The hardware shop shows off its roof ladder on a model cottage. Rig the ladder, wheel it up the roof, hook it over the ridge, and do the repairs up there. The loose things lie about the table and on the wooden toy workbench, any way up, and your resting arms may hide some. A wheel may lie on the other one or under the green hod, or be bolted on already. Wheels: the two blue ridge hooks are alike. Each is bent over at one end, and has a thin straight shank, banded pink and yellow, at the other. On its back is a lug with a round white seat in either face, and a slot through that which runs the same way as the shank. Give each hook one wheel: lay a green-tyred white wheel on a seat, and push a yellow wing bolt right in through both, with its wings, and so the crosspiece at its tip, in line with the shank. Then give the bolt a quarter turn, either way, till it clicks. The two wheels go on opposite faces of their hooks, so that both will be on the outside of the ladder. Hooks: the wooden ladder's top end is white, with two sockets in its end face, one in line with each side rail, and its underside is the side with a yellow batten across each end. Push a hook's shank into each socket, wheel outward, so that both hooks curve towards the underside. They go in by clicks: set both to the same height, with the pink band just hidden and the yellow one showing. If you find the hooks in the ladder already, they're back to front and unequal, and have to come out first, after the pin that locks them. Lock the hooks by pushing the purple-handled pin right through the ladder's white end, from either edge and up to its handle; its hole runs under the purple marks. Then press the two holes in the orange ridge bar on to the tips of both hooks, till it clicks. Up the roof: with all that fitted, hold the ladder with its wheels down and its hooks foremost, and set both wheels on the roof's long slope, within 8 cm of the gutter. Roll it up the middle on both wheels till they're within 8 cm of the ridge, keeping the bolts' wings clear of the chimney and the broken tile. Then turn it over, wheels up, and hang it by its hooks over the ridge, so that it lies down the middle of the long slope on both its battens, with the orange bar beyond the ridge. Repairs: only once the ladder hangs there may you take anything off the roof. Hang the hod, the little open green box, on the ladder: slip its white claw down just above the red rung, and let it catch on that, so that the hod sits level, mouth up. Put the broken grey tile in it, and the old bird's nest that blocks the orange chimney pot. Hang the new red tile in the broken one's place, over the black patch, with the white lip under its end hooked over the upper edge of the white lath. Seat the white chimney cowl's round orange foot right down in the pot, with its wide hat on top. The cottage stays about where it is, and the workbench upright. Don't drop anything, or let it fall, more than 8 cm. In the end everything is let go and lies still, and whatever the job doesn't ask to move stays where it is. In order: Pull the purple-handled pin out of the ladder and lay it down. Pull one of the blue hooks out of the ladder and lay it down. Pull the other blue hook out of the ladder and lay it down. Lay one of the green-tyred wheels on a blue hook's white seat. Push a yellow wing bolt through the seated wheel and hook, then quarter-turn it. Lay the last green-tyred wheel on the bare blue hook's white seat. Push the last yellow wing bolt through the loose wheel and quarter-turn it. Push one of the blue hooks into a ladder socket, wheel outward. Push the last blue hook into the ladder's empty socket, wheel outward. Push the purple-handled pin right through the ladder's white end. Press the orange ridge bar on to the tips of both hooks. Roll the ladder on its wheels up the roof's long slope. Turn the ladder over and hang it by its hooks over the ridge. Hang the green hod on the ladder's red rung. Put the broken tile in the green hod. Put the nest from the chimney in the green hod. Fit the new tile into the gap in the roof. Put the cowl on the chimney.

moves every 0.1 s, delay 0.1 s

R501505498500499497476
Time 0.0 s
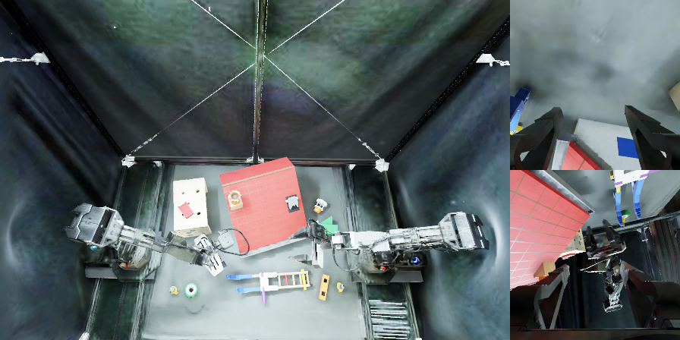C564 R534762300410544502488480403064 L470797301530594517447502585064

R501509495501499494476
R499515483501495489486
R494516471501491487500
R493509472500492491500
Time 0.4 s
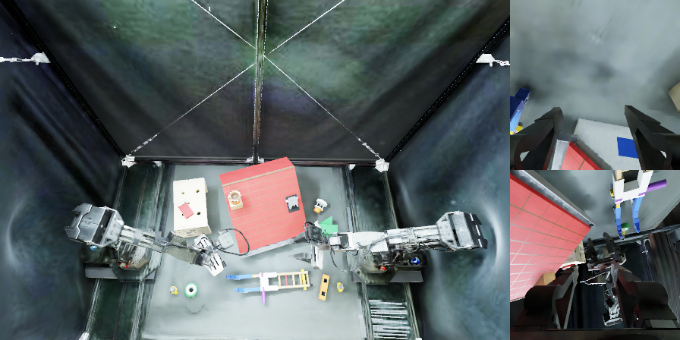C564 R535768296417556498491482402040 L470797301530594517447502585064

R491508470501491491500
R489509467502490488500
R490507471502492490500
R488507470502492489500
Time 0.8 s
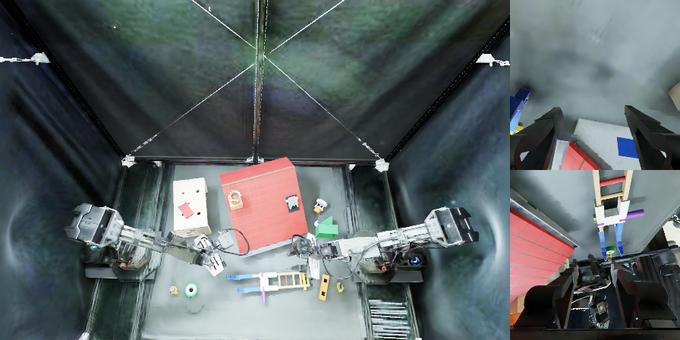C564 R533774287427568491498484401040 L470797301530594517447502585064

R484510468503491487500
R486506473502493490500
R485508473503494489500
R481510471505494486500
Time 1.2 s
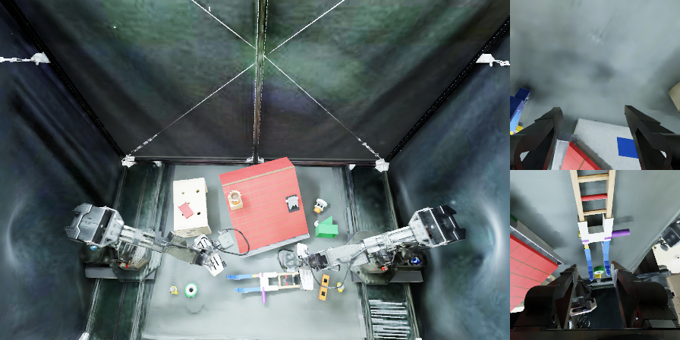C564 R529779279440579489503488401040 L470797301530594517447502585064

R485506477504495490500
R486510480505497489500
R485514484506498488500
R488509486505498491500
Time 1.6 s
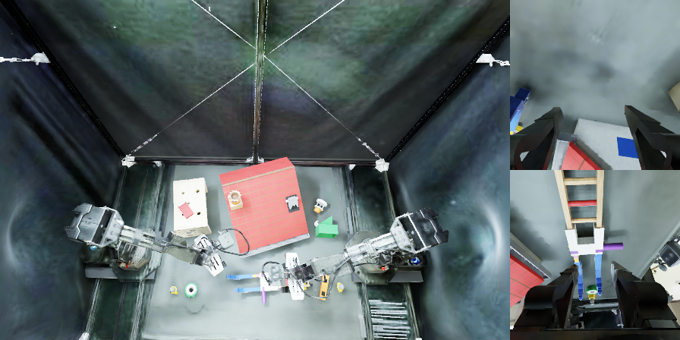C564 R525787273456589493505495400040 L470797301530594517447502585064

R493508491503499493500
R496509496502500495500
R498509497502500495500
R498506497502500497500
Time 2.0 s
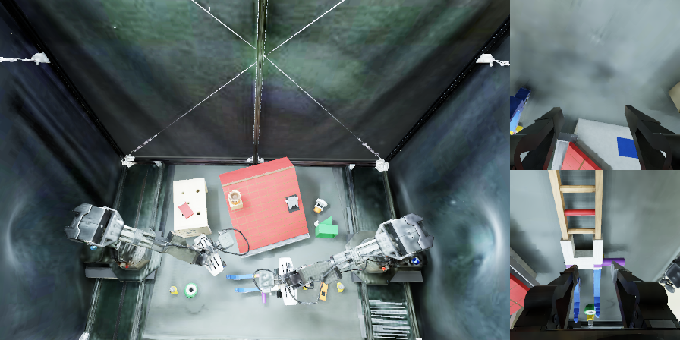C564 R524792272465594496506498400040 L470797301530594517447502585064

R497503497501501498500
R496500495501500499500
R495499495
R494498494
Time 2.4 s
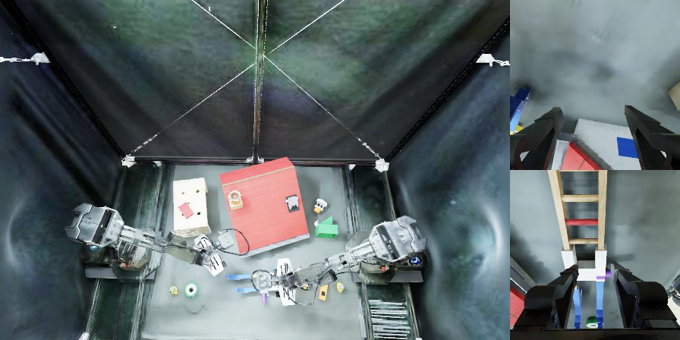C564 R525797273470596499505501400040 L470797301530594517447502585064

R493498494499500503500
R492498494498500503500
R492497494499499503500
R494494495499499503500
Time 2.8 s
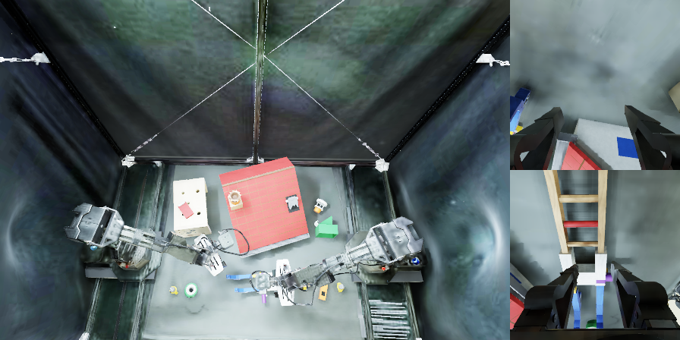C564 R524799272471596499505501400040 L470797301530594517447502585064

R494492495499499503500
R495491495499500503500
R495491495
R495491495
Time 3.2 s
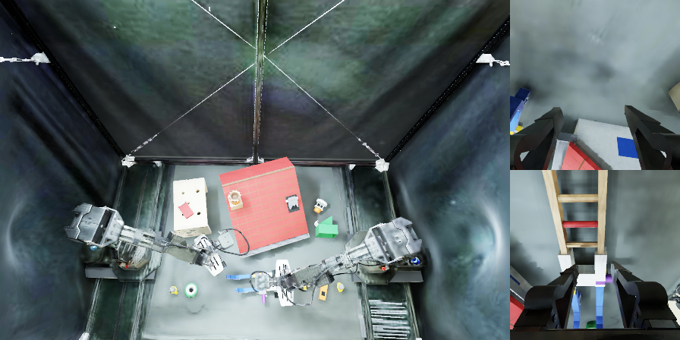C564 R524799273470595499505501400040 L470797301530594517447502585064

R495491495
R495491495
R495491495
R495491495
R495491495
R496492495
R497493496
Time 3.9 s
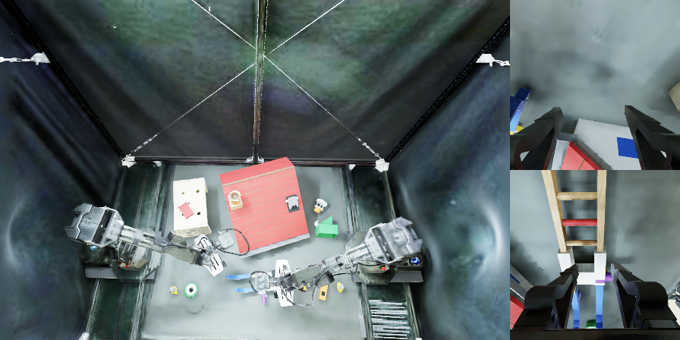C564 R523799272470595499505501400040 L470797301530594517447502585064

R498494497
R498494498
R497494499
R498494499
R498495499
R498495499
R498495499
R498495499
R498494499
R498495499
R499495499
R499495499
R499495499
R497501497
R496505496
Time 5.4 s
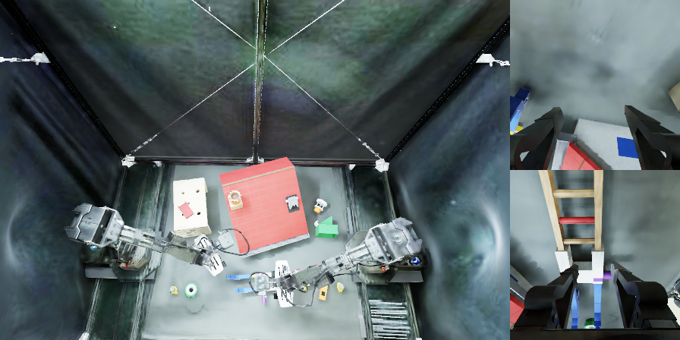C564 R523799271469595499505500400040 L470797301530594517447502585064

R497506497
R498511498
R499513499
R498513499
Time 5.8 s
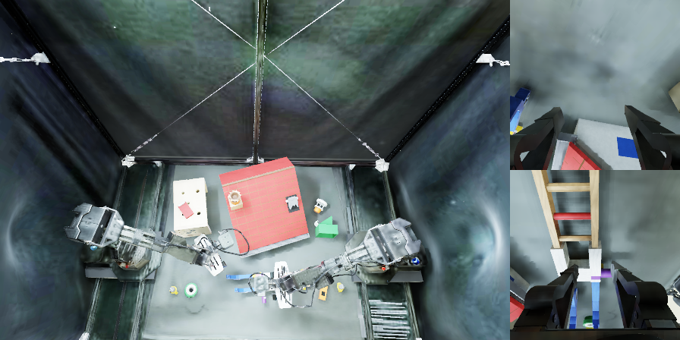C564 R522799270467594498505500400040 L470797301530594517447502585064

R498512500
R499512500
R498512500
R499511501
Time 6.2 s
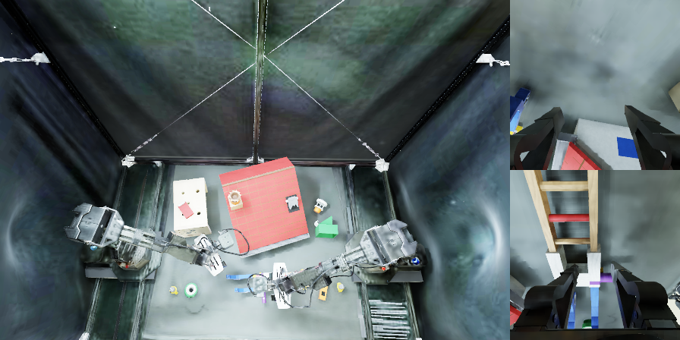C564 R521803270467594498505500400040 L470797301530594517447502585064

R499508501
R500506501
R500505501
R501505502
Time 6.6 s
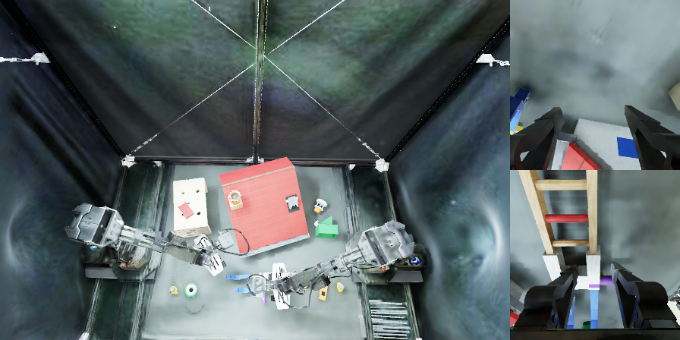C564 R520804270467594498505500400040 L470797301530594517447502585064

R501504502
R501504502
R501505502
R501505502
R501505502
R501505502
R501505502
R501504502
R501502502
hold
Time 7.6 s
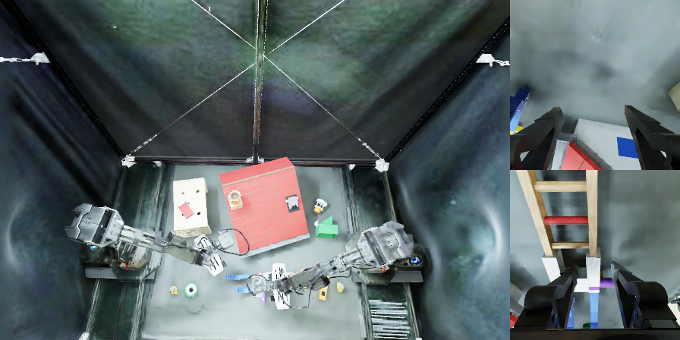C564 R520804270468595498505500400040 L470797301530594517447502585064

hold
hold
R500500500500499499460
R501500500500499499460
R500501501500500499475
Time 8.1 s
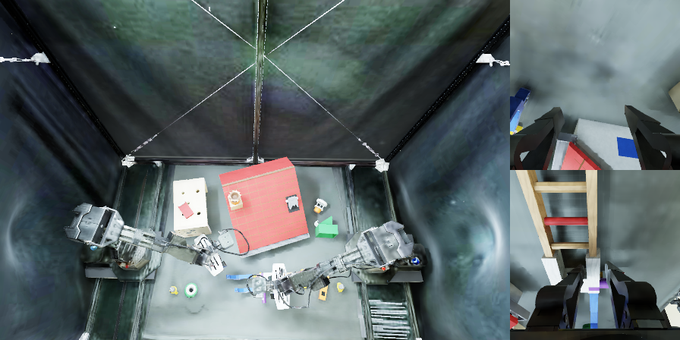C564 R521805270468595498506500400021 L470797301530594517447502585064

R499500501500500500484
R499500501500500500484
R500501501500500500484
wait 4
L500497501497500499474
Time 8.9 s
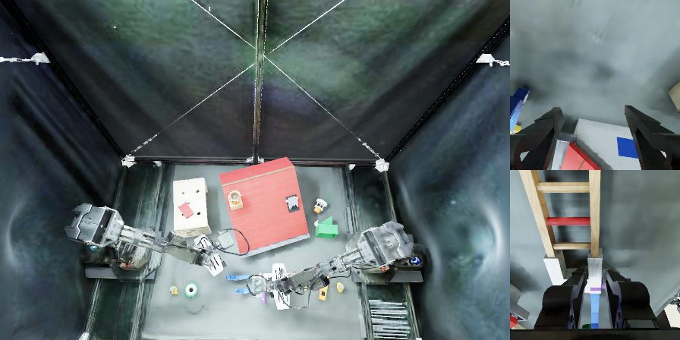C564 R521805270468595498506500400016 L470797301530594517447502585064

L500494503494499497474
L499482510490499495485
L499470515487498493500
L499463520486497492500
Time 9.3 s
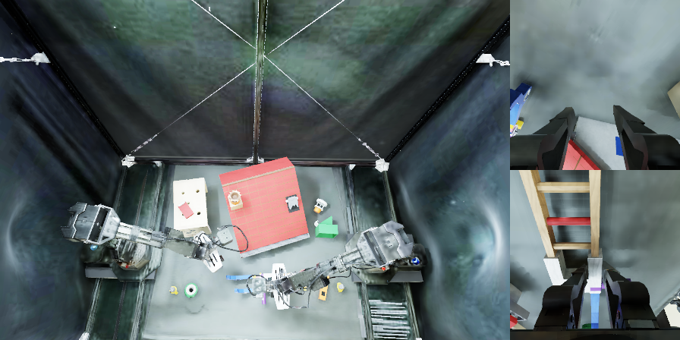C564 R520805270468595498506500400016 L470794302532594509448510585038

L498461520486496493500
L499470514490497494500
R501496501 L502468513490498494500
R501491501 L504463514489499493500
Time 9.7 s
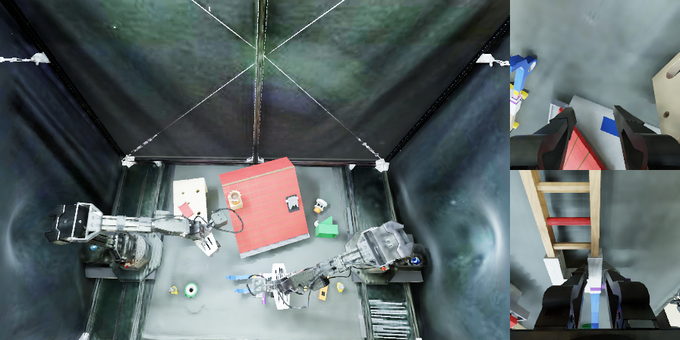C564 R520805270468595498506500400016 L468784309537593497446524581038

R500489501 L505464516491498493500
R500473500500502501490 L504460519489497492500
R499457500500503502490 L504453522487498491500
R499441507501509507490 L503443531484497490500
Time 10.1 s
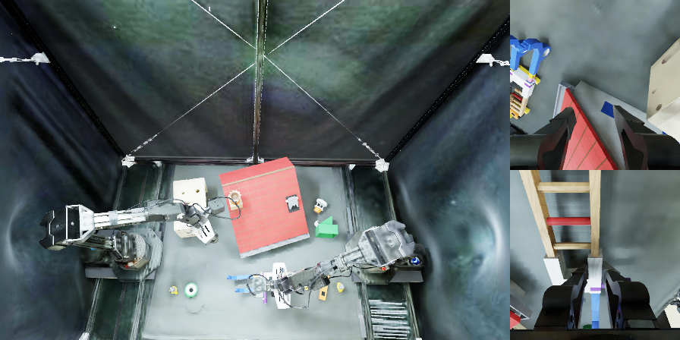C564 R521802271470595499505501400016 L467774315542590486446537576038

R500434514501515511490 L503438535482497489500
R501435523502517514490 L503435537481498488500
R504441528504517514490 L502437538480498487500
R506450534504518513490 L502440537479499487500
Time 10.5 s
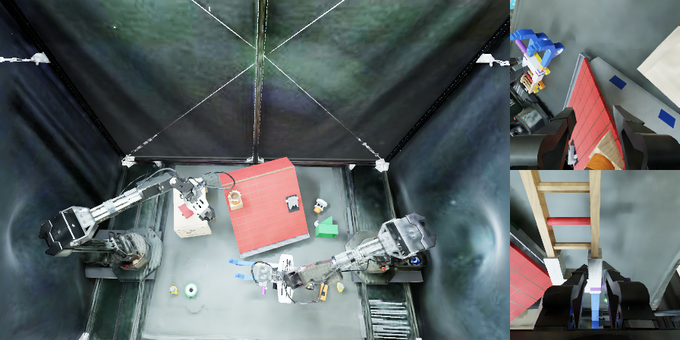C564 R521782277460591508486502401016 L467756327551580469448558563038

R505454538504518513490 L503443537479499487500
R501459542504519512490 L505447535480499487500
R497460545504520512490 L505450534480499487500
R493465542504518512490 L506458528482499487500
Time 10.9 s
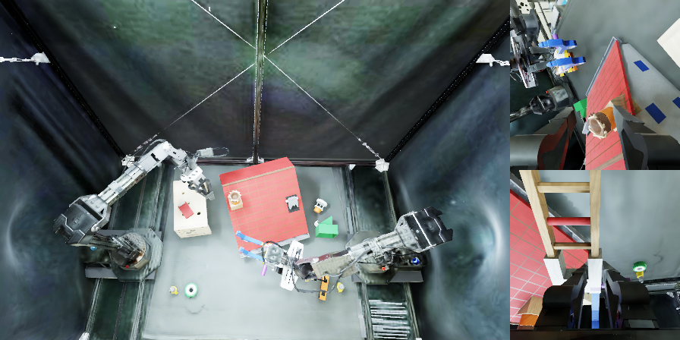C564 R522767292450583524461503408016 L467738342563560450455580540038

R490466538504516511490 L507464523484499488500
R489469530503513510490 L507471516487500490500
R485470530503513510490 L511478507489500491500
R482470531503514511490 L515484500489500491500
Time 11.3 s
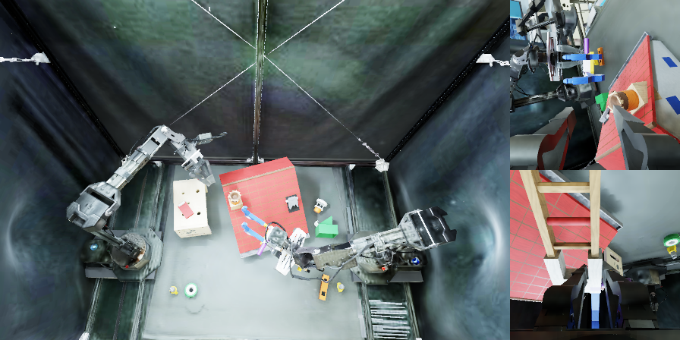C564 R519760302447578534447501416016 L469731348568545443461589524038

R482472530503513510490 L517487496490500492500
R479476531503513509490 L515491494494500494500
R477477531503513509490 L514494490497501496500
R476478531504514509490 L512496488499501497500
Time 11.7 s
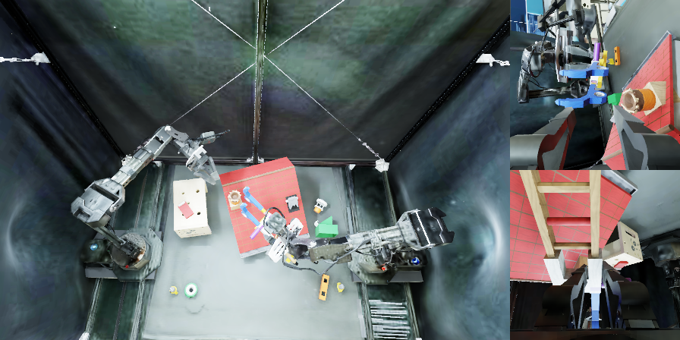C564 R512751314445570546432496426016 L474729348572536440466593515038

R475479530504514508490 L508496490499501497500
R473478529504513509490 L505495493499501497500
R472479530504513509490 L503493495500501497500
R471478530504514509490 L503492495501501497500
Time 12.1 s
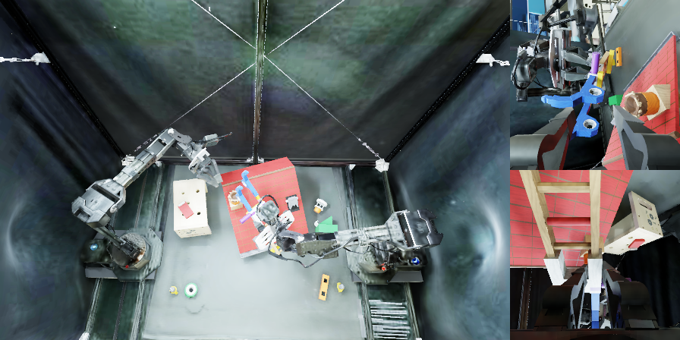C564 R504746324447563557422491438016 L476730347572535440466593514038

R472479528503514509490 L502492495501501497500
R475481525503512508490 L502493495500502497500
R482484519503509506490 L502493494500502497500
R485484515503508506490 L502492495500502497500
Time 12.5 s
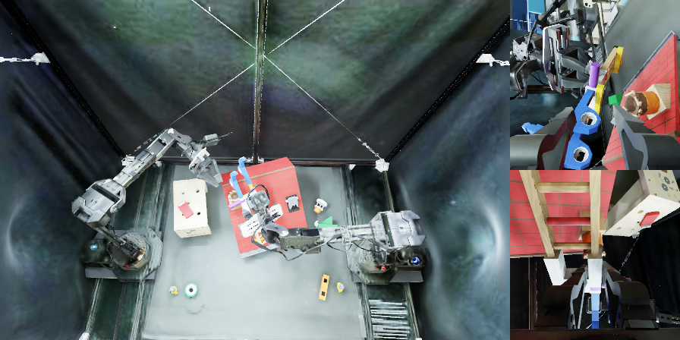C564 R495742332451558565415486449016 L476730347572535440466593514038

R486485513503508506490 L502492495500502497500
R488485512503508506490 L502493495500501497500
R490486511502507506490 L502493495500501497500
R492487510502506505490 L502493495500502497500
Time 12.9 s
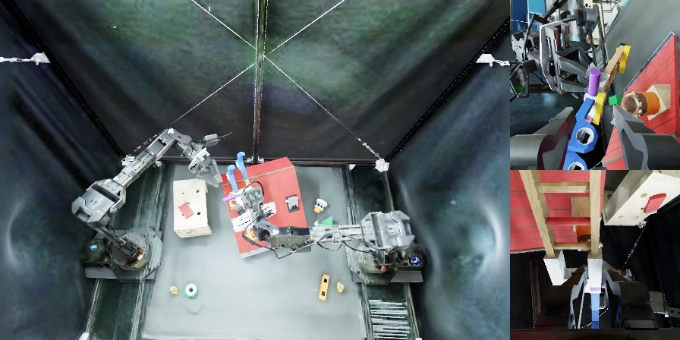C564 R491740335454555569412483455016 L476730347572535440466593513038

R493487509502505504490 L502493495501502497500
R495488508502505504490 L502492495501501497500
R495488506502504504490 L503493495500501497500
R496488507503505505490 L502492495500502497500
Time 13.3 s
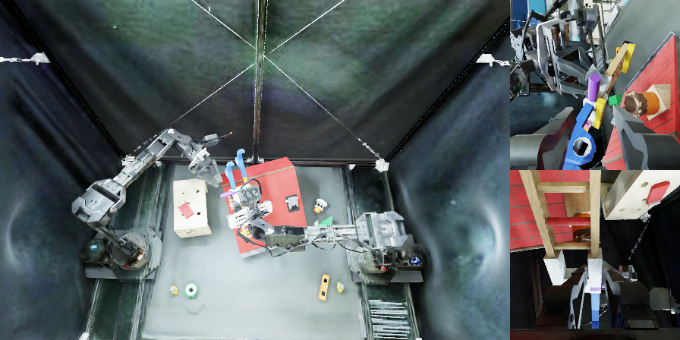C564 R489739337456553572411481459016 L476730347572535440466593513038

R496487507503507506490 L502492495501502497500
R497488506502506505490 L502492495501502497500
R499488504502504503490 L502492495501501497500
R500489501502502502490 L502492495501501497500
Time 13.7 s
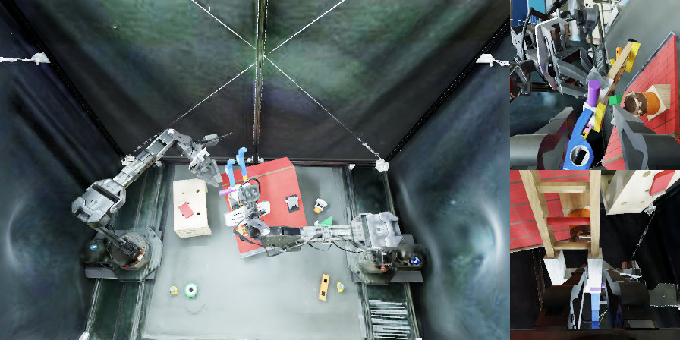C564 R487739339458551575409478464016 L476730347572535440466593513038

R500490502502501502490 L502492495501502497500
R500489501502501502490 L502492495501502497500
R500489500 L502492495500502497500
R500490501 L502493495500502497500
R500490501 L502492495501501497500
R500490501 L502492496501501497500
R501489501501501503490 L502492495501502497500
R501489501501501503490 L502492495501502497500
R501489500 L502492495500502497500
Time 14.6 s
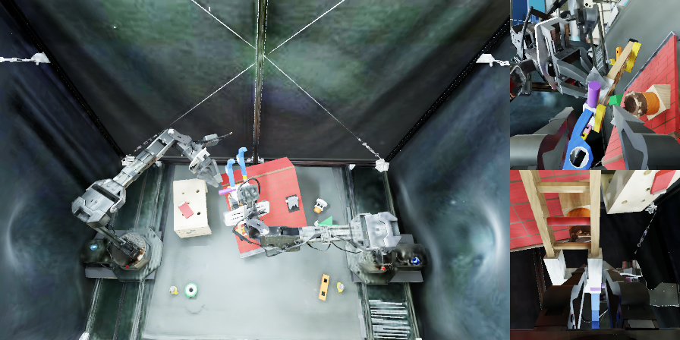C564 R487739339459551575409478465016 L476730347572535440466593513038

R501489501 L502492495501501497500
R501489500 L502492495501501497500
R501489501 L502492495500502497500
R501490501 L502492495501502497500
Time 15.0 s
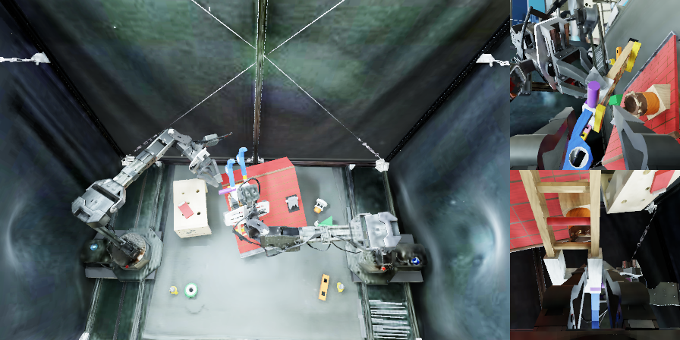C564 R487739339459551575409478465016 L476730347572535440466593513038

R501490501 L502492495501502497500
R501490501 L502493496501501497500
R501490501 L503493495501501497500
R501490501 L502492495500502497500
R501490500 L502492494500502497500
R501490501 L502492494500502497500
R501490501 L502492495501501497500
R501490501 L502492495501502497500
R501490501 L502492495501502497500
R501490501 L502492494500502497500
R501490501 L505498492500502496500
R501490500 L507503490499502496500
R501492500 L507503490500502496500
R501492500 L509501490500502497500
R501492500 L509498489500502497500
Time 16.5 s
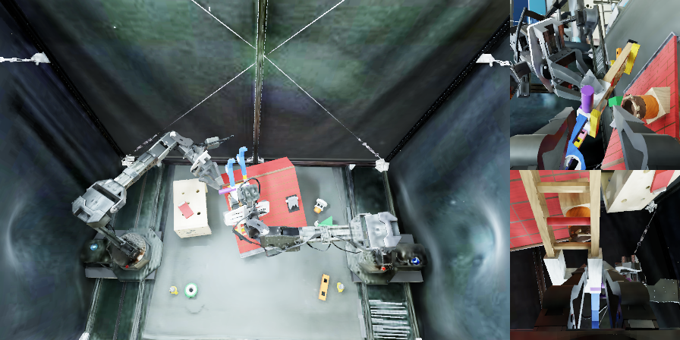C564 R487738340459550576409478465016 L477733345572534439467593513038

R501491500 L509498490500502497500
R501492500 L506496492500502497500
R501492500 L506495493500501497500
R501493499 L507495492500501497500
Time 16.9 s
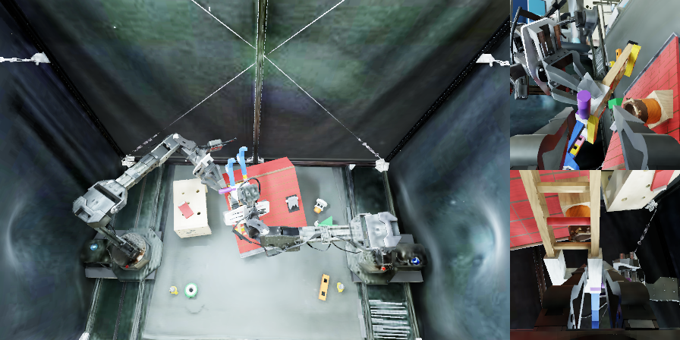C564 R487738340459550576409478465016 L479734344572534439467593513038

R501493500 L508496491500502497500
R500494499 L507495490500502497500
R501494500 L505495492500502497500
R501494500 L504495494500501497500
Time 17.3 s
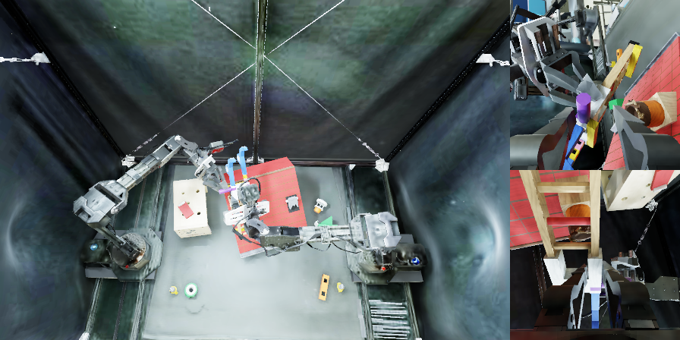C564 R487738340459550576409478465016 L480734343572534439467593513038

R500495499 L503495495500501497500
R501494499 L503494495501501497500
R501494499 L502494495501502497500
R500495499 L502494495501502497500
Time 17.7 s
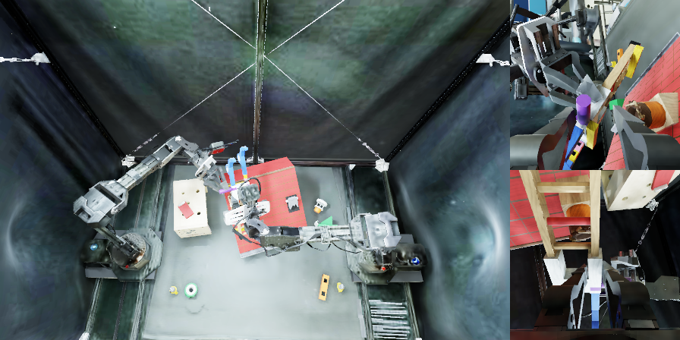C564 R488738340459550576409478466016 L481734342572533439467594513038

R500495499 L502494495501502497500
R500494499 L502494495501502497500
R500494499 L502494495501502497500
R500494499 L502494495501502497500
R500494499 L502494495500501497500
R500495499 L502494495501501497500
R500495499 L502494495501502497500
R500495499 L501494495501502498500
R500496499 L501495495501502498500
R500496499 L502494495501502497500
R500496499 L502494495501502497500
R500495499 L501494495
R500496499 L501494495
R500496499 L502494495
R501496500 L502495496
R500496499 L501494495
R500497500 L501495495
R500497500 L501495496
R500497500 L501495496
R500497500 L501495496
R500497500 L502491495501502499500
R500497500 L504487494502502499500
L504488494502502499500
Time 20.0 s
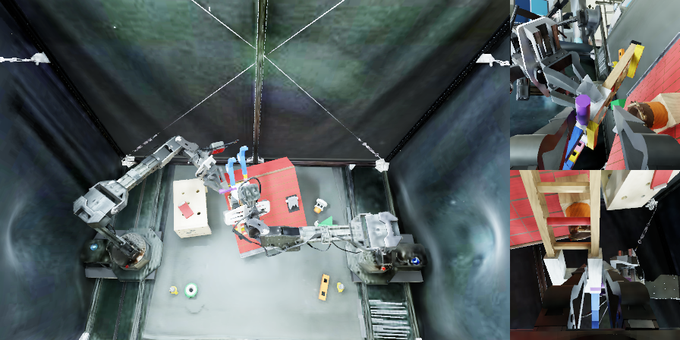C564 R488737340459550576409477466016 L481733342572533439468594513038

L503491495
L502491496
R500502500 L501492496
R500502500 L501492496
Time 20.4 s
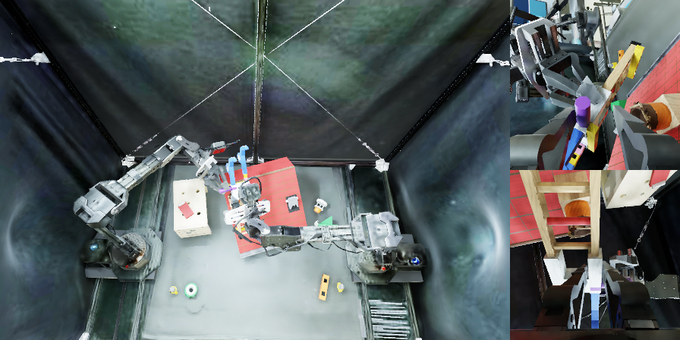C564 R487736340458549576409476466016 L481733342571534438468594514038

L501492496
L502492497
L501492496
L501492497
L501493498
L501493498
L501493498
L501493498
L501492498
L501494498
L500495499
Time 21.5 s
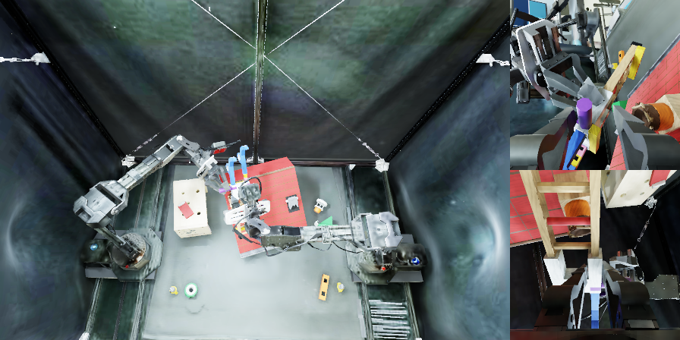C564 R487736340458549576409476466016 L482732341571534438468594514038

L500495499
L500495499
L500495499
L500495499
L500495499
L500496499
L501496500
L501497500
L500497499
L500497499
L500497499
L500494501501500500500
L500491503
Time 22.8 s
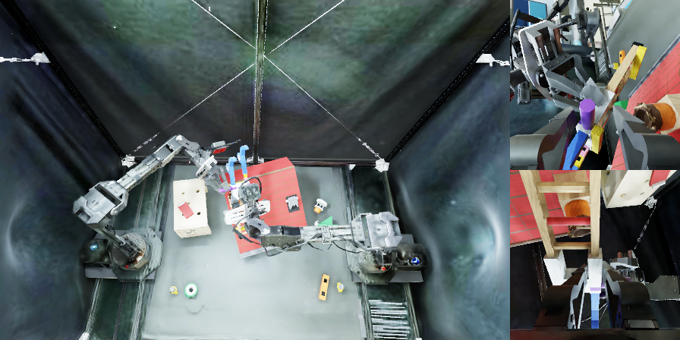C564 R487736340458549576409476466016 L482731341571534438468594515038

L500493503
L500496503
L500499502
L500499502
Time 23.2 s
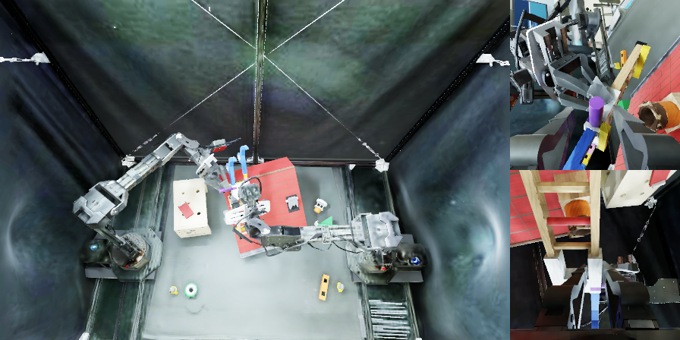C564 R487736340458549576409476466016 L482729341571534438469594515038

L500500502
hold
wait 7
L500501500500500501462
L500501500500500501462
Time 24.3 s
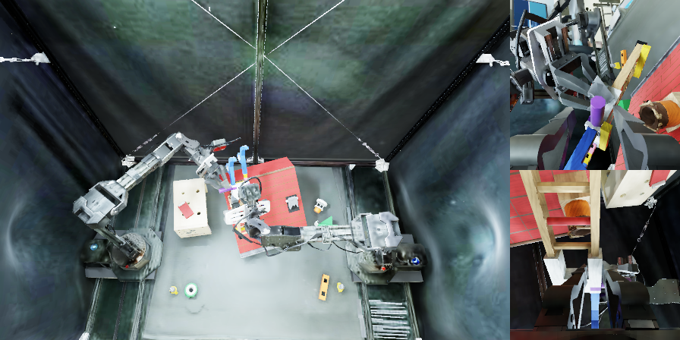C564 R487736340458549576409476466016 L482729341571534438468594516024

L500501500500500501477
L500500501500500500488
L500500501500500500488
L500501501500500500488
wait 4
L498500499
L496499498
L491498496
L485497495
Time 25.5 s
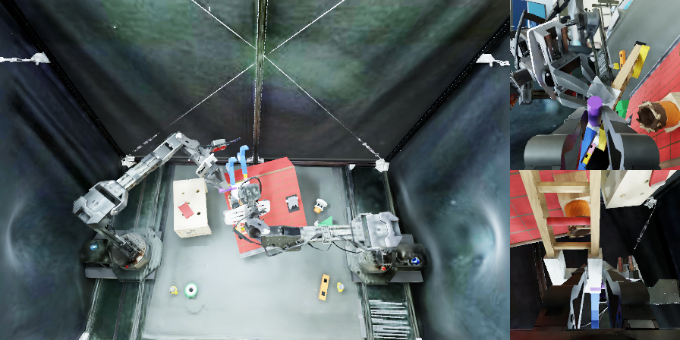C564 R487736340458549576409476465016 L482729341570535438468593516013

L481496493
R501501502 L480495493
L480496493
L480496493
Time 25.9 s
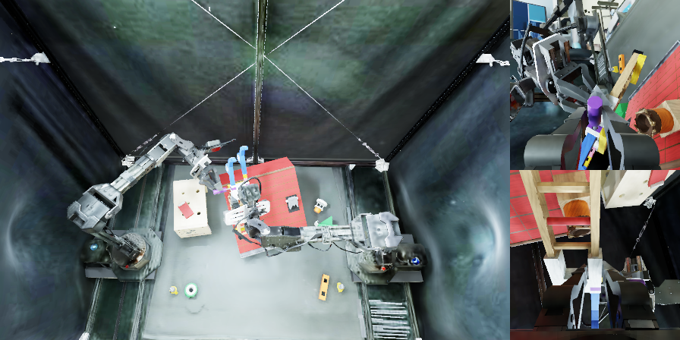C564 R487736339458549576409476465016 L476727339570535438467593516013

L480496492
L480497492
L481496493
L484497494
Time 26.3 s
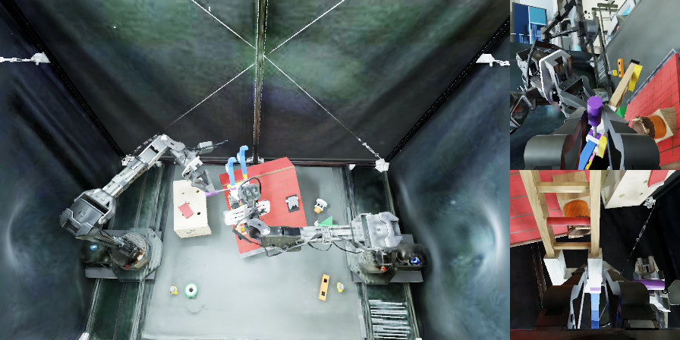C564 R487736339458549576409476465016 L469726337570535438467593516013

L488498495
L489499496
L490499496
L491500497
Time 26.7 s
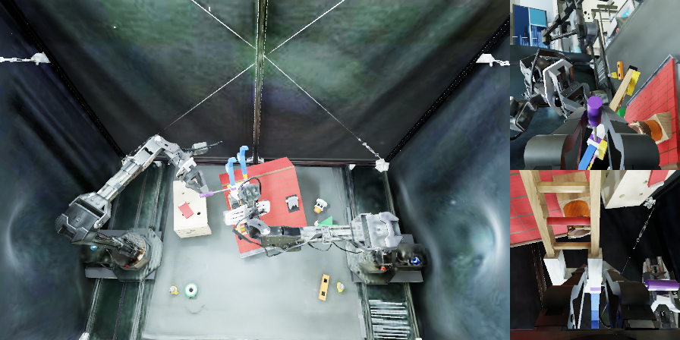C564 R487736339458549576409476465016 L466724335570535438468593516013

L492501497
L493502497
L493501498
L493501498
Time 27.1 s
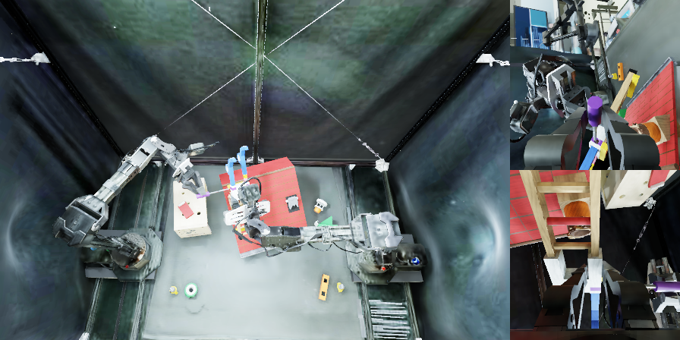C564 R487736339458549576409476465016 L464724334570535438468593516013

L495502498
L496503499
L498503499
L498503500
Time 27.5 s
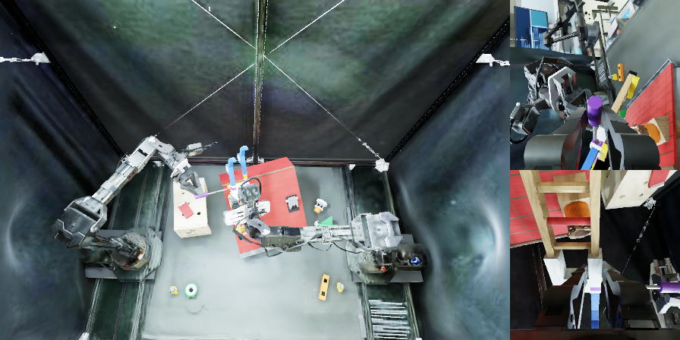C564 R487736339458549576409476465016 L463724334570535438468593516013

L498504500
L498504500
L499503500
L499504500
L499503500
L499503500
L498503500
L498503500
L499503500
L499503500
L499503500
L499503500
L499503500
L499503500
L499502500
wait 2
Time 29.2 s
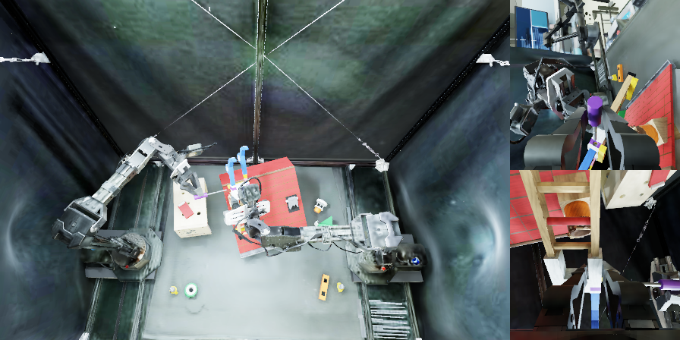C564 R487736339458549576409476465016 L462724334570535438468593516013

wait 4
R504498502 L495498498
R508496503 L490497496
R521492509500502500490 L483499487506500502490
R532486515500504501490 L479502479512500505490
R528487514500504501490 L483503481511500505490
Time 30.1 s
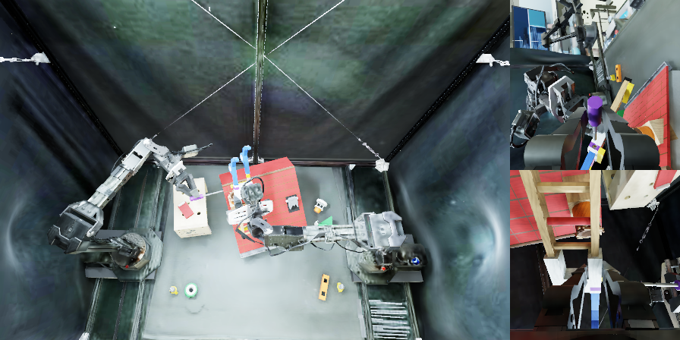C564 R493736341460550577409478466016 L457724330570540441466592521013

R530487514501506501490 L498510482511501505490
R533488515500507501490 L510516481512501506490
R533487514500507501490 L514518479513501506490
R534488516500507501490 L519520479513501506490
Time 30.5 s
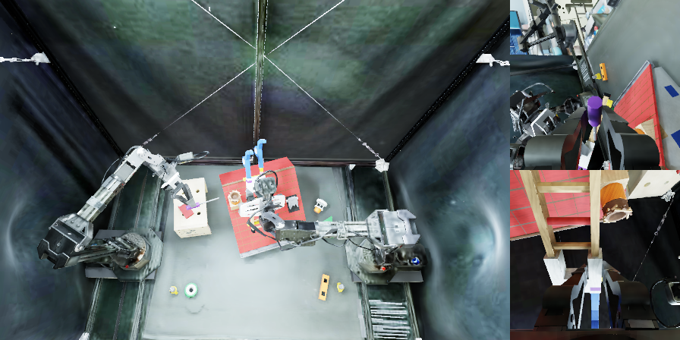C564 R502732345464549579407478472016 L457726325568551447462586534013

R534489516500507500490 L524524481513501507490
R532490515500507500490 L525524481513501506490
R525493511500505500490 L527525481513501506490
R518496507500503500490 L529526483513500506490
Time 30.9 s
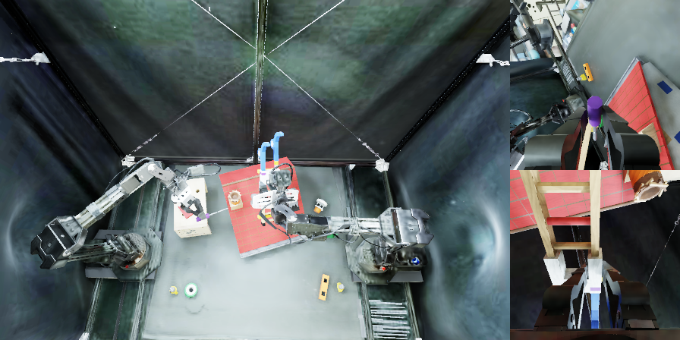C564 R514728351471549582405477480016 L466735317563565457457575550013

R513497506 L531528484513500506490
R508499503 L522521489509500505490
R505499503 L522522490509500504490
R502500501 L526525491510499505490
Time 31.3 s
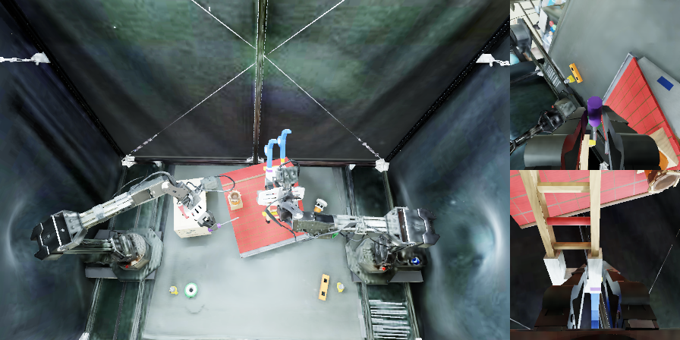C564 R517727352472549583405477481016 L473741313560572465454567559013

R501501501 L531529486512501506490
R501501501 L523520488509501504490
R501501501 L525517491509501503490
R501501501 L529519492511500503490
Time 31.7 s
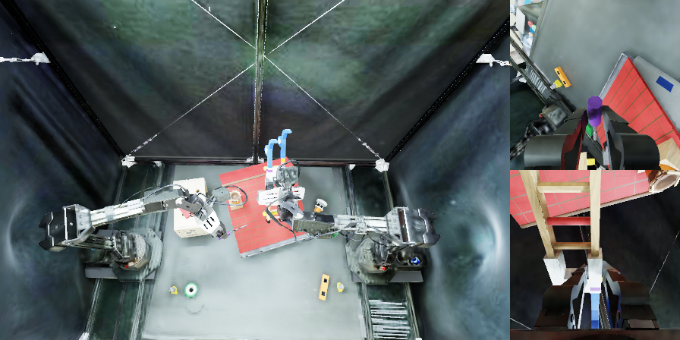C564 R517727352472549583405477481016 L481750308555579474450556566013

L534523488512501503490
L526515490509501501490
L526515491510501501490
L530518492511500502490
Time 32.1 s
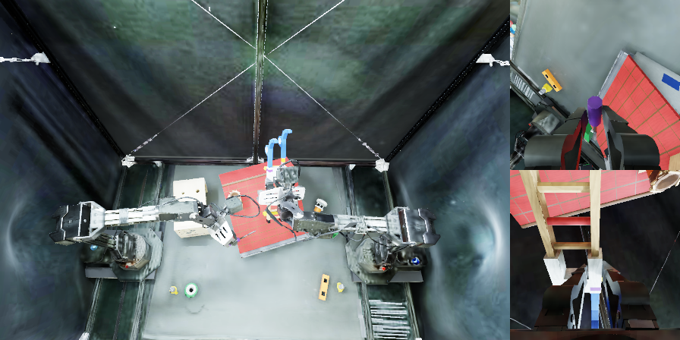C564 R517727352472549583405477481016 L489758305551584483448547572013

L535522488512501503490
L526515490509501501490
L526514491510502500490
L529518491511501501490
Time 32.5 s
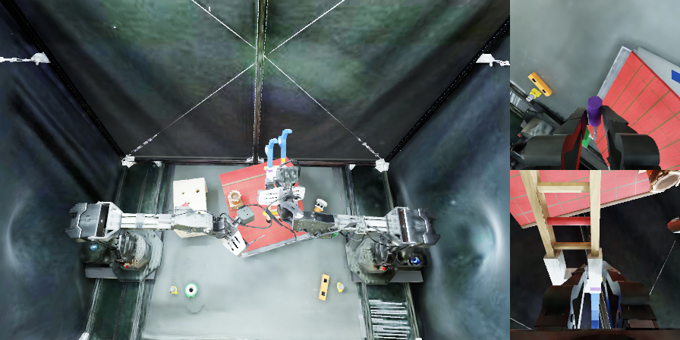C564 R517727352472549583404477481016 L497766302547588492447536577013

L534523488512501502490
L526515489509502501490
L525515490509502500490
L528519491511501500490
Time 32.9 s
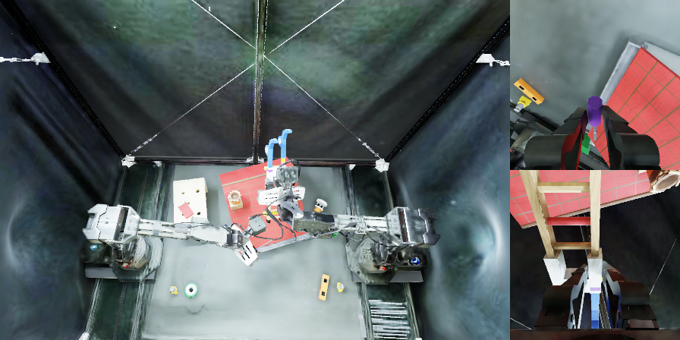C564 R517727352472549583404477481016 L505774299544590501446525580013

L529522489511501501490
L528524488511502501490
L528525489512502501490
L527525491512501501490
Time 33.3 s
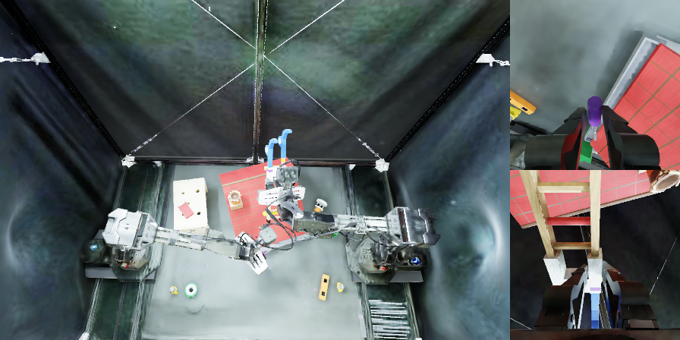C564 R517727352472549583404477481016 L513785296540591512446513583013

L521523491510502501490
L516519493508502500490
L513515495507501499490
L512511495506501499490
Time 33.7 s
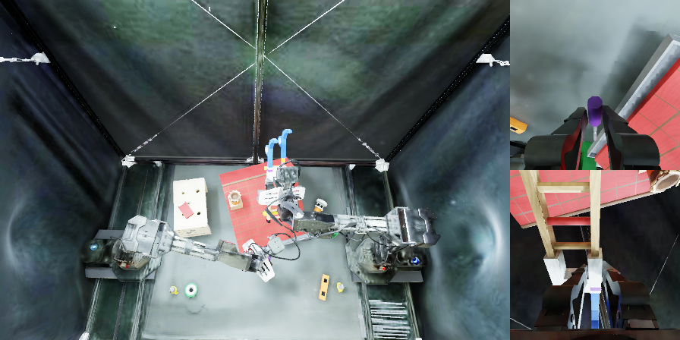C564 R517727352472549583404477481016 L517795295536591520446503584013

L511507494505501498490
L510504495504501498490
L509500495503501498490
L508499496502501497490
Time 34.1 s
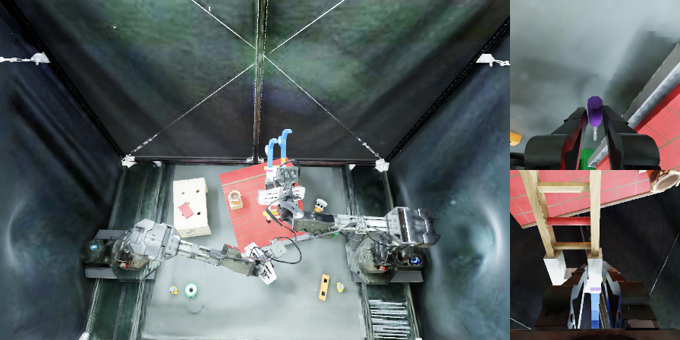C564 R517727352472549583404477481016 L518799295535591523446499584013

L507499496501501497490
L507499495501501497490
L505502496
L505502496
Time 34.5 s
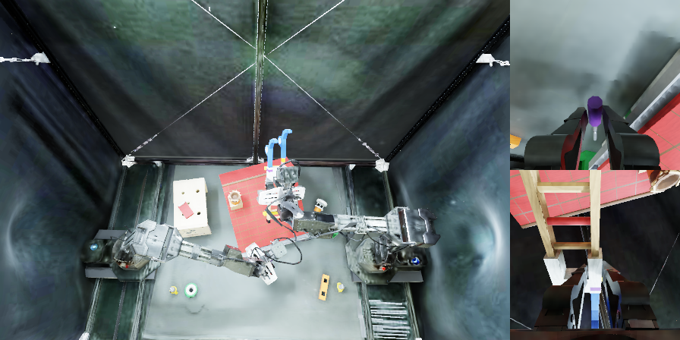C564 R517727352472549583404477481016 L519800295535591523446499584013

L504500496
L504499496
L503498496
L503497496
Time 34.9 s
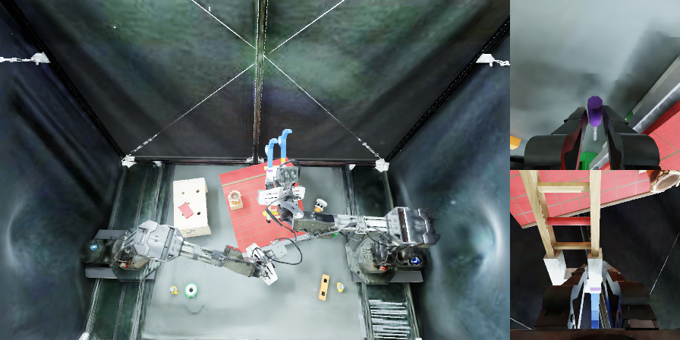C564 R517727352472549583404477481016 L519801295536590523446499584013

L503497496
L503497496
L503497496
L503497496
L503497496
L502497496
L502498498
L501498500
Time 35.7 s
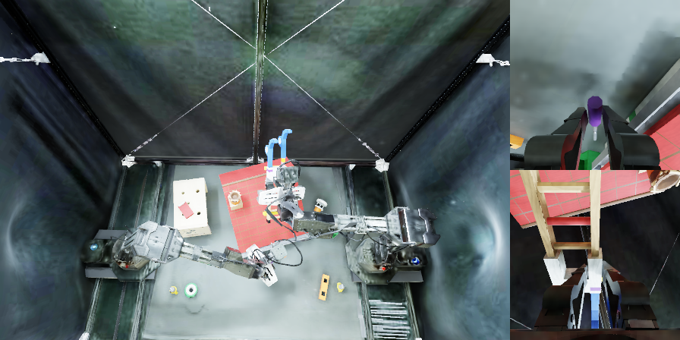C564 R517727352472549583404477481016 L519801294537590524447499585013

L502498499
L502498500
hold
hold
L501498500
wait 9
L501506498
L501511499
L500514499
L498512499
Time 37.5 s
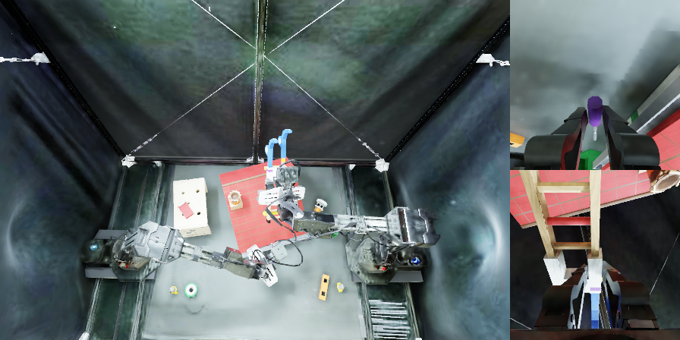C564 R517727352472549583404477481016 L520802294538589524447500585013

L497512499
L496513499
L496513499
L496514500
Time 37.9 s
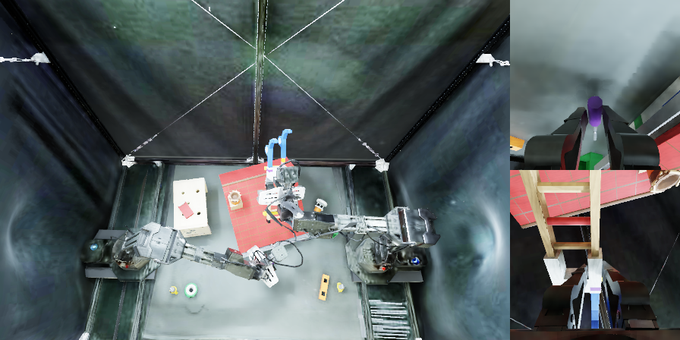C564 R517727352472549583404477481016 L521804293539589524447501585013

L495514500
L495514500
L495512500
L495509500
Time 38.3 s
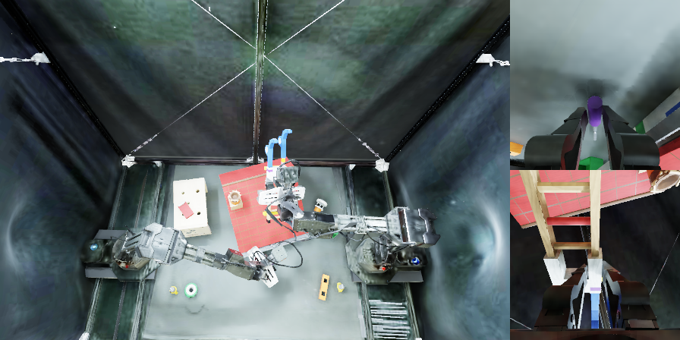C564 R517727352472549583404477481016 L521806293539589524447501585013

L495507500
L495507500
L495506500
L495506500
L495506500
L496506499
L496506499
L497504500
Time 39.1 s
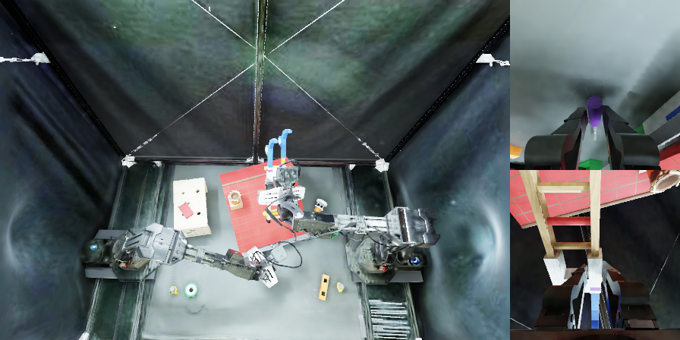C564 R517727352472549583404477481016 L521807293538589524447500585013

L497504500
L497504501
L497504500
L497504501
L497504501
L498503501
hold
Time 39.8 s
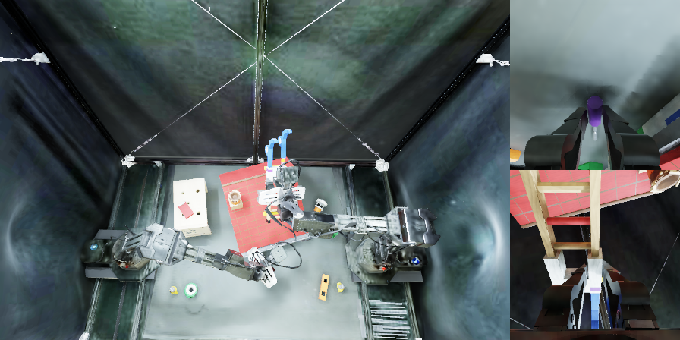C564 R517727352472549583404477481016 L520808293538589524447500585013

hold
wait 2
L500500500500500499526
L499500500500500499526
L497495498500500500519
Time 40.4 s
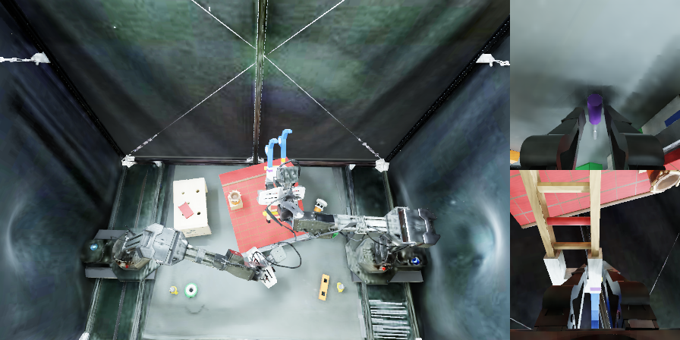C564 R517727352472549583404477481016 L520808293538589524447499585026

L496489497
L492476494
L489464491
R500500500498498500490 L486456489503503500500
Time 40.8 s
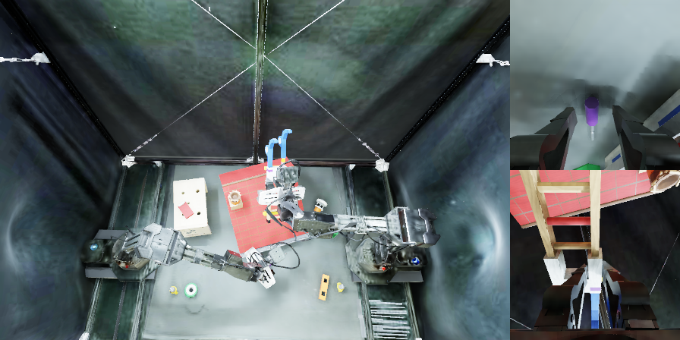C564 R517727352472549583404477481016 L517805292536590525446498584037

R499500499497496500490 L484455488506505503500
R500498499497496500490 L486461489506505504500
R500496494495493500490 L488459488507506505500
R499496489493490499490 L489455487508506505500
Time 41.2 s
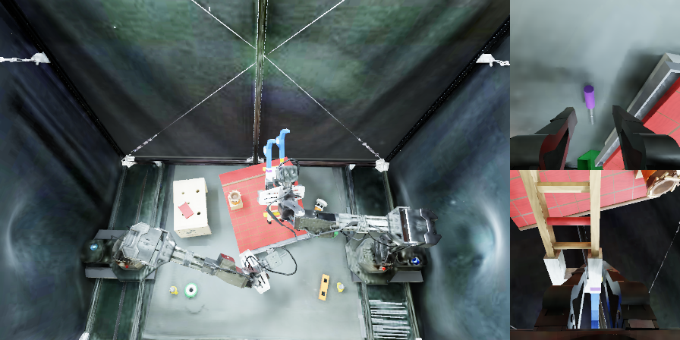C564 R517728351468553579405478477016 L510794289531590530452487587037

R498495487493489500490 L489455487509506505500
R497493483492488500490 L488454487509507505500
R496493481491487500490 L487453487510508505500
R496493481492488500490 L488456489509507505500
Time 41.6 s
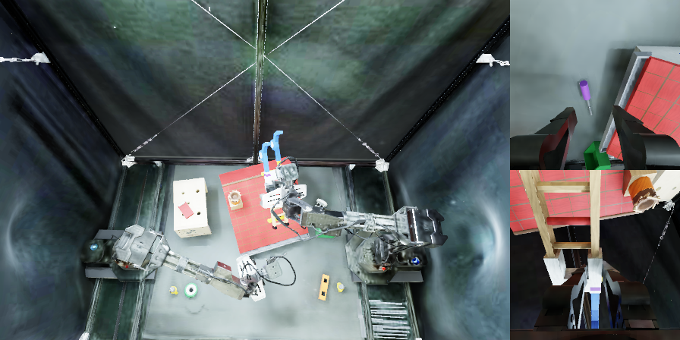C564 R516728345459561568409478464016 L505782285524589539462471588037

R494490479491488501490 L488456488509507505500
R493489476490487501490 L487455489510507506500
R494490479491488502490 L489459491508506504500
R494490477491488502490 L487458490509506505500
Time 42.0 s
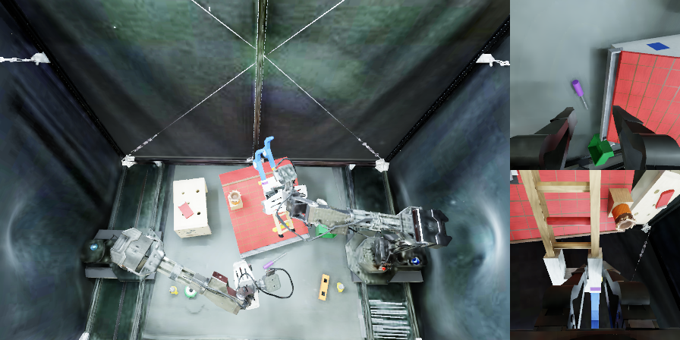C564 R515727339452568556414477454016 L500772281520586547473458587037

R493492473490486502490 L486456491510507506500
R493492478492489502490 L489463492508506504500
R492494475490487502490 L487464492509507505500
R492496470489485501490 L486461493512508507500
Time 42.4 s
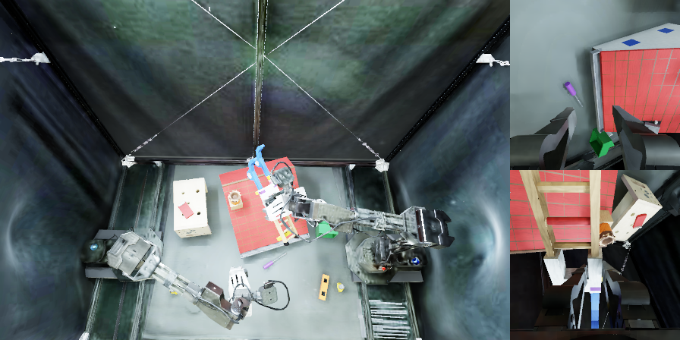C564 R513727330445574539423472443016 L495760278516581557486445582037

R491499464487483501490 L484462494514509509500
R490502462487482501490 L485467496515509510500
R490505462486482501490 L491484506513508509500
R490510462486482501490 L496497515512507508500
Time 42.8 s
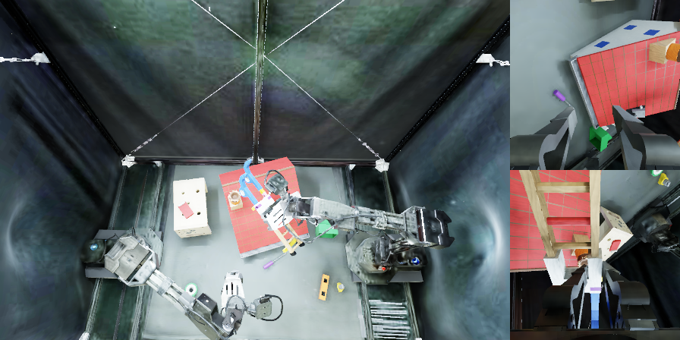C564 R511729319441579518434466433016 L489750277514573567502432573037

R490517462486482500490 L500506518508504505500
R490525462486482498490 L501508518504501502500
R492520475490489498490 L502504513
R492522475489489498490 L502498510
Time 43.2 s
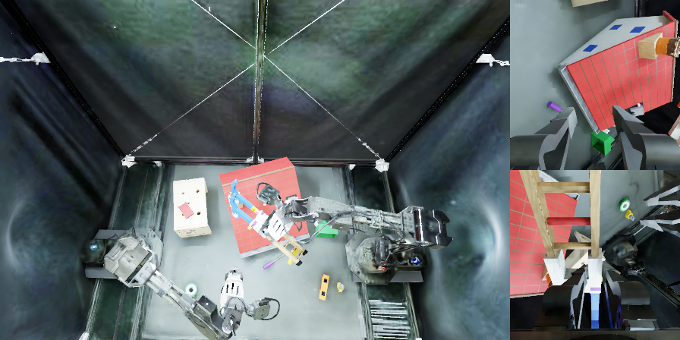C564 R509734306440580493451456425016 L489753280513568572512426567037

R492526472489487498490 L501495507
R493523477490490498490 L500495506
R493524476489489498490 L501494505
R493527473488487498490 L501494505
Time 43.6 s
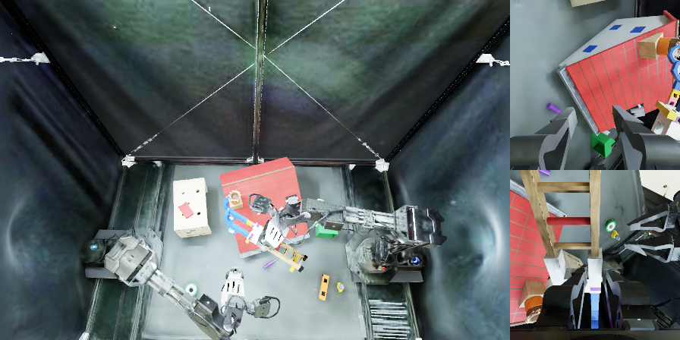C564 R507741298444579476462450422016 L489754281513568573512426567037

R494524478490490498490 L501494505
R495522479490491498490 L501494505
R495521480490490498490 L501494505
R496521481490490498490 L501494505
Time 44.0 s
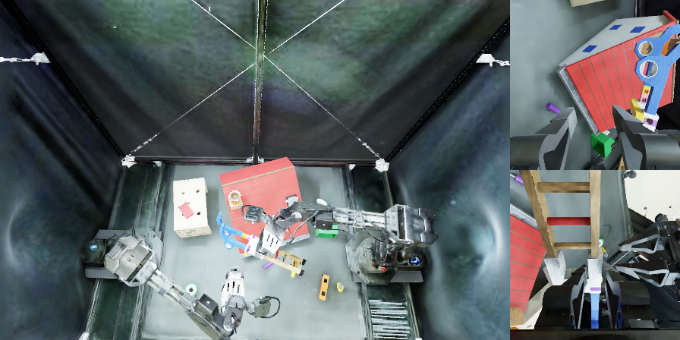C564 R505749291450577462473444422016 L489753281513568573511426567037

R497517486492493498490 L500495504
R497513487493494498490 L500497501
R496511488493494498490
R497510489493495499490
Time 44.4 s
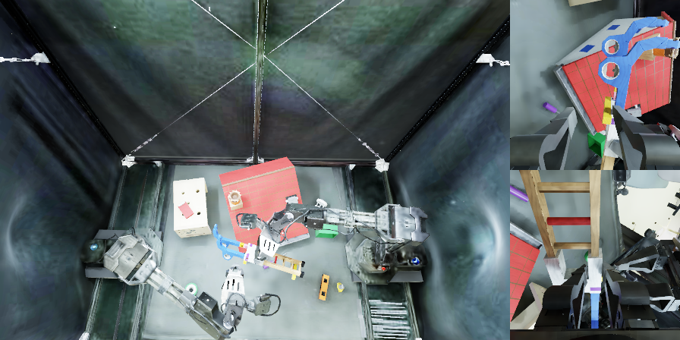C564 R505754287455576453478440423016 L489752282513568573510426567037

R496506492494496500490
R496505493494496500490
R496505493494496499490
R495503493495497499490
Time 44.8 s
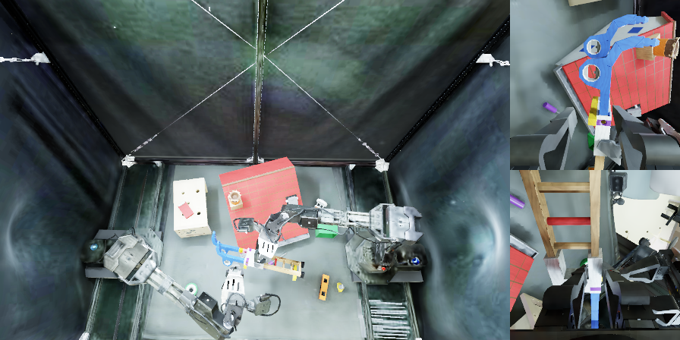C564 R505757285459575447482437425016 L489752282513568573510426567037

R495501494494496500490
R495500493493494501490
R494498495494496501490
R494496497496499501490
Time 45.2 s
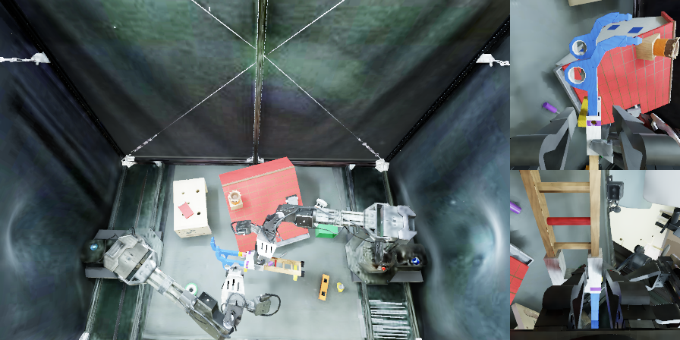C564 R505759283464573442485434426016 L489752282513568573510426567037

R494496497497500501490
R494495498497500501490
R495495498497501501490
R495496498497501501490
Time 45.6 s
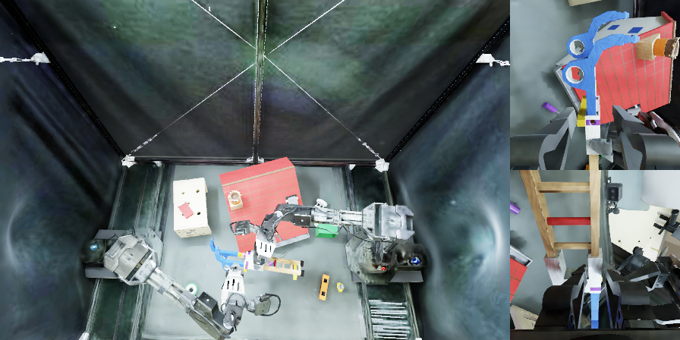C564 R505759283465573441486434427016 L489752282513568573510426567037

R495496498497501501490
R495495498497501502490
R495495498497501502490
R496496497
R496496498
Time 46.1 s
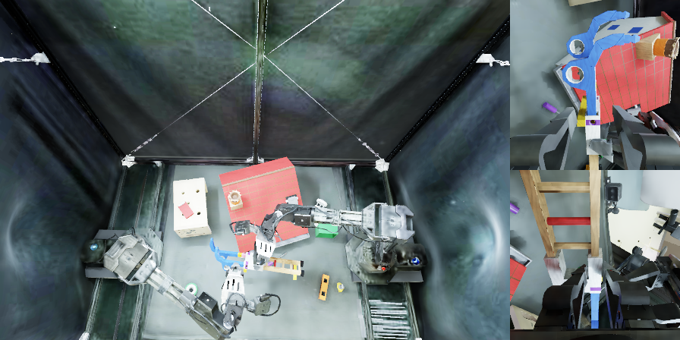C564 R505759283465572441486433427016 L489752282513568573510426567037

R496496498
R496496498
R496496498
R496497498
R496496498
R496496498
R496496498
R496496498
R496497498
R497497498
R498499499
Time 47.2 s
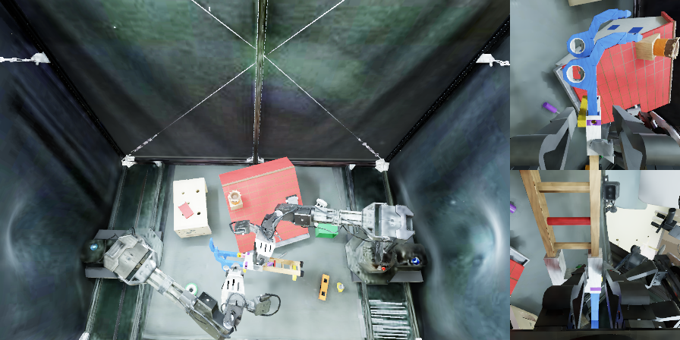C564 R505758283464571440486432428016 L489752282513568573510426567037

R498499499
R498498499
hold
R498499499 L501504504
R498499499 L502507508
R498499499 L502510511
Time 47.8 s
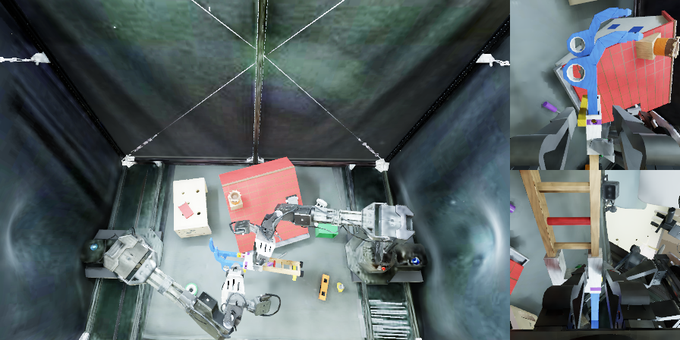C564 R504758283464571440486432428016 L490752282514568572510427567037

R498499499 L500509509
L499508507
L499508506
L499508507
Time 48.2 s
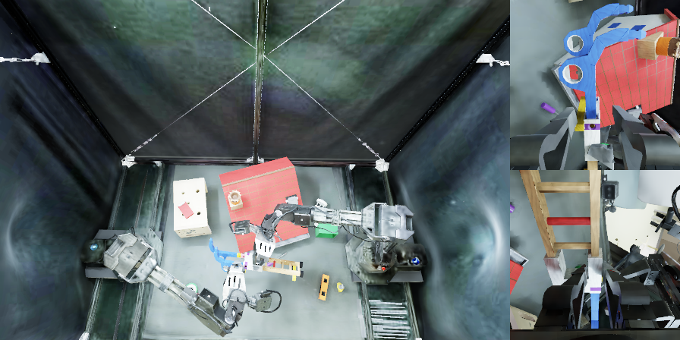C564 R504758283464571439486432428016 L490755285514568572510427567037

L500509508501499500500
L500509508
L499508508
L499506505
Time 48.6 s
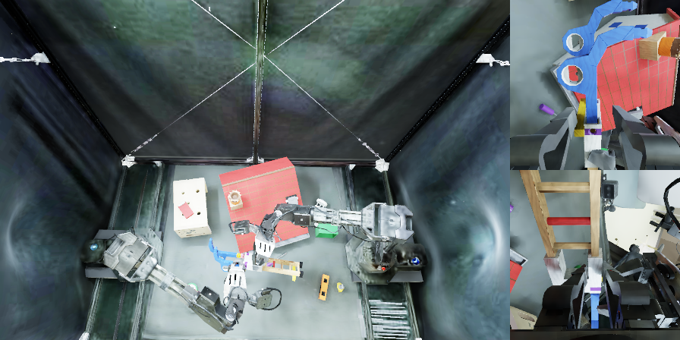C564 R504758283463571439486431428016 L491756286514568572509427567037

L498505504
L498504503
L498504503
L498503503
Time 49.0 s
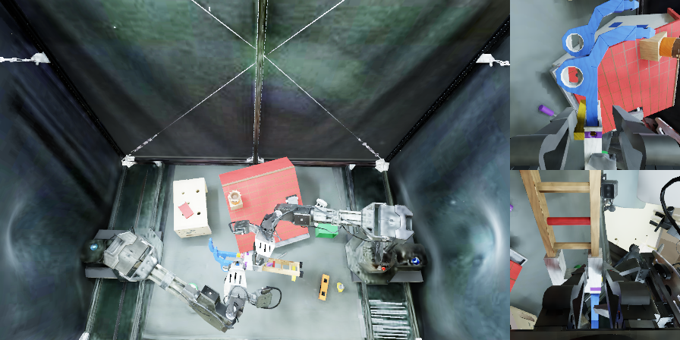C564 R504758283463571439487431428016 L491757287514568572509427567037

L498503502
L498503502
L498503502
L498503502
L498503502
L498503502
L498503502
L498503502
L499502502
L499502502
L499502502
L499502502
L499502502
L499502502
L499502501
L499502501
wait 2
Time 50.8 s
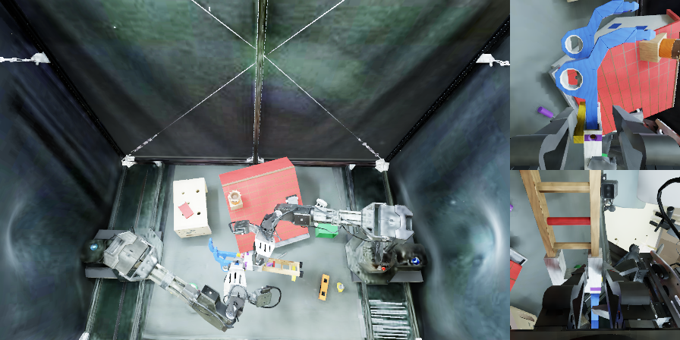C564 R504758283463571439487431428016 L491757288514567573509426567037

hold
hold
L500500500500500500463
L500500500500500500463
L500500500500500500477
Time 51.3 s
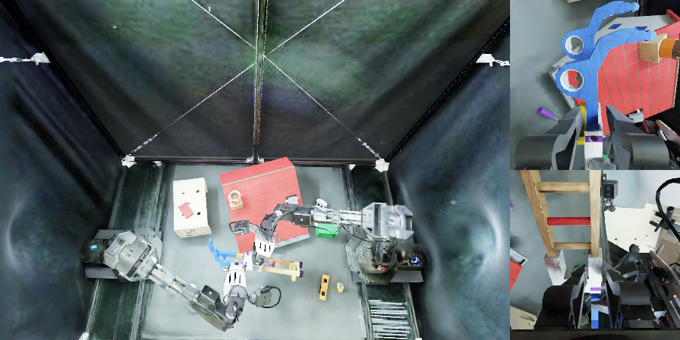C564 R504758283463570439487431428016 L490758288513567573509426567017

L500500501500500500490
L500500501500500500490
L501500500500500500490
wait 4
L498499501
L495499501
L489500502
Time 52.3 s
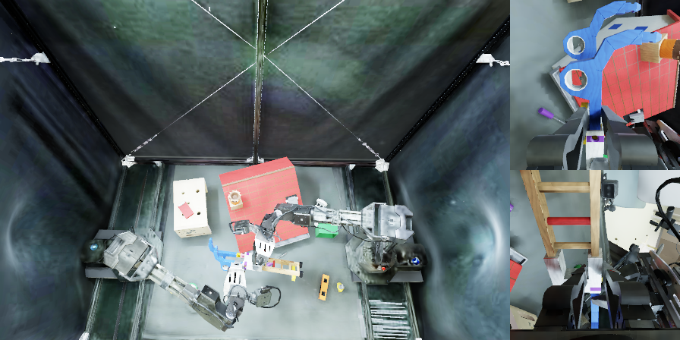C564 R504758283463571440487432428016 L490758288514568572510426567011

L483500503
L480500502
L479501501
L479501501
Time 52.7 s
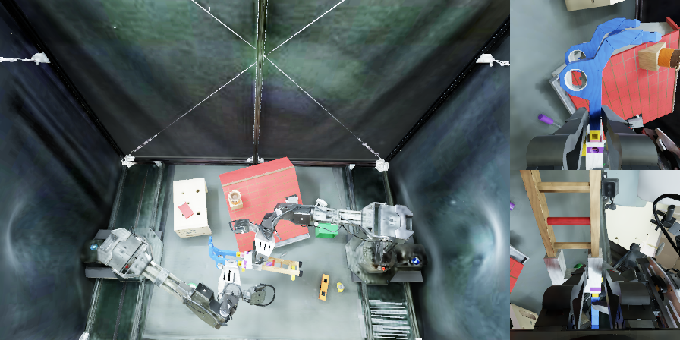C564 R504758284463570440486431428016 L485758289513568572509426567011

L479501501
L479501501
L481501501
L486501500
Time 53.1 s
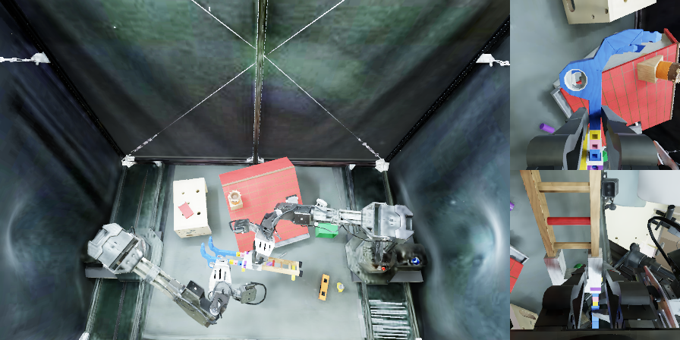C564 R504758283463570440486431429016 L478758290513568572509426567011

L488501500
L489501500
L490501499
L491501498
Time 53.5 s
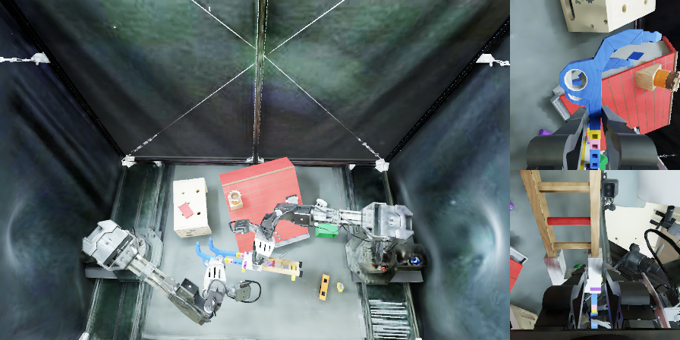C564 R504758283463570439487431428016 L475758292513568572508427567011

L492502497
R500500502 L492503496
R500501502 L492503497
R500501502 L493503496
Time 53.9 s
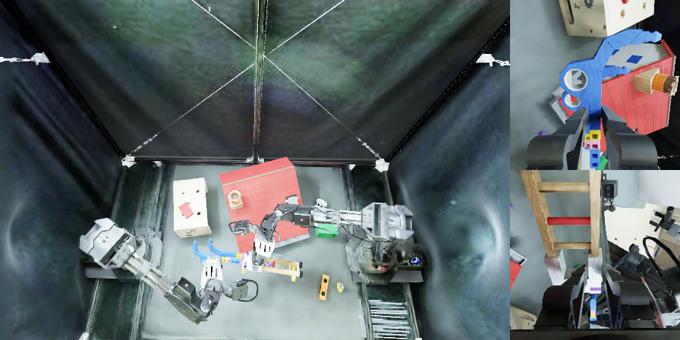C564 R504758283463570439487431428016 L473757292513568572508426567011

R500501502 L495503496
R500500502 L496503496
R500500502 L497503496
R500501502 L498503495
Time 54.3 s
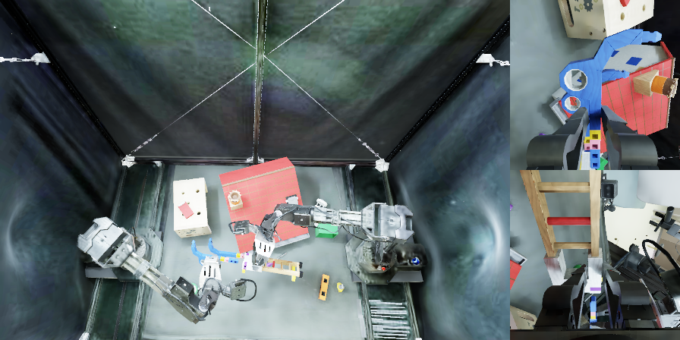C564 R504758283463570439487431428016 L472757292513568572508426567011

R500501502 L498503495
L498504495
L498503495
L498503495
L498503495
L498503495
L498504495
L498504496
L499503498
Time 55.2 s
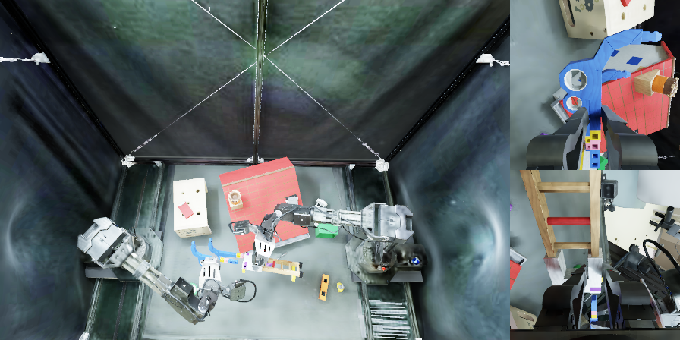C564 R504758283463570439487431428016 L472757292514568572508427567011

L499503498
L499503498
L498503498
L499502498
L499503498
L499503498
L499502498
L499502498
L499502498
L499502498
L499502498
L499502498
R506498502 L493503499
R513497504 L488502500
R525492508500501500490 L488503500501505503490
R534487510 L491503499500510505490
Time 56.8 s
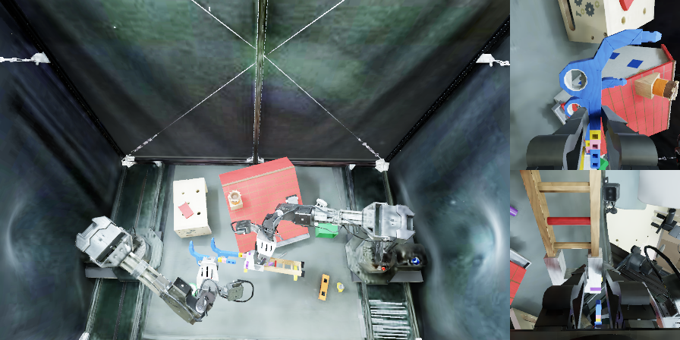C564 R507759284464571439485432429016 L469758292513568573509426567011

R538486512501502501490 L494503498500513506490
R539487512501503501490 L498504497499514507490
R540488512501503501490 L502505496499515507490
R541489512500503501490 L504506496500515507490
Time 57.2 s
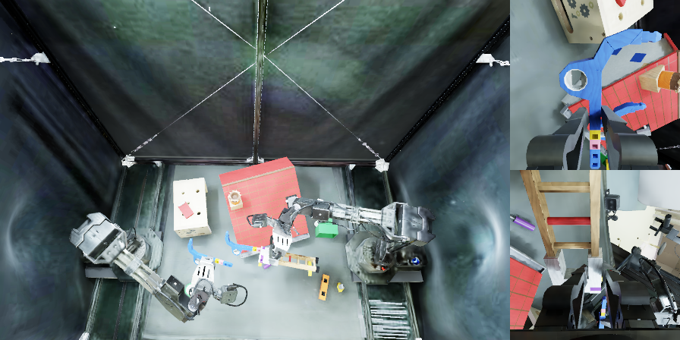C564 R519755288462571441483432429016 L468759292519569570523428565011

R528492507 L503504497500510504490
R528493507500503500490 L505504496500510504490
R532493508 L507505496500512506490
R538491511500503500490 L509507496500514507490
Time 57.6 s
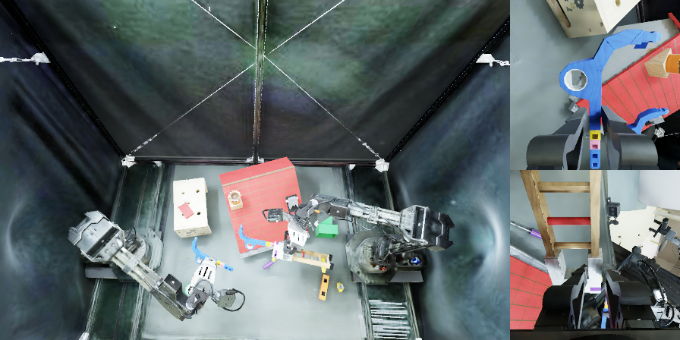C564 R532752291459571442481432429016 L470760291525571565538431561011

R527495508 L506505497500509504490
R527495508500503500490 L507506497500509504490
R532495509500503499490 L509506497500512506490
R538494511500503499490 L512507497499514507490
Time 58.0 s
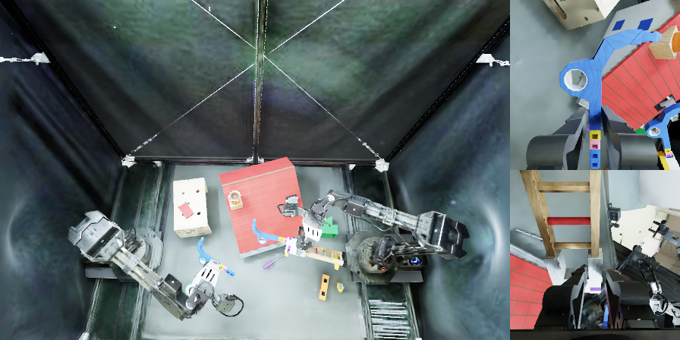C564 R541750294457571444479432430016 L472761289529573562548433557011

R533495510 L515509497499516508490
R528496508 L519511496499518509490
R517499504 L521512494499519509490
R508501501 L523513493499520509490
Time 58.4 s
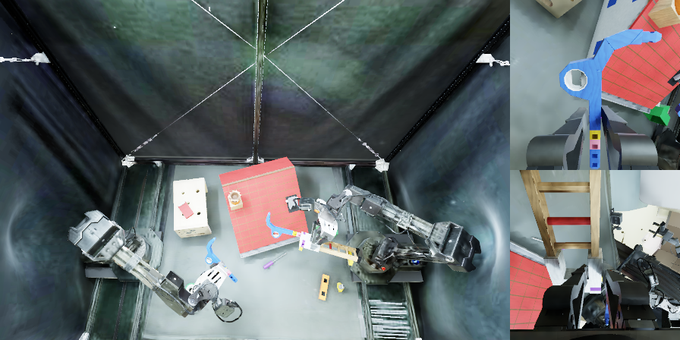C564 R552747297455571445478432430016 L477763287534577554565439545011

R502503499 L525515492499520510490
R501503499 L527514491498520510490
R501502499 L529513491498519509490
R501502499 L529513490498519509490
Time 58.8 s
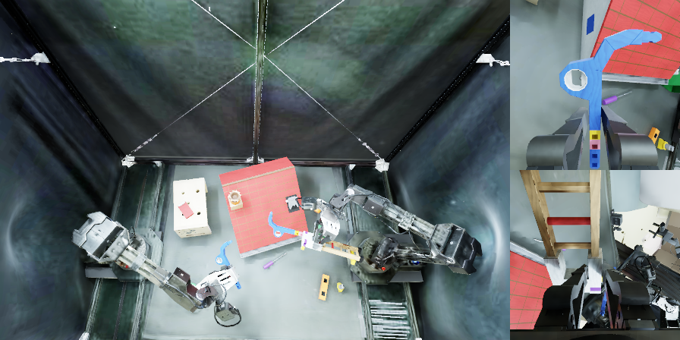C564 R553747298455571445477432430016 L484768285537582545582449526011

R501502499 L529514489498520509490
R500503500 L529514490498520509490
R500503500 L530514491497519509490
R500502499 L530514490497519509490
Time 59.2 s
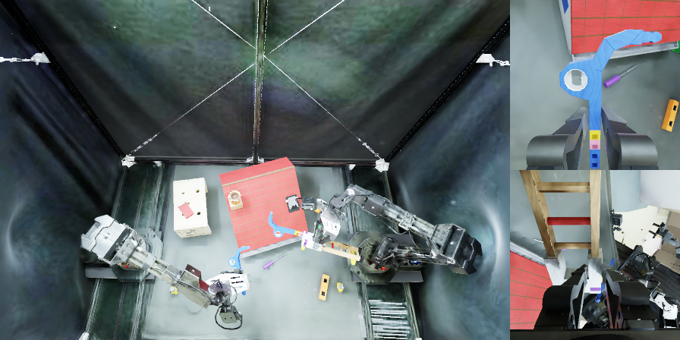C564 R553747298455571445478432430016 L494772281537587533592461502011

R500502499 L530513490497519509490
R500502499 L530514490497520509490
R500502499 L530514490497520509490
R500502499 L530514490497519509490
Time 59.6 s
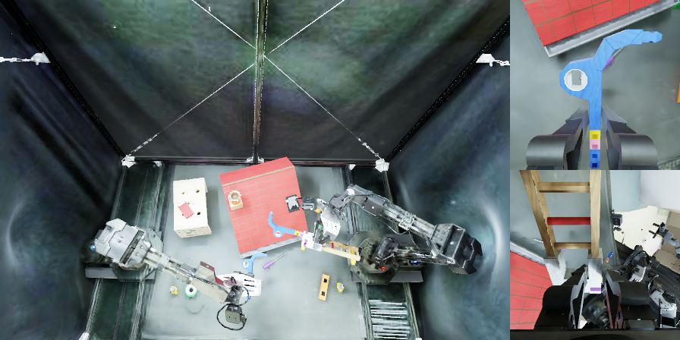C564 R553747298455571445478432430016 L502776278533591524594471481011

R500502500 L529514490497519509490
R500502500 L529514490497519509490
R499502500 L528514490497519509490
R499502500 L528514491497519509490
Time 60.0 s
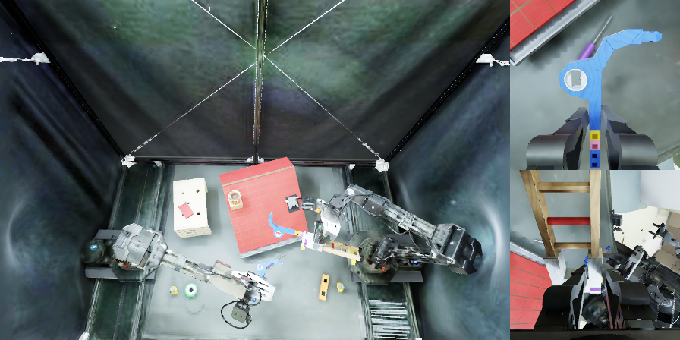C564 R554747298456571445478432430016 L512781275527595515589481458011

R499502500 L527515491497519509490
L527515491497520509490
L525515491497520509490
L524514492497520509490
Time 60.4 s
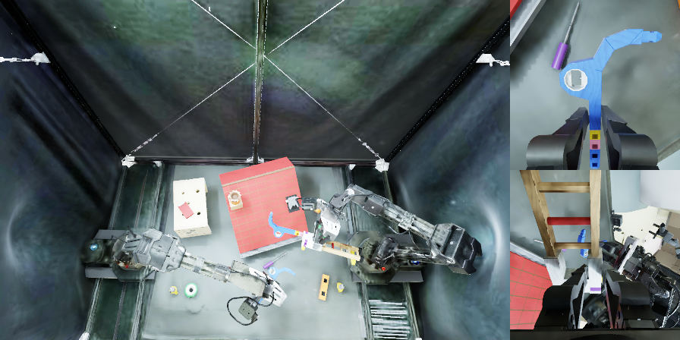C564 R554747298456571445477432430016 L521787272516598507575492435011

L522515493497519509490
L520514494497518509490
L514509496497513505490
L509509497497511504490
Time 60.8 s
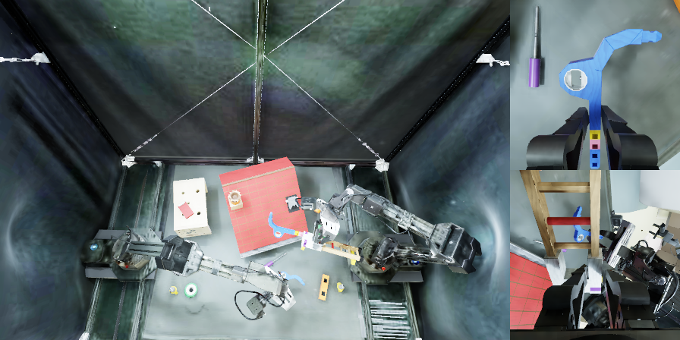C564 R553748298456571445477432431016 L527792270507600503562498421011

L507509497497511504490
L507510497498511505490
L506507498498508504490
L504505499498505501490
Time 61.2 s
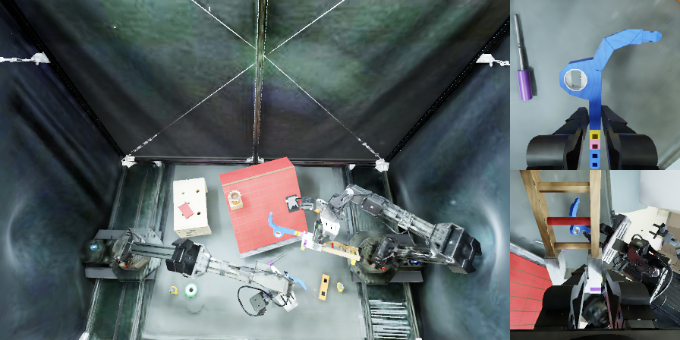C564 R553748298456571445477432431016 L529796269502600502552500414011

L503504499498502500490
L502505499
L501507500
L500508500
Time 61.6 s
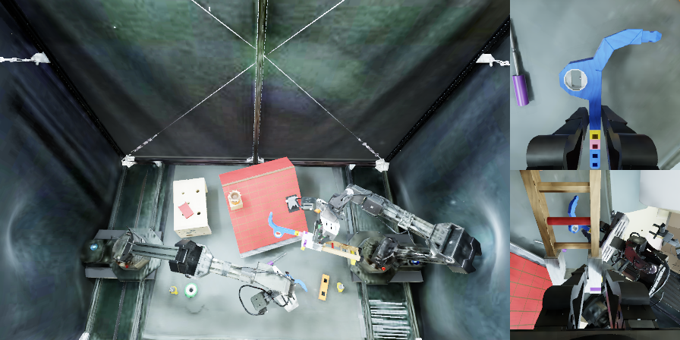C564 R553748298456571445477432431016 L530798269502600501550500413011

L499508500
L500504500
hold
hold
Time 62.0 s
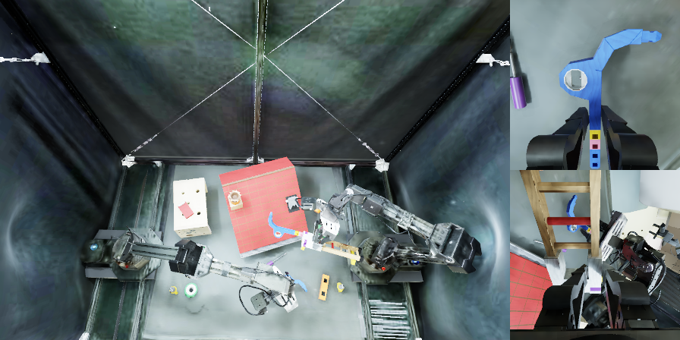C564 R553748298456571445477432431016 L530799269502600501550500413011

hold
hold
hold
hold
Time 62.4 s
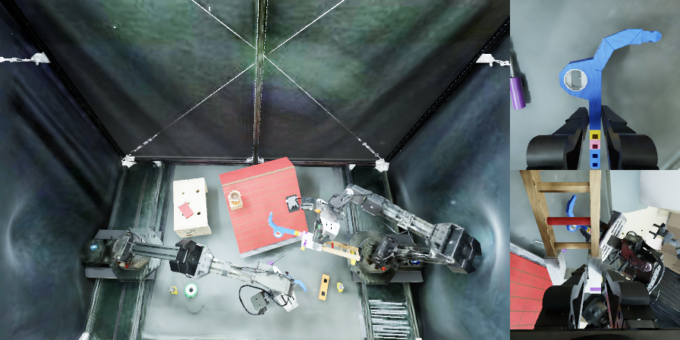C564 R553748298456571445477432431016 L530800269501600500550500413011

hold
hold
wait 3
L500506500
L499513500
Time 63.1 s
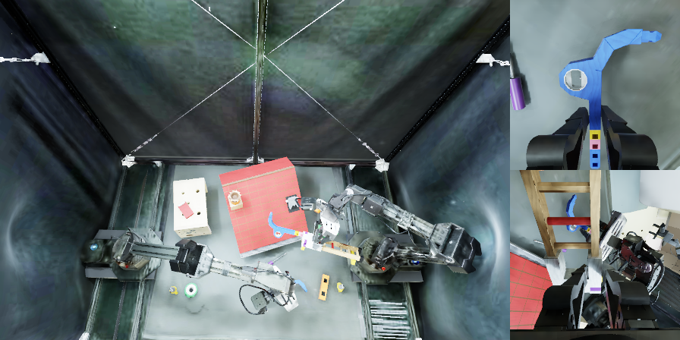C564 R553748298456571445477432431016 L530800269502600500549499413011

L498512500
L496514500
L496513500500500502490
L496513500
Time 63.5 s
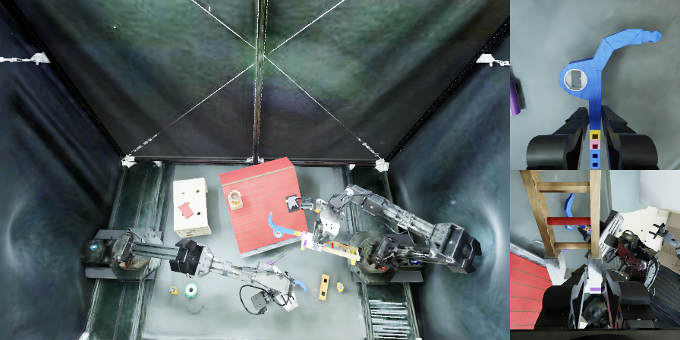C564 R553748298456571445477432431016 L530803269502600499549498413011

L496511501
L497510501
L497511501
L497511501
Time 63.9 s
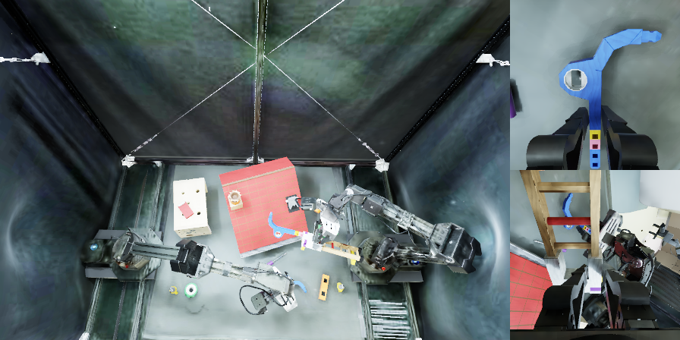C564 R553748298456571445477432431016 L530805269502600499549498413011

L497511501
L496511502500500502490
L496509501
L496507502
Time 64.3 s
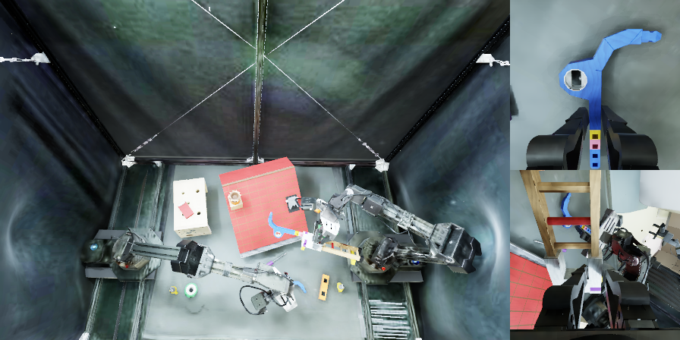C564 R553748298456571445477432431016 L530807269501600499549498413011

L496506502
L497505502
L497504501
L497504501
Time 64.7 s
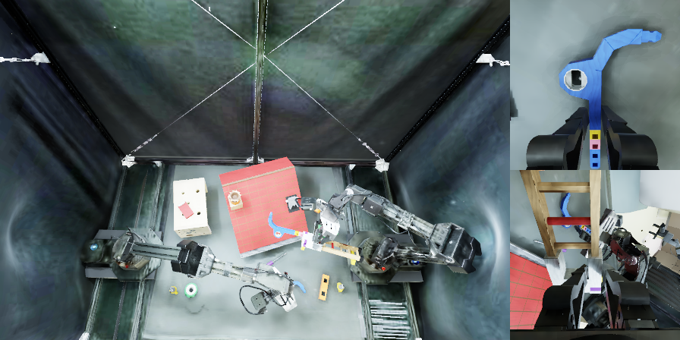C564 R553748298456571445477432431016 L530808269501600499549499413011

L498503502
L497504501
L498503501
L498503501
L497503501
L497503501
L498502501
L497502501
L497502501
L497502501
L498502502
L497503501
L498502501
L498502501
L498501501
L498501501
L498501501
L498501501
hold
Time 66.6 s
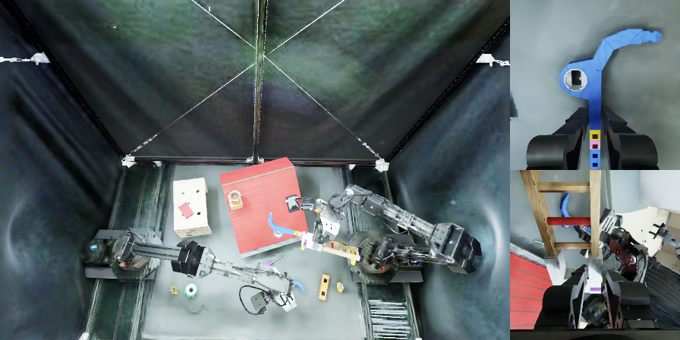C564 R553748298456571445477432431016 L529809269500600499549499413011

hold
hold
hold
hold
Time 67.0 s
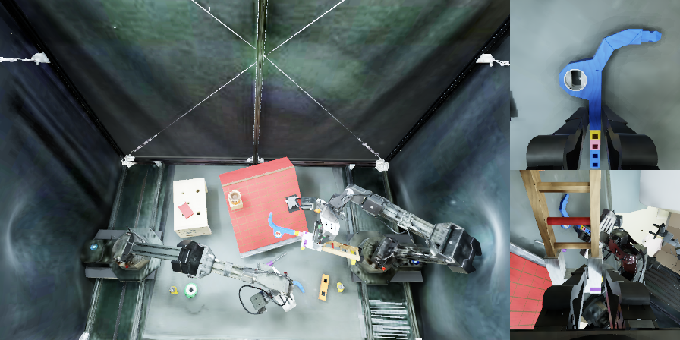C564 R553748298456571445477432431016 L529809269499600499549500413011

hold
L501499500500500500526
L500499500500500500526
L501493499500500500519
L501487499
L502474499
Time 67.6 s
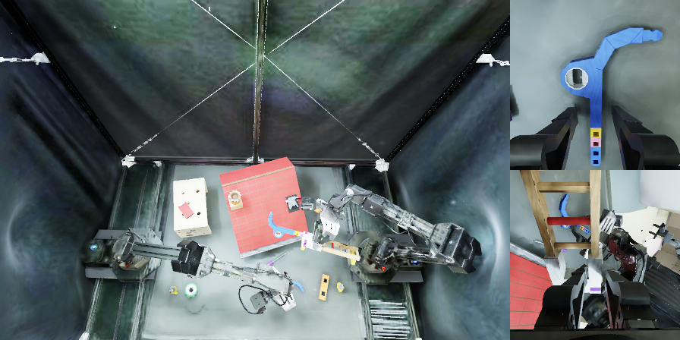C564 R553748298456571445477432431016 L528808269498600500549500413035

L502464500
L499462497497495499500
L496462495495489500500
L489464499494484502500
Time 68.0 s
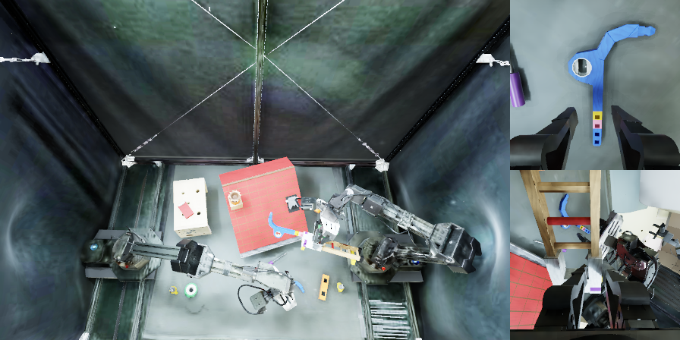C564 R553748298456571445477432431016 L527801269496600498552501415035

L482468502493482505500
L476471507493481507500
L472476509494480509500
L472477510495480509500
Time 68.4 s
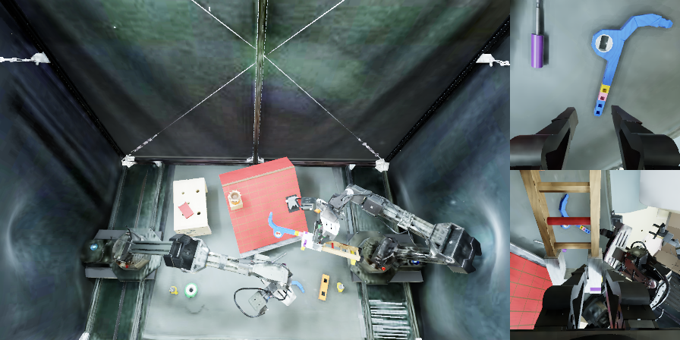C564 R553748298456571445477432431016 L519792271489599489572500431035

L471478510495481509500
L472478510495481508500
L473478510495481508500
L474478510495480509500
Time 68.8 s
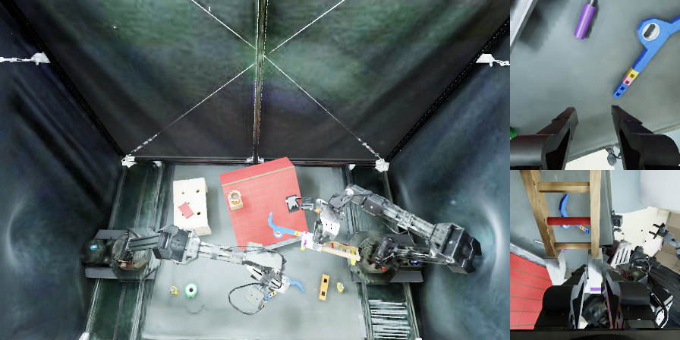C564 R553748298456571445477432431016 L511786274483597482585505447035

L475478509494480509500
L476479510495480509500
L477479510495480509500
L478479509495481508500
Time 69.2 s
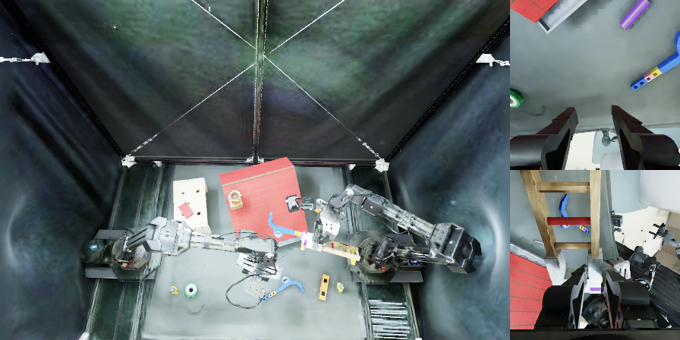C564 R553748298456571445477432431016 L501778279477593470595514472035

L480480509495480508500
L482479510495480508500
L483480510494481509500
L489486506496488506500
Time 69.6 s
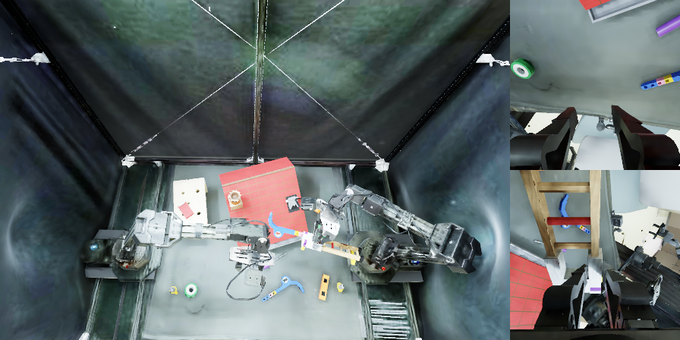C564 R553748298456571445477432431016 L495772283477589460597523495035

L491487505496489505500
L490488503496488505500
L491487504496488505500
L495491503497492503500
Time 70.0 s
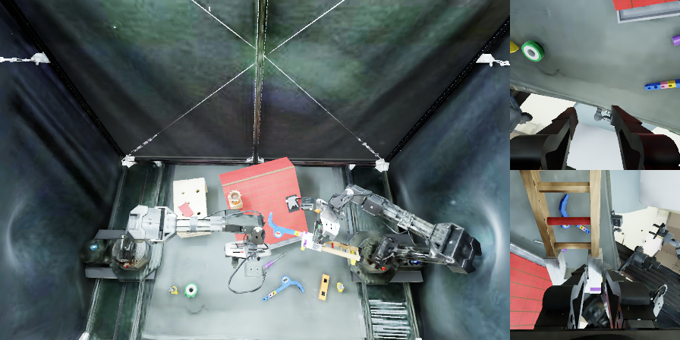C564 R553748298456571445477432431016 L492768285478586454596528506035

L496493502498493503500
L495493501498494503500
L495493501498494503500
L496493502498494503500
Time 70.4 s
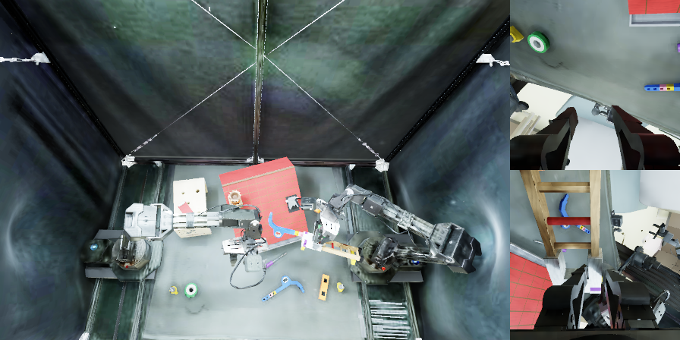C564 R553748298456571445477432431016 L491766287479585451594531514035

L497494501497494503500
L497494502497494503500
L497494502498494502500
L498496500499496501500
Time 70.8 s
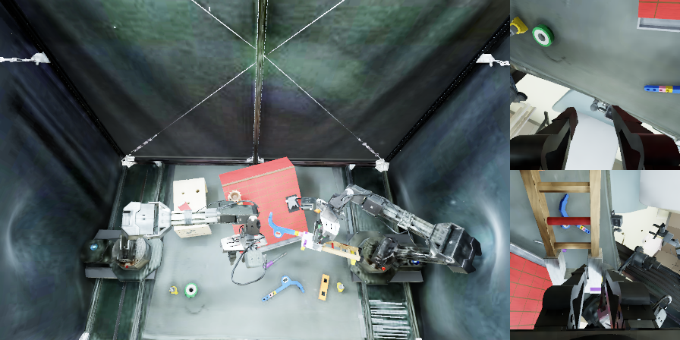C564 R553748298456571445477432431016 L489764288480583448591535520035

L499498498
L500499497
L500499498
L500499498
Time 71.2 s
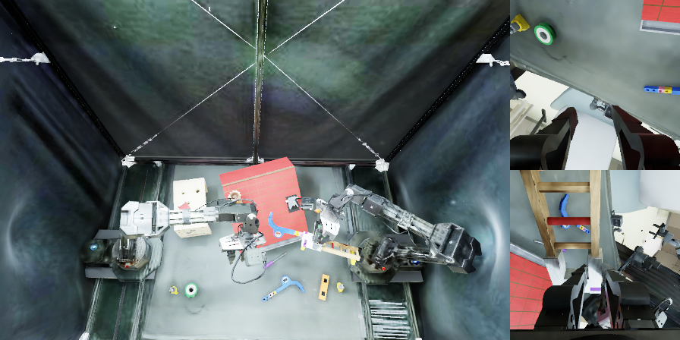C564 R553748298456571445477432431016 L489763289481583447591535522035

L500499498
L500499498
L500499498
L500499498
L500499498
L500500498
hold
L497493503497493503500
L494486508496486506500
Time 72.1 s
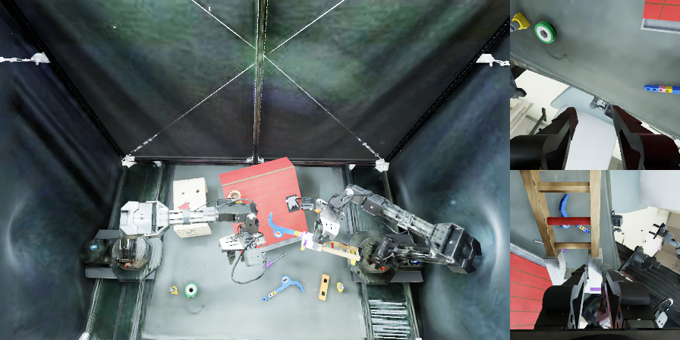C564 R553748298456571445477432431016 L489763288481582446591536523035

L493481514494482508500
L493480515494481508500
L494480515494481508500
L495479514493482508500
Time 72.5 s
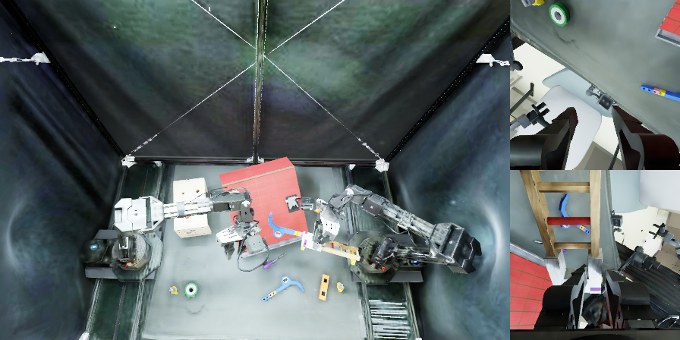C564 R553748298456571445477432431016 L487757292486577438580546540035

L496480514493482508500
L496480515493482508500
L497479516492482508500
L498478516492482507500
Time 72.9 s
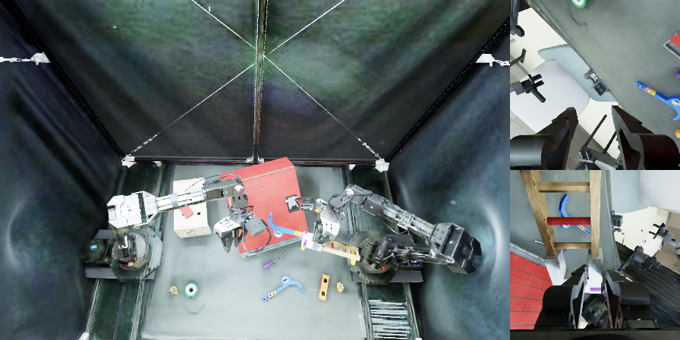C564 R553748298456571445477432431016 L485749298496570429561559554035

R499500498503500499490 L498479516491482508500
R498500495506499499490 L499479516491483508500
R490497484513498499490 L499479516491483508500
R483493474518497499490 L500478516490484508500
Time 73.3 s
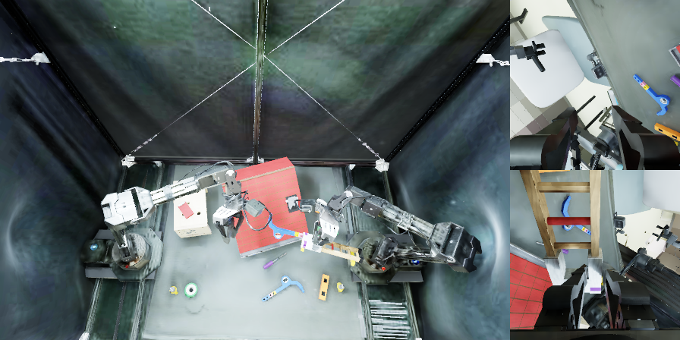C564 R553749296458574447475435428016 L485742303505563423543569559035

R485491478515496501490 L501485511493490505500
R483490479514496502490 L501486510494491504500
R478490480516499501490 L501483509493490505500
R479490477515497501490 L501483509493491505500
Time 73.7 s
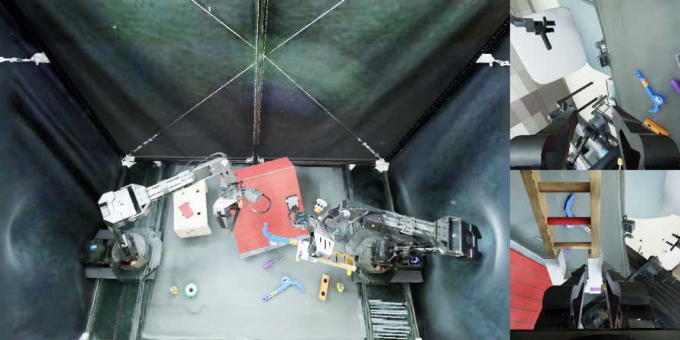C564 R548748288463583460475449418016 L484737307511556418526578557035

R475490476517496501490 L500483509492491506500
R471490479519497500490 L500482506491491507500
R474490482516497501490 L500484505493493505500
R471489484517496501490 L500487496492495505500
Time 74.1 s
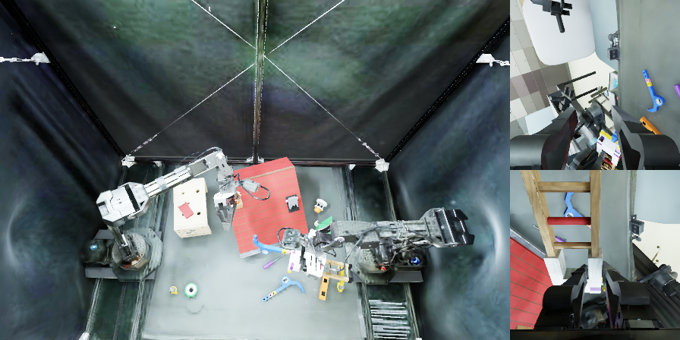C564 R539747277467591476479468408016 L484731310517548414510586550035

R465487488519497500490 L500489486491496507500
R473489492515498501490 L500493487493498506500
R472488496516497501490 L502500487497500502500
R465485501519498501490 L503505484
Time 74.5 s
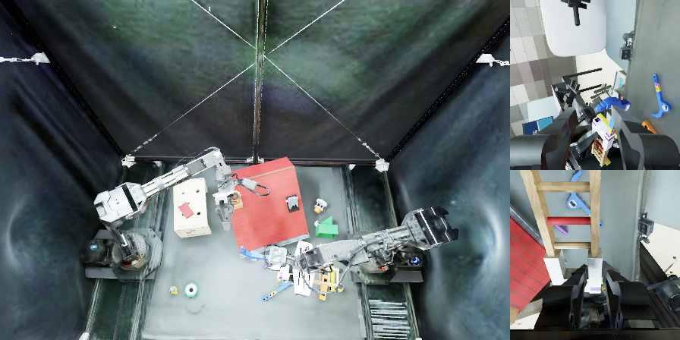C564 R531745274471595490481484403016 L484728307518543412502590544035

R459484506522497500490 L503504487
R459483510523497500490 L502502492
R461483517521497500490 L501502496
R467484520519498501490 L501501497
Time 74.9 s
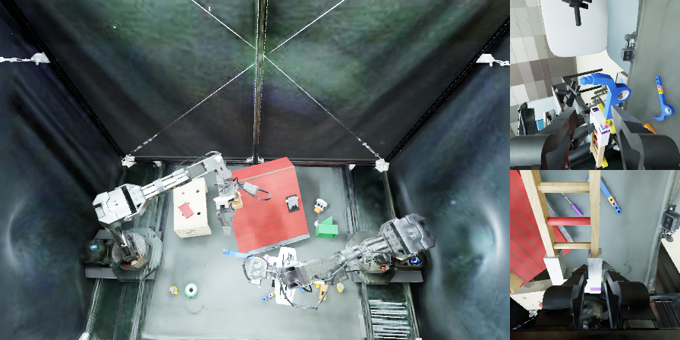C564 R517743276476596515487512402016 L484729304518543411501590544035

R473484519515499502490 L501501497
R483485513510499503490 L501501498
R487485512509499503490 L501501498
R487485512509499502490 L501501498
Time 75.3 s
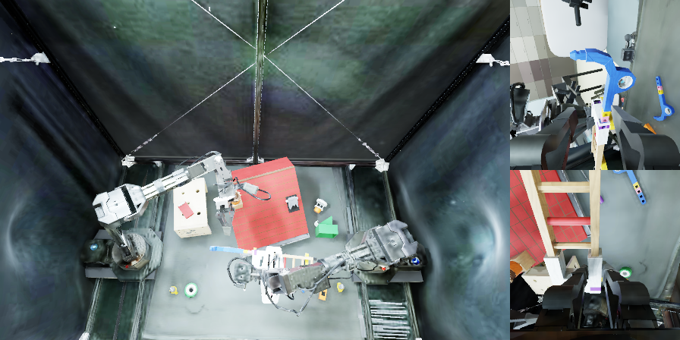C564 R510742280477593528489526404016 L484729304518543411501590544035

R488485512509499502490 L501501498
R490486510508500503490 L501501498
R491486509506500504490 L501501498
R492485508506500504490 L501501498
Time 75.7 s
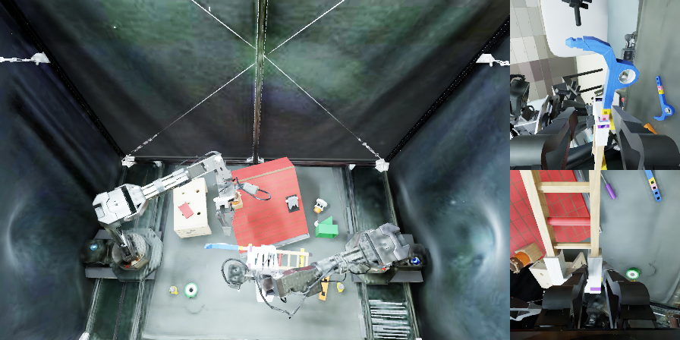C564 R507742283478591535491534406016 L484729304518543411502590544035

R493485509506500503490 L501501498
R495486507504500503490
R495486507506500503490
R494486508508499503490
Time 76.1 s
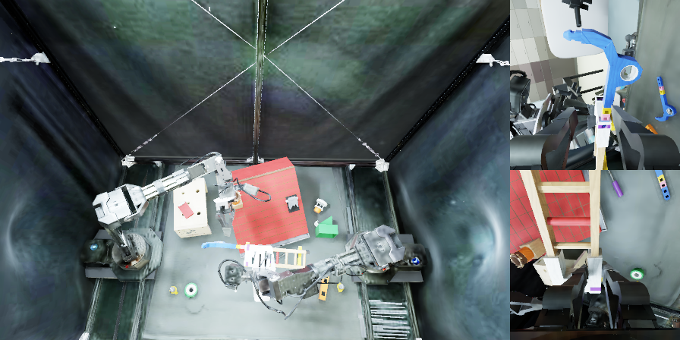C564 R505741284479590539492538408016 L484729304517543411502590544035

R495486506506499503490
R497485504503500504490
R498486504502501505490
R498486505502501505490
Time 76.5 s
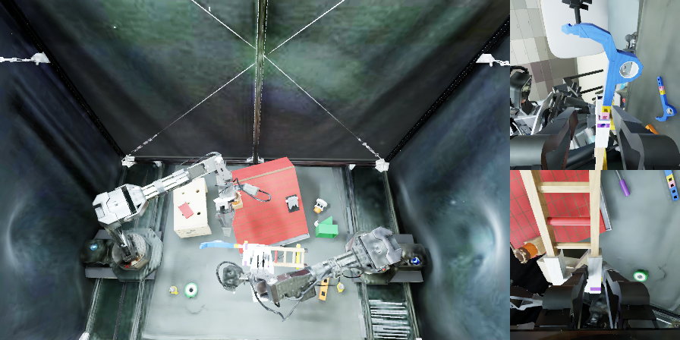C564 R504741285479588543494543410016 L484729304517543411503590544035

R499486504502501504490
R499487504501501504490
R499487503501500504490
R499486503501500504490
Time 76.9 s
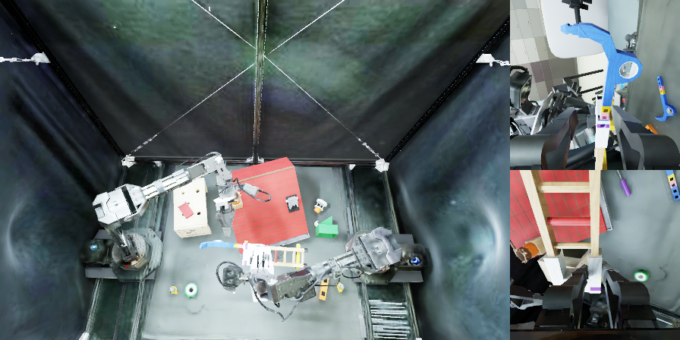C564 R504741285479588543494543410016 L484729304517543411502590544035

R499486503501501504490
R499486503501501504490
R499486503501501505490
R499486503501500505490
R499486503501500505490
R500487504501501504490
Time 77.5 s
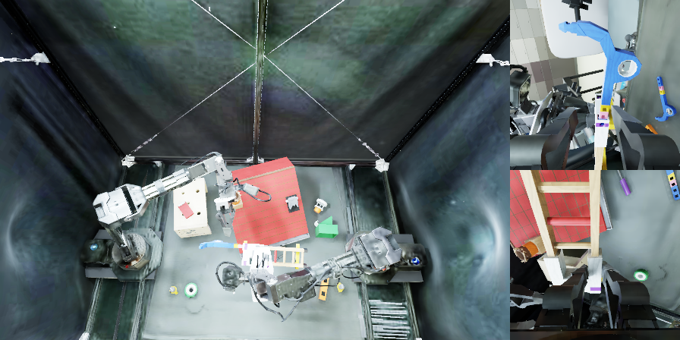C564 R504741285479588543494543410016 L484729304517543411502590544035

R501487504501501504490
R501486504501501504490
R501487504501501504490
R501486504501501504490
R501486504501501504490
R501486504501501504490
R501486504501501504490
R501486504501501504490
R501486504501501504490
R501486504501501504490
R501487504501501504490
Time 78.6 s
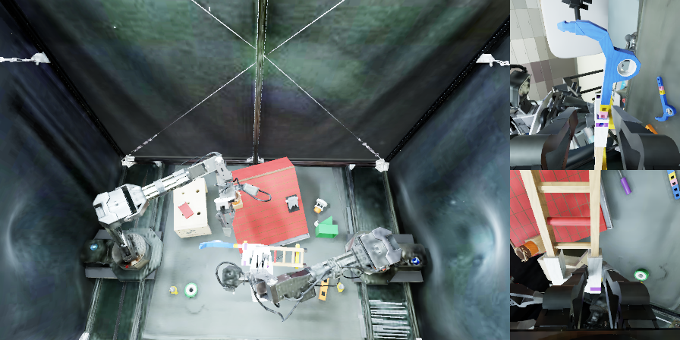C564 R504741285478587544494544410016 L484729304517543411502590544035

R501488503500501503490
R501491502
R500492501
R500492501
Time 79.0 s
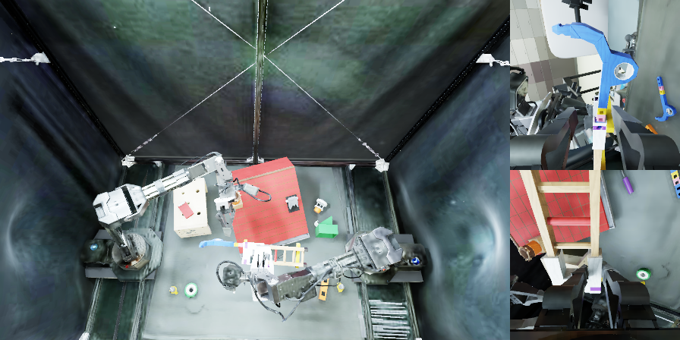C564 R504740286478587544493544410016 L484729304517543411502590544035

R500493501
R500493501
R500493501
R500493501 L500504498499500499500
R500493501 L501508495499500497500
R500493501 L500512492499500497500
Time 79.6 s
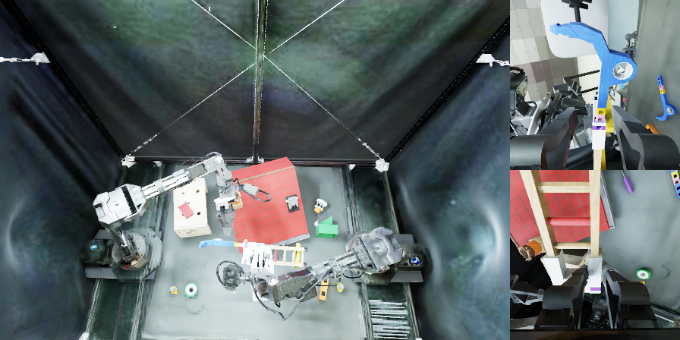C564 R504740286478587544493544410016 L485730303518542411504590543035

R500494501 L500513491499501497500
R500495501 L500509490
R499497501 L499505490
R499497501 L499503490
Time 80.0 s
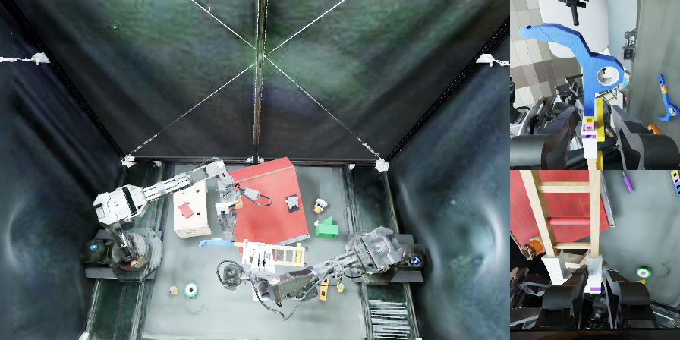C564 R504739286477587544492544410016 L485734301518541411506590543035

R500498501 L498501493
L498500493
L498500493
L498500492
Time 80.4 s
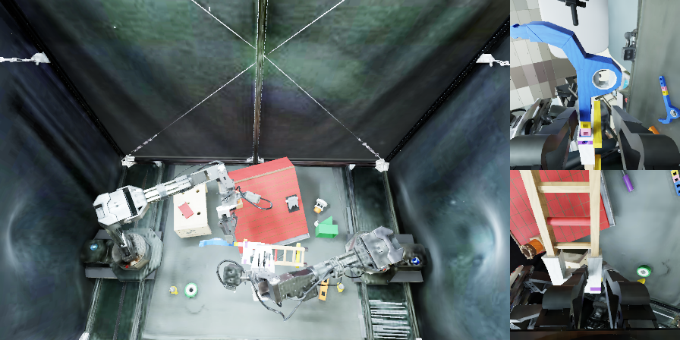C564 R504738286477587544492543410016 L486735299518541411506590543035

L498500492
L498500494
L497499496
L497498498
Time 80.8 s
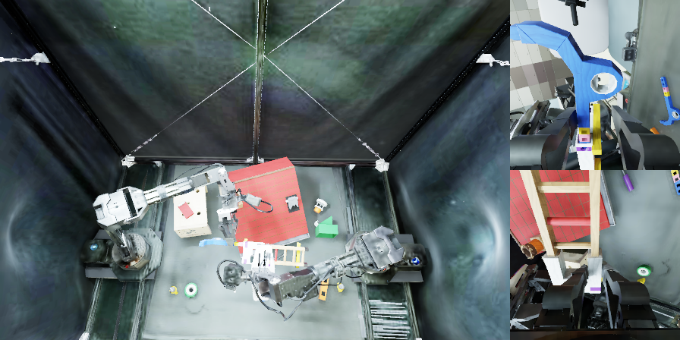C564 R504738286476587544492543410016 L486736297518541411506590543035

L497498498
L497498499
L497498498
L497498499
L497498499
L497498499
L497498499
L497498498
L497499499
L498499499
hold
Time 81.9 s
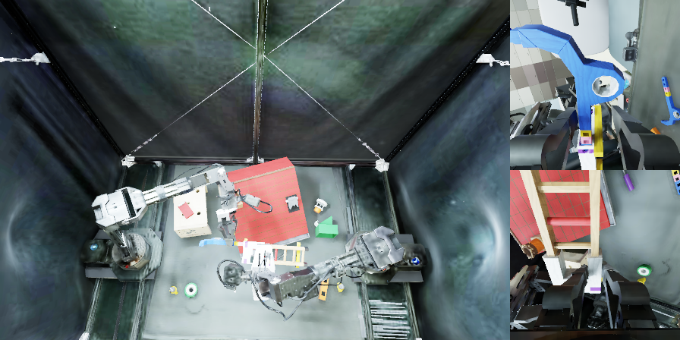C564 R504738286476587544492543410016 L486735297518541411507590543035

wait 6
L500497500500500501500
L500494501
L499490501500500502500
L501488501501500503500
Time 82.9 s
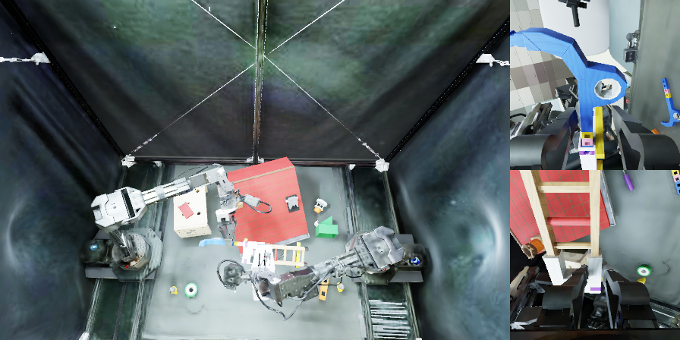C564 R504738286476587544492543410016 L485735296518541410506590542035

L501491501
L501494501
L502497501
L502497501
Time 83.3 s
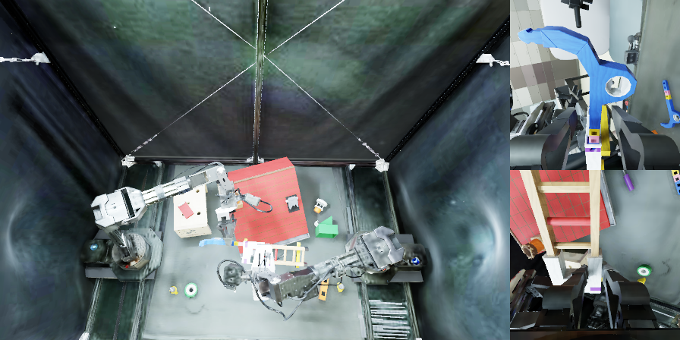C564 R504738286476587544492543410016 L485733297517542411504590543035

L502497501
L502497501
L501498501
L502498501
L501498500
hold
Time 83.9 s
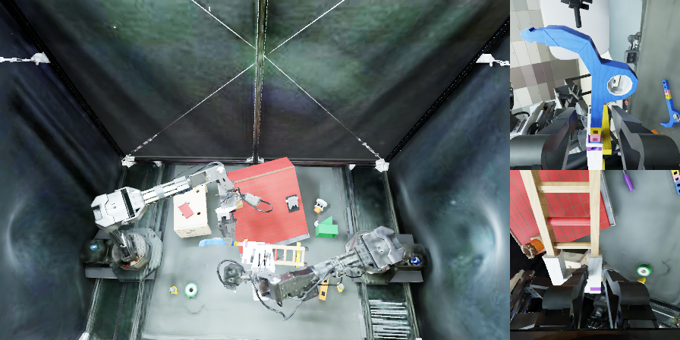C564 R504738286476587544492543410016 L485732297517542411504590543035

hold
L501499500500500500465
L501499500500500500465
L501499500500500500479
L501499500500500500490
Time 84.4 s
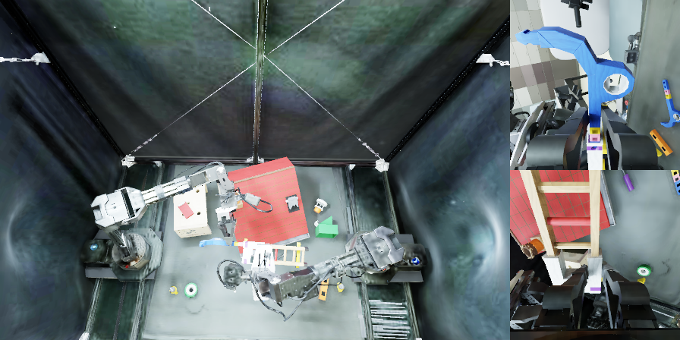C564 R504738286476587544492543410016 L485732297517542411504590543011

L501499500500500500490
L501499500500500500490
hold
hold
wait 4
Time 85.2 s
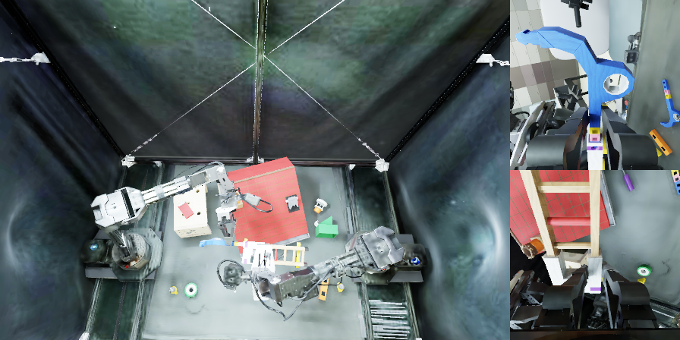C564 R504738286476587544492543410016 L485732297517542411504590543011

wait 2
L498500500
L495500501
L489500501
L483500502
L479501502
L479501502
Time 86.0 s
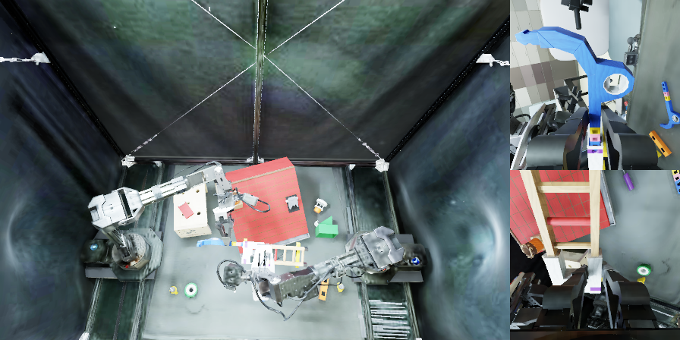C564 R504738286476587544492543410016 L482732297517542411504590543011

L484501502
L486501502
L487501502
L488501502
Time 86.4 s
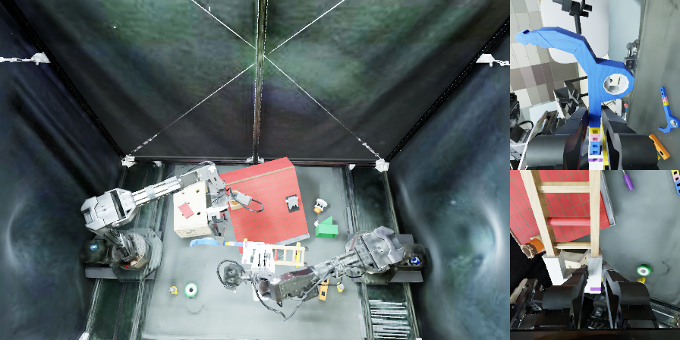C564 R504738286476587544492543410016 L478732297516542411504590544011

L489502502
L491504503
L491504503
L491504504
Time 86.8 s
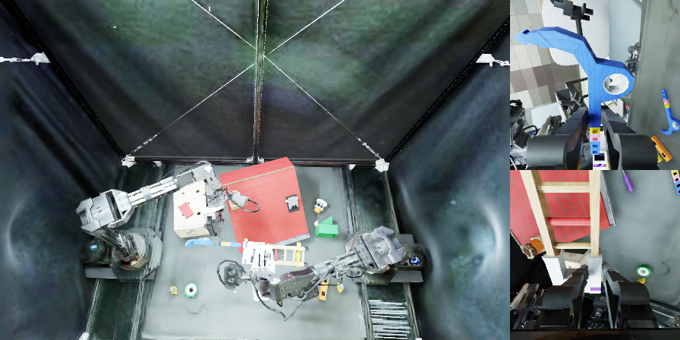C564 R504738286476587544492543410016 L475731297516542411505590543011

L493504504
L495504504
L496505504
L497505504
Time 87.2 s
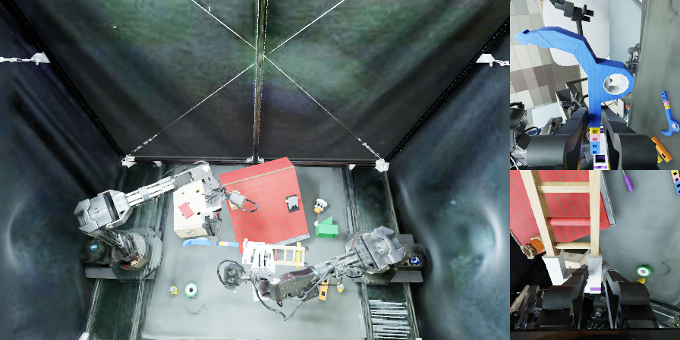C564 R504738286476587544492543410016 L473731297516542411505590543011

L497505503
L498504503
L497505504
L497505503
L497504503
L498505503
L498505503
L498505503
L498505503
L498505504
L498504503
L498503502
L499502501
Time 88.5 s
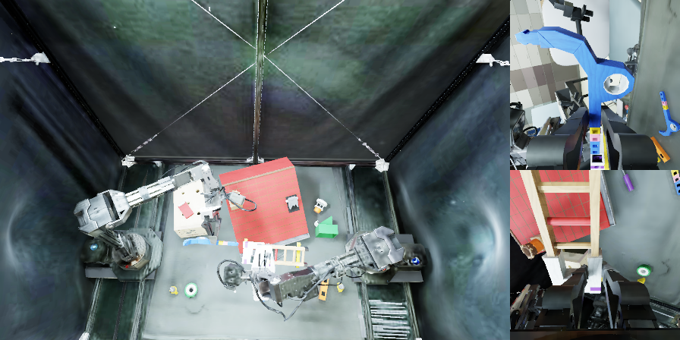C564 R504738286476587544492543410016 L473732297517542411504590543011

L499501501
L499502501
L499501501
L499501501
L499502501
L499502501
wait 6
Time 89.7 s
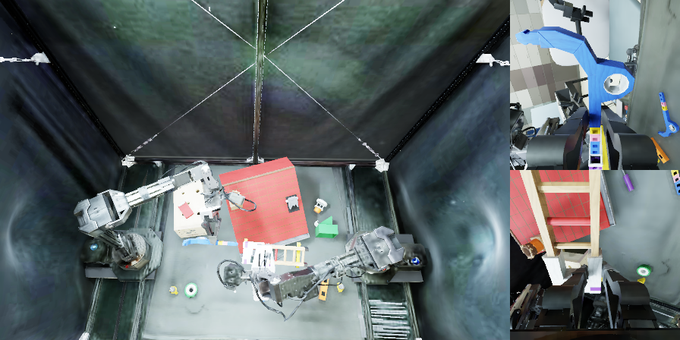C564 R504738286476587544492543410016 L473732298517542411504590543011

hold
R504504500 L495500500
R508507501 L490499501
R518514503 L485505499506498500490
R527518504 L483512498511497501490
R524515502 L487512497511497501490
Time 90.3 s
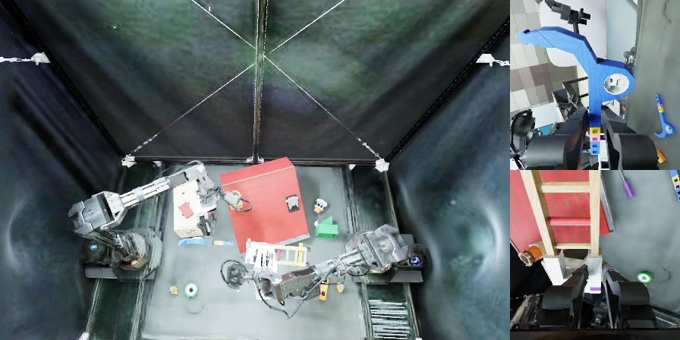C564 R508743287478587545492544411016 L469733298518545413503588547011

R525517501 L493517495511497502490
R528521501 L498522492513497502490
R530524502 L500524488513497502490
R530524502498499501490 L502526487513497502490
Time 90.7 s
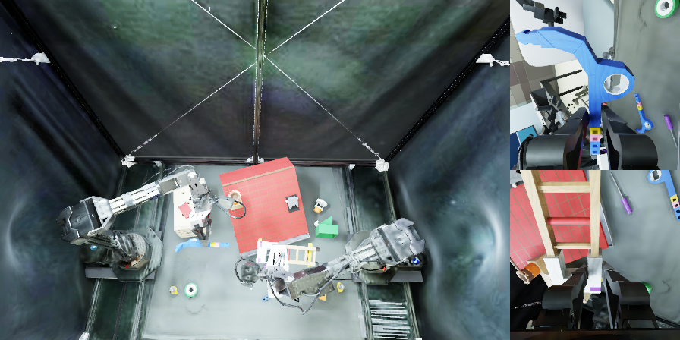C564 R518752289477587544491543410016 L466740296521560423500579561011

R530526502497499501490 L504527488513496503490
R530527502495499501490 L505529488514496503490
R531529501493499501490 L506530487514496503490
R531530501491499501490 L507531487514496502490
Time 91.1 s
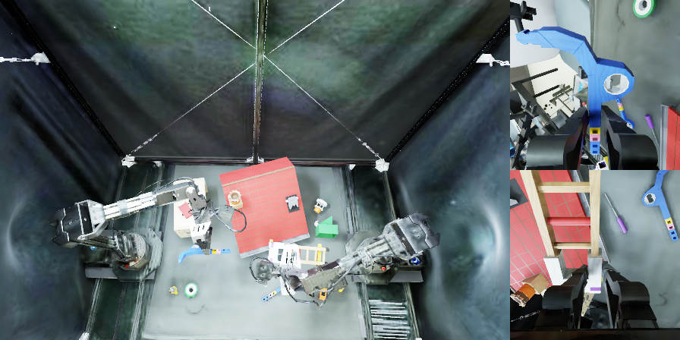C564 R529761290476589539491539408016 L467749293523572435495567574011

R530530502491500501490 L508531487514496502490
R529531504490501500490 L508532487514496502490
R528533505490501500490 L508533487514497503490
R528533506489501500490 L509533487514497502490
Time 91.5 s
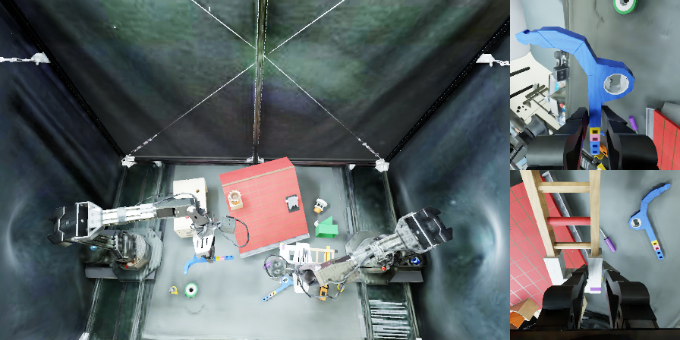C564 R538770290474592530492529405016 L469758289525581448491556583011

R528534504488501500490 L510534488515496502490
R527536504487501500490 L510536488515496503490
R526537504487501500490 L510537488515497503490
R522538503488501500490 L511540488516497503490
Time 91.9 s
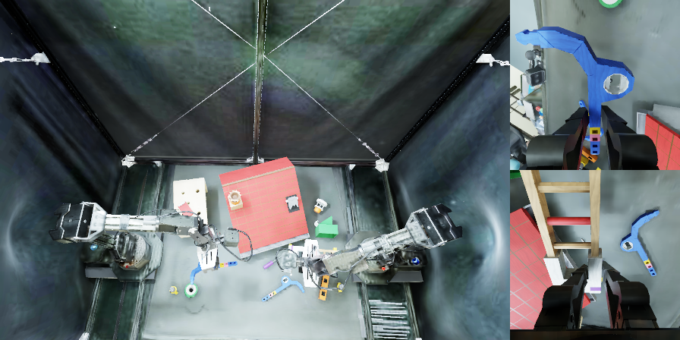C564 R548783291473595515490513401016 L472770285526590466485539591011

R518539502488501500490 L512542487517496502490
R513533501491501500490 L510536489515497502490
R508525501495502499490 L510537490515498502490
R505520500 L510537491516498502490
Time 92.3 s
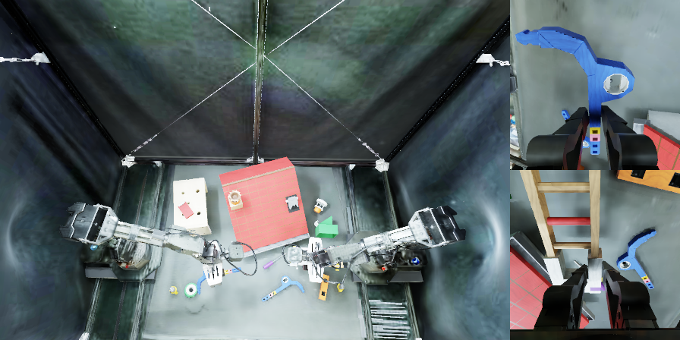C564 R552792291471596505489502401016 L475780281525595481480524595011

R504518500 L510533491514498501490
R504514501 L509528492512499500490
R504510501 L509523495510499499490
R504508501 L508520495509500499490
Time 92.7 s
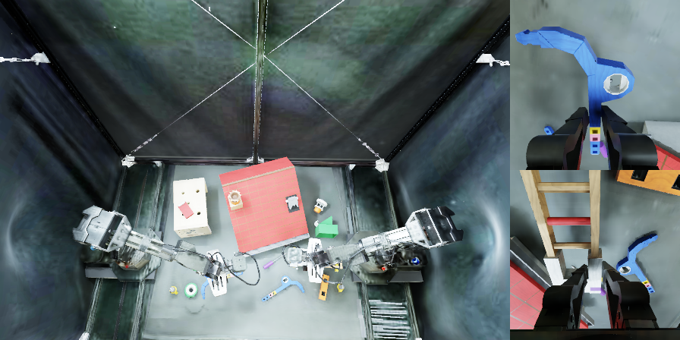C564 R552795291471596504490501401016 L476791279523597497476508597011

R505508501 L508516495507500499490
R505508501 L507513495506500499490
R504508502 L507510495505500499490
R504508501 L506506496503500499490
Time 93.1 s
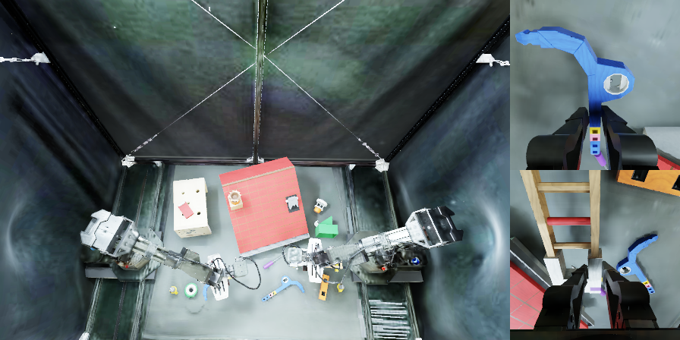C564 R552795291471596504490501401016 L477797279522597505475501597011

R504508501 L506505496
R504508501 L506506496
R504508501 L505507496
R504508501 L504508496
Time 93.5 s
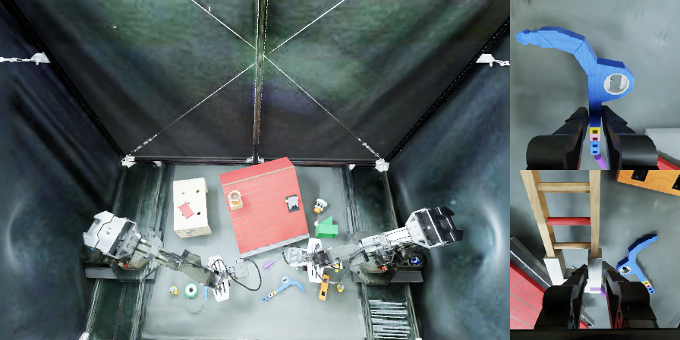C564 R552795291471596504490501401016 L477799279522597506474500597011

R503505501 L504508497
R503505501 L503506497
R503505501 L502505497
R503505501 L501504497
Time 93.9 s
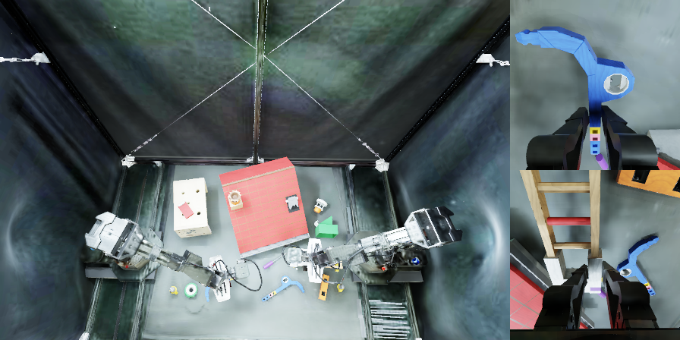C564 R552796291472596504490501401016 L478800278523597506474500597011

R503505501 L501503497
R503505501 L501503497
R502503501 L501503497
R501502500 L501503498
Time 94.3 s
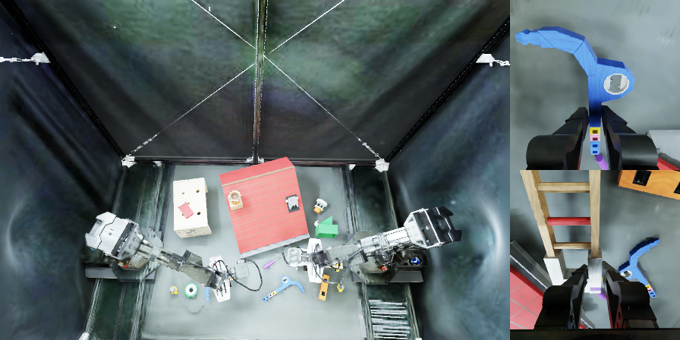C564 R553797291473596504489501401016 L478800278523597506474500597011

R501502500 L501503498
L501503498
L501502498
hold
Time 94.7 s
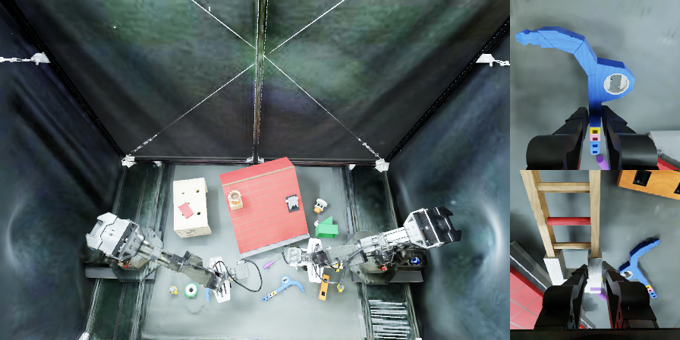C564 R553797291473596504489501401016 L478801278523597507475499597011

hold
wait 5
R500505500 L501507500
R501511501 L501514499
R500509500 L500513500
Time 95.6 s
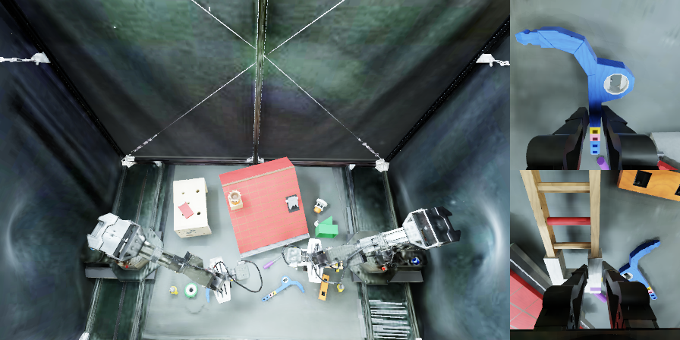C564 R553798291473596504489501401016 L479802278523597507475499597011

R500508501 L498514501
R500508501 L497515501
R500508501 L496515501
R500507501 L496513501
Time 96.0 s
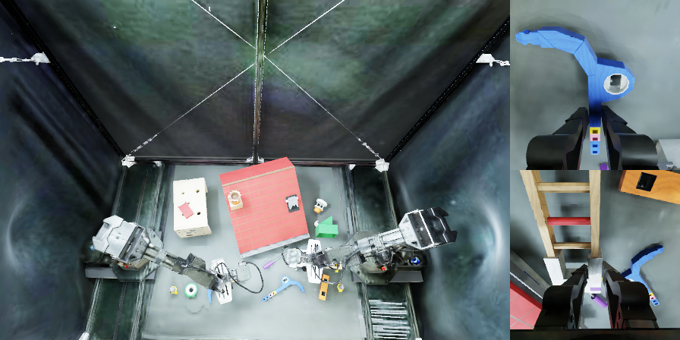C564 R553802291473596504489501401016 L480807277524597506475500597011

R500504501 L495509502
R500504501 L495505502
R501505501 L495504502
R501507501 L494503503
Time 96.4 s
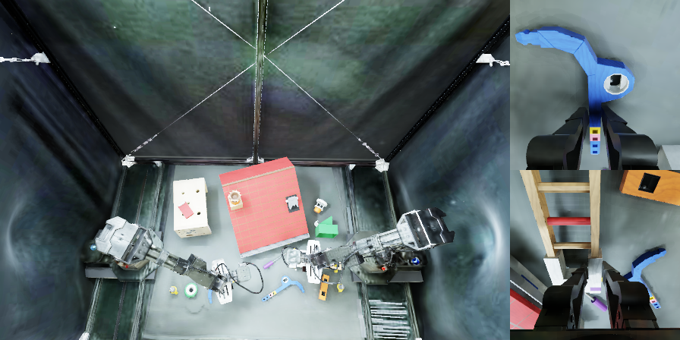C564 R553803291473596504489501401016 L480808277524597506475500597011

R500507501 L494503503
R500506501 L495503502
R500503501 L496502502
L496502502
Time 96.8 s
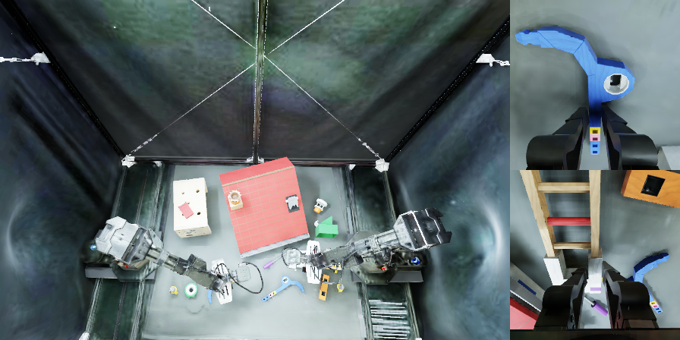C564 R553805291473596504489501401016 L480808277524597506475500597011

L496502502
L496502502
L496502502
L496502502
L497502502
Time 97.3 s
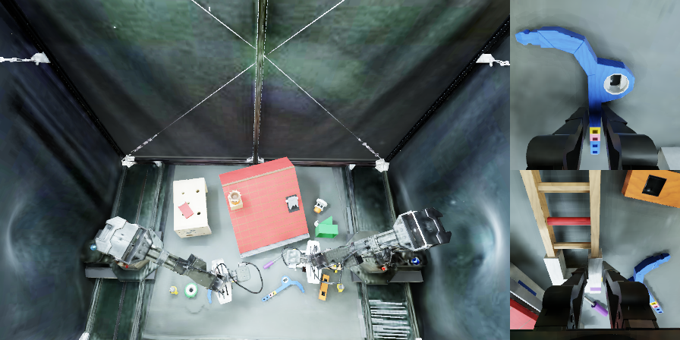C564 R553806292473596504489501401016 L479809277523597507475499597011

hold
hold
hold
R500500500499500500524 L499500500500500500526
R500500500499500500524 L499500500500500500526
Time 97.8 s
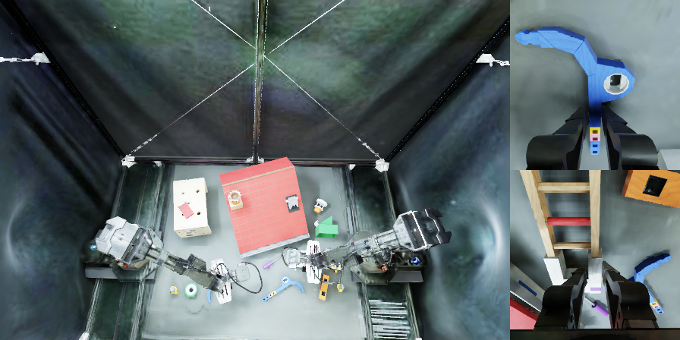C564 R553806292473596504489501401018 L479809278523597507475499597013

R501495500500499500520 L498495500500500500520
R503490499 L498489500
R505478499 L495477499
R506468497 L493466497
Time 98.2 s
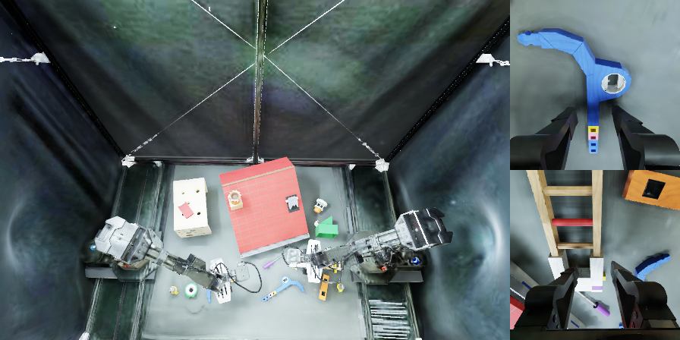C564 R554804292474597504488501401039 L478808278522597507474499597035

R510456499498502502500 L484458494499503502528
R512448499497505504500 L476455492499506504528
R513450502496507504500 L469463490498508506516
R514455505496508504500 L466472490498508506500
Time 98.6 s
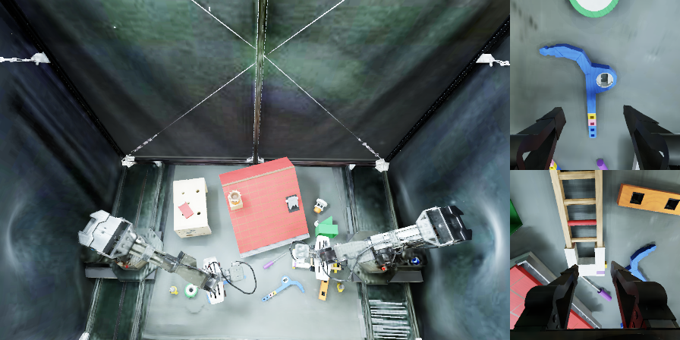C564 R561789293474596503483499401039 L470794276517598506479498598063

R515458508495509504500 L463480490498508506500
R515460510495510505500 L460489491499508507500
R515461510495510505500 L459495491499509508500
R513464510495509505500 L461498492499508508500
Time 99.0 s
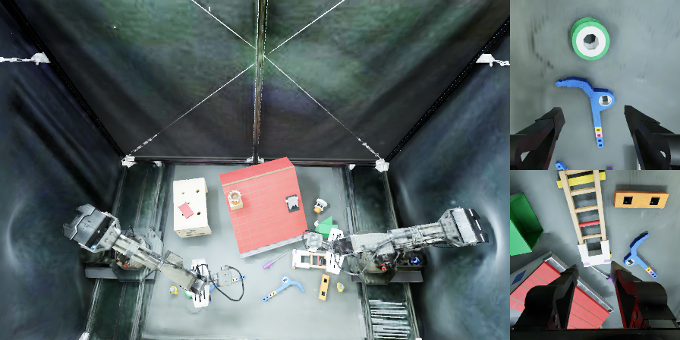C564 R568777296471596502471493405039 L456790273509600503489498599063

R508474506497506504500 L473499494499506505500
R503483504498504503500 L481507496499505504500
R499487501498502502500 L486512497499504504500
R498489501498502502500 L488514497499504504500
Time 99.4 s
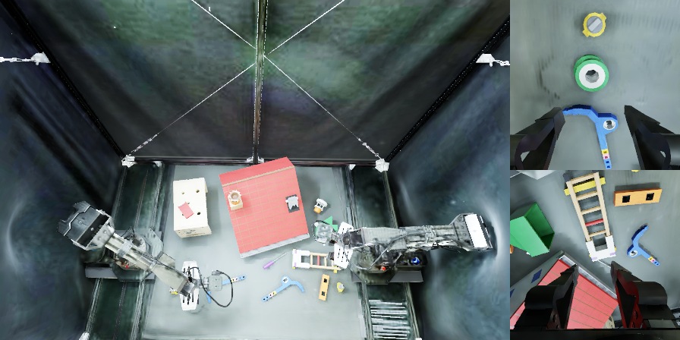C564 R571772298469595501465490407039 L449791272504600502494498600063

R498490501499502502500 L490514497499504503500
R498490500 L490513498500503503500
R497491500499501502500 L492511498500502503500
R496491499 L494508499500502502500
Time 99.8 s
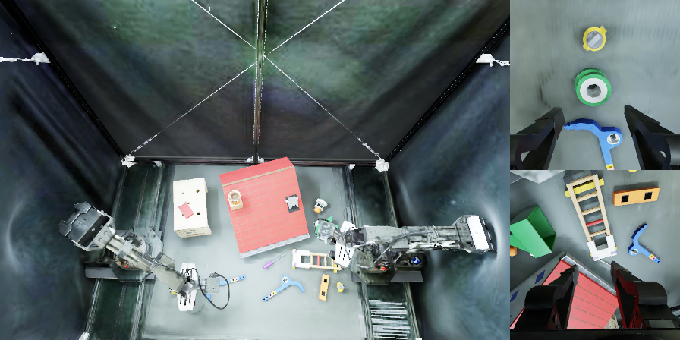C564 R572770299468595501463489408039 L445794271501600501498499600063

R495493500 L497508499
R496493499 L498509499
R496494499 L499509500
R496494499 L498509500
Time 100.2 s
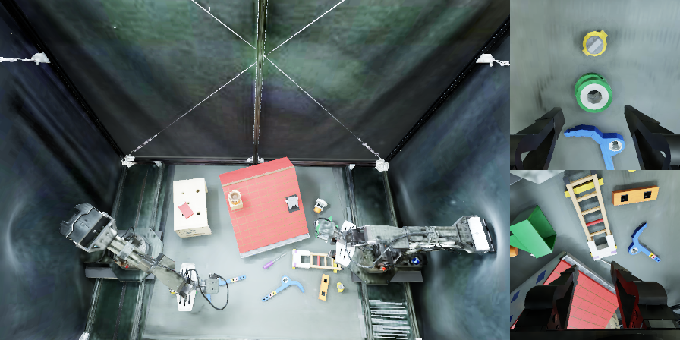C564 R573770299468595501462488408039 L445797271501600501499499600063

R495494499 L499508500
R495494499 L499505500
R495494499 L499503500
R495494499 L498503500
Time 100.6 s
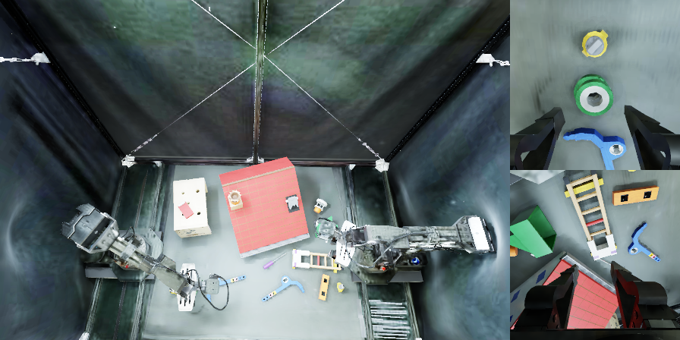C564 R573770299468595501462488408039 L445798271501600501499499600063

R495494499 L498503500
R496495499 L498502500
R498497500 L499502500
R498498500 L499502500
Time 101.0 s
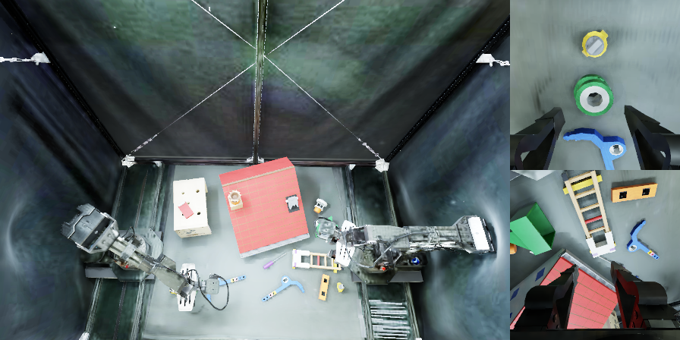C564 R572769299467594501462487408039 L445798271501600501499499600063

R498498500 L499502500
L499502500
L499502500
L499502500
L499502500
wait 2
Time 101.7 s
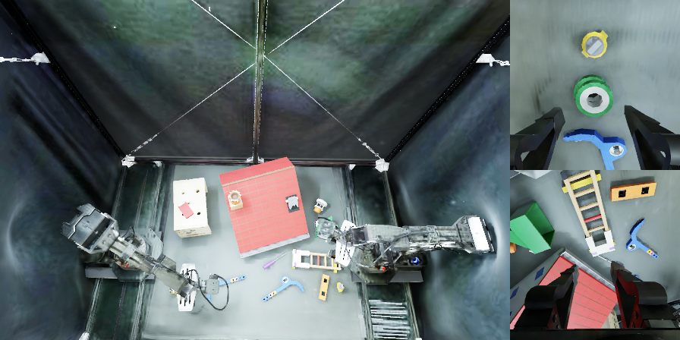C564 R571768299467594501462487408039 L444799271500600501499499600063

hold
L499507500
L499511500
L499513500
L499509500
L499508500
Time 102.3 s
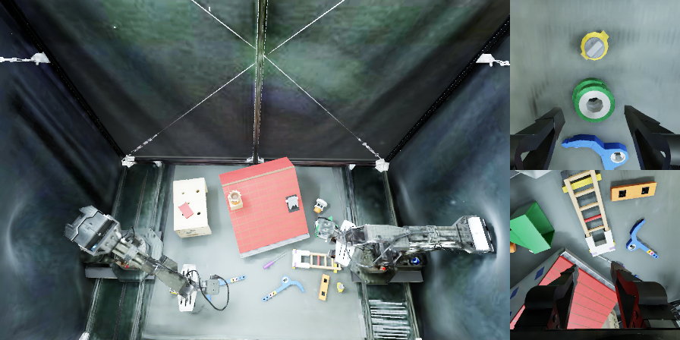C564 R571768299467594501462487408039 L444802271500600501499499600063

L499507500
L499507500
L499507500
L499508500
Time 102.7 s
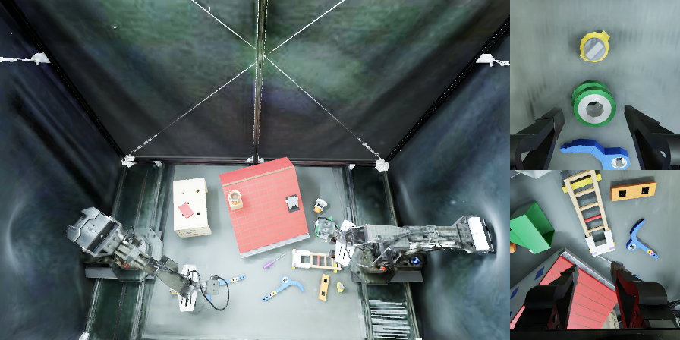C564 R571768299467594501462487408039 L444804271500600501499499600063

L499507500
L499505500
L498503500
L498501500
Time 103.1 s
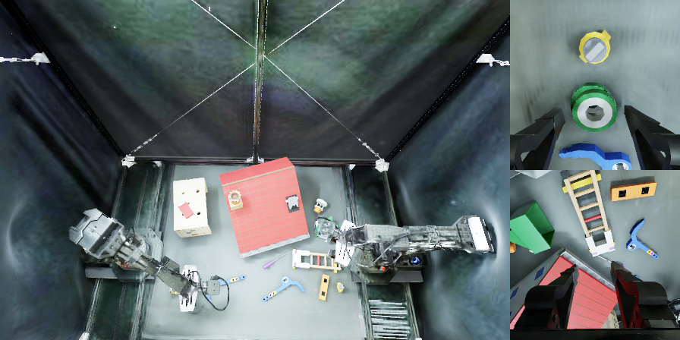C564 R571768299467594501462487408039 L444806271500600501499499600063

hold
hold
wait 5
L500500500500500500460
L500500500500500500460
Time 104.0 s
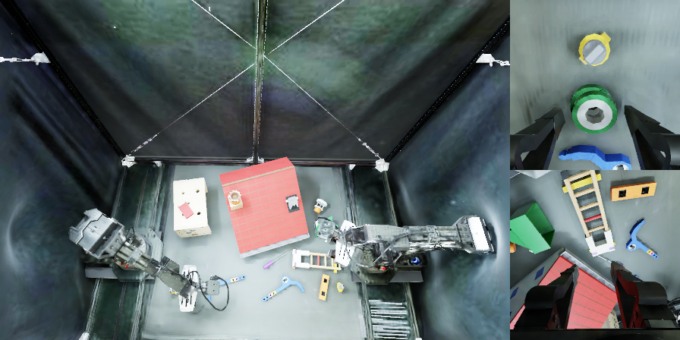C564 R571768299467594501462487408039 L444806271500600501499499600056

L500500500500500500460
L500500500500500500460
L500500500500500500460
L500500500500500500460
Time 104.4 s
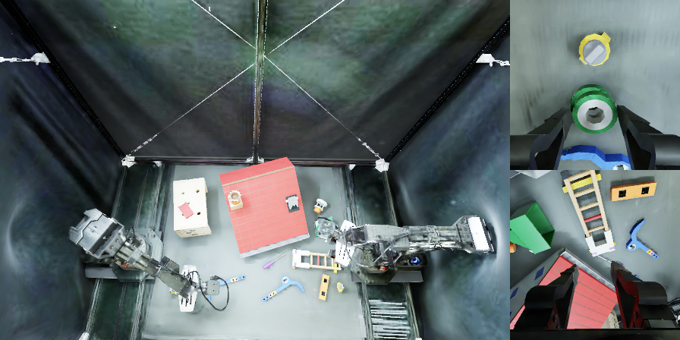C564 R571768299467594501462487408039 L444806271500600501499499600047

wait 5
L500495500
L500491500
L501479500
L503469499
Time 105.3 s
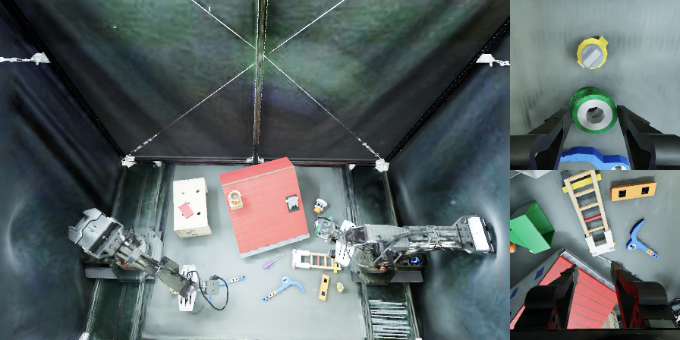C564 R571768299467594501462487408039 L443805271498600502499498600047

L520462502499505498490
L534461507499511498490
L544473513499511498490
L545484516499509498490
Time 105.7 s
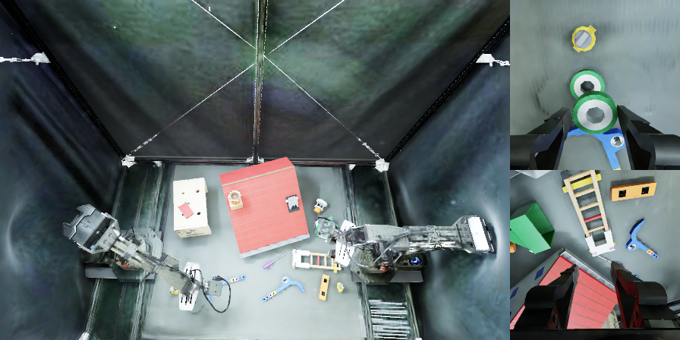C564 R571768299467594501462487408039 L448795273498600502510498599047

L542493514499508498490
L530495509499505498490
L523502506499503498490
L521507505499504498490
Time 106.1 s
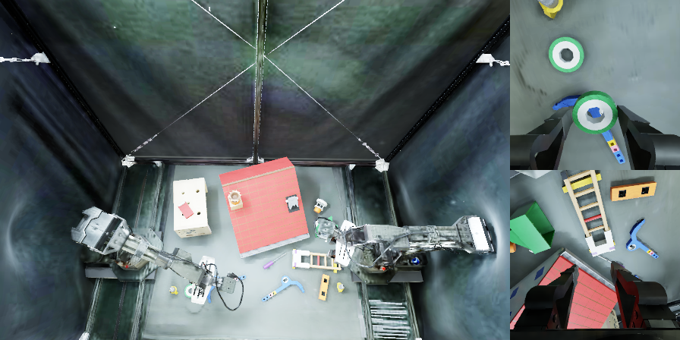C564 R571768299467594501462487408039 L459793277498600502521499598047

L521508505499503498490
L519507505499502498490
L518504504499502498490
L516503503
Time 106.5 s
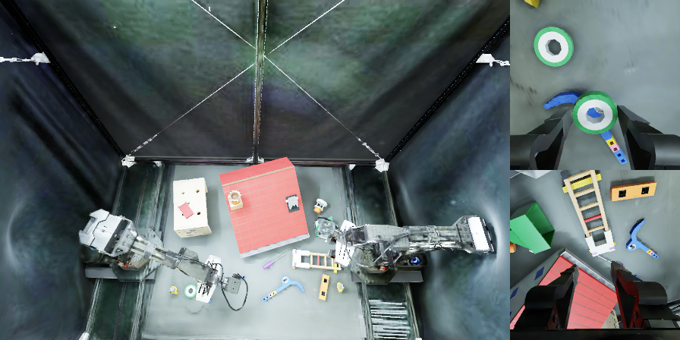C564 R571768299467594501462487408039 L463797278498600501527499596047

L514501503499501498490
L512501502
L510502502
L509503501499498498490
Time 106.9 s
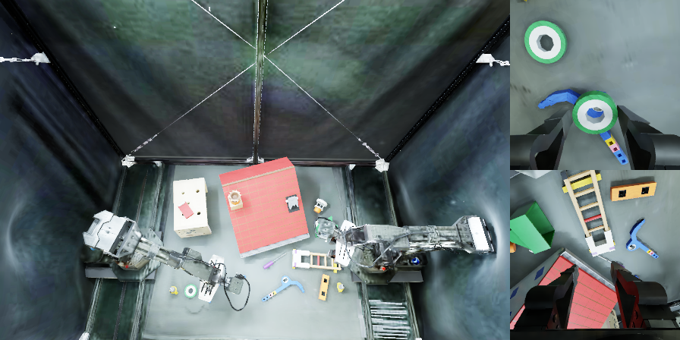C564 R571768299467594501462487408039 L465799279498600501529499596047

L507504501
L507502502
L506500502
L505499502
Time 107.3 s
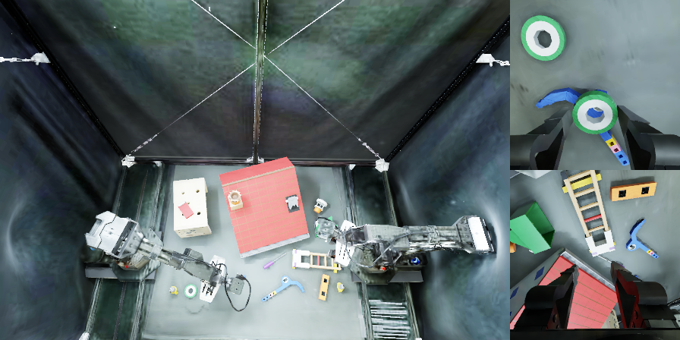C564 R571768299467594501462487408039 L465800278499600501529500596047

L505498502
L505499502
L505498502
L505498502
L505498502
L505498502
L505498502
L505498502
L504498501
L503498500
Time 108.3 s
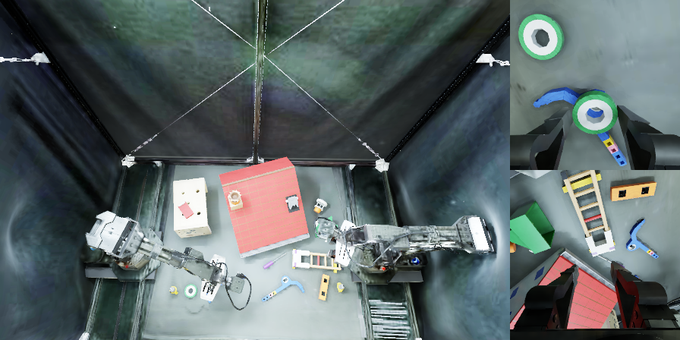C564 R571768299467594501462487408039 L466800279499600501527500596047

L503498499
L503498500
L502499500
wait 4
L502504500500499499490
L502507500
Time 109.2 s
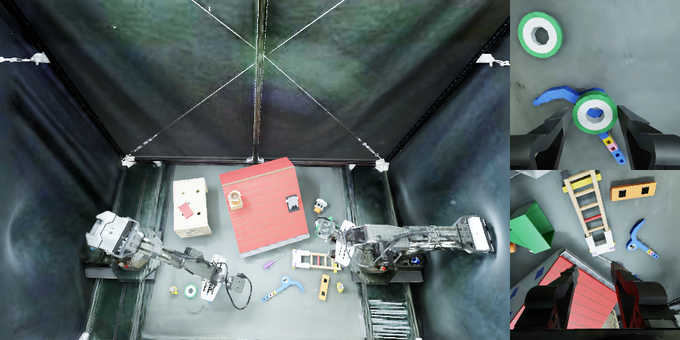C564 R571768299467594501462487408039 L467800279500600500527500596047

L501508501500498500490
L499509502
L498509501
L497509501
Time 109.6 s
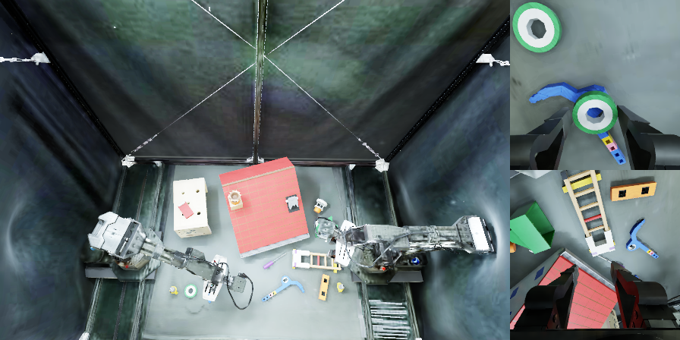C564 R571768299467594501462487408039 L468802279501600500526500597047

L496510501
L495510501
L494508502
L494506502
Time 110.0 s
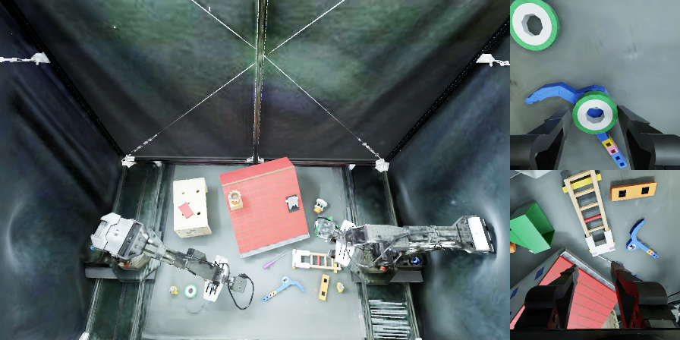C564 R571768299467594501462487408039 L468804279501600500526500597047

L495504501
L494504502
L494503502
L495503501
L494503502
L495503501
L495503501
L494503502
L495503501
L494503502
L495503501
L495503501
L494503502
L495503501
L494503502
L495503502
L495503501
L495503501
L495503501
L495503501
L495503501
L495503501
L494503502
L496503502
L497502501
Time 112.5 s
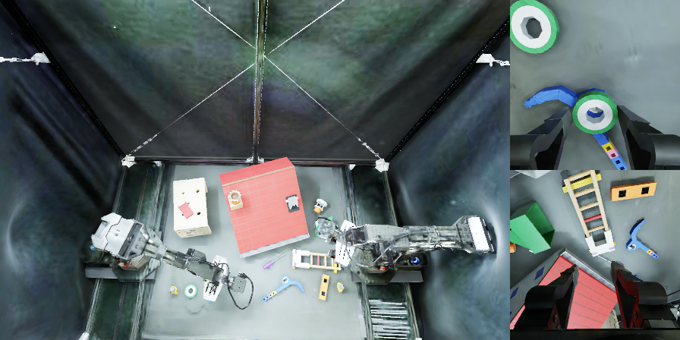C564 R571768299467594501462487408039 L468805279501600500526500597047

L497502501
L497501501
L498501501
L498501500
L498501500
L496501501
L494501501
L495500501
L498500501
hold
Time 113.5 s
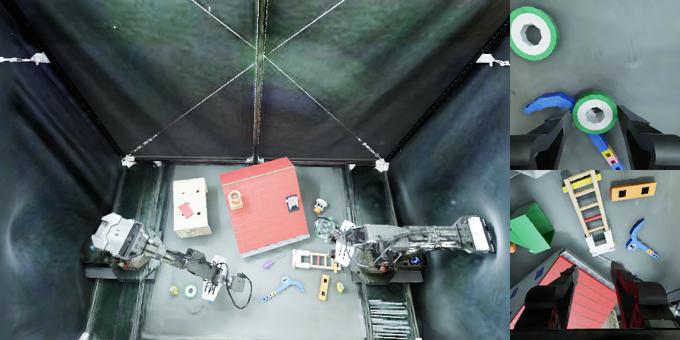C564 R571768299467594501462487408039 L466806279499600501526500597047

hold
hold
hold
L499498500
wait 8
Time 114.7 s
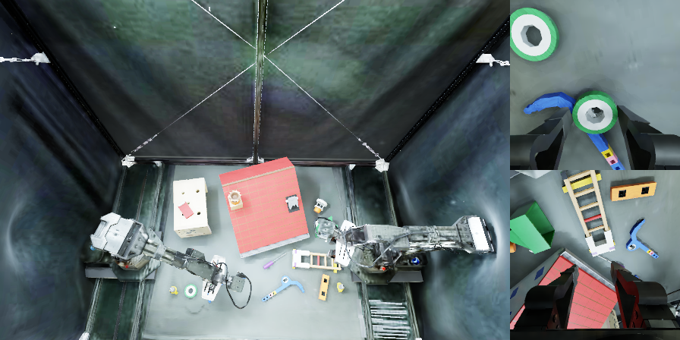C564 R571768299467594501462487408039 L466806279500600500526500597047

hold
R502502496501497498500 L500500499500500500518
R504503494501495496500 L500500500500500500518
R512508482502490493500 L500496500500500500515
R517511472502486490500 L500492500
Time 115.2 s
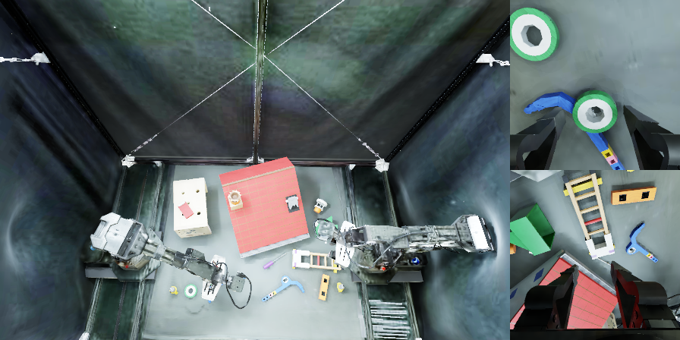C564 R572769298469595500464489407039 L466805279500600500525500597062

R515511473502487491500 L500492500
R518514474503488491500 L501485499
R520518473503488490500 L503479499
R522520470503487490500 L505475498
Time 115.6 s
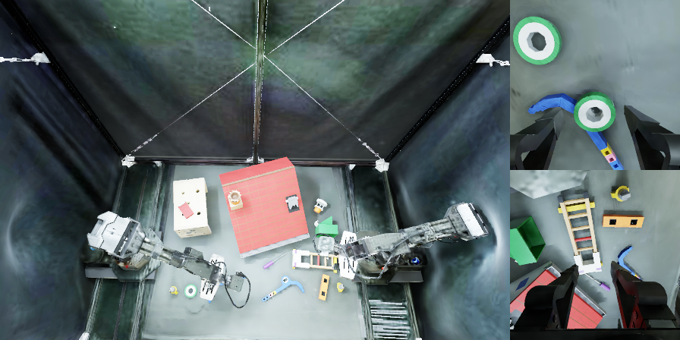C564 R578773287480598498479494402039 L465801280498600501525500597062

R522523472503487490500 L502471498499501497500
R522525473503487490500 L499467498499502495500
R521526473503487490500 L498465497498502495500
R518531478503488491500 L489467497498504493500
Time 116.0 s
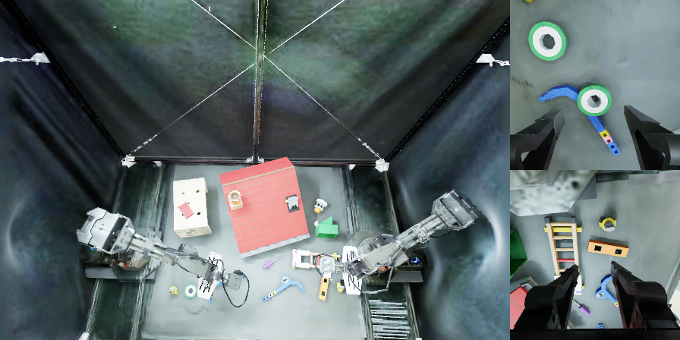C564 R584780276492600498494498400039 L464791280502600500525500597062

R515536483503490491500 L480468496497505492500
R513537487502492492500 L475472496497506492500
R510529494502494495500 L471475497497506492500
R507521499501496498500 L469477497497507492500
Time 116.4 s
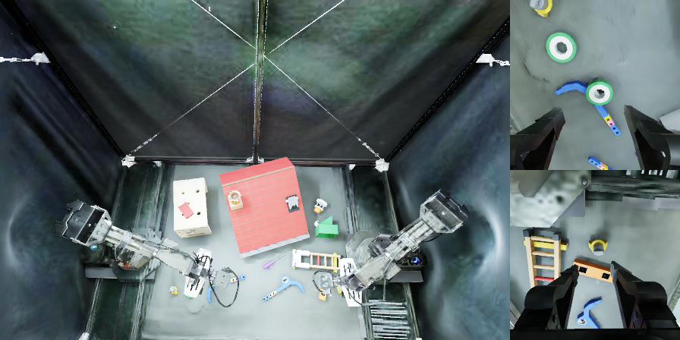C564 R587790271500600500502500400039 L458781280511599496528501596062

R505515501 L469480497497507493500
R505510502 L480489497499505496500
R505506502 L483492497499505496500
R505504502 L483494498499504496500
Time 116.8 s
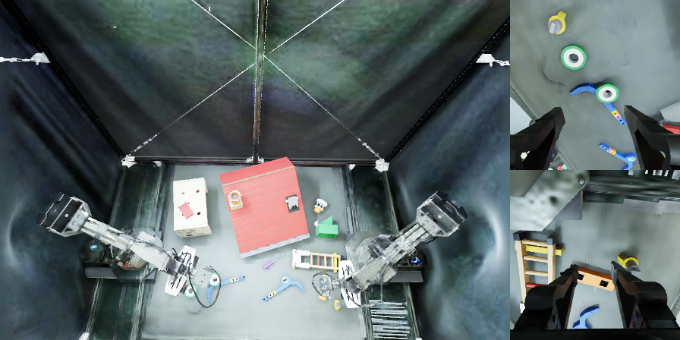C564 R587794270500600499504499400039 L448773279520598491534502594062

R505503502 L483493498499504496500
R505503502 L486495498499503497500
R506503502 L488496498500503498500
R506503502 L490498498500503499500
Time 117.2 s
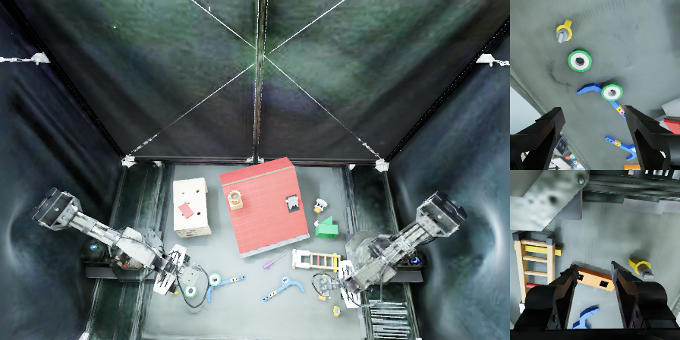C564 R587795270500600499504499400039 L442770279526596488537502593062

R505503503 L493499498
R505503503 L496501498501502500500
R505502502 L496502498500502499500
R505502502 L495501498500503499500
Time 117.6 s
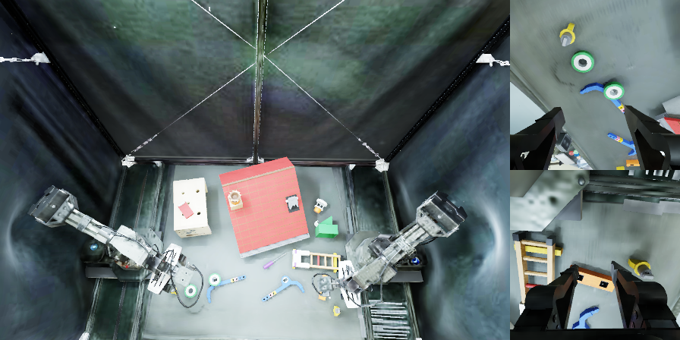C564 R587795270500600500504500400039 L440768279528595486539502592062

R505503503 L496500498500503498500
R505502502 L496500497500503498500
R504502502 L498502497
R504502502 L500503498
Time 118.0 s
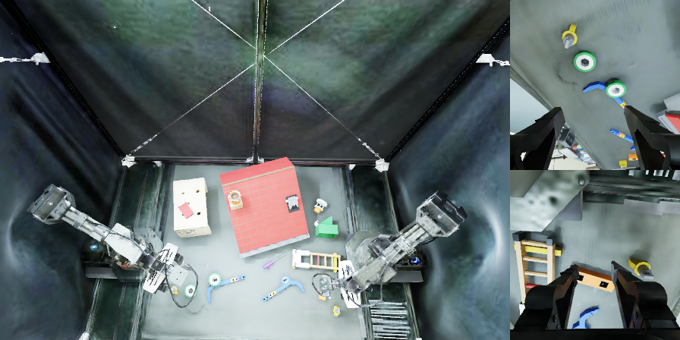C564 R587795270500600500504500400039 L438767279531594484540502591062

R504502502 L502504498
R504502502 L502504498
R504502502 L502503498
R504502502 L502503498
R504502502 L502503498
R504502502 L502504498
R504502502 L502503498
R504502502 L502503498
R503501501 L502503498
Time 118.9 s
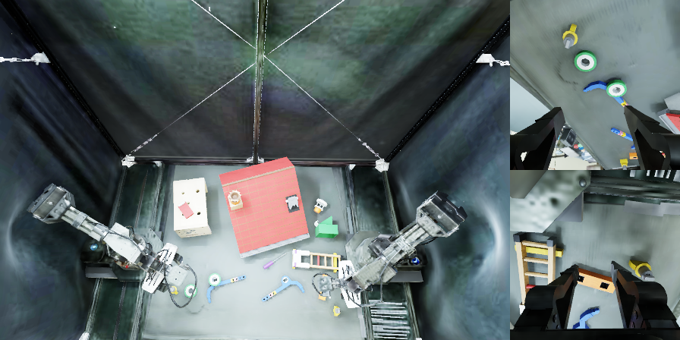C564 R588795271501600500505500400039 L438767279531594484541502591062

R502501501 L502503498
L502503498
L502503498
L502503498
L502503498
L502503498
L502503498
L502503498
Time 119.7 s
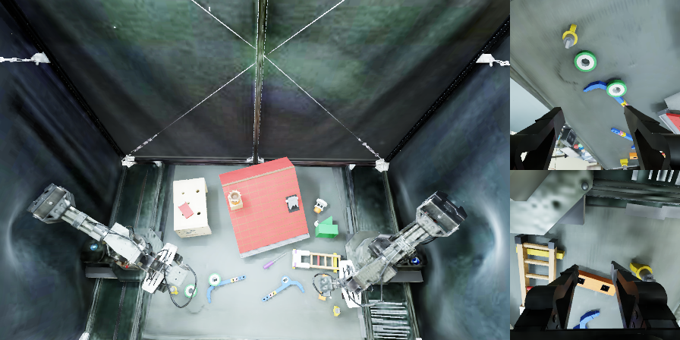C564 R588796271501600500505500400039 L438768279531594485541502591062

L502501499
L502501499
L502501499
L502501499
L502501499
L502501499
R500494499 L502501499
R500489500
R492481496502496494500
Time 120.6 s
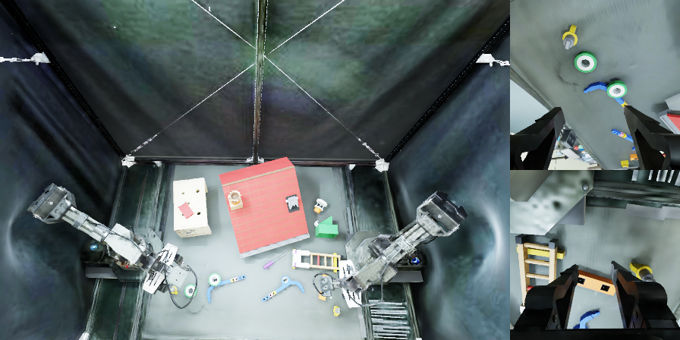C564 R589795271502600501505501400039 L438768279530594485541501591062

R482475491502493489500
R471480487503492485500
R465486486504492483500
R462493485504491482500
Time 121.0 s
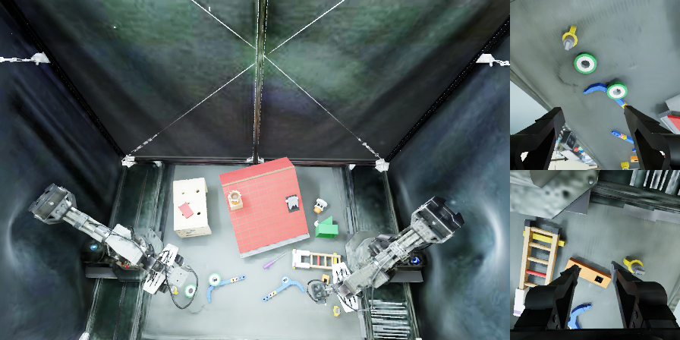C564 R582788268517598506519503402039 L438768279530594485541501591062

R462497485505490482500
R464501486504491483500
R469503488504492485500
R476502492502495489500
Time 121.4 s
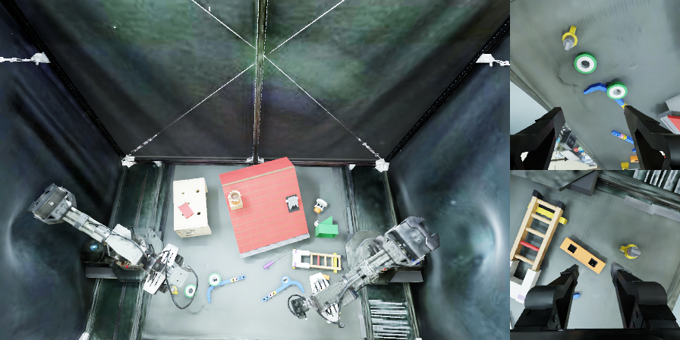C564 R570789263537592516533503406039 L438768279530594485541501591062

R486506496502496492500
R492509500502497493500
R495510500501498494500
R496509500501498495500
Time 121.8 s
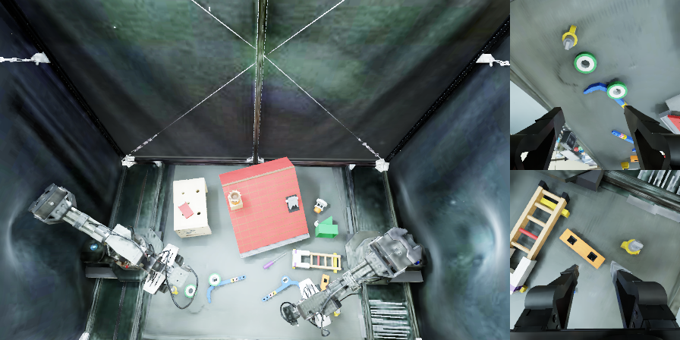C564 R568792262544587520538502408039 L438768279530594485541501591062

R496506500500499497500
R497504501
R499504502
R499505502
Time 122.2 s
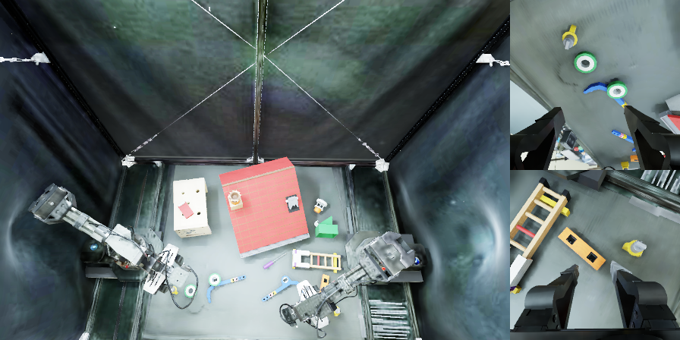C564 R568795262547586521540501409039 L438768279530594485541501591062

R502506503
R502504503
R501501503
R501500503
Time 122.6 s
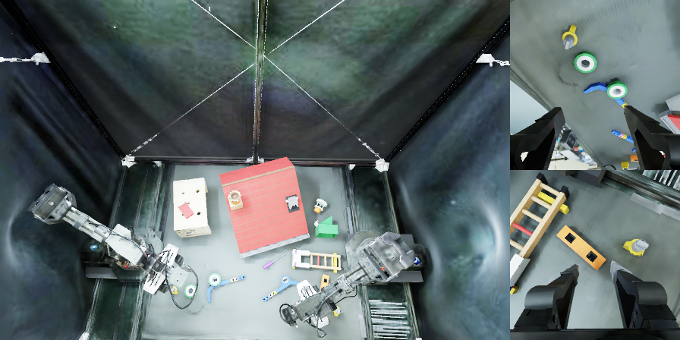C564 R568796262546586521540501409039 L438768279530594485541501591062

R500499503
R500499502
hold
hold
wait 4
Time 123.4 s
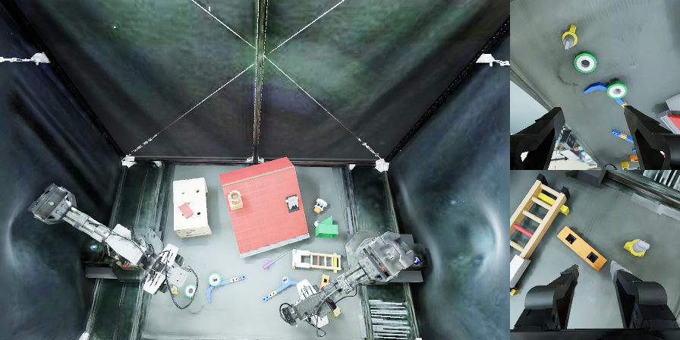C564 R568796263547586521540501408039 L438768279530594485541501591062

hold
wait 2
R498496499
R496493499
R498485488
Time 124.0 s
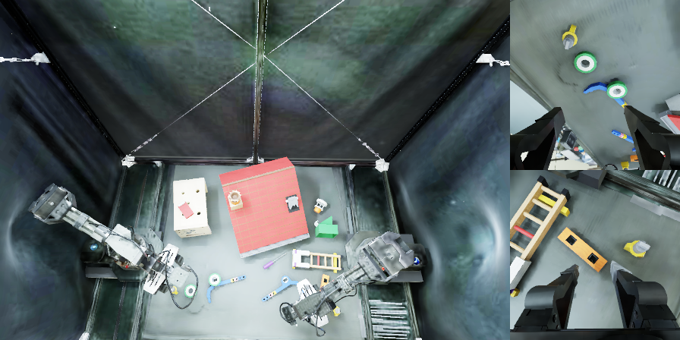C564 R569796263548585521539501408039 L438768279530594485541501591062

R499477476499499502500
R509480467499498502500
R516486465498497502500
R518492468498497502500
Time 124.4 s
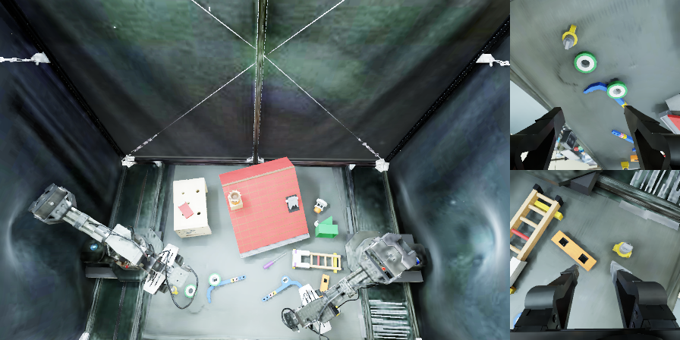C564 R572791256549584522540501409039 L438768279530594485541501591062

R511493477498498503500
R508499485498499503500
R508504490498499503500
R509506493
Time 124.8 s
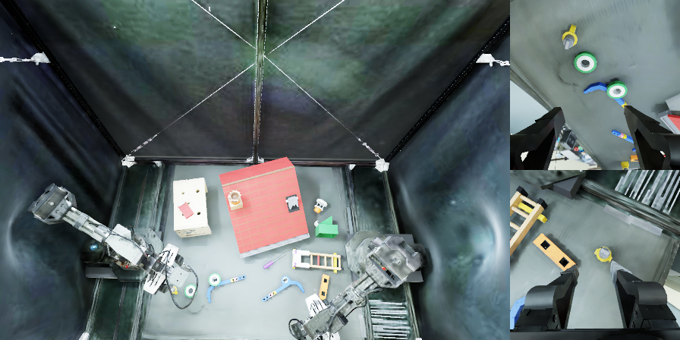C564 R575791251548585522542500409039 L438768279530594485541501591062

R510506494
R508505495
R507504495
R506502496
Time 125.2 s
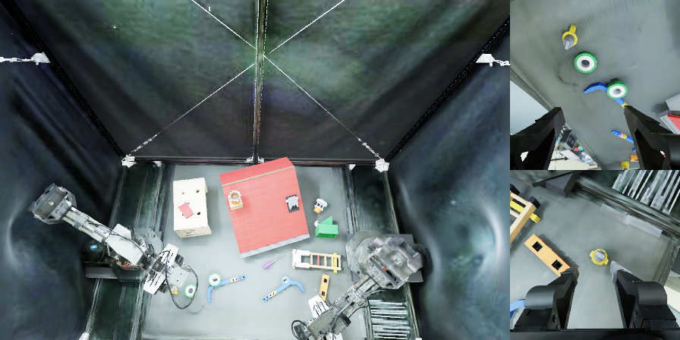C564 R578794250547585522542500409039 L438768279530594485541501591062

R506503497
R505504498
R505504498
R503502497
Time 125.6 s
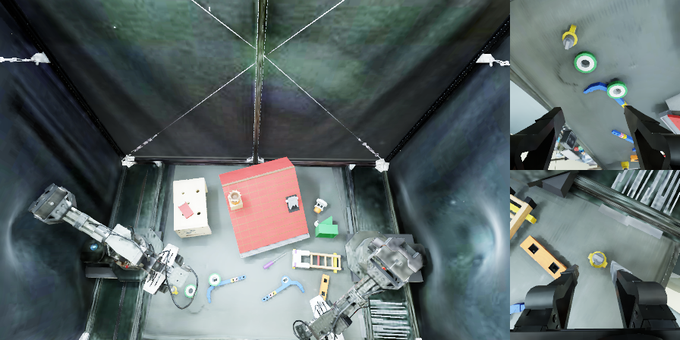C564 R579796250547586521542500409039 L438768279530594485541501591062

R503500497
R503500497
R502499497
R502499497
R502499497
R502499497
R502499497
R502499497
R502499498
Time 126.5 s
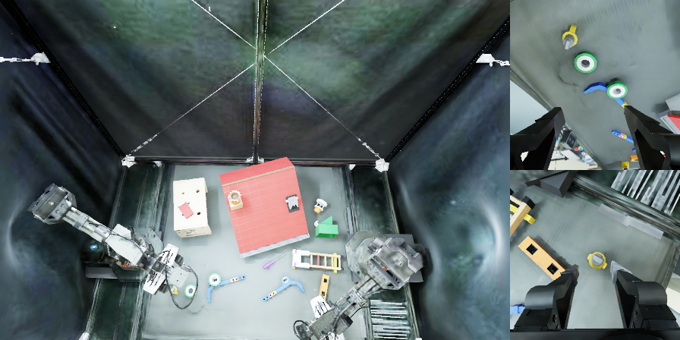C564 R579796250547586522542500409039 L438768279530594485541501591062

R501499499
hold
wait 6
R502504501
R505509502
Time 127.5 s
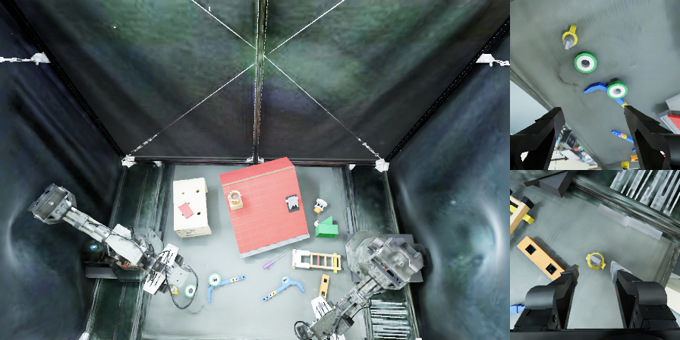C564 R580796249546586522542500409039 L438768279530594485541501591062

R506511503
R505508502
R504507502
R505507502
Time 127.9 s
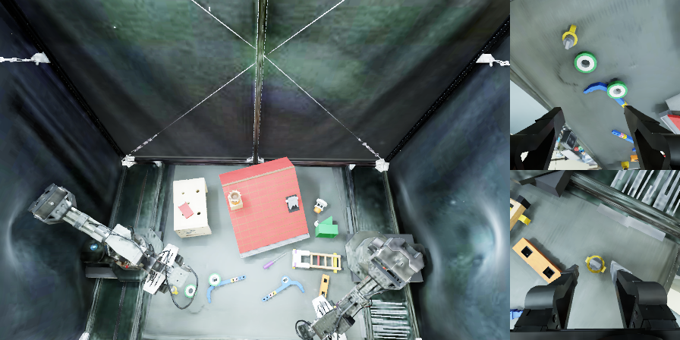C564 R581799250546586521542500409039 L438768279530594485541501591062

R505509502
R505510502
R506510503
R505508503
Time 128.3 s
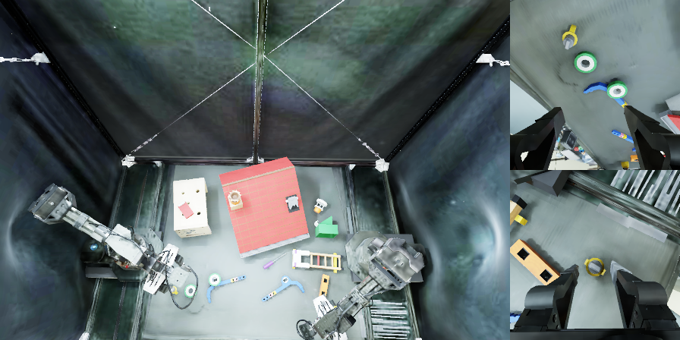C564 R583801250545587521542500409039 L438768279530594485541501591062

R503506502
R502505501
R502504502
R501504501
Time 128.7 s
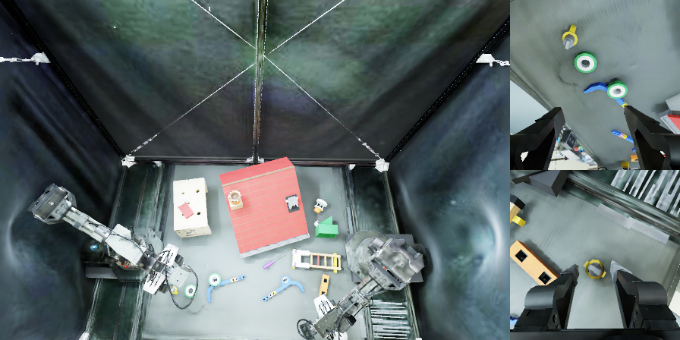C564 R583801250545587521542500409039 L438768279530594485541501591062

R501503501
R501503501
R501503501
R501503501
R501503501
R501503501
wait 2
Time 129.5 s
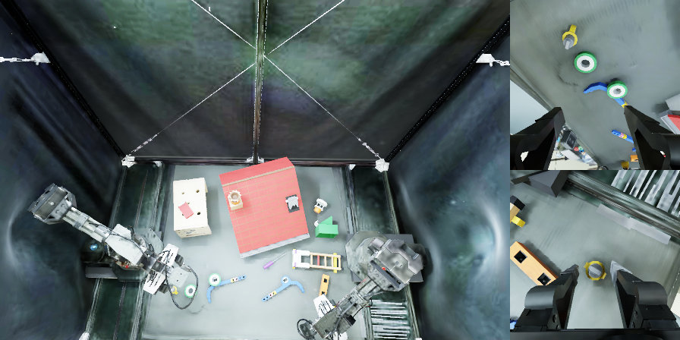C564 R583802251546586521542500409039 L438768279530594485541501591062

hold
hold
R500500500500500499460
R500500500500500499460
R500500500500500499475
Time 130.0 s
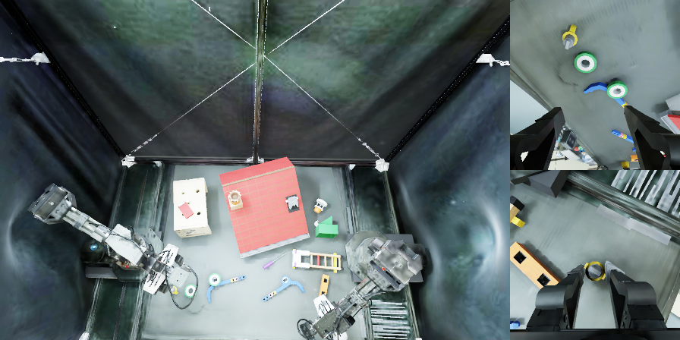C564 R584802251547586522542500409017 L438768279530594485541501591062

R499500500500500500483
R499499500500500500483
R499499500500500500483
hold
hold
R498499500
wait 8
R499494499
R499489499
R499477499499500502490
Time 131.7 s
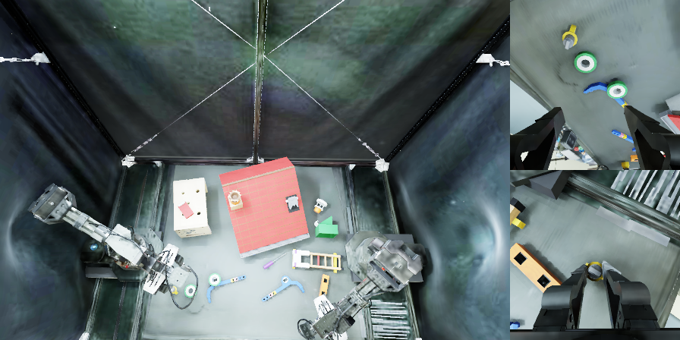C564 R584802251548585522542500409017 L438768279530594485541501591062

R498466499499501503490
R488462502498504511490
R479463505499507517490
R471468508498508520490
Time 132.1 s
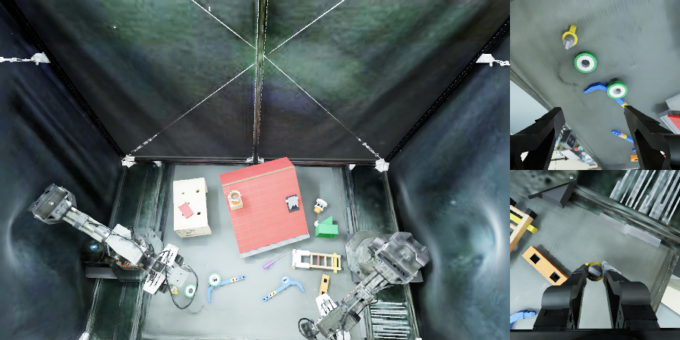C564 R582792251542588521540502409017 L438768279530594485541501591062

R467471510498508519490
R471478509499506515490
R469479509499506515490
R466478509499506516490
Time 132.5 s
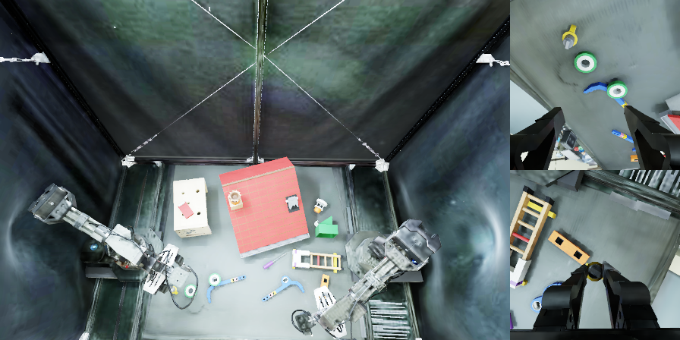C564 R572783255526595518533509406017 L438768279530594485541501591062

R466478509498507515490
R465478511498507515490
R463478511499507516490
R464477510499507516490
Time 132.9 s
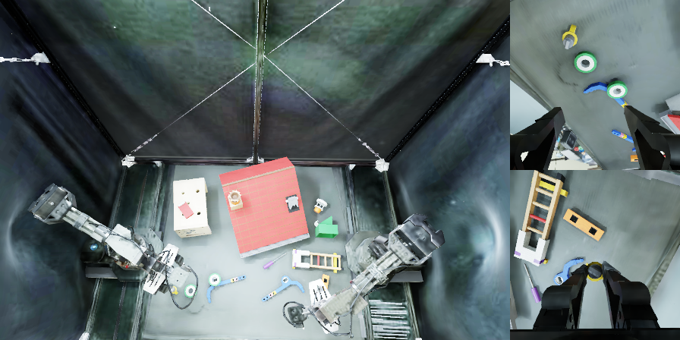C564 R561777259511598516525513404017 L438768279530594485541501591062

R463477510498506517490
R462477511498506517490
R462477512498507516490
R461477512499507516490
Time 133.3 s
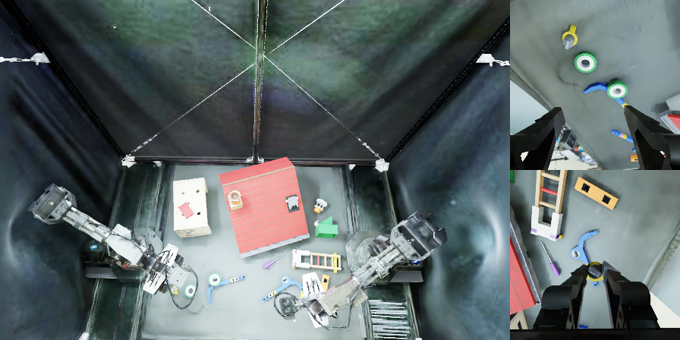C564 R548770263493599515515516402017 L438768279530594485541501591062

R460476512498507517490
R461476512498506517490
R461476512498507517490 L500499500501500499470
R460475513499507517490 L501499500503501497470
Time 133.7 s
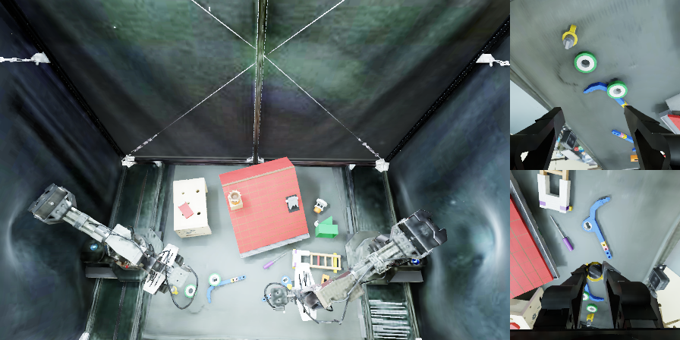C564 R537764267479597515506517402017 L438768279530594485541501591057

R460476512499506517490 L501498500503501496482
R460477512499506517490 L503494502505502493500
R459478513499507517490 L505490503506502490500
R461480513499507516490 L506489503507503489500
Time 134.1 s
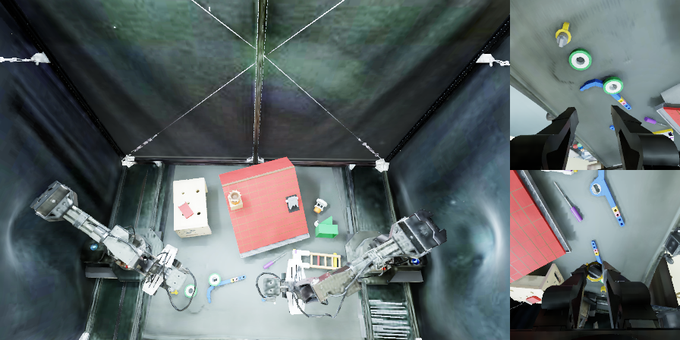C564 R523756272461590517495516401017 L439766279537592490543492590034

R460481513499506516490 L508486503508503488500
R460481513499506516490 L510484505509503488500
R462482511499506515490 L510483505508503488500
R461481512499507516490 L511481505508503487500
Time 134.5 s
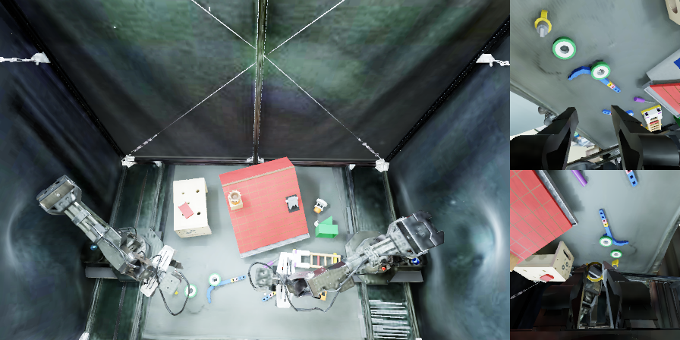C564 R510750276447582520485514402017 L442762280549587497546477586034

R460481513499507517490 L512480505509503487500
R465482512499505515490 L511482505508503488500
R465482512499505516490 L512480505509503487500
R462481512499507518490 L514477507510503486500
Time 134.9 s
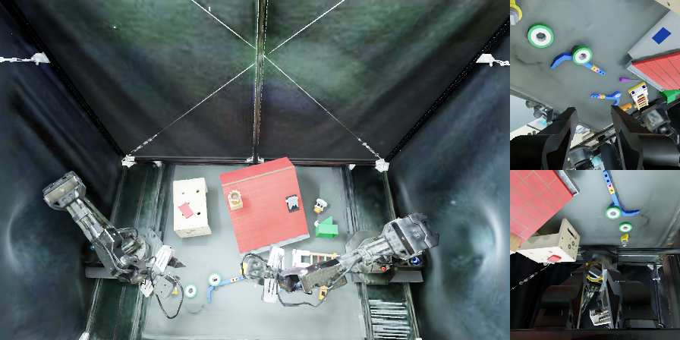C564 R499745281435572523476510403017 L446755281562579503545462581034

R469484510500506515490 L512481505508503488500
R471485510500505516490 L514479506508503487500
R469482510500506519490 L517476507510503485500
R476486508500505517490 L520472507511504482500
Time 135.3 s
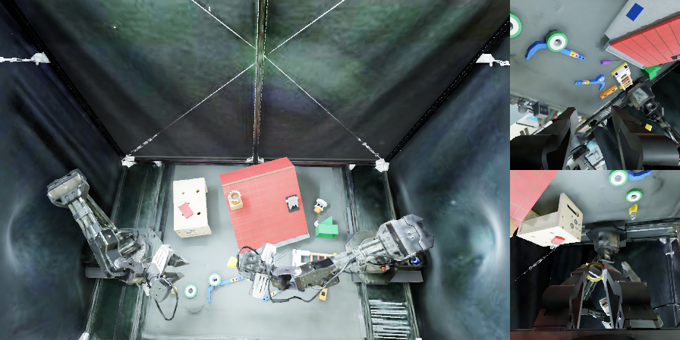C564 R489740284424559529467503406017 L451748283573567508542446573034

R486491505501503512490 L521471507512504482500
R493496502501501506490 L522473508512504482500
R497501500 L523475508512504482500
R499503500 L525479508513505482500
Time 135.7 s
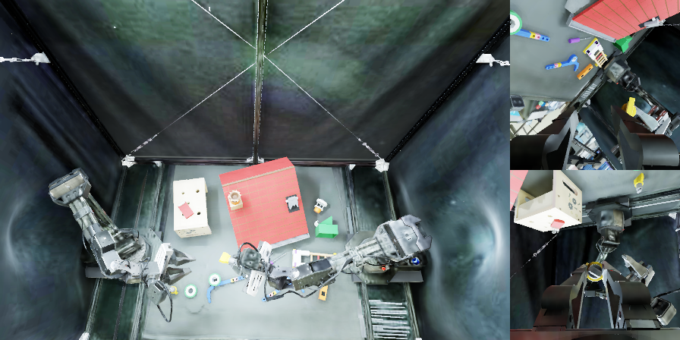C564 R485737286420551531464500407017 L459737284587548510533429562034

R499503500 L525484510513504483500
R499503500 L518492508510502488500
R499502499 L516499507507501492500
R499501499 L517503506506501494500
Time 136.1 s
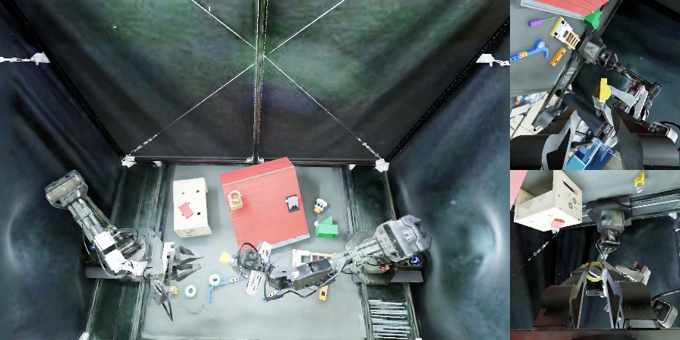C564 R485737286420550531464500407017 L465732285594533509523418553034

R499502499 L517504507505500495500
R500502499 L514505507504499496500
R500502499 L511505505504500497500
R499501499 L507505505503500498500
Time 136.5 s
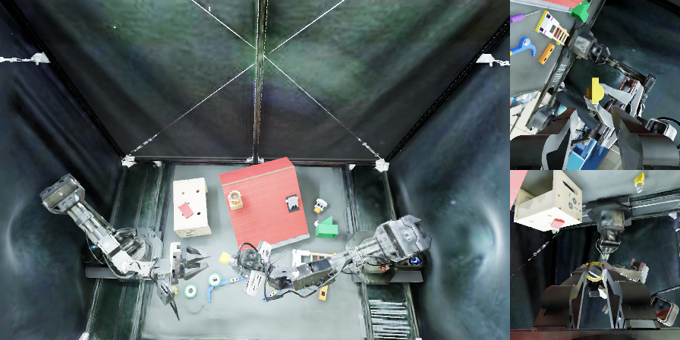C564 R485737286420550531464500407017 L471732286596526509519414548034

R499502500 L506506506
R499503499 L505508505
R500502499 L506508505
R500502499 L506508506
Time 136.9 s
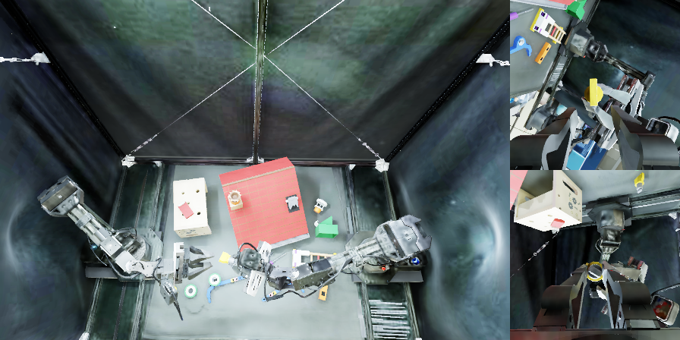C564 R485737286420550531464500407017 L473732286597524508518413547034

R499502499 L505506506
R499501499 L503505505
R499502500 L501504504
R499501499 L501503504
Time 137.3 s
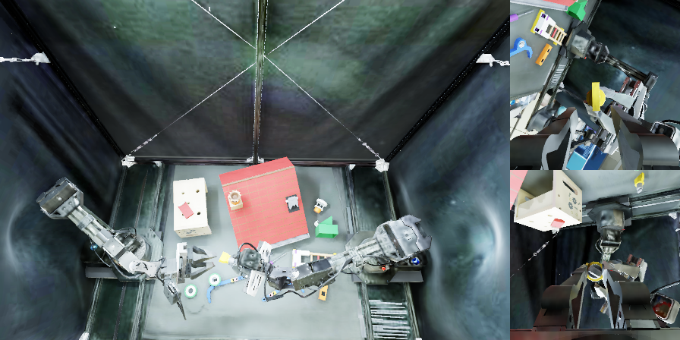C564 R485737286420550531464500407017 L475733286596525509518413546034

L500503504
R500502499 L500503505
R500502499 L500503505
L500503505
L500503505
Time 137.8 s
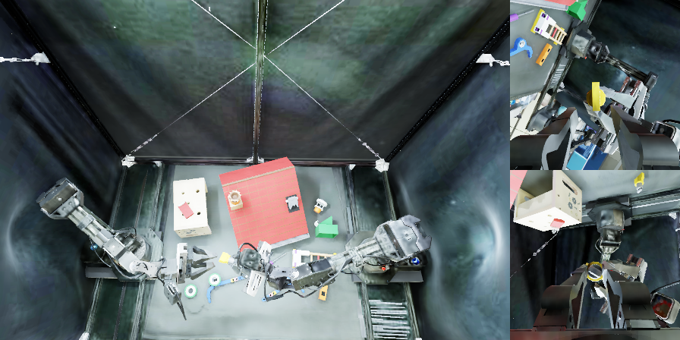C564 R485737286419550531464500407017 L475733286596525508519413546034

L500503505
L500503506
L500503505
L500503505
L500503505
L500503505
L500503505
L500503504
L500503504
L499503504
L499503504
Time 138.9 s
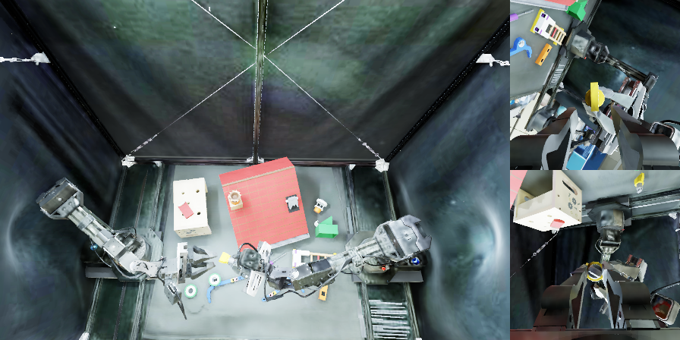C564 R485737286419550531464500407017 L475733286596525509518413546034

L499503504
L499503504
L499503504
L499503504
L499503504
L499503504
L505504505
L510505506
L509504506
L508503503
L508501501
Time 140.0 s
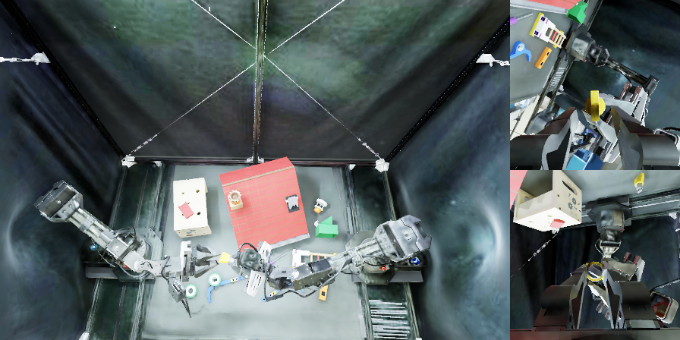C564 R485737286419550531464500407017 L478735288596526510519413546034

L509501501
L506498502
L506497502
L507497501
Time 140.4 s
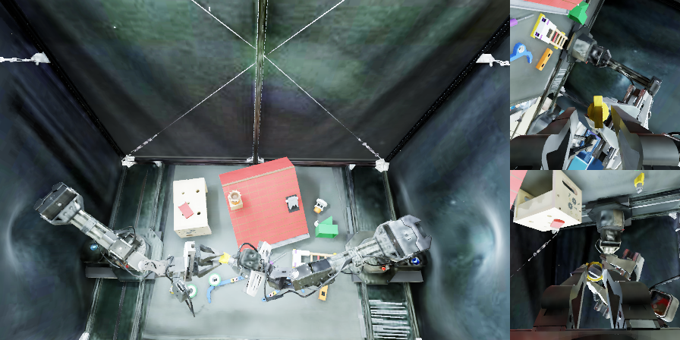C564 R485737286419550531464500407017 L479736288596526510519413546034

L508497501
L508497501
L505497501
L503497501
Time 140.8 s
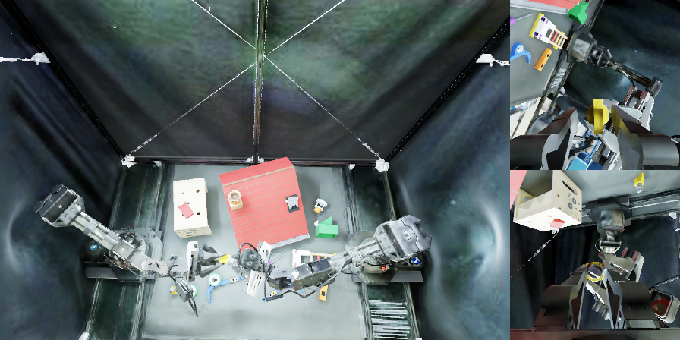C564 R485737286419550531464500407017 L482737288596526510519413546034

L502496501
L502496501
L501496501
L501496501
L501496502
L501496501
L501496501
L501496501
L501496501
L501496501
L501496501
L501496501
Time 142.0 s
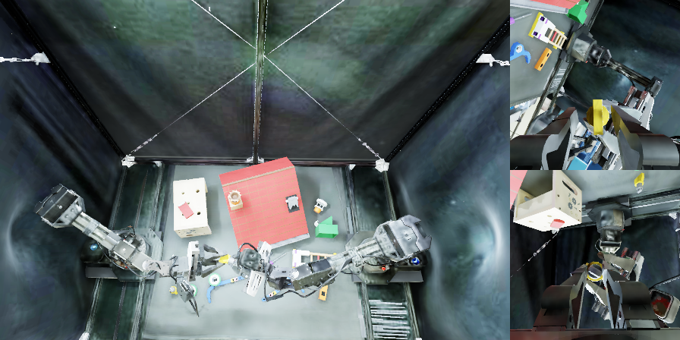C564 R485737286419550531464500407017 L482737288596526510519413546034

L500498501
hold
hold
hold
L500499500499500499466
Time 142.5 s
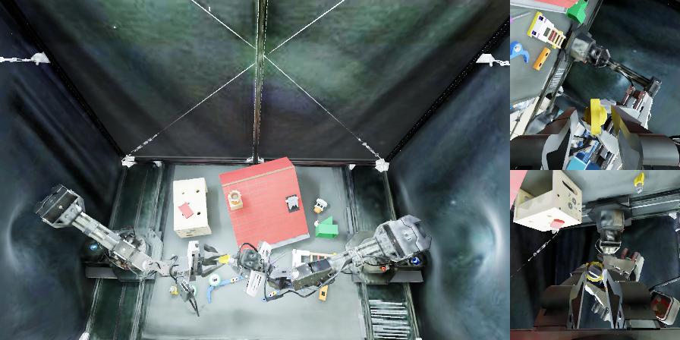C564 R485737286419550531464500407017 L482736288596526510519413546034

L500499500499500499466
L500499500500500499481
L500500501501500500493
L500500500501500500493
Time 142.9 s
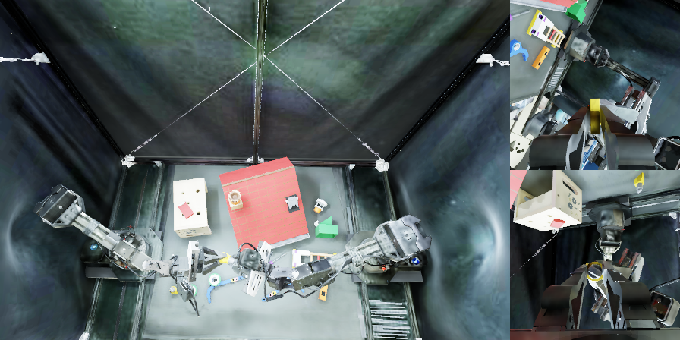C564 R485737286419550531464500407017 L482736288596525510518414547008

L500500500501500500493
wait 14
R500500500500500500514
R500501500500500500513
R500501500500500500511
R500500500
hold
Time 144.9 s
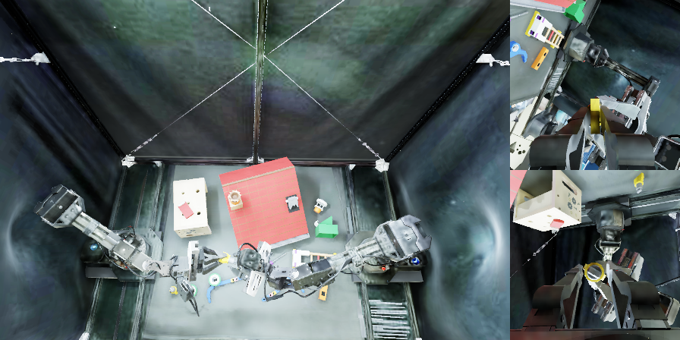C564 R485737286419550531464500407029 L482736288596525510518413546008

hold
R505497499
R510494497
R515490494
R518484492
R517482492
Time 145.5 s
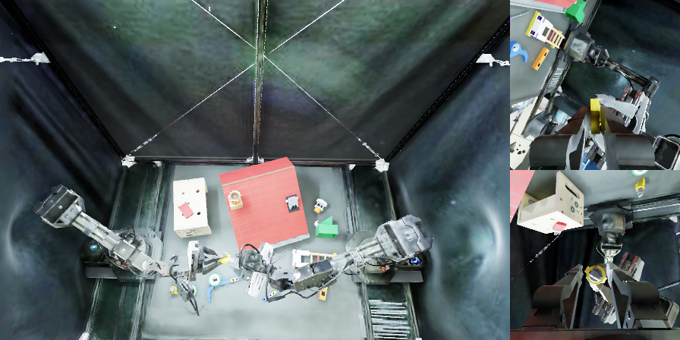C564 R488738285421551532463501407029 L482736288596525510518413546008

R515483494
R512486495
R511488496
R511487496
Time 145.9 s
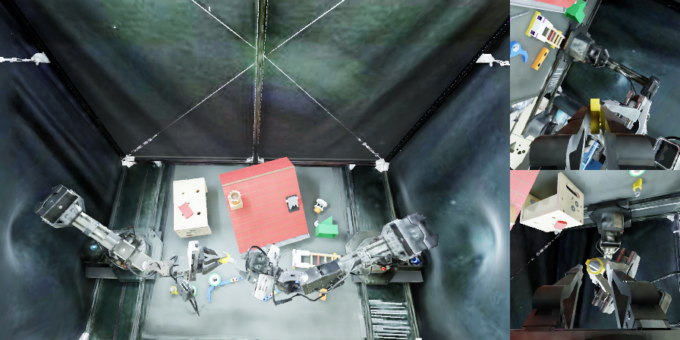C564 R492735283420551532463501407029 L482736288596525510518413546008

R511488496
R511487496
R508490496
R506491498
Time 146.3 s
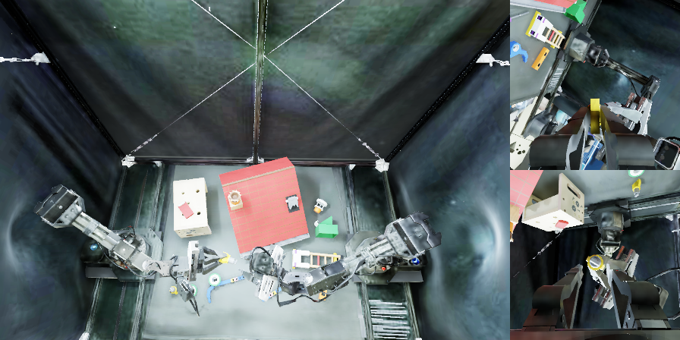C564 R494733282420551532463501407029 L482736288596525510518413546008

R504492498
R504492498
R504492498
R503492498
R503492499
R503492499
R503492499
R503492499
R503494498
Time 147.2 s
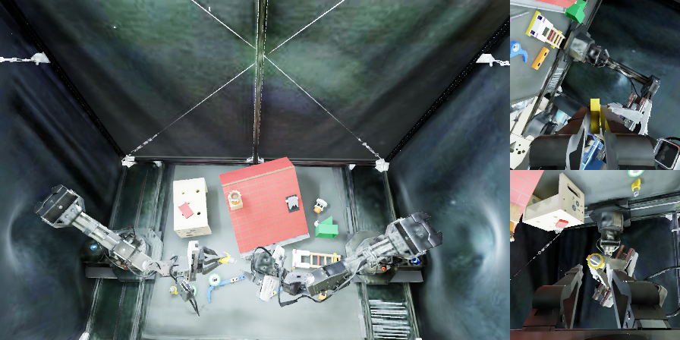C564 R494733282420551532463501407029 L482736288596525510518413547008

R502495499
R502496498
R502496498
R502496499
R502496499
R502496499
R502496499
R502496499
R502496499
R501497500
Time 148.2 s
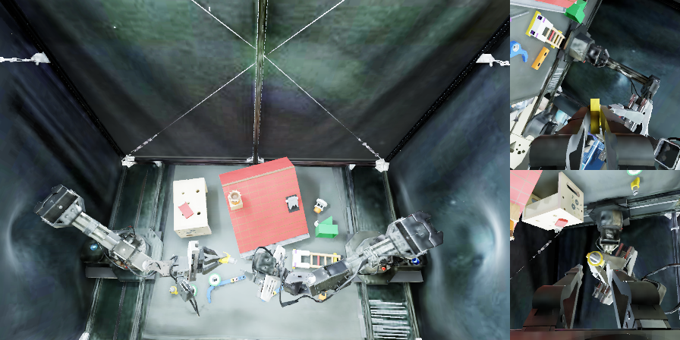C564 R495732282420550531464500407029 L482736288596525510518413547008

hold
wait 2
R505496498 L499500500502502501493
R510493496 L499501500504504502493
R513495495494505500500 L498504500510507505493
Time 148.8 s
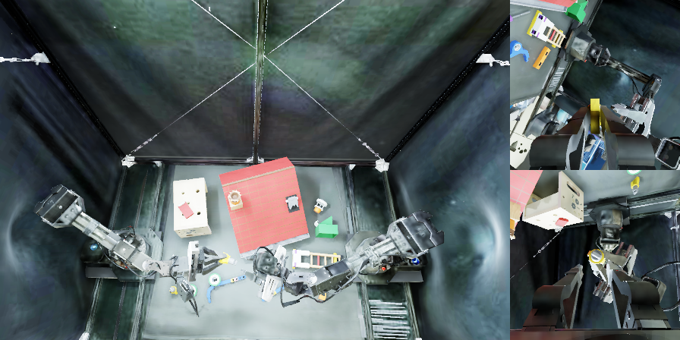C564 R496731282420550532463500407029 L482736288596526509519413545008

R513498495488511500500 L498508500514509507493
R512504497485515500506 L496511499515511508493
R509504498484516501506 L495513498514511508493
R506508498484515501500 L494515498514511508493
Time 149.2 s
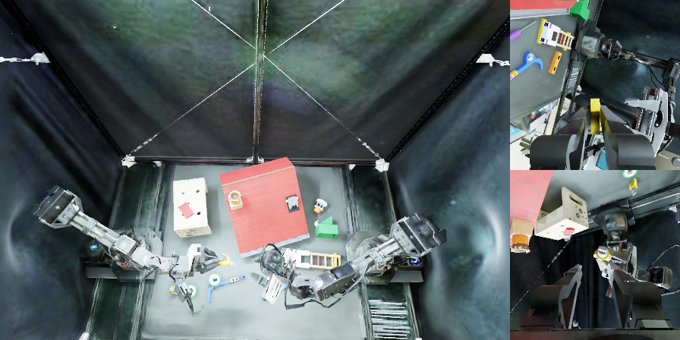C564 R501731281425555536449485415035 L481738287594533501532408523008

R504511499484515501500 L494517497514510509493
R502515499484515500500 L494519498513510509493
R501518498484515500500 L493520497512510509493
R500521498485515499500 L493520498513510509493
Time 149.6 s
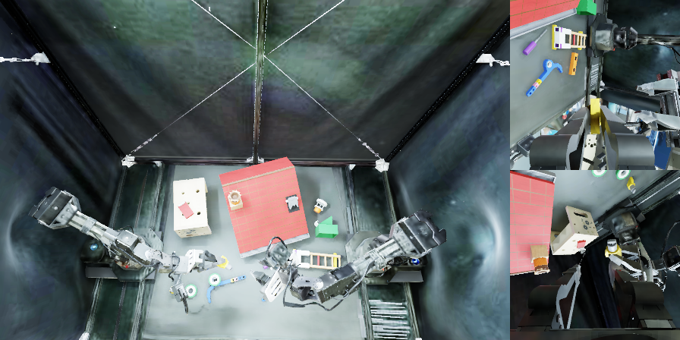C564 R504735280430561537435466432035 L480743285590542495542409500008

R500523500485516499500 L493521497513510509493
R499524501485516499500 L492523497513510509493
R498524502485516499500 L492524496514511509493
R498526504485516499500 L492526496515511510493
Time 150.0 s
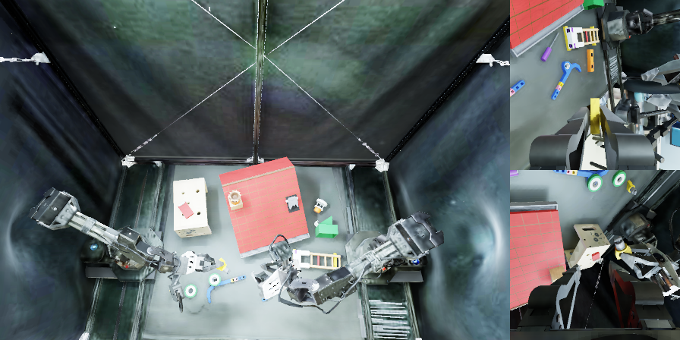C564 R505740279435567536425455451035 L478748284586550492548415480008

R498527506485516499500 L492527497515511511493
R498529507485516498500 L492528497515511511493
R499531506485516498500 L492527497515511510493
R499533506485516497500 L492526497516511510493
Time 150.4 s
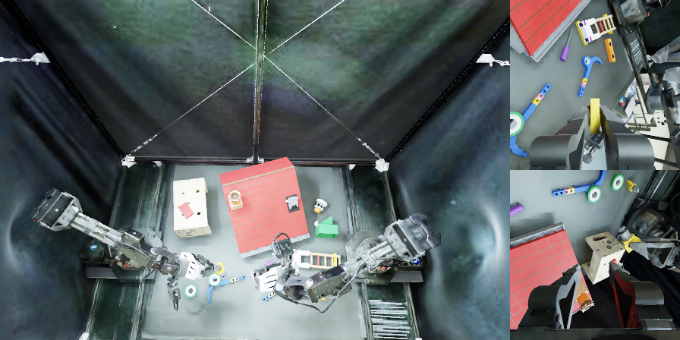C564 R505747279442574533419445480035 L475756283578562492552428454008

R499534506485516497500 L491527496516511510493
R499534507485516498500 L491526495516512510493
R499534507484516498500 L491526493516513510493
R499534507484516498500 L492525494516513510493
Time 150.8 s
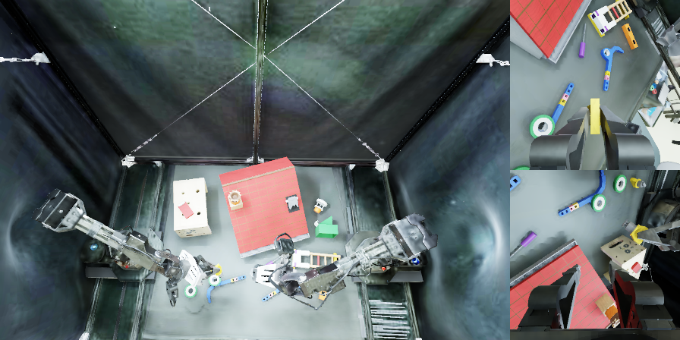C564 R505756280447580527418443508035 L473764282570572495551446433008

R498534507485516497500 L492525493516513509493
R499535506485516497500 L493524494516513509493
R499535506484516498500 L493523494517513509493
R499535506484516498500 L494524494517513509493
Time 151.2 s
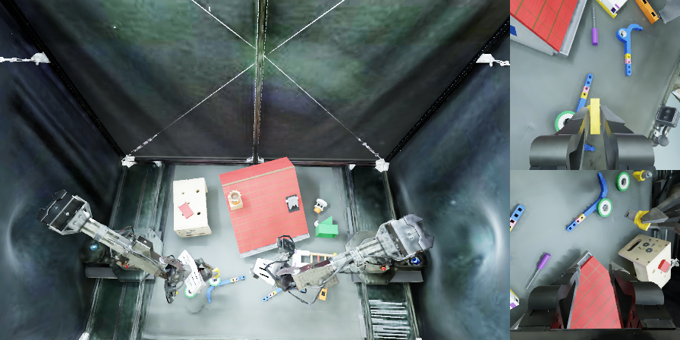C564 R505763280451585521422447532035 L471772281562579500546464419008

R498535507484516498500 L494523494517513509493
R498535507484516497500 L495524494517513509493
R498535506484516498500 L495524495517514508493
R499536506484517498500 L497529496514512507493
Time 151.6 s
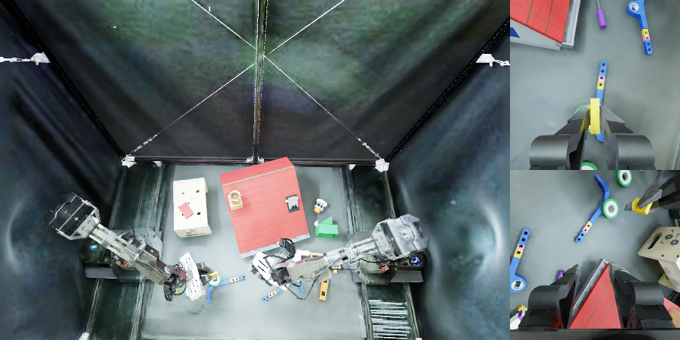C564 R504773281453588511432457559035 L468782280552585510535489407008

R498536506484517498500 L498533497512510506493
R498535506484516498500 L498528498507506503493
R498535507484516498500 L497522499503503502493
R498535507483517498500 L495515501502502502493
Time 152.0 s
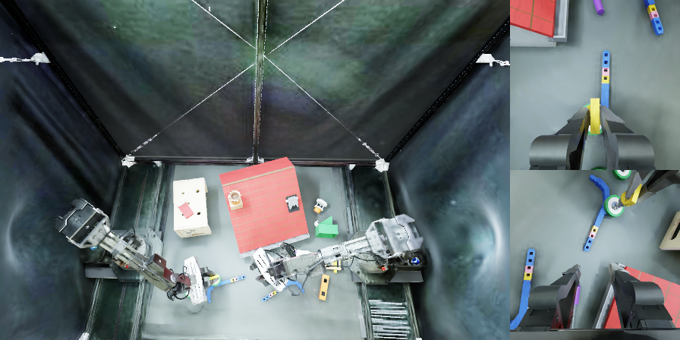C564 R503781281454589503444468576035 L469789279550585513528498404008

R497534506483517498500 L494509502
R497534506483517498500 L494506502
R497534505483517498500 L494505502
R499525505489512498500 L494505502
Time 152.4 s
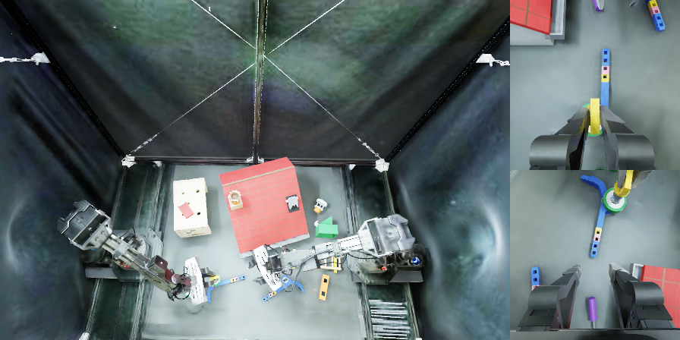C564 R501791281452588492462488592035 L469791279550585513528499404008

R498523504492509497500 L494505502
R497522503493508497500 L495505501
R496522504493508498500 L494505502
R496519504494507499500 L496504501
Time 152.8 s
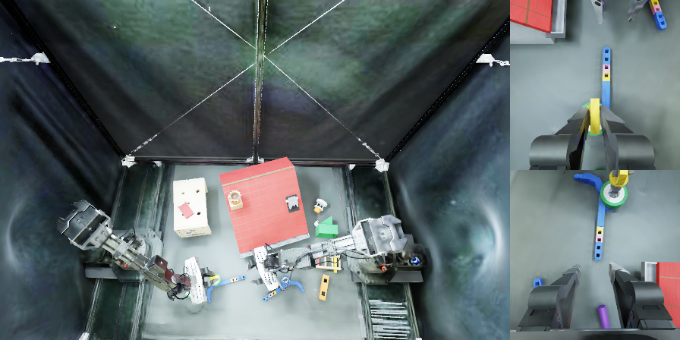C564 R499796281452587488470497595035 L469791279550586514528499404008

R498515505496505499500 L496503500
R499514505498503498500 L497503500
R500515505499502497500 L497503500
R499515505 L496503500
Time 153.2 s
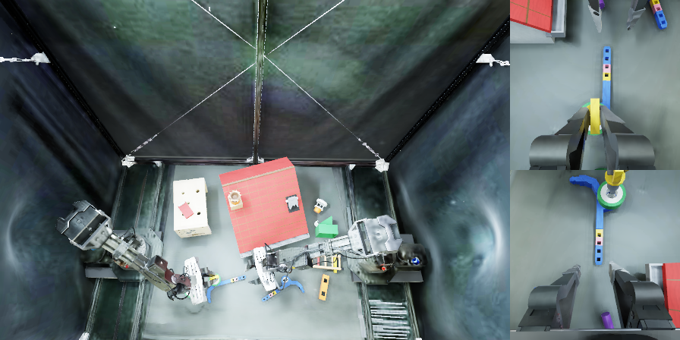C564 R498798280451586486473500596035 L469791279550586514528499404008

R497513504 L497503500
R495512504 L497503501
R495509504 L497503500
R496507505 L497502500
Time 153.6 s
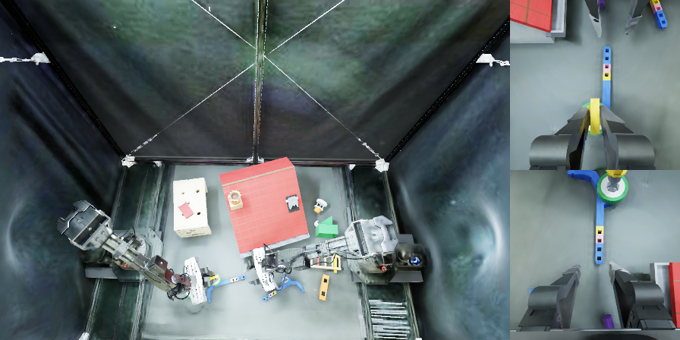C564 R498801280453587486473501596035 L469791279550586514528500404008

R497505505 L497503500
R497504505 L497503500
R498505505 L497502500
R498505505 L496503500
R498505505 L497502500
R498505505 L496503500
R498505505 L496503500
R498505504 L497503501
R498505505 L497502500
R498505505 L497502500
R498506505 L497502500
R498506505 L497502500
R498503504 L497502500
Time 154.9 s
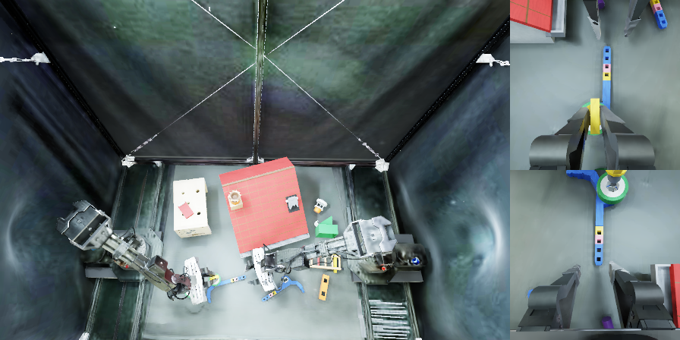C564 R498802280453587486474501596035 L469791279550586514527500404008

R498502504 L497502500
R498502504 L497502500
R498502504 L497502500
R499503503 L497503501
R499503503 L498502500
R499502502 L498501500
R499502502
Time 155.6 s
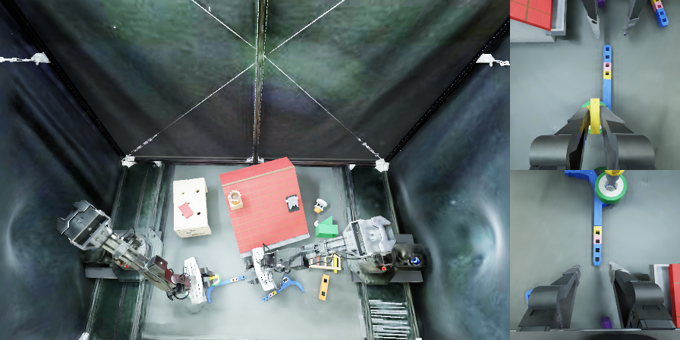C564 R497802281453587487474501597035 L468792279549586514527500404008

R499502502
R499502502
R499502502
R499501502
R499501502
R500503502
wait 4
R497506500
R494509498
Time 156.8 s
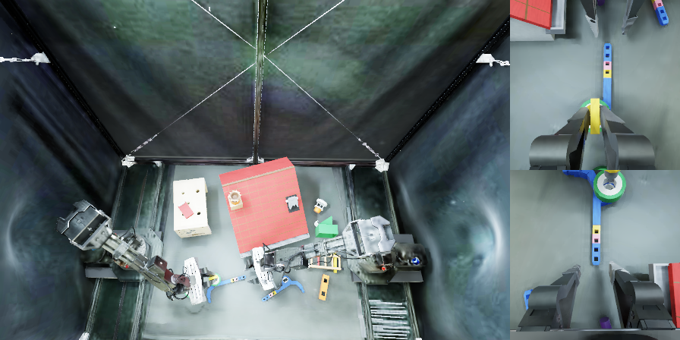C564 R497803281453587487474501597035 L468792279549586514527500404008

R493510498
R495506498
R496505498
R496505498
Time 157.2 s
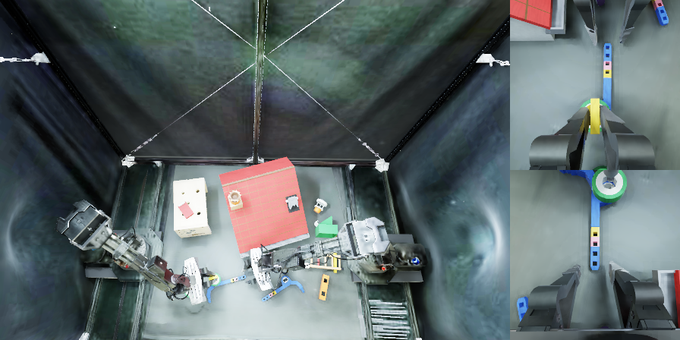C564 R495806281453587487474501597035 L468792279549586514527500404008

R496506498
R496507497
R496507497
R497504498
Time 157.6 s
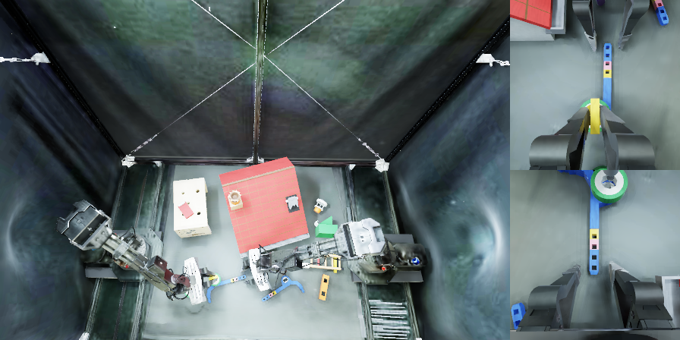C564 R494808281453587487475501597035 L468792279549586514527500404008

R499501498
R500500498
R500500498
R500500498
R500500498
R500499498
R500499498
R500499498
R500499498
R500499498
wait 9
R500499499500501501465
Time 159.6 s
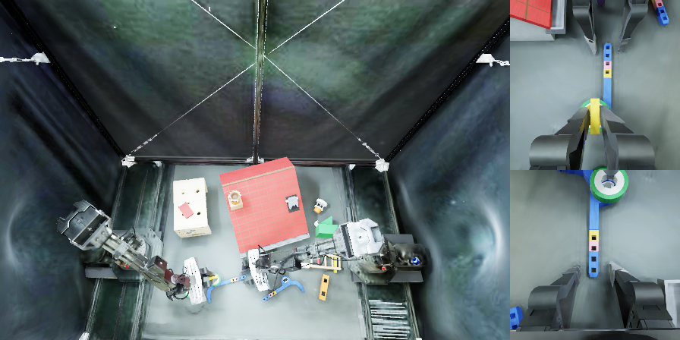C564 R493809281453587487475501597035 L468792279549586514527500404008

R501500500500501500465
R500500500500500500479
R501500500500500500489
R501500500500500500489
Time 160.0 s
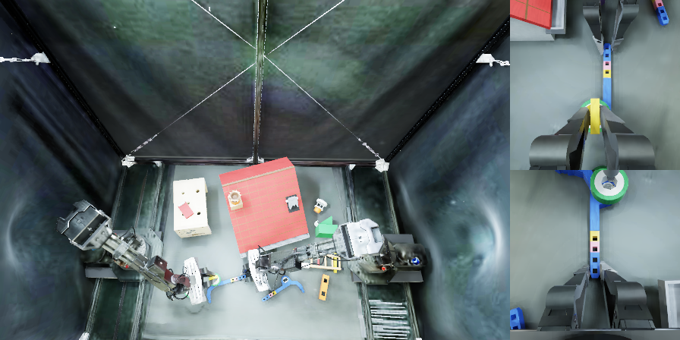C564 R493809281452587487475501597012 L468792279549586514527500404008

R501500500500500500489
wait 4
L500503501
L500505500
L500506500
L500508501
L499509501
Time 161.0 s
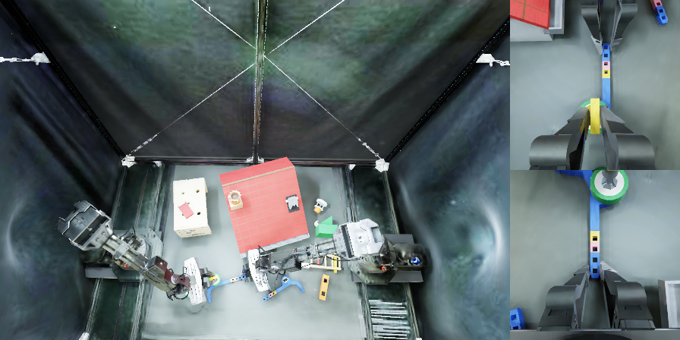C564 R493809281452587487475501597012 L468793279550586513526500404008

L500509501
L499509501
L500510501
L500509501
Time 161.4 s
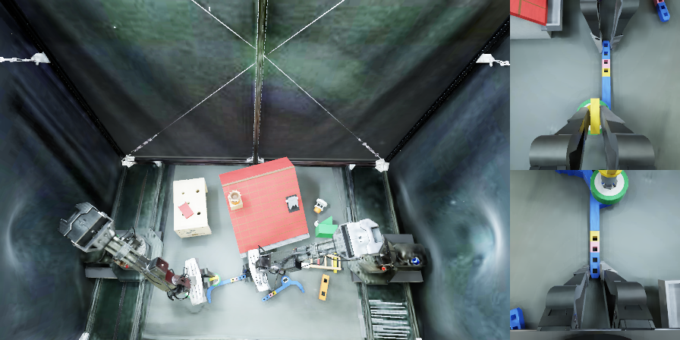C564 R493809281452587487475501597012 L468795279550586513526500403008

L500507502
L500500500500500500493
hold
hold
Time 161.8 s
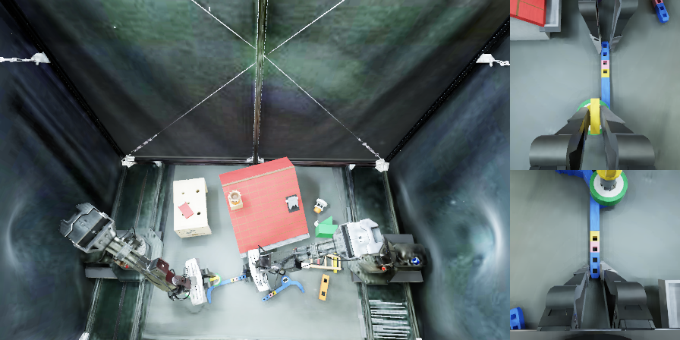C564 R493809281452587487475501597012 L469795279550585513526500403008

hold
L500499501
L500496500
L500493500
L501490499
L503492499
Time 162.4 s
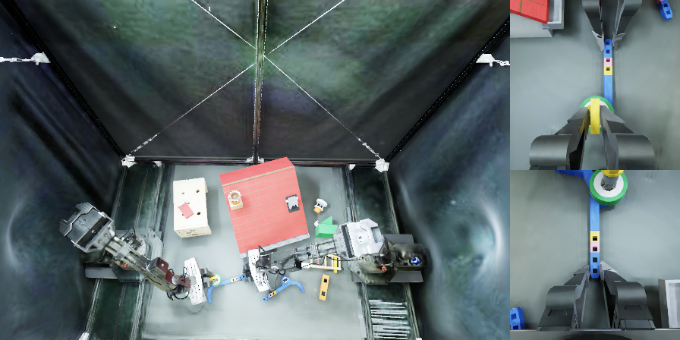C564 R493809281452587487475501597012 L467795280549586514527501404008

L504494498
L504495497
L504495497
L505495498
L505495498
L504495497
L505494497
L505495498
L505494497
L505494497
L505495497
L505495497
L505495497
L505495497
L505495497
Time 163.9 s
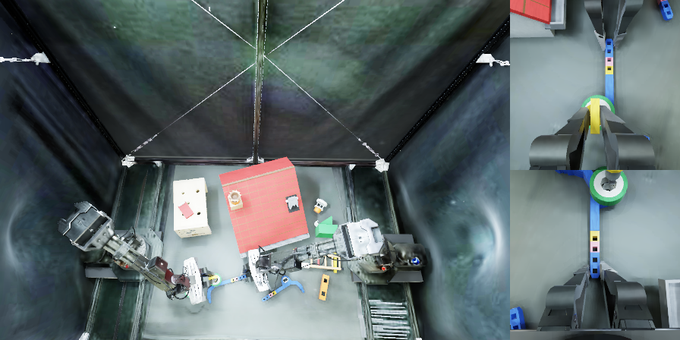C564 R493809281452587487475501597012 L467794279549586514527500404008

L503496498
L502497499
L502498500
hold
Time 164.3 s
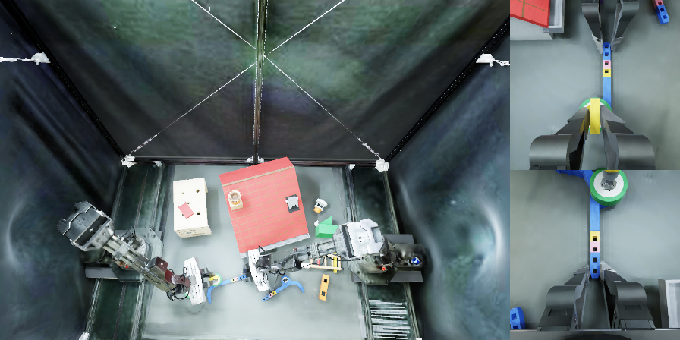C564 R493809281452587487475501597012 L468793279550586513526500404008

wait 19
L498502501
L497504502
L497504503
L496505503
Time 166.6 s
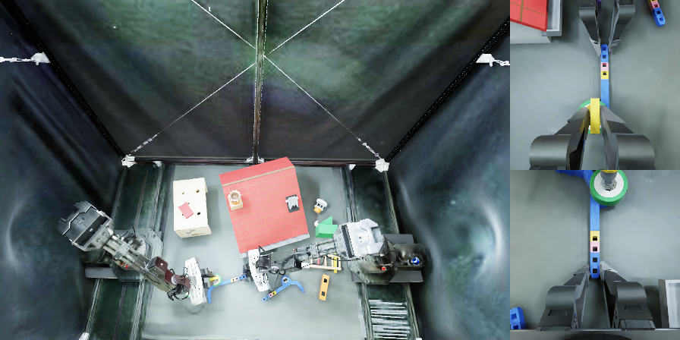C564 R493809281452587487475501597012 L469793279551585513525499403008

L495505504
L495504504
L495505504
L495505504
L495505504
L495505504
L496504504
L496504504
L496504503
L495505504
L495505504
L495504503
L495505504
L496504503
L496504504
L496504503
L495505504
L495505504
L496504504
L496504504
L495505504
L495505503
L496504504
L496504504
L496504504
L496504504
L495504503
L496504503
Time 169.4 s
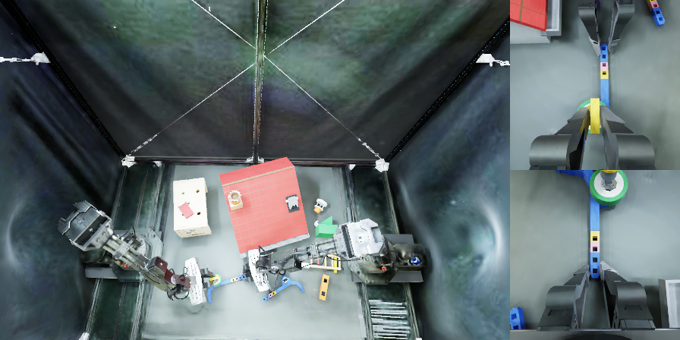C564 R493809281452587487475501597012 L468793279551585513525499403008

L498502502
L498502502
L498502502
L498502502
L498502502
L498502501
L498502501
L498502501
L498502502
L498502501
L499501501
hold
L499503501
L499506501
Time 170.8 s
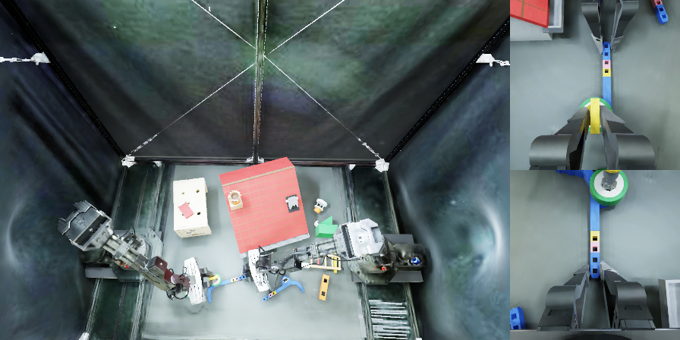C564 R493809281452587487475501597012 L468794279550585513526499403008

L499508501
L499508501
L498509501
L498510501
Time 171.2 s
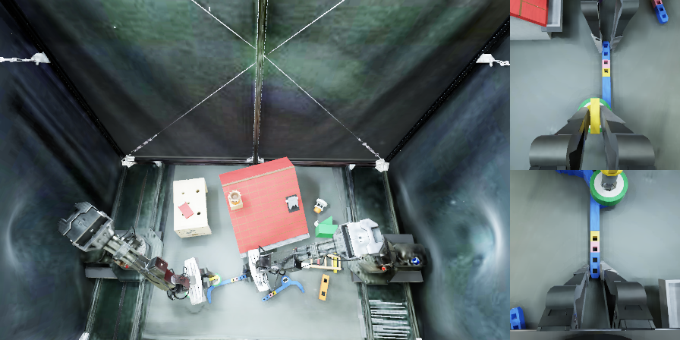C564 R493809281452587487475501597012 L468795279551585513526499403008

L499511501
L499509501
L499507502
L499505502
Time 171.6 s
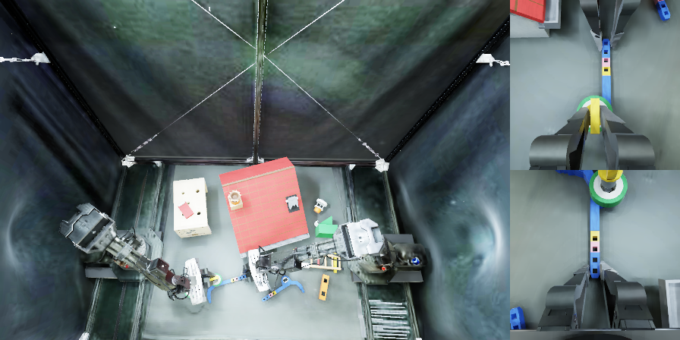C564 R493809281452587487475501597012 L468797279551585512526499403008

L499506502
L499509502
L499510502
L499510502
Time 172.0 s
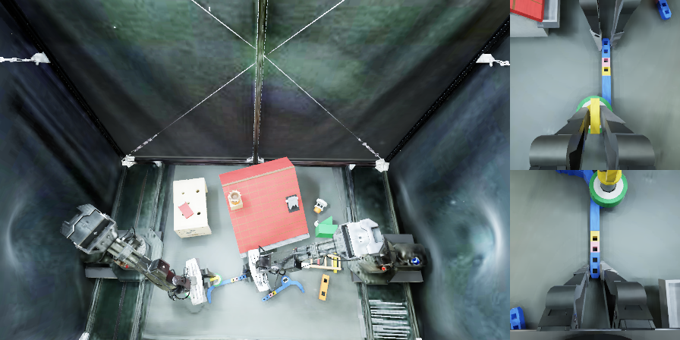C564 R493809281452587487475501597012 L468798279551585512526499403008

L498511502
L498511502
L500500500500500500493
L500500500
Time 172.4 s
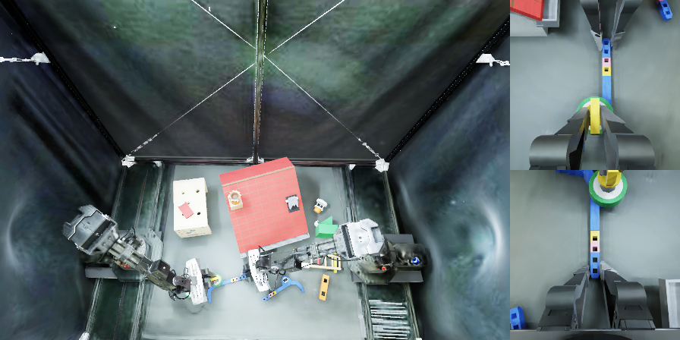C564 R493809281453587487475501597012 L469798279552585512526498404008

hold
hold
L500504501
L500506501
L500508501
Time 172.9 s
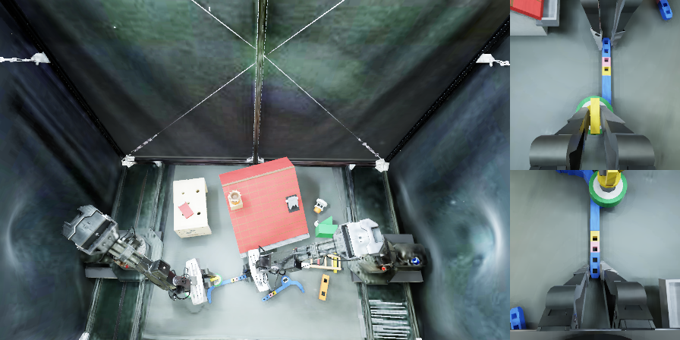C564 R493809281453587487475501597012 L469798279552585512526498404008

L500500500500500500493
L500500500
hold
hold
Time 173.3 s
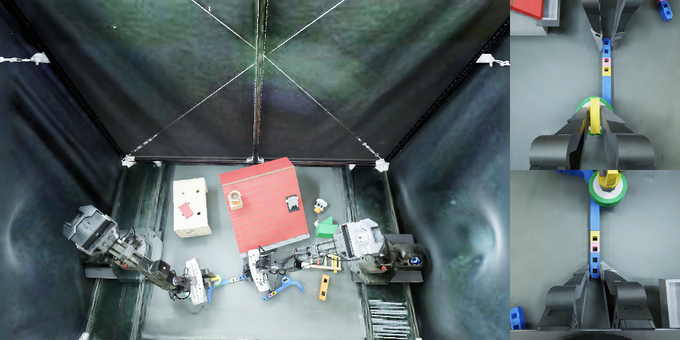C564 R493809281453587487475501597012 L469799279552585512527497404008

hold
L500503500
L500505501
L502504503
L503504506
L501504507
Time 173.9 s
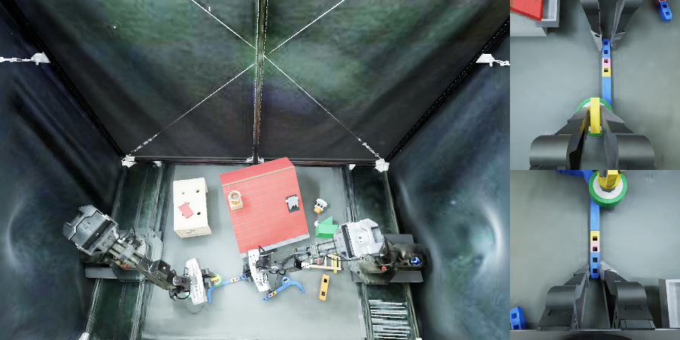C564 R493809281453587487475501597012 L469799279552584512526497404008

L499504508
L496504505
L493504502
L494503496
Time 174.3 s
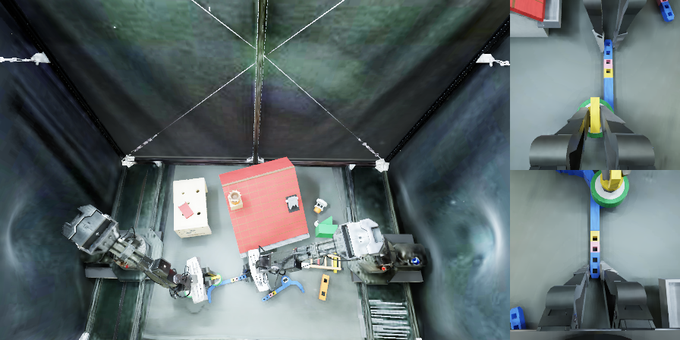C564 R493809281453587487475501597012 L469799280552584511526497404008

L494502492
L496503489
L499502487
R501502500 L502502491
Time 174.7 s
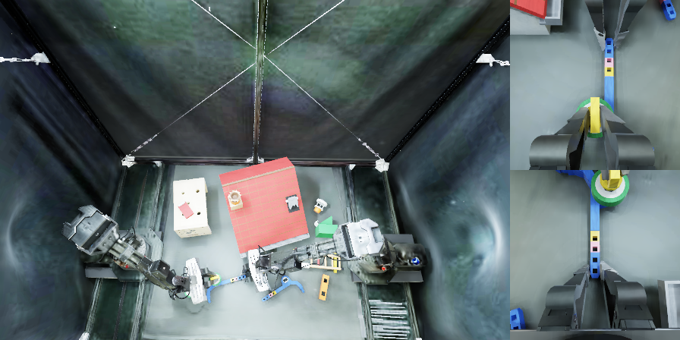C564 R493809281452587487475501597012 L468799280552584513527498404008

R501501502 L504502495
L505501499
R500501503 L505501503
R500500503 L504500506
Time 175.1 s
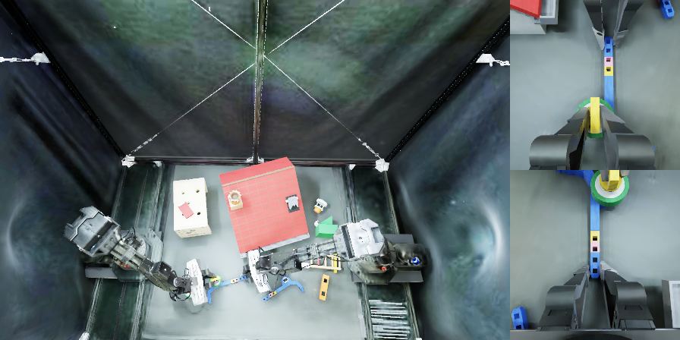C564 R493809280453587487474501597012 L469800279552585512527497404008

R500501503 L503500508
R500500503 L502500508
R499500503 L500500507
R499500502 L497500506
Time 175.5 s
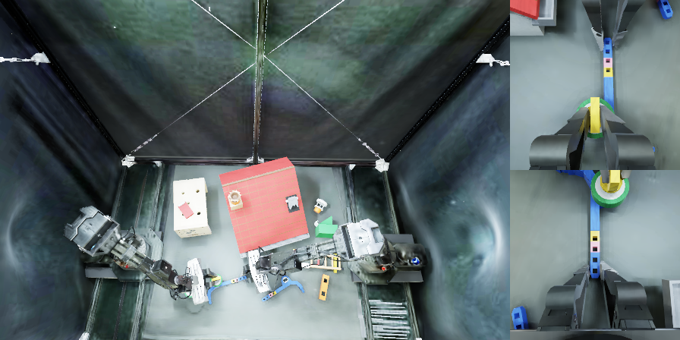C564 R494809280453587487474501597012 L470800279552585511525497403008

R499500503 L497500504
R500500502 L497500501
L498500497
L498500497
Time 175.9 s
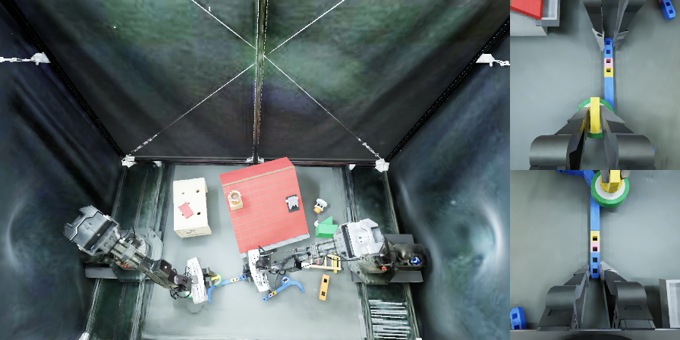C564 R493809281453587487475501597012 L469800280552585512526497404008

L498500497
L499499497
L499500497
L499500497
L499500497
L499500497
L499500497
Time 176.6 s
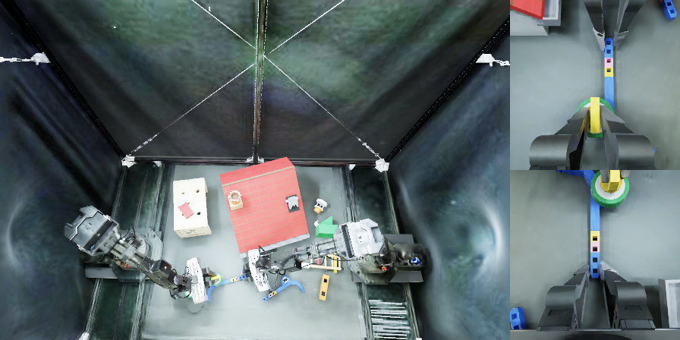C564 R493809281452587487475501597012 L469800280552585512526498404008

L499500497
L500500497
hold
hold
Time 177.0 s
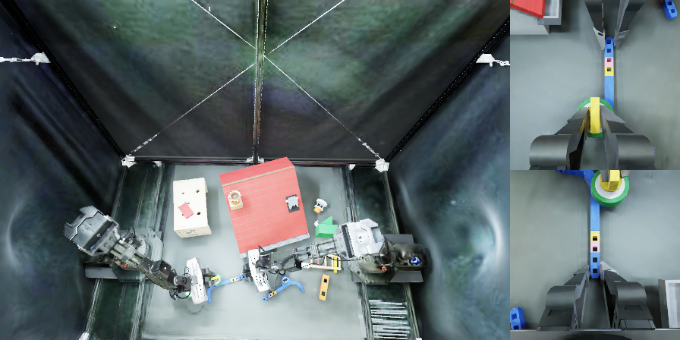C564 R493809281452587487475501597012 L469800280552585513527498404008

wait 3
L500503499
L501505499
L500505499
L499505500
L499506500
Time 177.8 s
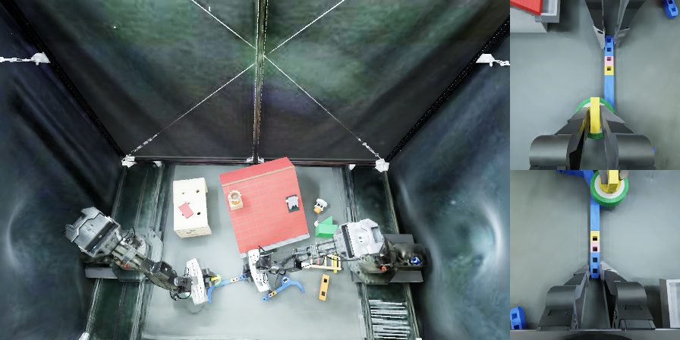C564 R493809280453587487475501597012 L469801279552585512527497404008

L499505501
L500500500500500500493
hold
hold
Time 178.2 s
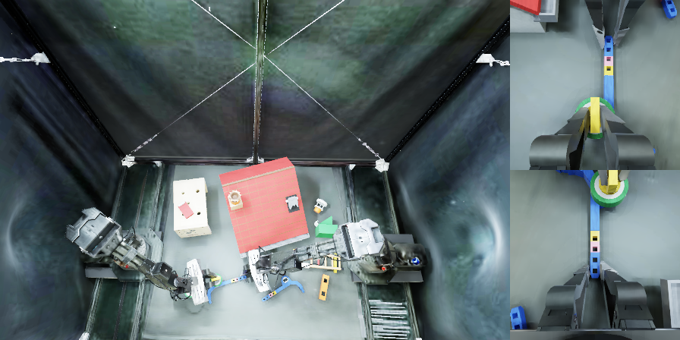C564 R494809280453587487474501597012 L469801279552584512528497404008

hold
L500501500500493500493
L500501501500485500493
L499501501500480500493
L499500501500479500493
L500500500499479500493
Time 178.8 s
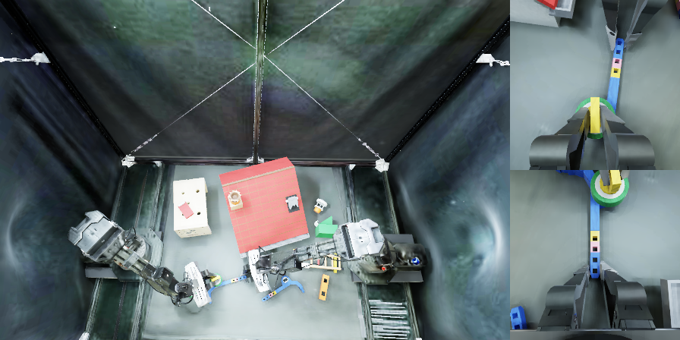C564 R494809280453587487474501597012 L469801279549584523546498411008

L500500500499477500493
L499500501499476500493
L499501502498475500493
L499501505499475500493
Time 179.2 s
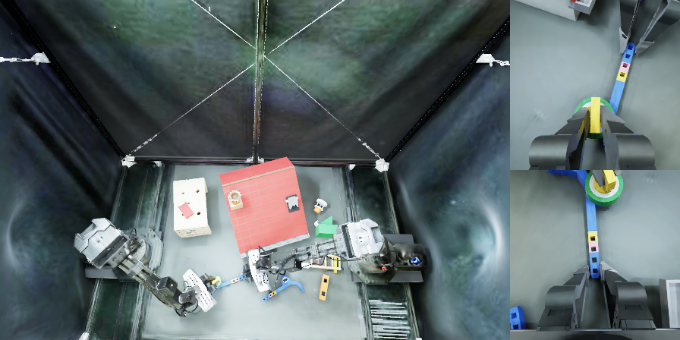C564 R494809281453587487474500597012 L469801278543584533563498423008

L499500505499476500493
L500500505499476500493
L500500505500476500493
L499500505500477500493
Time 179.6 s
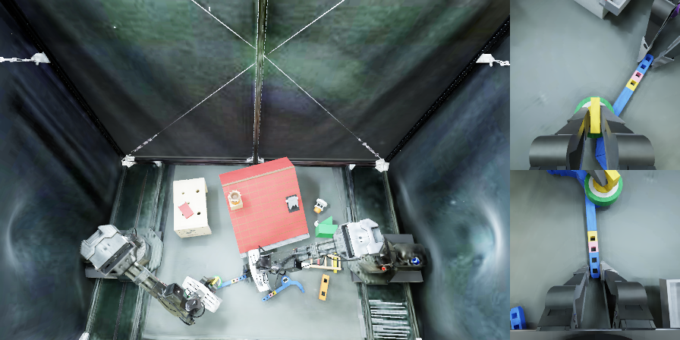C564 R494809281453587487475501597012 L469801278533584543582497443008

L500500505500477500493
L500499505500477500493
L500500505500476500493
L500500504499477500493
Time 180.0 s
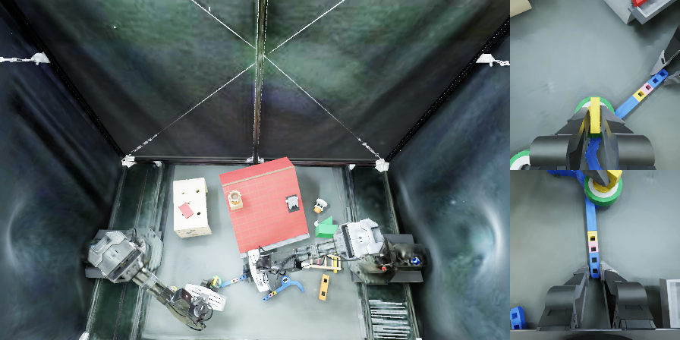C564 R494809281453587487475501597012 L468801278519584551595497469008

L501499504499477500493
L500499505499476500493
L501499504499476500493
L501499504500477500493
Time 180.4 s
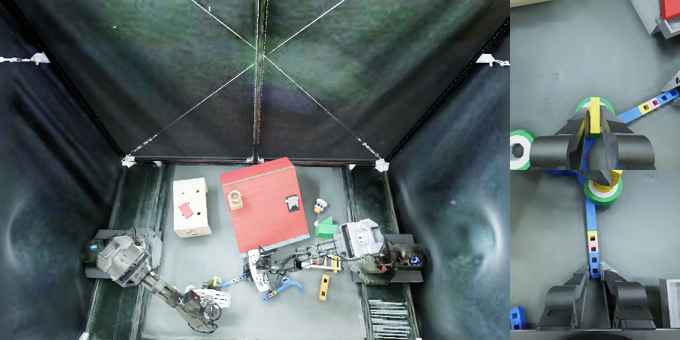C564 R494809281453587487475501597012 L468801279505584554600497496008

L501499503500477500493
L501499504499477499493
L501499503499477499493
L502499504499485499493
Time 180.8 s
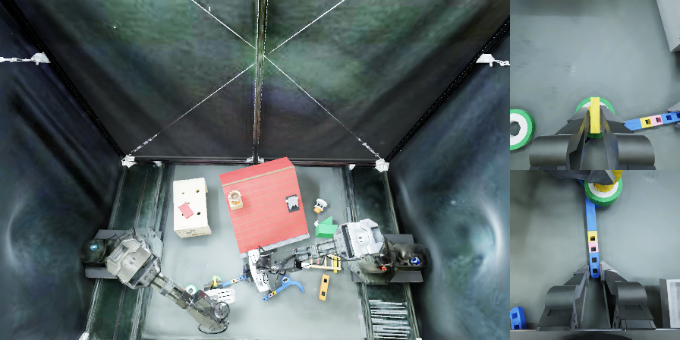C564 R494809281453587487475501597012 L467801279491584554598496522008

L502499503499492500493
L503499504500496499493
L503499504500497499493
L503499504
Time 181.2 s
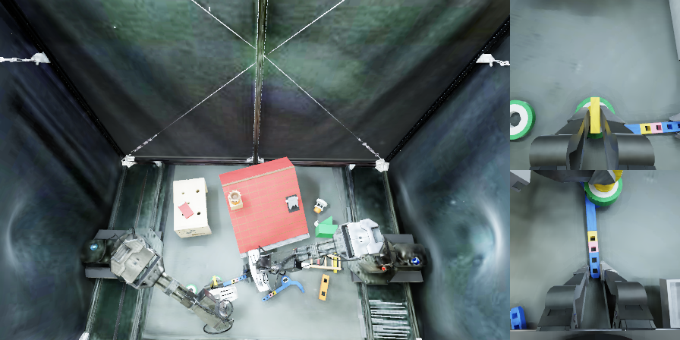C564 R494809281453587487475501597012 L467801279488584554596497527008

L503499504
L503499504
L502499504
L502499504499492499493
L502499503499486499493
L503499504499488499493
L503499504500493499493
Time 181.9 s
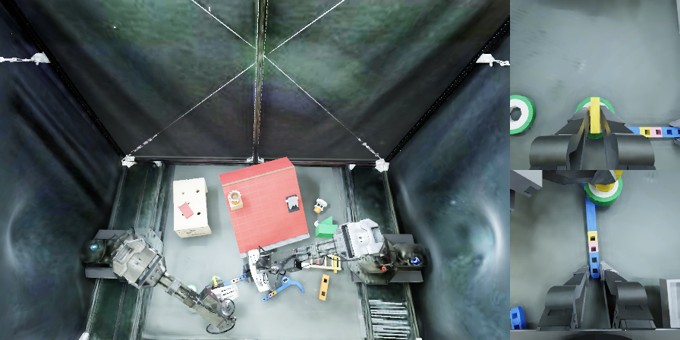C564 R494809281453587487475501597012 L467801279484584552594497534008

L503499504500496499493
L503499504
L503499504
L503499504
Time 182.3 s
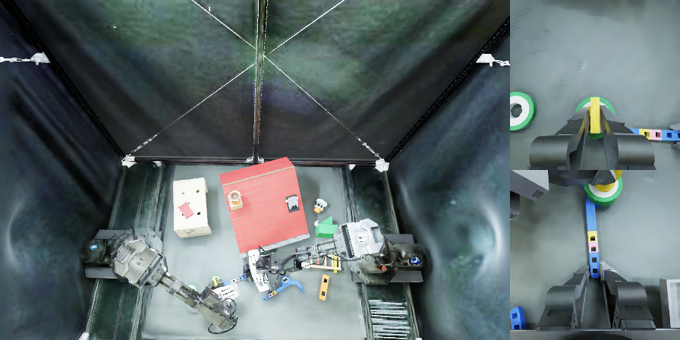C564 R494809281453587487475501597012 L467801278482583552593497537008

L503499504
L503499504
L503499504
L503499504
L503499504
R500500500500500500524 L503498504
R499500500500500500524 L502496504
R502495501500500500519 L503496504499498499526
R505489502 L503496504499498499526
R511478503 L504492503500498498519
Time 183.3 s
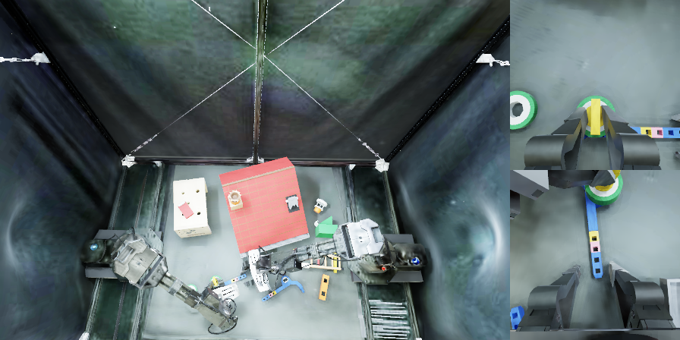C564 R494808281453587487475501597035 L467801278482584551593498537029

R517469505 L505488501
R524466509504494499500 L507478495
R530468514508489498500 L509469490
R534474518510485498500 L503467484499499499532
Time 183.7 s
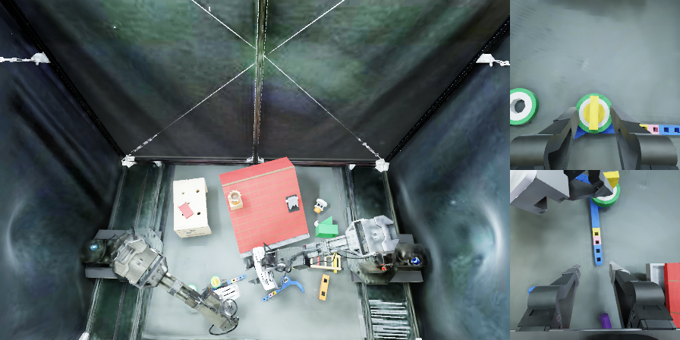C564 R500797282454588487469498595036 L468797276481583552592497539032

R536479521511485497500 L496467480499500499532
R530486518509488497500 L495471482499500498519
R530489518508488497500 L485479483498501497500
R533490519508487497500 L475488484498501497500
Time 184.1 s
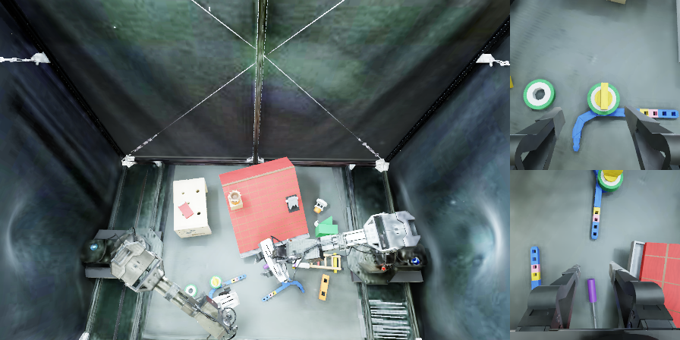C564 R510790287457590489455489589036 L466792270480583552593498538063

R533490520508488497500 L470493485
R534490520509488498500 L467500488498504499500
R535491520509487497500 L465505492497506499500
R534492520509487497500 L467507494497507499500
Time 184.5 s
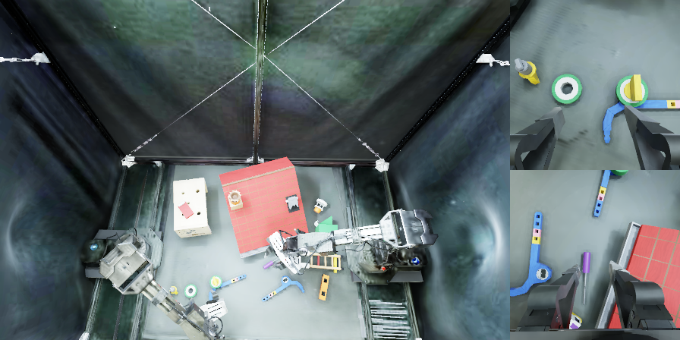C564 R521784294460592492440481578036 L454793264483584551594499533063

R535493521509487497500 L473513501497506499500
R537493522509487496500 L479518508497506499500
R534494520508488496500 L485518511498504499500
R534494521509488496500 L492512511
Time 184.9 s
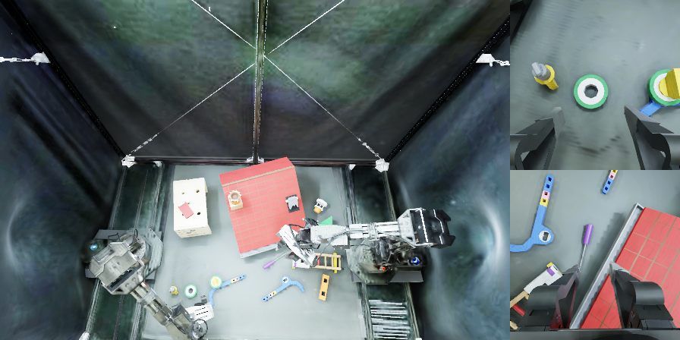C564 R533780301463593496428475565036 L445800264487586550597500525063

R536494521509487496500 L497507509
R533496520508488496500 L499503508
R533496520508487496500 L500500507
R535496521509486496500 L500498506
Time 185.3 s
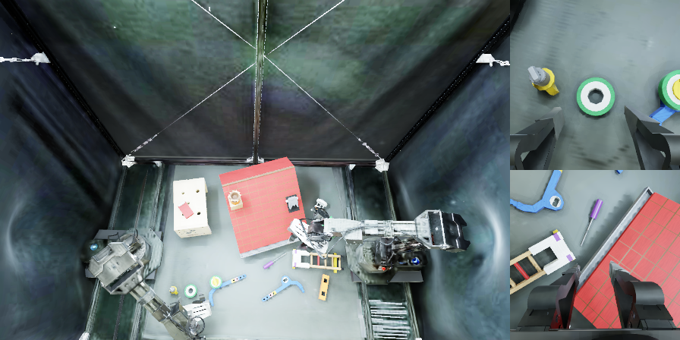C564 R542776306465594500420471552036 L444803265488586549597500524063

R532497519508488496500 L501497506
R533497520509488496500 L501496506
R535496521510486496500 L500496506
R530498518508488496500 L500496506
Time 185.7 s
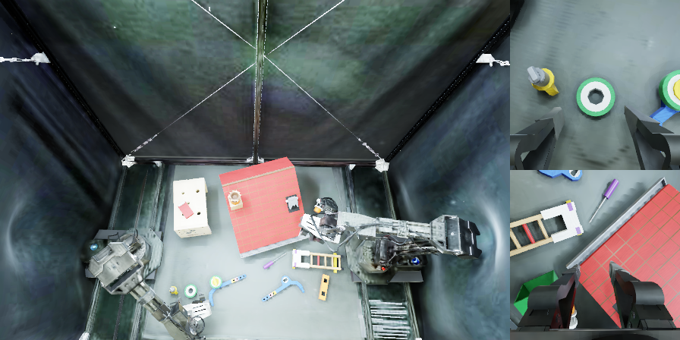C564 R554772314467594505411467532036 L444803265488586549597500524063

R528499517507489496500 L501496505
R527501515507488495500 L501496505
R525501515507490495500 L501496505
R519502511505493496500 L501496505
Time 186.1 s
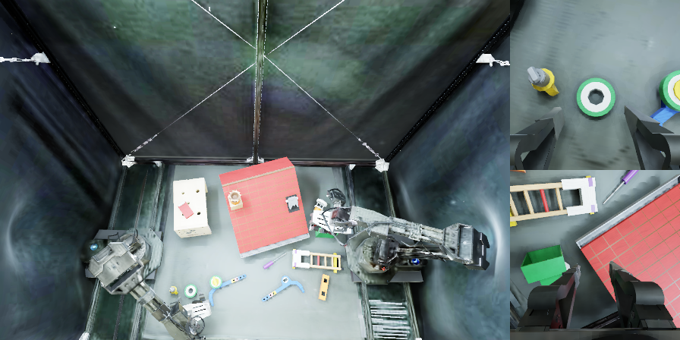C564 R562769318468594509408466518036 L444803265488586549597500524063

R515504509504493496500 L501496505
R514504508504492496500 L500497504
R513505507504493496500 L501497503
R511505506503495496500 L501498502
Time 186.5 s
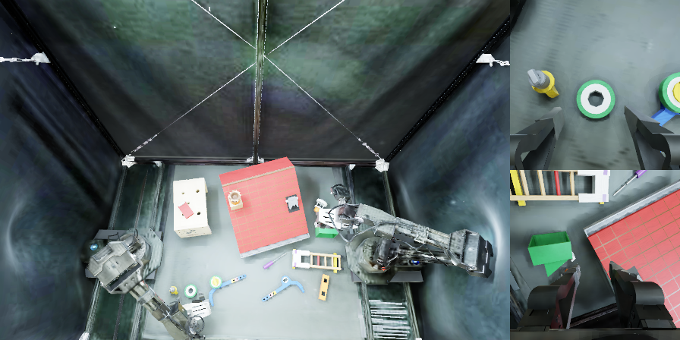C564 R567768321468594513406467507036 L444803266488586550597500524063

R509505506502495497500 L501498502
R509506505502495497500 L501498502
R508506505502496497500 L501498502
R506506503501497497500 L501498502
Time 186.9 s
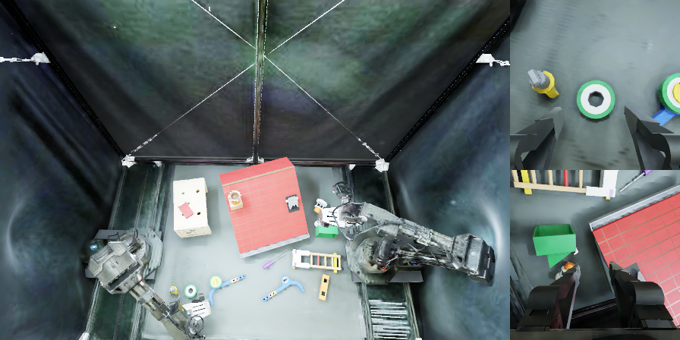C564 R570767323468593514406467501036 L444803266488586550597500524063

R505506503502496496500 L501498502
R506506504503494496500 L501499502
R505507503502495496500
R504507502501498497500
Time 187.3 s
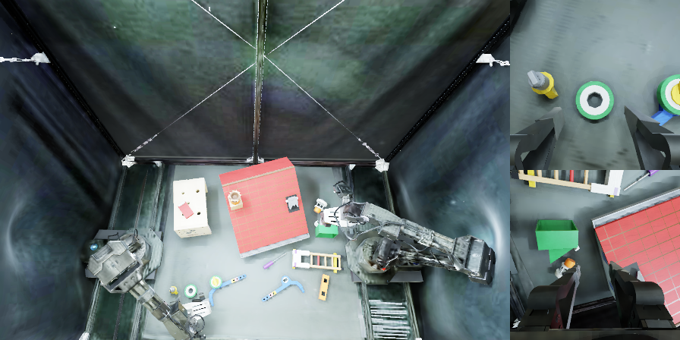C564 R571766324468593516405468495036 L444803266488586550597499524063

R503508501500499497500
R502507501499499497500
R501507501499499497500
R502507501499499497500
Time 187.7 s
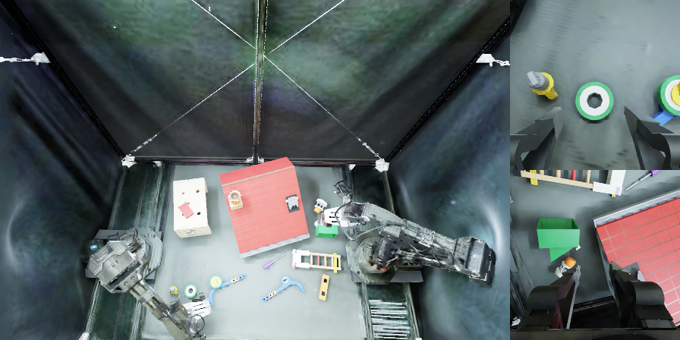C564 R571766324468593516405468495036 L444803267488586550597499524063

R501507502499499497500
R501507502499499497500
R501507501499500497500
R501507501499500497500
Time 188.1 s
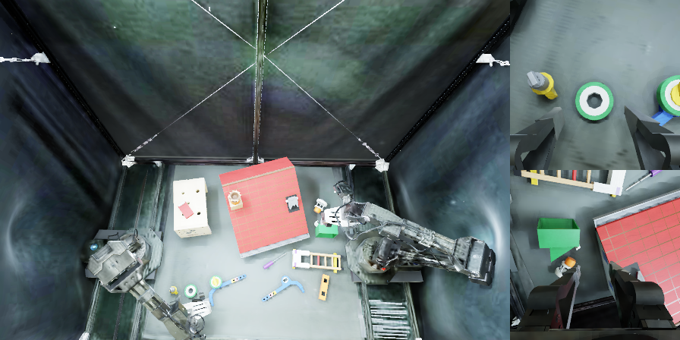C564 R571766324468593516405468495036 L444802267488586550597499524063

R501507501500499497500
R501507501499499497500
R501507501499500497500
R501507501499500497500
R501507501499499497500
R501507501499499497500
R501507501499500497500
R501507501499500497500
R501507501499499497500
R501507501500499497500
R501507501499500497500
R501507501499500497500
R501507501499500497500
R501507501499499497500
R501507501499499497500
R501507501499500497500 L499505502
R501507501499500497500 L499509505
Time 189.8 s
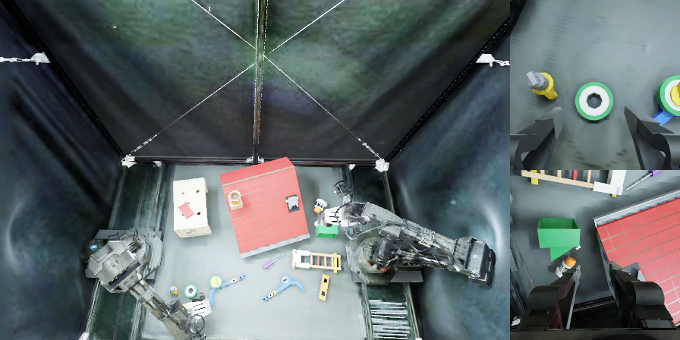C564 R571766324468593516405468495036 L444803267488586549597499524063

R501507501499499497500 L498511507
R501507501499499497500 L498509506
R501507501499500497500 L498509505
R501507501499499497500 L498509505
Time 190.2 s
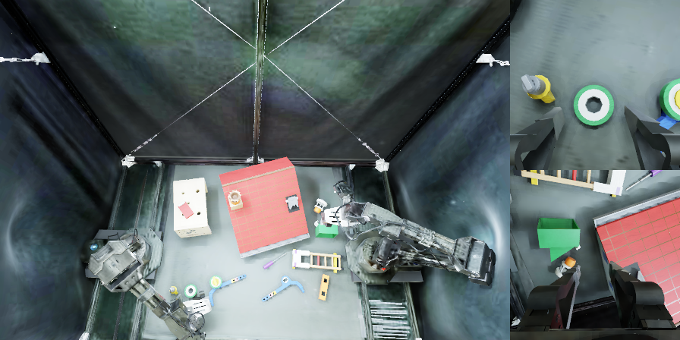C564 R571766324468593516405468495036 L444805268489587549597499524063

R501507501499499497500 L498509505
R501507501499499497500 L497510505
R501507501500500497500 L497510505
R501507501500500497500 L497511505
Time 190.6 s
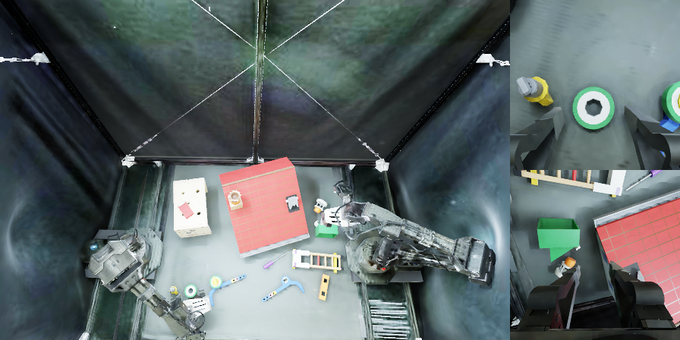C564 R571766324468593516405468495036 L444806269489587548597499524063

R501507501499499497500 L498508504
R501507500499499497500 L498506504
R501507500499499497500 L498505503
R501507500499499497500 L498505503
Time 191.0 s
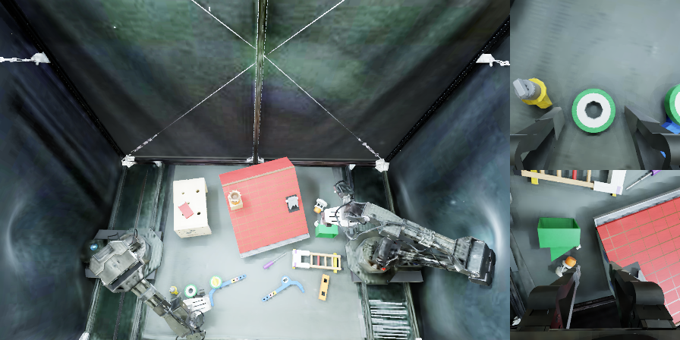C564 R572766324468593516405468495036 L444807270489587548597499524063

R500507501499499497500 L498505502
R500507500499499497500 L498505502
R500507500499499497500 L498505502
R500507500499499497500 L498505503
R501507501499499497500 L498505502
R501507501499499497500 L499503502
R500507500499499497500 L499502502
R500507500499499497500 L499503502
R501507501499499497500 L499503502
R501507501499499497500 L499503502
R500507500499499497500 L498502502
R500507501499499497500 L498502502
R501507501499499497500 L499502501
R500507501499499497500 L499502501
R501507501499499497500 L499502501
R501507501500499497500 L499502501
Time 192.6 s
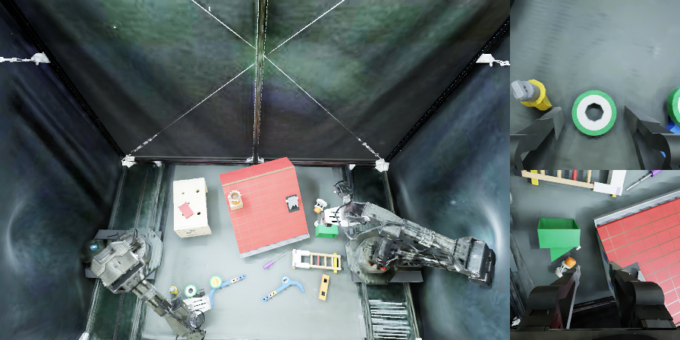C564 R571766324468593516405468495036 L444808270488586549597499524063

R501507501500499497500 L499502501
R501507501499500497500
R501507501499500497500
R500507500
R500507500499499497500
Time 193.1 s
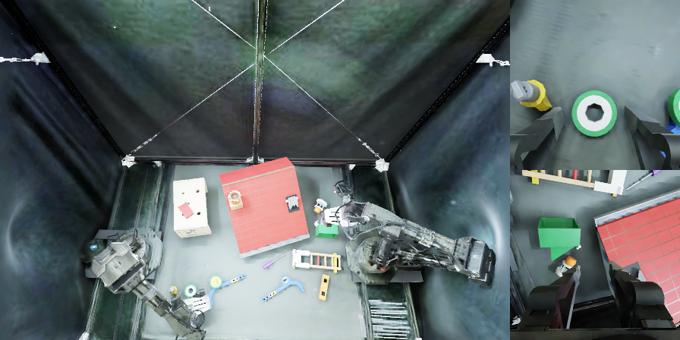C564 R572766324468593516405468495036 L443809270488586549597499524063

R500507500499499497500
R500507500499499497500
R500507501499499497500
R500507500499499497500 L500499500500500500460
R500507500499499497500 L500499499500500500460
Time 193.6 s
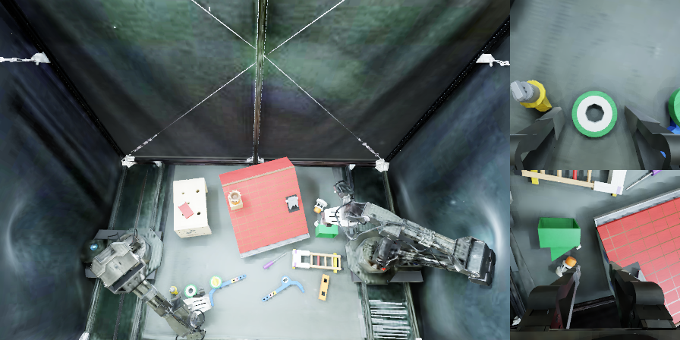C564 R572766324468593516405468495036 L443809270488586549597499524056

R500507500499499497500 L500500500500500500460
R500507500499499497500 L500500500500500500460
R500507500499499497500 L500499499500500500460
R501507501499499497500 L500499499500500500460
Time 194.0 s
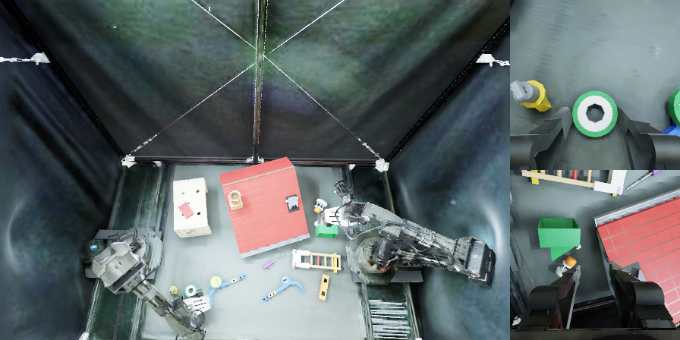C564 R572766324468593516405468495036 L443809270488586549597499524047

R500507500499499497500
R500507500499499497500
R500507500499499497500
R501507501499499497500
R501507501499499497500
R501507501499499497500
R500507500499499497500
R501507501499499497500
R501507501499499497500
R500507501499499497500
R501507501499499497500
R501507501500500497500
R501507501500499497500
R501507501499499497500
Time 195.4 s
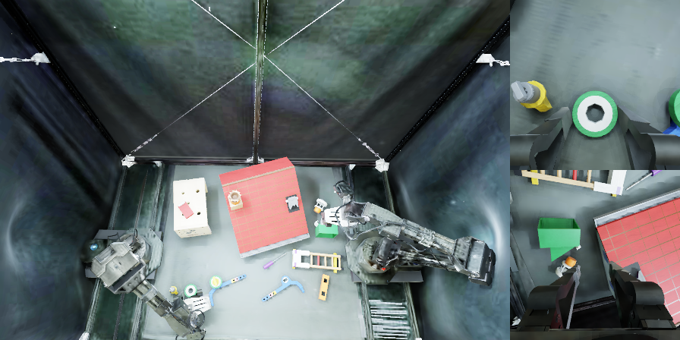C564 R572766324468593517405469495036 L443809270488586550597500524047

R500507500499499497500
R500507500499499497500
R500507500499499497500
R501507501499499497500
R501507501499499497500
R500507500499499497500
R500507500499499497500
R501507501499499497500
R501507501499499497500
R500507500499499497500
R500507501499499497500
R501507501499499497500 L500494500
R500507501499499497500 L500489500
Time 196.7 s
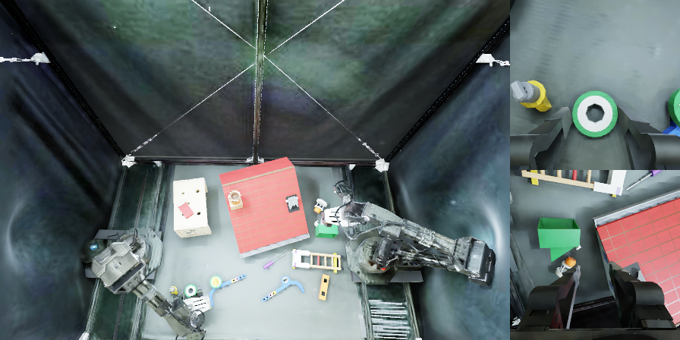C564 R571766324468593516405468495036 L443809270488586550597500525047

R501507501500499497500 L501475501500501500490
R501507501500499497500 L503463499499503499490
R501507501499499497500 L516464500498507499490
R500507501499500497500 L529471502499510500490
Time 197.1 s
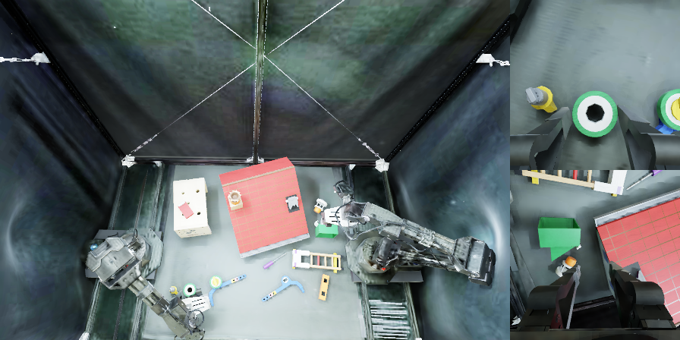C564 R572766324468593516405469494036 L445799270489586550598500521047

R500507500499500497500 L536477504499511499490
R500507500499499497500 L540481506500509499490
R501507501499499497500 L542485506500509499490
R500507500499499497500 L532491505500507500490
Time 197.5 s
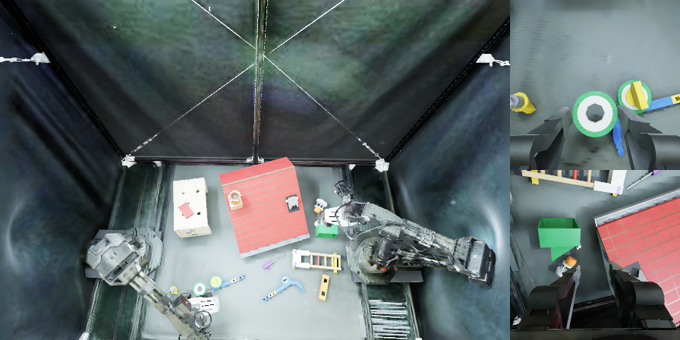C564 R572766324468593516405468495036 L456793271495586550599499510047

R500507500499499497500 L532493505500507500490
R500507500499499497500 L536494506501508500490
R500507500499499497500 L531495505501506500490
R500507500499499497500 L532495505500506500490
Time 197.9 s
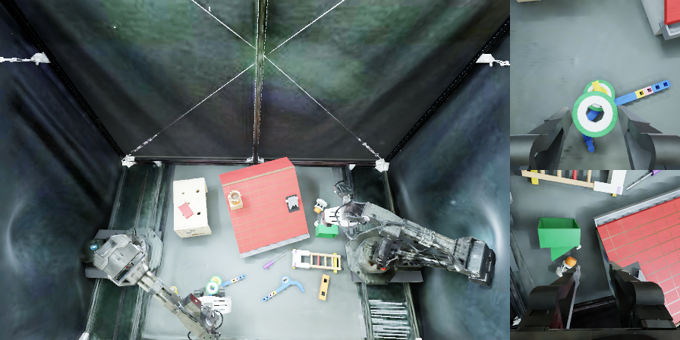C564 R572766324468593516405468495036 L469790272500586551600499500047

R501507501499499497500 L537496505500507500490
R500507500499499497500 L535496505500507499490
R500507500499499497500 L537496506500507499490
R500507500499499497500 L540496506500508500490
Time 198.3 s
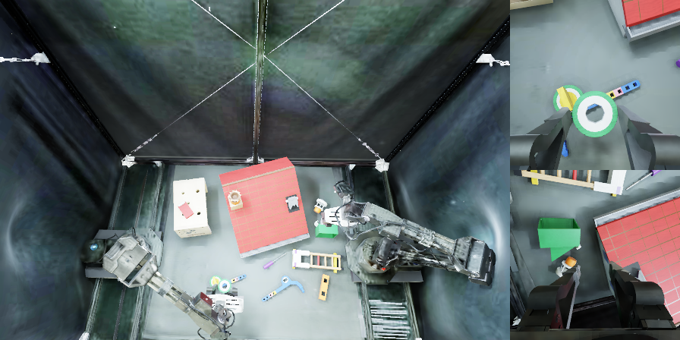C564 R572766324468593516405468495036 L480789273505586550600500492047

R501507501499499497500 L543496506500508500490
R501507501499499497500 L530496505501505499490
R501507501499499497500 L531497505501505499490
R500507500499499497500 L536497504500508500490
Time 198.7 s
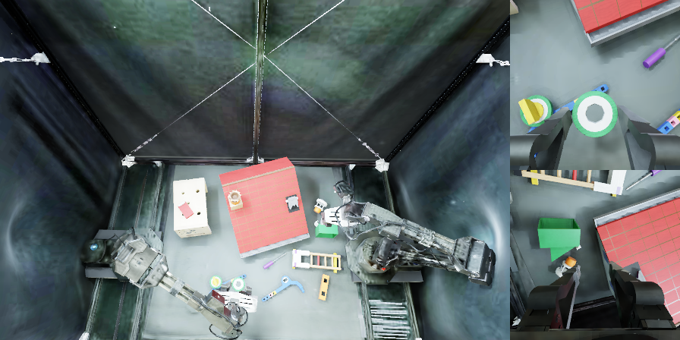C564 R572766324468593516405468495036 L492789273509586550599500483047

R501507501500499497500 L543497506500508500490
R501507501500499497500 L532497507500505499490
R501507501499499497500 L532498507500506499490
R500507500499499497500 L537498505500508499490
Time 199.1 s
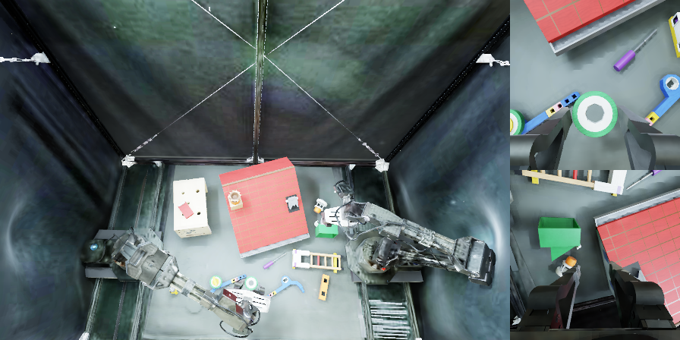C564 R572767324468593516405469495036 L503789275512586549597500476047

R500507500499499497500 L543498506500509499490
R500507500499499497500 L533497506500506499490
R500507500499499497500 L532498506500506499490
R500507501499499497500 L537499505500508499490
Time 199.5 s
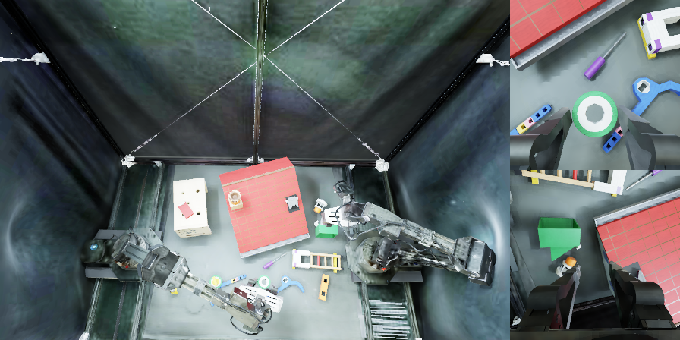C564 R572767324468593516405469495036 L515790275516586548594500467047

R500507500499499497500 L543500506500509499490
R500507501 L532498507500506498490
R500507500499499497500 L526502507500506498490
R501507501499499497500 L525505504500507498490
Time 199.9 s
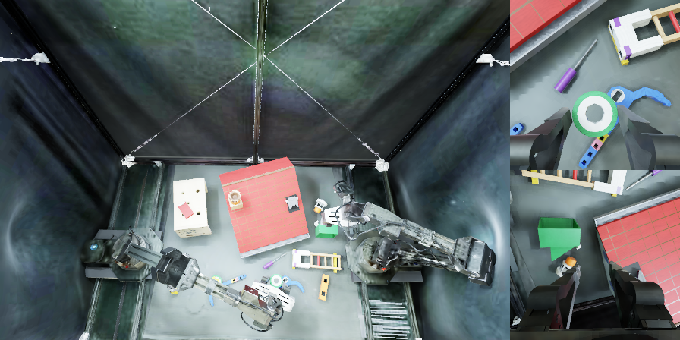C564 R572767324468593516405469495036 L527792277521586546591501458047

R500507500499499497500 L524507503500508499490
R500507500 L521504504500507499490
R500507500499499497500 L517502505500505498490
R501507501499499497500 L514501505500504498490
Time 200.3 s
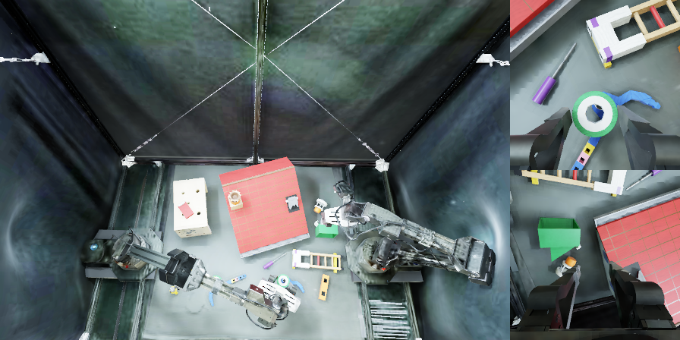C564 R572766324468593516405468495036 L533796277524586545587501451047

R501507501499499497500 L511498503499503498490
R500507500 L508497503
R500507500499499497500 L505499503
R501507501499499497500 L504500503
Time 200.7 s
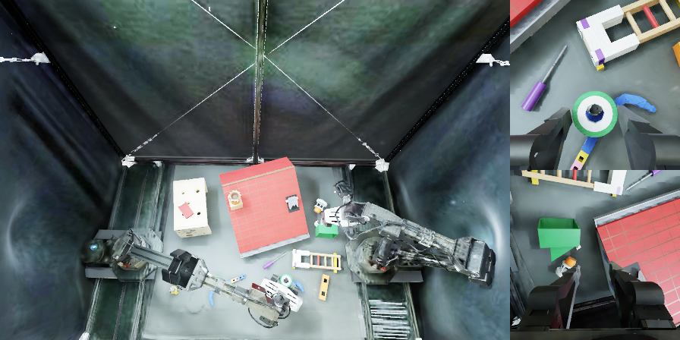C564 R572766324468593516405468495036 L535798277525586544586500449047

R501507501499500497500 L503501502
R500507500499499497500 L502503503
R500507501499499497500 L502502503
R501507501499499497500 L501500504
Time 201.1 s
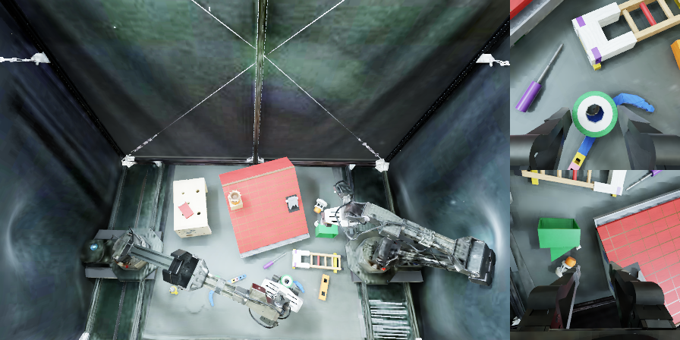C564 R572766324468593516405468495036 L536800276527586543586499448047

R501507501499500497500 L500499504
R500507501499499497500 L500498504
R501507501499499497500 L501498505
R501507501500499497500 L501497504
R501507501499499497500 L501496504
R501507501499500497500 L501497504
R500507500499499497500 L501496504
R501507501499499497500 L501497504
R501507501499499497500 L501496504
R500507501499500497500 L501496504
R501507501500499497500 L501496504
R501507501500499497500 L501496504
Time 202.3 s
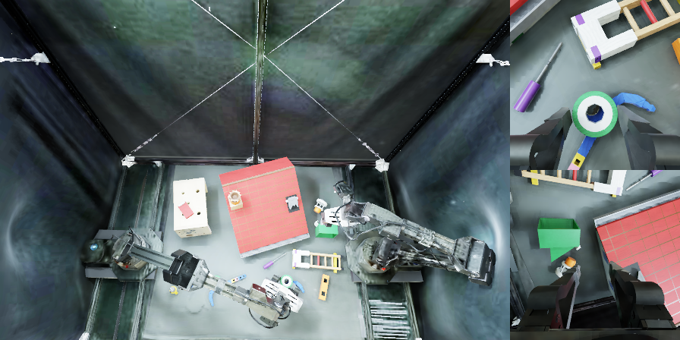C564 R572767324468593516405468495036 L536800276526586543586500448047

R501507501499500497500 L501496504
R500507501499499497500 L501496504
R500507501499499497500 L501496504
R500507500 L501496504
R500507500 L501496504
R500507500499500497500 L501496503
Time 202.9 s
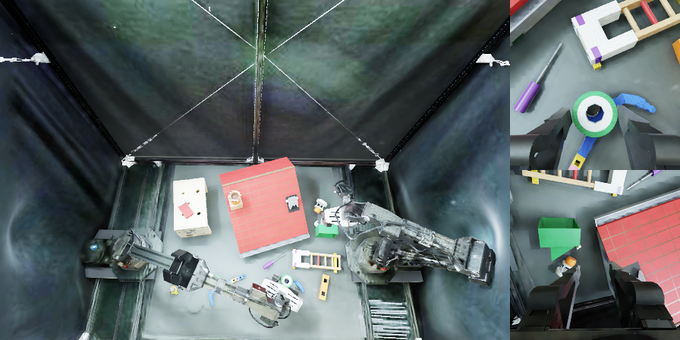C564 R572767324468593516405469495036 L536800277526586543586500448047

R500507501499500497500 L501496503
R500507500499499497500 L500497503
R500507500499499497500 L500496503
R500507500499499497500 L501496503
R500507500499499497500 L501496503
R500507500499499497500 L501495503
R500507500499499497500 L501496503
R500507500499499497500 L501496503
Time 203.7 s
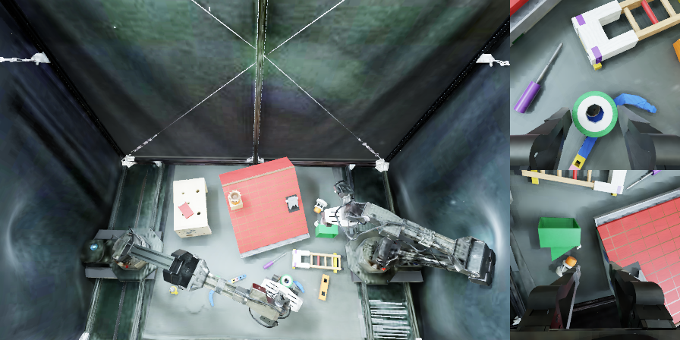C564 R572767324468593516405469495036 L536801277526586543586500448047

R500505500 L501496503
R500504500 L501496503
R500502500 L501495503
L501496503
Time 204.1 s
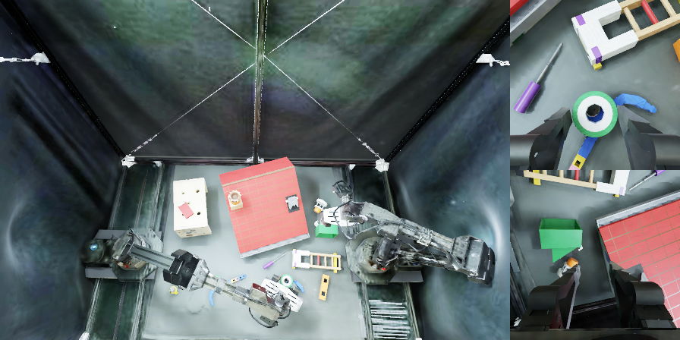C564 R572768324470594516405470495036 L536801277526586543586500448047

L501496503
L501500505
L502503506
L502505506
L501505505
L500506505
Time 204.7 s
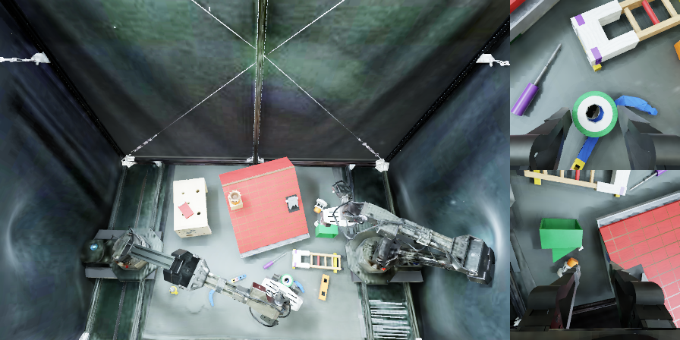C564 R572768324471594515404471495036 L536802278527586543586499448047

L500506503
L500506503
L500505503
L500503503
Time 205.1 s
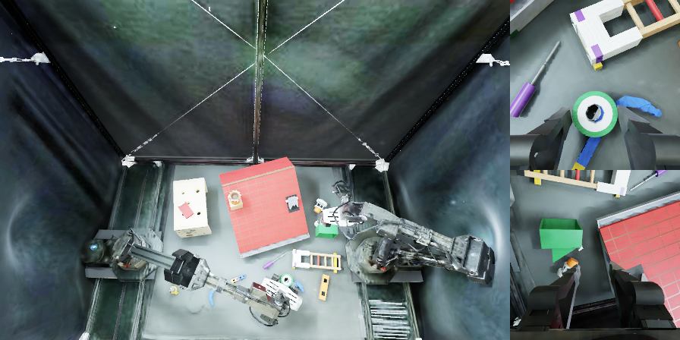C564 R572768324470594515404471495036 L536804278527586543586499448047

L500501503
L500500503
L500500503
L500499502
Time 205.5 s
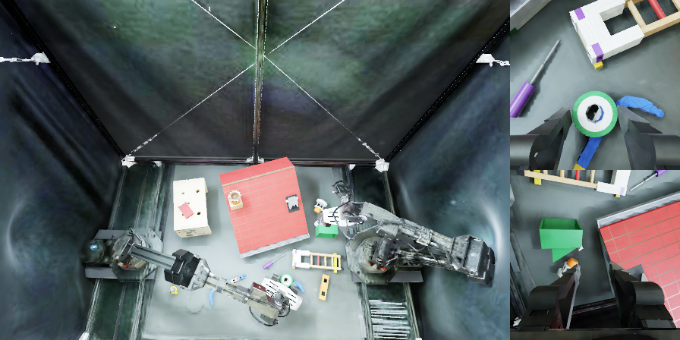C564 R572768324470594515404471495036 L536805278527586543586499448047

L500499501
hold
hold
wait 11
L500499500501500500518
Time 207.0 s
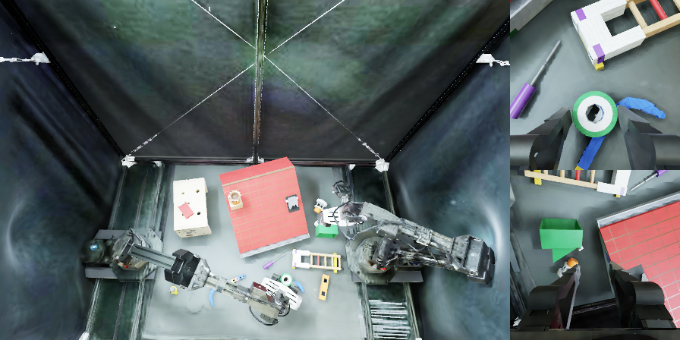C564 R572768324471594515404471495036 L536805278527586543586499448047

L501499500500500500518
L500500500500500500515
hold
hold
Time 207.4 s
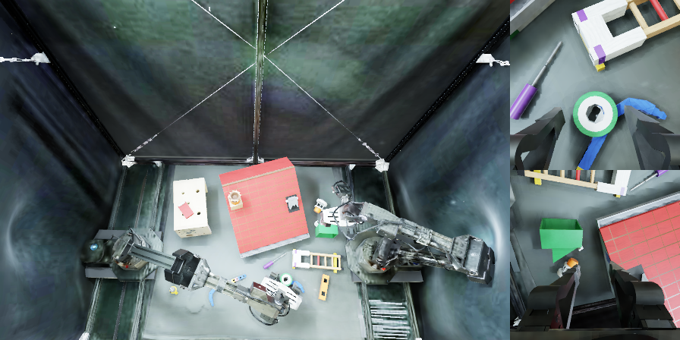C564 R572768324471594515404471495036 L536805279526586543586500449063

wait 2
L499495497
L497490495
L494478488
L492467482
L480459478499501499479
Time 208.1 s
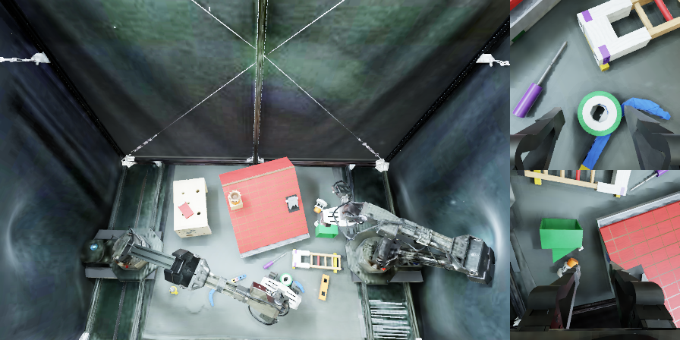C564 R572768324471594515404471495036 L535804279524586545587502450063

L469455475499502498479
L461465479498503499488
L459476485498504500500
L460484490498505501500
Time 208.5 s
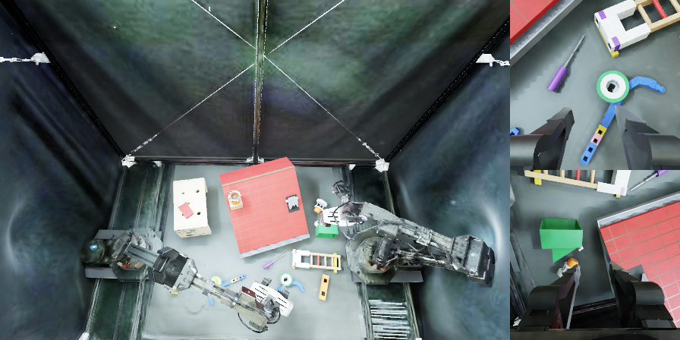C564 R572768324471594515404471495036 L522791273525587543586501448043

L459487492497507502500
L458490492496509504500
L457490492496510504500
L470494493497508504500
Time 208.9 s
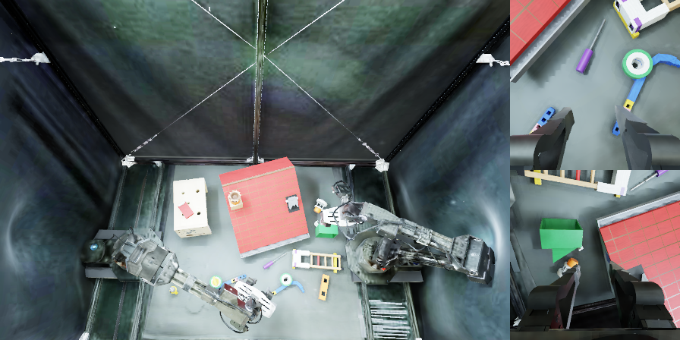C564 R572768324471594515404471495036 L508788273525589538581502442043

L471495493497508504500
L465496494496510505500
L458495493495512506500
L470497493497509504500
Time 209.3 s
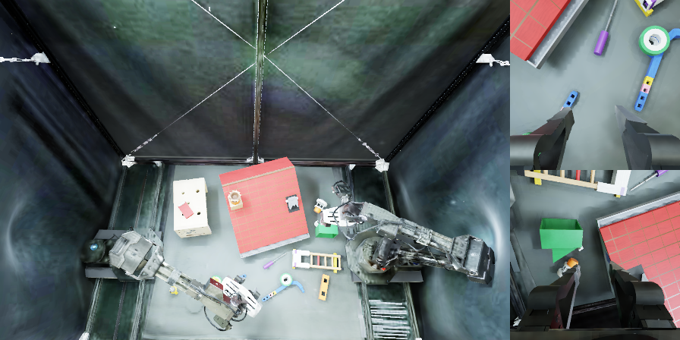C564 R572768324471594515404471495036 L497785272523592532575504434043

L470499494497509504500
L464501494496510506500
L458499494495512507500
L469500494497509505500
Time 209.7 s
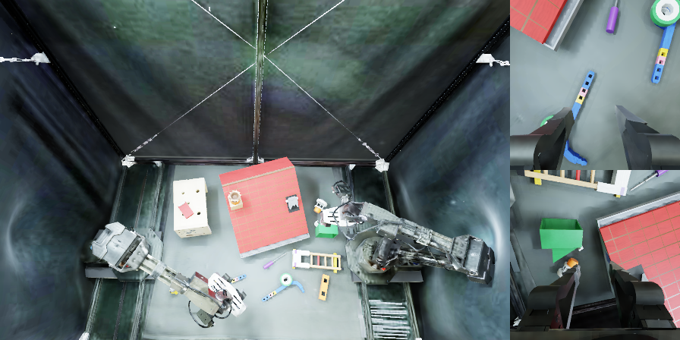C564 R572768324471594515404471495036 L487784272521594526569504427043

L469501494497509505500
L463503495496511506500
L457503495495513508500
L469503495497509506500
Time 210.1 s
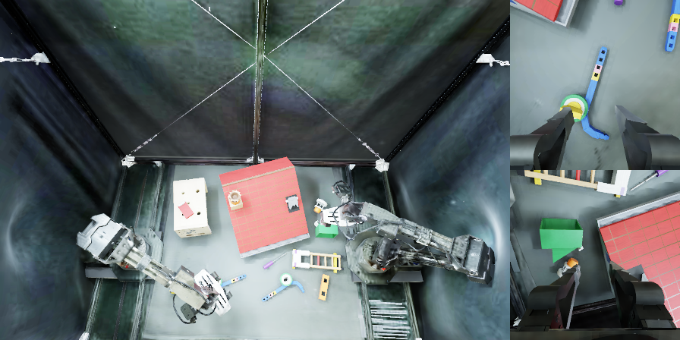C564 R572768324471594515404471495036 L475783272519596519560504420043

L468504495497509506500
L462505496497511507500
L457505495496513508500
L469506496497509506500
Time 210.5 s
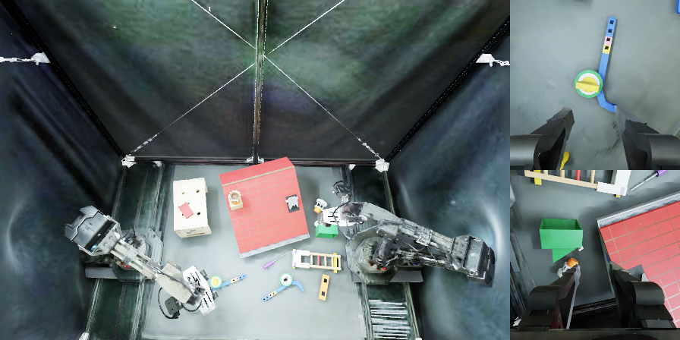C564 R572768324471594515404471495036 L462782271514598512549504413043

L468507496497509506500
L462507497497511507500
L456508497496513509500
L468507496498509507500
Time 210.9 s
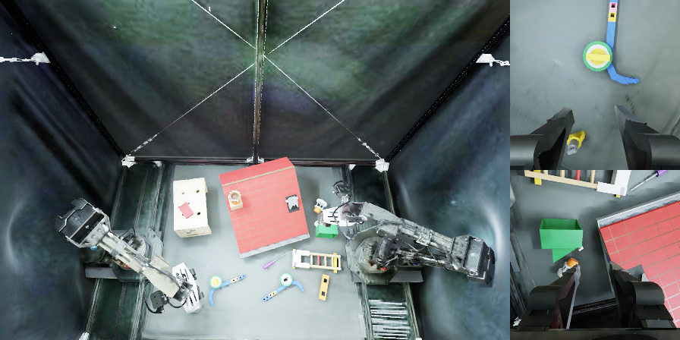C564 R572768324471594515404471495036 L451783271510599505538501408043

L467509497498508507500
L461511498498510508500
L457512498497512508500
L468511498498509507500
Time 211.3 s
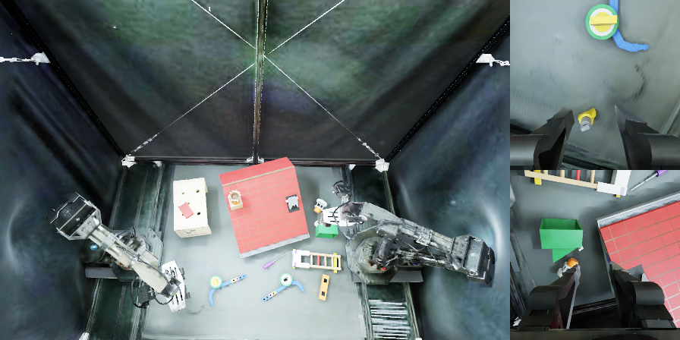C564 R572768324471594515404471495036 L441784271505600501530500405043

L474516498500505505500
L478520498501503504500
L480520498501502504500
L483518498501501503500
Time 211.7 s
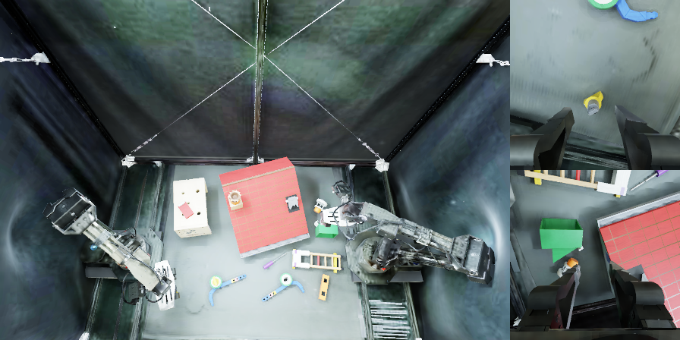C564 R572768324471594515404471495036 L433787271502600499525499403043

L485516499501500503500
L487515499501501503500
L489512499502501504500
L492512499502501503500
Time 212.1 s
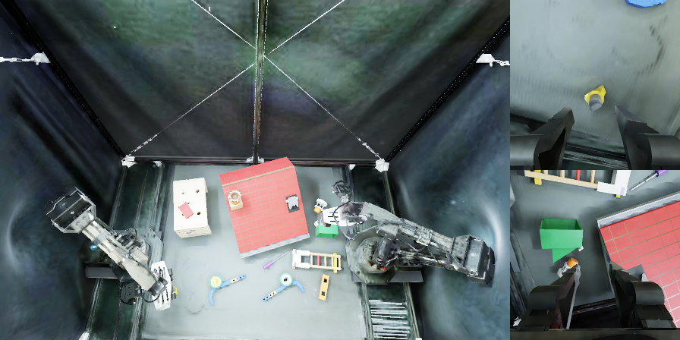C564 R572768324471594515404471495036 L429791271502600498525498403043

L494512500502501503500
L495514500502501503500
L495514500502500504500
L495514500502500504500
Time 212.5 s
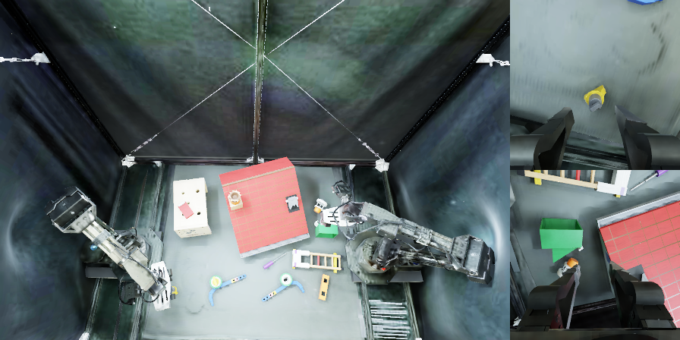C564 R572768324471594515404471495036 L429792271503600498524497403043

L495512500502500504500
L495510501502501503500
L495509501503501503500
L495508501503501504500
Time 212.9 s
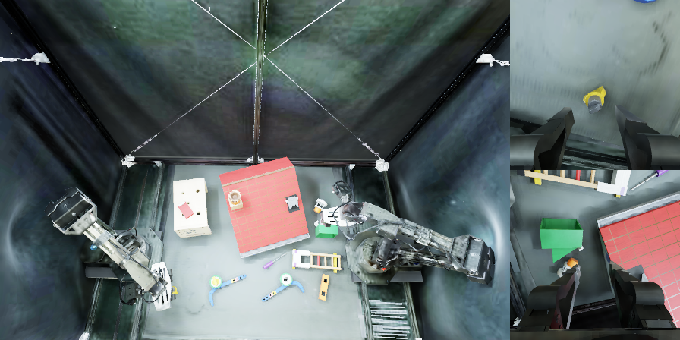C564 R572768324471594515404471495036 L429793271503600498525497403043

L495507500502501503500
L495507500502501503500
L495507500502501503500
L495507500502501504500
L495507500502501504500
L495507500502500504500
L496507500502501503500
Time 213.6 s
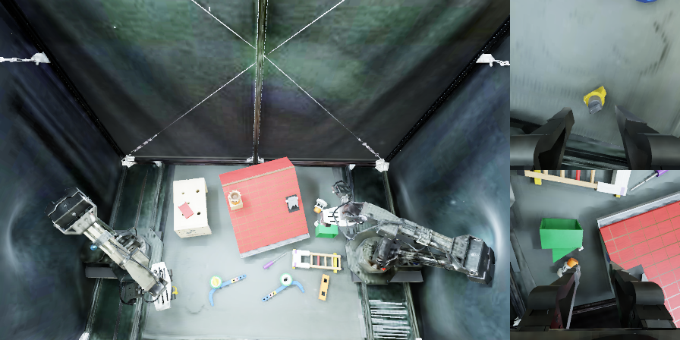C564 R572768324471594515404471495036 L429794271502600498525497403043

L496507500502501503500
L495507501503501503500
L495507501503501503500
L495507500502501503500
L495507500502501504500
L495507500502501504500
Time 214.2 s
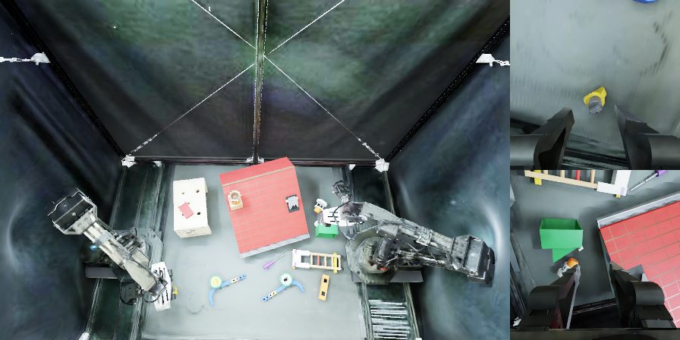C564 R572768324471594515404471495036 L429794271503600498524497403043

L495507500502500504500
L495507501502501503500
L496507500502501503500
L496507500502501503500
L496507501502501503500
L496507501503501504500
L495507501503501504500
L496506500502501503500
L497506500502501503500
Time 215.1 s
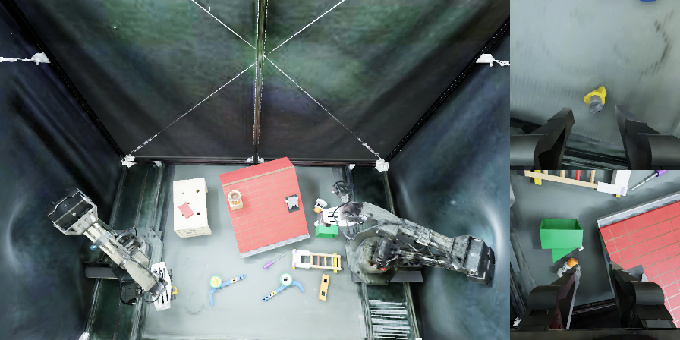C564 R572768324471594515404471495036 L429794271502600498525498403043

L497506500502501503500
L496511500502500503500
L495516499502501503500
L495515500502501503500
L494515500502501504500
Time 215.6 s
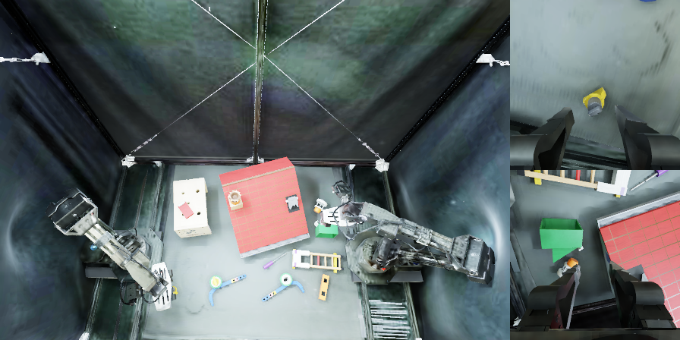C564 R572768324471594515404471495036 L429795271503600498525497403043

L494516500503501504500
L494517501503501504500
L494513501502501503500
L494512501502501503500
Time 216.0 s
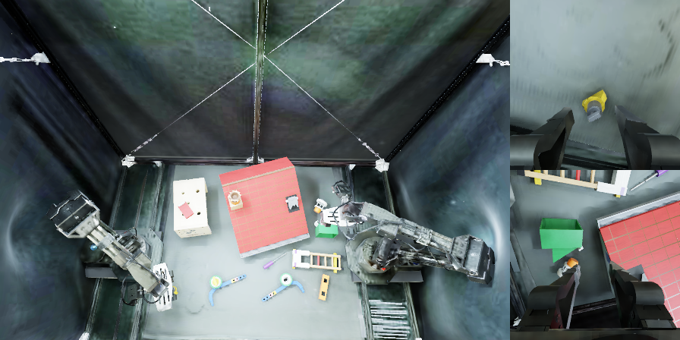C564 R572768324471594515404471495036 L429798271502600498525497403043

L494514501503501503500
L494515501503501504500
L494515501502501504500
L494512501502501504500
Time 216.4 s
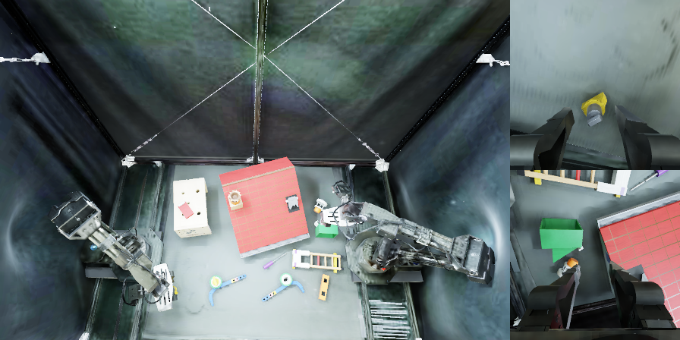C564 R572768324471594515404471495036 L429800270502600498525497403043

L494510502502501503500
L494508502503501503500
L494508502503501504500
L494508502503501504500
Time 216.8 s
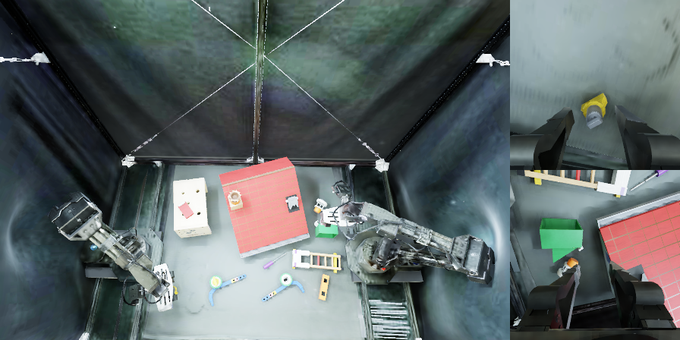C564 R572768324471594515404471495036 L429801271502600498524497403043

L494507501502501503500
L495507501502500503500
L494507501502501503500
L494507501502501503500
L495507501502501503500
L494507501502501503500
L494507501502501503500
L494507501502501504500
L494506501502501503500
L494507502503501503500
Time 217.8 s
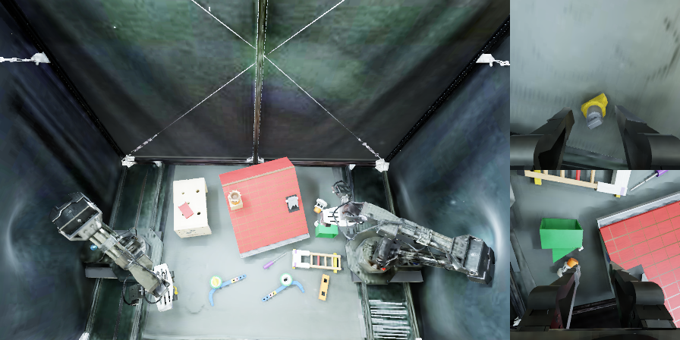C564 R572768324471594515404471495036 L428801270502600498525497403043

L495506501503501503500
L495506501502501503500
L494507501502500503500
L495506500502500504500
L495506500502500503500
L495507501502501503500
L495507501502501503500
L495506501502501503500
L494507501502501503500
L494507501502501503500
L495506501502501503500
L493508501502501503500
L492510501502500504500
L491512501502501504500
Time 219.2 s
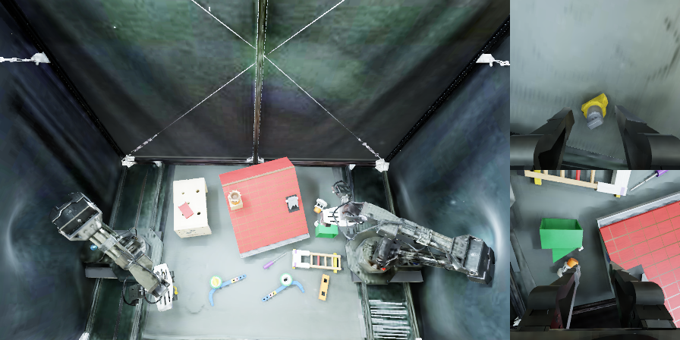C564 R572768324471594515404471495036 L428802271502600498525497403043

L491511501503501504500
L492509502503501503500
L493508501503501503500
L494507501502501503500
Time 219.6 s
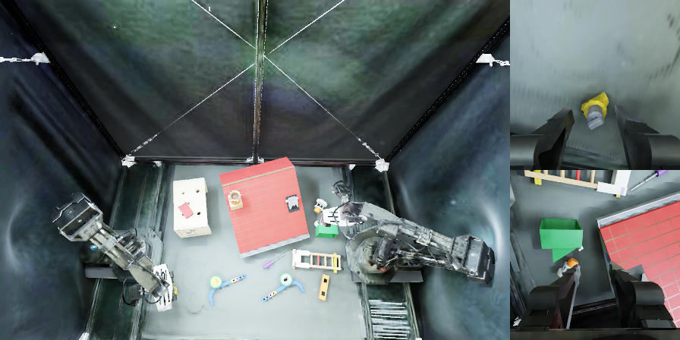C564 R572768324471594515404471495036 L428802270502600498525497403043

L494507502502501503500
L494507502502501504500
L494507502502500504500
L494507502502500503500
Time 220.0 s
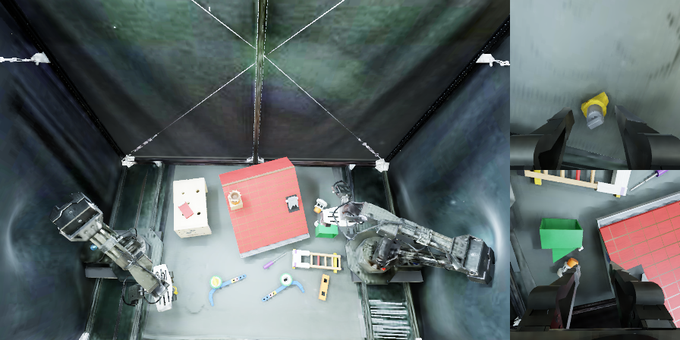C564 R572768324471594515404471495036 L428803270502600498524497403043

L495507502503500503500
L494507502503501503500
L495507502502501503500
L494507501502501503500
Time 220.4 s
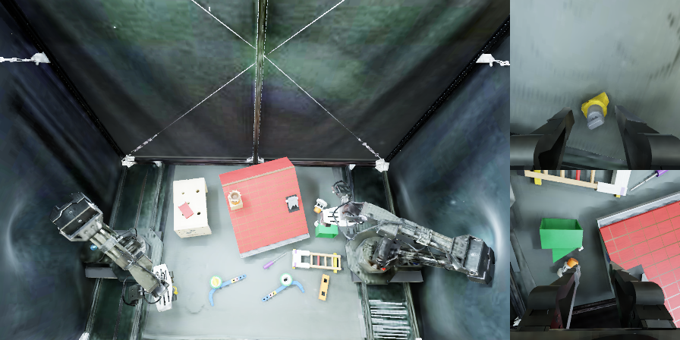C564 R572768324471594515404471495036 L428803270502600498525497403043

L495507501502500503500
L494507502503500503500
L494507502503501504500
L494507502503501504500
L494507501502501503500
L495507501502501503500
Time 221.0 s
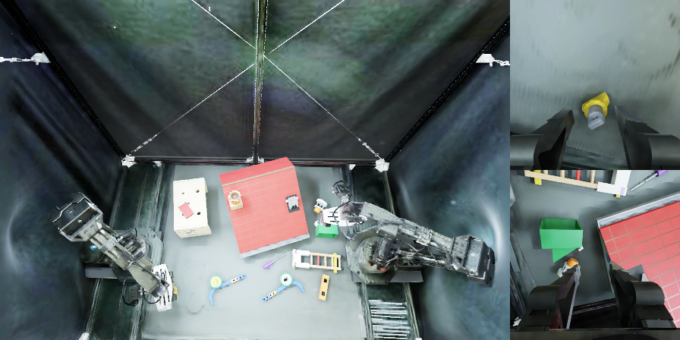C564 R572768324471594515404471495036 L428803271502600498525498403043

L495506501502501503500
L495506501502501503500
L494507501502501503500
L494506501502501503500
L495506501502501503500
L494506502502501503500
L495506501502501503500
L494507501502501504460
L494506501502501503460
L495506502502501503472
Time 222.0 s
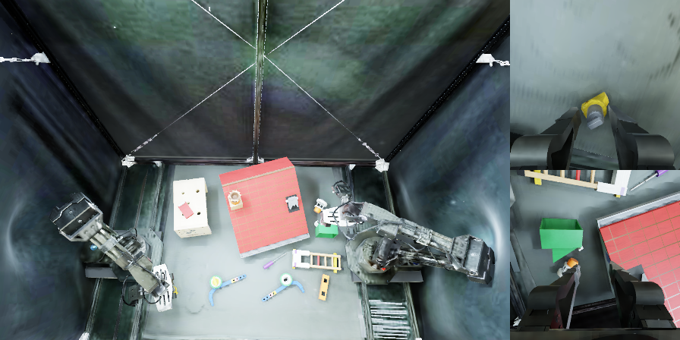C564 R572768324471594515404471495036 L428803270502600498525497403023

L495507502502501503484
L495507502502501503484
L495507501502501503484
L495507501502501503490
L494506501502501503490
L495506502502501503490
L495507502502501503490
L495507502502501503490
L494506501502501503490
L494507502503501503490
L495507502503501503490
L495507502502501503490
L495506501502501503490
L495507502503501503490
L495507501502501503490
L494507502502501504490
L494507502502501504490
L494507502503501503490
L495507501502500503490
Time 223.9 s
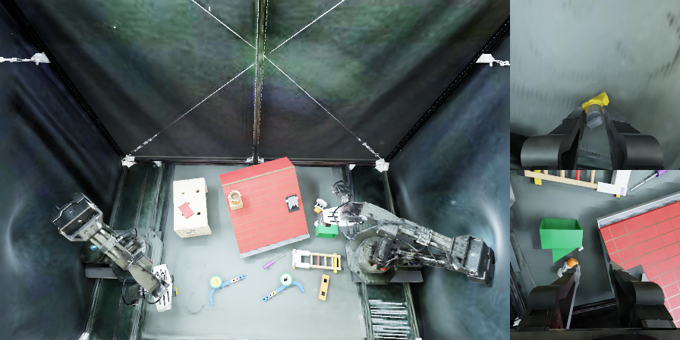C564 R572768324471594515404471495036 L428803270502600498524497403017

L495507501502500503490
L495507502503500503490
L494507502503501503490
L494507502502501504490
L495507502502501503490
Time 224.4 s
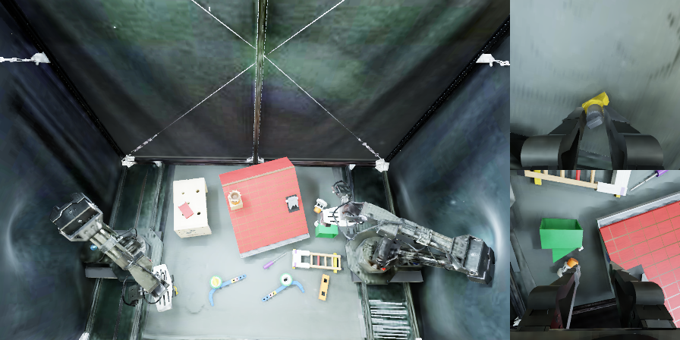C564 R572768324471594515404471495036 L428803270502600498525497403017

L495507502503500503490
L494507502503500503490
L494507502502500504490
L494507502502501504490
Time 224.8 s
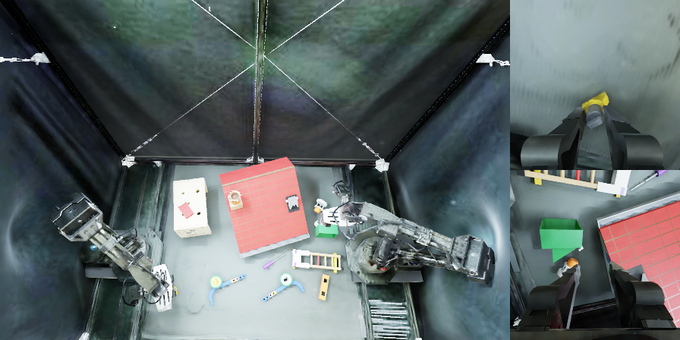C564 R572768324471594515404471495036 L428803270502600498525497403017

L495507501502501503490
L494501501502501503490
L494496502502501503490
L495483502503500503490
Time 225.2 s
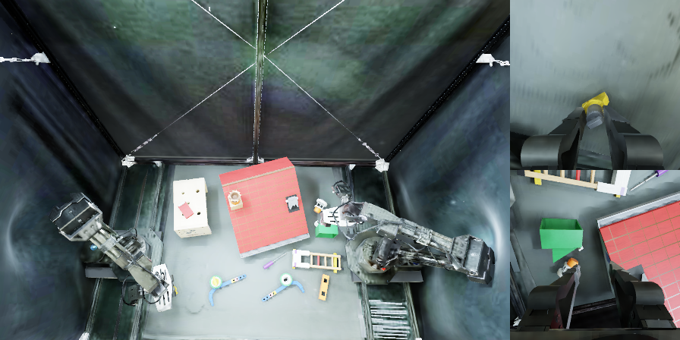C564 R572768324471594515404471495036 L427802271502600498525498403017

L497473500504500502490
L506471502509500496490
L512474504514500492490
L520478507517500489490
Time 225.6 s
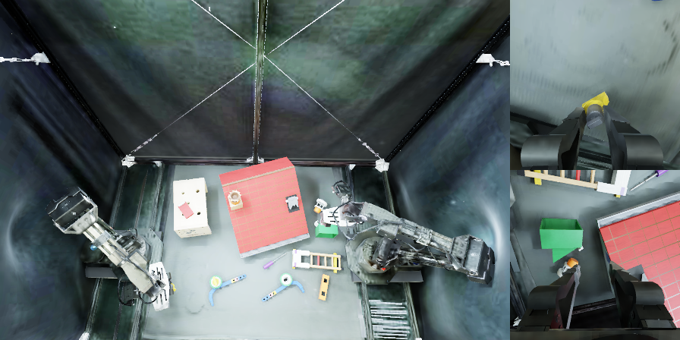C564 R572768324471594515404471495036 L429792273507600507527505404017

L526480509519500488490
L531481511519499488490
L534482512520499488490
L536483512519499488490
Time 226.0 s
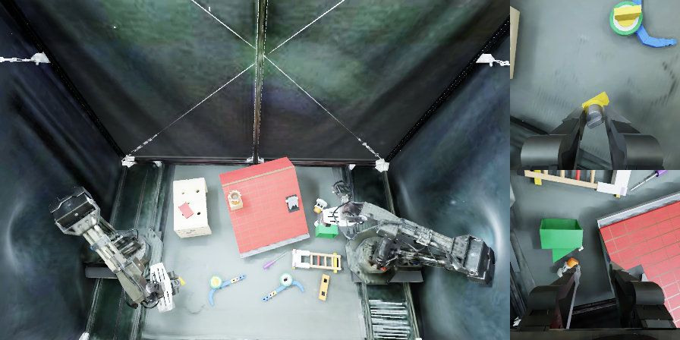C564 R572768324471594515404471495036 L437785277521595524531517407017

L536485512519499489490
L525491506514500493490
L525491507514500493490
L531489510515499491490
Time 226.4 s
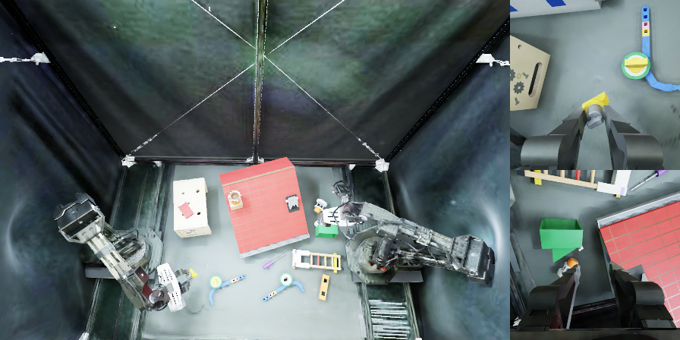C564 R572768324471594515404471495036 L449778281533584543536530412017

L525492508512499493490
R499500500499499502500 L527492509513499492490
R498499500498497504500 L532490512516498491490
R499500501498498503500 L526492509513498493490
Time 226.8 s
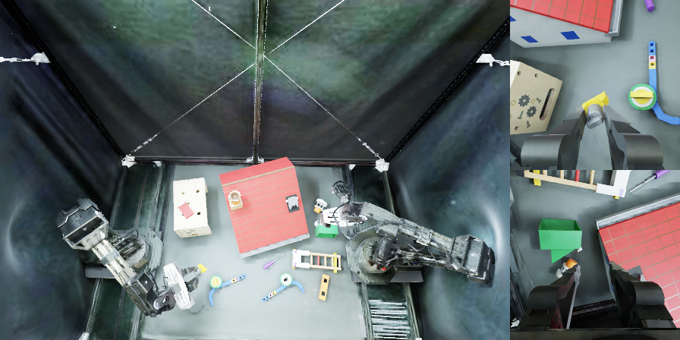C564 R571768324469594514405470493036 L457775284541574553540537416017

R495499501496496506500 L528492510514498492490
R488497500494492510500 L533490511516498491490
R490497501495495508500 L526493509513499493490
R486496501494495509500 L528491510513498492490
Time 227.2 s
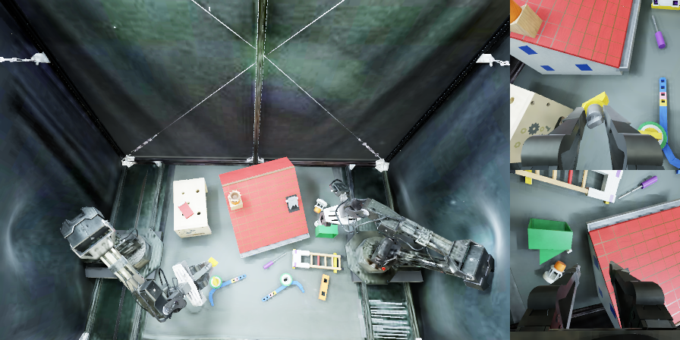C564 R569767324460591508409462487036 L466771289547561564547544424017

R479494499492491511500 L533489511515498490490
R483494502494495509500 L526493509513499493490
R479490503493495511500 L528492510514499493490
R473487501493491513500 L533490510516498490490
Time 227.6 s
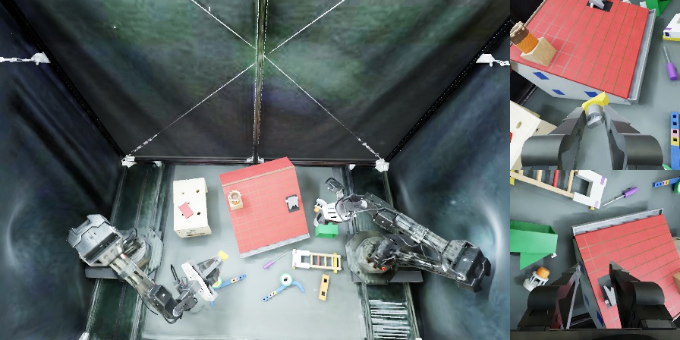C564 R563766323451587497415451481036 L475767293552546572553548431017

R479490503494494510500 L526493508513498492490
R476488502494494511500 L527493509514498492490
R471486501493491514500 L532490510516498490490
R466484501491489516500 L537488513519498488490
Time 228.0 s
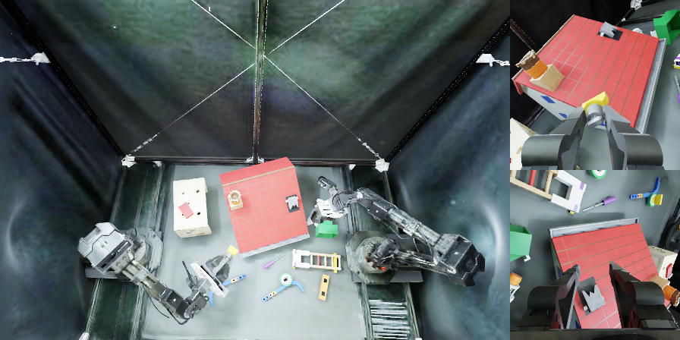C564 R554763323440578483426437475036 L486763297555525579562551441017

R465483501490489516500 L538488514519497487490
R464483500490489516500 L536489512520498487490
R463483499490489517500 L534489511520498487490
R463483499490489517500 L529491509519498488490
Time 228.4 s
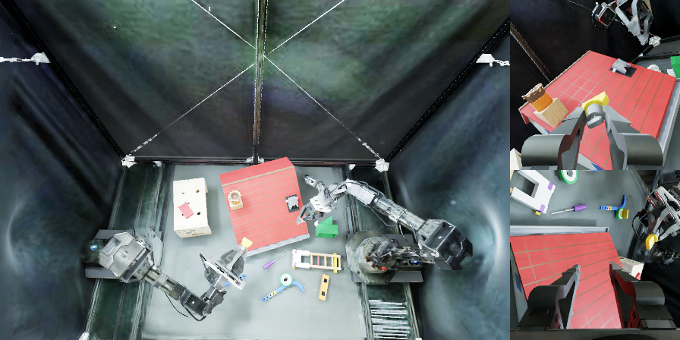C564 R542759322431563465443423473036 L498758302555499584572551454017

R462482498491488517500 L526492508519497488490
R462482496491487517500 L517495504515498490490
R462483492491487517500 L510498501512499492490
R462484489491487517500 L505501498507499496490
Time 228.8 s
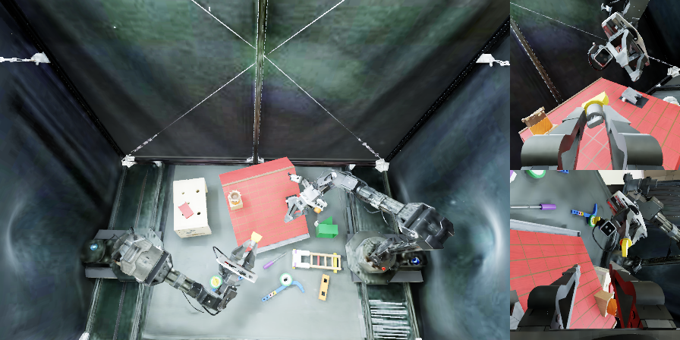C564 R530755321427546449462411474036 L505755305551478583580548464017

R466486489491488516500 L504502496504500499490
R476488492494491513500 L503502497
R481490491496494510500 L502503497
R483492490497495508500 L502503498
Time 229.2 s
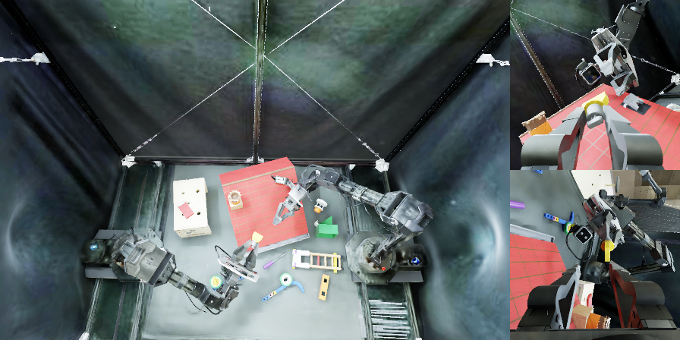C564 R521753319429532438476405478036 L505755304551475583580548465017

R484493489497495508500 L502503498
R487493490498496507500 L502503498
R489493492498497506500 L502503498
R492492494499497506500 L502503498
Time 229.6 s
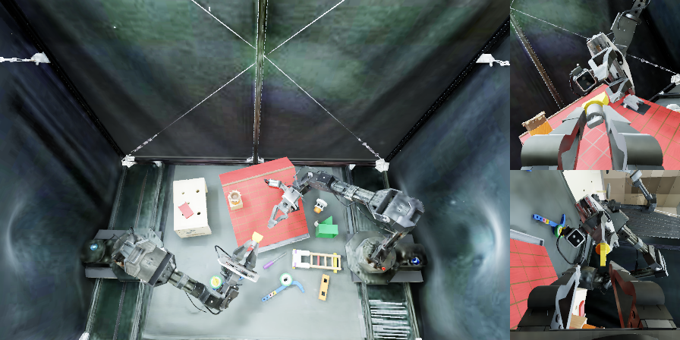C564 R517754316430527434482404480036 L505755304551475583580548465017

R493492494499498505500 L501504498
R494492495500499504500 L502503498
R494493494500500503500 L502503498
R493493495501500503500 L502503498
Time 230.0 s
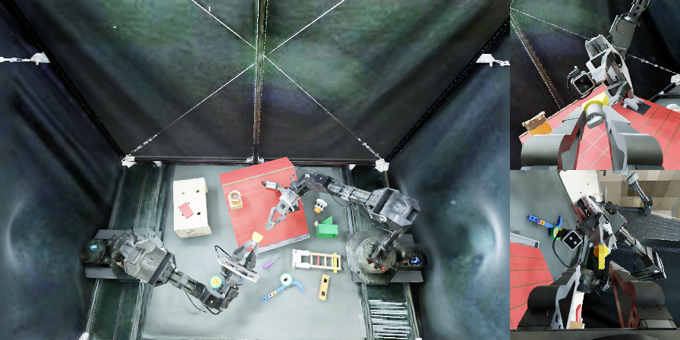C564 R515754314431525432484403481036 L505755304551475583580548465017

R494493495500500503500 L502503498
R496493496500499503500 L502503498
R497493498500499503500 L502503498
R498492499500500503500 L502503498
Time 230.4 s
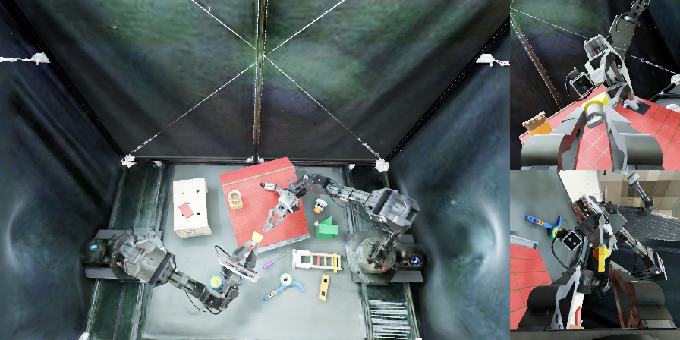C564 R513754313431525432484403481036 L505755304551475582580548465017

R498492498500500503500 L501503498
R498492498500500503500 L502503498
R499492499501500503500 L502503498
R499493498501499503500 L502503498
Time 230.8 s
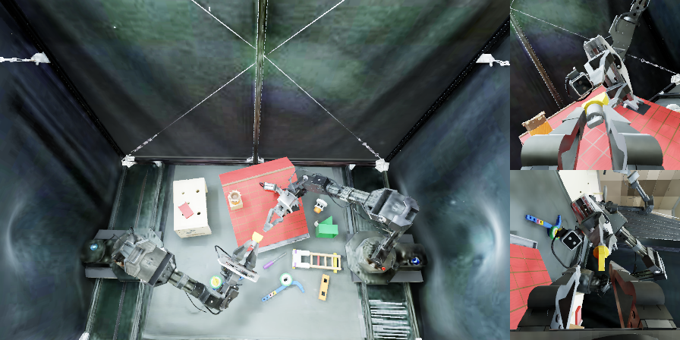C564 R513754313431524432484403481036 L505755304551475582580548465017

R499492498500499503500 L502503498
R499491498500499503500 L502503498
R499492498500499503500 L502503498
R499492498501499503500 L502503498
R499492498501499503500 L501504498
R499492498500500503500 L501503498
R499492499500500503500 L501502498
R499492498500500503500 L502502498
R499492498500499503500 L502502498
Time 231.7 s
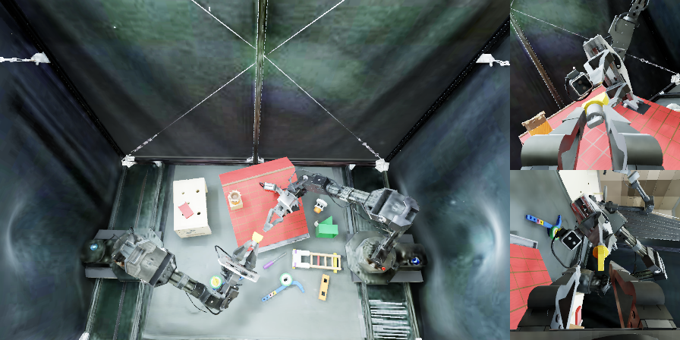C564 R513754313431525432484403481036 L505755304551475582580548465017

R499492499500499503500 L501501499
R499492498501499503500
R499492499501500503500
R499492499500500503500
R499491498500500503500
R499491498500499503500
R499491499500499503500
R499491498500499503500
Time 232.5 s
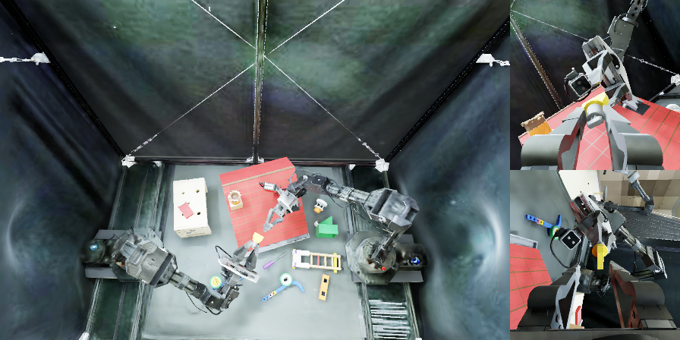C564 R513754313431525432484403481036 L506755304551474582580548465017

R499492498501500503500
R499492498501500503500
R494494494500500503500
R491494490500499503500
R490495489500499503500
R491495490500499503500
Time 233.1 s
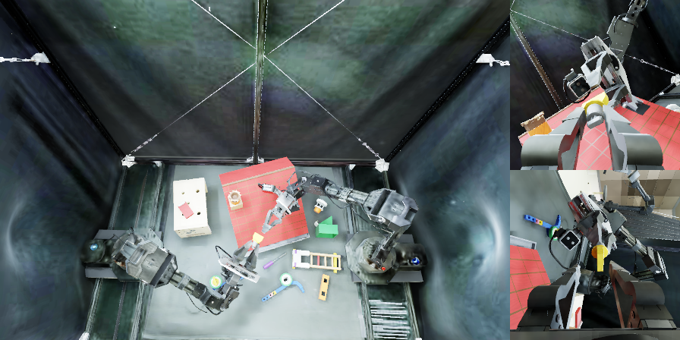C564 R512755311431525432484403481036 L506755304551474582580548465017

R491494493500500504500
R491493494501500504500
R492494494501500503500
R492494494500500503500
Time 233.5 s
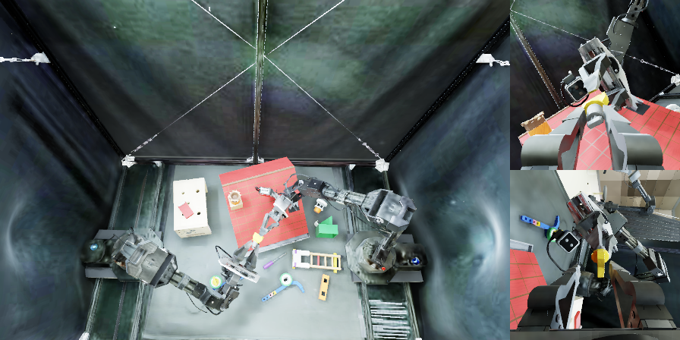C564 R509756309431524432484403481036 L506755304551474582580548465017

R492494493500500503500
R494492494500500503500
R496492496500499504500
R497491499500499504500
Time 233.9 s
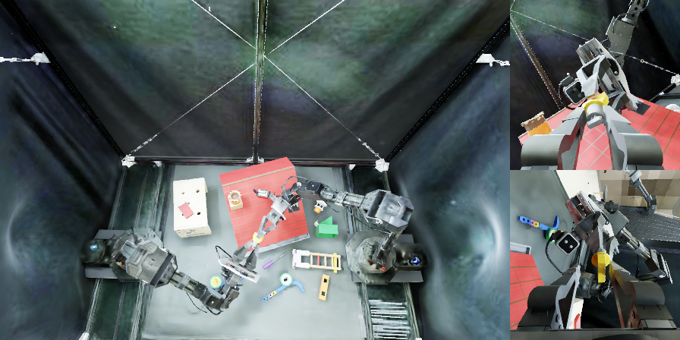C564 R507757307431525432484403481036 L506755304551474582580548465017

R498491499500500503500
R498491500501500503500
R499491499501500503500
R499491499500500503500
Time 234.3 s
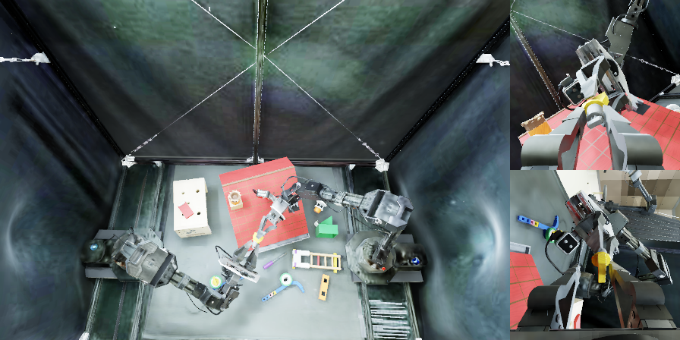C564 R507757307430524432484403481036 L506755304551474582580548465017

R499490498500499503500
R499490498500499503500
R499490498500499503500
R499491498500499503500
R499491498500499503500
R499491499500500503500
R499491498500500503500
R499491499500500503500
R499491498500499503500
R499491498500499503500
R499491498500499503500
R499492498500499503500
R499492498500499503500
R499491499500500503500
R499491499500500503500
R499491499501500503500
R499491498501500503500
R499491499500500503500
R500490498500499503500
R500491498500499503500
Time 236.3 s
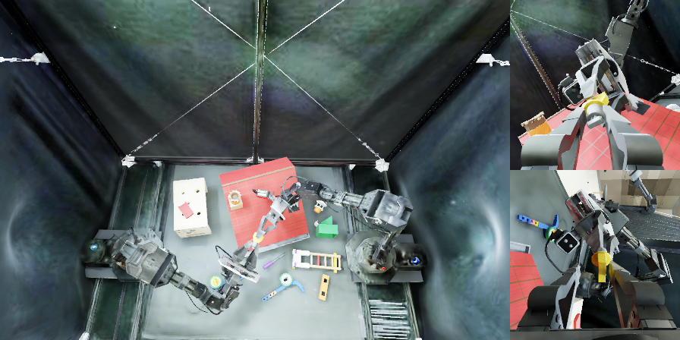C564 R507757307430524433484403481036 L506755304551474582580548465017

R500491498500499503464
R499491498500499503464
R499491499500500503478
R501494499501500502492 L500497499
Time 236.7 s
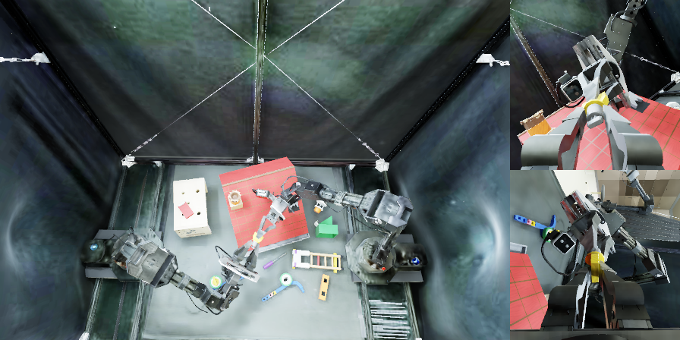C564 R506756307430523432485403482009 L506756304551475583580549465017

R501494499501500502492 L500498498
R500494499501500502492 L500497499
R501494499 L500498498
R501495499 L500498498
R501494499 L500498498
R501494498 L500497499
R501494499 L500497498
R501494498 L500498498
R501495499 L500498498
R501495498 L500498499
R501495498 L500498498
R501495498 L500498499500500499514
R501495498 L500498498500500499514
R501494499 L500499499500500499511
R501493499 L500502499
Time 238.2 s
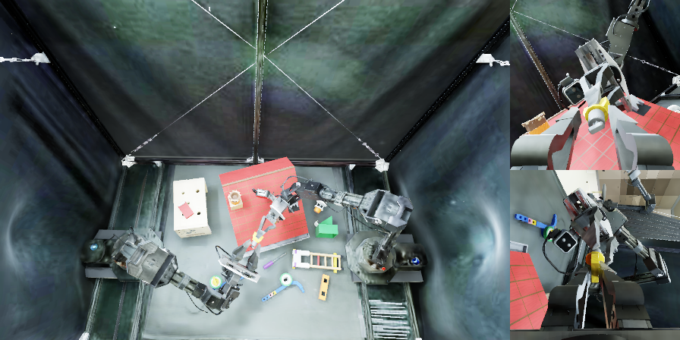C564 R506756307430524433485403482008 L506755304550473582581548466028

R501494498 L500503500
R501494498 L500504500
R501494498 L500504500
R501494498 L497505495
R501494498 L493507490
R501494498 L490509484
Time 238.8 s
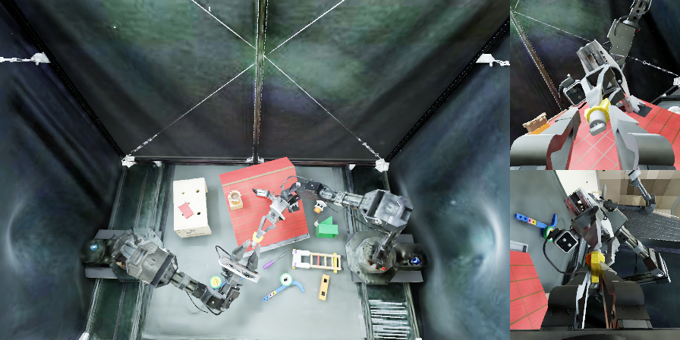C564 R506756307430524433485403481009 L505755304549473583582547467029

R501494498 L490510481
R501495498 L491512483
R501496499 L492511487
L494510490
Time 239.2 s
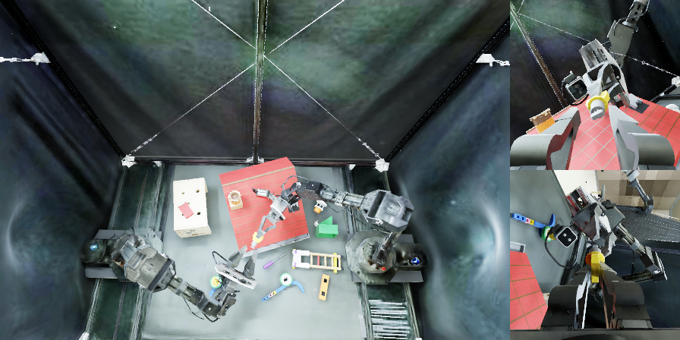C564 R506755307430523432486403481009 L502756299550473582581547467029

L495510492
L495510492
L496509492
L496508492
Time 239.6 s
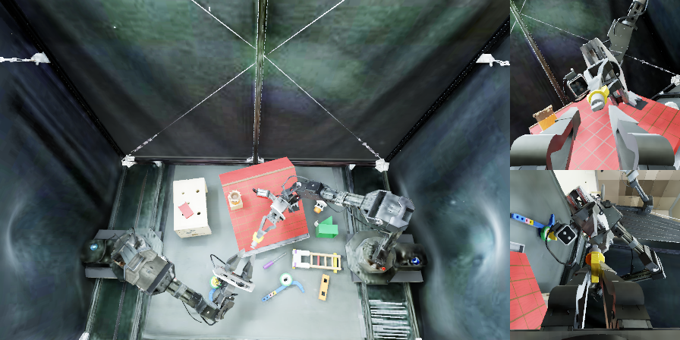C564 R507755307430523432487403481009 L500757296550473582581548467029

L496508492
L496508495
L498507496
L499507498
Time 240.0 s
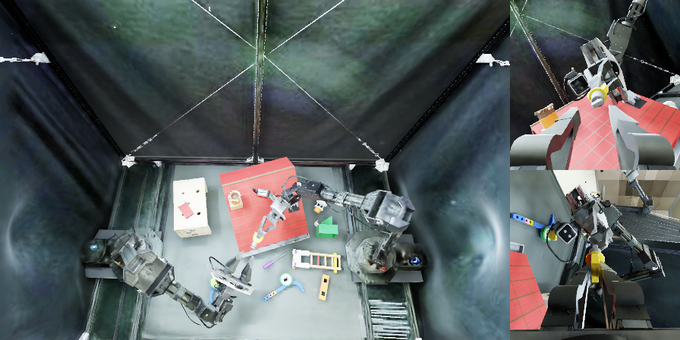C564 R507754307430523432487403481009 L500757294550473582581547467029

L499507498
L499507498
L499506498
L499507498
L499505498
L500503499
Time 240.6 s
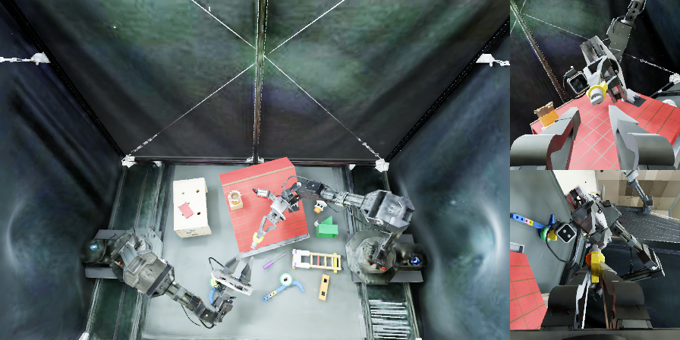C564 R507754307430523432487403481009 L499758294550473583581548466029

L500503500
L500503500
L500503500
L500503500
L500503500
L500502500
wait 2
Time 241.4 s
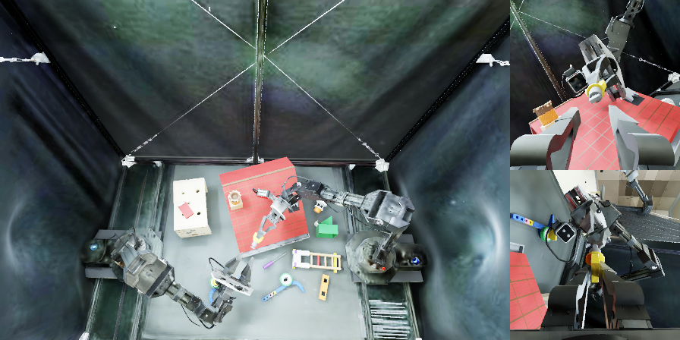C564 R507754307430523432487403481009 L499759294550474583581548466029

hold
L496502495
L493504490
L492509481493502504500
L491513475486503507500
L495514472481504508507
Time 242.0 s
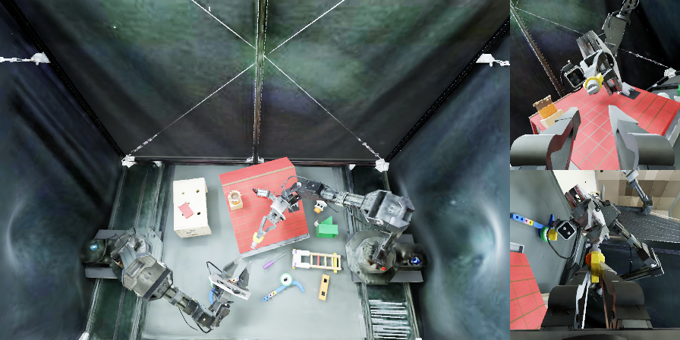C564 R507754307430523432487403481009 L497763289552482583578549461029

L498511473479504508507
L502511476478503508500
L504512478478503508500
L506513478477503508500
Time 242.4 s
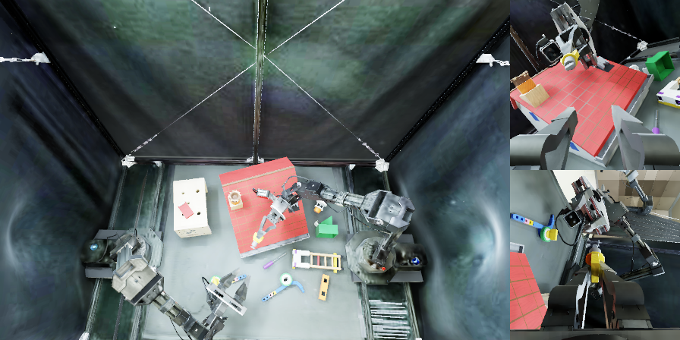C564 R507754307430523432487403481009 L497770280556509582571546447035

L507513478477503508500
L508513478477504508500
L509513478477504508500
L510513478477504507500
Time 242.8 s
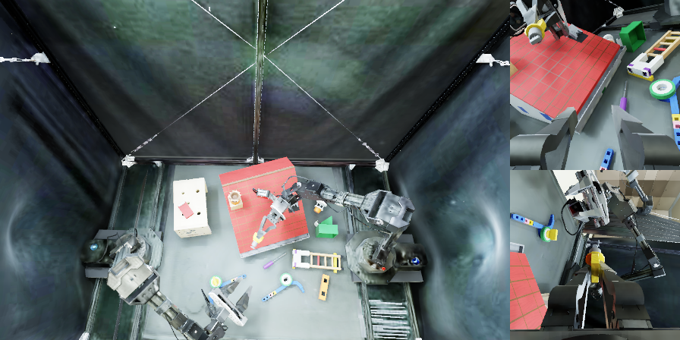C564 R507754307430523432487403481009 L498777272556536574563539433035

L511513479477504507500
L512513481477504507500
L514512484477503508500
L516513486477502508500
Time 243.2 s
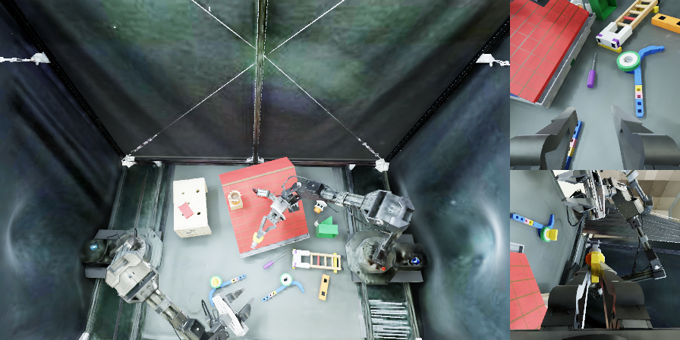C564 R507754307430523432487403481009 L501786264554560559556527421035

L516513487477502507500
L517514488477502506500
L518514489477502506500
L514506493484501504500
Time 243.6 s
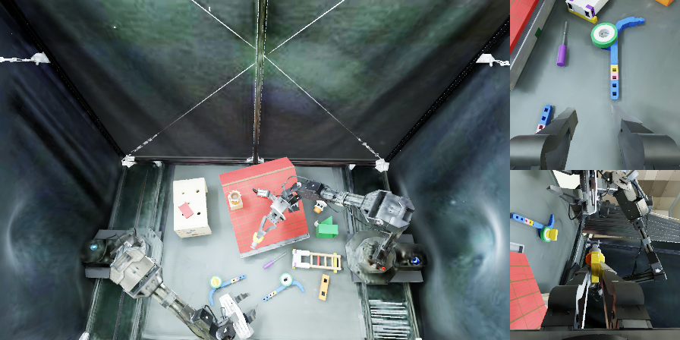C564 R507754307430523432487403481009 L504793260548576543551515415035

L514506499488501502500
L513507500490501502500
L513509501490501502500
L511509503492500502500
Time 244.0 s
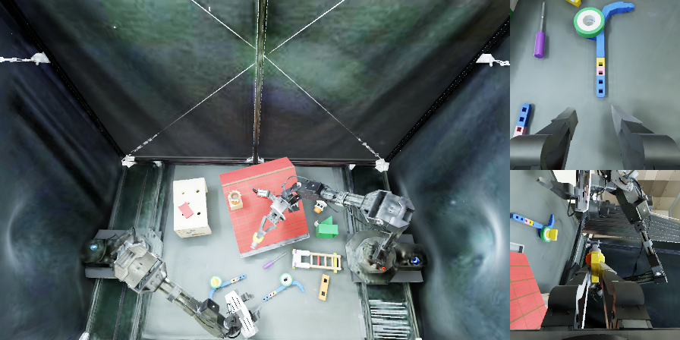C564 R507754307430523432487403481009 L507798258545585529549505413035

L511507502493500501500
L508504501495500500500
L508502502497499499500
L508502503
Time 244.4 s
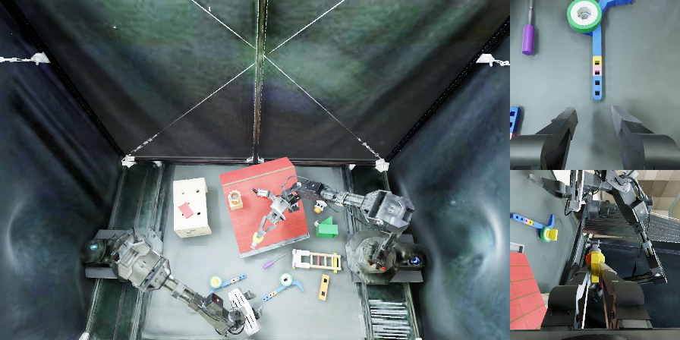C564 R507754307430523432487403481009 L509800259543587525549501413035

L508502503
L509501504
L509502504
L508500504
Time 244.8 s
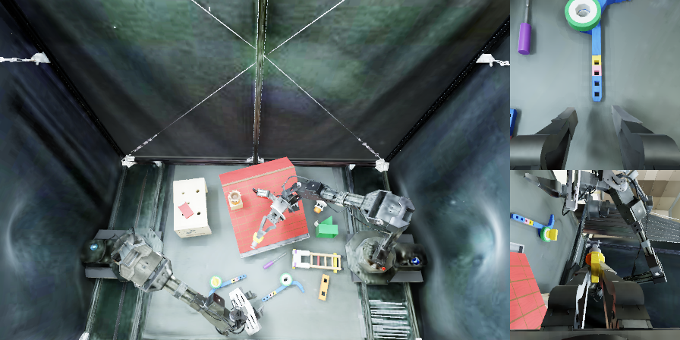C564 R507754307430523432487403481009 L509802259543587525548501412035

L506499503
L506497503
L506496503
L506496503
L506496503
L506496502
L506496503
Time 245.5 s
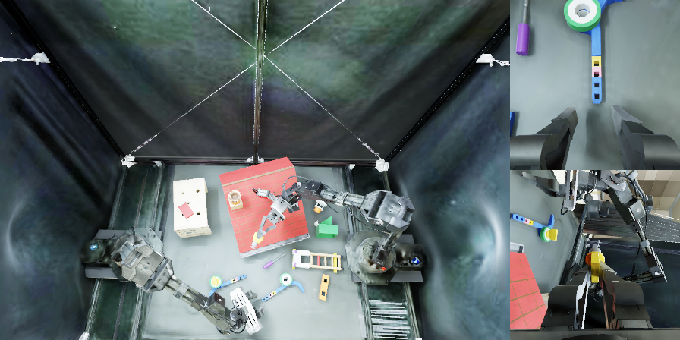C564 R507754307430523432487403481009 L510803259543587525548501412035

L504497502
L503498501
L503498501
L503498501
L503498501
L503498501
L503498501
L503498501
L502498501
L502498500
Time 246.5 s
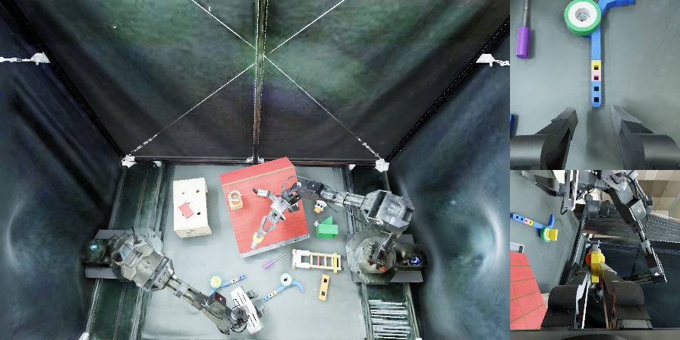C564 R507754307430523432487403481009 L511803260544586525549500413035

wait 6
L503504502
L505508503
L504508503
L504508503
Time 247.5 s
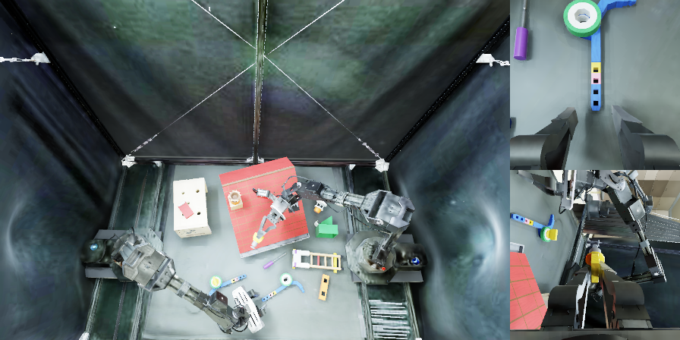C564 R507754307430523432487403481009 L512804260544587524549500413035

L504508502
L504508502
L503505502
L503504501
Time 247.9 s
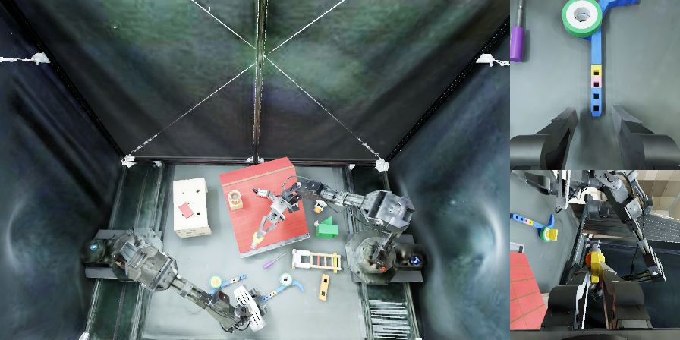C564 R507754307430523432487403481009 L513806261544587524549500413035

L503505501
L503506501
L503507503
L502504501
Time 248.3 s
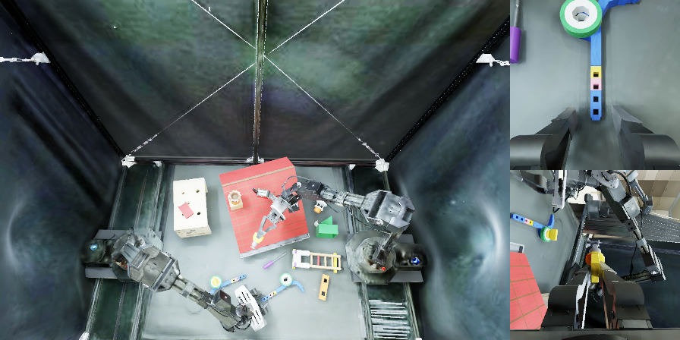C564 R507754307430523432487403481009 L514808261544587524549499413035

L501503501
hold
hold
hold
L500501500500501501464
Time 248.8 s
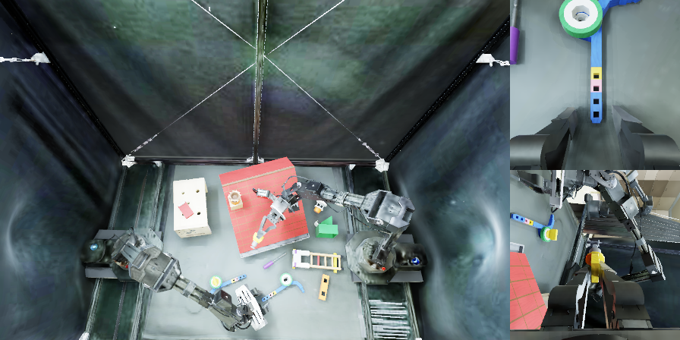C564 R507754307430523432487403481009 L515809262544587524549499413035

L500500500500501501464
L500500500500501500479
L500500500501501500490
L499500500501500500490
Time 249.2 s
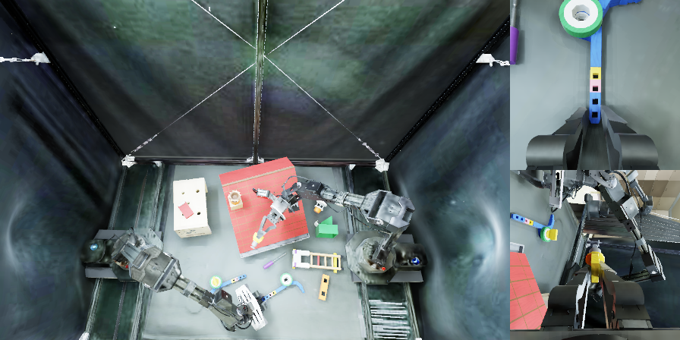C564 R507754307430523432487403481009 L515809262544587524549499413011

L499500500501500500490
hold
hold
hold
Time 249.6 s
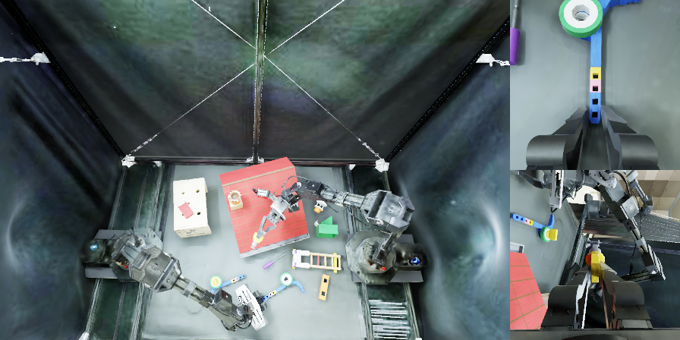C564 R507754307430523432487403481009 L515809262544587525549500413011

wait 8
R500501500503498500492
R501501499505496500492
R504502496511493501492
R506503493515490501492
R508503489519488501492
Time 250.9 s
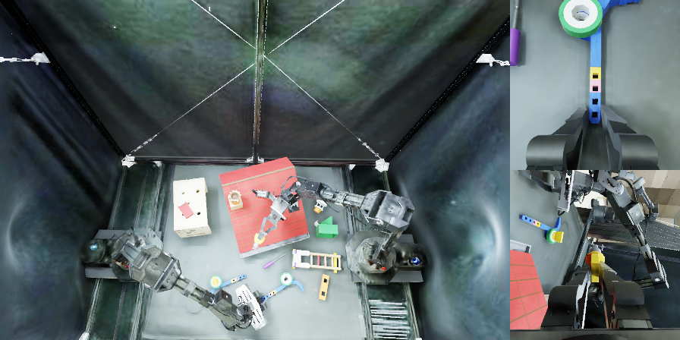C564 R509757306435530430487405471009 L515809262544586525549500413011

R510504487520488502492
R512505486520488502492
R512506485520488502492
R513507485520487502492
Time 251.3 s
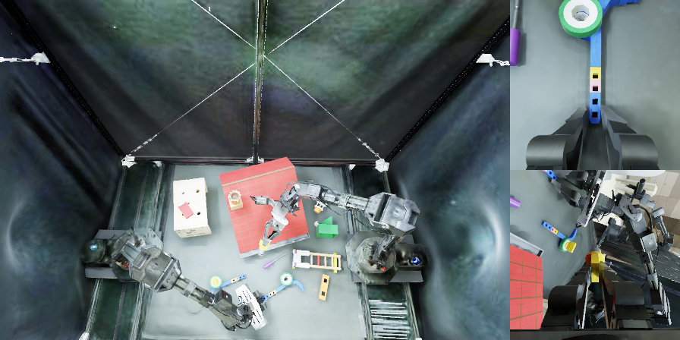C564 R513760301445545430492413451009 L515809262544586525549500413011

R513508485520487502492
R514509485520488501492
R515510485520488501492
R516512484520488501492
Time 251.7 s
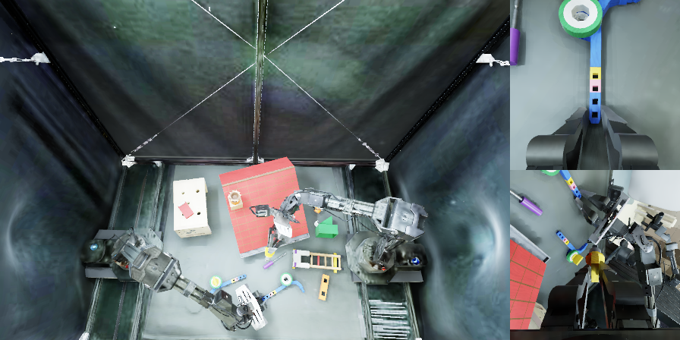C564 R518763295456563436503429429009 L515809262544586525549500413011

R516514484519488500492
R516516484519488500492
R517516484519488500492
R517517485519489500492
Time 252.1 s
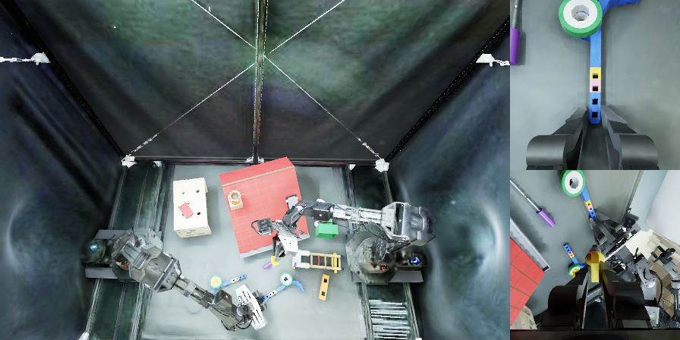C564 R524768289466576446516448416009 L515809262544586525549500413011

R516517485519489500492
R515518486520489500492
R515518486520489500492
R514519487519489500492
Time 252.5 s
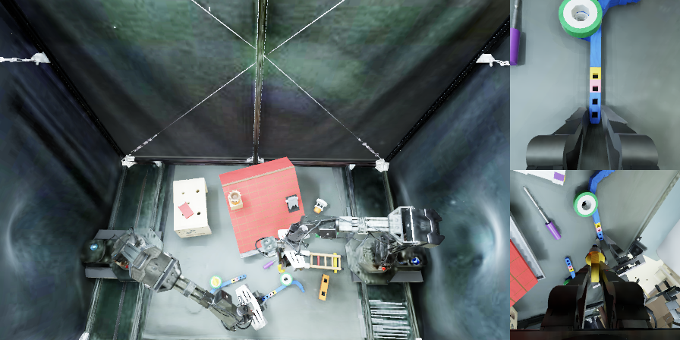C564 R530774283473588461529468410009 L515809262544586525549500413011

R514520488519488500492
R512523490519488500492
R510523491519489501492
R506516495513493501492
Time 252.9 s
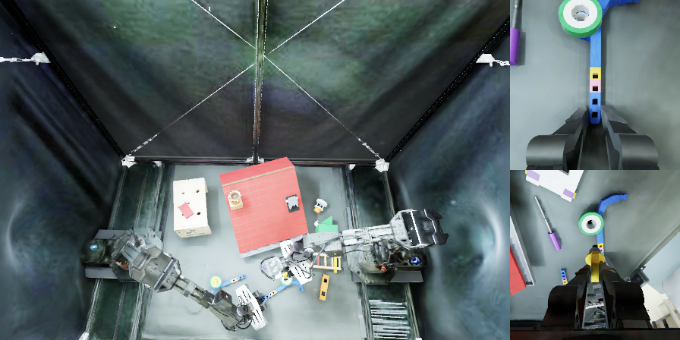C564 R534779279477594475541486410009 L515809262544586525549500413011

R502517498509496500492
R501519501506498500492
R501521501505498499492
R501520500504499499492
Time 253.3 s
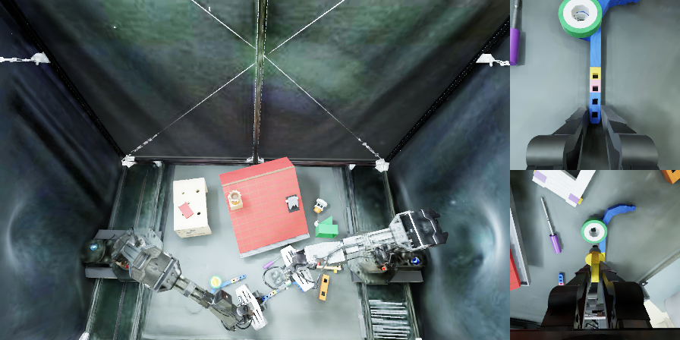C564 R535784278477596484547497412009 L515809262544586525549500413011

R501518500503500498492
R500516500503500499492
R501515500
R500515500
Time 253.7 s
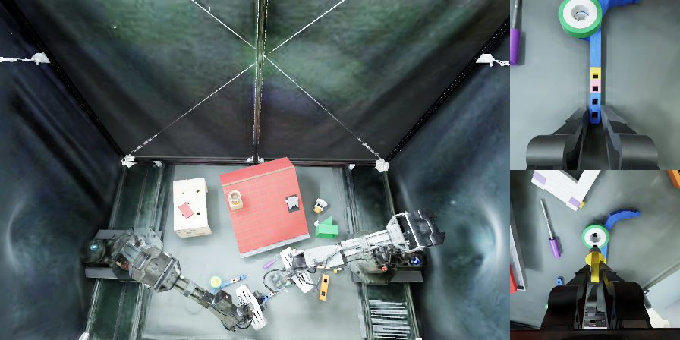C564 R535788278477596487549500413009 L515809262544586525549500413011

R500515500
R501513500
R501510501
R501509500
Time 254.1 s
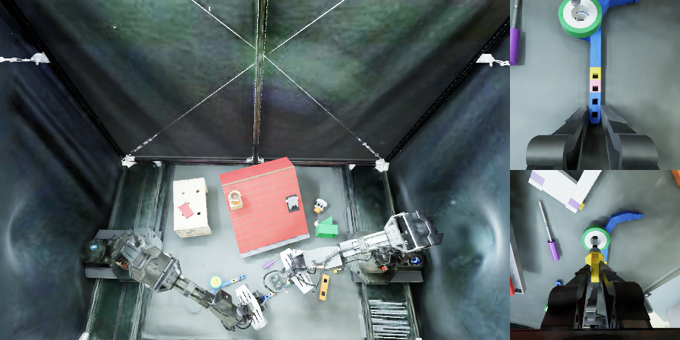C564 R535790278477596487549500413009 L515809262544586525549500413011

R501508500
R500507500
R500507500
R501507500
R500507500
R500507500
R500507500
R501507500
R500507500
R500505500
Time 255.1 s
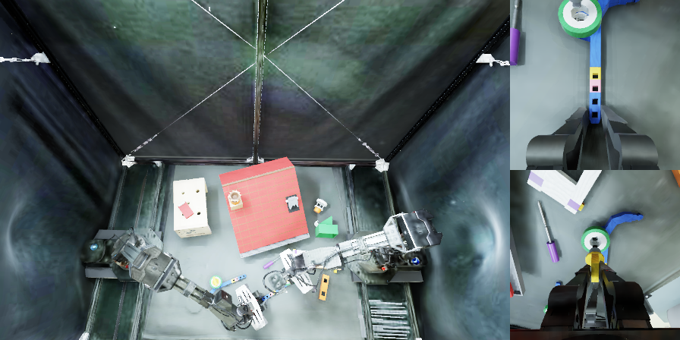C564 R535791278477597488549500413009 L515809262544586525549500413011

R501504501
R500504501
R500504501
R500504501
R501504500
R500504501
R501503500
R500502500
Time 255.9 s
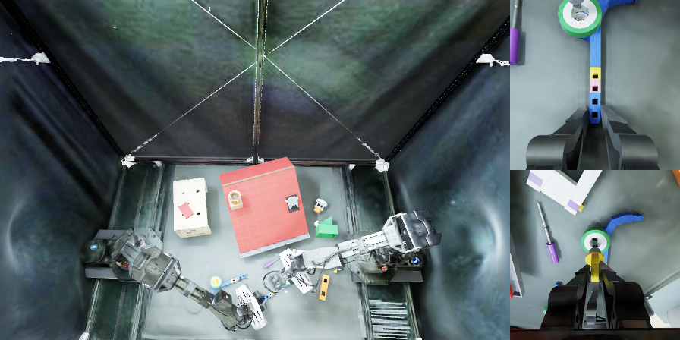C564 R535791278478597488548500412009 L515809262544586525549500413011

R500502500
R501503500
R500502500
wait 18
R502503500
R503505499
R503505499
R502503499
R502502499
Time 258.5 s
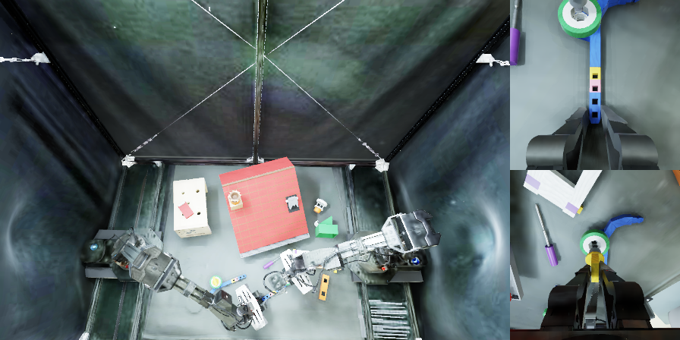C564 R536793278478597488548500412009 L515809262544586525549500413011

R502502500
R501502500
R501502501
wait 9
R500502500
R501506500
R500506500
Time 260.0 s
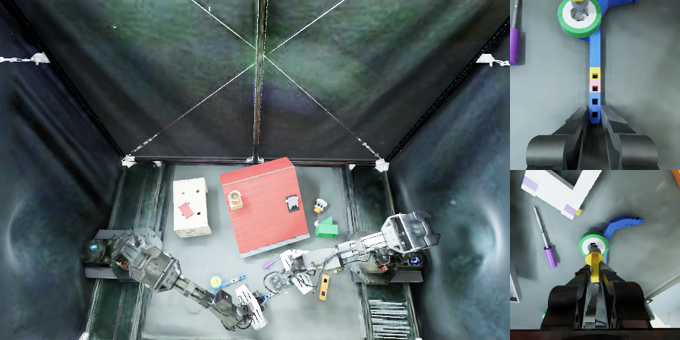C564 R536794278478597488548500412009 L515809262544586525549500413011

R500507500
R500507500
R500506500
R499504500
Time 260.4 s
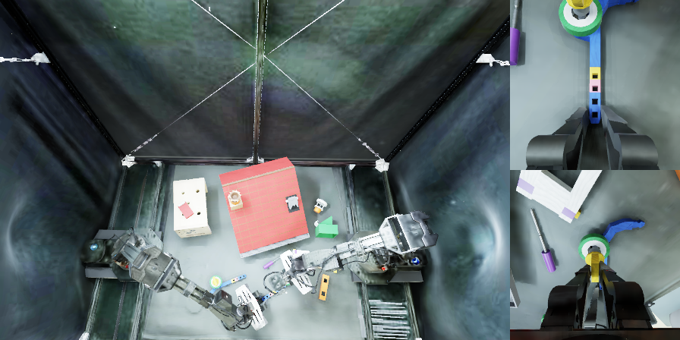C564 R536796278478597488547500412009 L515809262544586525549500413011

R498501500
R498503500
R498505500
R499505500
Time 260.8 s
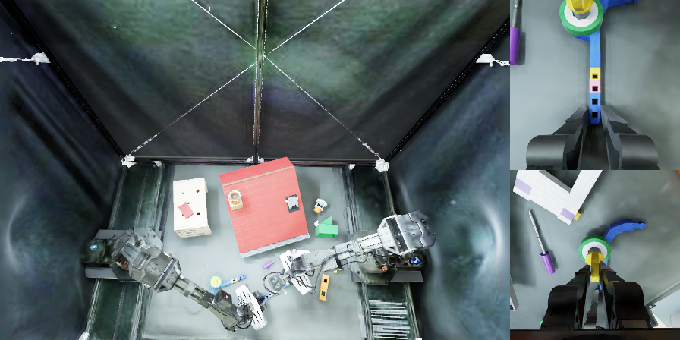C564 R536797278478597488548500412009 L515809262544587524549500413011

R500507500
R501508501
R502508501
R502509501
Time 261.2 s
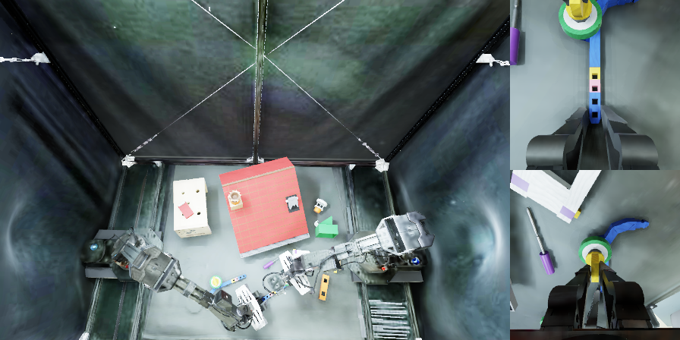C564 R535799278477597488548500412009 L515809262544587524549500413011

R500500500
R500500500500500500492
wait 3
R501502500
R501502497
R501502494
R503502494
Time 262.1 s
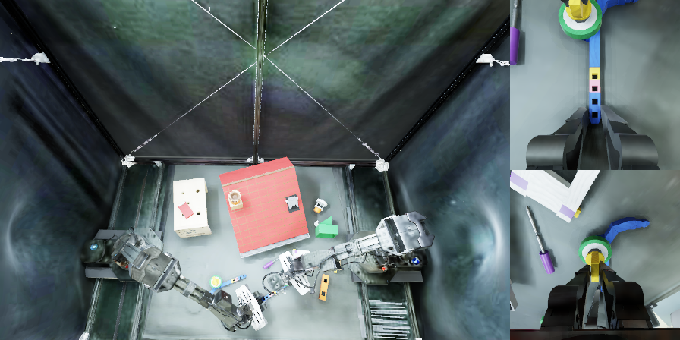C564 R535799278476596488547500412009 L515809262544587524549500413011

R505502494
R506502497
R505502500
R504502504
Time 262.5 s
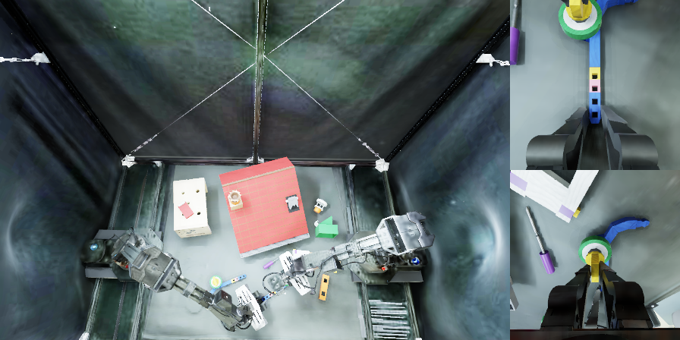C564 R535799278476596488547501412009 L515809262544587524549500413011

R503502506
R500502508
R497501509
R496502506
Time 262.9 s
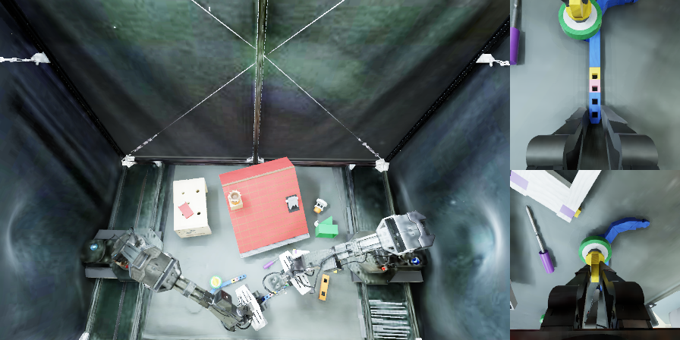C564 R535799278476596487548500413009 L515809262544587525549500413011

R496502501
R496499496
R497498493
R499497490
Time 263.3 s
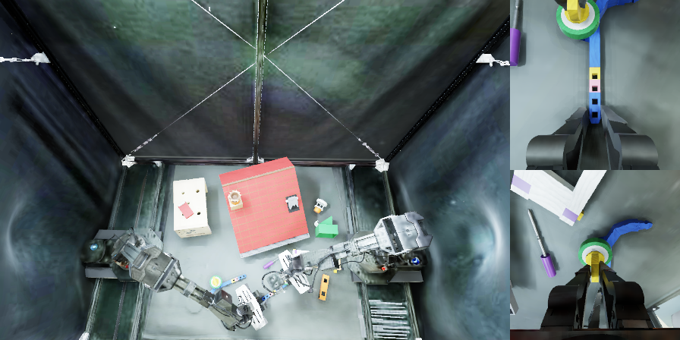C564 R535800279477597488547500412009 L515809262544586525549500413011

R501497489
R501497490
R502497495
R504497498 L500500502
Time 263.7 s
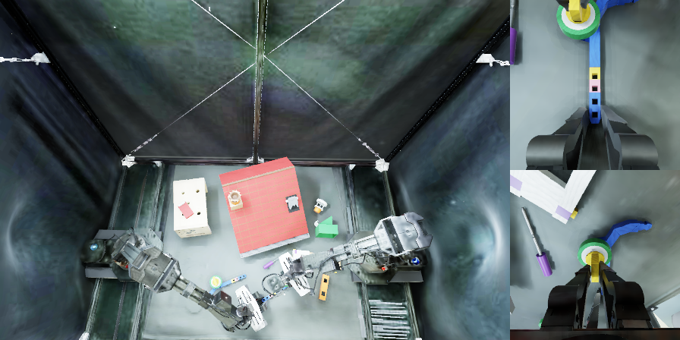C564 R535800277477597488547500412009 L515809261544586524548500412011

R502497501 L500500503
R499496503 L501500502
R499496503 L501500502
R500496503 L500500502
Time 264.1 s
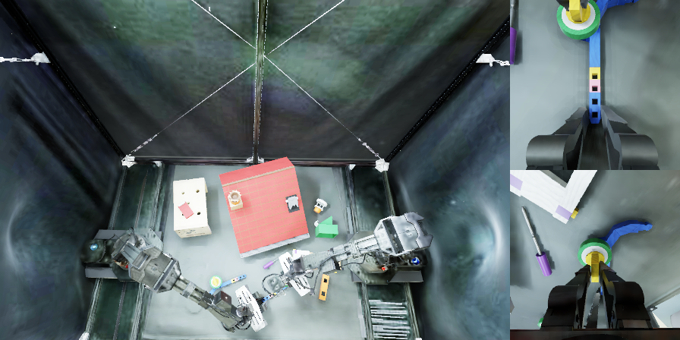C564 R535800277477597488548500412009 L515809261544586524548500412011

R500496502 L500500502
R500497502 L501500502
R500496502 L500501502
R500496501 L500501502
R501497501 L501500502
R501497501 L500500502
R501497501 L500500502
R501497501 L501500502
R500496501 L500501502
R500496501 L500500502
R500497501 L501500502
R500497501
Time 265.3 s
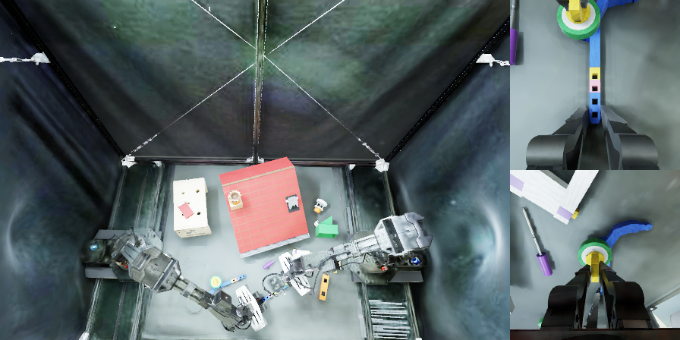C564 R535800277477597488548500412009 L515809261544586524548500412011

R499498501
R499497500
R499497500
R499497500
R499497500
R499497500
R499497500
R499498500
R499498500
R499498500
R499498500
R499498500
R499501500
R500504499
R500506500
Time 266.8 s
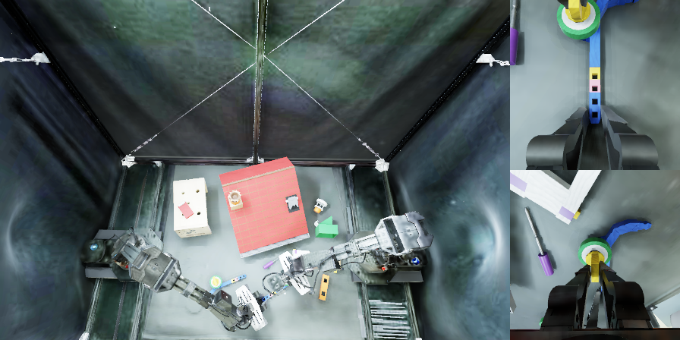C564 R535800278477596488548500412009 L515809261544586524549500413011

R500508500
R501510500
R501511500
R501509499
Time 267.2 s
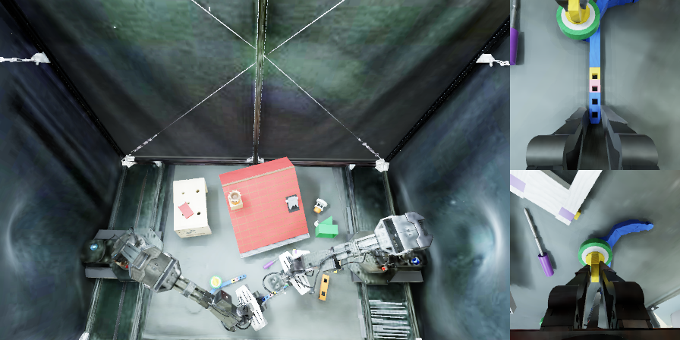C564 R535801278476596487548501412009 L515809261544586524549499413011

R501508500
R501508500
R501507500
R501507500
R501508500
R501507500
R501508500
R501507500
R501507500500508499492
R501508500500516498492
R501507500501519498492
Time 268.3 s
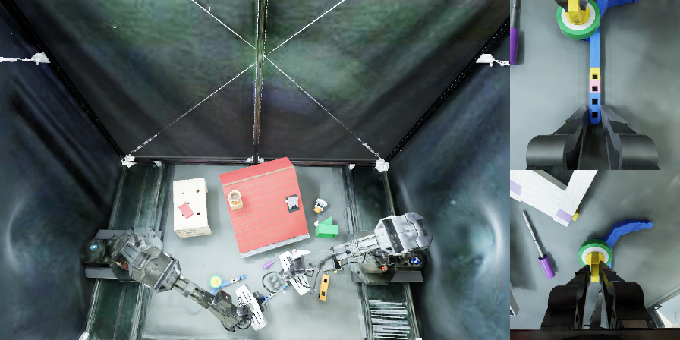C564 R535801278475596489538499408009 L515809261544586524549500413011

R501507500502519499492
R502508500502519499492
R502507500501519499492
R501507500501520499492
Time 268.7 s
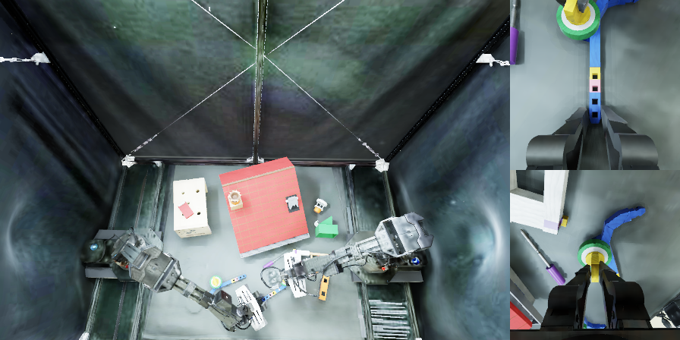C564 R535801278473596496512499401009 L515809261544586524549500413011

R501507500501520499492
R502507500502519499492
R502507500502519498492
R502508500502519498492
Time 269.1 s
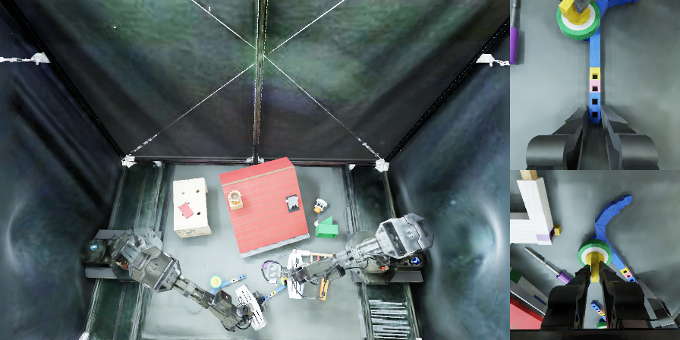C564 R535801278472596502488499401009 L515809261544586524549500413011

R501507499502519498492
R502507499502519498492
R501507499502519498492
R501507499502519498492
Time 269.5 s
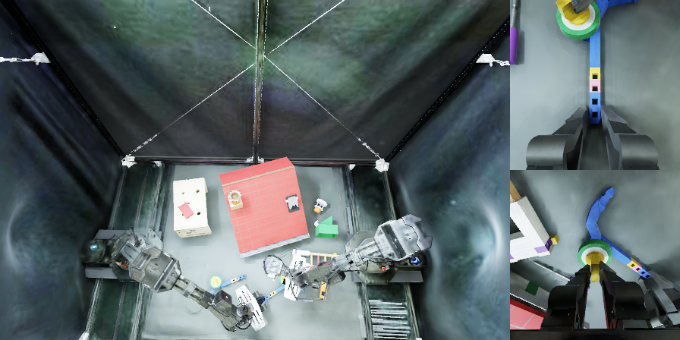C564 R535801279474596509462499407009 L515809261544586524549500413011

R502507499502519498492
R501507499501520498492
R501507498501520498492
R501507498501520498492
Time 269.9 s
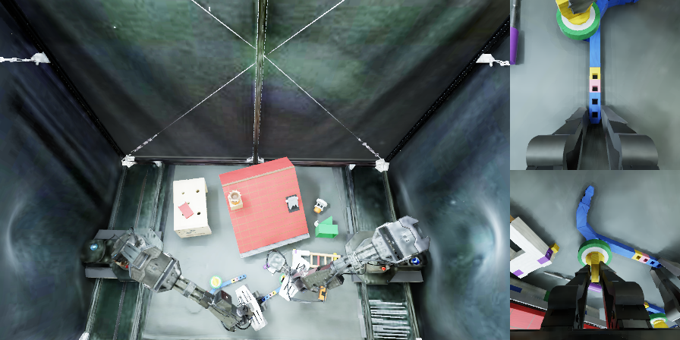C564 R535801279478596516436499423009 L515809261544586524549500413011

R501507498502520498492
R501507498502520498492
R501507498502520498492
R501508498501519498492
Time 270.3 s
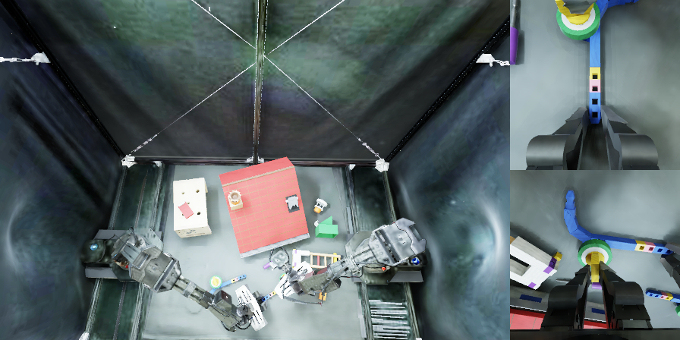C564 R535801279483596521420499440009 L515809261544586524549500413011

R501507498501520498492
R501507498501513498492
R501507498501505498492
R501507498
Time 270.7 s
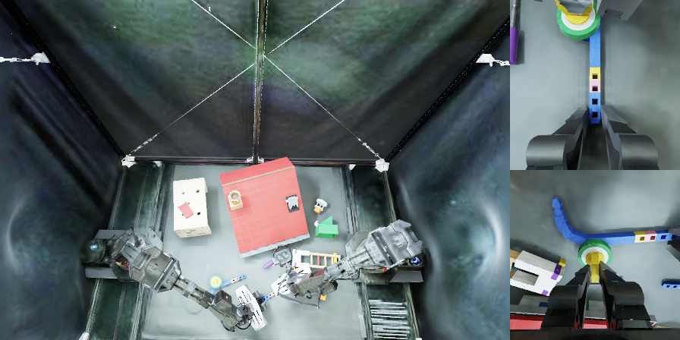C564 R535801279489596524409500458009 L515809261544586524549500413011

R500507498
R500507498
R501507498
R500507498
R500507498
R500507498
R500507498
R501507498
R500507498
R501507498
R501507498
R501507498
R500507498
R501507498
R501506498 L500500500500501500526
R501504498 L500500500500501500526
R501504498501500499525 L497495499500500500519
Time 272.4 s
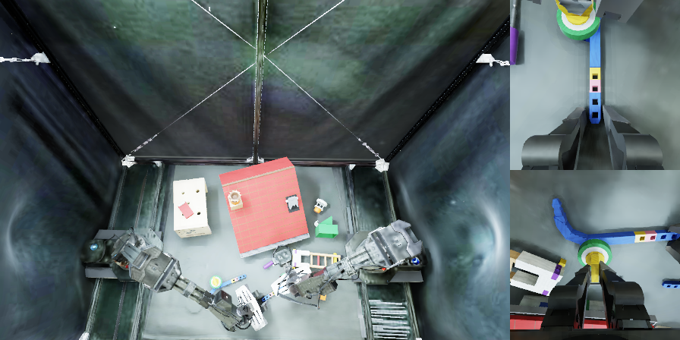C564 R535801279489596524409500458009 L515809262544586524549500413032

R500504498501499499525 L494489496
R500498497501499499518 L488478492
R501493495 L484465487
R500480492 L471456483494497501500
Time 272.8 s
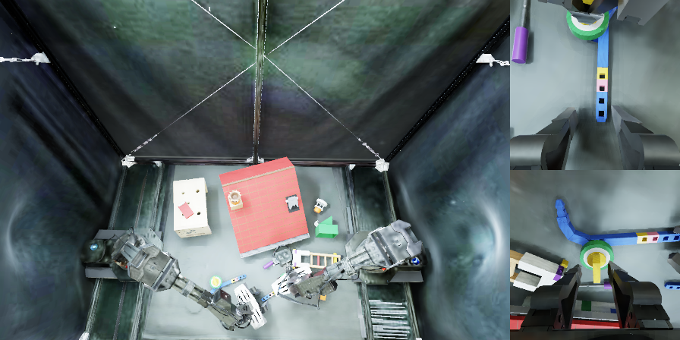C564 R537801279492597525409502459032 L512805262542587526551501414035

R499468489 L460454481488493502500
R500466490500495502531 L456461484486492502500
R502471494500491502531 L456470487487491502500
R503475496500489502519 L458476489488492502500
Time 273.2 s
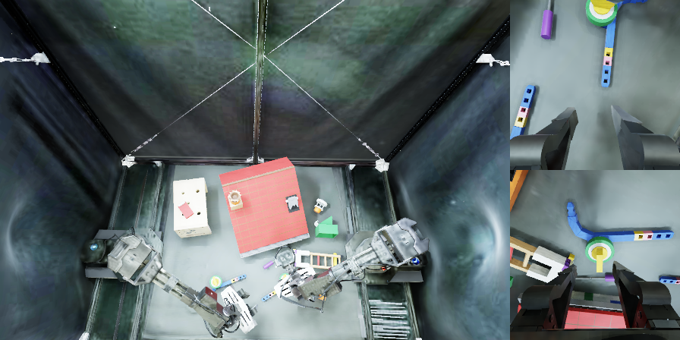C564 R538792277491597524411503455060 L499792259538591519559492420035

R502482497500492502500 L469483491492494502500
R507488500500490501500 L469485491492495502500
R512492504500488501500 L464484492491494502500
R514493507500486501500 L459482492489492502500
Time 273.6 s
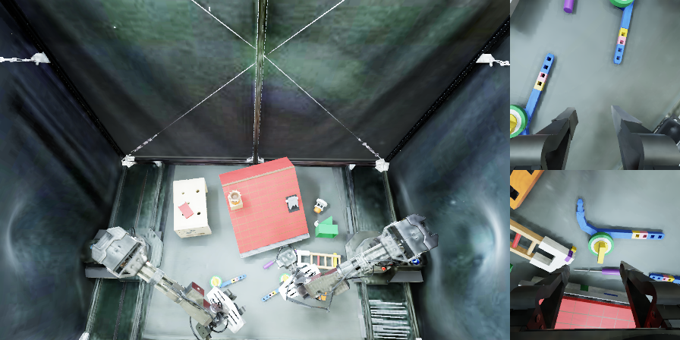C564 R541786277487597522417502445063 L489787258534593513567486427035

R510495506501490501500 L469486491491495501500
R510497508501490501500 L468487492492495502500
R513499510501488501500 L463487493491493503500
R515498512500486501500 L458484492489492503500
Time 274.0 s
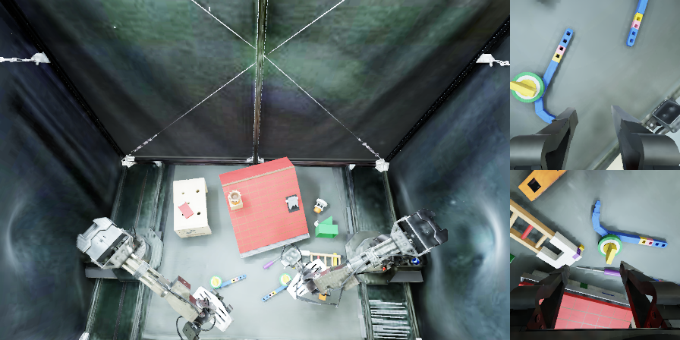C564 R545785279484597520424501435063 L479783257531595508572481433035

R510499510500491500500 L468489492492495502500
R510500511500491500500 L467490492492495502500
R513502512501489500500 L462490493490493503500
R515503514501488501500 L457487493489492503500
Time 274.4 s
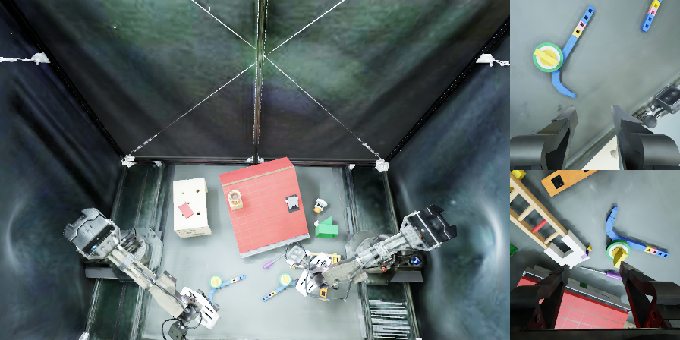C564 R551784282482597517434501425063 L468778256529596501578477442035

R511503511501491501500 L468490494492495502500
R510503512500491500500 L467492494492495503500
R513505513500489500500 L463492494490493503500
R516506515501487500500 L458489493489492504500
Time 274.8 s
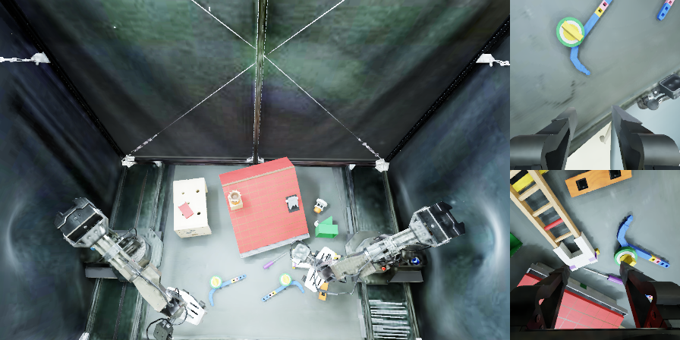C564 R556785286479597514447500415063 L455773256527596492585472454035

R510505510501491500500 L470493493492495503500
R512507512500490500500 L469494494491494503500
R515510515500486500500 L464494495489491504500
R514510515500488500500 L467493494490492504500
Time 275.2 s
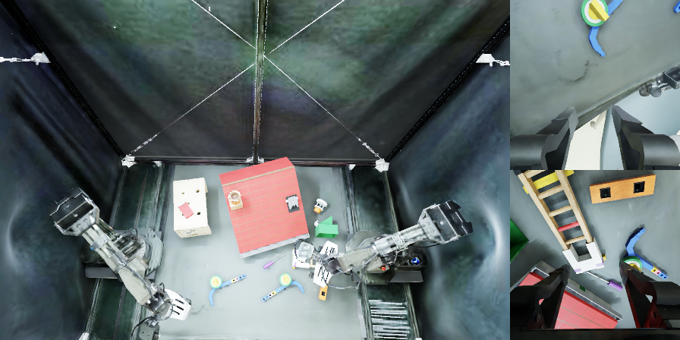C564 R562787290476597510462500408063 L444770255526595483589470467035

R514513514500487500500 L477497494492495503500
R515515514500485499500 L485500496493495503500
R510513511500489499500 L490502496495497503500
R505515508500493499500 L494502496498499502500
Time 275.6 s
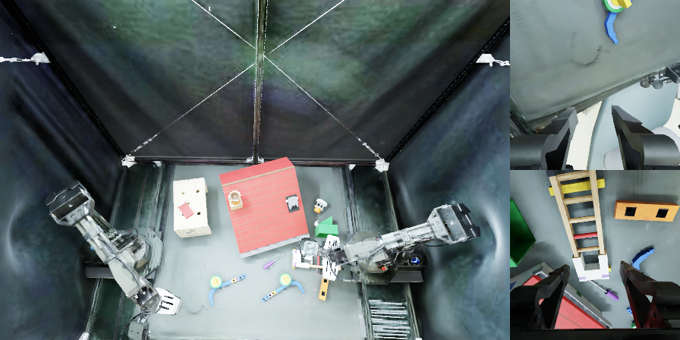C564 R567790293475597506477500403063 L439768254525594477592469475035

R501517505500493500500 L497504496
R500519505501494499500 L498503496
R500518505501495498500 L498503496
R500516504501496498500 L498503496
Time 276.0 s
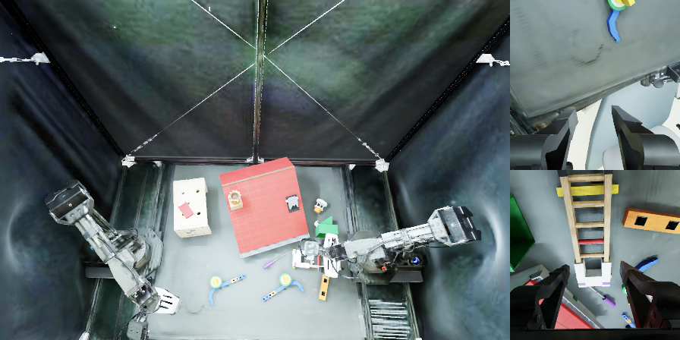C564 R567795295474596503486500401063 L438768254525594476592469476035

R501512504 L498503496
R500511503 L498503496
R500511502 L498503496
R499511502 L498502497
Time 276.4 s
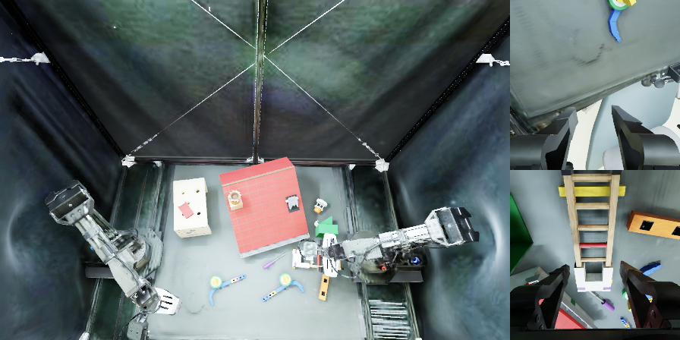C564 R567797295473596503488500401063 L438768254524594477592470476035

R499511502 L499501498
R499511502
R500509502
R501507502
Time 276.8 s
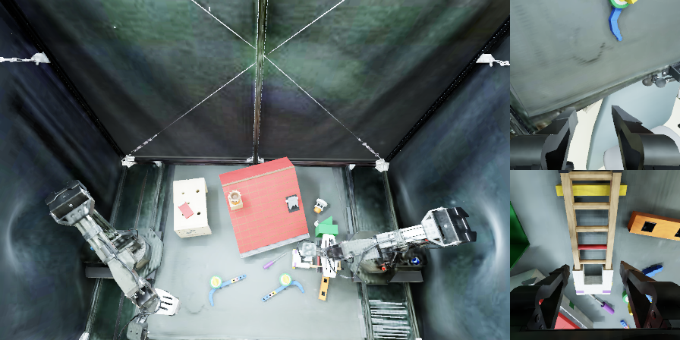C564 R566799295473596503489499401063 L437768254524594476592470476035

R501506502
R501506502
R502506502
R502506502
R501505502
R501505502
R501505502
R501505502
R501505502
R501505502
R501504502
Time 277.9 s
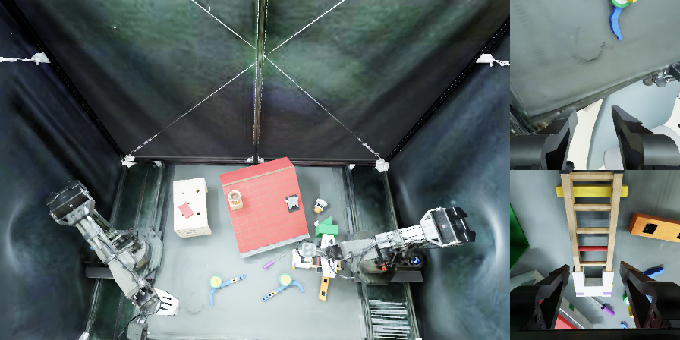C564 R567800296474597503489500401063 L437769253524594476592470476035

R501503501
R501503502
R501503501
R500503501
R501503501
R501503501
R501503501
R501503501
R501503501
R500502501
R500502501
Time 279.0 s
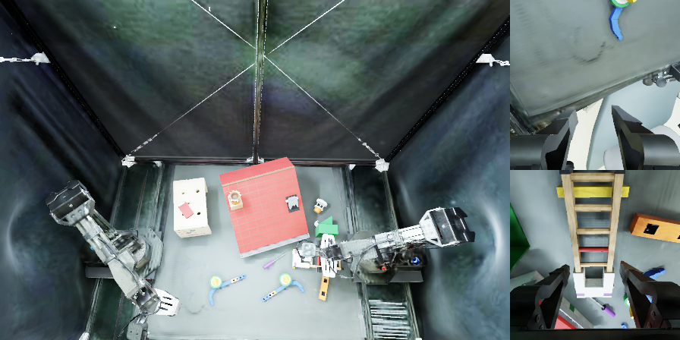C564 R567800296475597503488500401063 L437769253524594476592470476035

R500502501
R499508501
R497512502
R497514502
R498510502
R499509501
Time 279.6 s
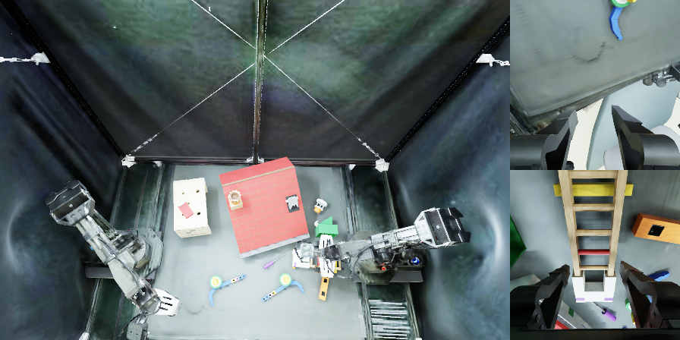C564 R565803296475597503489500401063 L437769253524594476592470476035

R499509501
R499510501
R499510501
R499510502
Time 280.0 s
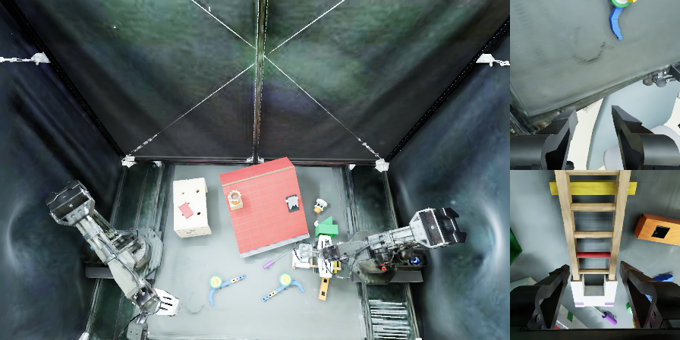C564 R565805296475597503489500401063 L437769253524594476592470476035

R500508502
R501505501
R501503501
R501502500
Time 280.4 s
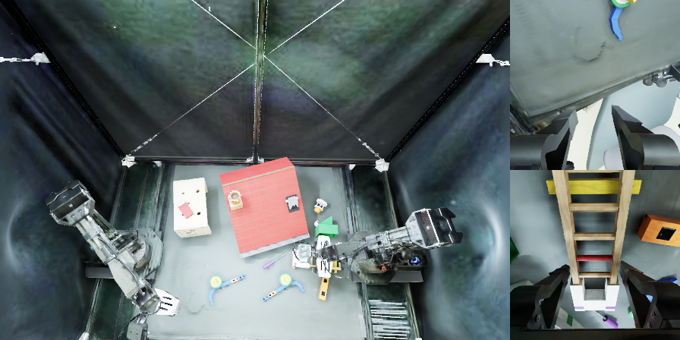C564 R564807296475597503488500401063 L437769253524594476592471476035

R501502500
R501502500
R501502500
R501502500
R501502500
R501502500
R501502500
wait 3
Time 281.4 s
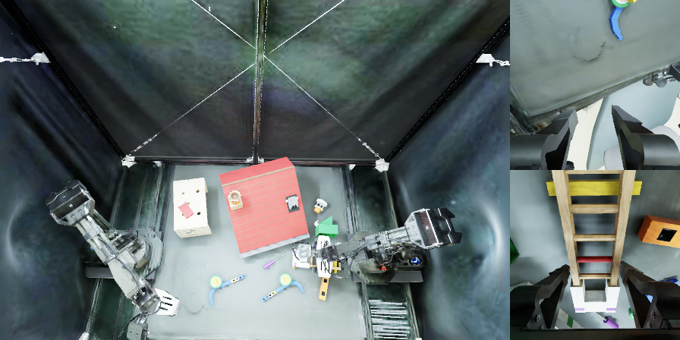C564 R565808296475597503488500401063 L437769253524594476592471476035

hold
R500501500500500500460
R500500500500500500460
R501500500500500500460
R500500500500500500460
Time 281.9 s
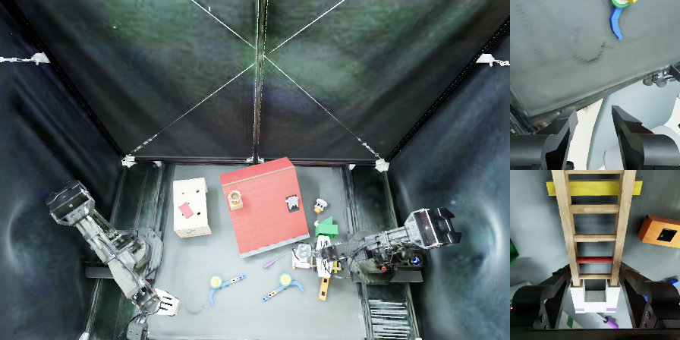C564 R565808296475597503488500401056 L437769253524594476592471476035

R501500500500500500460
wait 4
R500494500 L500500501499497501500
R500489500 L501500501499494501500
R499475500 L504502503499487502500
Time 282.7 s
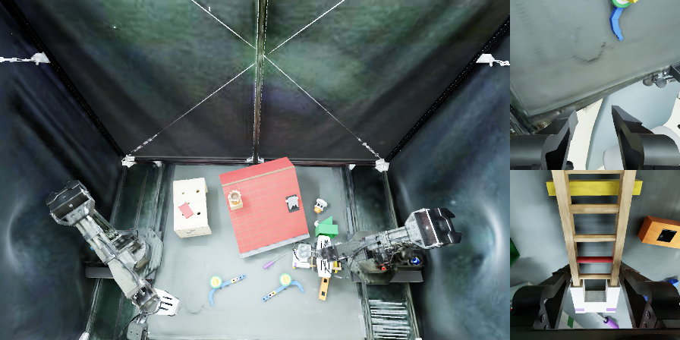C564 R566807297476597504488501401056 L437769253524594476593471479035

R496463499 L507502504499482503500
R494455500 L510504505499481504500
R495453500 L513503506499482503500
R496462499 L514500504499486502500
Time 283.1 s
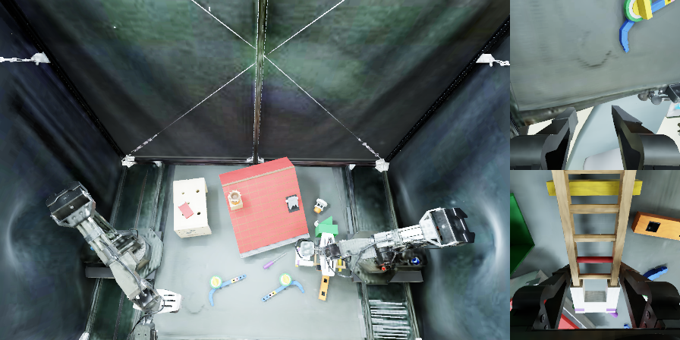C564 R567795297477597504488501401056 L439771255524595481597476500035

R497462500 L515499505499485502500
R499458501 L517500506498482502500
R499464501 L514499505498485501500
R501463503499502502490 L516500505498485501500
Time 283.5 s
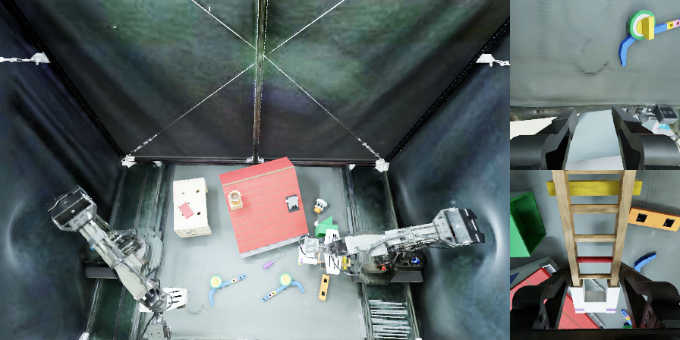C564 R568784297477597504488501401056 L442772257524596485596479518035

R504460505499503502490 L517501505498484502500
R503465504500502503490 L516500505499486501500
R503470504 L518500506499484501500
R503471503500501502490 L520501507498481502500
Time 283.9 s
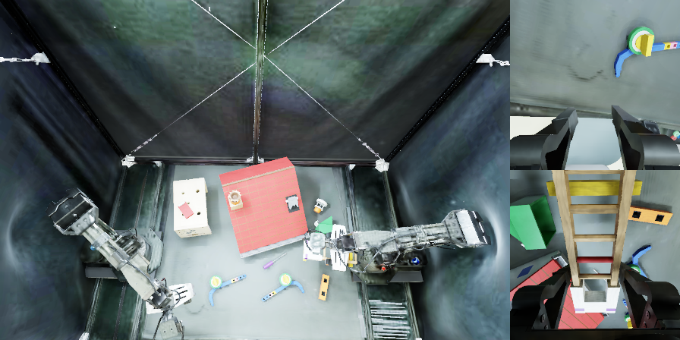C564 R571775298477597504485501401056 L446774259523597488592482534035

R501478502 L522503509498479502500
R498486501 L523504510498478503500
R495491500 L523504510498478503500
R494491500 L523503510498478502500
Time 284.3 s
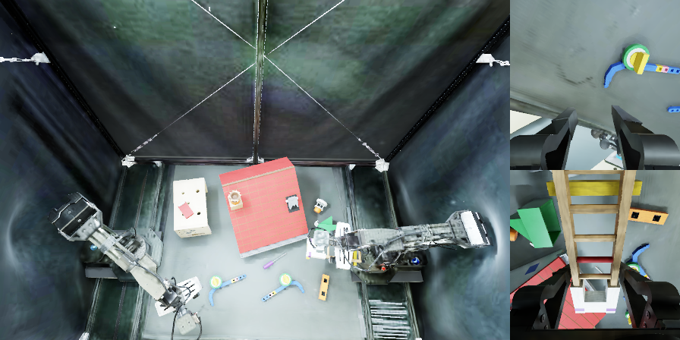C564 R573771299477597504484501401056 L452777262521598493581487557035

R495492500 L523503510498478502500
R494492500 L523504510498478503500
R495492500 L523505511498478503500
R495492500 L523504511498477503500
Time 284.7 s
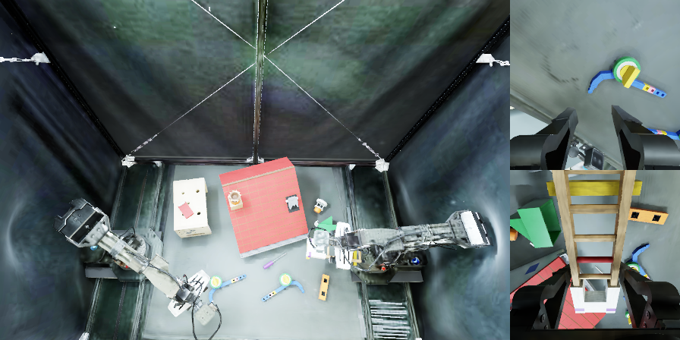C564 R573771299477597504484501401056 L457780265518598496566491575035

R495492500 L523505511498477502500
R495492500 L523505511498478502500
R495492500 L523506511498478503500
R496495501 L523505510498478503500
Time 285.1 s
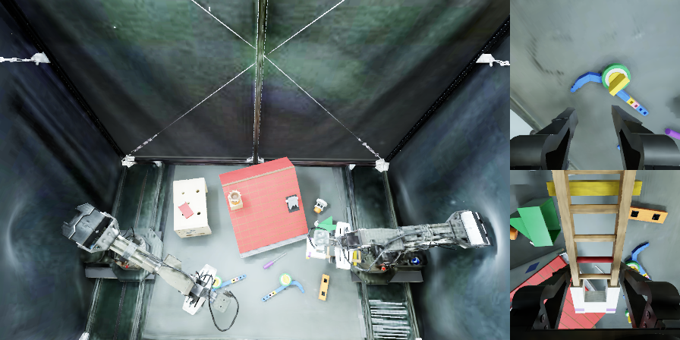C564 R573770299477597504484501401056 L463783269514599500543495590035

R496495501 L523505511499478502500
R496495500 L522505511498478502500
R496495500 L522507511498478502500
R496495500 L521507511498478502500
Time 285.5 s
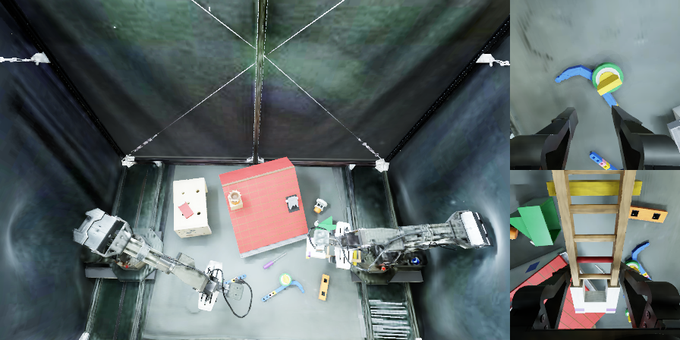C564 R572770299477597504484501401056 L469787272508600501517497598035

R496496500 L520508510499478503500
R497496500 L520508510499478503500
R497496500 L519509509498478502500
R497496500 L518510509498478502500
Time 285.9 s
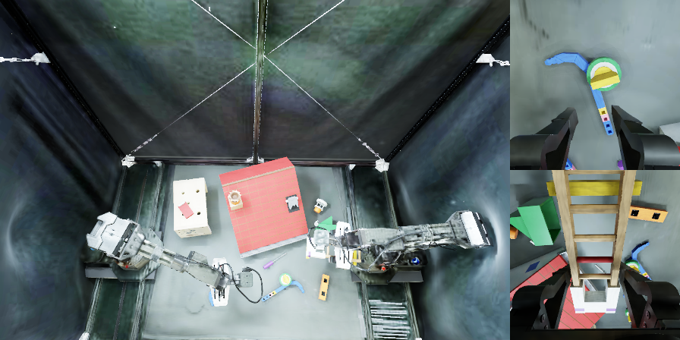C564 R572770299477597504484501401056 L474792275503600502490498599035

R497496500 L514511507499482501500
R497496500 L510510505499487500500
R497496500 L509508504499491499500
R498497500 L508506503499493499500
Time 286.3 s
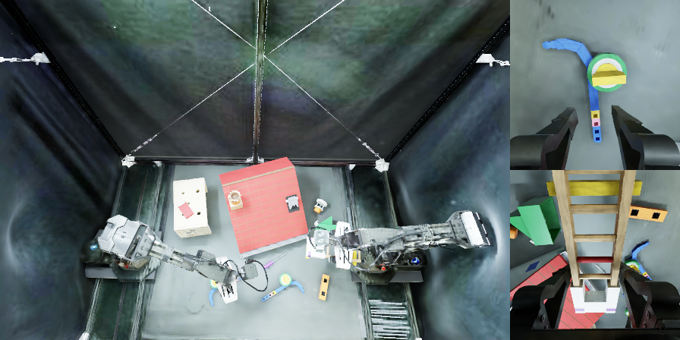C564 R572770299476597504484500401056 L477798276499600502470498595035

R498497500 L506503504499495499500
R498497500 L506501503499497499500
R498497500 L505501504
R498497500 L505502503
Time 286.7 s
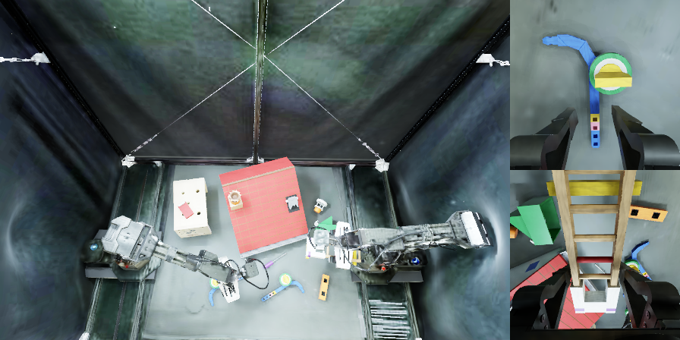C564 R572770299476597504484500401056 L478801276498600501466499594035

R498498500 L505503503
R498499500 L504503504
L503501504
L503498504
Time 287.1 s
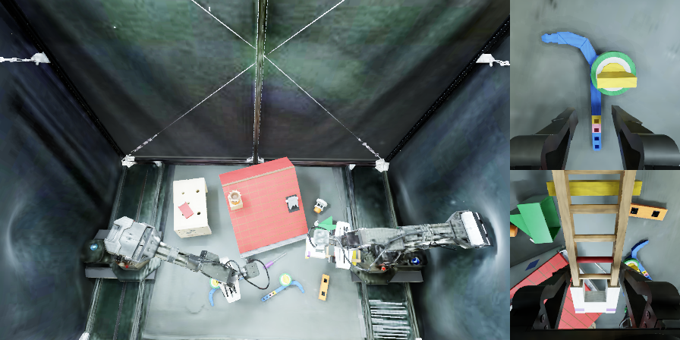C564 R572769299476597504484500401056 L479802276499600501466499594035

L501498504
L502497504
L501497504
L501498503
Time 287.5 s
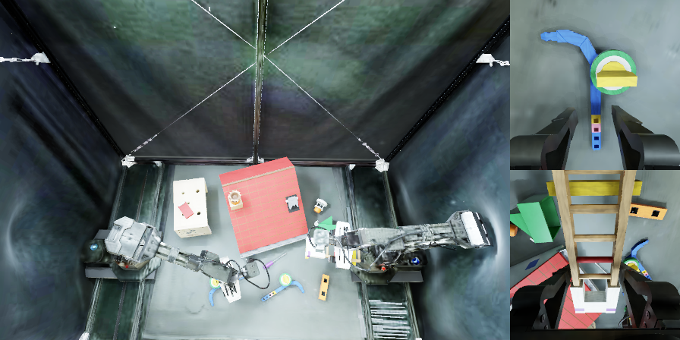C564 R571769299475597504484500401056 L479802276499600500466499594035

L501497503
L501497503
L501497503
L501497503
L501497503
L501497503
L501497502
L501497503
L500498502
L501497502
L501497502
L501497501
L501497501
L500498502
L500498502
L501497501
L501497502
L501497502
L500498502
L501503502
L501508502
L500511503
L499508502
L500507502
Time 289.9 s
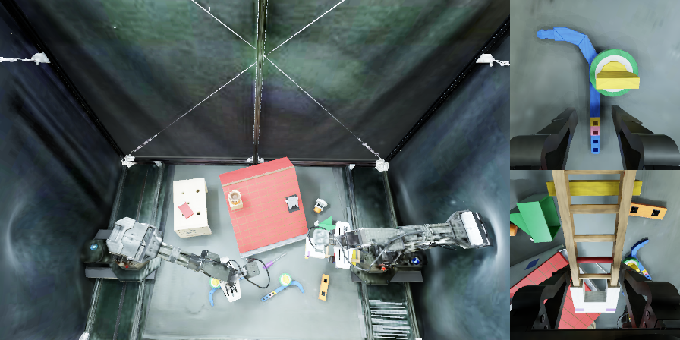C564 R571769299475597504484500401056 L479805276499600500465500594035

L500507502
L500507502
L500507502
L500506502
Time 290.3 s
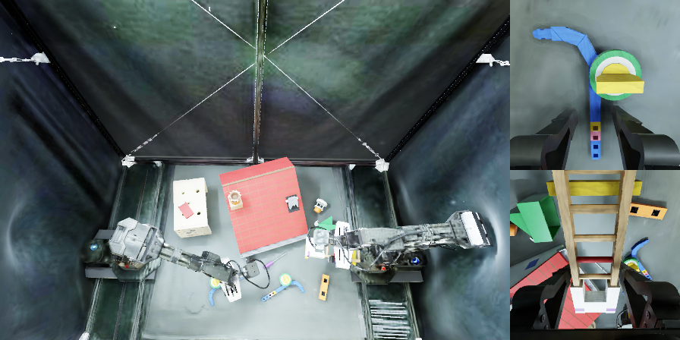C564 R571769299475597504484500401056 L479807276499600500465500594035

L499506503
L499504503
L499502502
L500501502
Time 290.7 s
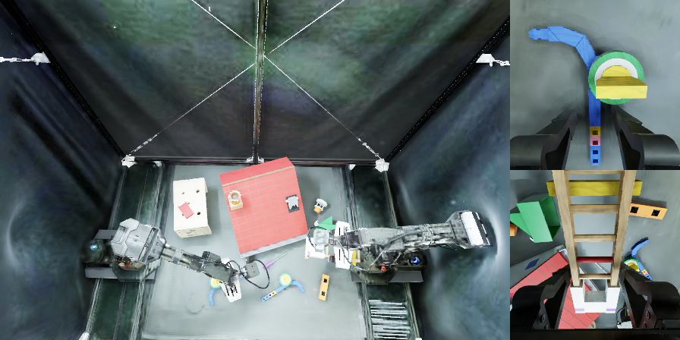C564 R571769299475597504484500401056 L479809277499600500465500594035

L500501502
L500501502
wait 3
L499500501501500500465
L500500500500500500465
L500500500500500500479
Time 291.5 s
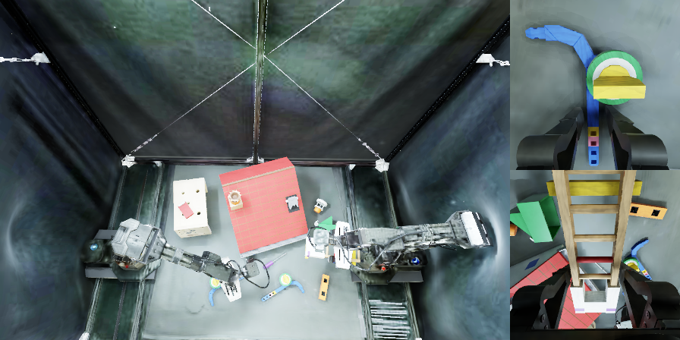C564 R571769299475597504484500401056 L479809277499600501465499594016

L500499500500500500490
L500499500500500500490
L500499500500500500490
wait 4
R492498503 L499494500
R484496506 L500488499
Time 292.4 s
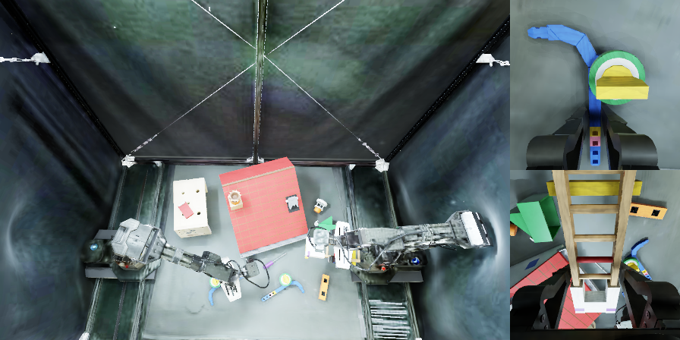C564 R571769299476597504485500401056 L479809277499600501465499594011

R472493512496499501490 L500477500501500499490
R465492514493498501490 L503467500502500498490
R464492516492499501490 L506463498502501497490
R463492514490498502490 L504463501506503498490
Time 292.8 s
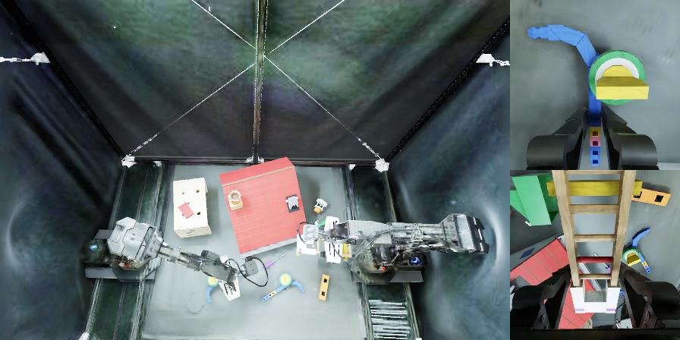C564 R560767303476597498488494401056 L477803279496600504465495593011

R462491513488497502490 L502463504510504499490
R461490515487497502490 L501463506512505500490
R473493510491499502490 L502472503508504499490
R473492510491498502490 L502472505509503498490
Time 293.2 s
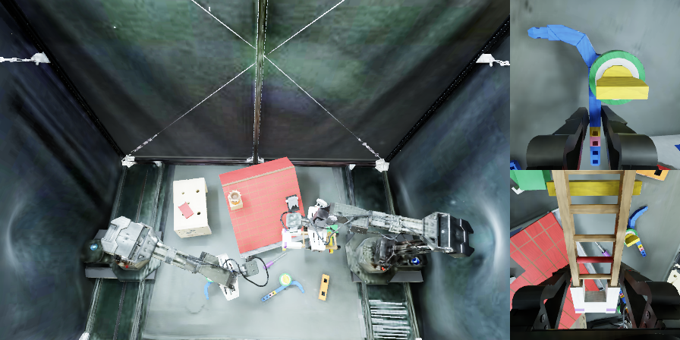C564 R549765308475596485492483402056 L476795282493599515469483593011

R469490509489496502490 L501469509511504499490
R463488513487496502490 L499466510512505500490
R475491510490498502490 L501473506508503499490
R474491510490497502490 L500473508509503498490
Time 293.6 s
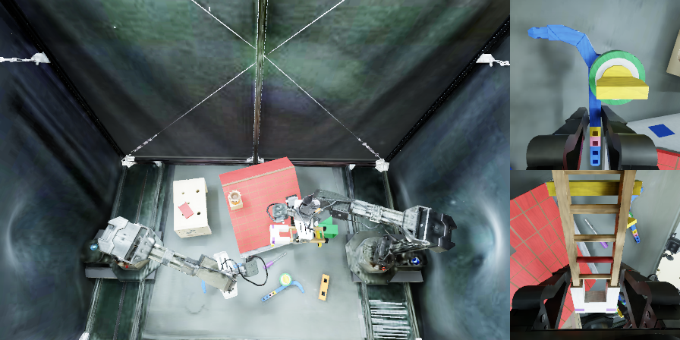C564 R538763312475592471497469405056 L474787287491595530473469591011

R469488510489496502490 L499471511511504499490
R463487513488496502490 L498467514513505499490
R476489509492497502490 L501475507509504498490
R482490507495498502490 L500471511511505499490
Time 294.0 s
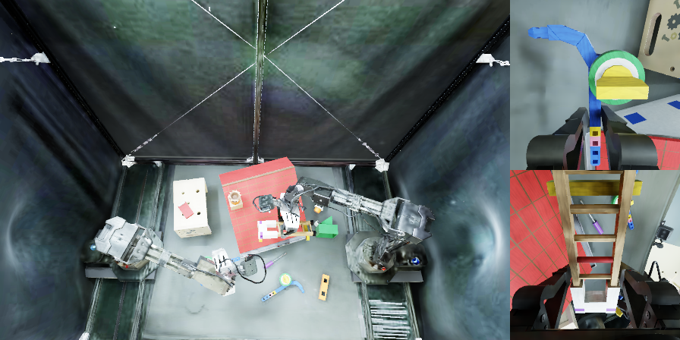C564 R528762315476588460502459409056 L473781291490590541477457587011

R483490506497499502490 L498466517515506501490
R487491504 L499469514512505500490
R493491502 L499468515514505500490
R498492501 L499465520517506501490
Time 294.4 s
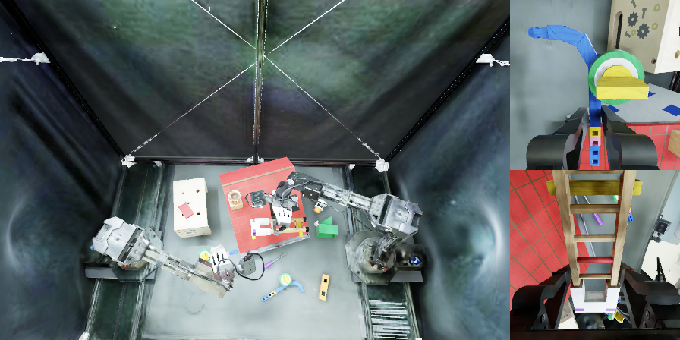C564 R522761317476587457503457410056 L471774297489582556483443581011

R500492500 L499471514513505500490
R501492500 L501470515514505500490
R501493500 L501467519517506501490
R501493500 L503464523520507501490
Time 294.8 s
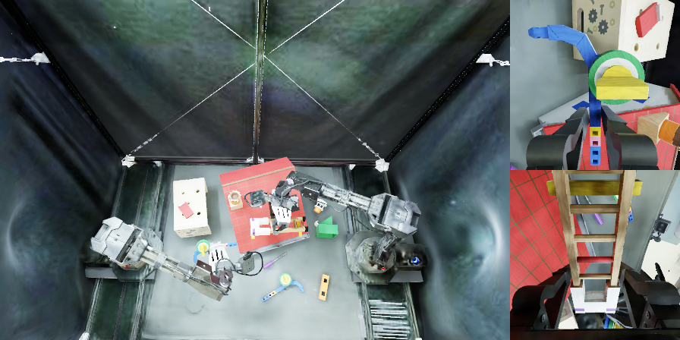C564 R522761318476587457503457410056 L471766304489570570490429569011

R501493500 L504466521519507501490
R501493500 L504474514514505500490
R501493500 L507481510513504501490
R501493500 L511485507512504501490
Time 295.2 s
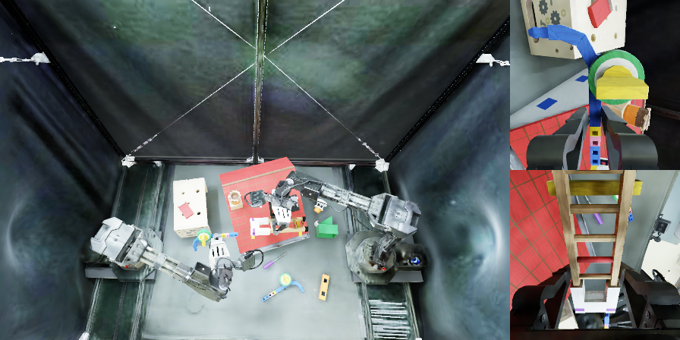C564 R522760318476587457503456410056 L472756312492553584496415553011

R501493500 L512488505511504501490
R501493499 L513490504509504500490
R501493499 L510491502506503499490
R500494500 L510493500504502499490
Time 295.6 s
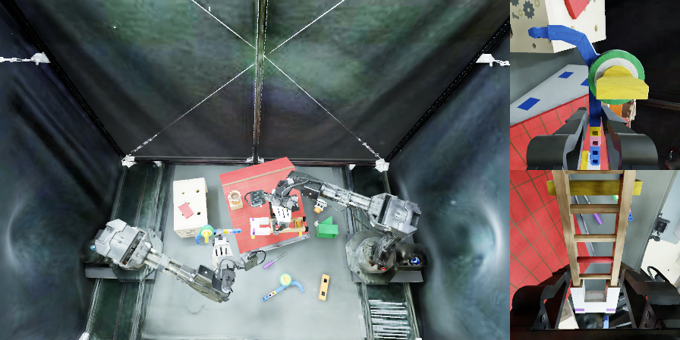C564 R522760318476587456503456410056 L475754314494544590501410544011

R500494500 L510494498
R500494500 L510495498
R500494500 L510495498
R500494500 L510495499
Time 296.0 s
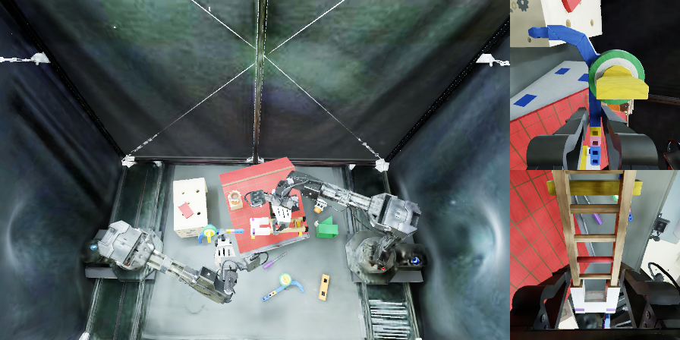C564 R522760317476587456503456410056 L478754314495542590502410543011

R501494500 L509495500
R501495500 L506495500
R501496500 L504495500
R501497500 L504495500
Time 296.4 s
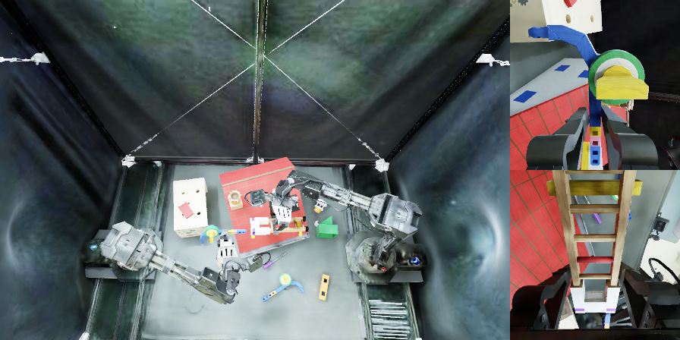C564 R522760318476587456503456410056 L479754314495542590502410543011

R500497500 L503494500
R500497500 L503495500
R500497500 L503495500
R500497500 L503494500
R500497500 L503495500
R500497500 L503494500
R500497499 L503494500
R500497499 L503495500
L503495500
L503496500
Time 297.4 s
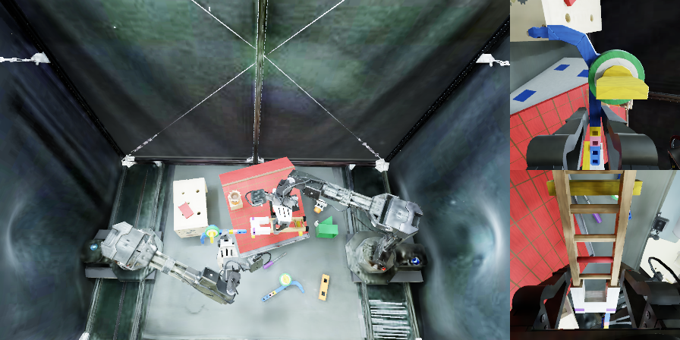C564 R522759318475587457504456410056 L479754314495542591502409542011

L502496500
L502496500
L502497500
L502496500
L502496500
L502496500
L502497500
L502497501
L501498500
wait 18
L502500500
L505500500
L507499501
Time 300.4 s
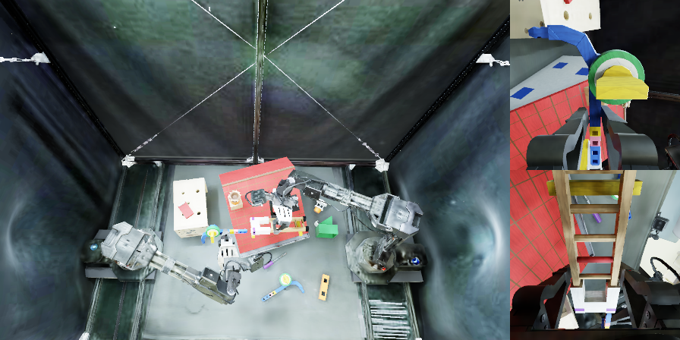C564 R522759318475587457504456410056 L480753313496542591500409542011

L505500501
L505501502
L506501501
L507501501
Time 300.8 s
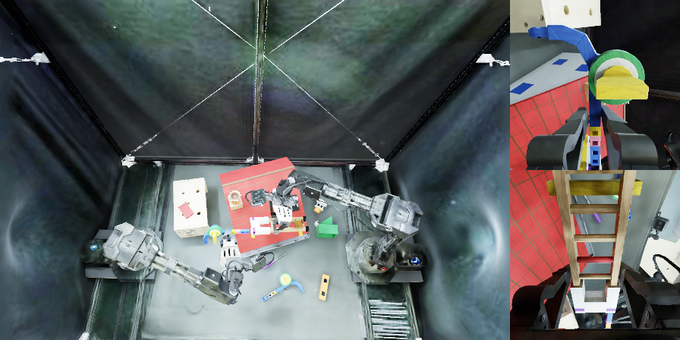C564 R522759318475587457504456410056 L482753313496542591500409542011

L505501502
L505501502
L506500502
L507500502
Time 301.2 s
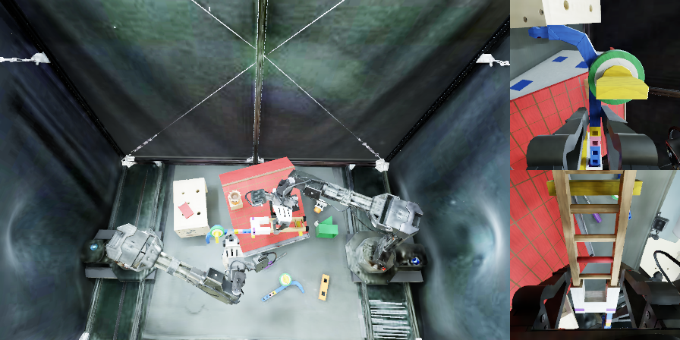C564 R522759318475587457504456410056 L484753313496542591500409542011

L505500501
L506500502
L506500502
L507500502
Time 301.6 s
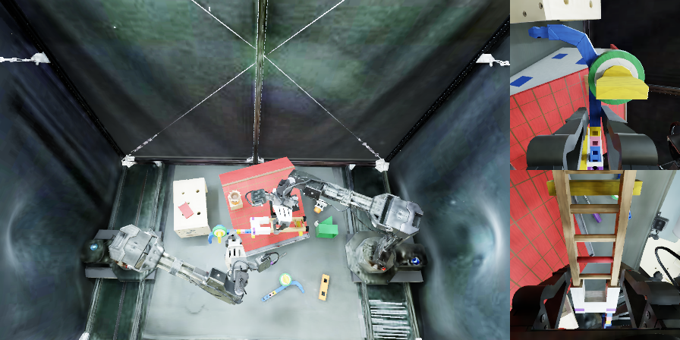C564 R522759318475587457504456410056 L486753313496542591500409542011

L505500502
L505500502
L506500502
L507499502
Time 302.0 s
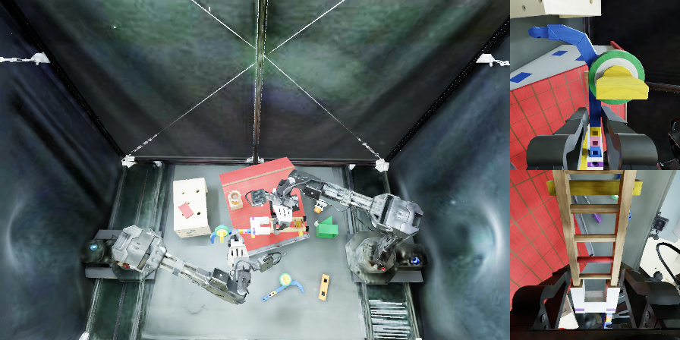C564 R522759318475587457504456410056 L488753313496542591500409542011

L505500501
L505500502
L506500502
L507499502
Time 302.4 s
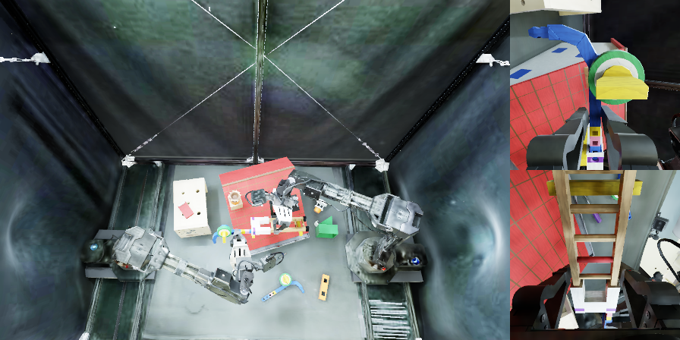C564 R522759318475587457504456410056 L490753313496542591500409542011

L505499502
L505499502
L506499502
L507499502
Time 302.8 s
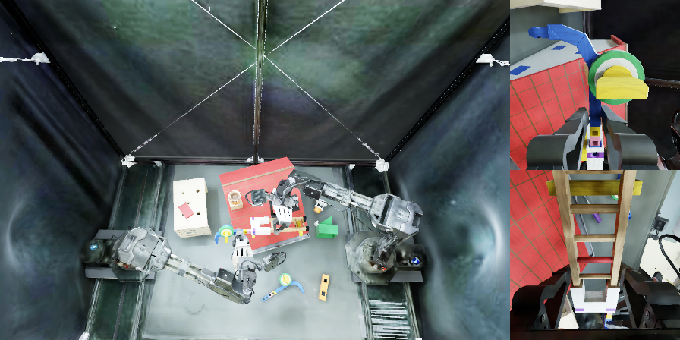C564 R522759318475587457504456410056 L492753313496542591500409542011

L506499502
L506499502
L506500502
L507499502
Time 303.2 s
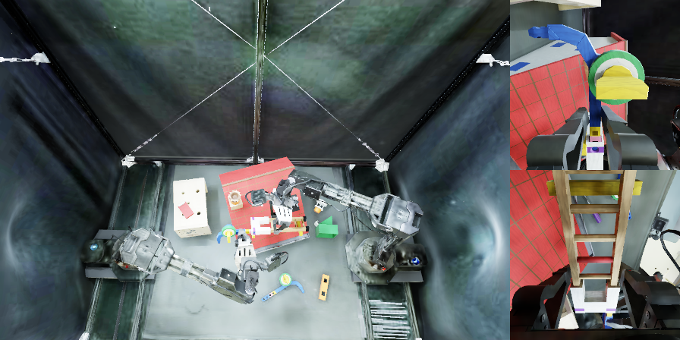C564 R522759318475587457504456410056 L494753314496542591500409542011

L505500502
L503499502
L501499502
L501499502
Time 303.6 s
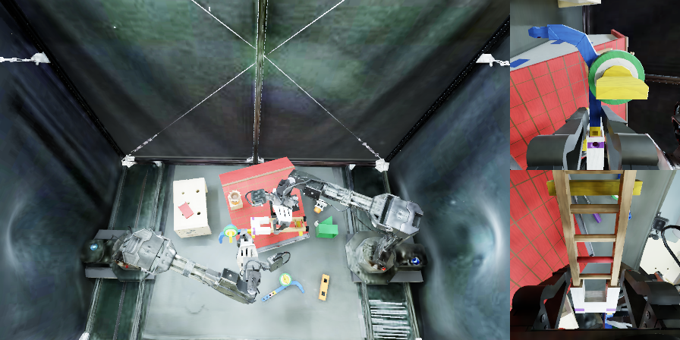C564 R522759318475587457504456410056 L495753314496542591500409542011

L501499502
L501499502
L501499502
L501499502
L501500502
L500499502
L500499502
L500499502
L501499502
L500499502
L500499502
L501499502
L501499502
L501499502
L500499502
L501499502
L501499502
L501499502
L500499502
L500499502
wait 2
L500499502500500500526
L500499501500500500526
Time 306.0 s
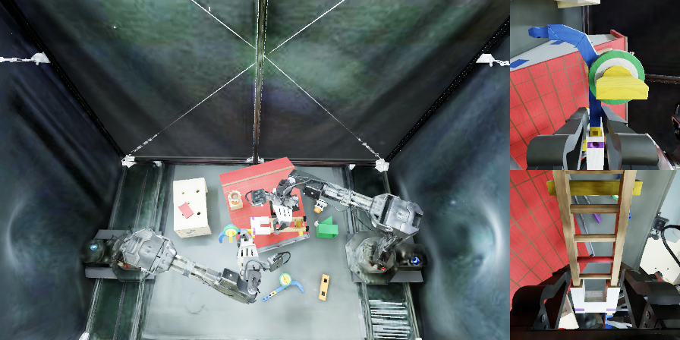C564 R522759318475587457504456410056 L495753314496542591501409542013

L500499501500500500519
hold
L499500498
L499500498
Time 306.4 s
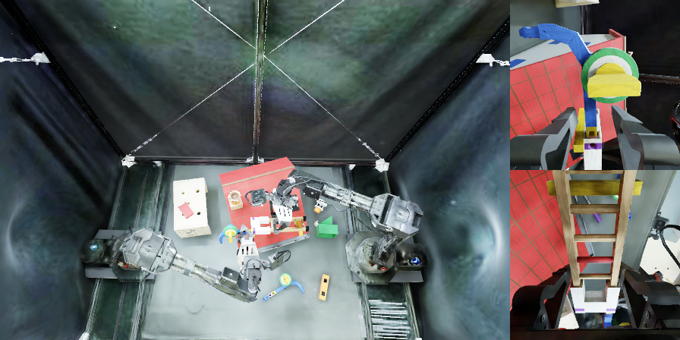C564 R522759318475587457504456410056 L495753315496541591501409541035

L500501498
L500498494
L499496489
L500492478
L500489469
L504484462502501498505
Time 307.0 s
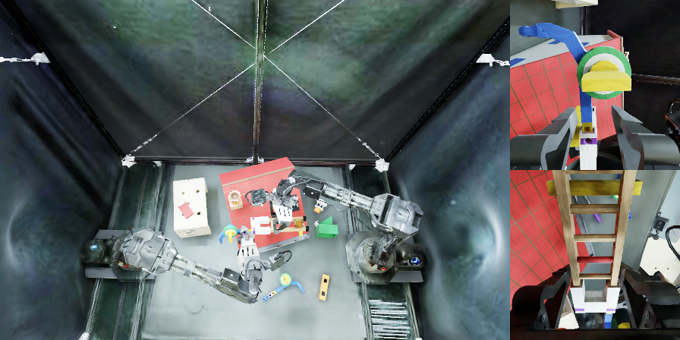C564 R522759318475587457504456410056 L496750311495541591500409541035

L507480461504501496505
L515475476509502493500
L521471490512502491500
L517478498510501493500
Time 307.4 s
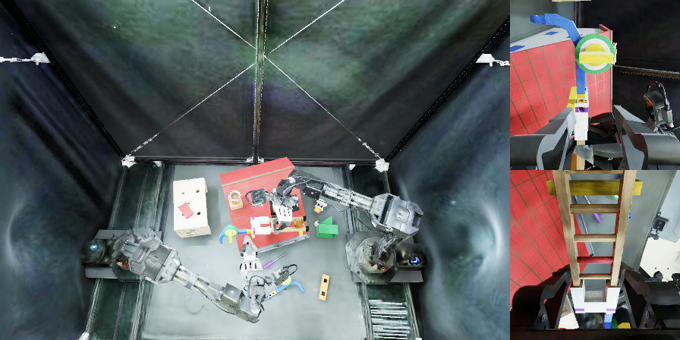C564 R522759318475587457504456410056 L500742303498535594494406535039

L518479506510500492500
L521478513512500491500
L518481515510500492500
L515487522509500493500
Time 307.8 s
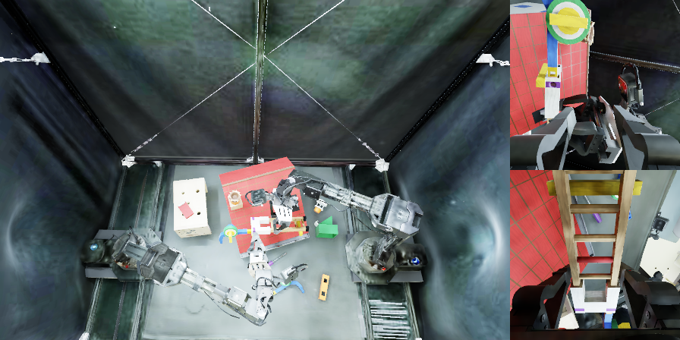C564 R522759318475587457504456410056 L507734306502522598485404522039

L513491529509501494500
L509494525506501495500
L504499518503500497500
L500500512
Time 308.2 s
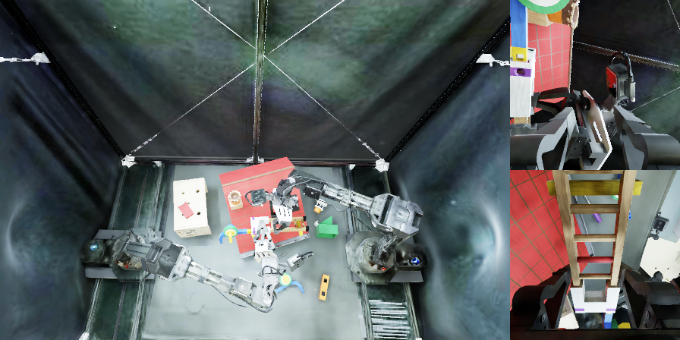C564 R522759318475587457504456410056 L512732315503513599479403513039

R502497509 L498498506
R503495517 L497497502
R505489529 L496495500
R506486538 L496494499
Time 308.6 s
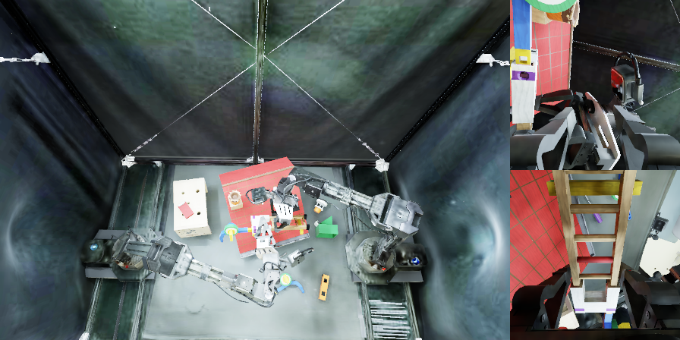C564 R523757321475586456504456410056 L512733317503512599479403512039

R507484541 L496494498
R506484534494503499490 L497493498
R504482525487504499490 L497493498
R502483513482506499490 L496494499
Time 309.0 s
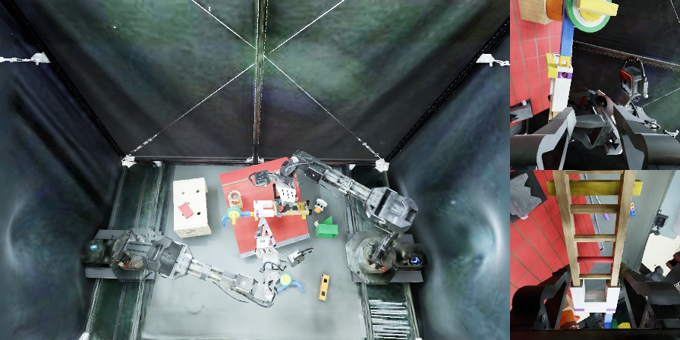C564 R525751333474584451501450413056 L512733317503512599479403512039

R500485504480507498490 L496494498
R499487497479507498490 L496494498
R498488493478506499490 L496494499
R497489492478507499490 L496494498
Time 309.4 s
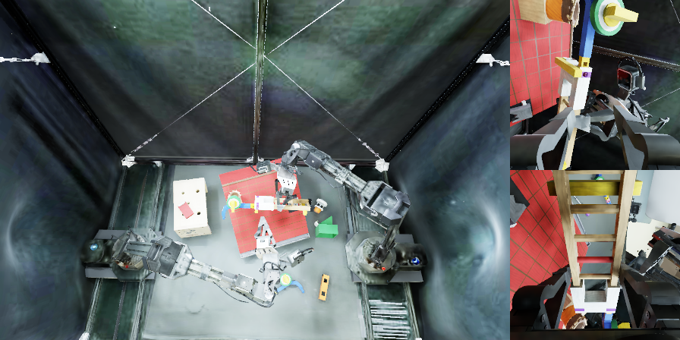C564 R525746332471570435492430429056 L512733317503512599479403512039

R497490491478507498490 L498495499
R498491488478507498490 L499497498
R499493486478507498490 L499499498
R498493485477507498490 L500500498
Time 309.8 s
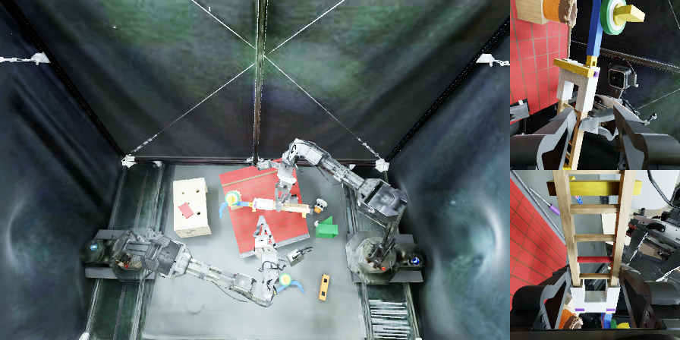C564 R524742328465552422486415449056 L512732318503512599478403512039

R498493485477507498490
R498493485477507498490
R499494486478507498490 L499499498
R499496491485505499490
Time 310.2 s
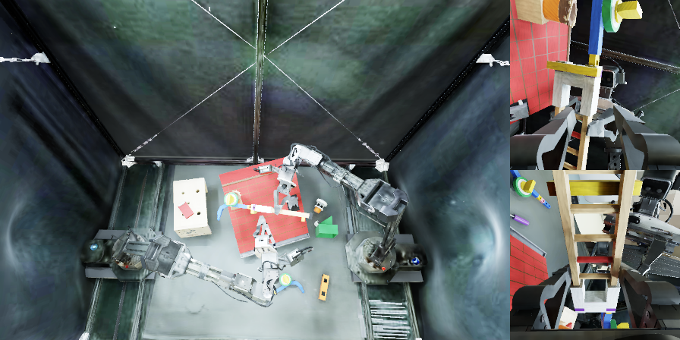C564 R523740322460531414480405475056 L512732318503512599478403512039

R500495493487505499490
R500494492487505499490
R500495492488504499490
R501494493491503501490
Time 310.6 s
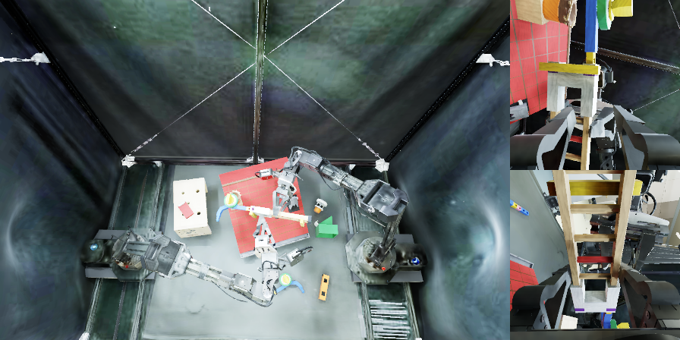C564 R522739320456520413477403489056 L512732318503512599478403513039

R501494494490503501490
R501493493489504500490
R501493492488504500490
R501494493491503500490
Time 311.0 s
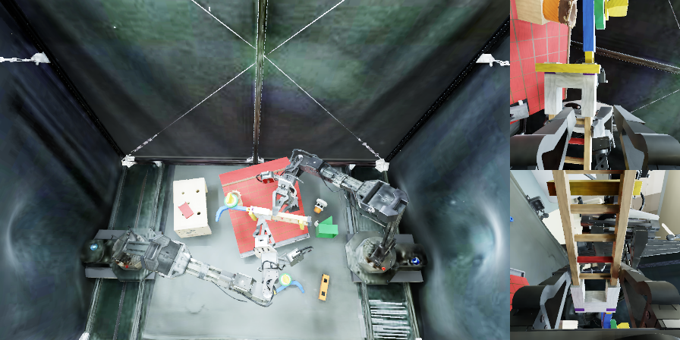C564 R521738319452510413476403502056 L511732318503512599478403513039

R502494494492503501490
R502493494492503501490
R502494495495501501490
R502494496
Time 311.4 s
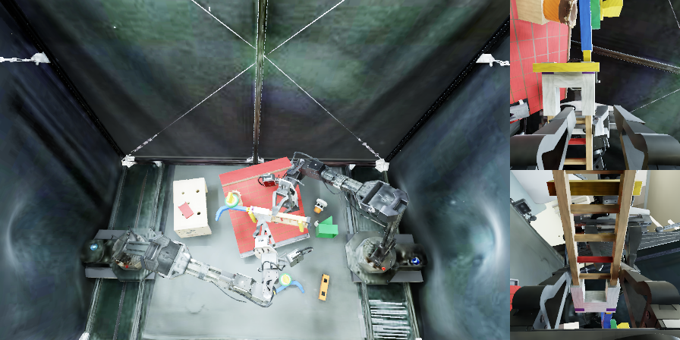C564 R521738318448501415476404514056 L511732317503512599478403513039

R503495496
R503496496
R503496496
R503495496
R503495496
R503496496
R503496496
R503495496
R503496496
R503495496
R503496496
R503496496
R503495496
R503496496
R503496496
R503496496
R503495496
R503495496
R503496496
R503496496
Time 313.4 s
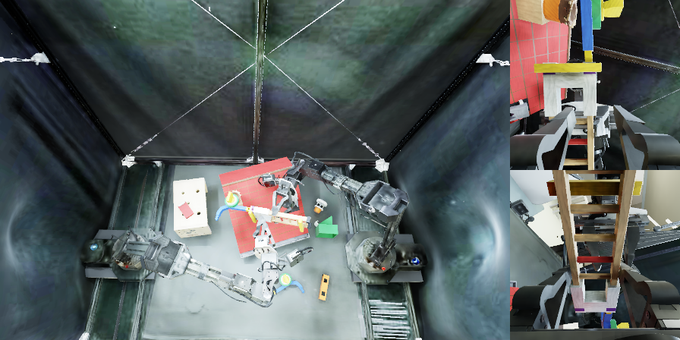C564 R521737318448500415476404514056 L511732317503512599478403513039

R502497496
R502496496
R502496496
R502496497 L500502504
R502497497 L499504509
R502497497 L498506512500501500500
R502497497 L498506516
R502497497 L499505518
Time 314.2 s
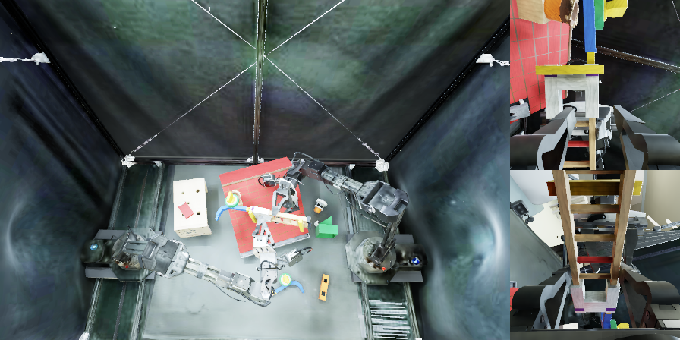C564 R521737318448500415476404514056 L511733318505512599477404513039

R502497497 L500504518
R502497497 L500503515
R502497497 L500502510
R501499497 L500502510
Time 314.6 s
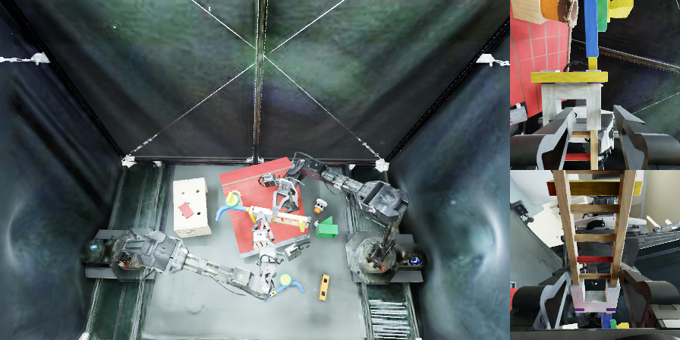C564 R521737317448500414476404514056 L511733322505512599477404513039

L500503510
L499503512
L499503513
L499503511
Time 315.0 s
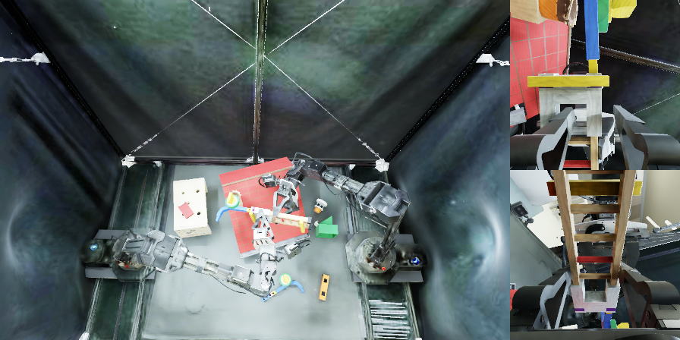C564 R521737317449500414476404514056 L511734324506512599477404513039

L499502508
L500502506
L500502505
L500502505
L500502505
L500502505
L499502504
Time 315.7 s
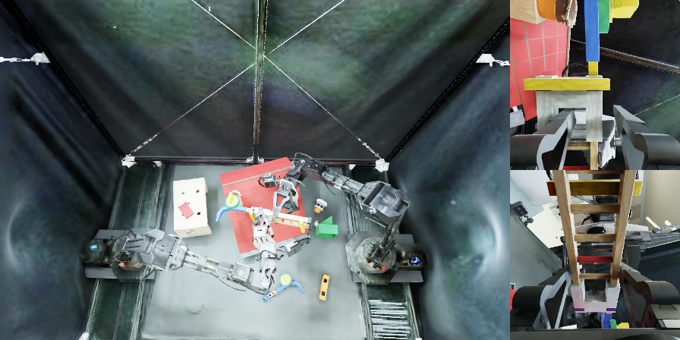C564 R521737317449500414477404514056 L511734326505512599477404513039

L500502503
L499501503
L499501503
L499501503
L499501503
L499501503
L500501502
L500501502
L499501502
L500501502
hold
L499501502
L500501502
L499501502
L500501502
L500501502
L499501502
L500501502
L499501502500499500461
L499501502500499500461
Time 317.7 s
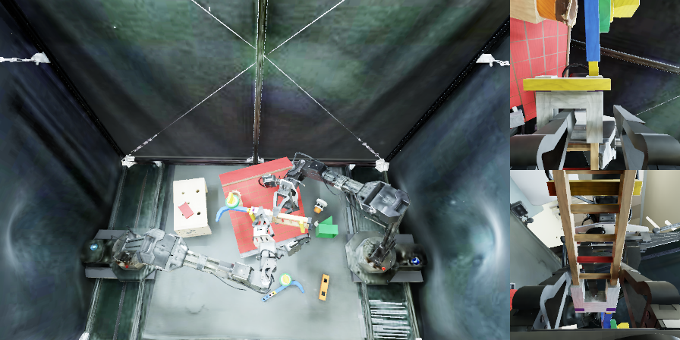C564 R521737317448500414477404514056 L511734326506512599477404513025

L499500501500500500475
L499500501500500500486
L499500501500500500485
L499501501500499500485
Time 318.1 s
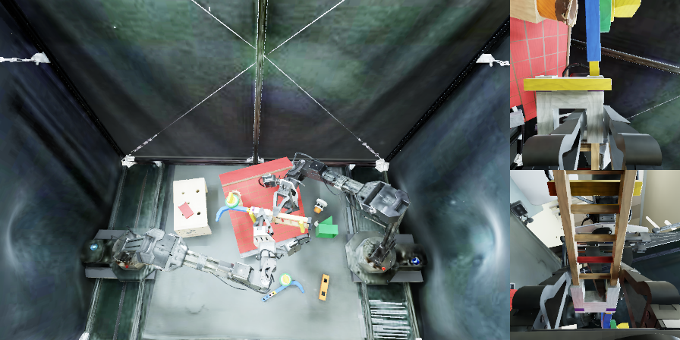C564 R521737317448500414477404514056 L511734326506512599477404513015

hold
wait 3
R500500500500500500514
R500499501500500500508
R500500500500500500507
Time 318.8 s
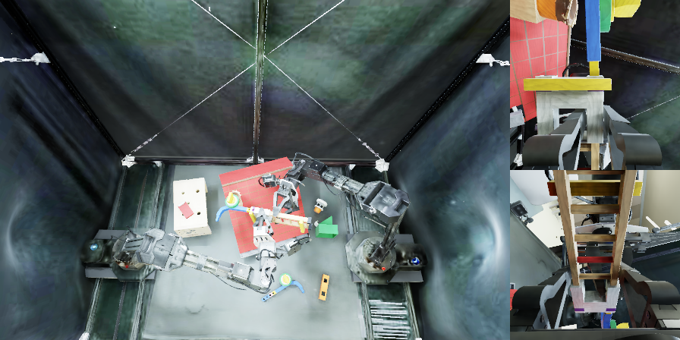C564 R522736317449500414477404514059 L511734326505513599477404513015

L502500499
R499501501 L503500496
R499501501 L503499496
R502501507 L503500496
R506502514 L502499497
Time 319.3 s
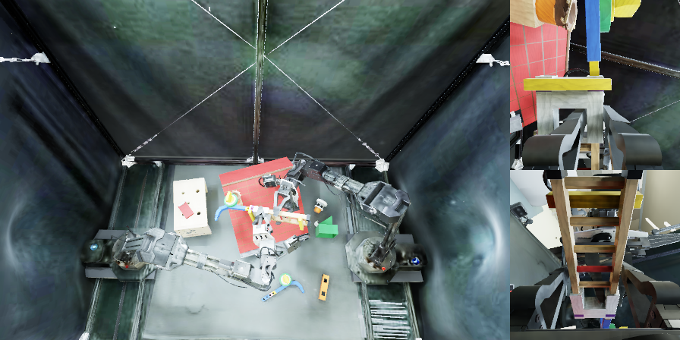C564 R522736316450499414477404514063 L510734328503513599477404513015

R512502526 L502499497
R516502538 L502499497
R511504532 L502500497
R507505526 L502500497
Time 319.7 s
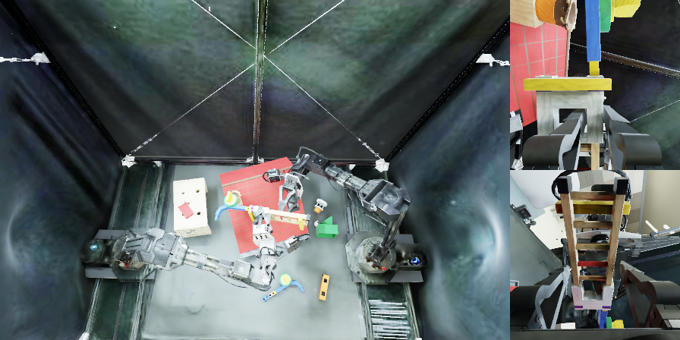C564 R528735324450500414478403513063 L510734328503513599477404513015

R505506523 L502499497
R505506522 L496498497
R506506524499502498500 L490497498
R508509520504499498500 L475494499
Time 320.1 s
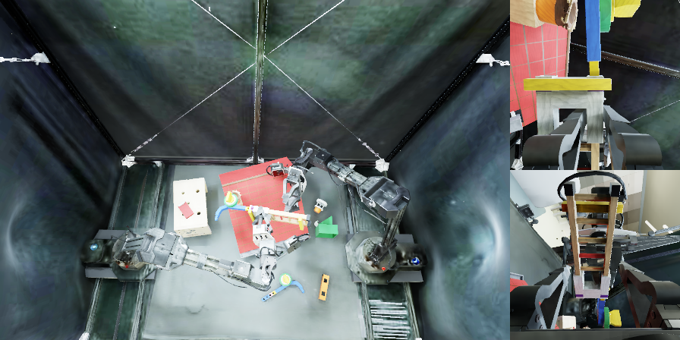C564 R530735328450500413478403513063 L510735328503512599477404513015

R510512514509496499500 L464489500
R510512511511495500500 L464488500
R510514505511495501473 L462490500
R511516501512495501473 L460491501
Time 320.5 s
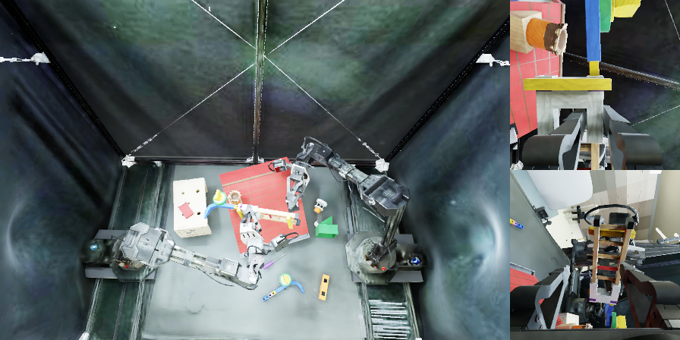C564 R535737330457510410478402499052 L498732329504512599476404513015

R512517498512494501484 L458491501
R513515493513494501500 L457491501
R513515487514493501500 L457493501
R512516485513494501500 L460494502
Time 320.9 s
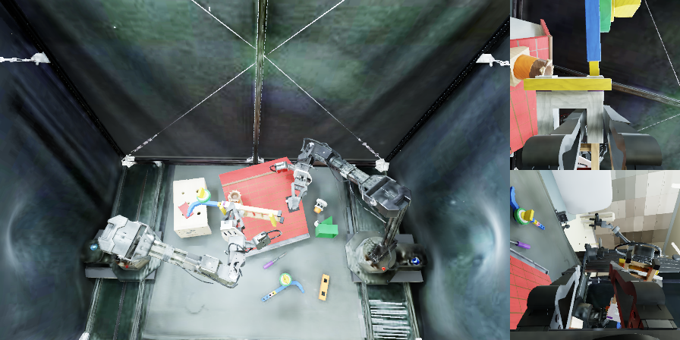C564 R539742328463522410481403485036 L486728330504513599476404513015

R512520479515492501500 L467496501
R514523476517490501500 L473497501
R513526472519489501500 L484499499
R511528470520489502500 L492502498
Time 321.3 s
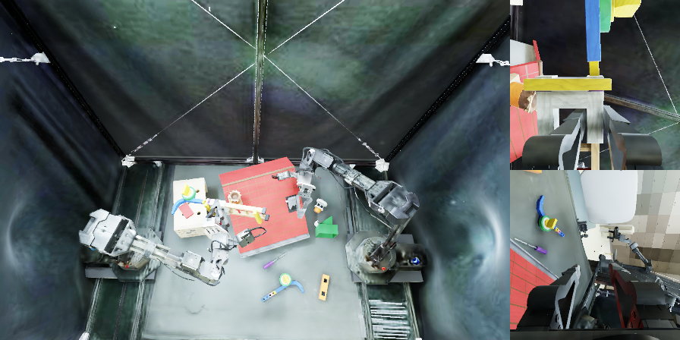C564 R545749319474541412487409461036 L474725331504513599475404513015

R509529468519489502500 L498503498
R506530469519490501500 L499504498
R503521480513494500500 L499503498
R501521480513493501500 L499503498
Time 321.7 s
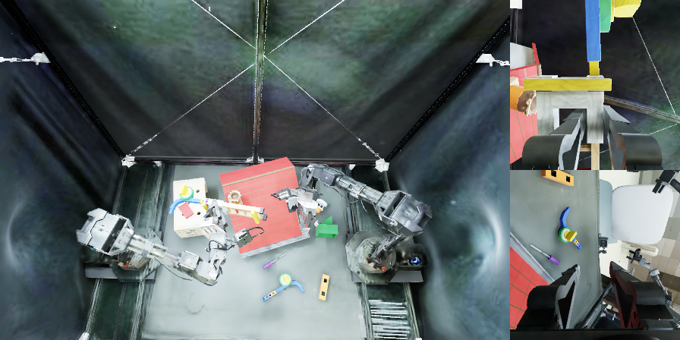C564 R547757308485559420496419441036 L474725331504513599475404513015

R500525477515492501500 L499503498
R499521481511493501500 L499503498
R497522478512493501500 L499503498
R495526477515493501500 L499503498
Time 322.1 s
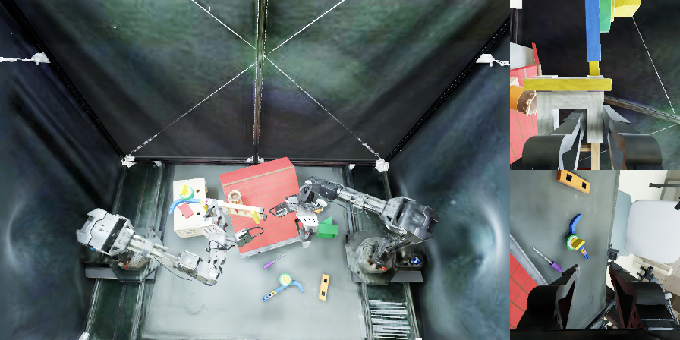C564 R548763301490570429503429430036 L474725331504513599475404513015

R495521481512494500500 L499503498
R493522479512493500500 L499503497
R490526479515494501500 L500503498
R492522481512494501500 L500503499
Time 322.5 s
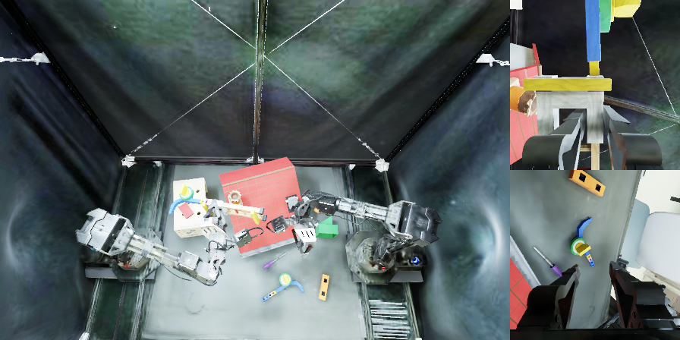C564 R546768294495579439511440421036 L474725331504513599476404513015

R490523478513493501500 L499502499
R487526479515493501500 L499502499
R488523481513494500500 L499502499
R486525480513493500500 L500503499
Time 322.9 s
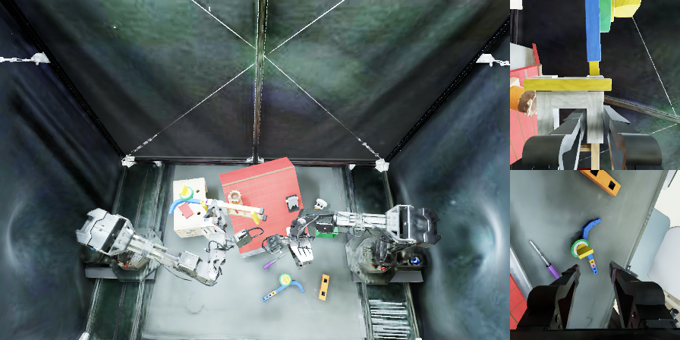C564 R543774286498588452521454414036 L474725331504513599476404513015

R481529480515493501500 L500503499
R481525482513494501500
R481525480513493502500
R478528481515493502500
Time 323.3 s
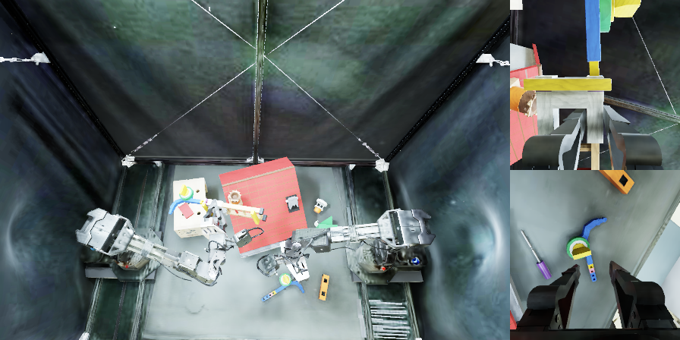C564 R539781279501594466530467410036 L473726331504513599476404513015

R480523484513494502500
R480525483514493502500
R479526486514493502500
R481524486513493502500
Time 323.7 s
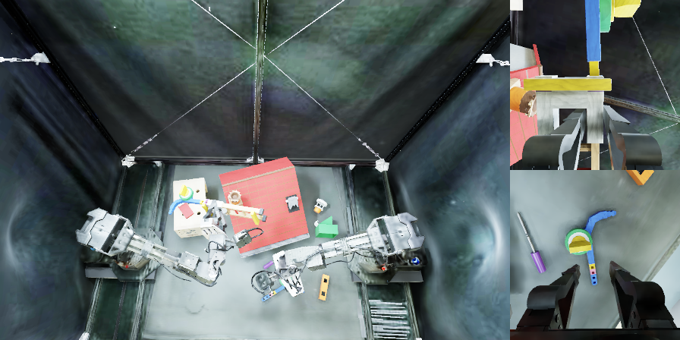C564 R534788273502598482538483409036 L473726331505513599476404513015

R485523489511494502500
R488523495509495502500
R489522497508496502500
R490519497507498502500
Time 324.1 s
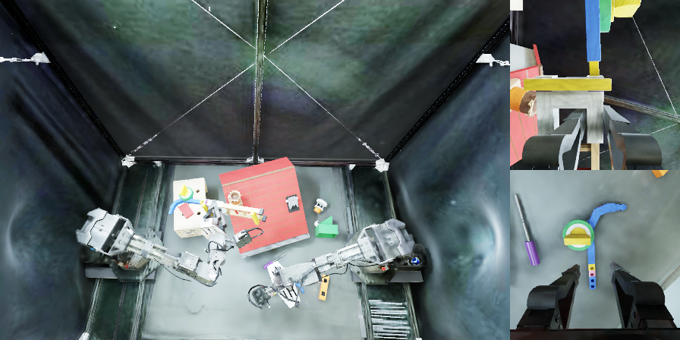C564 R531795270502600496546495412036 L473726331505513599476404513015

R491516496505498502500
R493512497503499501500
R493511499
R494511500
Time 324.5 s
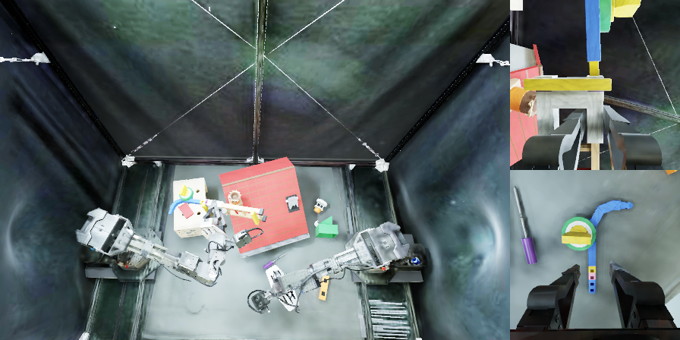C564 R530798269502600499549499413036 L473726331505513599476404513015

R494512500
R495514500
R496515500
R497513501
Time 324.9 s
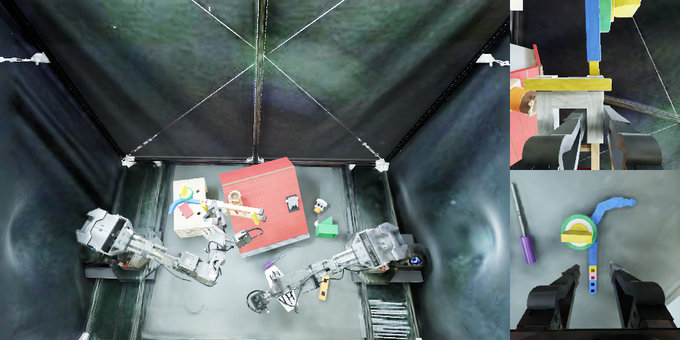C564 R529800269501600499549499413036 L473726331505513599476404513015

R498511501
R498509501
R499510501
R499506501
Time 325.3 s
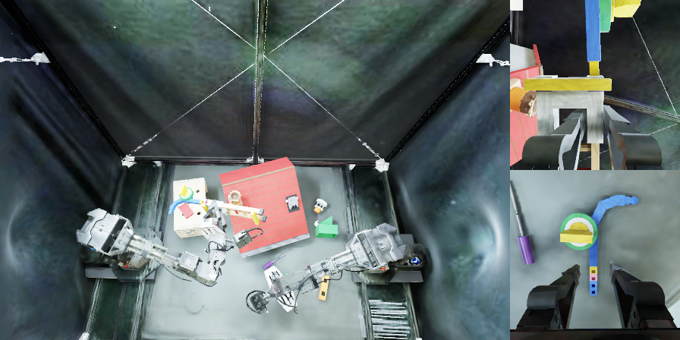C564 R529801269501600499548499412036 L473726331505513599476404513015

R499505501
R499505501
R499505501
R499505501
R500505501
R500505501
R500504501
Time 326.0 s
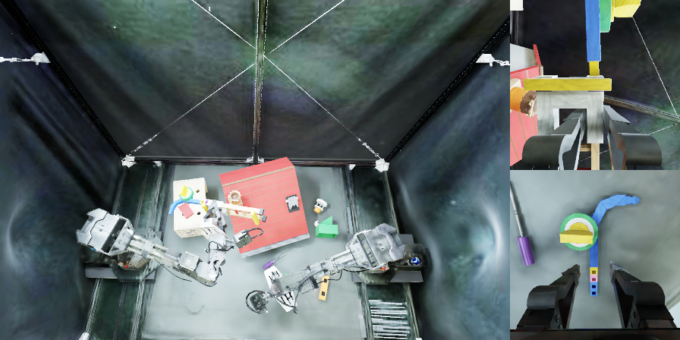C564 R529801269501600500548499412036 L473726331505513599476404513015

R500504501
R500504500
R499502500
R500502500
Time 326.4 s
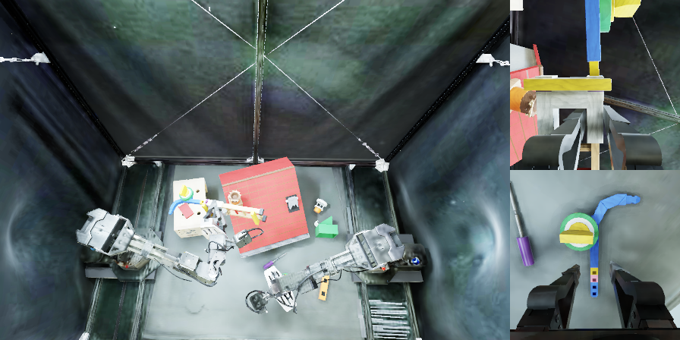C564 R529802269501600500548499412036 L473726331504513599476404513015

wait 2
R500507500
R500511500
R500513500
R500509500
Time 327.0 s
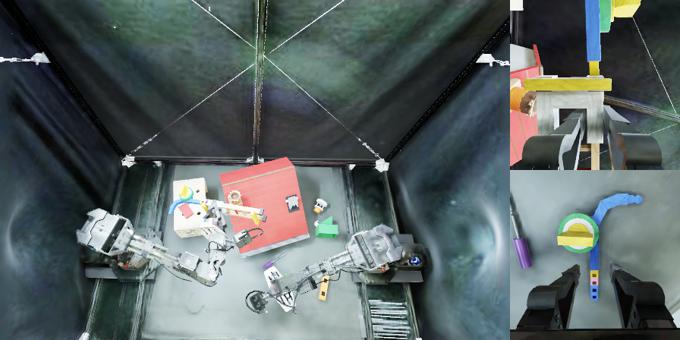C564 R528804269501600500548500412036 L473726331504513599476404513015

R501508500
R501508501
R501509501
R500509501
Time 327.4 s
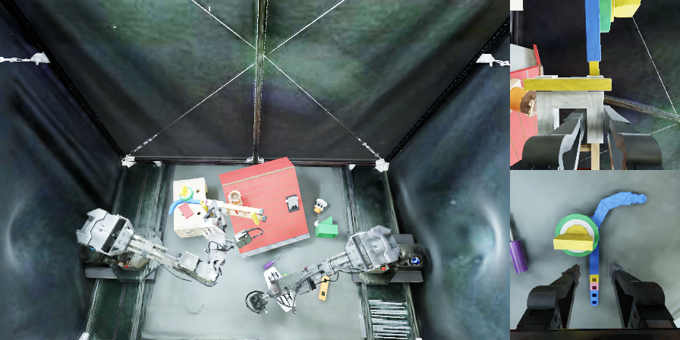C564 R528807269501600500548499412036 L473726331504513599476404513015

R500509500
R500506500
R501504501
hold
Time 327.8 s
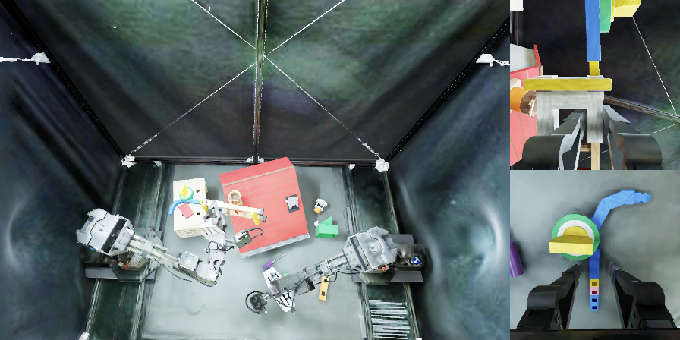C564 R528809269501600500548499412036 L473726331504513599476404513015

hold
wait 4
R500500500500500500464
R500500500500500500464
R500500500500500500478
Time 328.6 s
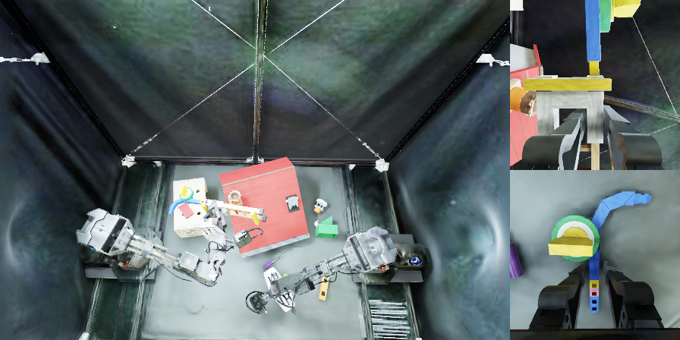C564 R529810269501600500548500412012 L473726331504513599476404513015

R500500500500500500489
R500500500500500500489
R500500500500500500489
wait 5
L500500499499500498490
L501500499498500495490
L504501496496499488490
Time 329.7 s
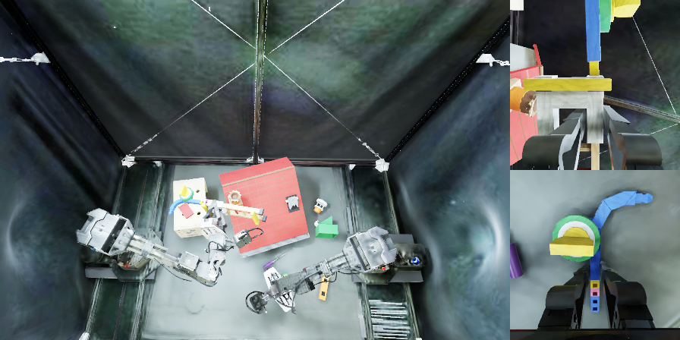C564 R529810269501600500548500412012 L473726331505513599474404514015

L508501492494499483490
L512500488493499480490
L515501485493499479490
L517502484493499479490
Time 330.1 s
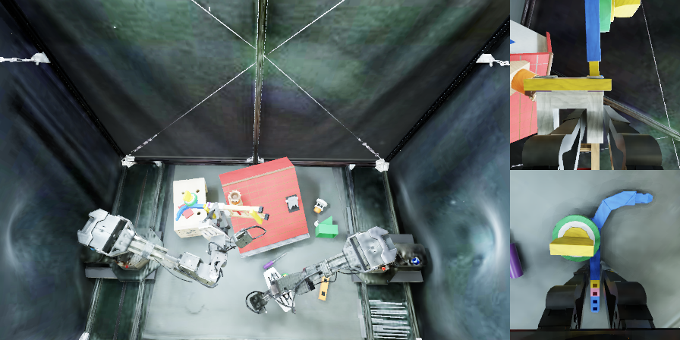C564 R529810269501600500548500412012 L476727328506519598453414519015

L518501484493499479490
L518502485492498479490
L518502485492499479490
L518501486492499479490
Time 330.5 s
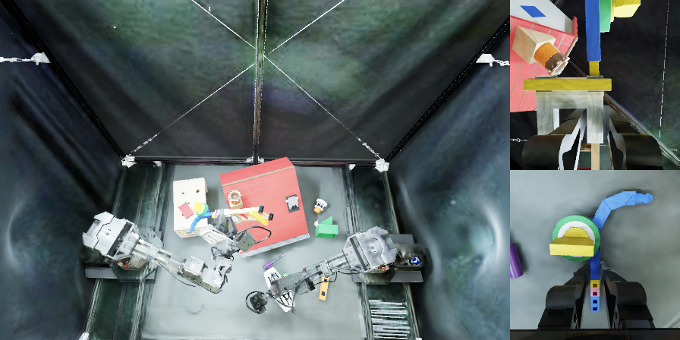C564 R529810269501600500548500412012 L481729323509524597434428524015

L519501487492499479490
L518501489492499479490
L518501491493499479490
L517501492493499479490
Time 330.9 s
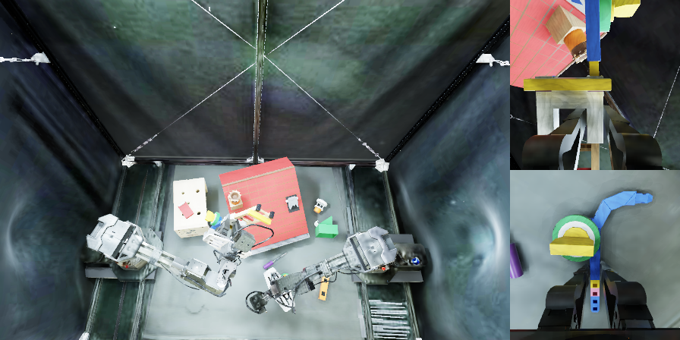C564 R529810269501600500548500412012 L487731320514530594416453528015

L518501493493499479490
L517500496493499479490
L516500498492499479490
L515500503492499479490
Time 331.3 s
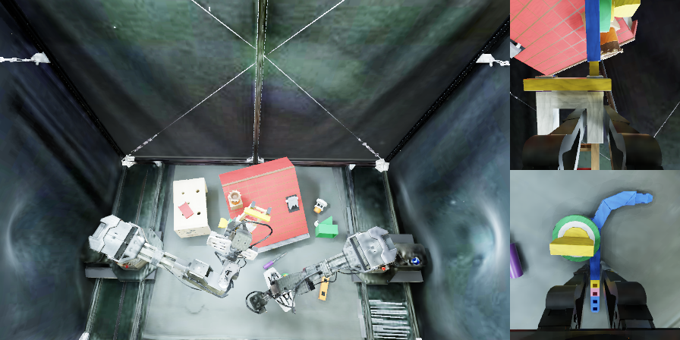C564 R529810269501600500548500412012 L493732317521534592407479529015

L515500505493499479490
L513500510493498479490
L511500513493498480490
R500494500 L509498516494498480490
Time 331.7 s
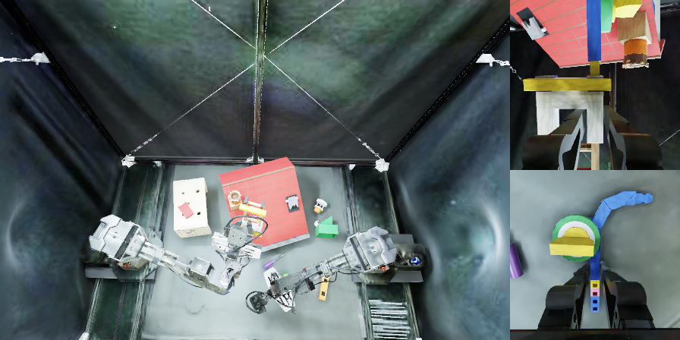C564 R529810269501600500548500412012 L498735318528536589404507528015

R500488500 L508496518494498480490
R499474500500501501490 L507495519494498479490
R497460500499503503490 L507496521494498480490
R493463498499502505490 L503494516496499487490
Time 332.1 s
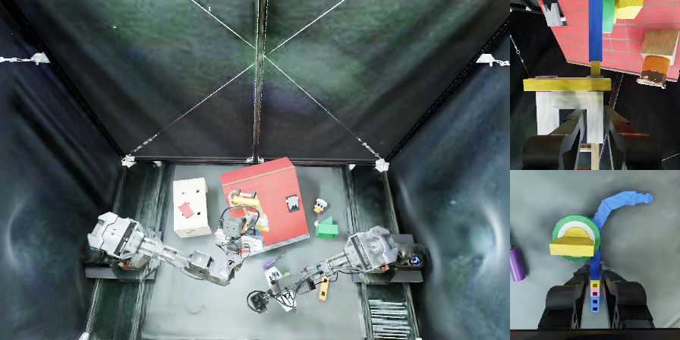C564 R531805270503600501546499411012 L502736323535536587409533523015

R494461503498504507490 L502494514497499489490
R495457508497507509490 L501494514497499488490
R498453512497509509490 L502495516496499487490
R499466512498507506490 L500493514498499491490
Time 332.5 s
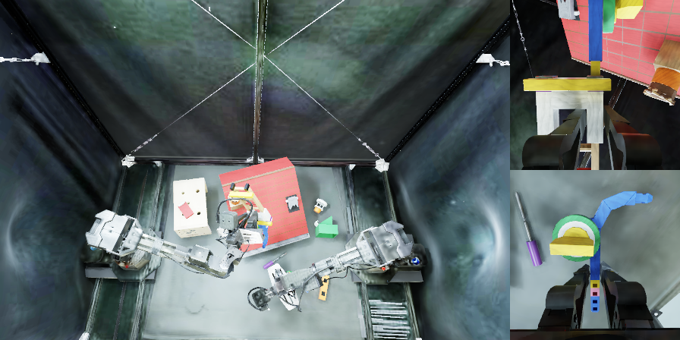C564 R530795270497600499542501409012 L504737326538535585413545520015

R501467515498507506490 L500493514498499491490
R503464518498508507490 L501494514497499489490
R504458521497509508490 L502494516497499487490
R502468516498507506490 L500494515498499491490
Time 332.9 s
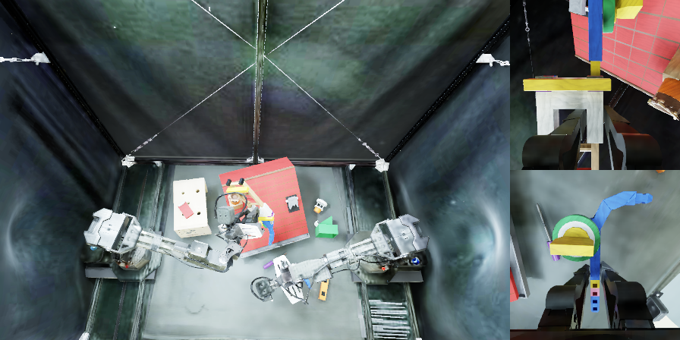C564 R532782276490599498533501406012 L505738330542533584421559516015

R503469517498507505490 L499494513498500491490
R504467520498508506490 L500493514497499489490
R505462525498510507490 L500494516497499487490
R503471519498508506490 L499494513499499491490
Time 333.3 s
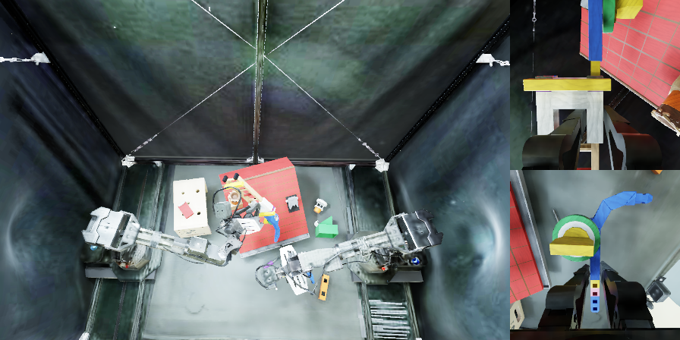C564 R534774281485599497526501404012 L506738333545532583428568513015

R504473520498508506490 L499493512498499491490
R505470523497510507490 L499493511498499489490
R506466528497512508490 L499493512497499488490
R504474522498509506490 L498493511499499492490
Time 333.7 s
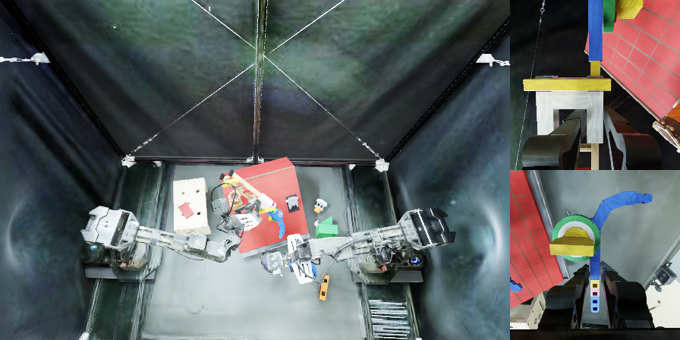C564 R536764288478598497516500401012 L507738336548529583437577509015

R505477523498509506490 L498493508499500494490
R506477528498510508490 L498494505499500495490
R507474534497513509490 L497493505499500495490
R507476538497514510490 L497493505500500497490
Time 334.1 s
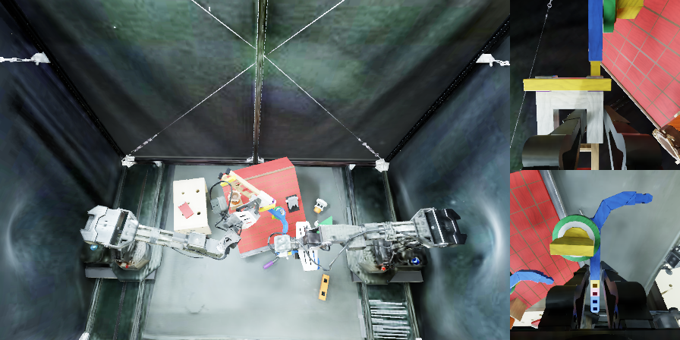C564 R539755298469595498502498400012 L507739338550528582444583506015

R506480539497514511490 L496493506
R505486534497512509490 L497492505
R503490535497513510490 L497493504
R501492536497514510490 L497493505
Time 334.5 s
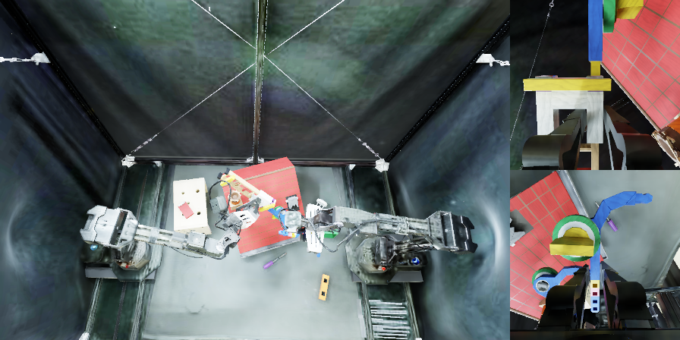C564 R542751308460592500489495401012 L507739338550528582445583506015

R500494532498512509490 L497493505
R496493526498511508490 L497493504
R492492521499509508490 L497493504
R490493519499508507490 L497493504
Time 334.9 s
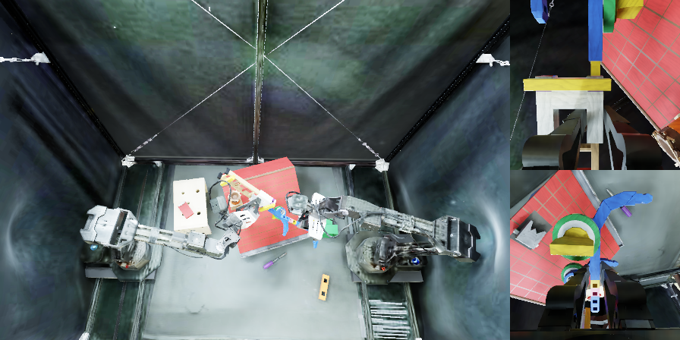C564 R542749318452588503475490404012 L507738338550527582445583506015

R491494516499507506490 L497494504
R493495513498506504490 L498497502
R494497510499504503490
R493496508500503502490
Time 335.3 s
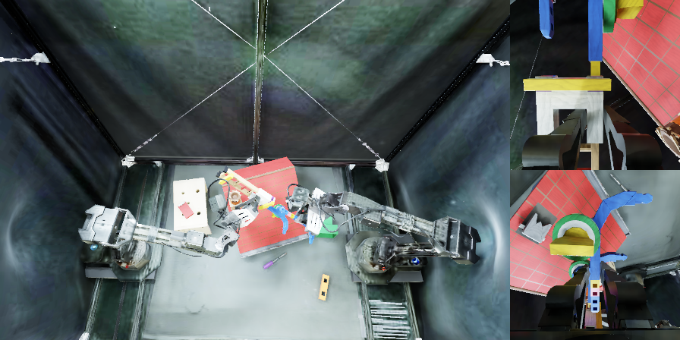C564 R540747322447585506470487406012 L507737339550527582446584506015

R492495507
R491494507
R490493507
R489492506
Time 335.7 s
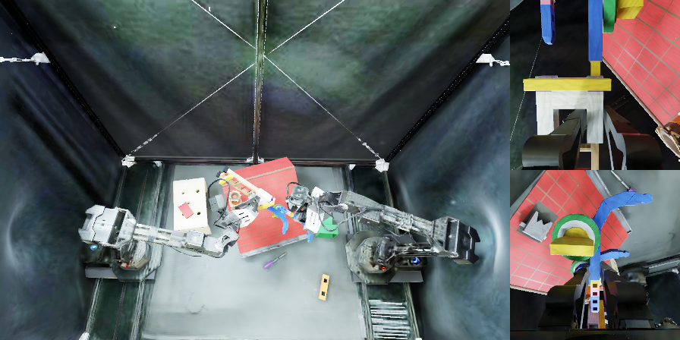C564 R539747323447585506468487406012 L507737339550527582446584506015

R490493506
R492494505
R494495505
R495495505
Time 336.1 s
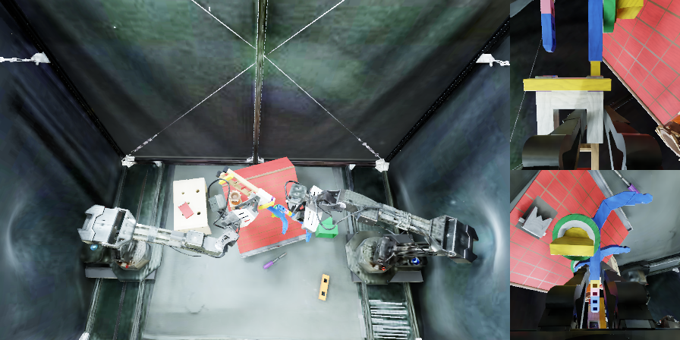C564 R538746324447585506468487406012 L507737339550527582445584506015

R495495504
R495495504
R495495505
R495495505
R495495504
R495495504
R495495505
R495495505
R495495505
R495495505
R495495504
R496496504
R497498502
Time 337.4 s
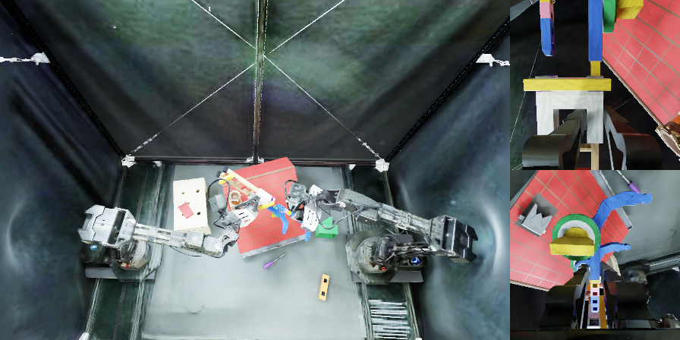C564 R537745324447584507468487406012 L507737339550527582445584506015

R498499502
R498499502
R498498502
R498499502
R498498502
R498498502
R499499502
R498498502
R498499502
R499499502
R498498502
R498498502
R499499502
R498499502
R498494504
R497489505
R497491505
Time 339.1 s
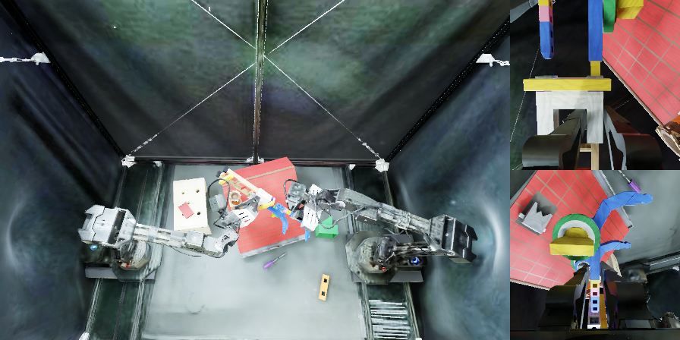C564 R537744325447584507468487406012 L507737339550527582445584506015

R498495503
R498498502
R498499501
R498499501
R498499501
R498499502
R498499501
R499498501
R499498501
R499498501
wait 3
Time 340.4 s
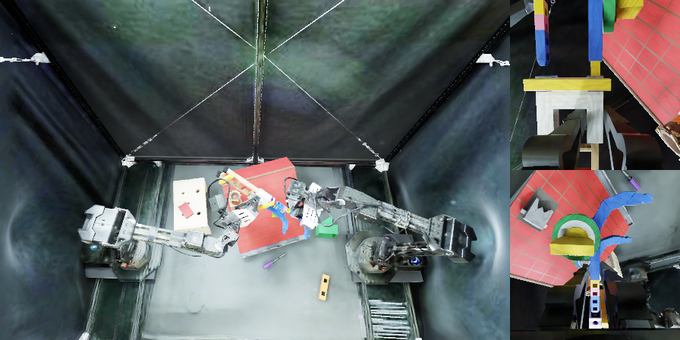C564 R536743325447584507468487406012 L507737339550527582445584506015

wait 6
R500502500
hold
hold
R501502500
R501502499
hold
R501502499
R501502499
R501502499
R501502500
R501502499
R501502499
R501502500
R501502500
R501502499
R501502499
R501502499
R501502499
R501502499
R501502499
R501502499
R501502500
R501502499
R501502499
R501502499
R501502499
R501502499
R501502499
R501502499
R501502499
hold
hold
hold
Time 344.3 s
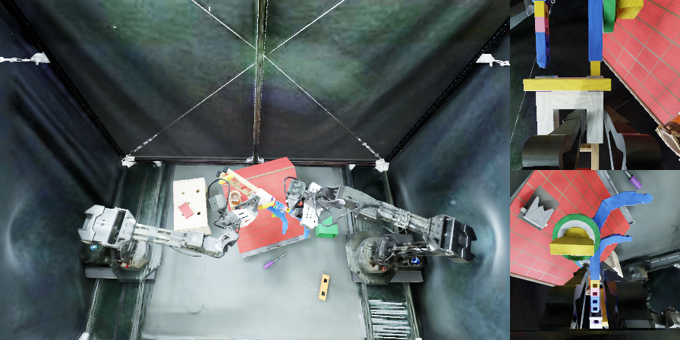C564 R536743326446584507468487406012 L507737339550527582445584506015

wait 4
R498498501
R496497502
R495496503
R493493503
R491491504
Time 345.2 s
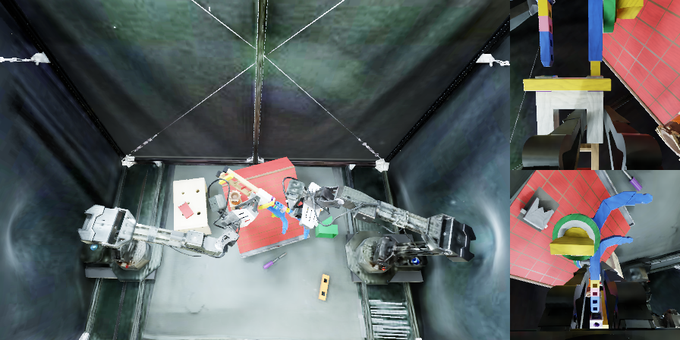C564 R536743326447585507467487406012 L507737339550527582445584506015

R492492503
R492492503
R492491503
R492491503
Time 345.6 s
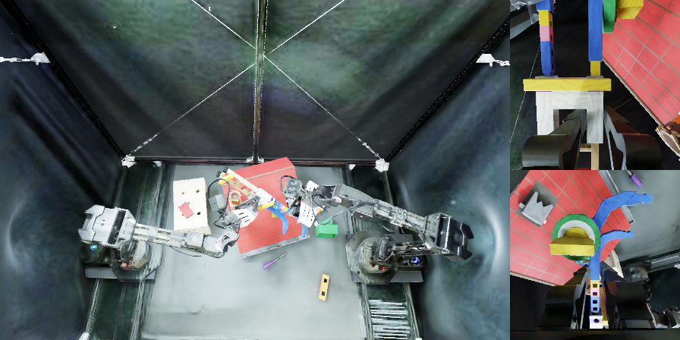C564 R533742327447585507468487406012 L507737339550527582445584506015

R492491504
R491491504
R492491503
R492491504
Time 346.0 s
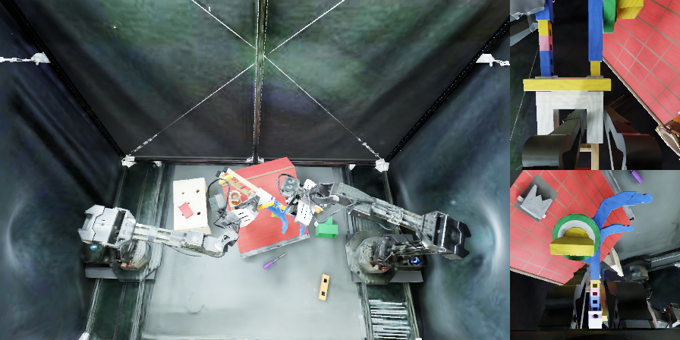C564 R532741327447585507468487406012 L506737339550527582445584506015

R491491504
R492492503
R493491503
R492491504
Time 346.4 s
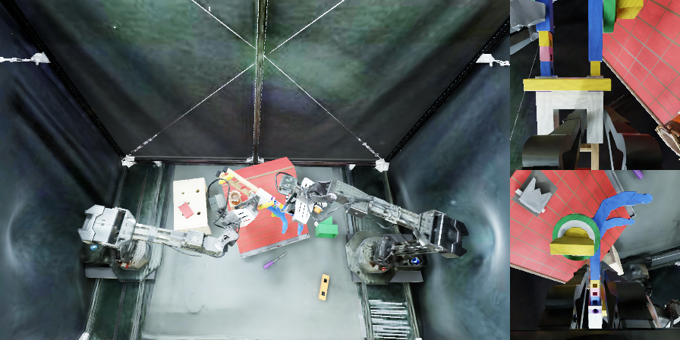C564 R530740328447585507468487406012 L506737339550527582445584506015

R492491503
R492491503
R492491504
R492492504
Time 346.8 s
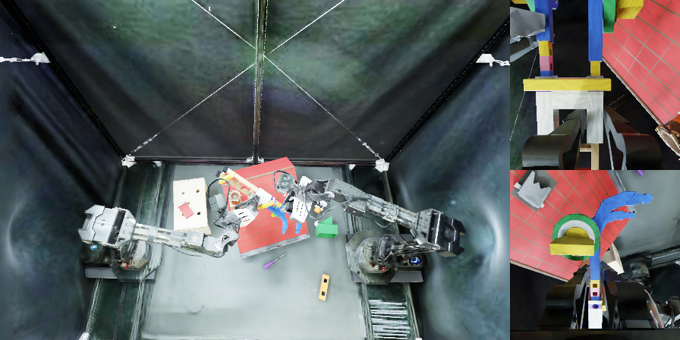C564 R528738329447585507468487406012 L506737339550527582445584506015

R492491504
R492491503
R492490503
R495493503
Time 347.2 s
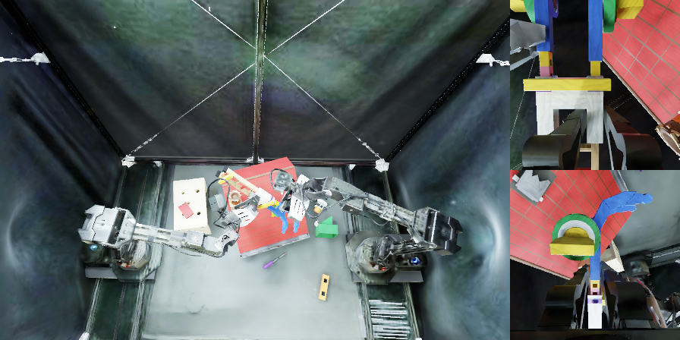C564 R526737330447585507468487406012 L506737339550527582445584506015

R497494502
R497495501
R498495502
R498495502
R497495501
R497495501
R498495502
R498495501
R497494501
R498494501
R498495501
R498495501
R498495501
R498495501
R498495501
R498495501
R498495501
R498495501
R498495501
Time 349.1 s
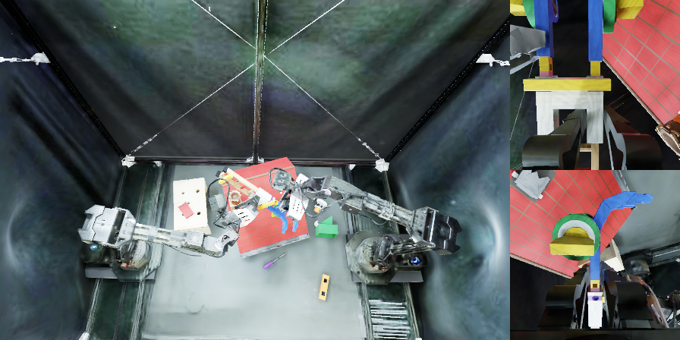C564 R525737330447585507468487406012 L506737339550527582445584506015

R498496501
R499497501
R499497501
R499497501
R500497500
R498496500
R497495502
R497496502
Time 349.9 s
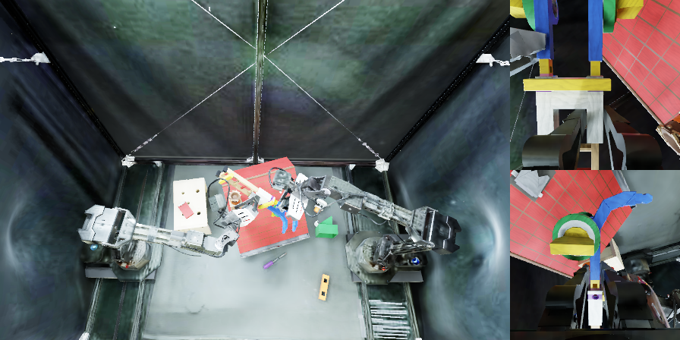C564 R525736330447585507468487406012 L506737339550527582445584506015

R498497501
R499497500
R499497501
R499497501
R499497501
R499497500
R499497501
R499497501
R499497501
R499497500
R500497501
R499497500
R499497501
R500497501
R500498501
R499497500
R499497500
R500498501
R500497501
R499497501
R500497500
R500497501
R499497501
R499497500
R499497500500500501525
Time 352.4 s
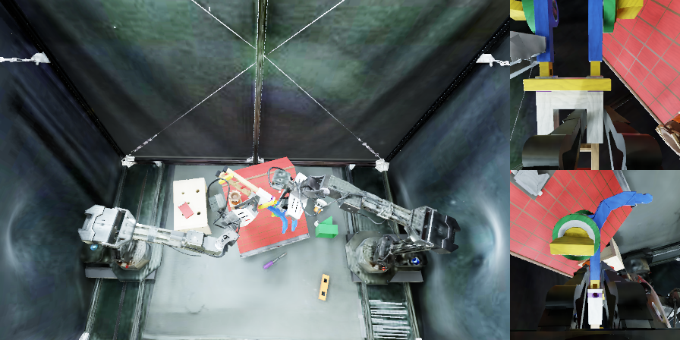C564 R525736330447585507468487406012 L506737339550527582445584506015

R499497501500500501525
R500498500500500501519
hold
hold
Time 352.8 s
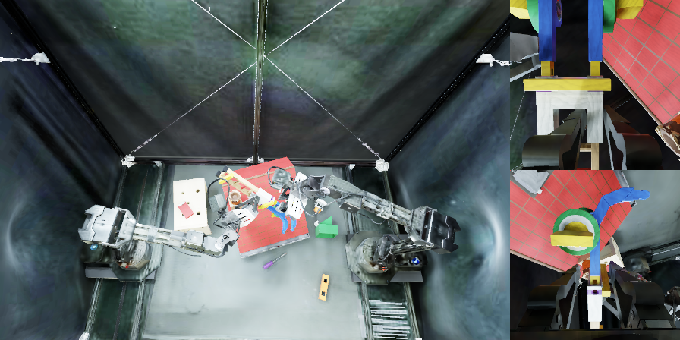C564 R524735331446584507468487406035 L506737339550527582445584506015

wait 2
R504496500
R507491500
R513480499
R518468499
R524461496502497498490
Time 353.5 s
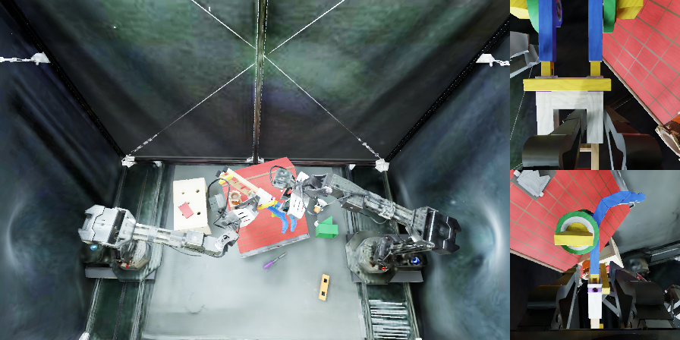C564 R527731330447585506468486406035 L506737339550527582445584506015

R527459492504494495490
R521475482507490492494
R514491474509488489500
R504508466509485488500
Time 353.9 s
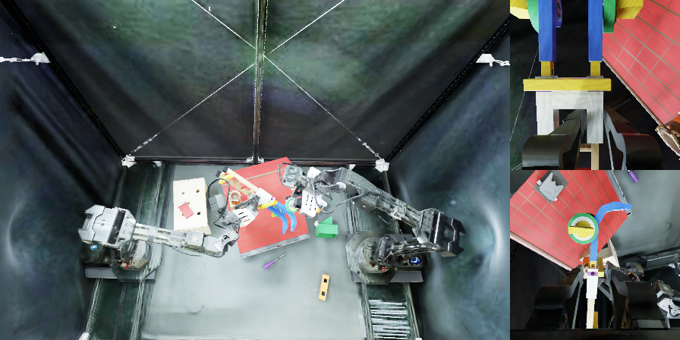C564 R534723327453588507473493404026 L506737339550527582445584506015

R498518465508486488500
R496520475506490491500
R495526477506491491500
R494532477506491489500
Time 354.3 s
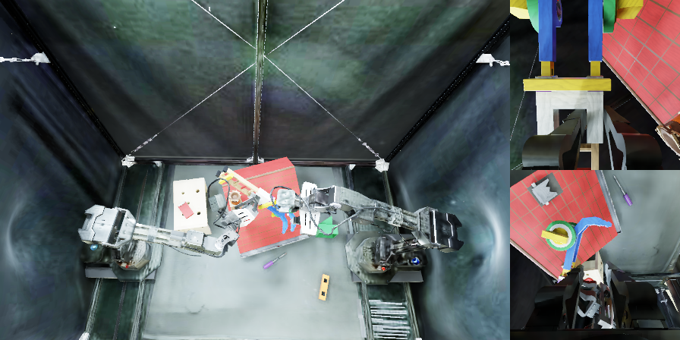C564 R533726316462592508488504401026 L506737339550527582445584506015

R493534475506491489500
R493536475506491489500
R493537477506491490500
R494532480505493491500
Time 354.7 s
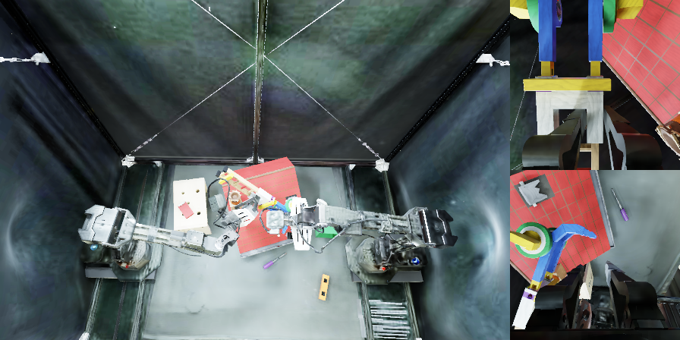C564 R530738307472595512502512401026 L506737339550527582445584506015

R493532481505493492500
R493535480505492491500
R495530483504493492500
R495531483505494492500
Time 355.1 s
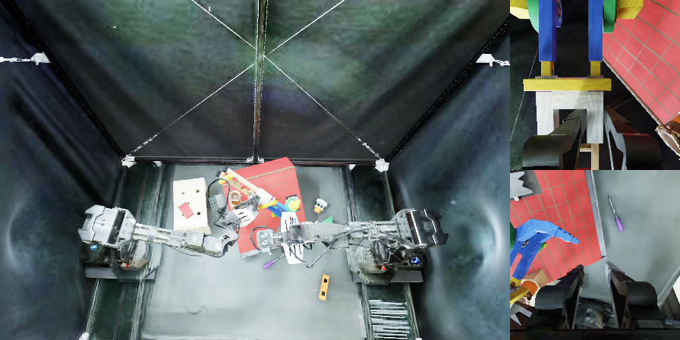C564 R527746302479597514510516402026 L506737339550527582445584506015

R494535483506493492500
R495534483505493492500
R494534483505493492500
R494537484505493492500
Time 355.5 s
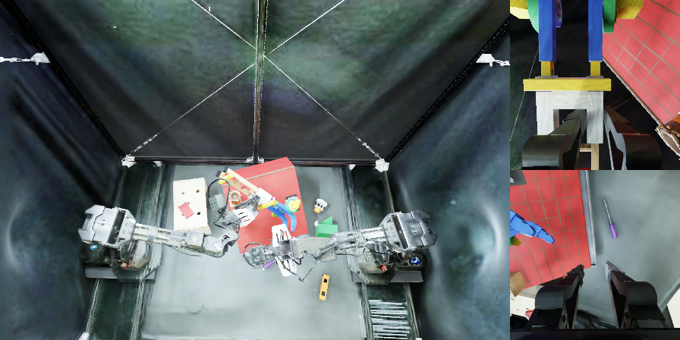C564 R524757296485597517519520404026 L506737339550527582445584506015

R494539483506492492500
R494539483506492492500
R494540485506491492500
R494540486506492492500
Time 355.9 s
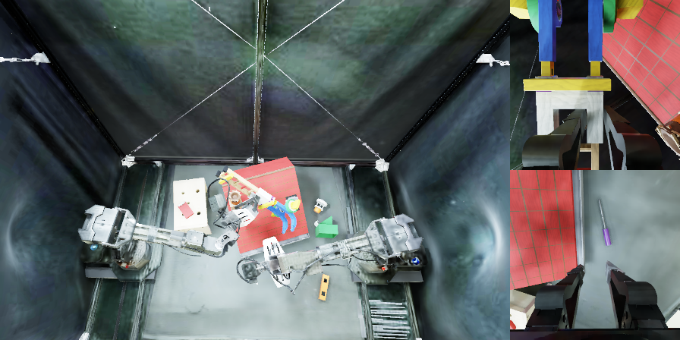C564 R520770291493597522529523407026 L506737339550527582445584506015

R494539489506492492500
R493538490505491493500
R493537492505491494500
R495523494504494496500
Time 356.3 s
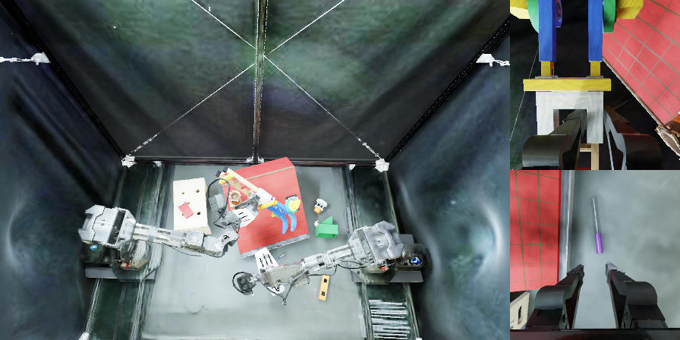C564 R518785288500596527540525412026 L506737339550527582445584506015

R498519498503495497500
R499518501502496498500
R499519502502496498500
R502517503503497497500
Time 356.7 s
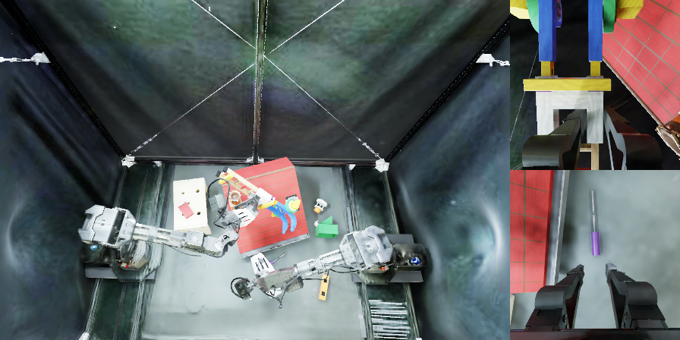C564 R516793287502596529545525414026 L506737339550527582445584506015

R503515504503497497500
R503512504502497497500
R504509503502498498500
R504508504
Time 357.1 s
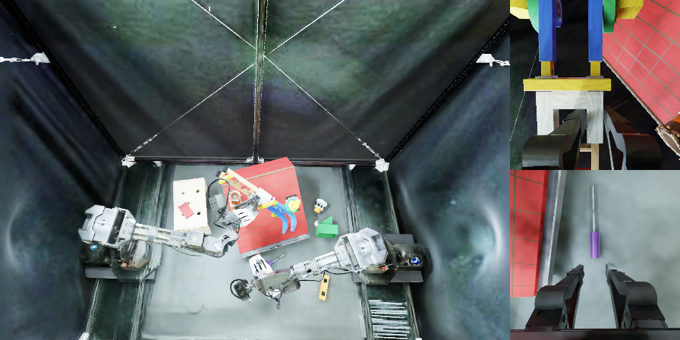C564 R516798287503595531547526416026 L506737339550527582445584506015

R505508504
R505509505
R505508505
R505505504
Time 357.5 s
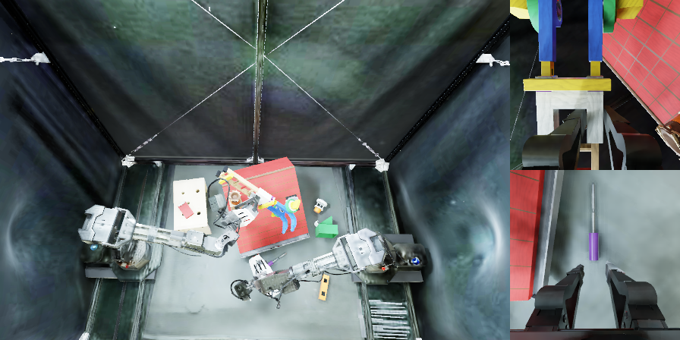C564 R516801288503595531549526417026 L506737339550527582445584506015

R504502504
R504500504
R505501504
R505500504
R504500504
R504500504
R504500504
R504500504
R504500504
R504500504
R504500504
R504500503
R504500503
R503499503
R503499503
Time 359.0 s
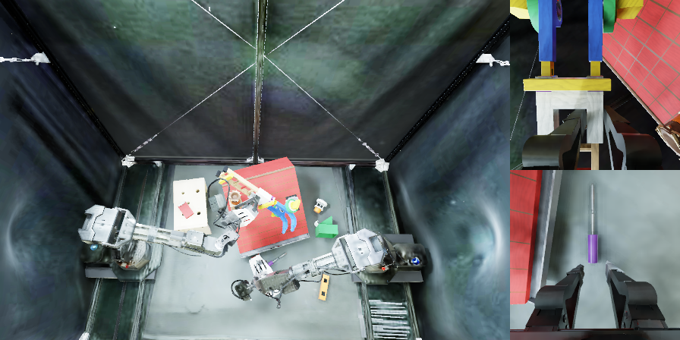C564 R516802288503595532549526417026 L506737339550527582445584506015

R503499503
R503499502
R502499503
R502499502
R503499502
R503499503
R503499503
R503499503
R503499503
R501498502
R501498501
R500498501
R500498501
hold
R499498500
R499498500
R499503502
R500507503
R500511504
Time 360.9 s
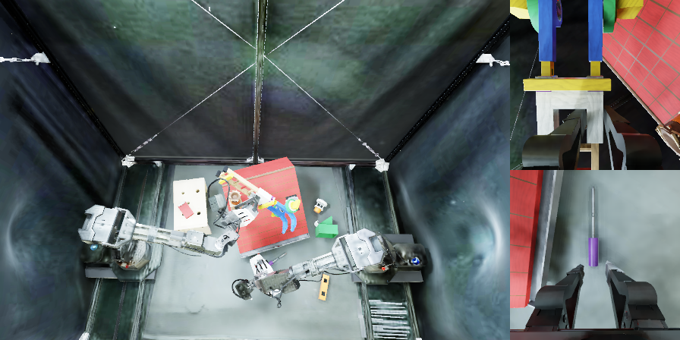C564 R517803289504595532549526417026 L506737339550527582445584506015

R501509503
R501508503
R501509502
R501510502
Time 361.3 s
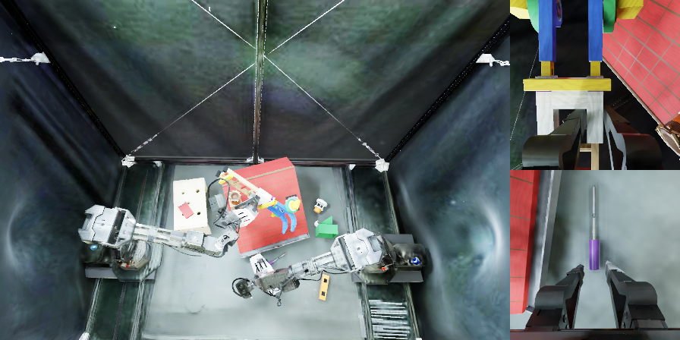C564 R517805290503595532549526417026 L506737339550527582445584506015

R501510503
R501511504
R501508502
R501505501
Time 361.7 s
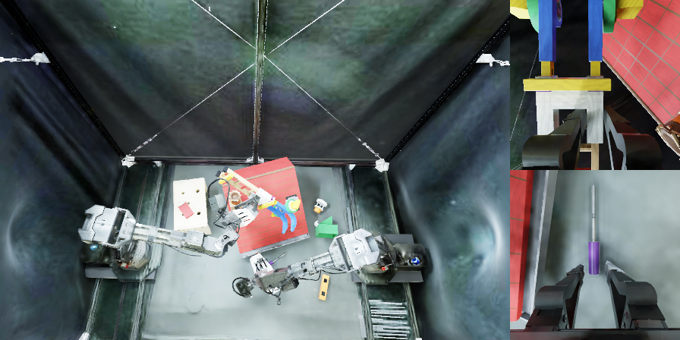C564 R517808291503595532549526417026 L506737339550527582445584506015

R501503500
R501502500
hold
R501502500
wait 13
R500500500500500500474
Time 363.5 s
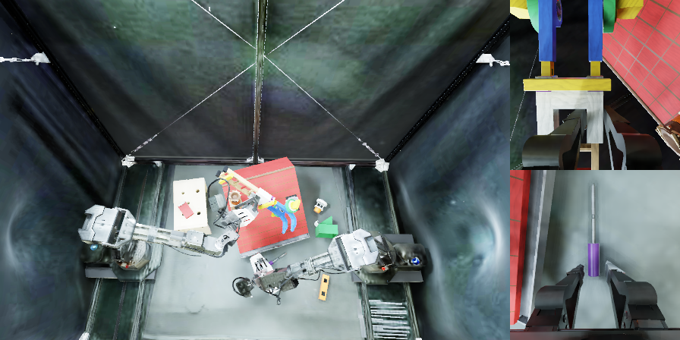C564 R517808291504595532549526417026 L506737339550527582445584506015

R500500500500499500474
R500500500500499500486
R500500500500500500486
R500500500500500500486
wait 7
R500495500 L505492498500500497490
R500489500 L511485496500500495490
R500476499 L517480492501502499490
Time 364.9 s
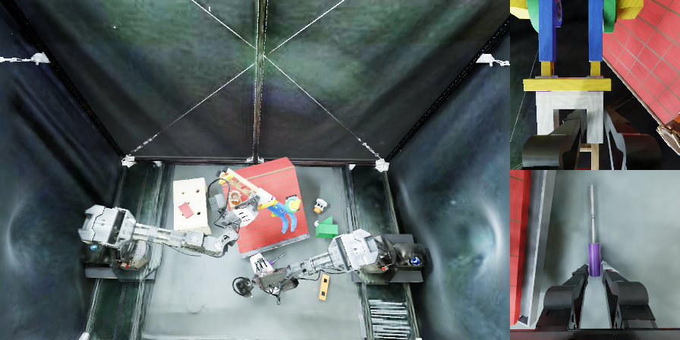C564 R518808291505594533549526417014 L507735339551526582447584506015

R498463498 L521480489503505504490
R501456488499498503490 L516489490504506509490
R506457478499497504490 L512496491504506512490
R508462473499497504490 L509500493504505512490
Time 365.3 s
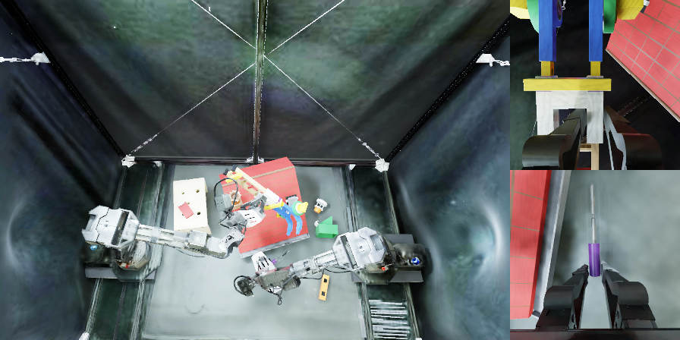C564 R520800291507594533549526417014 L512731336553526581441580513015

R513470468500490505490 L509501493505506514490
R516476469501484507490 L509501492506507516490
R516482469502480508490 L509502491506508517490
R516485469503478508490 L509502490506509518490
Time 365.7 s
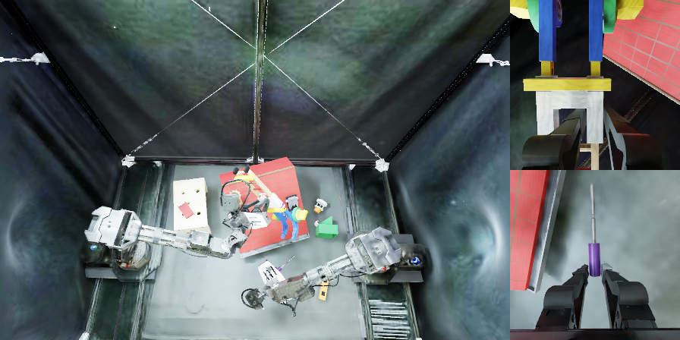C564 R525792281498594535557530424014 L514731334553530579428565524015

R515489471503478508490 L509502490507509517490
R514490473503478508490 L509502490507510517490
R514493475502478508490 L509503490507510517490
R514495475502478508490 L510502490506510517490
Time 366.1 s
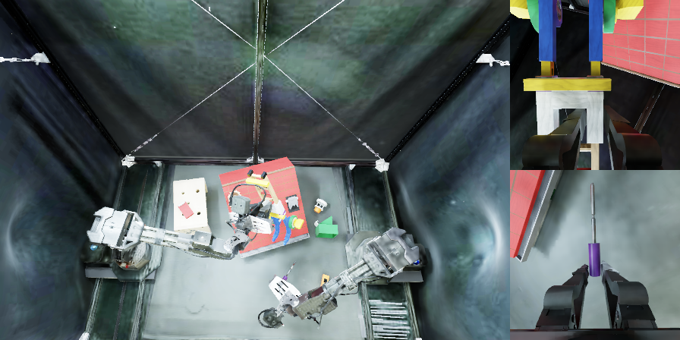C564 R531790271480591536574539444014 L516733332554535576418540540015

R513497475503478508490 L509502490506510517490
R513498475503478508490 L509502489506511516490
R513500475503478508490 L509502489507512516490
R513502476502478508490 L509502490507512515490
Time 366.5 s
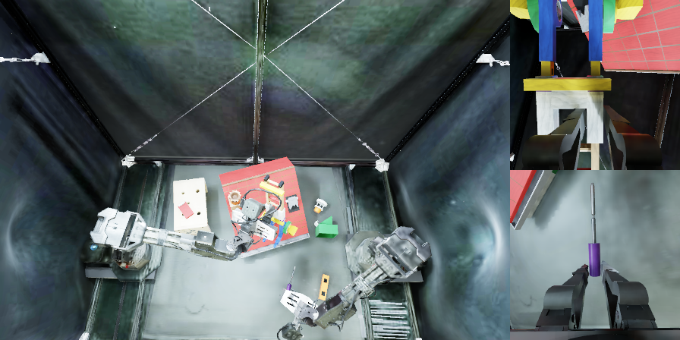C564 R535791264466588534581546464014 L518734329555540573417519552015

R514505477502478507490 L509502490507512515490
R514506477503478507490 L509503489507512515490
R514507477503478507490 L509502489507512515490
R514508477503478507490 L509502489507512515490
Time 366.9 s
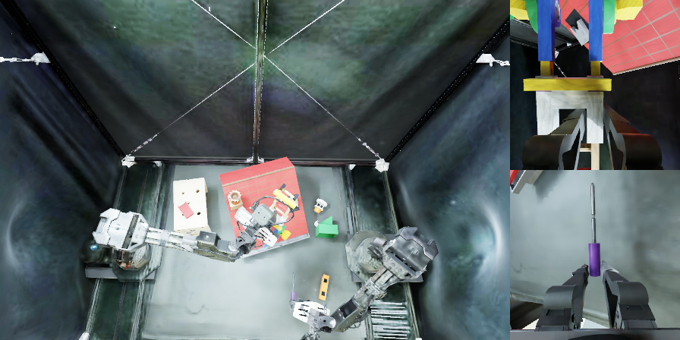C564 R540795256450583526584554491014 L520737326556545569426491566015

R514510479503478507490 L509502489506513514490
R514512479503478507490 L508502489506513514490
R514516488502482506490 L508501489507513513490
R513521497502486504490 L509501489507513513490
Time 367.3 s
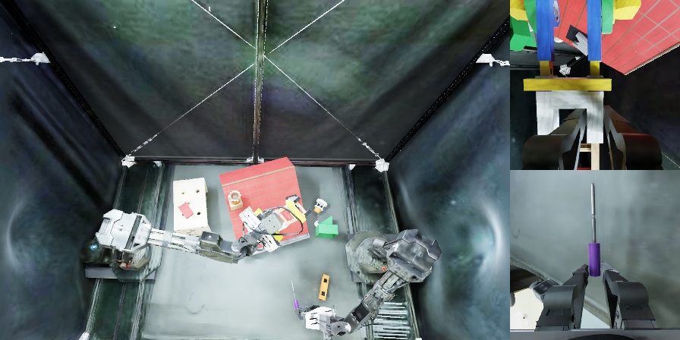C564 R544798250439578516579560509014 L522738324557549566439472574015

R507517507502492502490 L509500488507514513490
R502509512502495500490 L509501488507514512490
R500505510 L509501488507514512490
R499502506 L510501487506515512490
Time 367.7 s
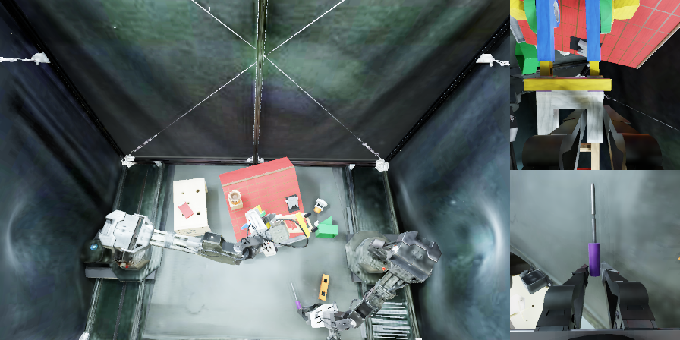C564 R546803252436576510577562519014 L524740321558553561462451578015

R499500503 L510501487506515512490
L510501487506515511490
L510501487507515511490
L509500487507515510490
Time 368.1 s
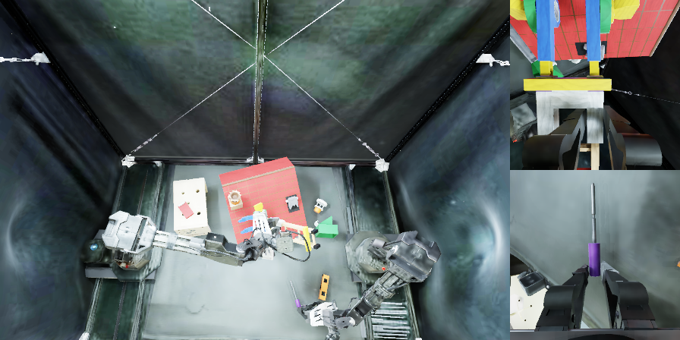C564 R546803252436576510577561519014 L526742318559558557488437577015

L509501486507516510490
L509501486506516510490
L509500487506515509490
L508499488505513507490
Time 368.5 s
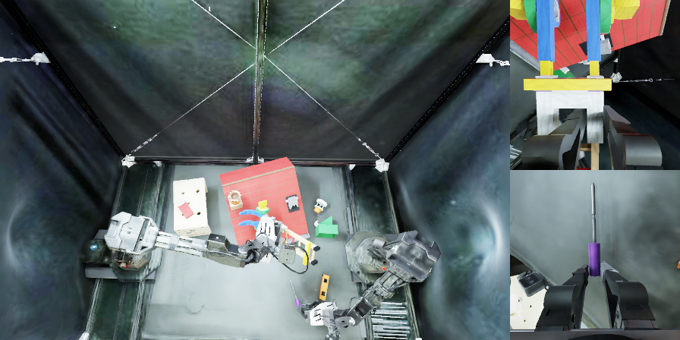C564 R546803253436576510577561519014 L528744314560561552513429569015

L508498489503511505490
L508498489502510504490
L507498490502509504490
L507499491503509504490
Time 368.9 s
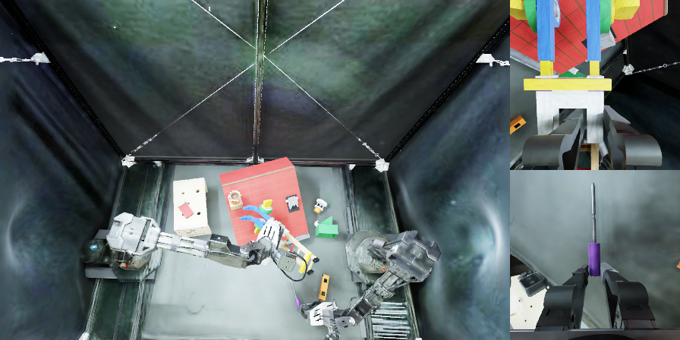C564 R546803253436576510577562519014 L529746312560564548529426561015

L506497491502508503490
L505496492500505500490
L505495494498502498490
L504494495498501497490
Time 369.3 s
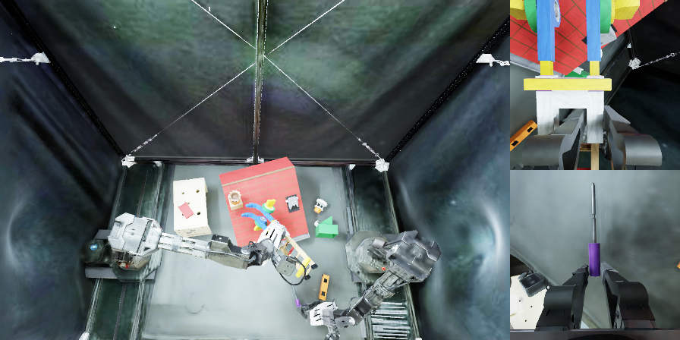C564 R546803253436576510577562519014 L530746311560565547536426556015

L504495495498501498490
L504495495498501498490
L503495496497501498490
L503495495497500497490
L503494496498500497490
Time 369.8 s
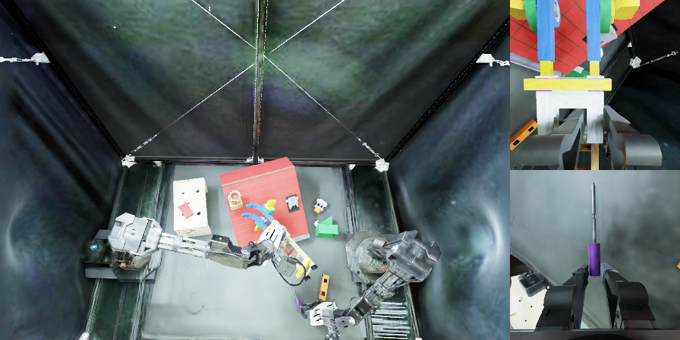C564 R546803253436576510577562519014 L530746311560565546536426556015

L503494496498500497490
L503494497498500497490
L503494497497500497490
L503495496497500497490
L503495497497500498490
L503495497497500498490
L503495497498500498490
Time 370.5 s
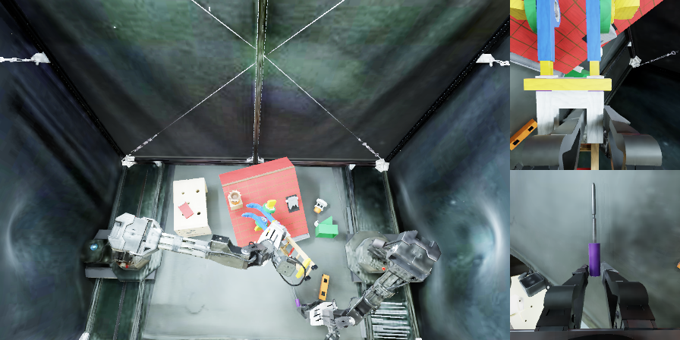C564 R546803253436576510577562519014 L530746311561565546536426556015

L503494498498500497490
L503495498498500497490
L503494497498500497490
L502495497498500498490
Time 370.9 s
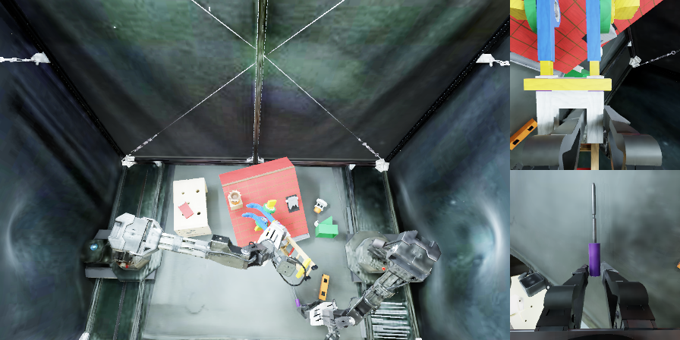C564 R546803253436576510577562519014 L530746311561564546536426556015

L502495497498500498490
L503495497498500498490
L503495497498500498490
L503495497497500498490
L503495497497500497490
L503494496498500497490
L505496494501506502490
L507499490505512506490
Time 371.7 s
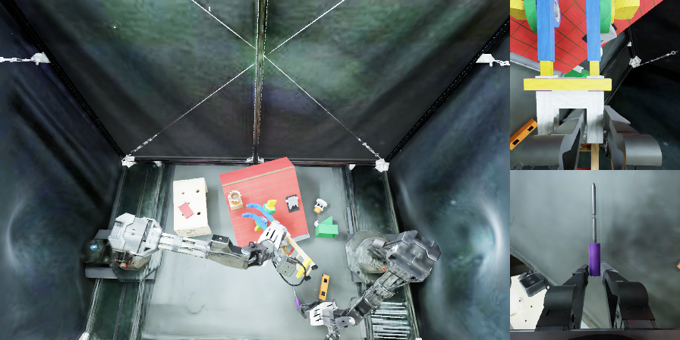C564 R546803253436576510577562519014 L530746311561565546537426555015

L508501487506516508490
L508500486506517507490
L509501486507517507490
L509502485507517507490
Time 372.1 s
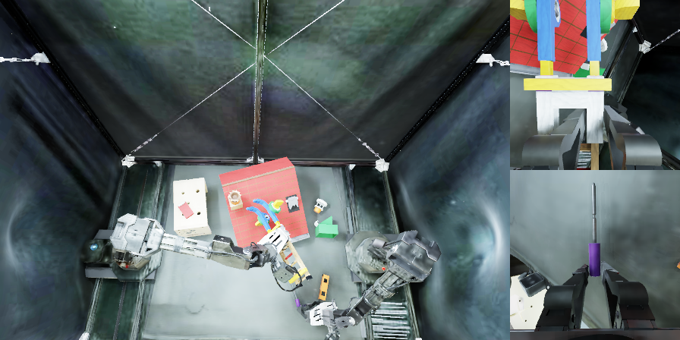C564 R546803253436576510577562519014 L532748308561568542556426538015

L509501484506518507490
L509500483506518507490
L509500484506518506490
L509502484506518506490
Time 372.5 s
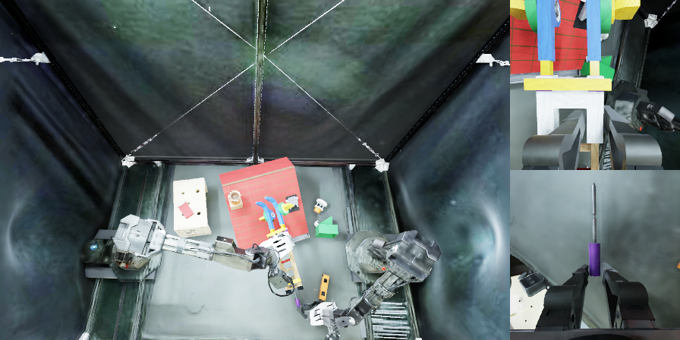C564 R546803253436576510577562519014 L533751304560571536571432514015

L509502483506518505490
L509502484506518505490
L509501483506518505490
L508501484506518505490
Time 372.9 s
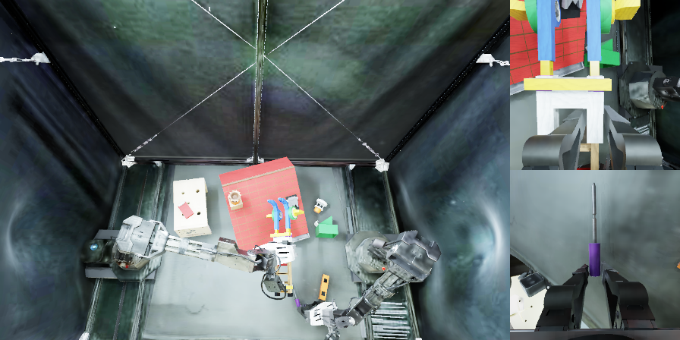C564 R546803253436576510577562519014 L535754301560574531579440489015

L508502483506518505490
L508502483506518505490
L508503482506519504490
L508503483506519504490
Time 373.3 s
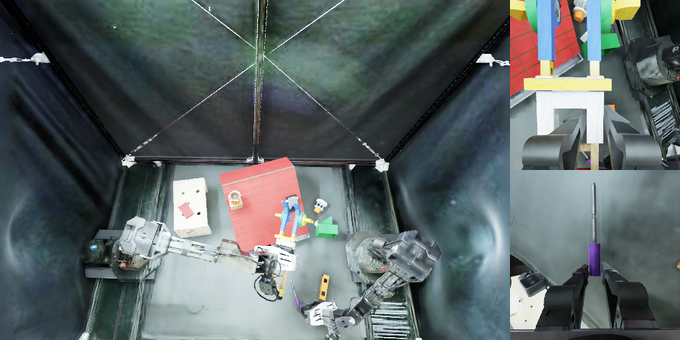C564 R546803253436576510577562519014 L537757297559576525579451464015

L507503483506519504490
L507503483505519504490
L507504482505519503490
L507505482505519503490
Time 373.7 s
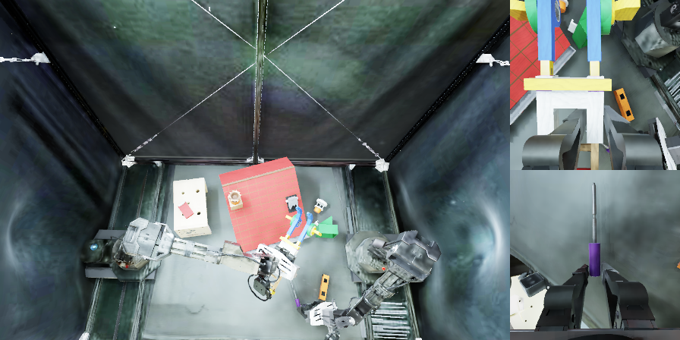C564 R546803253436576510577562519014 L538761292558579519569464437015

L506506483506519503490
L505506482506519504490
L505507483505519504490
L505508482505519503490
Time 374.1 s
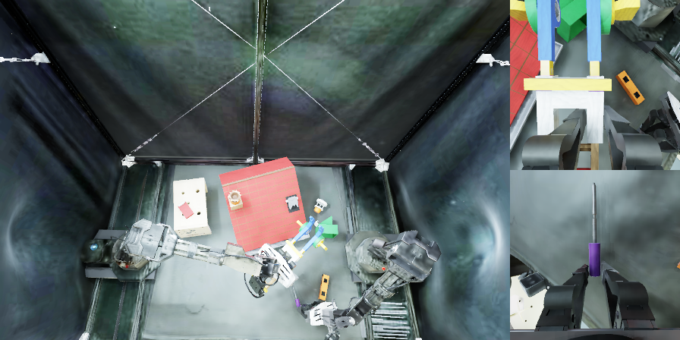C564 R546803253436576510577562519014 L539766288555582513553478418015

L504510483505519503490
L503512482505519503490
L501517482504518504490
L500521483504518505490
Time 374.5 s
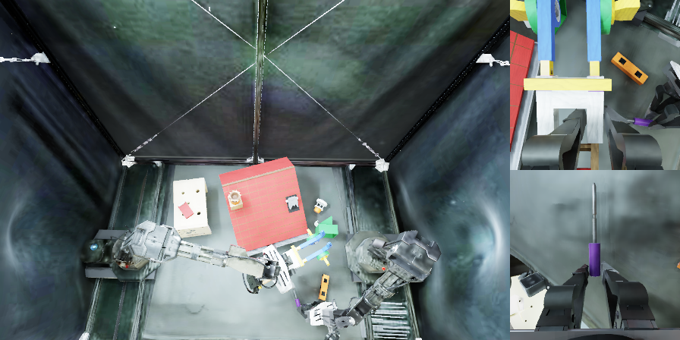C564 R546803253436576510577562519014 L539772283553585508533489406015

L497529488502511507490
L494536493501505508490
L491539495500501508490
L492528496499500506490
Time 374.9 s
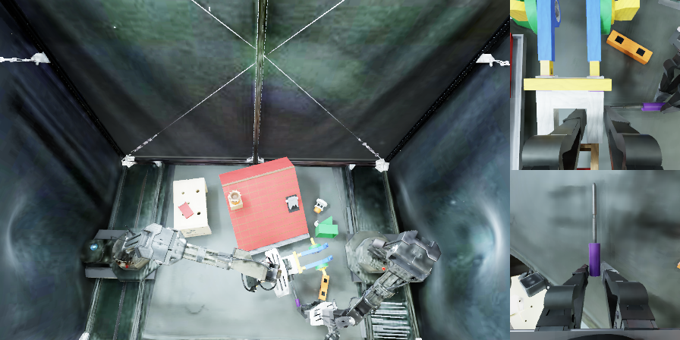C564 R546803253436576510577562519014 L538782282546588507524495403015

L491526497499500505490
L491526497499500506490
L490527498499500506490
L491523498499499505490
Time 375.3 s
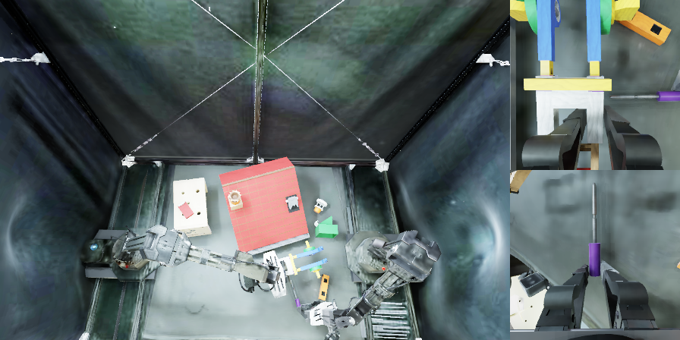C564 R546803253436576510577562519014 L535792282540591508523499403015

L494518497499499503490
L497515497
L498513496
L498510496
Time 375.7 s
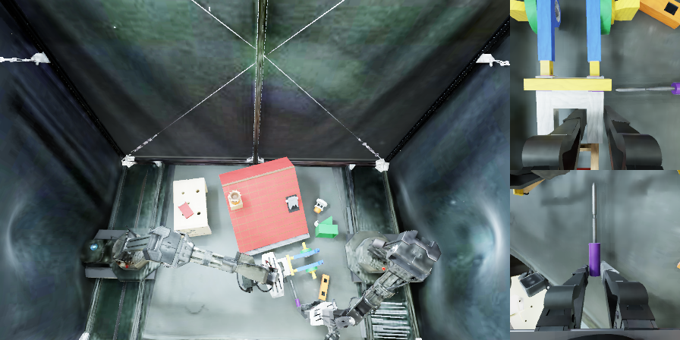C564 R546803253436576510577562519014 L533799282536593510523501403015

L498508496497499501490
L498507497
L499506497
L499503497
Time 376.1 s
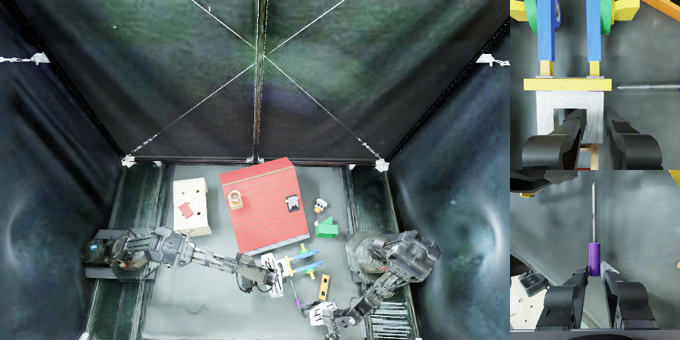C564 R546803253436576510577562519014 L532802282535593509523501403015

L499504498
L499505498
L499503497
L500502498
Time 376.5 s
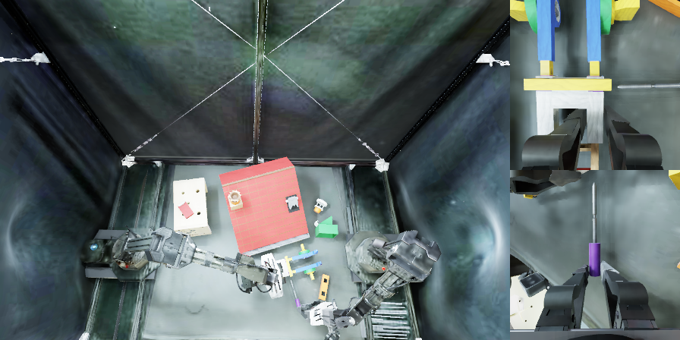C564 R546803253436576510577562519014 L532803282535593509523501403015

hold
hold
L500499498
L500499498
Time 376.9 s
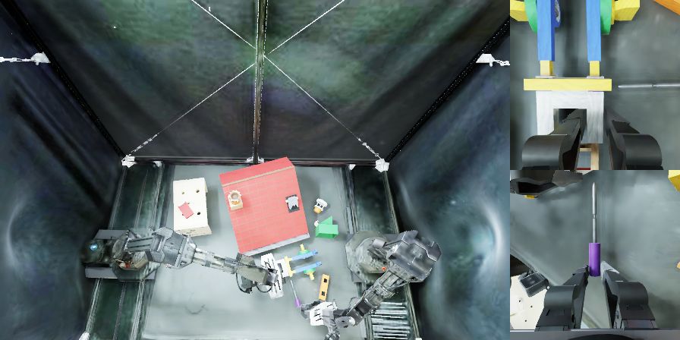C564 R546803253436576510577562519014 L532804282535593509523501403015

L500499498
L500499498
L500499498
hold
L500499498
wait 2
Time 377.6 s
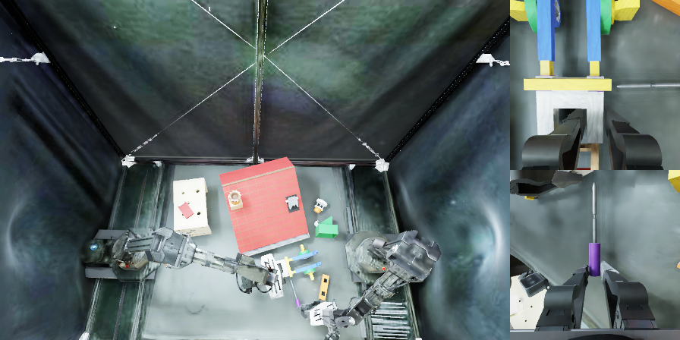C564 R546803253436576510577562519014 L532804281535593508523500403015

hold
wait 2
L500501501
L500504501
L500506501
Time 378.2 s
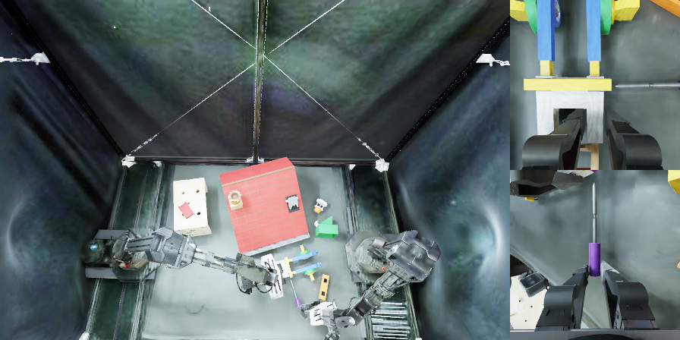C564 R546803253436576510577562519014 L532804281535593507523499403015

L499506500
L499507500
L499509501
L499510502
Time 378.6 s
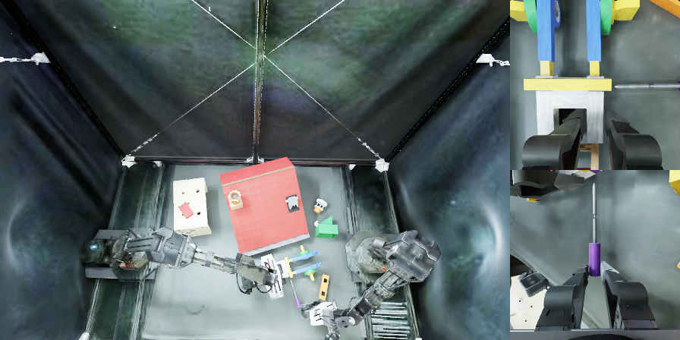C564 R546803253436576510577562519014 L532805281536593507523498403015

L499510501
L498509501
L498509501
L498507501
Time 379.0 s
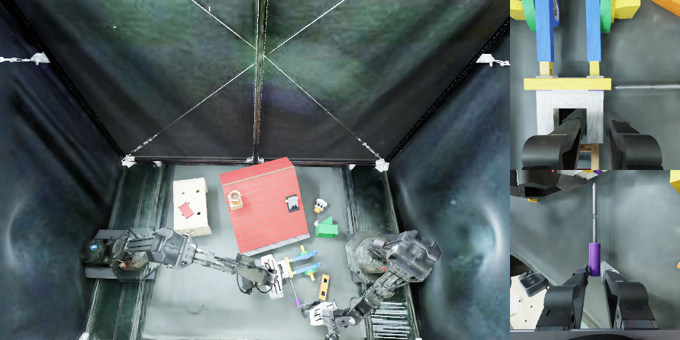C564 R546803253436576510577562519014 L533806281537593507523499403015

L498508501
L498508501
L498508501
L498508501
L498508501
L500500500500500500490
L500500500
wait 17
R500499503502502498490
R499499505503503496490
R498499504502502497490
R497498502
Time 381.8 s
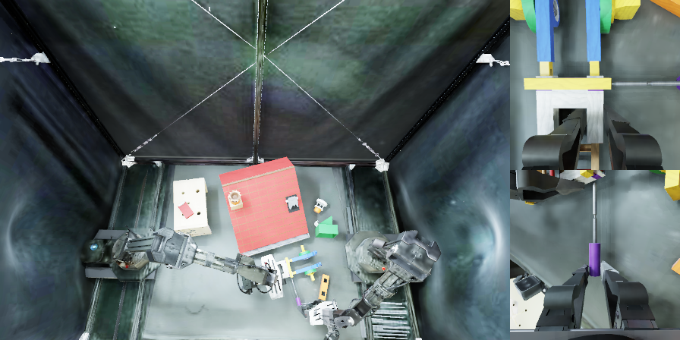C564 R547803254439578514579558519014 L533806281537593507523499403015

R497498499
R497497498
R497497498
R497497498
R497497498
R497497498
R498498498
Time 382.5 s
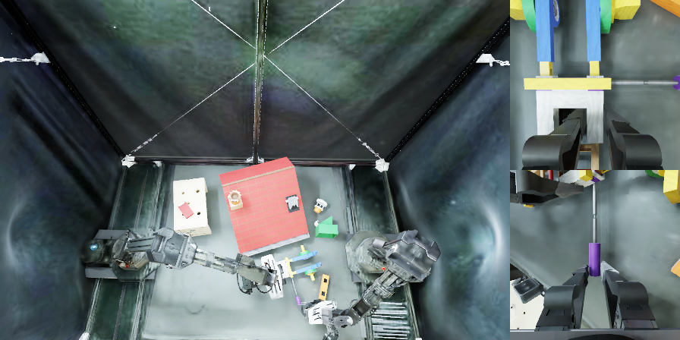C564 R547803255439578514579558519014 L533806281537593507523499403015

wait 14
R500501500
R500502500
hold
hold
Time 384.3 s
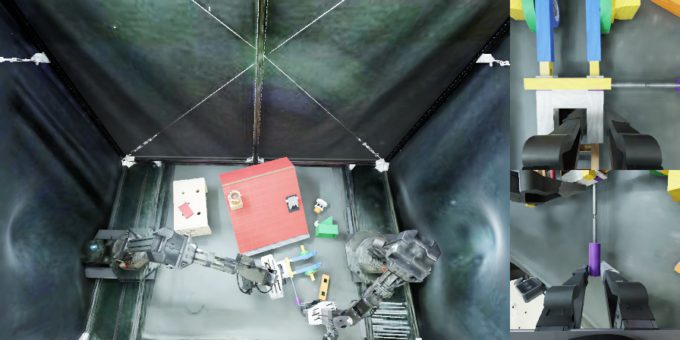C564 R546803254439578514579558519014 L533806281537593507523499403015

R500502500
R500502500
R501502500
R501502500
R501502500
R501502500
R500502501
R501502500
R501502500
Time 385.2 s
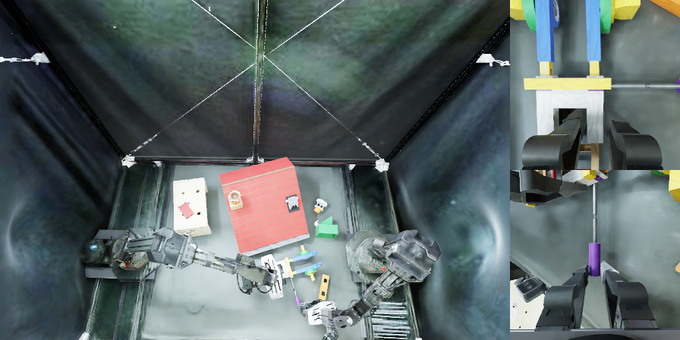C564 R546803254439578514579558519014 L533806281537593507523499403015

R501502500
hold
R500502501
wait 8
R500500502
R499500505
R498500508
R499500511
R500500512
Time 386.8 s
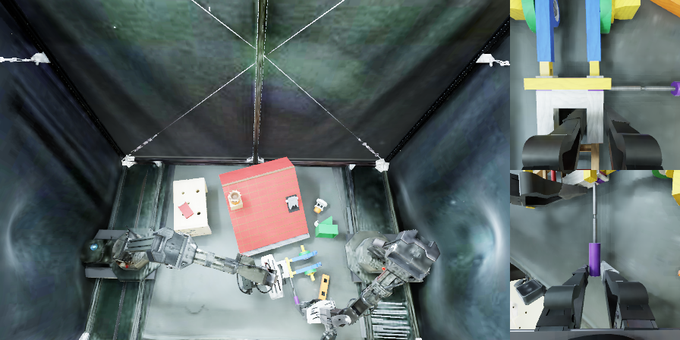C564 R545804256439578514579558519014 L533806281537593507523499403015

R500499510
R499499512
R500500500500500500490
R500500500
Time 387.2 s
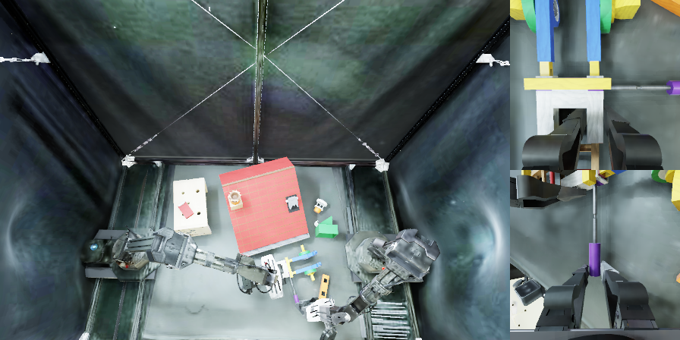C564 R545804256439578512579558519014 L533806281536593507523499403015

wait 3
R502499498
R502499495
R503499492
R504498489
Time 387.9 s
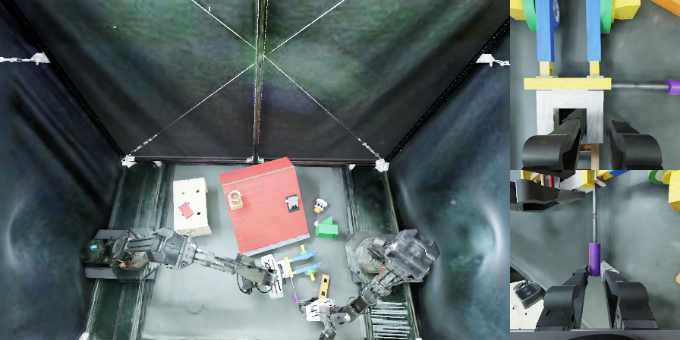C564 R545804256439578514579558517014 L533806281537593507523499403015

R505497488500499500490
R504498491
R502499494
R501500496
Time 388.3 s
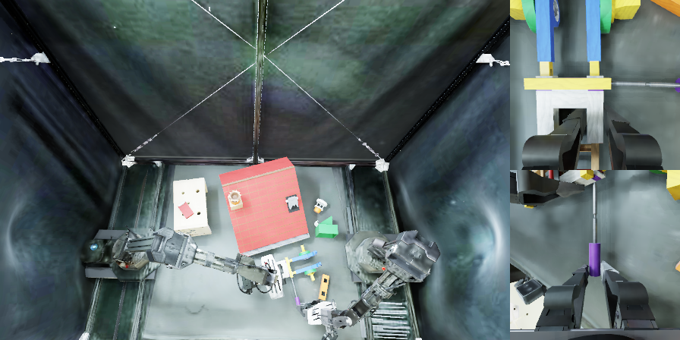C564 R546803254439578514579558517014 L533806281537593507523499403015

R501499496
R501499496
R501499496
R501499496
R501499496
R501499496
R501499496
R501499496
R502499497
R501499498
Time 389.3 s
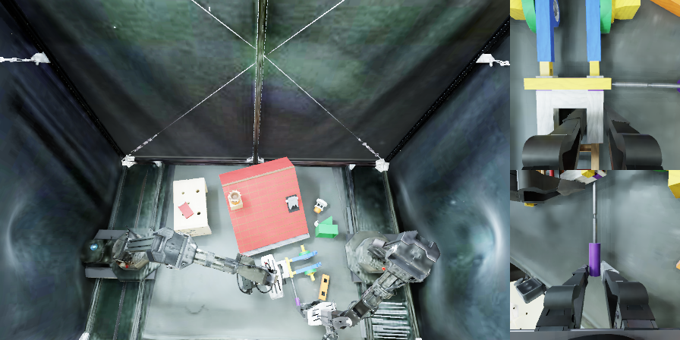C564 R546803254439578514579558517014 L533806281537593507523499403015

hold
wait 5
R500500501501500497490
R499499503501500494490
R498499503500501495490
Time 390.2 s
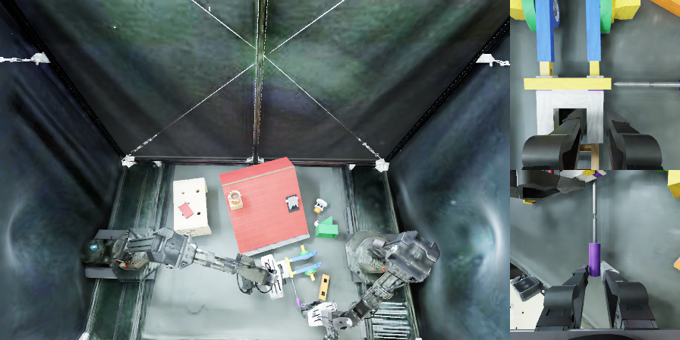C564 R547803253441580514580556520014 L533806281537593507523499403015

R496497503499502498490
R497497502
R497496502
R496496502
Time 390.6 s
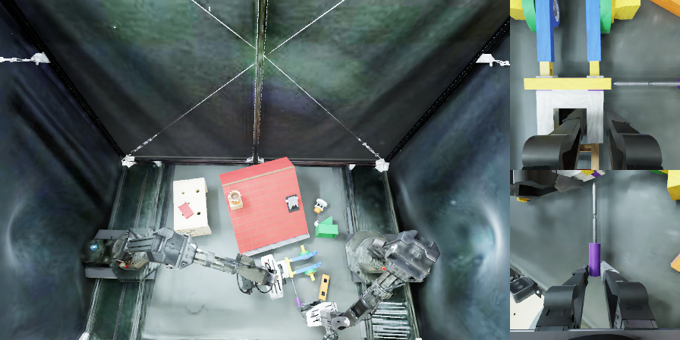C564 R547804254444582515582553521014 L533806281537593507523499403015

R497497502
R497497502
R496497502
R496497502
R497497502
R497497502
R496497502
R497497502
R497497503
R497497502
R497497502
R497497503
R497497502
R496497502
R496497502
R497497502
R497497502
R497497503
R497497502
R496497502
R496497502
R497497502
R497497502
R496497502
R497497502
R497497502
R496497502
R496497503
R496497502
R497497502
R497497502
R497497502
R497497502
R497497502
R497497502
R498498501
hold
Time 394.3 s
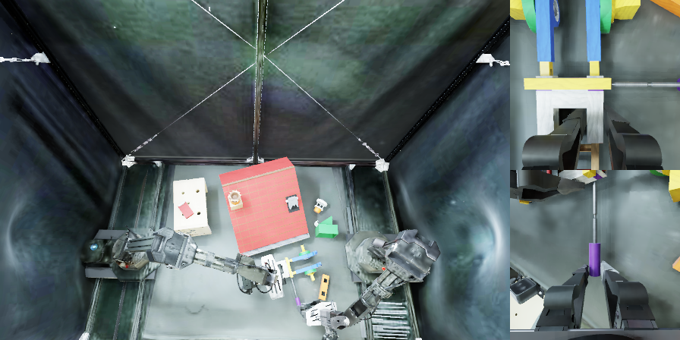C564 R546803254444581515582553520014 L533806281537593507523499403015

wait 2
R499499500500501499490
R498499499500501497490
R499499499500501497490
hold
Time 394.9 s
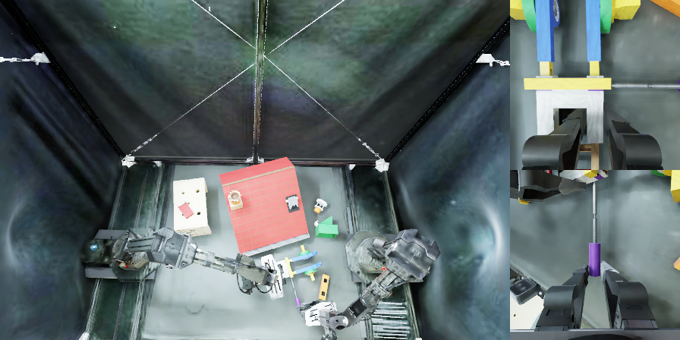C564 R546803254445582515583552519014 L533806281537593507523499403015

hold
hold
hold
R499500503
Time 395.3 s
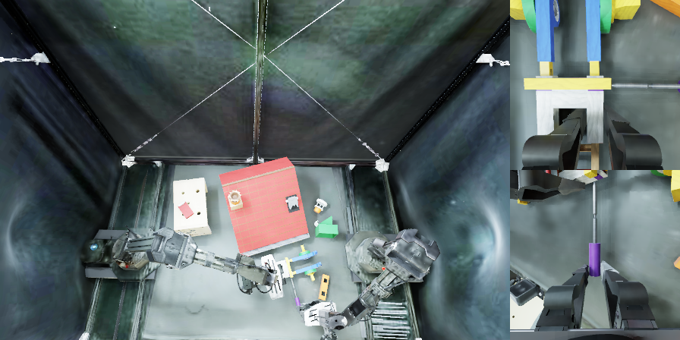C564 R546803254446583515584551519014 L533806281537593507523499403015

R498500505
R498501507
R499501508
R501502510
R502503510
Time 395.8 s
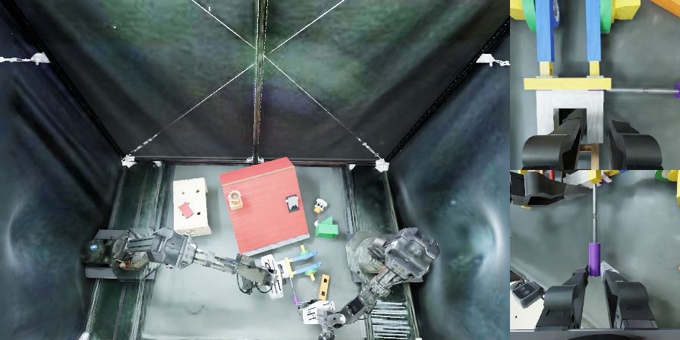C564 R544802255446583515584552518014 L533806281537593507523499403015

R502504510
R501504512
R501503513
R500503515
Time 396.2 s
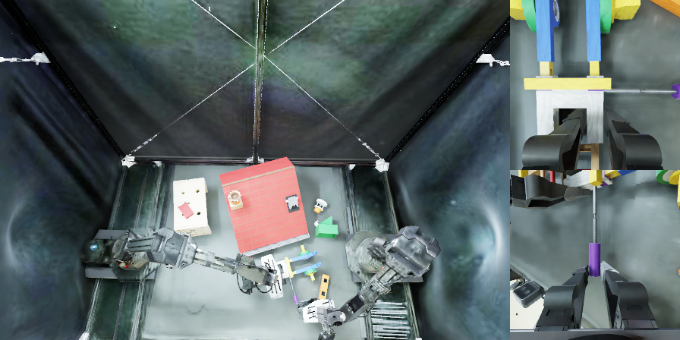C564 R544802256445583513583552518014 L533806281537593507523499403015

R500500500500500500490
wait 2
R501501502
hold
R502502499
R504503497
R505504495502501499490
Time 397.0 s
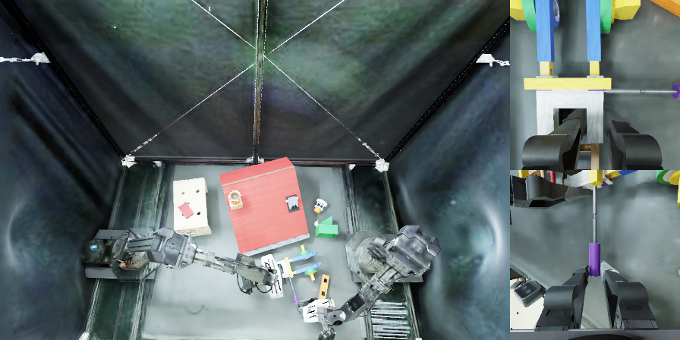C564 R544801256445583512583552518014 L533806281537593507523499403015

R506505493
R508506491502500499490
R508506491
R506507494
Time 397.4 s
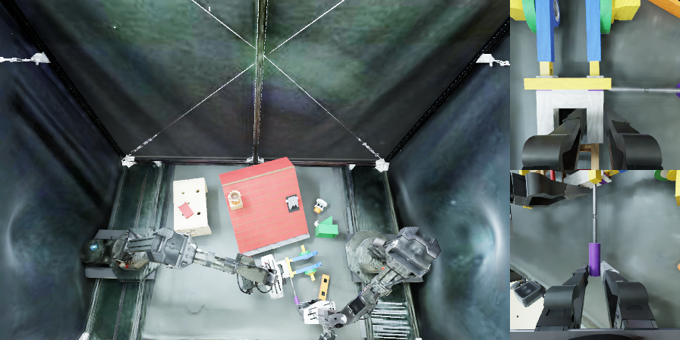C564 R545801254445582514583552517014 L533806281537593507523498403015

R504506497
R503506498
R503506498
R503505498
R503505498
R503505498
R503505498
R503505498
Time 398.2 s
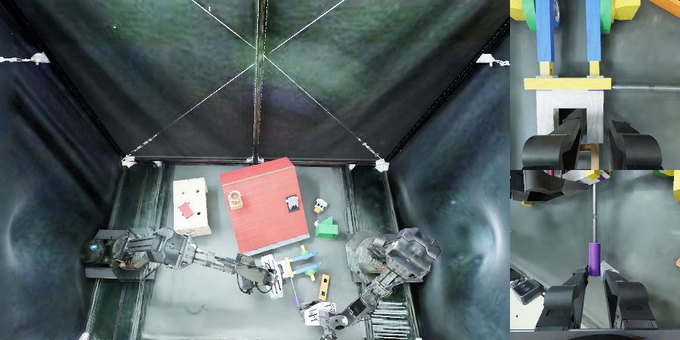C564 R546802254445582515584552518014 L533806281537593507523499403015

R503504498
R502503498
hold
hold
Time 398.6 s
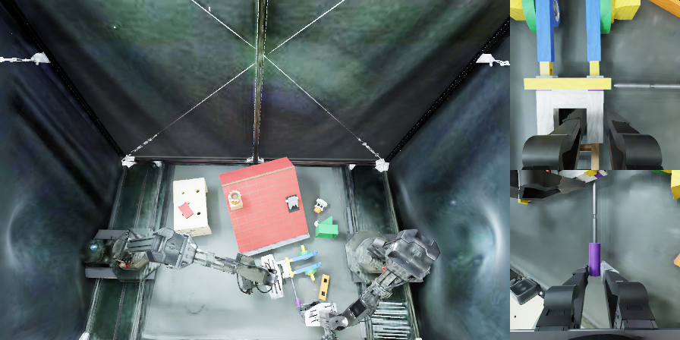C564 R546803253446583515584552518014 L533806281537593507523499403015

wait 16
R500499502501500498490
R499498505501499496490
R499498505500500497490
R497497504
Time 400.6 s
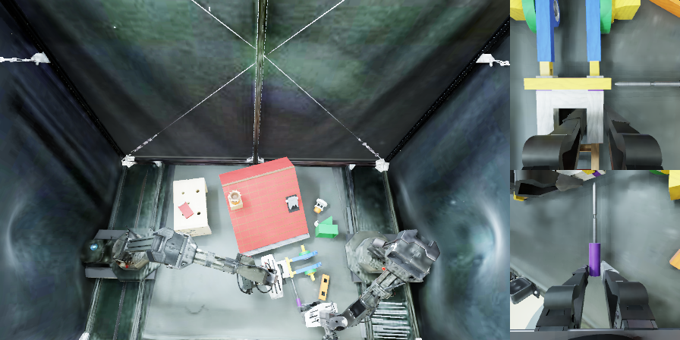C564 R547803253448584515585548520014 L533806281537593507523499403015

R497495502
R497495501
R496495501
R496495501
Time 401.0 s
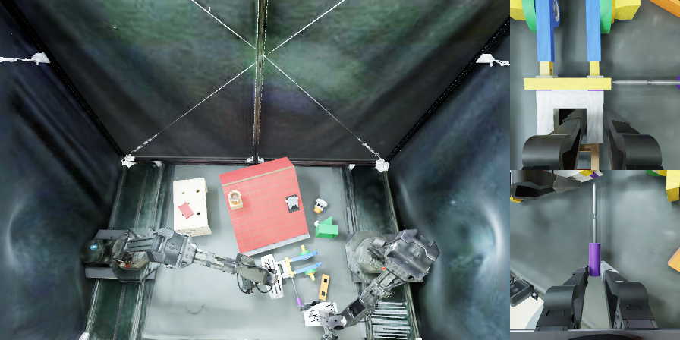C564 R547804254449585515586548520014 L533806281537593507523499403015

R496495502
R496495502
R496495502
R497495501
R497496501
R497495501
R497495501
R497495501
R497495501
R497495501
R497496502
R498497502
R498498501
R498498501
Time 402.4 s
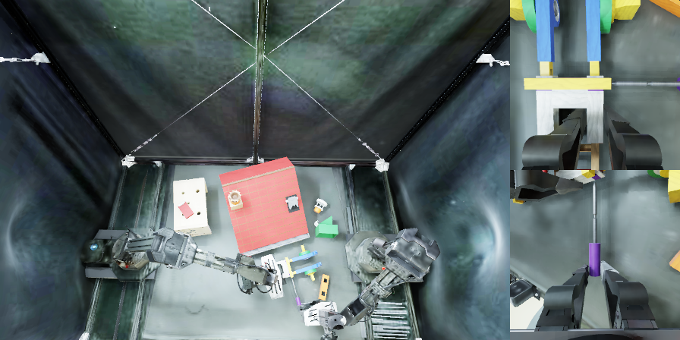C564 R547803254449585515585548519014 L533806281537593507523499403015

R499498501
R499498501
hold
R499498501
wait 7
R499500503
R498500505
R498500508
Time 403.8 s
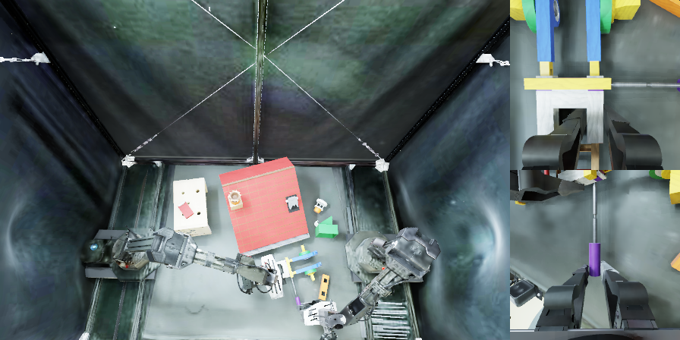C564 R546802254449584515585549519014 L533806281537593507523499403015

R499501510
R500503511
R500503511
R501503513
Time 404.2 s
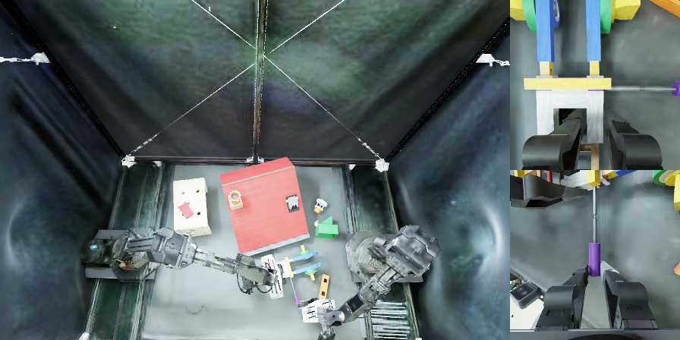C564 R545802256448584513585549518014 L533806281537593507523499403015

R500503515
R500500500500500500490
R500500500
R501501502
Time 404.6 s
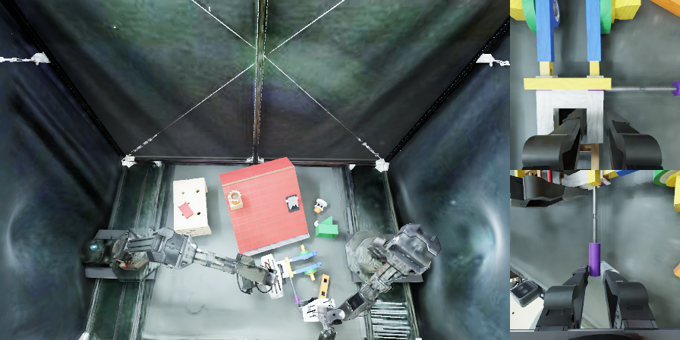C564 R545801256448584512585550519014 L533806281537593507523499403015

R501501502
R502502499
R503503497
R504503494502501499490
R505504493503501499490
R507506491503500499490
R505506492
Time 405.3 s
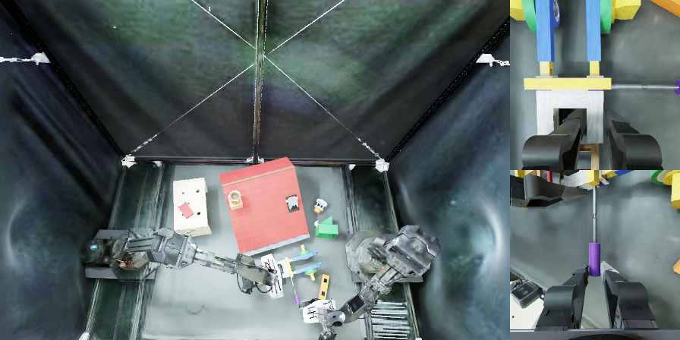C564 R546801255448584515585549518014 L533806281537593507523499403015

R504506494
R503505497
R503504497
R502504497
R503504497
R503505497
R503505497
R503505497
R503505497
R503505497
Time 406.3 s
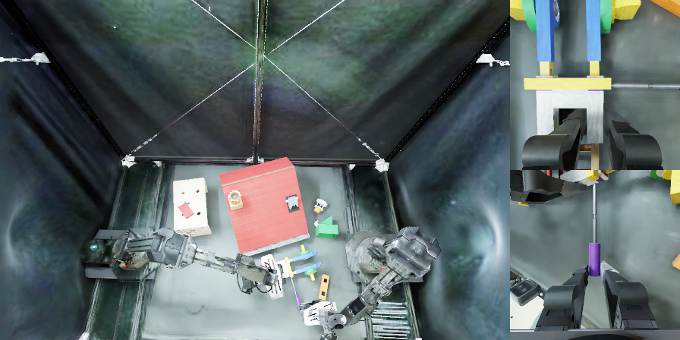C564 R546802254448584515585549518014 L533806281537593507523499403015

R502503498
R501502499
hold
hold
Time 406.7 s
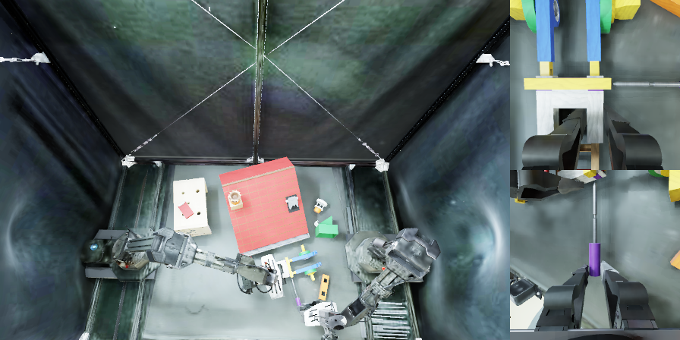C564 R547803254448584515585549519014 L533806281537593507523499403015

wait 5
R499503501502501496490
R498505502503501493490
R497504503503501493490
R497502505502502496490
R497500504
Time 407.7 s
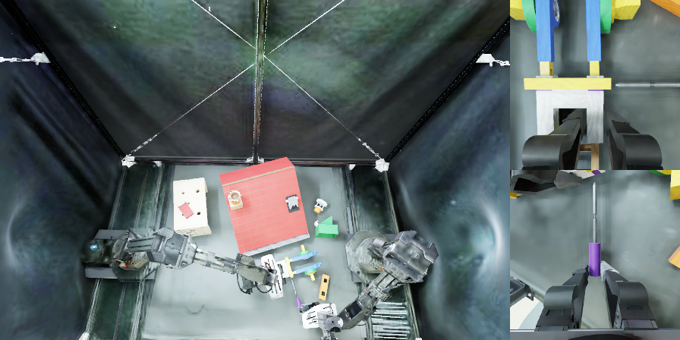C564 R547804253454587517588542521014 L533806281537593507523499403015

R498500503
R498500504
R498500504
R498500503
R498500504
R498500504
R498500504
R498500504
R498500504
R499500503
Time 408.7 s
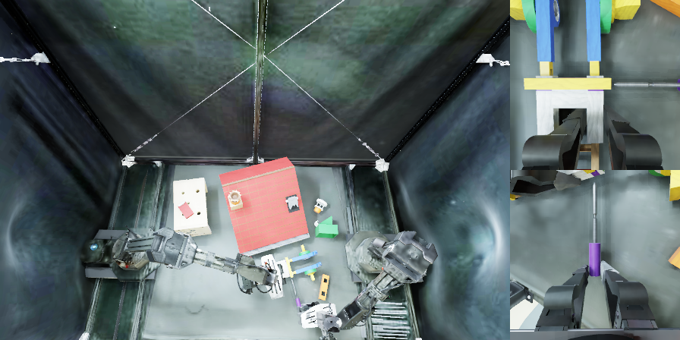C564 R546804254455587518589542520014 L533806281537593507523499403015

hold
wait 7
R499500503
R499500505
R498499506
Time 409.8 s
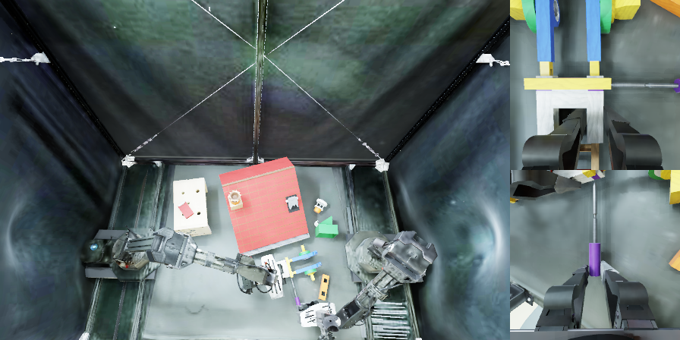C564 R546804255455587519589541520014 L533806281537593507523499403015

R499499507
R500499508
R500499509
R499498508
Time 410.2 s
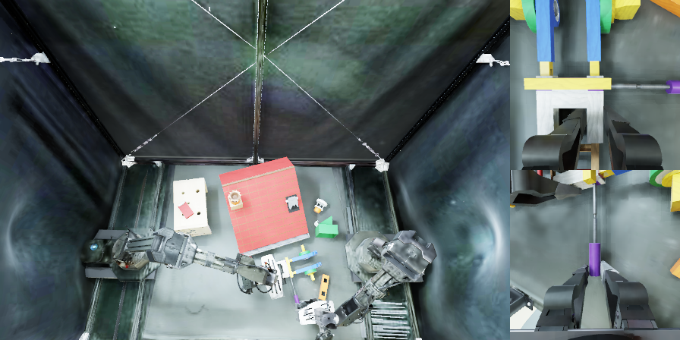C564 R545804256455587518589541520014 L533806281537593507523499403015

R499498510
R500500500
R500500500500500500490
hold
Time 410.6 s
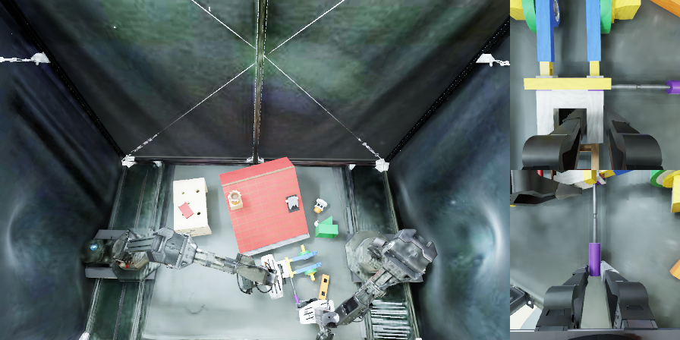C564 R545804256455588518589541521014 L533806281537593507523499403015

hold
R501500498
R502500495
R503499493
R504499490
R504499488
R503499489
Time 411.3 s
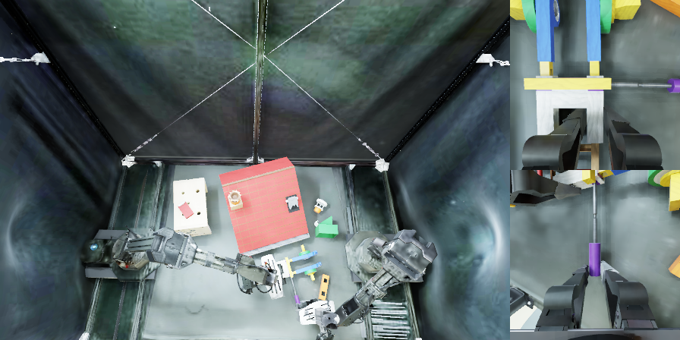C564 R546804255455588519589541520014 L533806281537593507523499403015

R502500493
R502500495
R502500495
R502500495
R501500495
R502500495
R501500495
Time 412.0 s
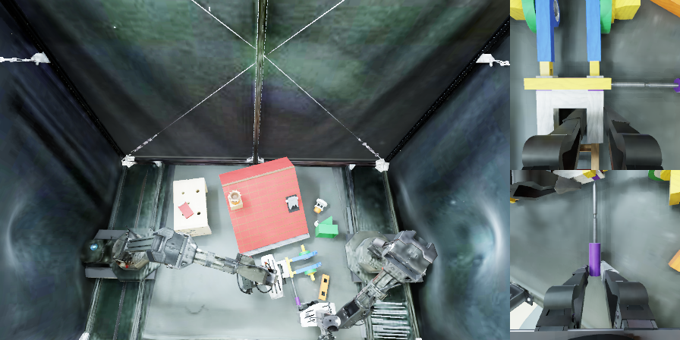C564 R546804254455588518589541520014 L533806281537593507523499403015

R501500496
R501500497
R501500497
R501500497
R501500497
R500500497
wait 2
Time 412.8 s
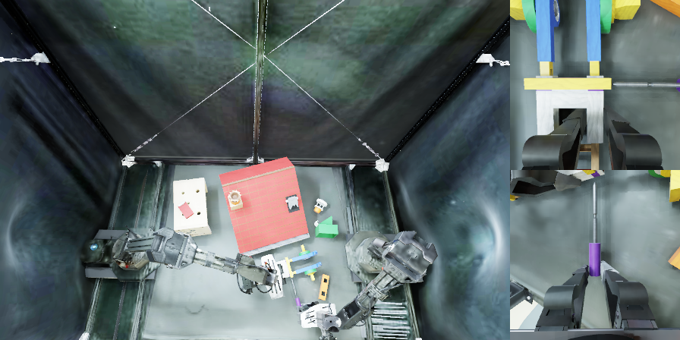C564 R547804254455588518589541520014 L533806281537593507523499403015

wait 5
R500498501
R500496503500500498490
R499493504500500497490
R498491505500501496490
R496491504
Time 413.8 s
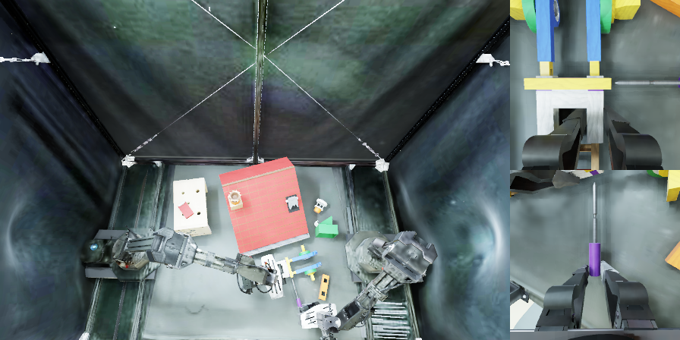C564 R547804253458589518590538522014 L533806281537593507523499403015

R496492503
R496493502
R496494503
R496494502
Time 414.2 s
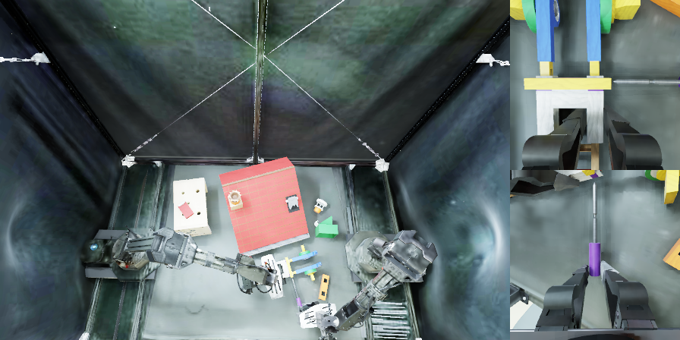C564 R547803254460590519591536521014 L533806281537593507523499403015

R496494502
R496494502
R496494502
R496494502
R496494502
R496494502
R496494502
R496494502
R497496501
R498498501
hold
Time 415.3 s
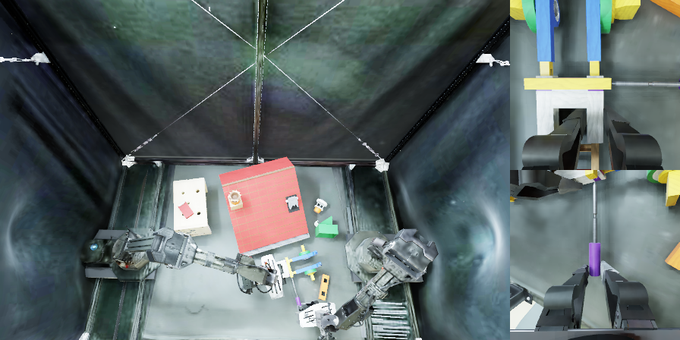C564 R547802254460590518591537520014 L533806281537593507523499403015

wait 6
R499500503
R499500506
R499500508
R500502511
R500502513
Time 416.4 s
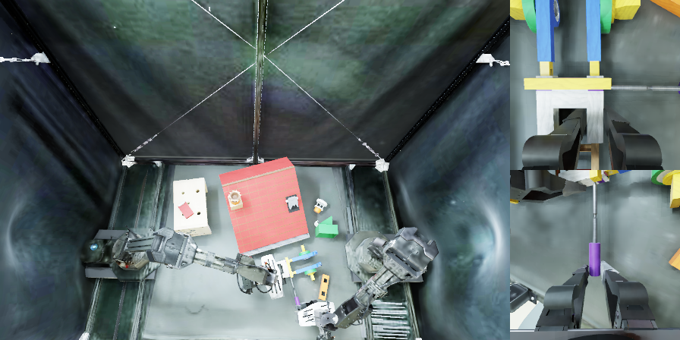C564 R545801254459589517590538520014 L533806281537593507523499403015

R500503515
R500500500500500500490
R500500500
hold
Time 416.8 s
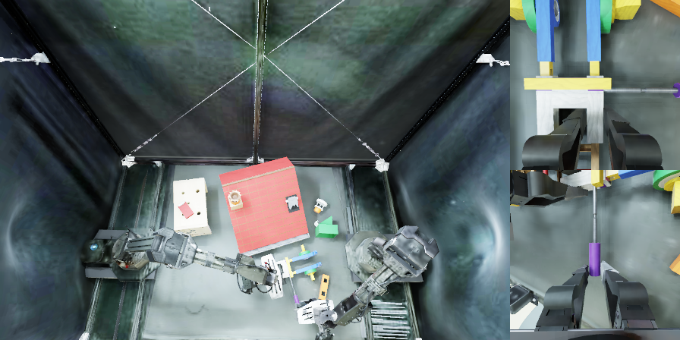C564 R545801256458589516590538520014 L533806281537593507523499403015

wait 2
R501501498
R502501496
R502502497499500506490
R503504498498500512490
R506507499498499514490
R507507500499498514490
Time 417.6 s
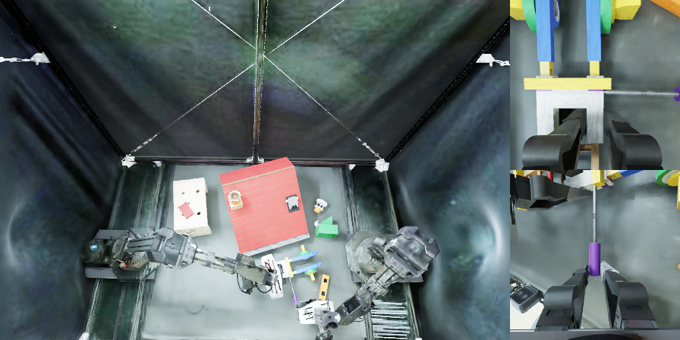C564 R544801255450585516586548516014 L533806281537593507523499403015

R506506501499497513490
R507506501500497513490
R507507501500497513490
R508509501501497513490
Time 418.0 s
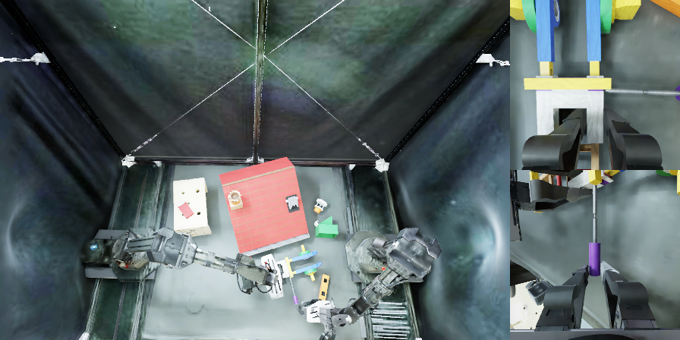C564 R544801255433574512575565512014 L533806281537593507523499403015

R507509503502497508490
R506509503503497503490
R506508503503498500490
R506508504503499499490
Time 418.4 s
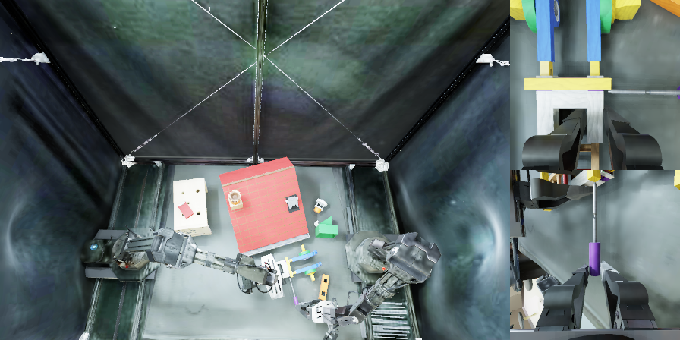C564 R544801254427568511569571514014 L533806281537593507523499403015

R507508503503499499490
R507507503
R507508503
R507508504
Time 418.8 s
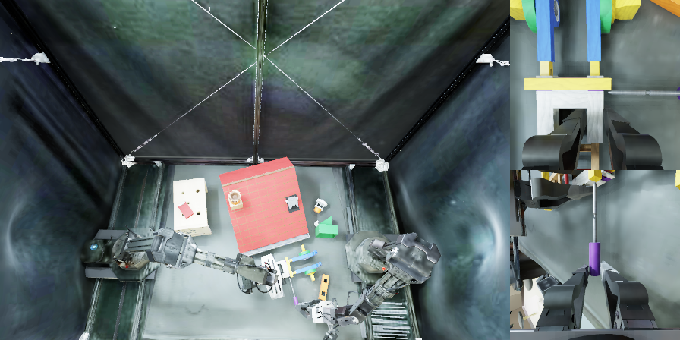C564 R544801254427568511568572514014 L533806281537593507523499403015

R506507504
R507507504
R507508504
R506508504
R506507503
R507507504
R506507503
R506507504
R506507503
R506507503
R506507503
R506507503
R507508504
R505506503
R503503502
R503503501
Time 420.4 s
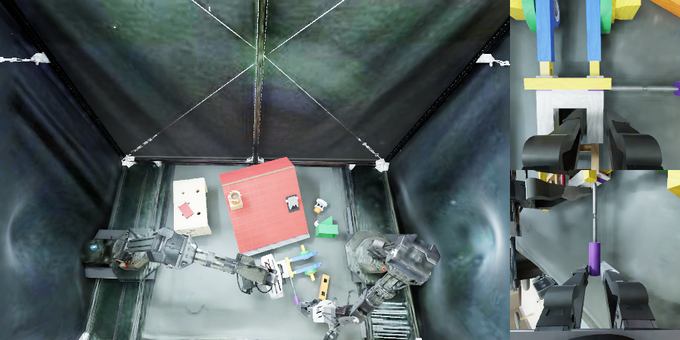C564 R545802255428568511569571515014 L533806281537593507523499403015

R503503501
R502503502
R502502502
R502502502
R502502502
R502503501
R502502503
R503502505
R503501504
R501501502
hold
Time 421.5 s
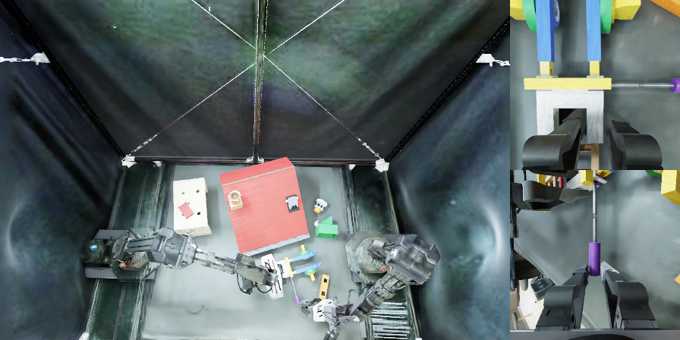C564 R546803256428568512569570516014 L533806281537593507523499403015

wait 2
R500500503
R499500505
R499500507
R498499508
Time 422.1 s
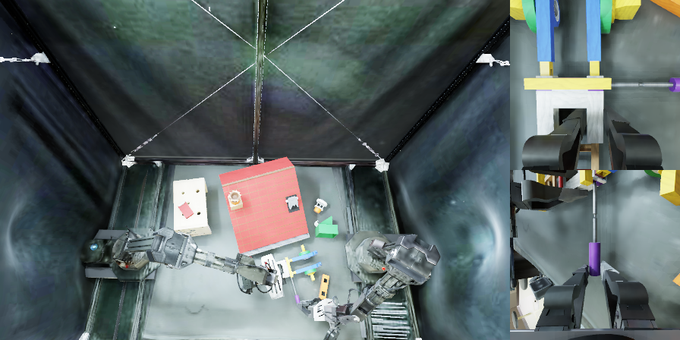C564 R546803256428568511569570517014 L533806281537593507523499403015

R497498508
R498497508
R498497507
R498498505
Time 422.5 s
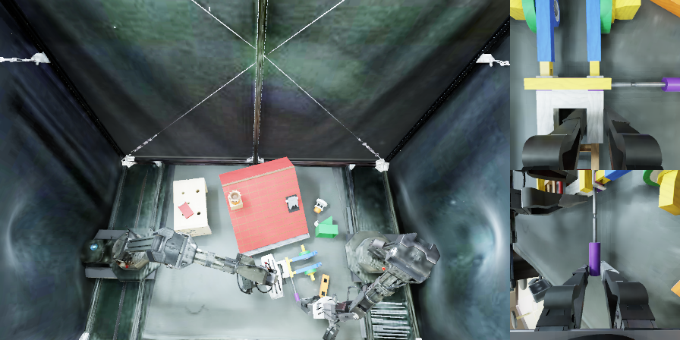C564 R546803258428568511569570518014 L533806281537593507523499403015

R499498503
R499498503
R499498503
R499498503
R499498502
R499498503
R499498503
R499498503
R499498502
R499498503
R499498502
R499498502
R499499503
R499499502
R499499502
R499499502
R499498502
R499499502
R499498502
R499498502
R499498502
R499498502
R499499502
R499499505
R498499508
R497498509
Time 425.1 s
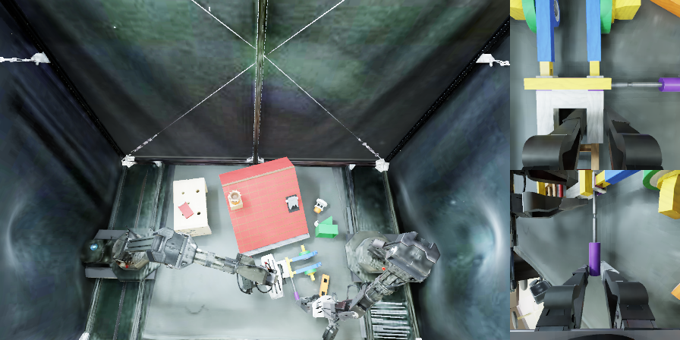C564 R545803259428568511569570517014 L533806281537593507523499403015

R497498509
R498499509
R498499509
R498499509
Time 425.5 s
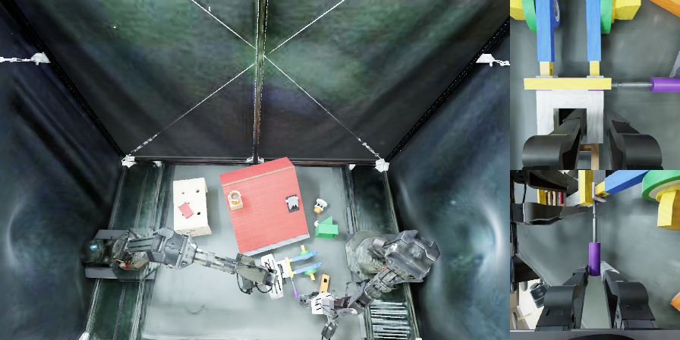C564 R545803261428568511569570517014 L533806281537593507523499403015

R498499510
R497499509
R497499509
R497499510
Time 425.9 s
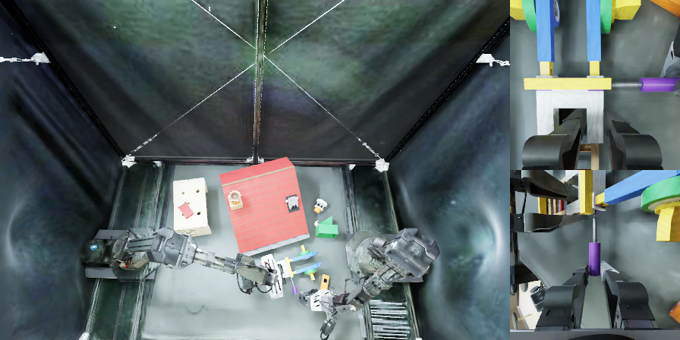C564 R544803264428568511569570517014 L533806281537593507523499403015

R498499509
R497499509
R497499510
R497499510
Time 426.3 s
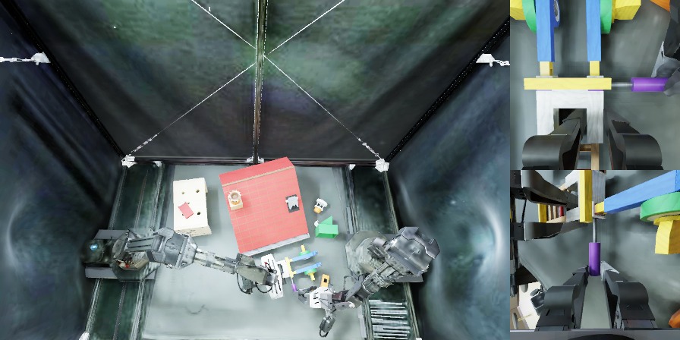C564 R543803267428568511569570517014 L533806281537593507523499403015

R497498509
R498499509
R498499509
R497499510
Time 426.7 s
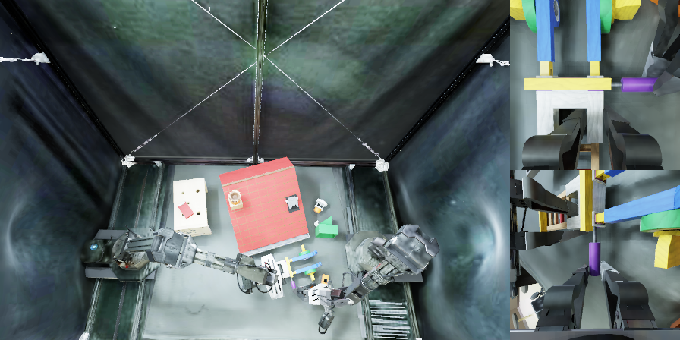C564 R543803269428568511569570517014 L533806281537593507523499403015

R497499510
R497499509
R498499509
R498499510
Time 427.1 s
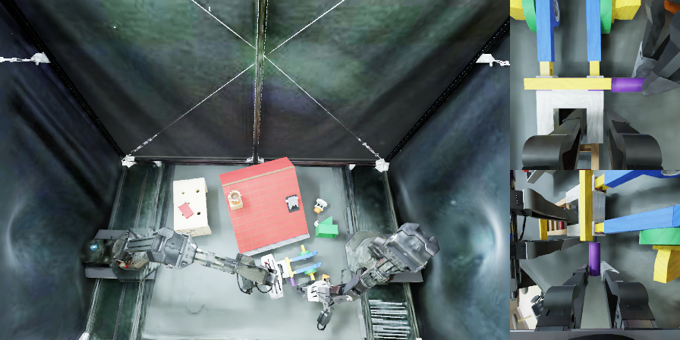C564 R542803272428568511569570517014 L533806281537593507523499403015

R498499510
R498500511
R497499510
R498500511
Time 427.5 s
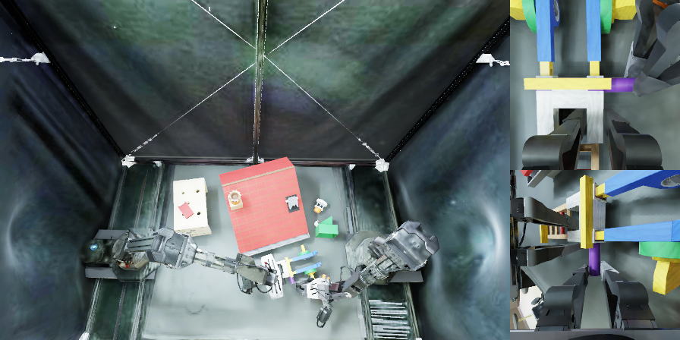C564 R542803273428568510569570517014 L533806281537593507523499403015

R497499513
R496499516
R496499517500503500490
R500500500500500500490
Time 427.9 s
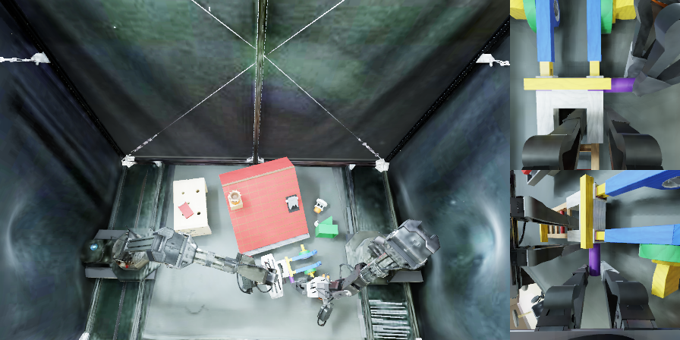C564 R542803274428569508569570518014 L533806282536593508524499403015

R500500500 L500501497
L500501497
R500501502 L500501496
L500501497
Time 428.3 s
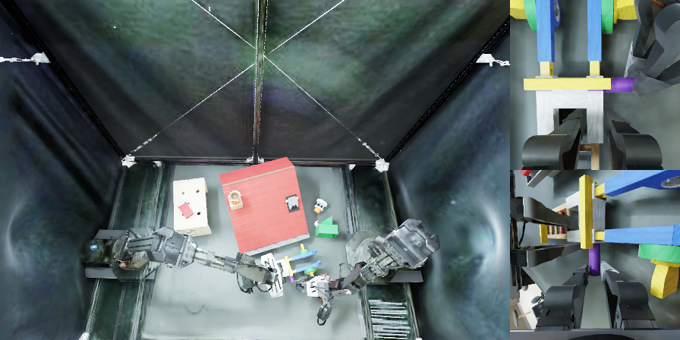C564 R542803274428569508569570518014 L533806282536593508524499403015

R500501501500500500514 L500501497
R499500501500500500514 L500501496
R500501501501500500512 L500501497
R500501502 L500501497
L500501497
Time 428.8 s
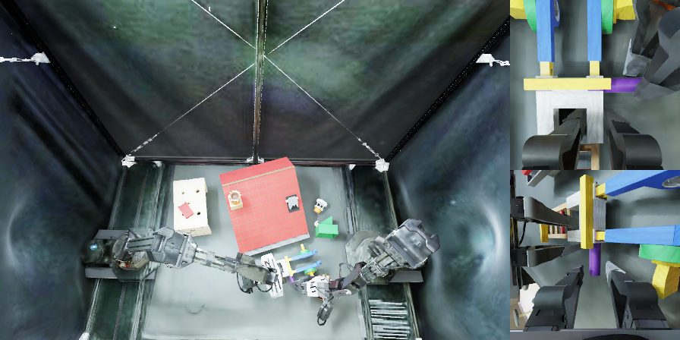C564 R542803274428568508569571518027 L533806282536593508524499403015

L500501497
L500501497
R505497501 L500501497
R509493500 L500501497
R516484498 L500501497
R521479495 L500500497
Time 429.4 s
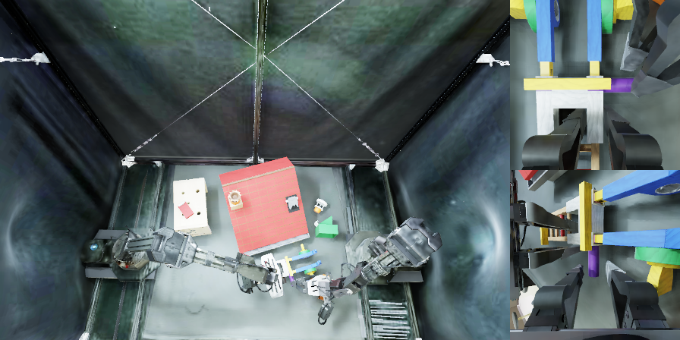C564 R544801275428569510569570518027 L533806282536593508524499403015

R520481495 L500501497
R517485496 L500501497
R510492498 L500495497
R505496498 L500490497
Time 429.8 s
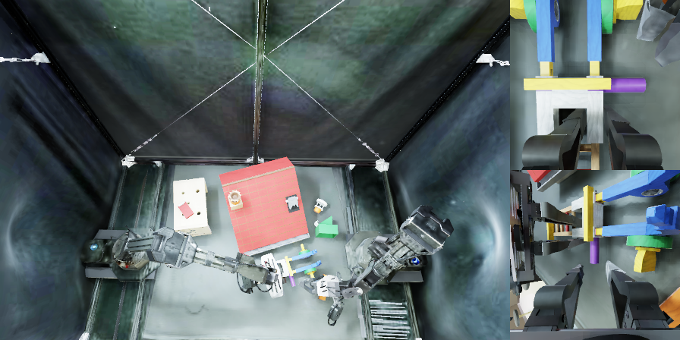C564 R550795274428568509569570518027 L533806282536593508524499403015

R501499498 L500476497
R500500497 L500464497
R500499497 L492455497
R500499497 L486448499499501496490
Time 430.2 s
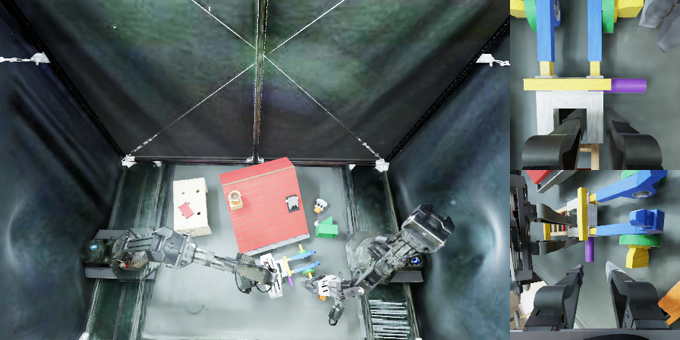C564 R550795274428569510569570517027 L530804282532594508524500403015

R500499497 L476452500499501495490
R500499497 L469459500500501495490
R501500497 L478466499500502495490
R501500497 L477472499500501495490
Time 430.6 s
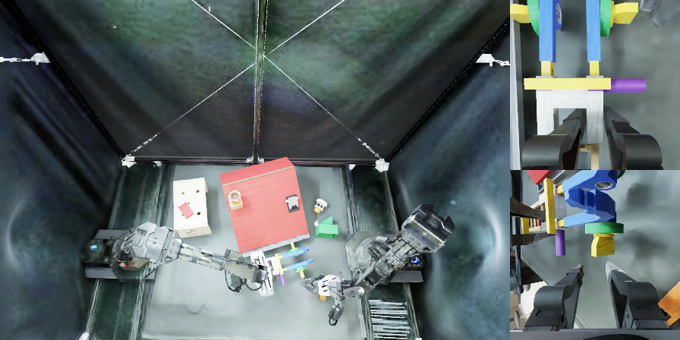C564 R550795275428568510569570517027 L521794282532594508524500403015

R500500497 L471473500500501496490
R500500497 L473474501500501496490
R500500498 L472475503500500496490
R500500498 L468476503500500496490
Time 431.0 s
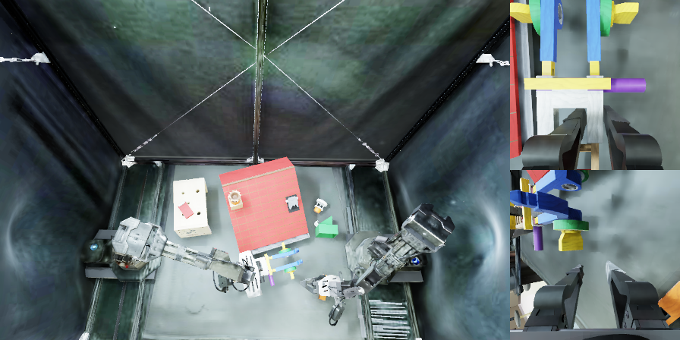C564 R550795274428568510569570517027 L509789283533594508524500403015

R500500497 L467476501500500496490
R503498497 L466477499499501496490
R505495497 L464479499500501497490
R506493497 L465480500500501497490
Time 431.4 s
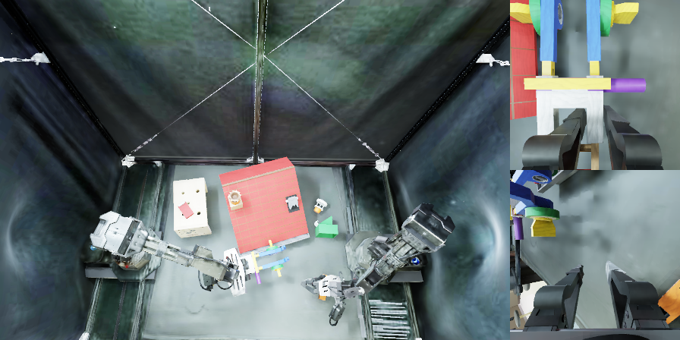C564 R551794274428569509569570518027 L496785283533594508524499403015

R508494497499500497500 L464481499500501497490
R509495498498502495500 L463482499500501497490
R509494497497504494500 L462482499
R508494495496504493520 L462483498
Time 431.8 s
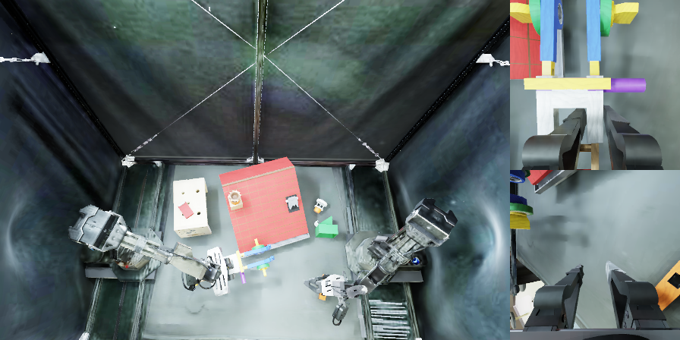C564 R554793275431572511572567517027 L484781283534594508524499403015

R507494493495505492520 L462482497
R507494493495505492511 L462483497
R503495494496504495500 L476488498
R503495494495505494500 L477488496
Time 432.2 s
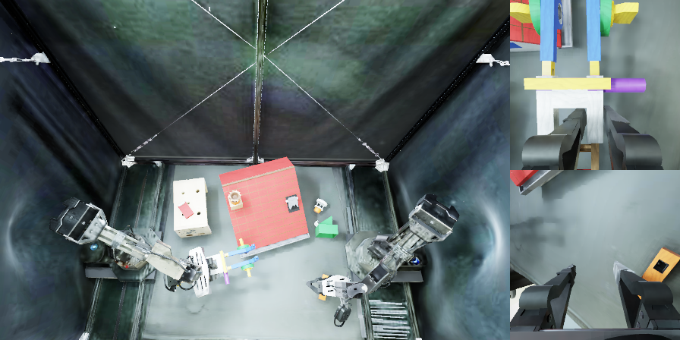C564 R558792274439578511579560511047 L470776282535593507524499403015

R506496495495506492500 L472485494
R506495496494507491500 L467483491
R509496495493508488500 L472485491
R511497495493510485500 L478487492
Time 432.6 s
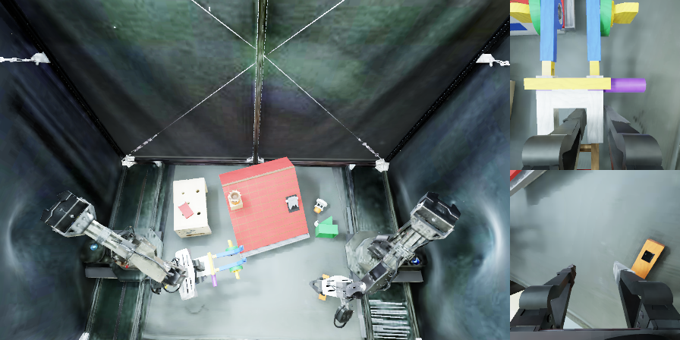C564 R562792274451586511587549503047 L458771280535593507524499403015

R513498494492511483500 L489491495
R513499494492512483500 L497496498
R512501494492512483500 L501498500
R511502493492512483500 L502498500
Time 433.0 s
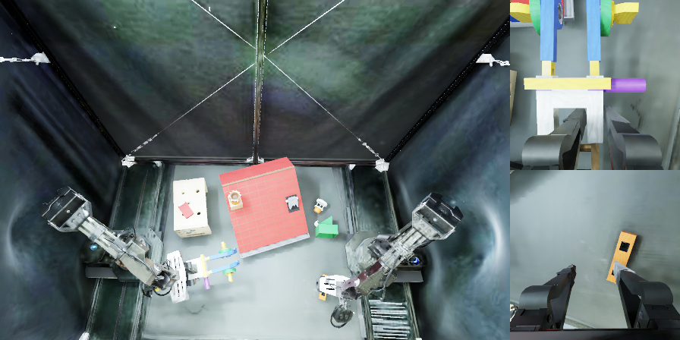C564 R568793273469595510594532491047 L455769278535593507523499403015

R511505494492511483500 L502498500
R510507494493511483500 L502498500
R505510494494509486500 L502498500
R501511495495507490500 L502498500
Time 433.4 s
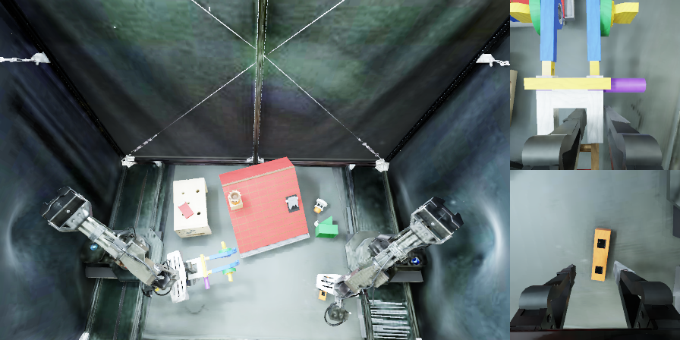C564 R573795272491599505597510477047 L455769278535593507523499403015

R498510495496505494500 L502498500
R496508496497504496500 L503498500
R496506496498502497500 L502498499
R495505497 L502498499
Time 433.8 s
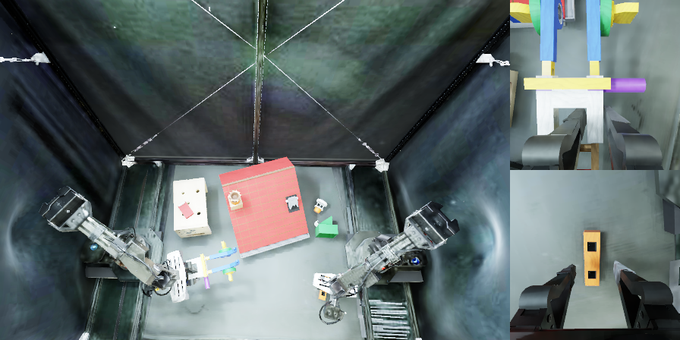C564 R575799272500600502596501471047 L455769279536593508523499403015

R494505497 L502499499
R494505497 L502499499
R495506497 L502499499
R496506498 L502498499
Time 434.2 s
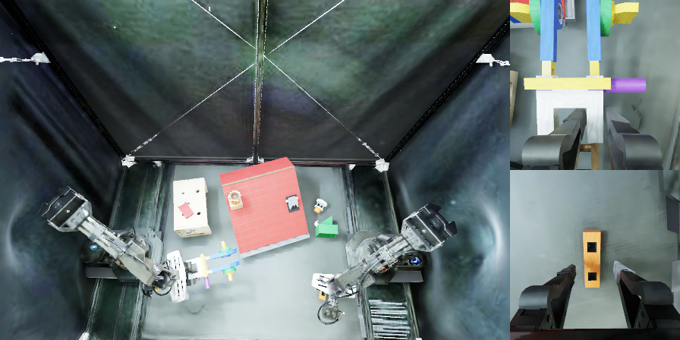C564 R574801272501600501596500471047 L455769279536593508523499403015

R497504499 L502499499
R497502499 L502498499
R498501500 L502499499
R498501500 L502499499
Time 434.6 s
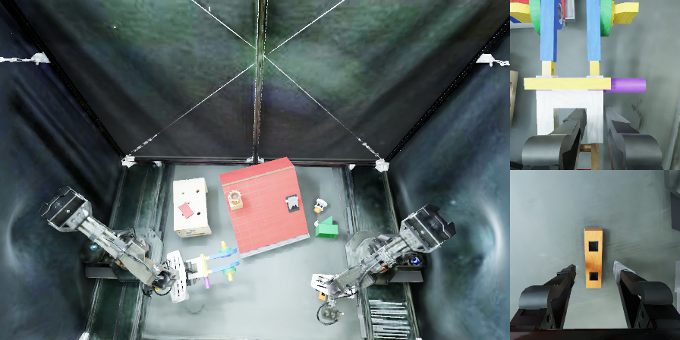C564 R574802271500600501596500471047 L455769279536593508523499403015

R498501500 L502499499
R498501500 L502499499
R498501500 L502499499
R498501500 L502498499
R498501499
hold
L501499499
hold
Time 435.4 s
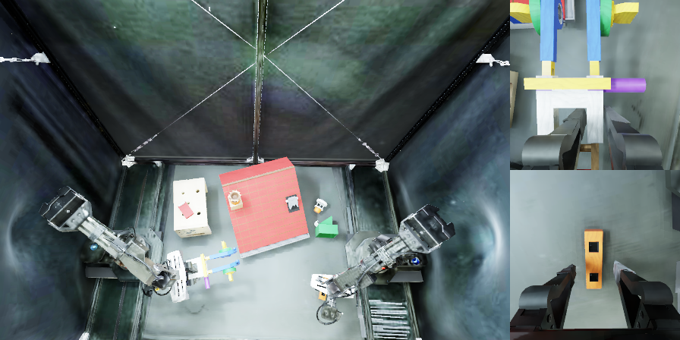C564 R574803271501600501596499471047 L455769279536593508523499403015

L501499499
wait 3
L501499499
R499505500
R499510499
R500512500
R501509501
R503508502
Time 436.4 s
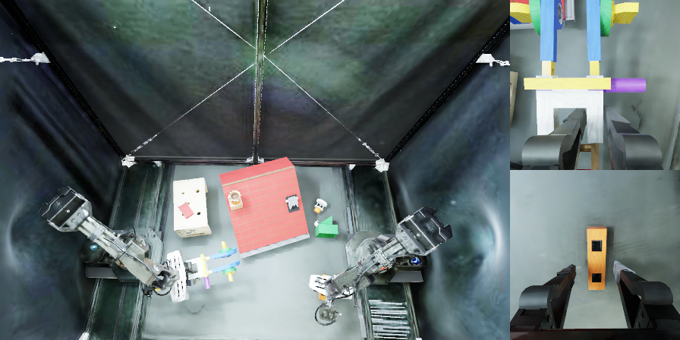C564 R572805270500600500596500471047 L455769278536593508523499403015

R504509502
R504510503
R504510503
R504510503
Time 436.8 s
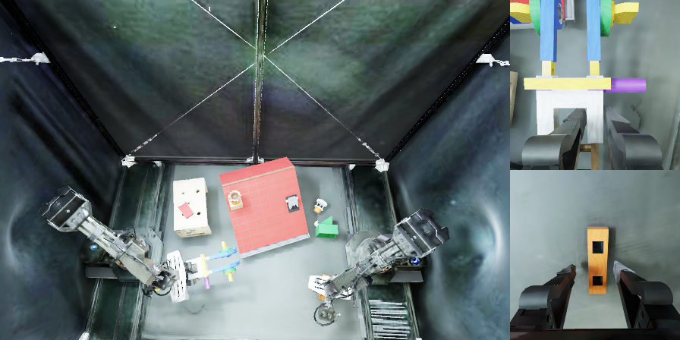C564 R572808270500600500596500471047 L455769278536593508523499403015

R505507503
R505505503
R504503503
R504502503
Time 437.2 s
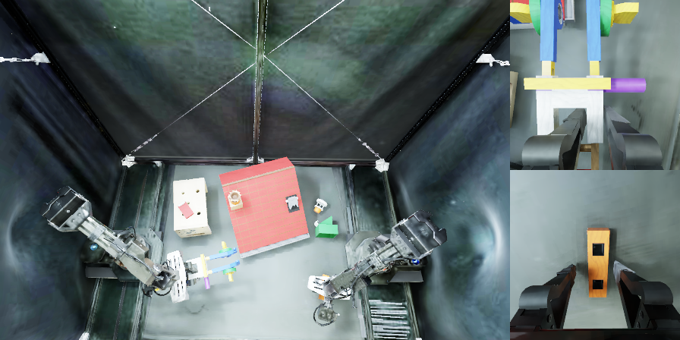C564 R572809270500600500596500471047 L455769278536593508523499403015

R505502503
R505502503
R505502503
R504501503
R504501503
R504501503
R505502503
R504501503
R504501502
R503501502
R503501502
R503501502
R503501502
R503501502
R503501502
R503501502
R503501502
R503501501
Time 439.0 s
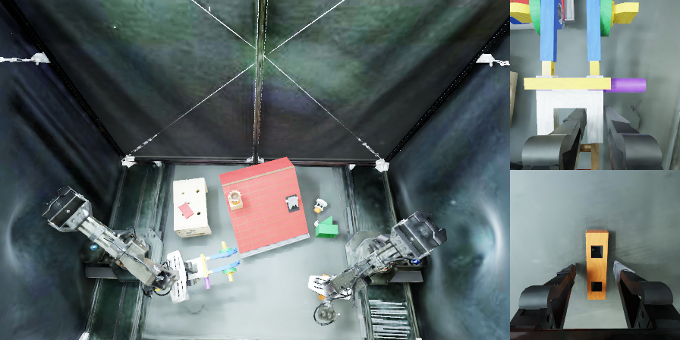C564 R573810271500600500596500471047 L456769278536593508523499403015

hold
hold
hold
hold
R500499500500501500460
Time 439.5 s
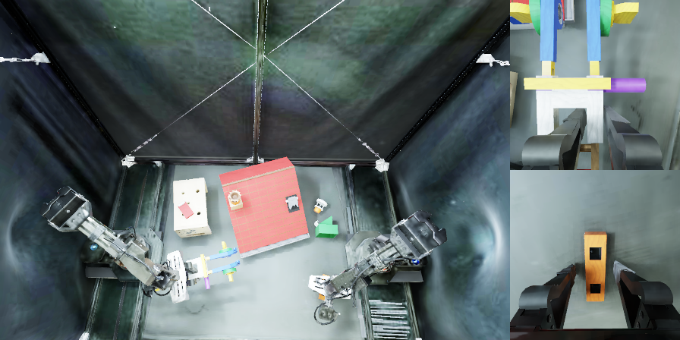C564 R573810271501600501596500471047 L456769278536593508523499403015

R500499500500501500460
R500499500500500500467
R500500500500500500477
R500499499499500500476
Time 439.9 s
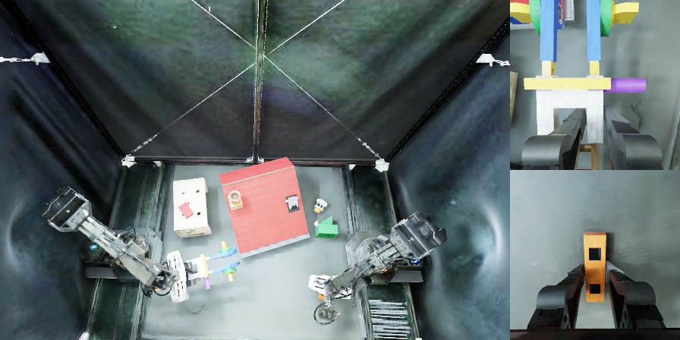C564 R573810271501600501595499470024 L456769278536593508523499403015

R500500499500500500476
hold
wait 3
L508498498
L516497496
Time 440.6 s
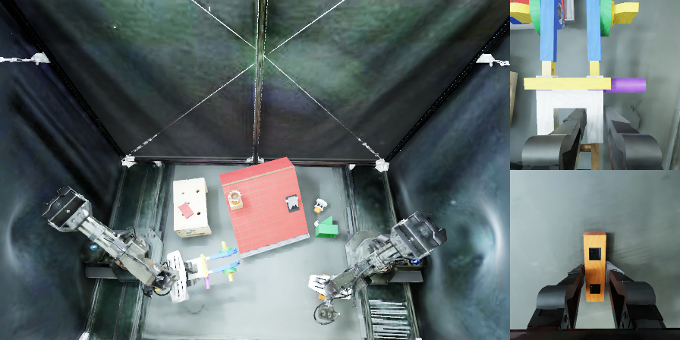C564 R573810271501600501595499470024 L456769278536593508523499403015

L528496493
L537496492499498499490
L540496491
L540501491
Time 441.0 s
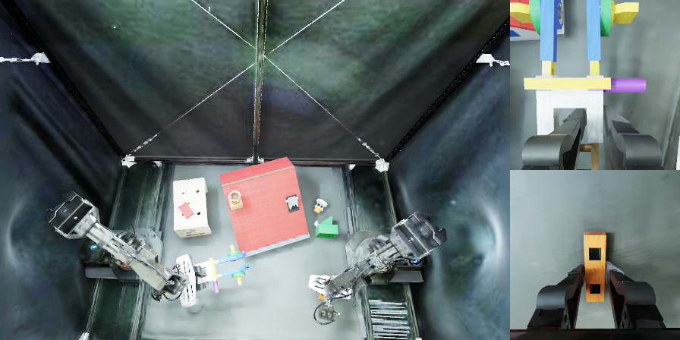C564 R573810271501600501595499470024 L465768275536593508523499403015

L540505491
L541507491
L538513492
L536518493
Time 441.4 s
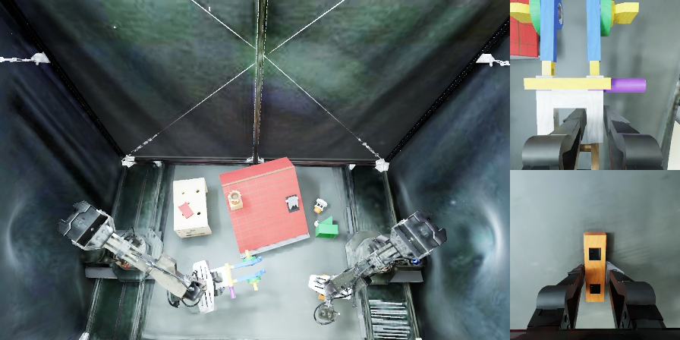C564 R573810271501600501595499470024 L480772270536593508524499403015

L534521494
R499495500 L529526496
R499491500 L525530498
R499488499 L521532498
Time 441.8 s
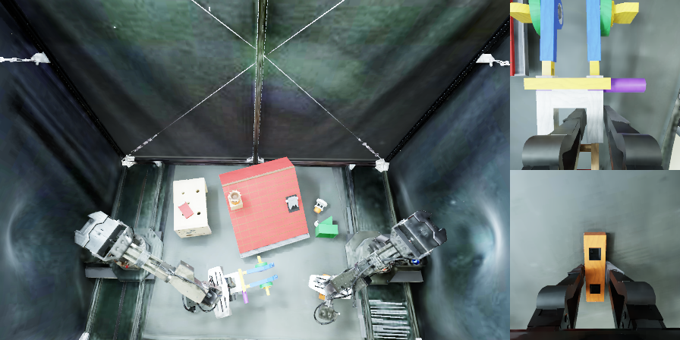C564 R574809271502600501595499470024 L488781267535593508523499403015

R496479498499499501490 L516533500
R495470498499498501490 L512536501499498498490
R495469498499498501490 L508533503
R486468500499495500490 L503529506
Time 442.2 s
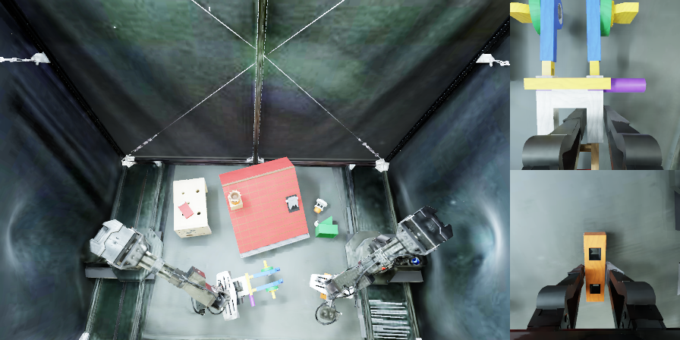C564 R573801271502600502596499471024 L494795265537593507523498403015

R477467501499492500490 L500523506
R471466503499491499490 L499520507
R478474503499494500490 L498514507
R475477504499495499490 L498508507
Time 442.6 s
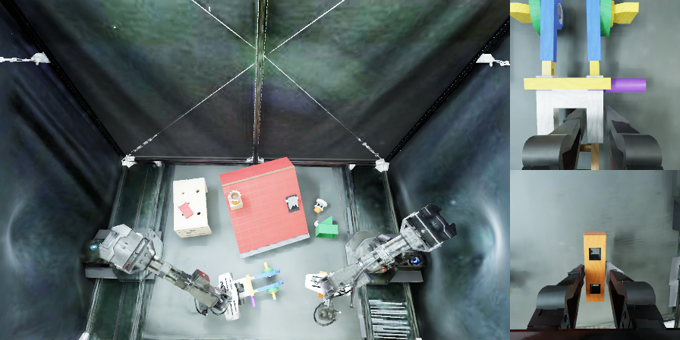C564 R567792272503600502598497481024 L495802265537593507523498403015

R470477504499493499490 L498503507
R464475506499492498490 L498502507
R474483505499495499490 L498501507
R472484504499495499490 L498501507
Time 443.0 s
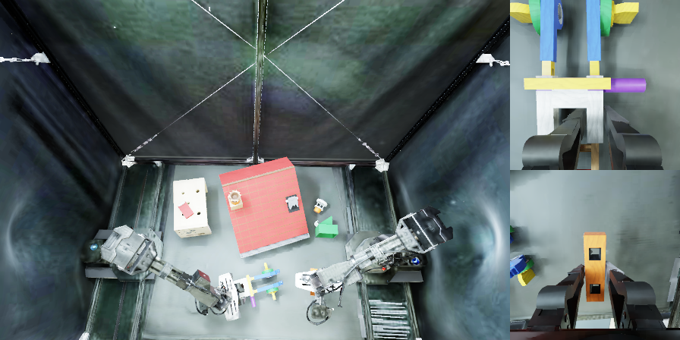C564 R557785274505600502599495490024 L495803265537593507523498403015

R467483504499493498490 L497501507
R462480506499491498490 L498500507
R472485505500494499490 L498499507
R471487505500494499490 L498499507
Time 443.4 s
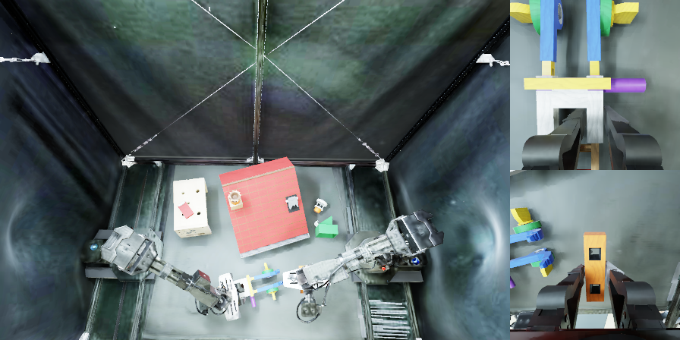C564 R547779276507600502600493499024 L495804265537593507523498403015

R466487506500491498490 L498500507
R461485508499491498490 L498500507
R470488507499494499490 L498500507
R475496506499493499490 L498499505
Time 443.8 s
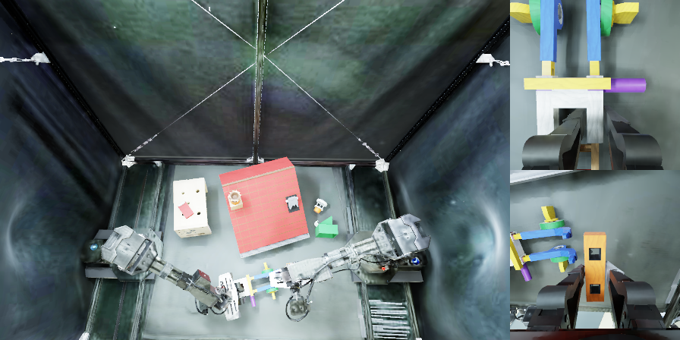C564 R536775277510599503599490510024 L494804265537593507523498403015

R477502506500492499490 L499498503
R478504506500492499490 L500497501
R482504505500494500490 L500497501
R485502504499495500490 L500497501
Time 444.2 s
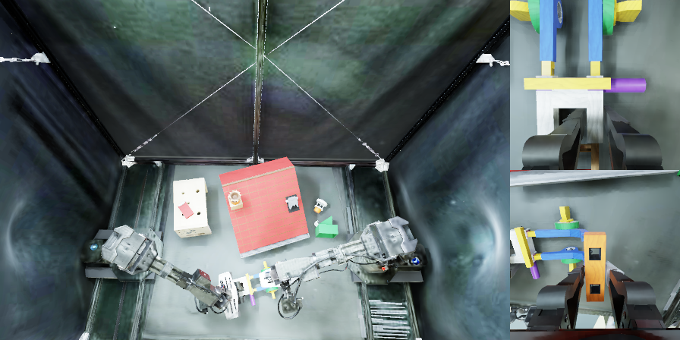C564 R529777279512599505597487520024 L494804266536593507524498403015

R488500504499496500490 L500497501
R492501504 L500497501
R496502503 L500497501
R497502502 L500497501
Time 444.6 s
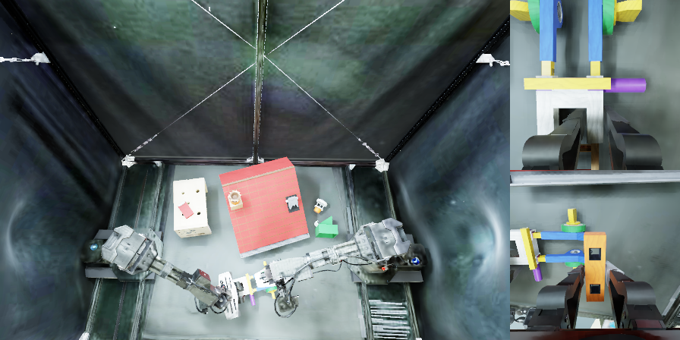C564 R526778280513599505596487523024 L494804266536593507524498403015

R499504502 L500497501
R500506502 L500497501
R501505503 L500497501
R501503503 L500498501
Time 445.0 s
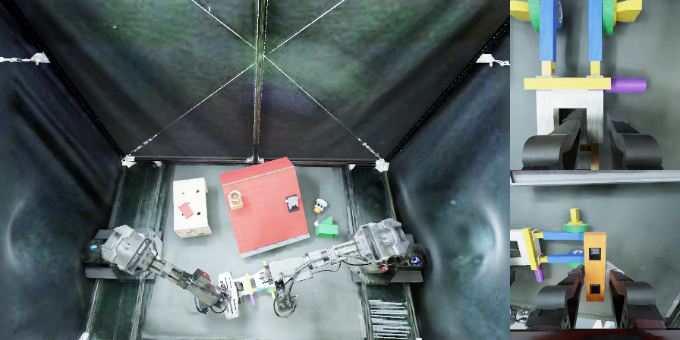C564 R526780280511599504597488523024 L494804266537593507524498403015

R502501503
R502500503 L500498500
R501500503 L500498499
R501500503 L500498499
R501500503
R501500503
R501500503
R501500503
R501500503
R501500503
R501499502
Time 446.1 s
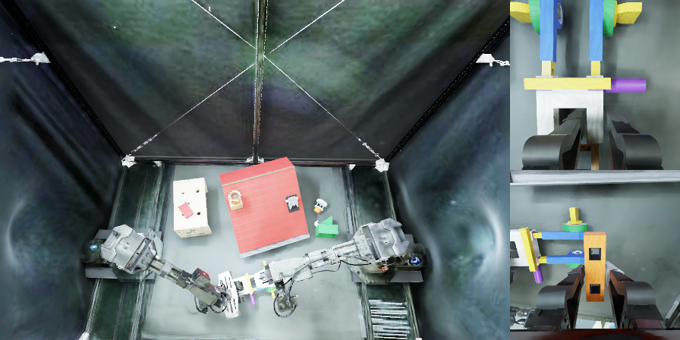C564 R526781280512599504596488523024 L494804267537593507525498403015

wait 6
R500498500
L501502500
L500505500
L500507500
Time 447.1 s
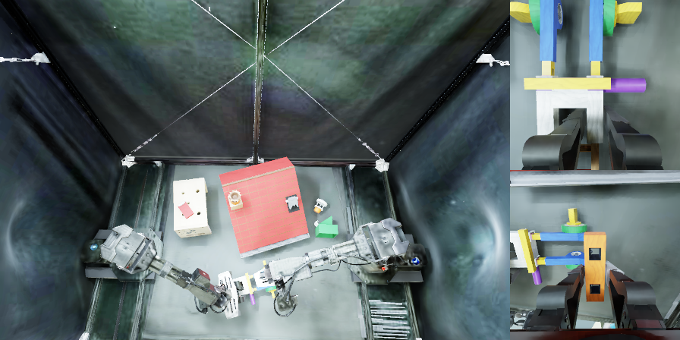C564 R526781280512599504596487523024 L494804266537593507525498403015

L499508501
L500509501
L499511501
L499514501
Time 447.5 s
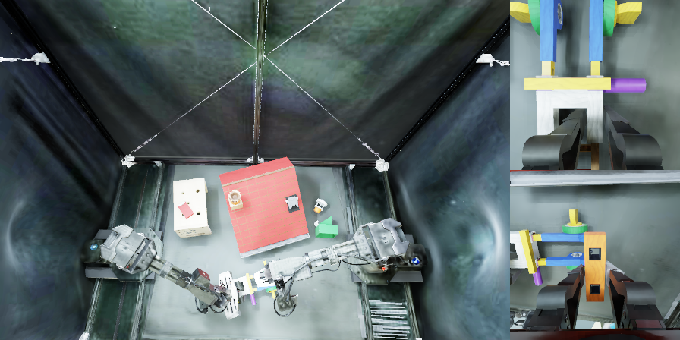C564 R526781280512599504596487523024 L495804266538592507524497403015

L498514502
L498512502
L497511501
L497510501
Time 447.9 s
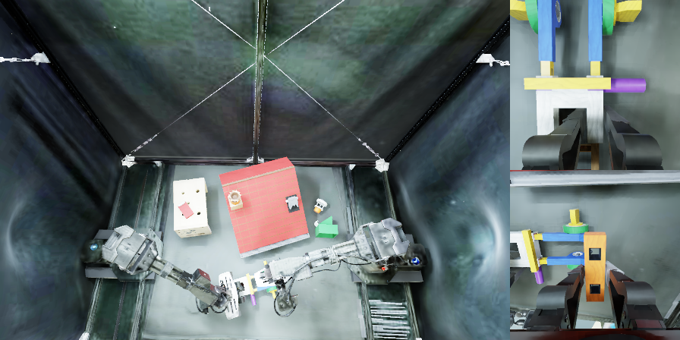C564 R526781280512599504596487523024 L495805266538592506524497403015

L497510502
L497510502
L497510502
L497509501
L497510501
L497510502
L497510502
L497510502
L497510502
L497510502
L497509501
L500500500500500500490
L500500500
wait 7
R501503500500499501490
R502505500499498502490
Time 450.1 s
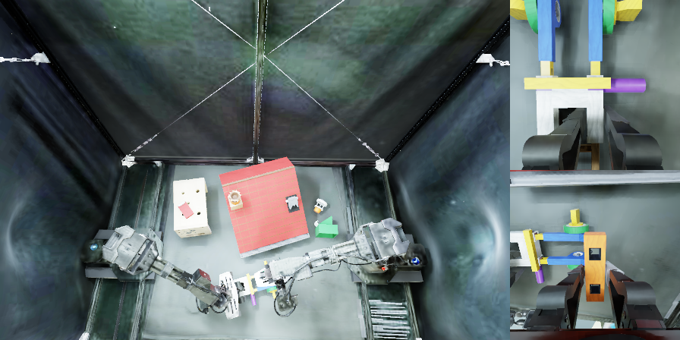C564 R526781280512599504596487523024 L495805266539592507524497403015

R502506501
R501503500
hold
hold
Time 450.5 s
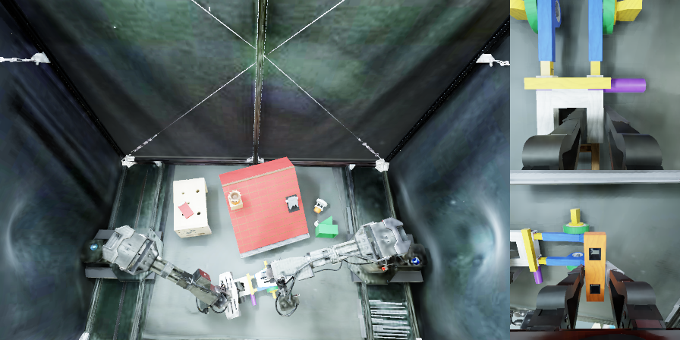C564 R527782280510599504596489525024 L495805266539592507524497403015

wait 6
R501503501
R501506500
R500506500
R500507500
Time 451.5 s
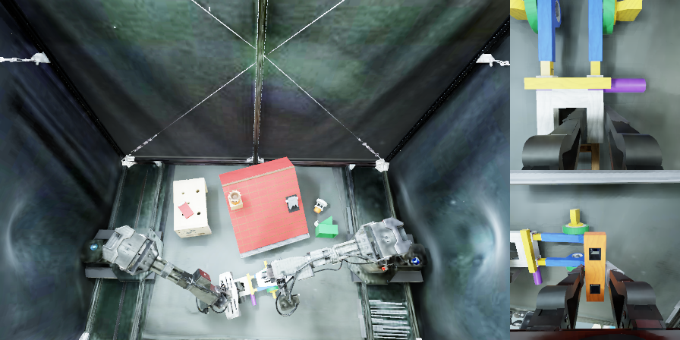C564 R527783280510599504596490525024 L495805266539592507524497403015

R501509500
R502509500
R501510500
R501511500
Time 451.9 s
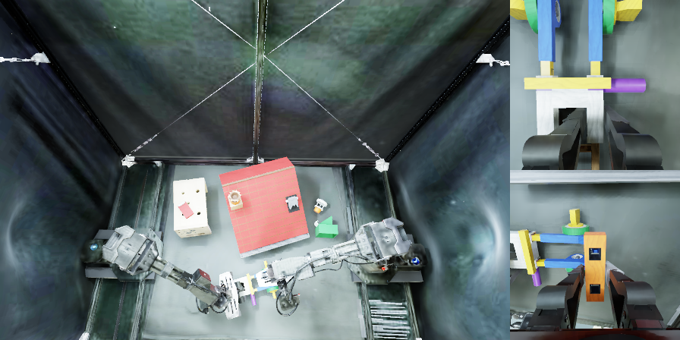C564 R527785280509600503596490525024 L495805266539592507524497403015

R501510501
R502512501
R502514501
R502514501
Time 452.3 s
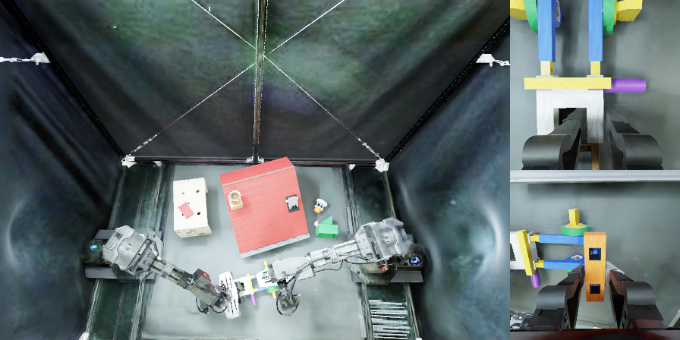C564 R527786280509600503596491525024 L495805266539592507524497403015

R502515500
R502516501
R502515501
R502513501
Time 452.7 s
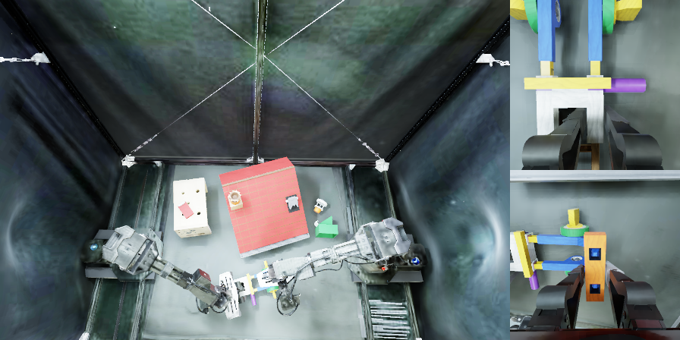C564 R527788280508600503596491525024 L495805266539592506524497403015

R502513501
R501513501
R500500500500500500490
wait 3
R501505500
R501508500
R502510500
R501513500
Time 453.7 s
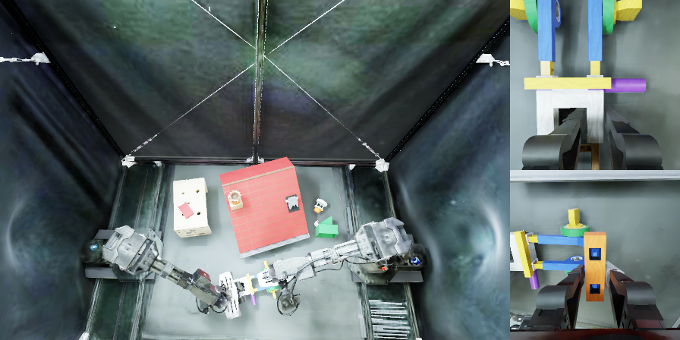C564 R527788280507600503596492525024 L495805266539592506524497403015

R501512500
R502515500
R502518501
R503517501
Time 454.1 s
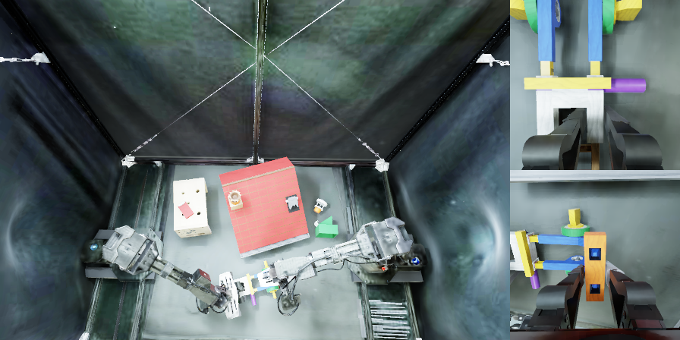C564 R527788280506600502597494525024 L495805266539592506524497403015

R503517501
R500500500500500500490
R500500500
hold
R501503500
R501502500500500499524 L500501501500500500514
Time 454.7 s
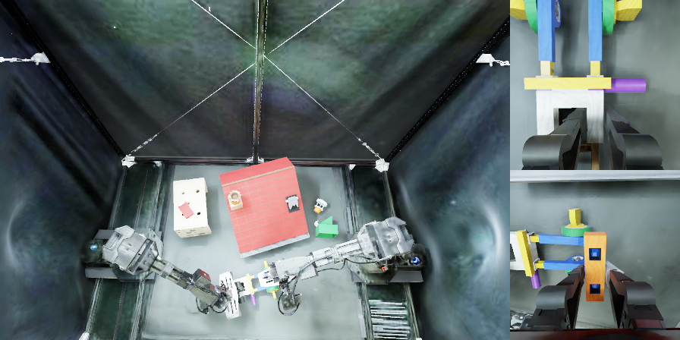C564 R527788280505600502597495525024 L495805266539592506524497403015

R501502500500500499524 L500501501500500500513
R501502500500500499520 L500500501500500500511
R500502500
R501502500
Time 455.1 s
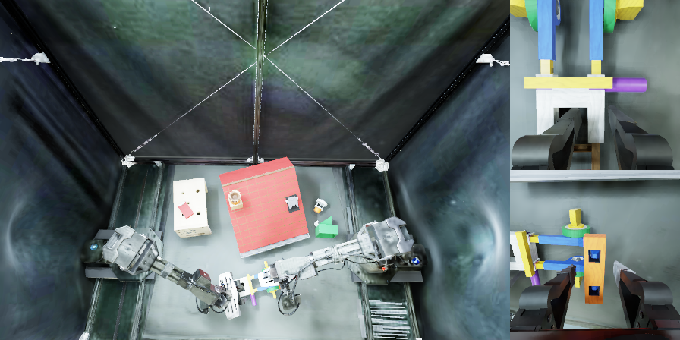C564 R527788280505600502597495525047 L495806266538592506524496403027

R501502500
R500502500
R500497500 L499495500
R500493500 L497490500
R498480499 L492479498
R495469498 L489468496
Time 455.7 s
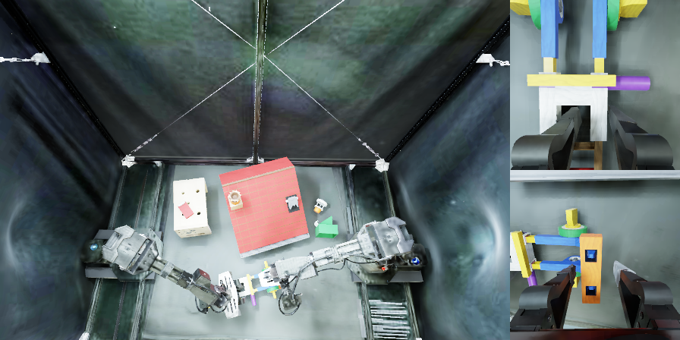C564 R529786281508600503596492525047 L494804267537593507525497403027

R498458497498502504500 L488466497499501503513
R503454496497503506500 L489468498498502508512
R517462494496506508500 L495475502496501511507
R528473493495508509500 L501480506495500511500
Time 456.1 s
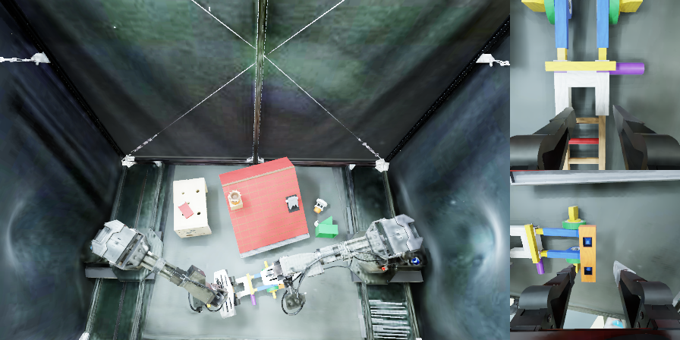C564 R530775280504600500597496523047 L489797267530595507523499403038

R532484493495508508500 L504484509495499511500
R536491491495507507500 L504487509495499511500
R538496490495506507500 L504491509495500512500
R538498490495506507500 L504493509496500512500
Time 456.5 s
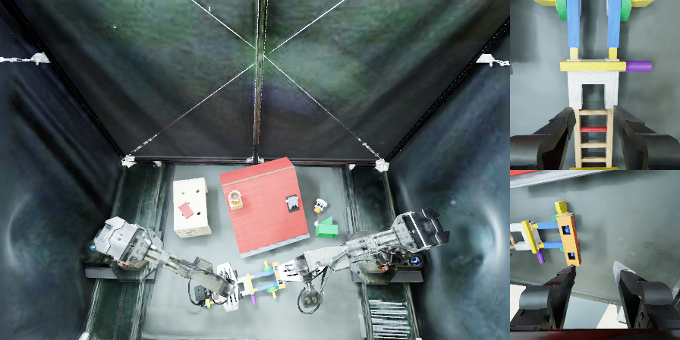C564 R541768279493600495599508512047 L489793271515599502524498403039

R539501490495506506500 L505495510496500512500
R539502491495507506500 L504496510496500513500
R538503491496506506500 L504497509496500513500
R524504493498503503500 L504497505498500508500
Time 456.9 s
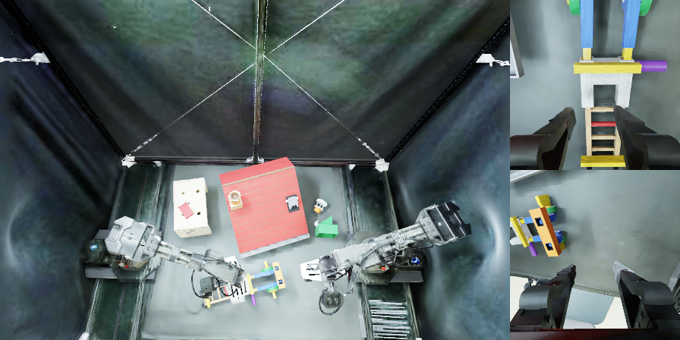C564 R555767277483598490598518503047 L489793275499600498524498403039

R519505494498503502500 L504500502498500505500
R518505495498504503500 L503502499498501504500
R519504494498504503500 L503504500498501504500
R517505494498503502500 L503503500498501503500
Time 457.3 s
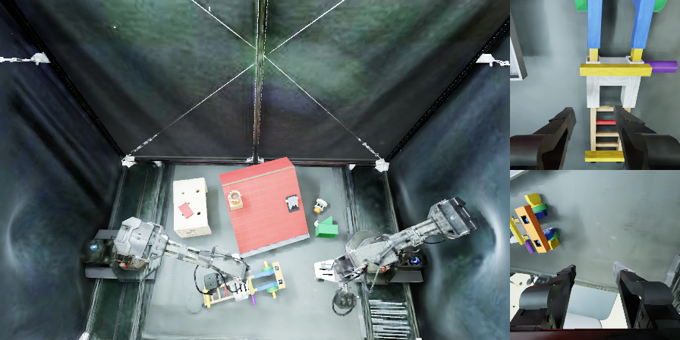C564 R564767275476596487597524496047 L489795277489599496525499403039

R513505496499502501500 L503502500499500502500
R510505496499502501500 L503500499499500502500
R508505496 L503500499
R505504496 L504498500
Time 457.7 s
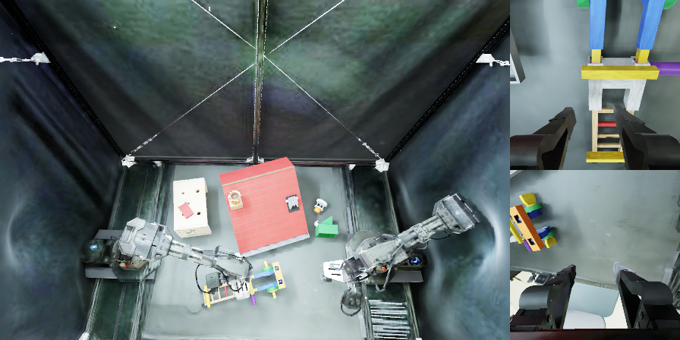C564 R568768275473595486596527492047 L489797277485599495525499403039

R504504497500501500500 L504499499
R504504497 L503501498
R504504497500502501500 L503503498
R504505497499502501500 L502504498
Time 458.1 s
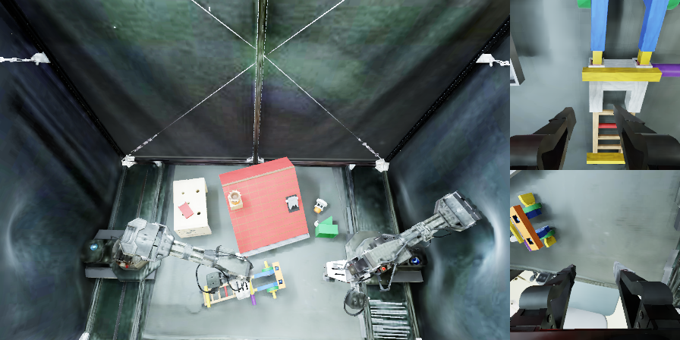C564 R570768274471595486595528491047 L489797277485599495525499403039

R503505496 L500503499
R501504497 L500501499
R500504497 L499501499
R499504497
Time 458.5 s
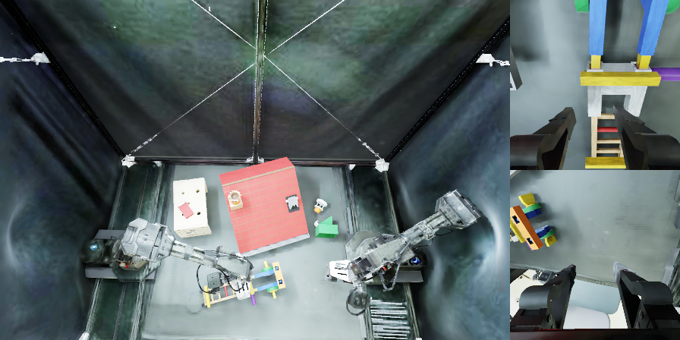C564 R571768274468594485595530489047 L490798277486599495525498403039

R499504497
R499503497
R499503497
R499503497
R499503497
R499503497
R499503497
R499503497
R499503497
R499503498
R499502498
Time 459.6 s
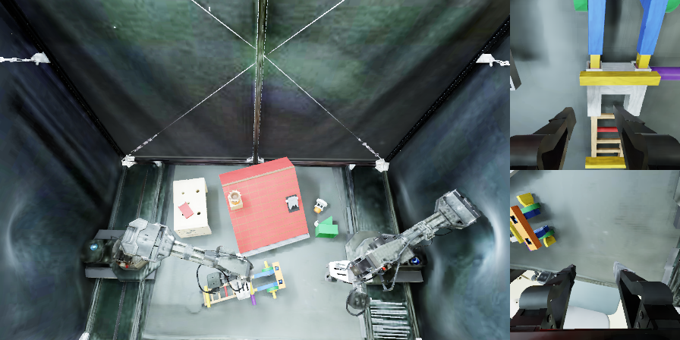C564 R571769274469594485595529489047 L489798277486599495525498403039

R499501498
hold
hold
hold
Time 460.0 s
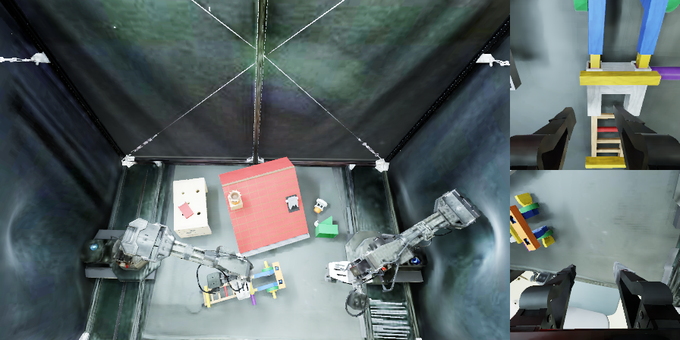C564 R571769274470594485595529489047 L489798277486599495525498403039

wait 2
R498499500
R499499500
hold
L500506500
L499510500
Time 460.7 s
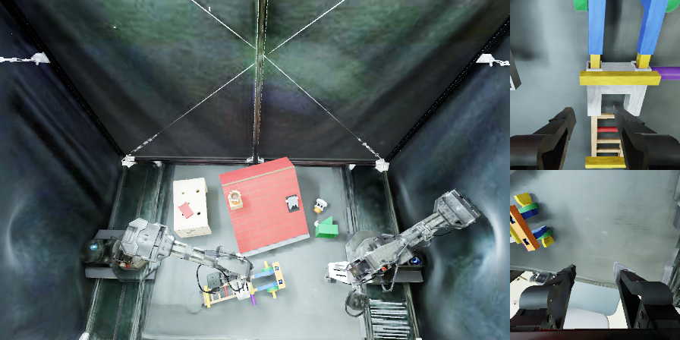C564 R571769274470594485595529489047 L489798277486599495525498403039

L498512500501500499500
L498509500
L498507499
L498508498
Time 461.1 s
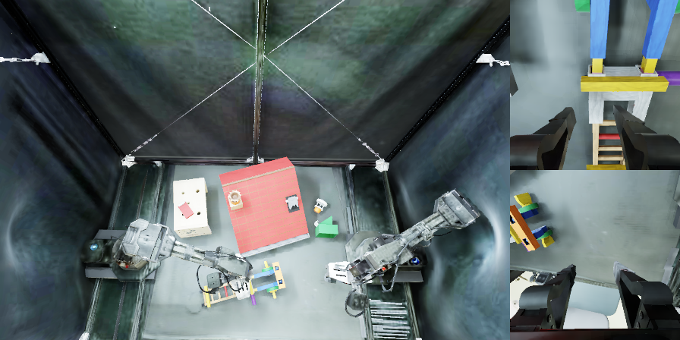C564 R571769274470594485595529489047 L489802278487599495525499403039

L498508498501500500500
L498508498
L497508498
L497508498501500500500
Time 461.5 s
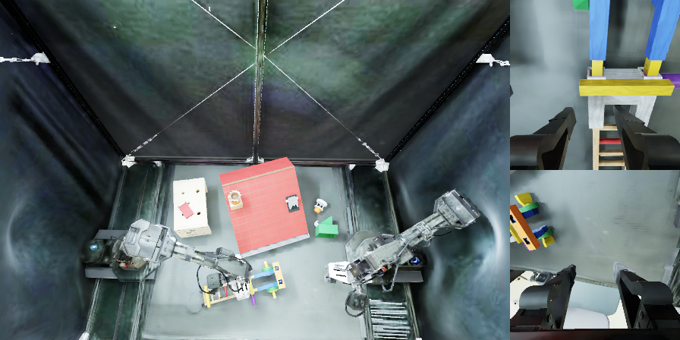C564 R571769273470594485595529489047 L489804278488599496524499403039

L498505498
L498503498
L498502499
L498502498
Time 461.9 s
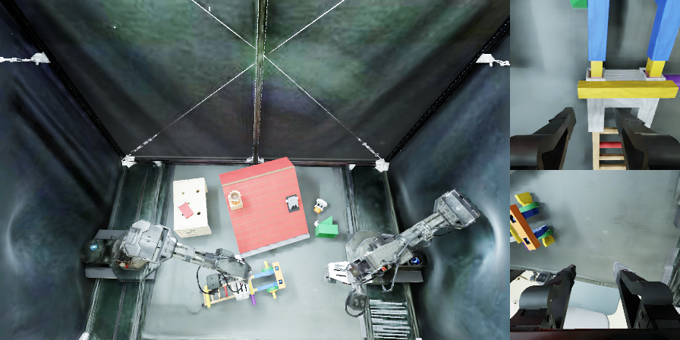C564 R571769273470594485595529489047 L489805277488599497524500403039

L499501498
L498501498
L499501498
L499501498
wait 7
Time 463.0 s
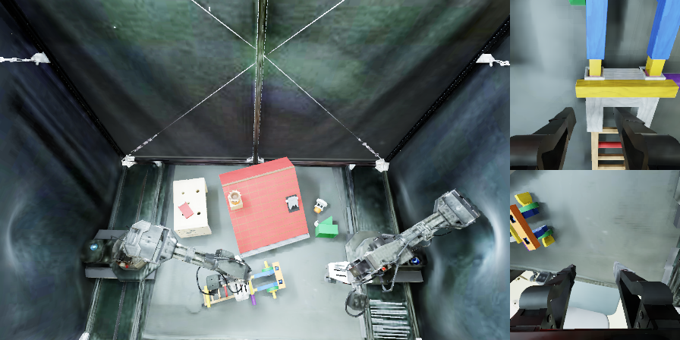C564 R571769273470594485595529489047 L488805277488599497524500403039

hold
L500499500500500500461
L500499500500500500461
L500499500500500500475
L500500500500500500485
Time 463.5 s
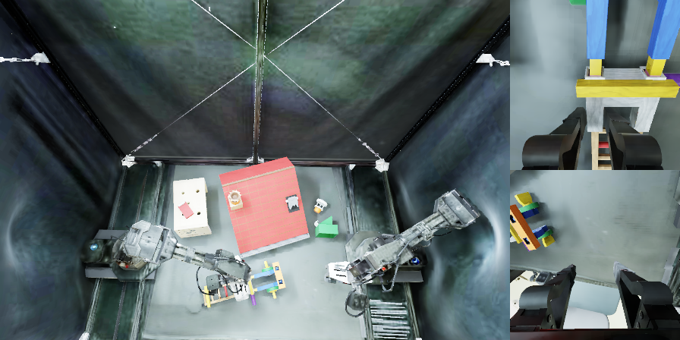C564 R571769273470594485595529489047 L488805277488599497524500403015

L500500500500500500485
L500500500500500500485
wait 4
L500494500
L500488500
L500474500
L500461501
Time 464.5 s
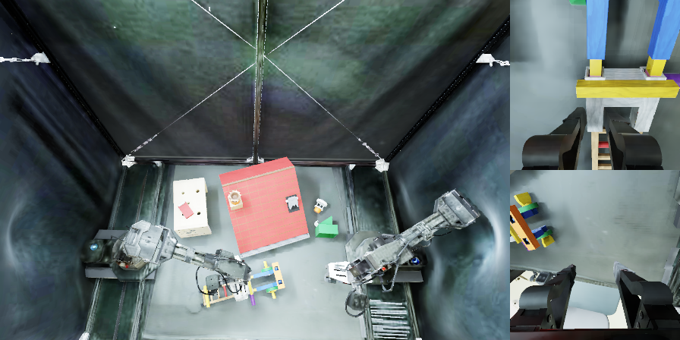C564 R571769273470594485595529489047 L487805277486599497524501403015

L488450504
L476444507499500496490
L463446510499500497490
L456451512
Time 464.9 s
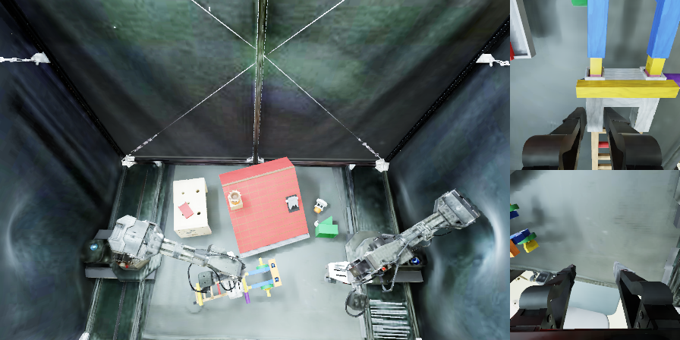C564 R571769273470594485595529489047 L479789279486599497524501403015

L453454513
L452455514
L459456514500497498490
L467459514501493498490
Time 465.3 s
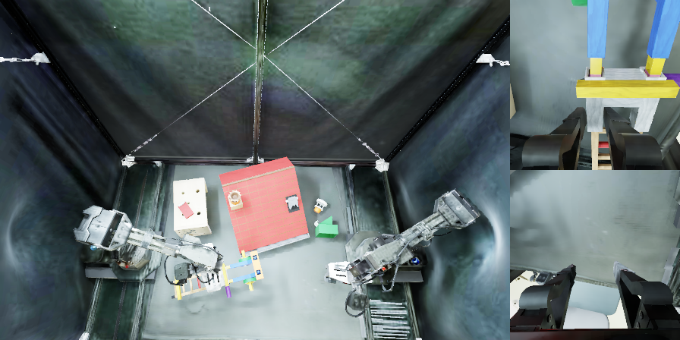C564 R571769273470594485595529489047 L465775283486599497525500403015

L486469510502486498490
L501480507502482498490
L516488503502479498490
L526490502501478497490
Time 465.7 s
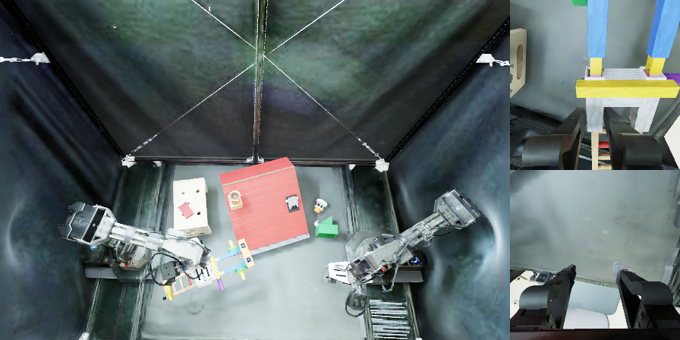C564 R571769273470594485595529489047 L460766286488599498544503410015

L533495500501478497490
L537498500502478497490
L541501499502478497490
L544501498502479497490
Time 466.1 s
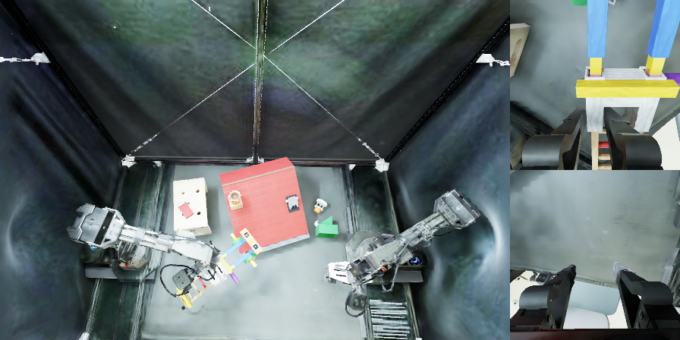C564 R571769273470594485595529489047 L468766285490599498564505424015

L546503498501479497490
L548503498501479496490
L535501500501485497490
L535501500501486497490
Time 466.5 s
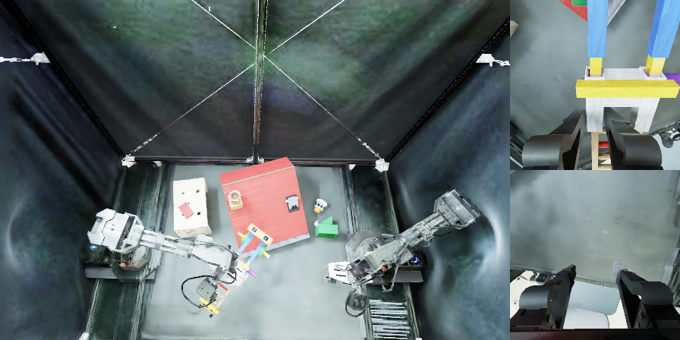C564 R571769273470594485595529489047 L483769283492600499582506444015

L540502499501484496490
L534501500501487497490
L536502501501486497490
L540502499501483496490
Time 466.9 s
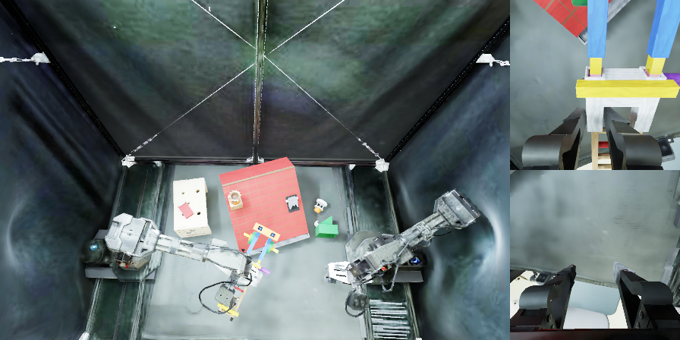C564 R571769273470594485595529489047 L493772282493600500591507458015

L535501501501486496490
L536501501501486496490
L541502500501483496490
L535500501501486496490
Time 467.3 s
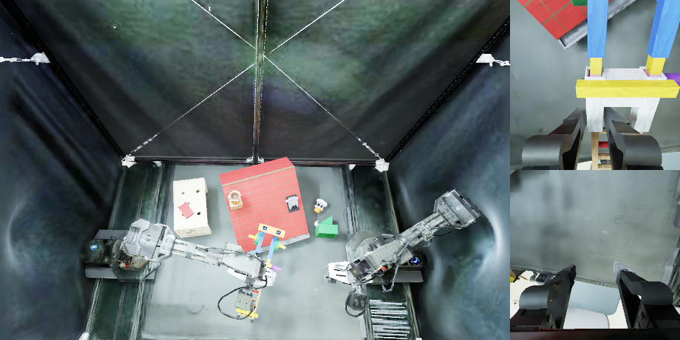C564 R571769273470594485595529489047 L503776280494600501596506474015

L536500502501485496490
L539501502501483496490
L532499503501486496490
L532499504501486495490
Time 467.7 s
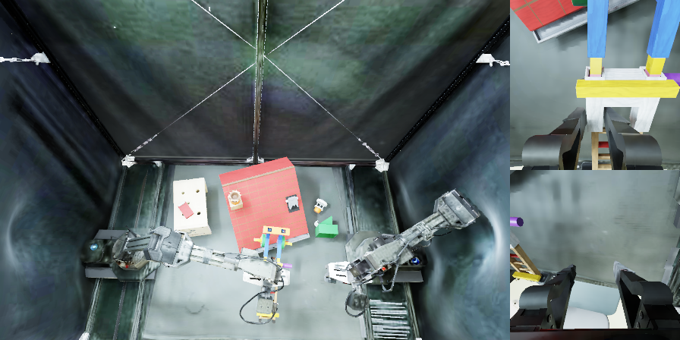C564 R571769273470594485595529489047 L514780279494600502600506493015

L533499504501484495490
L528498504501487495490
L524497506501487496490
L522496506501487496490
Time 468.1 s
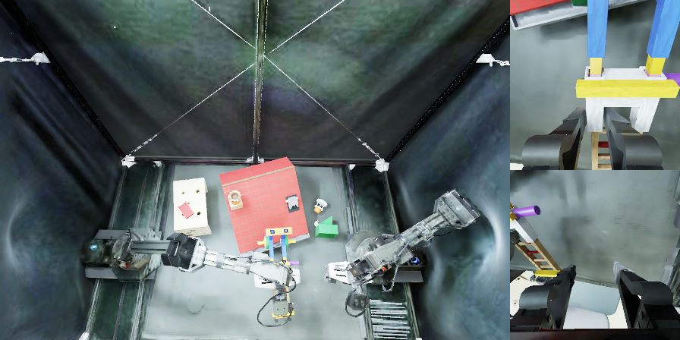C564 R571769273470594485595529489047 L523784278495600504599504511015

L519495506500488496490
L514495509500490495490
L509494511500492495490
L508494512500493495490
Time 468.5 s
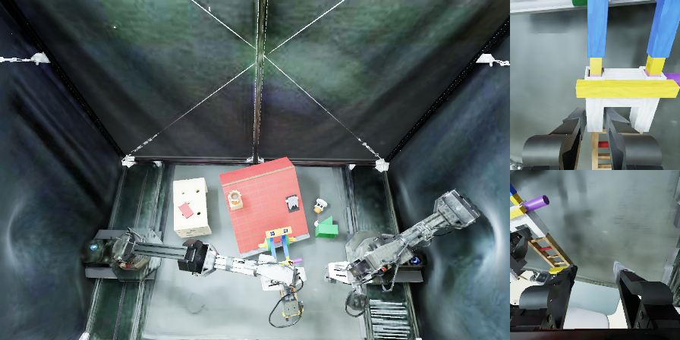C564 R571769273470594485595529489047 L527787278495600505597504522015

L507493511500494496490
L506483509500496495490
L506481508500498494490
L506483508499499494490
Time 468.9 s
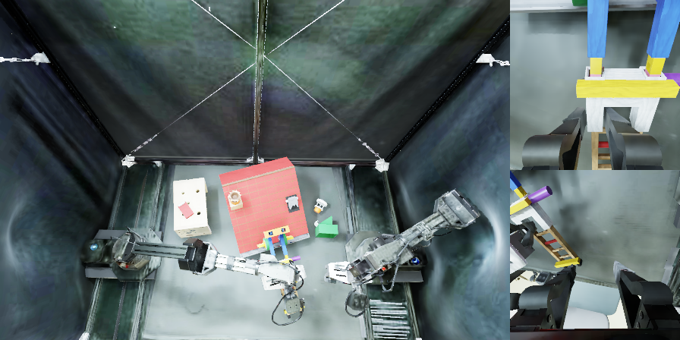C564 R571769273470594485595529489047 L527792280494600506596505527015

L505482509499499494490
L505479510499499494490
L505477509499499494490
L506475507499499494490
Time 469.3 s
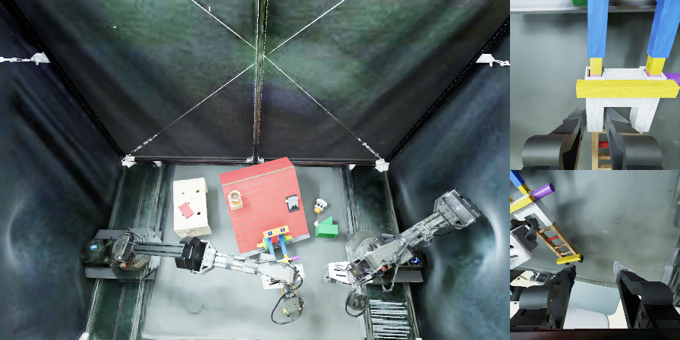C564 R571769273470594485595529489047 L527794281494600506596504527015

L506474506499499494490
L506475506499499495490
L506475506499499495490
L507475505499499494490
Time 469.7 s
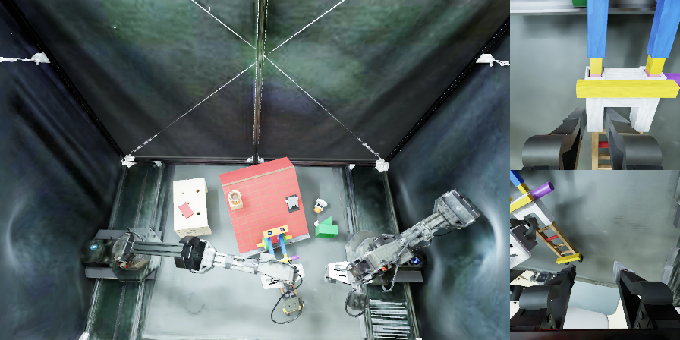C564 R571769273470594485595529489047 L526793281494600506596505528015

L508477506499499494490
L507478505499499494490
L507478505499499494490
L507478505499499494490
L506478506499499495490
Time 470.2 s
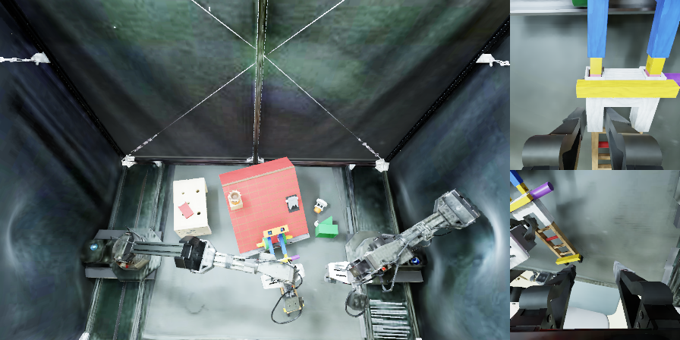C564 R571769273470594485595529489047 L527793281494600506596504528015

L506477506499499495490
L506477506499499495490
L507477505499499494490
L507478506499499494490
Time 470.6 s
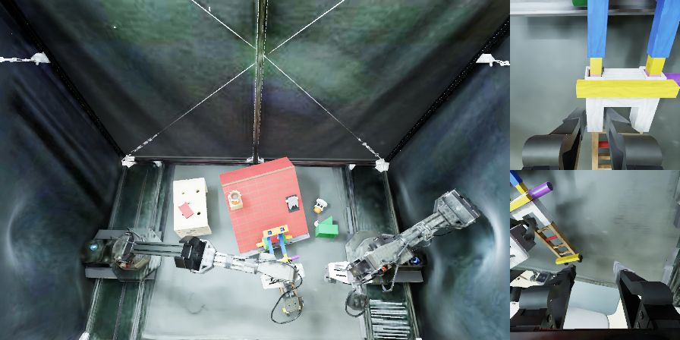C564 R571769273470594485595529489047 L526793281494600506596504528015

L507478505499499494490
L506478506499499495490
L506477506499499495490
L506477506499499495490
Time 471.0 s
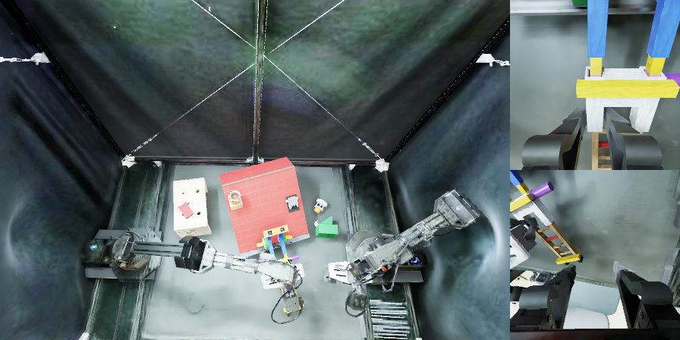C564 R571769273470594485595529489047 L526794281494600506596504528015

L507477506499499494490
L507477506499499494490
L507478506499499494490
L507477506499499495490
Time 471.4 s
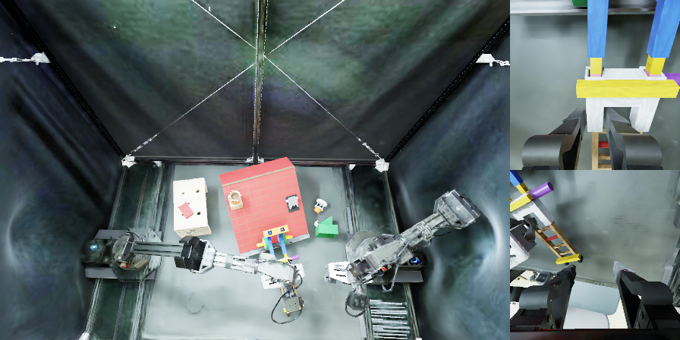C564 R571769273470594485595529489047 L527794281494600506596504528015

L506477506499499495490
L506478506499499495490
L507480506499499495490
L507480505499499495490
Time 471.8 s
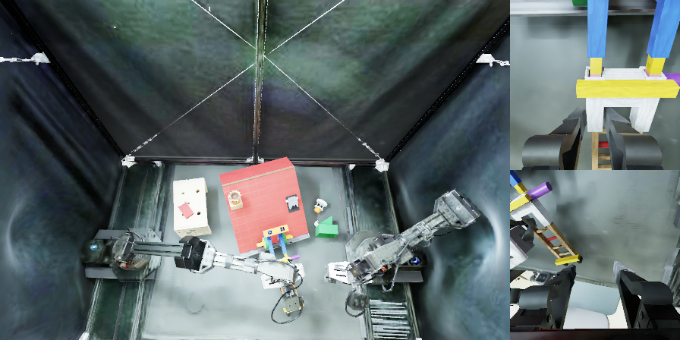C564 R571769273470594485595529489047 L526792281494600506596504528015

L507481506499499495490
L506484506499499495490
L506484506499499495490
L506483506499499495490
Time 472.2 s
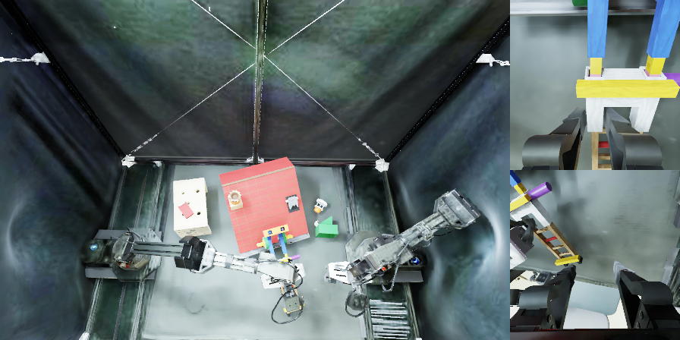C564 R571769273470594485595529489047 L527793281494600506596504528015

L506480506499499495490
L506479506499499495490
L505479506499499495490
L506479506499499495490
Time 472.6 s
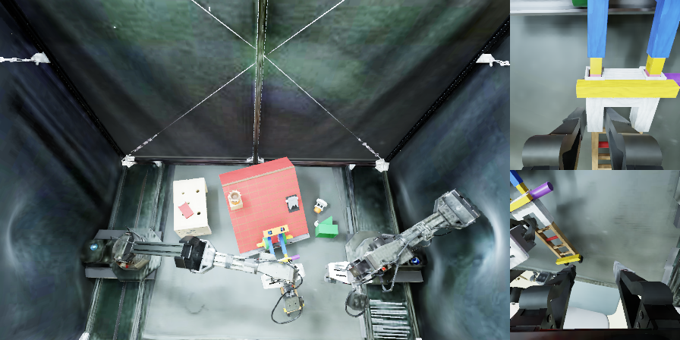C564 R571769273470594485595529489047 L527793281494600506596504528015

L506478505499499495490
L506478505499499495490
L507477505499499494490
L507477505499499494490
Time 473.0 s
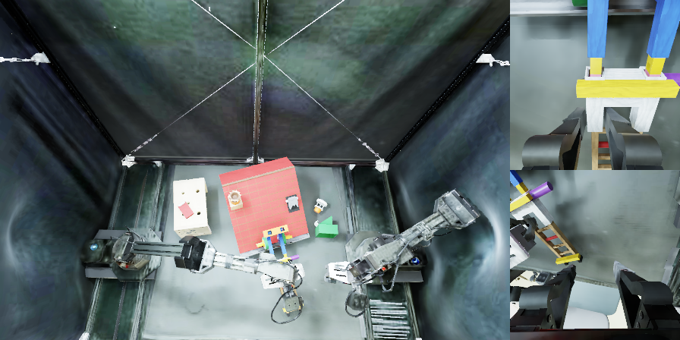C564 R571769273470594485595529489047 L526793281494600506596504528015

L507478506499499494490
L506478506499499495490
L506477506499499495490
L506477506499499495490
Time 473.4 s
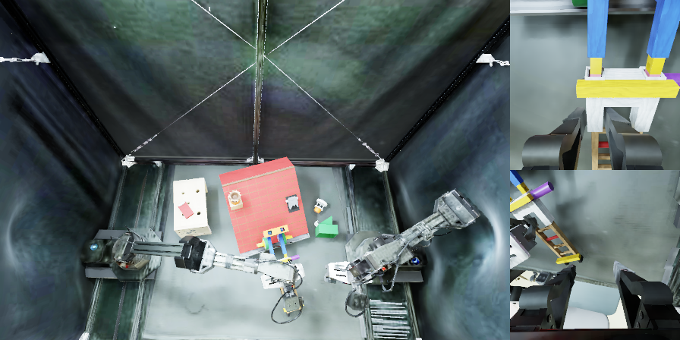C564 R571769273470594485595529489047 L526794281494600506596504528015

L507478506499499494490
L508478505499499494490
L507477505499499494490
L507478506499499495490
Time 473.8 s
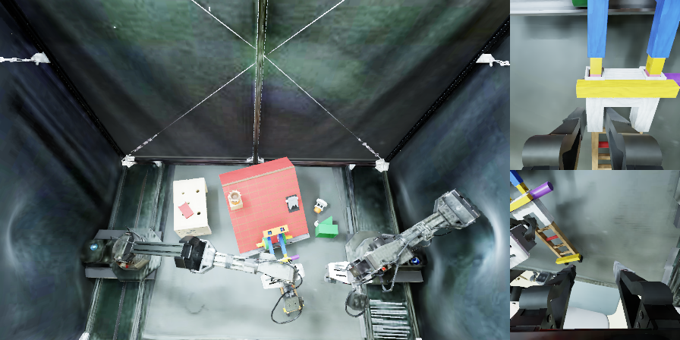C564 R571769273470594485595529489047 L526793281494600506596504528015

L507477505499499494490
L507479506499499494490
L507480506499499495490
L506478506499499495490
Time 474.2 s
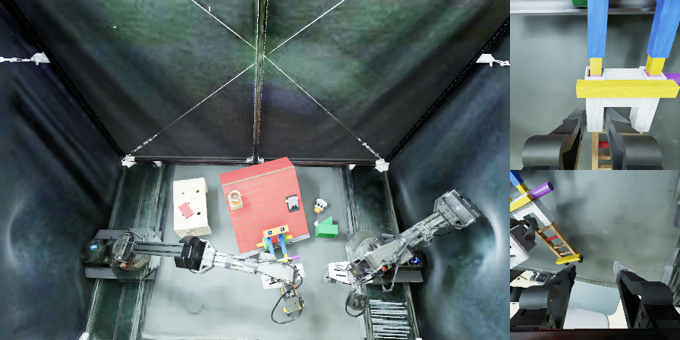C564 R571769273470594485595529489047 L527793281494600506596504528015

L506478505499499495490
L507480506499499495490
L507480506499499495490
L507480506499499495490
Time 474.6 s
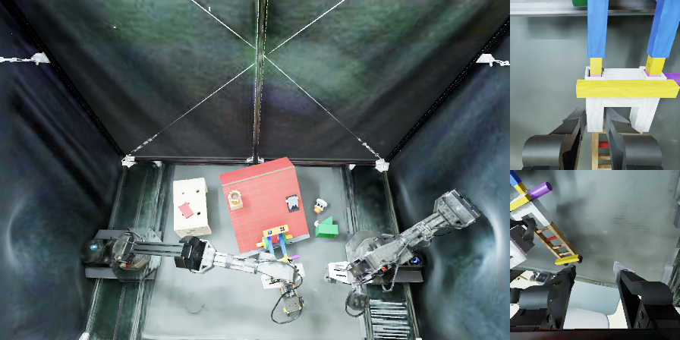C564 R571769273470594485595529489047 L526792281494600506596504528015

L507482505499499495490
L507483505499499495490
L506483505499499495490
L506483505499499495490
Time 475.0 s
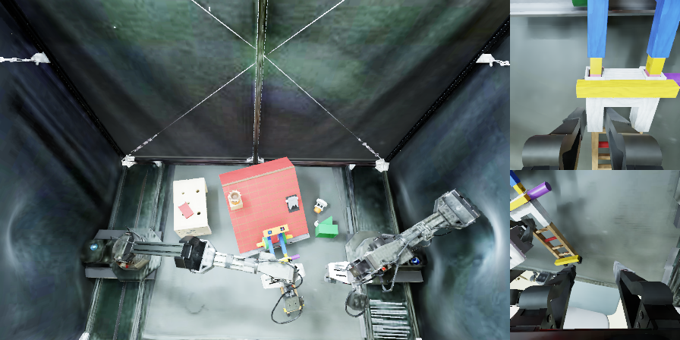C564 R571769273470594485595529489047 L527792281495600505596504528015

L506483506499499495490
L505481505499499495490
L505480506499499495490
L506479506499499495490
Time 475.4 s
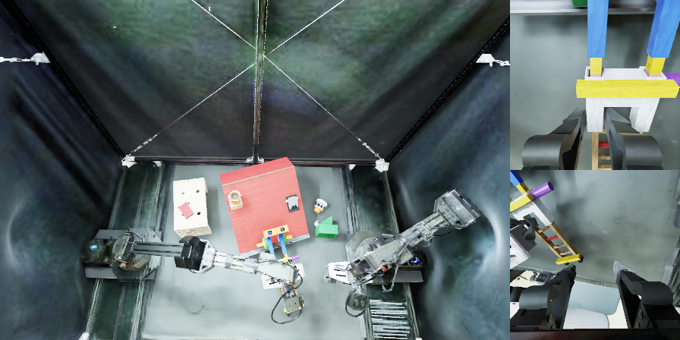C564 R571769273470594485595529489047 L527794281494600506596504528015

L506476506499499495490
L506475506499499495490
L507476505499499494490
L508478506499499494490
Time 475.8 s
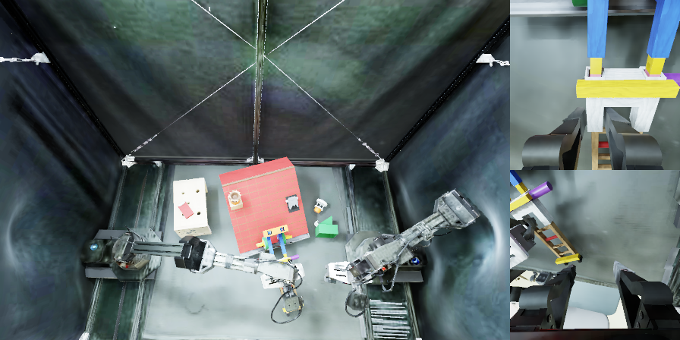C564 R571769273470594485595529489047 L526793281494600506596505528015

L507479505499499494490
L507479505499499495490
L506478506499499495490
L507479506499499495490
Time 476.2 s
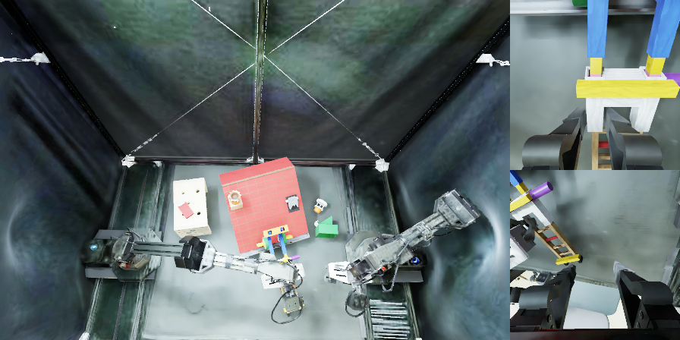C564 R571769273470594485595529489047 L526792281494600506596504528015

L506481505499499495490
L506481505499499495490
L506482506500499495490
L506482506499499495490
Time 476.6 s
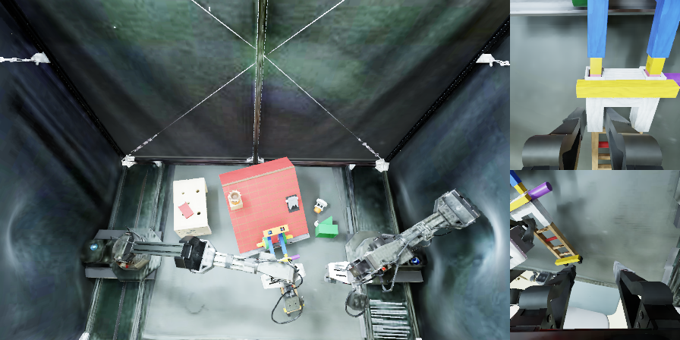C564 R571769273470594485595529489047 L527792281495600506596504528015

L506482506499499495490
L505481505499499495490
L505480505499499495490
L505479506499499495490
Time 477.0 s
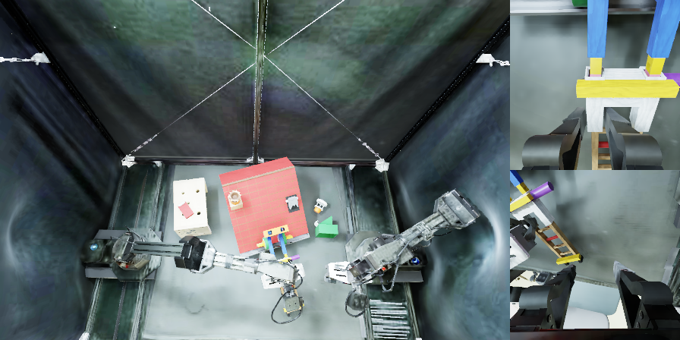C564 R571769273470594485595529489047 L527794281494600506596504528015

L506476506499499495490
L506476506499499495490
L507475505499499494490
L507481509500499494490
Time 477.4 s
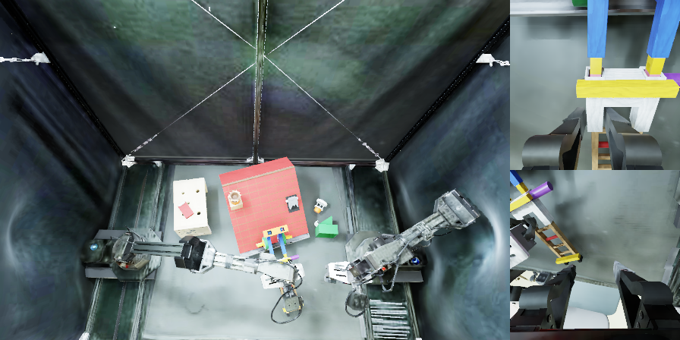C564 R571769273470594485595529489047 L526794281494600506596505528015

L506483513500499494490
L505484515500499494490
L505483517500499495490
L506483517500499495490
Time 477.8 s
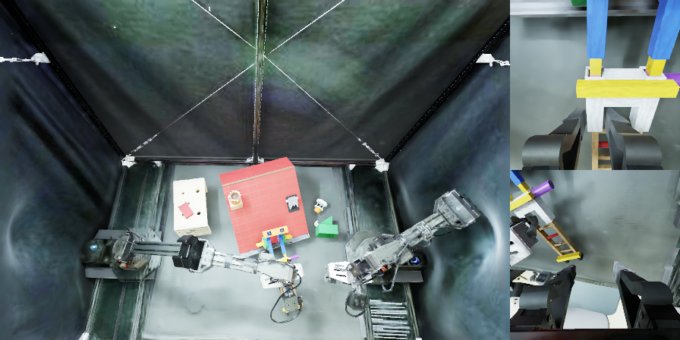C564 R571769273470594485595529489047 L526795282495600506596503527015

L506482517500499495490
L506483519500498495490
L506484520500498495490
L506485521500498496490
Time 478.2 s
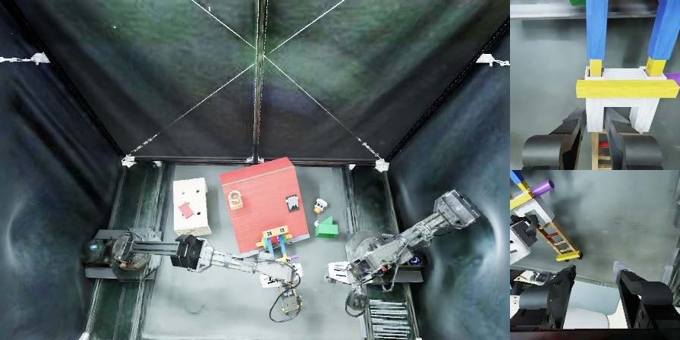C564 R571769273470594485595529489047 L526796282495600507596503526015

L506485523500498496490
L506484521500498496490
L506484520500498496490
L506484520500497496490
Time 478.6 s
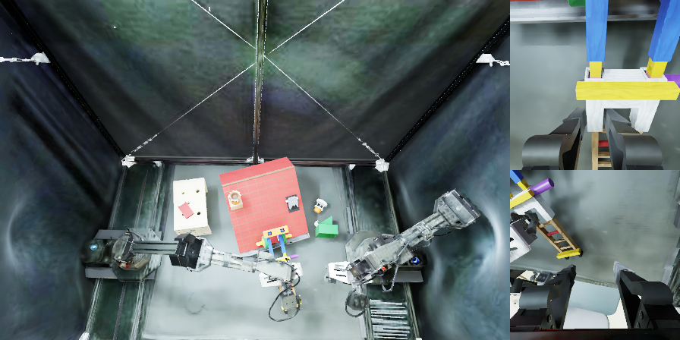C564 R571769273470594485595529489047 L526796283496600507597503526015

L506484520500497496490
L506483519500497496490
L506483519500497496490
L506484519500497496490
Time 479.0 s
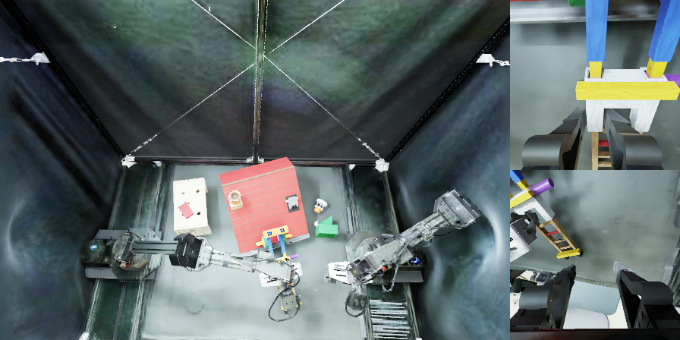C564 R571769273470594485595529489047 L526796283496600507597502526015

L506483519500497496490
L507483519500497496490
L506484519500497497490
L506483519500497497490
L507483519500497496490
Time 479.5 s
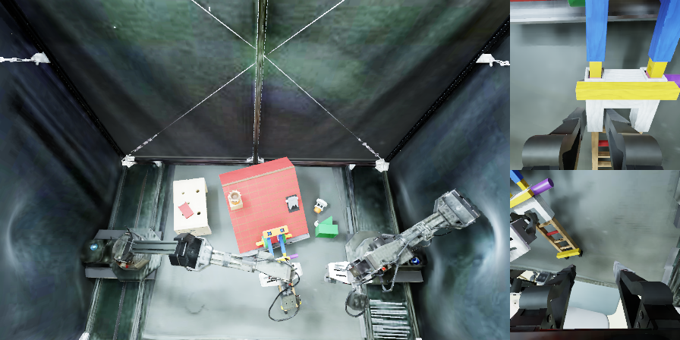C564 R571769273470594485595529489047 L525796283495600507597503526015

L508484518500498496490
L507484518500498496490
L507484518500497496490
L508484517500497496490
L507484518500497496490
L508485517500498496490
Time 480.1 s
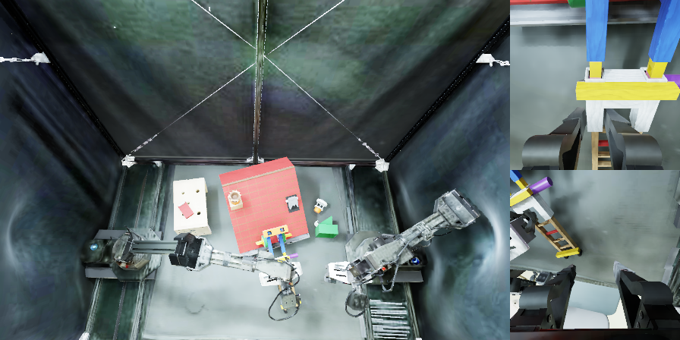C564 R571769273470594485595529489047 L525796284495600507596503526015

L507485516500498496490
L508485517500497496490
L508485517500497496490
L508485517500498496490
L507485516500498496490
L507485516500498496490
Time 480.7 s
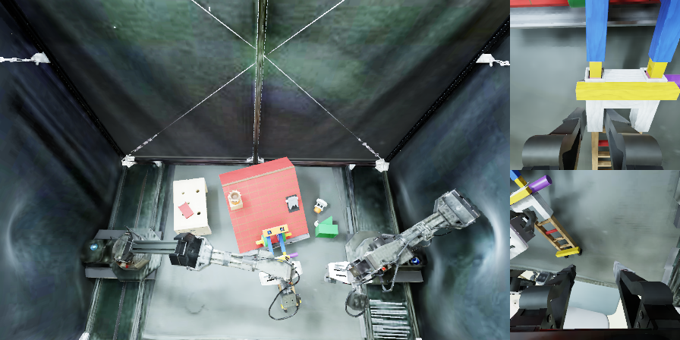C564 R571769273470594485595529489047 L525796284495600507596503526015

L507485516500498496490
L507485516500498496490
L507485515500498496490
L507485515500498496490
L506486513499498496490
L506486513499498496490
L506485514500498496490
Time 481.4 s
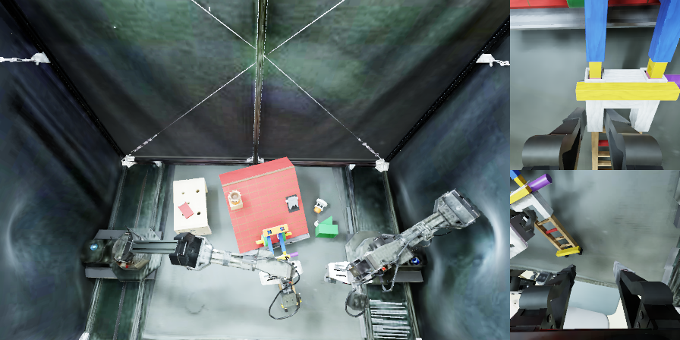C564 R571769273470594485595529489047 L526796285496600507596502527015

L505487513500498497490
L505487512500498497490
L505487511500498497490
L505487511500498497490
L504485514500498497490
L503483517500498497490
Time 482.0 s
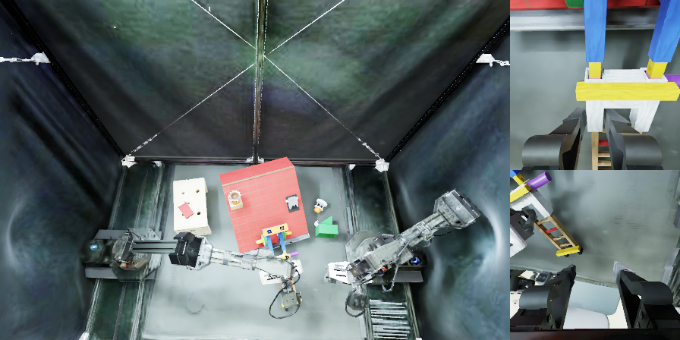C564 R571769273470594485595529489047 L526796285496600507596502527015

L501479524500498497490
L499474530500498497490
L498472533500498497490
L497472534500498497490
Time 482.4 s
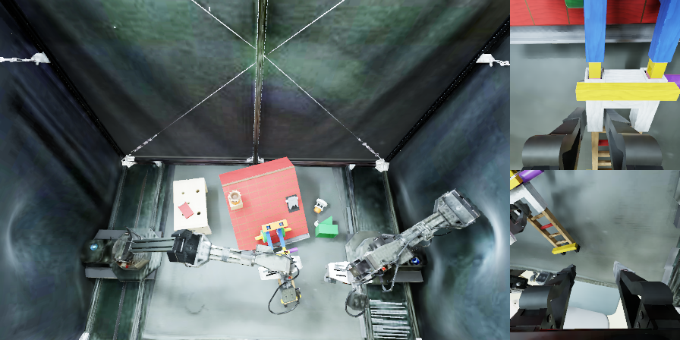C564 R571769273470594485595529489047 L525793289496600507596502527015

L496473533500498497490
L496472532500499497490
L496473532
L496473531500498497490
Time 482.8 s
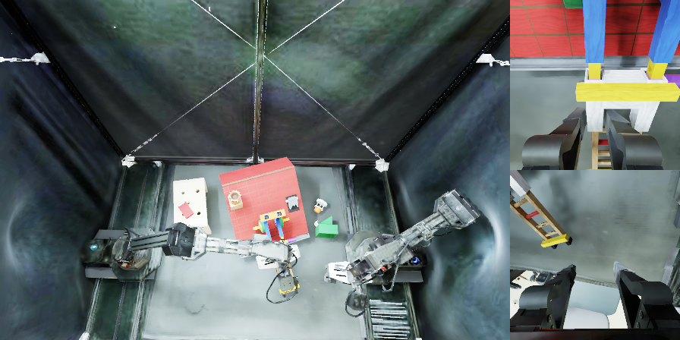C564 R571769273470594485595529489047 L523786298497600507596501527015

L495473531500498497490
L495473531
L494473531
L494474531
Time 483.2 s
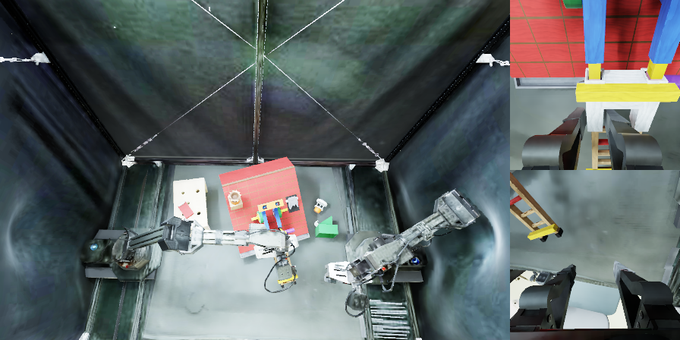C564 R571769273470594485595529489047 L522782305497600506596501527015

L493473531
L494474530
L493474530
L493474530
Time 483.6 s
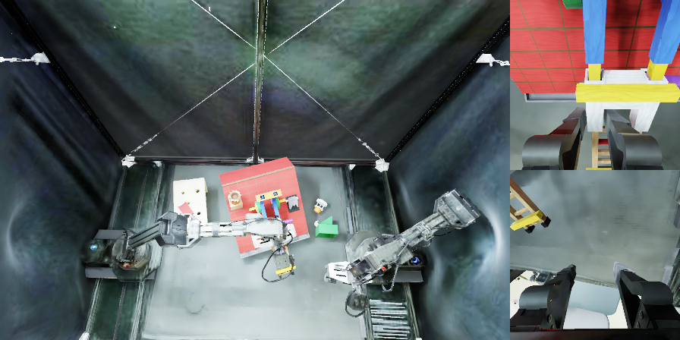C564 R571769273470594485595529489047 L520776313497600506596501527015

L493473530
L494473532
L495472531501498497490
L495471531501498497490
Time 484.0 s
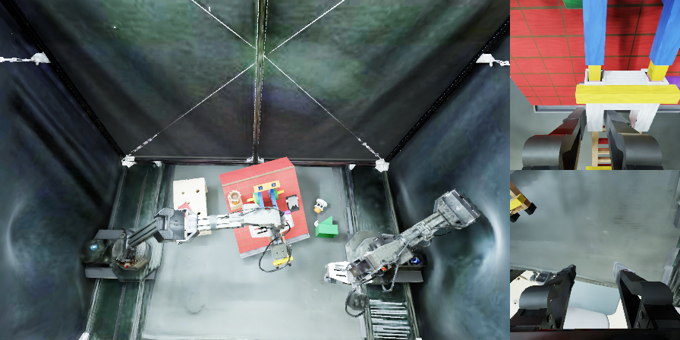C564 R571769273470594485595529489047 L517771321496600506596502527015

L495475526501498497490
L497478521501498496490
L498482514501499496490
L500484511501499497490
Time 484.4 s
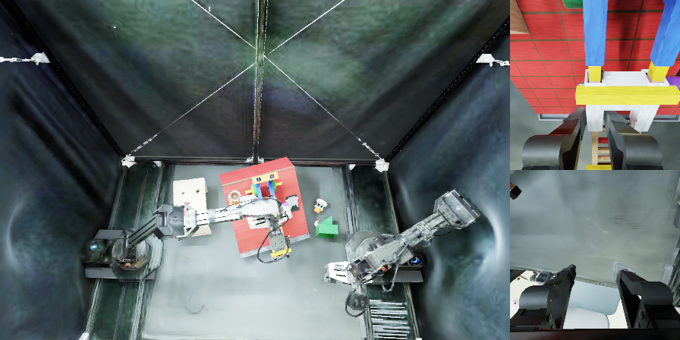C564 R571769273470594485595529489047 L516768326496600506596502527015

L500486509500499497490
L500487507500499497490
L501488505501499497490
L501488505501499497490
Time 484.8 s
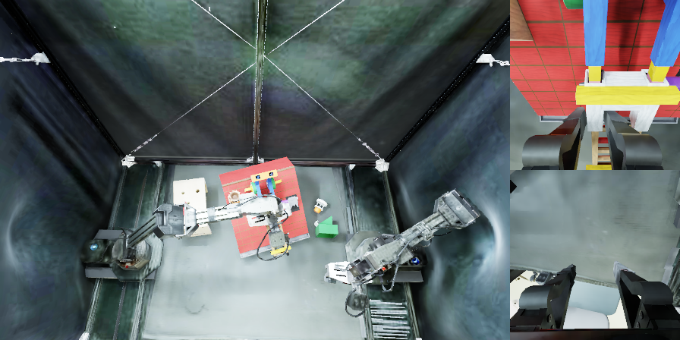C564 R571769273470594485595529489047 L515767327496600506596502528015

L502488505500499497490
L502488504500500496490
L502490504500500497490
L502491503500500497490
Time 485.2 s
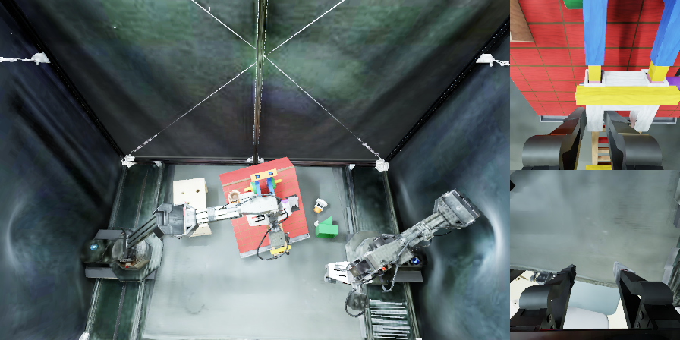C564 R571769273470594485595529489047 L515767328496600506596502528015

L501490503
L501490503
L501490503
L501490503
L501491503
L501491503
L501491503
L501491502
L501491502
L501492502
L501491501
L501492501
L501492502
L501491502
L501491501
L502486499
L503481495
L505473488
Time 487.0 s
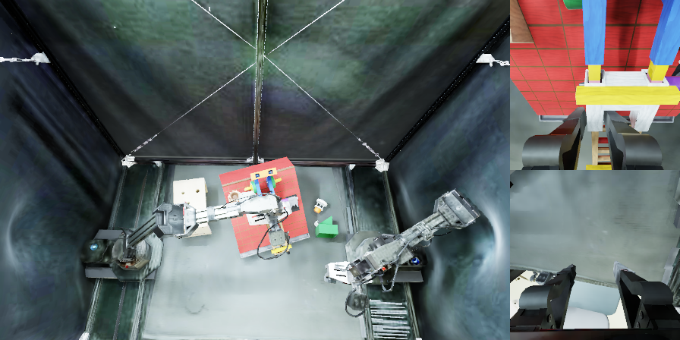C564 R571769273470594485595529489047 L516765328497600506596501528015

L507469480
L507474476504501498490
L506478473508503497490
L508483475514505494490
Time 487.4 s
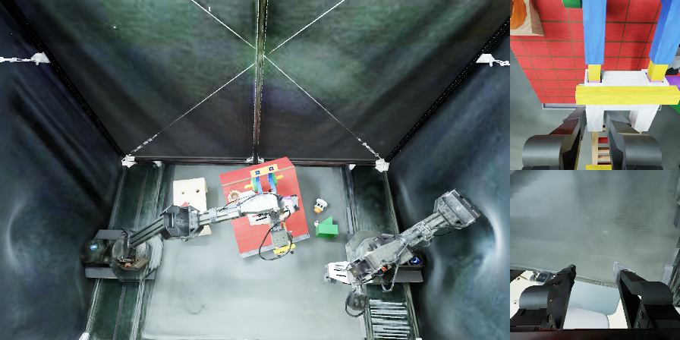C564 R571769273470594485595529489047 L517754325500600509596498529015

L507486477518505492490
L506483480521505490490
L504478481521505489490
L504480482522505490490
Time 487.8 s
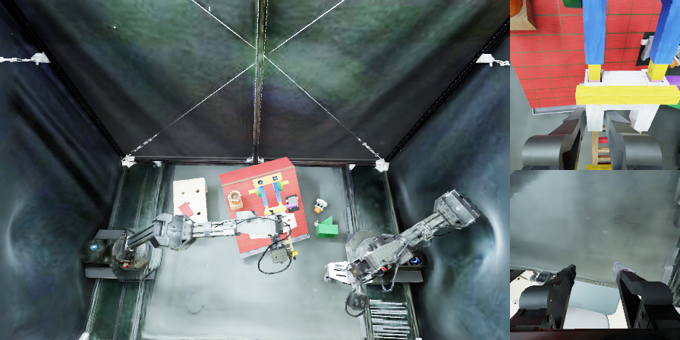C564 R571769273470594485595529489047 L519751319508595530597485521015

L504482483522506490490
L504483483522506489490
L504482483522506489490
L504482484522506489490
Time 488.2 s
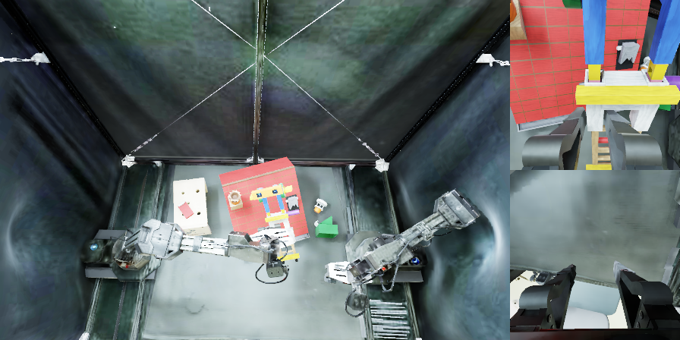C564 R571769273470594485595529489047 L521746313522581554595469507015

L504483485522506489490
L504482485522506489490
L504483485522506489490
R500499501498501499516 L503483485522506489490
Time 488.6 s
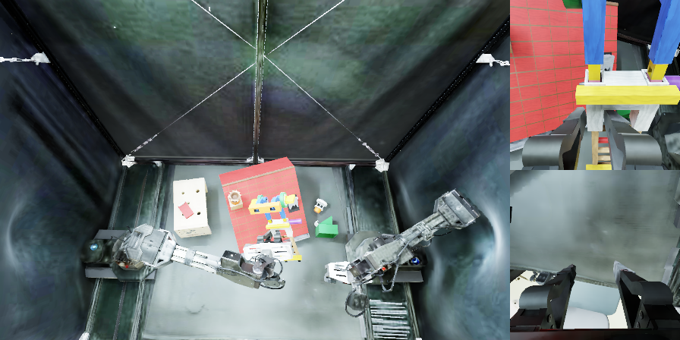C564 R571769273470594485595529489047 L522743310533565569592460494015

R499496502495502498516 L503483485523506489490
R494485508489504496509 L503483486523506489490
R489475512484505495500 L503484487522506489490
R484467516482507494500 L502485489517505491490
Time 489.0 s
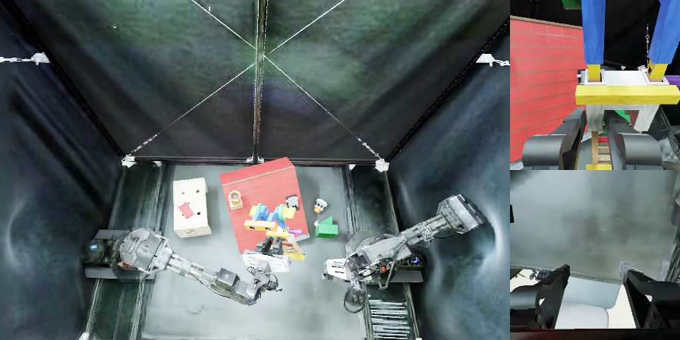C564 R570766276474594476596523485062 L524740306544538581585454475015

R483464517482507494500 L501487492513504493490
R487472512486505496500 L501490494509503495490
R487472512486504496500 L500491494505503496490
R485470513485504495500 L500493493503502497490
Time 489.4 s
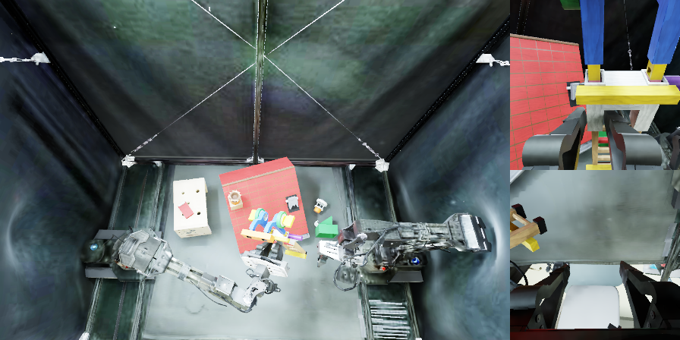C564 R565757282477590463596515476062 L524739306548528583583453469015

R486472515486504495500 L500492493502502497490
R484472517485504496500 L500492493501502497490
R482471518483504495500 L500492493501502497490
R485476516486504496500 L499492493501502497490
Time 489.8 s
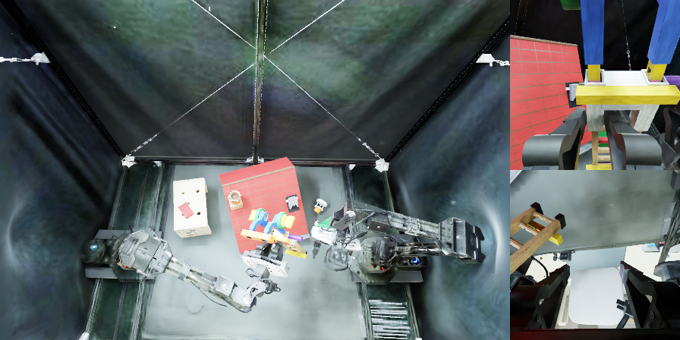C564 R559746288481583447595502469062 L524739306548528583582453468015

R484478518485504496500 L499492494501501497490
R480477520482504495500 L499492493502502498490
R485483515487504497500 L499492493502502498490
R485486516486504497500 L499491494501501497490
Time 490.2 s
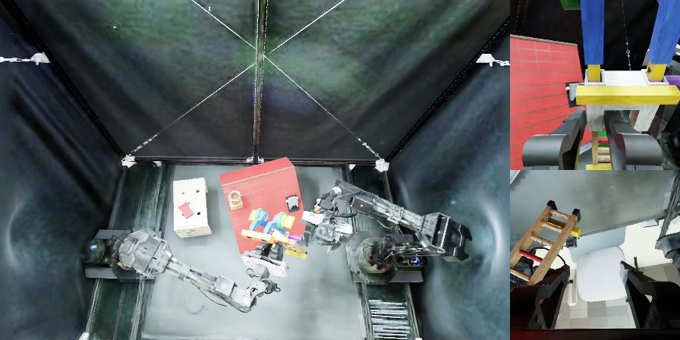C564 R554741295482575436593491464062 L524739306548528583582453468015

R482487517484504496500 L499491494501501497490
R478490523480505494500 L499491493501501497490
R477492523479506494500 L500491493501502497490
R477497520479506494500 L500491493501502497490
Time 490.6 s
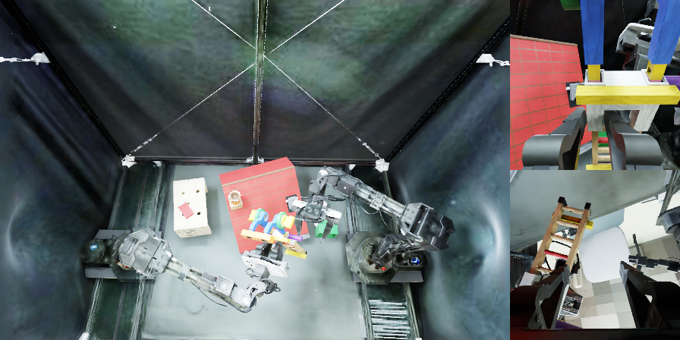C564 R548739302483562423590478462062 L524739306548528583582454468015

R478500518480506494500 L500491493501502497490
R479504514480506494500 L499491494501501497490
R480505510480505495500 L499491493501501497490
R487502505487504497500 L499491493501501497490
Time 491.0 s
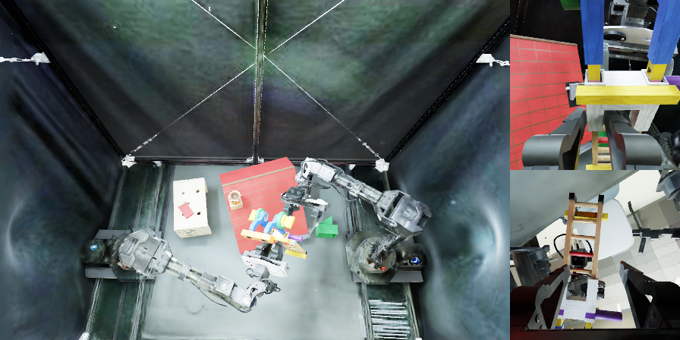C564 R539742308481540410584459464062 L524739306548528583582454468015

R492500496490503498500 L500491493501502497490
R494498491492502499500 L500491492501502497490
R495500489492502499500 L500491493501501497490
R496501487493501499500 L500491493501502497490
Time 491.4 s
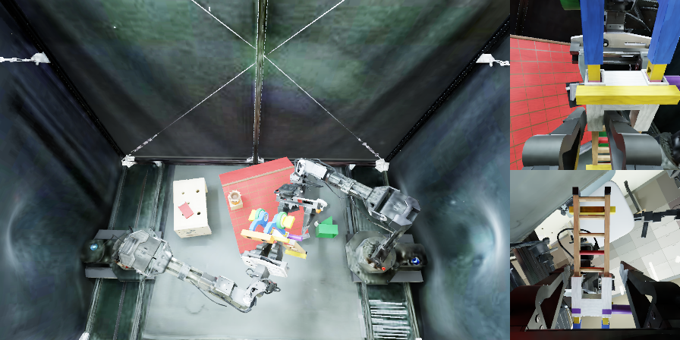C564 R536743308478532408581453465062 L524739306548528583582454468015

R497500488494501499500 L500491494501501497490
R499499488496500499500 L500491493501501497490
R500498488 L500491493501501497490
R500498488 L500492493501502497490
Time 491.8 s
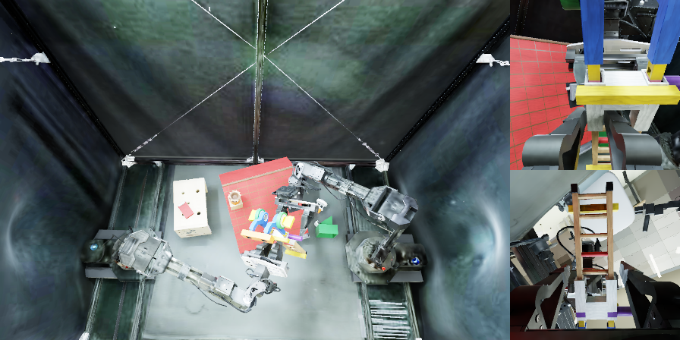C564 R535744306477528407580451466062 L524739306548528583582454468015

R500498487 L500492493501502497490
R501497488 L500491493501501497490
R501495490 L499491494501501497490
R502495493 L500492493501502497490
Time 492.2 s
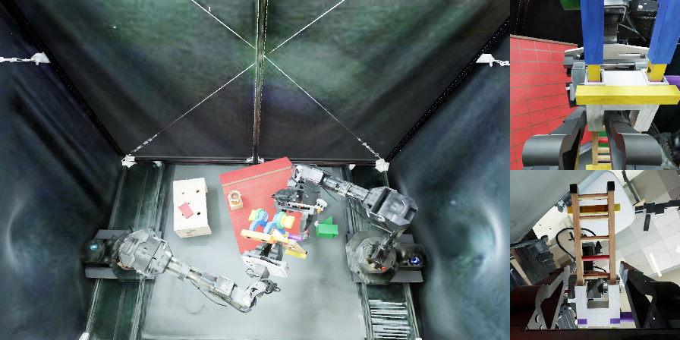C564 R534746304478528407579450466062 L524739306548528583582454468015

R502494494 L500491493501502497490
R503494494 L500491493501501497490
R503494494 L499491494501501497490
R503494494 L500491494501501497490
R503494494 L500491493501502497490
R502494494 L500492493501502497490
R502494495 L500491493501501497490
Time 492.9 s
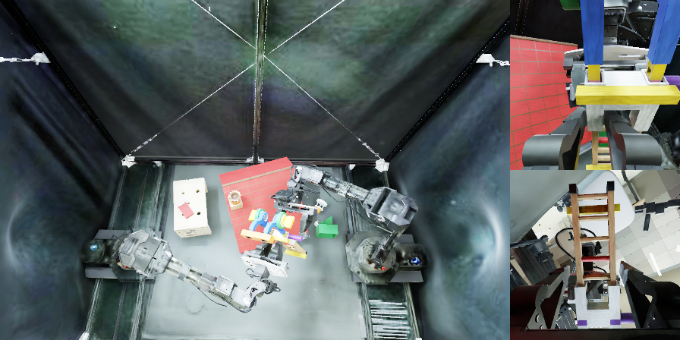C564 R534746304478527406579449466062 L524739306548528583582454468015

R502495496 L499491494501501497490
R502495497 L500491494501502497490
R502495497 L500491493501502497490
R502495497 L499491494501501497490
R502495498 L499492494501501498490
R502495498 L499491494501501497490
R502495498 L500491493501501497490
R502495498 L500491493501502497490
R502495498 L500491493501502497490
R501497498 L500491493501502497490
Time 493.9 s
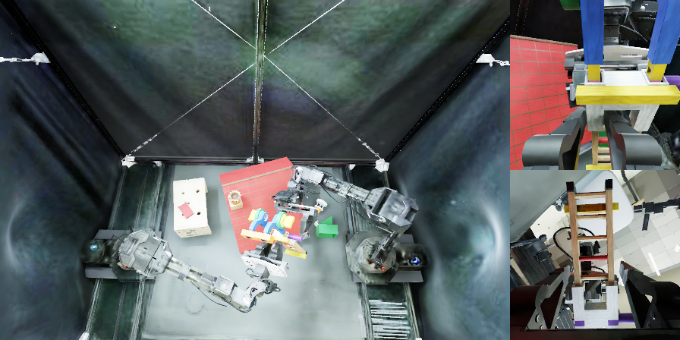C564 R534745303478527406580450467062 L524739306548528583582453468015

R500498499 L500491494502501497490
L499491494502501497490
L499491494501501497490
L500492493501501498490
L500491493501501497490
L500492493501502497490
L500492493501502497490
L500492493501502498490
L500492493501501498490
L500492494501501497490
R500507498499499502500 L500492493501502497490
R499512497499498503500 L500491492501502497490
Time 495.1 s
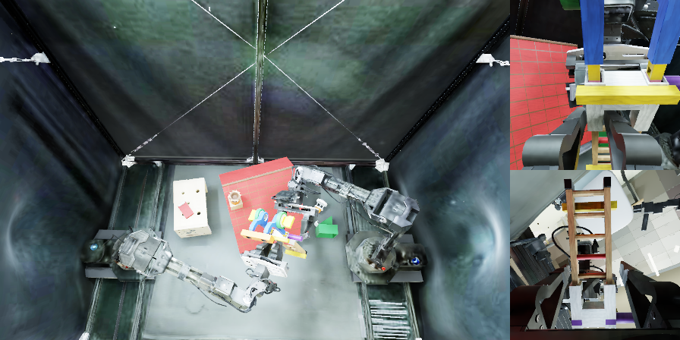C564 R535744302478527406580451467062 L524739306548528583582453468015

R498512498499498503500 L500492493501501497490
R497511496 L500492494501501497490
R497510494 L500491493501502497490
R497510492 L500491493501502497490
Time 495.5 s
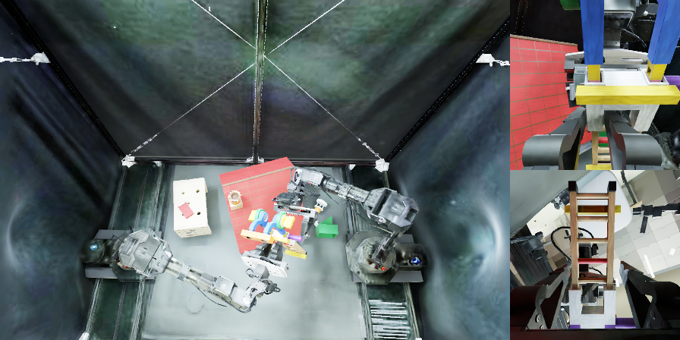C564 R534746301479526406583454469062 L524739305548528583582453468015

R497509492 L500492494501501497490
R497507493 L500492494501501497490
R497507494 L500491494501501497490
R498506495 L500492494501501497490
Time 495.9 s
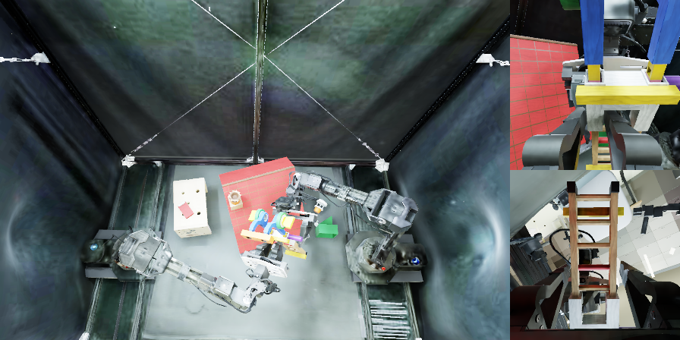C564 R534747298479526406583453469062 L524739305548528583582453468015

R499505497 L500492494502501498490
R499503500 L500491494501501497490
R499503500 L500492494501501497490
R499503500 L500492494501502497490
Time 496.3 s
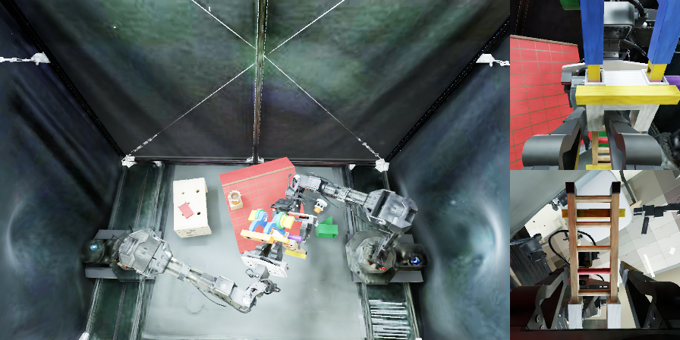C564 R533748297479526406583453469062 L524739305548528583582453468015

R499503501 L500492494501502497490
R500503501 L500492494501501498490
R500503501 L500492494501501498490
R500503501 L500491494501501497490
R500503501 L500491494501502497490
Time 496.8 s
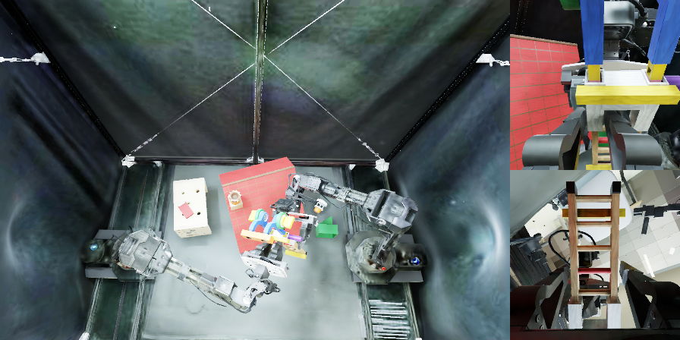C564 R533748297479526406583453469062 L524739305548528583582453468015

R499502501 L500491494501502498490
R499502501 L500491494501501497490
R500502501 L499491495502501497490
R500502501 L500491494502501498490
L500491494501501497490
R499502501 L500492494501501497490
R499502501 L501492494501502498490
R499502501 L501492494501502498490
R499502501 L500492494501501497490
R499502501 L500492494501501497490
L500492494501501498490
L500492494501502498490
L500492494501501497490
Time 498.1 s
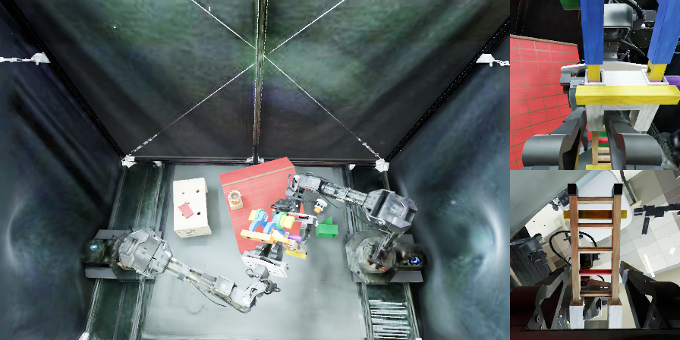C564 R533749297479525406583453469062 L524739305548528583582453468015

L500491494501501497490
L500491494502501498490
L500492494501502498490
R500499500500500500460 L501492494501502497490
R500500500500500500460 L500491494501502497490
R500500501500501500460 L500491494501501497490
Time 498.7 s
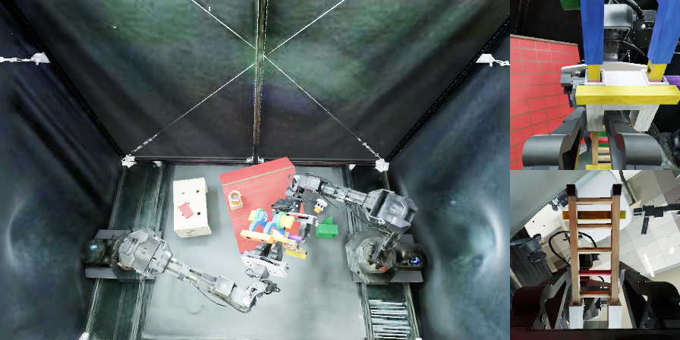C564 R533749297480525405583453469056 L524739305548528583582453468015

R500500501500501500460 L500492494502501498490
R500500500500500500460 L500491494501501497490
L501492494501502497490
L501492494501502497490
L500491494501501497490
L500491494501501497490
L500491494501502497490
L501492494501502497490
L500491494502501497490
L500492494502501498490
L500491494501502497490
L501491494501502497490
L500492494502501498490
L500492494501501497490
L500491494501502497490
L501491494502502497490
L501491494501501497490
L500490494501501497490
L500491494501501497490
L501491494501502497490
L501491494501502497490
L500492494502501498490
L500492494502501498490
L500491494501502497490
L501491494501502497490
L501491494501501497490
L500492494501501497490
R500500500500500500514 L500491494502501497490
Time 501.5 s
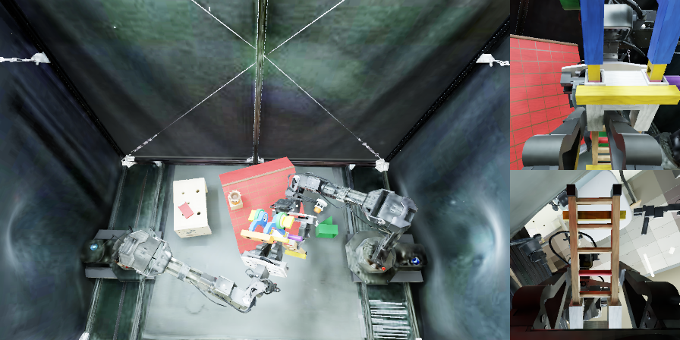C564 R533749297479525405583453469056 L524739305548528583582453468015

R500500500500500500508 L500491494501502497490
R500500500500500500507 L501491494501502497490
L500492494501501497490
L500492494502501498490
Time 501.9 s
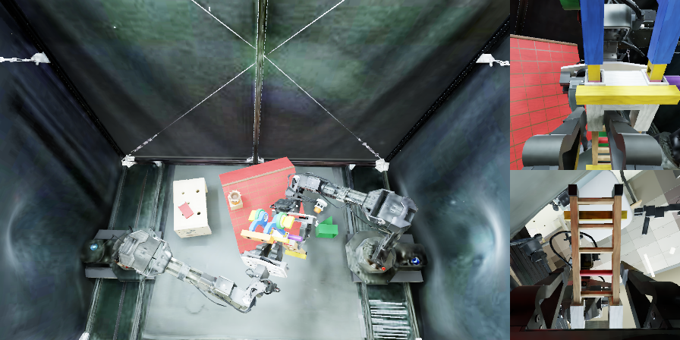C564 R533749297479525406583453469063 L524739305548528583582453468015

L500492494502501498490
R502497506 L500491494501502497490
R503496513 L501491494501502497490
R505493525 L500492494502501498490
R506490535 L500492494501501498490
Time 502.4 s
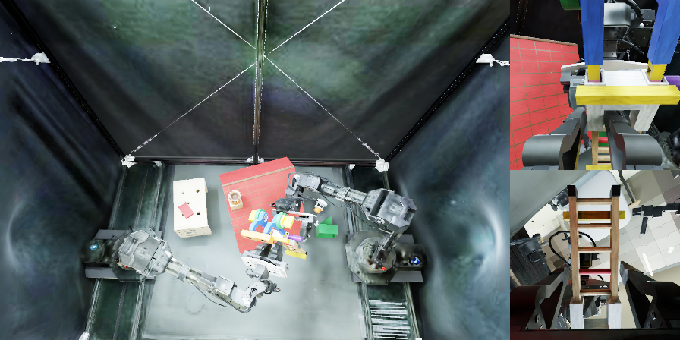C564 R534748300480525405583453470063 L524739305548528583582453468015

R506490533 L500491494501501497490
R505492527 L500491494501502497490
R505493521 L501492491498501498490
R504494519 L500494489495501500490
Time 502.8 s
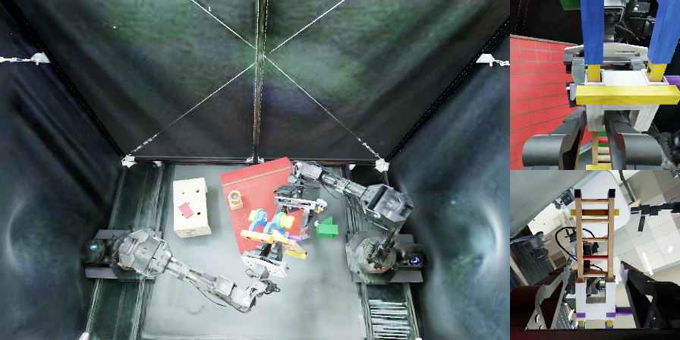C564 R536745309480524405583453470063 L524739305548529583582453468015

R499499522502505494500 L500500476489501502490
R495503525504510488500 L500507464484500503490
R495503518504508490500 L501505468488501502490
R496503515504507491485 L502513464489501503490
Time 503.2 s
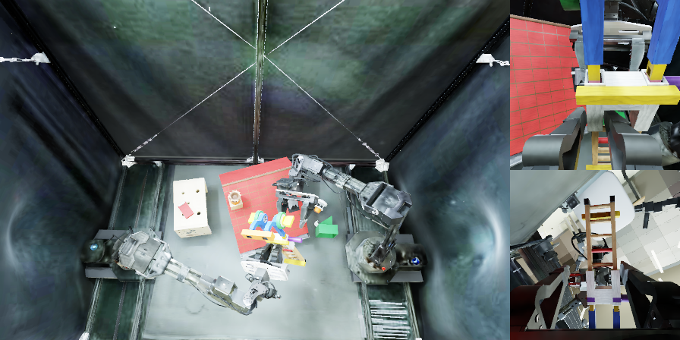C564 R536746315476528407576446464063 L523740300546542579585452476015

R497504513503508489485 L502517462488500504490
R497504514503509489491 L502518462488500504490
R498504513503509488500 L502519459487501504490
R498503512503509488500 L502521458486501504490
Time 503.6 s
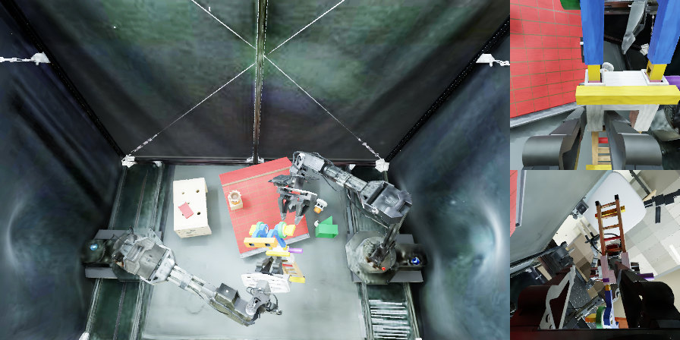C564 R534748319472534410563436456048 L523747288541558571588454486015

R498502511503508489500 L502520461487501504490
R499502510503509489500 L502522461487501505490
R499502510503510487500 L502524460485500505490
R500500508503509490500 L502521466487500504490
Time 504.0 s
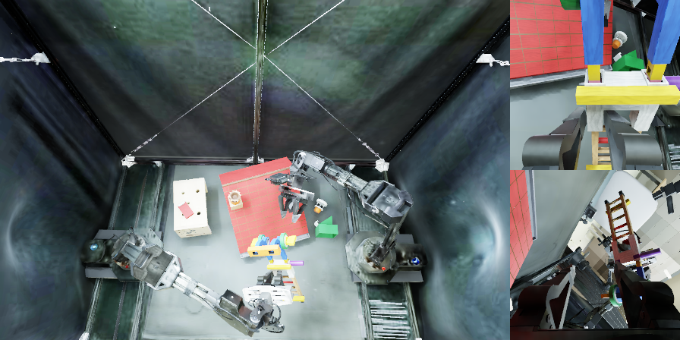C564 R534751322469540414546427449048 L523755277536572559591458496015

R501499507503510489500 L502524468486500504490
R502499506503511487500 L503527466484500505490
R503498504503509490500 L503521474488500504490
R504499503503509489500 L504523479486499504490
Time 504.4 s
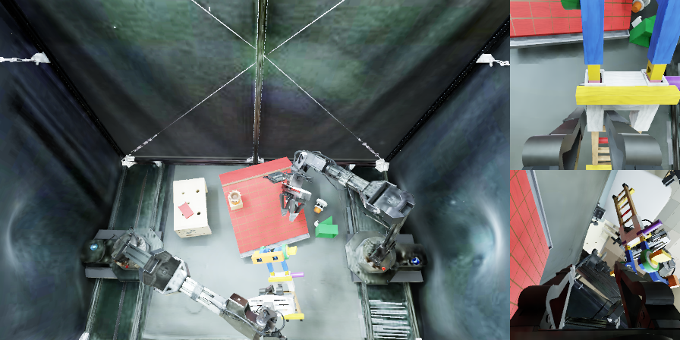C564 R533753323466546418528422444048 L523763267530584546594465503015

R504500503503511487500 L506528480483499505490
R505501503502514485500 L508534483480498506490
R505502502502514484500 L509536487479497506490
R505502502502515484500 L509536492478497506490
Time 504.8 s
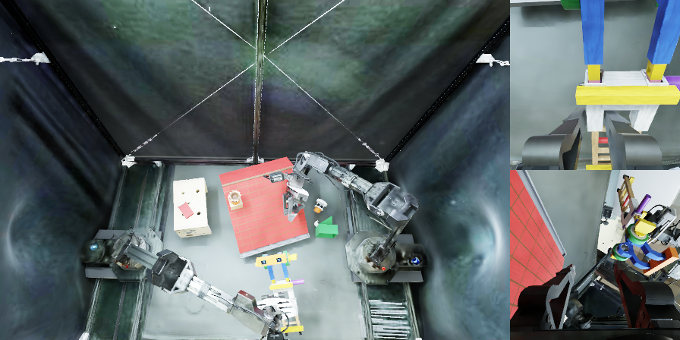C564 R534755324464553423503419442048 L525774262522594526596474511015

R505502501502515484500 L510536494478497506490
R505501499502515485500 L508539499478498507490
R506502499502514486500 L507542502480499508490
R504499499502509491500 L504529500486499505490
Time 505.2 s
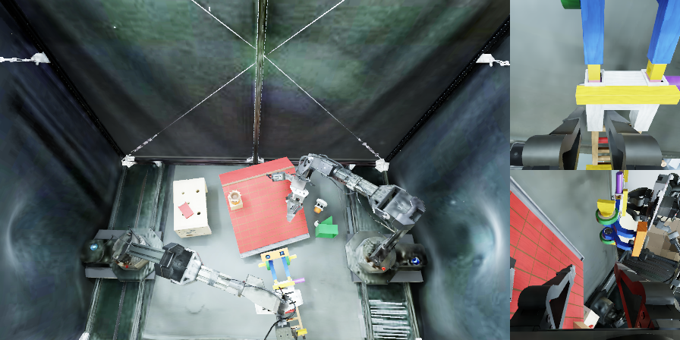C564 R536757325462560429478420444048 L527784261515599503597484519015

R504499498502508493500 L503526499488499505490
R503500497502508492500 L502525497488500505490
R503499496502508492500 L501526497488501505490
R503498496502505495500 L501521499491500504490
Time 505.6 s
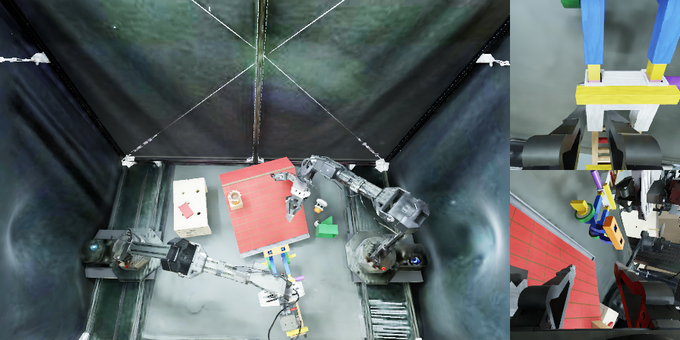C564 R537759325461565434461424448048 L529794262509599486597494522015

R503498497502505496500 L501518500494500503490
R503499498502505496500 L500517497496500502490
R502498497502505496500 L498516495
R502498497502504497500 L498513495
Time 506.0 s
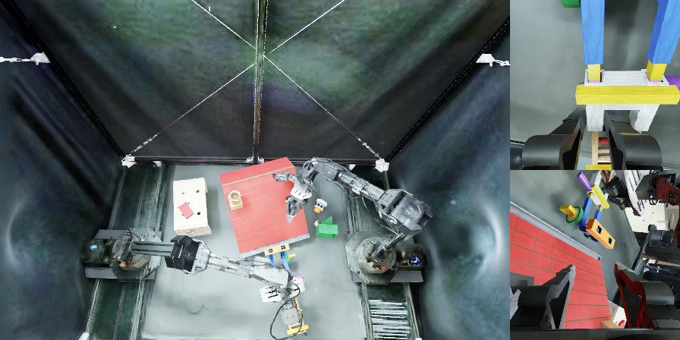C564 R537759325461567437454426451048 L530797264507598481597497524015

R501497497502503497500 L498512496498501501490
R501497497502503497500 L498512496
R502497497502503498500 L498513496
R502497497502502498500 L499512497499500502490
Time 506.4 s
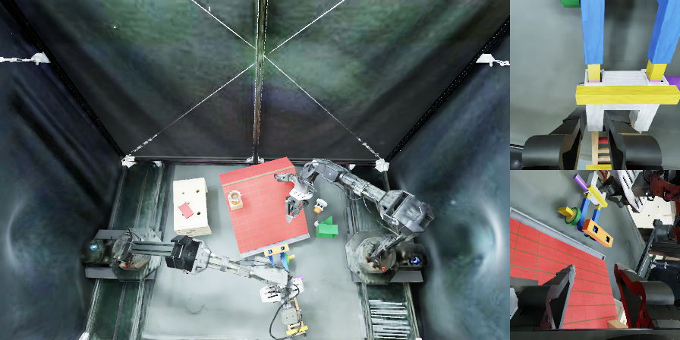C564 R538760324461569439448429453048 L529800263507598480597498524015

R501497498 L499509497
R501497498 L499506497
R501496498 L501501497
R501496498 L501500497
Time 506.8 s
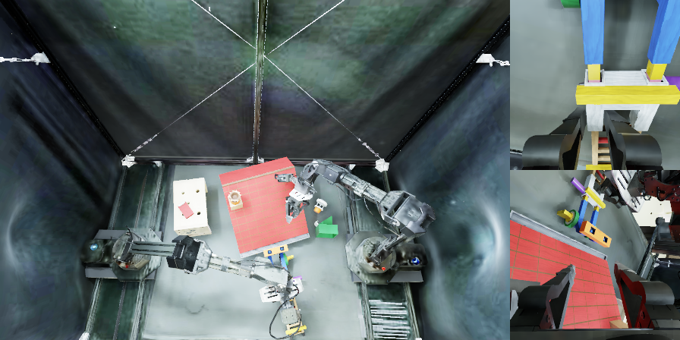C564 R538760324462570439446430454048 L529803263505598480597500524015

R501496498 L501500497
R500496499 L501500496
R501496498 L501500496
R500496499 L501500496
R500496499 L501500496
R500496499 L501500497
R500496499 L500499498
R500496499 L500500498
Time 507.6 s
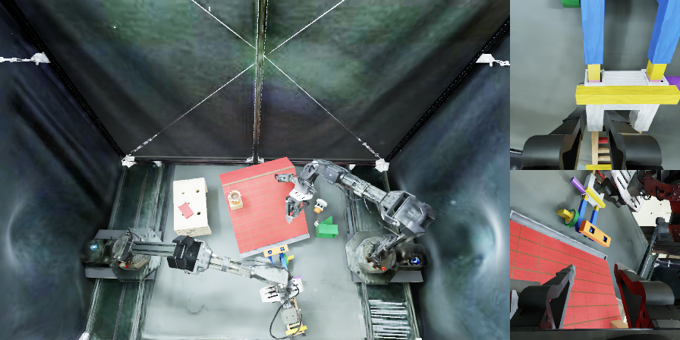C564 R538760324462570439446430454048 L529803263505598479597500524015

R500496498
R500498499
R500499500
hold
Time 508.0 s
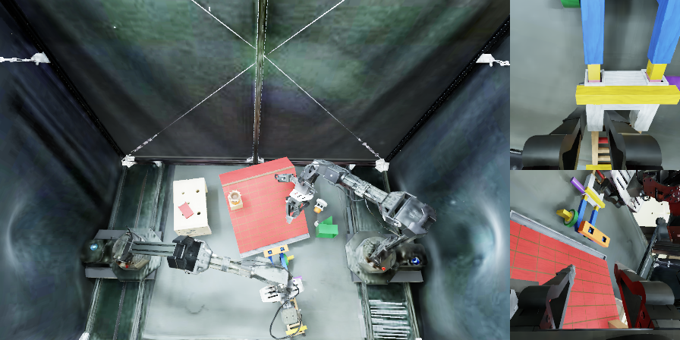C564 R538759324462570440446430453048 L529803263505598479597500524015

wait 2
R502502499500507495500 L500501499
R503504498500513490500 L500503499
R504507497500516488500 L500503500
R505507496500517487500 L499503500
R505508496500518487500 L499502500
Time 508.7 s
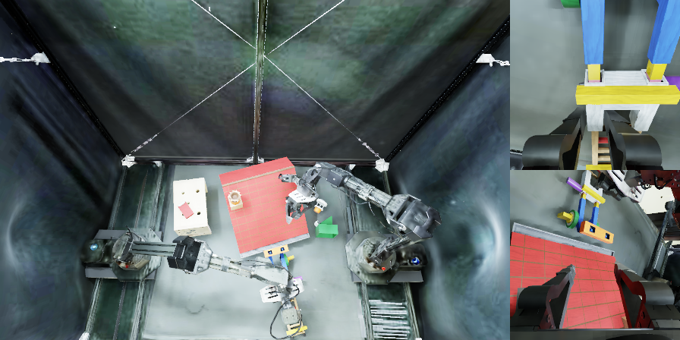C564 R539760323461575446431437463048 L529803263506598479597499524015

R505508496501518488500 L499502500
R505508496501518489500 L498502500
R505508496500518489500 L499502500
R505508496500519489500
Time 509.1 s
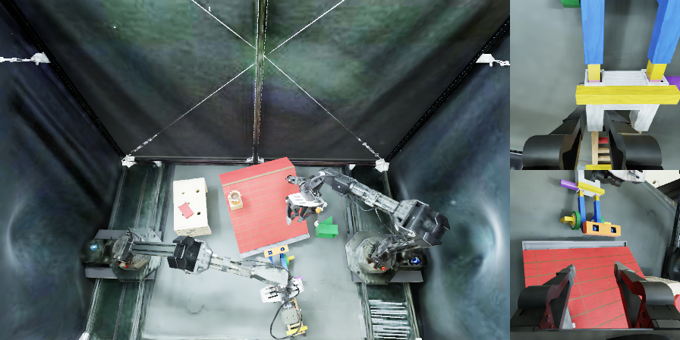C564 R540762322461580455416449482048 L530803263506598479597499524015

R504508496500519490500 L498502500
R503508496501519491500
R503507495501520492500
R503507495501520492500
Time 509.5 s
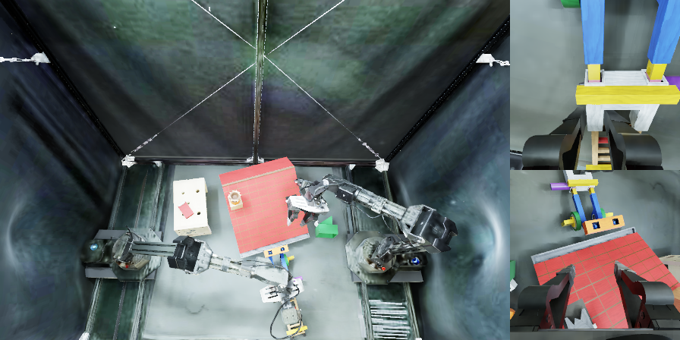C564 R541764320460585465409459504048 L530804263506598479597499524015

R502507495500520493500
R502508494500520494500
R501508494500521495500
R499506493500521496500
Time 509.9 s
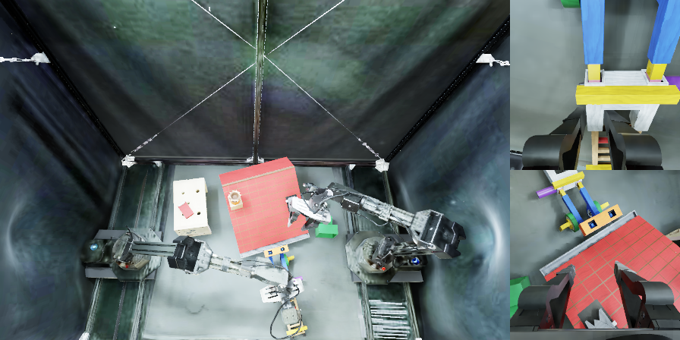C564 R542765318459588475411466530048 L530804263506598479597499524015

R499506492500521496500
R497506491499520498500
R497506490498520499500
R495506488497520500500
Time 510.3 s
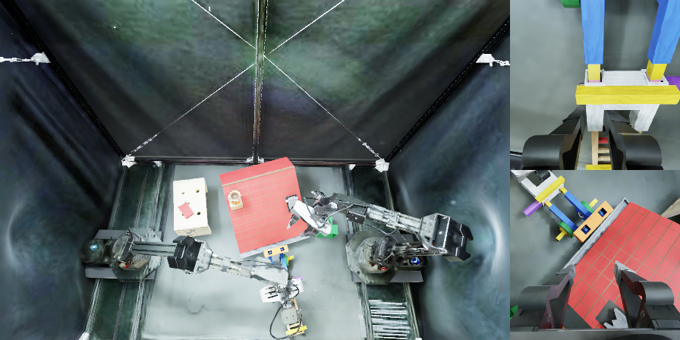C564 R540765314455588486424470557048 L529804263505598479597500524015

R494506487497521501500
R493508484495520501500
R492508483495519501500
R491511483493518501500
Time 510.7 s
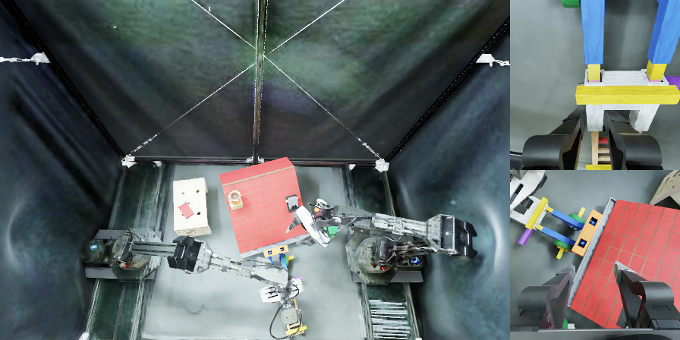C564 R538765308449586493443473578048 L529804263505598479597500524015

R490513481493518501500
R490517485492518500500
R490523485492517499500
R491528493494514497500
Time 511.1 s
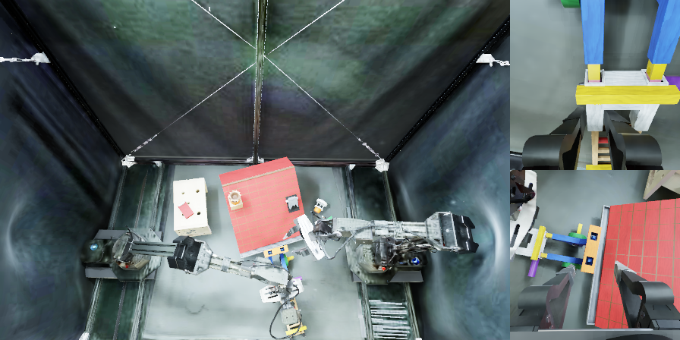C564 R534767303445584496462480591048 L529804263505598479597500524015

R493528497496510496500
R495526501497507495500
R496523501498505495500
R498521500499504496500
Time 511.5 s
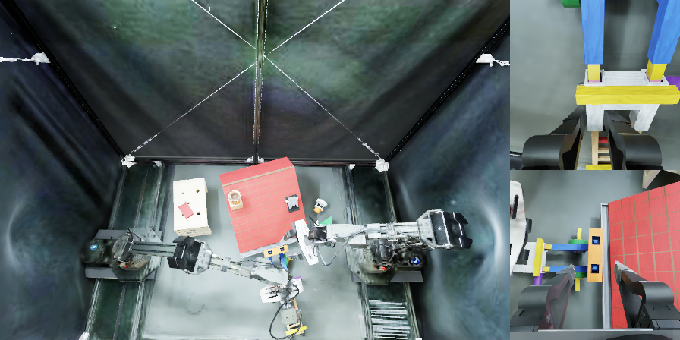C564 R531774301446584497475487596048 L529804263505598479597500524015

R498518500500502497500
R498517500500500497500
R498517501500500497500
R498517501501500497500
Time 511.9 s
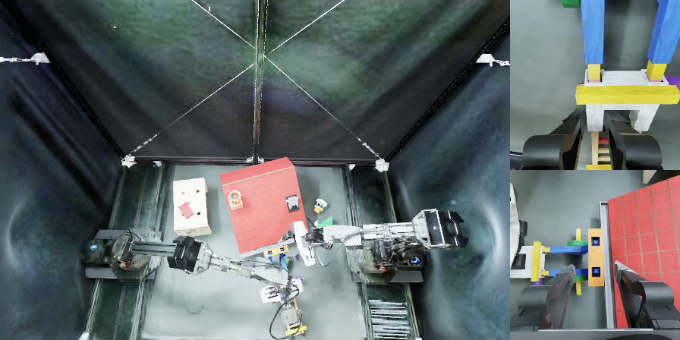C564 R530776301446584497478489597048 L529804263505598479597500524015

R498516501501499497500
R500514500501499497500
R501512500501499497500
R501511500501499497500
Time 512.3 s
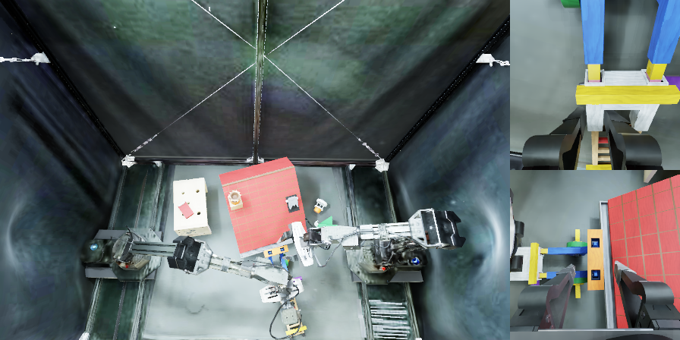C564 R529778301446584498478488597048 L529804263505598479597500524015

R502510501
R502510501
R501510500
R502510500
R502510500
R501509500
R501509501
R501509501
R501509500
R501509501
R501509500
R502509501
R501509501
R501509500
R501509501
R501509501
R501509501
R501509501
R501509501
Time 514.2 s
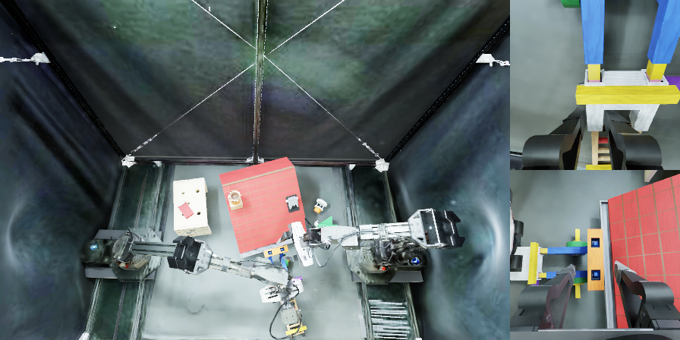C564 R529779301447585498477489597048 L529804263505598479597500524015

R501507500
R501504500
R501502500
hold
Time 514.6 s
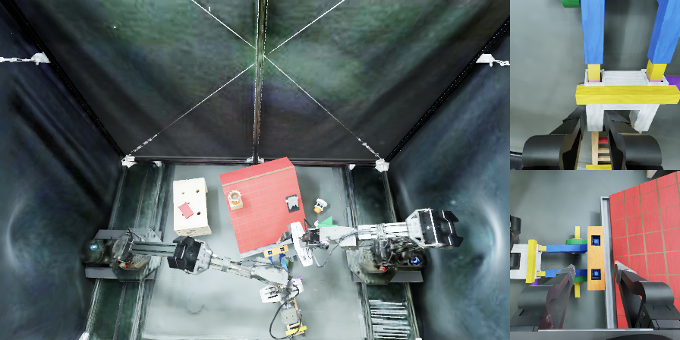C564 R529780301448586498477488597048 L529804263505598479597500524015

R501502500 L500502500
L500504500
L500507499
L500505499
L499508500
L498510500
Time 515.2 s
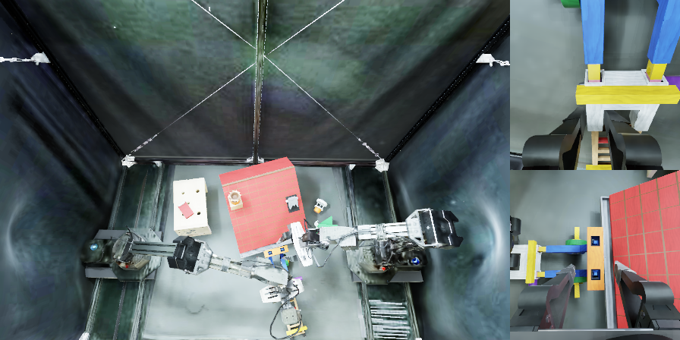C564 R529780301448586498477488597048 L530804263506598479597499524015

L499512500
L498511501
L497511501
L497510502
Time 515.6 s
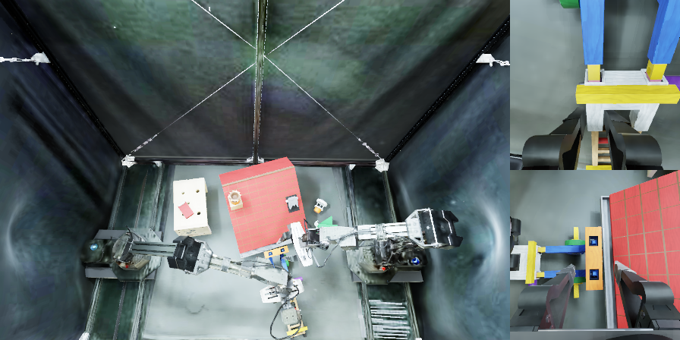C564 R529780301448586498477488597048 L530805262507597478597498524015

L497510502
L497510502
L497509502
L497509501
L497509502
L497509502
L497509501
L497509502
L497509502
L497509501
L497509501
L497509501
L497510501
L497509501
L497509502
L497509501
L497508501
L497508501
L497509502
L497508501
L497509502
L497508501
L497508501
L497508501
L497509501
L497508501
L497508501
L497508501
R497505500 L497508501
R493509499 L497508501
R492511498 L497508501
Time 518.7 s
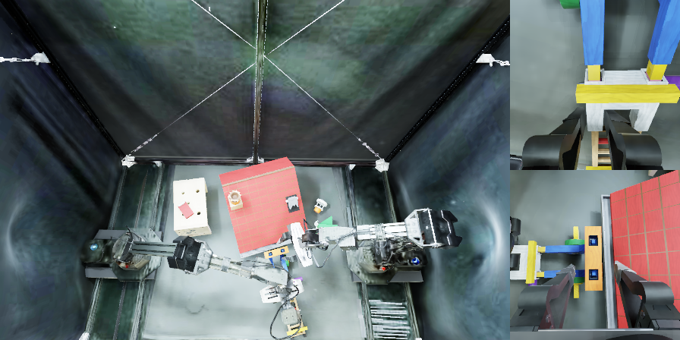C564 R529781301449586498476488596048 L530805262507597478597498524015

R493510498 L497508501
R494508498 L497508501
R496504499 L497508501
R496503499 L497508501
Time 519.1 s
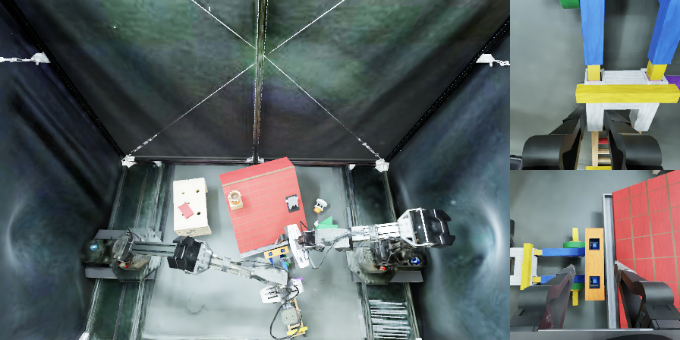C564 R527785301449586498476488596048 L530806262507597478597498524015

R495504499500500500500 L497508501
R494505499 L497508501
R493504499 L497508501
R494501500 L497508501
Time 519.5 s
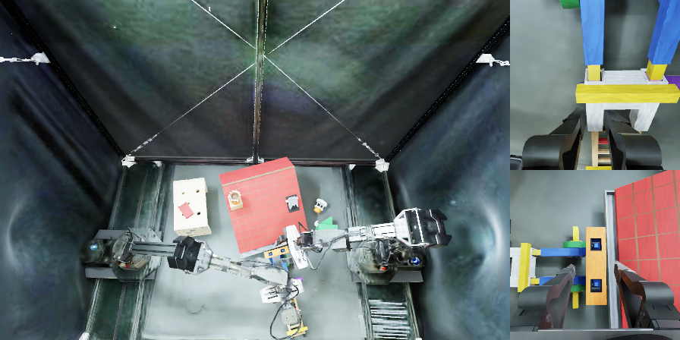C564 R526788300450587498476489596048 L530806262507597478597498524015

R495497500 L497508501
R495495500 L497508500
R495495500 L497508500
R496496500 L497508501
R496497500 L497508501
R496496500 L497508501
R497496500 L497508501
R497496500 L497508501
R497496500 L497508501
R496496500 L497508501
R497496500 L497508501
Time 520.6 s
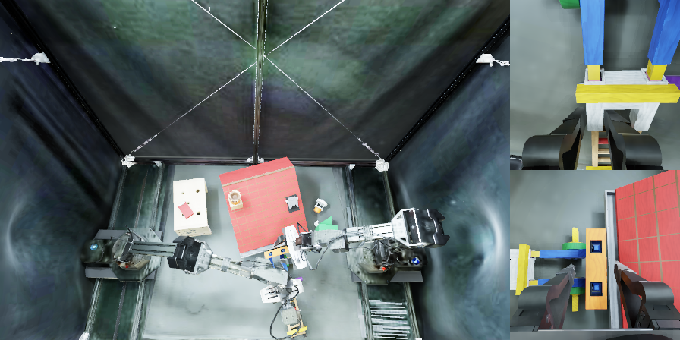C564 R526788300450587498476489596048 L530806262507597478597498524015

R498497500 L497508501
R498497500 L497508501
R498497500 L497508501
R498497500 L497508500
R498497500 L497508501
R498498500 L497508501
L497508501
L497508501
L497508500
L497508501
L497508501
L497508501
R500500500501499500460 L497508501
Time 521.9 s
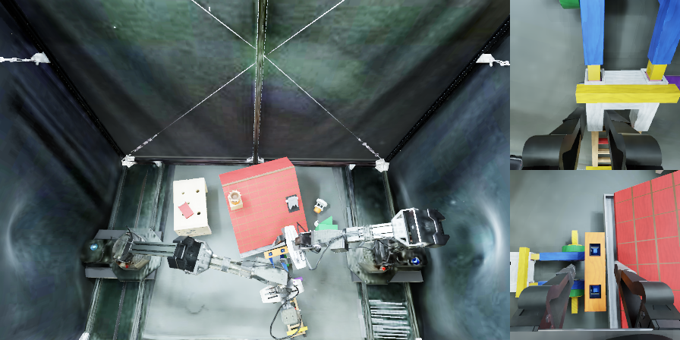C564 R525788300449586498476488596048 L530806262507597478597498524015

R500499500501499500460 L497508501
R500500500500500500466 L497508500
R500499500500500500476 L497508501
R500499501500500500476 L497508501
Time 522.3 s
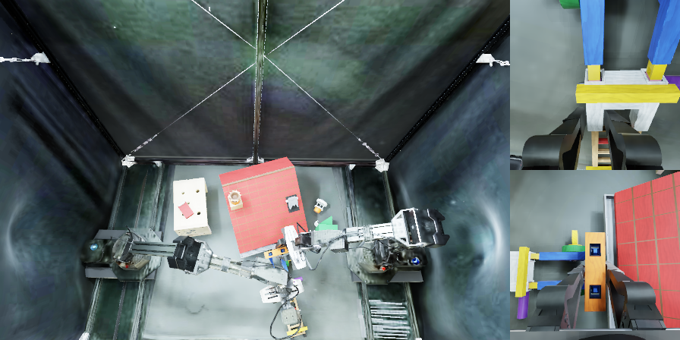C564 R525788300449586498475488596024 L530806262507597478597498524015

R500499501500500500476 L497508501
L497508500
L497508501
L497508501
L497508501
L497508501
L497508501
L497508501
L497508501
R500503500 L497508501
R500507501 L497508501
R501511501 L497508501
R502515502 L497508501
R504518502 L497508501
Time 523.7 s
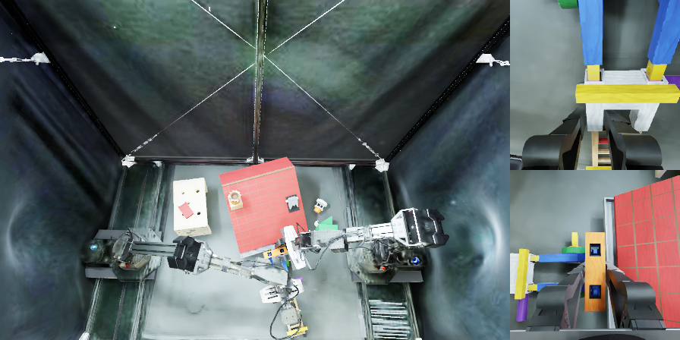C564 R524788300448585498475487596024 L530805262507597478597498524015

R504519503 L497508501
R505517502 L498508501
R505517502500501497490 L498508501
R506521503500501497490 L498508501
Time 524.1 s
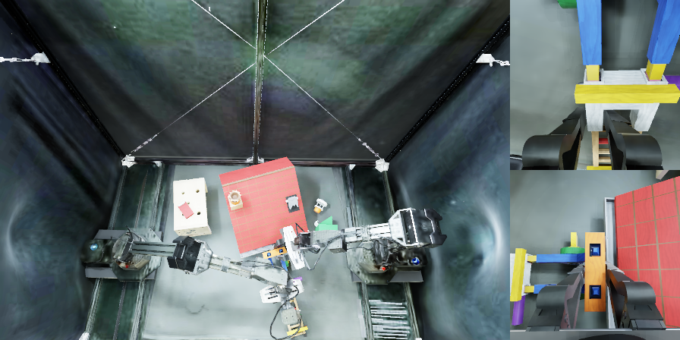C564 R523789300447584498474487596024 L530805262507597478597498524015

R506521503499502497490 L498508501
R508523503499502496490 L498508501
R509526504499502495490 L498508501
R510527504499502494490 L499508501
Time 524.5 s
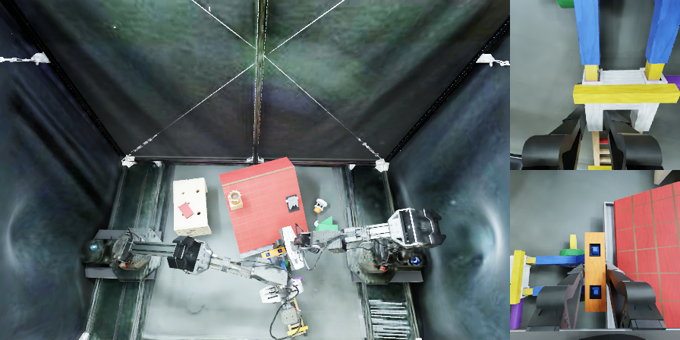C564 R522789300444583497474485595024 L530805262507597478597499524016

R511526504499503493490 L499508501
R512525504499503493490 L499508501
R512525504499502493490 L499508501
R512525504499502493490 L499508501
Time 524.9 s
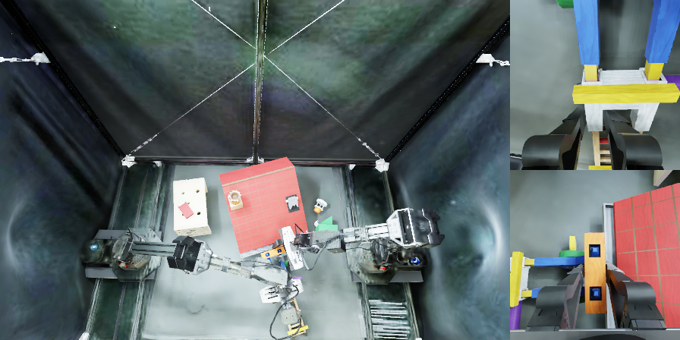C564 R521790300443582497474485595024 L529805262507597478597499525016

R513524504499502493490 L499508501
R513524504499503493490 L499508501
R513523504499503493490 L499508501
R513523504499502493490 L499508501
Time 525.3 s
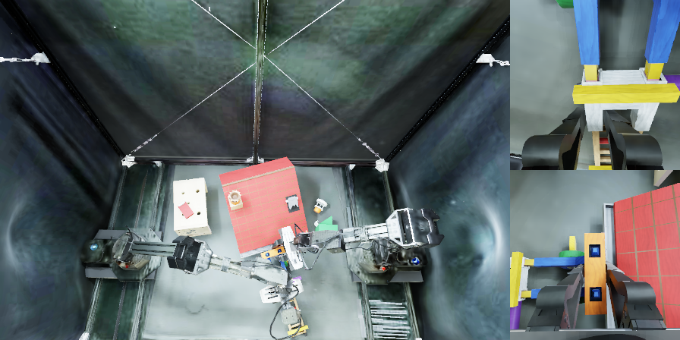C564 R521790300443582497474485595024 L529805262507597478597499525016

R513523504499502493490 L499508501
R513523504499502493490 L499509501
R513523504499503493490 L499508501
R513523504499503493490 L499508501
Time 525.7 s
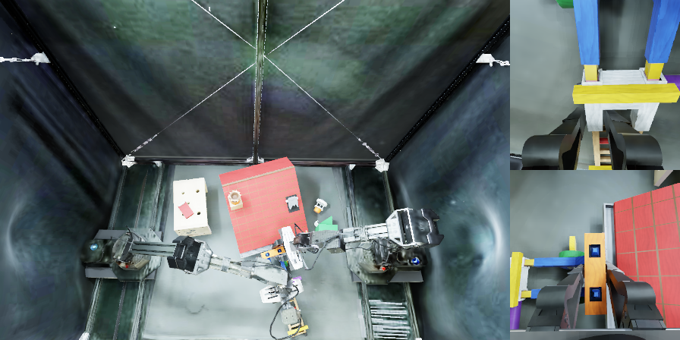C564 R521790300443582497474485595024 L529805262507597478597499525016

R516525503499502491490 L499508500
R520527504499502490490 L499508501
R523528503499502489490 L499508501
R526531503499502488490 L499508501
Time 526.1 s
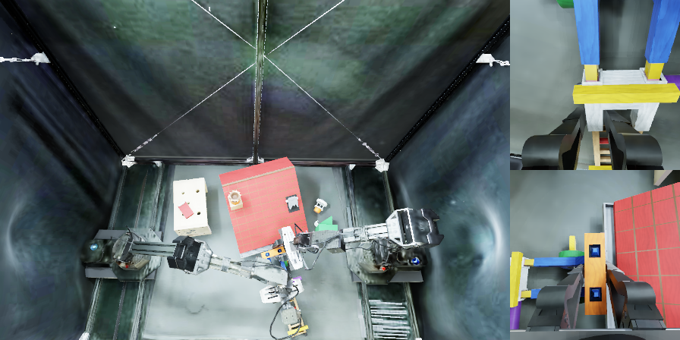C564 R521790300444583497474486596024 L530805262507597478597499524016

R528531502499502487490 L499508501
R530533502499502486490 L498508501
R532534501499501485490 L498508501
R533535501500500485490 L498508501
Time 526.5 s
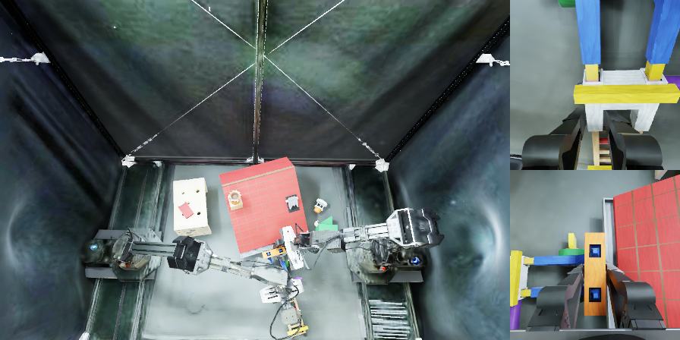C564 R523791301446584498476487596024 L530805262507597478597498524016

R535536500500500485490 L498508501
R538538500499500484490 L498508501
R540539499499500483490 L498508501
R540538500499501483490 L498508501
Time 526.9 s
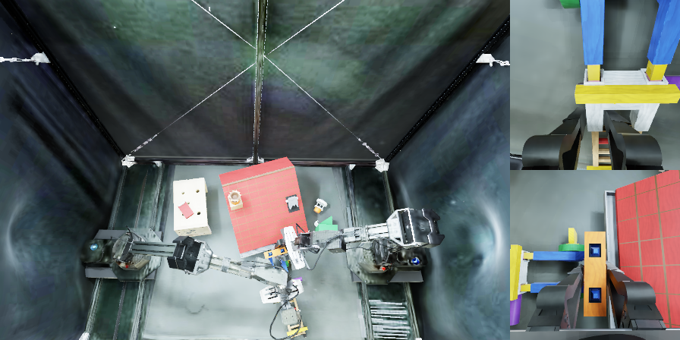C564 R524792301448585498475487596024 L530805262507597478597498524015

R542539500499500482490 L498508501
R544541499499500481490 L498508501
R546542498499501480490 L498509502
R548543498499500480490 L498509502
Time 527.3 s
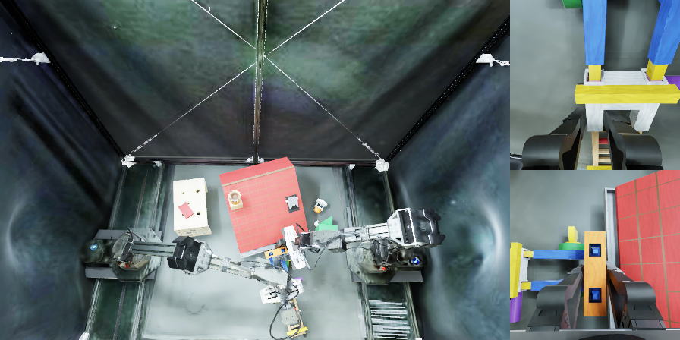C564 R526792301450587498476488596024 L530805262507597478597498524015

R545542498499500481490 L498508502
R546542498499500481490 L497509501
R548543497499499480490 L497508502
R549543497499499480490 L498508502
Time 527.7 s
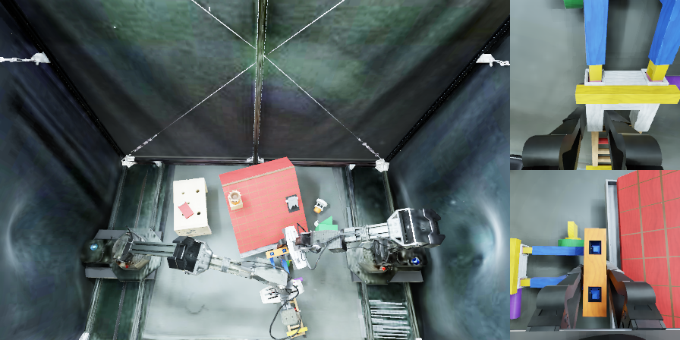C564 R527793301452587498476489596024 L530805262508597478597498523015

R548543497499499480490 L497509501
R547542497499499481490 L497508501
R546541497499499481490 L497508501
R545541497499499481490 L497509501
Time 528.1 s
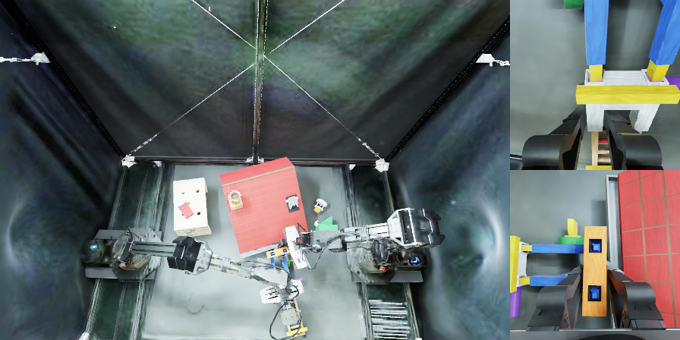C564 R528794301453588498476489596024 L530805262508597478597497523015

R544539496499499482490 L496509501
R543539497499499483490 L497508501
R542538497499499483490 L497509502
R542539496499499483490 L497508502
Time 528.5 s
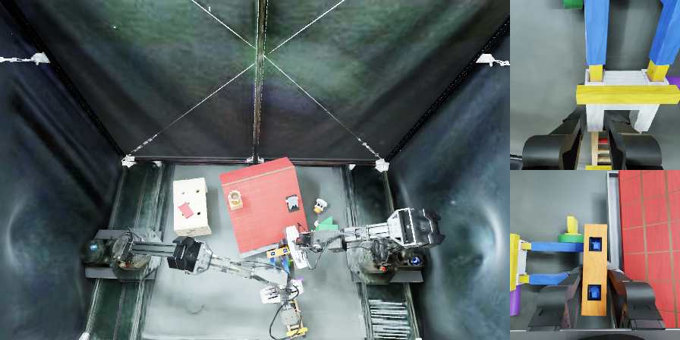C564 R528794301454589498476490597023 L530805262508597478597497523015

R542538496499499483490 L497508501
R541538496499499483490 L497508501
R541538496499499483490 L497508502
R541538496499499483490 L497508502
R537534496499499485490 L496509501
R532531496499499487490 L496509501
R528527496500499488490 L496509501
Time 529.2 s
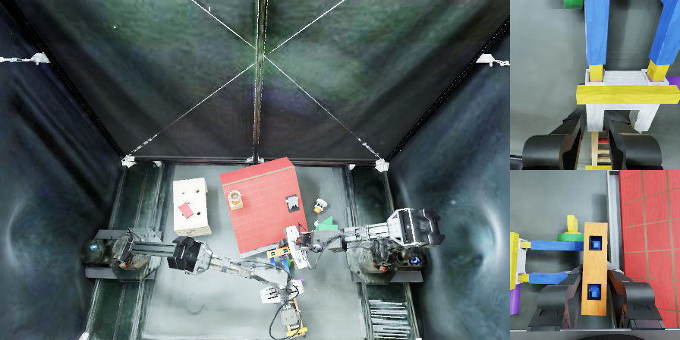C564 R529795302454589498476490597023 L530805262508597478597497523015

R524524496500499490490 L497509502
R521521497500499491490 L496509502
R517518497500499493490 L497508502
R512515497500499495490 L497509502
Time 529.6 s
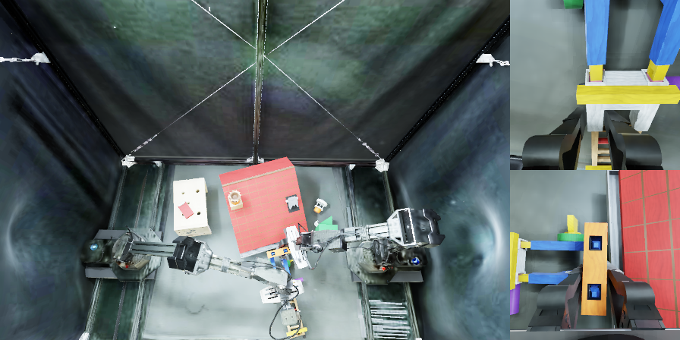C564 R529795302454589498476490596023 L530805262508597478597497523015

R508512497500499496490 L497509502
R505509498500499498490 L497508501
R502506497500499499490 L497508501
R499503498500500500490 L497508501
R496501498500499501490 L497508501
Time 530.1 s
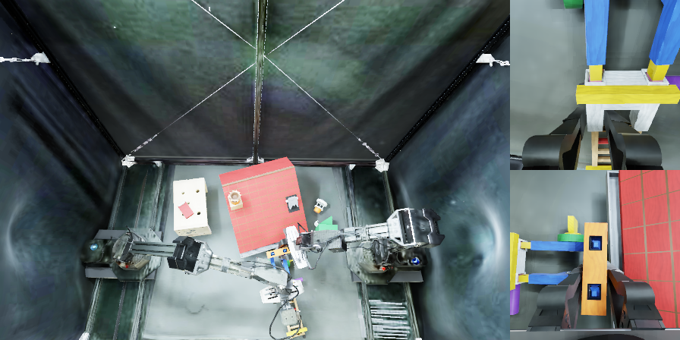C564 R528794301453588498476489596023 L530805262508597478597498523015

R492498499500499502490 L497508502
R489495500500500504490 L497508501
R492497500500501503490 L497508502
R496500500 L498508502
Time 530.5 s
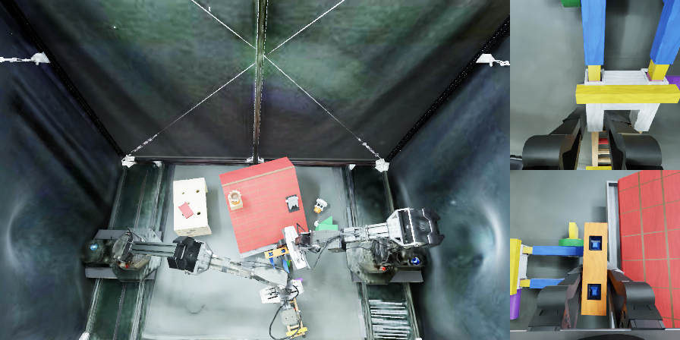C564 R526793301450587498475488596023 L530806262507597478597498523015

R499502501 L498508502
R499502500 L498507502
R499502501 L498507502
R499502501 L498508502
R499502501 L498507502
R499502501 L498507502
R499502500 L498507502
R499502500 L498508502
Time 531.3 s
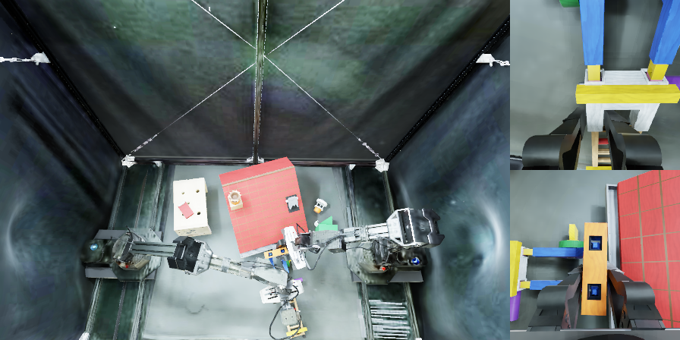C564 R526793301450587498475488596023 L530806262507597478597498523015

L497508501
L498507501
L498507502
R500496500 L498507502
R500491499 L498508502
R500492500 L498507502
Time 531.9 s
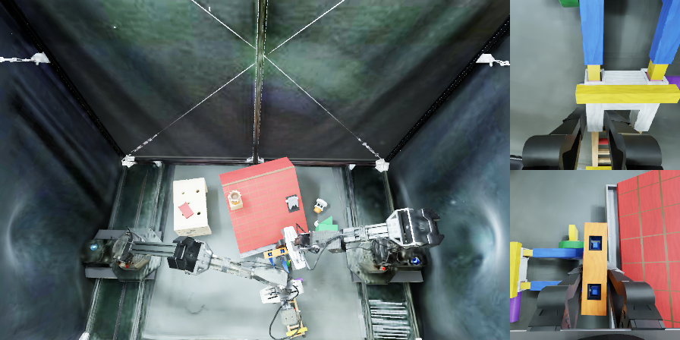C564 R525793301451587498475488596023 L530806262507597478597498523015

R499492500 L498507502
R500494500 L497508501
R500495500 L498507502
R500495500 L498507502
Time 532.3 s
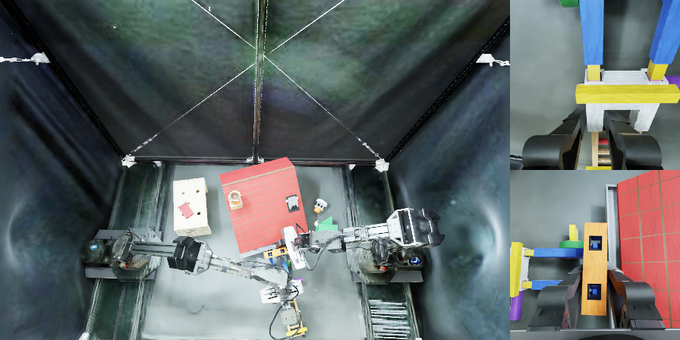C564 R525792301451587498475488596023 L530806262507597478597498523015

R500495500 L498508502
R500495501 L498508502
R500495500 L498507502
R500495500 L498507502
R500495500 L498507501
R500495500 L498507501
R500495500 L497508501
R500495500 L498508502
R500495500 L498507502
R500496500 L498507502
R500498500 L498507502
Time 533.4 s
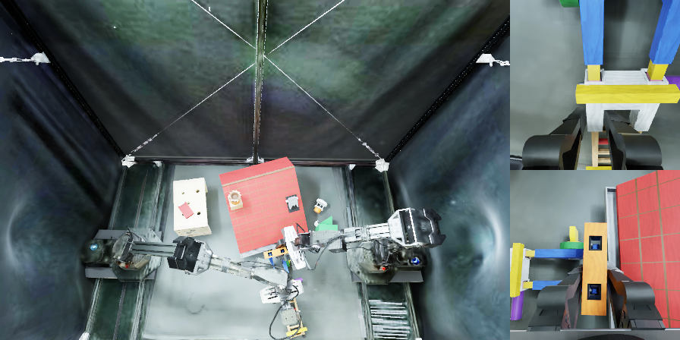C564 R525791301450587498476488596023 L530806262507597478597498523015

L498507502
L498507502
L498507501
R501497500 L498507501
R501493499 L498507501
R500489499 L498507501
R501489499 L498507501
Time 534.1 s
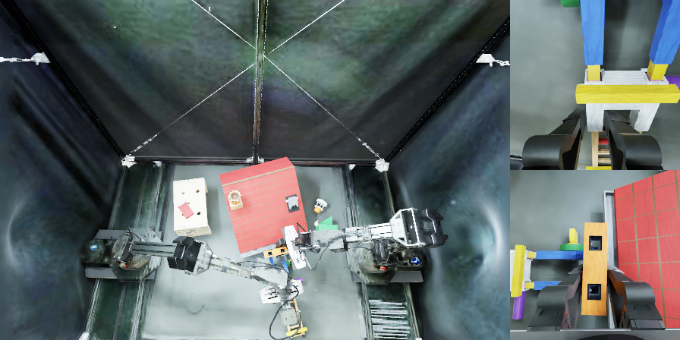C564 R525789301450586498476488596023 L530806262507597478597498523015

R500494498 L498507501
R501498498 L498507501
R501505499 L498507501
R500510499 L498507501
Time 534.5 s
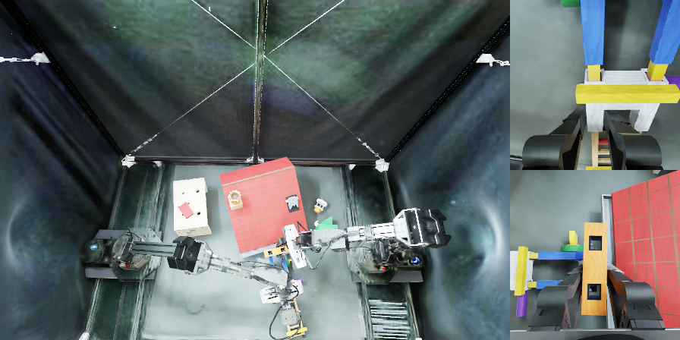C564 R525786301449586499477488596023 L530806262507597478597498523015

R501514500 L498507501
R503518500 L498507501
R506519501500499497490 L498507501
R507520500500499497490 L498507501
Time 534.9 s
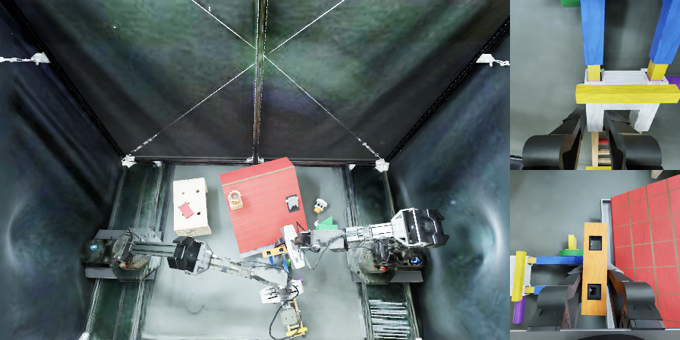C564 R523787301447585498476487596023 L530806262507597478597498523015

R507519501500500497490 L498507501
R507520502500500496490 L498507501
R507517502500499496490 L498507501
R507515502500500496490 L498507501
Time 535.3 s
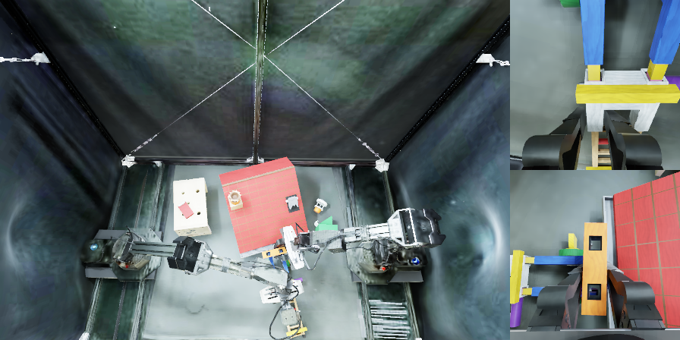C564 R523790301447585498476487596023 L530806262507597478597498523015

R508515502500500496490 L498507501
R509515502500500496490 L498507501
R509515502500500495490 L498507501
R509514502500500495490 L498507501
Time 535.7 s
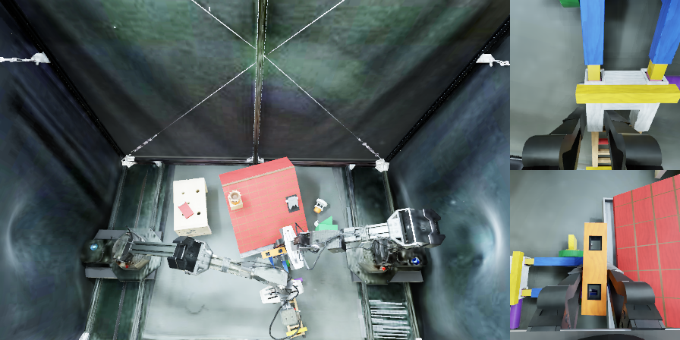C564 R523790301446584498476487596023 L530806262507597478597498523015

R510515502500500495490 L498507501
R510515502500500495490 L498507501
R510515502500500495490 L498507501
R510515502501500495490 L498507501
R510515502500500495490 L498507501
R510515502500500495490 L498507501
R510515502500500495490 L498507501
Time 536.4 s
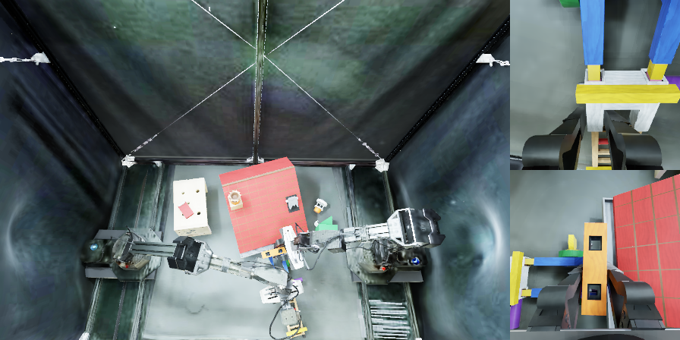C564 R523790301446584498476487596023 L530806262507597478597498523015

R510515502500500495490 L498507501
R510515502500500495490 L498507501
R512515502501500495490 L498507501
R514514502501500495490 L498507501
R516513502500500496490 L498507501
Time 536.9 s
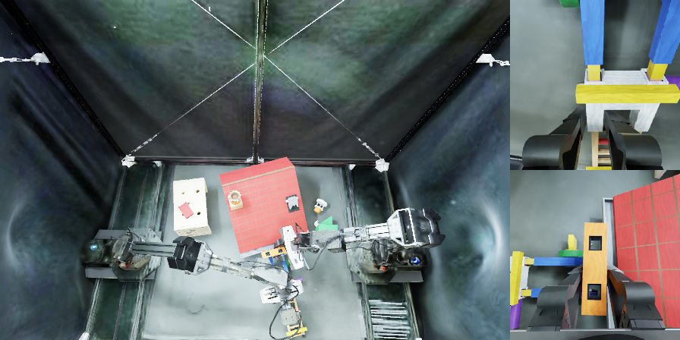C564 R523790301446584498476487596023 L530806262507597478597498523015

R518513502500500495490 L498507501
R516513502500500495490 L498507501
R513513501500500495490 L498507501
R512513501500500495490 L498507501
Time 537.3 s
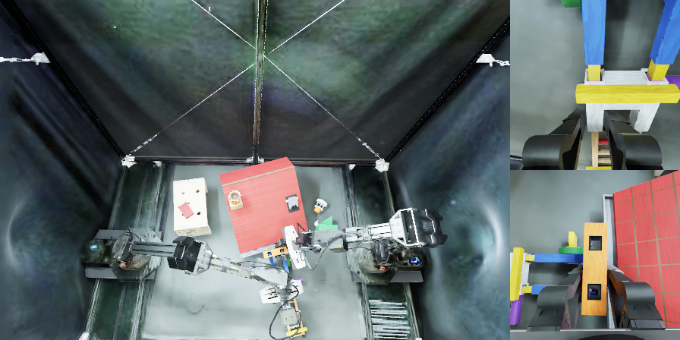C564 R524790301446584498476487596023 L530806262507597478597498523015

R512513501500500495490 L498507501
R512513501500500496490 L498507501
R512513501500500496490 L498507501
R512513501500500495490 L498507501
R512513501500500495490 L498507501
R511513501500500495490 L498507501
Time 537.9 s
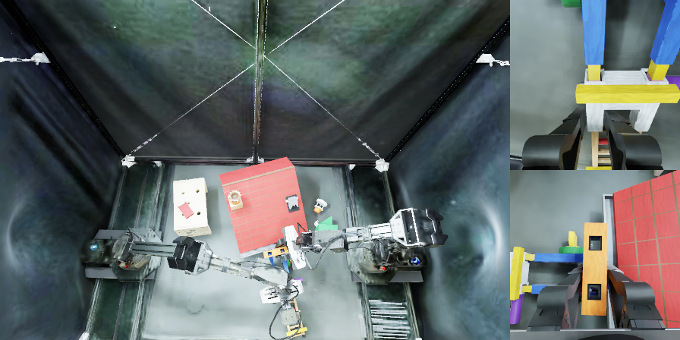C564 R524790301446584498476487596023 L530806262507597478597498523015

R511514501500500495490 L498507501
R511514501500500495490 L498507501
R514514501500500495490 L498507501
R516514501500500495490 L498507501
R515514501500500495490 L498507501
R513513501500500495490 L498507501
R513514500500500495490 L498507501
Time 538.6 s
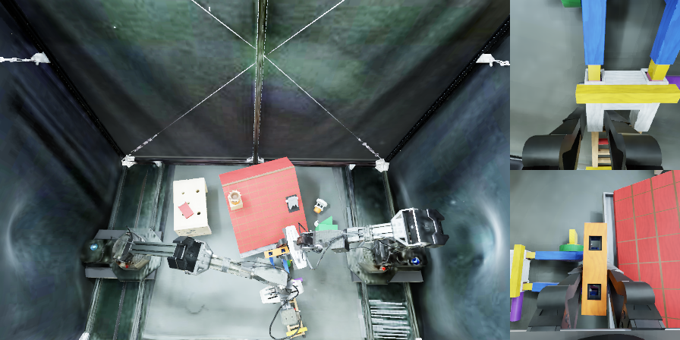C564 R525790301446584498476487596023 L530806262507597478597498523015

R512513501500500495490 L498507501
R512513501500500495490 L498507501
R512513501500500496490 L498507501
R512514501500500495490 L498507501
R512513501500500495490 L498507501
R511513498500500495490 L498507501
R510513495500500495490 L498507501
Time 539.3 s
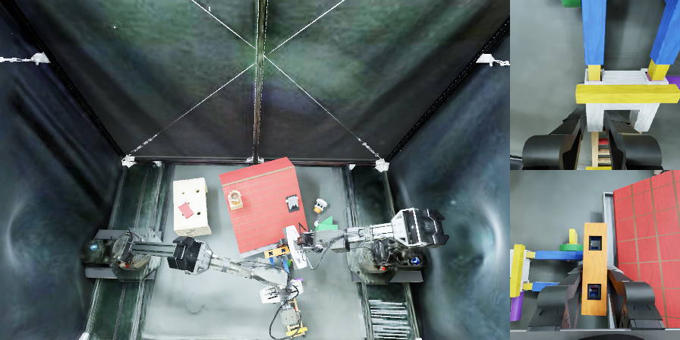C564 R525790301446584498477487596023 L530806262507597478597498523015

R510514495500499495490 L498507501
R509513496500498495490 L498507501
R510514496500499495490 L498507501
R510514497500499495490 L498507501
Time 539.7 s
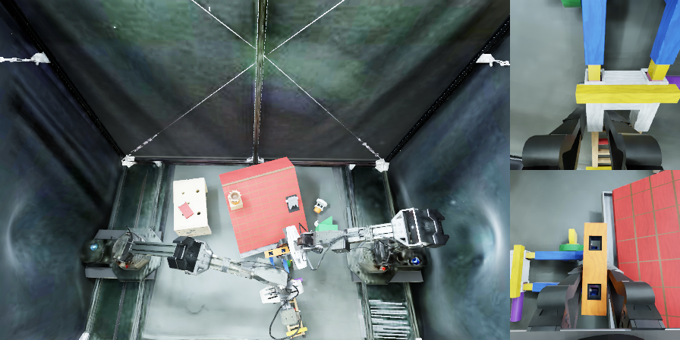C564 R526790301446584499477487597023 L530806262507597478597498523015

R510514496500498495490 L498507501
R510514497500499495490 L498507501
R510514496500499495490 L498507501
R510514497500499495490 L498507501
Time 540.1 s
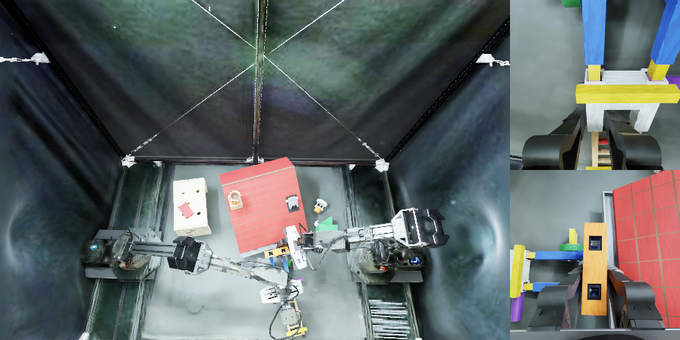C564 R526790301446584499477487597023 L530806262507597478597498523015

R510513496500498495490 L498507501
R510513497500499496490 L498507501
R508510497500499496490 L498507501
R505507498500499496490 L498507501
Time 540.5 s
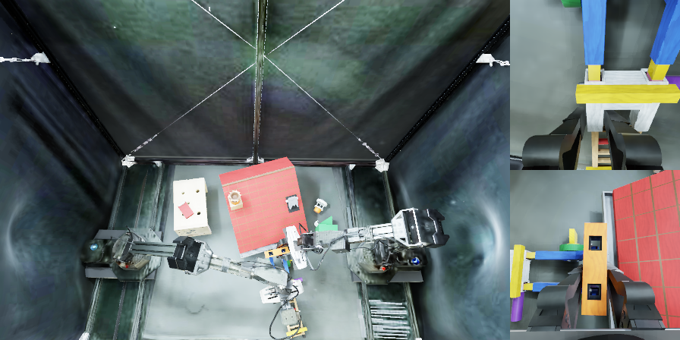C564 R526790301446584499477487596023 L530806262507597478597498523015

R504505498500498495490 L498507501
R502502499500499496490 L498507501
R499499499500499497490 L498507501
R496497500 L498507501
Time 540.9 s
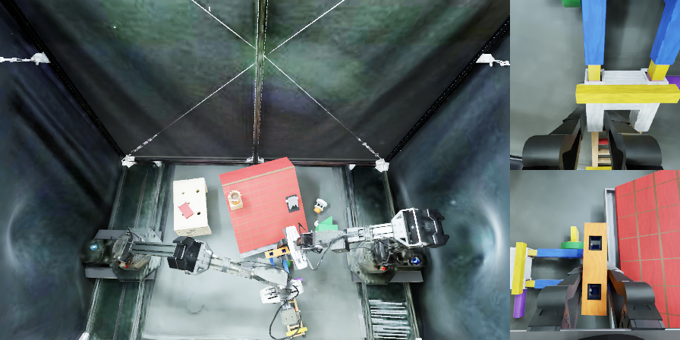C564 R526789301449586498476488596023 L530806262507597478597498523015

R498499500 L498507501
L498507501
R501503500 L498507501
R501503500 L498507501
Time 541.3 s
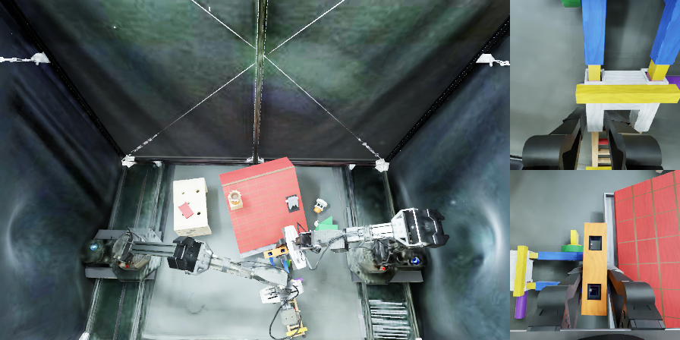C564 R525788300449586498476488596023 L530806262507597478597498523015

R501503500 L498507501
R501504500 L498507501
R501504500 L498507501
R501504500 L498507501
R501504500 L498507501
R501504500 L498507501
R501504500 L498507501
R501503500 L498507501
R501502500 L498507501
L498507501
L498507501
R503502501 L498507501
R506502502 L498507501
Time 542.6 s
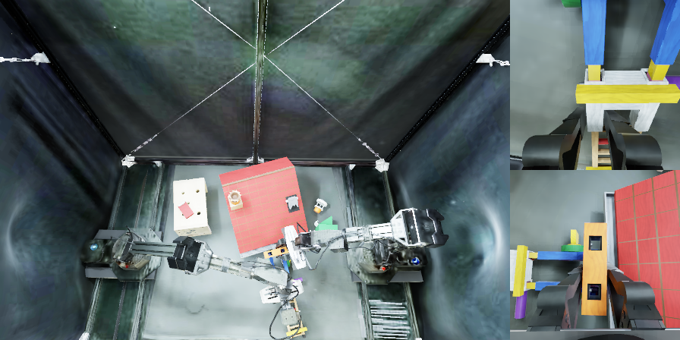C564 R525789300450586498475488596023 L530806262507597478597498523015

R506502502 L498507501
R506503502 L498507501
R504502502 L498507501
R504501502 L498507501
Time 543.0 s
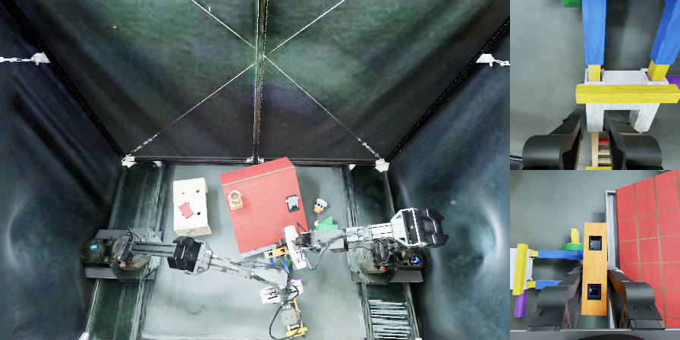C564 R525789300450587498475488596023 L530806262507597478597498523015

R504501502 L498507501
R505501502 L498507501
R504501502 L498507501
R504501502 L498507501
R504501502 L498507501
R505501502 L498507501
R504501502 L498507501
R504501502 L498507501
R505501502 L498507501
R505501502 L498507501
R505501502 L498507501
R504501502 L498507501
R504501502 L498507501
R503500501 L498507501
R503500501 L498507501
R503500501 L498507501
R503500501 L498507501
R503500501 L498507501
R503500501 L498507501
R502500501 L498507501
R503500501 L498506501
R502500501 L498507501
R502500501 L498507501
R502499501 L498507501
R503500501 L498507501
R503500501 L498507501
R503500501 L498507501
R503500501 L498507501
L498507501
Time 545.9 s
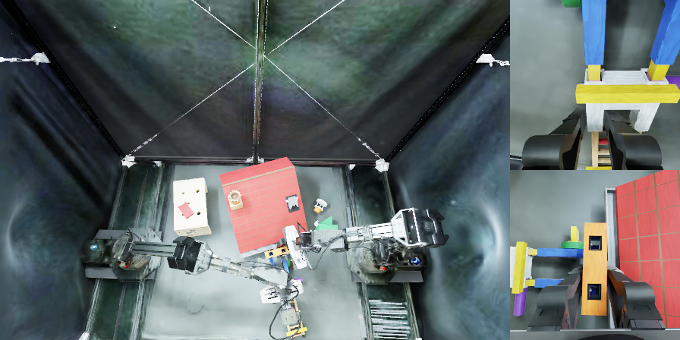C564 R526789301450587498475488596023 L530806262507597478597498523015

L498507501
L498507501
L498507501
L498507501
L498507501
L498507501
L498506501
R500502500 L498507501
R500503500 L498507501
R500505501 L498507501
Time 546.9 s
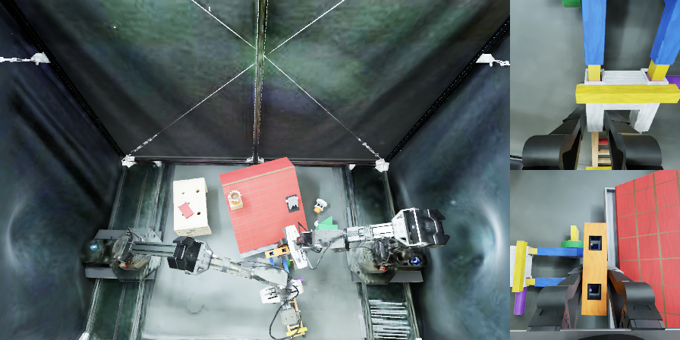C564 R526789301450587498475488596023 L530806262507597478597498523015

R500506501 L498507501
R500506501 L498507501
R501506500 L498507501
R502508500 L498507501
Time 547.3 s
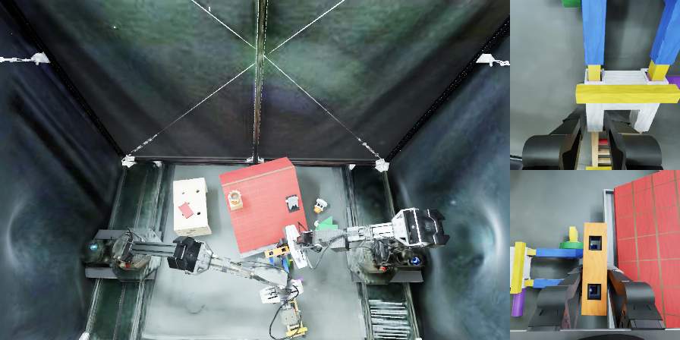C564 R526789301449586498475488596023 L530806262507597478597498523015

R502510500 L498507501
R501512501 L498507501
R501513501 L498507501
R501510501 L498507501
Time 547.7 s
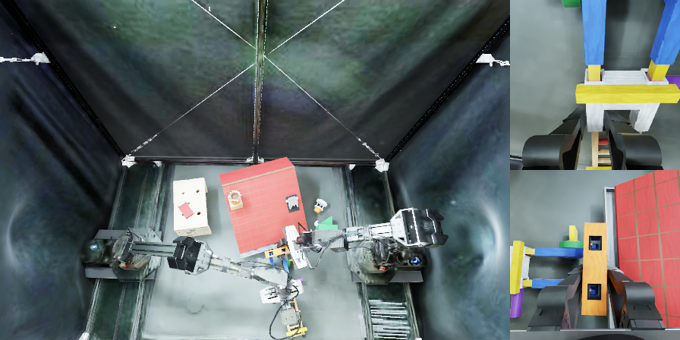C564 R526791301449586498475488596023 L530806262507597478597498523015

R502509501 L498507501
R502508502 L498507501
R502508501 L498507501
R503508501 L498507501
R503508502 L498507501
R502507502 L498507501
R502508502 L498507501
R503508501 L498507501
R502507502 L498507501
R503508502 L498507501
R502507502 L498507501
R502507502 L498507501
R502507502 L498507501
R502507501 L498507501
R502507502 L498507501
R502506502500501498515 L498507501
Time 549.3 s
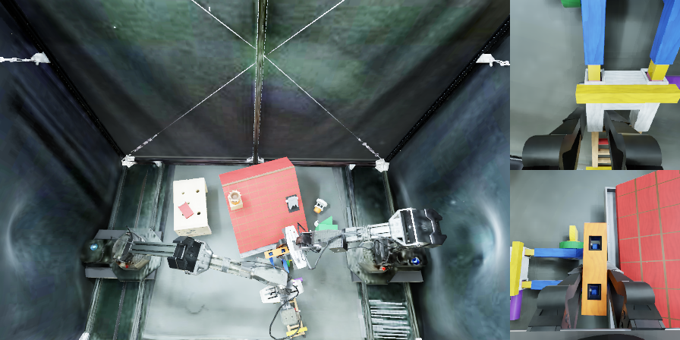C564 R526791301448586498475488596023 L530806262507597478597498523015

R503506502500501498515 L498507501
R503506501500501498513 L498507501
R502504499 L498507501
R501504499 L498507501
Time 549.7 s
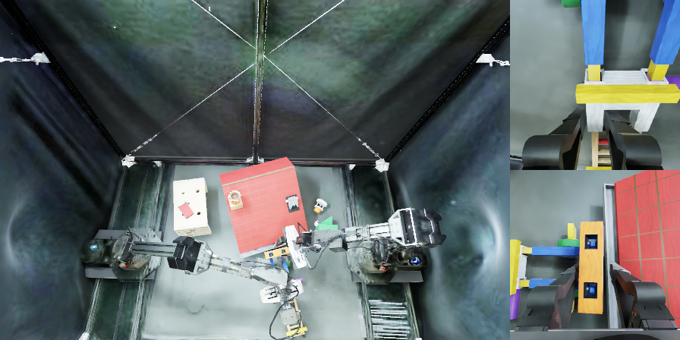C564 R526792302449586498476487596037 L530806262507597478597498523015

R501503499 L498507501
R501503499 L498507501
R504498499 L498507501
R507494499 L498507501
R512481499 L498507501
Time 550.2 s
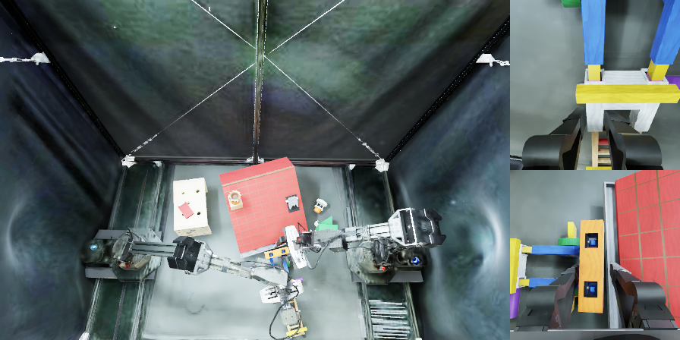C564 R527792302450586498475488596037 L530806262507597478597498523015

R516471500 L498507501
R514472500502495498500 L498507501
R511477500504491495500 L498507501
R504482499506486493500 L498507501
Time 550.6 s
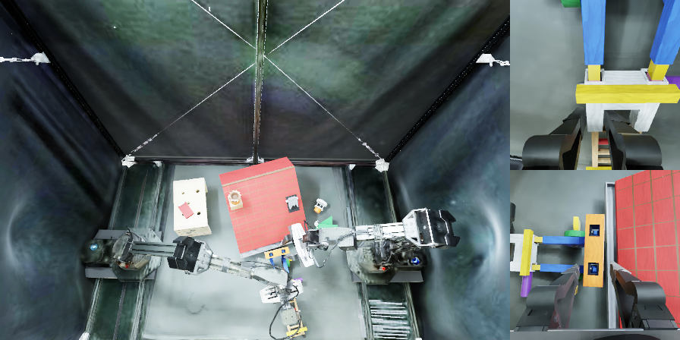C564 R533785302454589497470487595037 L530806262507597478597498523015

R497483498507483492500 L498507501
R493486498507482491462 L498507501
R492489498507482491462 L498507501
R492491498508482490477 L498507501
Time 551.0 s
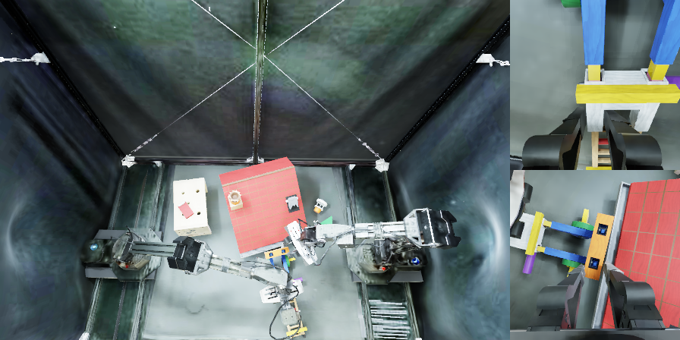C564 R533780301463593496452484586013 L530806262507597478597498523015

R492491497508482490500 L498507501
R491492495508481490500 L498507501
R491492493508481490500 L498507501
R491493493508480490500 L498507501
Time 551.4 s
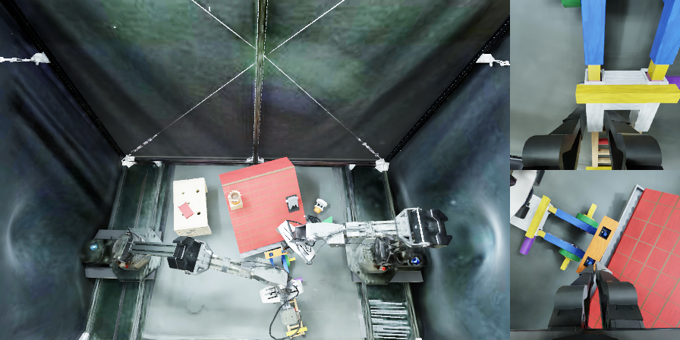C564 R531778302477597499430484570000 L530806262507597478597498523015

R491493494508480491500 L498507501
R491493494508481491500 L498507501
R490493495508481491500 L498507501
R491495495508480490500 L498507501
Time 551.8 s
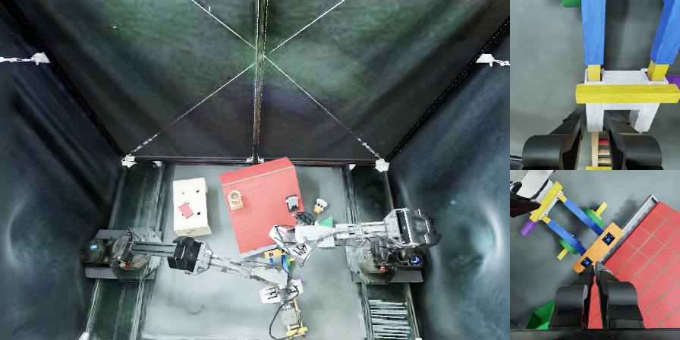C564 R529776301489599504415489551000 L530806262507597478597498523015

R491496495509480491500 L498507501
R493501496507486494500 L498507501
R494504497504491496500 L498507501
R495506498503494498500 L498507501
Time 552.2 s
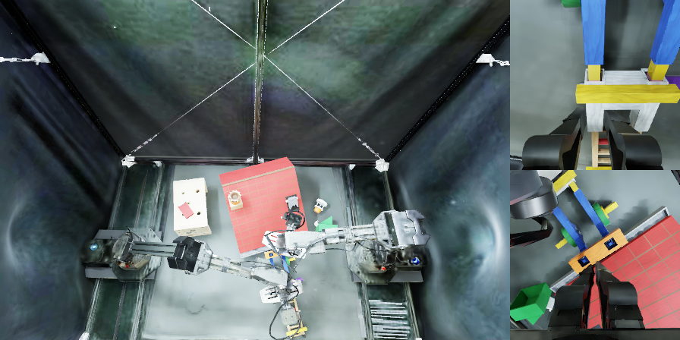C564 R528777301498599510407494536000 L530806262507597478597498523015

R495505498502495499500 L498507501
R495504497502495499500 L498506501
R496505496501496500500 L498507501
R496505496 L498507501
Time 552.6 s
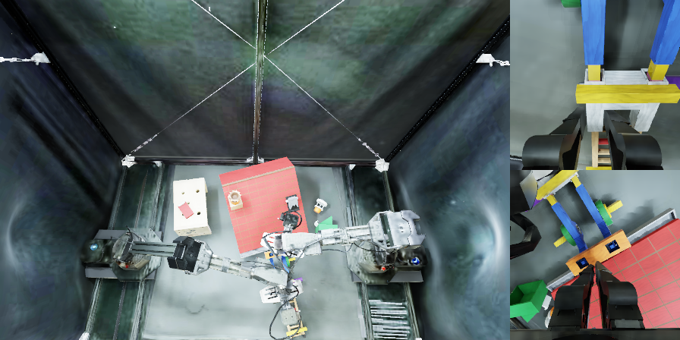C564 R528780302500599512405497531000 L530806262507597478597498523015

R496503497 L498507501
R498502496 L498507501
R499501496 L498507501
R500501496 L498507501
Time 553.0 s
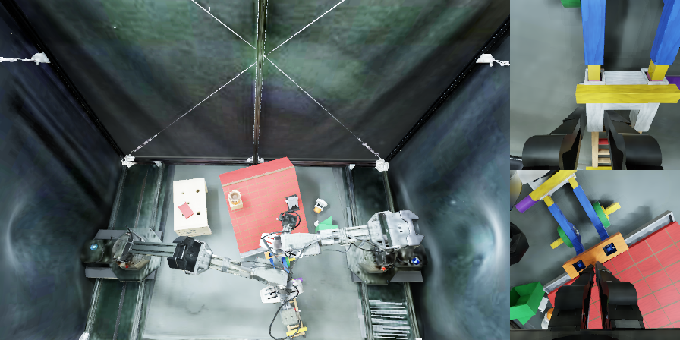C564 R527781301499599512405495530000 L530806262507597478597498523015

R500501496 L498507501
R500501497 L498507501
R500500497 L498507501
R500500497 L498507501
R500500496 L498507501
R499500496 L498507501
R499500496 L498507501
R499500497 L498507501
R499500498 L498507501
R499500498 L498507501
R499500498 L498507501
R499499498 L498507501
R499499498 L498507501
R499499498 L498507501
L498507501
L498507501
L498507501
L498507501
L498507501
L498507501
L498507501
L498507501
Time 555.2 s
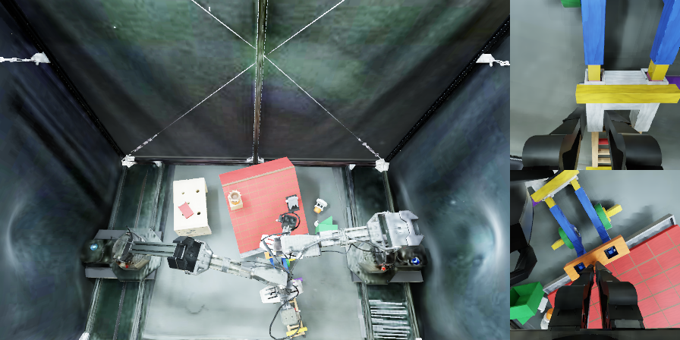C564 R527781301499599512404496529000 L530806262507597478597498523015

L498507501
L498507501
L498507501
L498507501
L498507501
R501503500501500500500 L498507501
R500506499 L498507501
R502508499 L498507501
R504509500501500499500 L498507501
R506510501 L498507501
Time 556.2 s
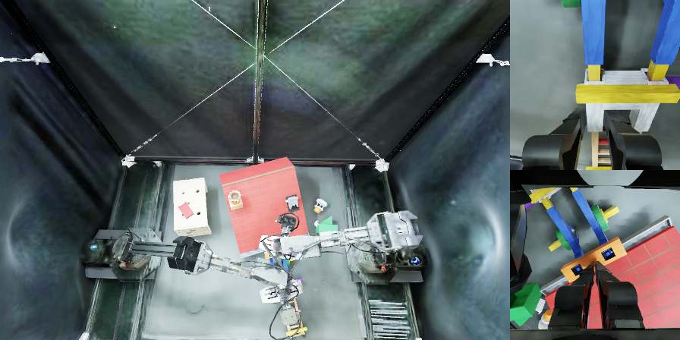C564 R526782300498599513404494528000 L530806262507597478597498523015

R507511501501501497500 L498507501
R506509501 L498507501
R505507501 L498507501
R505505500 L498507501
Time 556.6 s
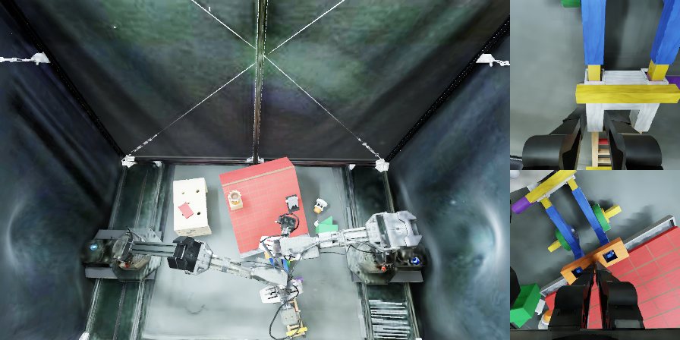C564 R526783301499599514404495529000 L530806262507597478597498523015

R505505500 L498507501
R505505500 L498507501
R505504500 L498507501
R505504500 L498507501
R504504500 L498507501
R504504500 L498507501
R504504500 L498507501
R504504500 L498507501
R504504500 L498507501
R503502500 L498507501
R502502500 L498507501
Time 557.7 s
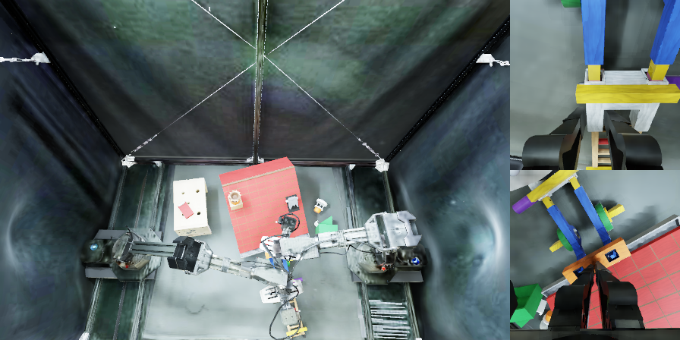C564 R527784301500599514404496529000 L530806262507597478597498523015

L498507501
L498507501
L498507501
L498507501
R500501500 L498507501
R500503500 L498507501
R500505500 L498507501
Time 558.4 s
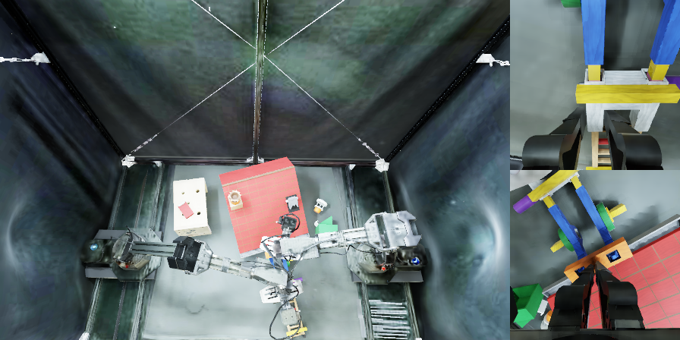C564 R528785301500599514404496529000 L530806262507597478597498523015

R501507501 L498507501
R501506501 L498507501
R501506501 L498507501
R501505501 L498507501
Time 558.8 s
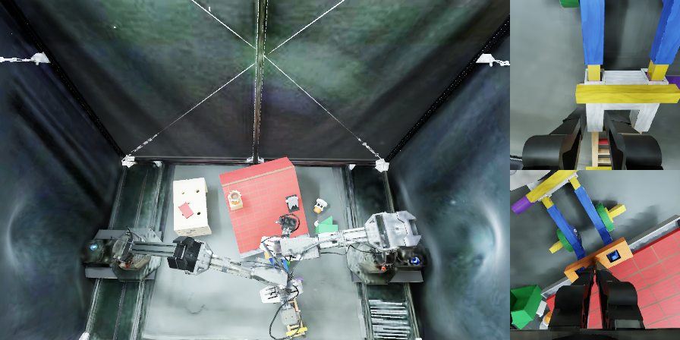C564 R528785301499599514404495529000 L530806262507597478597498523015

R501505501 L498507501
R501505501 L498507501
R501505501 L498507501
R502506501 L498507501
R501505501 L498507501
R502506501 L498507501
R504508502500500498500 L498507501
R506512502500500497500 L498507501
R508515502500500496500 L498507501
R510517503500500495500 L498507501
R510516503500500495500 L498507501
R512518503500500494500 L498507501
R513521503500501493500 L498507501
R514522503500501493500 L498507501
R516524503500500492500 L498507501
R517526504500501491500 L497507501
R519528503500501491500 L497507501
R518527503500501491500 L497507501
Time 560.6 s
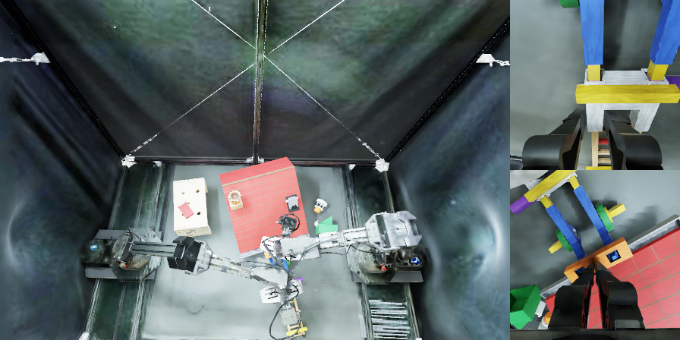C564 R527785301499599515404495529000 L530806262507597479597498523015

R519527503500501491500 L497508501
R519527502500501490500 L497508501
R518527502500501491500 L497508501
R518527502500501491500 L497508501
R519527502500501490500 L497508501
R519527502500501490500 L497508501
R519527503500501490500 L497508501
R500500500500500500500 L497508501
L497508501
R502502500 L497508501
R501501500 L497508501
R502500500 L497508501
R502501500 L497508501
R502499500 L497508501
R502499500 L497508501
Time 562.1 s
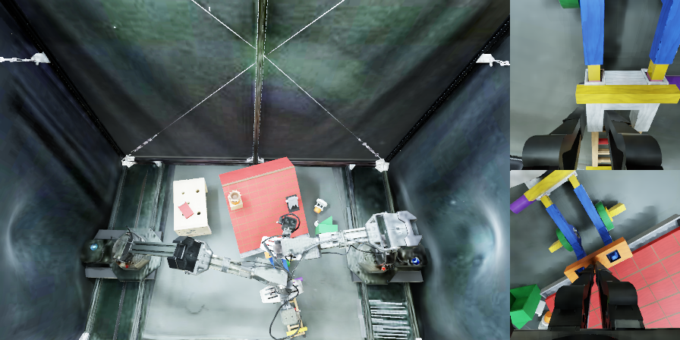C564 R528785301499599515404495528000 L530806262507597479597498523015

R501498500 L497508501
R500497500 L497507501
R500497501 L497507501
R499497501 L498506501
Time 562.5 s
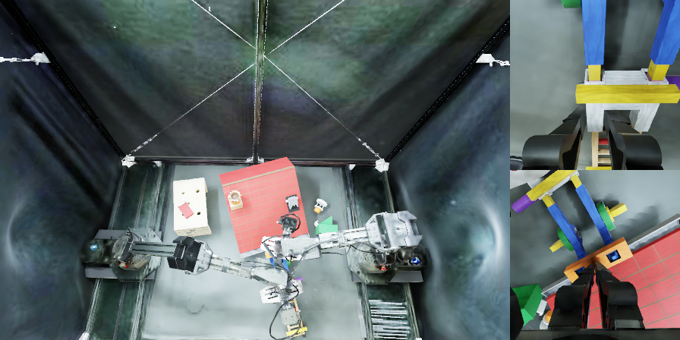C564 R528785301500599515404495528000 L530806262507597479597498523015

R499498501 L498506501
R499498500 L497507501
R499492500 L497507501
R499487499 L498506501
R499474497 L498506501
R497463495 L497507501
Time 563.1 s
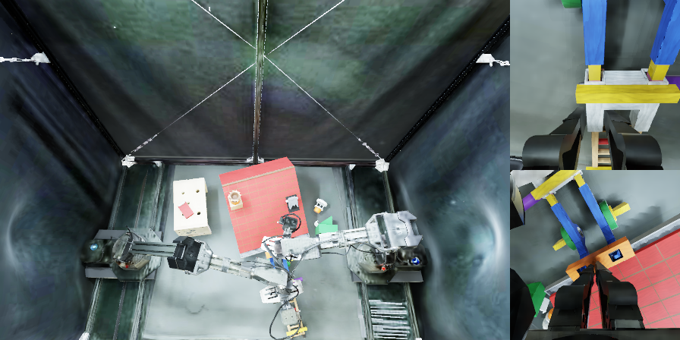C564 R530783301503599515404498529000 L530806262507597478597498523015

R504455500501494507540 L498507501
R512455505502488512540 L497507501
R522465514502486514540 L498507501
R530477519502486513533 L498506501
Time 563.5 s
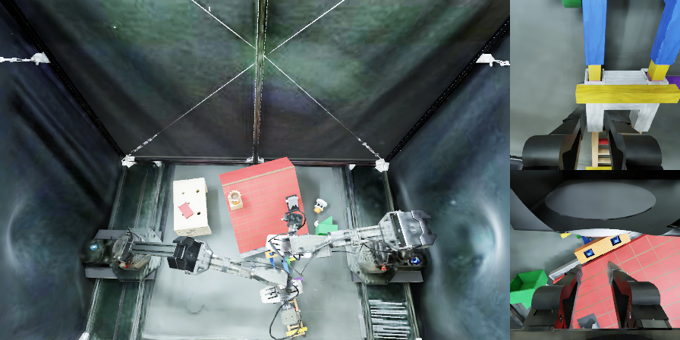C564 R534771301492598516402489518044 L530806262507597478597498523015

R527486519502489510520 L498507501
R528490523502491509508 L498507501
R530494523502491509500 L498507501
R533495525502491509500 L498507501
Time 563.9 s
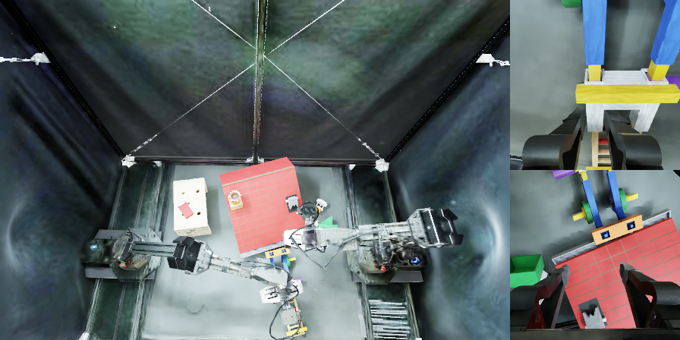C564 R543768306481597516402480504063 L530806262507597478597498523015

R534496526502494507500 L498507501
R534498526501496505500 L497507501
R534499525501497504500 L497507501
R521500517500499503500 L498506501
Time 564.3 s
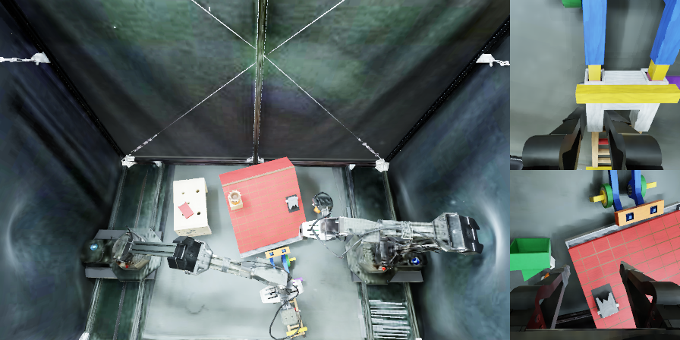C564 R557767315472595516404472494063 L530806262507597478597498523015

R519501514 L498506501
R519501513 L498507501
R520501516 L498507501
R517501514 L498507501
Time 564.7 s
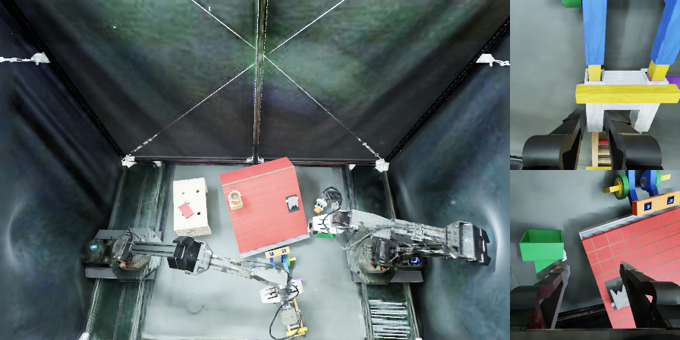C564 R564767319470594515405471494063 L530806262507597478597498523015

R514501511 L498507501
R511501509 L498507501
R506501506 L498507501
R505501506 L497507501
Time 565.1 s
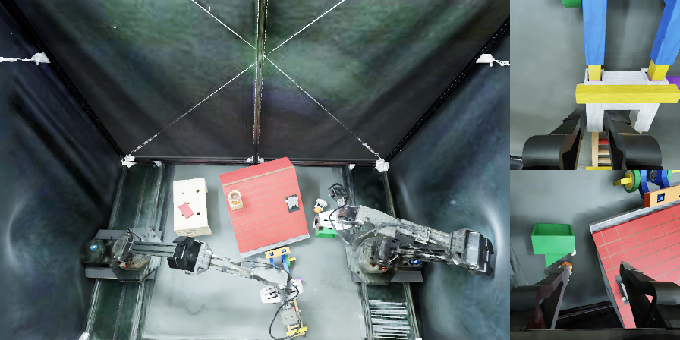C564 R568768321470594515405471494063 L530806262507597478597498523015

R505500506 L498507501
R507501507 L498506501
R507501507 L497507501
R507501507 L498507501
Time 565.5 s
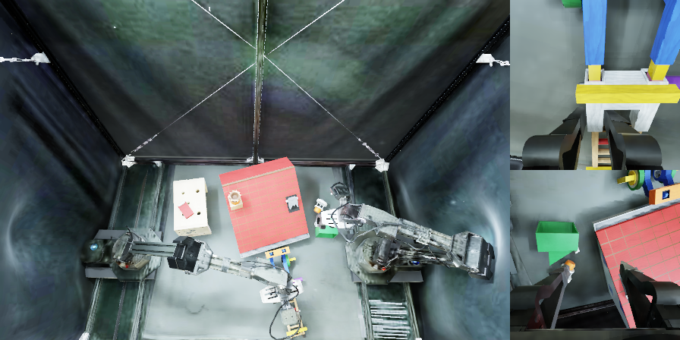C564 R570768323470594515405471494063 L530806262507597478597498523015

R505500506 L498506501
R502500504 L497507501
R500500503 L498507501
R500500502 L498506501
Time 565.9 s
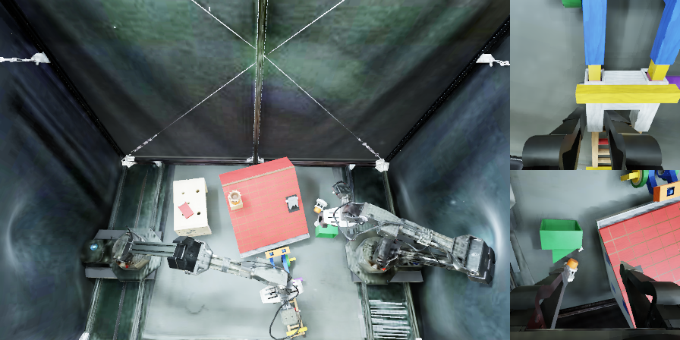C564 R572768324470594515405471495063 L530806262507597478597498523015

R500500502 L497507501
R500500502 L498507501
R500501502 L498506501
R500501502 L498507501
R499500503 L497507501
R499500503 L498507501
R499500502 L498506501
R499500502 L497507501
R499500502 L497507501
R499500502 L498506501
R499500502 L498506501
R499500502 L497507501
R500500502 L498507501
L498506501
L498507501
L497507501
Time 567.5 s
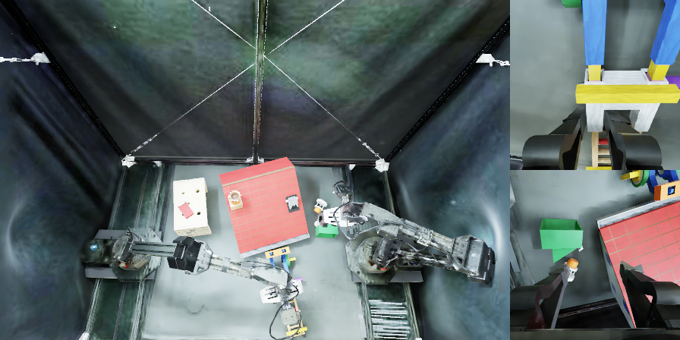C564 R572768324470594515405471495063 L530806262507597478597498523015

L498507501
L498501501
L497497501
L498484501
L499473501
L501459503501499500490
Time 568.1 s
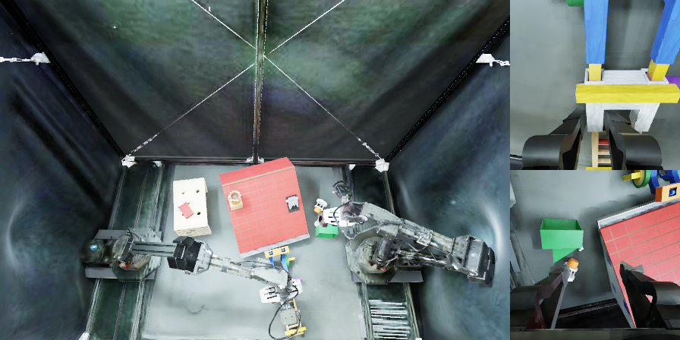C564 R572768324471594515404471495063 L528805263504598480597501523015

L504449505502498498490
L506445521506497497490
L506445536509497498490
L506458539508496497490
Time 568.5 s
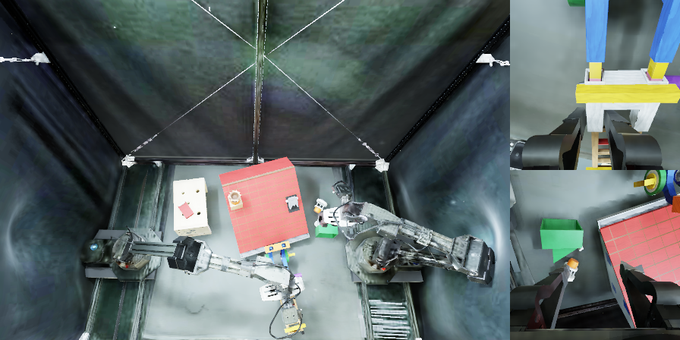C564 R572768324471594515404471495063 L528791268501599487597502523015

L505477535506496497490
L504487527504496497490
L502486518503498498490
L502482513502499497490
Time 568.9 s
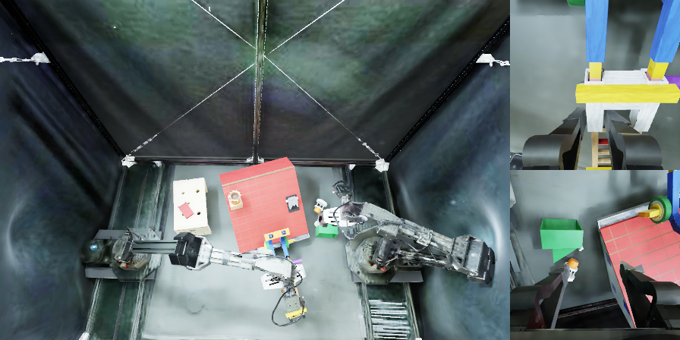C564 R572768324471594515404471495063 L528791278500600494596502527015

L503482511502499496490
L503481510501499496490
L503482509500499496490
L503483508500499495490
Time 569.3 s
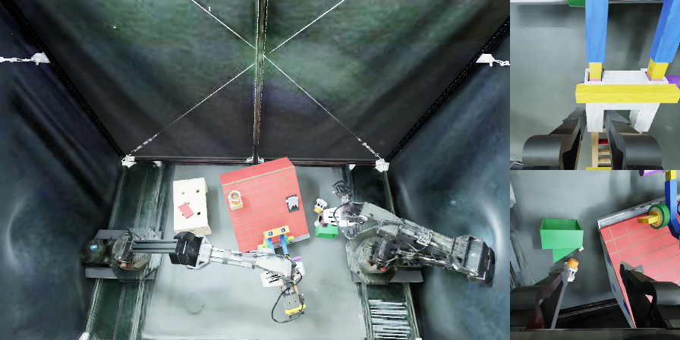C564 R572768324471594515404471495063 L528792280499600496596502527015

L503484507500499495490
L503484506499500495490
L504482506499500495490
L504481505499499496490
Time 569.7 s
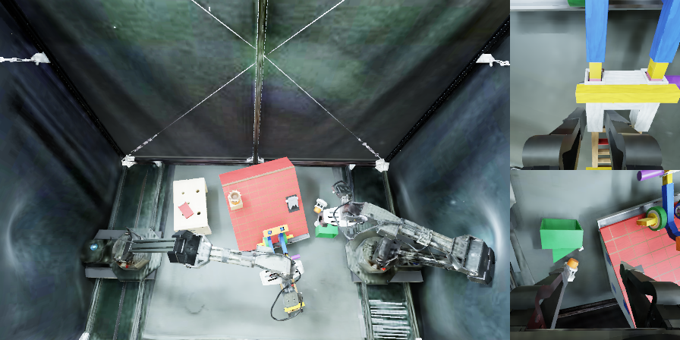C564 R572768324470594515404471495063 L527793282499600497596502527015

L504480503499499496490
L504479503499499496490
L505479502499499495490
L505479502499499495490
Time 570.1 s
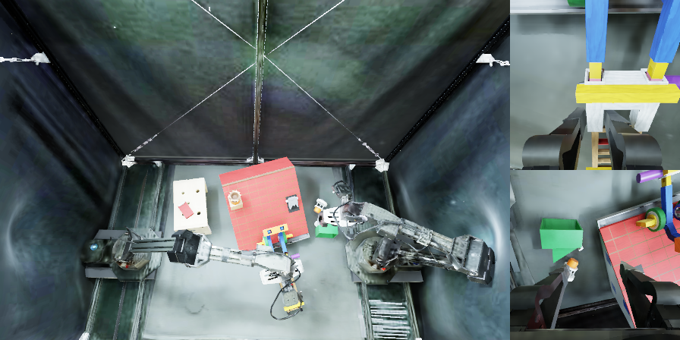C564 R572768324470594515404471495063 L527793282499600497596502527015

L505480502499499495490
L505480502499499495490
L504479503499499496490
L504479503499499496490
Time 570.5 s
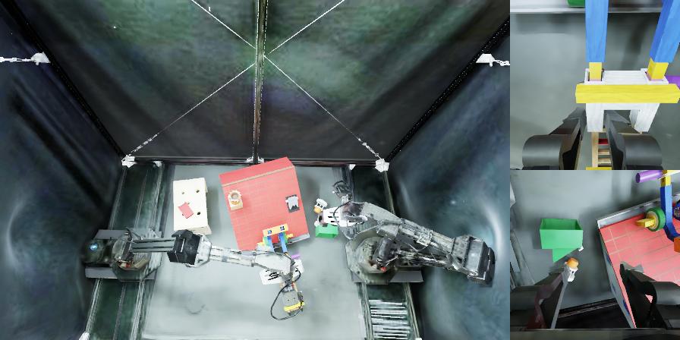C564 R572768324470594515404471495063 L527793282499600497596502527015

L504479502499500496490
L505479502499499495490
L505479502499499495490
L506479502499499495490
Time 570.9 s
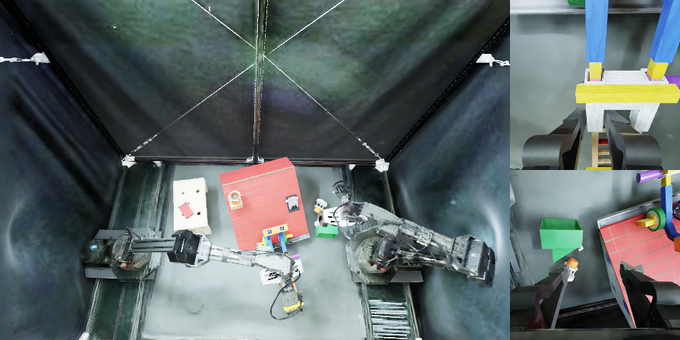C564 R572768324470594515404471495063 L527793282499600497596502527015

L505479502499499495490
L505478503499499495490
L505479503499499495490
L504479502499499495490
L504479502499499496490
L504479502499499496490
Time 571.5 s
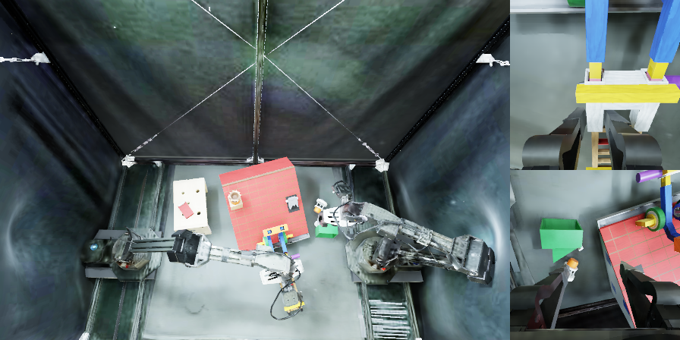C564 R572768324470594515404471495063 L527793282499600497596502527015

L505479502499499495490
L506479502499499495490
L506479502499499495490
L505479503500499495490
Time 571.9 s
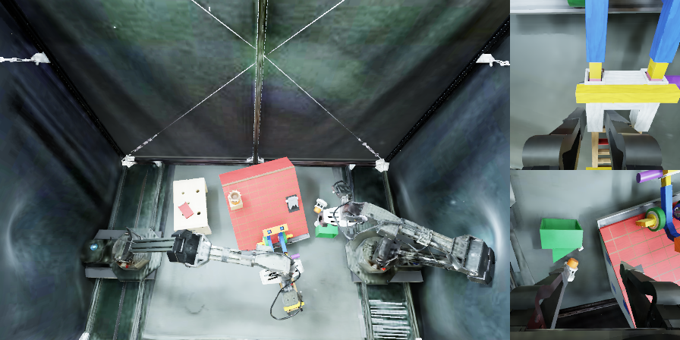C564 R572768324470594515404471495063 L527793282499600497596502527015

L505479502499499495490
L505479502499499495490
L505479502499499496490
L505479503499499496490
L505479502499499495490
L506480501499499495490
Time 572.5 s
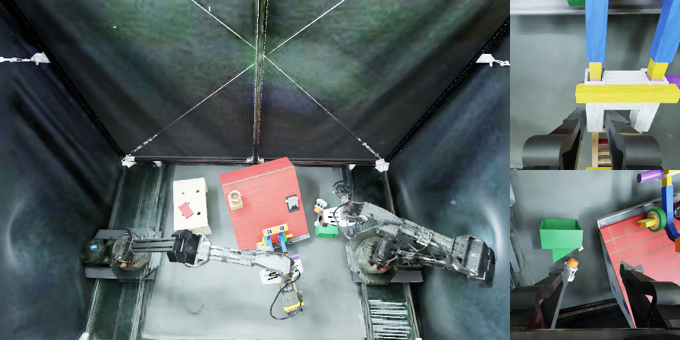C564 R572768324470594515404471495063 L527793282499600497596502527015

L505481502499499495490
L505480503499499496490
L504480502499499496490
L505480502499499495490
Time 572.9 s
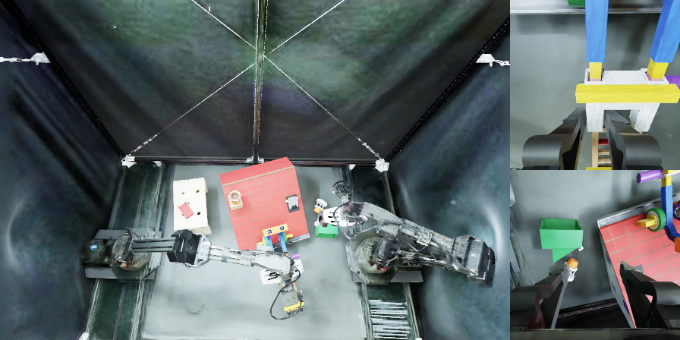C564 R572768324470594515404471495063 L527793282499600497596502527015

L506481502500499495490
L505480502499499495490
L505480502499499496490
L504480501499499496490
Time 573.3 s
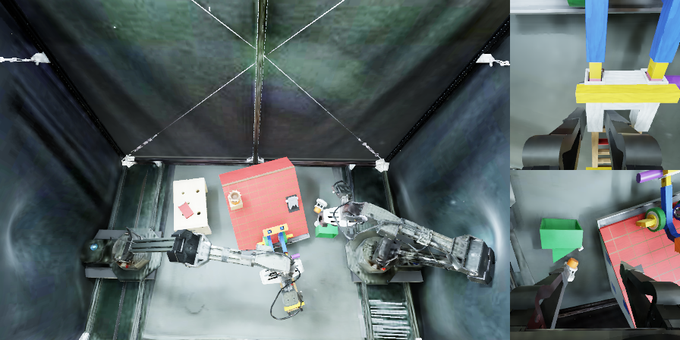C564 R572768324470594515404471495063 L527793282499600497596502527015

L505480502499499496490
L506481501499499495490
L506480501499499495490
L505484505500499495490
L504487508500499496490
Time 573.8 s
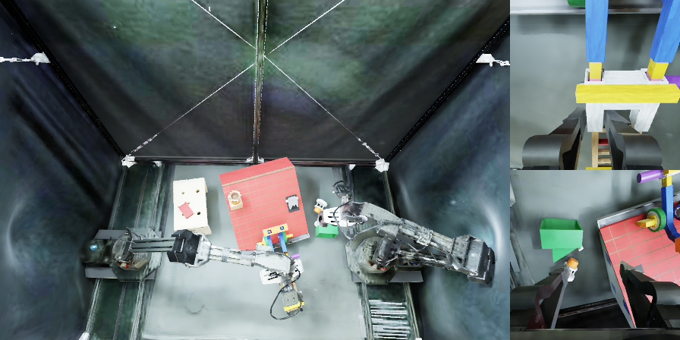C564 R572768324470594515404471495063 L527793282499600497596502527015

L503488511500499496490
L504487512500499496490
L504487513500499496490
L504486512500498496490
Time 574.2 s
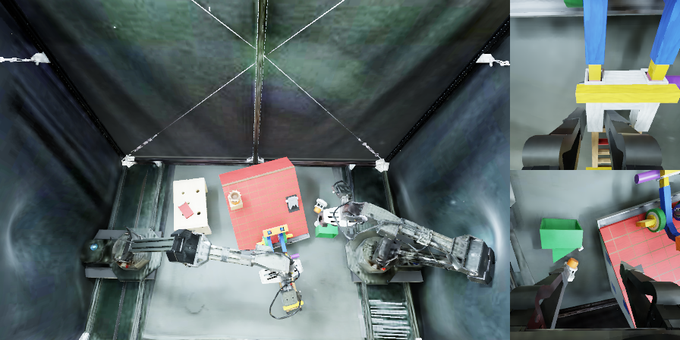C564 R572768324470594515404471495063 L527795283500600497596501526015

L504487513500498496490
L503488515500498497490
L503490517500498497490
L503491517500498497490
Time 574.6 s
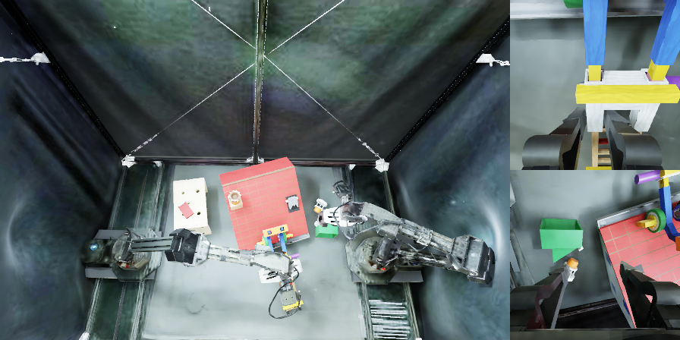C564 R572768324470594515404471495063 L526796283500600497597501525015

L504489517500497497490
L504487516500497497490
L505486515500497497490
L505485514500497497490
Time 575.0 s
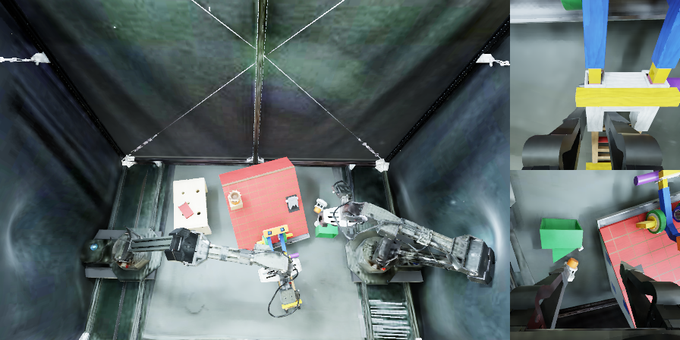C564 R572768324470594515404471495063 L526796284500600497597501526015

L505485513500497497490
L505485513500497497490
L505486513500497497490
L505485513500497497490
L505485513500497497490
L505485513500497497490
L505485513500497497490
L505485513500497497490
L505485513500497496490
L505485513500497497490
L505486513500497497490
L505486513500497497490
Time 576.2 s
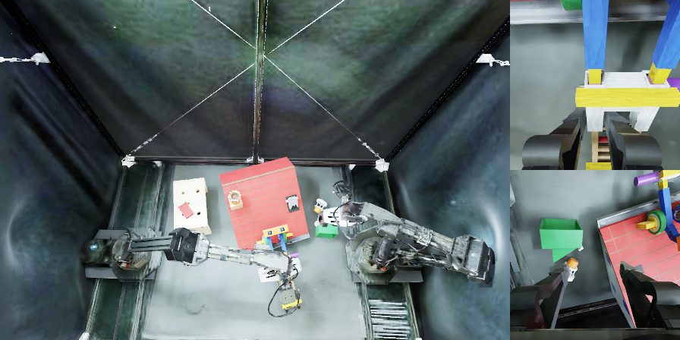C564 R572768324470594515404471495063 L526796284500600497597500526015

L505485513500497497490
L505485513500497497490
L505485513500497497490
L505485513500497497490
L505485513500497497490
L506487511500498496490
L505490507500499497490
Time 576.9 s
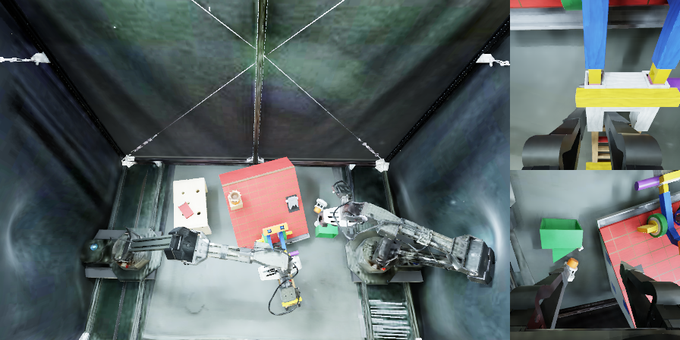C564 R572768324470594515404471495063 L526795286501600498596500527015

L503494501
L501496498
L501497498
L502496498
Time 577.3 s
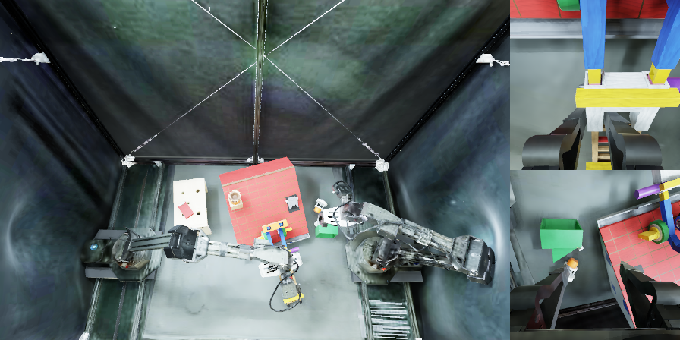C564 R572768324470594515404471495063 L527794288502600498596499528015

L502496497
L501494501
L500492502
L498488509
L496484516
L493483519
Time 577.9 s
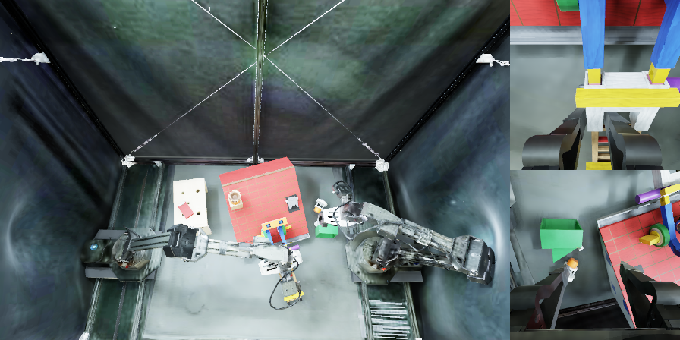C564 R572768324470594515404471495063 L527791292502600498596498528015

L492484519
L492484517
L492484517
L491484517
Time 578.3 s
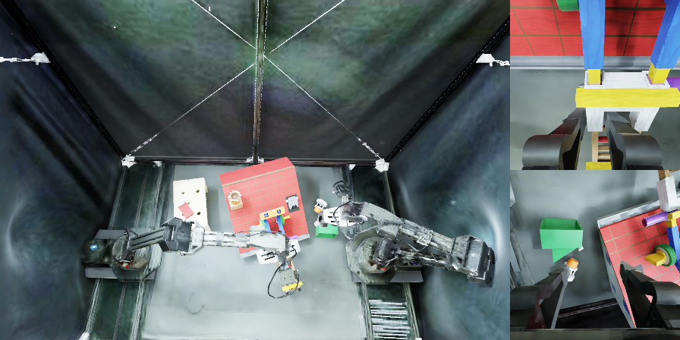C564 R572768324470594515404471495063 L525786299503600498596498529015

L491484517
L491484517
L491485516
L491486515
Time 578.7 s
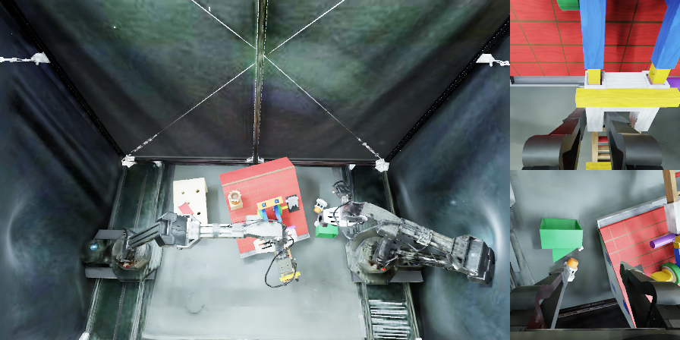C564 R572768324470594515404471495063 L523780307503600498596498529015

L492486515
L492486516
L492486517
L492484518
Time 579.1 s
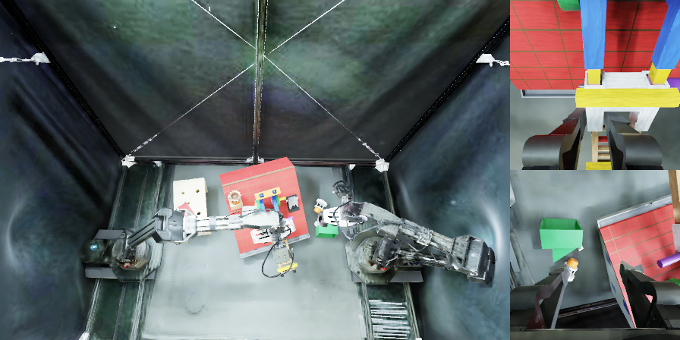C564 R572768324470594515404471495063 L520775315502600498596498528015

L494484519
L495483520
L494484520
L496486516
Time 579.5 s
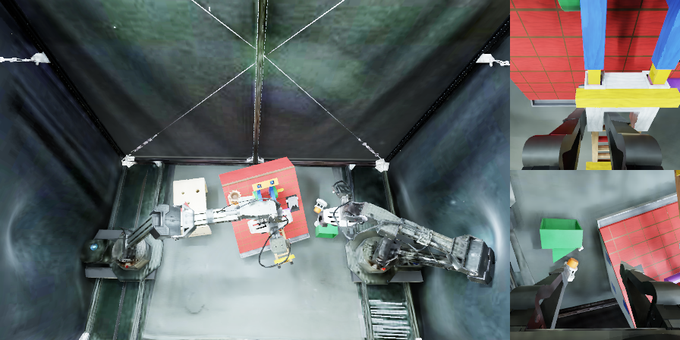C564 R572768324470594515404471495063 L518770321502600498596499528015

L497490511
L499494505
L501497500
L501499499
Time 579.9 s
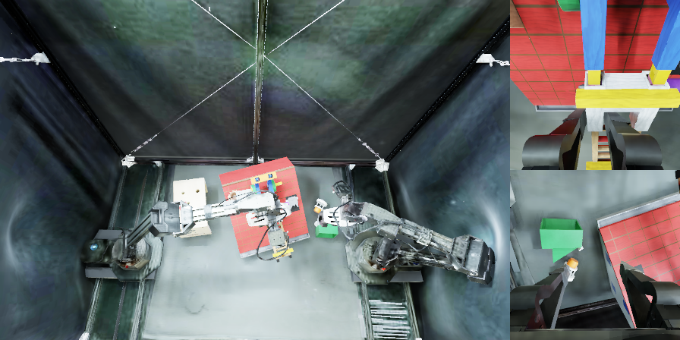C564 R572768324470594515404471495063 L516767325502600497596499528015

L501498498
L501499498
L501499498
L501499498
L501499498
L501499498
L501499498
L501499498
L501499498
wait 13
L501496496
L502491493
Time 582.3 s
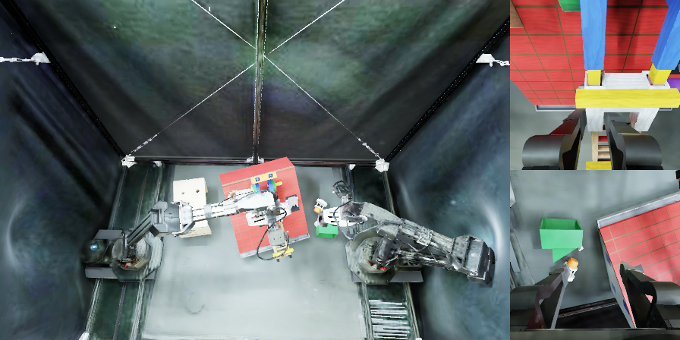C564 R572768324470594515404471495063 L517767325503600497596498528015

L503482487
L505477480
L506478472504501500490
L507481469509503499490
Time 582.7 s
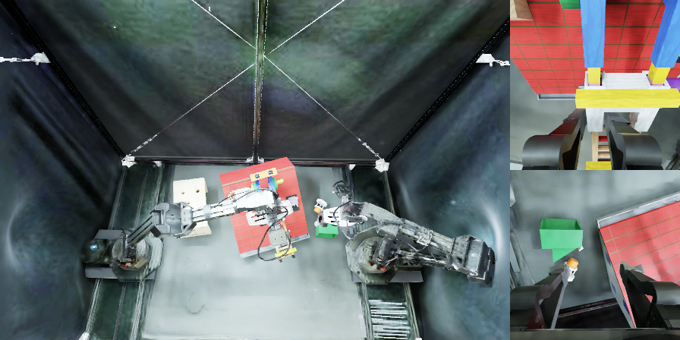C564 R572768324470594515404471495063 L518757322505600498596495528015

R499499499497500500500 L507485469514504497490
R499499499494501499500 L506489468518504496490
R495496497488502497500 L506489470520504495490
R492494494483504496500 L504487472521504494490
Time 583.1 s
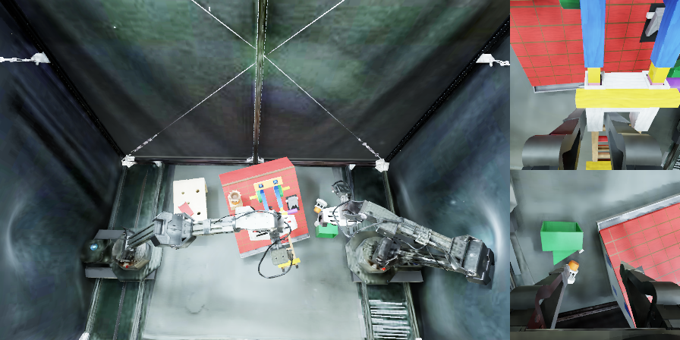C564 R572768324472595511404472497063 L521750312511598515597486522015

R488491492480504496500 L502488473521504493490
R486490490479504495500 L502488475521503493490
R484489489478504495500 L502488475521504493490
R484488487478504495500 L501490476522504493490
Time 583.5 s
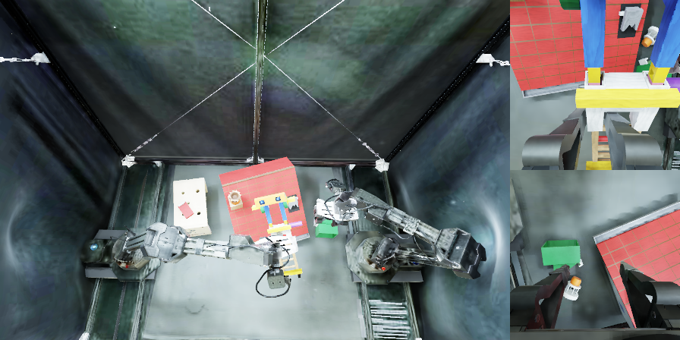C564 R567765321478597486403480509063 L522744301522589539596472509015

R483487487478504495500 L501491477522504493490
R482487486478504495500 L502491477522504492490
R482486485478504495500 L502491479522503492490
R482485485478505496500 L502491480522504492490
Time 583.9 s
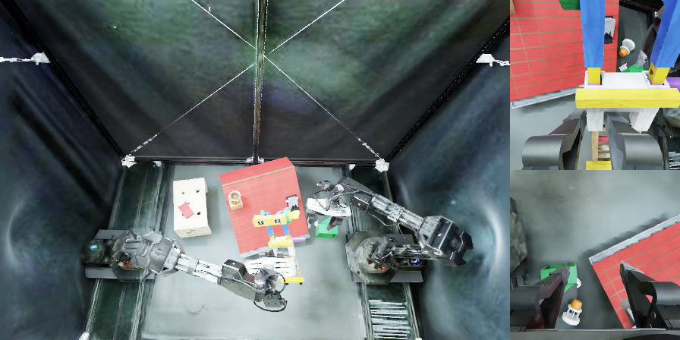C564 R561762316483591462402490518063 L523740293533574558593463495015

R482484485478505496500 L501492482522504492490
R482485484478504495500 L501493484522504492490
R481484484478504495500 L501494489518503493490
R481484483478504496500 L500496494514502495490
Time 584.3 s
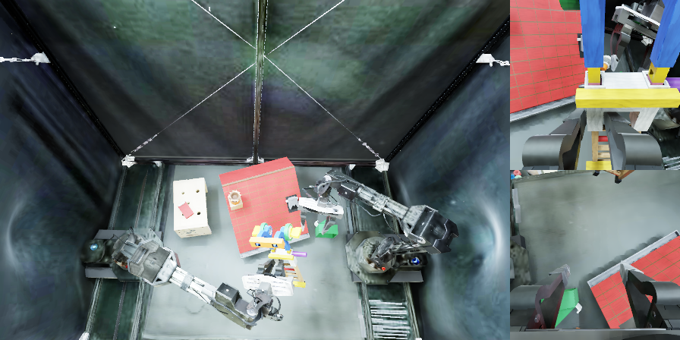C564 R556758312486581443403500524063 L524738287542559570589458482015

R481483482478504496500 L500497500509500497490
R481483481478504496500 L500498501505500498490
R481482481478504496500 L499499501503500498490
R481482480477503496500 L499500501503500499490
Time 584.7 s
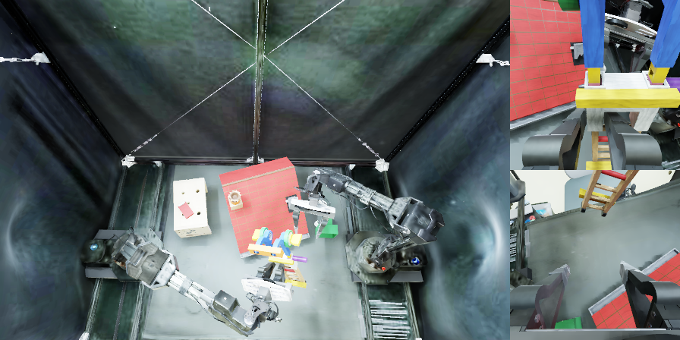C564 R549754307486564425405513529063 L524738286544552573588458477015

R482483478477503496500
R482483477477503496500
R483483476478503496500
R483483476477503495500
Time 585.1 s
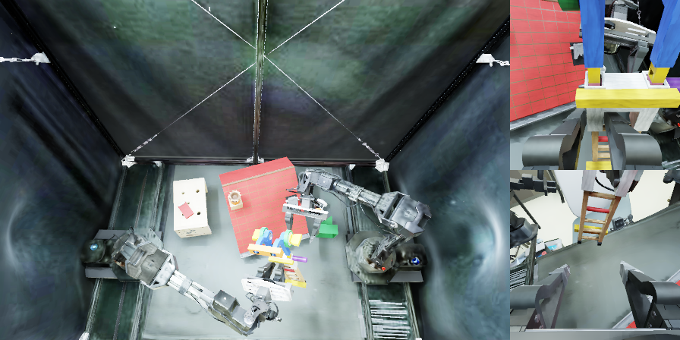C564 R541749301484541410408527529063 L524738286544551574588458477015

R485484474477503495500
R487486474477503495500 L499499498
R493490480484501497500
R496492481488501498500
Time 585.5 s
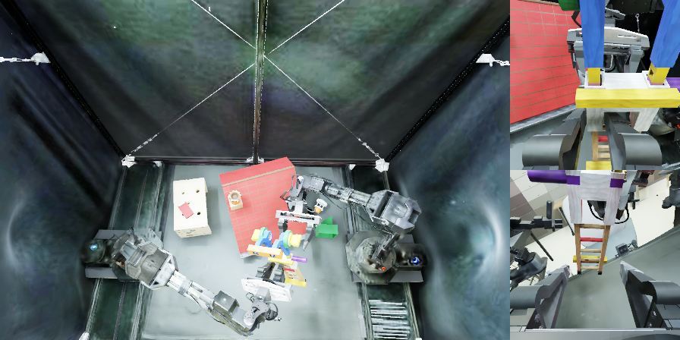C564 R535746294481520404411538525063 L524737286545550574587457476015

R498494480489501497500
R498495480490501497500
R499495481491500498500
R500495485493500498500
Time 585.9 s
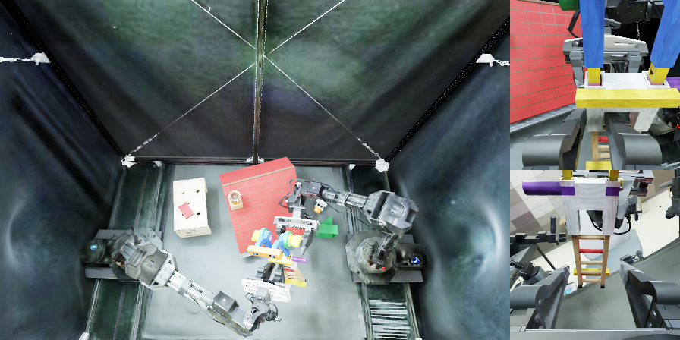C564 R534745290480512403412541523063 L524737286545550574587457476015

R500496487495500499500
R501496488497500499500
R501496488
R502497488
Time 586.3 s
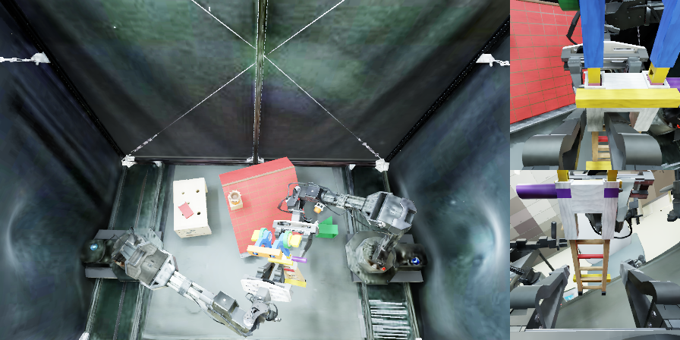C564 R533745287479509403413543523063 L524737286545550574587457476015

R502496487
R503495490
R504494492
R504494494
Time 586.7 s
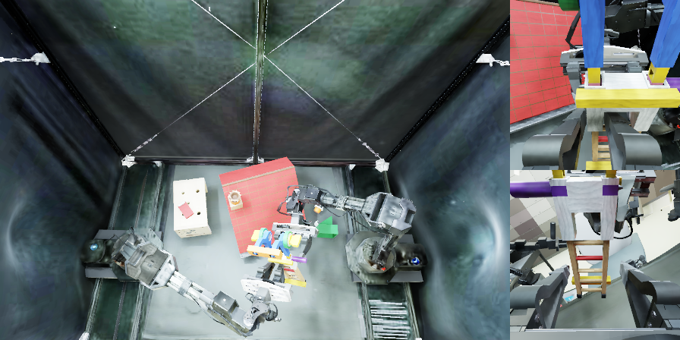C564 R532746286479509403413544523063 L524737286545550574587457476015

R504494494
R504494494
R504494494
R504494495
R504494495
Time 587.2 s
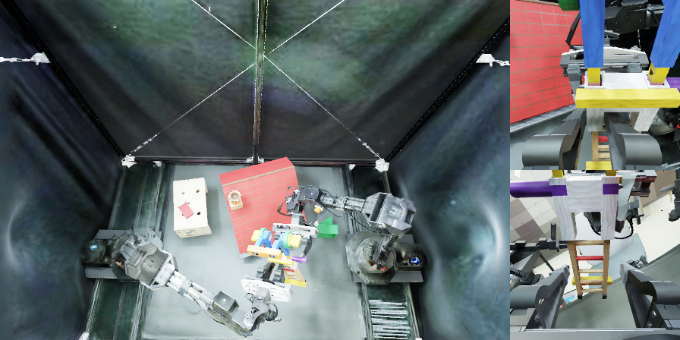C564 R532746285479508403413544522063 L524737286545550574587457476015

R503493496
R503495497
R503496497
R502496497
R502496497
R502495497
R502496497
R502496498
R502495498
R502496498
R502496498
R502496498
R502496497
R502495498
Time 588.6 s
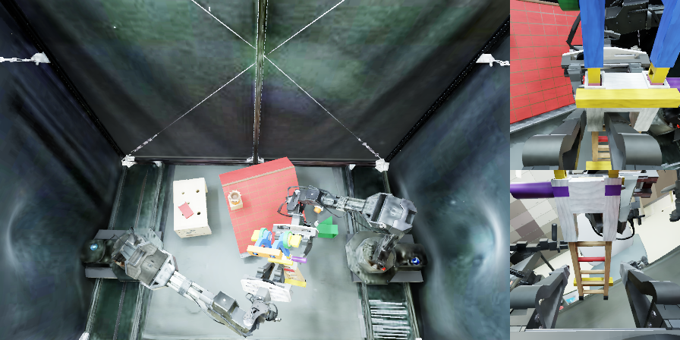C564 R533745285479508402413544522063 L523737286545550574587457476015

R502497498
R502497498
R502498498
R501497493
R500498487499500501500
R500499488
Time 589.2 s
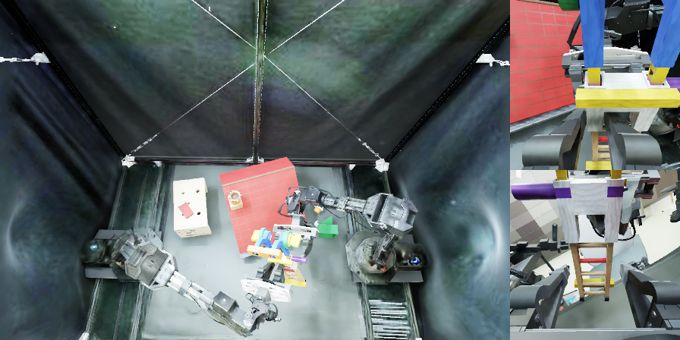C564 R533745283479507402413544522063 L523737286545550574587457476015

R500499489499501502500
R500499490
R500499489
R500499492
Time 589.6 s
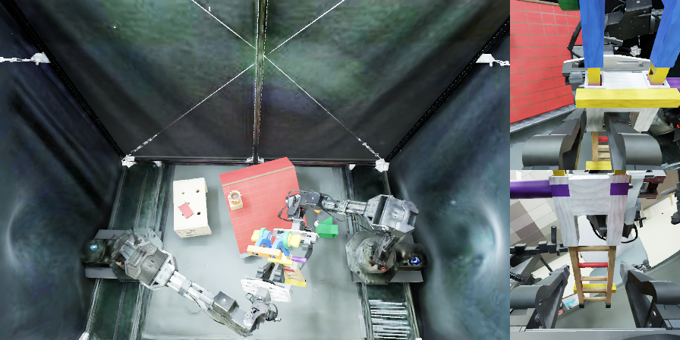C564 R532745280478506403413544522063 L523737286545550574587457476015

R500499493499501501500
R500499492
R500499491
R500499490499500502500
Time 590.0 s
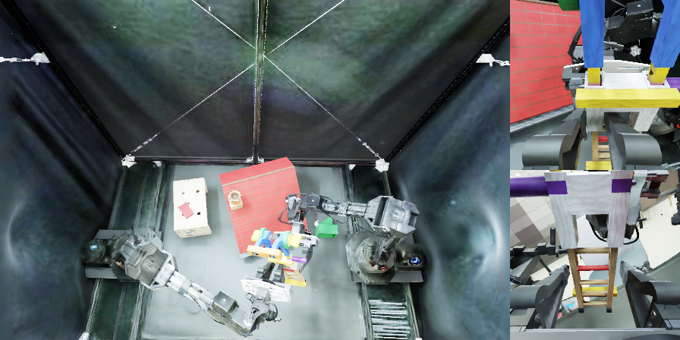C564 R532746278478505403413545522063 L523737286545550574587457476015

R500499494
R501498497
R501498498
R501499498
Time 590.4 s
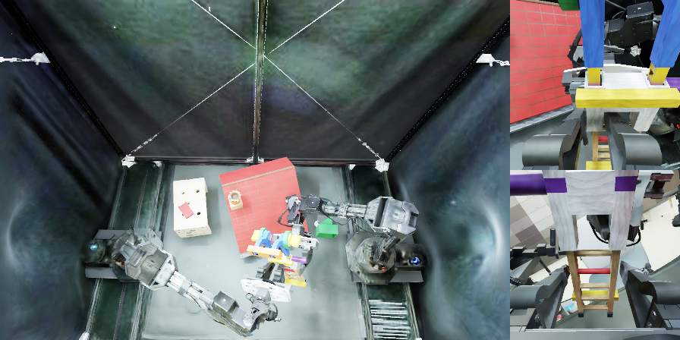C564 R532745276477504403413544522063 L523737286545550574587457476015

R501499499
R501499498
R501499498
R501499499
R501498498
R501499498
R501498499
R501498498
R501498498
R501499498
R501498499
hold
hold
R501498499
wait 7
R501500500500500500460
R500500500500500500460
R500501500500500500460
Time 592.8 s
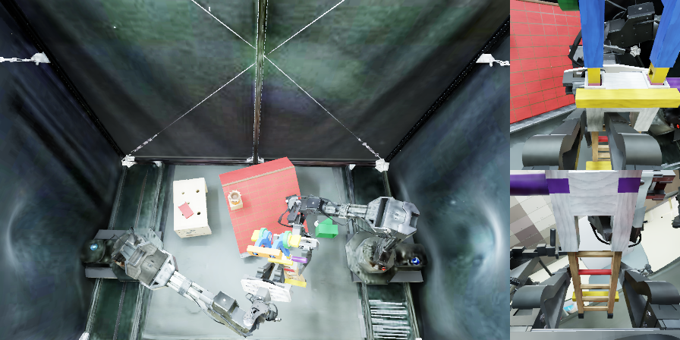C564 R532745276477504403413543522056 L524737286545550574587457476015

R500501500500500500460
R500500500500500500460
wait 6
L500500500500500500514
L500500500500500500513
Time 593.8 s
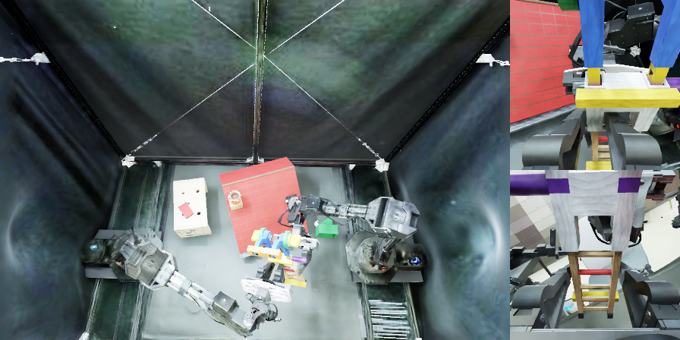C564 R532745276477504403413543522056 L524737286545550574587457476016

L500500500500500500511
hold
hold
hold
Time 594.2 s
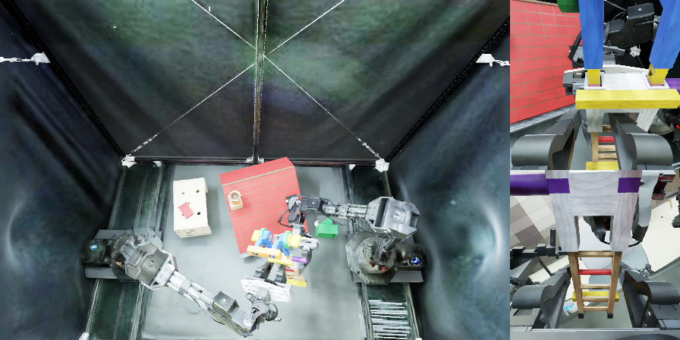C564 R532745276477504403413543522056 L524737286545549574587457476027

hold
L497498496
L495495492
L489488481
L485482472
L481480466497501500500
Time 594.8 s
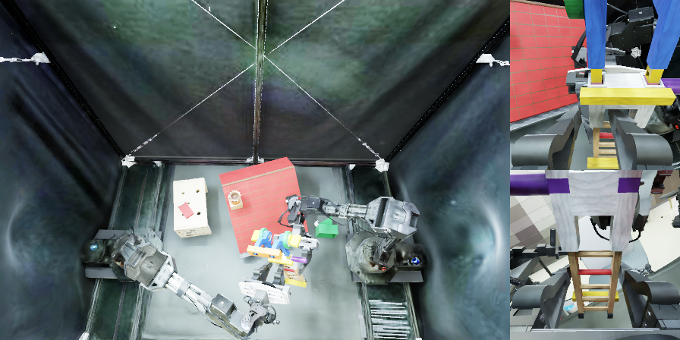C564 R532745276477504403413543522056 L520733282544550575587457477027

L478482467495501501500
L486491478496501502500
L480497486492502503500
L470499491487502504500
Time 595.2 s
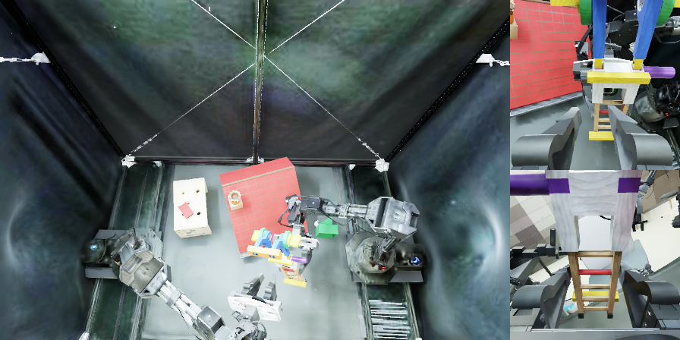C564 R532745276477504403413543522056 L514728273545555571587456479027

L466498494486502504500
R501501500502500502490 L463499494487503504500
R502503499503499503490 L460502496487503504500
R503505499504498504490 L459504497486502504500
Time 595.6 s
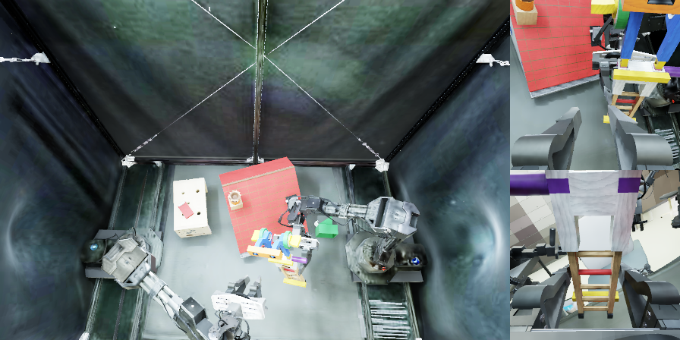C564 R532746276477505403412542523056 L500726272544567559588456485027

R505506498506497507490 L458505498486502504500
R507506497507496509490 L458507499486503505500
R508507497509495510490 L458509499486503505500
R506504498507496507490 L471509498490502504500
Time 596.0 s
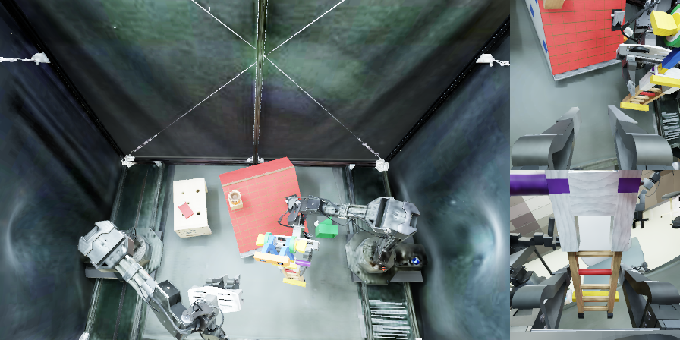C564 R534748275481510402408532522056 L485725273543578545590456491027

R505503498506496508490 L472510499491502504500
R505502498507496510490 L468511499490502505500
R506503498509495512490 L461510499487503505500
R505501498507496509490 L472511498491502504500
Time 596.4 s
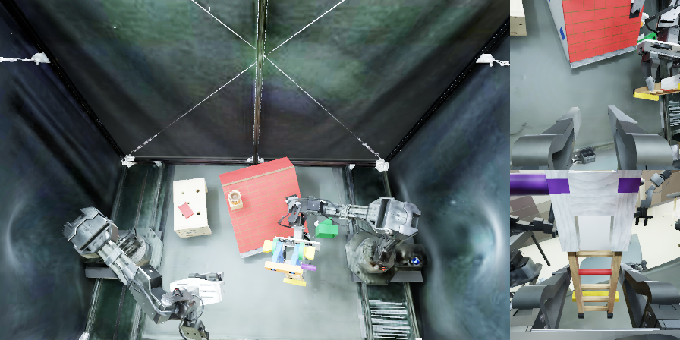C564 R536750274484516403404521519056 L473724275541585533590458495027

R504501499507496509490 L472511498491502505500
R505502499507495510490 L468513499490502506500
R506502498508494512490 L462512500488502506500
R503501499506496508490 L474512498492502505500
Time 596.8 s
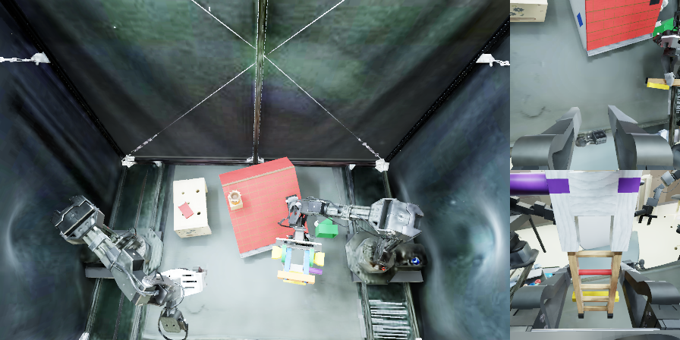C564 R538752274487521403402511516056 L463724276540589522591459499027

R503501499507496509490 L474512498491502505500
R504502500508495511490 L469514498489503506500
R505502500508494512490 L466513499487502506500
R505503499509492514490 L465513500485502507500
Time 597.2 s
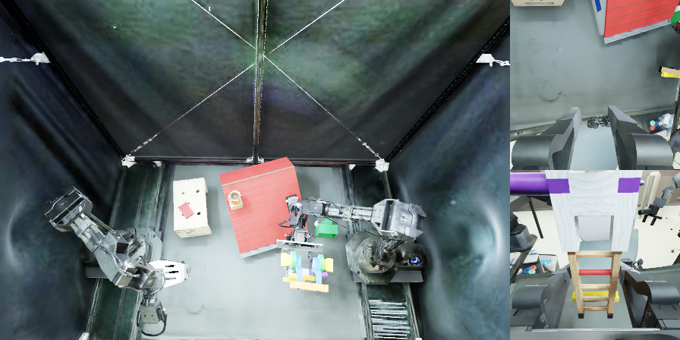C564 R539753273490528405401497510056 L450725277538592505592462502027

R505503500510492514490 L467514501485502507500
R504502500508493512490 L475514500488502507500
R503502501509492513490 L486513497492502507500
R503502502510491515490 L493513495493502507500
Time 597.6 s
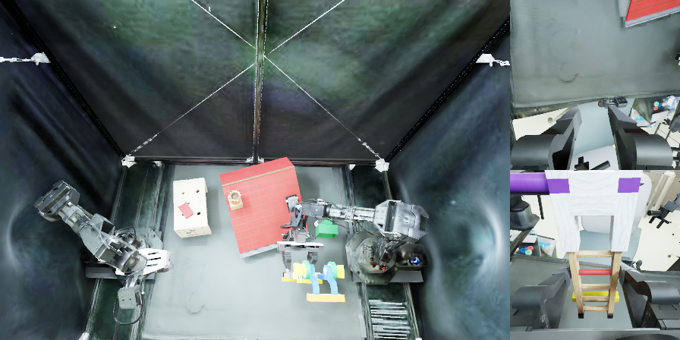C564 R541755273494536407402482499056 L439725279535593488594466507027

R504503502511489517490 L499512495496501506500
R504503502511489518490 L503511495499501505500
R503504503512489518490 L504512494501501505500
R502503504512488518490 L505512494501501505500
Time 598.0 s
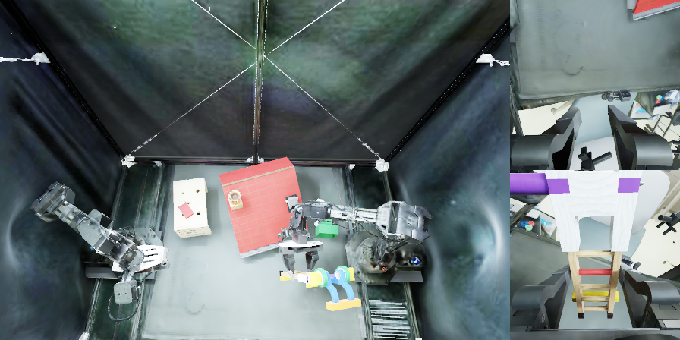C564 R543756273498546411407466485056 L438725279534593484594467508027

R501503505511488518490 L505512494501500504500
R501503505511487517490 L505511495501500504500
R500503506511487517490 L505512495502501504500
R499503507511487517490 L505512494502501505500
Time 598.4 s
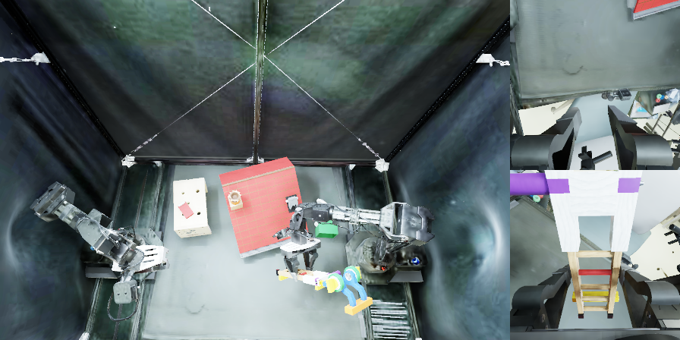C564 R544758274501558418421450464056 L437725279534593484594467508027

R498503508511487517490 L505512494502501505500
R498502508511487517490 L505512494502500505500
R497501508510487516490 L505512494502500505500
R496501509510488515490 L505512494501501505500
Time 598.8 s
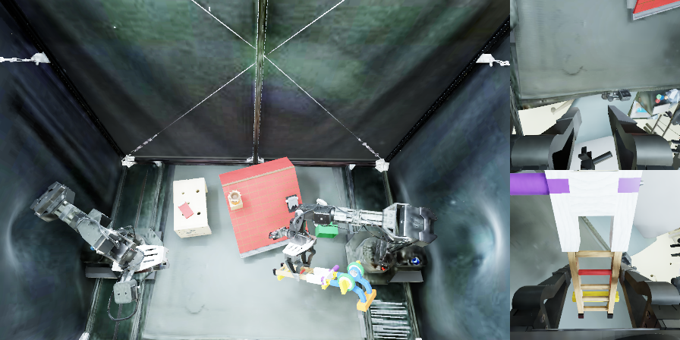C564 R544760276502566425437443448056 L438725280534593484594467508027

R496500507508491511490 L505511494501501505500
R496500507507491510490 L505511494501501505500
R495500508507490511490 L505512495502500505500
R495500507507490511490 L506512495502500505500
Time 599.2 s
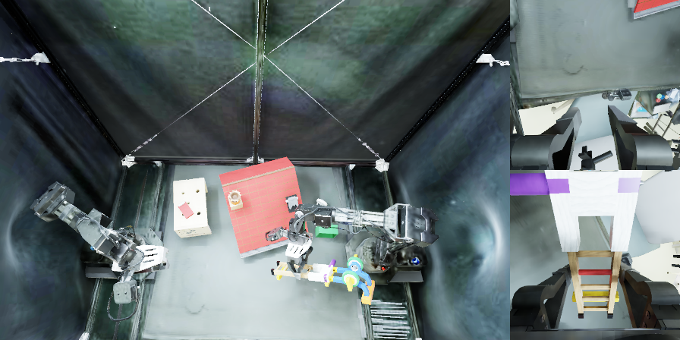C564 R544761278503572431452440436056 L437725279534593483594467508027

R496499505505494507490 L506512495502500505500
R497498504503498504490 L505512495502501505500
R497497503502499503490 L505511495502501505500
R497497503502500503490 L505512494502501505500
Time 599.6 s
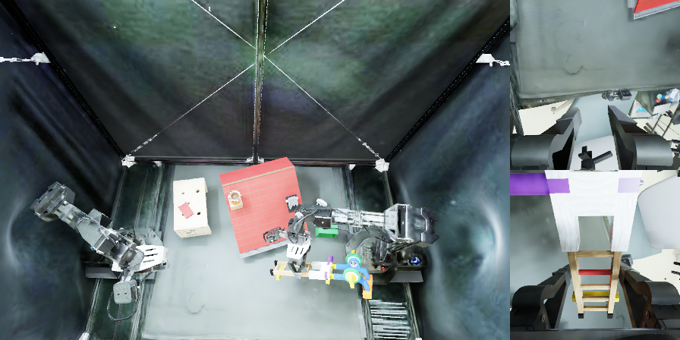C564 R543761279503575434460441430056 L437725279534593484594467508027

R497497503 L506512494502500505500
R497497502 L506511495501500504500
R498497502 L505511494501501505500
R498498502 L505511494502501505500
R498498502 L506511495502500505500
R498498502 L506512495502500505500
R498498502 L505511494502501504500
R498498502 L506511494501501504500
R498498501 L506511494501501505500
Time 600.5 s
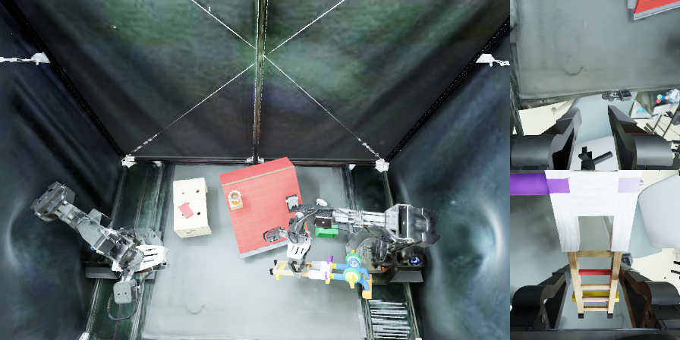C564 R543761280502576435460441430056 L437725280534593484594467508027

R498498501 L505511494501501505500
R499498500 L506511495502500505500
L505512495502500505500
L505511494502500504500
L505511494502501504500
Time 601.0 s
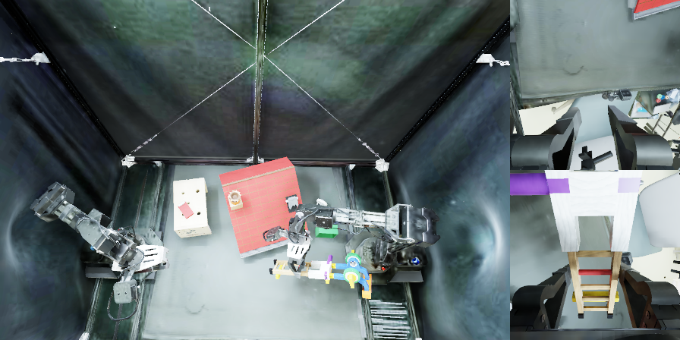C564 R543761280501576435461441430056 L437725280534593484594467508027

L505511494501501505500
L505511493501501505500
L505512494502501505500
L506511494501501504500
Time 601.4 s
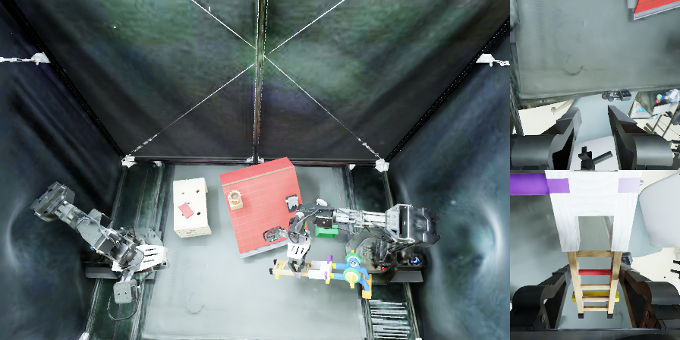C564 R543761280501576435461441429056 L437725280534593484594467508027

L506511494501500504500
L505511494502500505500
L505512494502501505500
R498502504503494504490 L505511494502501505500
R497503507506489509490 L505511494501500505500
R496503509509485512490 L505511494501501505500
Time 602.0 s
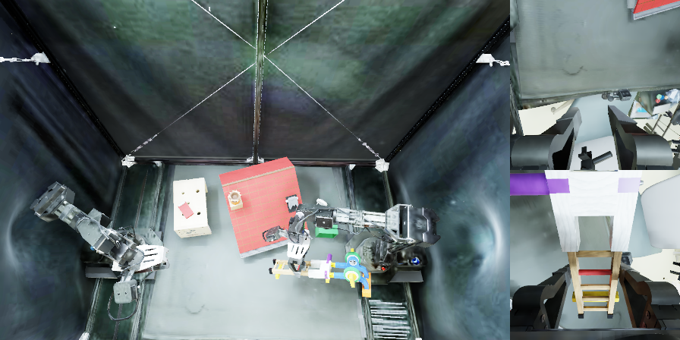C564 R542761281501578437466441427056 L437725280534593484594467508027

R495504510510484512490 L505511494502501505500
R494503511510484512490 L506511495502500505500
R494503511510484512490 L505512494502500505500
R493503512510484512490 L505511494502501504500
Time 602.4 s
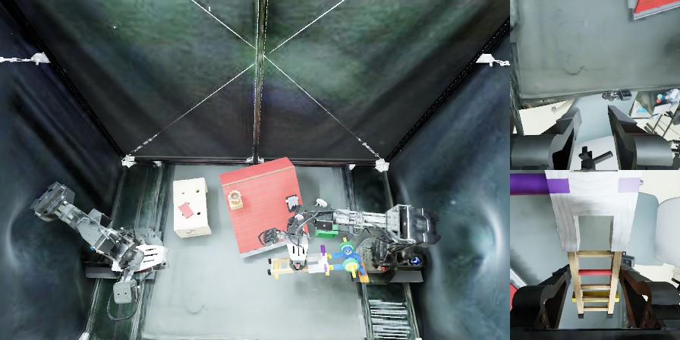C564 R540762284500585447490447416056 L437725280534593484594467508027

R493502512510483511490 L505511494501501504500
R492501513510483511490 L506511494501500505500
R492501513510483510490 L505512494502500505500
R491501514510483510490 L505511494502501505500
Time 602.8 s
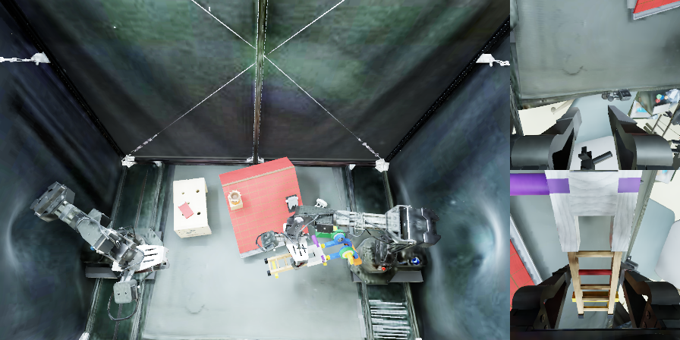C564 R538762288498590457516458411056 L437725280534593484594467508027

R491502513511483510490 L505511494501501505500
R491502513511483509490 L506511494501500505500
R490502514511482509490 L506511494501500505500
R490501515511482508490 L506511494502500504500
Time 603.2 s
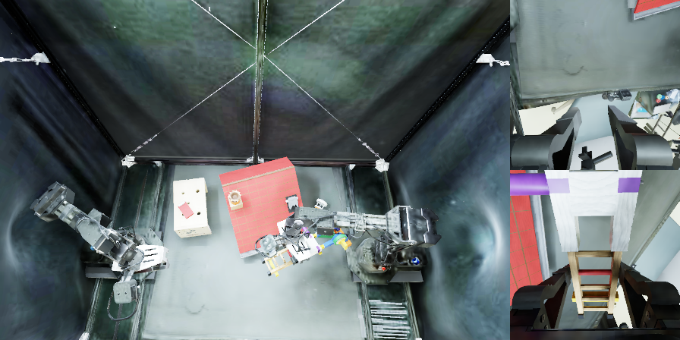C564 R535762293495595469543475413056 L437725280534593484594467508027

R489502515511482507490 L506511495502501504500
R489503515511482506490 L506511494501501505500
R489504515511482506490 L505511494501501505500
R489504515512482505490 L505511494502500505500
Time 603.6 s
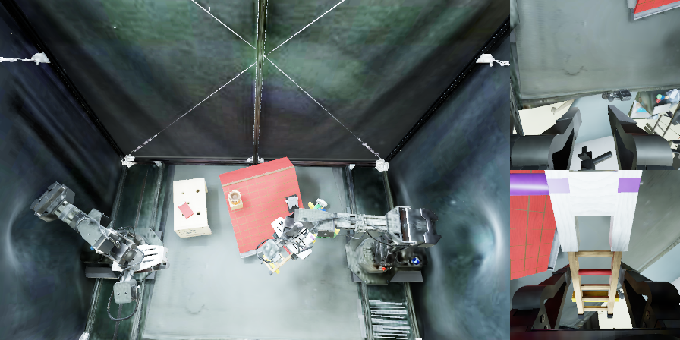C564 R532761298491598480564491424056 L437725280534593483594467508027

R489505515512482504490 L506511494502500504500
R489505515512481503490 L506511494502501504500
R489505516512481503490 L505511493501501505500
R489505516513482502490 L505511493501501505500
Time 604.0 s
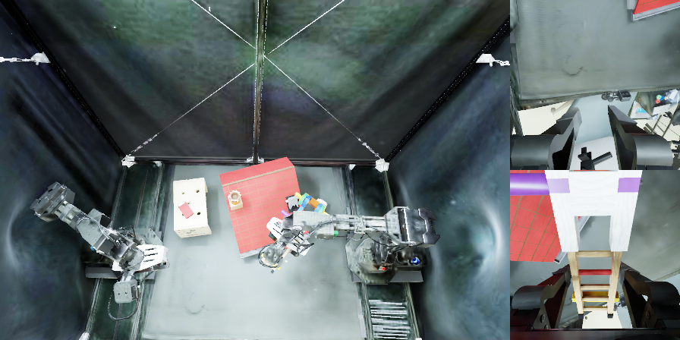C564 R529761302489599490579503438056 L438725280534593484594467508027

R489505517513482502490 L505511494501501505500
R489505516513481501490 L505511494502501505500
R489505516513481501490 L505511494502500505500
R490505517513481499490 L506511494502500504500
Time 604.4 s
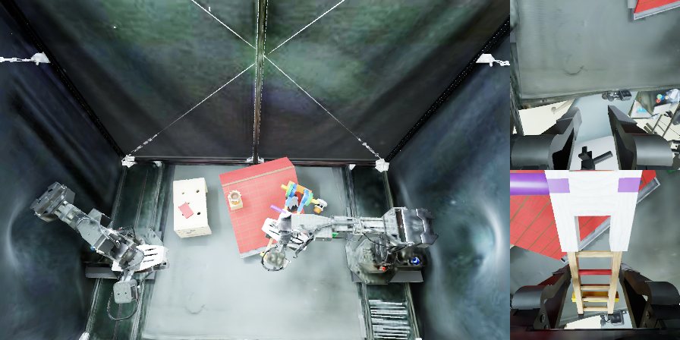C564 R525760308486599503592514463056 L437725280534593484594467508027

R490506517513481499490 L506511494501501504500
R491506518513482498490 L505511493501501505500
R491507518513482497490 L505512493501501505500
R493508519513481496490 L505511494502501505500
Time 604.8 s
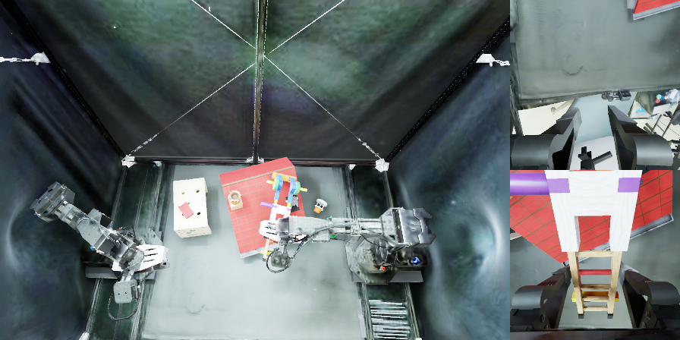C564 R523761312485598513597517484056 L438725280534593484594467508027

R493509519513481496490 L505512494502500505500
R496512520513482494490 L505511494502500505500
R498515521513482492490 L505511494501501505500
R501518519512485491490 L505511494501501505500
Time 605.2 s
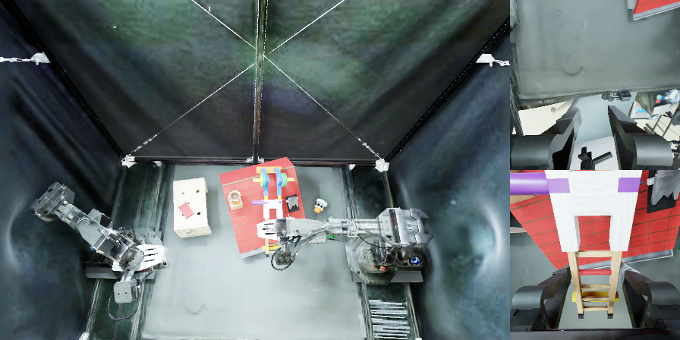C564 R521762318485596523599513510056 L437725280534593484594467508027

R504520517509489492490 L505511494501501505500
R505519515507491492490 L506511494502500504500
R505517514506493493490 L506511494502500504500
R505514511505496495490 L506511494502500505500
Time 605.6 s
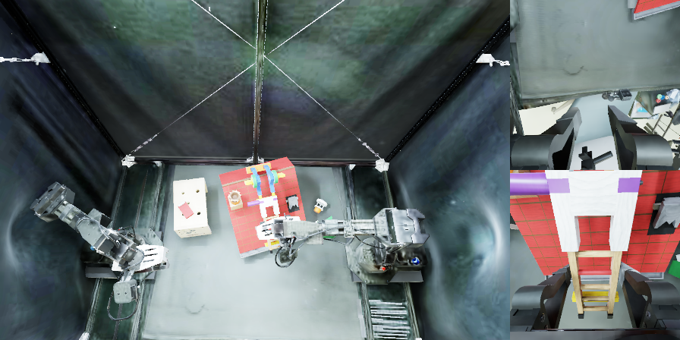C564 R521765322488595530597505526056 L438725280534593484594467508027

R504514509503498496490 L505511493501501505500
R504516509502499496490 L505511493501501505500
R503517509502500497490 L505511494501501504500
R503517510502501497490 L505511494501501504500
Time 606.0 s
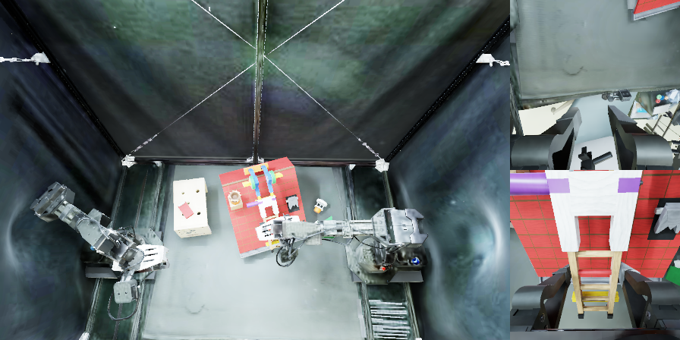C564 R521767322488594531596503528056 L437725280534593484594467508027

R504515510502501497490 L505512494502501505500
R504512510502501497490 L505511494502501505500
R505510509502501497490 L505511494502501505500
R505509509502501497490 L506511494502500505500
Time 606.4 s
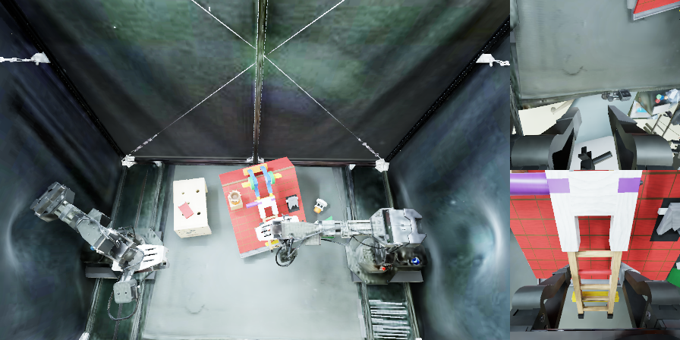C564 R521769323488594531596503528056 L437725280534593484594467508027

R505509509502501497490 L506511493501500505500
R504508508502501498490 L505511493501501505500
R504508508502501498490 L506511494502501504500
R505509508502501497490 L506511494502501504500
R504508508502501497490 L505511493501501505500
R505508508502501497490 L505512493501501505500
R504508508502501498490 L505512494502501505500
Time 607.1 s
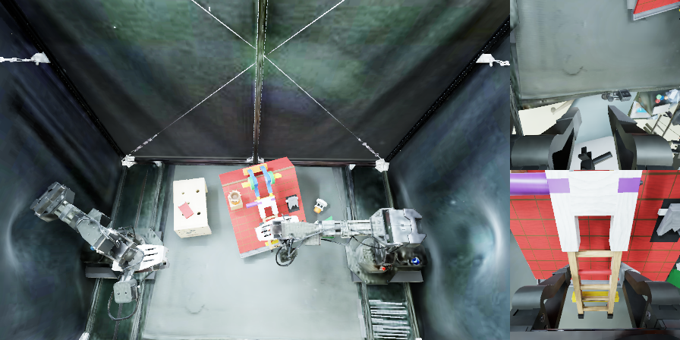C564 R521769323488594531596503528056 L437725280534593484594467508027

R504508508501501498490 L506511494502501505500
R504508508501501497490 L506512494502501505500
R505507507501501497490 L505511494502500505500
R504508507502501497490 L505511494502500504500
R504507507502501498490 L506511494501501505500
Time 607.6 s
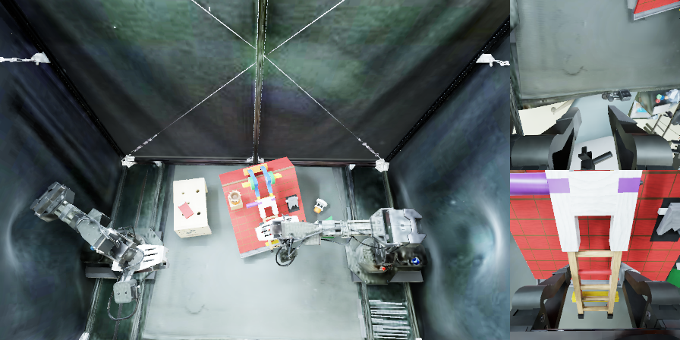C564 R521770323488594531596503528056 L437725280534593484594467508027

R504508508502501498490 L505511493501501505500
R504507507502501498490 L505511493501501505500
R504507508502501497490 L506511494502500504500
R505507508502501497490 L506511494502500504500
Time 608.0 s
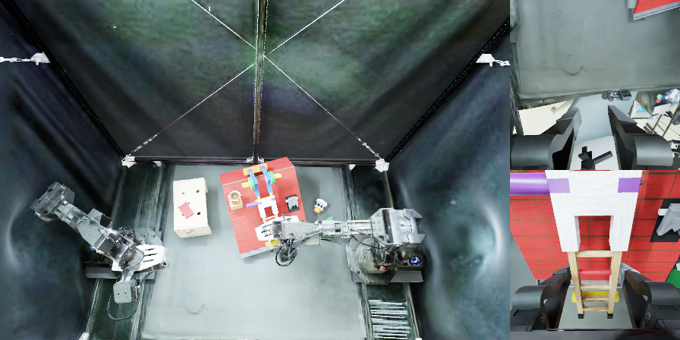C564 R521770323488594531596503528056 L437725280534593484594467508027

R504507507501501497490 L506511493501501505500
R503507507 L505511493501501505500
R503507507 L505511493501501505500
R503506508 L505511494502501505500
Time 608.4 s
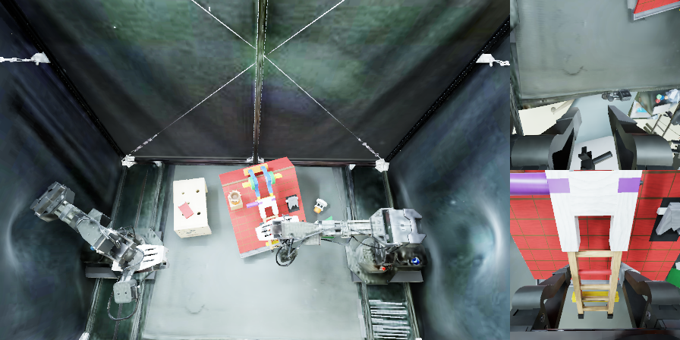C564 R521770323489594531596502528056 L437725280534593484594467508027

R503506507 L505511494502501504500
R503506507 L506511494501501504500
R503506507 L506511493501501505500
R503506507 L506511494502500505500
R503507507 L505511494502500505500
R503506507 L505511494502501505500
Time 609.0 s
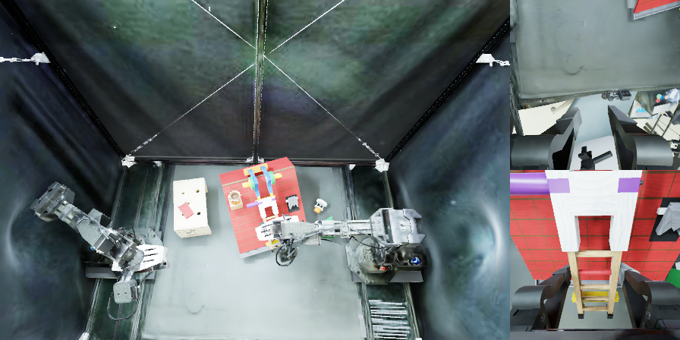C564 R521770324489594531596502528056 L437725280534593484594467508027

R502505505 L505511494501501505500
R501502503 L505511494501500505500
R501502501 L505511493501501504500
L506511494502501505500
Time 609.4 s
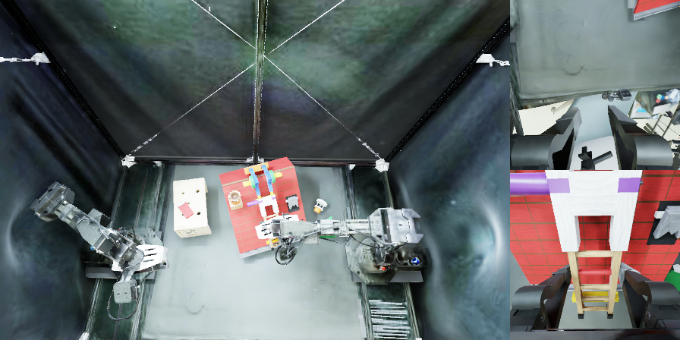C564 R522771325491594532596500527056 L437725280534593484594467508027

L506511494502501505500
L506512494502500505500
L506511494502500504500
L506511494501501504500
L505511493501501505500
L505511494502501505500
L505511494502501505500
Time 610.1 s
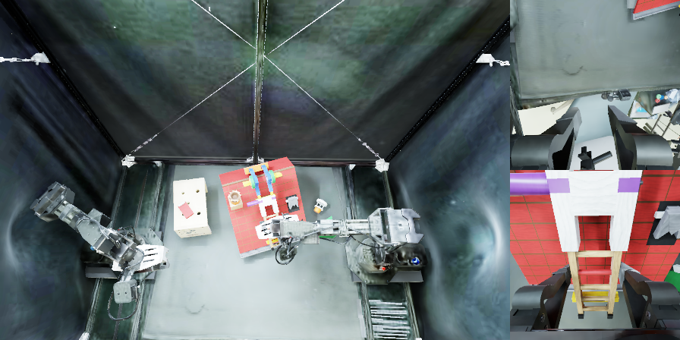C564 R522771325491594532596500527056 L437725280534593484594467508027

L506512494502501505500
R500503501 L506511494501500504500
R500505502501500501490 L506511494501500504500
R499505501 L505511494502501505500
R499506502 L505512494502501505500
R499507502 L505511494502501505500
R500506502 L505511494502500505500
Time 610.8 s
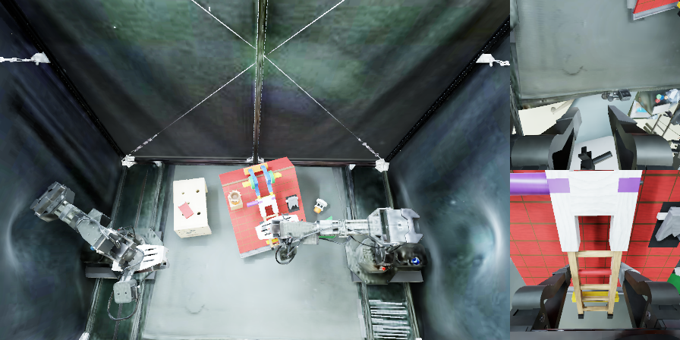C564 R522773326490594533596500528056 L437725280534593484594467508027

R499506502 L506511494501500505500
R500507502501501501490 L505511494501501505500
R499506502 L505511494501501505500
R499506502 L506511494502500505500
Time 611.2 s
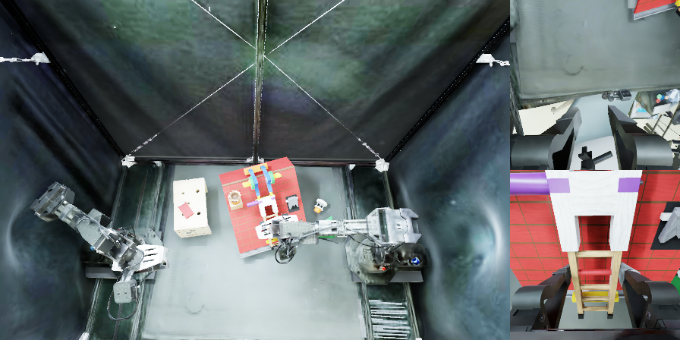C564 R521776327490594534596500528056 L437725280534593483594467508027

R499507501 L506511494502500504500
R499506501 L506511494502501504500
R500506502 L506511494501501505500
R499506503501502501490 L505511493501501505500
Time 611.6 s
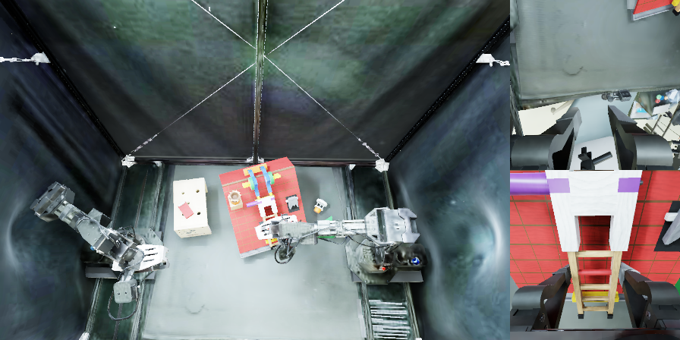C564 R521778327489593534596501528056 L437725280534593484594467508027

R500506502 L505511494501500505500
R500506502 L506511494502500505500
R500507502 L506511494502501504500
R500507501 L505511494502501505500
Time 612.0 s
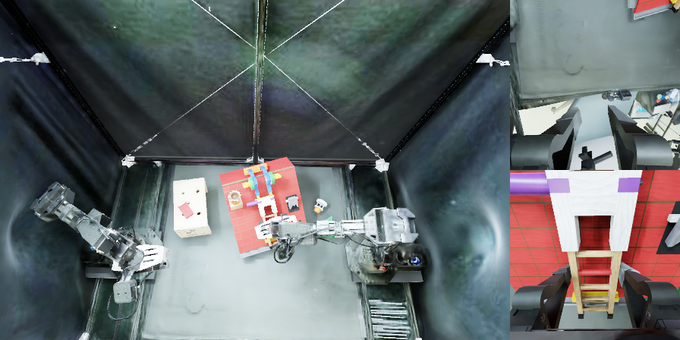C564 R521780328489593535596501528056 L437725280534593484594467508027

R500504500 L506511494501500505500
R500502499 L505511494501501505500
R501502499 L506511494502501504500
R501502499 L506511494502500504500
R501502499 L505511494501500505500
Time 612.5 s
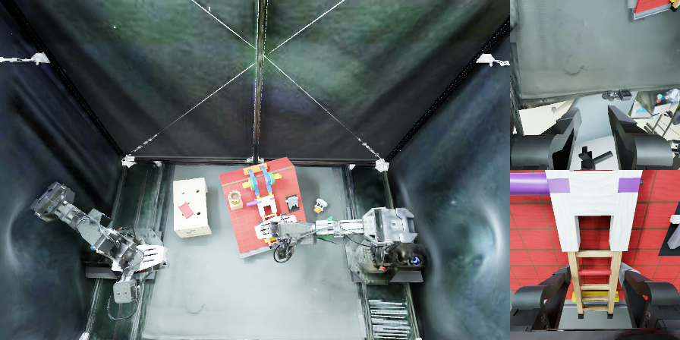C564 R521781329489593535596501527056 L437725280534593484594467508027

L505511493501500505500
R501502499 L506511493502501505500
R501502499 L506511494502501505500
R501502499 L505511494501501505500
L505511494501501505500
L505511494502500504500
L506511494502500504500
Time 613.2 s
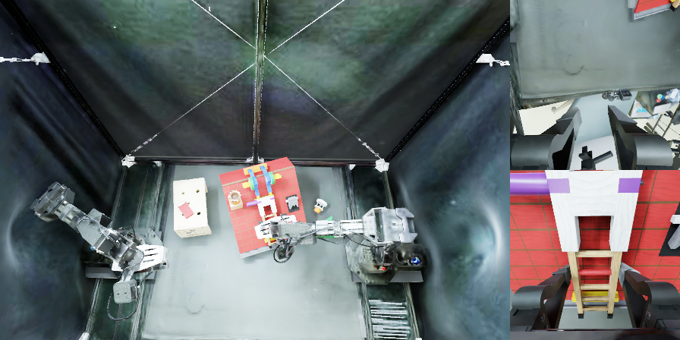C564 R521781329489593535596501527056 L437725280534593483594467508027

L506511494502501505500
L505511493501501505500
L505511494501501505500
L505511494501501505500
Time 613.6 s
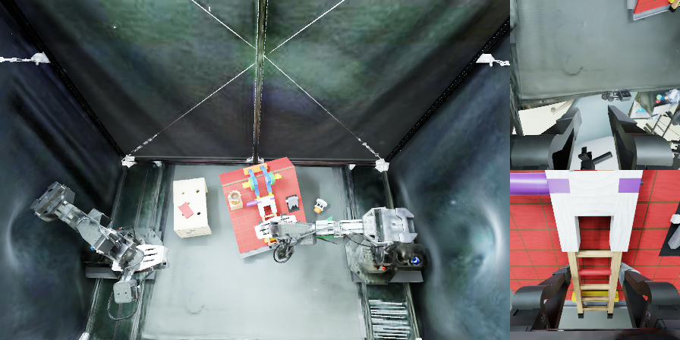C564 R521781329489593535596501527056 L437725280534593484594467508027

L506511494502500505500
L506511494502500505500
L505511494502500505500
L506511494501500504500
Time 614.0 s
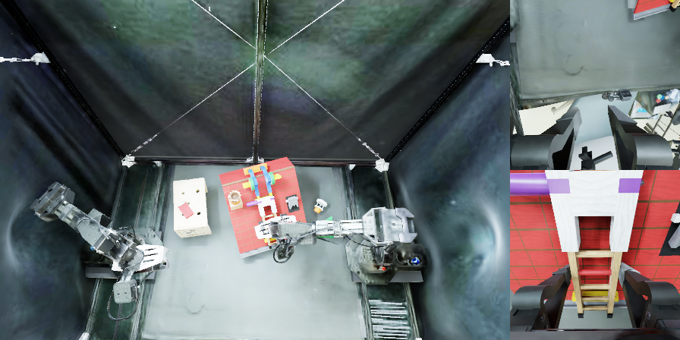C564 R521781329489593535596501527056 L437725280534593484594467508027

L506510494501501504500
L506511494501501505500
L505511494502501505500
L506511494502500505500
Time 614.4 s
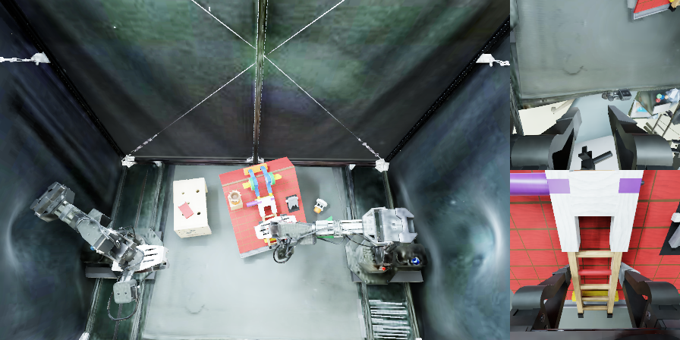C564 R521781329489593535596501527056 L437725280534593483594467508027

L506511494502500504500
L505511494502501505500
L505511494501500505500
L505511493501501505500
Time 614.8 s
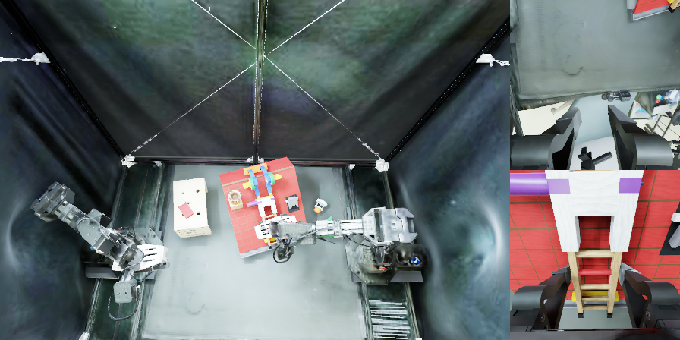C564 R521781329489593535596501527056 L437725280534593484594467508027

R500499500500500500514 L505511494501501505500
R500499500500500500508 L505511493501501504500
R500499500500500500507 L506511494502500504500
R498498501 L506511494502500505500
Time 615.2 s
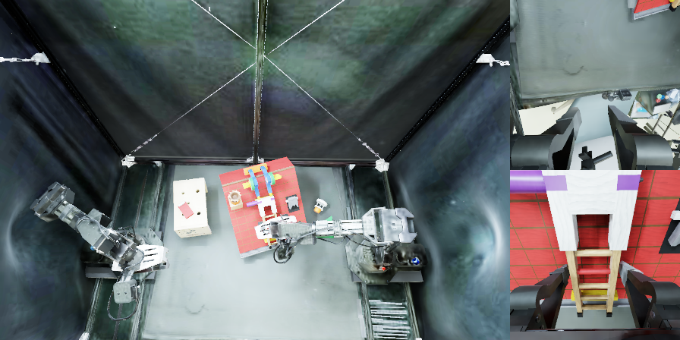C564 R521781328490593535597501526063 L437725280534593484594467508027

R498498501 L505511494502500505500
R498498501 L505511494501501505500
R498497501 L505511494501501505500
R498498501 L505511493501501505500
R498498501 L506511494502500505500
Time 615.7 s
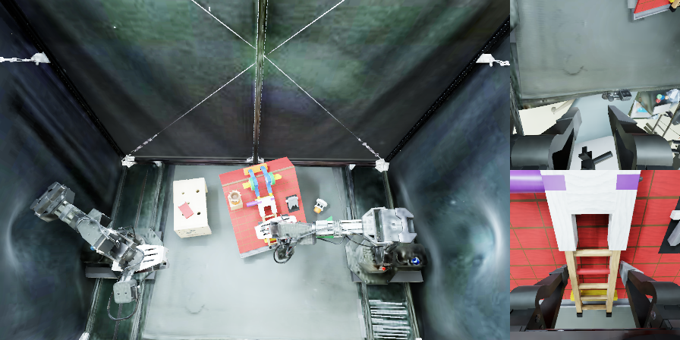C564 R521782328490593535597501526063 L437725280534593484594467508027

R498498501 L506511494502500504500
R498498500 L506511494502501504500
R498498501 L505511494501500505500
R498498500 L505511493501501505500
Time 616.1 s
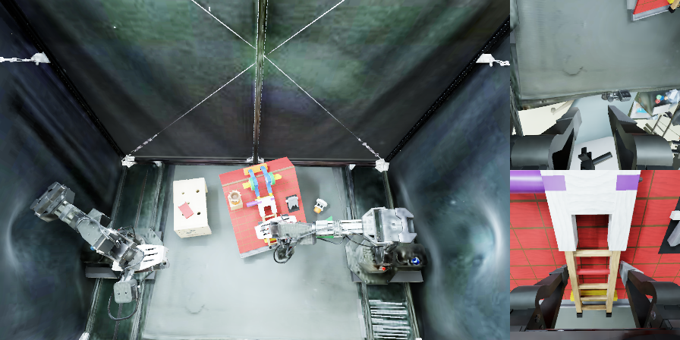C564 R521782328490593535597501526063 L437725280534593484594467508027

R498498500 L505511493501501505500
R499498500 L505511494502501505500
R498498500 L506511494502500505500
R498498500 L506511494501500504500
L506511494501501504500
L506511494502501505500
R498498500 L505511494502500505500
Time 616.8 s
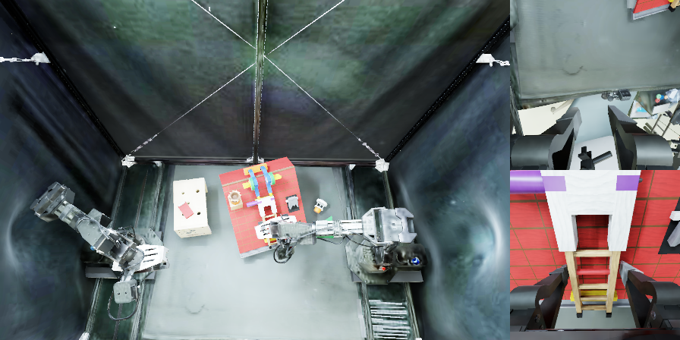C564 R521782328490593535597501526063 L438725280534593484594467508027

L505511494502500505500
L505511494501501505500
L505511494501501505500
L505511493501501504500
L506511494502500505500
L506511494502500505500
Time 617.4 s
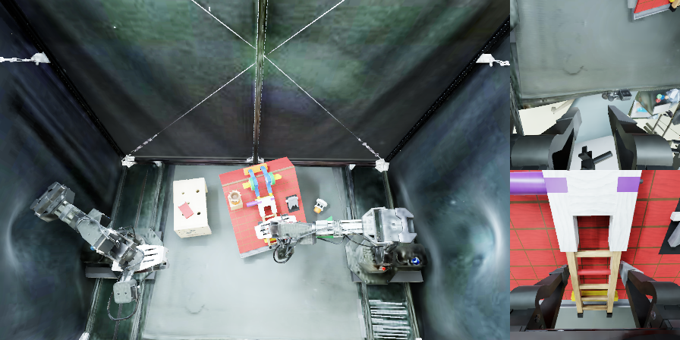C564 R521781329490593535597501526063 L437725280534593484594467508027

L506512494502501505500
L506511494502501504500
L506511494501501504500
L505511494501501505500
L506511494502500505500
L506511494502500505500
L505511494502501505500
L505511494501501505500
L505511494502501505500
R501495498 L505511494502500504500
R502489496 L506511494501500504500
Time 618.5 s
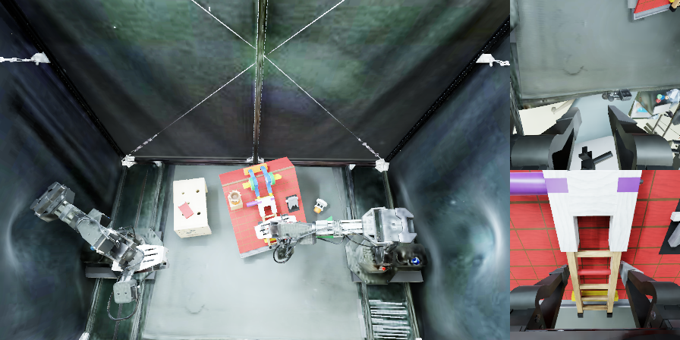C564 R521781329490593535597501526063 L437725280534593484594467508027

R502476491 L505511494501501505500
R503464486 L505511493501501505500
R502464485500504504476 L505511494502501505500
R501470486500508507476 L506511494502500505500
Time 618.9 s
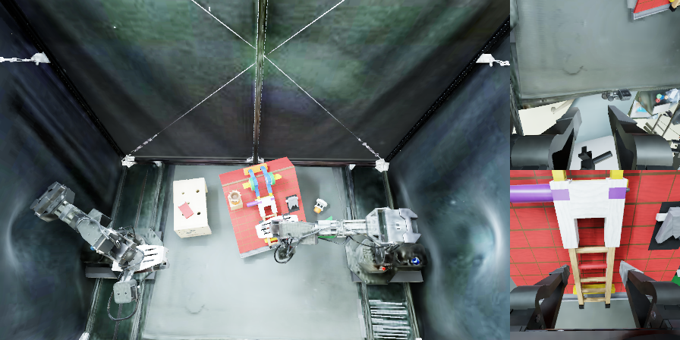C564 R522774327491593535597500524058 L437725280534593483594467508027

R502480489500514509486 L505511494502500505500
R504486491500517509500 L505511494501501505500
R507491492500519509500 L505511494501501505500
R509495491499520509500 L505511494502501504500
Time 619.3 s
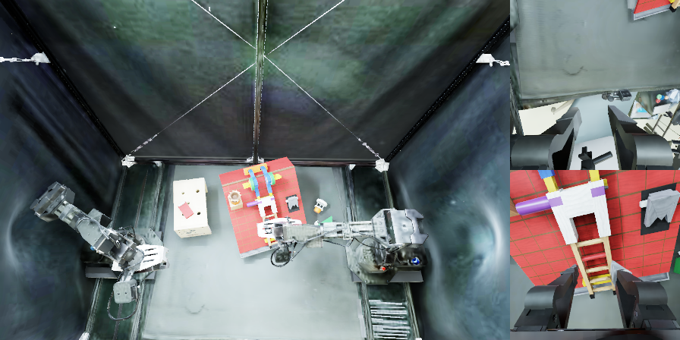C564 R523768324489592538599512502039 L437725280534593483594467508027

R512499490499520508500 L506511494502500505500
R514501489500520507500 L506511494502501505500
R516503489500519507500 L506511494501501504500
R517504489500519506500 L505511494501501505500
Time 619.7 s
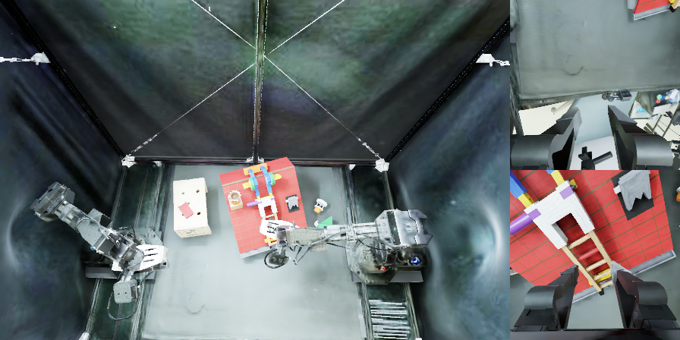C564 R527768322489591540594522475039 L437725280534593484594467508027

R518506489500519506500 L505511494502501505500
R519507489501520507500 L506511494502500505500
R520508489501520507500 L506511494502500504500
R519508489501519507500 L506511494501501504500
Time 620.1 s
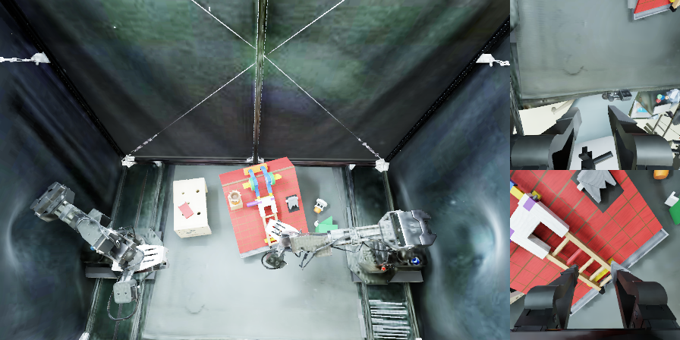C564 R532770319492590543581531451039 L437725280534593484594467508027

R519508490501519506500 L505511493501501505500
R520508491502520507500 L505511494501500505500
R520509490502520507500 L505511494502501505500
R520509490503519507500 L505511494502501505500
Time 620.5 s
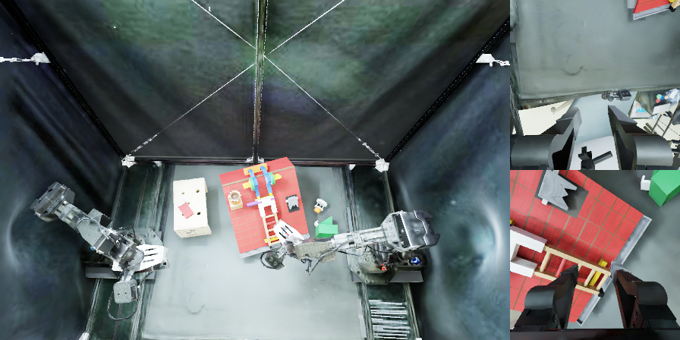C564 R537773317495589546565537434039 L437725280534593484594467508027

R520510491503519507500 L506511494502501505500
R520510491504518507500 L505511494501500505500
R514506494503511505500 L506511494501500504500
R513506495503510504500 L506511494502501504500
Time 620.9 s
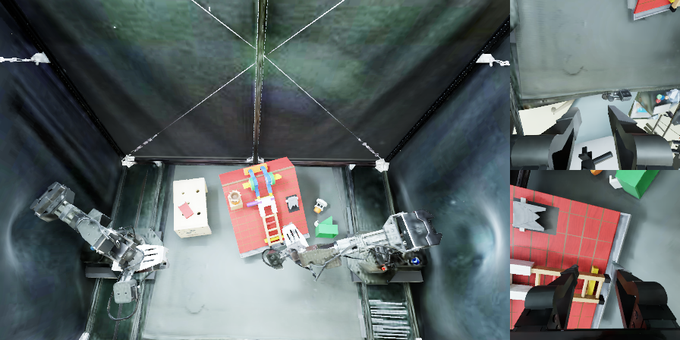C564 R543776314499587550542546421039 L437725280534593484594467508027

R513506495502511505500 L506511494502501505500
R513506495503511505500 L505511494502501505500
R510505496502506503500 L505511494501500505500
R509504497502505502500 L505511494501500505500
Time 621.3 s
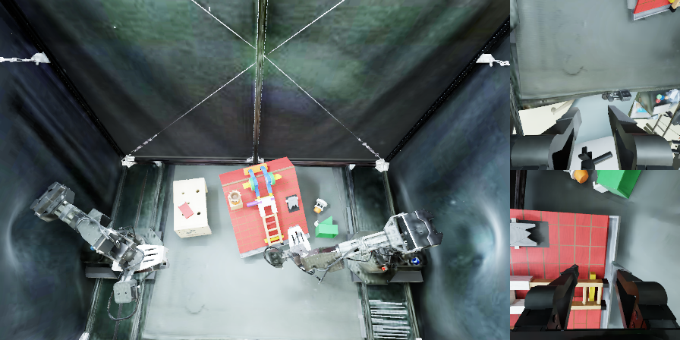C564 R546778313500586552528550418039 L437725280534593484594467508027

R509504496502506503500 L506511493501501504500
R510505496503507504500 L505511494502501505500
R511505496503508504500 L505511494502501505500
R510504497502506503500 L505511494502501505500
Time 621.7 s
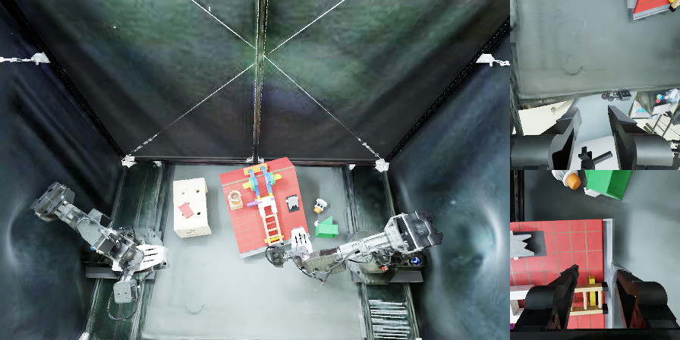C564 R548779312501585553517552417039 L437725280534593484594467508027

R507502498502503501500 L506511494501500504500
R505501499 L506511494501500504500
R504501499 L505511493501501505500
R504501499 L505511494502501505500
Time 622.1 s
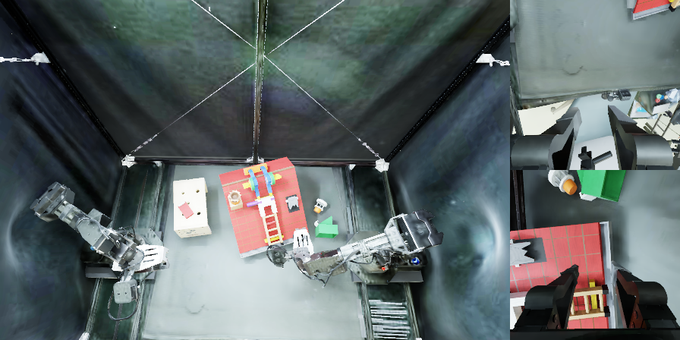C564 R549780312502584554514553417039 L438725280534593483594467508027

R504502499 L505511494502501505500
R504502499 L505511494502500505500
R503501499 L505511494501500505500
R503501499 L505511494501501505500
R503501499 L505511494501501504500
R503501499 L506511494502500505500
R503501499 L506511494502500505500
R503501499 L506511494502500505500
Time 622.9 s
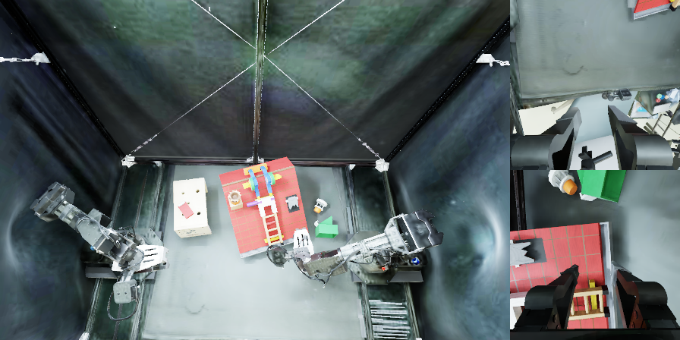C564 R549780311502584555514554417039 L437725280534593484594467508027

R502500499 L506511494501500504500
L505511494501501505500
L505511494502500505500
L505511494502500505500
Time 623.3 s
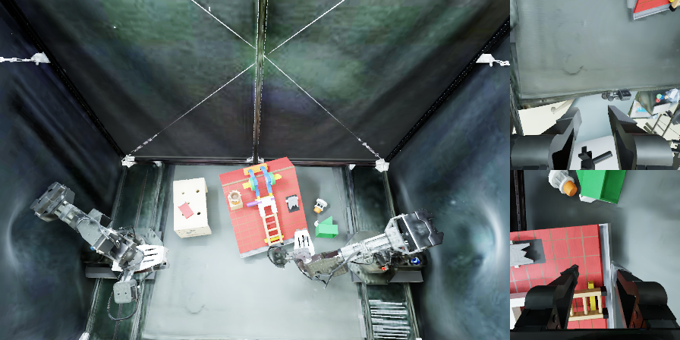C564 R550780311502584555515554417039 L437725280534593483594467508027

L506511494502501505500
L505511494501501505500
L505511493501501504500
L505511494501501505500
L506511494502500505500
L506511494502500505500
L505511494502501504500
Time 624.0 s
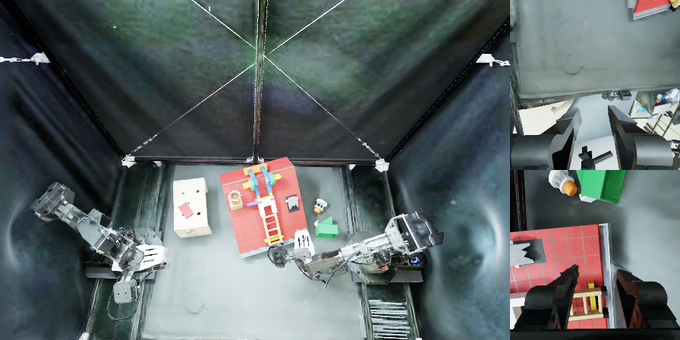C564 R550780311502584555515554417039 L437725280534593484594467508027

L505511494501501504500
L505511493501500505500
R506504498502507504500 L505511494502501505500
R511508497503514508500 L506511494502501505500
R514509495505517510500 L506511494501500505500
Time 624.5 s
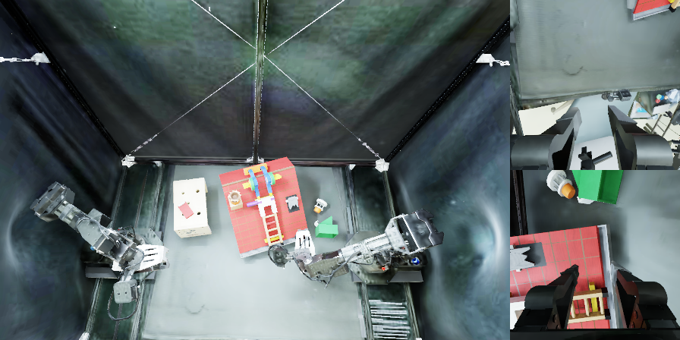C564 R551781311502583556508556417039 L437725280534593484594467508027

R514509496506518511500 L505511494501500505500
R514509497506517511500 L505511494501501505500
R513510497506517511500 L506511494502501505500
R513511498507516511500 L506511494502500505500
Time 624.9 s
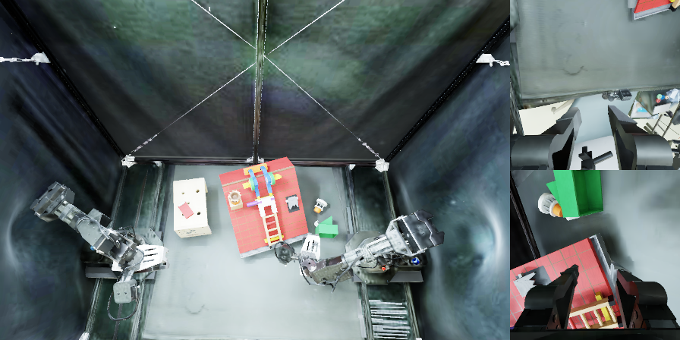C564 R556783309503580560479560422039 L437725280534593483594467508027

R513511498507516511500 L506511495502500504500
R513512499508516510500 L506511494502501504500
R513511499508516511500 L505511494501501505500
R512511500508515511500 L505511493501500505500
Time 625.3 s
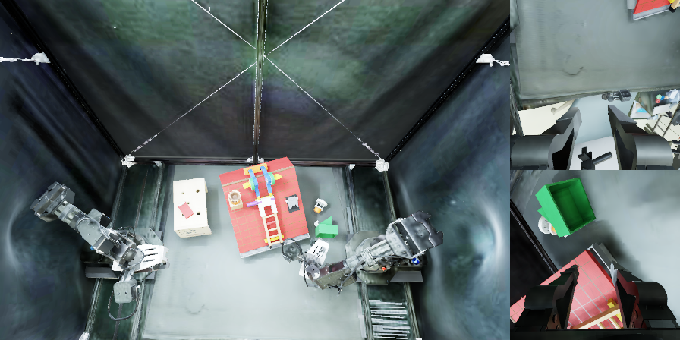C564 R560786308504575566453559434039 L437725280534593484594467508027

R511511500508514512500 L505511493501501505500
R511511501509514512500 L506511494502501505500
R511510502509514512500 L506511494502500505500
R510509503509513513500 L506511494502500504500
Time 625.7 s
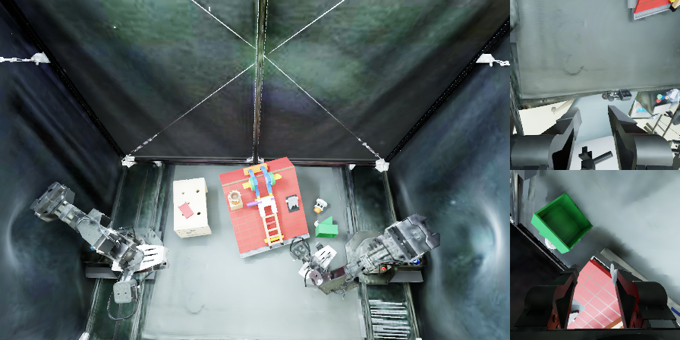C564 R563789307504570571431553451039 L437725280534593484594467508027

R510509504509513513500 L506511494502501504500
R510508504509513513500 L505511494501500505500
R509508504509513514500 L505511493501501505500
R509507505509512514500 L505511493501501505500
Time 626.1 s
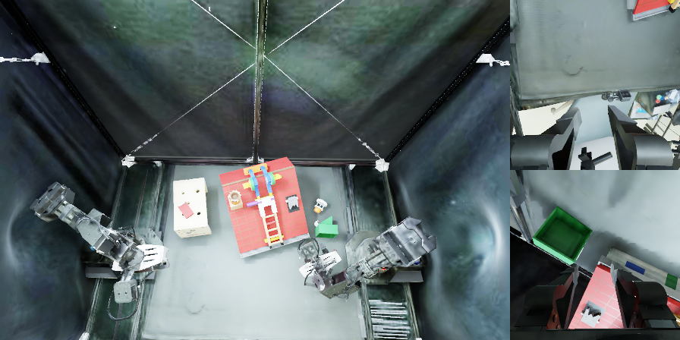C564 R566792308503564577412539472039 L437725280534593484594467508027

R509507506509512514500 L505511493501501505500
R509506507509512514500 L505511494502500504500
R509506508509512514500 L506511494502500504500
R509505511509511514500 L506511494501501505500
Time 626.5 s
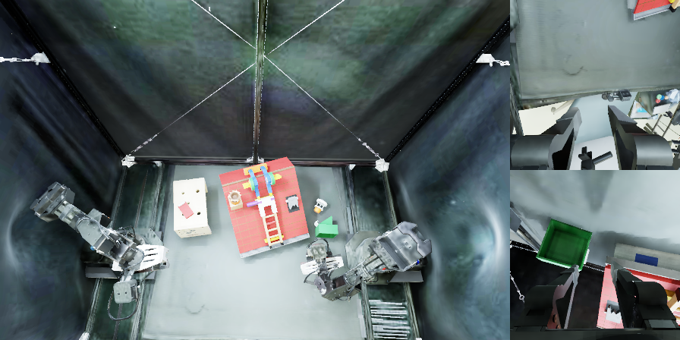C564 R567793309503557582403520490039 L438725280534593484594467508027

R509504512508511514500 L505511493501501505500
R509504514507510512500 L505511493501500505500
R508505515506508508500 L506511494502500505500
R508505515505507505500 L506511494502501505500
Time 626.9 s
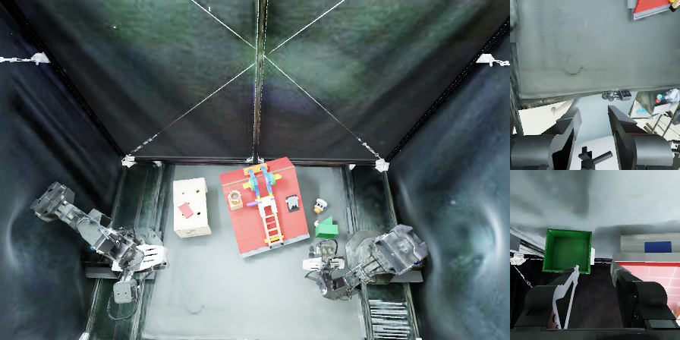C564 R569794311503553585400503502039 L437725280534593484594467508027

R507504513504505502500 L506511494502501504500
R506504512503503499500 L506511494501501504500
R505505512502502498500 L505511494501500505500
R506506513502502498500 L506511494502500505500
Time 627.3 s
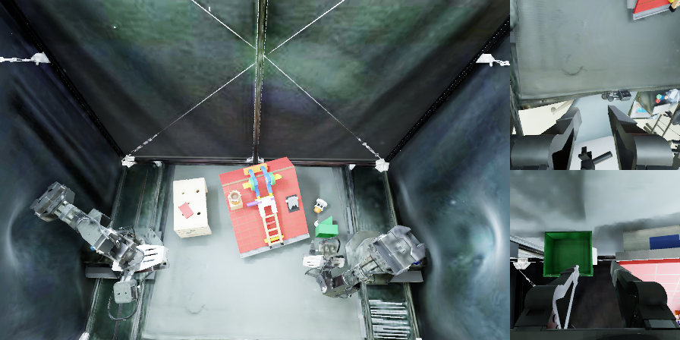C564 R569795314504551586400497506039 L437725280534593484594467508027

R506506513502501497500 L505511494502501505500
R506505511502501497500 L505511494501501505500
R505504508502501497500 L505511494501500505500
R505503506502502497500 L505511494502500504500
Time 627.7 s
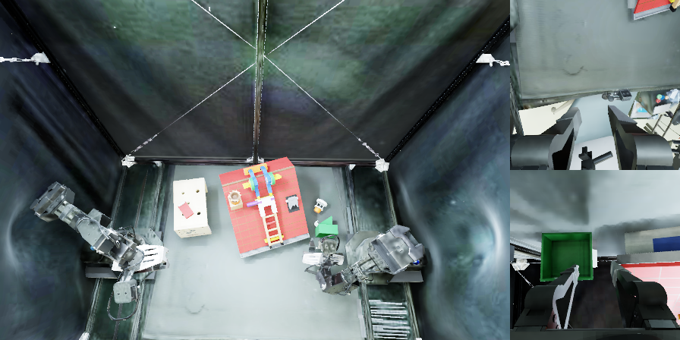C564 R570797316504551586400497506039 L437725280534593484594467508027

R506502505502502497500 L506511494502500504500
R506502505502502497500 L506511494502500505500
R505501505502501498500 L505511493501501505500
R505501505502501498500 L505511493501501505500
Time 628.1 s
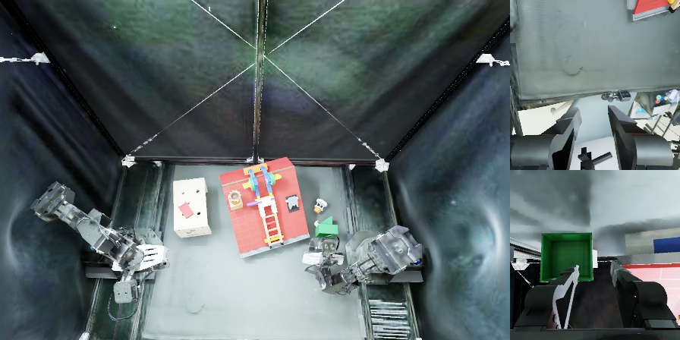C564 R570797317504551586400497506039 L437725280534593484594467508027

R505501505502501497500 L505511494501501505500
R505502505502502497500 L506511494501501505500
R506502505502502497500 L506511494502500505500
R506501505502501497500 L506511494502500504500
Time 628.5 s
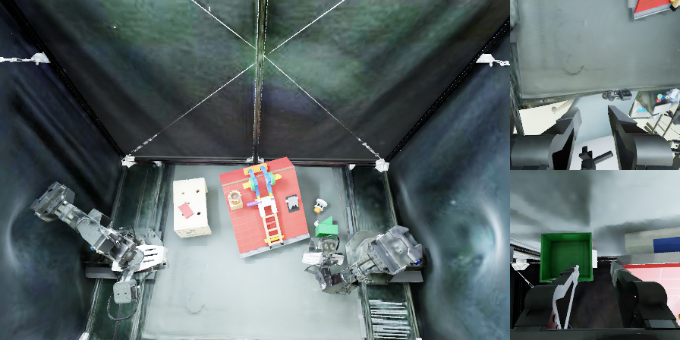C564 R570797317504551586400497506039 L437725279534593483594467508027

R506501505502501497500 L506511494502501504500
R505501505502502498500 L506511494501501505500
R505501505501502498500 L505511494501500505500
R505501504501501497500 L505511494502500505500
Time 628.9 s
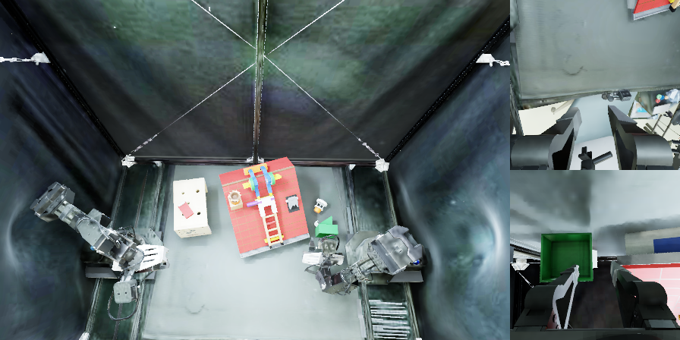C564 R570797317504551586400497506039 L437725280534593483594467508027

R505501504502501497500 L506511494502501505500
R505501505502501497500 L506511494502501505500
R505501504502501497500 L505511494501500505500
R505501504502501497500 L505511493501500504500
R505501504501501497500 L505511494501501504500
R505501505502501497500 L506511494502501505500
R505501504502501498500 L505511494502501505500
R505501504501501497500 L505511494502501505500
R505501505502501497500 L505511494501501505500
R505501504502501497500 L505511494501500505500
R505501504502501497500 L505511494502500505500
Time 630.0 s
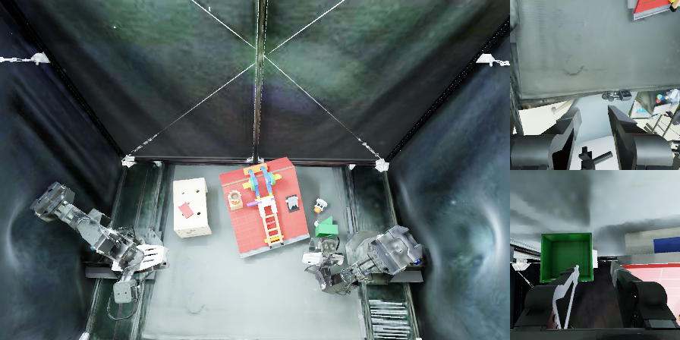C564 R570797317504551586400497506039 L437725280534593484594467508027

R505501504502501497500 L506511494502500504500
R505501504501501497500 L506511494502501504500
R505501504501501497500 L506511493501501505500
R505501505502501497500 L505511493501501505500
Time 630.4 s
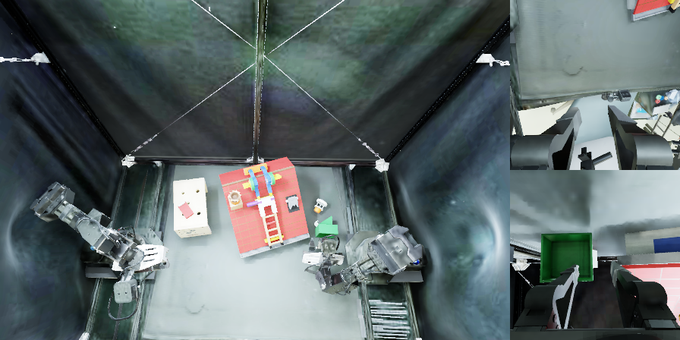C564 R570797317504551586400497506039 L437725280534593484594467508027

R505501505502501497500 L505511493501501505500
R505501504501501497500 L506511494502500505500
R505501504502501497500 L506511494502500505500
R506504511502501497500 L505511494502501504500
R507506515502501497500 L505511493501501504500
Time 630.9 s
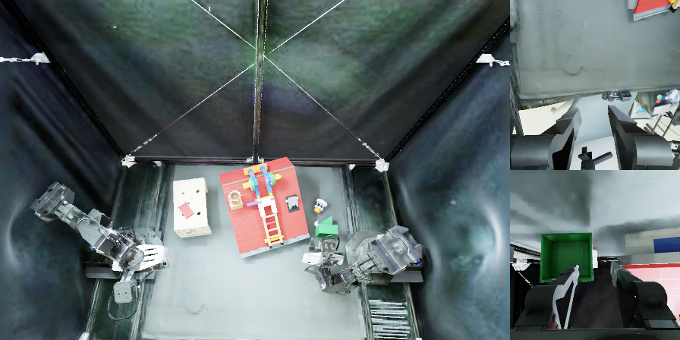C564 R570797317503551586400497506039 L437725280534593484594467508027

R508506515502502497500 L505510493501501505500
R507506514501502497500 L505511493501501505500
R507506514501501497500 L505511494502501505500
R507506513502501497500 L505511494502501505500
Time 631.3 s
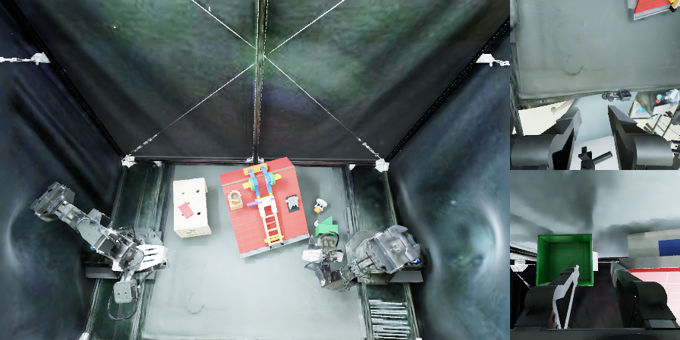C564 R570798320504551586400497506039 L437725280534593484594467508027

R506506512502501497500 L506511494502501505500
R506506512502501497500 L506511494501500504500
R506506513502501497500 L506511494501500504500
R506506511501501497500 L506510493502501504500
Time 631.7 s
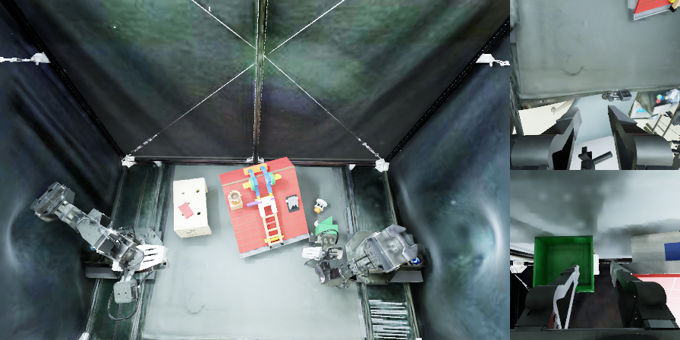C564 R571800323504551586400497506038 L437725280534593484594467508027

R505504509501501498500 L505512494502501505500
R504502507 L505511494502501505500
R504502506502501498500 L505511494502501505500
R503502506502501498500 L505511493501501505500
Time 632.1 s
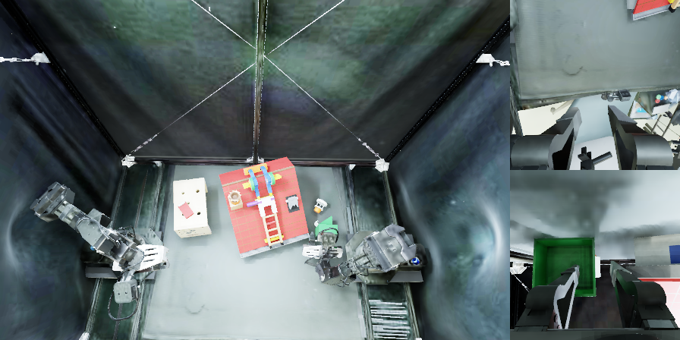C564 R571801324504551586400497506038 L438725280534593484594467508027

R503501506502501497500 L505511494501501505500
R503501506502501497500 L505511494501501505500
R504501506502501497500 L505511494502500505500
R504501506502501497500 L506511494502500505500
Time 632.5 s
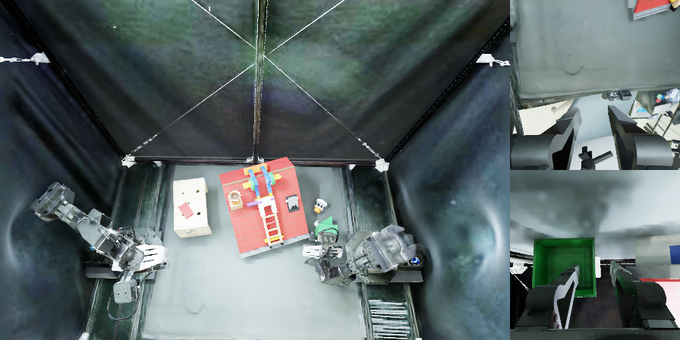C564 R571801324504551586400497507038 L437725280534593484594467508027

R504501506502501497500 L505511494502501504500
R504501506502501497500 L505511493501501504500
R503501505501501497500 L506510493501500505500
R503501505501501497500 L505511493501501505500
R504501506502501498500 L505511494502501505500
R504501505 L505511494502501505500
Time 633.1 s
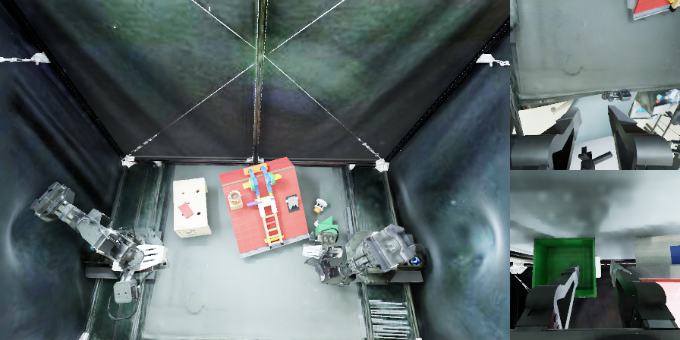C564 R571801324504551586400497507038 L437725280534593484594467508027

R503501505 L505511494502501505500
R503501505 L505511494501501505500
R503501505502501497500 L505511493501500504500
R504501505501501497500 L506511494501500504500
R503501505 L506511494502501505500
R503501505 L505511494502501505500
R503501505 L505511494502501505500
R503501505 L505511494501501504500
R503501505 L505511494501501504500
R503501504 L506511494502500505500
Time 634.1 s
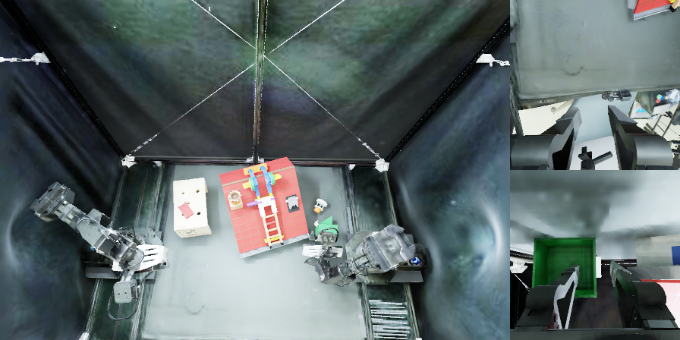C564 R571801324505551586400498507038 L437725280534593484594467508027

R502501504 L505511494502500505500
R502501504 L505511494502501505500
R502501503 L505511493501501505500
R502501503 L506510493501501505500
R502502504 L506510493501501504500
R502503505 L506511494502500505500
R502502505 L506511494502500505500
R502502505 L506511494502501505500
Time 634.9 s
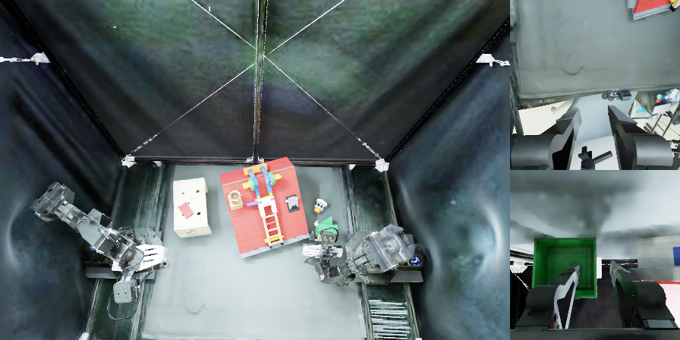C564 R571801325505551586400499507038 L437725280534593484594467508027

R502502504 L505511494502501504500
R501502504 L505511494501501504500
R501501504 L506510494501501505500
R501501504 L506511493502501505500
R501501504 L505511494502500505500
R501501504 L505511494502500504500
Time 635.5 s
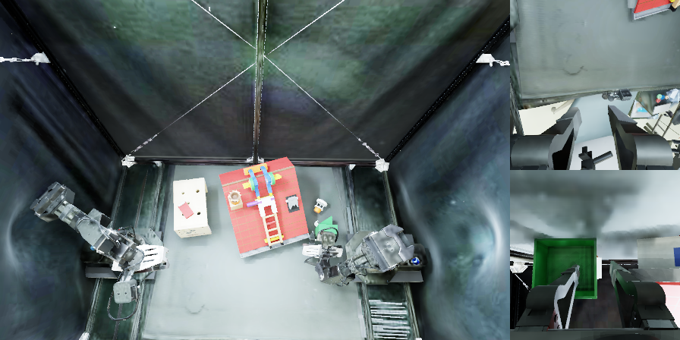C564 R572801325505551586400499507037 L437725280534593484594467508027

R501501504 L505511494501501505500
R501501504 L505511493501501505500
R501501504 L506511493501501505500
R501501504 L506510494502500504500
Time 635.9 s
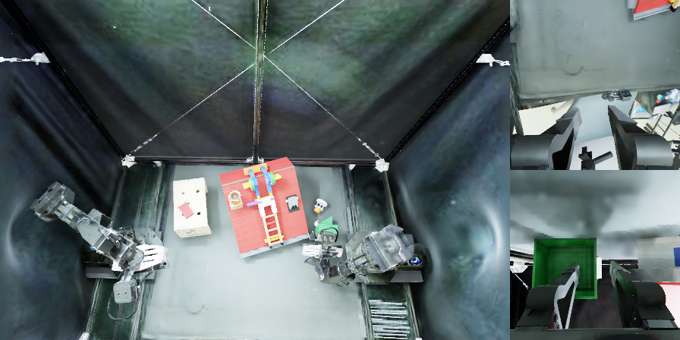C564 R572801325505551586400499507037 L437725280534593484594467508027

R501501504 L506511494502500505500
R501501504 L506511494502501505500
R501501504 L505511493501501505500
R501501504 L505511493501501504500
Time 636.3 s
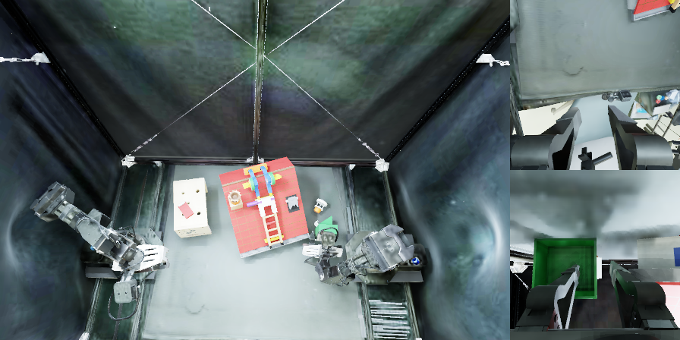C564 R572801325505551586400499507037 L437725280534593484594467508027

R501501504 L506510493501501504500
R501501504 L506510493501501505500
R501501504 L506511494502500505500
R501501504 L505511494502500505500
R501501504 L505511494502501504500
R501501504 L505510494501501504500
R501501504 L505511493501501505500
R502501504 L506511493501500505500
R501501504 L506511493501500505500
R502501504 L506510493501501505500
R501501504501500499462 L505511494502501504500
R501501504501500499462 L505511494502501504500
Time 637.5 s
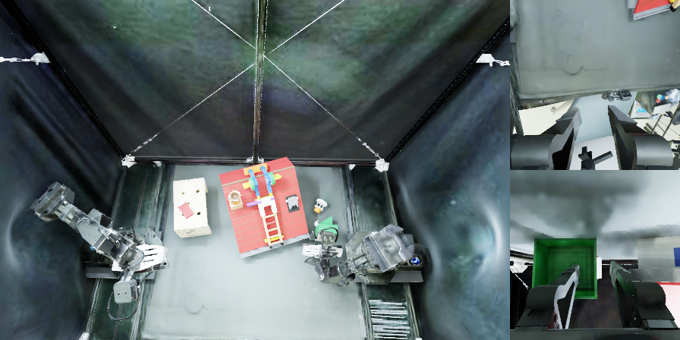C564 R571801325505550586400499506023 L437725280534593484594467508027

R503501503501501499476 L506510494502501504500
R504501502 L505511493501501505500
R504501502 L505511493501501505500
R504501502 L505511493501501505500
R503501502 L506510494501501504500
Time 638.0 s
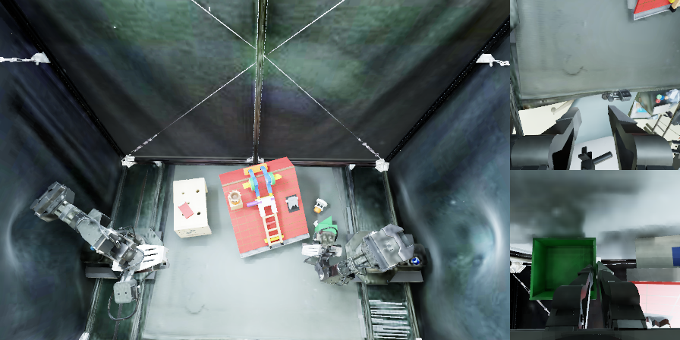C564 R571801325505550586400498506003 L437725280534593484594467508027

R504502502 L506510494502500504500
R503501502 L506511494502500505500
R503502502 L505511494502501505500
R503502502 L505511493501501505500
R503502502 L505510494501501504500
R503501501 L505511494501501505500
R503501501 L506511493501500505500
R503501502 L506510494502500504500
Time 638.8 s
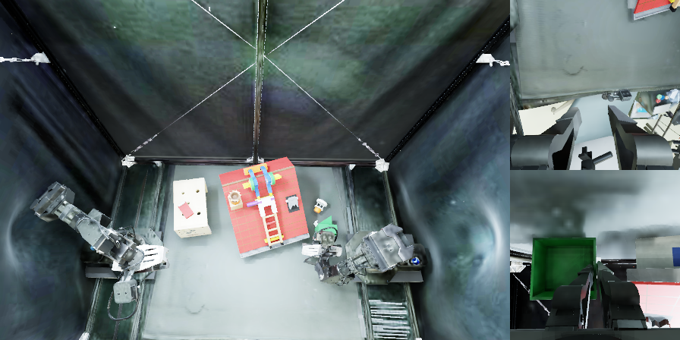C564 R571801325505550586400499506003 L437725280534593484594467508027

R503501502 L506511494502500504500
R503502502 L506510494501501505500
R503502501 L505511493501501505500
R503501501 L505511493501501505500
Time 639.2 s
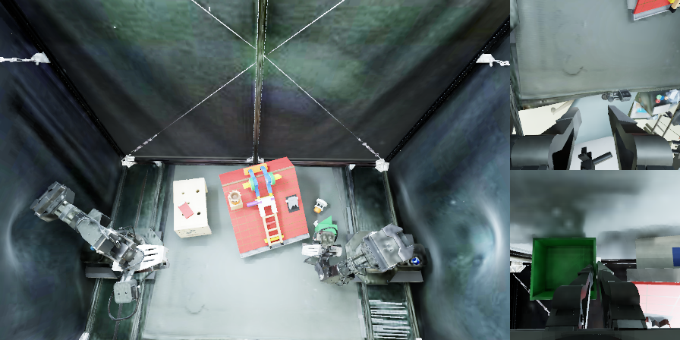C564 R571801325505550586400499506003 L437725280534593484594467508027

R504501502 L506510494501500504500
R504501502 L506511494502500505500
R503501501 L506510494502501504500
R503501502 L505511494502501504500
R503501501 L505511494501500505500
R503501501 L505511493501501505500
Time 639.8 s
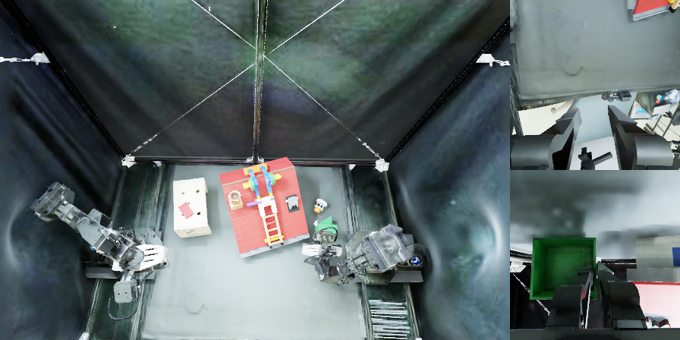C564 R571801325505550586400499506003 L437725280534593484594467508027

R503501502 L506510493501501505500
R503501501 L506510493501501504500
R503501501 L505511494502500504500
R503501502 L506511494502500505500
R503501501 L506511494502501505500
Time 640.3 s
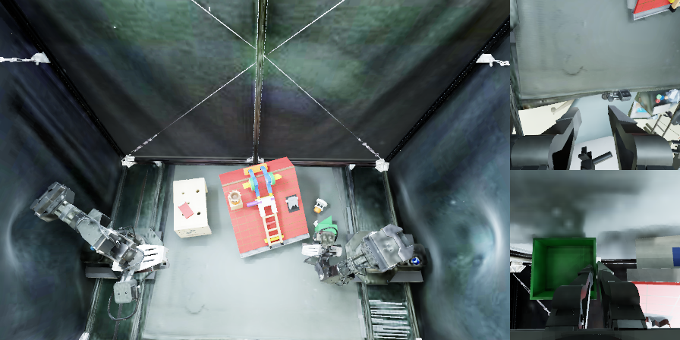C564 R571801325505550586400499506003 L437725280534593484594467508027

R503501501 L505511494501501505500
R503501502 L505511493501501505500
R503501502 L505511494501501505500
R503501501 L506511494502500505500
R503502502 L506510494502500504500
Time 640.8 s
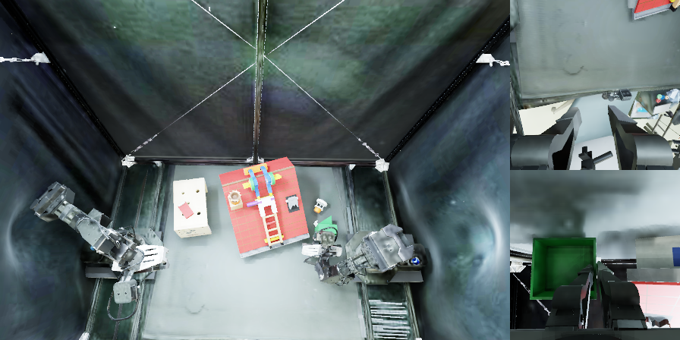C564 R571801325505550586400499506003 L437725280534593483594467508027

R503501502 L506510494502501504500
R503501501 L505510494501501504500
R503501501 L505511493501501505500
R503501502 L506511493501500505500
R503501502 L506510493501500505500
R503501502 L506510494501501504500
R503496502 L505511494502501504500
R503490501 L505511494502500505500
R502477501 L506511493501501505500
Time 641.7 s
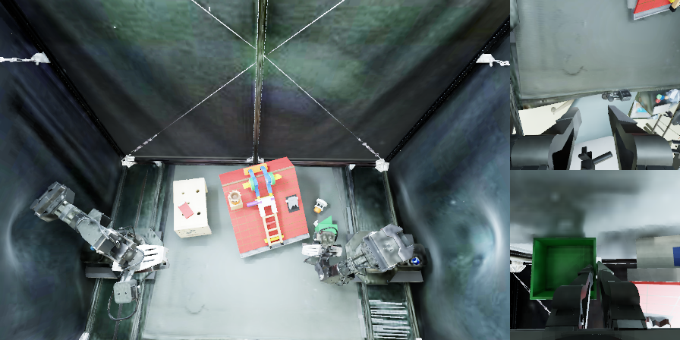C564 R571800325505550586400499507003 L437725280534593484594467508027

R502466501499502500497 L505511493501501505500
R498457500494505505497 L505510494501501504500
R494454498489509509497 L506510494502500504500
R488456496486511513497 L506511494502500505500
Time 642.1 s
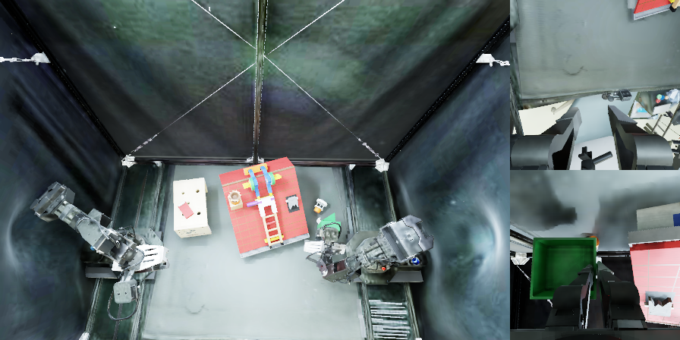C564 R571787325507555583401496511003 L437725280534593484594467508027

R484460494485512513497 L506511494501500505500
R481465493484512513497 L505511493501501505500
R480467493484511513497 L505511494501501505500
R478469493484511513497 L505510494501501504500
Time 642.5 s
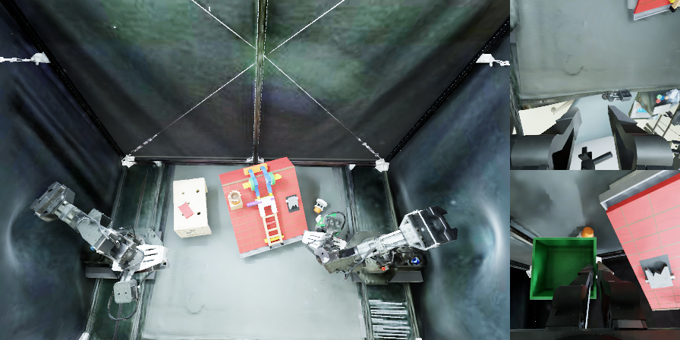C564 R567777324509569572404486526003 L437725280534593484594467508027

R476470493485511513497 L506510494502500504500
R475473493485510513497 L506511494502500505500
R475474493485510514497 L506510494501501505500
R474475494485510514497 L505511494501501505500
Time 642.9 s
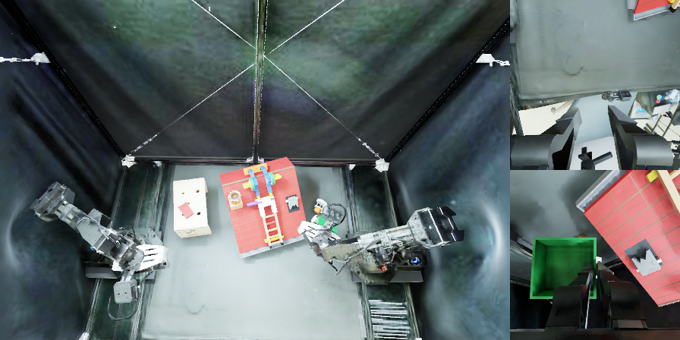C564 R560768321507582557412479542003 L437725280534593484594467508027

R473475494485510514497 L505511494502500504500
R472476494484510514497 L506510495502500504500
R472477495484510514497 L506510494501501505500
R472480495485510514497 L505511493501501505500
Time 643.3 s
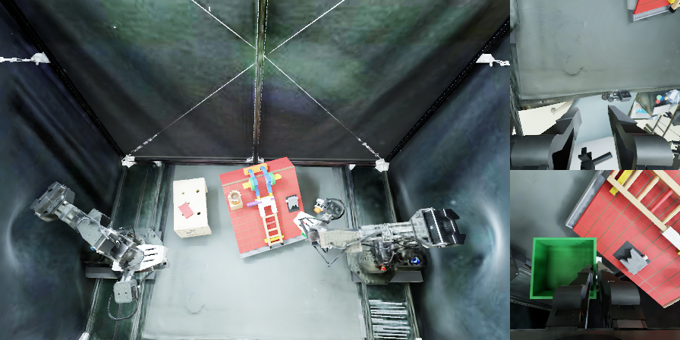C564 R553762319501592540423475558003 L437725280534593484594467508027

R471481495485510514497 L505511493501501504500
R471484496485509514497 L506510494502500504500
R471485497485510514497 L506510494502500504500
R470486498485510514497 L505511494502501505500
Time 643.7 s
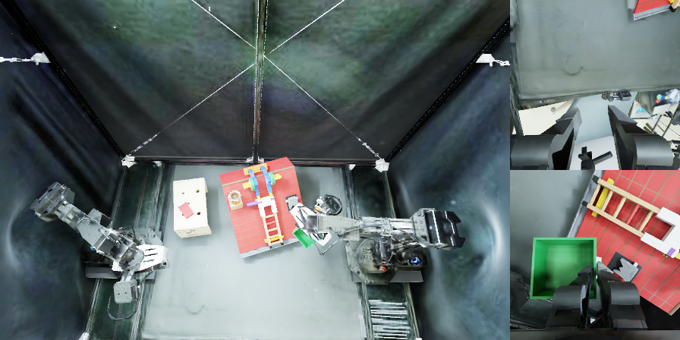C564 R544756318489597521436477574003 L438725280534593484594467508027

R470487498485510514497 L505511493501501505500
R470490500485511514497 L505511493501501505500
R471491501484511514497 L505510493501501504500
R471493502484511514497 L505510494501501504500
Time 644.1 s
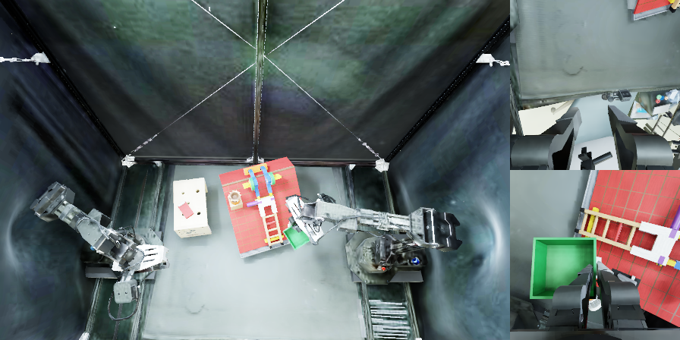C564 R537754317479597508448482584003 L437725280534593484594467508027

R471495504485511514497 L505511494501501505500
R472500507485511515497 L506511493502501505500
R473504509485510515497 L505511494502500505500
R479511512488508511497 L506510494502500504500
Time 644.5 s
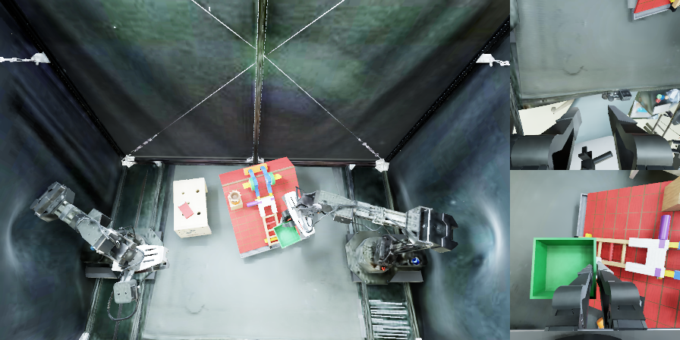C564 R527755319461592493465493593003 L437725280534593484594467508027

R485513512491506508497 L505510494501501504500
R489512509493505506497 L505511493501501505500
R491510508495504505497 L506511493501501505500
R492508507496503505497 L506510493501501505500
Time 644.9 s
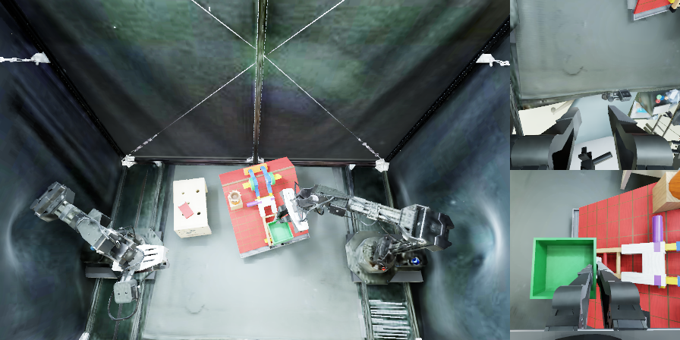C564 R524759323455588487471499596003 L437725280534593484594467508027

R493505505497502504497 L506510494502501504500
R494504505499501503497 L506511494502500504500
R495504505 L506510494502500504500
R496505505 L505510493501501505500
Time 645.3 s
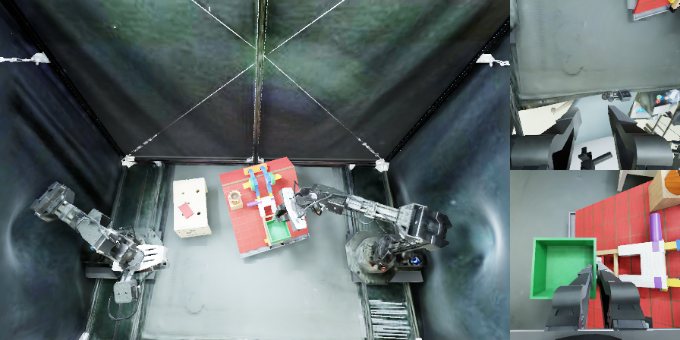C564 R523762324452586486473501596003 L438725280534593484594467508027

R496506506 L505511493501501505500
R496503504 L505511493501501505500
R496501502 L505510494501501504500
R497499501 L505510494501501504500
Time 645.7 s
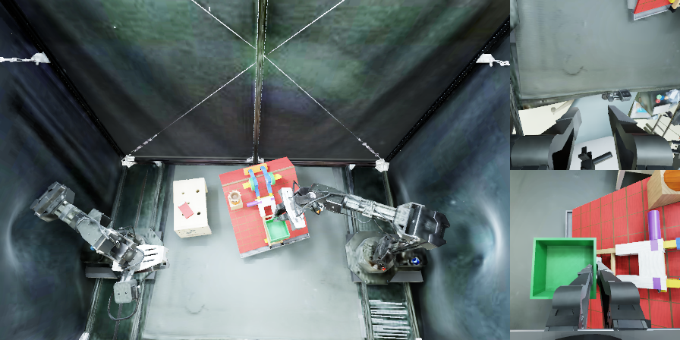C564 R522764326452586486473501596003 L437725280534593484594467508027

R497498501 L506511494502501505500
R497498501 L506511494502501505500
R496498501 L506510494501501504500
R497498501 L505511494501501504500
R497498501 L505511494502500505500
R497498501 L506511494502500505500
R497498501 L505511494501501505500
R497498501 L505510494501501504500
R497498501 L506510494501500505500
R497498501 L506511494502500505500
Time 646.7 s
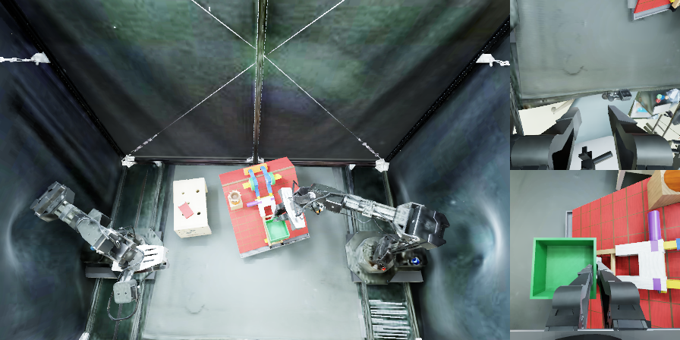C564 R522764326451586486473501596003 L437725280534593484594467508027

R498498501 L506511494502500505500
R498498501 L506510494502501504500
R498498501 L506511494501501504500
R498498501 L506510494501501504500
R498497501 L505511494501500505500
R498497501 L505512494502500505500
R498497501 L506511494502501505500
R498498501 L506511494502501505500
R499498501 L505511494501500505500
L505511494501500505500
L506510494502501504500
L506510494502500504500
L506510493501501505500
L505511493501501505500
L505511493501501505500
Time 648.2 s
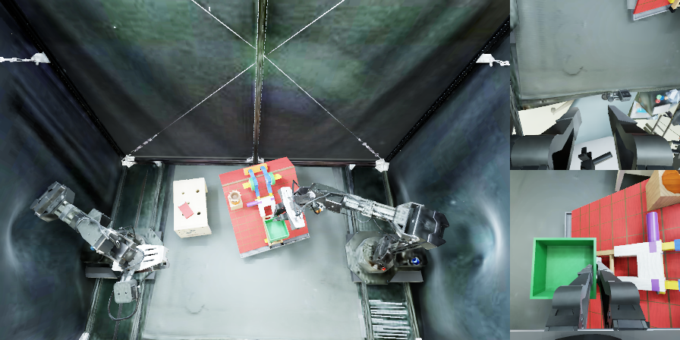C564 R522764326451586486473500596003 L437725280534593484594467508027

L506510494502500504500
L506511494502500504500
L505511494501501505500
L505510493501501505500
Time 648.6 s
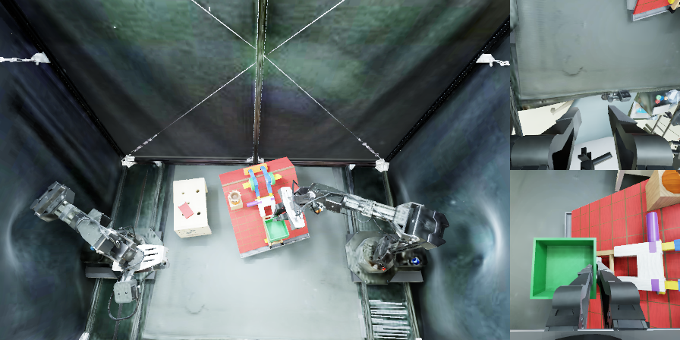C564 R522764326451586486473500596003 L437725280534593484594467508027

L505510493501501505500
L506511494502501504500
L506510494502500504500
L506510494502501504500
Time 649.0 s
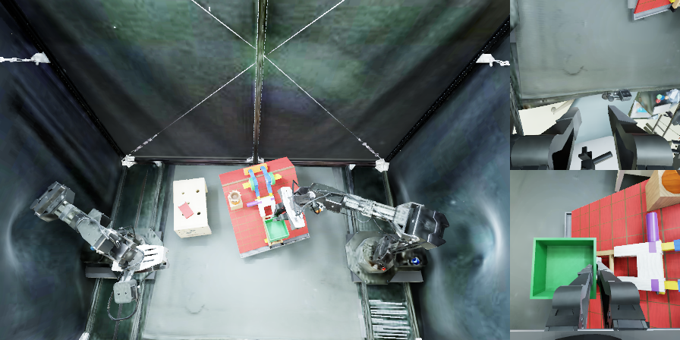C564 R522764326451586486473500596003 L437725280534593484594467508027

L505510494501501505500
L505511493501501505500
L505510493501501505500
L506510494502501504500
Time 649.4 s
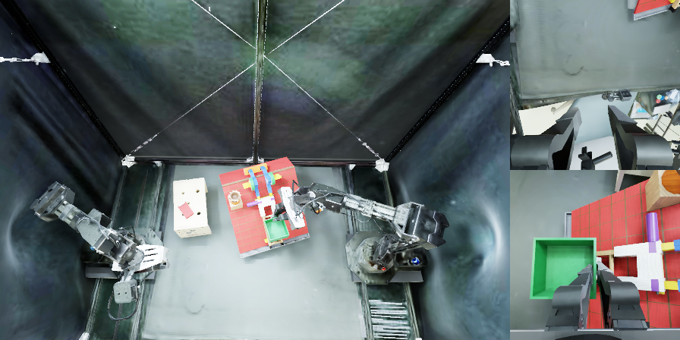C564 R522764326451586486473500596003 L437725280534593484594467508027

L505510494501501504500
R499502502 L505511494501501505500
R499505503 L506511494501500505500
R499506503 L506510494502501504500
R498507504499500499497 L506511494502501504500
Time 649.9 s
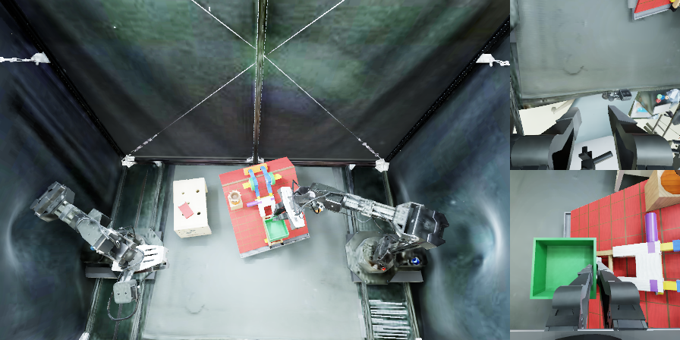C564 R522764327451586486473500596003 L437725280534593483594467508027

R498509503 L506511494502501505500
R499507503 L505511494501500505500
R499507503 L505511494501500505500
R498507504500499499497 L506510494502501504500
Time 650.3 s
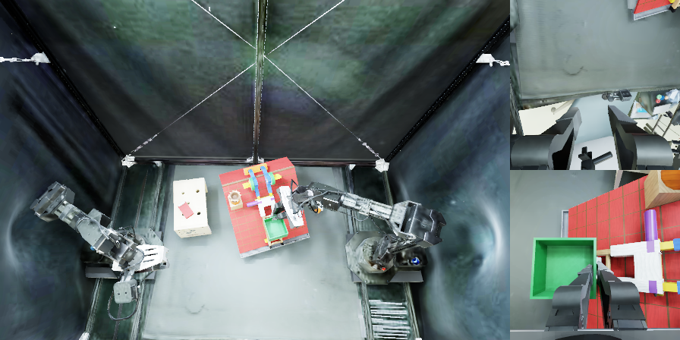C564 R521766328451586486472500596003 L437725280534593484594467508027

R499507504 L506510494502501504500
R499507504 L506510493501501505500
R498508503 L505511493501501505500
R499507503 L505511493501501505500
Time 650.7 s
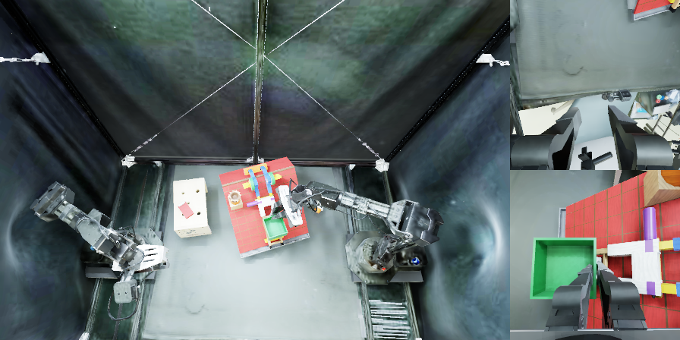C564 R521768329452586485472500596003 L437725280534593484594467508027

R499505501 L506510494501500504500
R500503501 L506510494502500504500
R500502500 L506510494502501504500
L505511494502501505500
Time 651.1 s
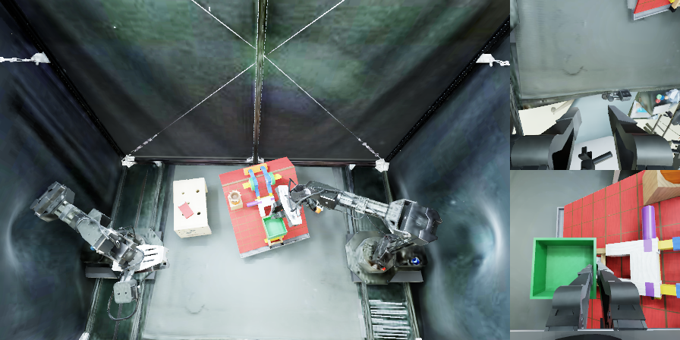C564 R521769330452586485472500596003 L437725280534593484594467508027

L505511493501501505500
R500502499 L505510494501501504500
R500502499 L505510494501501504500
L506511493501501505500
L506511493501500505500
L506511494502500505500
L505510494502500504500
L506510494501501504500
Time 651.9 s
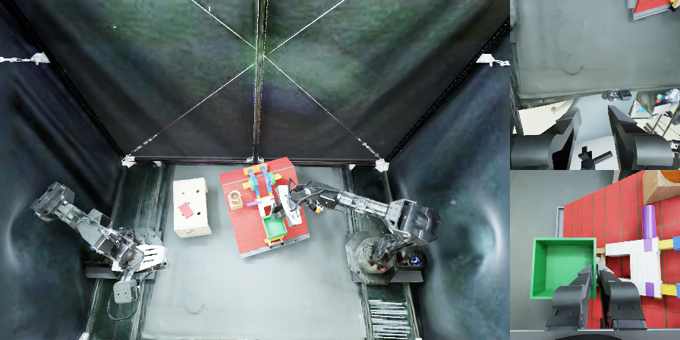C564 R521769330452587485472501596003 L437725280534593484594467508027

L505510494501501505500
L505511494501501505500
L505511494502501505500
L506511495502500504500
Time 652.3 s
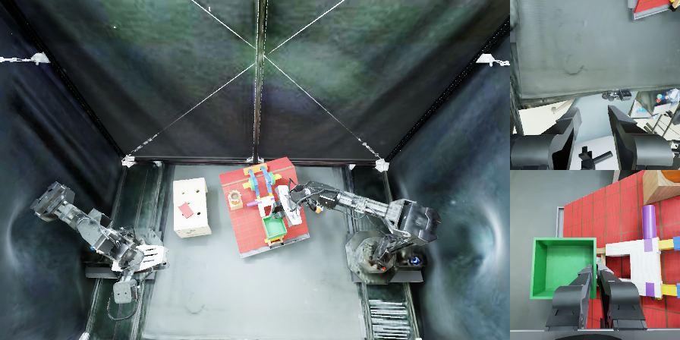C564 R521769330452587485472501596003 L437725280534593484594467508027

L506510494502500504500
L506510494501501505500
L505511493501501505500
L505511494501500505500
L505510494502500504500
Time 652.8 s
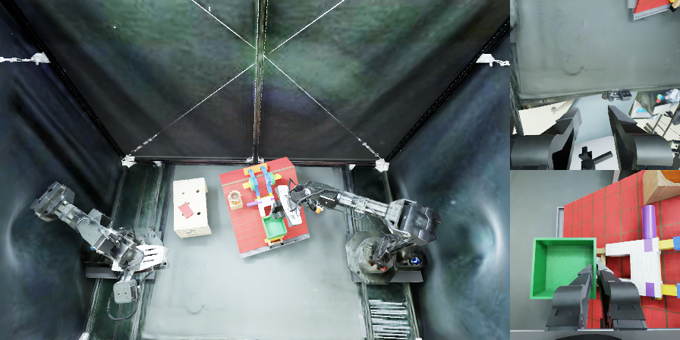C564 R521769330452587485472501596003 L437725280534593484594467508027

L506511494502501505500
L506510494501501505500
L505511494501501505500
L505511494502500504500
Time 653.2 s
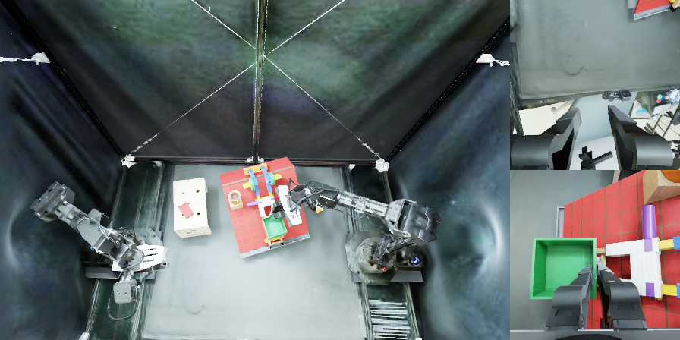C564 R521769330452587485472501596003 L437725280534593484594467508027

L506510494502500504500
L506510494501501505500
L505511493501501505500
L505510494501501504500
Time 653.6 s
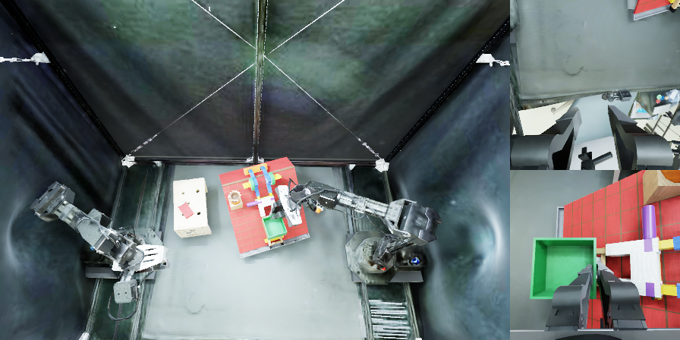C564 R521769330452587485472501596003 L437725280534593484594467508027

L506510494502500504500
L506511494502500505500
L505511493501501505500
L505511493501501505500
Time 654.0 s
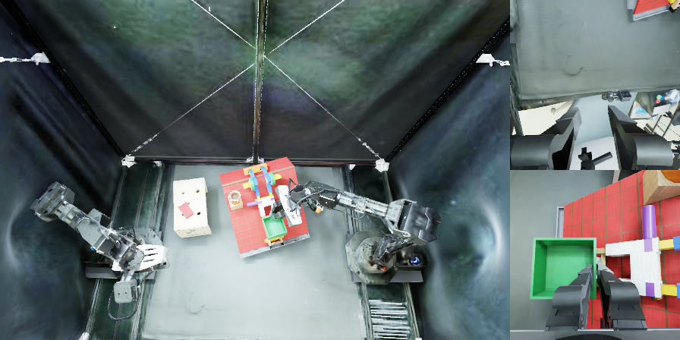C564 R521769330452587485472501596003 L437725280534593484594467508027

L505511494501501505500
L506510494502500504500
L506510494502500504500
L506510494501501504500
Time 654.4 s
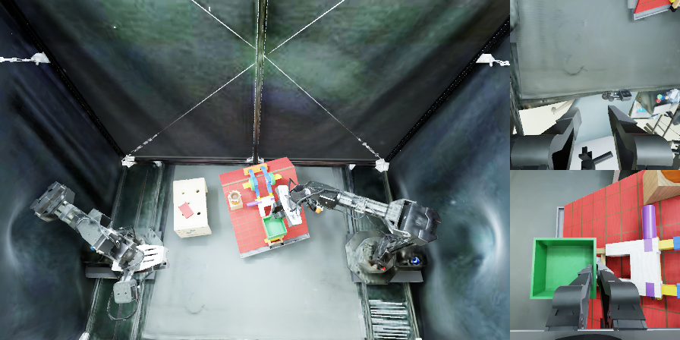C564 R521769330452587485472501596003 L437725280534593484594467508027

L505510493501501505500
L505510493501501505500
L506511494502501505500
L506510494501501504500
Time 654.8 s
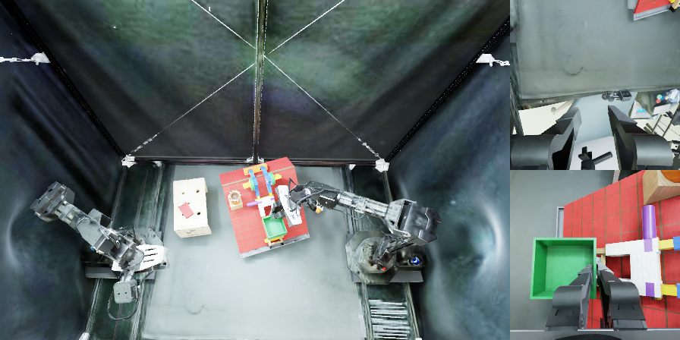C564 R521769330452587485472501596003 L437725280534593484594467508027

L505511493501501504500
R501501498 L506510494501500504500
R502503495 L506511494502500505500
R503504494 L505511494502501505500
R503504492 L505511494502501505500
R505505490 L505510494501500504500
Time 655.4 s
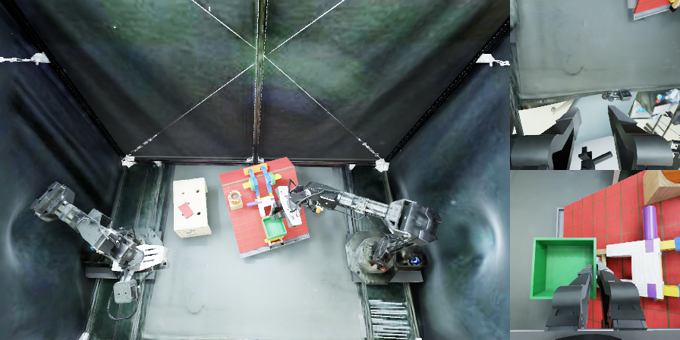C564 R520770329451586486472500596003 L437725280534593484594467508027

R505504491 L506511494502501504500
R505503493 L506511494501501505500
R504500496 L505511494501501505500
R503499497 L505511494501500505500
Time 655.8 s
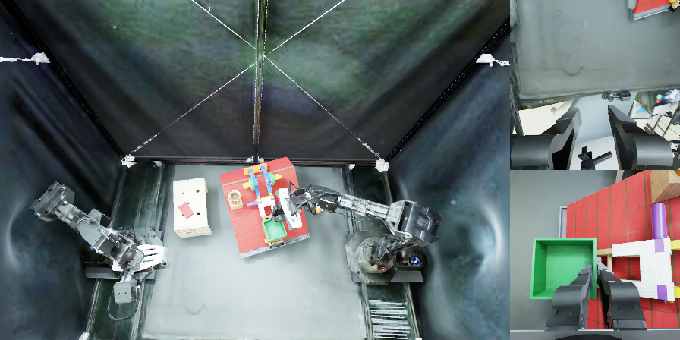C564 R521771327452586485472501596003 L437725280534593484594467508027

R503500497 L506510494502500504500
R503500496 L506511494502501505500
R503500496 L506511494502500505500
R503500496 L505511494501500505500
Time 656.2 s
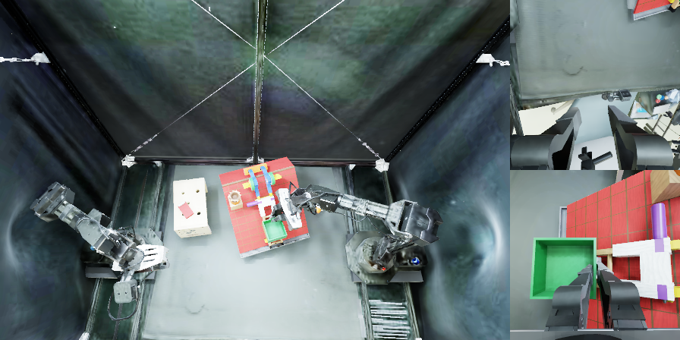C564 R521771327452586486472501596003 L437725280534593484594467508027

R503500497 L505510494501501504500
R503499497 L505511494501501504500
R503500496 L506511493502501505500
R503500497 L505511494502500505500
R503500497 L505511494502500505500
R503500497 L505511493501501505500
R503500497 L505511493501501505500
R503500497 L505511493501501505500
R503499497 L506510493501501505500
R503500497 L506510494502500504500
R503500497 L506511495502500504500
R503499497 L506510494502501504500
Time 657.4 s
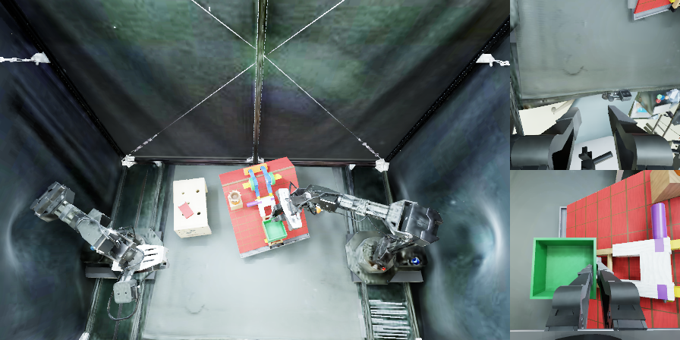C564 R521771327452586486472500596003 L437725280534593484594467508027

R502499498 L505511493501501505500
R501499498 L505511493501501505500
R500499498 L506510493501501505500
R500499498 L506510493501501505500
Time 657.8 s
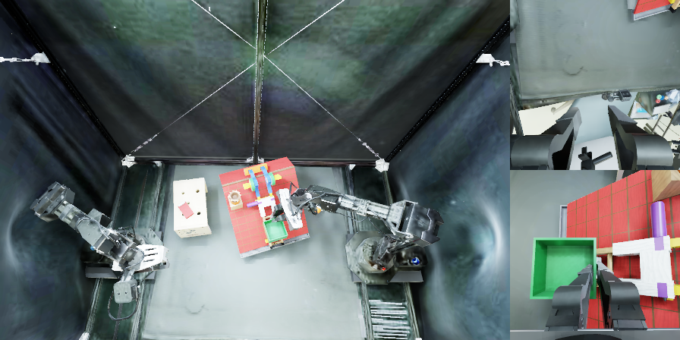C564 R521771327452586486472500596003 L437725280534593484594467508027

R500499498 L505511494502500504500
R500499498 L506511494502500504500
R500499498 L506510494502501504500
R500500498500499500536 L505511493501501505500
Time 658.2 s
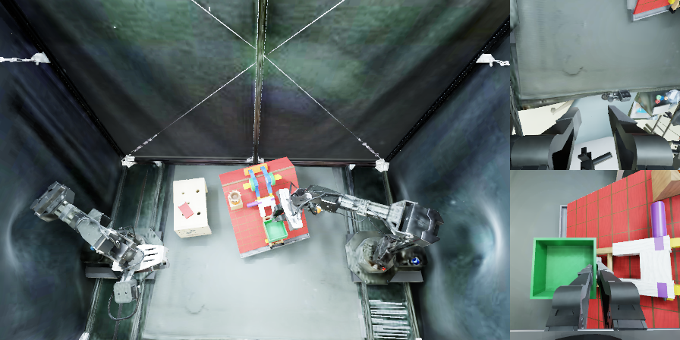C564 R521771327452586486472500596003 L437725280534593484594467508027

R500498498500499500536 L505511493501501505500
R500499498500499500527 L506510493501501505500
R500498498500499501507 L506510493501501505500
R499498498 L505510494501501504500
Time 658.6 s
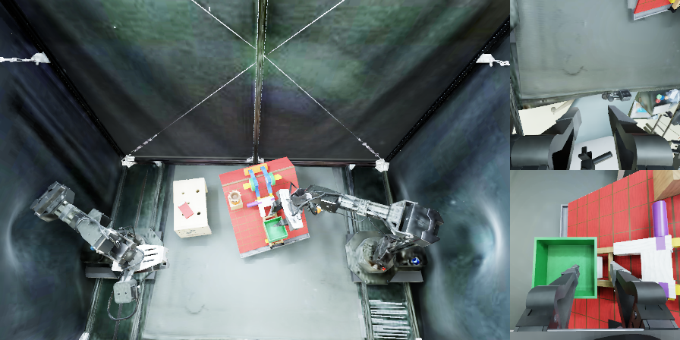C564 R522771327452587485472501596038 L437725280534593483594467508027

R499498499 L506511495502500504500
R499497499 L506510494502500504500
R499497499 L506511494502501505500
R499497499 L505511493501501505500
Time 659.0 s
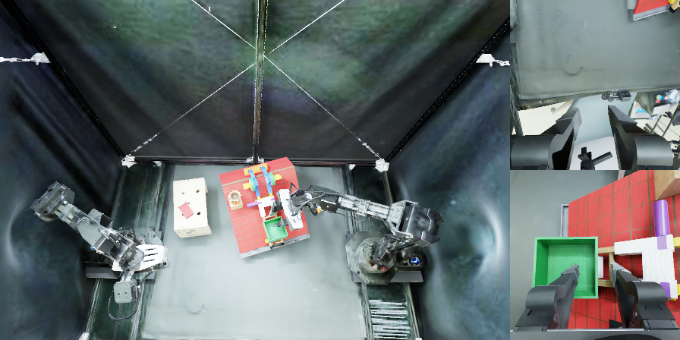C564 R522771327452587485472501596038 L437725280534593484594467508027

R499498499 L505511494501501505500
R499498499 L506510493501501505500
R499498500 L506510494502500504500
L506511495502500504500
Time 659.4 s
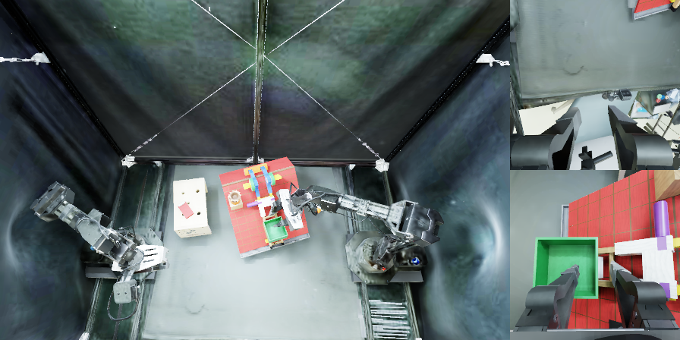C564 R522771327452586485472501596038 L437725280534593484594467508027

L506510494502501504500
L505511493501501505500
L505511493501501505500
L506510493501501505500
L506510494501501504500
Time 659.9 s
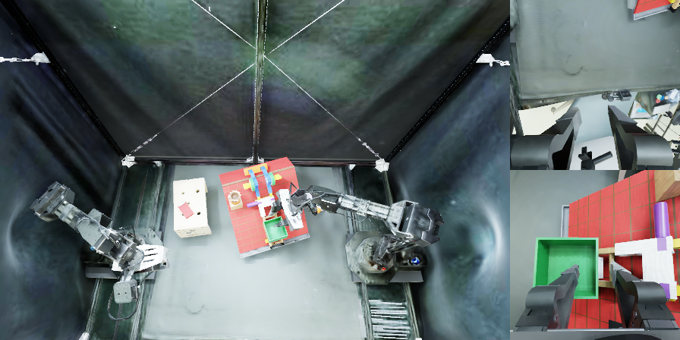C564 R522771327452586485471501596038 L437725280534593484594467508027

L506511494502500504500
L506511494502500505500
L506511494502501505500
L505511494501501505500
L505510494501501504500
L505510494501500505500
L506511494502501505500
L506511494502501505500
L505511494501501504500
L506511494501501504500
L506511494502501505500
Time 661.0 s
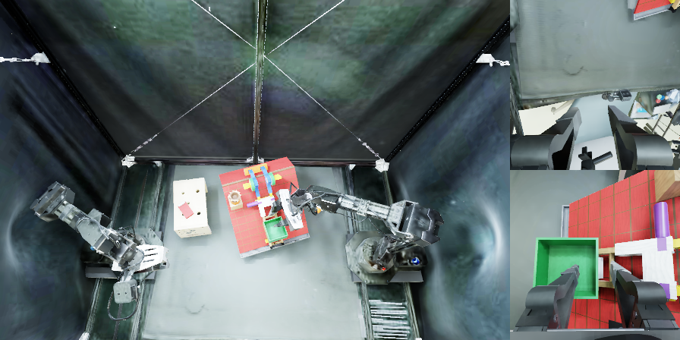C564 R522771326452586485471501596038 L437725280534593484594467508027

L506511494502500505500
L505511494502500505500
L506510494501501504500
L505510494501501504500
L506510494501501504500
R503494501 L506511494502500505500
R505490502 L506511494502500505500
R511478504 L505511494501501505500
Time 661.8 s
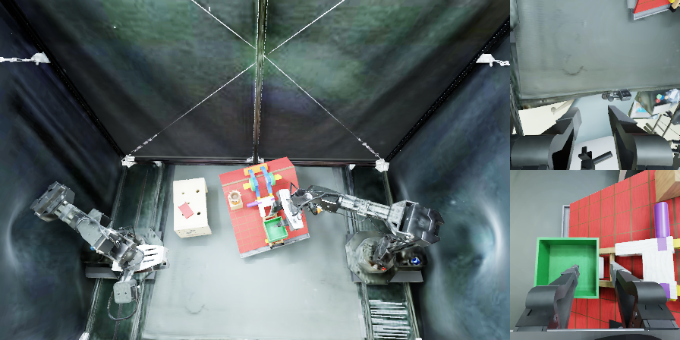C564 R522770326452586484471501596038 L437725280534593484594467508027

R515470507 L505511494501501505500
R516469510504498499521 L506510493501501505500
R514474509507495497521 L506510494502500504500
R512483507510490495512 L506511495502500504500
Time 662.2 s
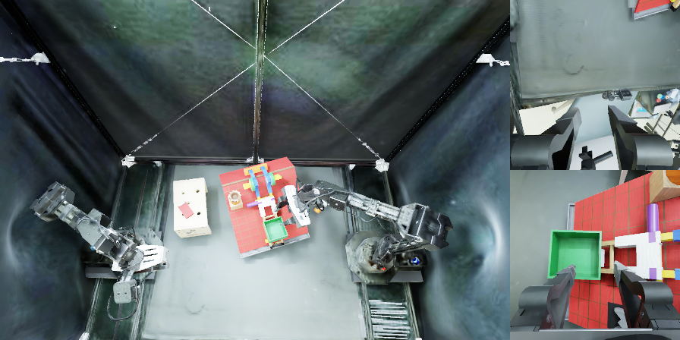C564 R528761327454588486467498594058 L437725280534593483594467508027

R510489506512486494500 L505511494502501504500
R509493505513484494500 L505511494501500505500
R508496504514483493500 L506511493501501505500
R508497503514483493500 L506511493501500505500
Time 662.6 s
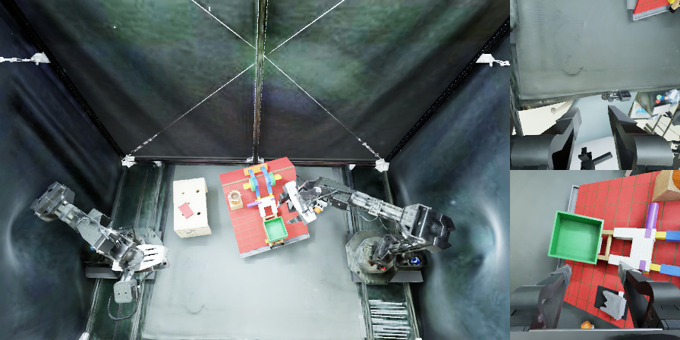C564 R531759329462592491453490588059 L437725280534593484594467508027

R508497504514483493500 L506510494501500505500
R508499504514484493500 L506510493502501504500
R508498504514483494500 L505511494502501504500
R507499504515483494500 L505510494501500504500
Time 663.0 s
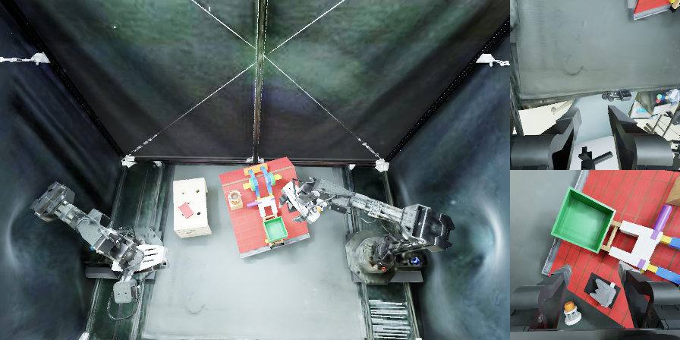C564 R535759330473596500433481572059 L437725280534593484594467508027

R508499505515483494500 L505511493501501505500
R508499505515483493500 L506511493501501505500
R508500505514483493500 L506511493501501505500
R509502505514484493500 L505511494501500505500
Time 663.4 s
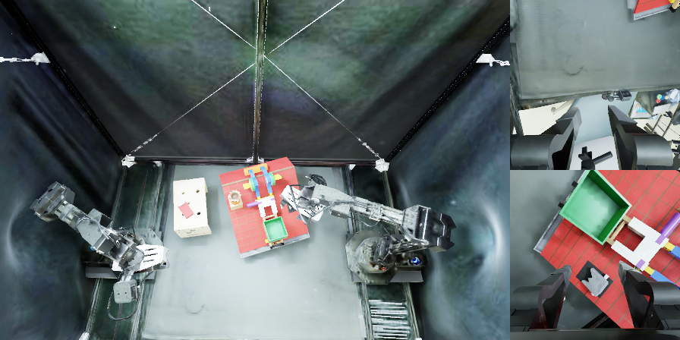C564 R538759332479597511418477552059 L437725280534593484594467508027

R509502505514484493500 L506511494502500505500
R510504504514483492500 L506510494502500504500
R510504504515483492500 L506510494502500504500
R510506505515483492500 L506510493501501505500
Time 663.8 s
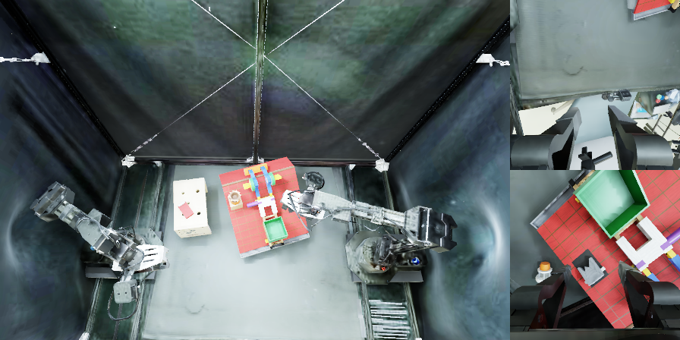C564 R540759333483596522409477534059 L437725280534593484594467508027

R510506505515483492500 L505510493501501505500
R509506506514483492500 L505511494501501505500
R508505505514483492500 L505511494501501504500
R508506506514483492500 L506510494502500504500
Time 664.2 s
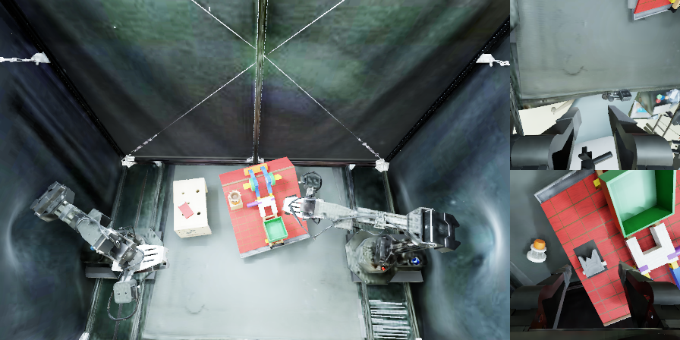C564 R544761335486592536402482508059 L437725280534593484594467508027

R507506506515483492500 L506511494502500505500
R507507507515483492500 L506511494502501505500
R506508507515483492500 L505511493501501505500
R503510508513485494500 L505511494501501505500
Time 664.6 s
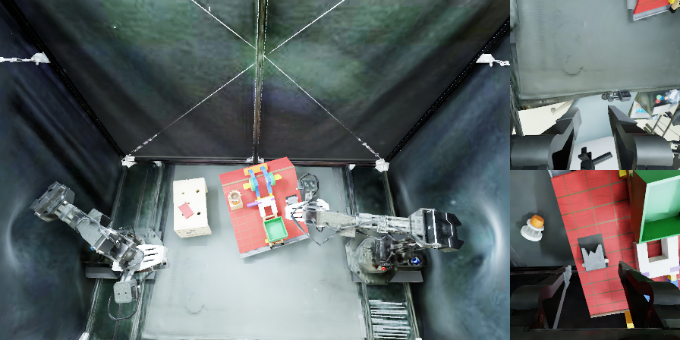C564 R546762336486587548401492486059 L437725280534593484594467508027

R501511508510489495500 L505511493501501505500
R500510508508491496500 L506510494502500504500
R500509506506493496500 L506510494502500504500
R500509505503496497500 L506510494501501505500
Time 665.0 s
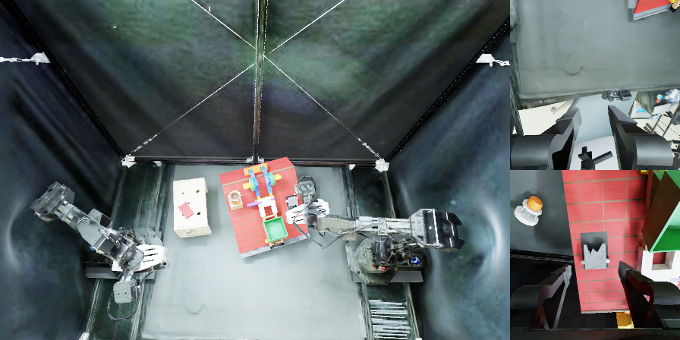C564 R546765339483582554403497475059 L437725280534593484594467508027

R499510505502498498500 L505511493501501505500
R499512506 L505511494501501505500
R500513507 L506510494501500504500
R502511507501500497500 L506510494502500504500
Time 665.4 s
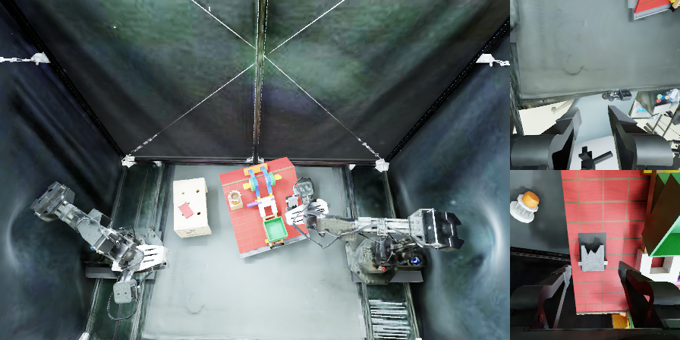C564 R545766339482582554404497472059 L437725280534593483594467508027

R502508506 L506511495502500504500
R503507505 L506511494501500505500
R502506504 L505511493501501505500
R502506504 L505511494501501505500
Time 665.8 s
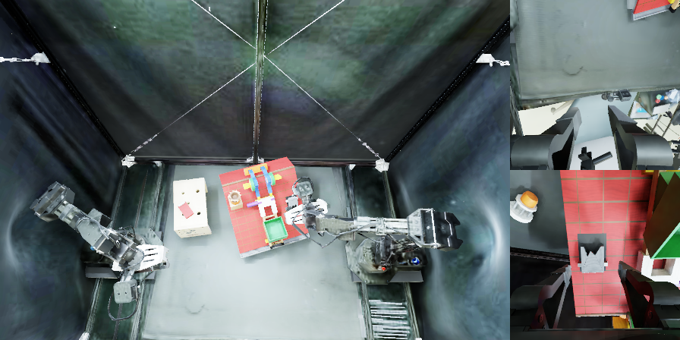C564 R545767340482582554404497472059 L437725280534593484594467508027

R502506504 L506511494502500505500
R503506504 L506511494502500505500
R502506504 L506511494502501504500
R502504504 L506511494502501504500
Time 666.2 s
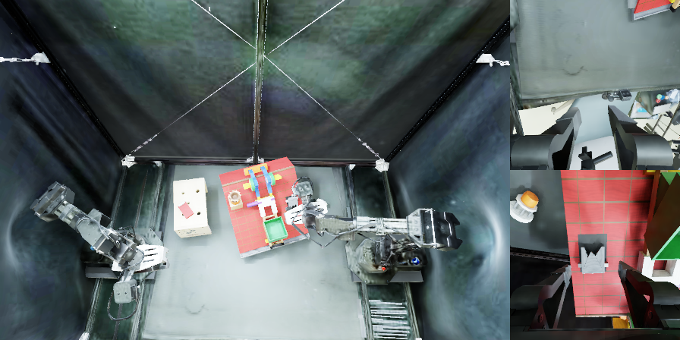C564 R545767340482582554404498472059 L437725280534593484594467508027

R502505503 L505510494501501504500
R502504503 L505511493501501505500
R503504503 L505511493501500505500
R502504502 L506511493501500505500
R502504503 L505511494502501505500
R502504503 L505511494502501505500
R502504503 L506510494501501504500
R501503502 L505510494501500504500
R502504502 L506510493501501505500
R502503502 L506511494502501505500
R502502502 L506511494502500505500
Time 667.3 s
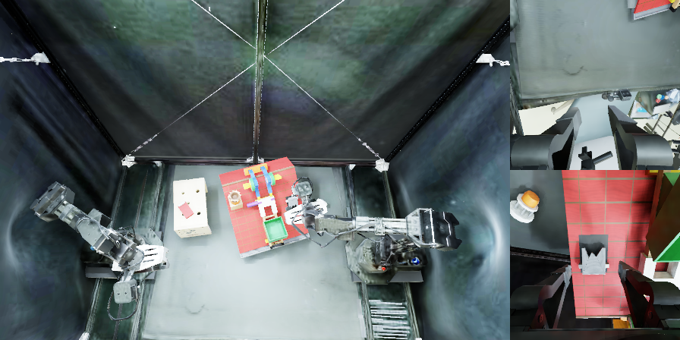C564 R545768340483582555404499472059 L437725280534593484594467508027

R501502502 L506510494502500504500
R501502502 L505511494502501504500
R501502501 L505510494501501504500
R502502502 L505511493501501505500
R502502502 L505511493501500505500
R501502502 L505511493501501505500
R501502501 L505511494501501505500
R500506505 L506510494501501504500
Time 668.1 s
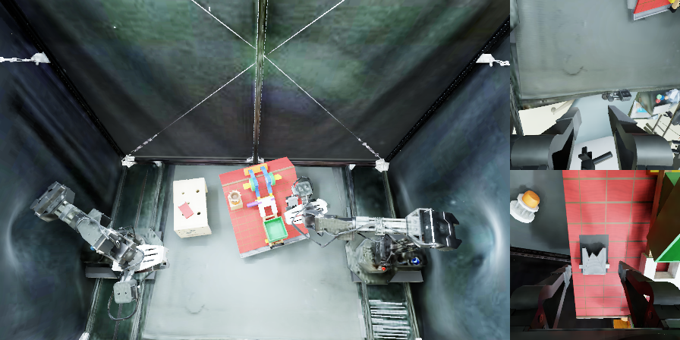C564 R545768340483582555404499472059 L437725280534593483594467508027

R499511508 L506511494502500505500
R499513509 L506511494502500505500
R500509506 L506510494502501504500
R501507505 L506510494501500504500
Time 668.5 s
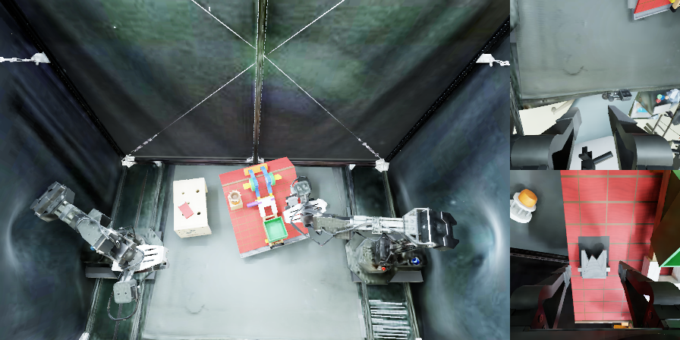C564 R544771342483582555404499472059 L437725280534593484594467508027

R500507505 L505510494501500504500
R500509506 L506510494501501505500
R500509507 L506511494502501505500
R500509507 L506510494502500504500
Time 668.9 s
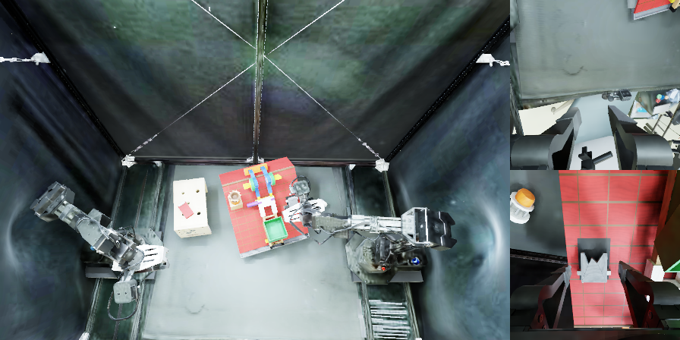C564 R544773344483582555404499472059 L437725280534593484594467508027

R501507505 L505511494502500504500
R501504503 L505510494501500505500
R501503501 L505511493501501505500
R501503501 L505511493501501505500
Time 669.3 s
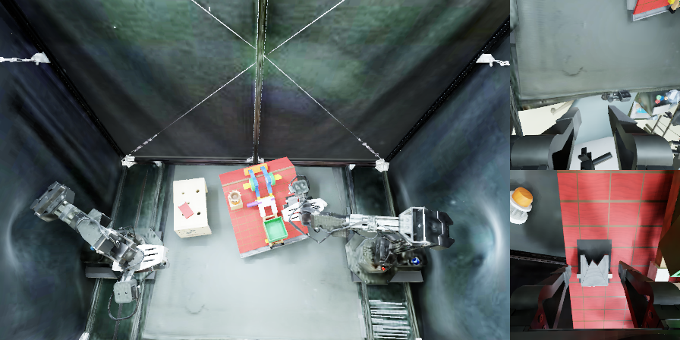C564 R544774345483582555404499472059 L437725280534593484594467508027

R501502501 L505510493501501505500
R501502501 L506510493501501505500
R501502501 L506510494502500504500
R501502501 L506510494502500504500
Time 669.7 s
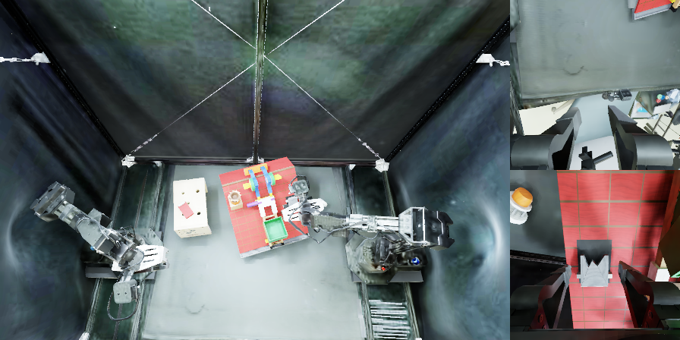C564 R544774345483582555404499472059 L437725280534593484594467508027

R501502501 L505510494501501504500
R501502501 L505510493501501505500
R501502501 L506511493501501505500
R501502501 L505511493501501505500
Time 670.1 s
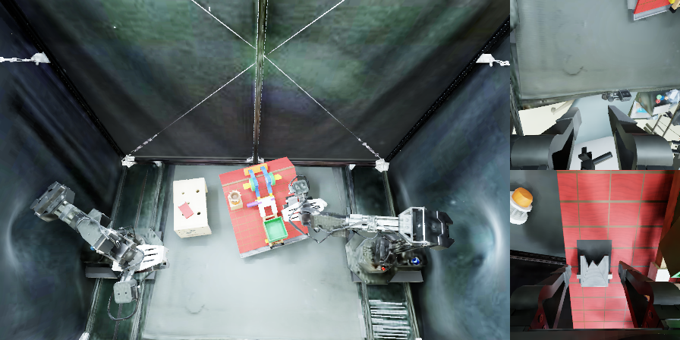C564 R544774345483582555404499472059 L437725280534593484594467508027

R502502501 L505510494501501504500
R501501501 L506511494502500504500
L506511494502500504500
L506511494502501505500
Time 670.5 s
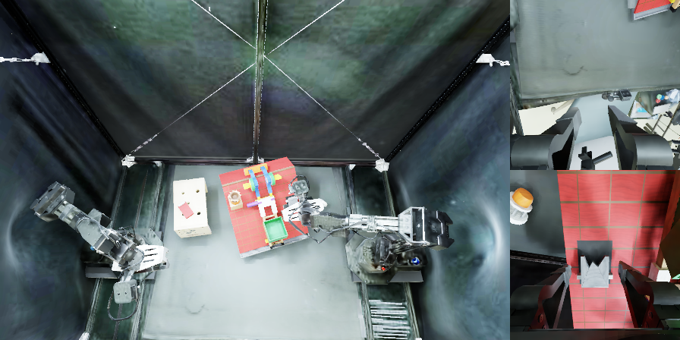C564 R544775345484582555404499472059 L437725280534593484594467508027

L505511493501501505500
L505511493501501505500
L505511493501501505500
L506510494502501504500
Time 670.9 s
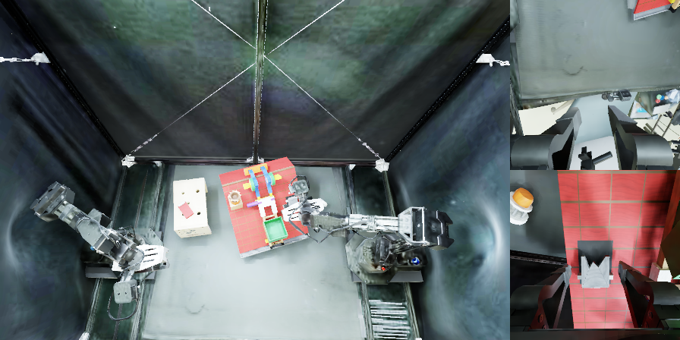C564 R544775345484582555404500472059 L437725280534593484594467508027

L506511494502501505500
L506510494501501505500
L505510494501501504500
L506511494502500504500
L506510494502500504500
L505511494501500505500
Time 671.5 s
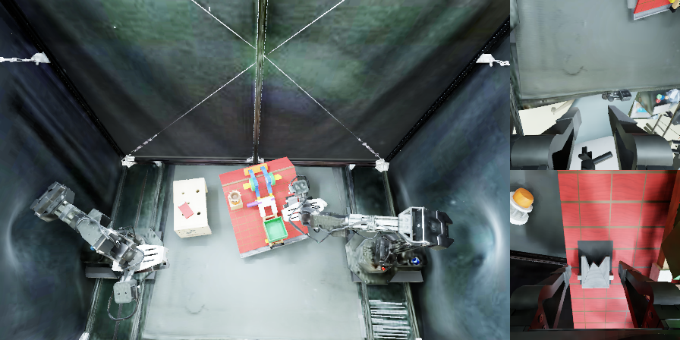C564 R544775345484582555404500472059 L437725280534593484594467508027

L505511493501501505500
L505511493501501505500
L505511493501501505500
L505511494502501505500
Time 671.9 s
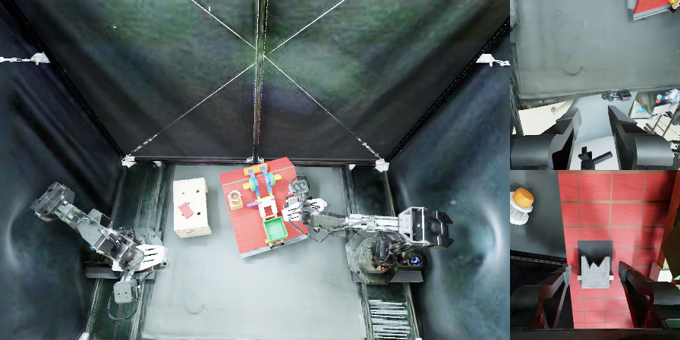C564 R544775345484582555404500472059 L437725280534593484594467508027

L505511494502500505500
L506510494501500504500
L506510494501501504500
L506510493501501505500
R500500500500501500460 L505511494502501505500
R500500499500500500460 L505511494502500504500
R500500500500500500460 L506510494501500504500
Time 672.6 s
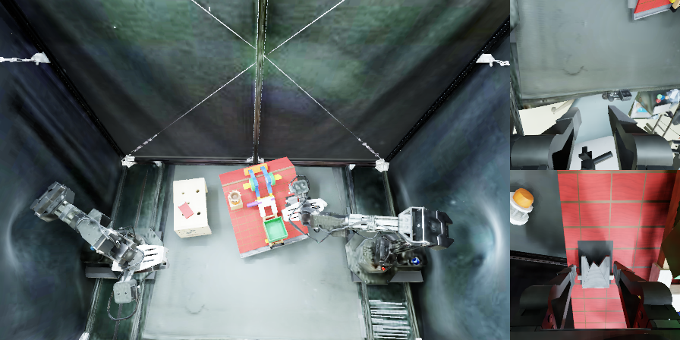C564 R544775345484582555404499473035 L437725280534593484594467508027

R500500499500500500465 L506510493501501505500
R500500500500500500465 L506511493502501505500
R500500500500500500465 L505511494502501505500
L506510494501501504500
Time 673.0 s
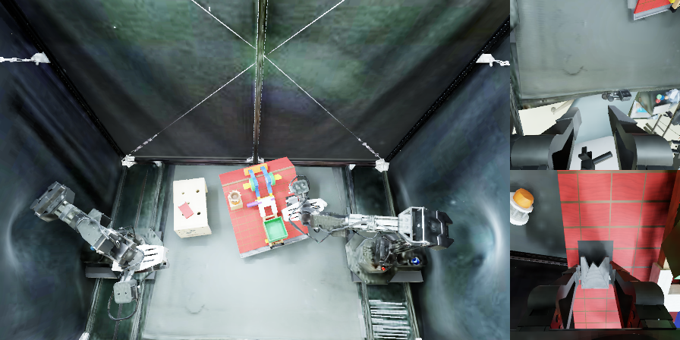C564 R544775345484582555404499473035 L437725280534593484594467508027

L505510494501501504500
L506510494501501504500
L506511494502501505500
L506511494502500505500
L506511494502500505500
L505510494501501504500
L505510494501501504500
L506510494501500505500
L506511494502500505500
L506510494502501504500
L505511494502501504500
L506510493501501505500
L506511493501501505500
L505511494501500505500
L506510494501500504500
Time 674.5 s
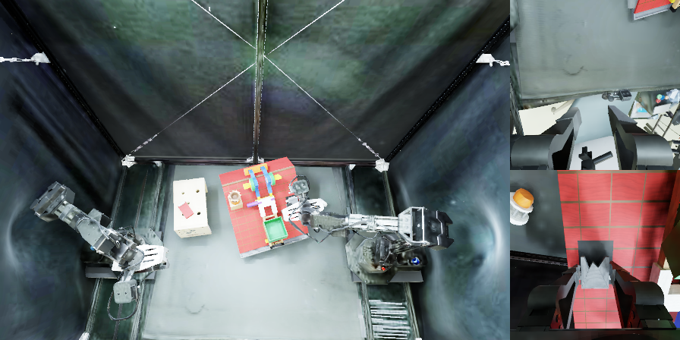C564 R544775345484582555404499473035 L437725280534593484594467508027

L506510494502501504500
L506510494502501504500
L505511494501501505500
L505511494501501505500
L505511494502500505500
L506511494502500505500
L506511494502501505500
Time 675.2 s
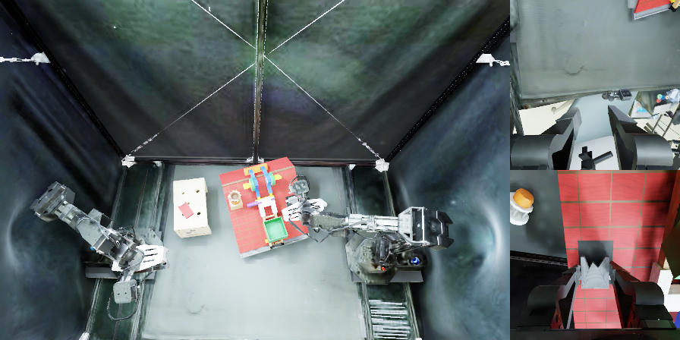C564 R544775345484582555404499473035 L437725280534593484594467508027

L505510494501501504500
L505510494501501504500
R500495500 L506510494501500505500
R500490500 L506511494502500505500
R499478500 L506511494502500505500
R498466500 L506510494501501504500
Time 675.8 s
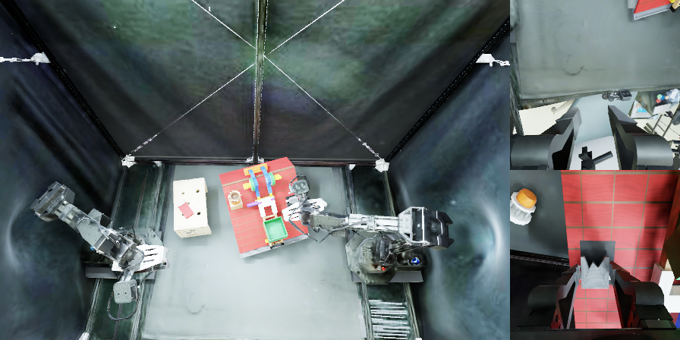C564 R545773345486583555404502473035 L437725280534593484594467508027

R491457492494500501490 L506510494501501504500
R485453483487500499490 L506510494501500505500
R478457474482501498490 L506511494502500505500
R475465468480502496490 L506511494502500505500
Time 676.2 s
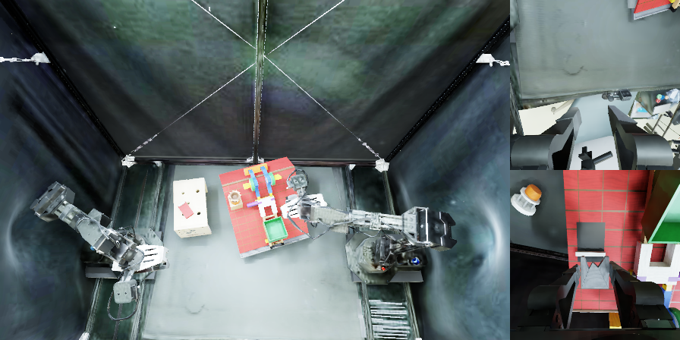C564 R541759340488589544404501472035 L437725280534593484594467508027

R474476465480501495490 L505511494502501504500
R474481464481500496490 L505511494501501505500
R479486472486499498490 L506510494501500505500
R479490472487498498490 L506510493501500505500
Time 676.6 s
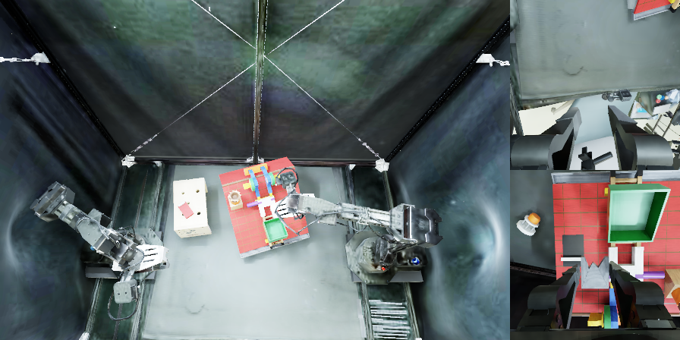C564 R534754332494596526403501474035 L437725280534593484594467508027

R479493471486498497490 L506511494502500504500
R481494473487498497490 L506511494502500504500
R485500478489498498490 L506510494501500504500
R489505483491499500490 L505511493501501505500
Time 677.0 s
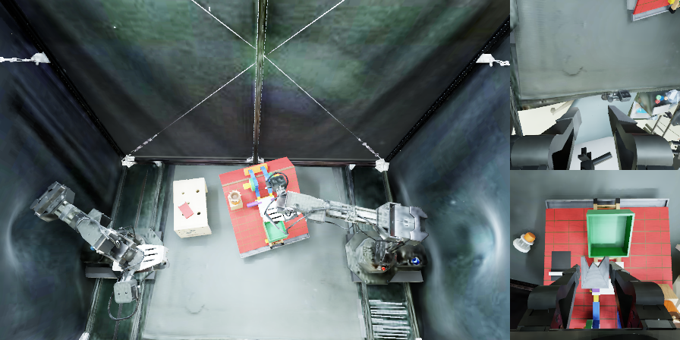C564 R528753323499600510404502474035 L438725280534593484594467508027

R491507486492499500490 L505511493501501505500
R492505490494499500490 L505511494501501505500
R493504492495499500490 L505511494501501505500
R494501493496499501490 L506511494502500505500
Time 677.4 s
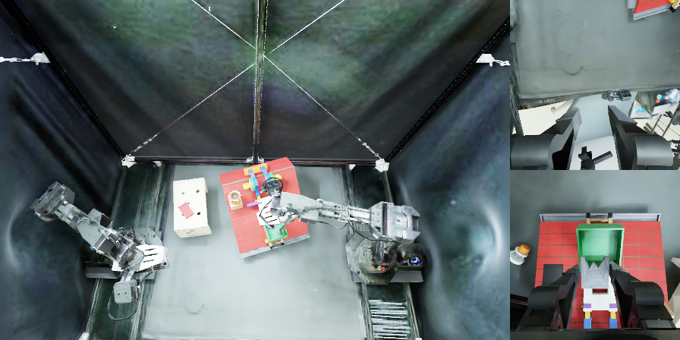C564 R526757319501600502404502473035 L437725279534593483594467508027

R496501495497499501490 L506511495502500504500
R497501497 L505510494502501504500
R498503499 L505511494501501505500
R498503499 L505511494501501505500
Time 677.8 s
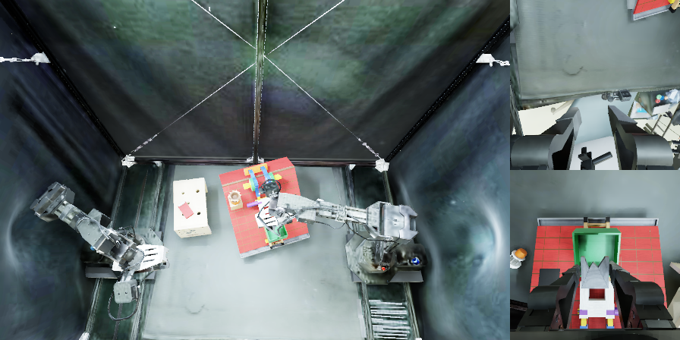C564 R525758319501600500404501472035 L437725280534593484594467508027

R500502499 L506511494502500505500
L506511494502500505500
L505510494502501504500
L505511494501501505500
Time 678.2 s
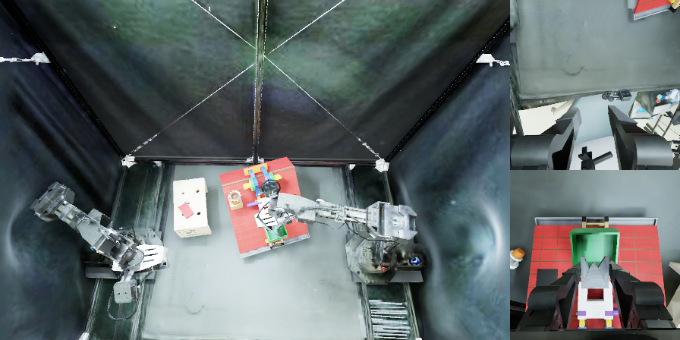C564 R524759319501600500404501472035 L437725280534593484594467508027

L505511494501501505500
L505511494502500505500
L506510494502500504500
L506510494502501504500
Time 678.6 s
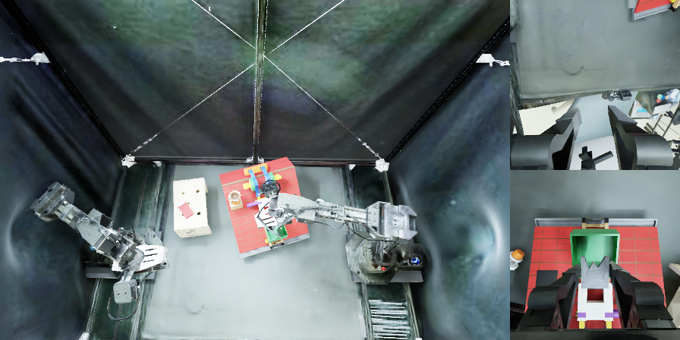C564 R524759318501600499404501472035 L437725280534593484594467508027

L505511494501501505500
L505511493501501505500
L505510493501501504500
L506510494502501504500
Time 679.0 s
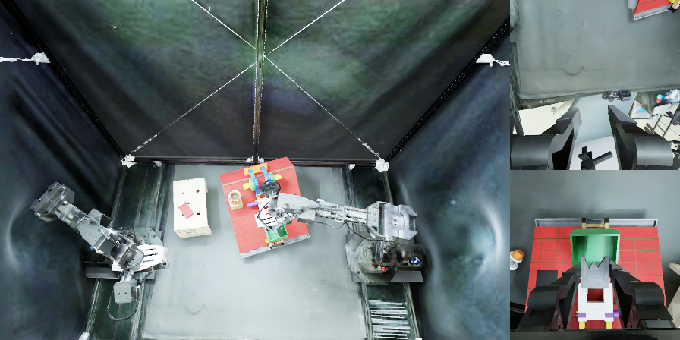C564 R525759318501600499404500472035 L437725280534593484594467508027

L506511494502501505500
L506511494501500505500
L505511494501500505500
L505510494501501504500
L506510494502501504500
L506511494502501505500
L506511493501501505500
L505510494501500504500
L506510494501500504500
L506511494502501505500
L505511494502501505500
L505510494502501504500
L506510494501501504500
L506510494501501505500
L506511494502500505500
L506511494502500505500
L505511494502500504500
L505511493501501504500
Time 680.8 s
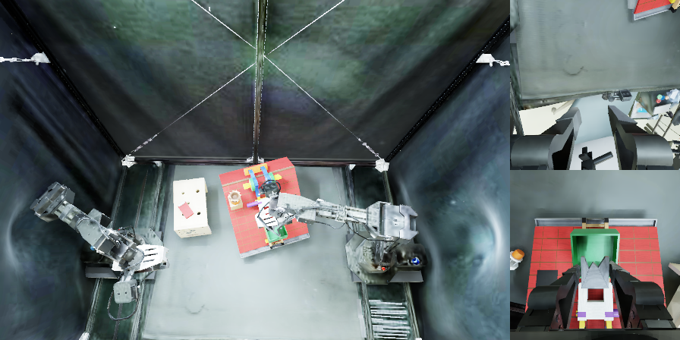C564 R525759318501600499404500472035 L437725280534593484594467508027

L506510493501501505500
L505511493501501505500
L505511494501501505500
L506510494501501504500
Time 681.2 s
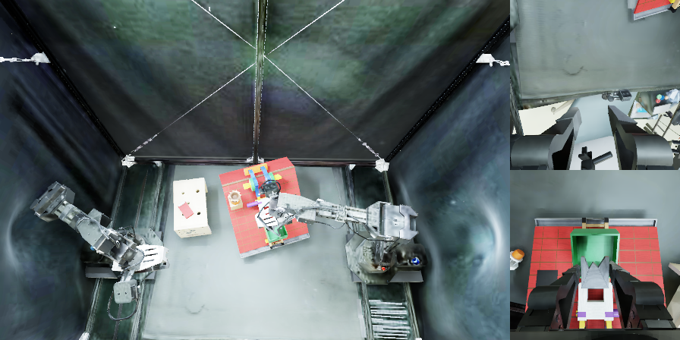C564 R525759318501600499404500472035 L437725280534593484594467508027

L506511494502500505500
L506511494502500505500
R500507499 L506510494502500504500
R500514500 L505510494501501504500
R500517500 L505510493501501505500
R499516500 L506511493501501505500
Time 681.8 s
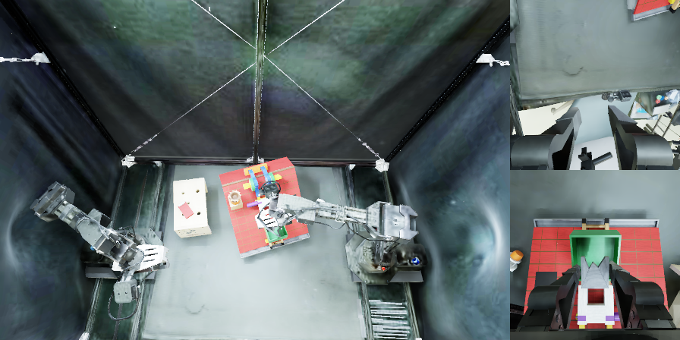C564 R525762318501600499404500472035 L437725280534593484594467508027

R499514499 L506511494502501505500
R499510500 L506510494501500504500
R500510499 L506511494502500504500
R500511499 L506510494502500504500
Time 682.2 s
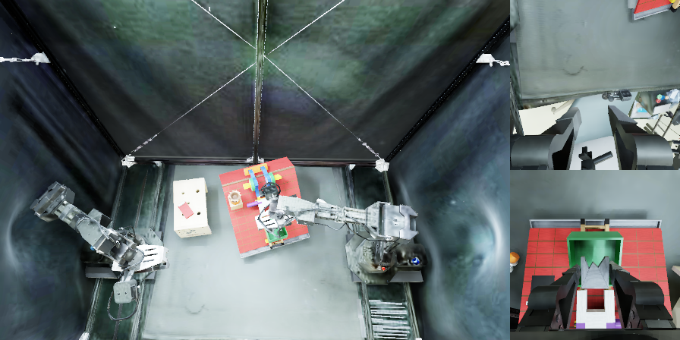C564 R525765318500600500404500472035 L437725280534593484594467508027

R499512500 L505511494501501505500
R499512500 L505511493501501505500
R499512499 L505511493501501505500
R500510500 L505511494502501505500
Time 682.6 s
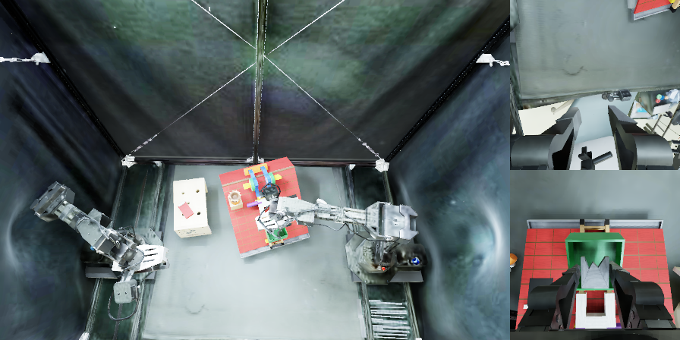C564 R525767318499600500404499472035 L437725280534593484594467508027

R499508500 L505511494502501505500
R499507500 L505510494502500504500
R500507499 L506510494501500504500
R500507500 L506511493501501505500
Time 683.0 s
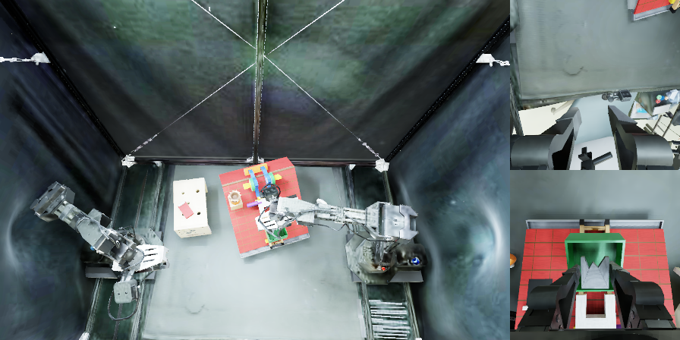C564 R525767318499600500404499472035 L437725280534593484594467508027

R500507500 L506511493501501505500
R499506500 L505511494501501505500
R499506500 L505510494502501504500
R499505500 L506511495502500504500
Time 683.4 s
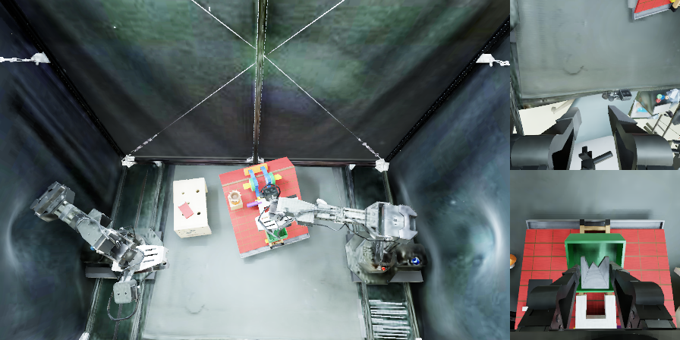C564 R525768318499600500404499472035 L437725279534593483594467508027

R499504499 L506511494502501505500
R499504499 L506511494502501505500
R500503500 L505511494501500505500
R499502500 L505510494501501504500
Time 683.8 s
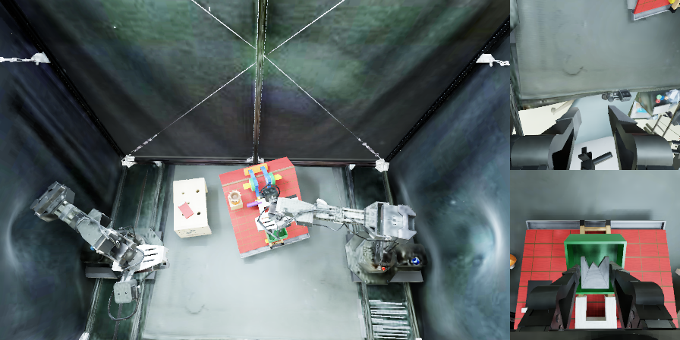C564 R525769318500600500404500472035 L437725280534593484594467508027

L506510493501501505500
L506511493501501505500
L506510494502500504500
L506510494502500504500
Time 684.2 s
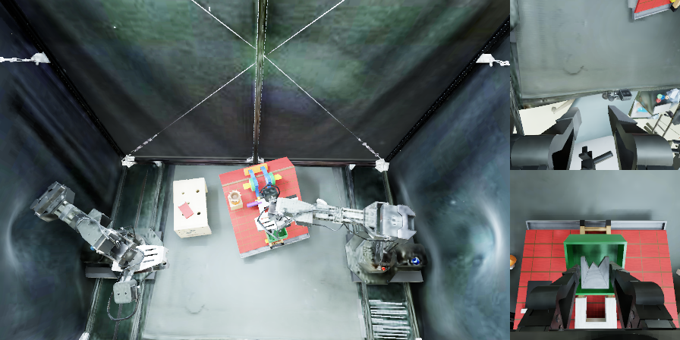C564 R525769318501600499404500472035 L437725280534593484594467508027

L506510494502501504500
L505510493501501505500
L505510493501501505500
L505510494501501504500
L505511493501501504500
L506510493501501505500
L506511494502500505500
L505511494502501505500
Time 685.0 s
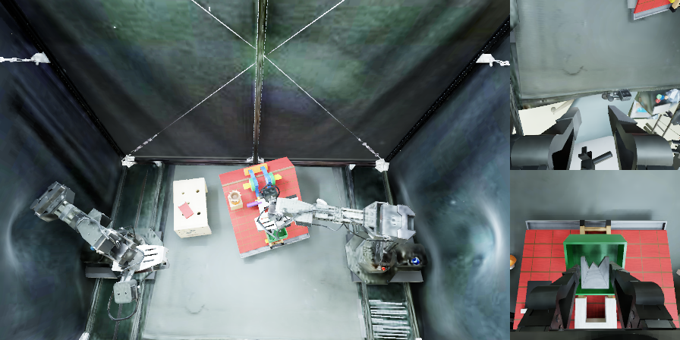C564 R525769318501600500404500472035 L437725280534593484594467508027

L506510494502501504500
L505510494501501504500
L505510494501500504500
R500499500500500501514 L506511494501500505500
R500499500500501501508 L506511494502501505500
R500500500500500500506 L505511494502501505500
R501500499 L505510494501501504500
R502499499 L505510494501501504500
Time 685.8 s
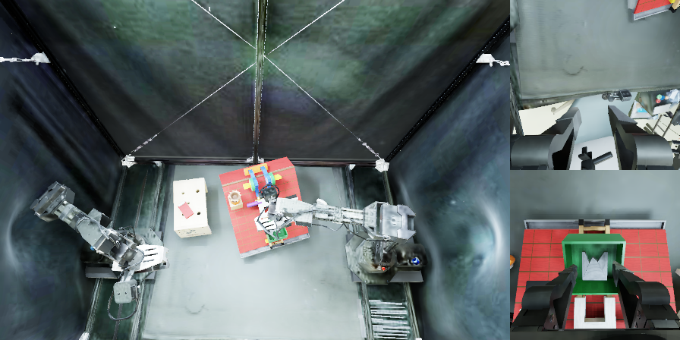C564 R524769319500600500404500472043 L437725280534593484594467508027

L506511494502501505500
L506511494502501505500
L506511494502501505500
L505510494501501504500
L505510494501501504500
L506510494501501504500
L506511494502501505500
L506511494502500505500
L506511494502500505500
L506510494501501504500
L505510494501501504500
L505510494501501504500
L506511494502500505500
L506511494502500505500
L505511494501501505500
L505511494501501505500
L505510494501500504500
L506510494502500504500
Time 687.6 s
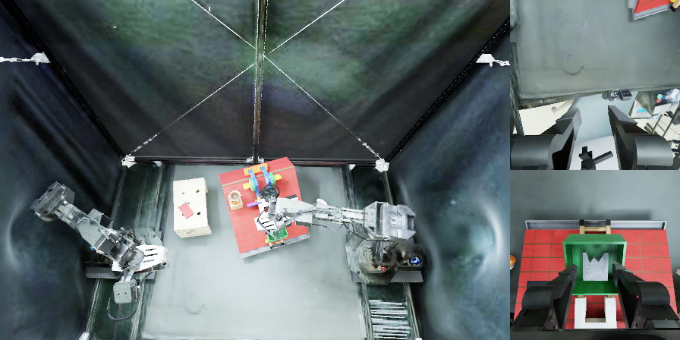C564 R524769318500600500404500472043 L437725279534593483594467508027

L506511494502501505500
L506510494501500505500
L505510494501500505500
L505511494501501504500
L506511494501501504500
L506511494502501505500
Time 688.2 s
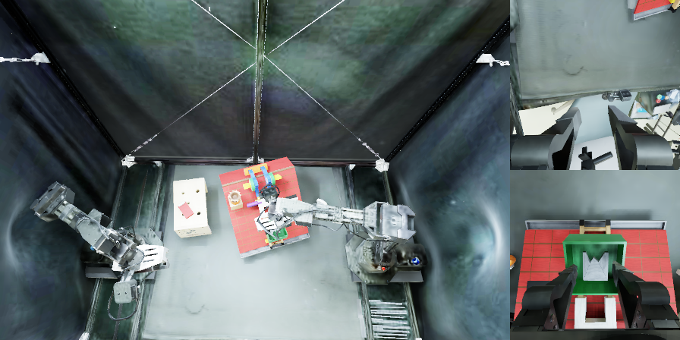C564 R524769318500600500404500472043 L437725280534593484594467508027

L506511494502500505500
L505511494502500505500
L505511494501501505500
L505510494501500504500
L506510493501501505500
R500496500 L509511497504501505536
R500491500 L511511501507502506536
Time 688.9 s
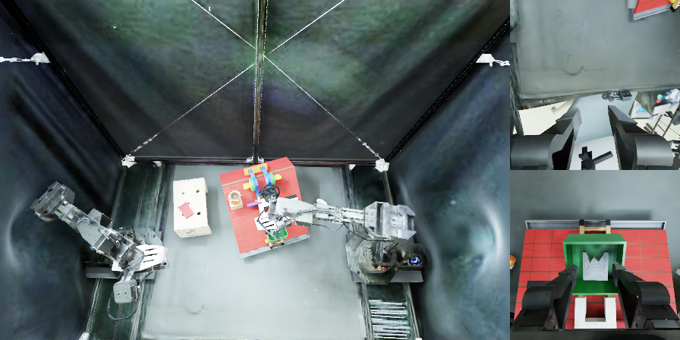C564 R525769318501600499404501472043 L437726280533593484594467507041

R499482501 L520511512511503507523
R497475501 L529510521513503508505
R497473501 L532510525513501508500
R501473501501501504500 L532510526512501508500
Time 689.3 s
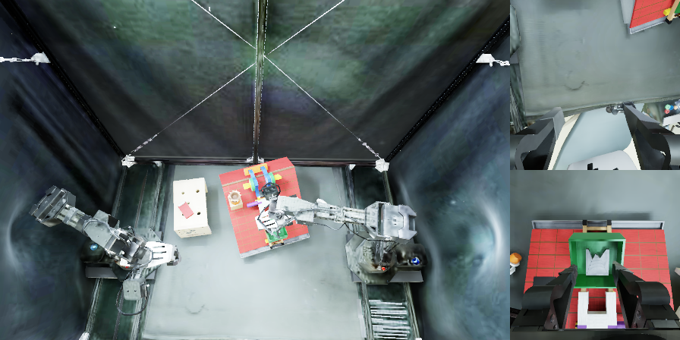C564 R525763318502600499404501472043 L444727287529596496596471500063

R505474502502502505500 L532510527511502507500
R507473503502502506500 L533510529511502507500
R505483503501502504500 L525510519507501506500
R513496506502503505500 L524510518507501506500
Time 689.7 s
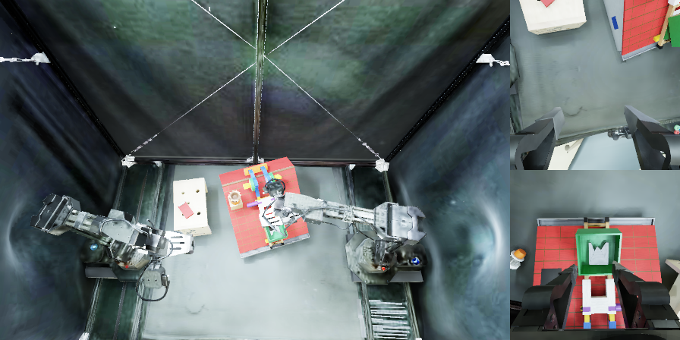C564 R527755318496600501404497473043 L451727296525597506597475494063

R522506508502504506500 L528510523508502506500
R528509509503505508500 L532511529509502506500
R519508507502504505500 L525511520506501505500
R520513507502503505500 L525512520506501506500
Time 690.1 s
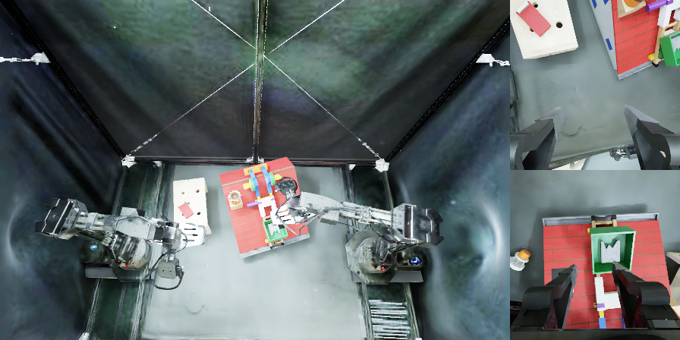C564 R534755320488599504404489476043 L458728305522596515597479490063

R524517507502504506500 L529512523508502506500
R529520510502504507500 L532513531509502506500
R520515508501503505500 L524512521506501505500
R520517507502503505500 L524513522506501505500
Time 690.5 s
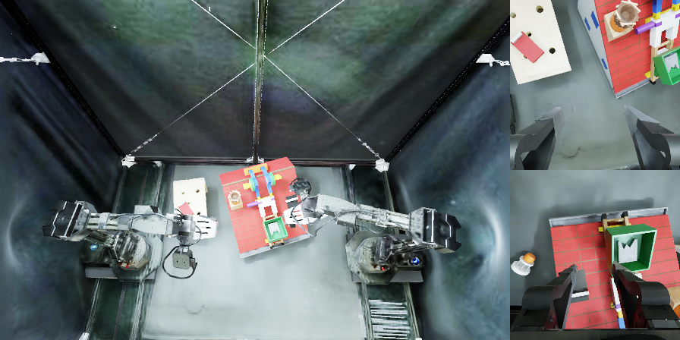C564 R543759321480598507404482480043 L466729313520595524598483486063

R523520506502503506500 L528515525507502506500
R528523508502504507500 L532516531509502506500
R519517507501503504500 L523514522506501505500
R512514505501502503500 L523515522506502505500
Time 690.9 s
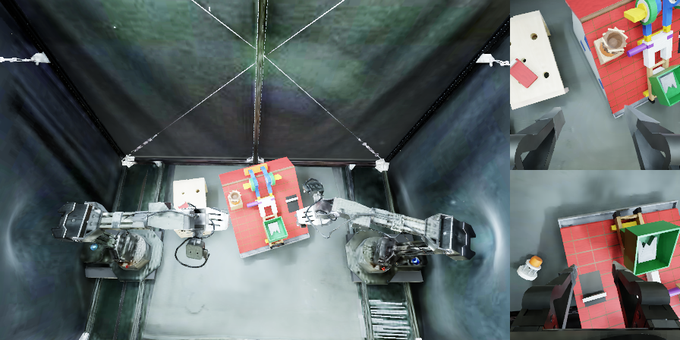C564 R551764323472595510405474483043 L473731322517593532598488483063

R508512503501501502500 L526517526508503506500
R507512503501501502500 L529519532509502506500
R505510503 L521517523506501505500
R502507502 L517520520505501504500
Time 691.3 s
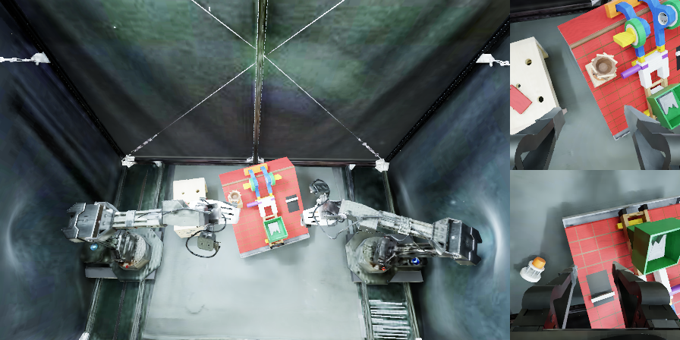C564 R554766324467594512406470484043 L480734332515590542598493479063

R501506502 L515523517505502504500
R501507502 L514525518504501505500
R500507502 L511526515504501506500
R500506501 L508525512503501506500
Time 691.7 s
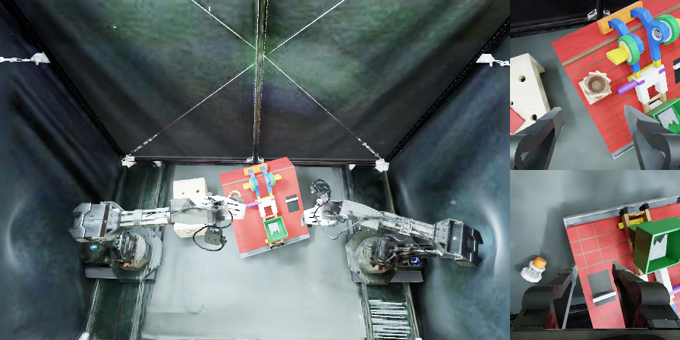C564 R554767324467594513406469484043 L484736337516587547597495478063

R500506501 L507523510502501506500
R500506502 L506521508501501505500
R500507501 L504522507500500505500
R500506502 L503522506500500505500
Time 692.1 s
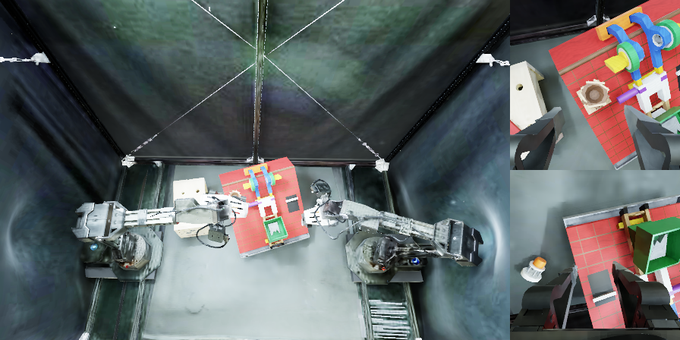C564 R555766324467594513406469484043 L486738339515586549597496477063

R500507501 L503522505500500505500
R500507501 L503521505499500505500
R500506502 L502521505499500504500
R500506502 L502519504499500504500
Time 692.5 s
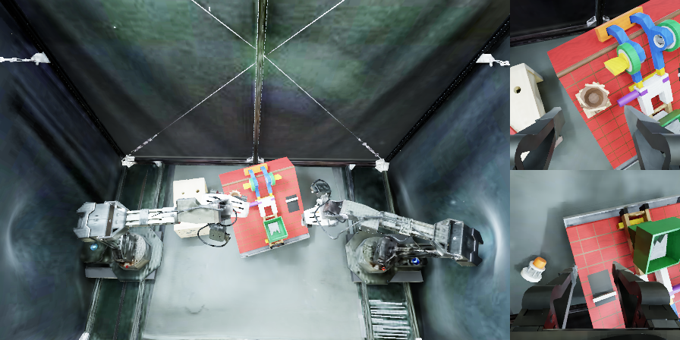C564 R555767324467594513406469484043 L486740340515586549597496476063

R500506502 L502518502499500504500
R500506502 L501516501499500505500
R499506501 L501516501499500505500
R499506501 L501516501499500505500
R500506502 L501516501499500504500
R500506502 L501515501499500504500
R499506501 L502515501499500504500
R500506502 L501515502499500504500
R500506502 L502515502499500504500
R499506501 L501514502499500504500
R499506501 L501515502499500504500
R500506502 L501515501499500504500
R500506502 L501515501499500504500
R499506501 L501514501499500504500
R499506501 L501515502499500505500
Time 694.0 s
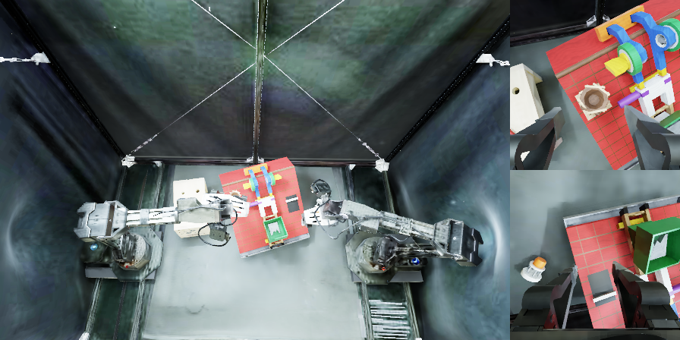C564 R554767324467594513406469484043 L486742341515586549597497476063

R500506502 L501515502499500505500
R500506502 L501514501499500504500
R499506501 L501514501499500504500
R499506501 L501515502499500504500
R499506501 L501514502499500504500
R499506502 L502514501499500504500
R499506501 L501514502499500504500
R500506502 L501514502499500504500
R500506502 L501514501499500504500
R499506501 L501514501499500504500
R499506501 L501514502499500504500
R500506502 L501514502499500504500
R500506502 L501514501499500504500
R499506501 L501514502499500504500
R499506501 L501515501499500504500
R499506501 L501514501499500504500
R500506502 L501514502499500504500
R499506501 L501514502499500504500
R500506501 L501514501499500504500
R500506502 L501514501499500504500
R500506501 L501514501499500504500
R500506501 L501514502499500504500
R500506501 L501515501499500504500
R500506501 L501514501499500504500
R500506501 L502520505499500504500
R499506501 L502524507499500504500
R500506502 L502524507499500504500
R500505501 L502524507499499505500
R500505501 L502524506499499505500
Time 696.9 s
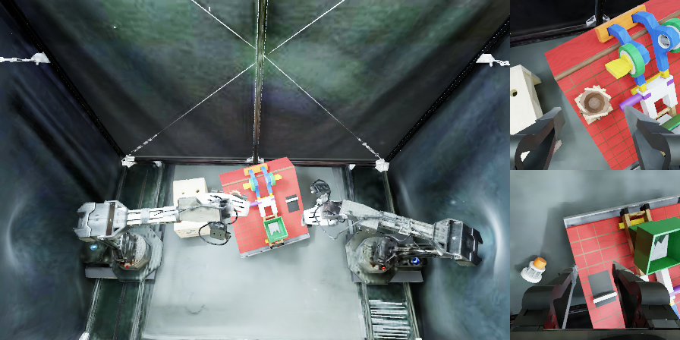C564 R554767324468594512406470484043 L487744342515586549597496476063

R500505501 L502523506499500504500
R500505501 L501521504499500504500
R500505501 L501520505499499504500
R500504501 L501521504499500504500
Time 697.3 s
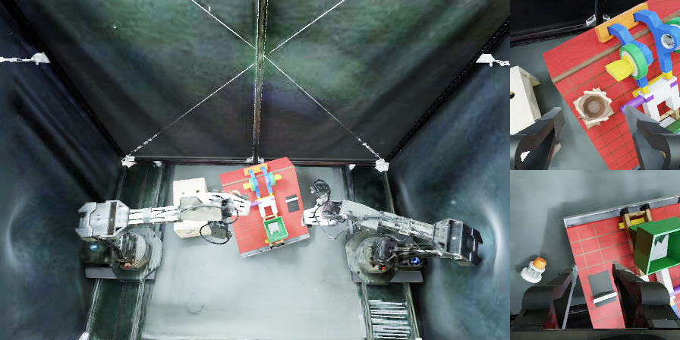C564 R554767324468594512406470484043 L487746343515586549597496476063

R500503501 L501523505499500504500
R500503501 L501522505499499505500
R500503501 L500520505499499505500
R500503501 L500518503499499504500
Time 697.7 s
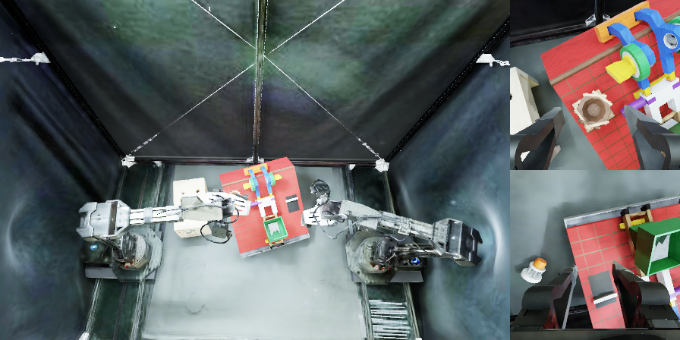C564 R554767324468594512406470484043 L487748344515586549597497476063

R500503501 L500516502499499504500
R500503501 L500516502499499504500
R501502501 L500516502499499504500
L500516502499499504500
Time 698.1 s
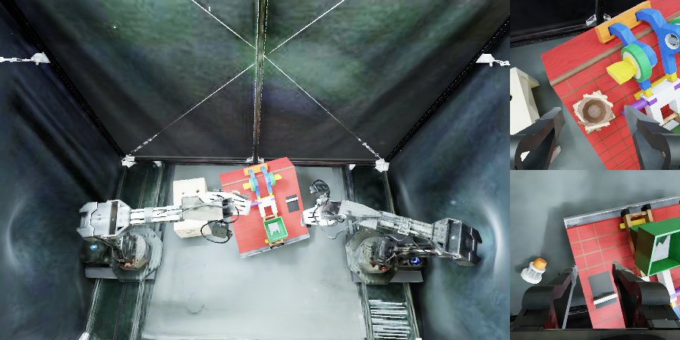C564 R554768324468594512406470484043 L487748345515585550597497476063

L500516502499499504500
L500516502499499504500
L500516501498499504500
L500516501498500504500
L500512501499500503500
L500510501
L500510501
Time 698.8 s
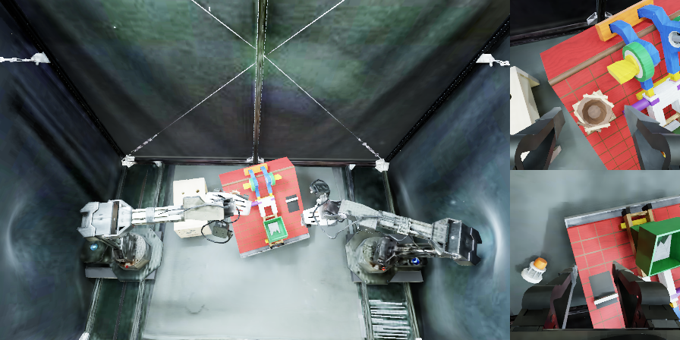C564 R555768324469594512406471484043 L487750345514586549597498476063

L500509501
L499510501
L500509501
L500509501
L500510501
L500509501
L500509501
L500509501
L500509501
L500509501
L500507501
L499505500
L499503500
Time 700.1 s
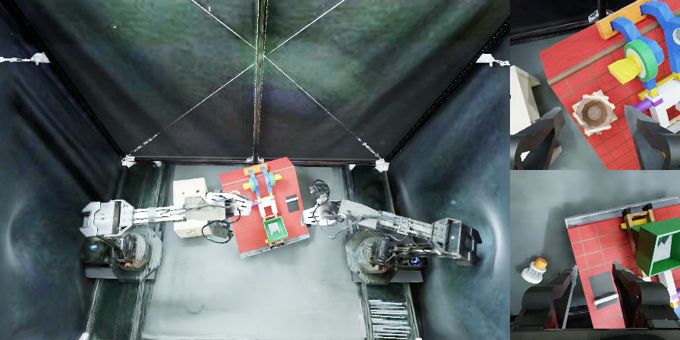C564 R555768324469594512406471484043 L487752345512586549597500476063

hold
hold
hold
L501501500500500500460
L500501499500500500460
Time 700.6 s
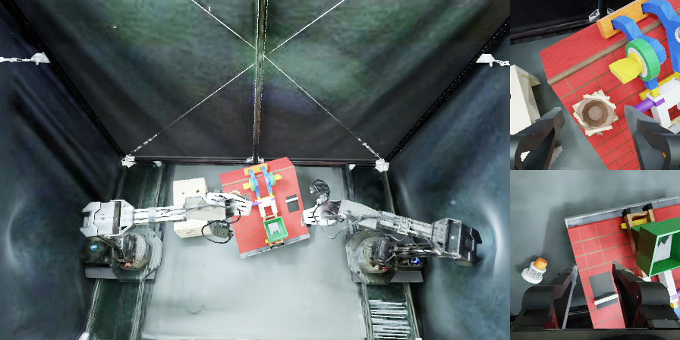C564 R555768324469594512406471484043 L487752345512586549597500476056

L500500500500500500460
L500500500500500500460
L500500499500500500460
L500500500500500500460
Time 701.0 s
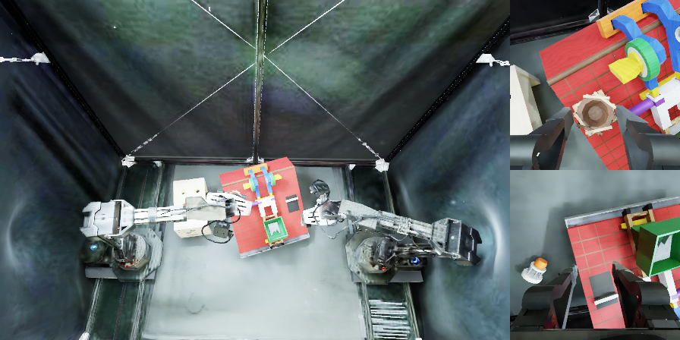C564 R555768324469594512406471484043 L487752345512586549597500476044

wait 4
R508500500500501501500 L500495500
R517500500 L500490499
R529499501501504501500 L500478499
R537498500501506500500 L502467499
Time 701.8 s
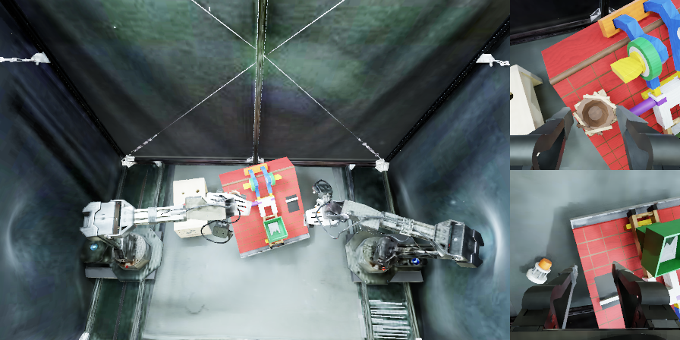C564 R558769324469594512406471485043 L487751345511587549597501476044

R531498500501505500500 L503470499
R524499500501503500500 L513473492
R520500500500502500500 L523474484
R517500500 L527476479
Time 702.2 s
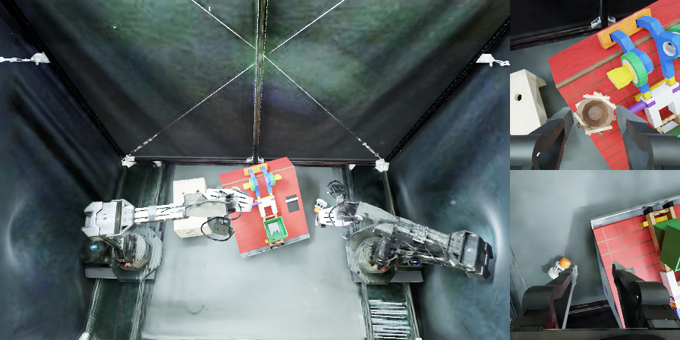C564 R569768324470594515405471489043 L490742344510587549598501478044

R510500500 L530484474
R503500499 L533491473
L535494473
L536497472
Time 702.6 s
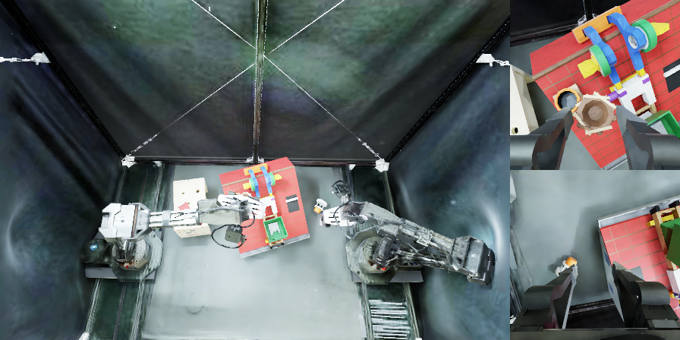C564 R572768324470594515405471490043 L499740337510587549597502477044

L535500472
L534501472
L533504472
L532506472
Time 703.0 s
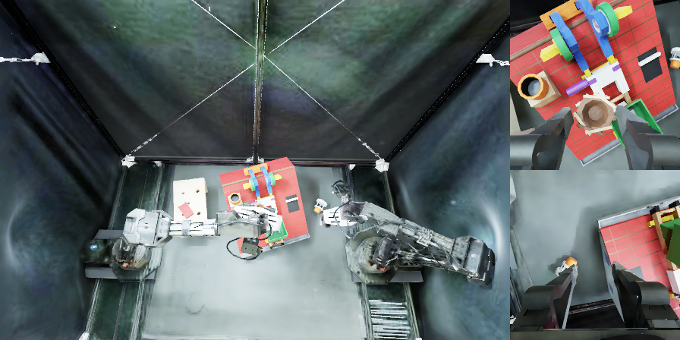C564 R572768324470594515405471490043 L511742329510587549597502477044

L530507474500500497490
L520502482500500497490
L514504486500500497490
L512507488500499497490
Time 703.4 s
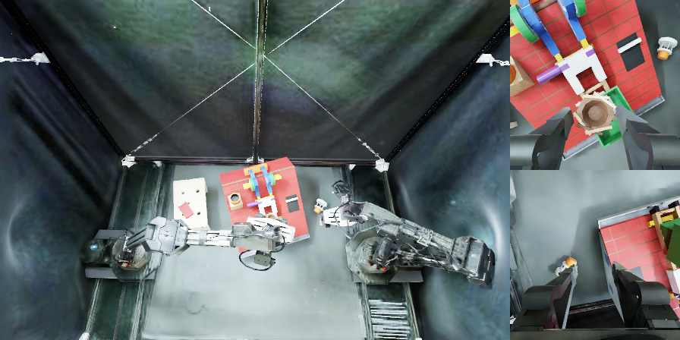C564 R572768324470594515405471490043 L520748322509587549597503476044

L511508489500499497490
L510505488500500497490
L509502490500501496490
L507499490500501496490
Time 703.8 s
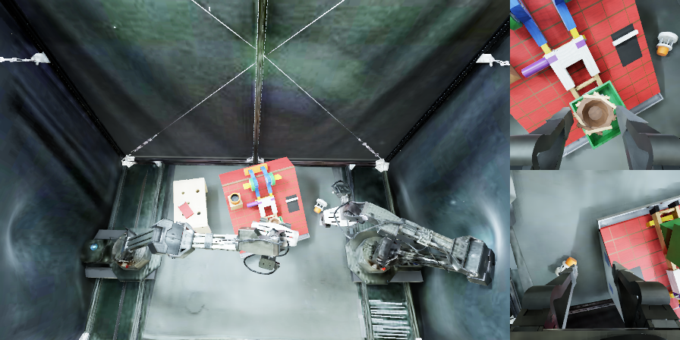C564 R572768324470594515405471490043 L523754320509587549597503477044

L506498492500500497490
L503500493
L502498494
L501496495500500497490
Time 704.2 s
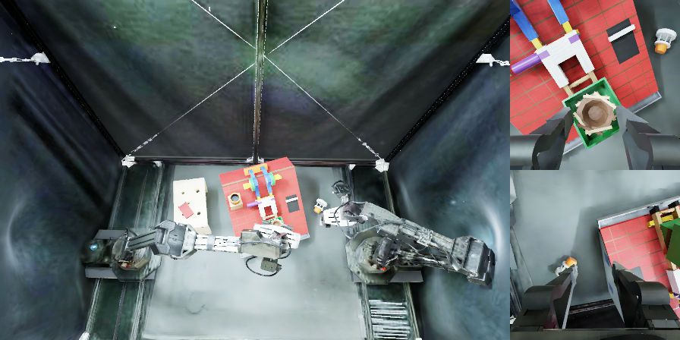C564 R572768324470594515405471490043 L525756319509586549597503477044

L500498495
L500498495
L500494494500500497490
L500490494500501497490
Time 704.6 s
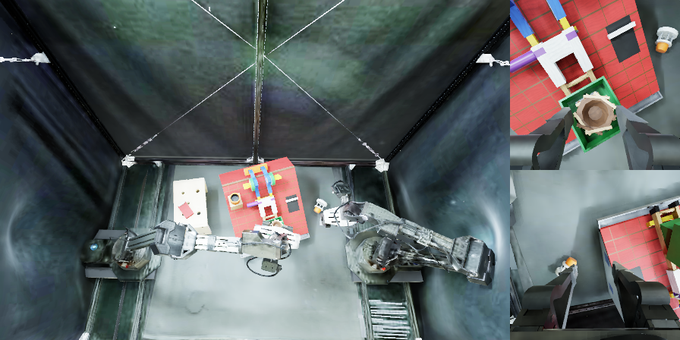C564 R572768324470594515405471490043 L525759319509586550597503478044

L499490494500501497490
L499489494500501497490
L499486495499500497490
L499485495499500496490
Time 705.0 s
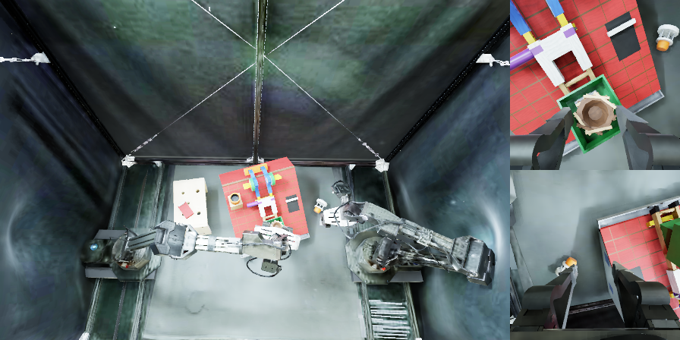C564 R572768324470594515405471490043 L525760319509586550597503477044

L499485495500500496490
L500484496500500496490
L499484496500500496490
L499484495500500496490
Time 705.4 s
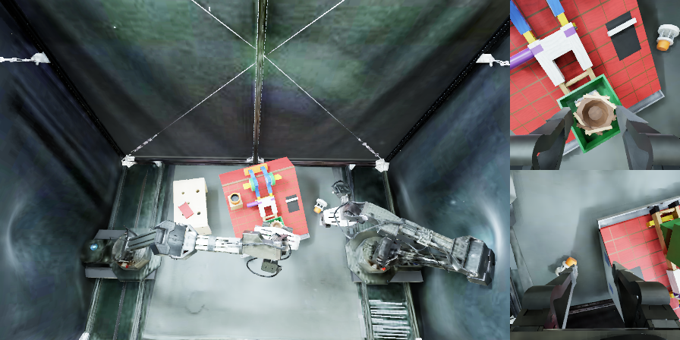C564 R572768324470594515405471490043 L525760319509586549597503477044

L499484495500500496490
L499484495500500496490
L499484495499500496490
L499484495499501496490
L499484495500501496490
L499484496500500497490
L499482496500500496490
L499483495500500496490
L500483495500501496490
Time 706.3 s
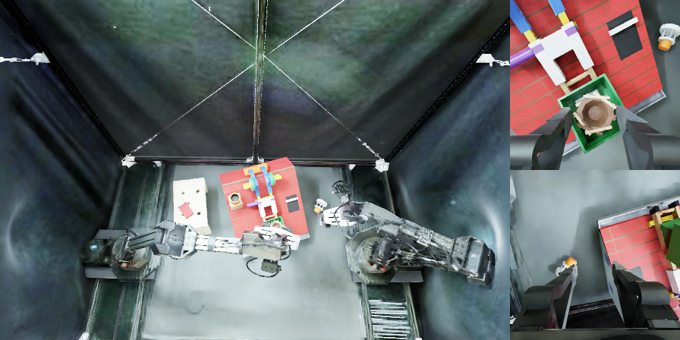C564 R572768324470594515405471490043 L525761319508586550597504478044

L500483495500501496490
L500483495499501496490
L500483495499500496490
L500483495499500496490
L500483495500501496490
L500483496500501496490
L500483495500501496490
L500483496500500496490
L500483495500500496490
L500483495500501496490
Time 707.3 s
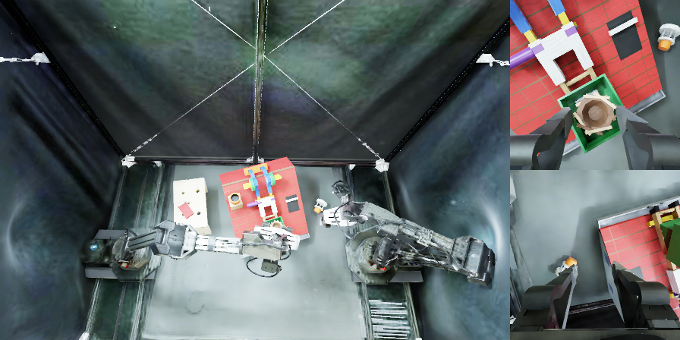C564 R572768324470594515405471490043 L524761319508586550597504478044

L501483495500501496490
L501483495500501496490
L500483495500501496490
L501484495499501496490
L501484495499501496490
L500483495500501496490
L500483495500501496490
L500483495500501496490
L501483493499501493490
L501483490499501491490
L500482490500501492490
L499481491500501494490
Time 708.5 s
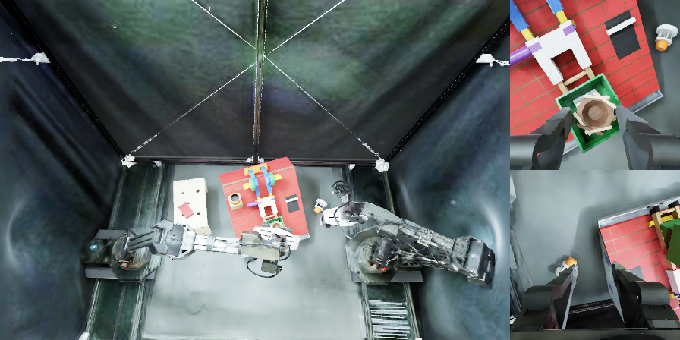C564 R572768324470594515405471490043 L525761318512586549597500477044

L499482494500501495490
L499482495499500495490
L498482496499500496490
L498481495499500496490
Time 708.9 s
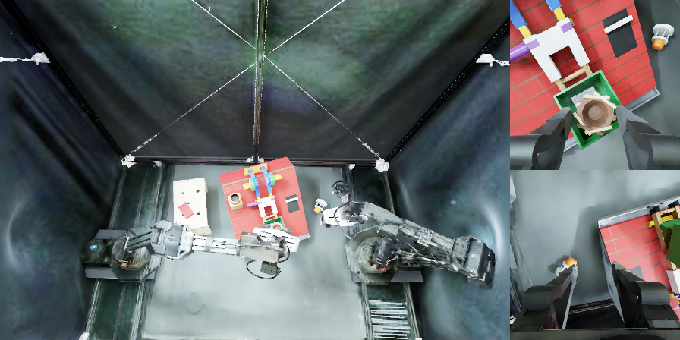C564 R572768324470594515405471490043 L525761318512586549597500477044

L498482496500500496490
L499481496500500496490
L499481496500500495490
L499482496500500495490
L499482496500500496490
L499482495499500496490
L499481495499501496490
L500481495499501495490
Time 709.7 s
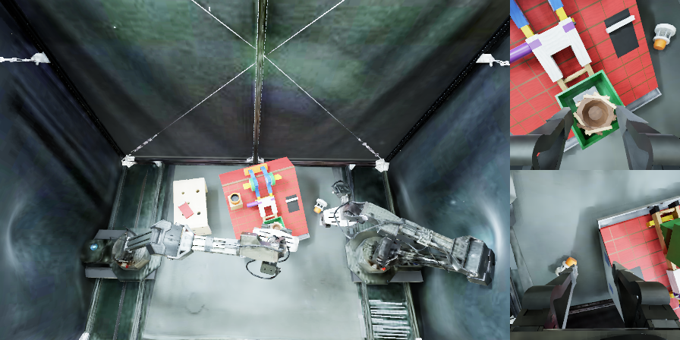C564 R572768324470594515405471490043 L525761318512586549597500477044

L500482496500501495490
L500481496500500496490
L499481496500500496490
L499482496500500496490
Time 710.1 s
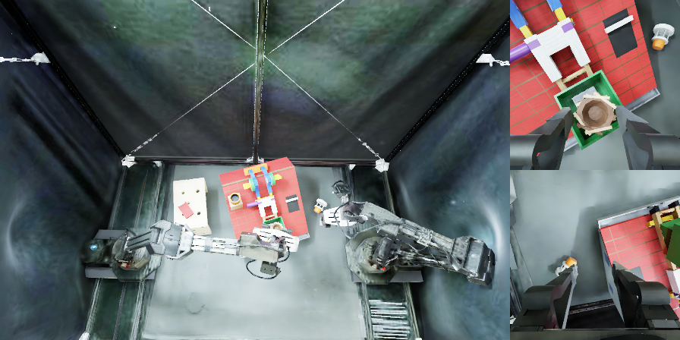C564 R572768324470594515405471490043 L525761318512586549597500477044

L500483496500501496490
L500483495499501496490
L500483495499501495490
L500483496500500496490
L500483496500500496490
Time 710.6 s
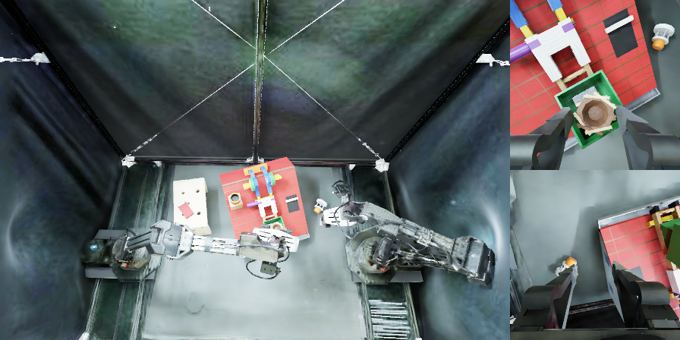C564 R572768324470594515405471490043 L525761318512586549597499477044

L499483496500500496490
L501483495500501496490
L501482495499501496490
L500482495499500495490
L500483495500500496490
L501483496500501496490
L500483495500501496490
L501483495500501495490
L501483495499500495490
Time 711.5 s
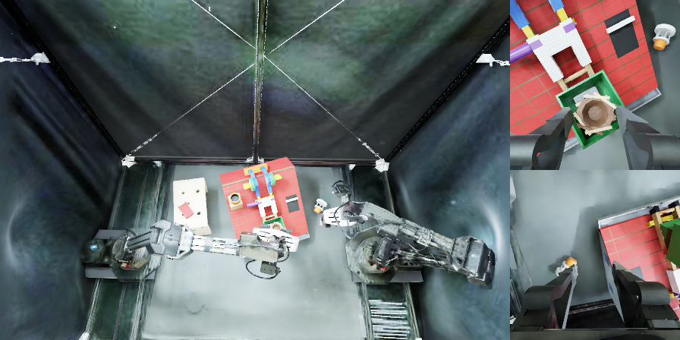C564 R572768324470594515405471490043 L525761318512586549597499477044

L500483495499501496490
L499483496500500496490
L499483496500500496490
L499483496500500496490
L499483496500500496490
L499483496500500496490
L499483495499500496490
L499483495499500496490
L499483496500500496490
L500483496500500496490
L500483496500500496490
L500488496500500497490
L500491495
L500493495500500498490
L499493495
L499495496
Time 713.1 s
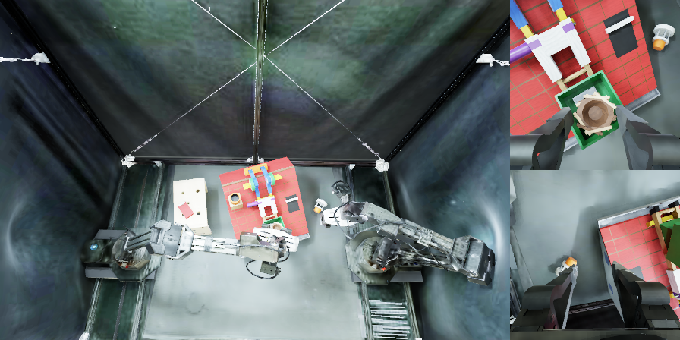C564 R572768324470594515405471490043 L525761318512586549597499477044

L500497495
L500499496500500499490
L500499496
L499499496500500500490
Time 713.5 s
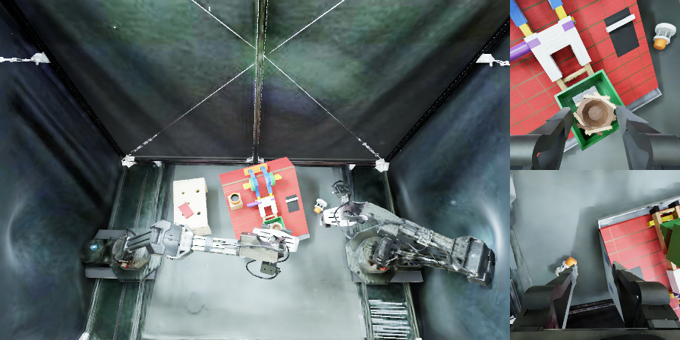C564 R572768324470594515405471490043 L525762318512586550597500477044

L500498496
L500496496
L500494496
L500493496
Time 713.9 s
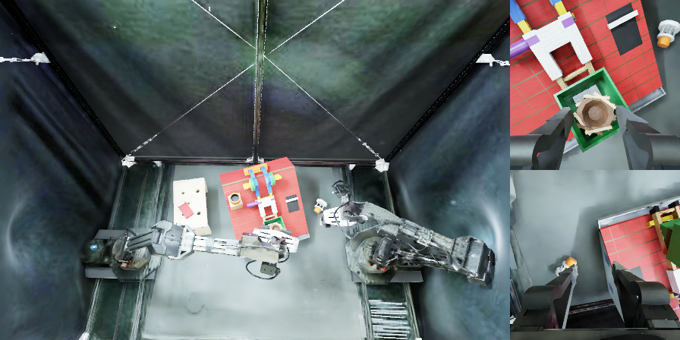C564 R572768324470594515405471490043 L524764318510586550597502477044

L500493496
L500493496
L500492495
L500492495
L500493496
L500493496
L500492495
L500492496
L501492496
L500493496
L500493496
L500493496
L501492496
L500493496
L500493496
L501492496
L501492496
L500493496
L501492497
L501492496
L501493496
L500493496500500498520
L501493495500500498520
L501493496500500498518
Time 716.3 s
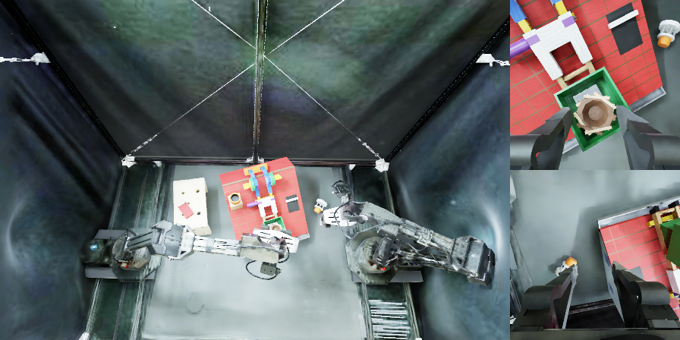C564 R572768324470594515405471490043 L524764318510586550597502477053

L501493496
L501493496
L501493496
L501493496
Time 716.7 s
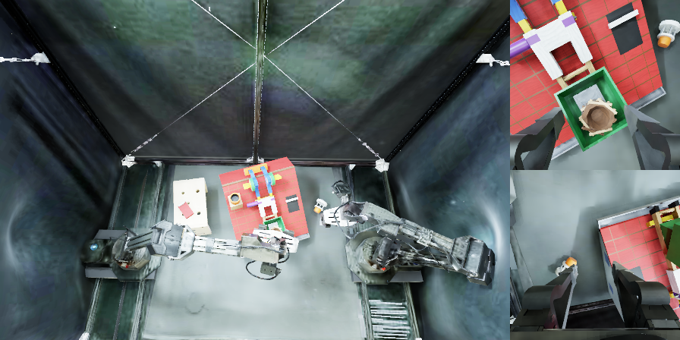C564 R572768324470594515405471490043 L524764317510586550597502478063

L501493496
L501493497
L501493498
L501494500
L500495500
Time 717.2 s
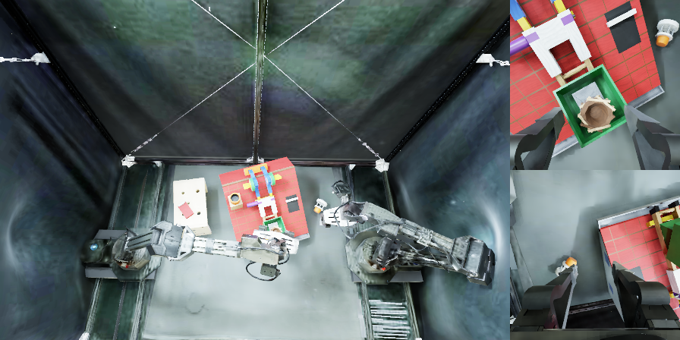C564 R572768324470594515405471490043 L525763316511586550597501477063

L500495500
L500495500
L500495500
L500495500
L500496500
L500496500
L500496500
L500496500
L500496500
L500496500
L500497500
L499498500
L500497500
L500498500
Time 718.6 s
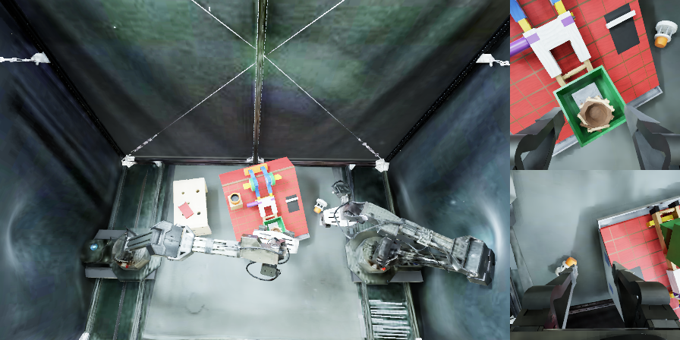C564 R572768324470594515405471490043 L525762316511586550597500477063

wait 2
L499494497
L498489494
L497479487
L496471483
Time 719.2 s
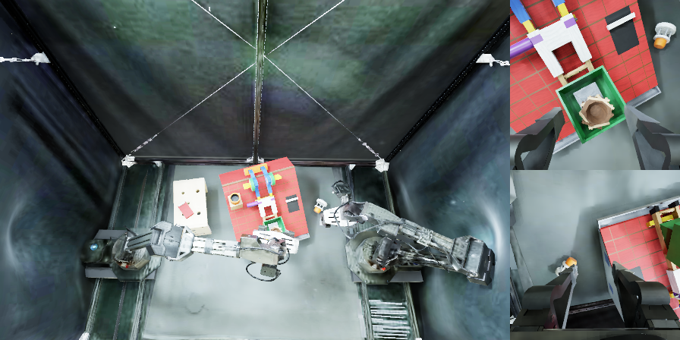C564 R572768324470594515405471490043 L524760315512586550598500478063

L486469482500496501500
L478474484500491502500
L468486493500488502500
L462494501500487502500
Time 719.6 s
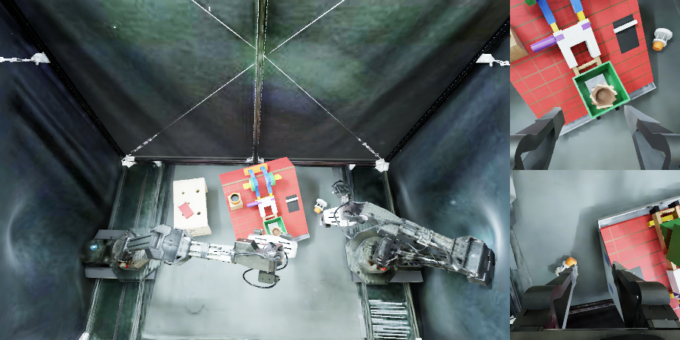C564 R572768324470594515405471490043 L519748310509586550599499485063

L458498507500487502500
L471501506500492502500
L471505506499492502500
L466509508499490502500
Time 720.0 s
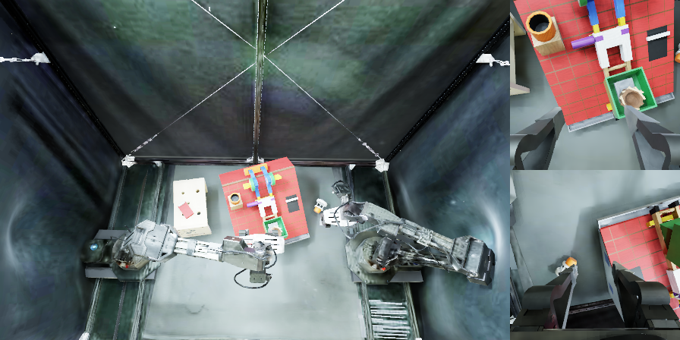C564 R572768324470594515405471490043 L506745311501586551600498500063

L459509510500489502500
L471508508500492503500
L470509509500492503500
L465512512500490503500
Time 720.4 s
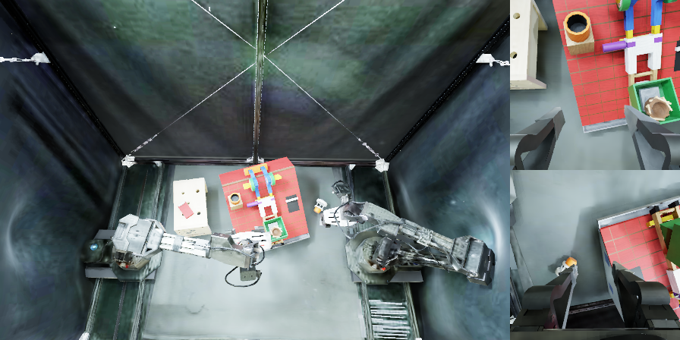C564 R572768324470594515405471490043 L495746313496586550599498511063

L459512515500489503500
L471511512500492503500
L470513512500492503500
L466515513500490503500
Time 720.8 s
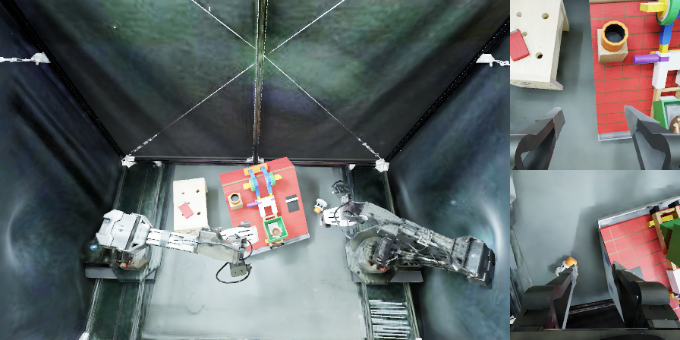C564 R572768324470594515405471490043 L483747316491586550598498522063

L460515515500489503500
L471513512500492503500
L471515512500491503500
L466517514500490504500
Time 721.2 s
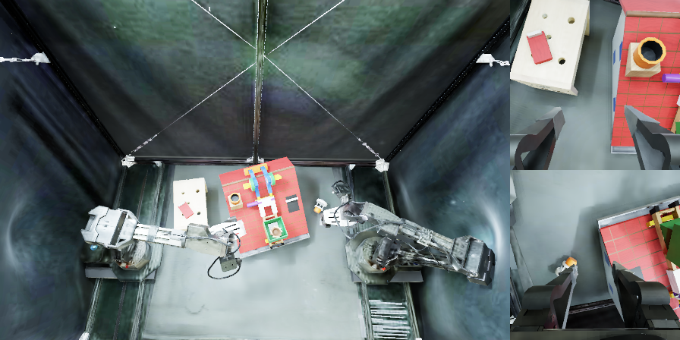C564 R572768324470594515405471490043 L472749319487587548595497532063

L461519515499488504500
L471516512500491504500
L471518512500491504500
L467521513500490504500
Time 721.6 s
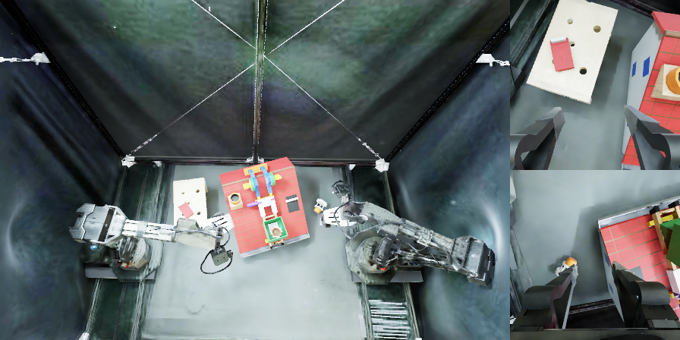C564 R572768324470594515405471490043 L462752323481587546590497543063

L463522516499488504500
L472518512500491504500
L477521512500493504500
L480524511500493504500
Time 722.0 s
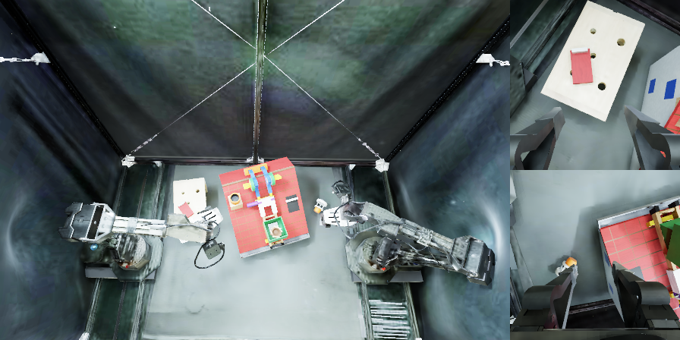C564 R572768324470594515405471490043 L452756327477587544585497552063

L481524511499493504500
L484522510499493504500
L486519508500494504500
L488518507500495505500
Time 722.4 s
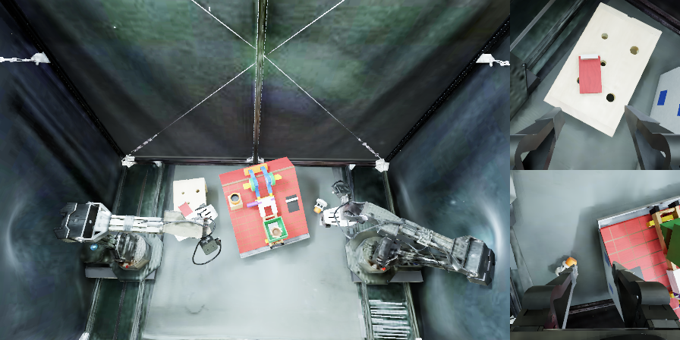C564 R572768324470594515405471490043 L447760330475587542582497557063

L490515505500497505500
L491515505499498505500
L493515505499498504500
L493515505500498504500
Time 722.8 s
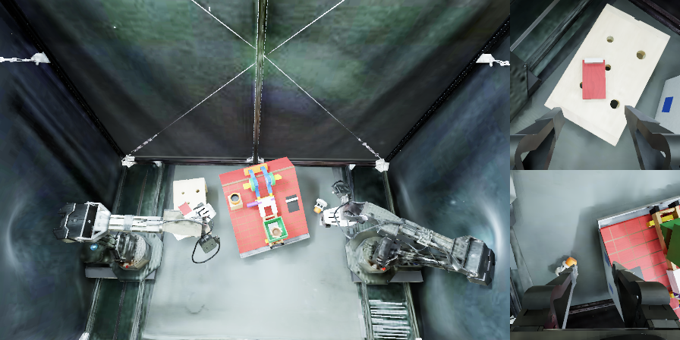C564 R572768324470594515405471490043 L446762331473587541581497559063

L494515505500499504500
L493515505500499505500
L494513504500499505500
L495511503500499504500
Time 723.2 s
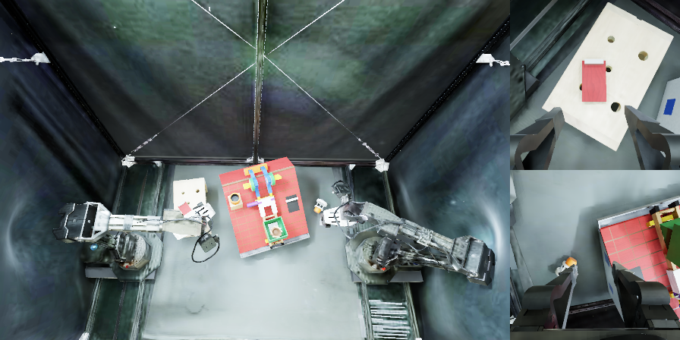C564 R572768324470594515405471490043 L445764332473587541580497559063

L495510503500499504500
L495510502500499505500
L495509502500499505500
L495509502500499505500
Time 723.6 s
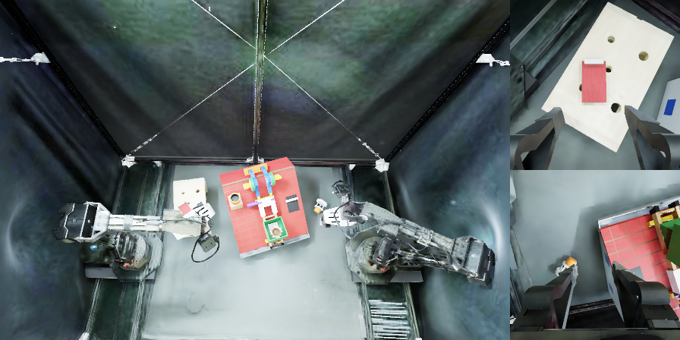C564 R572768324470594515405471490043 L445765333473587541580496559063

L495509502499499505500
L496509502499499505500
L495509502500499505500
L496509502500499505500
L496509502499499505500
L496509502500499505500
L496509502500499505500
L496509502500499505500
L496509502500499505500
L496509502499499505500
L496508502499499504500
L497506501
L498505500
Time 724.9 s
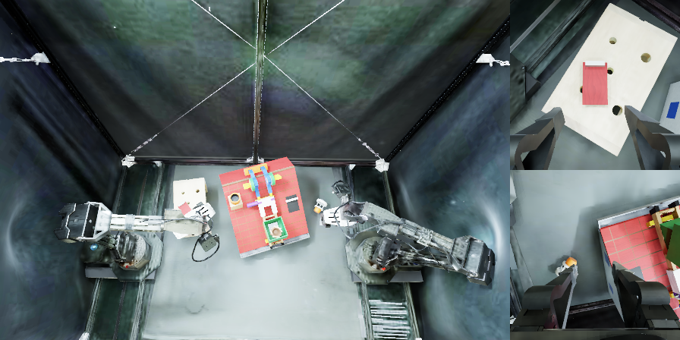C564 R572768324470594515405471490043 L444766333472587541580498560063

L498505500
L498505500
L498505500
L498505500
L498505500
L498503500
L499502500
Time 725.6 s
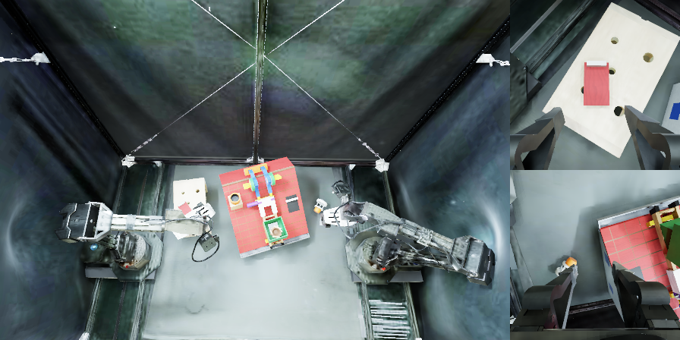C564 R572768324470594515405471490043 L444766333470586540580499560063

hold
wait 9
L499506503
L498512505
L498515507
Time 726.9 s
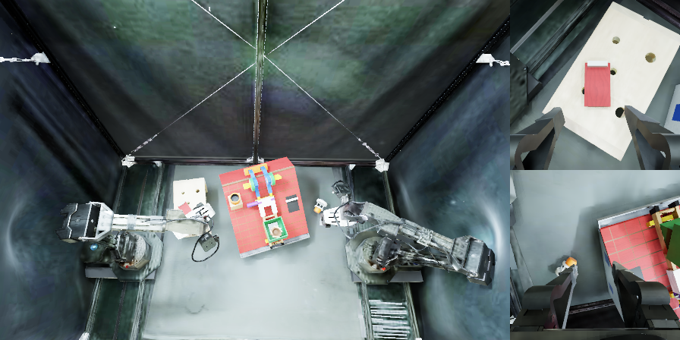C564 R572768324470594515405471490043 L443768333469586540580500561063

L498515507
L499511505
L499508504
L498508503
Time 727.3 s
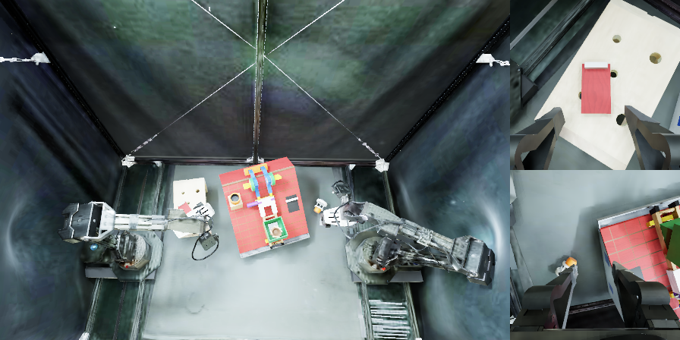C564 R572768324470594515405471490043 L442773335469586540580500560063

L498507504
L499505503
L499504503
L498505503
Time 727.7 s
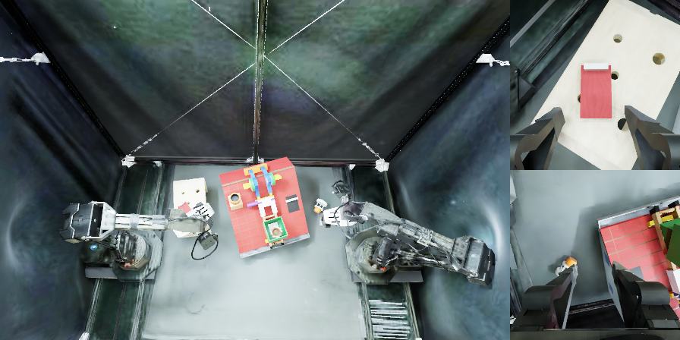C564 R572768324470594515405471490043 L442775336469586540580500560063

L498505503
L498506503
L499504503
L500502502
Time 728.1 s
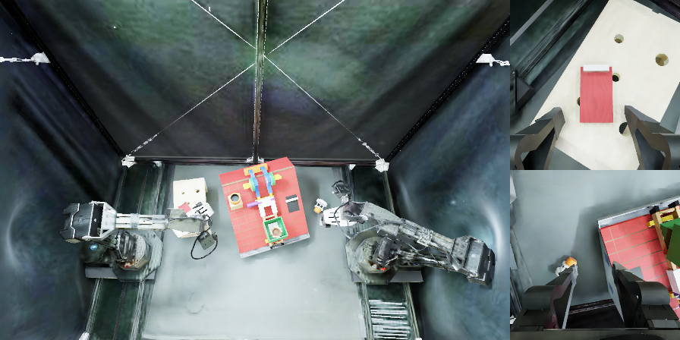C564 R572768324470594515405471490043 L441777337469586540580501560063

hold
hold
hold
L500500500501500500460
L500500500501500500460
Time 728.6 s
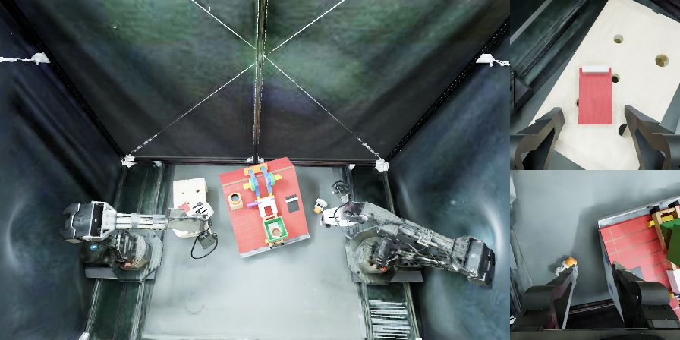C564 R572768324470594515405471490043 L441777337469586540580500560050

L500500500500500500460
L500500499500500500466
L501500499500500500466
L500500499500500500466
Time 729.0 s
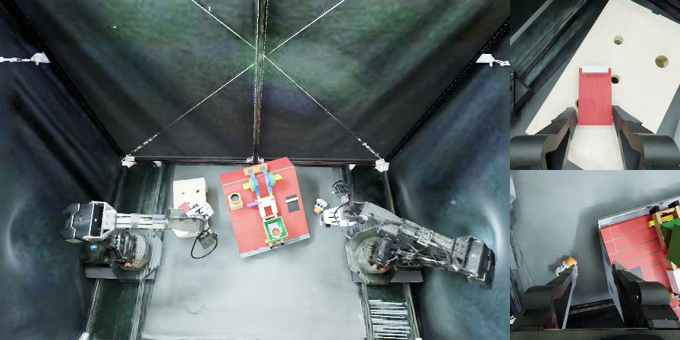C564 R572768324470594515405471490043 L441777337469586540580500560035

hold
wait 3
R500499500503499500517 L501494499
R499498499505497501517 L500489499
R496492497511493503510 L501477499499500498490
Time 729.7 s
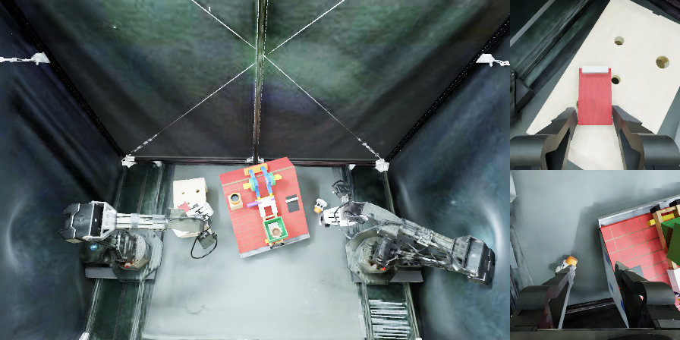C564 R572768324469594517405471489059 L440777337468586540579501561035

R494487495515490503500 L504465499499500496490
R490481493517487504500 L512462498495500490490
R489478492518486504500 L518464497491500484490
R487475493519486504500 L526466496489499480490
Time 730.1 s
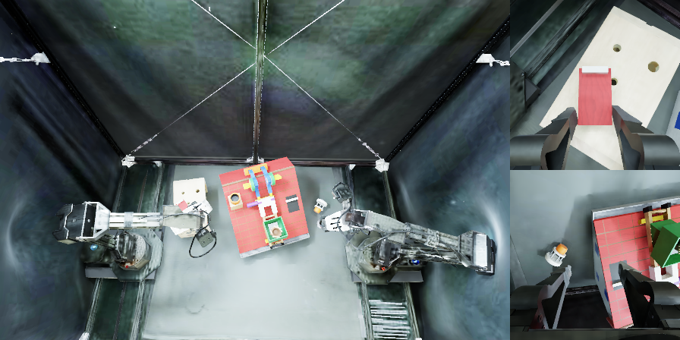C564 R569762322462588530409471472059 L442766336474590535579499561035

R485472493520486504500 L532467494489499479490
R484468493520487505500 L537468493489499479490
R483466493520487505500 L540468493488499479490
R482465493519487505500 L542468493488499479490
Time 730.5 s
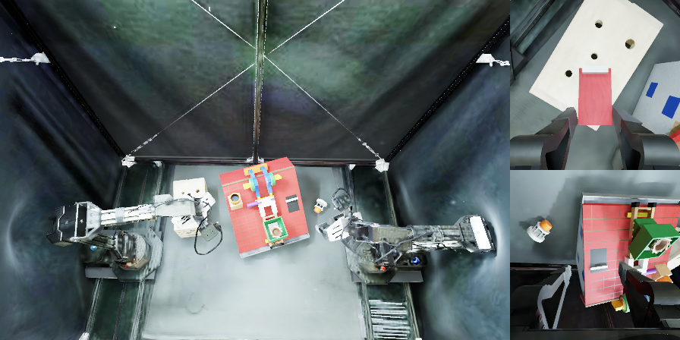C564 R564753320453578542416476451059 L453757334495598521577490564035

R482465493519487506500 L543468492488499479490
R481466493519487506500 L545470492488499479490
R480467492520487505500 L546470491488499479490
R480468493519488505500 L545470492489499479490
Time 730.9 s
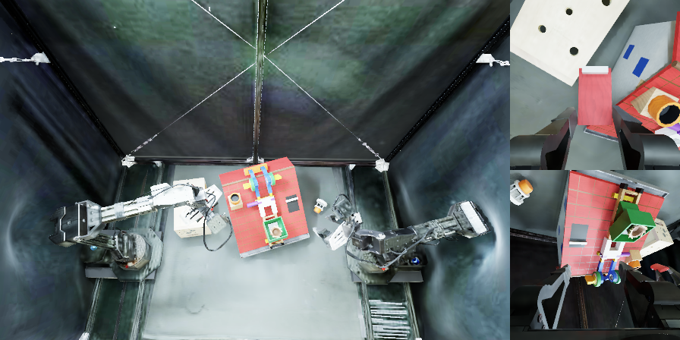C564 R559744317443566549425484435059 L465750331514599508572484567035

R481469493518489505500 L543471492489499480490
R485476496513492504500 L532477494492500485490
R485478496513492503500 L532477495493500485490
R483475495515490504500 L536474494492500483490
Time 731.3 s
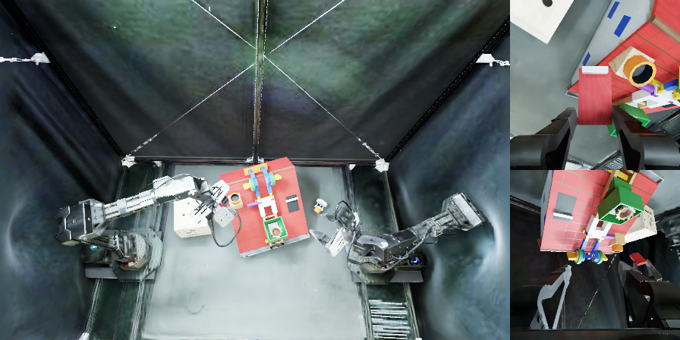C564 R553735315434553553435495424059 L479743328533594496567479571035

R485478495512492504500 L531477495493500485490
R484478495513491504500 L533476495492499485490
R482476495515490504500 L537473493491499483490
R484480495512491504500 L530477495493500485490
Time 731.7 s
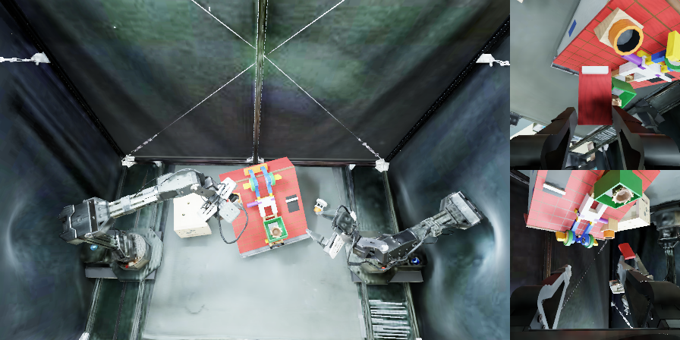C564 R548728314426542553444506417059 L489737326547587487563477574035

R483481496512491504500 L531475495493500484490
R480480498514490504500 L535473494491499482490
R484484500512493503500 L529475496493499485490
R480489505511494504500 L531474496493499484490
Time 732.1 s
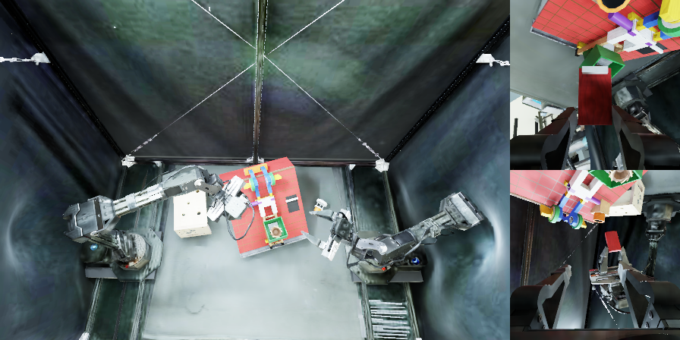C564 R543724312420533549453515413059 L498733324559579480559475577035

R475493509512493504500 L535471494491499482490
R480497509509495502500 L528475496493499485490
R485502509506498500500 L529474496492499484490
R487505507 L531472495491499483490
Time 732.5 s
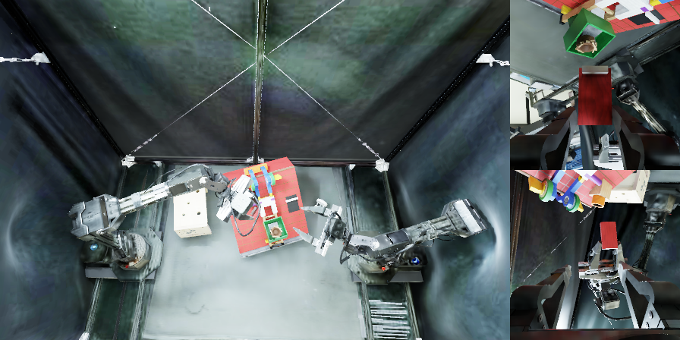C564 R536721315415525546459523412059 L509728321571566473554475580035

R491504506 L525475497493498485490
R495502505 L522475498494498486490
R498500502 L521476497494499486490
R499500502 L520478496493499486490
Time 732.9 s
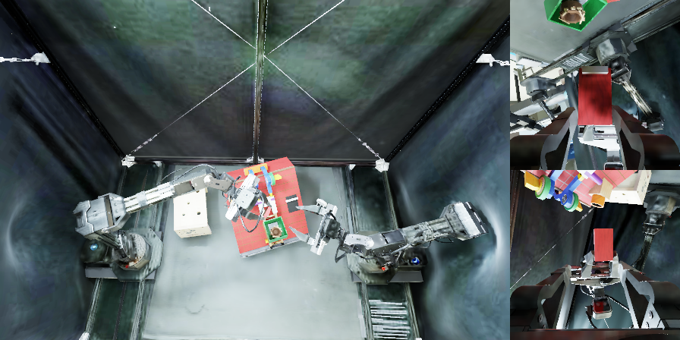C564 R534722316415525546460525412059 L516725320579554470549474583035

R499500503 L516480497494499488490
R499500503 L512483497495499490490
R499500502 L510486497495499491490
R500499502 L509488497496500492490
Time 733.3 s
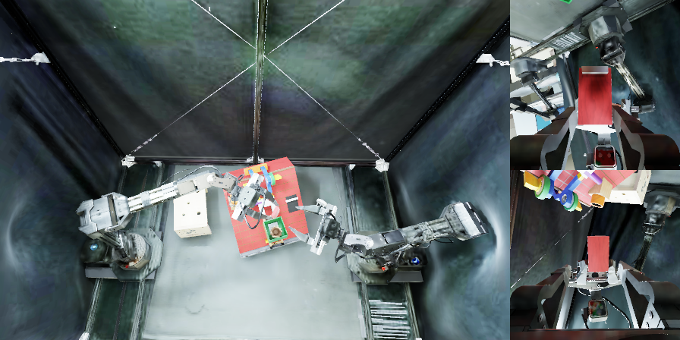C564 R534722316415525546460525412059 L521720319585543468546474585035

R500500502 L508488497496500492490
R500499502 L507489497496499492490
R500500502 L506489498496499493490
L505491498497499494490
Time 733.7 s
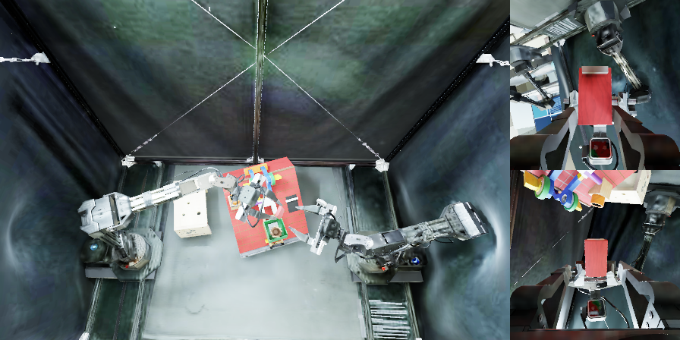C564 R534722316415525546460525412059 L524719319588534467543475587035

R500500502 L504491498497500494490
R500500502 L503491498496500493490
R500500502 L502491498497500494490
L501492499498499496490
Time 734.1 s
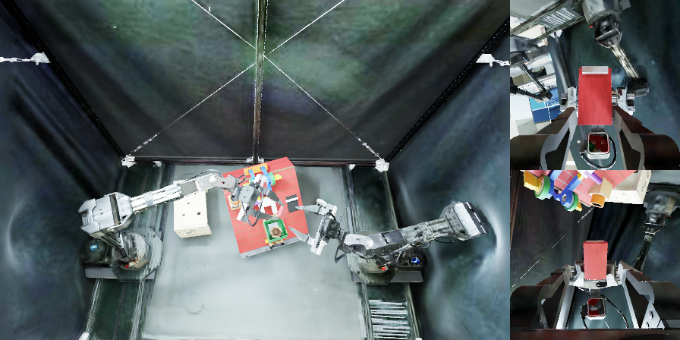C564 R534722316415524546460525412059 L525718318589529465542475587035

L500492500
L500493499
L500492499
L499492498
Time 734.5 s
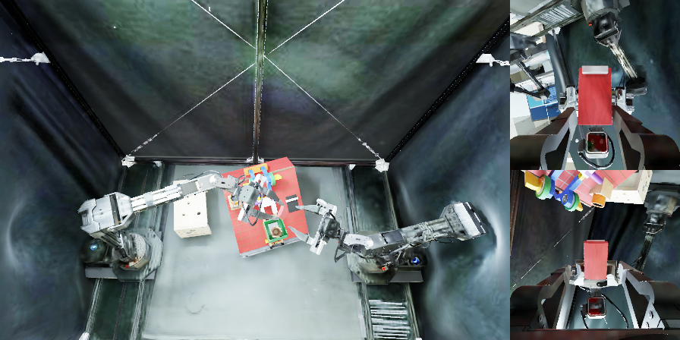C564 R534722316415524546459525412059 L525719319590528466541476588035

L499492498
L499491498
L499491499
L499491499
L499491498
L499491498
L499491498
L499492499
L499493499
L499493499
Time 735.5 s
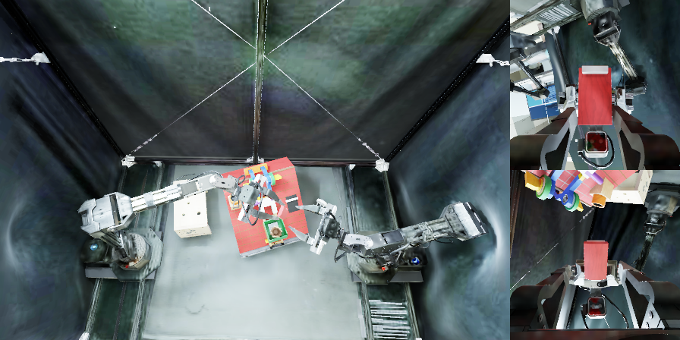C564 R534722316415524546459525412059 L525718319590528466541476588035

L499493499
L499493499
L499493499
L499493499
L499493499
L499494499
L500497499
L500497499
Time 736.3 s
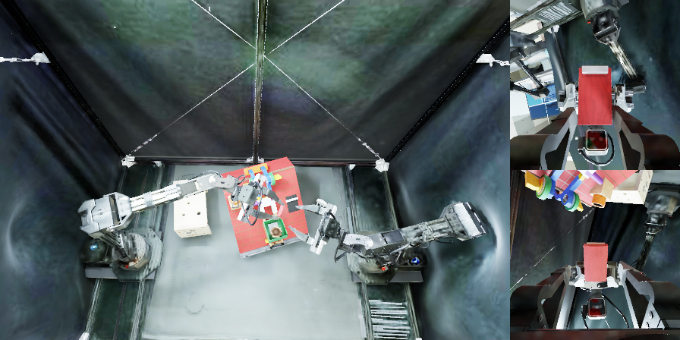C564 R534722316415524546459525412059 L525718319590527466540476588035

L500497499
L500497499
R495503504 L500497499
R491505506499499501500 L500498499
R492505506
R493505505 L500498499
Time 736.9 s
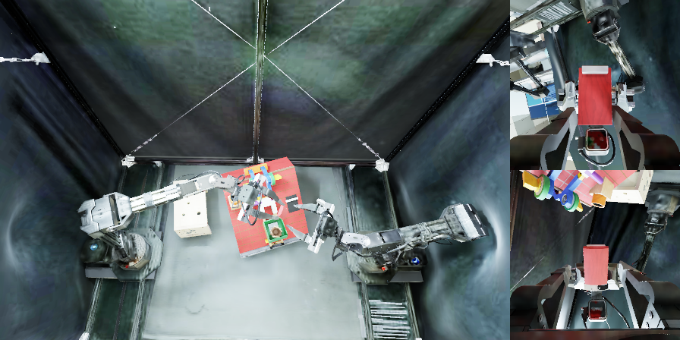C564 R532723318415524546459524412059 L525717319590527466540476588035

R493505503 L500498499
R493503503 L500498499
R493503503 L500498499
R492502503
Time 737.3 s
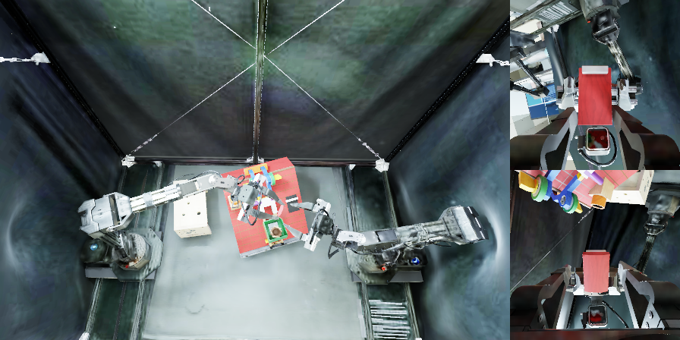C564 R529724319414524546460524412059 L525717319590527466540476588035

R492500504
R494498503
R496496502
R498495500
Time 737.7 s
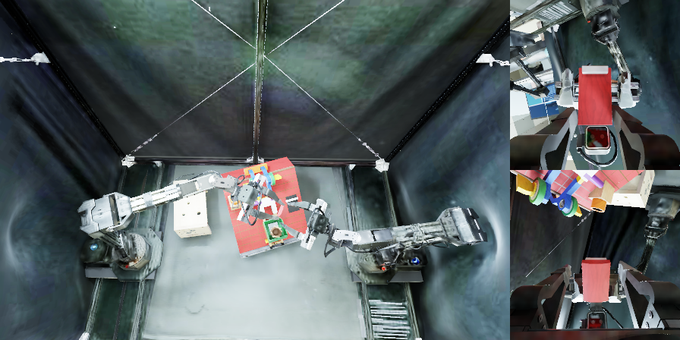C564 R527727320415525546460525412059 L525717319590527466540476588035

R498493499
R498494499
R499494499
R499494499
R499494499
R499494499
R499494499
R499495499
R499494499
R499495499
R499497499
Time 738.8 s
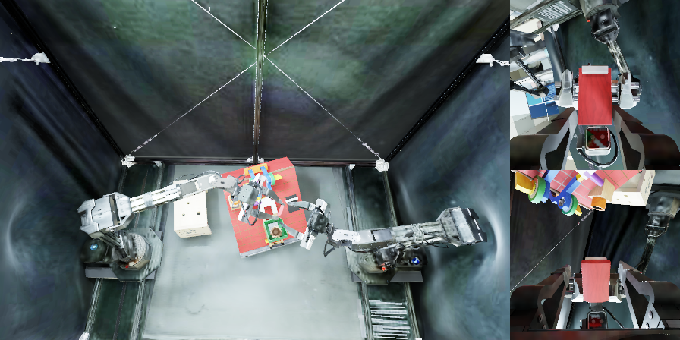C564 R527726320415525546460524412059 L525717318590527466540475588035

R499497499
R499498499
R499498499
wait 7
R500499499500500500460
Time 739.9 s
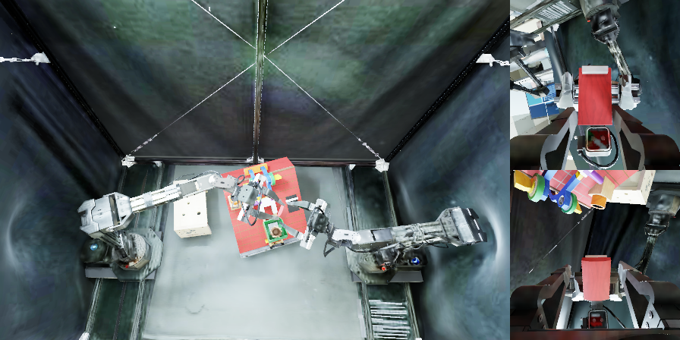C564 R527725320414524546460524412059 L525717318590527466540475588035

R500499499500500500460
R501500500500500500460
R501500501501500500465
R501500501501500500465
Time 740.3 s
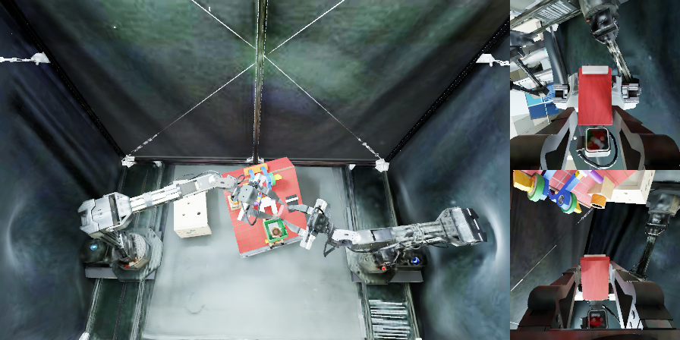C564 R527725320414524546460524412035 L525717319590526466540475588035

R501501500501500500465
hold
hold
hold
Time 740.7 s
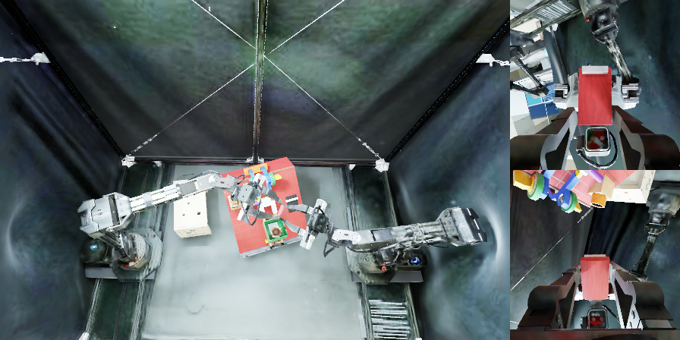C564 R527725320414524546460524412035 L525717319590526466540475588035

hold
hold
hold
hold
L500501500499500501514
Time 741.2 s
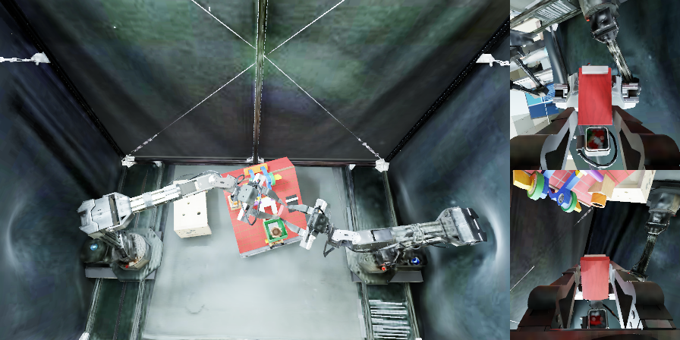C564 R527725320414523546459524412035 L525717319590526466540475588035

L500501500499500501514
L500501500500500500511
L501500502
hold
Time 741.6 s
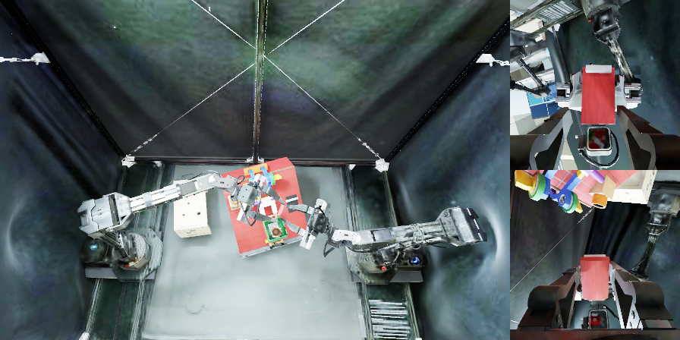C564 R527725320414523546459524412035 L525717318590527466541476588047

L501500502
L501500502
L496499504
L490497506
L477494510
L467493516
L461493518502498502500
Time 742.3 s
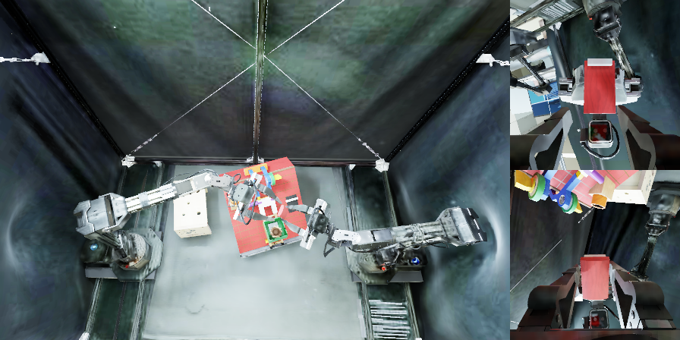C564 R527725320414524546459524412035 L521715319590526465541475588047

L460496518503497504500
L468499514503497505500
R500500501501500498490 L467505511505496507500
R500499500501499498490 L463510510507495509500
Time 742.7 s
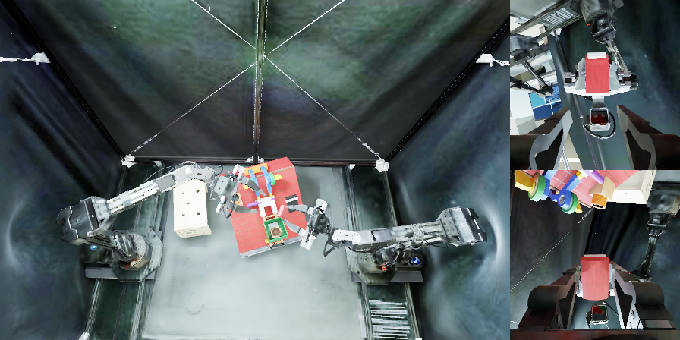C564 R527725320414524546460525412035 L508711323590530468540472587047

R499499500501498498490 L458512510508494510500
R499497501 L470512509506495508500
R500497502502498497490 L470513508506495509500
R500498502504497495490 L466516508506494510500
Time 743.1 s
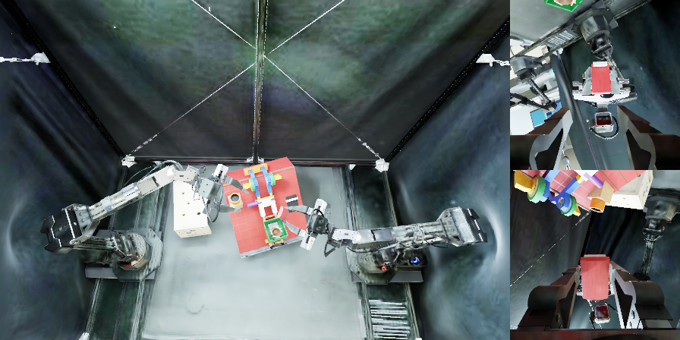C564 R527727320414527544463528411035 L496712325588540475539467586047

R500497502505496494490 L460517508508494511500
R499494502503497497490 L471516508506495508500
R499494503502497497490 L471516508505495508500
R500495502503497496490 L467519508506494510500
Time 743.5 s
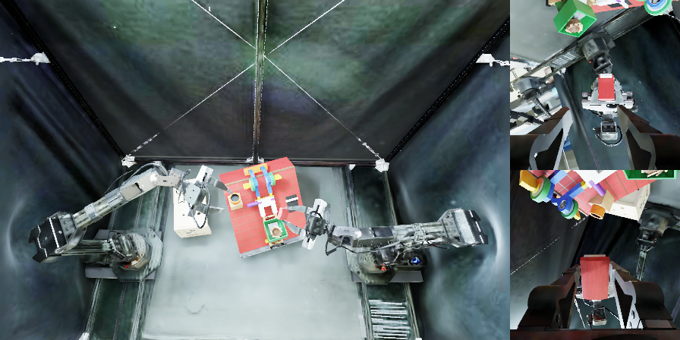C564 R528728320415531542470537412035 L484714326586549484538462584047

R500495503504496496490 L461520508507493511500
R499495502502497497490 L471517507505494509500
R500495503502498497490 L471518507506494509500
R500495502503497496490 L467520508507494511500
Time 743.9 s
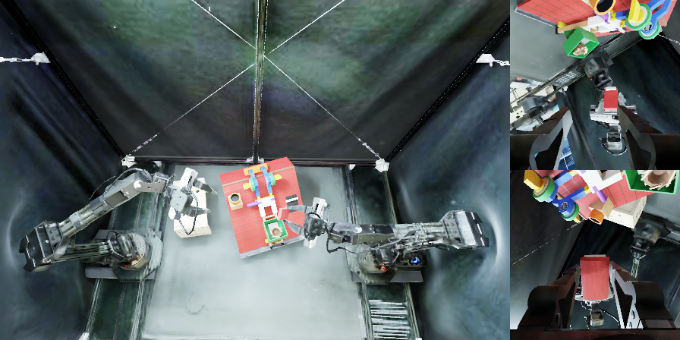C564 R528729321415536540478544413035 L472716326582557493537457582047

R500496502504496496490 L462521508508493512500
R500495503502498498490 L473518506505494509500
R500495503502497498490 L473519506505494510500
R500496503503496496490 L469521506507494512500
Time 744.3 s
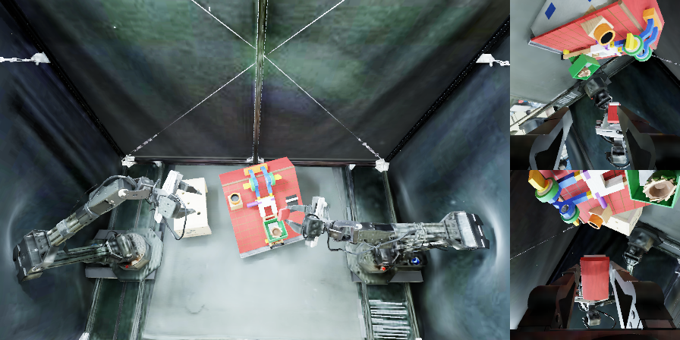C564 R529730321416540538485550415035 L460719328576564505536452580047

R500497503504496495490 L465522504508494512500
R499495502502498498490 L478518504505496509500
R499496502502497497490 L481517504505496509500
R500496503503496496490 L481518505505495510500
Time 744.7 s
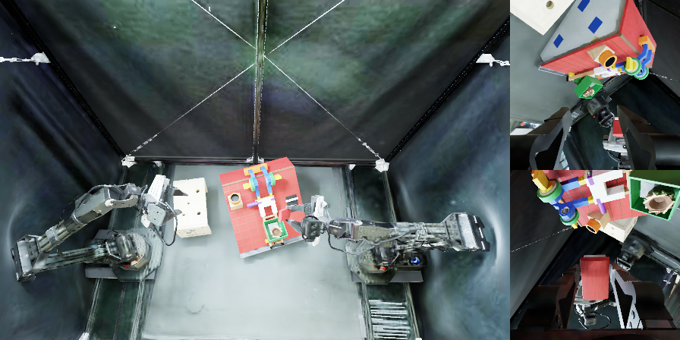C564 R530731322418544536494556417035 L449722328570570515536447577047

R500497504503497496490 L482517504505495510500
R499497503502498497490 L485516504504495510500
R498496502 L491515504503497508500
R499498503503497495490 L494513504503497507500
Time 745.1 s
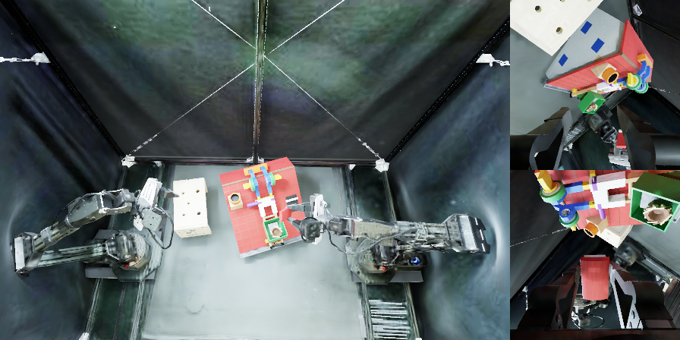C564 R531732323419548535502561420035 L441724328564574524537444574047

R501501505505495492490 L497512505503496507500
R501502505505495492490 L499512504502497507500
R500502505504496494490 L501511504501498506500
R499502504504497494490 L502510505500498505500
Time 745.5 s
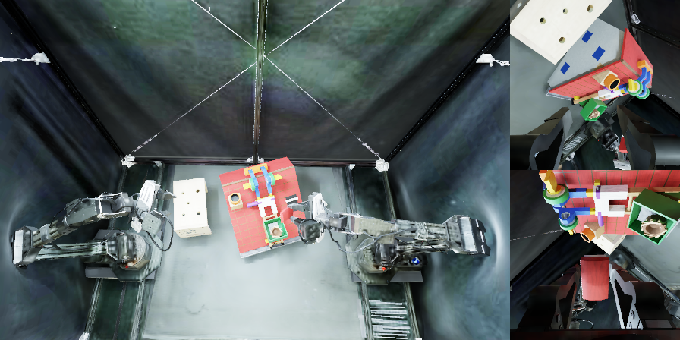C564 R533734324422553533513566426035 L439725328561575527537443573047

R498501504504497494490 L503509504500498504500
R498502504504496494490 L504509503500499503500
R498500504502498496490 L504509503500499503500
R497498502 L504510503499499504500
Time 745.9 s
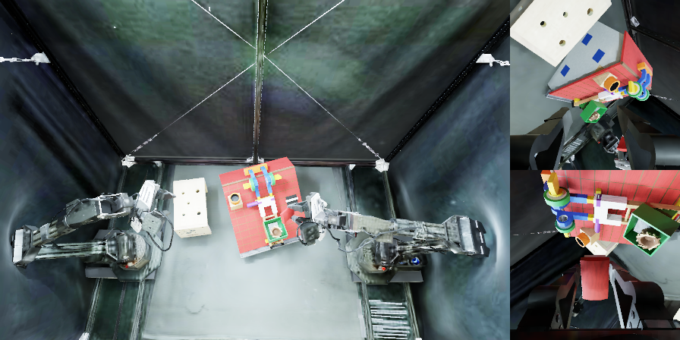C564 R534736325426558533524569432035 L439725328560575528537443573047

R496496501 L505509503499499504500
R496496501 L505509504499499504500
R496496501 L505509504499499503500
R496496501 L505509504500498503500
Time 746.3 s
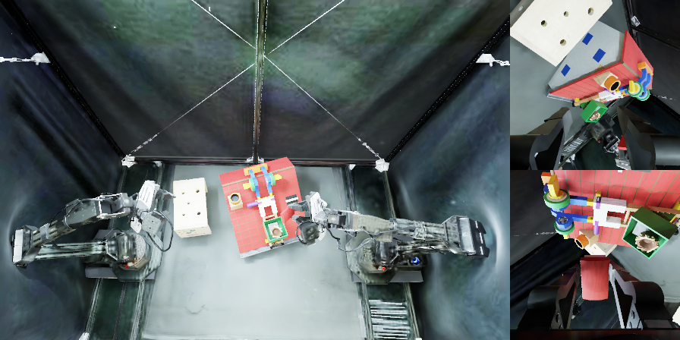C564 R534736325426559533524569432035 L439725328560575527538443573047

R496495501 L504509505500498503500
R496495501 L504509504500499504500
R496496501 L504509504500499504500
R496496501 L504509504499499504500
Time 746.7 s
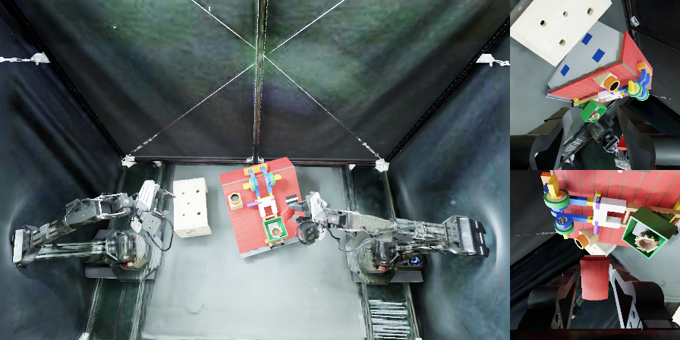C564 R534736325426559533524569431035 L439725328560575528537443573047

R496496501 L505510504499499504500
R496496501 L505509504500499503500
R496496501 L504509505500498503500
R496497501 L504508504500499503500
R497498500 L504509505500498504500
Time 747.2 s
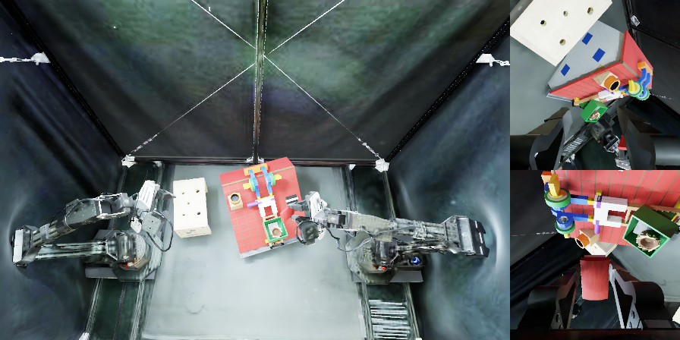C564 R533735325426559533524569431035 L439725328560575528537443573047

R499498500 L504509504500498504500
L504509504499499504500
L505510503499499504500
L505509504499499503500
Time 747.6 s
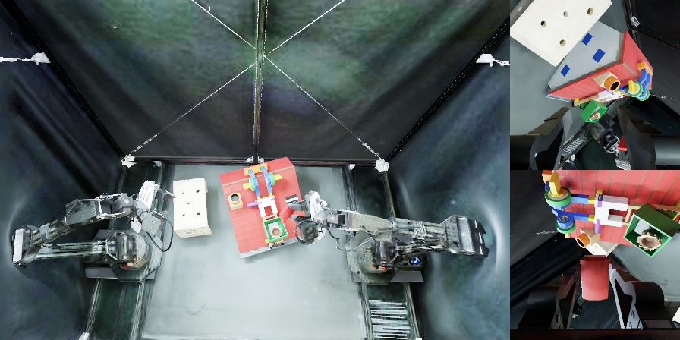C564 R533735325426559533524569431035 L439725328560575528538443573047

L505508505500498503500
L505509505500498504500
L505509504500499504500
L505509503499499503500
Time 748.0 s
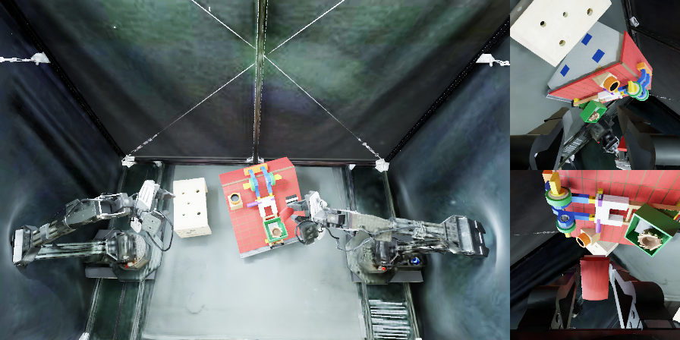C564 R533735325426558533524569431035 L439725329560575528537443573047

L505509503499499503500
L504509504499499504500
L504509504500499504500
L504508505500498504500
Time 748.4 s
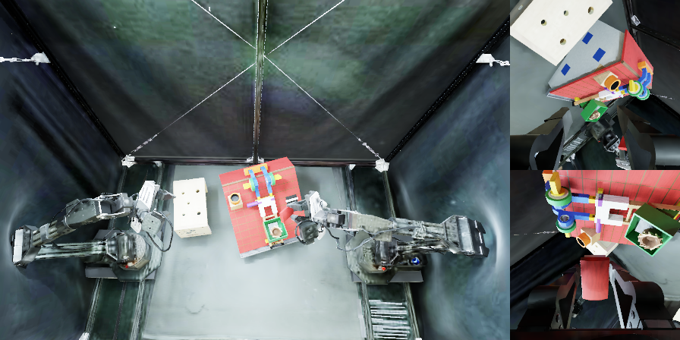C564 R533735325426558533523569431035 L439725328560575527537443573047

R502505503504496495490 L505509505500498504500
R504509505509493489490 L505509504499499503500
R506512507511491485490 L505509503499499503500
R507513507511490484490 L505509504500499503500
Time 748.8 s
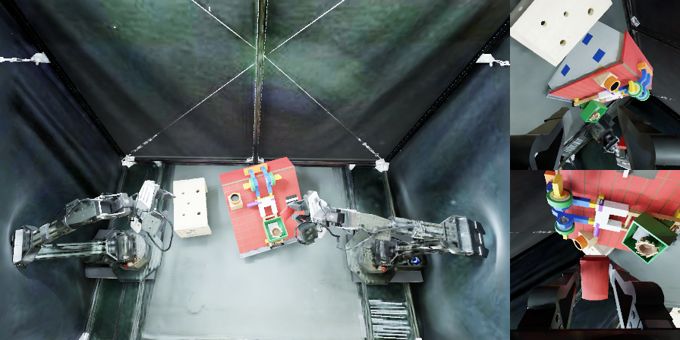C564 R534737326429562533533571437035 L439725328560575528537443573047

R507513507511490484490 L505509505500498504500
R507513507511491484490 L504509504500498504500
R507513507512491484490 L505509504499499504500
R506513507512490484490 L505509503499499504500
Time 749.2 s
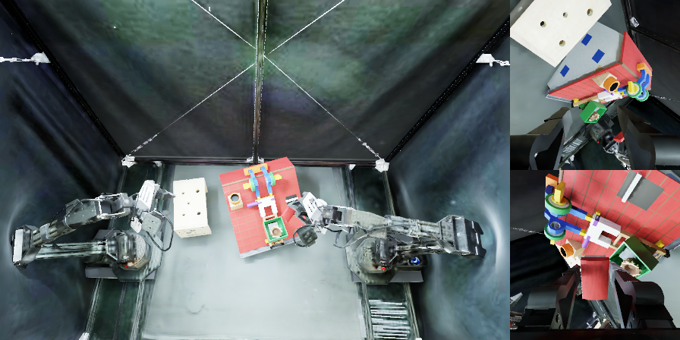C564 R536742329439572534556569454035 L439725328560575528537443573047

R506513507512489484490 L505509504499499503500
R506514507512489484490 L504509505500498503500
R507514508512490484490 L504508505500498503500
R507514508512490484490 L504509504500499504500
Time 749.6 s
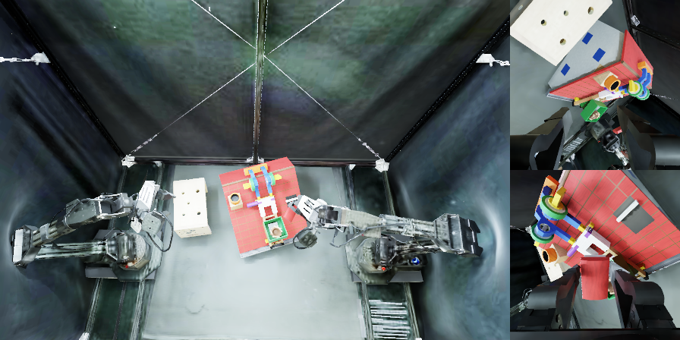C564 R539746332449577538573562471035 L439725328560575528537443573047

R507513508513489484490 L505509504499499504500
R506513507513489484490 L505509504499499504500
R505515506513489483490 L504509504499498504500
R506516505512488483490 L504508505500498503500
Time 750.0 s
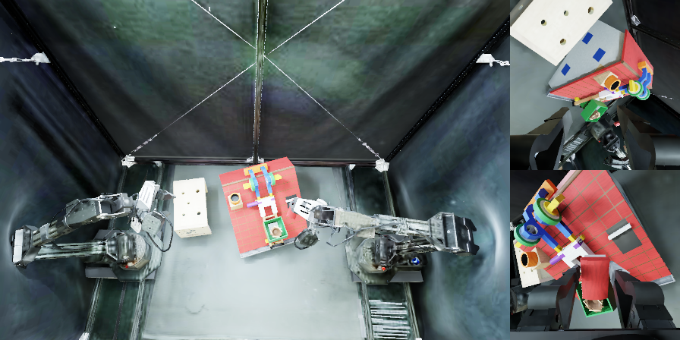C564 R541750336460580545586550488035 L439725328560575527538443573047

R506516506513488483490 L504508505500498503500
R507517507513488482490 L505509504499498504500
R507520506513488481490 L505509504499499504500
R508520507513488481490 L504509504499499503500
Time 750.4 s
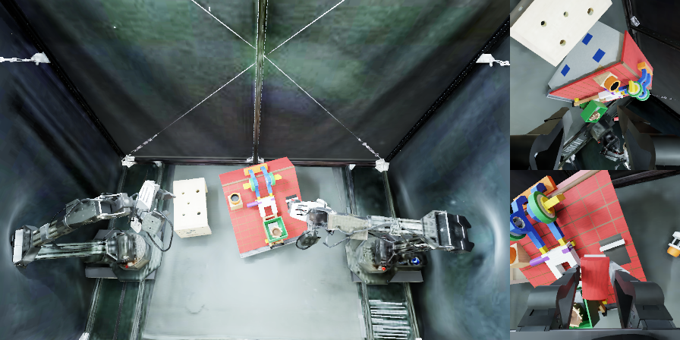C564 R542754339468580551593536503035 L439725328560575528537443573047

R507520507513488482490 L505508504500498503500
R507521507512488481490 L504509505500498504500
R505520507511489483490 L505509504500499504500
R505519506509491486490 L504509504499499503500
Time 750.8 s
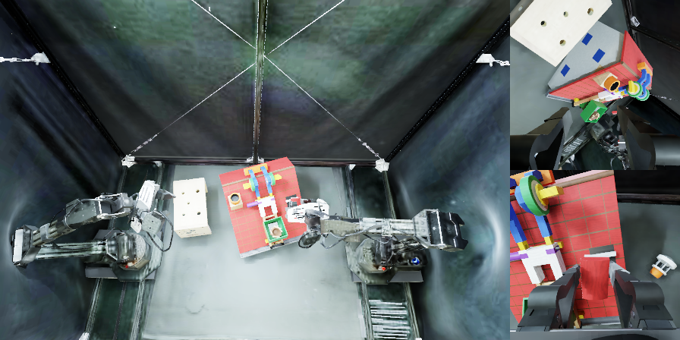C564 R543760343477577559597514519035 L439725328560575528537443573047

R504516504508492488490 L504509504499499503500
R503513502506493490490 L505509505500498504500
R503511501504495493490 L504509505500498504500
R503511502502497495490 L504509504500499504500
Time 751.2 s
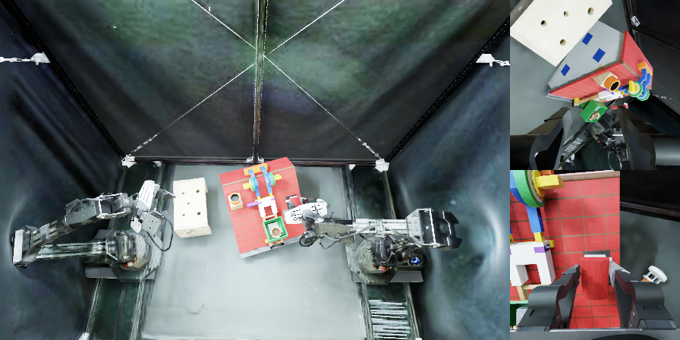C564 R543763345481575563597505524035 L439725328560575528537443573047

R503512503502497496490 L505509503499499503500
R503512504501498497490 L505509503499499504500
R504509503501498497490 L505509504499499504500
R506506502501499497490 L505508504500499503500
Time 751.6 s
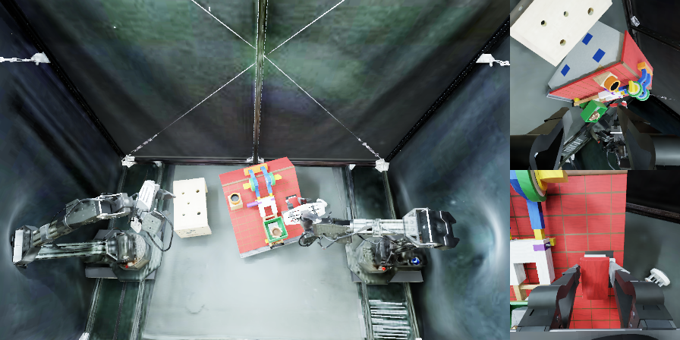C564 R542765345480575563596504527035 L439725328560575528537443573047

R507505501501499497490 L505508504500499503500
R506505501501499497490 L505509505500498504500
R506504501501499497490 L504509505500498504500
R506504500501499497490 L505509504500499503500
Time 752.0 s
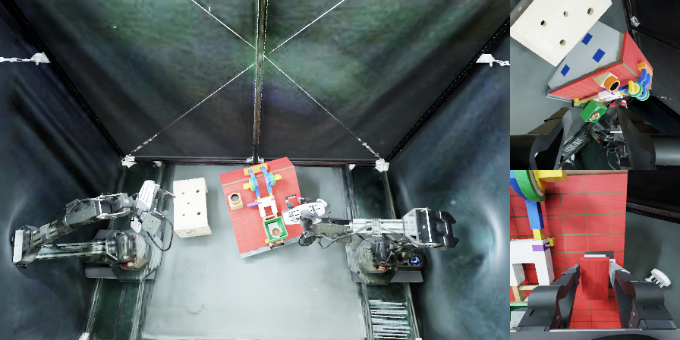C564 R542766345480575563596504527035 L439725329560575528537443573047

R506504501501500497490 L505509503499499503500
R506504501501500497490 L505509503499499504500
R506504501501499497490 L504509504499499504500
R506504501501499497490 L504509504500499504500
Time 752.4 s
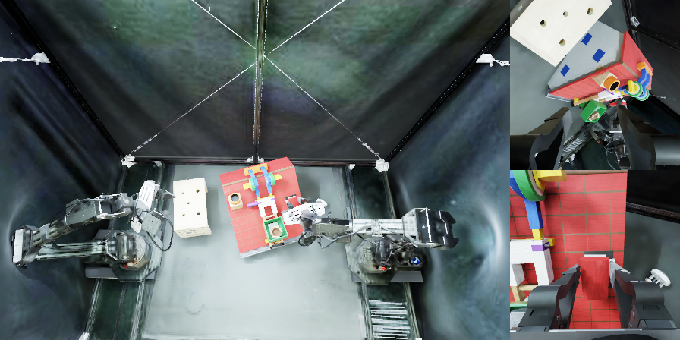C564 R542766345480575563596504527035 L439725328560575528537443573047

R506504501501499497490 L504508504500499503500
R506504500501499497490 L505509504500499504500
R506504501501499497490 L505509504500499504500
R506504501501499497490 L505509504500499503500
R506504501501499497490 L505509504499499503500
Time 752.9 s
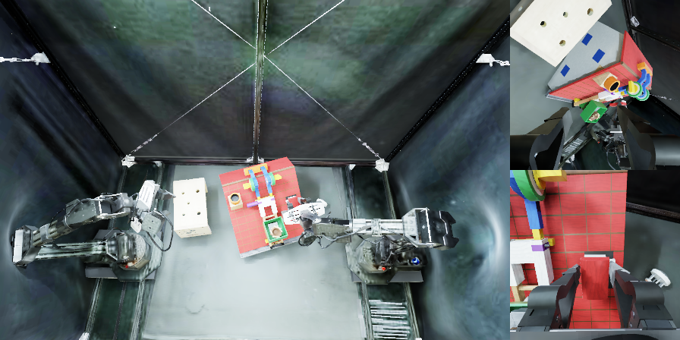C564 R542766345480575563596504527035 L439725328560575528537443573047

R506504501501499497490 L505509503499499504500
R506504501501499497490 L504509504499498504500
R504503500 L504509505500498504500
R503501501 L504508505500498503500
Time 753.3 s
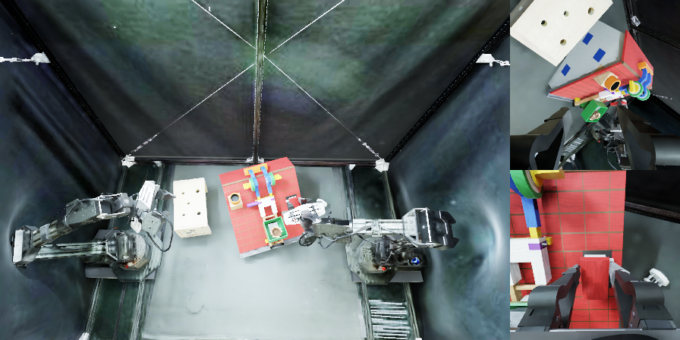C564 R543767345481575563596502527035 L439725328560575528537443573047

L505509504499498503500
L505509503499499504500
L504509504499499504500
L505509504500499503500
L505508504500498503500
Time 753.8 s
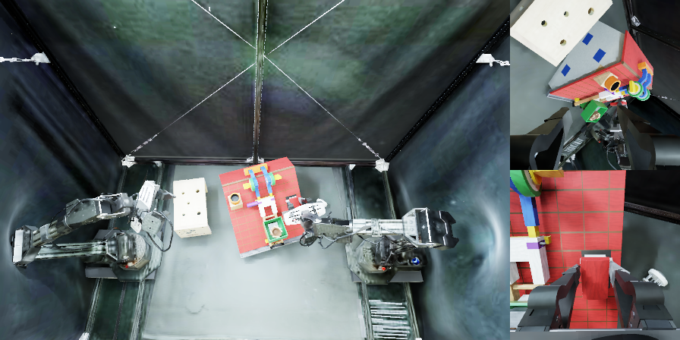C564 R543767346481575563596501527035 L439725328560575527538443573047

L504508504500498503500
L505509504499499504500
L505509504499499504500
L504509504500499504500
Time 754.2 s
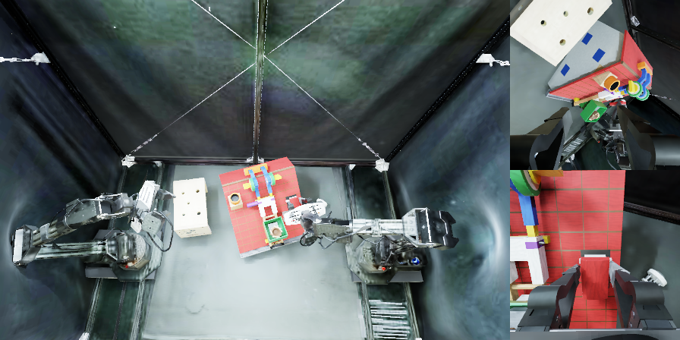C564 R543767346481575563596501527035 L439725328560575528537443573047

L504509505500498504500
L504508504500499504500
L504509504499499503500
L505509504499499503500
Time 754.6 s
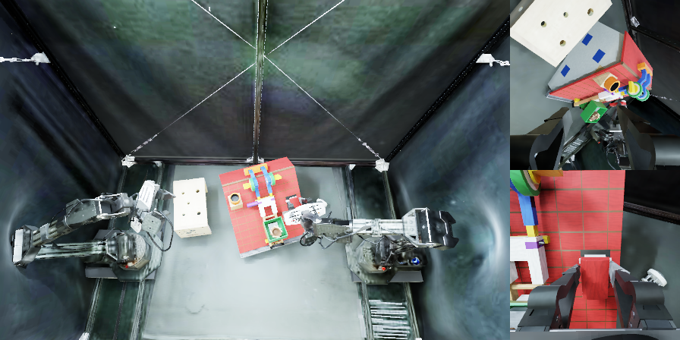C564 R543767346481575563596501527035 L439725328560575528538443573047

L505509505500498503500
L504509505500498504500
L504509504500498504500
L505509503499499504500
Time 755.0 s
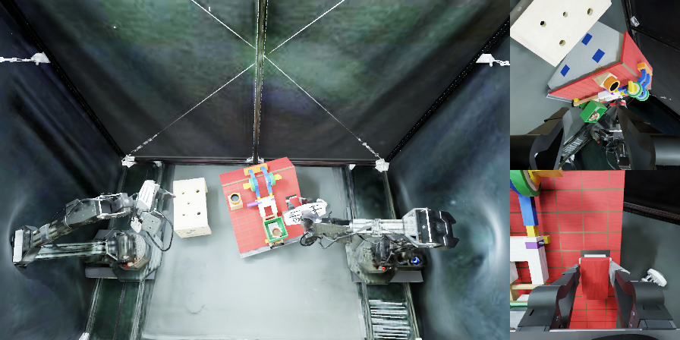C564 R543767346481575563596501527035 L439725329560575528537443573047

L505509503499499504500
L505509504499499503500
L505508504500499503500
L505509505500499504500
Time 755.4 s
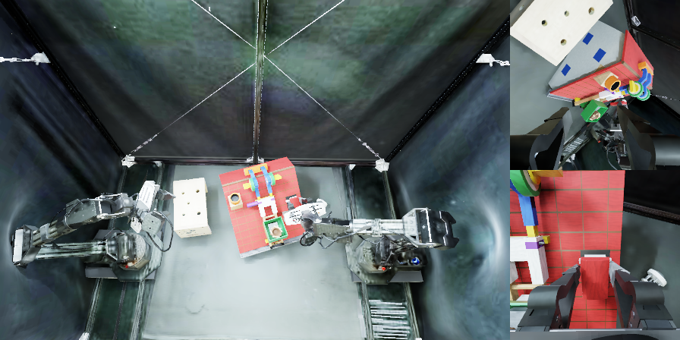C564 R543767346481575563596501527035 L439725328560575527537443573047

L504509505500498504500
R500503501 L504508505500498503500
R499505503 L504509504500499503500
R499505503 L505509504499499504500
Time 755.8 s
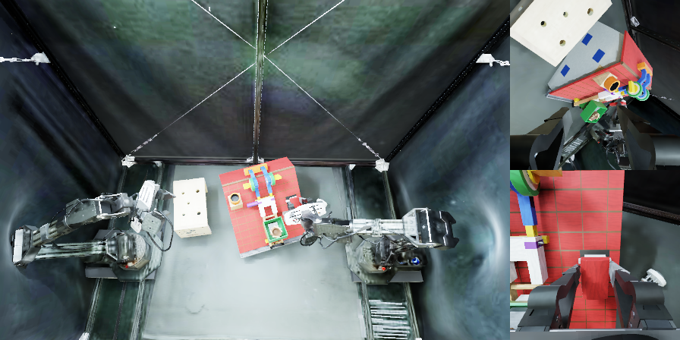C564 R544767346481575563596501527035 L439725328560575528537443573047

R499507503 L505509504499499504500
R498509503 L504509504500499504500
R498509503 L504509505500498504500
R498510503 L505509505500498504500
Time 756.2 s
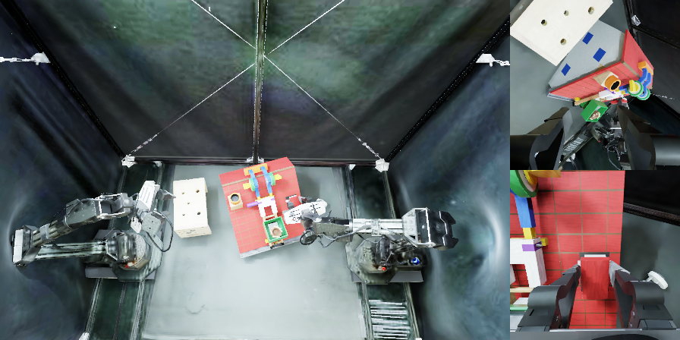C564 R543768347481575563596502528035 L439725328560575528537443573047

R498510504 L505509504499498504500
R498509503 L505509503499499503500
R499510503 L505508503499499503500
R498511503499500499490 L505509504499499504500
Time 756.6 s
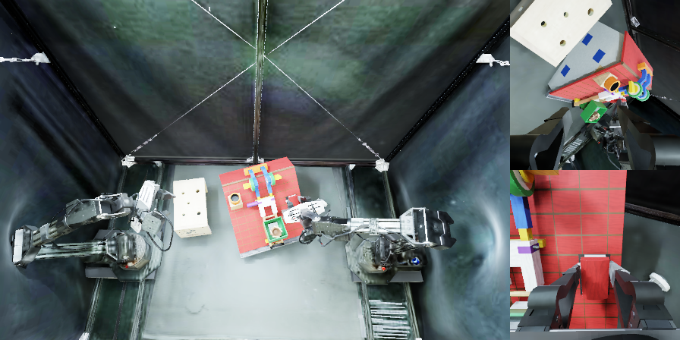C564 R543770348480575563596502528035 L439725328560575528537443573047

R499510503 L505509504500499504500
R499507502 L504508505500498504500
R499506501 L504508505500499504500
R499505500 L505508504500499503500
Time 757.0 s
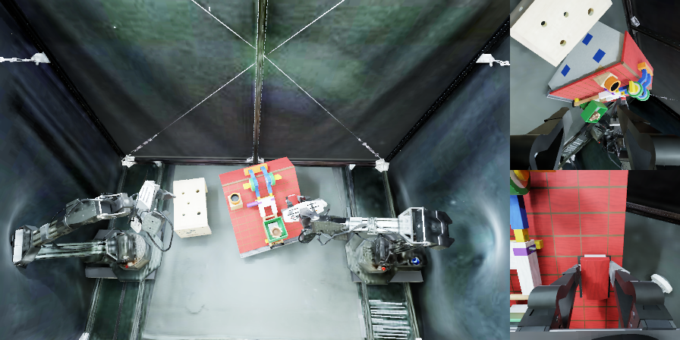C564 R543771349481575563596502528035 L439725328560575528537443573047

R500505500 L505508504499498503500
R500504500 L505509504499499503500
R500504500 L505508504500498503500
R500504499 L505509505500498504500
R499504499 L504509504500499503500
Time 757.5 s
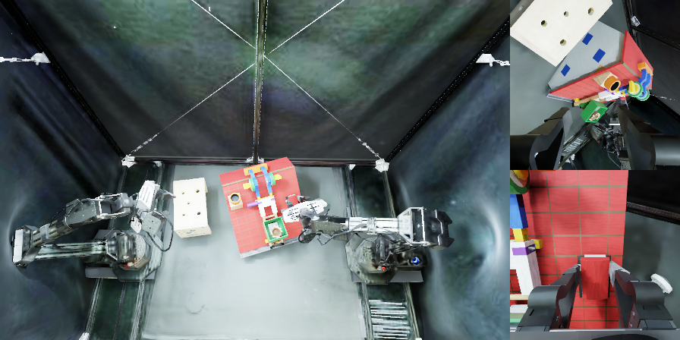C564 R543771349481575563596502528035 L439725328560575528537443573047

R499504500 L504509504499499503500
R498504499 L504509504499499504500
R499504499 L504509505500498504500
R499504499 L504509505500498504500
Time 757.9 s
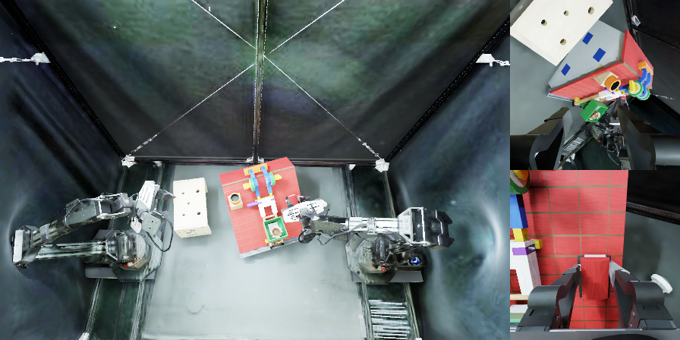C564 R543771349481575563596501528035 L439725328560575528537443573047

R499504500 L504509504499498504500
R499504499 L505508503499499503500
R499504499 L505509503499499503500
R499504499 L505509504500499503500
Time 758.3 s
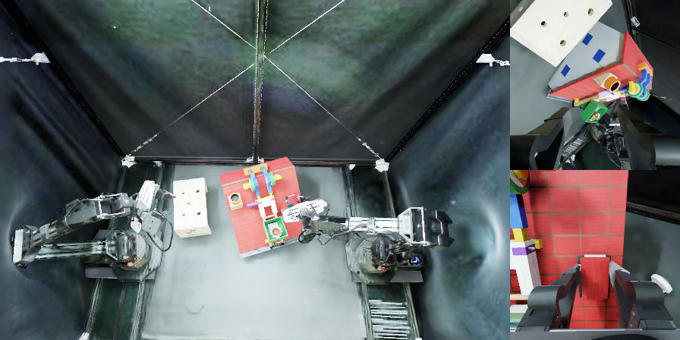C564 R543771349481575563596501528035 L439725328560575528537443573047

R499504499 L505508504500499503500
R499504499 L504508504500499504500
R499504499 L504509504500499504500
R499504500 L504508504500499504500
R499504500 L505508504500499503500
R499504499 L505509504500499503500
R499504499 L505508504500499503500
R499504499 L505508504499499504500
R499504499 L504509504499498504500
R499504500 L504509504500499504500
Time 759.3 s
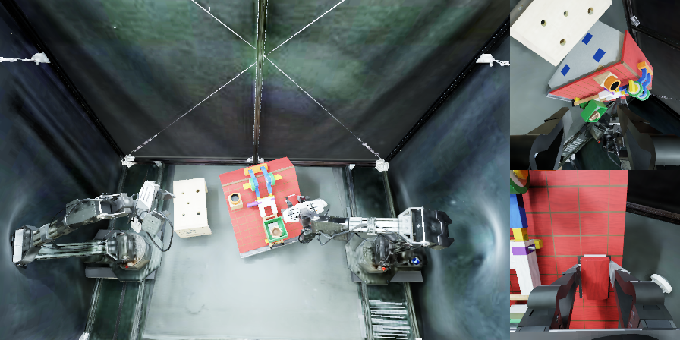C564 R543771349481575563596501528035 L439725328560575528537443573047

R499503500 L504508505500499504500
R499503500 L505508504500498503500
R499503500 L505508504500498503500
R499503500 L505508504500499503500
R499503500 L505509504499499504500
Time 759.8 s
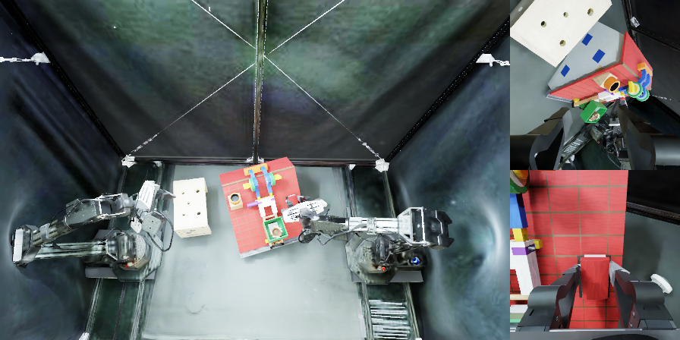C564 R543771349481575563596501528036 L439725328560575528537443573047

R499503500 L505508504499499503500
R499503500 L504508505500499503500
R499503500 L504509505500498504500
R499503500 L504509505500498504500
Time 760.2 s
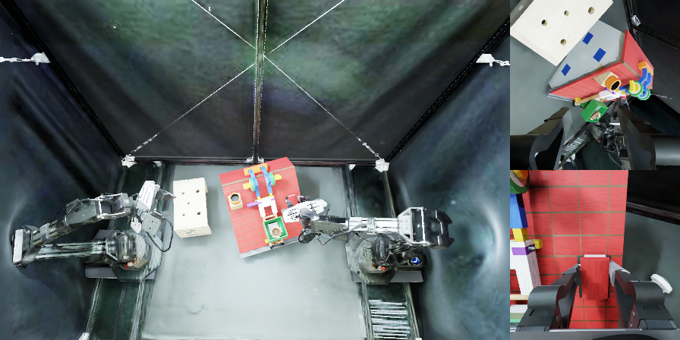C564 R543771349481575563596501528036 L439725328560575528538443573047

R499503500 L505508504500498503500
R500504500 L505508504499499503500
R499503500 L505508503499499503500
R499503500 L505509504499499504500
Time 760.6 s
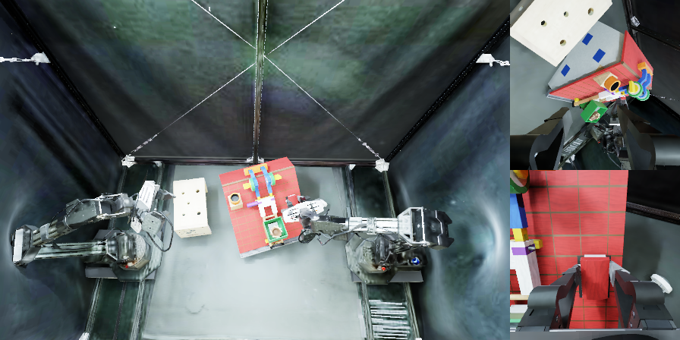C564 R543771349481575563596501528036 L439725328560575528537443573047

R499503500 L505509505500499504500
R499503500 L504508505500498503500
R500504498 L504508505500498504500
R500505496 L505508504500499503500
R501505494 L505508504499498503500
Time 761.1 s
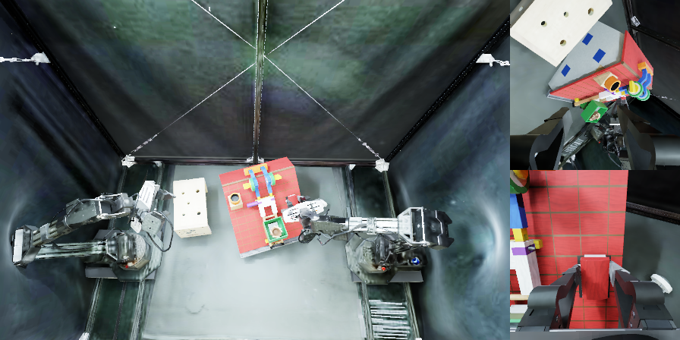C564 R543771349481575563596502527036 L439725328560575528538443573047

R502506493 L505508504499498503500
R501506493 L504509504500498503500
R500505495 L505508504500498503500
R500504496 L505508504499499503500
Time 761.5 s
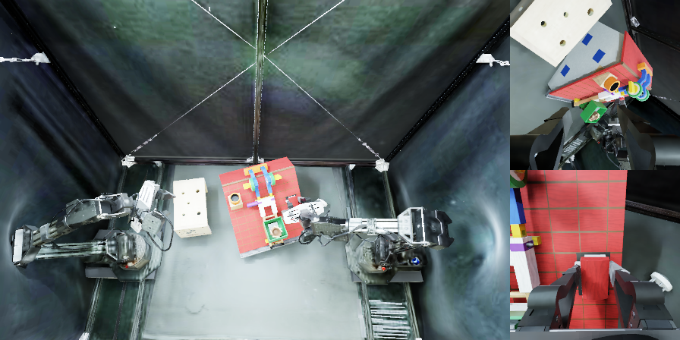C564 R543772348481575563596501527036 L439725328560575528537443573047

R500503496 L505509503499499503500
R500503496 L505508504500499504500
R500503496 L504508505500499504500
R499503496 L504509505500499504500
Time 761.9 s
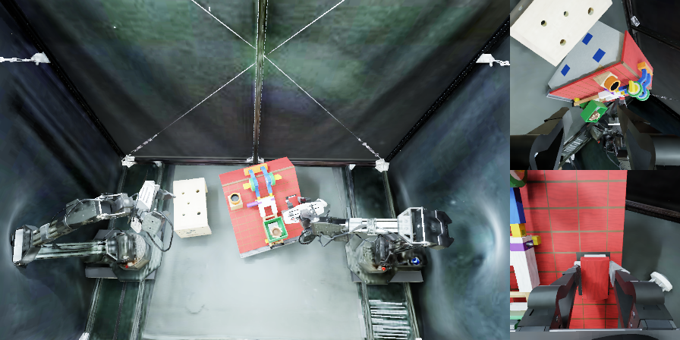C564 R543772348481575563596501527036 L439725328560575528537443573047

R500503496 L505509504500499503500
R499503496 L504509505499498504500
R499503497 L505508504499498503500
R499503497 L505509505500498504500
R499503497 L504508505500498504500
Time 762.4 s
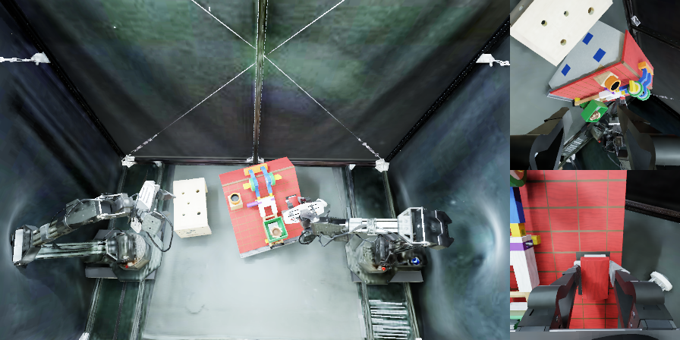C564 R543772348481575563596501527036 L439725328560575528537443573047

R499503497 L504509504500499503500
R499503497 L505509503499499503500
R499503497 L505508504499499503500
R499503497 L505509504500499504500
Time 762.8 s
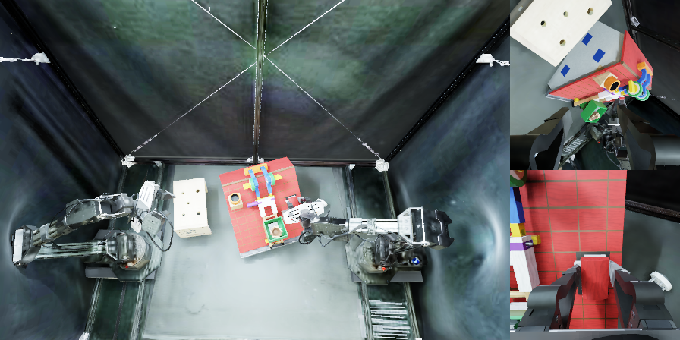C564 R543772348481575563596501527036 L439725328560575528537443573047

R499503497 L504508505500498504500
R499503497 L505508505500499504500
R499503496 L505509504499499504500
R499503496 L505509504499499503500
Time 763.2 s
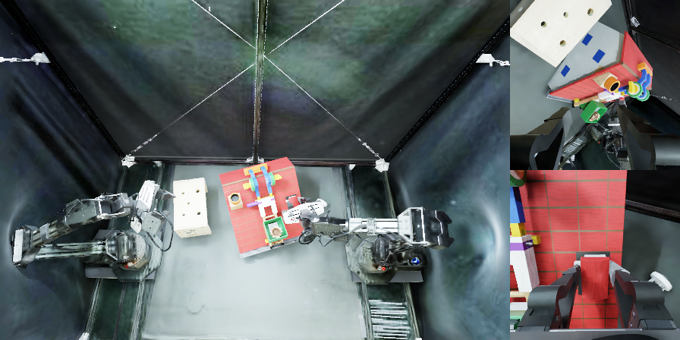C564 R543772348481575563596501527036 L439725328560575528538443573047

R499503497 L505508505500498503500
R499503497 L505508505500498503500
R499503497 L505508504500499503500
R499503497 L505508504499499504500
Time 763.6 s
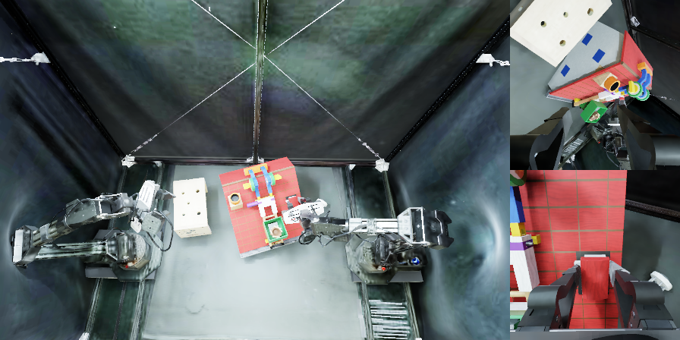C564 R543772348481575563596501527036 L439725328560575528537443573047

R499502497 L505508504499499504500
R499501497 L504509504500498504500
R500501498499500499525 L504508505500498503500
R500501498499500500525 L505508504500498503500
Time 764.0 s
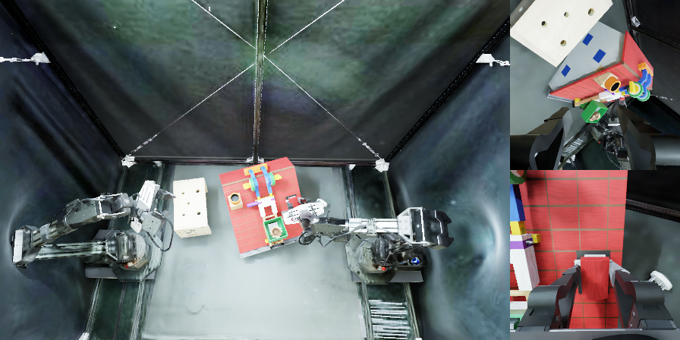C564 R543773348481575563596501527037 L439725328560575528537443573047

R499501499500500500521 L505508504499499503500
L505508504499499503500
L505508504500499503500
L504508505500498503500
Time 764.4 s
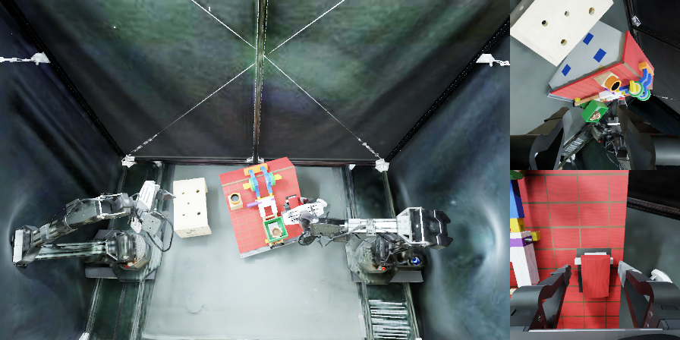C564 R543773347482576563596501527059 L439725328560575527537443573047

L505508504500499503500
L505508504500499503500
L505508504500499503500
L504508504500499503500
L504508504500499503500
L504508504500499503500
L505508504499498504500
L505508504500499504500
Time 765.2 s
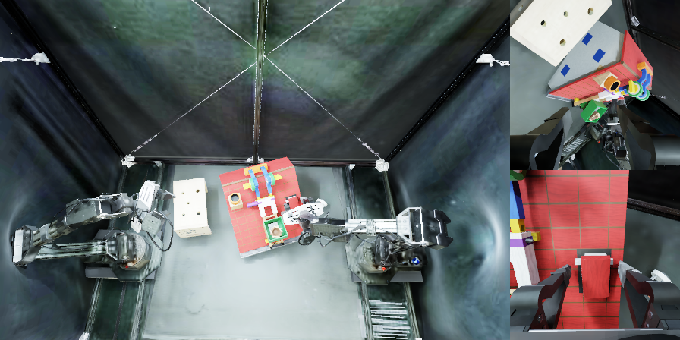C564 R543773348482576563596501527059 L439725328560575528537443573047

L504507503500499503500
L503506502
L503506502
L503506502
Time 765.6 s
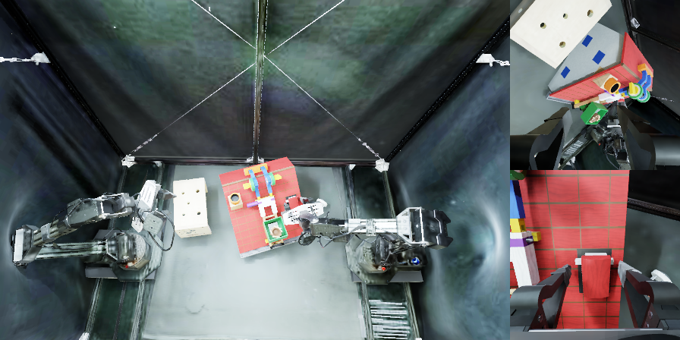C564 R543773348482576563596501527059 L439726329559576528538443573047

L503506502
L503506502
L503506502
L503506502
L503506501
L502504501
L501502500
hold
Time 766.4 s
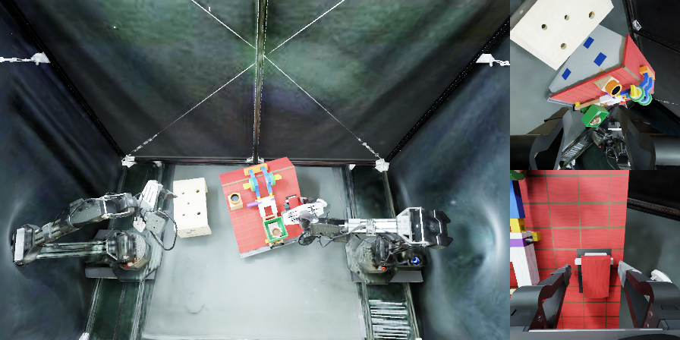C564 R543773348482576563596501527059 L440727329558576529538444573047

hold
R501495496
R502491493
R504482485
R505474479
R507472477496503501500
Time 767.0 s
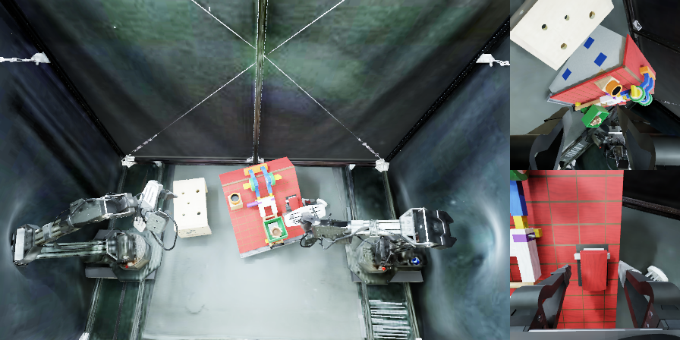C564 R545769343483576563596500526059 L440727329558577528538444574047

R510474479492506502500
R515484489488510503500
R519494497486513503500
R522504505485515503500
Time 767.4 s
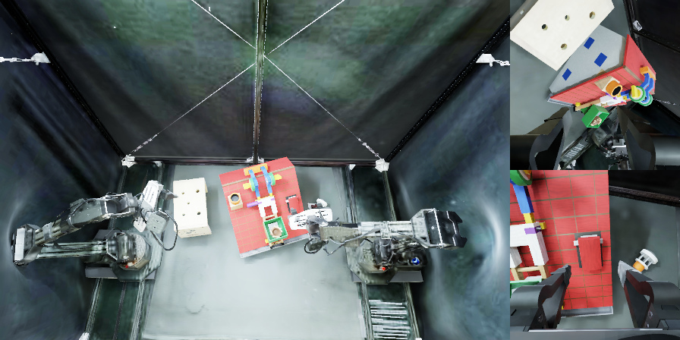C564 R549763338486581556598505518059 L440727329557577528538444574047

R525509511484516504500
R526514513484516504500
R527519514484516503500
R528523514483516503500
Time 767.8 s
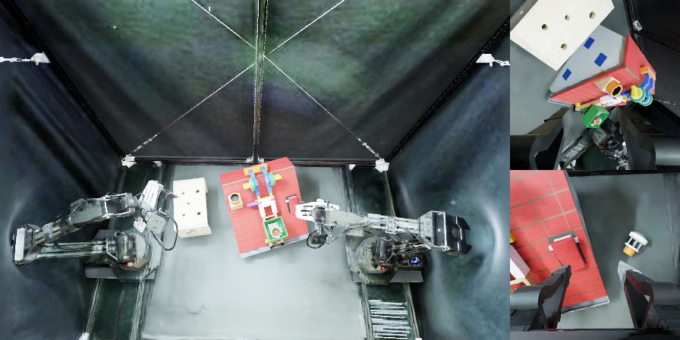C564 R557766341491590543599511498059 L440727329557577528538444574047

R528525515483516503500
R528526516483516504500
R527528516483516503500
R526532516483517503500
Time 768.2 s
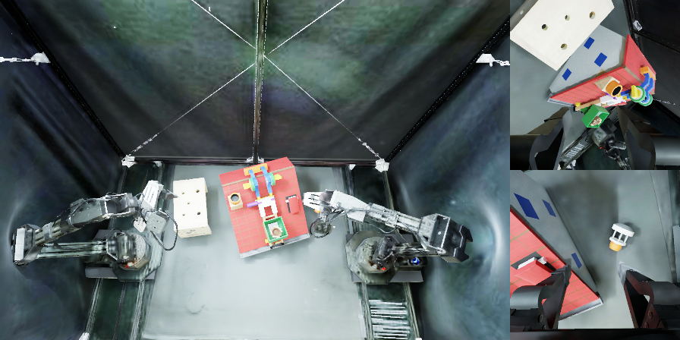C564 R568774347493597524596513476059 L440727329557577528538444574047

R525534514482517503500
R523536513482516503500
R521535511484515502500
R514527507488512502500
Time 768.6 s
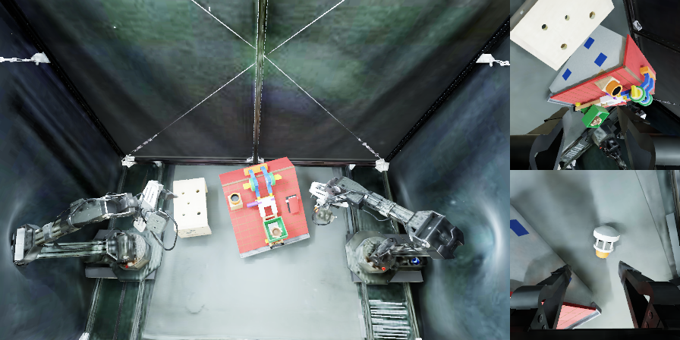C564 R576785353492599507589510456059 L440727329557577528538444574047

R509525503490509501500
R505525499491506501500
R505524499492506501500
R504520499494506501500
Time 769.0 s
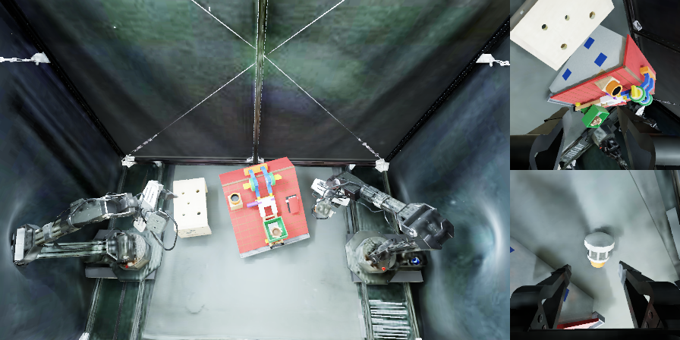C564 R577791354491600499586508449059 L440727329557577528538444574047

R505518499495505500500
R504514498496504500500
R503513498497502500500
R503513497497502500500
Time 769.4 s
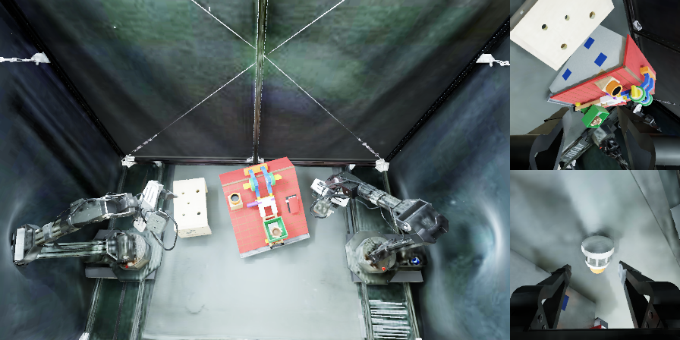C564 R578795354490599496583507445059 L440727329557577528538444574047

R503513497
R503513497
R503511497
R504508497
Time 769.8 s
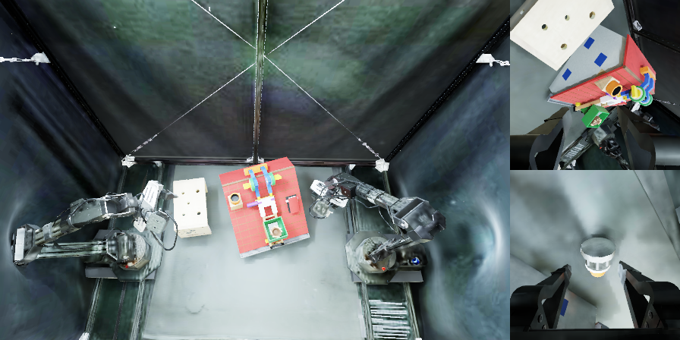C564 R577798354489599496583507445059 L440727329557577528538444574047

R504506497
R503505497
R504504497
R504505497
R504505497
R504505497
R504505497
R504505497
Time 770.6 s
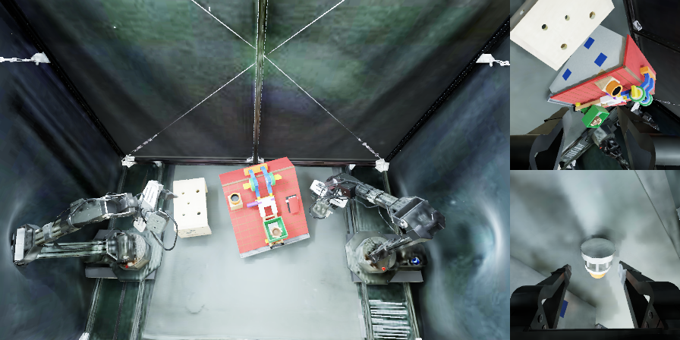C564 R578798354489599496583506445059 L440727329557577528538444574047

R502503498
R501502499
hold
hold
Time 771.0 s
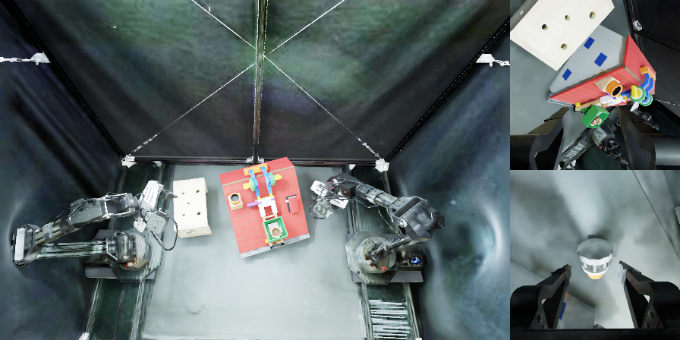C564 R578799354490599494583506444059 L440727329557577528538444574047

R501507499
R500511499
R500512500
R500508499
R500507499
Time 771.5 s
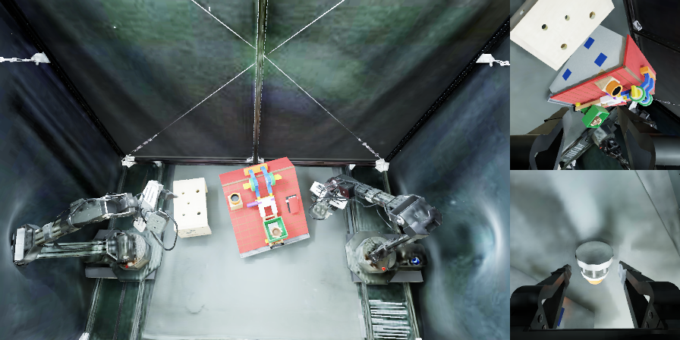C564 R578803354490599494583505444059 L440727329557577528538444574047

R499508499
R499509498
R499509499
R499508498
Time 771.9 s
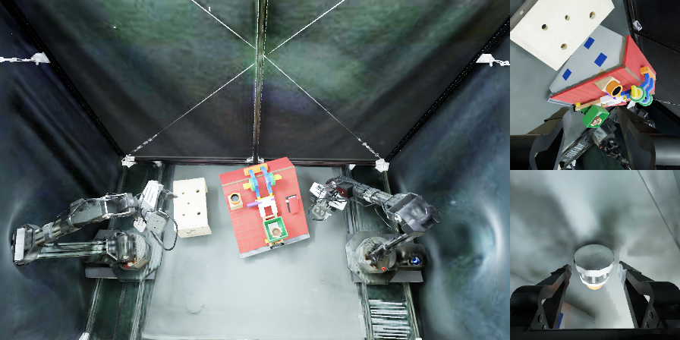C564 R578805354490599494582505443059 L440727329557577528538444574047

R499505498
R499502498
R499501498
hold
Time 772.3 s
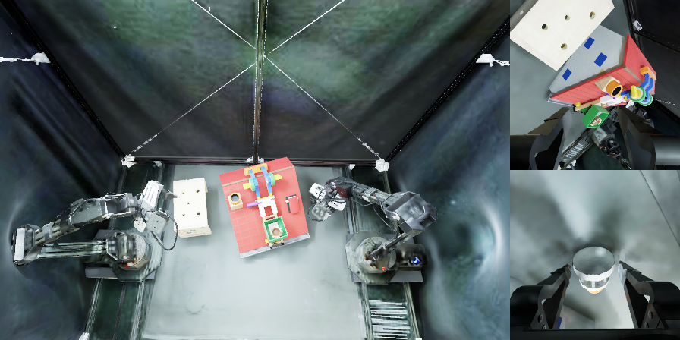C564 R578806354489599494582506443059 L440727329557577528538444574047

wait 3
R499501499500499500460
R499500499500499500460
R500500499500499500460
R499500500500499500460
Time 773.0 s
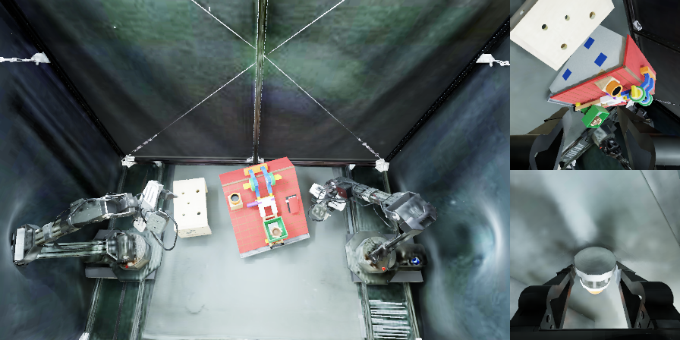C564 R578807354489599494582506444048 L440727329557577528538444574047

R499500500500499500460
hold
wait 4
R500500499500500500515
R500500499500500500515
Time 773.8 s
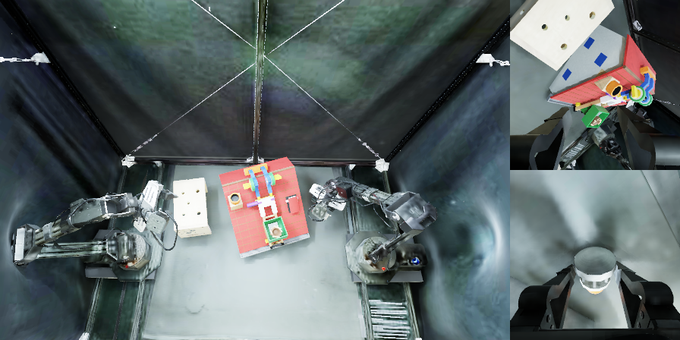C564 R578807354489599494583506444048 L440727329557577528538444574047

R500500499500500500513
hold
hold
hold
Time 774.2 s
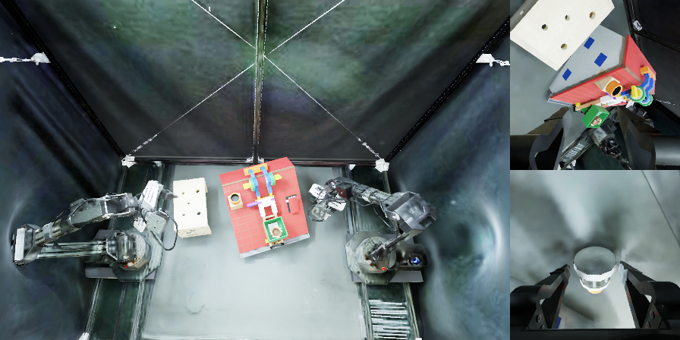C564 R578807354490599494583505444061 L440727329557577528538444574047

hold
R500495500
R501490500
R501479502
R501467505
R500471507
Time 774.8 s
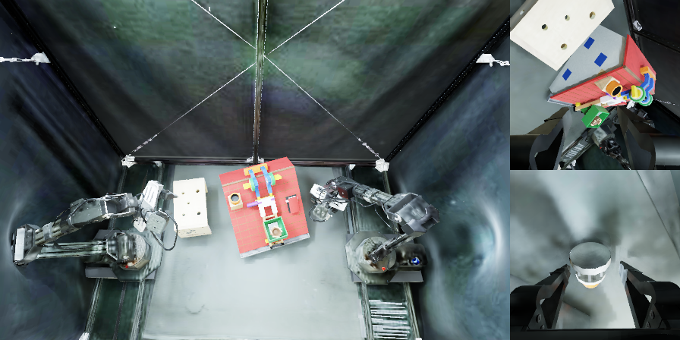C564 R579804352491599492583503445061 L440727329557577528538444574047

R498479507
R498490508503501501500
R498496508
R497500507502502501500
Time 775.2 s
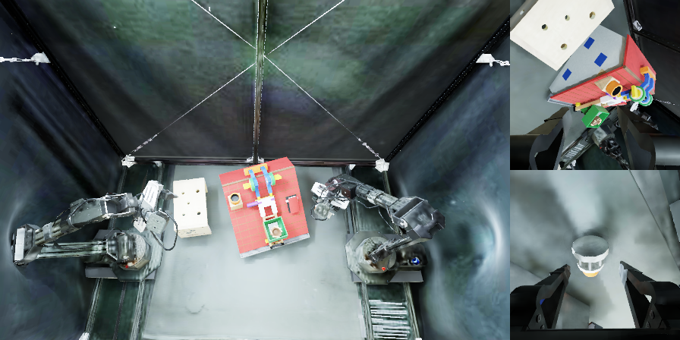C564 R579799352491599492584504445061 L440727329557577528538444574047

R497501506
R499500505
R499499504
R499499504
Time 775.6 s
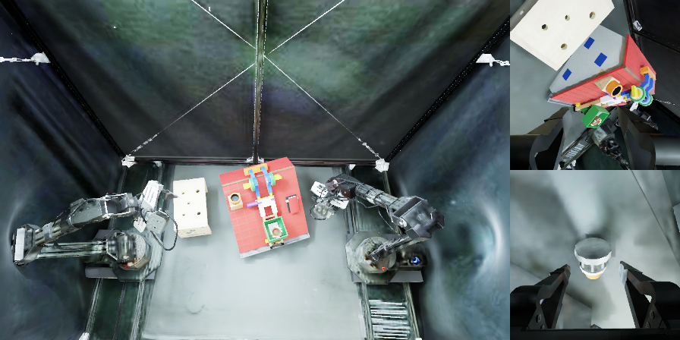C564 R579800353490599493583504445061 L440727329557577528538444574047

R499499504
R499498504
R499498504
R500498504
R499498504
R499498504
R499498504
R500498504
R499498504
R499498504
R499498504
R499498504
R499498503
R499498504
R499498503
R499498502
R499499503
R499499503
R500498503
R499498503
R499498503
R499498503
R499503503
R499507503501500501500
R499510502
R500510500
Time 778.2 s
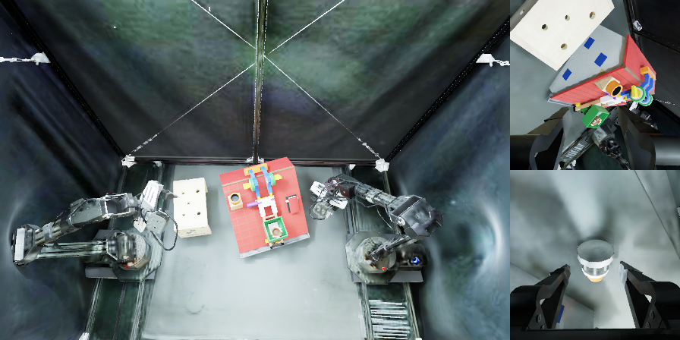C564 R578802354489599495583506444061 L440727329557577528538444574047

R501510498
R501510498
R501510498
R501510497
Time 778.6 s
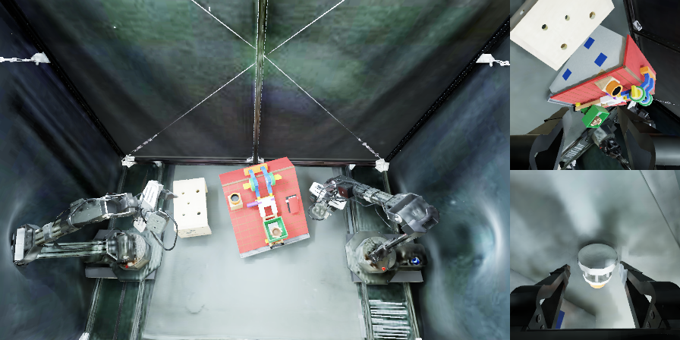C564 R578804354489599495582506444061 L440727329557577528538444574047

R501508497
R501505497
R501502497
R501502497
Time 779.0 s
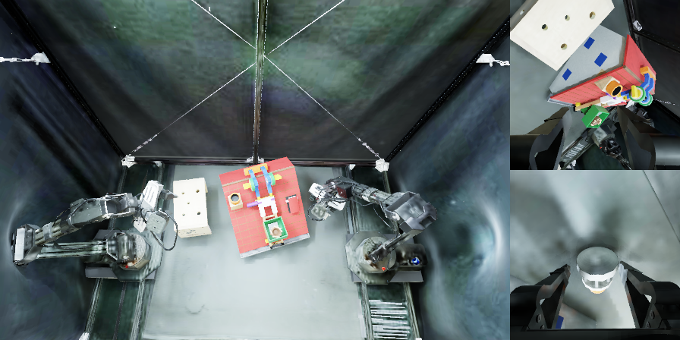C564 R578806354489599495582506443061 L440727329557577528538444574047

R501501498
R501501497
R501501497
R501501498
R501501498
R501501497
R501501498
R501501498
R501501498
R501501497
R501501497
R501501498
R501501498
R501501498
R501501498
R501501498
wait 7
R500500500500500500460
R499500499500500500460
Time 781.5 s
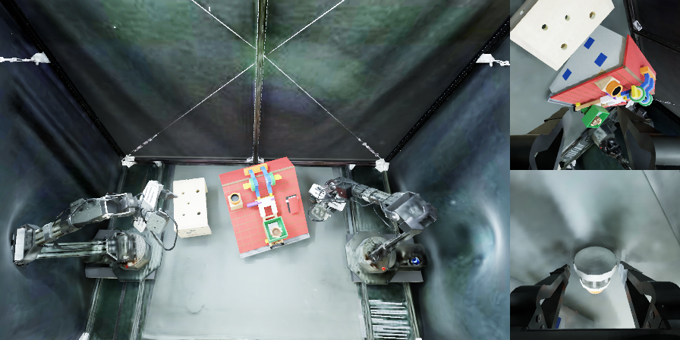C564 R578807354489599494583506444048 L440727329557577528538444574047

R500500500500500500460
R499500500500500500460
R500500500500500500460
hold
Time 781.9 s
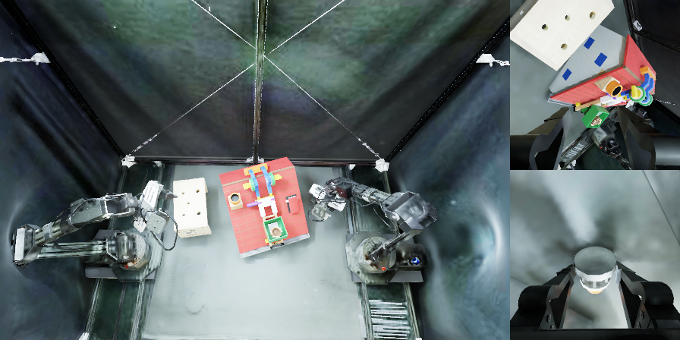C564 R578807354489599494583506444048 L440727329557577528538444574047

hold
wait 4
R500500500500500500515
R499500500500500500515
R500500500500500500513
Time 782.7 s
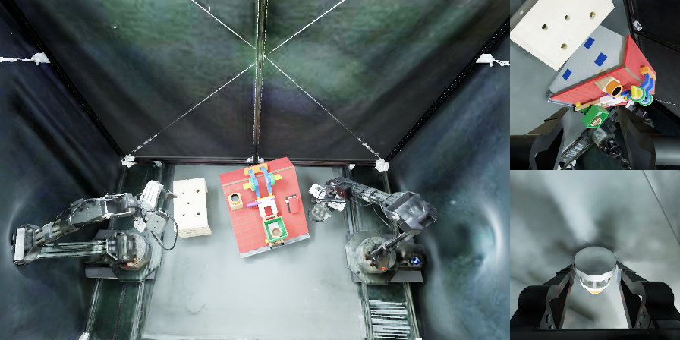C564 R578807354489599494583506444060 L440727329557577528538444574047

hold
hold
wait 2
R501495500
R501489501
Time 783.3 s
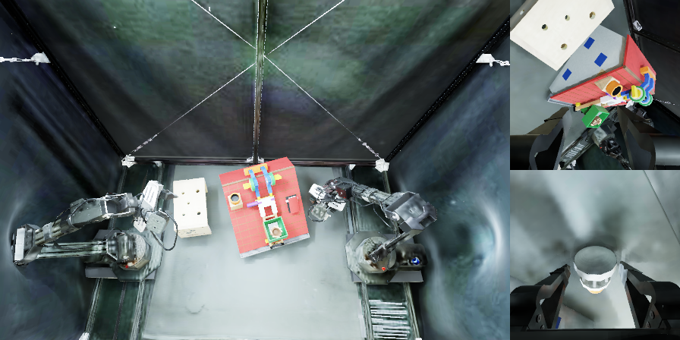C564 R578807353490599494583505444061 L440727329557577528538444574047

R502476502
R502464506
R500469507502503501500
R500480507502506501500
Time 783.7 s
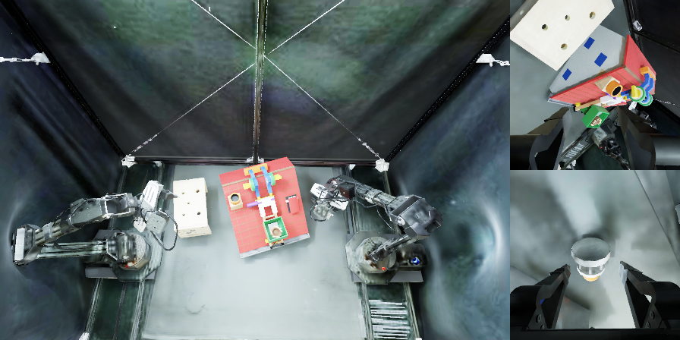C564 R579800352491599492584503445061 L440727329557577528538444574047

R499492506502505501500
R498498507503503501500
R498501506503502501500
R499503505
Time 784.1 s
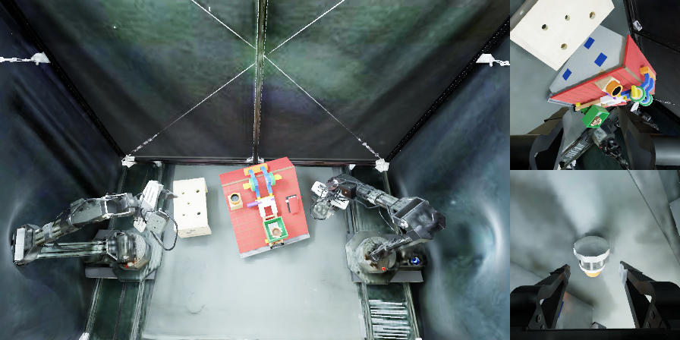C564 R579799353490599494582504443061 L440727329557577528538444574047

R500503502
R501502501
hold
hold
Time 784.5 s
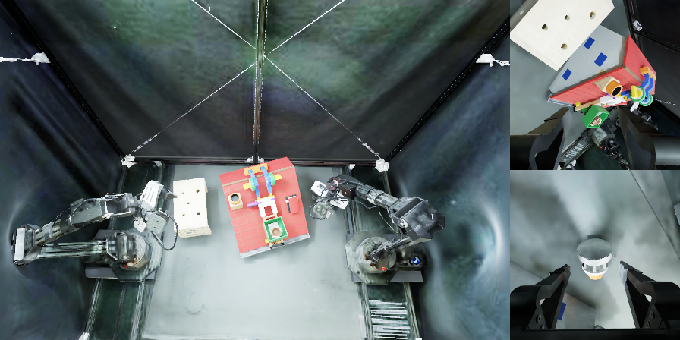C564 R578799353490599495582506442061 L440727329557577528538444574047

hold
R503502504
R505504507
R506504510
R507504512
R503505510
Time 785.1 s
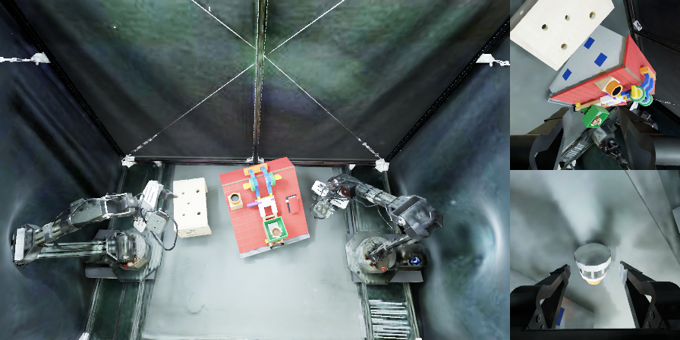C564 R580801354490599494581505442061 L440727329557577528538444574047

R500506507
R498506505
R499506504
R499507502
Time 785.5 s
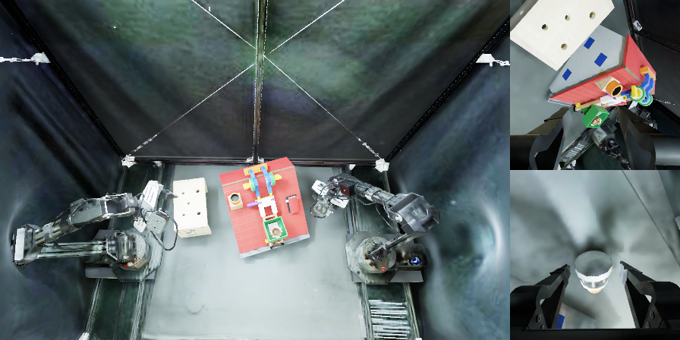C564 R580804356490599495581505442061 L440727329557577528538444574047

R500508501
R500506500
R500503500
hold
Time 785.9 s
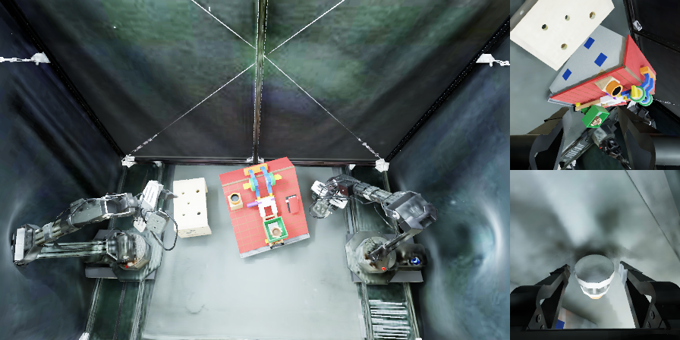C564 R580806356490599495581505441061 L440727329557577528538444574047

hold
hold
hold
hold
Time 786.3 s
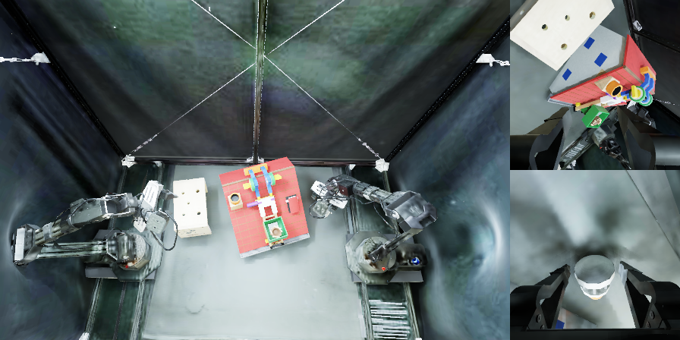C564 R580806356490599495581505442061 L440727329557577528538444574047

hold
R500500501500500501460
R500500500500500501460
R501500500500501500460
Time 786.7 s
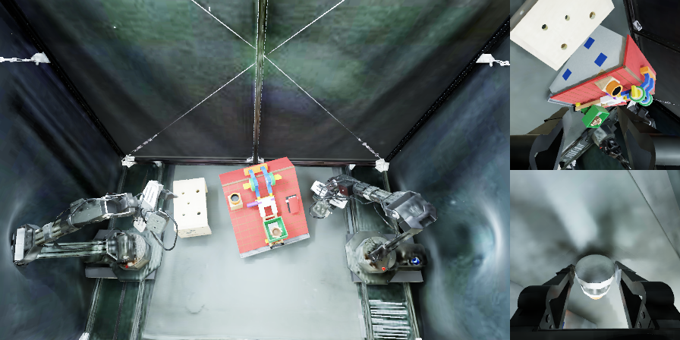C564 R580806356489599495581506442048 L440727329557577528538444574047

R501500501500501500460
R500499501500501500460
R501500500
hold
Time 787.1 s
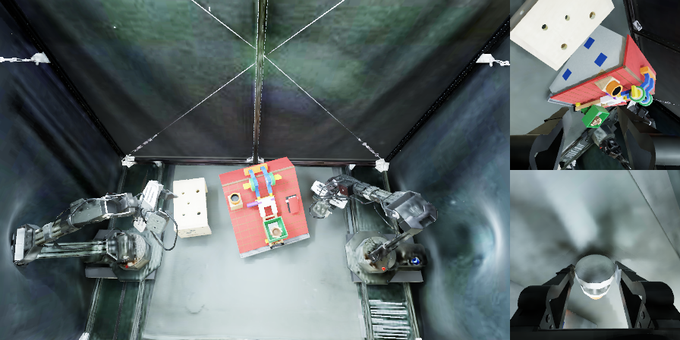C564 R580806356489599495581506442048 L440727329557577528538444574047

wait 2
R501494500
R501488500
R500474501502499500490
R498462504504499500490
R490454501511496498490
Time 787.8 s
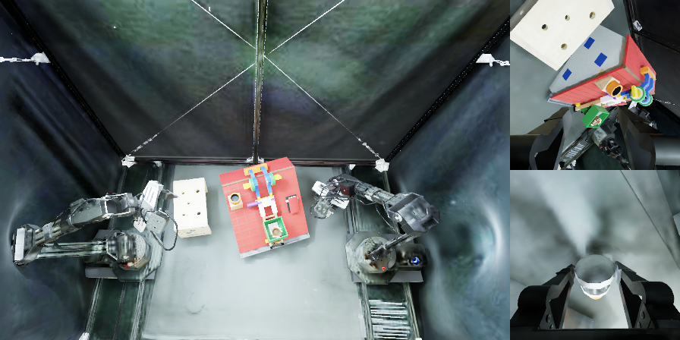C564 R581801355491599494581504441048 L440727329557577528538444574047

R484451496518494496490
R474450490522490495490
R470450488523489495490
R466451487522490495490
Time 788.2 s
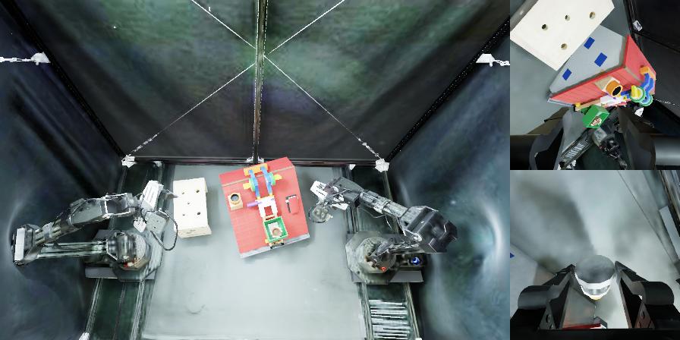C564 R575786351499599515585509448048 L440727329557577528538444574047

R463450488522490495490
R461453490521491495490
R460455491520491496490
R459458493519492496490
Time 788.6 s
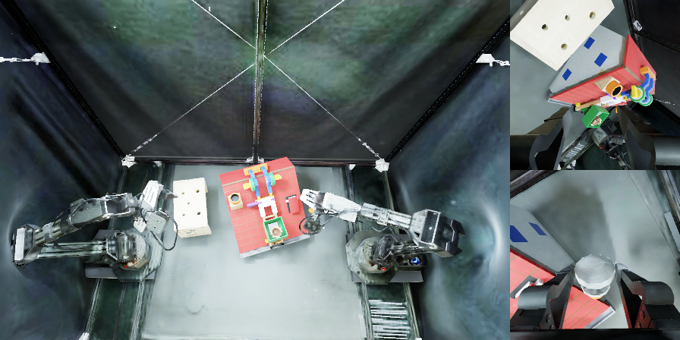C564 R564772347504593537590513459048 L440727329557577528538444574047

R458461494518492496490
R453461494518493496490
R449461494518493496490
R451465496517493497490
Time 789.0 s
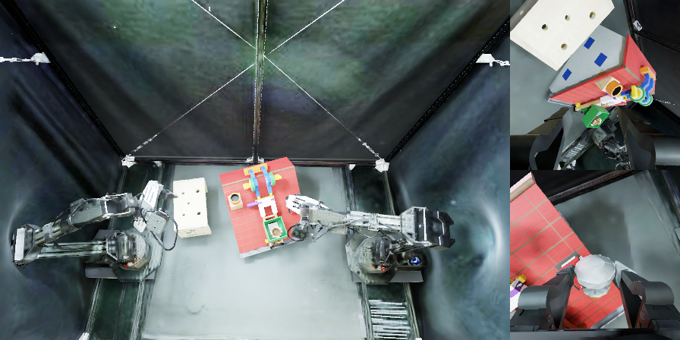C564 R551762345506584553594513468048 L440727329557577528538444574047

R455468498515494498490
R458470499514495498490
R470477499510497499490
R469477499510496500490
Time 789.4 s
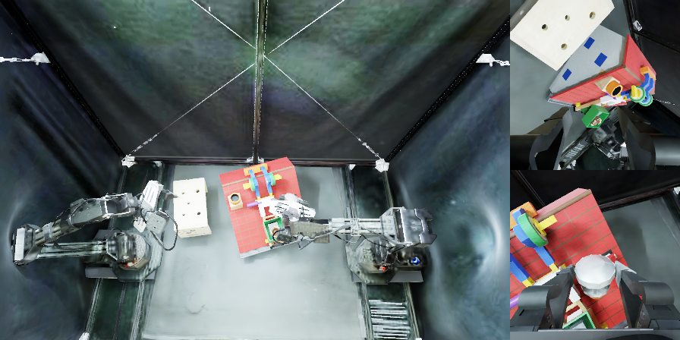C564 R536753344507573567597512477048 L440727329557577528538444574047

R464475500511496500490
R459473500512495499490
R469477499509496499490
R468477500509496499490
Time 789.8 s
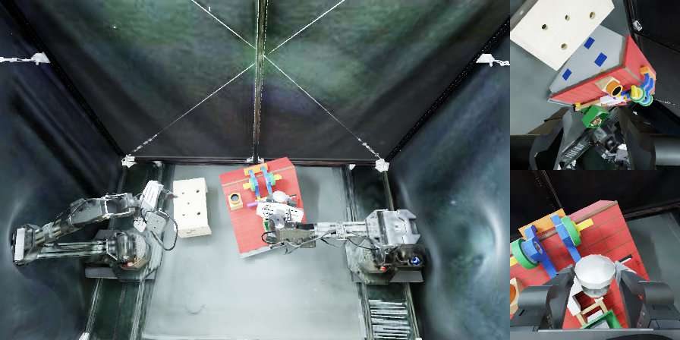C564 R525748344507566575598511482048 L440727329557577528538444574047

R464475501511495499490
R459474501512494499490
R470478499509496500490
R469477500510496501490
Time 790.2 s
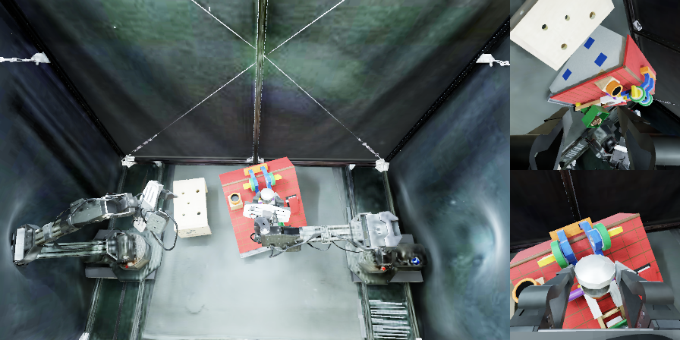C564 R514744345506557582599508487048 L440727329557577528538444574047

R465475501511496500490
R464475501511495500490
R463476500512495500490
R463476501513495500490
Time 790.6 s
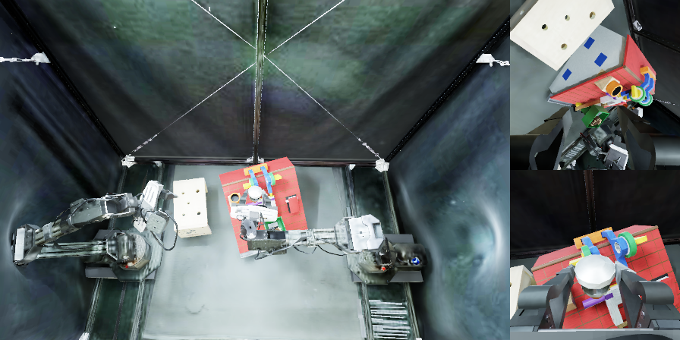C564 R502740346504547588600505492048 L440727329557577528538444574047

R466476501512495500490
R478479499508497501490
R482483499509497501490
R483486498510496501490
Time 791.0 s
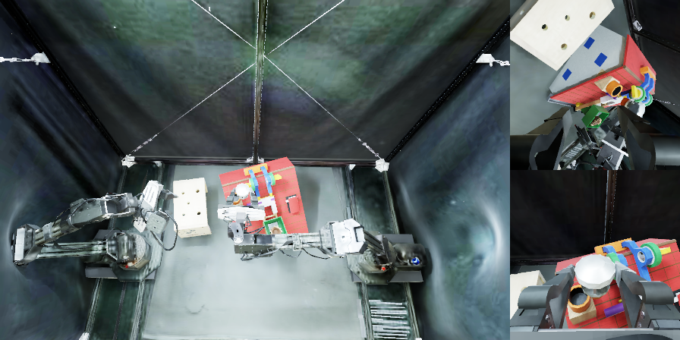C564 R493739347503538592600502496048 L440727329557577528538444574047

R483487498510495500490
R484487498509496501490
R487485498508497501490
R492486497506497502490
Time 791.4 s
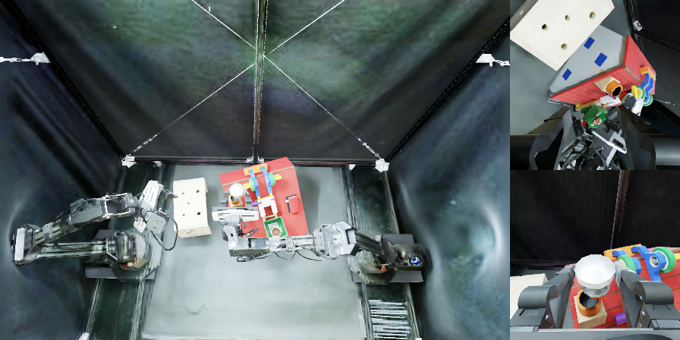C564 R489740348501531595600499499048 L440727329557577528538444574047

R496488497504498503490
R498490497503498503490
R499494497502499503490
R499493496502499503490
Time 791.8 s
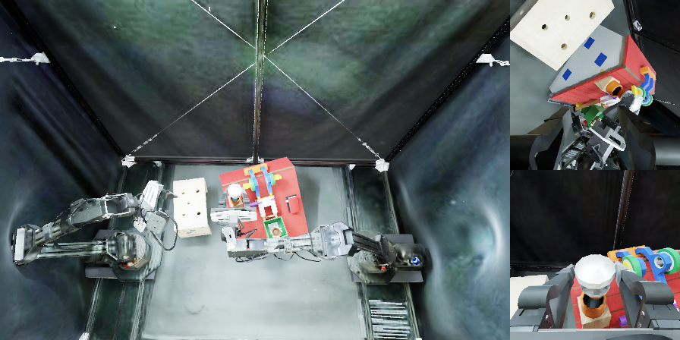C564 R487741348500528596600499501048 L440727329557577528538444574047

R500491496502499502490
R499488496
R499487496502499502490
R499487496502499502490
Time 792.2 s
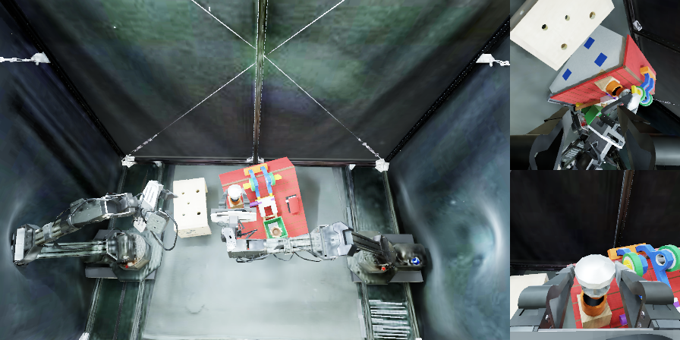C564 R487743348500528596600499500048 L440727329557577528538444574047

R499485496502499503490
R500485497502499503490
R500485496502499503490
R499485496502499503490
R499484496502499503490
R500485496502499503490
R500485496502499503490
R499484496502499503490
R500484497502499503490
R500485497502499503490
R499484496502499503490
R499484496502498503490
R500485497502499503490
R500485496502499502490
R500484497501499503490
R500484497501499503490
R500484497501499503490
R500484497501499503490
R500484497501499503490
R500484497501499503490
R500485497501499503490
R500485498501499503490
R500486499501499503490
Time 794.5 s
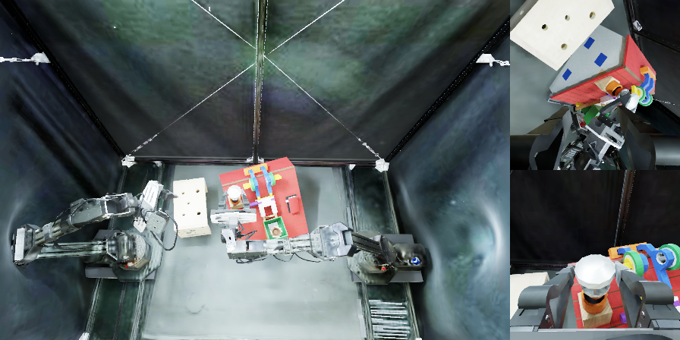C564 R487743347499528596600499501048 L440727329557577528538444574047

R501487500
R502487501
R501487500
R502488500
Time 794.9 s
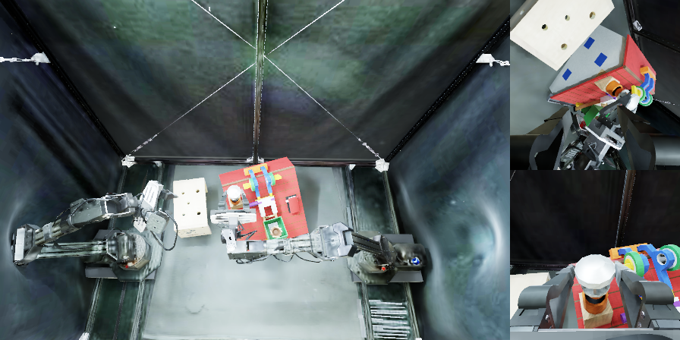C564 R487742347499527596600499502048 L440727329557577528538444574047

R502488500
R502488500
R502488500
R502488501
R501491500
R500496500
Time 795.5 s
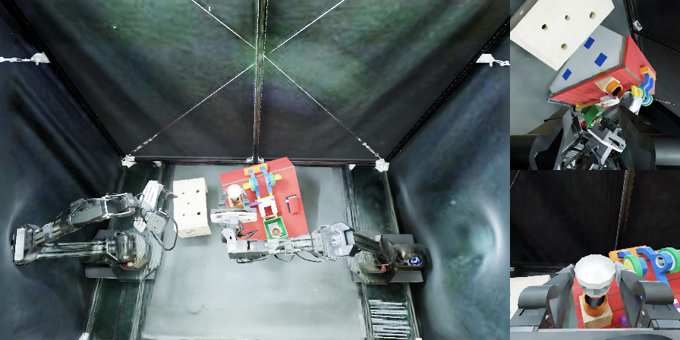C564 R487740347498527596600501502048 L440727329557577528538444574047

R500497500
R500497500
R500497500
R500497500
R501497500
hold
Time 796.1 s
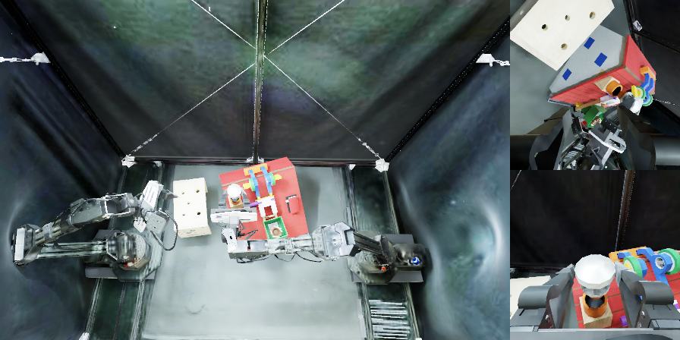C564 R487739347498527596600501502048 L440727329557577528538444574047

hold
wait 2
R499501498
R499501497
R500501498
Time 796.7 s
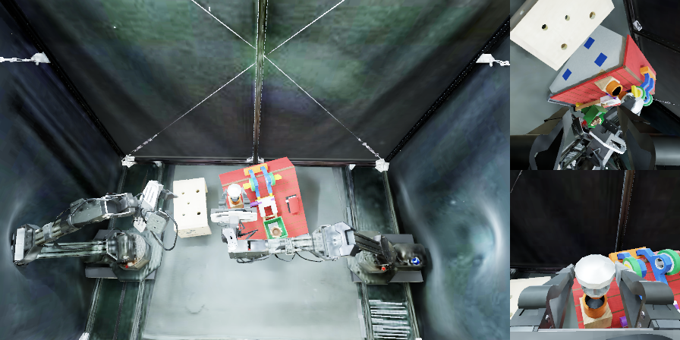C564 R487739347498527596600502502048 L440727329557577528538444574047

hold
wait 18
R499504499
R499507499
R500508500
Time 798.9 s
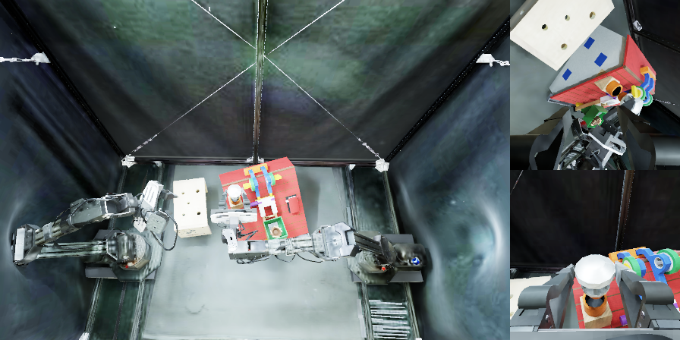C564 R487739347498527596600502502048 L440727329557577528538444574047

R500511500
R500513500
R500513500
R500515500
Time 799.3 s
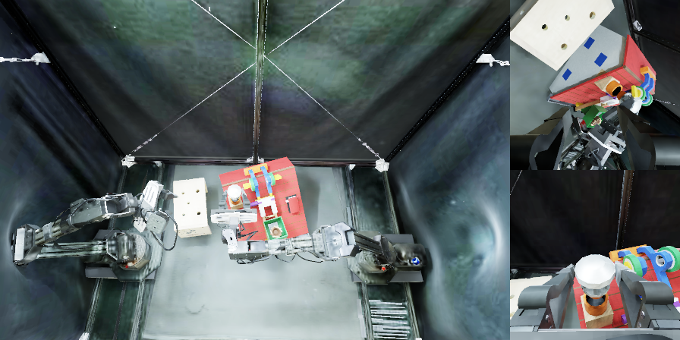C564 R487740347497527596600504502048 L440727329557577528538444574047

R500516500
R500516500
R500515500
R500516500
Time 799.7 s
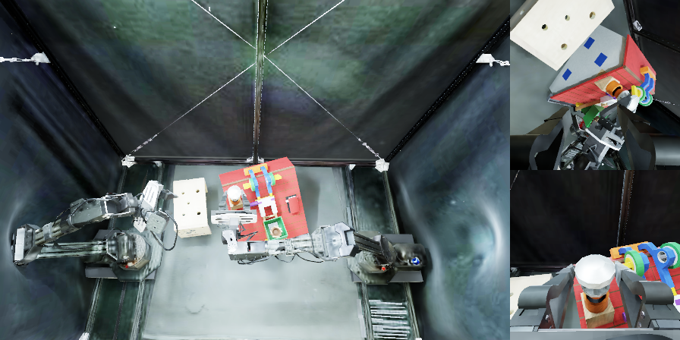C564 R487742347497527596600504502048 L440727329557577528538444574047

R500515500
R500515500
R501516500
R501515500
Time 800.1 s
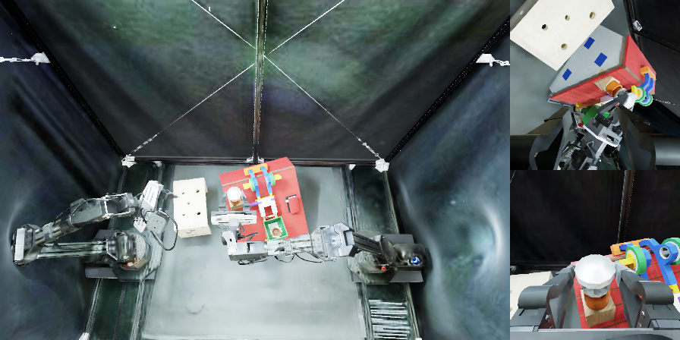C564 R487745347497527596600504502048 L440727329557577528538444574047

R501513500
R501510500
R501509501
R501509500
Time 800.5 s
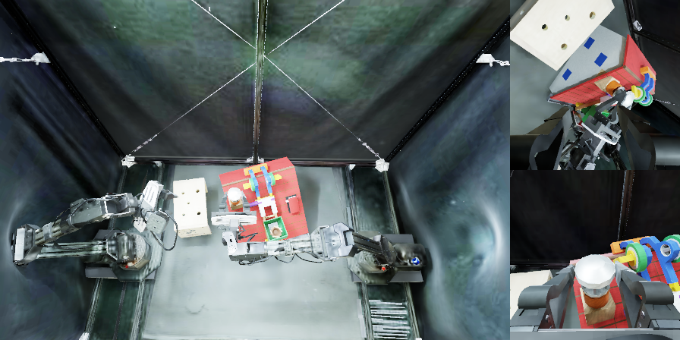C564 R487746347497527596600504502048 L440727329557577528538444574047

R501508500
R501508500
R501509500
R501509500
R501509500
R501508501
R501508500
R501506501
R501506501
R501506501
R500505501
R500505500
R500505500
R500505500
R500505500
R500504500
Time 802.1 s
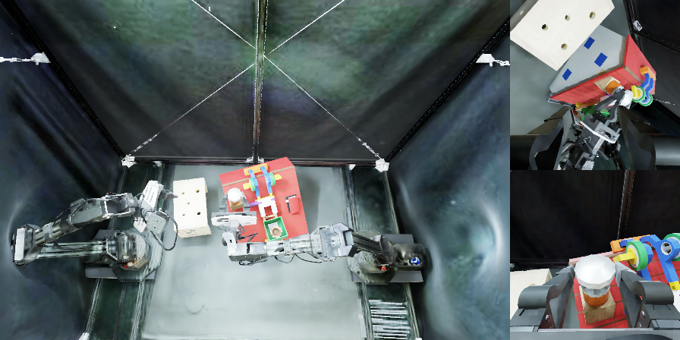C564 R487747347497527596600502502048 L440727329557577528538444574047

R501504501
R501503500
R501503500
R500503500
R501503501
R501503501500501499516
R500503500500500499516
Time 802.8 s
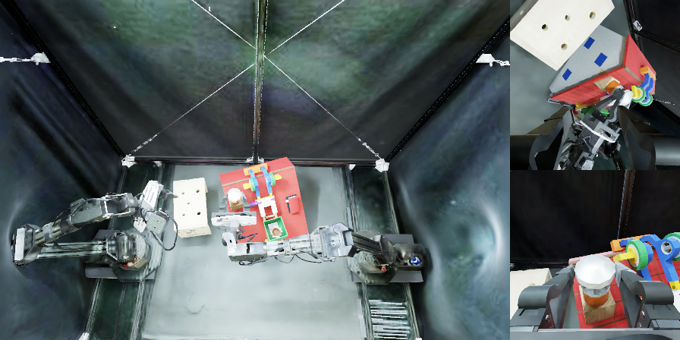C564 R487747347497527596600502502049 L440727329557577528538444574047

R500503500499500499514
R500502500
hold
hold
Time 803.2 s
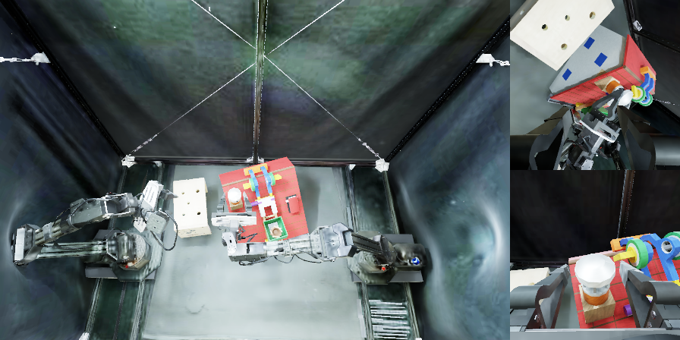C564 R487748346497527596600502502063 L440727329557577528538444574047

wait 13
R501499494
R500497489
R501493477
R500490465
R503489459496500502500
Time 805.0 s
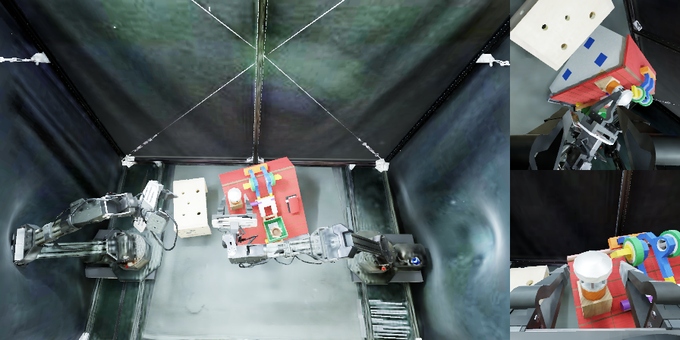C564 R488747342499527596600501501063 L440727329557577528538444574047

R507491459492501504500
R519493465487502507500
R529491471483503510500
R525488482487503508500
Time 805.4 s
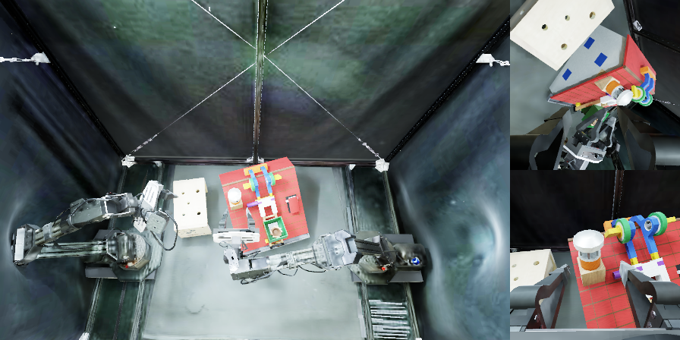C564 R492747329499540592600506499063 L440727329557577528538444574047

R528491485487503507500
R533495484485503508500
R530494484487502508500
R532494483487502507500
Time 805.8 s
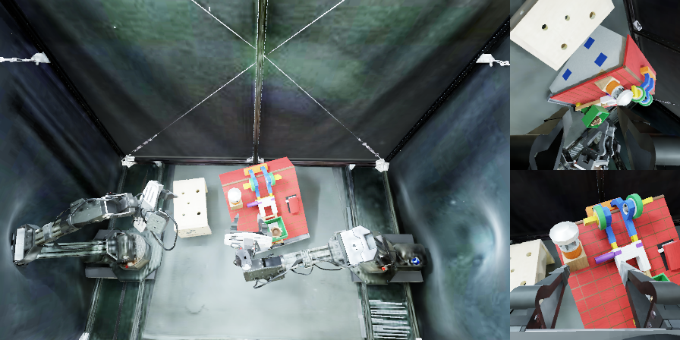C564 R502746324498554584599514493063 L440727329557577528538444574047

R536497483486502507500
R533497485487502507500
R534497484486502507500
R537500483485502507500
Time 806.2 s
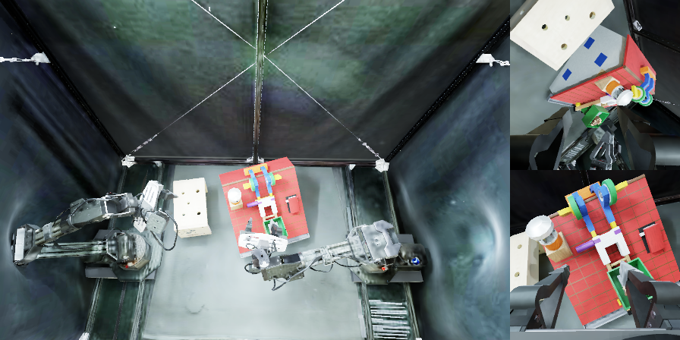C564 R512746320496564576598519489063 L440727329557577528538444574047

R535499485486502507500
R535501485486503507500
R538503484485503507500
R535502485487502506500
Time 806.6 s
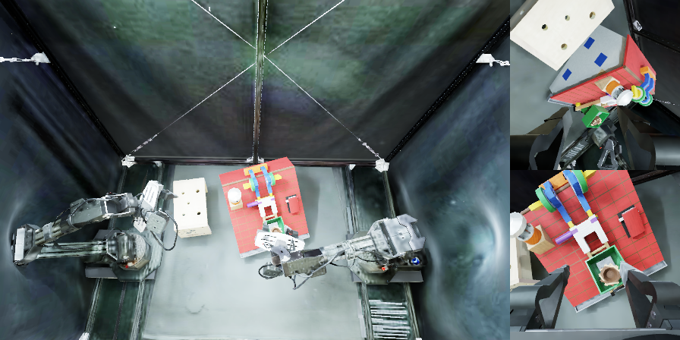C564 R526746315492577563595525481063 L440727329557577528538444574047

R535502485486502506500
R537504485485503506500
R534504486487503506500
R535505486486503506500
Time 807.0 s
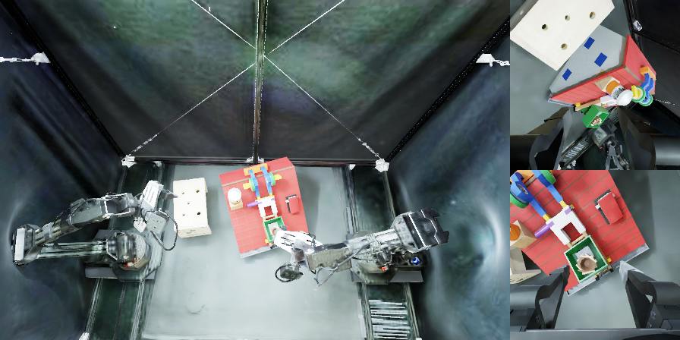C564 R538745311487585551592529474063 L440727329557577528538444574047

R537506485485503506500
R533505487486502505500
R533506487486503505500
R536508486484504505500
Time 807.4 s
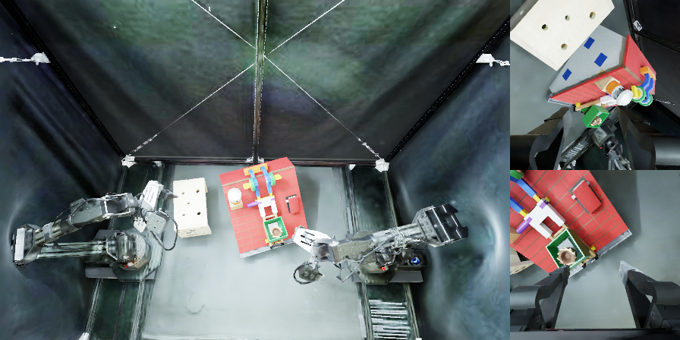C564 R550746306481591536589532468063 L440727329557577528538444574047

R530507489486503505500
R528507491487503504500
R526507491487504504500
R524508491488504503500
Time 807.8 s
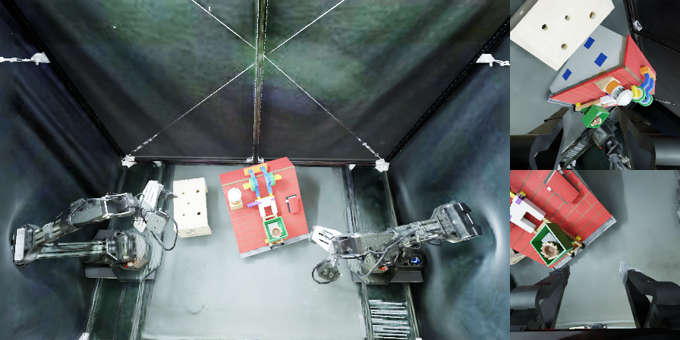C564 R561746303474594522586533461063 L440727329557577528538444574047

R517508493490503502500
R514507494491503501500
R512507495491503501500
R510507495492503500500
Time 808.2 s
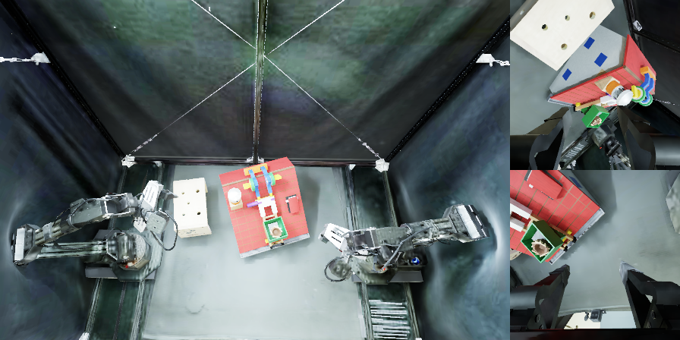C564 R567746301470594513583533455063 L440727329557577528538444574047

R508507496493502500500
R507507496494502500500
R507507495494502500500
R505506496495502499500
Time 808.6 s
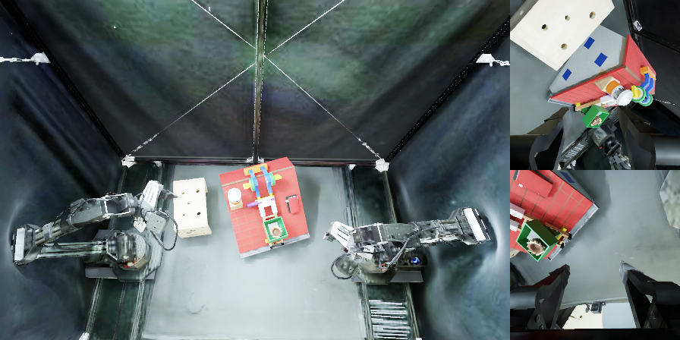C564 R570747300467594508581533452063 L440727329557577528538444574047

R503506496493502499500
R502507496492502500500
R501507498494502500500
R500506498496501499500
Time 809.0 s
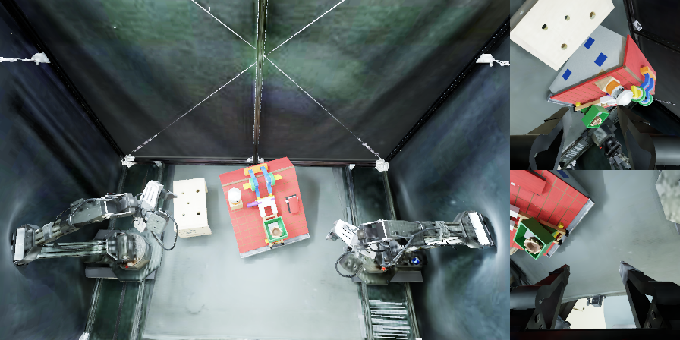C564 R572747300464593502580532449063 L440727329557577528538444574047

R498506497498501498500
R498506497498501497500
R498507497498501497500
R498507497498501497500
R498507497498501497500
R498507497498501497500
R498507497498501497500
R498507497498501497500
R498507498498501497500
R498507498498501497500
R498507498499501497500
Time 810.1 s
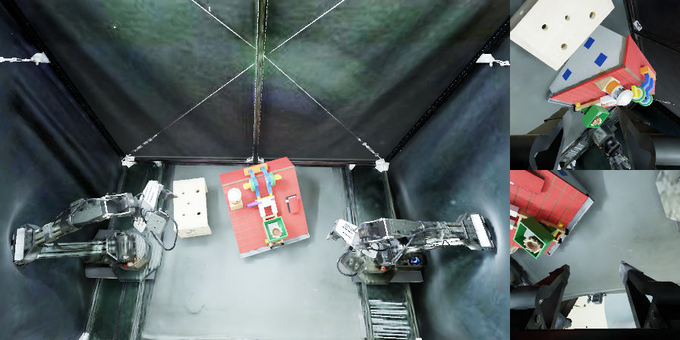C564 R572746300463593501580532449063 L440727329557577528538444574047

R498506498499501497500
R498507497499501497500
R498507497498501497500
R498506497498501497500
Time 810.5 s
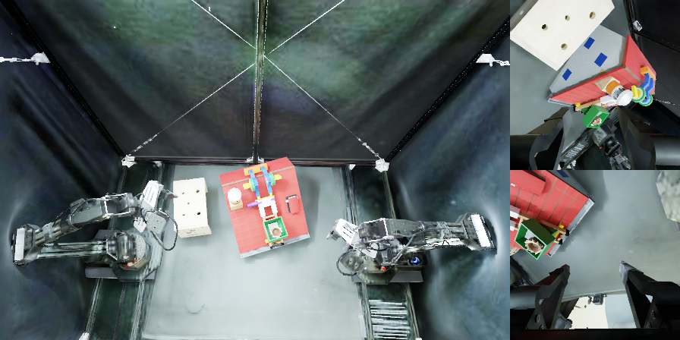C564 R572746300463593502579532448063 L440727329557577528538444574047

R498506497498500497500
R498507497498500497500
R498507497498501497500
R498507497498501497500
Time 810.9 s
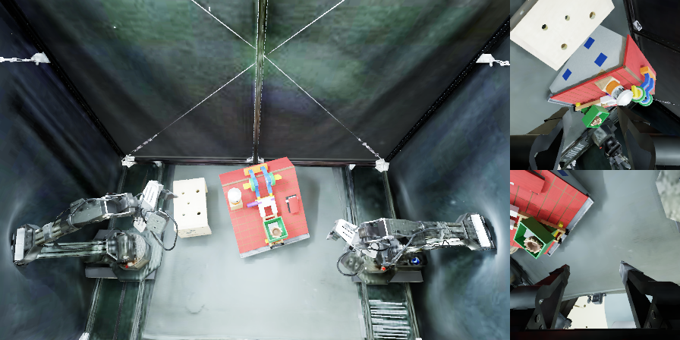C564 R572746300463593501580532449063 L440727329557577528538444574047

R498507497499501497500
R498506497499501497500
R498507497498501497500
R498507497498500497500
R498507497498500497500
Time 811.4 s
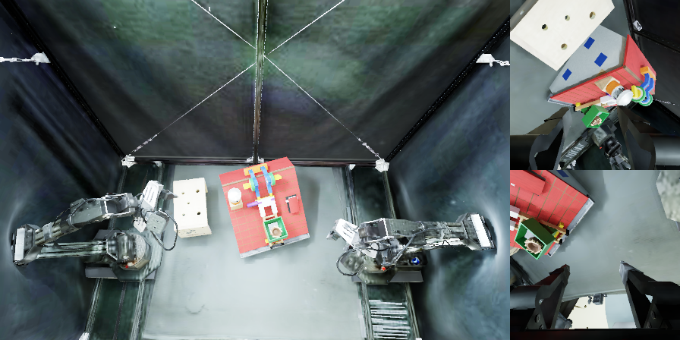C564 R572746300463593502579532449063 L440727329557577528538444574047

R498507497498501497500
R498507497498501497500
R498506498498501497500
R498507498499501497500
R498507498499501497500
R498506497498501497500
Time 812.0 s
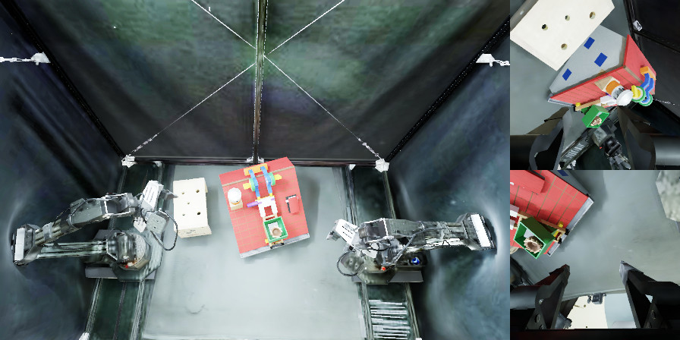C564 R572746300463593502580532449063 L440727329557577528538444574047

R498506497498501497500
R498507497498501497500
R498507497498501497500
R498506497498501497500
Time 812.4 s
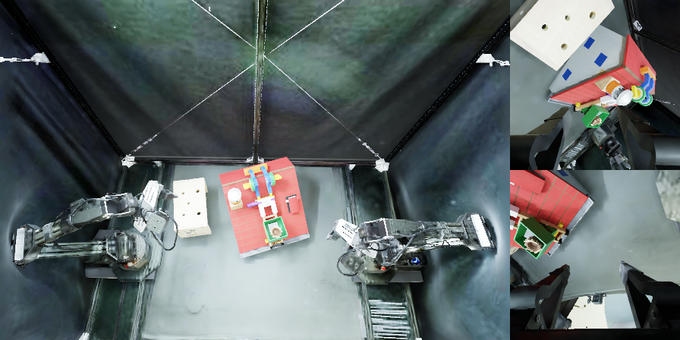C564 R572746300463593501580532449063 L440727329557577528538444574047

R498507497498501497500
R498506497498501497500
R498506497498501497500
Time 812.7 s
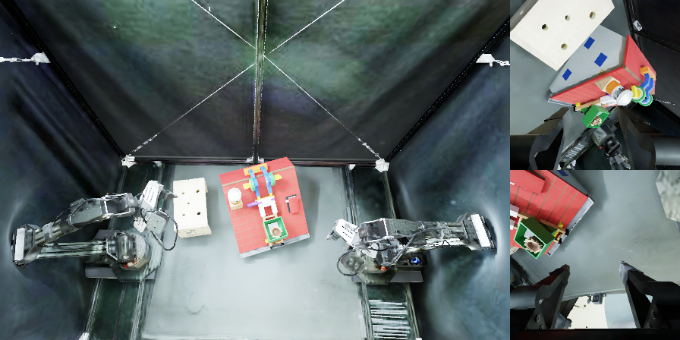C564 R572746300463593501580532449063 L440727329557577528538444574047

done
